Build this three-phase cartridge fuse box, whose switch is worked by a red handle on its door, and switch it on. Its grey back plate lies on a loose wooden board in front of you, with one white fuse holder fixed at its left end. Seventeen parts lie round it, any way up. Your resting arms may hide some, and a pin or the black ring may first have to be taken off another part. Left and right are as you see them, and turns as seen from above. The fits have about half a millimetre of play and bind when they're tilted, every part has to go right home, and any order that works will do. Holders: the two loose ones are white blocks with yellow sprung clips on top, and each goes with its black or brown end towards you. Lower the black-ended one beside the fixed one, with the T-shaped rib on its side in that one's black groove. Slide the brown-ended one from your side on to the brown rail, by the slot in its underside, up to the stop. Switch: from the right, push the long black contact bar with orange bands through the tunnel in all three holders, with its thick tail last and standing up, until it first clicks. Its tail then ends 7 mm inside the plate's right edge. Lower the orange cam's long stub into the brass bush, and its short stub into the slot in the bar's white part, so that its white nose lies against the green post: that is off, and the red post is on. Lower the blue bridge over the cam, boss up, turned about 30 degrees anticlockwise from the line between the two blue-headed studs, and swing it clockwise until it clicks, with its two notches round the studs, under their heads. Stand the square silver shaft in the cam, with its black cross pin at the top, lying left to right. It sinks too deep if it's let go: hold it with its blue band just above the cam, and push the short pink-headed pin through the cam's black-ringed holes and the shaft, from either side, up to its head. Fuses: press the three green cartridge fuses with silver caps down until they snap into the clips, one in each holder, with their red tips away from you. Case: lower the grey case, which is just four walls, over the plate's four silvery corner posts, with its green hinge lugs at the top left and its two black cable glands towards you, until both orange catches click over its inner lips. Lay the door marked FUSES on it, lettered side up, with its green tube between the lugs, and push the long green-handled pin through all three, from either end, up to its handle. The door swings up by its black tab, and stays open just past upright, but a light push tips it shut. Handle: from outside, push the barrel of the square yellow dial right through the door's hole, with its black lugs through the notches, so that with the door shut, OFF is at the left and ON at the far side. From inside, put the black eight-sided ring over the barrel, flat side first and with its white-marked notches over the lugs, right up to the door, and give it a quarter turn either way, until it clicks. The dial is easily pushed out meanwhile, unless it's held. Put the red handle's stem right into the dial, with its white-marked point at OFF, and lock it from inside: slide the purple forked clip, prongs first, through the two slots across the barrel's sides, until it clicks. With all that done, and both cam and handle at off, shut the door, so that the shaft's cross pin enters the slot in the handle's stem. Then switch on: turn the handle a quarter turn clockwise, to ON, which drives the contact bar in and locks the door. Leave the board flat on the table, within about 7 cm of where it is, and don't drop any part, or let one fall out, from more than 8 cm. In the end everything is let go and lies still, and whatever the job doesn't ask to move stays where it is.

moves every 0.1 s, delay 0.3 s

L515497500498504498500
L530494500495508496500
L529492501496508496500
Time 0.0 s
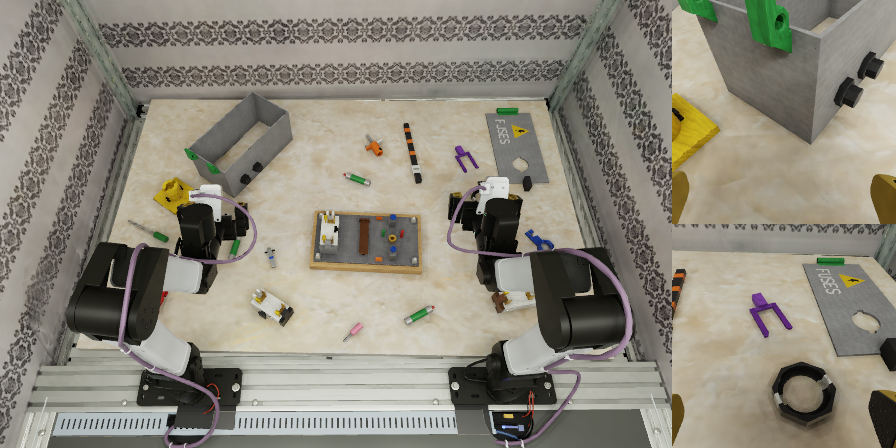C561 R577721388512537592599494489093 L427727388494543590600506504093

L533487498494509496500
L536489493491510496500
L533492492491509496500
L535494486489510496500
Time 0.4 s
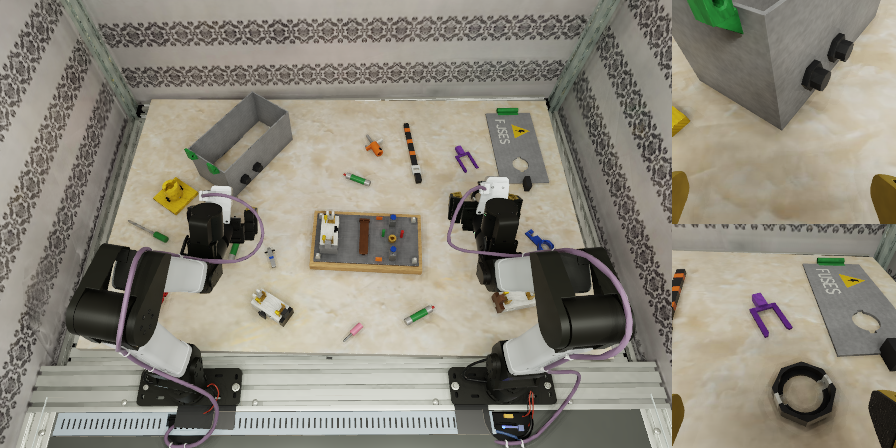C561 R577721388512537592599494489093 L433729387499549587600506498093

L534496480486510497500
L531494482488509497500
L532491478488509498500
L529492473486509499500
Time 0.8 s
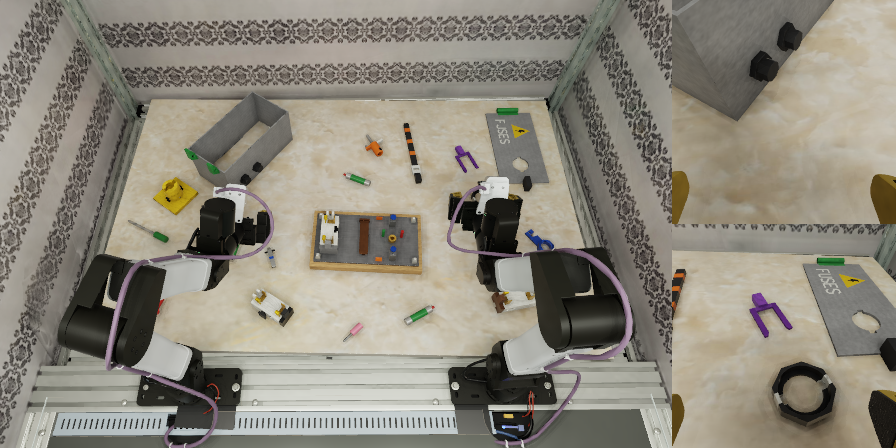C561 R577721388512537592599494489093 L443728383508557582599504488093

L526492474487508499500
L524490471487508499500
L522490466485508500500
L520490466486508500500
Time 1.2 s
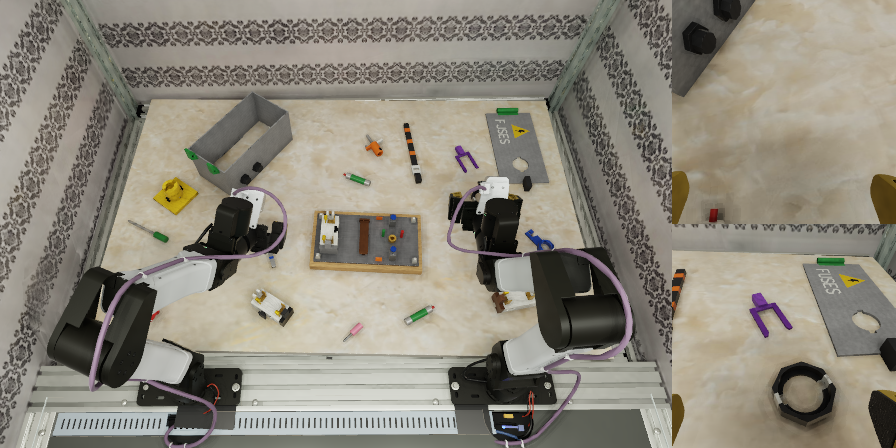C561 R577721388512537592599494489093 L453728376516567573597502477093

L517487463486508500500
L514487459485508501500
L513488459486508502500
L509487456486508503500
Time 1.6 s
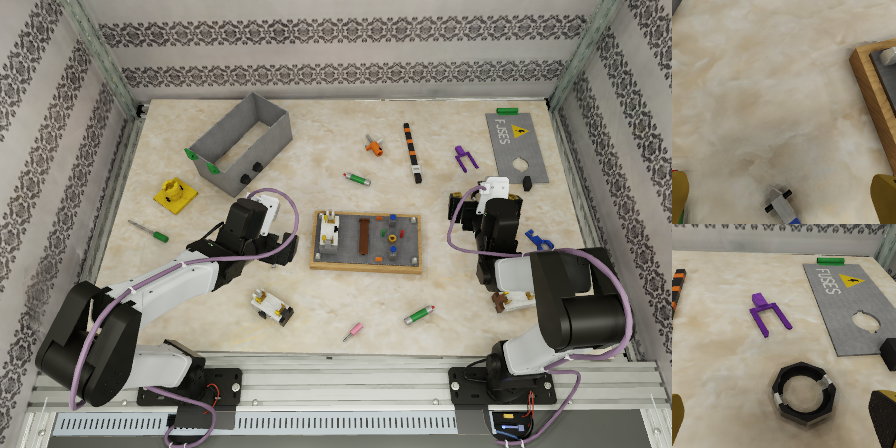C561 R577721388512537592599494489093 L459726367520576562595501468093

L504488453485507504500
L501489455485506505500
L497487454485506506500
L494488454486506506500
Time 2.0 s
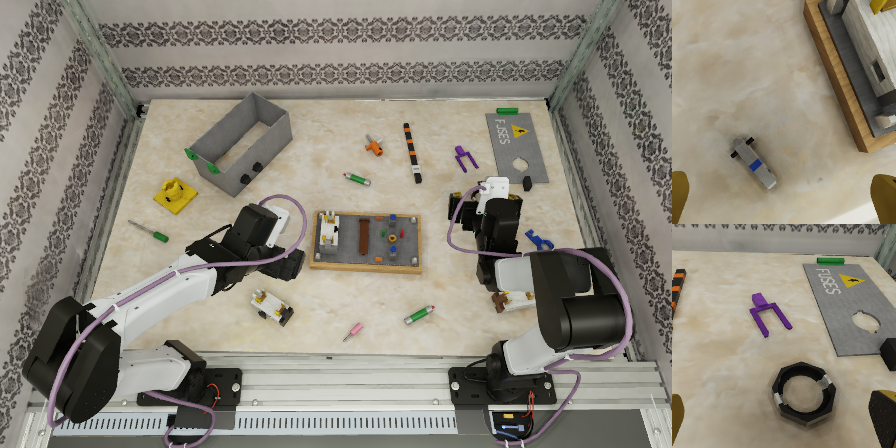C561 R577721388512537592599494489093 L463724357523582552592500460093

L491488455486506506500
L492489466489504504500
L492492471491503504500
L492493474492502504500
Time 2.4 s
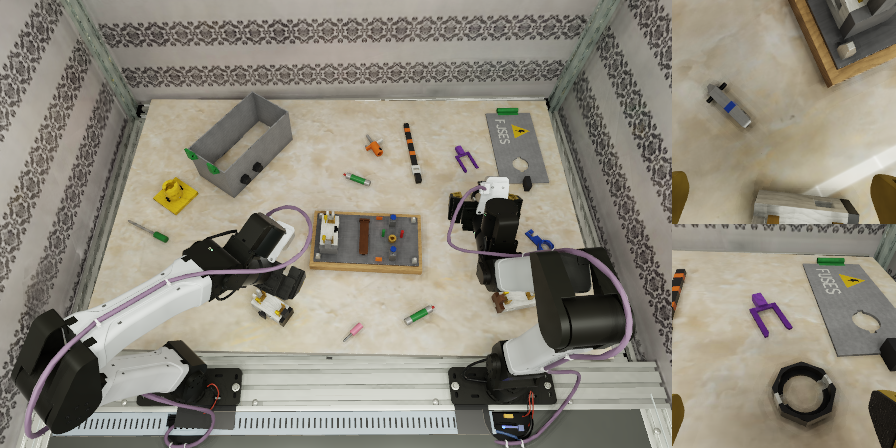C561 R577721388512537592599494489093 L464722343520590538588500452093

L493493474493503503500
L493492478494502502500
L494492482495501501500
L495492484495501501500
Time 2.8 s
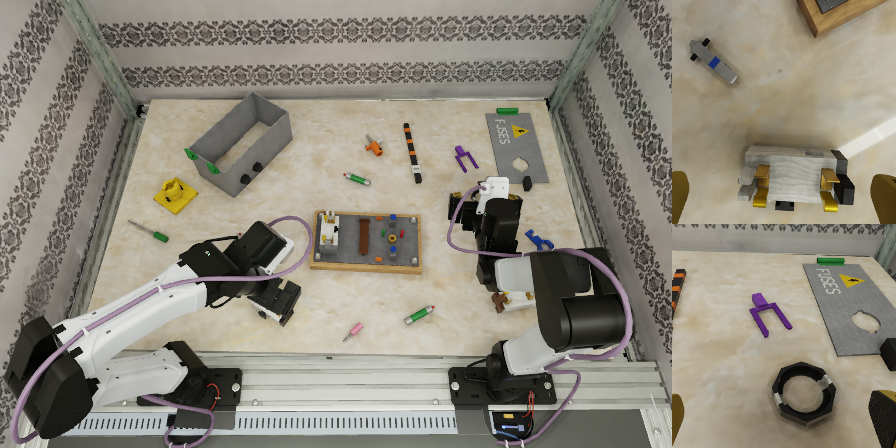C561 R577721388512537592599494489093 L462721335517594530586501448093

L496492484495501501500
L496492484495502501500
L497491485495502501500
L497491488496501500500
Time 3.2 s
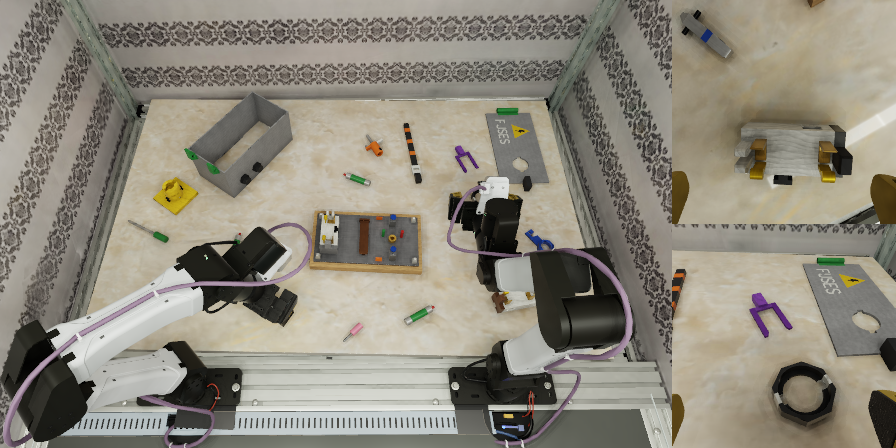C561 R577721388512537592599494489093 L460721331514595527584502446093

L499491490
L499491492
L500491493
L500491494
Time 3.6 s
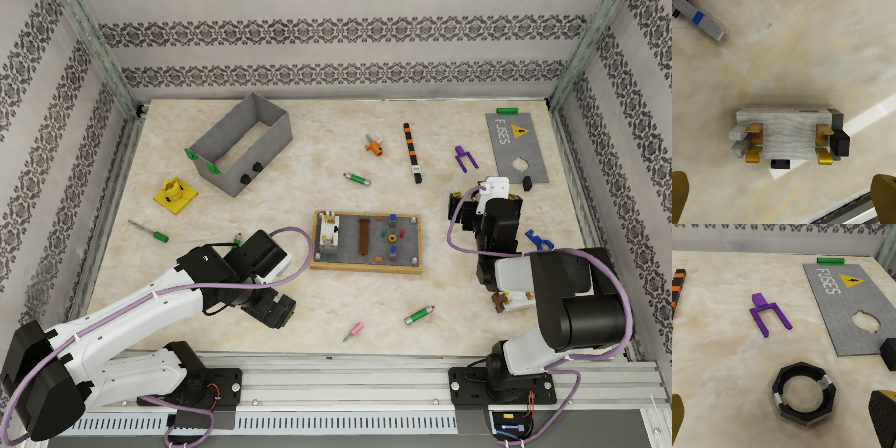C561 R577721388512537592599494489093 L459721329513596524583502445093

L500491495
L500491495
L500491495
L500491495
L500491495
L500492495
L500496496
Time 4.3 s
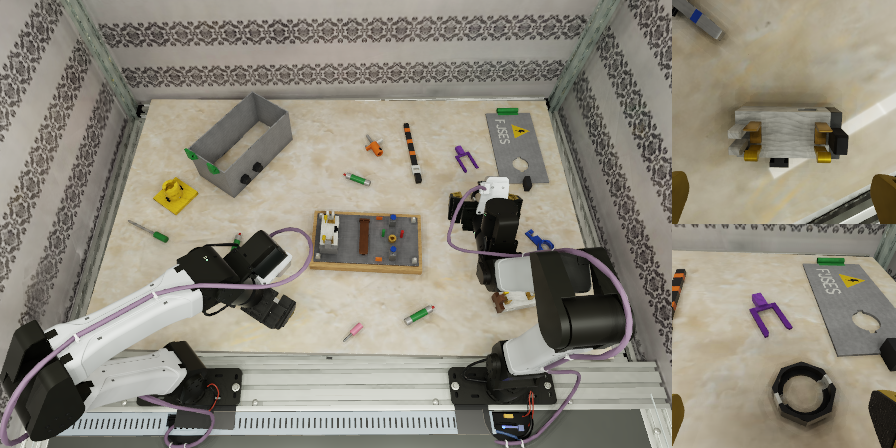C561 R577721388512537592599494489093 L459721328513596523583502445093

L499499497
L500500498
hold
hold
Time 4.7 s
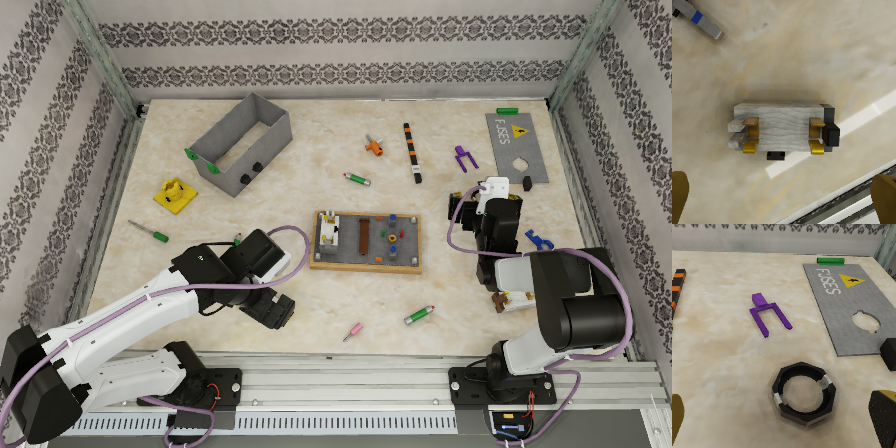C561 R577721388512537592599494489093 L459719328515596523583500445093

hold
L499514501499499501500
L498526503497498503500
L496530502497498503500
L497533502497500503500
L499529504499502502500
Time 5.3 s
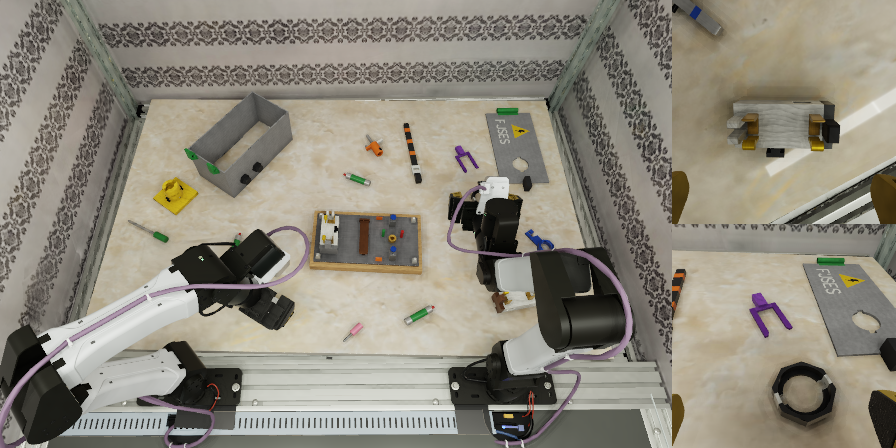C561 R577721388512537592599494489093 L459719327514596522584500445093

L501528506
L501528505
L499524504
L502509503501501499500
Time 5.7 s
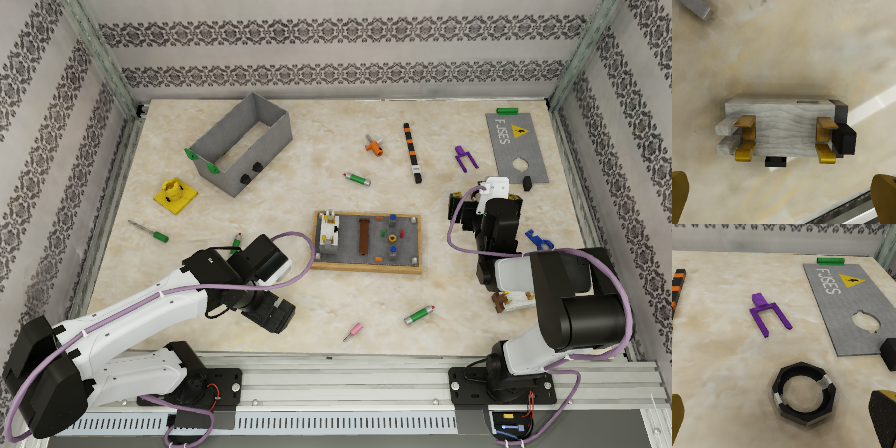C561 R577721388512537592599494489093 L459726327511597520584501445093

L505496502502501497500
L504496502502501497500
L503496502502501498500
L502497503
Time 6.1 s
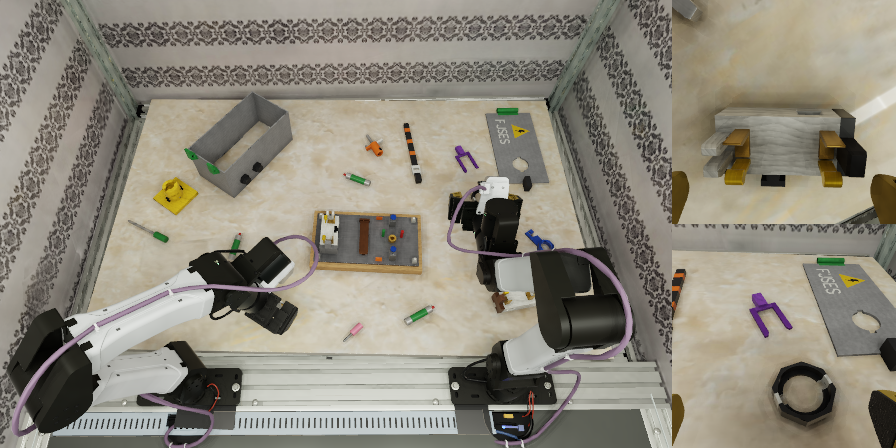C561 R577721388512537592599494489093 L459730328512597520584501445093

L502499502
L501499502
L501500502
L501500502
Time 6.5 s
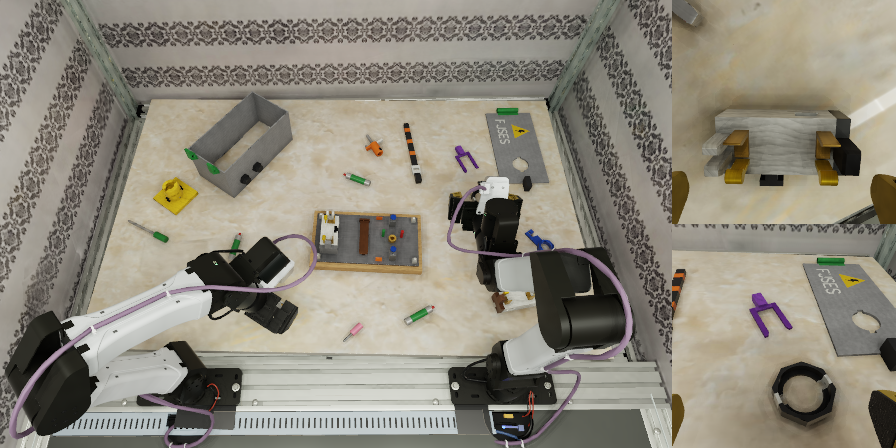C561 R577721388512537592599494489093 L460729328513597520584500445093

L501500502
L501500502
L501500502
L501500502
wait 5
L501503501
L500506500
L500509500500502501500
L498512499499502502500
L496516497498502503500
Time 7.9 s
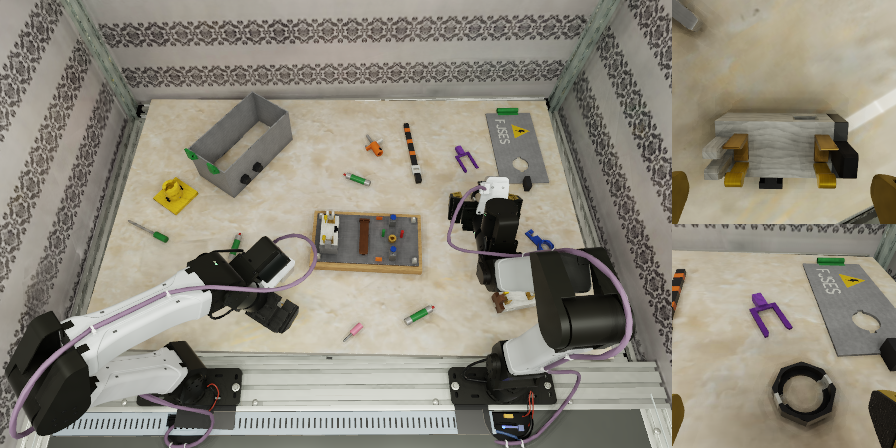C561 R577721388512537592599494489093 L460729328514597521583500445093

L494519495497502504500
L493522494496502505500
L493521494496502505500
L493520496497500504500
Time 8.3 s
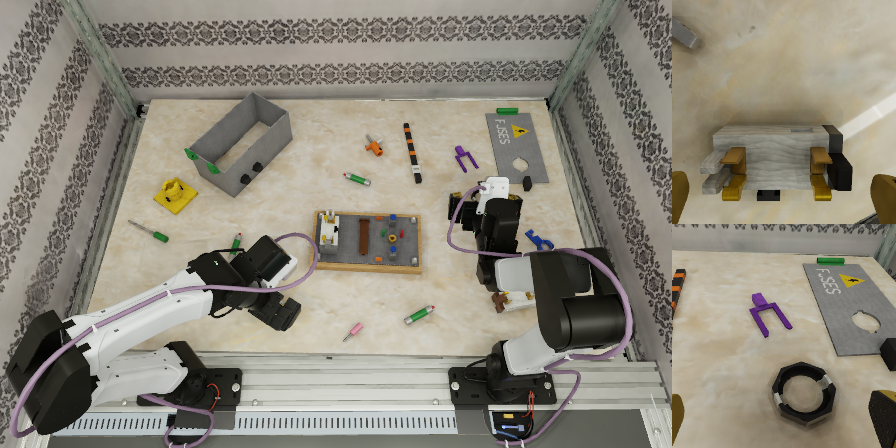C561 R577721388512537592599494489093 L462729330516596523582500443093

L492518497497499503500
L491518498497498503500
L492519498497498503500
L493520497497499503500
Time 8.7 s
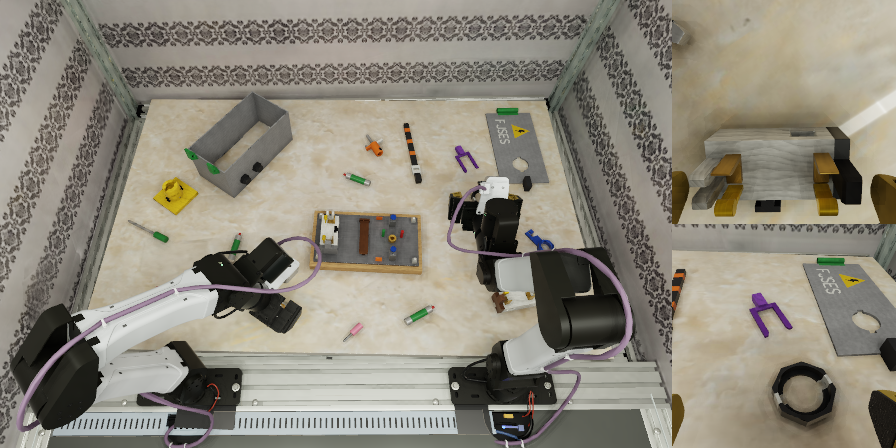C561 R577721388512537592599494489093 L462732330515596522582501442093

L493518496497499503500
L493518496497499503500
L493518496497499503500
L492518495497499503500
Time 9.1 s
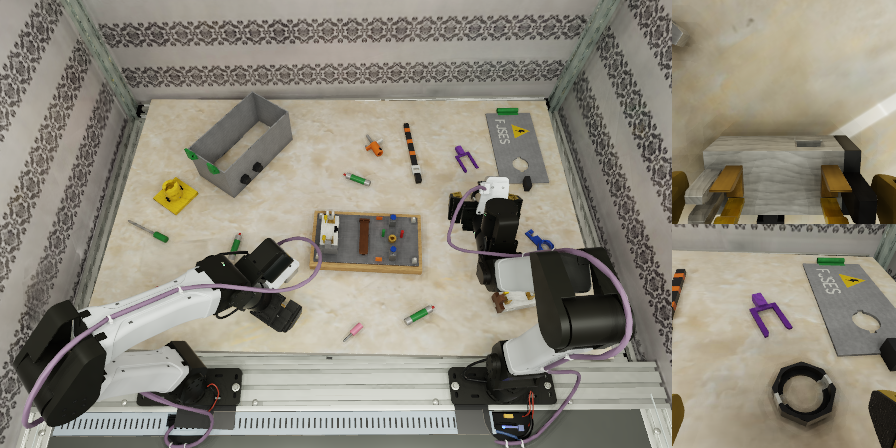C561 R577721388512537592599494489093 L461734331514596522582501443093

L492515494497499503500
L492513494497499503500
L493509494497499503500
L493507494497499503500
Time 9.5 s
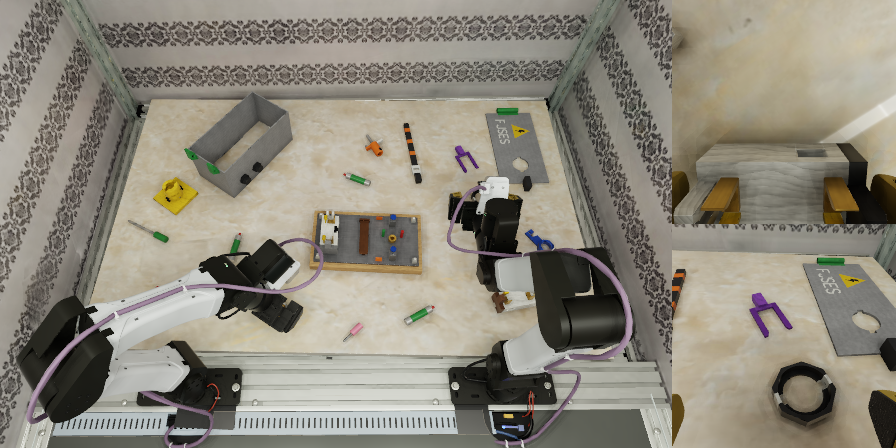C561 R577721388512537592599494489093 L462736331514596522582501443093

L494504494497499502500
L496501494498499502500
L497498494498499501500
L497496494
L497496495
L497497495
L497498495498498501500
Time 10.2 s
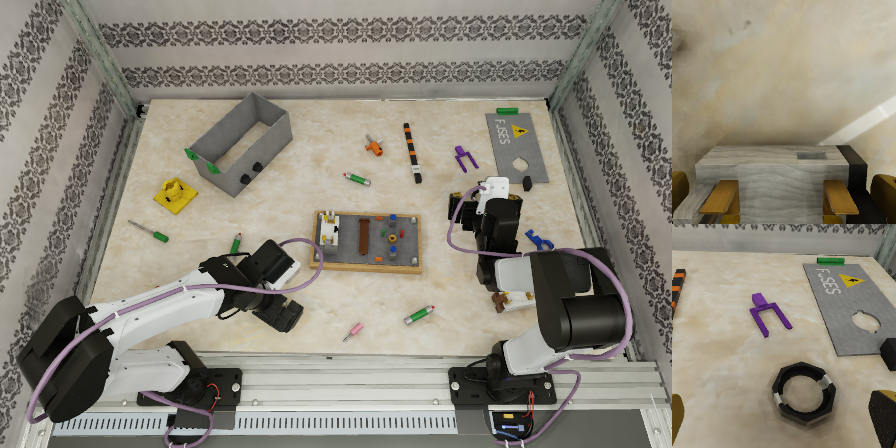C561 R577721388512537592599494489093 L462736331515596523582501443093

L496499494498498501500
L496499494498498501500
L496499494498498501500
L496500494498498501500
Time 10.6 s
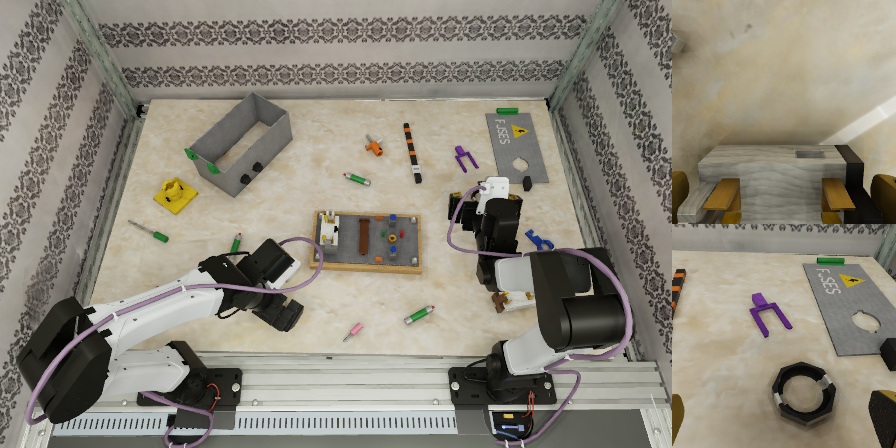C561 R577721388512537592599494489093 L462735331515596523582501443093

L496500494497498501500
L496500495498498501500
L497501496498498501500
L497501496
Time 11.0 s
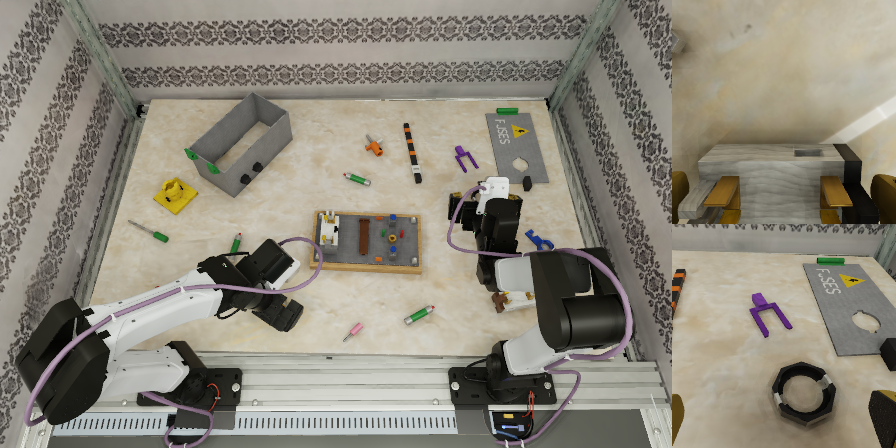C561 R577721388512537592599494489093 L462735331515596523582500443093

L497501496
L497501496
L497500496
L497500496
L498500497
L498501497
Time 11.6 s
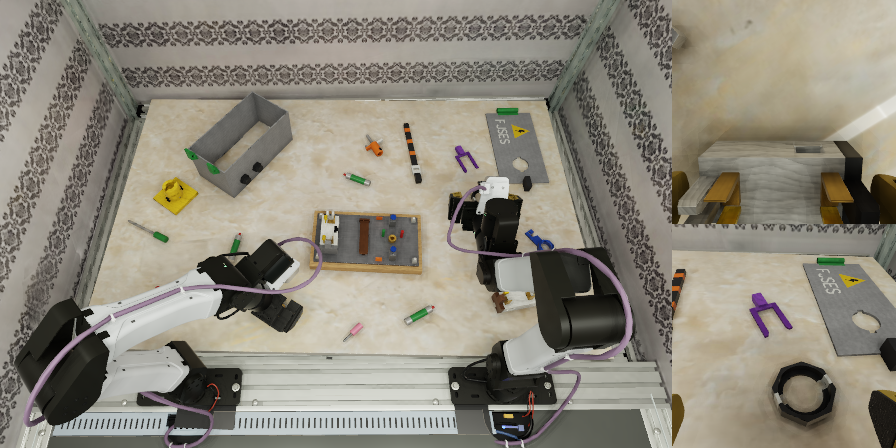C561 R577721388512537592599494489093 L462735331515596523583500444093

L498501498
L498501498
L498501498
L498501498
L498501498
L499501498
L499500498
hold
L499500499499500500460
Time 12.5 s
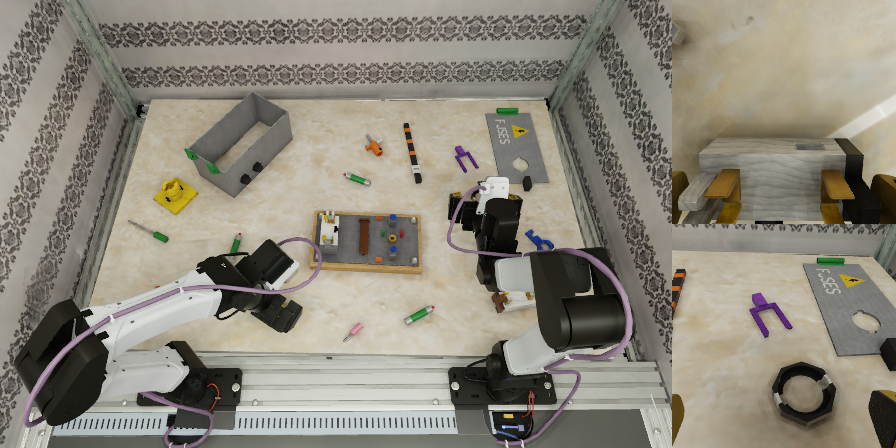C561 R577721388512537592599494489093 L461735331515596522583500444093

L500500499500500500460
L500500499500500500460
L500500499500500500460
L500500499500500500460
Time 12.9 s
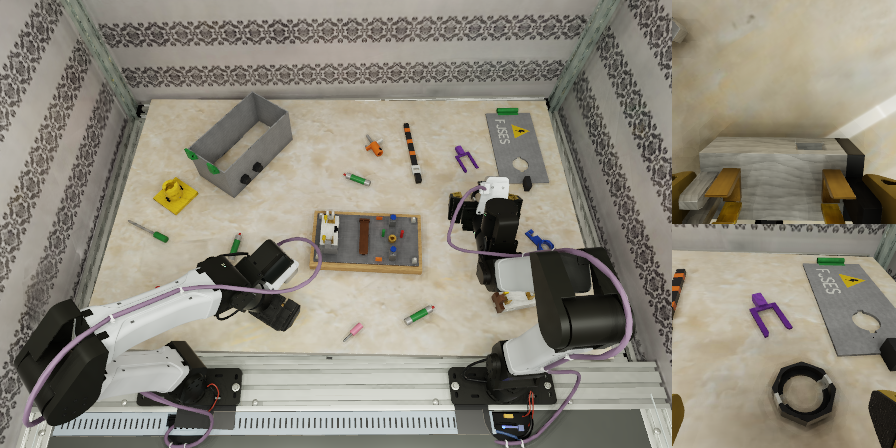C561 R577721388512537592599494489093 L461735331514596522583500445083

hold
hold
hold
hold
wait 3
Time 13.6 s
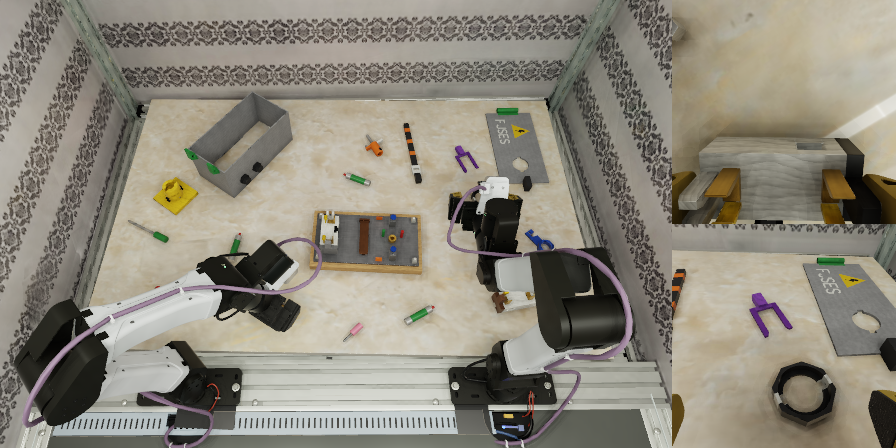C561 R577721388512537592599494489093 L461735330514597522583500445083

hold
L498492502497502504490
L496483503495505507490
L508470513495512506490
L519465521495518505490
L524470524495522505490
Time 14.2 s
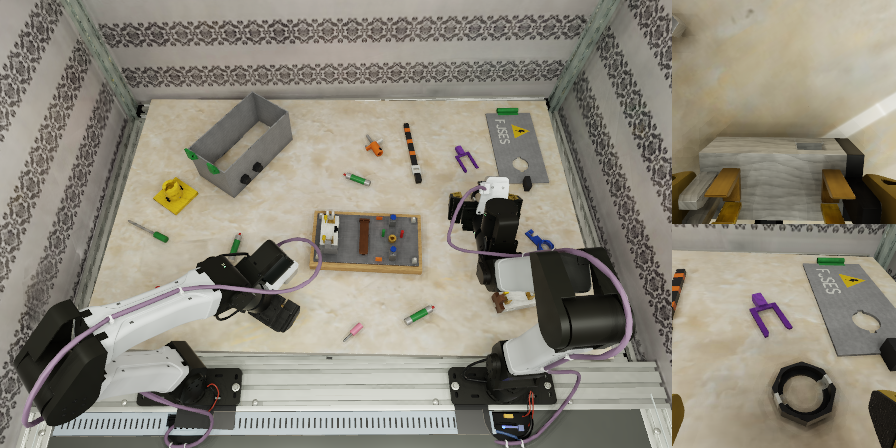C561 R577721388512537592599494489093 L461734330513597521583501444083

L525478523495524504490
L517489515495521504490
L517492516495522504490
L520491520495523503490
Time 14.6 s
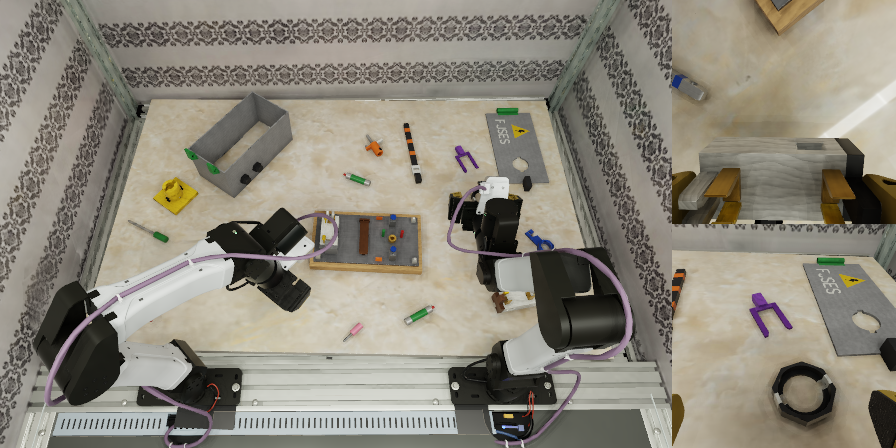C561 R577721388512537592599494489093 L469721338514597518575502434083

L518493519496519502490
L520494522496520501490
L522495522496523501490
L518498519496519501490
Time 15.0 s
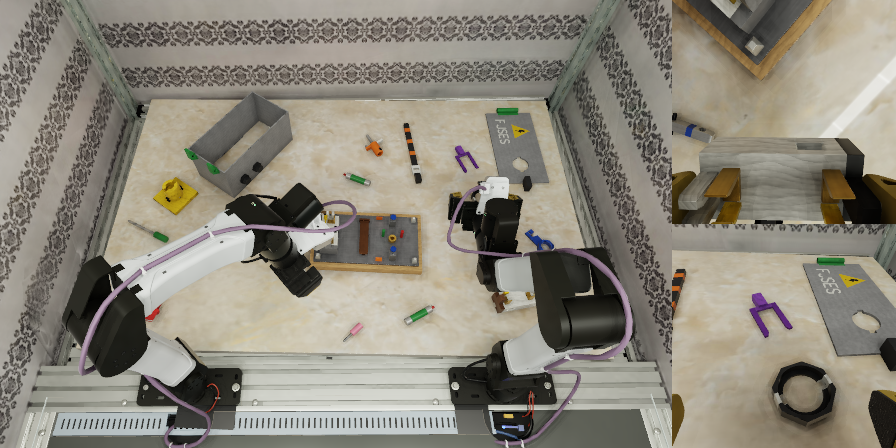C561 R577721388512537592599494489093 L476717344514598512561501421083

L520500522496521500490
L521500523496523500490
L527499530497526498490
L530500531498527497490
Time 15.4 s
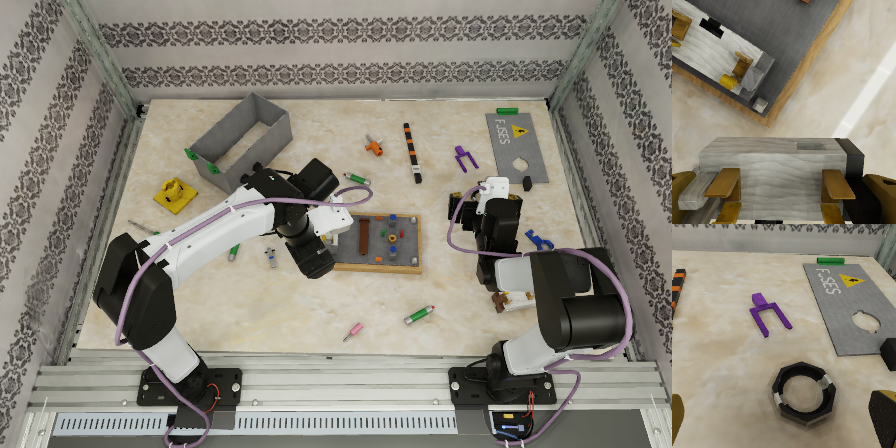C561 R577721388512537592599494489093 L483713351516598509546501411083

L519502519497521498490
L517505516498520498490
L516508514497520498490
L517509517498519498490
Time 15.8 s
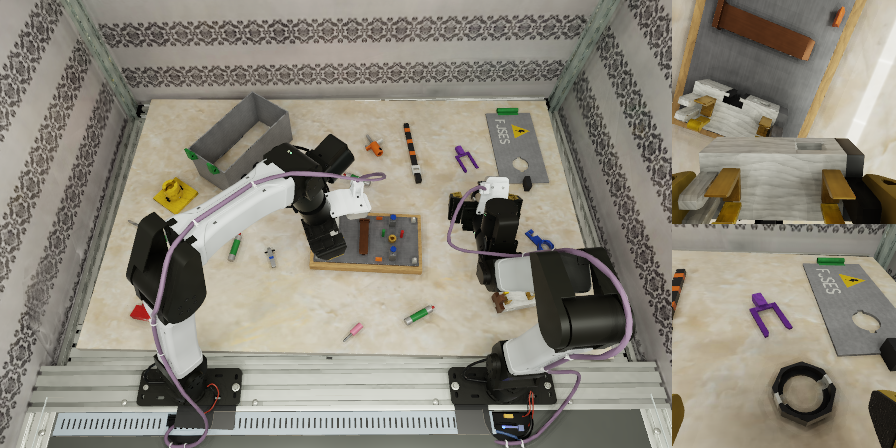C561 R577721388512537592599494489093 L491711360519598507529501404083

L515515516498516498490
L509519510497513499490
L507521508497511499490
L507520508498509498490
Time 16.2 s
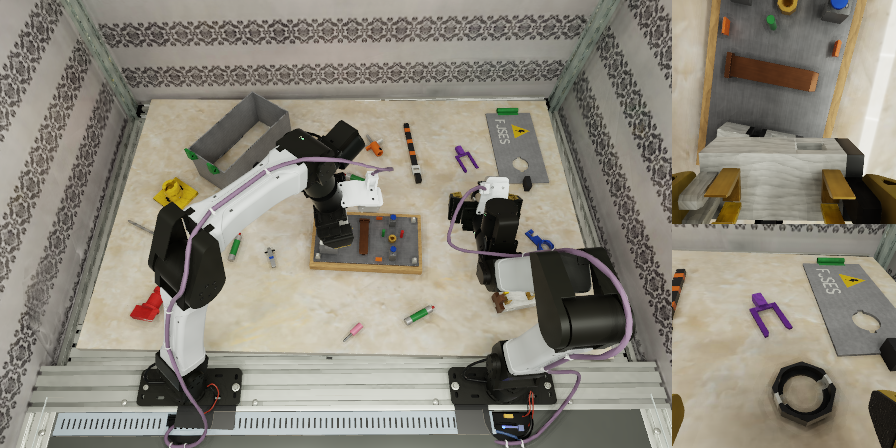C561 R577721388512537592599494489093 L499710366523597505511502401083

L507518510499508498490
L508516510499507498490
L509517511499507497490
L510518513499506497490
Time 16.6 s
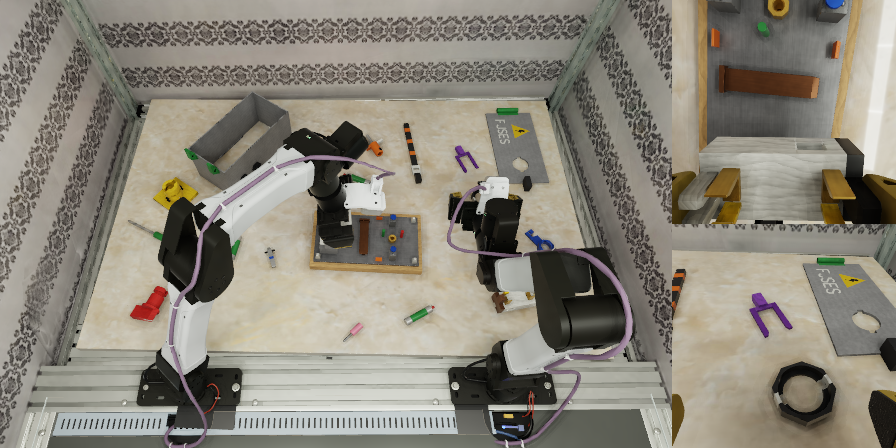C561 R577721388512537592599494489093 L500713367523597501502501400083

L509515513500506497490
L508513512500504497490
L507510511500503497490
L506509510500503497490
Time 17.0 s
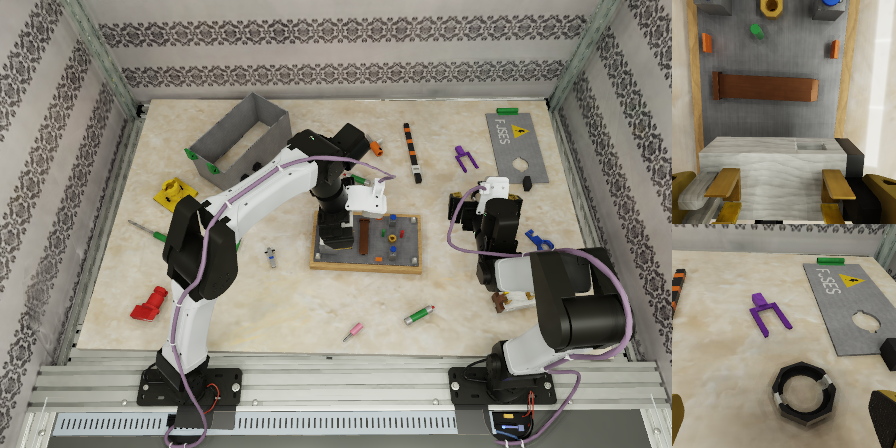C561 R577721388512537592599494489093 L501715367523597500498500400083

L506509509500503497490
L505510509499502497490
L505510509499502497490
L505510509499502497490
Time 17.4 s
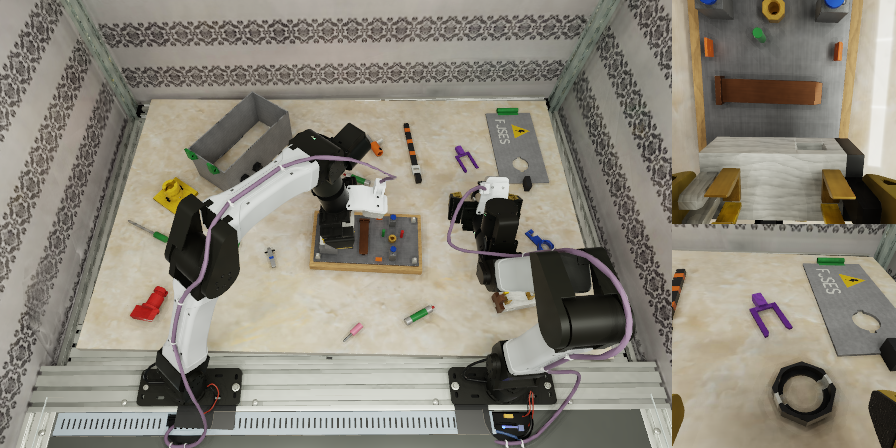C561 R577721388512537592599494489093 L501716368523597500496501400083

L505510509499502497490
L505510508499502497490
L505510508499502498490
L505510508499502498490
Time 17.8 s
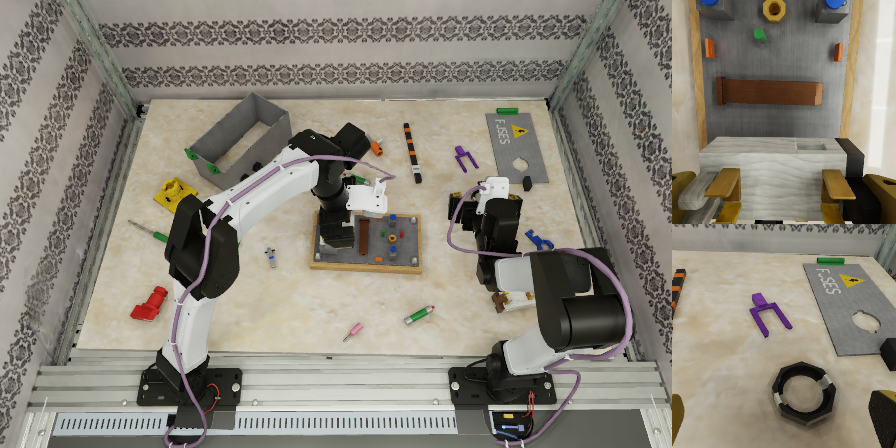C561 R577721388512537592599494489093 L502716368524597500496501400083

L505510508499502498490
L505510508499502498490
L505510508499502498490
L505510508499502498490
L504509507
L503506505
L502501503
L502498501
L501498501
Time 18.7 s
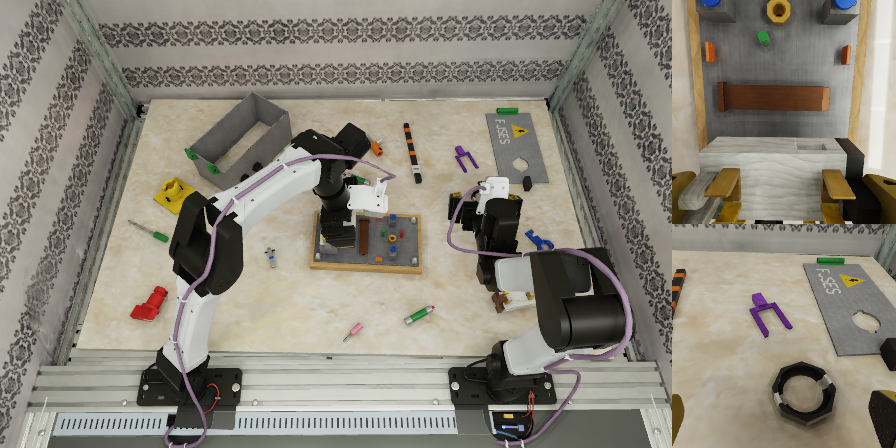C561 R577721388512537592599494489093 L502718369524597498495499400083

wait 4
L500503500
L500506500
L500507500
L499510499
L497513498
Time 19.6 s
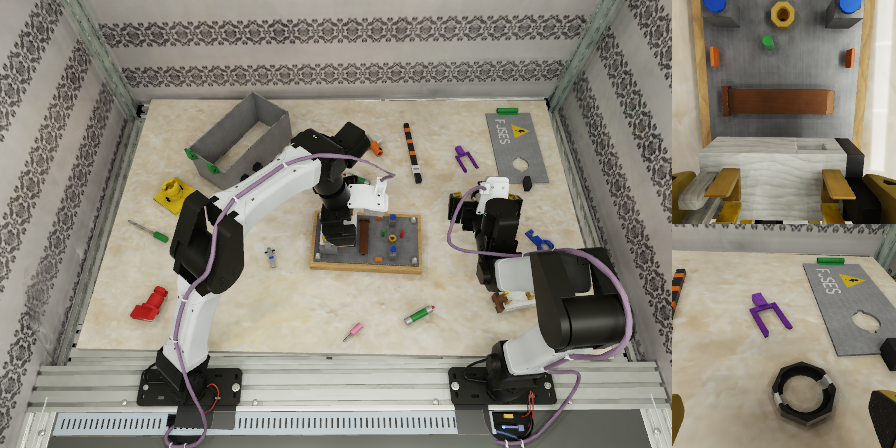C561 R577721388512537592599494489093 L503718370526597498494500400083

L496515497
L495515496
L495513495
L496511494
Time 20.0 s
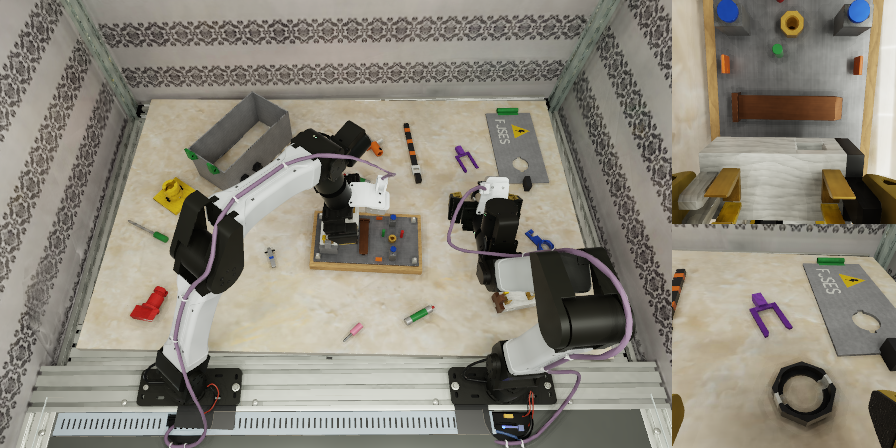C561 R577721388512537592599494489093 L504718372527596500494502400083

L496511494
L496511494497500502490
L496511494497500502490
L495511494497500502490
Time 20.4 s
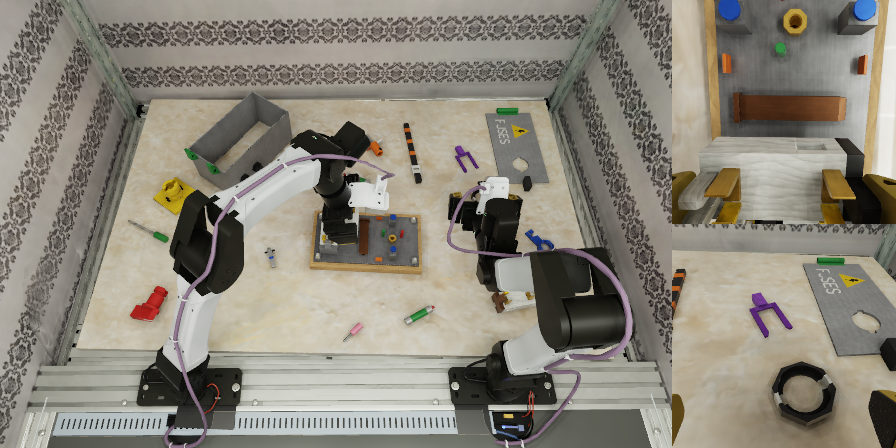C561 R577721388512537592599494489093 L504719372528596501494502400083

L495511494497500502490
L495512494497500502490
L495512493497500502490
L495512493497500502490
L495511493498500502490
L495509494498500502490
L495509494498500502490
L496507494
L496507494
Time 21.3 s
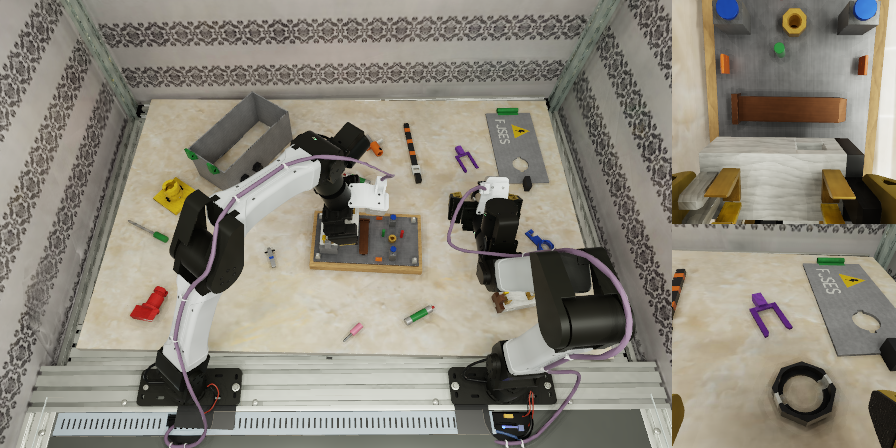C561 R577721388512537592599494489093 L504720372528596500494502400083

L495507494
L495507494498500502490
L495507494498500502490
L495507494498500502490
L495507494498500502490
L495507494498500502490
L496506495
L498502497
hold
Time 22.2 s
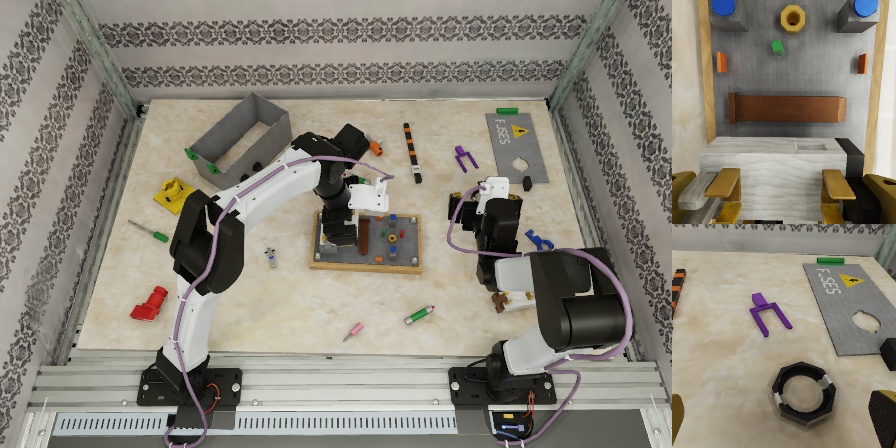C561 R577721388512537592599494489093 L504720372528596500494502400083

hold
L499502499
L499505499
L499507498
L500508499
L500508499
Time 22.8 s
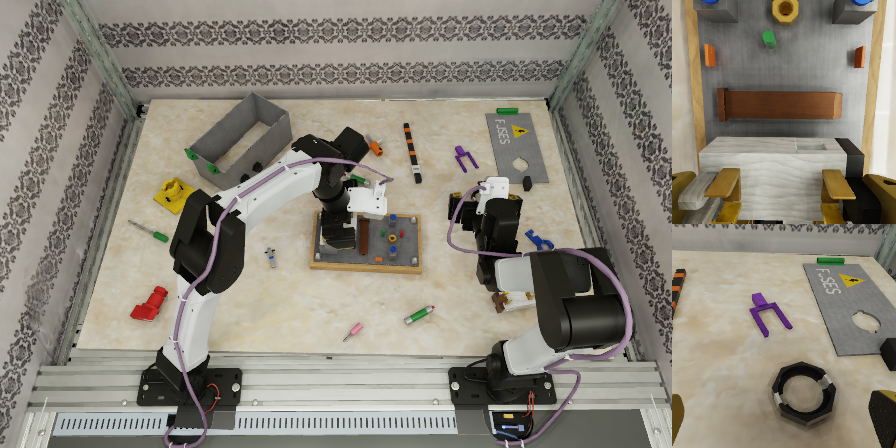C561 R577721388512537592599494489093 L503722371526596498494500400083

L501505499
L500506499
L500506499
L500506499
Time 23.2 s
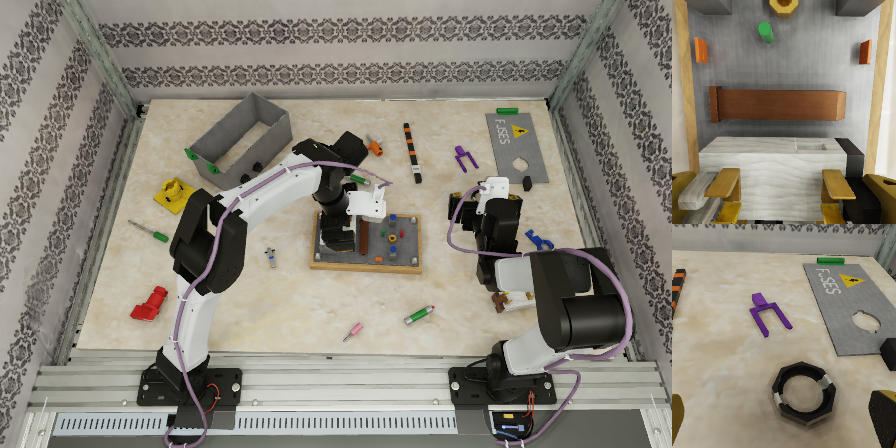C561 R577721388512537592599494489093 L502725370526596498494500400083

L501506499
L501507499
L501506499
L501508500
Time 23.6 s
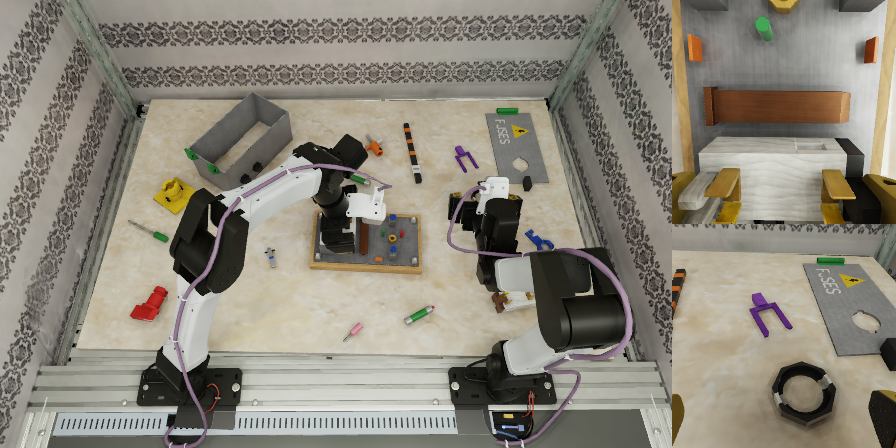C561 R577721388512537592599494489093 L502727370526596499494500400083

L501509500
L501509499
L501510499
L500500500
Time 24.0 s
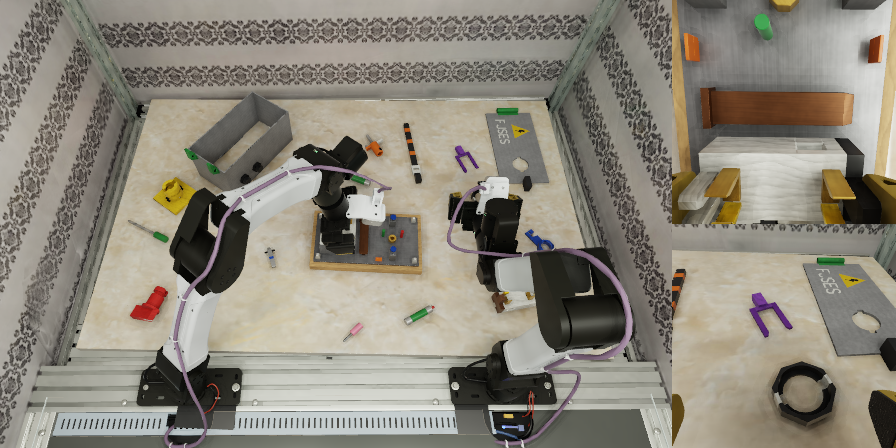C561 R577721388512537592599494489093 L502728370527596499494500400083

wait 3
R505495502496500498500 L500500500500500500514
R510490504493499496500 L500500500500500500511
R515488502487499494500 L500500500500500500510
R519486498483498492500
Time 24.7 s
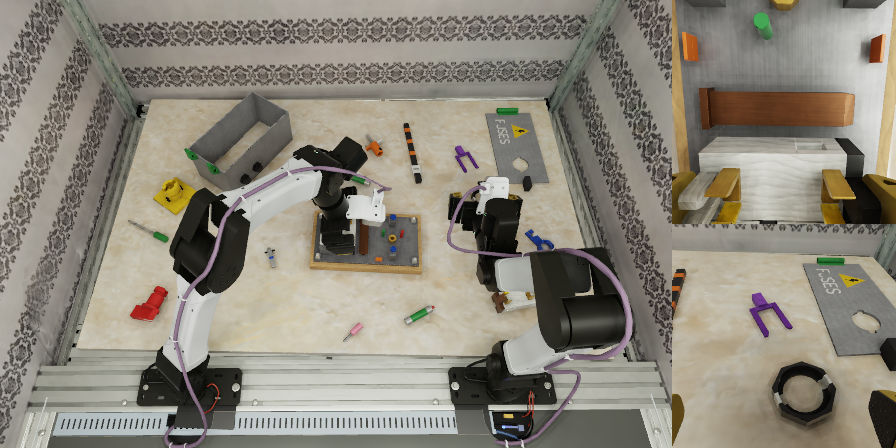C561 R577721388512537592599494489093 L502729370527596499494500400083

R515495490479497493500 L497486500
R512506483477496494500 L494471500501500499500
R510512479477496495500 L492456501
R506511483482497496500 L493458501502499498500
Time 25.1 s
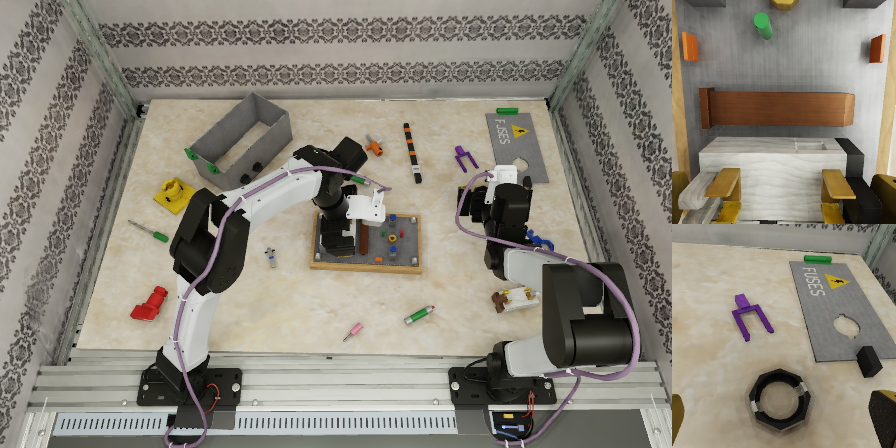C561 R581717390516543589599489488093 L502729370527596499494500400093

R506506483484497497500 L484454502504498499500
R507501483484497497500 L475453505506496501500
R510498481484497497500 L468447508508494502500
R510496478483496498500 L461451509508492502500
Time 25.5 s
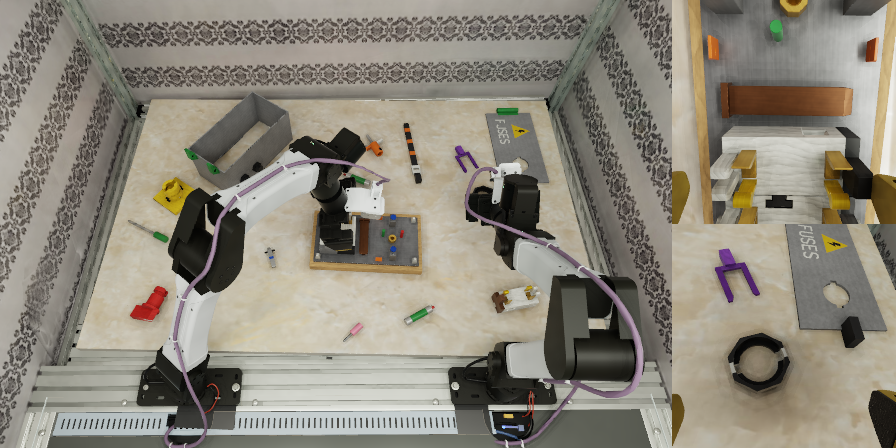C561 R585719385517560578598481493093 L502723372527596499495501400093

R509499473481496499500 L454459507507490503500
R508500473482496499500 L454470504506490504500
R506499470481495500500 L454473506507489503500
R505498467481495501500 L457474508508487502500
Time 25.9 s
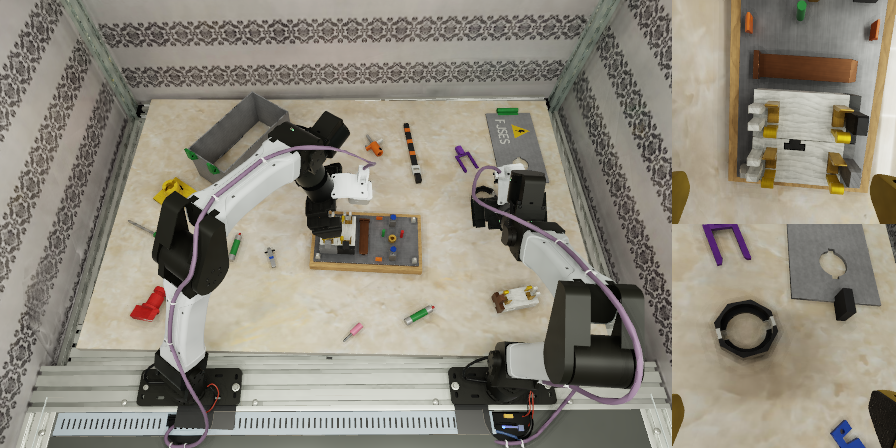C561 R589720381519571568597478497093 L494713375529596505501505400093

R504495467482495501500 L460471512510486501500
R502494464481495502500 L458469510510486501500
R501493461481495503500 L456469507510485501500
R501493460481495503500 L457471505510486501500
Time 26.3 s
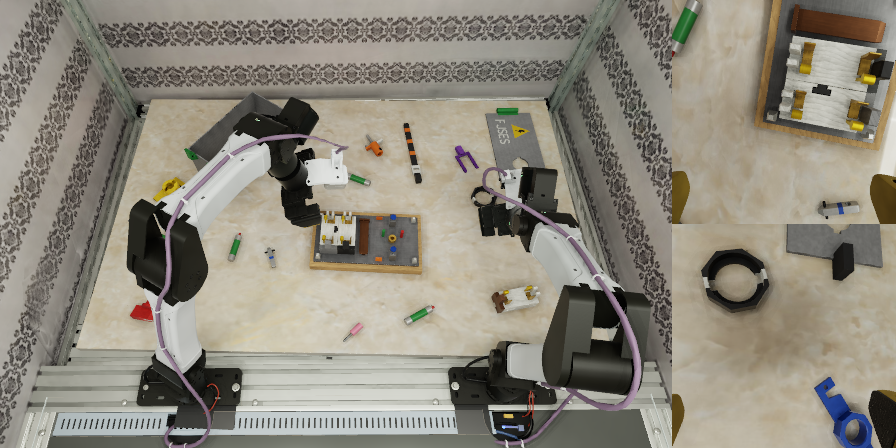C561 R592720374518581556597477502093 L482706379528595513512510401093

R499493455480495504500 L455471504510485501500
R497493452478495505500 L455472503510486501500
R496493454480496505500 L459474502510487501500
R494495451479496506500 L458475500510487501500
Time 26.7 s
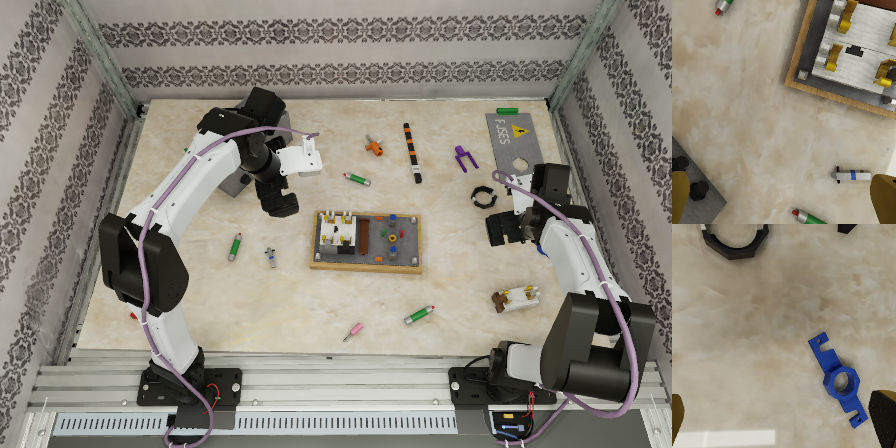C561 R594718365516589542597479509093 L470699381527594522524516404093

R492496449480496507500 L460475499510487501500
R492496451481496507500 L461476499510488502500
R492495462485496506500 L472480500509491502500
R491496466487496506500 L477483498508492502500
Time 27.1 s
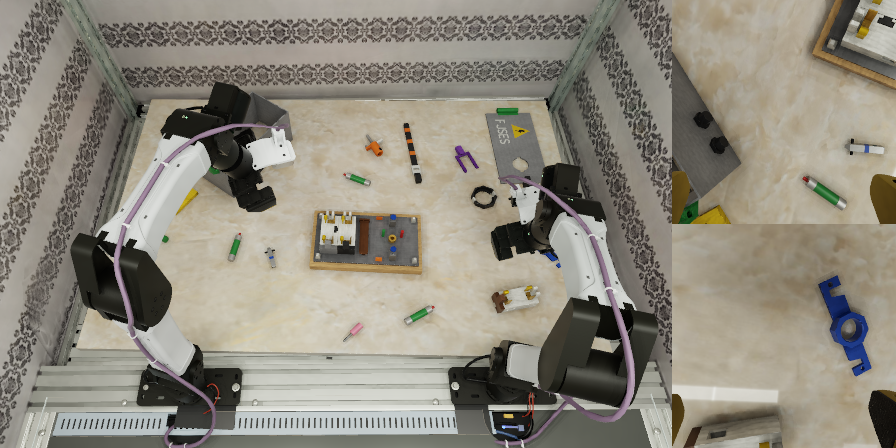C561 R594718355512596526598483514093 L457693382525592530535521409093

R491498469489497506500 L479486497507492502500
R492499470489498506500 L478486497507492503500
R492499472490498506500 L479484498508492503500
R492500473490498506500 L482485499508493503500
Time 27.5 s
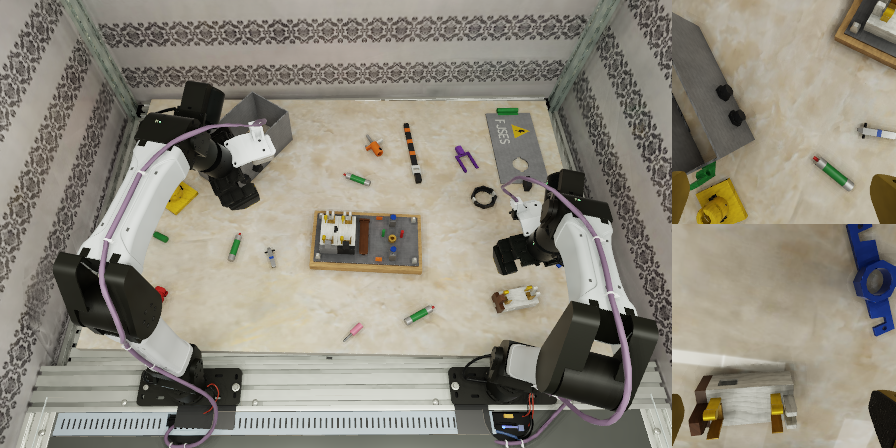C561 R593718346509599515598489518093 L450689381523590536542524413093

R491501474491498506500 L483487499507494502500
R491501475491499505500 L483488499507494502500
R491502474491499505500 L484488499507494502500
R491502473491499506500 L486487499507494502500
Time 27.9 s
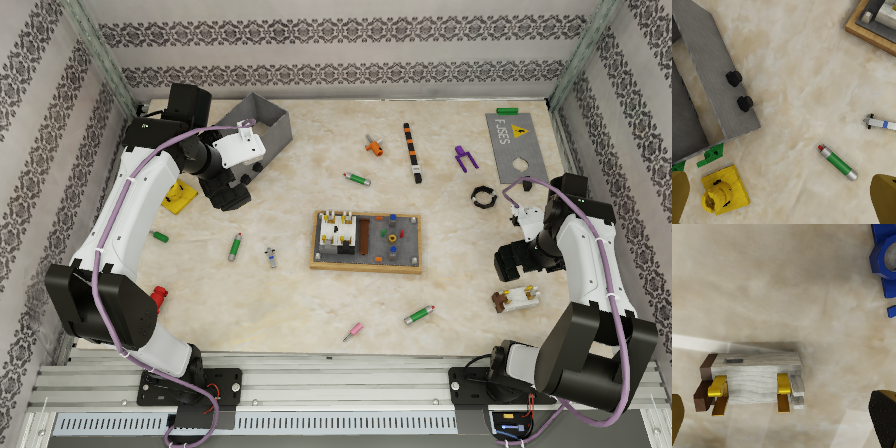C561 R593718342507599510598491520093 L446687380521589539545526415093

R491503474491499506500 L488487500507495502500
R491502476492499505500 L490488501506496503500
R491502479492499505500 L492490501505496503500
R491502480493499505500 L493491500505497503500
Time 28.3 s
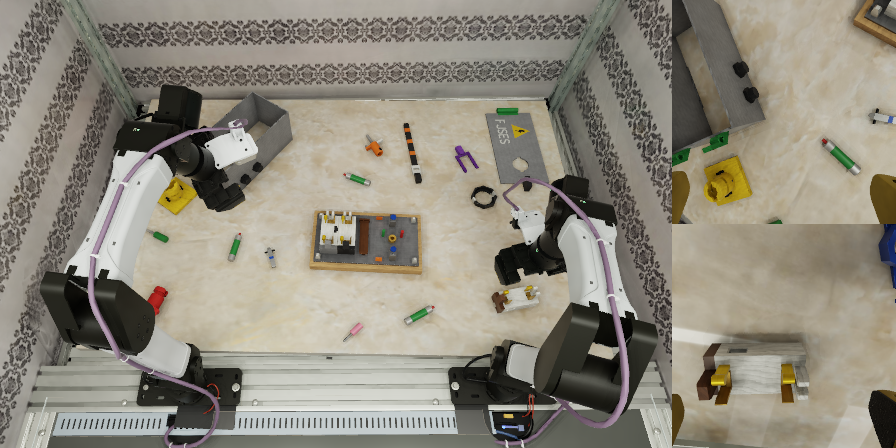C561 R593718340506600507598493520093 L442686380520589541548528417093

R491502481493499505500 L493490500505497503500
R492502481493499504500 L493490500505497503500
R492502481493500504500 L493490500505497502500
R492502481493500504500 L493491500505497502500
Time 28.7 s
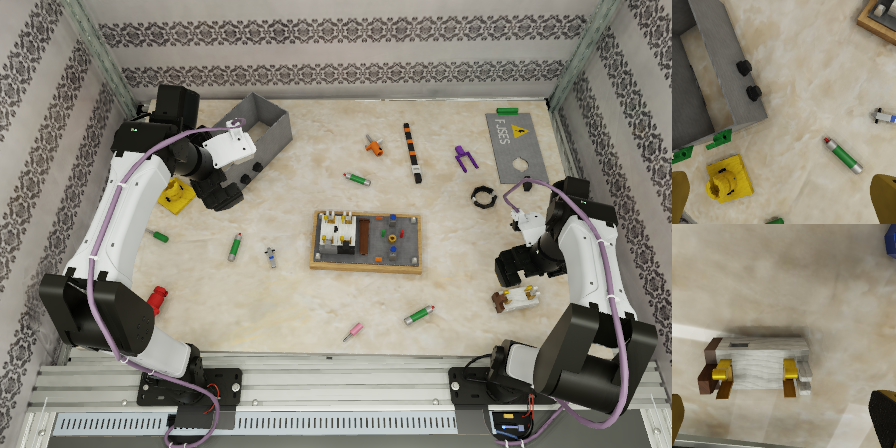C561 R593718339505600506598494521093 L442686380520589542549528417093

R492502481493500504500 L493490500505497502500
R492502481493500504500 L493490500505497503500
R492502481493500504500 L494491500505497503500
R492501483494500504500 L494491500505497502500
R494500487496500503500 L494491500505497502500
R496500492497500502500 L494490500505497503500
R498500495 L494491500505497503500
R498500496 L494491500505497502500
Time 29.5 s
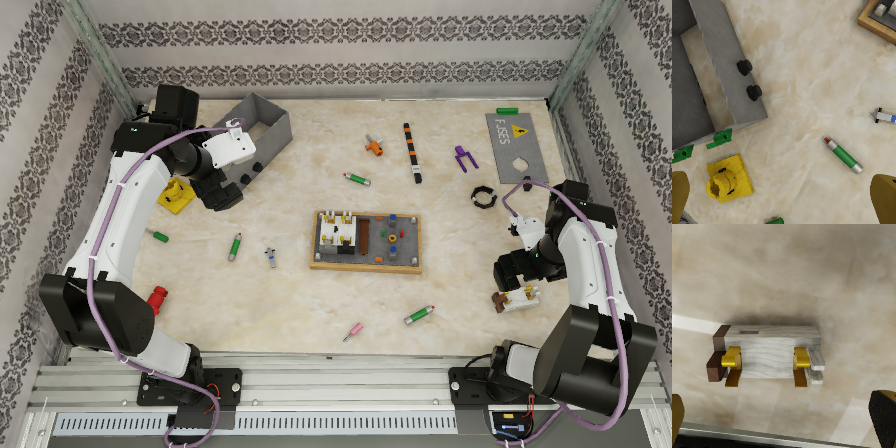C561 R592719336503600502598497521093 L441686380520589542549528417093

R498500496 L494491500505497502500
R498500497 L494491500505497502500
R498500497 L494491500505497502500
R499500497 L494491500505497502500
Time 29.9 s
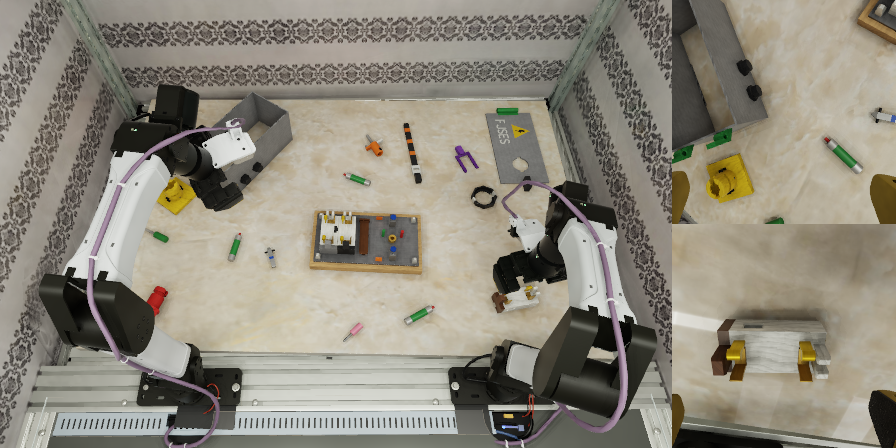C561 R591719335502600501598497521093 L441686380520589542549528417093

R499500497 L494491500505497502500
R499500497 L495494501504497502500
R499500497 L497498502
R499500497 L498501502
R499500498 L499501502
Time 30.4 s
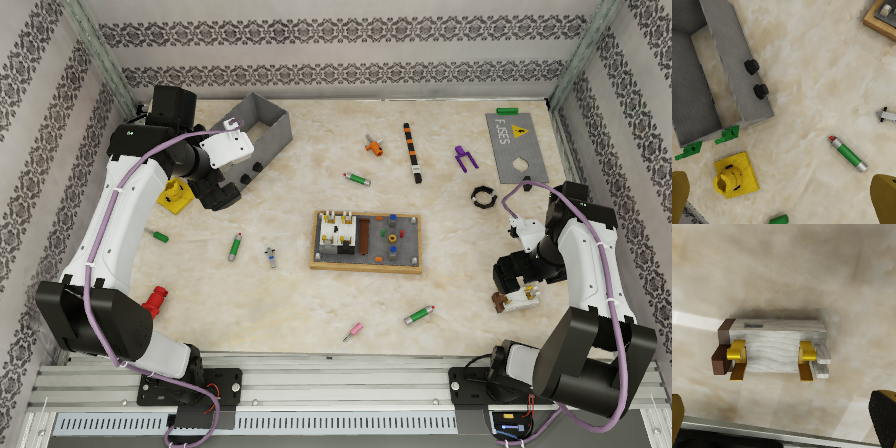C561 R591719335502600501598497521093 L441684379518587546549532419093

hold
hold
hold
hold
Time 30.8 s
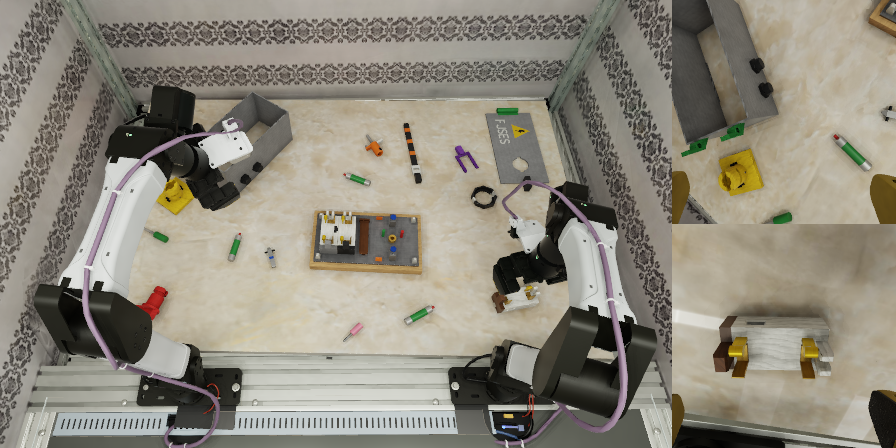C561 R591719335502600500598498521093 L440683380517587547549533420093

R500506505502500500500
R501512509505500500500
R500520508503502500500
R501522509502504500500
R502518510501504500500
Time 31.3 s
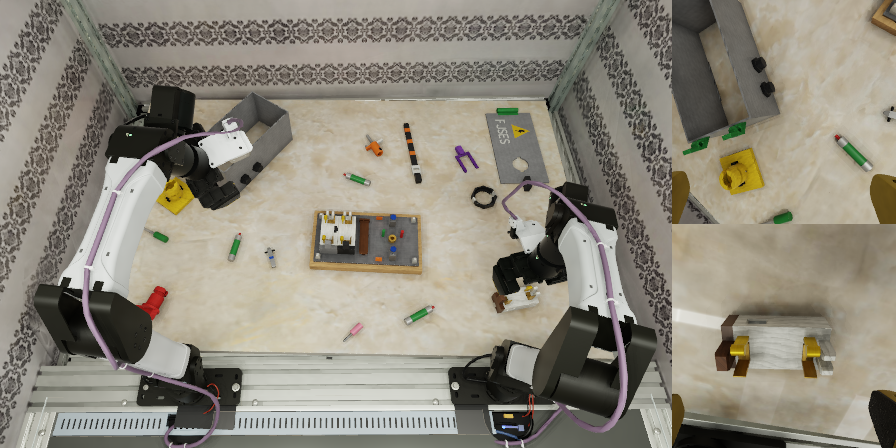C561 R591719334501600500598499521093 L440683380517587547550534420093

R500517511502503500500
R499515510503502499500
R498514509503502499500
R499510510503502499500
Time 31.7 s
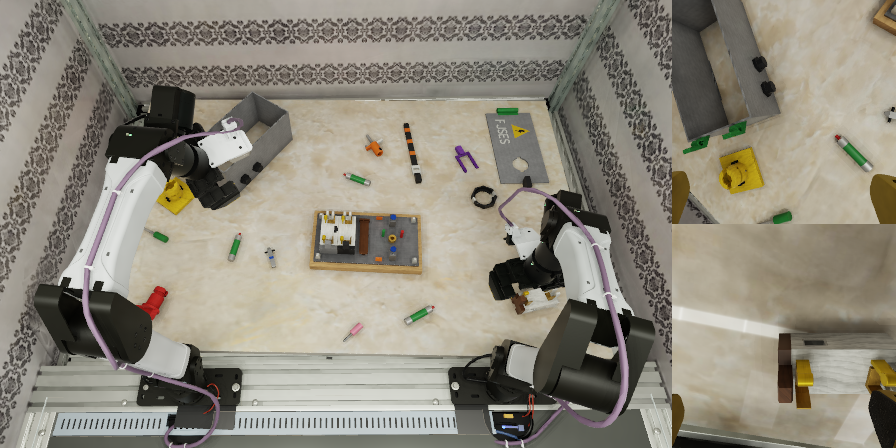C561 R590725334500600498598501520093 L440683380516587547551534421093

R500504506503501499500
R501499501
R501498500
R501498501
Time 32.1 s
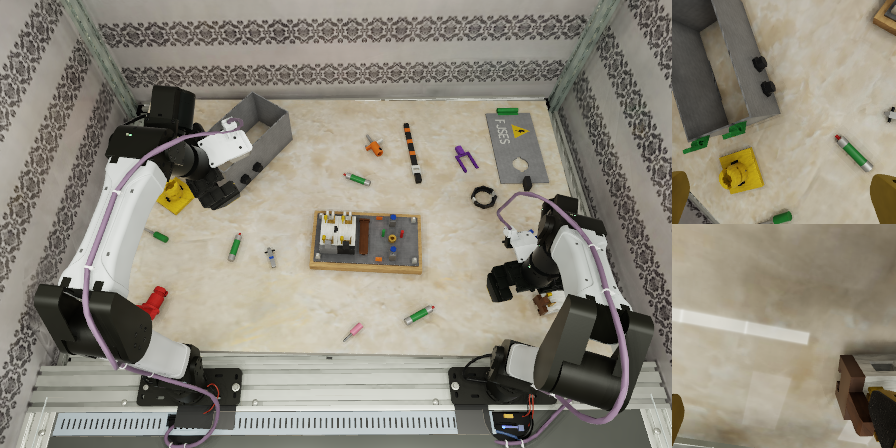C561 R590728334500600498598501519093 L440683380516587547551534421093

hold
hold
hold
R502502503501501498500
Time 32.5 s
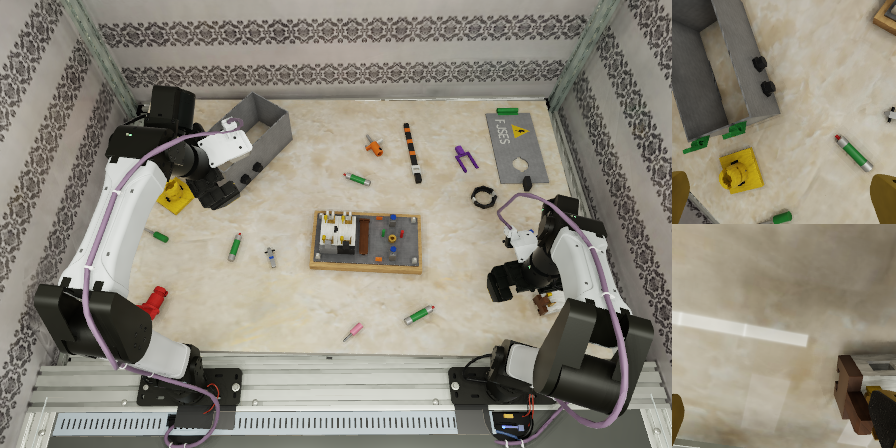C561 R590727334500600500598500519093 L440683380516587547551534421093

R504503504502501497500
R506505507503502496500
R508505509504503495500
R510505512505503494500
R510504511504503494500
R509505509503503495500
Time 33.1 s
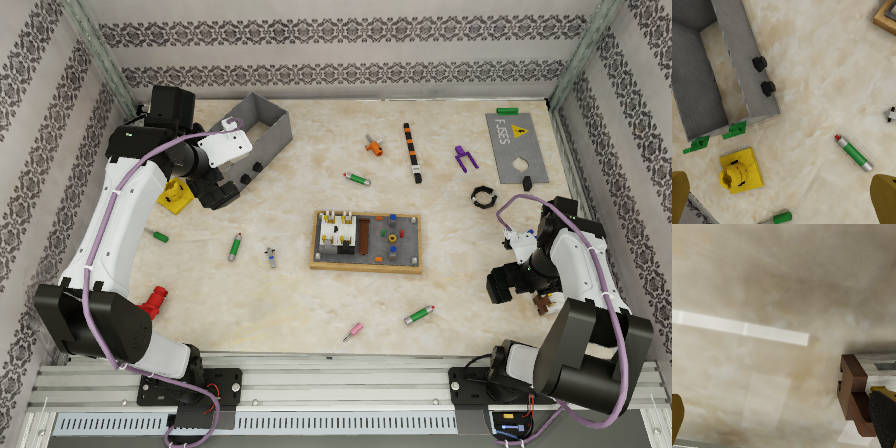C561 R590728333500600499598500519093 L440683380516587547551534421093

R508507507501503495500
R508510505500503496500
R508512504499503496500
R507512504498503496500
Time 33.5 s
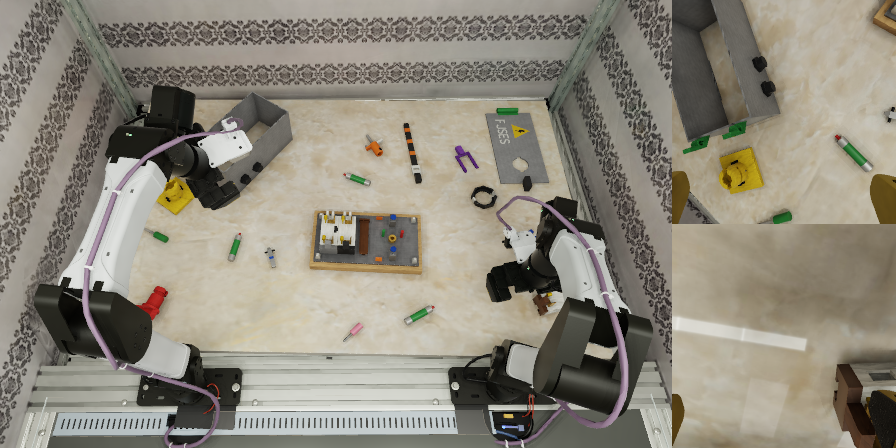C561 R590729334501600502598499518093 L440683380516587547551534421093

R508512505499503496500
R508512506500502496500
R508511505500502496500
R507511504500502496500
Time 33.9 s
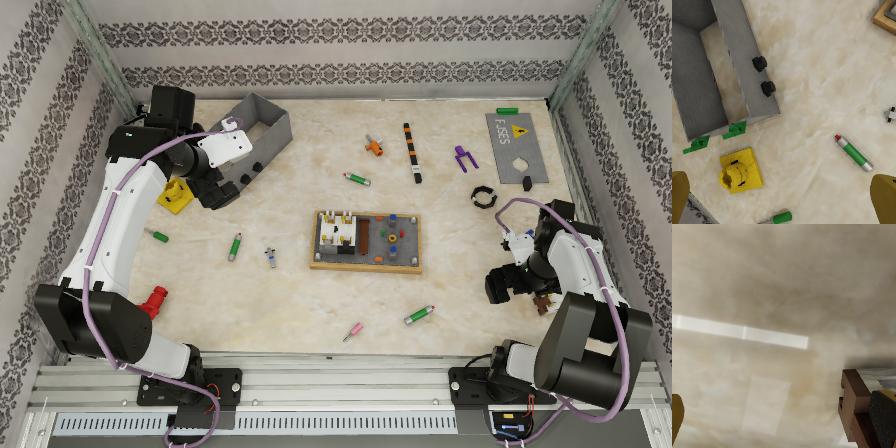C561 R590732334500600500598500518093 L440683380516587547551534421093

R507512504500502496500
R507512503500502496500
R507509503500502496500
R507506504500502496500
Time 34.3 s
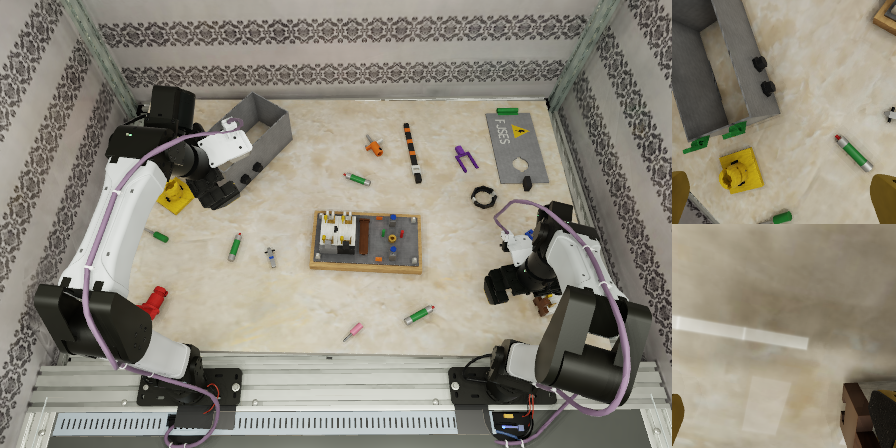C561 R590734335500600500598500518093 L440683380516587547551534421093

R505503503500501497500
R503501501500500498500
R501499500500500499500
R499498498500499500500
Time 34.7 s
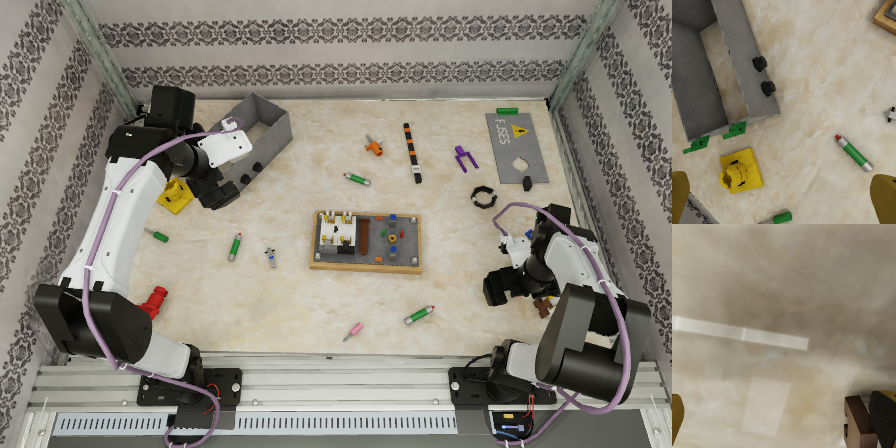C561 R590736334500600500598500518093 L440683380516587547551534421093

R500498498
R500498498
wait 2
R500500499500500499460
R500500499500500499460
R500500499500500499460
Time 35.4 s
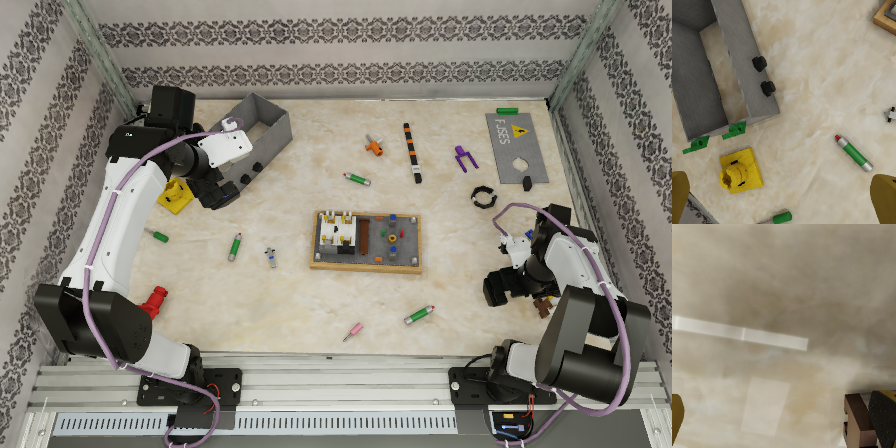C561 R590735334501600500598499518093 L440683380516587547551534421093

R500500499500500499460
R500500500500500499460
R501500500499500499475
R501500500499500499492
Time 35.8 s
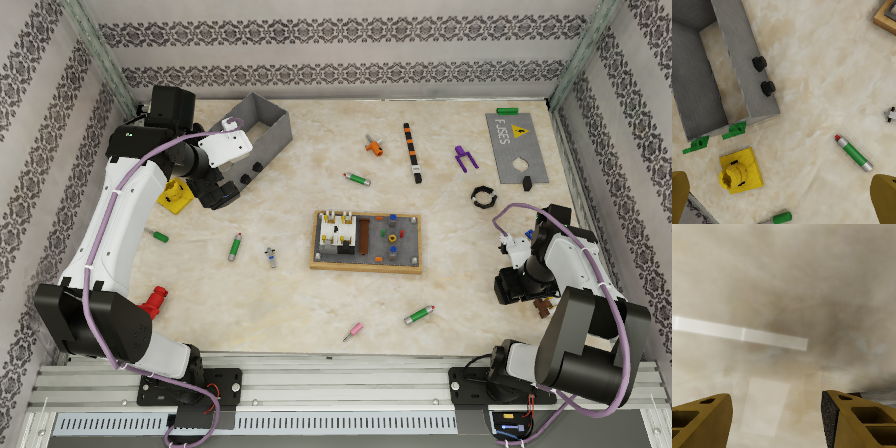C561 R590735334501600501598499518036 L440683380516587547551534421093

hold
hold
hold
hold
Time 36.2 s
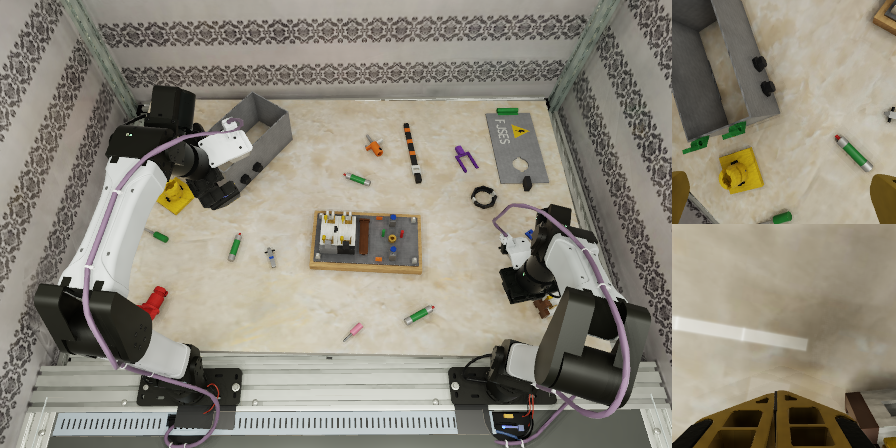C561 R590735334501600501598499518000 L440683380516587547551534421093

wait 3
R505484506502500499500
R509469512504500499500
R520461510502498498522
R530462504498496497522
R534472494496494499540
R532482490495492500540
R528488491496491501536
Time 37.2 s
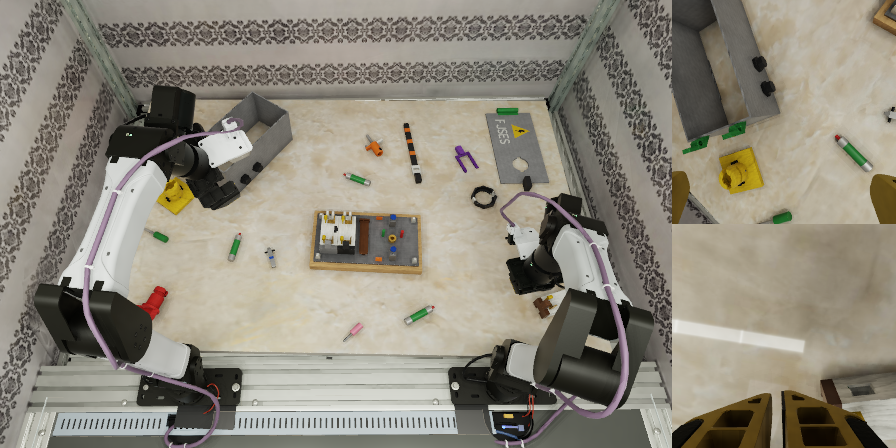C561 R594727337502600503598498517014 L440683380516587547551534421093

R518492495498491500517
R516495497499491500529
R515497497499492500525
R517497498500494500513
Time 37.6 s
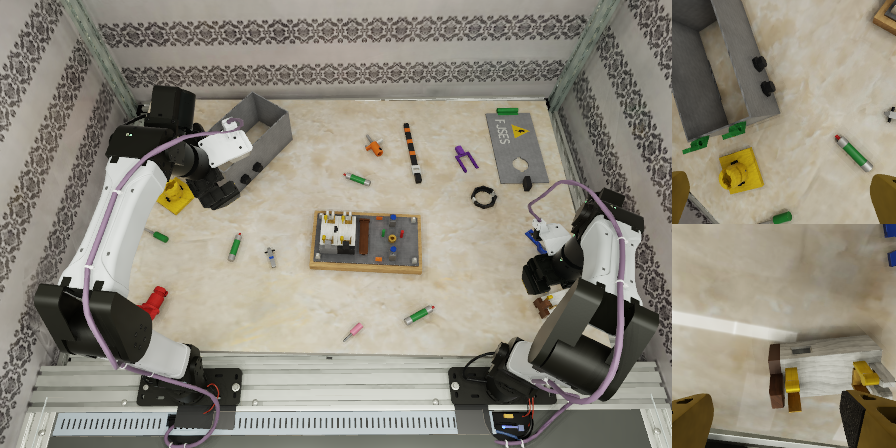C561 R603722335501600500598499519064 L440683380516587547551534421093

R515497500501495499500
R514497501501495499500
R514497502501496499500
R514498502501496499500
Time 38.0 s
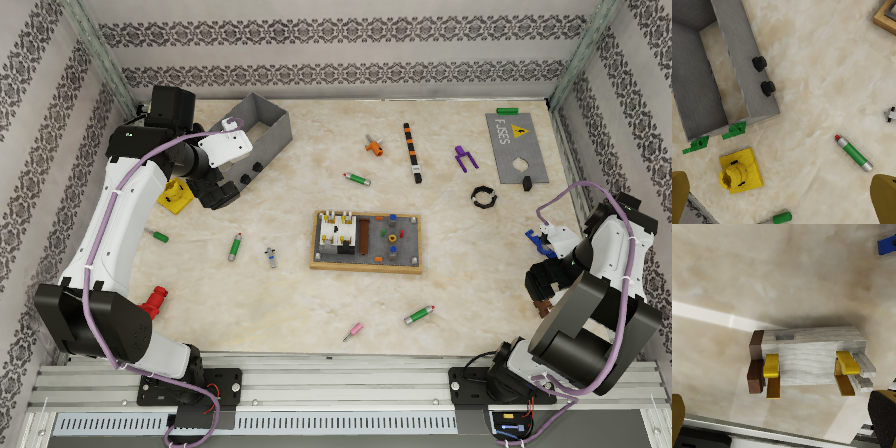C561 R607722333500600498597500525092 L440683380516587547551534421093

R514498502501496499500
R512497503502497499500
R510497504502498498500
R508497505502498498500
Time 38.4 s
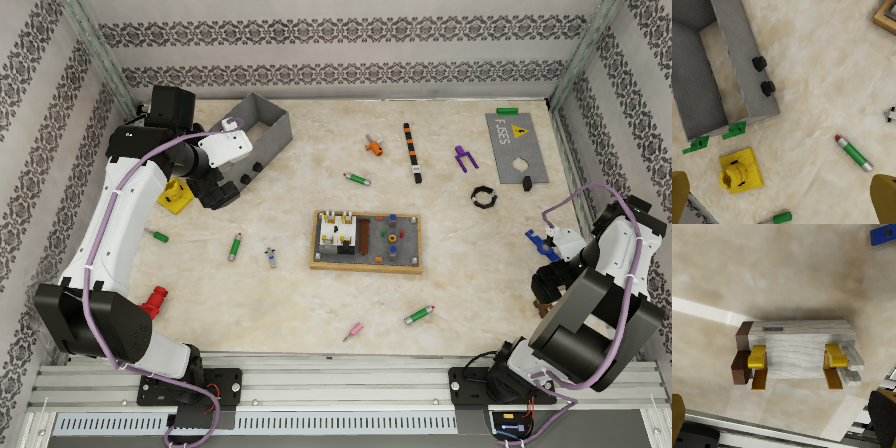C561 R610722332500600498596501527092 L440683380516587547551534421093

R507497505
R507497505
R507497505
R507497505
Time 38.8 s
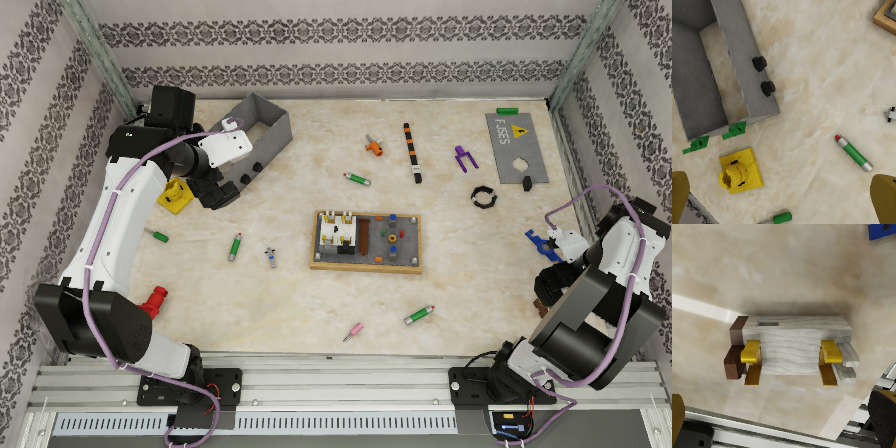C561 R611722331500600497596501529092 L440683380516587547551534421093

R507497505
R507497505
R505498504
R503500503
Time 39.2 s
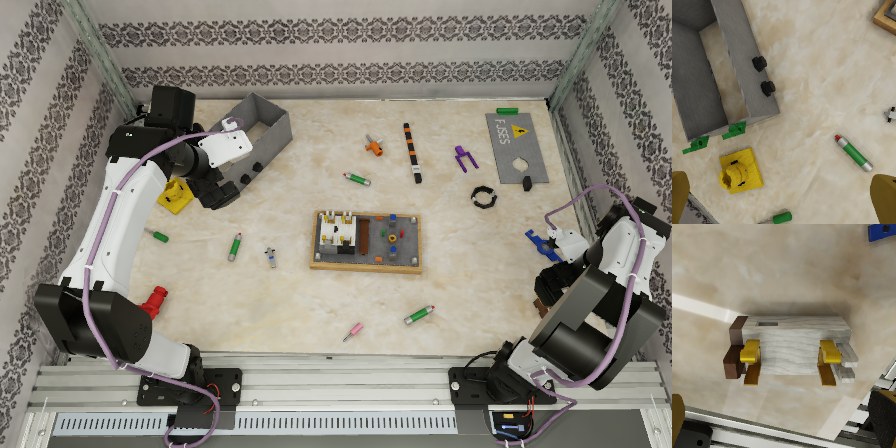C561 R611722331500600498596501530092 L440683380516587547551534421093

R502500503
R502500503
R503500503
R502500503
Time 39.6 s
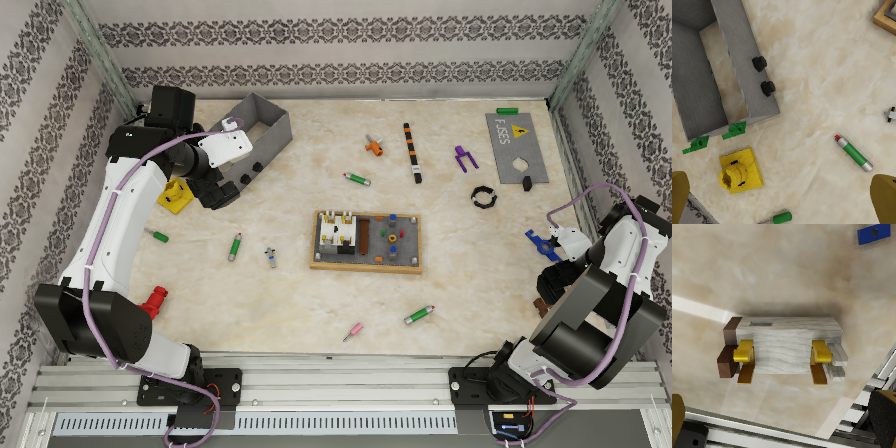C561 R612721332500600498595500530092 L440683380516587547551534421093

R502500503
R502500503
R502500503
R502500503
R502500503
R502500502
R502500502
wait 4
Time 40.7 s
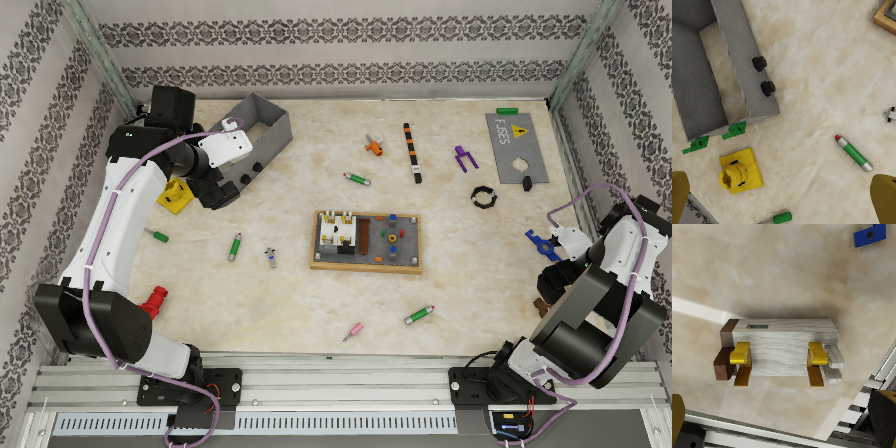C561 R612721332501600499595499530092 L440683380516587547551534421093

R495509498500500503500
R491516496500500505500
R488521494500500506500
R487525492500500506500
R489523494500501506500
R491519497501501505500
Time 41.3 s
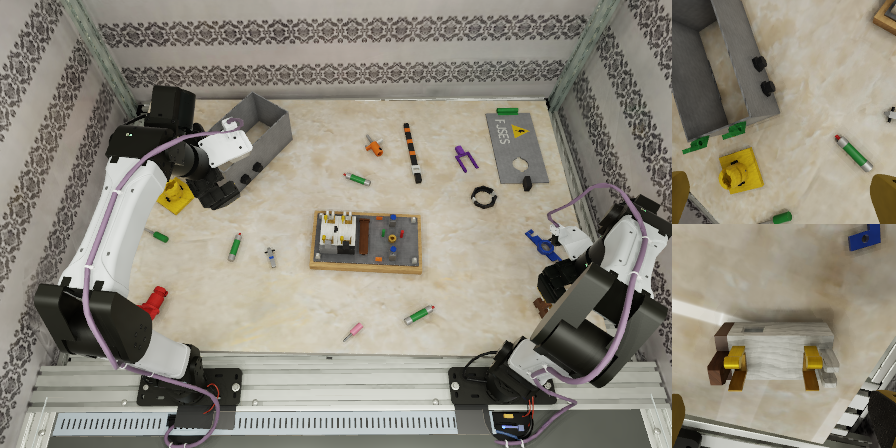C561 R613723333501600499595499530092 L440683380516587547551534421093

R498509501502500502500
R504501503502500498500
R503500502
R501500500
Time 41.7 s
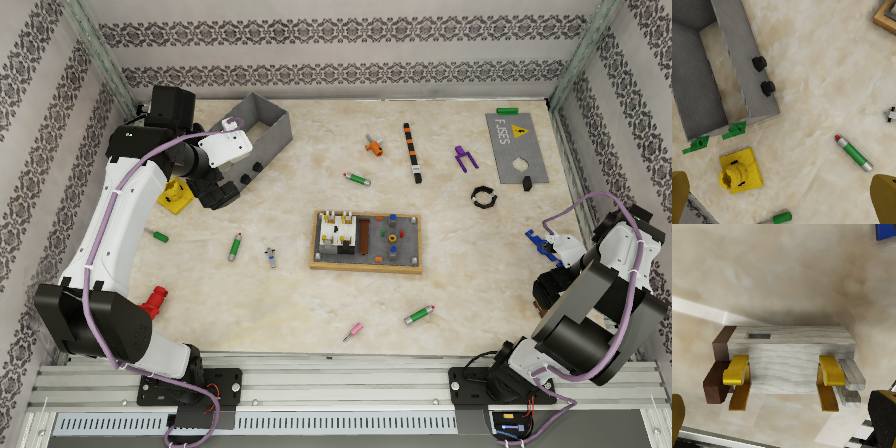C561 R612727331500600499595500530092 L440683380516587547551534421093

hold
hold
hold
R497502498500500501500
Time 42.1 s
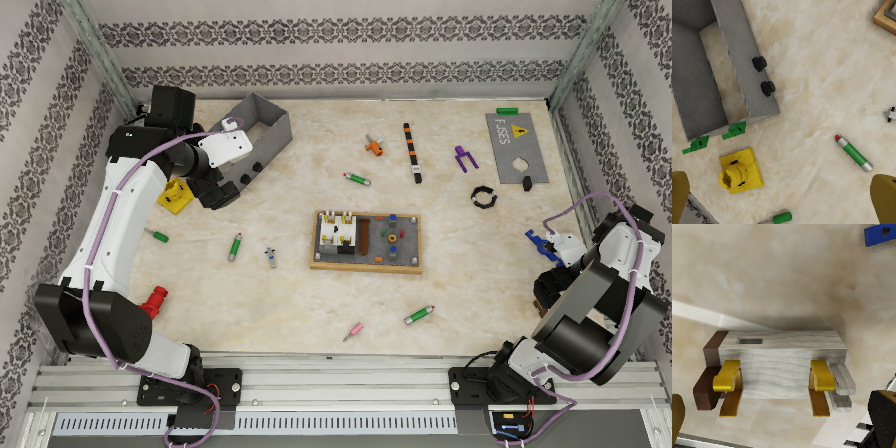C561 R613728332501600500595499530092 L440683380516587547551534421093

R495504497500500502500
R493506497500500503500
R492508496500500504500
R489511495500500505500
R487513493499499506500
R485513493499499507500
R485512495500499507500
R487514496500500506500
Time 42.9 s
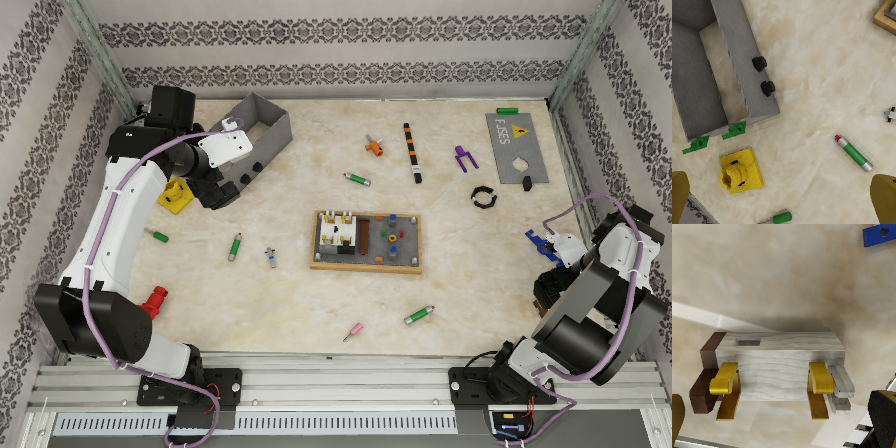C561 R613728332501600500595499530092 L440683380516587547551534421093

R487515497500500506500
R488514497500500505500
R489515497500500505500
R489515497500500505500
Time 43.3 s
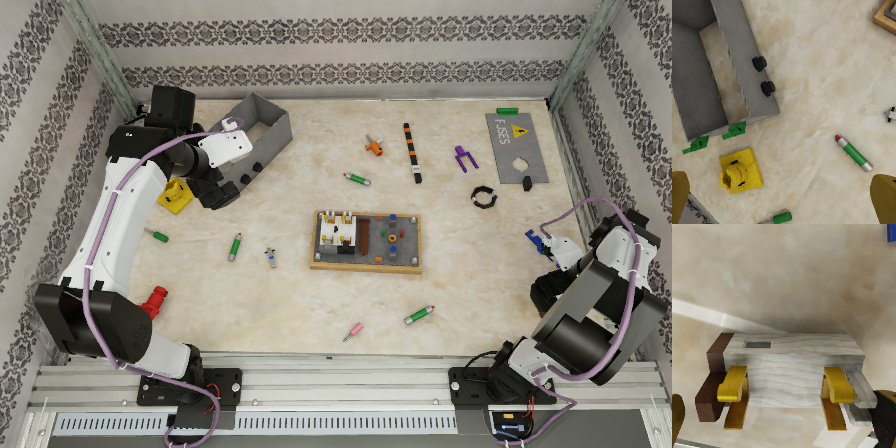C561 R611730331500600499595500530092 L440683380516587547551534421093

R489515497500500505500
R489515497500500505500
R489515498500500505500
R489515498500500505500
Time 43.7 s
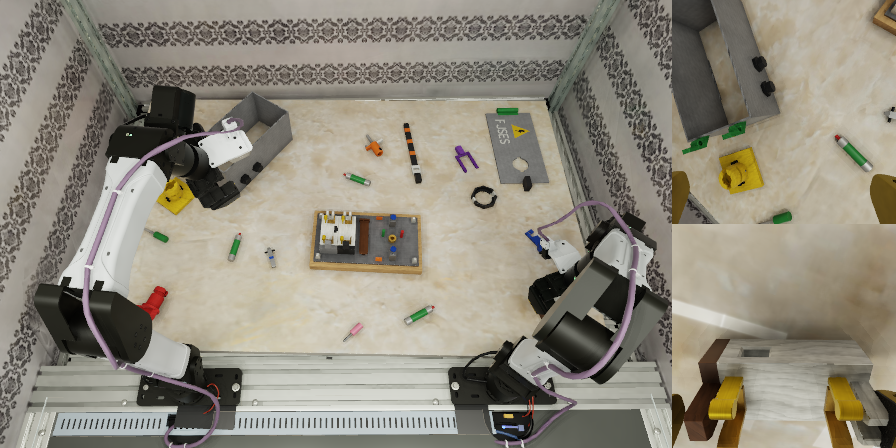C561 R611733331500600500595500530092 L440683380516587547551534421093

R489512498500500505500
R489510497500500505500
R491506498500500504500
R493504499500500503500
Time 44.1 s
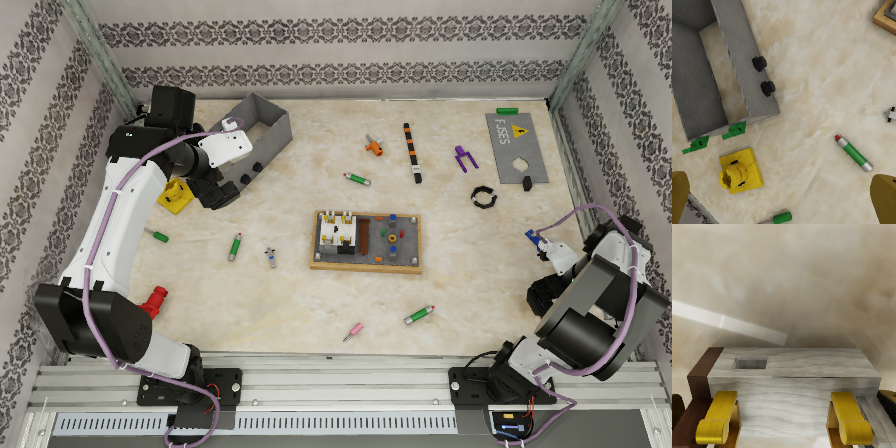C561 R611735331500600500595500530092 L440683380516587547551534421093

R495503499
R498501501500500501500
R500500502
R502498503500500499500
R503498503
R502499502
hold
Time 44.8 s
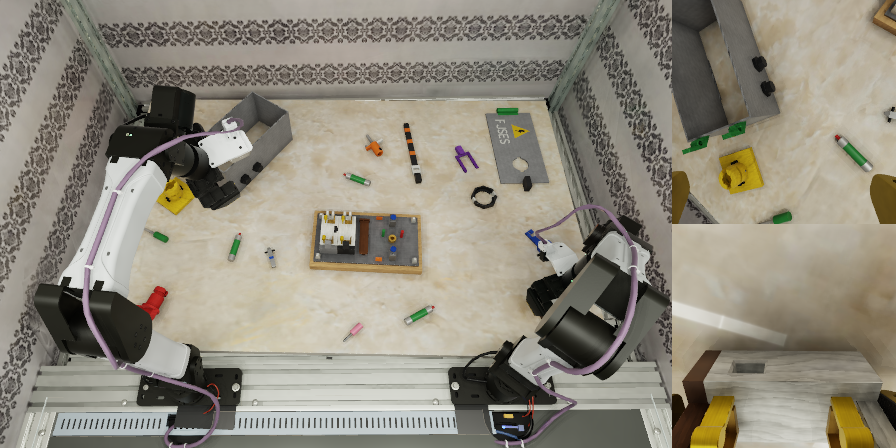C561 R612736331500600500595500530092 L440683380516587547551534421093

hold
hold
R500500501500500500460
R500500501500500500460
R500500501500500500460
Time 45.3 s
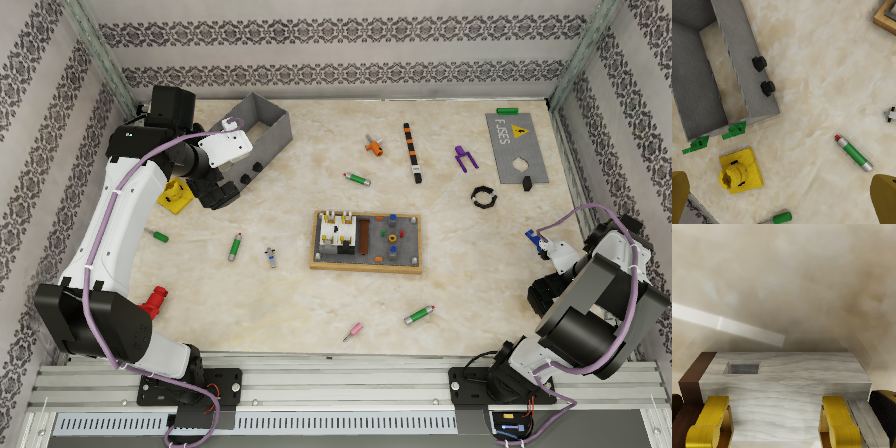C561 R612735332501600500595499530092 L440683380516587547551534421093

R500500501500500500460
R500500501500500500460
hold
hold
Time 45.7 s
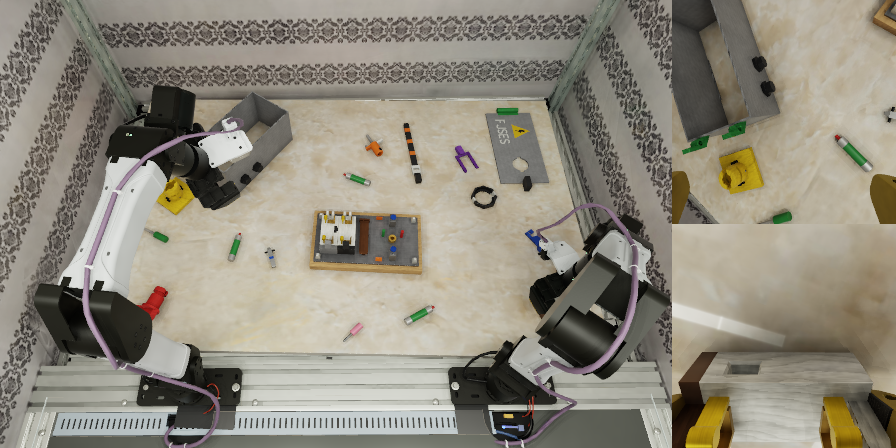C561 R612735332501600500595499530084 L440683380516587547551534421093

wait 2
R493484503500499500490
R486469507499497501490
R475468516497492502490
R466474519495488503490
R464485514493489504490
R464490511492489504490
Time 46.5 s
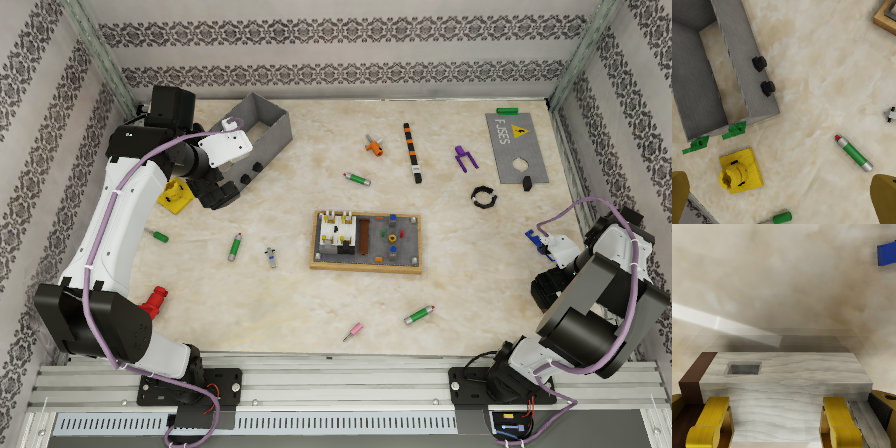C561 R612731335502600501594498533084 L440683380516587547551534421093

R464493511493489504490
R463492513494489503490
R462491513495489502490
R460492511495489501490
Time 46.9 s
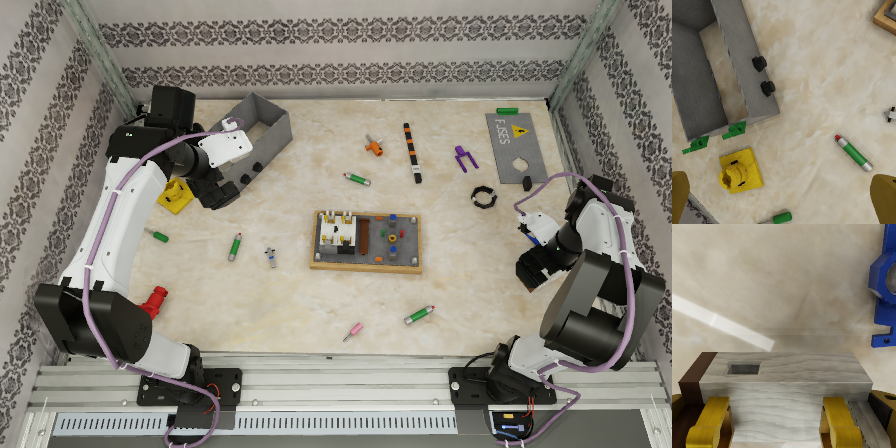C561 R604726344501600501589499546084 L440683380516587547551534421093

R461492509495489501490
R460493506495489501490
R460493504495490500490
R460493502495490500490
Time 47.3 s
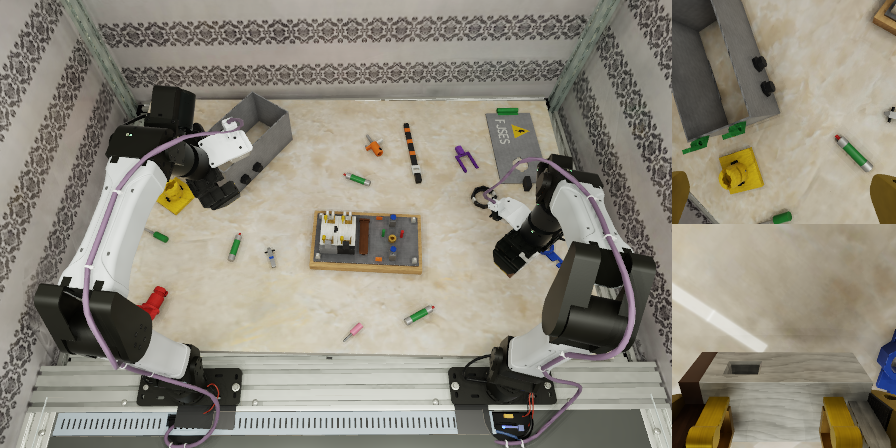C561 R590723353501600500578500562084 L440683380516587547551534421093

R459493499495490500490
R459493497495490500490
R460493496495490500490
R459493493495490499490
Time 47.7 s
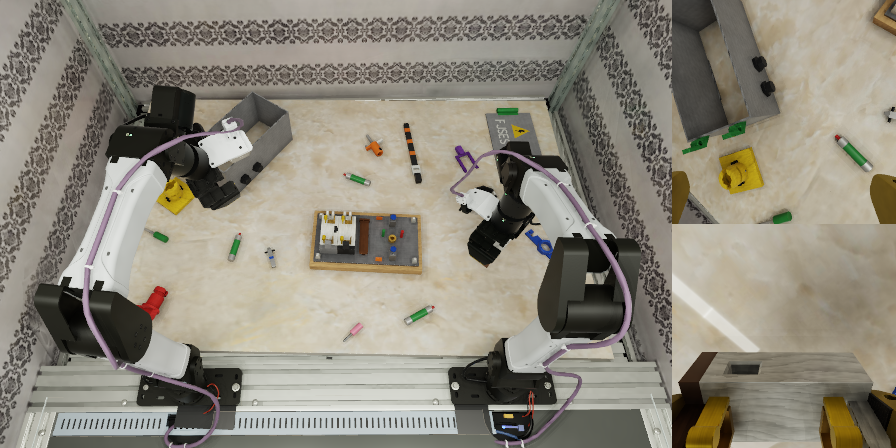C561 R579721358501600500569500572084 L440683380516587547551534421093

R459494491496490499490
R461494489496490499490
R461495486496490498490
R461495485495490498490
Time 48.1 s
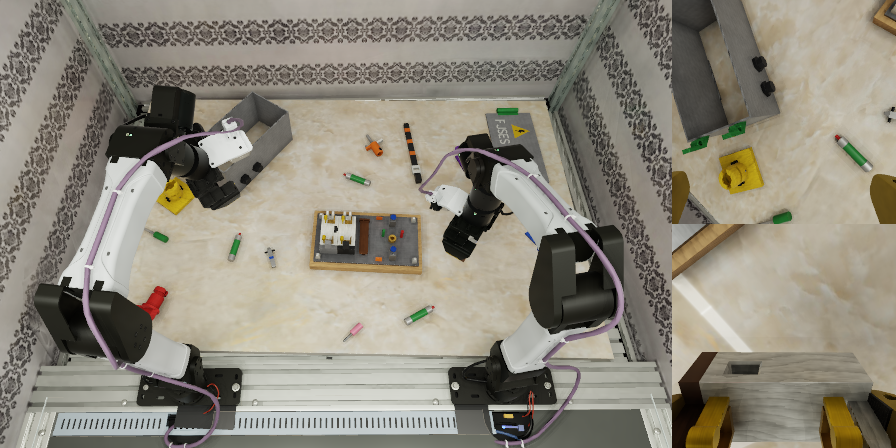C561 R563719361500600500557500582084 L440683380516587547551534421093

R463495484495491498490
R464496482496491498490
R464496479496491497490
R465497478496491497490
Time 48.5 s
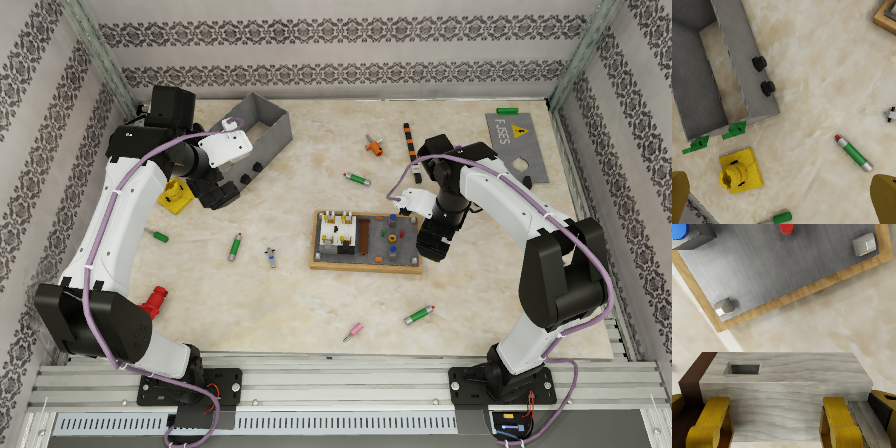C561 R548717360500600500544500590084 L440683380516587547551534421093

R464500480498491498490
R465503482499491499490
R463505483500491500490
R462507482501491501490
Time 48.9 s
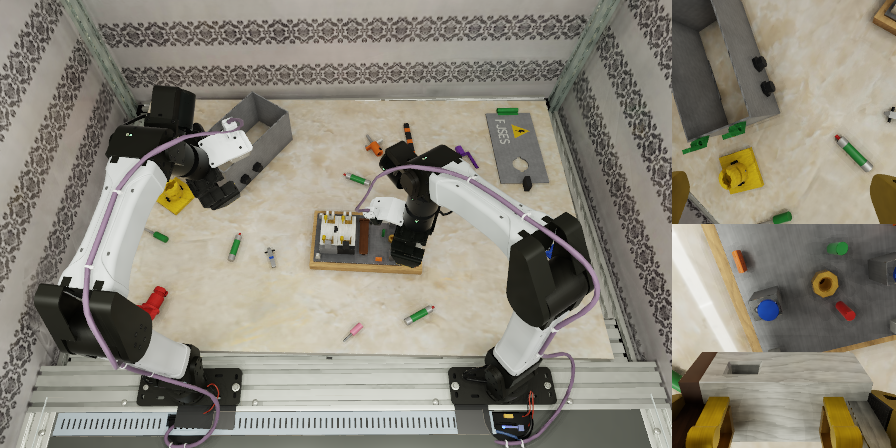C561 R536716357500600500533500594084 L440683380516587547551534421093

R464509482501491501490
R468509482501492501490
R477507487501495500490
R483510492501496501490
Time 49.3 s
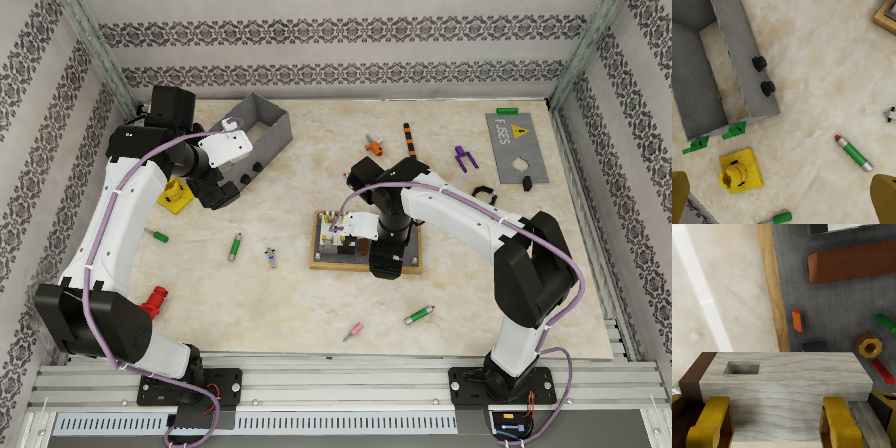C561 R524718351501600500521500598084 L440683380516587547551534421093

R487513496
R488515497500498500490
R491517495500498499490
R493516493499498499490
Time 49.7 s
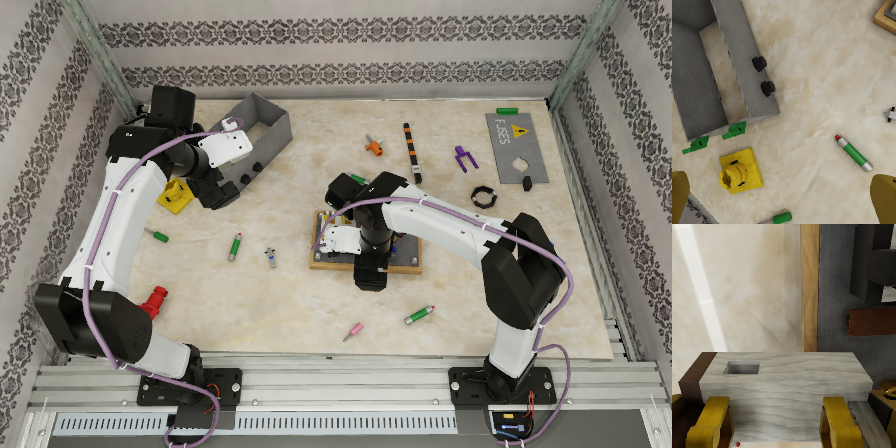C561 R515720347500600501512499599084 L440683380516587547551534421093

R495513494499498499490
R497514493
R498516492498498498490
R498515491499498498490
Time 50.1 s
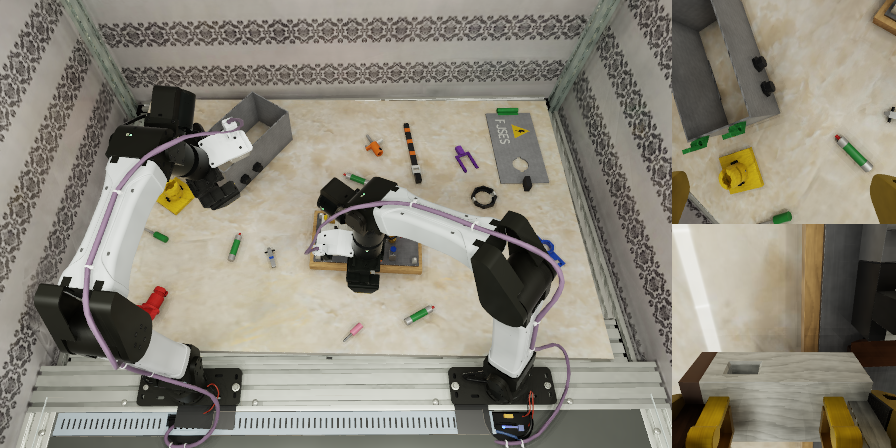C561 R511723347498600502509498600084 L440683380516587547551534421093

R500513491
R502511492
R503510493
R504509493498499498490
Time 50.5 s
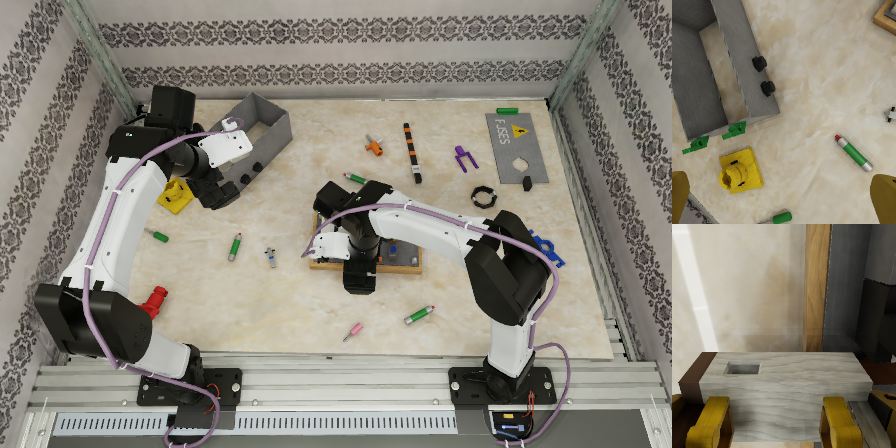C561 R509725347498600502508498600084 L440683380516587547551534421093

R505509493498499497490
R505509493498499497490
R505509493498499497490
R505509493498499497490
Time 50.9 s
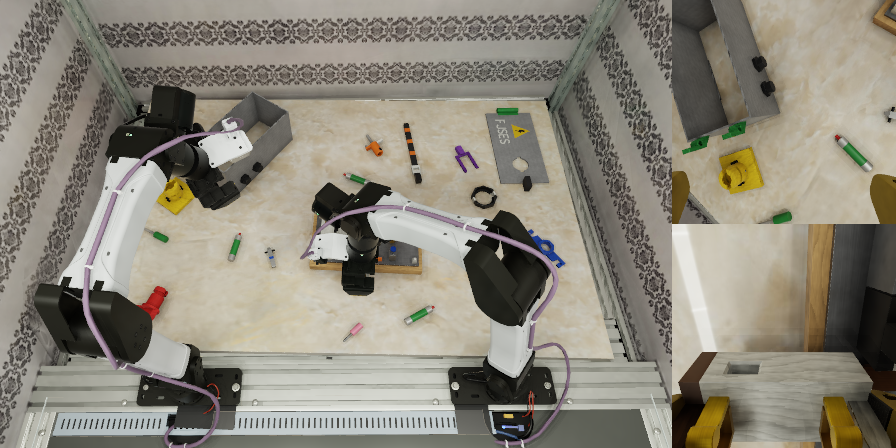C561 R508726347497600503507498600084 L440683380516587547551534421093

R505509493498499497490
R505508493498499497490
R505507493
R504506494
R504506494
R504505494
R504505494
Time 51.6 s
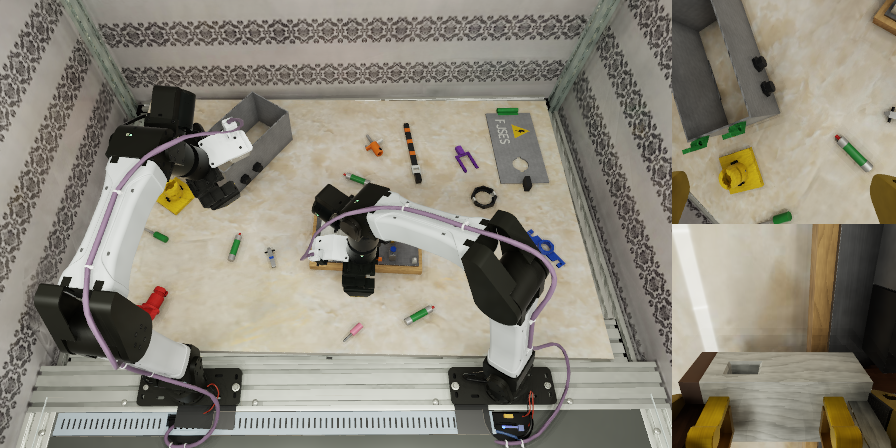C561 R509727346498600502507498600084 L440683380516587547551534421093

R504505495
R503505495
R503505495
R503505495
R503505495
R503505495
R503504495
R503503497
R502501499
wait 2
R502502502
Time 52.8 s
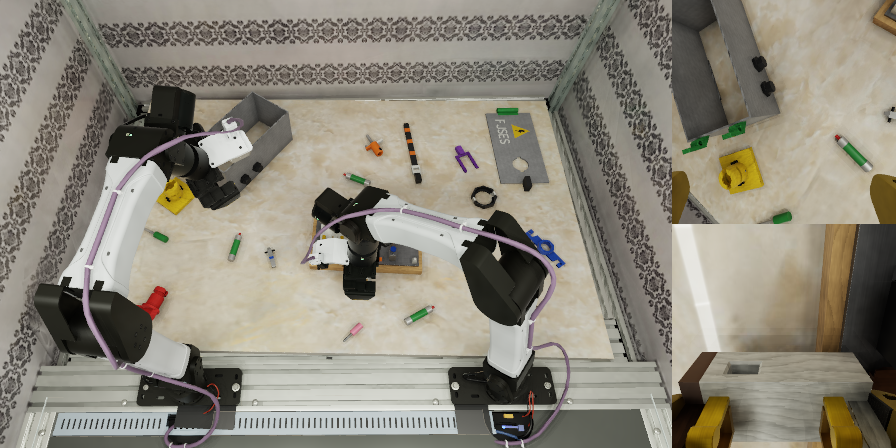C561 R509728345500600501507499600084 L440683380516587547551534421093

R503503504
R504504504
R504503507
R503502509
R502500510
R502499510
R502499510
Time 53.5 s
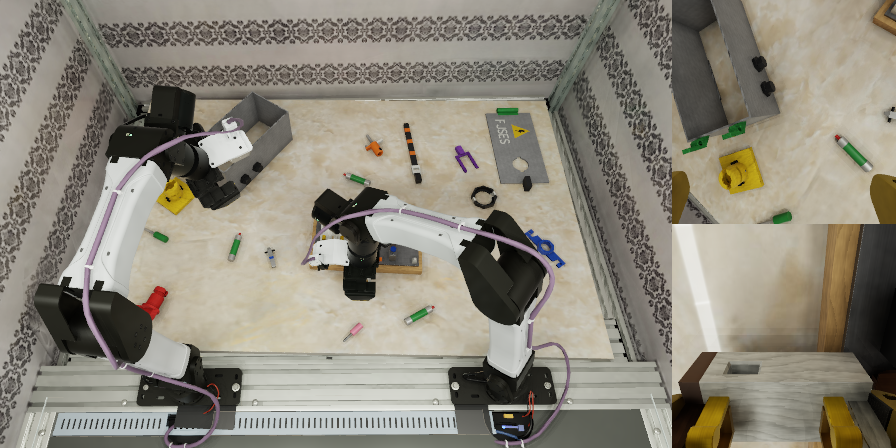C561 R509729345500600500506499600084 L440683380516587547551534421093

R502499510
R502499510
R502499510
R501499510
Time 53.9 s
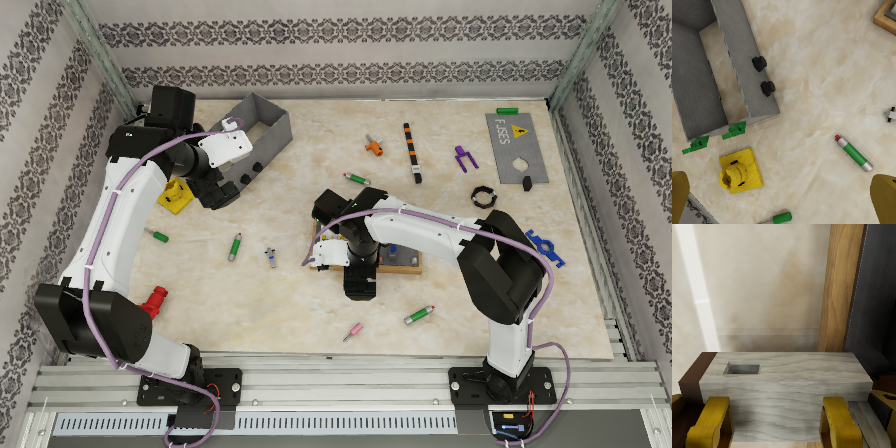C561 R509729345500600500505500600084 L440683380516587547551534421093

R502499510
R501499510
R502499509
R501499510
R501499510
R501499510
R502499510
R501499509
R501499508
R501499506
R501499506
R501499506
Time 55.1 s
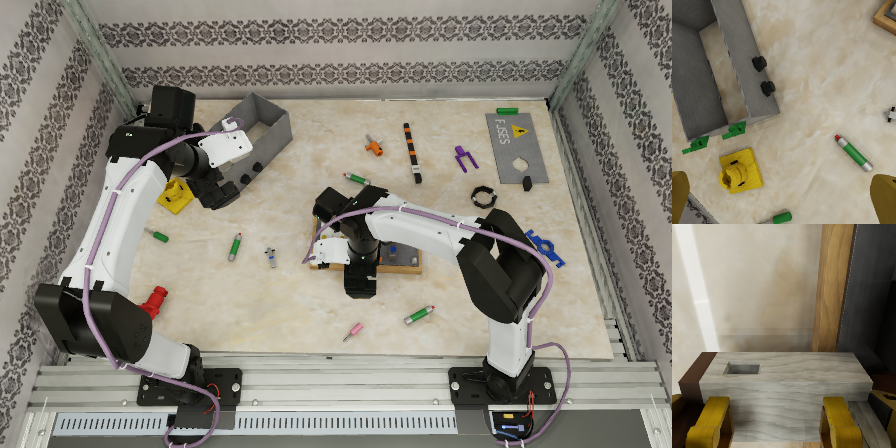C561 R510729346500600500505500600084 L440683380516587547551534421093

R501499506
R501499504
R500499502
hold
hold
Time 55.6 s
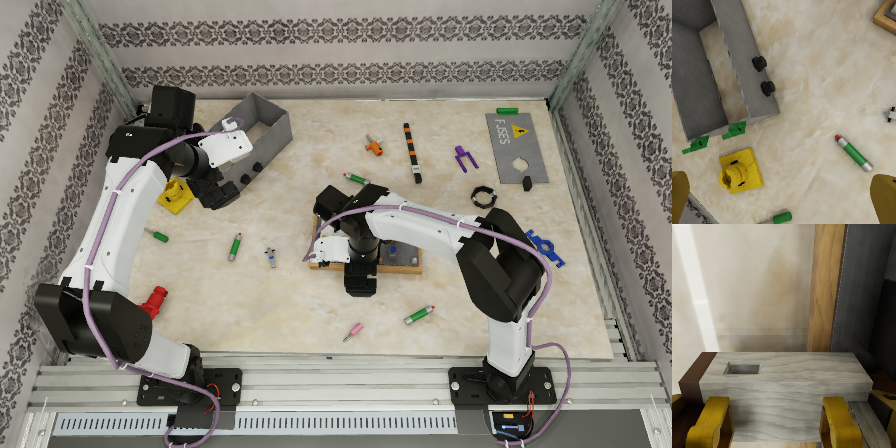C561 R510729347500600501506499600084 L440683380516587547551534421093

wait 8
R500500502
R501502503
R501502504
R501502505
R500502505
R498502505
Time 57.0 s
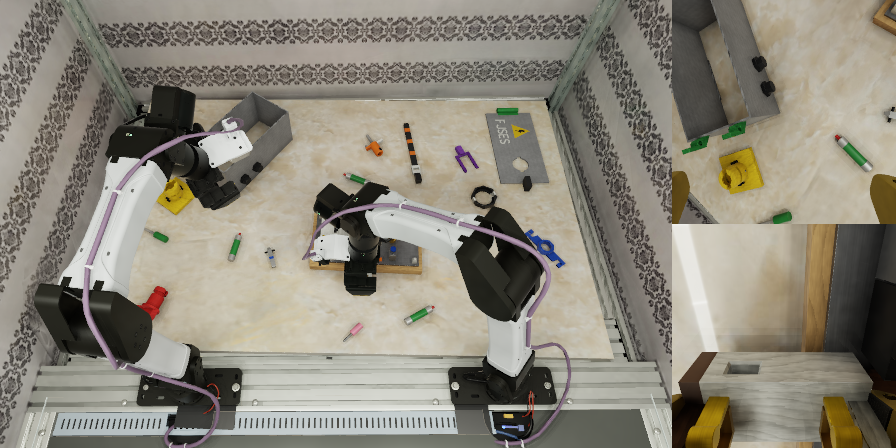C561 R510729348500600501506499600084 L440683380516587547551534421093

R497502504
R497502504
R498501506
R499501509
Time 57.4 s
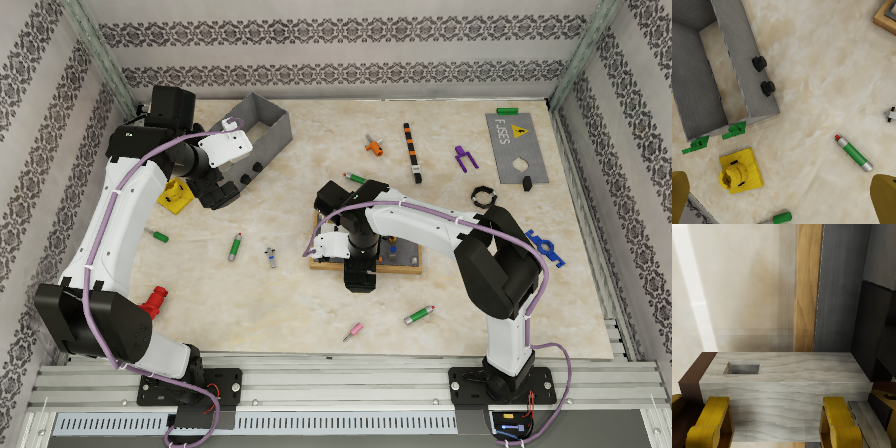C561 R510729349500600501507499600084 L440683380516587547551534421093

R499501509
R500501509
R501501511
R501501512
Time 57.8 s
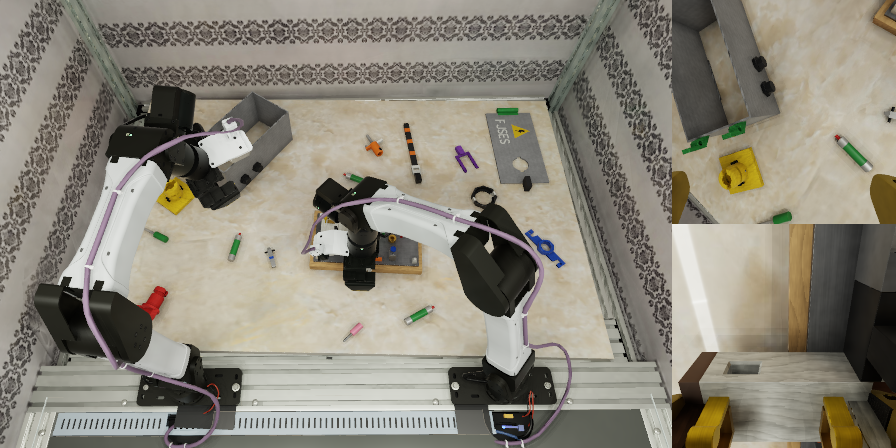C561 R510729350501600500507500600084 L440683380516587547551534421093

R501502514
R501502516
R501502513
R501502512
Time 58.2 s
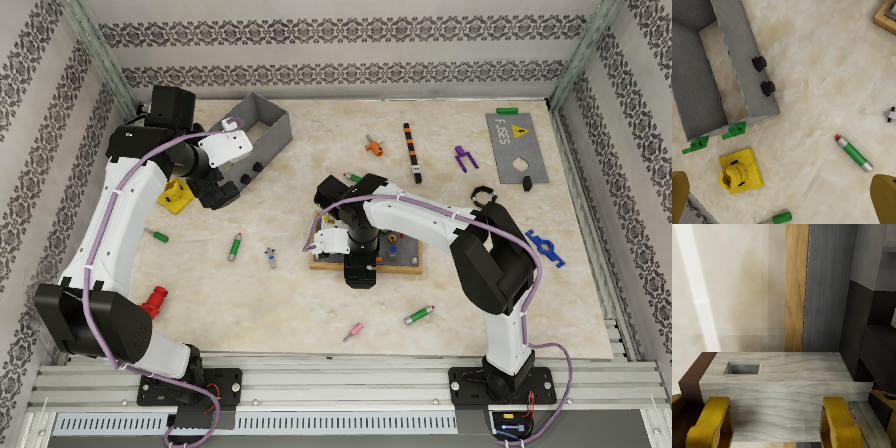C561 R510729351501600499506501600084 L440683380516587547551534421093

R501502514
R500502514
R500500500500500500490
hold
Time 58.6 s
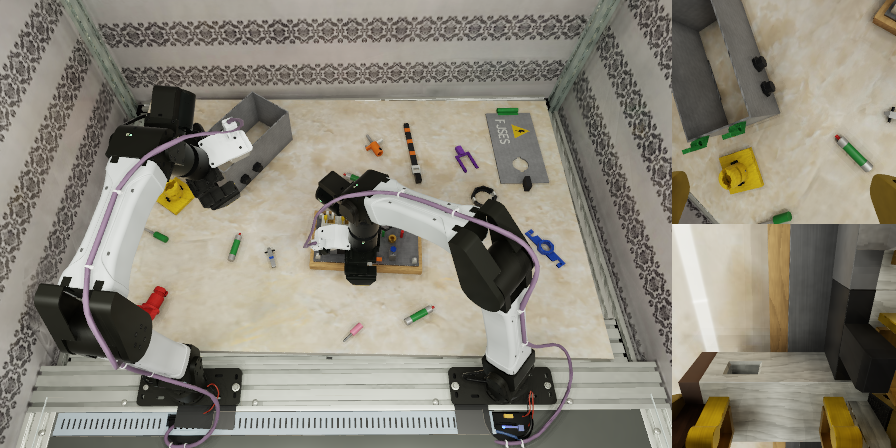C561 R510729353500600498506502600084 L440683380516587547551534421093

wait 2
R499502504504500501490
R498503506507500501490
R499503508507500500490
R500503511506500500490
R501503513506501500490
R501503516506501500490
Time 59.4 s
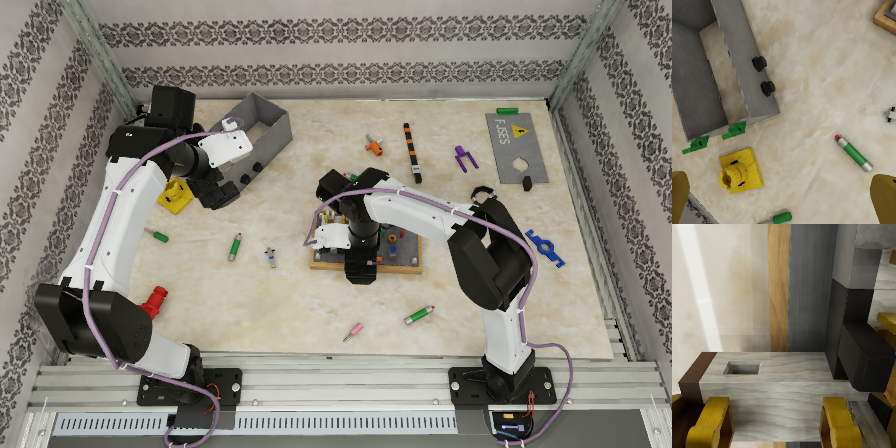C561 R510729353500600497506503600084 L440683380516587547551534421093

R501503518506501500490
R501502519506501500490
R501502522506501500490
R501502524506501500490
R501502525506501501490
R501502527507501501490
R500500500500500500490
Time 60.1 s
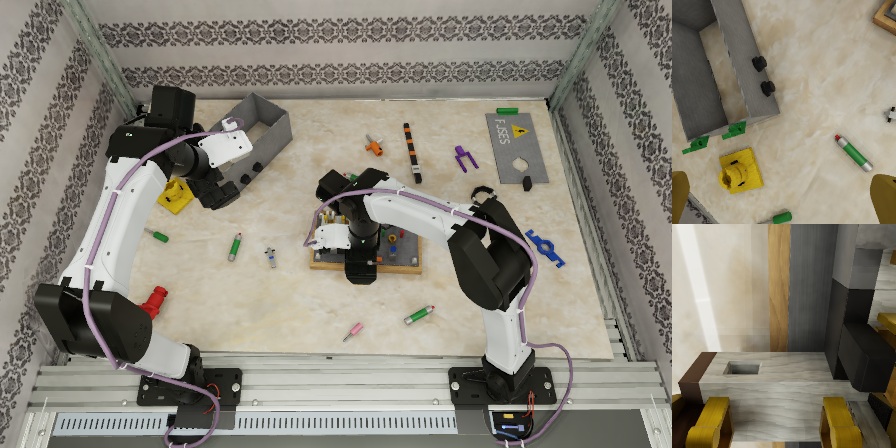C561 R510729353500600497505503600084 L440683380516587547551534421093

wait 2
R500500502
R499502504505500500490
R498504506510500500490
R499504509509500500490
R501504512508501500490
R501503512506501500490
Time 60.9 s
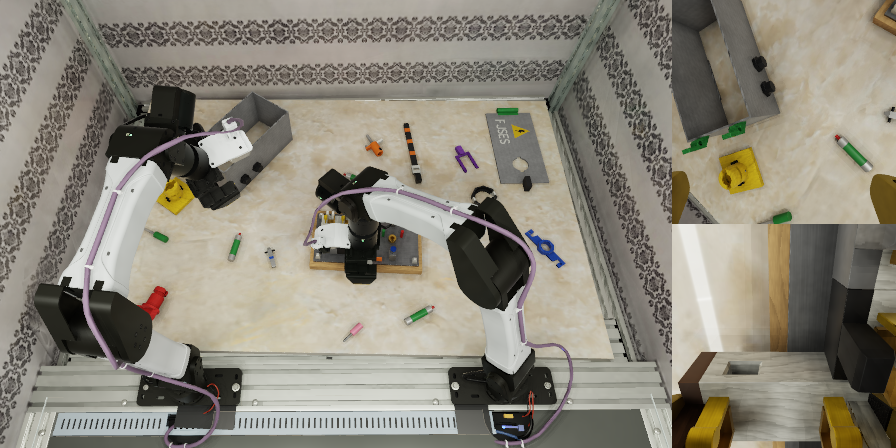C561 R510729353501600496505504600084 L440683380516587547551534421093

R501502511503501501490
R501502514503501501490
R501502514503501501490
R501502516503501501490
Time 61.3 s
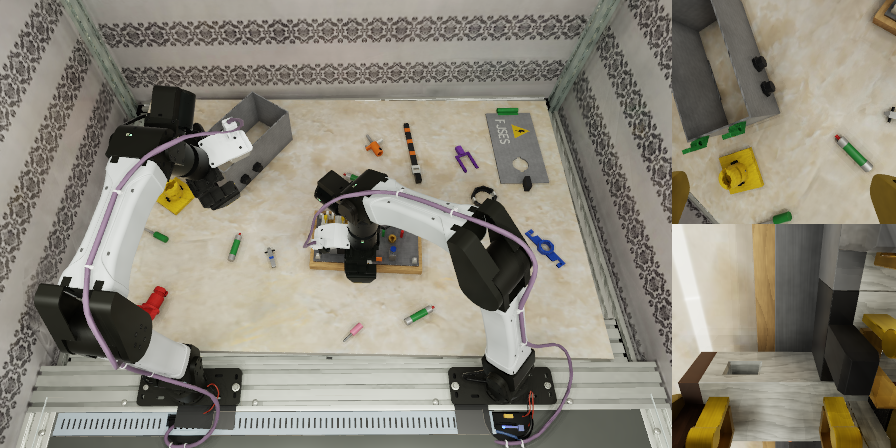C561 R510729355502600501505499600084 L440683380516587547551534421093

R501502517503501500490
R501502517503501500490
R501502518503501500490
R500500500500500500490
R500500500
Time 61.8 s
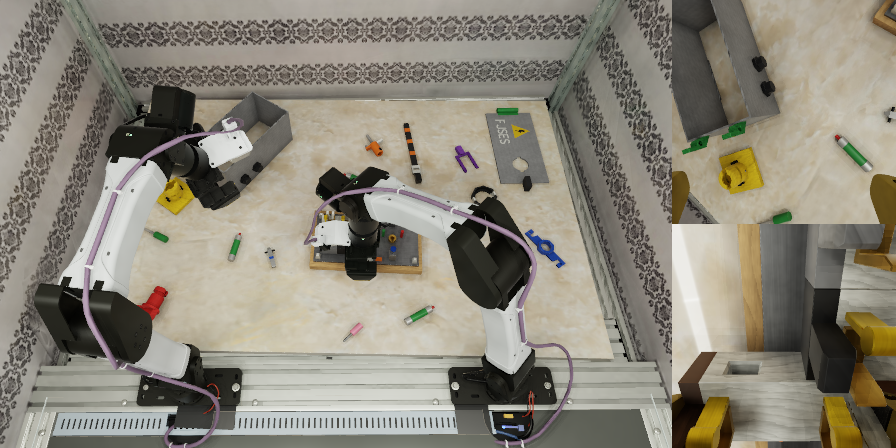C561 R510729356501600501505499600084 L440683380516587547551534421093

hold
hold
R499502503503500500490
R498503505505500500490
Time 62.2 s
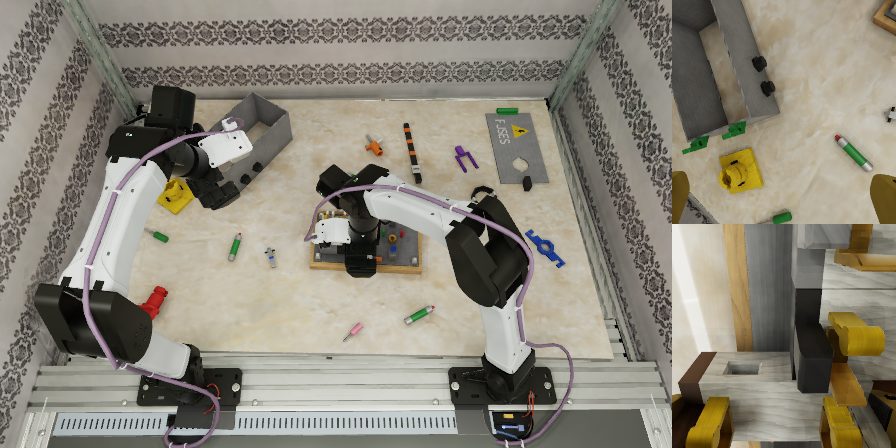C561 R510729358501600501506499600084 L440683380516587547551534421093

R499503507505500500490
R500503510505500500490
R501503512505500500490
R501503514505500500490
R501503517505500500490
R501503517505500500490
R501503520505500500490
R501503523505501500490
R501502523505501500490
R501502523505501500490
R501502523505500500490
R501503522505500499490
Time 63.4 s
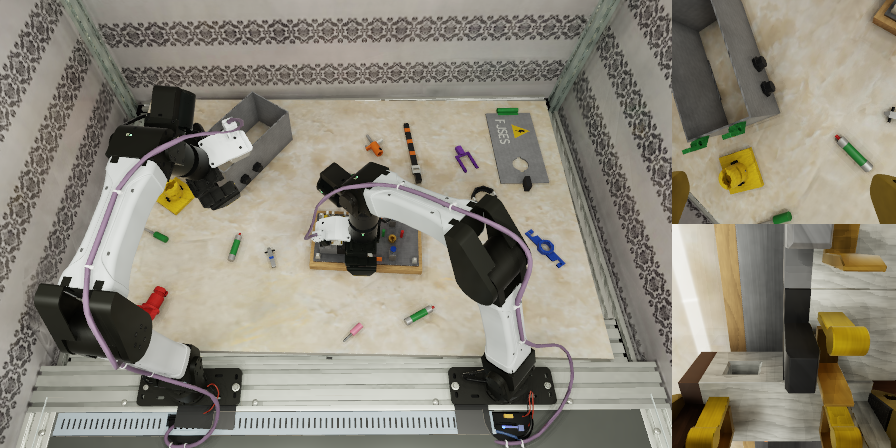C561 R510729359501600501506499600084 L440683380516587547551534421093

R501503522505500499490
R501502522505500500490
R501502521505500500490
R501503522505501500490
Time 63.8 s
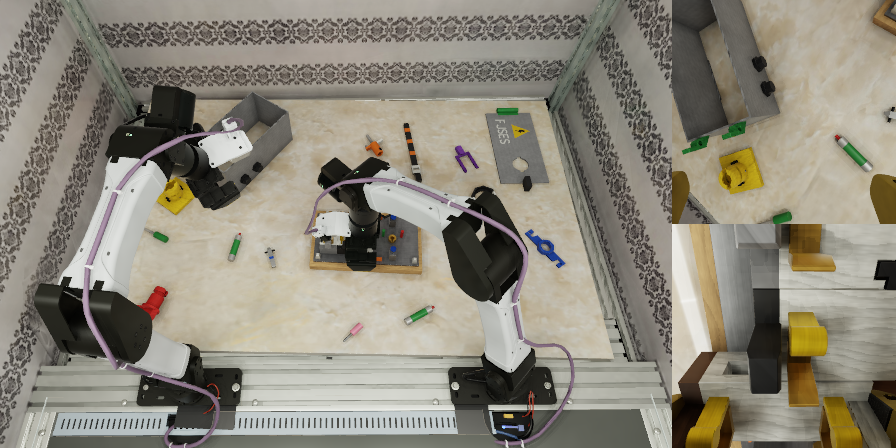C561 R510729361501600501506499600084 L440683380516587547551534421093

R501503522505501500490
R501502521505500500490
R500500500500500500490
R500500500
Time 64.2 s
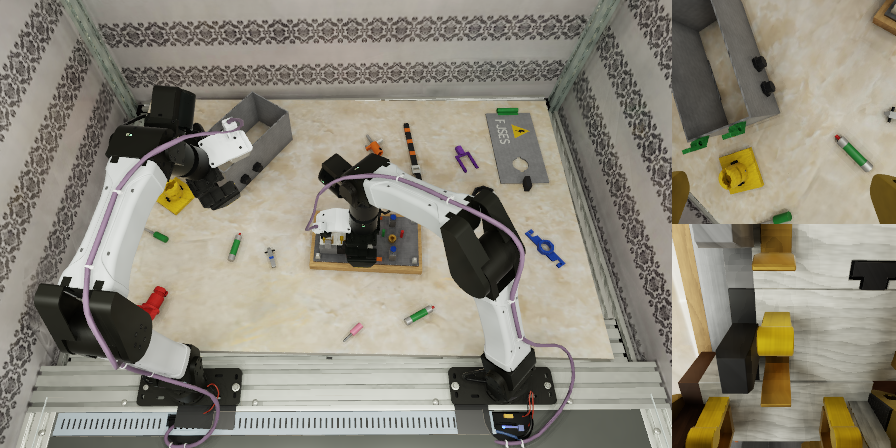C561 R511729364501600501506499600084 L440683380516587547551534421093

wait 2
R499502503504500500490
R498503505508500500490
R499503507508500500490
R501503511507500500490
R500500500500500500490
R500500500
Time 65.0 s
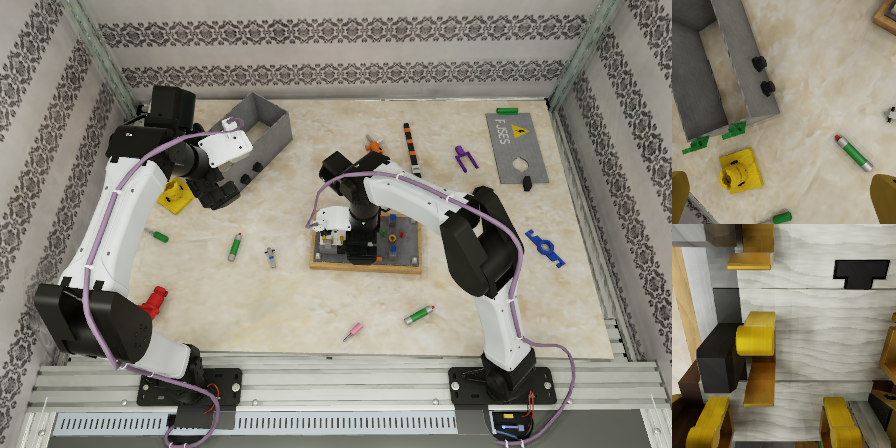C561 R511729364501600501506499600084 L440683380516587547551534421093

hold
hold
hold
hold
R498502503506500500490
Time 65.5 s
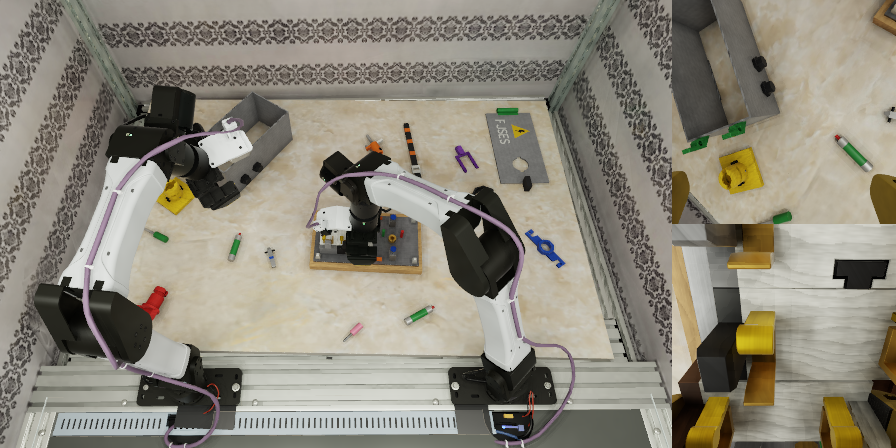C561 R511729364500600501506499600084 L440683380516587547551534421093

R497504504511500499490
R499504507510500499490
R501504511509501499490
R502505513508501498490
R502504516508501498490
R502504519508501498490
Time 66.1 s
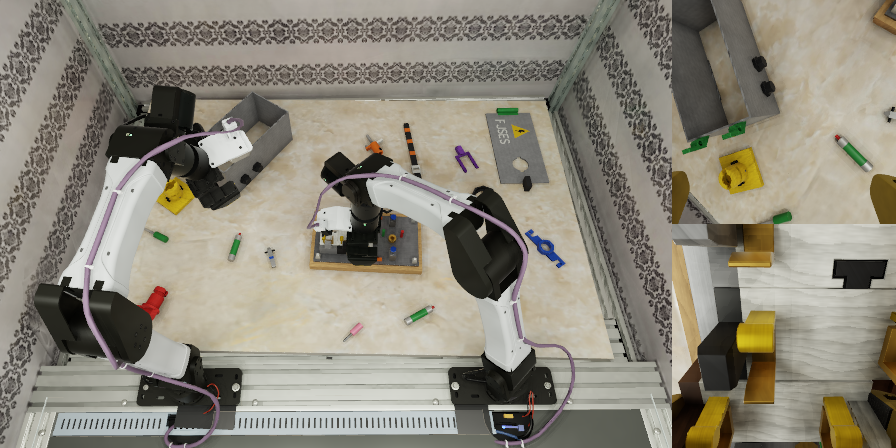C561 R511729364499600503506497600084 L440683380516587547551534421093

R501504518508501498490
R500504520508501498490
R501504523508501498490
R501504523508501498490
R501504526509501498490
R501503529510501498490
R501503528510501498490
R500500500500500500490
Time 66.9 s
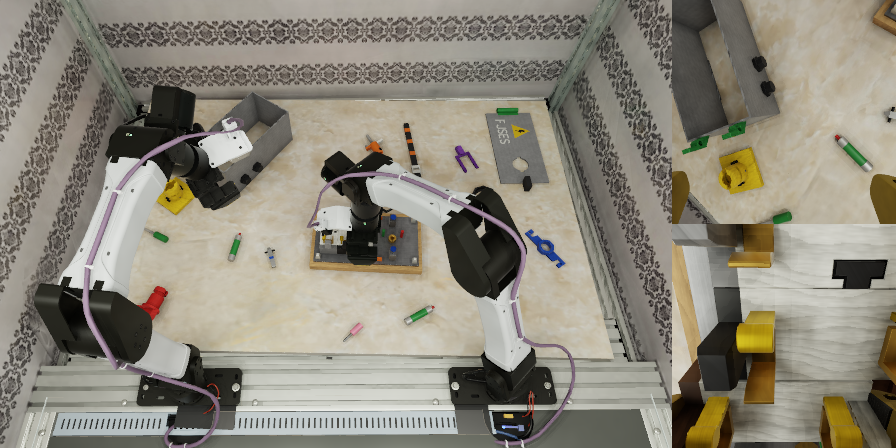C561 R511729365499600502506499600084 L440683380516587547551534421093

R500500500
hold
hold
R500503503506500500490
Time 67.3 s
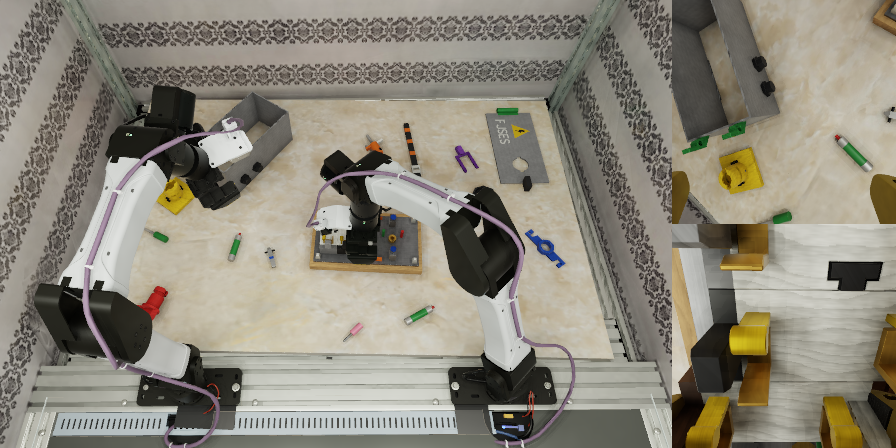C561 R511729365500600501505499600084 L440683380516587547551534421093

R499505504512500500490
R500505507512501500490
R502505512511501499490
R502506515509502497490
R503506517508502497490
R503506520508502497490
R502506520509501497490
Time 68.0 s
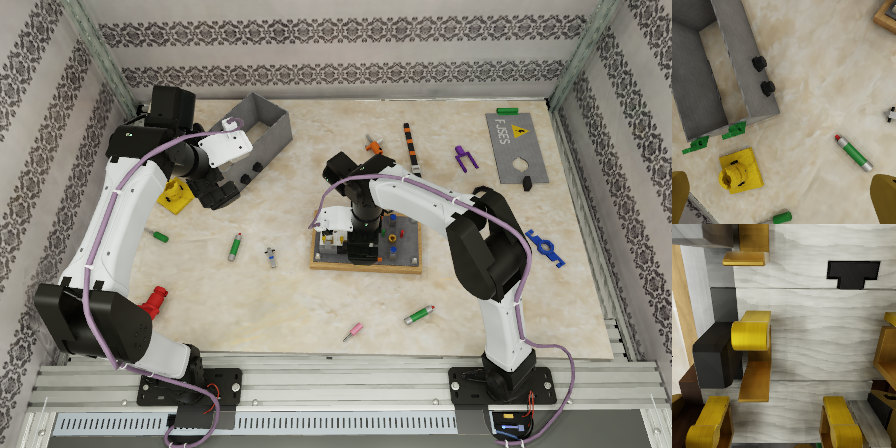C561 R511729365497600504505496600084 L440683380516587547551534421093

R501506522509501497490
R501506525509501497490
R501505525509501497490
R501505528509501497490
R502505530510501497490
R501504530511501497490
R502504533511501498490
R502504535511501498490
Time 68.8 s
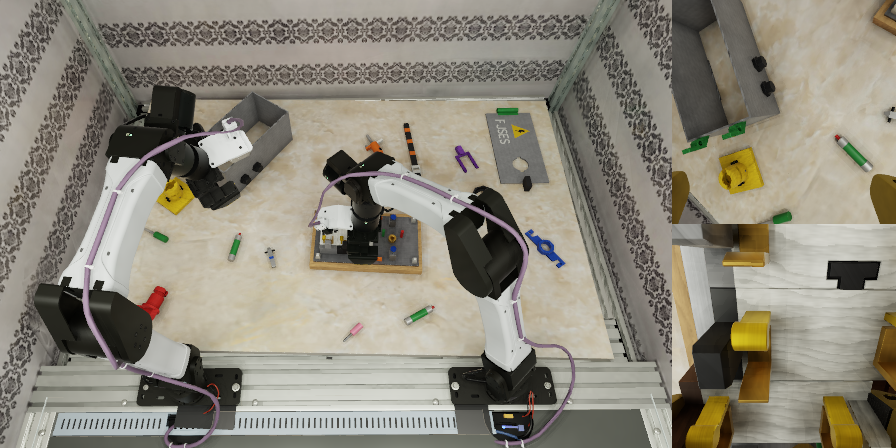C561 R511729365497600502505498600084 L440683380516587547551534421093

R502504535512501498490
R502504536512501498490
R502504537512501499490
R502504537512501499490
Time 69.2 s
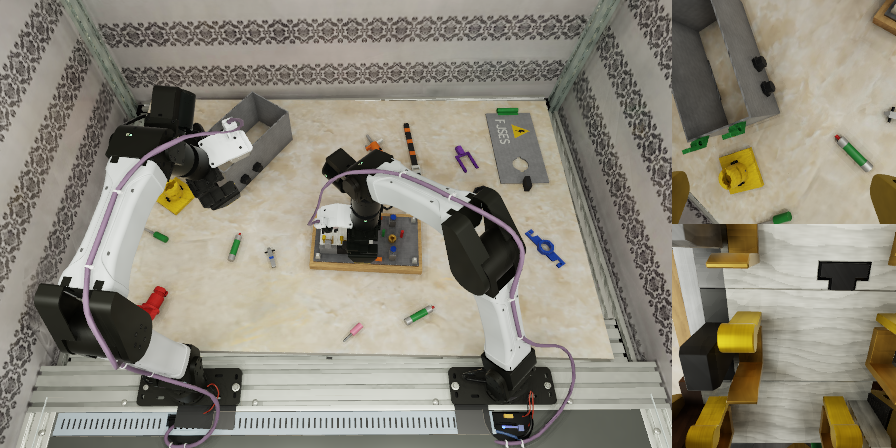C561 R511729366498600501505499600084 L440683380516587547551534421093

R502504540512501499490
R502504543512501499490
R500500500500500500490
R500500500
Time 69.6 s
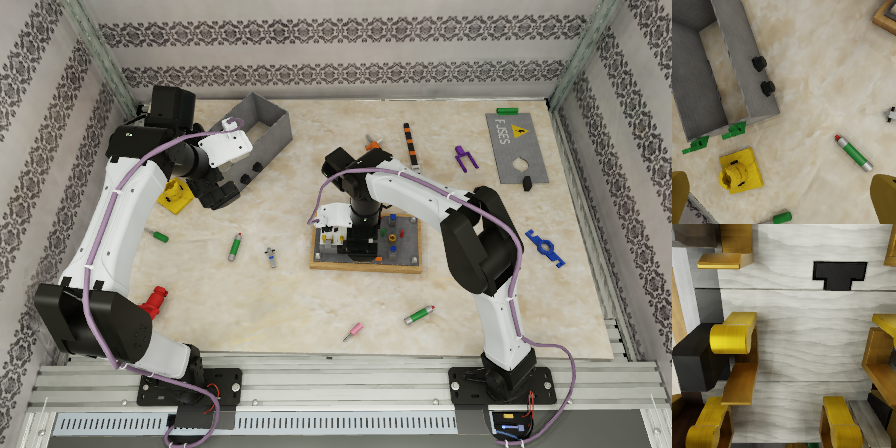C561 R511729367499600501505499600084 L440683380516587547551534421093

hold
hold
R501499500500500500514
R501497500500500500506
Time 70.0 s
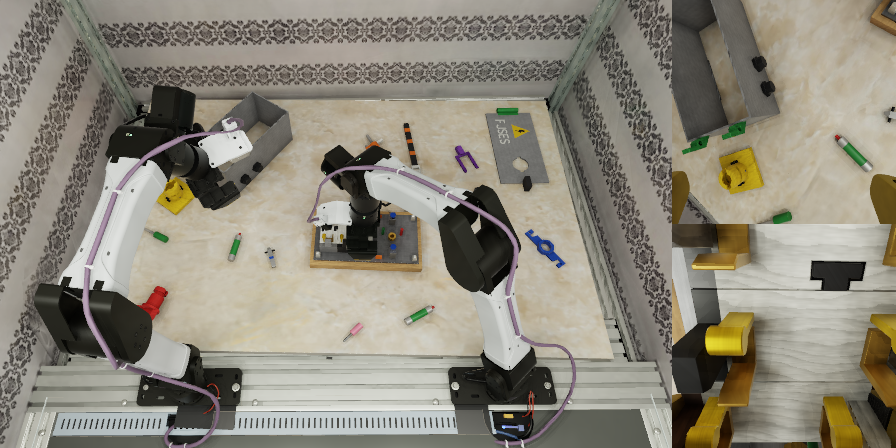C561 R511729368500600501504499600084 L440683380516587547551534421093

R501497502500500500505
R501498502
R500498504
R501498506
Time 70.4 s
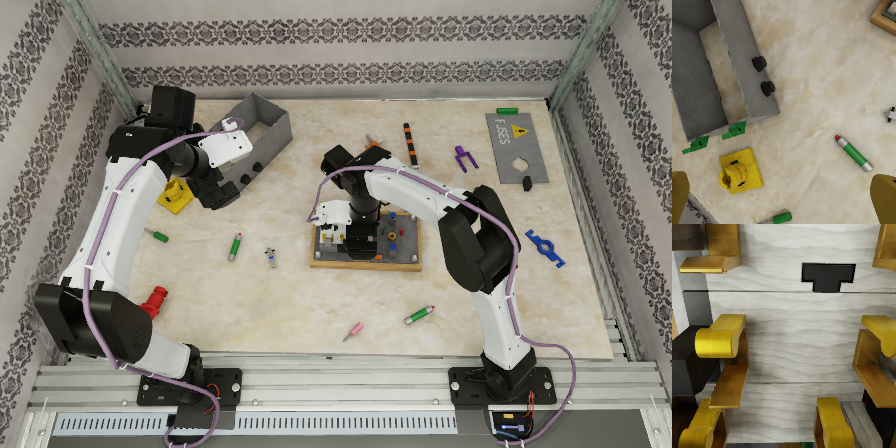C561 R511729368500600502504498600090 L440683380516587547551534421093

R501499507
R502500506
R502500504
R502500503
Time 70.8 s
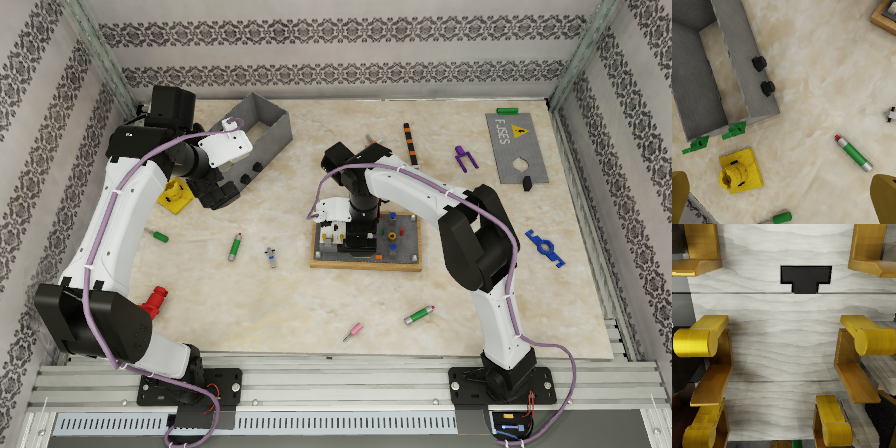C561 R510729370499600504505496600090 L440683380516587547551534421093

R502499503
R502499503
R502499503
R502499503
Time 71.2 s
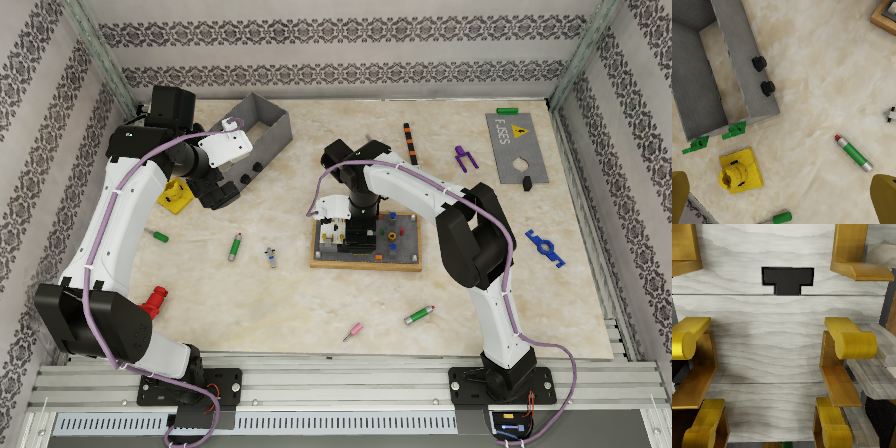C561 R510729372500600503504497600090 L440683380516587547551534421093

R502499503
R502499503
R502499503
R502499503
R502499503
R501499503
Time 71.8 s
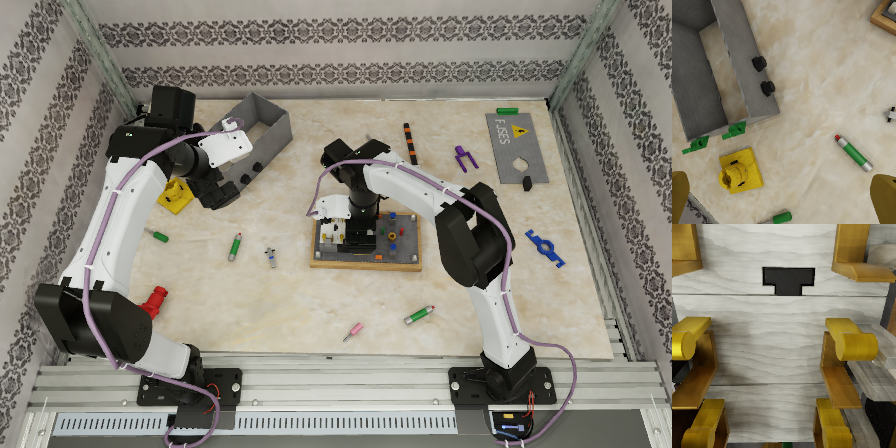C561 R510729372500600502504498600090 L440683380516587547551534421093

R501499503
R501499503
R502498503
R502498503
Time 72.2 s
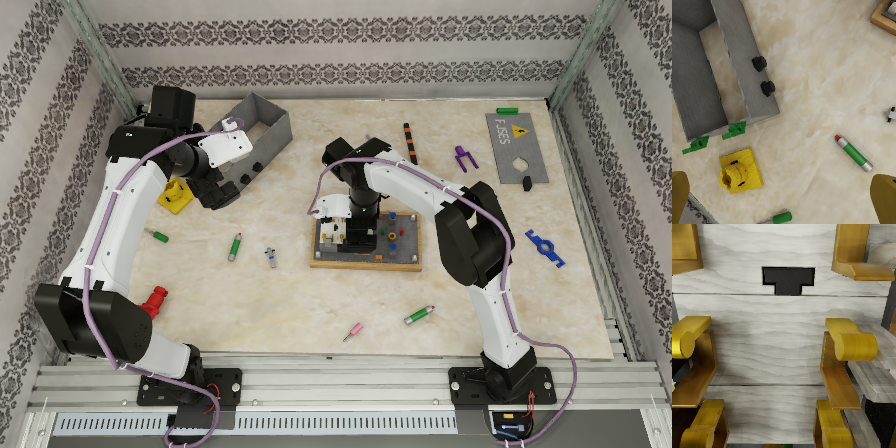C561 R510729372499600500504500600090 L440683380516587547551534421093

R501499503
R501498503
R502498503
R502499503
R501499503
R501499502
R501498503
R502498503
R502498503
R502498503
R501498503
R501498503
R501498503
R496495497503499502504
R489492492505497504500
R490493492504497503500
R491493491503497503500
R498473496503503503500
R503453501503507503500
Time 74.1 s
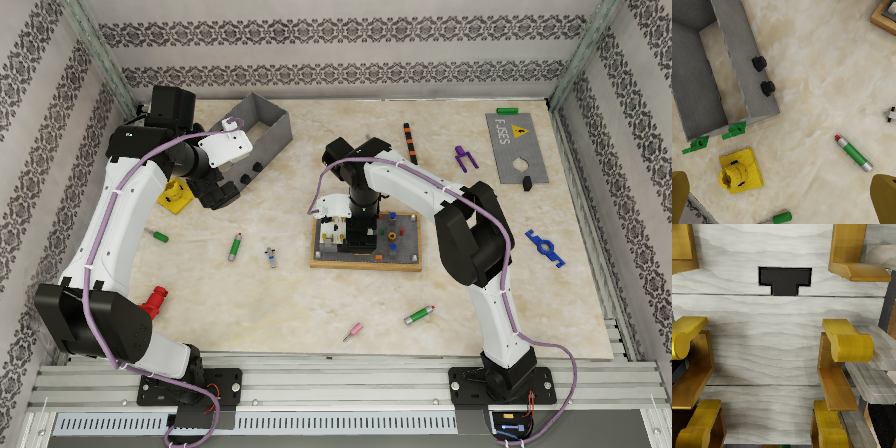C561 R510729372499600501504499600093 L440683380516587547551534421093

R507444518510518507495
R512441534516529511495
R522461541518539512484
R529473548520546512487
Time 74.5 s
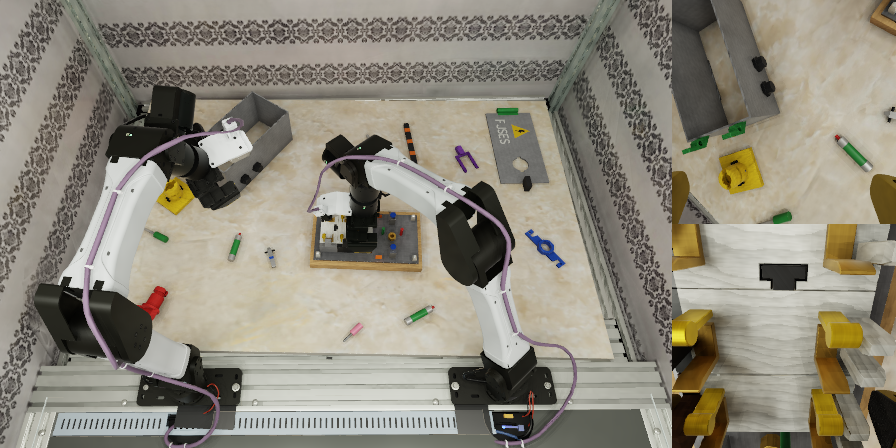C561 R511726372499600500505500600092 L440683380516587547551534421093

R528486535516546514481
R524497526512545515487
R521496526513544517482
R522489530516545519488
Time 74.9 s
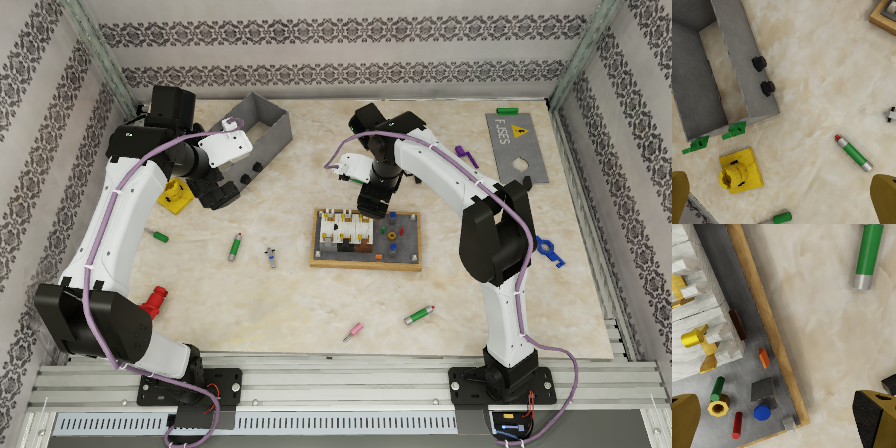C561 R521716387495598518541486590074 L440683380516587547551534421093

R525487530518545521485
R526488529519545522491
R523497526517540521495
R519506524516535520500
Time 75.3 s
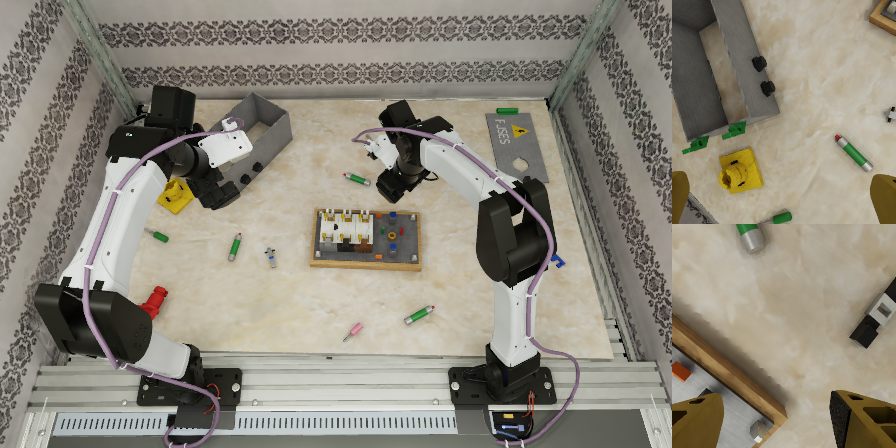C561 R534719396496596529577484562052 L440683380516587547551534421093

R510514519512527516500
R504518515510521514500
R497510513509514511500
R494510508506509509500
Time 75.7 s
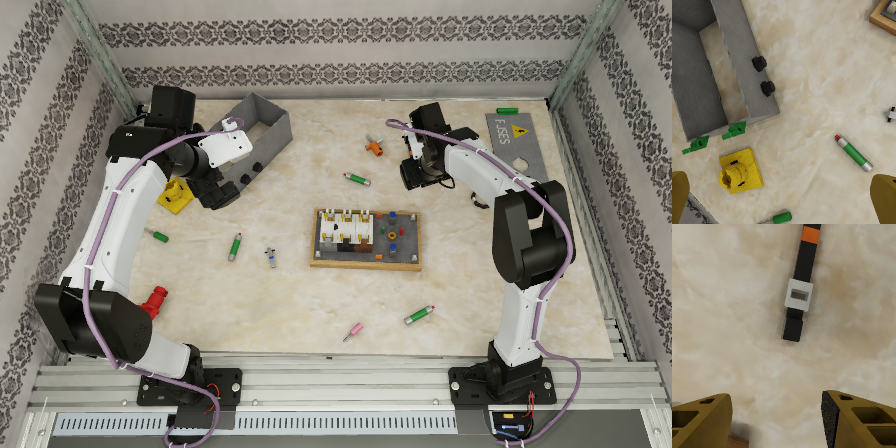C561 R546724403499591542596490525046 L440683380516587547551534421093

R491508503504505507500
R490509499502503505500
R490510495500501504500
R490511494499501504500
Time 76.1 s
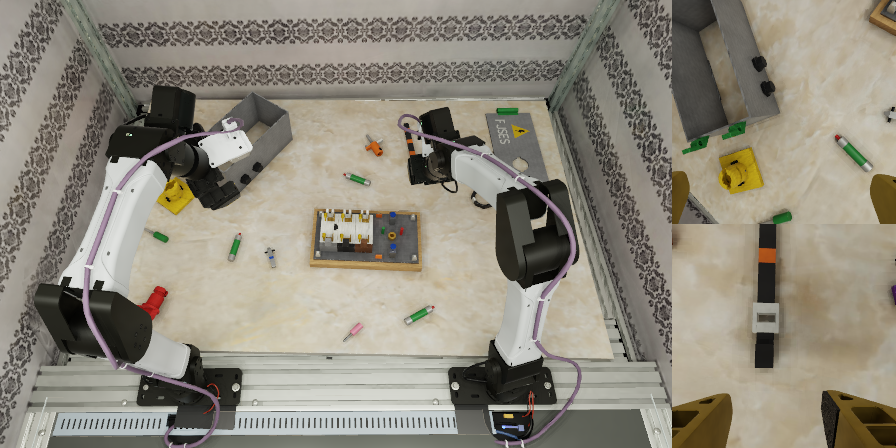C561 R549725408499587550599496510046 L440683380516587547551534421093

R490511493499501504500
R490511493499501503500
R489511492499500503500
R490511492498500503500
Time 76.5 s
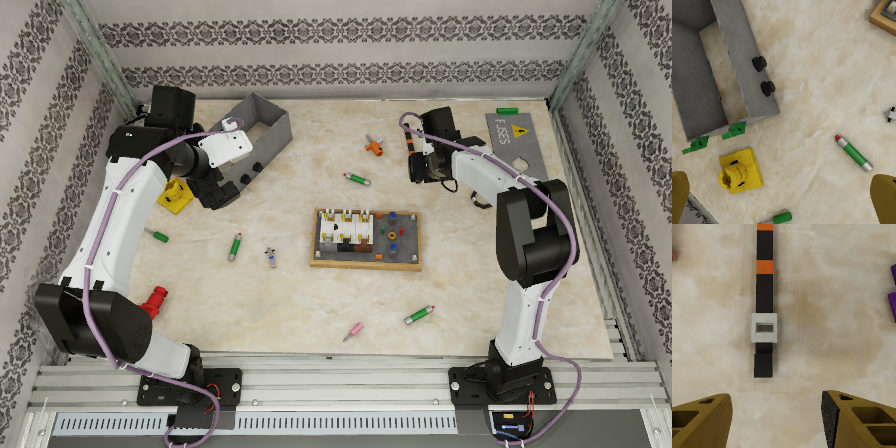C561 R549725409499586551600497508046 L440683380516587547551534421093

R489511492498500503500
R489511492498500503500
R489511492498500503500
R489511492498500503500
R489511492498500503500
R490510493499500503500
R492506495
R491502498
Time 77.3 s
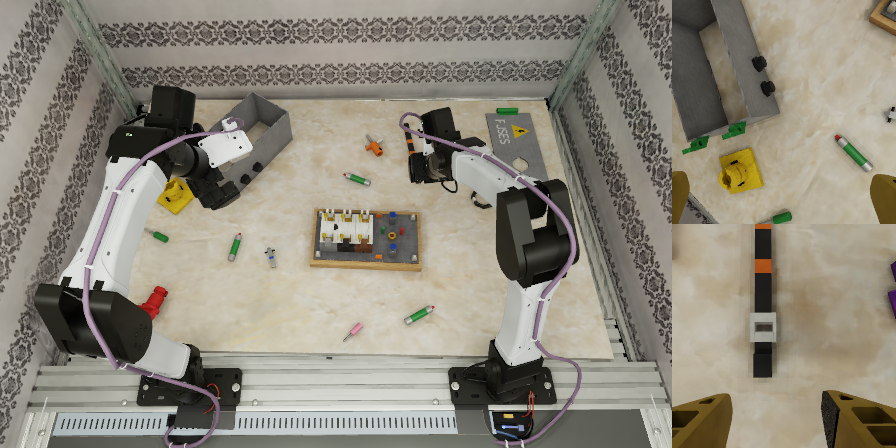C561 R550726409499586551600497507046 L440683380516587547551534421093

R491499500
R491499499
R491499499
R491500498
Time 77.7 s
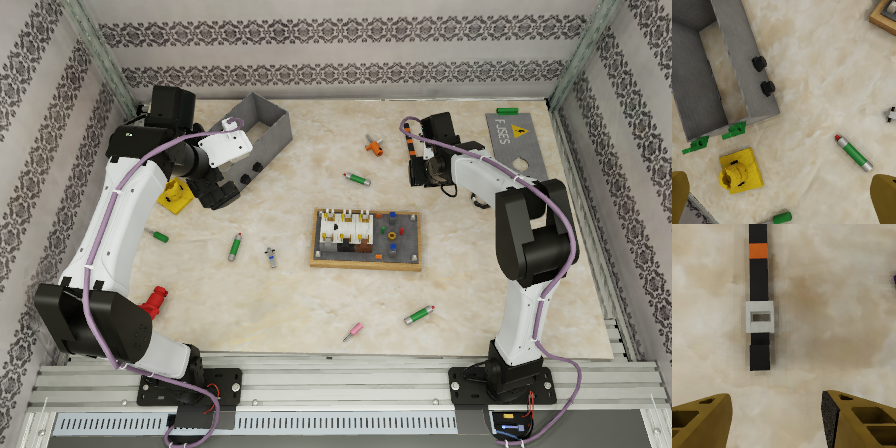C561 R550728408499587550600498505046 L440683380516587547551534421093

R492499498
R491499498
R491500498
R492500498
R492500498
R492500498
R492500498
R492500498
R492500498
R493499498
R495499499
R498499500
hold
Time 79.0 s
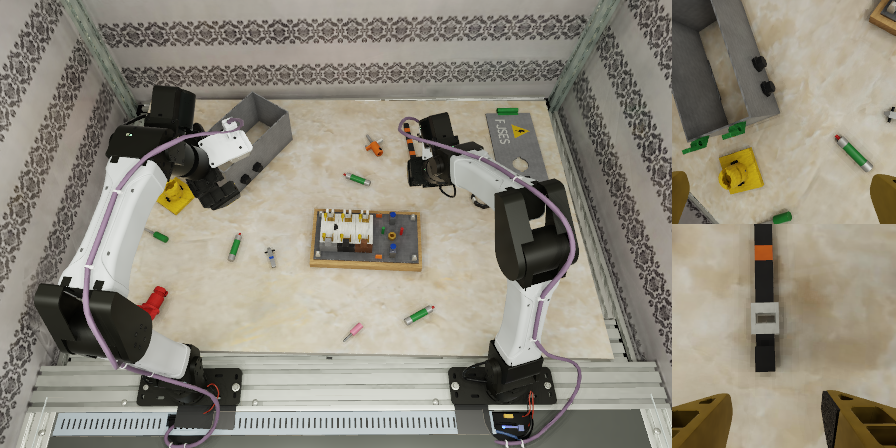C561 R549728408498586550600498506045 L440683380516587547551534421093

hold
R497501500499498501500
R495504501499497502500
R494506501499496502500
R493507502499495502500
R494506502499495501500
R494502504500496501500
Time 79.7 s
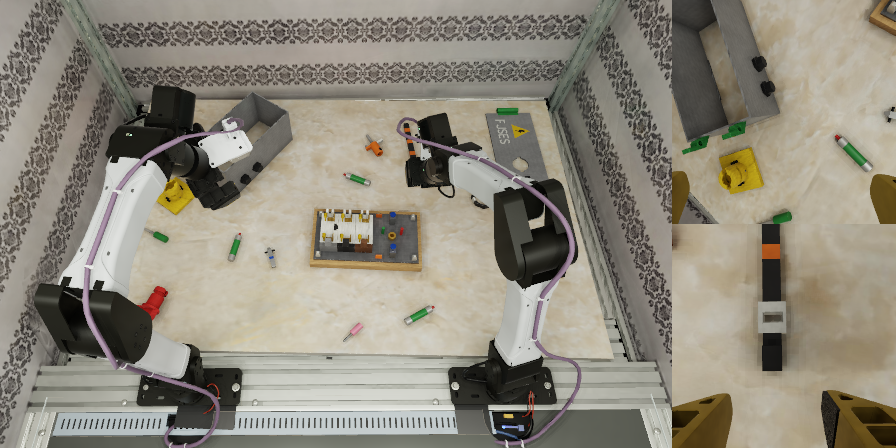C561 R548728408497586550600499507045 L440683380516587547551534421093

R495498506501496501500
R495495509503497501500
R494492512504497501500
R494490514504497501500
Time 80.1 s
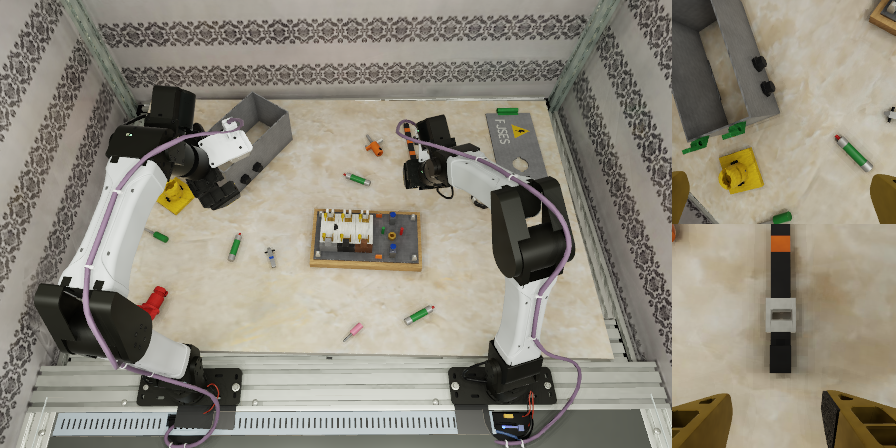C561 R547731408495587549600501509045 L440683380516587547551534421093

R494489514504497501500
R494491515504497501500
R494493514504497500500
R494495513504497500500
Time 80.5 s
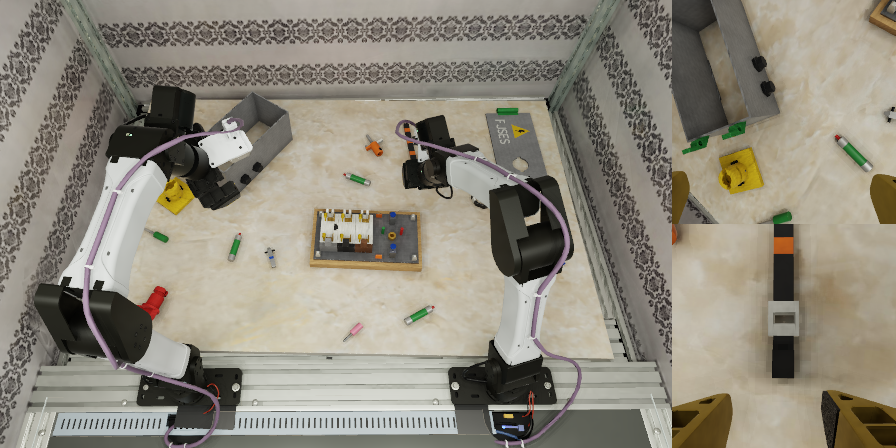C561 R546731409494587549600501509045 L440683380516587547551534421093

R494496513503497500500
R494496514504497500500
R495494514504497500500
R497494514504498500500
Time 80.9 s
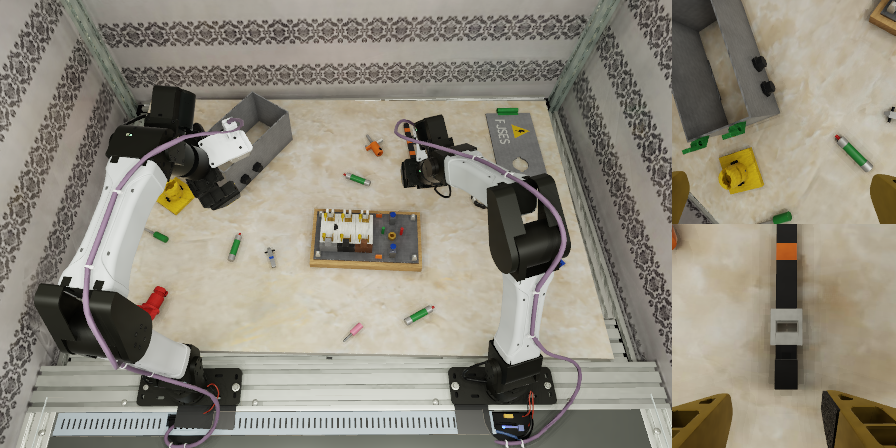C561 R546732410494587550600501509045 L440683380516587547551534421093

R500493514504498500500
R502493515504499500500
R504493515503499500500
R504494516503499500500
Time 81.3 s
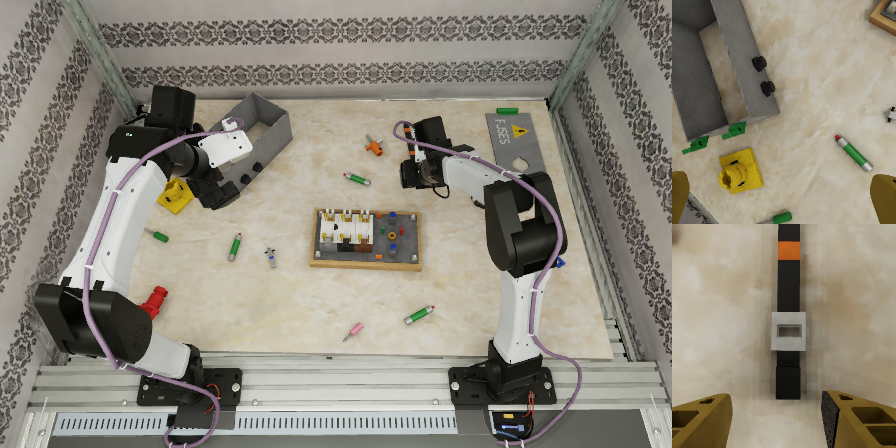C561 R545734411494587550600501510045 L440683380516587547551534421093

R502496516503499501500
R502495514503499501500
R502496515503499501500
R503496516504499500500
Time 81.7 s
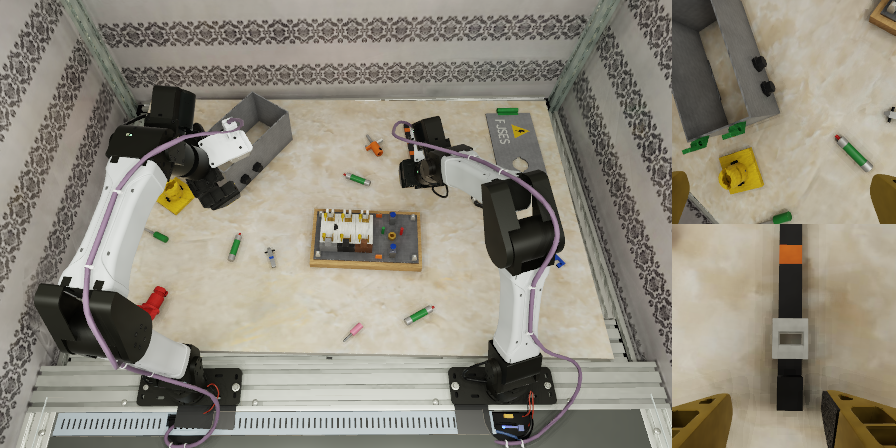C561 R545735412494587550599501510045 L440683380516587547551534421093

R503494516504499500500
R503495515504499500500
R503495515504499500500
R503495516504499501500
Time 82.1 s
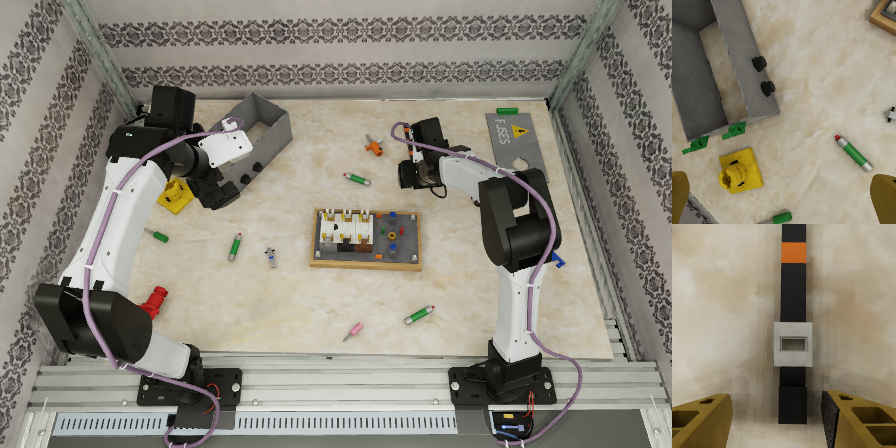C561 R545737413494587549599501510045 L440683380516587547551534421093

R504496516504499500500
R504494515503499500500
R504492514504499500500
R505492511503500500500
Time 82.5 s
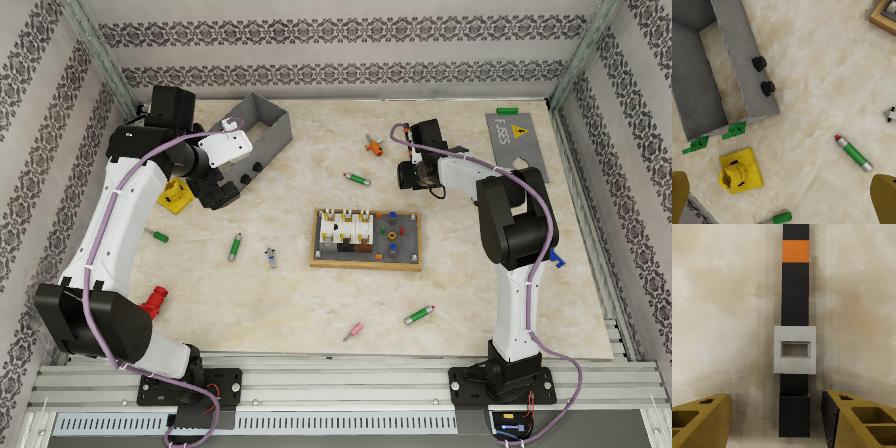C561 R544739414494587550599501510045 L440683380516587547551534421093

R506494508502501499500
R507496505501502499500
R507498503501503498500
R508500500500503498500
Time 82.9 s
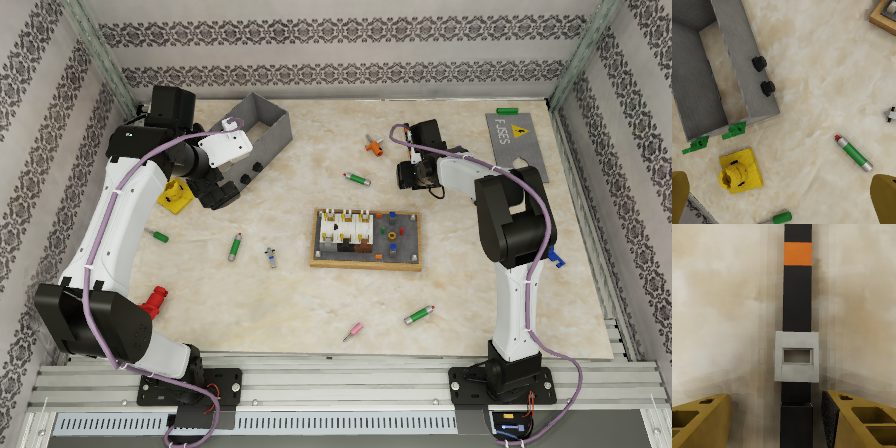C561 R544740414494586550599501511045 L440683380516587547551534421093

R508500500500503498500
R509499501500503498500
R509499501500503498500
R509499501500502498500
R508499501500502498500
R508499501501502498500
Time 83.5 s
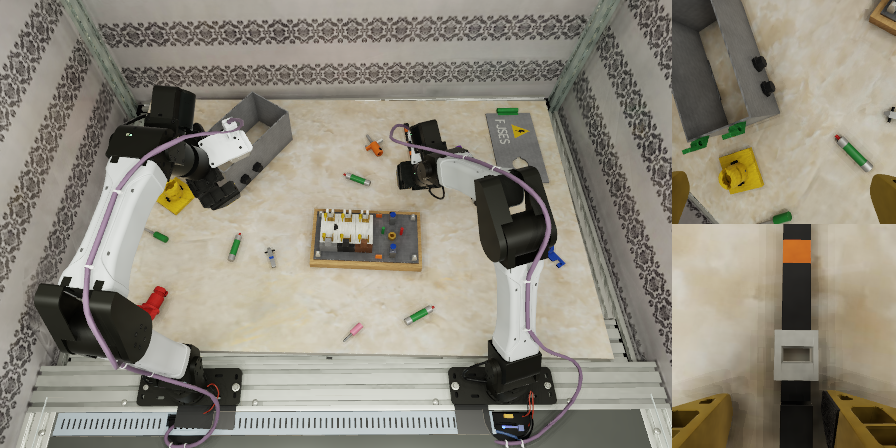C561 R544740414494586550599502510045 L440683380516587547551534421093

R508499501501502498500
R508499501500502498500
R508498502500502498500
R509498502500502498500
R509498502500502498500
R508498502500502498500
R507498501500502498500
R507498501500502498500
R508498502500502498500
R509498502500502498500
R508498502500502498500
R508498502500502498500
R508498501500502498500
R508498502500502498500
R508498502500502498500
R508498502500502498500
R508498501500502498500
R508498502500502498500
R507498501500502498500
R507498501500502498460
R507498501500502498460
R507498501500502498476
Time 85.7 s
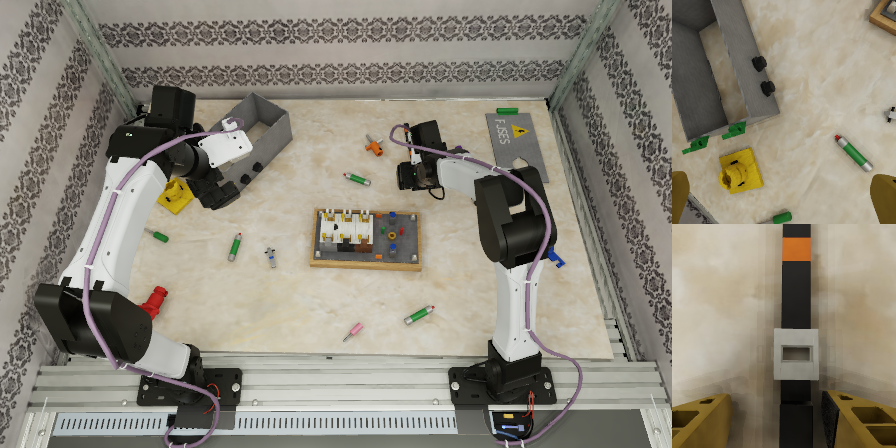C561 R544740414494586550599502510045 L440683380516587547551534421093

R506498501500502498487
R506498501500502498488
R505498501500501498488
R505498501
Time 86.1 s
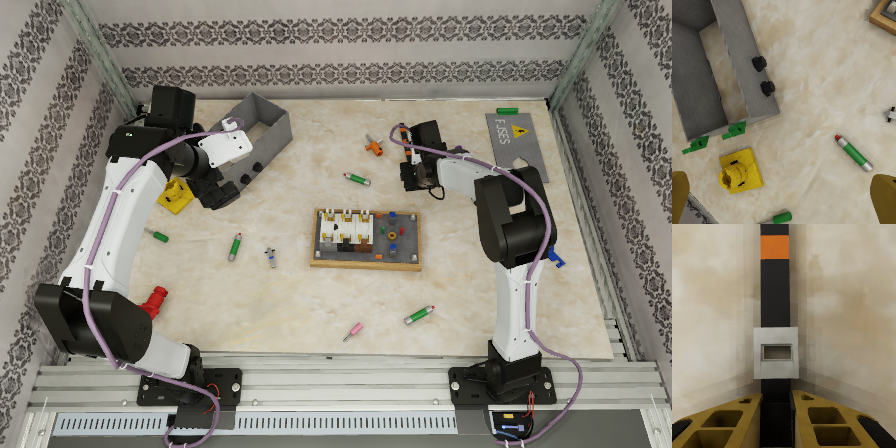C561 R544740414494586550600501510014 L440683380516587547551534421093

R504498501
R504498501
R504498501
R504498500
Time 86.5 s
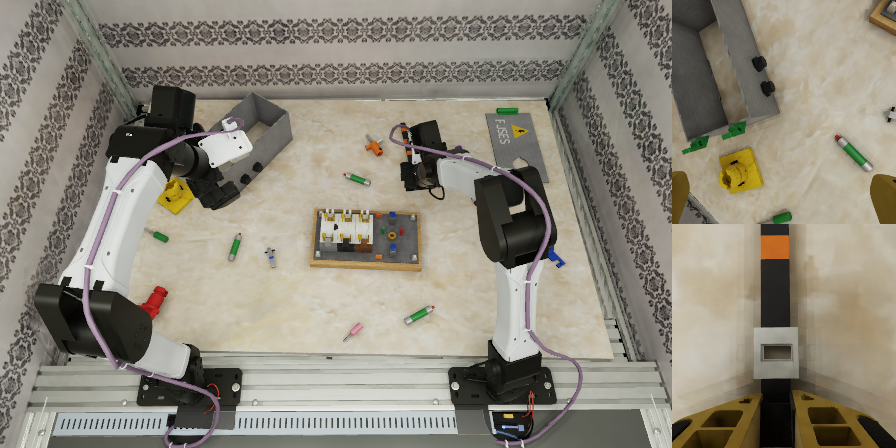C561 R545740414495586550600500509014 L440683380516587547551534421093

R504498501
R504498501
R503498501
R503498501
R503498501
R503498501
R503498501
R503498501
R503498501
R503498501
R502498501
R502498501
R502498501
R502498501
R502498501
R502498501
R501498501
R500498501
R499498501
R499498501
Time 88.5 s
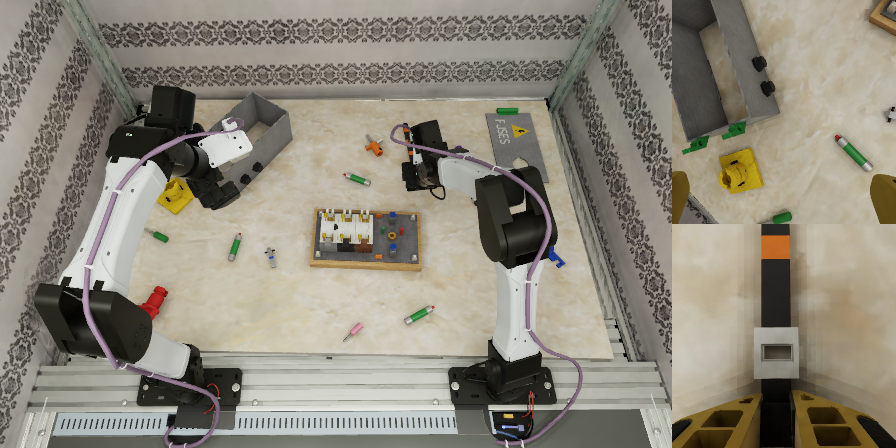C561 R546740414496587550600499508014 L440683380516587547551534421093

R498474502502494501490
R497451503502488501490
R508444490498477498490
R517440477496467495490
R522447460493459495490
R521458451491453495490
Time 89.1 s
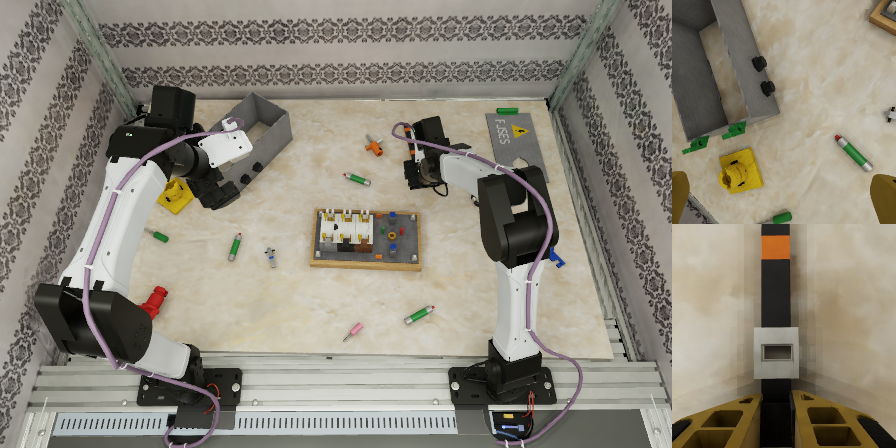C561 R548737414497588548599497512014 L440683380516587547551534421093

R516465443490449497490
R511466439491447500490
R506462436494446504490
R503458434497446508490
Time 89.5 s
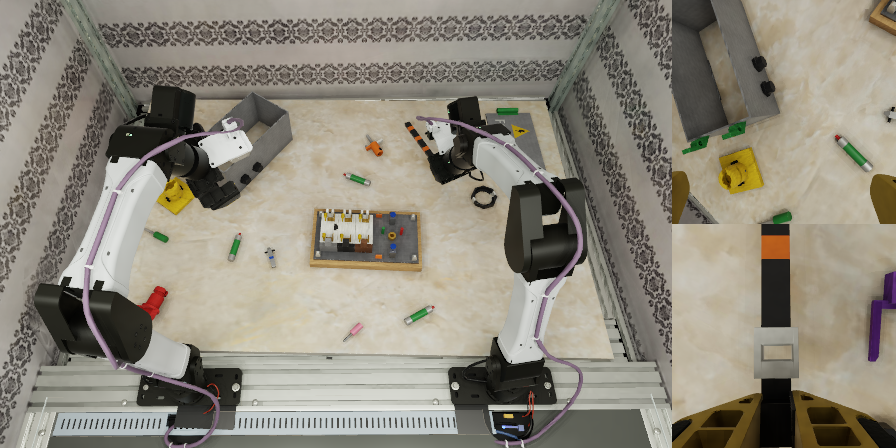C561 R559723406491592539590491543014 L440683380516587547551534421093

R498469428498446513490
R494482422498447516490
R490504431501453517490
R487520442503458517490
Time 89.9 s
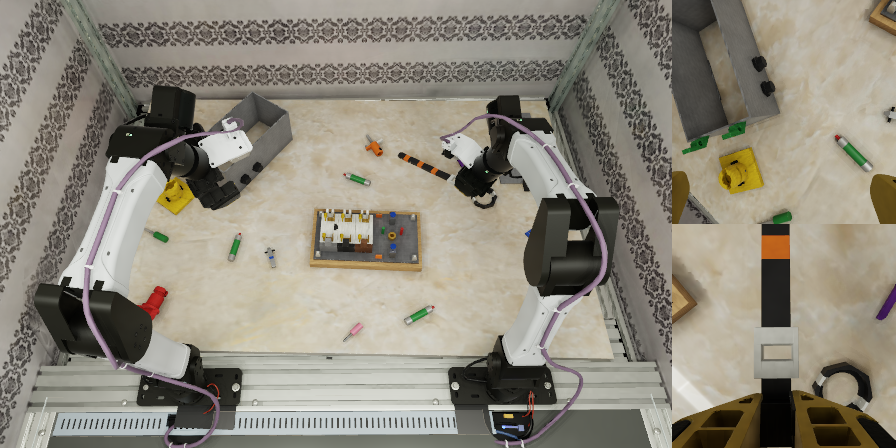C561 R568714390478595524561494579014 L440683380516587547551534421093

R484524458504468516490
R483521469504476514490
R484513480505484512490
R485509486504489510490
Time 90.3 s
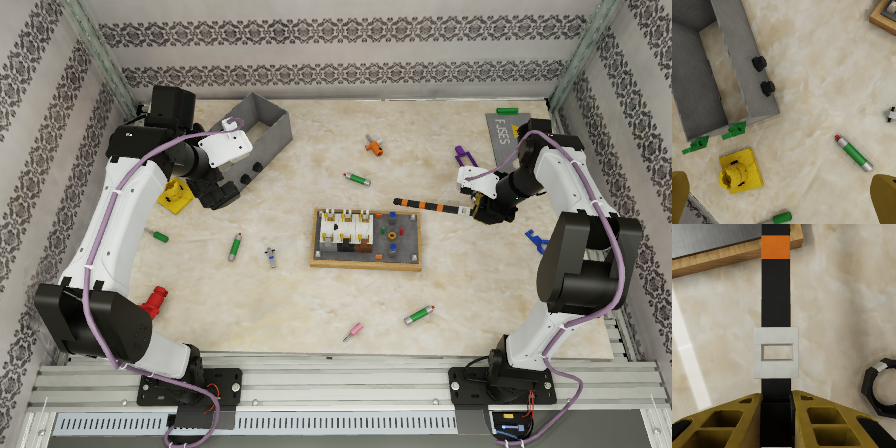C561 R571717372463593509526500597014 L440683380516587547551534421093

R487502491504493509490
R486498494503496509490
R486496495502498509490
R486496494501498509490
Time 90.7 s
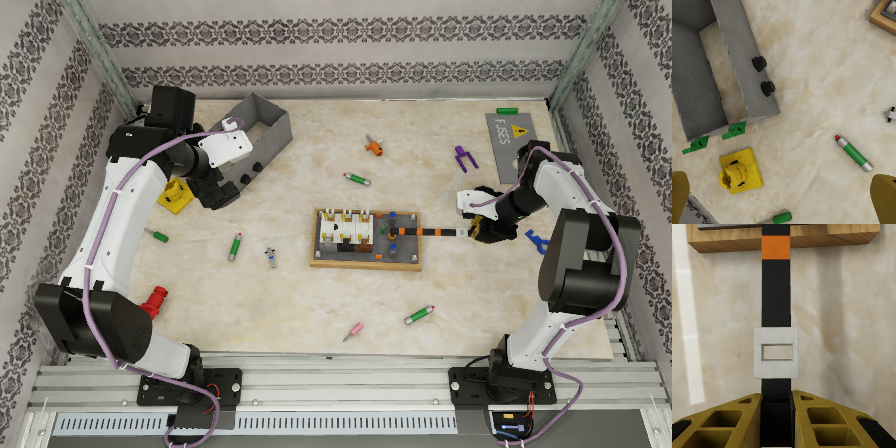C561 R571724366459591503510501599014 L440683380516587547551534421093

R486496493501499509490
R487496493501499509490
R487496493500499509490
R487496493500499508490
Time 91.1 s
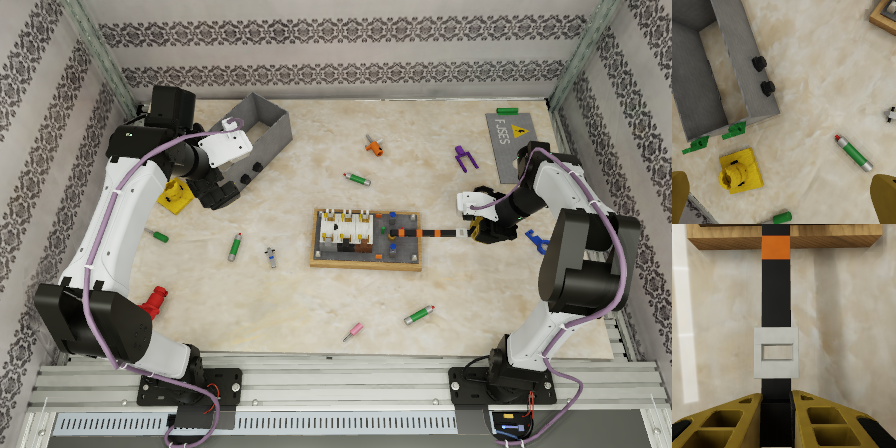C561 R571724366458591504508499600014 L440683380516587547551534421093

R486496493500499508490
R486496493500499508490
R486496493500499508490
R486496493500499508490
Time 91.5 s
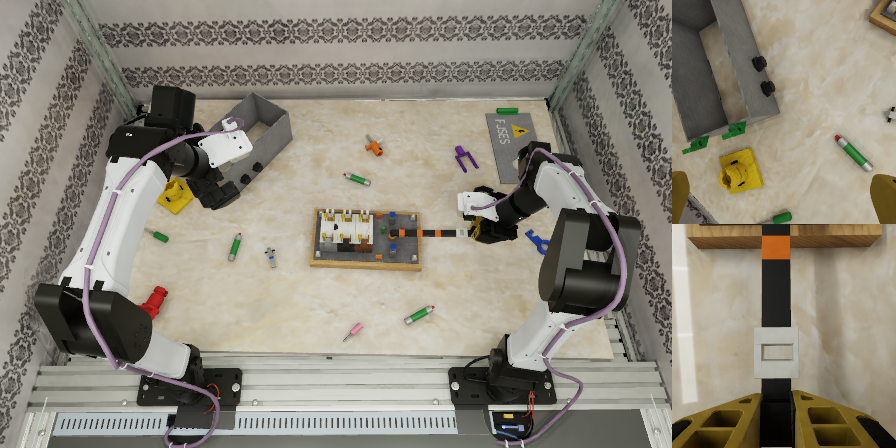C561 R571724366458591504508499600014 L440683380516587547551534421093

R486496493500499508490
R486496493500499508490
R487496494500499508490
R489495496501499506490
R493495498501500504490
R494496498501500503490
R496497498
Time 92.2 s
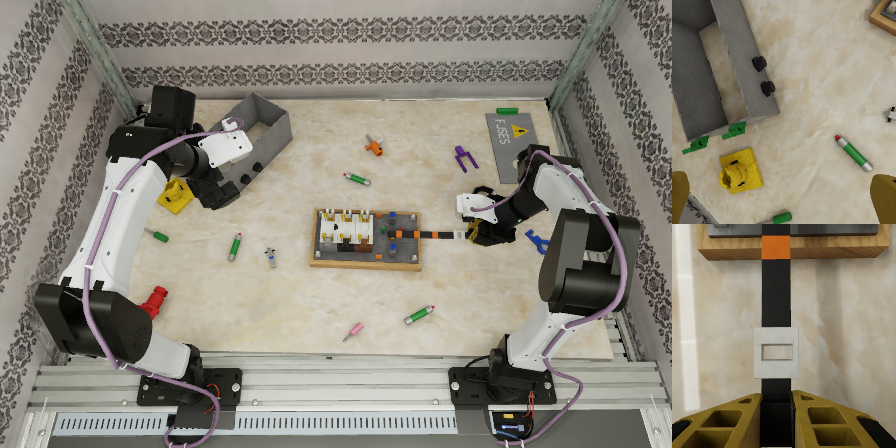C561 R569725365454589503508500600014 L440683380516587547551534421093

R496497498
R496497499
R496497499
R496497499
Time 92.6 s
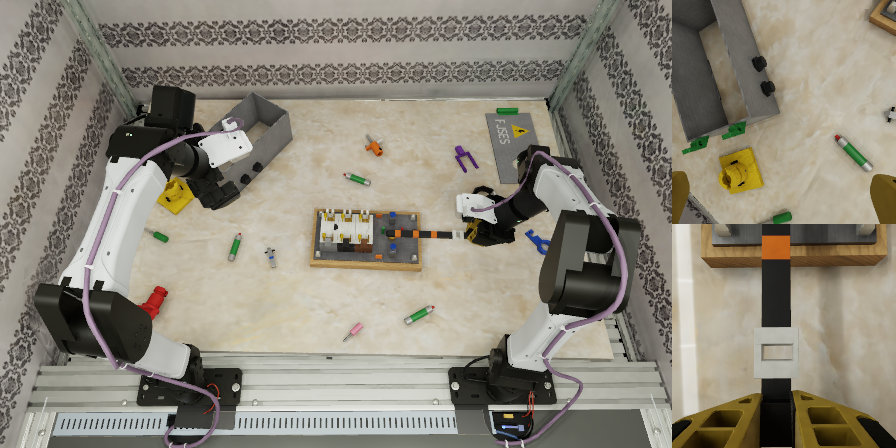C561 R569724365453588504508500600014 L440683380516587547551534421093

R496497499
R496497499
R492504498499499502490
R488510497497499503490
R488515497496499503490
R487516498496499503490
R488517499496500502490
R492518500496501501490
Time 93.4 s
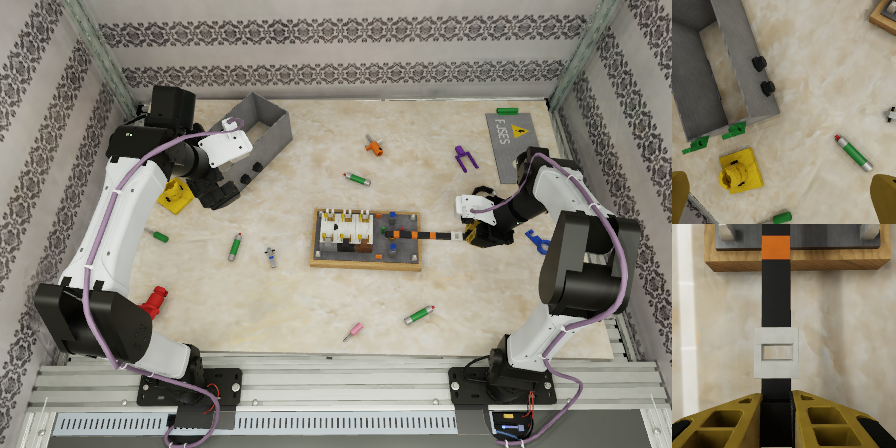C561 R567725364452588503507500600014 L440683380516587547551534421093

R496518501497501501490
R499518502498502500490
R499516501
R500514502499502500490
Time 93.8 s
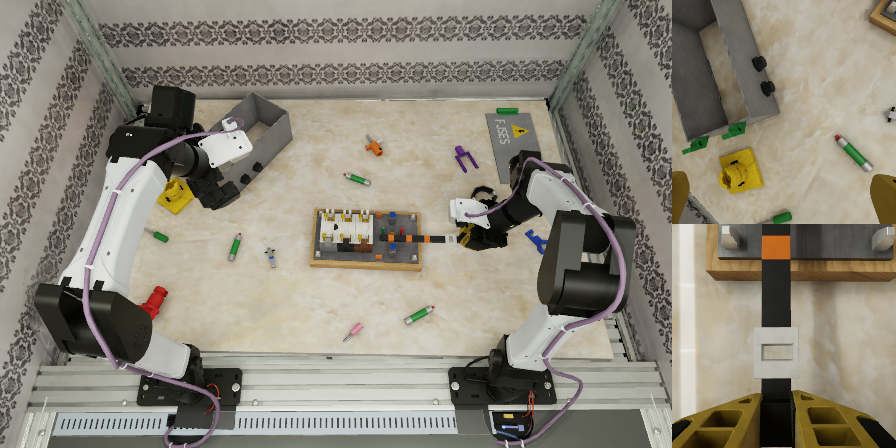C561 R565727364451587503505500600014 L440683380516587547551534421093

R503512503499502499490
R502511503
R502509502
R501509501
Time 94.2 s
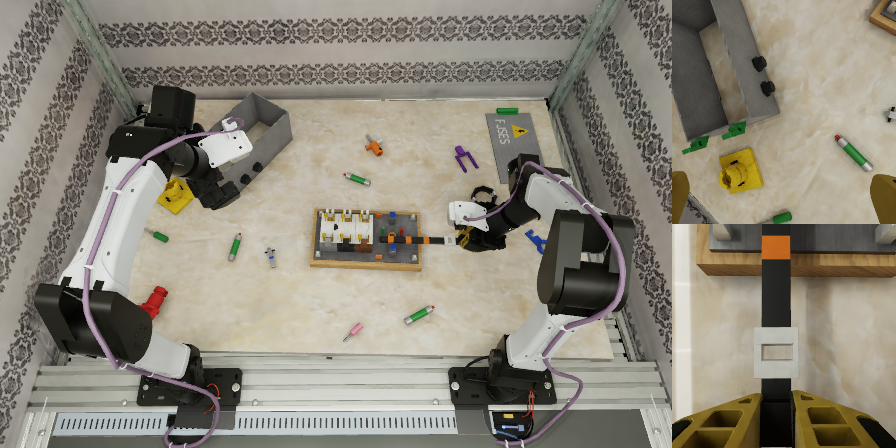C561 R565729364451587505506498600014 L440683380516587547551534421093

R501509500497501500490
R501509499497501500490
R501509499497501500490
R500509499497501500490
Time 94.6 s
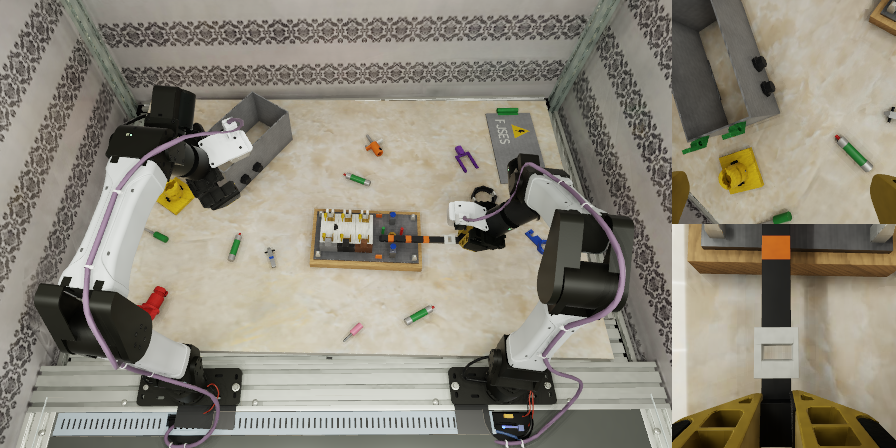C561 R565730365451587506506496600014 L440683380516587547551534421093

R500509499496501500490
R500508499496501500490
R500508499496501500490
R500508499496501500490
R500508499497501500490
R500508499496501500490
R501508499497501500490
R501507499497501500490
R501507499497501500490
R500507499497501500490
R500507499497501500490
R500507499497501500490
R500507499497501500490
R500507499497501500490
R501506499
R501503500
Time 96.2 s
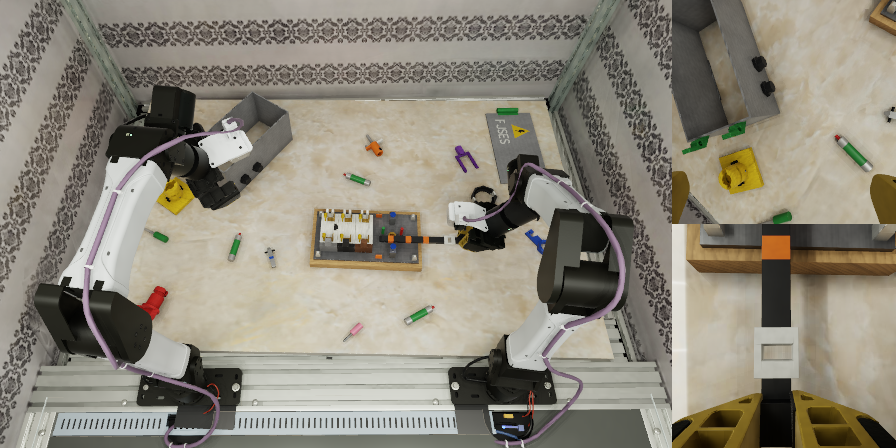C561 R565730365451587506506497600014 L440683380516587547551534421093

hold
hold
hold
R497501500
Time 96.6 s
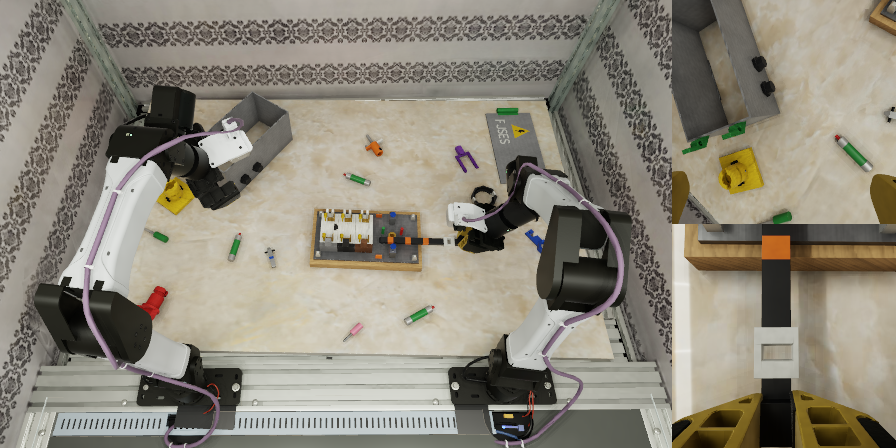C561 R565732365451587504506499600014 L440683380516587547551534421093

R494500500
R495500500
R493500500499502499490
R492500501
R493500501
R496499502
R499499502
R499499502
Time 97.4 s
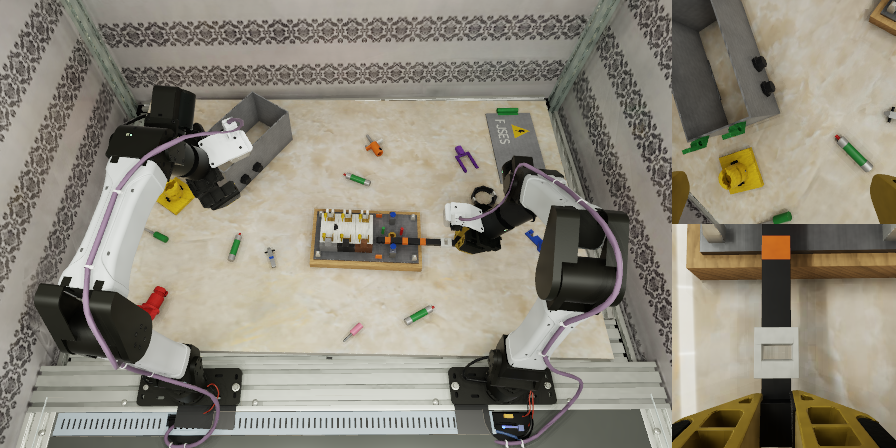C561 R563732364451587503507501600014 L440683380516587547551534421093

R499499502
R499499502
R499498503
R499498503
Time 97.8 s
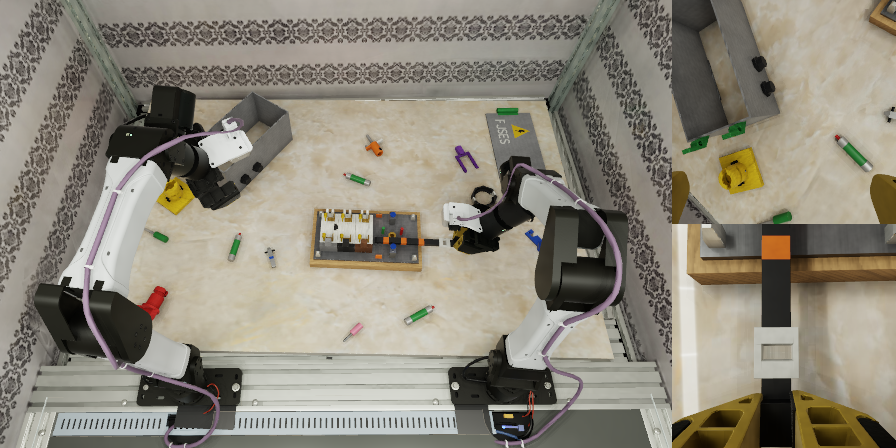C561 R563732364451587503508501600014 L440683380516587547551534421093

R500498503
R500498503
R500498503
R501498503
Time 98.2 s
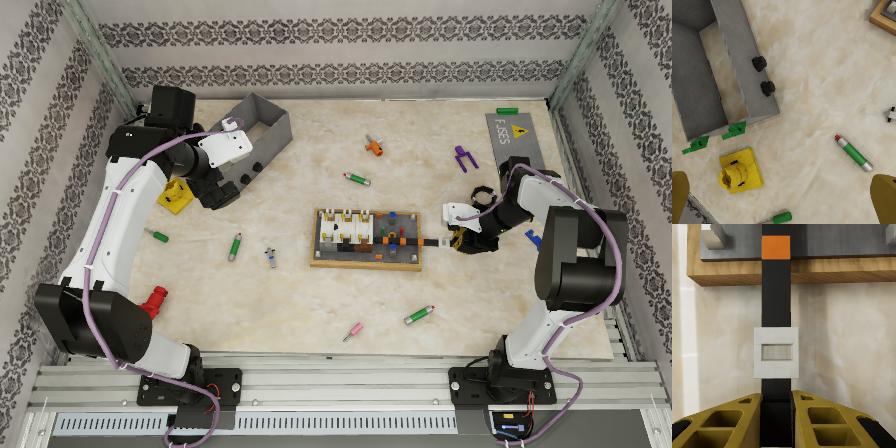C561 R562732364451587502508502600014 L440683380516587547551534421093

R500498503
R500498503
R501498503
R501498503
R500498503
R500498503
R501498503
R501498503
R500498503
R500498503
R500498503
R501498503
R501498503
R501498503
R498498503
R495497504
R494497504
R494497504
R492497504
R491497504
R500500500500500500490
hold
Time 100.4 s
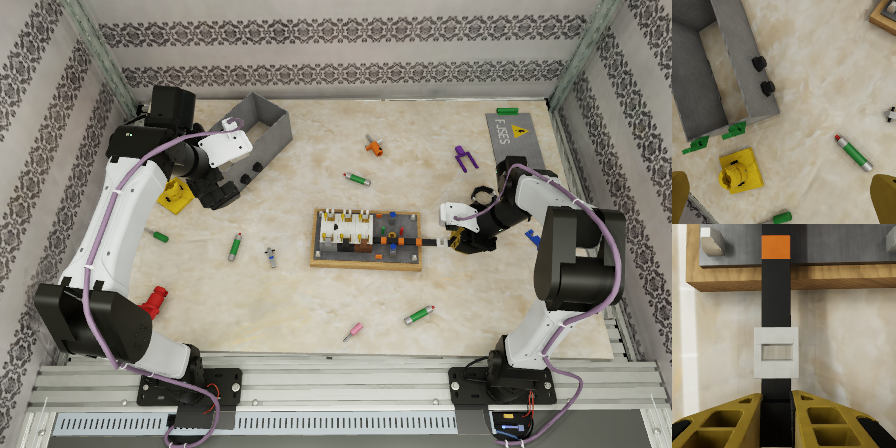C561 R561732364451587502508502600014 L440683380516587547551534421093

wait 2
R499496500
R499493499
R499493502
R498493505
R498496507
R498500508
R497503505
R497505502
R498503499501500500490
R499502495
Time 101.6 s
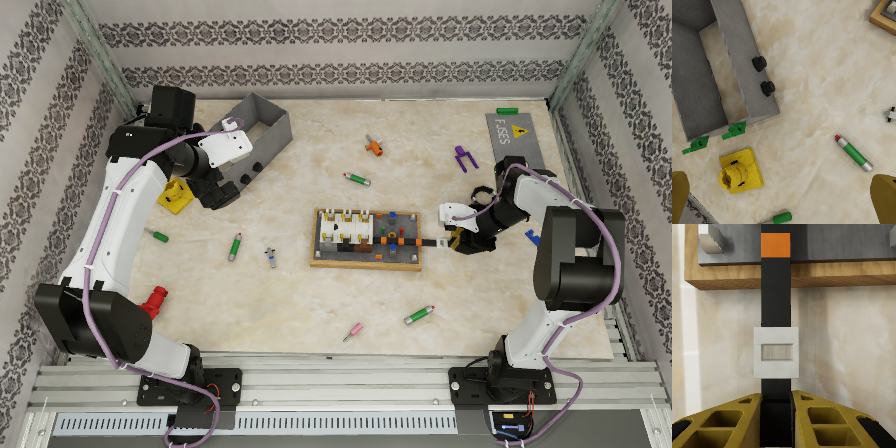C561 R561733364452588502508502600014 L440683380516587547551534421093

R500497495
R500492494
R500489497
R500487499
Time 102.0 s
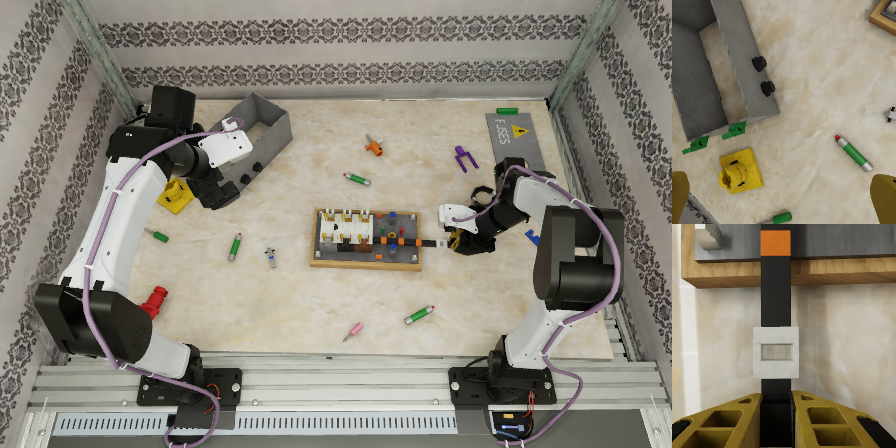C561 R561734364452588502508502600014 L440683380516587547551534421093

R497488502
R495489505
R494492506
R495496506
R496499504
R495501502
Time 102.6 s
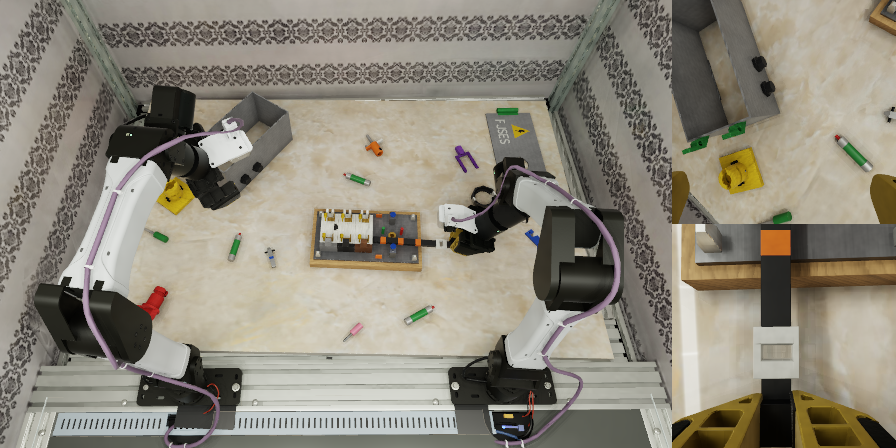C561 R561733364452588502508502600014 L440683380516587547551534421093

R495500499
R495499497
R496497496
R497493497
R497491499
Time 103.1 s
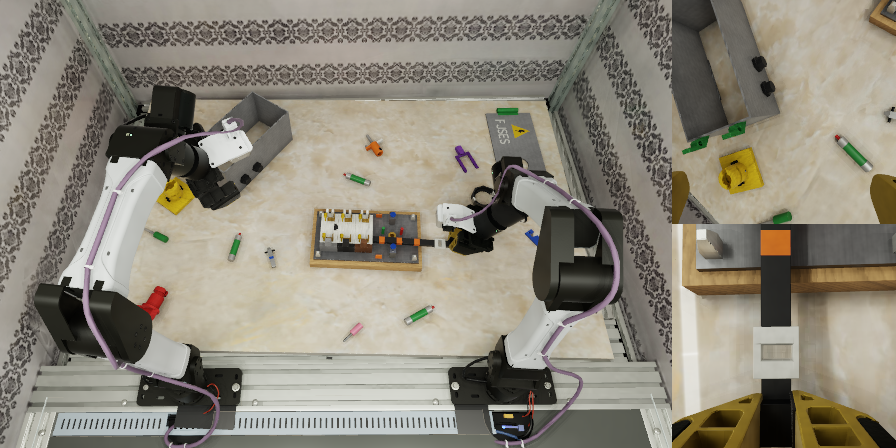C561 R560733364452588502508502600014 L440683380516587547551534421093

R497490501
R497490503
R497491505
R496493506
R496495506
R497496504
R497497503
R497497502
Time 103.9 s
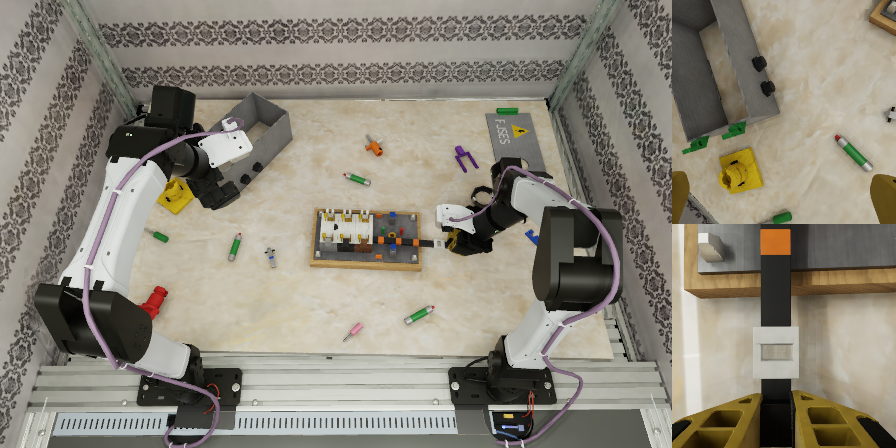C561 R560733364452587502508503600014 L440683380516587547551534421093

R495496500
R495495500
R494494500
R495494501
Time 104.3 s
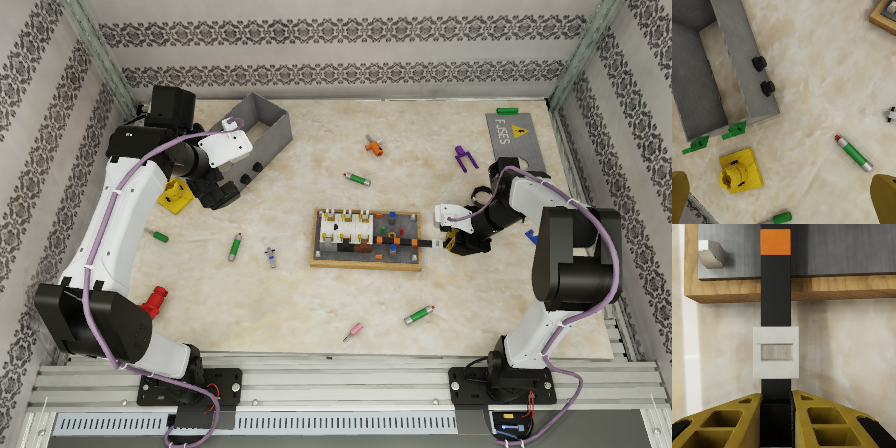C561 R559733364452587502508503600014 L440683380516587547551534421093

R495494502
R495494502
R495494502
R496494502
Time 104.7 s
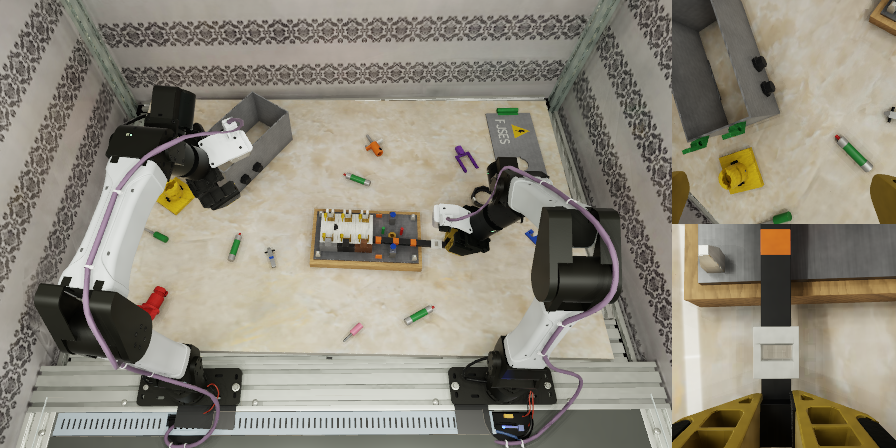C561 R558733364452587501508503600014 L440683380516587547551534421093

R496494502
R500500500500500500490
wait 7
R498498501501499499490
R497495503502499497490
R496493504503499496490
R495491506504498495490
R494489507505498494490
R494489507505498495490
R494490507504498496490
R494491506504499496490
R496491506504499497490
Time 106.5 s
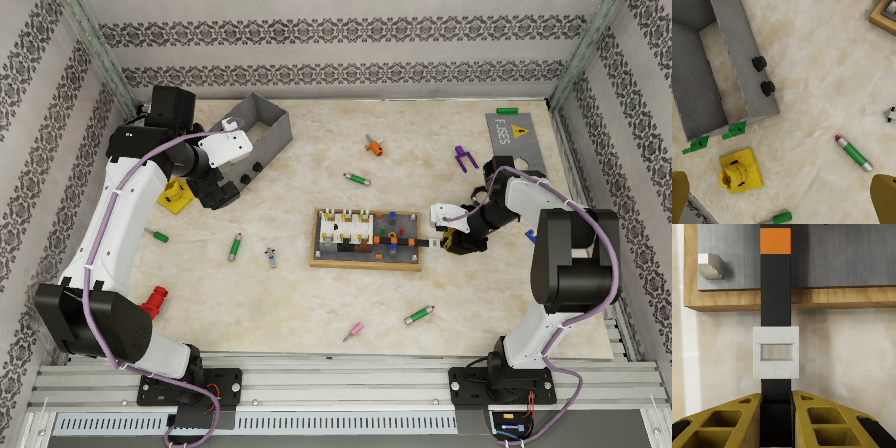C561 R557733364454589502508502600014 L440683380516587547551534421093

R495491506504499497490
R494492506503500497490
R495492506503500497490
R494492506504499497490
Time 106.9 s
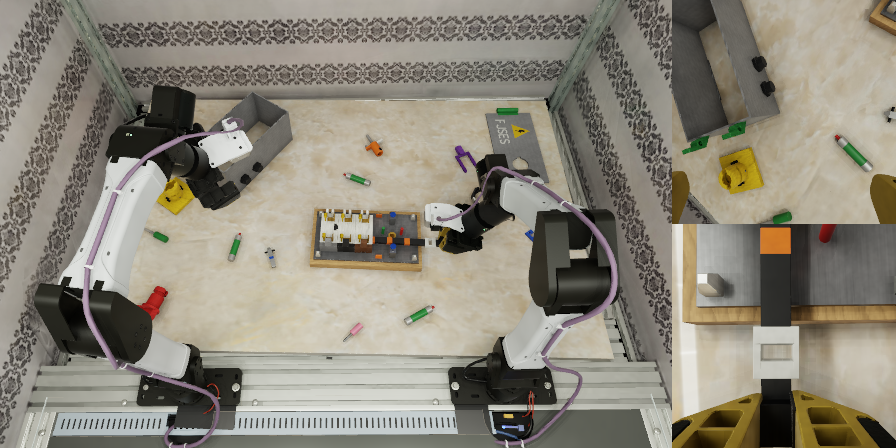C561 R555732364454589502507501600014 L440683380516587547551534421093

R492492507504499497490
R493492507504499497490
R493492506504499498490
R493492506503500498490
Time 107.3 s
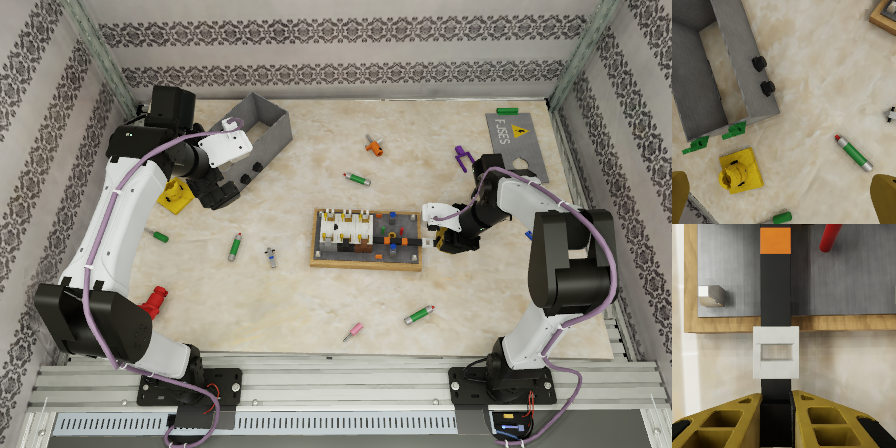C561 R553732364455589502507502600014 L440683380516587547551534421093

R494492506503500498490
R493492506504500498490
R492492507504499498490
R493492507504499498490
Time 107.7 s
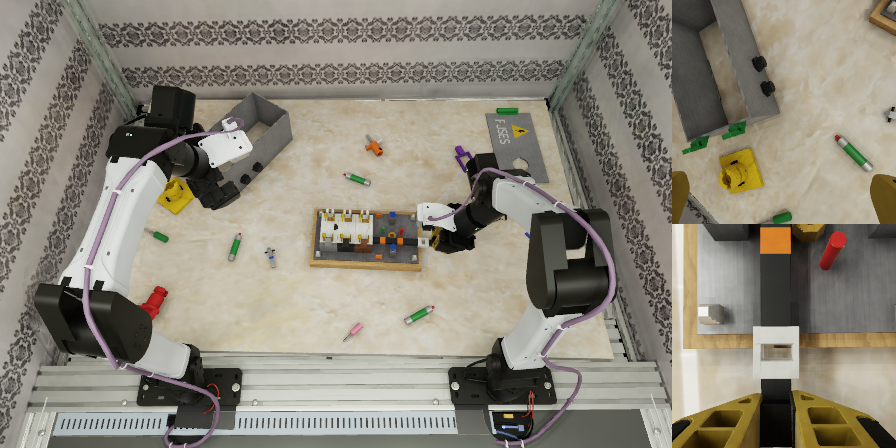C561 R551732365455589502507501600014 L440683380516587547551534421093

R492492507504499498490
R491492507504499498490
R493492507504499498490
R492493507504499498490
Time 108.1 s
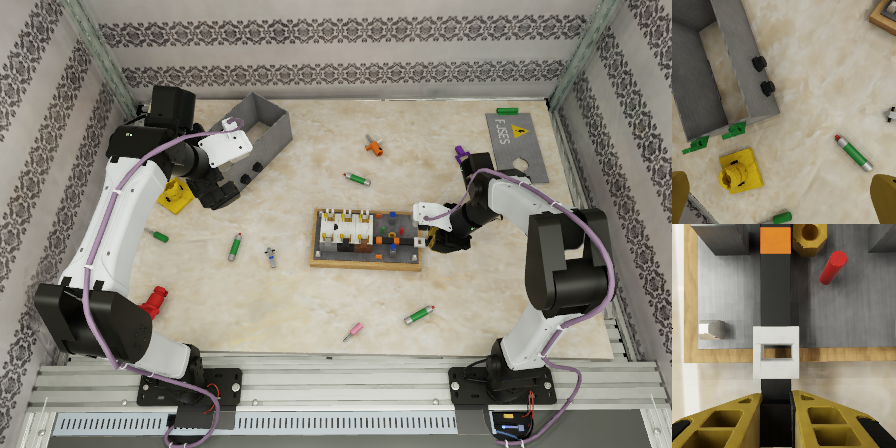C561 R549732365455589502507501600014 L440683380516587547551534421093

R492493507504499498490
R493493507504499498490
R492493507503499499490
R492493506503500499490
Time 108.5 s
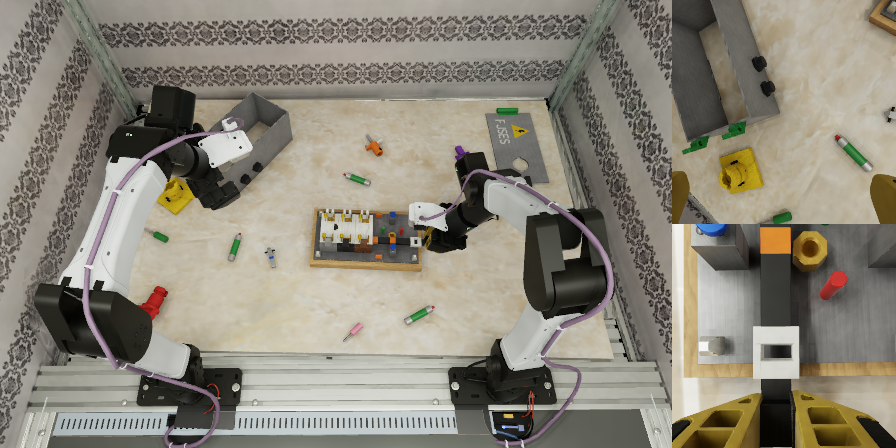C561 R547732365455589502507501600014 L440683380516587547551534421093

R493493506503500499490
R492493507503499499490
R491493507503499499490
R492493507503499499490
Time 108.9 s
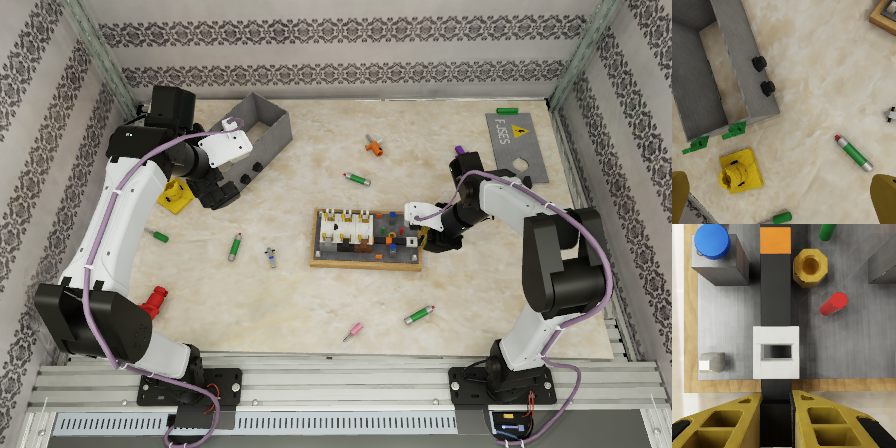C561 R544732365455589502507501600014 L440683380516587547551534421093

R491493507503499499490
R491493507503499499490
R492493507503499499490
R491493508503499499490
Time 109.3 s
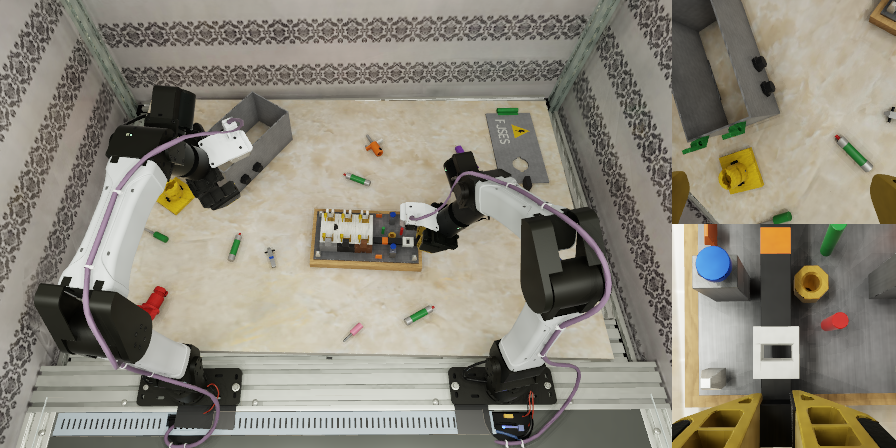C561 R542732365456590503507501600014 L440683380516587547551534421093

R490494508503499500490
R491494508503499500490
R491494508503499500490
R489494508503498500490
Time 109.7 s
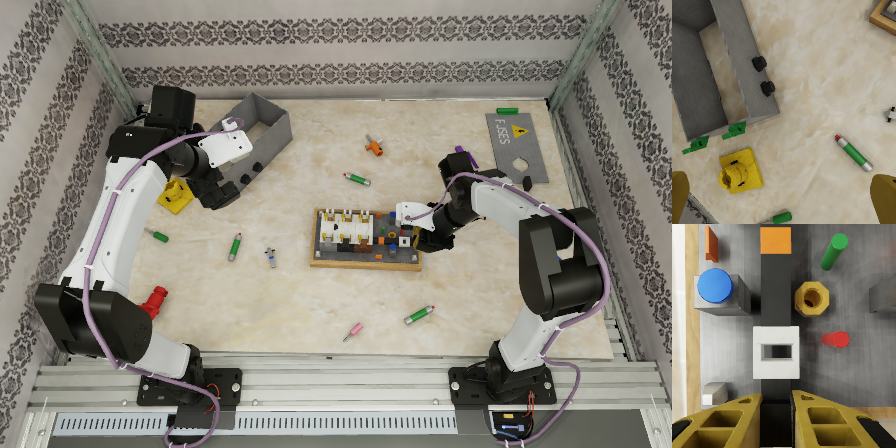C561 R540732365456590503508501600014 L440683380516587547551534421093

R489494508503498500490
R491494508503498500490
R494495508503499501490
R497497507502499501490
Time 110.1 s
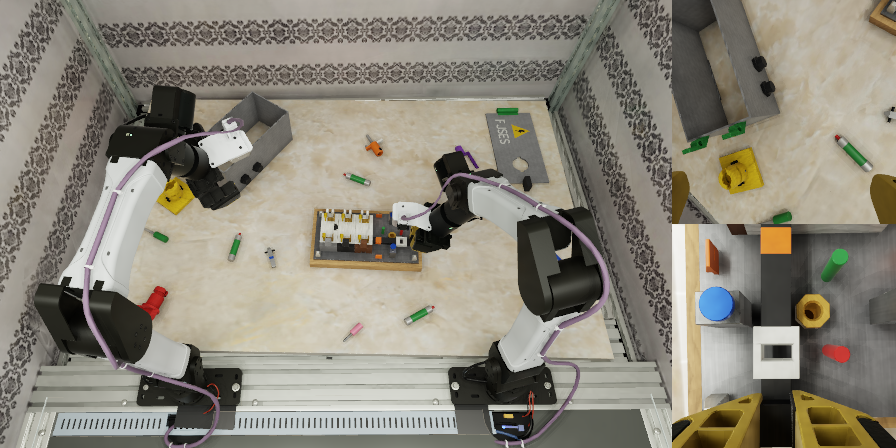C561 R539731365457590503508501600014 L440683380516587547551534421093

R499499506501499501490
R499500505
R499500505
R499499505
R499499505
R499499505
R499499505
R499499505
R499499505
R500499505
R500499505
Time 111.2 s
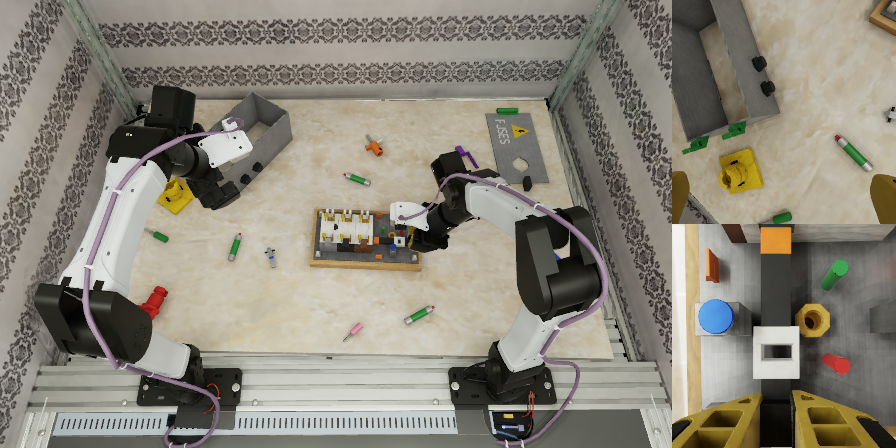C561 R538732365457590503508501600014 L440683380516587547551534421093

R500498504
R500498504
R500498504
R500498504
R500498504
R500498504
R501498503
R500498503
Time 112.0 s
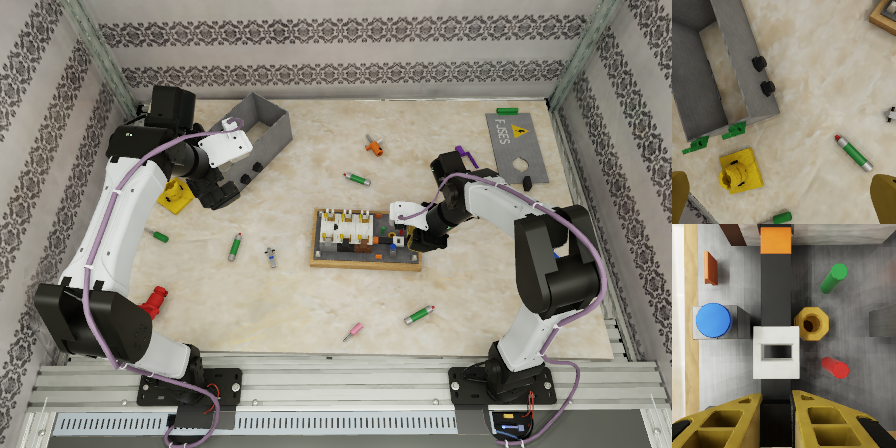C561 R537732365456590502507501600014 L440683380516587547551534421093

R500498502
R500499502
R500498502
R500498501
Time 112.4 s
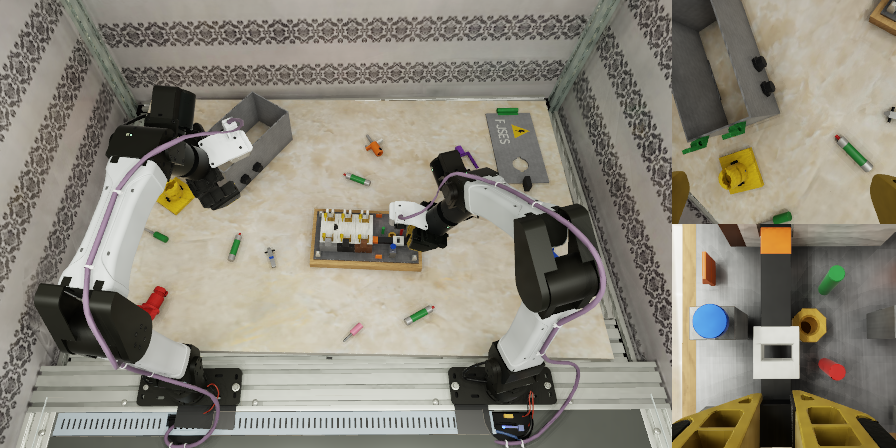C561 R537732366456590502507501600014 L440683380516587547551534421093

hold
R500499501
R501498501
R501499501
R501492503503502500516
R500485504505502500516
R500485504505502500514
R501486503504502500500
R510475499502501499500
R518464494501501498500
R520447497500505498500
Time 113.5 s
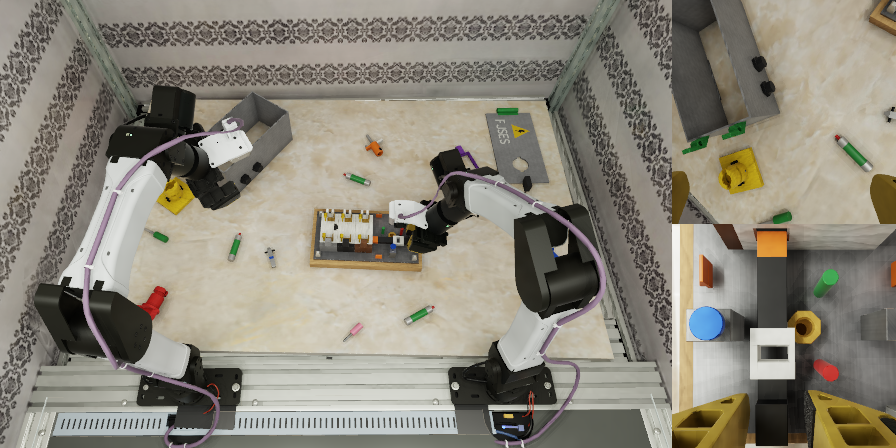C561 R537731366456590503506500600028 L440683380516587547551534421093

R521438498499509497500
R510460508499511496508
R501487514499512494508
R496511519498514493500
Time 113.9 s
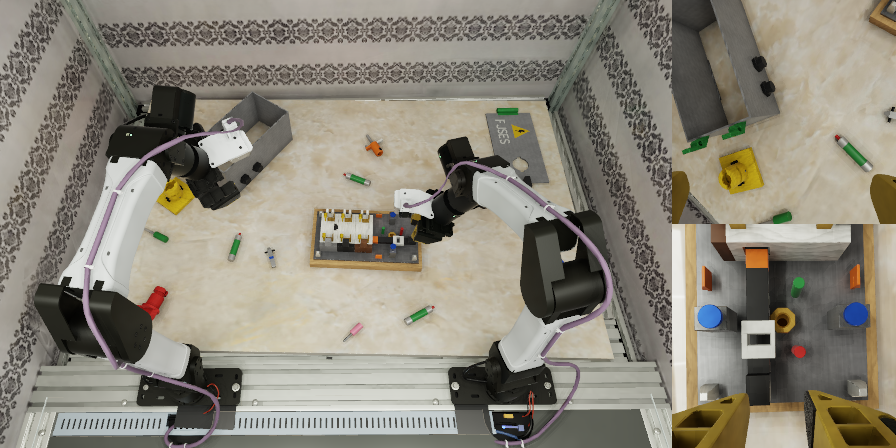C561 R539721369455589507509496600028 L440683380516587547551534421093

R495519529499518493505
R494519539503521493505
R497510535506519495500
R496505540509521496500
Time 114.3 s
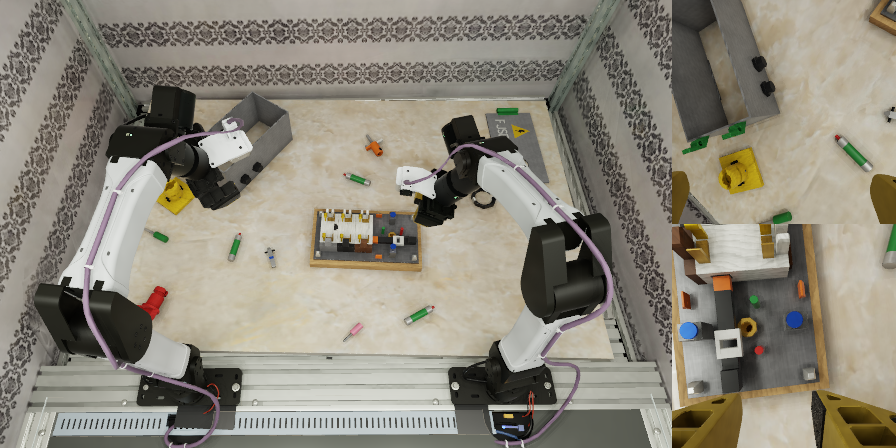C561 R539715375458590512518496598037 L440683380516587547551534421093

R495505544510523497500
R496505537508519497500
R495506540509521499508
R494504543510523500508
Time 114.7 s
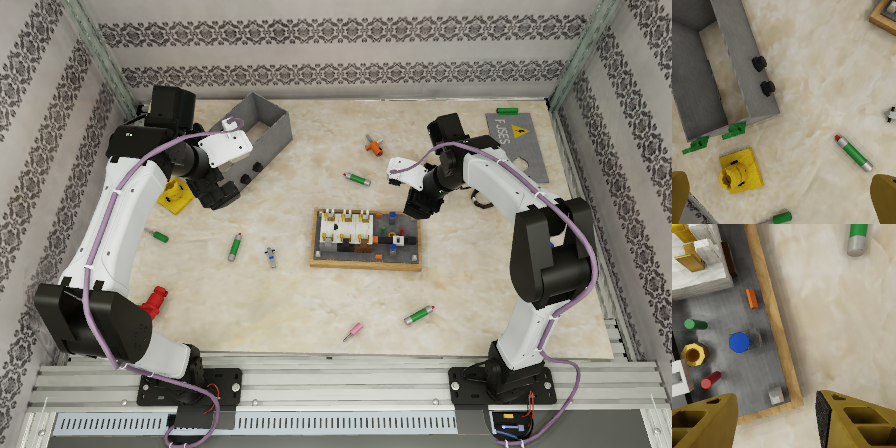C561 R537719385463591520534493594040 L440683380516587547551534421093

R491503549512526502508
R489502551513527503500
R490500551514528504500
R491498552515529505500
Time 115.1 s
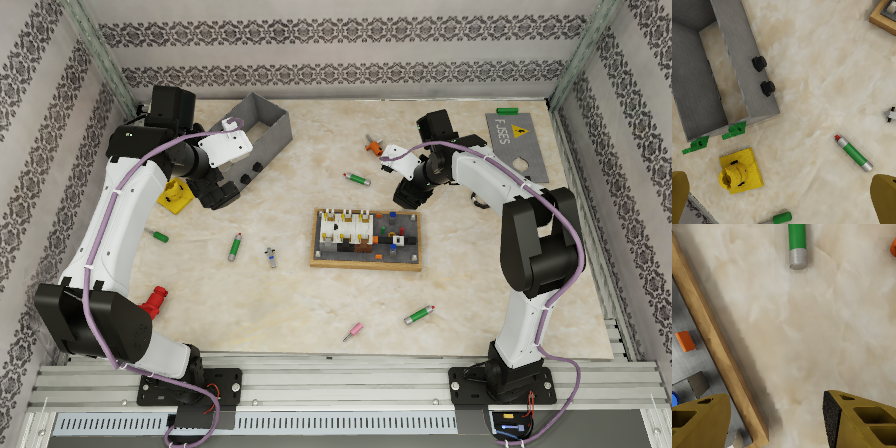C561 R534722395467589531550488586048 L440683380516587547551534421093

R492496550515528507500
R493495545515525507500
R495494539513522506500
R496493534512519506500
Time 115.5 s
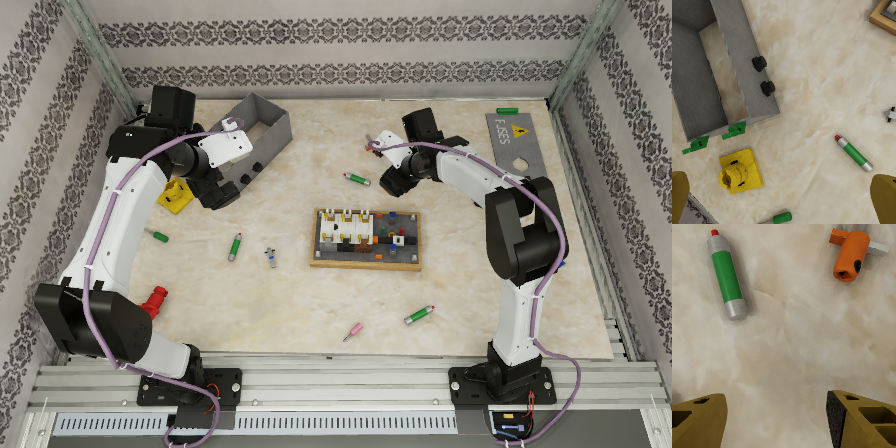C561 R530726407472585545568485572050 L440683380516587547551534421093

R497493530511516505500
R497493526510513504500
R498494523509512503500
R497494521509510502500
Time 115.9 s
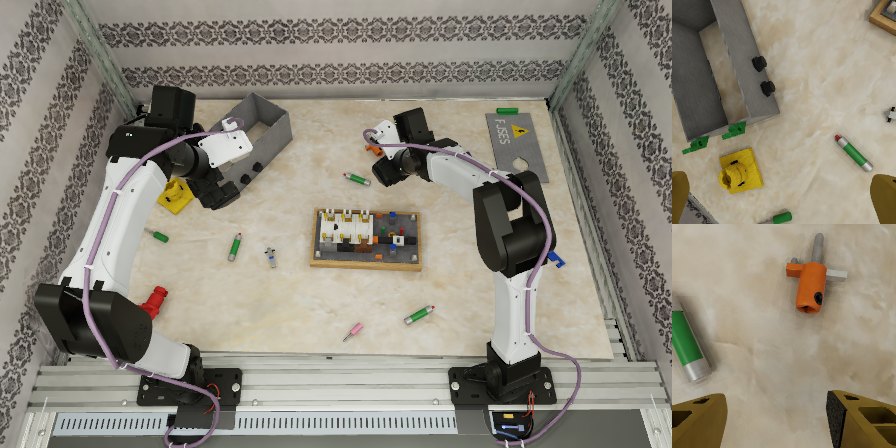C561 R528727415475580555580485558050 L440683380516587547551534421093

R498494519509510502500
R498494519508510502500
R498494519508509502500
R499493516507508501500
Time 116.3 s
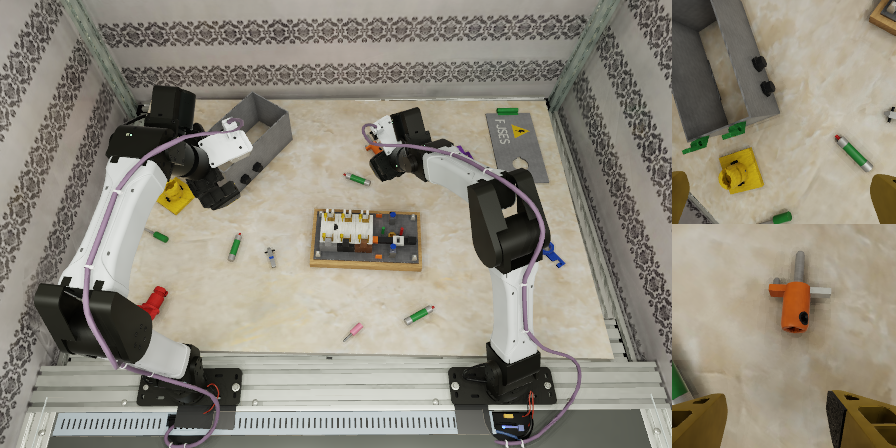C561 R527728420476577559584486552050 L440683380516587547551534421093

R500493513507507500500
R500493511506506500500
R500493510506505500500
R500493509506505499500
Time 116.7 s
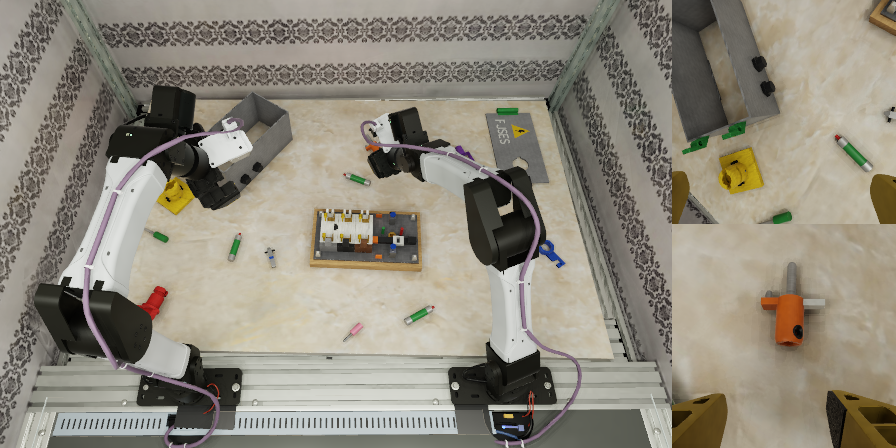C561 R526728422477576561587487548050 L440683380516587547551534421093

R501493509506505499500
R501494509506505499500
R501494509506505499500
R501494509506505499500
R501494508505505499500
R501494508505505499500
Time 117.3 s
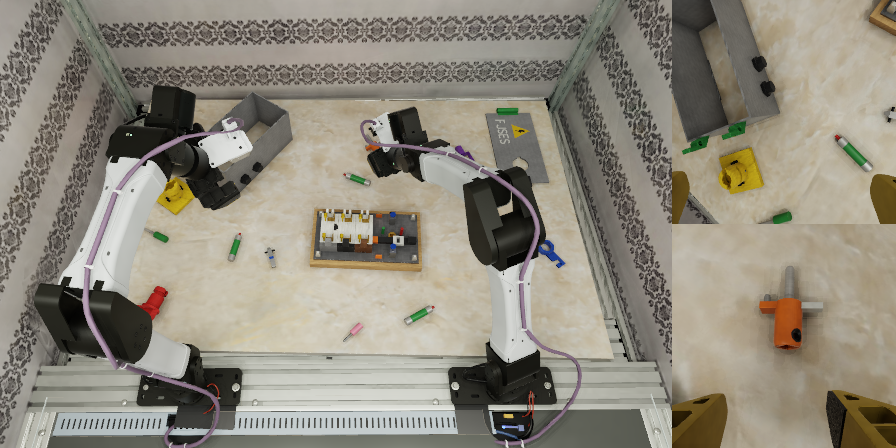C561 R526728422477575562587487548051 L440683380516587547551534421093

R501494508505505499500
R501494508505505499500
R501494508505504499500
R501495507505504499500
R501496506504503500500
R501497505503502500500
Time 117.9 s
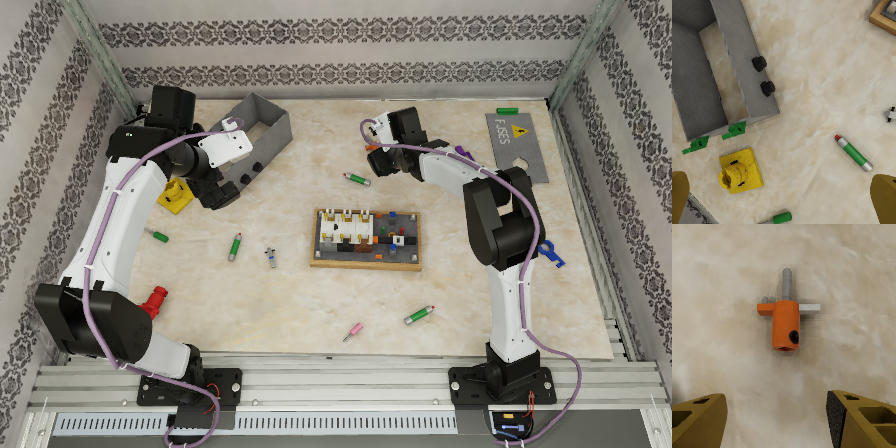C561 R526728423478574563588486546051 L440683380516587547551534421093

R501499503
R501499503
R501499502
R501500502
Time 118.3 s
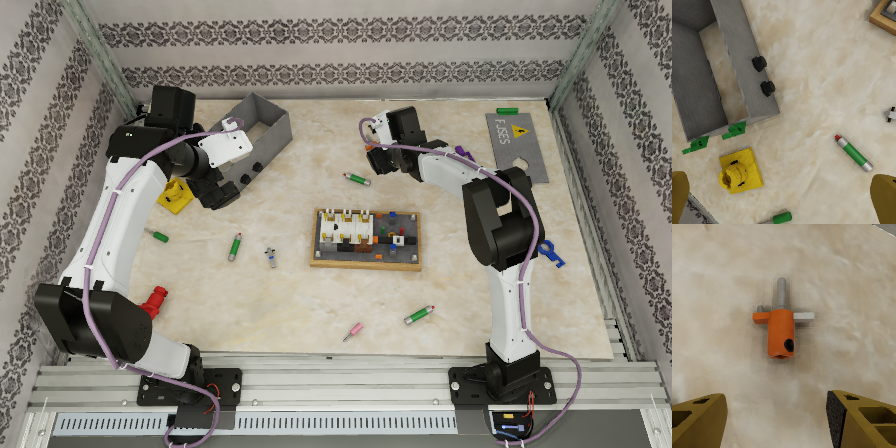C561 R526727424479573565588485545051 L440683380516587547551534421093

R501500502
R501500502
R502500502
R502500502
R502500501
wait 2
R506506500499502503500
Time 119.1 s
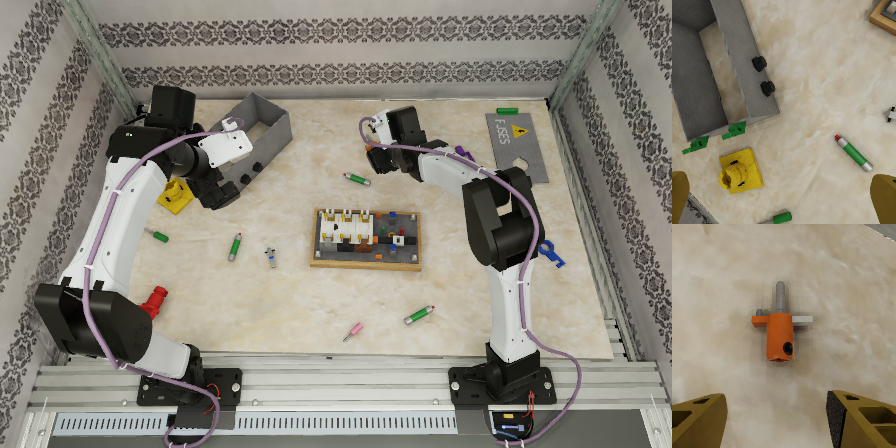C561 R526726424479572566588485544051 L440683380516587547551534421093

R509509500498502505500
R512513499496502507500
R512516496495501507500
R512517498494500512500
R508515499494498517500
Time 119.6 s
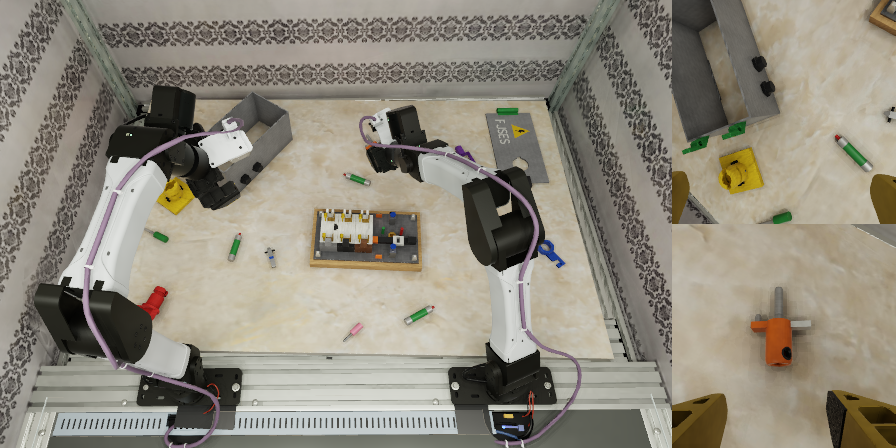C561 R525726425479571567589486543051 L440683380516587547551534421093

R503511502495497519500
R500508502496496520500
R497506502497495519500
R496506499497495514500
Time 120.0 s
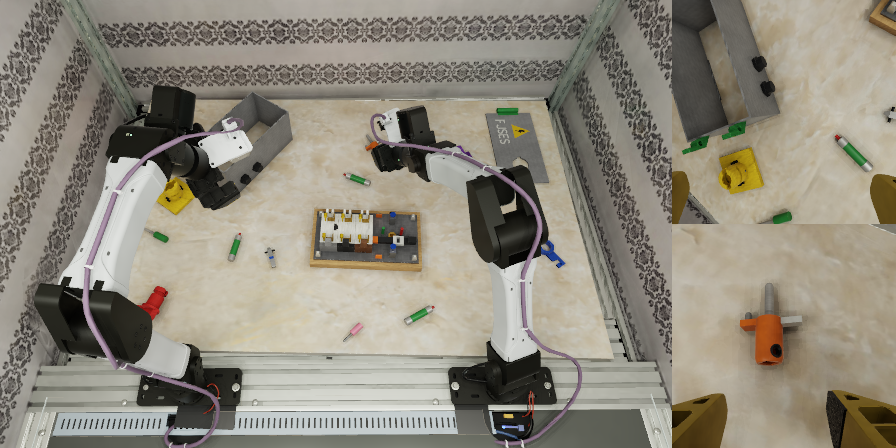C561 R528728426473570566591496542051 L440683380516587547551534421093

R498506497497496510500
R499506495497497506500
R501506495498498504500
R502507496498498503500
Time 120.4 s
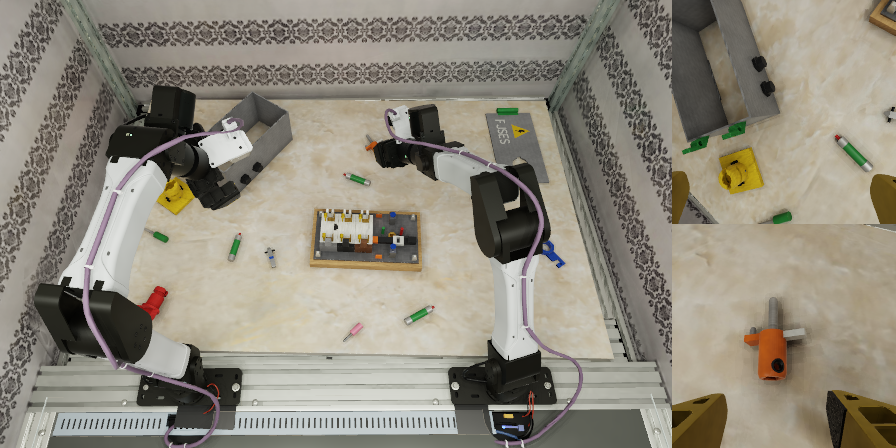C561 R528728428462566564589509544051 L440683380516587547551534421093

R503507495498499503500
R503508495497499503500
R503508495497498502500
R504508494497498502500
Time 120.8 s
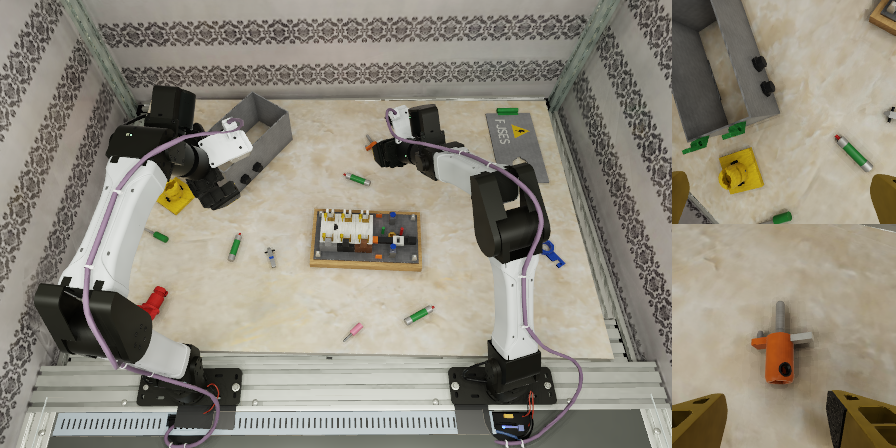C561 R527728429460565564589511545051 L440683380516587547551534421093

R504509494497498502500
R504508494497498502500
R504508494497498502500
R504508495497498502500
R504508495497499502500
R504508495497499502500
R504509495497499502500
R504508495497499502500
R504509495497498502500
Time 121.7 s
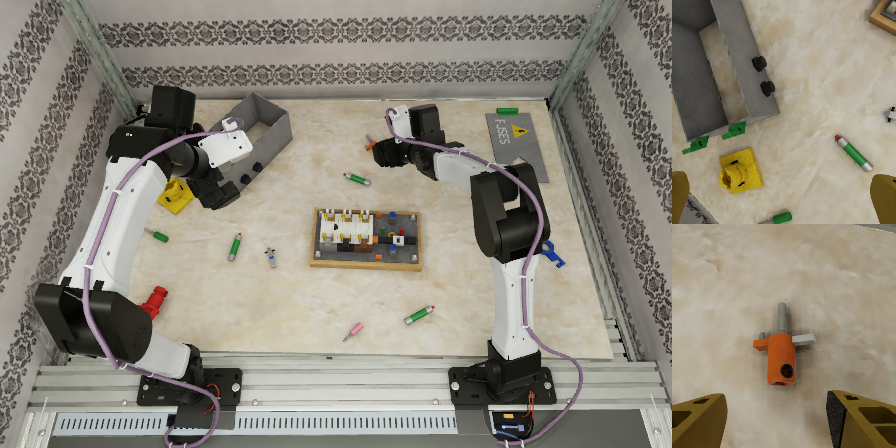C561 R527727429459565564589512545051 L440683380516587547551534421093

R504509495497498502500
R504509495497498501500
R504508495498499501500
R505508495498499501500
R505508495498499501500
R505508495498499501500
R505508495497499501500
R505508495497499501500
R504507495498498501500
R504507495498498501500
R504507495498499501500
R504506496
R504506496
R504505496
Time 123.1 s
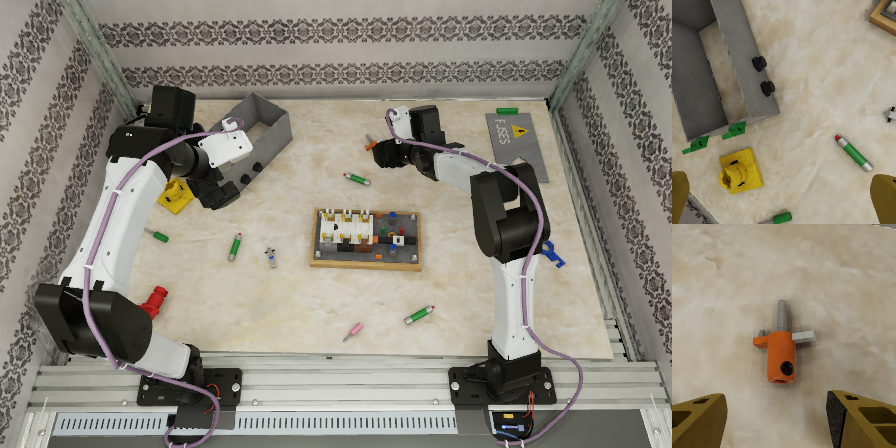C561 R527728428459565564589512545051 L440683380516587547551534421093

R504505496
R503505496
R503504497
R503504497
R503504497
R504504497
R504504497
R503504497
R502503497
R502503497
R502503497
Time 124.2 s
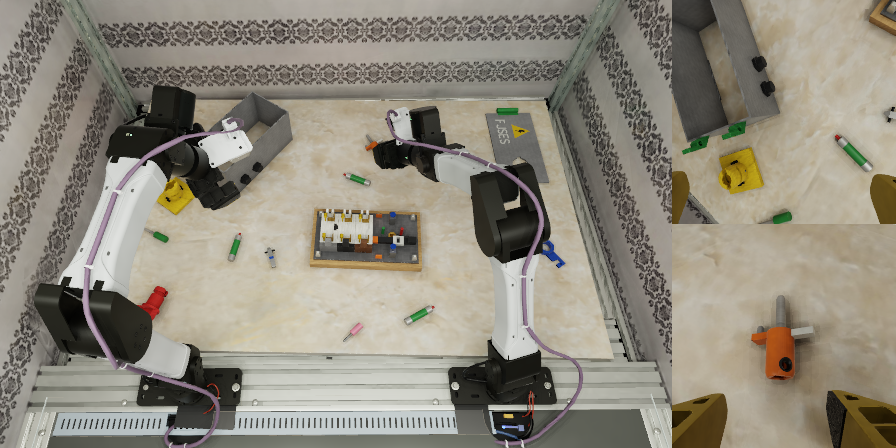C561 R527729428459565563589513545051 L440683380516587547551534421093

R500502499499498502500
R498500500500498502500
R496499502500498502500
R494497504501498502500
R493496506502497502500
R493494507502498502500
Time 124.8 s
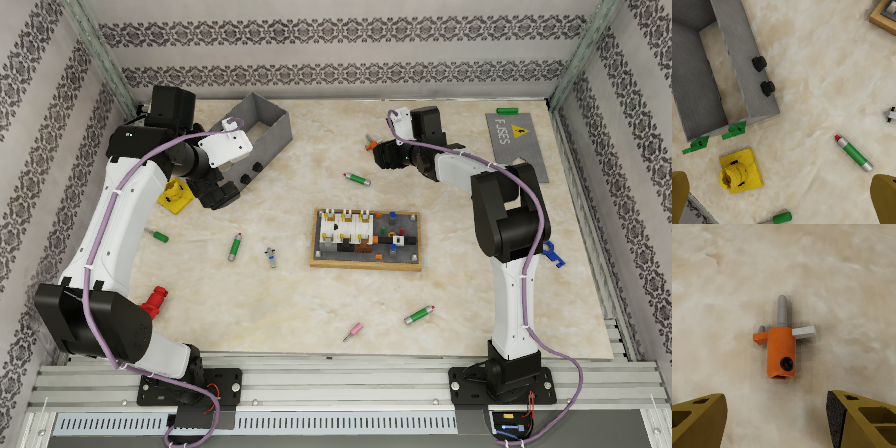C561 R527729428458565563588513545051 L440683380516587547551534421093

R491493508503498501500
R490493509504499500500
R489494509504500498500
R491494509504500498500
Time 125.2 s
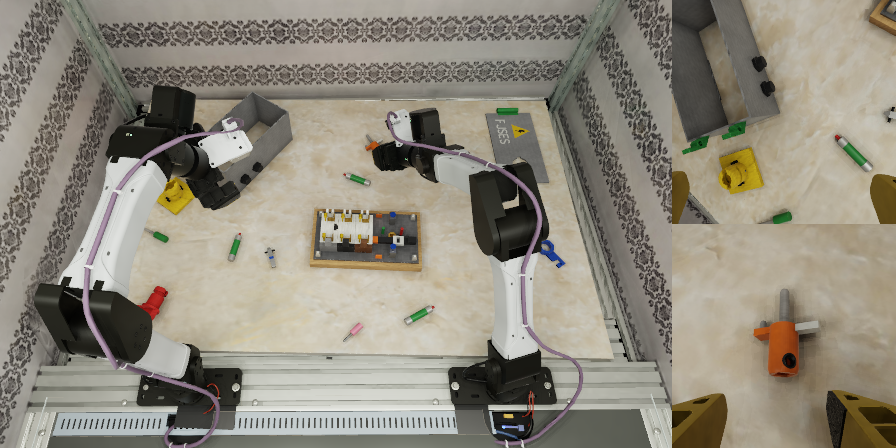C561 R527730428457566562588514546051 L440683380516587547551534421093

R491495510504501498500
R490496510504501498500
R491495511504501498500
R491496511503501498500
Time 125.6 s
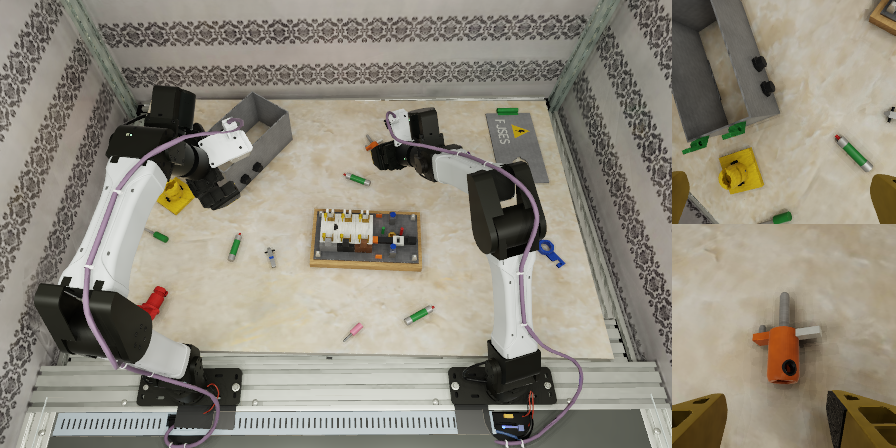C561 R526731429457566562588514546051 L440683380516587547551534421093

R491496512504501498500
R492495510503501498500
R492497509503501498500
R492498510503501498500
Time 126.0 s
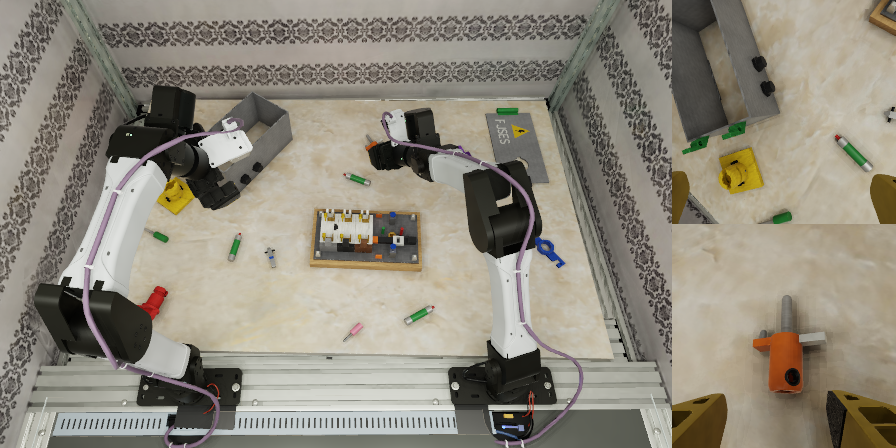C561 R525733430457566562588513546051 L440683380516587547551534421093

R492497509503501498500
R492497510503501499500
R491497510503501499500
R492495510503501499500
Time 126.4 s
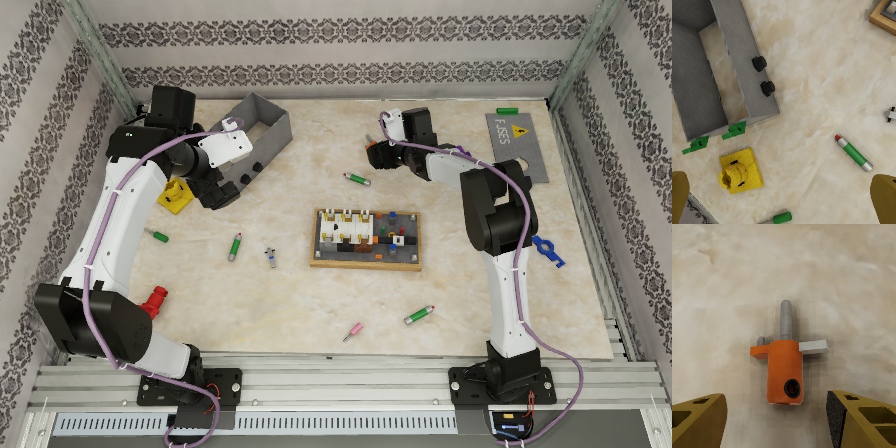C561 R524734432458566563588513546051 L440683380516587547551534421093

R491496510503501499500
R491496511503501499500
R491496510503501499500
R492497509
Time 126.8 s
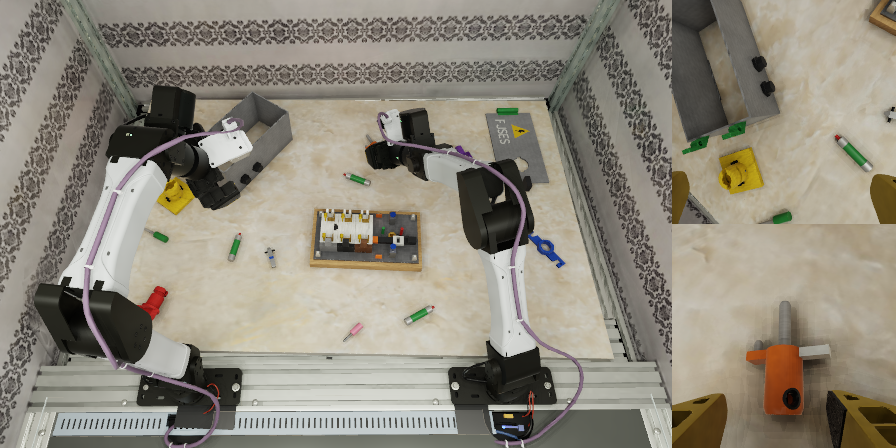C561 R523736433458566563588512546051 L440683380516587547551534421093

R492497508
R492498509
R491498509
R492497508
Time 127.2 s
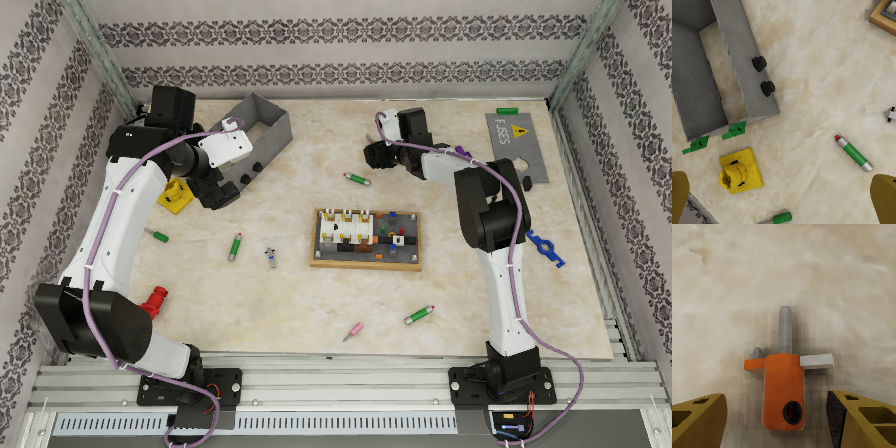C561 R522737434458566563588512546051 L440683380516587547551534421093

R493494507
R495494506
R498495505502501499500
R499497504501501499500
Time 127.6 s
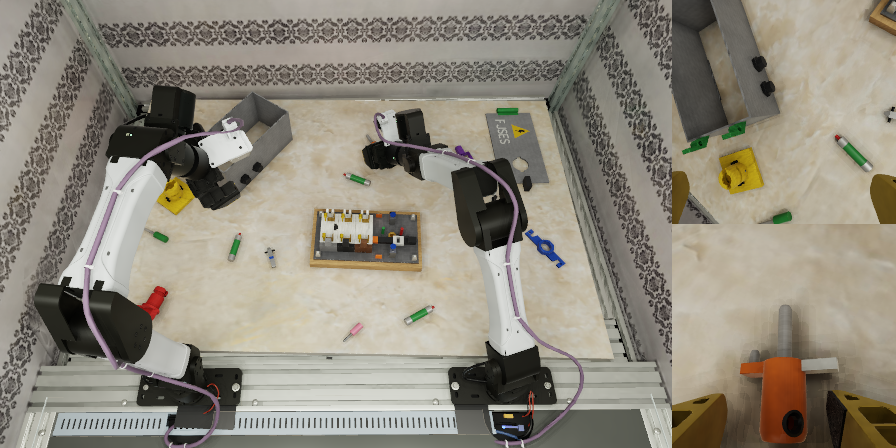C561 R521739435458566563588512546051 L440683380516587547551534421093

R501500503
R503502502500502499500
R504503502
R502503502
R502503501
R501503501
R501503501
R501503501
R501503501
R501503501
R501502501
R501502501
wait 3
R501500501500500500460
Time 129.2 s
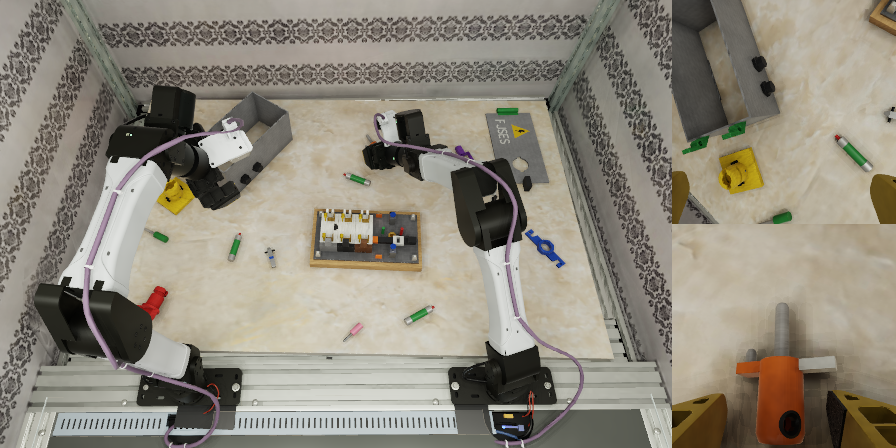C561 R522739435459566563588512545051 L440683380516587547551534421093

R501499501500500500460
R500499501500500500468
R499499500500500500480
R499499500500500500480
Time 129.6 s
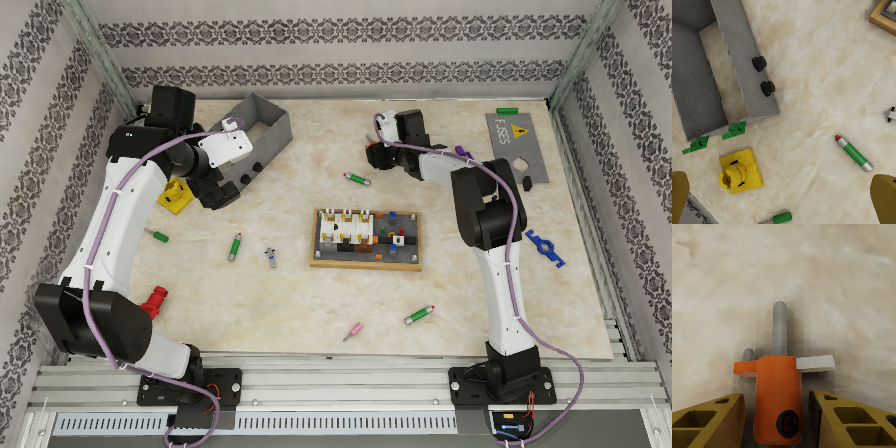C561 R522739435460566563589511545027 L440683380516587547551534421093

R499499501500500500480
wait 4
R499471501502498499490 L518505491495509495494
R498443501505497498490 L536510483491517489494
R491423494507494498490 L549521470483521482486
R485405486510492498490 L555530459475522478489
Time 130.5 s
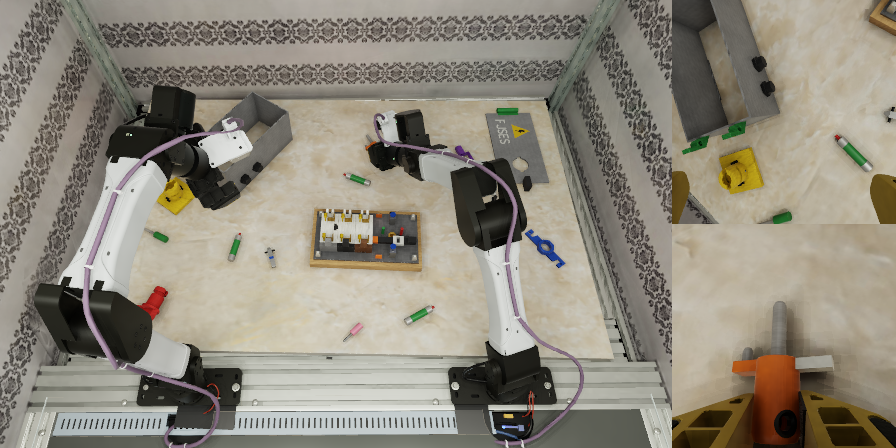C561 R522739435460566563589511545021 L440683380517587547551533421092

R485402476510490497490 L555530452471521475484
R486408468509489496490 L554524448469520473489
R489415465509489496490 L553511446469519470484
R494422463509490496490 L553501445469517468489
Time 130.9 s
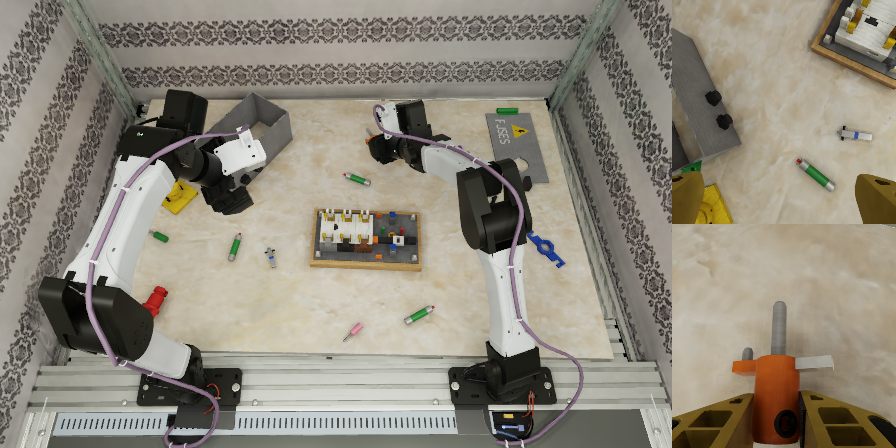C561 R521728434459567563588509547021 L452687374536588532540517410075

R496425460508490495490 L551493446468515466484
R497427456508490495490 L548487446466513465489
R498429452509490495490 L542483454467508468493
R500430450509490495490 L537480461467504471500
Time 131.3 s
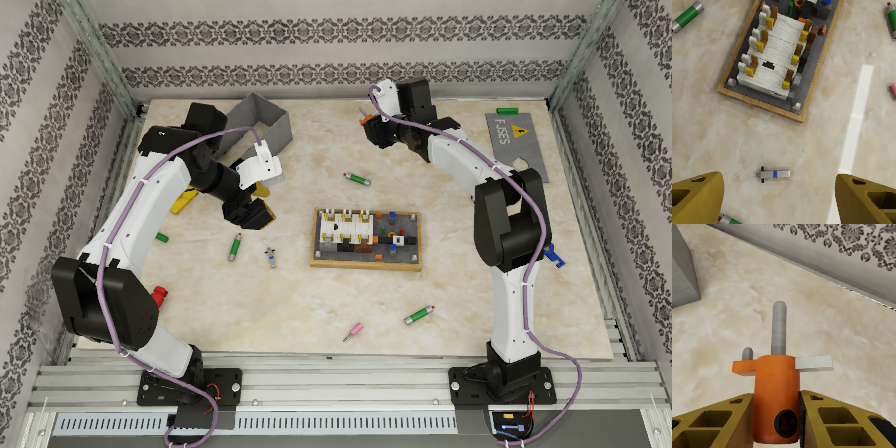C561 R518705428456561566584503554021 L467691362561579504525486404054

R502432446509490495490 L531481470475502477500
R504436445509490495490 L527483477480501481500
R499446436509485492490 L520490485484500487500
R494456429508481489490 L515494491487499491500
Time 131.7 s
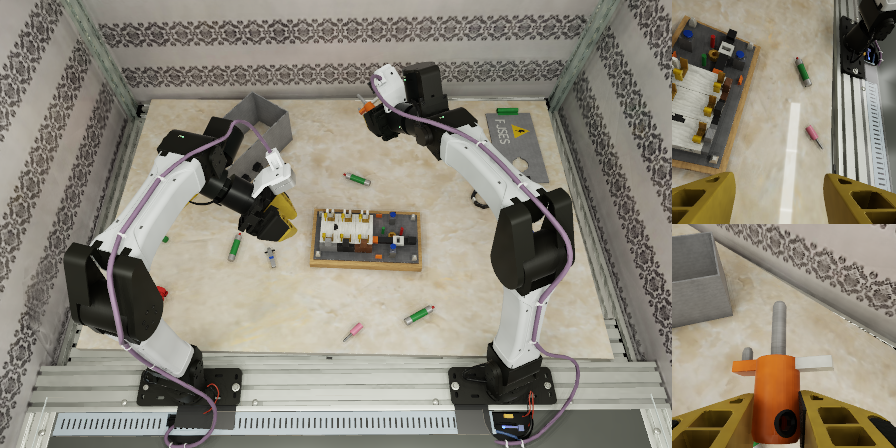C561 R517685418452556567580495560021 L479688351579559481508459409045

R485481424506474482490 L510495494490499493500
R480500423505469477490 L506497495491499495500
R479519422504464473490 L505498494492499496500
R482527422504462471490 L504498494493500496500
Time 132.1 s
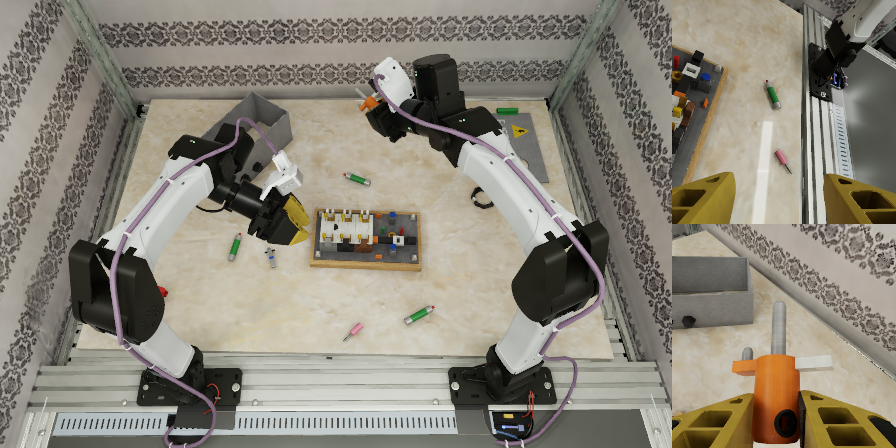C561 R515668403448553567571484568021 L484685347584548475503450414045

R487525420505459472490 L504498494493500496500
R490519418507458474490 L504498494494500496500
R495515416507456476490 L504498494494500496500
R499515415507454477490 L503498494494500497500
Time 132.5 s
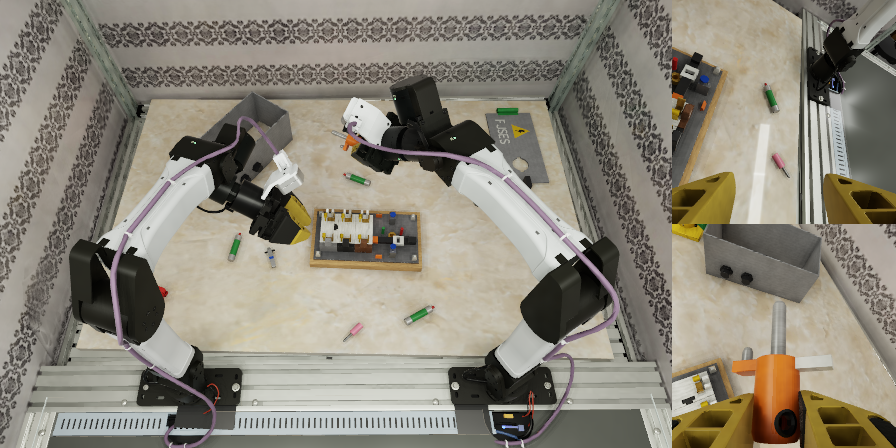C561 R507674384444565552540467585021 L484685347584547475504448415045

R504515425506458480490 L503497493494501497500
R508515434505461482490 L503497493494501497500
R510513447504468486490 L503497493494501497500
R510509455503473489490 L503497493494500497500
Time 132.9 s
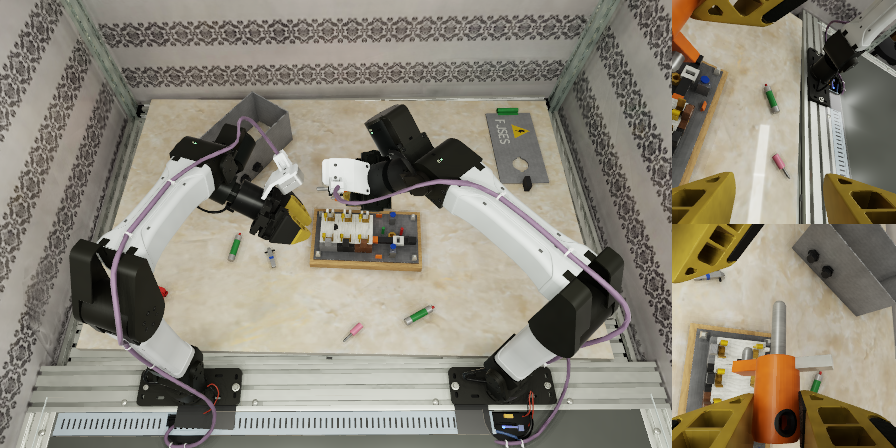C561 R502680364444576534495457590021 L485686347585547475504448415045

R510505464502480492490 L503497493494500497500
R509502472501485495490 L503497493494501497500
R509499477500490497490 L503497493494501496500
R510498480499493498490 L503497493494501496500
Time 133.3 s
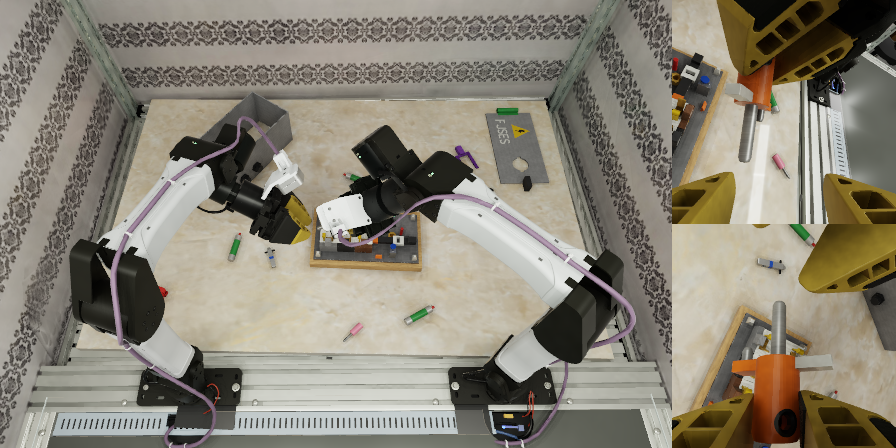C561 R501685353449583522464456582021 L485686347585547475504448415045

R510497480498494498490 L503497493494501497500
R510497481498495499490 L503497493494501497500
R509497481498495499490 L503497493494501497500
R509496481498496499490 L503497493494501497500
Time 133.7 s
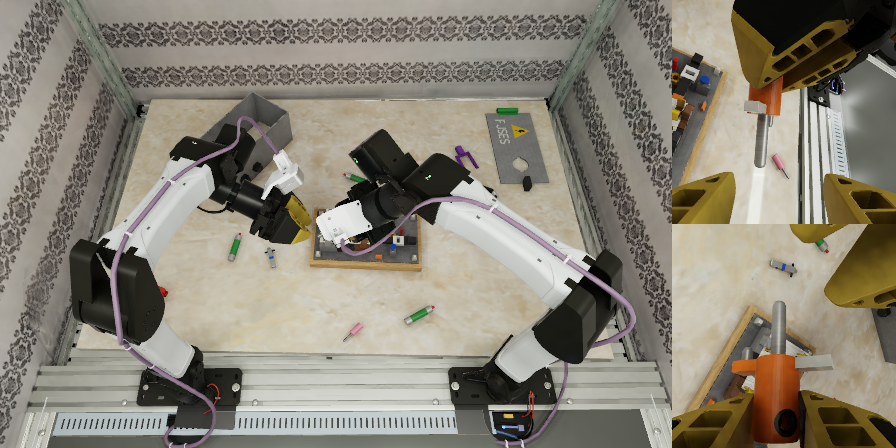C561 R501686352450584521457455579021 L485685347585547475504448415045

R509496482498496499490 L503497493494501497500
R509497482498496499490 L503498494494500497500
R509496482498496499490 L501499495495500498500
R509496482498496499490 L500501496495500499500
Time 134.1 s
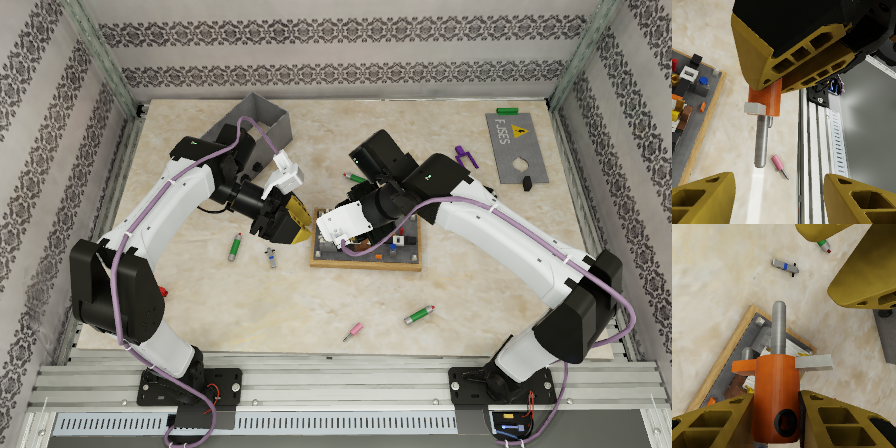C561 R501686352450584520457455578021 L485685347585546475503447415045

R509496482498496499490 L500502497496500500500
R509496482498496500490 L500502497496500500500
R509496482498496500490 L499503497496500501500
R508496484498496500490 L499503497497500501500
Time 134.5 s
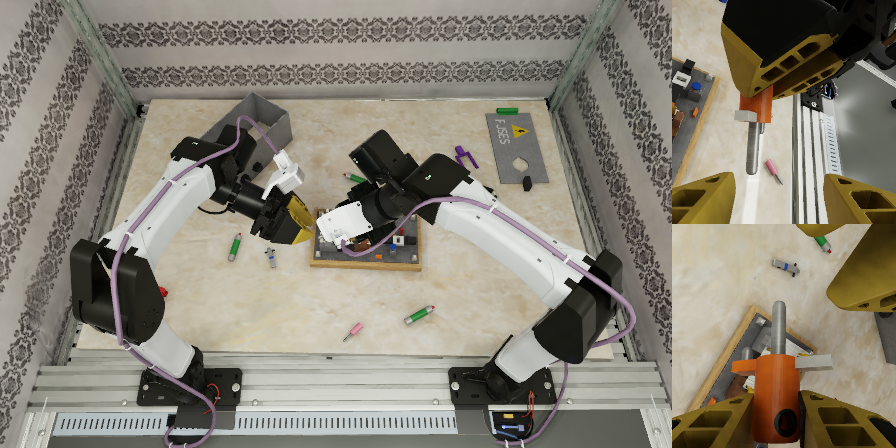C561 R501686352450584520457455578021 L486684347586544473501446416045

R506497486498496500490 L499503498497500501500
R505497486498497500490 L500503498497500500500
R505497486498497500490 L500503498497500501500
R505497487498497500490 L500503498497500501500
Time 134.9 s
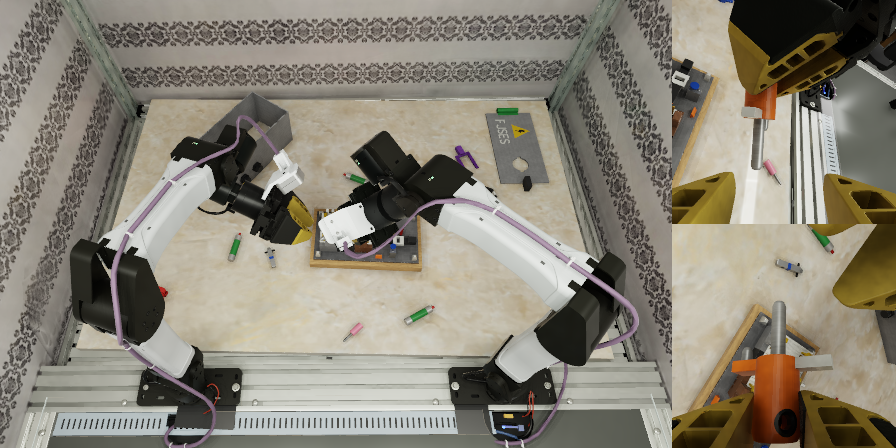C561 R502686350450584520456456578021 L486684346586543473501446416045

R505497487498497500490 L499503498497500501500
R505497487498497500490 L499503498497500501500
R505497488498497501490 L499503498497500501500
R505496488499497501490 L499503498
R505496488498497501490 L499503499
R505497488498497501490 L499503499
R505496488498497501490 L500502499
R505496488498497501490
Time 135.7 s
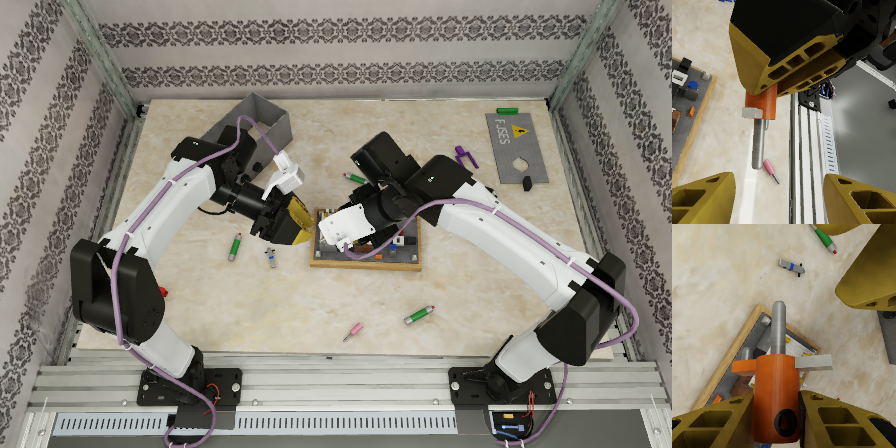C561 R502686350450585519455456578021 L486684346586543473501445417045

R505496488498497501490
R505496488498497501490
R505496488498497501490
R504497488
R502498491
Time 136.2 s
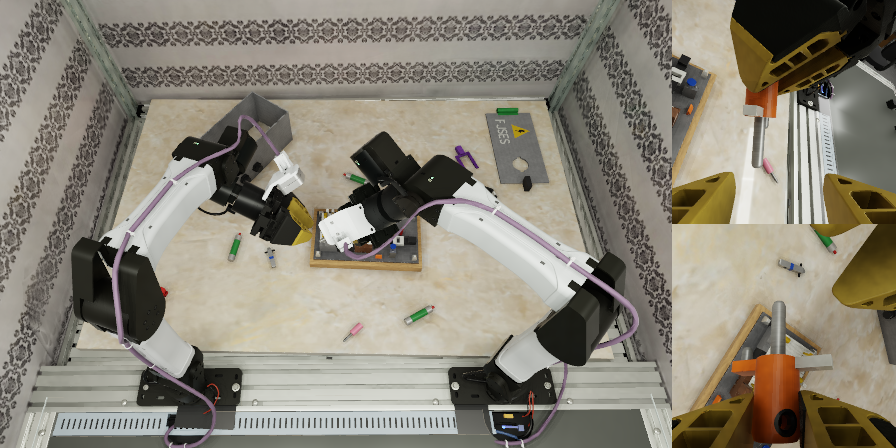C561 R502686350451585519455456578021 L485684346586543472501444417045

R501500494
R499502496
R499502497
R499502497
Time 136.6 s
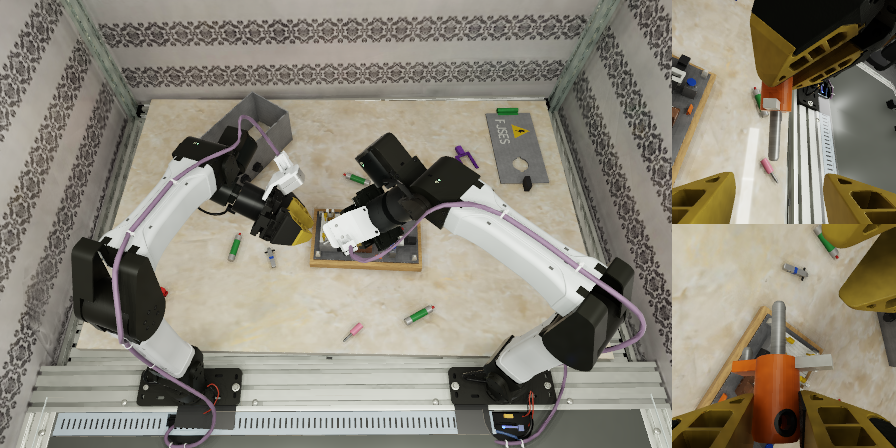C561 R504685348449584518454456577021 L486685346586543472501444417045

R499502497
R499501497
R499501497
R499501497
R499501498
R499501498
R499501498
R499501498
R499501498 L502501502
R499501498 L504502504499500499500
R500501498 L506502507
L507502509500501499500
L506500509
L507498509502502498500
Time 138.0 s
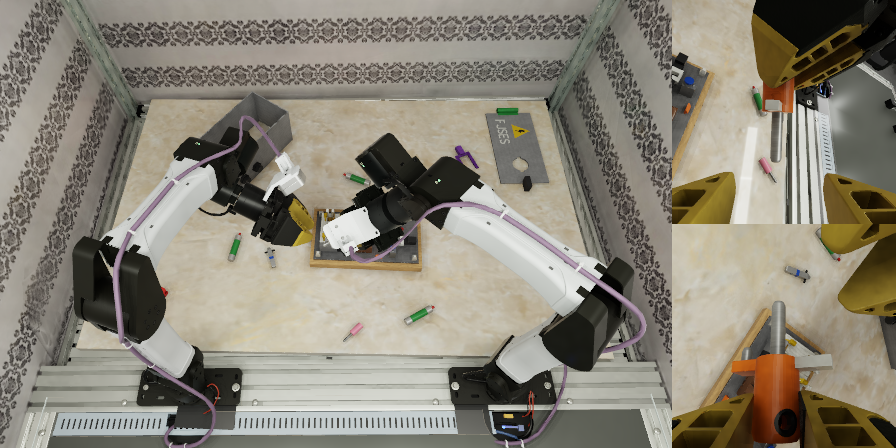C561 R503685347449584517454457577021 L486685346585543471501443418045

L509496508503502497500
L508495507503502497500
L508495506505503497500
L509495506506504496500
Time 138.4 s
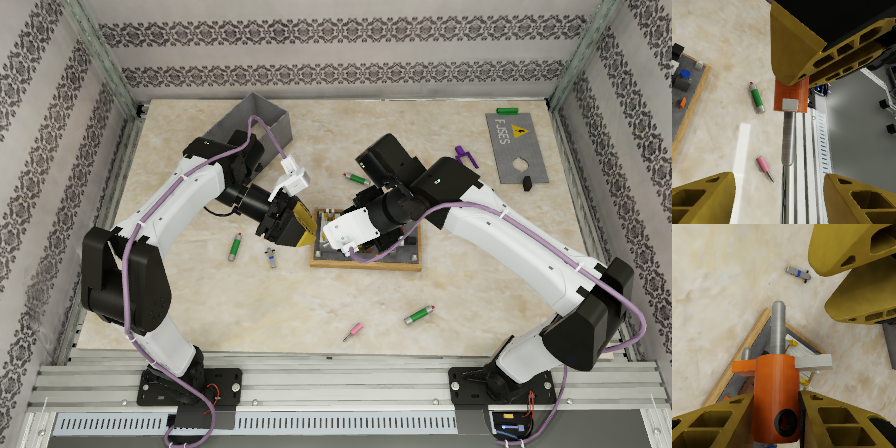C561 R504685347449585517454457577021 L487688346585543468501439421045

L508494507507504496500
L508495504504504497500
L506494502502503498500
L506494500500503498500
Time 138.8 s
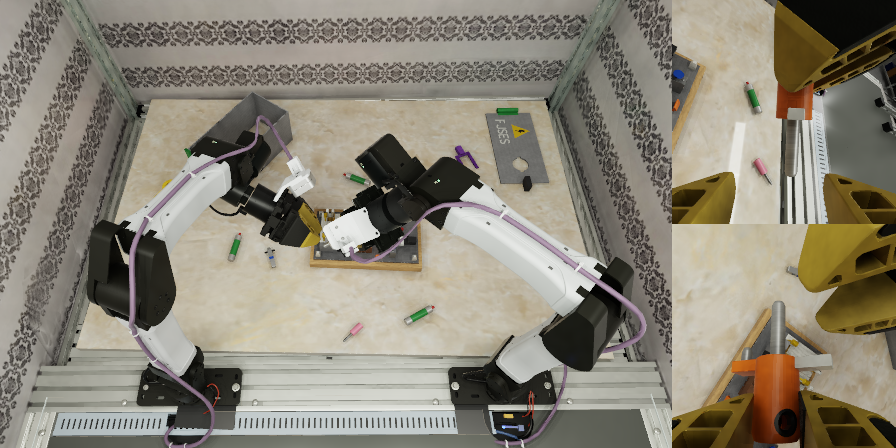C561 R504686347449585517454457578021 L489689346584542465499437422045

L505494498502502498500
L505493498504500497500
L505493499505500497500
L505494499506499497500
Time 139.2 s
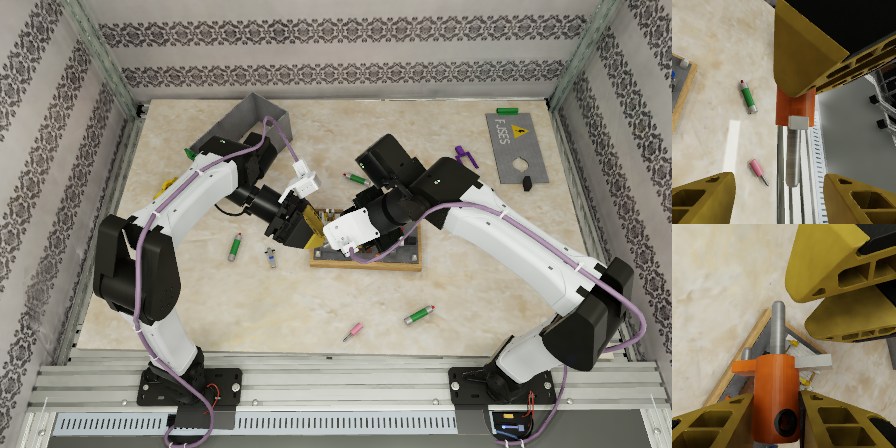C561 R504686347449585516454457577021 L491690345583541462497435424045

L506492500507499497500
L507492500507499496500
L508491500508499496500
L508491501508499496500
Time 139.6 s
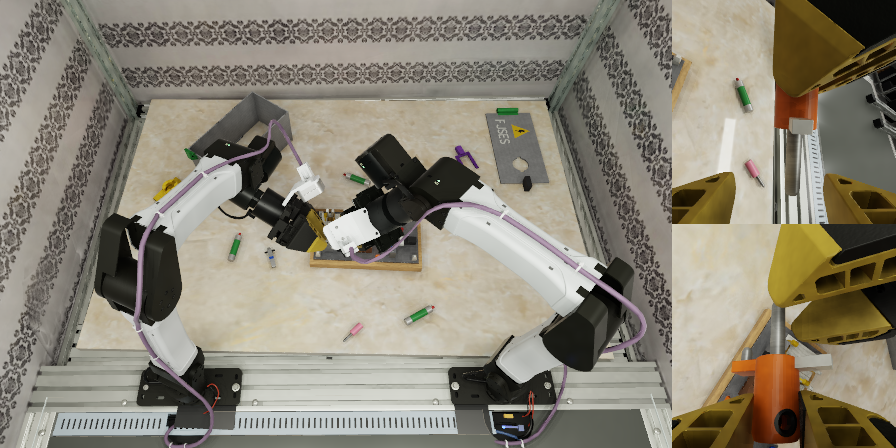C561 R504685347449585517454457577021 L492692344582541460496434425045

L508491502508499496500
L507490503508499496500
L506491502507499496500
L505490503507499496500
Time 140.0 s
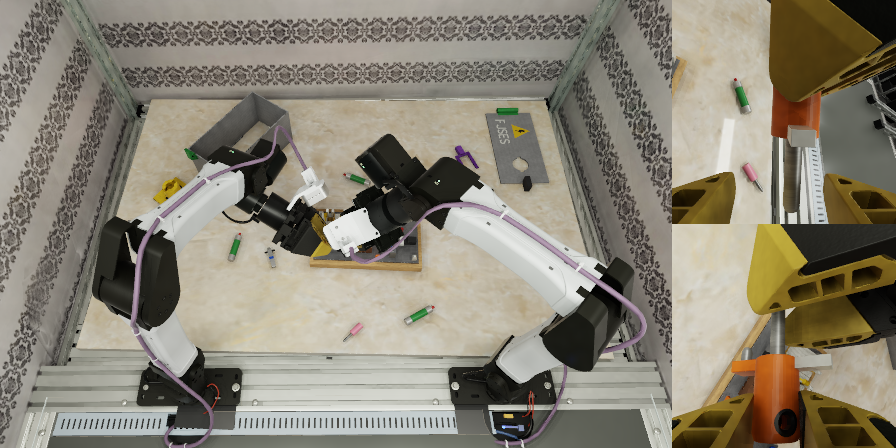C561 R504685347449585517454457577021 L494693342582541460496434425045

L503488503508499496500
L502487503508500496500
L501487503508500496500
L501487503508500496500
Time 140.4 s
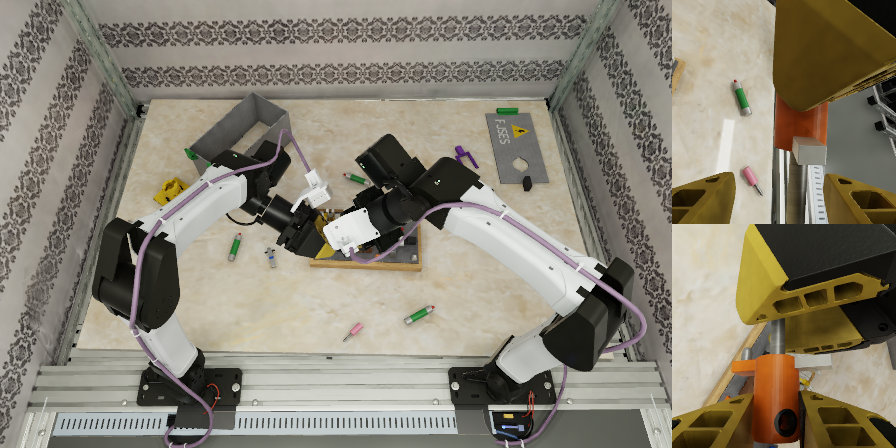C561 R504685347449585517454457577021 L496694342582540460497434425045

L501487503507500496500
L501487503507500496500
L501487503507500496500
L501488503507500496500
L501487503507500496500
L501488503507500497500
L501488503507500497500
L501488503507500497500
L501489503507500497500
L501489503507500497500
L501490503507500497500
L502492504506500497500
L502493504505500498500
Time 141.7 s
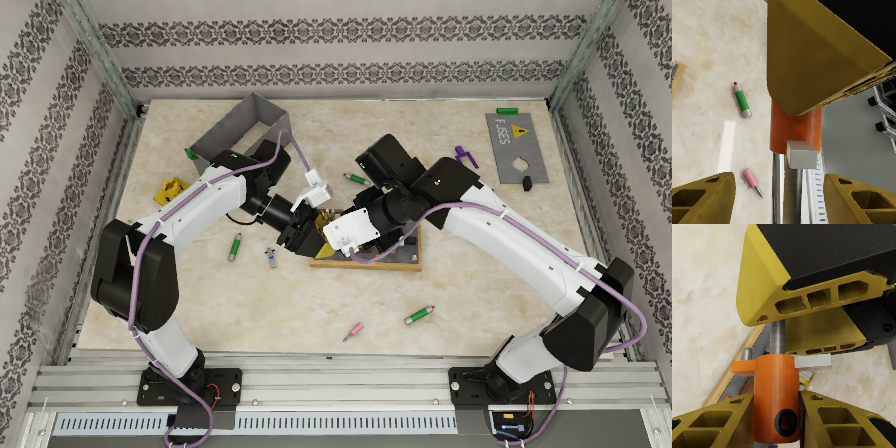C561 R504685347449585517454457577021 L496693342583540461496435424045

L502493504505500498500
L501493503505500498500
L502494503505500498500
L502493503505500498500
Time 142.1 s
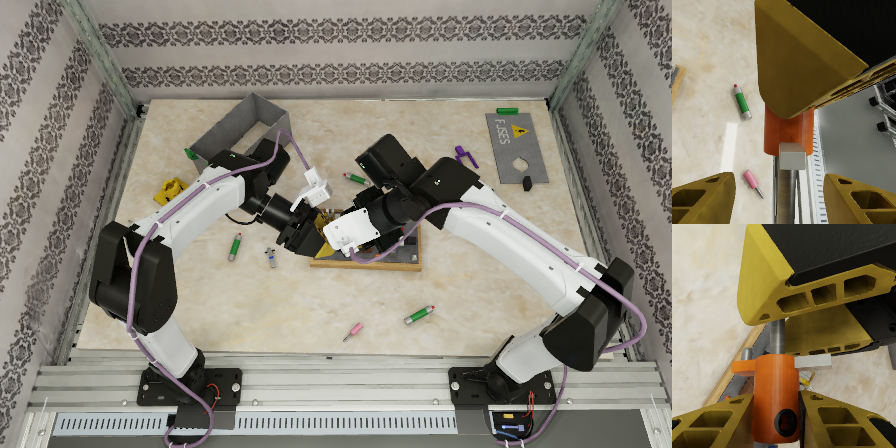C561 R504685347449585516454457577021 L496692342583540462496436424045

L501494503505500498500
L501493503505500498500
L501493503505499498500
L503491505506497496500
L504489507507495494500
L503492506506495494500
L503494505504497495500
L503496505503498497500
L502497505502499498500
L501498503
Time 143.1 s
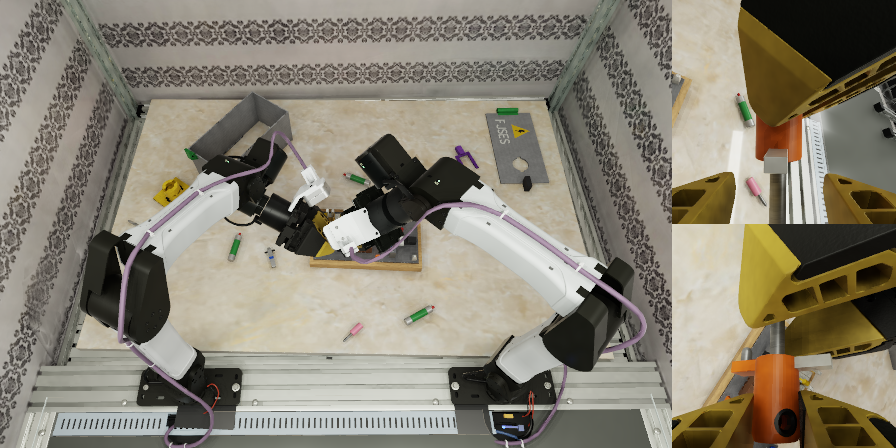C561 R504685347449585516454457577021 L496690342586539466496438421045

L501498503
L501498503
L501498503
L501498503
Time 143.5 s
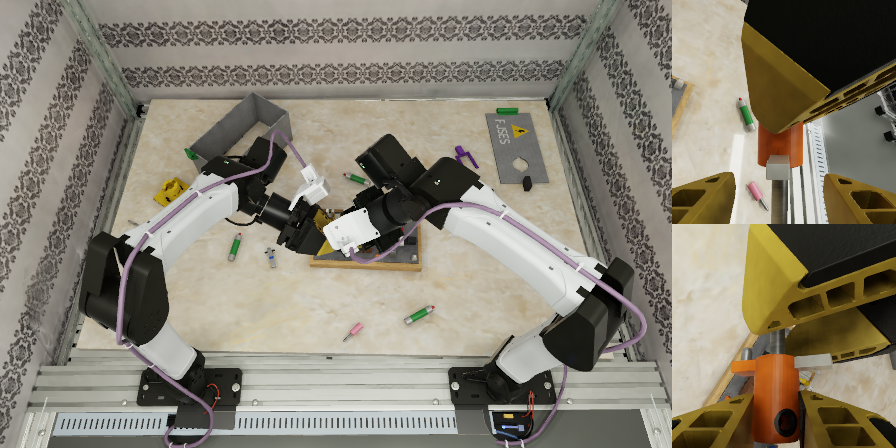C561 R504685347449585516454457577021 L497690343586538467496439421045

L501498503
L501498503
L501499502
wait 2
L498501500
L497502500
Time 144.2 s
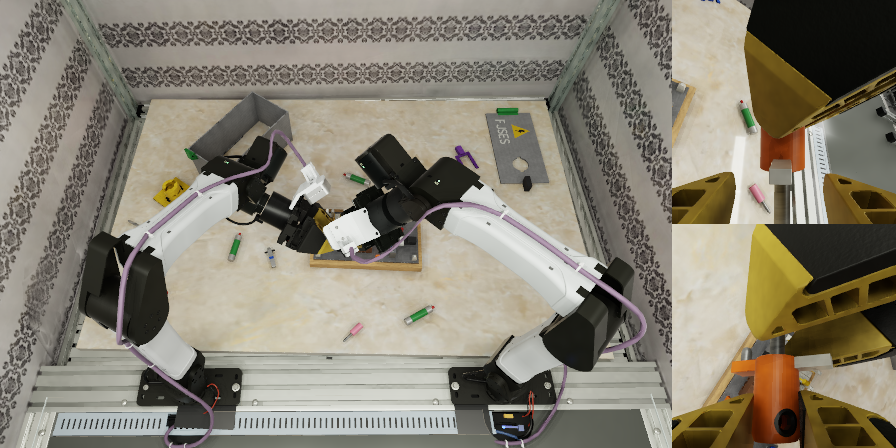C561 R504685347449585516454457577021 L497690343587538467496440420045

L497502500
L498502499
L498502499
L498502499
L498501499
L498501499
L498501499
L498501499
L498501499
L498501499
L498501499
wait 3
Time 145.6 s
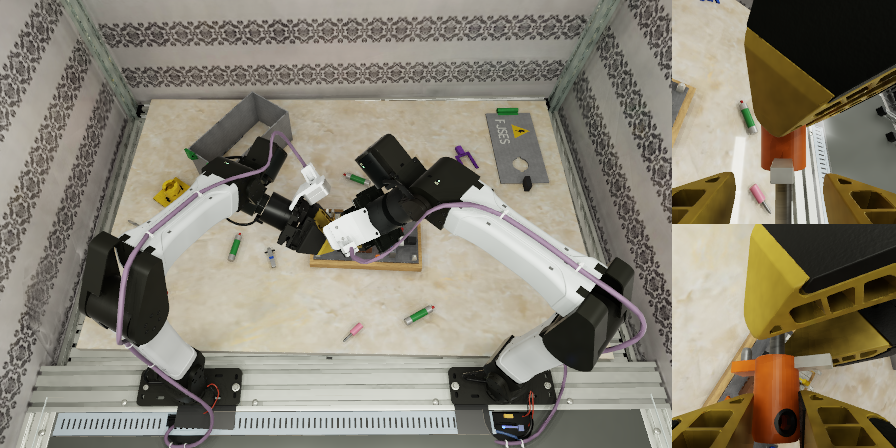C561 R504685347449585516454457577021 L497690343587537467496440420045

hold
L499499501501499500460
L500499500500499500460
L500499500500499500478
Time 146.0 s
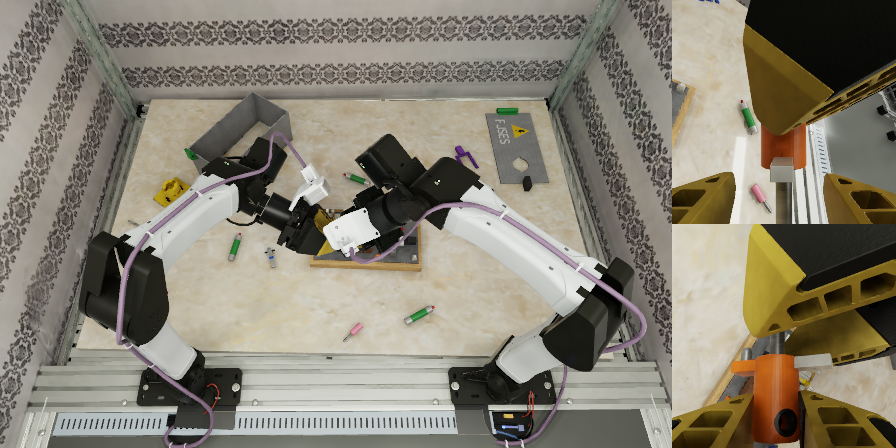C561 R504685347449585516454457577021 L497690343587537467495440420045

L500500501500499500494
L500500501500499500494
L500500501500499500494
hold
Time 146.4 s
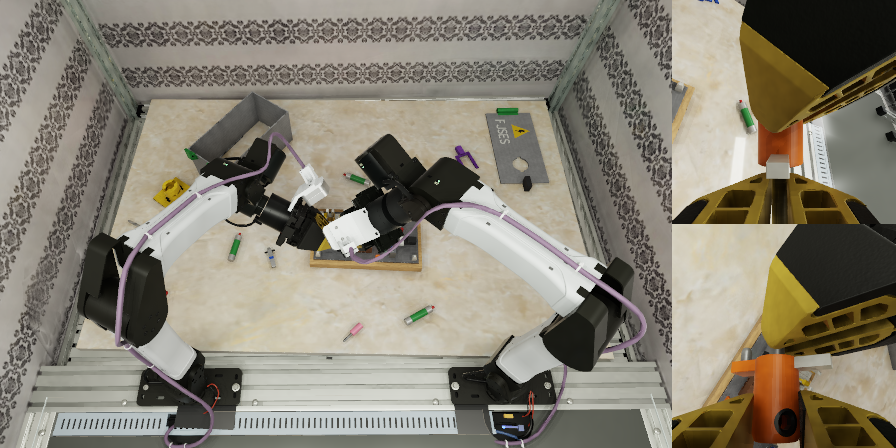C561 R503685347449585517454457577021 L496690343587537467495440420007

hold
hold
hold
hold
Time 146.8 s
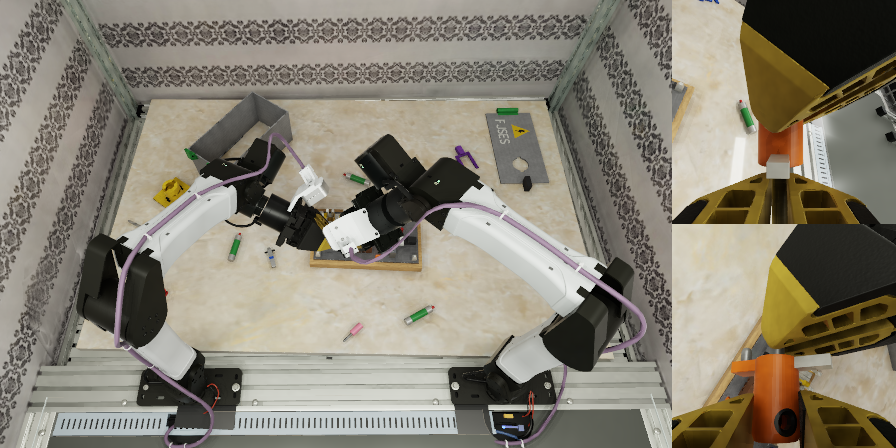C561 R503685347449585516453457577021 L496690343587537467495440420007

hold
hold
hold
hold
hold
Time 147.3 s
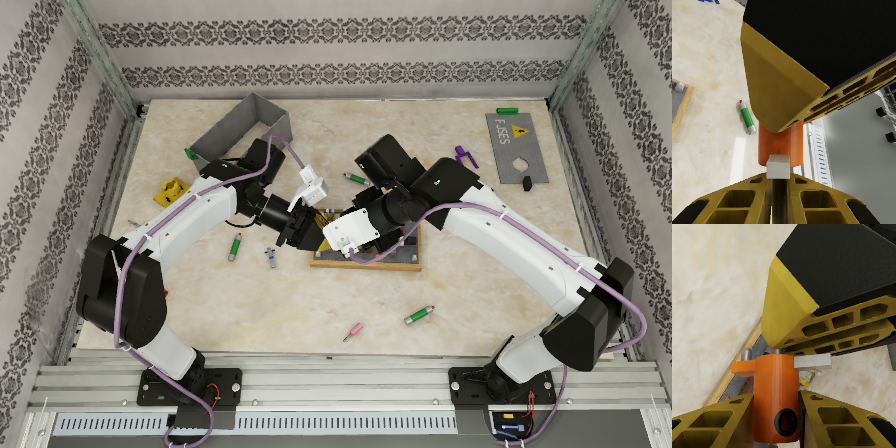C561 R503685347449585516453457577021 L496690343587537467496440420007

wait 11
R500500500500500500516 L502496506504500501494
R500499501500500500516 L503491510507499501494
R500499501500500500514 L503491510507499501494
L502493508505499501494
R510483500 L500497504502499502494
R522467498500500499500 L500497504
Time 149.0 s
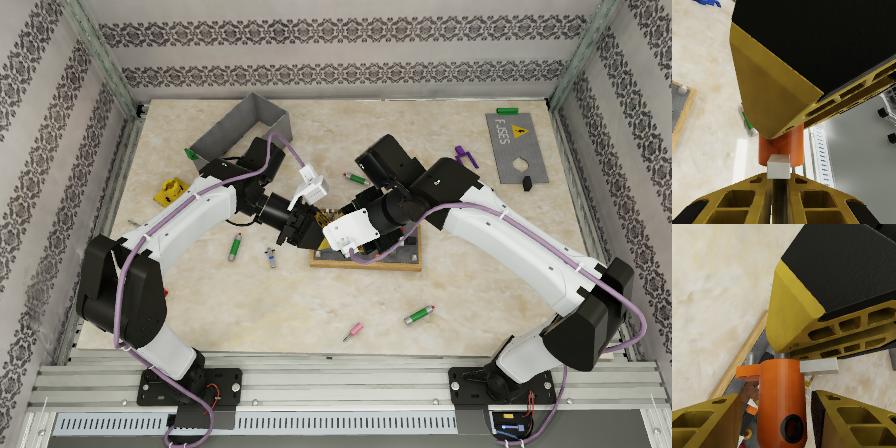C561 R503685347449585516453457577035 L497689344587537469496442419007

R526467497489510500500 L500499502
R525477495477519501500 L499500500500500502494
R520503490466526501508 L499502498
R514522488458530500508 L499504496497500502494
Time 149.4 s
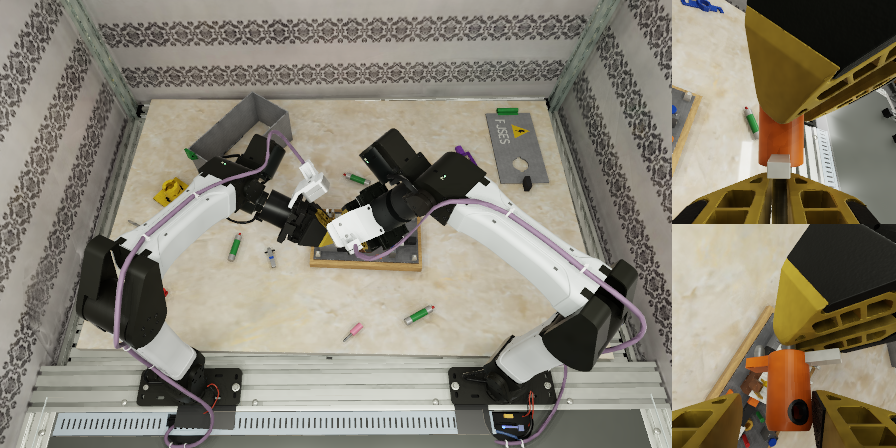C561 R506681347450585516454458578036 L497688344588537469495443418007

R507527490456533501510 L500505492498499506494
R503524492456534502506 L500506488500498510494
R501518493457535502509 L500506488500498510494
R500514495457536503506 L500506490499499508494
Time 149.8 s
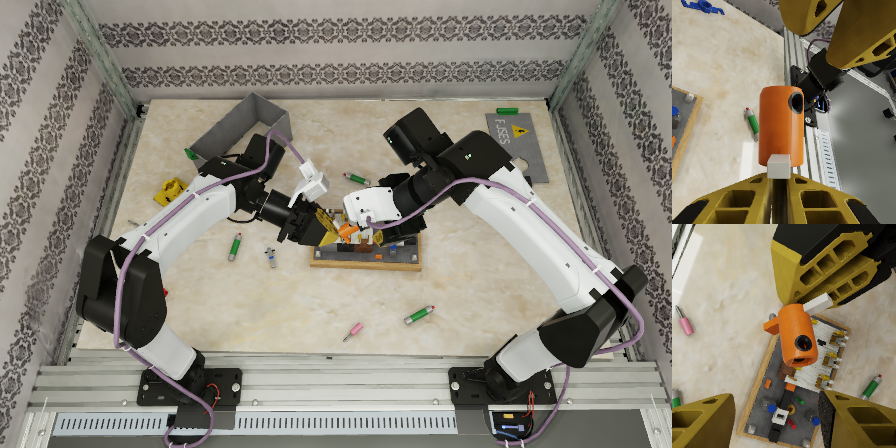C561 R513677346450586508471474592043 L497688345588537470495444418007

R500513496456536502508 L500508493498500506494
R501512496455535501505 L500510495497500506494
R500510497455535501500 L500509495498500505494
R500508497454534501500 L500509494497500505494
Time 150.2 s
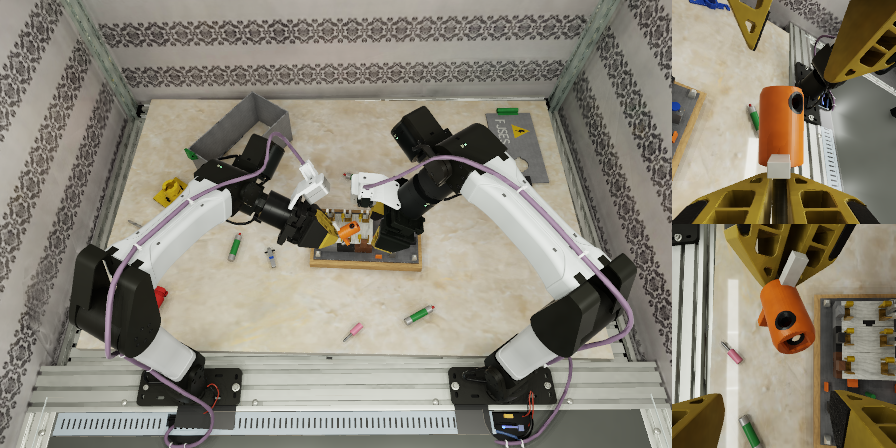C561 R514681345445583492508514599054 L497687343587541472499445416007

R500507498454534500500 L500509494497500505494
R500505500453533500500 L500508494498501504494
R500504501453532500500 L500508494498501504494
R500503502452532500500 L500508494498501504494
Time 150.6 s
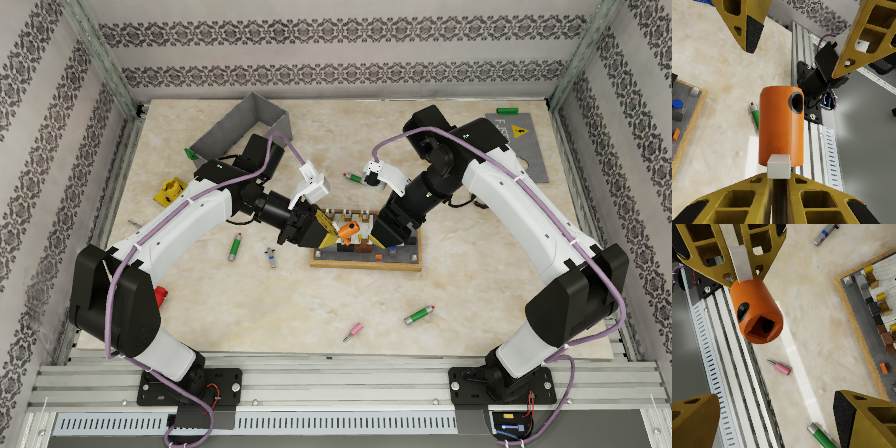C561 R515683345438577481537549579058 L497688344587542473501445416007

R501502502451531500500 L500508494498501504494
R501500503450530500500 L500508494498501504494
R501499505450529500500 L500508494498501504494
R501498507449529500500 L500508494498501504494
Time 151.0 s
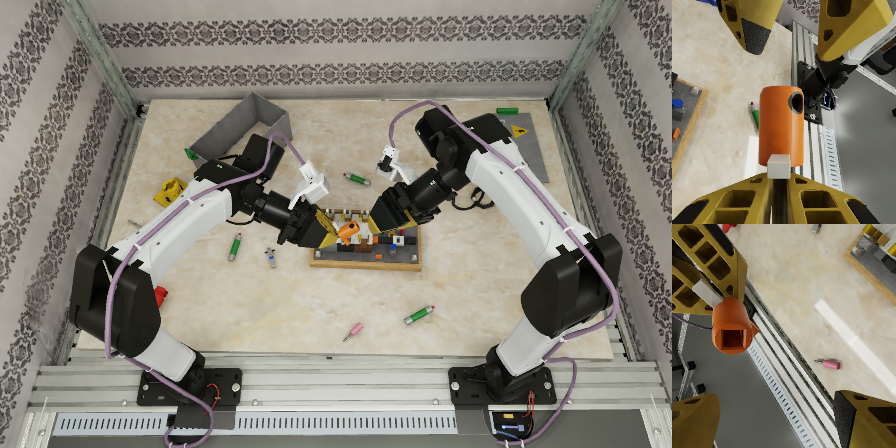C561 R516682347430567474555573540058 L497688344587542473501445417007

R499497508455525502500 L500508494498501504494
R497496510461522503500 L500508494498501504494
R491495503468517503500 L500507495497501503494
R485495498474512504500 L499505497498500503494
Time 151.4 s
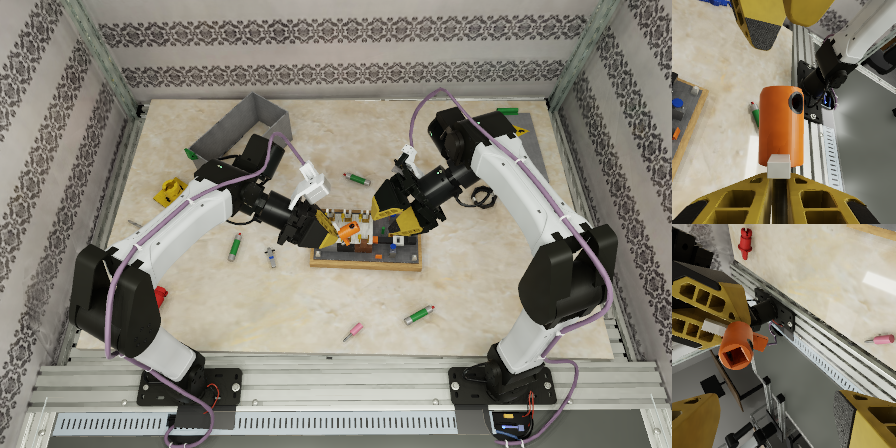C561 R518681349421554471559580492058 L497688343586542473501445416007

R485499498481509503500 L499504497498500502494
R486497499487506503500 L499504497497500502494
R489495498493504503500 L499503497497500502494
R492494499496502503500 L499503497497500502494
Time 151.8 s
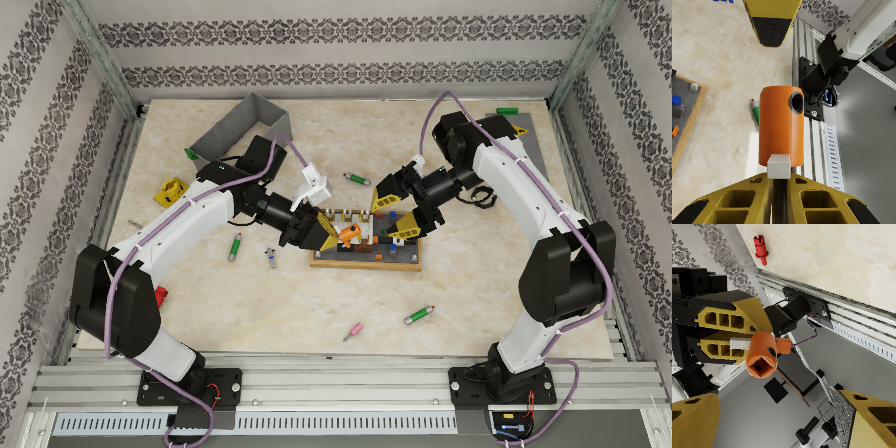C561 R516681350416545471554574459058 L497689343586544473501445416007

R495496499497501503500 L499503497497500502494
R496496499498500503500 L499503497497500502494
R496497498498500503500 L499503497
R496497498 L499503497
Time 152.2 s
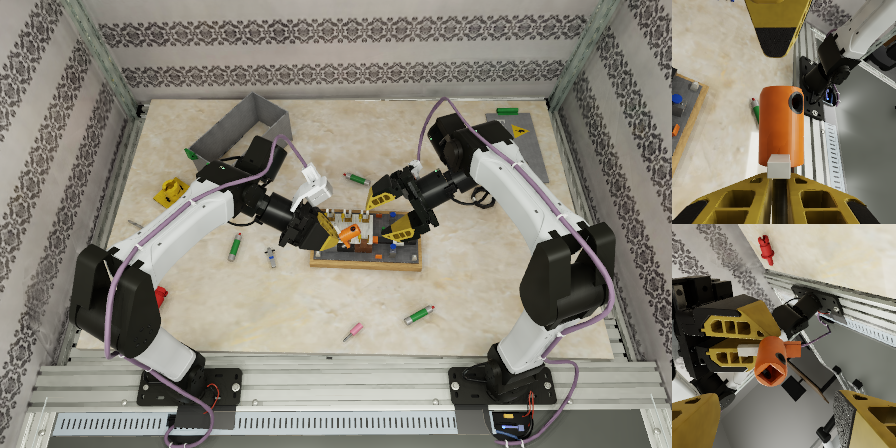C561 R514680350414542471551571452058 L497689343586544473501445416007

R496498498 L499502498
R496498498 L500502498
R497498498
R497497498
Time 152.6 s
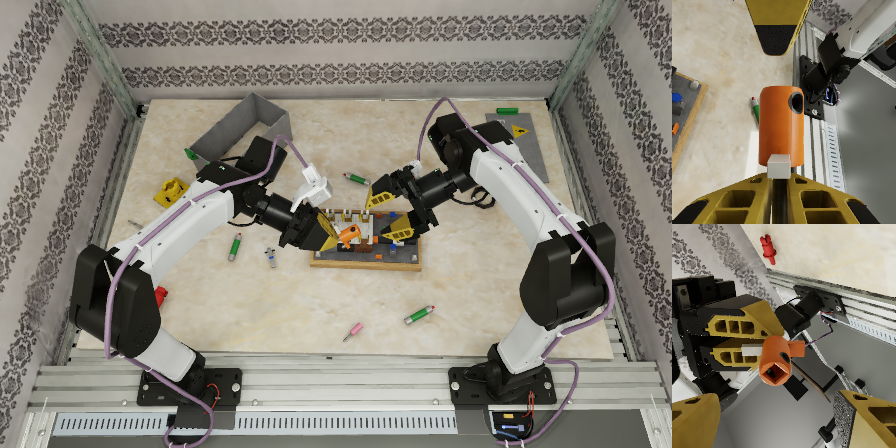C561 R514680350414542471550571451058 L497689343585544473502445417007

R497498497
R497497497
R497498497
R497497497
R497498497
R497497498
R497498498
R497497497
R497497498
R497497498
R497497497
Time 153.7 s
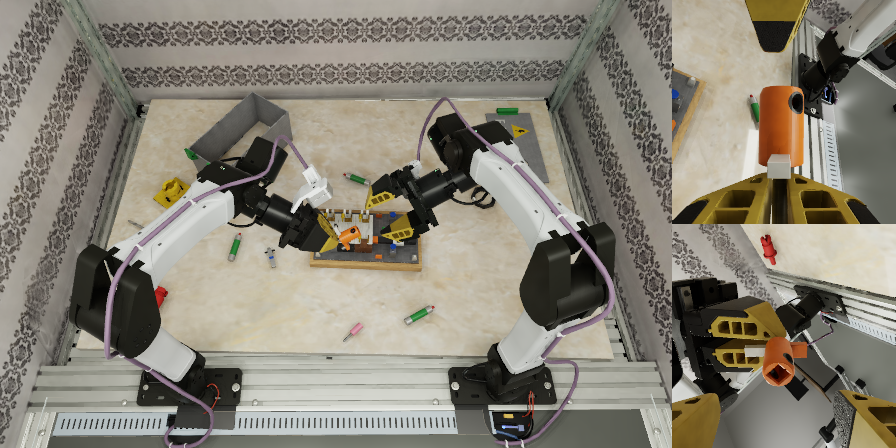C561 R514680350414541471550571451058 L497689342585545472502444417007

R497497497
R497497497
R497497498
R497497498
R497498498
R497498498
R497499498
R497499498
R497499498
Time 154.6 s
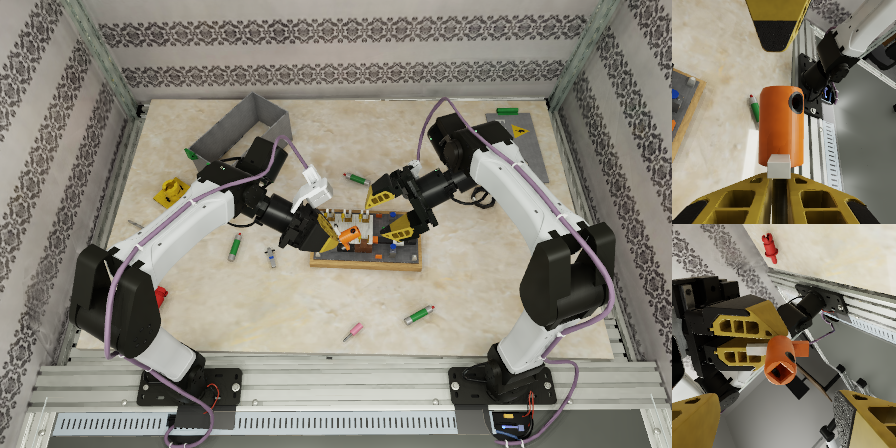C561 R514680350413541471550572451058 L497689342585545472502444417007

R497499498
R498499498
R498499498
R499499499
hold
R498501498501500499500
R496504498502500498500
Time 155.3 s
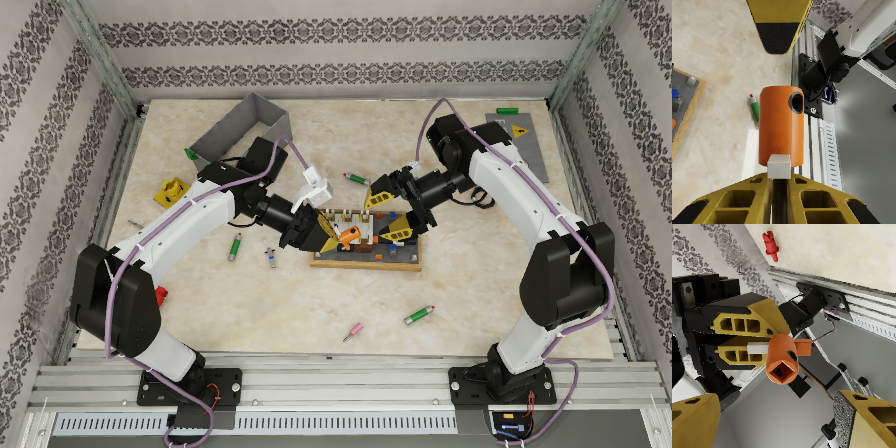C561 R513680350413540471549571451058 L497690342585545472502444417007

R495506497502500497500
R497506499502501497500
R497507500502501497500
R496507501503501497500
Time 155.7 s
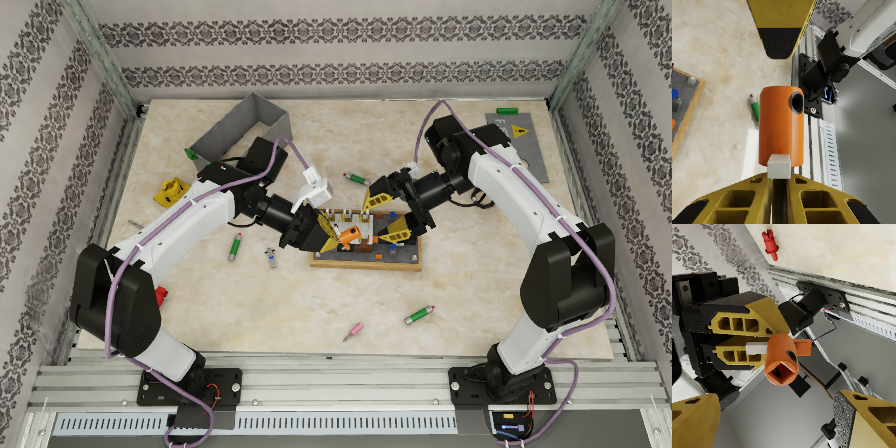C561 R512680349413540470550572451058 L497690342585545472502444417007

R496507501503501497500
R495507501503501497500
R495507501503502496500
R495507502503502496500
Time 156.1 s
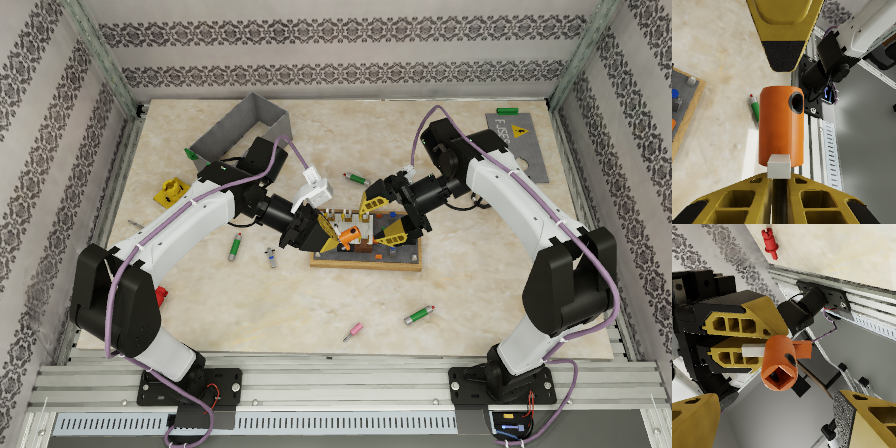C561 R511681348413540470549572451058 L497690342585545472502444417007

R495507502503502497500
R494508503503502497500
R495508503503502497500
R494507503504502497500
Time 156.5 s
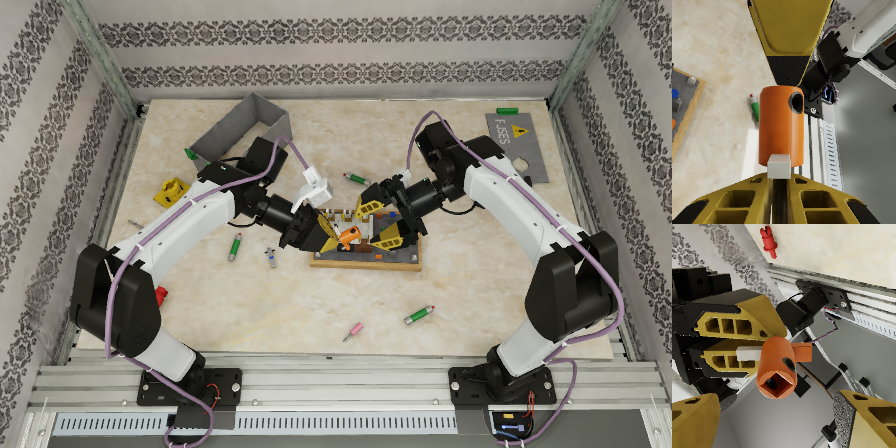C561 R509682346413540470549571450058 L497690342585545472502444417007

R494507504504502497500
R495507504504502497500
R495507504504502497500
R494508504503502497500
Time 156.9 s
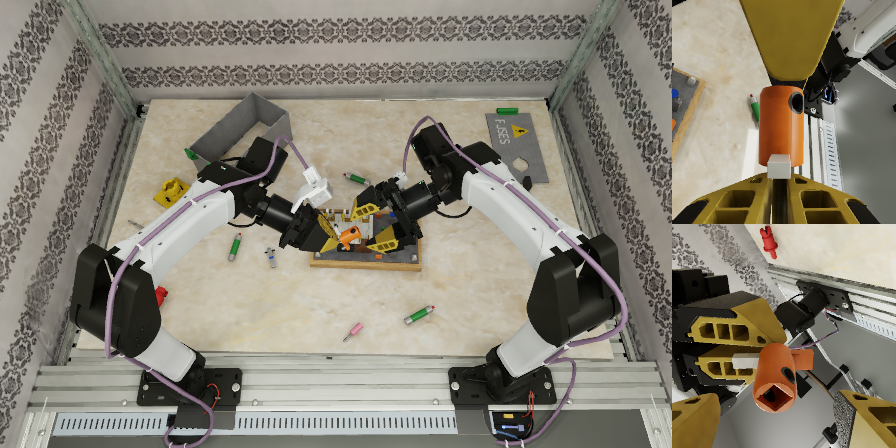C561 R507683346413540471549571450058 L497690342585545472502444417007

R495507504503502497500
R494507505504502497500
R494507505504502497500
R495506505504502497500
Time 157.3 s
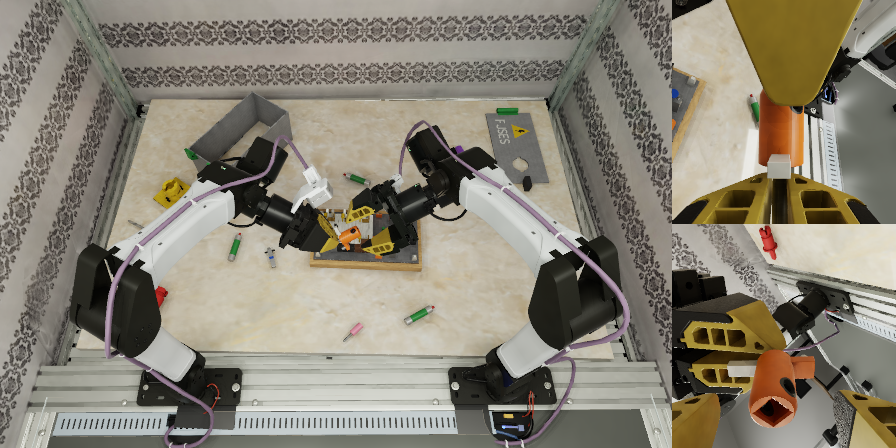C561 R505684345413540471549571450058 L497690342585545472502444417007

R495506505504502497500
R495506505504503497500
R495506504504503497500
R495506504504502498500
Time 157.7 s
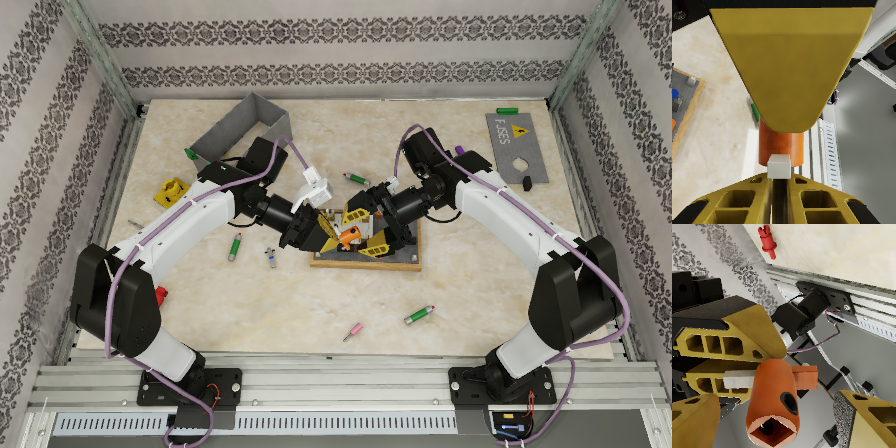C561 R503684344413540470550571450058 L497690342585545472502444417007

R496505506504502498500
R498505507504502498500
R499502506503502499500
R499501504502501500500
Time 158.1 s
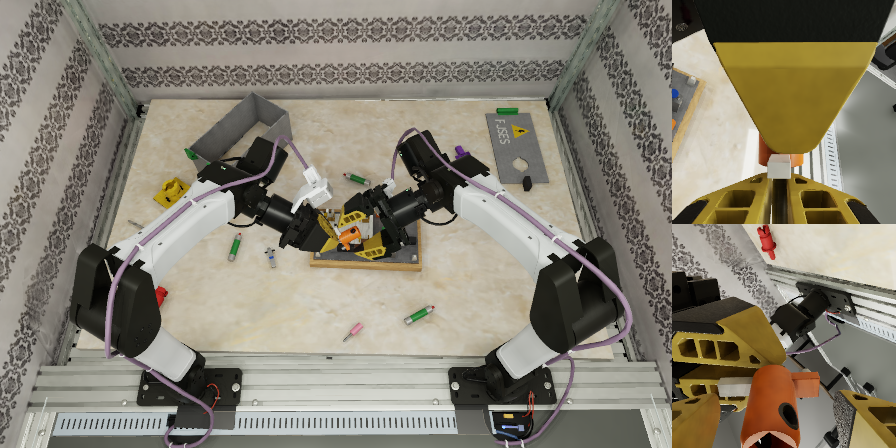C561 R502685344413540471550571450058 L497690342585545472502444417007

R499501504
R499501503
R499501503
R499501503
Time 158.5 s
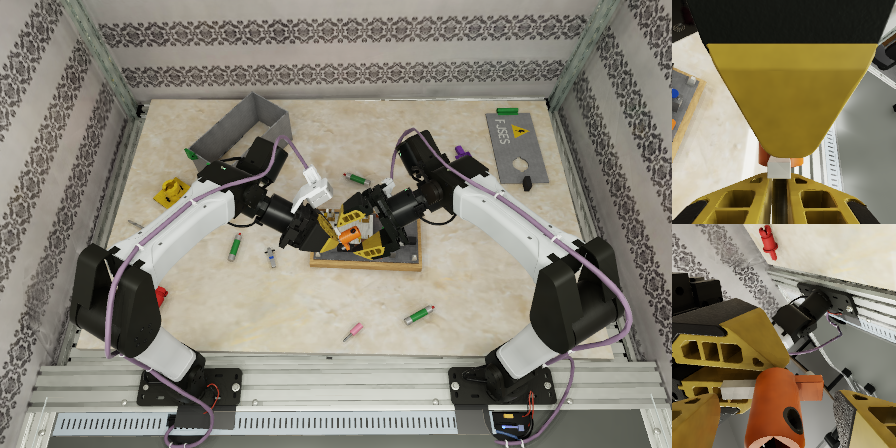C561 R501685344413540471549571450058 L497690342585545472502444417007

R499501503
R499500503
R499500503
R500500503
R500501502
R500501502
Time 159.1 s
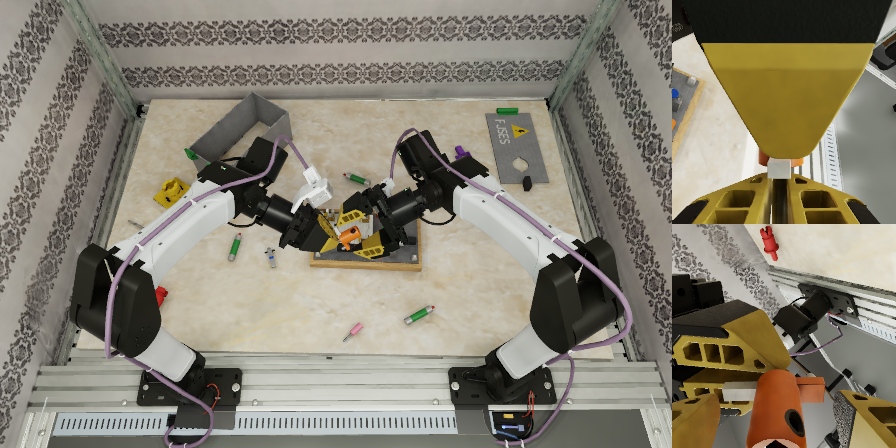C561 R501685344413539471549571450058 L497690342585545472502444417007

R500501502
R500501502
R500501502
R500501502
R500501502
R500501502
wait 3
R502501504501504499500
R504500506502508498500
R504500505502507499500
R503499505501505499500
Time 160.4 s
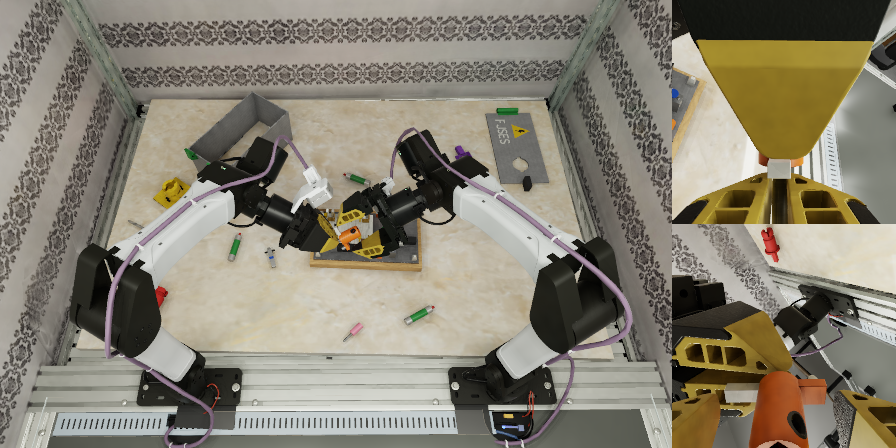C561 R501685345413540472549572450058 L497690342585545472502444417007

R501500506
R501503505
R501503504
R501503504
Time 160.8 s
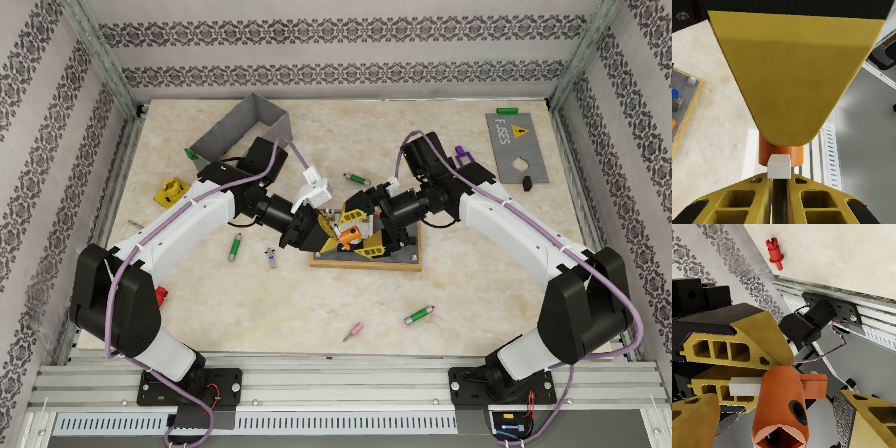C561 R502684345412541477547573450058 L497690342585545472502444417007

R501503504
R501503504
R501503503
R501503503
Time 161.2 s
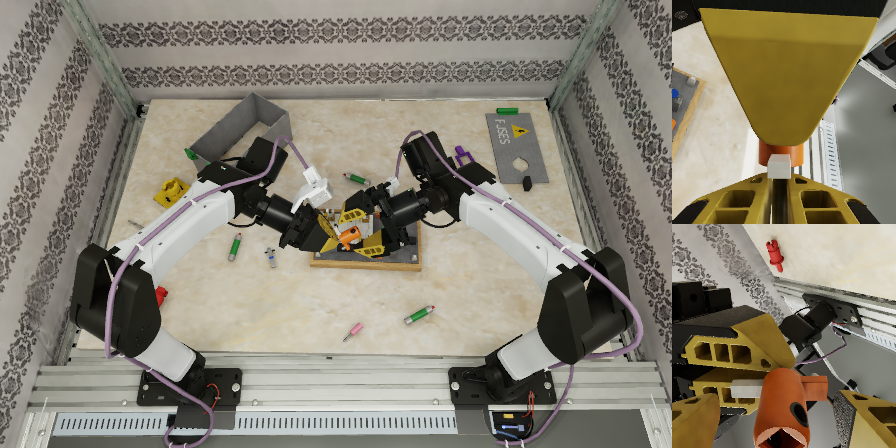C561 R502684345412541477547572449058 L497690342585545472502444417007

R501502502
R501502502
R501503502
R500502501
R500502501
R500503501
R501502502
R501502502
R501502502
R500503501
R500502501
R500502501
R501502502
R501503502
R501503502
R500502501
R500502501
R500502501499500500460
R501503502500500500460
R501502501500500500461
R500500502500500501479
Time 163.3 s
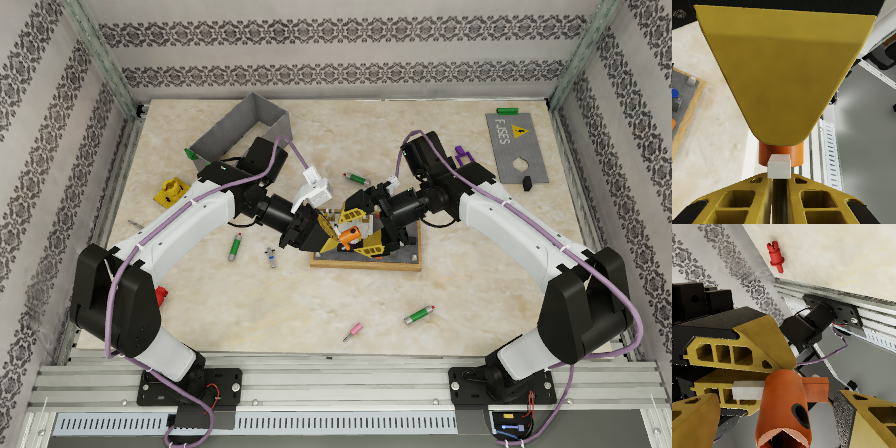C561 R502684345412541478547572449049 L497690342585545472502444417007

R499500502500500501479
R499500502500500501480
hold
hold
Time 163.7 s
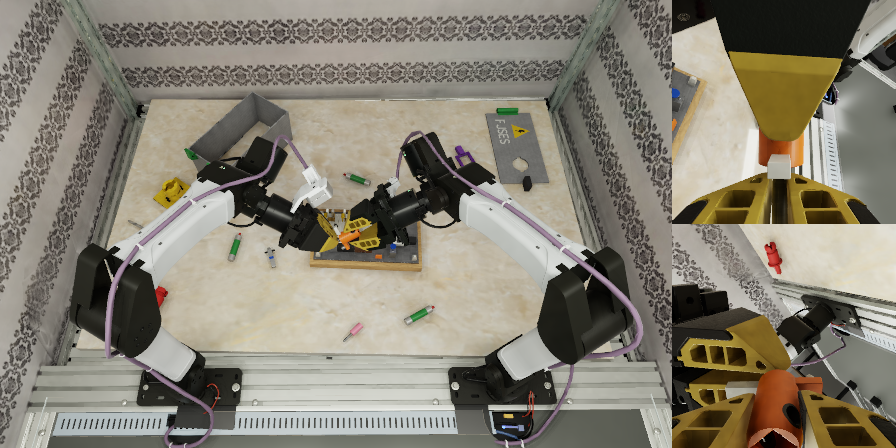C561 R502685345412542478547572449022 L497690342585545472503444417007

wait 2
R499500501502499501490 L497500504500499500516
R499500502504498502490 L493500509500497500516
R500500501504498501490 L493500509500497500513
L495499507
L485490511499498499500
L475482515498499497500
L458478521505496502500
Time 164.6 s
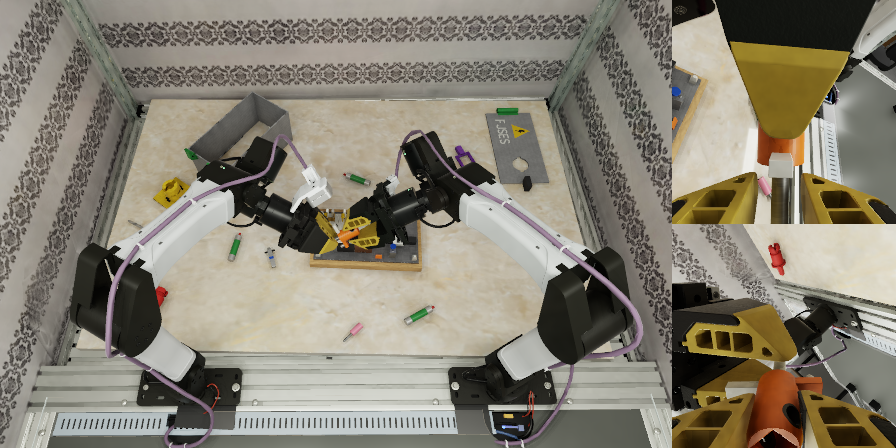C561 R502685346412541478546574451022 L496690343585545472503443418022

L447478519511493507500
L449494515511490512500
L455510514510487517500
R497512505493503490490 L461513515511485518500
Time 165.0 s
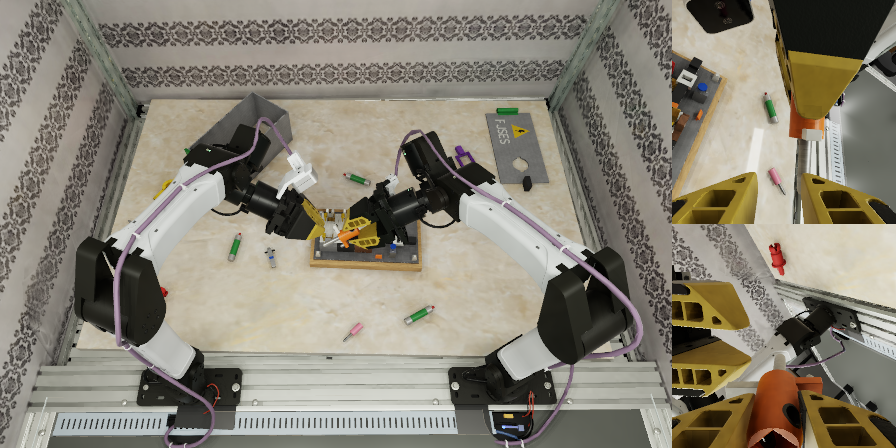C561 R502685346412541478547575453022 L489687350585547477508444418022

R494522512488506481490 L462513517512483518500
R498532523489511471490 L462511522513481517500
R506538528492515464490 L463508526514480516500
R516539527495516459490 L464505528514480515500
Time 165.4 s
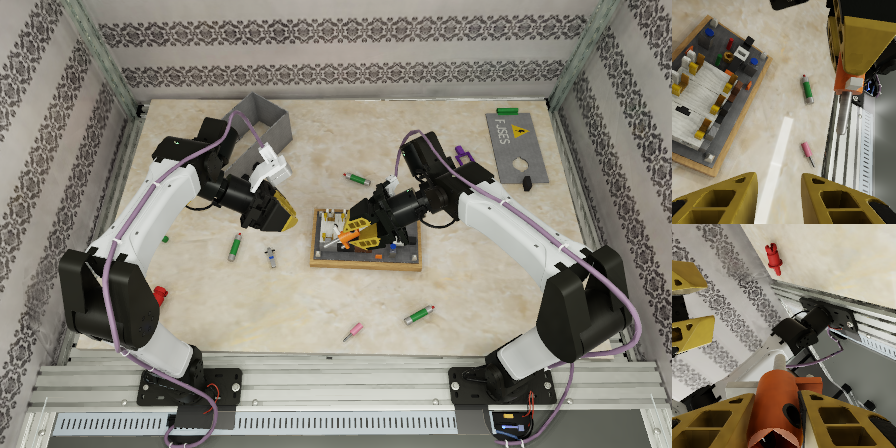C561 R502686347413544478549572451022 L476688354580559491526452416022

R524540526497516456490 L464503529514479515500
R531539525498515454490 L463501529515478514500
R538538522498515453490 L461499529515477513500
R544534520500514452490 L470497523513482510500
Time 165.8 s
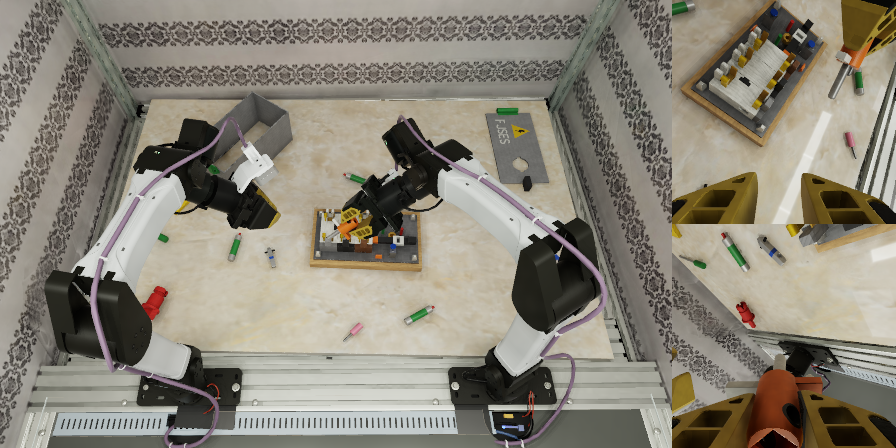C561 R502696357428567484561552441022 L467692360570571509546465418022

R549529518501513451490 L479495518510488506500
R550525515503511455490 L487495513508492504500
R550521514504510458490 L489495510507494503500
R544523508504508467490 L490495508506495502500
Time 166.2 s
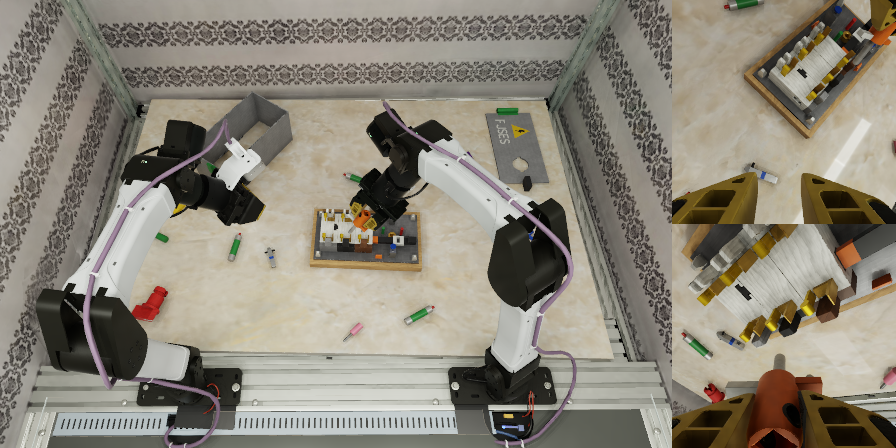C561 R510706366459591491569525433022 L459693366559576525562477425022

R535523507504507474490 L491495507506496502500
R526518503503505482490 L491495507506496501500
R521516501502505486490 L491494506506496501500
R515512501502504490490 L492494506506496501500
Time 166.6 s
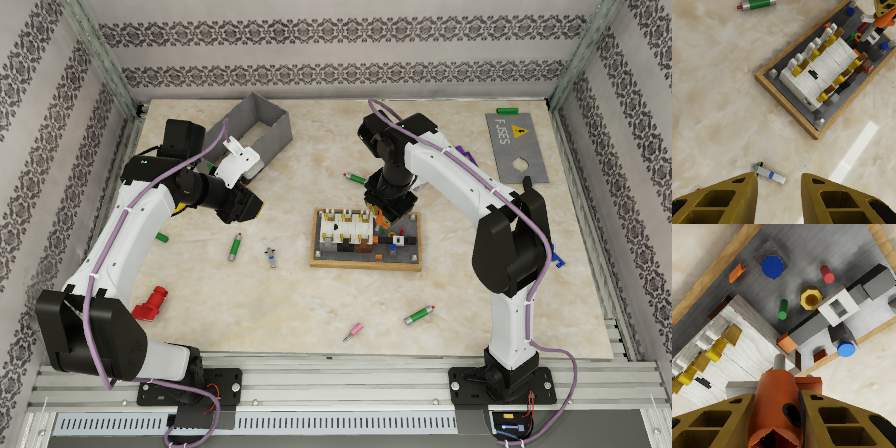C561 R520712370489599497569505428022 L458693367558577528564479426022

R511509501502504492490 L492494506506497501500
R508507502502504494490 L492494506506497501500
R507506502502503494490 L492494506506497501500
R507505501502503494490 L492494506506497501500
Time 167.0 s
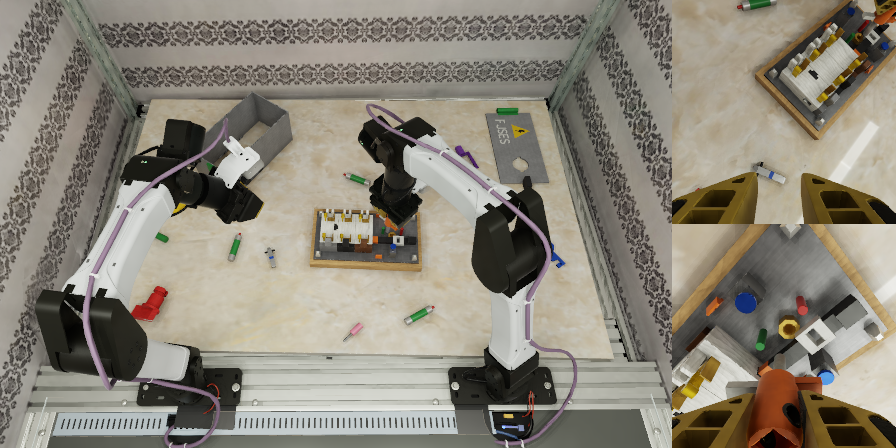C561 R524715370497600498569500427022 L458693367557577528564479426022

R508505501501503494490 L492495506506497501500
R507505501501503494490 L493495506506497501500
R507505501501503494490 L495496504505498501500
R507505501501503494490 L496497504503498501500
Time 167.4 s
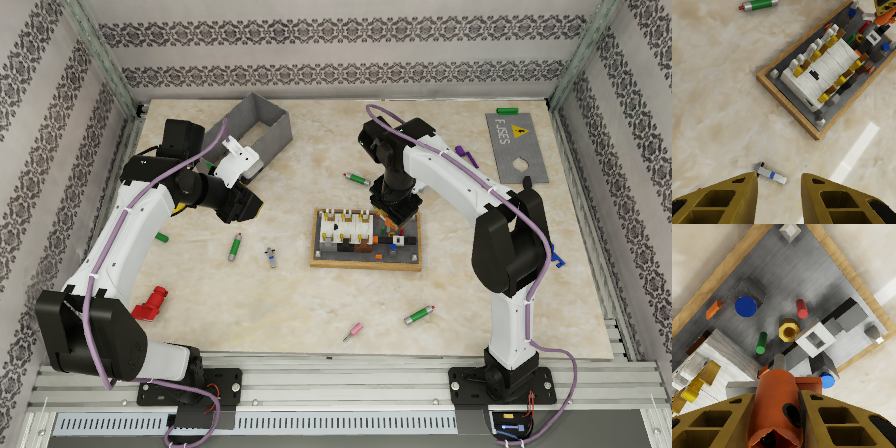C561 R525715371498600498568500427022 L458693367557577529565479427022

R507505501501503494490 L496498503503499501500
R507505501501503494490 L497498503502499501500
R506505500501503495490 L497498503502499501500
R504505499500502497490 L497498503
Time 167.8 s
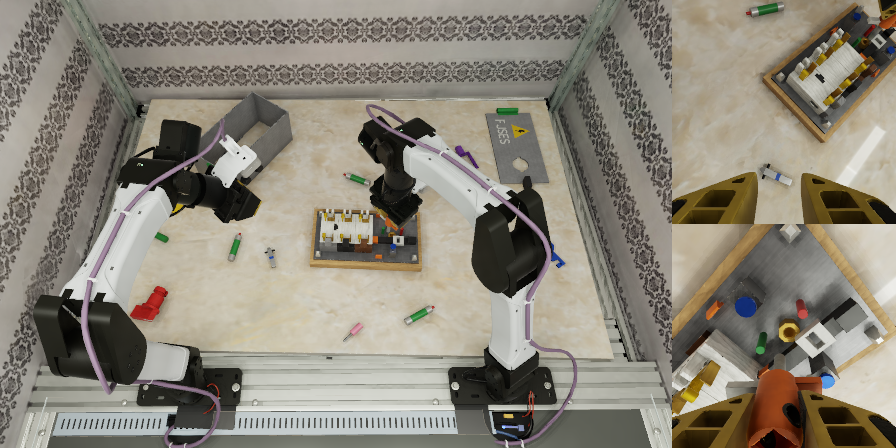C561 R525715371498600498568500427022 L457692368557576531565481427022

R502504498 L497498503502499501500
R501503498 L497498503
R501503498 L497498503
R501503498 L498497502
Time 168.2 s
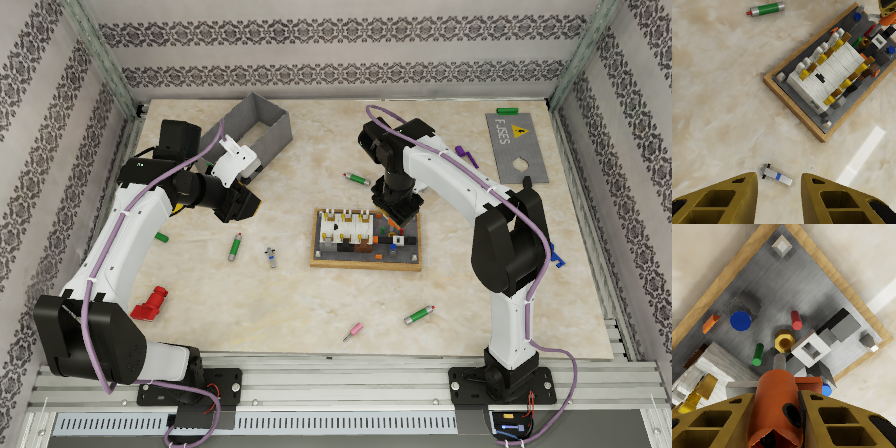C561 R526716371501600500566499425022 L457692368557576531566481427022

R501502498 L499497502
R500502499 L500497501
L500497501
L500497501
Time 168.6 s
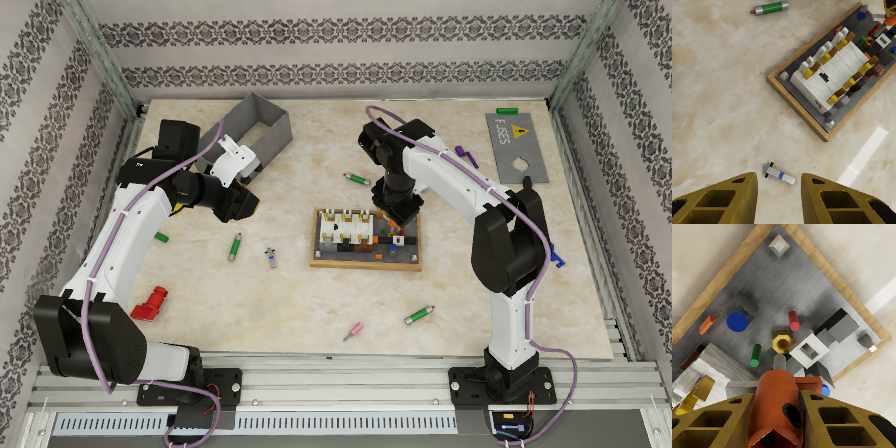C561 R526716371502600499566498425022 L456692368556577532566482427022

L500497501
L500497501
L500497501
L500497501
L500498501
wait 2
R499502501503500499490
R500503501505501499490
R500505501505501499490
R499502503505501501490
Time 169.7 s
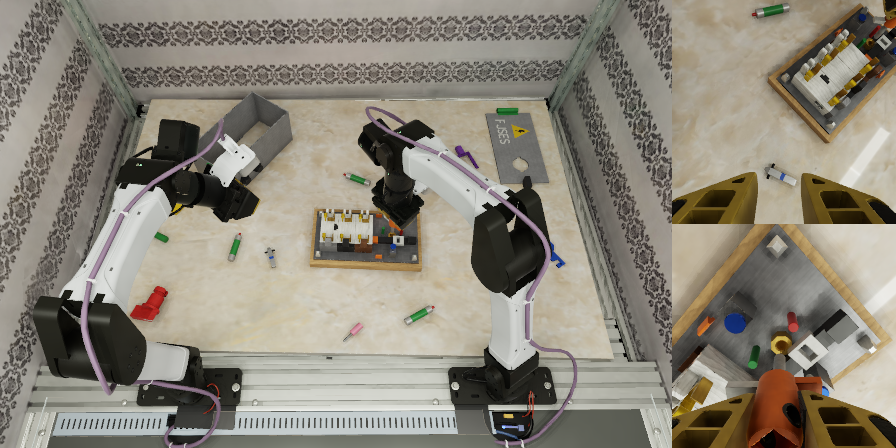C561 R526717371502600499566498425022 L456692368556576533566483427022

R499496505504501502490
R499497503504501502490
R499499501504500502490
R499499501504500502490
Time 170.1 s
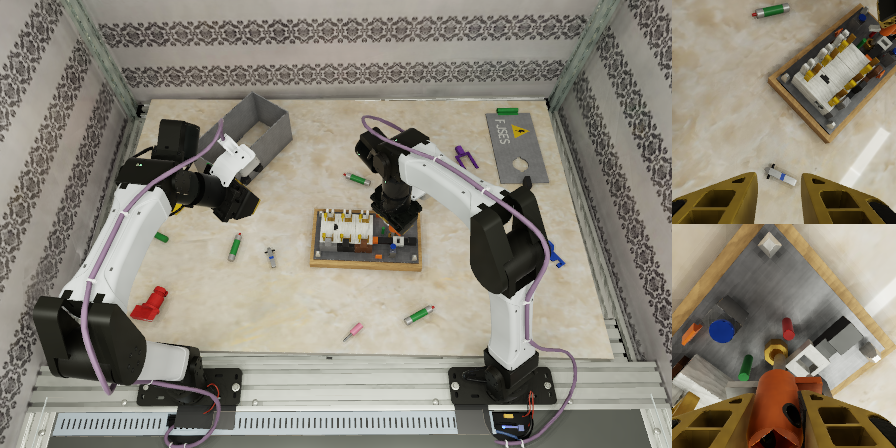C561 R527720370505600500566497425022 L456692368556576533566483427022

R498499501503500502490
R498499502
R499499502
R499499502
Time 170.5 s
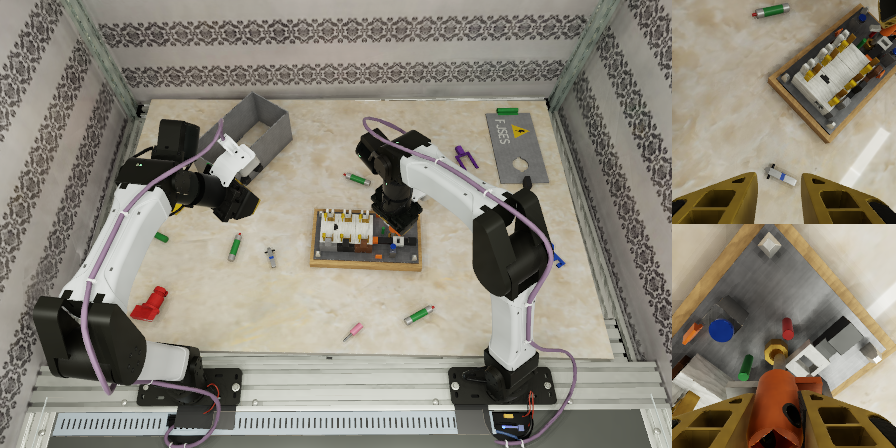C561 R527720370505600502566498425022 L456692368556576533566483427022

R498499502
R498499502
R498499502
R498499502
R499502502
R500504503502501502490
R500505503502501502490
R500508503
R500511502
R500512502
R500515503
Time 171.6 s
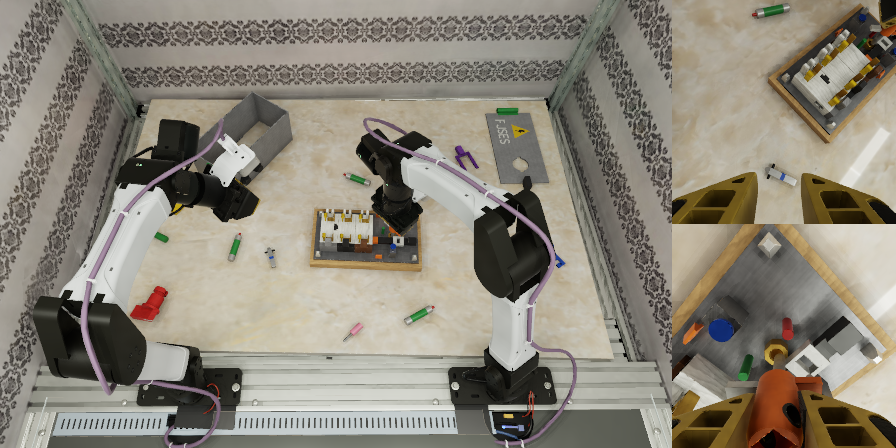C561 R527720370504600503565499424022 L456692368556576533566483427022

R500518503
R500500500
hold
R500500500
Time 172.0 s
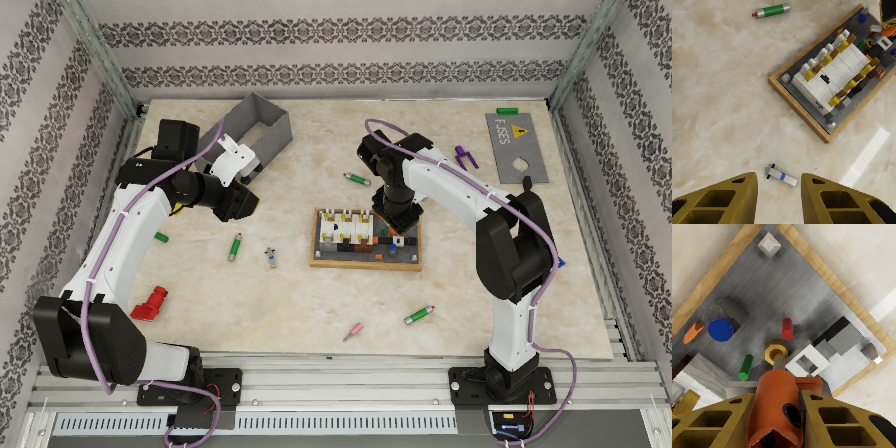C561 R527720370503600504565500424022 L456692369556576533566483427022

hold
R499500505
R499499509
R502498509
R506498507
R505496500
R504496495501499501490
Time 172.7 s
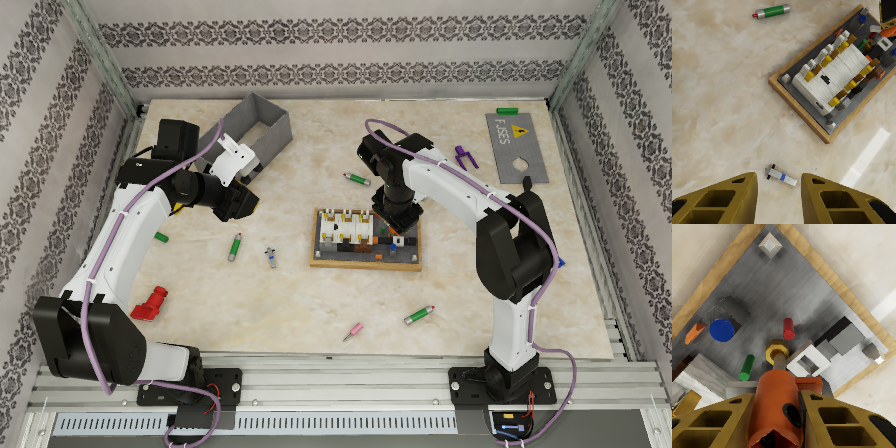C561 R527721370504600504565501424022 L456692369556576533566483427022

R501498493
R498495492
R496491494
R493491496
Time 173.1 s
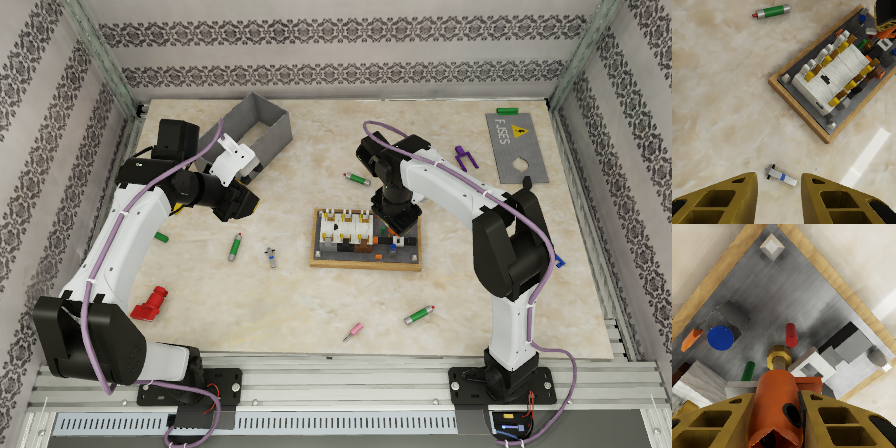C561 R527723370504600504565500424022 L456692369556576533566483427022

R494492501
R495494505
R498495507499500503490
R501497508499500503490
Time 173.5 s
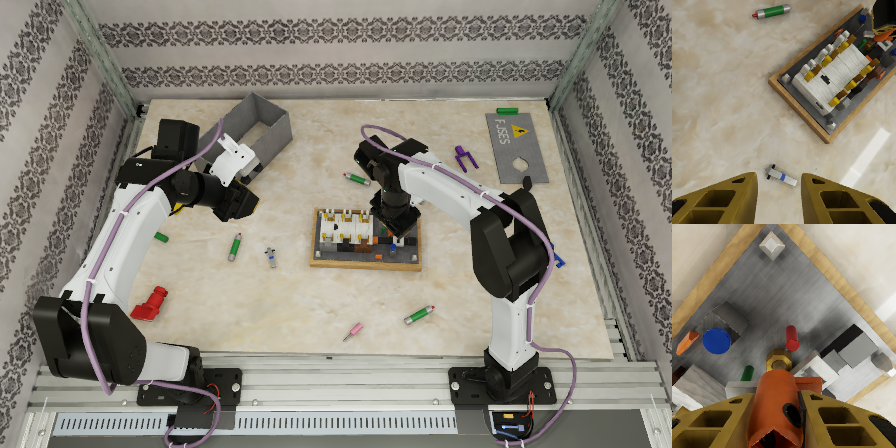C561 R526724370505600505565500424022 L456692369556576533566483427022

R504497506500500503490
R505497504500500504490
R504499500500499504490
R503500496500499503490
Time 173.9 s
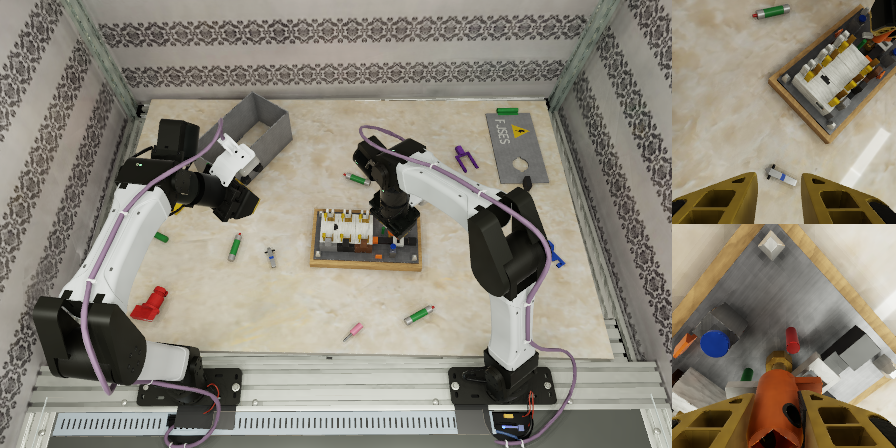C561 R526725370506600504565499424022 L456692369556576533566483427022

R501497495500499503490
R498495494
R496495495
R496494498
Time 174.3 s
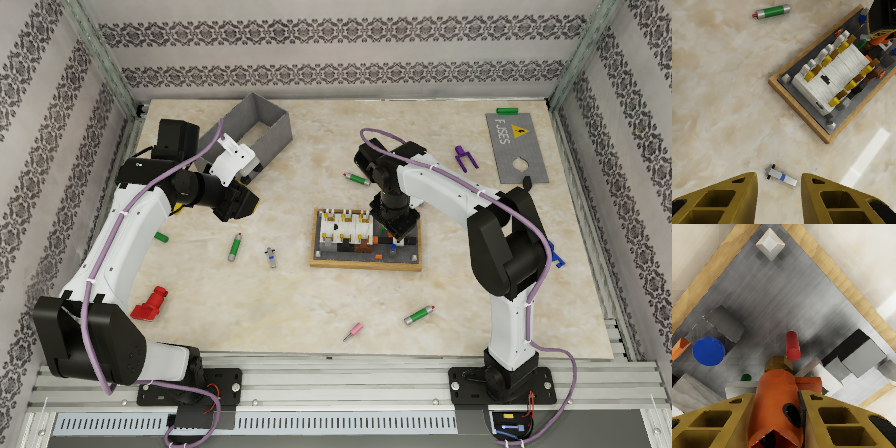C561 R527726370505600504565500424022 L456692369556576533566483427022

R496494501
R497494504
R499494505
R501494506
R503495504
R503497502
R502497500
R501498497
R500498496
R498498496
R498498497
R497498499
R498497500
R499497502
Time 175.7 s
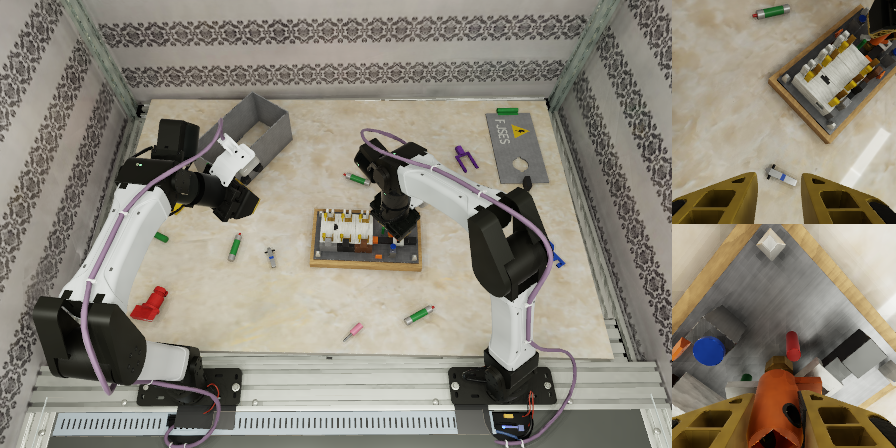C561 R527726370505600505565500424022 L456692369556576533566483427022

R500497502
R501497501
R501496501
R500497501
R500497500
R500496500
R500500500500500500490
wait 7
R501500501500500500516
R500500500500500500516
R500500500500500500514
hold
hold
hold
hold
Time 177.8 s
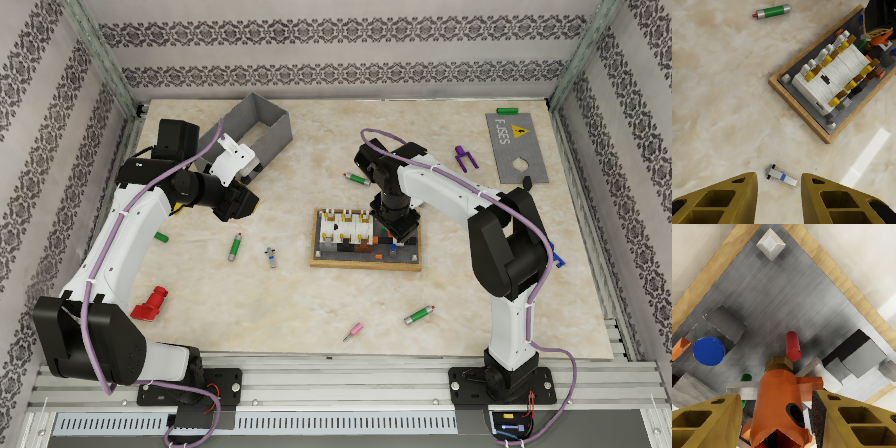C561 R527726370505600505565500424036 L456692369556576533566483427022

hold
R504479502501499500500
R507458503501498501500
R518449507500491502500
R529447509498485504500
R541467507497480502508
R543481504497477502508
R531488502498478503505
R531490500498477504506
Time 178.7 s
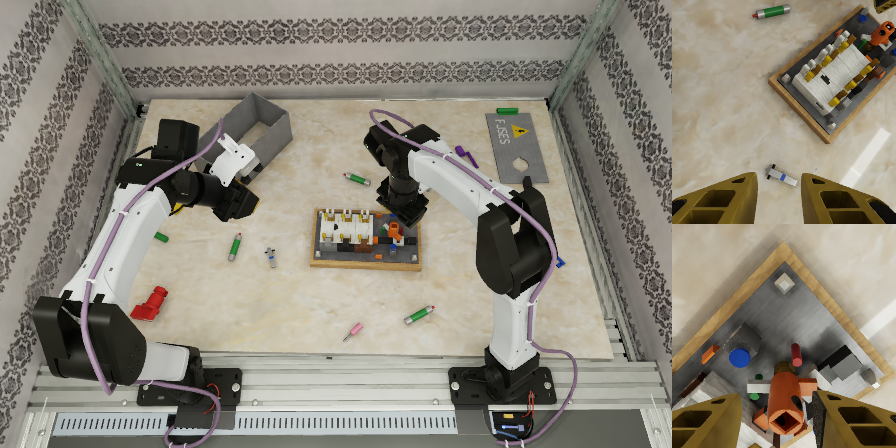C561 R532718375505600505570500428038 L456692369556576533566483427022

R532490502499475504506
R528488502500479504500
R530487503501478505506
R531486503502476505506
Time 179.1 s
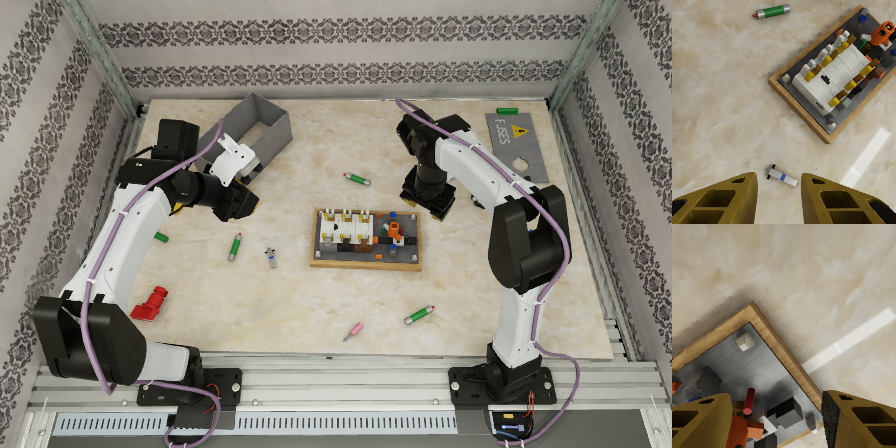C561 R545718378506600502581496441047 L456692369556576533566483427022

R526486502502479505500
R529487502503478505506
R530487502503476505506
R525487501504479505500
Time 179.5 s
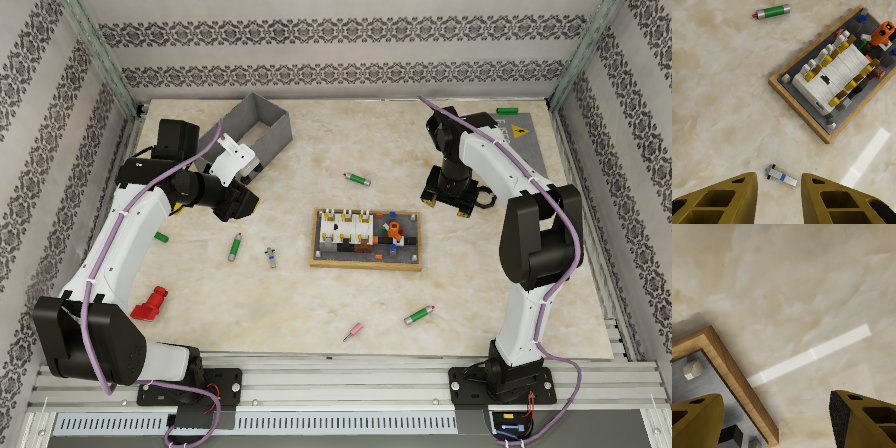C561 R558719379506600499590494457054 L456692369556576533566483427022

R529487501505478505505
R530488500505476505505
R525487501505479505500
R528487500505478505500
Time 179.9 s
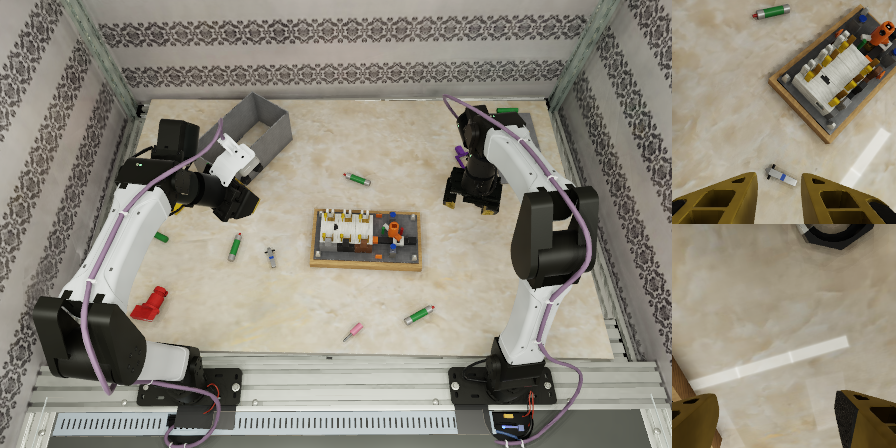C561 R569720379506600498596494473060 L456692369556576533566483427022

R529488499505476505500
R523488498505479505500
R526488497506478505500
R528488495507476505500
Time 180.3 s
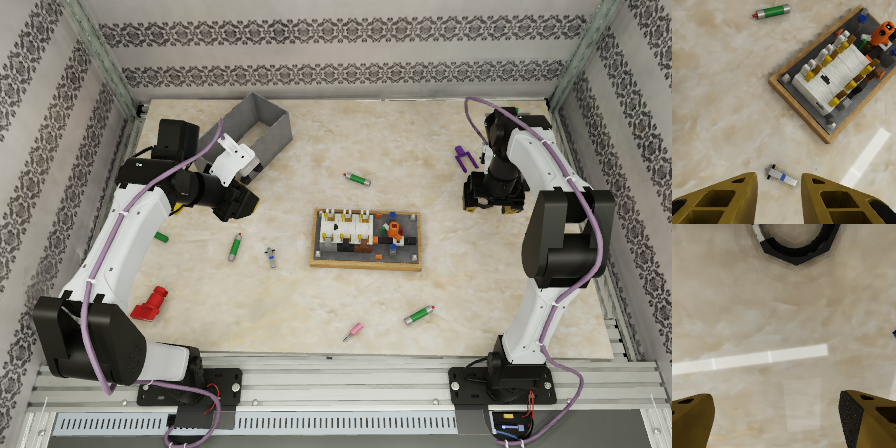C561 R580721378505600497599495491063 L456692369556576533566483427022

R523487496507479505500
R526487495506478504500
R527489494506476504500
R521489495506479504500
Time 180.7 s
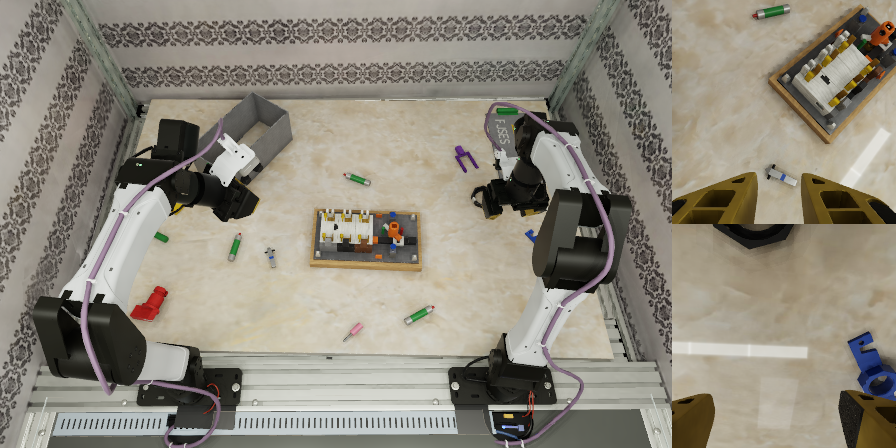C561 R591722375504600496600497508063 L456692369556576533566483427022

R524490492506479503500
R521490493506479503500
R521490492506480503500
R519492493506482503500
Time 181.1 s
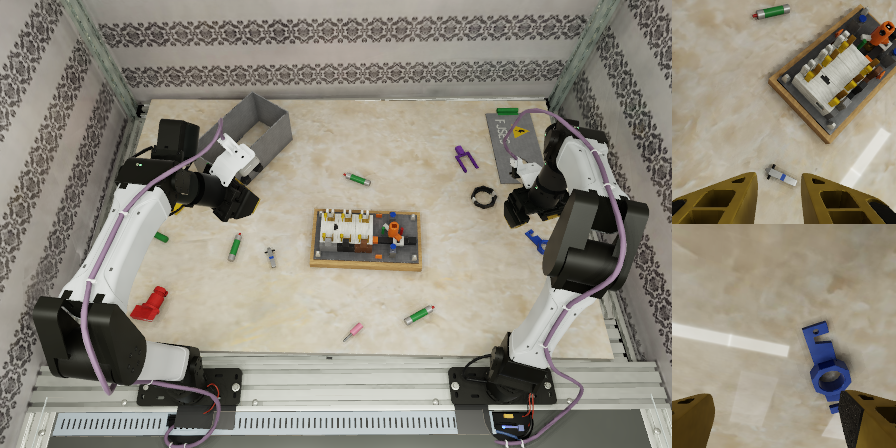C561 R602723372503600496597498525063 L456692369556576533566483427022

R514493495506484502500
R509493497506486502500
R507492499507488502500
R506490500507491502500
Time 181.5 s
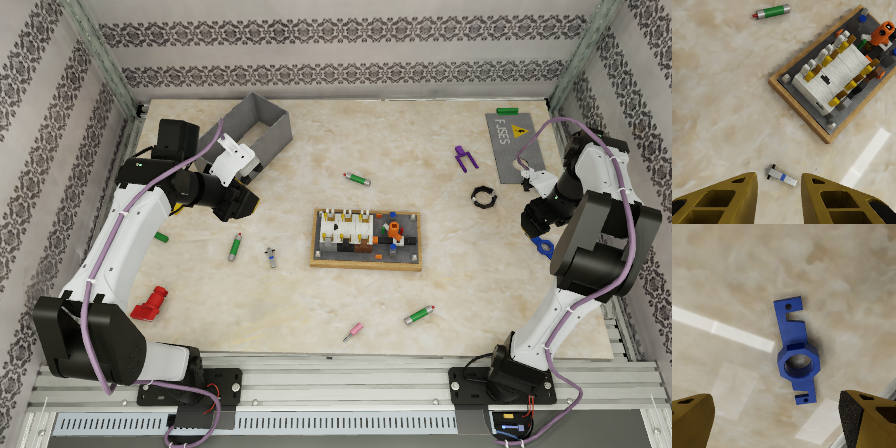C561 R610724368502600495592500540063 L456692369556576533566483427022

R506490500507492501500
R505489501507493501500
R505490500506493501500
R505490501506494501500
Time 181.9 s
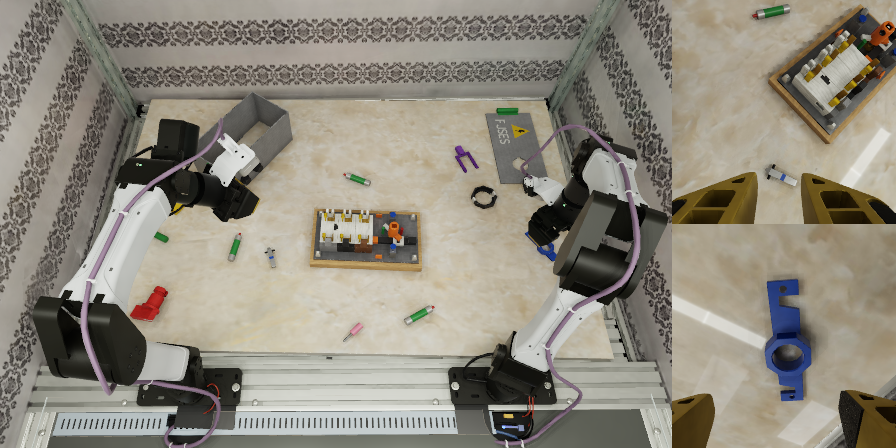C561 R613726365502600494588501548063 L456692369556576533566483427022

R503489501506495501500
R501489502506497501500
R499488503506498501500
R499488503506498501500
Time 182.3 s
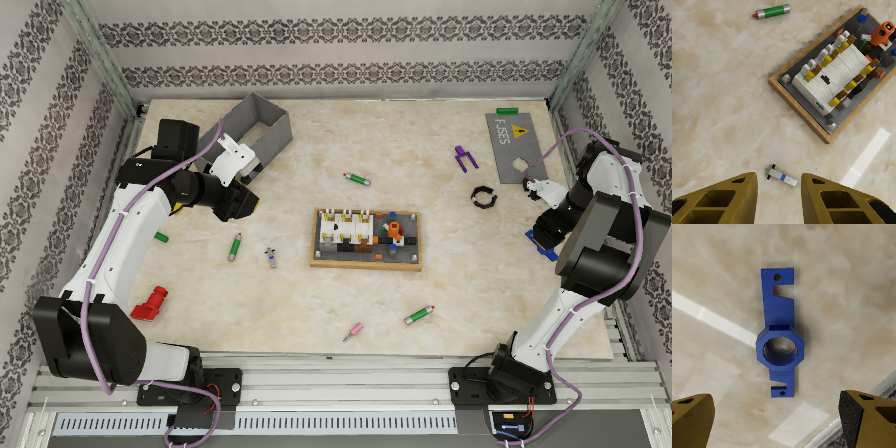C561 R615727364502600495585501553063 L456692369556576533566483427022

R499488503506499501500
R498487503506499501500
R498487503506499501500
R498487503506499501500
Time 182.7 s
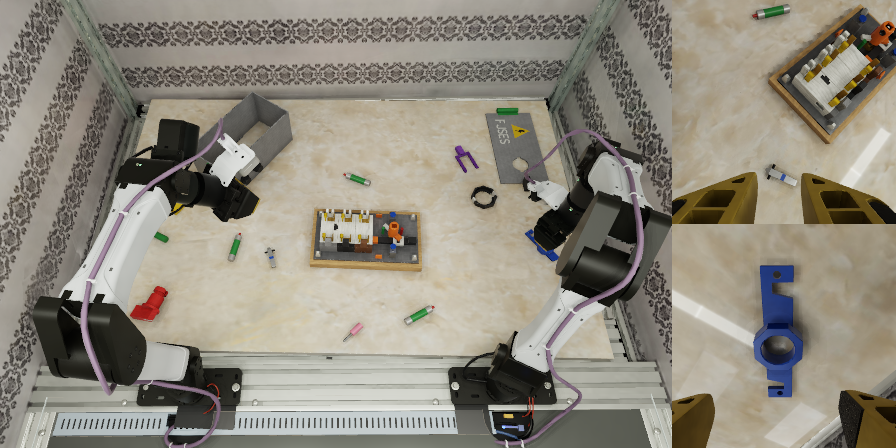C561 R615727364502600495584501554063 L456692369556576533566483427022

R499487503506499501500
R499487503506499501500
R499487503506499501500
R498487503506499501500
R498487503506499501500
R498488503505500502500
R498491503504500502500
R498492503504500502500
R497492503504500502500
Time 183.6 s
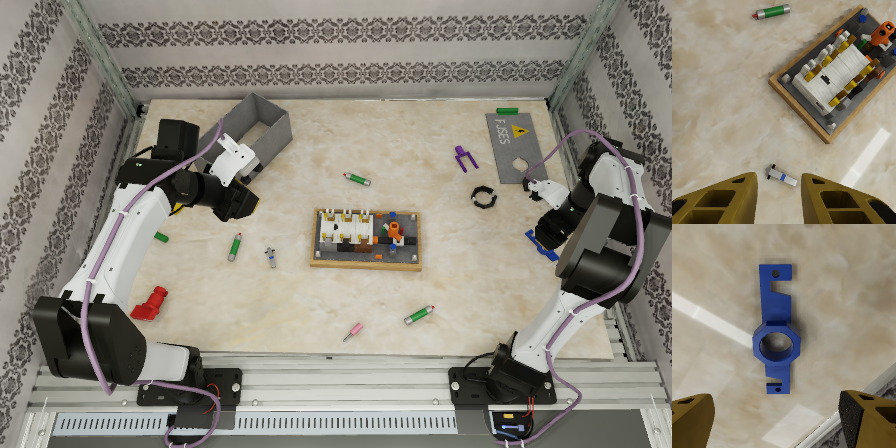C561 R616726364503600497584500555063 L456692369556576533566483427022

R497492503504500502500
R497492503504500502500
R497492503504500502500
R497492503504500502500
R497493503504499502500
R497495503503499502500
R498497502
hold
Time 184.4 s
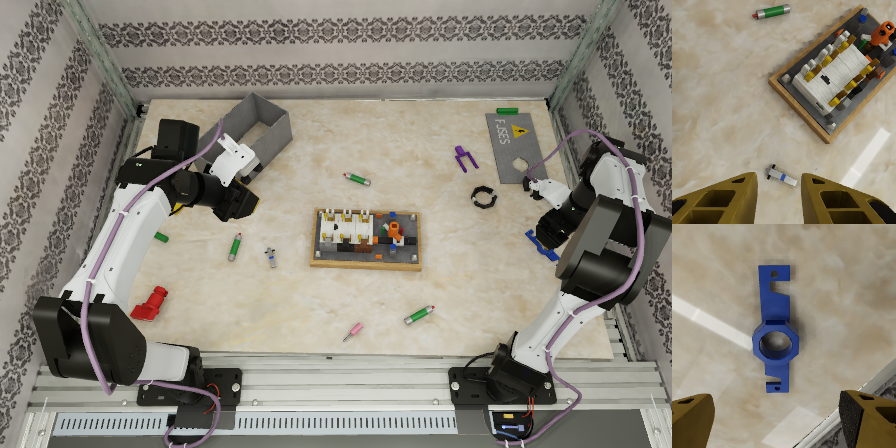C561 R616725364502600498584499554063 L456692369556576533566483427022

hold
hold
R497501502
R495503503500499501500
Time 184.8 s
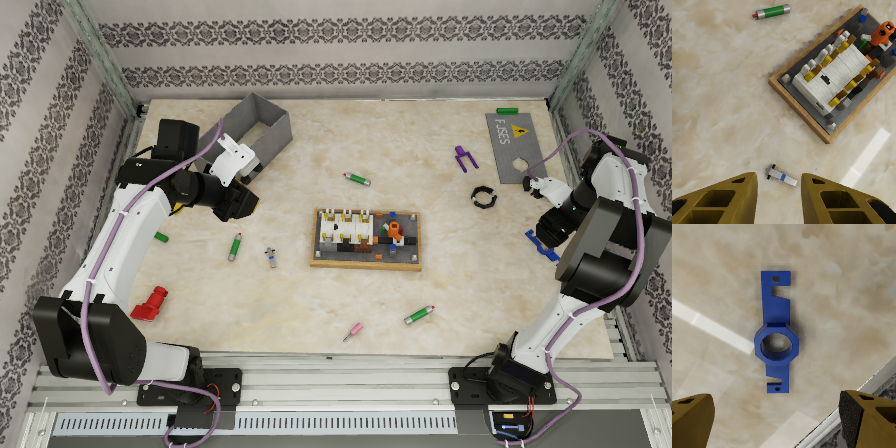C561 R615724365501600500584499555063 L456692369556576533566483427022

R493504503500498501500
R492506504
R492507504500497501500
R492510503
R492512503499498501500
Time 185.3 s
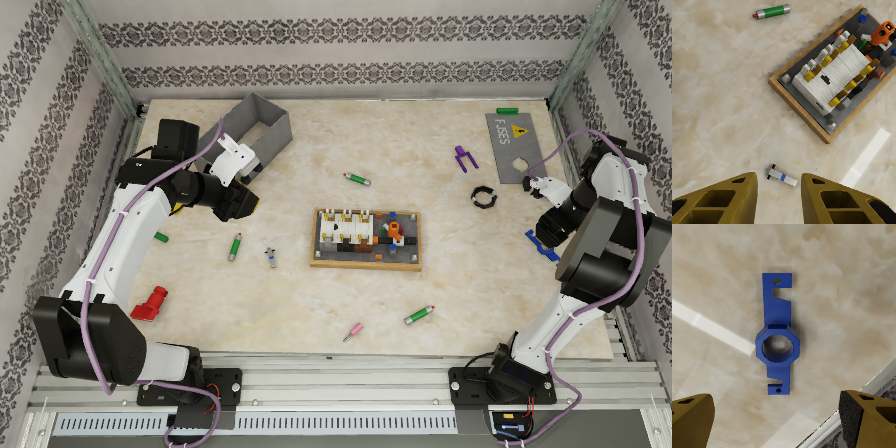C561 R615724365501600500584499555063 L456692369556576533566483427022

R493513503498498501500
R493514503498498501500
R493516502497498502500
R493519501496498502500
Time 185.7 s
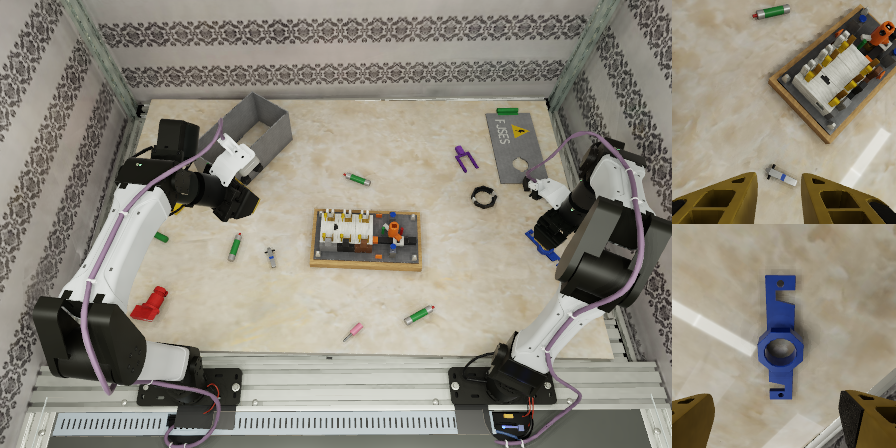C561 R614725365500600500583500555063 L456692369556576533566483427022

R493519501496498502500
R493521501496498502500
R493523501496498502500
R493522501496498502500
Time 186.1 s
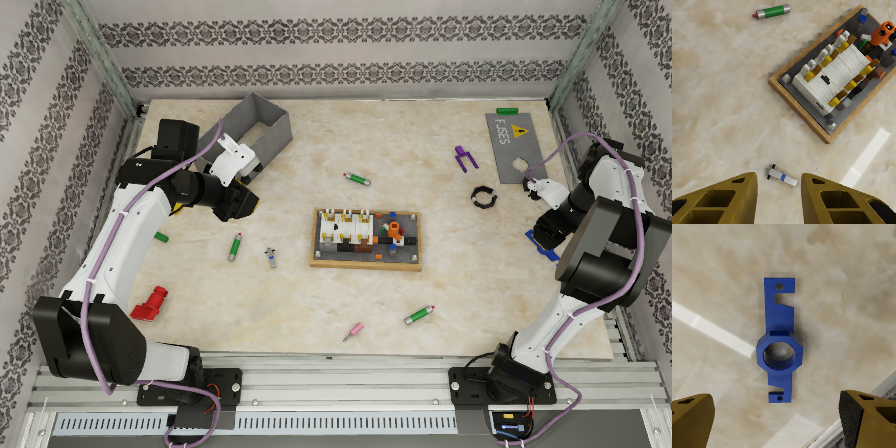C561 R614726365500600501583499555063 L456692369556576533566483427022

R493523502496498502500
R492523502496498502500
R492522502497498502500
R492522501497500502500
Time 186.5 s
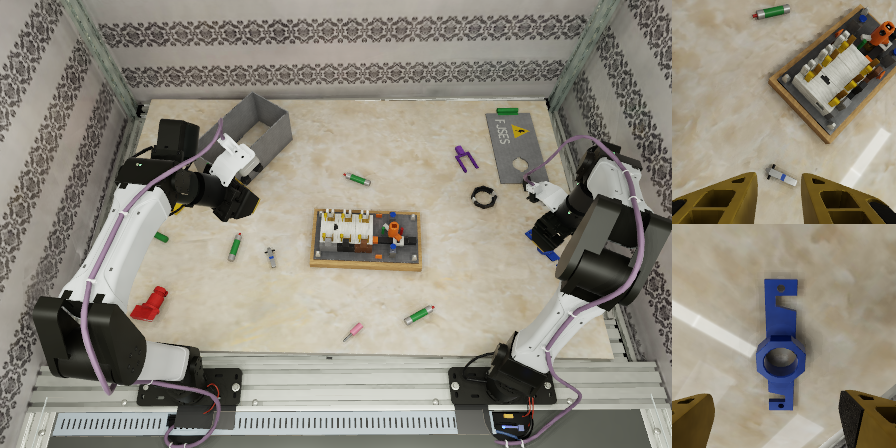C561 R614729365500600500583500555063 L456692369556576533566483427022

R493523501497501501500
R493522501497502501500
R493523501496502502500
R493523501496501502500
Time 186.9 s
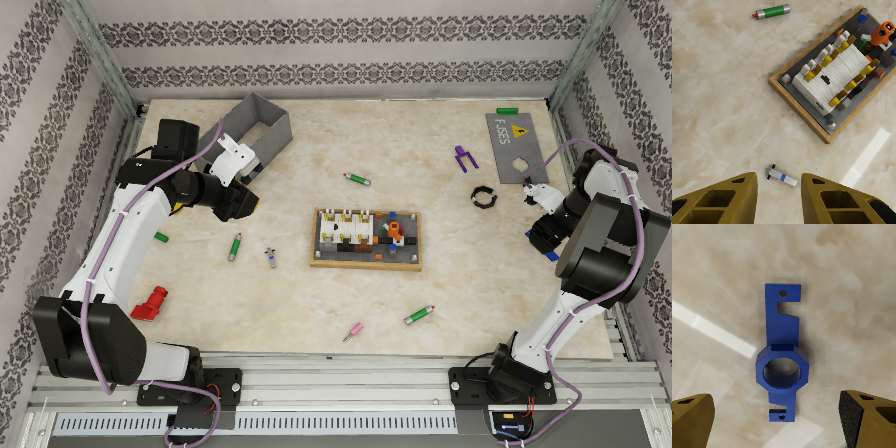C561 R614731365500600500583500556063 L456692369556576533566483427022

R493521501496501502500
R493521500497501501500
R493522500497501501500
R493521500497500501500
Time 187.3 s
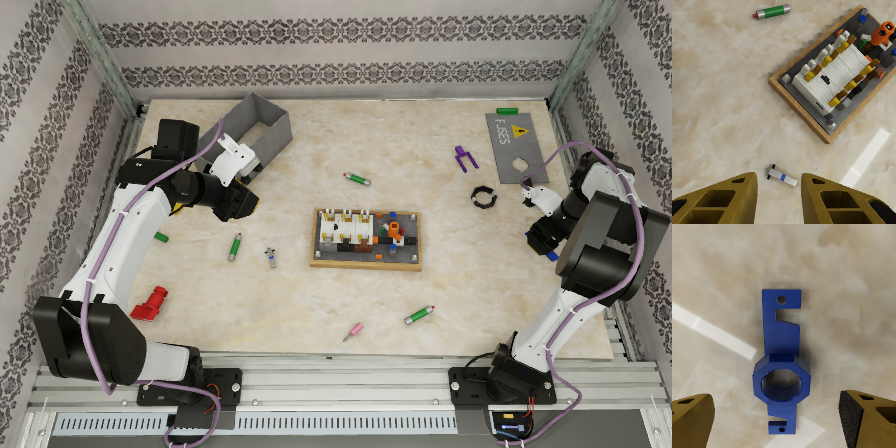C561 R614734365500600500584500555063 L456692369556576533566483427022

R493521501497500501500
R494522501496500502500
R493521500496500502500
R493521499496500502500
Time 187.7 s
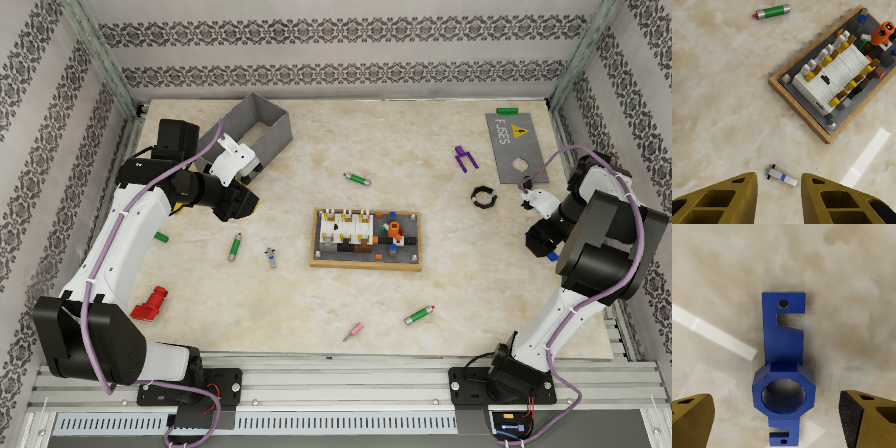C561 R614736365500600500584500555063 L456692369556576533566483427022

R493520499497500501500
R493521499497500501500
R493522499496500502500
R493520500496500502500
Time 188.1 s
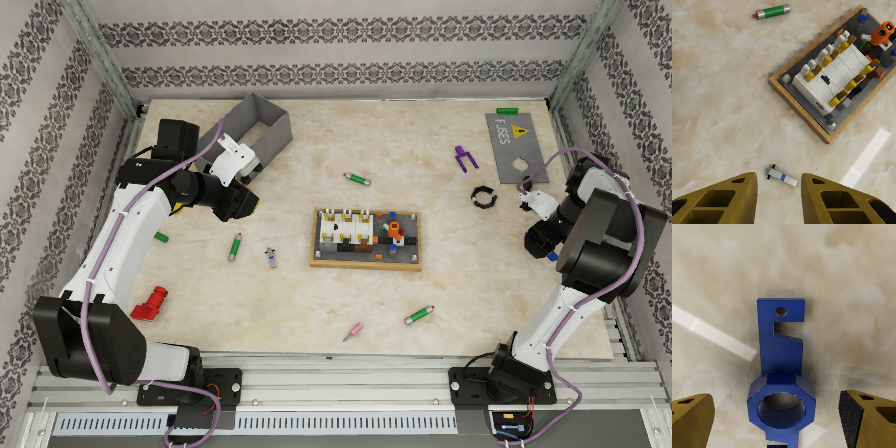C561 R614738365500600500584500555063 L456692369556576533566483427022

R493518499496500502500
R495513499497500501500
R497509499498500500500
R499507499
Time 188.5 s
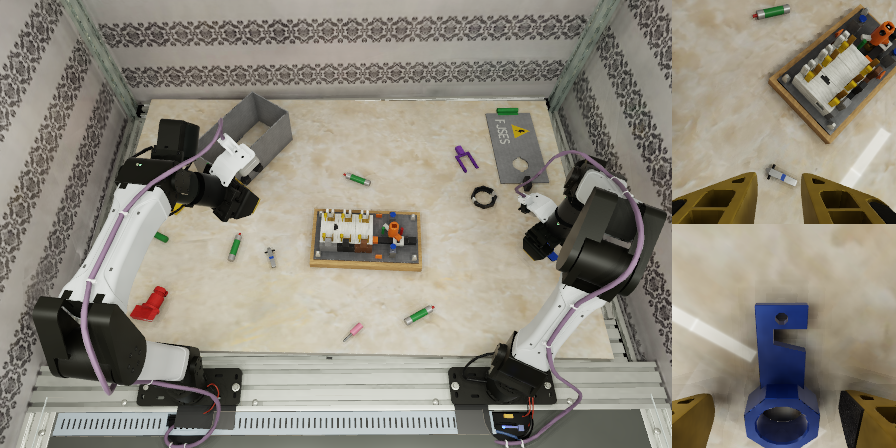C561 R614740365500600500584500555063 L456692369556576533566483427022

R500505498499500500500
R502503499500500499500
R501502499
R501502499
R500502499
R501502499
R501502499
R500502499
R501502499
R501502499
R501502499
R500502499
R500502499
R500502499
R501502499
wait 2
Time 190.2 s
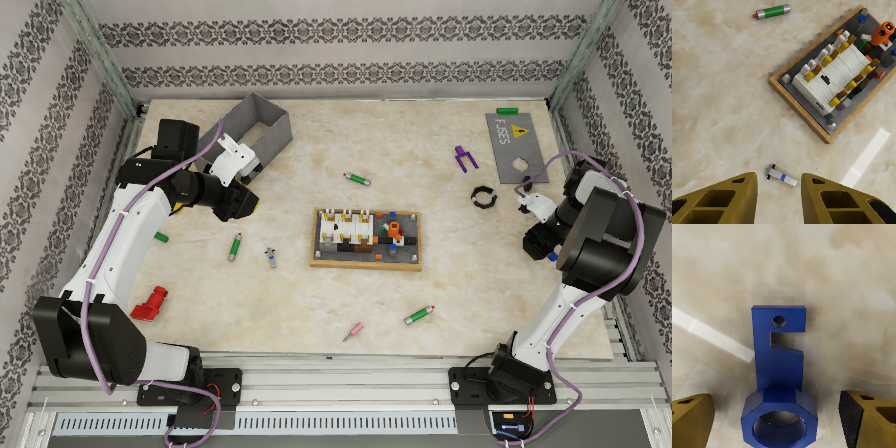C561 R614741366500600500584500555063 L456692369556576533566483427022

hold
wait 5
R501500500500500499460
R501500500499500499460
R500500500499500499460
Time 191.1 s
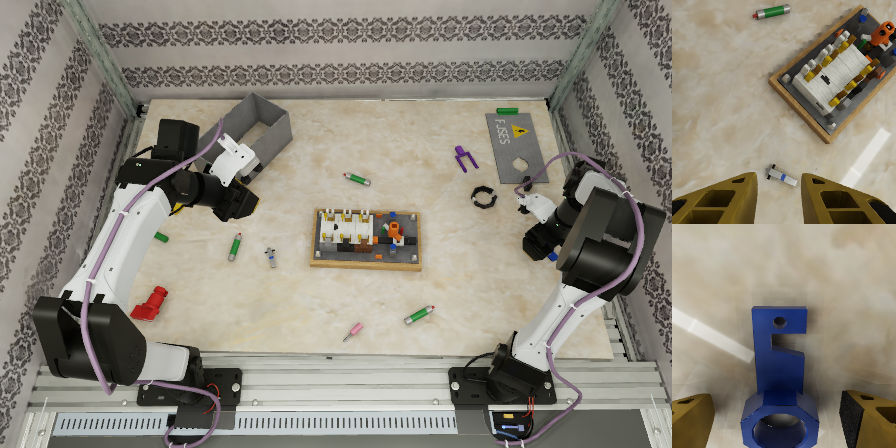C561 R614741366500600501584500555063 L456692369556576533566483427022

R500500500499500499468
R500500500500500499469
R500500500500500500469
hold
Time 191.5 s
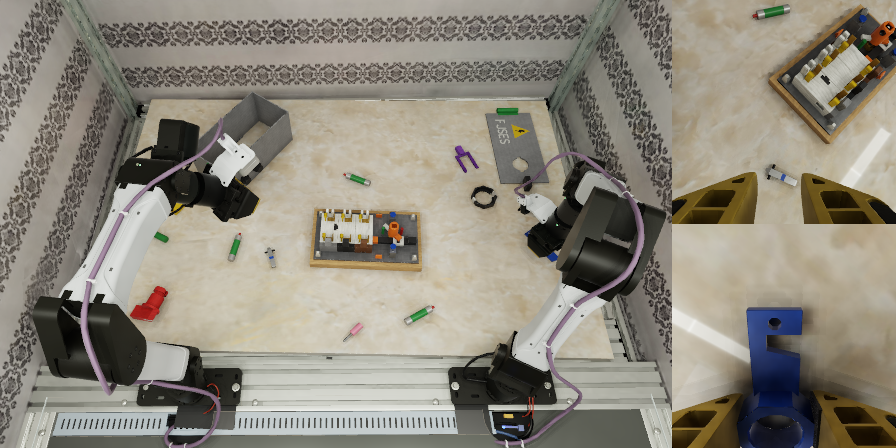C561 R614741366500600501584500555033 L456692369556576533566483427022

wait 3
R495481504498500498490
R490463509498501496490
R476452517498502497490
R461448524499504497490
R452463519496506499490
R451479511492507501490
R459490504491509501490
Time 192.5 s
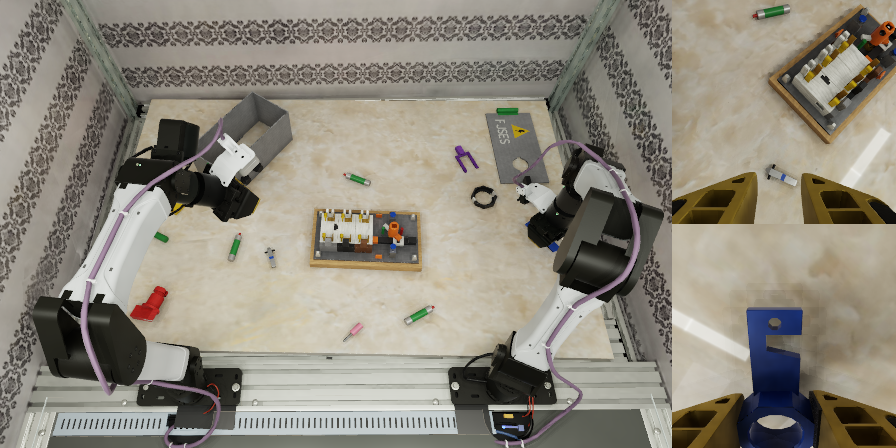C561 R611733370503600502583496555033 L456692369556576533566483427022

R462491503491509500490
R461492504492509500490
R460490505493508500490
R459489504494507499490
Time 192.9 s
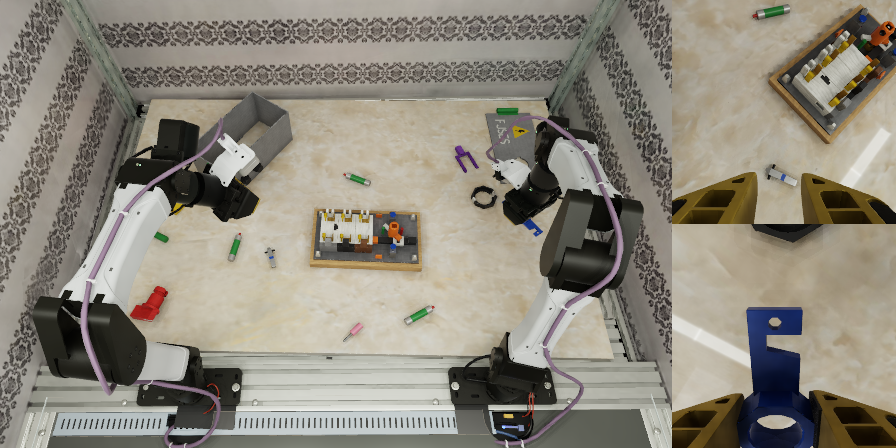C561 R597724377503600502584496554033 L456692369556576533566483427022

R458489501494508499490
R459490500493508499490
R458493498493508498490
R457495497494508498490
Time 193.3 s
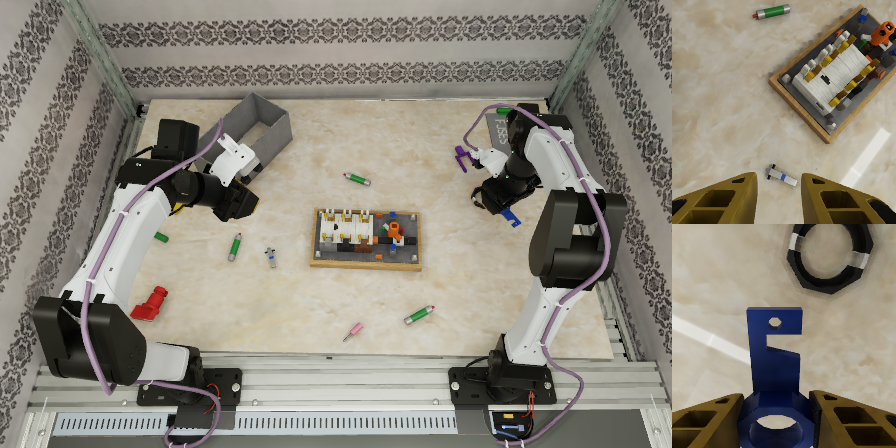C561 R584718380503600502586497551033 L456692369556576533566483427022

R457497494494508498490
R456498493495508497490
R456499493495508497490
R457501492495508497490
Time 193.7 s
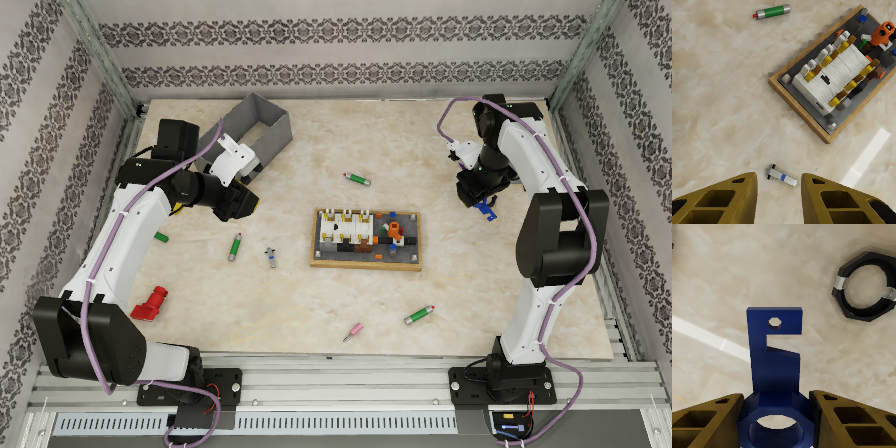C561 R570714381502600501588497548033 L456692369556576533566483427022

R458501491496508497490
R458501490497508498490
R460501489497508498490
R459501488497508499490
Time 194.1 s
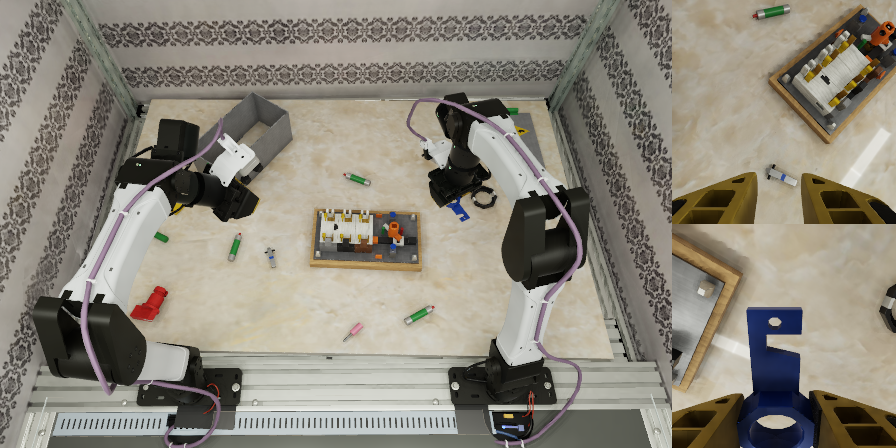C561 R556712380502600501589498545033 L456692369556576533566483427022

R460502487497508499490
R462503487497508499490
R471504489497507499490
R477509491497506499490
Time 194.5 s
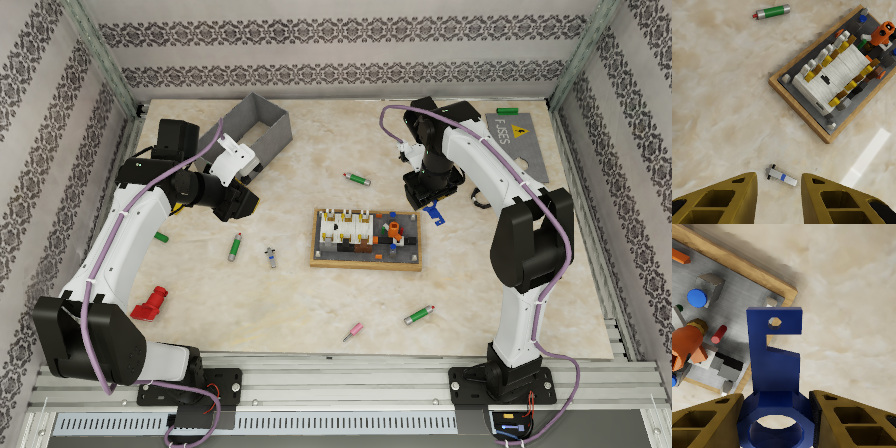C561 R543711377502600502591497542033 L456692369556576533566483427022

R482514492497505499490
R482517493497504499490
R483519493497503499490
R485519495497503499490
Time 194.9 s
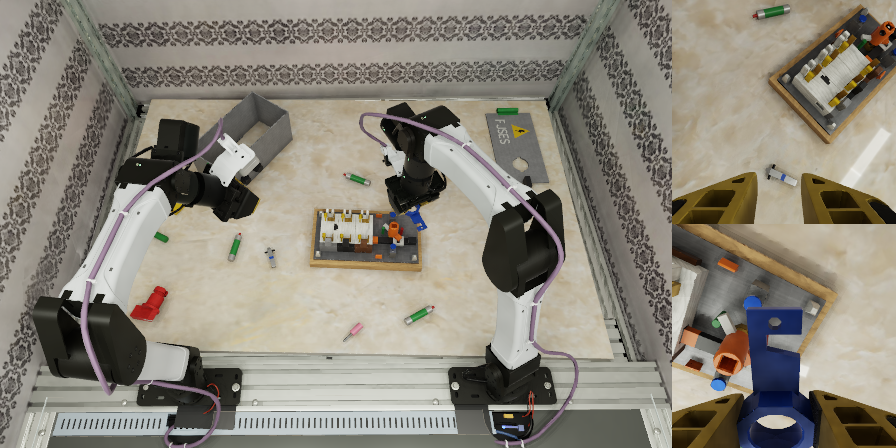C561 R535710374502600502592498538033 L456692369556576533566483427022

R486518497498503500490
R486518497498503500490
R486518496498502499490
R485517496
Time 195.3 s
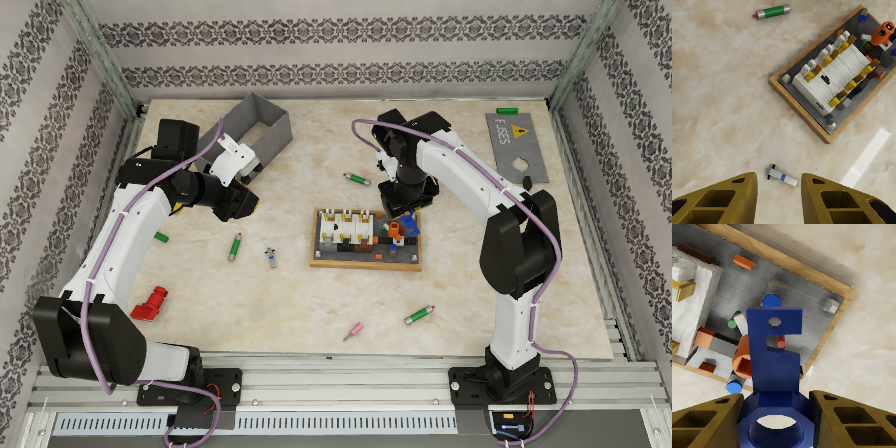C561 R532712372502600502593498536033 L456692369556576533566483427022

R487515497
R490515498497502499490
R493514498497502499490
R494514498497501499490
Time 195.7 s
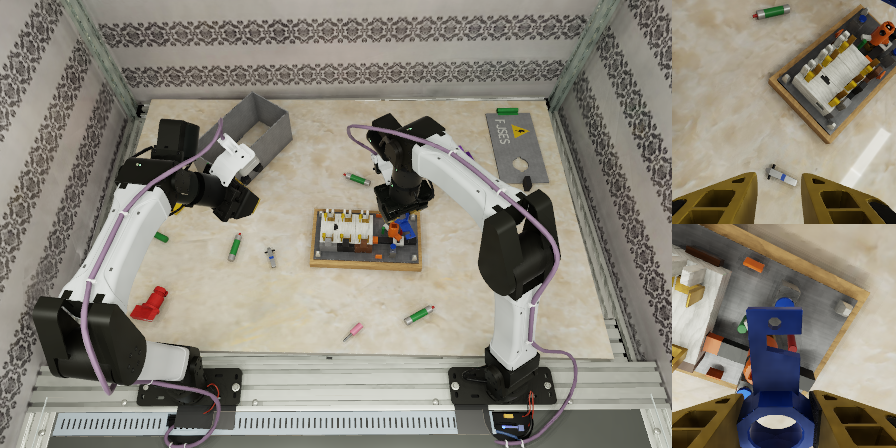C561 R529714371501600503593498536033 L456692369556576533566483427022

R494514498497501499490
R494513498497501499490
R494512498497501499490
R494512498497501499490
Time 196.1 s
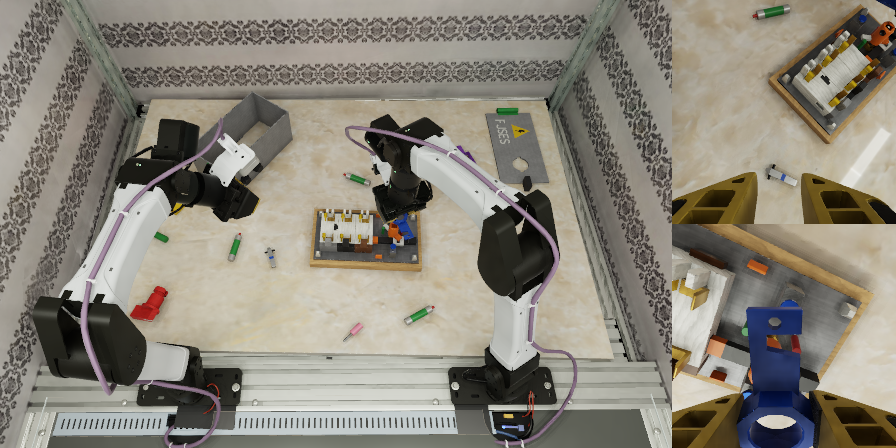C561 R529714371501600503594498535033 L456692369556576533566483427022

R494512498497501499490
R494512498497501499490
R494512498497501499490
R494512498497501499490
R494511498497501499490
R495508498
R497503499
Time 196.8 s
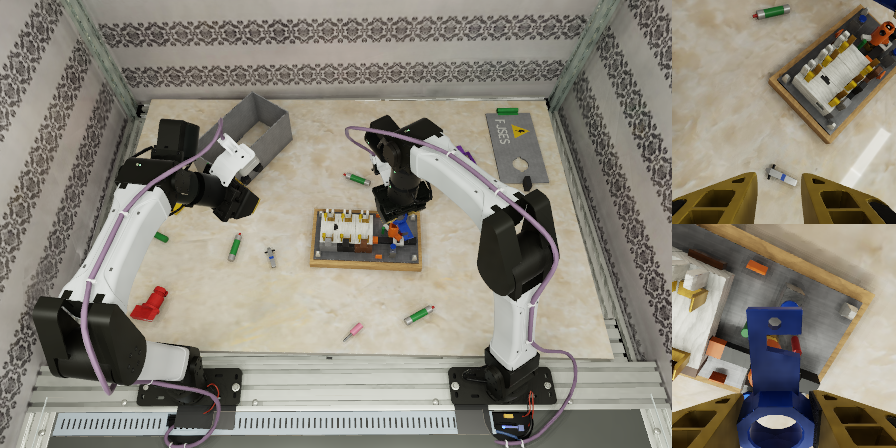C561 R529715372501600502594498535033 L456692369556576533566483427022

R498500499
hold
hold
hold
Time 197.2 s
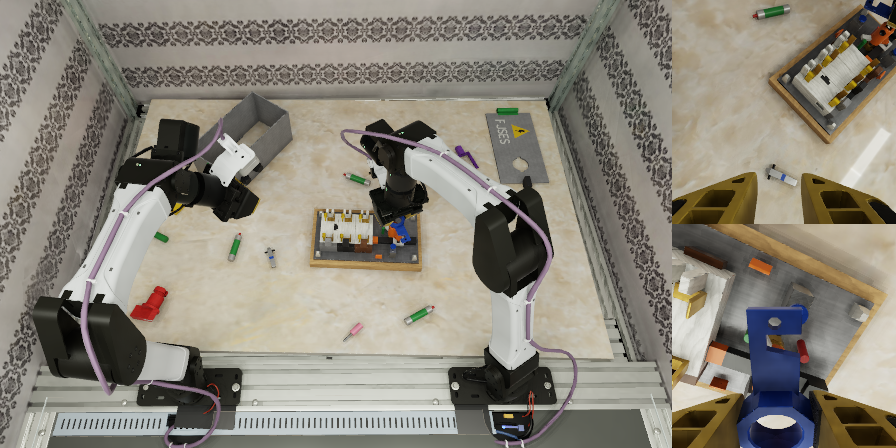C561 R528717371503600500594497534033 L456692369556576533566483427022

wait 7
R499502500
R499504500
R499506500
R499508500
R500510500
R500511500
R500509500
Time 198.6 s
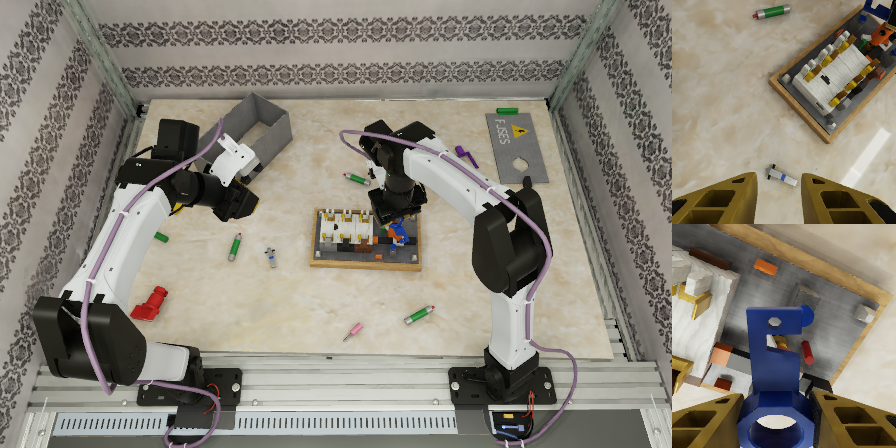C561 R527718371502600500594498534033 L456692369556576533566483427022

R500506500
R500504501
R500503500
R501503500
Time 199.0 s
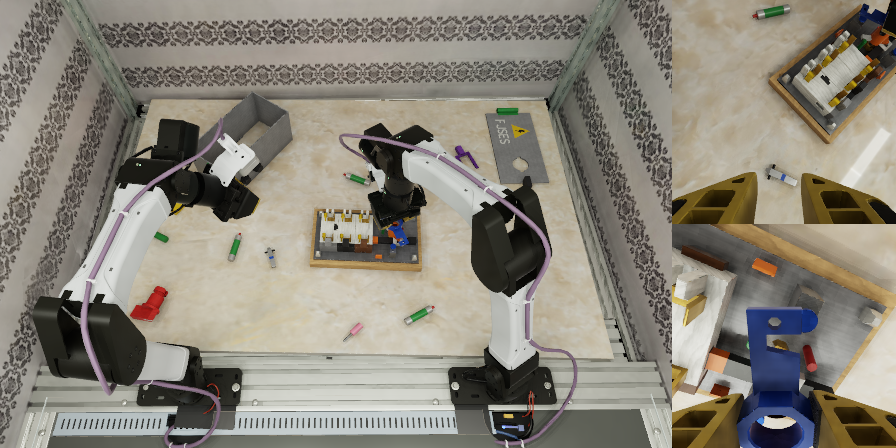C561 R527720371502600500594498534033 L456692369556576533566483427022

R501503499
R501503499
R501503499
R501503499
R501503499
R501502499
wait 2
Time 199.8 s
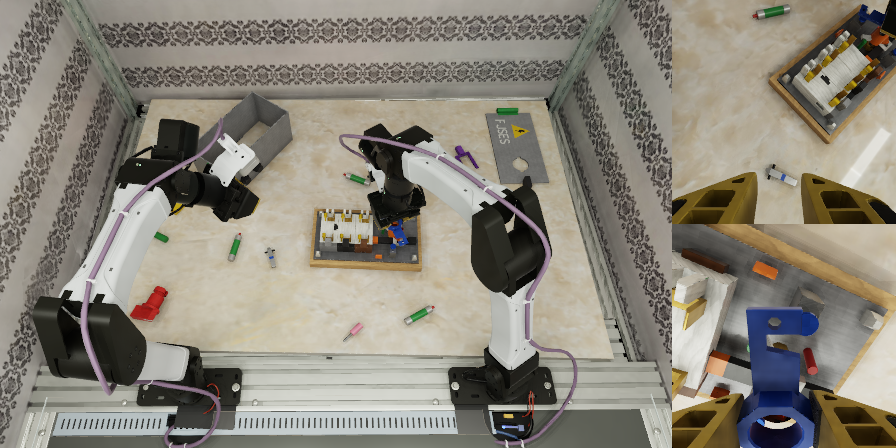C561 R527720371502600500594498534033 L456692369556576533566483427022

hold
R500503501
R500506501
R500506501
R500507501
R500508501
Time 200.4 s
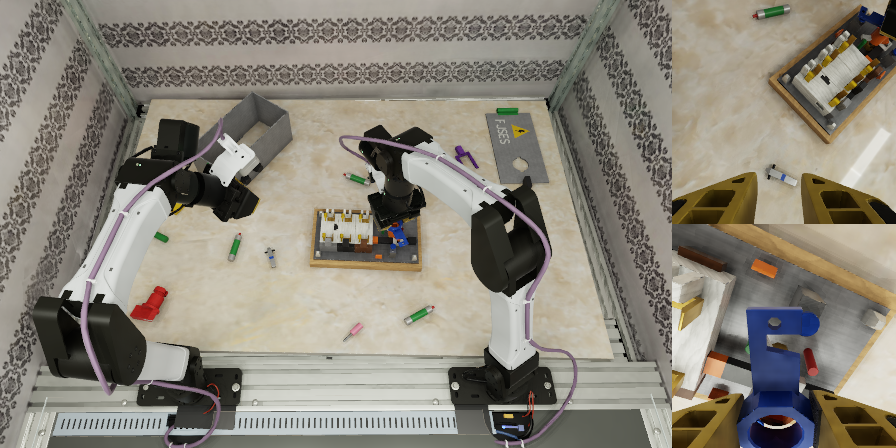C561 R527721371502600500594498534033 L456692369556576533566483427022

R500507501
R500508501
R500508501
R500507501
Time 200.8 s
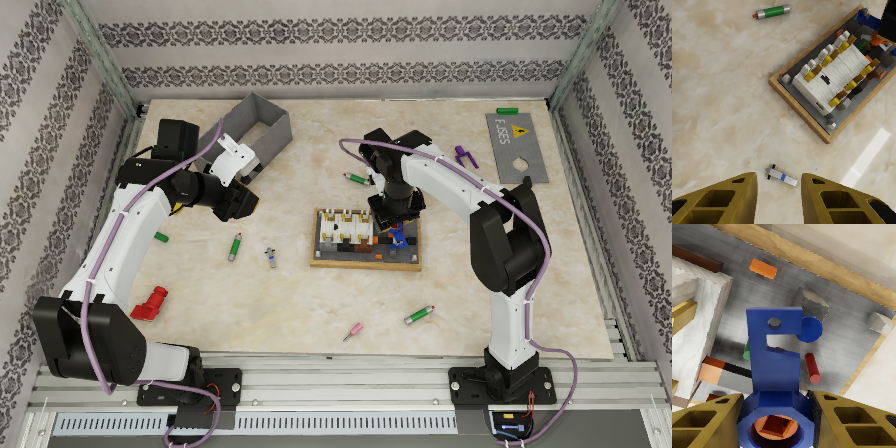C561 R527723371502600500594498534033 L456692369556576533566483427022

R500508501
R500509501
R500508501
R500508501
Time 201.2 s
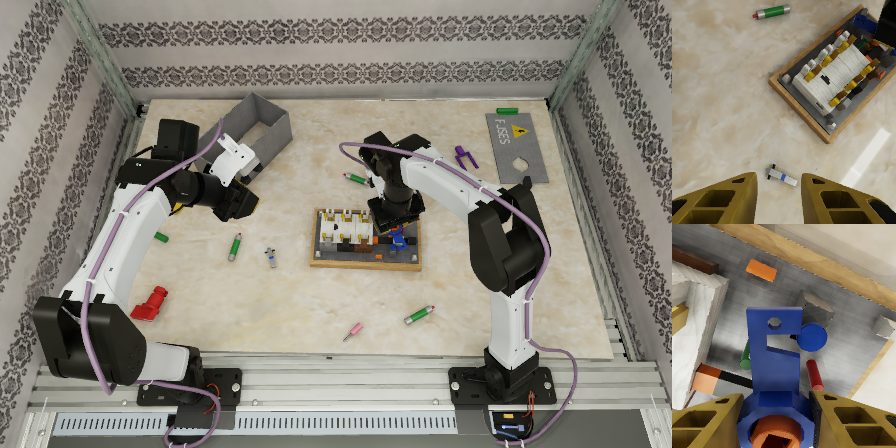C561 R527725371502600500594498534033 L456692369556576533566483427022

R500508501
R500507501
R500508501
R500500500
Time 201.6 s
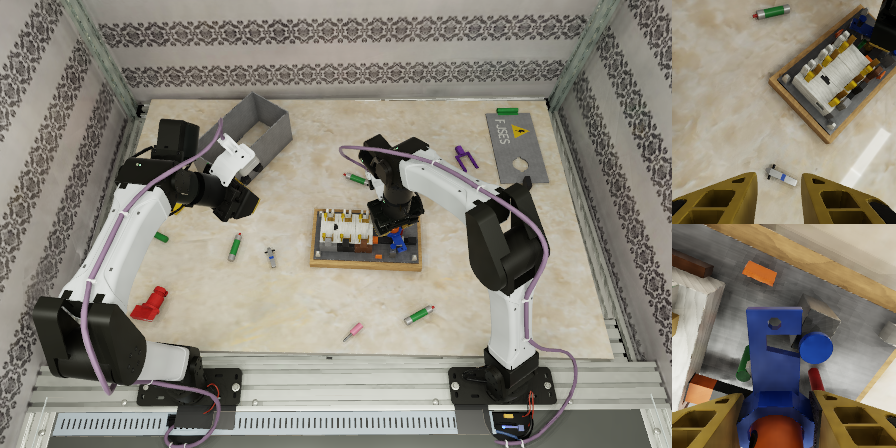C561 R527728371502600500594498534033 L456692369556576533566483427022

R500500500
hold
hold
R500500501500500500508
R500501501
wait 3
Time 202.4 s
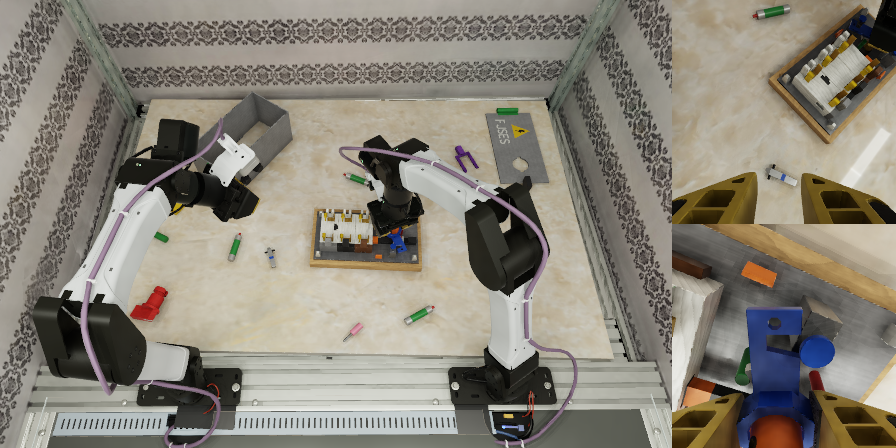C561 R527728371502600500594498534033 L456692369556576533566483427022

R500504500
R499505501
R499506501
R500506500
R500506500
R500507499
R500507499
R500508499
R500500500
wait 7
R499500501500505500490
R500500501500510500490
R501500501500515500490
R501500502500518500490
R502500501500519500490
R502500501500519500490
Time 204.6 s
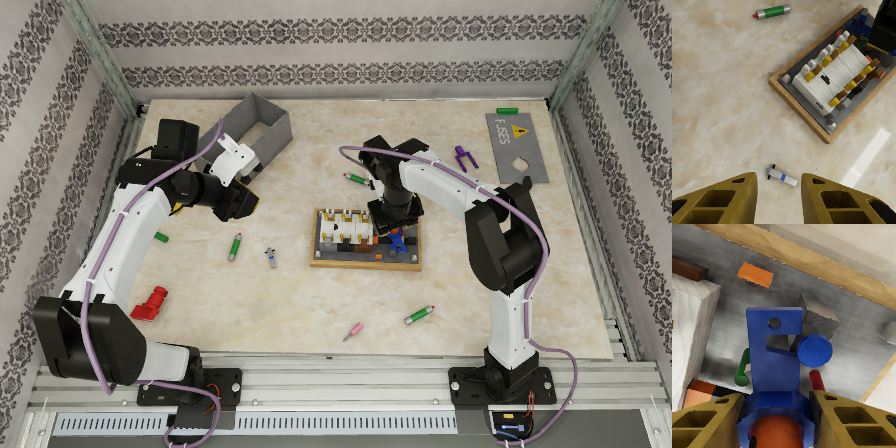C561 R527728371502600500595498531033 L456692369556576533566483427022

R502500501500520500490
R502500501500520500490
R502500501500520500490
R502500501500521500490
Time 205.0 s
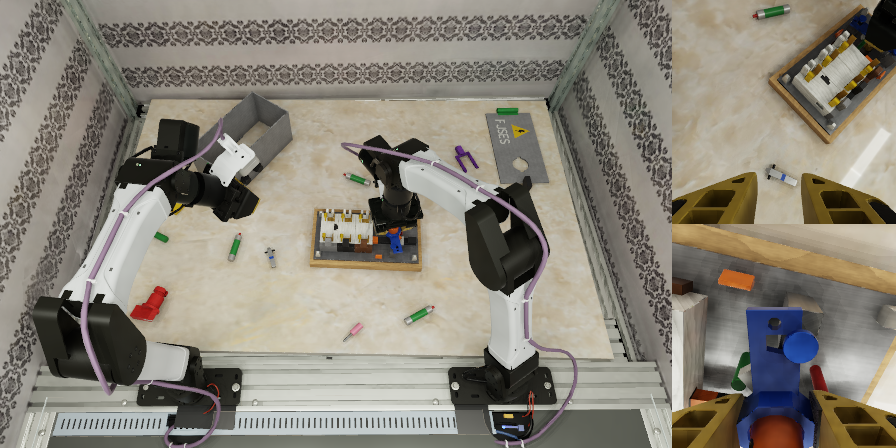C561 R527728371502600500599498514033 L456692369556576533566483427022

R502500500500516500490
R502500500500511500490
R502501500499506500490
R502500500499505500490
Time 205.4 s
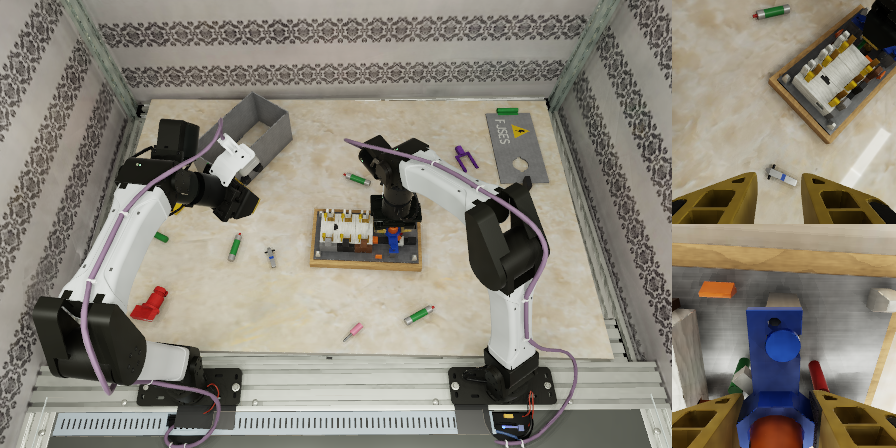C561 R527728371502600500600498497033 L456692369556576533566483427022

R501500500500504500490
R501500500500504501490
R500500501500502500516 L507522492490495503500
R499500501501500500516 L515544484479490506500
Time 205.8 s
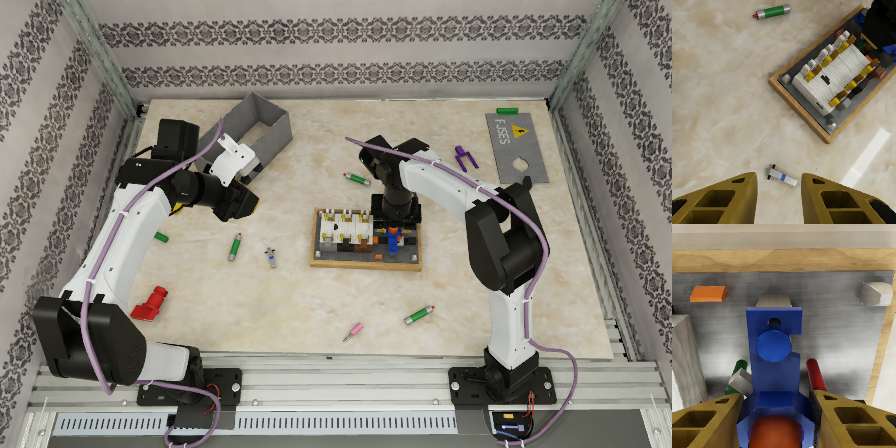C561 R527728371502600500600498493033 L456692369556576533566483427022

R499500501501499500512 L516558479471479510507
L512563479468470513507
R505474504502501501500 L503558481472460517509
R511450507504503502500 L498554482476455521506
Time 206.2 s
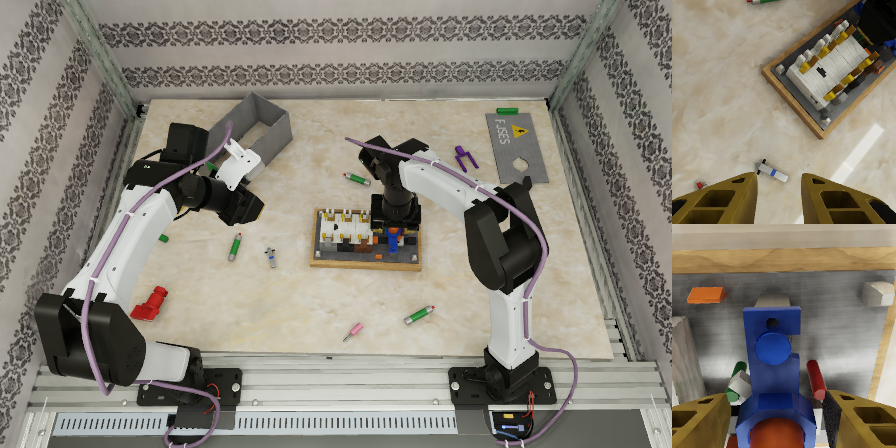C561 R527729371502600500600498492047 L459697365553580527569478431023

R518433509507505504500 L495551482482452523508
R526426508508507504500 L491549482487450525505
R541434507511511505500 L487541487494451523500
R547442510514513506500 L485532492501453522500
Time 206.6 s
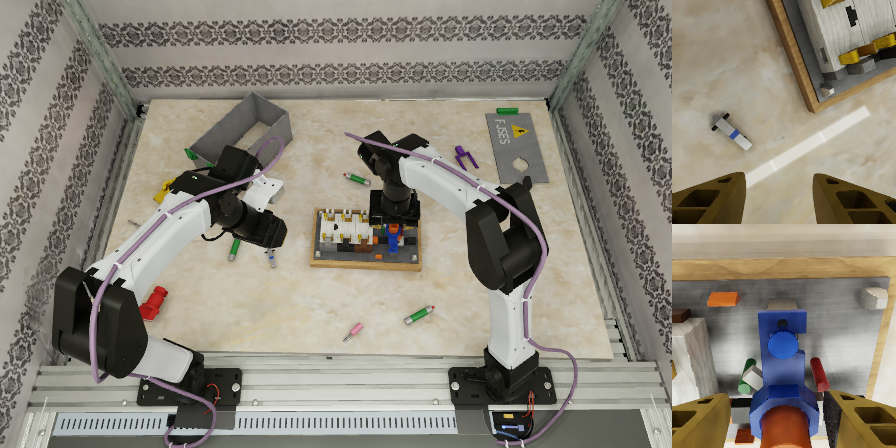C561 R526724373501600502600499492047 L464713357534593515589474462035

R552447510516515507500 L485524500506459517500
R553451509516515506500 L485520503508465515500
R550454509517514506500 L486515506508472511500
R546455508519514506500 L488512507508478509500
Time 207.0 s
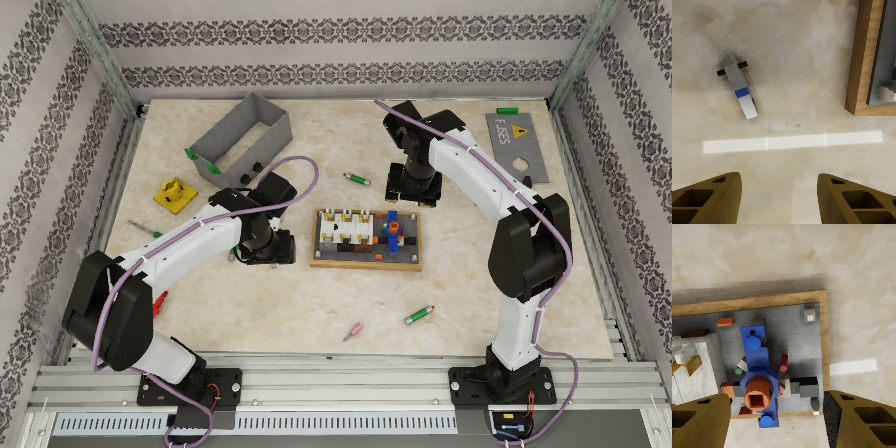C561 R536708378496599512598506481047 L464724350509598515600491502038

R544456505520513506500 L489509506506485507500
R543455504520513506500 L490508503504491507500
R544454503521513504500 L490508501502494506500
R545454502522513503500 L491509500501496506500
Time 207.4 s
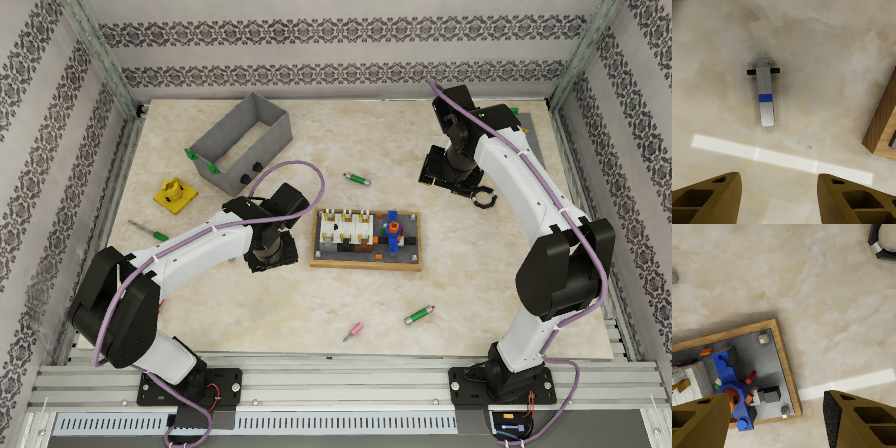C561 R551698380495597525593514467047 L463726351499598522596496526038

R532465501517509501500 L491509499501498506500
R519474501513505501500 L491508499500498507500
R508483502509502500500 L491508498500498507500
R506486502508501500500 L491508498500498507500
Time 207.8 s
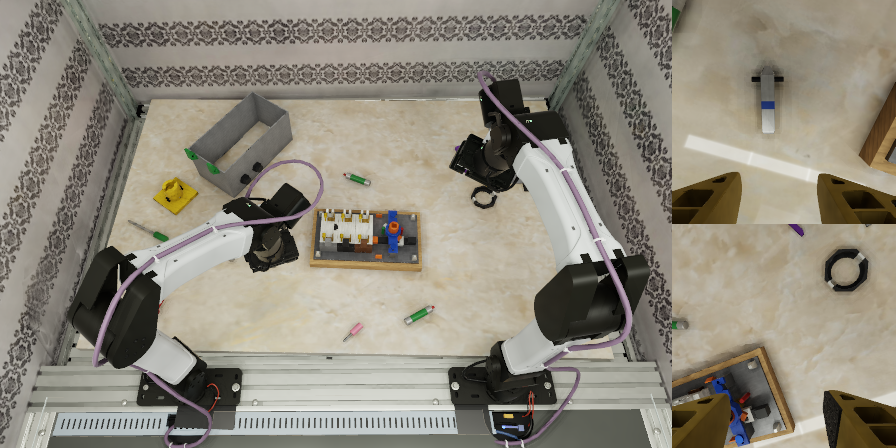C561 R564688380496592540587523457047 L463726352498597524595495531038

R506486501508501500500 L491507498500499506500
R506486501507501500500 L491507498500499506500
R506485501507501500500 L491507498500499506500
R506485501507501500500 L492507498500499506500
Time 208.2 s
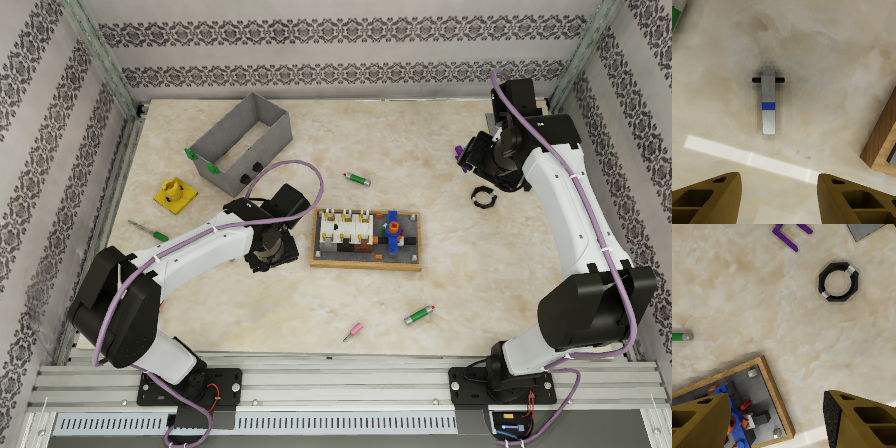C561 R566686381496590543586524456047 L463727352497597524595495531038

R506485501507501500500 L492507498500499506500
R506484501507501500500 L491507498500499506500
R506485501507501500500 L491507498500499506500
R506485501507501500500 L491507498500499506500
R506485501507502500500 L492507498500499506500
R506485501507502500500 L492507498500499506500
R506484501508501500500 L493507498500499506500
R506485501507501500500 L493506498500499505500
R506485501507501500500 L494507498500499505500
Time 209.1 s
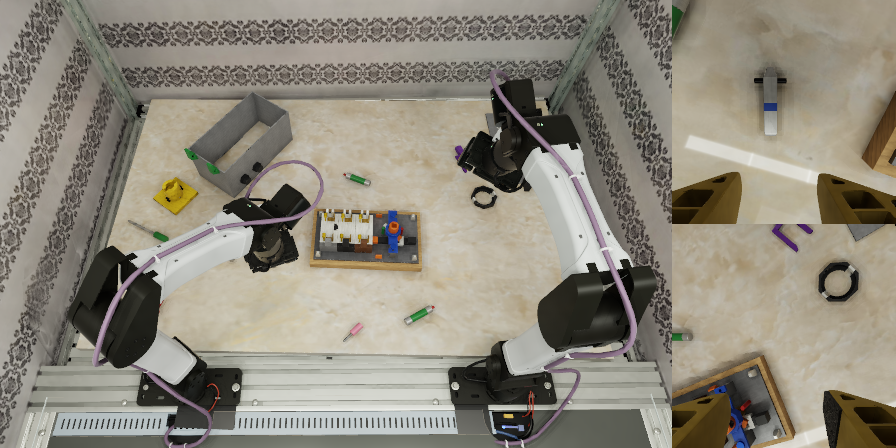C561 R566686381496590543586524456047 L462727352497597524595496531038

R506485501507501500500 L494506498500499505500
R506485501507501500500 L494506498500499505500
R506485501507501500500 L494506499500499504500
R505485500507501500500 L494506499500499504500
R504487500506501500500 L494506498500499504500
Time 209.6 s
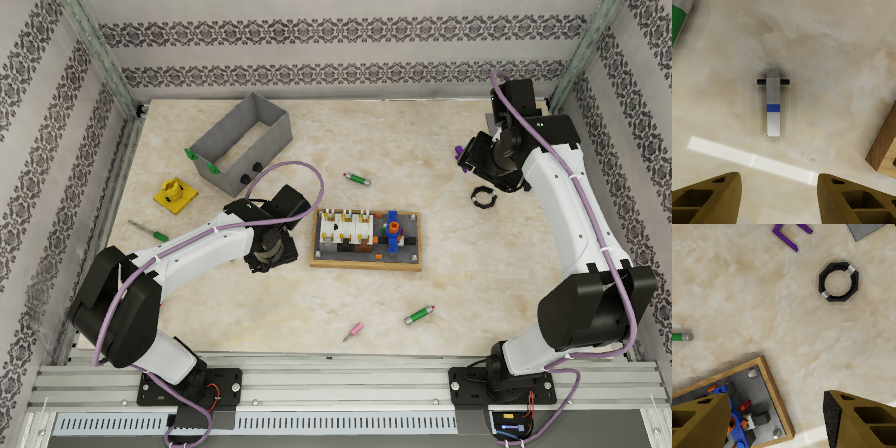C561 R566686381496590543586525456047 L462727352496597524595496531038

R502493500504500500500 L495505499500499504500
R502499501 L495505499500499504500
R502501501 L495505499500499504500
L495505499500499504500
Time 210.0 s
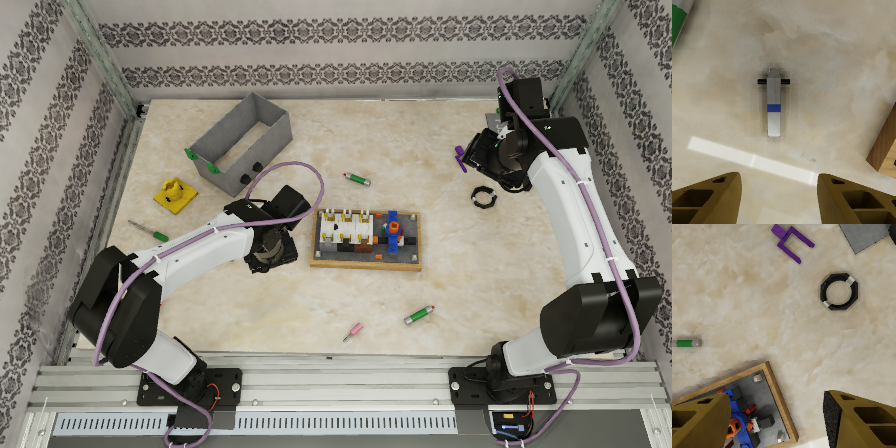C561 R567683381496588548586527457047 L462727352496597524595497531038

L495505499500499504500
L495505499500499504500
L496503499
L498501499
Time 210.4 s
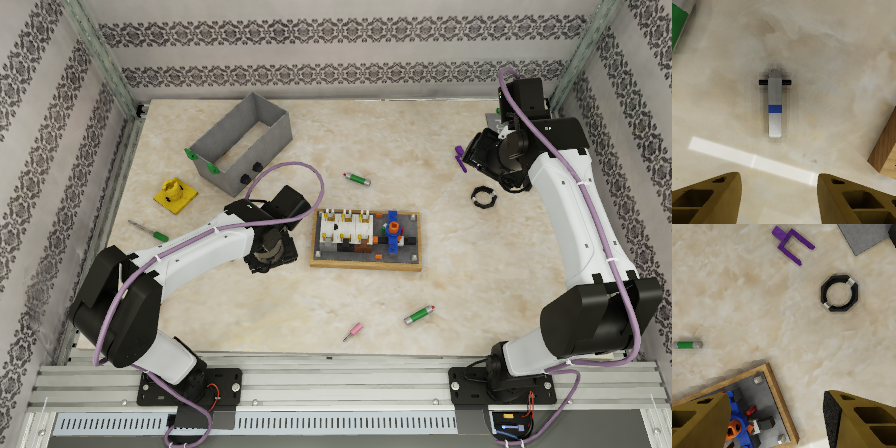C561 R567683381496588548586528456047 L462727352495597524595497531038

R500498499
hold
hold
hold
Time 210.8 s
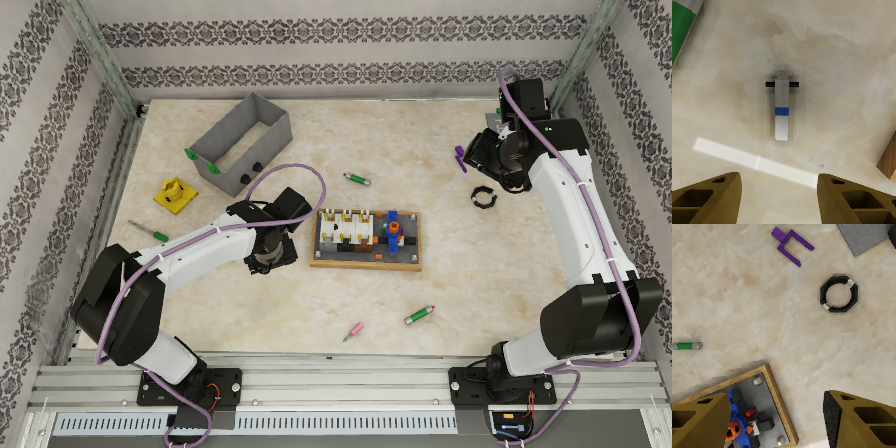C561 R567683381496587548586528457047 L461728352492597525595499532038

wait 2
L498503500498500500500
L497506501497500499500
L496508502497501498500
L497508501496501497500
L499508502497502497500
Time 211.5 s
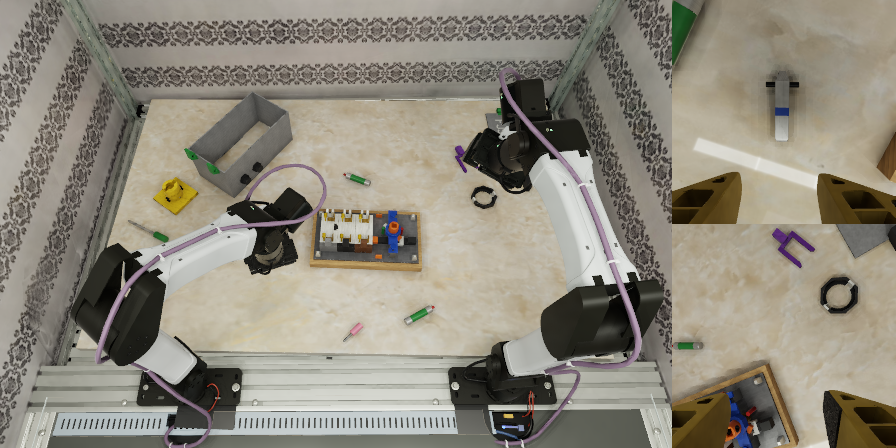C561 R567683381496587549586528457047 L461728352492597525595500532038

L502509503498503496500
L504508502498503496500
L504508502498503496500
L505508503498502496500
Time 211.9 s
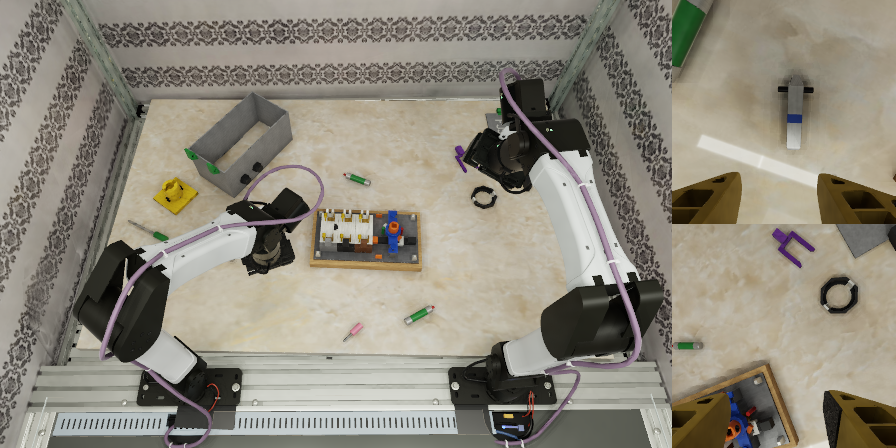C561 R567683381496587549586528457047 L459731353490597523594502533038

L504507502498502496500
L503508502498502496500
L503508503499502496500
L504507503499502496500
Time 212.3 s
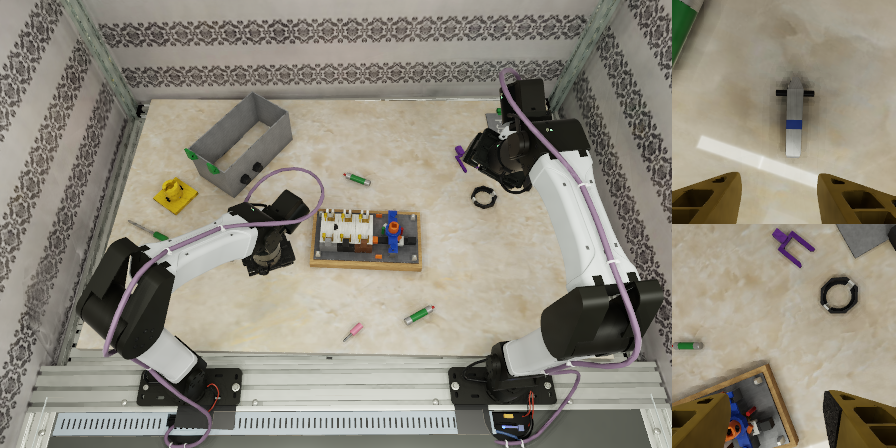C561 R567683381496587549586528457047 L459733353490597523594502533038

L504508503498503496500
L504508503498503496500
L503508502498502497500
L503508502499502497500
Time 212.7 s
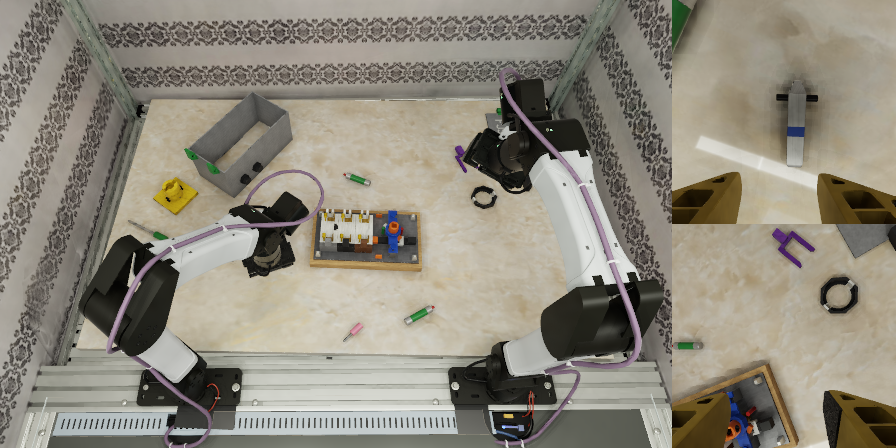C561 R567683381496587549586528457047 L458735353490597523594502533038

L503508503499502496500
L503507503499502496500
L503508503499502496500
L504508504499503496500
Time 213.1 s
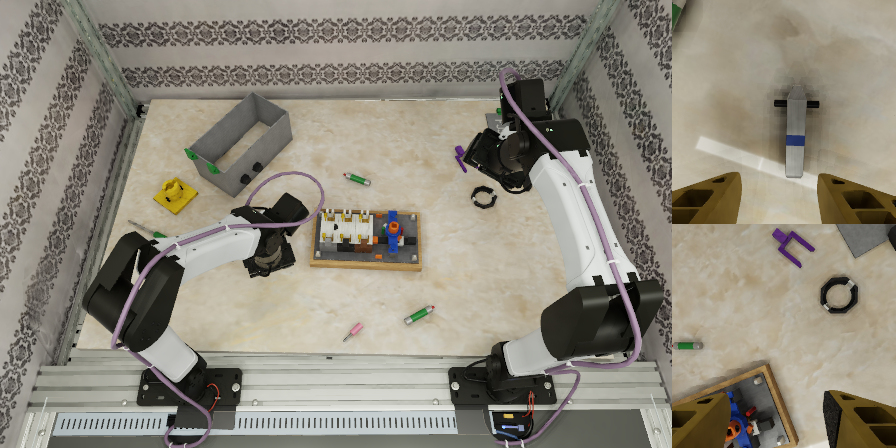C561 R567683381496587549586528457047 L458737354490597522594502533038

L504507503498503497500
L504507503498503497500
L504507503499502496500
L503507503499502496500
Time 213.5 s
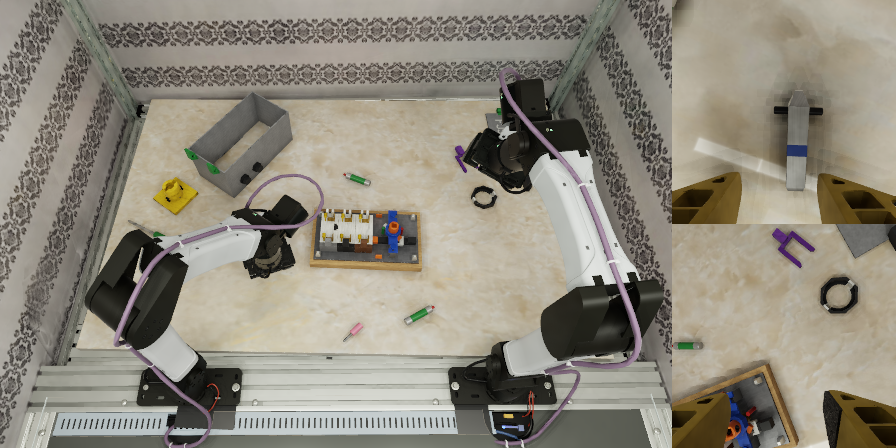C561 R567683381496587549586528457047 L458740354490597523594502533038

L503508503499502496500
L503506503498502496500
L504504502499503496500
L500500500500500500500
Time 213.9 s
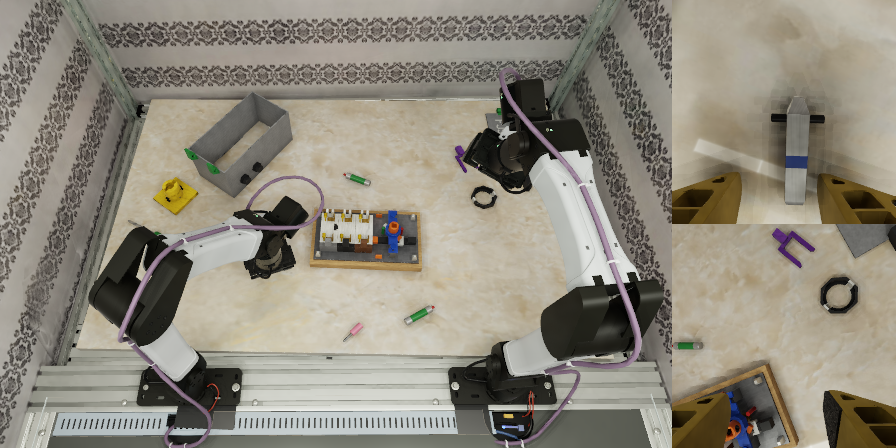C561 R567683381496587549586528457047 L458742355490597523594502533038

hold
L500499500
L499498500
L499497500
L499496501
L500495501
L500495501
L499495501501500499462
L500495501501500499462
L499495501501500499485
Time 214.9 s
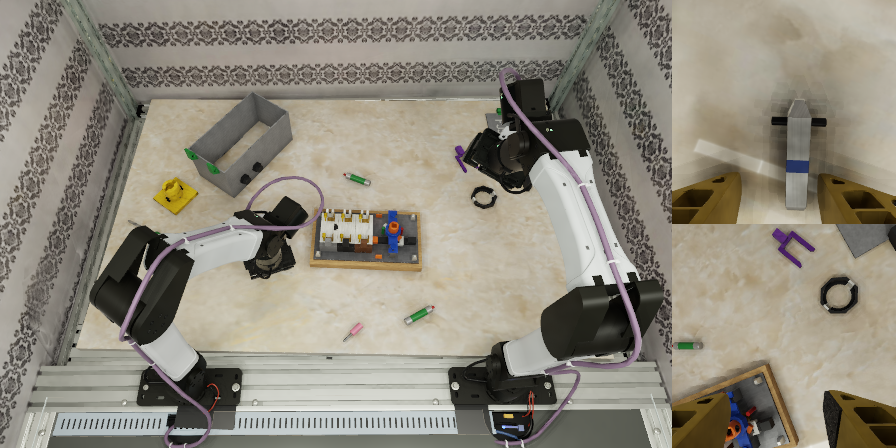C561 R567683381496587549586528457047 L458742355490597523594502533038

L499495501501500499491
L500495501501500499491
L499495501500500500491
L499495501
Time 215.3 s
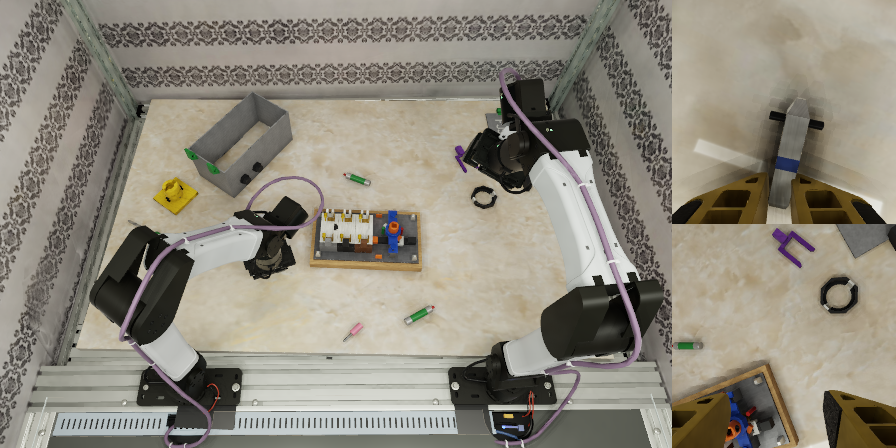C561 R567683381496587549586528457047 L458742355490597523594502533010

L500495501
L500495501
L499495501
L499495501
L500495501
L500495501
L500495501
L499495501
L499495501
L500495501
L500495501
L500495501
L500495501
L500495501
L500495501
L500495501
L501496502
L502496503
L502496503
L502496503
L502496504
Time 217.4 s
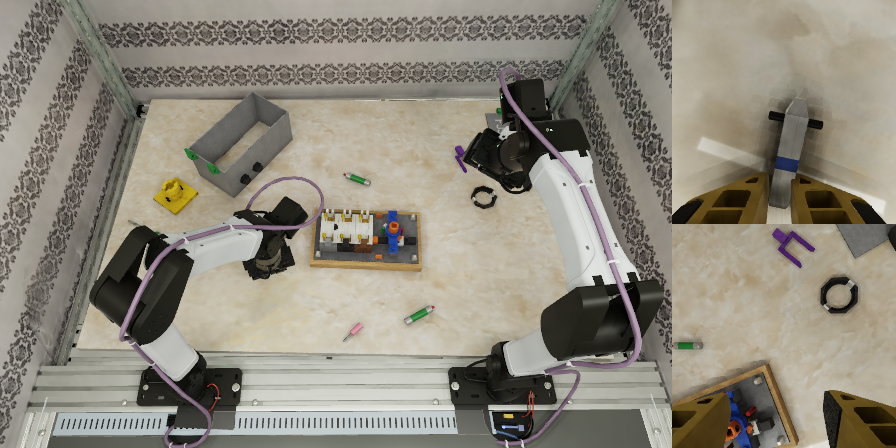C561 R567683381496587549586528457047 L457742354489597521594503533010

L502496504
L502496503
L503496503
R480497508499490503500 L513474511505505494491
R461494515499479506500 L522452518508509489491
R445489520501468508500 L537443537517518483491
R435485520503460509500 L548445549524527480491
R433482514506457510500 L552457550526534482491
R433479511508455511500 L555461553529538484491
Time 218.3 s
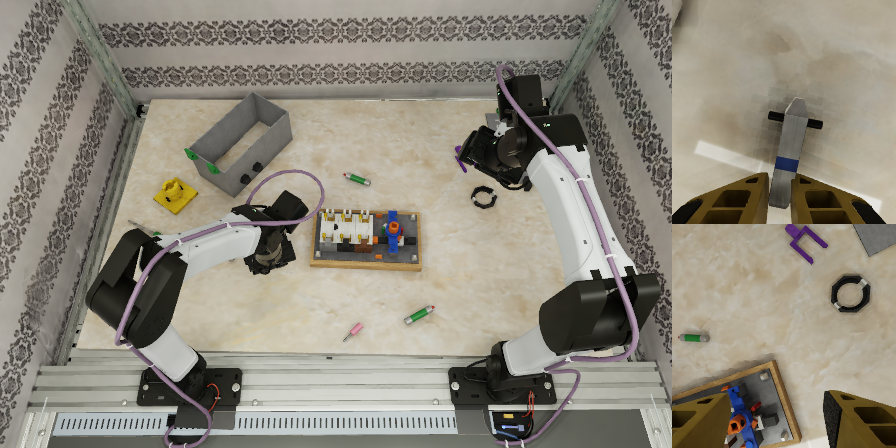C561 R563682383490587548589530465047 L460735358493596526595498531010

R433478507510455511500 L556452555535539485491
R433478505511454512500 L557443557539540486491
R433478500512454513500 L555434554543539488491
R434477497514455514500 L553428551546538490491
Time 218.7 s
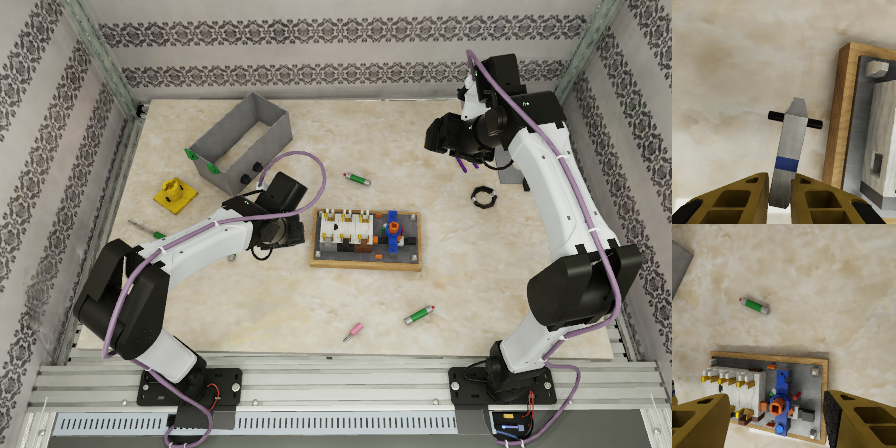C561 R545677389465583543592538503047 L471725369514589543599484502010

R440477497516460514500 L550421546549536492491
R446477498517464513500 L546416542552534494491
R456483499514472511500 L541411536554532496491
R464489500512479509500 L537407530556530497491
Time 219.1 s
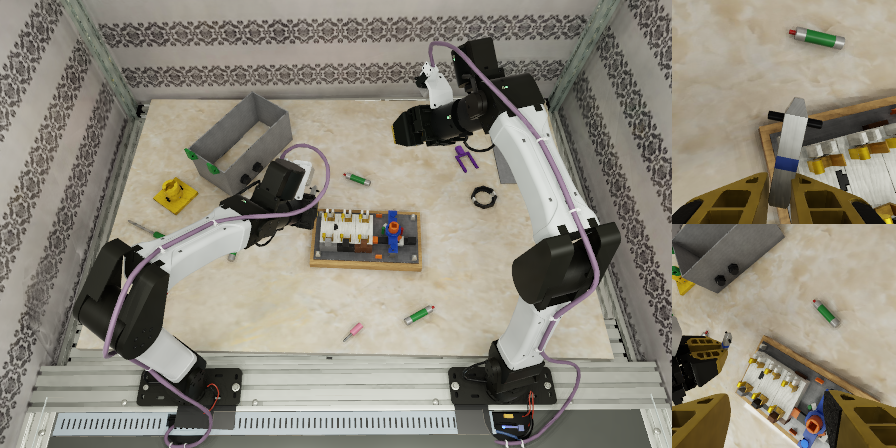C561 R527672390441574533578544544047 L483714381536572559592483464010

R473495499508485507500 L531416523552525498491
R480497501506490505500 L527426517548522499491
R485499503504493504500 L521441512540517500491
R488501503503495504500 L517455509533514501491
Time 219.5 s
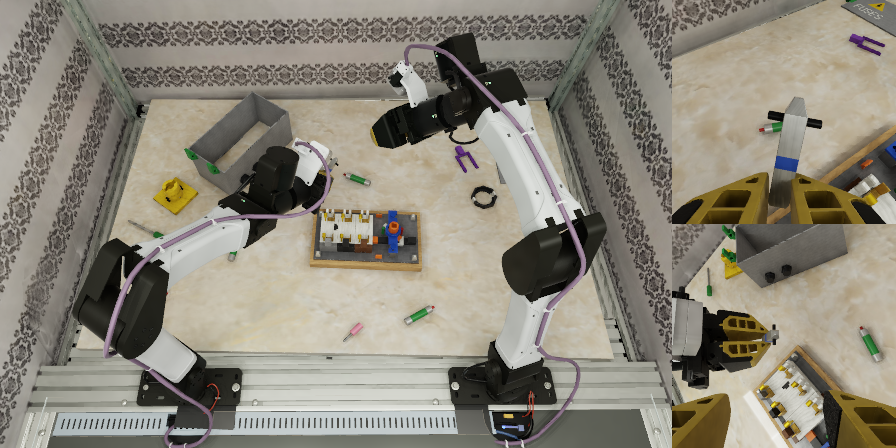C561 R518669389429567524563543565047 L491700389552550569580500440010

R489501504502495504500 L513471506525511501491
R489501503502496504500 L510483505519509501491
R489500503502496504500 L508487504515507499491
R489500503501496504500 L507488503512506498491
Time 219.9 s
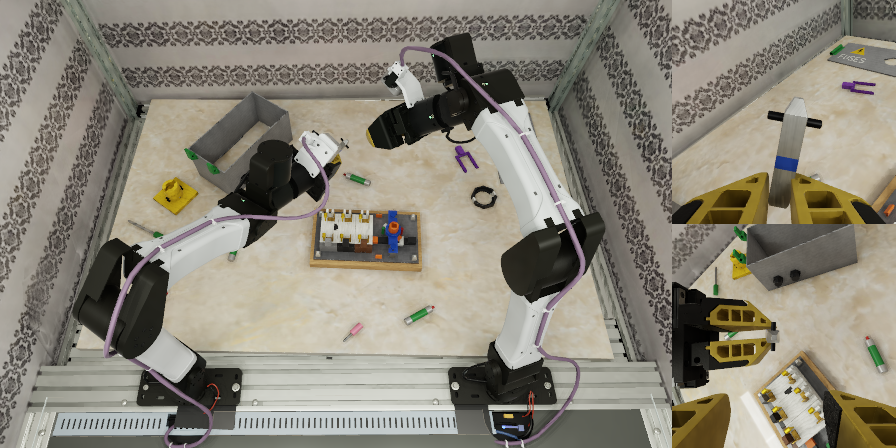C561 R515668389427565523559541570047 L496686393561528574569525433010

R490499502501496504500 L507489501510506497491
R490499502501496503500 L506490501509506497491
R490499502501496503500 L506490501509506497491
R490499502501496503500 L506491501508506497491
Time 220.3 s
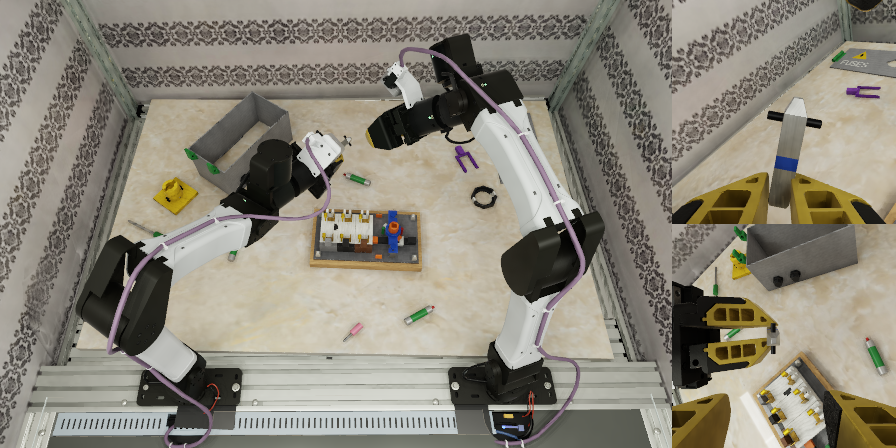C561 R515668389427564523558541570047 L497684394562524574567532433010

R490499502501496503500 L506491501508505497491
R490499502501497503500 L506491501508505496491
R490499502501497503500 L505491501508505496491
R490499502501497503500 L506491501508505496491
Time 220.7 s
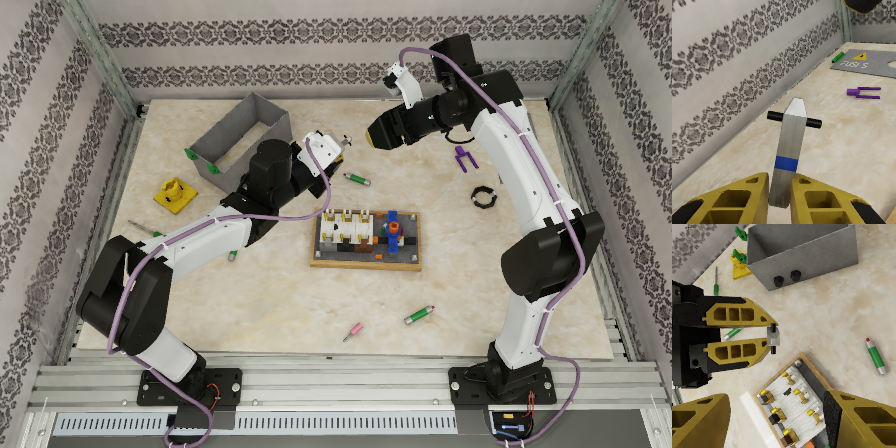C561 R515668389427564523558541570047 L497684394563524574567533433010

R490499502501497503500 L505492500507505497491
R490499502501497503500 L505493500507505497491
R491499502501497503500 L505492500507505497491
R494500503500498503500 L505493500507505497491
R497500503 L505493500507505497491
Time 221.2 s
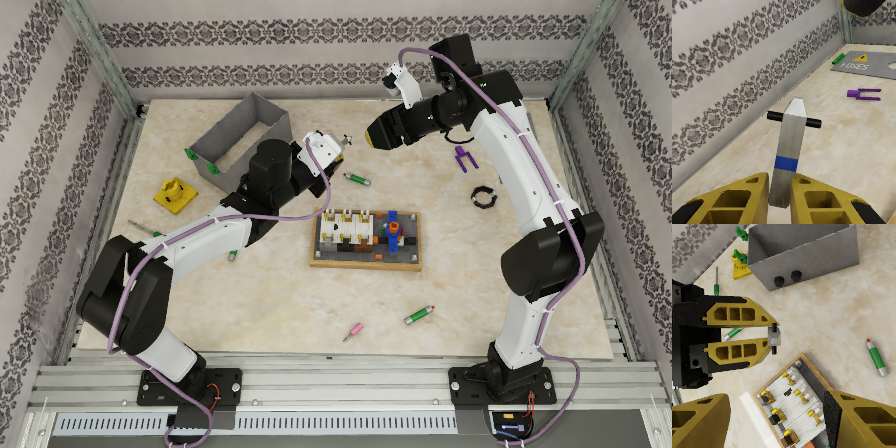C561 R515668389427564523558541571047 L497684394563523574567533433010

R498500502 L505492500507505497491
R499500502 L505493500507505497491
R499500502 L505493500507505497491
R499501502 L505493500507505497491
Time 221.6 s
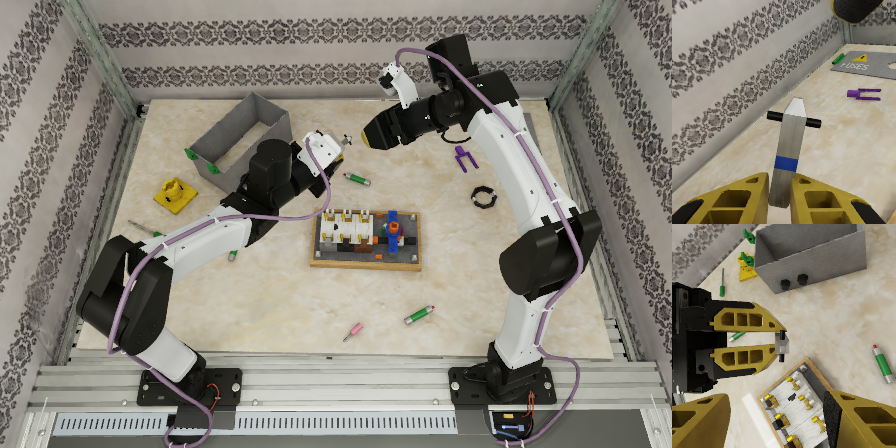C561 R513668389425563522556542572047 L497684394563523574567533433010

R499501502 L505493500507505497491
R499501502 L505492500507505497491
R499501502 L505492501507505497491
L504490501506504497491
L504489501506503497491
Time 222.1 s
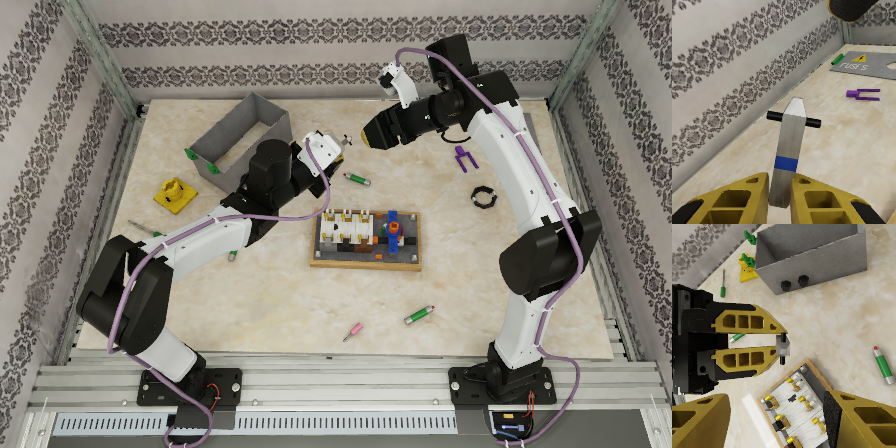C561 R513668389425562522555542572047 L497684394564523574566533433010

L503489501506502497491
L503489501506502497491
L503489501506502497491
L503489501506502497491
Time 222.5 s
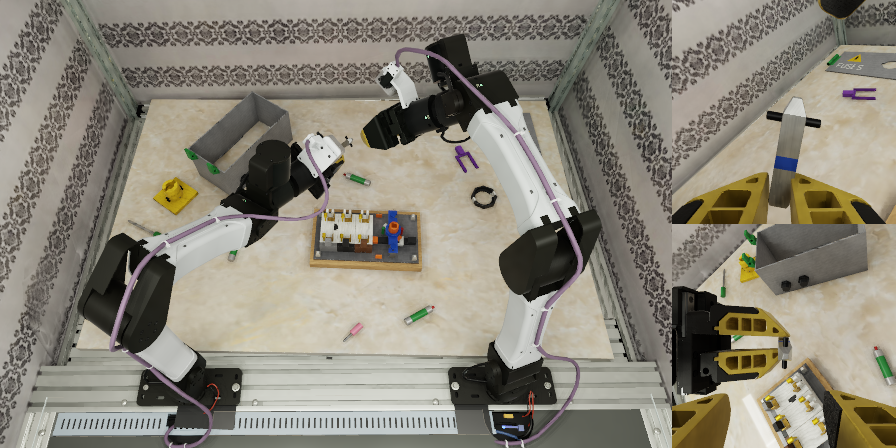C561 R513668389425562521555542572047 L498685394565523572565533431010

L503489501506502497491
R501498500 L503489501506502497491
R501498500 L503490501505502497491
L503490501505502497491
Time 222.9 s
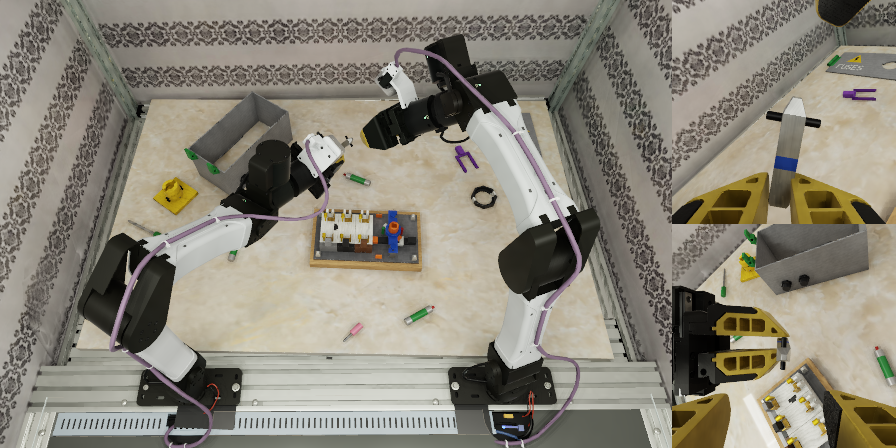C561 R512669389424562521555542572047 L498684394565522572565534431010

L502491501505501497491
L502492501504501497491
L502493501504501497491
L502493501504501498491
L502493501504501498491
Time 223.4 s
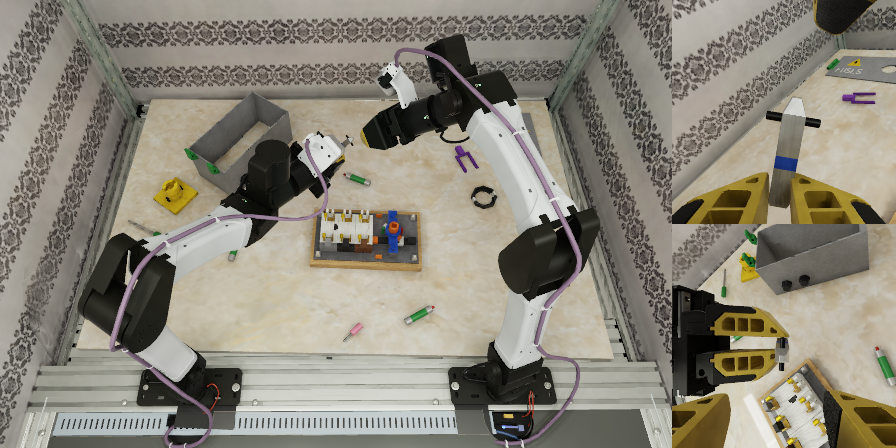C561 R512669389424562521555542572047 L498684394566521572564534431010

L501493501504501498491
L501493501504501498491
L501493501503501498491
L501493501503501498491
L501493501503501498491
L502493501503501498491
L502493501503500498491
L501493501503500498491
L501493501503500498491
L501494501503500498491
L501494501503500498491
L501494501503500498491
L501495501503500498491
L501495501503500498491
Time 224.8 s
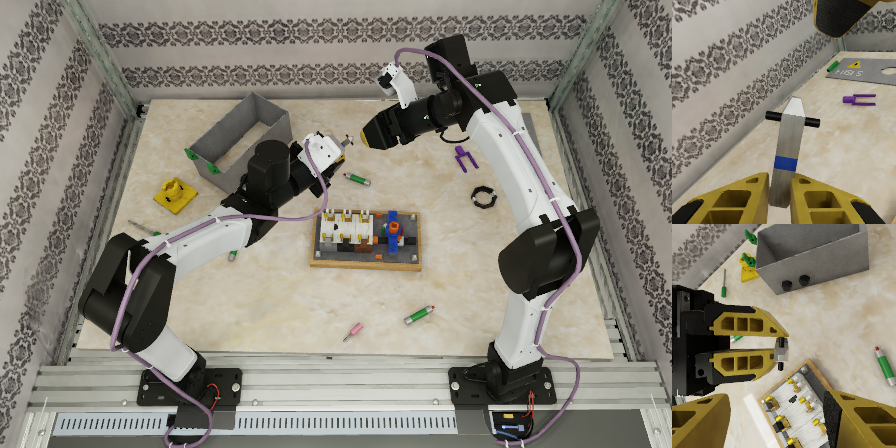C561 R512669389424562521555542572047 L498683394566520572564534431010

L501496500
L501496500
L501496500
L501495501
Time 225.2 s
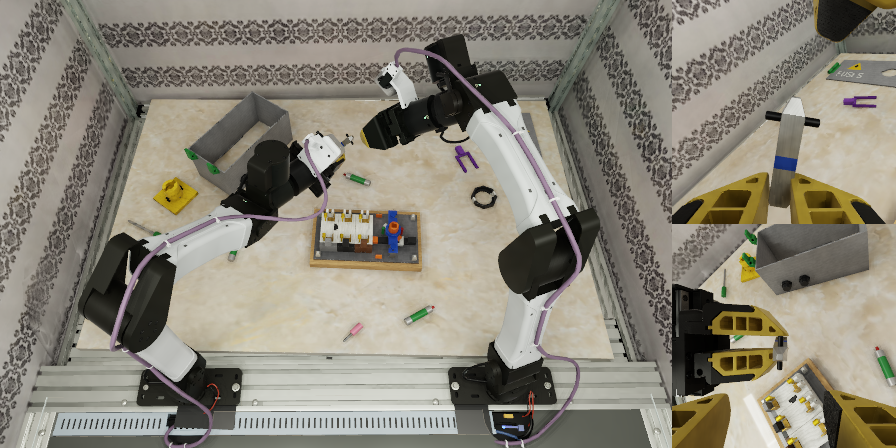C561 R512669389424562521555542572047 L498683394566519572564535432010

L501495501
L501496501
L501497501
L501497500
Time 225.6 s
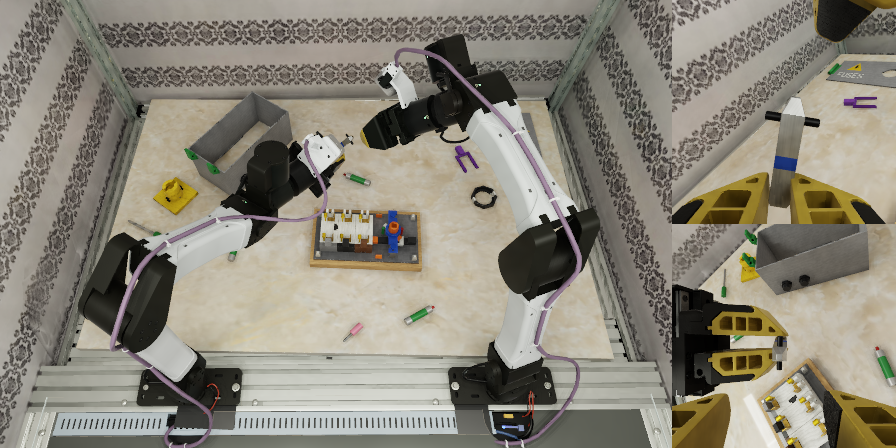C561 R512669389424562521555542572047 L498683394566518572564535432010

L501498500
R499500503500502499500 L501498500
R497501506500503498500
R498502507500504498500
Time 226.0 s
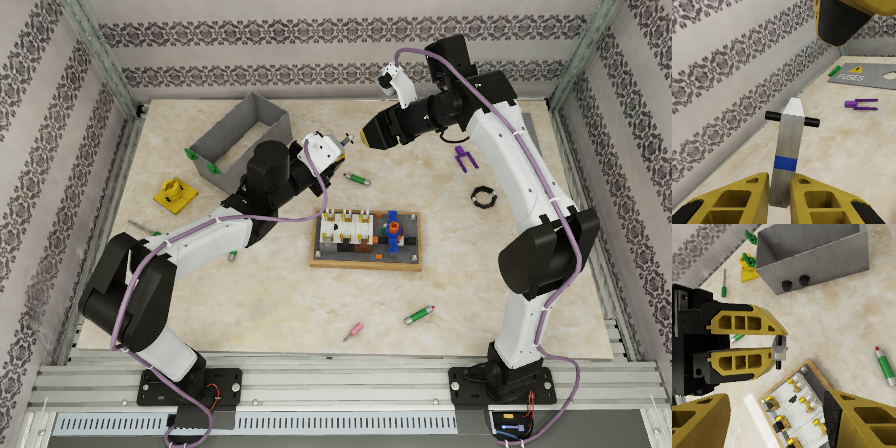C561 R512669389424562521555542572047 L498682394567518573565535432010

R496505508500504498500
R494509509500504497500
R492510511501503497500
R493510510501503497500
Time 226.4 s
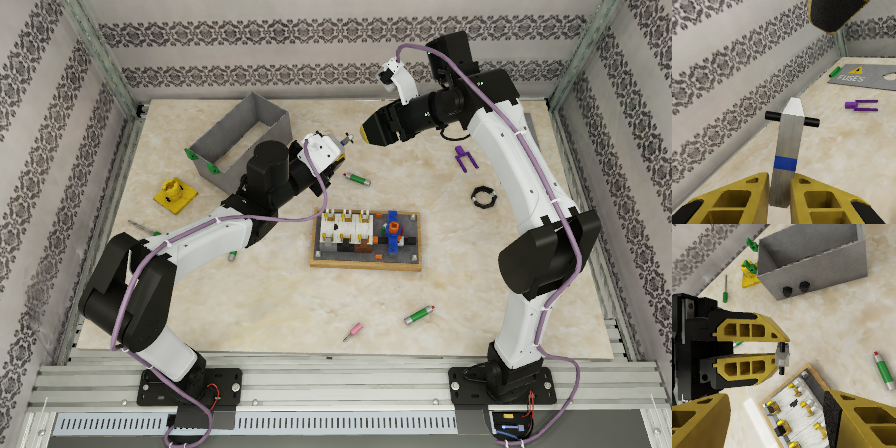C561 R512666390424561523555542572047 L498682394567517573565535432010

R493512511500503497500
R492515511499503496500
R492516511499503496500
R491517511498503496500
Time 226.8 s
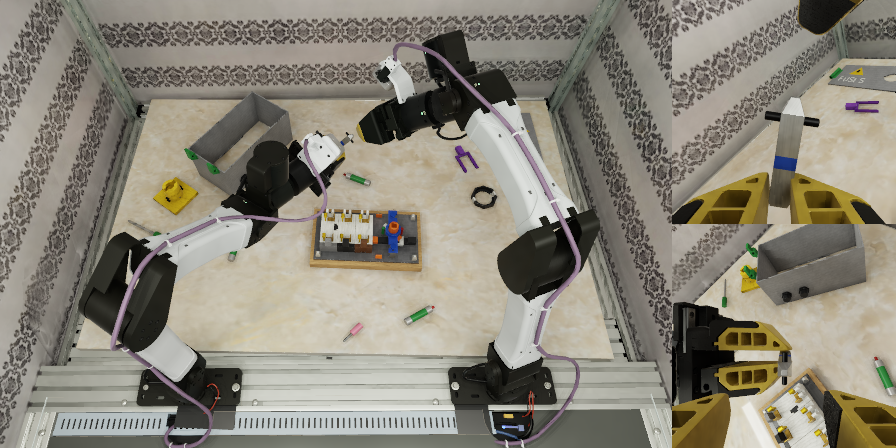C561 R511666390424560524556542572047 L498682394567517573565535433010

R491518511498503496500
R493517511498503496500
R494519509498503496500
R496521508498503496500
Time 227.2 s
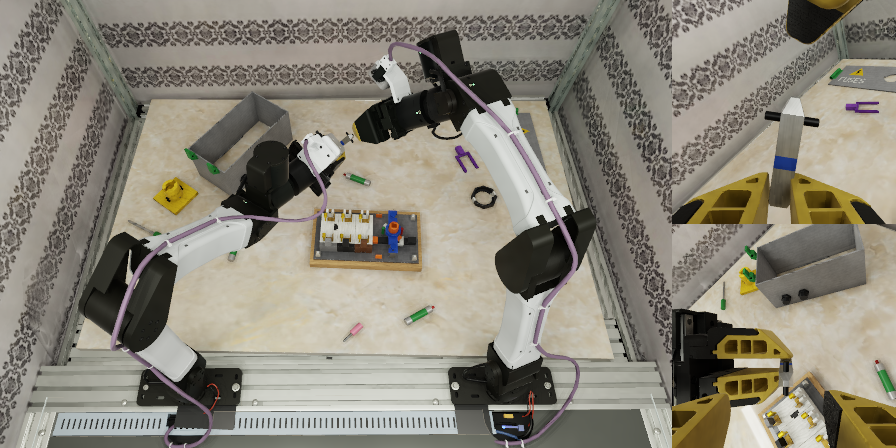C561 R509666391424560525556541571047 L498682394567516573565535433010

R496523508497502495500
R496527506496502495500
R496530505495502495500
R496532505494502494500
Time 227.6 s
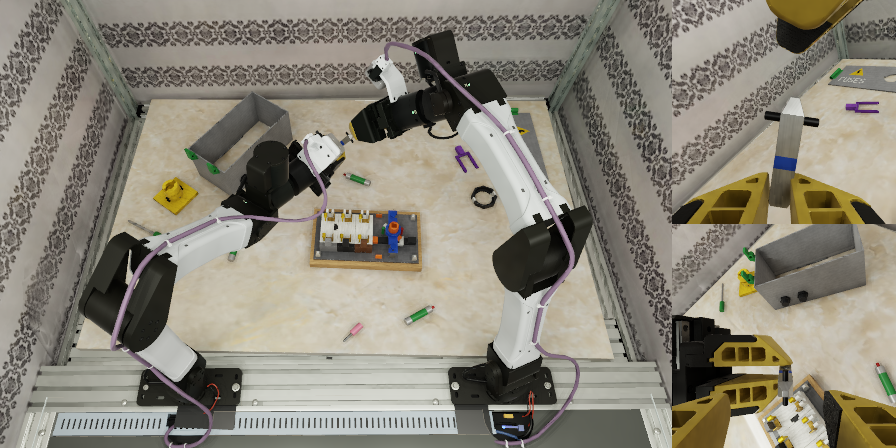C561 R508666392424560525557541571047 L498682394567516573565535433010

R497532505494502494500
R496531505495502495500
R494531506495502495500
R494530506496502495500
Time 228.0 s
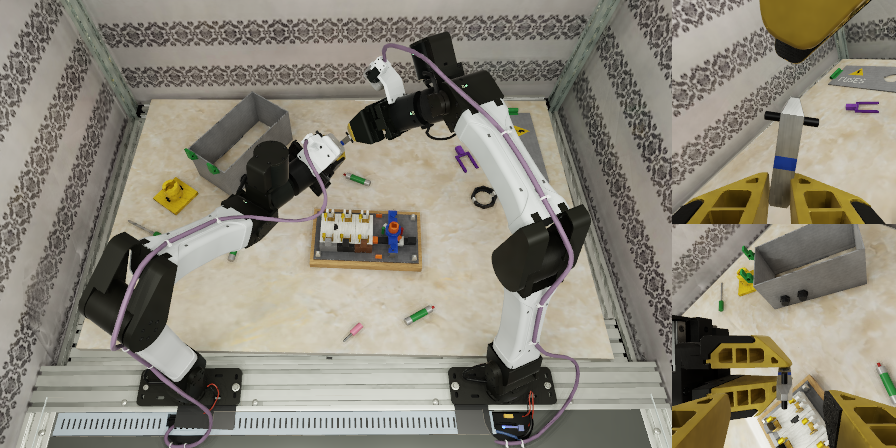C561 R507668392425561525557542571047 L498682394567516573565535433010

R493528506496502495500
R493530507496502495500
R492532507496502495500
R492534508496502495500
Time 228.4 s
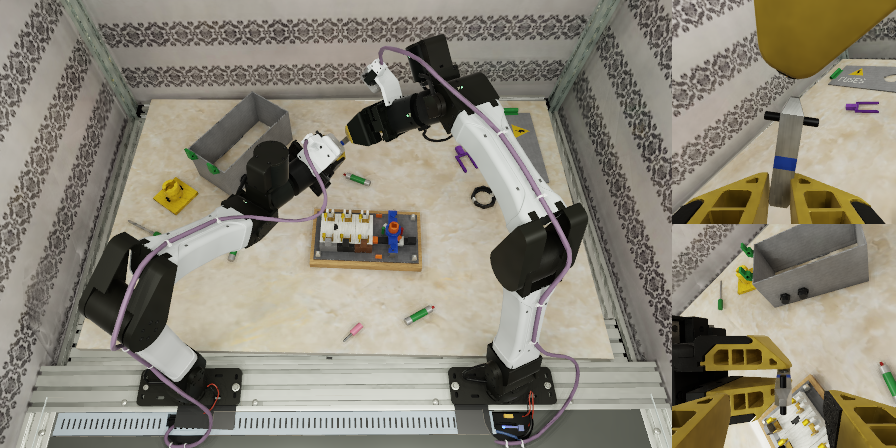C561 R506669392425561524557542570047 L498682394567516573565535433010

R492533508496503495500
R494530507496503495500
R496528506496503495500
R497524504496501495500
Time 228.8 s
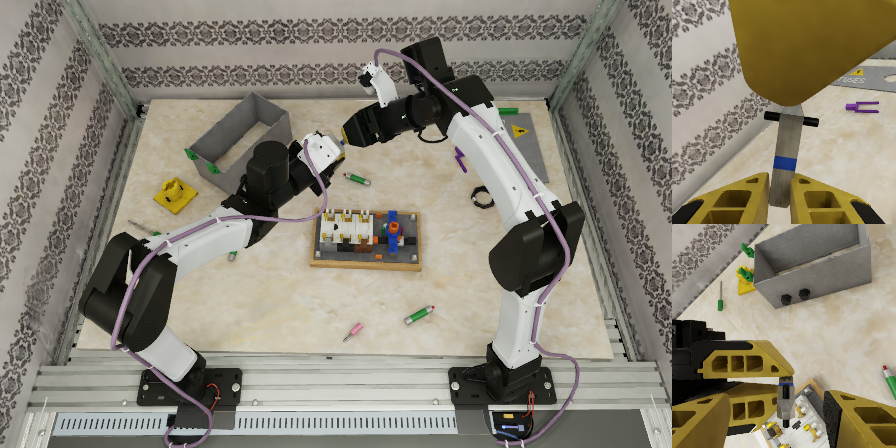C561 R504671393425561524557542571047 L498682394567516573565535433010

R498522503497500496500
R497520501497499496500
R497517500497498497500
R497517500497498497500
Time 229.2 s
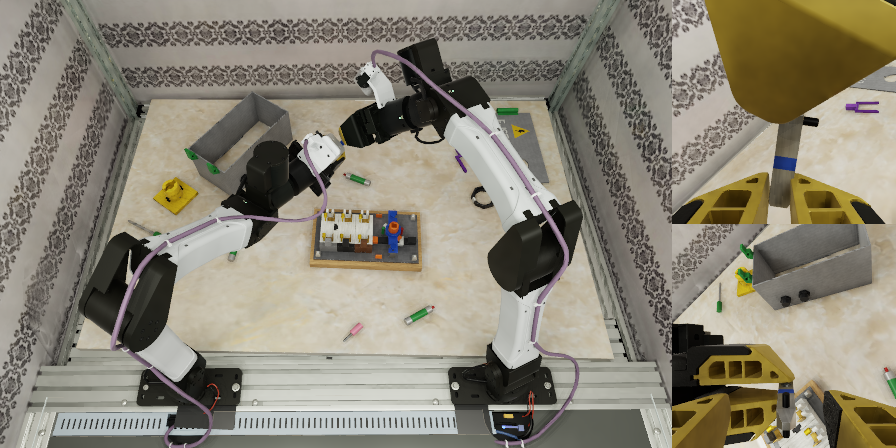C561 R503671393425561525557542570047 L498682394567516573565535433010

R497517500497498496500
R497517500497498497500
R497518499497498497500
R497518499497498497500
R497518499497498497500
R497518499497499497500
R497518499497499497500
R497518499497499497500
R497518499497499497500
R497518499497499497500
R498518499497499497500
R499515501497499497500
R500511502498499497500
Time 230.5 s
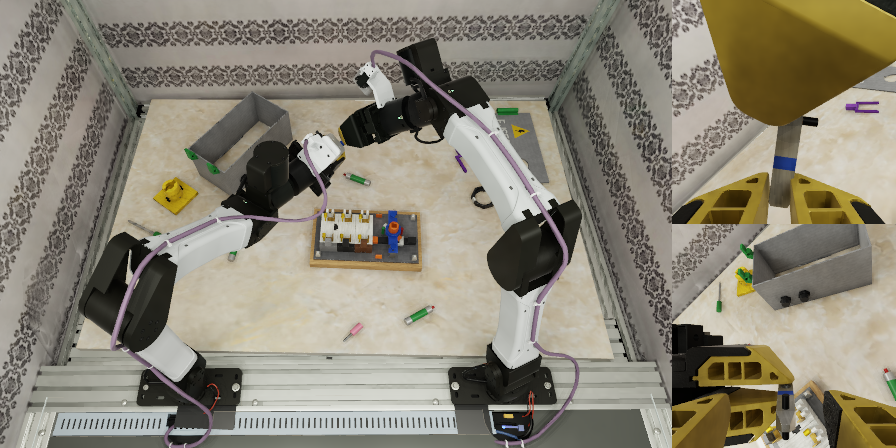C561 R503672393425561524557542571047 L498682394567516573565535433010

R500508502
R501504501
hold
hold
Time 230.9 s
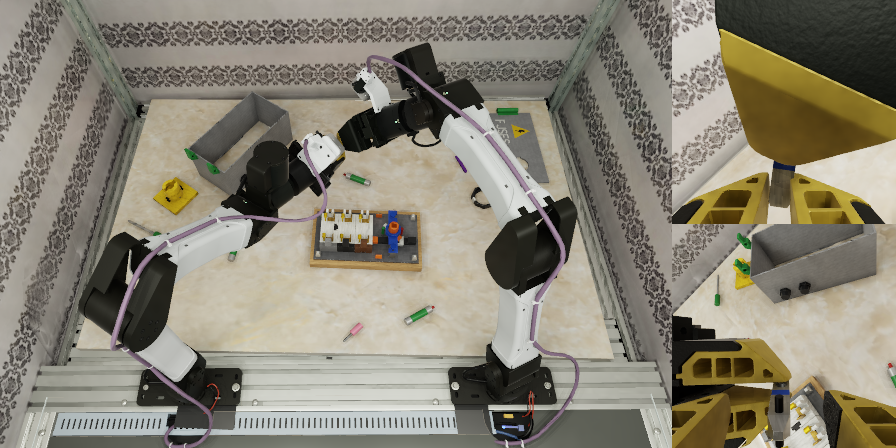C561 R502675393425563522557543570047 L498682394567516573565535433010

hold
R501500499500500499460
R501500500500501499460
R501500500500501499473
R501500500500501499491
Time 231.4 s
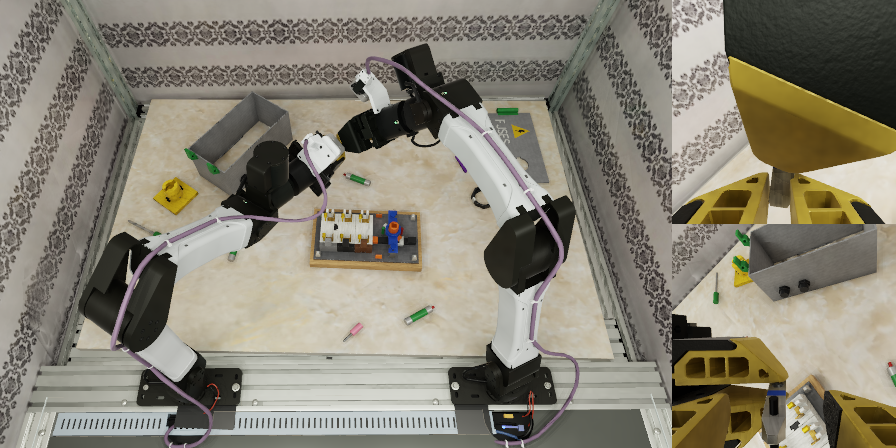C561 R502676393426563522557543571038 L498682394567516573565535433010

R501500500500501499492
R501500500500501499492
R501500500
R501500500
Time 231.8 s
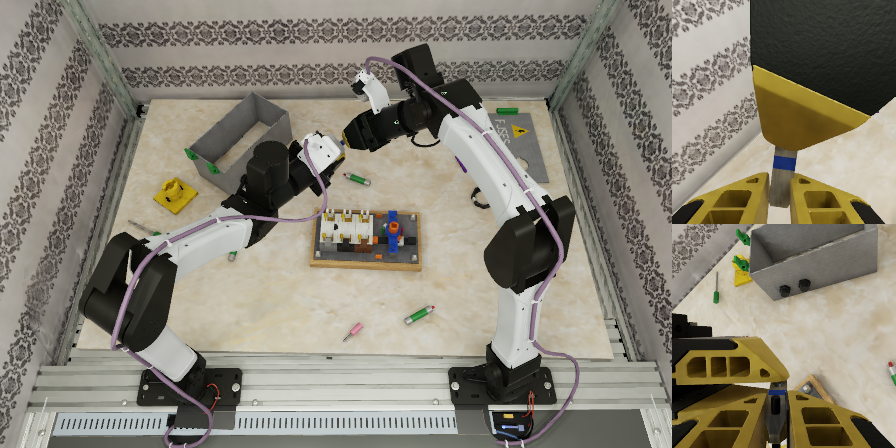C561 R502676393426564522557542571009 L498682394567516573565535433010

R501500500
hold
hold
hold
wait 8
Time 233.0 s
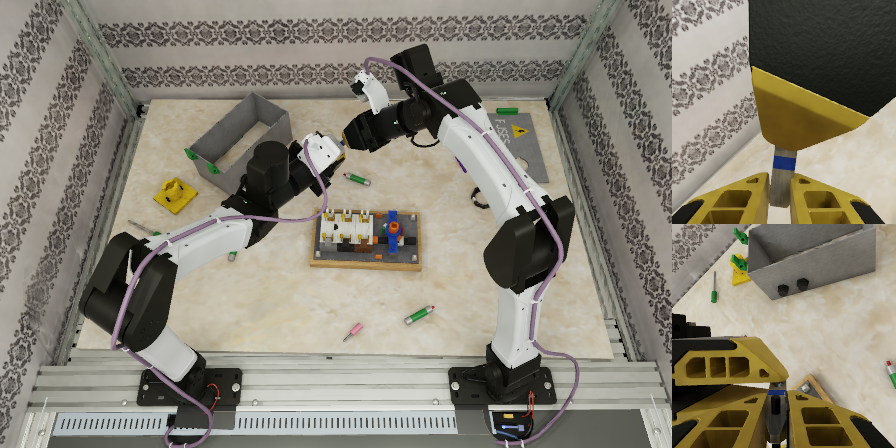C561 R502676393426564522557542571009 L498682394567517573565535432010

hold
R501499500 L500497501500500500516
R502498499 L501496501500501499516
R502498499 L501496501500501499513
R500497500 L501496501
R500496501 L487493490499501500500
R500495501 L473489478498501500500
R500495501 L455493472494498502500
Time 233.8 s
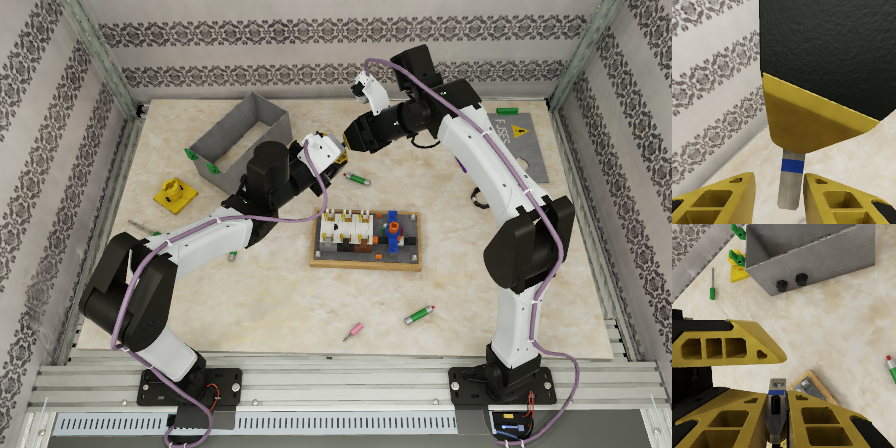C561 R502677392427565521558542570009 L498682394567517573565535432024

R500495501 L447493471492496504500
R508504493504496495492 L447492485490491505500
R517514484508492489492 L449498497487487507500
R527527476511485481492 L451511500482486509500
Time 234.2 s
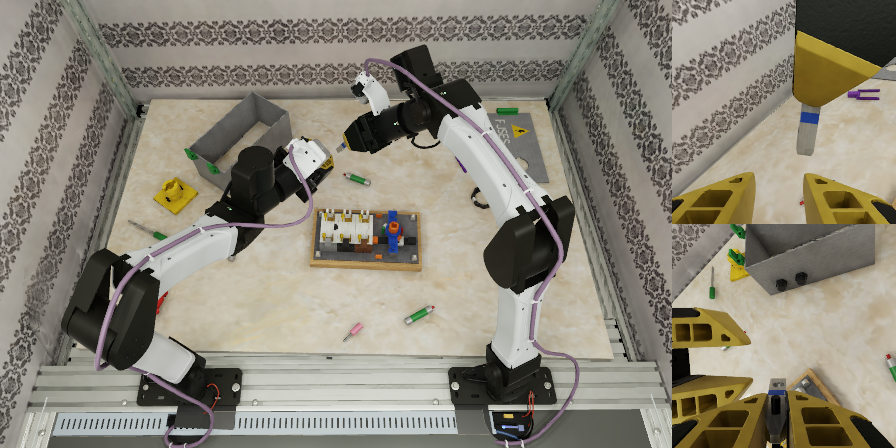C561 R502677392427566521558542570009 L489681390564519574567534434024

R533535470513479475492 L451514500481486510500
R537534467515473473492 L449509494482485509500
R539535465514469473492 L448507489482485508500
R541534461512465473492 L450508484481486508500
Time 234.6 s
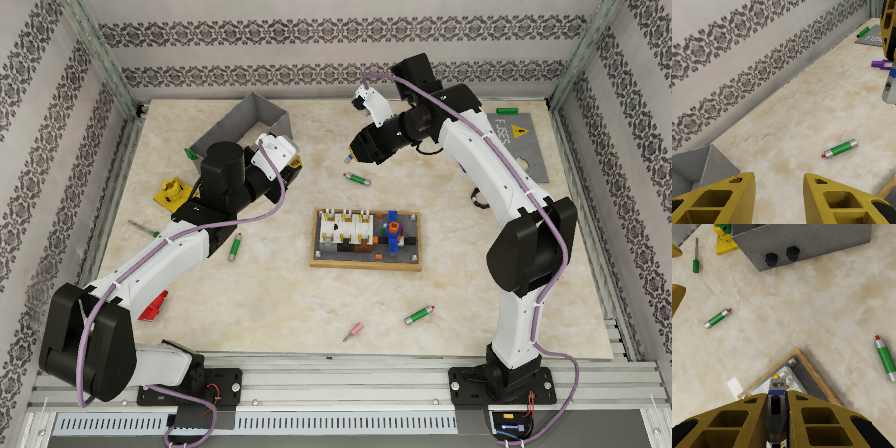C561 R507683388435573519558533575009 L473683389553533578573531438024

R541532460510463474492 L452511481480487508500
R536531465507466478492 L454514475479487508500
R531531470505470481492 L455515471479487507500
R521528480504477487492 L456512466479487507500
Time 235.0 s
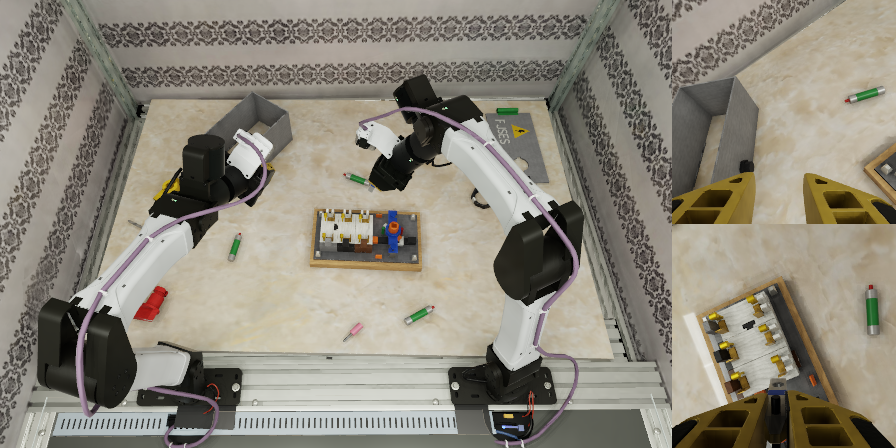C561 R517695379453587511541511591009 L458688388538552577579526444024

R513525488504482492492 L456509463479487506500
R507518493503488496492 L470502471485491504500
R503513495503491499492 L483496479491495503500
R500508497503494500492 L493492487496498501500
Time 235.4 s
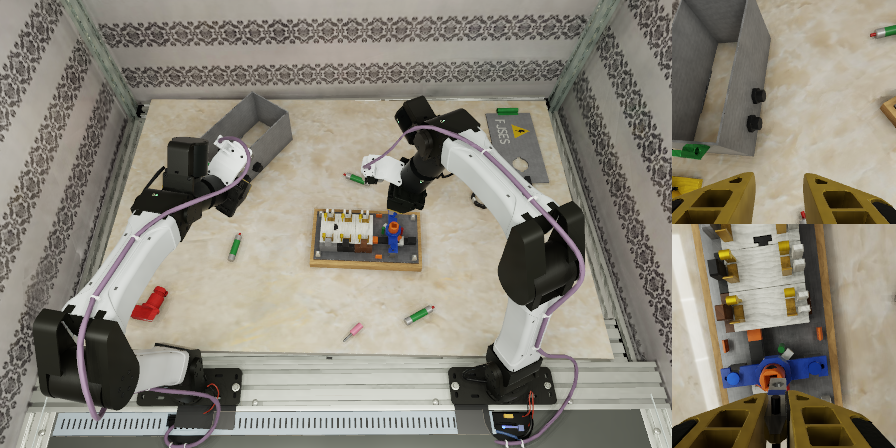C561 R526705372468595503518502598010 L444696382524570567584520450024

R499504498502496501492 L496489491
R499501498502497501491 L497487494
R499501498502497501491 L496486495
R499501497502497501492 L497485496
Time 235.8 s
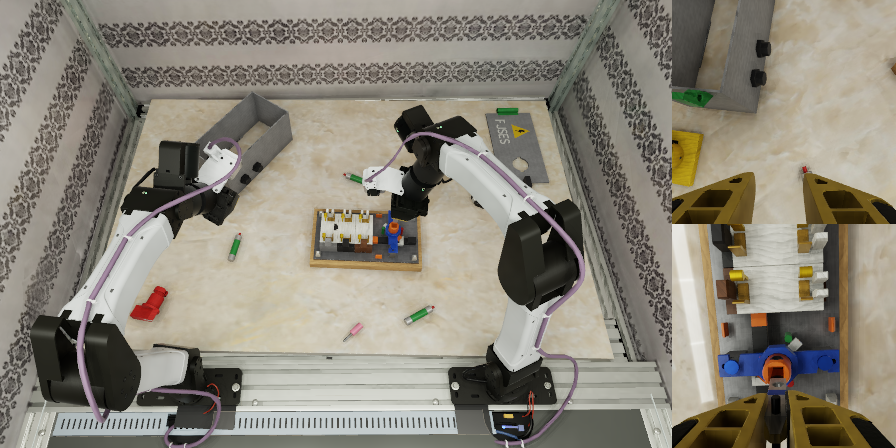C561 R527709371471596501511502599010 L439699377518578560586517452024

R499501497501497502491 L497485496
R499501497501497502491 L497485496
R499501497501498502491 L497485496
R499501497 L497485497
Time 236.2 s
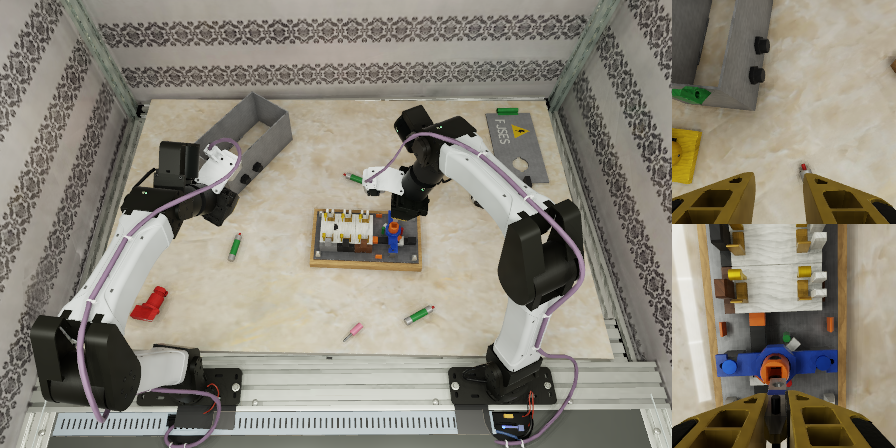C561 R527709371471596502510501599010 L439700376518578559586517452024

R499501497 L497487497
R499501497 L497490497
R499501496 L497491497
R499500496 L497491498
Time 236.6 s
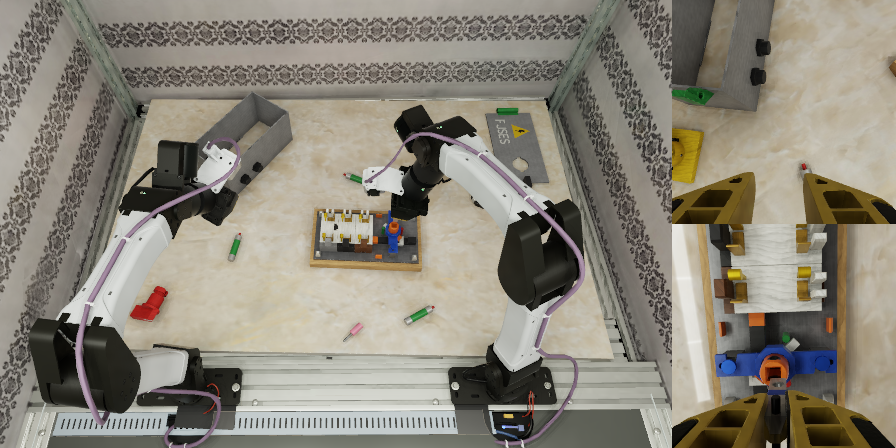C561 R527709371471596502510501600010 L439698376518578560586517452024

R498498498 L497491498
R498496499 L497491498
R498496498 L497491498
R498496498 L497490498
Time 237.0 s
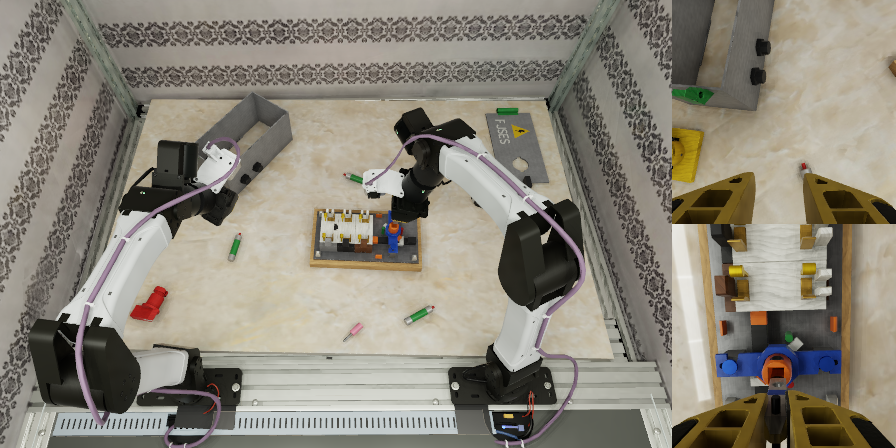C561 R528710371471596502509501600010 L439698376518578560586517452024

R498496498 L497491498
R498496498 L498491498
R498496498 L498493498
R498496498 L498494499
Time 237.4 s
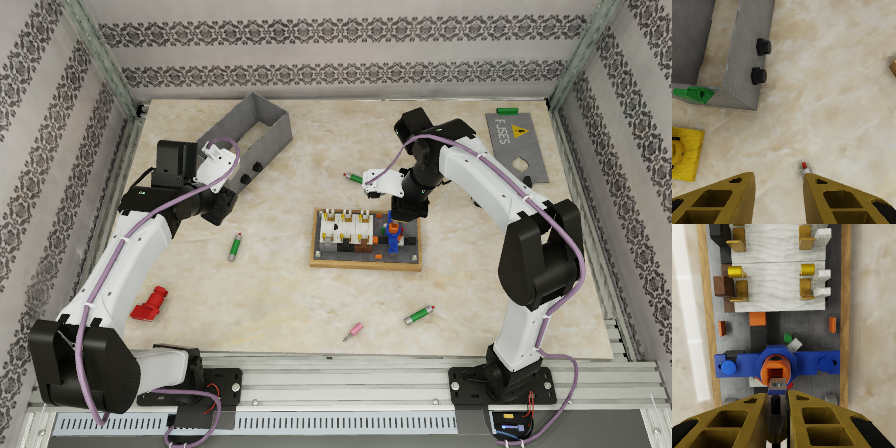C561 R528710371471596502509501600010 L439698376518578560586517452024

R498497498 L499494499
R498498498 L499494499
R498500498 L499494499
R498501498 L499494499
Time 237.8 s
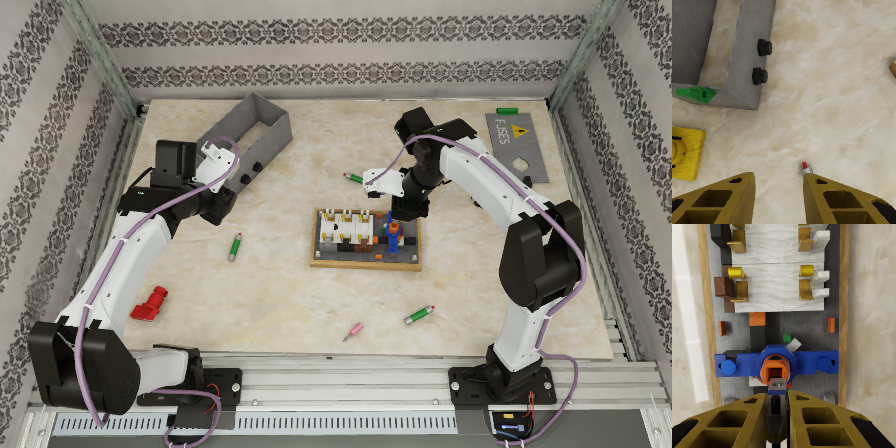C561 R528710371471596503509500600010 L439698376518578560586517452024

R498501498 L499494499
R498500499 L499494499
R498500499 L499495499
R498500499 L499496499
R498500499 L499496499
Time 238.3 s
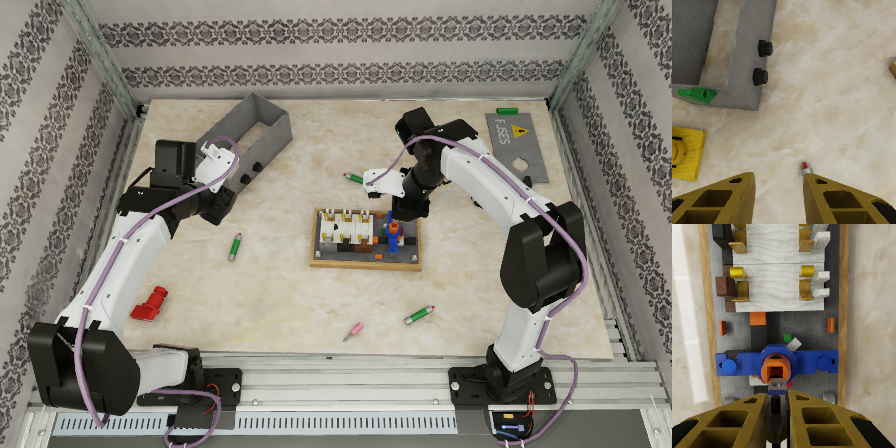C561 R528710371471596503509500600010 L439697376518578560586517452024

R498500499 L499496499
R497501498501498501491 L499496499
R497502497503498501491 L499496499
R497505497502498501491 L499496499
R497505499 L499497500
R498506502
R498507502
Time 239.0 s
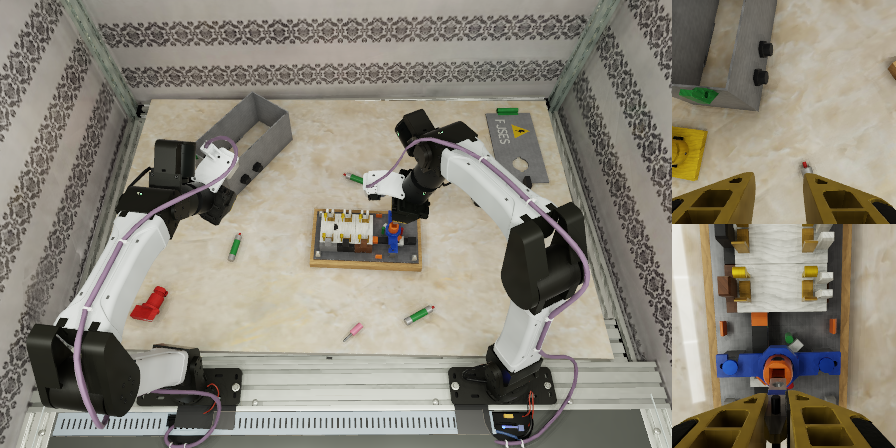C561 R528710370470595503508499600010 L439696376518578561586517452024

R498506501
R498503501
R499502501
R499502500
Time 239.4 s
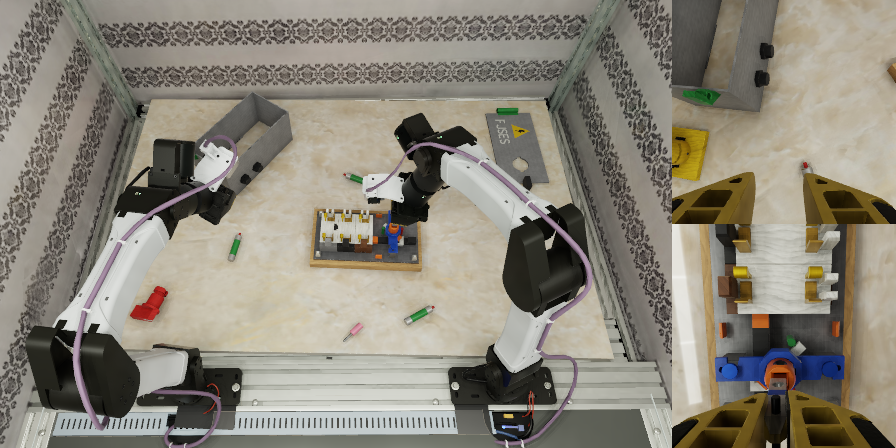C561 R527712370470595504507498600010 L438696376518577561586517453024

R499503499
R499503499
R499502499
hold
hold
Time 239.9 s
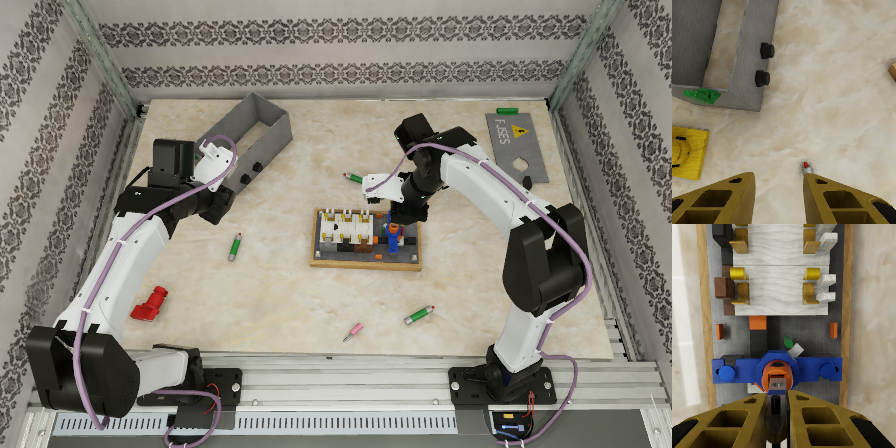C561 R527712370470595505507497600010 L438696376518577561586517453024

R499504500
R500507501
R500508501
R500510501
R500511501
R500510501
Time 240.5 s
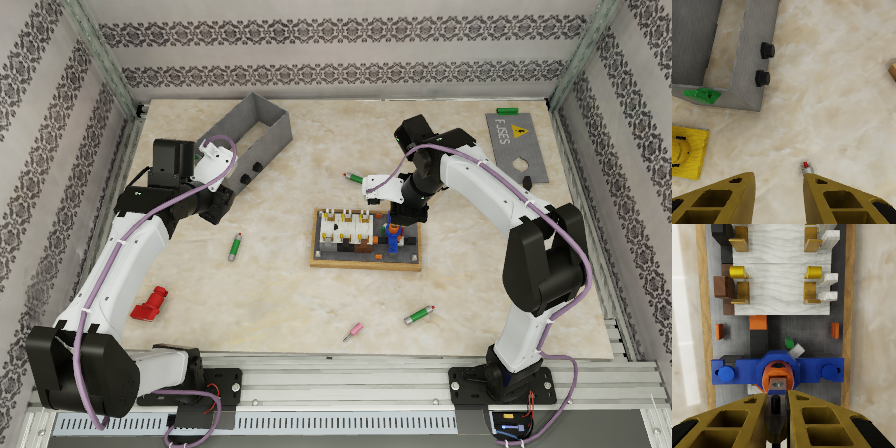C561 R527713370470595505507497600010 L438696376518577561586517453024

R499510502
R499510502
R500510501
R500511501
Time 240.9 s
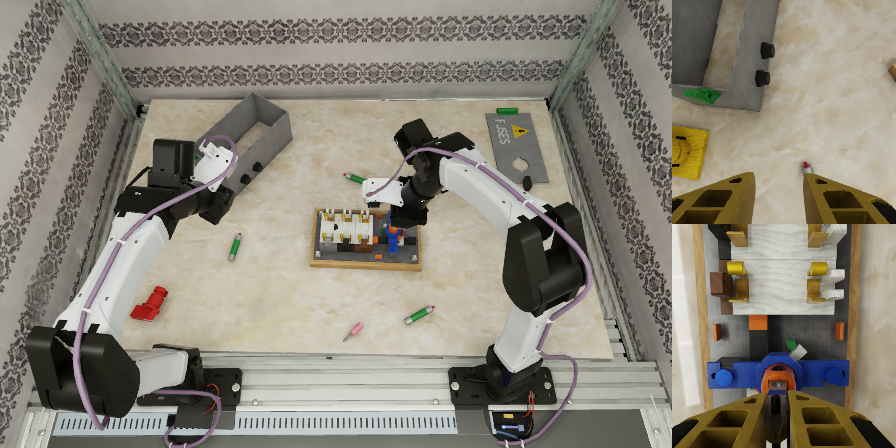C561 R527715370470595505507497600010 L438696376518577561587517453024

R500512501
R500511501
R500512501
R500513502
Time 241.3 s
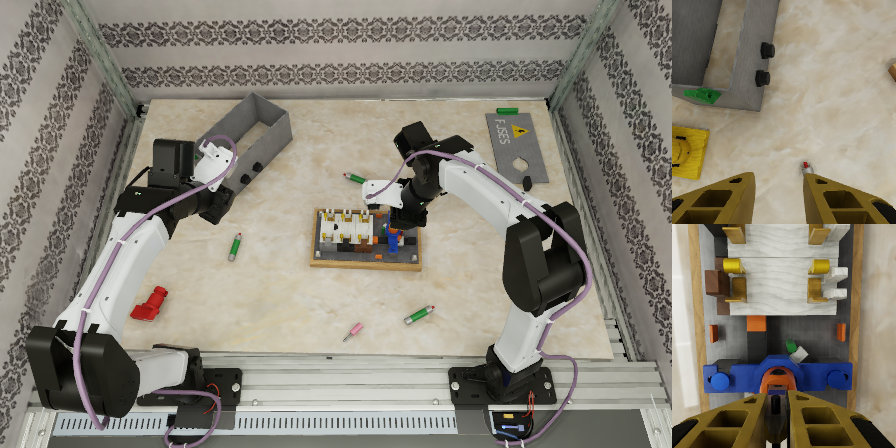C561 R527717370470595505507497600010 L438696376518577561587517453024

R500512501
R500513501
R500515501
R500514501
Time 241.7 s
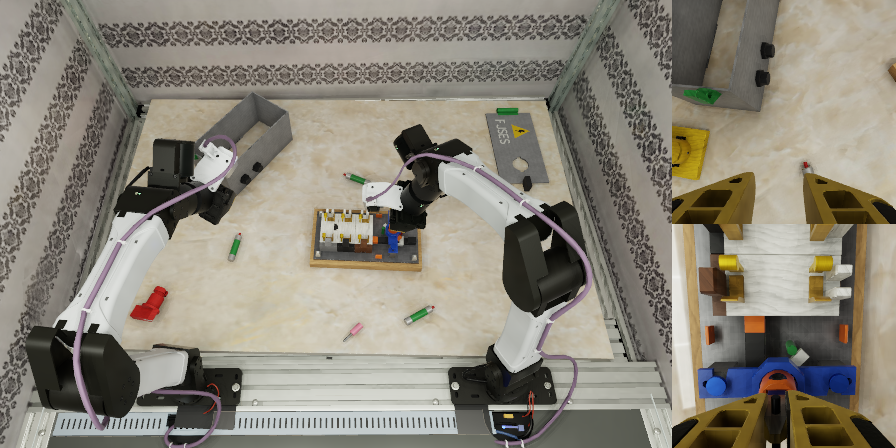C561 R527719370469595505507496600010 L438696376518577561587517453024

R500515502
R500500500500500500491
hold
hold
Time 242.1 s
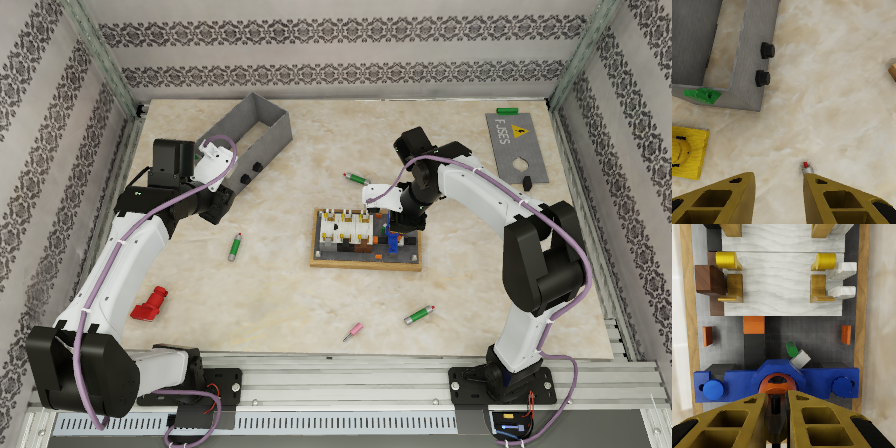C561 R527720370469595506507496600010 L438696376518577561587517453024

hold
R500501500500500500516
R500501500500500500516
R500501500500500500513
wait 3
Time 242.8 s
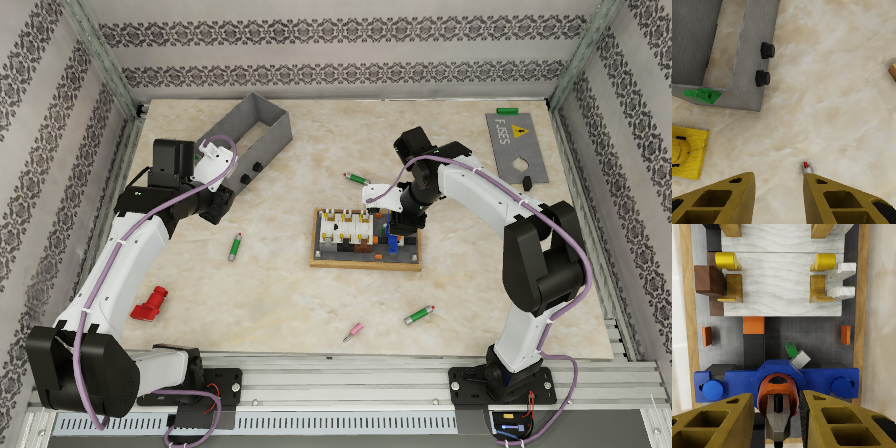C561 R527720370469595506507496600024 L438696376518577561587517453024

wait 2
R504481499499500502500
R507462497497500504500
R500467480494491506500
R493478463490483506500
R488499457490479507505
R484511461491477509505
R483517460492477510506
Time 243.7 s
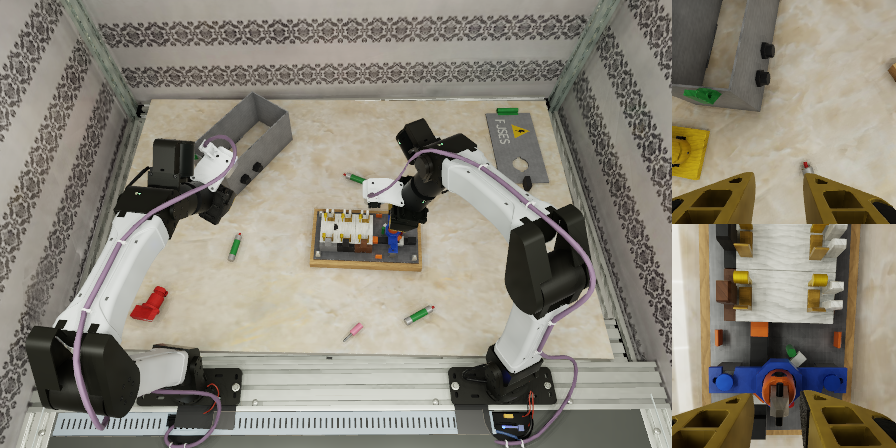C561 R526713369465594504502496600024 L438696376518577561587517453024

R483516461493477511500
R483514461494477513506
R483512462494477514505
R484510462494478516507
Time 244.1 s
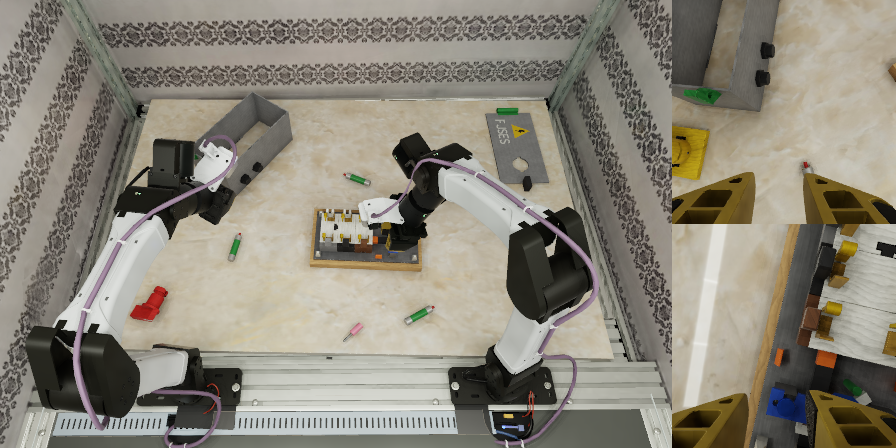C561 R523717357460591488480504598030 L438696376518577561587517453024

R485509461494479516505
R486510459494479517506
R486509457494479518500
R488508462495483516500
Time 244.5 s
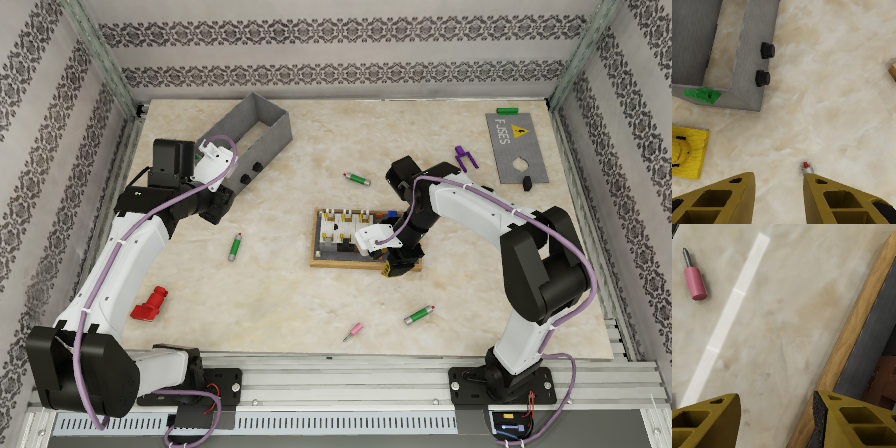C561 R519723345454585473459507591038 L438696376518577561587517453024

R490507467496486514500
R492505475497490511500
R493504480498492509500
R495502486498494507500
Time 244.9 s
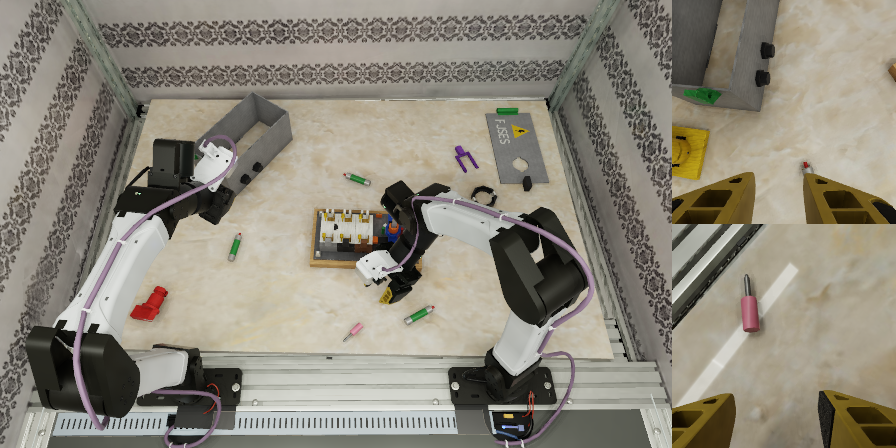C561 R516727334450577460442505581042 L438696376518577561587517453024

R496501490498496505500
R498499493498498503500
R499498494497499502500
R499498494497499501500
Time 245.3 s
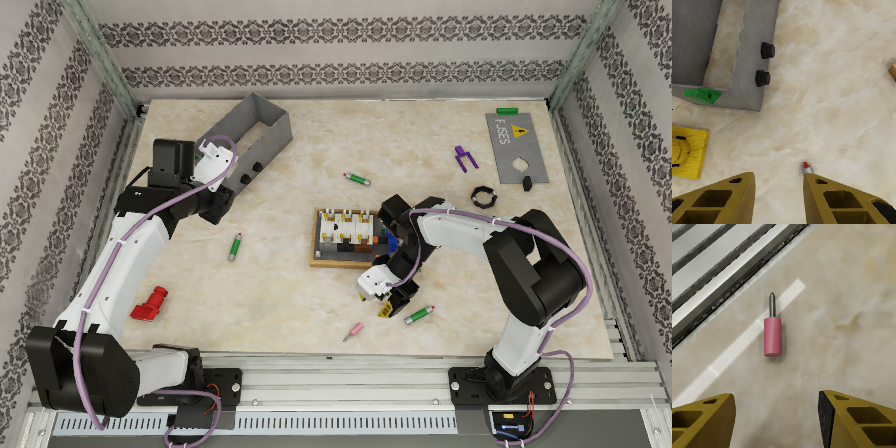C561 R514730328449573455434501575042 L438696376518577561587517453024

R499497495496499501500
R500497495496500500500
R500497495496500500500
R500497495496500500500
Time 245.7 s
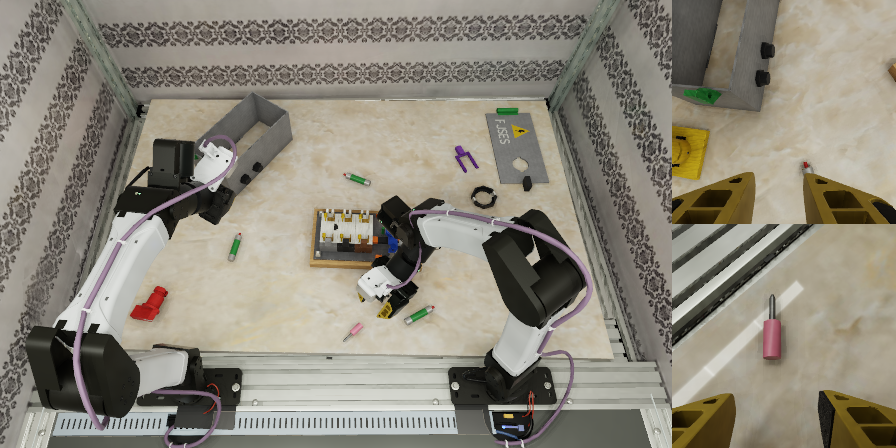C561 R514731327448572455433498574042 L438696376518577561587517453024

R500497495496500500500
R500497495496500500500
R500497495496500500500
R500497495496500500500
R500498495496500500500
R500498495496500499500
R501499496497500499500
R502499496497500499500
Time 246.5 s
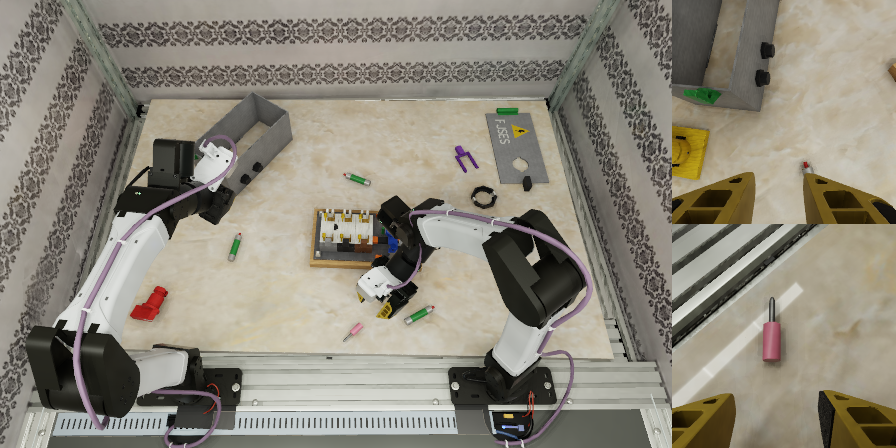C561 R514730327447572454433497574042 L438696376518577561587517453024

R502500497497500498500
R502500497497500498500
R502500497497500498500
R502500497497500498500
R502500497497500498500
R501500498
hold
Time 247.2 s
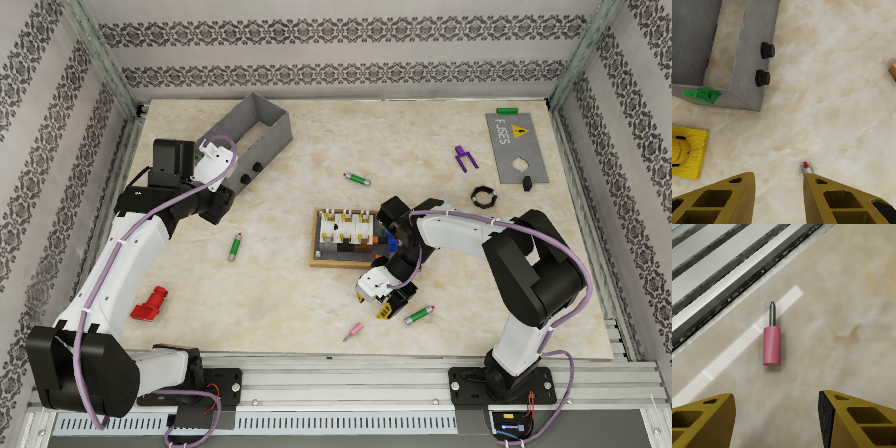C561 R513730327447571454432498574042 L438696376518577561587517453024

hold
hold
hold
hold
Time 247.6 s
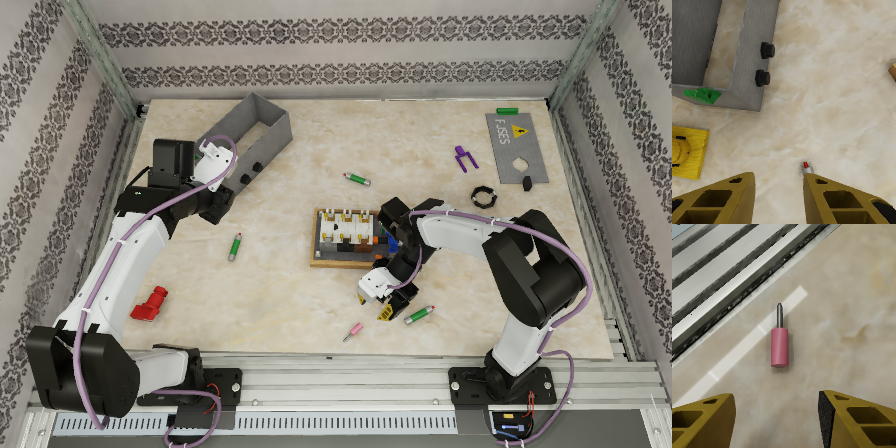C561 R514730326448571452432500574042 L438696376518577561587517453024

hold
hold
R500503499499501499500
R499505498498502499500
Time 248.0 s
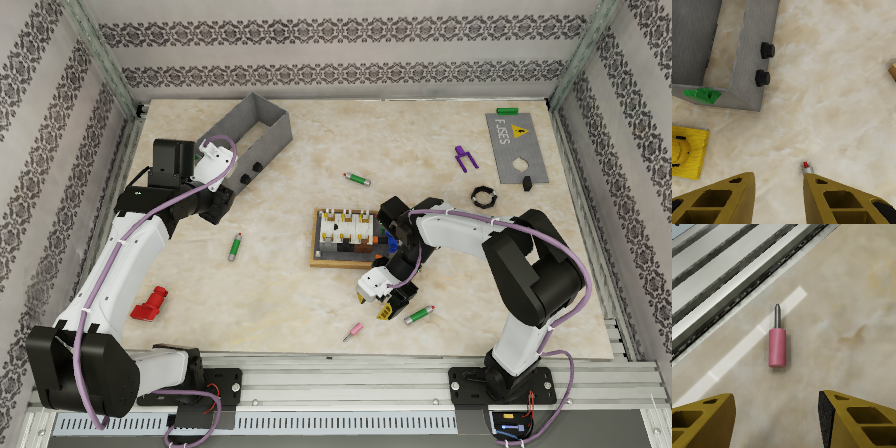C561 R514730326448571452432500574042 L438696376518577561587517453024

R498508497498503498500
R498509497497503497500
R497510496498503498500
R496511496
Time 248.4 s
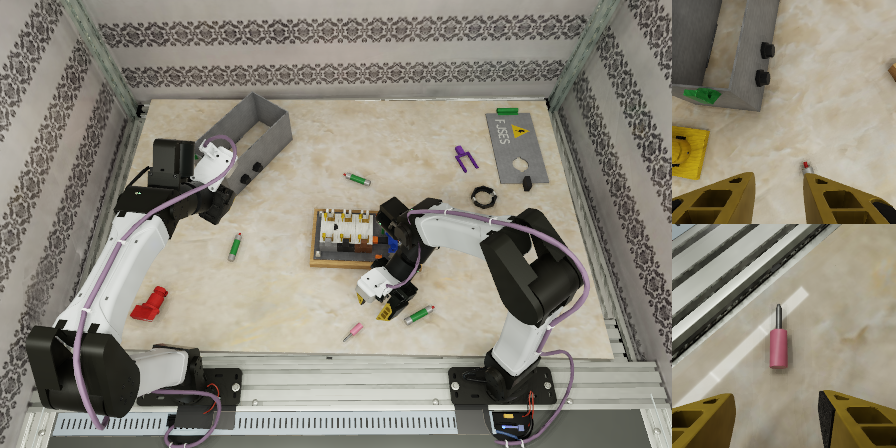C561 R514730326448570452432501573042 L438696376518577561587517453024

R496510497
R497512496
R497513496
R497512497
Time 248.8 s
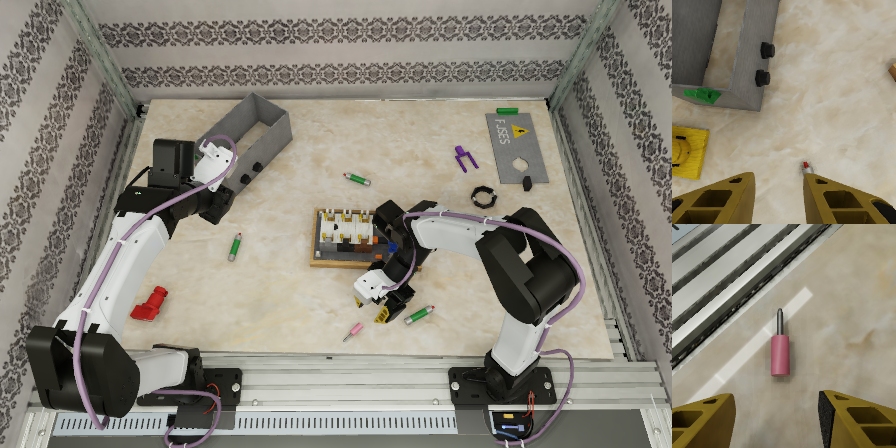C561 R512731324449570450433504574042 L438696376518577561587517453024

R497512497
R496512497500501500500
R497511496
R497512496
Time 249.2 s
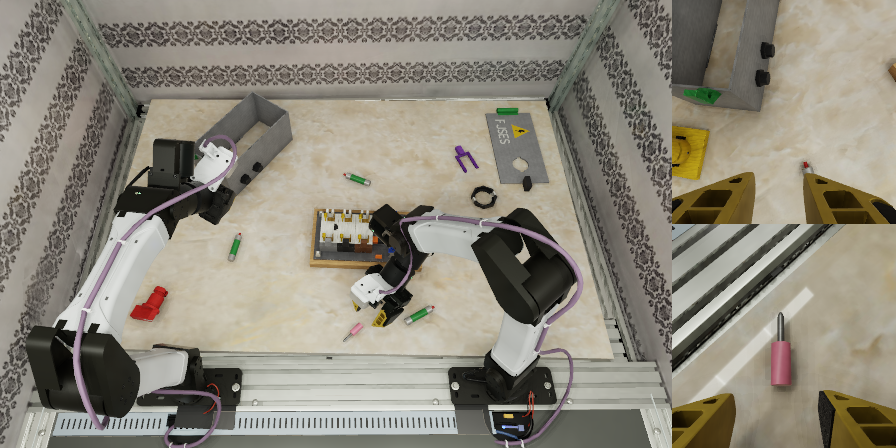C561 R511733323449570450433504574042 L438696376518577561587517453024

R497512496
R498511497
R498511496
R497511496
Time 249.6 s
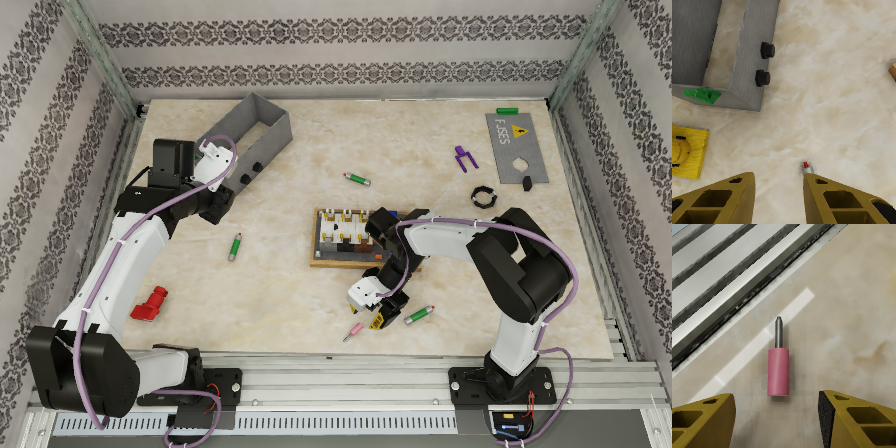C561 R510735322450570450432504573042 L438696376518577561587517453024

R498511496
R497511496
R497512497
R497511497
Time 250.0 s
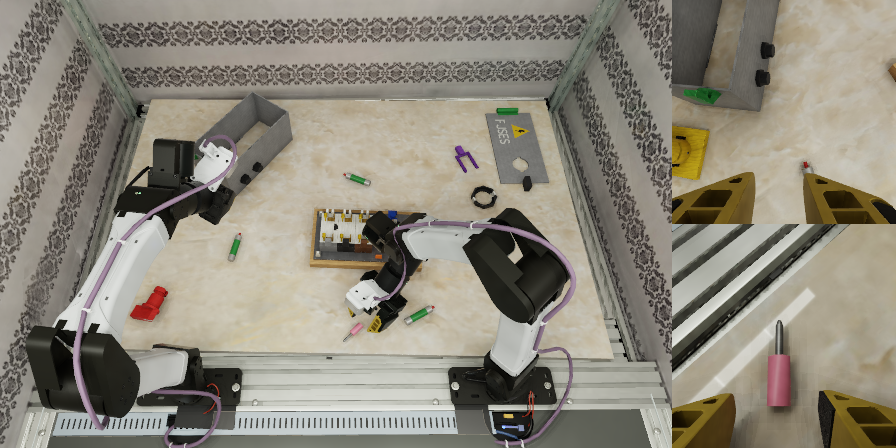C561 R509736321450570449432504573042 L438696376518577561587517453024

R498511497
R498511497
R498511497
R497512497
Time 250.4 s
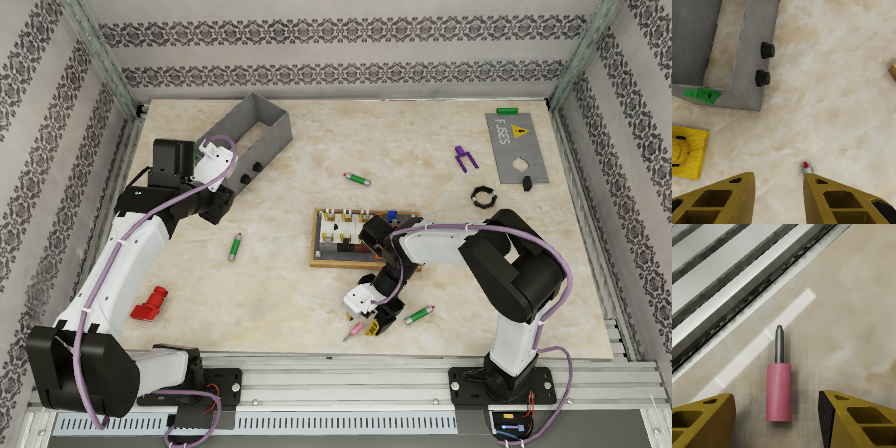C561 R508738320450570449432504573042 L438696376518577561587517453024

R498510498
R499508499
R500504500503501502500
R501502501504500503500
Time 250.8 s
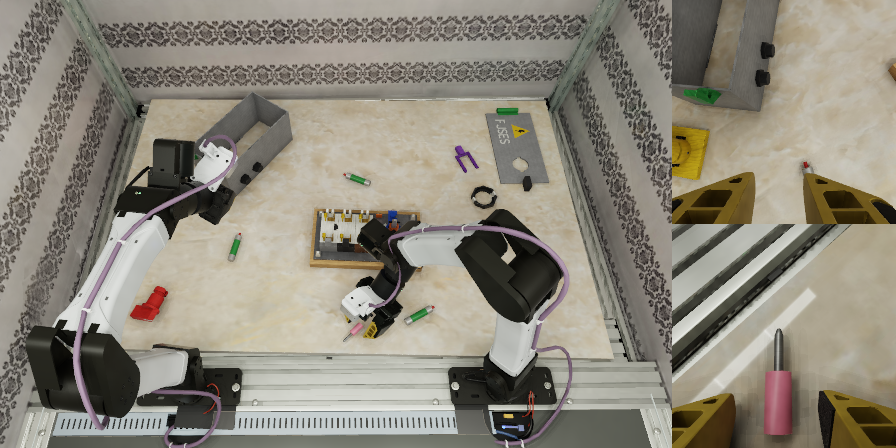C561 R507740319450570449432504573042 L438696376518577561587517453024

R501502501504500503500
R501502501504500502500
R501502501504500502500
R502502501504500502500
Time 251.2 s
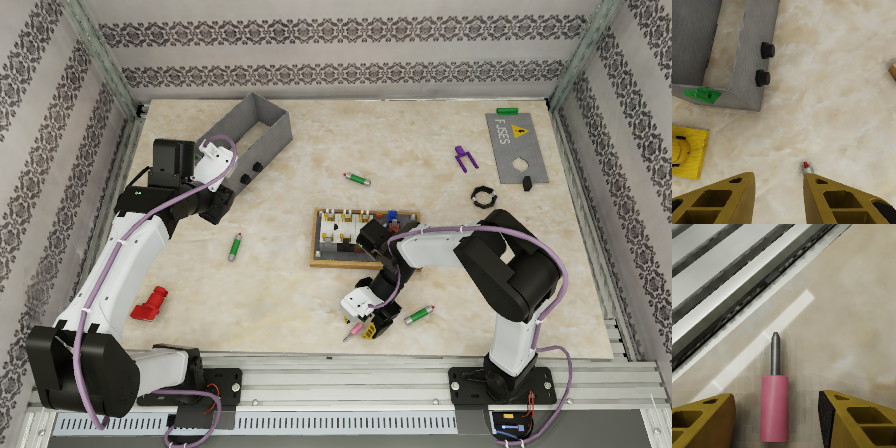C561 R506740319449570449432504573042 L438696376518577561587517453024

R501502501504500502500
R501502501504500502500
R501502501504500502500
R502502501504500502500
R502502501504500502500
R502502501504500501500
R502502501503500500500
R502502502503500500500
R502502502503500500460
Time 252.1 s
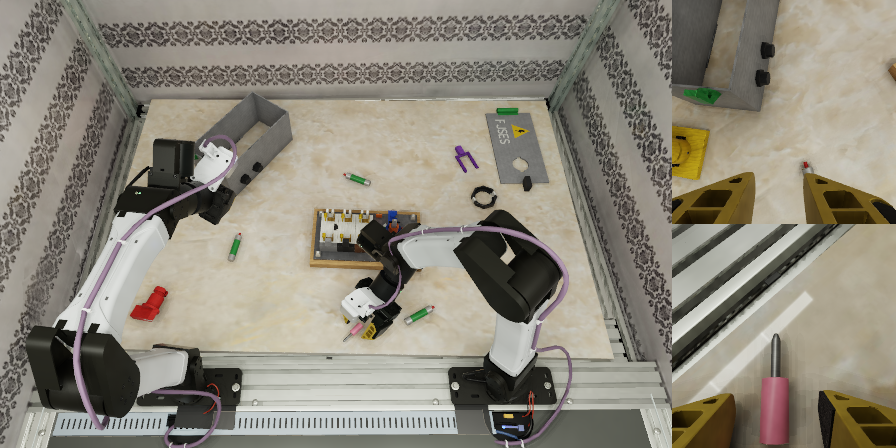C561 R506740319448569450432502573042 L438696376518577561587517453024

R502502501503500500460
R502502501503500500480
R502502502503500500489
R502502502503500500489
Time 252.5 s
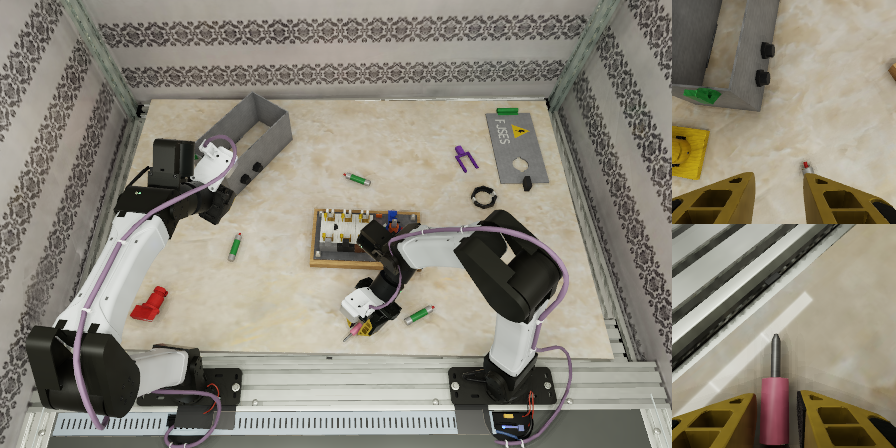C561 R506740319448569450432502573017 L438696376518577561587517453024

R502502502503500500489
R502502501503500500490
R502502501503500500490
R502502502503500500490
R502502502503500500490
R502502502503500500490
R502502502503500500490
R502502501503500500490
R502502501
R502502502
R502502502
R502502502
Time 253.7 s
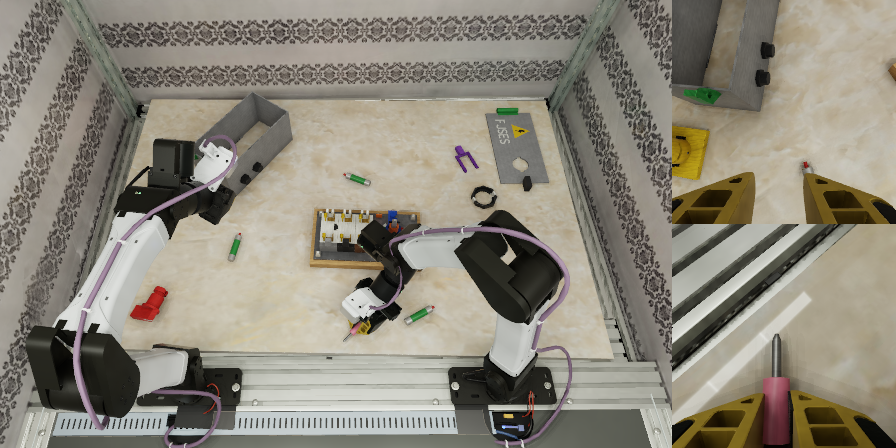C561 R506740319448569450432501573012 L438696376518577561587517453024

R502502501
R502502502
R502502501
R502502502
R502502502
R502502501
R502502501
R502502502
R502502502
R502502501
R502502501
R502502502
R502502502
R502502501
R504484507501504497490 L520496511503508498500
R507466512501507495490 L539493522505516495500
R522455501497505491490 L553494526506522493505
R534450489492503488490 L563494525507526491505
R547454475486502483490 L564494518507528490506
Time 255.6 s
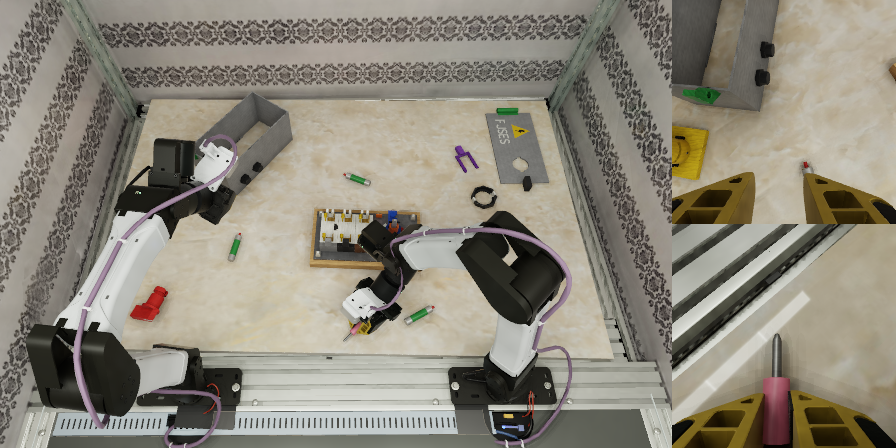C561 R507739319448570451432500573012 L439696377518578560586517452024

R555458464482501479490 L565495514506528489500
R555457460481500479490 L565495511506529488505
R554454458481500480490 L567496508506529488500
R543446461479504484490 L567497503506529487500
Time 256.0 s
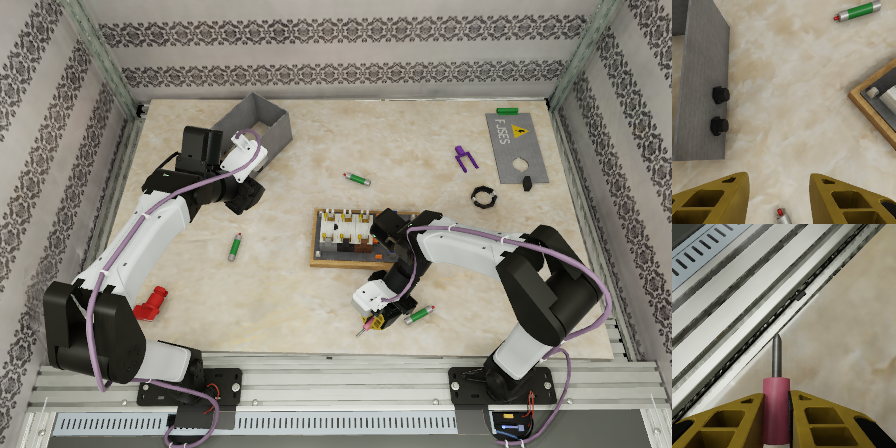C561 R515726316452572449434509574012 L455699383534576555575513435031

R533438463478508486490 L567497500506529487500
R509433475481512495490 L566497497506529486505
R489430484484515502490 L565497495506529486505
R476427493485518509490 L565497490506529486500
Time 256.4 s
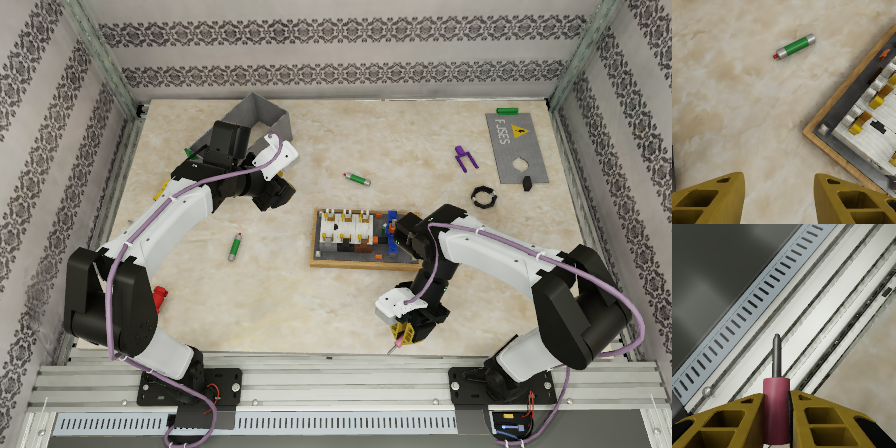C561 R528714305463570439437530572012 L472702385552572545559507419035

R472425497485520512490 L564498487505529485500
R474433510482522510490 L563498483505530485500
R476443523480524507490 L561499481505529485500
R486471541484521501490 L560501477504529484500
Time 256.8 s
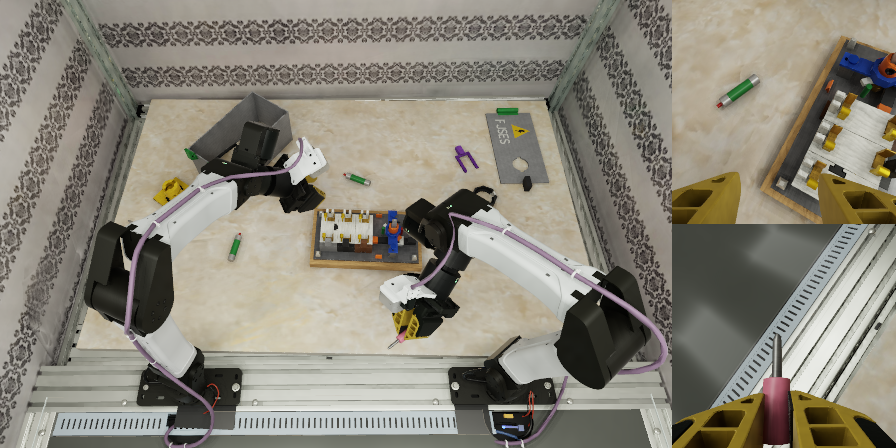C561 R525697304452563440444531577012 L489706384568567531538504408039

R495497555489518496490 L560502474504529484500
R503514560491516493490 L551503476502524486500
R508518559493514493490 L541504478500518488500
R513520560496513494490 L530502482500514491500
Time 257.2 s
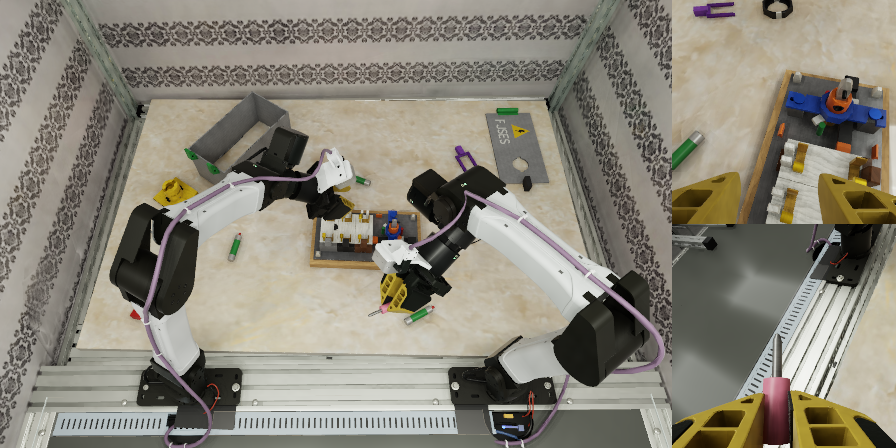C561 R518684314435554447457531584012 L506710379580559514516502401039

R517522560498512494490 L523501485500511492500
R522526559498512494490 L516500487500509494500
R525528558499511494490 L511500489500507495500
R529531556499510494490 L509499490499506496500
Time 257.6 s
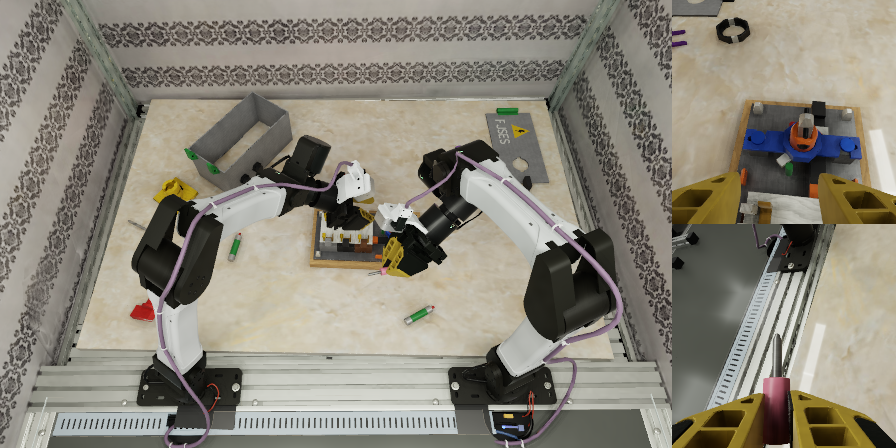C561 R520692332431555453474541587012 L516713374584554502502501400039

R532533555499510494490 L508500490499506496500
R536535551499510495490 L508500489499506496500
R539536548499510495490 L508500489499506496500
R543537544498510495490 L507500489499506497500
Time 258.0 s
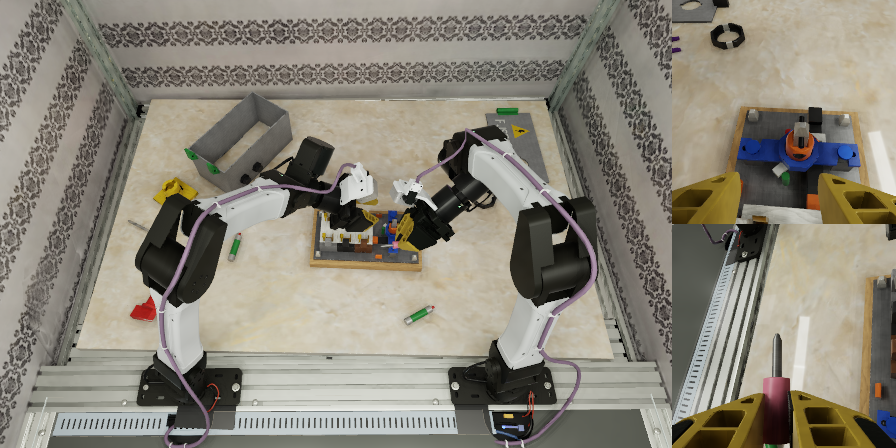C561 R528701350428557460488546588012 L518713374585553501500501400039

R545538542498509495490 L507501489498506497500
R525535526495507497490 L507501489498506497500
R504531511493504499490 L507501489498506497500
R494522504495502500490 L507501489498506497500
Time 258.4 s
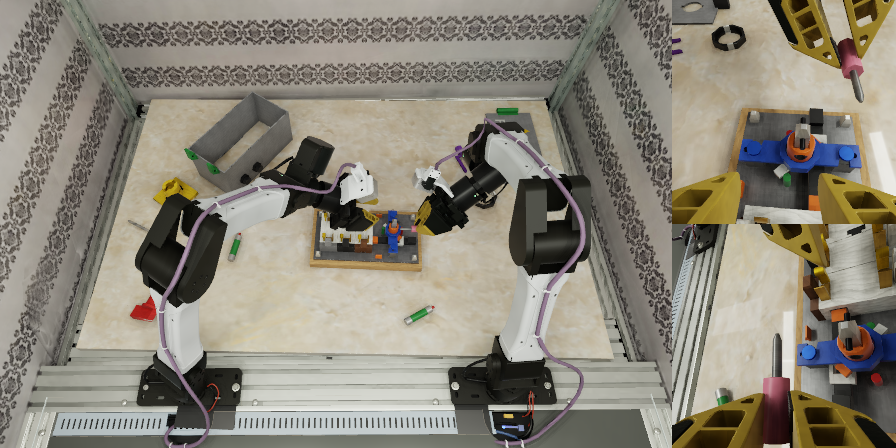C561 R540712364426559468501549587012 L518713374585552501500502400039

R492518502496501499490 L507501489498506497500
R495514503497501499490 L506501490499505497500
R497512503497502499490 L504500493500504498500
R498510501496502500490 L502500497
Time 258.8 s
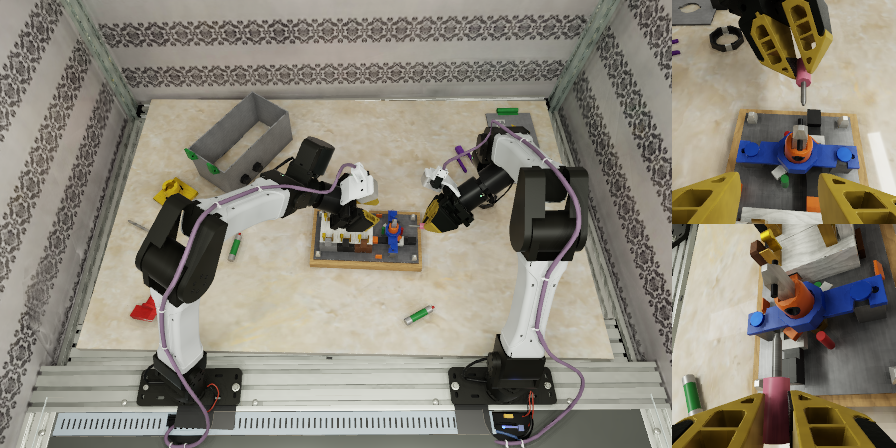C561 R544720369426560470505549587012 L518713373585552501500501400039

R499509499495501500490
R499507498494501500490
R499507498494501500490
R499506498494501500490
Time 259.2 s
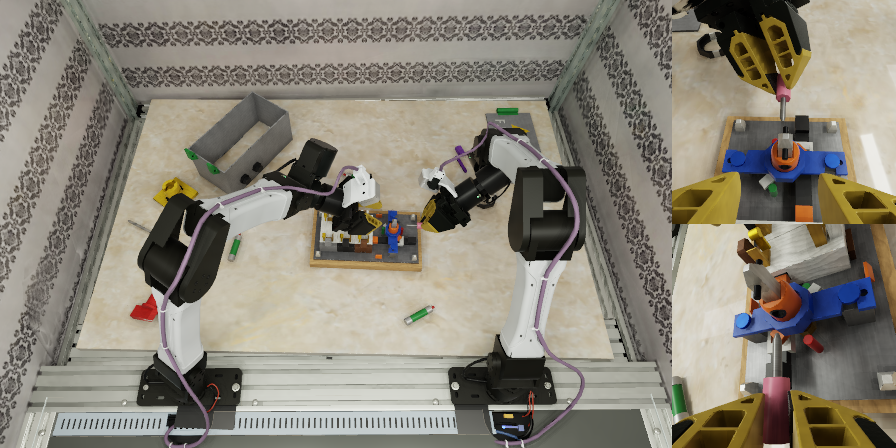C561 R543722370426561472505547588012 L520713371586550496496500400039

R499506498494501500490
R499506498494501500490
R499506498494501500490
R499506498494501500490
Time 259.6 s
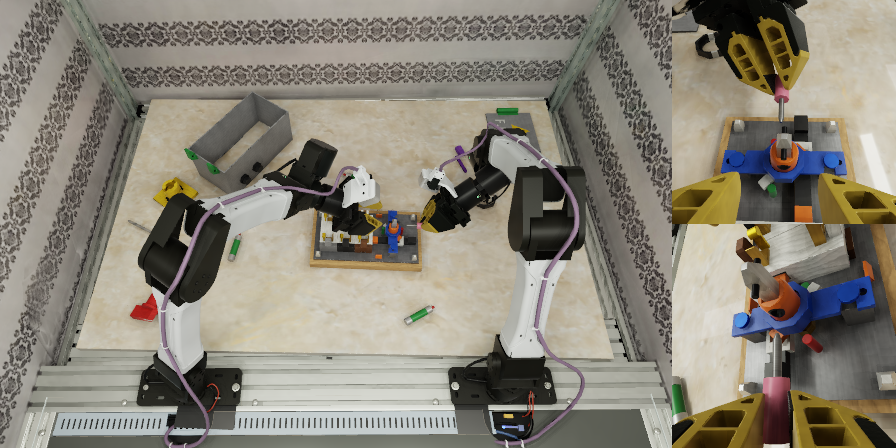C561 R543722370426561472505547588012 L520713371586550496495500400039

R499505498494501500490
R499504498495501500490
R499500499496501500490
R499498499497501500490
R499498499
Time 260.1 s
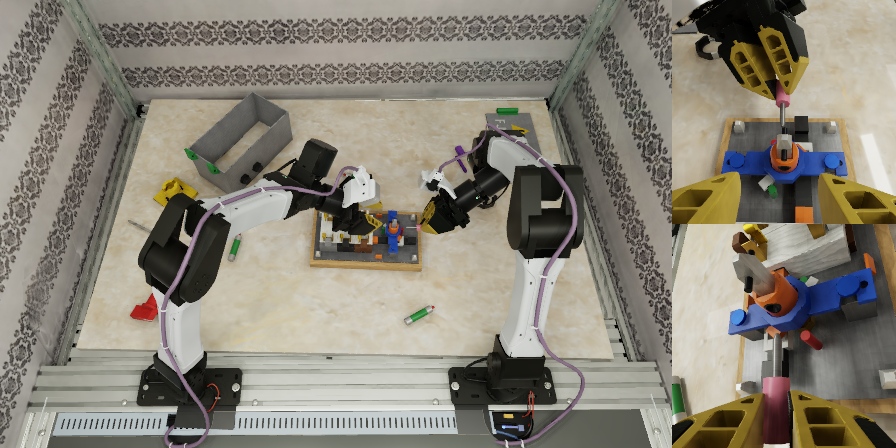C561 R543724370426561470505549587012 L520713371587550496495501400039

R499498499
R499498499
R499498499
R499498499
R499497499
R499497499
R499497500
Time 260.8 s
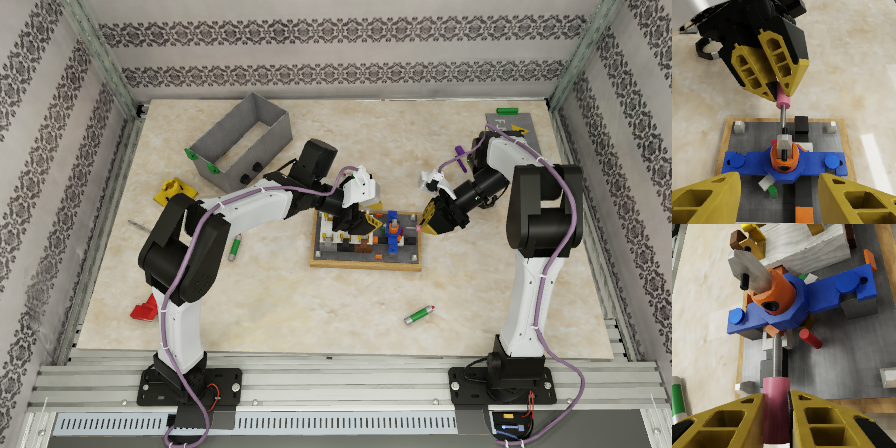C561 R543725370426561470506550586012 L520713371587550496495501400039

R499497500
R499497500
R499497500
R500497500
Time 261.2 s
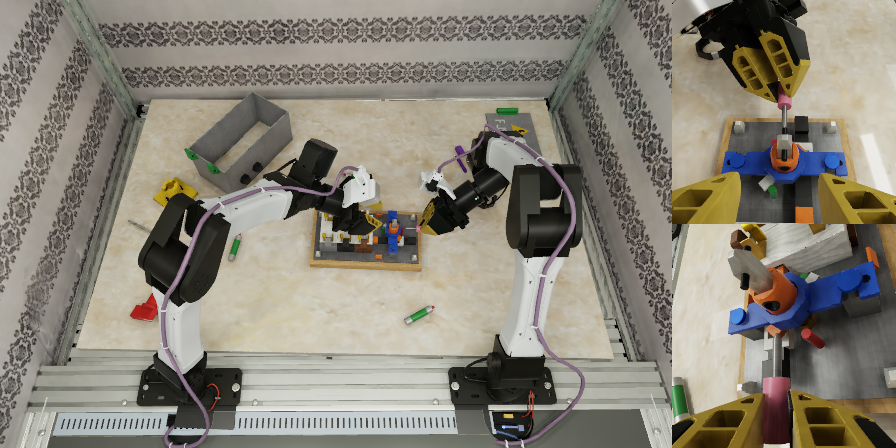C561 R543725369426560469506551586012 L520713371587550496495501400039

R500497500 L502503499
R500497501 L504505499
R500498501 L505506499
R500498501 L506508500499499501500
L505508502500497502500
L505508504500496502500
L503506505500496502500
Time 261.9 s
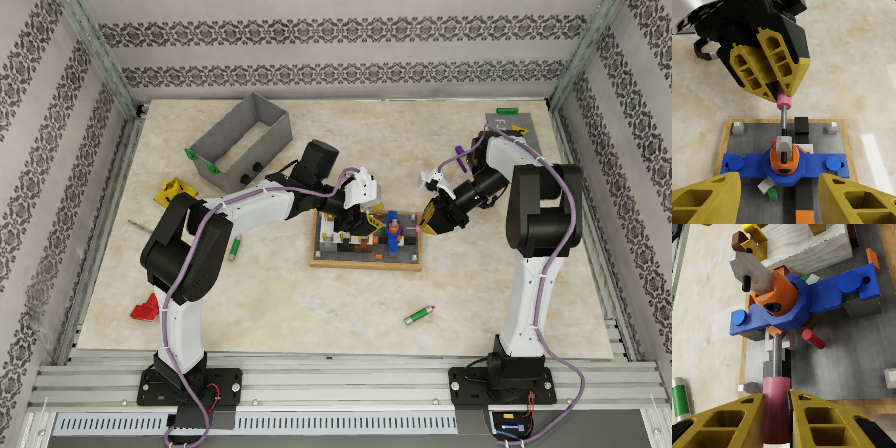C561 R543724369426560469506551586012 L521714371587550496494501400039

L504507505500496503500
L505508505500495503500
L506507505500496502500
L507506506501496502500
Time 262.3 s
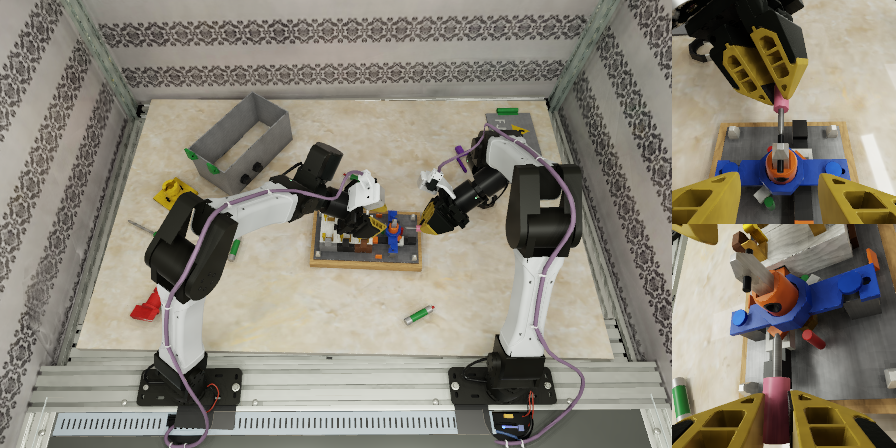C561 R543724369426560469506552585012 L523716370587549495493502400039

L506506506501495502500
L506505507501495502500
L507504506501495501500
L507506507500495501500
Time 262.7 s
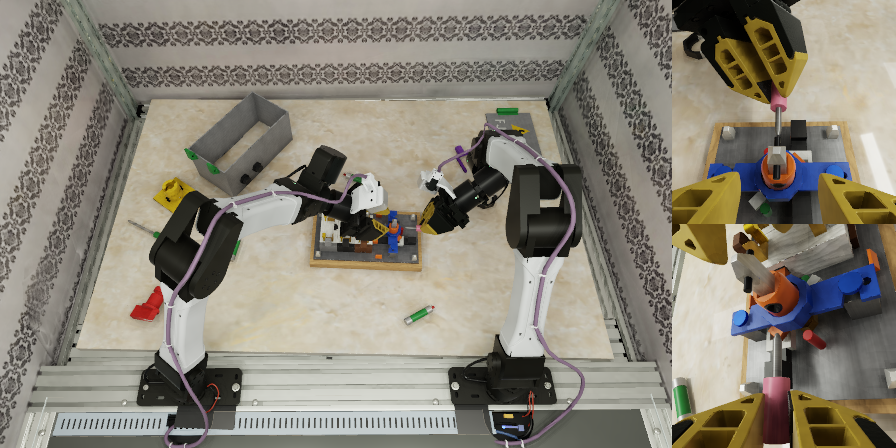C561 R543724369426560469506552585012 L524718370586550495493501400039

L505505507500495502500
L505506506500496502500
L506505507500496502500
L507503507501496501500
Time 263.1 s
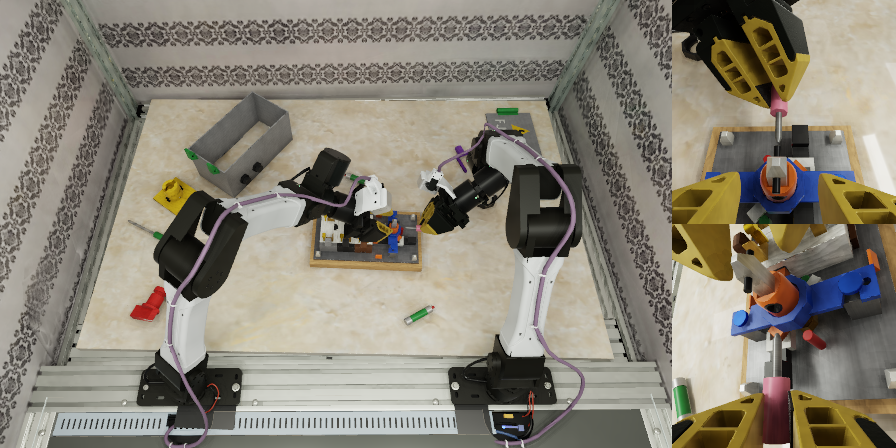C561 R543724369426560469506552585012 L526719370587550495493502400039

L508503507501495501500
L509501508502495501500
L508500509501495501500
L505497508501495501500
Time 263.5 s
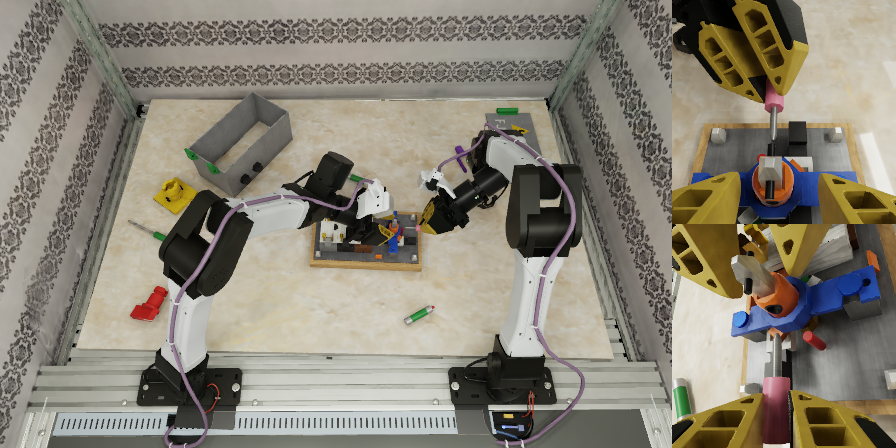C561 R543724369426560469506552585012 L527722369586551494493500400039

L502492509501495501500
L501487509502495501500
L501484508502496501500
L500482507502496501500
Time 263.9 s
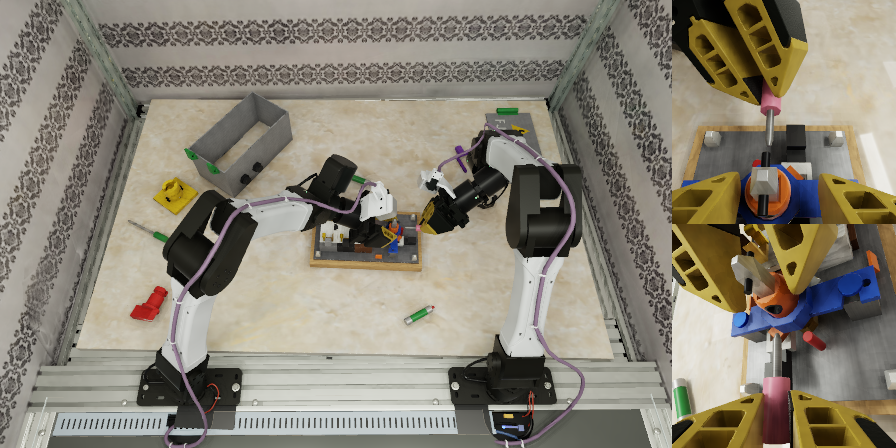C561 R543724369426560469506552585012 L529724369586551494493500400039

L500479506502496501500
L499479506502496501500
L500476506502496501500
L500473507502496500500
L501473507503496500500
L500474507503496500500
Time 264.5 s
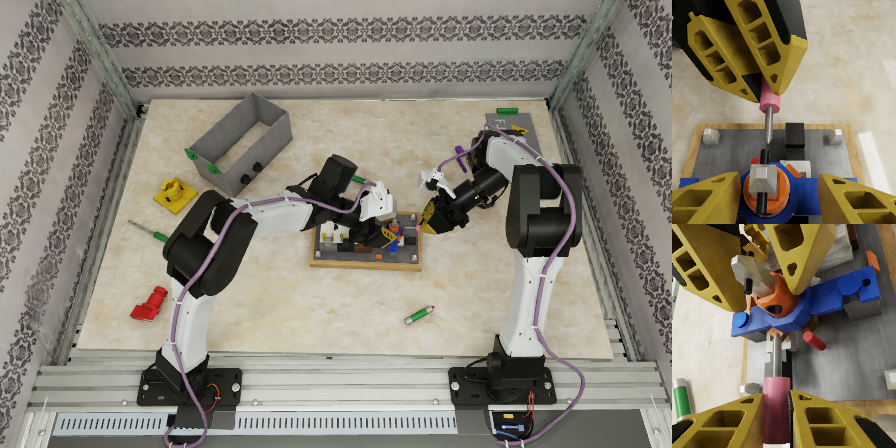C561 R543724369426560469506552585012 L528724368586552494494499400039

L501477506503497499500
L503479506503497498500
L504482506503498497500
L505484506503499497500
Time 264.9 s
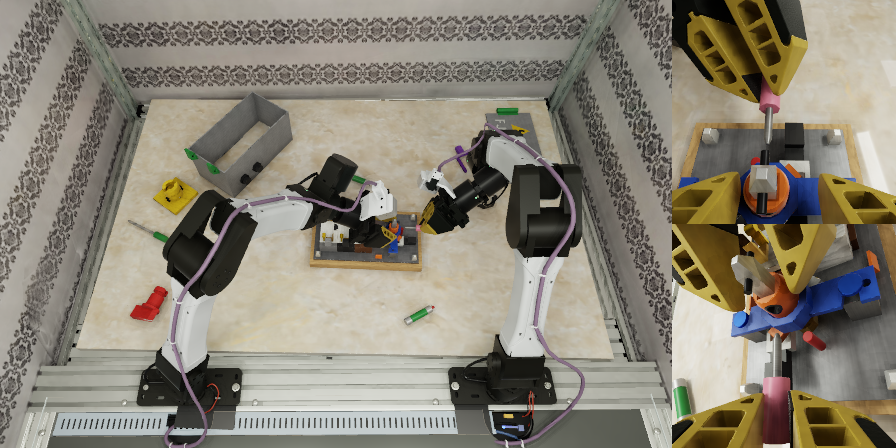C561 R543724369426560469506552585012 L528724368585552494494498400039

L505484506503498497500
L505484506502498497500
L504484506502498497500
L504485505502498498500
L504485505502499498500
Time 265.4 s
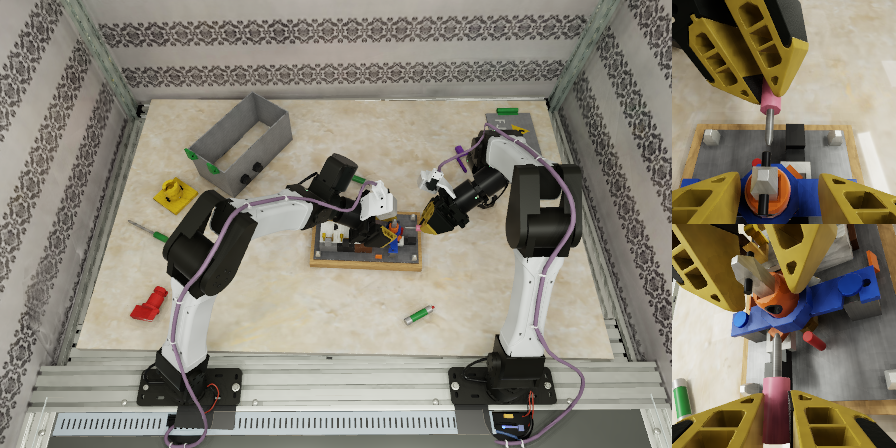C561 R543724369426560469506552585012 L528723369585552494494499400039

L504485505
L504485505
L504485505
L504485505
L503487504
L501491502
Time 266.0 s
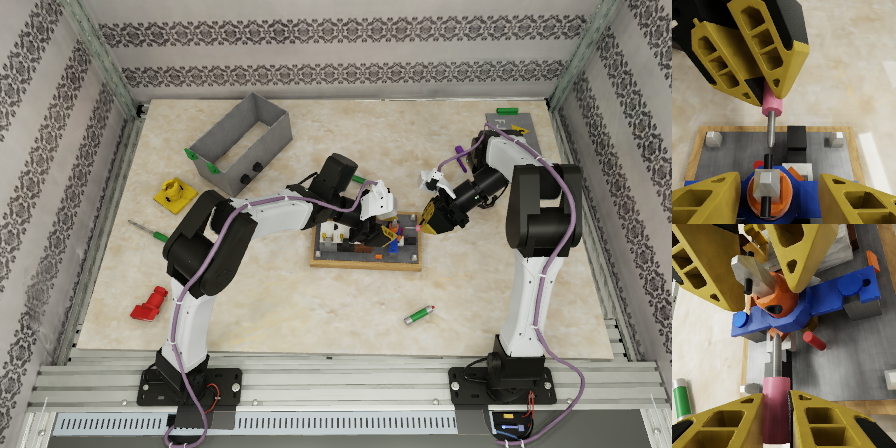C561 R543724369426560469506552585012 L529723369586551494494499400039

L500494500
L500494500
L500494500
L500494500
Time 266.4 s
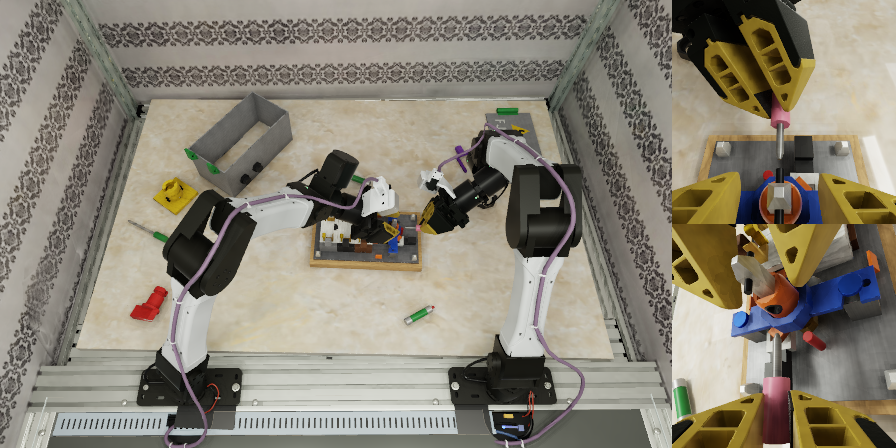C561 R543724369426560469506552585012 L530721370586550495494501400039

L500494500
L500494500
L500494500
L500495500
L500495500
L500495500
L500495500
L499495500
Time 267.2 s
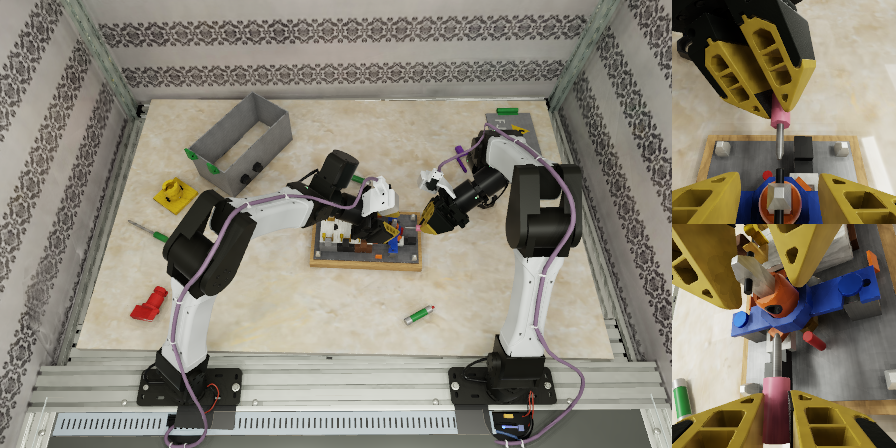C561 R543724369426560469506552585012 L530721370586550495494500400039

L499495501
L499496500
L499497500
L499498500
L499498500
L498498502
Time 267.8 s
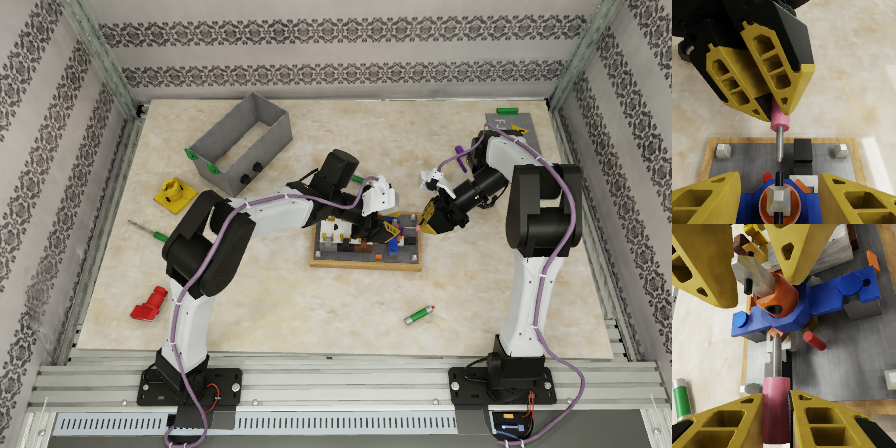C561 R543724369426560469506552585012 L530720370587550495494500400039

L497497503500498500500
L497498503
L497498503
L497499503
L497500503
L497500503
L497501503
L497501503
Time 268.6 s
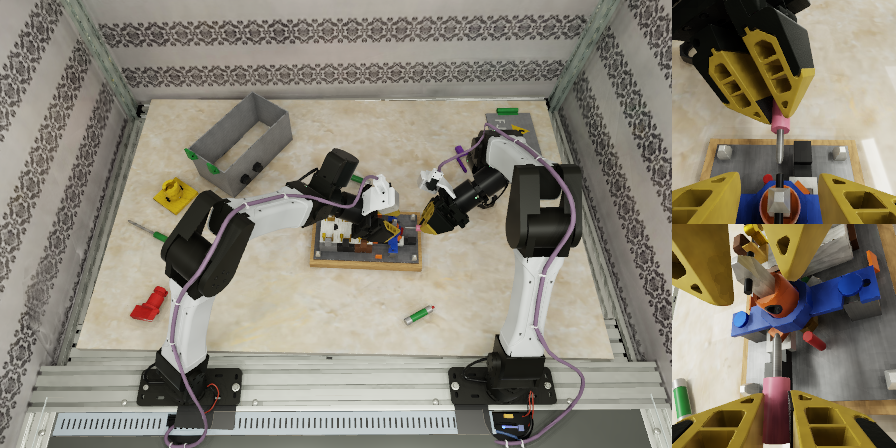C561 R543724370426560469506552585012 L530719370587549496495500400039

L498501502
L498501502
L498501502
L498501502
L498501502
L498501502
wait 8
L499501499500500500461
L499501499500500500461
L499501500500500500484
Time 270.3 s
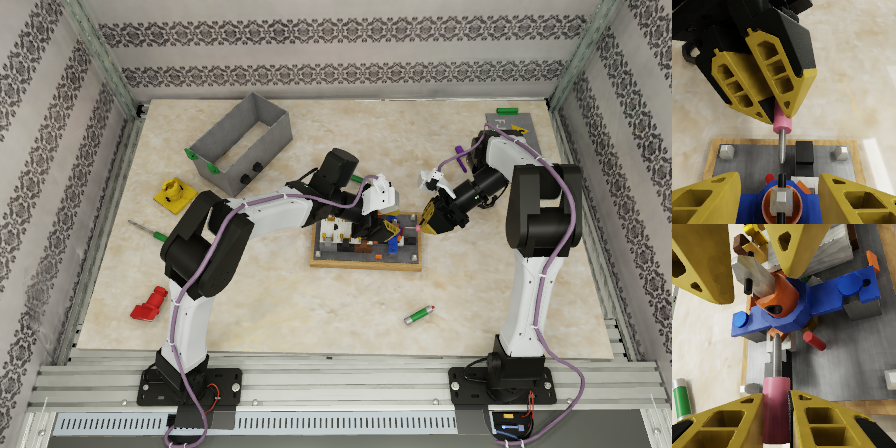C561 R543724370426560469506552585012 L530719370587550496495501400039

L499502499500500500492
L499502500500500500492
L499502499500500500492
hold
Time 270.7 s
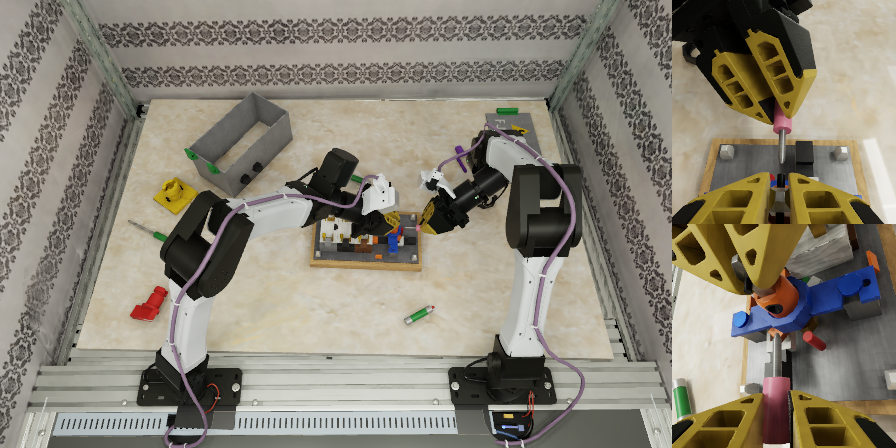C561 R543724370426560469506552585012 L530719370587550496495501400009

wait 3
L500500500
L500499500
L500498500
L500497500
L500496500
L500495500
L500496500
L500497500
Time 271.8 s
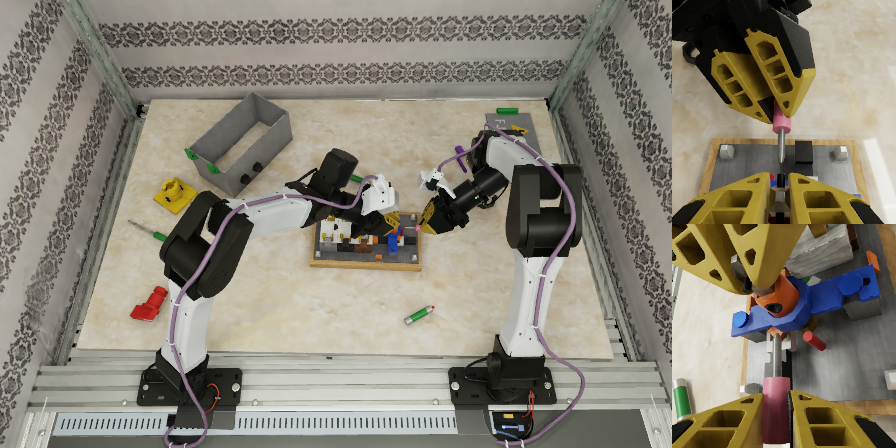C561 R543724370426560469506552585012 L530719370587549496495501400009

L500498500
hold
hold
hold
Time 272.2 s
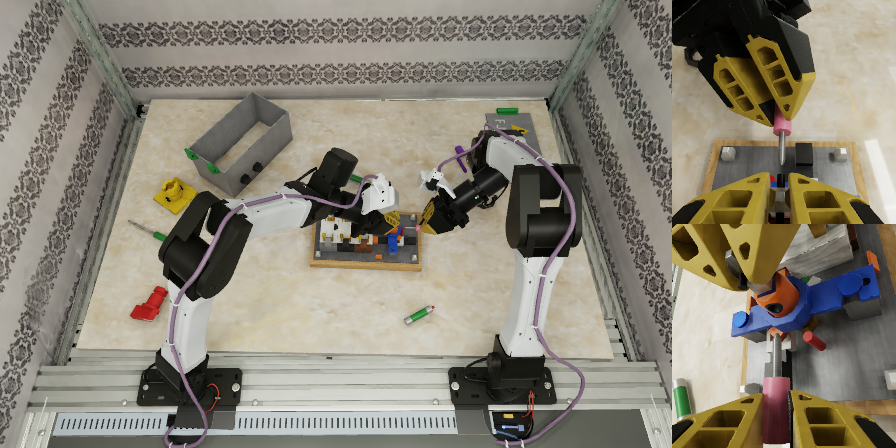C561 R543724370426560469506552585012 L530718370587549497495501400009

hold
hold
hold
hold
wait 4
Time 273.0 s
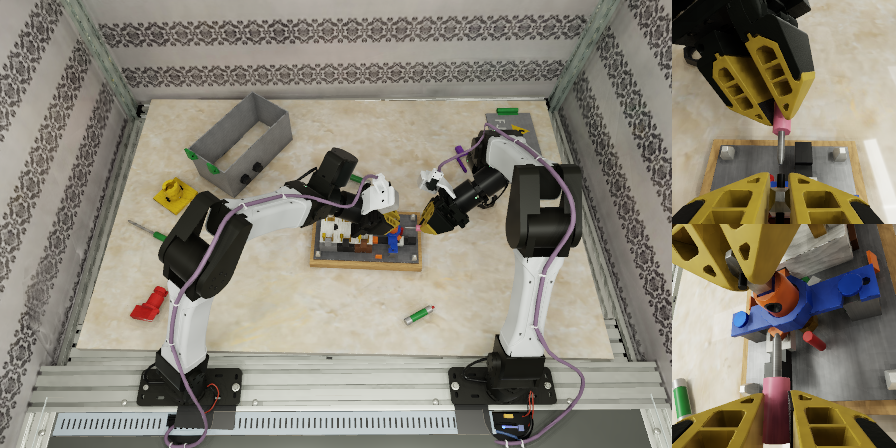C561 R543724370426560469506552585012 L529718370587549496495501400009

L501498499
L502498499
L503497499
L503497499
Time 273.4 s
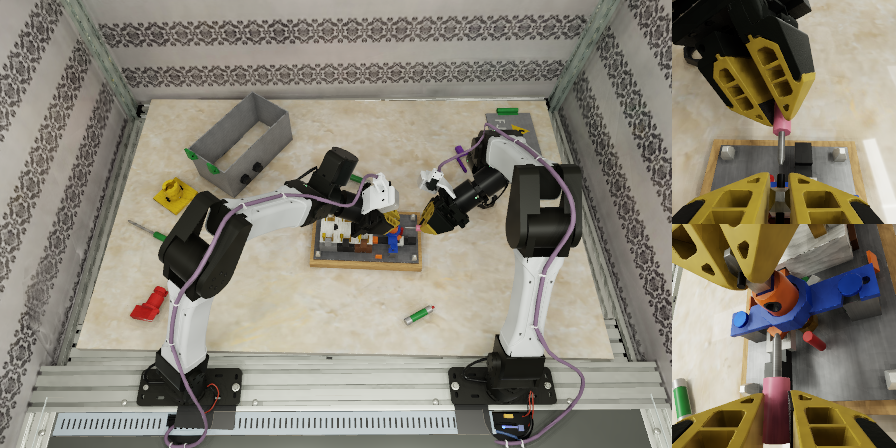C561 R543724370426560469506552585012 L530718370587550496495501400009

L503497499
L503497499
L503497499
L503496499
L502497500
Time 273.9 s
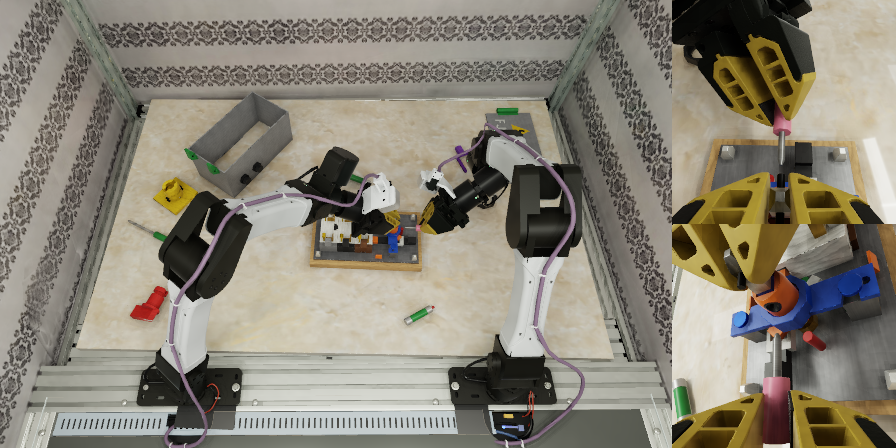C561 R543724370426560469506552585012 L530718370586550497496501400009

L501497500
L501497500
L501497500
L502497500
L501497500
L501497500
L501497500
L502497500
L502497500
L501497500
L501497501
L501497501
L501497500
L501498500
hold
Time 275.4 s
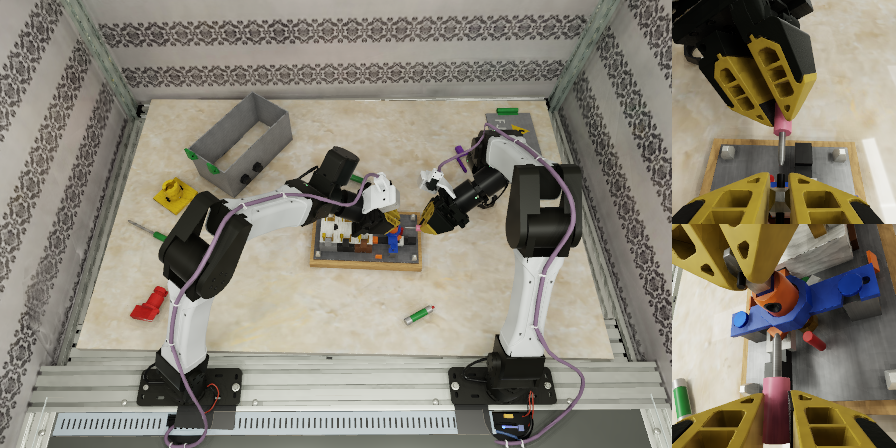C561 R543724370426560469506552585012 L530718370586550497496500400009

hold
hold
hold
hold
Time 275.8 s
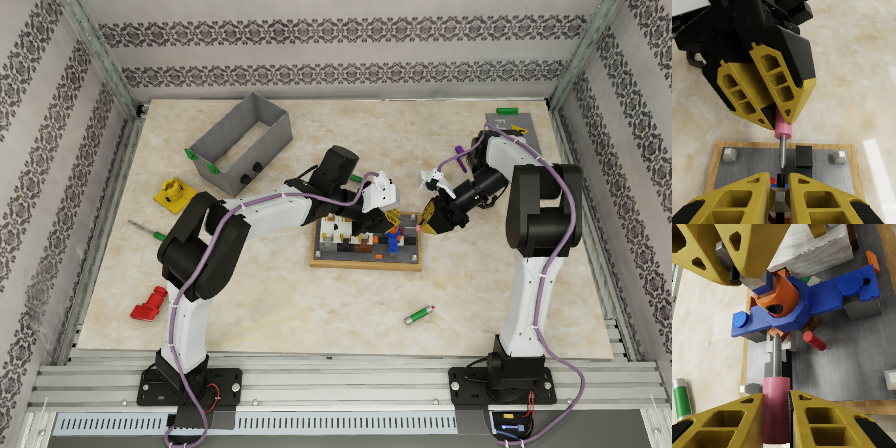C561 R543724370426560469506552585012 L530717370587550497496500400009

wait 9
R497500500
R494500500
R491500500
R489500500
R490500501
R493500501
R495500502
R496500502
R496499501
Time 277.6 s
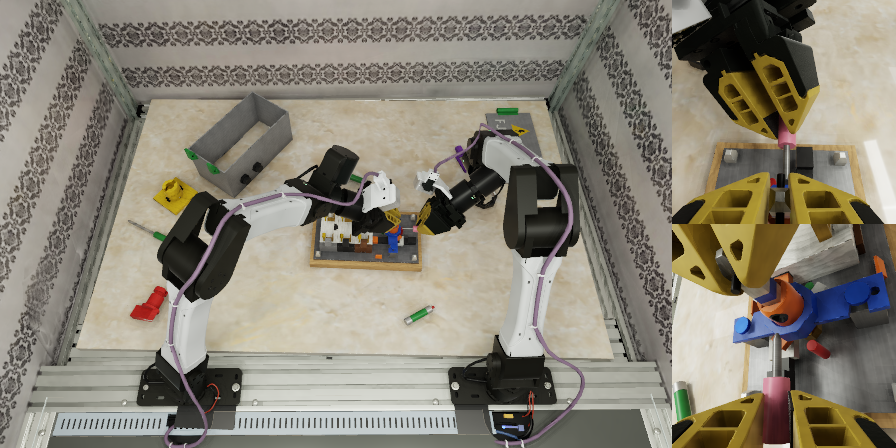C561 R542724369427560468505552585012 L530717370587550497496501400009

R496499501 L500502500
R496499501 L500502500
R496499501 L500502500
R496499501 L500502500
R496499501 L500502500
R497499500 L500502499
R498499499 L500502500
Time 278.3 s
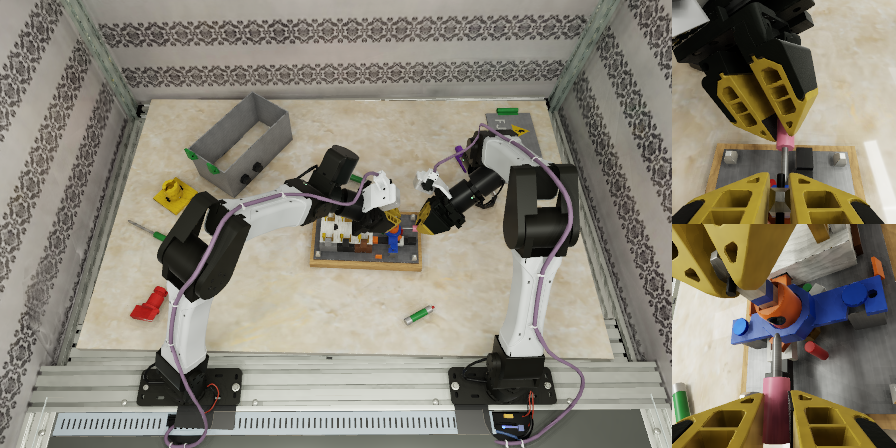C561 R541724369427560468506552585012 L530716370587549497496501400009

L500502500
L500502500
L500502500
R500499498 L500502500
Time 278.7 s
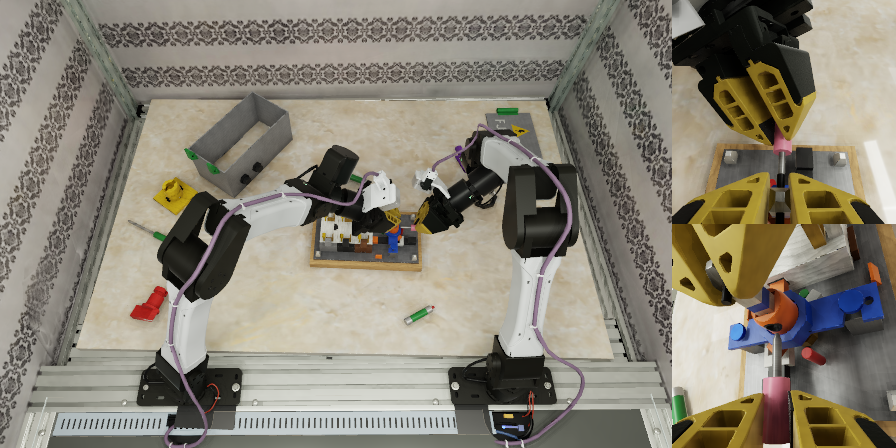C561 R540724370426560469506552585012 L530716370587549497496501400009

L500502500
L500502500
L500502500
hold
L500502500
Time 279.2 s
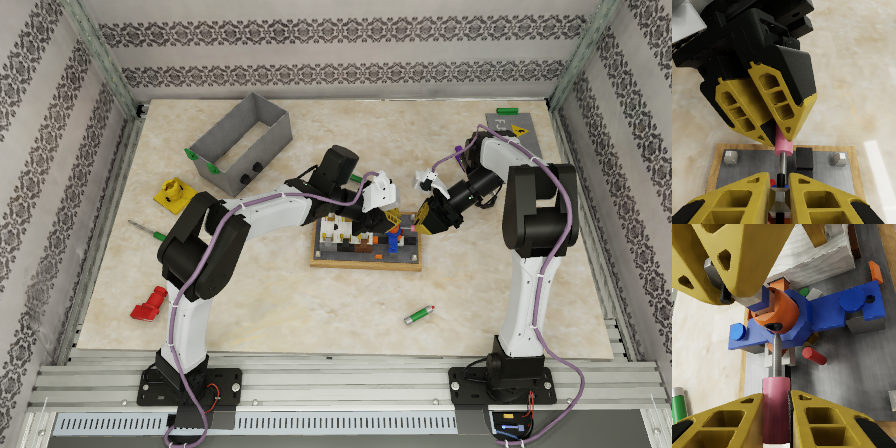C561 R540724369426560469506552585012 L530717370587549497496501400009

hold
R500498500
R500498500
R500498500
R500498501
R500498501
R500498501
R500498501
R500498501
R500498501
R500498501
R500498501
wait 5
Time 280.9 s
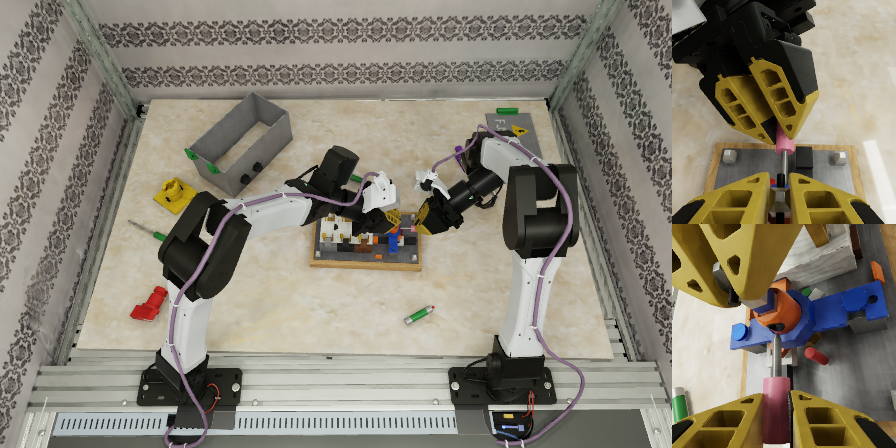C561 R540724369426560469506552585012 L530717370587550497496501400009

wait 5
R497499501
R494499501
R493499501
R492499502
R490499501
R489500502
R500500500500500500490
hold
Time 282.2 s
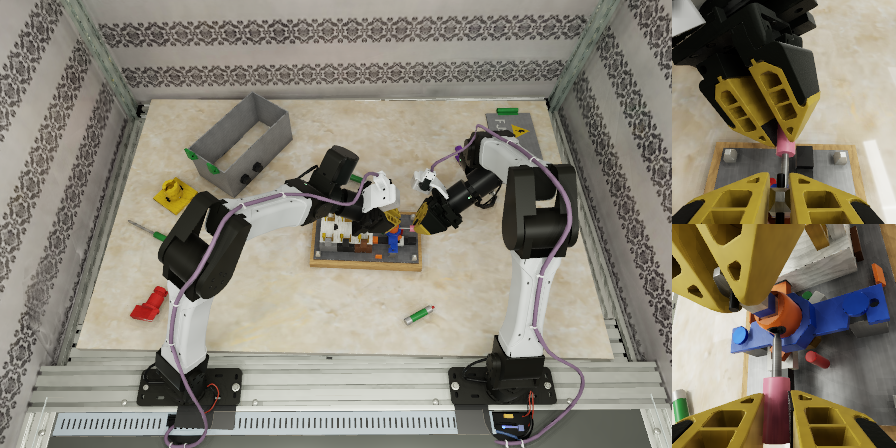C561 R540724369426560469507553585012 L530717370587550497496500400009

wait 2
R499497500
R499495500
R500495503
R501496506500500500490
R501499506
R499505502
R498508497
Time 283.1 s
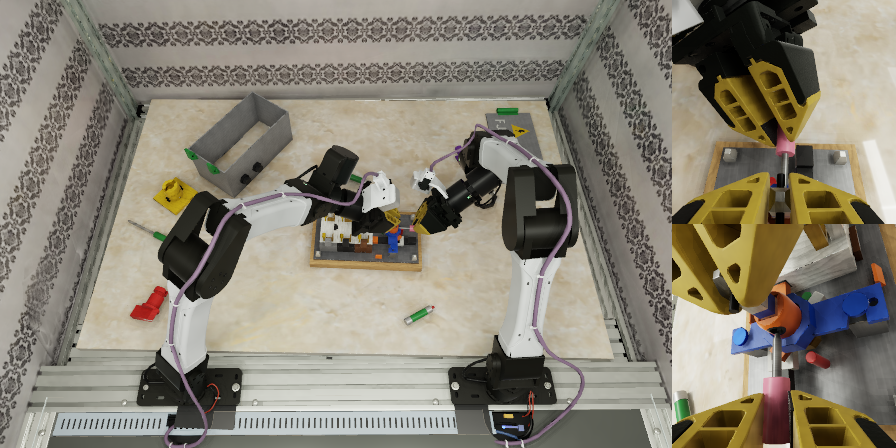C561 R540724369427560469508553584012 L530717370587550497496500400009

R496509493
R494508491
R494505488497500500490
R494499489497500500490
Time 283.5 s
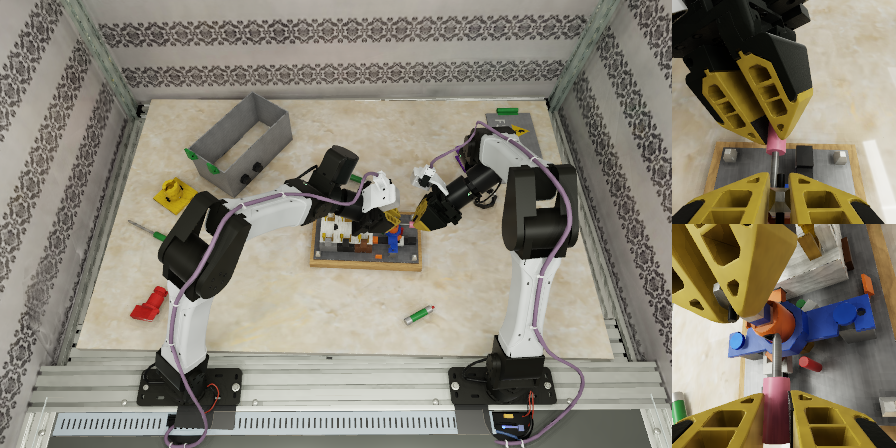C561 R539723371426561470508551586012 L530717370587550497496500400009

R494496490496499500490
R495495493495499500490
R496494496496499500490
R496495498496499500490
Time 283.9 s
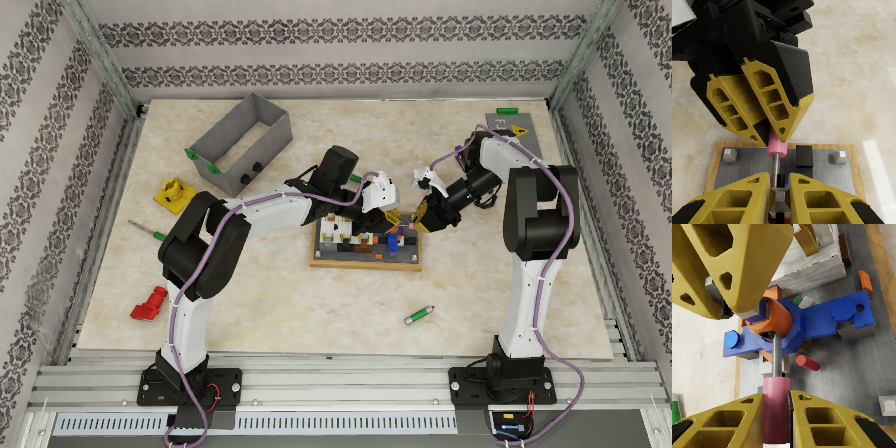C561 R539724371426562472509550586012 L530717370587550497496500400009

R495498500495499500490
R496502498495499500490
R495507495494500500490
R495511492493500500490
R493512489493500500490
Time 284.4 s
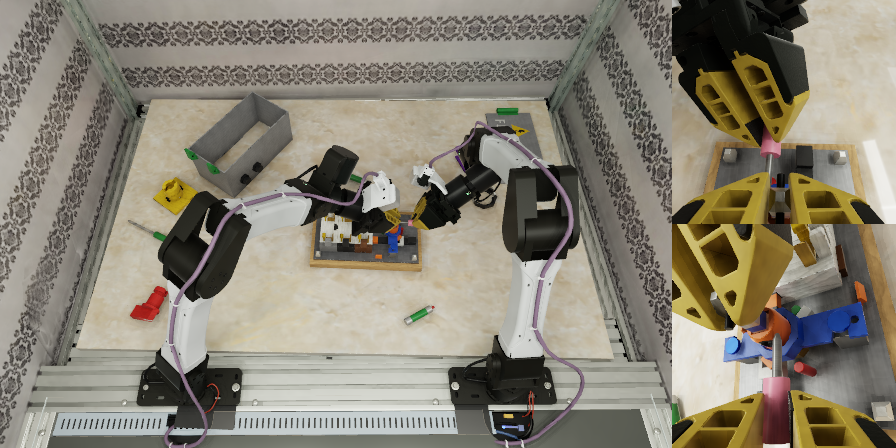C561 R539722372426562473508548587012 L530717370587550497496500400009

R492511487493499500490
R493509485493499499490
R494506485493498498490
R495504486493498498490
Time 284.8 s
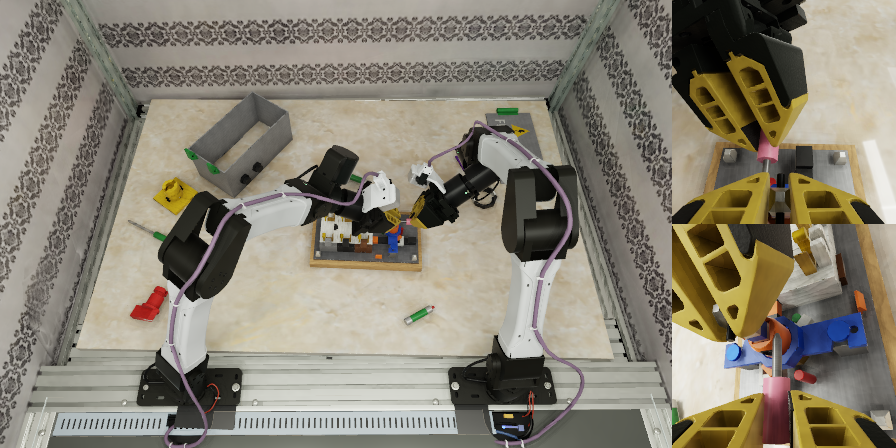C561 R538722372426561473508548587012 L530717370587550497496500400009

R496503488493498498490
R497502490494498498490
R496503491494498498490
R496505493494498498490
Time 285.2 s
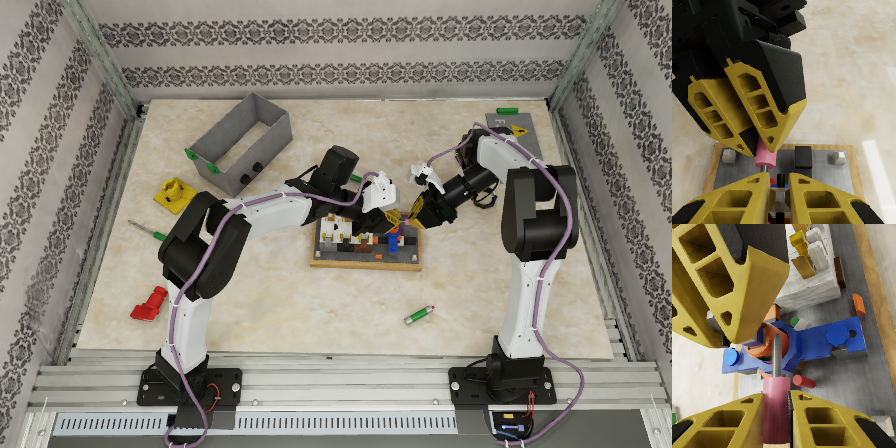C561 R537722372425560474509548587012 L530717370587550496496500400009

R496506493494498498490
R496508492494498498490
R497509490493499498490
R496510488493499498490
R496509487493499498490
R496509486493498498490
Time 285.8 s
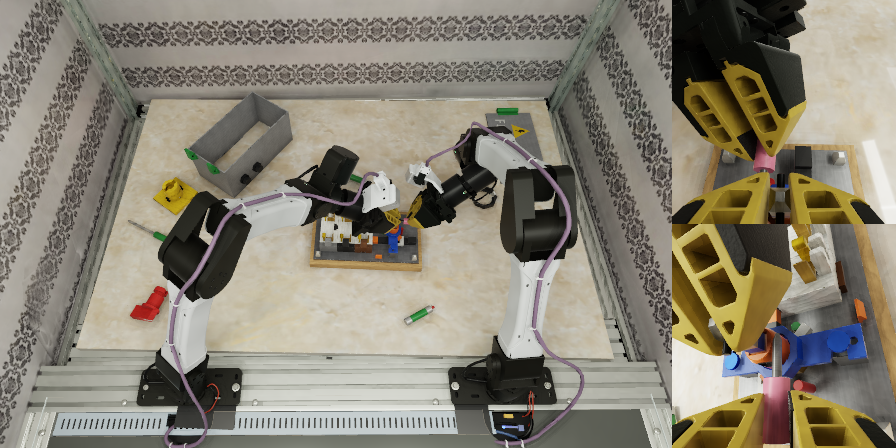C561 R536722373425561474508548587012 L530717370587550496496500400009

R497507486493498497490
R496506487493498497490
R496506488493498497490
R496507489493498497490
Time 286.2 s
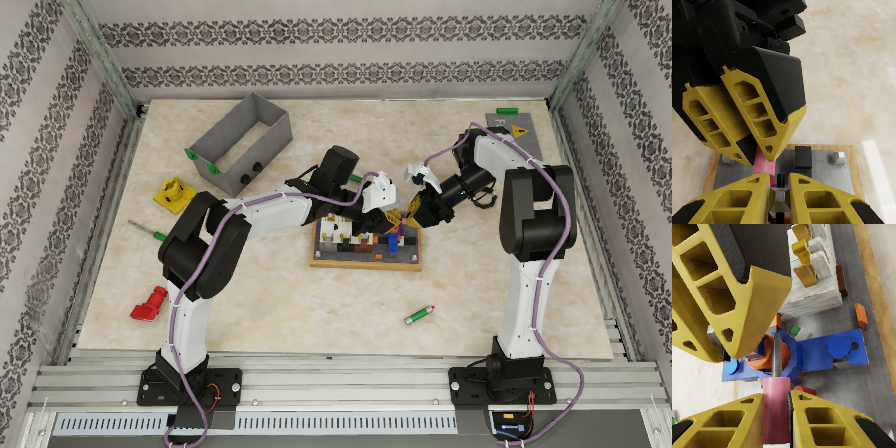C561 R535722373425560474508548587012 L530717370587550496496500400009

R497507489493498497490
R497507489493498497490
R497507489494498497490
R497507489494498497490
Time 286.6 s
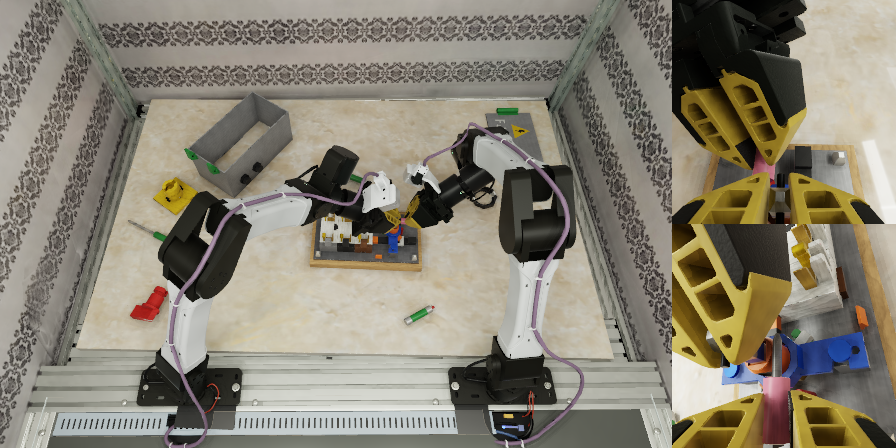C561 R535722373425560474508548587012 L530717370587550496496500400009

R500500500500500500490
R500500500
hold
hold
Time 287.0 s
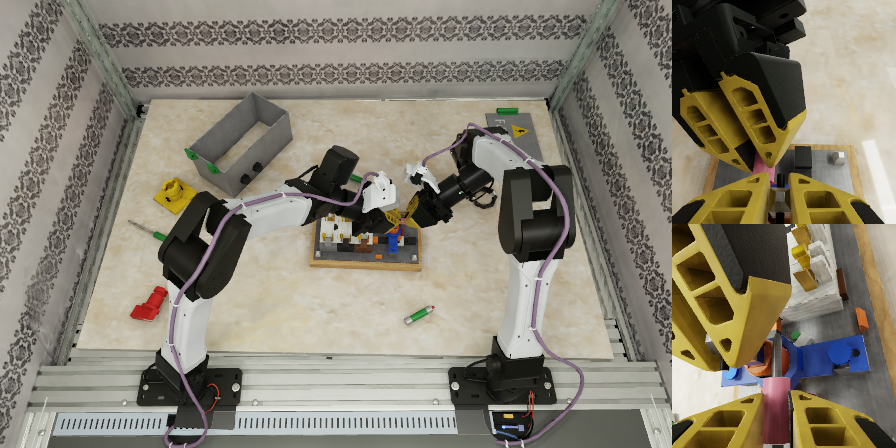C561 R535722373425560474508548587012 L530717370587550496496500400009

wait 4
R508500499
R515501499 L500501500
R515501499
R518502496
R520503495
R521504494
R518505494498499498490
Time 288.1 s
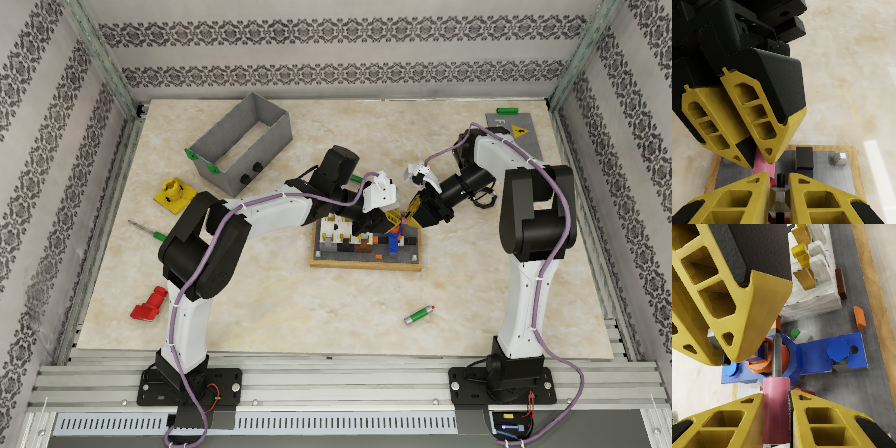C561 R536722373424560474507547588012 L530717370587549497496501400009

R513507491498497497490
R509509488498496496490
R507510487498496496490
R506511485497496495490
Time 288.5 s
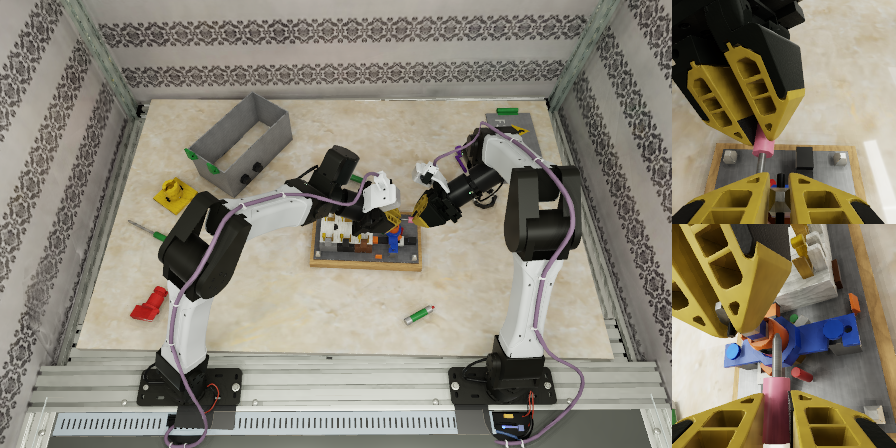C561 R539721373423559475507547588012 L530717370587549497496501400009

R505510488497497496490
R505507491498497496490
R504507492499497496490
R504507492499498496490
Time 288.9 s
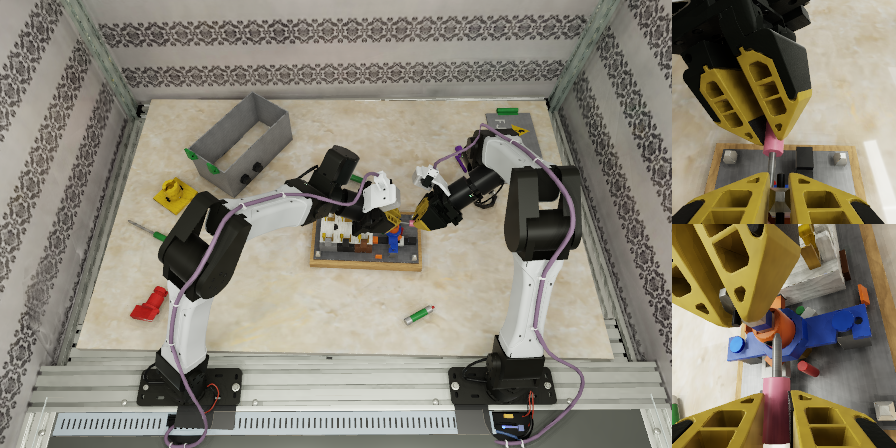C561 R539722371424559473506548588012 L530717370587549497496501400009

R505507492499498496490
R505507492499498496490
R504507493498498496490
R504508493498498496490
R504508493498498496490
R504507493498498496490
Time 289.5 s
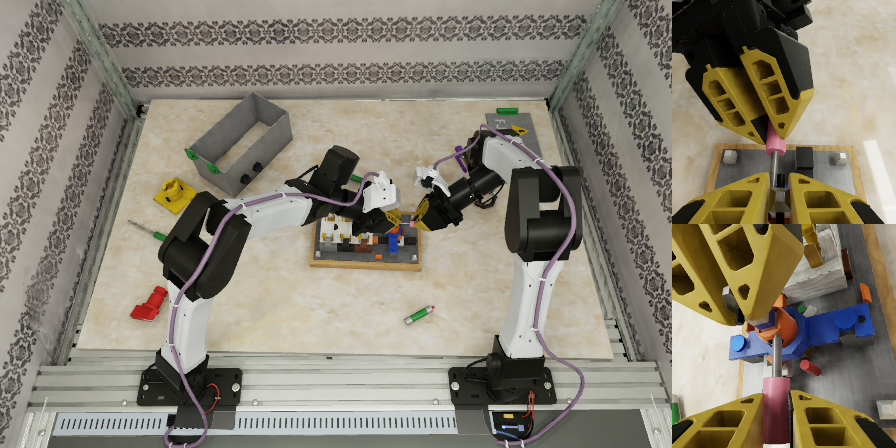C561 R540722371424559473506547588012 L530717370587550497496501400009

R504507493498498496490
R504507493498498496490
R504507493498498496490
R504508493498498497490
R504507493498498497490
R503506494498498497490
R503506494498498498490
R503506494498498498490
R502504496
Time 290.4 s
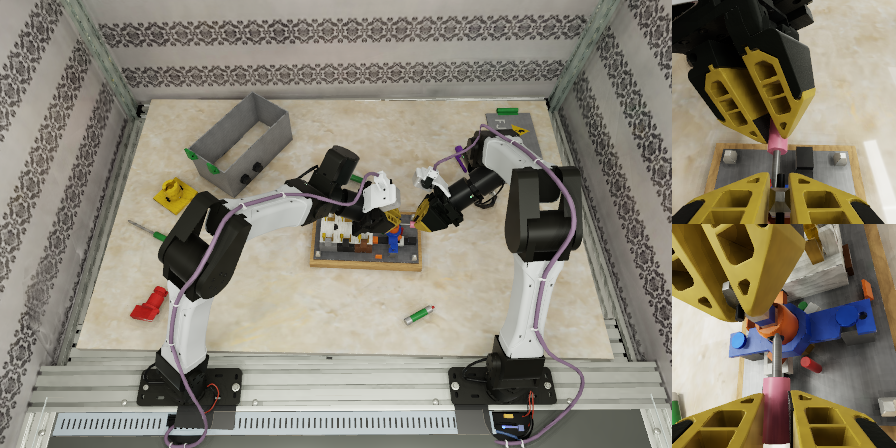C561 R540722371425560473506547588012 L530717370587550497496501400009

R502504496
R502504496
R501503496
R501503496
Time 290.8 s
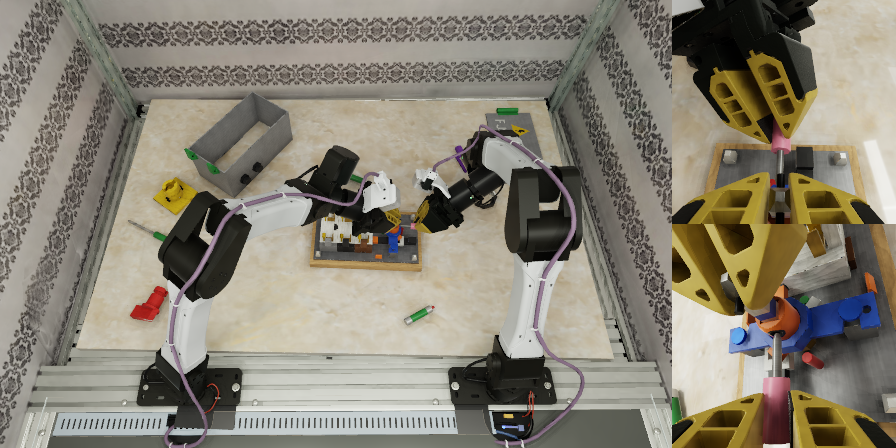C561 R540723370426561472507548588012 L530717370587549497496501400009

R501503496
R502503497
R502503497
R502503497
R502503497
R501503497
R501503497
R501502497
R501502497
R501502498
R501502498
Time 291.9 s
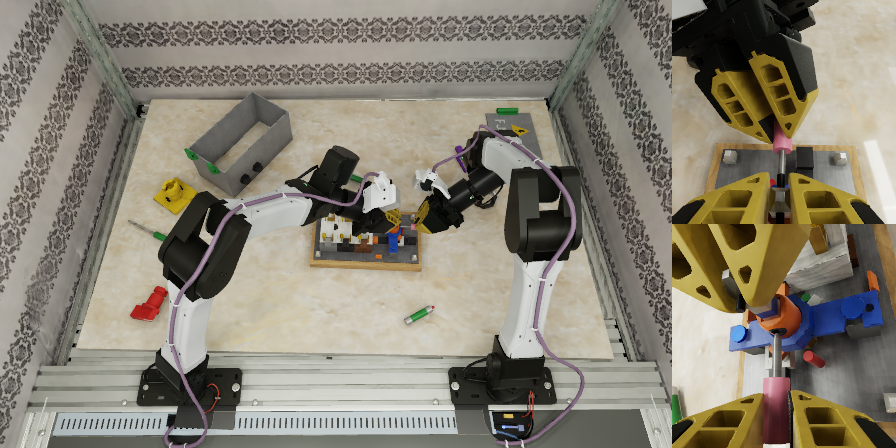C561 R540723370426562472506547588012 L530717370587549497496501400009

R501502498
R501502498
R501502498
R501503498499500499490
R501504497499500498490
R501503498
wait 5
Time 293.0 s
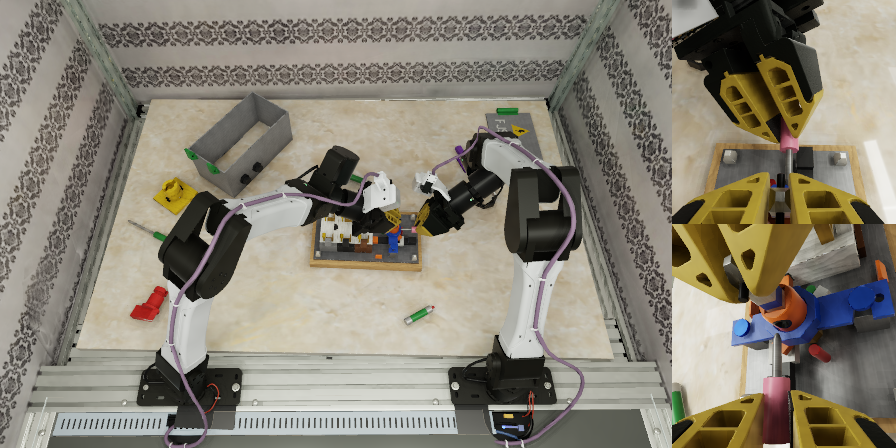C561 R541724369427562470506548587012 L530717370587549497496501400009

hold
hold
hold
hold
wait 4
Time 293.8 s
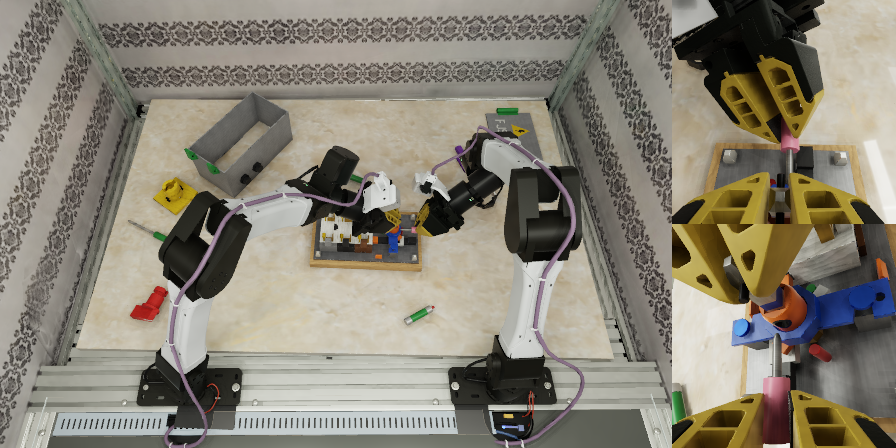C561 R541724369428562470506549587012 L530717370587549497496501400009

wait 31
R498500501
R496500503
R497500503
R498500503
R499500503
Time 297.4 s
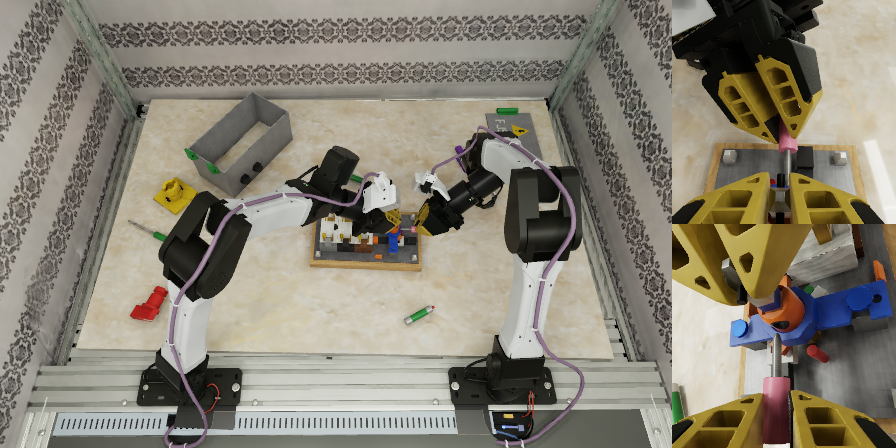C561 R540724369428562471506548587012 L530717370587549497496501400009

R500500503
R500500503
R500500503
R500500503
R500500503
R499500503
R499500503
R499500502
hold
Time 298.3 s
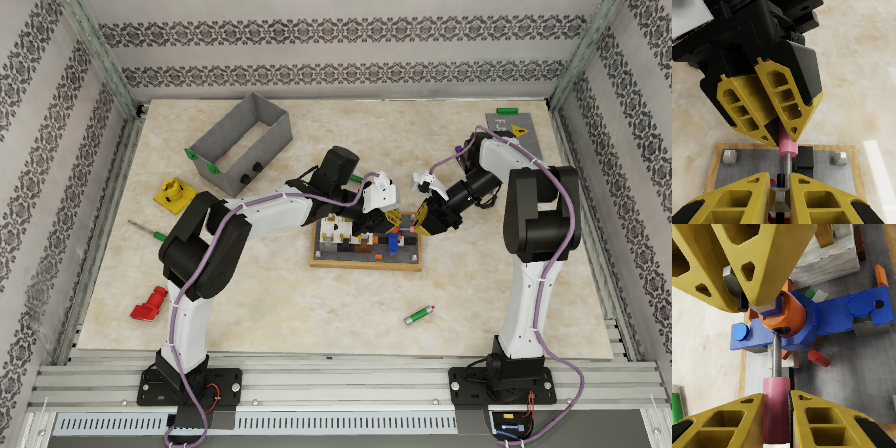C561 R540724369428563470506548587012 L530717370587549497496501400009

hold
hold
hold
hold
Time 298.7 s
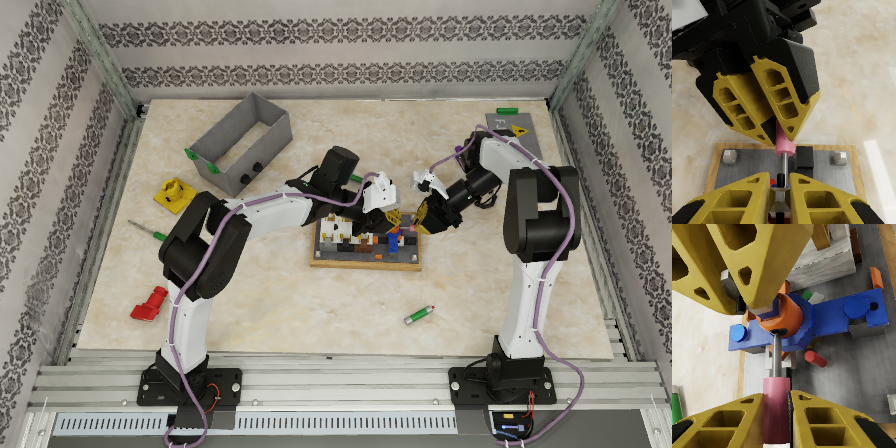C561 R540724369428563471506548588012 L530717370587549497496501400009

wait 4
R496501499
R494502498499501502490
R493502498
R491501498
R489502497
R489502497
R500500500500500500490
hold
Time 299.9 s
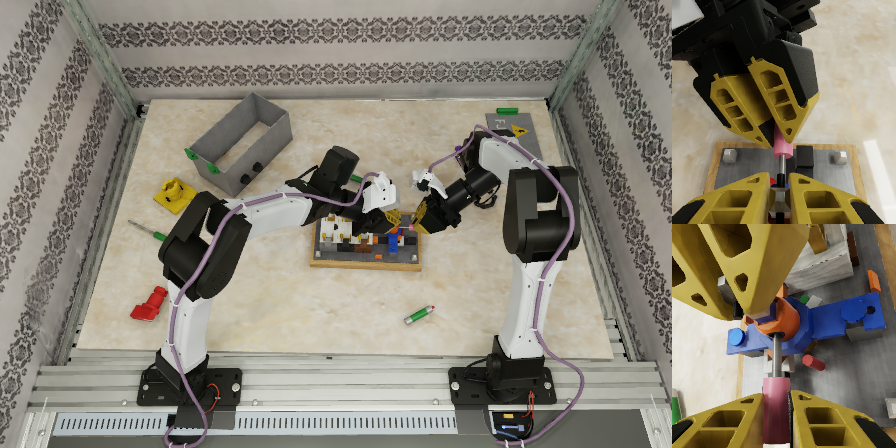C561 R539724370428563471507548587012 L530717370587550497496500400009

hold
hold
L500499500
hold
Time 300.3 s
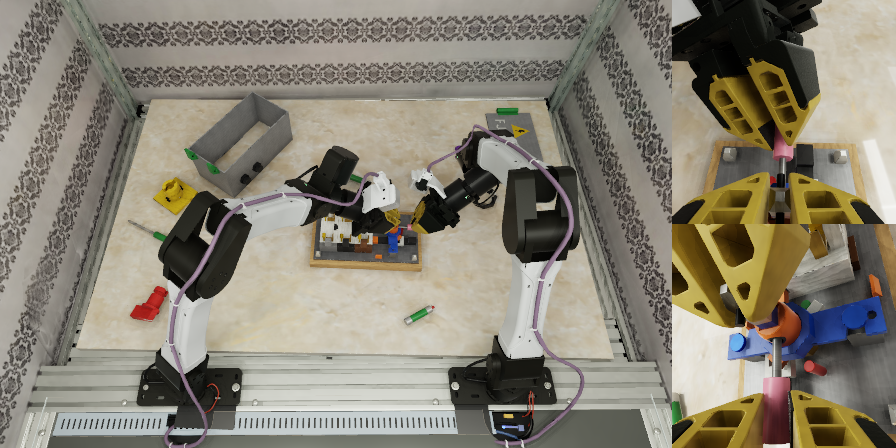C561 R538723370427562471507549587012 L530717370587550497496500400009

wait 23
L500498500
L500496500
L500497500
L500497500
L500497500
L500497500
L500497500
L500497500
L500497500
L500497500
L500497500
L500497500
L500497500
L500497500
L500497500
L500497499
L500497499
L500498500
hold
hold
hold
hold
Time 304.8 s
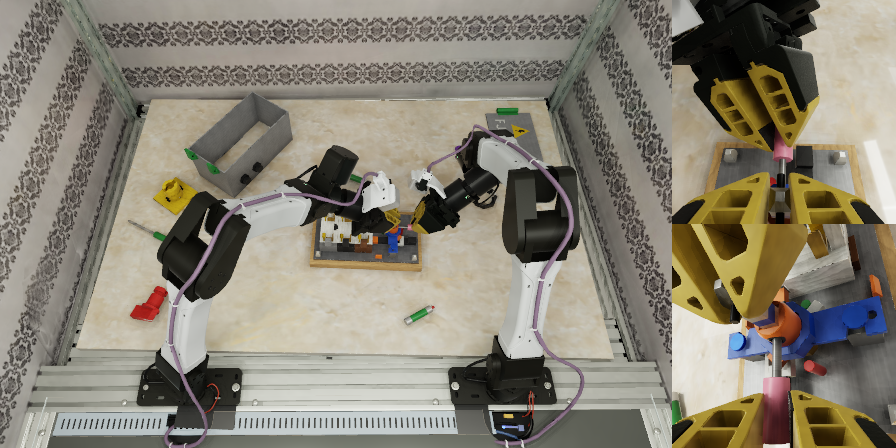C561 R539723370427563471507548587012 L530717370587549497496501400009

R498500500
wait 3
R493500500
R491500500
R490500501
R490500501
R490501501
R490501501
R490501502
R490501502
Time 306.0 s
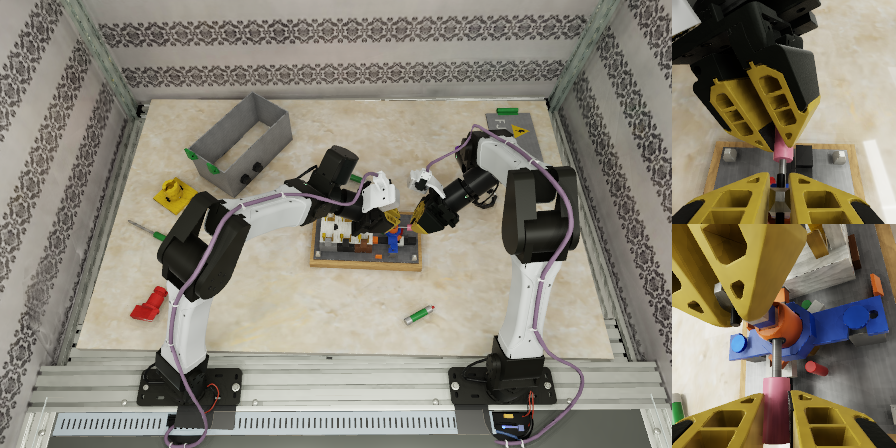C561 R538723370428563471508549587012 L530717370587550497496500400009

R490501502
R490501502
R490501502
R489501502
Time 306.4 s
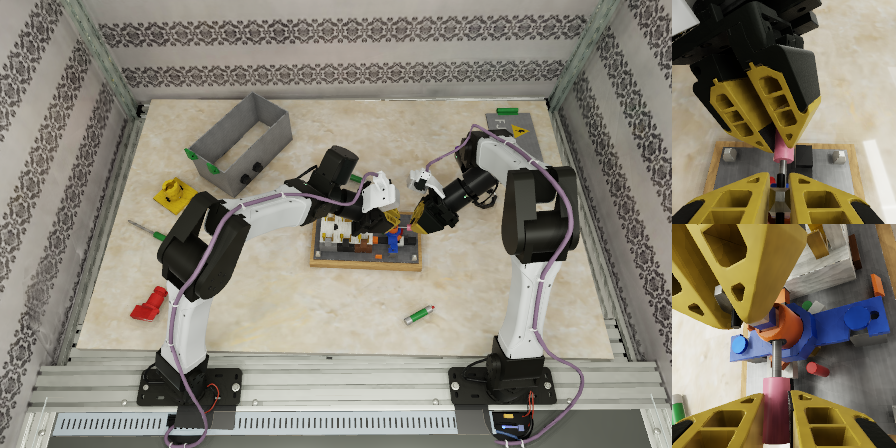C561 R538723369428563471509550586012 L530717370587550497496500400009

R492501502
R492501502
R492502502
R492502502
R492501502
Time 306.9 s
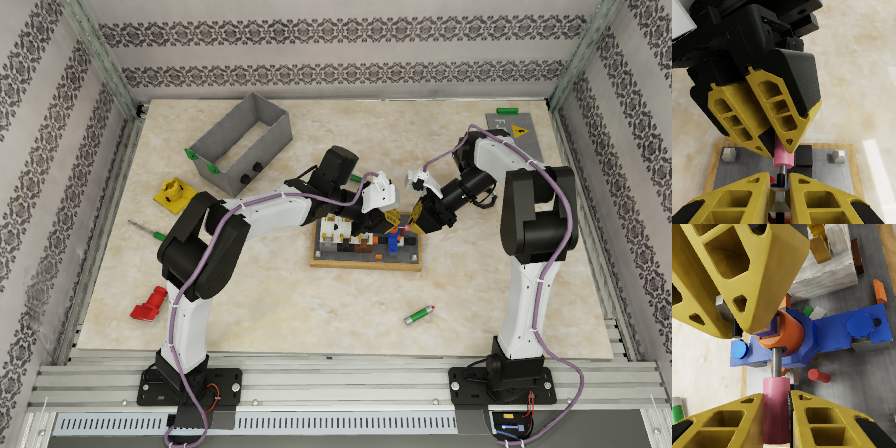C561 R537723369428563471508549586012 L530717370587550497496500400009

R492502502
R492502502
R492502502
R492502502
R491502502
R500500500500500500490
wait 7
R500501501501500503490 L500499500500500500522
R501502502503500506490 L500499500500500500522
R499501502502500506490 L500500500500500500517
R498501501502500506490 L498504498
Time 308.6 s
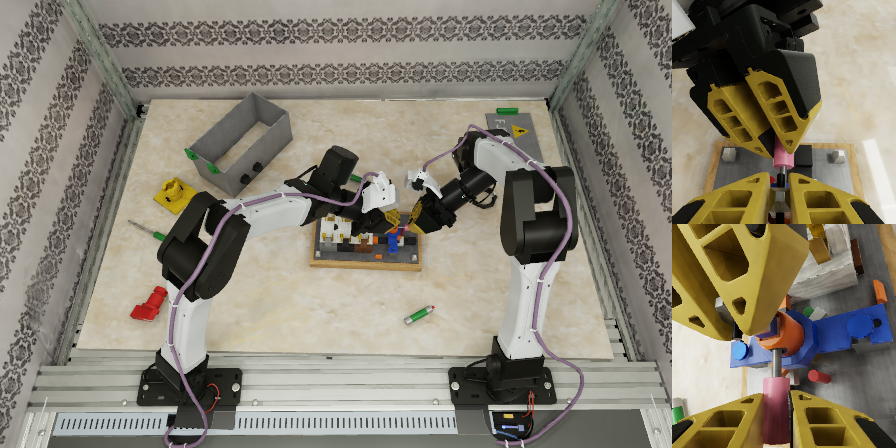C561 R537723369428563471509550586012 L530717370587550497496500400011

R496501501501501505490 L497505497
R494501501500501505490 L497505497
R492501501500502505490 L498505497
R489501501500502505490 L498505497
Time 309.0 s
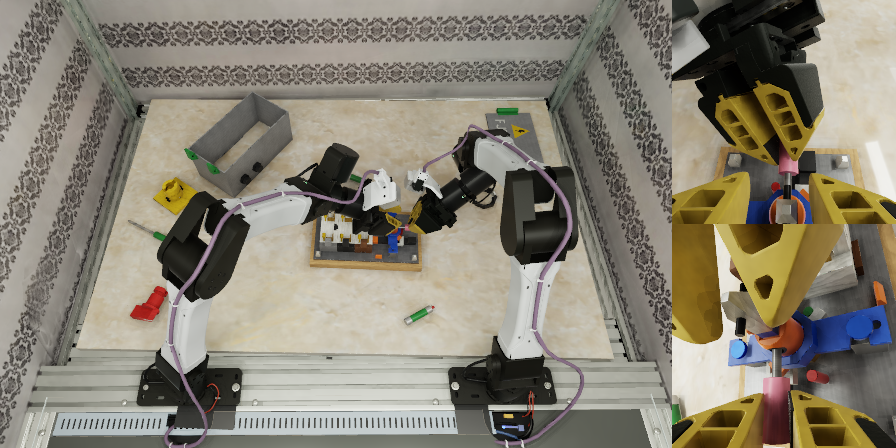C561 R537723370429564471507548587012 L530715371587549497496502400030

R487501501500502505490 L498505497
R486501501500502505490 L497505497
R489500501499502504490 L498505497
R490501501499502504490 L498505497
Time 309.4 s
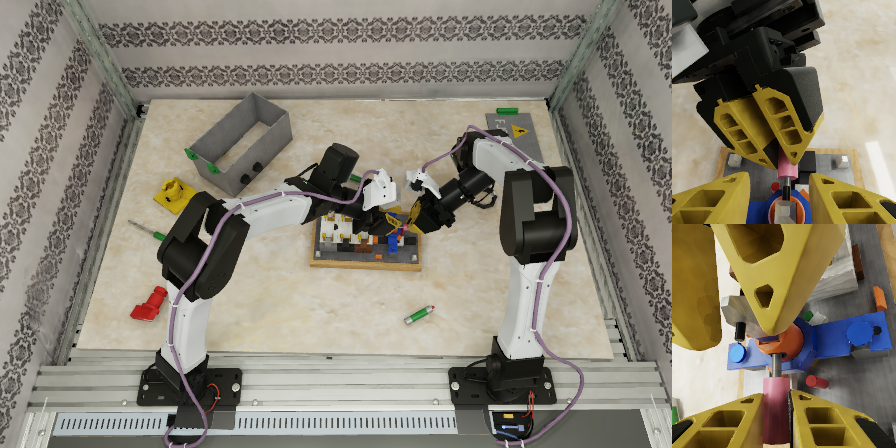C561 R536723370428563471507547588012 L530715371587549497496502400030

R490500501499502504490 L498505497
R491500501500502504490 L497505497
R492500501500502504490 L497505497
R493500501500501504490 L497505497
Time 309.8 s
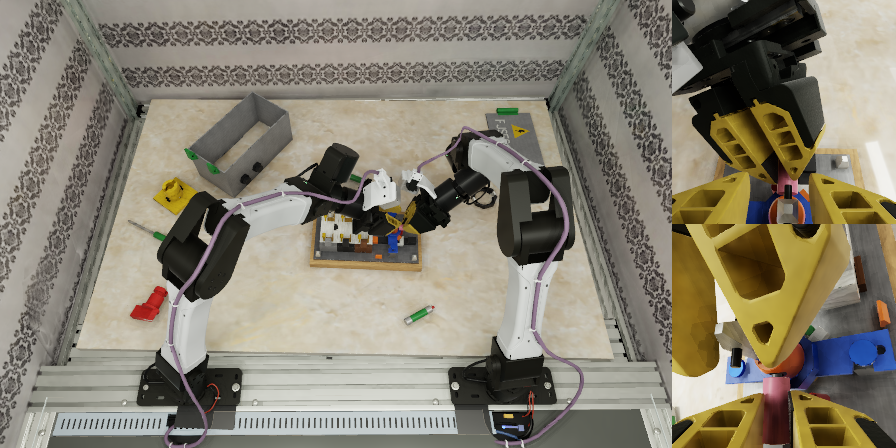C561 R534723370428563471506547588012 L530715371587549497496502400030

R493500501500501504490 L498505497
R493500501501501504490 L498505497
R493500501501501504490 L498505497
R493500501501501504490 L498505497
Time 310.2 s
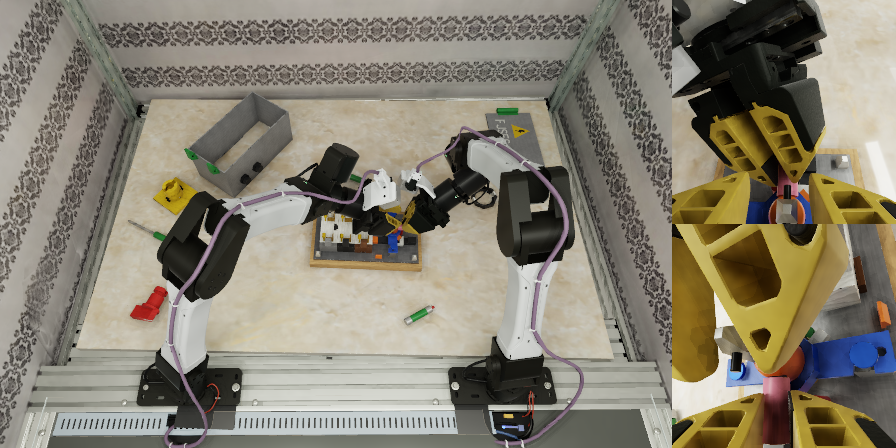C561 R533723370428563471507548587012 L530715371587549497496502400030

R493500501501501504490 L498505497
R493500501501501504490 L498505497
R493500501501501504490 L497505497
R493500501501501504490 L497505497
R493500501501501504490 L497505497
R493500501501501504490 L498505497
R493500501501501504490 L498505497
R493501501501501504490 L498503498
R493500501501501504490 L498503498
R493500501501501504490 L498503498
R493500501501500504490 L499503498
R493500501501500504490 L499502499
R493500501501500504490 L499502499
R493500501501501504490 L499502499
R493500501501501504490 L499502498
R493500501501501504490 L499502499
R493500501501500504490 L499502499
R493500501501500504490 L499502499
R501498499499500502516 L480492500499498501500
R510496497498500500516 L461482502499496501500
R509496496497500501514 L450460511500492503500
R508495497497501501500 L449440523502488505500
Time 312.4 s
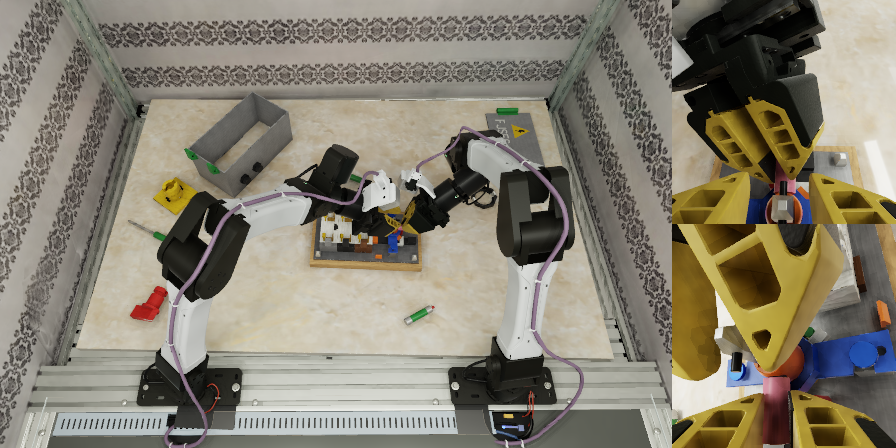C561 R533723370428563471508549587013 L530716370587550497496501400030

R514482503500500500500 L445471520491480512506
R523470511504500498500 L439508514480473520506
R531454514512500494500 L431538509472467525507
R535445512517500492500 L426550509470464527500
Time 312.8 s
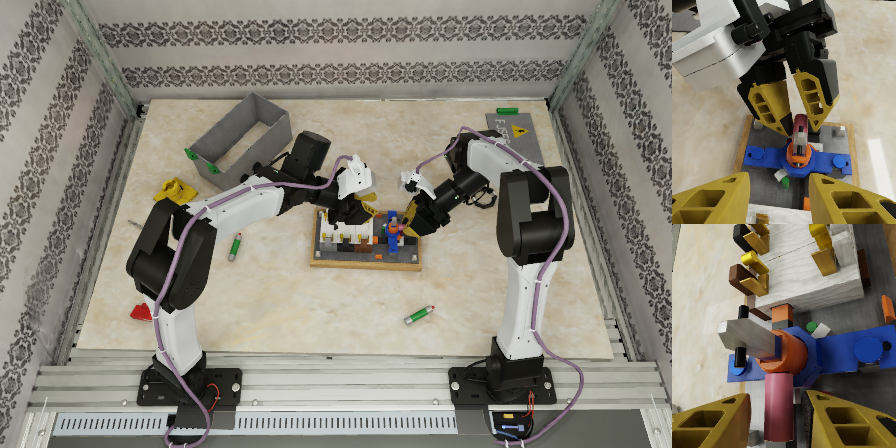C561 R534724369429564470507548587027 L516705375586551505506500400031

R527445503523501488500 L423546503472463527506
R517446501529502486500 L423537500475463527500
R516446503533505485500 L422530494477464526500
R517448508535508486500 L421527490478464526500
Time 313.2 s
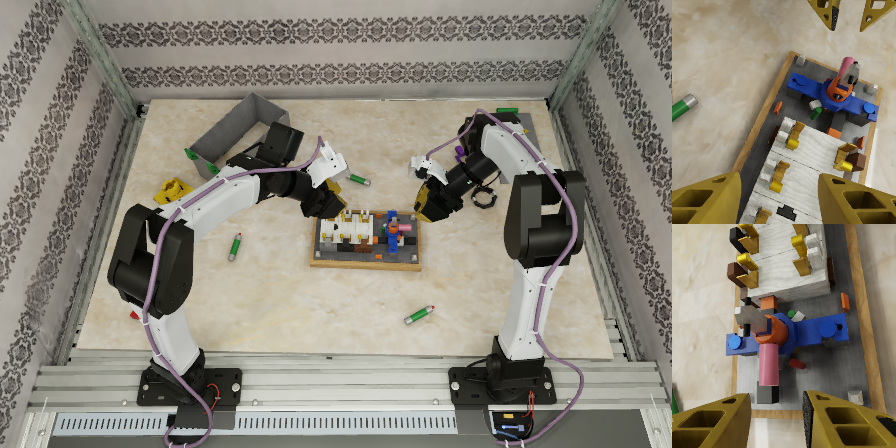C561 R541714375435573479509535593027 L497711379571569515535484408040

R516452512533509489500 L419526483478465526500
R515456513530510492500 L419524478478465527500
R511464512524509495500 L420520472479466527500
R509469512520508497500 L420516467479467527500
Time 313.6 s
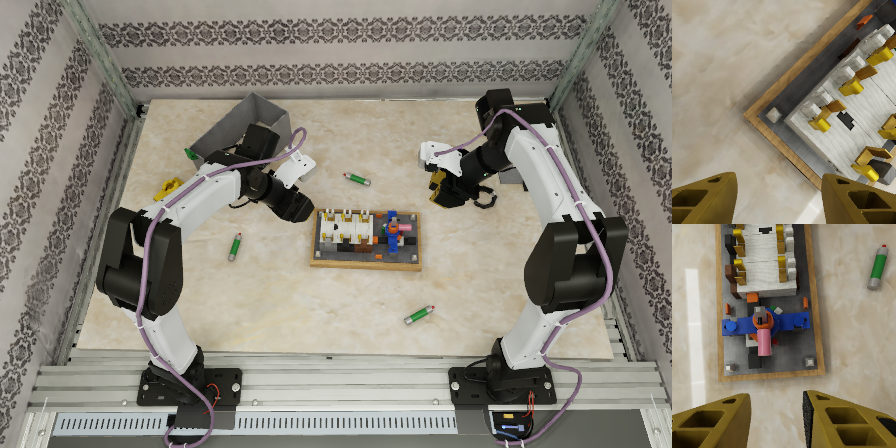C561 R545694374447584509514498599027 L475719380548585519567478429043

R506477511515506499500 L429512466481471525500
R504482510512505501500 L438510467482475523500
R502488508508503501500 L452510471485481520500
R501491507506503502500 L462510474487485517500
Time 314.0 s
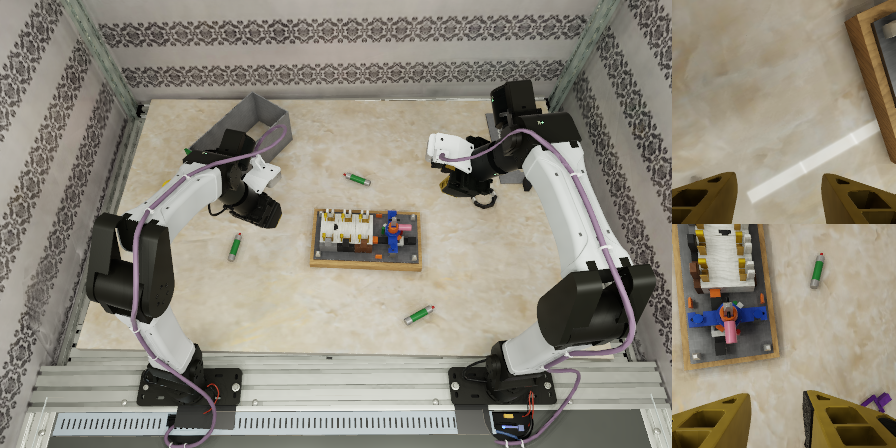C561 R548683375454583532519475595027 L454724375524596515589484457043

R501493507505502502500 L472510480490490514500
R501493507505502502500 L478509484491493511500
R501493506505502502500 L483508487493495509500
R501493506505501502500 L485507488493496507500
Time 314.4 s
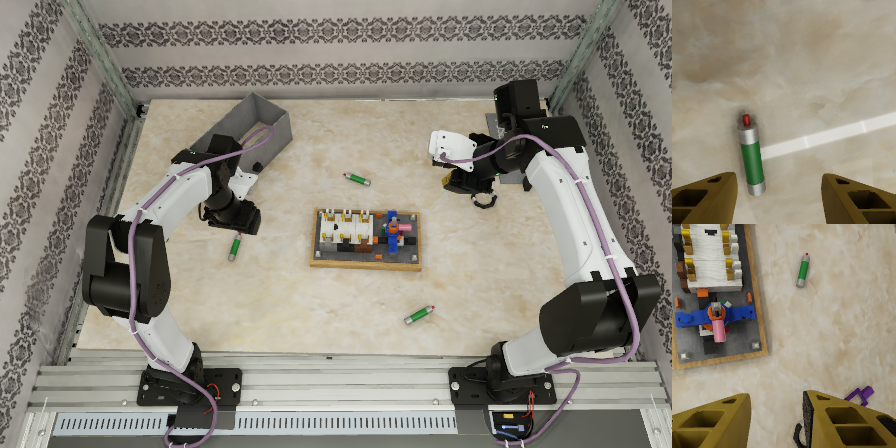C561 R549681375455582536521470593027 L443726370509599507596493474043

R501493506505501502500 L486507488493496507500
R500493506505501502500 L486507488493497507500
R501493506505501502500 L487507489493497507500
R501493506504501502500 L487507489493497506500
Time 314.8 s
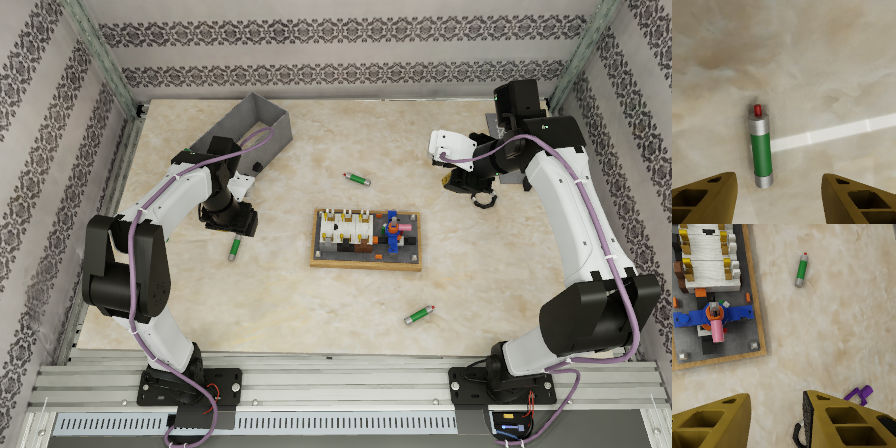C561 R549681375456582537521470593027 L441726369506600506597495477043

R501493505504501502500 L487507489494497506500
R500493505504501502500 L487507489494497506500
R501493505504501502500 L488507489494497506500
R501493505504501502500 L488506490494497506500
R501493505504501502500 L488506490494497506500
R500493505504501502500 L488506490494498506500
R500493505504501502500 L488506490494498506500
R500493505504501502500 L488506490494498506500
R501493505504501502500 L488506490494498506500
R501493505504501502500 L488506490494498506500
R501494504504501502500 L490506491494498505500
R501494503503501502500 L493505493495498504500
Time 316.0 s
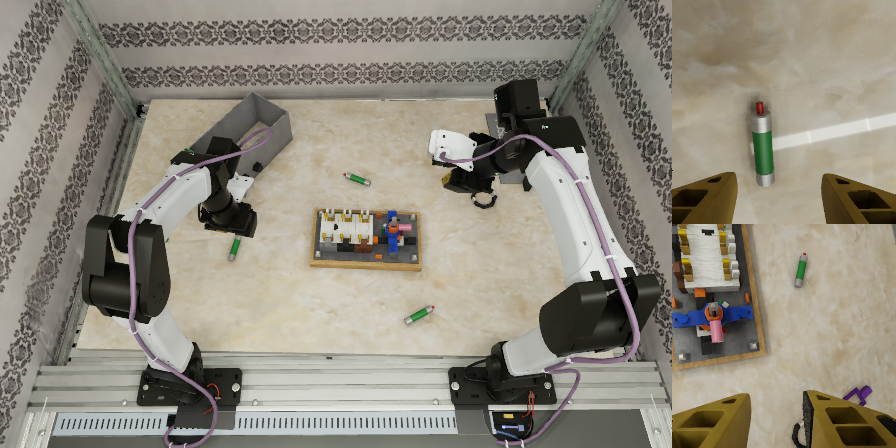C561 R549681376456582537521470593027 L440726369505600505597496478043

R501495503503501502500 L496505495496499503500
R501496503 L497505497497499502500
R501497503 L498505498
R501497502 L499505498
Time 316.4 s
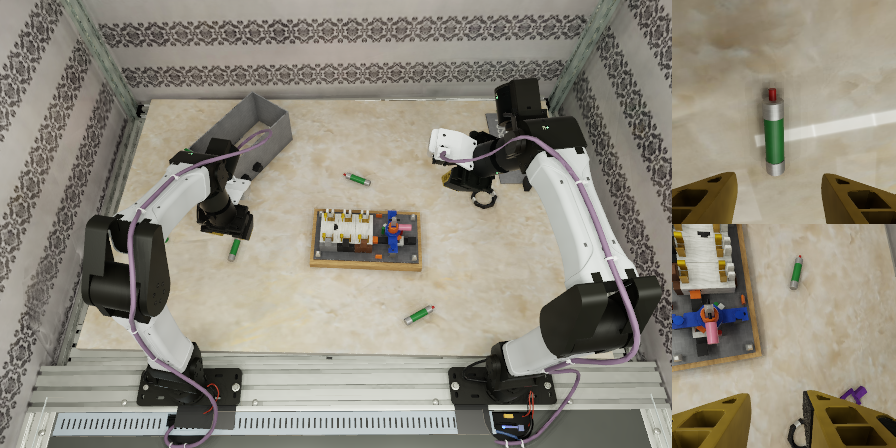C561 R549680376455581538521468592027 L438727367502600503598499479043

R501497502 L499505498
R501497502 L499505498
R501497502 L499505498
R501497502 L499508499
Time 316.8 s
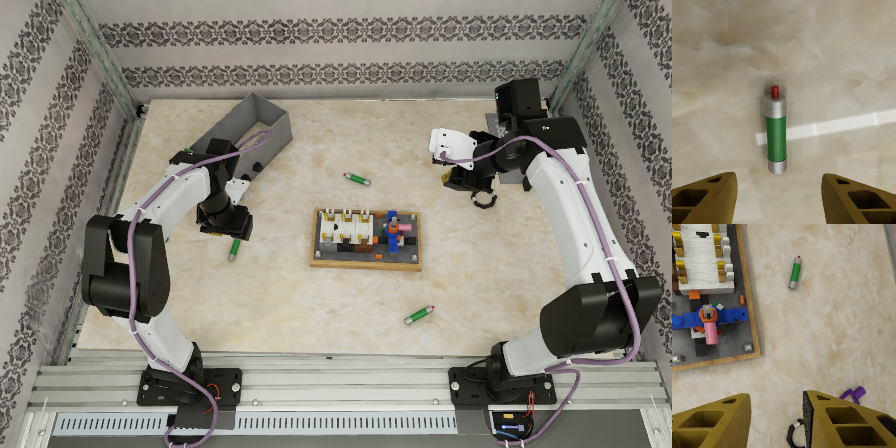C561 R549680376455581539521468592027 L438727367501600502598499479043

R501497502 L499510500
R500497502 L499511501
R500498501 L499511502
L499511505500499500500
L499511507
L500511509
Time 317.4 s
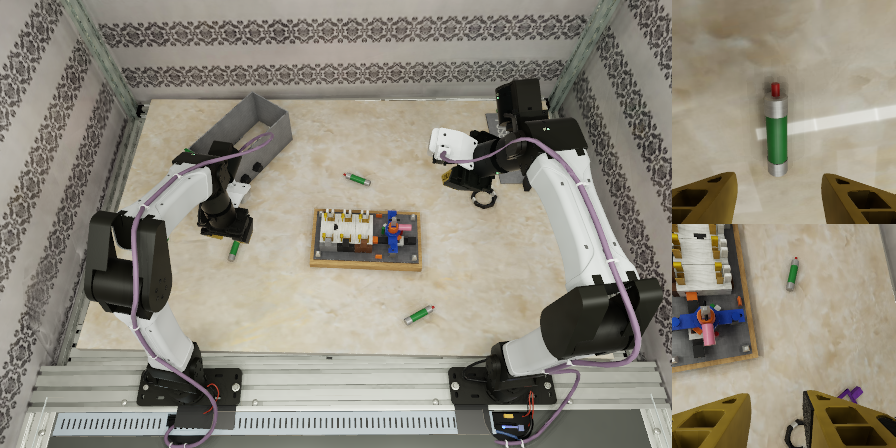C561 R549679376455580540522466592027 L437729366500600499598500480043

L500510509503499500500
L500510509503499500500
L500511508503499500500
L500510507503499499500
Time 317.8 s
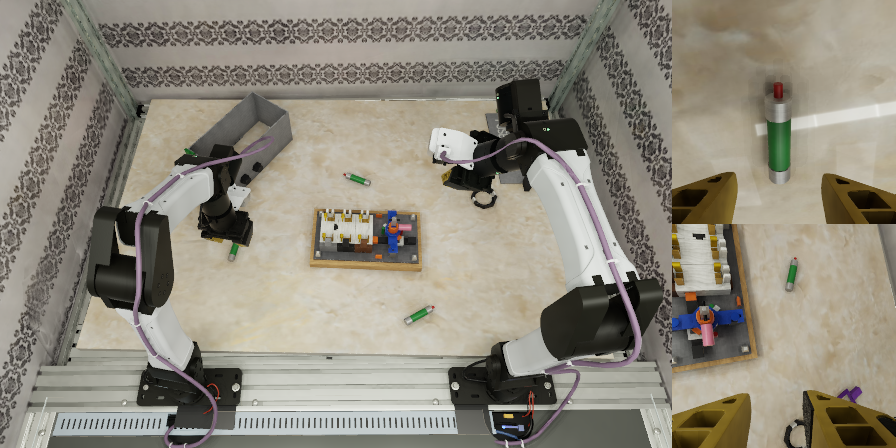C561 R549679377455580540522466591027 L437732365500600497598500480043

L499510507503499499500
L499510507503499499500
L500509507503499499500
L501510506503499499500
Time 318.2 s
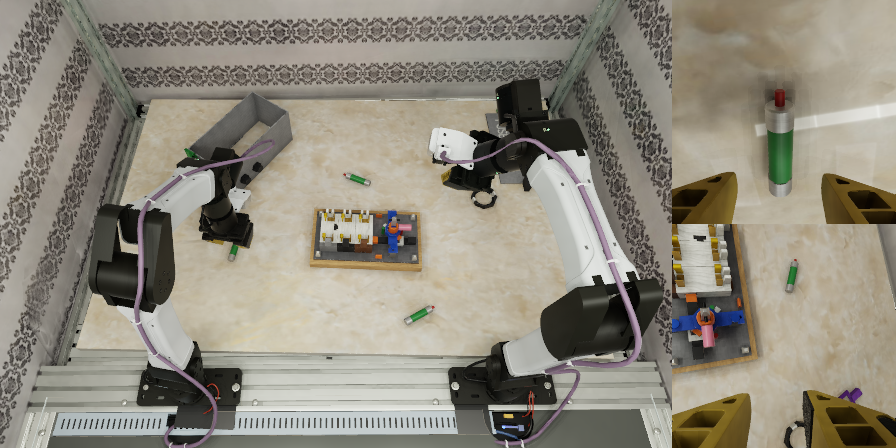C561 R549679376454579540522466592027 L437734365500600497598500481043

L501511507503499499500
L501510507503499499500
L501510507503500499500
L501510507503500499500
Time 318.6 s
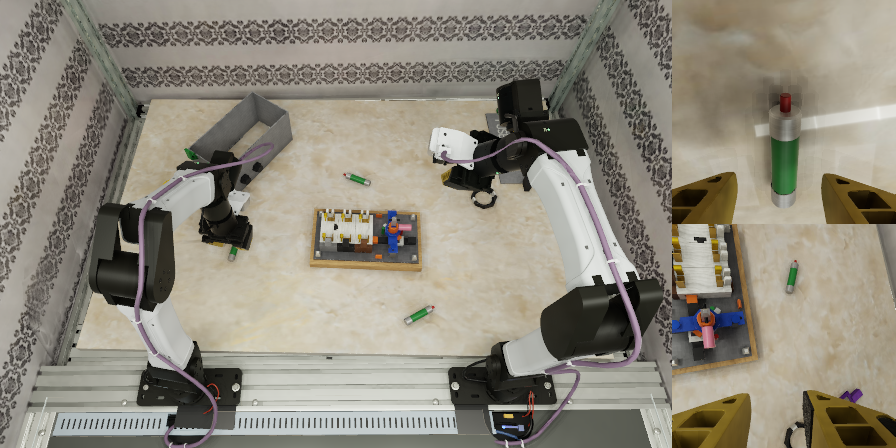C561 R549679376454579540522466592027 L436736365500600497598500482043

L501509507503500499500
L501510507503500499500
L501510507503500499500
L502509507503500499500
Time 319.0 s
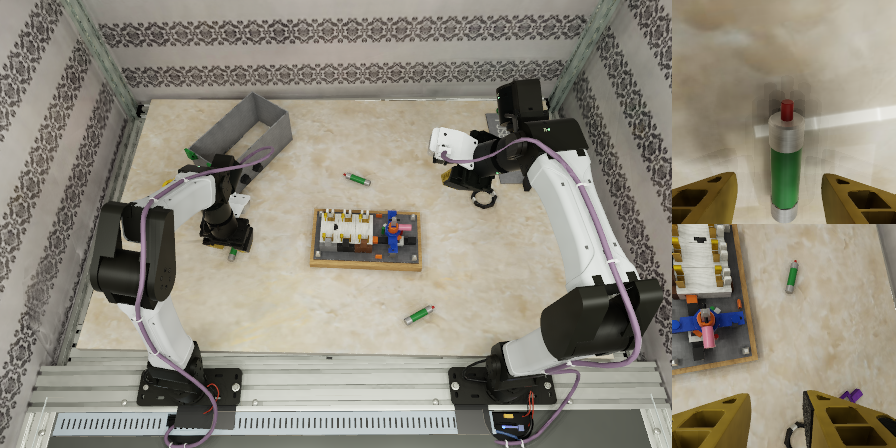C561 R549679376454579540522466592027 L436739365500600497598500482043

L502509507503500499500
L502510507503500499500
L502509507503500499500
L502509507503500499500
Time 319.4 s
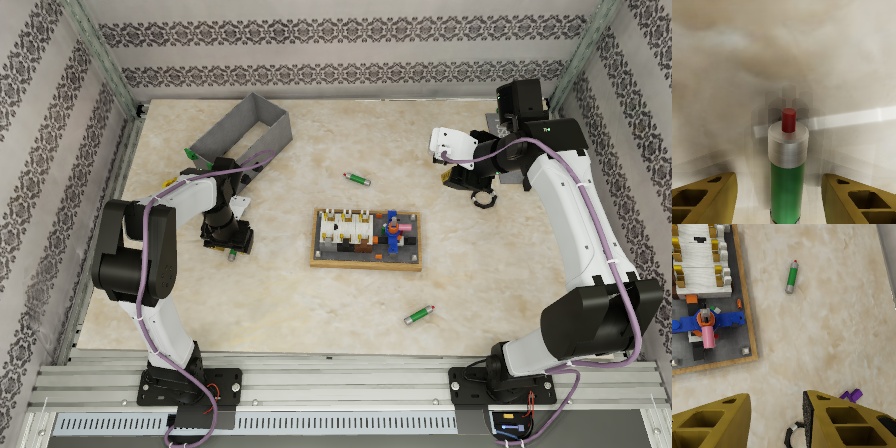C561 R549679376454579540522466592027 L436741365500600496598500482043

L500500500500500500500
L500500500
L501499501
L501498502
L501497502
L501496501
L501497501
L501497501501500500460
L501497502501500500460
L501497502501500500480
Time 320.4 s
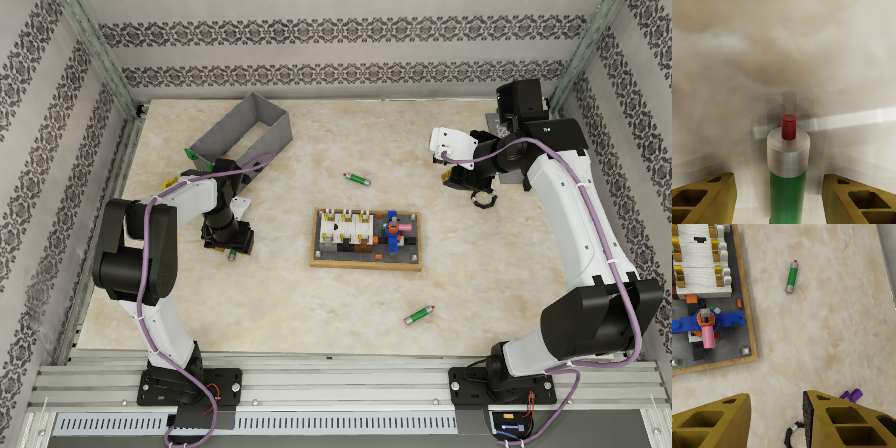C561 R549679376454579540522466592027 L436742365500600497598500482043

L501497501501500500487
L501497502501500500487
L501497502501500500487
L501497502
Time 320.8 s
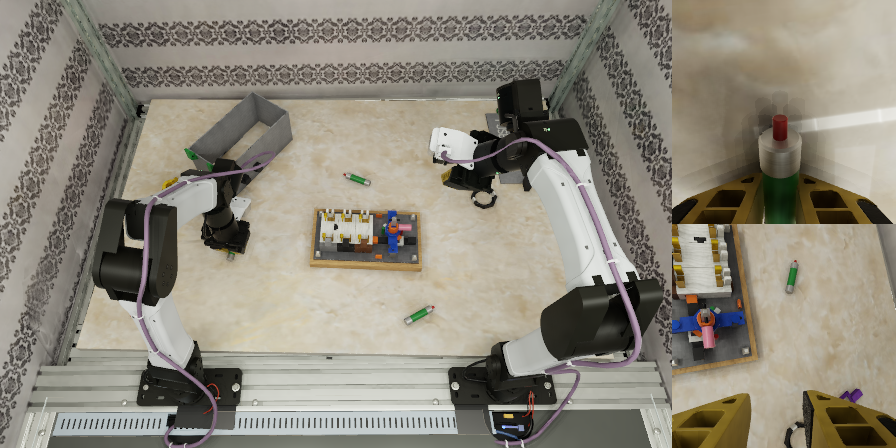C561 R549679376454579540522466592027 L436742365500600497598500483014

L501497501
L501497501
L501497501
L501497501
L501497502
L501497501
L501497501
L501497501
L501497501
L501497502
L501497501
L501497502
L501497502
L501497502
L501497502
L501497502
L500497502
L500497502
L501497502
L501497502
L500497502
L500497502
L500497502
L501497502
L509475511505501499490
L518453520508502498490
L530448524507501497490
L537453522504500495490
L534471510497498496490
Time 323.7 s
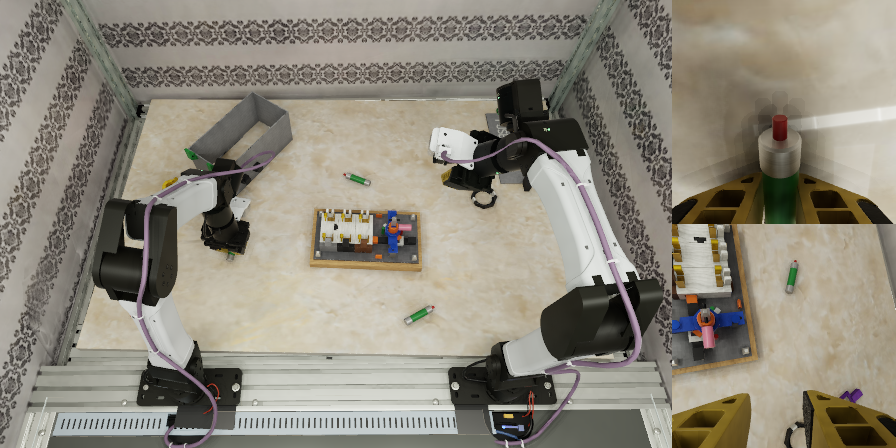C561 R549679376454579540522466592027 L436740365499600496599500483014

L539476505494497497490
L546477506493496497490
L551478504494496497490
L548479500494495497490
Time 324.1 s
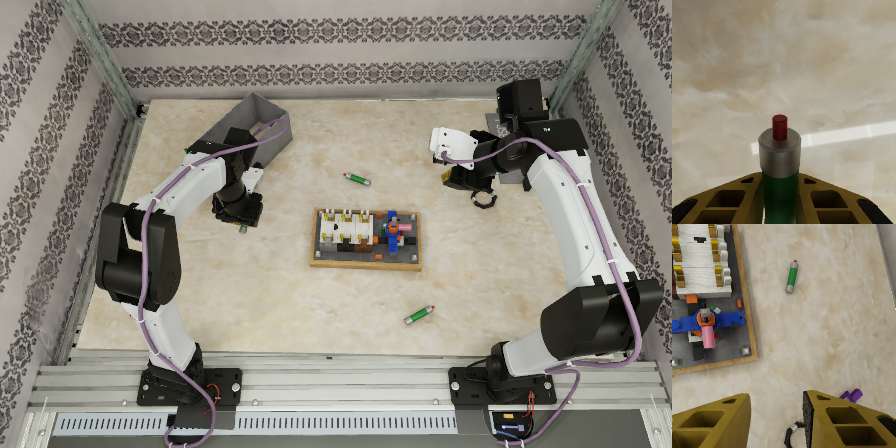C561 R549679376454579540522466592027 L445725373502600506598500481014

L543484496493495497490
L542491494493494498490
L545496493493494498490
L541500492494495498490
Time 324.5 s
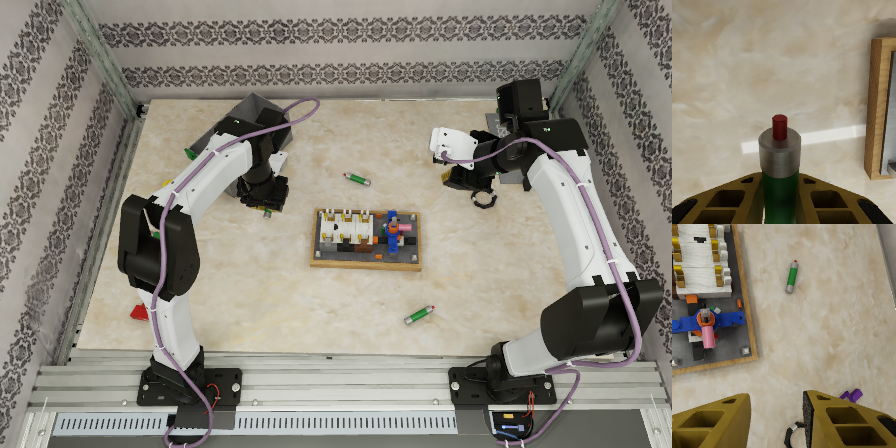C561 R549679376454579540522466592027 L461715377503600505599498483014

L543503491495495499490
L541505491495494499490
L540506492496494499490
L529508494496495499490
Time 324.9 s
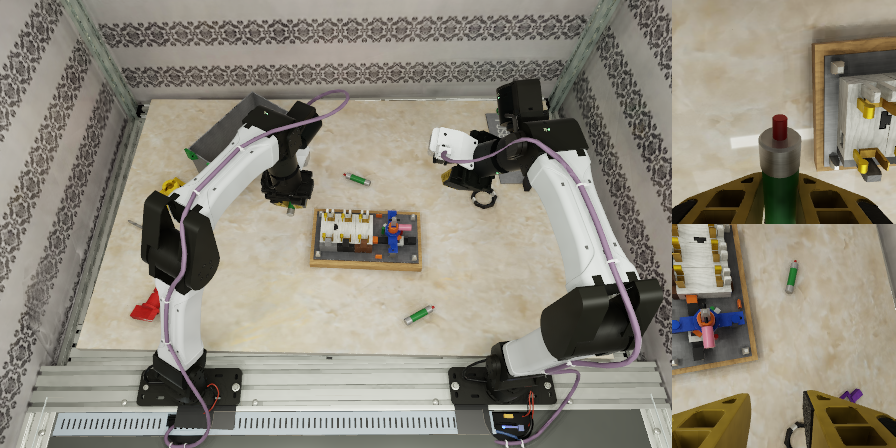C561 R549679376454579540522466592027 L474711376503600504599498486014

L520514495496496500490
L516518497496496500490
L517520498497497499490
L517520498497498499490
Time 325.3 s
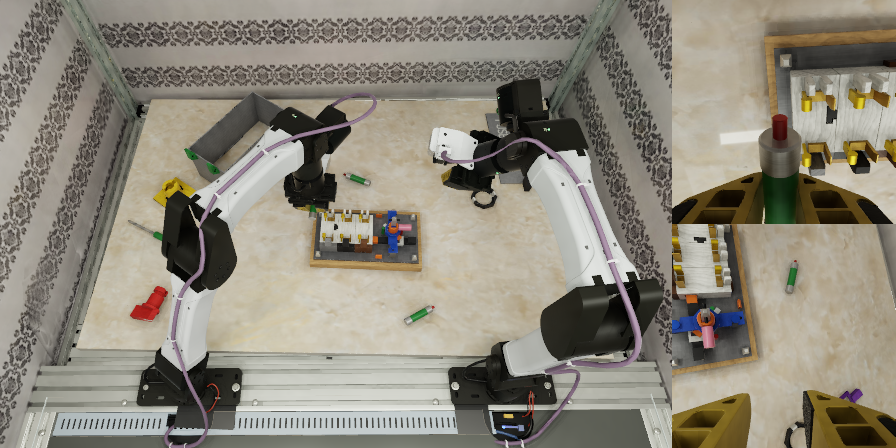C561 R549679376454579540522466592027 L484711373503600503599498490014

L517519499
L516520501
L516522502
L516522502
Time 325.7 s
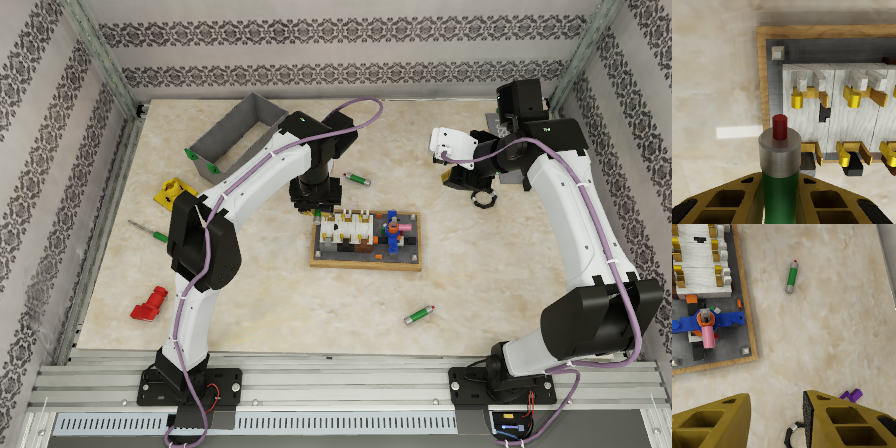C561 R549679376454579540522466592027 L487712371502600501600499493014

L516523501
L514521501
L511520501
L509518502
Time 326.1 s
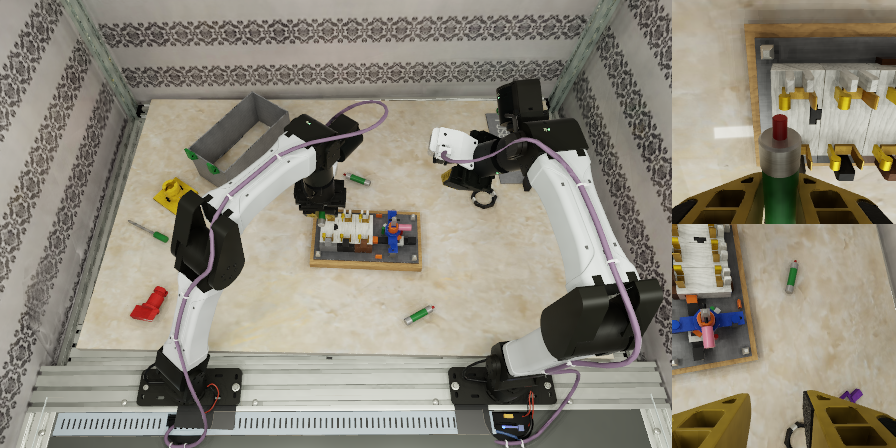C561 R549679376454579540522466592027 L489714371502600501600498494014

L509518502
L509517502
L508517502
L508517501
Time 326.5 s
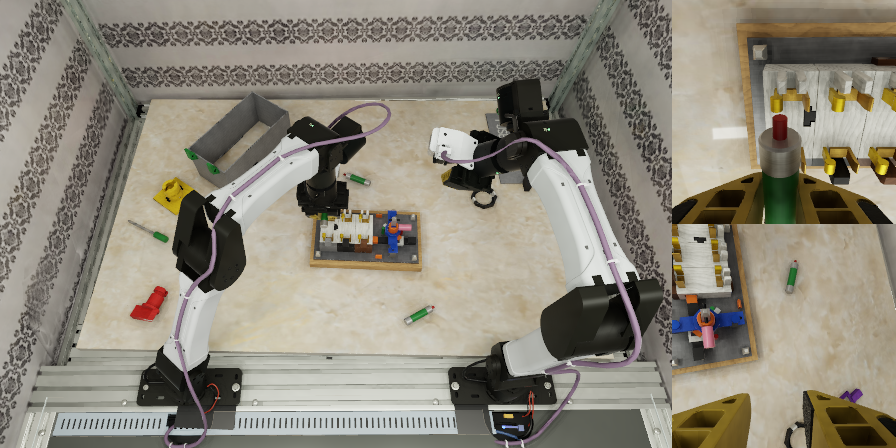C561 R549679376454579540522466592027 L490715371502600501600498494014

L508517501
L508517501
L509517502
L509516502
L508514501
L507511500
L507510500
L507510499
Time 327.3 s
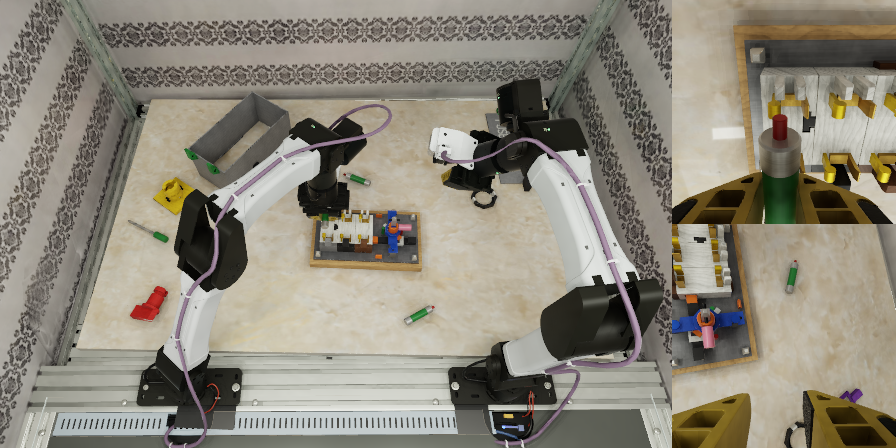C561 R549679376454579540522466592027 L490717371502600501600498494014

L507510499
L506510499
L506510500
L506510500
L506509500
L506509500
L506509500
L506509500
L506509500
L506509499
L504507499
L503503499
L502501499
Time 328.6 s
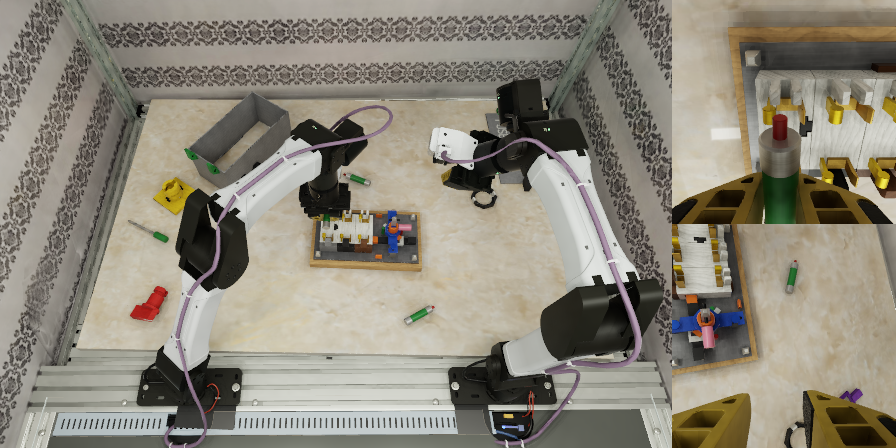C561 R549679376454579540522466592027 L491718372502600501600498494014

hold
hold
hold
hold
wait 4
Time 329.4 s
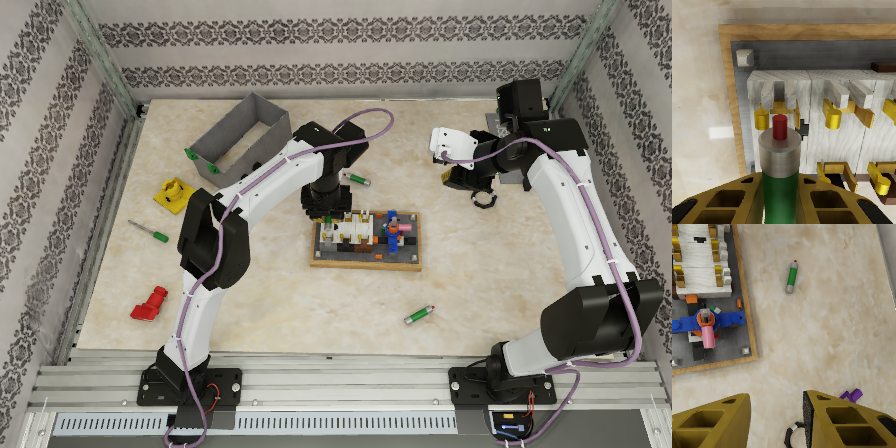C561 R549679376454579540522466592027 L492719371503600499600497493014

L500500500
L499502500499499500490
L499504500
L499507500
L498507501
L499507502
L499507503
L499506503
L499503502
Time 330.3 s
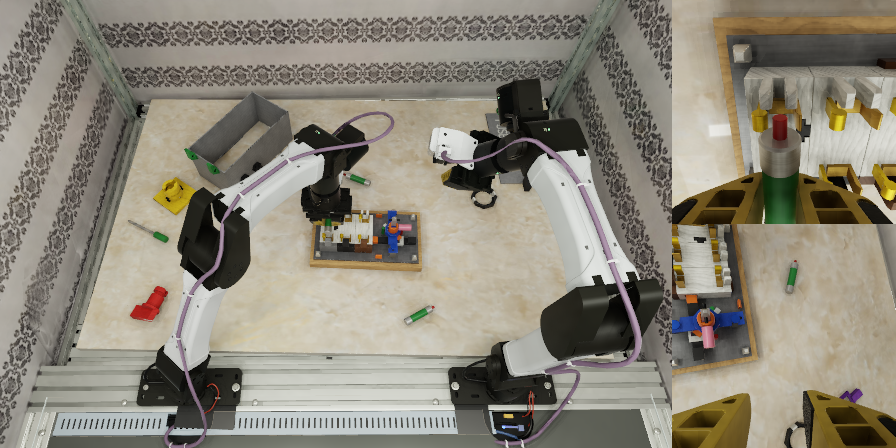C561 R549679376454579540522466592027 L492721370503600498600497493014

L500501503
L499500502
L499500502
L499500502
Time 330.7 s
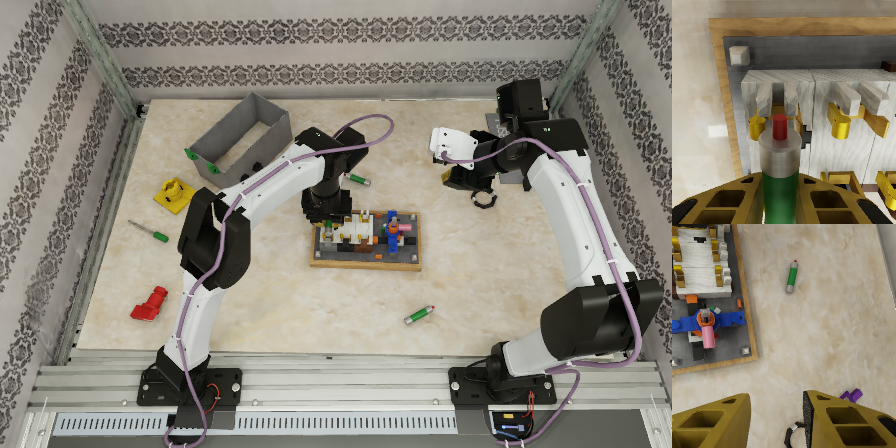C561 R549679376454579540522466592027 L492723371503600498600497493014

L499500502
L499500502
L499500502
L499500502
L499500502
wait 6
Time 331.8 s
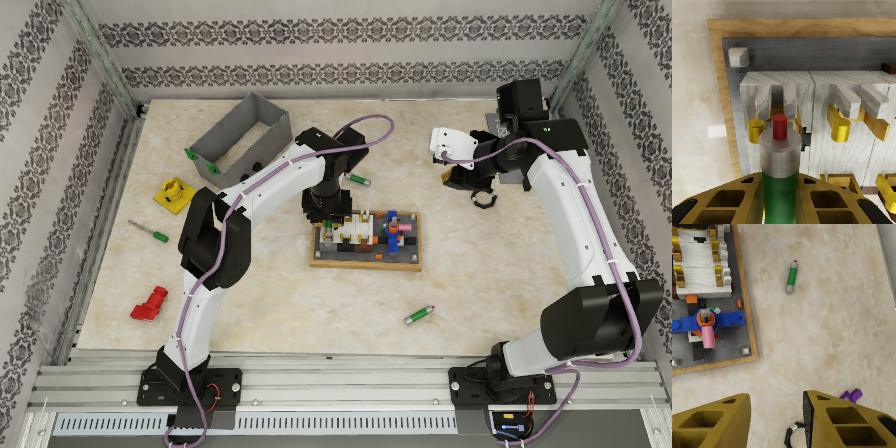C561 R549679376454579540522466592027 L492723371503600498600497494014

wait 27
L499503499
L499506499
L499508499
L499512499
L499512499
L498514499
L499514499
L498514499
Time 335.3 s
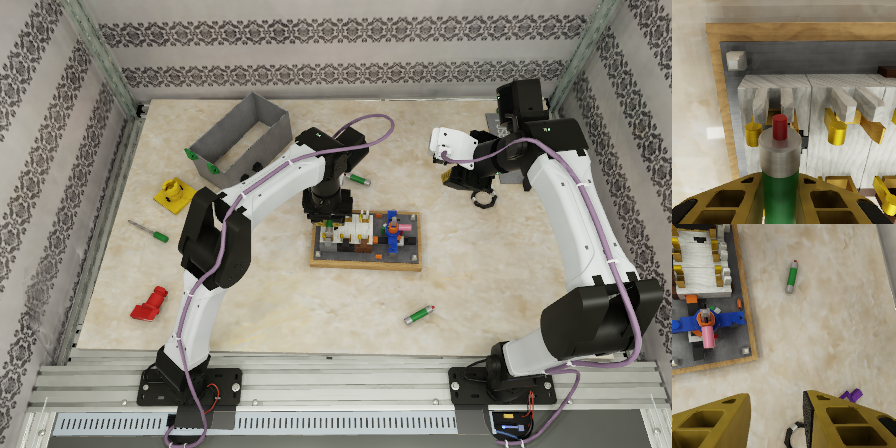C561 R549679376454579540522466592027 L492723371503600499600497494014

L498515499
L497518497
L500500500500500500490
hold
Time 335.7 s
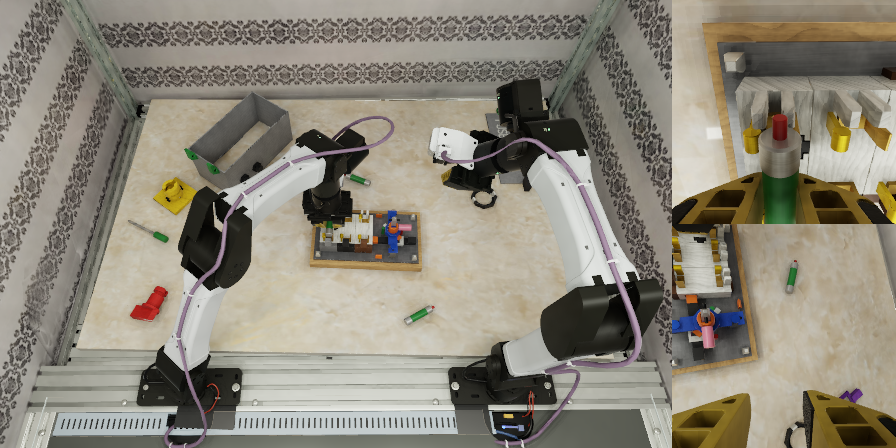C561 R549679376454579540522466592027 L492724371503600499600497494014

hold
hold
hold
hold
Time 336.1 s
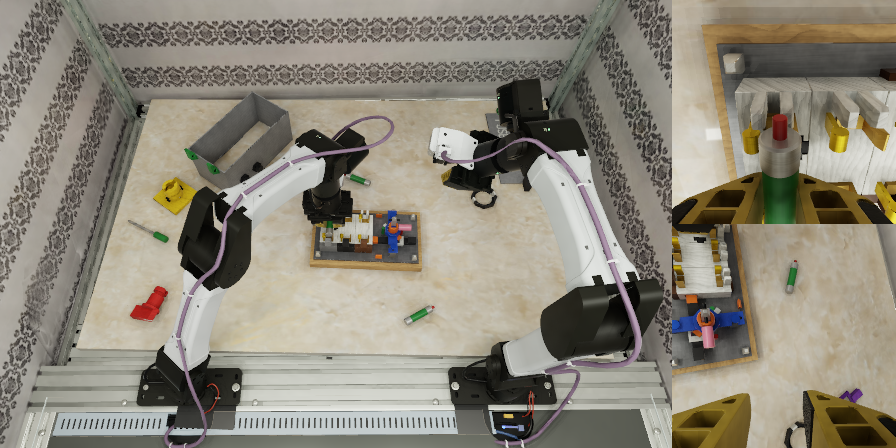C561 R549679376454579540522466592027 L492724371504600499600496494014

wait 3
L500497500
L500494500
L499494497
L498496493498499501490
L496499492498499502490
L496500493498499502490
L496501494
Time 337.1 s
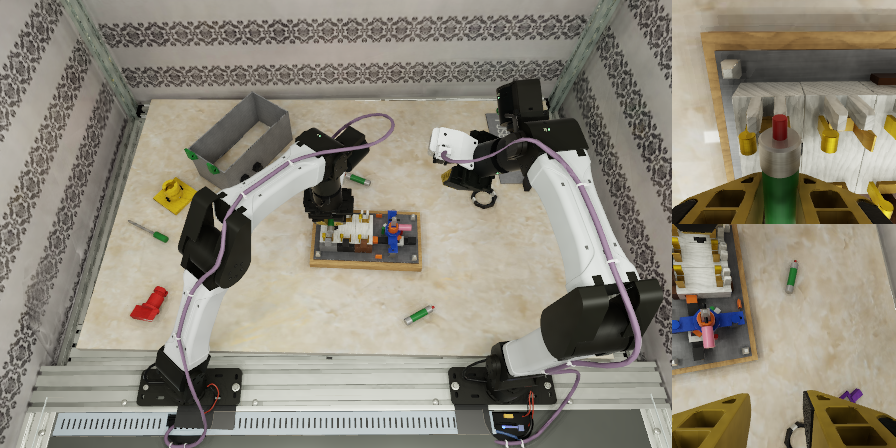C561 R549679376454579540522466592027 L493723372505600500600495494014

L496502494
L496502494
L496502494
L496502494
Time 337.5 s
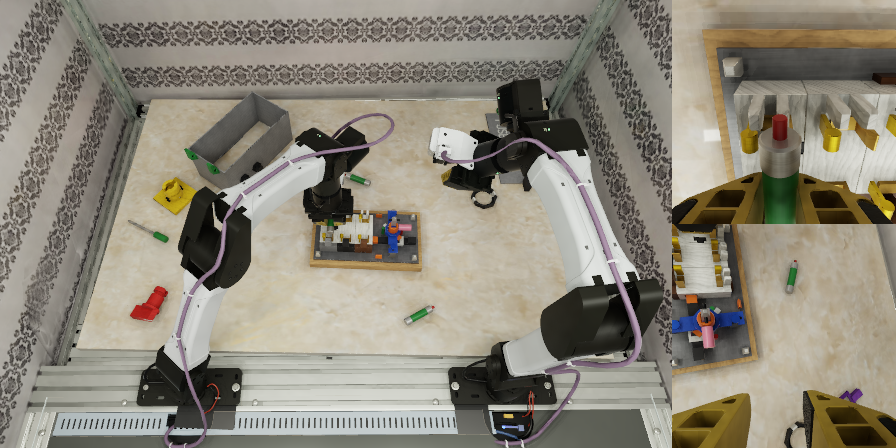C561 R549679376454579540522466592027 L493723372504600500600496495014

L496502494
L496502494
L496502494
L496501495
L497500496
L498498497
L498498498
L498498497
L498498497
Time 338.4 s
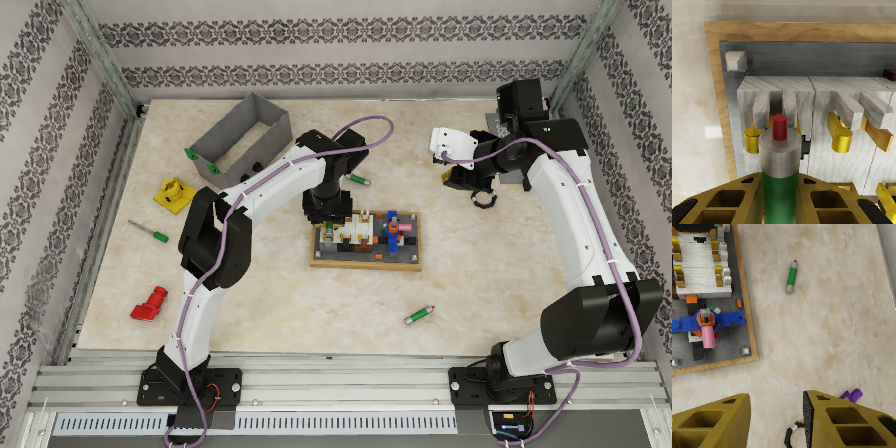C561 R549679376454579540522466592027 L492724371503600499600497495014

L498498497
L498498498
L498498498
L498498498
L498498498
L498498497
L498498498
L499498498
L499498498
L499497498
L500496500
L500495500
L500495501
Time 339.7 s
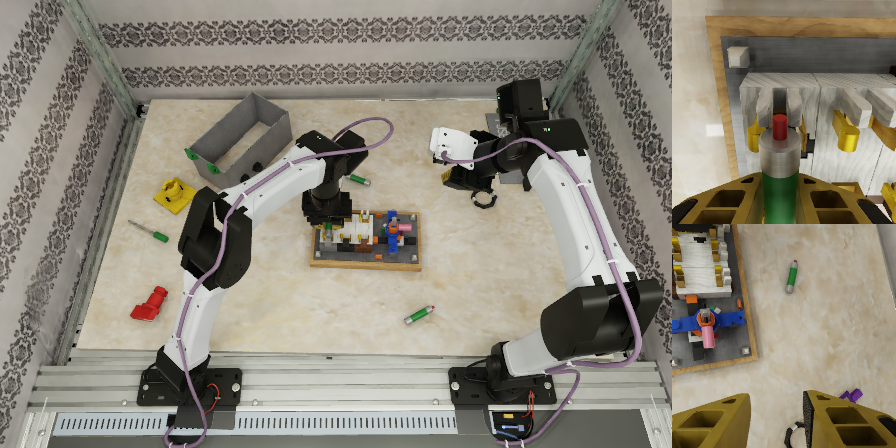C561 R549679376454579540522466592027 L492725370503600498600497495014

L501498501
L502501502
L502504503502500499490
L503506504503500498490
L503506504
L502506504
L502509504
L503508504
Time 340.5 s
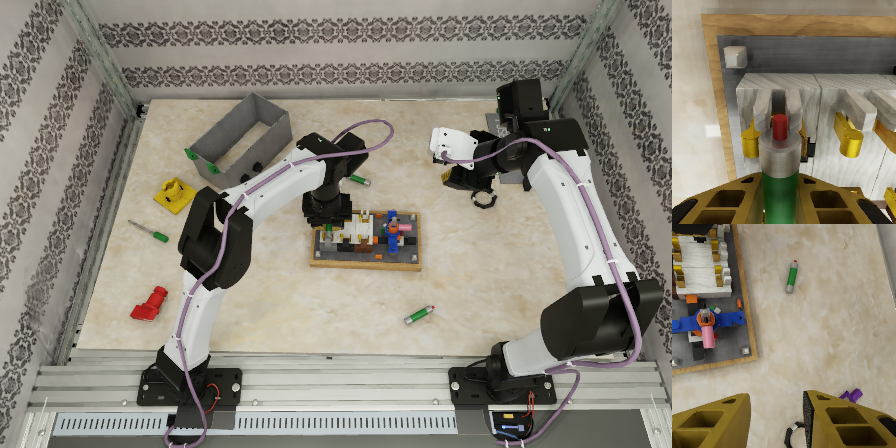C561 R549679376454579540522466592027 L492726370503600498600497495014

L503508504
L503508504
L503507504
L503507504
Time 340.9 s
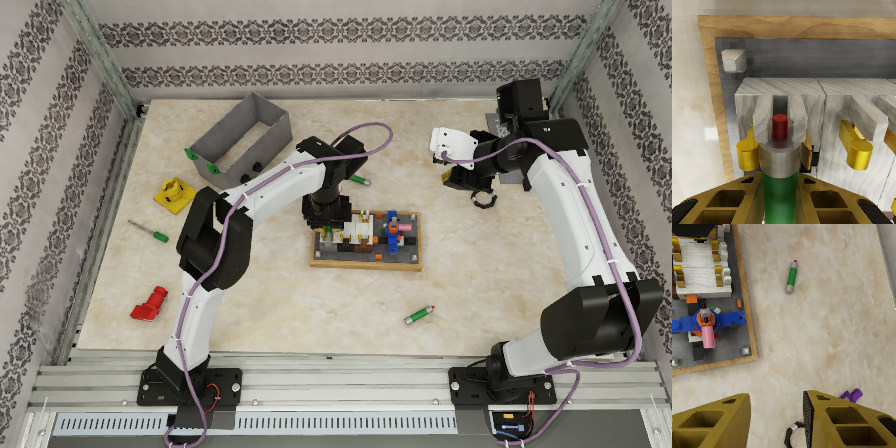C561 R549679376454579540522466592027 L491728370503600499600497495014

L503510504
L503510504
L500500500500500500490
hold
hold
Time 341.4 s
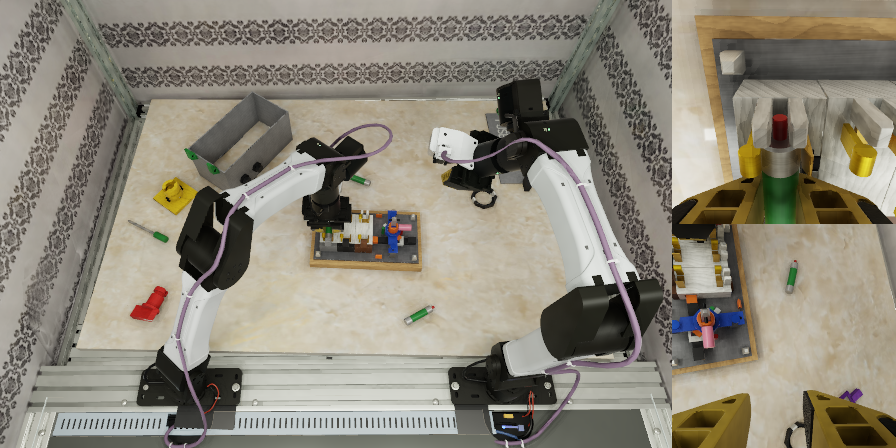C561 R549679376454579540522466592027 L492729370503600499600497495014

hold
L500500500500500500508
L500502500
L500502500
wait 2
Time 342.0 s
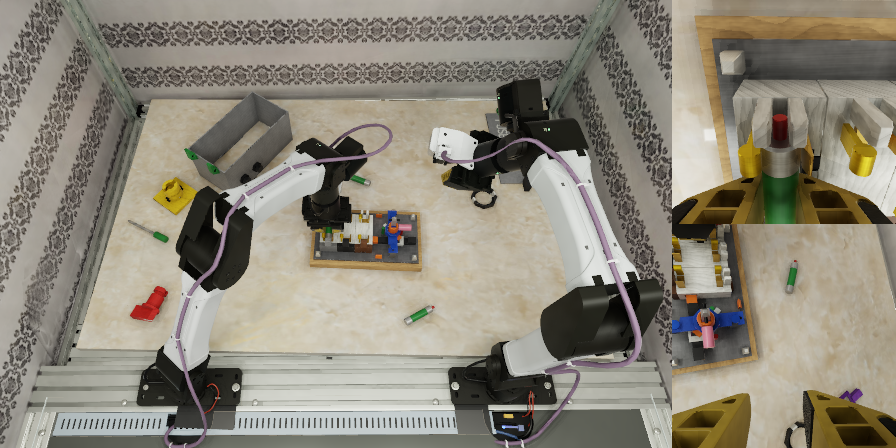C561 R549679376454579540522466592027 L492729370503600500600497495014

L500508500
L500510500
L500511500
L500510500
L500511500
L500511500
L500512500
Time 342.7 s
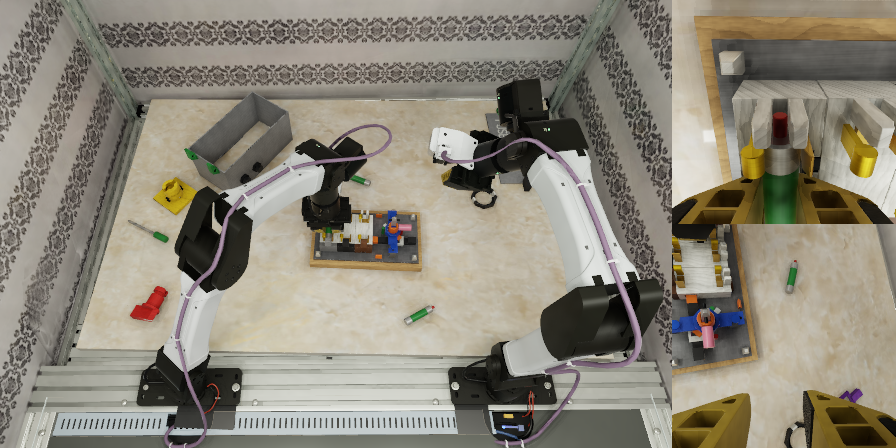C561 R549679376454579540522466592027 L492729370504600500600496495014

L500512500
L500512500
L500513500
L500513500
L500513500
L500500500500500500500
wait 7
R492507511495501498500 L500500500500500500514
R485514522490502496500 L500500500500500500508
R485515524489503495500
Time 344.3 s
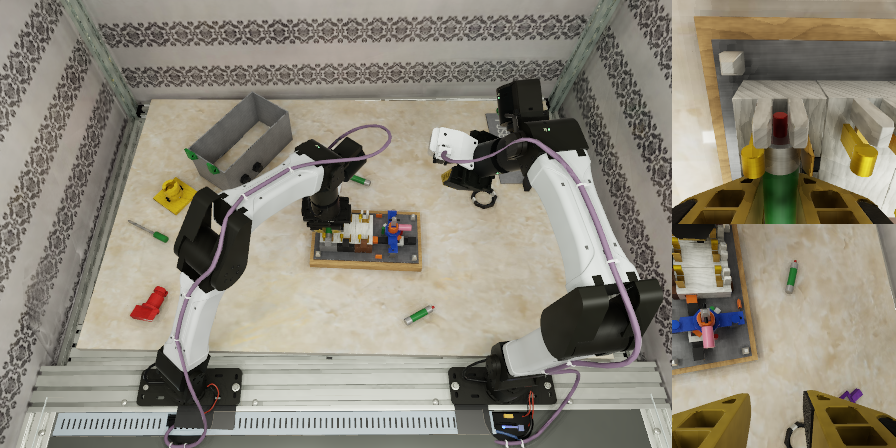C561 R549679376454579540522466591027 L492729370504600501600496495014

R482521525488504495507
R482522523488505496507
R479521528489506497500
R477527529488506497505 L498486506501499499500
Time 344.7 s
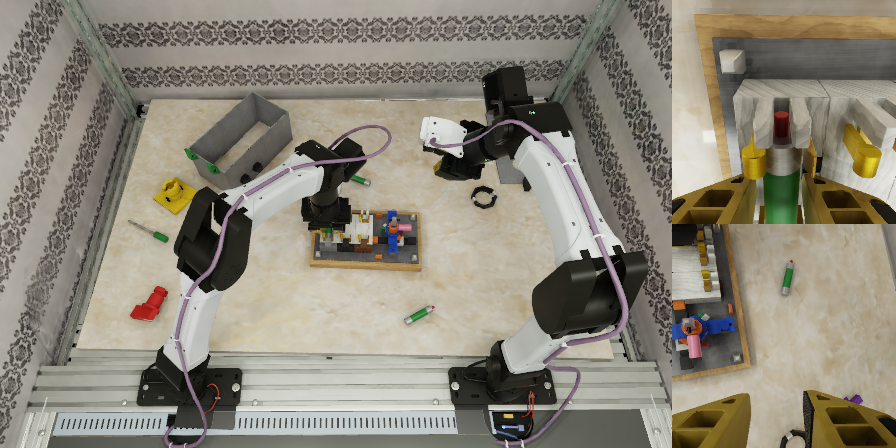C561 R545682383456582536523471593029 L491729370504600500600496495023

R476531527488507496505 L496473511503497498500
R476532525488507496500 L494461515504496497500
R475533522489507496505 L489454516505495496500
R475535520489507495505 L482451516506494496500
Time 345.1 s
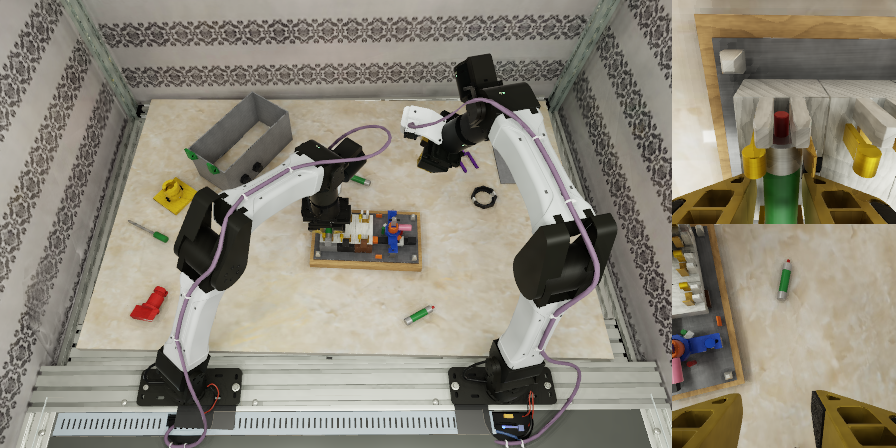C561 R539688393459586531526479594036 L491729370504600500600496495023

R475537518489507495500 L478450512506494496500
R474539518490507495500 L474452515508492495500
R475541516490507496500 L470455518511491493500
R477538514491506496500 L469462520512490493500
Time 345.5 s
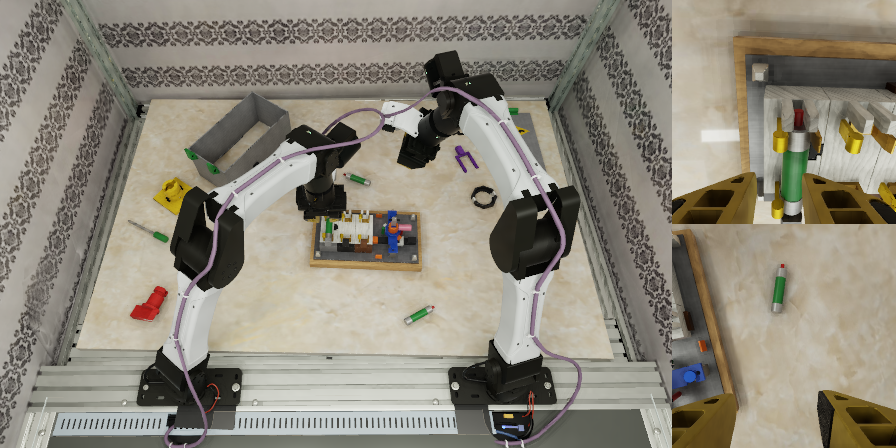C561 R531696401462589525531486594042 L488721374505600502600495499023

R478538512492506496500 L465466518512490495500
R478539510492506496500 L466469519513490496500
R477541509492506496500 L464469520515490497500
R483533506493505496500 L474473519514492497500
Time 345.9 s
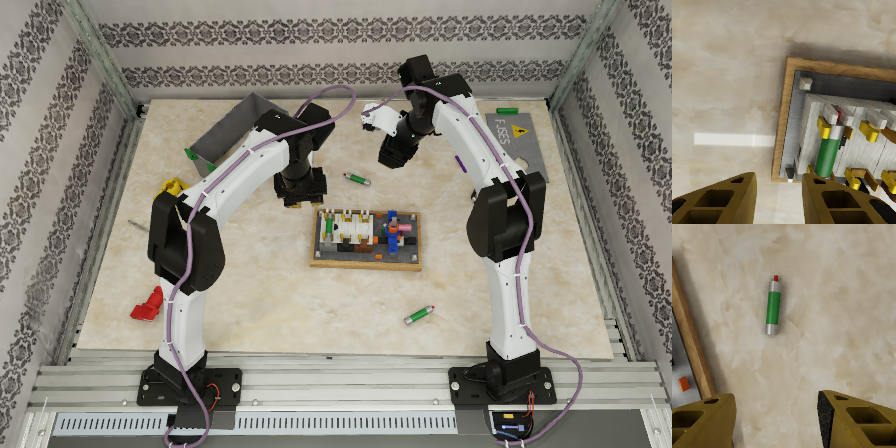C561 R524706408464591522536492593042 L479711377508599507599491509023

R483536504494504496500 L472471519515492497500
R483539503494505496500 L469469519516491497500
R481542505494504497500 L464468518516490497500
R484536504496503497500 L460464516517488497500
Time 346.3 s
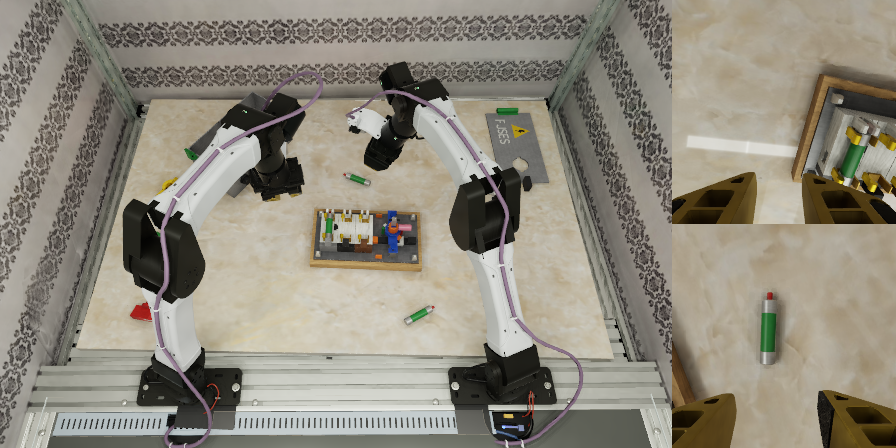C561 R518715412466592519540496592042 L469705379509599513598488517023

R489525503497502497500 L460463513518488497500
R494514502 L466468511516490497500
R495510502 L464468509516490497500
R496513500 L466470508516490497500
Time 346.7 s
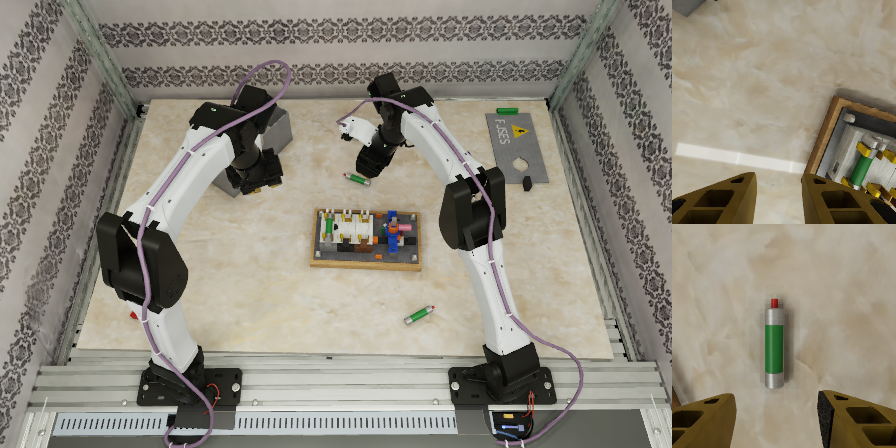C561 R514723412468594515543500590042 L458700381510597522595484526023

R496513500 L467471507516490498500
R496513500 L478474508514493498500
R495513500 L483476509514494498500
R496513500 L484479509513495499500
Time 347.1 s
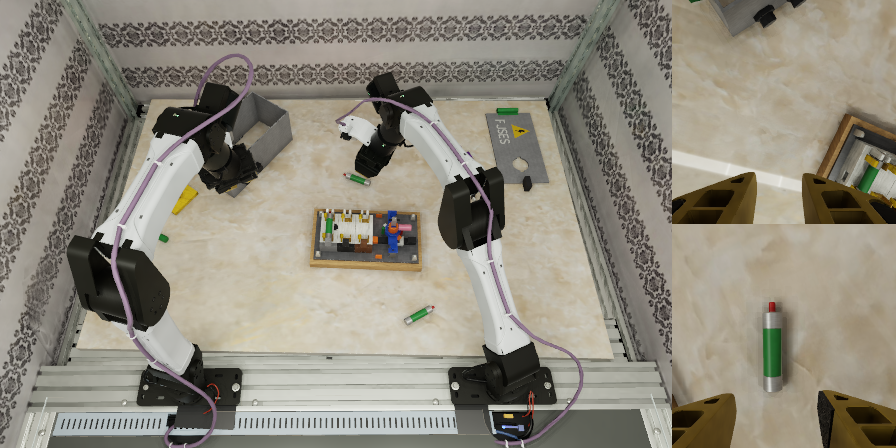C561 R514723413468593516543500590042 L447694380510595530591480535023

R496513500 L482480507513494499500
R496513500 L484478508513495499500
R495513500 L486478508513495499500
R496513500 L488479509512496499500
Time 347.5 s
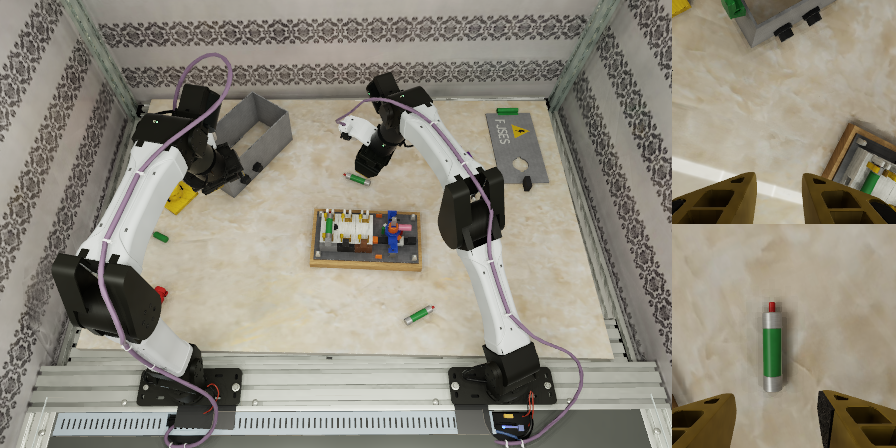C561 R514723413468593516544500590042 L442691379509593535589477539023

R496513500 L488481509512496499500
R496513500 L488481509512496499500
R496513500 L488481509512496499500
R496513500 L491481510511497499500
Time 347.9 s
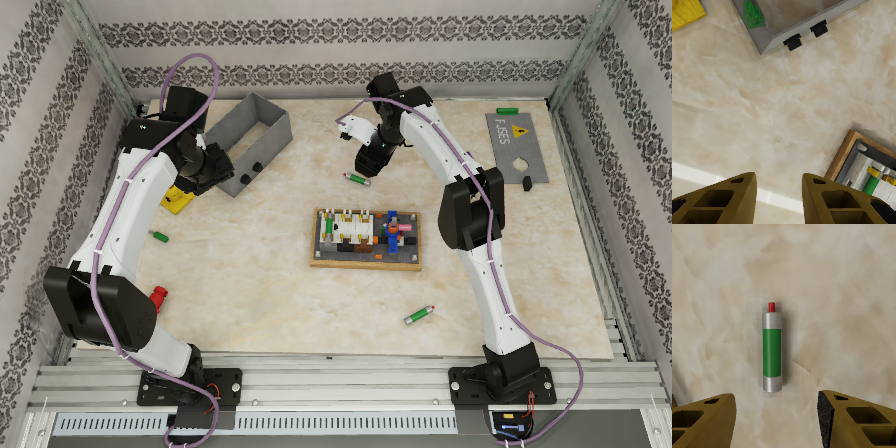C561 R514723413468593516544500590042 L439689378508592538588475541023

R496514499 L494483511511498499500
R496514499 L496484511510499499500
R496513498 L496484511510499500500
R496511499 L496484511510499500500
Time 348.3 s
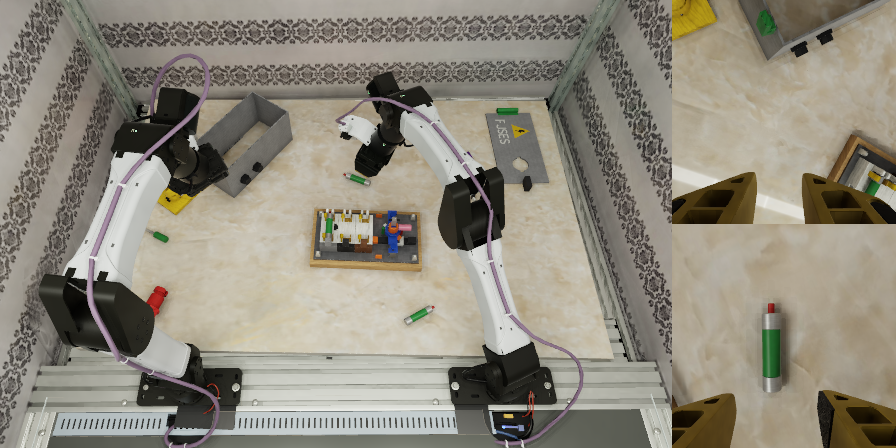C561 R514723413468593516544500590042 L436688377508591540586474543023

R496511499 L496484511510499500500
R496510499 L496484511510499500500
R497510498 L496484511510499500500
R497510498 L497484511510499500500
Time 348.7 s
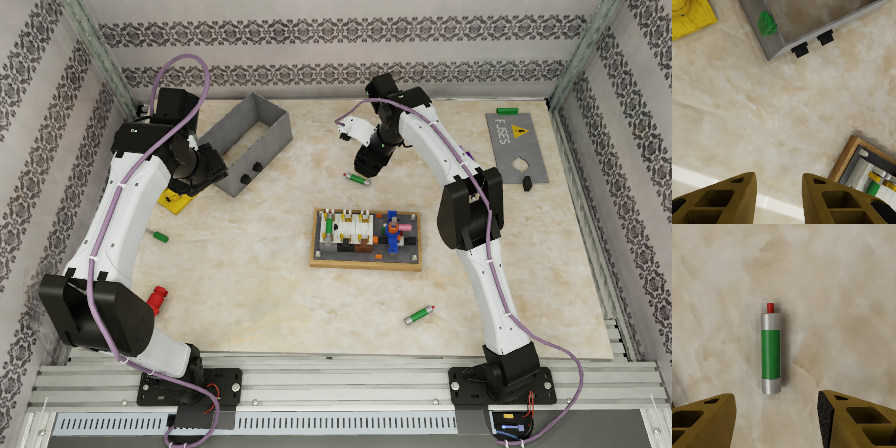C561 R514724413468594516544499590042 L436688377507591540586474543023

R497510498 L497484511510499499500
R497510498 L497484511510499499500
R497510498 L497484511510499499500
R497510498 L496484511510499500500
R497510498 L496484511510499500500
R497510498 L497485509509499500500
R497509498 L498488509508499500500
R498507499 L498488508507499500500
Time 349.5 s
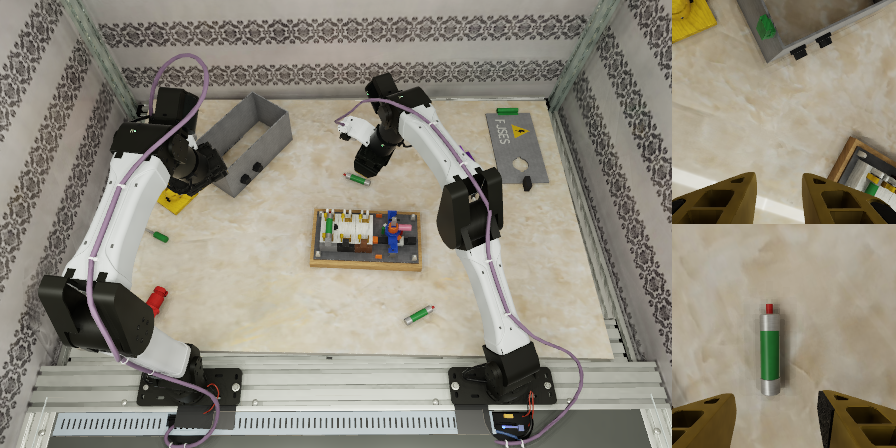C561 R513724413469594516544499590042 L436687378508591541586473543023

R498506499 L498489508507499500500
R498506499 L498489508507499500500
R498506499 L498489508507499500500
R498506499 L498489508507499500500
R498506499 L498489508507499500500
R499504499 L498489508507499500500
R499503499 L498490506506499500500
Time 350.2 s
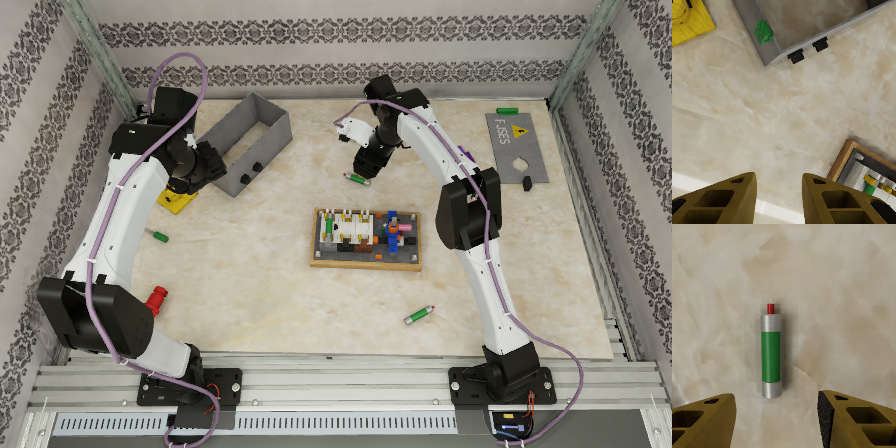C561 R513725413469594515544500590042 L436687378508590542586473543023

R499503499 L497493505504499500500
R499503499 L497497503
R499503499 L498499502
R499503499 L499499502
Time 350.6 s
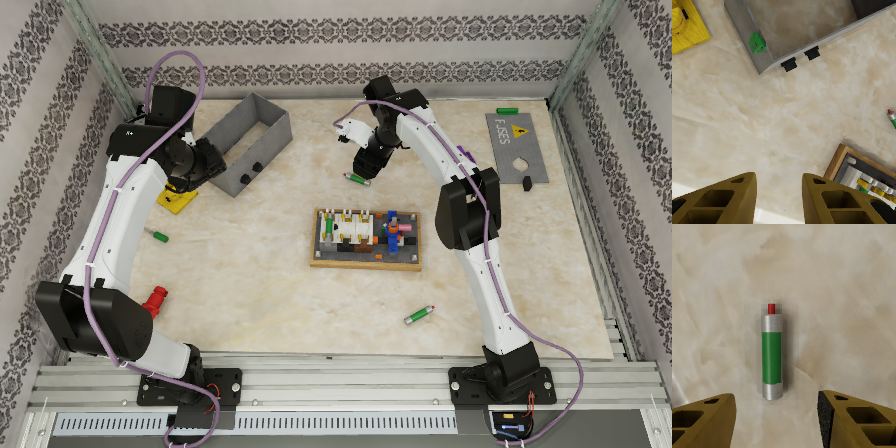C561 R513725413469594515544500590042 L436685379508588546586470542023

R499503499 L499500502
R500502499 L499499502
L499499502
R498500498501500500500 L499499501
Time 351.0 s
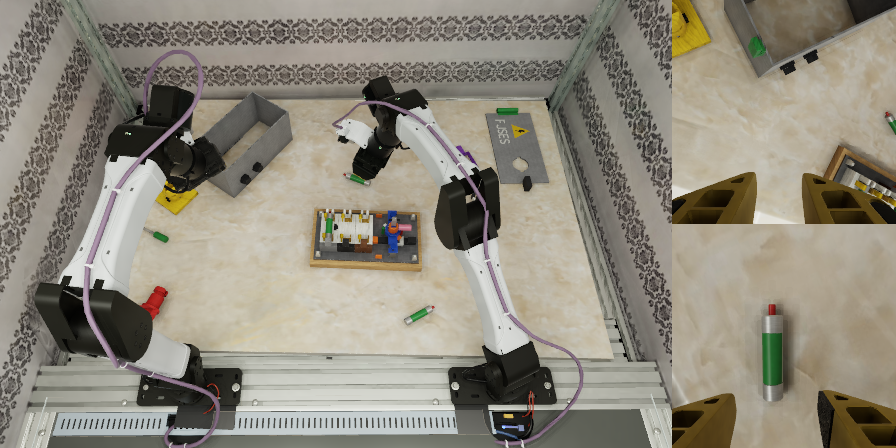C561 R513726413470594515544500590042 L436684380508588547586470542023

R496497497502500501500 L499499501
R496497497 L499499501
R497496498 L499499501
R498492502503500501500
R499493502503500501500 L499500501
R499494501 L499500501
R499497501502500501500
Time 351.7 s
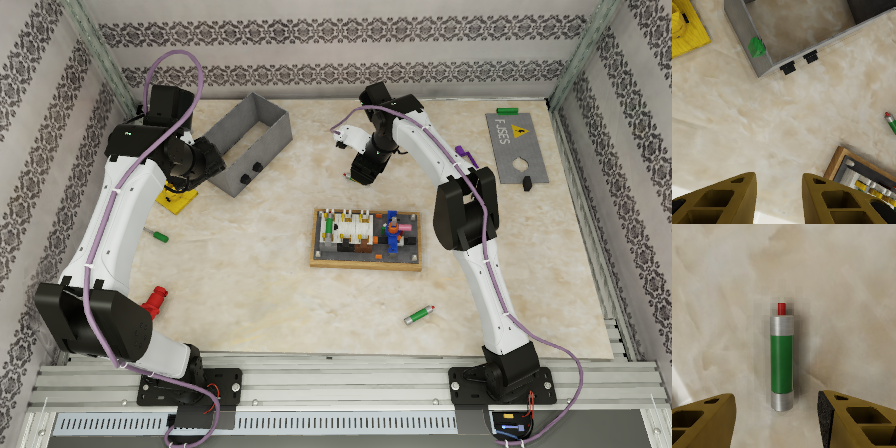C561 R512729412470595513543501590042 L436684380508588547586470542023

R499500500
R499500500501500500500
R499503500
R499505499500500500500
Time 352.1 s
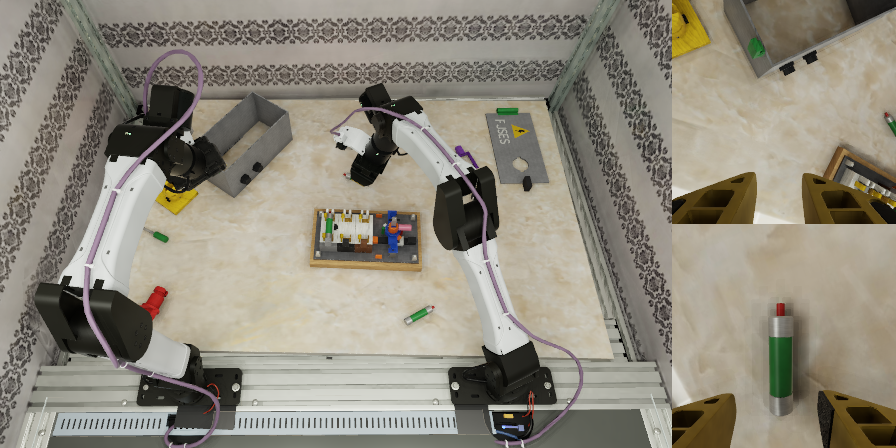C561 R512730412470595513543501590042 L436684380508588547586469542023

R499508499499500500500
R499510498
R498513498
R497516498
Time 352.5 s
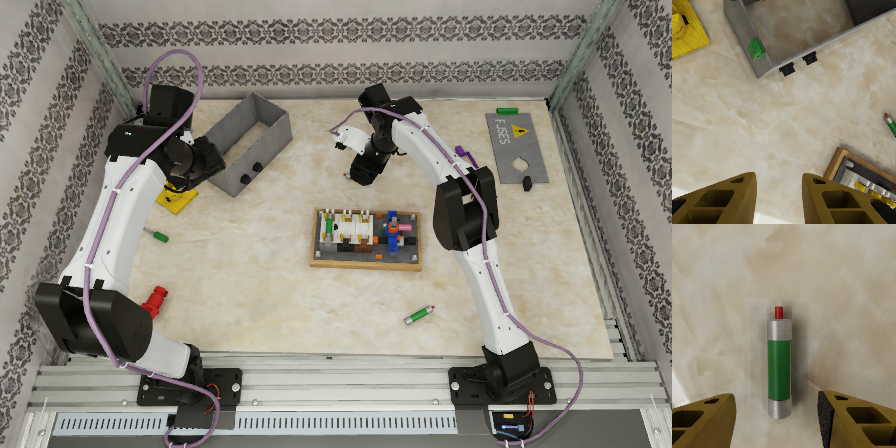C561 R511730412470594514543500590042 L436684380508588548586469542023

R497517498
R497518498
R496518498
R497517498
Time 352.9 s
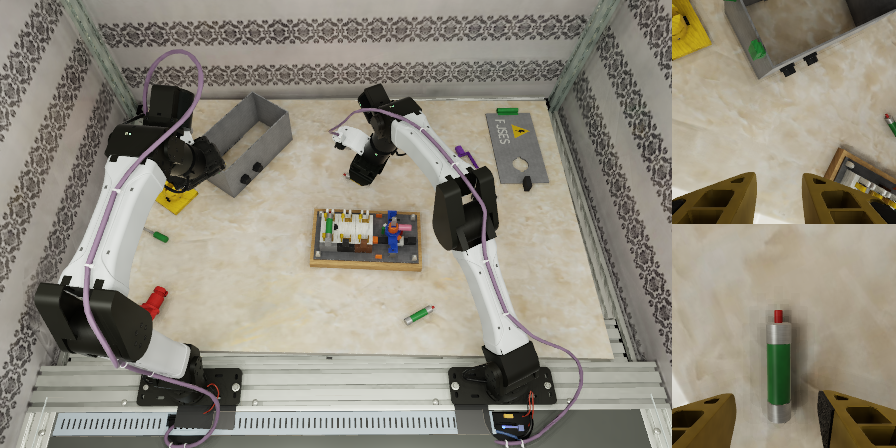C561 R511731412470594515544500590042 L435684380508588548586470542023

R497517498
R498518499
R499516499
R499517499
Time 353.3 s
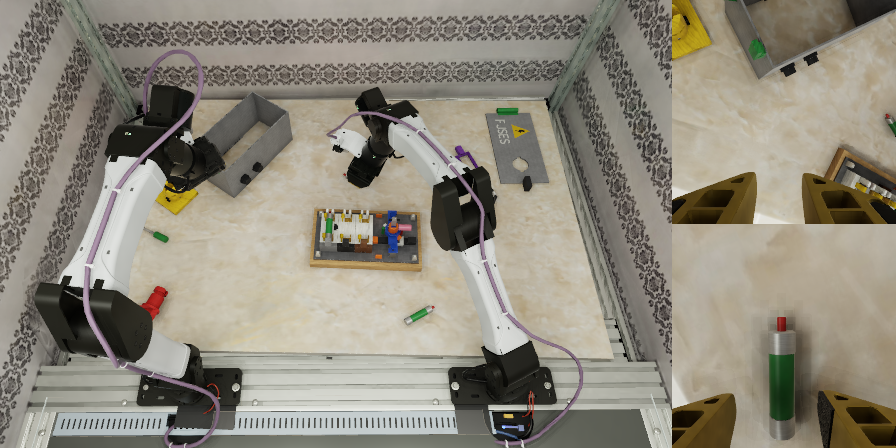C561 R510733412470594514543500590042 L435684380508588548586470542023

R498517498
R499516498
R498517498
R498518499
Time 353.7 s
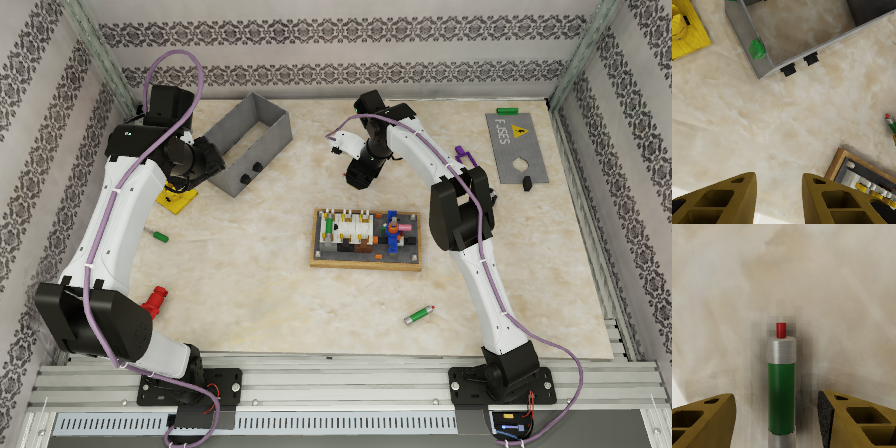C561 R509736413470594514543500590042 L435684380508588548586470542023

R499517498
R499516498
R499515499
R499515499
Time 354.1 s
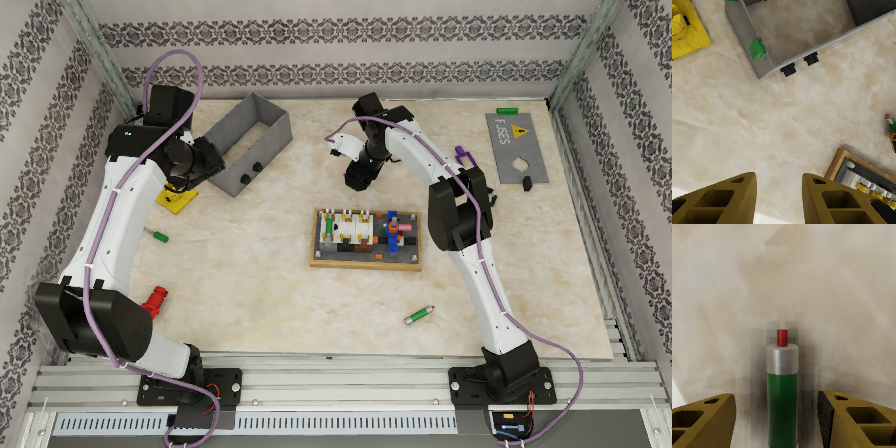C561 R508737413470594514543500590042 L435684380508588548586470542023

R499517499
R499515498
R500513498
R500508499
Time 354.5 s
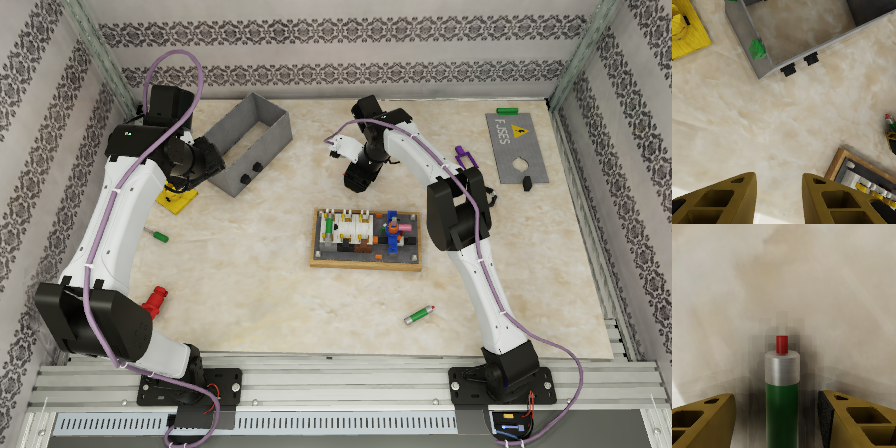C561 R508739413470594514543500590042 L435684380508588548586470542023

R500505500
R500503501500500500500
R500500501
R501497500
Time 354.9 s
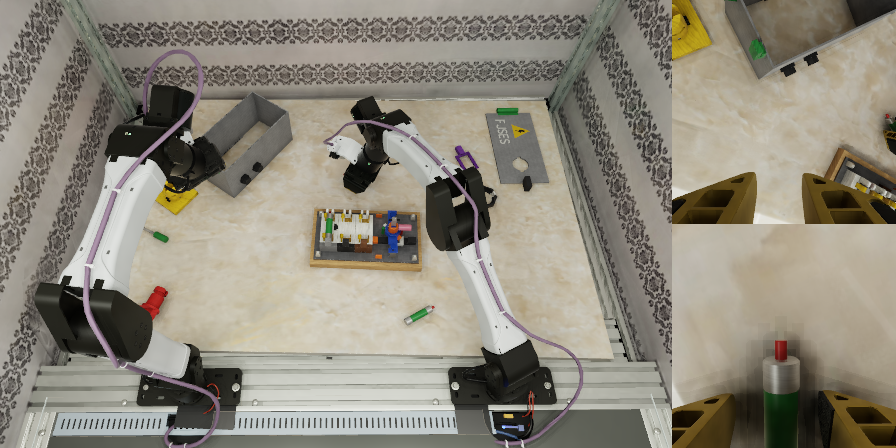C561 R508741413470594514543500590042 L435684380508588548586470542023

R501497500
hold
R502502497
R503503497
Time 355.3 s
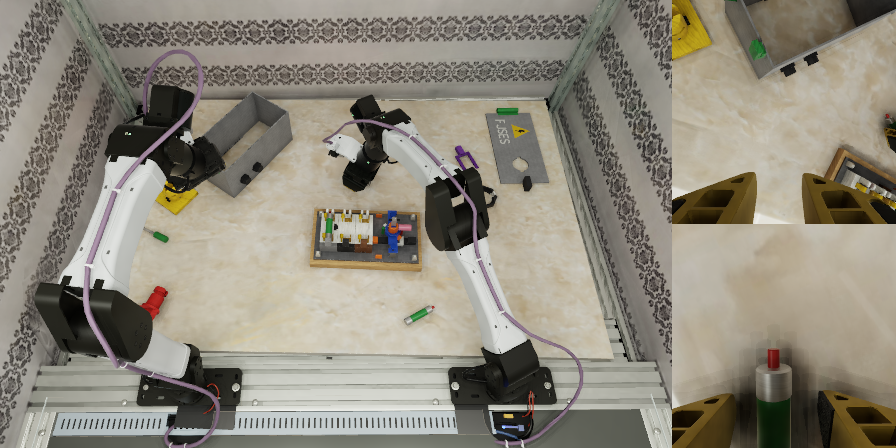C561 R507740415469594515543499590042 L435684380508588548586470542023

R502503497
R502503497
R502503497
R502503497
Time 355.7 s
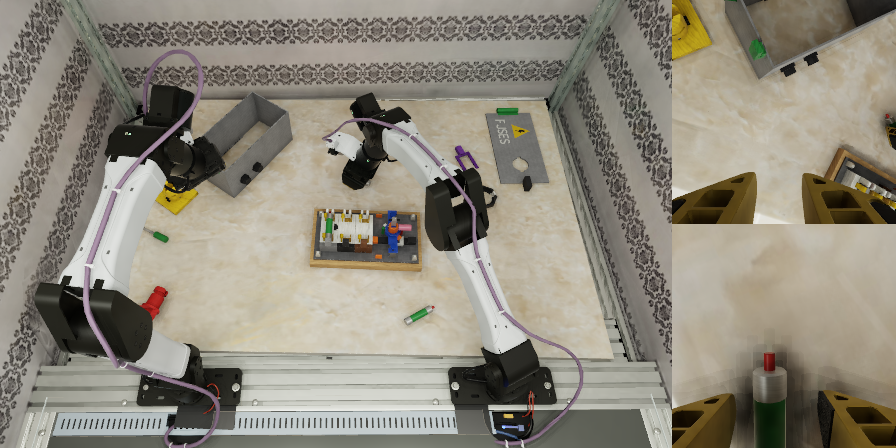C561 R507739415469594516543499590042 L435684380508588548586470542023

R502503497
R502503497
R502502497
R502502498
R502502498
R502502498
R502502498
R502502498
R502501498
R502502498
R502502498
R502502498
R502502498
R502502498
R502501498
R502501498
R501501499
hold
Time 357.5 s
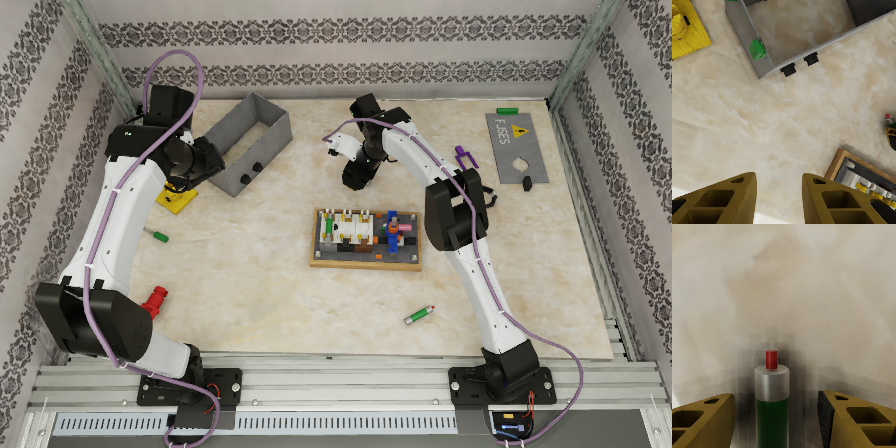C561 R507739415469594515543499590042 L435684380508588548586470542023

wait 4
R500500500501500500460
R500499501501500500460
R501500500501500500480
R501500499500500500487
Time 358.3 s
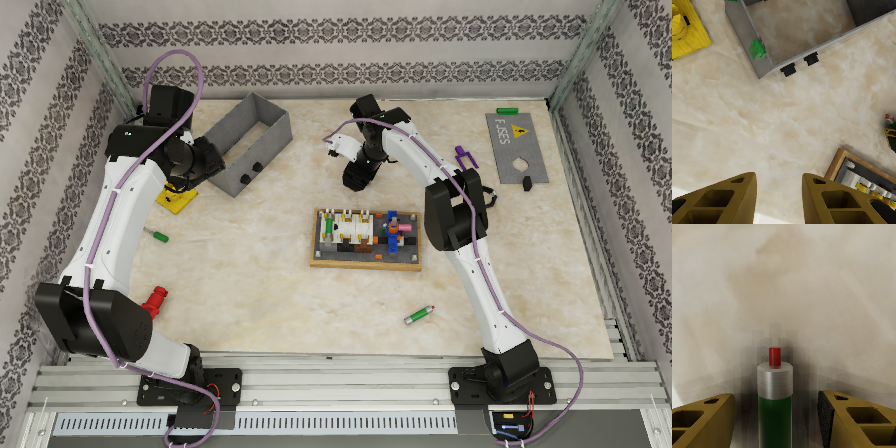C561 R507740414470594514543500590031 L435684380508588548586470542023

R501500499500500500487
R501500499500500500487
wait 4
R499483495500503500490
R497466491500506499490
R497460474496517496490
R497453459493527494490
R494444455497536496490
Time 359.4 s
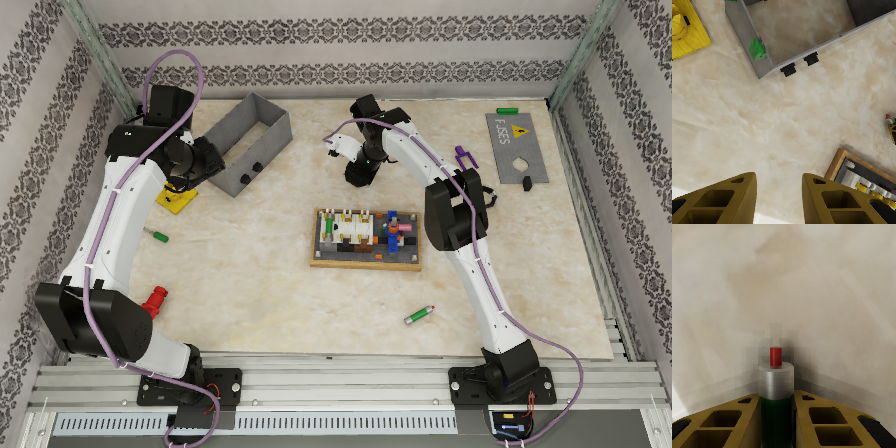C561 R507740414470594514544500590014 L435684380508588548586470542023

R491439460502542498490
R497442462506547500490
R503448463507549500490
R511456461508551501490
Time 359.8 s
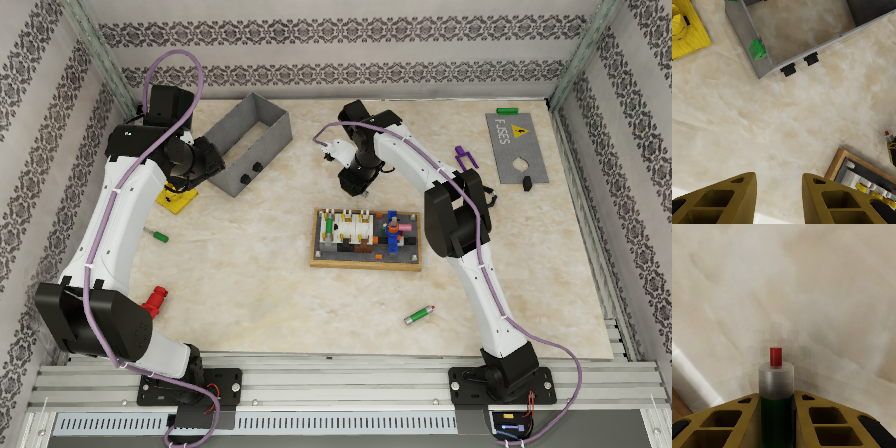C561 R505733402480597512564504577014 L435684380508588548586470542023

R513458464511551503490
R516467459509547503490
R515472467511543504490
R513482482512535504490
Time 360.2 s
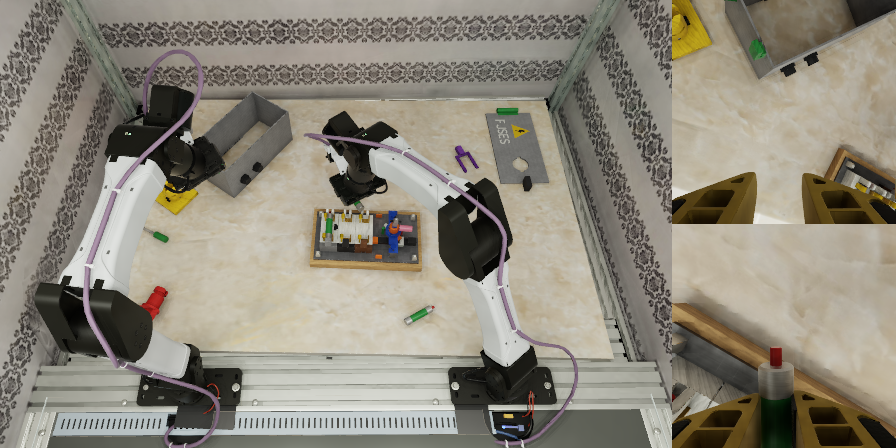C561 R506722387491597521590499543014 L435684380508588548586470542023

R511491492511528505490
R506494501510519504490
R502493505510513504490
R497486508509508504490
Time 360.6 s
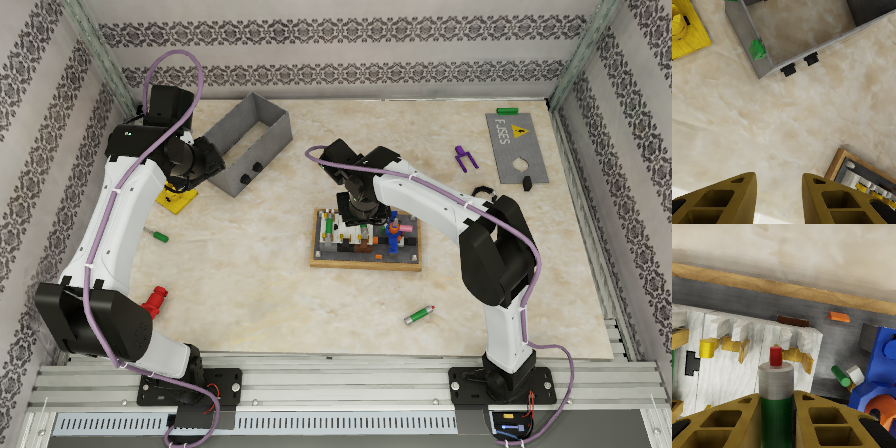C561 R510719372501597525600497508014 L435684380508588548586470542023

R496483508509505504490
R497481508508503503490
R498481507508502503490
R498482507507501503490
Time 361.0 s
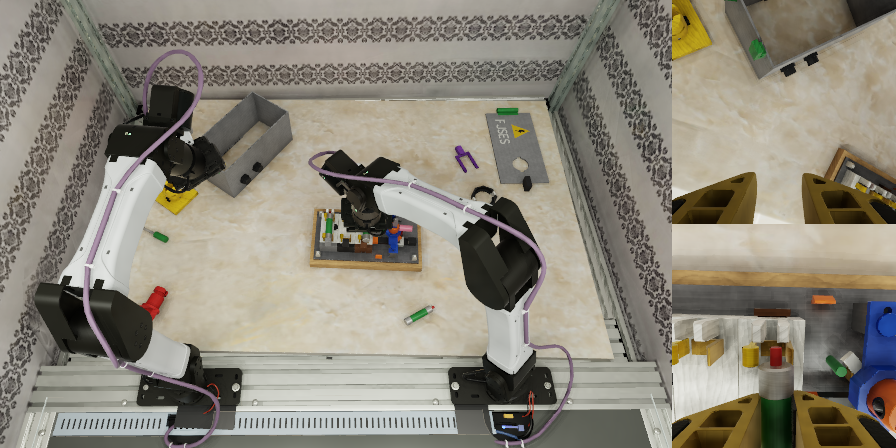C561 R512722371504596527600497496014 L435684380508588548586470542023

R498482506507501503490
R498482506507501502490
R498482506507501502490
R498482506507501502490
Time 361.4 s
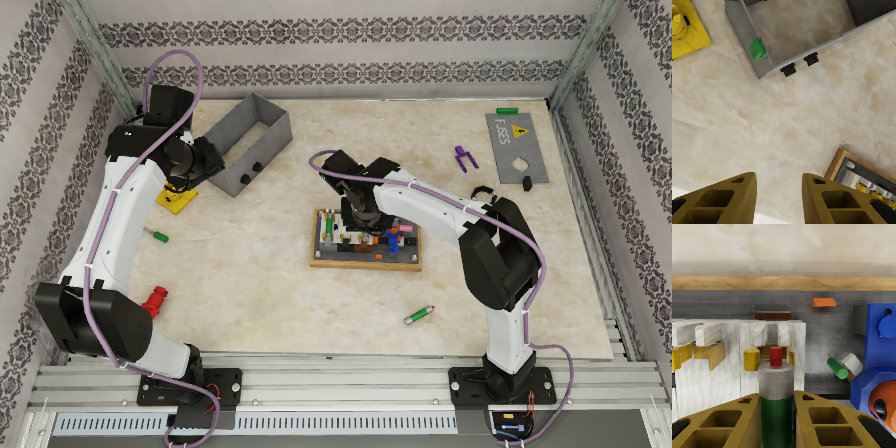C561 R512722372504596528600498494014 L435684380508588548586470542023

R498482506507501502490
R498482506507501502490
R498482506507501502490
R498483505506501503490
R498487504504500502490
R499493503
R499498502
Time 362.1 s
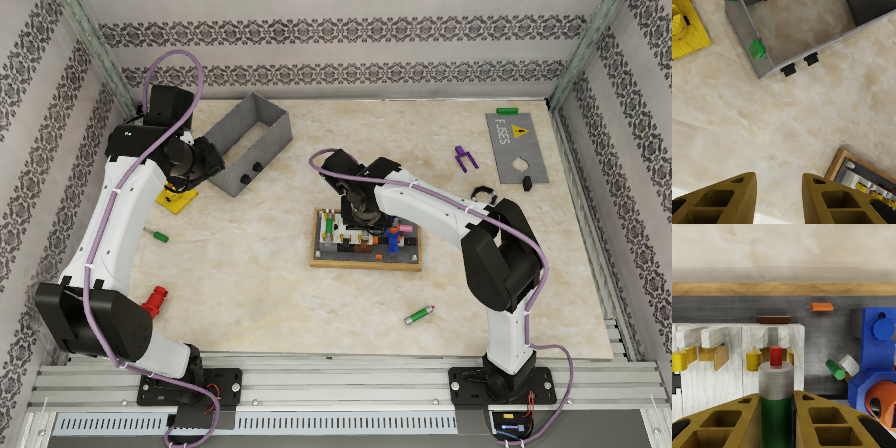C561 R512720372503595530600498494014 L435684380508588548586470542023

R499499502
R499499502
R499498502
R499498502
R499499502
R499499502
R499499502
R499498502
R499498502
R499501503
R500503504499500500490
R500505504
R500507504
R500509504
R500511503
R501512502
R502512501
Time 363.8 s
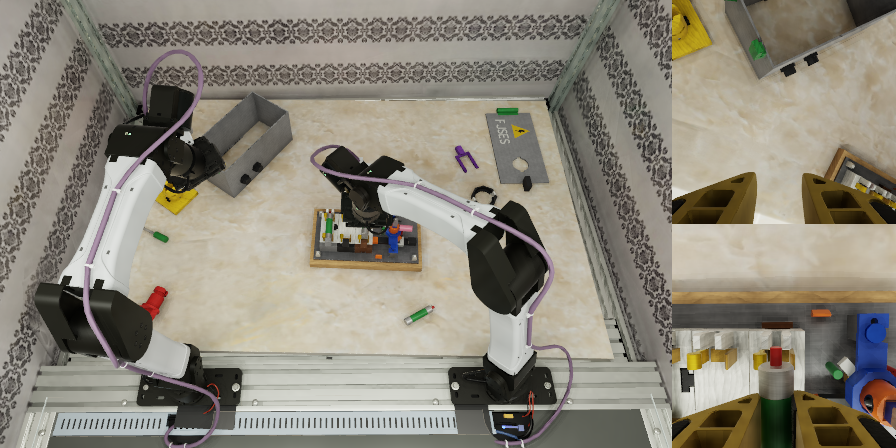C561 R512718373502594533600500493014 L435684380508588548586470542023

R502511501
R502510501
R502510501
R502511501
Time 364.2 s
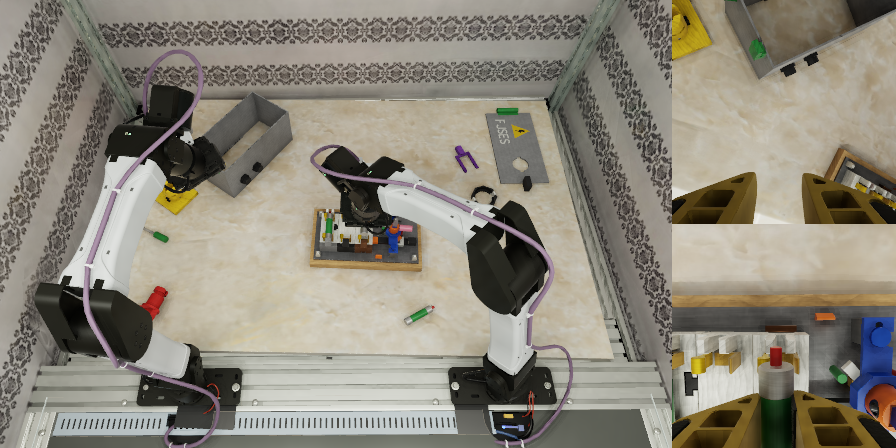C561 R511718373501594534600501493014 L435684380508588548586470542023

R502511501
R502510501
R502510501
R503511501
R503511501
R503511501
R502511500
R502510500
R502510500
R502510500
R502510500
R501510500
R501510499
R501510499
R501510499
R501510500
R501509499
R501509499
R501509499
R501509499
R501509499
R501509499
R500508500
R500505500
R500502500
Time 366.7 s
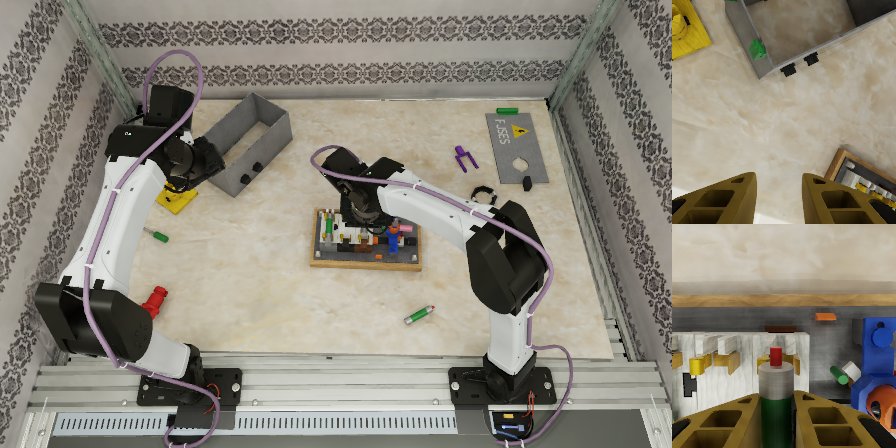C561 R511719373501594533600501493014 L435684380508588548586470542023

hold
hold
R499504499
R499507499
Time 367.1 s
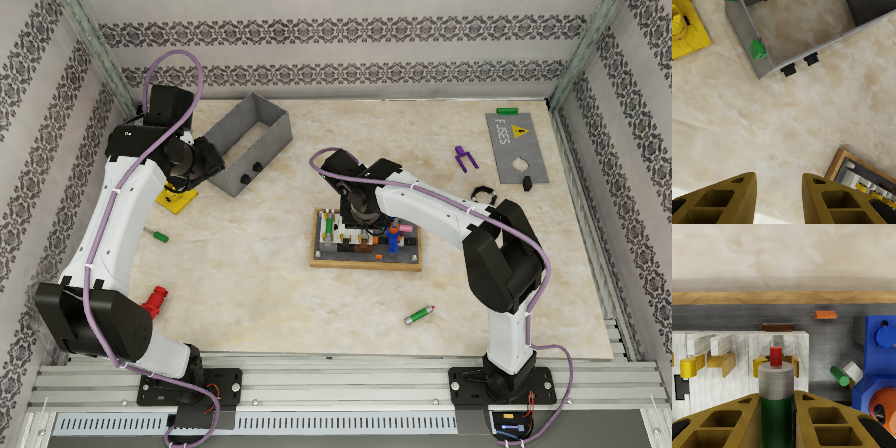C561 R511721373502595533600500493014 L435684380508588548586470542023

R499507498
R498508499
R498509500
R498508500
R498509499
R499511499
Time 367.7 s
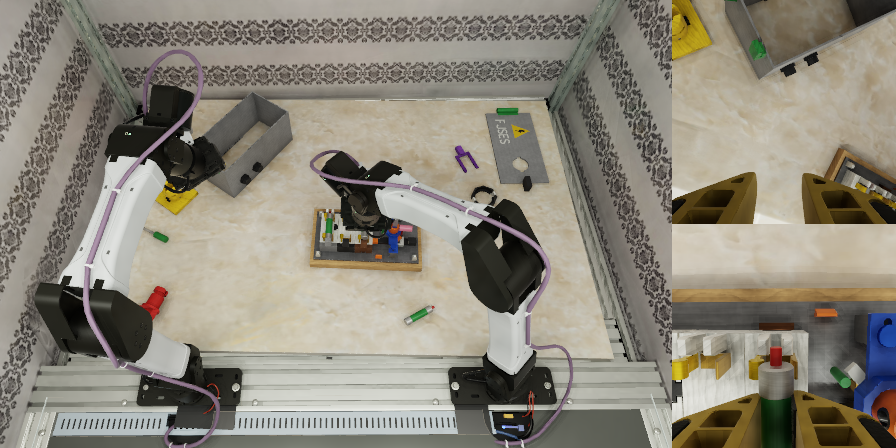C561 R511722373502595533600500493014 L435684380508588548586470542023

R498510498
R498512499
R497513499
R498513499
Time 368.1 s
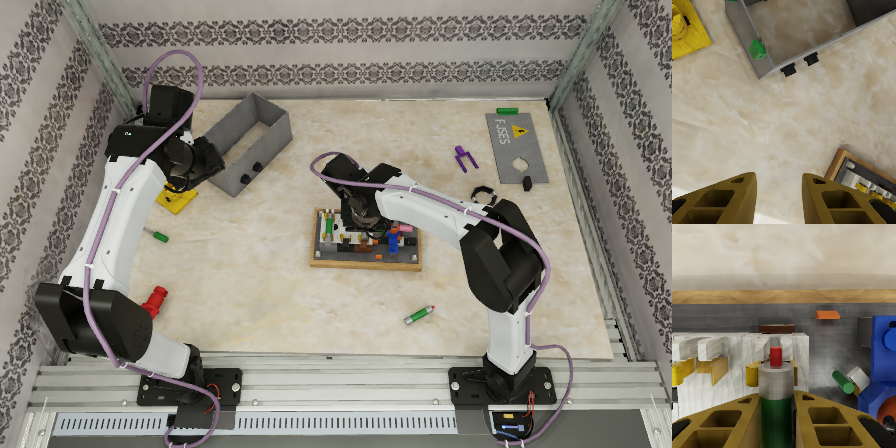C561 R511724373502594533600500493014 L435684380508588548586470542023

R498515498
R498516498
R498514498
R498512498
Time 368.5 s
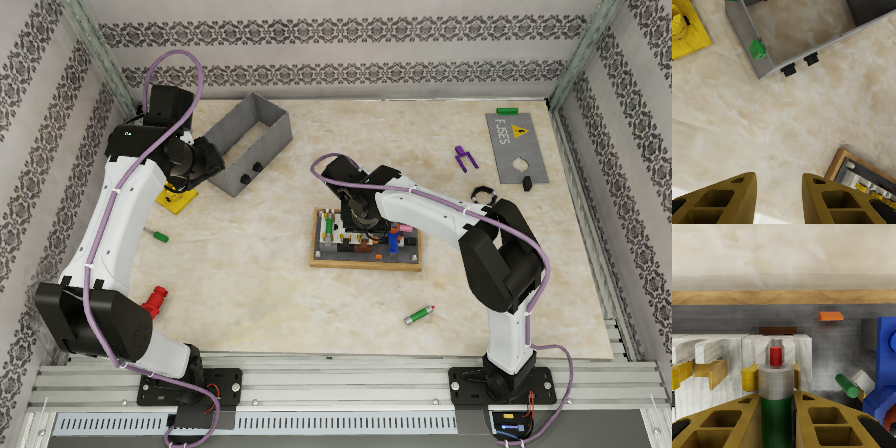C561 R511725373502594534600500493014 L435684380508588548586470542023

R500500500500500500490
hold
hold
hold
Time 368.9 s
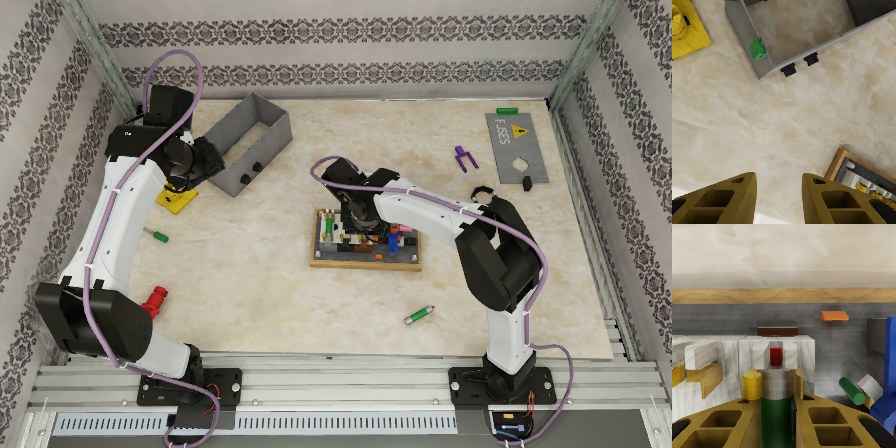C561 R511727373502594533600500493014 L435684380508588548586470542023

R500500500500500500508
R500502500
R500502500
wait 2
R500508500
R500509500
R500510499
R500510500
R500510500
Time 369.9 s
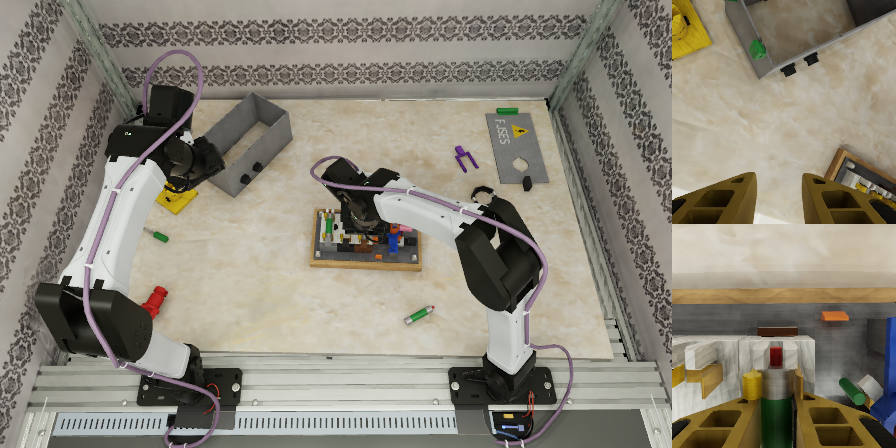C561 R511727373502594534600500493015 L435684380508588548586470542023

R500510500
R500509500
R500509500
R500509500
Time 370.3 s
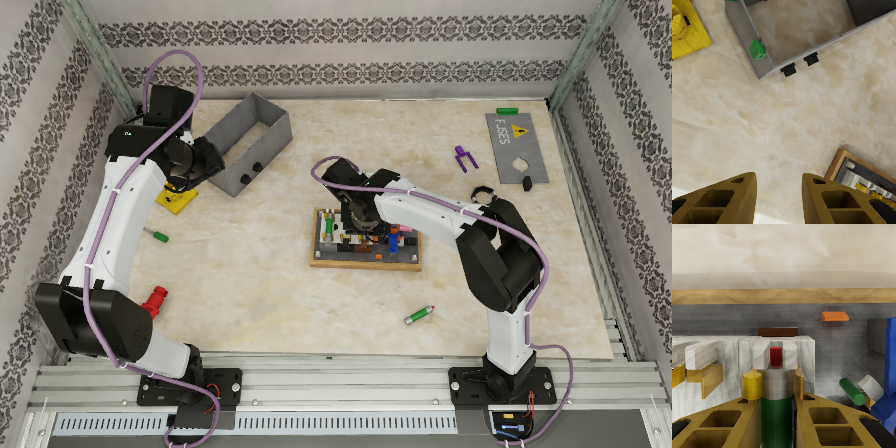C561 R511727373502594534600501493015 L435684380508588548586470542023

R500510500
R500510500
R500510500
R500500500
hold
R500499500
R500498499
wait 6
R500499500500500500514
R500498500500500500508
hold
hold
hold
hold
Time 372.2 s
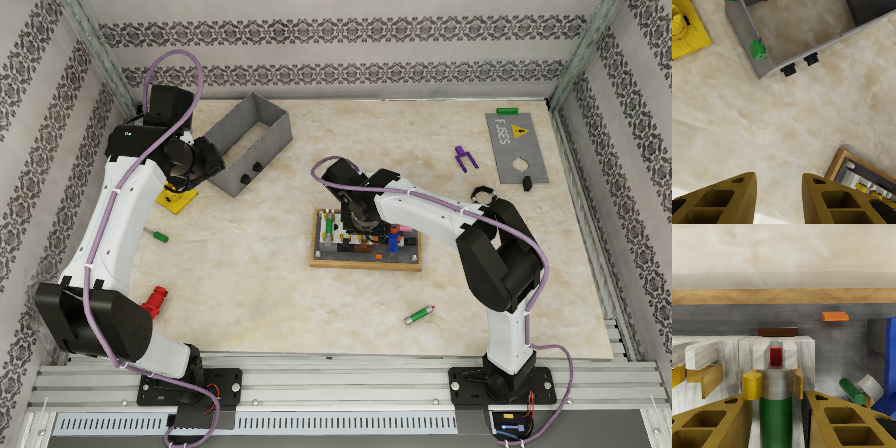C561 R511727373502594534600501493024 L435684380508588548586470542023

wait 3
R497474494501500502500
R495451488502499503500
R512436496503505505500 L517503503496508503500
R529429503504510507500 L533507506492516505500
R546436510504515508500 L550510509490522507508
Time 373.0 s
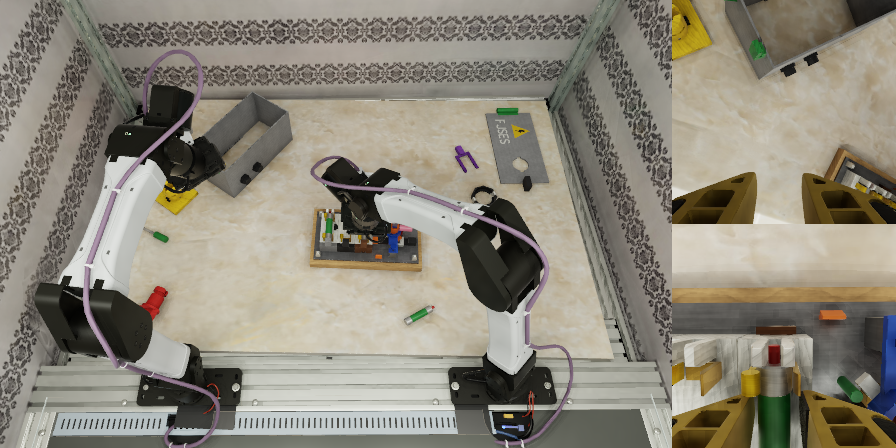C561 R511726373502594533600500493023 L435684380508588548586470542023

R557448515503517508500 L559514509489525508508
R559459513503516507500 L560517502490525509510
R554462510503513507500 L559517499491525510506
R552460507505512508500 L559518494491525511508
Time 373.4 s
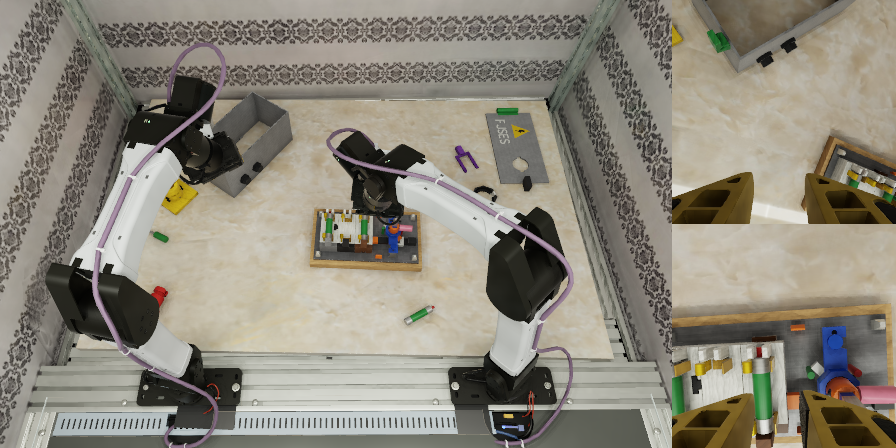C561 R519707376501593538599505485023 L446685383512590543591473531028

R552459505506512509500 L559519492491525511506
R553457502507513509500 L559523487491525512507
R552458500508513508500 L558524482492525512500
R551459496508513508500 L556526477492525513500
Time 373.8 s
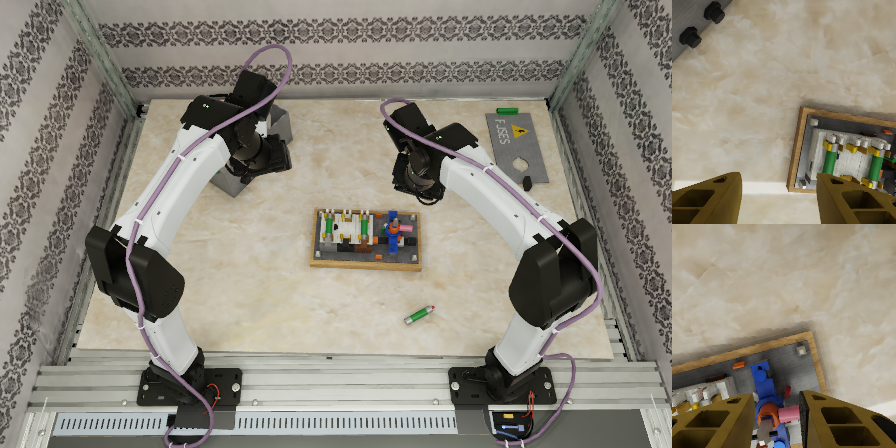C561 R539699381504592539594510467023 L468688383516593533598480508039

R551459493509513508500 L555527474493525513500
R543466492508511507500 L552529471493525513500
R534472492508509506500 L550530468493525514500
R522481495506505505500 L547531464494524514500
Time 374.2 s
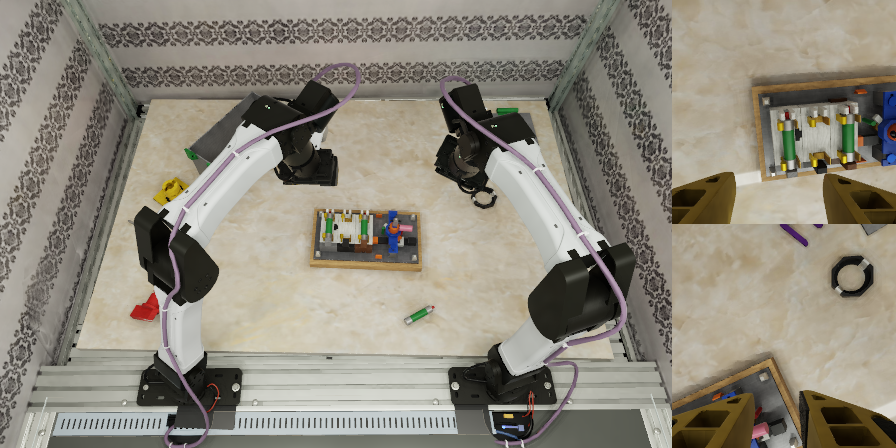C561 R558689382507590543585517451023 L489694378517596524598487483044

R516486497505504504500 L545532461494524514500
R511491499504503504500 L541534456495524515500
R507493499504502504500 L539534455495524515500
R503493499504501503500 L534536452496524515500
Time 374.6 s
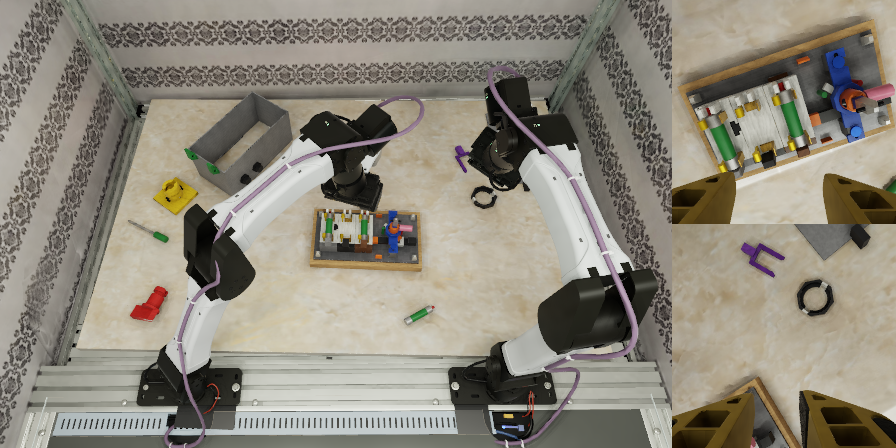C561 R570684381510588546578522441023 L508700369515597517591493460044

R500493499504500503500 L531537451496523515500
R498493499504499503500 L526537448496523515500
R498493499504499503500 L526537447497523515500
R498493499504499503500 L522538445498523515500
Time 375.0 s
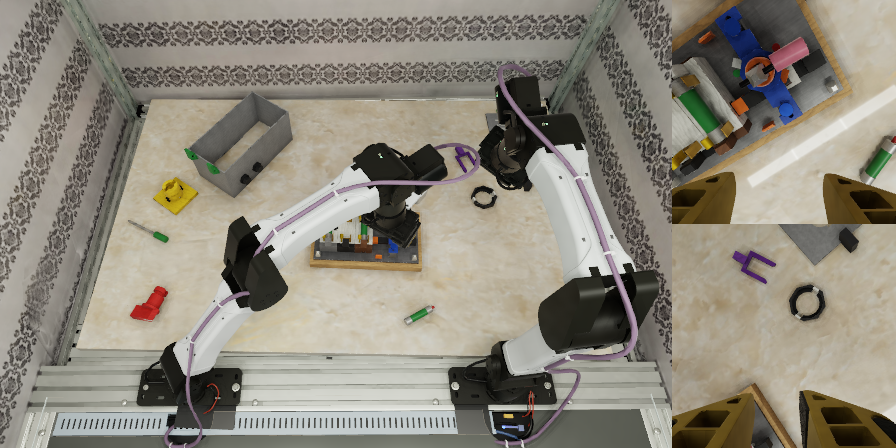C561 R573684381510588545576523439023 L524708355510599512580499439044

R499493499504499503500 L520539444498524515500
R499493499504500503500 L510539453499519514500
R499494499504500502500 L504538464499515513500
R499494500504500502500 L498528477500510511500
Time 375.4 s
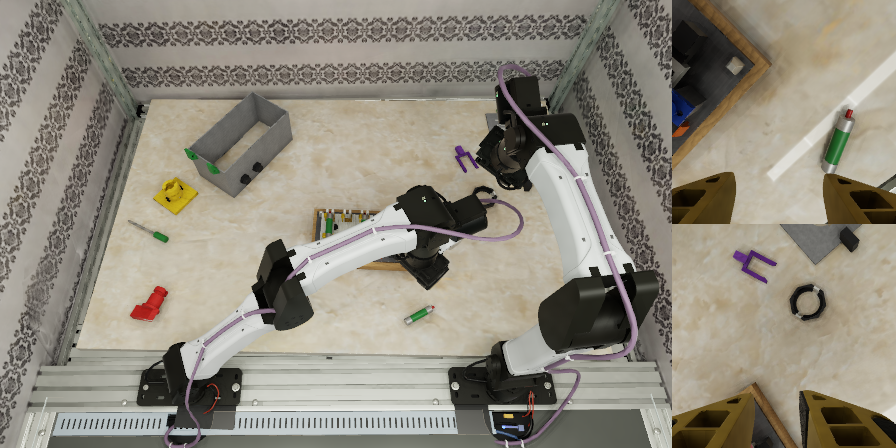C561 R573684381510589545576523439023 L536717338506599509564503423044

R499495500503500502500 L500521486501507507500
R499495500503500502500 L497518492501505507500
R499495500503500502500 L495516495501503507500
R499495500503500501500 L495516495500503507500
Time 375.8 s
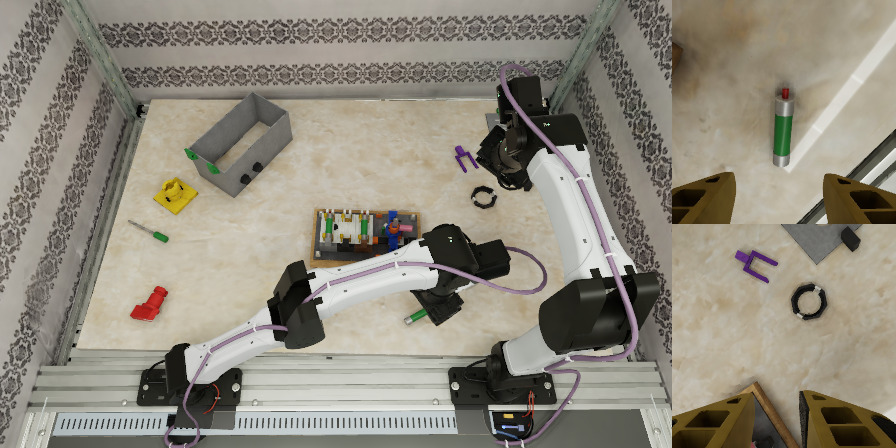C561 R573683381509588546576524439023 L541723325502600508552506415044

R499495500503500501500 L495516495500503506500
R499495500503500501500 L495516495500503506500
R499495500503500501500 L495516495500503507500
R499495500503500501500 L496512495500503506500
R499496500503500501500 L496511495500503505500
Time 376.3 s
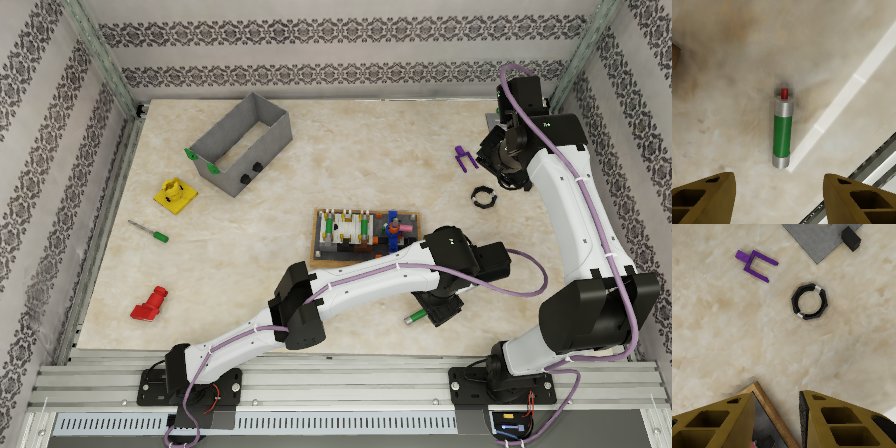C561 R573683381509588546576524439023 L541723325501600508551507415044

L494513495500503506500
R499501502 L493514495500503507500
R499501503 L494513495500503506500
R499501503 L495512495500503506500
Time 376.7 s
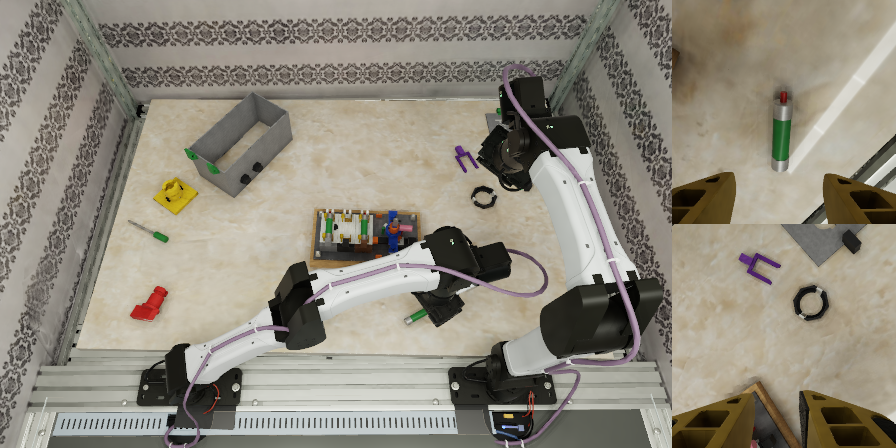C561 R573682380509588548576525440023 L541723326502600508552506415044

R500501503 L495512495500503506500
R500501503 L495512495500503506500
R500501503 L495512495500503506500
R500501503 L495512495500503506500
R500501503 L495511496500503506500
R500501502 L494509497500502505500
R500502502 L494504499500501504500
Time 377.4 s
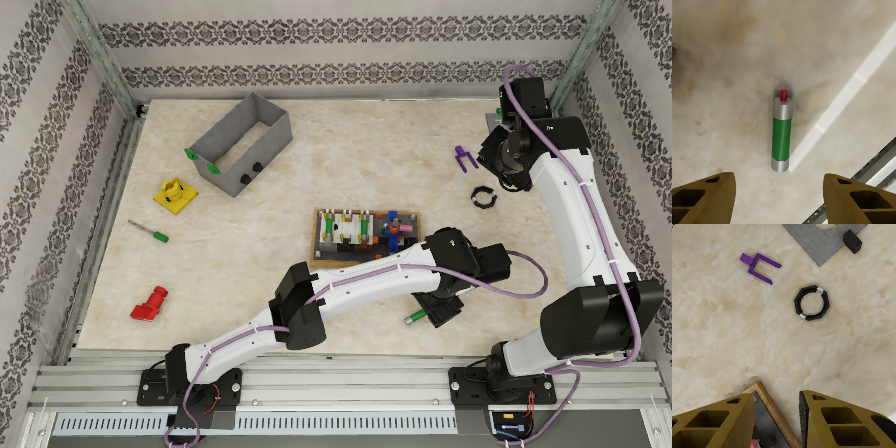C561 R573682380508587548576526440023 L541724325500600508551507414044

L494501500
L495501500
L495501500
L495501499
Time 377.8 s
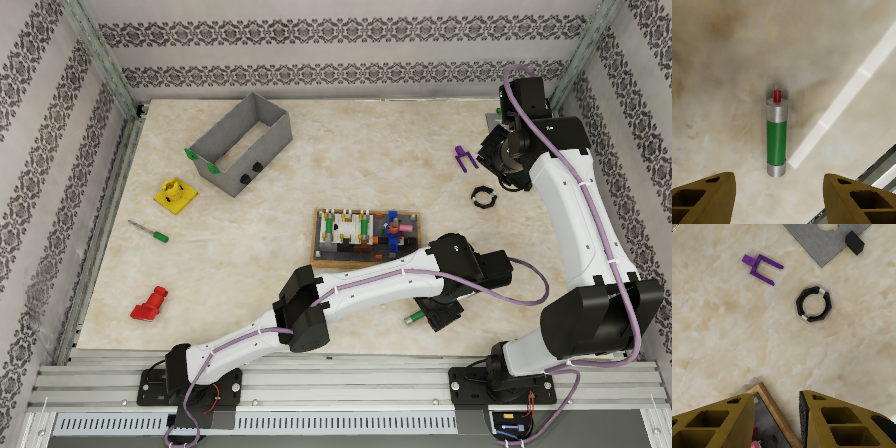C561 R572682381508587549576526440023 L541727324498600509549509413044

L495501499
L495501500
L495501499
L495501499
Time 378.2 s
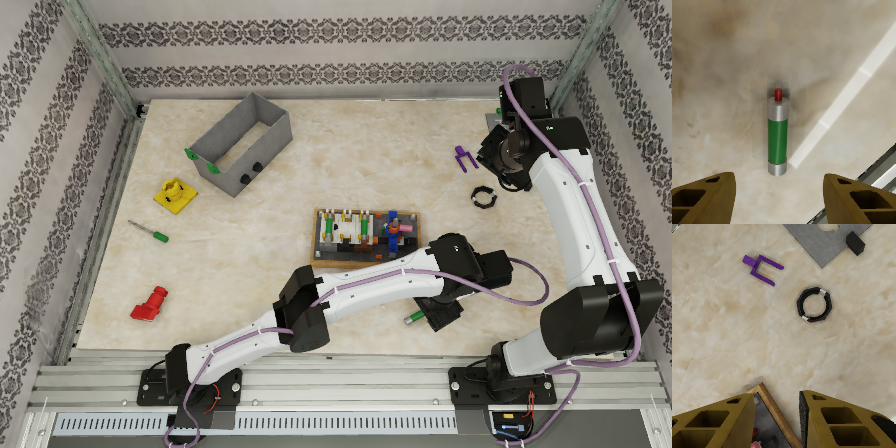C561 R572682381508587549575527440023 L541727324498600509549509413044

L493501501498500502500
L491501503497499501500
L489501505495498500500
L491495505495498497500
L498485507495498492500
L503479507496498489500
L506479504496499489500
L505485501495500490500
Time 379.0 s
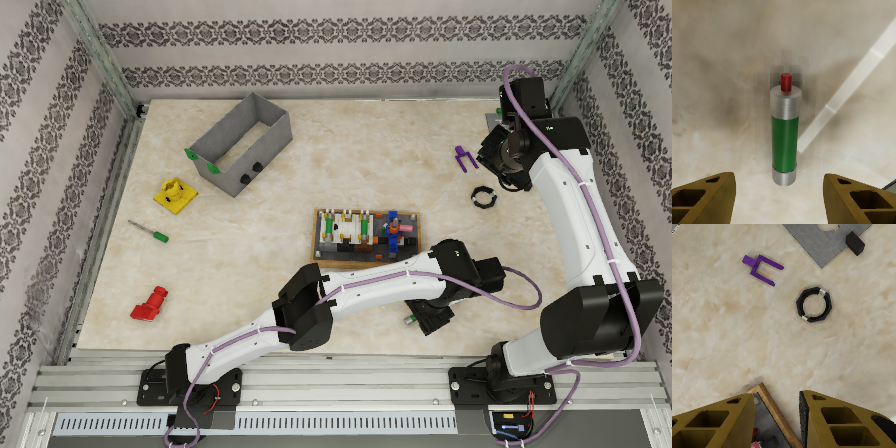C561 R572682381508587549575527440023 L536734324489599506549511413044

L504490500495500491500
L503488500495499492500
L504487502495499491500
L505486502495499490500
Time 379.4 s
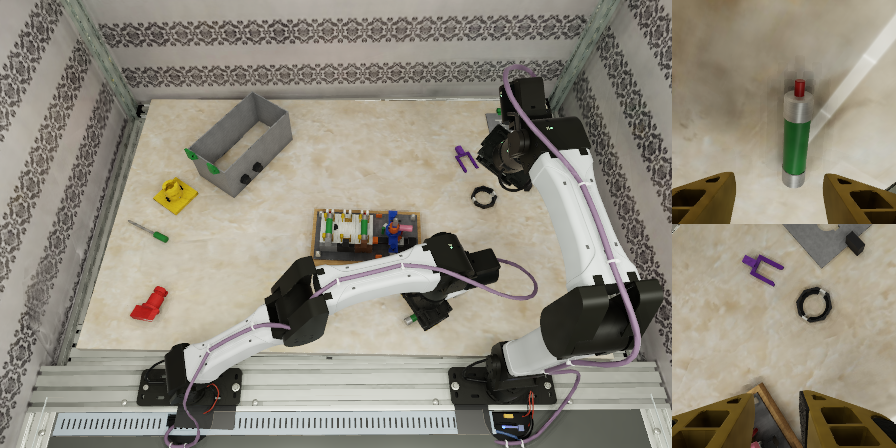C561 R572682381508587549575527440023 L536734326492600504549507413044

L503486501496499491500
L504486501496499491500
L505486501495500491500
L504485501495500491500
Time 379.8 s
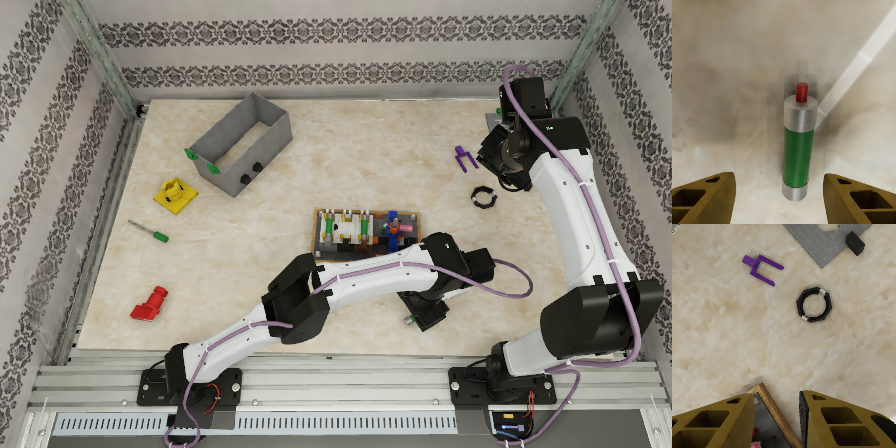C561 R572682381508587549575527440023 L535736326493600501549504413044

L503486501496499492500
L503487501497499492500
L505485500498499492500
L505486500498499492500
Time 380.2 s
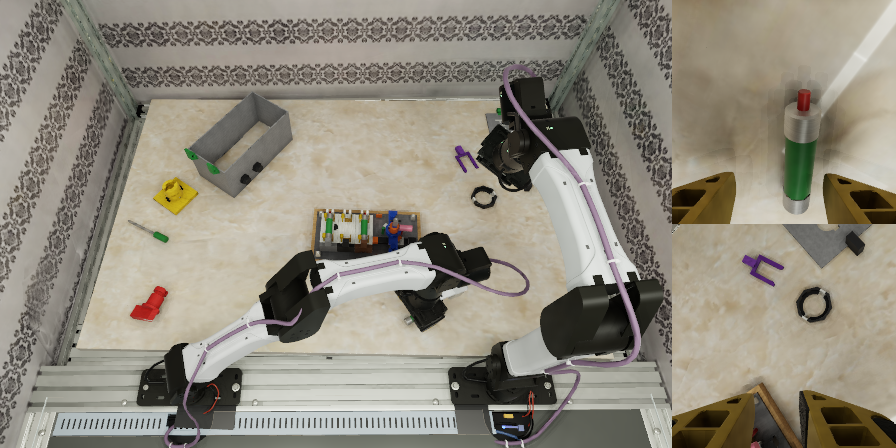C561 R572682381508587549575527440023 L535738326495600499549502413044

L505487500498499492500
L504486500497499493500
L505487500497499493500
L505488500498499493500
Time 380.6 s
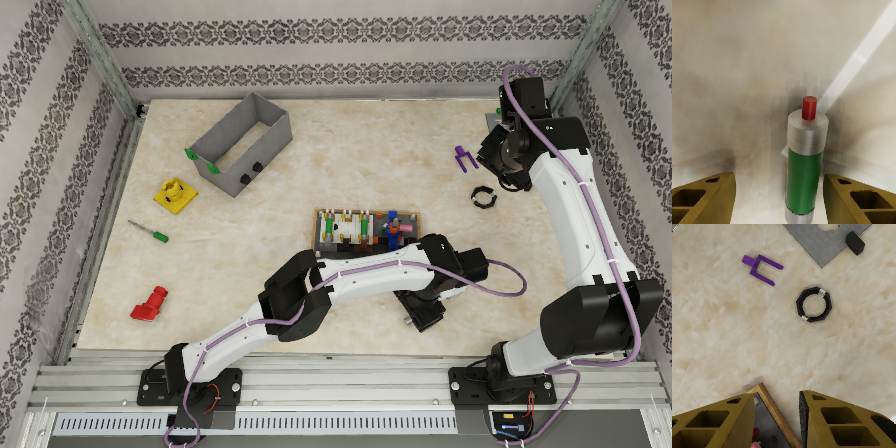C561 R572682381508587549575526440023 L535740327495600499549501413044

L505488500498499493500
L503490500497499494500
L504490500498499493500
L503493500497499494500
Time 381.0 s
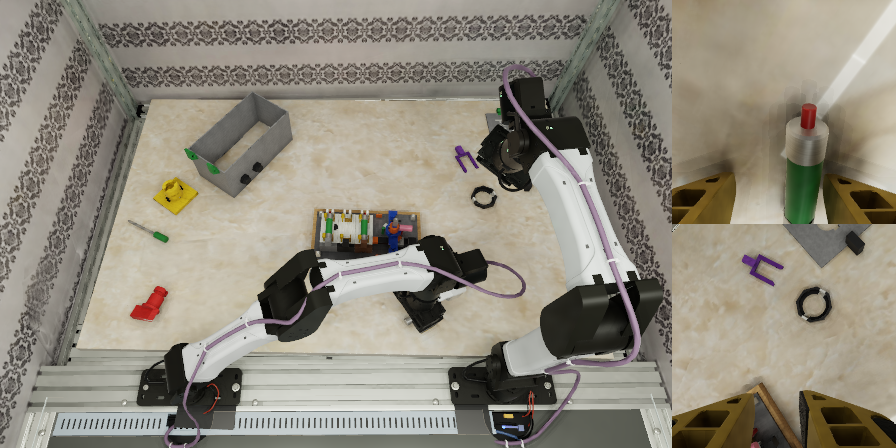C561 R572682381508587549575526440023 L535742326496600499549501413044

L503496500497499495500
L502498499497499496500
L501501499496499497500
L500504499496499497500
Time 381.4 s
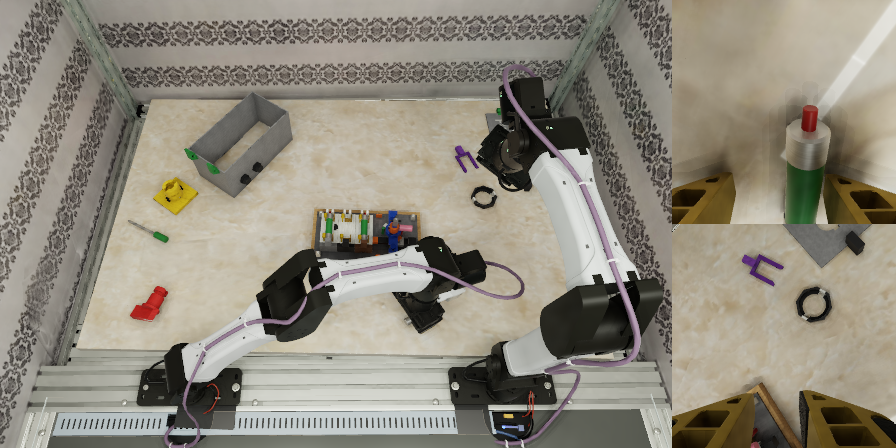C561 R572682381508587549575526440023 L535742326497600499549501413044

L499507498496499498500
L498510498496499499500
L500500500500500500500
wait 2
L501500502
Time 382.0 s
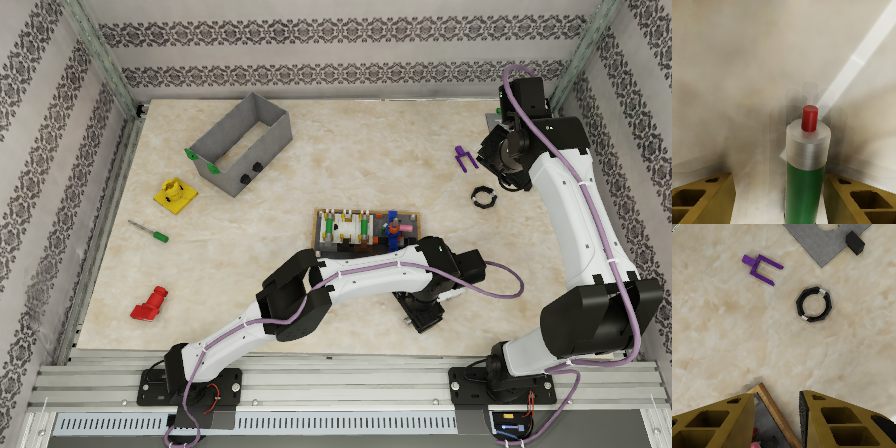C561 R572682381508587549575526440023 L535742326497600499549500413044

L505500501
L508500499500500497500
L510500499500500497500
L510502497
L513502496500500497500
L512502494500501497500
L508502495
L507501497
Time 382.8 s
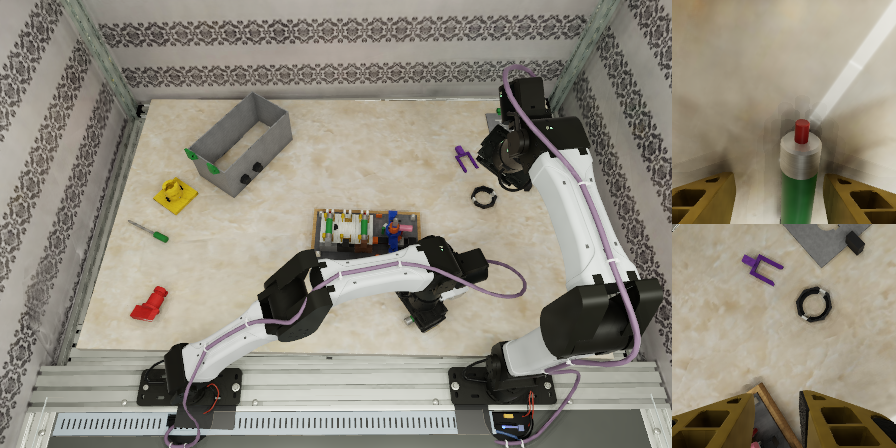C561 R572682381508587549575526440023 L537742327499600499549500413044

L506501499
L504502499
L503502499
L503502499
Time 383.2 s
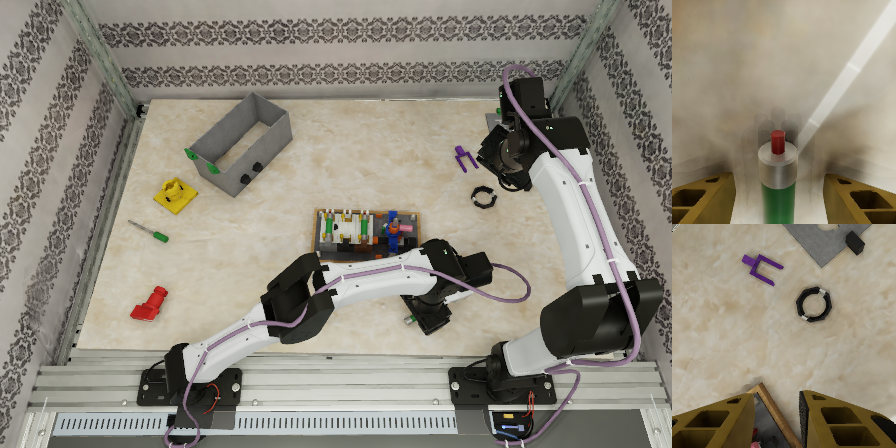C561 R572682381508587549575526440023 L539742326500600500548500412044

L503502499
L503502499
L503502499
L503502499
L503502499
L502502499
L502502499
L502502498
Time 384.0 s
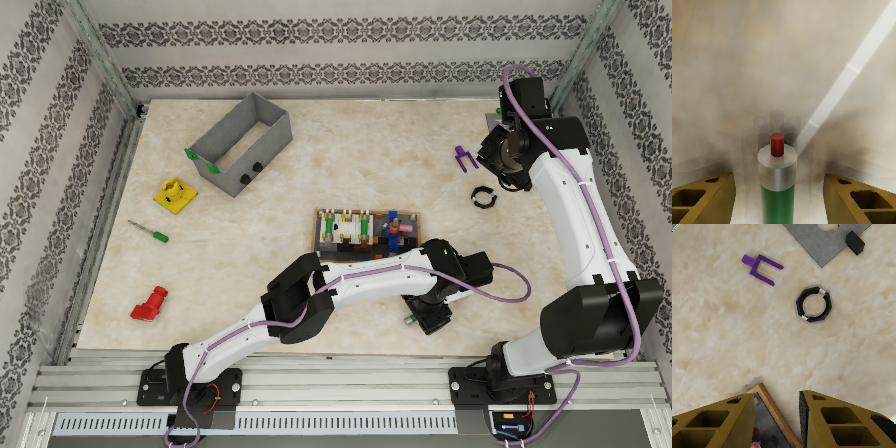C561 R572682381508587549575526440023 L540742326501600500548500412044

L502501499
L502502499
L502502499
L502502498
L502502498
L502501498
L502501499
L502501499
L502501499
L502501498
L502501498
L502501498
L499501500
L497501502499499499500
L495501502
L494501502
L493501500
L493501499
L493501499
L493501500
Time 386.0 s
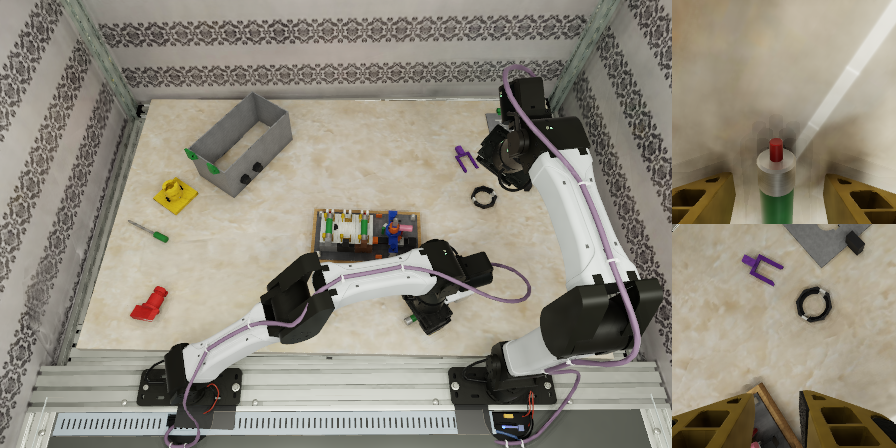C561 R572682381508587549575526440023 L540742326502600500548499412044

L493501500
L493501499
L493501499
L493501499
L493501500
L491499499
L489497499
L489497499
L491497499
L491497499
L491497499
L491497499
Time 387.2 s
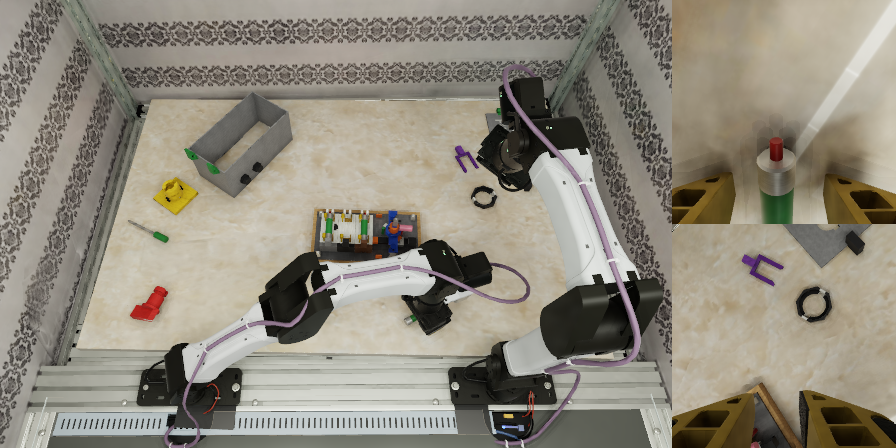C561 R572682381508587549575526440023 L540742326503600500548499412044

L493497500
L494497500
L494497500
L494497500
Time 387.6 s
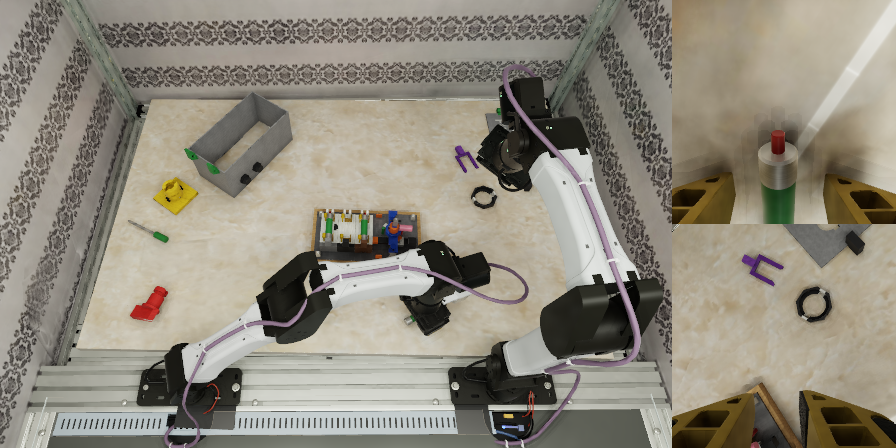C561 R572682381508587549575526440023 L539742326503600500548499412044

L494497501
L494497500
L494497500
L494497500
L494497501
L494497500
L495497501
L495497501
L498498500
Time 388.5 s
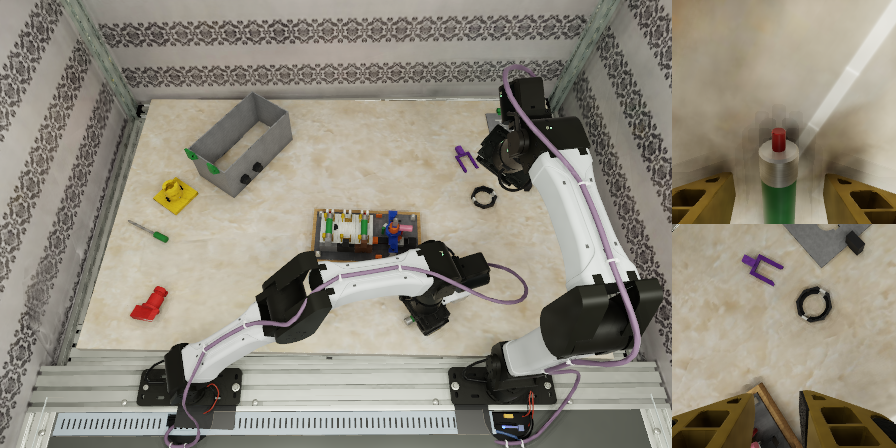C561 R572682381508587549575526440023 L539742326502600500548499412044

L500498498
L500498499
L500498499
L500498499
L500498499
L500498499
L502498499
L503498500
L504498500
L504498500
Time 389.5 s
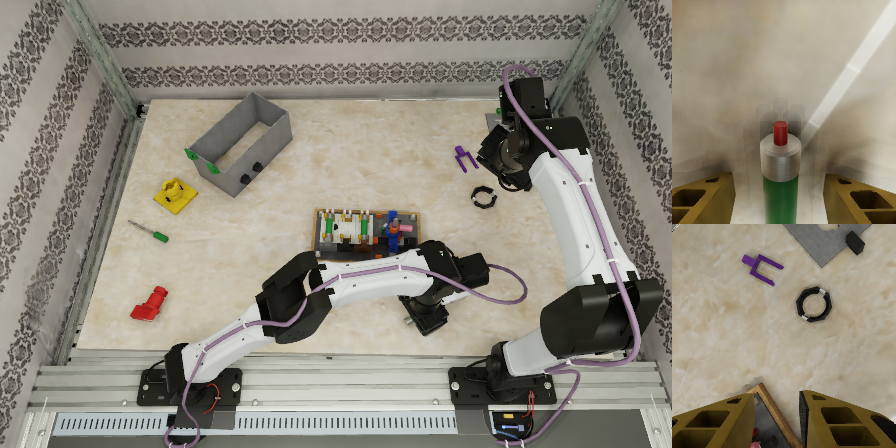C561 R572682381508587549575526440023 L538742325501600500548500412044

L504498500
L504498500
L504498500
L503500500
L501503499
L500504499
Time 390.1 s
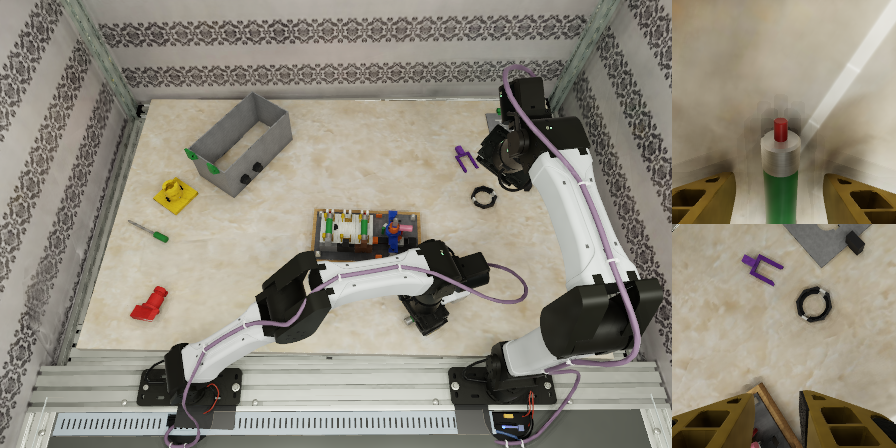C561 R572682381508587549575526440023 L539741325502600500548499412044

L500504499
L500504499
L500504499
L500504499
L500504499
L500504499
L500504499
L500504499
L500504499
L500504499
L501502499
hold
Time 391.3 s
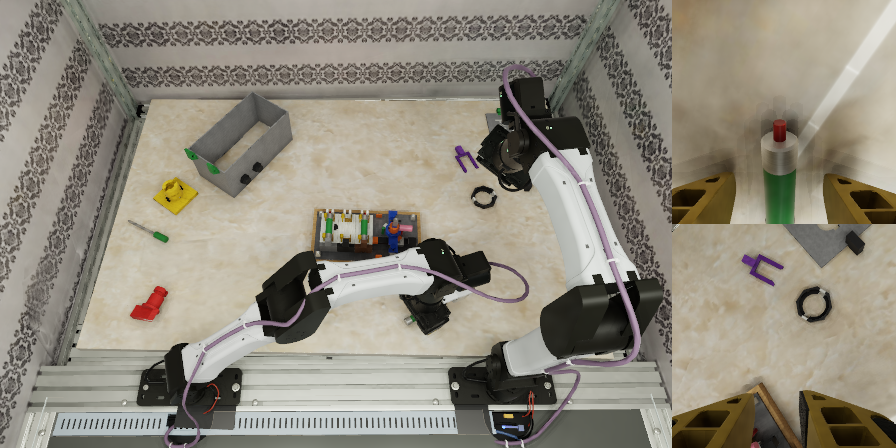C561 R572682381508587549575526440023 L539741326502600500548499412044

hold
hold
hold
L500500499500500500460
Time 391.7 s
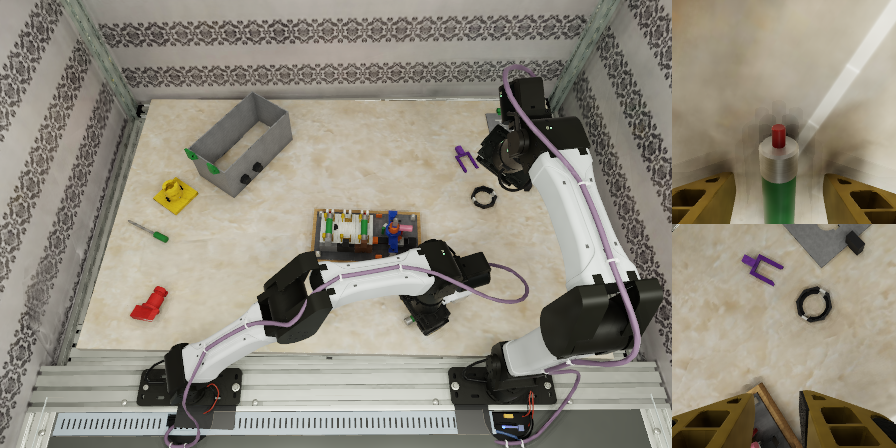C561 R572682381508587549575526440023 L539742325501600500548499412044

L500500499500500500460
L500500500500500500478
L500500500500500500488
L500500500500500500488
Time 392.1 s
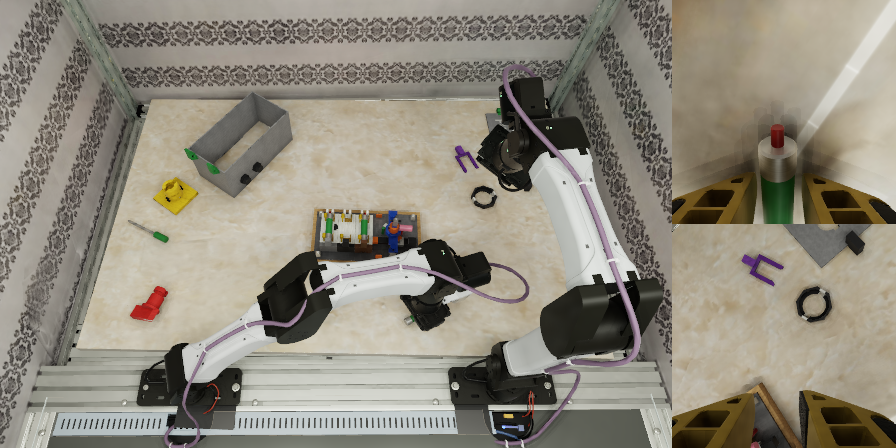C561 R572682381508587549575526440023 L539741325502600500548499412018

L500500500500500500488
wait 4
L495488511501496501490
L490475522503492501490
L484458535504485499490
L478448544504480497490
L473451545504477497490
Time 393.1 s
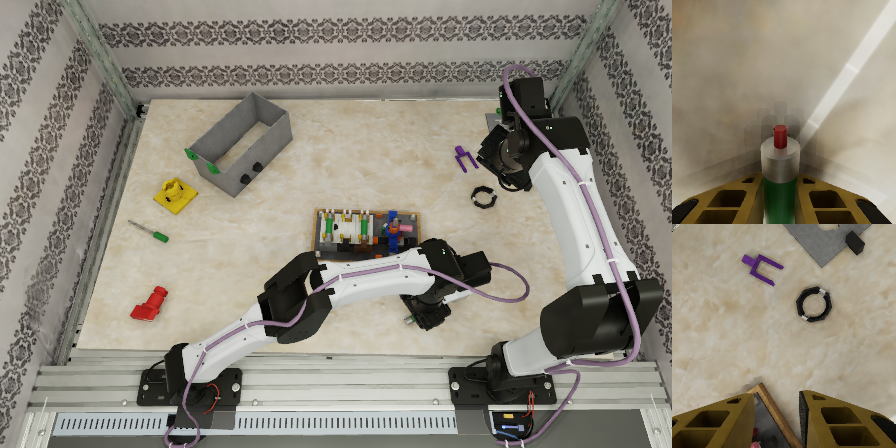C561 R572682381508587549575526440023 L539740326501600500548499412013

L472452543505477497490
L480457529505483496490
L481458527505483496490
L479459529506482496490
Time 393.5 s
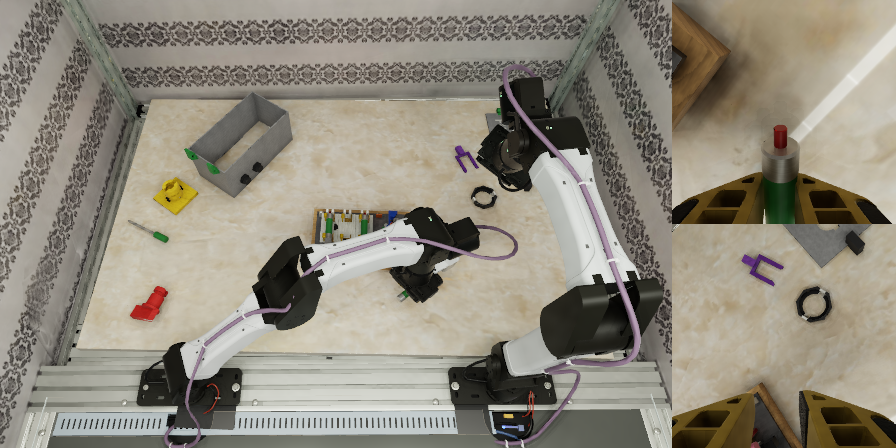C561 R572682381508587549575526440023 L533733338500600499564499423013

L482462525506485496490
L478459530506483495490
L475458533507481495490
L479461526507484496490
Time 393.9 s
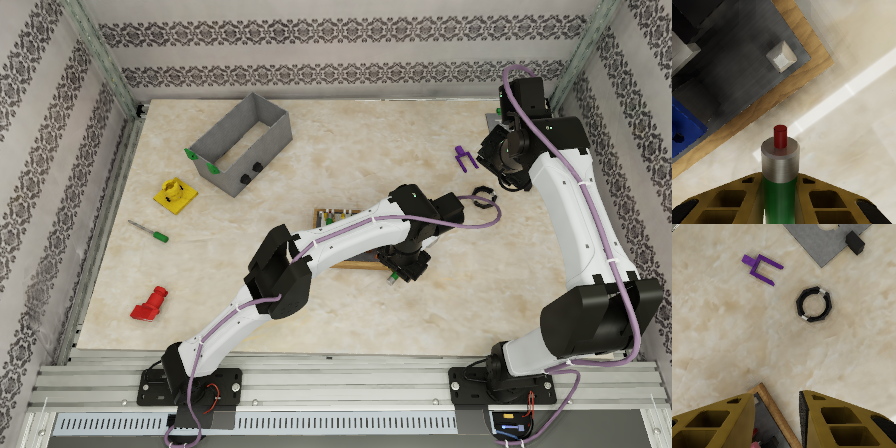C561 R572682381508587549575526440023 L528730345500600499575500434013

L476460527507483496490
L473460528506481497490
L478463522507485497490
L474463525506483497490
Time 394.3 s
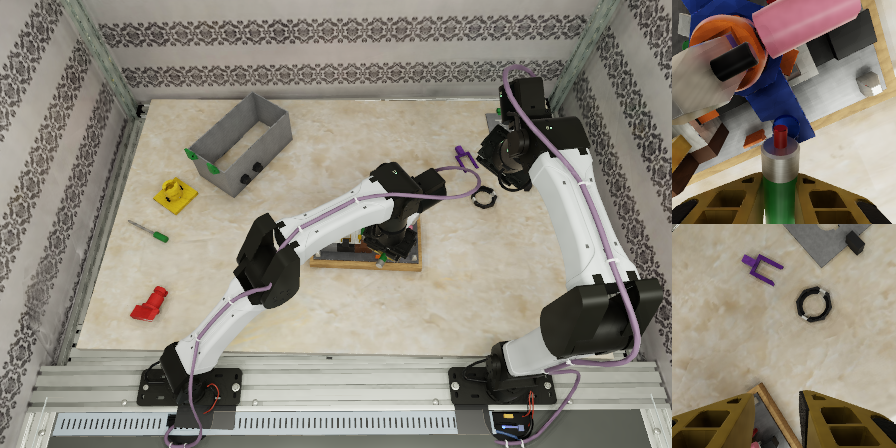C561 R572682381508587549575526440023 L521725355501600500587499450013

L472465524505481497490
L469469523504480498490
L469471522504480498490
L473472517504483498490
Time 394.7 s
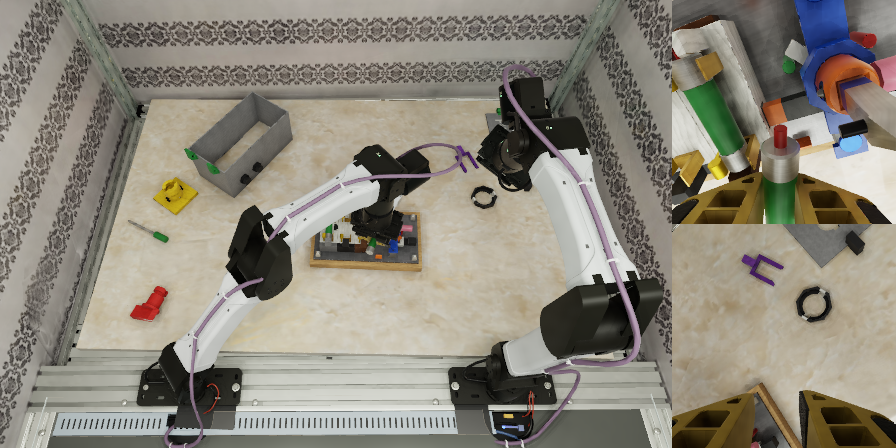C561 R572682381508587549575526440023 L515722361501600500594499465013

L479478511504487498490
L484484506504490498490
L487489504504493498490
L490490507505494497490
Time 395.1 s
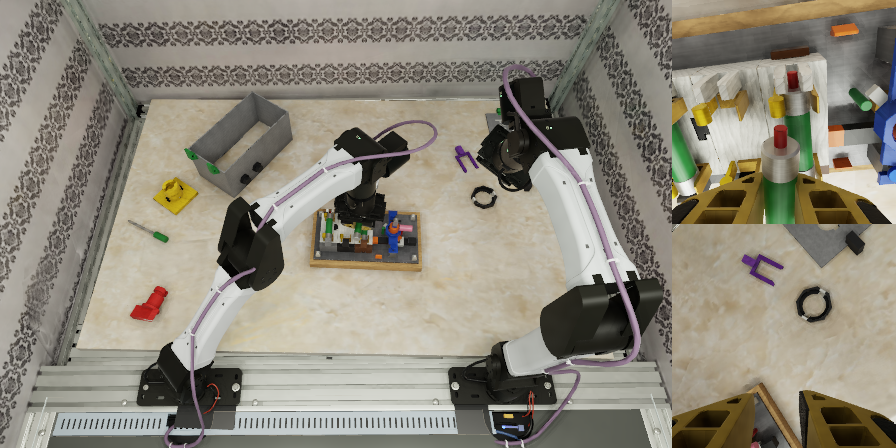C561 R572682381508587549575526440023 L507720368500600500599499483013

L494488510506494496490
L495487512507494495490
L495486511507495495490
L495487509507495495490
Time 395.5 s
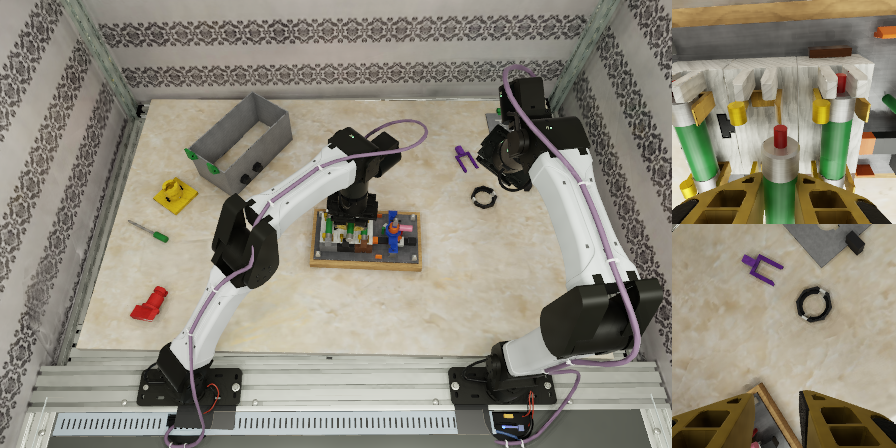C561 R572682381508587549575526440023 L503722368498600497599502490013

L497485508507496495490
L498483508507497496490
L499484507506498496490
L499484507506499496490
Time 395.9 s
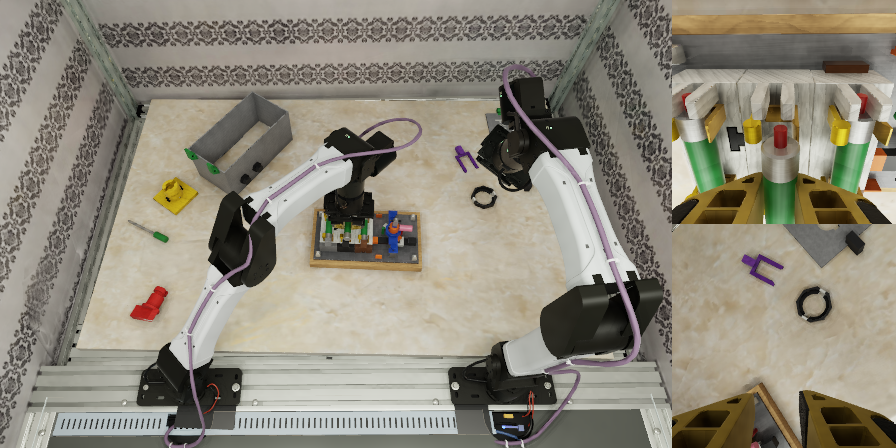C561 R572682381508587549575526440023 L502724370499600497600501494013

L499483507506499496490
L499483507506499496490
L499483507506499496490
L499483507506499496490
L499484507506499496490
L499485505506499497490
L499488503505499498490
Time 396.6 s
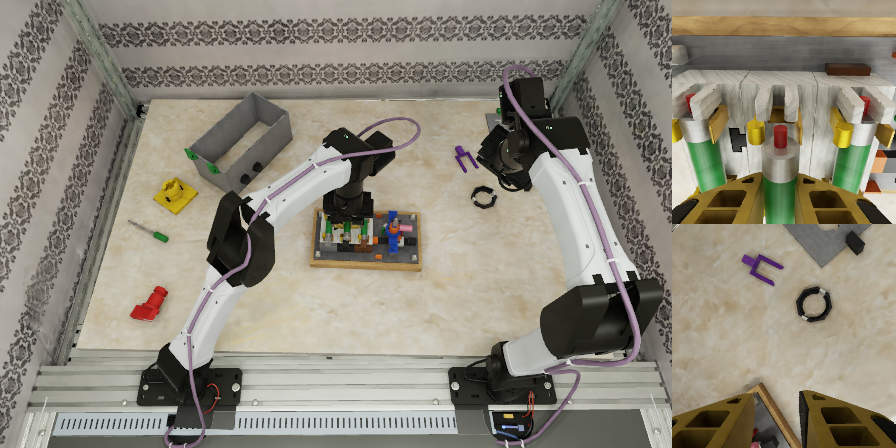C561 R572682381508587549575526440023 L502724370499600498600501495013

L499493502503500499490
L499496501
L499496501
L499496501
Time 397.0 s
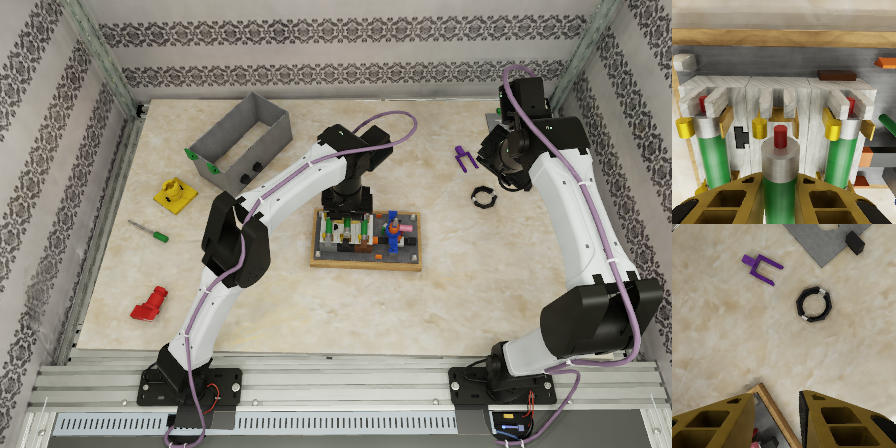C561 R572682381508587549575526440023 L502721371502600501600498496013

L499496501
L499496501
L499496501
L499497501
L499498501
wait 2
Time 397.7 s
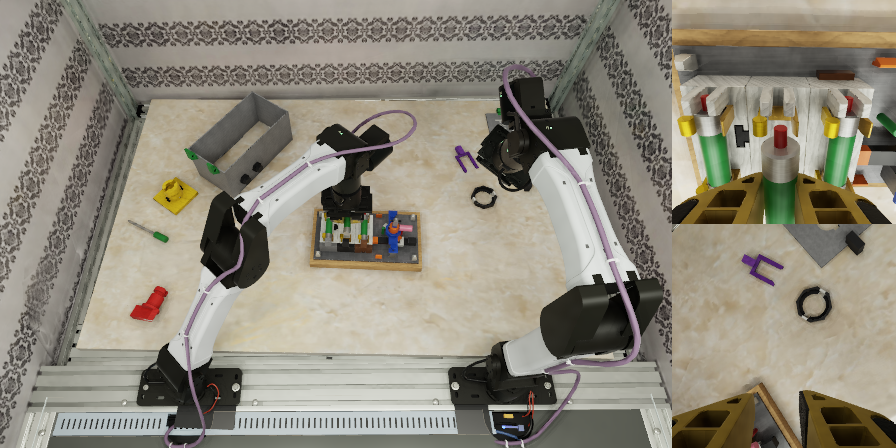C561 R572682381508587549575526440023 L502720371503600502600497496013

L499502501
L499505501
L499505501
L500505502501500499490
L500506503
L500505502
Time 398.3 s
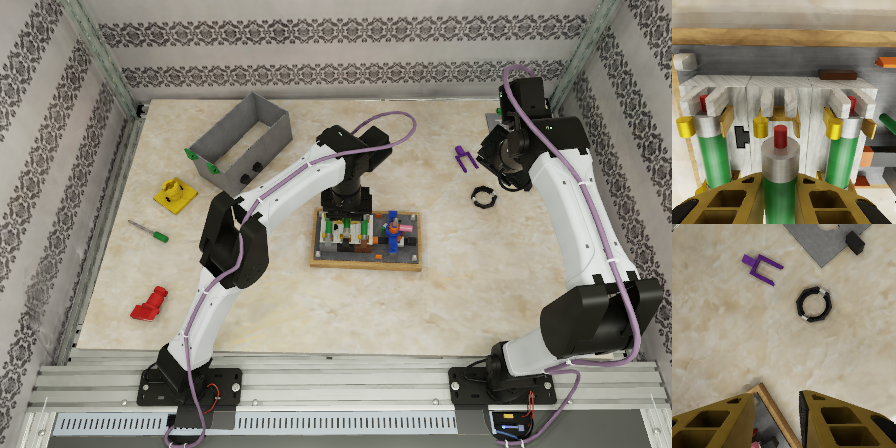C561 R572682381508587549575526440023 L501721371503600501600497496013

L500502503
L501499502
L501498502
L500498501
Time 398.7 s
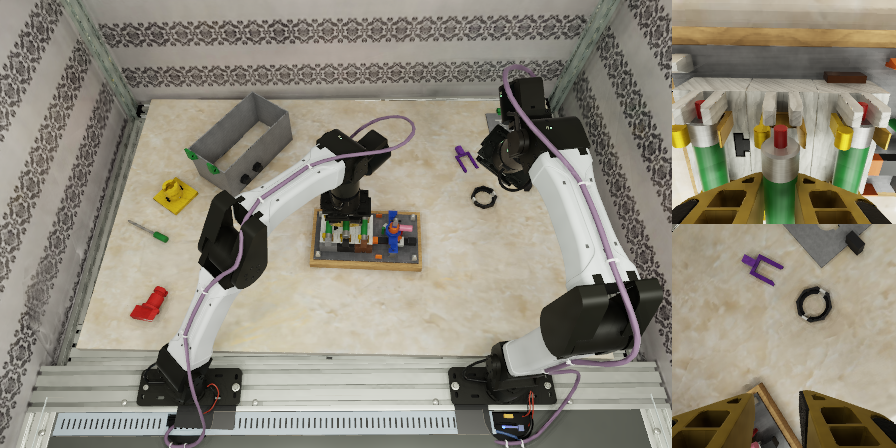C561 R572682381508587549575526440023 L501723371503600502600497496013

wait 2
L499502501
L499505501
L499506501
L501507502
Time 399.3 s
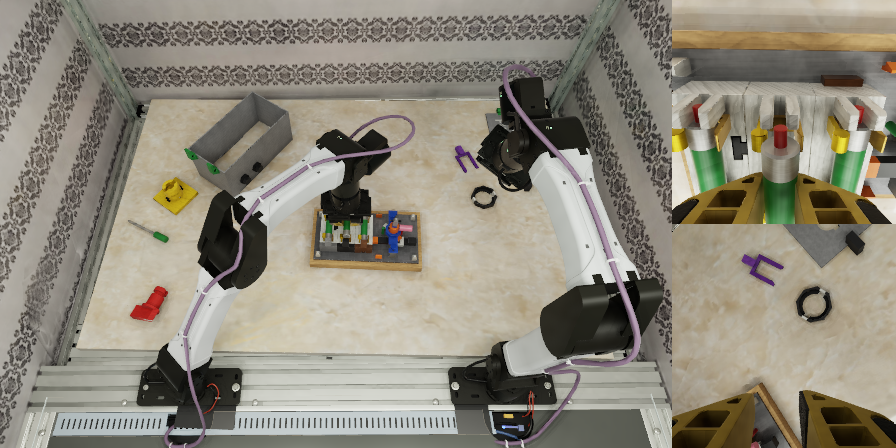C561 R572682381508587549575526440023 L501723371503600502600497496013

L501508501
L500508500
L499511500
L500513501
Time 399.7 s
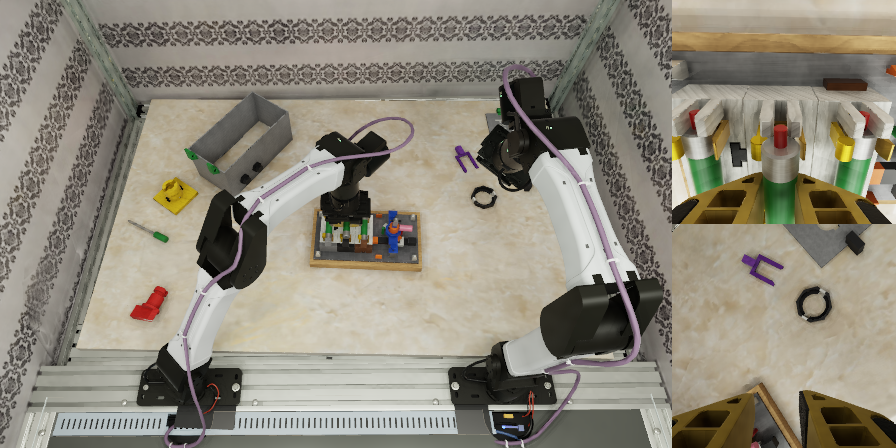C561 R572682381508587549575526440023 L501725372504600503600496496013

L499514500
L499516500
L498519500
L498519500499501503490
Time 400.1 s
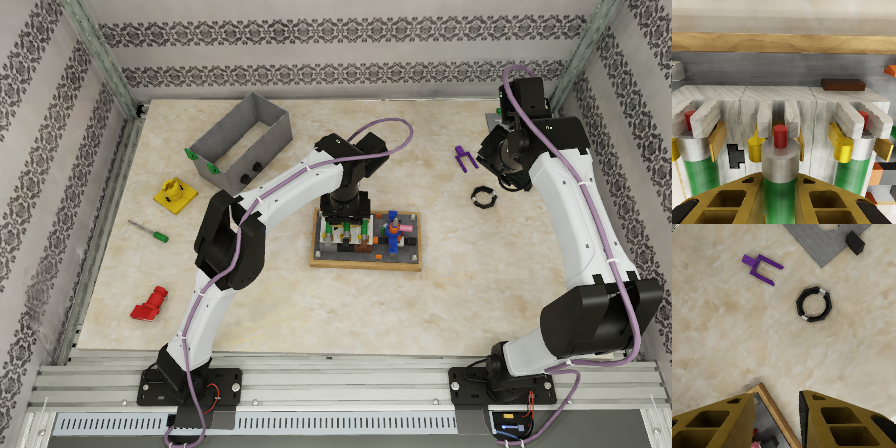C561 R572682381508587549575526440023 L502725372505600503600495496013

L499521500499501503490
L499521500
L499519500
L499519500
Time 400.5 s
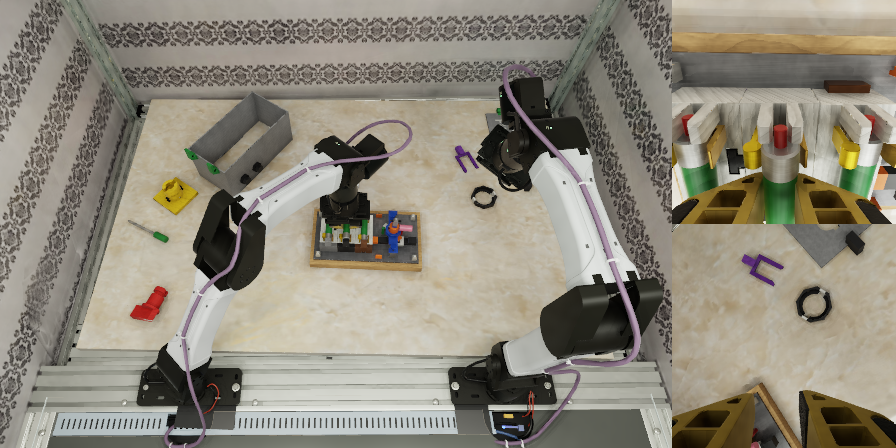C561 R572682381508587549575526440023 L501726372505600504600495496013

L499520500
L499521499498501503490
L499521499498501503490
L499521499498501503490
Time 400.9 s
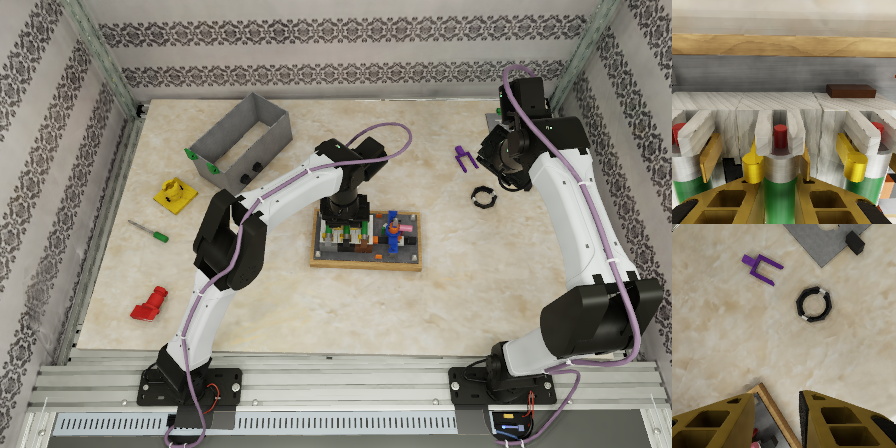C561 R572682381508587549575526440023 L501728372505600504600495496014

L499521499498501503490
L499521499498501503490
L499521499498501503490
L498521499498501503490
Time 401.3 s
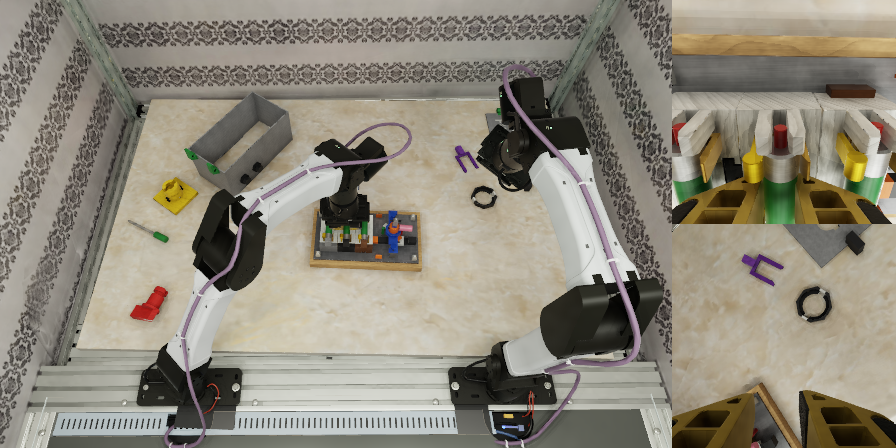C561 R572682381508587549575526440023 L501728372506600504600494496014

L498521499498501503490
L499521499497501503490
L499521499497501503490
L499521499497501504490
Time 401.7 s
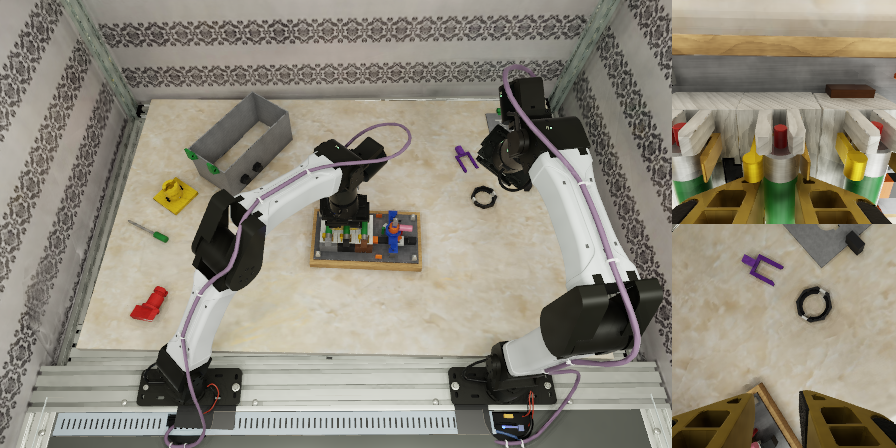C561 R572682381508587549575526440023 L501728372506600505600494496014

L499521499497501504508
L499522499497501504500
L499522500497501504500
L499522499497501503500
L499522499497501504500
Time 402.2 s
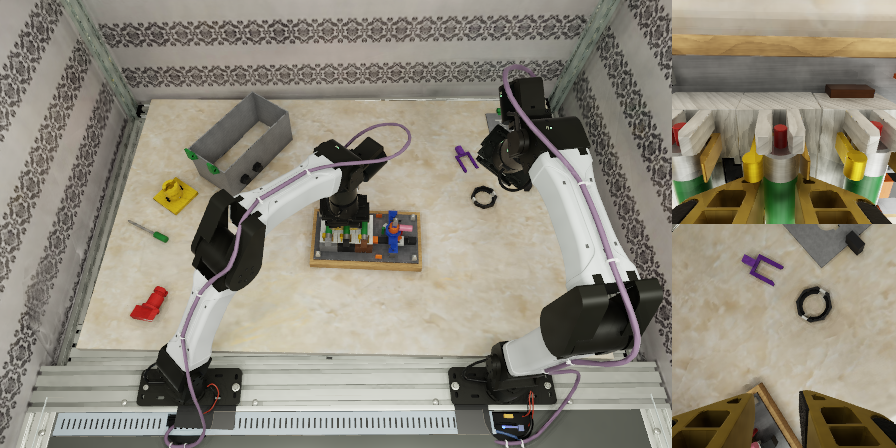C561 R572682381508587549575526440023 L501728372506600505600494496014

L499528499497501504500
L498530499497501504500
L499531499497501504500
L498531499497501504500
L498531499497501504500
L498531499497501504500
L499531499497501504500
L498532499497501504500
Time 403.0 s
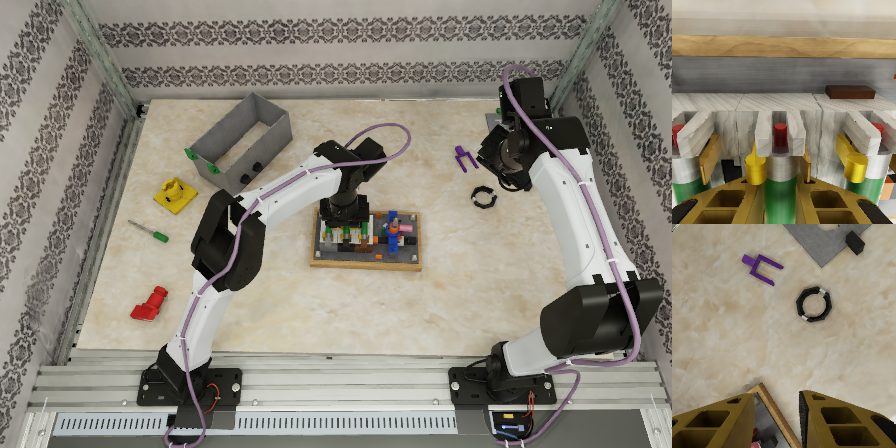C561 R572682381508587549575526440023 L501728372506600505600494496014

L498532499497501504500
L498532499497501504500
L498532499496501504500
L498532499496501505500
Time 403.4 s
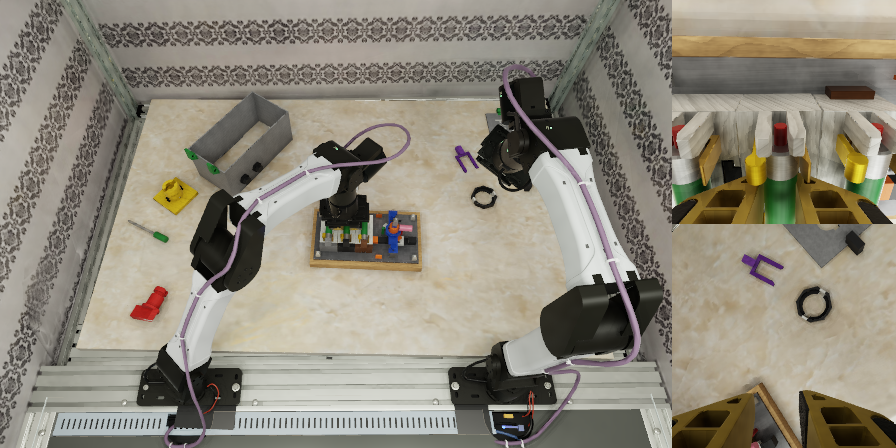C561 R572682381508587549575526440023 L501728372507600505600493496014

L500500500500500500500
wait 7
L500501500500500500514
L500501500500500500508
hold
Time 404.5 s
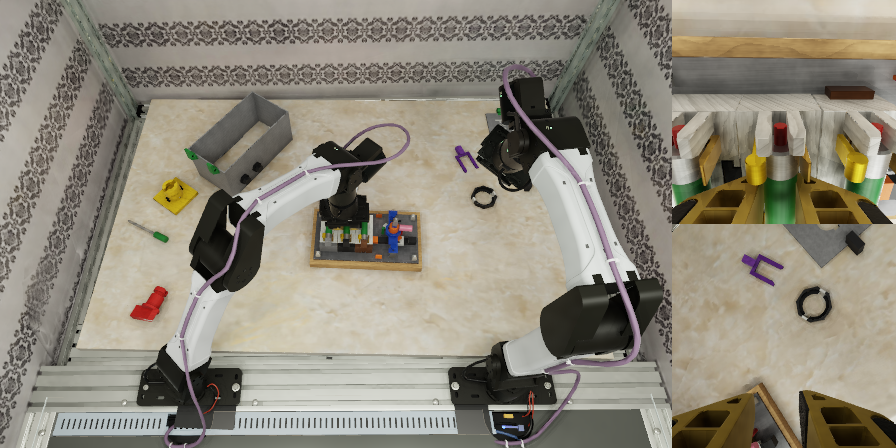C561 R572682381508587549575526440023 L501728372507600506600493496014

hold
hold
hold
hold
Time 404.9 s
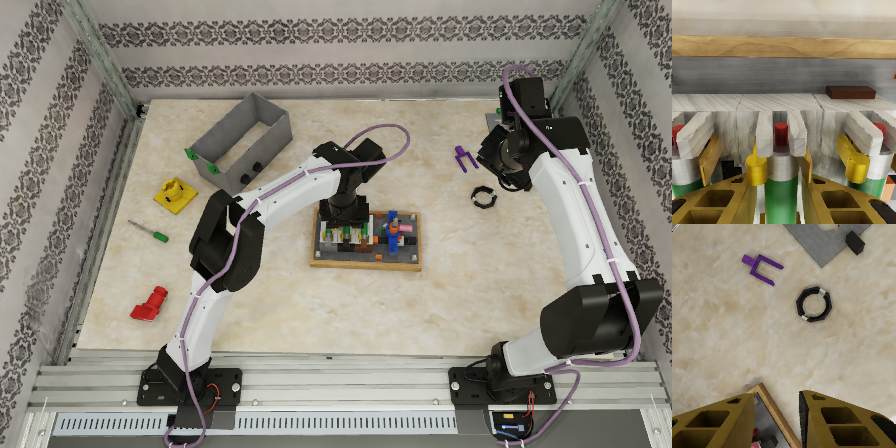C561 R572682381508587549575526440023 L501728372507600506600493496022

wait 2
L497478499
L494456498501501499500
L487445511502505495500
L479441522503510491500
L472461529503513492500
L470483529503515494500
L476499526503517495500
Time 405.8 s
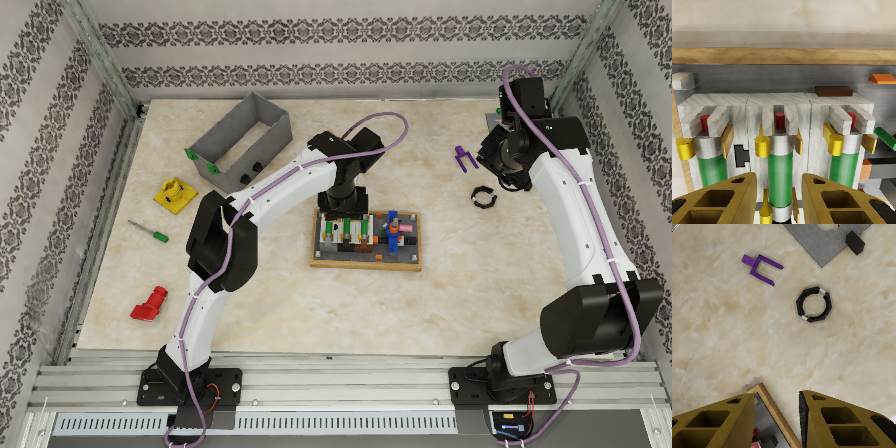C561 R572682381508587549575526440023 L500719375510599509599490495022

L480499525505518494506
L480498527507518494506
L480494529509517493500
L479490530511517493500
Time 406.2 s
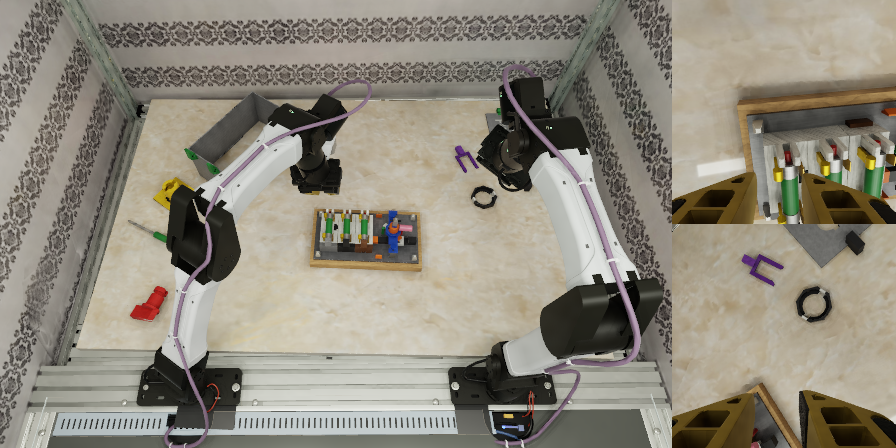C561 R572682381508587549575526440023 L488713386516598512598486487023

L479487530512517493500
L479487529513517494500
L478488529513517495505
L476489528514517496505
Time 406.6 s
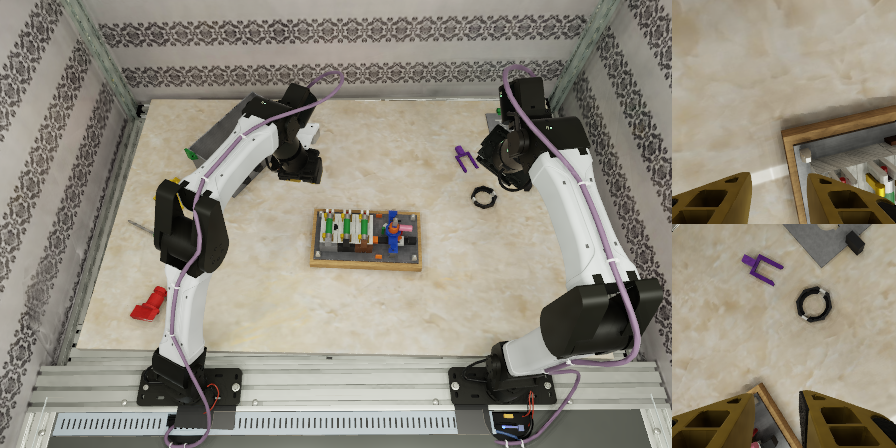C561 R572682381508587549575526440023 L478714395520597516595484475028

L475489528514517497500
L473489527515516498500
L473488527515516498500
L475488525515515499500
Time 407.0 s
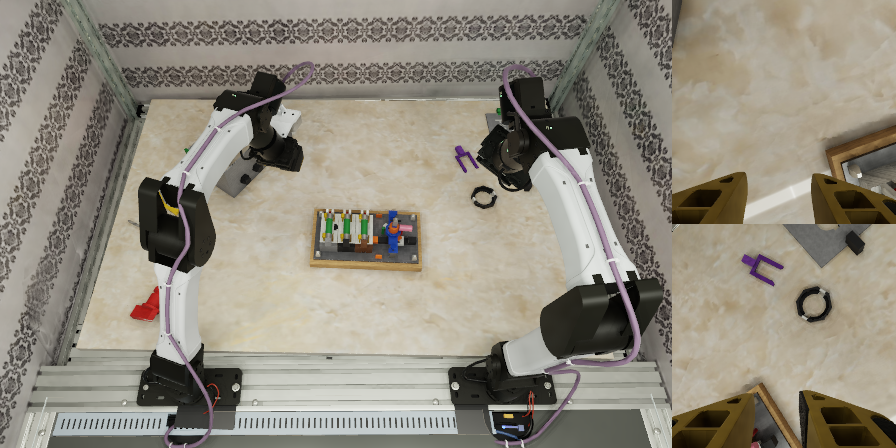C561 R572682381508587549575526440023 L467712404524594523592485463032

L485489520512513498500
L490491517511512499500
L494493515510512499500
L493495515510511499500
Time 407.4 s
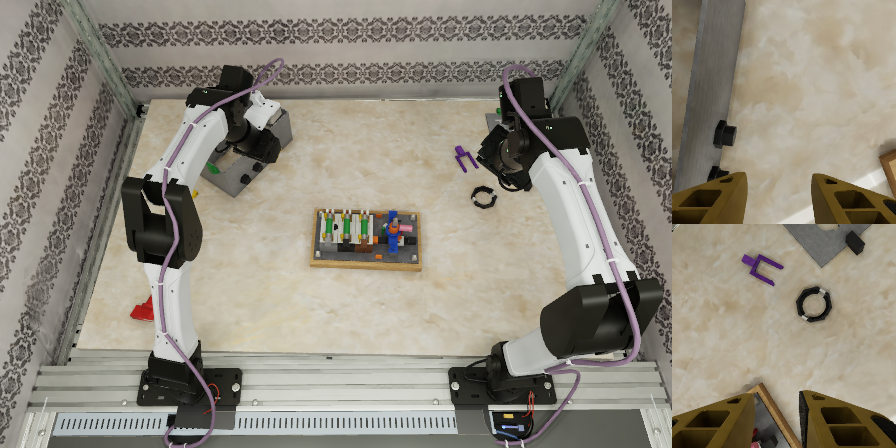C561 R572682381508587549575526440023 L455711412525592530588491454032

L493496514509509498500
L494497513508508498500
L498495512507507498500
L500495511507507498500
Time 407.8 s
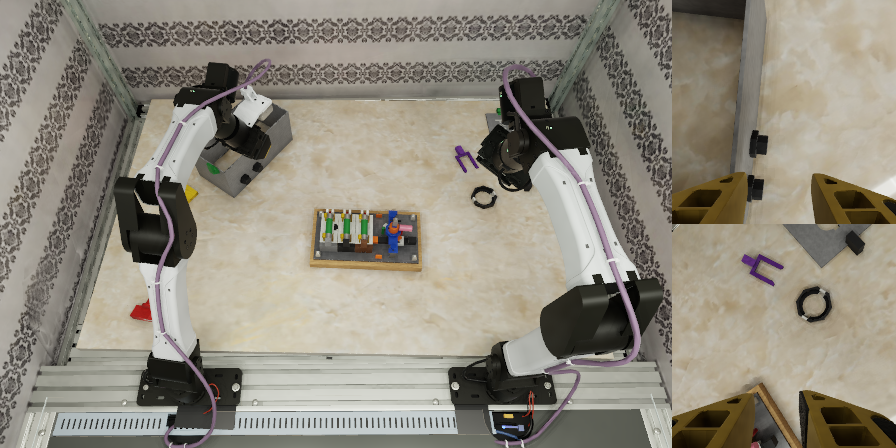C561 R572682381508587549575526440023 L450711416526590535585495447032

L501496510506507498500
L500497511506506498500
L499498510505506498500
L502498509504505497500
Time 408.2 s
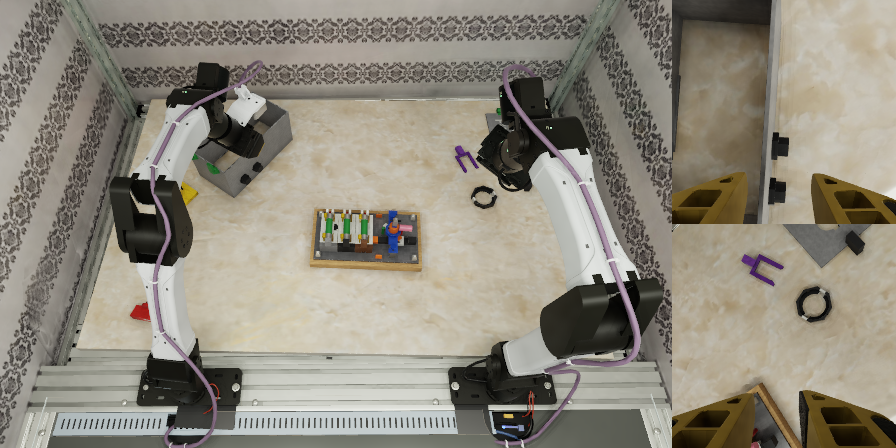C561 R572682381508587549575526440023 L447711417526589537584498445032

L504499507504505497500
L507499507503504497500
L507499506503504497500
L507499506503504497500
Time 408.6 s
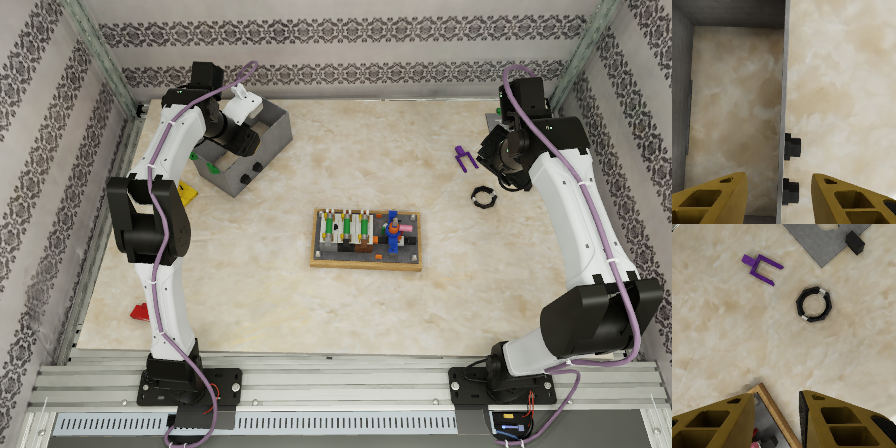C561 R572682381508587549575526440023 L445710419526588539582500443032

L507499506503504497500
L507499505502504497500
L507500505502503497500
L507500505502503497500
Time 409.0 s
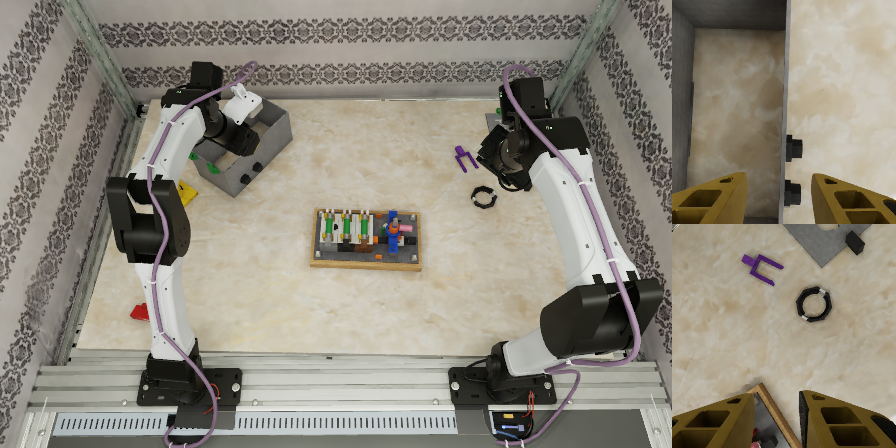C561 R572682381508587549575526440023 L444710419527588539582501443032

L507500505502503497500
L507500505502503497500
L507500505502503497500
L506500504502503497500
L505501504501503498500
L503502502
L502502502
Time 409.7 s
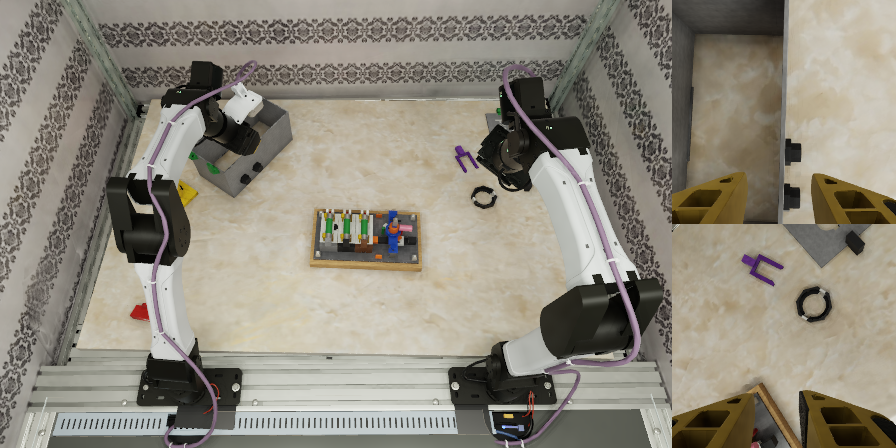C561 R572682381508587549575526440023 L445710420528587540581500442032

L501503502
L501503502
L501503502
L501503502
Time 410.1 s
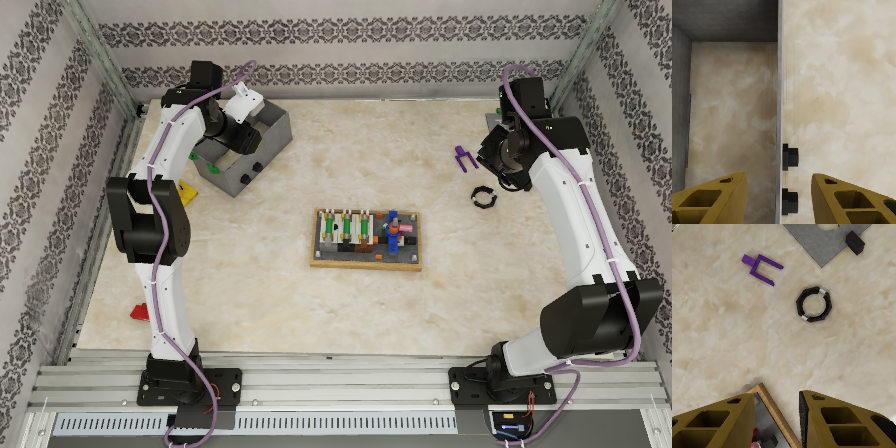C561 R572682381508587549575526440023 L446709420530586540580500440032

L501503502
L501503502
L501503502
L500502502
L500503502
L502505503
L504507505500499501500
L505509507
L506510508
L506513508498498502500
L507513509498498502500
L508510509499497502500
L506509508499497503500
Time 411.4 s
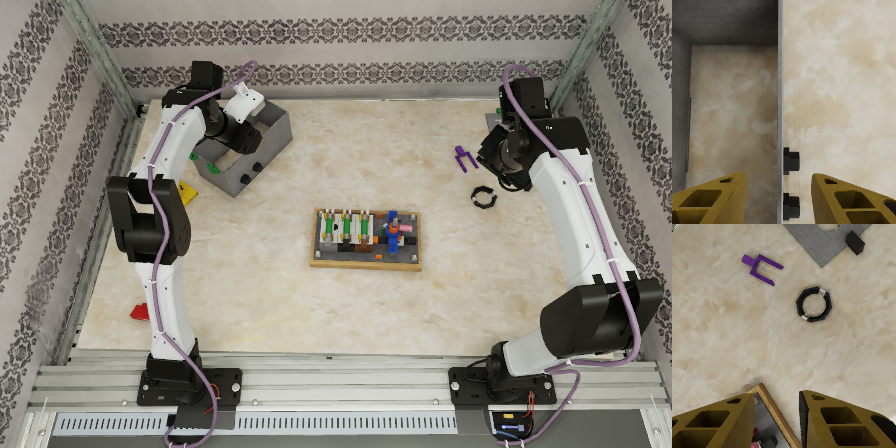C561 R572682381508587549575526440023 L446710421530586541580500440032

L504509508499496503500
L502511509500496503500
L501512508500496502500
L500513506499496502500
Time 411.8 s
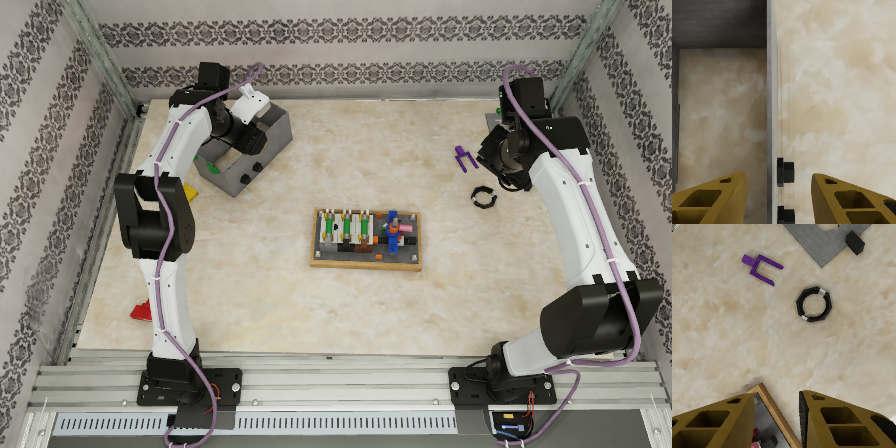C561 R572682381508587549575526440023 L449712422531586539579499439032

L499516503497496503500
L499520500496496503500
L499521499495496503500
L499521498495496503500
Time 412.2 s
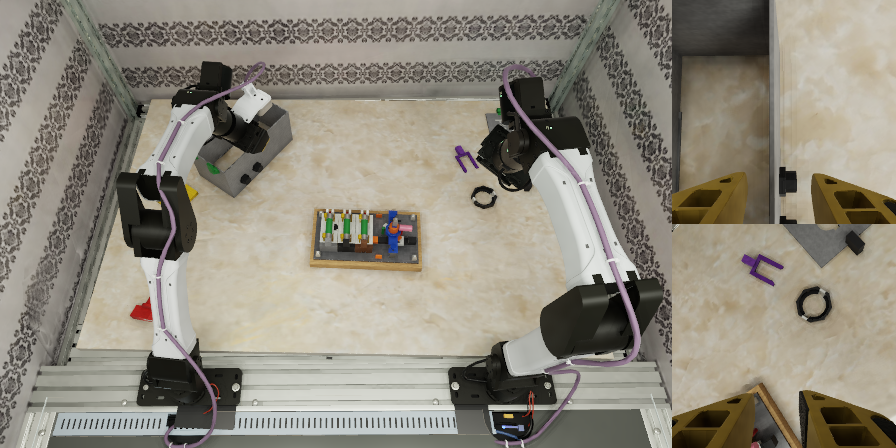C561 R572682381508587549575526440023 L450713424531586541579500439032

L499524497495496503500
L499526496494496503500
L500527495494496503500
L500524496494496503500
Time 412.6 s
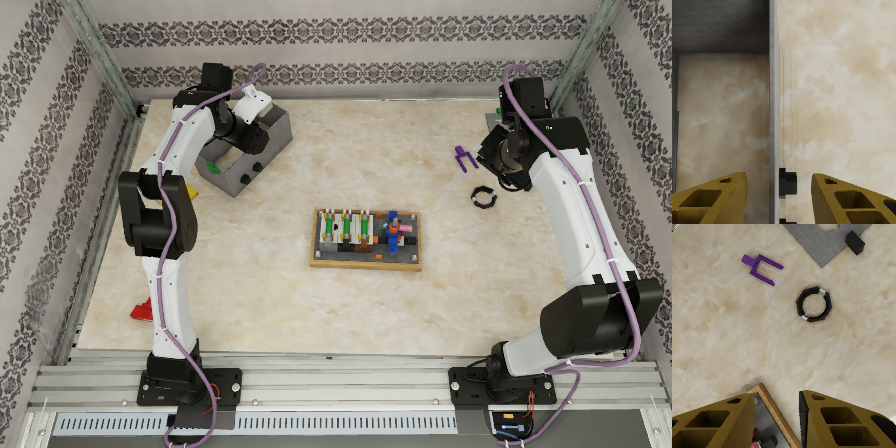C561 R572682381508587549575526440023 L450714424531586540580500439032

L500524498495496503500
L500525500496496503500
L500524500496497504500
L501525500496497504500
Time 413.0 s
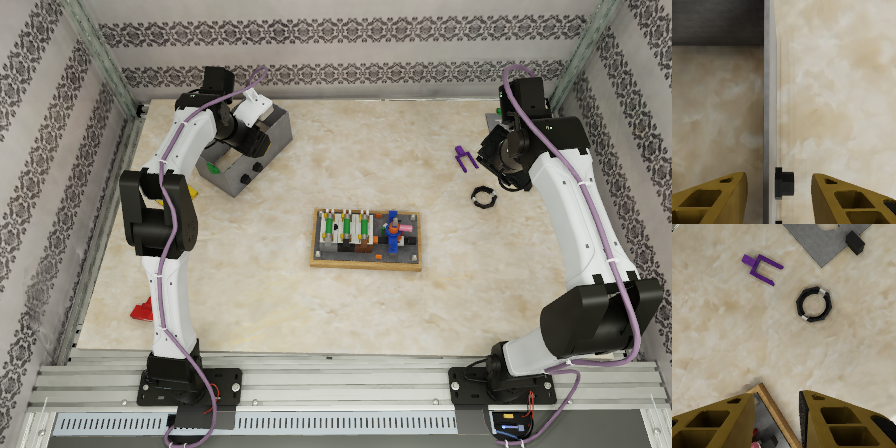C561 R572682381508587549575526440023 L450717423531587539580499440032

L501525501496497504500
L501523501496496503500
L500523501496496503500
L500523501496496503500
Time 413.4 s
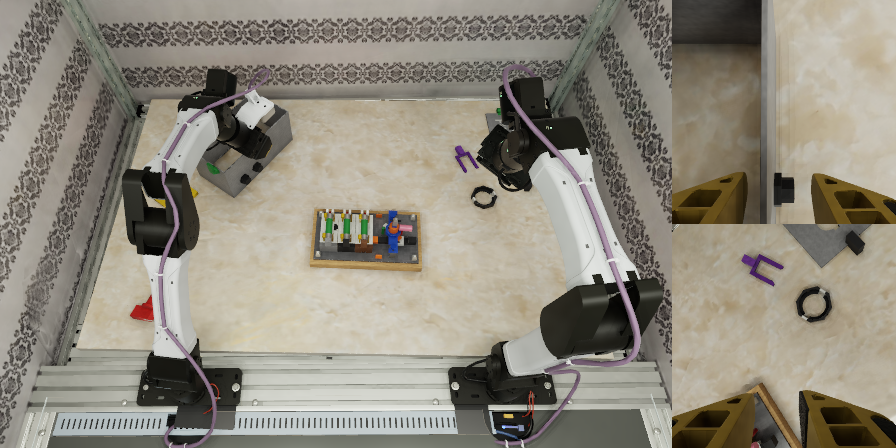C561 R572682381508587549575526440023 L450719424531587538580499440032

L500521501497496503500
L501522501497497503500
L502522501497497503500
L501523500496497503500
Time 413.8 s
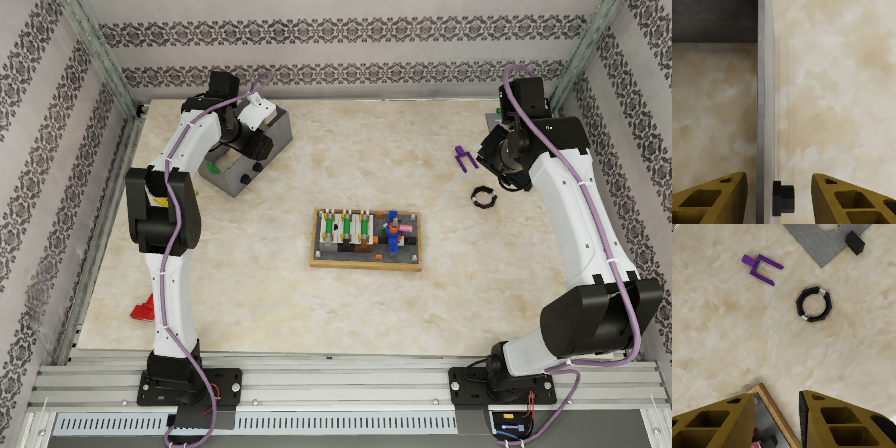C561 R572682381508587549575526440023 L451721424531587538580498440032

L501525500496496503500
L501525501496496503500
L501524501496496503500
L501522500496496504500
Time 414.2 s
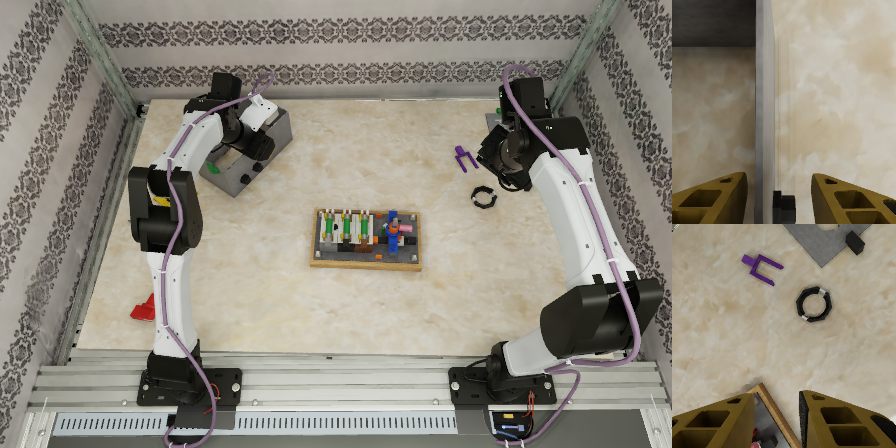C561 R572682381508587549575526440023 L452723425531587538580498440032

L500519499496496504500
L498512499498497503500
L497507500499497502500
L496505500499497502500
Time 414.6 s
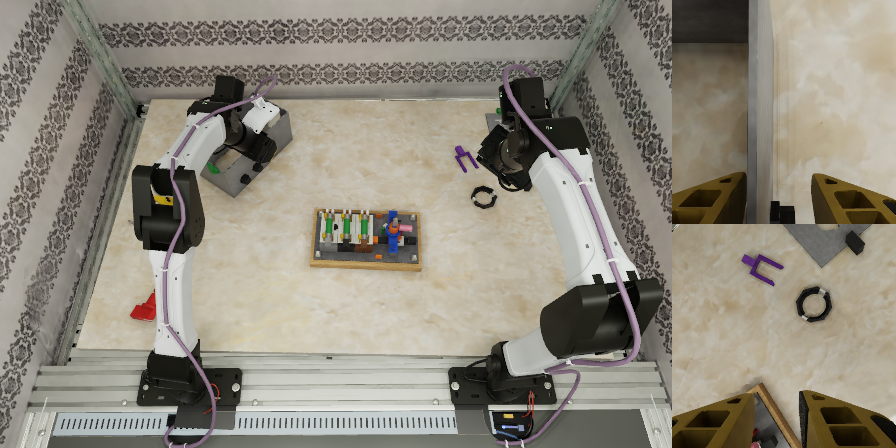C561 R572682381508587549575526440023 L452726426531588538580498440032

L495502500500498502500
L496500500
L496497500501498501500
L495494500
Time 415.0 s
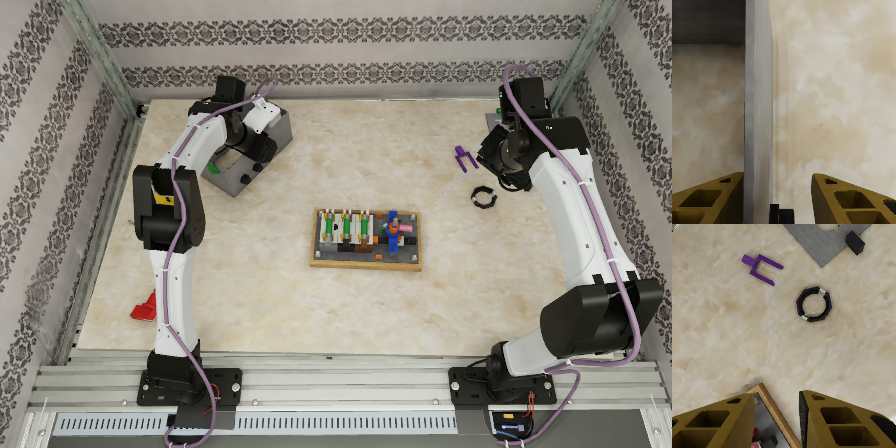C561 R572682381508587549575526440023 L453726426530587538580498440032

L495491500502499500500
L494489500
L494488500
L496488500
L497488500
L498488499
L498488499
L498488499
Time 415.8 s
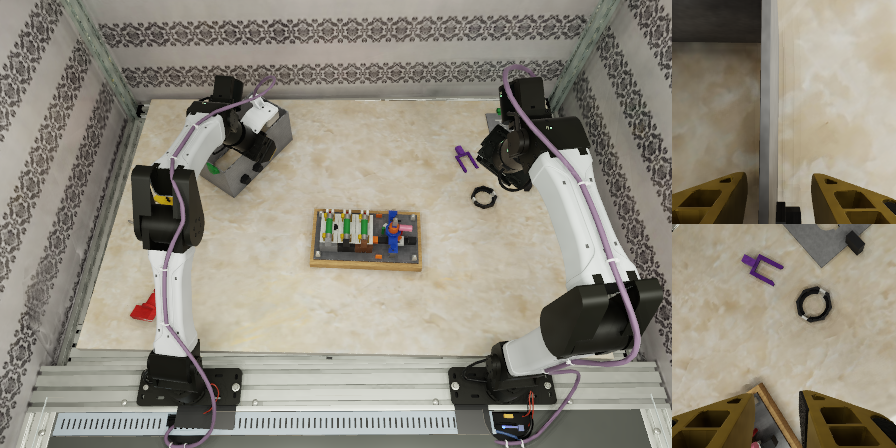C561 R572682381508587549575526440023 L451726426530587538580498440032

L498488499
L498488499
L498488499
L498488499
L498488499
L499489499
L499491499
L500496499
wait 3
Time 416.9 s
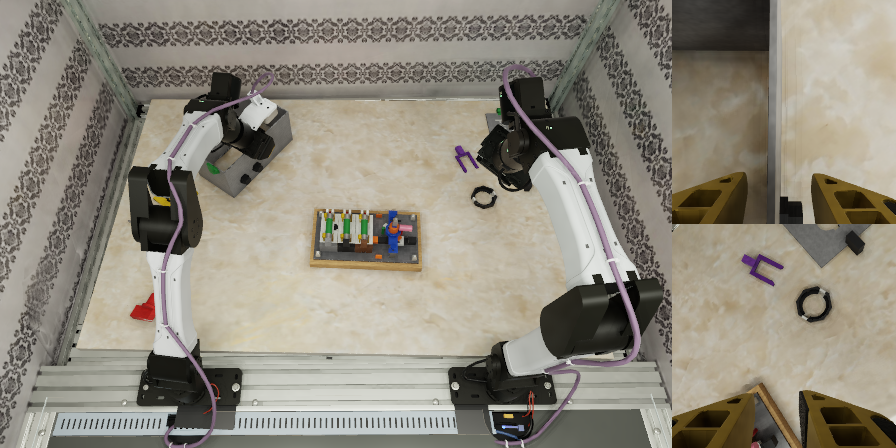C561 R572682381508587549575526440023 L451722427530586540580500440032

hold
hold
hold
hold
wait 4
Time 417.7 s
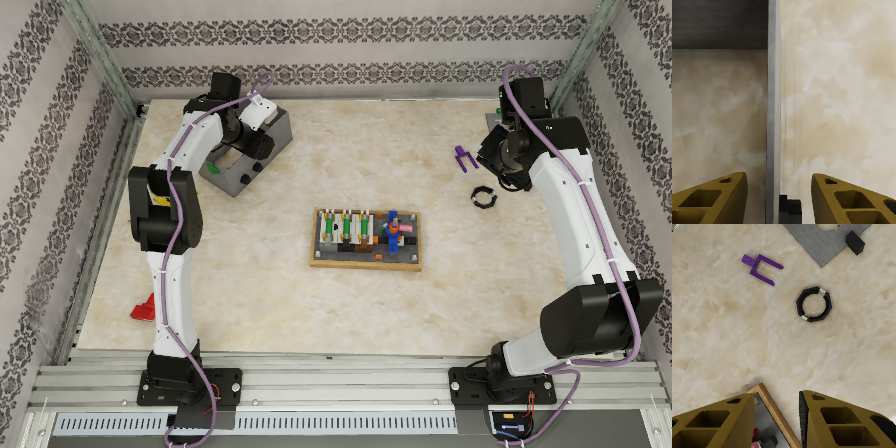C561 R572682381508587549575526440023 L451723426530587540580499440032

hold
L500500501501500500468
L500500501501500500468
L500500501501500500488
hold
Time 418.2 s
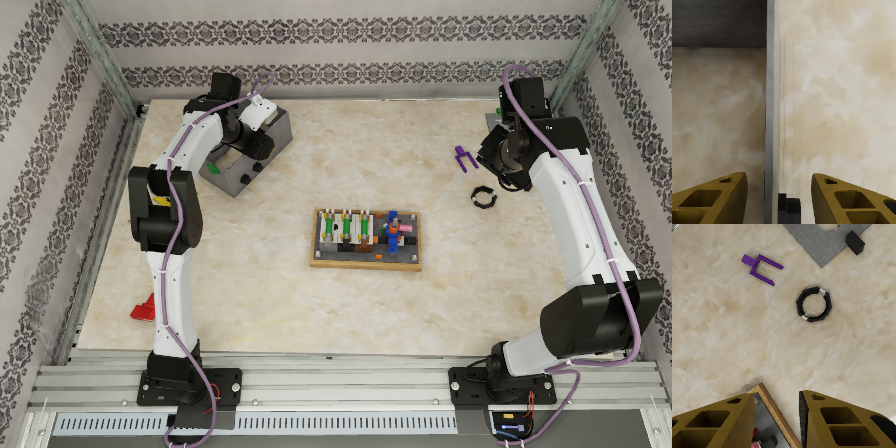C561 R572682381508587549575526440023 L451723426530587540580499440022

hold
hold
hold
hold
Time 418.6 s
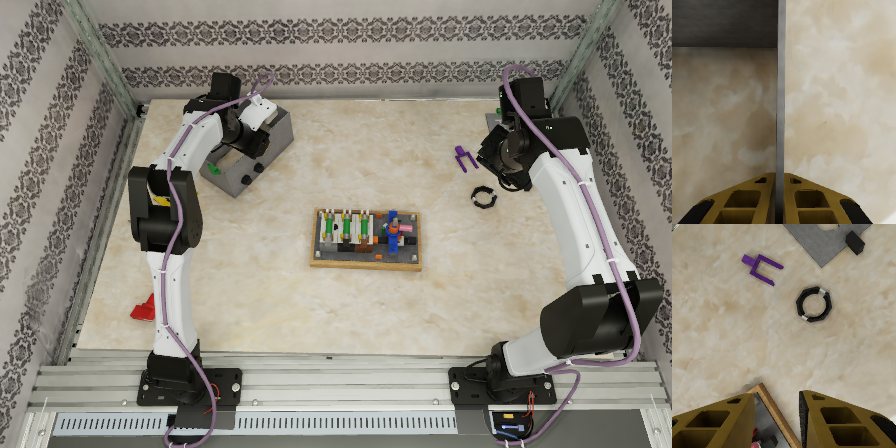C561 R572682381508587549575526440023 L451723426530587540580499440002

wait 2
L510481493501503500499
L519462486501506501499
L529448478501509501498
L537438472502512500498
L542439466503515500498
L541447460502516500498
L536463457499515501498
L532475456497514501498
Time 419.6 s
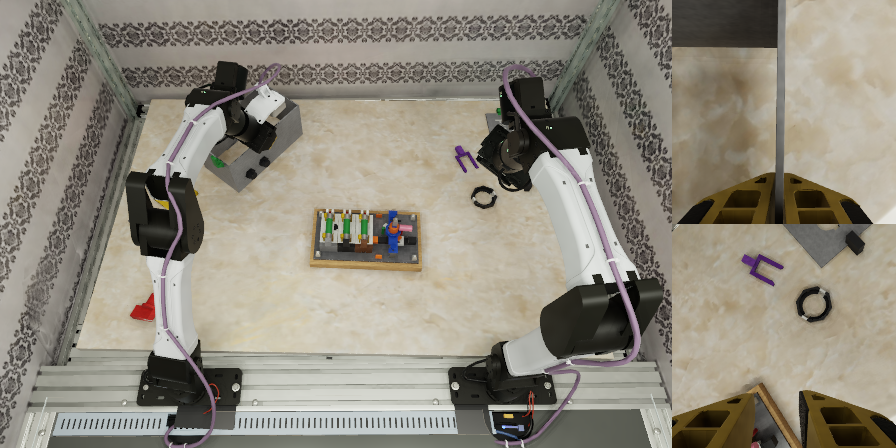C561 R572682381508587549575526440023 L459710422533586540576501435002

L525485461496512501498
L525483457496513501498
L527479453497515501498
L530473447498517501498
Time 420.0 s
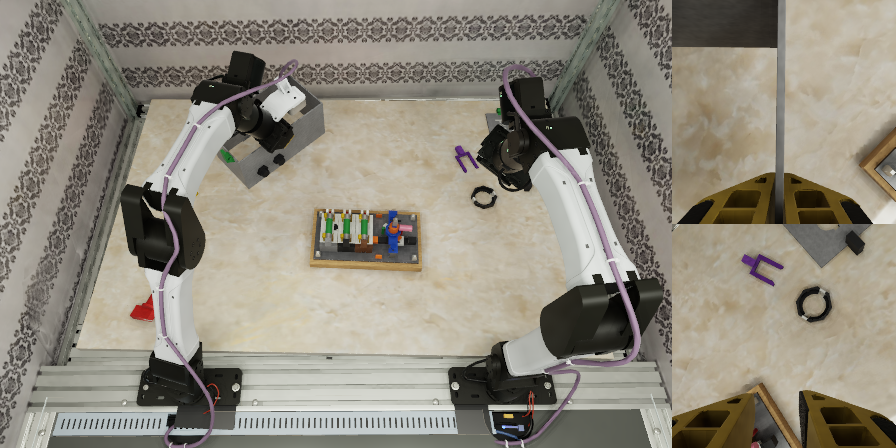C561 R572682381508587549575526440023 L470697411538584538566504425003

L531468443499518500498
L528474445499517501498
L524482449497516501498
L520491455496515502498
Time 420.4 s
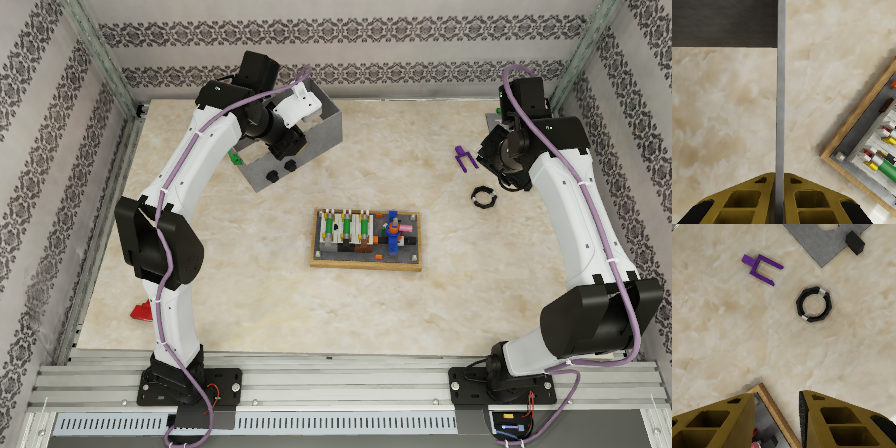C561 R572682381508587549575526440023 L479688399543584534556505417003

L522502458494515503498
L526507458494517503498
L527509459494517503498
L527516461492517504498
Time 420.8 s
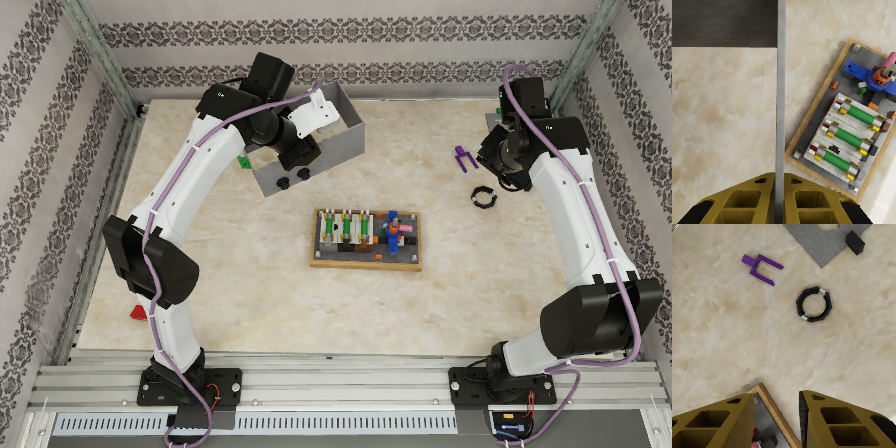C561 R572682381508587549575526440023 L487680386548583529543507410003

L526522464491516505498
L527529466490516506498
L521529474490513506498
L522529472491514506498
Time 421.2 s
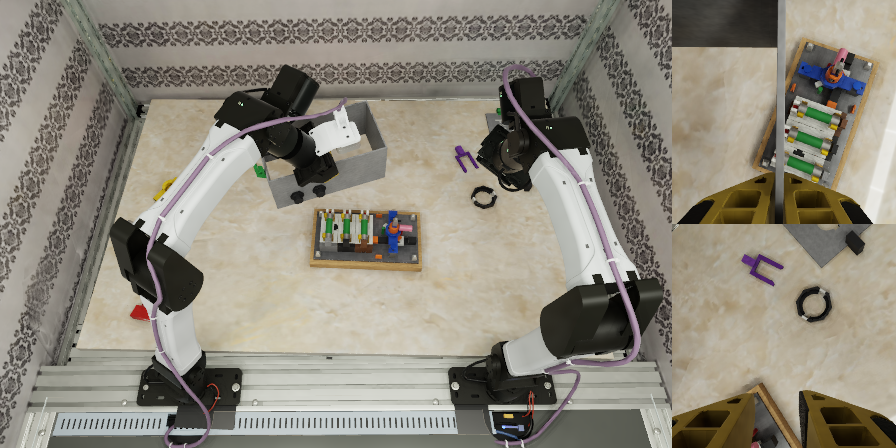C561 R572682381508587549575526440023 L496681376550584520528505404003

L525529469491516506498
L524527469492515505498
L528531467493516504498
L525534470495515503498
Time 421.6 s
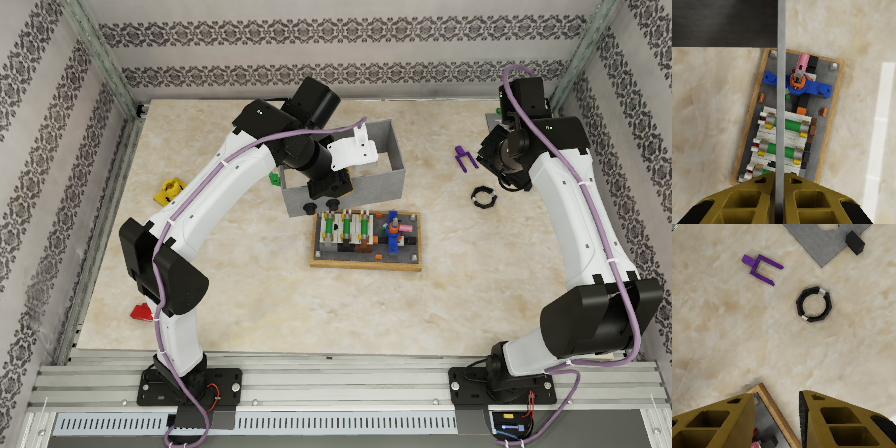C561 R572682381508587549575526440023 L503683368551585512516504401003

L521531478496512502498
L517529488498509501498
L512525497499505499498
L508527500499504500498
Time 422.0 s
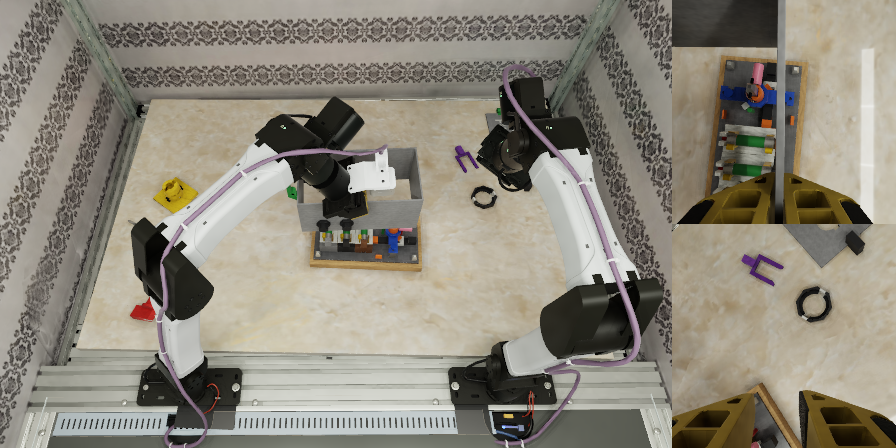C561 R572682381508587549575526440023 L510689358550587502501501400003

L507524499499503500498
L507517499499503499498
L507514499499503499498
L506512498499503499498
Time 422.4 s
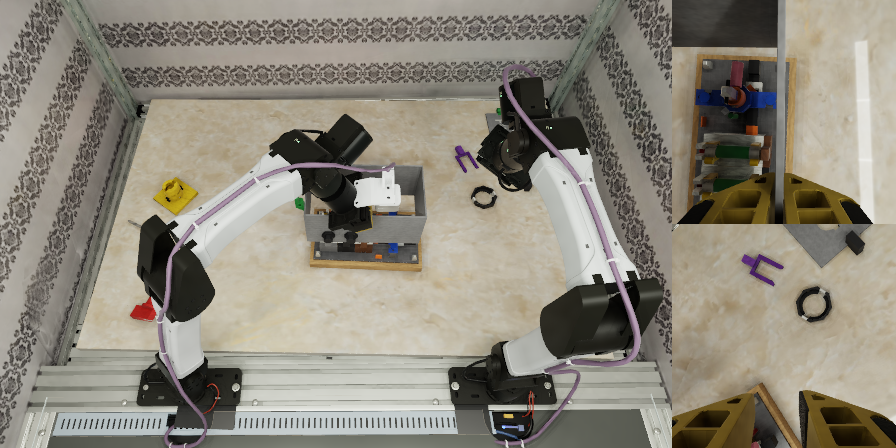C561 R572682381508587549575526440023 L512696357549587499498500400003

L506513497499503499498
L505514496499503499498
L505512496499503499498
L505507496
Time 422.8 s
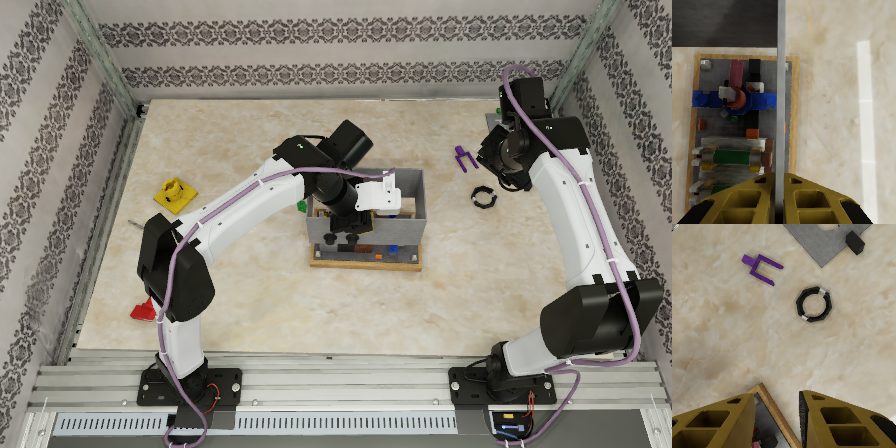C561 R572682381508587549575526440023 L513699357549587499497501400003

L505502497
L505501496
L504501495
L503502495498502500498
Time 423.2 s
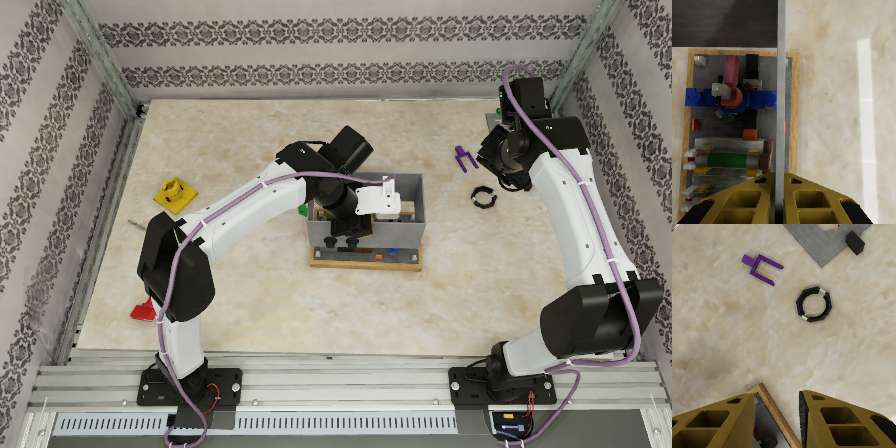C561 R572682381508587549575526440023 L513703357549587499497500400003

L503502495498502500498
L503502495498502500498
L503502495498502500498
L503502495498503500498
L503502495
L502502496
L502502496
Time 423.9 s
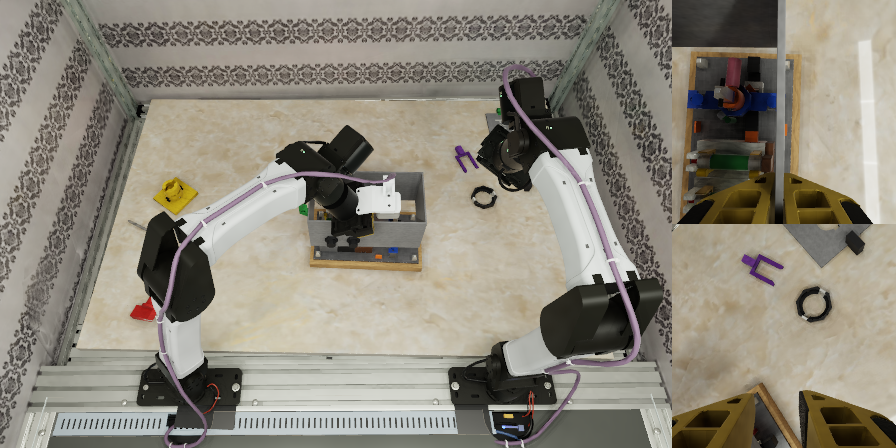C561 R572682381508587549575526440023 L513703358549587499497501400003

L502502497
L502502497
L502502497
L502502497
L502502497
L501502497
L500502498
L500502499
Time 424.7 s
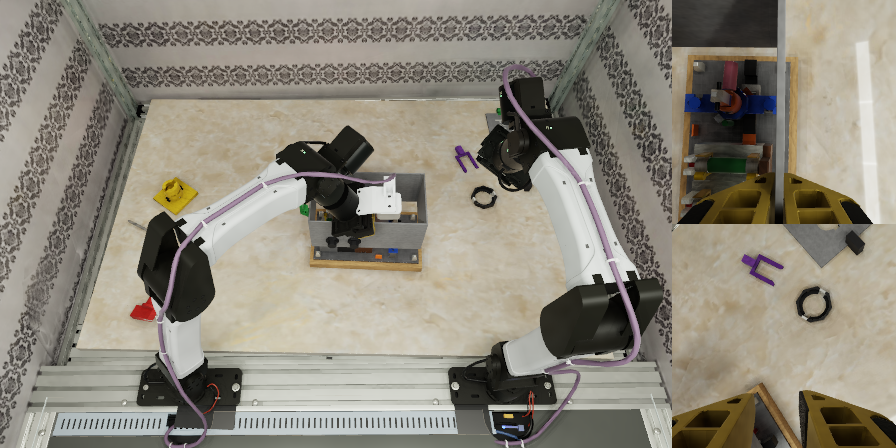C561 R572682381508587549575526440023 L514702357550587498496501400003

L500502500
L500502500
L500502500
L500502500
L500502500
L500503500
L500504500
L500504500
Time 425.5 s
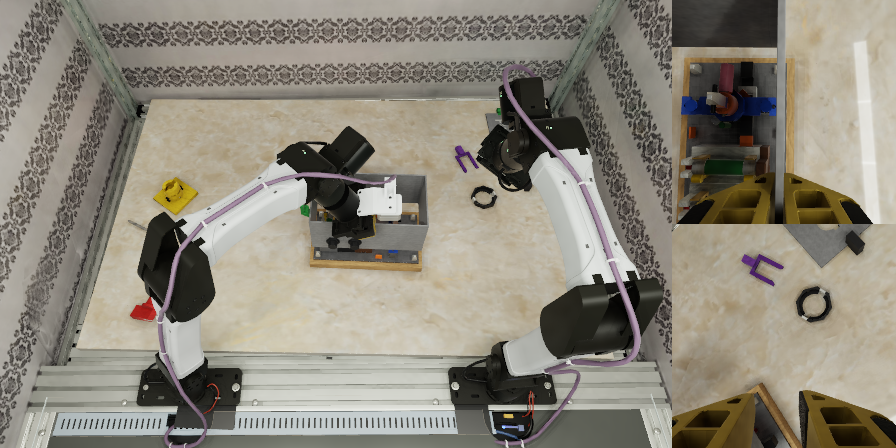C561 R572682381508587549575526440023 L514702356550586498495500400003

L500504500
L500507500
L501510501
L501513501
L501516501
L501519501
L501521501
L501522501500500501498
L502522501
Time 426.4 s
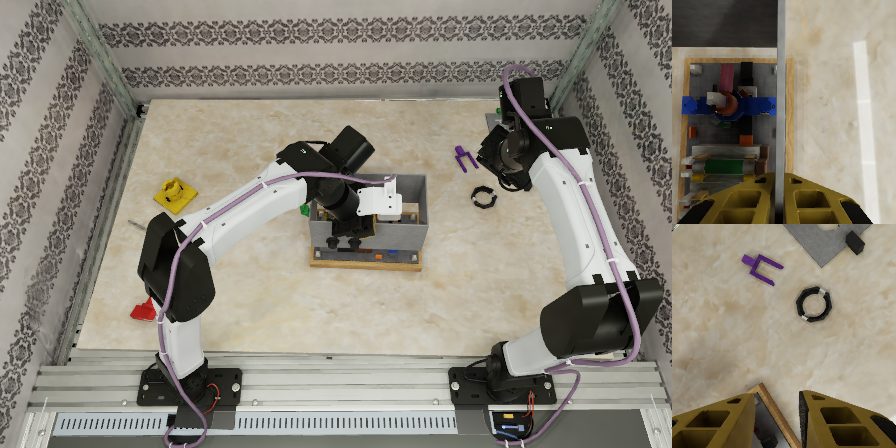C561 R572682381508587549575526440023 L514702356550587498495500400003

L502519501
L502515502
L501512503
L501512503
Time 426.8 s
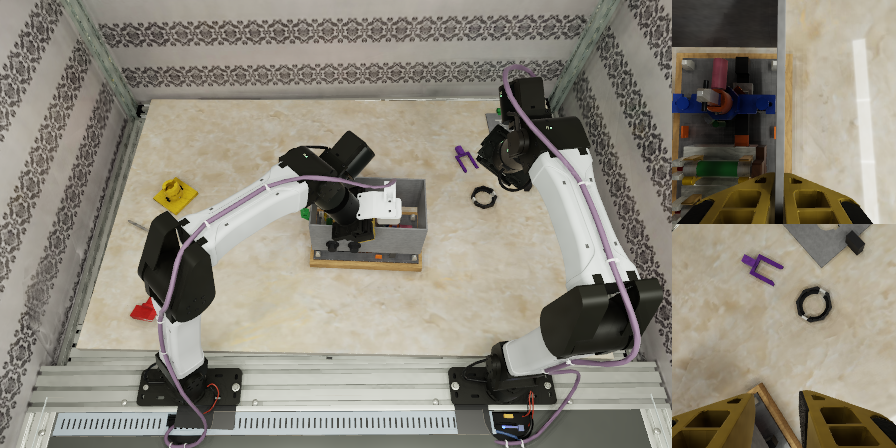C561 R572682381508587549575526440023 L514705356549587497494500400003

L500512502
L500512502
L500512502
L500512502
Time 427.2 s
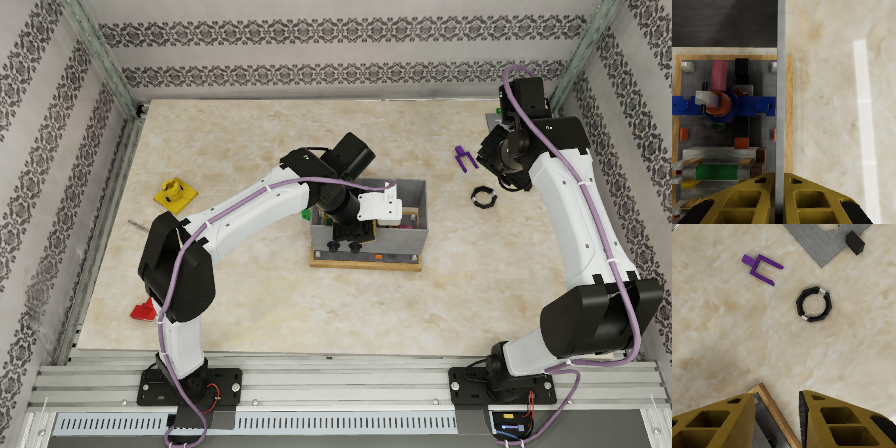C561 R572682381508587549575526440023 L514706356550587497494500400003

L500512502
L500512502
L500512502
L500511501
L499509501
L500504502
L500502502
L500501502
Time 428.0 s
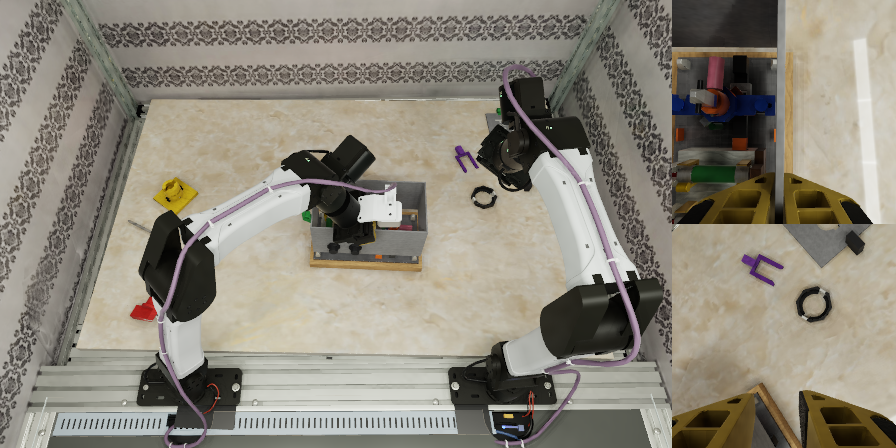C561 R572682381508587549575526440023 L514708356550587497494500400003

hold
hold
hold
hold
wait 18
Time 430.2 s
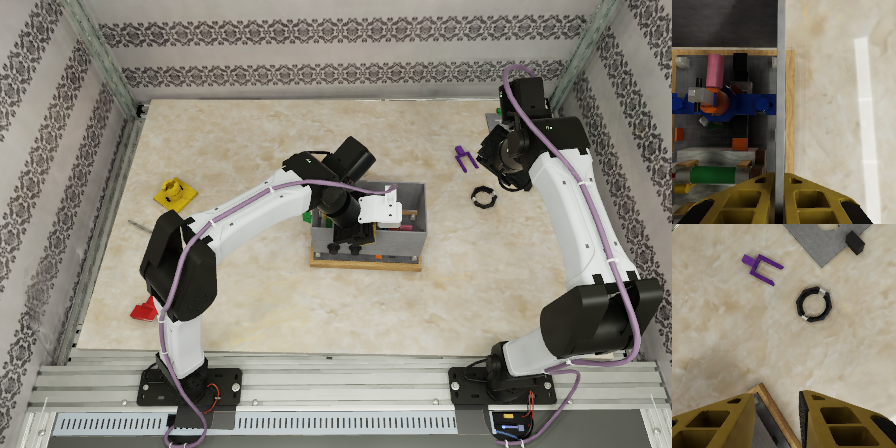C561 R572682381508587549575526440023 L514709356549587497494500400003

L499502501
L499505502501499500498
L499508503
L498511501
L498511501
L498509500
L499509500
L499511500
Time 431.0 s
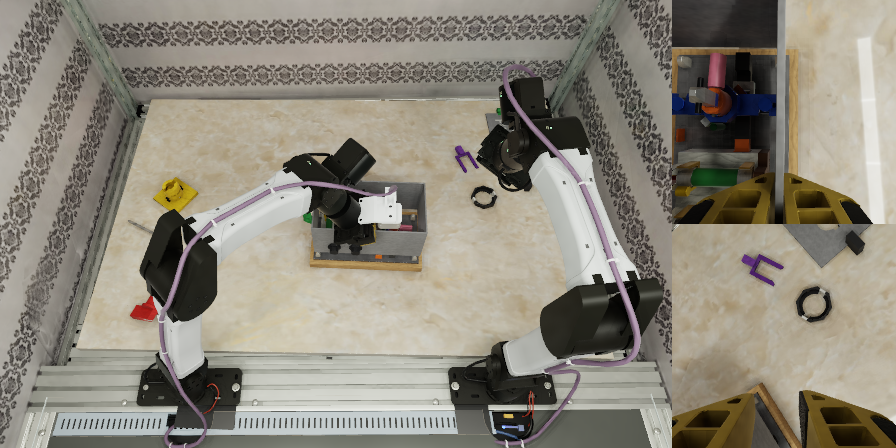C561 R572682381508587549575526440023 L514710357550587498495501400003

L499510499
L498511499
L498511499
L498510500
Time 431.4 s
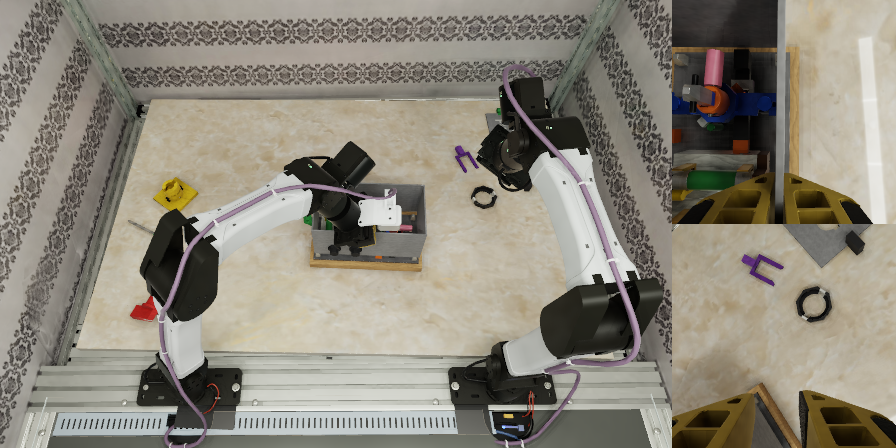C561 R572682381508587549575526440023 L515712357550587499495501400003

L499510500
L500511501
L500511500
L500512501
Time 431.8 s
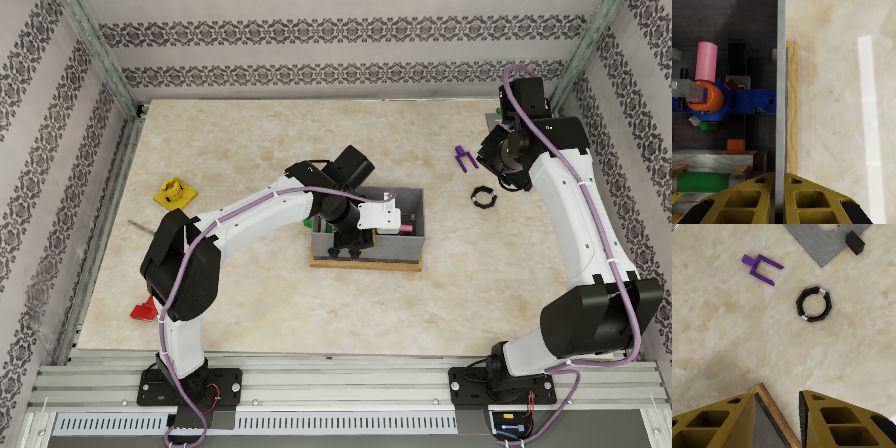C561 R572682381508587549575526440023 L514714356549587498495501400003

L500513501
L500513501
L500513501
L499515502
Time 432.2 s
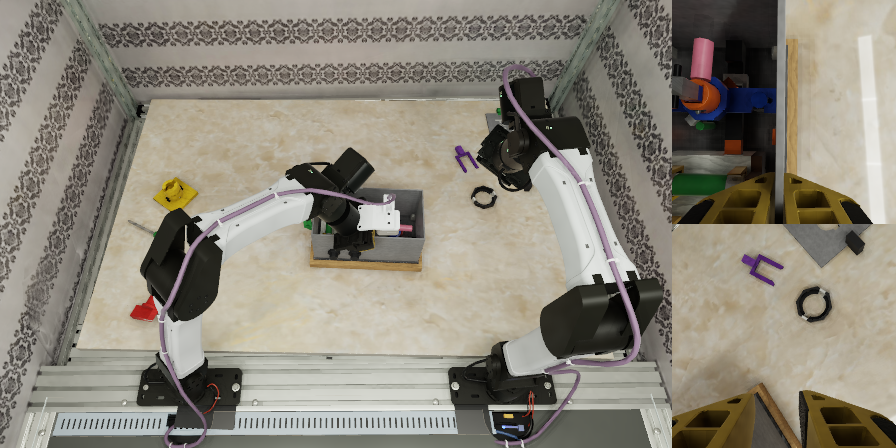C561 R572682381508587549575526440023 L514716356550587498495501400003

L499516501
L500500500
hold
hold
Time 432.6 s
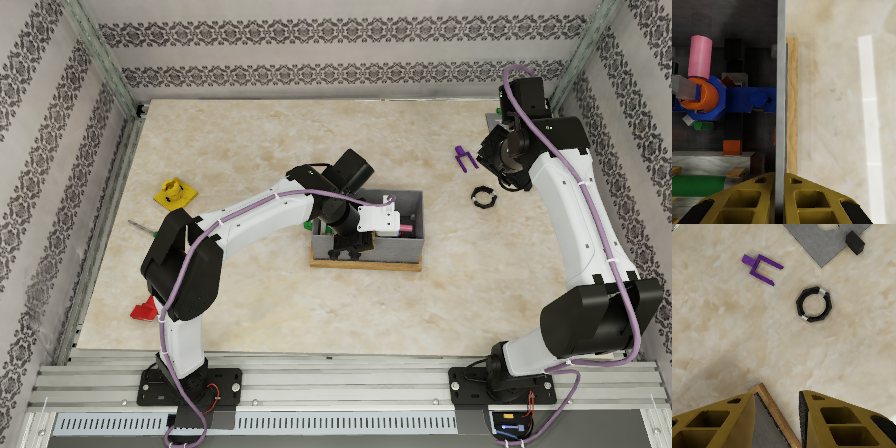C561 R572682381508587549575526440023 L514717356550587498495501400003

hold
L499504503
L498506504499499500498
L498509504498499500498
L499509503
L499512504497499500498
L499514505496499500498
L499514506495499500498
L499514506494499500498
L499514506494500501498
L499514506495499501498
L500500500500500500498
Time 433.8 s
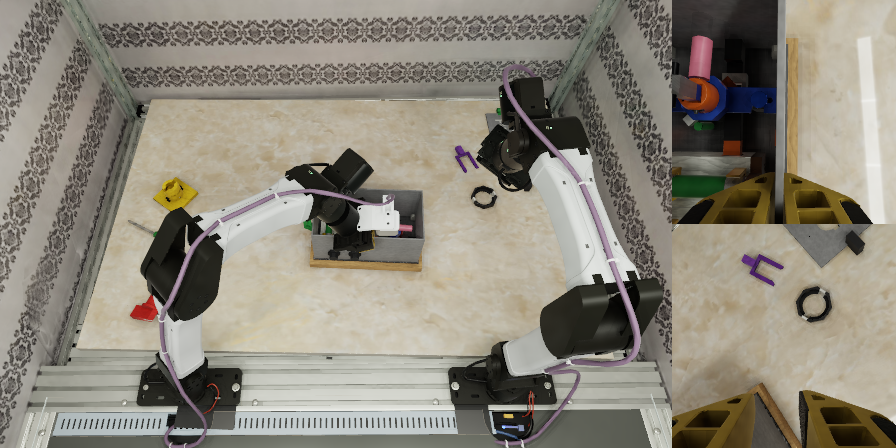C561 R572682381508587549575526440023 L514717356550586497495500400003

hold
L499500500
hold
R504502514500497499500 L499500500500500500524
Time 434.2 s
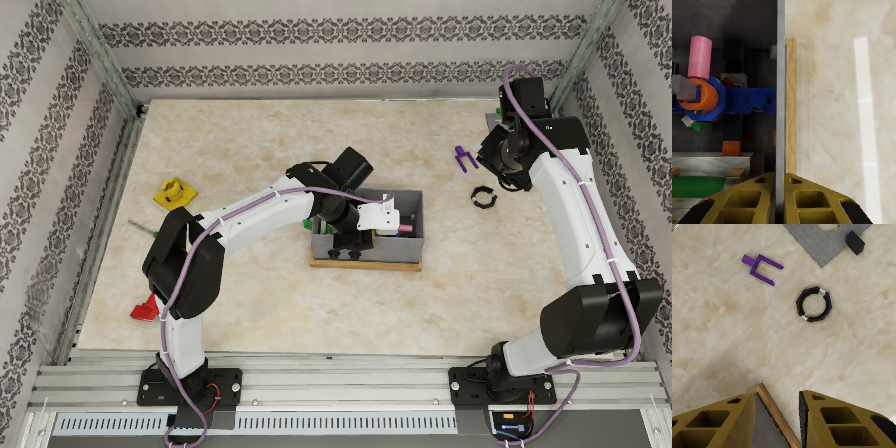C561 R572682381508587549575526440023 L514716357550586496494499400002

R509506528501494497500 L499500500500500500524
R510506533501492496500 L499500500500500500517
R514511535500488495506
R517513533499485494506
R517512530499485494500
R518516528498484494505 L494486501500500499500
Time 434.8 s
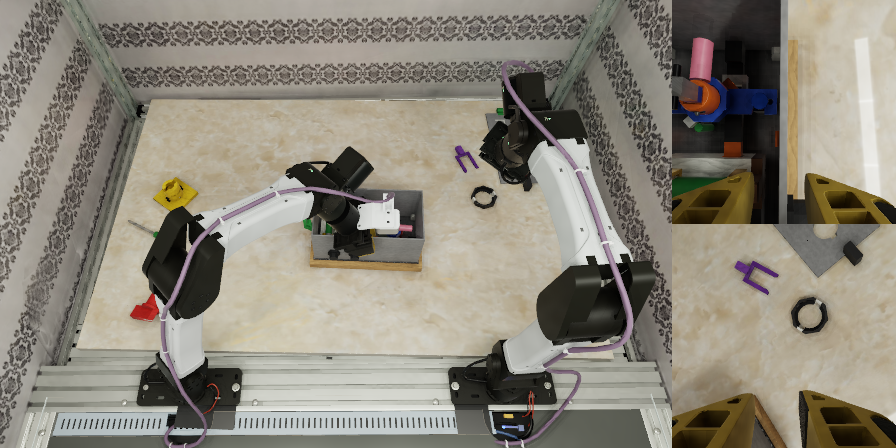C561 R576686386510588546578522441024 L514716357550586496494499400025

R518516526498483495505 L489472503500500498500
R520518527498482495500 L485458504500500496500
R514512522499486497500 L488458503500500496500
R515514521499485497505 L485451497502500495500
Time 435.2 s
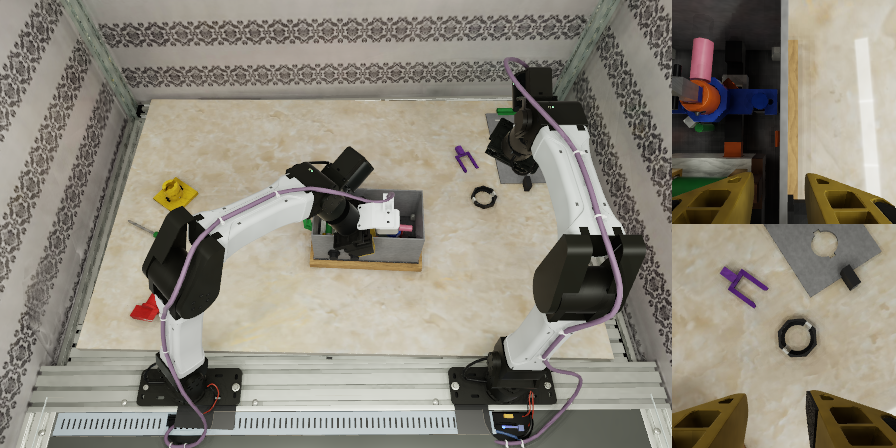C561 R583692393511590542585514449031 L514716357550586496495499400026

R517516521499484497505 L481445493503500494500
R523520524498483496500 L476437493504499493500
R517516520499486497500 L482445493504499494500
R516517516498486498505 L480450491504498495500
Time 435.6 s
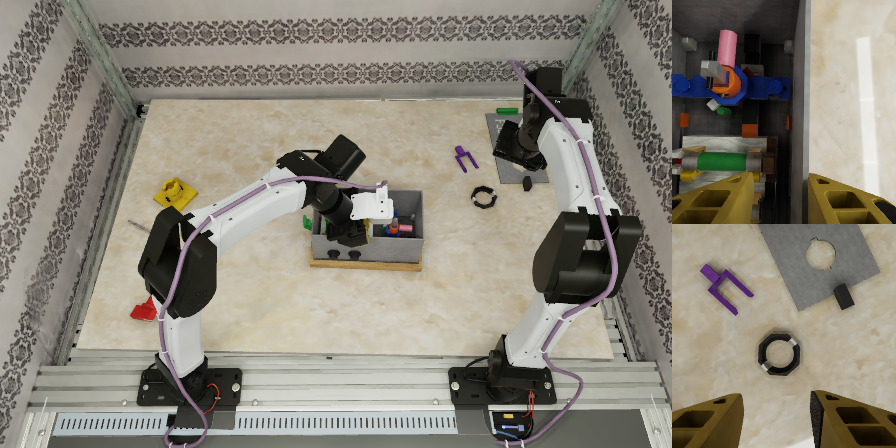C561 R589698398510592539591508459035 L510711359550587498496499400026

R516518513498484499505 L476454489505497497500
R522522513497483499500 L469452490506495497500
R517519511498487499500 L473458492506496498500
R516520510498486500500 L472459490506496498500
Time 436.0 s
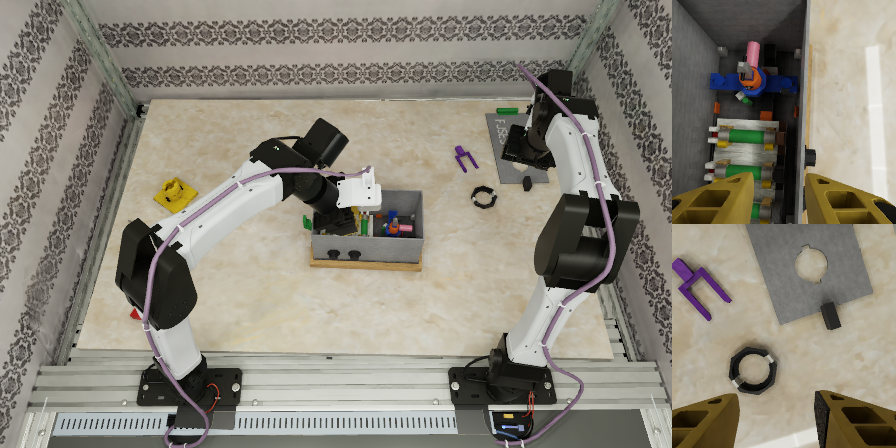C561 R596705401509593535595502469040 L505698360553584504499505400026

R516520510498485500500 L471461487506496498500
R521525510498484500500 L467456486507495497500
R516521508498487501500 L472461488506496497500
R515525507498487501500 L466472491504492499500
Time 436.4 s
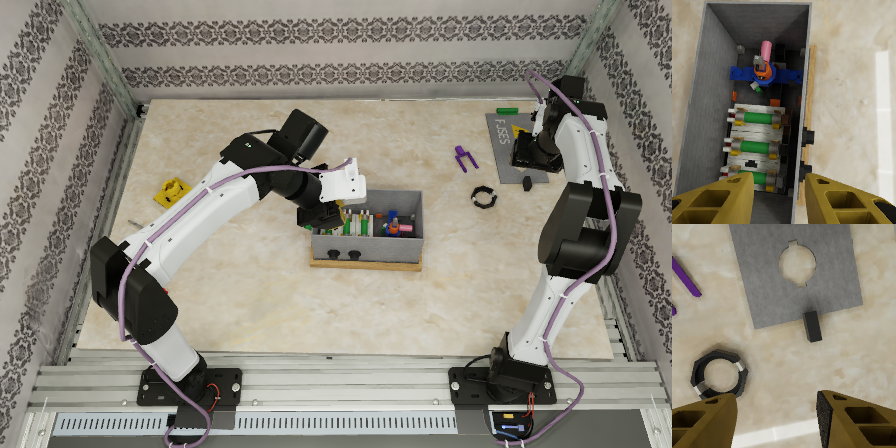C561 R603712402507595531598499479041 L499688359555583510504510401026

R514527508499486502500 L459484495501488501500
R515530508499486502500 L456489497499485502500
R511522507500490502500 L454494503499484503500
R504512507501493502500 L457499509498483504500
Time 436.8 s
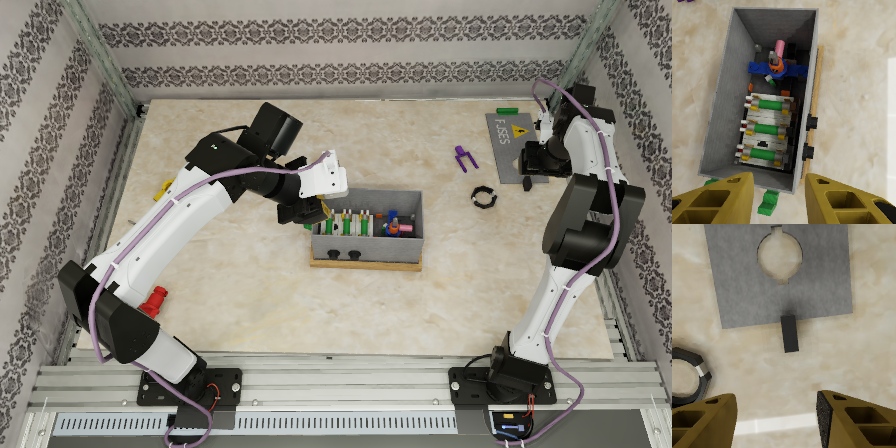C561 R610720402505596526599498489041 L491679358557580518510515402026

R498503508502494502500 L457504515498482504500
R496501507502496502500 L459508519498482504500
R497502507502497502500 L461509521498483504500
R497502507502497503500 L464509524499484504500
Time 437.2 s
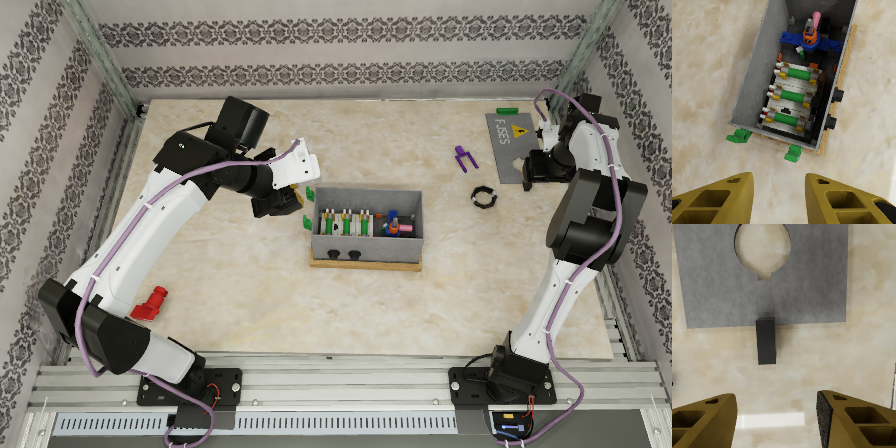C561 R614726402503597524600497496041 L478677363551581528524518405026

R497502506502497503500 L475508518499488503500
R496502506501497503500 L472508517499487503500
R497502506501498503500 L468506516500486503500
R497502506501498503500 L463504516500485503500
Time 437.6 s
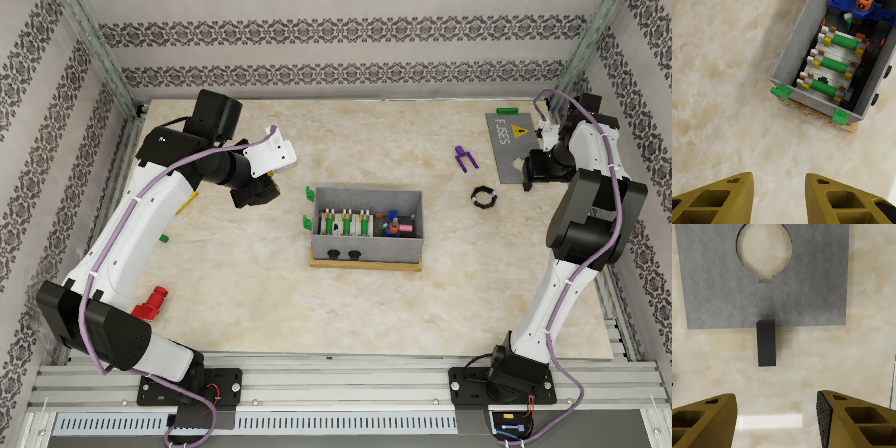C561 R614726402503597525600497498041 L466680370543583535539518410026

R497503505501498503500 L471504512500488502500
R496504504501498503500 L477504508500490502500
R496504504501498503500 L480504506500491501500
R496504504501498503500 L479504506499491501500
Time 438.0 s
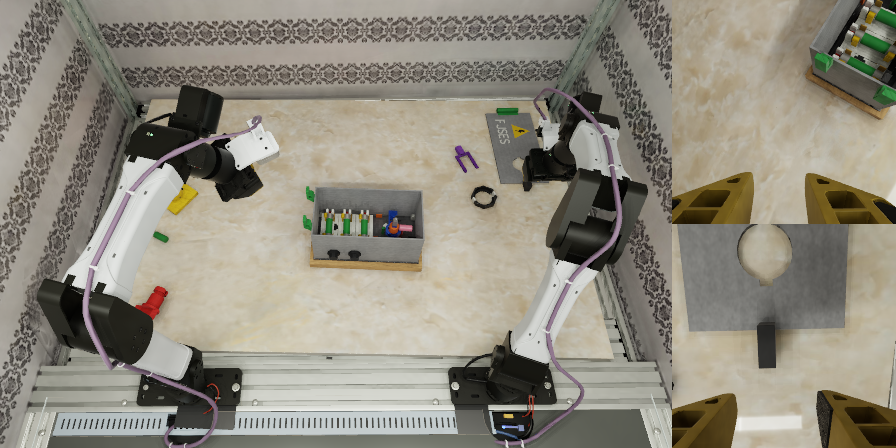C561 R614725403503597526600497498041 L456681375535585540549520415026

R496504504500498503500 L480503505500491501500
R496504504500498503500 L484502504500492501500
R497504503500498502500 L487502503500493501500
R497503503 L488501503500494500500
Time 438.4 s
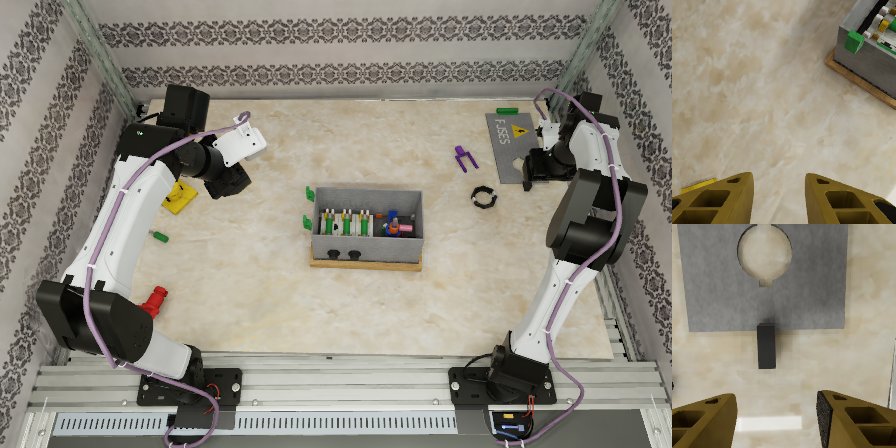C561 R614725403503597526600497498041 L450682377531585542554521419026

R497503503 L487501503500494500500
R497503503 L487501503500494500500
R497503503 L489501503500494500500
R497503503 L493501502500495500500
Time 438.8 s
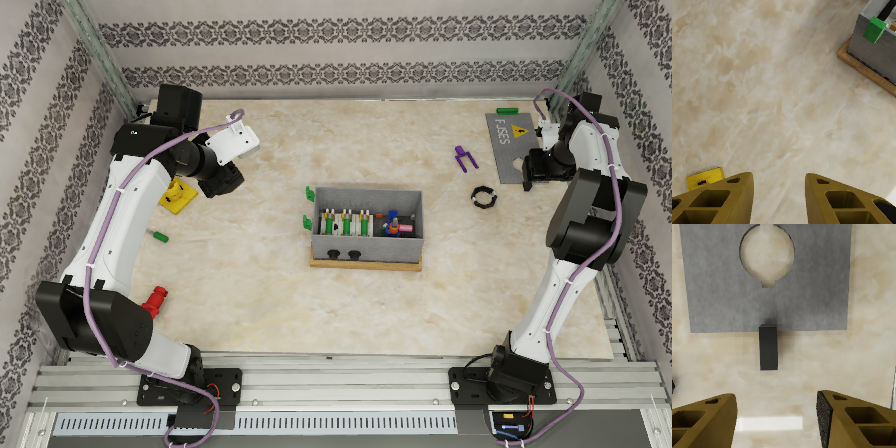C561 R614725403503597526600498498041 L446683378528586543557521421026

R497503503 L495501501500496500500
R498502503 L496501501500497500500
R498501503 L496501501500497500500
R499500503 L497501501500497500500
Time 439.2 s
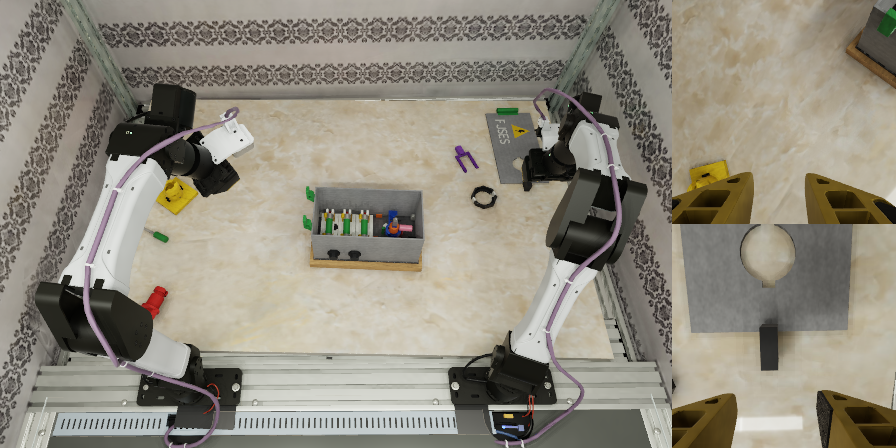C561 R614726403502597526600498499041 L444683379526586544559522423026

R499499502 L497501501500497500500
R499500502 L497501501500497499500
R499500502 L497501501
R499500502 L497501501
R499499502 L497501501
R499500502 L498501501
R499500502
hold
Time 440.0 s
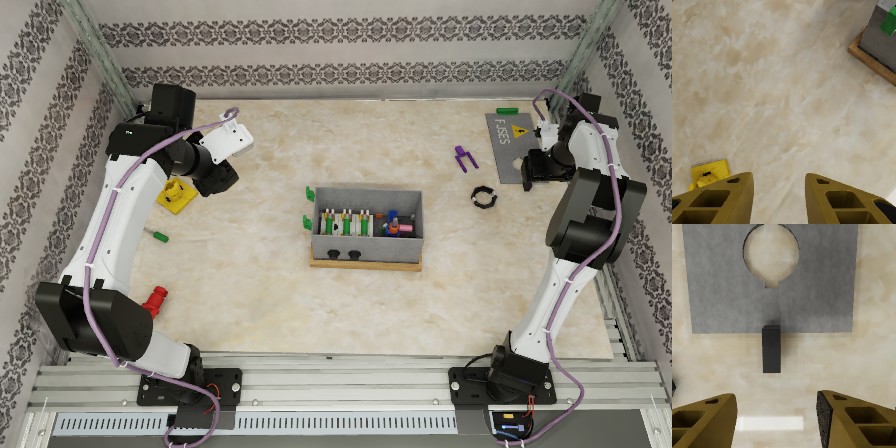C561 R613726403501597526600499499041 L444683379525586544560522423026

hold
hold
R497502501
R496504500500499501500
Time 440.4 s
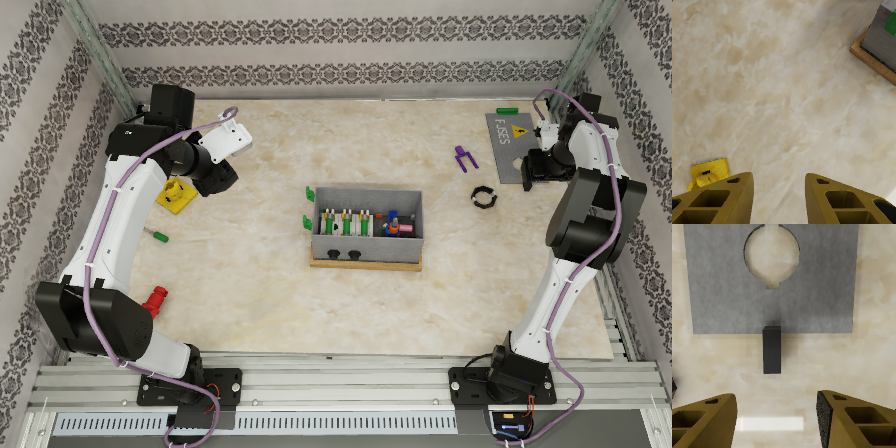C561 R613726404501597526600499499041 L443683379525586545561522424026

R494506500
R493508498498499501500
R492511497497499501500
R491513495497498502500
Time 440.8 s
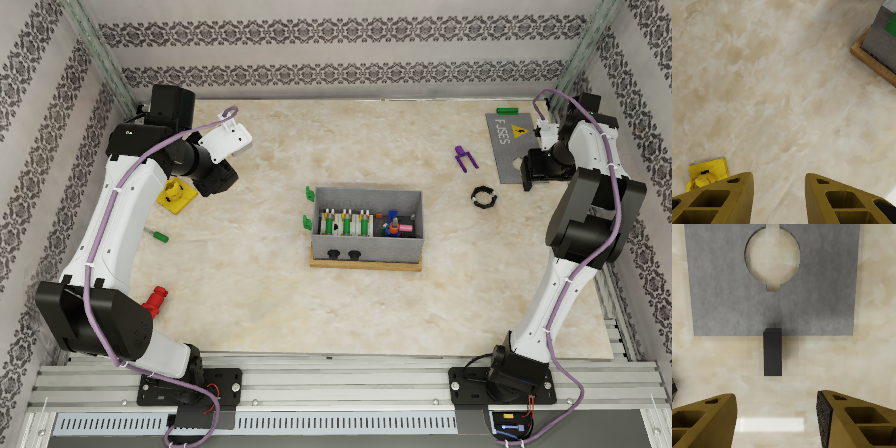C561 R613726404501596526600499500041 L443683379525586545562521424026

R489514495497498502500
R487513495497498502500
R486515494496498502500
R487514494496498502500
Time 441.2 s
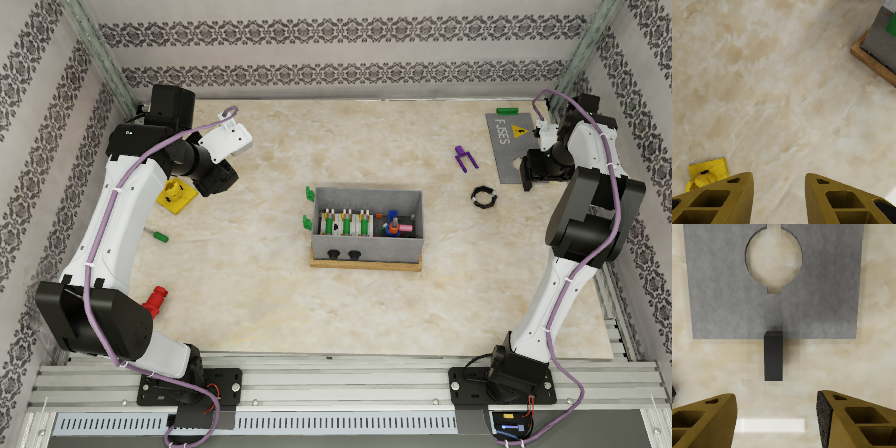C561 R613727404500597526600500500041 L443683379525586545562521424026

R490516494496499501500
R491518494496499501500
R492517495497499501500
R492518495497501501500
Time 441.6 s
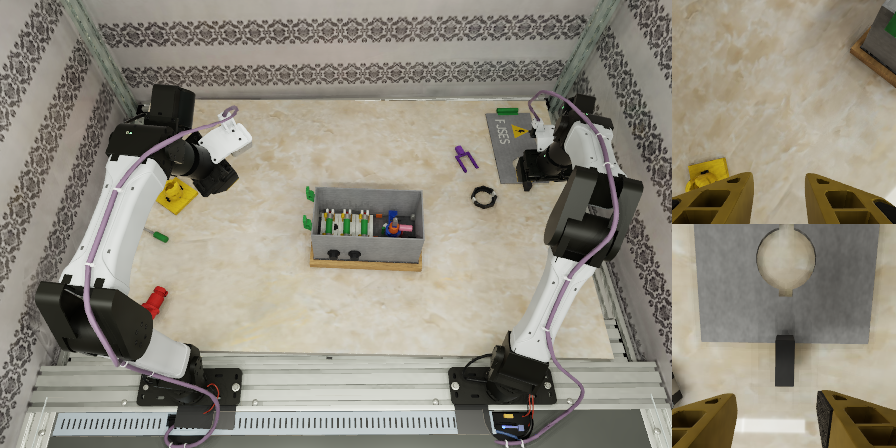C561 R611728405499597526600500501041 L443683379525586545562521424026

R492518496497502502500
R492517496497503502500
R492518496497503502500
R492517496497502502500
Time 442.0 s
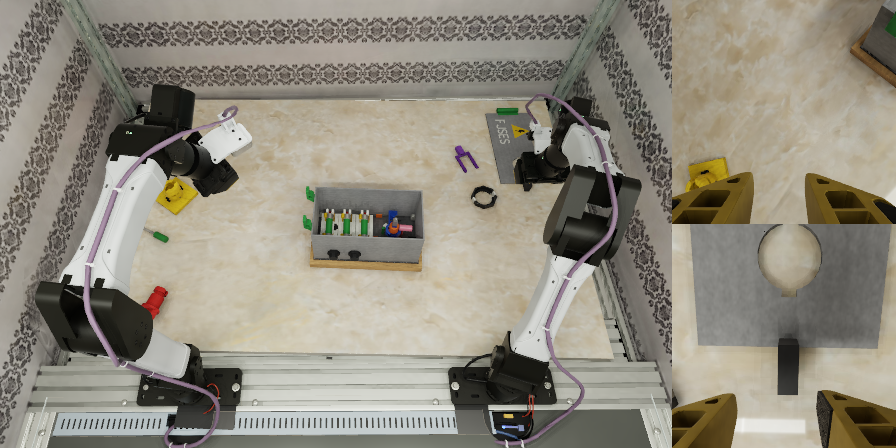C561 R611731405499597526600501502041 L443683379525586545562521424026

R491516495497502501500
R492517495497501501500
R492518495497501501500
R493516495497501501500
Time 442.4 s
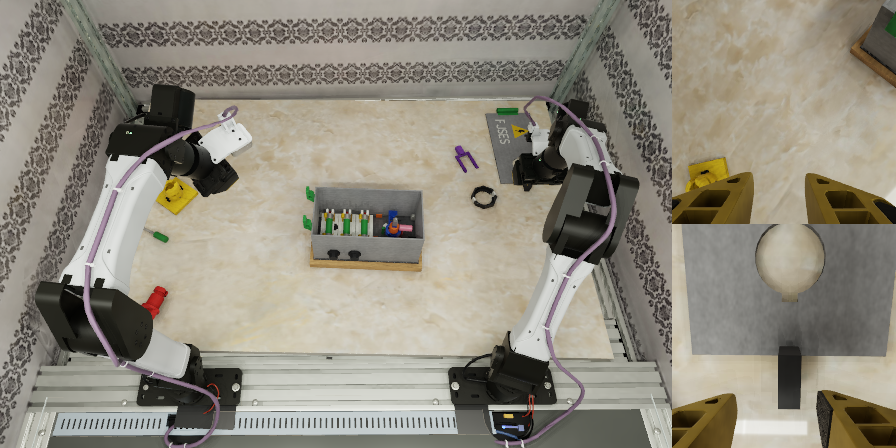C561 R611733406499597526600501501041 L443683379525586545562521424026

R493517495497502501500
R493517495497502501500
R493516495497502501500
R493517494496501501500
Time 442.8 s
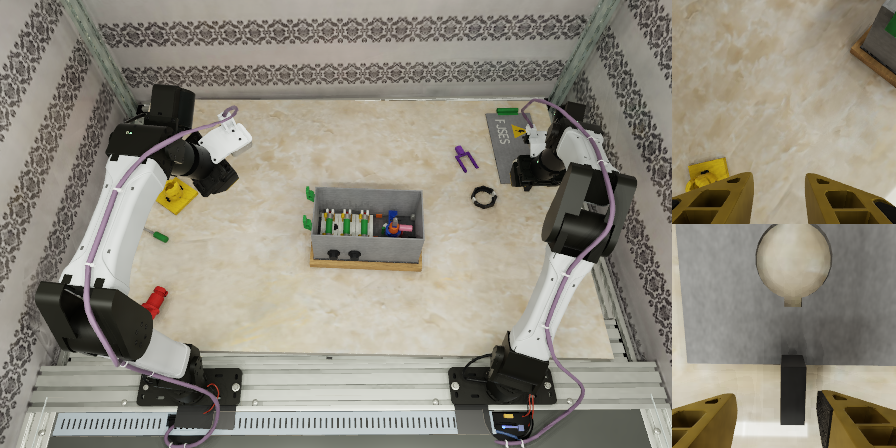C561 R610736406499597526600501501041 L443683379525586545562521424026

R493518494496501501500
R493516494496501501500
R496515494496502500500
R498514493496502498500
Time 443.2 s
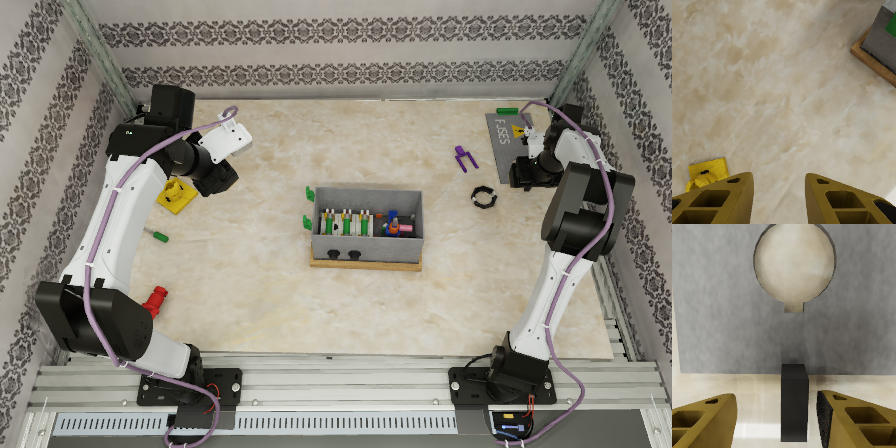C561 R610738407499597526600501501041 L443683379525586545562521424026

R500514493496502497500
R500514493497502497500
R499516493496502497500
R498515492496502498500
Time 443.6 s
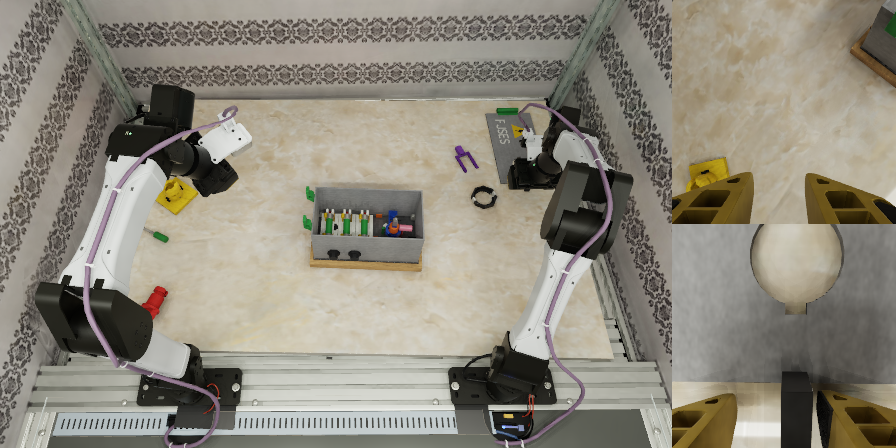C561 R610740407499597525600501501041 L443683379525586545562521424026

R498513491496502498500
R500510492496502498500
R501508493497502498500
R502506494498502499500
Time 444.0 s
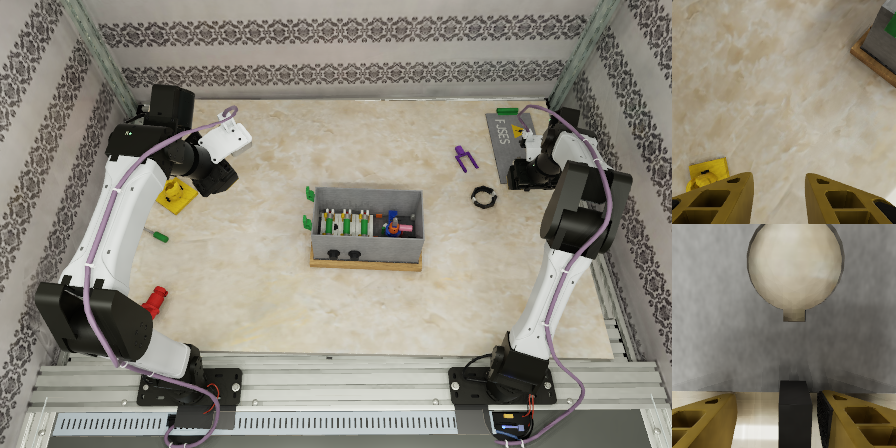C561 R610741408499597526600501501041 L443683379525586545562521424026

R504504496
R506502497499501498500
R506500498
R505499499500501499500
R505499499
R505500498
R505500498
R505500498
R504500498
R503500499
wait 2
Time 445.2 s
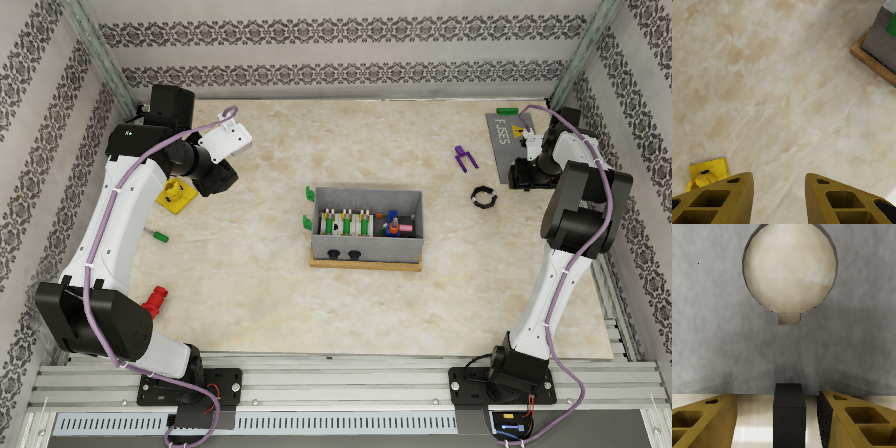C561 R611741408499596526600501501041 L443683379525586545562521424026

hold
R501500499500500499460
R501500499500500499460
R501500499499500499482
R501500499499500499490
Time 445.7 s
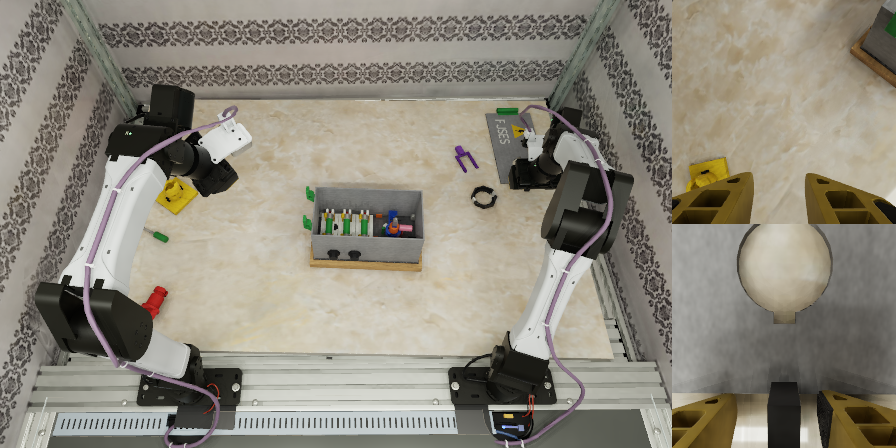C561 R611741408499596527600501500030 L443683379525586545562521424026

R501500499499500499490
R501500499499500499490
hold
hold
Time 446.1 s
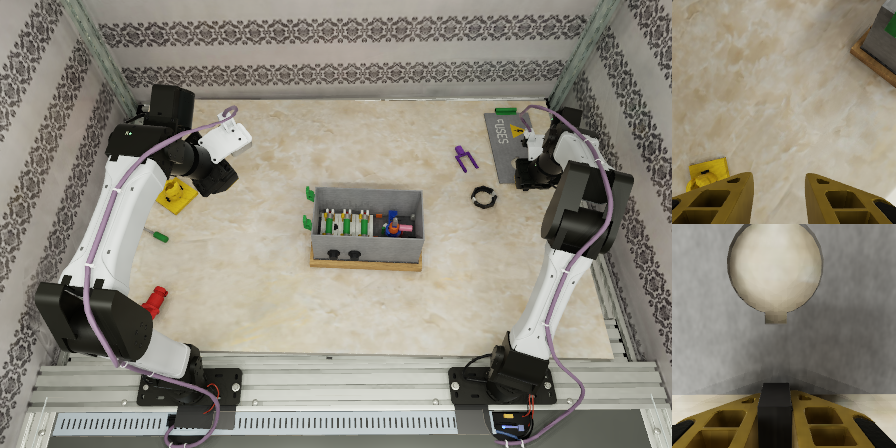C561 R612741408499596527600500500012 L443683379525586545562521424026

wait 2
R500501498
R499501498
R499501498
R499501498
R499501498
R499501498
R499501498
R499501498
hold
R498478496
R497455493501500500490
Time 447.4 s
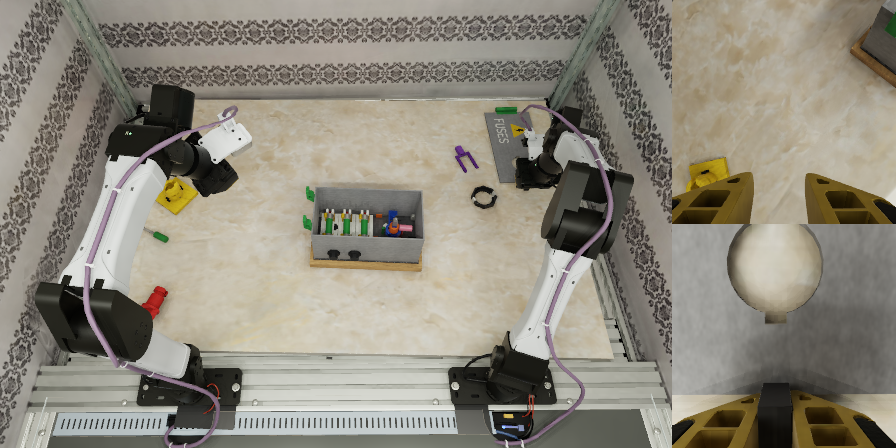C561 R612740409500596527600500500012 L443683379525586545562521424026

R496434491504500499490
R496419489508500498490
R496428492509500497490
R496425490511500497490
R494428486511500497490
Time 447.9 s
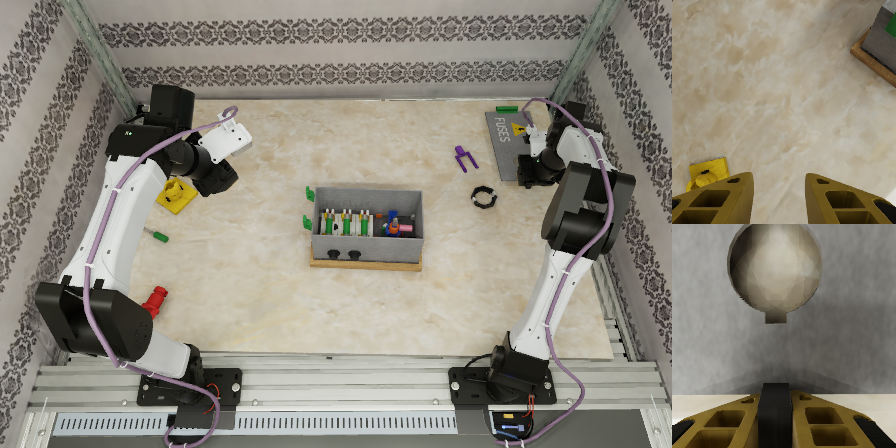C561 R611734407499597525600501500012 L443683379525586545562521424026

R492424479511500497490
R490417475512500496490
R478431483511499497490
R466450492507497499490
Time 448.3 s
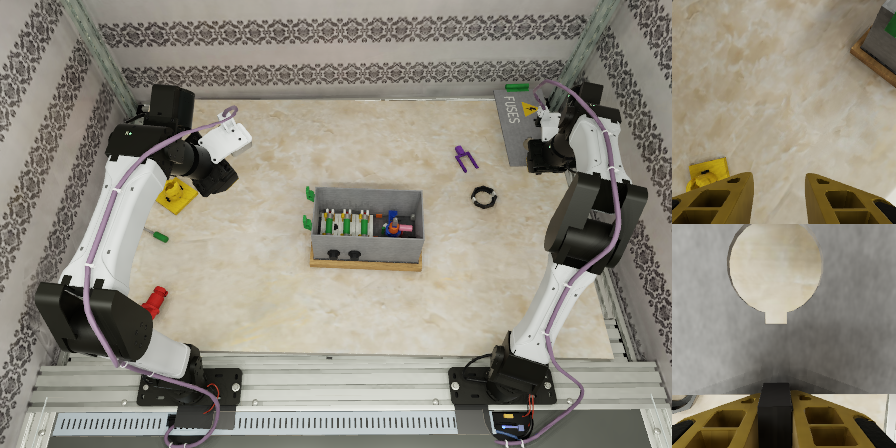C561 R610716404502595532600498500012 L443683379525586545562521424026

R457467500504497500490
R460478502503497501490
R461488502501498502490
R464494504500499502490
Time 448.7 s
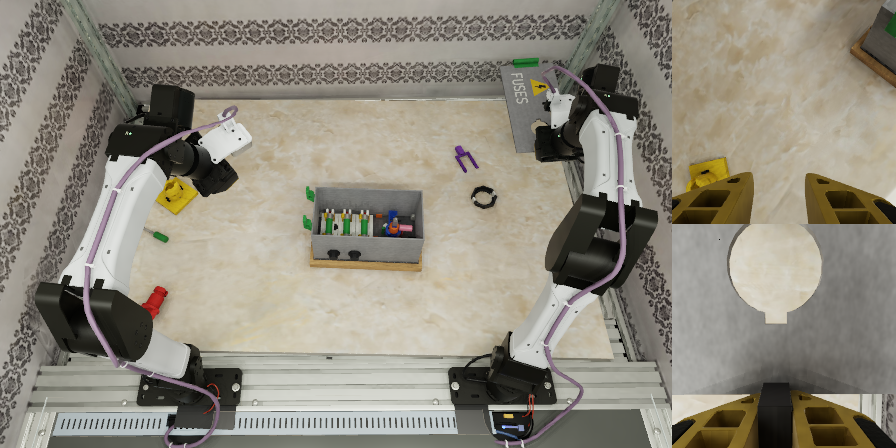C561 R606699400504592539600495502012 L443683379525586545562521424026

R460498507499498502490
R467499507
R466501505498498502490
R464500503498498501490
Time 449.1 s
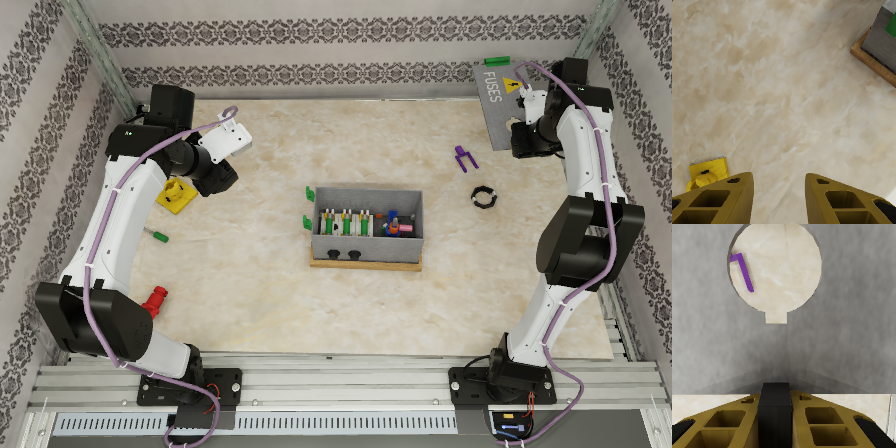C561 R593698402501593538600496508012 L443683379525586545562521424026

R457496504499497501490
R451495502500496501490
R451495500499497502490
R455496499499498502490
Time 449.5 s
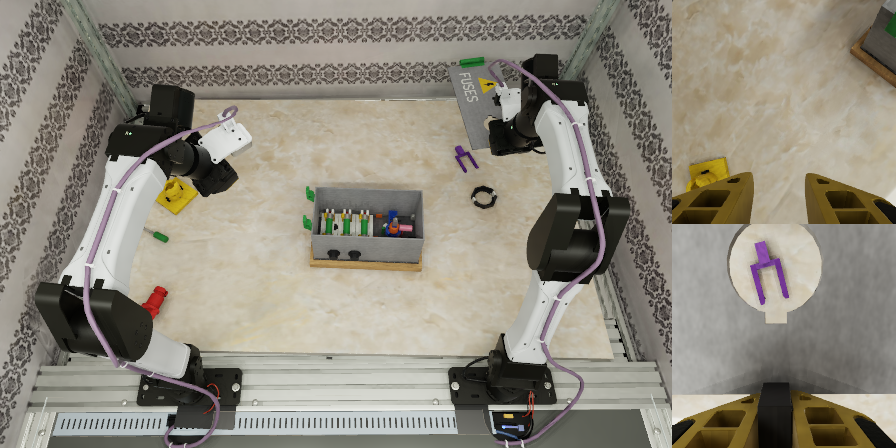C561 R582699404498594535599497513012 L443683379525586545562521424026

R455496497499498501490
R455497494498497501490
R455497493498497501490
R455497492499497501490
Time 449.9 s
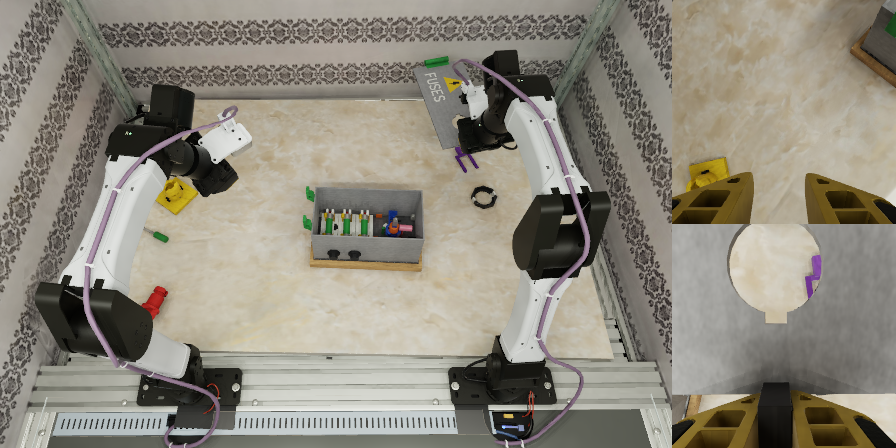C561 R567698404494594534598498521012 L443683379525586545562521424026

R455497490499498501490
R456497489499498500490
R456496488499498500490
R457497486499497500490
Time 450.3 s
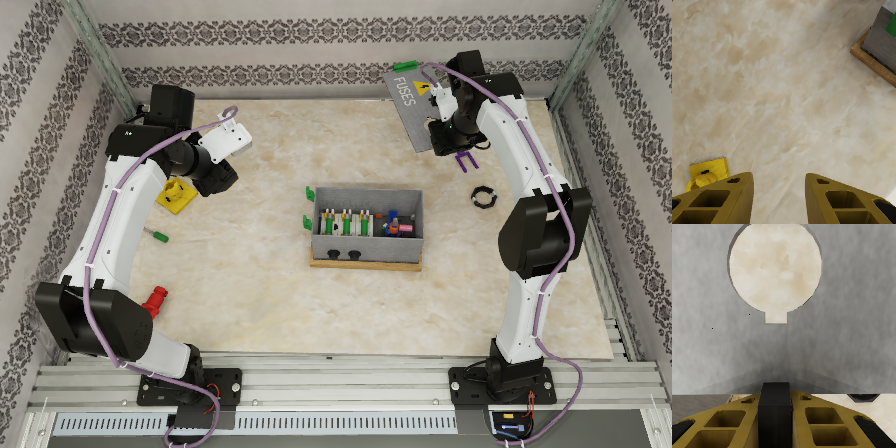C561 R552698403492595531596499528012 L443683379525586545562521424026

R458498485498497500490
R458498483498497500490
R459498482499498500490
R460498480499498500490
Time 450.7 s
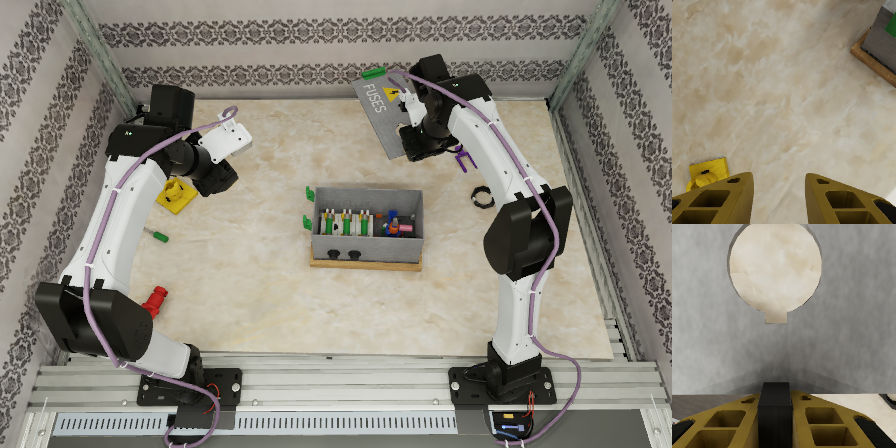C561 R537697399490595529594499534012 L443683379525586545562521424026

R460497478499498500490
R460497478499498500490
R462498477499498500490
R463499475499498500490
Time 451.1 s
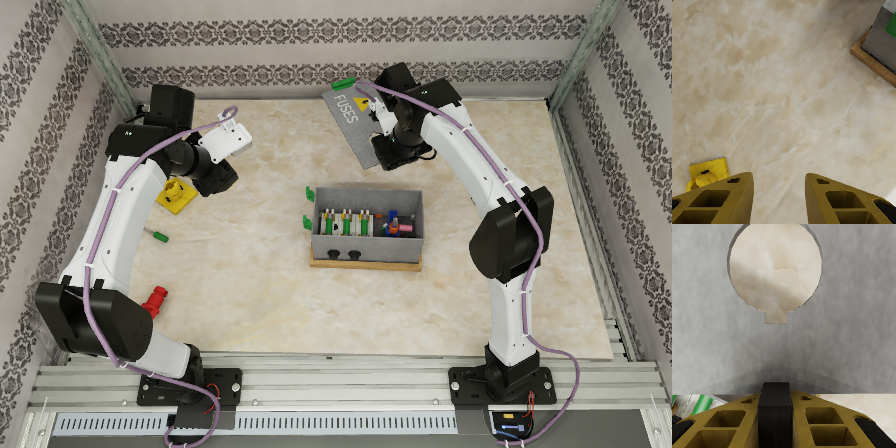C561 R524697394488596527591500541012 L443683379525586545562521424026

R464498473499497499490
R464498473499497499490
R465498472499497499490
R467498470499498499490
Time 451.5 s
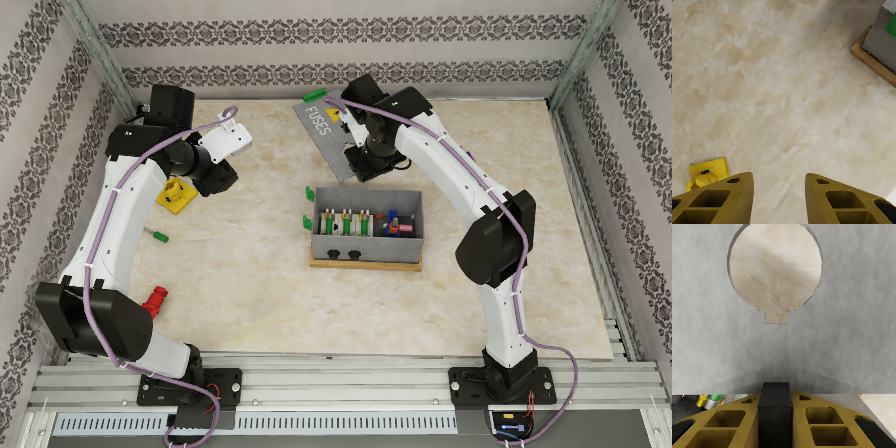C561 R511697386487596525589500546012 L443683379525586545562521424026

R469499469499498499490
R469498468499498499490
R470498467500498499490
R471499467500498499490
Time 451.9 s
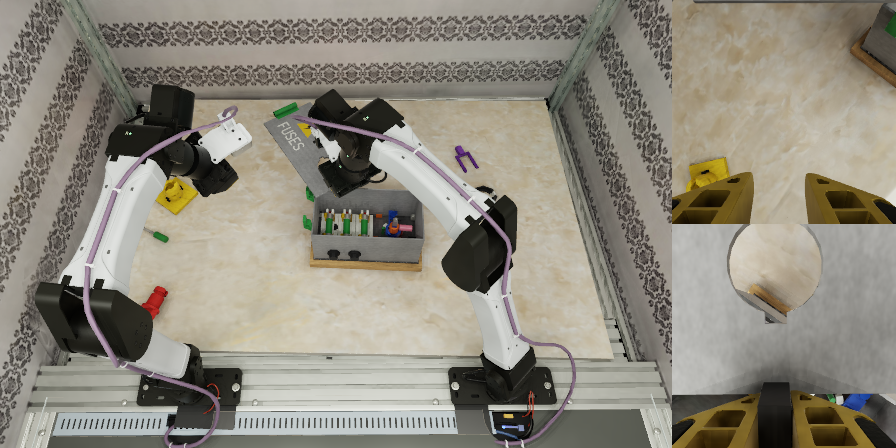C561 R499697378485596523585500552012 L443683379525586545562521424026

R473499465500498499490
R473499464500498499490
R474499464500498499490
R475499463500497498490
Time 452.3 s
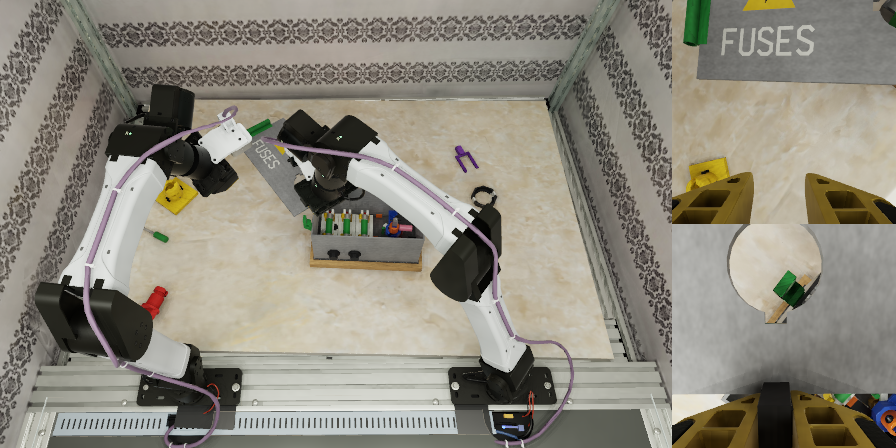C561 R488696367484596521582500558012 L443683379525586545562521424026

R477499462500497498490
R479499462500498498490
R482499460500498498490
R483499459500498498490
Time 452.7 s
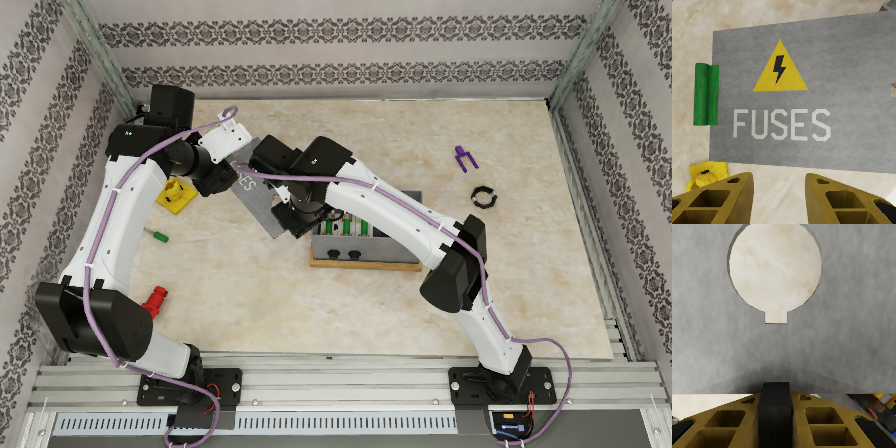C561 R478696356483597520577500563012 L443683379525586545562521424026

R484499459500498498490
R484499459501498499490
R486500458501498498490
R487501458501498498490
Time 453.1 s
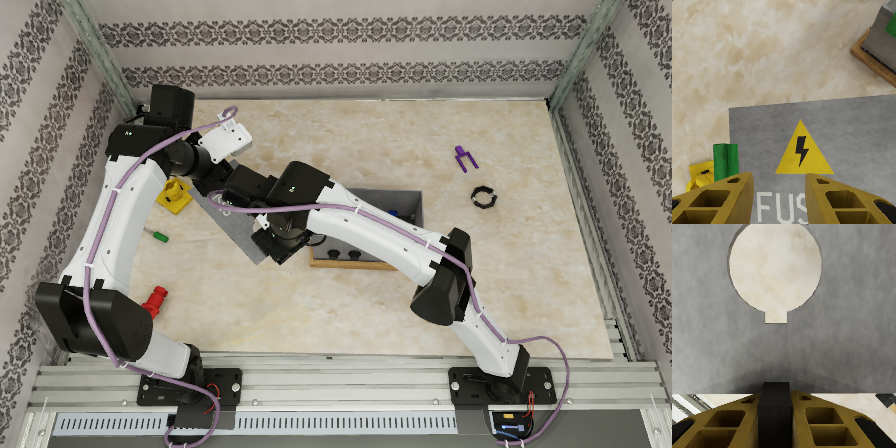C561 R471696343483597518573500568012 L443683379525586545562521424026

R485513469502499501490
R484526479502500503490
R488526490502502503490
R486519499503503508490
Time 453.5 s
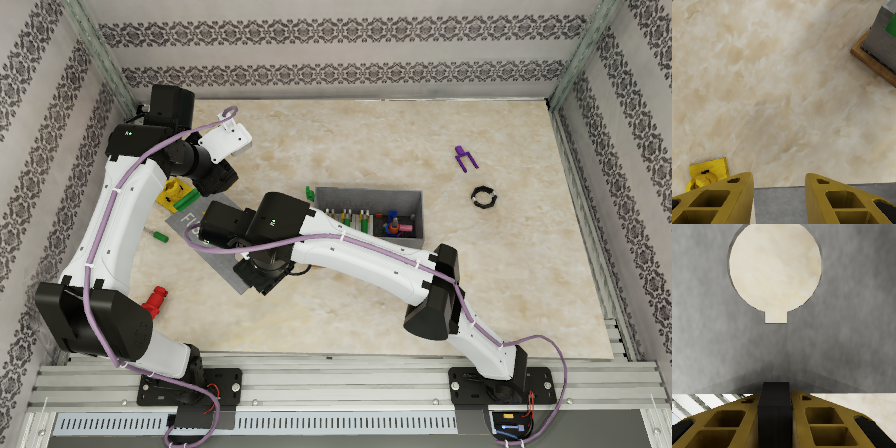C561 R465696329483597517568500573012 L443683379525586545562521424026

R484514504504503511490
R487523504504502510490
R488512504504502510490
R491509507504502511490
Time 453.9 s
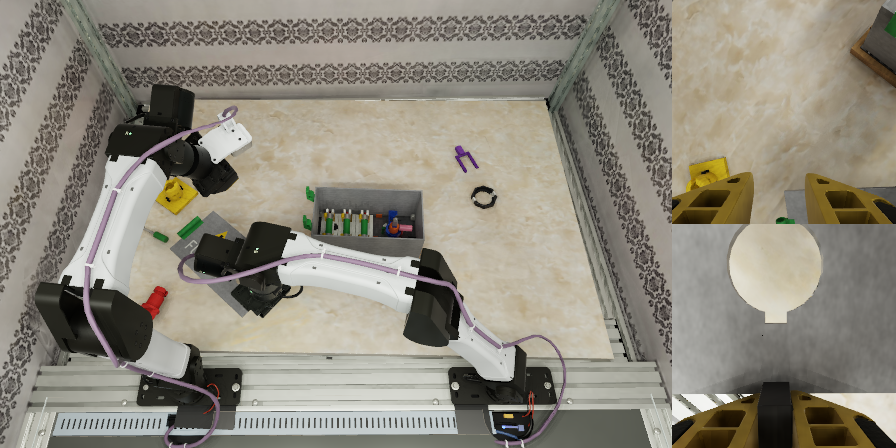C561 R464710325489598515568497574012 L443683379525586545562521424026

R492509509504503511490
R497516510504503509490
R496511509504502509490
R495507509504502509490
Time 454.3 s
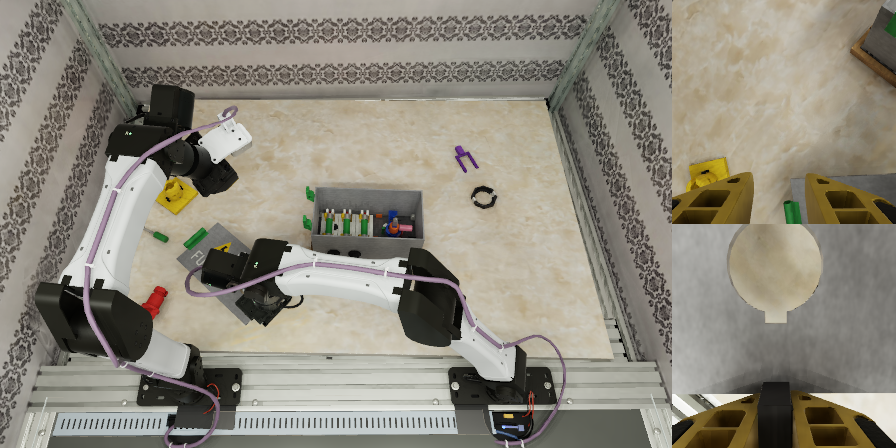C561 R463723325488598515568497574012 L443683379525586545562521424026

R494503509504502510490
R495501507504502509490
R496499506503501508490
R496496506503501508490
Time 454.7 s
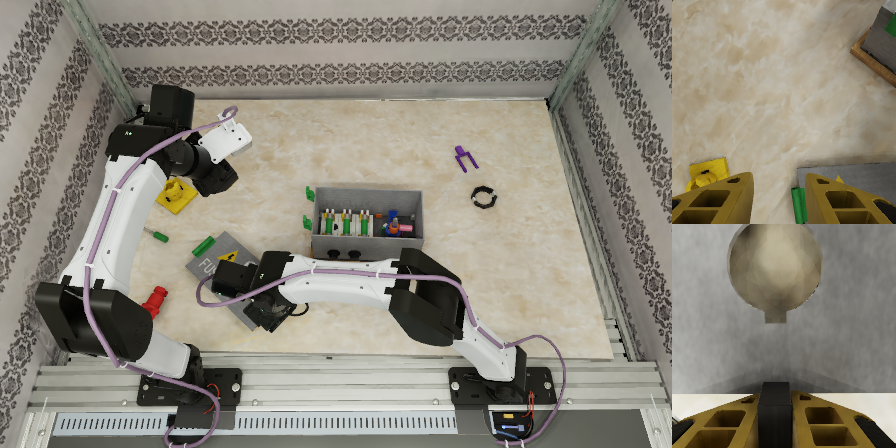C561 R464733325488598515568497573012 L443683379525586545562521424026

R498496505503501506490
R500496504502501505490
R502496503502501504490
R503498503502501504490
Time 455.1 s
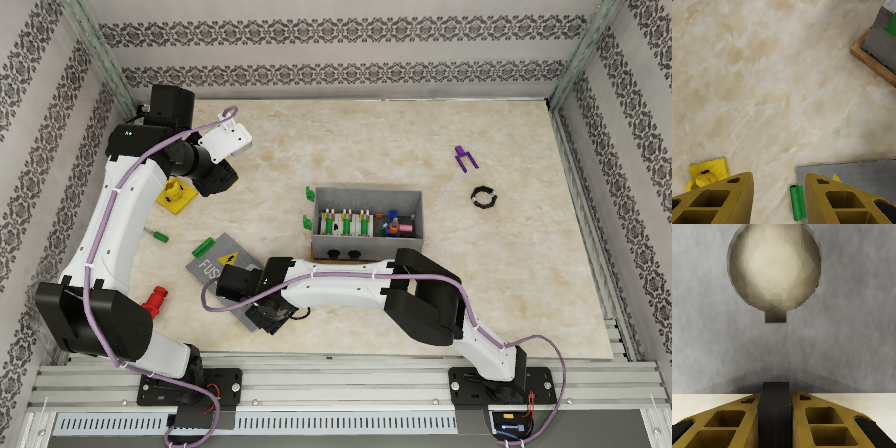C561 R463737326485597516568498573012 L443683379525586545562521424026

R504499503501501503490
R505497502
R505495502
R507495501
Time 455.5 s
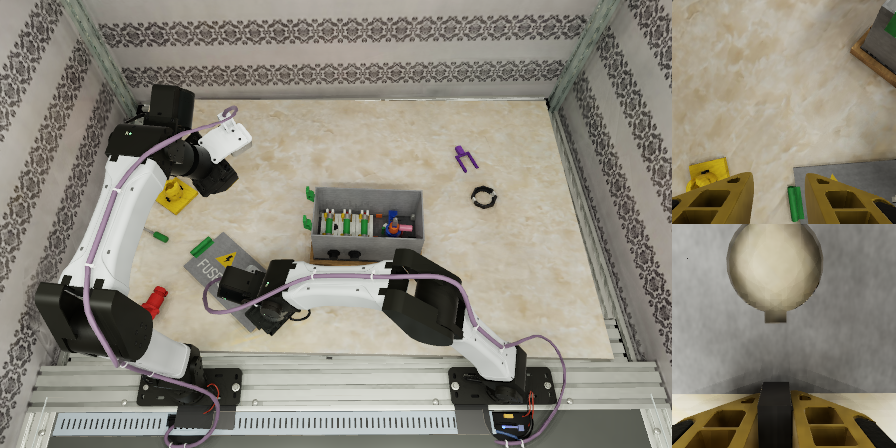C561 R462739326482597517568499573012 L443683379525586545562521424026

R507495501
R507495501
R507494501
R507494501
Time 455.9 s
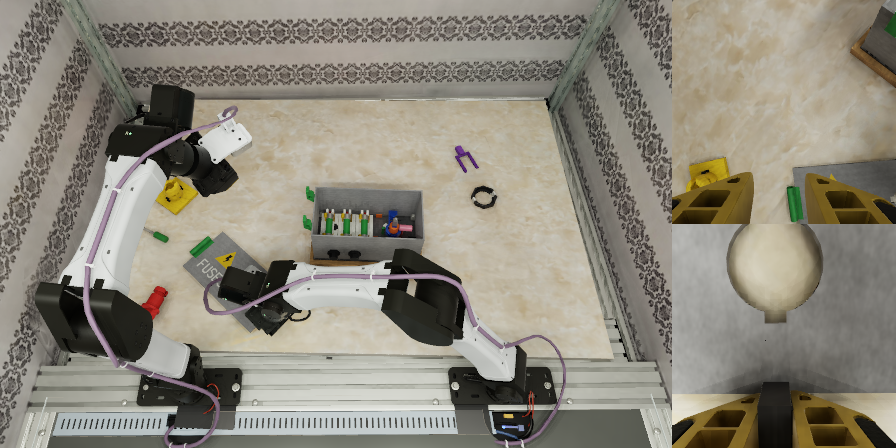C561 R462740327482597518568500573012 L443683379525586545562521424026

R506493501
R506493501
R506493501
R506493501
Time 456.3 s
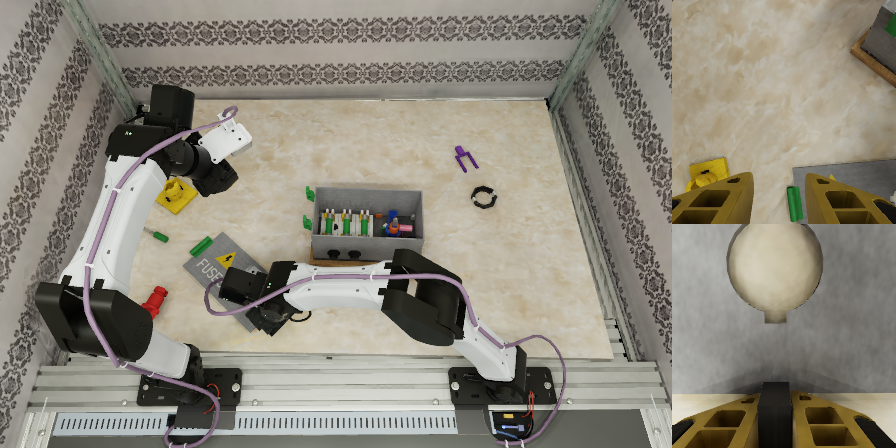C561 R462740327481597518568500573012 L443683379525586545562521424026

R506493501
R504493501
R501493501
R499494500
R499494499
R499494499
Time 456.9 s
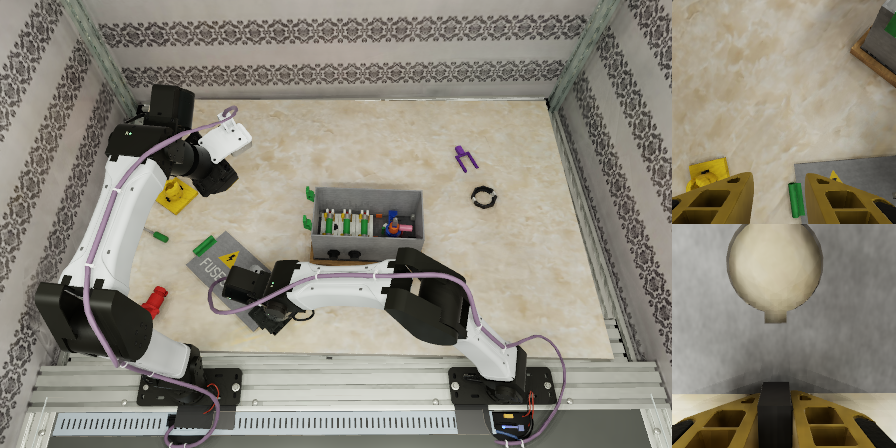C561 R464740327482597518569500573012 L443683379525586545562521424026

R499494499
R499494499
R498494499
R498495499
R498496499
R499498499
R499498499
R498498499
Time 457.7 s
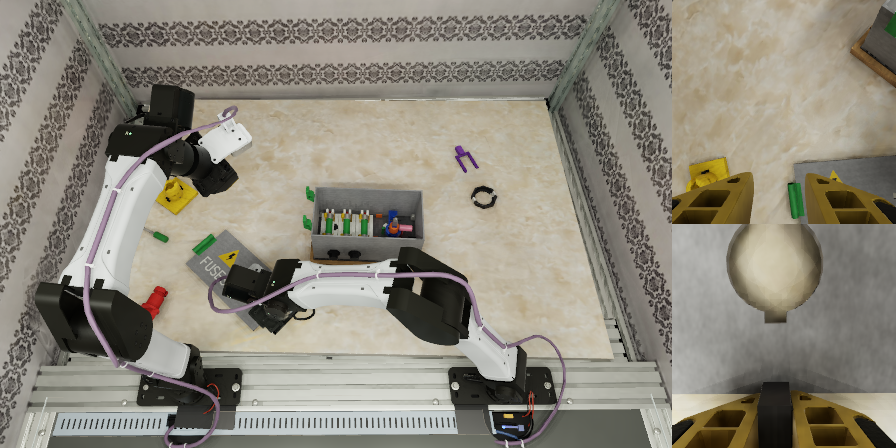C561 R464739327481597518569500573012 L443683379525586545562521424026

R498498499
R498501499
R498504499
R499504499
R499505499
R497505500
R497506500
R497507499
R497507499
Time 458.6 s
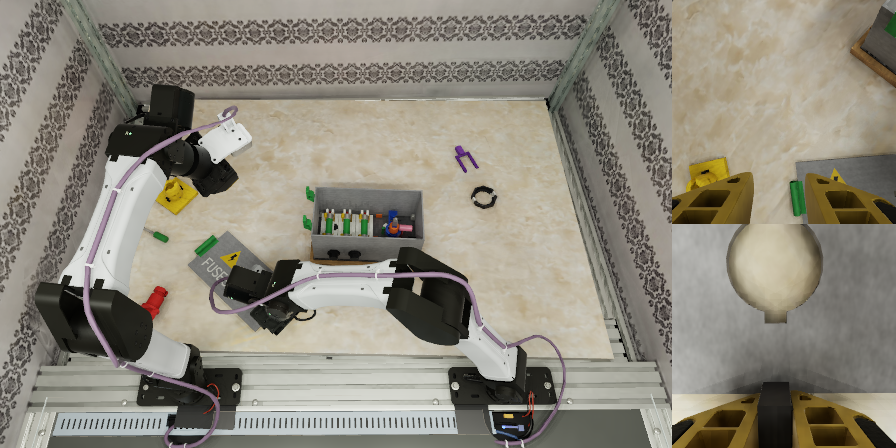C561 R465740327482597518569499573012 L443683379525586545562521424026

R497507499
R498506499
R498506499
R498506499
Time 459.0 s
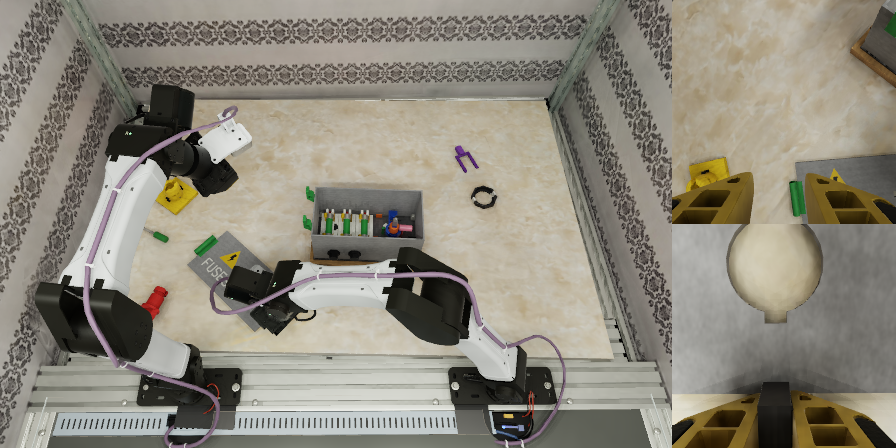C561 R464740327481597518569500573012 L443683379525586545562521424026

R498506499
R498505499
R498505499
R498505499
R498505499
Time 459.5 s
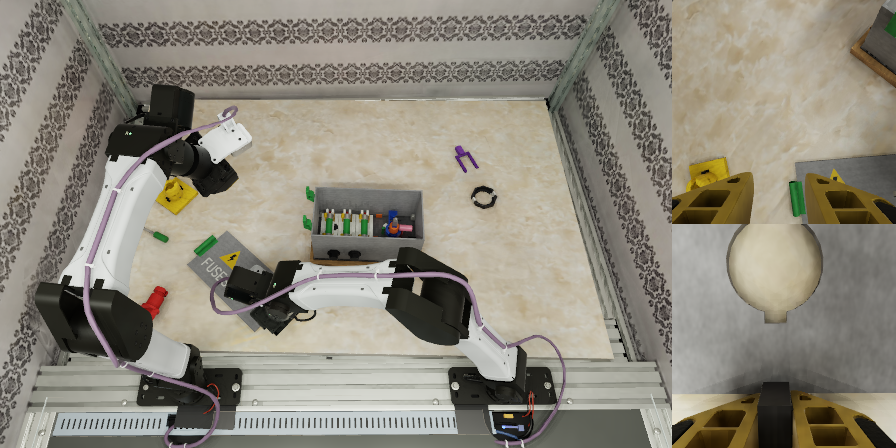C561 R464740327481596518569500573012 L443683379525586545562521424026

R498505499
R498505499
R498505499
R498505499
R498505499
R498505499
R498505499
R498505499
R499505499
R499505499
R500505499
R500505500
R500505500
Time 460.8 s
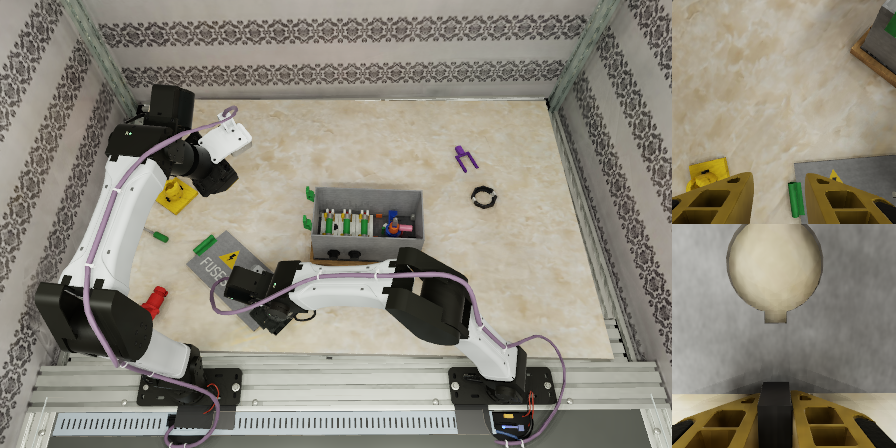C561 R464740327480596518569500573012 L443683379525586545562521424026

R500505499
R500505499
R500502499500500499516 L489520503494499503500
R499500500500500500516 L478540506488497506500
R499500500500500500513 L468558503482495509500
L465571499478494511500
R501475499500502502500 L464571491477494511500
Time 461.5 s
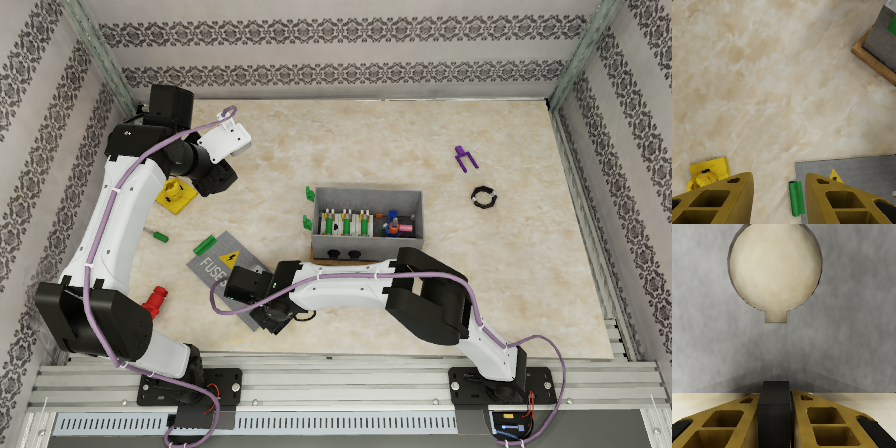C561 R464740327480596518569500573020 L442684380524586544563521425026

R501449498500503504500 L464566487478494511500
R510431505500506505500 L463564482478494510500
R516414514501508507500 L463564478477495510500
R525414526502510508500 L471554479481496508500
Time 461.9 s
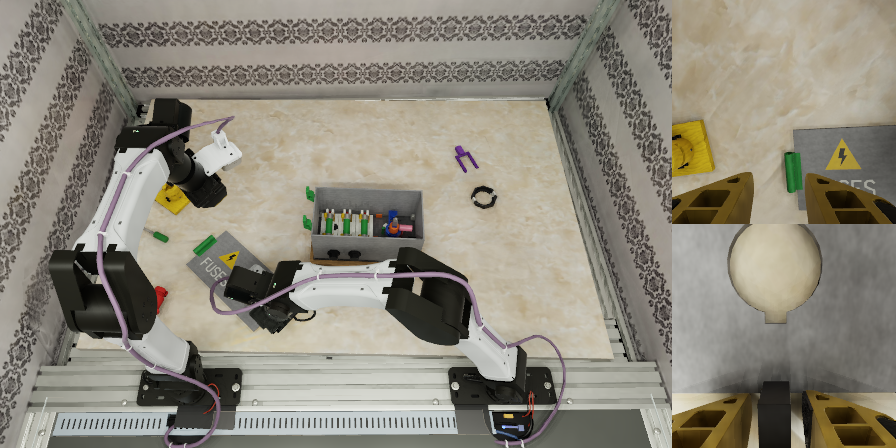C561 R464740327480596518569500573026 L433701379515594529567512426026

R534425536502512507500 L479543482485498507500
R544445535499513504500 L487531487490499506500
R550459529497512501500 L491525489492499505500
R551459524497512502500 L493519491493499504500
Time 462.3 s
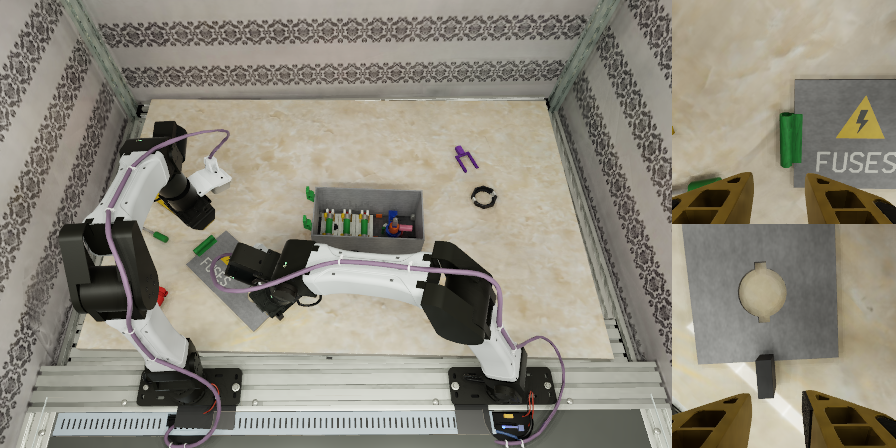C561 R467720332475594521574505567026 L421720373505600508573502431026

R551457521498512504500 L495516492494499503500
R551453520500512505500 L496513493495499502500
R552452519501512506500 L497512492495499502500
R554453516501512506500 L497511493494499501500
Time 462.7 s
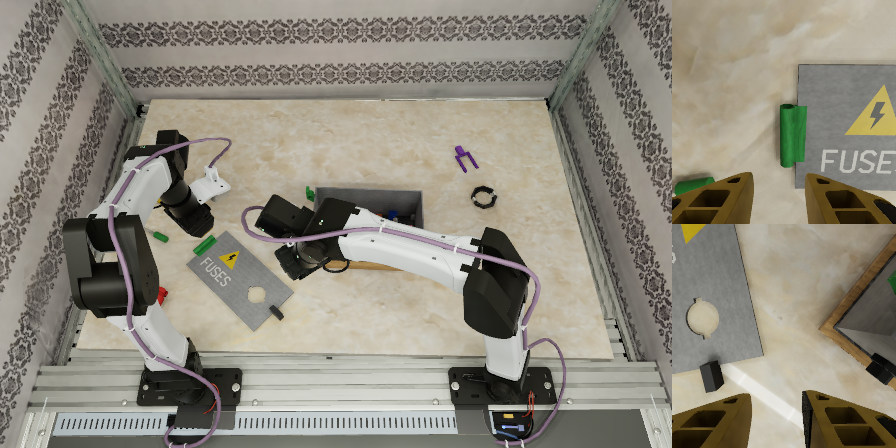C561 R478709343475594525582506557026 L419724371502600505573502432026

R556456514501512506500 L497510493495499501500
R557458510501512505500 L497509493495499501500
R558460506501512505500 L497509493495499501500
R560462503502511505500 L498510493494499501500
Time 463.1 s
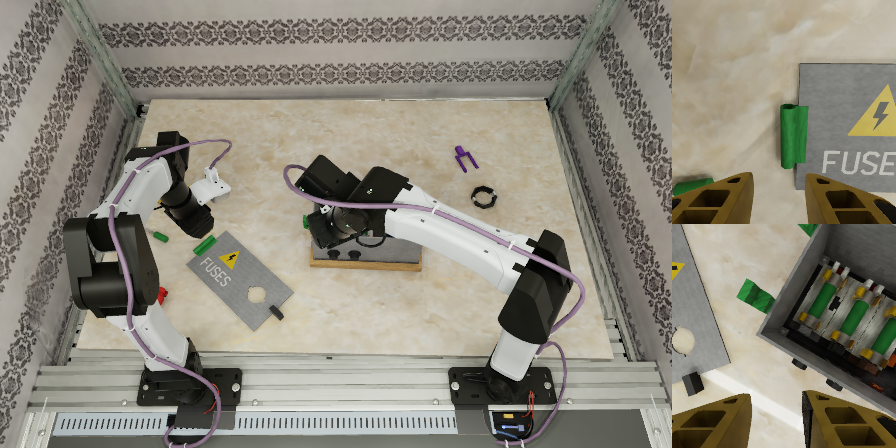C561 R495694354473591533590511543026 L419725371502600505573502432026

R561464501503510504500 L498509493494499502500
R562473505502512503500 L498509493494500502500
R561482511501514501500 L498509493494500501500
R556499523499516500500 L498509493494499501500
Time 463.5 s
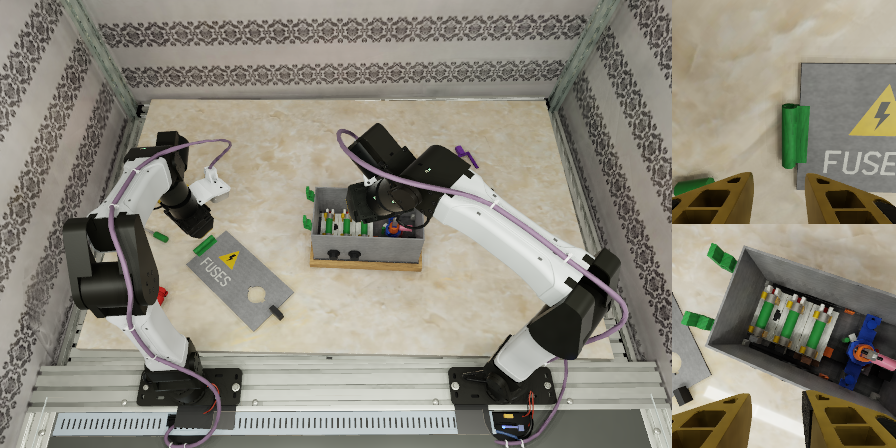C561 R512682360473587541594516529026 L419725371502600505573502432026

R550511533497517500500 L498509493494499501500
R551513532497517500500 L498509493494500501500
R552511531498517501500 L498509493494500501500
R554509526499517501500 L498509493494499501500
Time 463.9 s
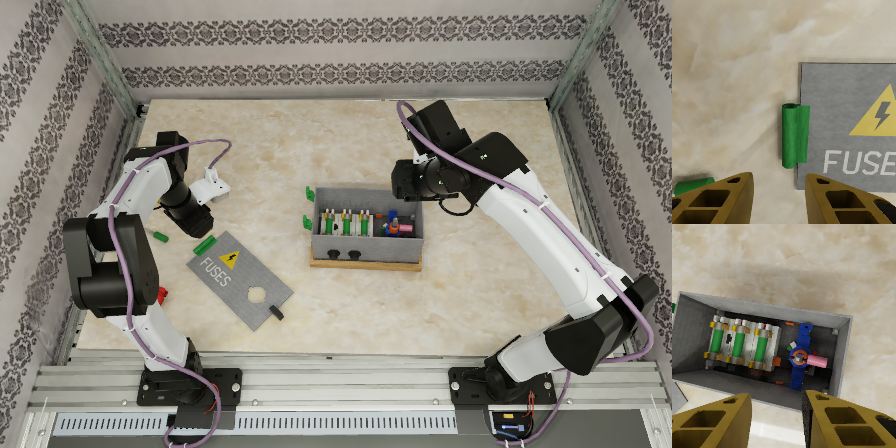C561 R532677367480586547598517509026 L419725371502600505573502432026

R556508522499517501500 L498509493494499501500
R548505516500514501500 L498509493494499501500
R540504512500511501500 L498509493494500501500
R528502508501507500500 L498509493494500502500
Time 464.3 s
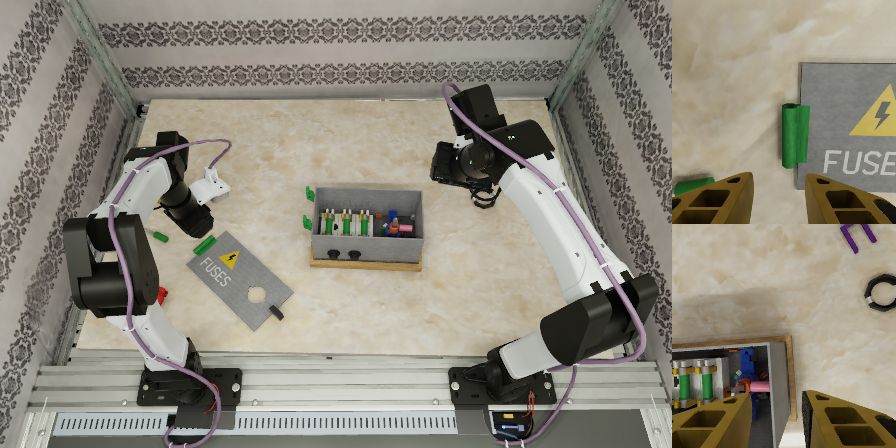C561 R551681376493588548597517484026 L419725371502600505573502432026

R523501507501506500500 L498508493495500501500
R516500505501504500500 L498506493496499501500
R513499504502503500500 L499506494496500501500
R507499504 L499506494496500501500
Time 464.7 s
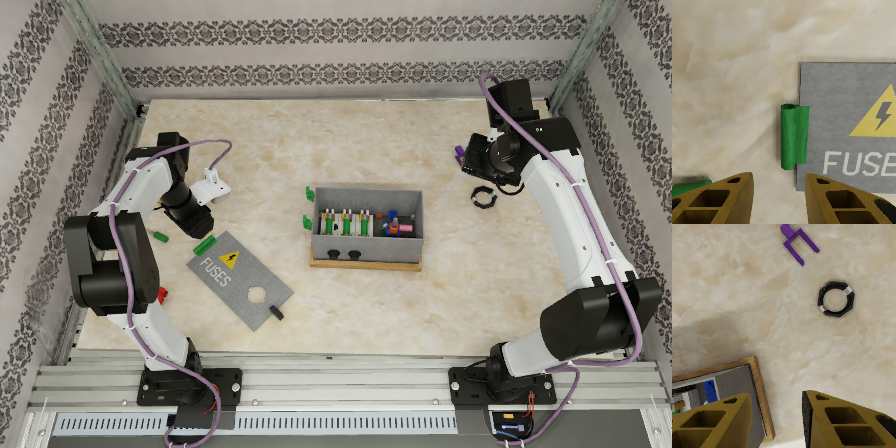C561 R565682379500588547594516469026 L419726371502600504573502432026

R504499503 L499506494496500501500
R502498503 L499506494496500501500
R501498502 L499506493496500501500
R501498502 L499506494496500501500
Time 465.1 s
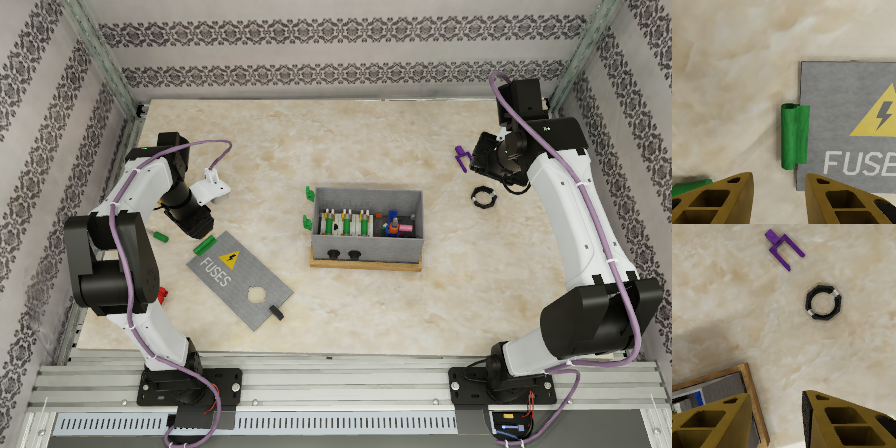C561 R569683380502588547592516465026 L419726371502600504573502432026

R501498502 L500505494496500500500
R501498502 L500504495497500500500
R501498502 L500503495
R501498502 L500503495
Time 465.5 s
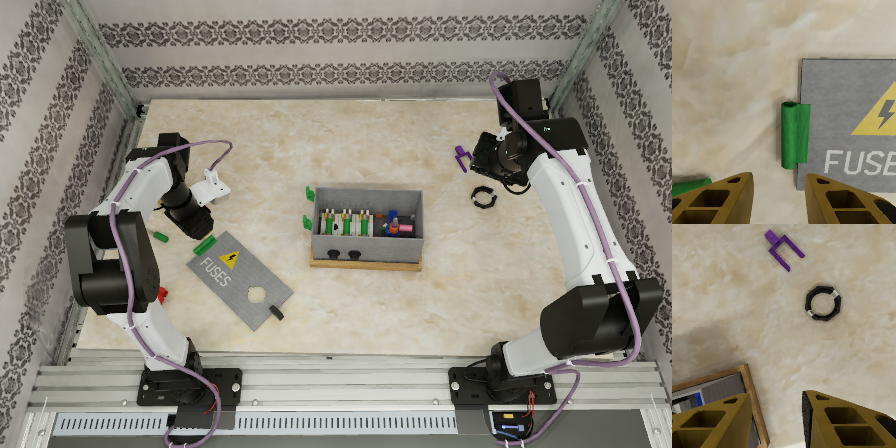C561 R569683380502588547592516465026 L418727371501600503573502432026

R500497501 L500503495
R501497501 L500503495
R501497501 L500503495
R500497501 L500503495
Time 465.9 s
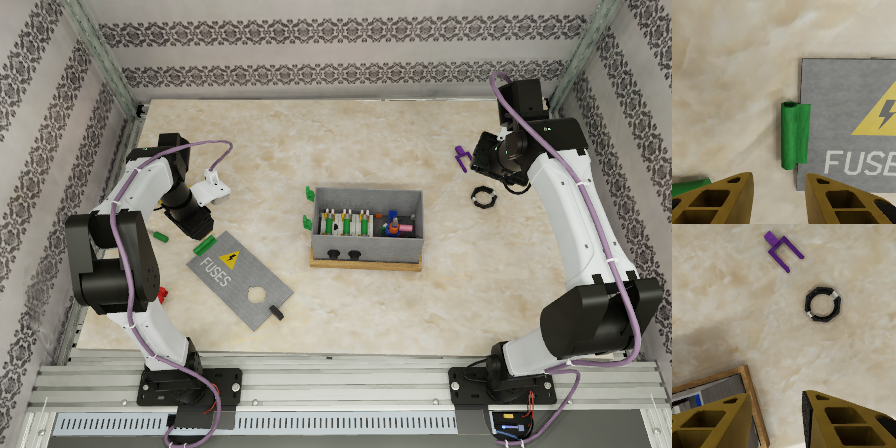C561 R569683380502588548592517465026 L418727371501600503573501432026

R500497501 L500502495
R500497501 L500502496
R500497501 L500501496
R500497501 L500501496
R500497501 L500501496
R500497501 L500501497
R500498500 L500501497
R500498500 L500500497
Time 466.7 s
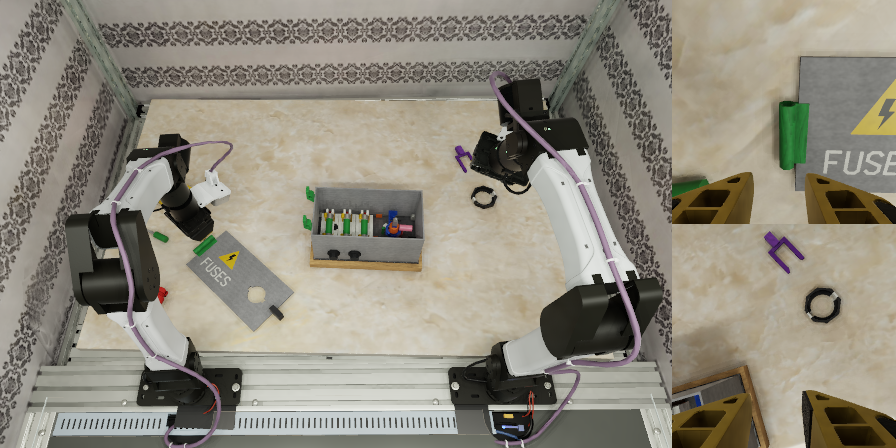C561 R569683380502588548592516465026 L418727370501600502573501432026

L500500497
L500500497
L500500497
L500500497
L500503497
L500506497
L500508497
L499509499
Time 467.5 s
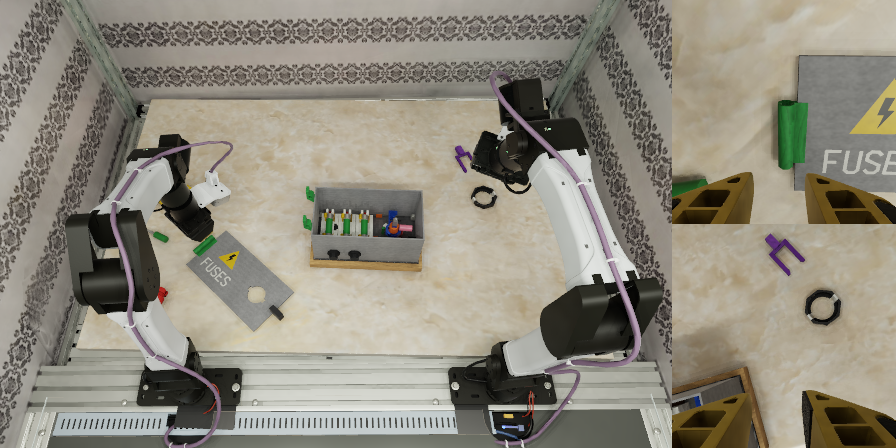C561 R570683381502587548593516466026 L418727370501600502573501432026

L499509502500499500500
L499507505
L499508506
L498508506504499501500
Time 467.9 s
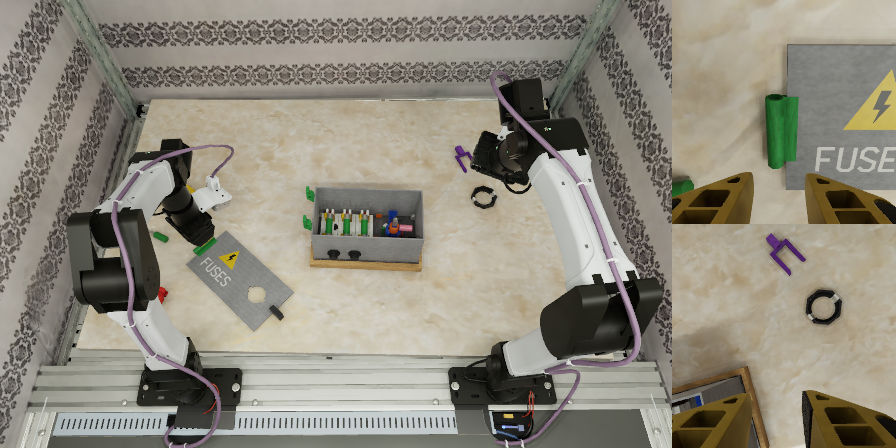C561 R569683381502587548593517466026 L418730368501600498573498432026

L498507506504499501500
L498507507504499500500
L498507509504499500500
L499506509504499500500
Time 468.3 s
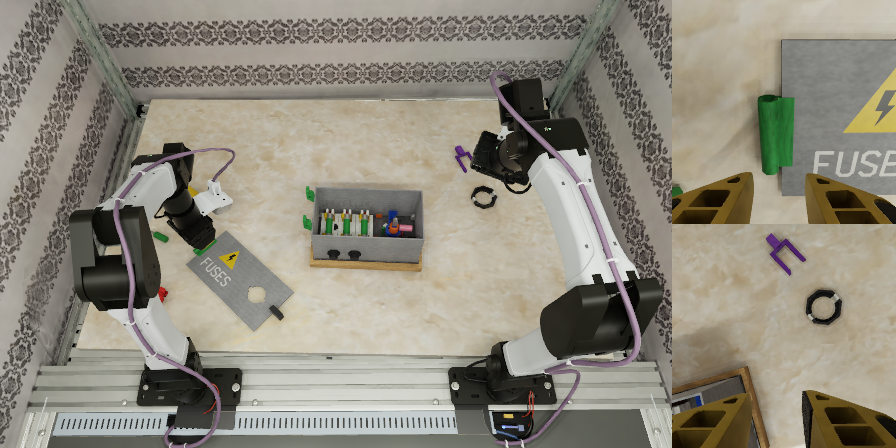C561 R569683381502587548593517466026 L418732367501600496573497432026

L499508508504499500500
L499508508504499500500
L500507508504499500500
L499507509504499500500
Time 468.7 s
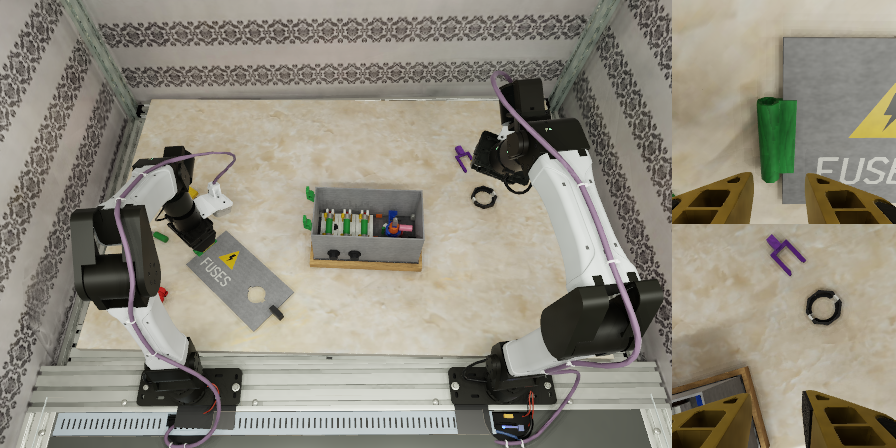C561 R570682381502587549593517466026 L418734367501600497574497432026

L499508509504499500500
L499507509504500500500
L499507508504499500500
L499508508504499500500
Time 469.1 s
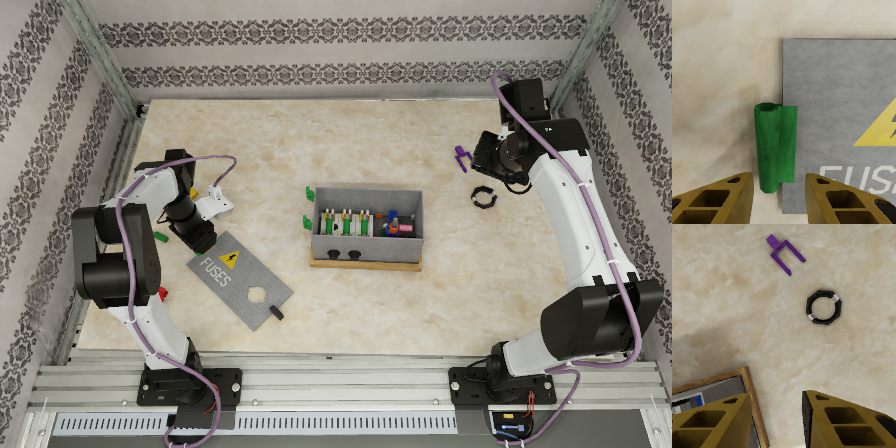C561 R570682381502587549593517466026 L418736367501600497574497432026

L499506508504500500500
L499506508504500500500
L499506509504499500500
L499507509504499500500
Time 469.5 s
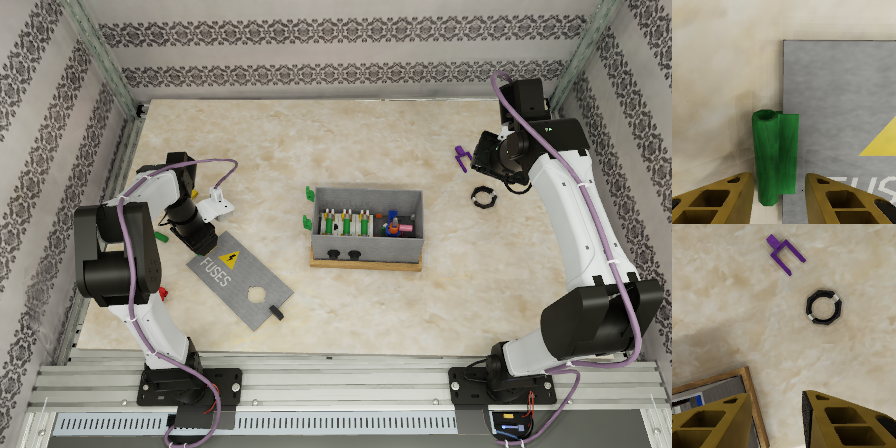C561 R570682381502587549593517466026 L418739366501600497574497432026

L499507508503500500500
L499505508504500500500
L499503508504500500500
L499501508504499500500
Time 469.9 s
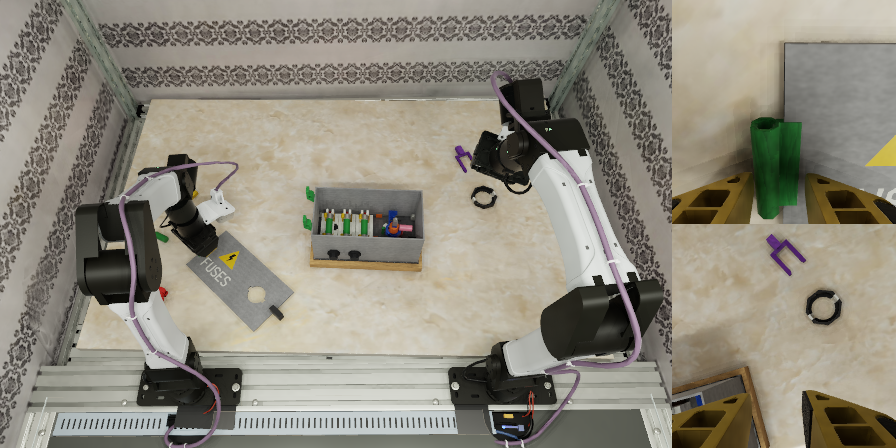C561 R570682381502587549593517466026 L418740367501600497574497432026

L499500508504499500500
L499500508503500500500
L499500508503500500500
L499500508503500500500
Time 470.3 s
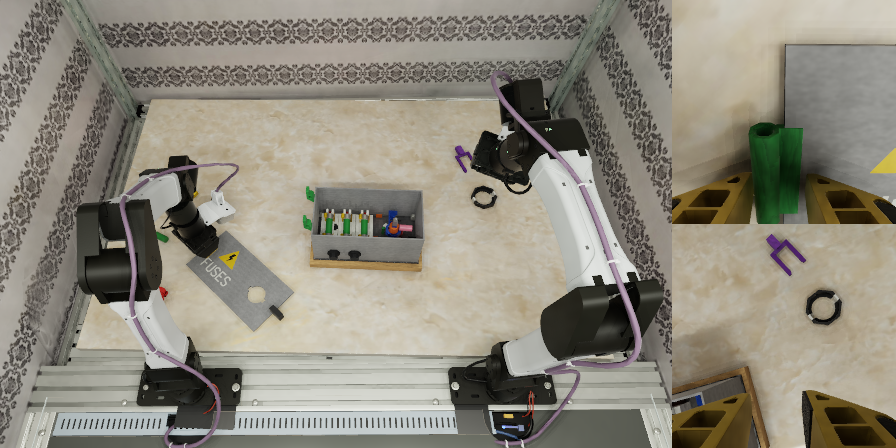C561 R570682381502587549593517466026 L418741367501600497574498432026

L500500508503500500500
L500500508503499500500
L499500508503499500500
L499500507503500500500
L499500507503500500500
L499500507503500500500
L499500507503499500500
L499500507503499501500
L499500507503500501500
L499500507503500500500
L500500507503500500500
L500500507503500500500
L500500507503499500500
L500500507503500500500
L500500507503500500500
L500500507503500500500
L500500507503500500500
L499500507503500500500
L499499507503500500500
L500499506
L500499506
L499499506
L499499506
L500499506
L500499506
L499499505
L499499505
L500499505
L500499505
L500499505
L499499505
L499499505
L500499505
L500499505
L499499505
L499499505
L500499505
L500499505
L500499505
L500499505
L499499505
L500499505
L500499505
L500499505
L500499505
L500499504
L500499504
L500499504502500500474
L500499504502500500474
L500500502501500500490
L501500499500500500490
L501500499500500500490
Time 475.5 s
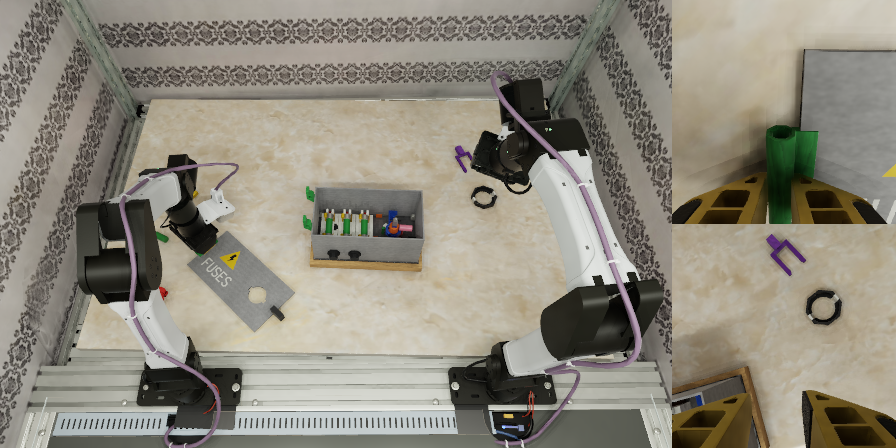C561 R570682381502587549593517466026 L418741368500600499574499432011

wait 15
R498500500500499501500 L500485500
R495500500499499502500 L500470501501500500490
R493500499499498503500 L499455504
R493500499499498503500 L500455505
R494500499 L500449504
R496500500 L501448497
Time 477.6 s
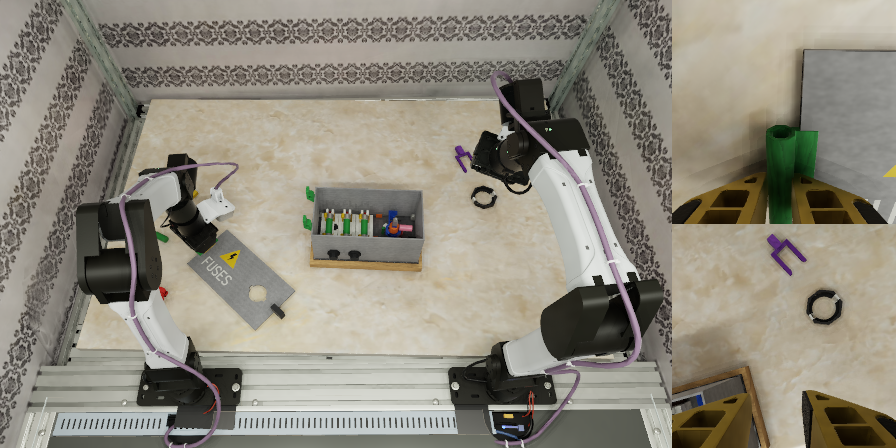C561 R569682381501587549593517466026 L418740369500600500574500433011

R496500500 L500443495
R497500500 L500453493
R497500500 L501451489
R497500500 L501450485496500500490
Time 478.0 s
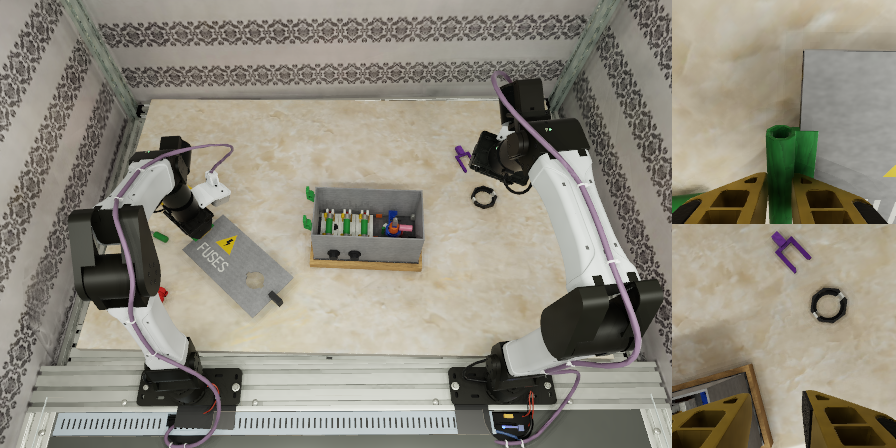C561 R569682380500587549593519467026 L417729373500600504574503433011

R497500500 L501442488
R497500500 L501452489
R497500500 L508454483497500498490
R498500500 L514454479496500497490
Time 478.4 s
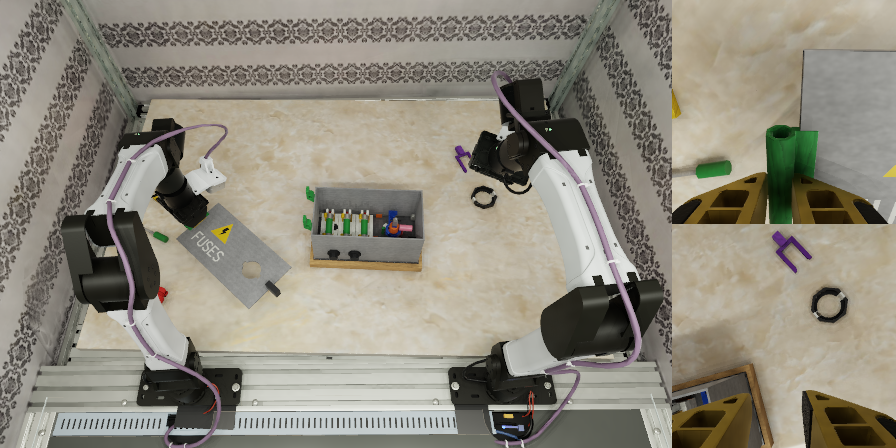C561 R568682380500587549593519467026 L417717374500600504574503433011

R498500500 L519446480497500495490
R498500500 L519451482499501495490
L529463485496495493490
L539474488492490492490
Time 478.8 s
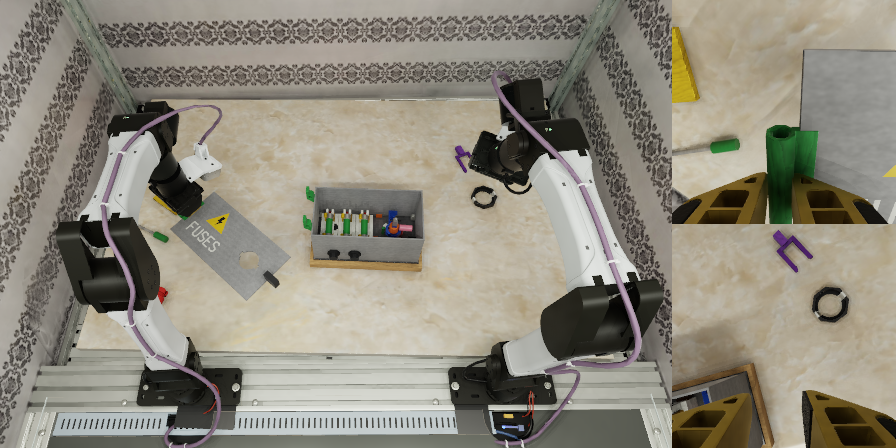C561 R568682380499587549593519467026 L418707373500600504575502433011

L542479493492489491490
L546487496491486490490
L546494495489484490490
L548494496490482490490
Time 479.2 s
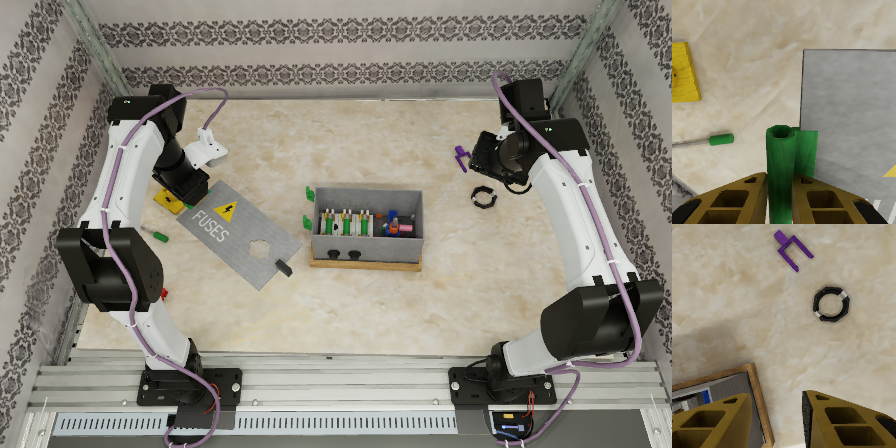C561 R568682380499587549593519467026 L426696373502600506577502436011

L552492495491482490490
L551492493491482490490
L551492493490482490490
L551493492490481491490
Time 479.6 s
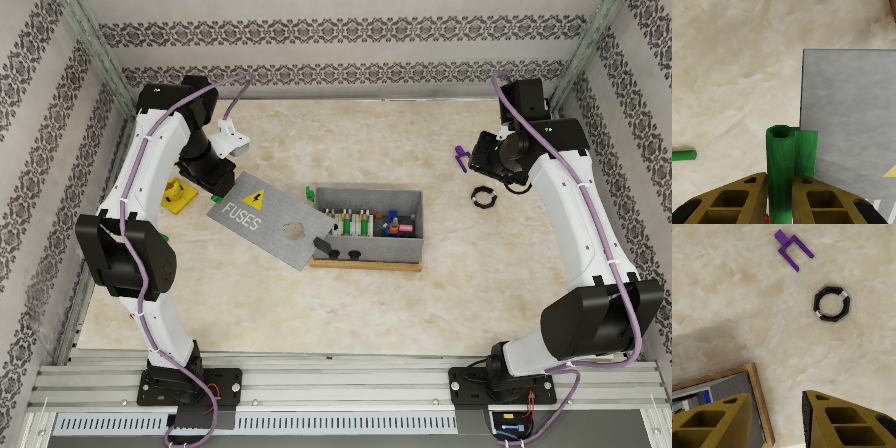C561 R568682380499587549593519467026 L439696375508600502584494447011

L551494491489480492490
L545495490489482493490
L545495488489482493490
L543496487489482493490
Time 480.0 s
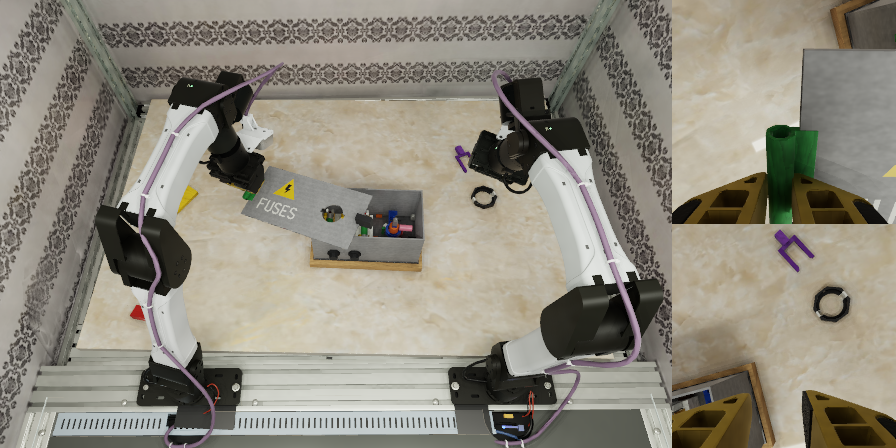C561 R568682381499587548593519467026 L453695376514599500590487459011

L541495487489484494490
L531495489491488495490
L525498490492490495490
L520501489492491496490
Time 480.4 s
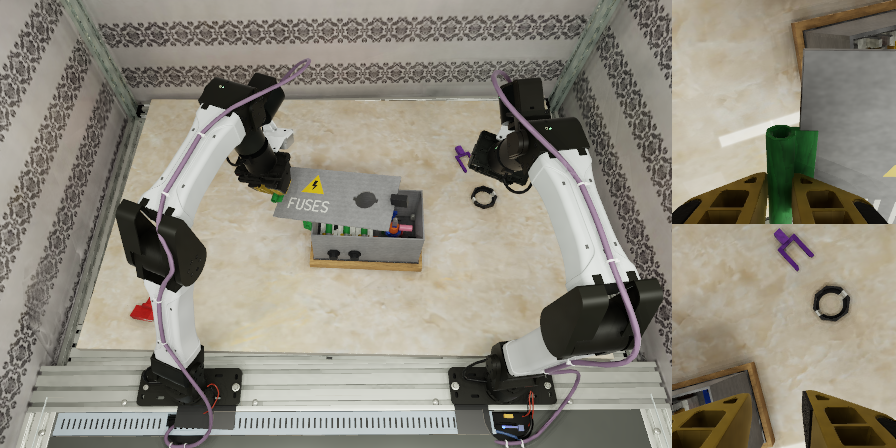C561 R568682380499588548593519467026 L468696374520598497595480476011

L520503490493492496490
L521505491493494496490
L519506492493495497490
L516505494494496497490
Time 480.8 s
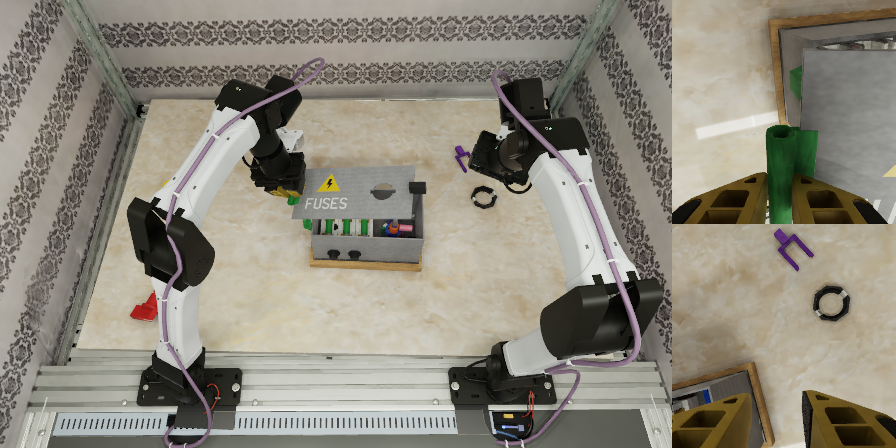C561 R568682380499588548593519467026 L475696372522597495597477487011

L515506495494497497490
L515506495495497497490
L515506494495498497490
L514506494495498497490
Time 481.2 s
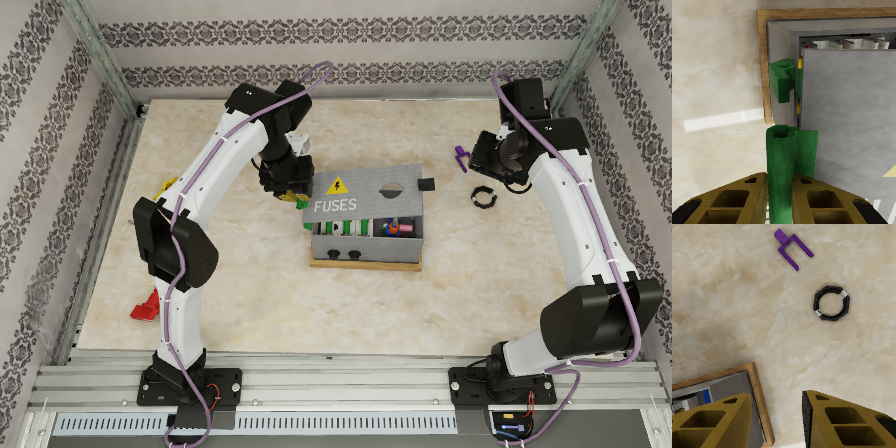C561 R568682380499588548593519467026 L479697371523597493597476493011

L511504494495499497490
L508503495495500497490
L506503495495501498490
L506503495496501498490
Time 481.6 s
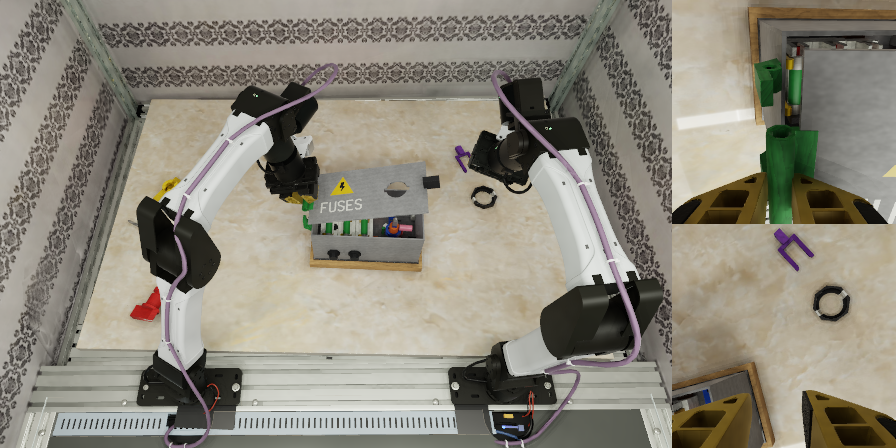C561 R568682380499588548593519467026 L481698370524597493597476496011

L506503495496501498490
L506502495496501498490
L506501495496501498490
L506501495496501498490
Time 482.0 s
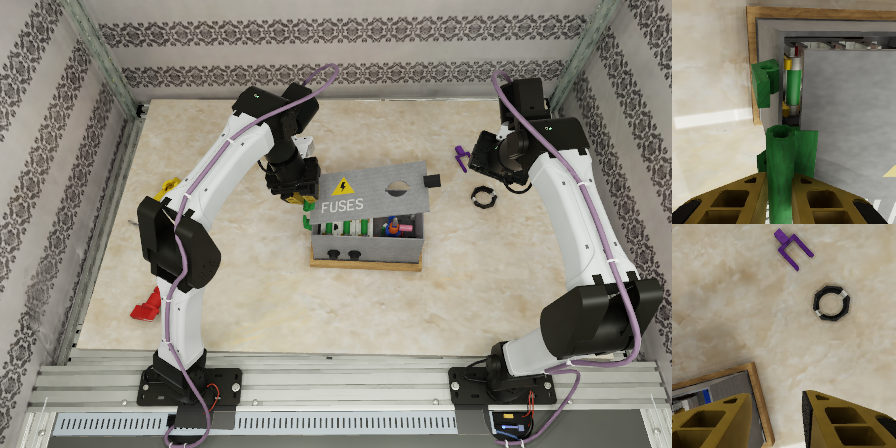C561 R568682380499588548593519467026 L482698370524597493597475497011

L506501495496501498490
L506501495496502498490
L506501495496502498490
L505500497497502498490
L505499497498501497490
L505498497498501497490
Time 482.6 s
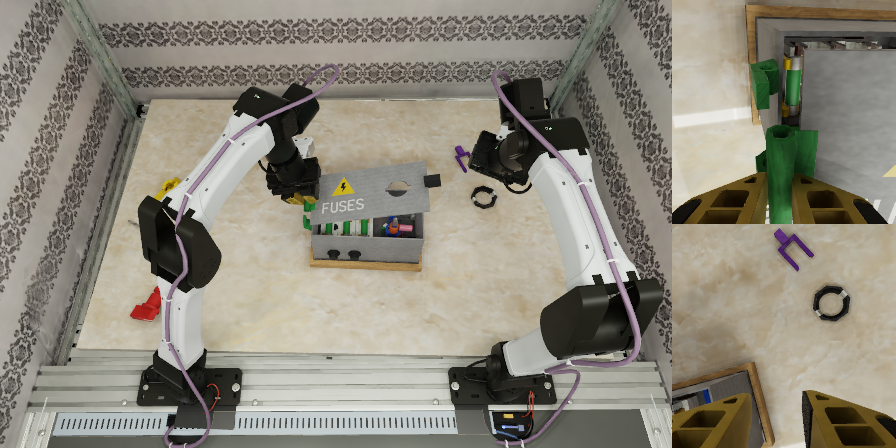C561 R568682380499588548593519467026 L482699370525597492597475498011

L504498497498501498490
L504498497
L503498497
L504498498
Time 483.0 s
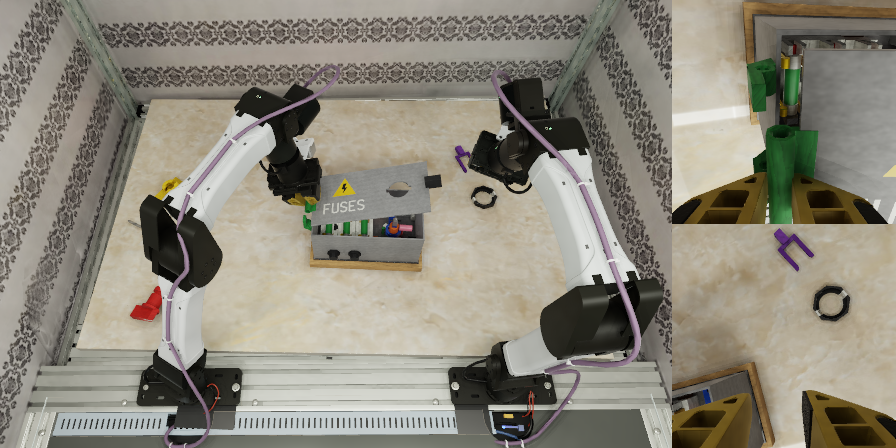C561 R568682380499588548593519467026 L482699370525596491597475498011

L504498498
L504498498
L504498498
L504498498
L503497498
L502496498
L501496497
L500497497
L500497497
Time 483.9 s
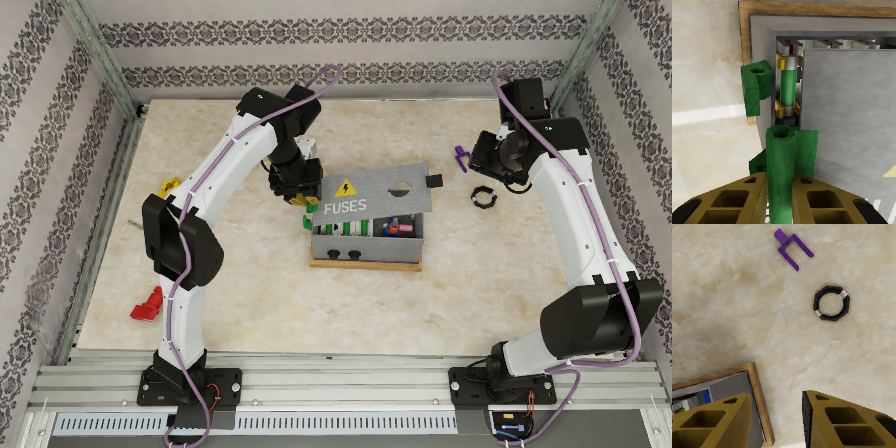C561 R568682380499588548593519467026 L483700370526596490596474498011

L499497497
L498495497503500499490
L497492497507500499490
L496492496508500499490
L496490498509500498490
L497489501509499498490
L496490502508499498490
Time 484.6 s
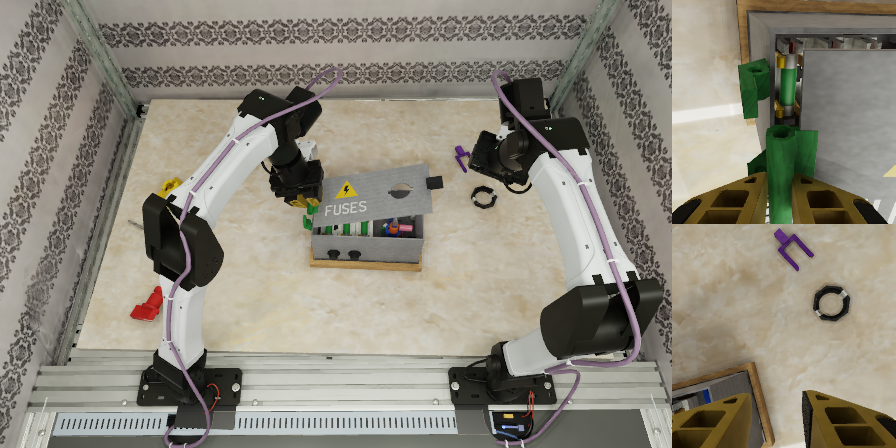C561 R568682380499588548593519467026 L483701369526596489597474498011

L496494502507499499490
L496496501506499500490
L495493501506499500490
L496492501506499499490
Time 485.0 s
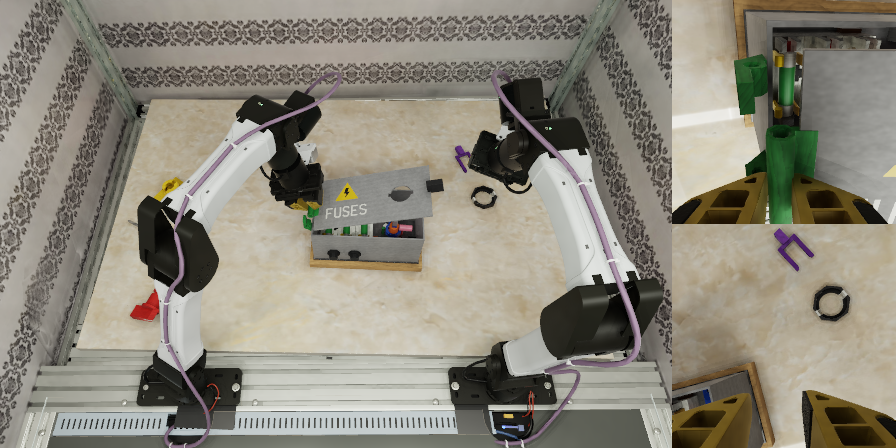C561 R568682380499588548593519467026 L484702369527596491596473497011

L495494501506500500490
L495493500506500500490
L495494500506500500490
L495495501506500500490
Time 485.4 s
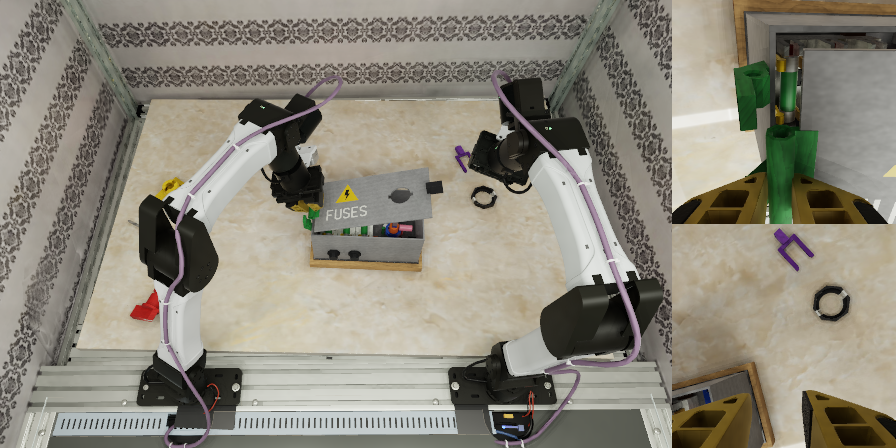C561 R568682380499588548593519467026 L484704369527596491596473497011

L495493500506500500490
L495493501507500499490
L495495501507499499490
L495494500506499500490
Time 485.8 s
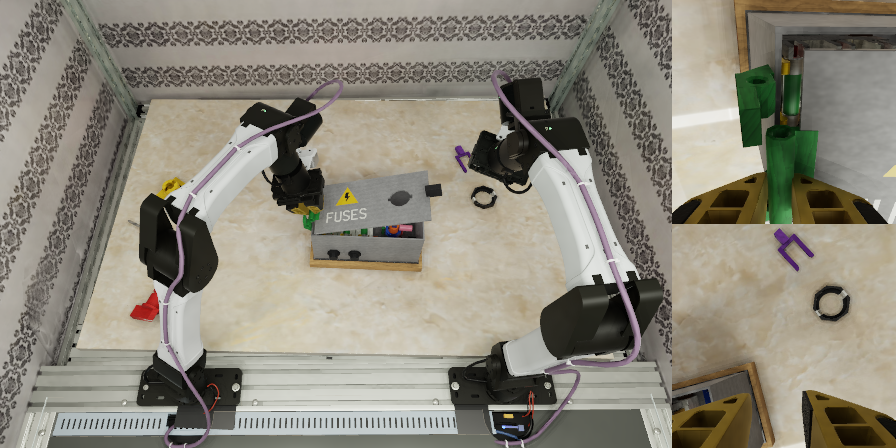C561 R568682380499588548593519467026 L484706369527596491596473498011

L495494500505499500490
L494494500504500501490
L494497500503500501490
L495499500502500502490
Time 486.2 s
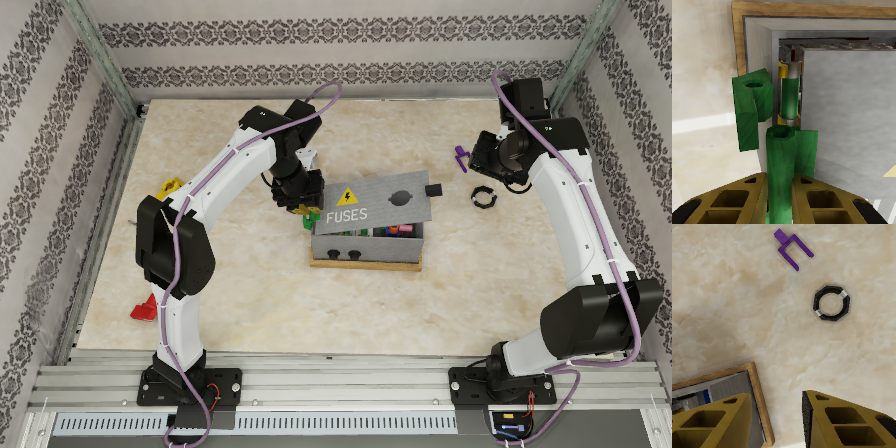C561 R568682380499588548593519467026 L484707369528596493596472497011

L495502499501500502490
L495505499500500502490
L496508499499500502490
L496508499
L496507499
L496507499
L496507499
L496507499
L496507499
L496508499
L496507499
L495507499
L495507499
L495507499
L495507499
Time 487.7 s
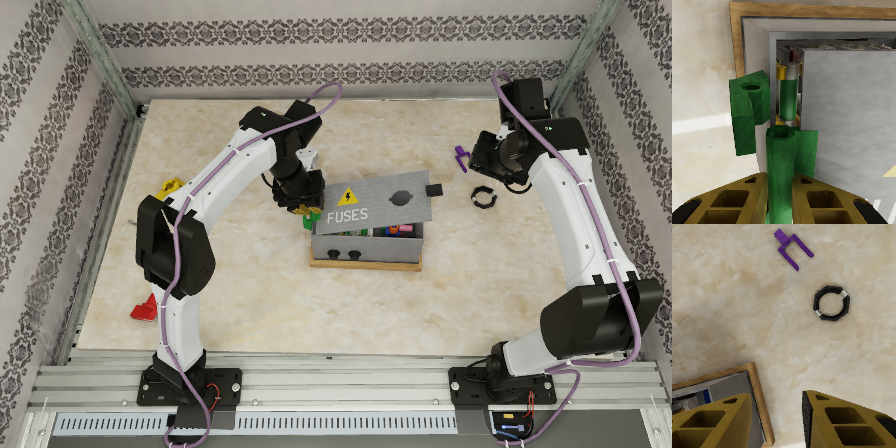C561 R568682380499588548593519467026 L484707369529596493596471497011

L495506499
L495507499499500503490
L495506499499500503490
L495505500
L495505500
L495505500
L495505500
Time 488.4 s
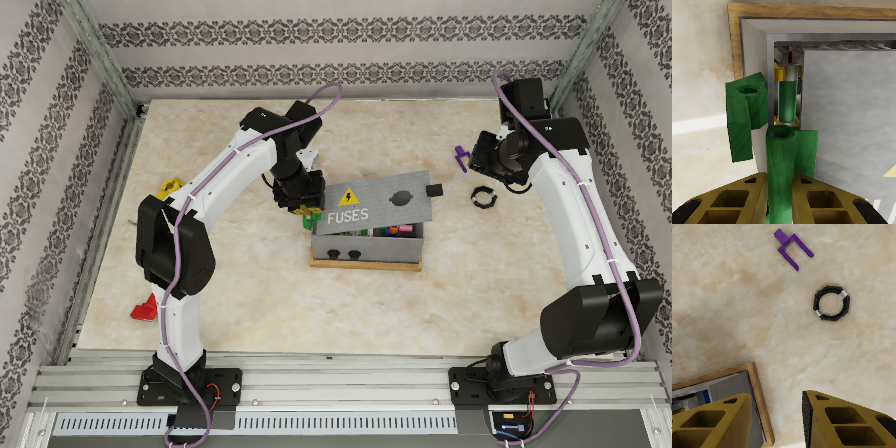C561 R568682380499588548593519467026 L485707369529595493596471497011

L495504500
L496504500
L497503499
L497502499
L496501499
L496501499
L497500502500498501490
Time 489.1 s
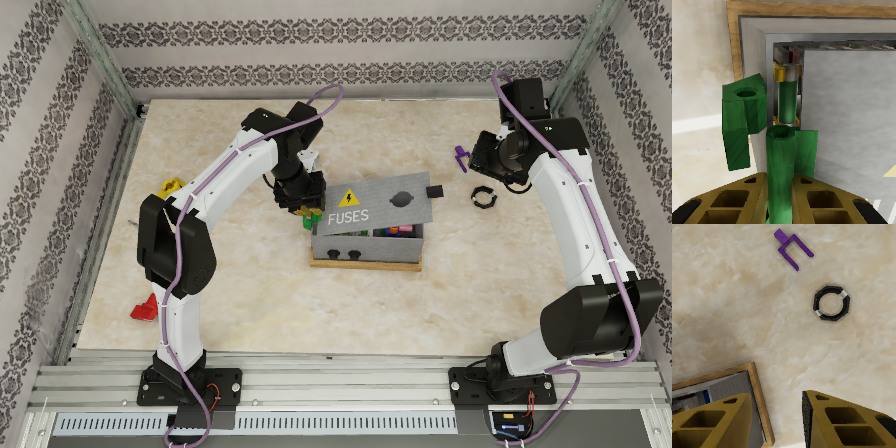C561 R568682380499588548593519467026 L485708369529595492596471497011

L498499505500497500490
L498499506500495500490
L497499507500494500490
L497499508500494500490
L496499509500495501490
L496499510501496501490
L496499511501496501490
L495499511501496500490
L495499511500496500490
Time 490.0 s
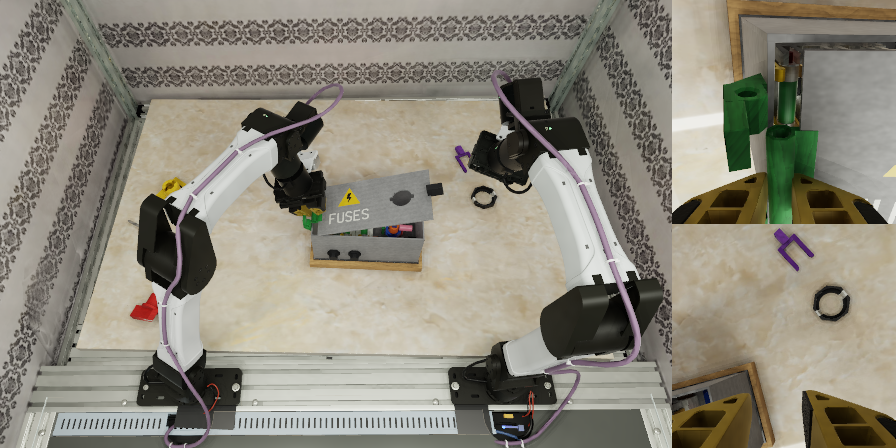C561 R568682380499588548593519467026 L485708369529595492596471499011

L494499511500497500490
L494498511501498501490
L493499511501500501490
L493499511
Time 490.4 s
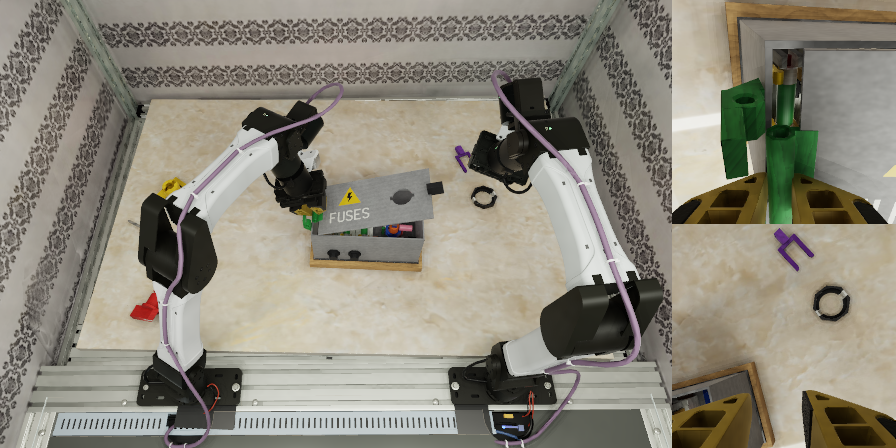C561 R568682380499588548593519467026 L485708370530595492595470499011

L493499508502501501490
L494499506502502501490
L494499504
L494499502
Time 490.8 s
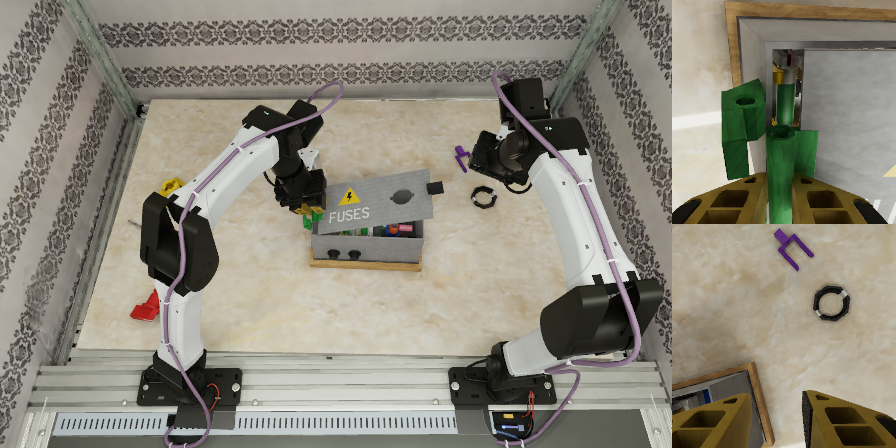C561 R568682380499588548593519467026 L485708370529595491596470498011

L492500500
L490500498
L489500497
L489499497
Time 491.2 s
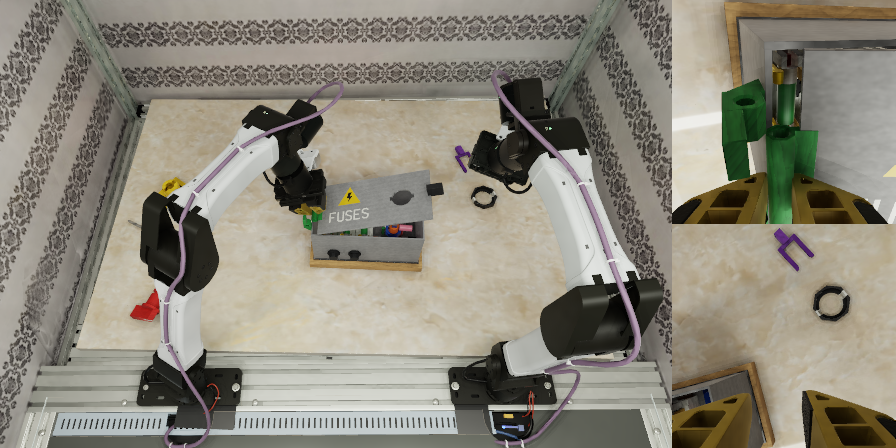C561 R568682380499588548593519467026 L485708370529595491595470497011

L488499499
L486499500
L486499501
L486499502
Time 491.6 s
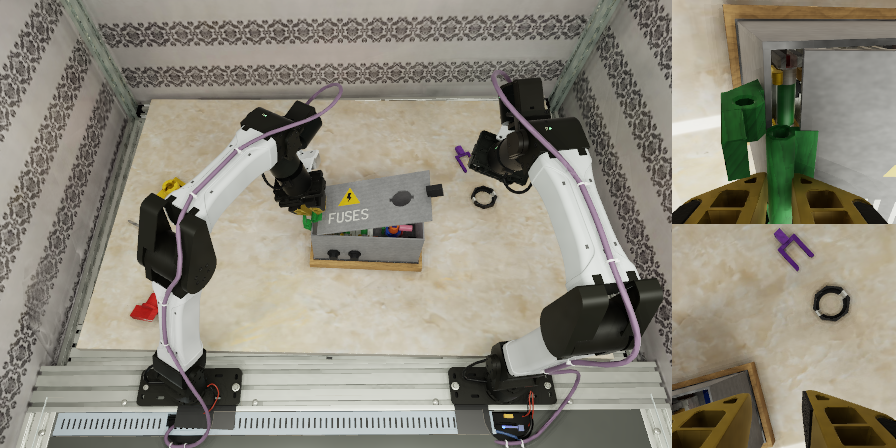C561 R568682380499588548593519467026 L485708370530595492595470496011

L487499502
L487499502
L487499502
L487499502
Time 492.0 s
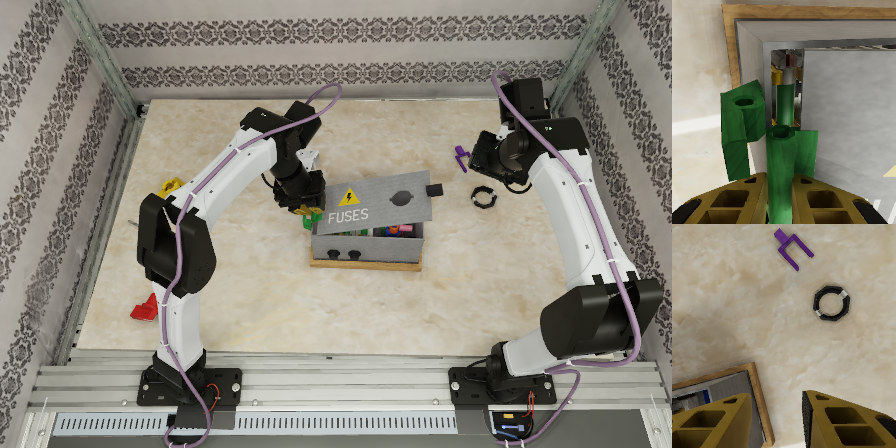C561 R568682380499588548593519467026 L485708370531595492595469496011

L487499502
L487499502
L488499502500499503490
L489499502500499503490
L500500500500500500490
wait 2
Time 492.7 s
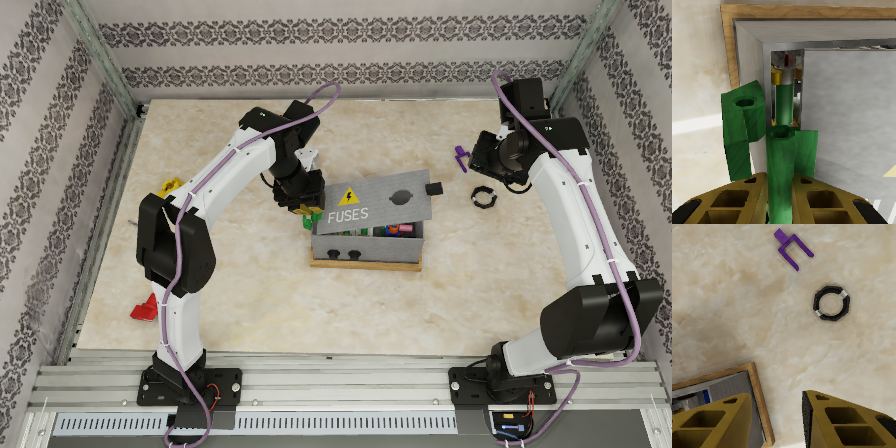C561 R568682380499588548593519467026 L485708370532594492595468496011

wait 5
L499500501500498500490
L500499502500497500490
L500499503500495500490
L500500504500494500490
L500500505500494500490
L500499506500495500490
L500499507500496500490
L500499508501496500490
L500499509501496500490
L500499509500496500490
L500499510501497500490
L500499510
L500499508501499500490
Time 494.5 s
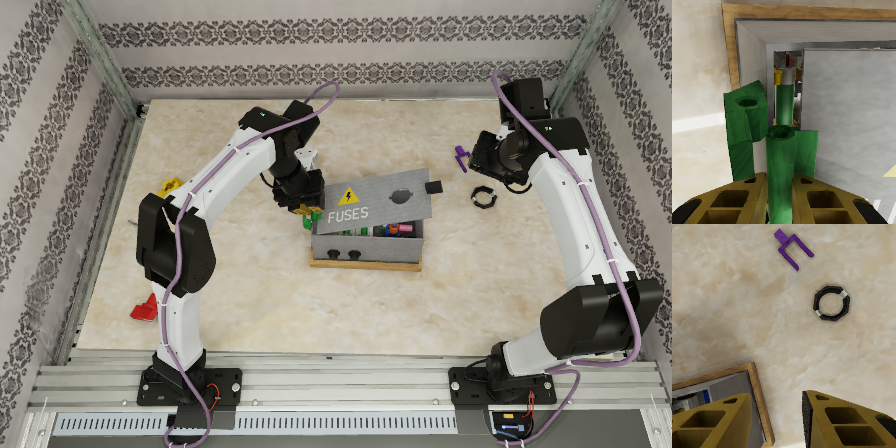C561 R568682380499588548593519467026 L485708370532594492595468498011

L500500508
L501500506501501500490
L502500504501502500490
L501500502
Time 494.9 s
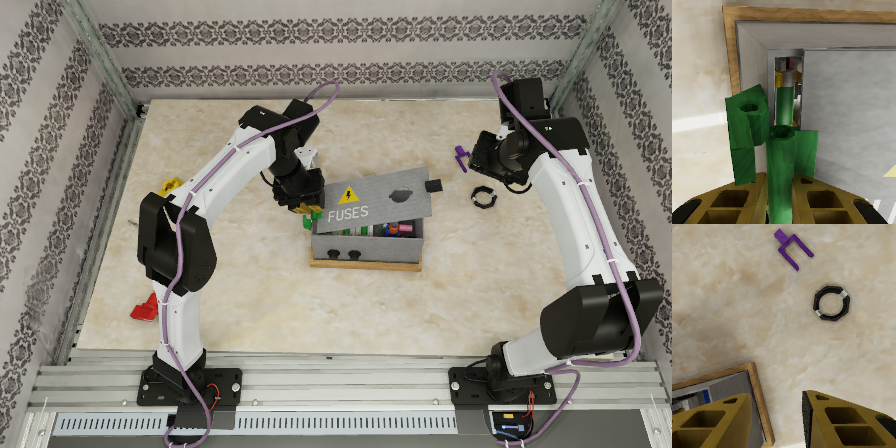C561 R568682380499588548593519467026 L485708370532594491595468498011

L501500500
L501500498
L501500496
L500500495
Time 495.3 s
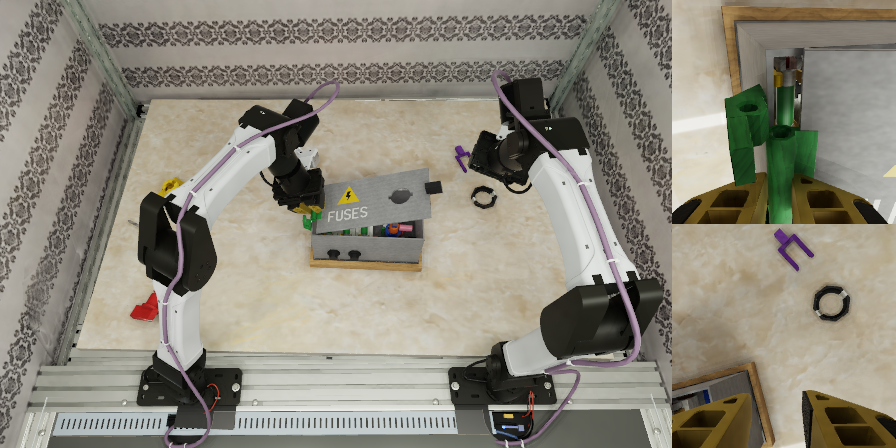C561 R568682380499588548593519467026 L485708370532594491595468496011

L500500494
L498500496
L497500498
L497500499
L497500500
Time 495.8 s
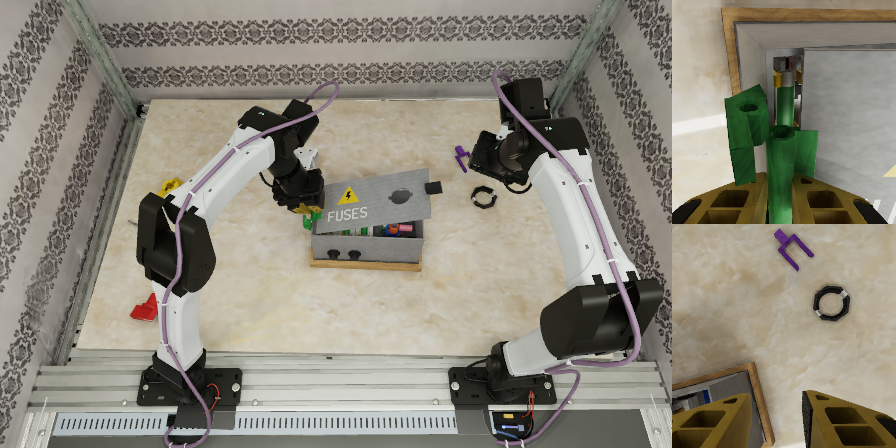C561 R568682380499588548593519467026 L485708370532594492594467496011

L497499500
L497499500
L497499500
L497499500
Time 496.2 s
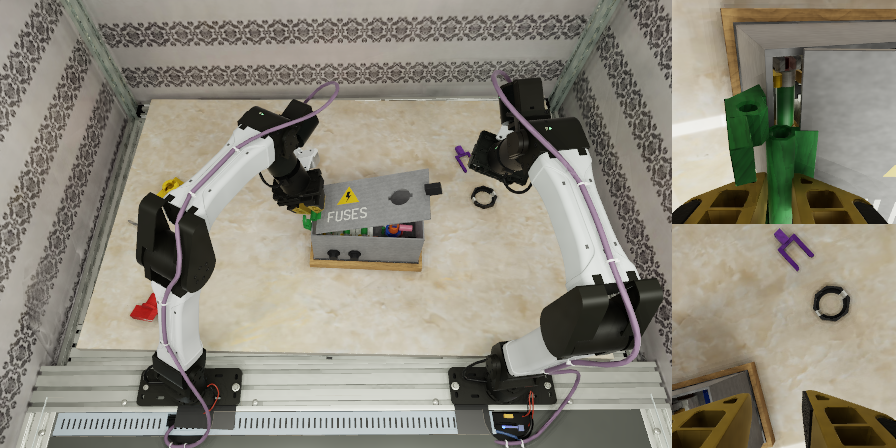C561 R568682380499588548593519467026 L485708370532594492594467495011

L497499500
L497499500
L497500500
L497500500
L500500500500500500490
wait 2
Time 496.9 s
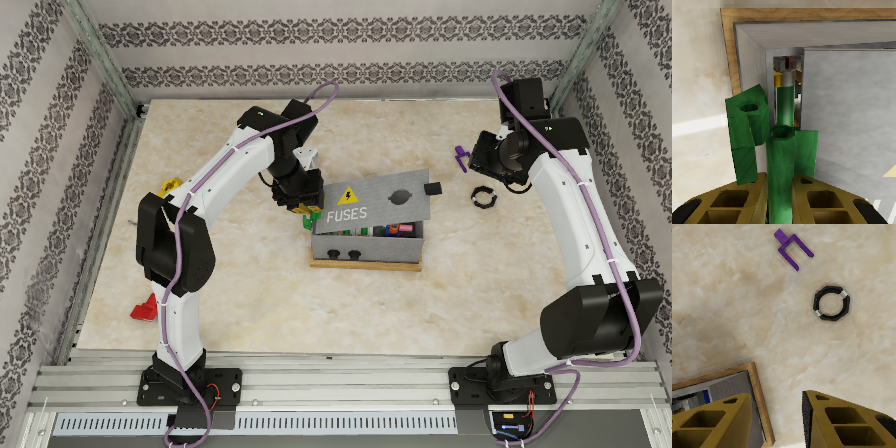C561 R568682380499588548593519467026 L485708370532594491594467495011

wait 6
L500499500500501500490
L501499498500503500490
L502500496500505500490
L502499495500504500490
L502499495500503500490
L502499494
L502499493
L502499492
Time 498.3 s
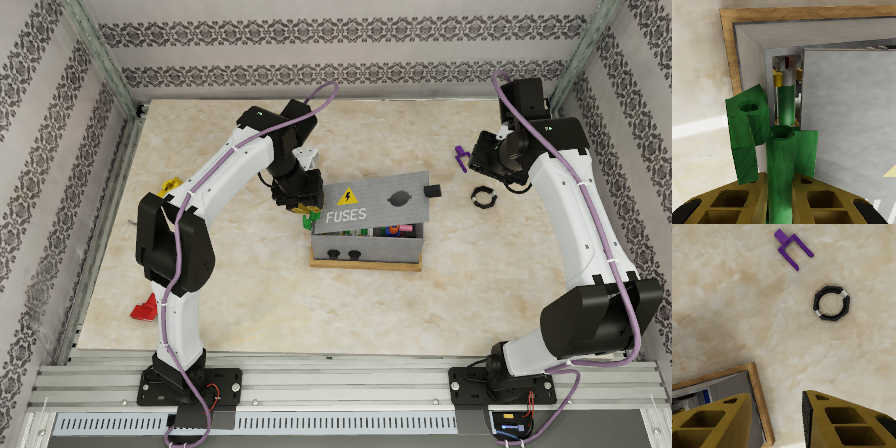C561 R568682380499588548593519467026 L484708370532594491594467493011

L501499491
L501499490499501500490
L501500490499500500490
L501500490499499500490
L501499490499498500490
L500499492498497501490
L499499495498496501490
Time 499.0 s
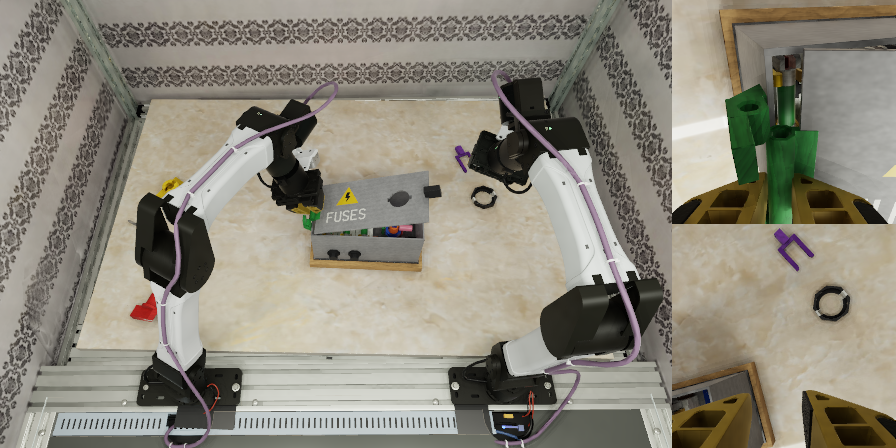C561 R568682380499588548593519467026 L484708370533594492594467492011

L499499497498496501490
L499499498498496501490
L500499500498496501490
L500499502498496501490
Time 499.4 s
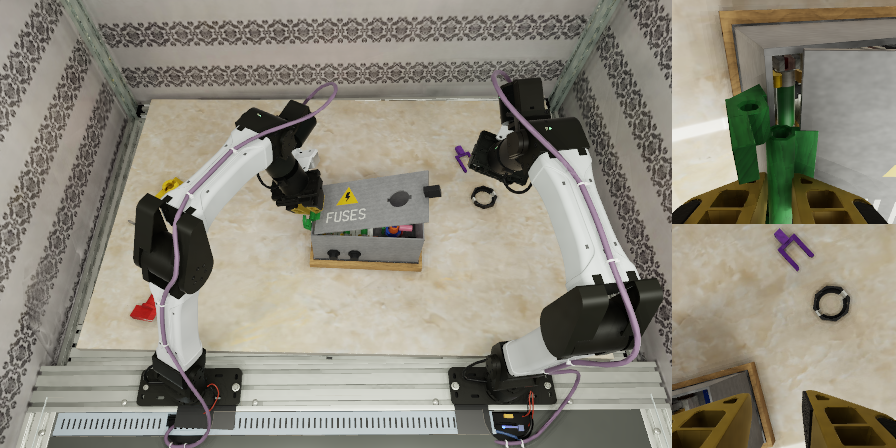C561 R568682380499588548593519467026 L484708370533594492594466492011

L500499503498496501490
L500499504498497501490
L506498502
L508498500
L508498499
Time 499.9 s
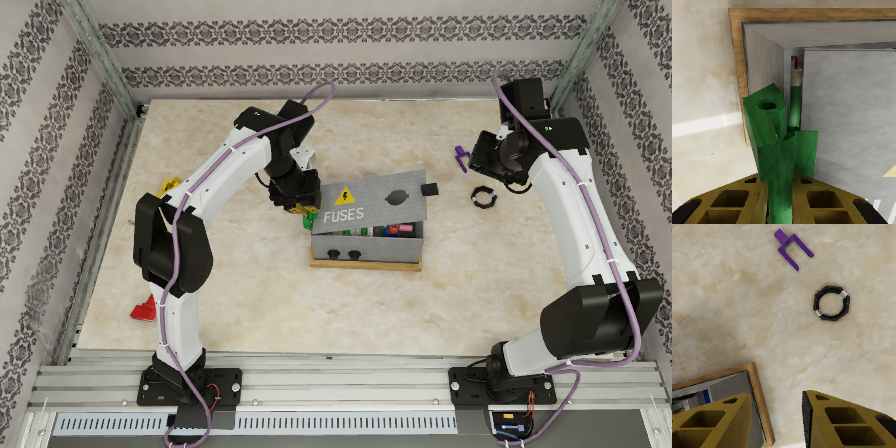C561 R568682380499588548593519467026 L483708370532594491594468495011

L507498498
L507498498
L506498498
L506498498
L506498498
L506498498
L505498498
L505498498
L505499498
L500500500500500500490
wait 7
L501500499500500502490
L502500498500501505490
L502500498500501507490
L502499499500500509490
L502499499500500510490
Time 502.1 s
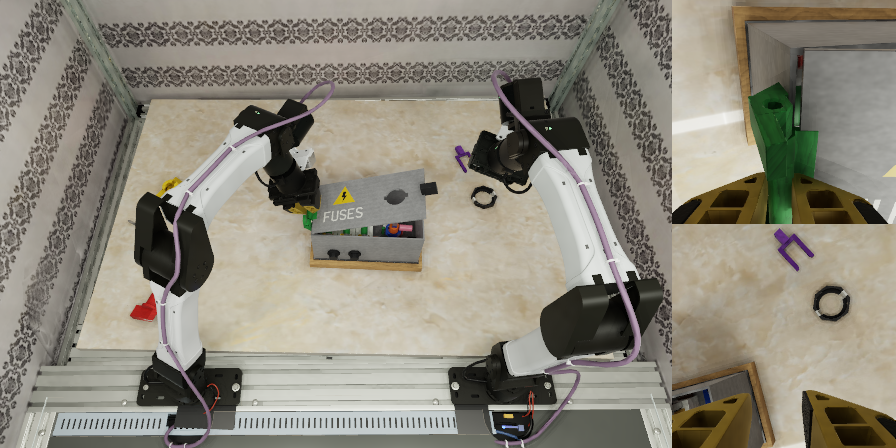C561 R568682380499588548593519467026 L483708371531595491595468496011

L502500500500500510490
L502500499500500509490
L502500499500500509490
L502500499500500509490
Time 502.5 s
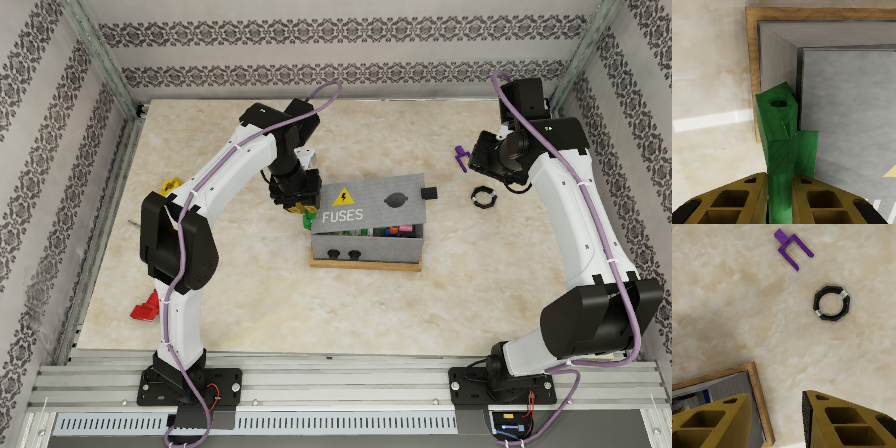C561 R568682380499588548593519467026 L482708371524597491597476496011

L502500499500500509490
L503501499500500509490
L503501499500500509490
L502501499500500510490
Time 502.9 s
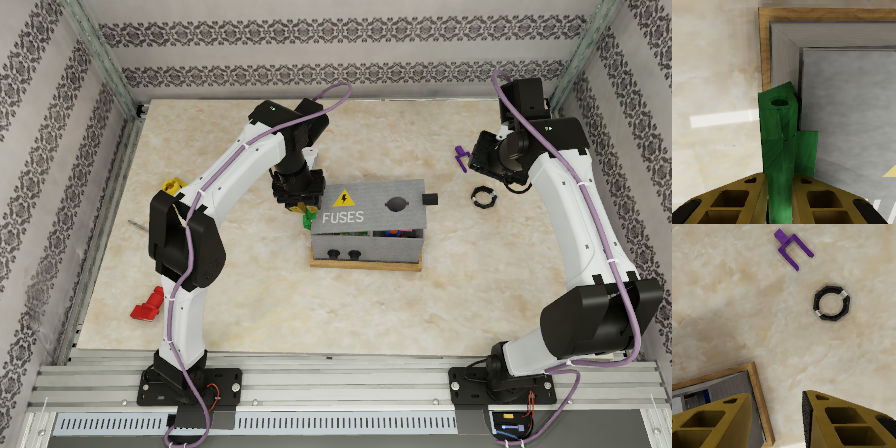C561 R568682380499588548593519467026 L482708371515598492599484495011

L502501499500500510490
L502502499500500507490
L502502499499500504490
L503502499
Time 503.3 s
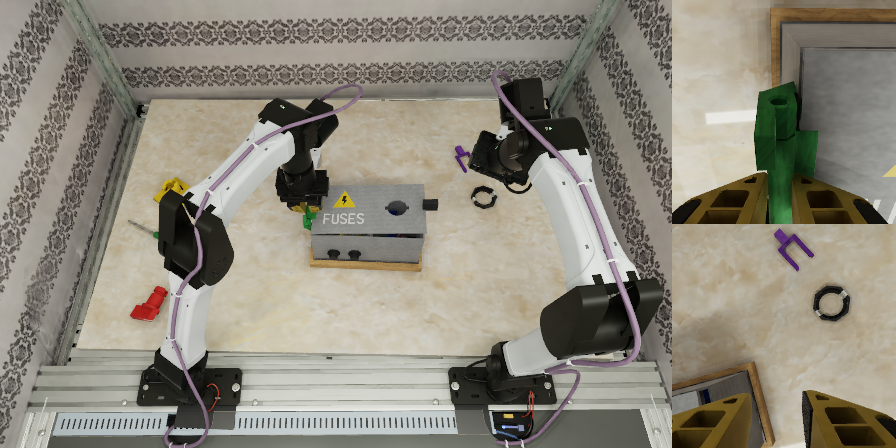C561 R568682380499588548593519467026 L482708371507599493600493495011

L504502498
L504502498
L504502498
L504502498
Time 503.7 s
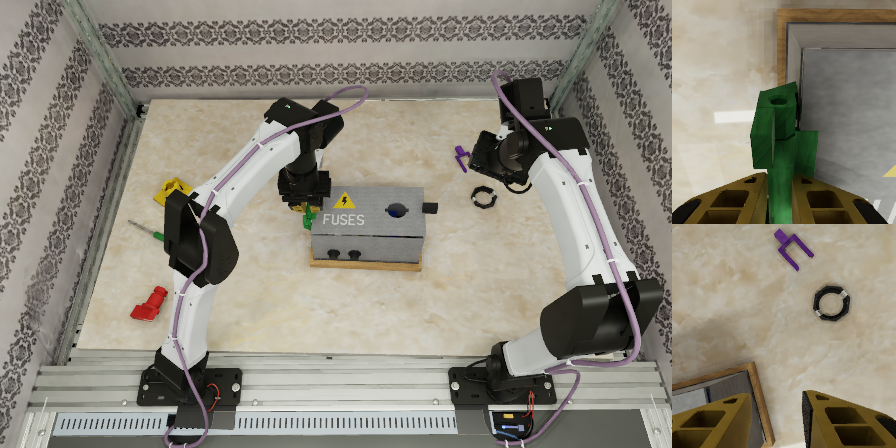C561 R568682380499588548593519467026 L482708371503600493600496495011

L504502498
L503502498
L502502499
L502502499
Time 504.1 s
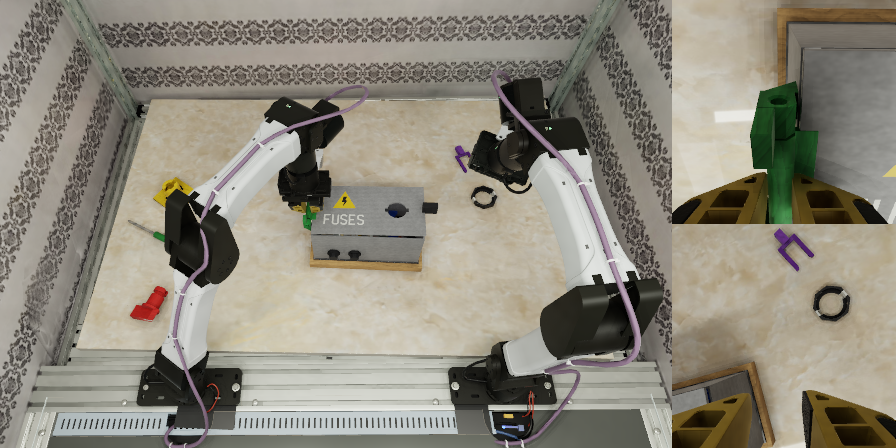C561 R568682380499588548593519467026 L482708371503600493600497495011

L502502499
L502502499
L502502499
L502502499
L502502499
L502502499
L502502499
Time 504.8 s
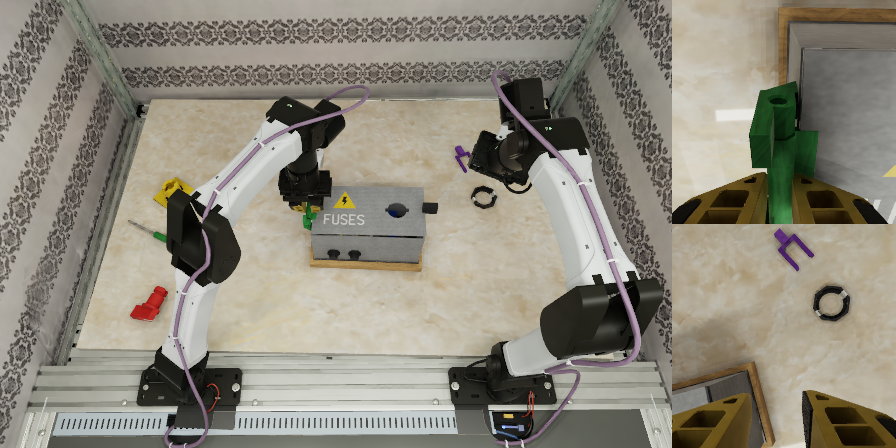C561 R568682380499588548593519467026 L482708371502600493600498496011

L501502499
L501502499
L501502499
L501502499
L501502499
L501502499
L501502499
L500500500500500500514
L499497500500500500509
L499497500500500500507
L499494500
L488481508506495500500
L477469516512491501500
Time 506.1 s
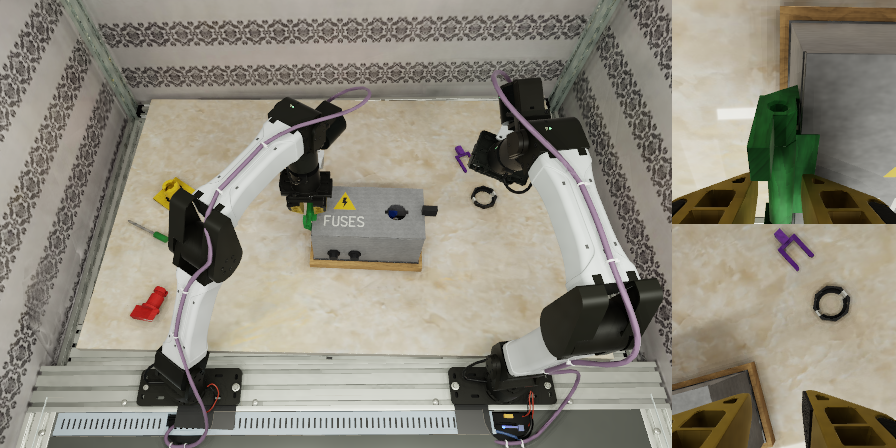C561 R568682380499588548593519467026 L482709371501600492600498496021

L468470522516486503504
L459472529521483506500
L452470530524481508506
L441467534528478512500
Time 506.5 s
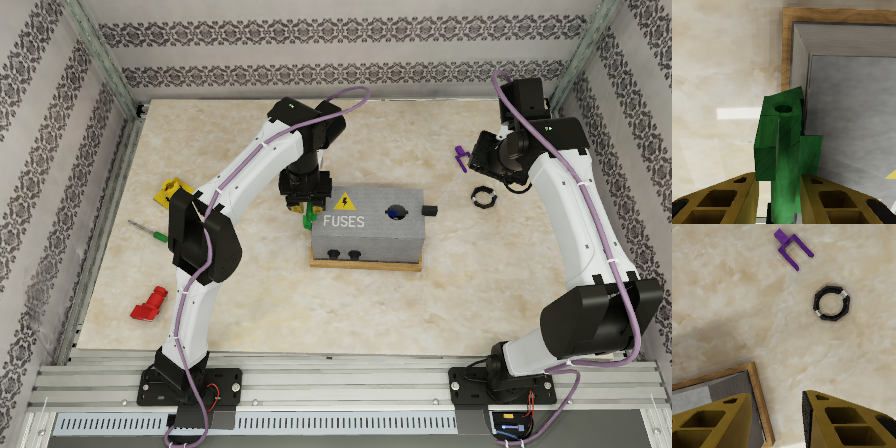C561 R568682380499588548593519467026 L481708371501600492600499498021

L442467534526481513506
L444467534524483513500
L434464536526481516500
L438465533524483515500
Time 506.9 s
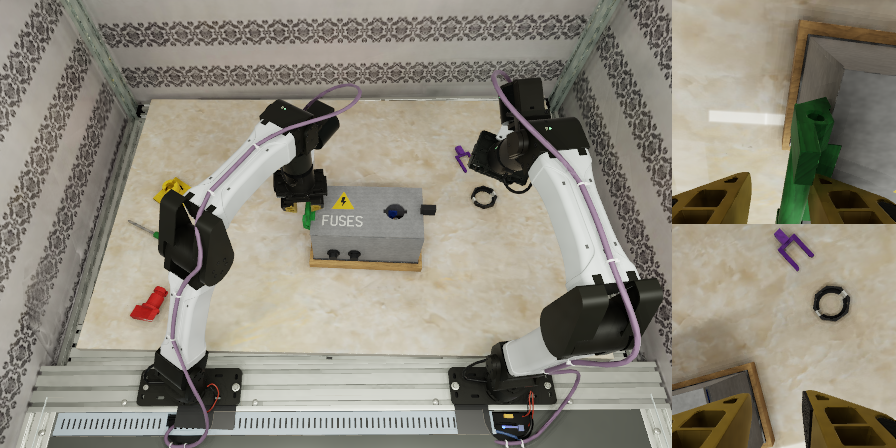C561 R568682380499588548593519467026 L479708372502600497600499507029

L440465531523484515500
L431463532525481518500
L434465529524483517500
L433466526524480517500
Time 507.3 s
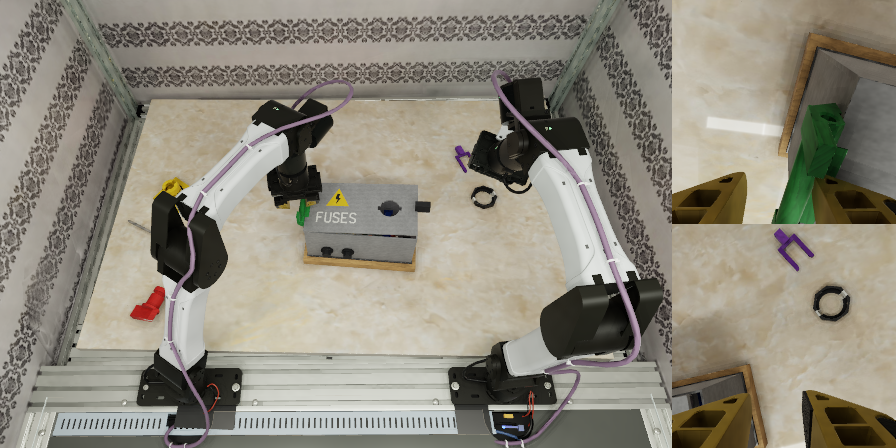C561 R568682380499588548593519467026 L475708375500600503599500514033

L447466521525482512500
L452468519527482510506
L453468518529481509506
L452476520531480508508
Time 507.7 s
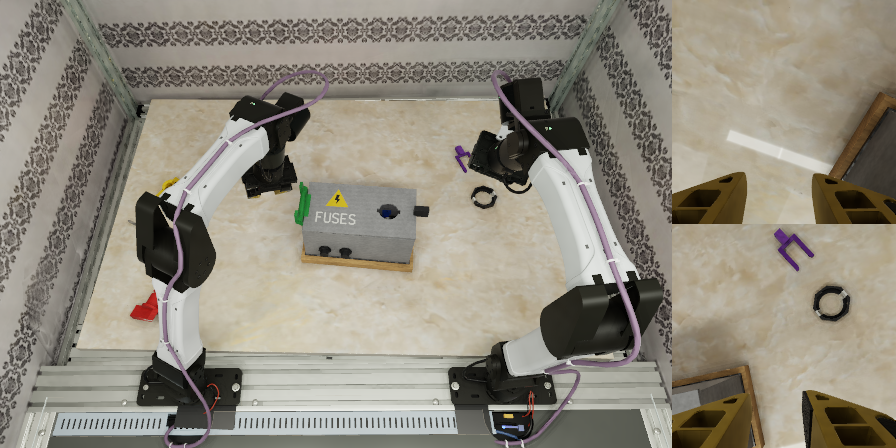C561 R568682380499588548593519467026 L458706381481597512594515530033

L452485520532480508505
L466483518527485506500
L469486518528486505500
L469488518529486505500
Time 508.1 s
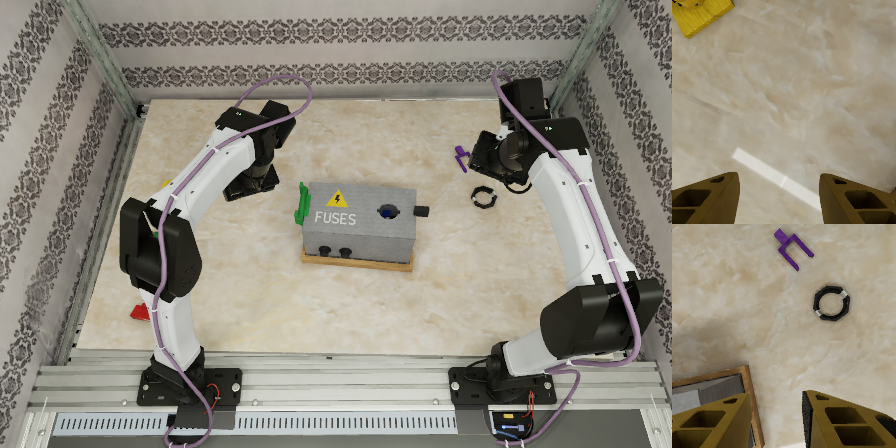C561 R568682380499588548593519467026 L445707381467592520586521546041

L469490514528486504500
L466490511528485505500
L466490511530485505500
L467489509530486505500
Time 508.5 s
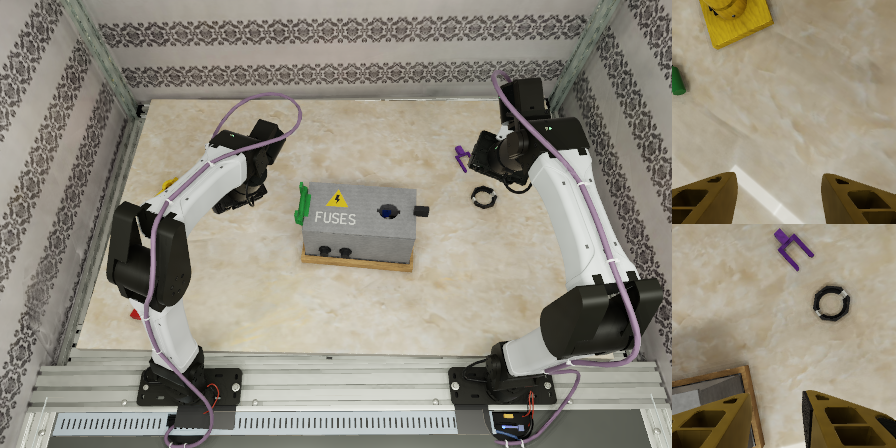C561 R568682380499588548593519467026 L436715381457587525579523557043

L467489506529486506500
L467490504530486506500
L470488503529487506500
L469488500529487506500
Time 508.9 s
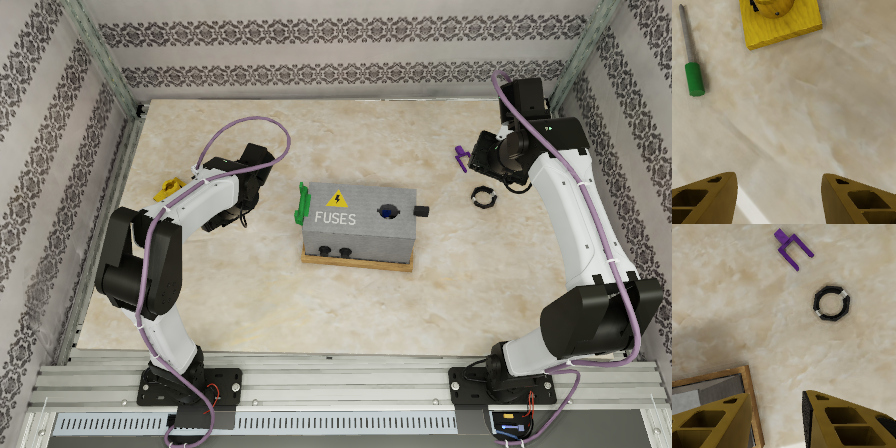C561 R568682380499588548593519467026 L427723377448581528570522568043

L470487500529487506500
L471486499528488506500
L478480505526490505500
L480478509525491504500
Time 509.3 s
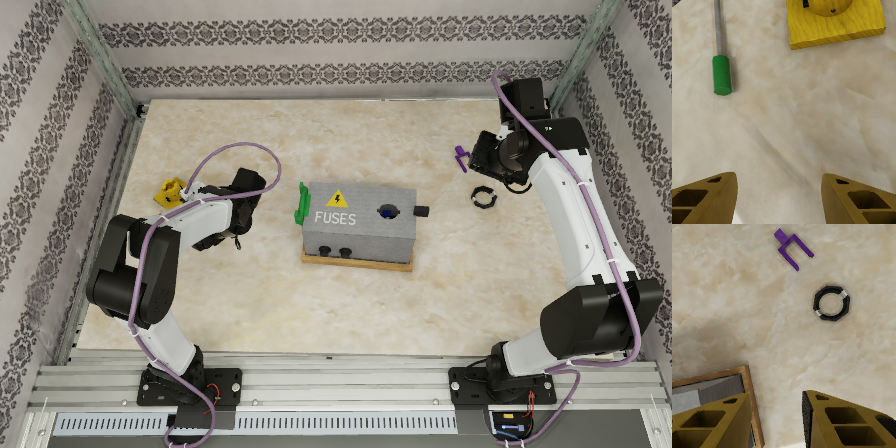C561 R568682380499588548593519467026 L418730371440574531562519576043

L481477510523492504500
L480479507521492504500
L482480507520493504500
L485478509519494503500
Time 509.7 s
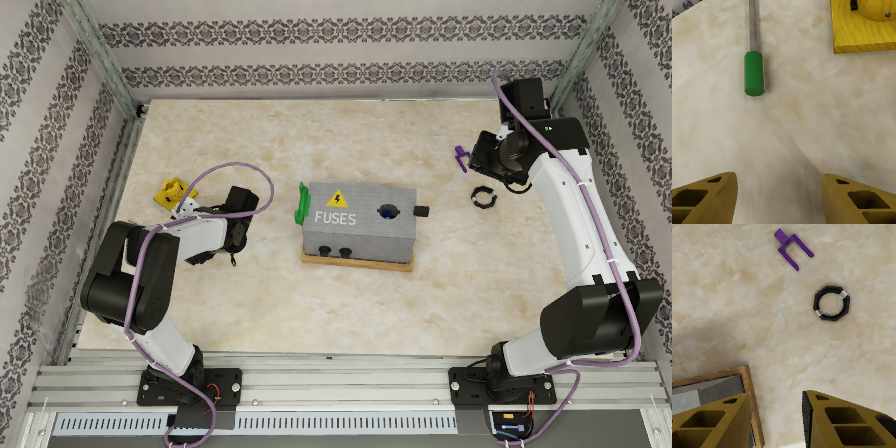C561 R568682380499588548593519467026 L412734367434568533556515581043

L487477510519495503500
L488476510518495503500
L488477509518495503500
L487477509517495503500
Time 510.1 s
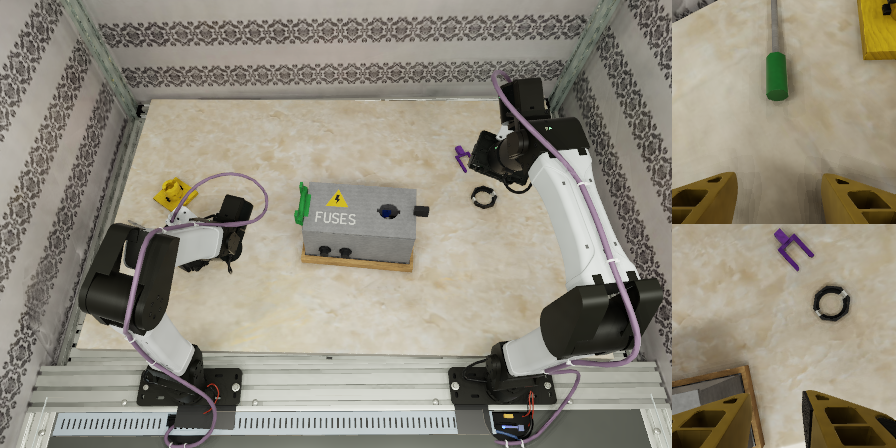C561 R568682380499588548593519467026 L409737365431565533553513584043

L488477509516495503500
L490475511516496502500
L492474512515497502500
L493474511514497502500
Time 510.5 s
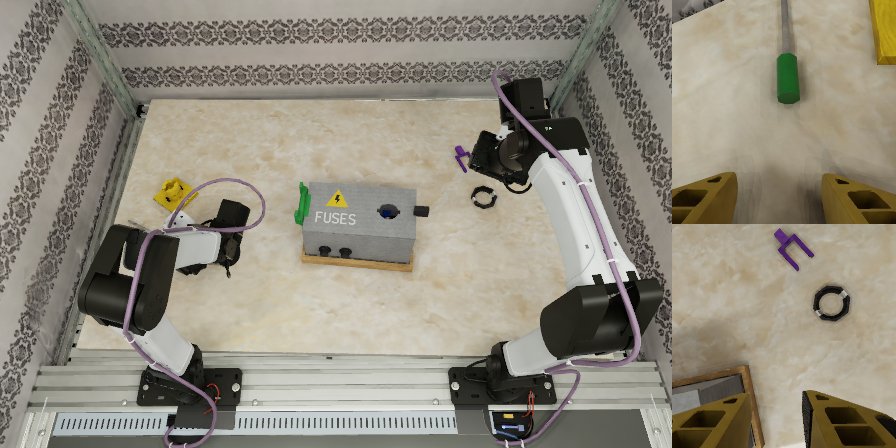C561 R568682380499588548593519467026 L407738364430563534551510585043

L493474511514497502500
L493474511513497502500
L493474511513497503500
L493474510513497503500
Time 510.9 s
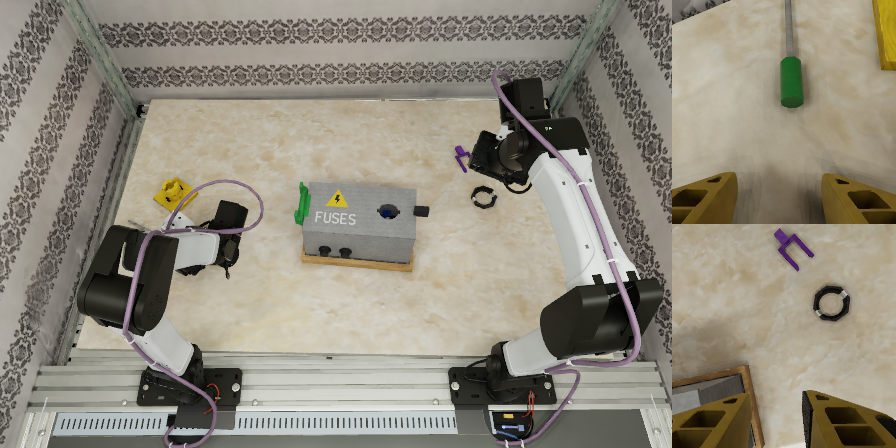C561 R568682380499588548593519467026 L406738364430562535550509586043

L494474511513497503500
L494474511513497502500
L494475511513497502500
L494475511513497502500
L494475511513497502500
L494475510513497502500
L494475510513497502500
L495477509511498502500
L495481508510498502500
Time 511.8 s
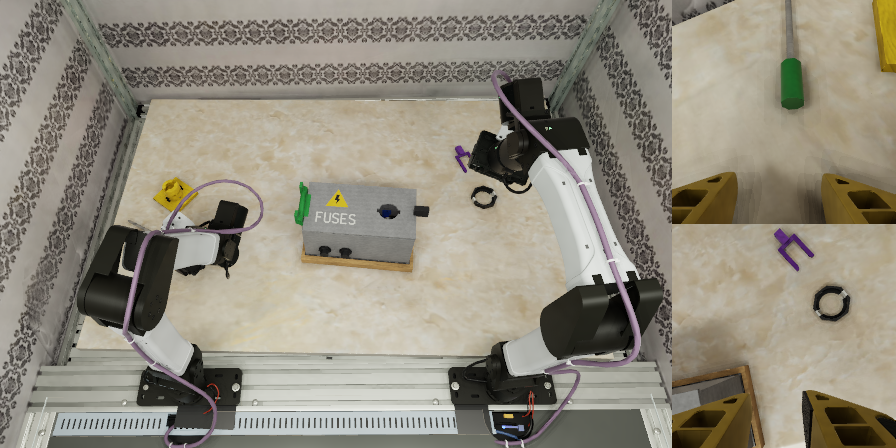C561 R568682380499588548593519467026 L406738364430562535550508586043

L495482507509498502500
L495482507509498502500
L495483506509498501500
L495483506509498501500
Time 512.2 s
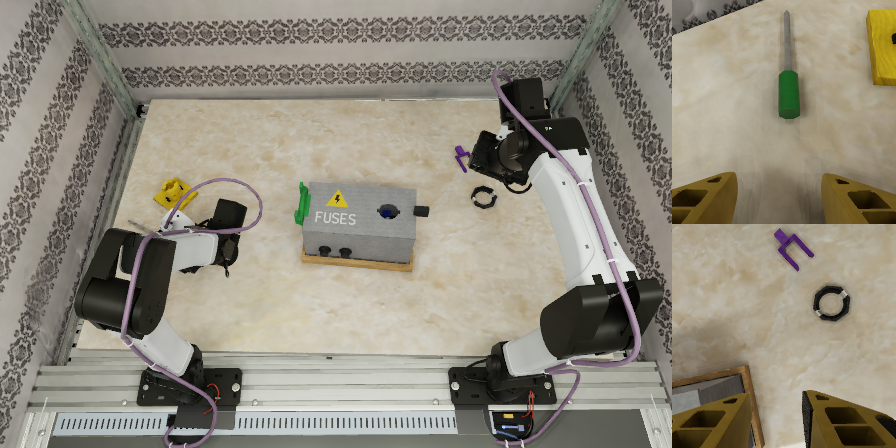C561 R568682380499588548593519467026 L406736365429560537550506587043

L496483506509498501500
L496483506508498501500
L496483507508498501500
L496483507508498501500
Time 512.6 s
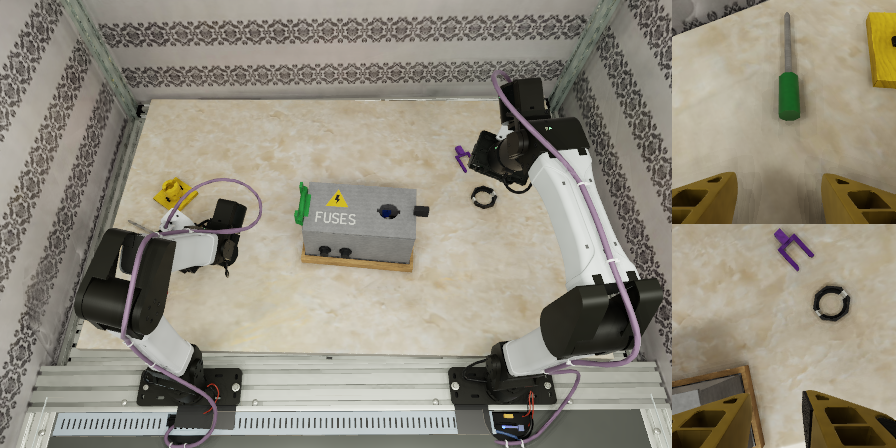C561 R568682380499588548593519467026 L405736365429560537549505587043

L496483507508498501500
L496483507508498501500
L496483507508498501500
L496483507508498501500
L497484506508499501500
L498488506506499501500
L499494504503500501500
L499498502
L500499502
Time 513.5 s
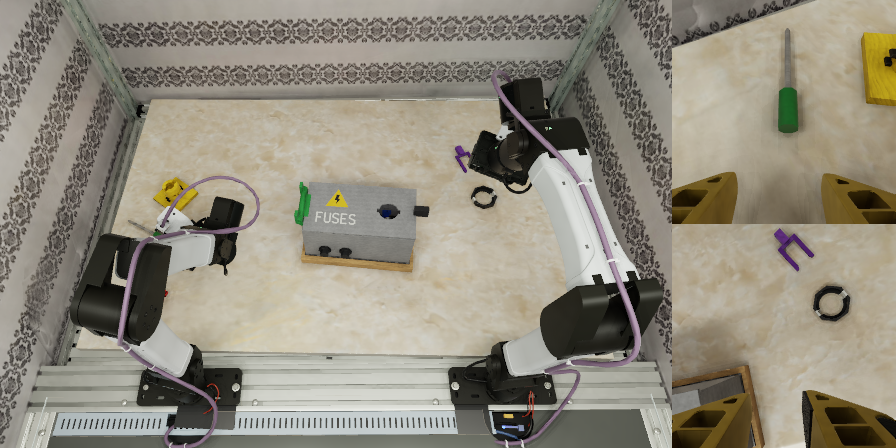C561 R568682380499588548593519467026 L405733366428558539548501588043

hold
L498502502
L497504502500500502500
L496507502
L496510501497500503500
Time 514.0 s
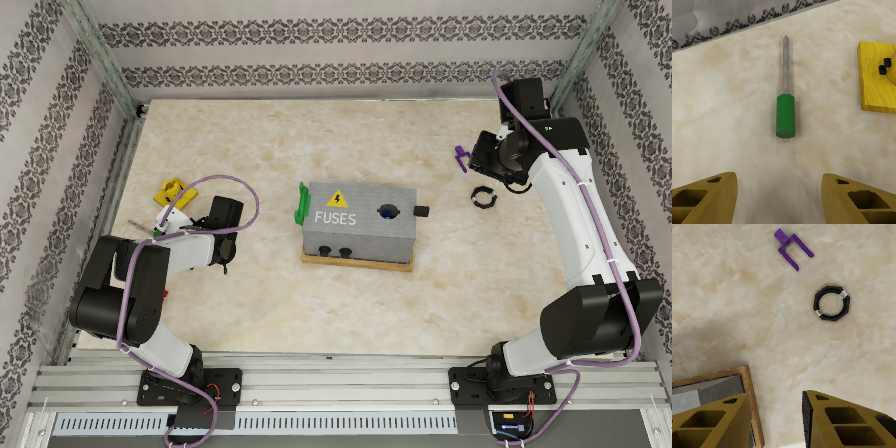C561 R568682380499588548593519467026 L404732366428557539548500588043

L495513499495501503500
L494515499495501503500
L494513500496501503500
L495512501496501503500
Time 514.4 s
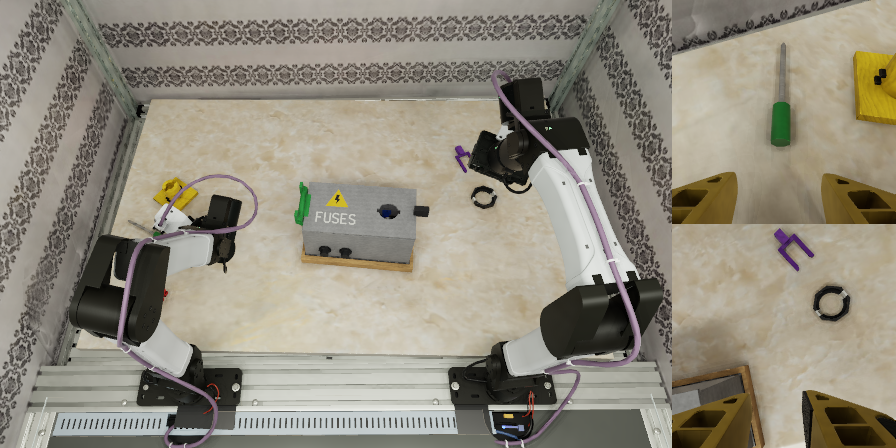C561 R568682380499588548593519467026 L404732368427556540547498588043

L495512501497501503500
L494513501497502503500
L494512500497502503500
L494513501497502503500
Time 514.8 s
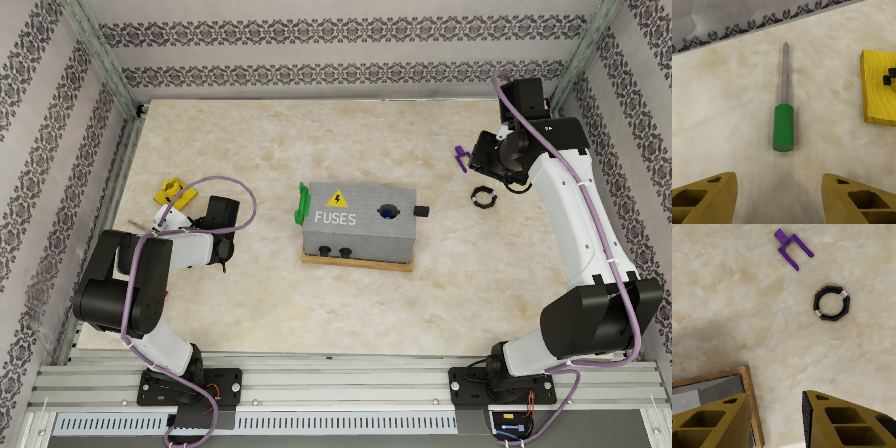C561 R568682380499588548593519467026 L402733368426555539546499589043

L494512503497501503500
L495512502497501503500
L494512502497501503500
L494511502498502503500
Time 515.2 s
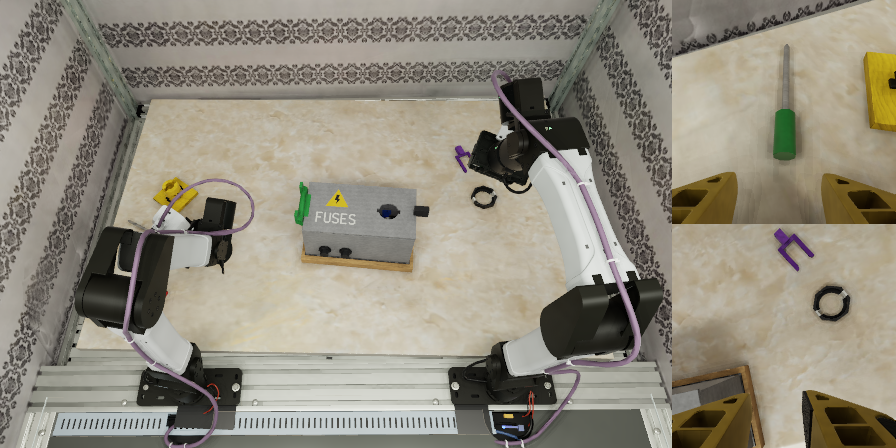C561 R568682380499588548593519467026 L400735369426554540547499588043

L495512501497501502500
L495512501497501502500
L495512502497502502500
L495511502498502502500
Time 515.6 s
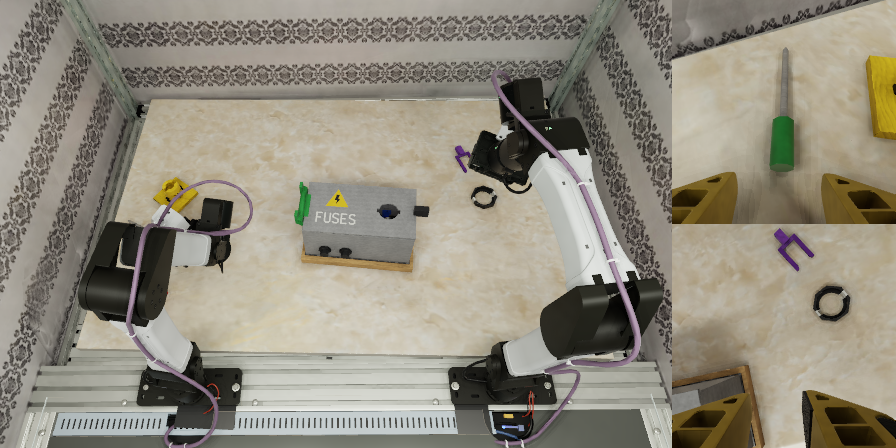C561 R568682380499588548593519467026 L399736370425552540546499589043

L497513502497502501500
L499515503497503499500
L500516504496504498500
L498516504497504498500
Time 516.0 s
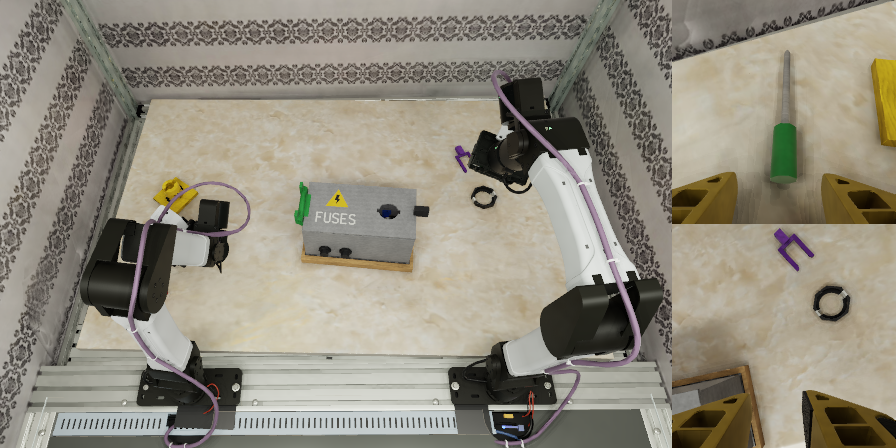C561 R568682380499588548593519467026 L397737371424551540546499589043

L498517505497504497500
L500517504496504497500
L500517504496505497500
L500516505497505497500
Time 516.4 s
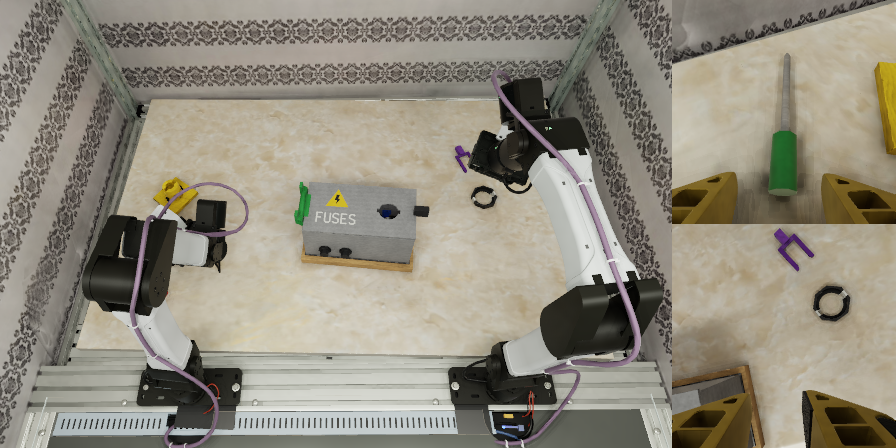C561 R568682380499588548593519467026 L395738372423550540546499589043

L500516504497505497500
L501517503497504497500
L501517503496505497500
L501518504496504497500
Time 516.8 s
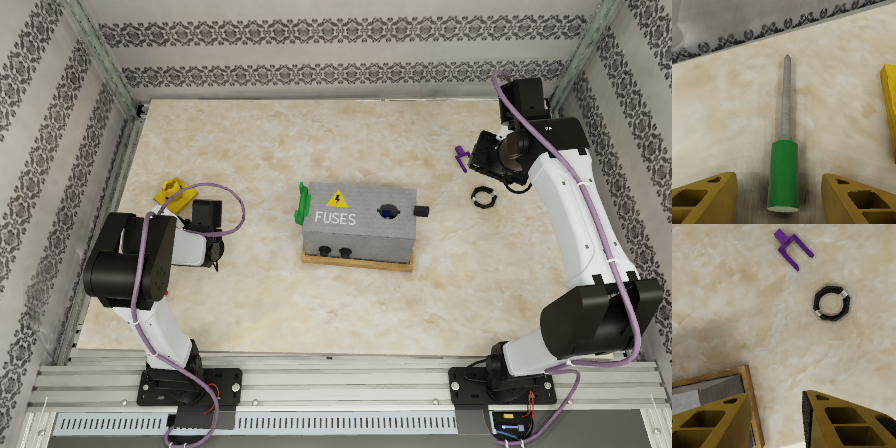C561 R568682380499588548593519467026 L393739373423550540546499589043

L500518504497504497500
L502516504497504497500
L504516502496505497500
L500500500500500500500
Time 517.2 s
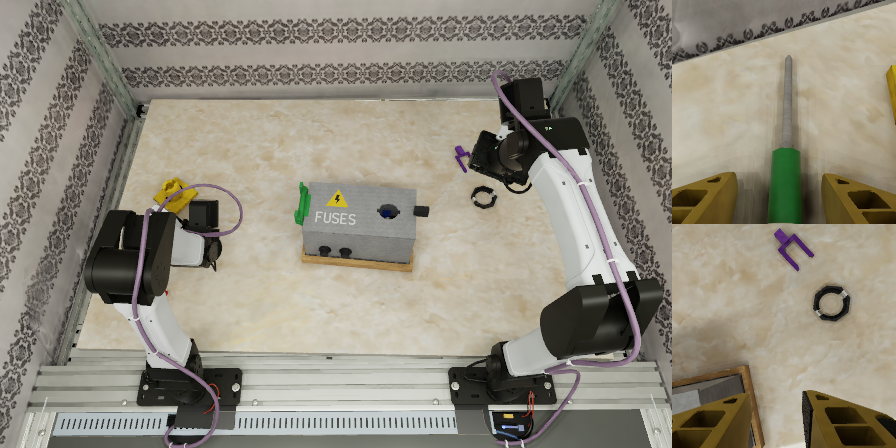C561 R568682380499588548593519467026 L392741373423550540546499589043

hold
hold
hold
L500501500500500500460
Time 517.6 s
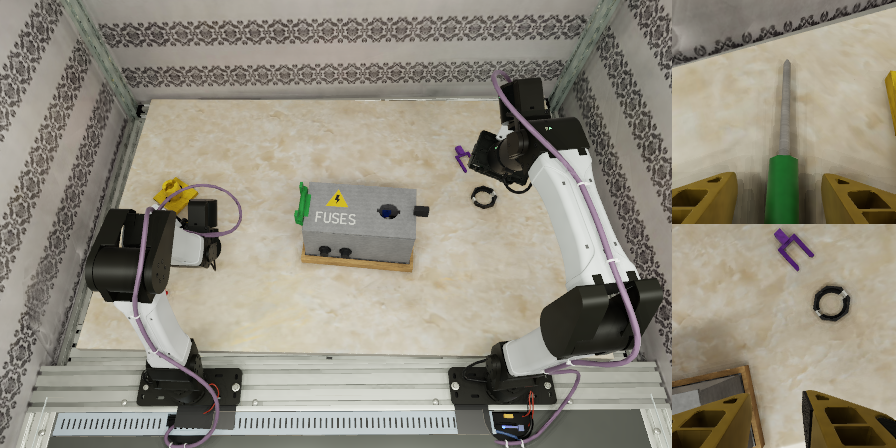C561 R568682380499588548593519467026 L391741374423549540546499589043

L500501500500500500460
L500501500500500500480
L500501500500500500487
L500501500500500500487
L500501500500500500487
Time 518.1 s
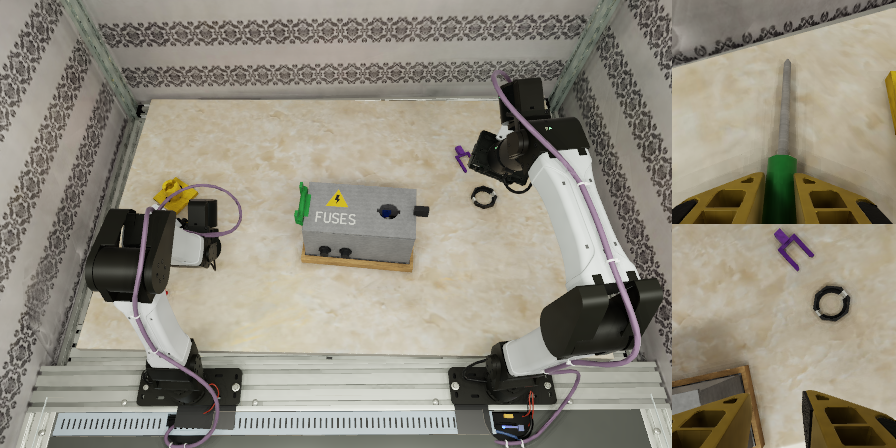C561 R568682380499588548593519467026 L391740374423549540546499589014

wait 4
L511484507502503499490
L521466515505505498490
L533462510506508497490
L542464506507511496490
L538479496503510497490
L536487491501510497490
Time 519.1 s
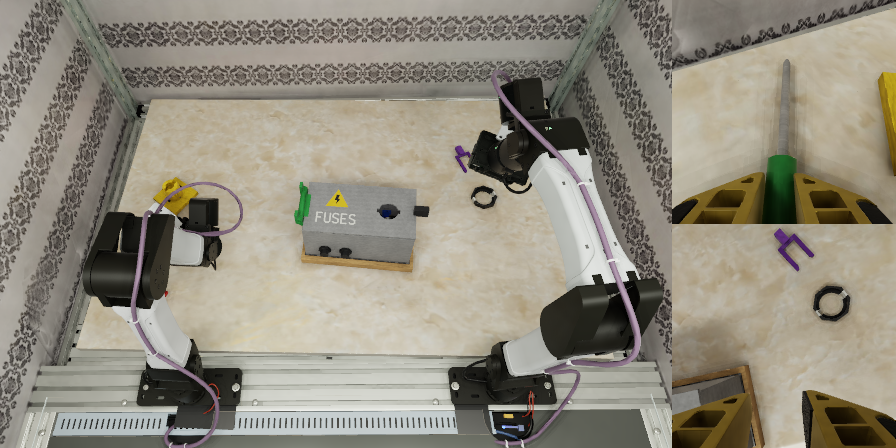C561 R568682380499588548593519467026 L394737375424549543548497588014

L537491489501510496490
L539489490503511496490
L541487491504512495490
L540487489505512495490
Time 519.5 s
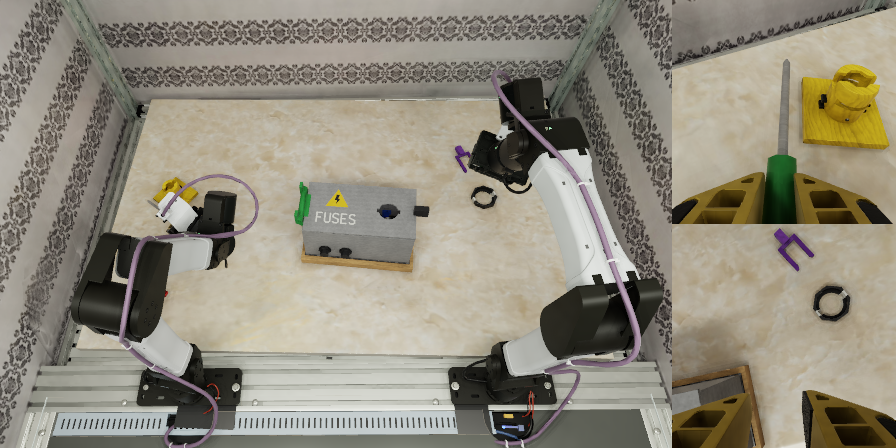C561 R568682380499588548593519467026 L406728377432548555558489581014

L538488487504512495490
L539488485504512494490
L539488483504512493490
L537489483504512493490
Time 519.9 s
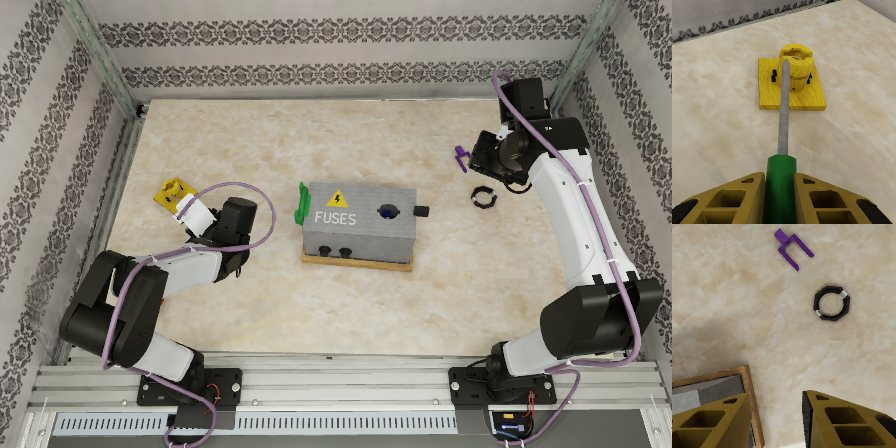C561 R568682380499588548593519467026 L420723375443547567568481571014

L535490480504513493490
L535491478503513493490
L532492478503512493490
L533492477502513492490
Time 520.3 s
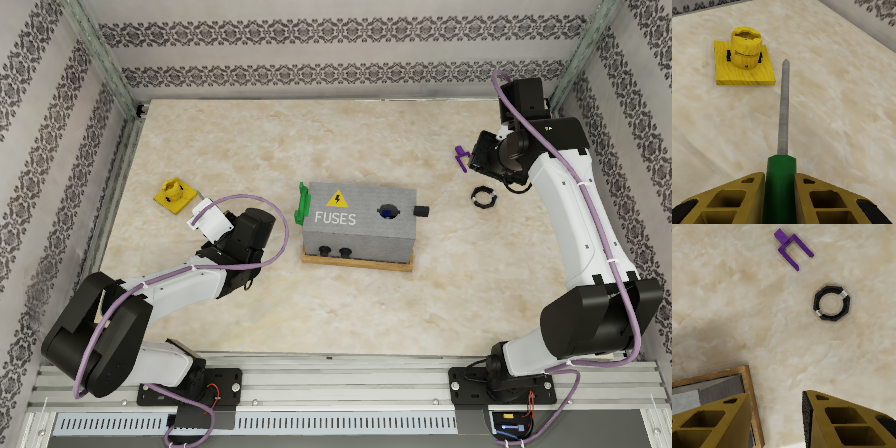C561 R568682380499588548593519467026 L433718372457546578575471559014

L531493474502513492490
L527494475501512493490
L527494473501513493490
L527495471501514492490
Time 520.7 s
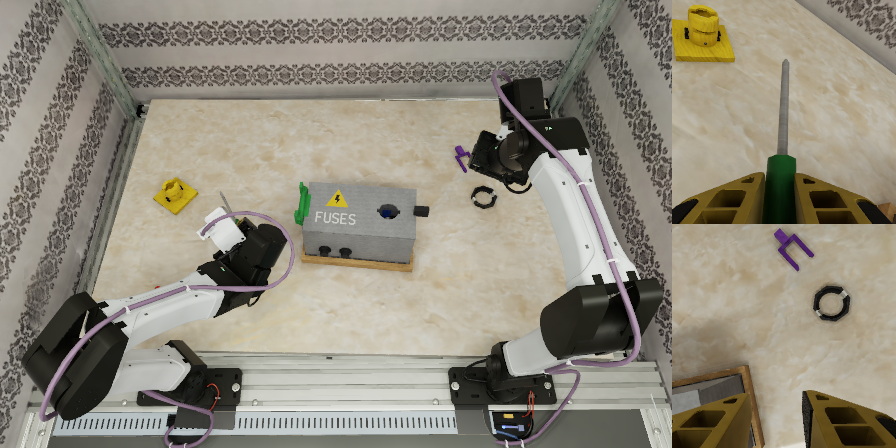C561 R568682380499588548593519467026 L445714366472544586580462546014

L522497474500512493490
L522497472500513492490
L523497469500514492490
L519499472499513494490
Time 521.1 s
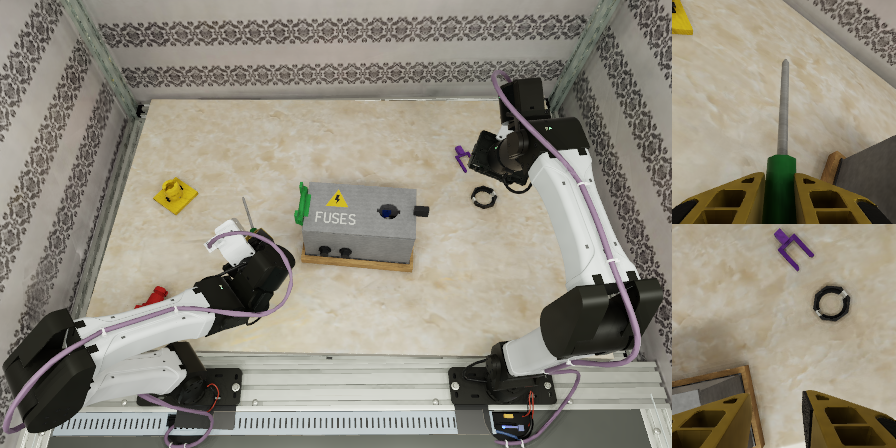C561 R568682380499588548593519467026 L456710358490542590582452531014

L518497471499513493490
L515498472499513492490
L513500474499512494490
L512501476498511494490
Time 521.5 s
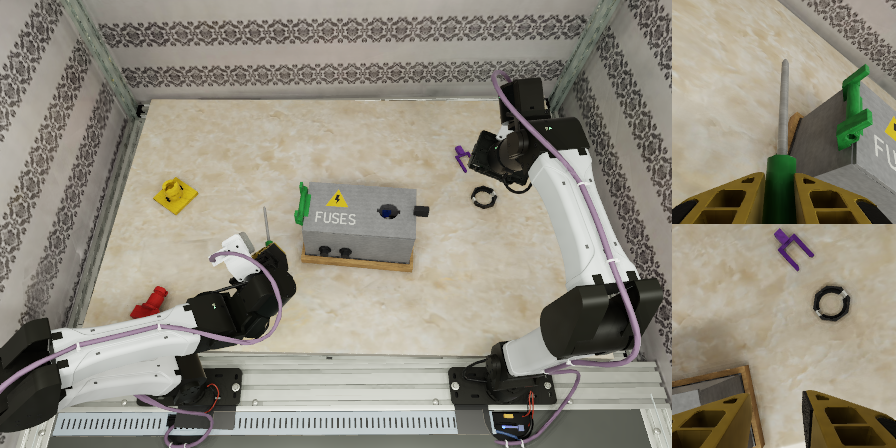C561 R568682380499588548593519467026 L464707350508540591581444518014

L510503479498510495490
L510504480498510496490
L508503483498509496490
L507503485497508497490
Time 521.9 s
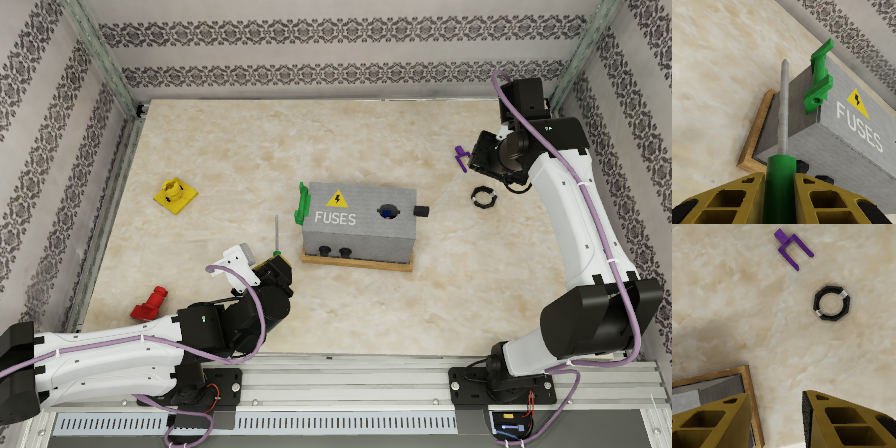C561 R568682380499588548593519467026 L468705342522538590577437508014

L505504489497506499490
L505508492497507498490
L506511494498508498490
L509512494498510496490
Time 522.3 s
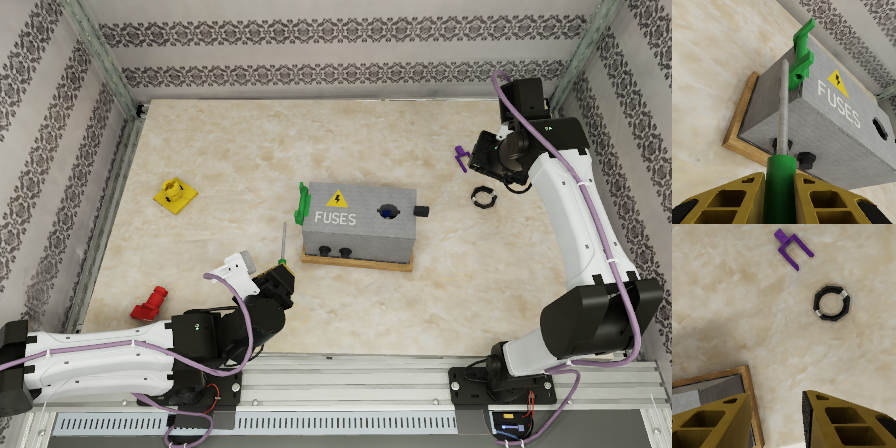C561 R568682380499588548593519467026 L471705338530537588574433503014

L514508495498512494490
L516503496499511493490
L515499496499510494490
L514497495499509496490
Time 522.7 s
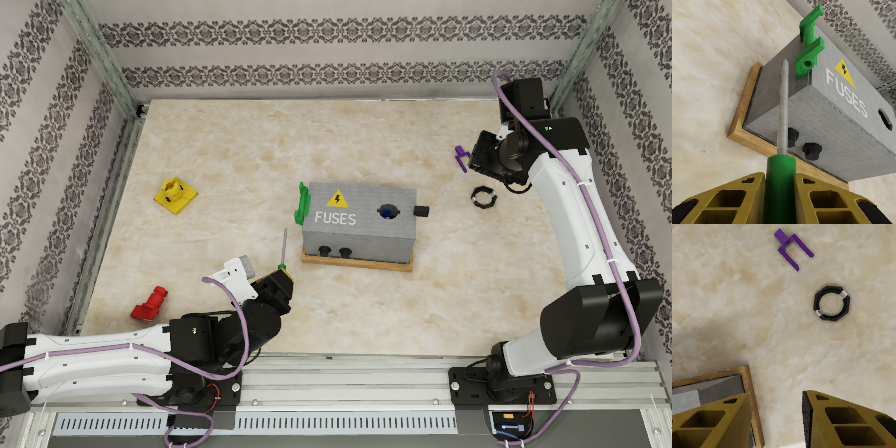C561 R568682380499588548593519467026 L470708337533538587573432502014

L512496495499507497490
L510497496500507498490
L509497496500506498490
L509498496500506498490
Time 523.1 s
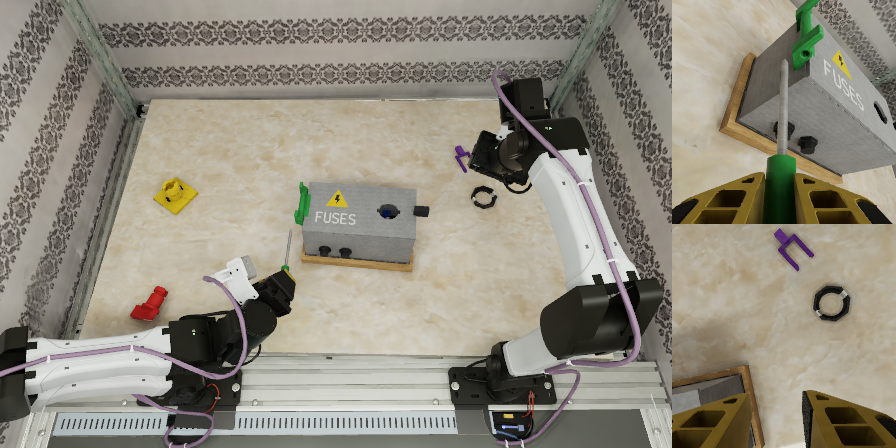C561 R568682380499588548593519467026 L472709337537537585571429500014

L509498496499506498490
L508499496499506498490
L508499496499506499490
L508499496499506499490
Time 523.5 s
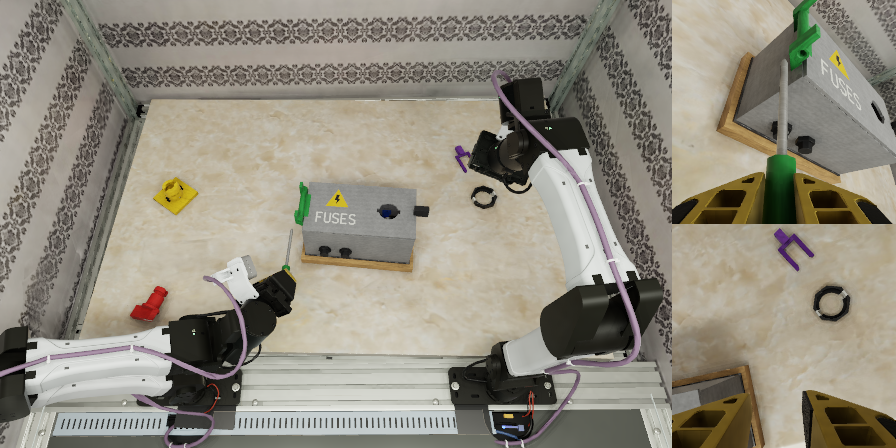C561 R568682380499588548593519467026 L472709337538537585571429499014

L508499496499506499490
L508499496499506499490
L508499496499506499490
L508499496500506499490
L507498496500505498490
L505498497500503498490
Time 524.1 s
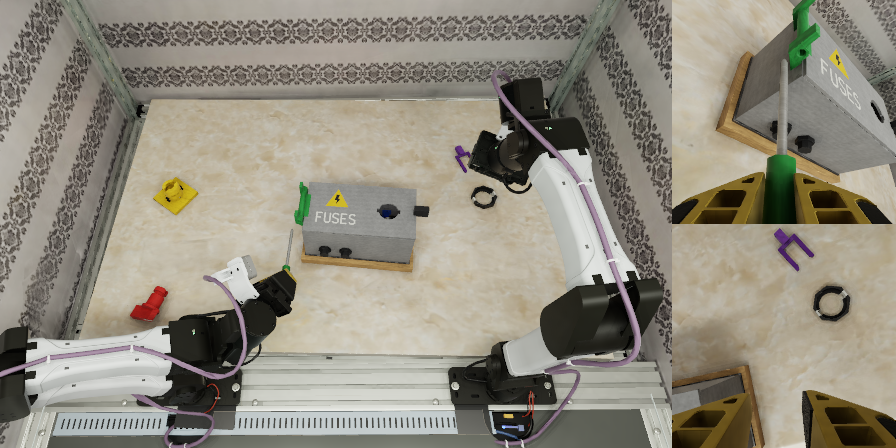C561 R568682380499588548593519467026 L472709337538537585570429499014

L504499498
L503500498
L503500498
L503500498
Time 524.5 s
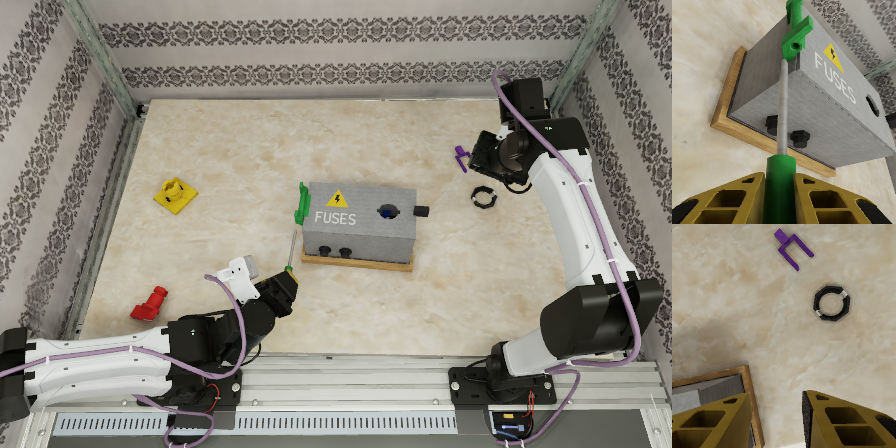C561 R568682380499588548593519467026 L473709337541537584570429497014

L503500498
L503500498
L503500498
L502500498
L502499499
hold
L503499501503501500490
L505499503506500500490
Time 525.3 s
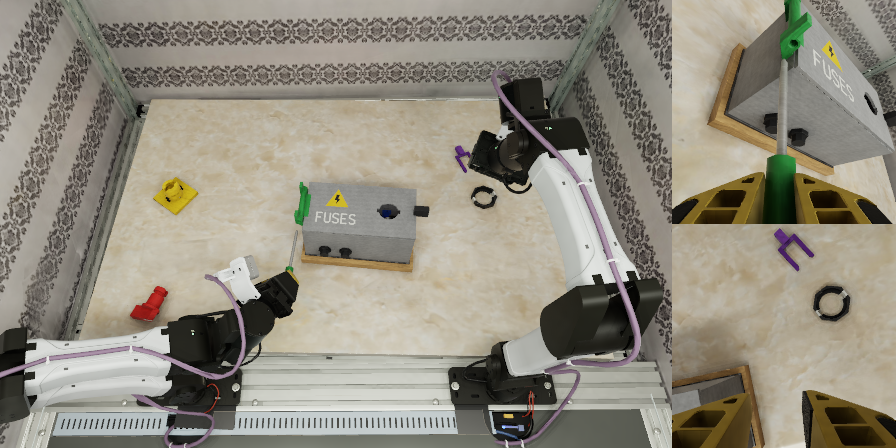C561 R568682380499588548593519467026 L474709336542536583569428497014

L505499506506500500490
L503497509504499500490
L501496508503498500490
L501498509
L502500508
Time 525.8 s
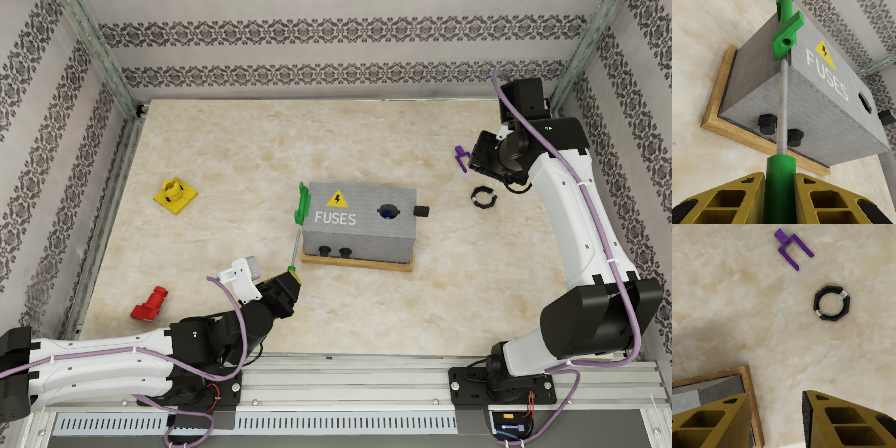C561 R568682380499588548593519467026 L475709337543533584568427493014

L502501506
L502502503
L503502500
L502502501
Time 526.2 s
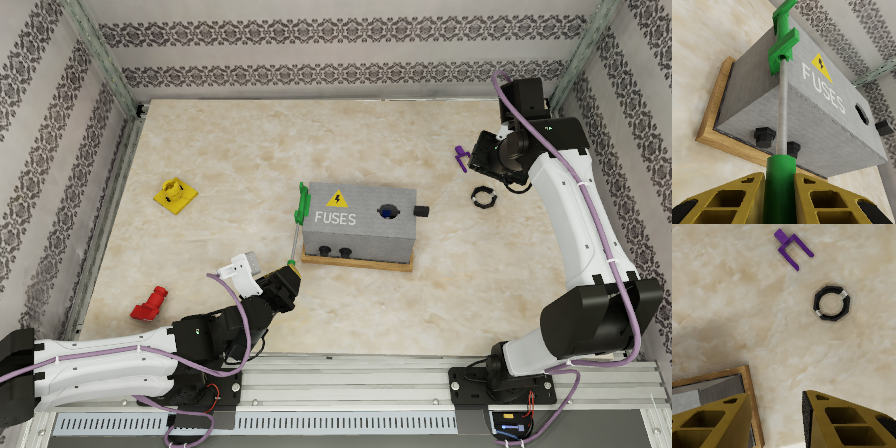C561 R568682380499588548593519467026 L475707340542531585568427493014

L501503501
L501503501
L501503501
L501503501
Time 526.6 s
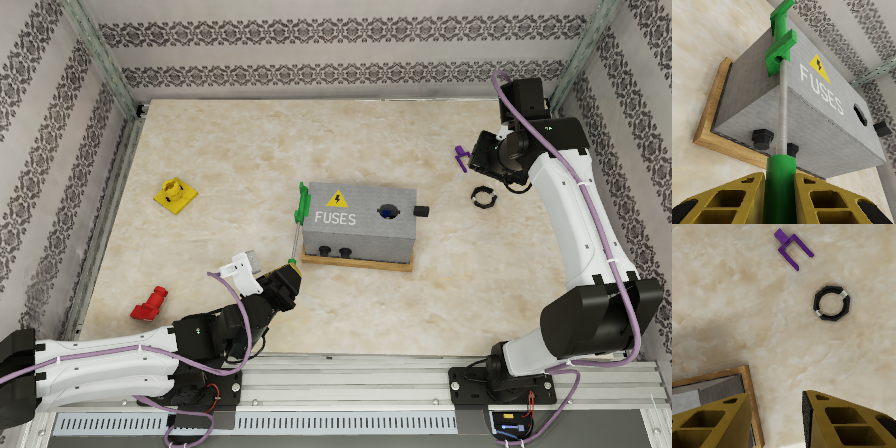C561 R568682380499588548593519467026 L475707340542530585568427492014

L500503501
L500503501
L500503501
L500503500
L500503500
L500503500
L500503501
L500503501
L500503500
L500503500
L500503500
L500503500
L500503500
L500503500
L500502500
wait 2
L500503502
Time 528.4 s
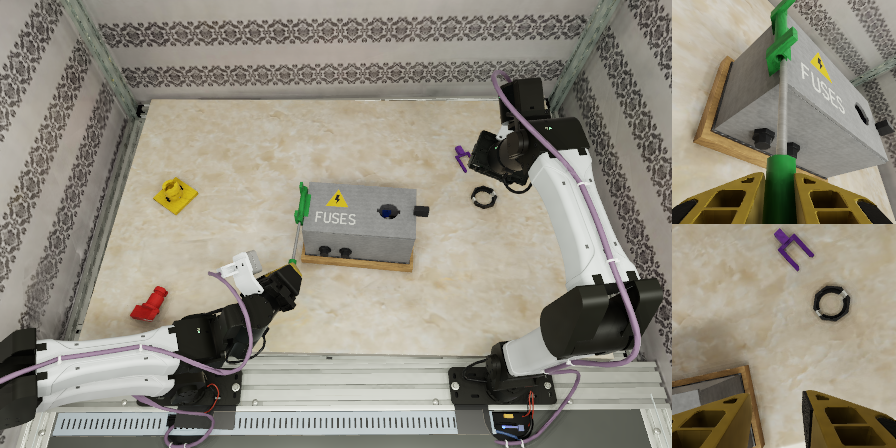C561 R568682380499588548593519467026 L475708340542531585568427492014

L500504503500499502490
L500504503
L501501502
L500498502
L500498502
L500498502
L500498502
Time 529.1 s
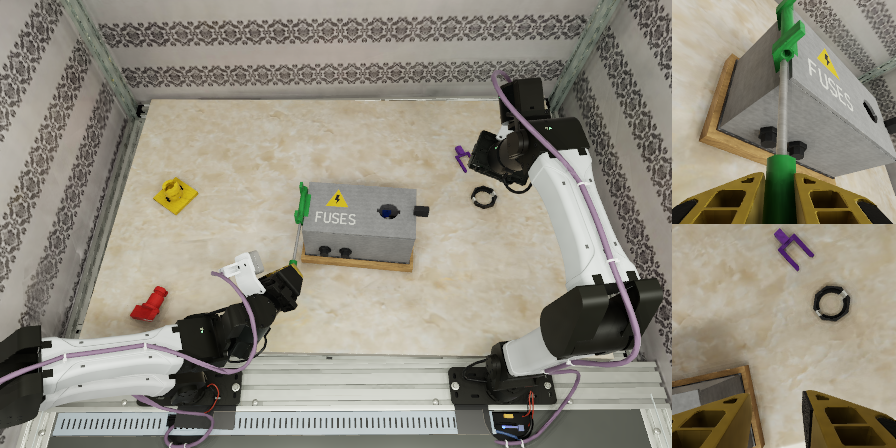C561 R568682380499588548593519467026 L475709340541532585570429493014

L499499502
L499498501
L500499501
hold
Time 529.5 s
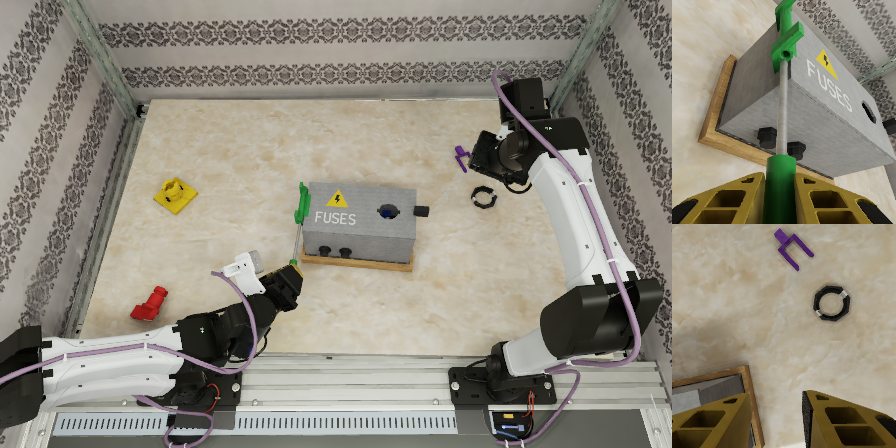C561 R568682380499588548593519467026 L475709340541532585570429493014

L499498501
L498497501
L498496501
L497496502
L497496502
L497495502
L496495501
L496494501
L497494501
L497495501
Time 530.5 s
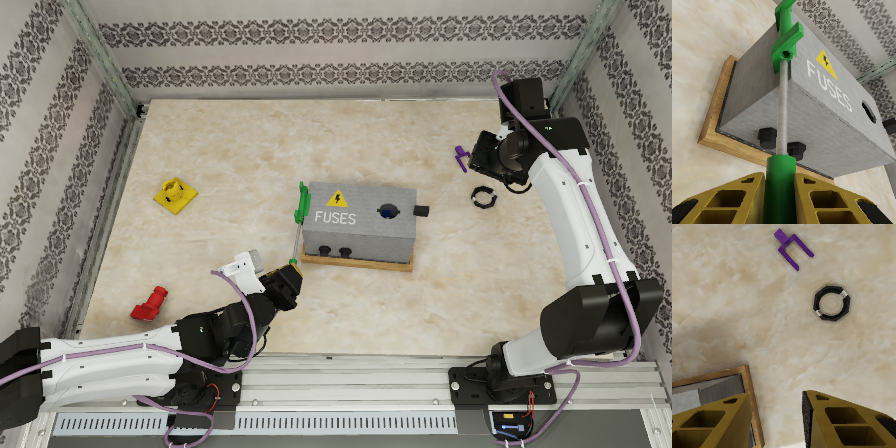C561 R568682380499588548593519467026 L475709341542532585570429493014

L499496502
L500497503500500501490
L501497503
L501497503
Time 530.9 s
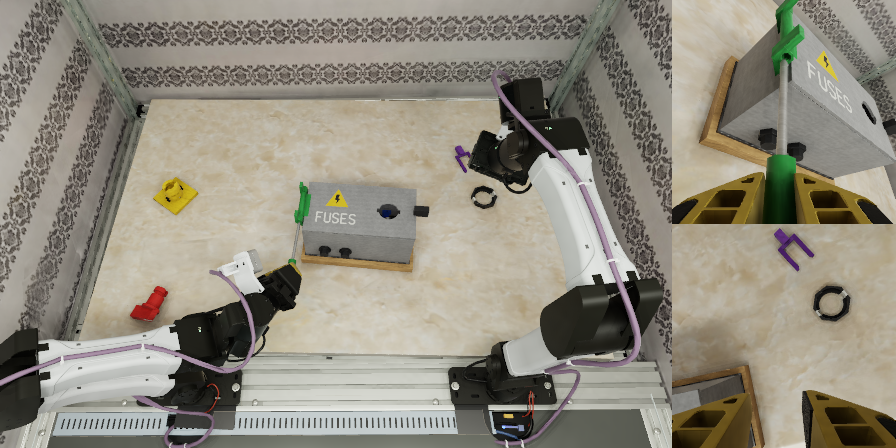C561 R568682380499588548593519467026 L475709341542532585570429493014

L501496502
L501496501
L501496501
L501496501
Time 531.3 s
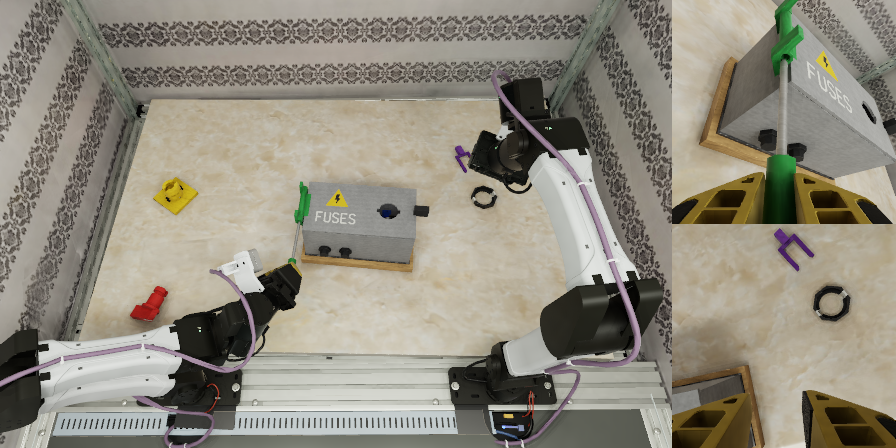C561 R568682380499588548593519467026 L475709341542532585570429492014

L501496501
L501496501
L500500500
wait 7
L499497499
L499494498500499498490
L498492497500498497490
L497491497500497497490
L498492500500498499490
L500492505500498500490
L500491507
L501492506
L502493506
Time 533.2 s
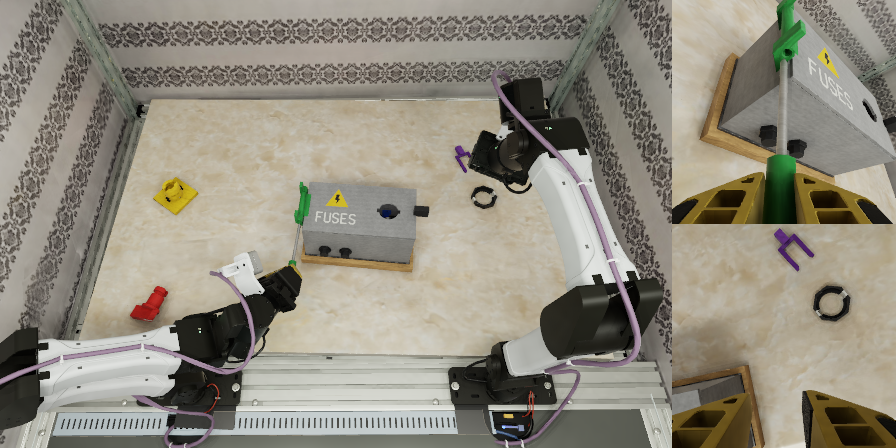C561 R568682380499588548593519467026 L475709340542533585570429493014

L503494507
L503495510
L502495511
L502496508
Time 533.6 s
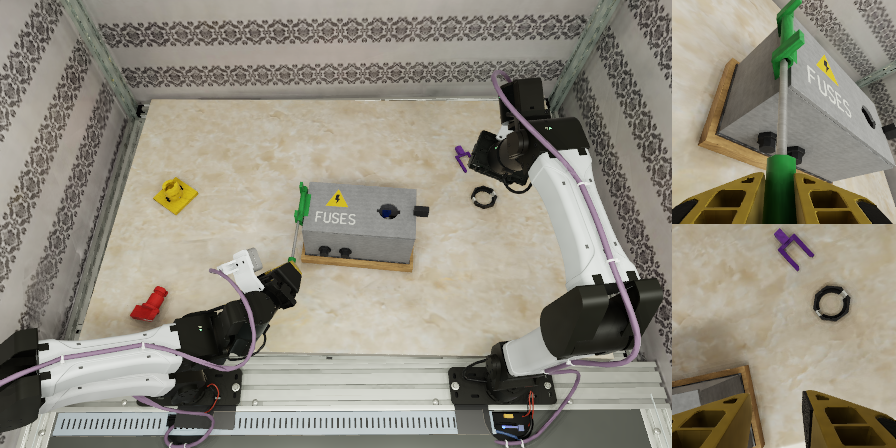C561 R568682380499588548593519467026 L475708342541532585569428494014

L501496507
L502496508
L501496508
L502496509
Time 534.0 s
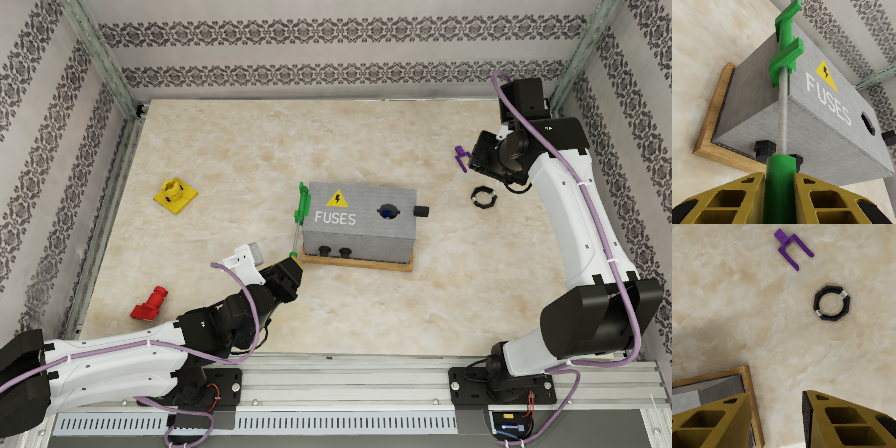C561 R568682380499588548593519467026 L475708344541532585568427494014

L501496509
L501496508
L501496509
L501496509
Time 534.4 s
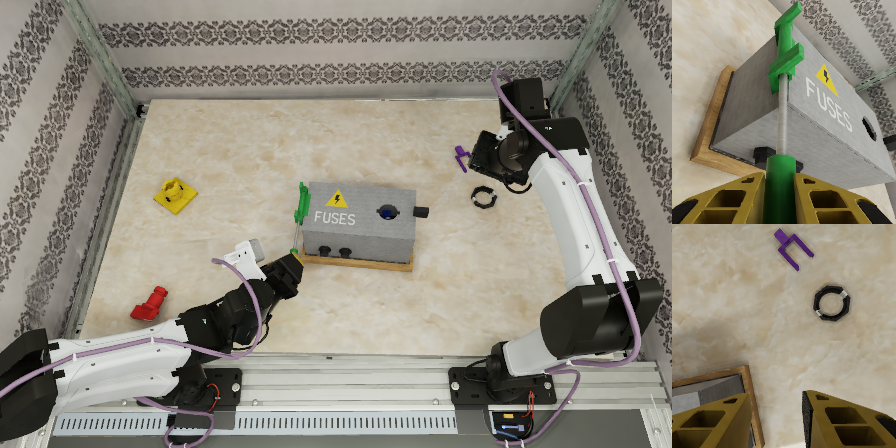C561 R568682380499588548593519467026 L476708346541532585568427494014

L502496509
L502496509
L501496509
L501496508
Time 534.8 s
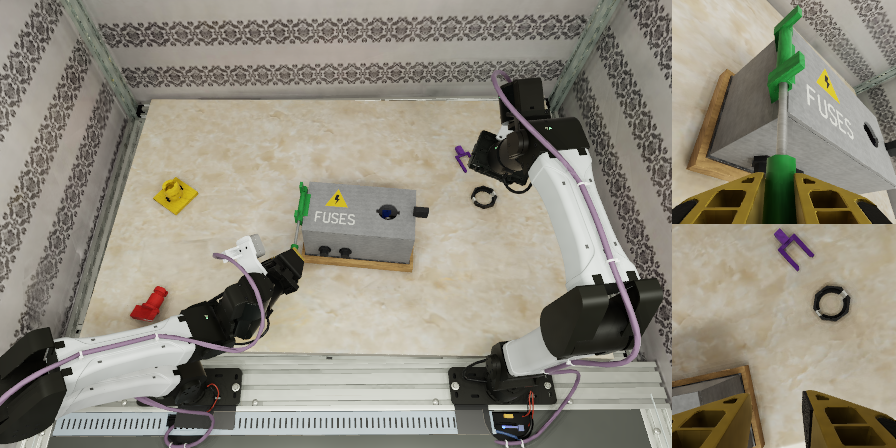C561 R568682380499588548593519467026 L476708349541532585568427494014

L501497508
L501498509
L501498508
L501498508
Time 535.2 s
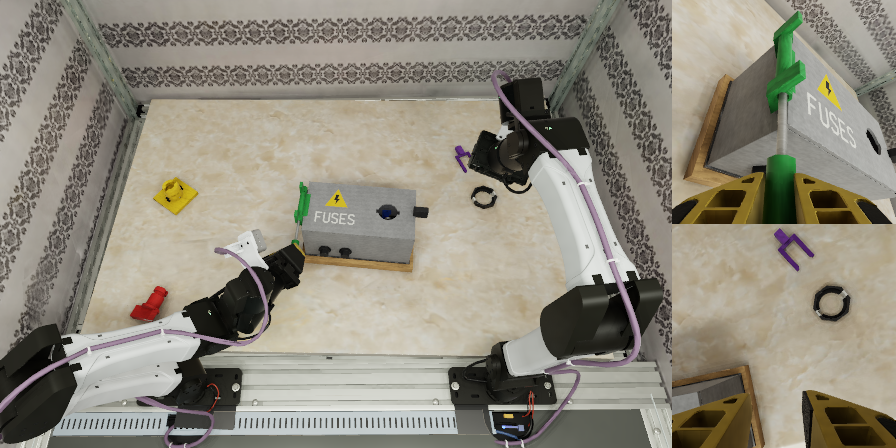C561 R568682380499588548593519467026 L476708351541532586568427495014

L501498509501501502490
L501498508
L501498509
L501498509
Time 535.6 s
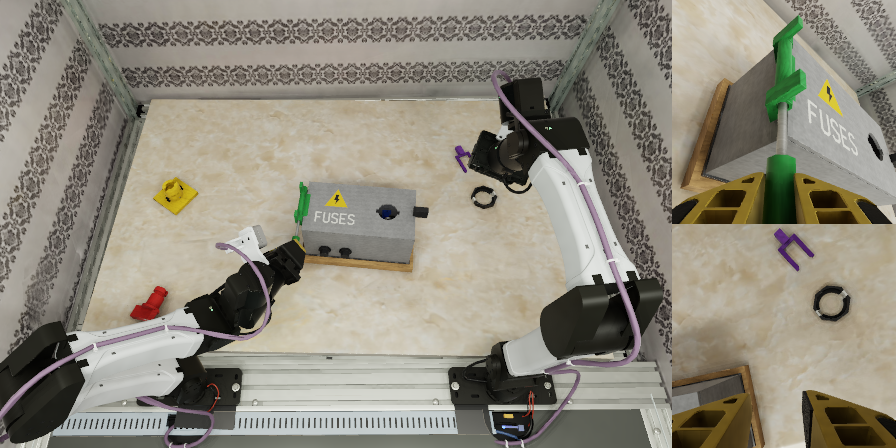C561 R568682380499588548593519467026 L476708353541532585569427494014

L501498509
L502498509
L501498509
L501498508
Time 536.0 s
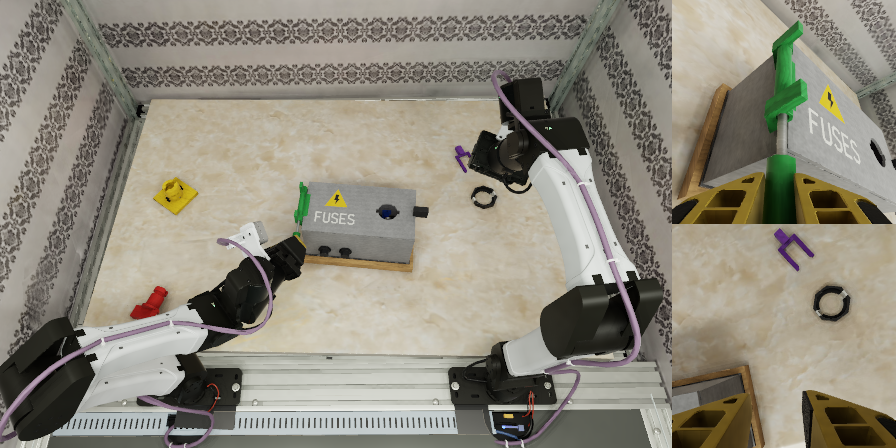C561 R568682380499588548593519467026 L476708356541532586569428494014

L501498509
L501498510
L501498509
L501498509
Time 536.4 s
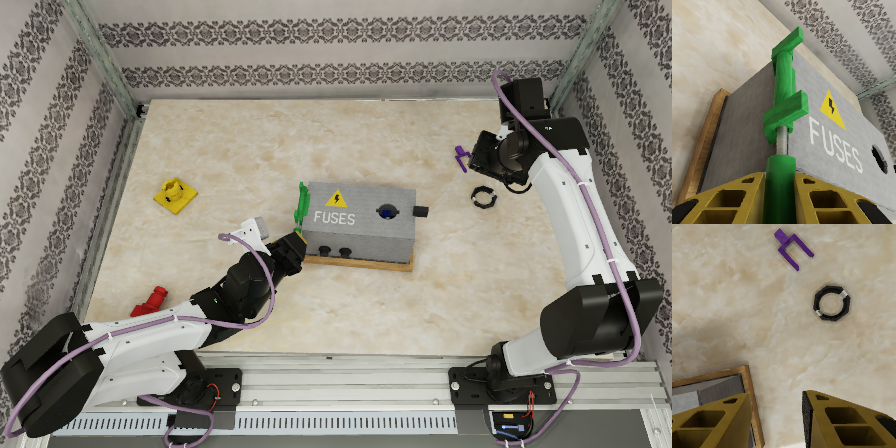C561 R568682380499588548593519467026 L477708358541532586569428494014

L501498510
L501498509
L501498511
L501498510
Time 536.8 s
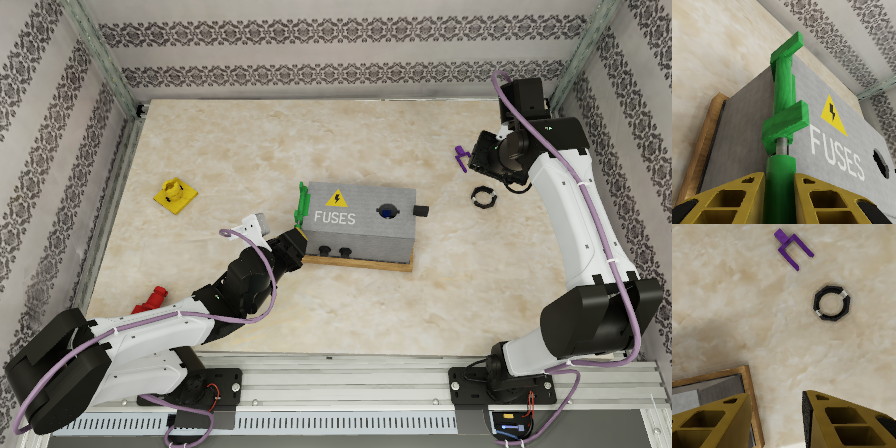C561 R568682380499588548593519467026 L477708359541532586569428494014

L501498510
L501498510
L501498511
L500500500500500500490
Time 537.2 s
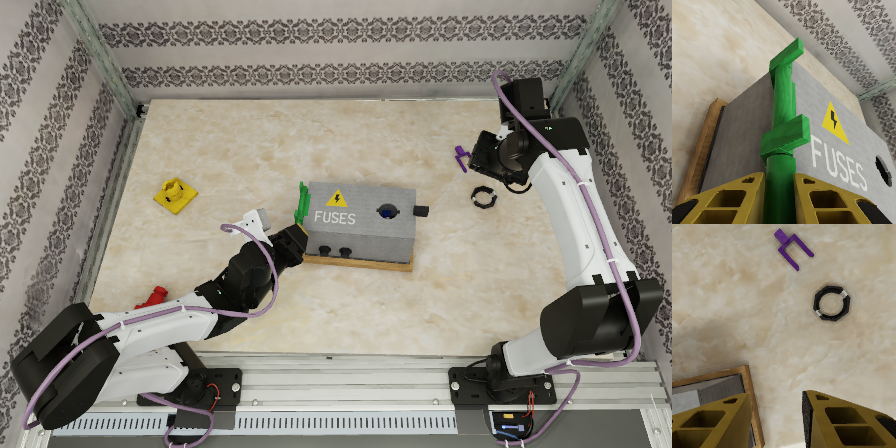C561 R568682380499588548593519467026 L477708362541532585569428494014

L500500500
L499500499
L498500500
L498500499500499500516
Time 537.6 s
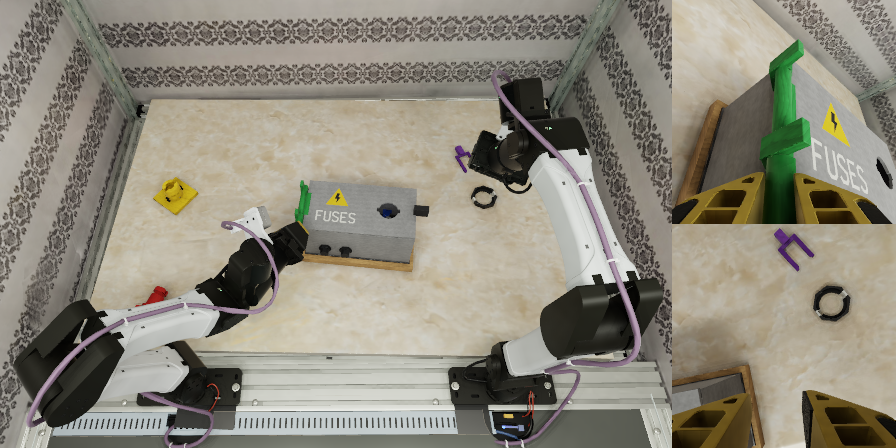C561 R568682380499588548593519467026 L477708363542531585569428493014

L498500499500499500516
L498501499500499500513
L498501500
L498500500
L498500500
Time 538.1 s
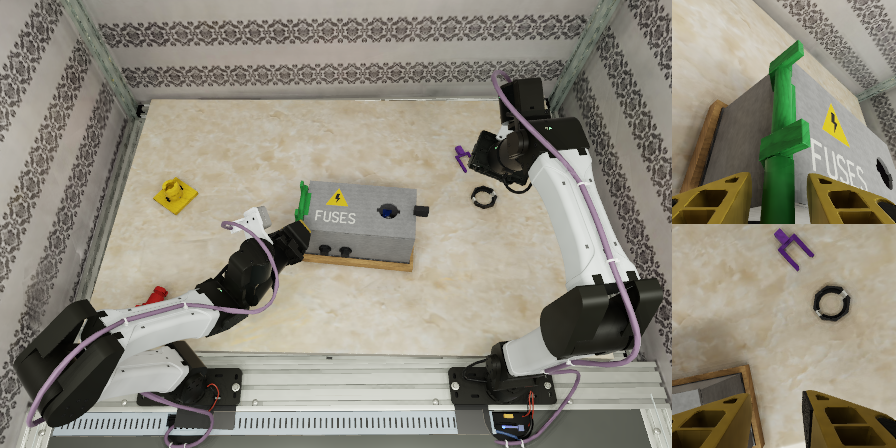C561 R568682380499588548593519467026 L477708363542531585569428493028

L498500499
L498500499
L494497492499498500500
L489495484498497499500
L485490478498497499500
L483491475498497500500
L479485491499496506500
L476478506500496512500
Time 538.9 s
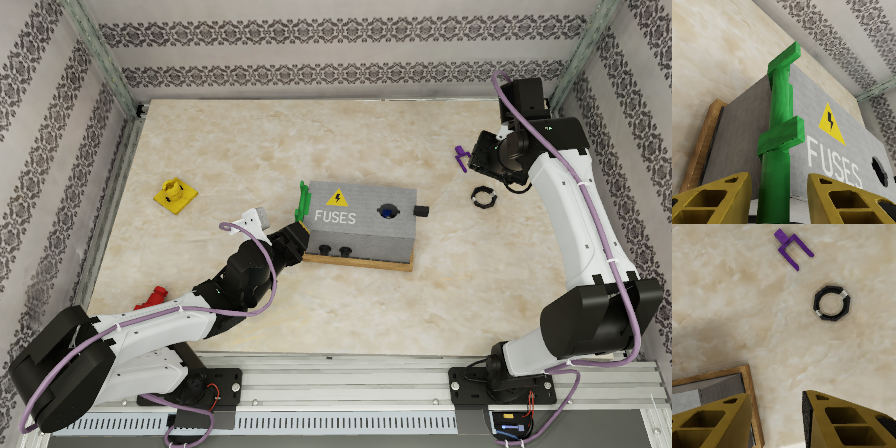C561 R568682380499588548593519467026 L477706361542531586568427493028

L469485526497494522510
L466489537495495527510
L462503539493498530515
L461516538490500531510
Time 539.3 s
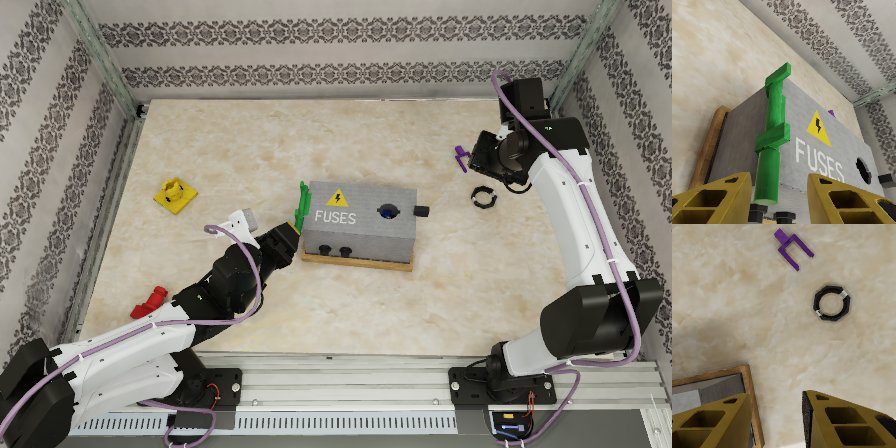C561 R568682380499588548593519467026 L471699360537531588570429496030

L457524534488502529516
L457519534490504526511
L455517532491505523516
L454517530490506521511
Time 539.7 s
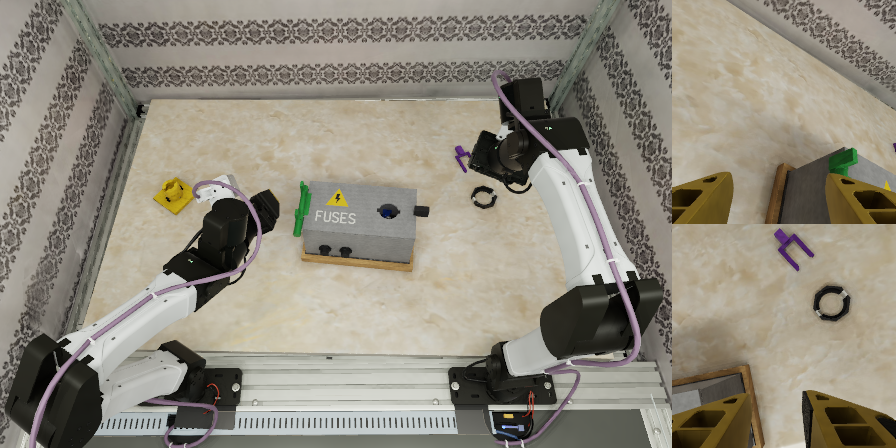C561 R568682380499588548593519467026 L455700375516544588586450510050

L452517526490507518506
L451516524491507516500
L449517520491507514500
L449518518490508513500
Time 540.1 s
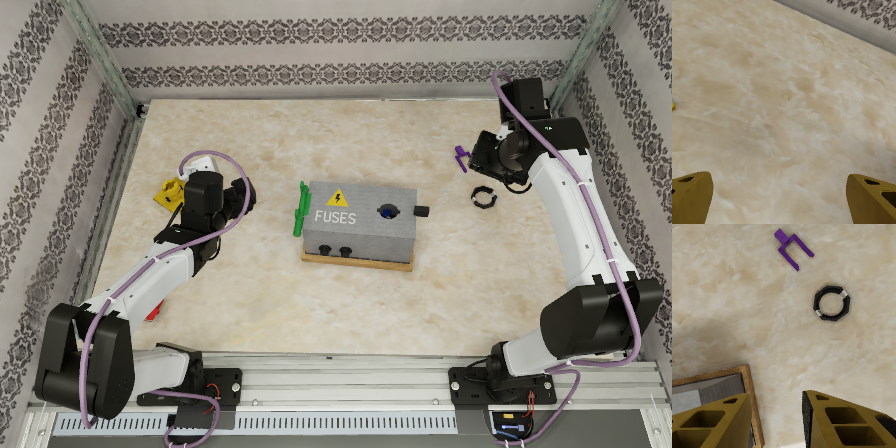C561 R568682380499588548593519467026 L436708386500556583594472519068

L448517514491508511500
L447517512491508510500
L458514511494508508500
L469511513497509507500
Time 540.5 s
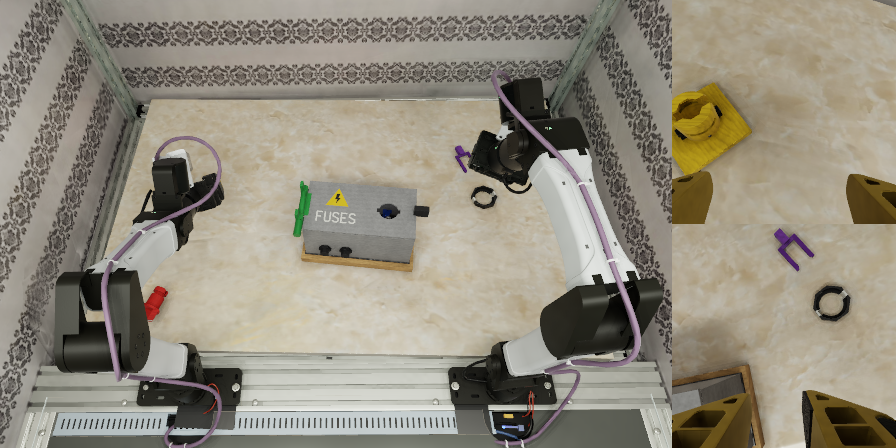C561 R568682380499588548593519467026 L416715392490564576597487523068

L483509511499509505500
L487507510500508503500
L492503509501507502500
L495500508501506501500
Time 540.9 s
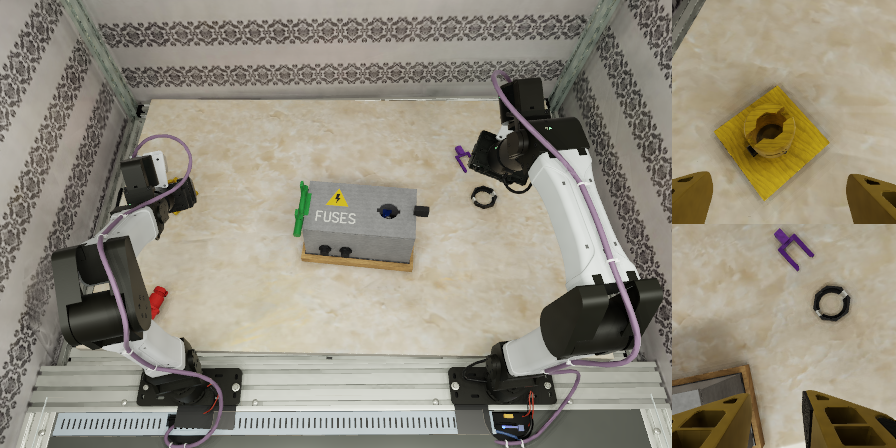C561 R568682380499588548593519467026 L399723394486570570597497523068

L499495509503506501500
L501492509503505500500
L501491509504504500500
L501492509503504500500
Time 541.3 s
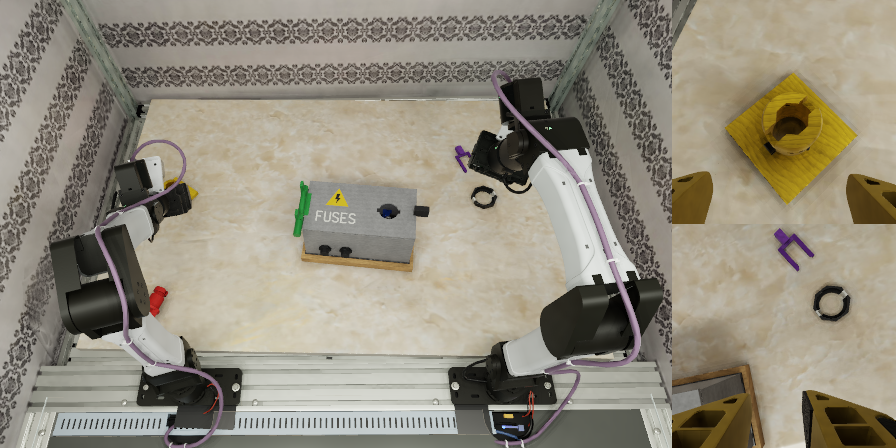C561 R568682380499588548593519467026 L396727394486573567598500520068

L501492509503504500500
L501492509503503500500
L501492508503503500500
L501493508503503500500
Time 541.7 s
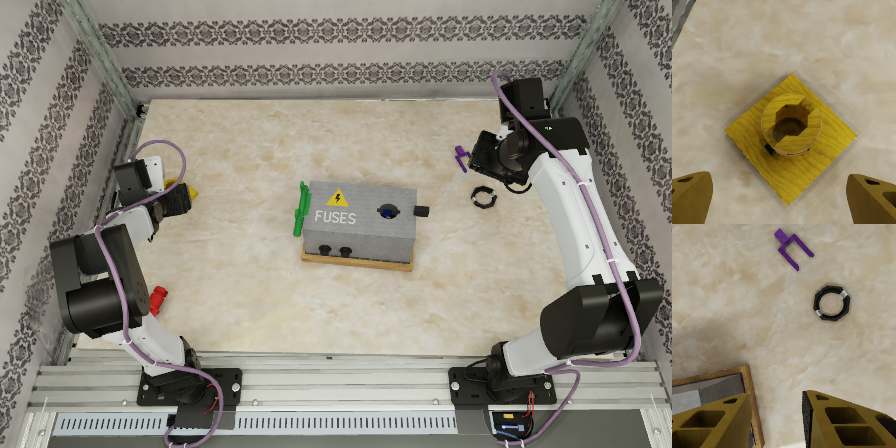C561 R568682380499588548593519467026 L396727394487572568598500519068

L501492508503503500500
L501492508503503500500
L501493508503503500500
L501493508503503499500
L501493508503503500500
L501493508503503500500
L501493508503503500500
L501493508503503499500
L501493508503503499500
L501493507503503500500
L501494506502502500500
L501494505502502500500
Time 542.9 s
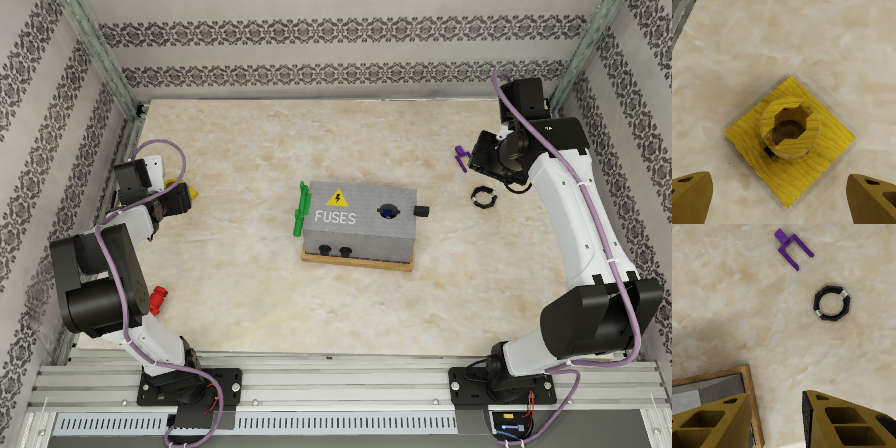C561 R568682380499588548593519467026 L396727394487572568598500518068

L501495505502502500500
L501495505502502500500
L501495505
L501495505502502500500
L501495505502502500500
L501495505
L501496504
L500498502
hold
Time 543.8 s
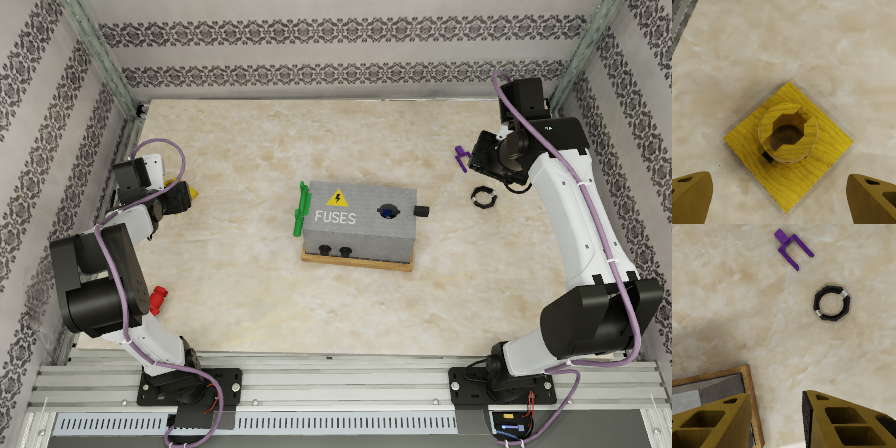C561 R568682380499588548593519467026 L396726395488571569599500517068

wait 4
L502501502500501499500
L505501503
L507502505500502499500
L509502505500503499500
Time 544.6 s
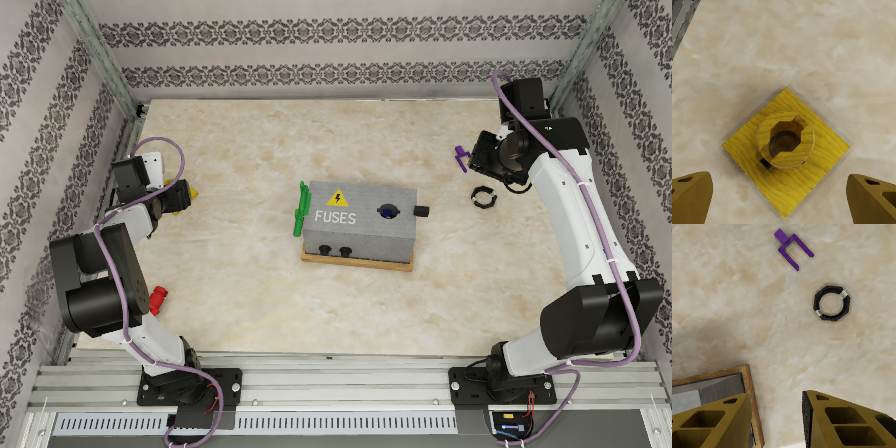C561 R568682380499588548593519467026 L396725396489571570599500516068

L510502506501503499500
L511502505501503500500
L510502507501501499500
L508504507501500498500
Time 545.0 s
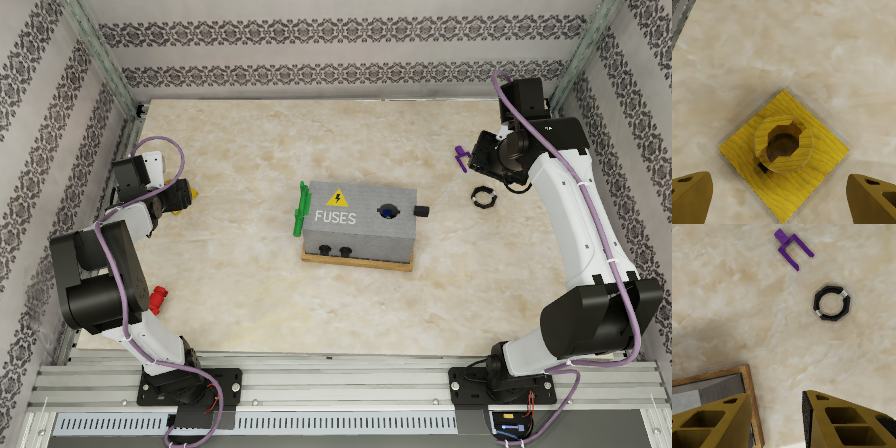C561 R568682380499588548593519467026 L397726397490571570599499515068

L505504506500499497500
L502504505500497498500
L500503506500496499500
L498504505500496501500
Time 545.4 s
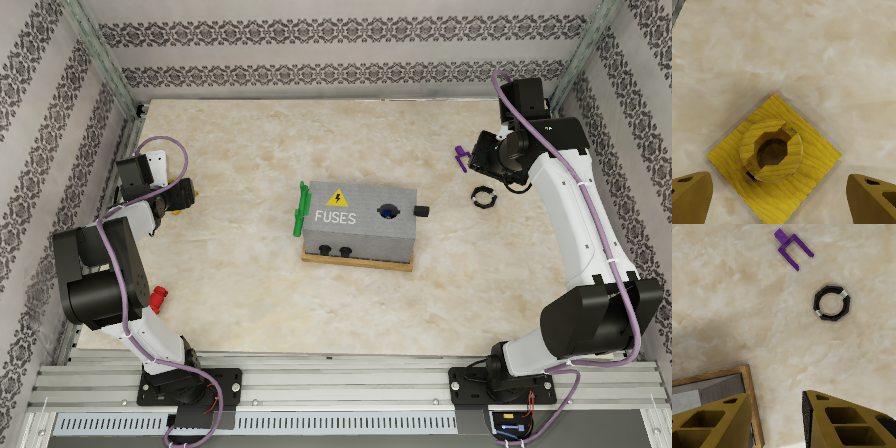C561 R568682380499588548593519467026 L398727399491571570599499514068

L498503504500496501500
L499504504500496501500
L499504506500496501500
L499504506500496501500
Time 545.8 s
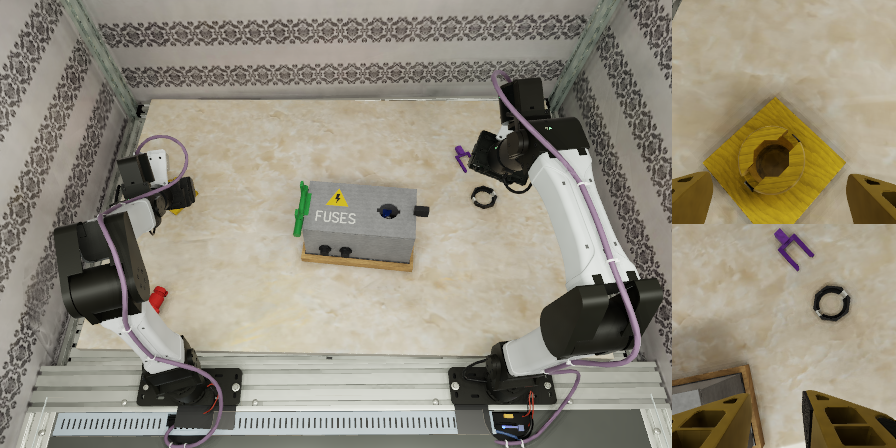C561 R568682380499588548593519467026 L398728400491571570599499514068

L499504506500496501500
L499505505500496501500
L499503505500496501500
L499504505500496500500
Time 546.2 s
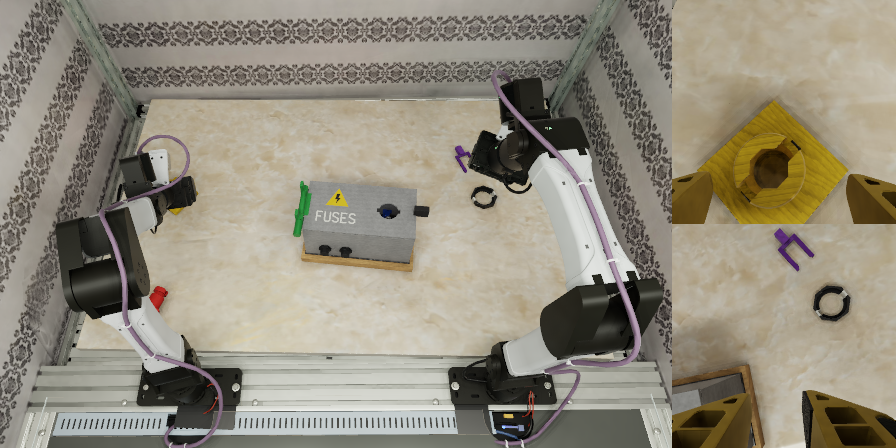C561 R568682380499588548593519467026 L398730402491571570599499514068

L499505506500496500500
L499504505500496501500
L499505504500497501500
L499505505500497501500
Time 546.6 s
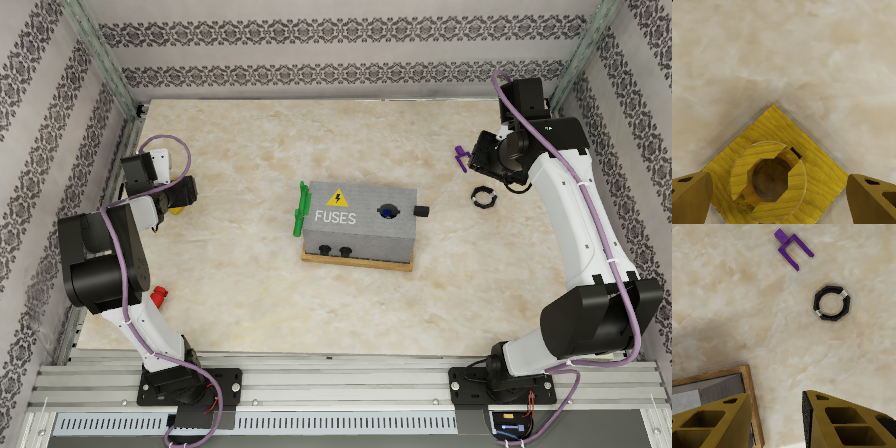C561 R568682380499588548593519467026 L397731403491571570599499514068

L499504505500496501500
L499505505500496501500
L499505505500497501500
L499505506500496500500
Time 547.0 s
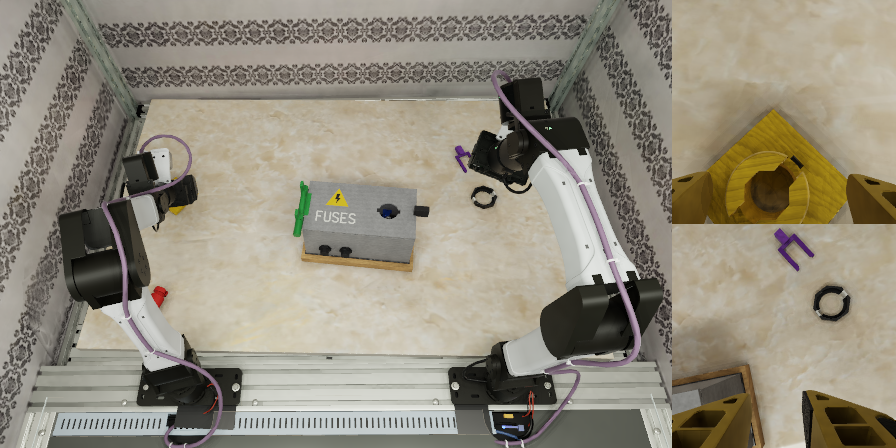C561 R568682380499588548593519467026 L397733405491571570599499514068

L499504504500496500500
L500502502500496500500
L497501499500498501500
L495502498
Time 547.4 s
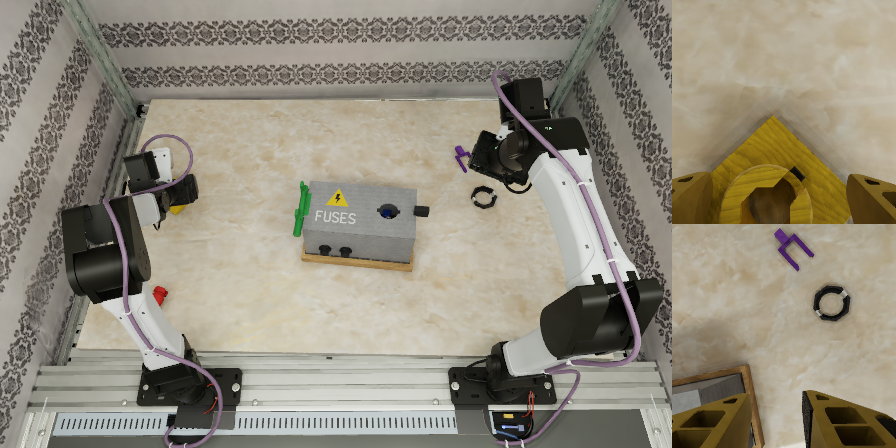C561 R568682380499588548593519467026 L397734406491571570599499514068

L494502497
L496502497
L497503497
L498503497
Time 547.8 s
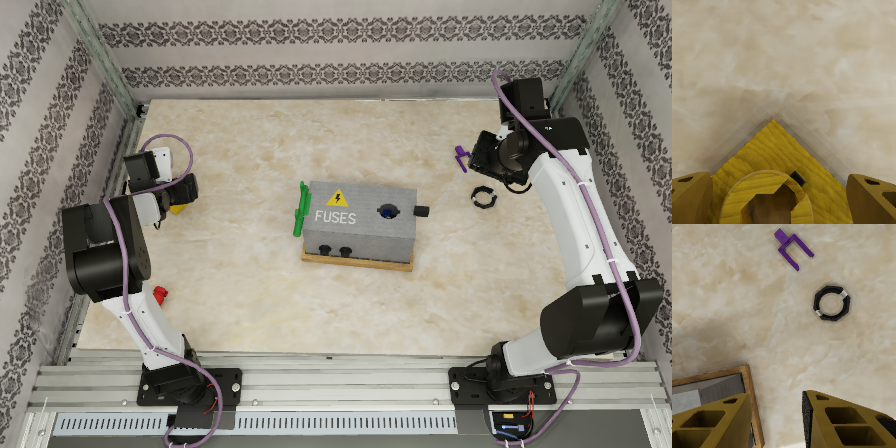C561 R568682380499588548593519467026 L397734407491570571599499514068

L498503497
L498503497
L498503497
L498503497
L498503497
L498503497
L498503497
L499503497
L499503497
L499503497
L499503497
L499503497
L499503497
L499503497
L500503497
L500503497
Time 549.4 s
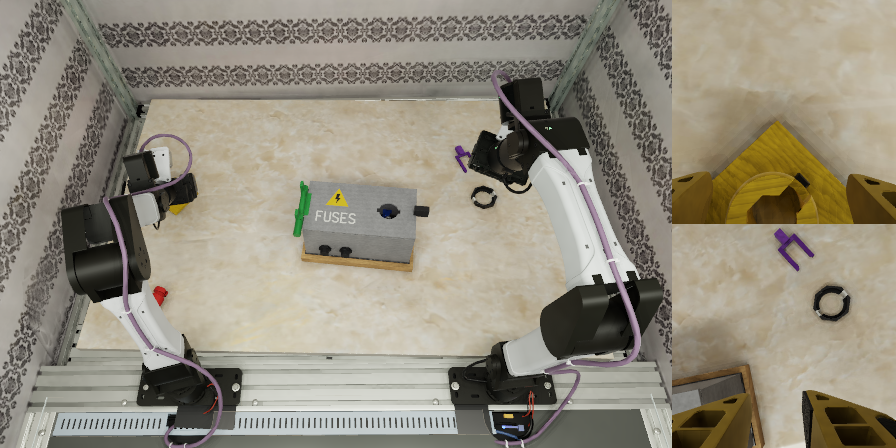C561 R568682380499588548593519467026 L396734407490570571599499515068

L501503497
L501502498
hold
hold
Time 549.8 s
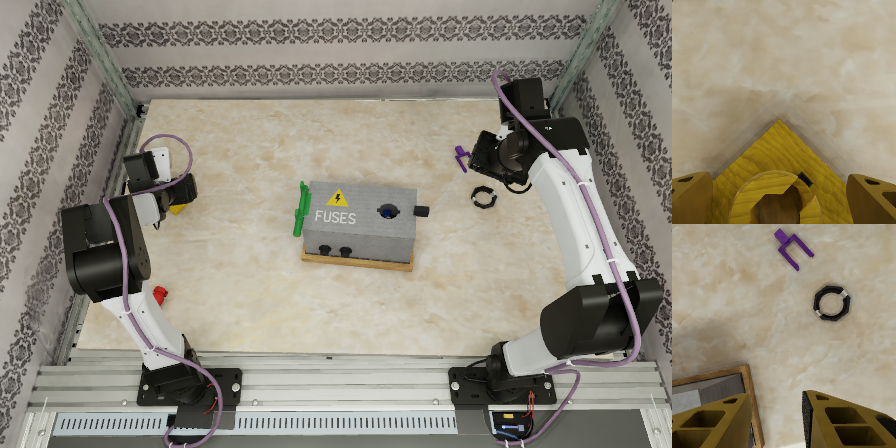C561 R568682380499588548593519467026 L396734406489570570599499516068

hold
L501500500500501500460
L501500500500501500460
L501500500500501500460
L501500500500501500463
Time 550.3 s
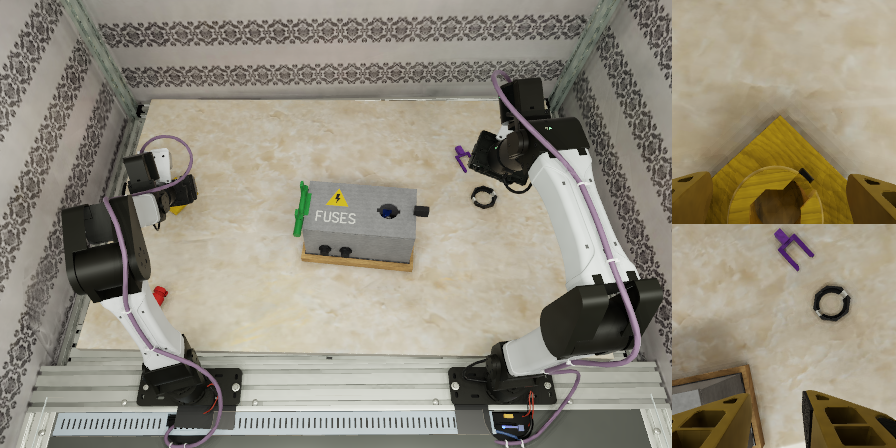C561 R568682380499588548593519467026 L396735406489570570599499516059

L501500500500501500463
L501500500500501500463
hold
hold
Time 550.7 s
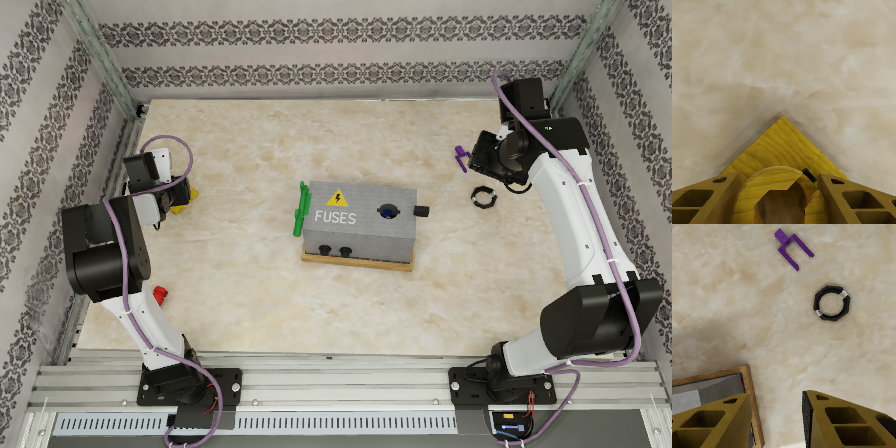C561 R568682380499588548593519467026 L396734406489570570599500516038

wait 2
R488495501505500506510 L512482502501500495490
R475490503510500512510 L524463504502501491490
R460480511517499520521 L538450510505501485490
R448467518523497526516 L548439518509501479490
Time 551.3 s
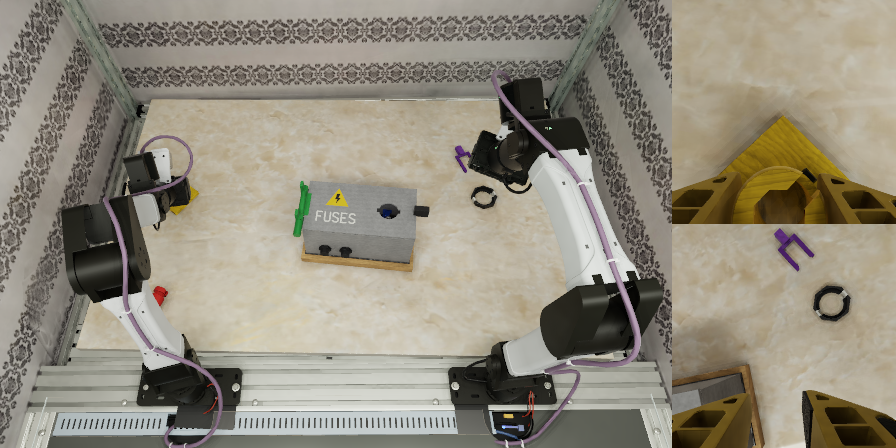C561 R568682381499588548592520467028 L396734406489570570599500515038

R443455522527495530524 L554437525512501474490
R441450522527493532516 L555442524512501471490
R439449515527490535523 L555443523512501470490
R437447510527488536516 L557438524513502469490
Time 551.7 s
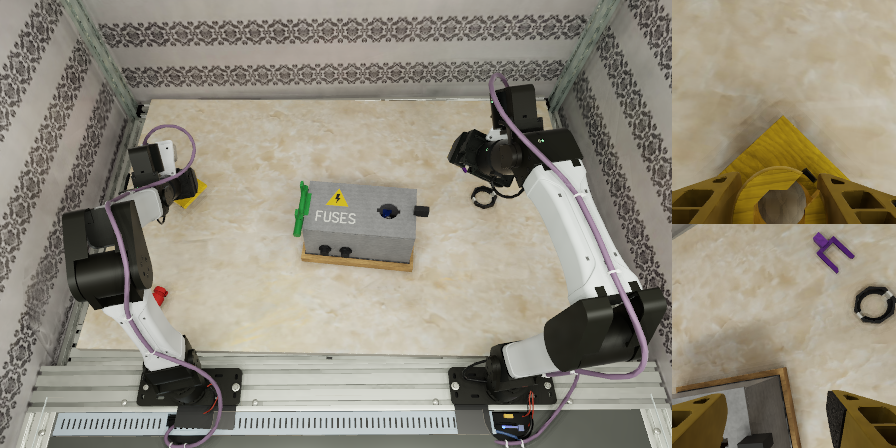C561 R558680383485580558588537472054 L404727408496570572598490515038

R436449498527484538521 L559434522513503469490
R435446490528481539513 L559431519512504469490
R441448484526479536507 L559430514510505468490
R447446482525479533500 L560429512509505468490
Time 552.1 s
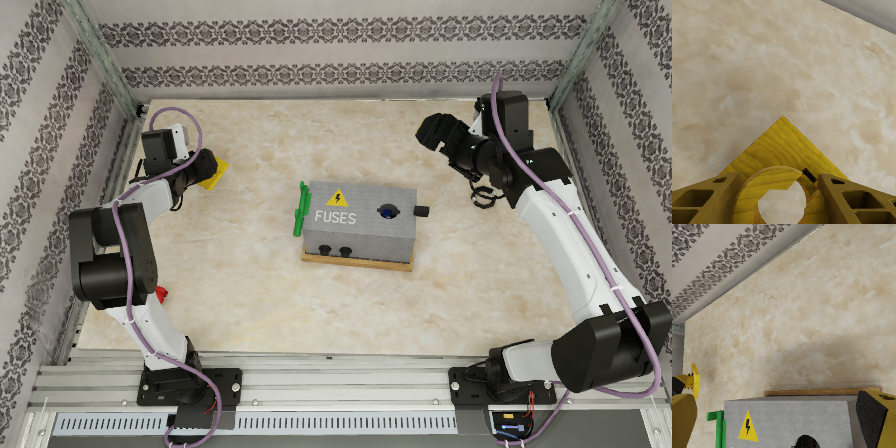C561 R544672386463561570577562486080 L417720413511565576594468514038

R456451488522482526500 L560427508507506468490
R462459492519485521500 L561427504506507468490
R472462495516489515500 L561427500505509468490
R478469498513492511500 L560427496503509469490
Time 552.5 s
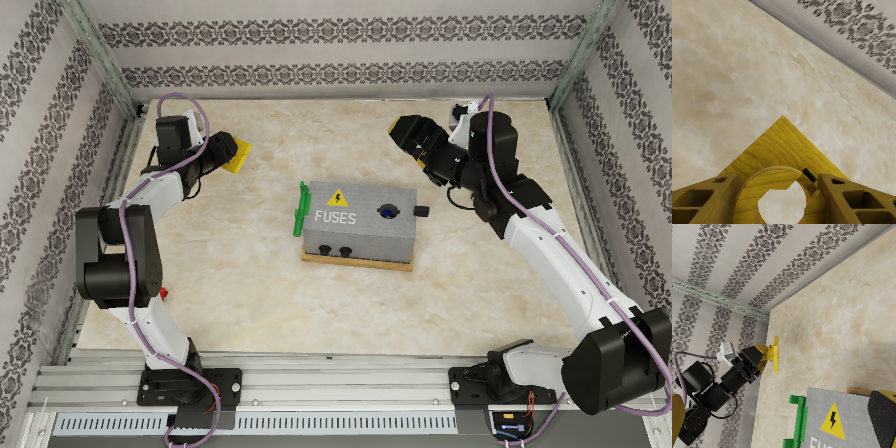C561 R525665383434530569551585512092 L435710418530556577581442511038

R486480499509494507500 L560426492502510469490
R490486499507496505500 L559424489501511470490
R493489498506497504500 L558424485500512470490
R494491498505497503500 L557424482499512470490
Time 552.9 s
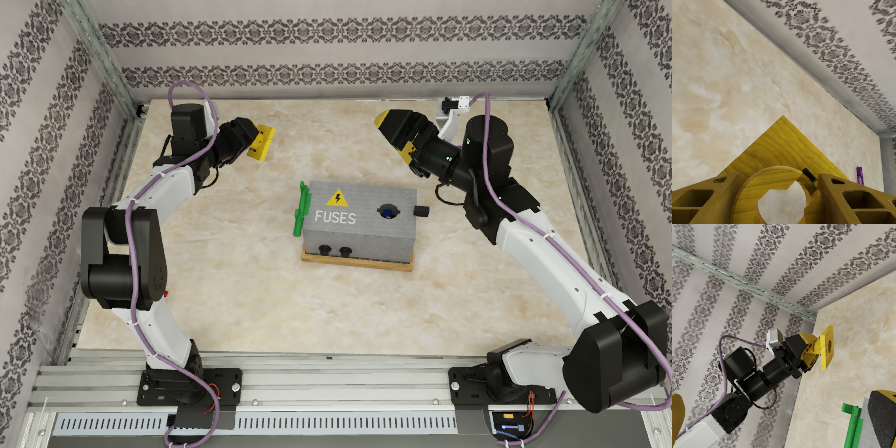C561 R518657382425512565538589526092 L451700418548548574563423509038

R494494497504497503500 L556425478497513471490
R494496497503497502500 L555424475496514472490
R494496497503497502500 L553423472496515473490
R494497497502497502500 L551423468495516474490
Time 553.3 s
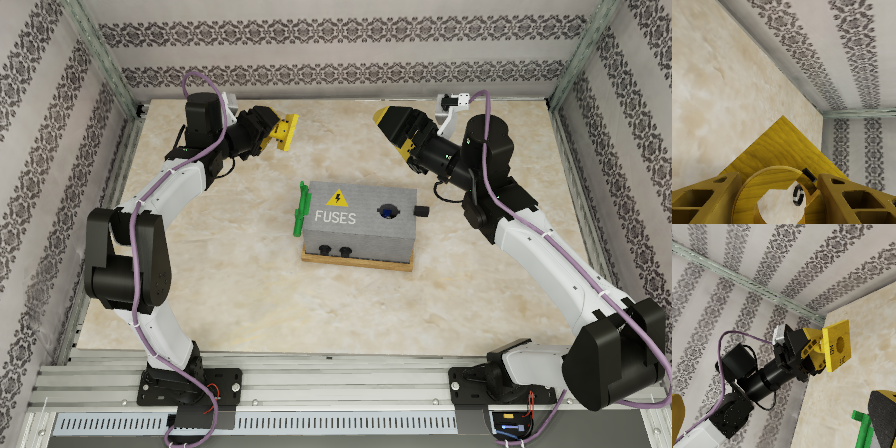C561 R518655382425509565535589529092 L467690415564539566543411511038

R494497497502497502500 L547428467493516475490
R494497497503497502500 L544432467492516476490
R494497497503497501500 L541435466491516478490
R494497497503497501500 L539438465490516479490
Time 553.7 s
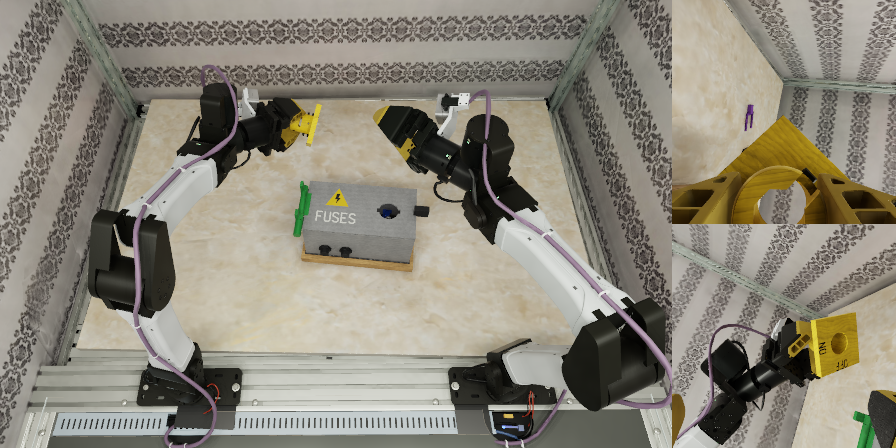C561 R518655382425508565535589529092 L482680409578530555525405518038

R494497497503497501500 L538439464490517481490
R494497497503497501500 L537441463489517482490
R494497497503497501500 L526449470493513486490
R495498498502498501500 L516460478497510490490
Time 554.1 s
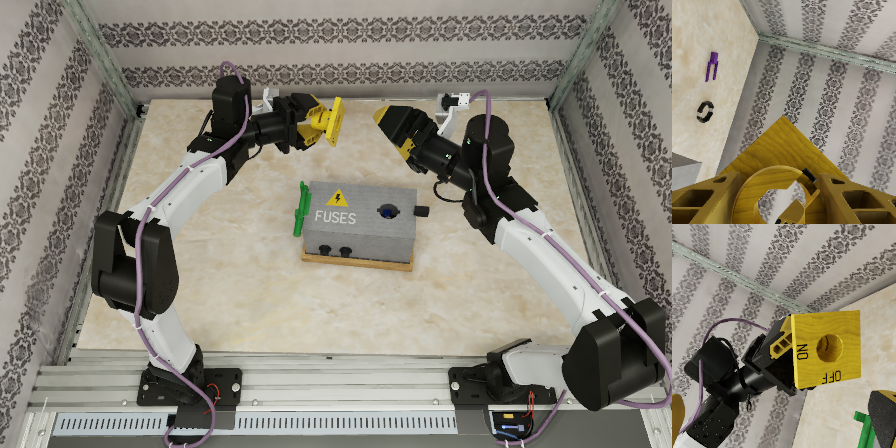C561 R518655382425508565535589529092 L493672402588523542510405530038

R496500499 L507467485500506493490
R498501500 L505468488502505494490
L505469489503505495490
L504469489504504495490
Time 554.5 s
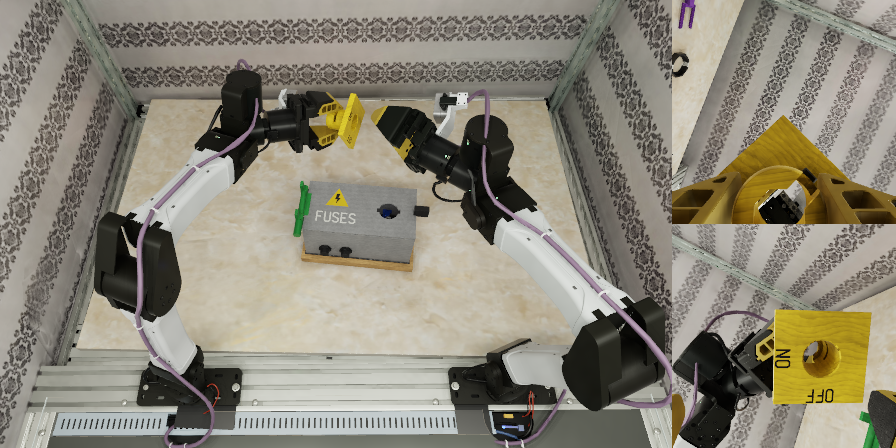C561 R516654381423506564534589532092 L500666396593518532504408539038

L504469489505504495490
R500502501 L504469489505504495490
R500502501 L504469489505504495490
L504470490505504496490
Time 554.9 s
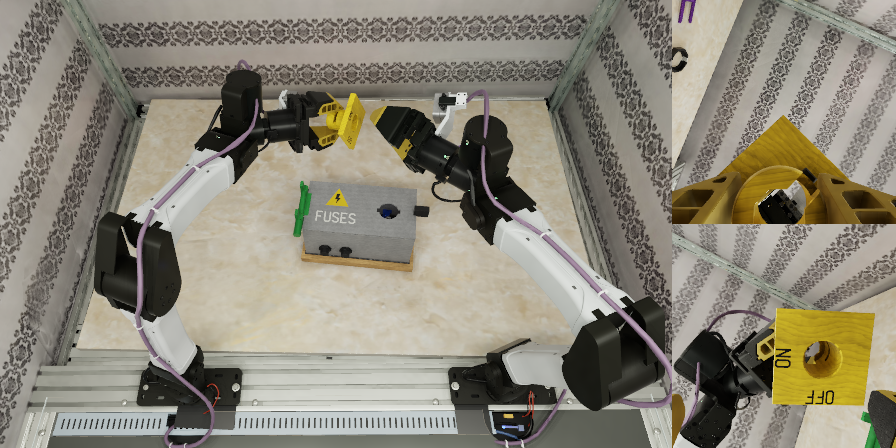C561 R516654381423506564533589532092 L501666396593518531504409540038

L504470489505504496490
L504470489505504496490
L503470490505504496490
L504470490505504496490
L504470489505504496490
L504470489505504496490
L503470490505504496490
L503470490505504496490
L504470489505504496490
L504470489505504496490
L504470489505504496490
L503470490505504496490
L504470490505504496490
L504470489505504496490
L504470489505504496490
L503470490505504496490
L503470490505504496490
L504470489505504496490
L504470489505504496490
L504470489505504496490
L503470490505504496490
L504470489505504496490
L504470489505504496490
L504470489505504496490
L503470490505504496490
L503470490505504496490
L503473490504504496490
L503476490504503496490
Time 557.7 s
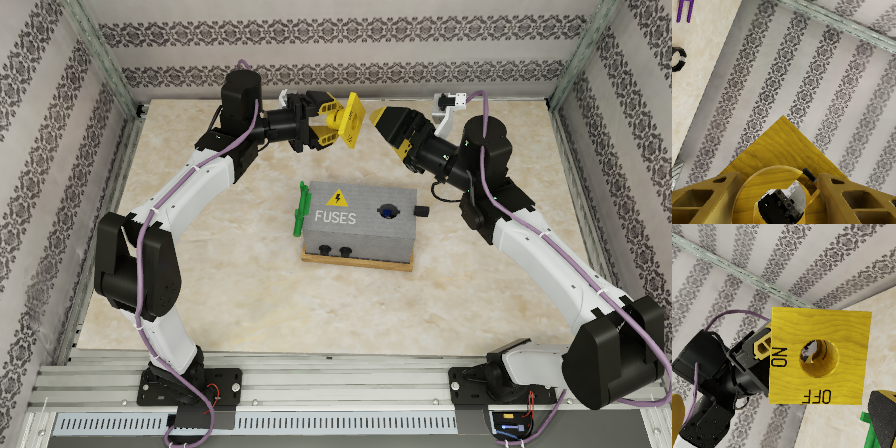C561 R516654381423506564533589532092 L501665396593517531503408540038

L503476491504503497490
L502476491504503497490
L502477491504503497490
L502477491504503497490
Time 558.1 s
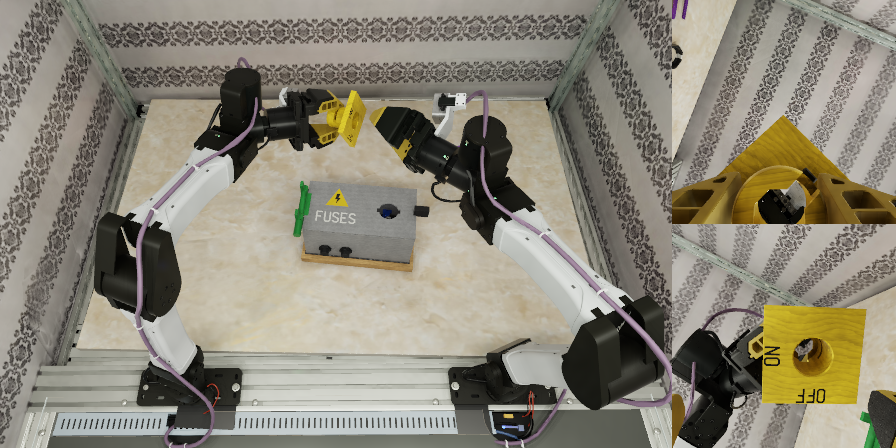C561 R516654381423506564533589532092 L501664396594516530503408539038

L502477491504503497490
L502477491504503497490
L502477491504503497490
L502478492503502497490
L502482493503502498490
L502488494
L501494496
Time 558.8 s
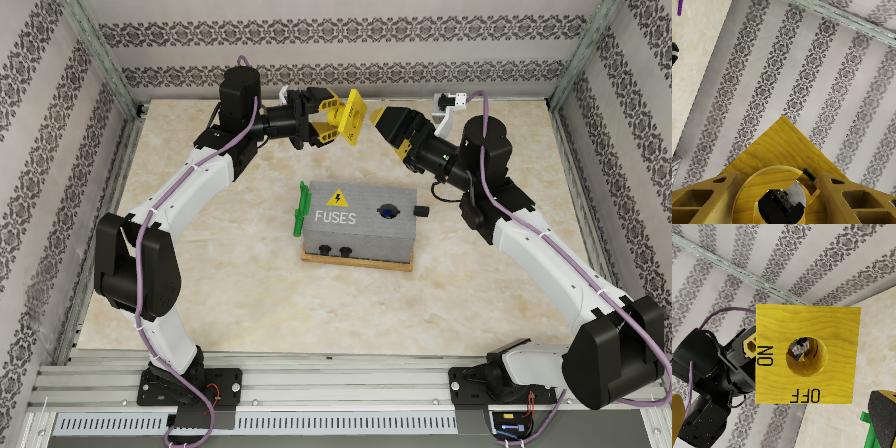C561 R516654381423506564533589532092 L501662396594515530503408539038

L501498497
L501498497
L501498498
R505493491510498495500 L501504496498500500490
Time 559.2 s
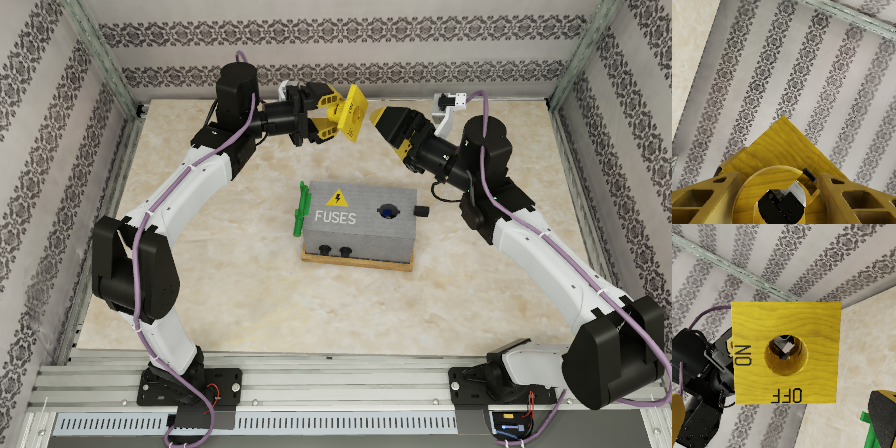C561 R516654381423506564533589532092 L501658394595513529502407537038

R510487482520497489500 L501511494497500500490
R510492472528493481500 L501511494497500500490
R510493465534490476500 L501511495
R509496463538489473500 L501511497
R507503464539488471500 L500511497
R505507465541488472500 L504509486490502503490
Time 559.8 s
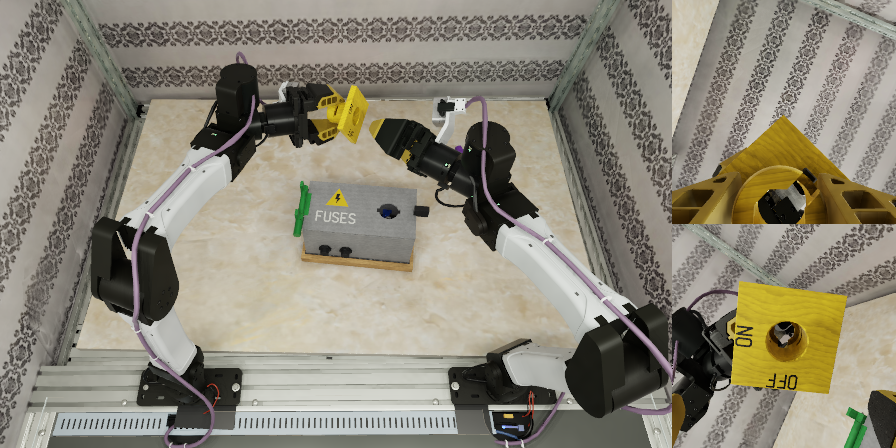C561 R517654377421505561540579546092 L501658394595512528501407537038

R505507465542488473500 L508508476482503506490
R506507464543488474500 L510515458471506511490
R506505463544488475500 L509519445464507515490
R506506463545488476500 L502524435460507517490
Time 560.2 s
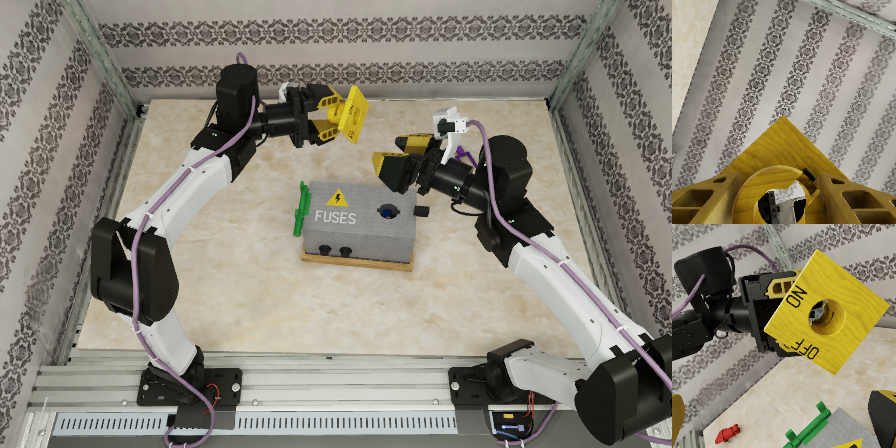C561 R518654367415504553549545575092 L502659392595513527502408539038

R506507463545488477500 L496529430457506519490
R506510465545488479500 L490531428457506520490
R506511465545488480500 L486528427458506521490
R505512465545488481500 L484524432463505520490
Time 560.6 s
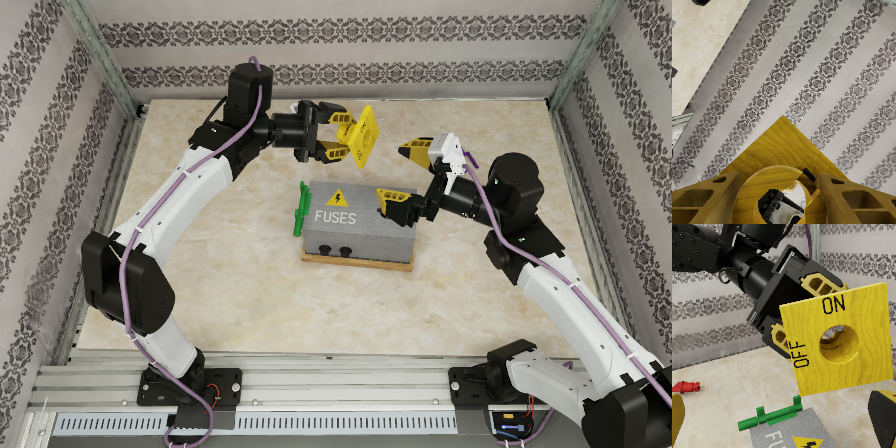C561 R519656357410503544544498590092 L506659378595529515515422560038

R505511465545488482500 L483520437466505518490
R501511467542488485500 L483517447472504515490
R498512469537488487500 L484514455476503513490
R494511478531491490500 L487512465481502511490
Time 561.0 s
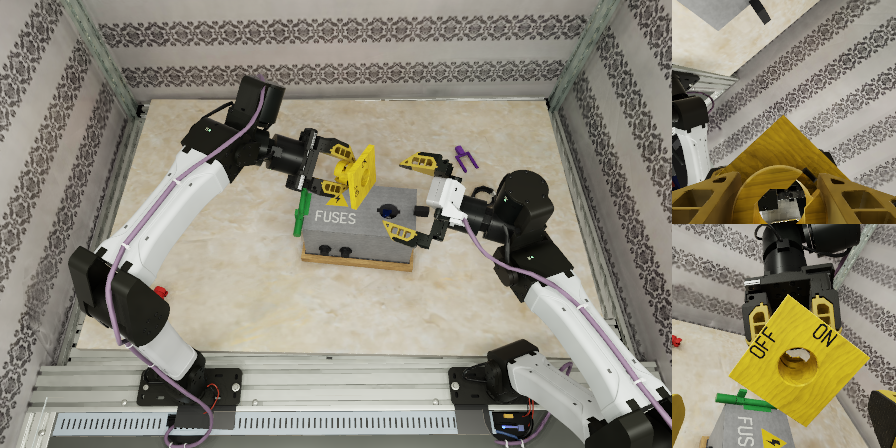C561 R520658349407502536532457585092 L504663361590544499528445578038

R491509486526494492500 L490509471485502508490
R488508490518495494500 L492508479488502506490
R488506495513496496500 L494507484490501505490
R493505499507499497500 L495507487491501505490
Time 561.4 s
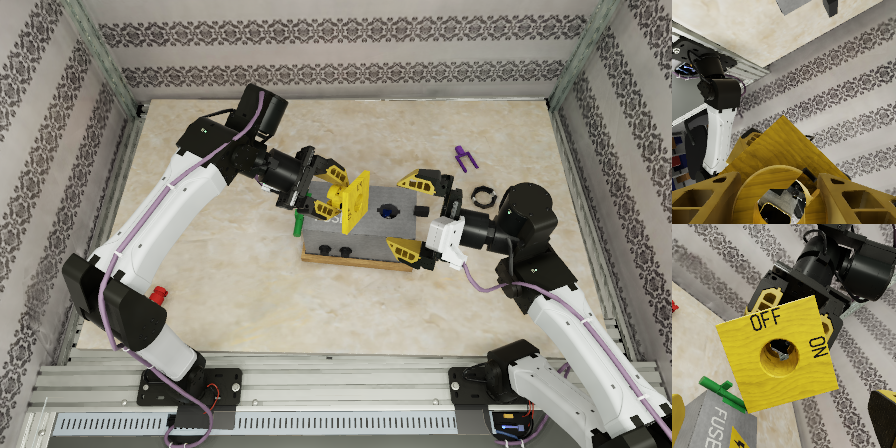C561 R520660341403501526515422561092 L501665349584552487536464586038

R497504501504501498500 L496506488492501504490
R500502501502502499500 L496507489493501504490
L496508489492501504490
L496508490492501504490
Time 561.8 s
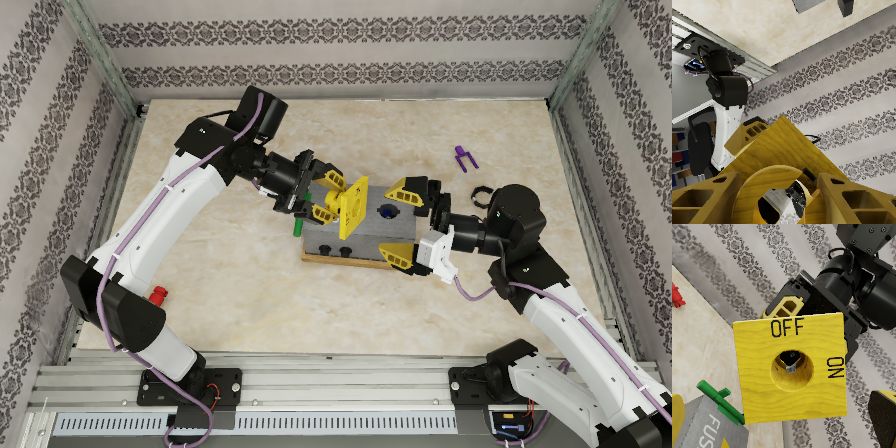C561 R516662339402502520509415552092 L500665347583554485537467587038

R500502501 L496508490493501504490
R500502501 L496508490493501504490
R500502500 L496508490493501504490
R501502500 L496508490493501504490
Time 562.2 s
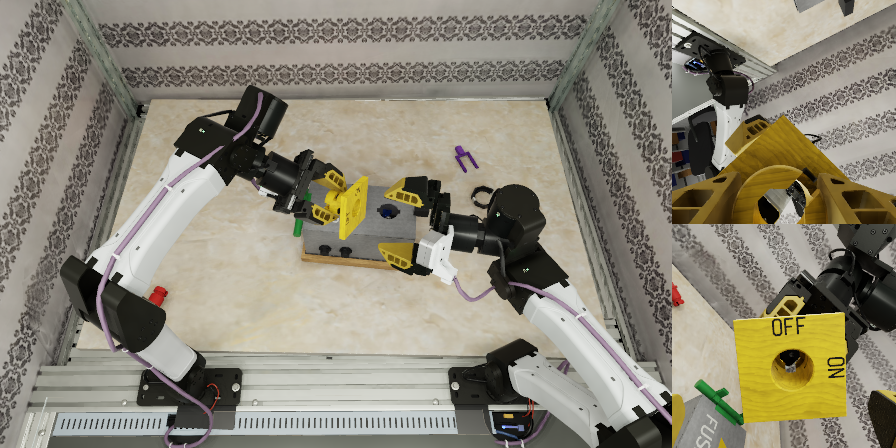C561 R516662339402502520509414550092 L500664347583554485537467587038

R501502500 L496508490493501504490
L496508490493501504490
L496508490493501504490
L497507491494501503490
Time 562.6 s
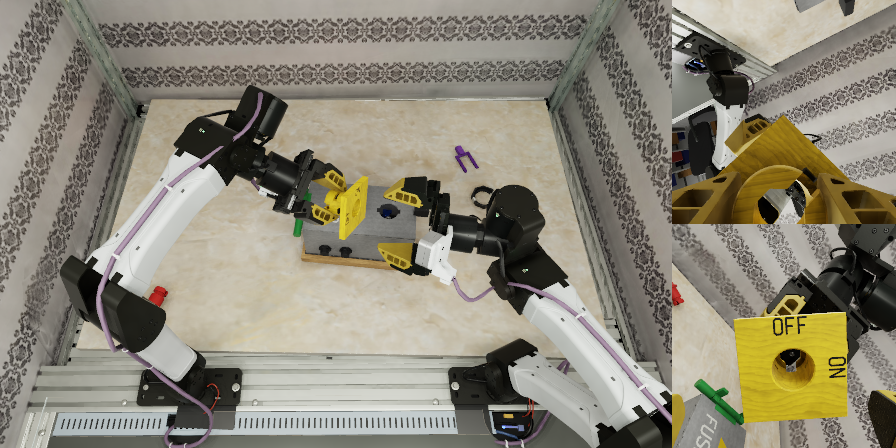C561 R516662339402502520509414550092 L500664347583554485537467587038

L498506493495501502490
L499505496497500501490
L499504497497500501490
R500503500 L499504497
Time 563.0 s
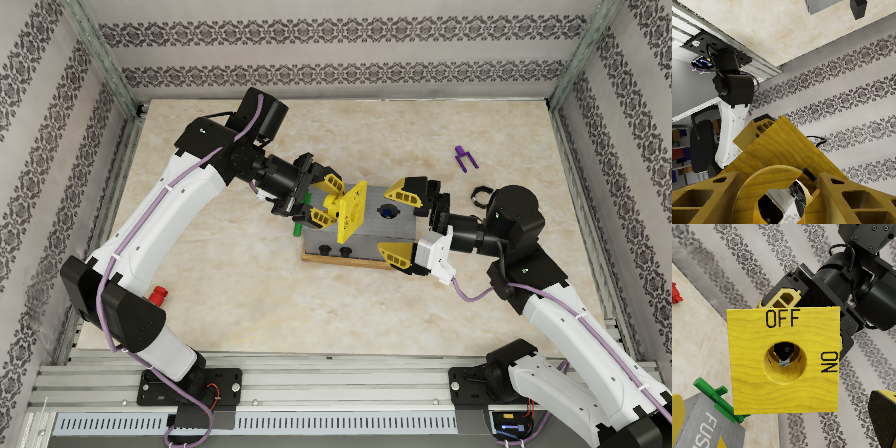C561 R516662339402502521509414550092 L499665345582555483538471588038

R500503500 L499504497
R500502500 L499504497
L499504497
L499504497
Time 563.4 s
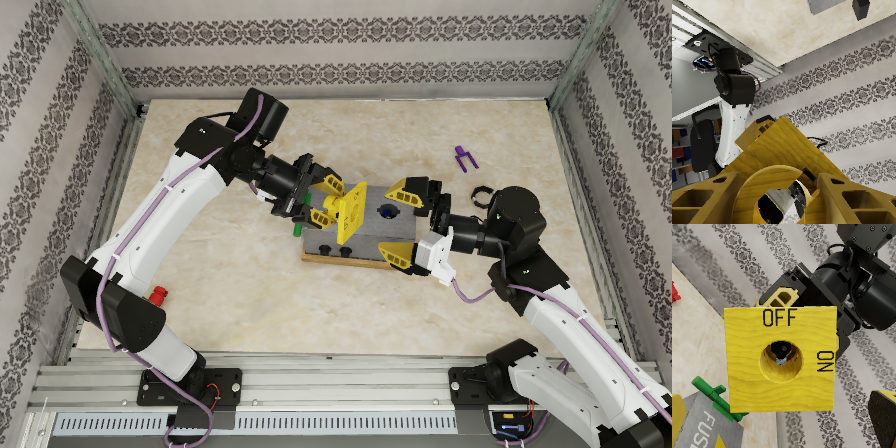C561 R516662339402502522510413549092 L499665345582555483538471588038

L499504498
L500504498
L500503498
L500503498
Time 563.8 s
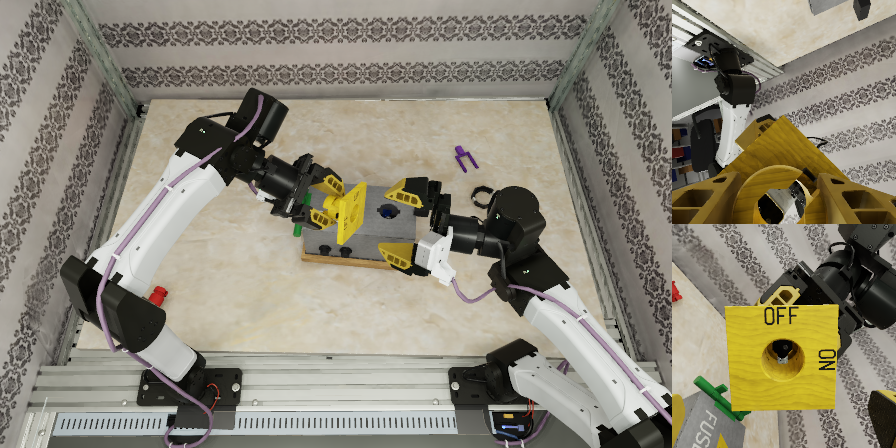C561 R516662339402502522509414550092 L499665345582555482538472588038

L500503499
R494491502503500501500 L500503499
R488481504505500501500 L500503499
R483481506505500502500 L500503499
R482480509506502502500 L500503499
R483484510505503502500 L500503499
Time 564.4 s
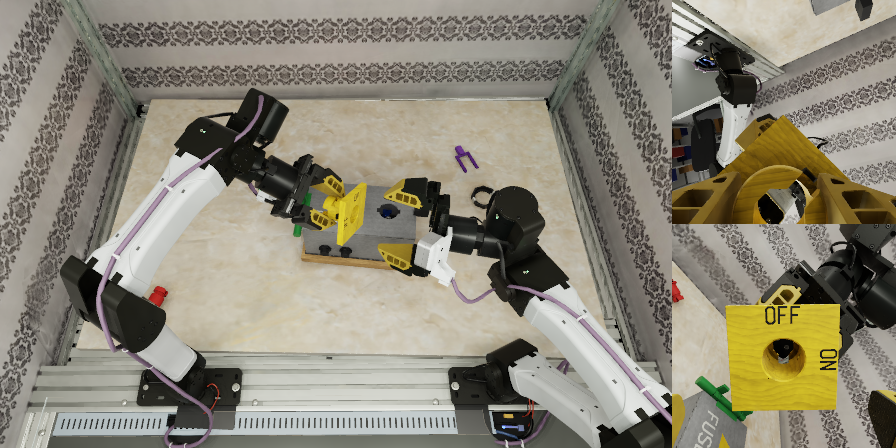C561 R515662339402503521509414550092 L499666345581555482538472588038

R485482510506503503500 L500503499
R489479510507503504500 L500503499
R494482508506502504500 L500503499
R497485506505502504500 L500502499
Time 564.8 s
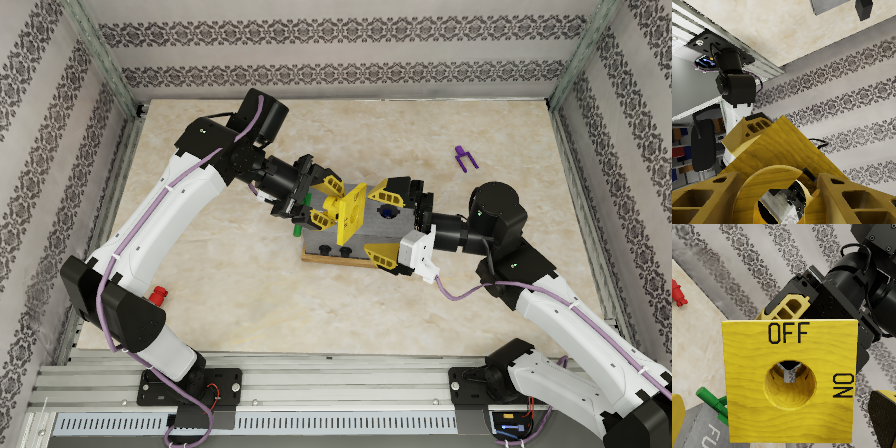C561 R510663339402505520506414551092 L499666345581555482538472588038

R499487504504501503500
R499490503504501503500
R499494502503501502500
R499496502502501502500
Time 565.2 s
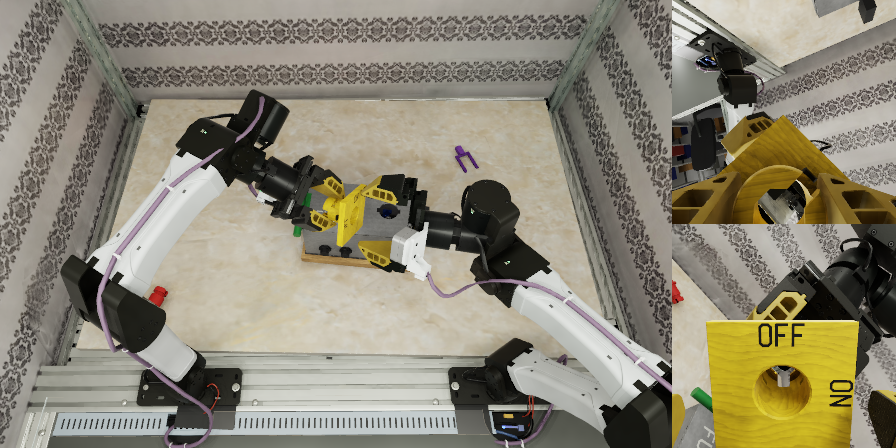C561 R508663341402505521507414551092 L499666344581555482538473588038

R499496502
R499496502
R499496502
R499496501
R499495501
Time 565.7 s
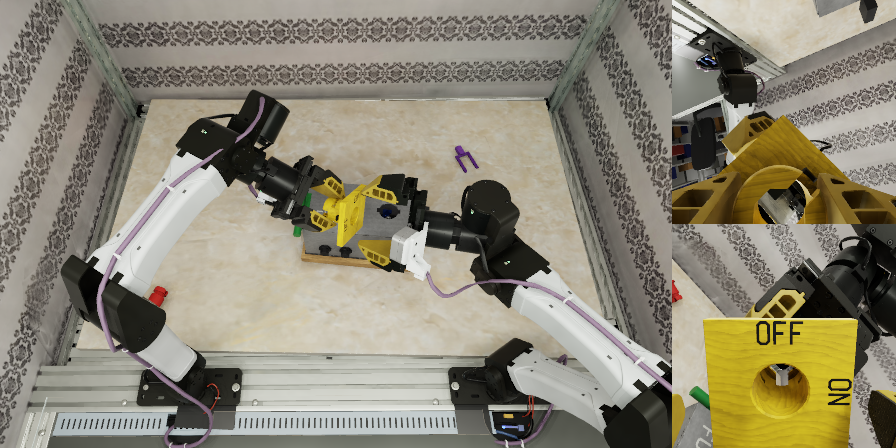C561 R508663341403505522507414551092 L499666344581555481538474588038

R499495501502500502500
R499495501502500502500
R499495501502500502500
R499495501502500502500
R499495501502500502500
R499495501
R499496501
R499498501
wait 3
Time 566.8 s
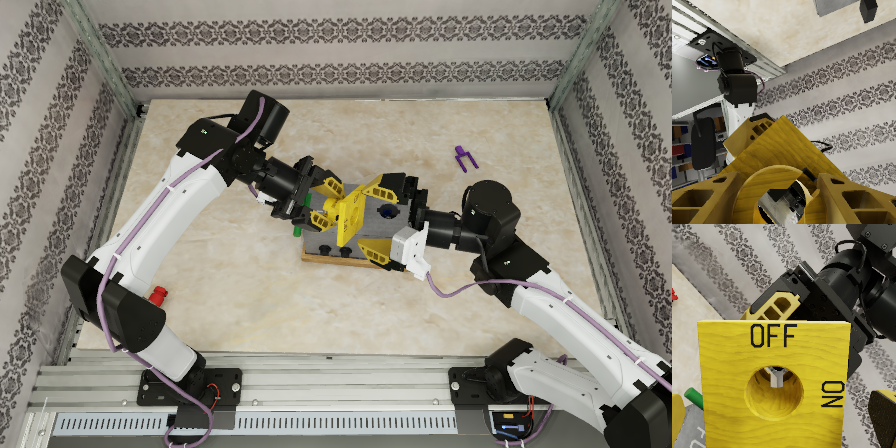C561 R508662341403504522508414550092 L499666344581555481538474588038

hold
hold
hold
hold
hold
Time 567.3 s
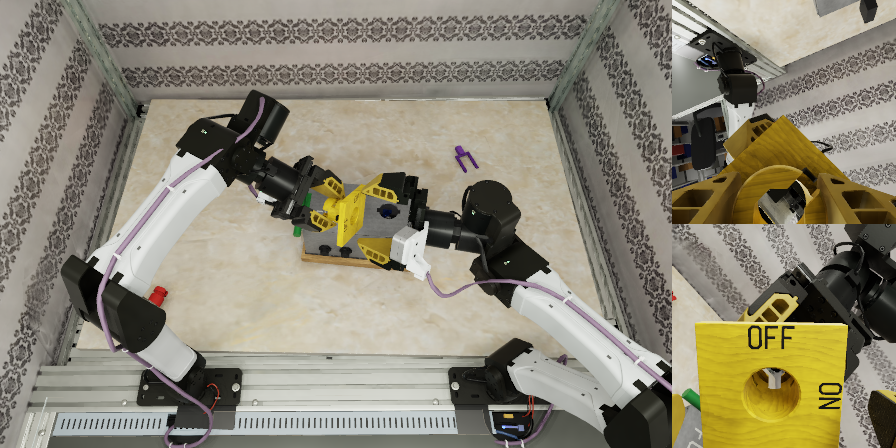C561 R508662341403503522508413549092 L499666344581555481538474588038

hold
R498502501499500500500
R496504503498501501500
R494505503497501501500
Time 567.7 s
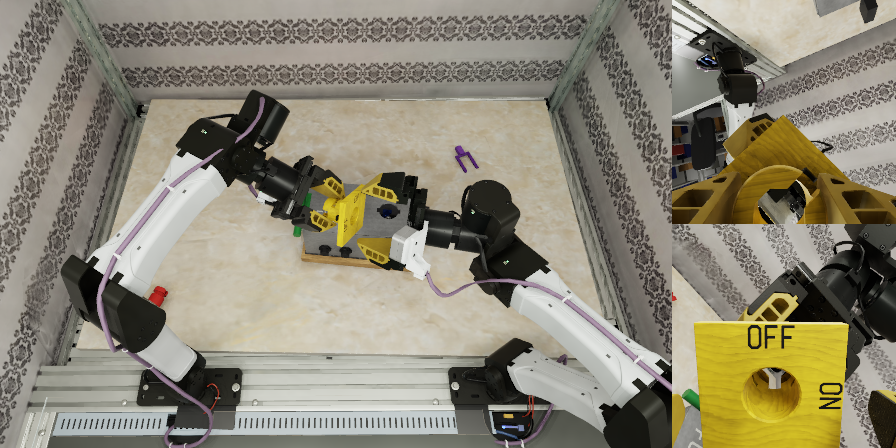C561 R507662341403503522509414549092 L499666344581555481538474588038

R494505503497501501500
R494502503
R495501503
R495500502
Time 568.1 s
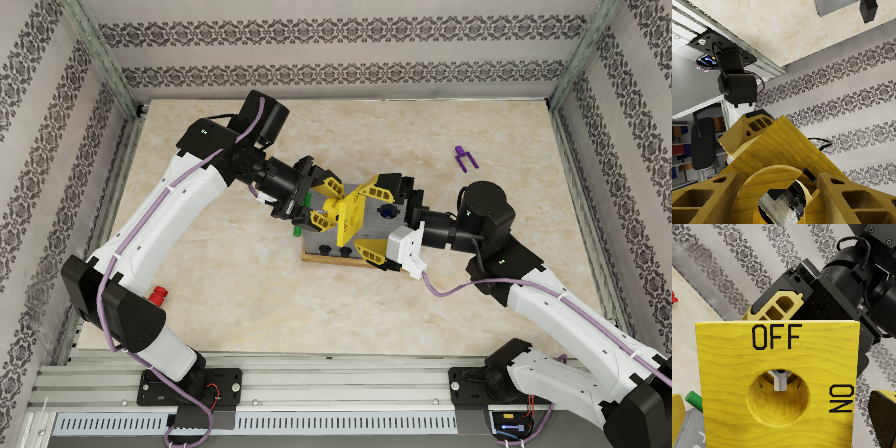C561 R506663342403503522509415552092 L499666344581555481538474588038

R496496502
R497493502501501502500
R498489502502501502500
R498486502503501503500
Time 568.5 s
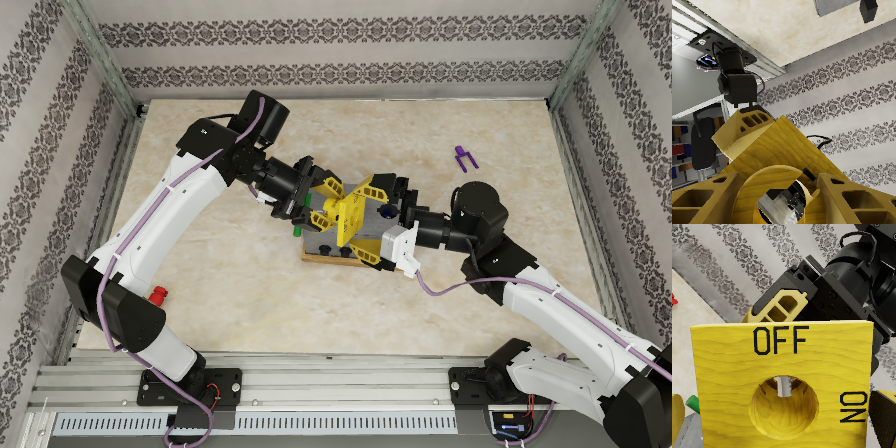C561 R504664342403503522509416553092 L499666344581555481538474588038

R498483502504500503500
R498481502504500503500
R498481502504500503500
R499480501504500503500
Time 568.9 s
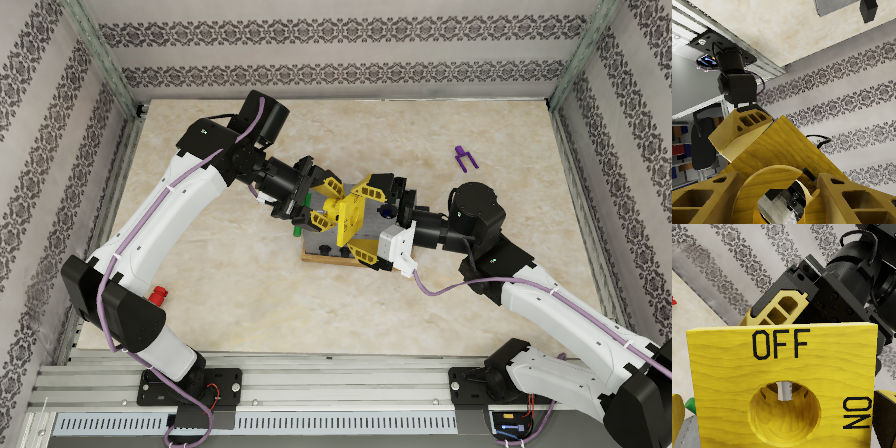C561 R503664343403503523510416553092 L499666344581555481538474588038

R499482500504500503500
R500486500504500502500
R501489499503500501500
R501493499
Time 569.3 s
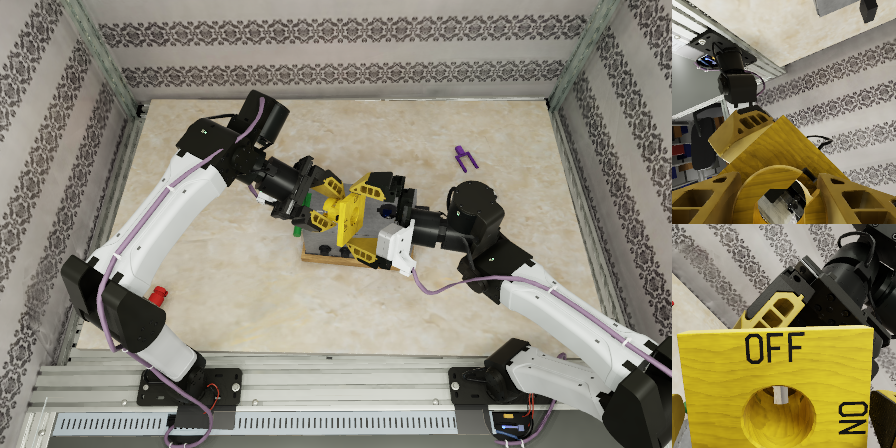C561 R503663343403502523510416553092 L499666344581555481538474588038

R502496499503500500500
R502498498503500499500
R502498498
R502498498
R502498498
R502498498
R502498498
R502499498
R502499499
hold
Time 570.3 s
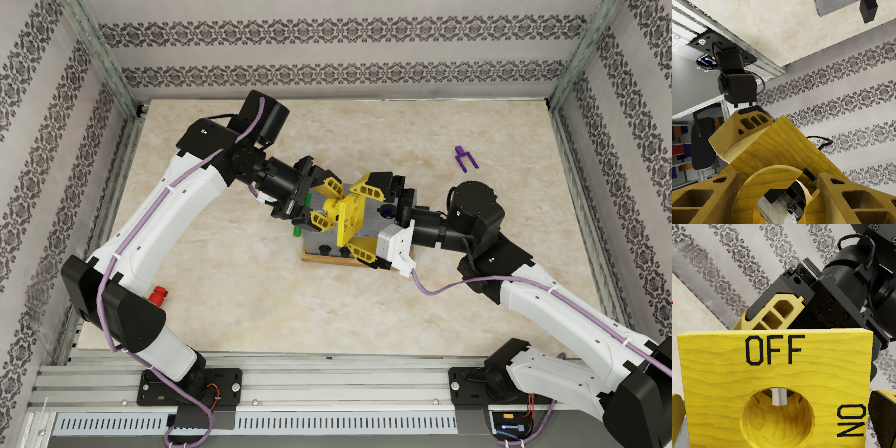C561 R503663343403502523510415551092 L499666344581555481538474588038

hold
hold
hold
hold
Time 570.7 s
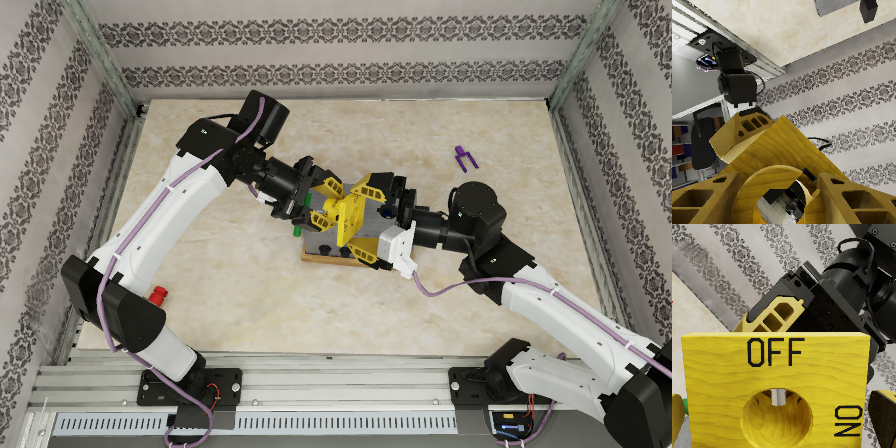C561 R503663342403502523510414550092 L499666344581555481538474588038

hold
hold
hold
R500498500500500500460
R500498499500499500460
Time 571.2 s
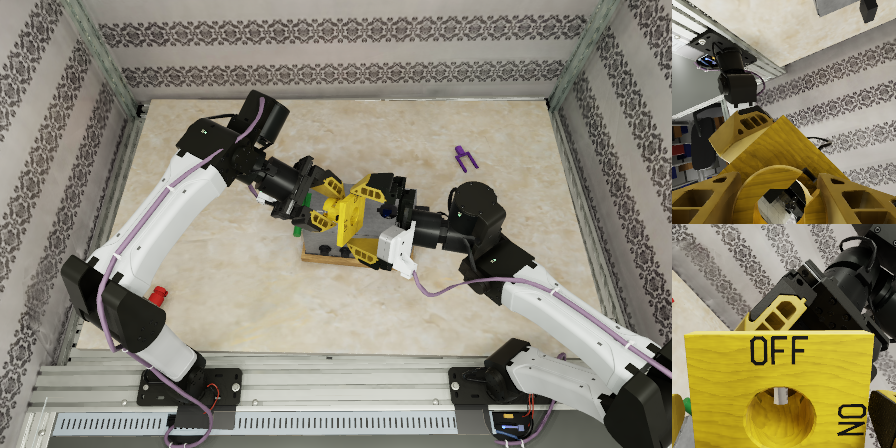C561 R503663342403503523509414550092 L499666344581555481538474588038

R500499499500499500460
R500499500500499500460
R499499499500499500460
hold
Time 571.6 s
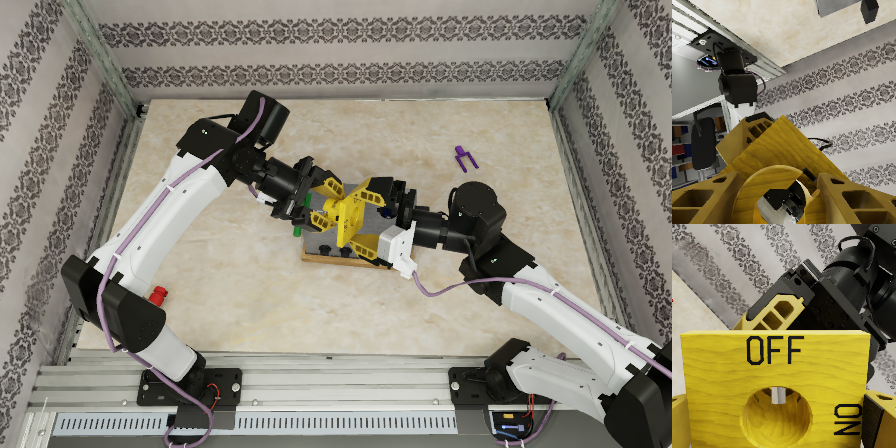C561 R503663342403503523509414550078 L499666344581555481538474589038

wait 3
R499499498500498500490 L500500500500500500516
R499499495500497500490 L500501499500500501516
R499499495500497500490 L500501499500500501515
R499497496500497501490
R499496497 L490498507499500501500
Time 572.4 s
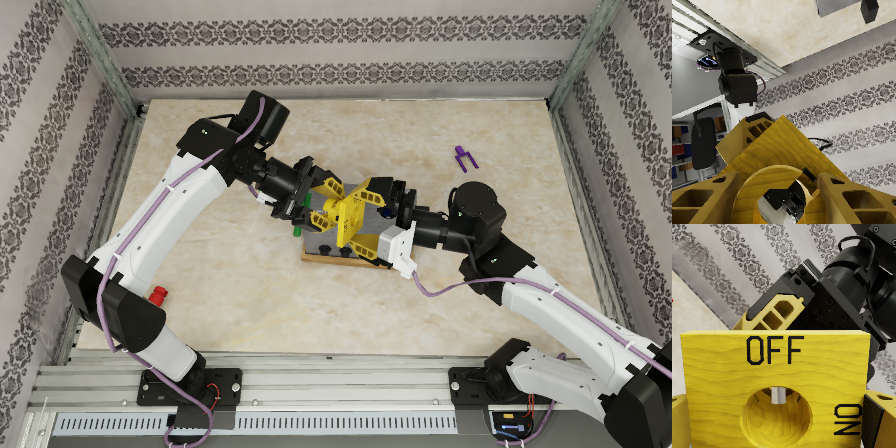C561 R503663342403503523509414551078 L499666344581555481538474589045

R499496497501497501490 L481495514498499502500
R499496496 L474488515
R499496497 L471488515
R499496497 L468502516502500506500
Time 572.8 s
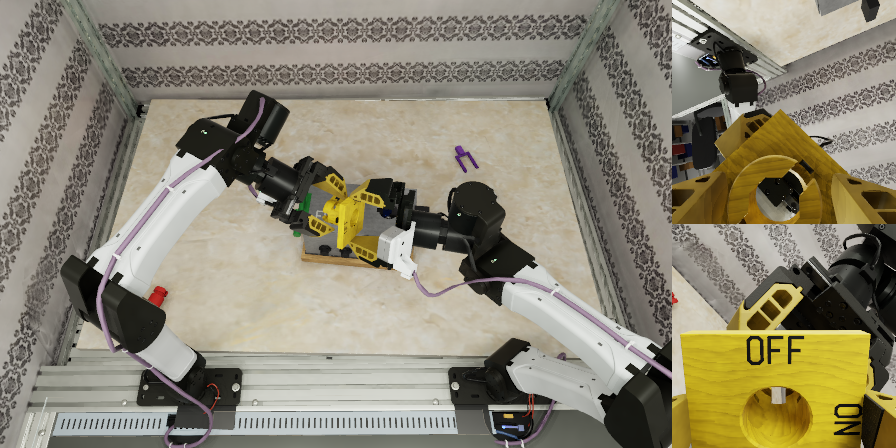C561 R503664342403504522508415552078 L498666344581555481538474589053

R499495497 L464513519506498511500
R499495498 L462523525514497513500
R499495498 L460527531521495515500
R499495498 L459531535524495517500
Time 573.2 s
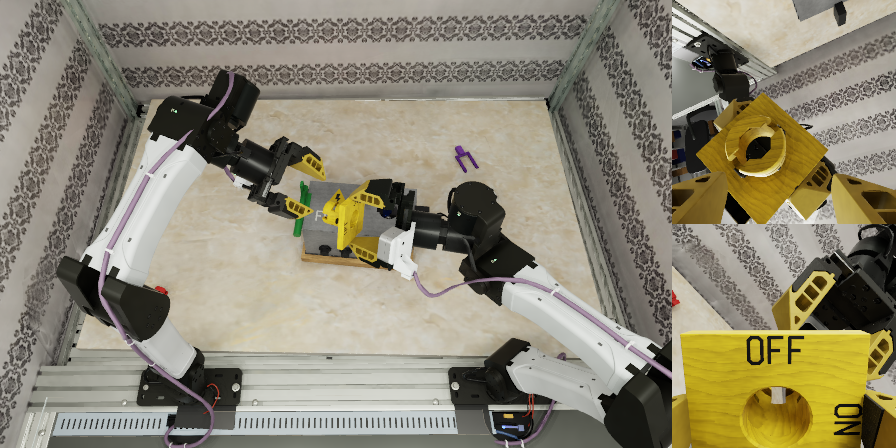C561 R503664342402504521508415552078 L489660350582556486535470589053

R499495498 L458531536525494519500
R498495519493505497490 L459528539526494519500
R497495540486512493490 L459528540525494519500
R497500556477518486490 L458527540524494520500
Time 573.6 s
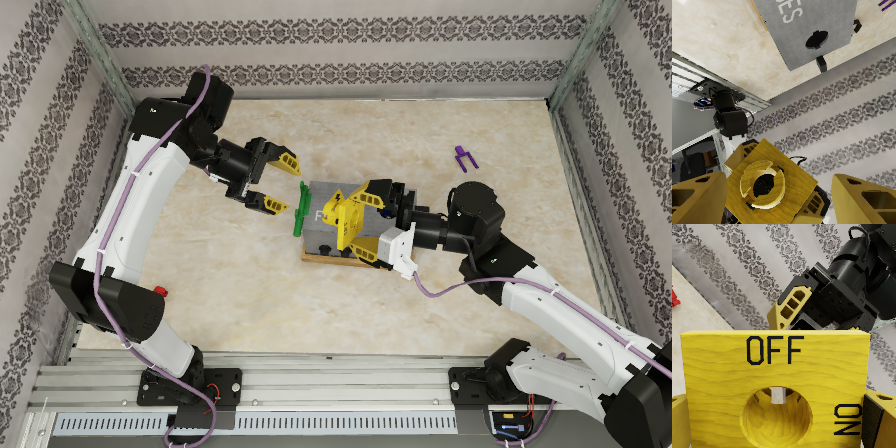C561 R503664342402504521508415552078 L478666356576565499533462586053

R498513563470521481490 L456525539524493520500
R504528558465522476490 L454522538523493521500
R509540552462522473490 L452520537523493522500
R517547542461522471490 L464513530518495518500
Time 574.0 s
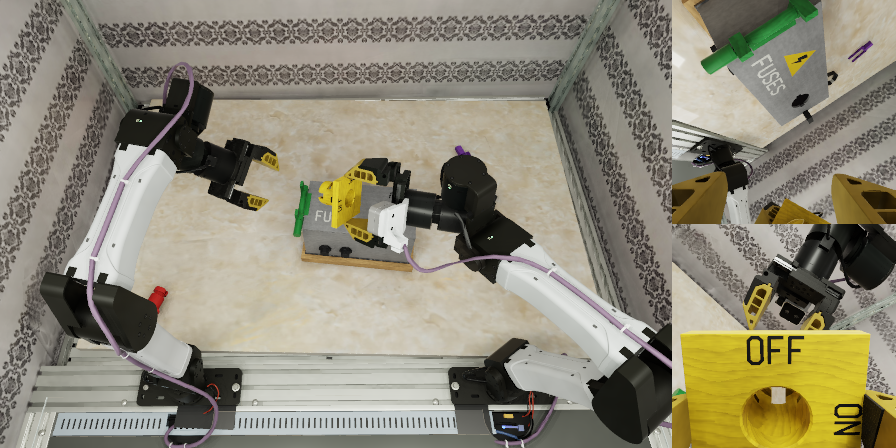C561 R501660352405513528506420560078 L468674365566573516534452581053

R523549535461522470490 L476509523513497513500
R531550524462522468490 L485504517509498510500
R536549517463521467490 L487503513507498508500
R543548506463520466490 L488503511506498507500
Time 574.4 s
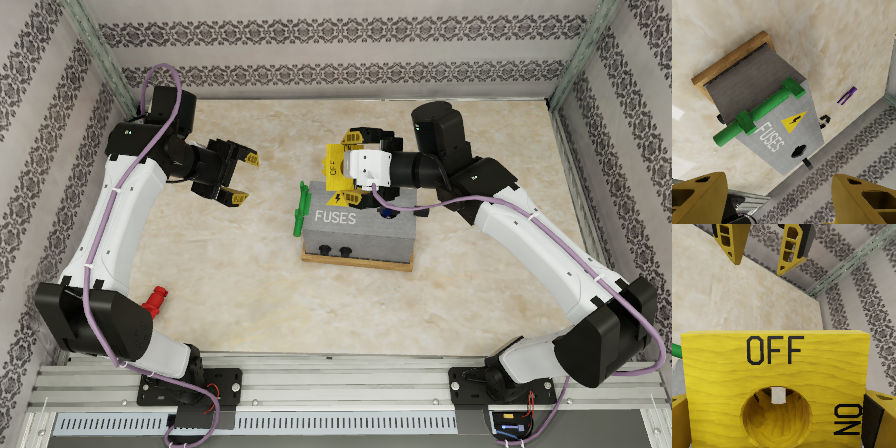C561 R501665369419545537504442581078 L458679371555578531536445575053

R548547498463519465490 L489503510505499507500
R548547489465515466490 L489504510505499506500
R546545482467512468490 L489504510505499506500
R537545480474508475490 L490504510505498506500
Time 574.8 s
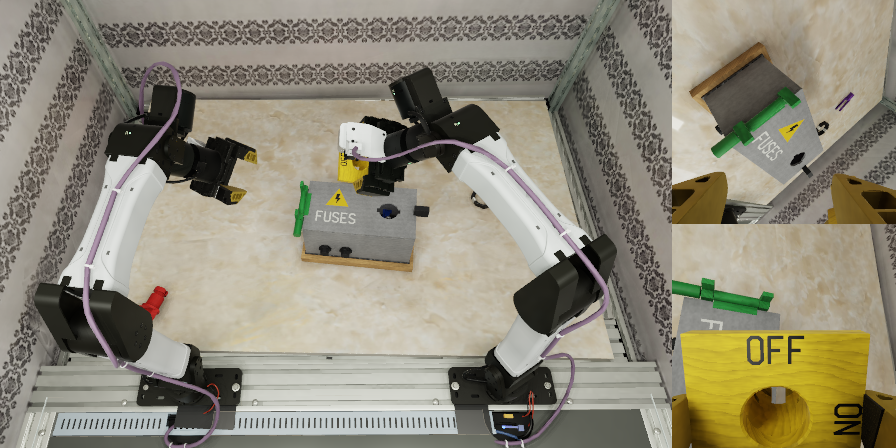C561 R509674377443576531507467594078 L457679373553578533537443573053

R528544482480506481490 L490503510504498506500
R519535485486503488490 L489503510504498506500
R513530488489502491490 L489503510504498506500
R509521492492502494490 L489503510504498506500
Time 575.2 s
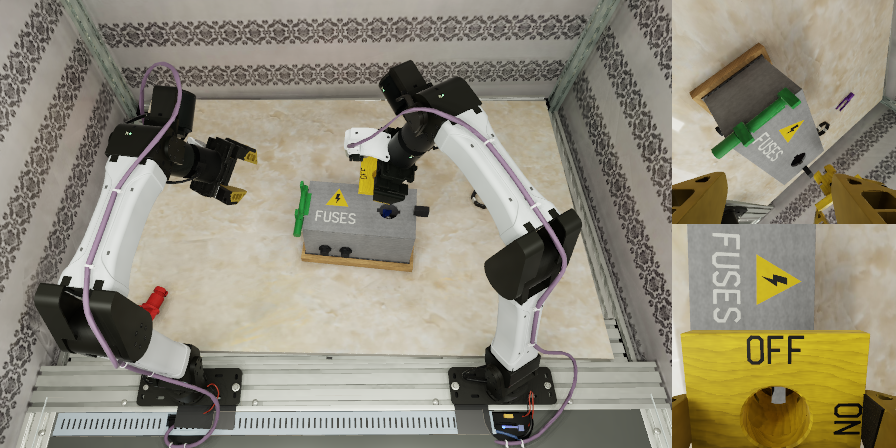C561 R518684375467593514511489599078 L457679373553578533538443573053

R507516494494502495490 L489503510504498506500
R506513495495502496490 L489503510504498506500
R506512495495502496490 L489503510504498506500
R505511496495502497490 L491502509504499505500
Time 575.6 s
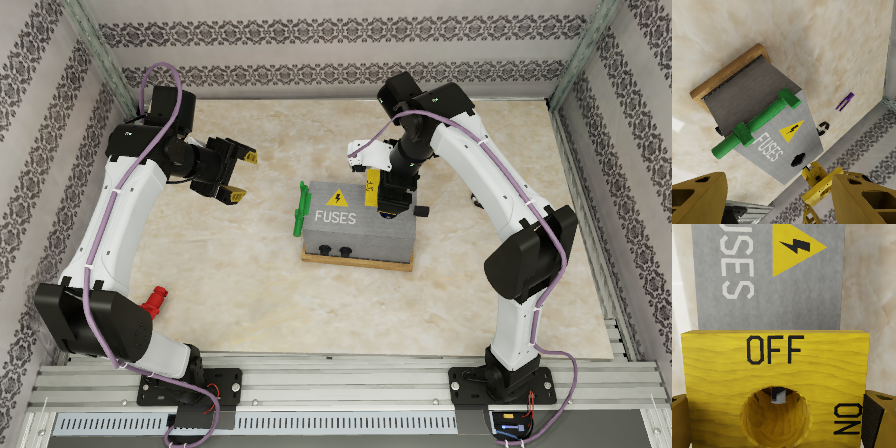C561 R521689373473596508511494599078 L457679373553578533538443573053

R505511496495502497490 L494502507503499504500
R505511496495502497490 L497501504
R505511496495502497490 L498501503
R505511496495502497490 L499501502
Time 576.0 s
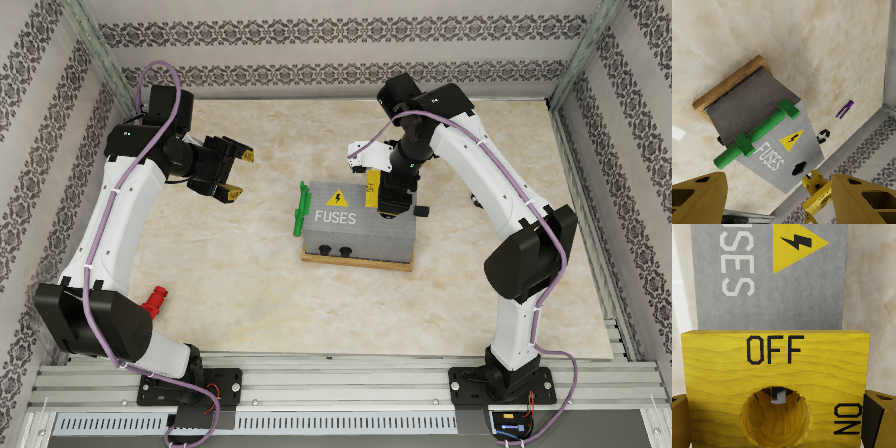C561 R521690372474596508511495599078 L455680374550579536539442572053

R505511496495502497490 L500501502
R504510496496501497490 L500501502
R504508497496501498490 L500501502
R503506498497501498490
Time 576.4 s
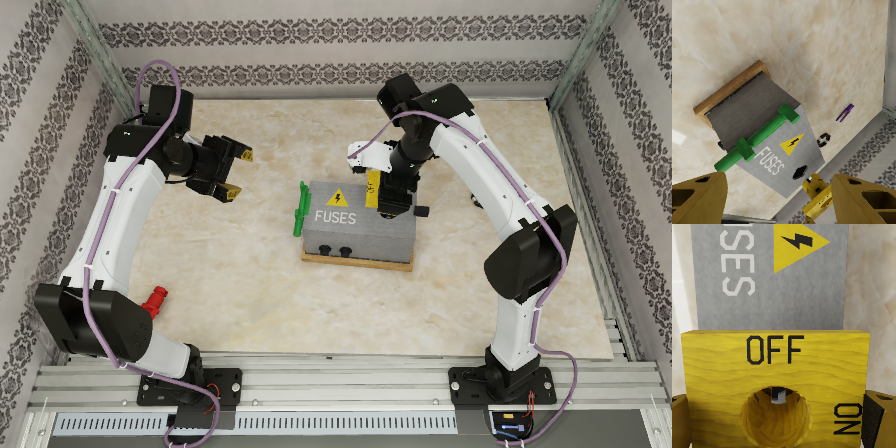C561 R521690372474596508511495599078 L454680375549579537539442572053

R502505499
R502505499
R502504499
R502504499
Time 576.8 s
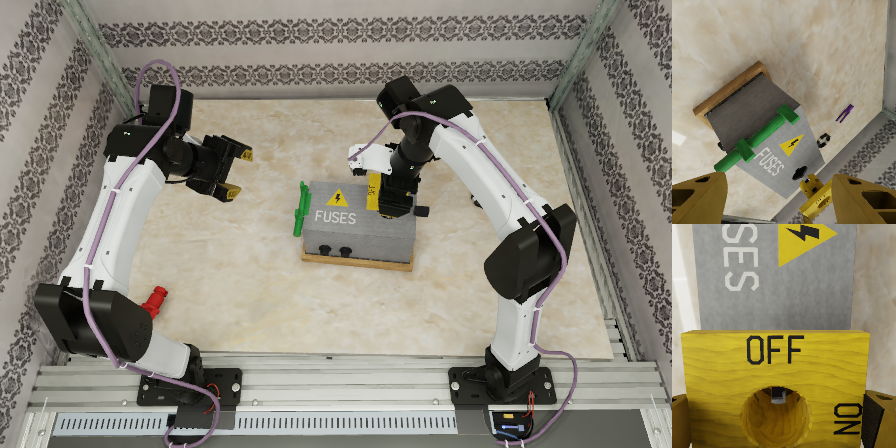C561 R522691372475597506512497599078 L454680375549579537539442571053

R502504499
R502504500
R501504500
R501504500
R501504500
R501504501
R501504501
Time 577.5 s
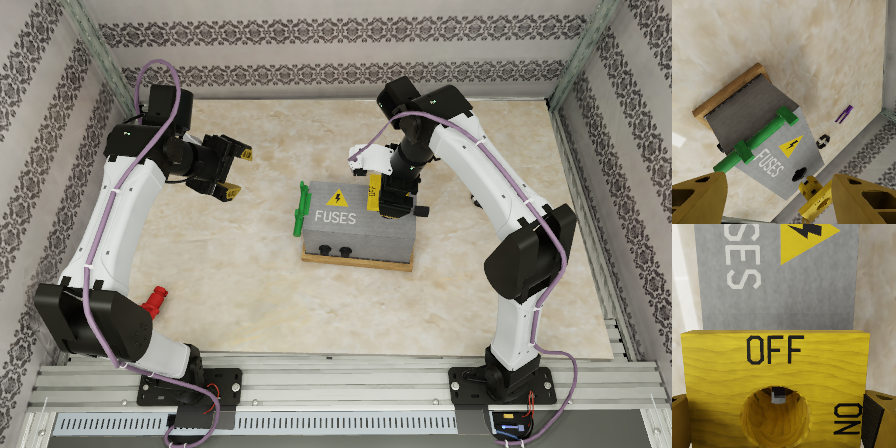C561 R522691371475597505512498599078 L454680375548579538540442571053

R501504501
R501504501
R501504501
R501503501
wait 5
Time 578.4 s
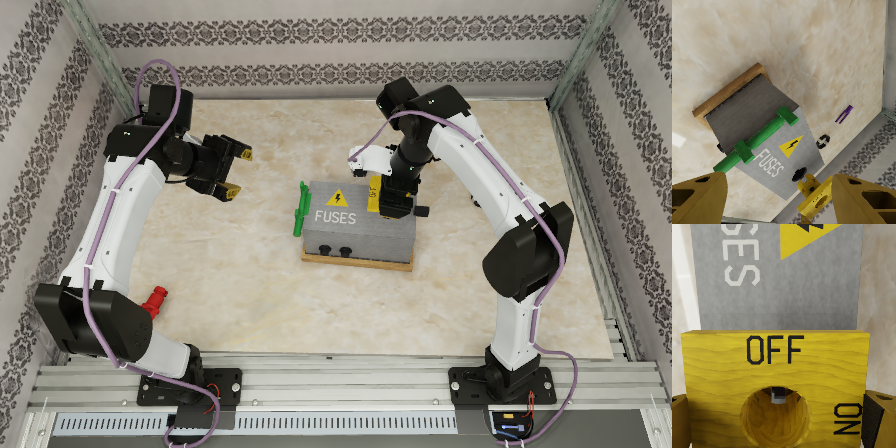C561 R522692371477597504513499599078 L454680375548579538540442571053

R501502501500500502490
R503504501500500504490
R503504501500500504490
R499503500501499504490
R494499501503497505490
R492501501504497506490
R492501500504497506490
R492500500504497506490
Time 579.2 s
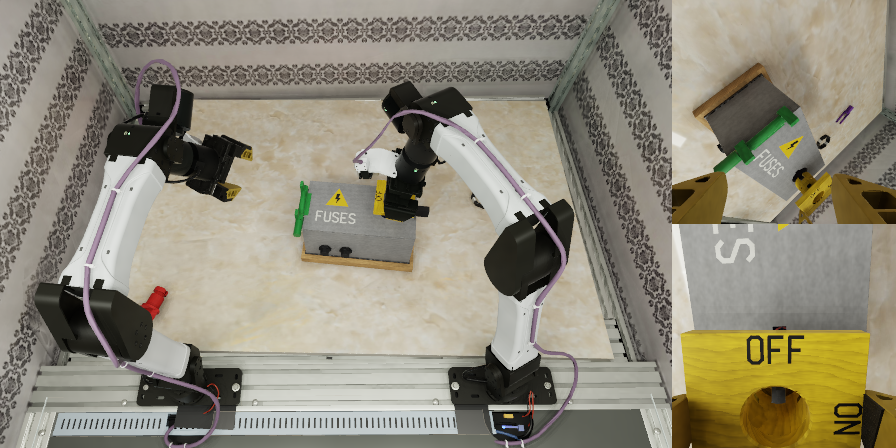C561 R525696371479598501515503599078 L454680375548579537540442571053

R492499501503497505490
R492499501502497505490
R492499501502497505490
R492499501502497505490
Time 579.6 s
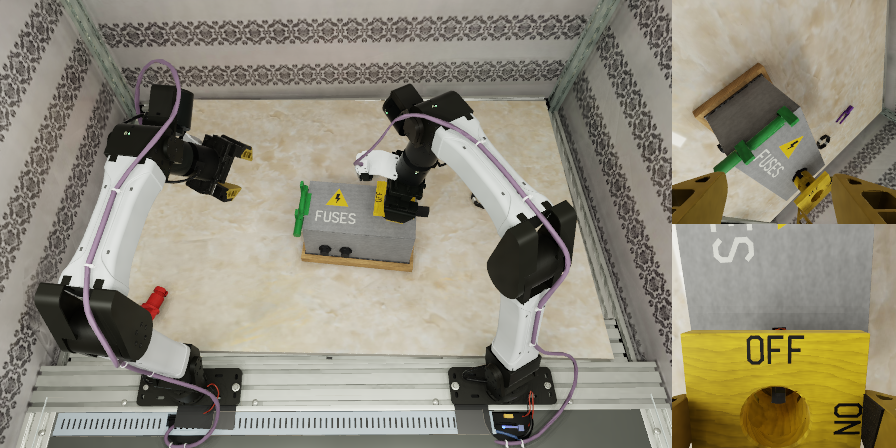C561 R525697371478598502515501599078 L454680375548579537540442571053

R492499501502497505490
R492499501502497505490
R492499501502497505490
R494498501501498504490
R496496501501499502490
R498495500500500500490
R501493500499501499490
R497493500500500501490
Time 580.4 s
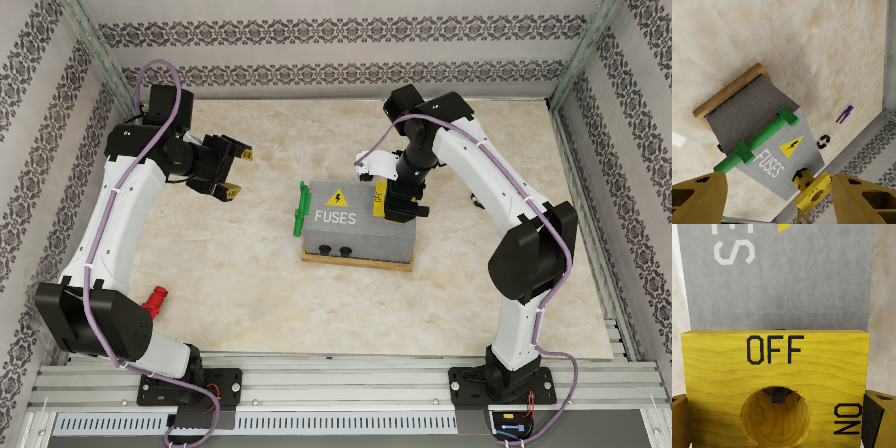C561 R525697371477597503514501599078 L454680375548579537540442571053

R494493500501498502490
R493495499501497503490
R493496499501498503490
R493497499501498503490
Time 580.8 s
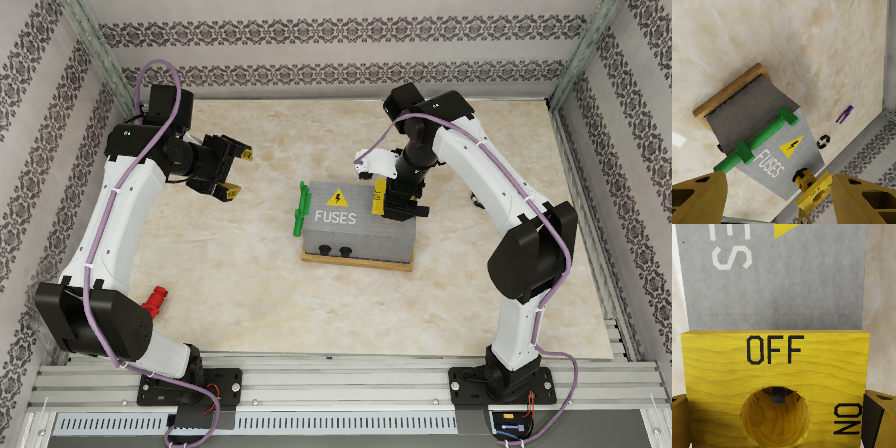C561 R525696372476597503514500599078 L454680375548579537540442571053

R494499498501498502490
R495500498
R495499498
R495497498
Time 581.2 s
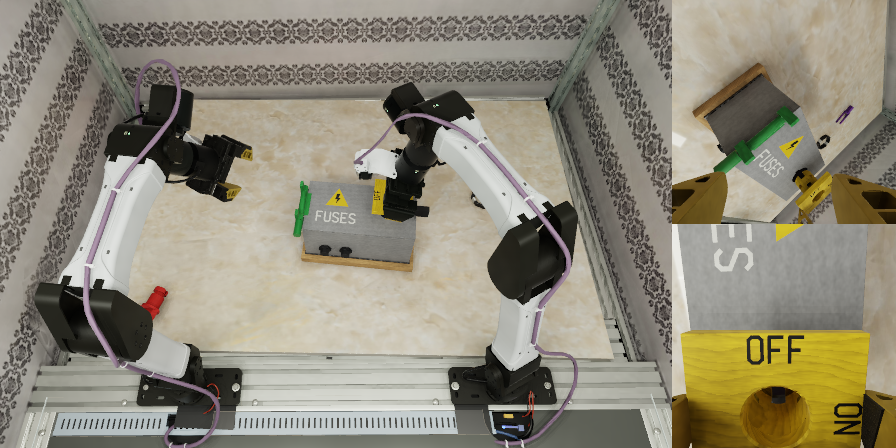C561 R524696372476597503514500599078 L454680375548579537540442571053

R495497498
R496497499
R496497499
R496497498
R495497498
R495497498
R495497498
R496497498
R496497499
R496497499
R496497499
R497497499
R497497499
R496497499
R496497499
R497497499
R496497499
R496497499
R497497499
R497497499
R496497499
R496497499
R497497499
R496497499
R497497499
R497497499
R496497499
R496497499
R497497499
R497497499
R496497499
R496497499
R497497499
R497497499
R497497499
R496497499
R496497499
R497497499
R497497499
R497497499
R497497499
R497497499
R497497499
R498497498
R498497498
R499497498
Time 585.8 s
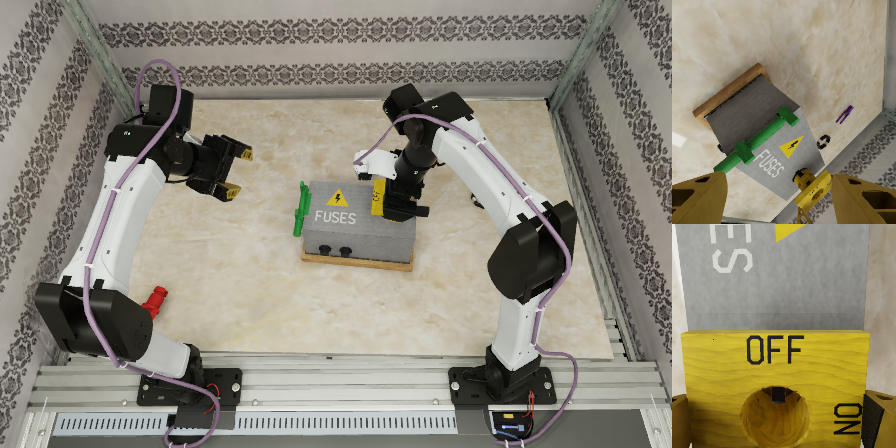C561 R524697372475597503514500599078 L454680375548579537540442571053

R499497498
R499497498
R499500498
R498503498
R498505498
R498508498
R498511498
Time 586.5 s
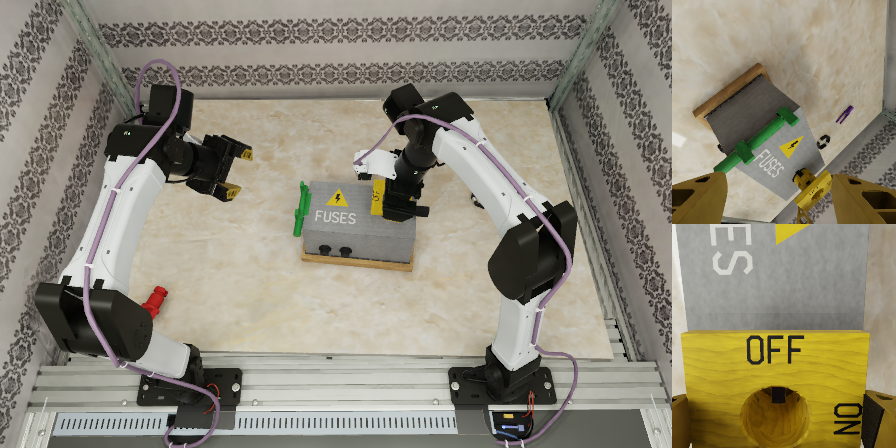C561 R524697372475597503513500599078 L454680375548579537540442571053

R498511499
R498514499
R497517499
R500500500500500500490
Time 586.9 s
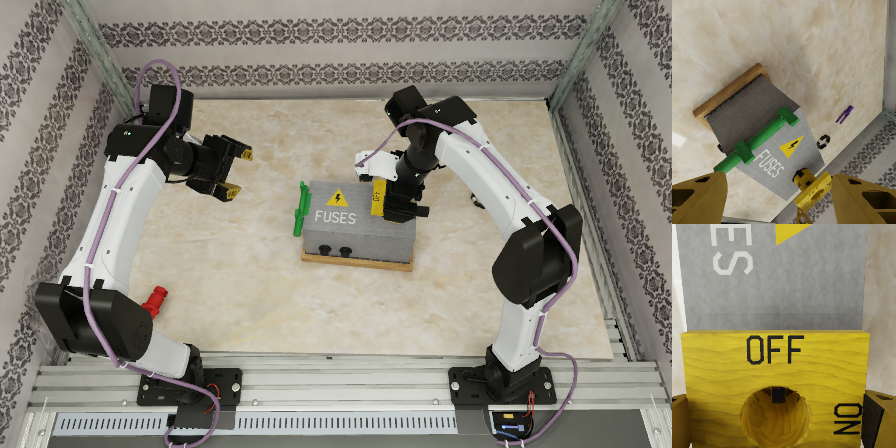C561 R524697372473596506513498599078 L454680375548579537540442571053

hold
hold
hold
R496501499
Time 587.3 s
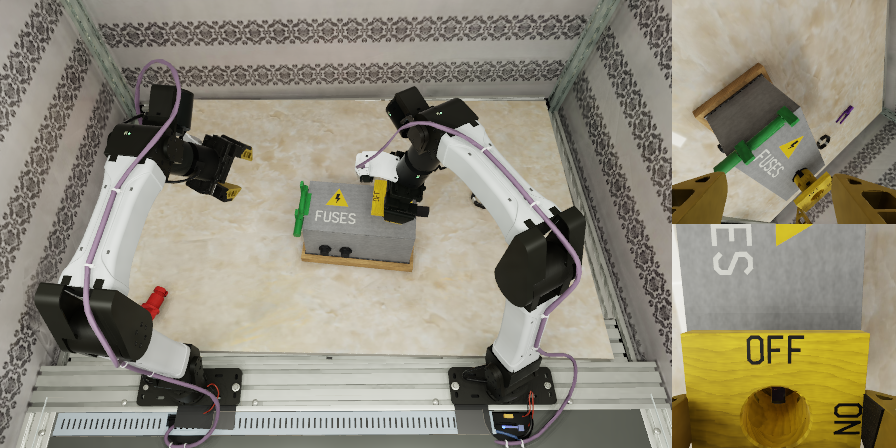C561 R524697371473596507513497599078 L454680375548579537540442571053

R491501498
R492500502
R494501506
R501503510
R506505509
R509506504
R510506500
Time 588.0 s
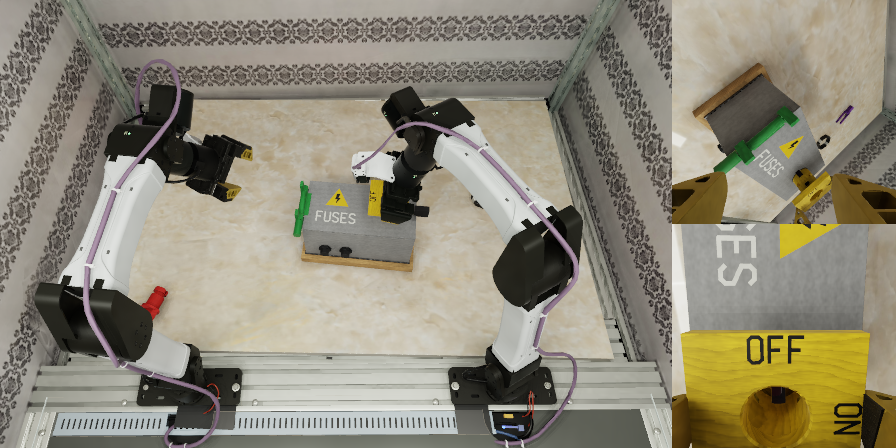C561 R522696371472596507512496599078 L454680375548579537540442571053

R508508495
R506507490
R501507491
R498507492498502497490
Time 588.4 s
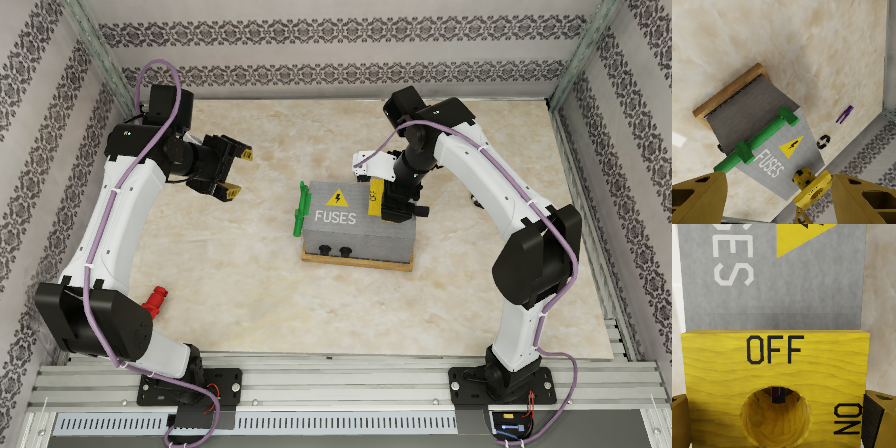C561 R523697372471595507512497599078 L454680375548579537540442571053

R497507495498502497490
R495507498498502497490
R498507501497502497490
R500506504497502497490
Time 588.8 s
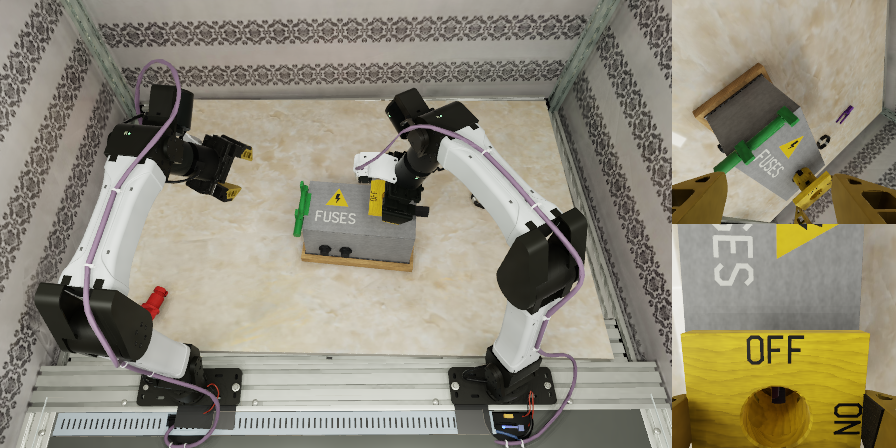C561 R523697372470595509512495599078 L454680375548579537540442571053

R503506505497502497490
R506507506498502497490
R508507502498502497490
R509508499498501497490
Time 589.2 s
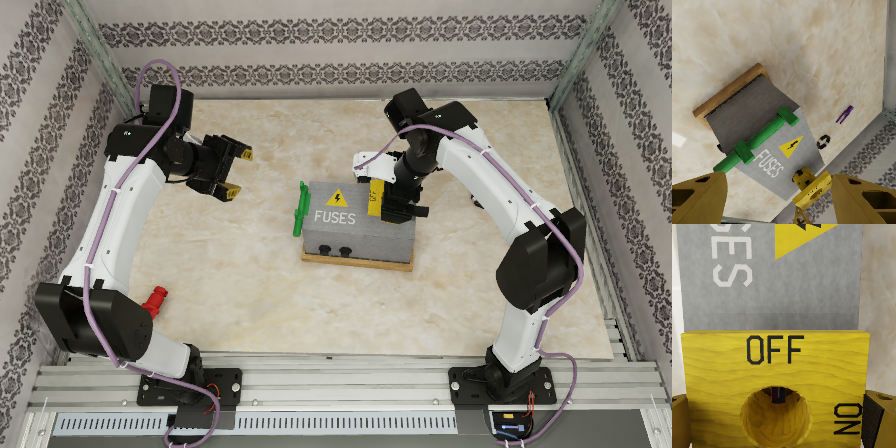C561 R522697372470595509512495599078 L454680375548579537540442571053

R507508495498501497490
R505509492498501497490
R503509492497501497490
R501509493497501497490
R501509495496502496490
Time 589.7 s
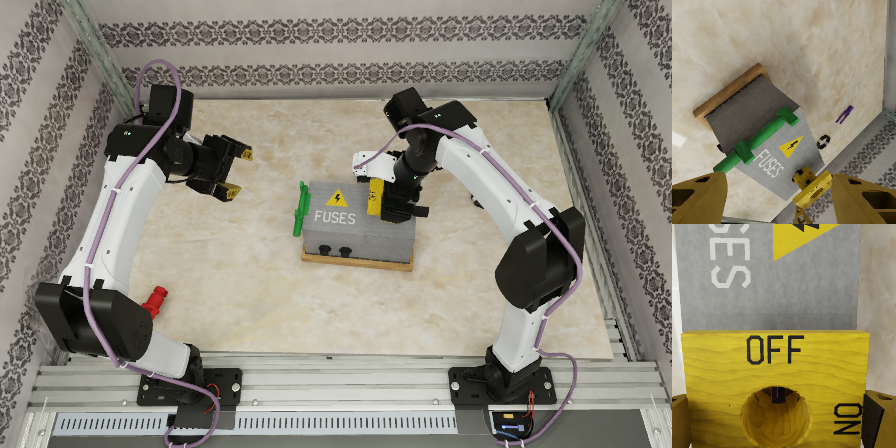C561 R522697372470595509512494599078 L454680375548579537540442571053

R499508497497501496490
R501508499497502496490
R502509502497502496490
R504508502497502497490
R506509502497502497490
R507509501497502496490
R507509499497502497490
R505509497496501497490
R503510495496501497490
R502510494496501497490
R502510495496501496490
R504511497496502496490
R505511499497502497490
R505511499497502497490
R505511499496502496490
R505511498496502496490
R505511498496502496490
R500500500500500500490
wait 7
R501497499
R501494499
R502494499496501497490
R505494499492501495490
R504497500493501495490
R505504497494501496490
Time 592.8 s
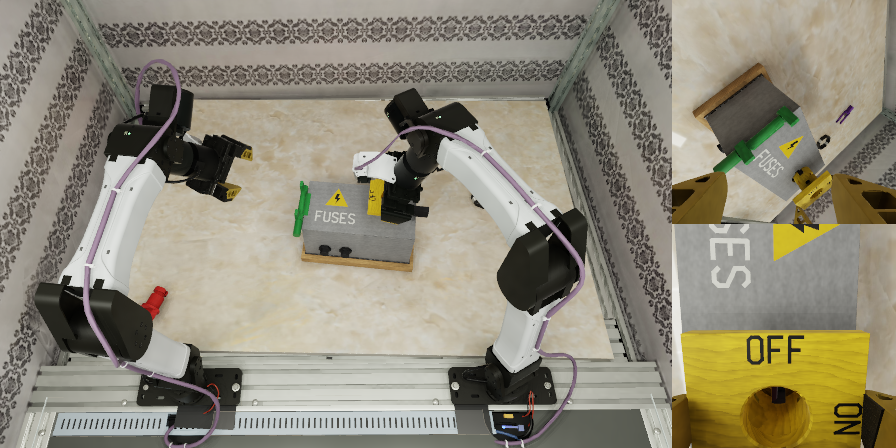C561 R522696372470595509512494599078 L454680375548579537540442571053

R506507495495501496490
R505506497497501497490
R504505498497501498490
R504505499498501498490
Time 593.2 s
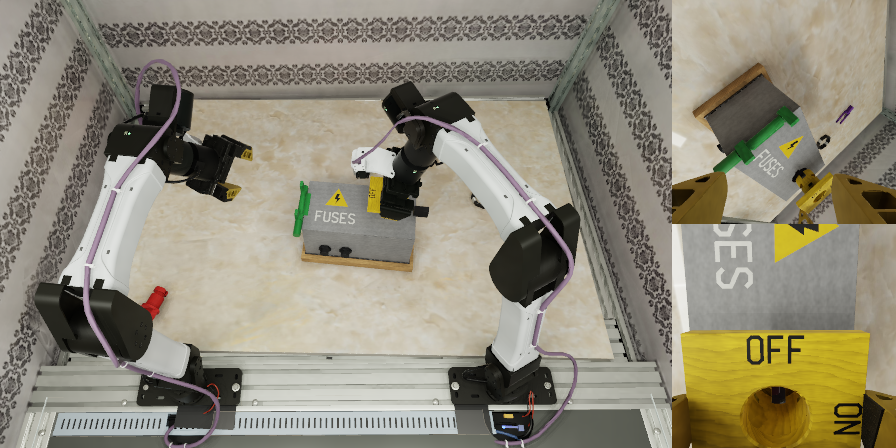C561 R522695372472596506512497599078 L454680375548579537540442571053

R504505499498501498490
R504505499498501498490
R504505499498501498490
R504505499498500498490
R503505499498500498490
R503505498498500498490
R503505498498500498490
R504505499498501498490
R504505499497501498490
R504505499498501498490
R504505499498500498490
R503505498498500498490
R504505498498500498490
R503505499498500498490
R504505499498501498490
R504505499498501498490
R504505499498501498490
R503505499498500498490
R504505498498500498490
R503505498498500498490
R503505498498500498490
R503505498498500498490
R503505499498500498490
R503505499498501498490
R503505499498500498490
R503505498498500498490
R503505499498500498490
R503505498498500498490
R503505499498500498490
R502505499
R502504499
R502504499
R502505499
R502504499
R502504499
R502504500
R502504500
R502504500
R502504500
R502504500
R502504500
R502502500
hold
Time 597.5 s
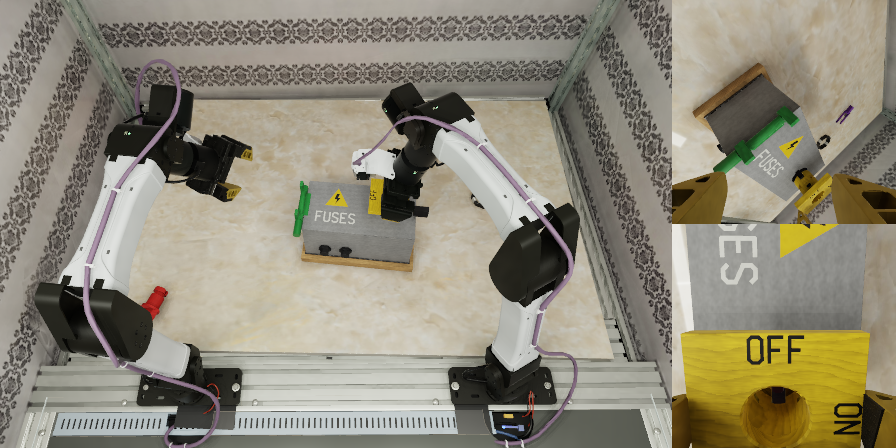C561 R523695371473596504512499599078 L454680375548579537540442571053

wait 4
R500503501
R499506501
R498508501502500500490
R498510502
R500500500500500500490
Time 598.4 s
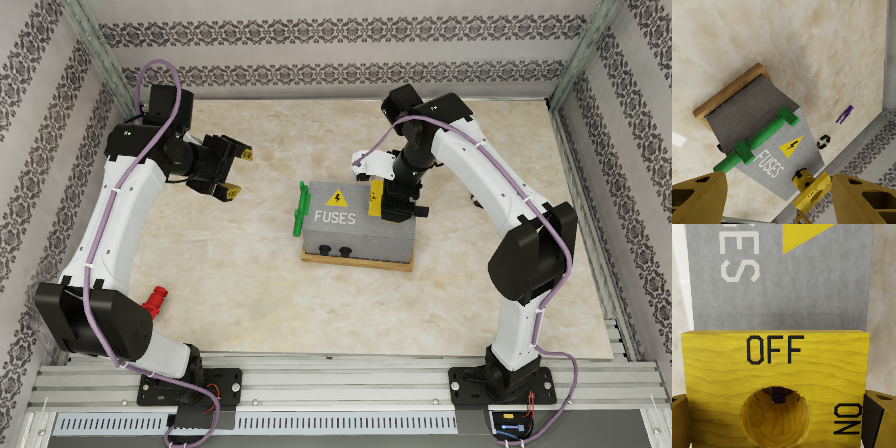C561 R523696371473596503512500599078 L454680375548579537540442571053

R500500500500500500490
hold
hold
R500500502
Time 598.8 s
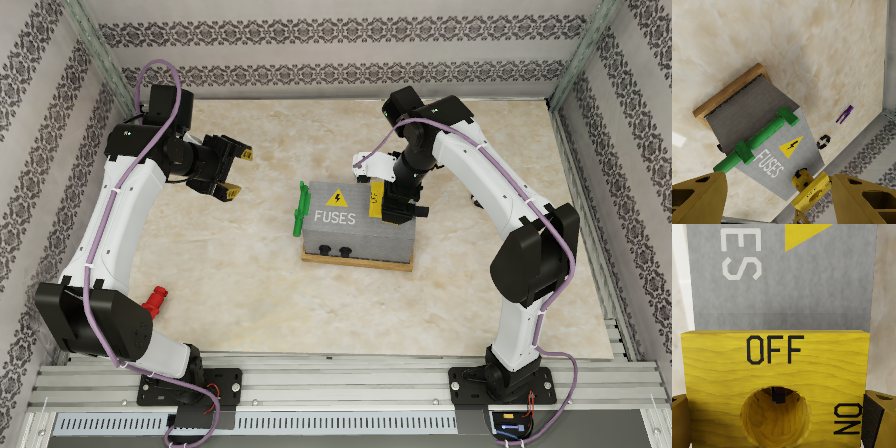C561 R523697371473596503512500599078 L454680375548579537540442571053

R502500504
R502501505
R501501505
R501501506
R502501507
R502502507
R502502508
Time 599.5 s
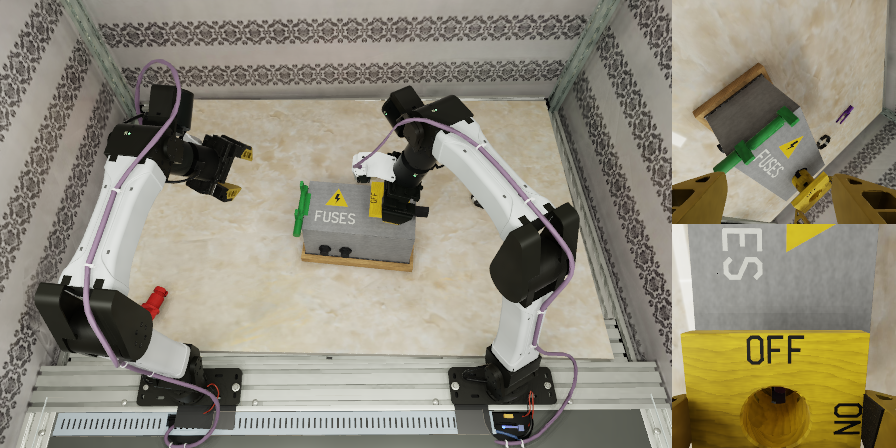C561 R523697371473596503511500599078 L454680375548579537540442571053

R502502508
R502502507
R501502506
R500502505
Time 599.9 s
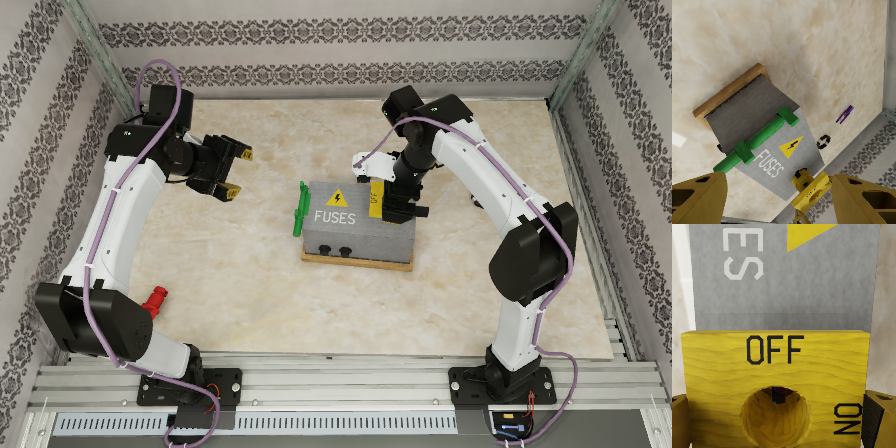C561 R523697371473596502510501599078 L454680375548579537540442571053

R500502504
R500502503
R499502503
R499502503
R499502503
R500502503
R500502503
R499503503
R499503503
R499503503
R500500500500500500490
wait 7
R501500503
R503500506
R503500507
R503499508
R503499509
R503499509
R502497508
R502495507
R502495507503500501490
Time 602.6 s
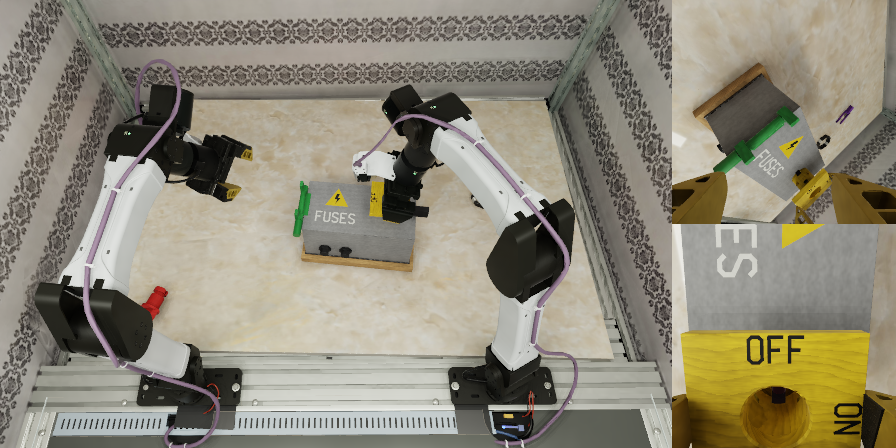C561 R523698372474596501511502599078 L454680375548579537540442571053

R502497508
R502498508
R502500508
R500501505
R499503502
R499504499
R499502498503500501490
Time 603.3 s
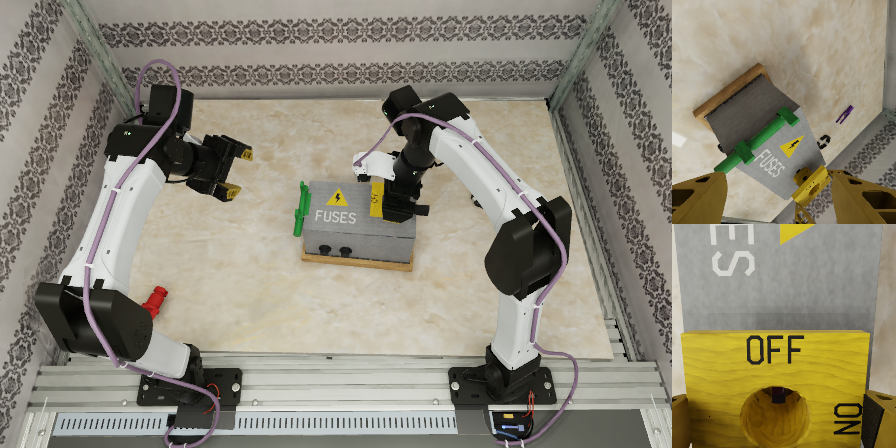C561 R523699372474597500510503599078 L454680375548579537540442571053

R499498498503500502490
R500495499504500502490
R500493499505500502490
R500492500505500502490
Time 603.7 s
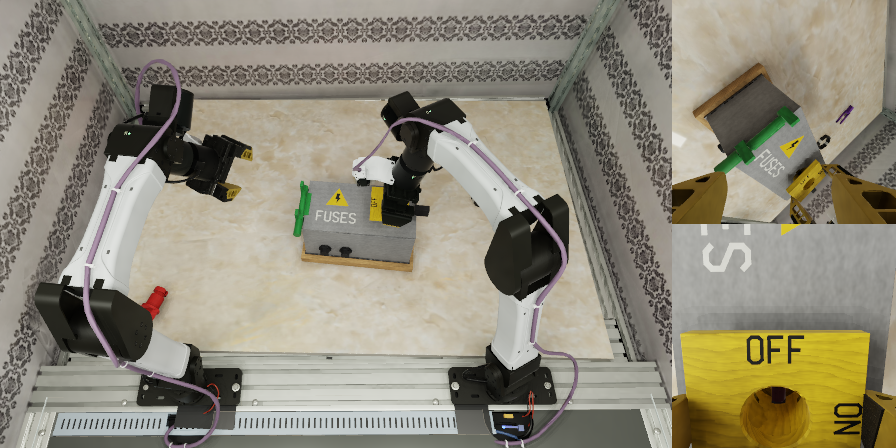C561 R523703372474597499510504599078 L454680375548579537540442571053

R500490500505500502490
R500490500505500502490
R500491500505500502490
R500491500505500502490
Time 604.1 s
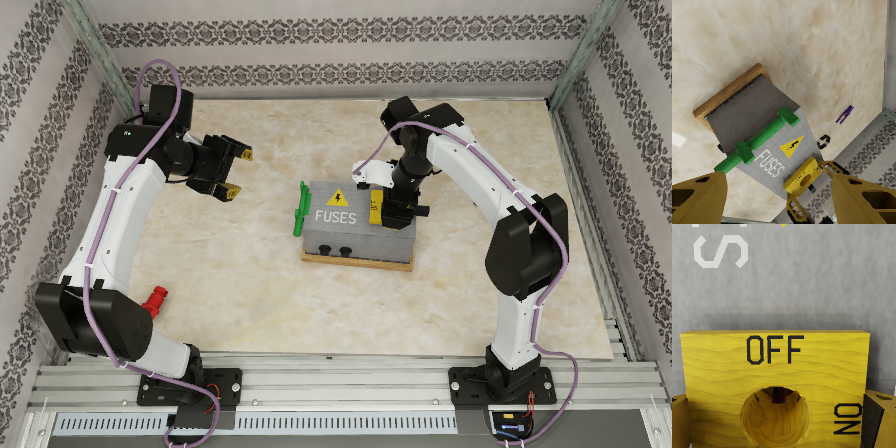C561 R523705372474597498510505599078 L454680375548579537540442571053

R500500500500500500490
hold
hold
hold
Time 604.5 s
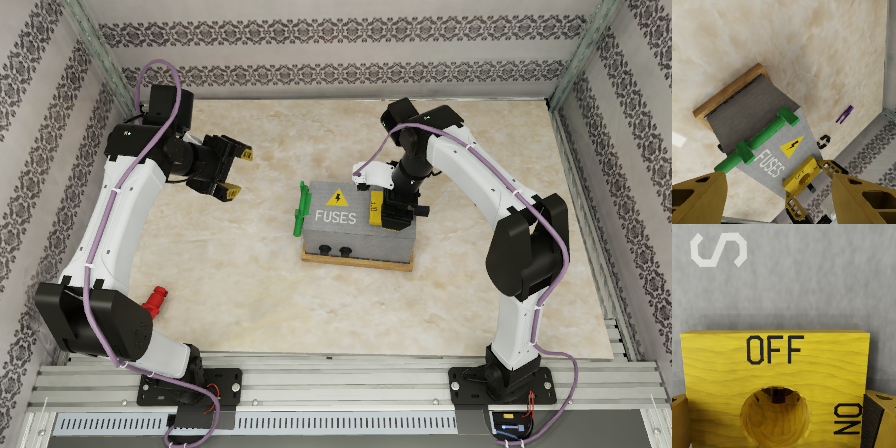C561 R523706372474597498510505599078 L454680375548579537540442571053

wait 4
R499495501501500500514 L489515494497502508500
R499490502501500501512 L479530488495505516500
R499490502501500501511 L469546481493510526500
R499491501 L461555477492515532500
R505493503 L455560474489520535500
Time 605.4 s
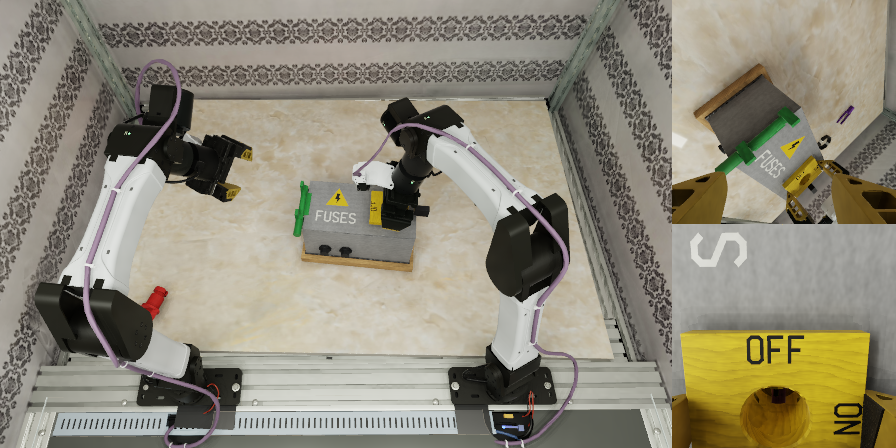C561 R523706372474597498510505599083 L453681375547580537542443571053

R510492506499501499500 L452564473486524536500
R510484505 L449559469483528536505
R510478504 L448552464482531535505
R519472505505503501500 L448540460482533533500
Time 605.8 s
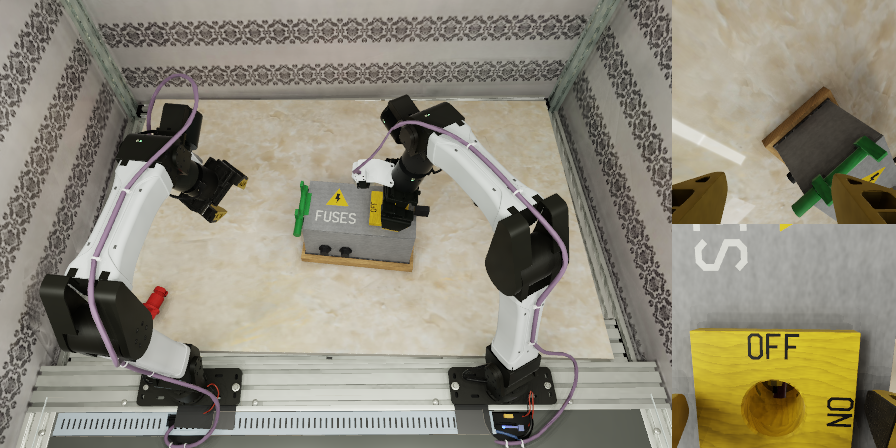C561 R523704372474597498510504599089 L445697369529592525564462567053

R527468507511505502500 L447534456480535532500
R541467511515510502500 L448528454477536530500
R550461513520512502500 L448524452475537528500
R551461514523515502500 L449518452472537526500
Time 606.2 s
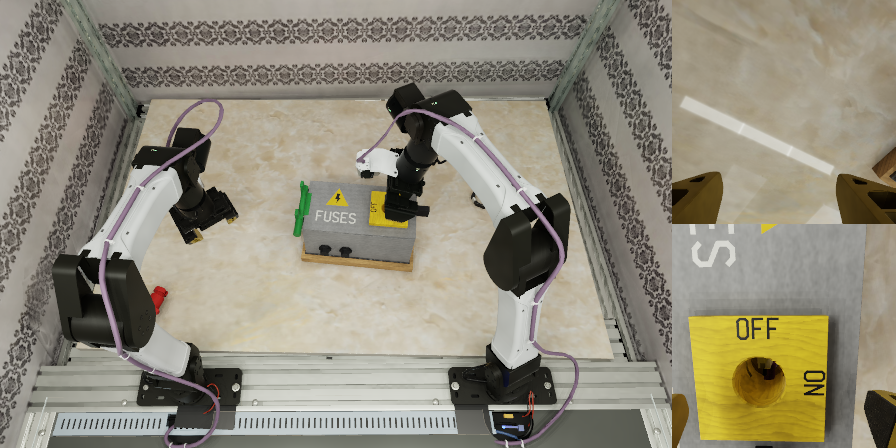C561 R526700375474597500513504599089 L432713361503600507587494548058

R550467515523517501500 L450514451470537524500
R547473514523516500500 L456508457472534521500
R546474514523516499500 L460504461474531518500
R547473513523516499500 L466502470479525514500
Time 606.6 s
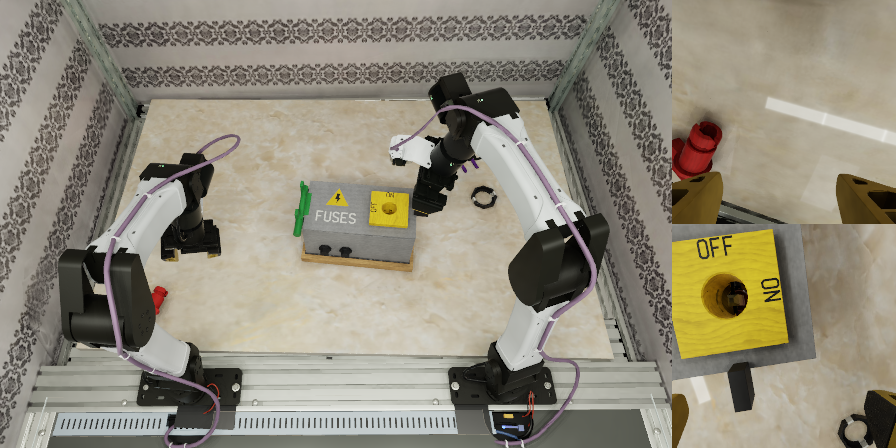C561 R541692376474595515527492596089 L419721349479597491596522515058

R547471511524516498500 L470502477484521512500
R533476510520512499500 L476500482488515509500
R517480509515507499500 L481499486492512507500
R506485510512504500500 L486496491495508505500
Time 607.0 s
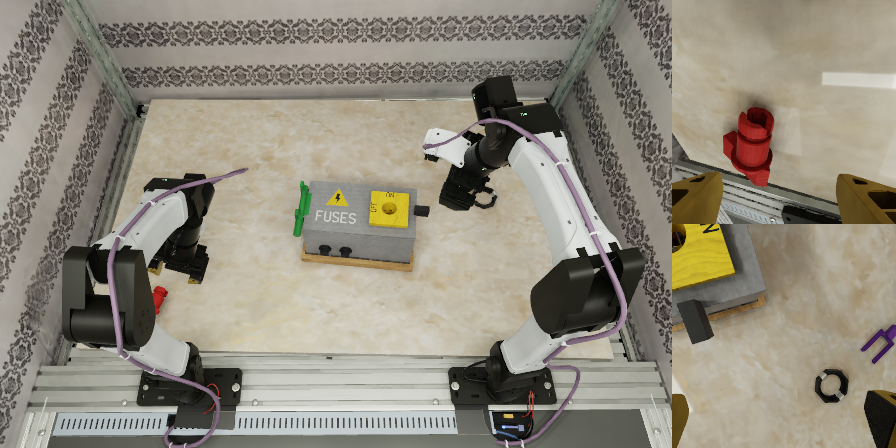C561 R556688377479592532541478589089 L410725340462590481592535483058

R504488509509503500500 L489494493497505505500
R504489508509503500500 L491493494498503505500
R504488507508503500500 L492493494499502504500
R504488507508503500500 L492493493499502504500
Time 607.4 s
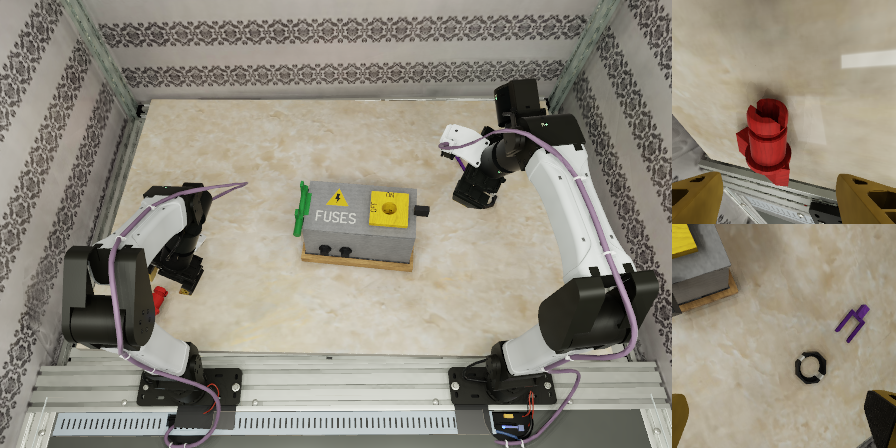C561 R561685378483590541546471584089 L406727338457588478588536471058

R504488506508503500500 L492493493499502504500
R503488506508503500500 L492493493498501504500
R503488506508503500500 L492493493498501504500
R503488506508502500500 L492493493498501504500
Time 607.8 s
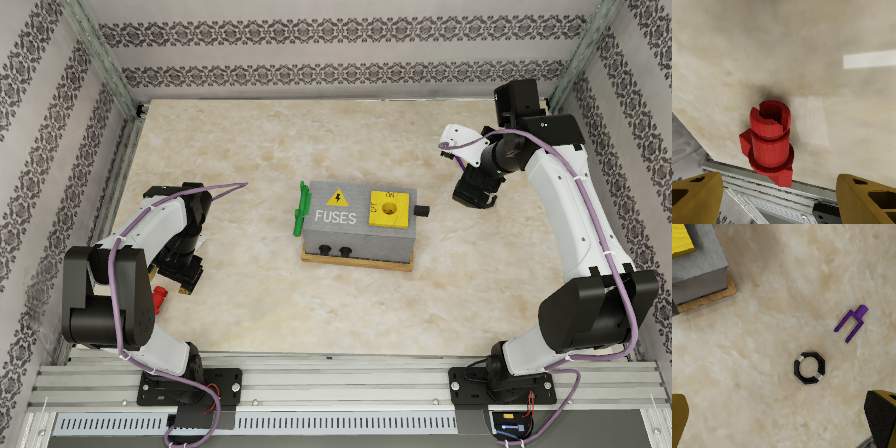C561 R561685378483590541546471584089 L406727338456587479588537470058

R503488506508502500500 L493493493498501504500
R503488506508502500500 L493493493498501504500
R503488506508502500500 L493493493498501504500
R503488506508502500500 L492493493498501504500
R503488506508502500500 L492493493498501504500
R503489505507502500500 L493494493498501504500
R502491503506502500500 L494494493498501503500
R502495502503501501500 L495494493498501503500
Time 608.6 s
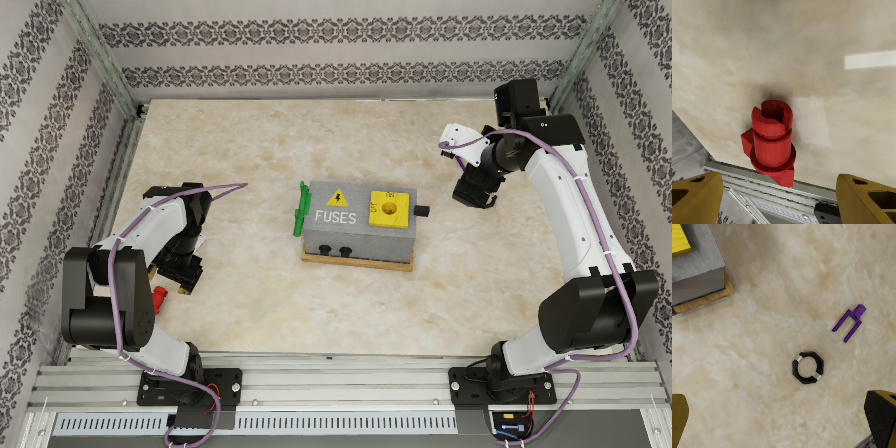C561 R562685379483589542546469583089 L406726338456587479588537470058

R502498502 L495494493498501503500
R501499501 L495495493498500503500
L495495493498500503500
L495495493498500503500
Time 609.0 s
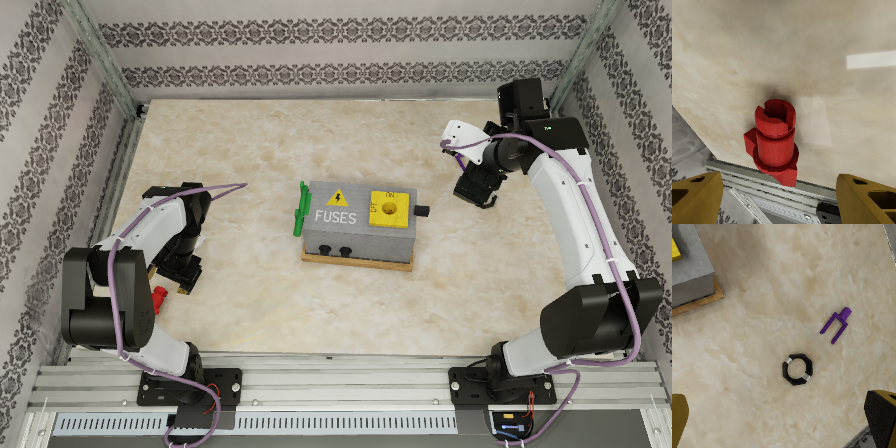C561 R562682379484587547547465581089 L405726338455587480587538470058

L495495493498501503500
L495495493498500503500
L496495493498500502500
L497496493
L497496492
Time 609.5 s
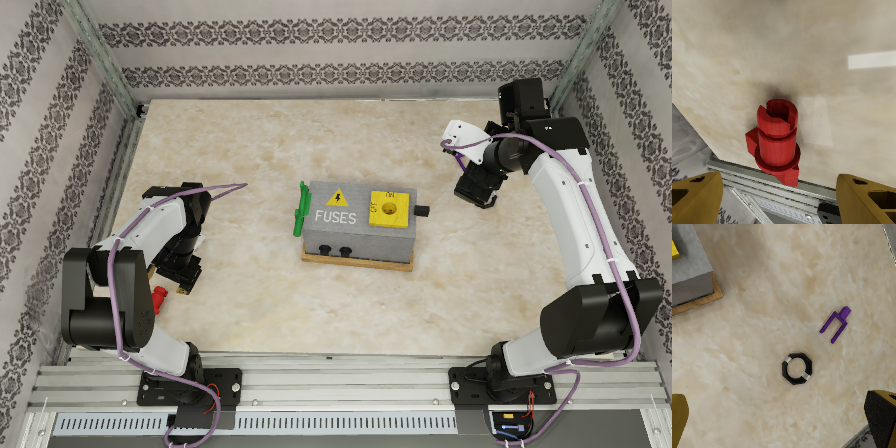C561 R562682379484587547547465581089 L405726338454587480587539469058

L497496492
L497496492
L497496492497500502500
L497496492497500502500
L497497493497500502500
L497497493
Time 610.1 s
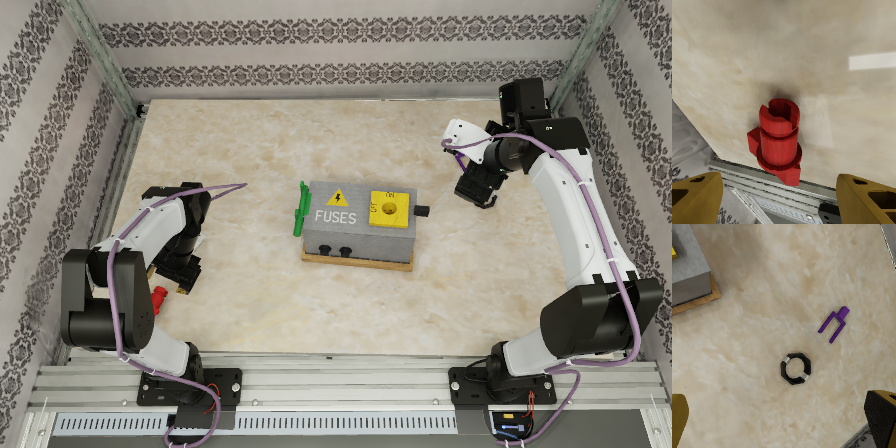C561 R562682380484587547547465581089 L405726338454587480587539470058

L497497493
L498497493
L498497493
L498497493
L498497493
L498497493
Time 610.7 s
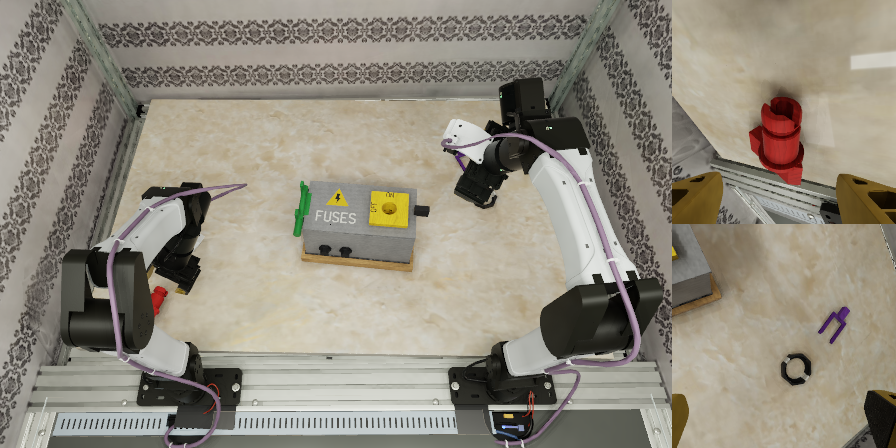C561 R562682380483587547548465581089 L405725338454586480587540469058

L498498494
L499498496
L499499497
hold
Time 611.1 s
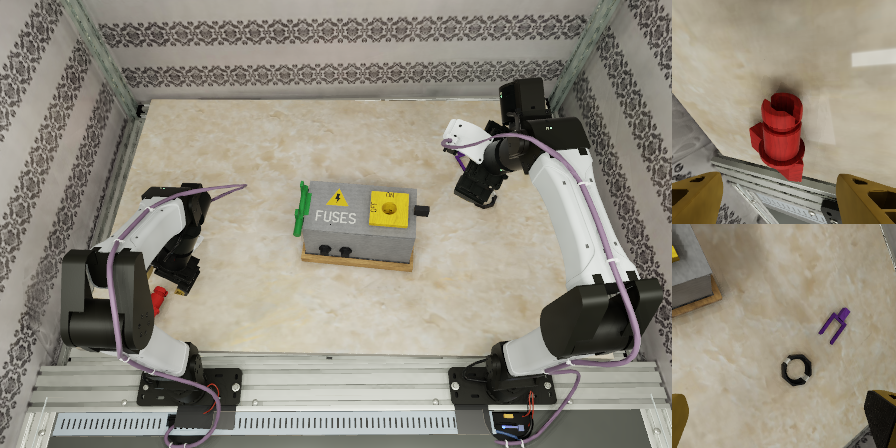C561 R562682380483587547548465581089 L404725337453586479586540469058

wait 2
L498502500501500500500
L497505502
L496507503503499500500
L496507507504500500500
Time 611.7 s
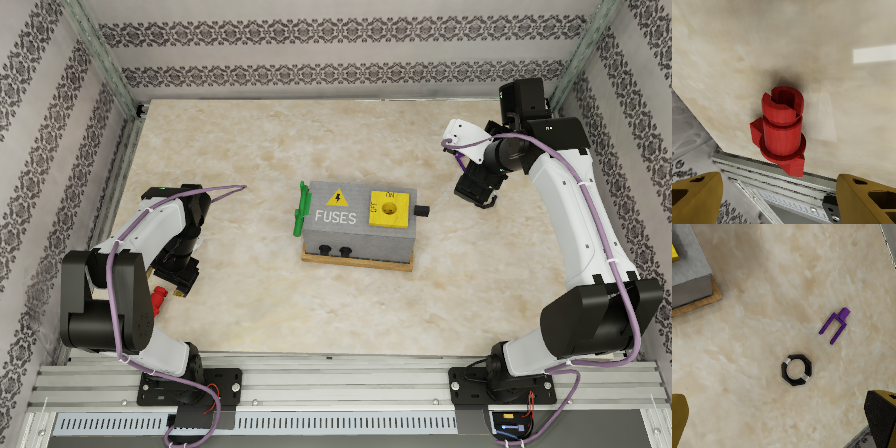C561 R562682380483587547548465581089 L404725336453585478586540468058

L496509508505501500500
L496509509505501500500
L497509509505501500500
L496509510505501500500
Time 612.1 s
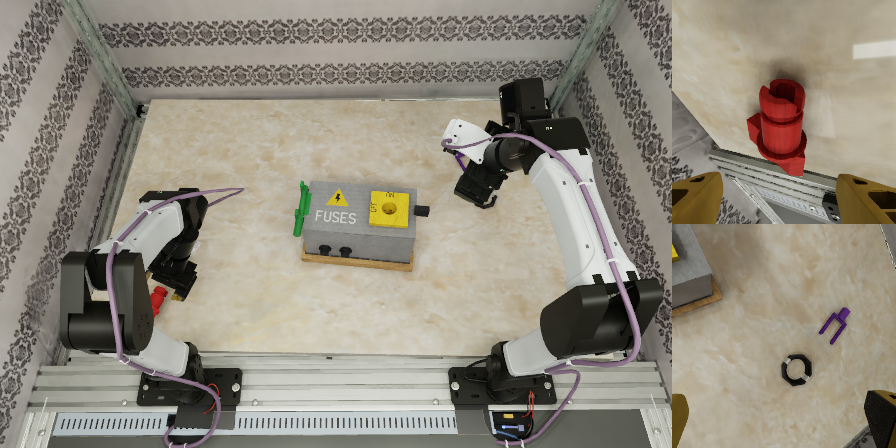C561 R562682380483587547548465581089 L403726334453585476586540469058

L496509509505501500500
L496509509504501500500
L496509509504502500500
L496510509504502500500
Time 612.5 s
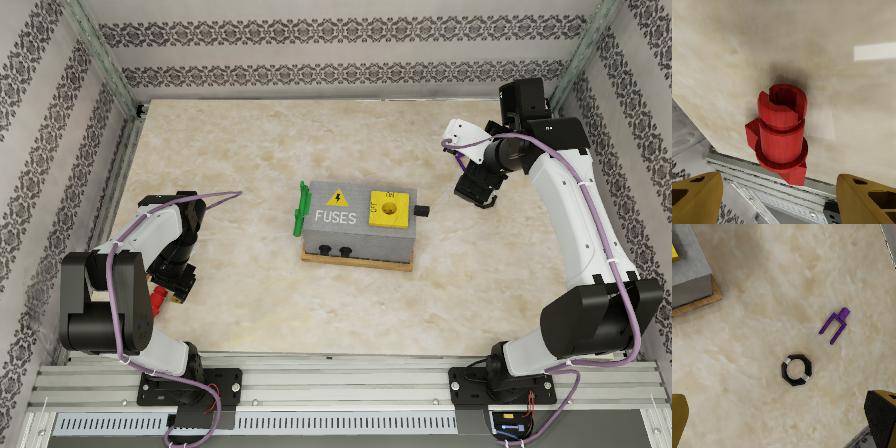C561 R562682380483587547548465581089 L402728334452585477586540470058

L496510508504502500500
L496510508503501500500
L496510509503501500500
L497511509502501500500
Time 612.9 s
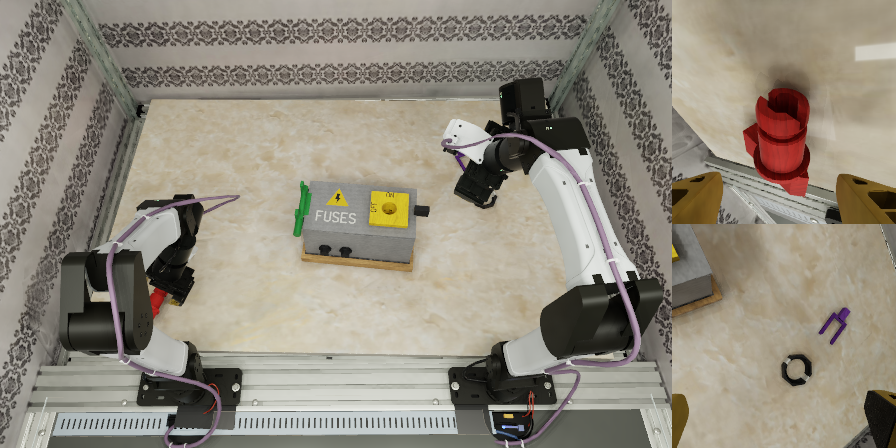C561 R562682380483587547548465581089 L400730333452585477586540469058

L497513507501501500500
L498513507
L497514506
L496514506
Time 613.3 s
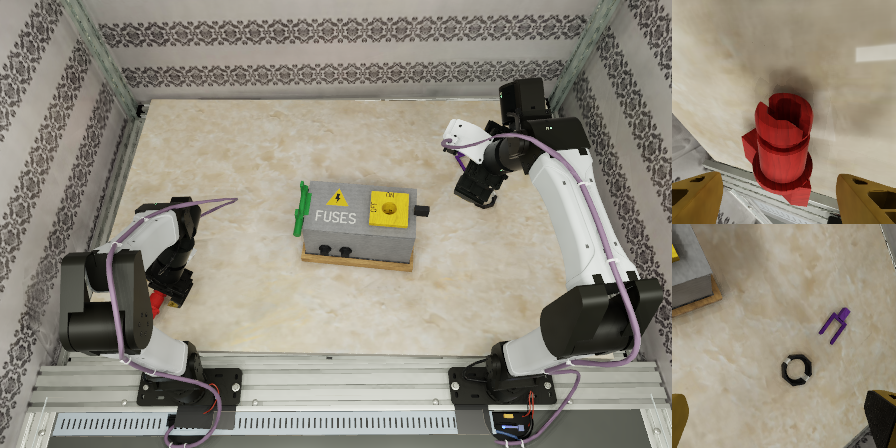C561 R562682380483587547548465581089 L399732333452585477586540470058

L496513506
L496513507
L495514507
L496513507
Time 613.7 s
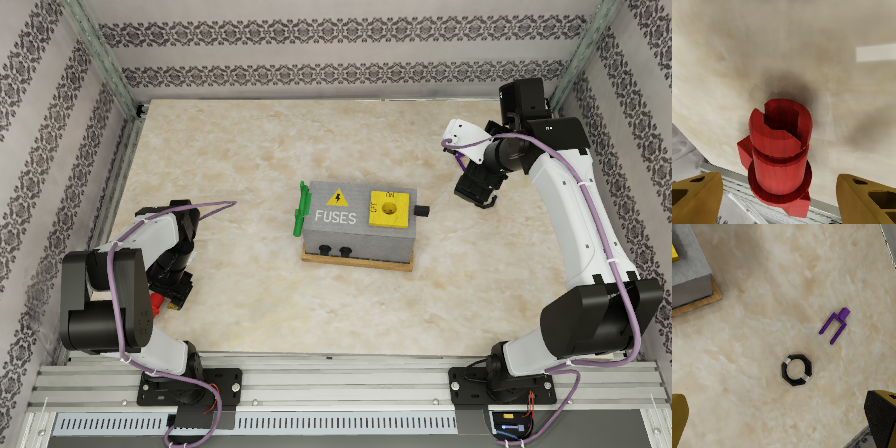C561 R562682380483587547548465581089 L399734332452585477586540470058

L496513506
L496513507
L496513507
L496513507
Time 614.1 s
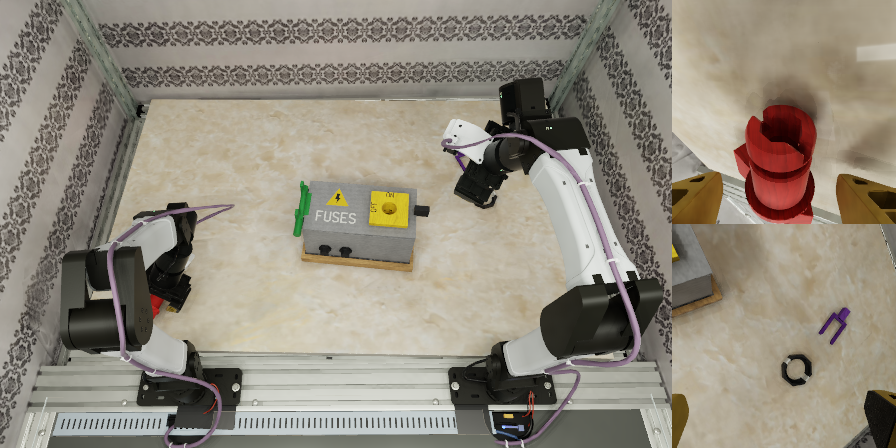C561 R562682380483587547548465581089 L398736332452585477586540470058

L496513507
L496513506
L496514506
L497512507
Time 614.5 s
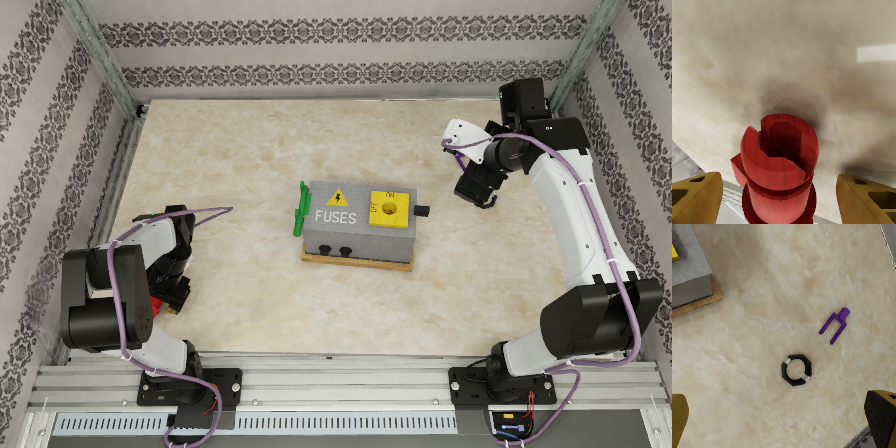C561 R562682380483587547548465581089 L397737331452585477586540470058

L498511508
L499508507
L500500500500500500500
hold
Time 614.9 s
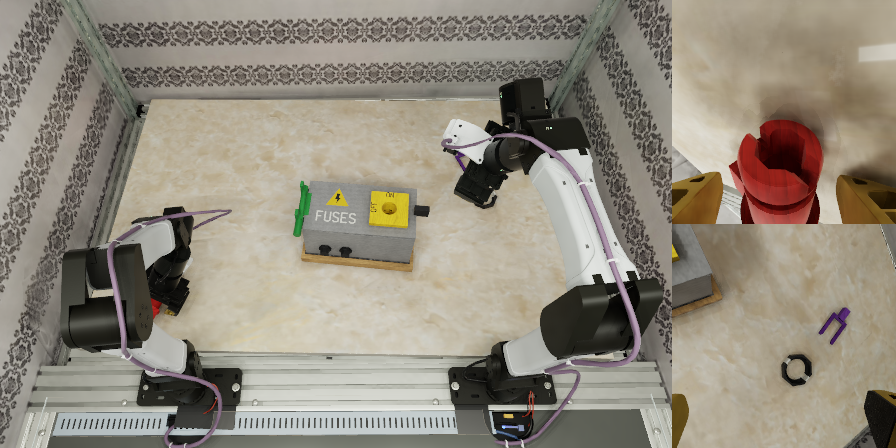C561 R562682380483587547548465581089 L396738331452585477586540469058

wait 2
L500502503
L501503506501501500500
L501505508
L501506511
L501506510
L501505510
L501505510
L501506510
L501506510
L501506510
L501505510
L501505510
L501505510
L500505508503500499500
L500504506503500499500
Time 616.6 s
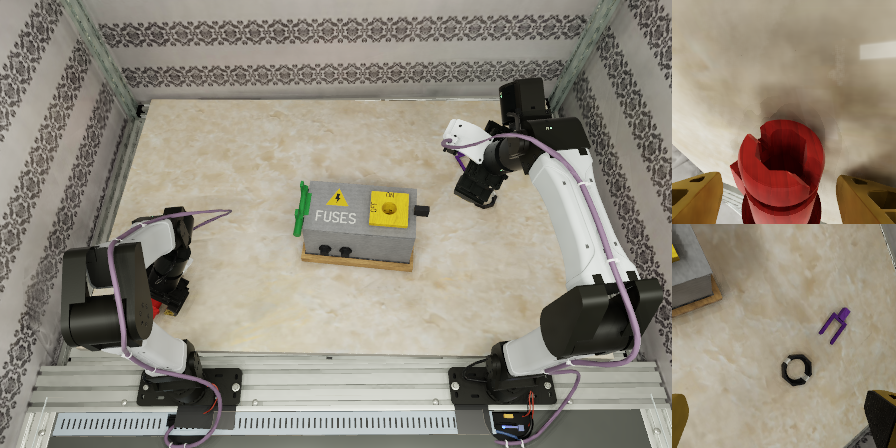C561 R562682380483587547548465581089 L396738331452584476586540468058

L500504506503500499500
L501504507503500499500
L501504507503500499500
L501504507503500499500
L501504507503500499500
L501504507503500499500
L501504507503500499500
L501504507503500499500
L501504507503500499500
L501504507503500499500
L501502507503500499500
L501500507503500499500
L501500507503500499500
L501501507503500499500
L501501507503500499500
L501501507503500499500
L501501507503500499500
L501500507503500499500
L501500507503500499500
L501500507503500499500
L501501507503500499500
L501500507503500499500
L501500506503500499500
L501500506503500499500
L501500506503500499500
L501501506503500499500
L501500507503500499500
L501500506503500499500
L501500506503500499500
L501500506
L500500506
L501501506503500499500
L501500506
L501500506503500499500
L500500506503500499500
L501500506503500499500
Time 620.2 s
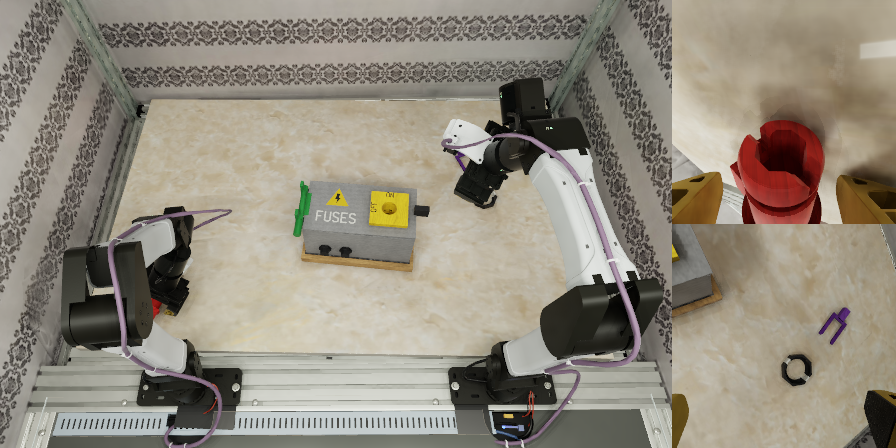C561 R562682380483587547548465581089 L396738331452584476586540468058

L501500506503500499500
L501500506503500499500
L501500506503500499500
L500502506503500500500
L501504506503500500500
L501504506503500499500
L500504506503500499500
L501503506
L501503505
L501503505
L501503505503499500500
L501504506503499500500
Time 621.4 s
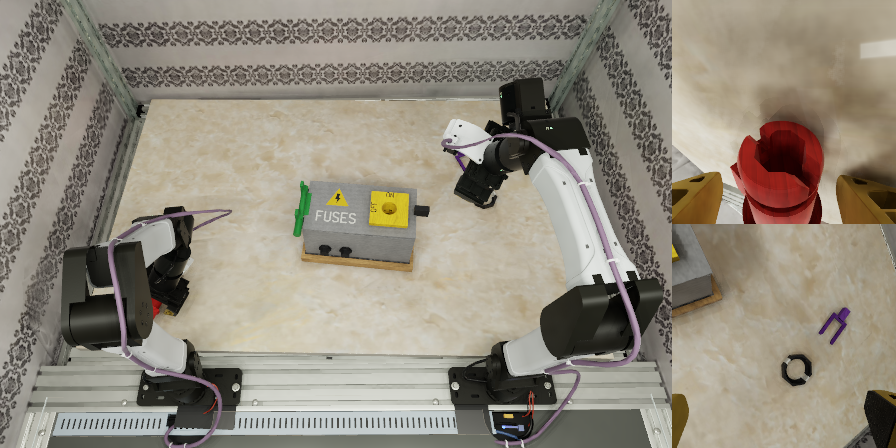C561 R562682380483587547548465581089 L396738331452584476586540467058

L501504506503499500500
L501504506503500500500
L501503506503500500500
L501503506503499500500
L500503505
L500504506503499499500
L501504506503500500500
L501504506503500500500
L501503505503499500500
L501503505
L501503505
L501504506503500499500
L501504506503500500500
L501504506503500500500
L501503505503499500500
L501503505
L501503505
L501504506503500499500
L501504506503500500500
L501503505
L501503504502499499460
L500503504502499499460
L501502501501499499462
L501502499499500499472
L501502499499500499472
L501502499499500499472
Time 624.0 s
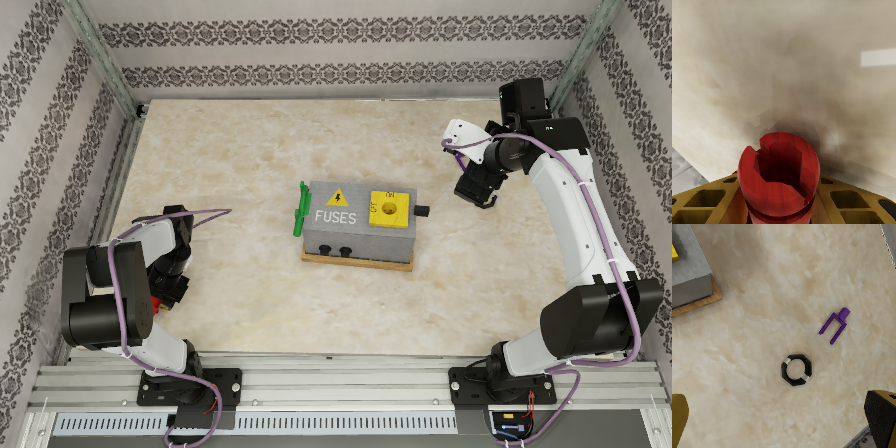C561 R562682380483587547548465581089 L395739333451585479586541469029

L501502499
L501502499
L501502499
L501502499
L501502499
L501502499
L501502499
L501502499
R485496503503497505500 L506483509506497499490
R470492505506494510500 L511465520512494498490
R459486508510494516490 L520458543525488495490
R454480511512493520490 L527457557535482492490
R453473512514493522488 L534470555533477488490
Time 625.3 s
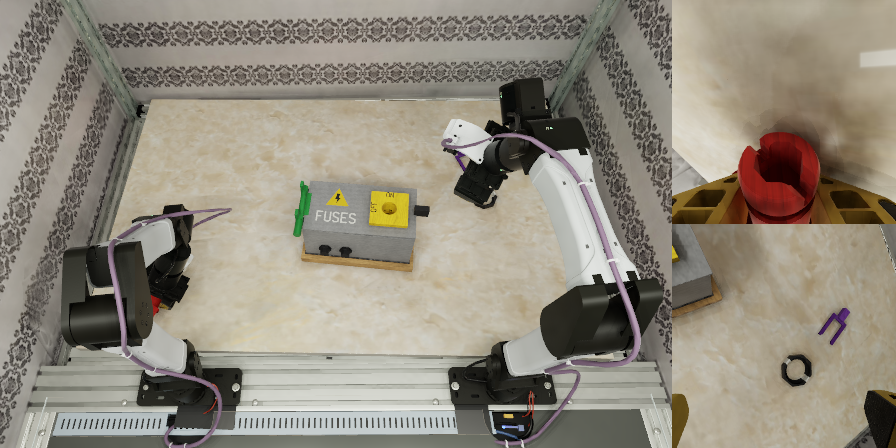C561 R562682380482586548548465581089 L396738334452586480586541470029

R454470513515493523493 L537480551529475484490
R452469510514492523490 L540480552529474481490
R452467508514491524493 L543477555529475478490
R453463504513490524490 L546471555529475476490
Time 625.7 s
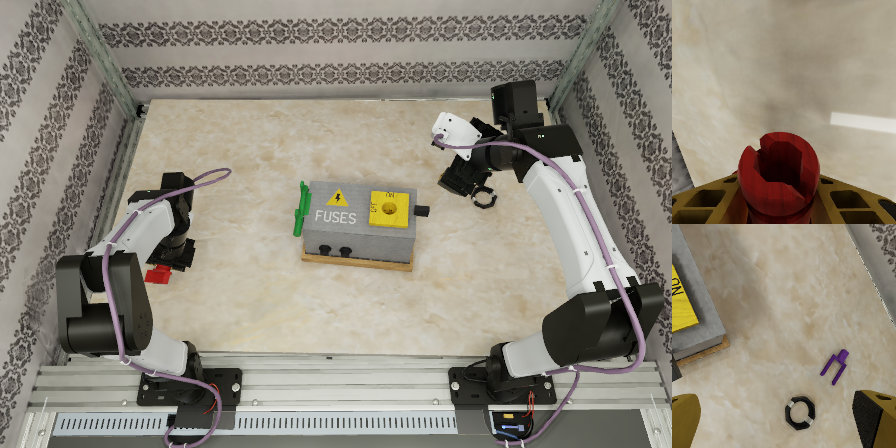C561 R551679382467577554549465580075 L403728352461592502592539495029

R454461501513489524493 L547465556529476475490
R457460498513488523490 L549462553527478473490
R459460496513488523493 L550459551525479471490
R461460494512488522492 L551455547523481469490
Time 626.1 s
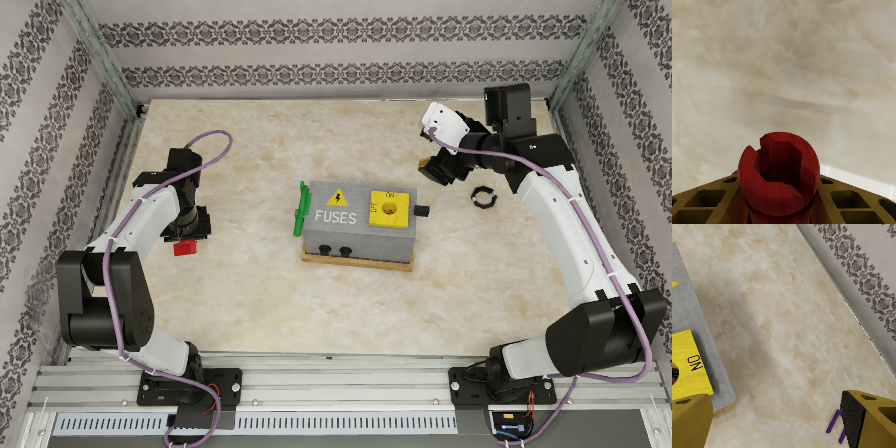C561 R540672384449563559551467579063 L416722367478596520596517524029

R462459492512487522495 L552452546521482468490
R456460493512486521500 L554449542519484466490
R452462495512486520500 L557447540518485465490
R462470496510489515500 L560448537517487462490
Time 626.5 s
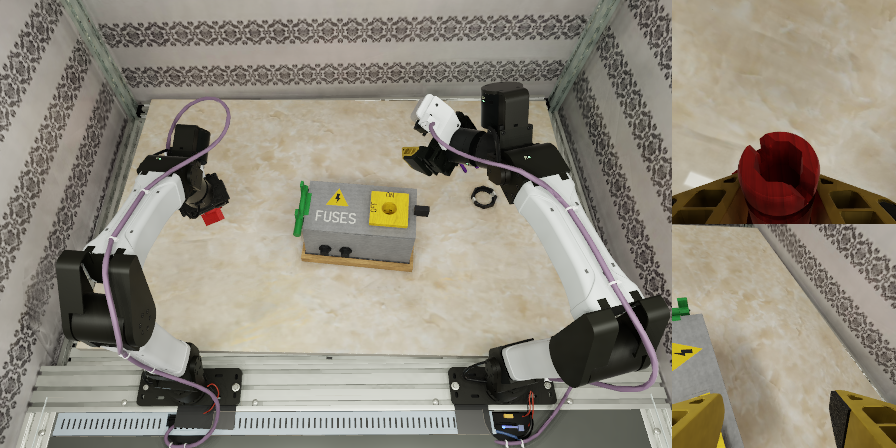C561 R530664384434546559551469580052 L430712381497592538590485542029

R476480499507493510500 L563448536516489460490
R487490501504496506500 L565447534514491458490
R490496501502497504500 L567444532512493456490
R491498500501497503500 L569439527511496455490
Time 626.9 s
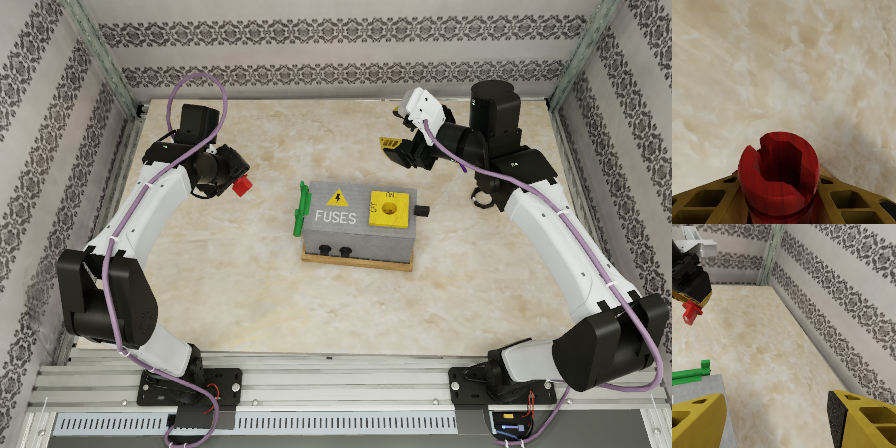C561 R520656382422530556547469583051 L443701390516585551576457548029

R491499500501497502500 L569434522510498454490
R491499500501497502500 L569430515507501454490
R491499500501497502500 L568427510506504454490
R491499500501497501500 L567423503503508455490
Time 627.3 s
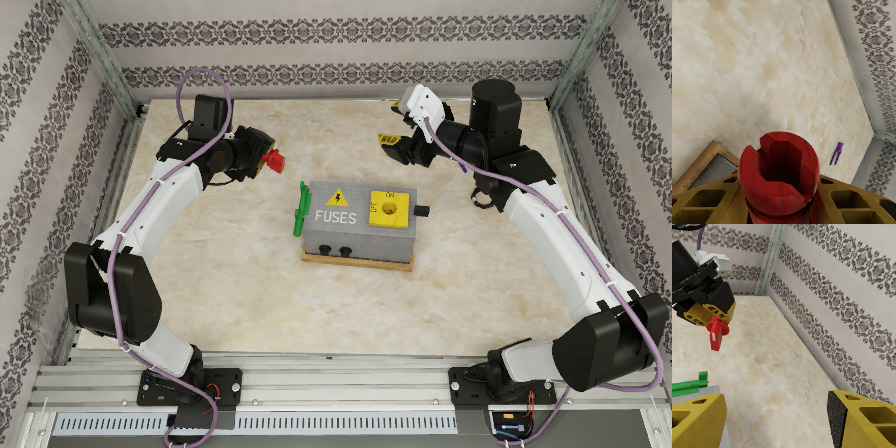C561 R519653382421526556548469582051 L464691397543568559547427550029

R491500500501497501500 L566422496502511456490
R491500500501497501500 L557427490500512460490
R491500500501497501500 L549433486500513464490
R491500500501497501500 L537442485500512471490
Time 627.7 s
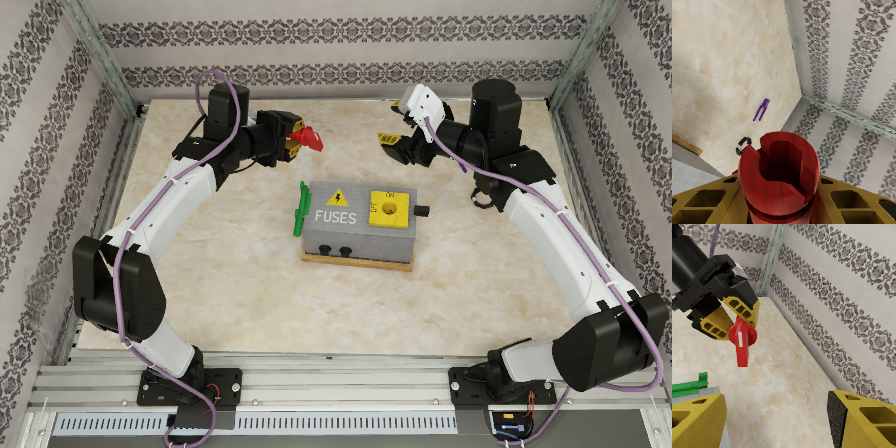C561 R519653382421525556548469582051 L483678399567547558515415551029

R491500500501497501500 L530449486500511476490
R493500500501497501500 L522458488502509482490
R495501502 L517465489503508486490
R497502502 L512470492504506490490
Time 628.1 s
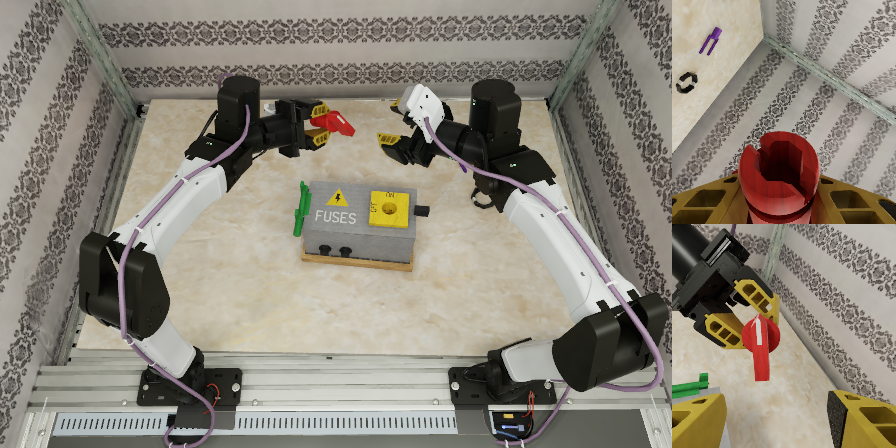C561 R519653382421525556548469582051 L495667396582529550496417555029

R498502502 L509474494505504492490
R499501501 L508477495506503494490
R499502501 L507478496506503495490
R499502501 L507479496506503495490
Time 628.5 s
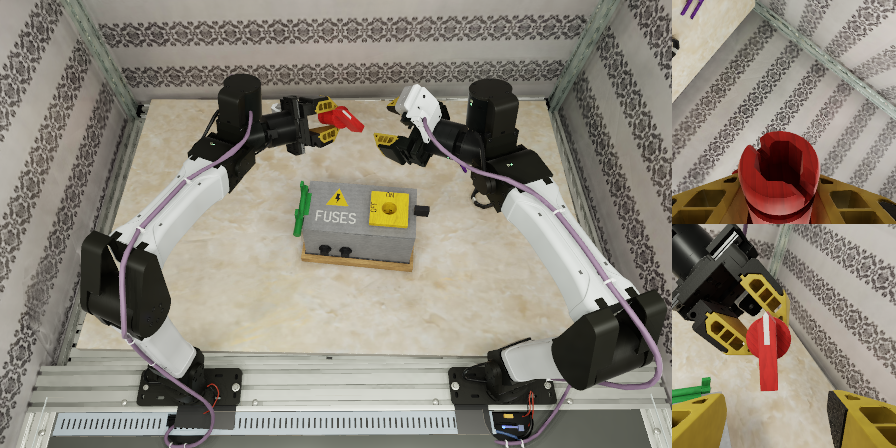C561 R517653382419524554546468583051 L499662394587521544490420559029

R499502501 L507479496506503495490
R499502501 L507479496506503495490
R499502502 L507480496506502496490
R499502502 L506480496506502496490
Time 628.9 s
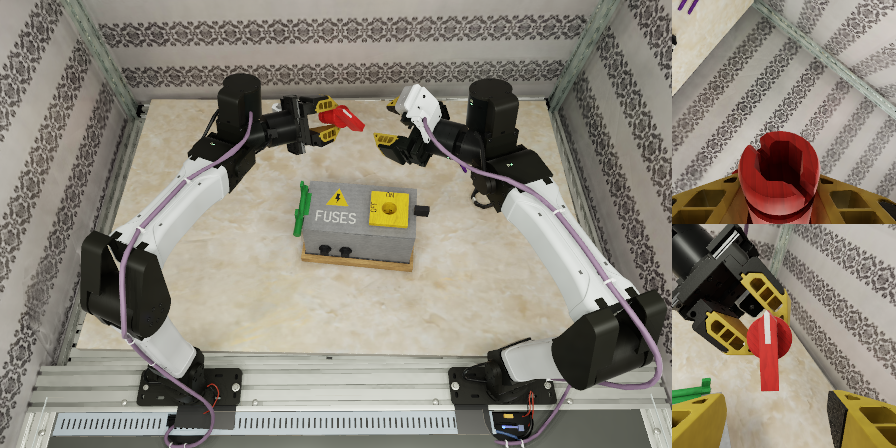C561 R517653382419524554546468583051 L499661394588520543489420560029

R499502501 L506480496506502496490
R499502501 L506480497506502496490
R499501501 L506481497506502496490
R499502501 L506480497506502496490
R499502501 L506480497506502496490
R499502501 L506480497506502496490
R499502501 L506481497506502496490
R499502501 L506480497506502496490
R499502501 L505482497506502496490
R499502501 L505483497505502496490
L504483497505502497490
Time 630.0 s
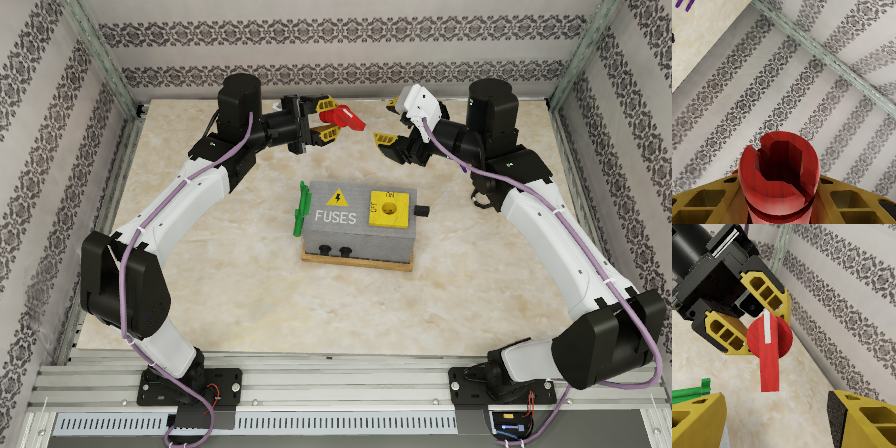C561 R517653382419524554546468583051 L500660394588519543488420559029

L504484497505502497490
L504485497505502497490
L504485497505502497490
L504485497505502497490
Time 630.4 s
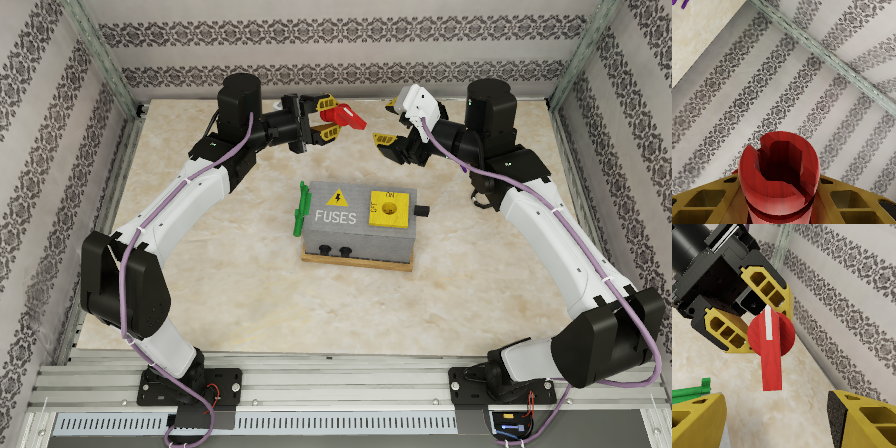C561 R517653382419524554546468583051 L500660394588518543488420559029

L504485497504502497490
L504485497504502497490
L503487497504501498490
L503487498504501498490
L503487498504501498490
L503487498504501498490
L502487498504501498490
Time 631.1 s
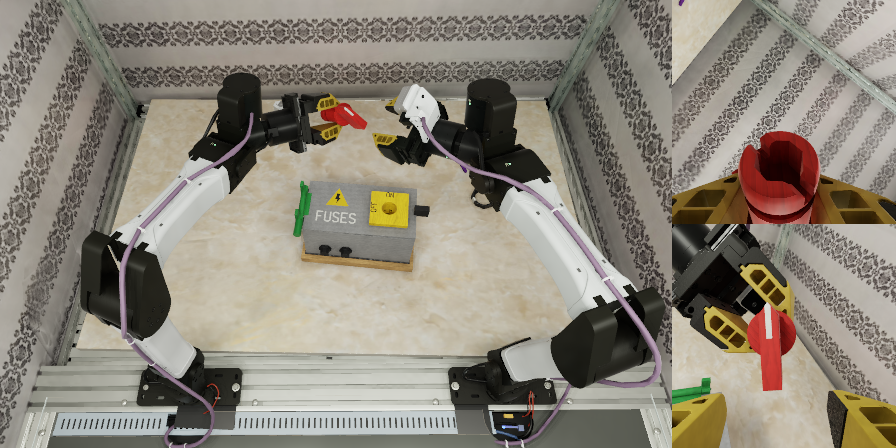C561 R517653382419524554546469583051 L500659393589517543488420558029

L502487498504501498490
L502488499503501498490
L502489499503500498490
L502489499503500498490
L501491499
L500491499
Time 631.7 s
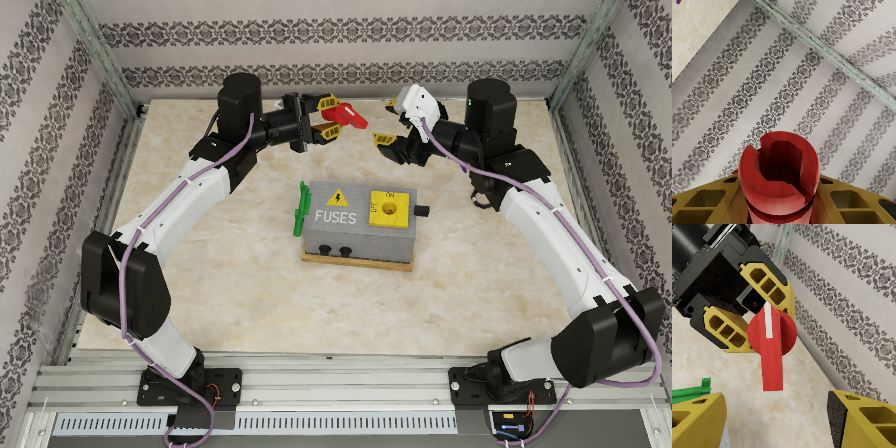C561 R517653382419524554546469583051 L501658393589517542488419557029

L500492499
L500492499
L500492499
L500492499
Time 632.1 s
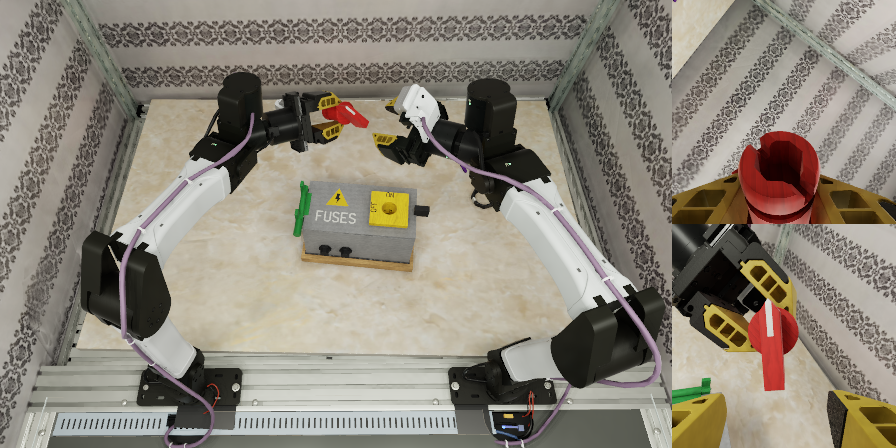C561 R517653382419524554546469583051 L501658393589516542487419557029

L500492499
L500492499
L500493499
L500493499
L500494499
L500495499
L500495499
L500495499
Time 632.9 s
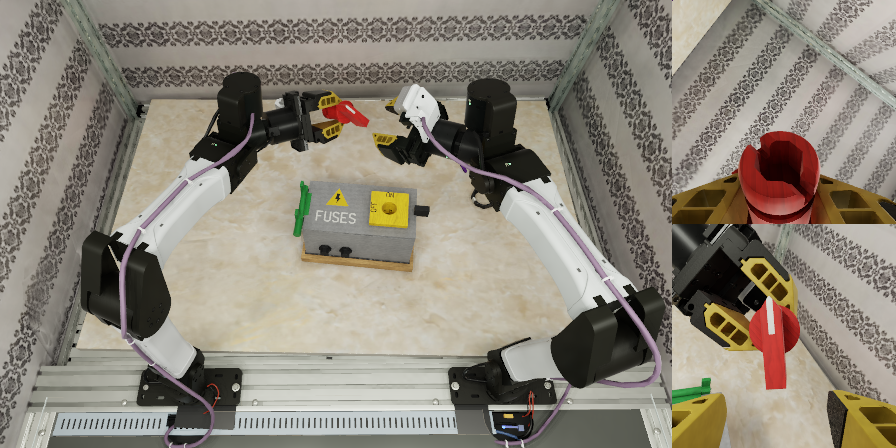C561 R517653382419524554546469583051 L501657393589515542487418556029

L500495499
L499495499
L499495499
L499495500
L499495500
L499496500
L499496500
L499497499
L499497499
L499497499
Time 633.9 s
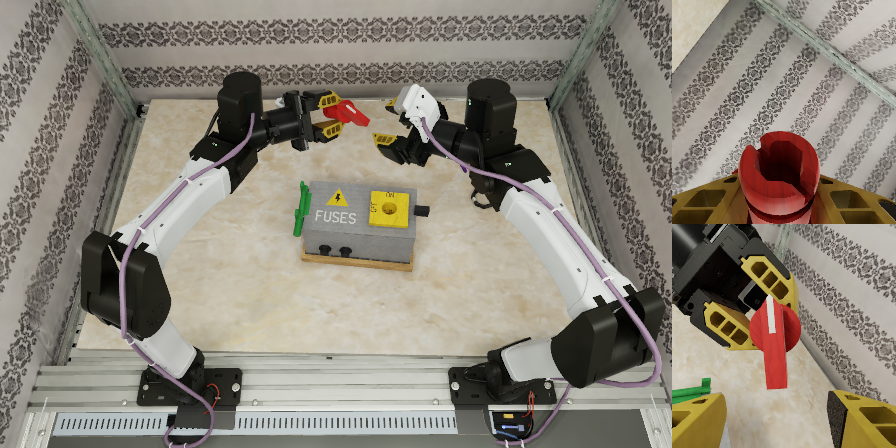C561 R517653382419524554546469583051 L501657393589515542487418556029

L499497500
R500497501501501500500 L499497499
R500494503503501499500 L499497499
R499492504504502498500 L499497499
R499489506506503498500 L499497499
R500487508507503497500 L499497500
R501485510508504497500 L499497500
R500487511508504497500 L499497500
R498491511507504496500 L499497500
R497492510507503496500 L499497500
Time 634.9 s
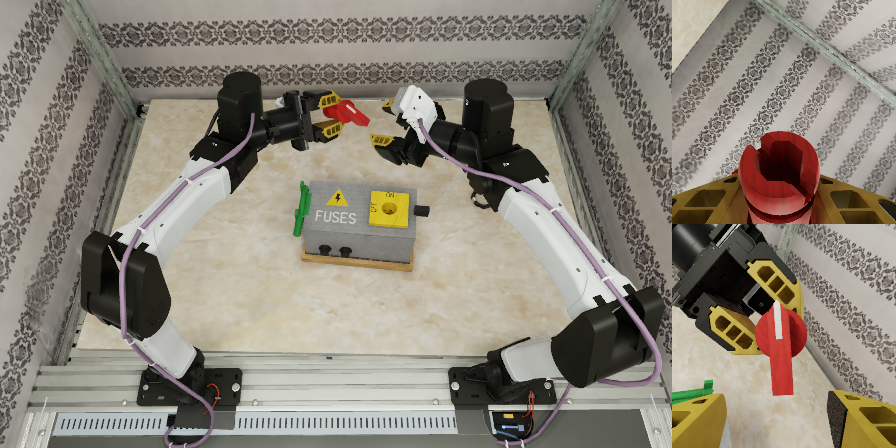C561 R516653382419524553545467583051 L501657393589514542487418556029

R497491511508503497500 L499497500
R497489511508504497500 L499498499
R497488511509504498500 L499498499
R496488511508504497500 L499498500
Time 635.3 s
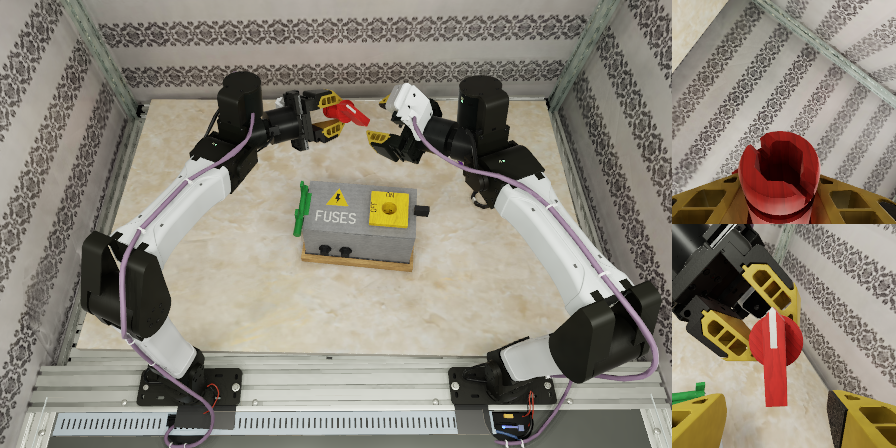C561 R514653384419524554544464582051 L501657393589514542487418556029

R497489512508504497500
R498490511508503497500 L499498500
R498491511507503497500
R497491512506503498500
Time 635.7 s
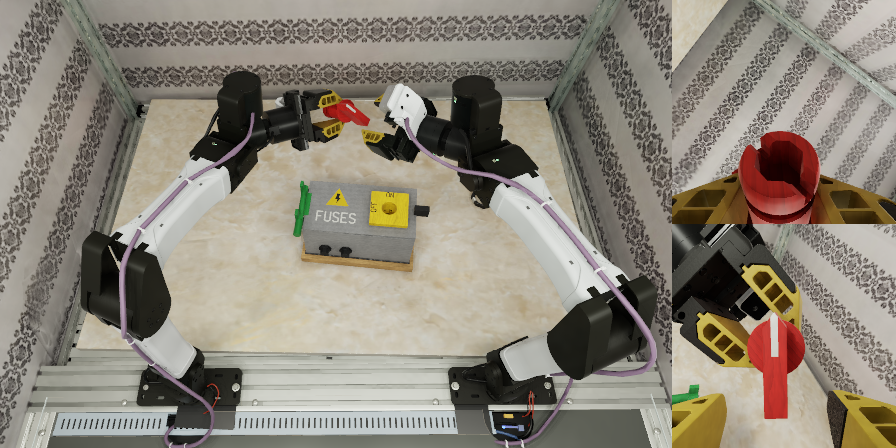C561 R512653385420524555544461581051 L501656393589514542487418556029

R497490511506503499500
R497490511504504500500
R497490511503504501500
R497489510503504501500
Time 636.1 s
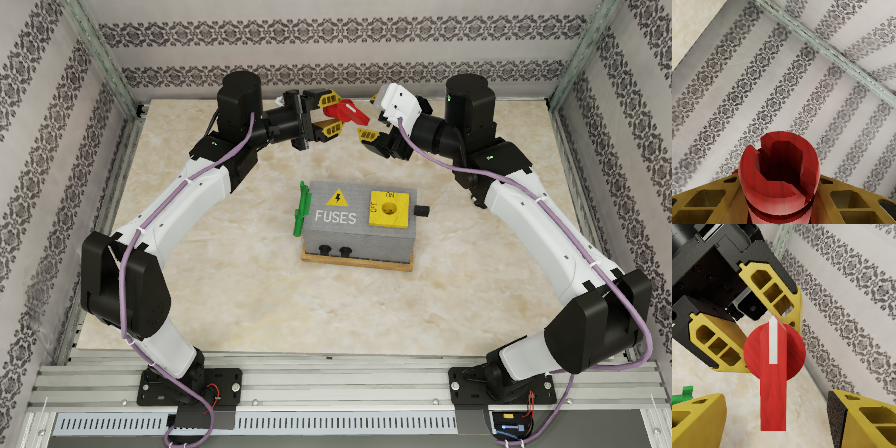C561 R510653386420524555543459580051 L501656393590514542487418556029

R497489511503504501500
R496489511503504501500
R497489511503504501500
R497490511503504501500
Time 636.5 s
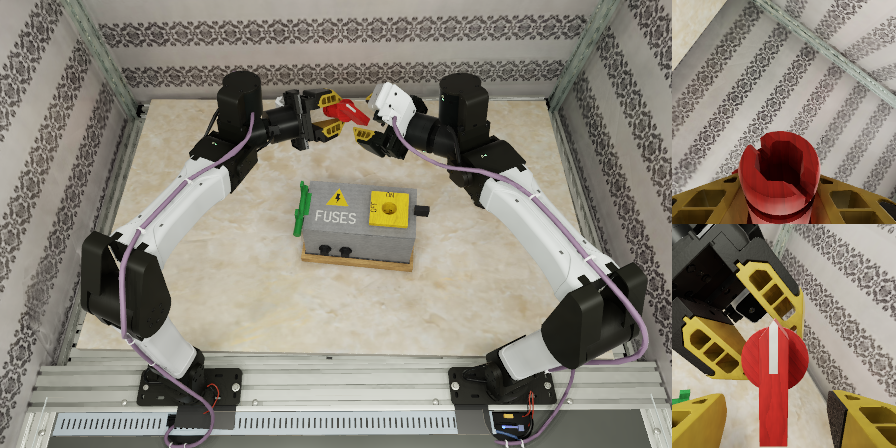C561 R509654387420525555543459580051 L501656393590514542487418556029

R497490512503504501500
R496489512503504501500
R498489510503504501500
R500488508504504501500
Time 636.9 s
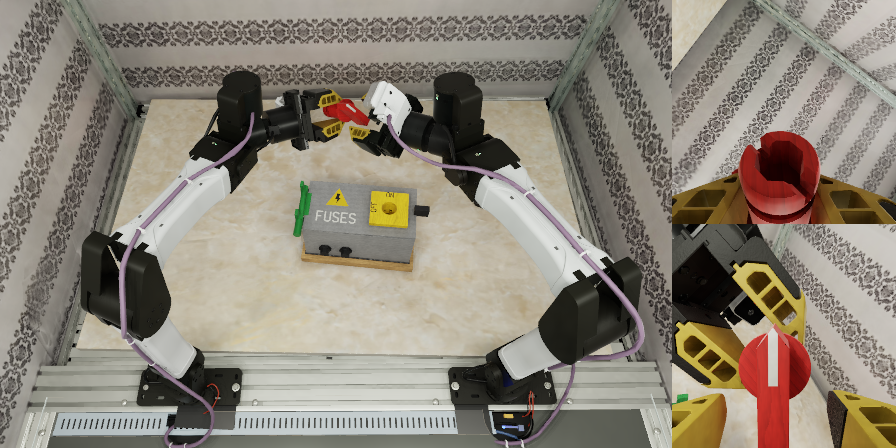C561 R507655388421525556544460580051 L501656393590514542487418556029

R502491506503503501500
R501494505502502500500
R501498504
R501501504500502500500
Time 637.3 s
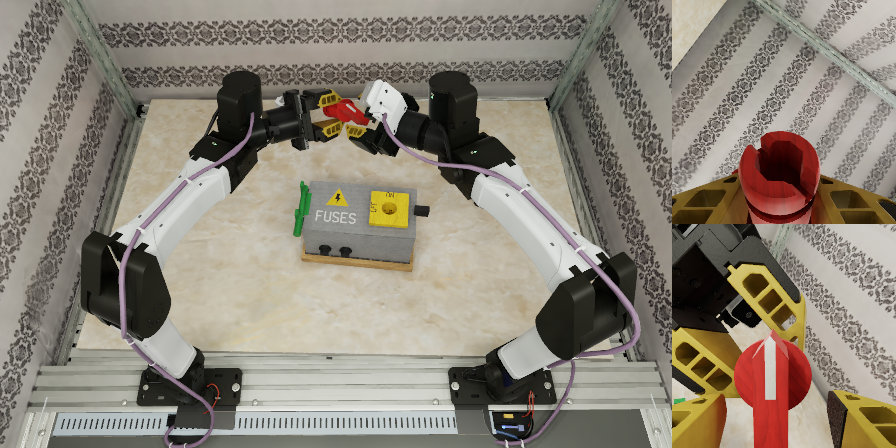C561 R506655389421524556544460580051 L501656393590514542487418556029

R501504503499501499500
R501507502
R500510501497500499500
R500511501497500498500
R500509501
R500509501
R500509501
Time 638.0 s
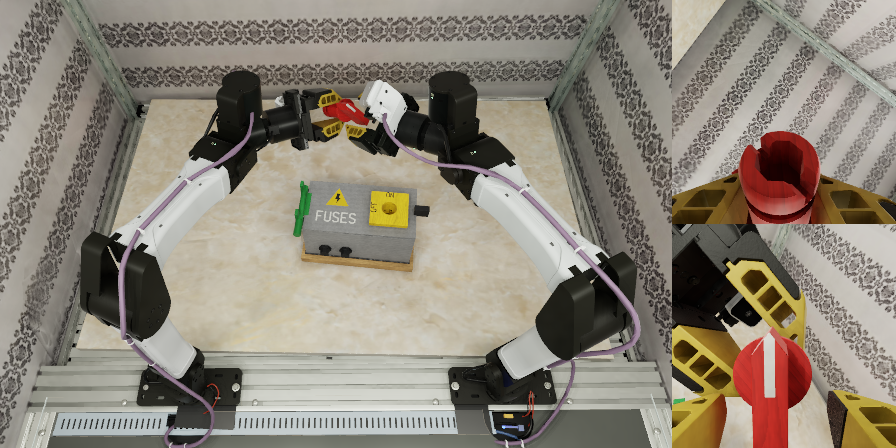C561 R506655389421524556544460580051 L501656393590514542487418555029

R500509501
R500509501
R500508501
R500508501
R501507500
R501506500
R501506500
R501506500
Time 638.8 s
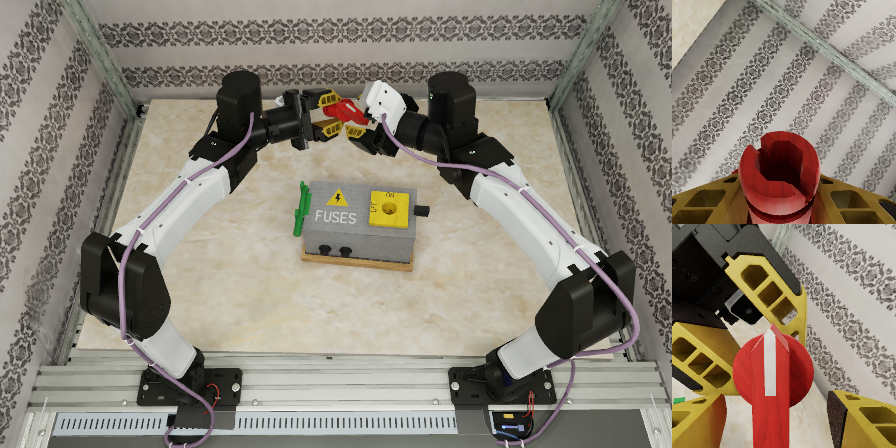C561 R505656390421525556544460580051 L501656393590514542487418555029

R501506500
R501506500
R501506500
R501505500
R501503500
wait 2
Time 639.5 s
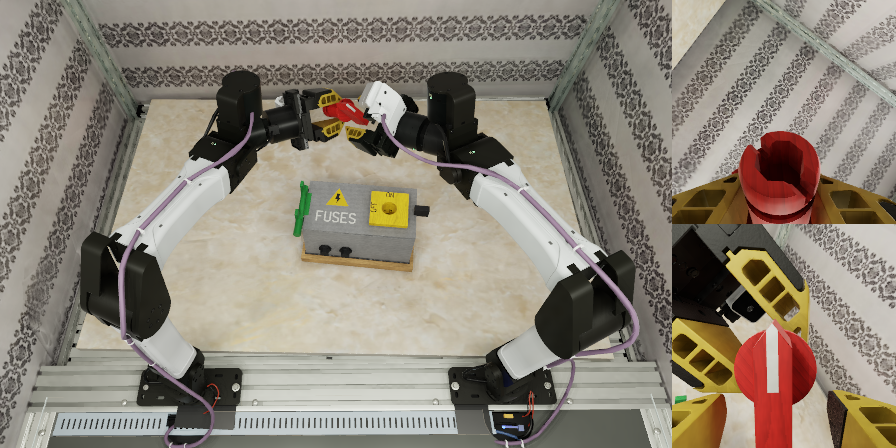C561 R506657390421526555544461581051 L501656393590514542486418555029

hold
hold
hold
R500499501501500501460
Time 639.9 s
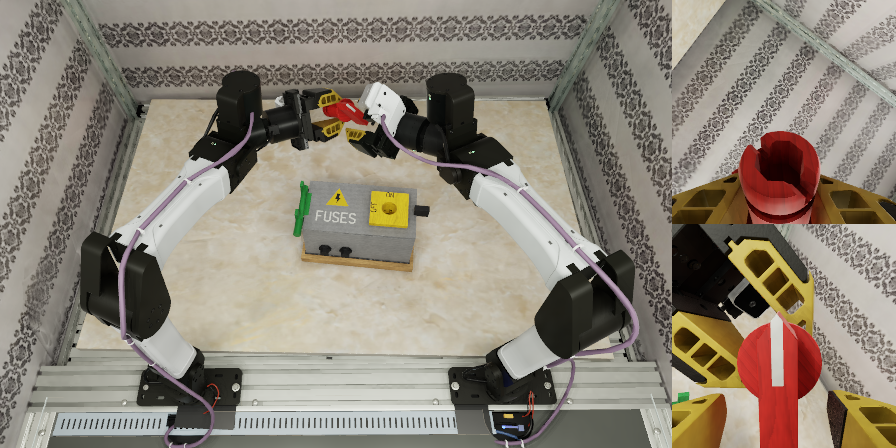C561 R506657389421527555544462581051 L501656393590514542486418555029

R500499501501500501460
R500499501501500500468
R499498500501500501487
R499498500501500501487
R499498500501500501488
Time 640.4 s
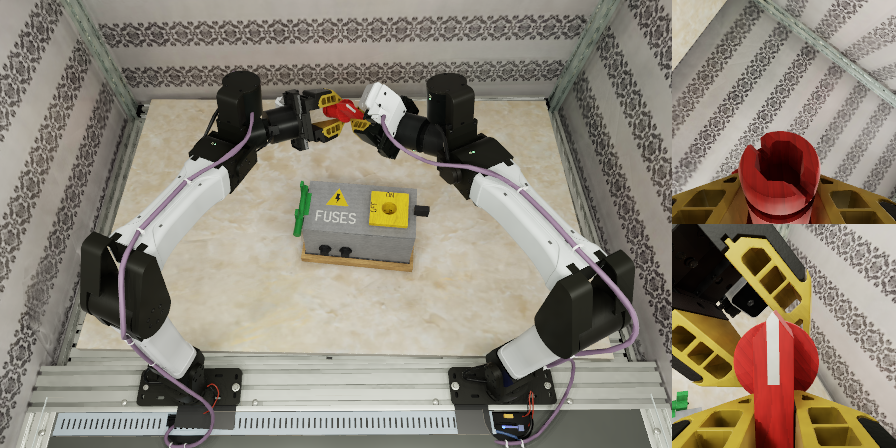C561 R506658390421527555544461581014 L501656393590514542487418556029

R499498500
R499498500
R499498500
R499498500
R499498500
R500498499
R500498499
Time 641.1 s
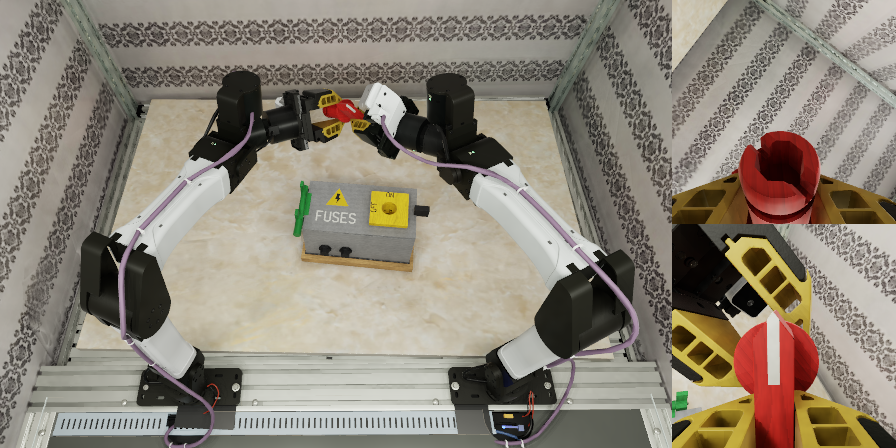C561 R506658390421527555544461581014 L501656393590514542487418556029

R500498499
R500498499
R500498499
R500498499
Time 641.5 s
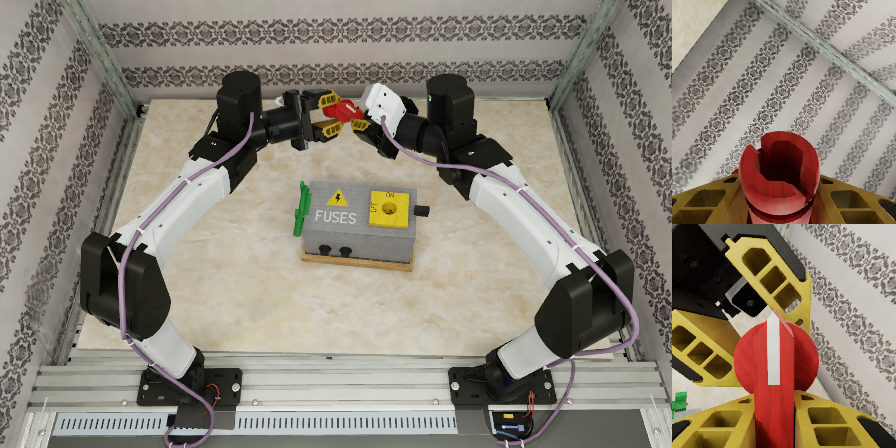C561 R506658390421527555544461581014 L501656393589514542487418556029

R500498499
R500498499
R500498499
hold
hold
R500498499
hold
hold
R500498499
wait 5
R500493498 L500500500500500500516
R501487497499499500490 L500500500500500500516
R501487497 L500500500500500500514
R502487499 L500502499
R502487500 L487511496497501502500
R502488500 L475518493495501503500
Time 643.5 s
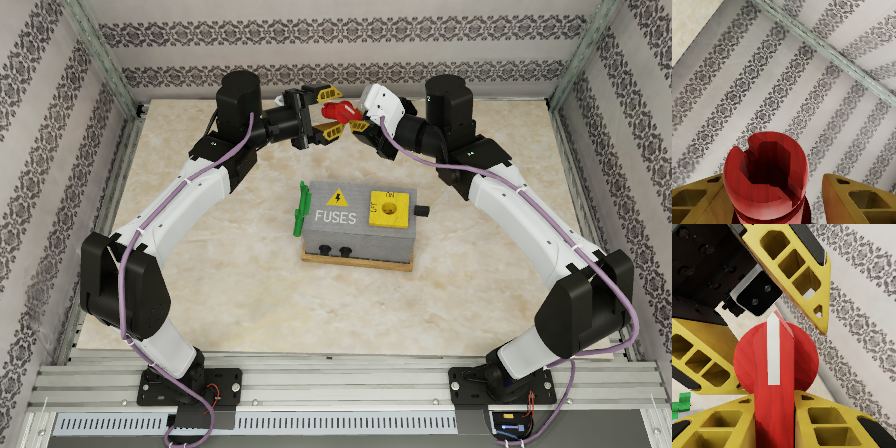C561 R505658389421527555544462582014 L501655393590513543486418555043

R502487500 L468517487495501503500
R502488501 L464516483495501503500
R502490501 L464522484496498507500
R502491501 L465534487495496511500
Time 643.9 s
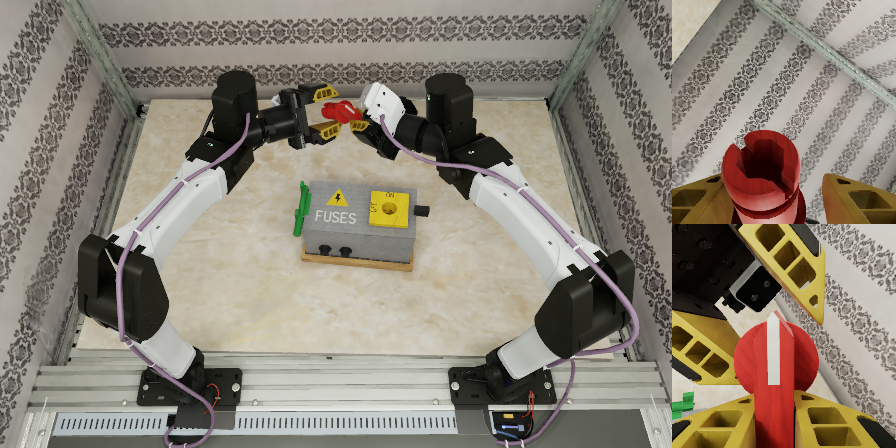C561 R505658389421528554544463582014 L498655393589512543485418555044

R512497510500504493490 L463552489493493518500
R522502520498508487490 L461565491492491523500
R525509520493508479490 L460572489491490526500
R526525518486507473490 L459574488491490528500
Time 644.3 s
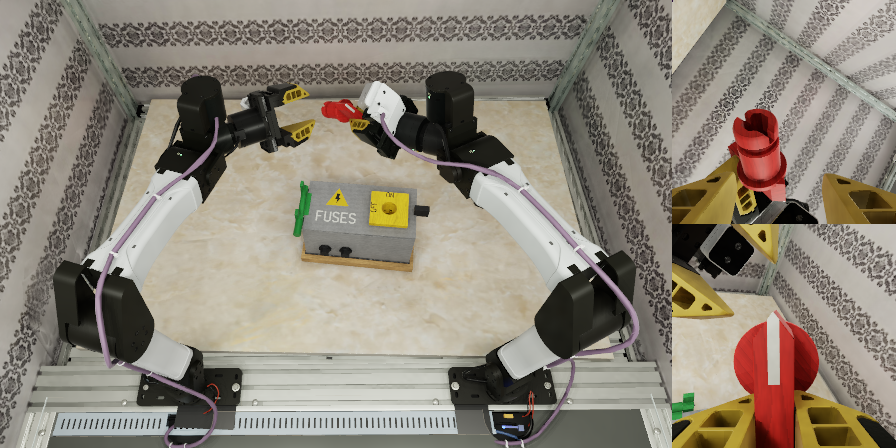C561 R505657389421529554543464582014 L486653390586513549483416551044

R530542508479505468490 L458574484490491530500
R535552497475503465490 L458574481490493531500
R542560483472500463490 L459571476490495531500
R546564473471498461490 L460569472489497531500
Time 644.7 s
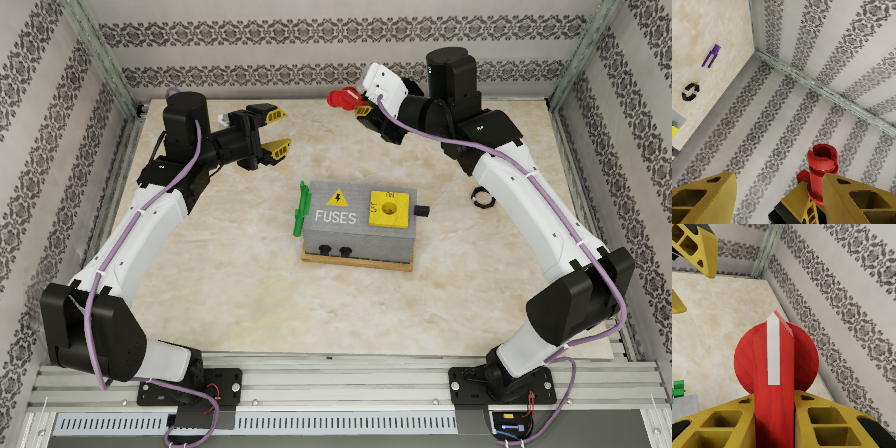C561 R508652392427540556541461582014 L474664388576529558494414551044

R550566464470495461490 L461566468488499531500
R552564458469493462490 L461564465488500531500
R547558458470492467490 L461563462486502531500
R541551460473491472490 L461562458485503531500
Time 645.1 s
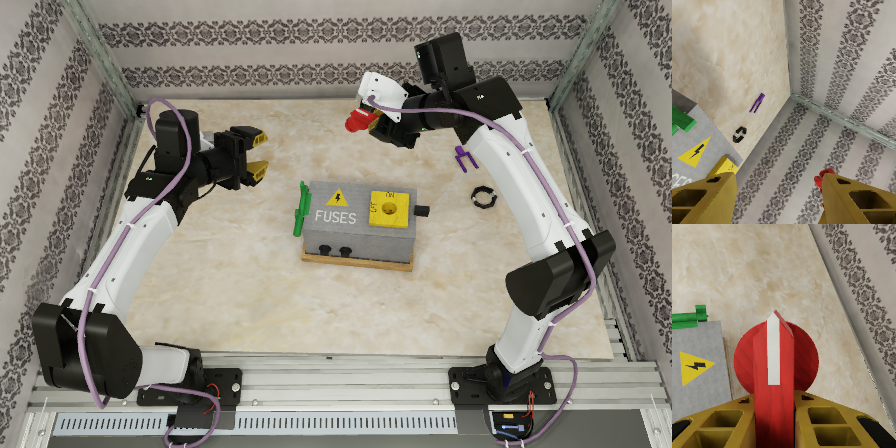C561 R515663388444571543531469590014 L463676385562546563510415552044

R532544466477492478490 L471552466486503524500
R525540471481493484490 L481544472487503516500
R516537479485495488490 L489536479488503510500
R510534485487496491490 L492532482489503508500
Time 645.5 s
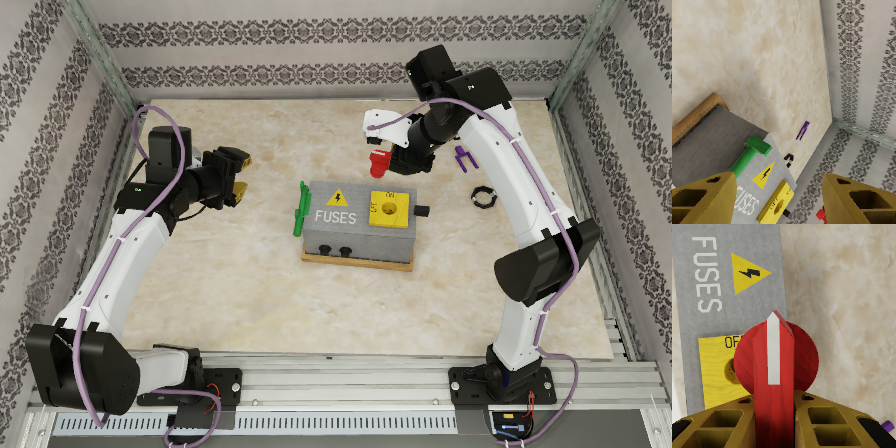C561 R525676377464591520518486597014 L453685378548561563529422555044

R508521491492497494490 L493530483489502506500
R508515494494497495490 L494529483489502506500
R508513494495497495490 L494529483489502505500
R507512494495497495490 L494529483489502505500
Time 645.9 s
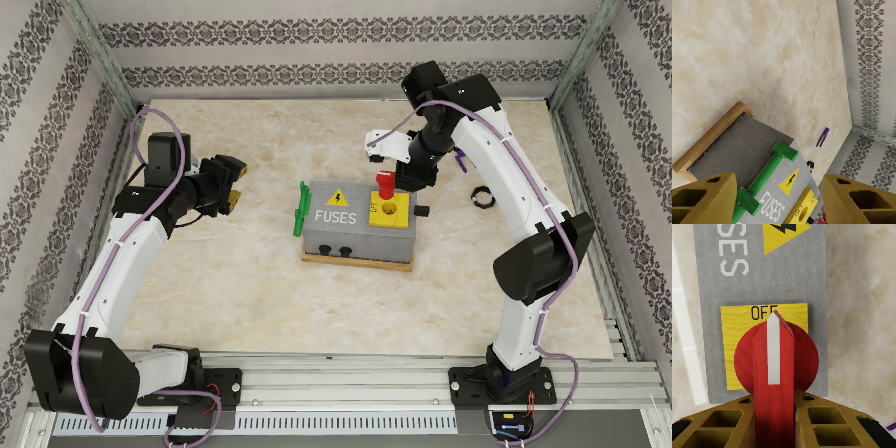C561 R527684373470595510515495599014 L451688376544566561535425555044

R508512494495497495490 L495528484489502505500
R508511494495497495490 L495528484489502505500
R507511494495497495490 L495528484489502505500
R507511494495497495490 L495528484490502505500
R507511495495498495490 L495527484490502504500
R507511495495498495490 L495528484490502504500
R507511495495497496490 L495527484490502504500
R507511495495497496490 L495527484490501504500
R507511495495498496490 L495527485490501505500
R507511495495498496490 L495527485490502504500
R507511494495498496490 L495527484490502504500
R507511494495498495490 L495527484490502504500
R507511494495498496490 L495527484490502504500
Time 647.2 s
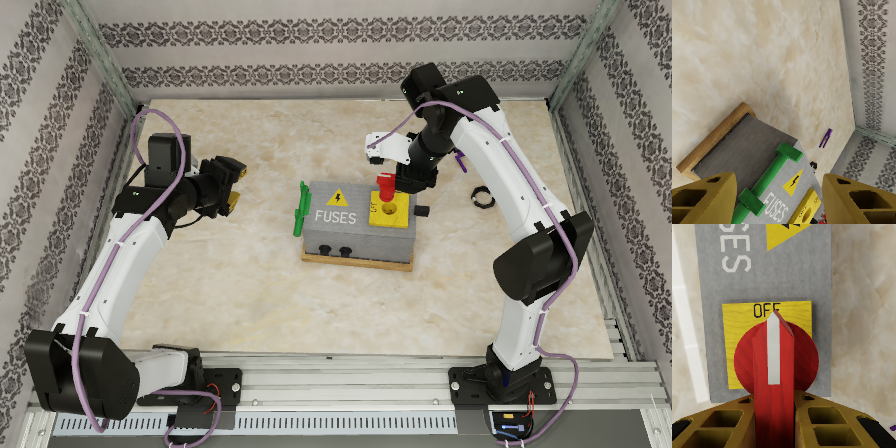C561 R528685373471595509515495599014 L451689376543566561536425556044

R507510495495498496490 L495527484490502504500
R507510495495498496490 L495527484490502504500
R507510495495498496490 L495527485490502504500
R507510495495498496490 L495527485490502504500
R507510495495498496490 L496523486491501504500
R506510496496498496490 L497520488492501503500
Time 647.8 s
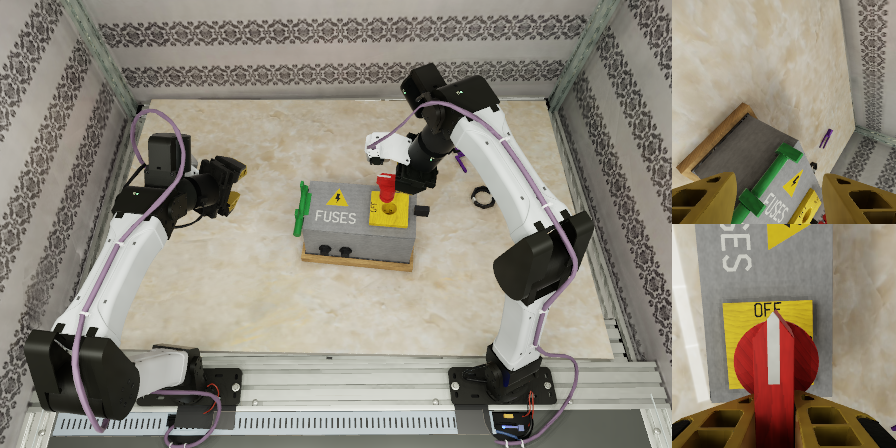C561 R528685372471595508515496599014 L450689376543567561536426556044

R506509496496498496490 L497519488492501503500
R505508496496499497490 L497519488492501503500
R505507497496499497490 L497519488492501503500
R504507498496500497490 L497519488492501503500
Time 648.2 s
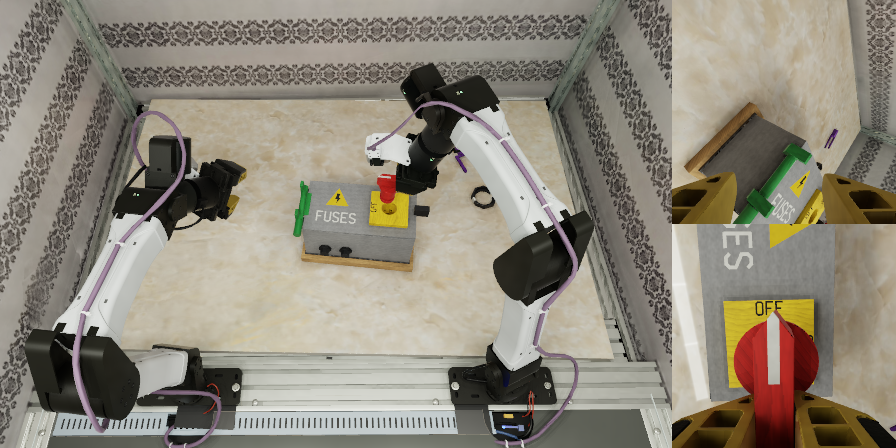C561 R528685372472596508513496599014 L450690375543568560537427557044

R504507498496500498490 L497519488492501503500
R503506498497500498490 L497519488492501503500
R503504498 L497519488492501503500
R503504498 L497519488492501503500
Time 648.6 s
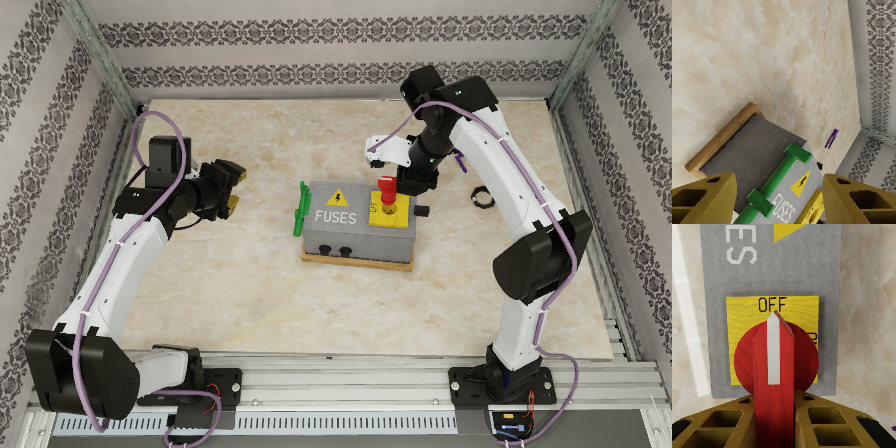C561 R528686372473596506512497599014 L450691375543568559537427557044

R503504498 L498517490493501503500
R503504498 L499512493495501502500
R503504498 L499507496
R503504498 L500504498
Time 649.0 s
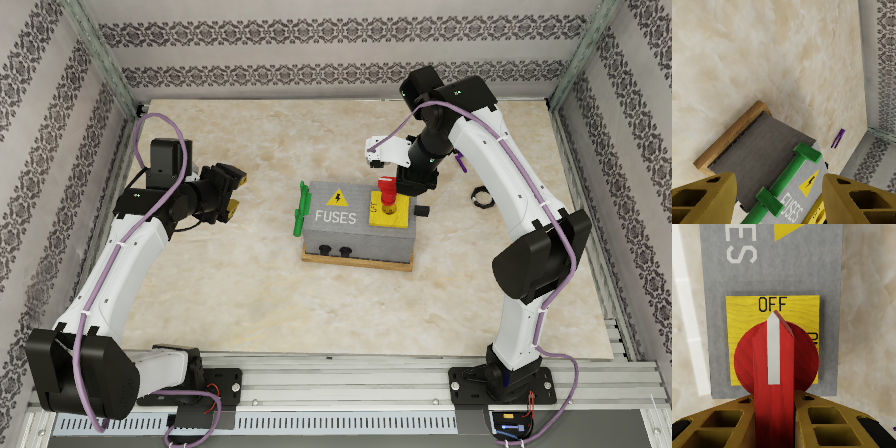C561 R528686372473596506512497599014 L450693373542571557538429560044

R504504498 L500504499
R503504498 L500503499
R502504499 L500503499
R502504499 L500503499
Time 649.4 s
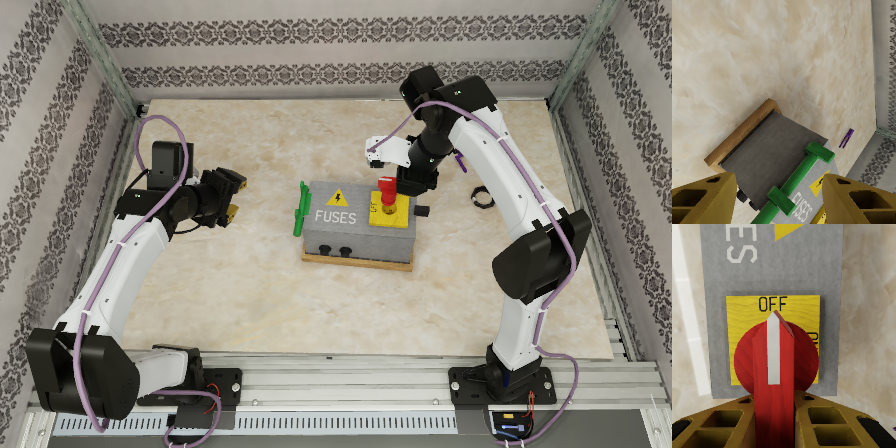C561 R528686372473596506512497599014 L449694372542573555539431561044

R502503499 L500503500
R501503499 L500503500
R501503499 L500503500
R501503499 L500503500
R501510499496500500490 L500503500
R500516499493500500490 L500503500
R499519499491500501490 L500503500
R499515500493500502490 L500503500
R498504501499500505490 L500502500
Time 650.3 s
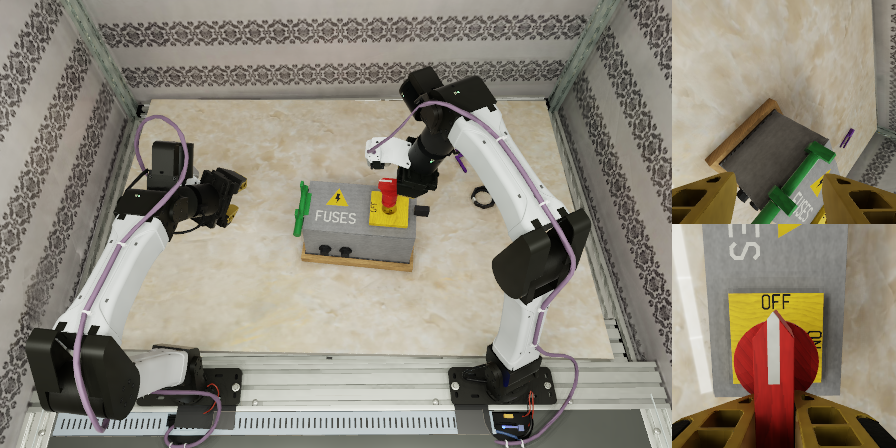C561 R529687371474596504512499599014 L449695372541573555540431561044

R496493503505500507490 L500502500
R496492503506500506490
R498490501505500505490
R499487499505500503490
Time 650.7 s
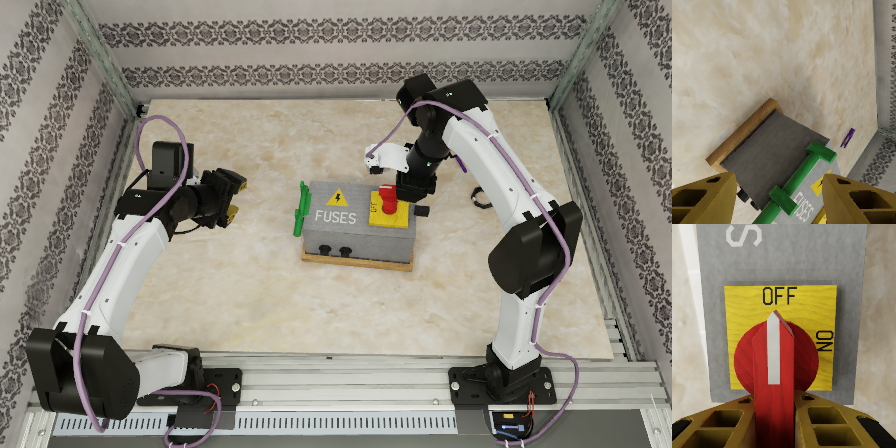C561 R529693371476597499511504599014 L449695372541573555540432561044

R501486498504500502490
R501486498504500502490
R501486499504500502490
R501486498504500502490
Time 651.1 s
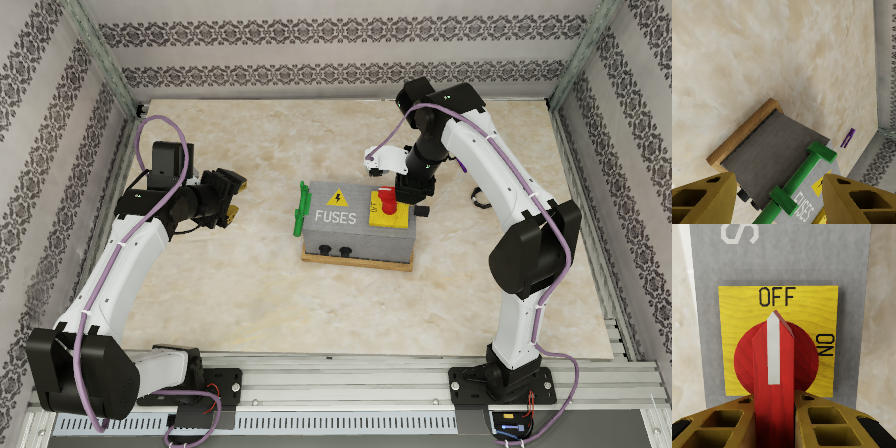C561 R529694371476597499511504599014 L449695372541573554540432561044

R501486499504500502490
R501486498504500502490
R501486499504500502490
R501486498504500502490
R501486499504500502490
R501486499504500502490
R501486499504500502490
R501486498504500502490
R501486499504500502490
R501487499504500502490
R500487499504500502490
R500487498504500502490
R501487499504500502490
R501488499504500502490
R501488499504500502490
R500489499504500502490
R500489499504500502490
R500490499503500502490
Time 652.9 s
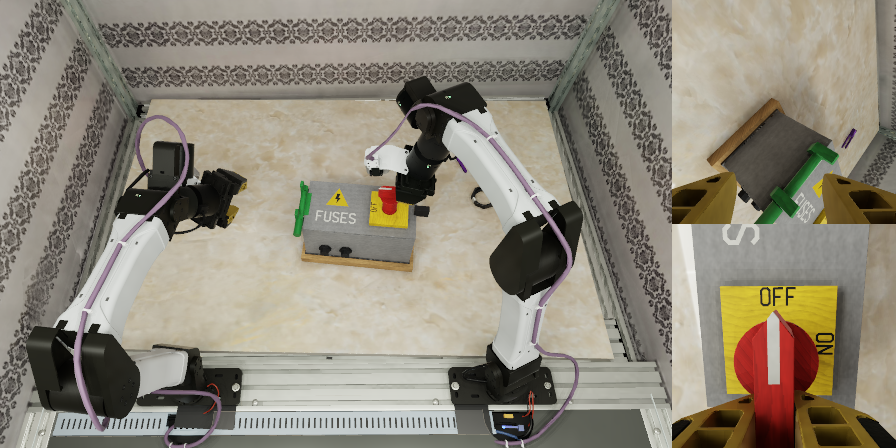C561 R529694371475597499511503599014 L449695372541573554540432562044

R501490499503500502490
R501490499503500502490
R500490499503500502490
R500490499503500502490
R500493499504500502490
R500496499504500502490
R500499499504500502490
R500501500504500502490
R500500501504500502490
R500501501504500502490
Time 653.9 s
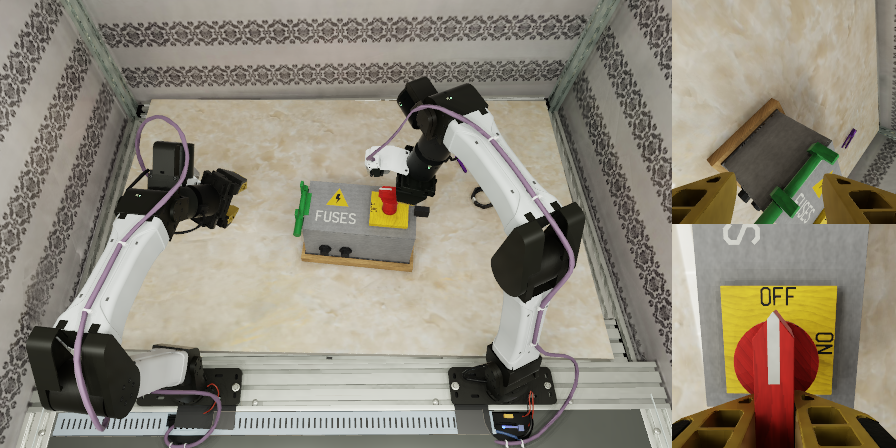C561 R529694371475597500511503599014 L449695372541573554540432562044

R500501501504500502490
R500499501504500502490
R500499501504500502490
R500500501504500501490
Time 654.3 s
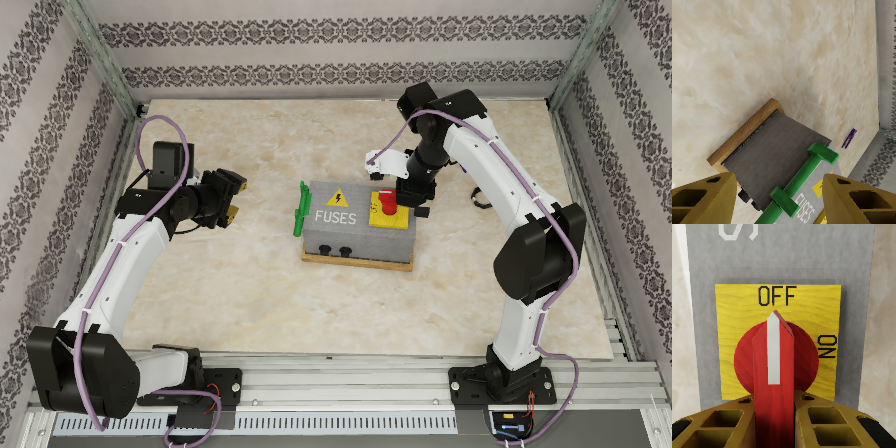C561 R529696371475597501511502599014 L449695372541573554540432562044

R500499501504500501490
R500500502503500501490
R501501502503500501490
R500500502503500501490
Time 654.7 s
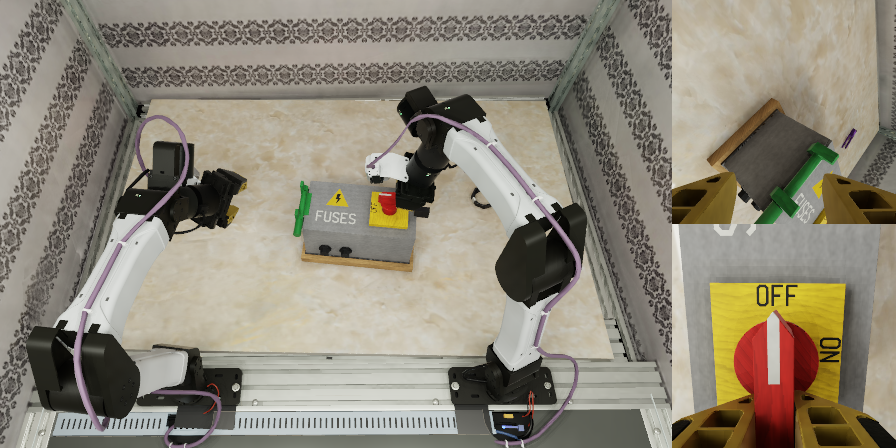C561 R529698371474597501511502599014 L449695372541573554540432562044

R500502501503500501490
R500504501503500501490
R500504502503500501490
R500504502503500501490
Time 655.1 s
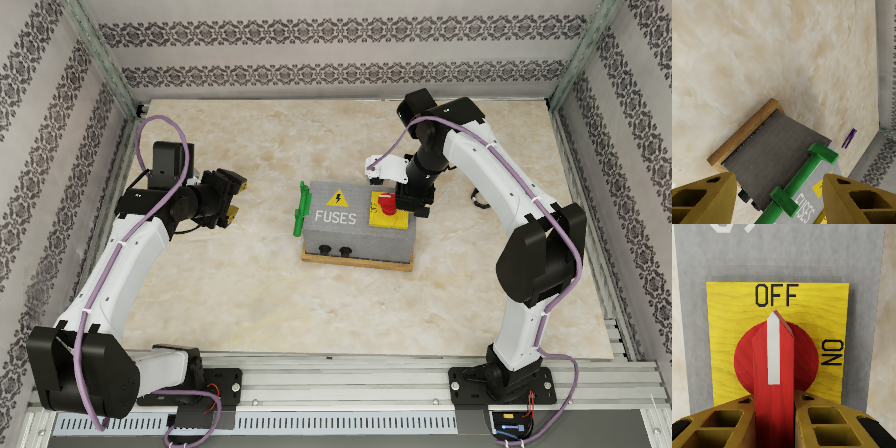C561 R529699371474597501511502599014 L449695372541573554540432562044

R500505502503500501490
R500504502503501501490
R500505502
R500505503
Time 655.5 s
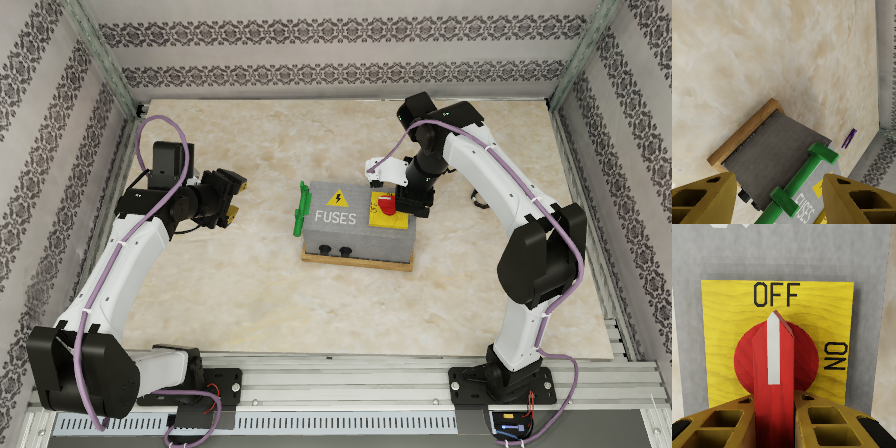C561 R529701371474597502511501599014 L449695372541573554540432562044

R500504503
R500504503
R500507502
R500507502
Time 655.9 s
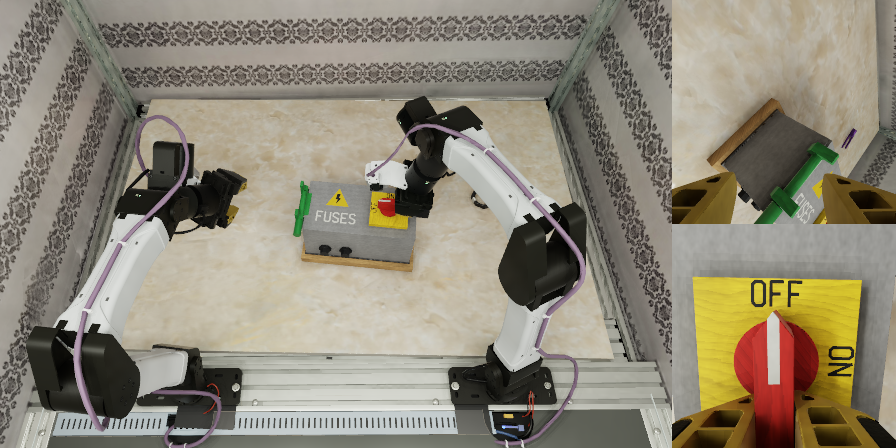C561 R529703371474597502511501599014 L449695372541573554540432562044

R500507503
R500500500500500500490
R500500500
hold
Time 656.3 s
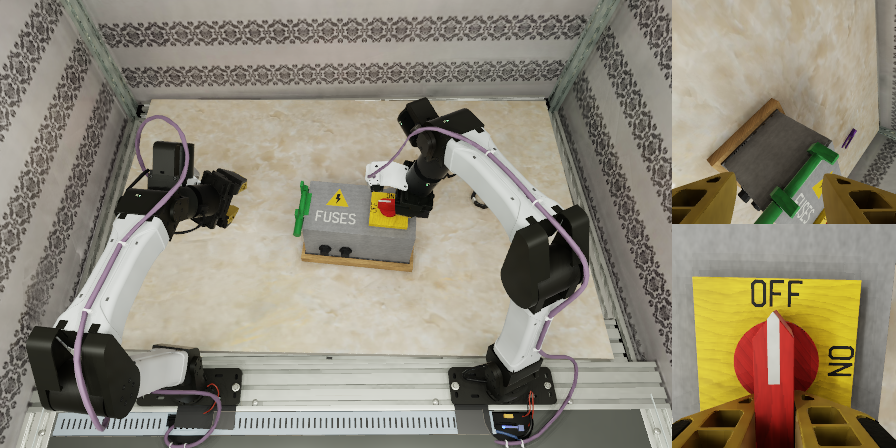C561 R529703371473596503511500599014 L449695372541573554540432562044

hold
R500500501501500500516
R500500501501500500516
R500500501501500500514
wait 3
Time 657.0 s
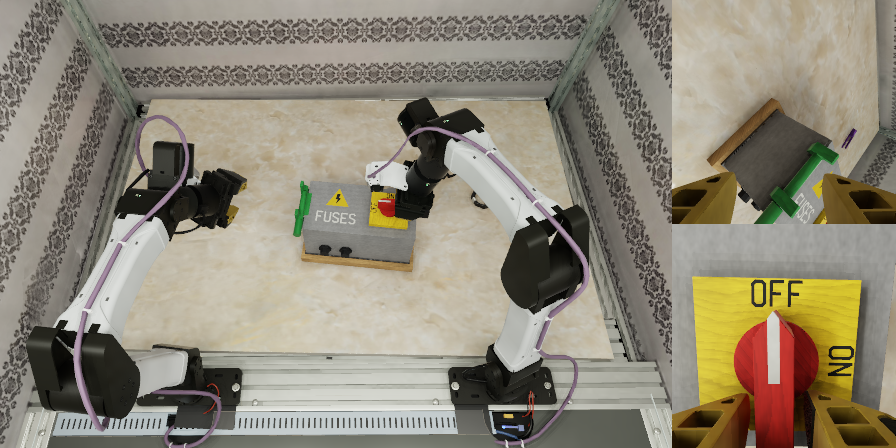C561 R529703371473596503511500599028 L449695372541573554540432562044

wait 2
R504487502
R508475502501501501500
R509469502500501500500
R510469501498501500500
R513479507496507499500
R516489515493513499500
R517502527494517499511
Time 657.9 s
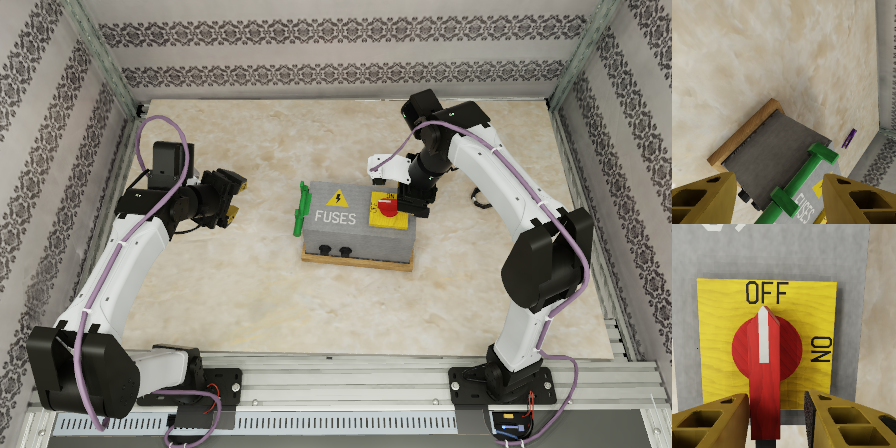C561 R530697372472596507511496599028 L449695372541573554540432562044

R516510535496519500511
R514512537499519501506
R515512541501520501509
R517513545502521502509
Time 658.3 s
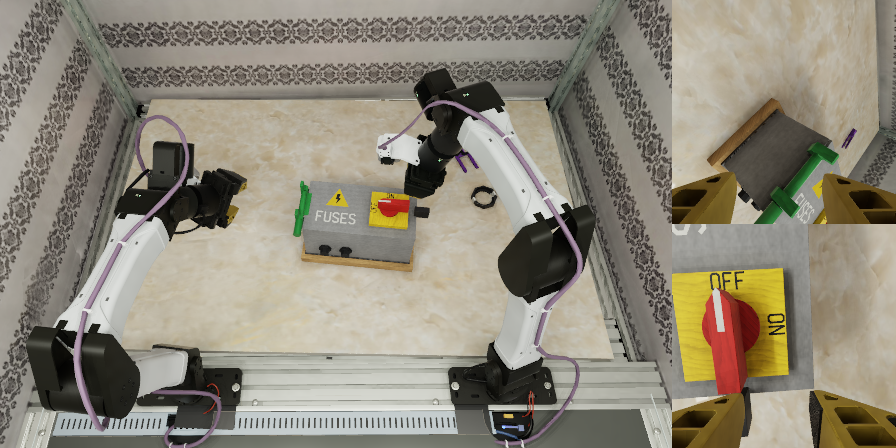C561 R534693378473596509520497598036 L449695372541573554540432562044

R516511543502519502505
R519514543502520502509
R520514543502520502509
R519513540503519502505
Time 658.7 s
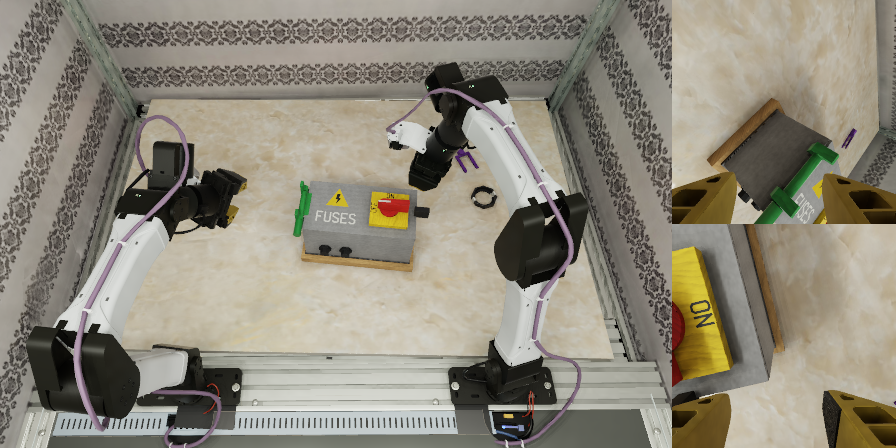C561 R540697387475596512537498593047 L449695372541573554540432562044

R521515541503519502509
R523516541503520502509
R522514540503519502505
R525516540503519502507
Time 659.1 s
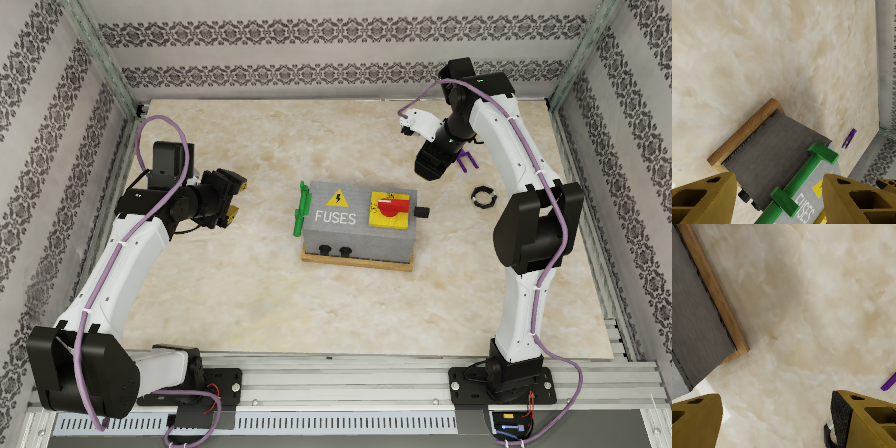C561 R546702397476596516552499585057 L449695372541573554540432562044

R527517540503520502507
R526516538503519502500
R529518537503519501500
R531520536503519501500
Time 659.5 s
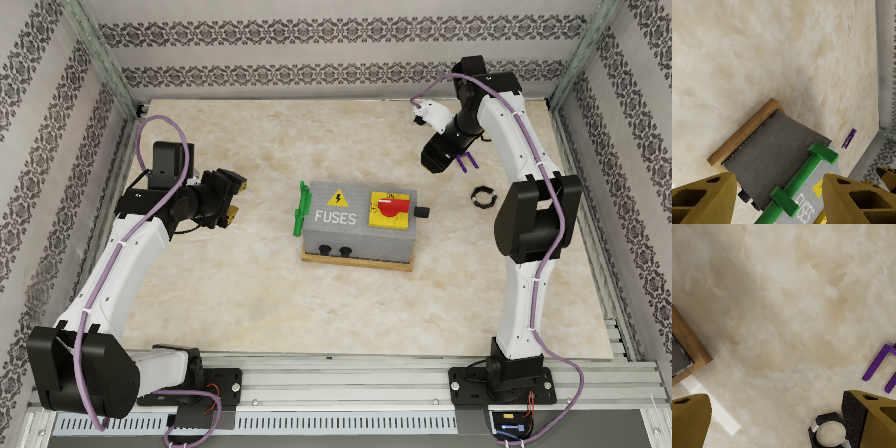C561 R553707406479595521566499575068 L449695372541573554540432562044

R528518532503517501500
R530520532503518502500
R530520531503518502500
R530520531503517502500
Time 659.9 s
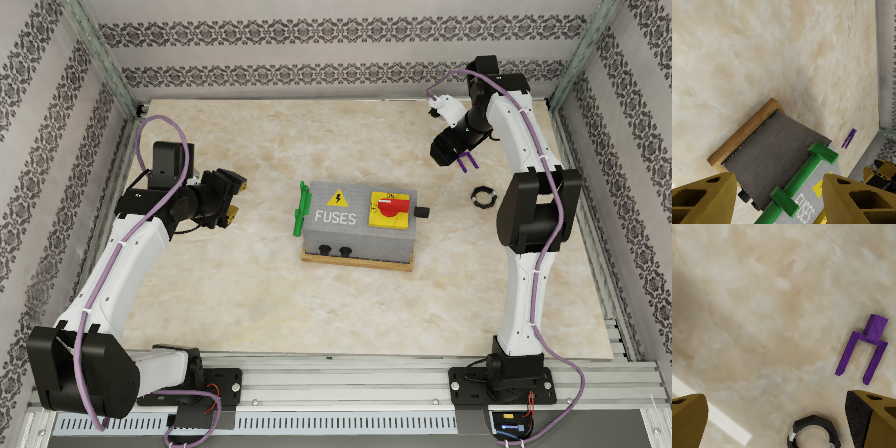C561 R562712414482595524577499563069 L449695372541573554540432562044

R522514525503513501500
R518514522503511501500
R514513520503509501500
R514514520503509501500
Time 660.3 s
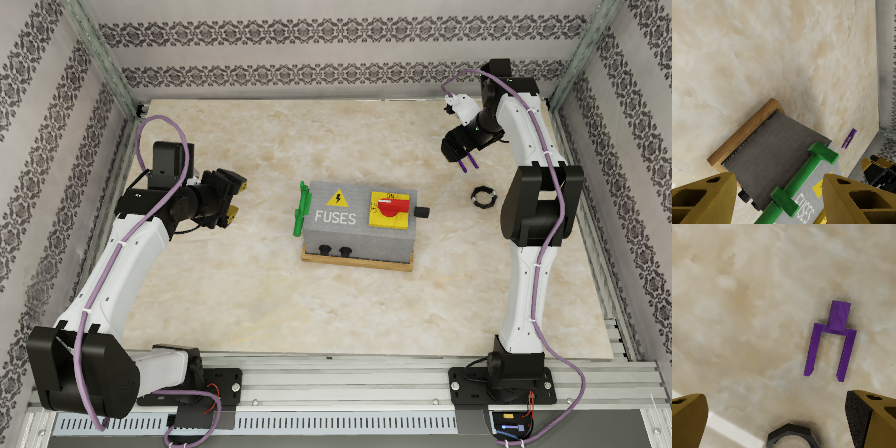C561 R571718419484595527586500551069 L449695372541573554540432562044

R515515519503509501500
R514514517503508500500
R513512516503507500500
R511513515502507500500
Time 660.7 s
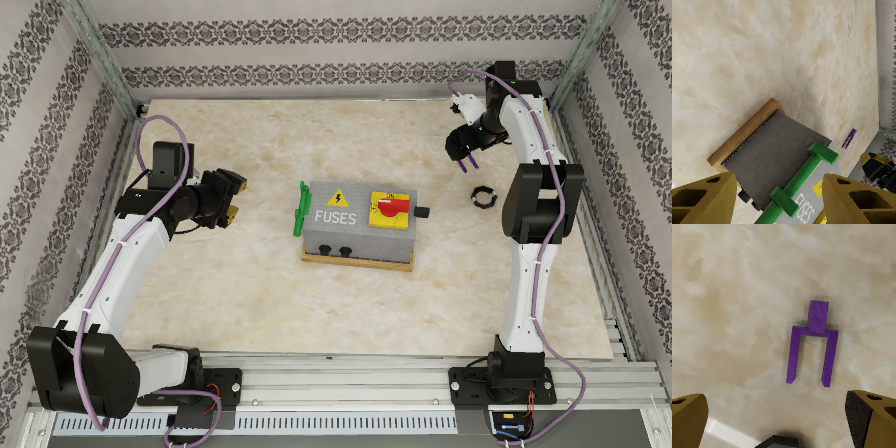C561 R574721422486595528589500546069 L449695372541573554540432562044

R511516513501506501500
R512517513500507501500
R511514512501506500500
R509510512501505500500
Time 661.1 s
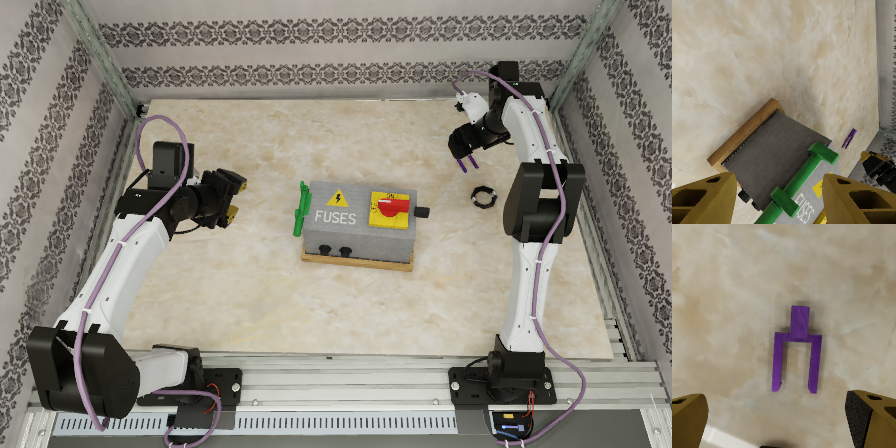C561 R576723424487594531591499542069 L449695372541573554540432562044

R506506511502504500500
R506506511502504500500
R506506510502504500500
R506506510502503500500
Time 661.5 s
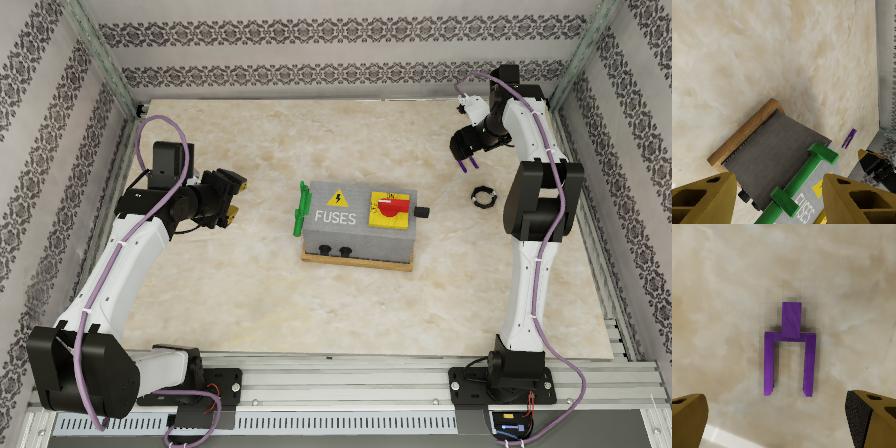C561 R577725425488595530592499540069 L449695372541573554540432562044

R505506510501503500500
R505506509501503500500
R506506509501503500500
R506506508501503500500
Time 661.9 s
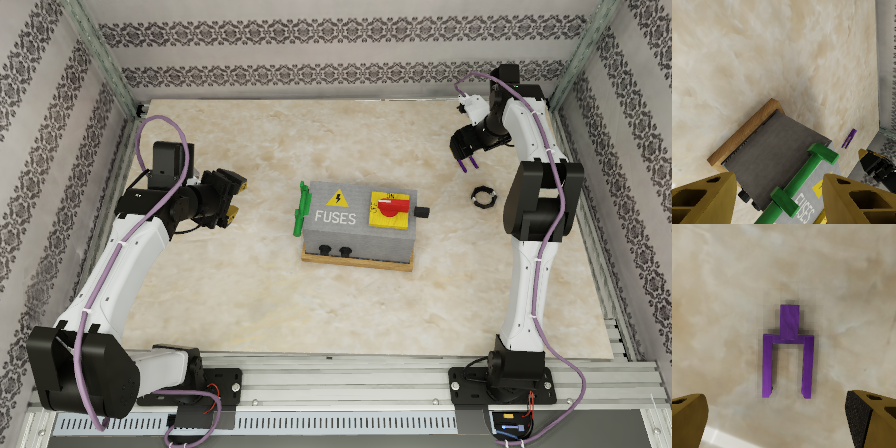C561 R577725425488594530592499540069 L449695372541573554540432562044

R506507508501503500500
R505507508501503500500
R505506508501503500500
R505506508501503500500
R505506508501503500500
R506507508501503500500
R506506508501503500500
R505506508501503500500
R505504508501503500500
R504503508501503501500
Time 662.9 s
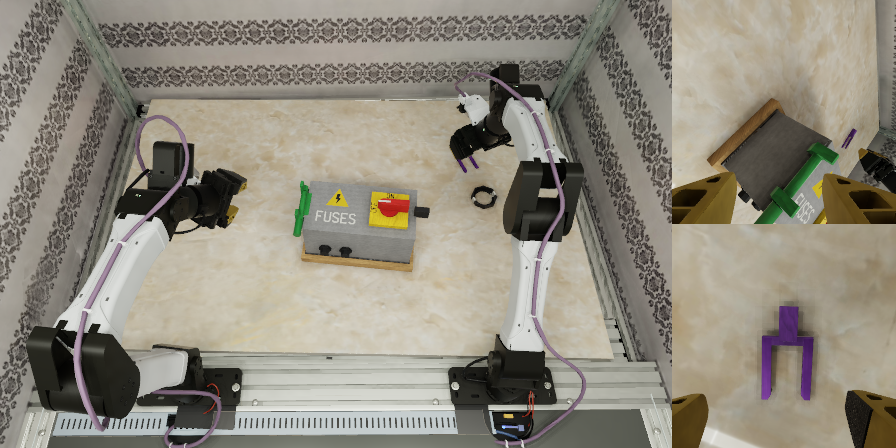C561 R578725425488594531592499540069 L449695372541573554540432562044

R504503507
R504503506
R504503506
R504503506
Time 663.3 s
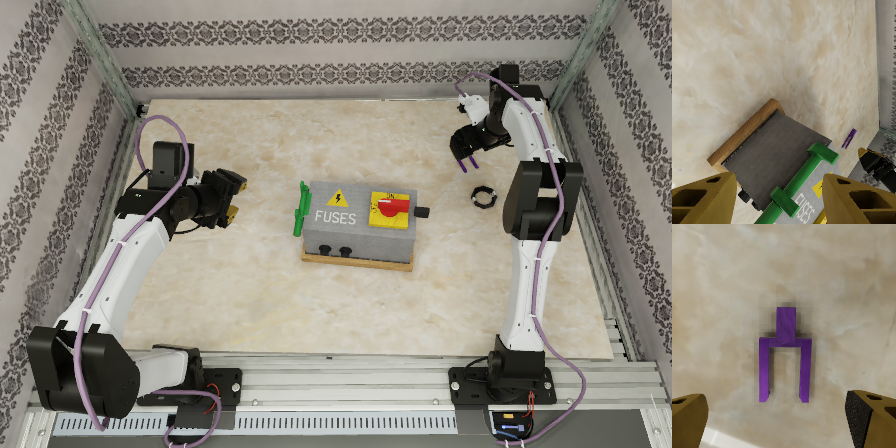C561 R578726426488594531592499539069 L449695372541573554540432562044

R503503505
R503504505
R503504505
R503504505
R503504505
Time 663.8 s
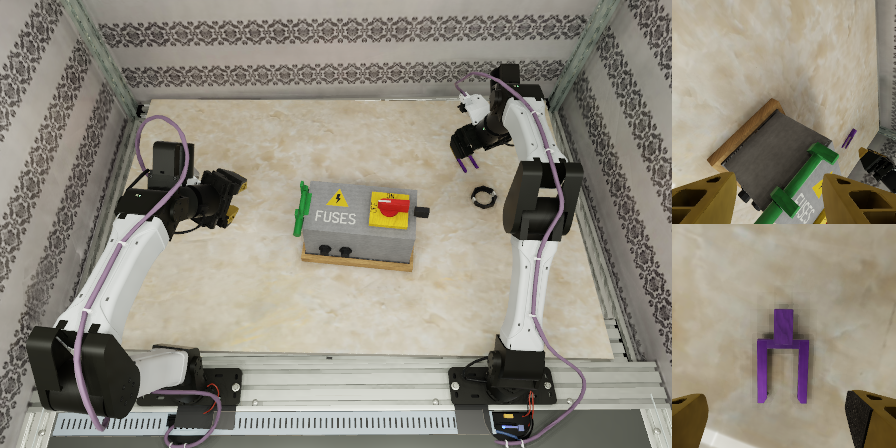C561 R578726426488594531592499539069 L449695372541573554540432562044

R503504505
R503504505
R503504505
R503504504
R503504503
R502502502
R501501502
R500501502
R500501502
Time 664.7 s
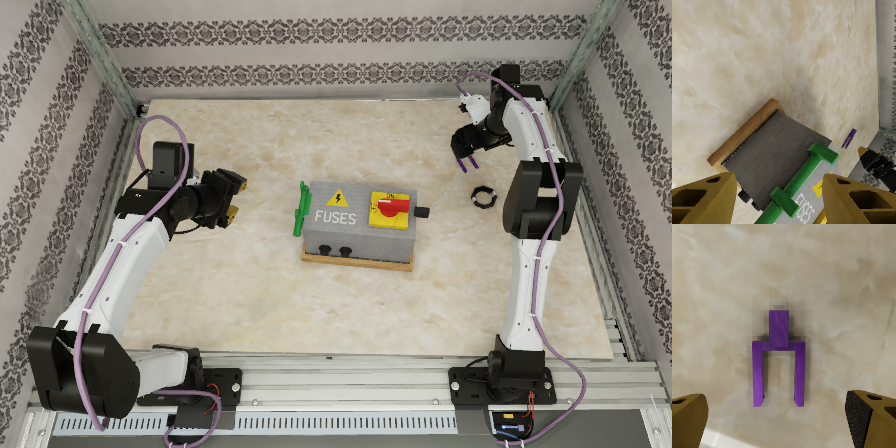C561 R579726427488594531593499537069 L449695372541573554540432562044

R500504501
R499506501
R499509500499500500500
R499513497
R498516495497500500500
R498518494496500500500
R498517494496500500500
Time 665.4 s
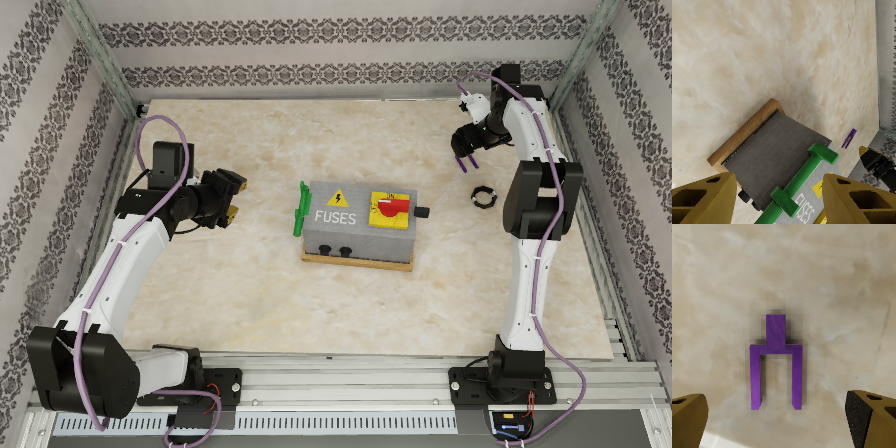C561 R579726427488594532593499537069 L449695372541573554540432562044

R498517495496500500500
R497518496497500500500
R497519497497500500500
R496518498
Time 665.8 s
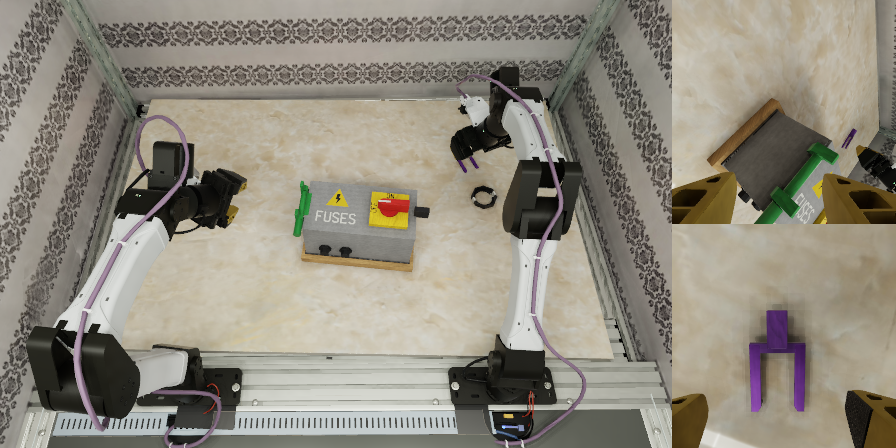C561 R579728427488594531593500537069 L449695372541573554540432562044

R494516498
R491515498
R490514498
R490514498498499500500
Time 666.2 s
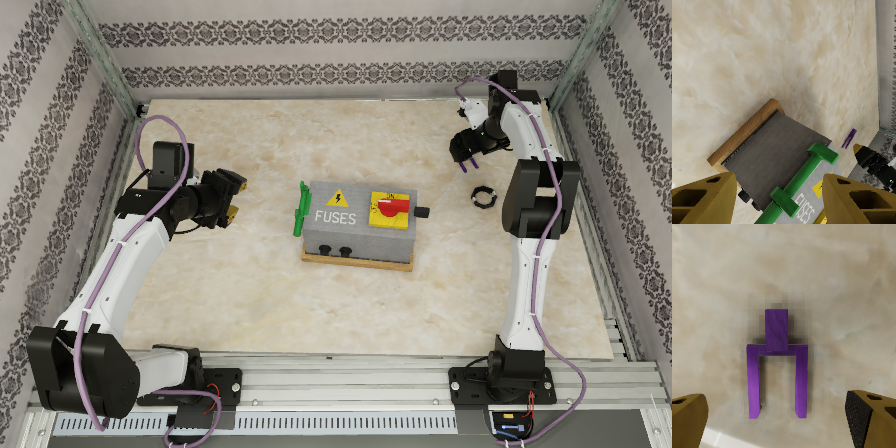C561 R579731427488595530593500537069 L449695372541573554540432562044

R488515497498498500500
R488517497497498500500
R488518498497498500500
R489517498498498500500
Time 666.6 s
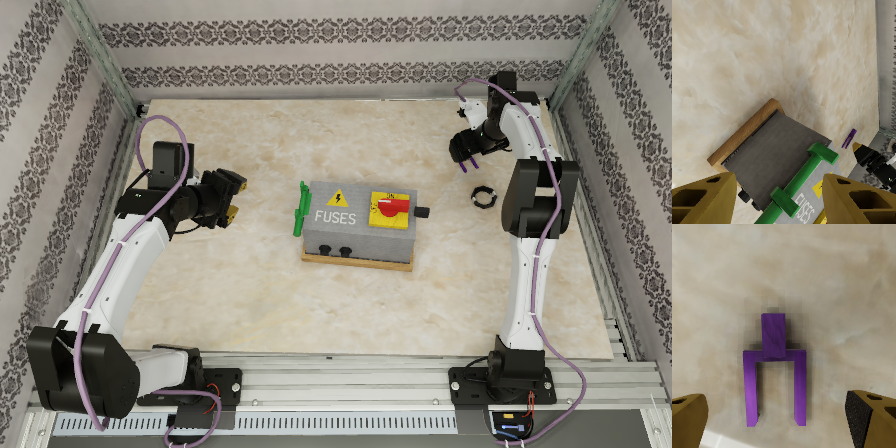C561 R579732428488595530593500536069 L449695372541573554540432562044

R489515499
R490513500
R490513499
R489516499
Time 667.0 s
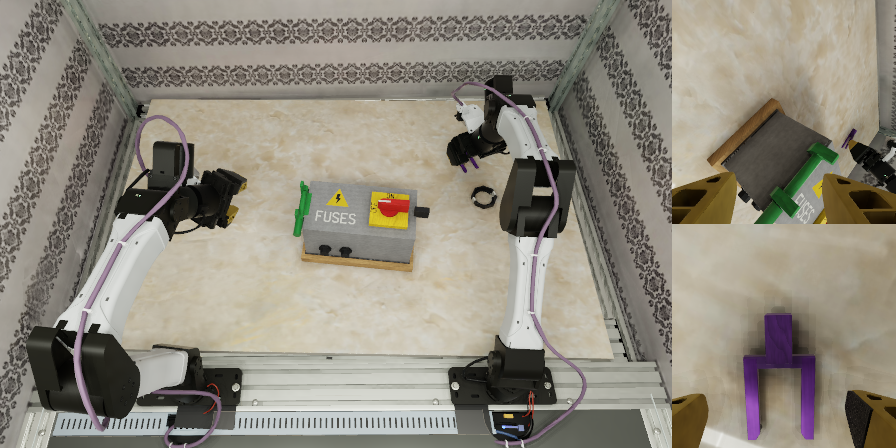C561 R578735428488595529593501536069 L449695372541573554540432562044

R489518498497498500500
R489518497497498500500
R489516498
R490513500
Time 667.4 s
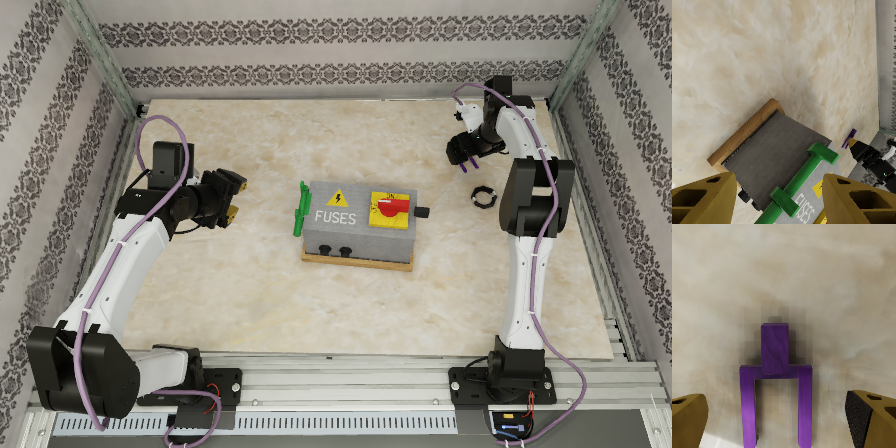C561 R578736429488595530593500536069 L449695372541573554540432562044

R490511501
R490512501
R489512500
R489512501
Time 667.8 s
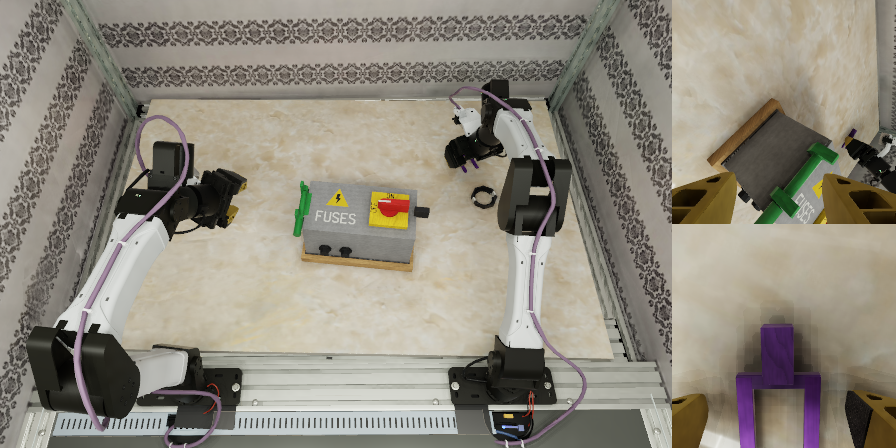C561 R578740429488595529593501536069 L449695372541573554540432562044

R489514501
R489514500
R490514498
R492511499499499499500
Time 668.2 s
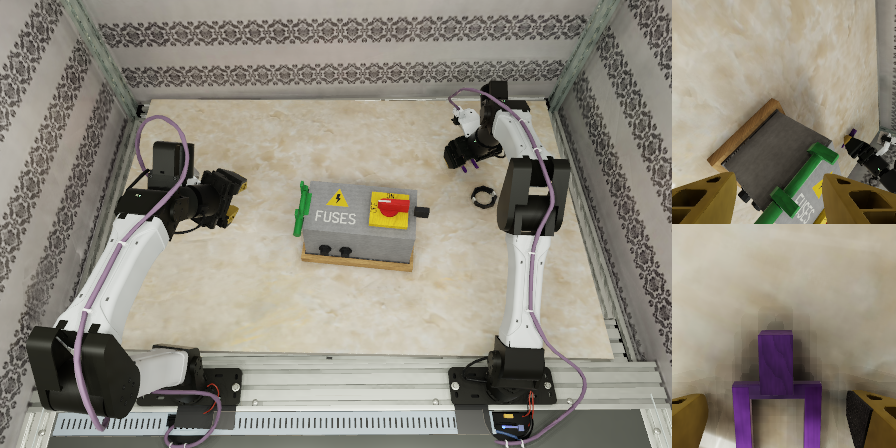C561 R577741429488595529593501536069 L449695372541573554540432562044

R493509500
R494507501499499500500
R496505502500499500500
R497503502
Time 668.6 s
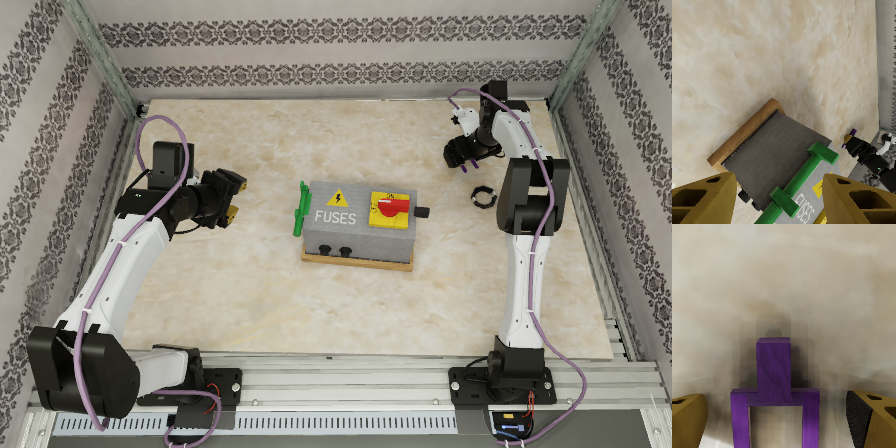C561 R577741430488595530593500536069 L449695372541573554540432562044

R498501503501500499500
R500499504
R499499503
R498499503
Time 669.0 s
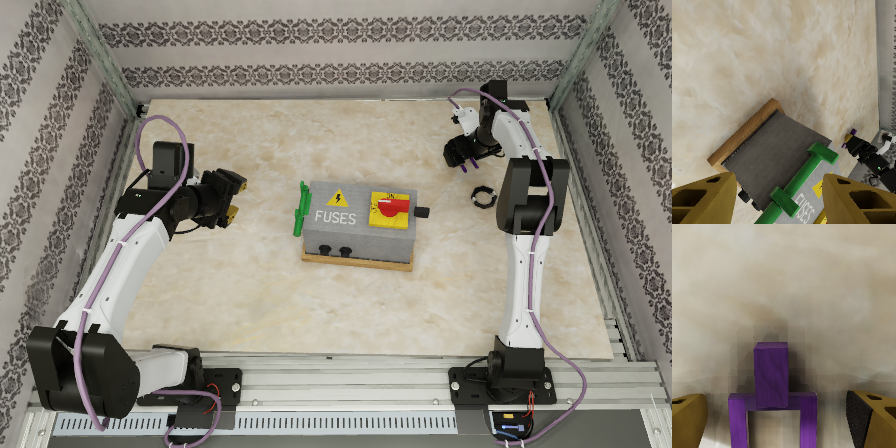C561 R577741431488594531593500536069 L449695372541573554540432562044

R497500502
R497501501
R497501501
R497502500
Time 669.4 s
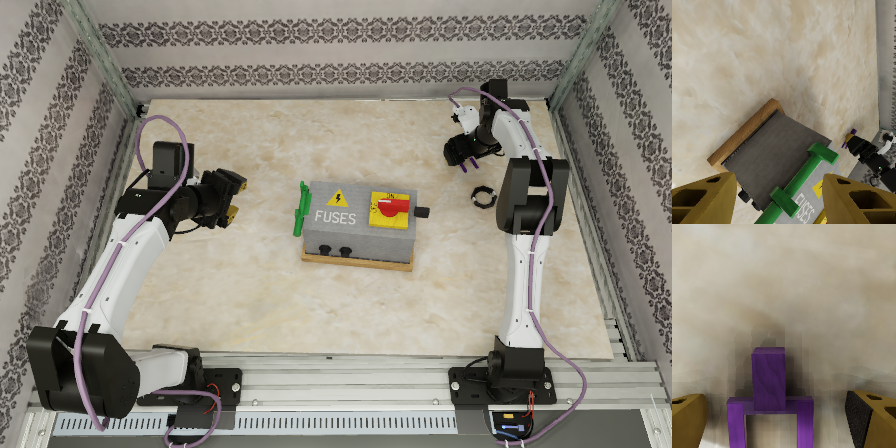C561 R577740432488594532593500536069 L449695372541573554540432562044

R497502500
R497502500
R496501500
R497501500
R498501499
R498501499
R498501499
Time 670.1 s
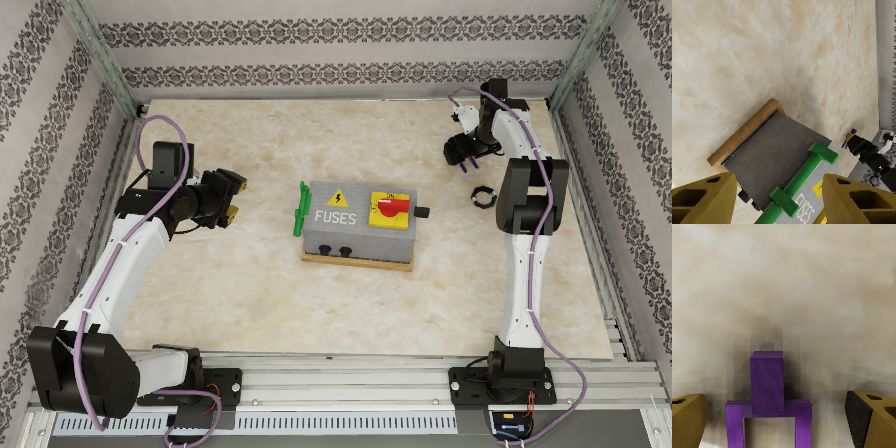C561 R577740432488594532593499536069 L449695372541573554540432562044

R498501499
R498501499
R498501499
R498501499
R499501499
R499501498
R499501498
R499501498
R499501498
R499501498
R499501498
R499501498
R499501498
R499501498500500500460
R499501498500500500460
R499501498500500500460
R499501498500500500462
R498501498500500500462
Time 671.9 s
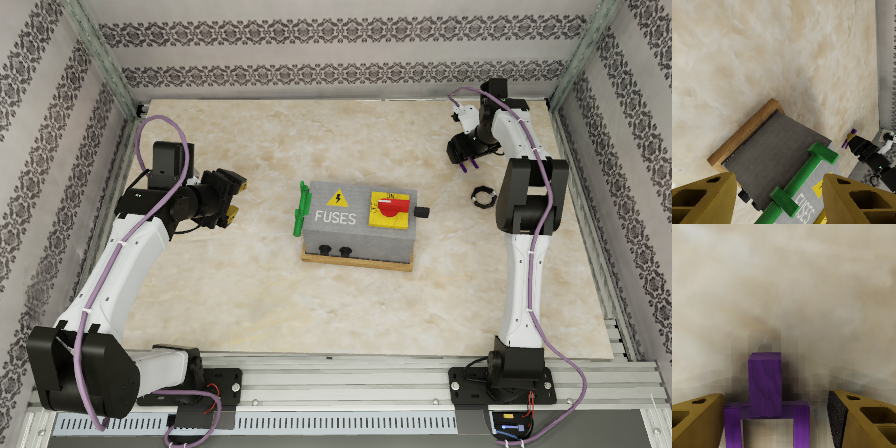C561 R578740432488594532593499536045 L449695372541573554540432562044

R498501498500500500462
R499501498
R499501498
R499501498
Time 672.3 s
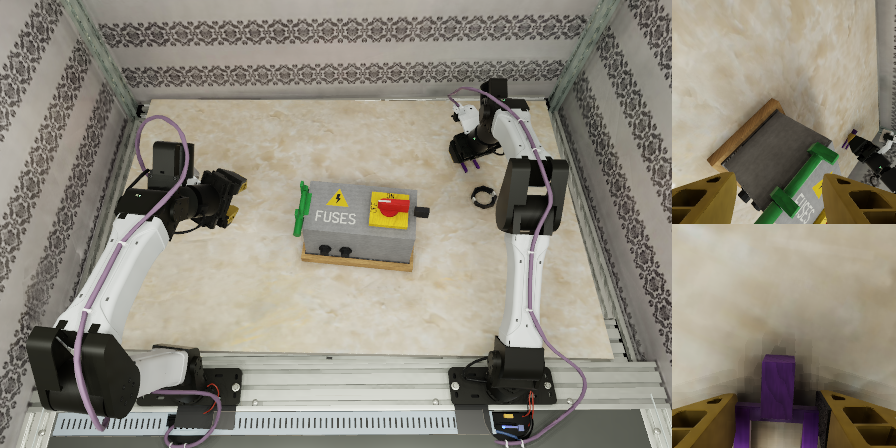C561 R578740432488594532593499536039 L449695372541573554540432562044

R499501498
R499501498
R499501498
R499501498
R499501498
R497481489499493501490
R496460479498487501490
R494464457494474499490
R490469439492463499490
R487472431493454500490
R486476433496451501490
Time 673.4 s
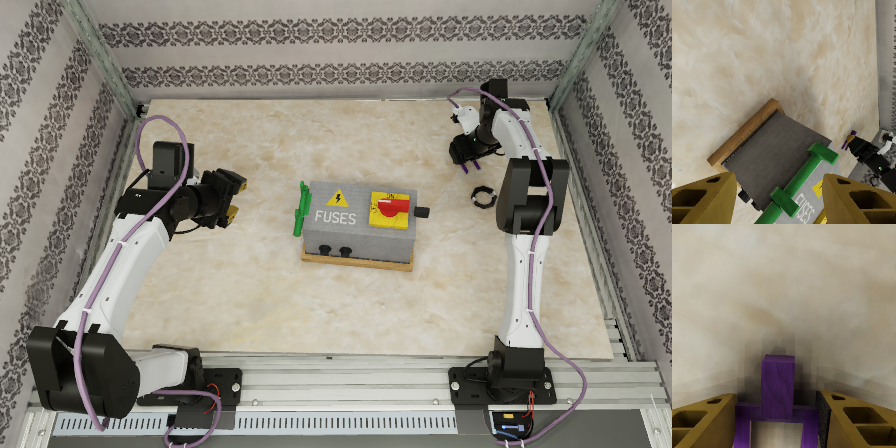C561 R578740431488594531592499538039 L449695372541573554540432562044

R486479435498449503490
R486479434500448505490
R485479433501448508490
R485478432502448510490
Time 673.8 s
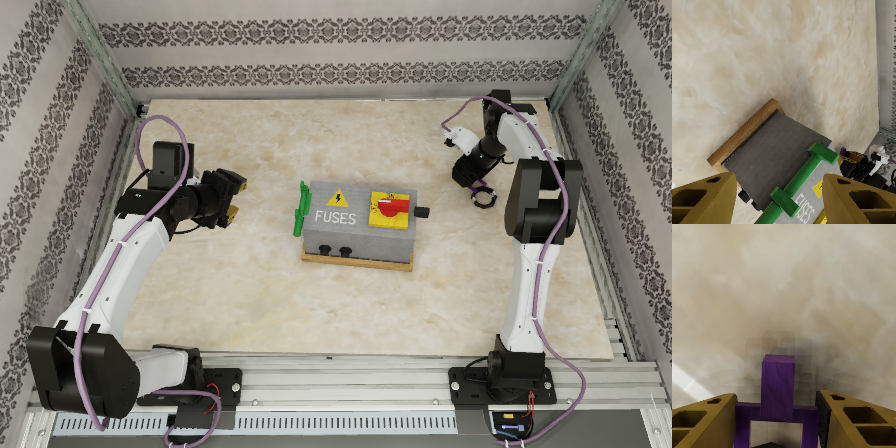C561 R575737410483598513569502573039 L449695372541573554540432562044

R485480431502449512490
R485481430502451514490
R487486438502456514490
R489489446503461513490
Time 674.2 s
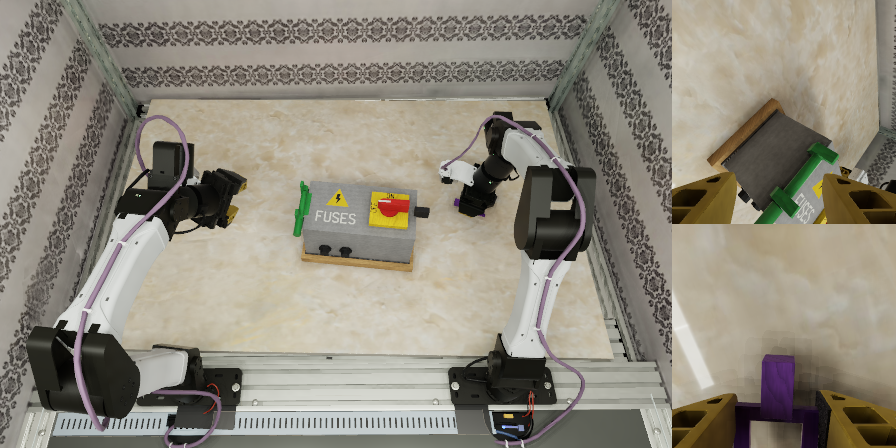C561 R572736389477597500527506596039 L449695372541573554540432562044

R491496463504470511490
R493501475505477509490
R495501488505484508490
R496500495505489506490
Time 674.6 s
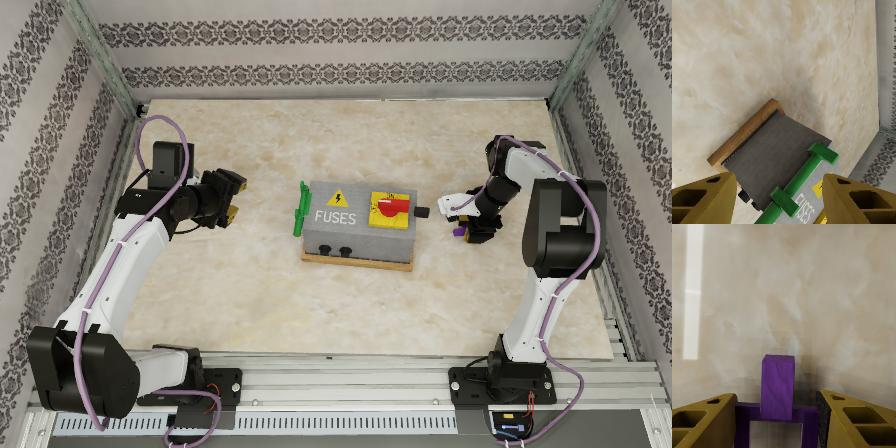C561 R569736372472595489485507599039 L449695372541573554540432562044

R496495499504494506490
R496493498503497505490
R496491496501498505490
R496491495501499505490
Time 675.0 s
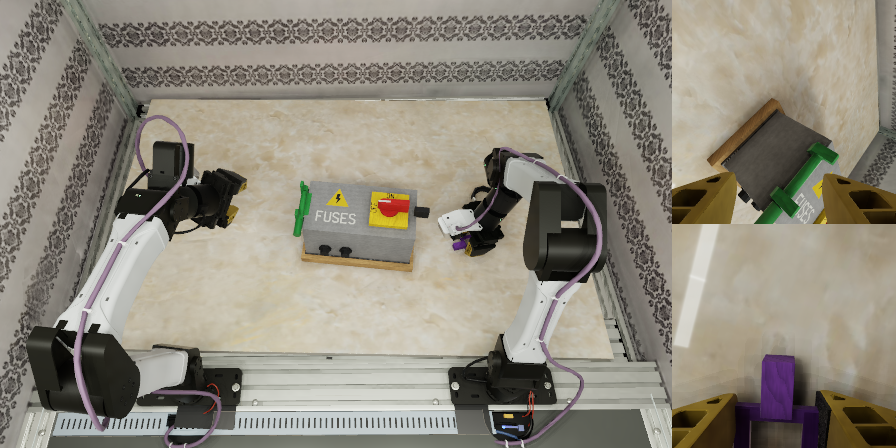C561 R569740367472595486469505595039 L449695372541573554540432562044

R496491495501499505490
R496491495500499505490
R496491495500499505490
R496491495500499505490
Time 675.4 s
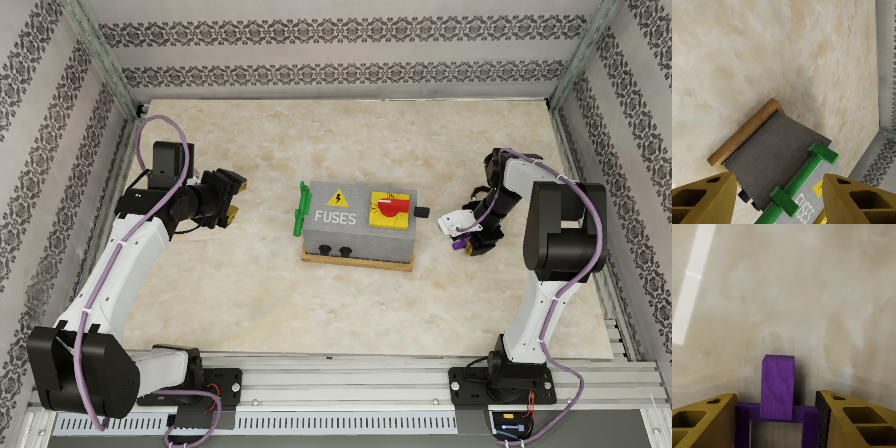C561 R569740368472595487468503595039 L449695372541573554540432562044

R496491495500499505490
R496491495500500505490
R496491495500500505490
R496491495500500505490
R496491495500500505490
R496491495500500505490
R496491495500500505490
R496491495500500504490
R497492496500500503490
R498493497
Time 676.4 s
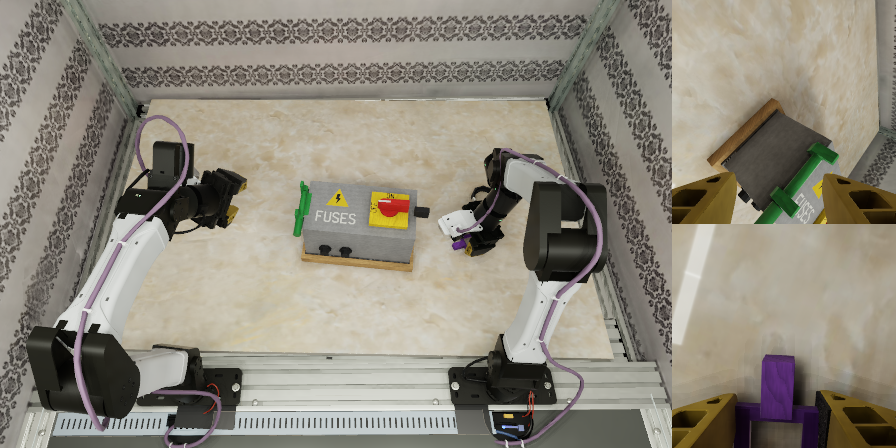C561 R569740368471595487467502594039 L449695372541573554540432562044

R498496496
R499496496
R499496496
R499496496
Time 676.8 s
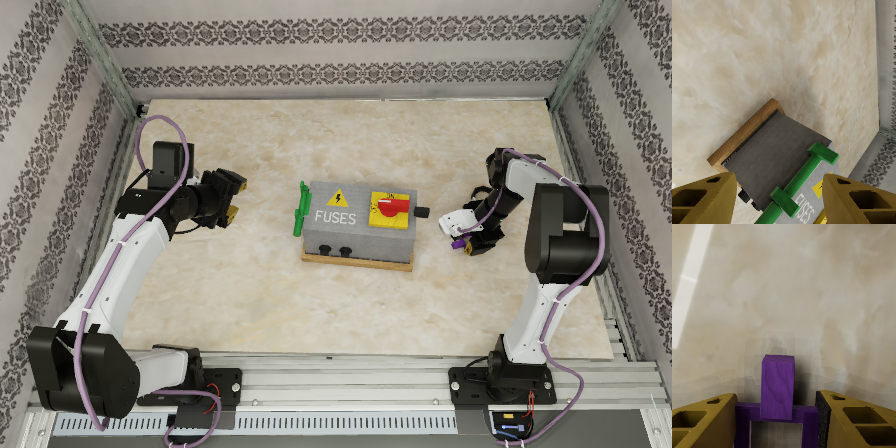C561 R568739368469594489467500594039 L449695372541573554540432562044

R499496496
R499496496
R499496496
R500497496
R500498497
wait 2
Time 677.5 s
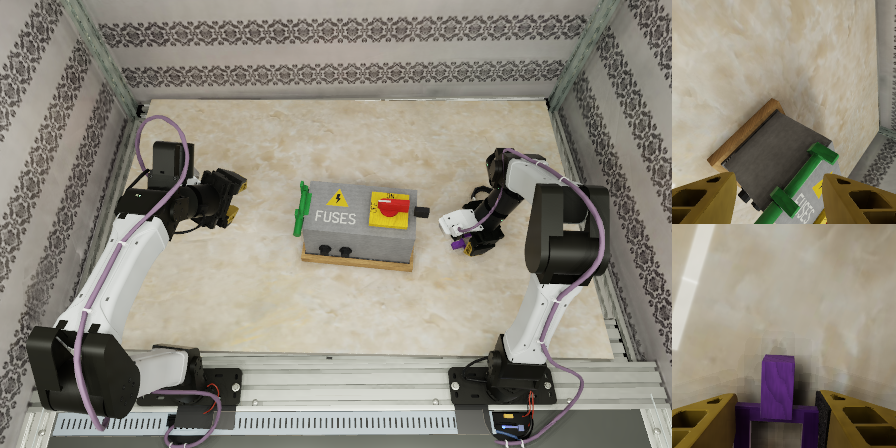C561 R568738367468594488467501594039 L449695372541573554540432562044

R499502499
R499505500498500501490
R499506500
R499508500
R500510500
R500512500
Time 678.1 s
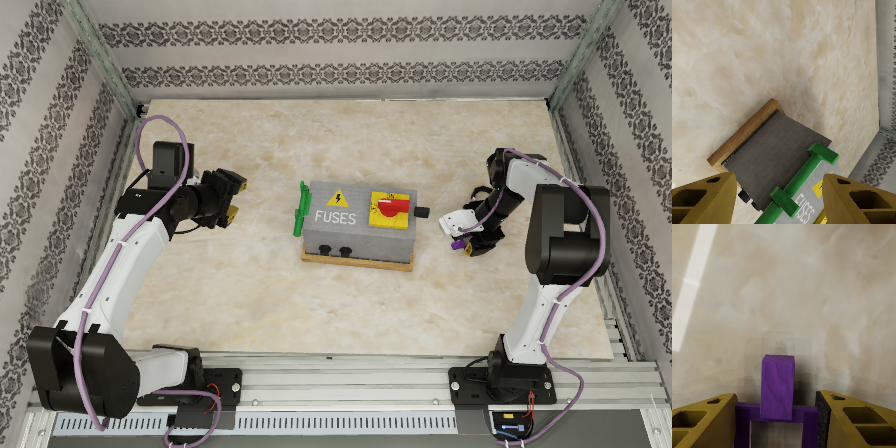C561 R568738367468594488467501594039 L449695372541573554540432562044

R500513500
R500513500
R500513500
R500513501
R500513501
R500512501
R500512501
R500512502
R500512502
R500512501
R500512502
R500512501
R500512502
R500512501
R500512502
R500512501
R500512501
R500512501
R500512502
R500512502
R500512502
R500510502
R500510502
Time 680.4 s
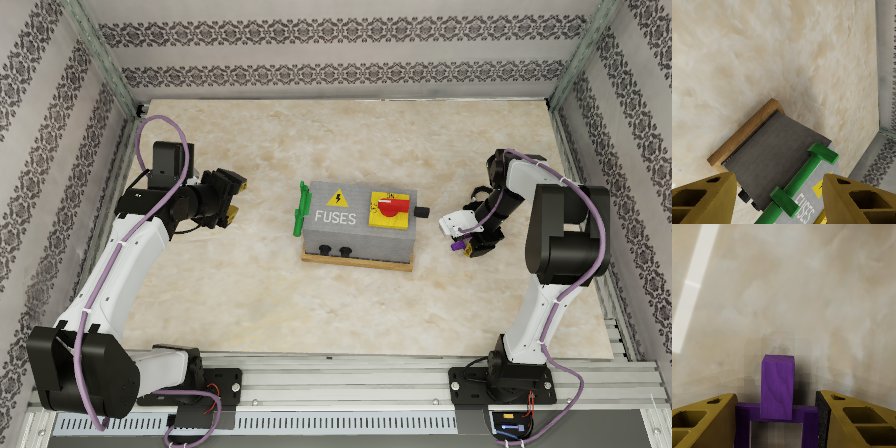C561 R568738366467594487467502594039 L449695372541573554540432562044

R500510502
R500510502
R500510503
R500509502
R500507502
R500506502
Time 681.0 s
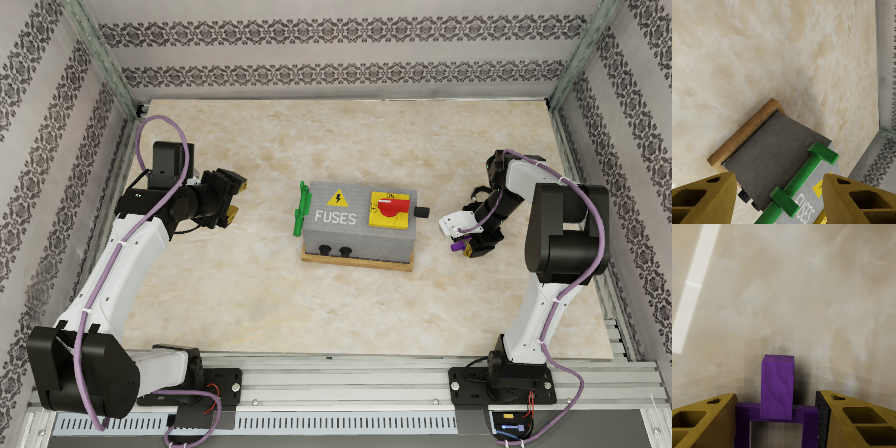C561 R568739366467594487467502594039 L449695372541573554540432562044

R500506502
R500506502
R500502501500500500516 L509488509506501491495
R500497501501500500516 L517476519512502482495
R500497501501500500515 L523462525518506474489
R500497501 L528454525522510469491
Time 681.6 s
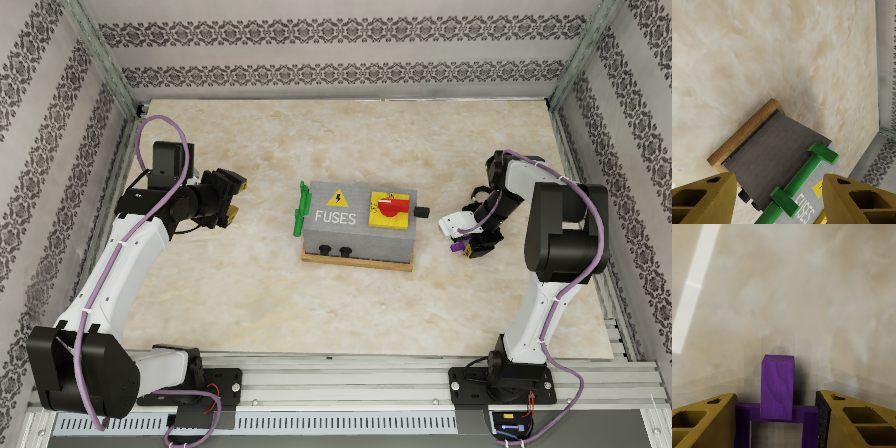C561 R568740366467594487467502594039 L449695372541573554540432561043

R503484508504500500500 L528449517523515468487
R506470516507500500500 L529445510525519468491
R512462516507499498500 L525446501524521473491
R515457513506499495500 L522451494522521477500
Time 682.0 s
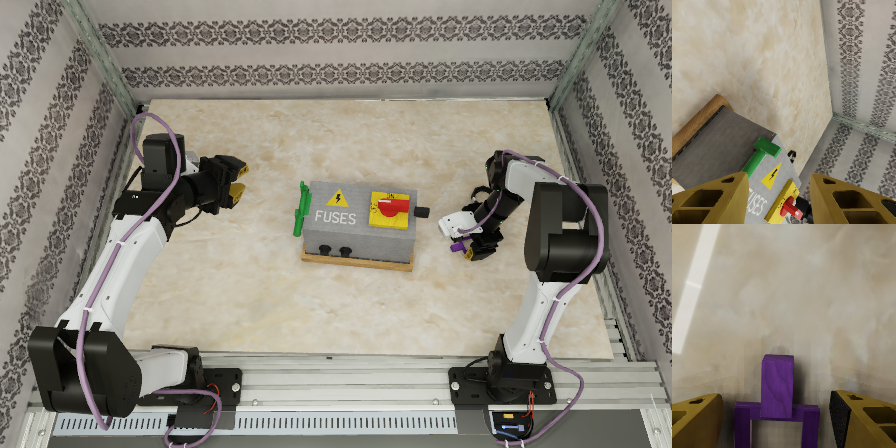C561 R568740366467593487467502594054 L453686379555554563526417549029

R504464507506508502500 L517460489519520483500
R493473505506516509500 L513469487516518487500
R482478507507525517485 L510479487512514491500
R474481511509530524485 L508487488509512494500
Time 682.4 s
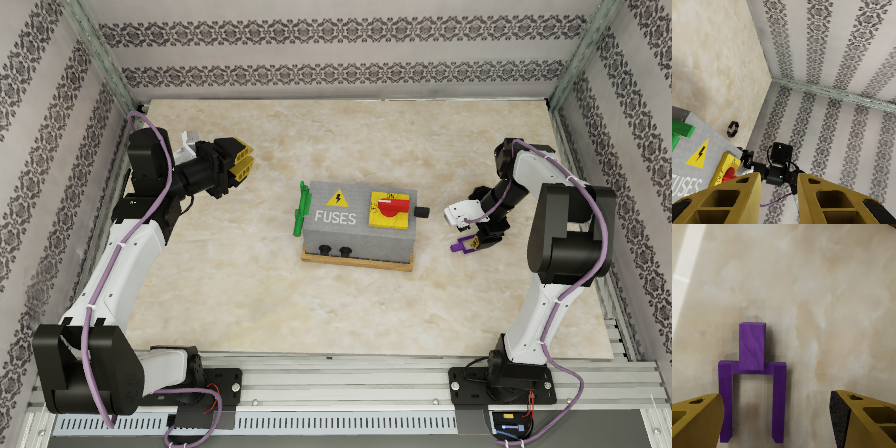C561 R570733371467594493468496595054 L459672382574525563509404528018

R470478516511532529479 L506495490505509496500
R469473521512532532487 L505499492503507497500
R469465521512529536481 L504502494501505498500
R470460519511527538487 L504504494500504498500
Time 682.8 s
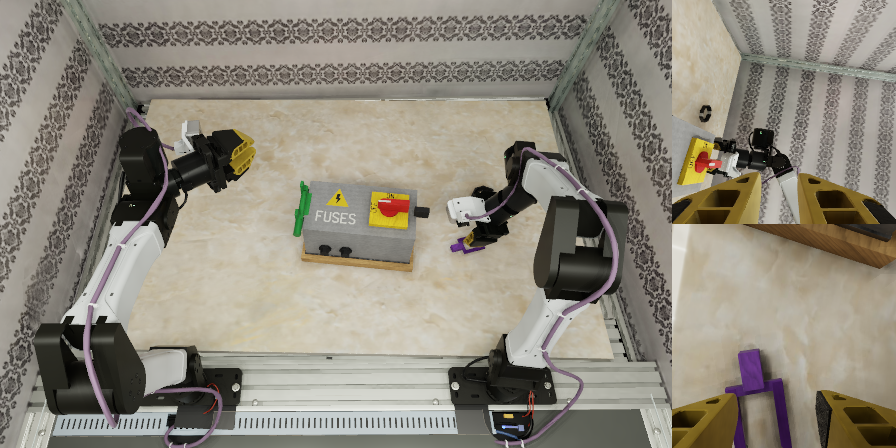C561 R566729370453588504489490599037 L461664380581512557503401515018

R470455511509522542485 L503505495500504499500
R469451505508518544491 L503505495500504499500
R465457503506510538490 L503505495500504499500
R462464503505504531500 L503505495500504499500
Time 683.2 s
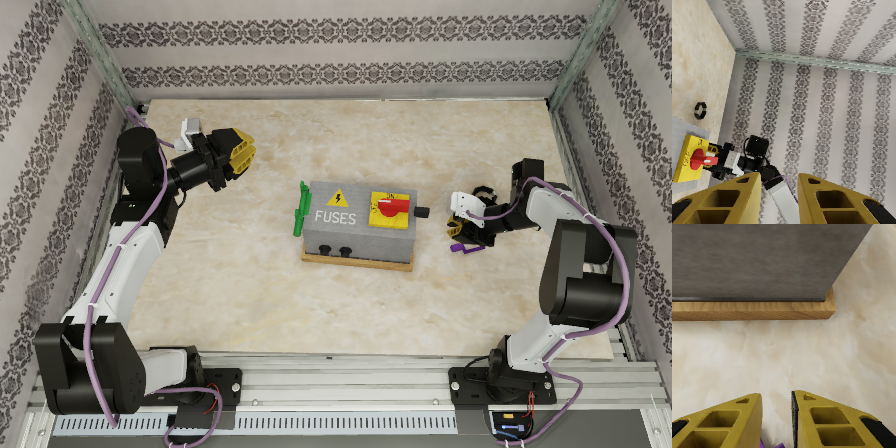C561 R557724369432569525523488597013 L461663380582510556502401514018

R468475510505501520500 L503505495500504499500
R472485512504500513500 L503505495500503499500
R482485514505500508500 L503505495500503499500
R486486512505500506500 L503505495500503499500
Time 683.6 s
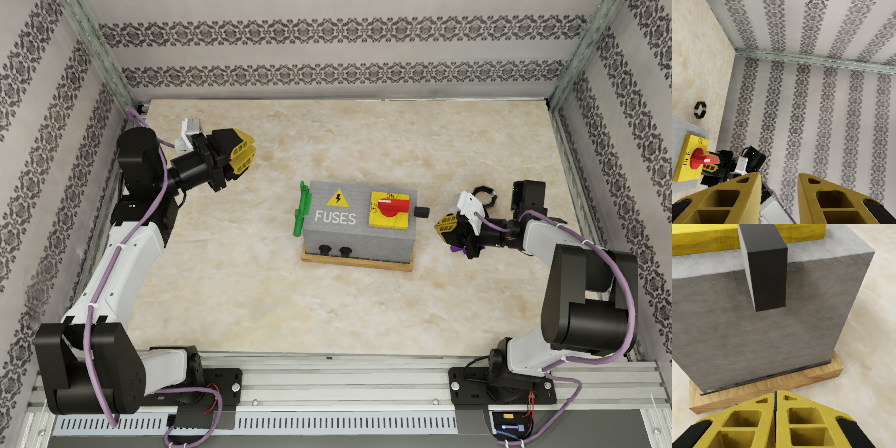C561 R548719366417544534538500592000 L461663380583510555502401514018

R490489508504500504500 L503505495500503499500
R492492505504499503500 L503505495500503499500
R494493504504499502500 L503503496500503499500
R494493504504499502500 L502500497
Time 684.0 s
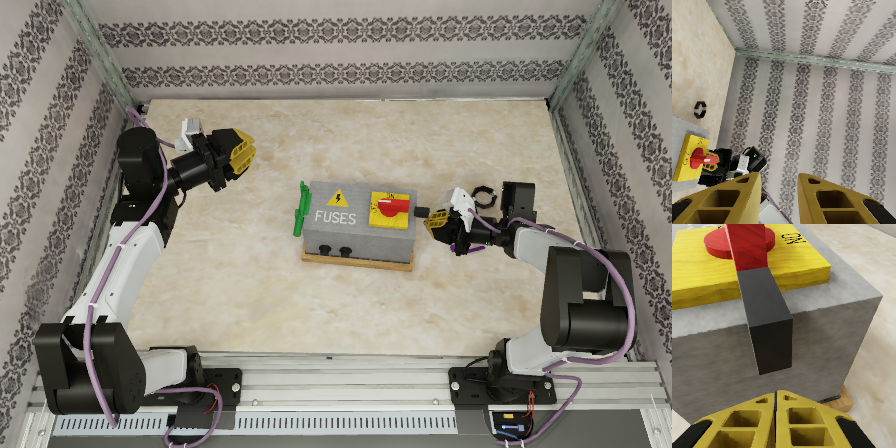C561 R544717368414537536539502592000 L461663379583510555502401514018

R494494504504499502500 L501499498
R494494504504498502500
R494493504504498501500
R494493504504498501500
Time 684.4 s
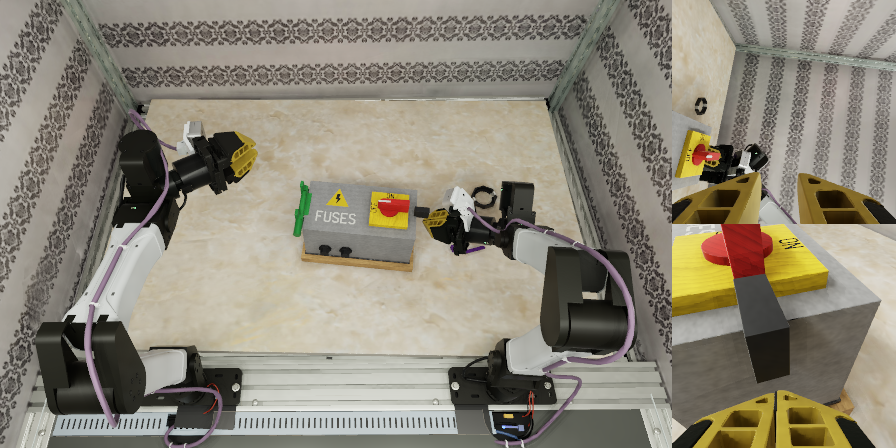C561 R543717368414536536540503592000 L462664379584509554502401514018

R494494504504498501500
R495494504504498501500
R494494504504498501500
R494494504504498501500
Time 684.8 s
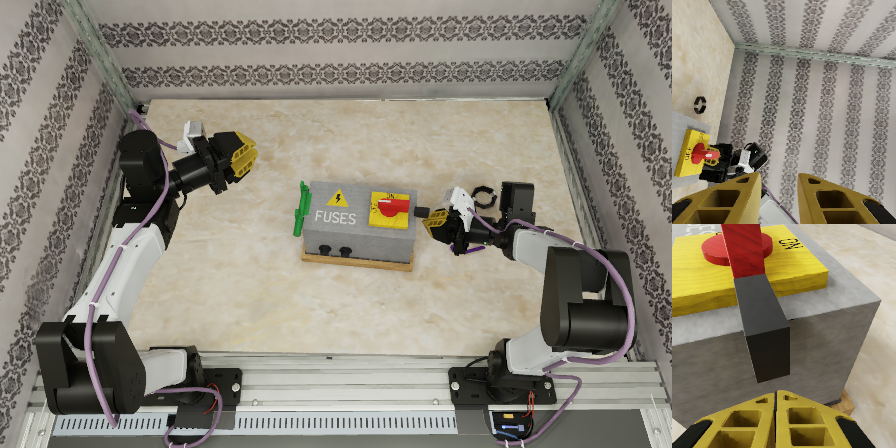C561 R543717368414536536540503592000 L462664379584509553502401513018

R494494504504498501500
R494494504504498501500
R494493504504498501500
R496494504504499501500
R498495504503500501500
R499496504
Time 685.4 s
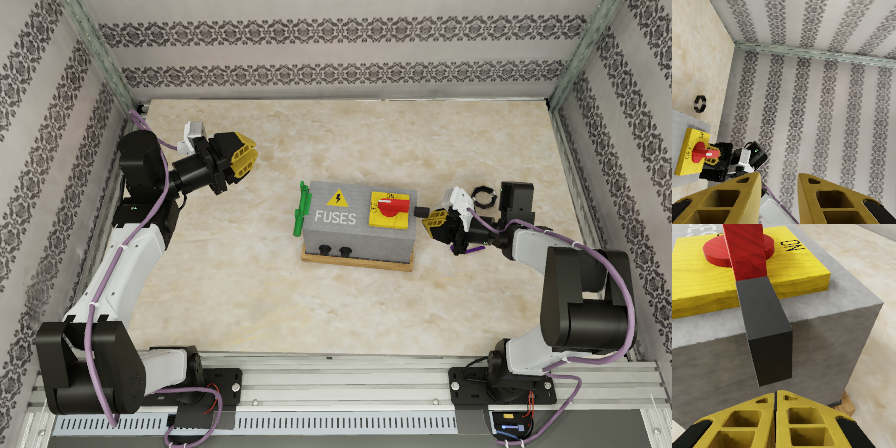C561 R543716368414536536539503592000 L462664378584509553502401513018

R499497503
R499497502
R499498502
R499498501
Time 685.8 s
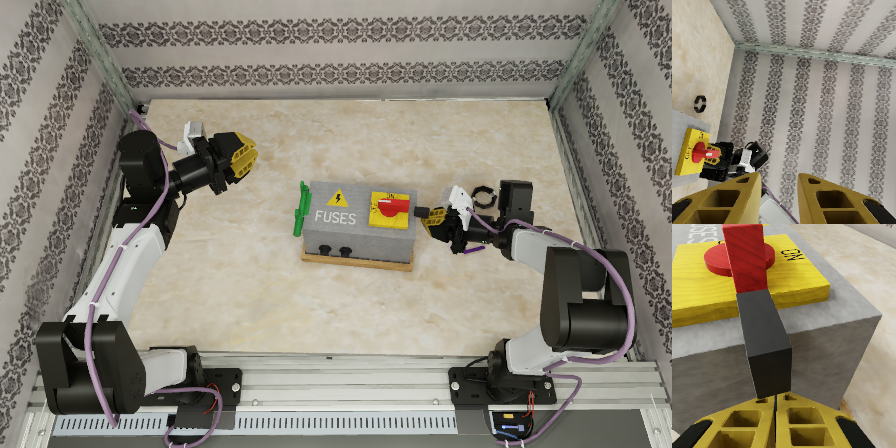C561 R542716369413535536539501592000 L462664378584509553502401513018

R499498501
R499498501
R499498501
R499495502
R500492501
R500490501
R500489501
R501486501502500501500
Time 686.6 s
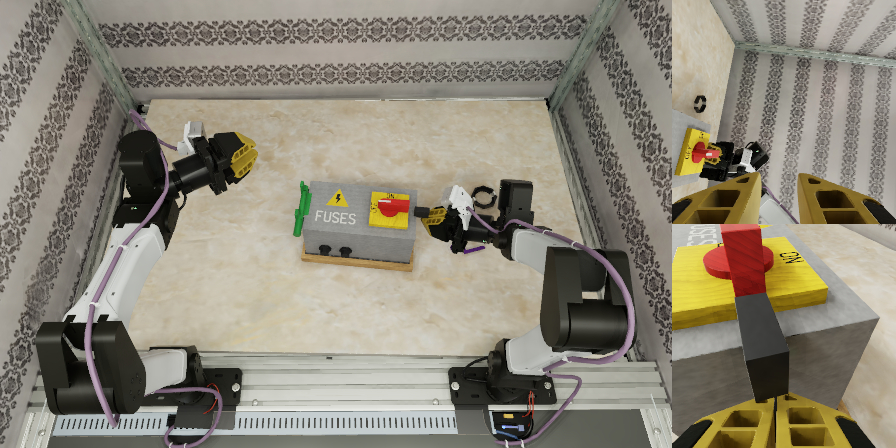C561 R542715369413534536539501592000 L462664378584509553502401513018

R501483502
R501481502
R501480503
R502478503502500501500
R502477504503500502500
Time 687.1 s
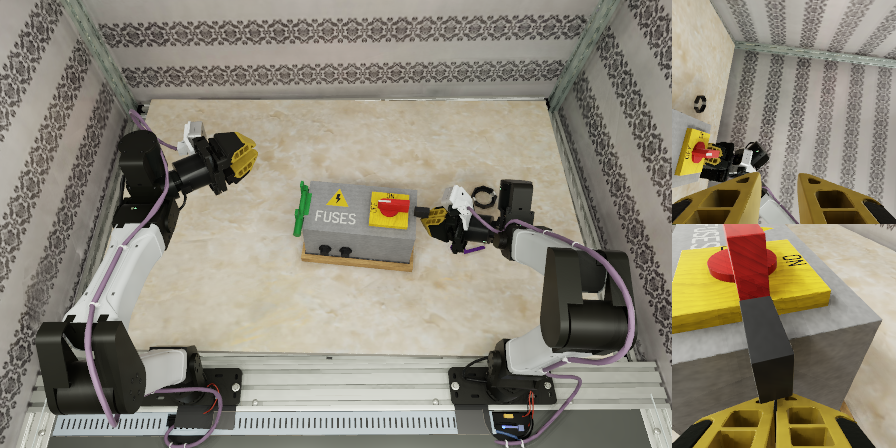C561 R542715369413534536539502592000 L462664378584509553502401513018

R502479503
R502478503503501501500
R501476503503500501500
R501474504504500502500
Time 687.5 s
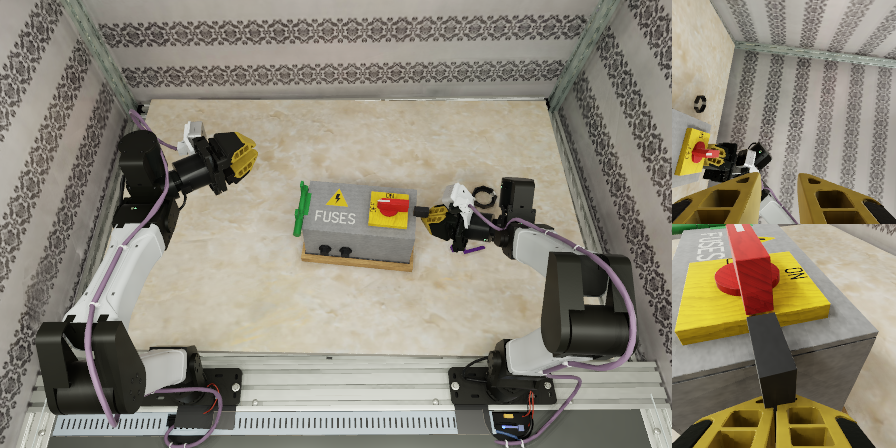C561 R542713369413533535538502592000 L462664378584509553502401513018

R502476505504500502500
R500477504503500502500
R498476503504500502500
R496475503504500502500
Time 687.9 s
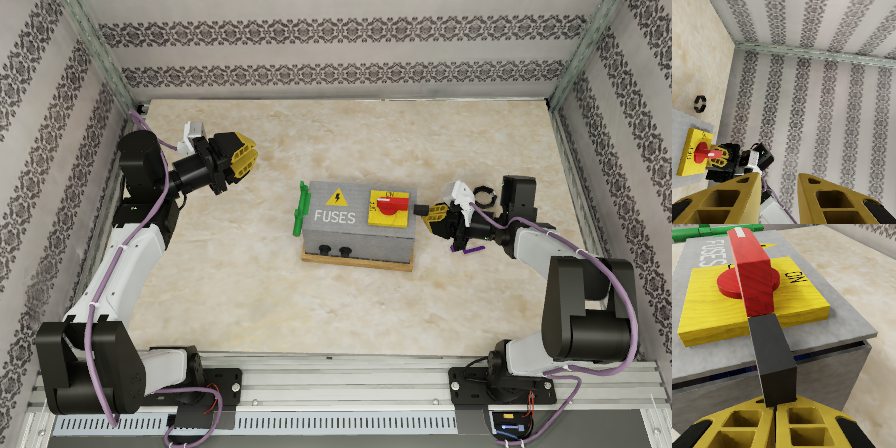C561 R542711369412533535538502592000 L462664378584509553502401513018

R496475505505500502500
R494477507505499502500
R492477509506499502500
R492476511507499501500
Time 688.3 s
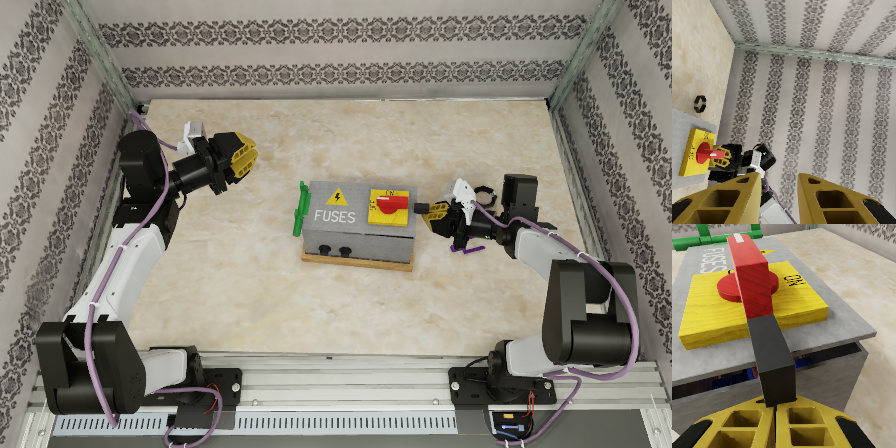C561 R541709368412532536539504592000 L462664378584509553502401513018

R494477511508500501500
R497479511508500500500
R498482509507500500500
R499483509507500500500
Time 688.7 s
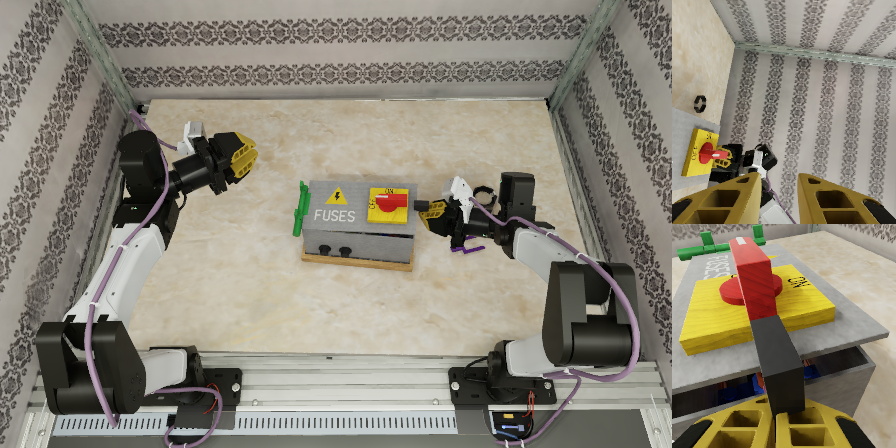C561 R540708369411531535538506592000 L462664378584509553502401513018

R499483508507500500500
R499483508507500500500
R499483508507500499500
R499484508507500499500
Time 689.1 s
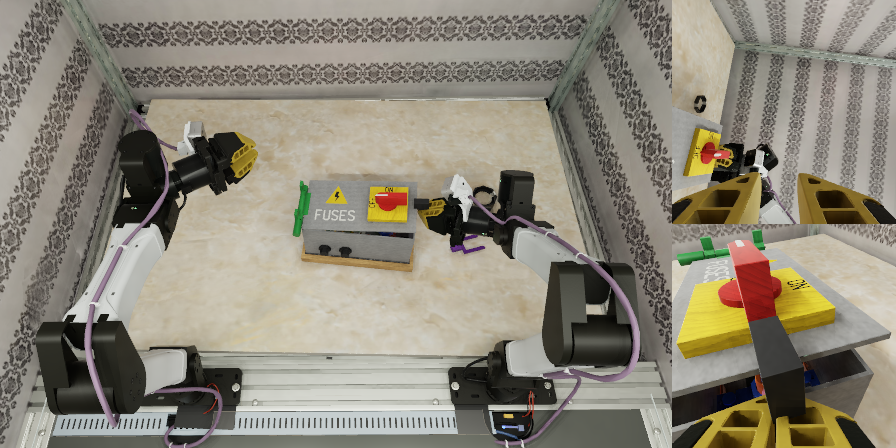C561 R539707369411530535539506592000 L462664378584509553502401513018

R499484508507500499500
R499484508507500499500
R499484508507500499500
R499484508507500499500
R499486507506500499500
R500490504505500499500
R501494502504501500500
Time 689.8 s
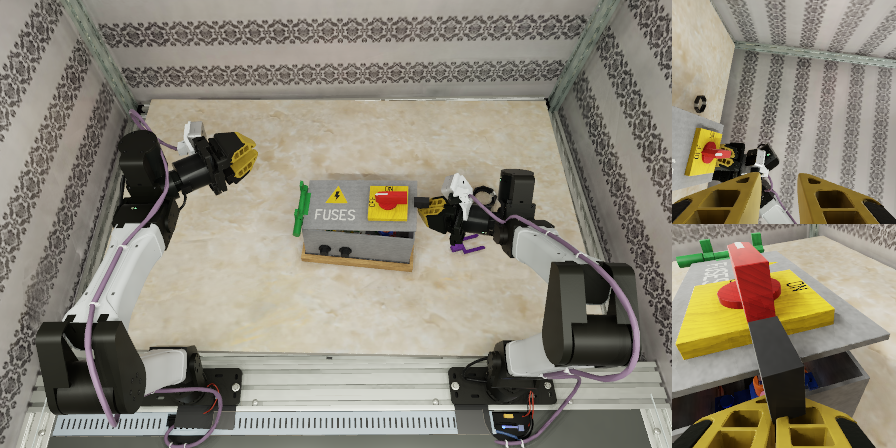C561 R539706370411530535538505592000 L462664378584509553502401513018

R501495502503501500500
R501495502503501500500
R501496502
R501496502
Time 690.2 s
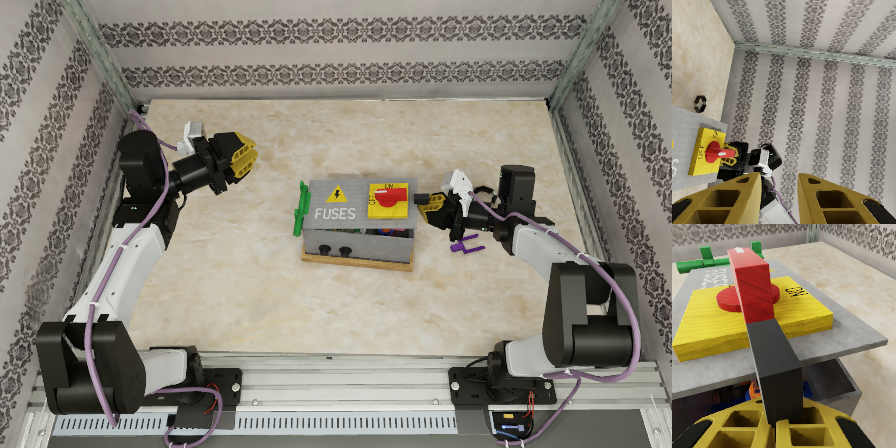C561 R539704371411529536538503592000 L462664378584509553502401513018

R501496502
R501496502
R501496502
R501496501
R501498501
hold
R501502500
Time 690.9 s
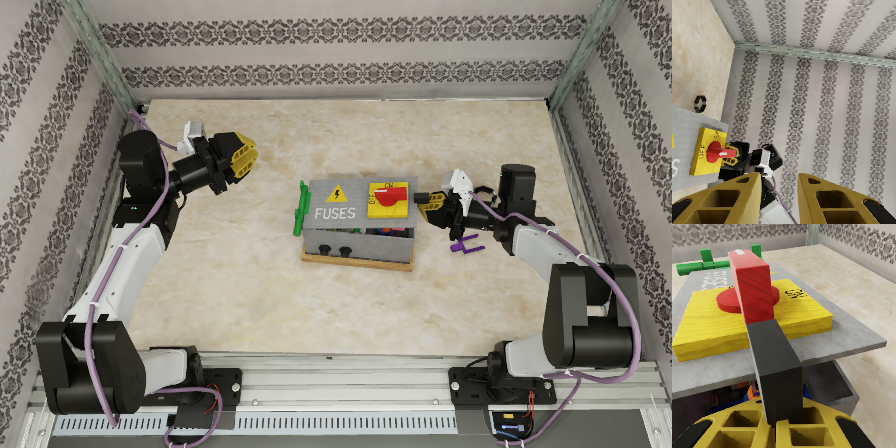C561 R539703371411528536538502592000 L462664378584509553502401513018

R501503499
R501503499
R501503499
R497500502
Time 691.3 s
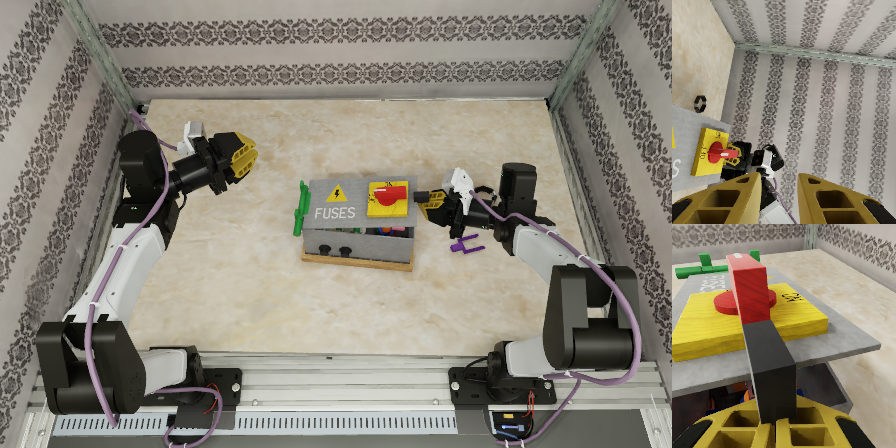C561 R539702371411527537538500592000 L462664378584509553502401513018

R493498505500500500500
R489491511500500501500
R486486518501501502500
R485480525501502503500
R484480529500502503500
R484473525499503504500
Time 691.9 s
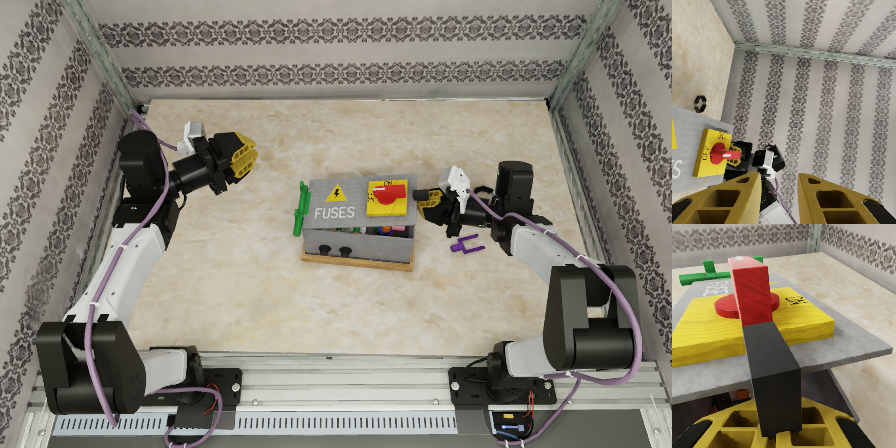C561 R536700372410526536537500593000 L462664378584509553502401513018

R484466520499503505500
R481461515499504506500
R479458513499504506500
R475457511500504506500
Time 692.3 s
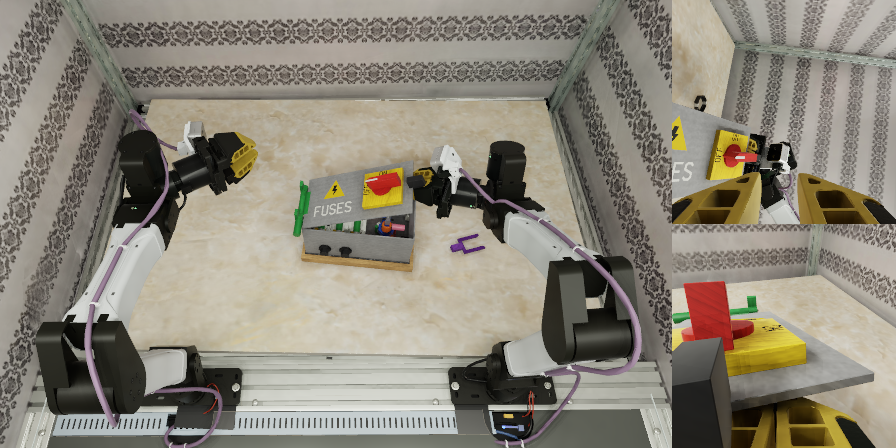C561 R530690378408520535535498594000 L462664378584509553502401513018

R474456511501505507500
R473458511502505506500
R472461512502506505500
R470464514501506503500
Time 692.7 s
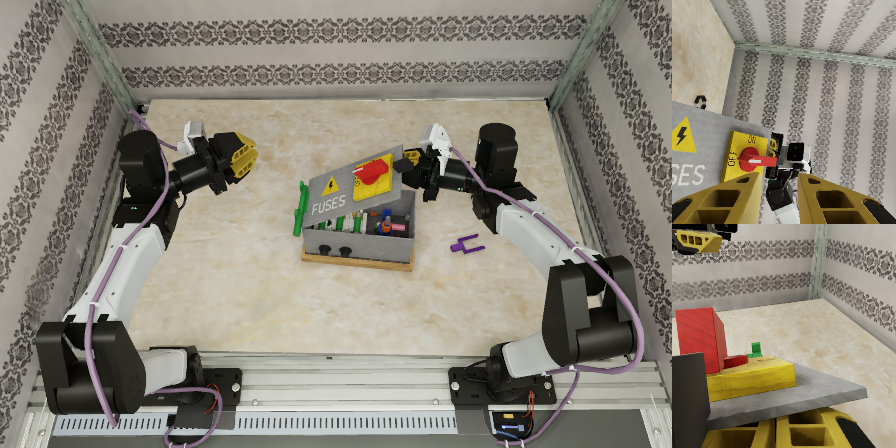C561 R522678380407514533534500594000 L462664378584509553502401513018

R468469515500506502500
R466478516498507501500
R464491518495507499500
R476507519492508497500
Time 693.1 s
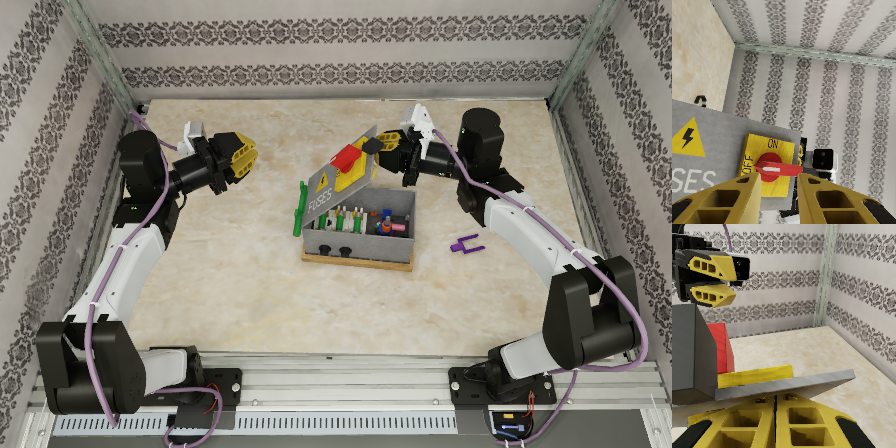C561 R512666379406508532532499595000 L462664378584509553502401513018

R481511519492508496500
R482512518492508496500
R475510517493507496500
R471510516493506497500
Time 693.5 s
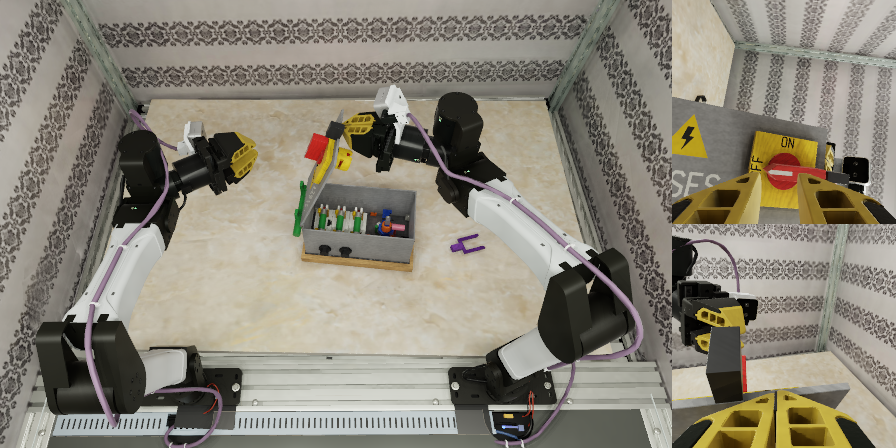C561 R500653379405503532532495595000 L462664378584509553502401513018

R472512518493506496500
R474514519494507496500
R483516519494507496500
R485518518494507496500
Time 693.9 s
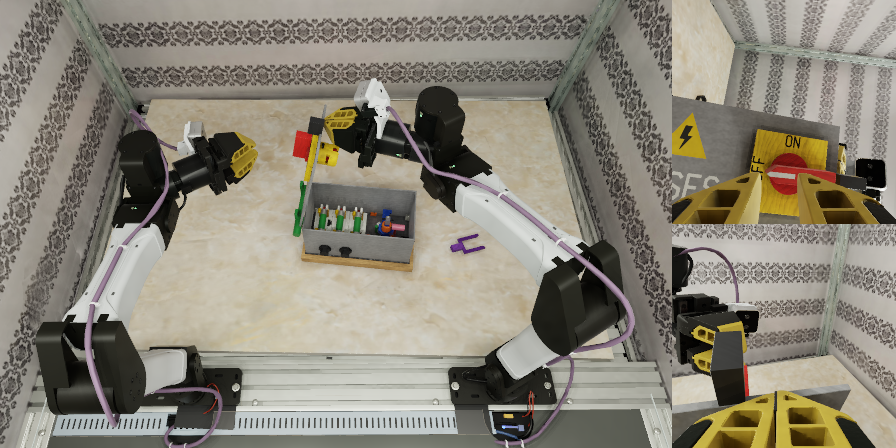C561 R492650380406503533533496594000 L462664378584509553502401513018

R487518518494506496500
R487517517495506496500
R487518516495505496500
R489519516495506496500
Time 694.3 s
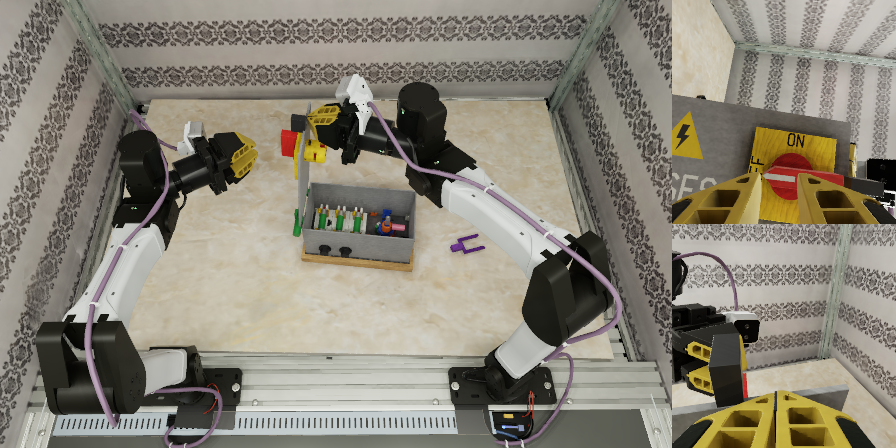C561 R486649381406503534534497594000 L462664378584509553502401513018

R489519516495505496500
R491520515495505496500
R491519515495505496500
R490519515495505496500
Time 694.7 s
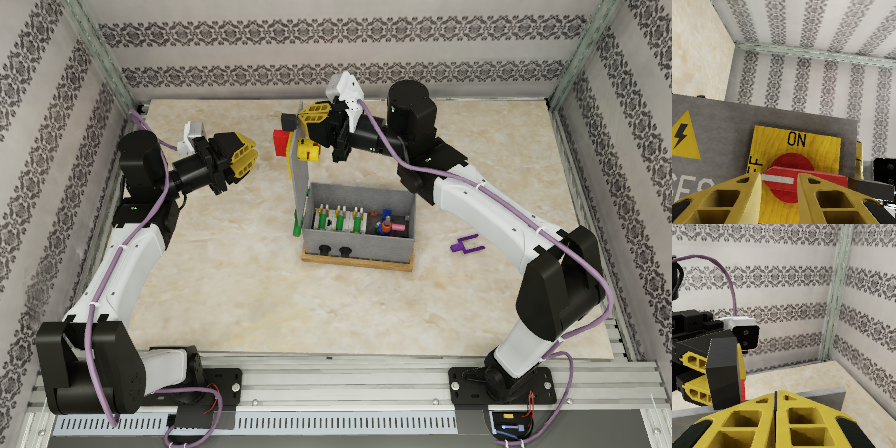C561 R482649382406503534534497594000 L462664378584509553502401513018

R491519515495505496500
R493519515495505496500
R496520515495505496500
R497519514495505496500
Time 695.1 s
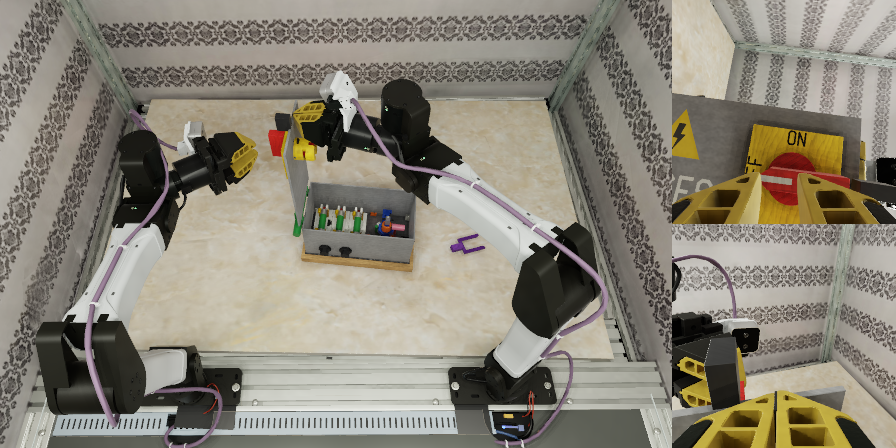C561 R480649382406504534534497594000 L462664378584509553502401513018

R497520514496505496500
R497519514496505496500
R497519514496505496500
R497519513496505496500
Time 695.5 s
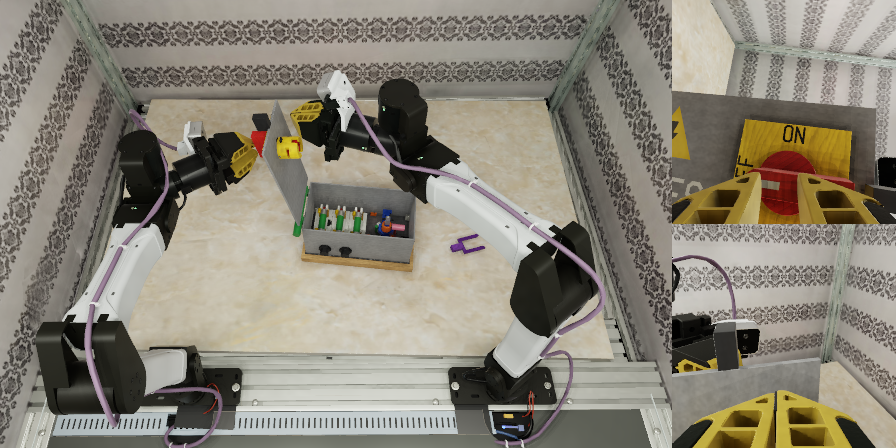C561 R479649382406504534534498594000 L462664378584509553502401513018

R497519513496505496500
R497519513496505496500
R497519513496504496500
R497519513496504496500
R497519513496504496500
R497519513496504496500
R497519513496504496500
R498518511496504497500
R499512508497503497500
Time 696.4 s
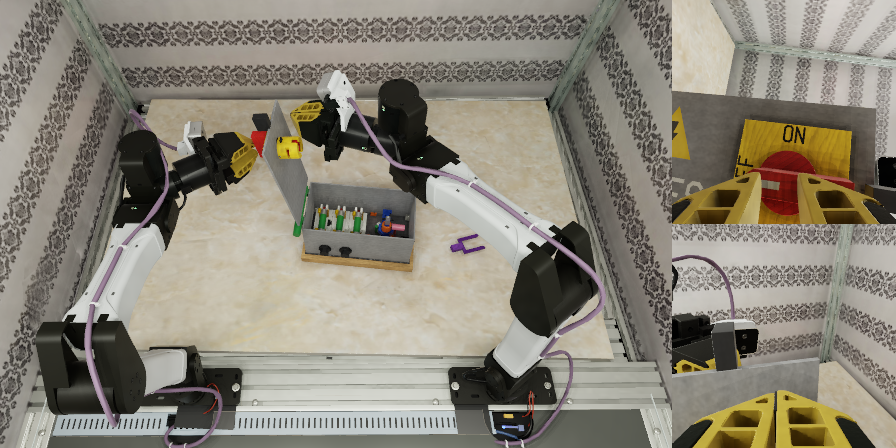C561 R479649382406504535535498594000 L462664378584509553502401513018

R500505504
R500501502
hold
hold
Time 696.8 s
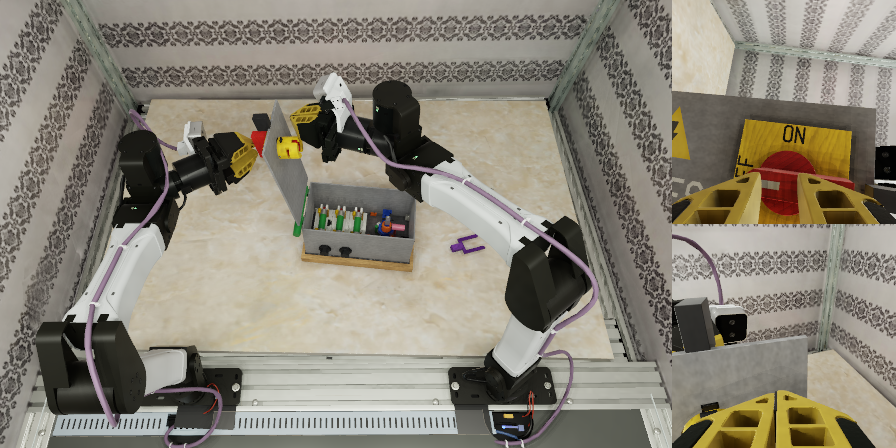C561 R479654385407508537537500593000 L462664378584509553502401513018

R510499494500500500500
R521499487500498500500
R530499483501498500500
R536496479504498499500
R541497487500500500514
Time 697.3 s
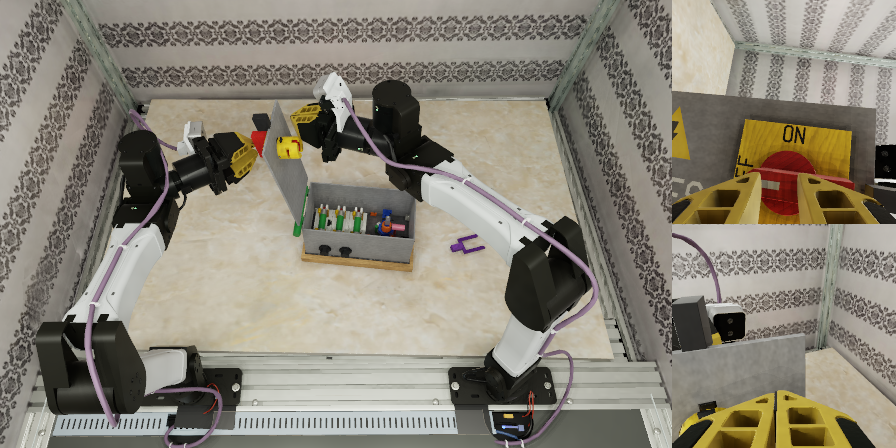C561 R479654385408509537538501593000 L462664378584509553502401513018

R543501494495502499506
R542517518487509496521
R540532539480516493515
R539542545475519492532
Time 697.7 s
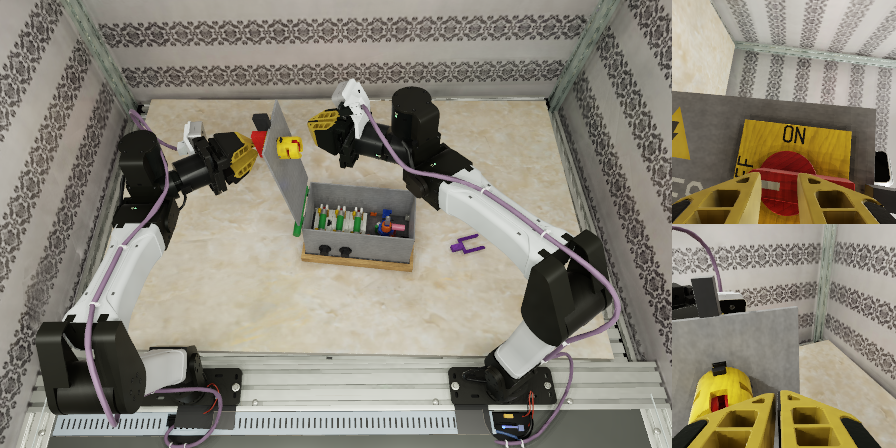C561 R488655383409510540540501592006 L462664378584509553502401513018

R540546548473521492522
R544552543472522491533
R548552539472522491522
R551551534473523491532
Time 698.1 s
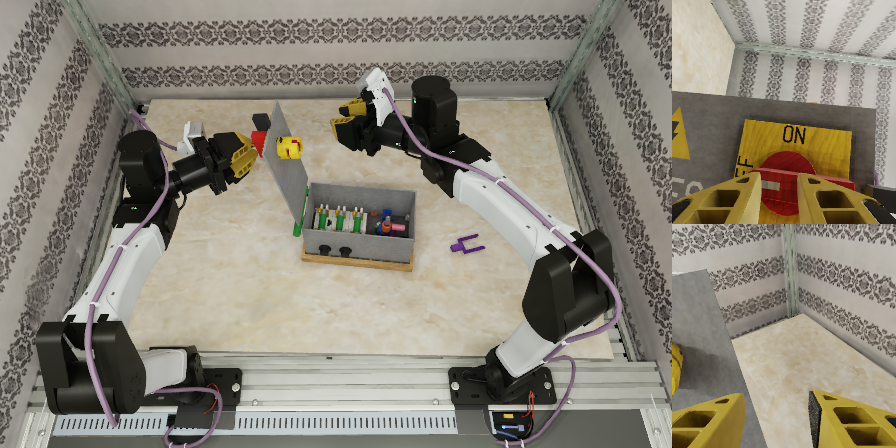C561 R499661394416522550553513584038 L462664378584509553502401513018

R553550530473523492522
R556551524473523492513
R558551520473524492500
R561551514472524491500
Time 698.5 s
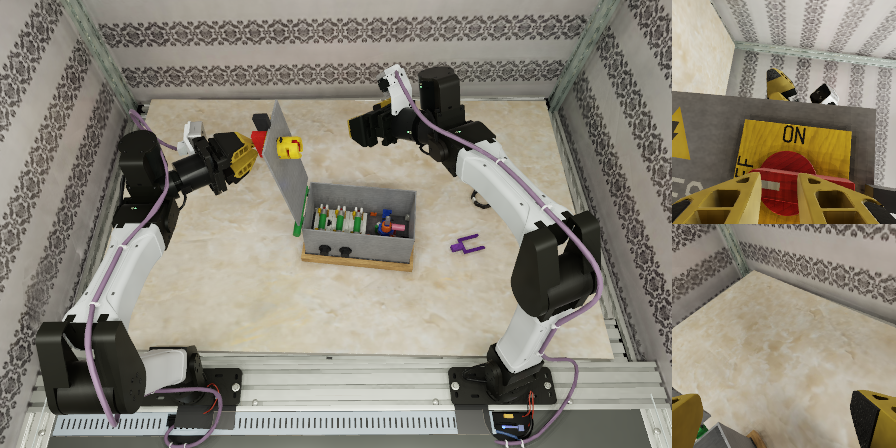C561 R512676406431544558571527565080 L462664378584509553502401513018

R563550510472524491500
R565549504472524491500
R566550499472524491500
R567549492471524491500
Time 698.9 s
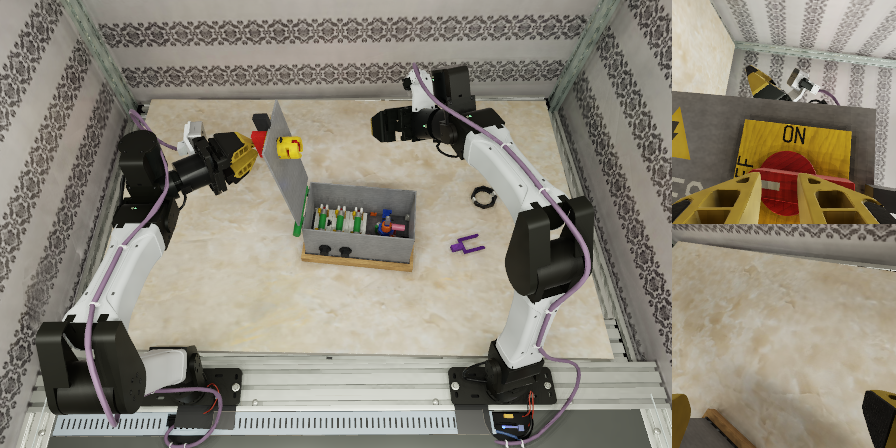C561 R528690414450564558586533539087 L462664378584509553502401513018

R567547487471524491500
R568545480470525491500
R568543475470525491500
R568540469469524491500
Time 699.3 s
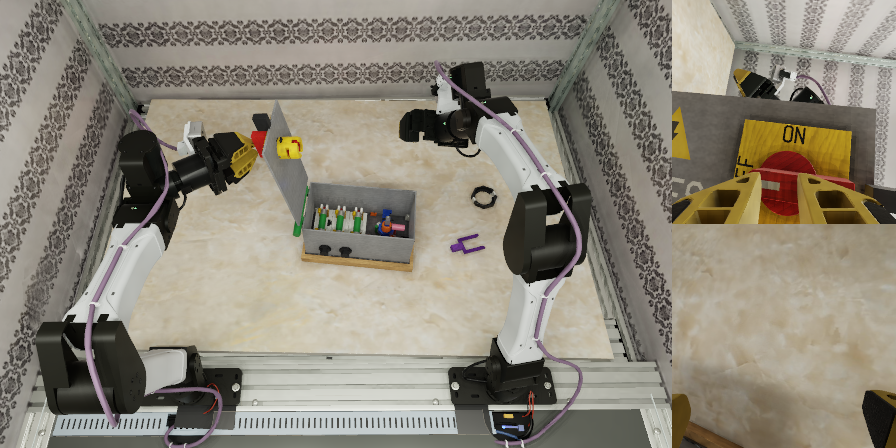C561 R546703416469581550595531509087 L462664378584509553502401514018

R568538464468524490500
R561534461469522491500
R553530458471520492500
R541526460475515494500
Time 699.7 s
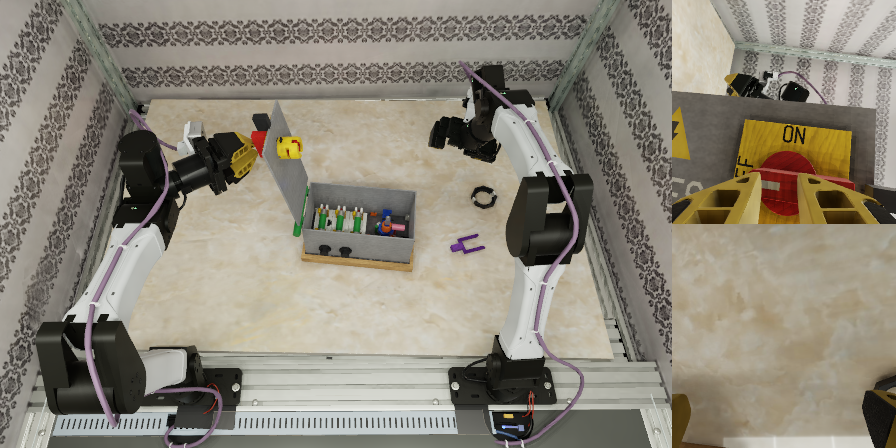C561 R566714413486593533596521480087 L462664378584509553502401514018

R532523463479512495500
R523519470483509496500
R517516475486507497500
R512512480489505498500
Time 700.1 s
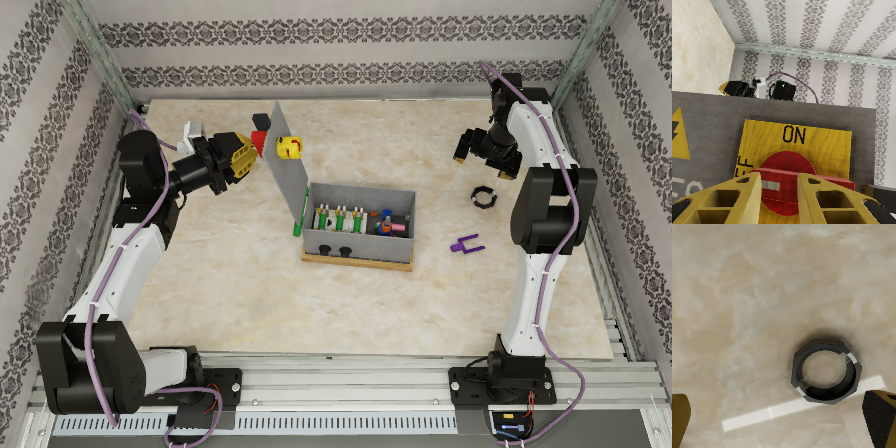C561 R580722407497599514591508460087 L462664378584509553502401514018

R510509483491504499500
R509506484492504500500
R508505485493504500500
R508505485493503500500
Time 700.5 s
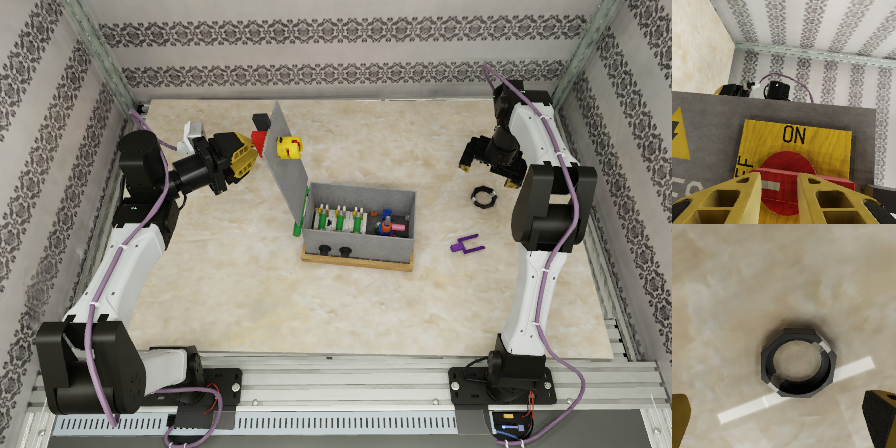C561 R583725403500600506590502456087 L462664378584509553502401514018

R508506486493503500500
R508505486493503500500
R508505486493503500500
R508506486493503500500
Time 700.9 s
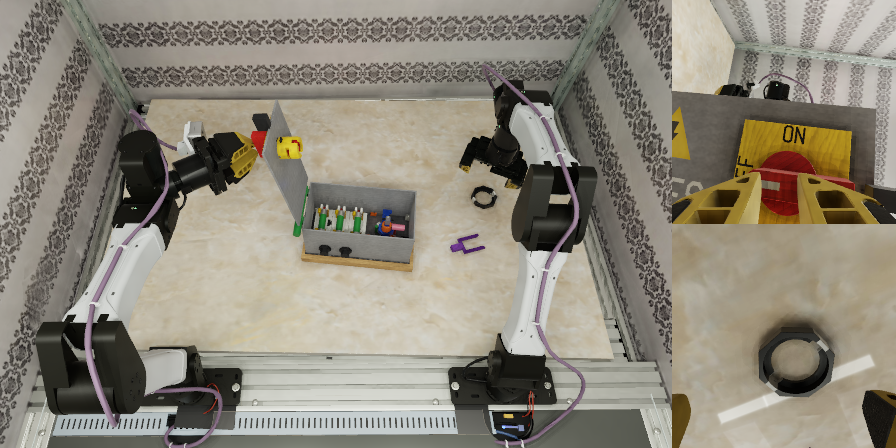C561 R584725403501600506589502455087 L462664378584509553502401514018

R508506485493503500500
R508506485493503500500
R508506485493503500500
R508506485493503500500
R508506485493503500500
R506506487493503500500
R503506489495502500500
R500505493496500500500
R499504495
R499504495
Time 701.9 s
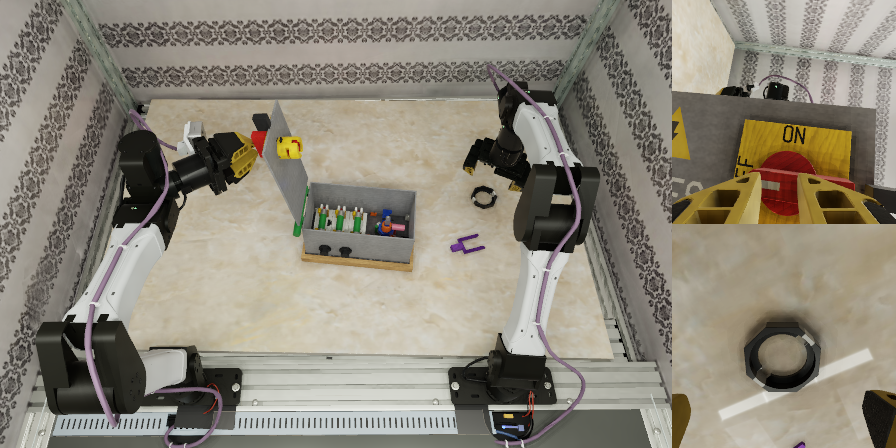C561 R585725402501600503588501453087 L462664378584509553502401514018

R499504496
R499504496
R499504496
R499504496
R499504496
R499504496
R499503497
R499503497
R499503497
R498505498
R496507498
R494510498499498500500
R493512499
R492512501
R492511504
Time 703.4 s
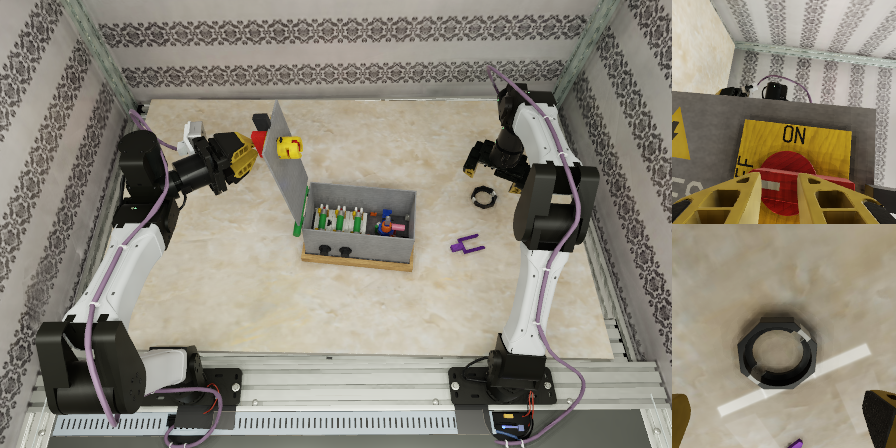C561 R586726400501600501588500453087 L462664378584509553502401514018

R491511505503497500500
R490510505503497500500
R491510506503497500500
R492508508503498500500
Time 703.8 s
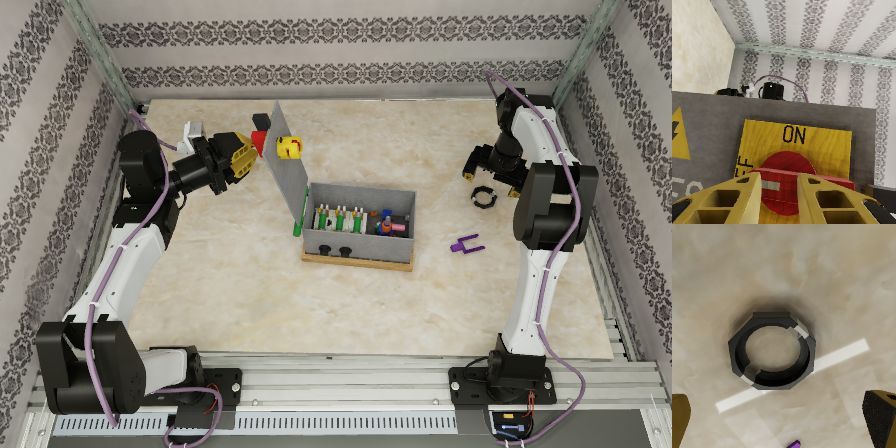C561 R585728399501600498588499453087 L462664378584509553502401514018

R493508507503498500500
R493511506503498500500
R492512505502498500500
R492511505502498500500
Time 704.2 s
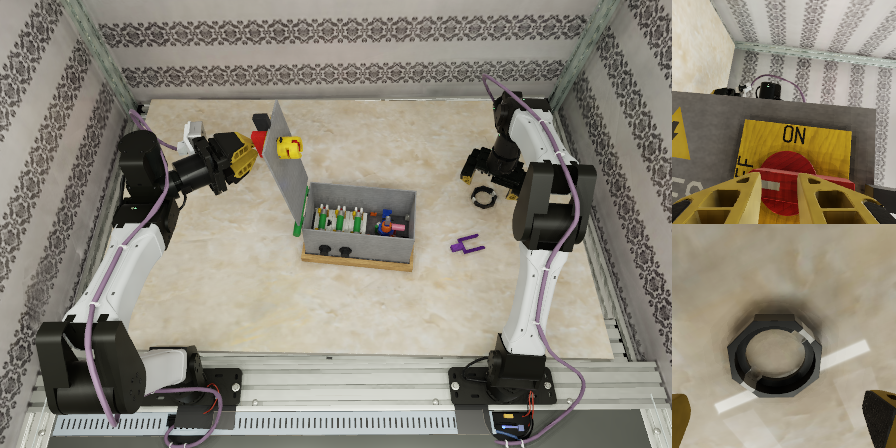C561 R585730399501600498588499453087 L462664378584509553502401514018

R492511506503498500500
R492512506503498500500
R492511505502498500500
R493511507503498500500
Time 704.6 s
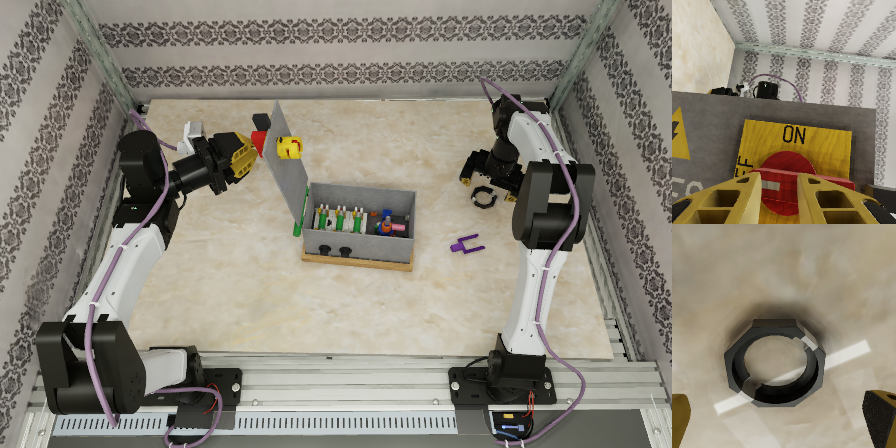C561 R585733399501600498588499453087 L462664378584509553502401514018

R493512506503498500500
R493511505502498500500
R493511505
R493511506503498500500
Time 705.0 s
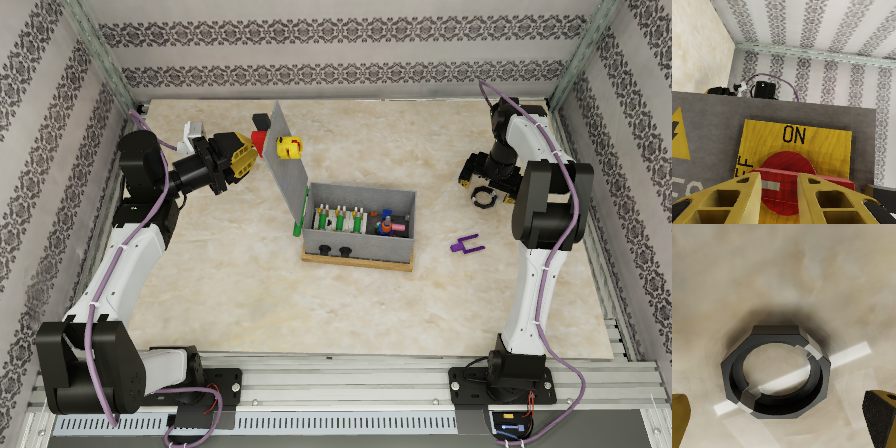C561 R585735399501600499588499453087 L462664378584509553502401514018

R493510505503498500500
R493511505503498500500
R493511506503498500500
R493510506503498500500
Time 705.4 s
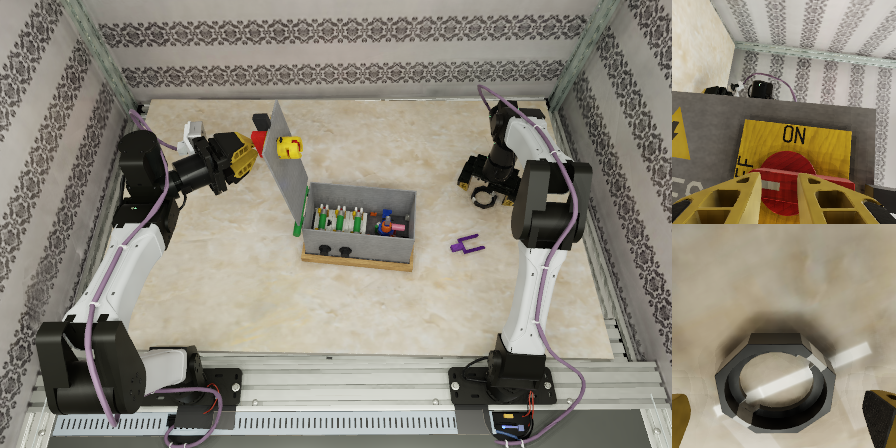C561 R585737399501600498588499453087 L462664378584509553502401514018

R493510505
R493511505
R493512504
R493513504
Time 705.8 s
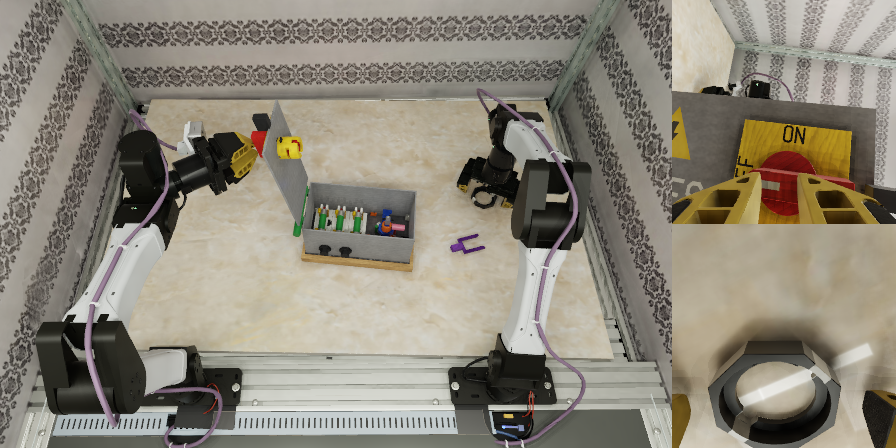C561 R585739399501600499588499453087 L462664378584509553502401514018

R493510504
R500500500500500500500
hold
R500499501
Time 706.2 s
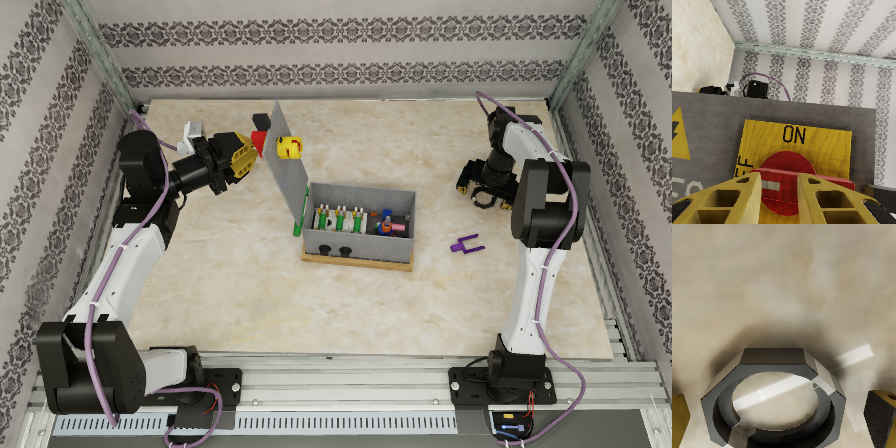C561 R585741399501600499588499453087 L462664378584509553502401514018

R498499501
R498499503501500500500
R500499505
R499499505
R499499505
R499499505
R499499504
R499499504
R499499504
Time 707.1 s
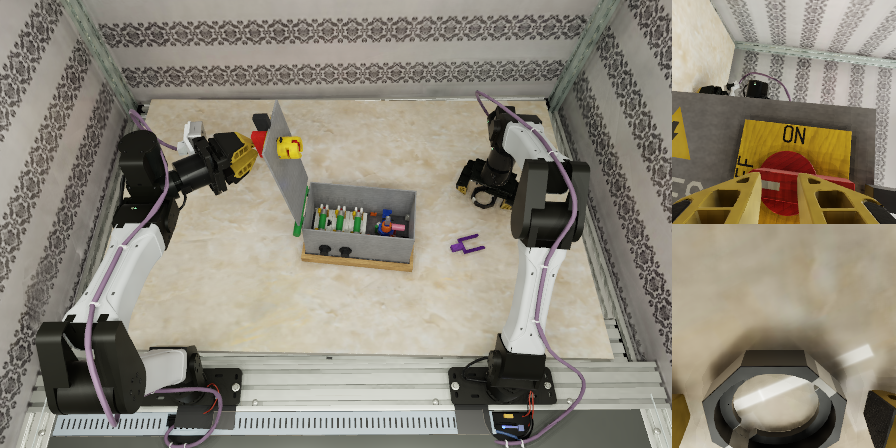C561 R585741399501600499588499453087 L462664378584509553502401514018

R499499504
R499499504
R499499504
R499499504
R499499503
R499499502
R499499502
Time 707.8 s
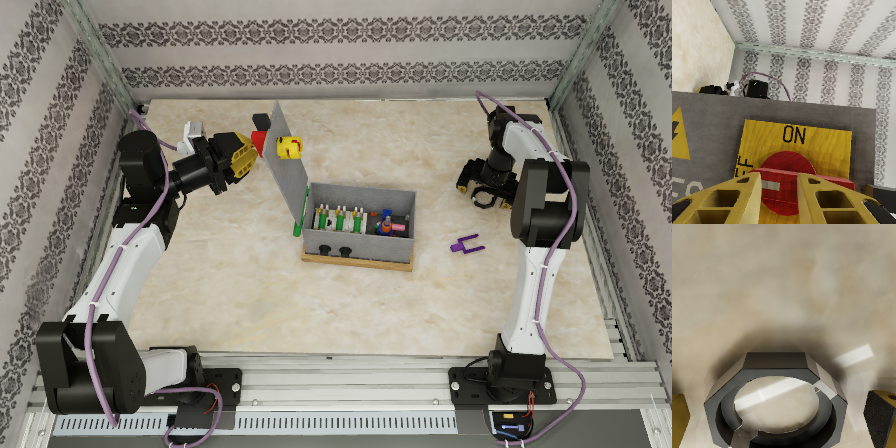C561 R585741399501600499588499453087 L462664378584509553502401514018

R499499502
R499499502
R499499501
R499499501
hold
hold
hold
R499499501
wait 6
R500499501501500500460
R500499501501500500460
R500499501501500500460
R500499501501500500460
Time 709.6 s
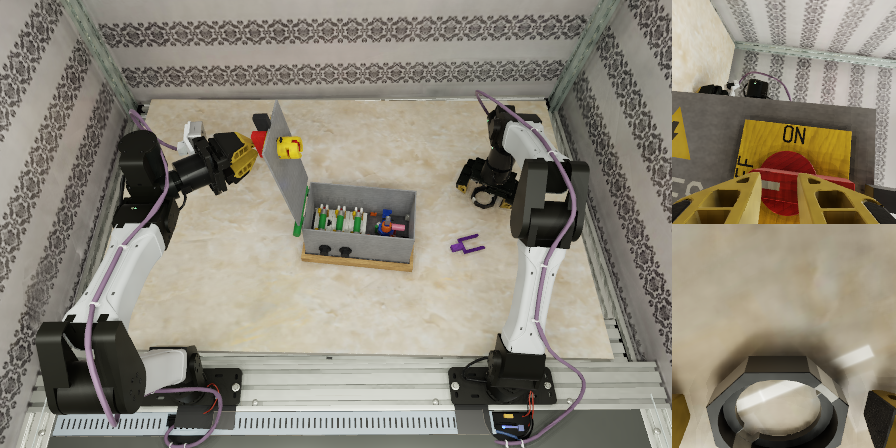C561 R585741400501600499588499453078 L462664378584509553502401514018

R500499501501500500460
R500499501501499500460
hold
hold
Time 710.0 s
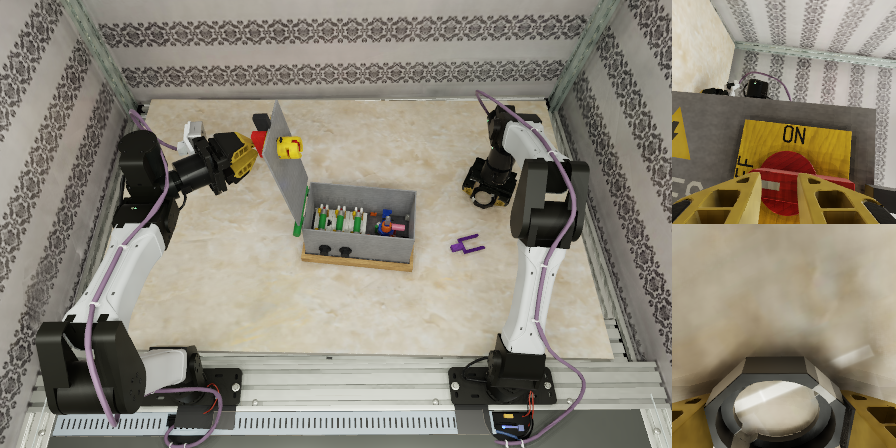C561 R585741400501600499588499453057 L462664378584509553502401514018

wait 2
R488479504505493503490
R476459508509487505490
R461454514515479509490
R446450520521472512490
R436450524526466514490
R432455524527463515490
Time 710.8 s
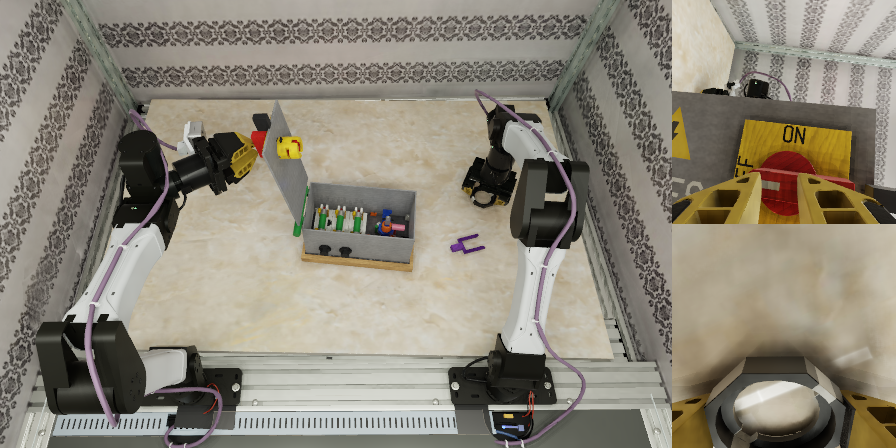C561 R583739400500600501590500457057 L462664378584509553502401514018

R431458521528461515490
R431457520529461515490
R431451516531460514490
R430445514534460514490
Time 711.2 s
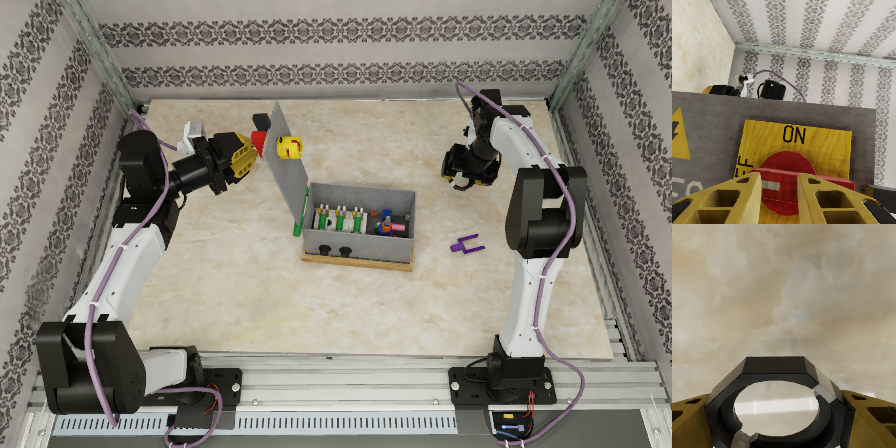C561 R567728406488598518598515487057 L462664378584509553502401514018

R430441509535460513490
R430439505536460513490
R432436500537460513490
R433435496537460513490
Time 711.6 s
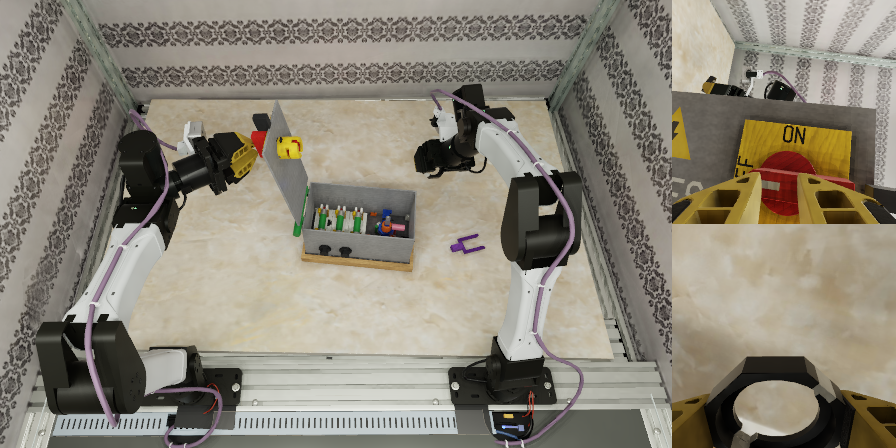C561 R549720409469590532594523526057 L462664378584509553502401514018

R435433490538461513490
R436431485539461513490
R439430478540461512490
R441428474541462512490
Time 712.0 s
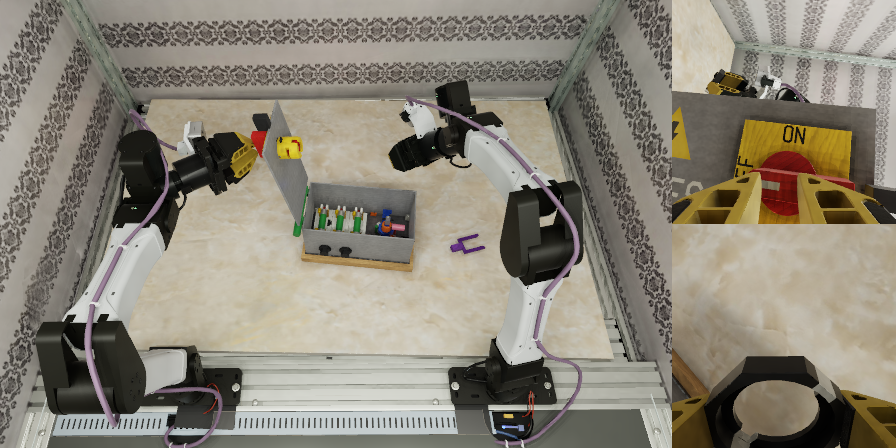C561 R534709409452578540579520558057 L462664378584509553502401514018

R444428468542462513490
R447428463543463513490
R450428458543463514490
R454428454544464514490
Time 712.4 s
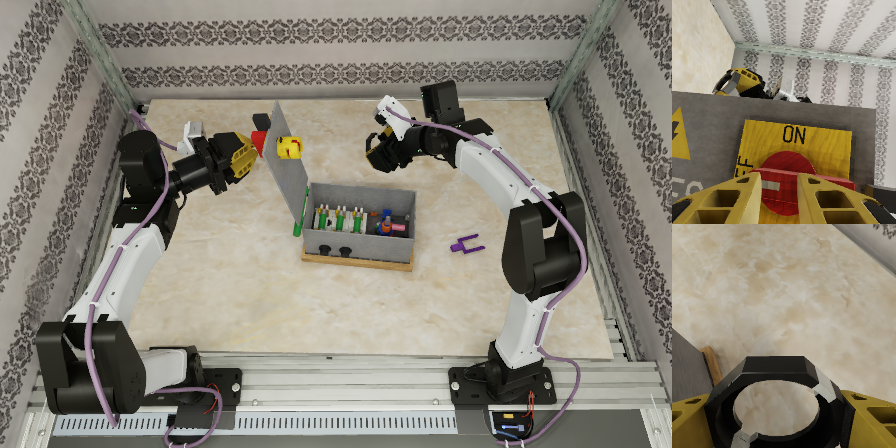C561 R515695403431560541551500586057 L462664378584509553502401514018

R458429449545464514490
R462430444545465515490
R468436448542469514490
R473442453538473514490
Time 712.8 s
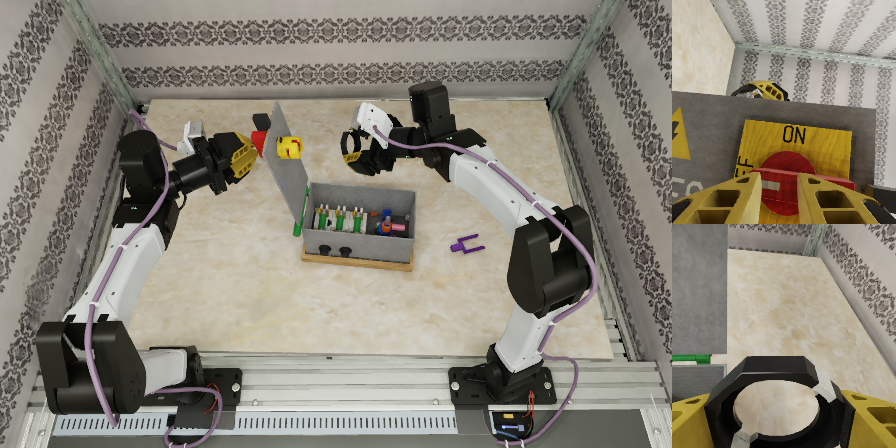C561 R502681393415541533523473594057 L462664378584509553502401514018

R478453463531478512490
R480463470526482510490
R484471478520487508490
R487475483515490507490
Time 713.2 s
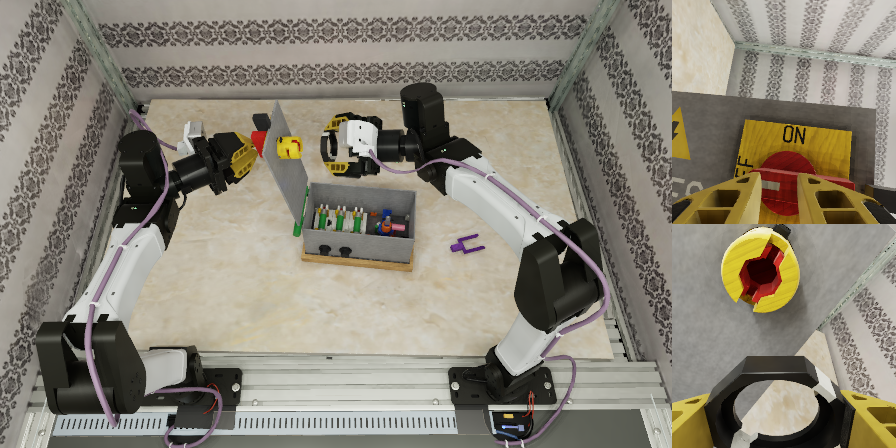C561 R492669382405525521504446584057 L462664378584509553502401514018

R491479487511492506490
R494481489509493506490
R495482489508493505490
R495483489508493505490
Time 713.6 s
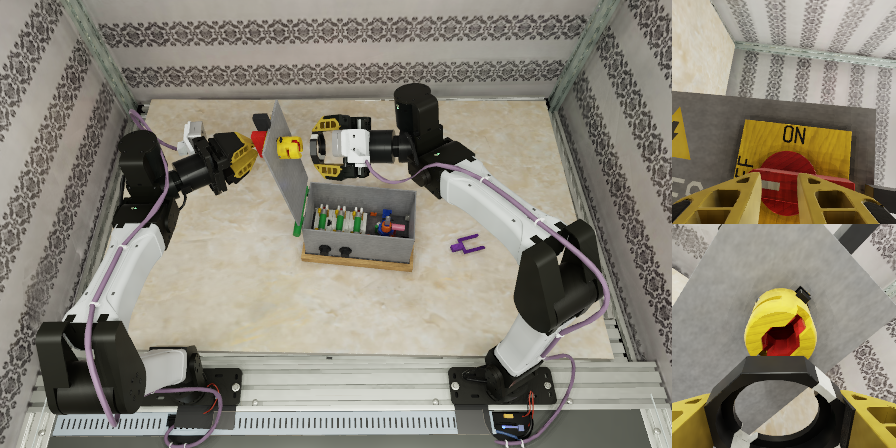C561 R488665379403519516500435576057 L462664378584509553502401514018

R495484489507494505490
R495484489507494505490
R495484489507494505490
R496485489507494504490
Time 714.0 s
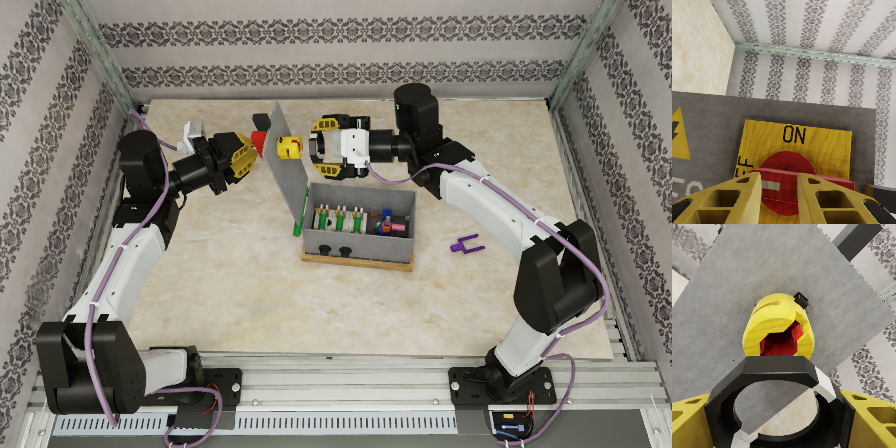C561 R488664379403518516500434575057 L462664378584509553502401514018

R496485489506494504490
R496485489506494504490
R496485489506494504490
R496485489506494504490
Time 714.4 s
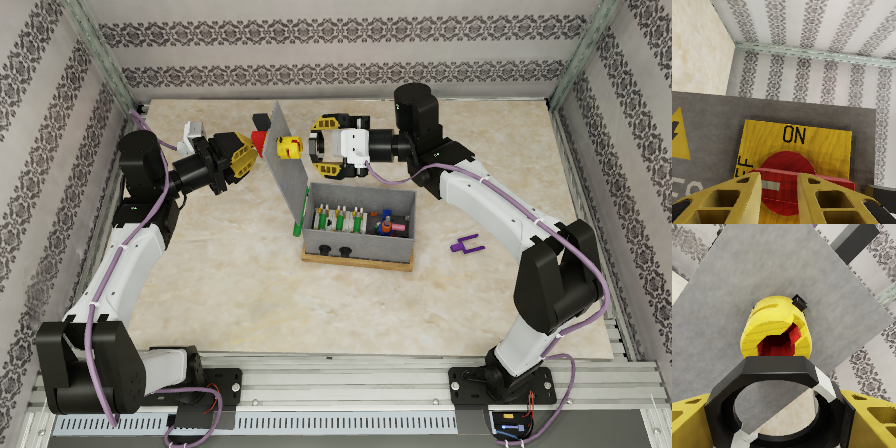C561 R488664379403518516500433575057 L462664378584509553502401514018

R496485489506494504490
R496485489506494504490
R496485489506494504490
R496486490506495504490
R498488493505496503490
R499490495503498502490
R501492497502499502490
R501492497
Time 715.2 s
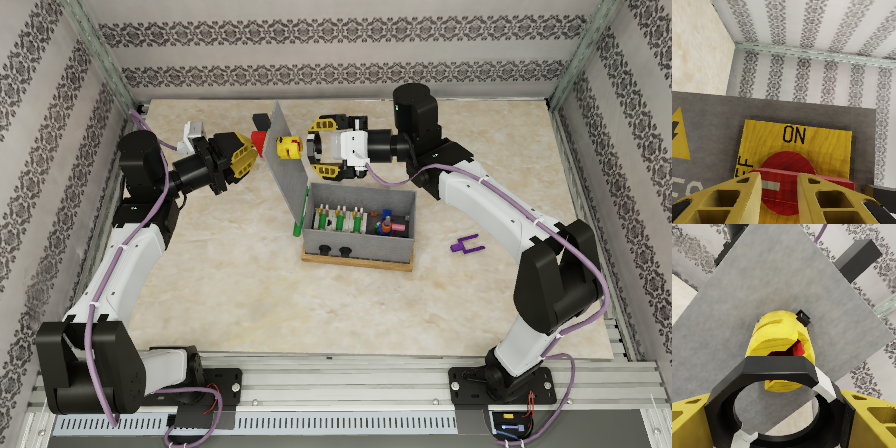C561 R487663377402516513498432573057 L462664378584509553502401514018

R501493498
R501494498
R501494498
R501494498
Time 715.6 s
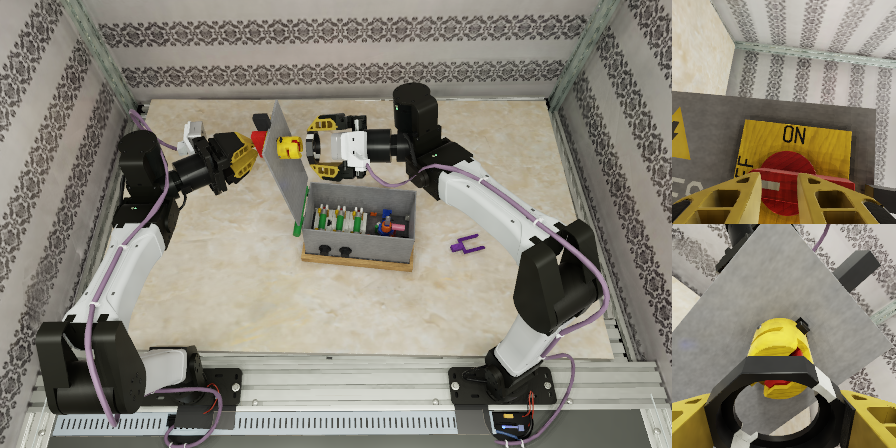C561 R486662377402515512498430572057 L462664378584509553502401514018

R501494498
R501495498
R501494498
R501494498
R501495498
R501495498
R501494498
R501494498
R501495498
R498495498
R495496498500499501490
R495496498
R494496500
R493497502
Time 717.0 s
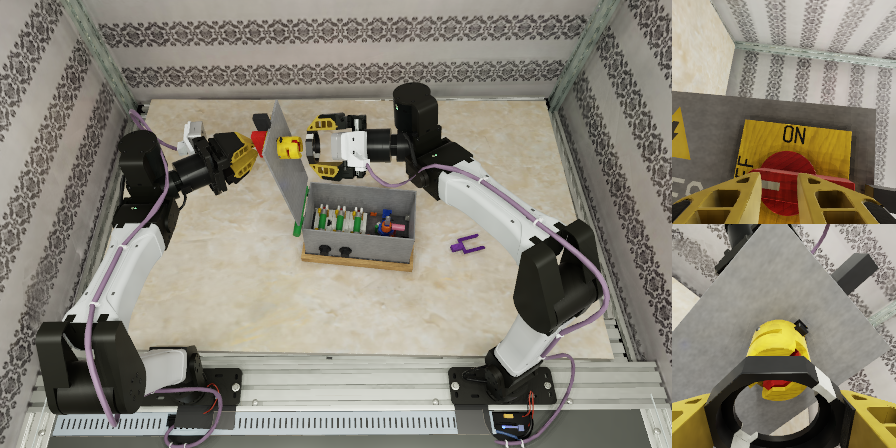C561 R486662377402514511498430571057 L462664378584509553502401514018

R491497503
R490498505
R492500506
R495502508
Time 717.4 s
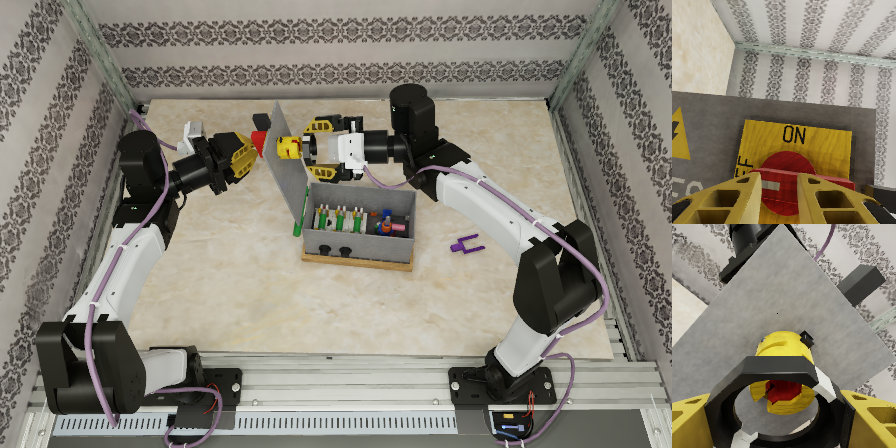C561 R484661375401514510497430571057 L462664378584509553502401514018

R497502508
R497501508
R497501508
R498502508
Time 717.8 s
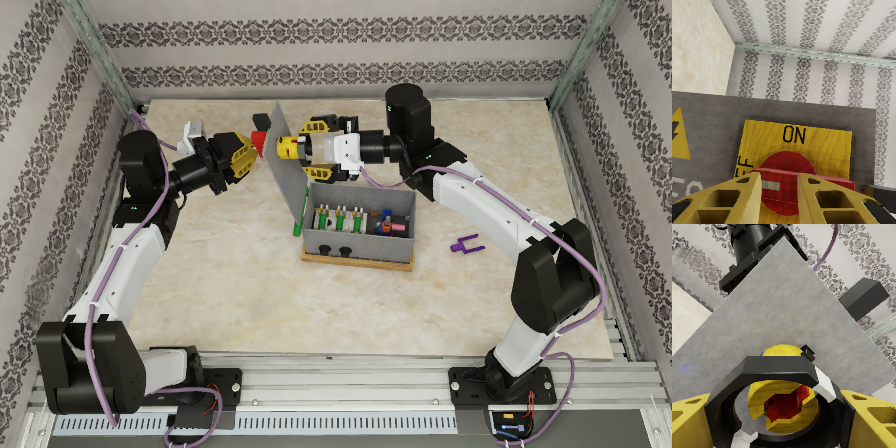C561 R483661375401513509496429570057 L462664378584509553502401514018

R497502508
R498502508
R497502508
R498502508
R498502508
R498502508
R497502508
R498502508
R498502507
R499501506
R499501506
R499500506
R499501506
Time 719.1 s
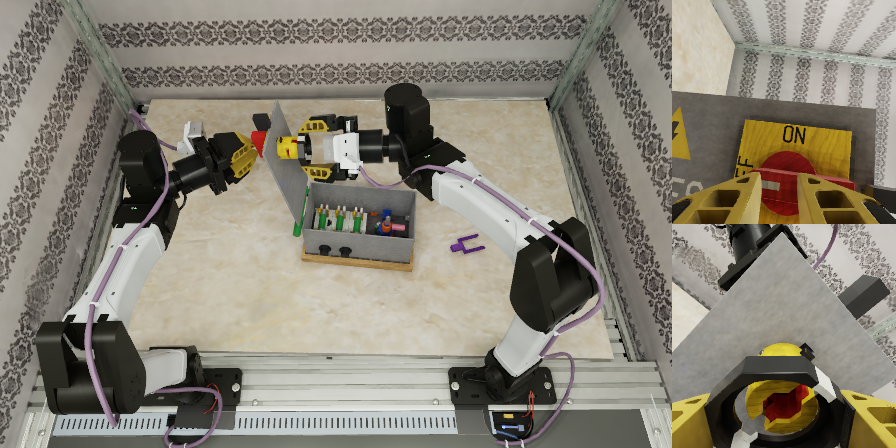C561 R483661375401513509497429571057 L462664378584509553502401514018

R499501506
R499501506
R499501506
R499501506
R499501506
R499500504
R499500503
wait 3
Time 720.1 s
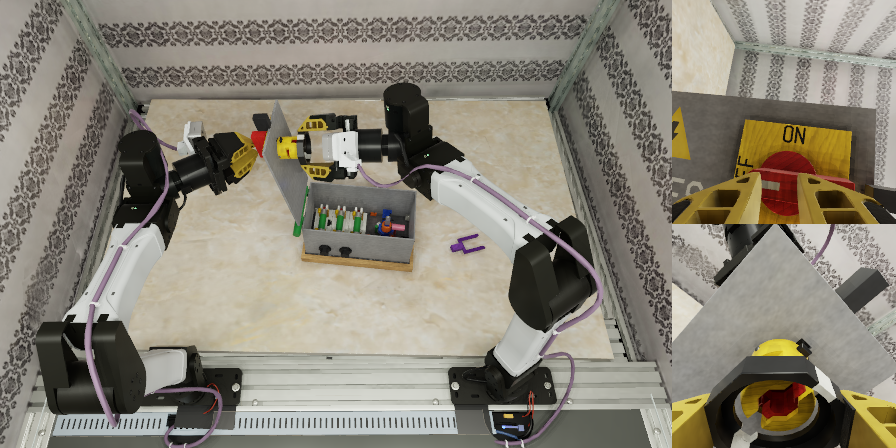C561 R482661376401514510498430571057 L462664378584509553502401514018

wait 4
R497500500
R495501501
R494501501
R493501501
R493500501
R495500501
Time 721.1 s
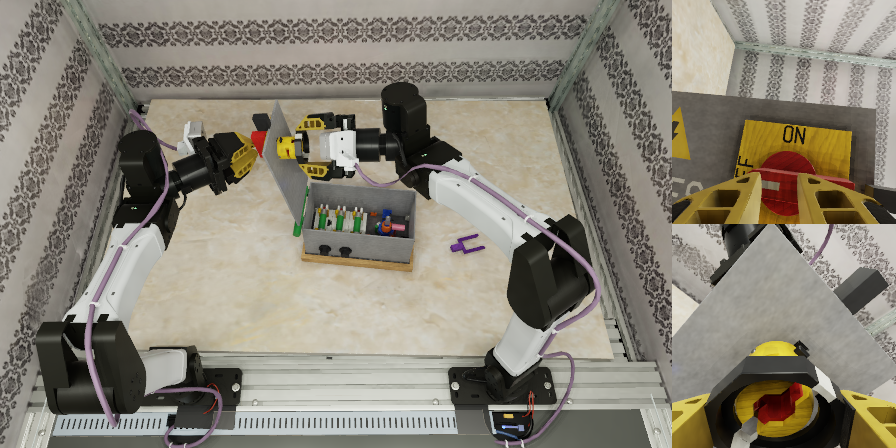C561 R481661376401514510498430571057 L462664378584509553502401514018

R494500501
R493500501
R494500501
R494500501
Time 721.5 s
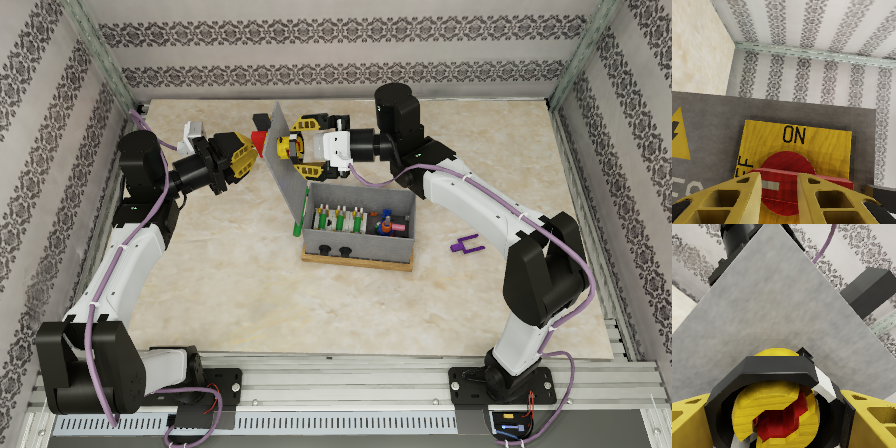C561 R479662377401514510497430572057 L462664378584509553502401514018

R494500502
R495500501
R494500501
R493500501
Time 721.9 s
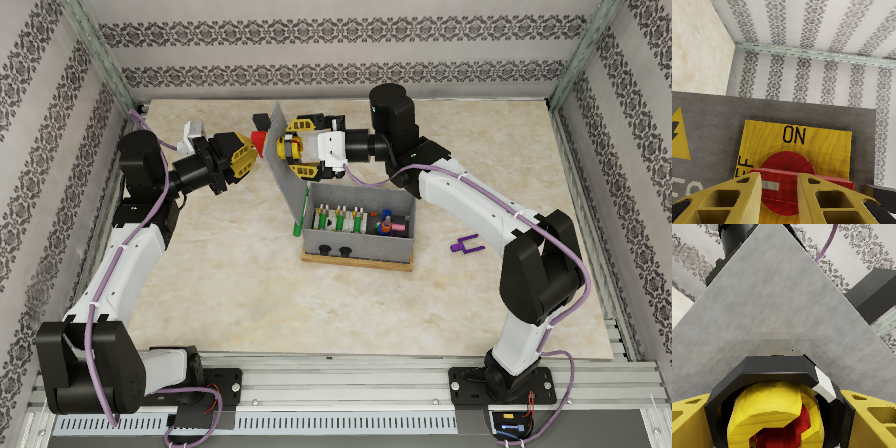C561 R477662377401514510497430572057 L462664378584509553502401514018

R494500501
R494500501
R494500501
R495500501
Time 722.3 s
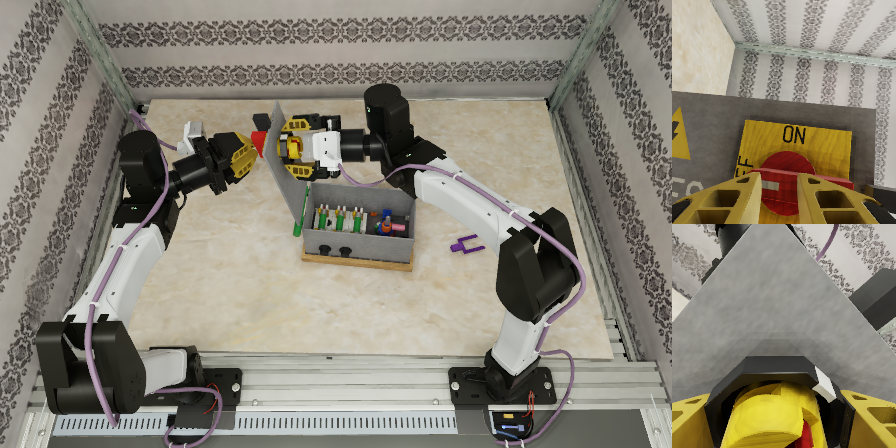C561 R475662377401514510497430572057 L462664378584509553502401514018

R493500500
R491500500
R492500500
R491501500
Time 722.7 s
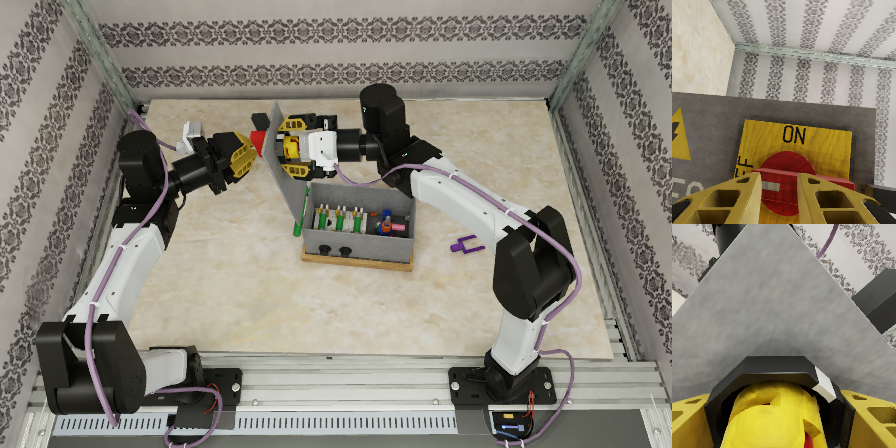C561 R473663378401514510498430572057 L461664379584509554502401514018

R500500500 L502499498
R500500500500500500490 L503499498
L503499497
L503499497
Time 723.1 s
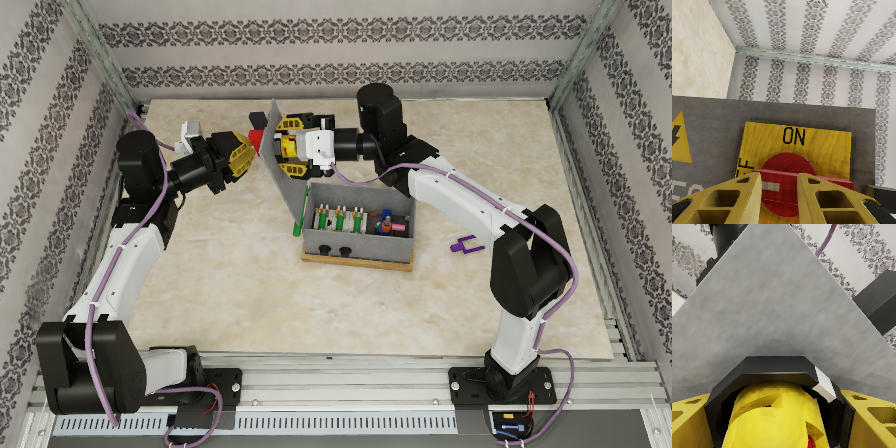C561 R472663378402514510498431572057 L460665379583509555502401514018

R500500499493501501490 L503499497
R500500499485503502490 L503499497
R501500499479504502490 L503499497
R501500499475505503490 L503499497
R500500500500500500490 L503499497
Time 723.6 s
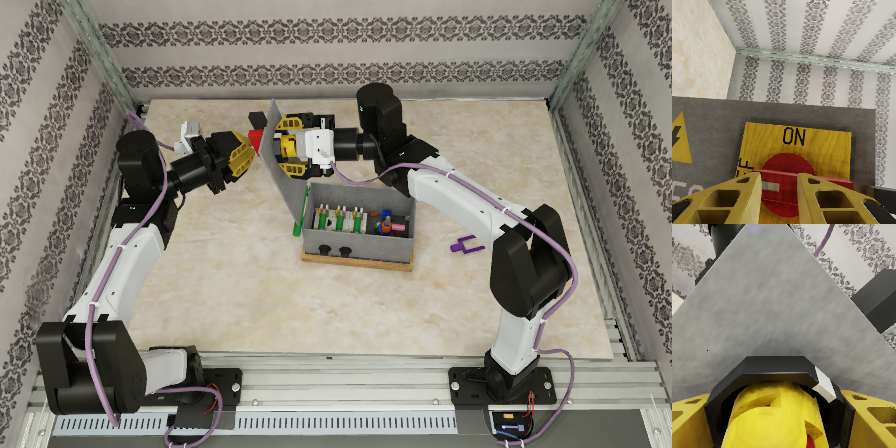C561 R472663378402514510498433574057 L460665379583509555502401514018

R500500500500500500490 L503499497
L503499497
L503499497
L503499497
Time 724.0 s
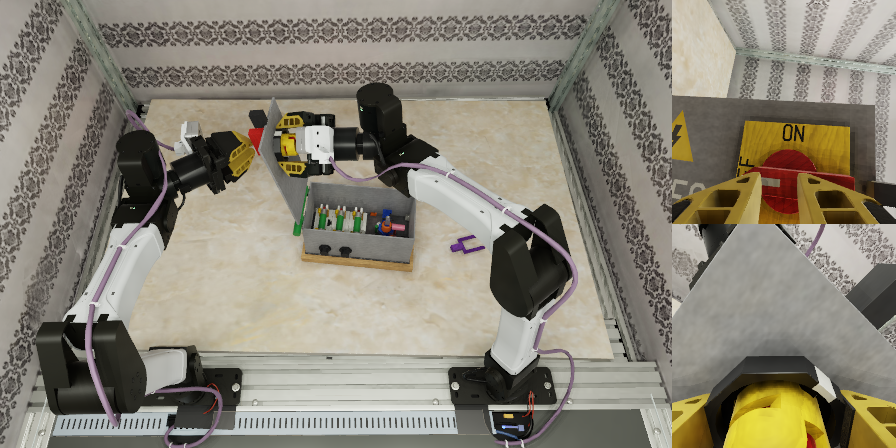C561 R472663379402514512500436577057 L460665379583509555502401514018

R497501500501499497490 L505499497
R495501501503499494490 L507499496
R493502501502499495490 L508499496
R493502501502499497490 L508498496
R492502501504500499490 L508498496
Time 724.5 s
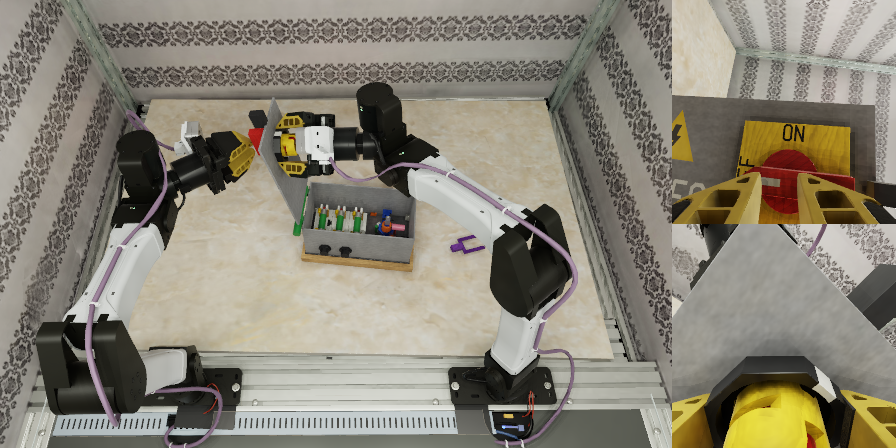C561 R472663379402515511499436576057 L460665379583509555502401514018

R491502501504500499490 L508498496
R491502501504500499490 L508498496
R491502501504500500490 L508498496
R491502501504500500490 L509498496
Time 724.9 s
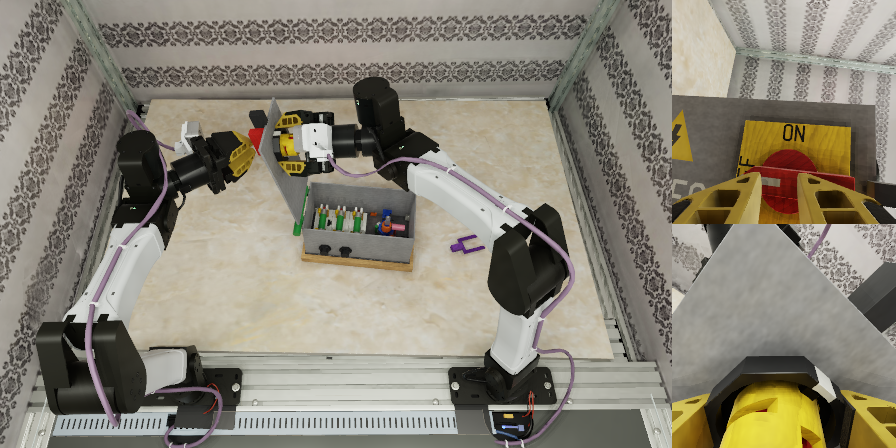C561 R472663379402518511496437577057 L461665379583509555502401514018

R491502501504500500490 L509498496
R491502501504500500490 L509498496
R491502501504500500490 L509498496
R491502501504500500490 L509498496
R491502501504500500490 L509498496
R491502501504500500490 L509498496500503500500
R492502501504500500490 L509498496
R492502501499501501490 L509498496
R494501501494502502490 L509498496
R496501500490502503490 L509498496500503500500
R498500500486503504490 L509498496
R498500499482504505490 L509498496500503500500
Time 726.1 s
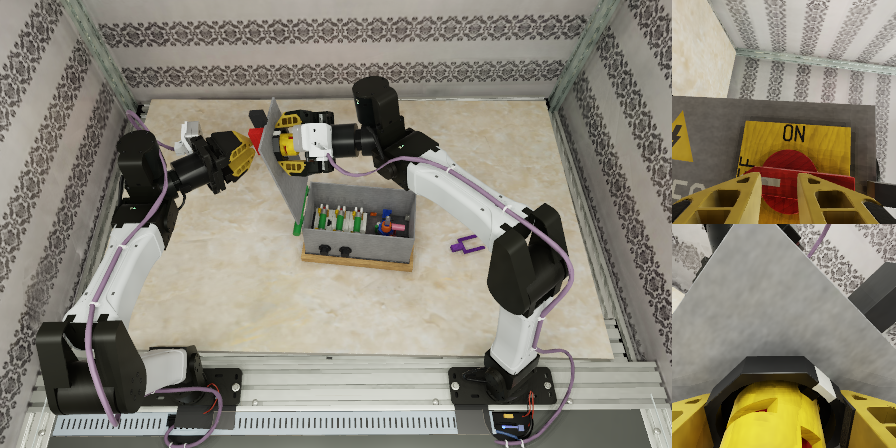C561 R472663379402519511496437577057 L460665379583509556502401514018

R498500498479504505490 L509498496
R499500497477505505490 L509498496500503500500
R500500497476505505490 L509498495500503500500
R501500497475505505490 L509498495500503500500
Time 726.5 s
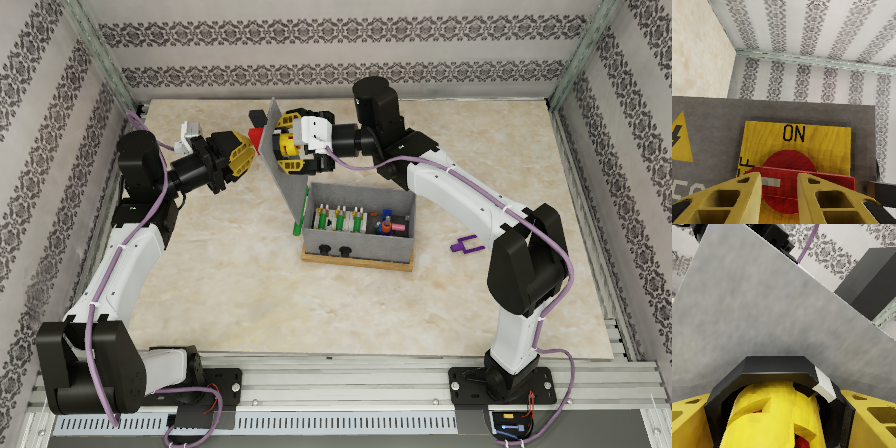C561 R472663379402519511500448586057 L460665380583509556502401514018

R502499497474506505490 L509498495500503500500
R503499497474506504490 L509498495500503500500
R504499497474506504490 L509498495500503500500
R504499497474506504490 L508498496500503500500
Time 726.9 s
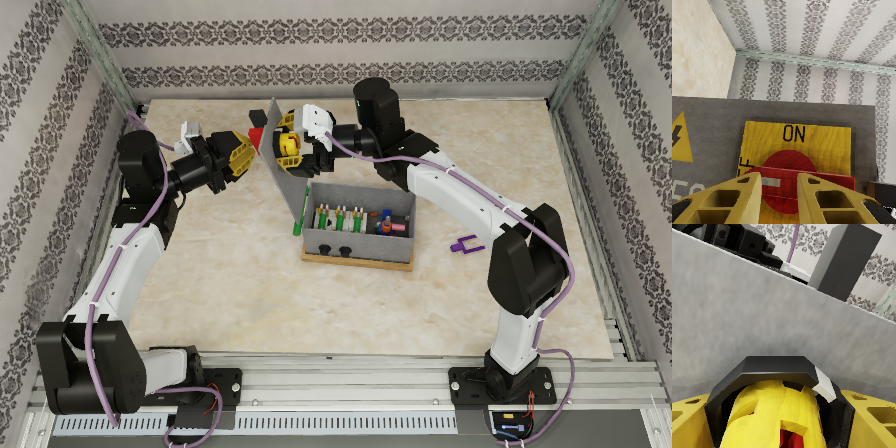C561 R472663379402518511505469595057 L460665380583509556502401514018

R504499497474506504490 L508498496500503500500
R504499497474507504490 L508498496
R504499497475507504490 L507498496
R504499497475507504490 L507498496
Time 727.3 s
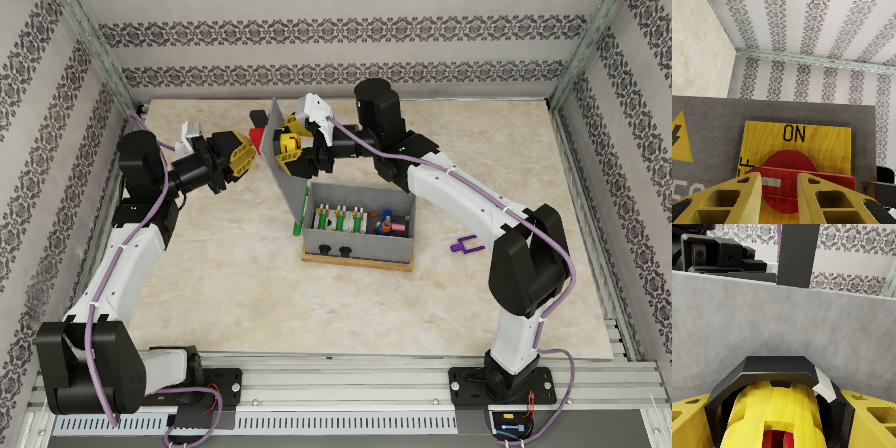C561 R472663379402518511511495599057 L461665379583509555502401514018

R504499497475507504490 L507498496
R504499497475507503490 L506498496
R504498497475507503490 L506498497
R504499497474507503490 L506498497
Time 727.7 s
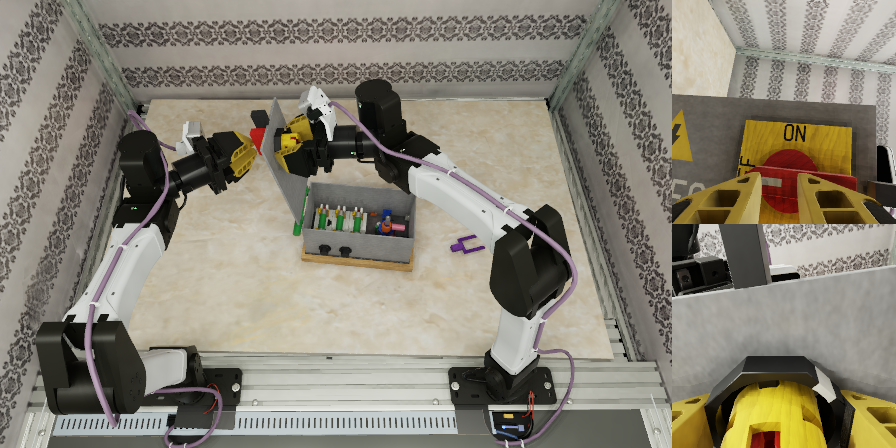C561 R473663378402518512516520597057 L461665379583509555502401514018

R504498497474507503490 L506498497
R504499497474508503490 L506498497
R504498497474508503490 L506498497
R505498497475508503490 L506498497
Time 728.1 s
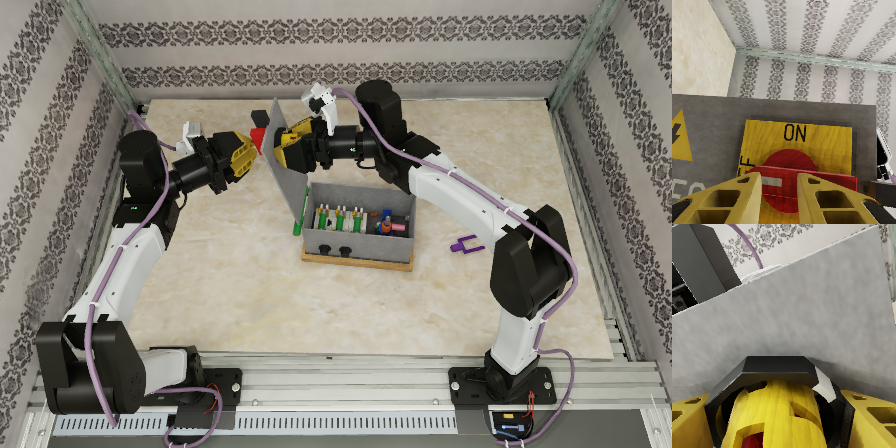C561 R473662378402518512519541589057 L461665379583509555502401514018

R504499497475508502490 L506498497
R504499497482507501490 L506498497
R504498497489505501490 L505498497
R504498497495504500490 L505498497
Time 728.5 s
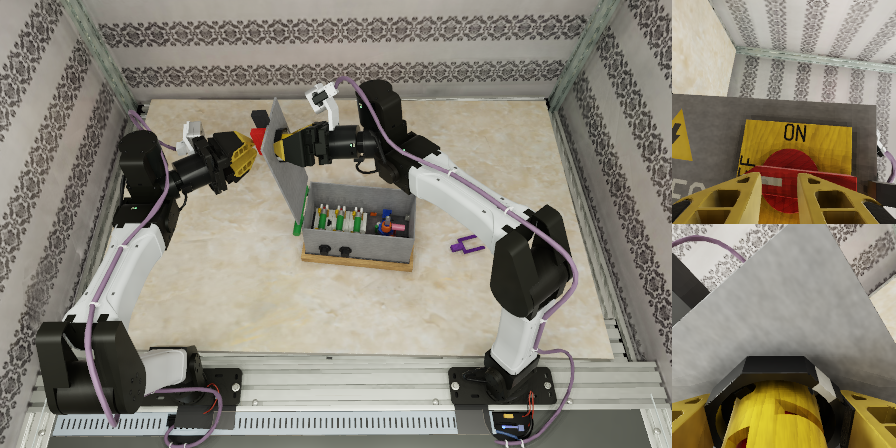C561 R473662378402518512521565573057 L461665379583509555502401514018

R504499497498504499490 L506498497
R500500500500500500490 L506498497
L505498497
L505498497
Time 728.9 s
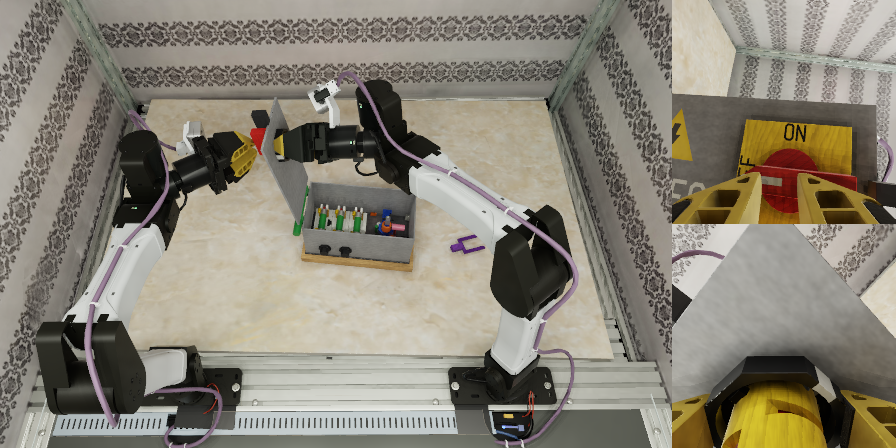C561 R473662378402518512522574564057 L461665379583509555502401514018

L505498497
L506498497
L505498497
L505498497
L506498497
L505498497
L505498497
L505498497
L505498497
L504498497
R500500500503500500490 L503499497
R500500500503500500536 L502499497
R500500500503500500536 L501499497
R500500500503500500530 L501499497
L501499498
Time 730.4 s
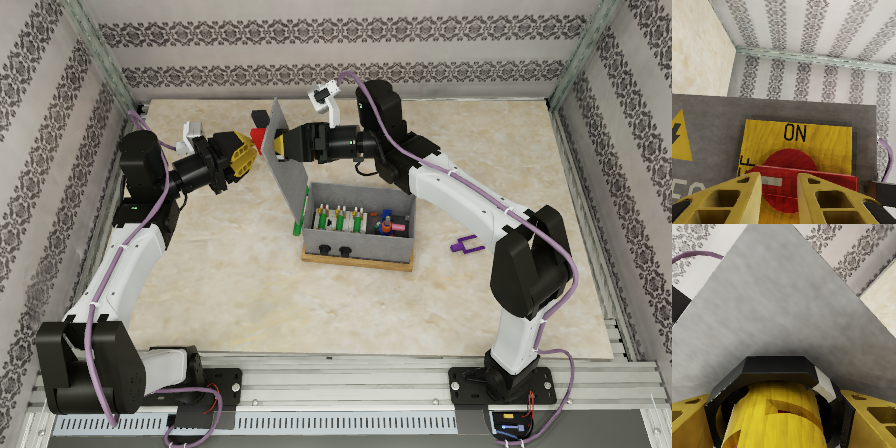C561 R473662378402518512522574564059 L461665379583509555502401514018

L501499498
L501499498
L501499498
L501499498
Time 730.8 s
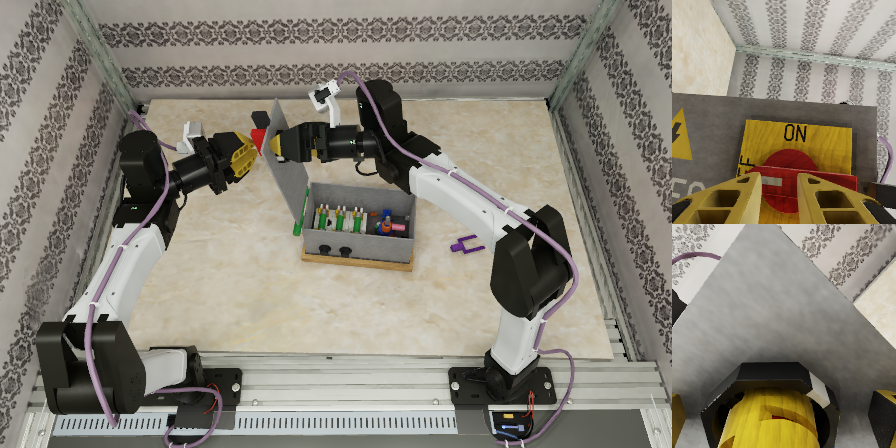C561 R473662379402518513522574564091 L461665379583509554502401514018

L501499498
L501499498
R499499496503497500500 L501499498
R499499493504495500500 L501499498
R499499493504495500500 L501499498
R499499494503496500500
R499499494499496501500
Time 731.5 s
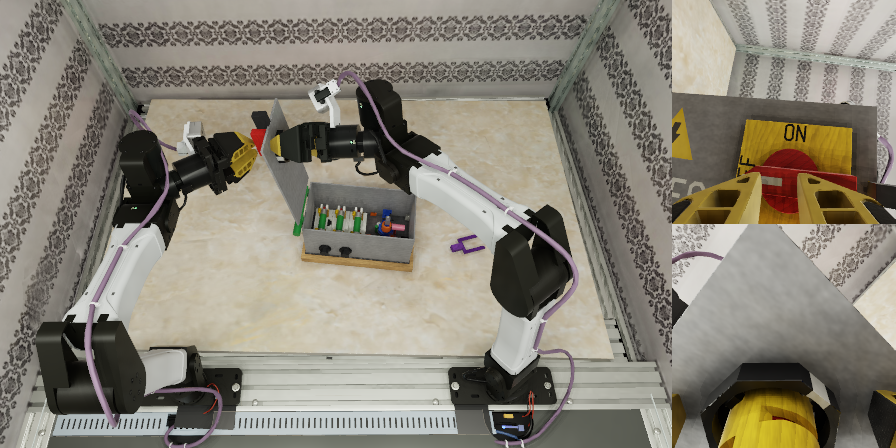C561 R473662379402518513522573565091 L461665379584509554502401514018

R499499493495497501500
R508500495494498500500
R517502496493500499500
R523501495496499499500
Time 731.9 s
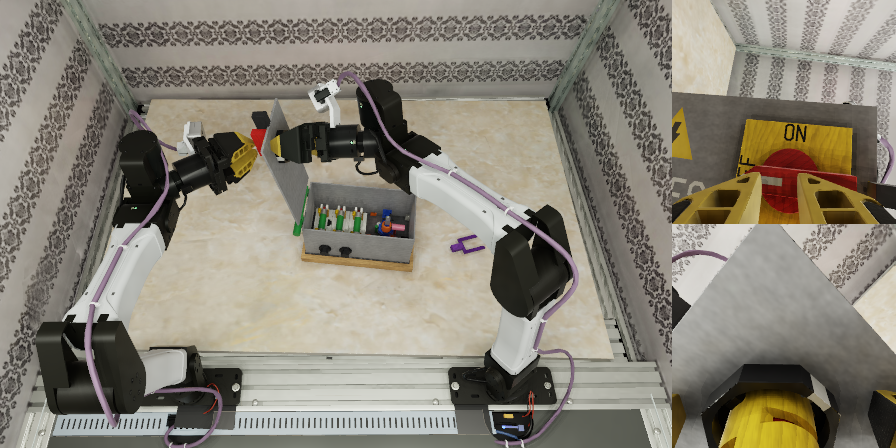C561 R473662379402518513522572566091 L462665379584509554502401514018

R527500493498499499500
R533498491 L498499502
R537493489 L494500506500496500500
R539489487 L493500507500495501500
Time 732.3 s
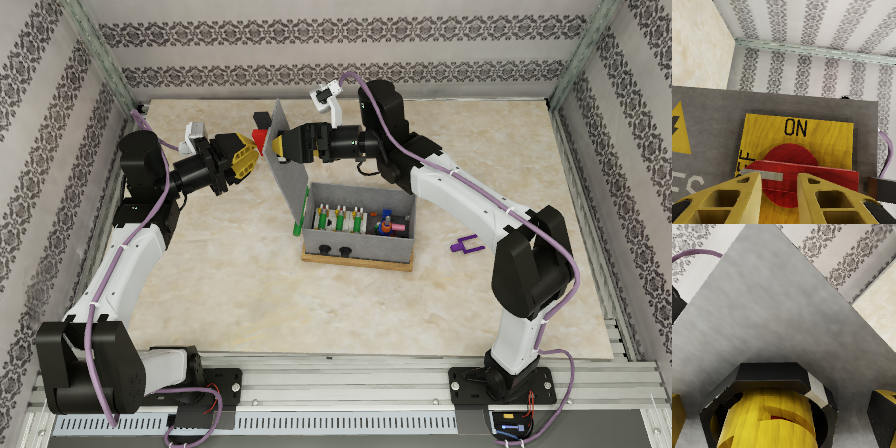C561 R474663379402518513522573564091 L463664377586509551502401514018

R539489485499497500500 L493500507500495501500
R537492484498497500500 L493500507500495501500
R535496485497496499500 L493499507501495501500
R539502489490500497500 L493499507501495501500
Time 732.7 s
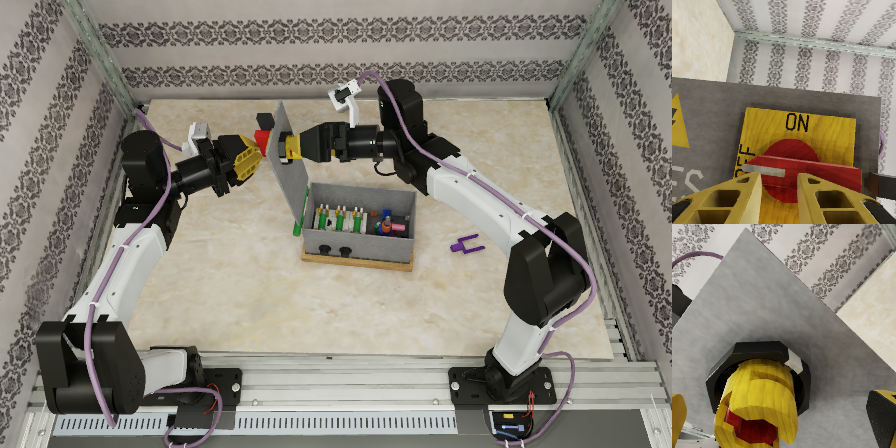C561 R482662379403518514523573565091 L464665377587509549502401514018

R545505493484504496500 L493499507501495500500
R548517509474514492484 L494499507501495500500
R548527523467522488484 L494499506501495500500
R547540524461527486474 L494499506501495500500
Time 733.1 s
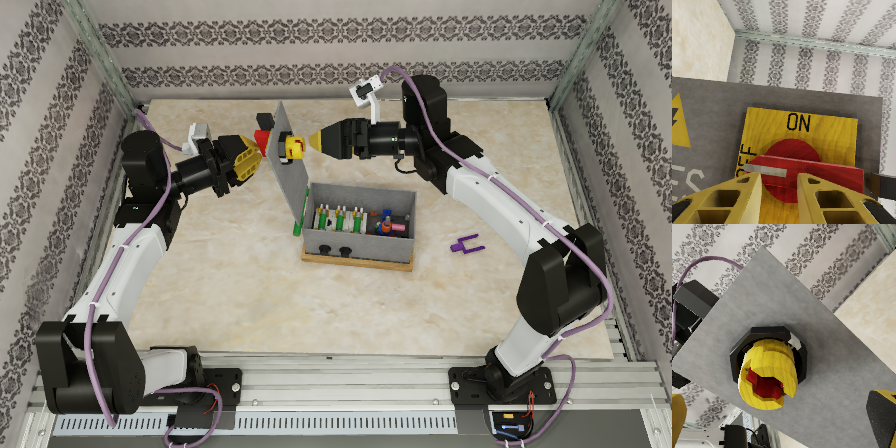C561 R491659379403518516524573563091 L464665377587509549502401514018

R548546523459530485483 L493499507501495500500
R552567514454531484475 L493499507501495500500
R555582506451532482483 L493499507501495500500
R559583499453533482475 L494499506501495500500
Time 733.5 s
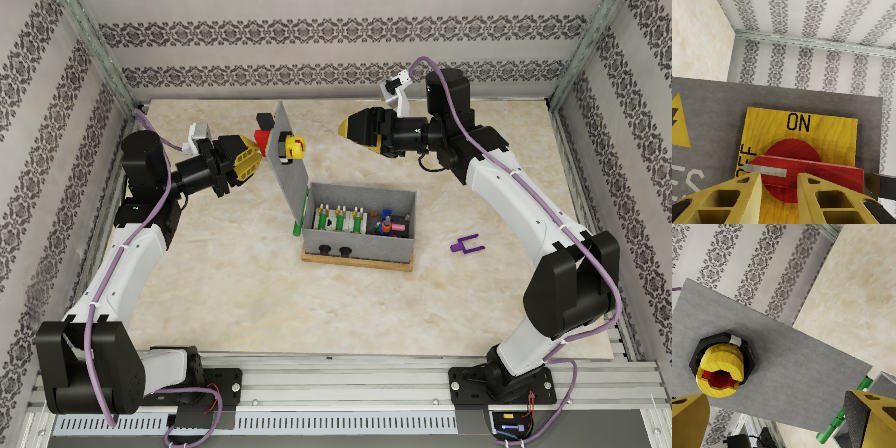C561 R504664385409532528541583538064 L464665377587509549502401514018

R560581492454533482483 L494499506501495500500
R563577484456533482490 L495499506501496500500
R564572479457533482500 L495499506501496500500
R566567471458533482500 L495499506501496500500
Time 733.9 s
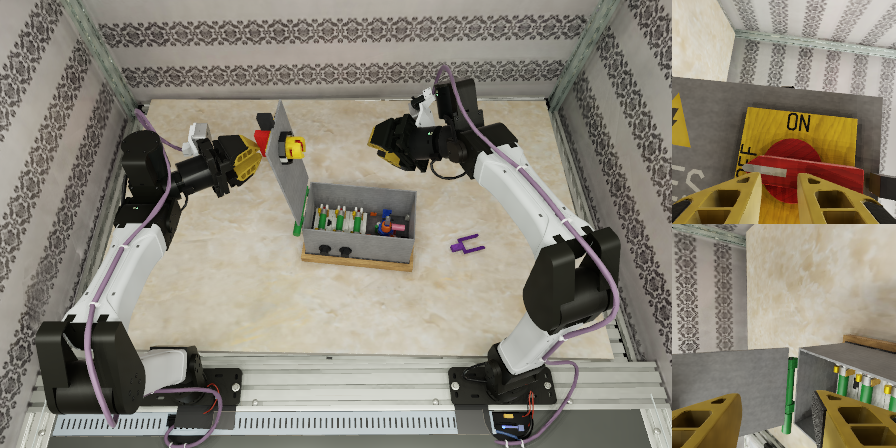C561 R517681390426556536558581492032 L464665377587509549502401514018

R567564465458533481500 L495499506501496500500
R567561457459532480500 L495499506501496500500
R566558452459532480500 L495499506501496500500
R565557446460531479500 L495499505501496500500
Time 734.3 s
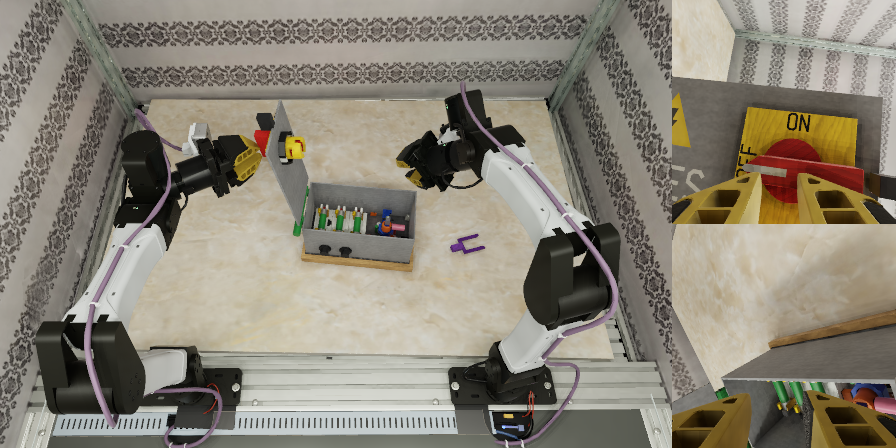C561 R531696389444575535561566455027 L464665377587509549502401514018

R563556442461530479500 L496500504500497500500
R555550444466526481500 L497500503
R548543446470523483500 L498501502
R537533456477518486500 L498501502
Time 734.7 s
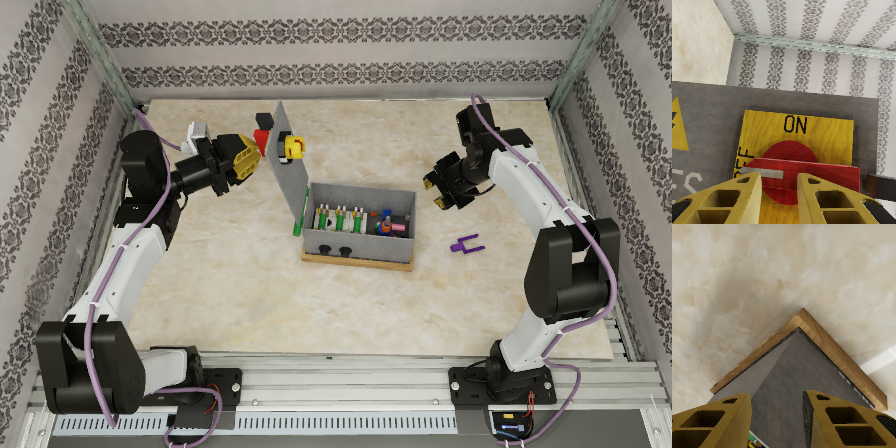C561 R547709382466591523552539424027 L463664377586508550502401513018

R529527464482514488500 L498501502
R522521468485511491500 L498500502
R518517470486508493500 L498500502
R515513473488507495500 L499501502
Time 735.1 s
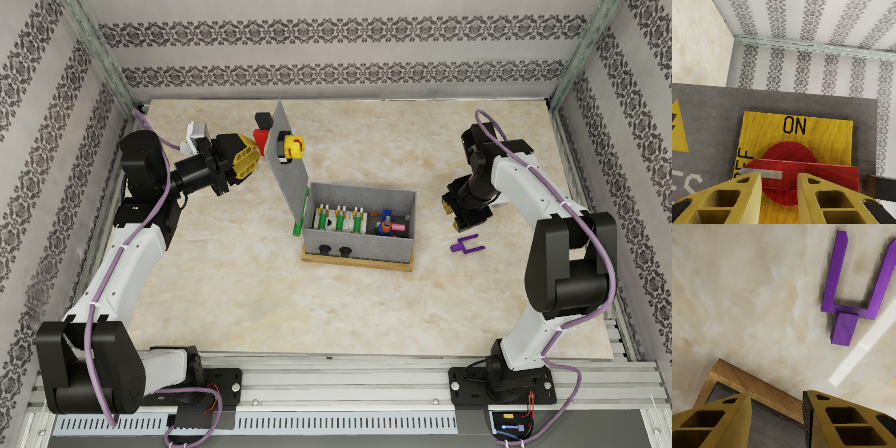C561 R559721373485598509537514408027 L463664377586508551502401513018

R513510475489506496500 L499501501
R512510476489505497500
R511509477489505497500
R511509477489504497500
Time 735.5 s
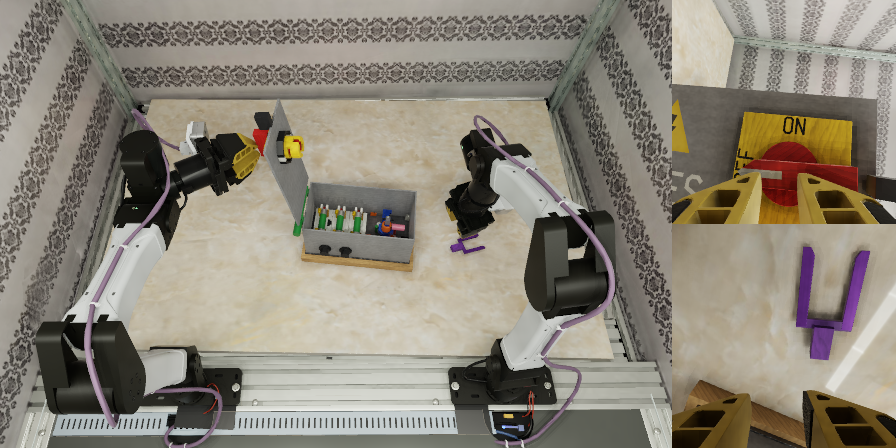C561 R562724371489599506534509406027 L463664378585508551502401513018

R511509477489504497500
R510508477489504497500
R510508477489504498500
R510508477489504498500
R510508477489504498500
R510508477489504498500
R510508477489504498500
R509508477490504498500
R507506479491503498500
R504502485493502498500
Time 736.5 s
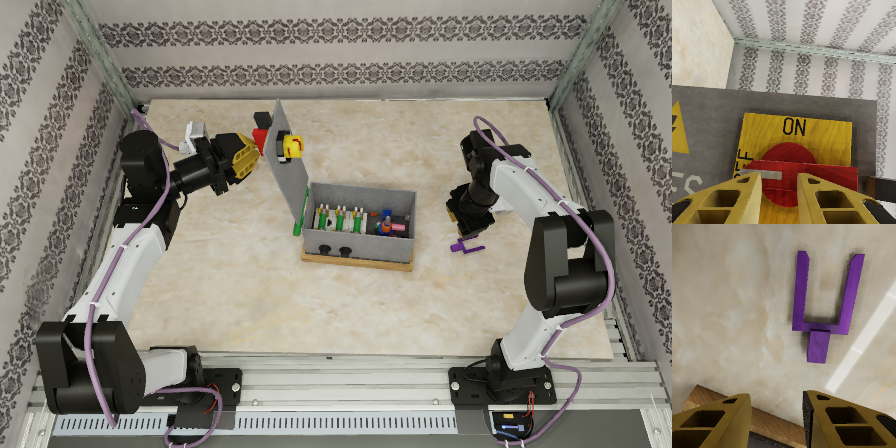C561 R562725371490599505533508406027 L463664378585509552502401514018

R503500489495501499500
R503500490496501499500
R502500491496500499500
R502500491496500499500
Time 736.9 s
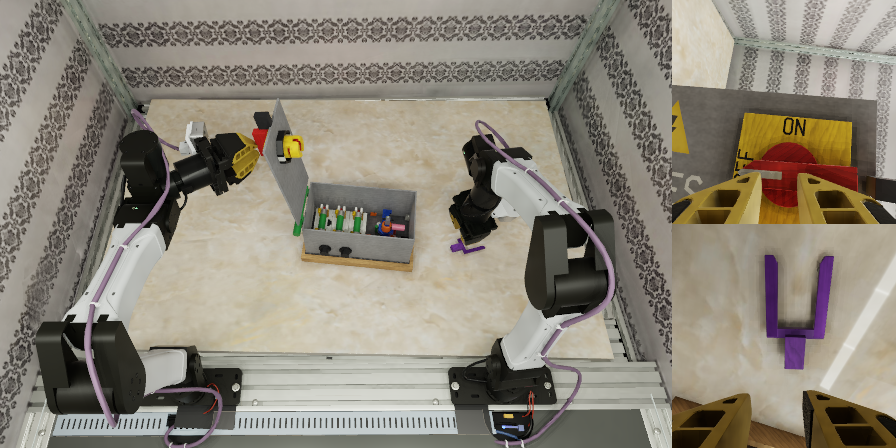C561 R564726368491600501530503405027 L463664378585509552502401514018

R502500491496501499500
R502500491496501499500
R502500491496500499500
R502500491496500499500
R502500491496500499500
R502500491496500499500
R502500491496500499500
R502500491496500499500
R502500492496500499500
R501500494
R501500496
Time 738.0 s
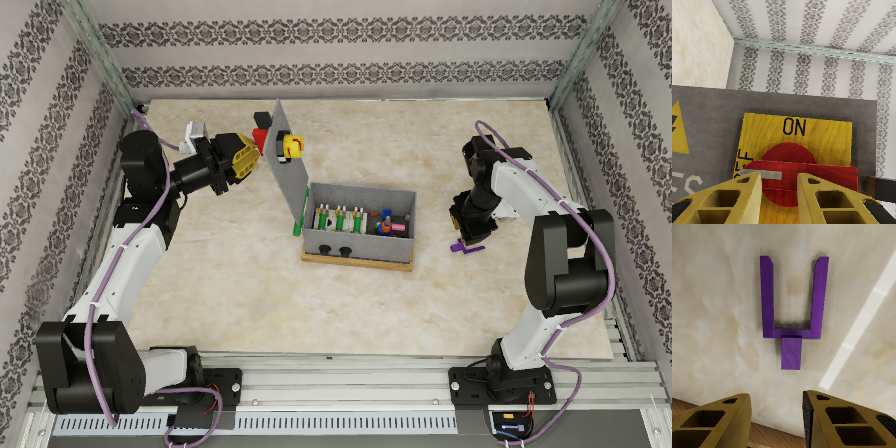C561 R564726367492600500530502405027 L463664378585509552502401514018

hold
hold
hold
R498501501501500502500
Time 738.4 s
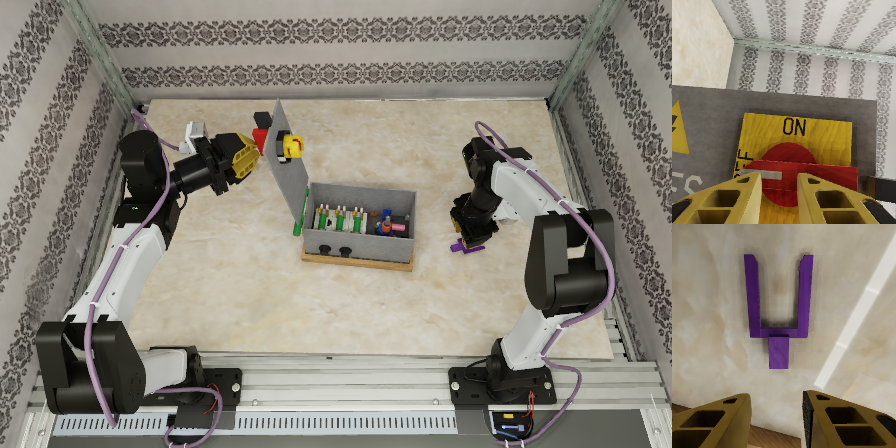C561 R564726366493600497530499405027 L463664378585509552502401514018

R496503502
R493504504502500504500
R491506506503500505500
R491505507503500505500
R492506508503500504500
R492507508504500504500
R492507507504500504500
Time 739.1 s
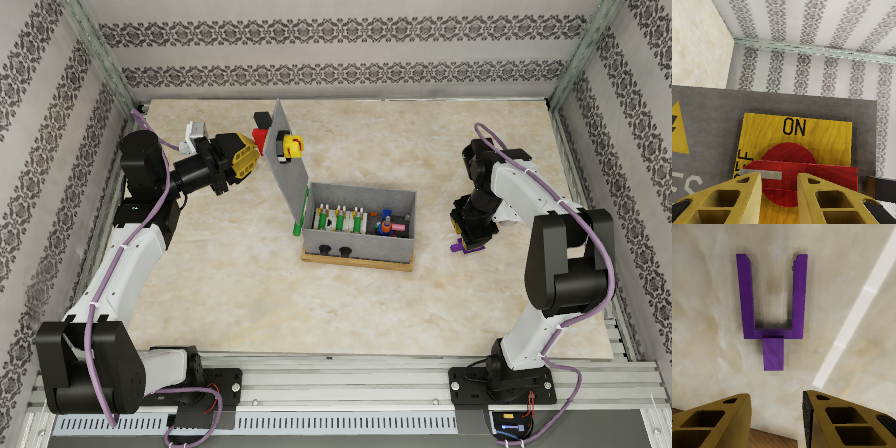C561 R565727365493600496530498405027 L463664378585509552502401514018

R490507506503500504500
R488506507504499504500
R486507507504498504500
R487507506503498504500
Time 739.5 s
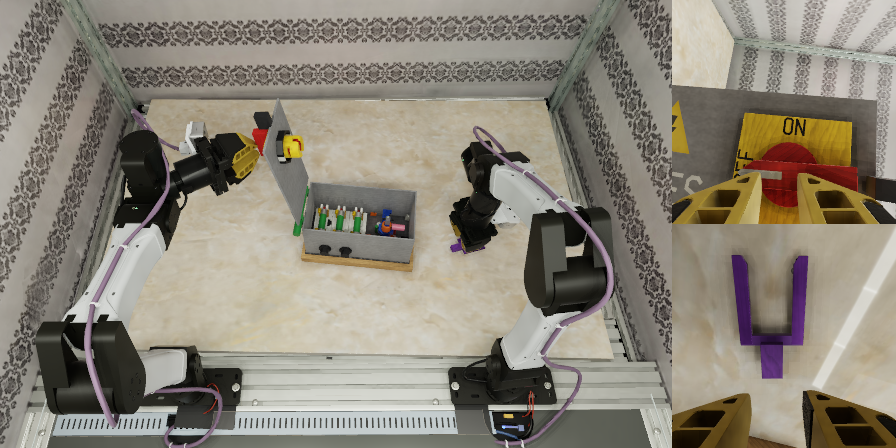C561 R565729365493600496530498405027 L463664378585509552502401514018

R487507507503498504500
R487508507503499504500
R488507507504499504500
R488508506504499504500
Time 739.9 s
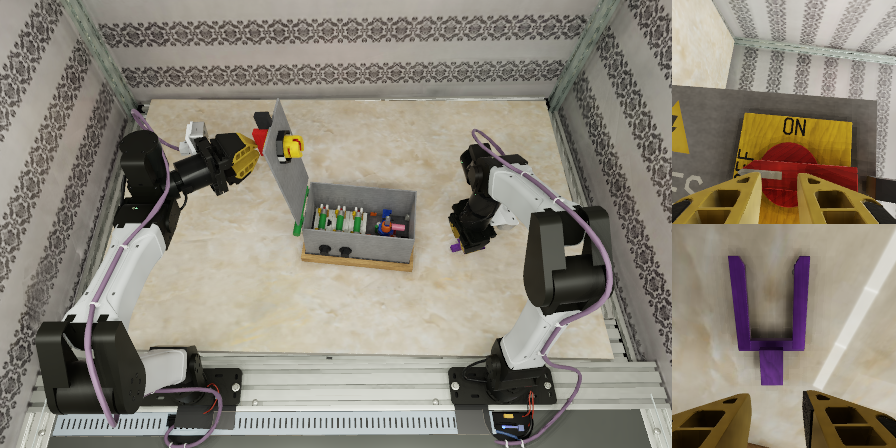C561 R564731365493600496530498405027 L463664378585509552502401514018

R488509507504499504500
R488507507503498504500
R488507508503498504500
R487508507504498504500
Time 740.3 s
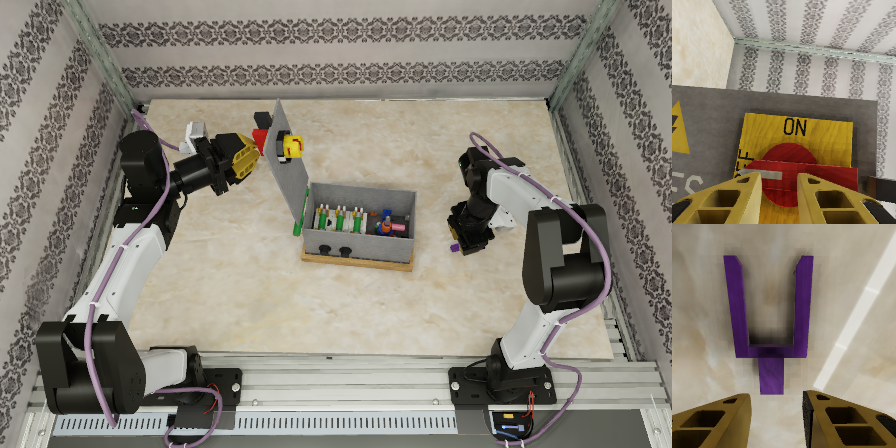C561 R564733365493600496530498405027 L463664378585509552502401514018

R487507507504498504500
R488508506504498504500
R488508507504499504500
R488507507503499504500
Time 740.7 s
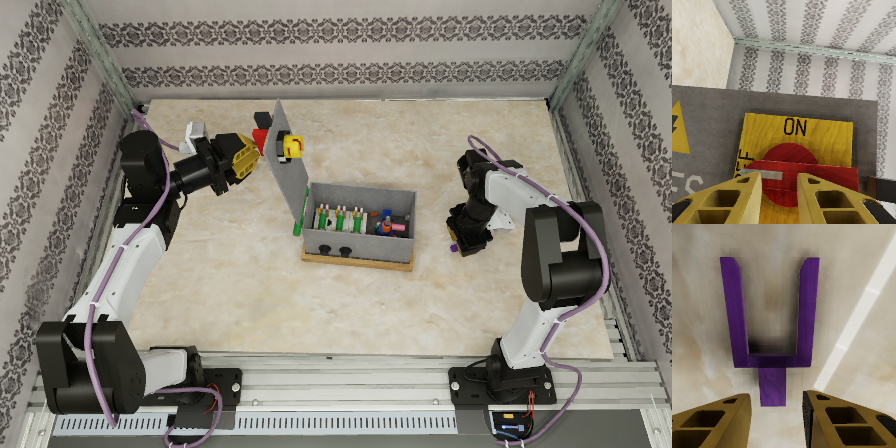C561 R564736365493600496530498405027 L463664378585509552502401514018

R488507507503499504500
R488507507503499504500
R488507507504499504500
R488508506504498504500
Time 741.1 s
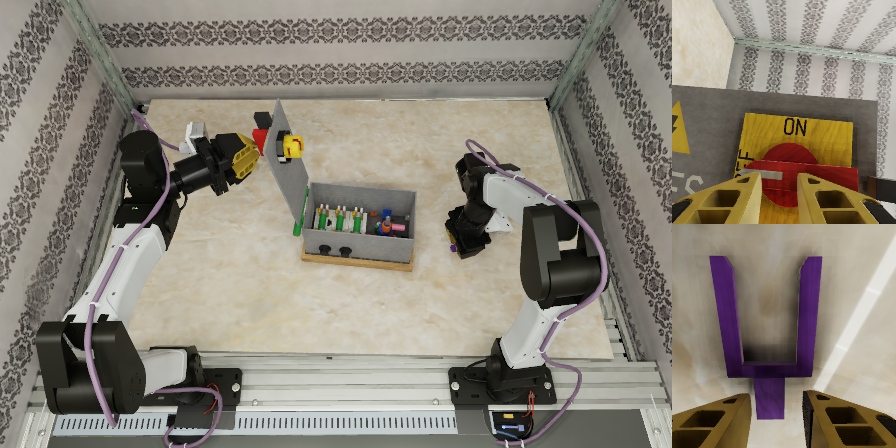C561 R564738365493600496530498405027 L463664378585509552502401514018

R488506506504498504500
R488504506503498504500
R491502506503499503500
R495501505502500502500
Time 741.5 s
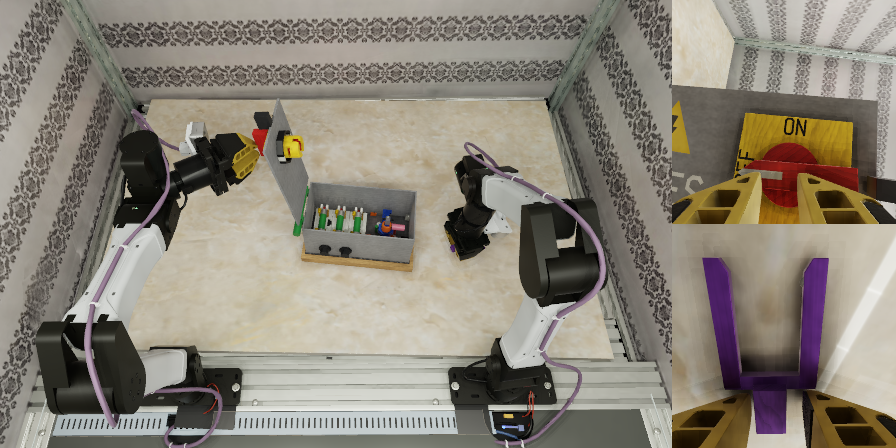C561 R564740365493600496530498404027 L463664378585509552502401514018

R497501504
R499501503501501501500
R500501502
R499501502
R499501502
R499501502
R499501502
R499501502
R499501502
R498501503
R498500503
R498500503
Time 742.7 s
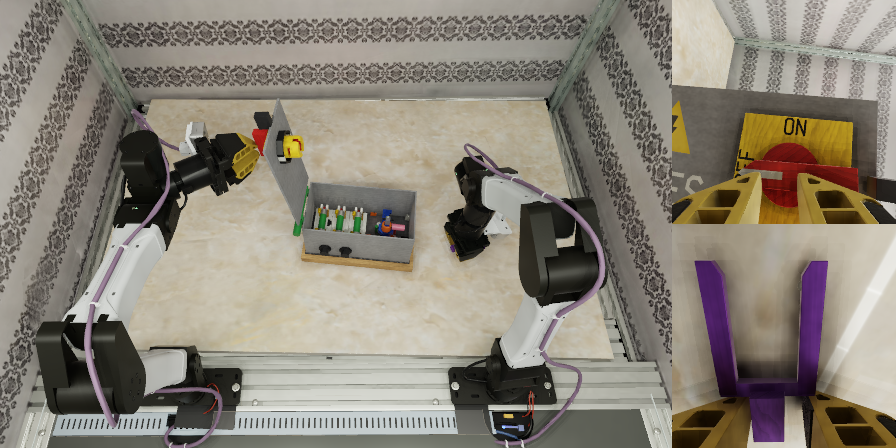C561 R564740365493600496529498404027 L463664378585509552502401514018

R498500503
R498500503
R498500503
R498500503
R498500502
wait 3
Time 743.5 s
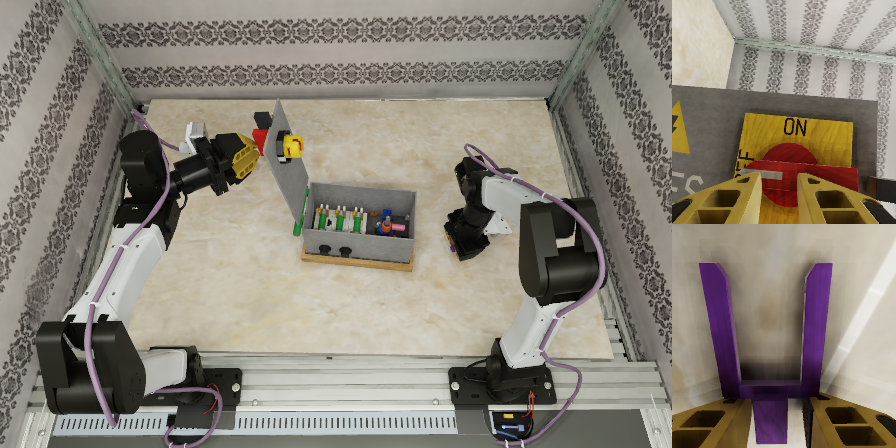C561 R564741365493600497529499404027 L463664378585509552502401514018

R499500500500500500474
R499500500500500500474
R499500500500500500488
R499500500500500500488
R499500500500500500488
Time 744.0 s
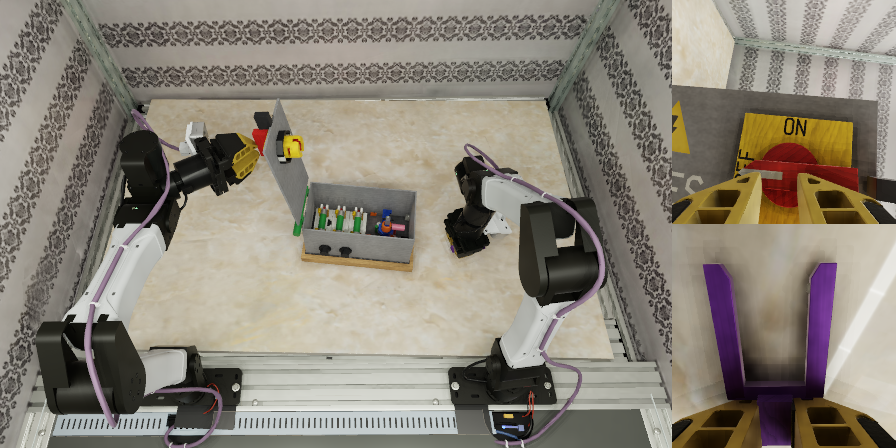C561 R564741365493600497529499404013 L463664378585509552502401514018

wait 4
R492475509506495501490
R484451518512490502490
R474433532522485505490
R463419543530480509490
R461420539532477510490
R461425535532476508490
R462426531533476507490
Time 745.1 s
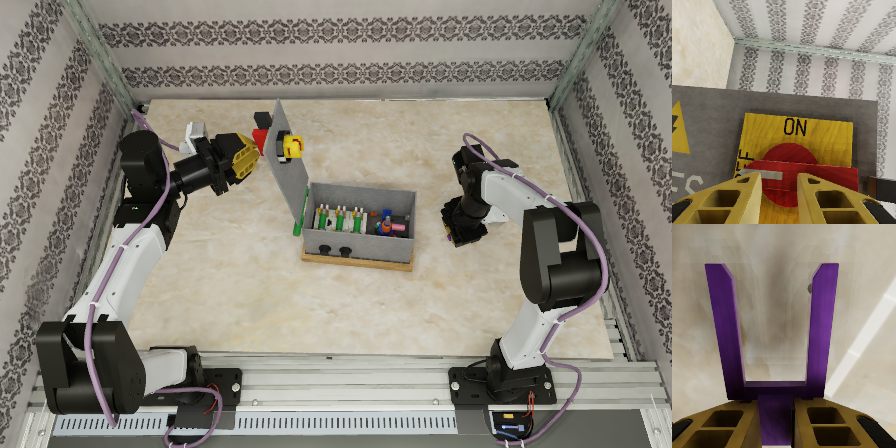C561 R560731371491599507535510407013 L463664378585509552502401514018

R460421531535475506490
R461413530538476506490
R461408527539476506490
R462405521539477506490
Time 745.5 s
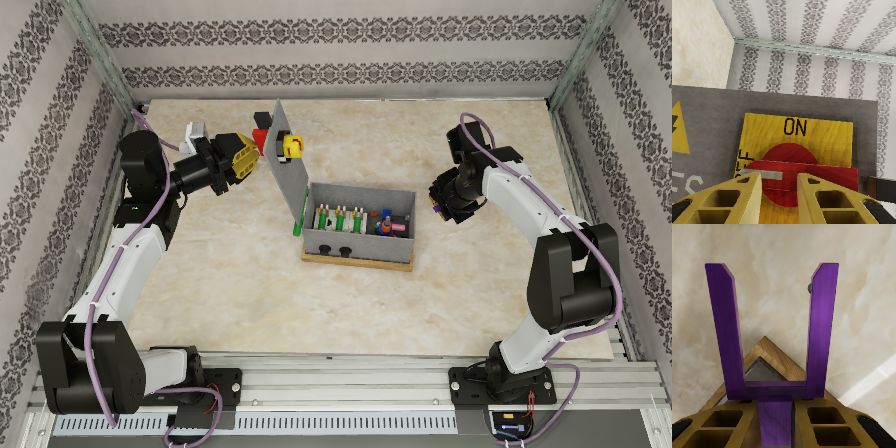C561 R550715379481594528551534421013 L463664378585509552502401514018

R463403517540478505490
R464400511540479505490
R466398507541479505490
R464397503542477505490
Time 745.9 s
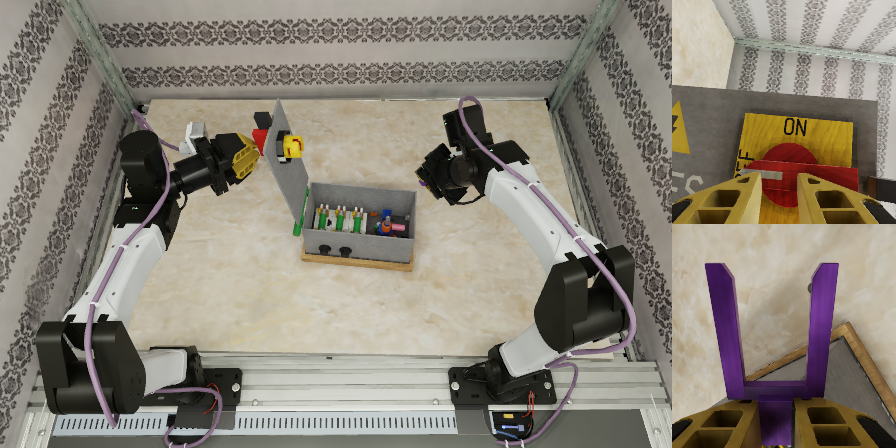C561 R540697385469583547563555445013 L463664378585509552502401514018

R461398500544475505490
R449435505539468502490
R439471510535463499490
R434488510536459497490
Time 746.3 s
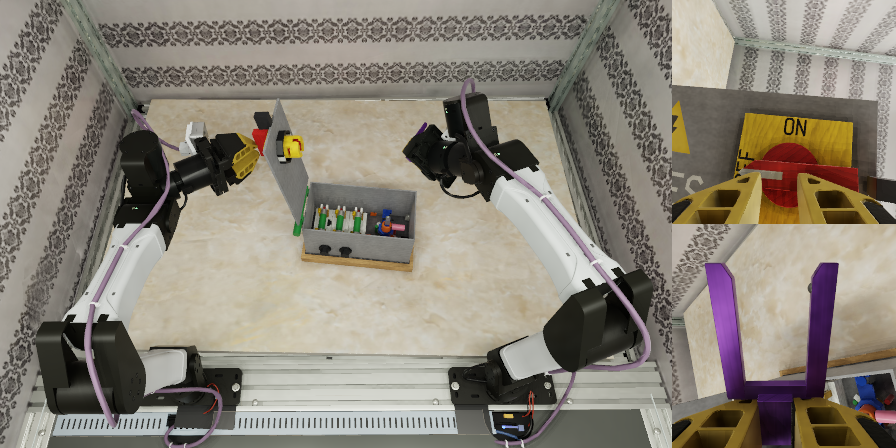C561 R533680386459569560569566470013 L463664378585509552502401514018

R432500507537457496490
R434496500540457498490
R436484496545457501490
R438479489548457504490
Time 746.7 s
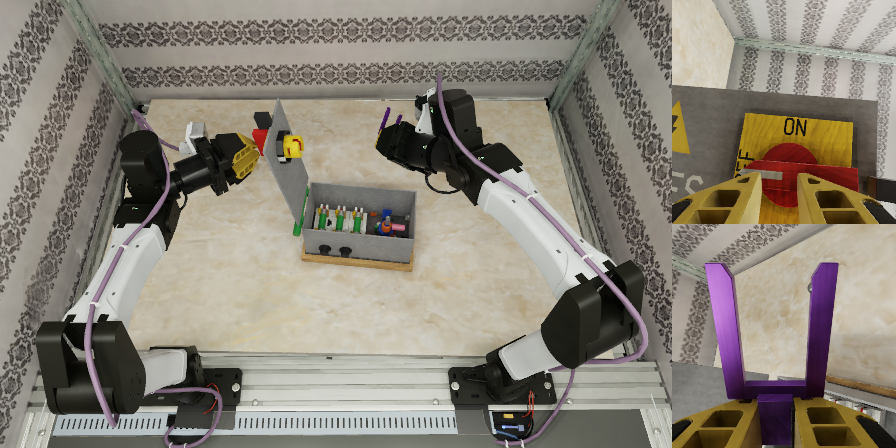C561 R516676388439554558573567514013 L463664378585509552502401514018

R441481485549458506490
R446485478550459507490
R449487474550460508490
R458485474548465509490
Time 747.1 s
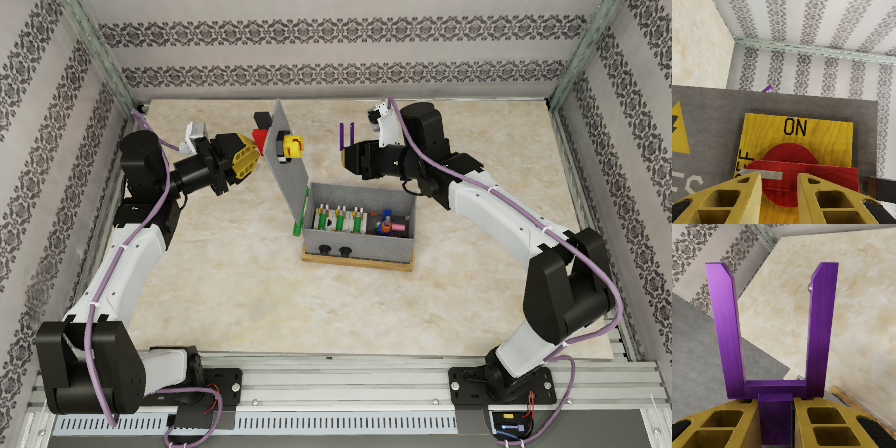C561 R499683387420543543561555558013 L463664378585509552502401514018

R466483476544469510490
R476480480538476510490
R481479483533481509490
R486478487526486508490
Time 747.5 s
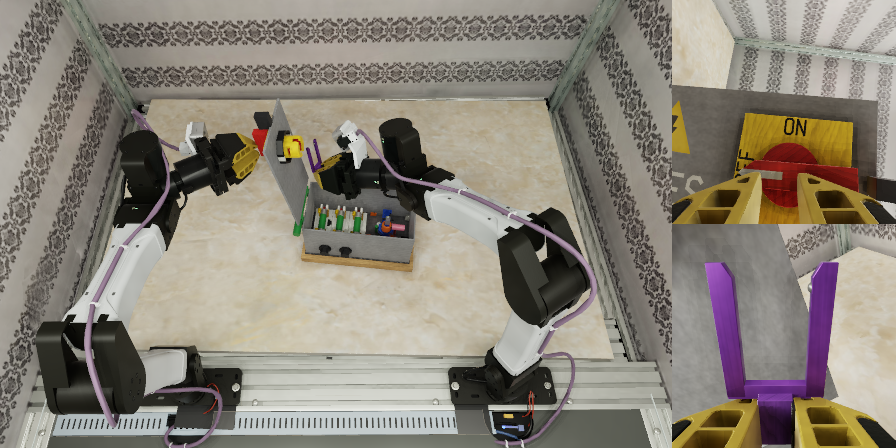C561 R486689381408529525534531589013 L463664378585509552502401514018

R489480491521489507490
R492482493516492506490
R493483494513494505490
R494483495511495505490
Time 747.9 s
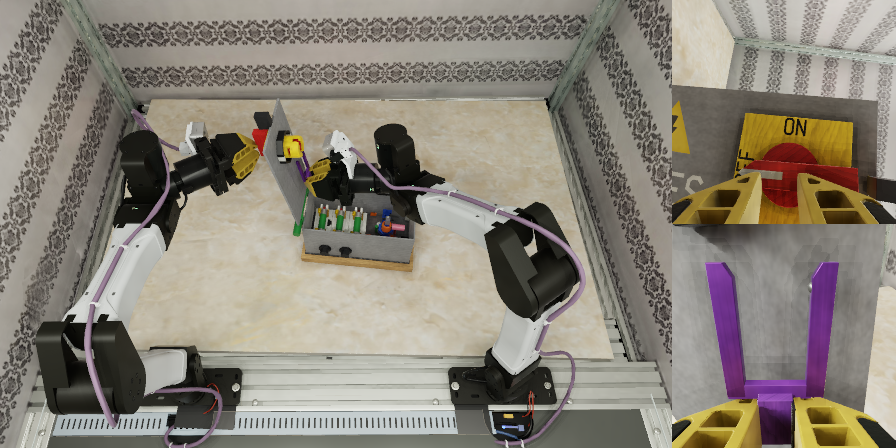C561 R482688378404521516519512598013 L463664378585509552502401514018

R494483495510495505490
R494484495509495505490
R494484495509496505490
R494484495509496505490
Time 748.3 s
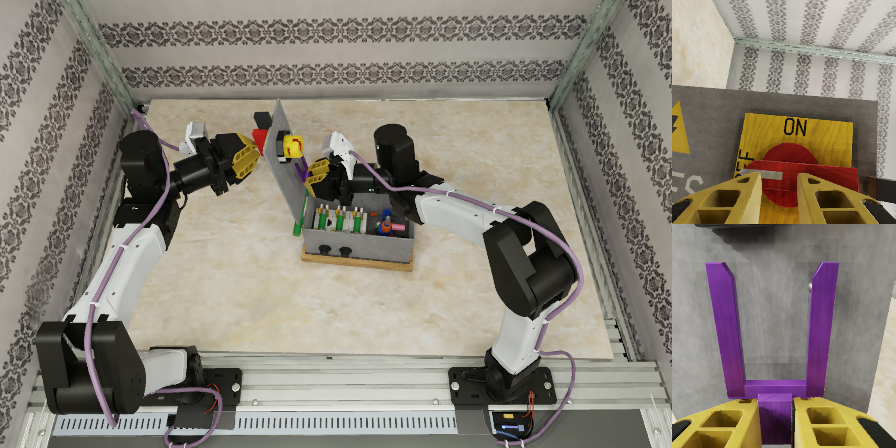C561 R481688378403520514516508598013 L463664378585509552502401514018

R494484495509496505490
R495485495508496504490
R495486495508496504490
R495486495508496504490
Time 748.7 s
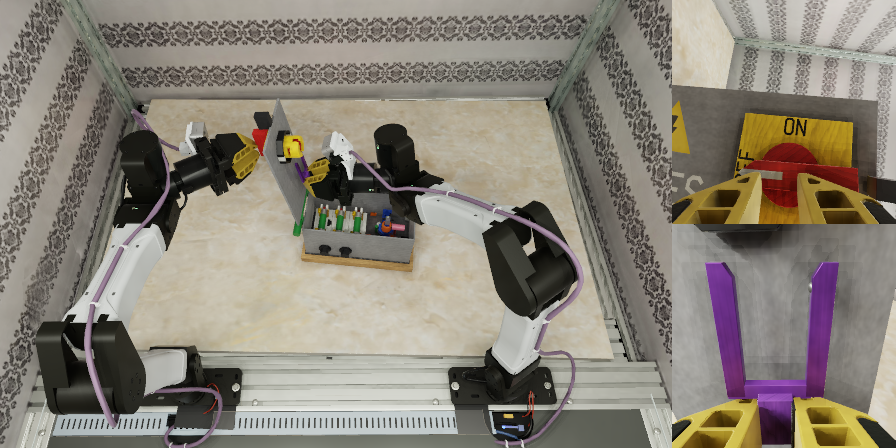C561 R481687378403519514516507598013 L463664378585509552502401514018

R495486495508496504490
R495486495508496504490
R495486495508496504490
R495487495507496504490
R496489496505497503490
R498492498504499502490
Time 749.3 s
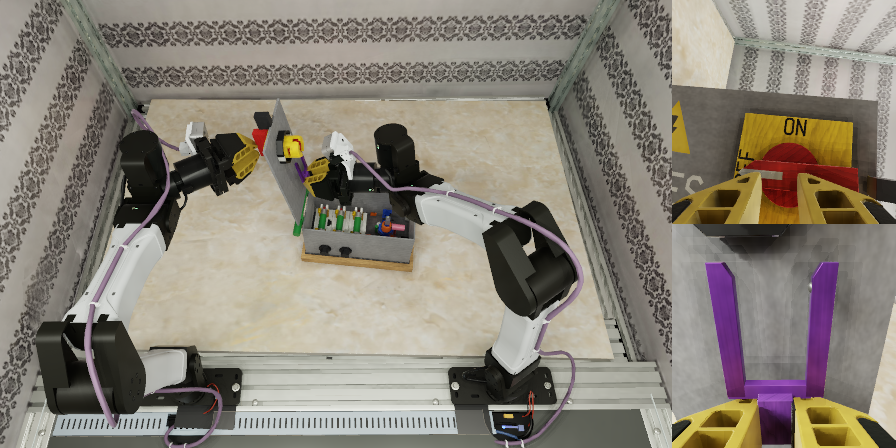C561 R481687377403518514515506599013 L463664378585509552502401514018

R499494500
R499495500
R499495500
R499495500
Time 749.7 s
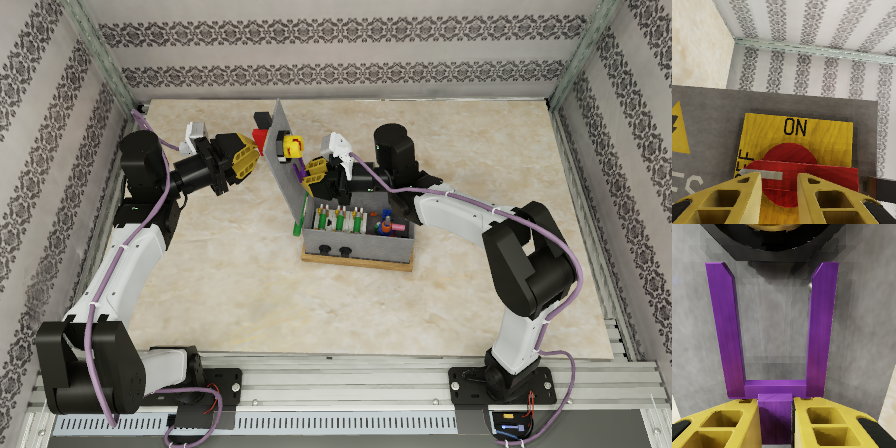C561 R480685376402516512512502599013 L463664378585509552502401514018

R499496500
R499496500
R500496500
R500496500
R499494500
R499492501500501501490
R499490501
R499488501500503501490
R499488501
R499488501
R500488503500503501490
R501488504500503501490
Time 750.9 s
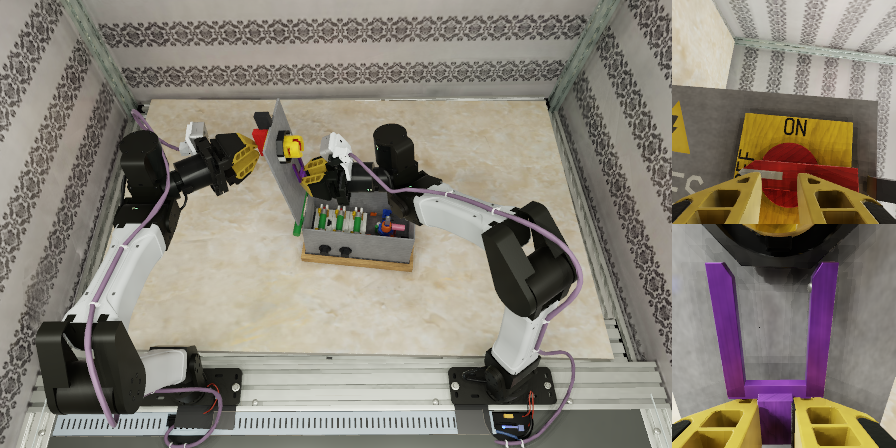C561 R480685376402516511512501599013 L463664378585509552502401514018

R501488503500503501490
R501488503500503501490
R501488504500503501490
R501488504500503501490
R501488504501503501490
R501488503501503501490
R501488504501503501490
R501488503501503501490
R501488503501503501490
R501488503501503501490
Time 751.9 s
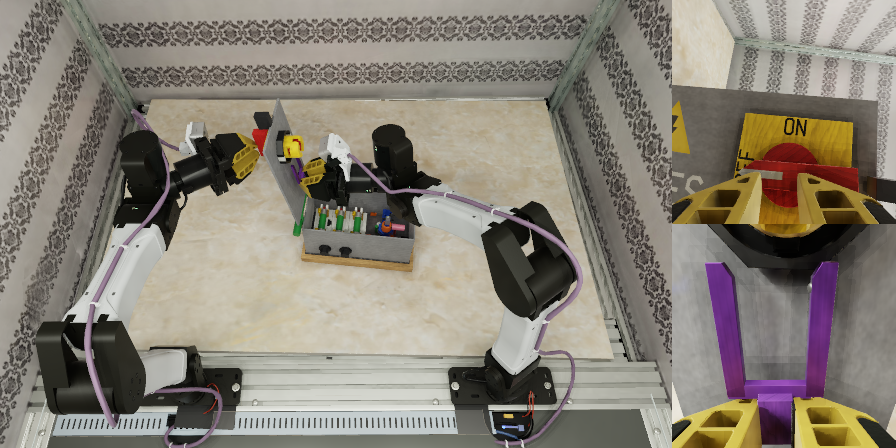C561 R479685376402516511511502599013 L463664378585509552502401514018

R501488503
R501488503
R501488503
R501488502
R501489501
R501490500
R501490500
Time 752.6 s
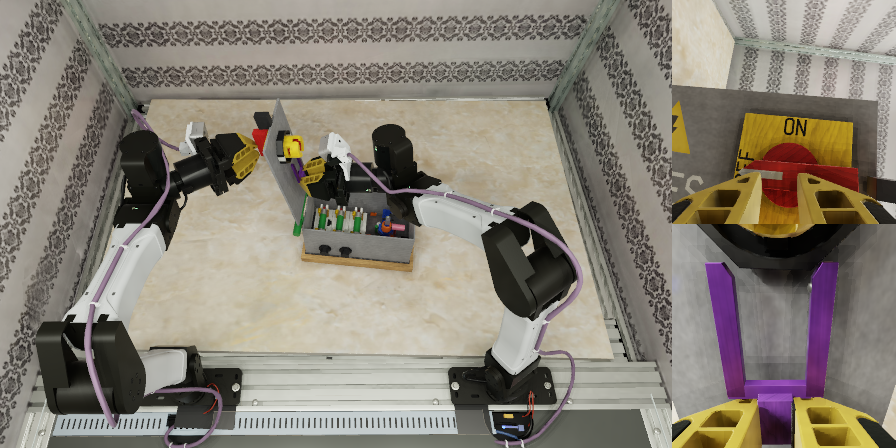C561 R479685376402516513513502599014 L463664378585509552502401514018

R501490500
R500490500
R500490500
R501491500
R501491499
R501491499
R501491499
R501492499
R501492499
R500493500
R500495500
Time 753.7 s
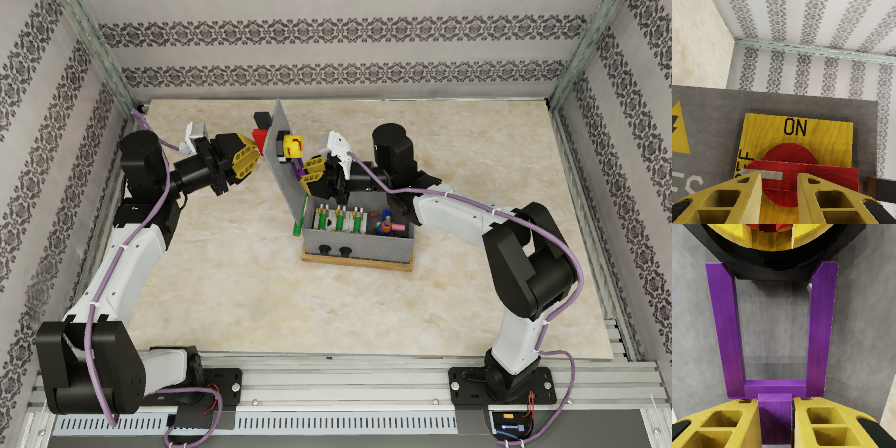C561 R479684376402515513514501599013 L463664378585509552502401514018

R500496500
R500496500
R500496500
R501495501
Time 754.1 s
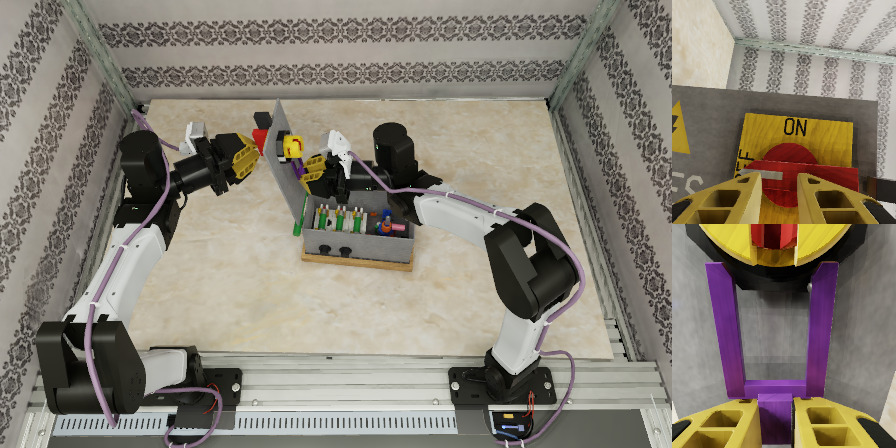C561 R480683376402515513514501599013 L463664378585509552502401514018

R502494503
R502494503
R502495502
R502497502
R502498502
R502497502
R502497502
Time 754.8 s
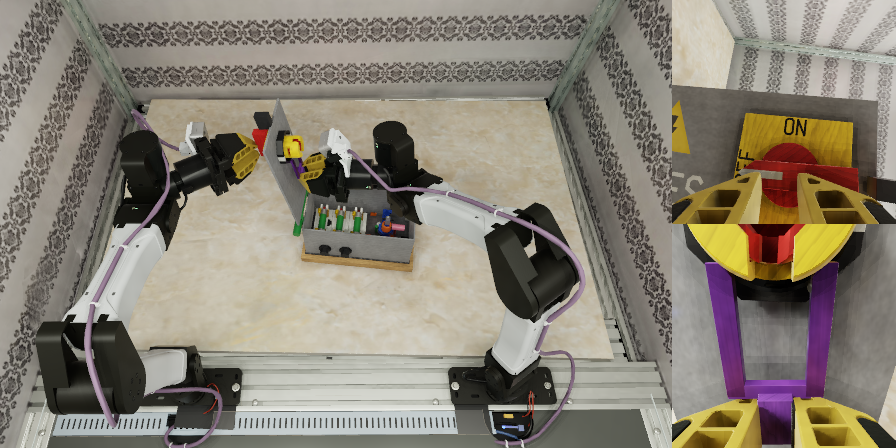C561 R479682377402515513514501599013 L463664378585509552502401514018

R502497502
R502497502
R502497502
R502497502
R502498502
R502498501
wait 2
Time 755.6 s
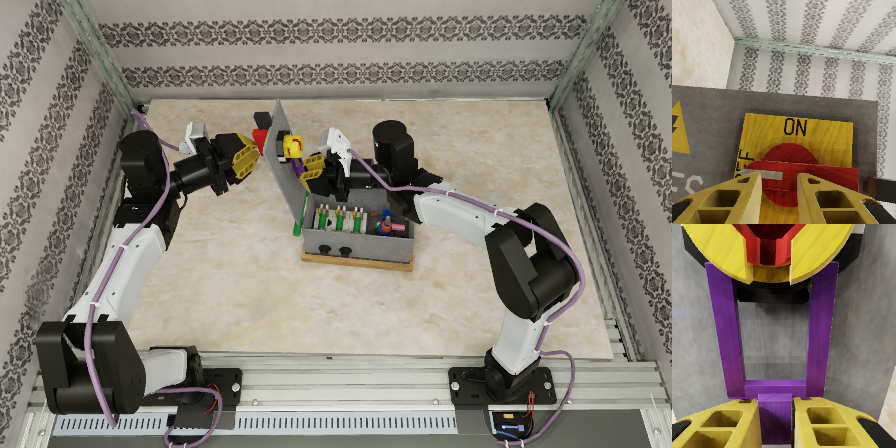C561 R479682377402515513514501599013 L463664378585509552502401514018

hold
R500497500
R498494499
R498494499
R499492499
R499491500
R499491500
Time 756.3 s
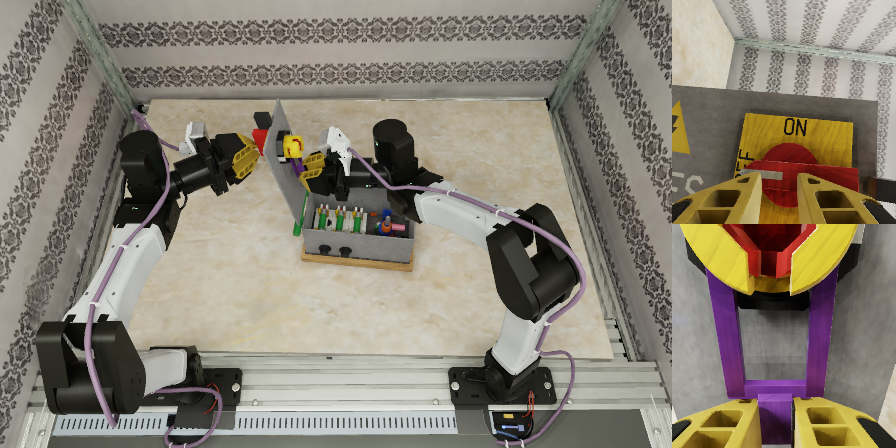C561 R479681377402515513514501599013 L463664378585509552502401514018

R498488500
R498486500
R498488499
R498489499
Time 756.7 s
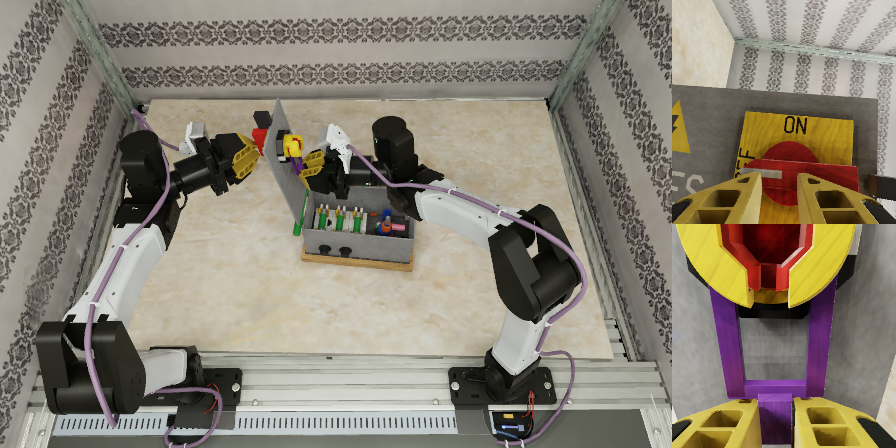C561 R479680377402516514514502599013 L463664378585509552502401514018

R498490499
R498492499
R497492498
R497491498
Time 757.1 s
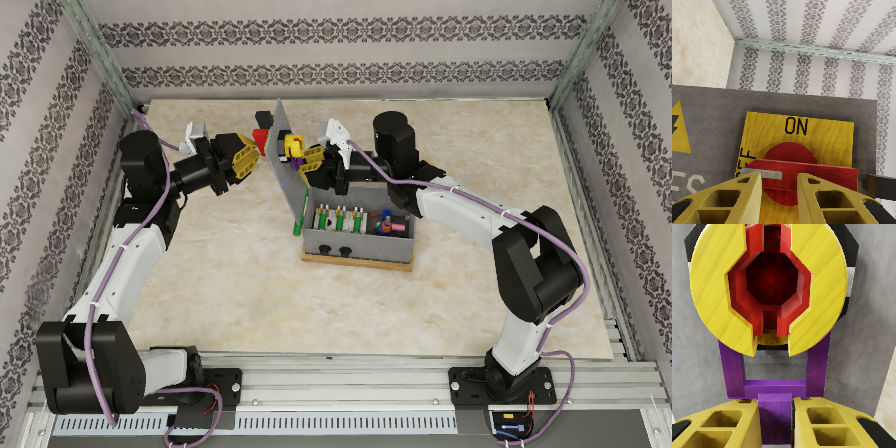C561 R479676377402515514514501599013 L463664378585509552502401514018

R497492498
R497491498
R497490497
R497489498
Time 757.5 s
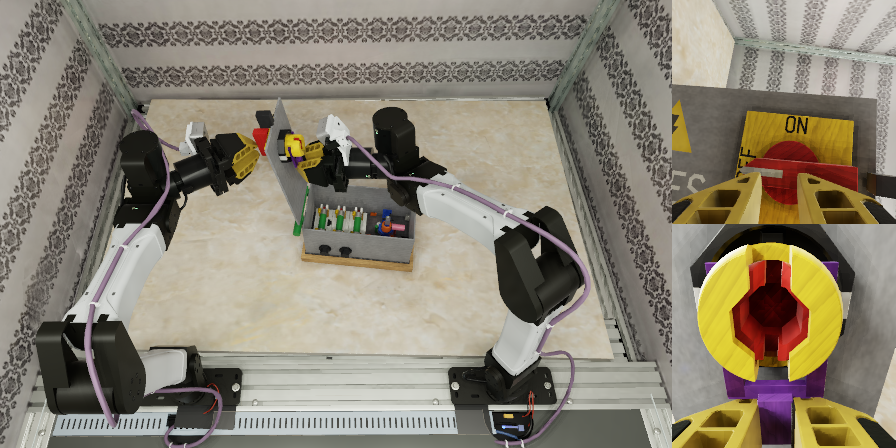C561 R479674377402515514514501599013 L463664378585509552502401514018

R496486498
R496484498
R496484498
R497486497
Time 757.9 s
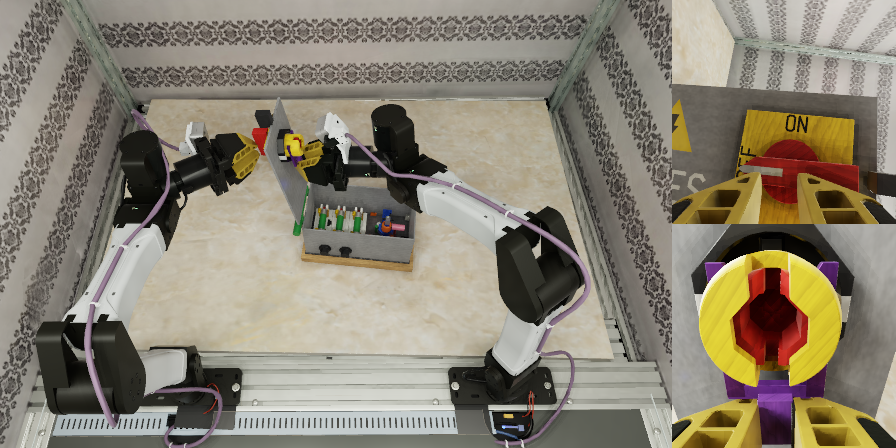C561 R479674377402517514514503599013 L463664378585509552502401514018

R497488498
R496486498
R496486498
R497487498503499502490
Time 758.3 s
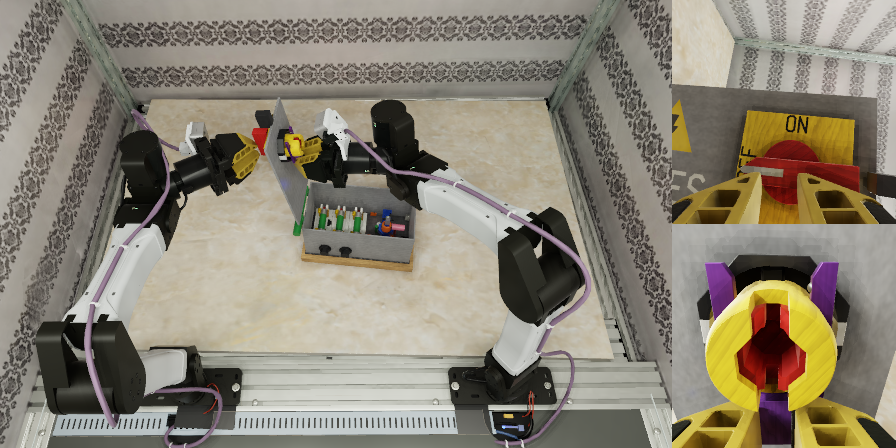C561 R478671378402516514514503599013 L463664378585509552502401514018

R497487498503499502490
R497487499504500502490
R497487499504500503490
R497487499505500503490
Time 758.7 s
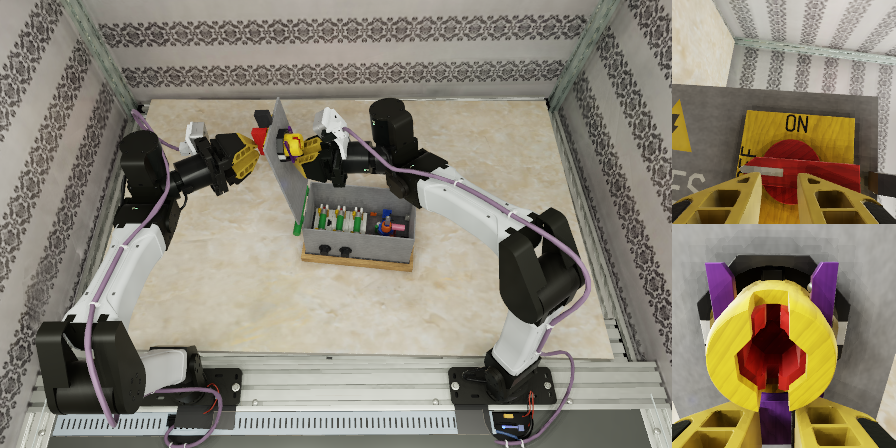C561 R478671377403518513514504599013 L463664378585509552502401514018

R497487499505499503490
R497487499504499503490
R497487499504499503490
R497487499505500503490
R497487499505500503490
R497487499505500503490
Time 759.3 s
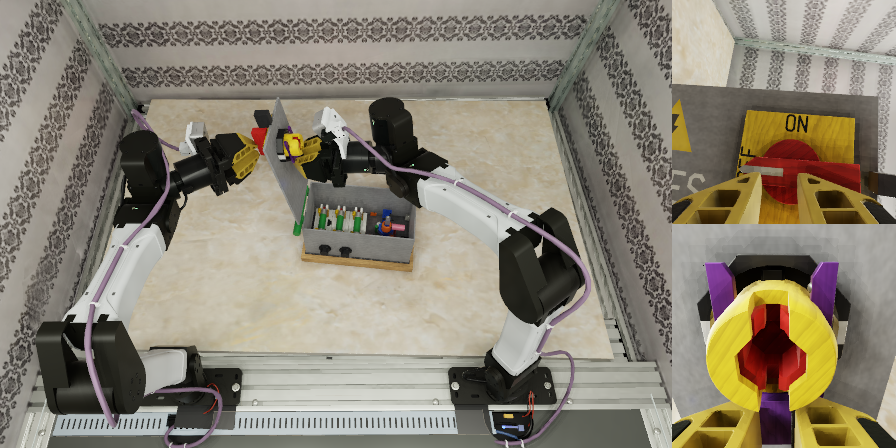C561 R478671377403519513514505599013 L463664378585509552502401514018

R497487499505500503490
R497487499505499503490
R497487499505499503490
R497487499505499503490
R497487499505500503490
R497487500505500503490
R497487500505500503490
R498487499505500503490
R498487499505499503490
R498487499505499503490
R498487499505499503490
R498487500505500503490
R498487499505500503490
R499493500502500502518
R500499500500500500518
R500499500500500500515
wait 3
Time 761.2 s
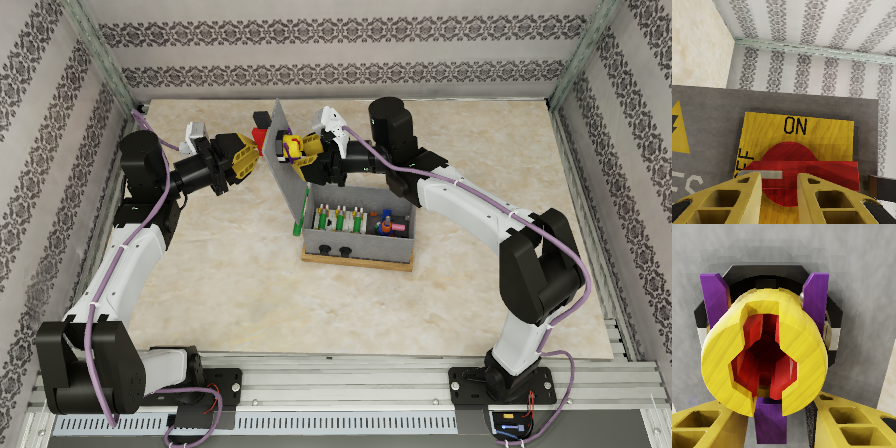C561 R478671377403518514515505599030 L463664378585509552502401514018

R506506499498499499500
R512512497496498499500
R516511496498498499500
R518510494500497499500
R521511493500497499500
R522512493499496498500
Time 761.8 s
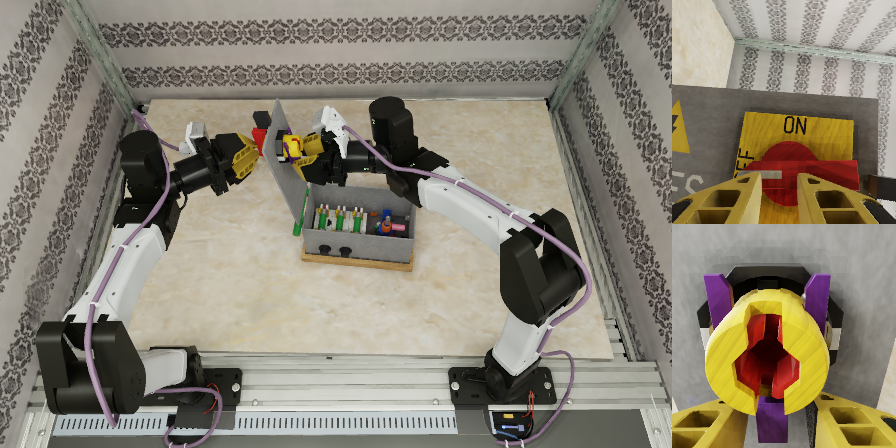C561 R478671377403519514515505599030 L463664378585509552502401514018

R523515492498496498500
R523515492497496498500
R522517491496496497500
R521517491496496497500
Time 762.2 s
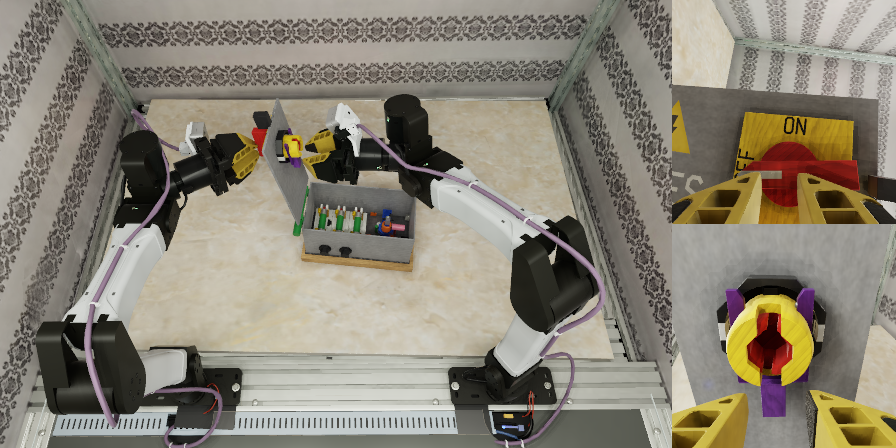C561 R484668377403517515516502599030 L463664378585509552502401514018

R512504487497500497500
R504491483499504496500
R496484479498509494482
R492482480496514493482
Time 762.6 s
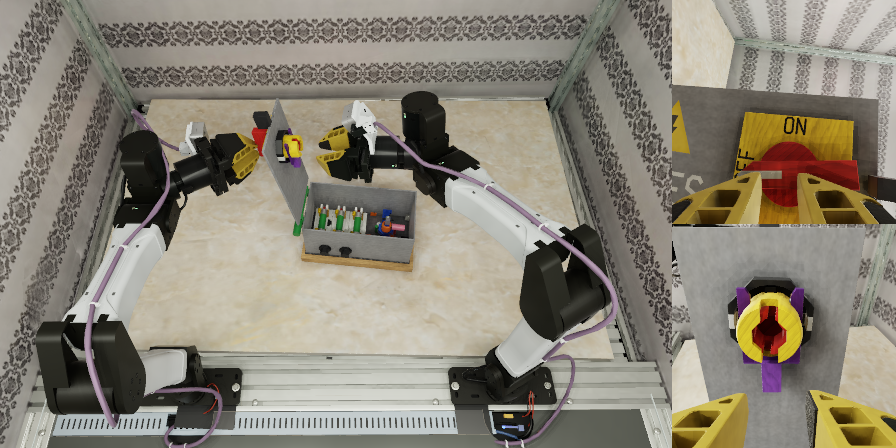C561 R491665376403517516516501599030 L463664378585509552502401514018

R483484484496517492478
R479489491495520492488
R485502501494517493500
R494514508494513494500
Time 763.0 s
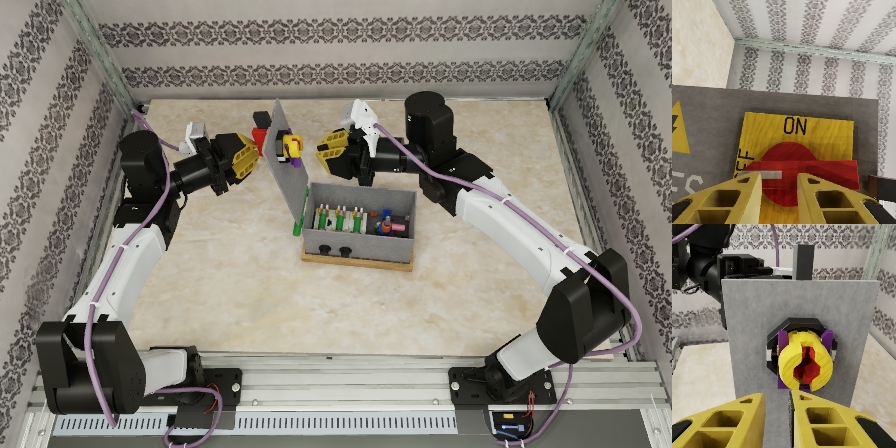C561 R489655369404518522522498597008 L463664378585509552502401514018

R502520512494509494500
R502517509495506496500
R501515507496504497500
R500512506497502498500
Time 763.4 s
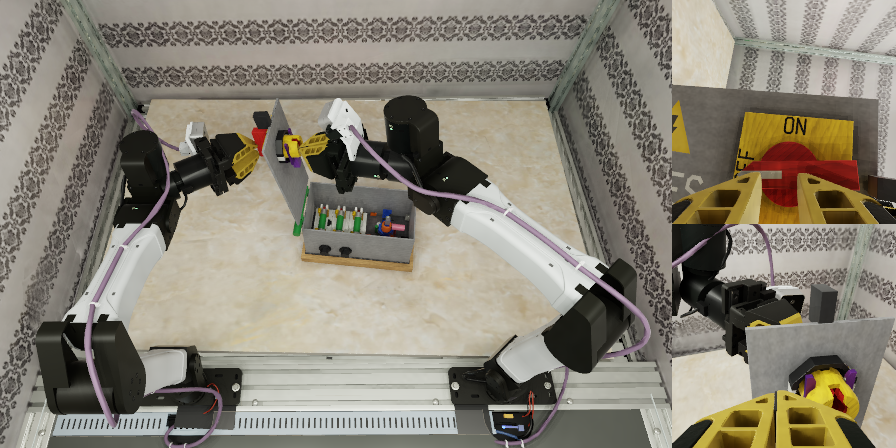C561 R484650365408521533533498594000 L463664378585509552502401514018

R500512506497502498500
R500512505497501498500
R499512504498501498500
R499511504498501498500
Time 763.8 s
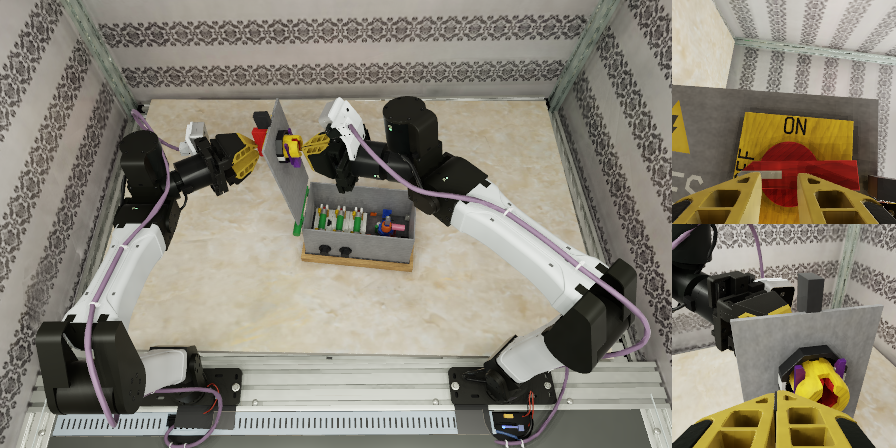C561 R485651366410523536537499593000 L463664378585509552502401514018

R499511504498501498500
R499512505498501498500
R499511505498501498500
R499511505498501498500
R499511505498501498500
R499511504498501498500
R499511504498501498500
R499511504498501498500
R499511504498501498500
R499511504498501498500
R499511503
R499510503
R499510503
R499510503
R498510503
R498510503
R498510503
R498510503
R498510503
R498510502
R498509502
R498509502
R499509502
R498509502
R498509502
R498509502
R499509502
R499509502
R499508502
R499507501
R498507501
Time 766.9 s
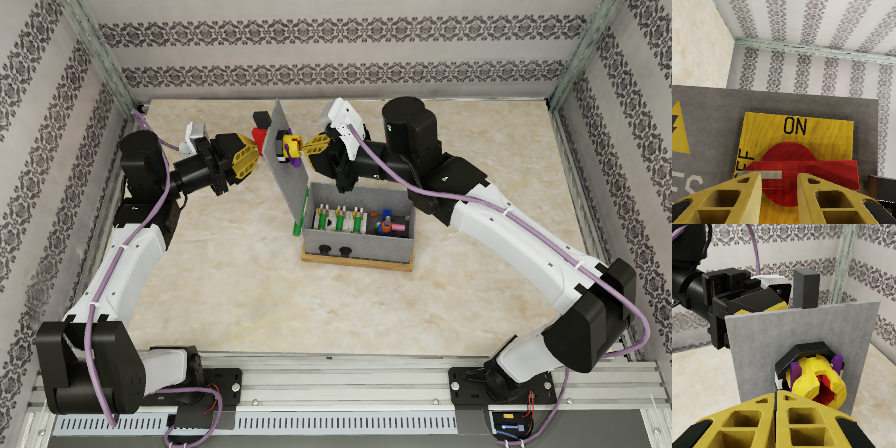C561 R485652367410524537538499593000 L463664378585509552502401514018

R498507501
R499507501
R499506501
R499506500
R499506500
R499506501
R499506501
R499506501
R499506501 L506498499501500503500
R499506501 L512496498501501506500
R499506500 L516494498501500509500
R500505500 L519489497503501512500
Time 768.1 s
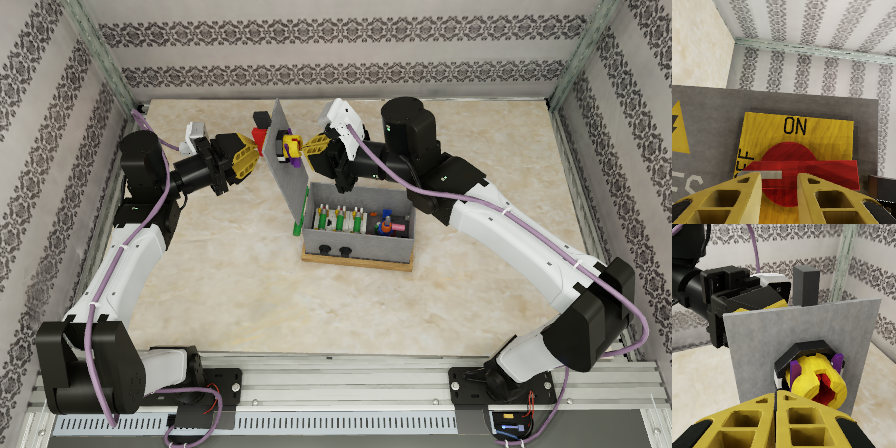C561 R485652367410524537538499593000 L463665378585509552502401514018

R500504500 L518491498503500513500
R500503500 L516494498502499513500
R500503499 L514498499501498513500
R500503500 L513500500501498512500
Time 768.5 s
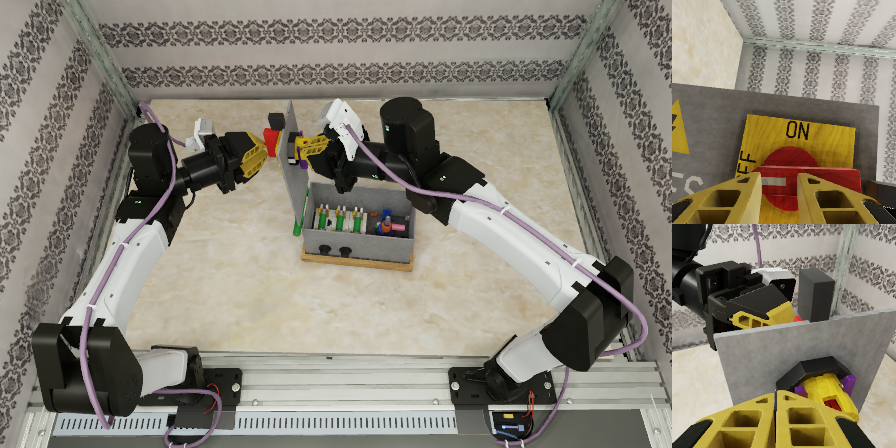C561 R484653367410525536538499593000 L467663377585515551509401513018

R500503500 L508501501501499509500
R500503500 L503502502500499506500
R513506498 L493500499500499503500
R527509497 L487497496
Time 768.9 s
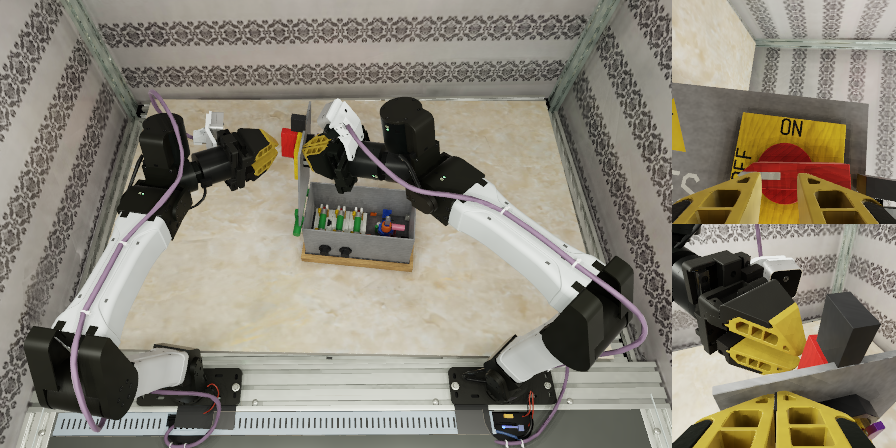C561 R484653367410525536538499593000 L472661376583522552519403511018

R539511494 L480491489
R546499488503499502500 L474486481
R533489485505497503500 L483483479503503500500
R529492483505495504500 L487482476503505500500
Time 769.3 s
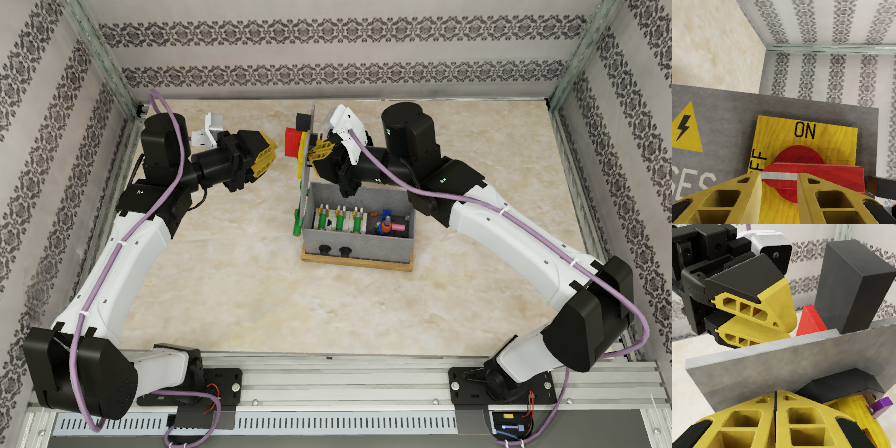C561 R488660368412529537540502592000 L470664377580527554523404514018

R530500483505494503500 L489484475502506499500
R525501485504494502500 L490486480502506499500
R525500486506494503500 L497486484503506499500
R525501484507493504500 L505486487503507499500
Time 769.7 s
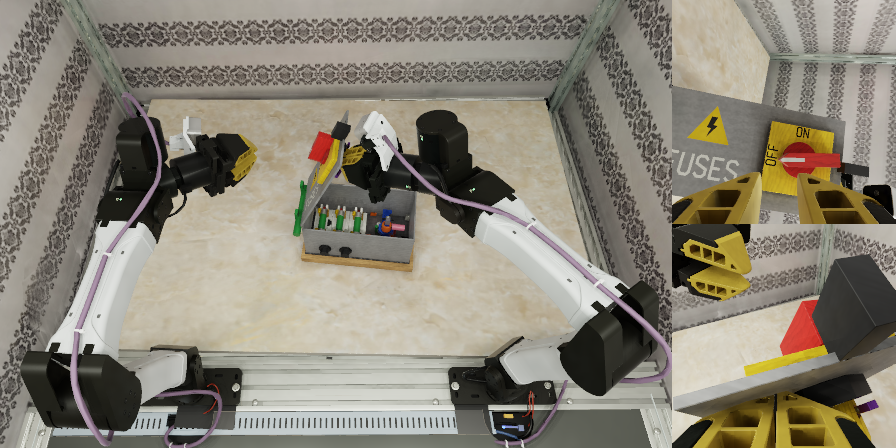C561 R500662367413530540543504590000 L462662374578528556523404515018

R522500485507494504500 L506487489503506499500
R522500487508494504500 L505487490503505499500
R521501487509493504500 L505487491504505499500
R519499488509493503500 L505487491504505499500
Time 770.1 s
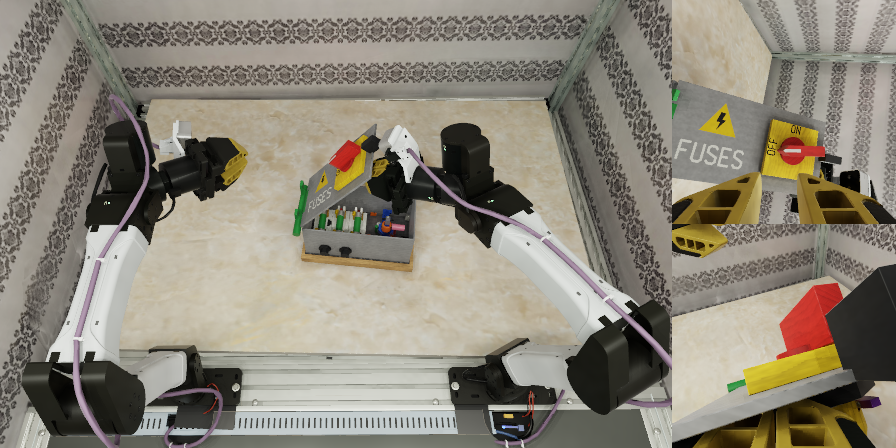C561 R510670366414532539543506590000 L459662371578528555524404515018

R518502488509493503500 L505486491504505499500
R518505487510492503500 L505486492504505499500
R516504487509493503500 L505487492504505499500
R514506489509493502500 L504486492504505499500
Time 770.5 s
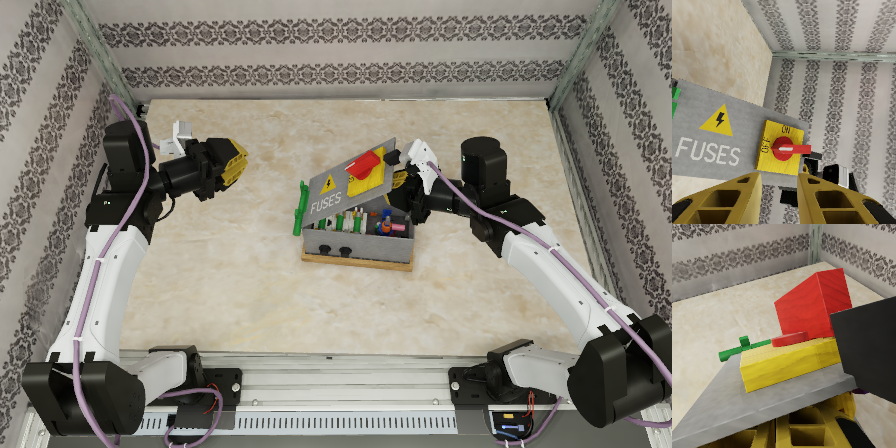C561 R518677365414533539544507590000 L459662371579528555524404515018

R513508489510492503500 L505487492504505499500
R511505490510493503500 L504487492503504499500
R510510492510493502500 L504487492503504499500
R509511494511493502500 L504487492503504499500
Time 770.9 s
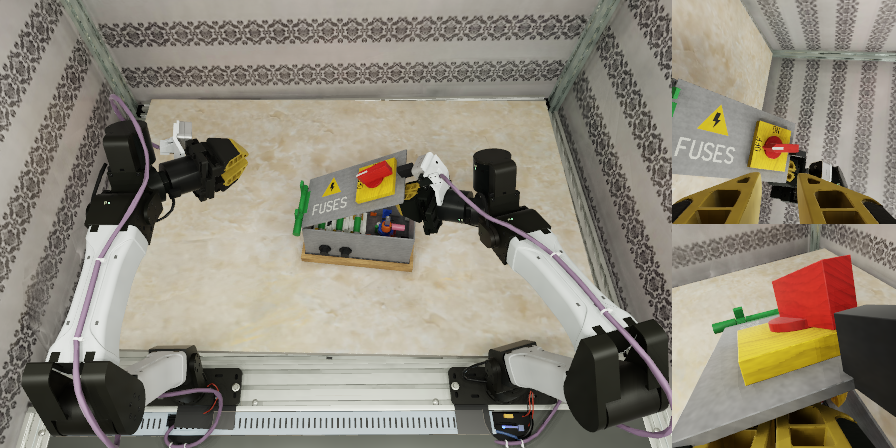C561 R524685364415535539544508590000 L459662371579528555524404515018

R506506495511493503500 L504486492504504499500
R509507501509493503500 L504486492504504499500
R511505508509493503500 L504486493504504499500
R515509511508494502500 L504486493504504499500
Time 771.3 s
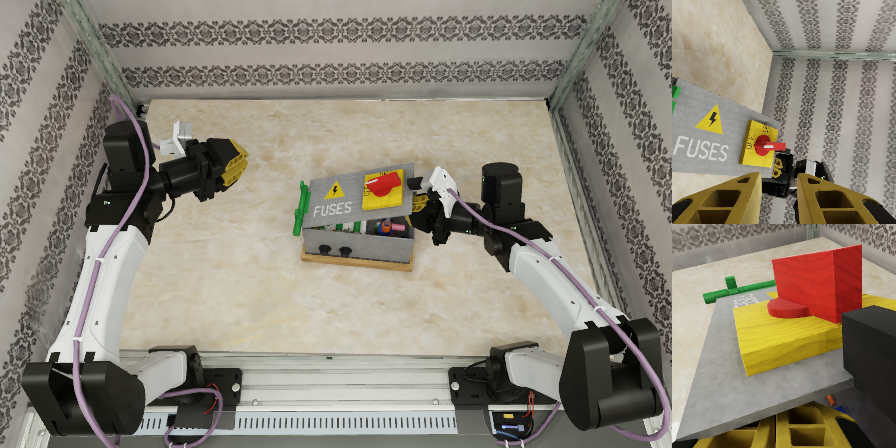C561 R529694363415536539544506590000 L459662371579528555524404515018

R515510509507493502500 L504486492504504499500
R512505505508492502500 L504486493504504499500
R510500503508492503500 L504486492504504499500
R509495501508493503500 L504486492504504499500
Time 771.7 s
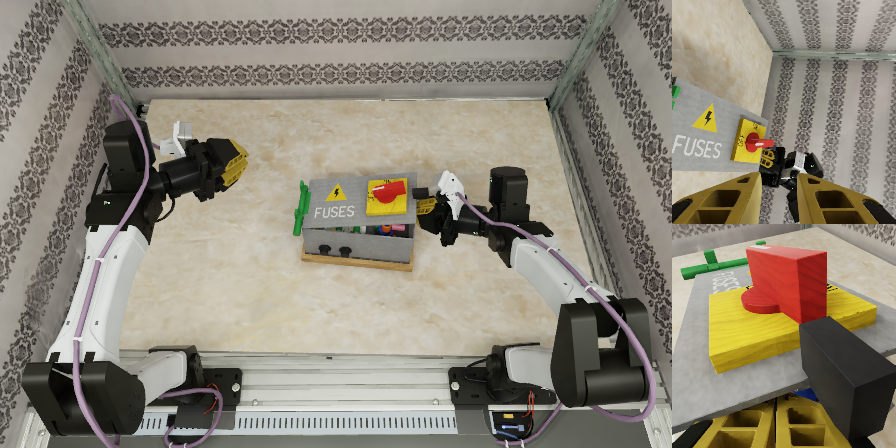C561 R535701367416537539544506590000 L459662371579528555524404515018

R509493501507493503500 L504486492504504499500
R507494499506493503500 L504486493504504499500
R504494498505493503500 L504486493504504499500
R500495497505493504500 L504488493503504499500
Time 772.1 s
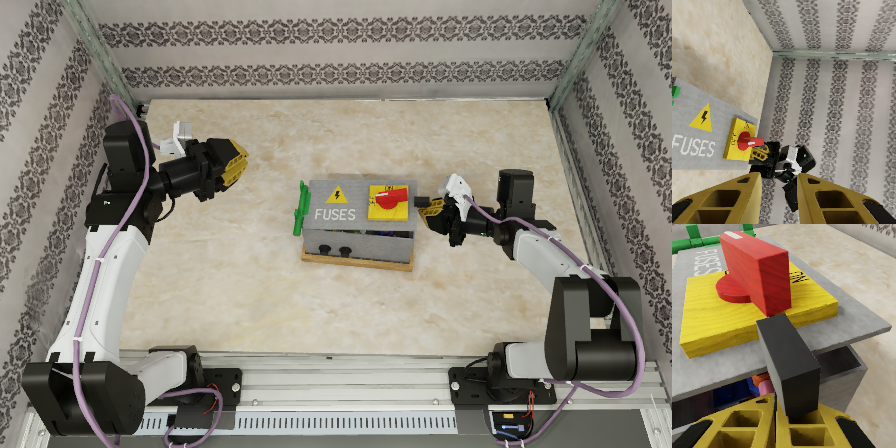C561 R540707369416537539543504590000 L459662371579528555524404515018

R498496498505494504500 L504490493503503499500
R497498498505494504500 L503491493503503499500
R496500498505495504500 L503491494503503499500
R496498498506495504500 L503492494502503499500
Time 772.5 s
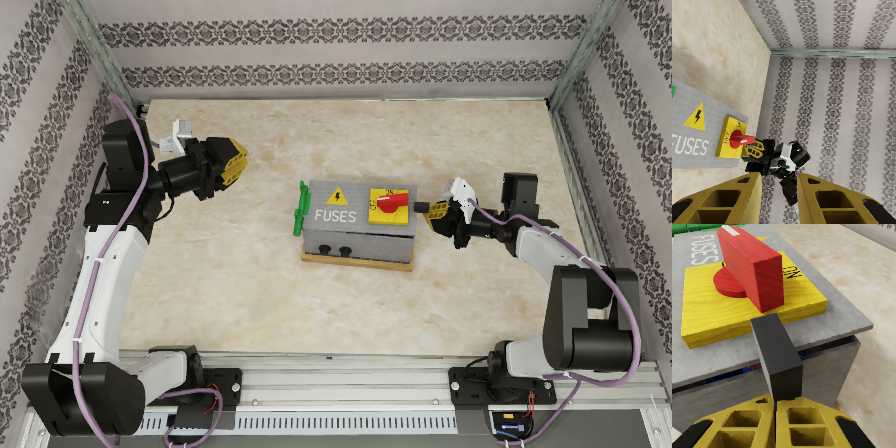C561 R543710369416538538542503591000 L459661371579528554524404514018

R496500497505495503500 L503493495502503499500
R496501496504495503500 L503493495502503499500
R496501495503495503500 L503493495502503499500
R495502494503496504500 L503493495502503499500
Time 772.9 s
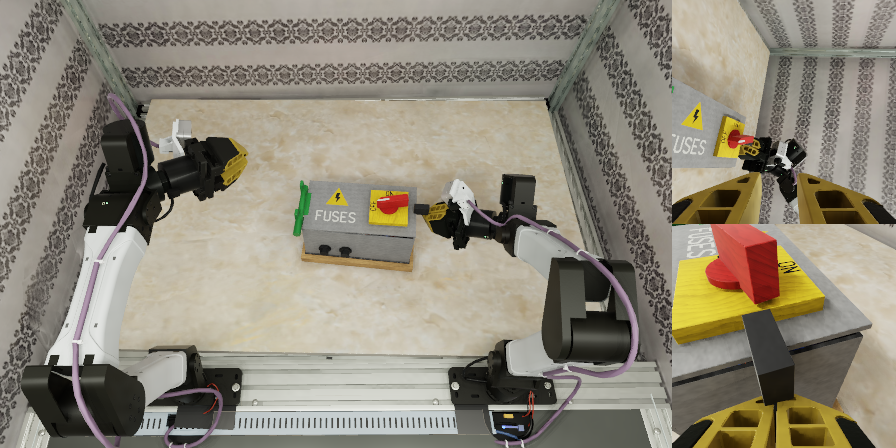C561 R542712370415538538541502591000 L459660370579527554524404514018

R495503494503496504500 L503493495502503499500
R495502494503496504500 L503493496502503499500
R496500496502496503500 L502494497
R496499496502496503500 L501495498
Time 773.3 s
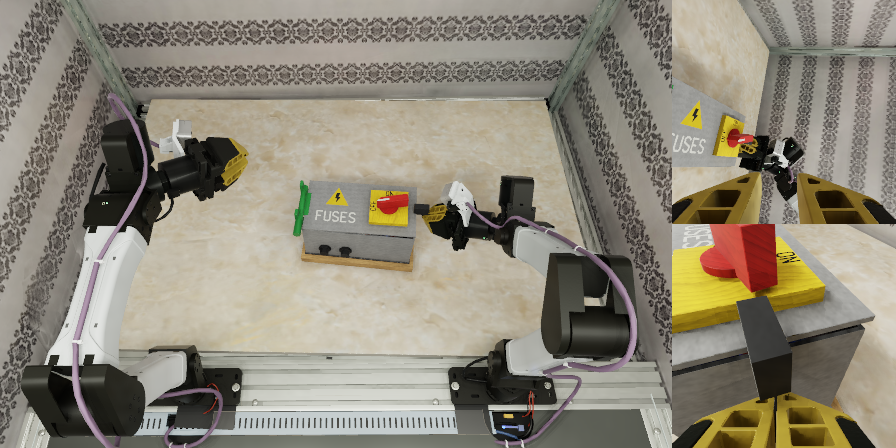C561 R542714370415537538541501591000 L459660370580527554524404513018

R496498495502496503500 L501497498
R496497495502496504500 L500497499
R496496495502496504500 L500497499
R495496494501496504500 L500498499
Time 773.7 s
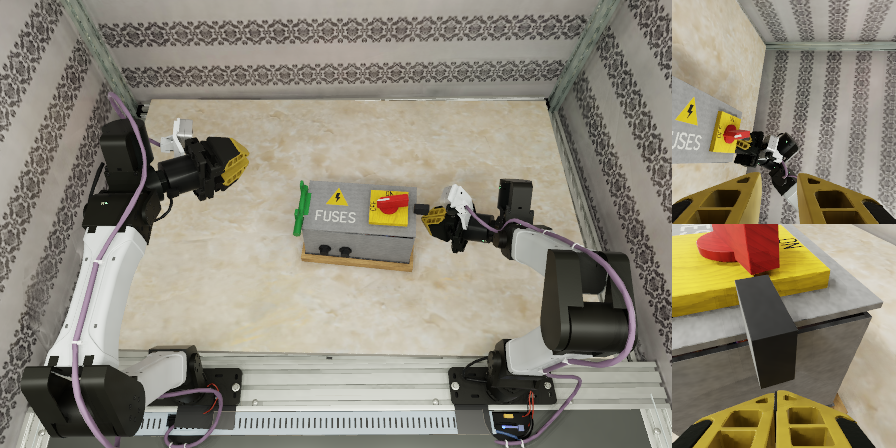C561 R542716370415537538541501591000 L460659369581526552523403512018

R495496494501496504500 L500498500
R495496494501496503500
R496496494501496503500
R496496494501496504500 L500498500
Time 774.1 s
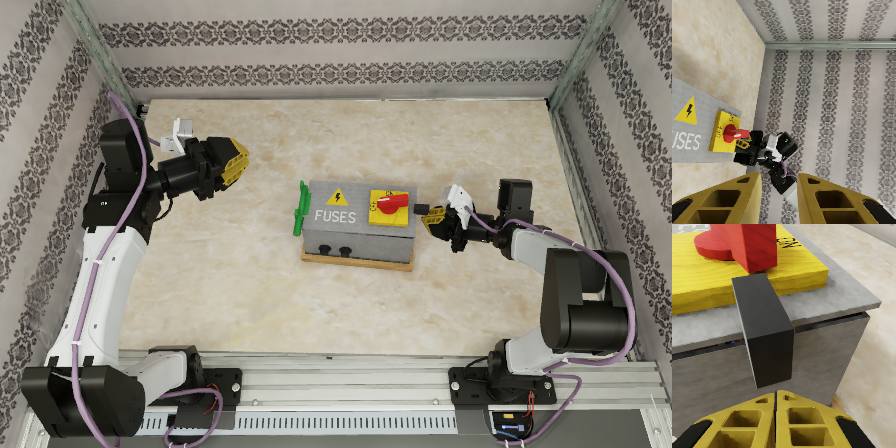C561 R542716370415537538541500591000 L460659369581526552523403512018

R496496494501496504500
R496496494500496504500
R495496493500496504500
R495496493500496504500
R495496493501496503500
R496496493501496503500
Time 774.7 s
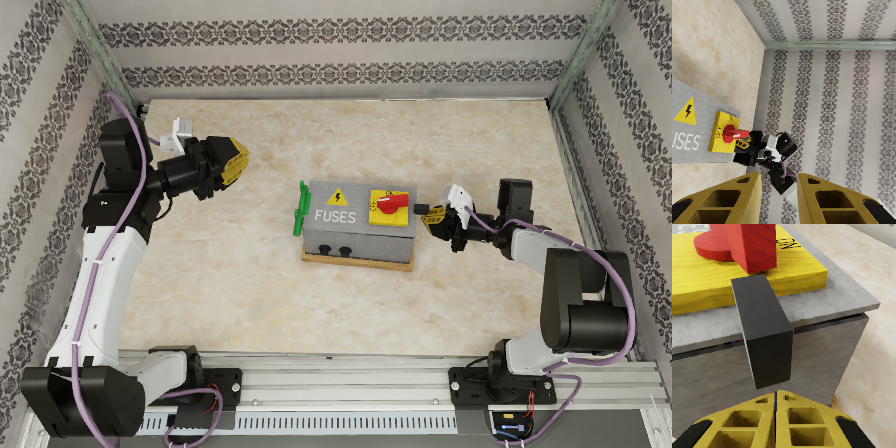C561 R542716370415537538541499591000 L460658369581525552523403511018

R496496494501496504500
R496496494500496504500
R496496493500496504500
R495496493500496504500
R495496493501496504500
R495496493501496503500
R496496493500496503500
R496496494500496504500
R496496494500496504500
R496496494500496504500
R495496494500496504500
R500484495503496503500 L493523508492494503500
R506473497505497503500 L486546517485489505500
R511471494505497503500 L478558521481484508500
R514467493506497504500 L472566523478481509500
R512464492504495503514 L469569519477480511500
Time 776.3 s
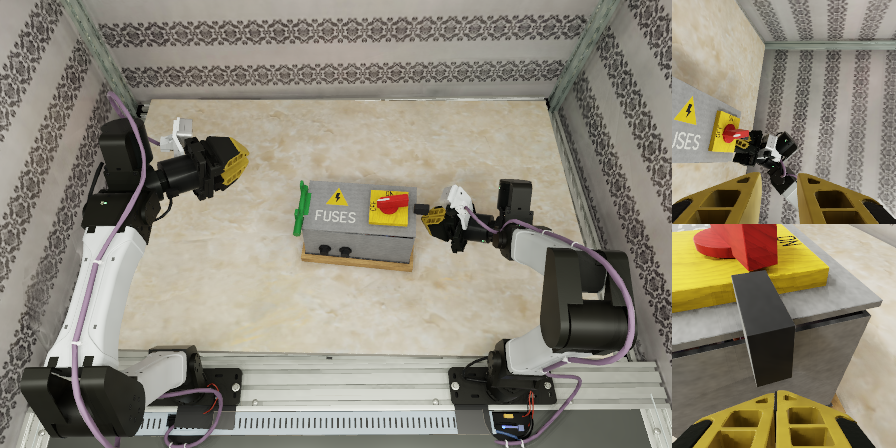C561 R543716370415537538541500591000 L460659369581526553523404512018

R510462493502494502506 L467568514477480511500
R500456501498492498508 L467562509479481512500
R492455504493491495500 L467558506480481512500
R485448502491491492515 L467554503481482512500
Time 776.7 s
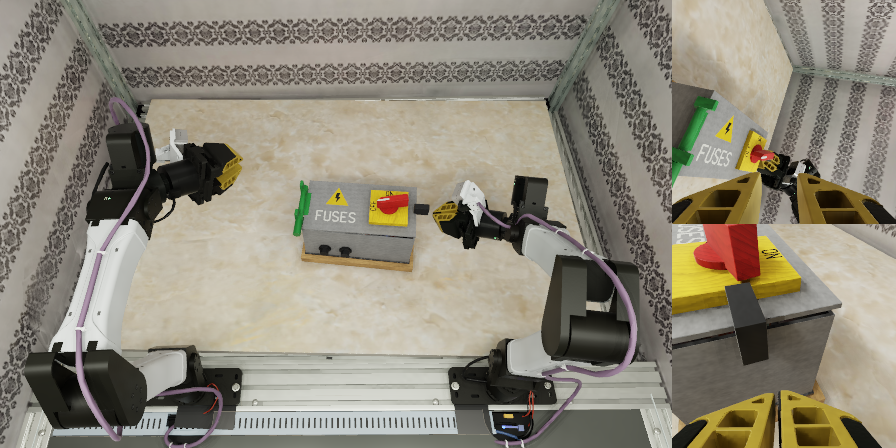C561 R548712370417537541543498590003 L455669374573537558526407527018

R482450497488492491511 L467552500481482512500
R477459489486491486516 L466553497481483512500
R475467486484490482510 L466553495481483512500
R470486482483487474515 L473546495484487509500
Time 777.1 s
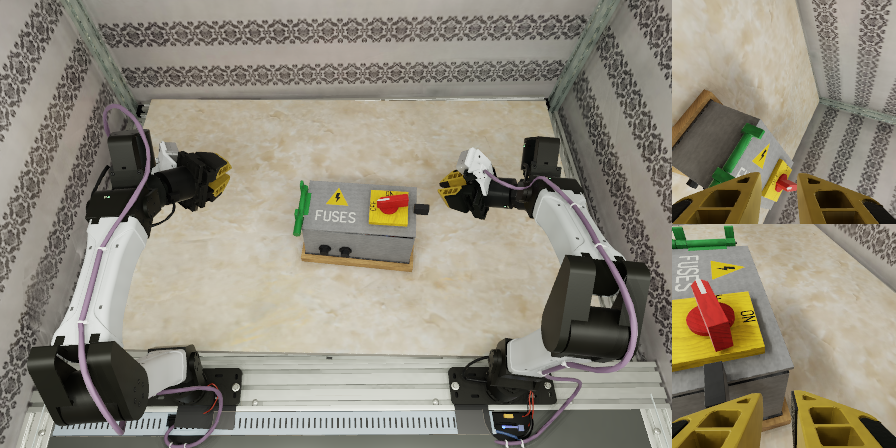C561 R548694377418543537538492592018 L446679376558552563529415544018

R468502480483484467511 L481538496487491507500
R471514474485482462510 L488532497489494505500
R476518471487480460505 L491529497490495504500
R487518471490482462500 L492527498491496503500
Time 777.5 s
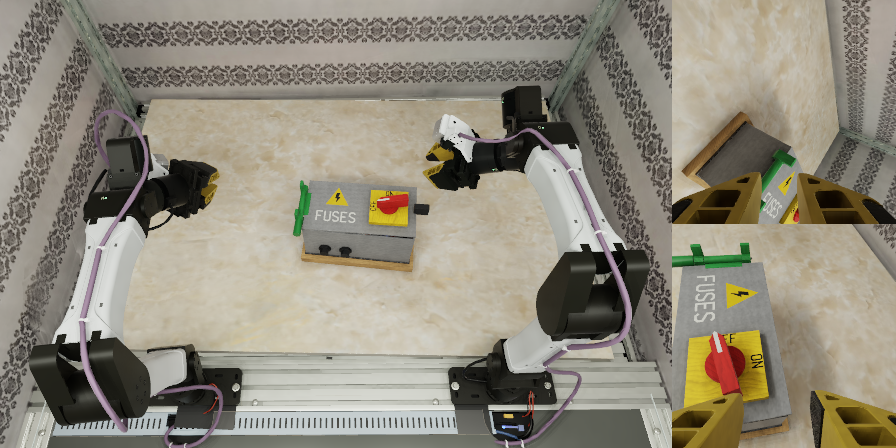C561 R538681380425561525526492596037 L439686375546562564530422555018

R495516473492483465500 L493526498492496503500
R502516476494487471500 L493525498492496503500
R504515480495488476500 L493525498492496503500
R505514484496491482500 L494525498492497502500
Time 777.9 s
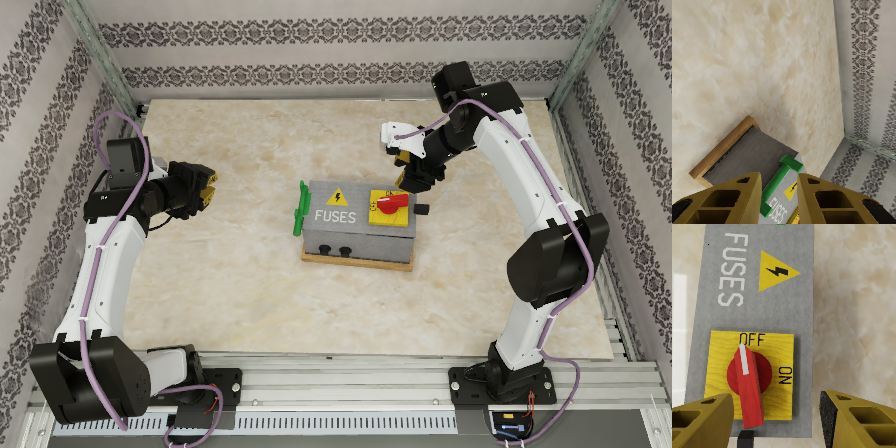C561 R526685377448585508505494600044 L438687375544564563530423557018

R505511489497493487500 L494525498492497502500
R505506490497495492500 L494525498492497502500
R504502490497496495500 L494524498492497502500
R502500490497497497500 L494524498492497502500
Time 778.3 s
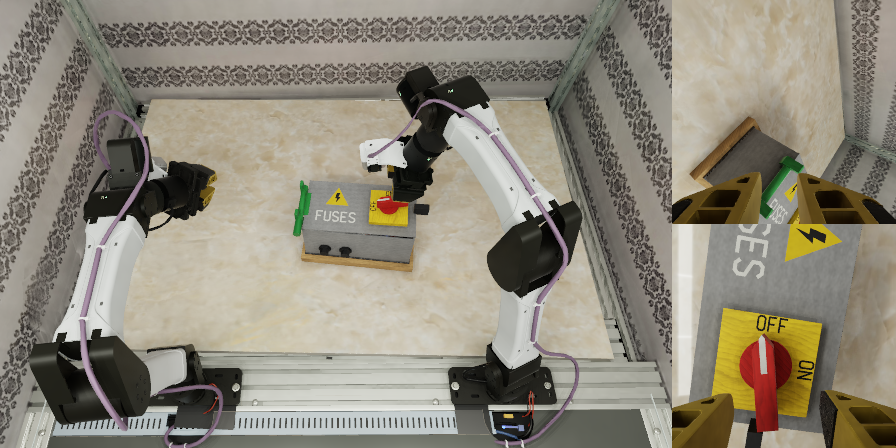C561 R525690374468595502494496600044 L438687375543564563530424557018

R501499489496497498500 L494524498493497502500
R500499489496497498500 L494524498493497502500
R499499489496497498500 L494523498493497502500
R499499489496497498500 L494524498493497502500
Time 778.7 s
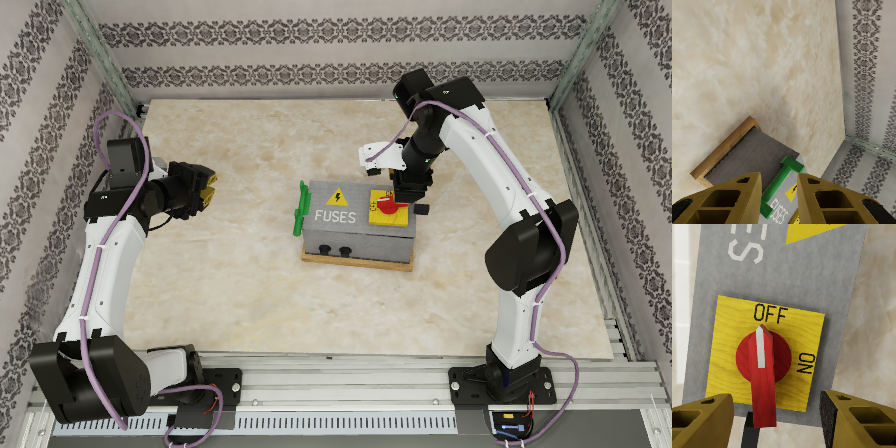C561 R526691374472596503493495600044 L438688375543565563530424558018

R499499489496497499500 L494523498493497502500
R500498489496497499500 L494523498493497502500
R500498489496497499500 L494523498493497502500
R500498489496497499500 L494523498493497502500
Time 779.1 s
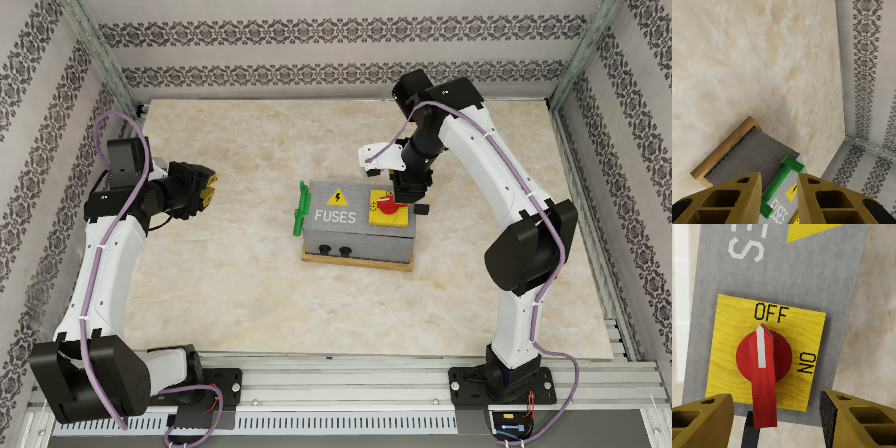C561 R526691374473596502493496600044 L438688375543565563530424558018

R500498489496497499500 L494523498493497502500
R500498489496497499500 L494521498493497502500
R499498491497497499500 L495515499495497502500
R499499493497498500500 L497507499498498501500
R499499496 L498504499
R499500497 L499503499
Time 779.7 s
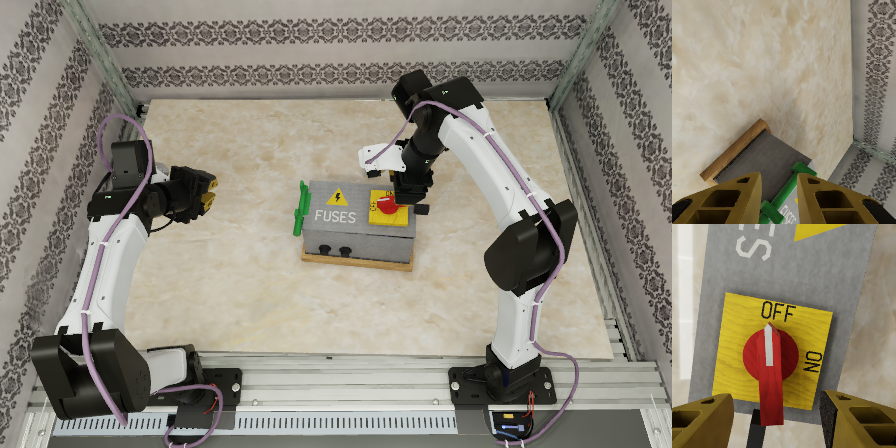C561 R526691373474596501492497600044 L437692375542568560530427562018

R499500498
R499500498
R499499498
R499500498
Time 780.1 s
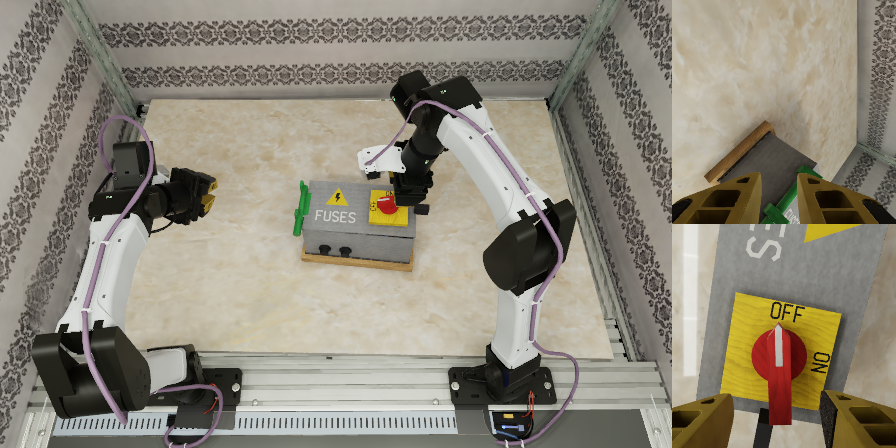C561 R526691372474597499491499600044 L436693375541569560530428563018

R499500498
hold
R499499498
R499499498
hold
R497502499
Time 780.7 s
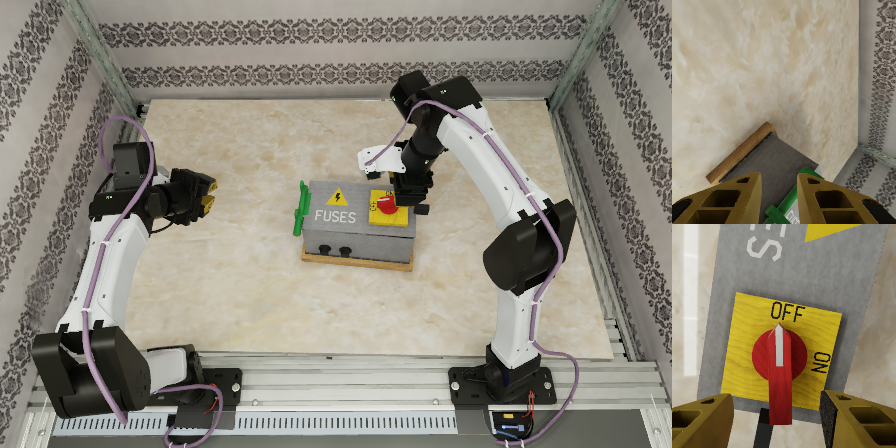C561 R526691372475597499491499600044 L436694374540569560530428563018

R496505499
R494507499499499502500
R493510499498499503500
R492512500498499503500
R491512501499499504500
R490512502499499504500
R490513502499499503500
R490512503499499503500
R490513503499499503500
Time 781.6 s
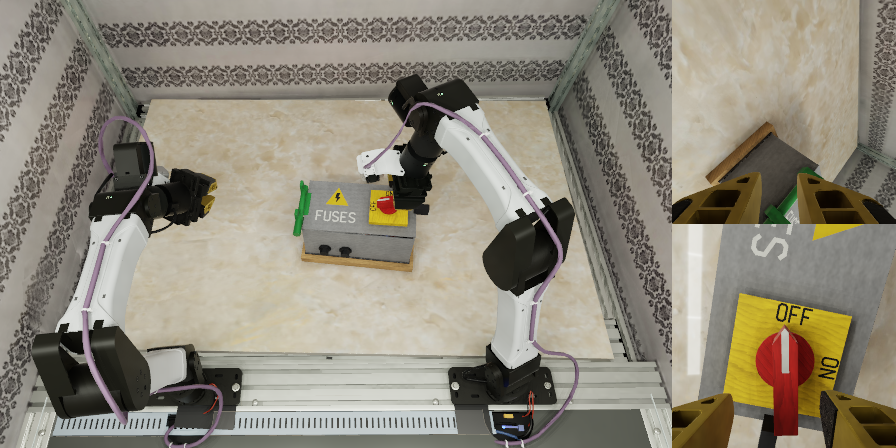C561 R526693371475597497490501600044 L436694374540570560529429564018

R491515503499499503500
R491513502499499503500
R494508502501499502500
R496502502504499502500
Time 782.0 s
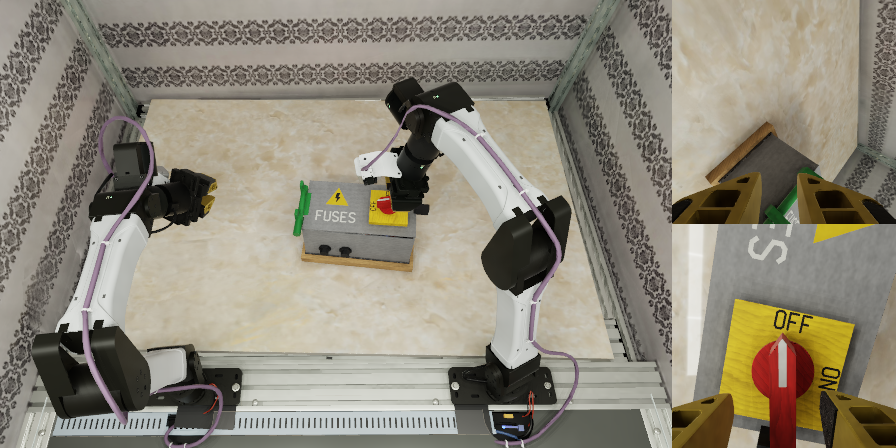C561 R525695372475597496490501599044 L436694374540569560529429564018

R498500501505499501500
R498501501505500501500
R498501502506500502500
R499499502506500502500
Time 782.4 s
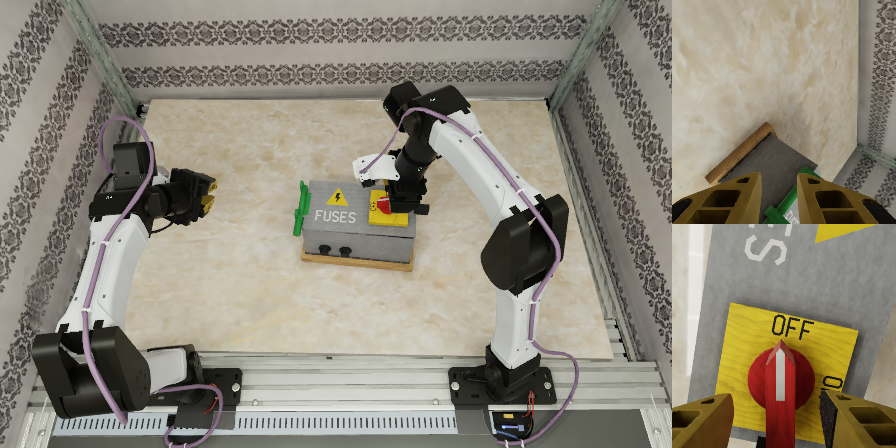C561 R524698372475597496489502599044 L436694374540569560529428563018

R499497503506502502500
R498494503506504502500
R498495502505504502500
R498496501505503502500
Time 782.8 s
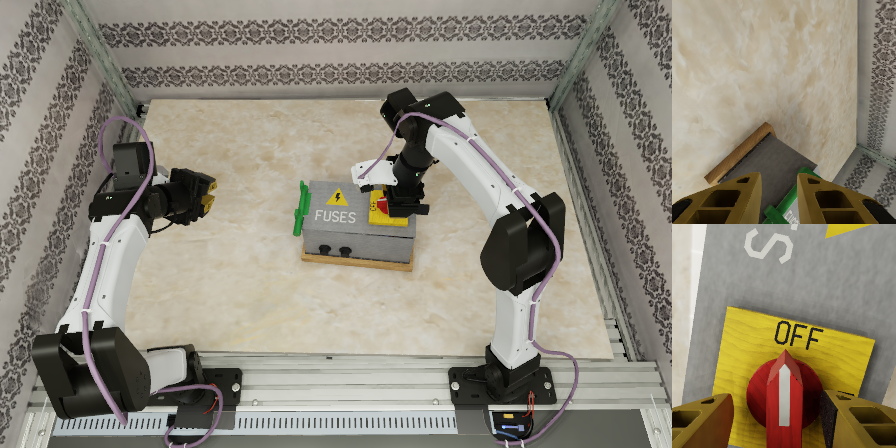C561 R524701371476597494488503599044 L436693375540569560529428563018

R499494502505503502500
R500493502505503502500
R499492502504501501500
R499493501503499501500
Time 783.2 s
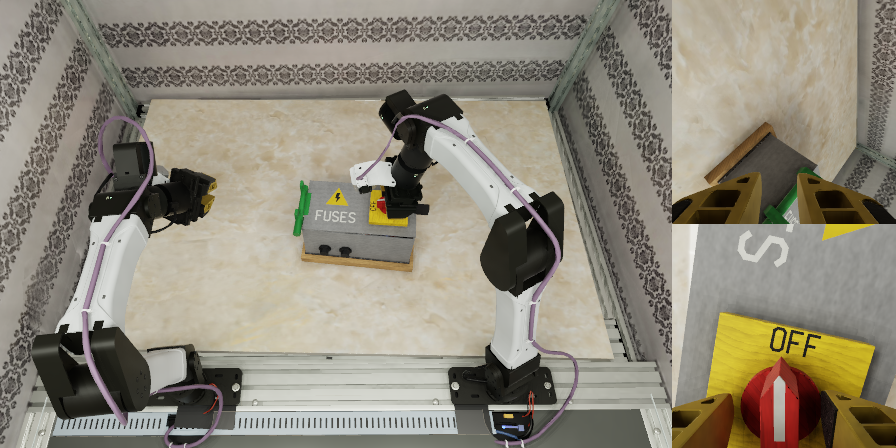C561 R523702371476597495489502599044 L436693375540569560529428563018

R499493501
R500493501
R500492501
R499493501
R500492501
R500493501
R500492501
R499493501
R500493501
R500492501
R500493501
R499493501
R500493501
R500493501
R500493501
R500493501
R500493501
R500493501
R500493501
R499493501
R500493501
R500494501
R500495501
R500496501
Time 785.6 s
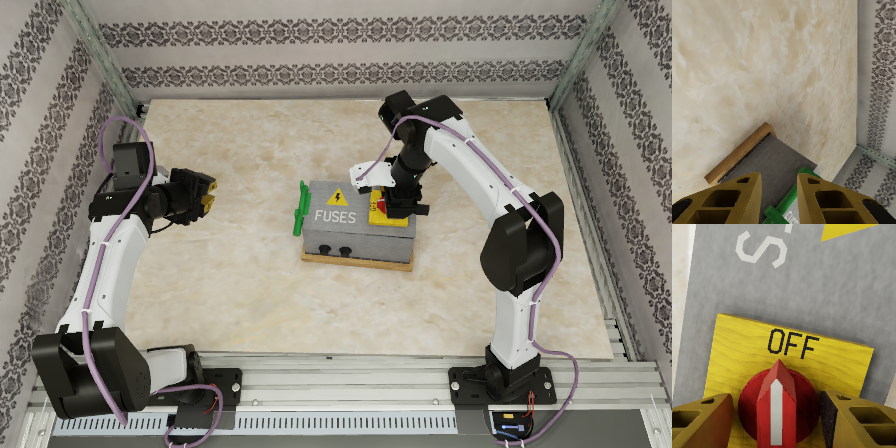C561 R523702372475597495489502599044 L436693375540569560529428563018

R500496501
R500496501501500500460
R500496501501500500460
R500497501501500500477
R501498499500500500488
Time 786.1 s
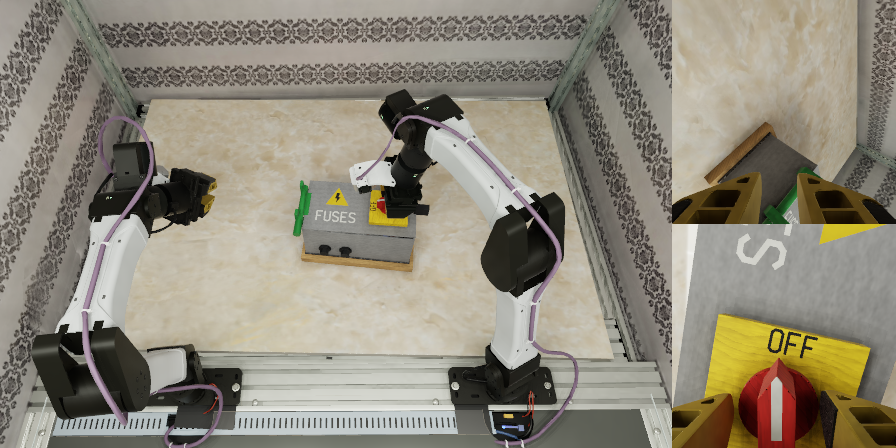C561 R523702372475597496489501599034 L436693375540569560529428563018

R501498499500500500488
R500498499500500500488
R500498499
R501498499
R501498499
R500498499
R501499499
R501498499
R501499499
R501498499
R501499499
R500499499
R500498499
R501498499
R500498499
R501498499
R501499499
R501498499
R501498499
R500499499
R501498499
R501498499
R500499499
R500499499
R501498499
R501498499
R500499499
R500499500500503500490
R500501500500506500490
R500502500500509500490
R500504500500511500490
R500506500501512500490
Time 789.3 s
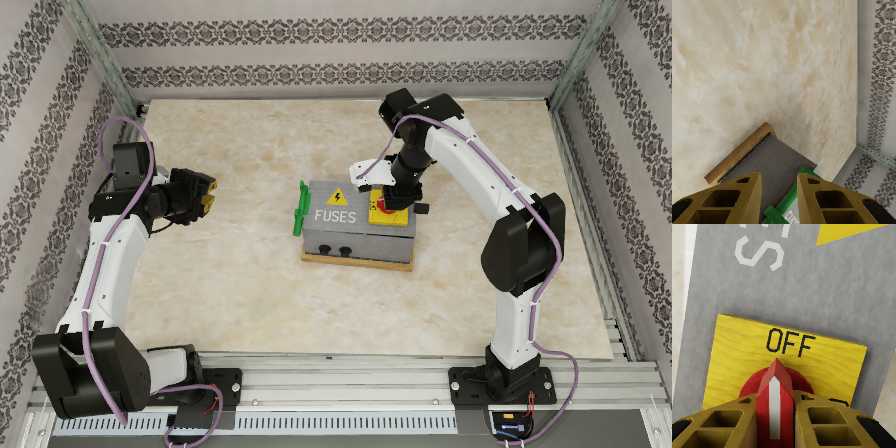C561 R523701372475597497489500599014 L436694375540569560529428563018

R500506500501513500490
R500507501501513500490
R501508502500512500490
R501509503500512500490
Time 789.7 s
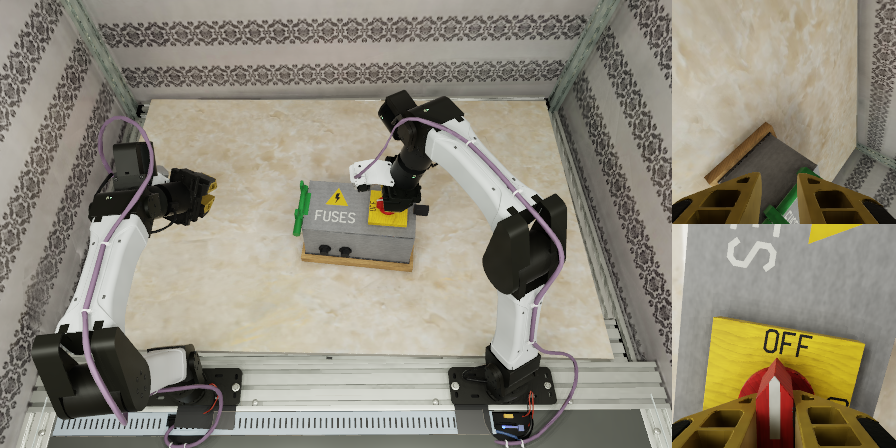C561 R523702372475597498495501600014 L436694375540569560529428563018

R501510503500511500490
R501511502500511499490
R501512502500510499490
R501513502499509499490
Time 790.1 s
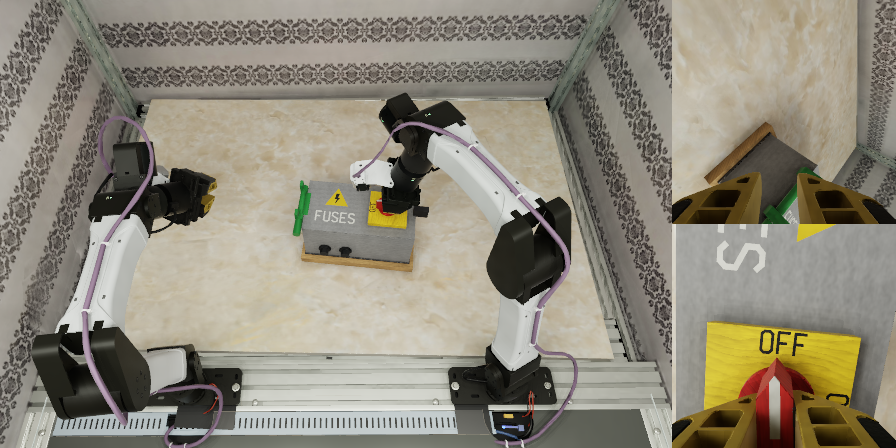C561 R523702371474597501502500600014 L436694375540569560529428563018

R501513502499508499490
R501512502499506498490
R501513502499505498490
R501513502499504498490
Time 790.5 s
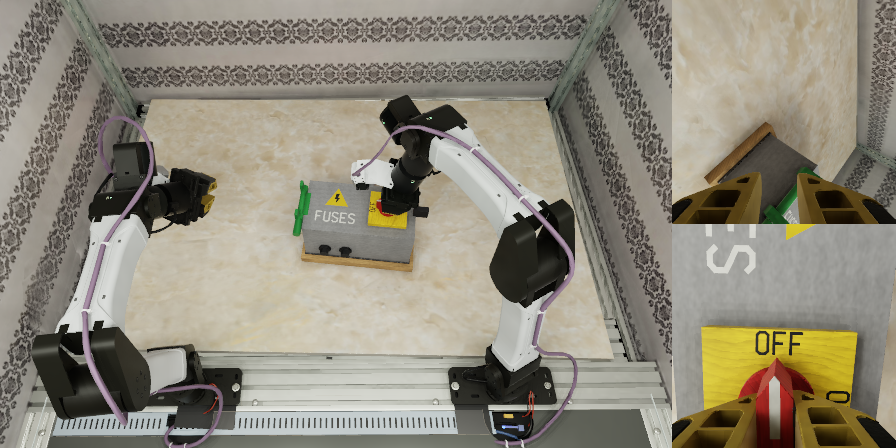C561 R523703371473596503510500600014 L436694375540569560529428563018

R501513502499504498490
R501513502499504498490
R501514502499504498490
R500500500500500500490
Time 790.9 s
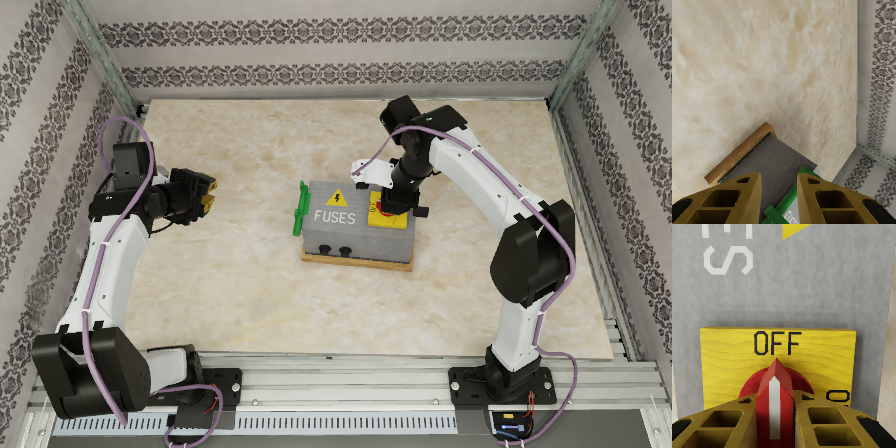C561 R523703371474596503511500599014 L436694375540569560529428563018

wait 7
R499500501500502500490
R499502501500504500490
R500504501500506500490
R500505501500508500490
R500507500500512500490
R500509500500515500490
R500509501500520500490
R500509501499523500490
R500510501499526500490
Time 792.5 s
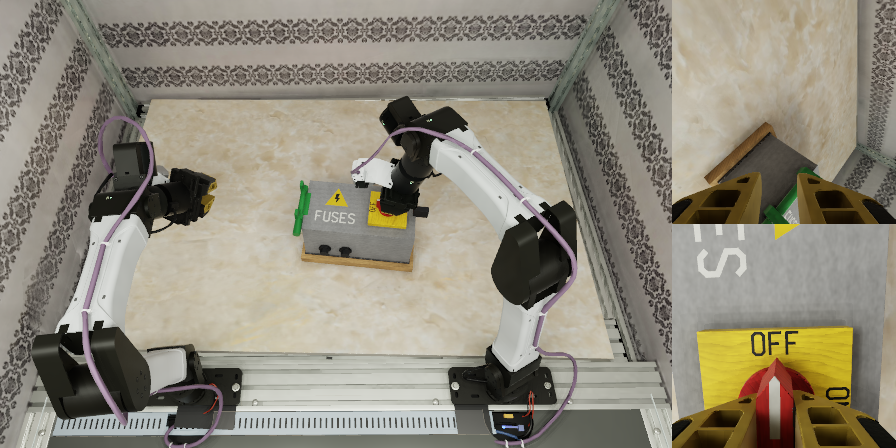C561 R523703371474596505517499598014 L436694375540569560529428563018

R500510501499527499490
R500511501499529499490
R500512501498530499490
R501512501498531500490
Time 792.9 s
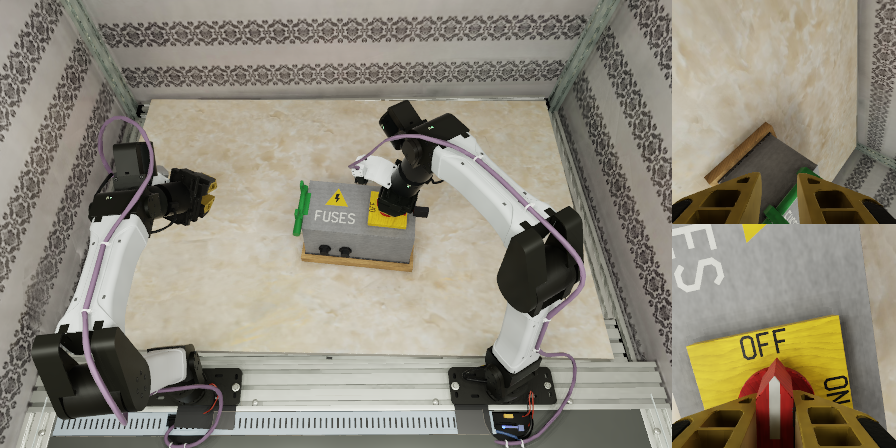C561 R523703371475596511536499593014 L436694375540569560529428563018

R501512501498532500490
R500512501499533500490
R501512501498533500490
R501513501498533500490
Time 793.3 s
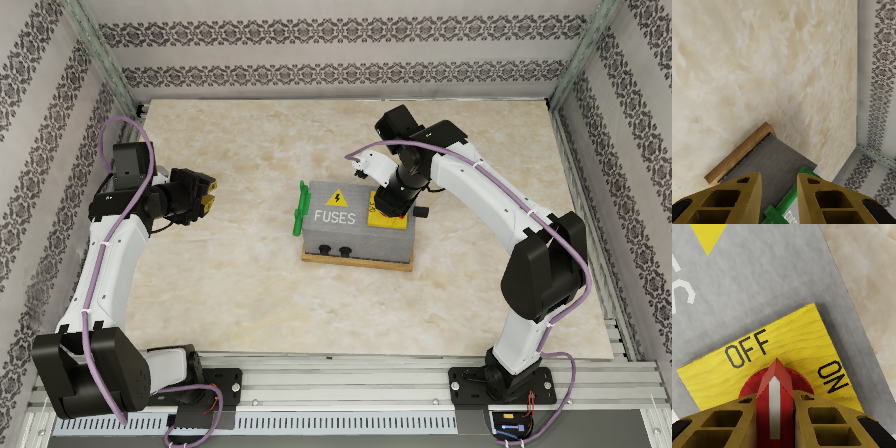C561 R523703371479596517559498581014 L436694375540569560529428563018

R501513501498533500490
R501513500499533500490
R501514501499533500490
R501514501499533500490
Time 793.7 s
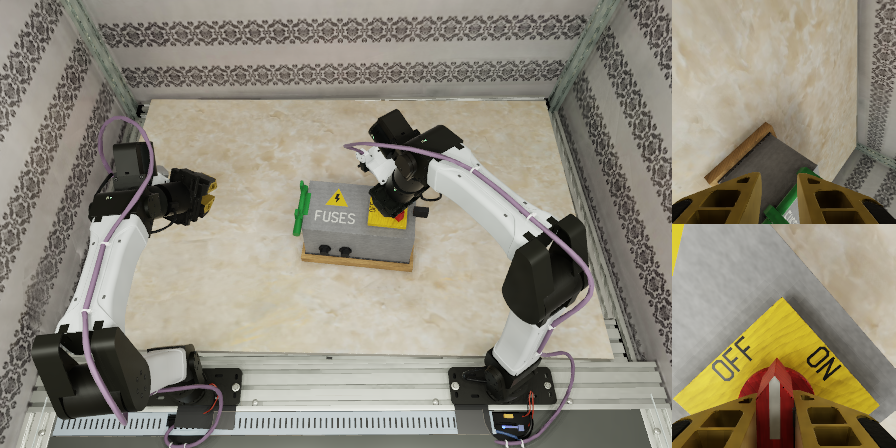C561 R523703371485596523579498561014 L436694375540569560529428563018

R501514500498533500490
R500516500498533500490
R500517500498533500490
R500519500497532499490
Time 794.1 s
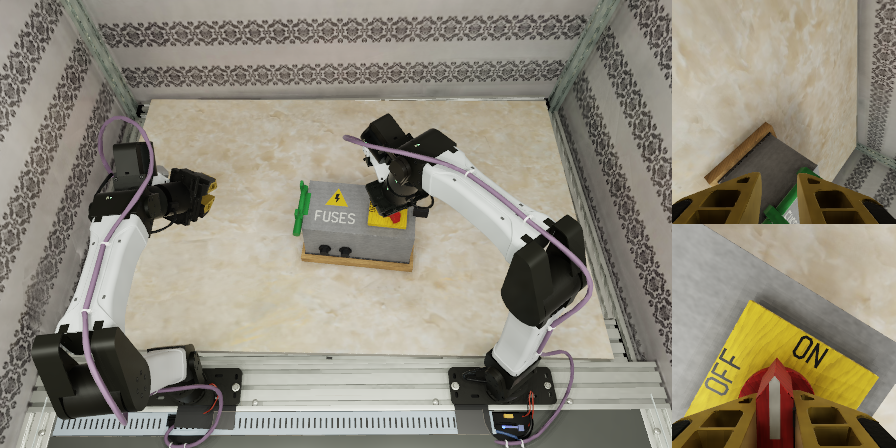C561 R523703371491596527593498536014 L436694375540569560529428563018

R500520500496532499490
R500520500496529499490
R499520500496526499490
R499519500496522498490
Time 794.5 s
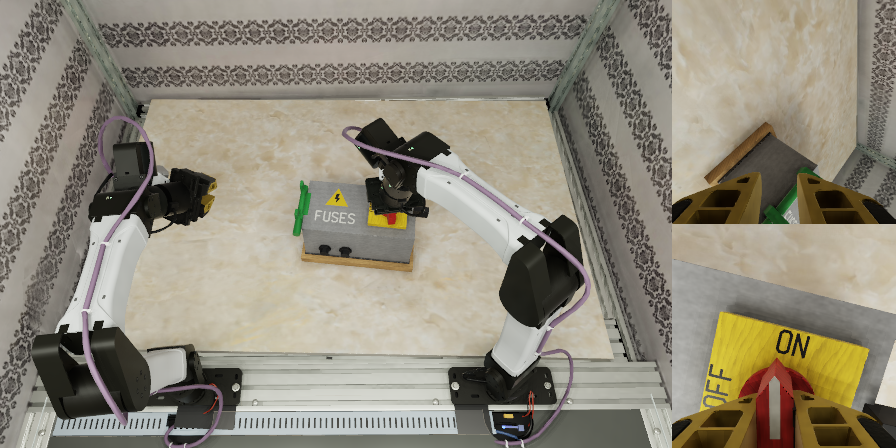C561 R523703371498595530600500508014 L436694375540569560529428563018

R499520500496520498490
R499520500496518498490
R499520500496516498490
R499520500496515498490
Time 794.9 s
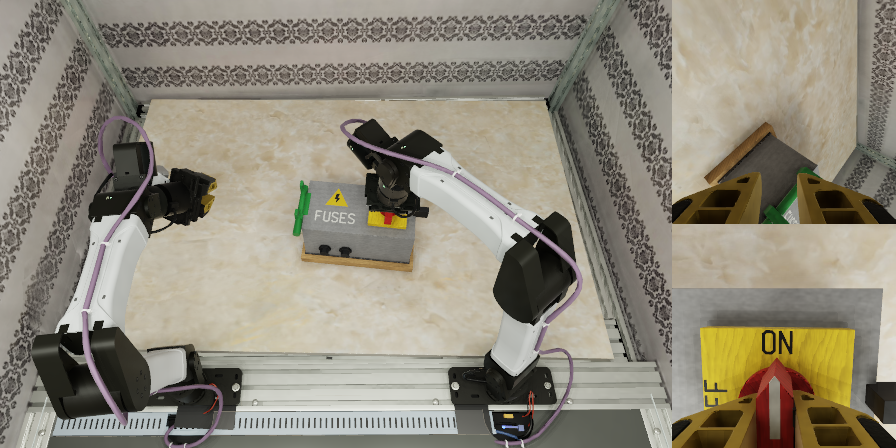C561 R523703372503596529599501486014 L436694375540569560529428563018

R499519500496515498490
R499519500496515498490
R500500500500500500490
hold
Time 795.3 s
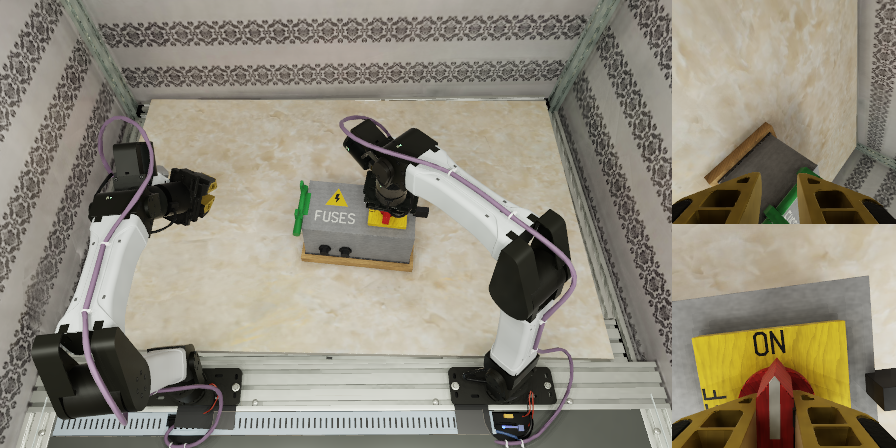C561 R523703372506596529597501475014 L436694375540569560529428563018

hold
hold
hold
R500501500500504500490
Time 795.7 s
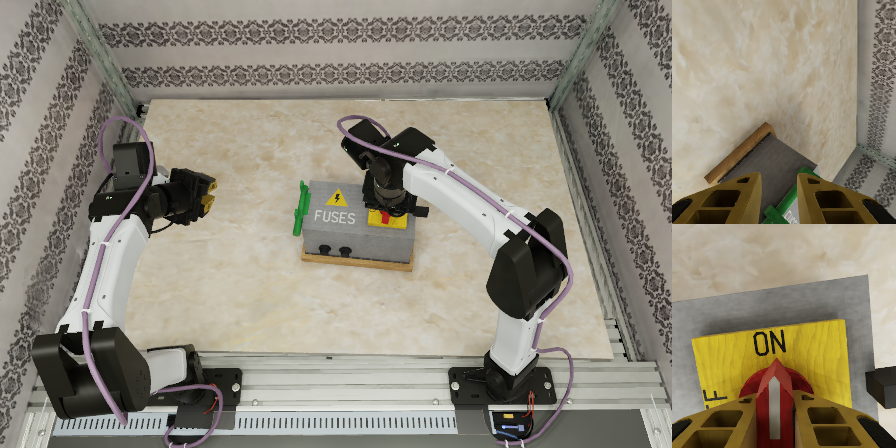C561 R523703372508596529597500474014 L436694375540569560529428563018

R500503500500506500490
R500504500500509500490
R500506500500512500490
R500507500500514500490
R500500500500500500490
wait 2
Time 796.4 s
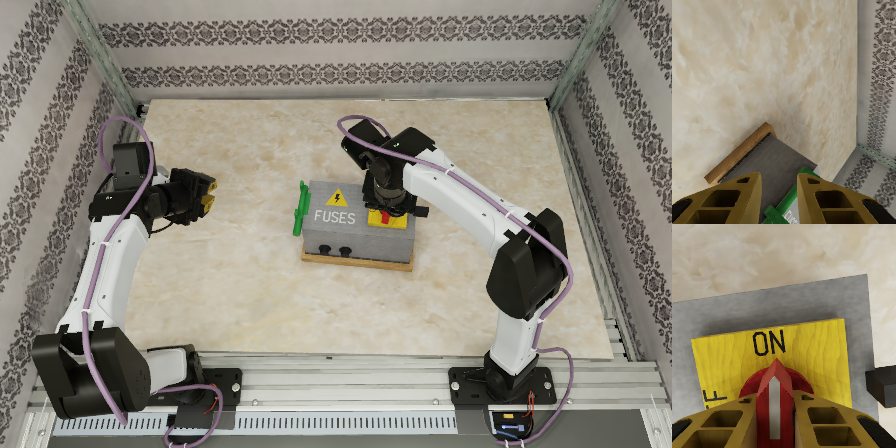C561 R523703372508596529596500474014 L436694375540569560529428563018

hold
hold
R501501500500496500490
R502500500500491500490
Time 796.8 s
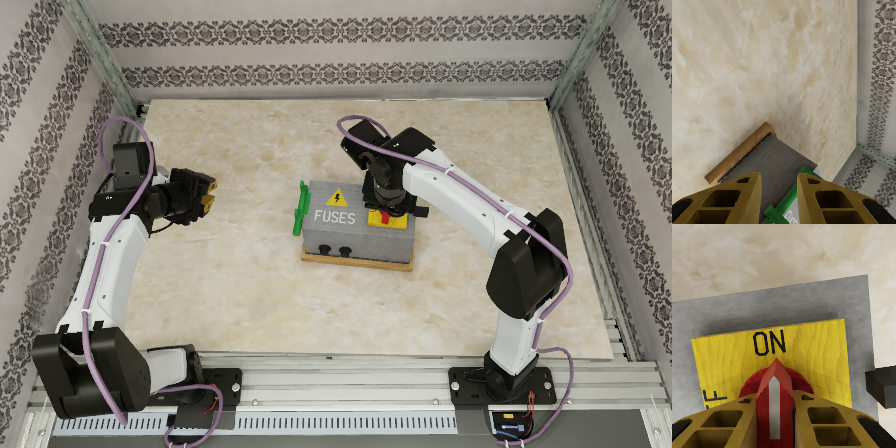C561 R523703372508595529597500474014 L436694375540569560529428563018

R501500500500487500490
R501501500500485500490
R500501501500488500490
R500501502500492501490
R500501503500496501490
R500501503
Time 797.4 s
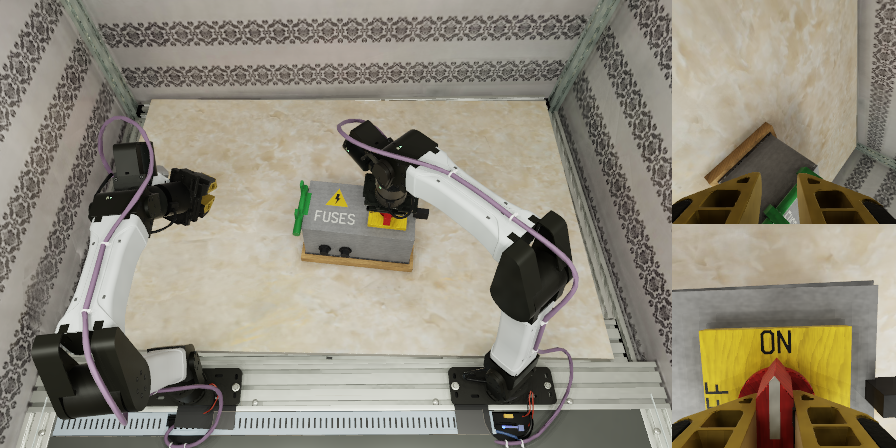C561 R523702371506595529599499484014 L436694375540569560529428563018

R500501503
R501501503
R501501503
R500501503
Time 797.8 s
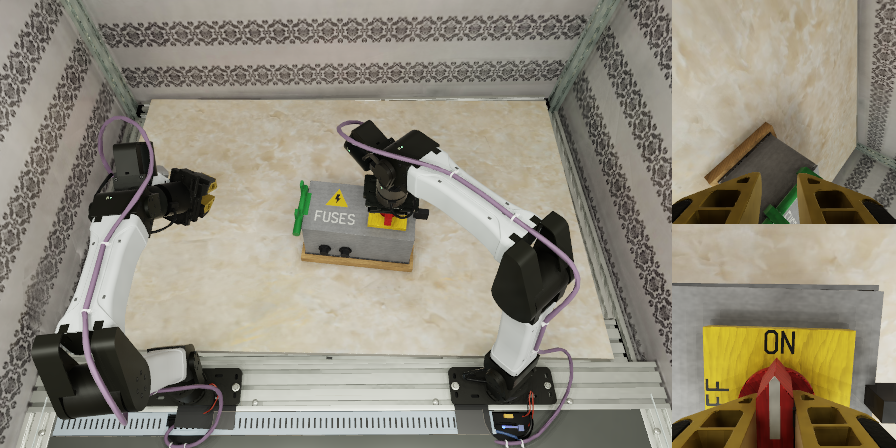C561 R523703371505596529599499488014 L436694375540569560529428563018

R500501503
R501501503
R500501503
R500501503
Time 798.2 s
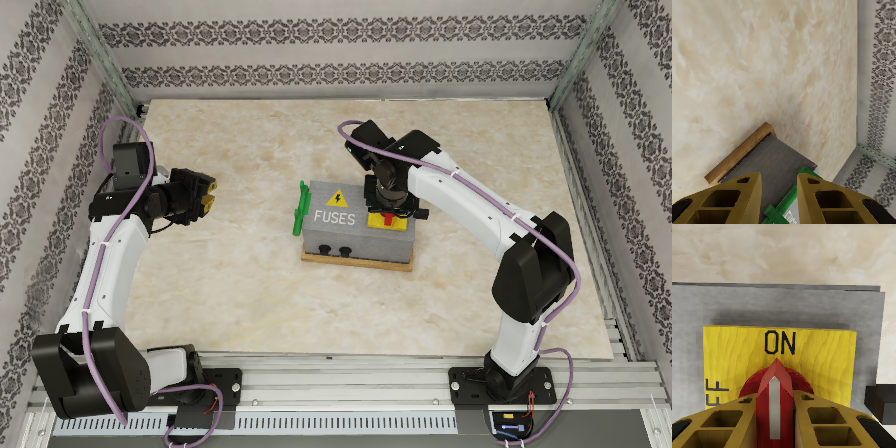C561 R523703371504596529599499489014 L436694375540569560529428563018

R501501503
R500501503
R500501503
R500501503
R500501503
R501501503
R501501503
R500500502
hold
R500500502
R500500502
hold
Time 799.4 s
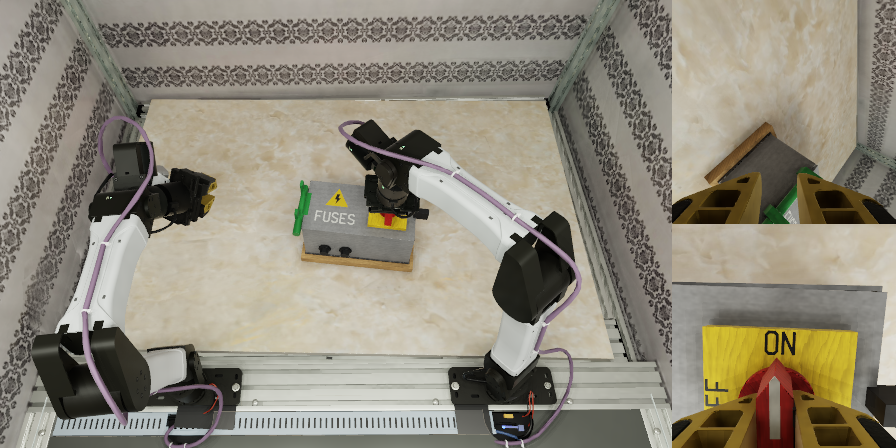C561 R523703371503596529599500489014 L436694375540569560529428563018

R500500502
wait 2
R496500498500499500526
R492500494500498500526
R493500494499498500521
R497501494
R498489491499500499500
R498476490499501499500
R498467487
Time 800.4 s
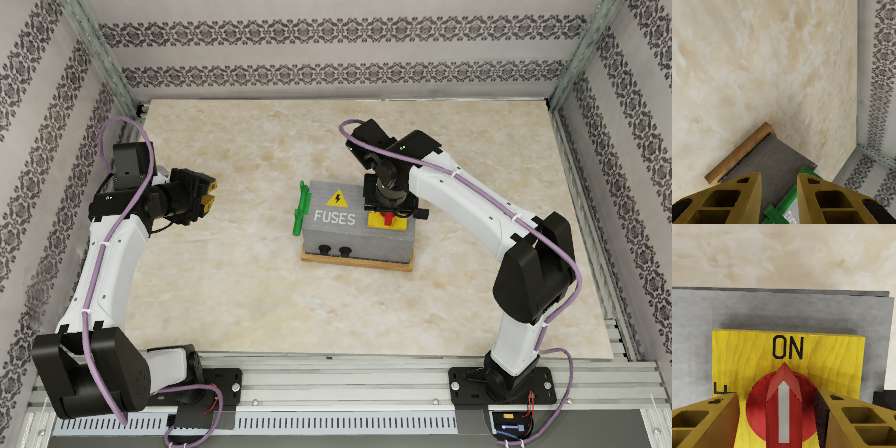C561 R522703371502596530599502490038 L436694375540569560529428563018

R500462485
R516471489498506498500
R531478495497510498500
R535483499497512499500
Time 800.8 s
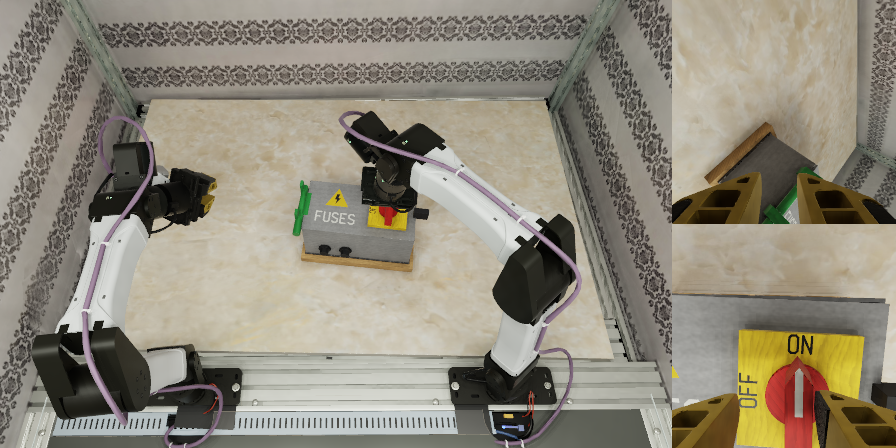C561 R520696372498595533599505490038 L436694375540569560529428563018

R541486507499514501500
R542490510501515503500
R542494511502515504500
R543497509502514504500
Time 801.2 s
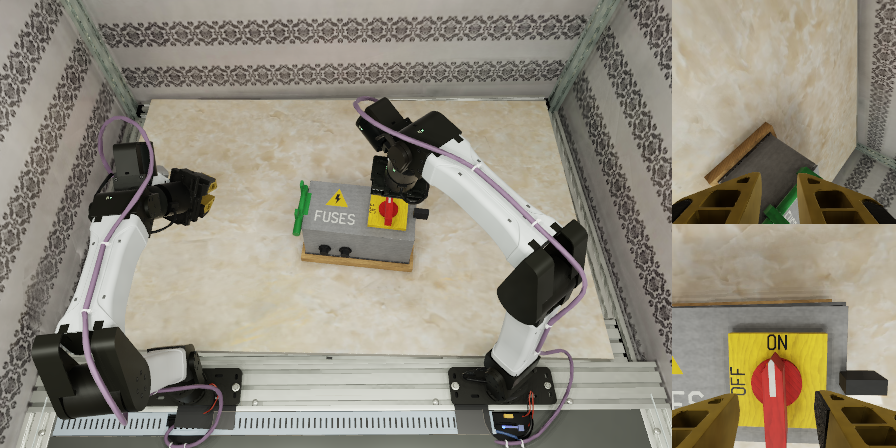C561 R526690373499594533598506483038 L436694375540569560529428563018

R541497510503512504500
R540496511504511504500
R526496507503507502500
R526496505503507502500
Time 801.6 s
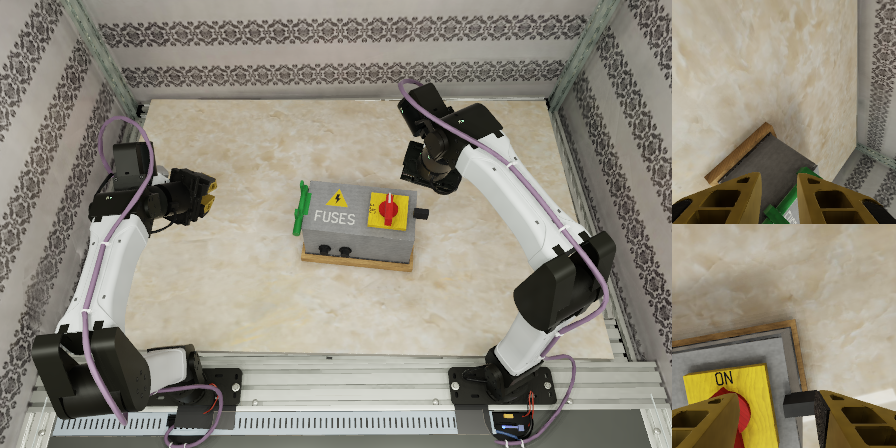C561 R539687376501593536595511470038 L436694375540569560529428563018

R530496505504509503500
R537497504504511503500
R530496504504509502500
R522496502504507502500
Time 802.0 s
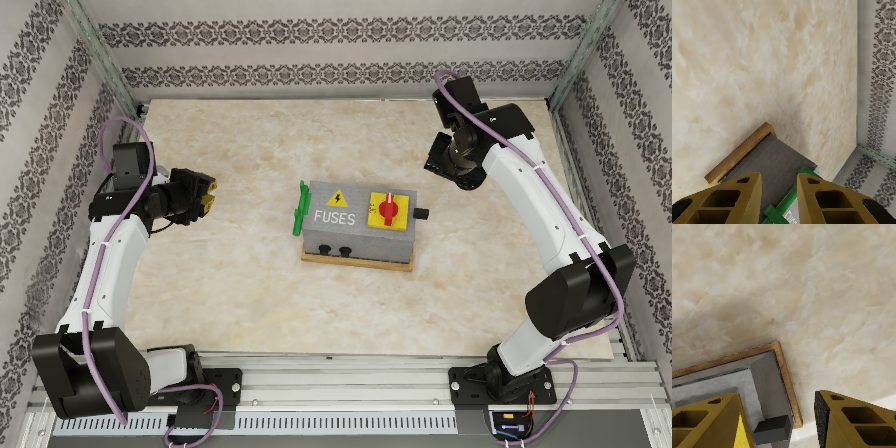C561 R551685380501592540590517459038 L436694375540569560529428563018

R518498502503505501500
R520500501502506501500
R518499501502505501500
R513499500501504501500
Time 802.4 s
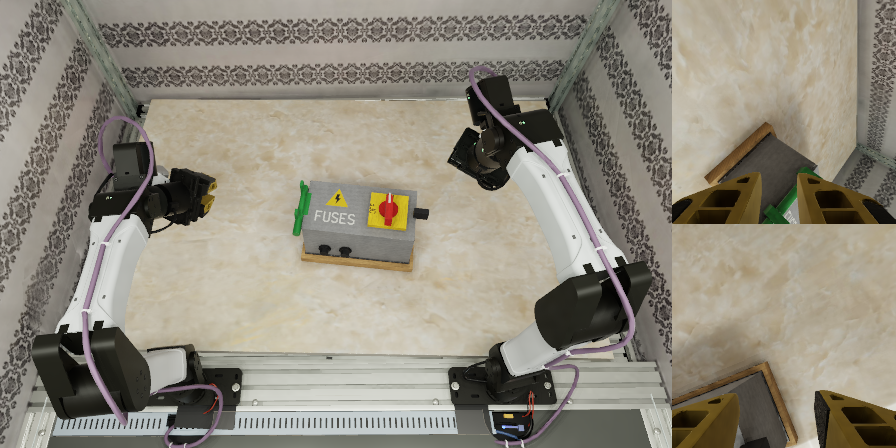C561 R561683381503589545584522450038 L436694375540569560529428563018

R511499500501503501500
R509500500501503500500
R509500500
R509500500500503500500
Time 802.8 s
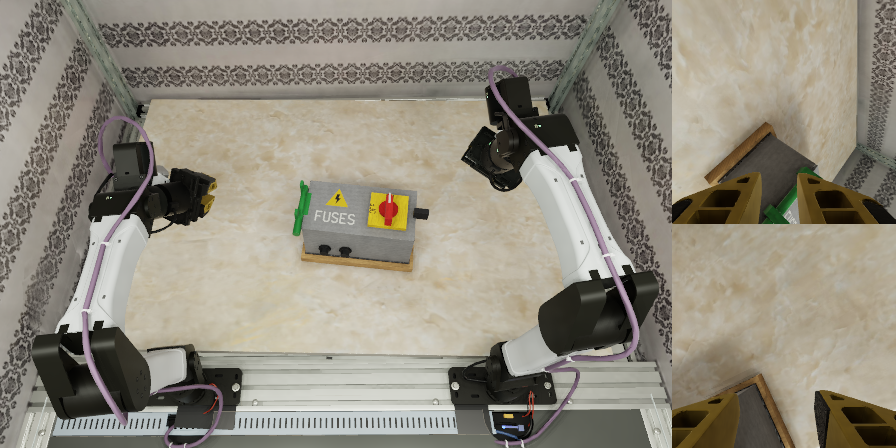C561 R567683381505588547580525446038 L436694375540569560529428563018

R509500500501503500500
R506500500
R503501499
hold
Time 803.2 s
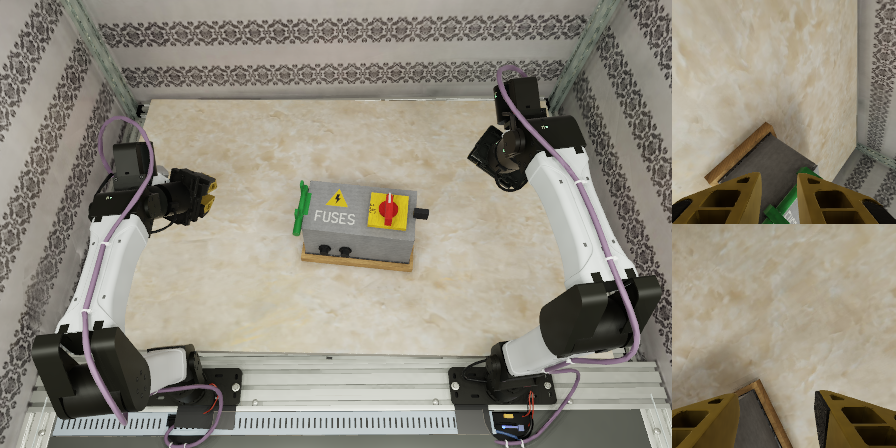C561 R570682381506588548579526444038 L436694375540569560529428563018

R501502500
R501502500
R502502500
R501502500
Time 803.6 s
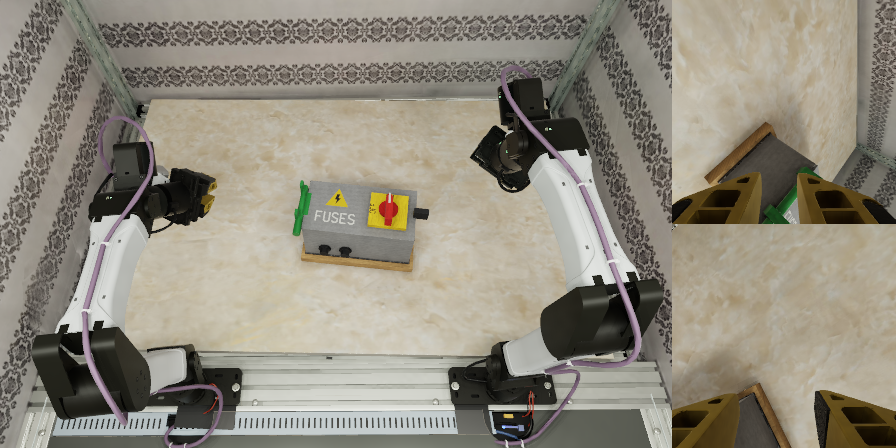C561 R571682381506587549578527443038 L436694375540569560529428563018

R501502500
R501502499
R501502499
R501502499
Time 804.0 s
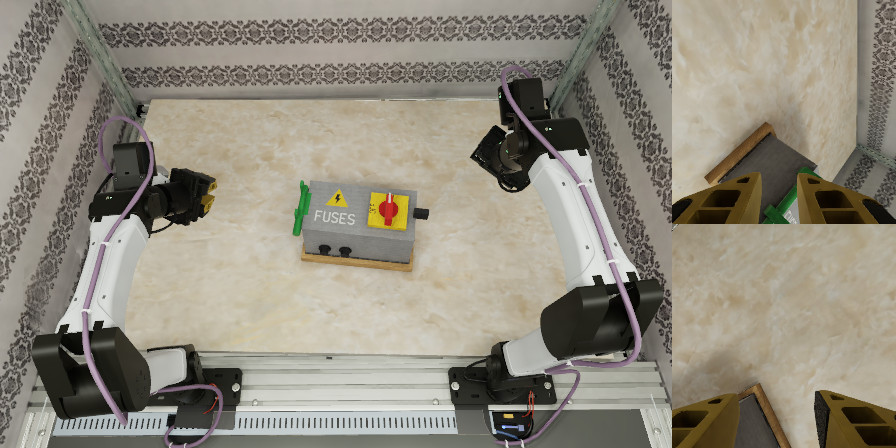C561 R571682381506587549578527443038 L436694375540569560529428563018

R501502499
R501502499
R501502500
hold
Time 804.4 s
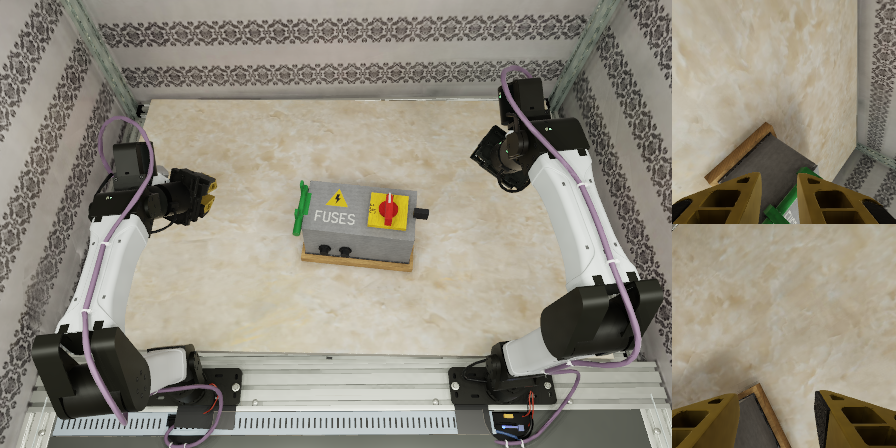C561 R571682381506587549578527443038 L436693375540569560529428563018

hold
hold
hold
hold
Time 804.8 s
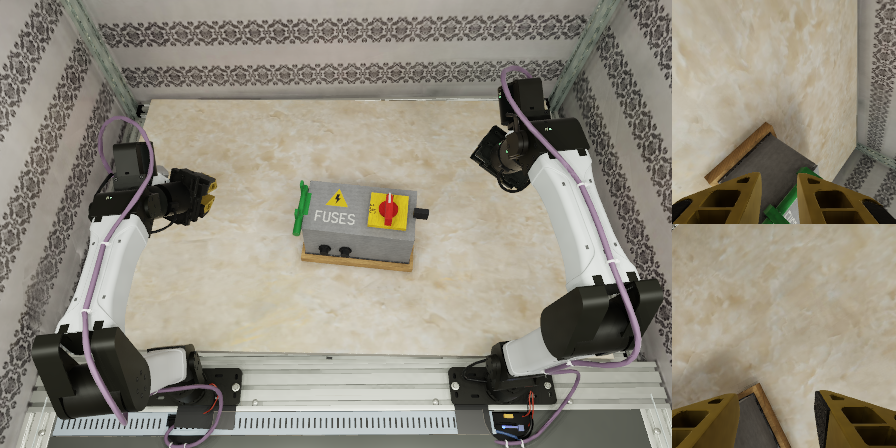C561 R571682381506587549578527443038 L436693375540569560529428563018

done
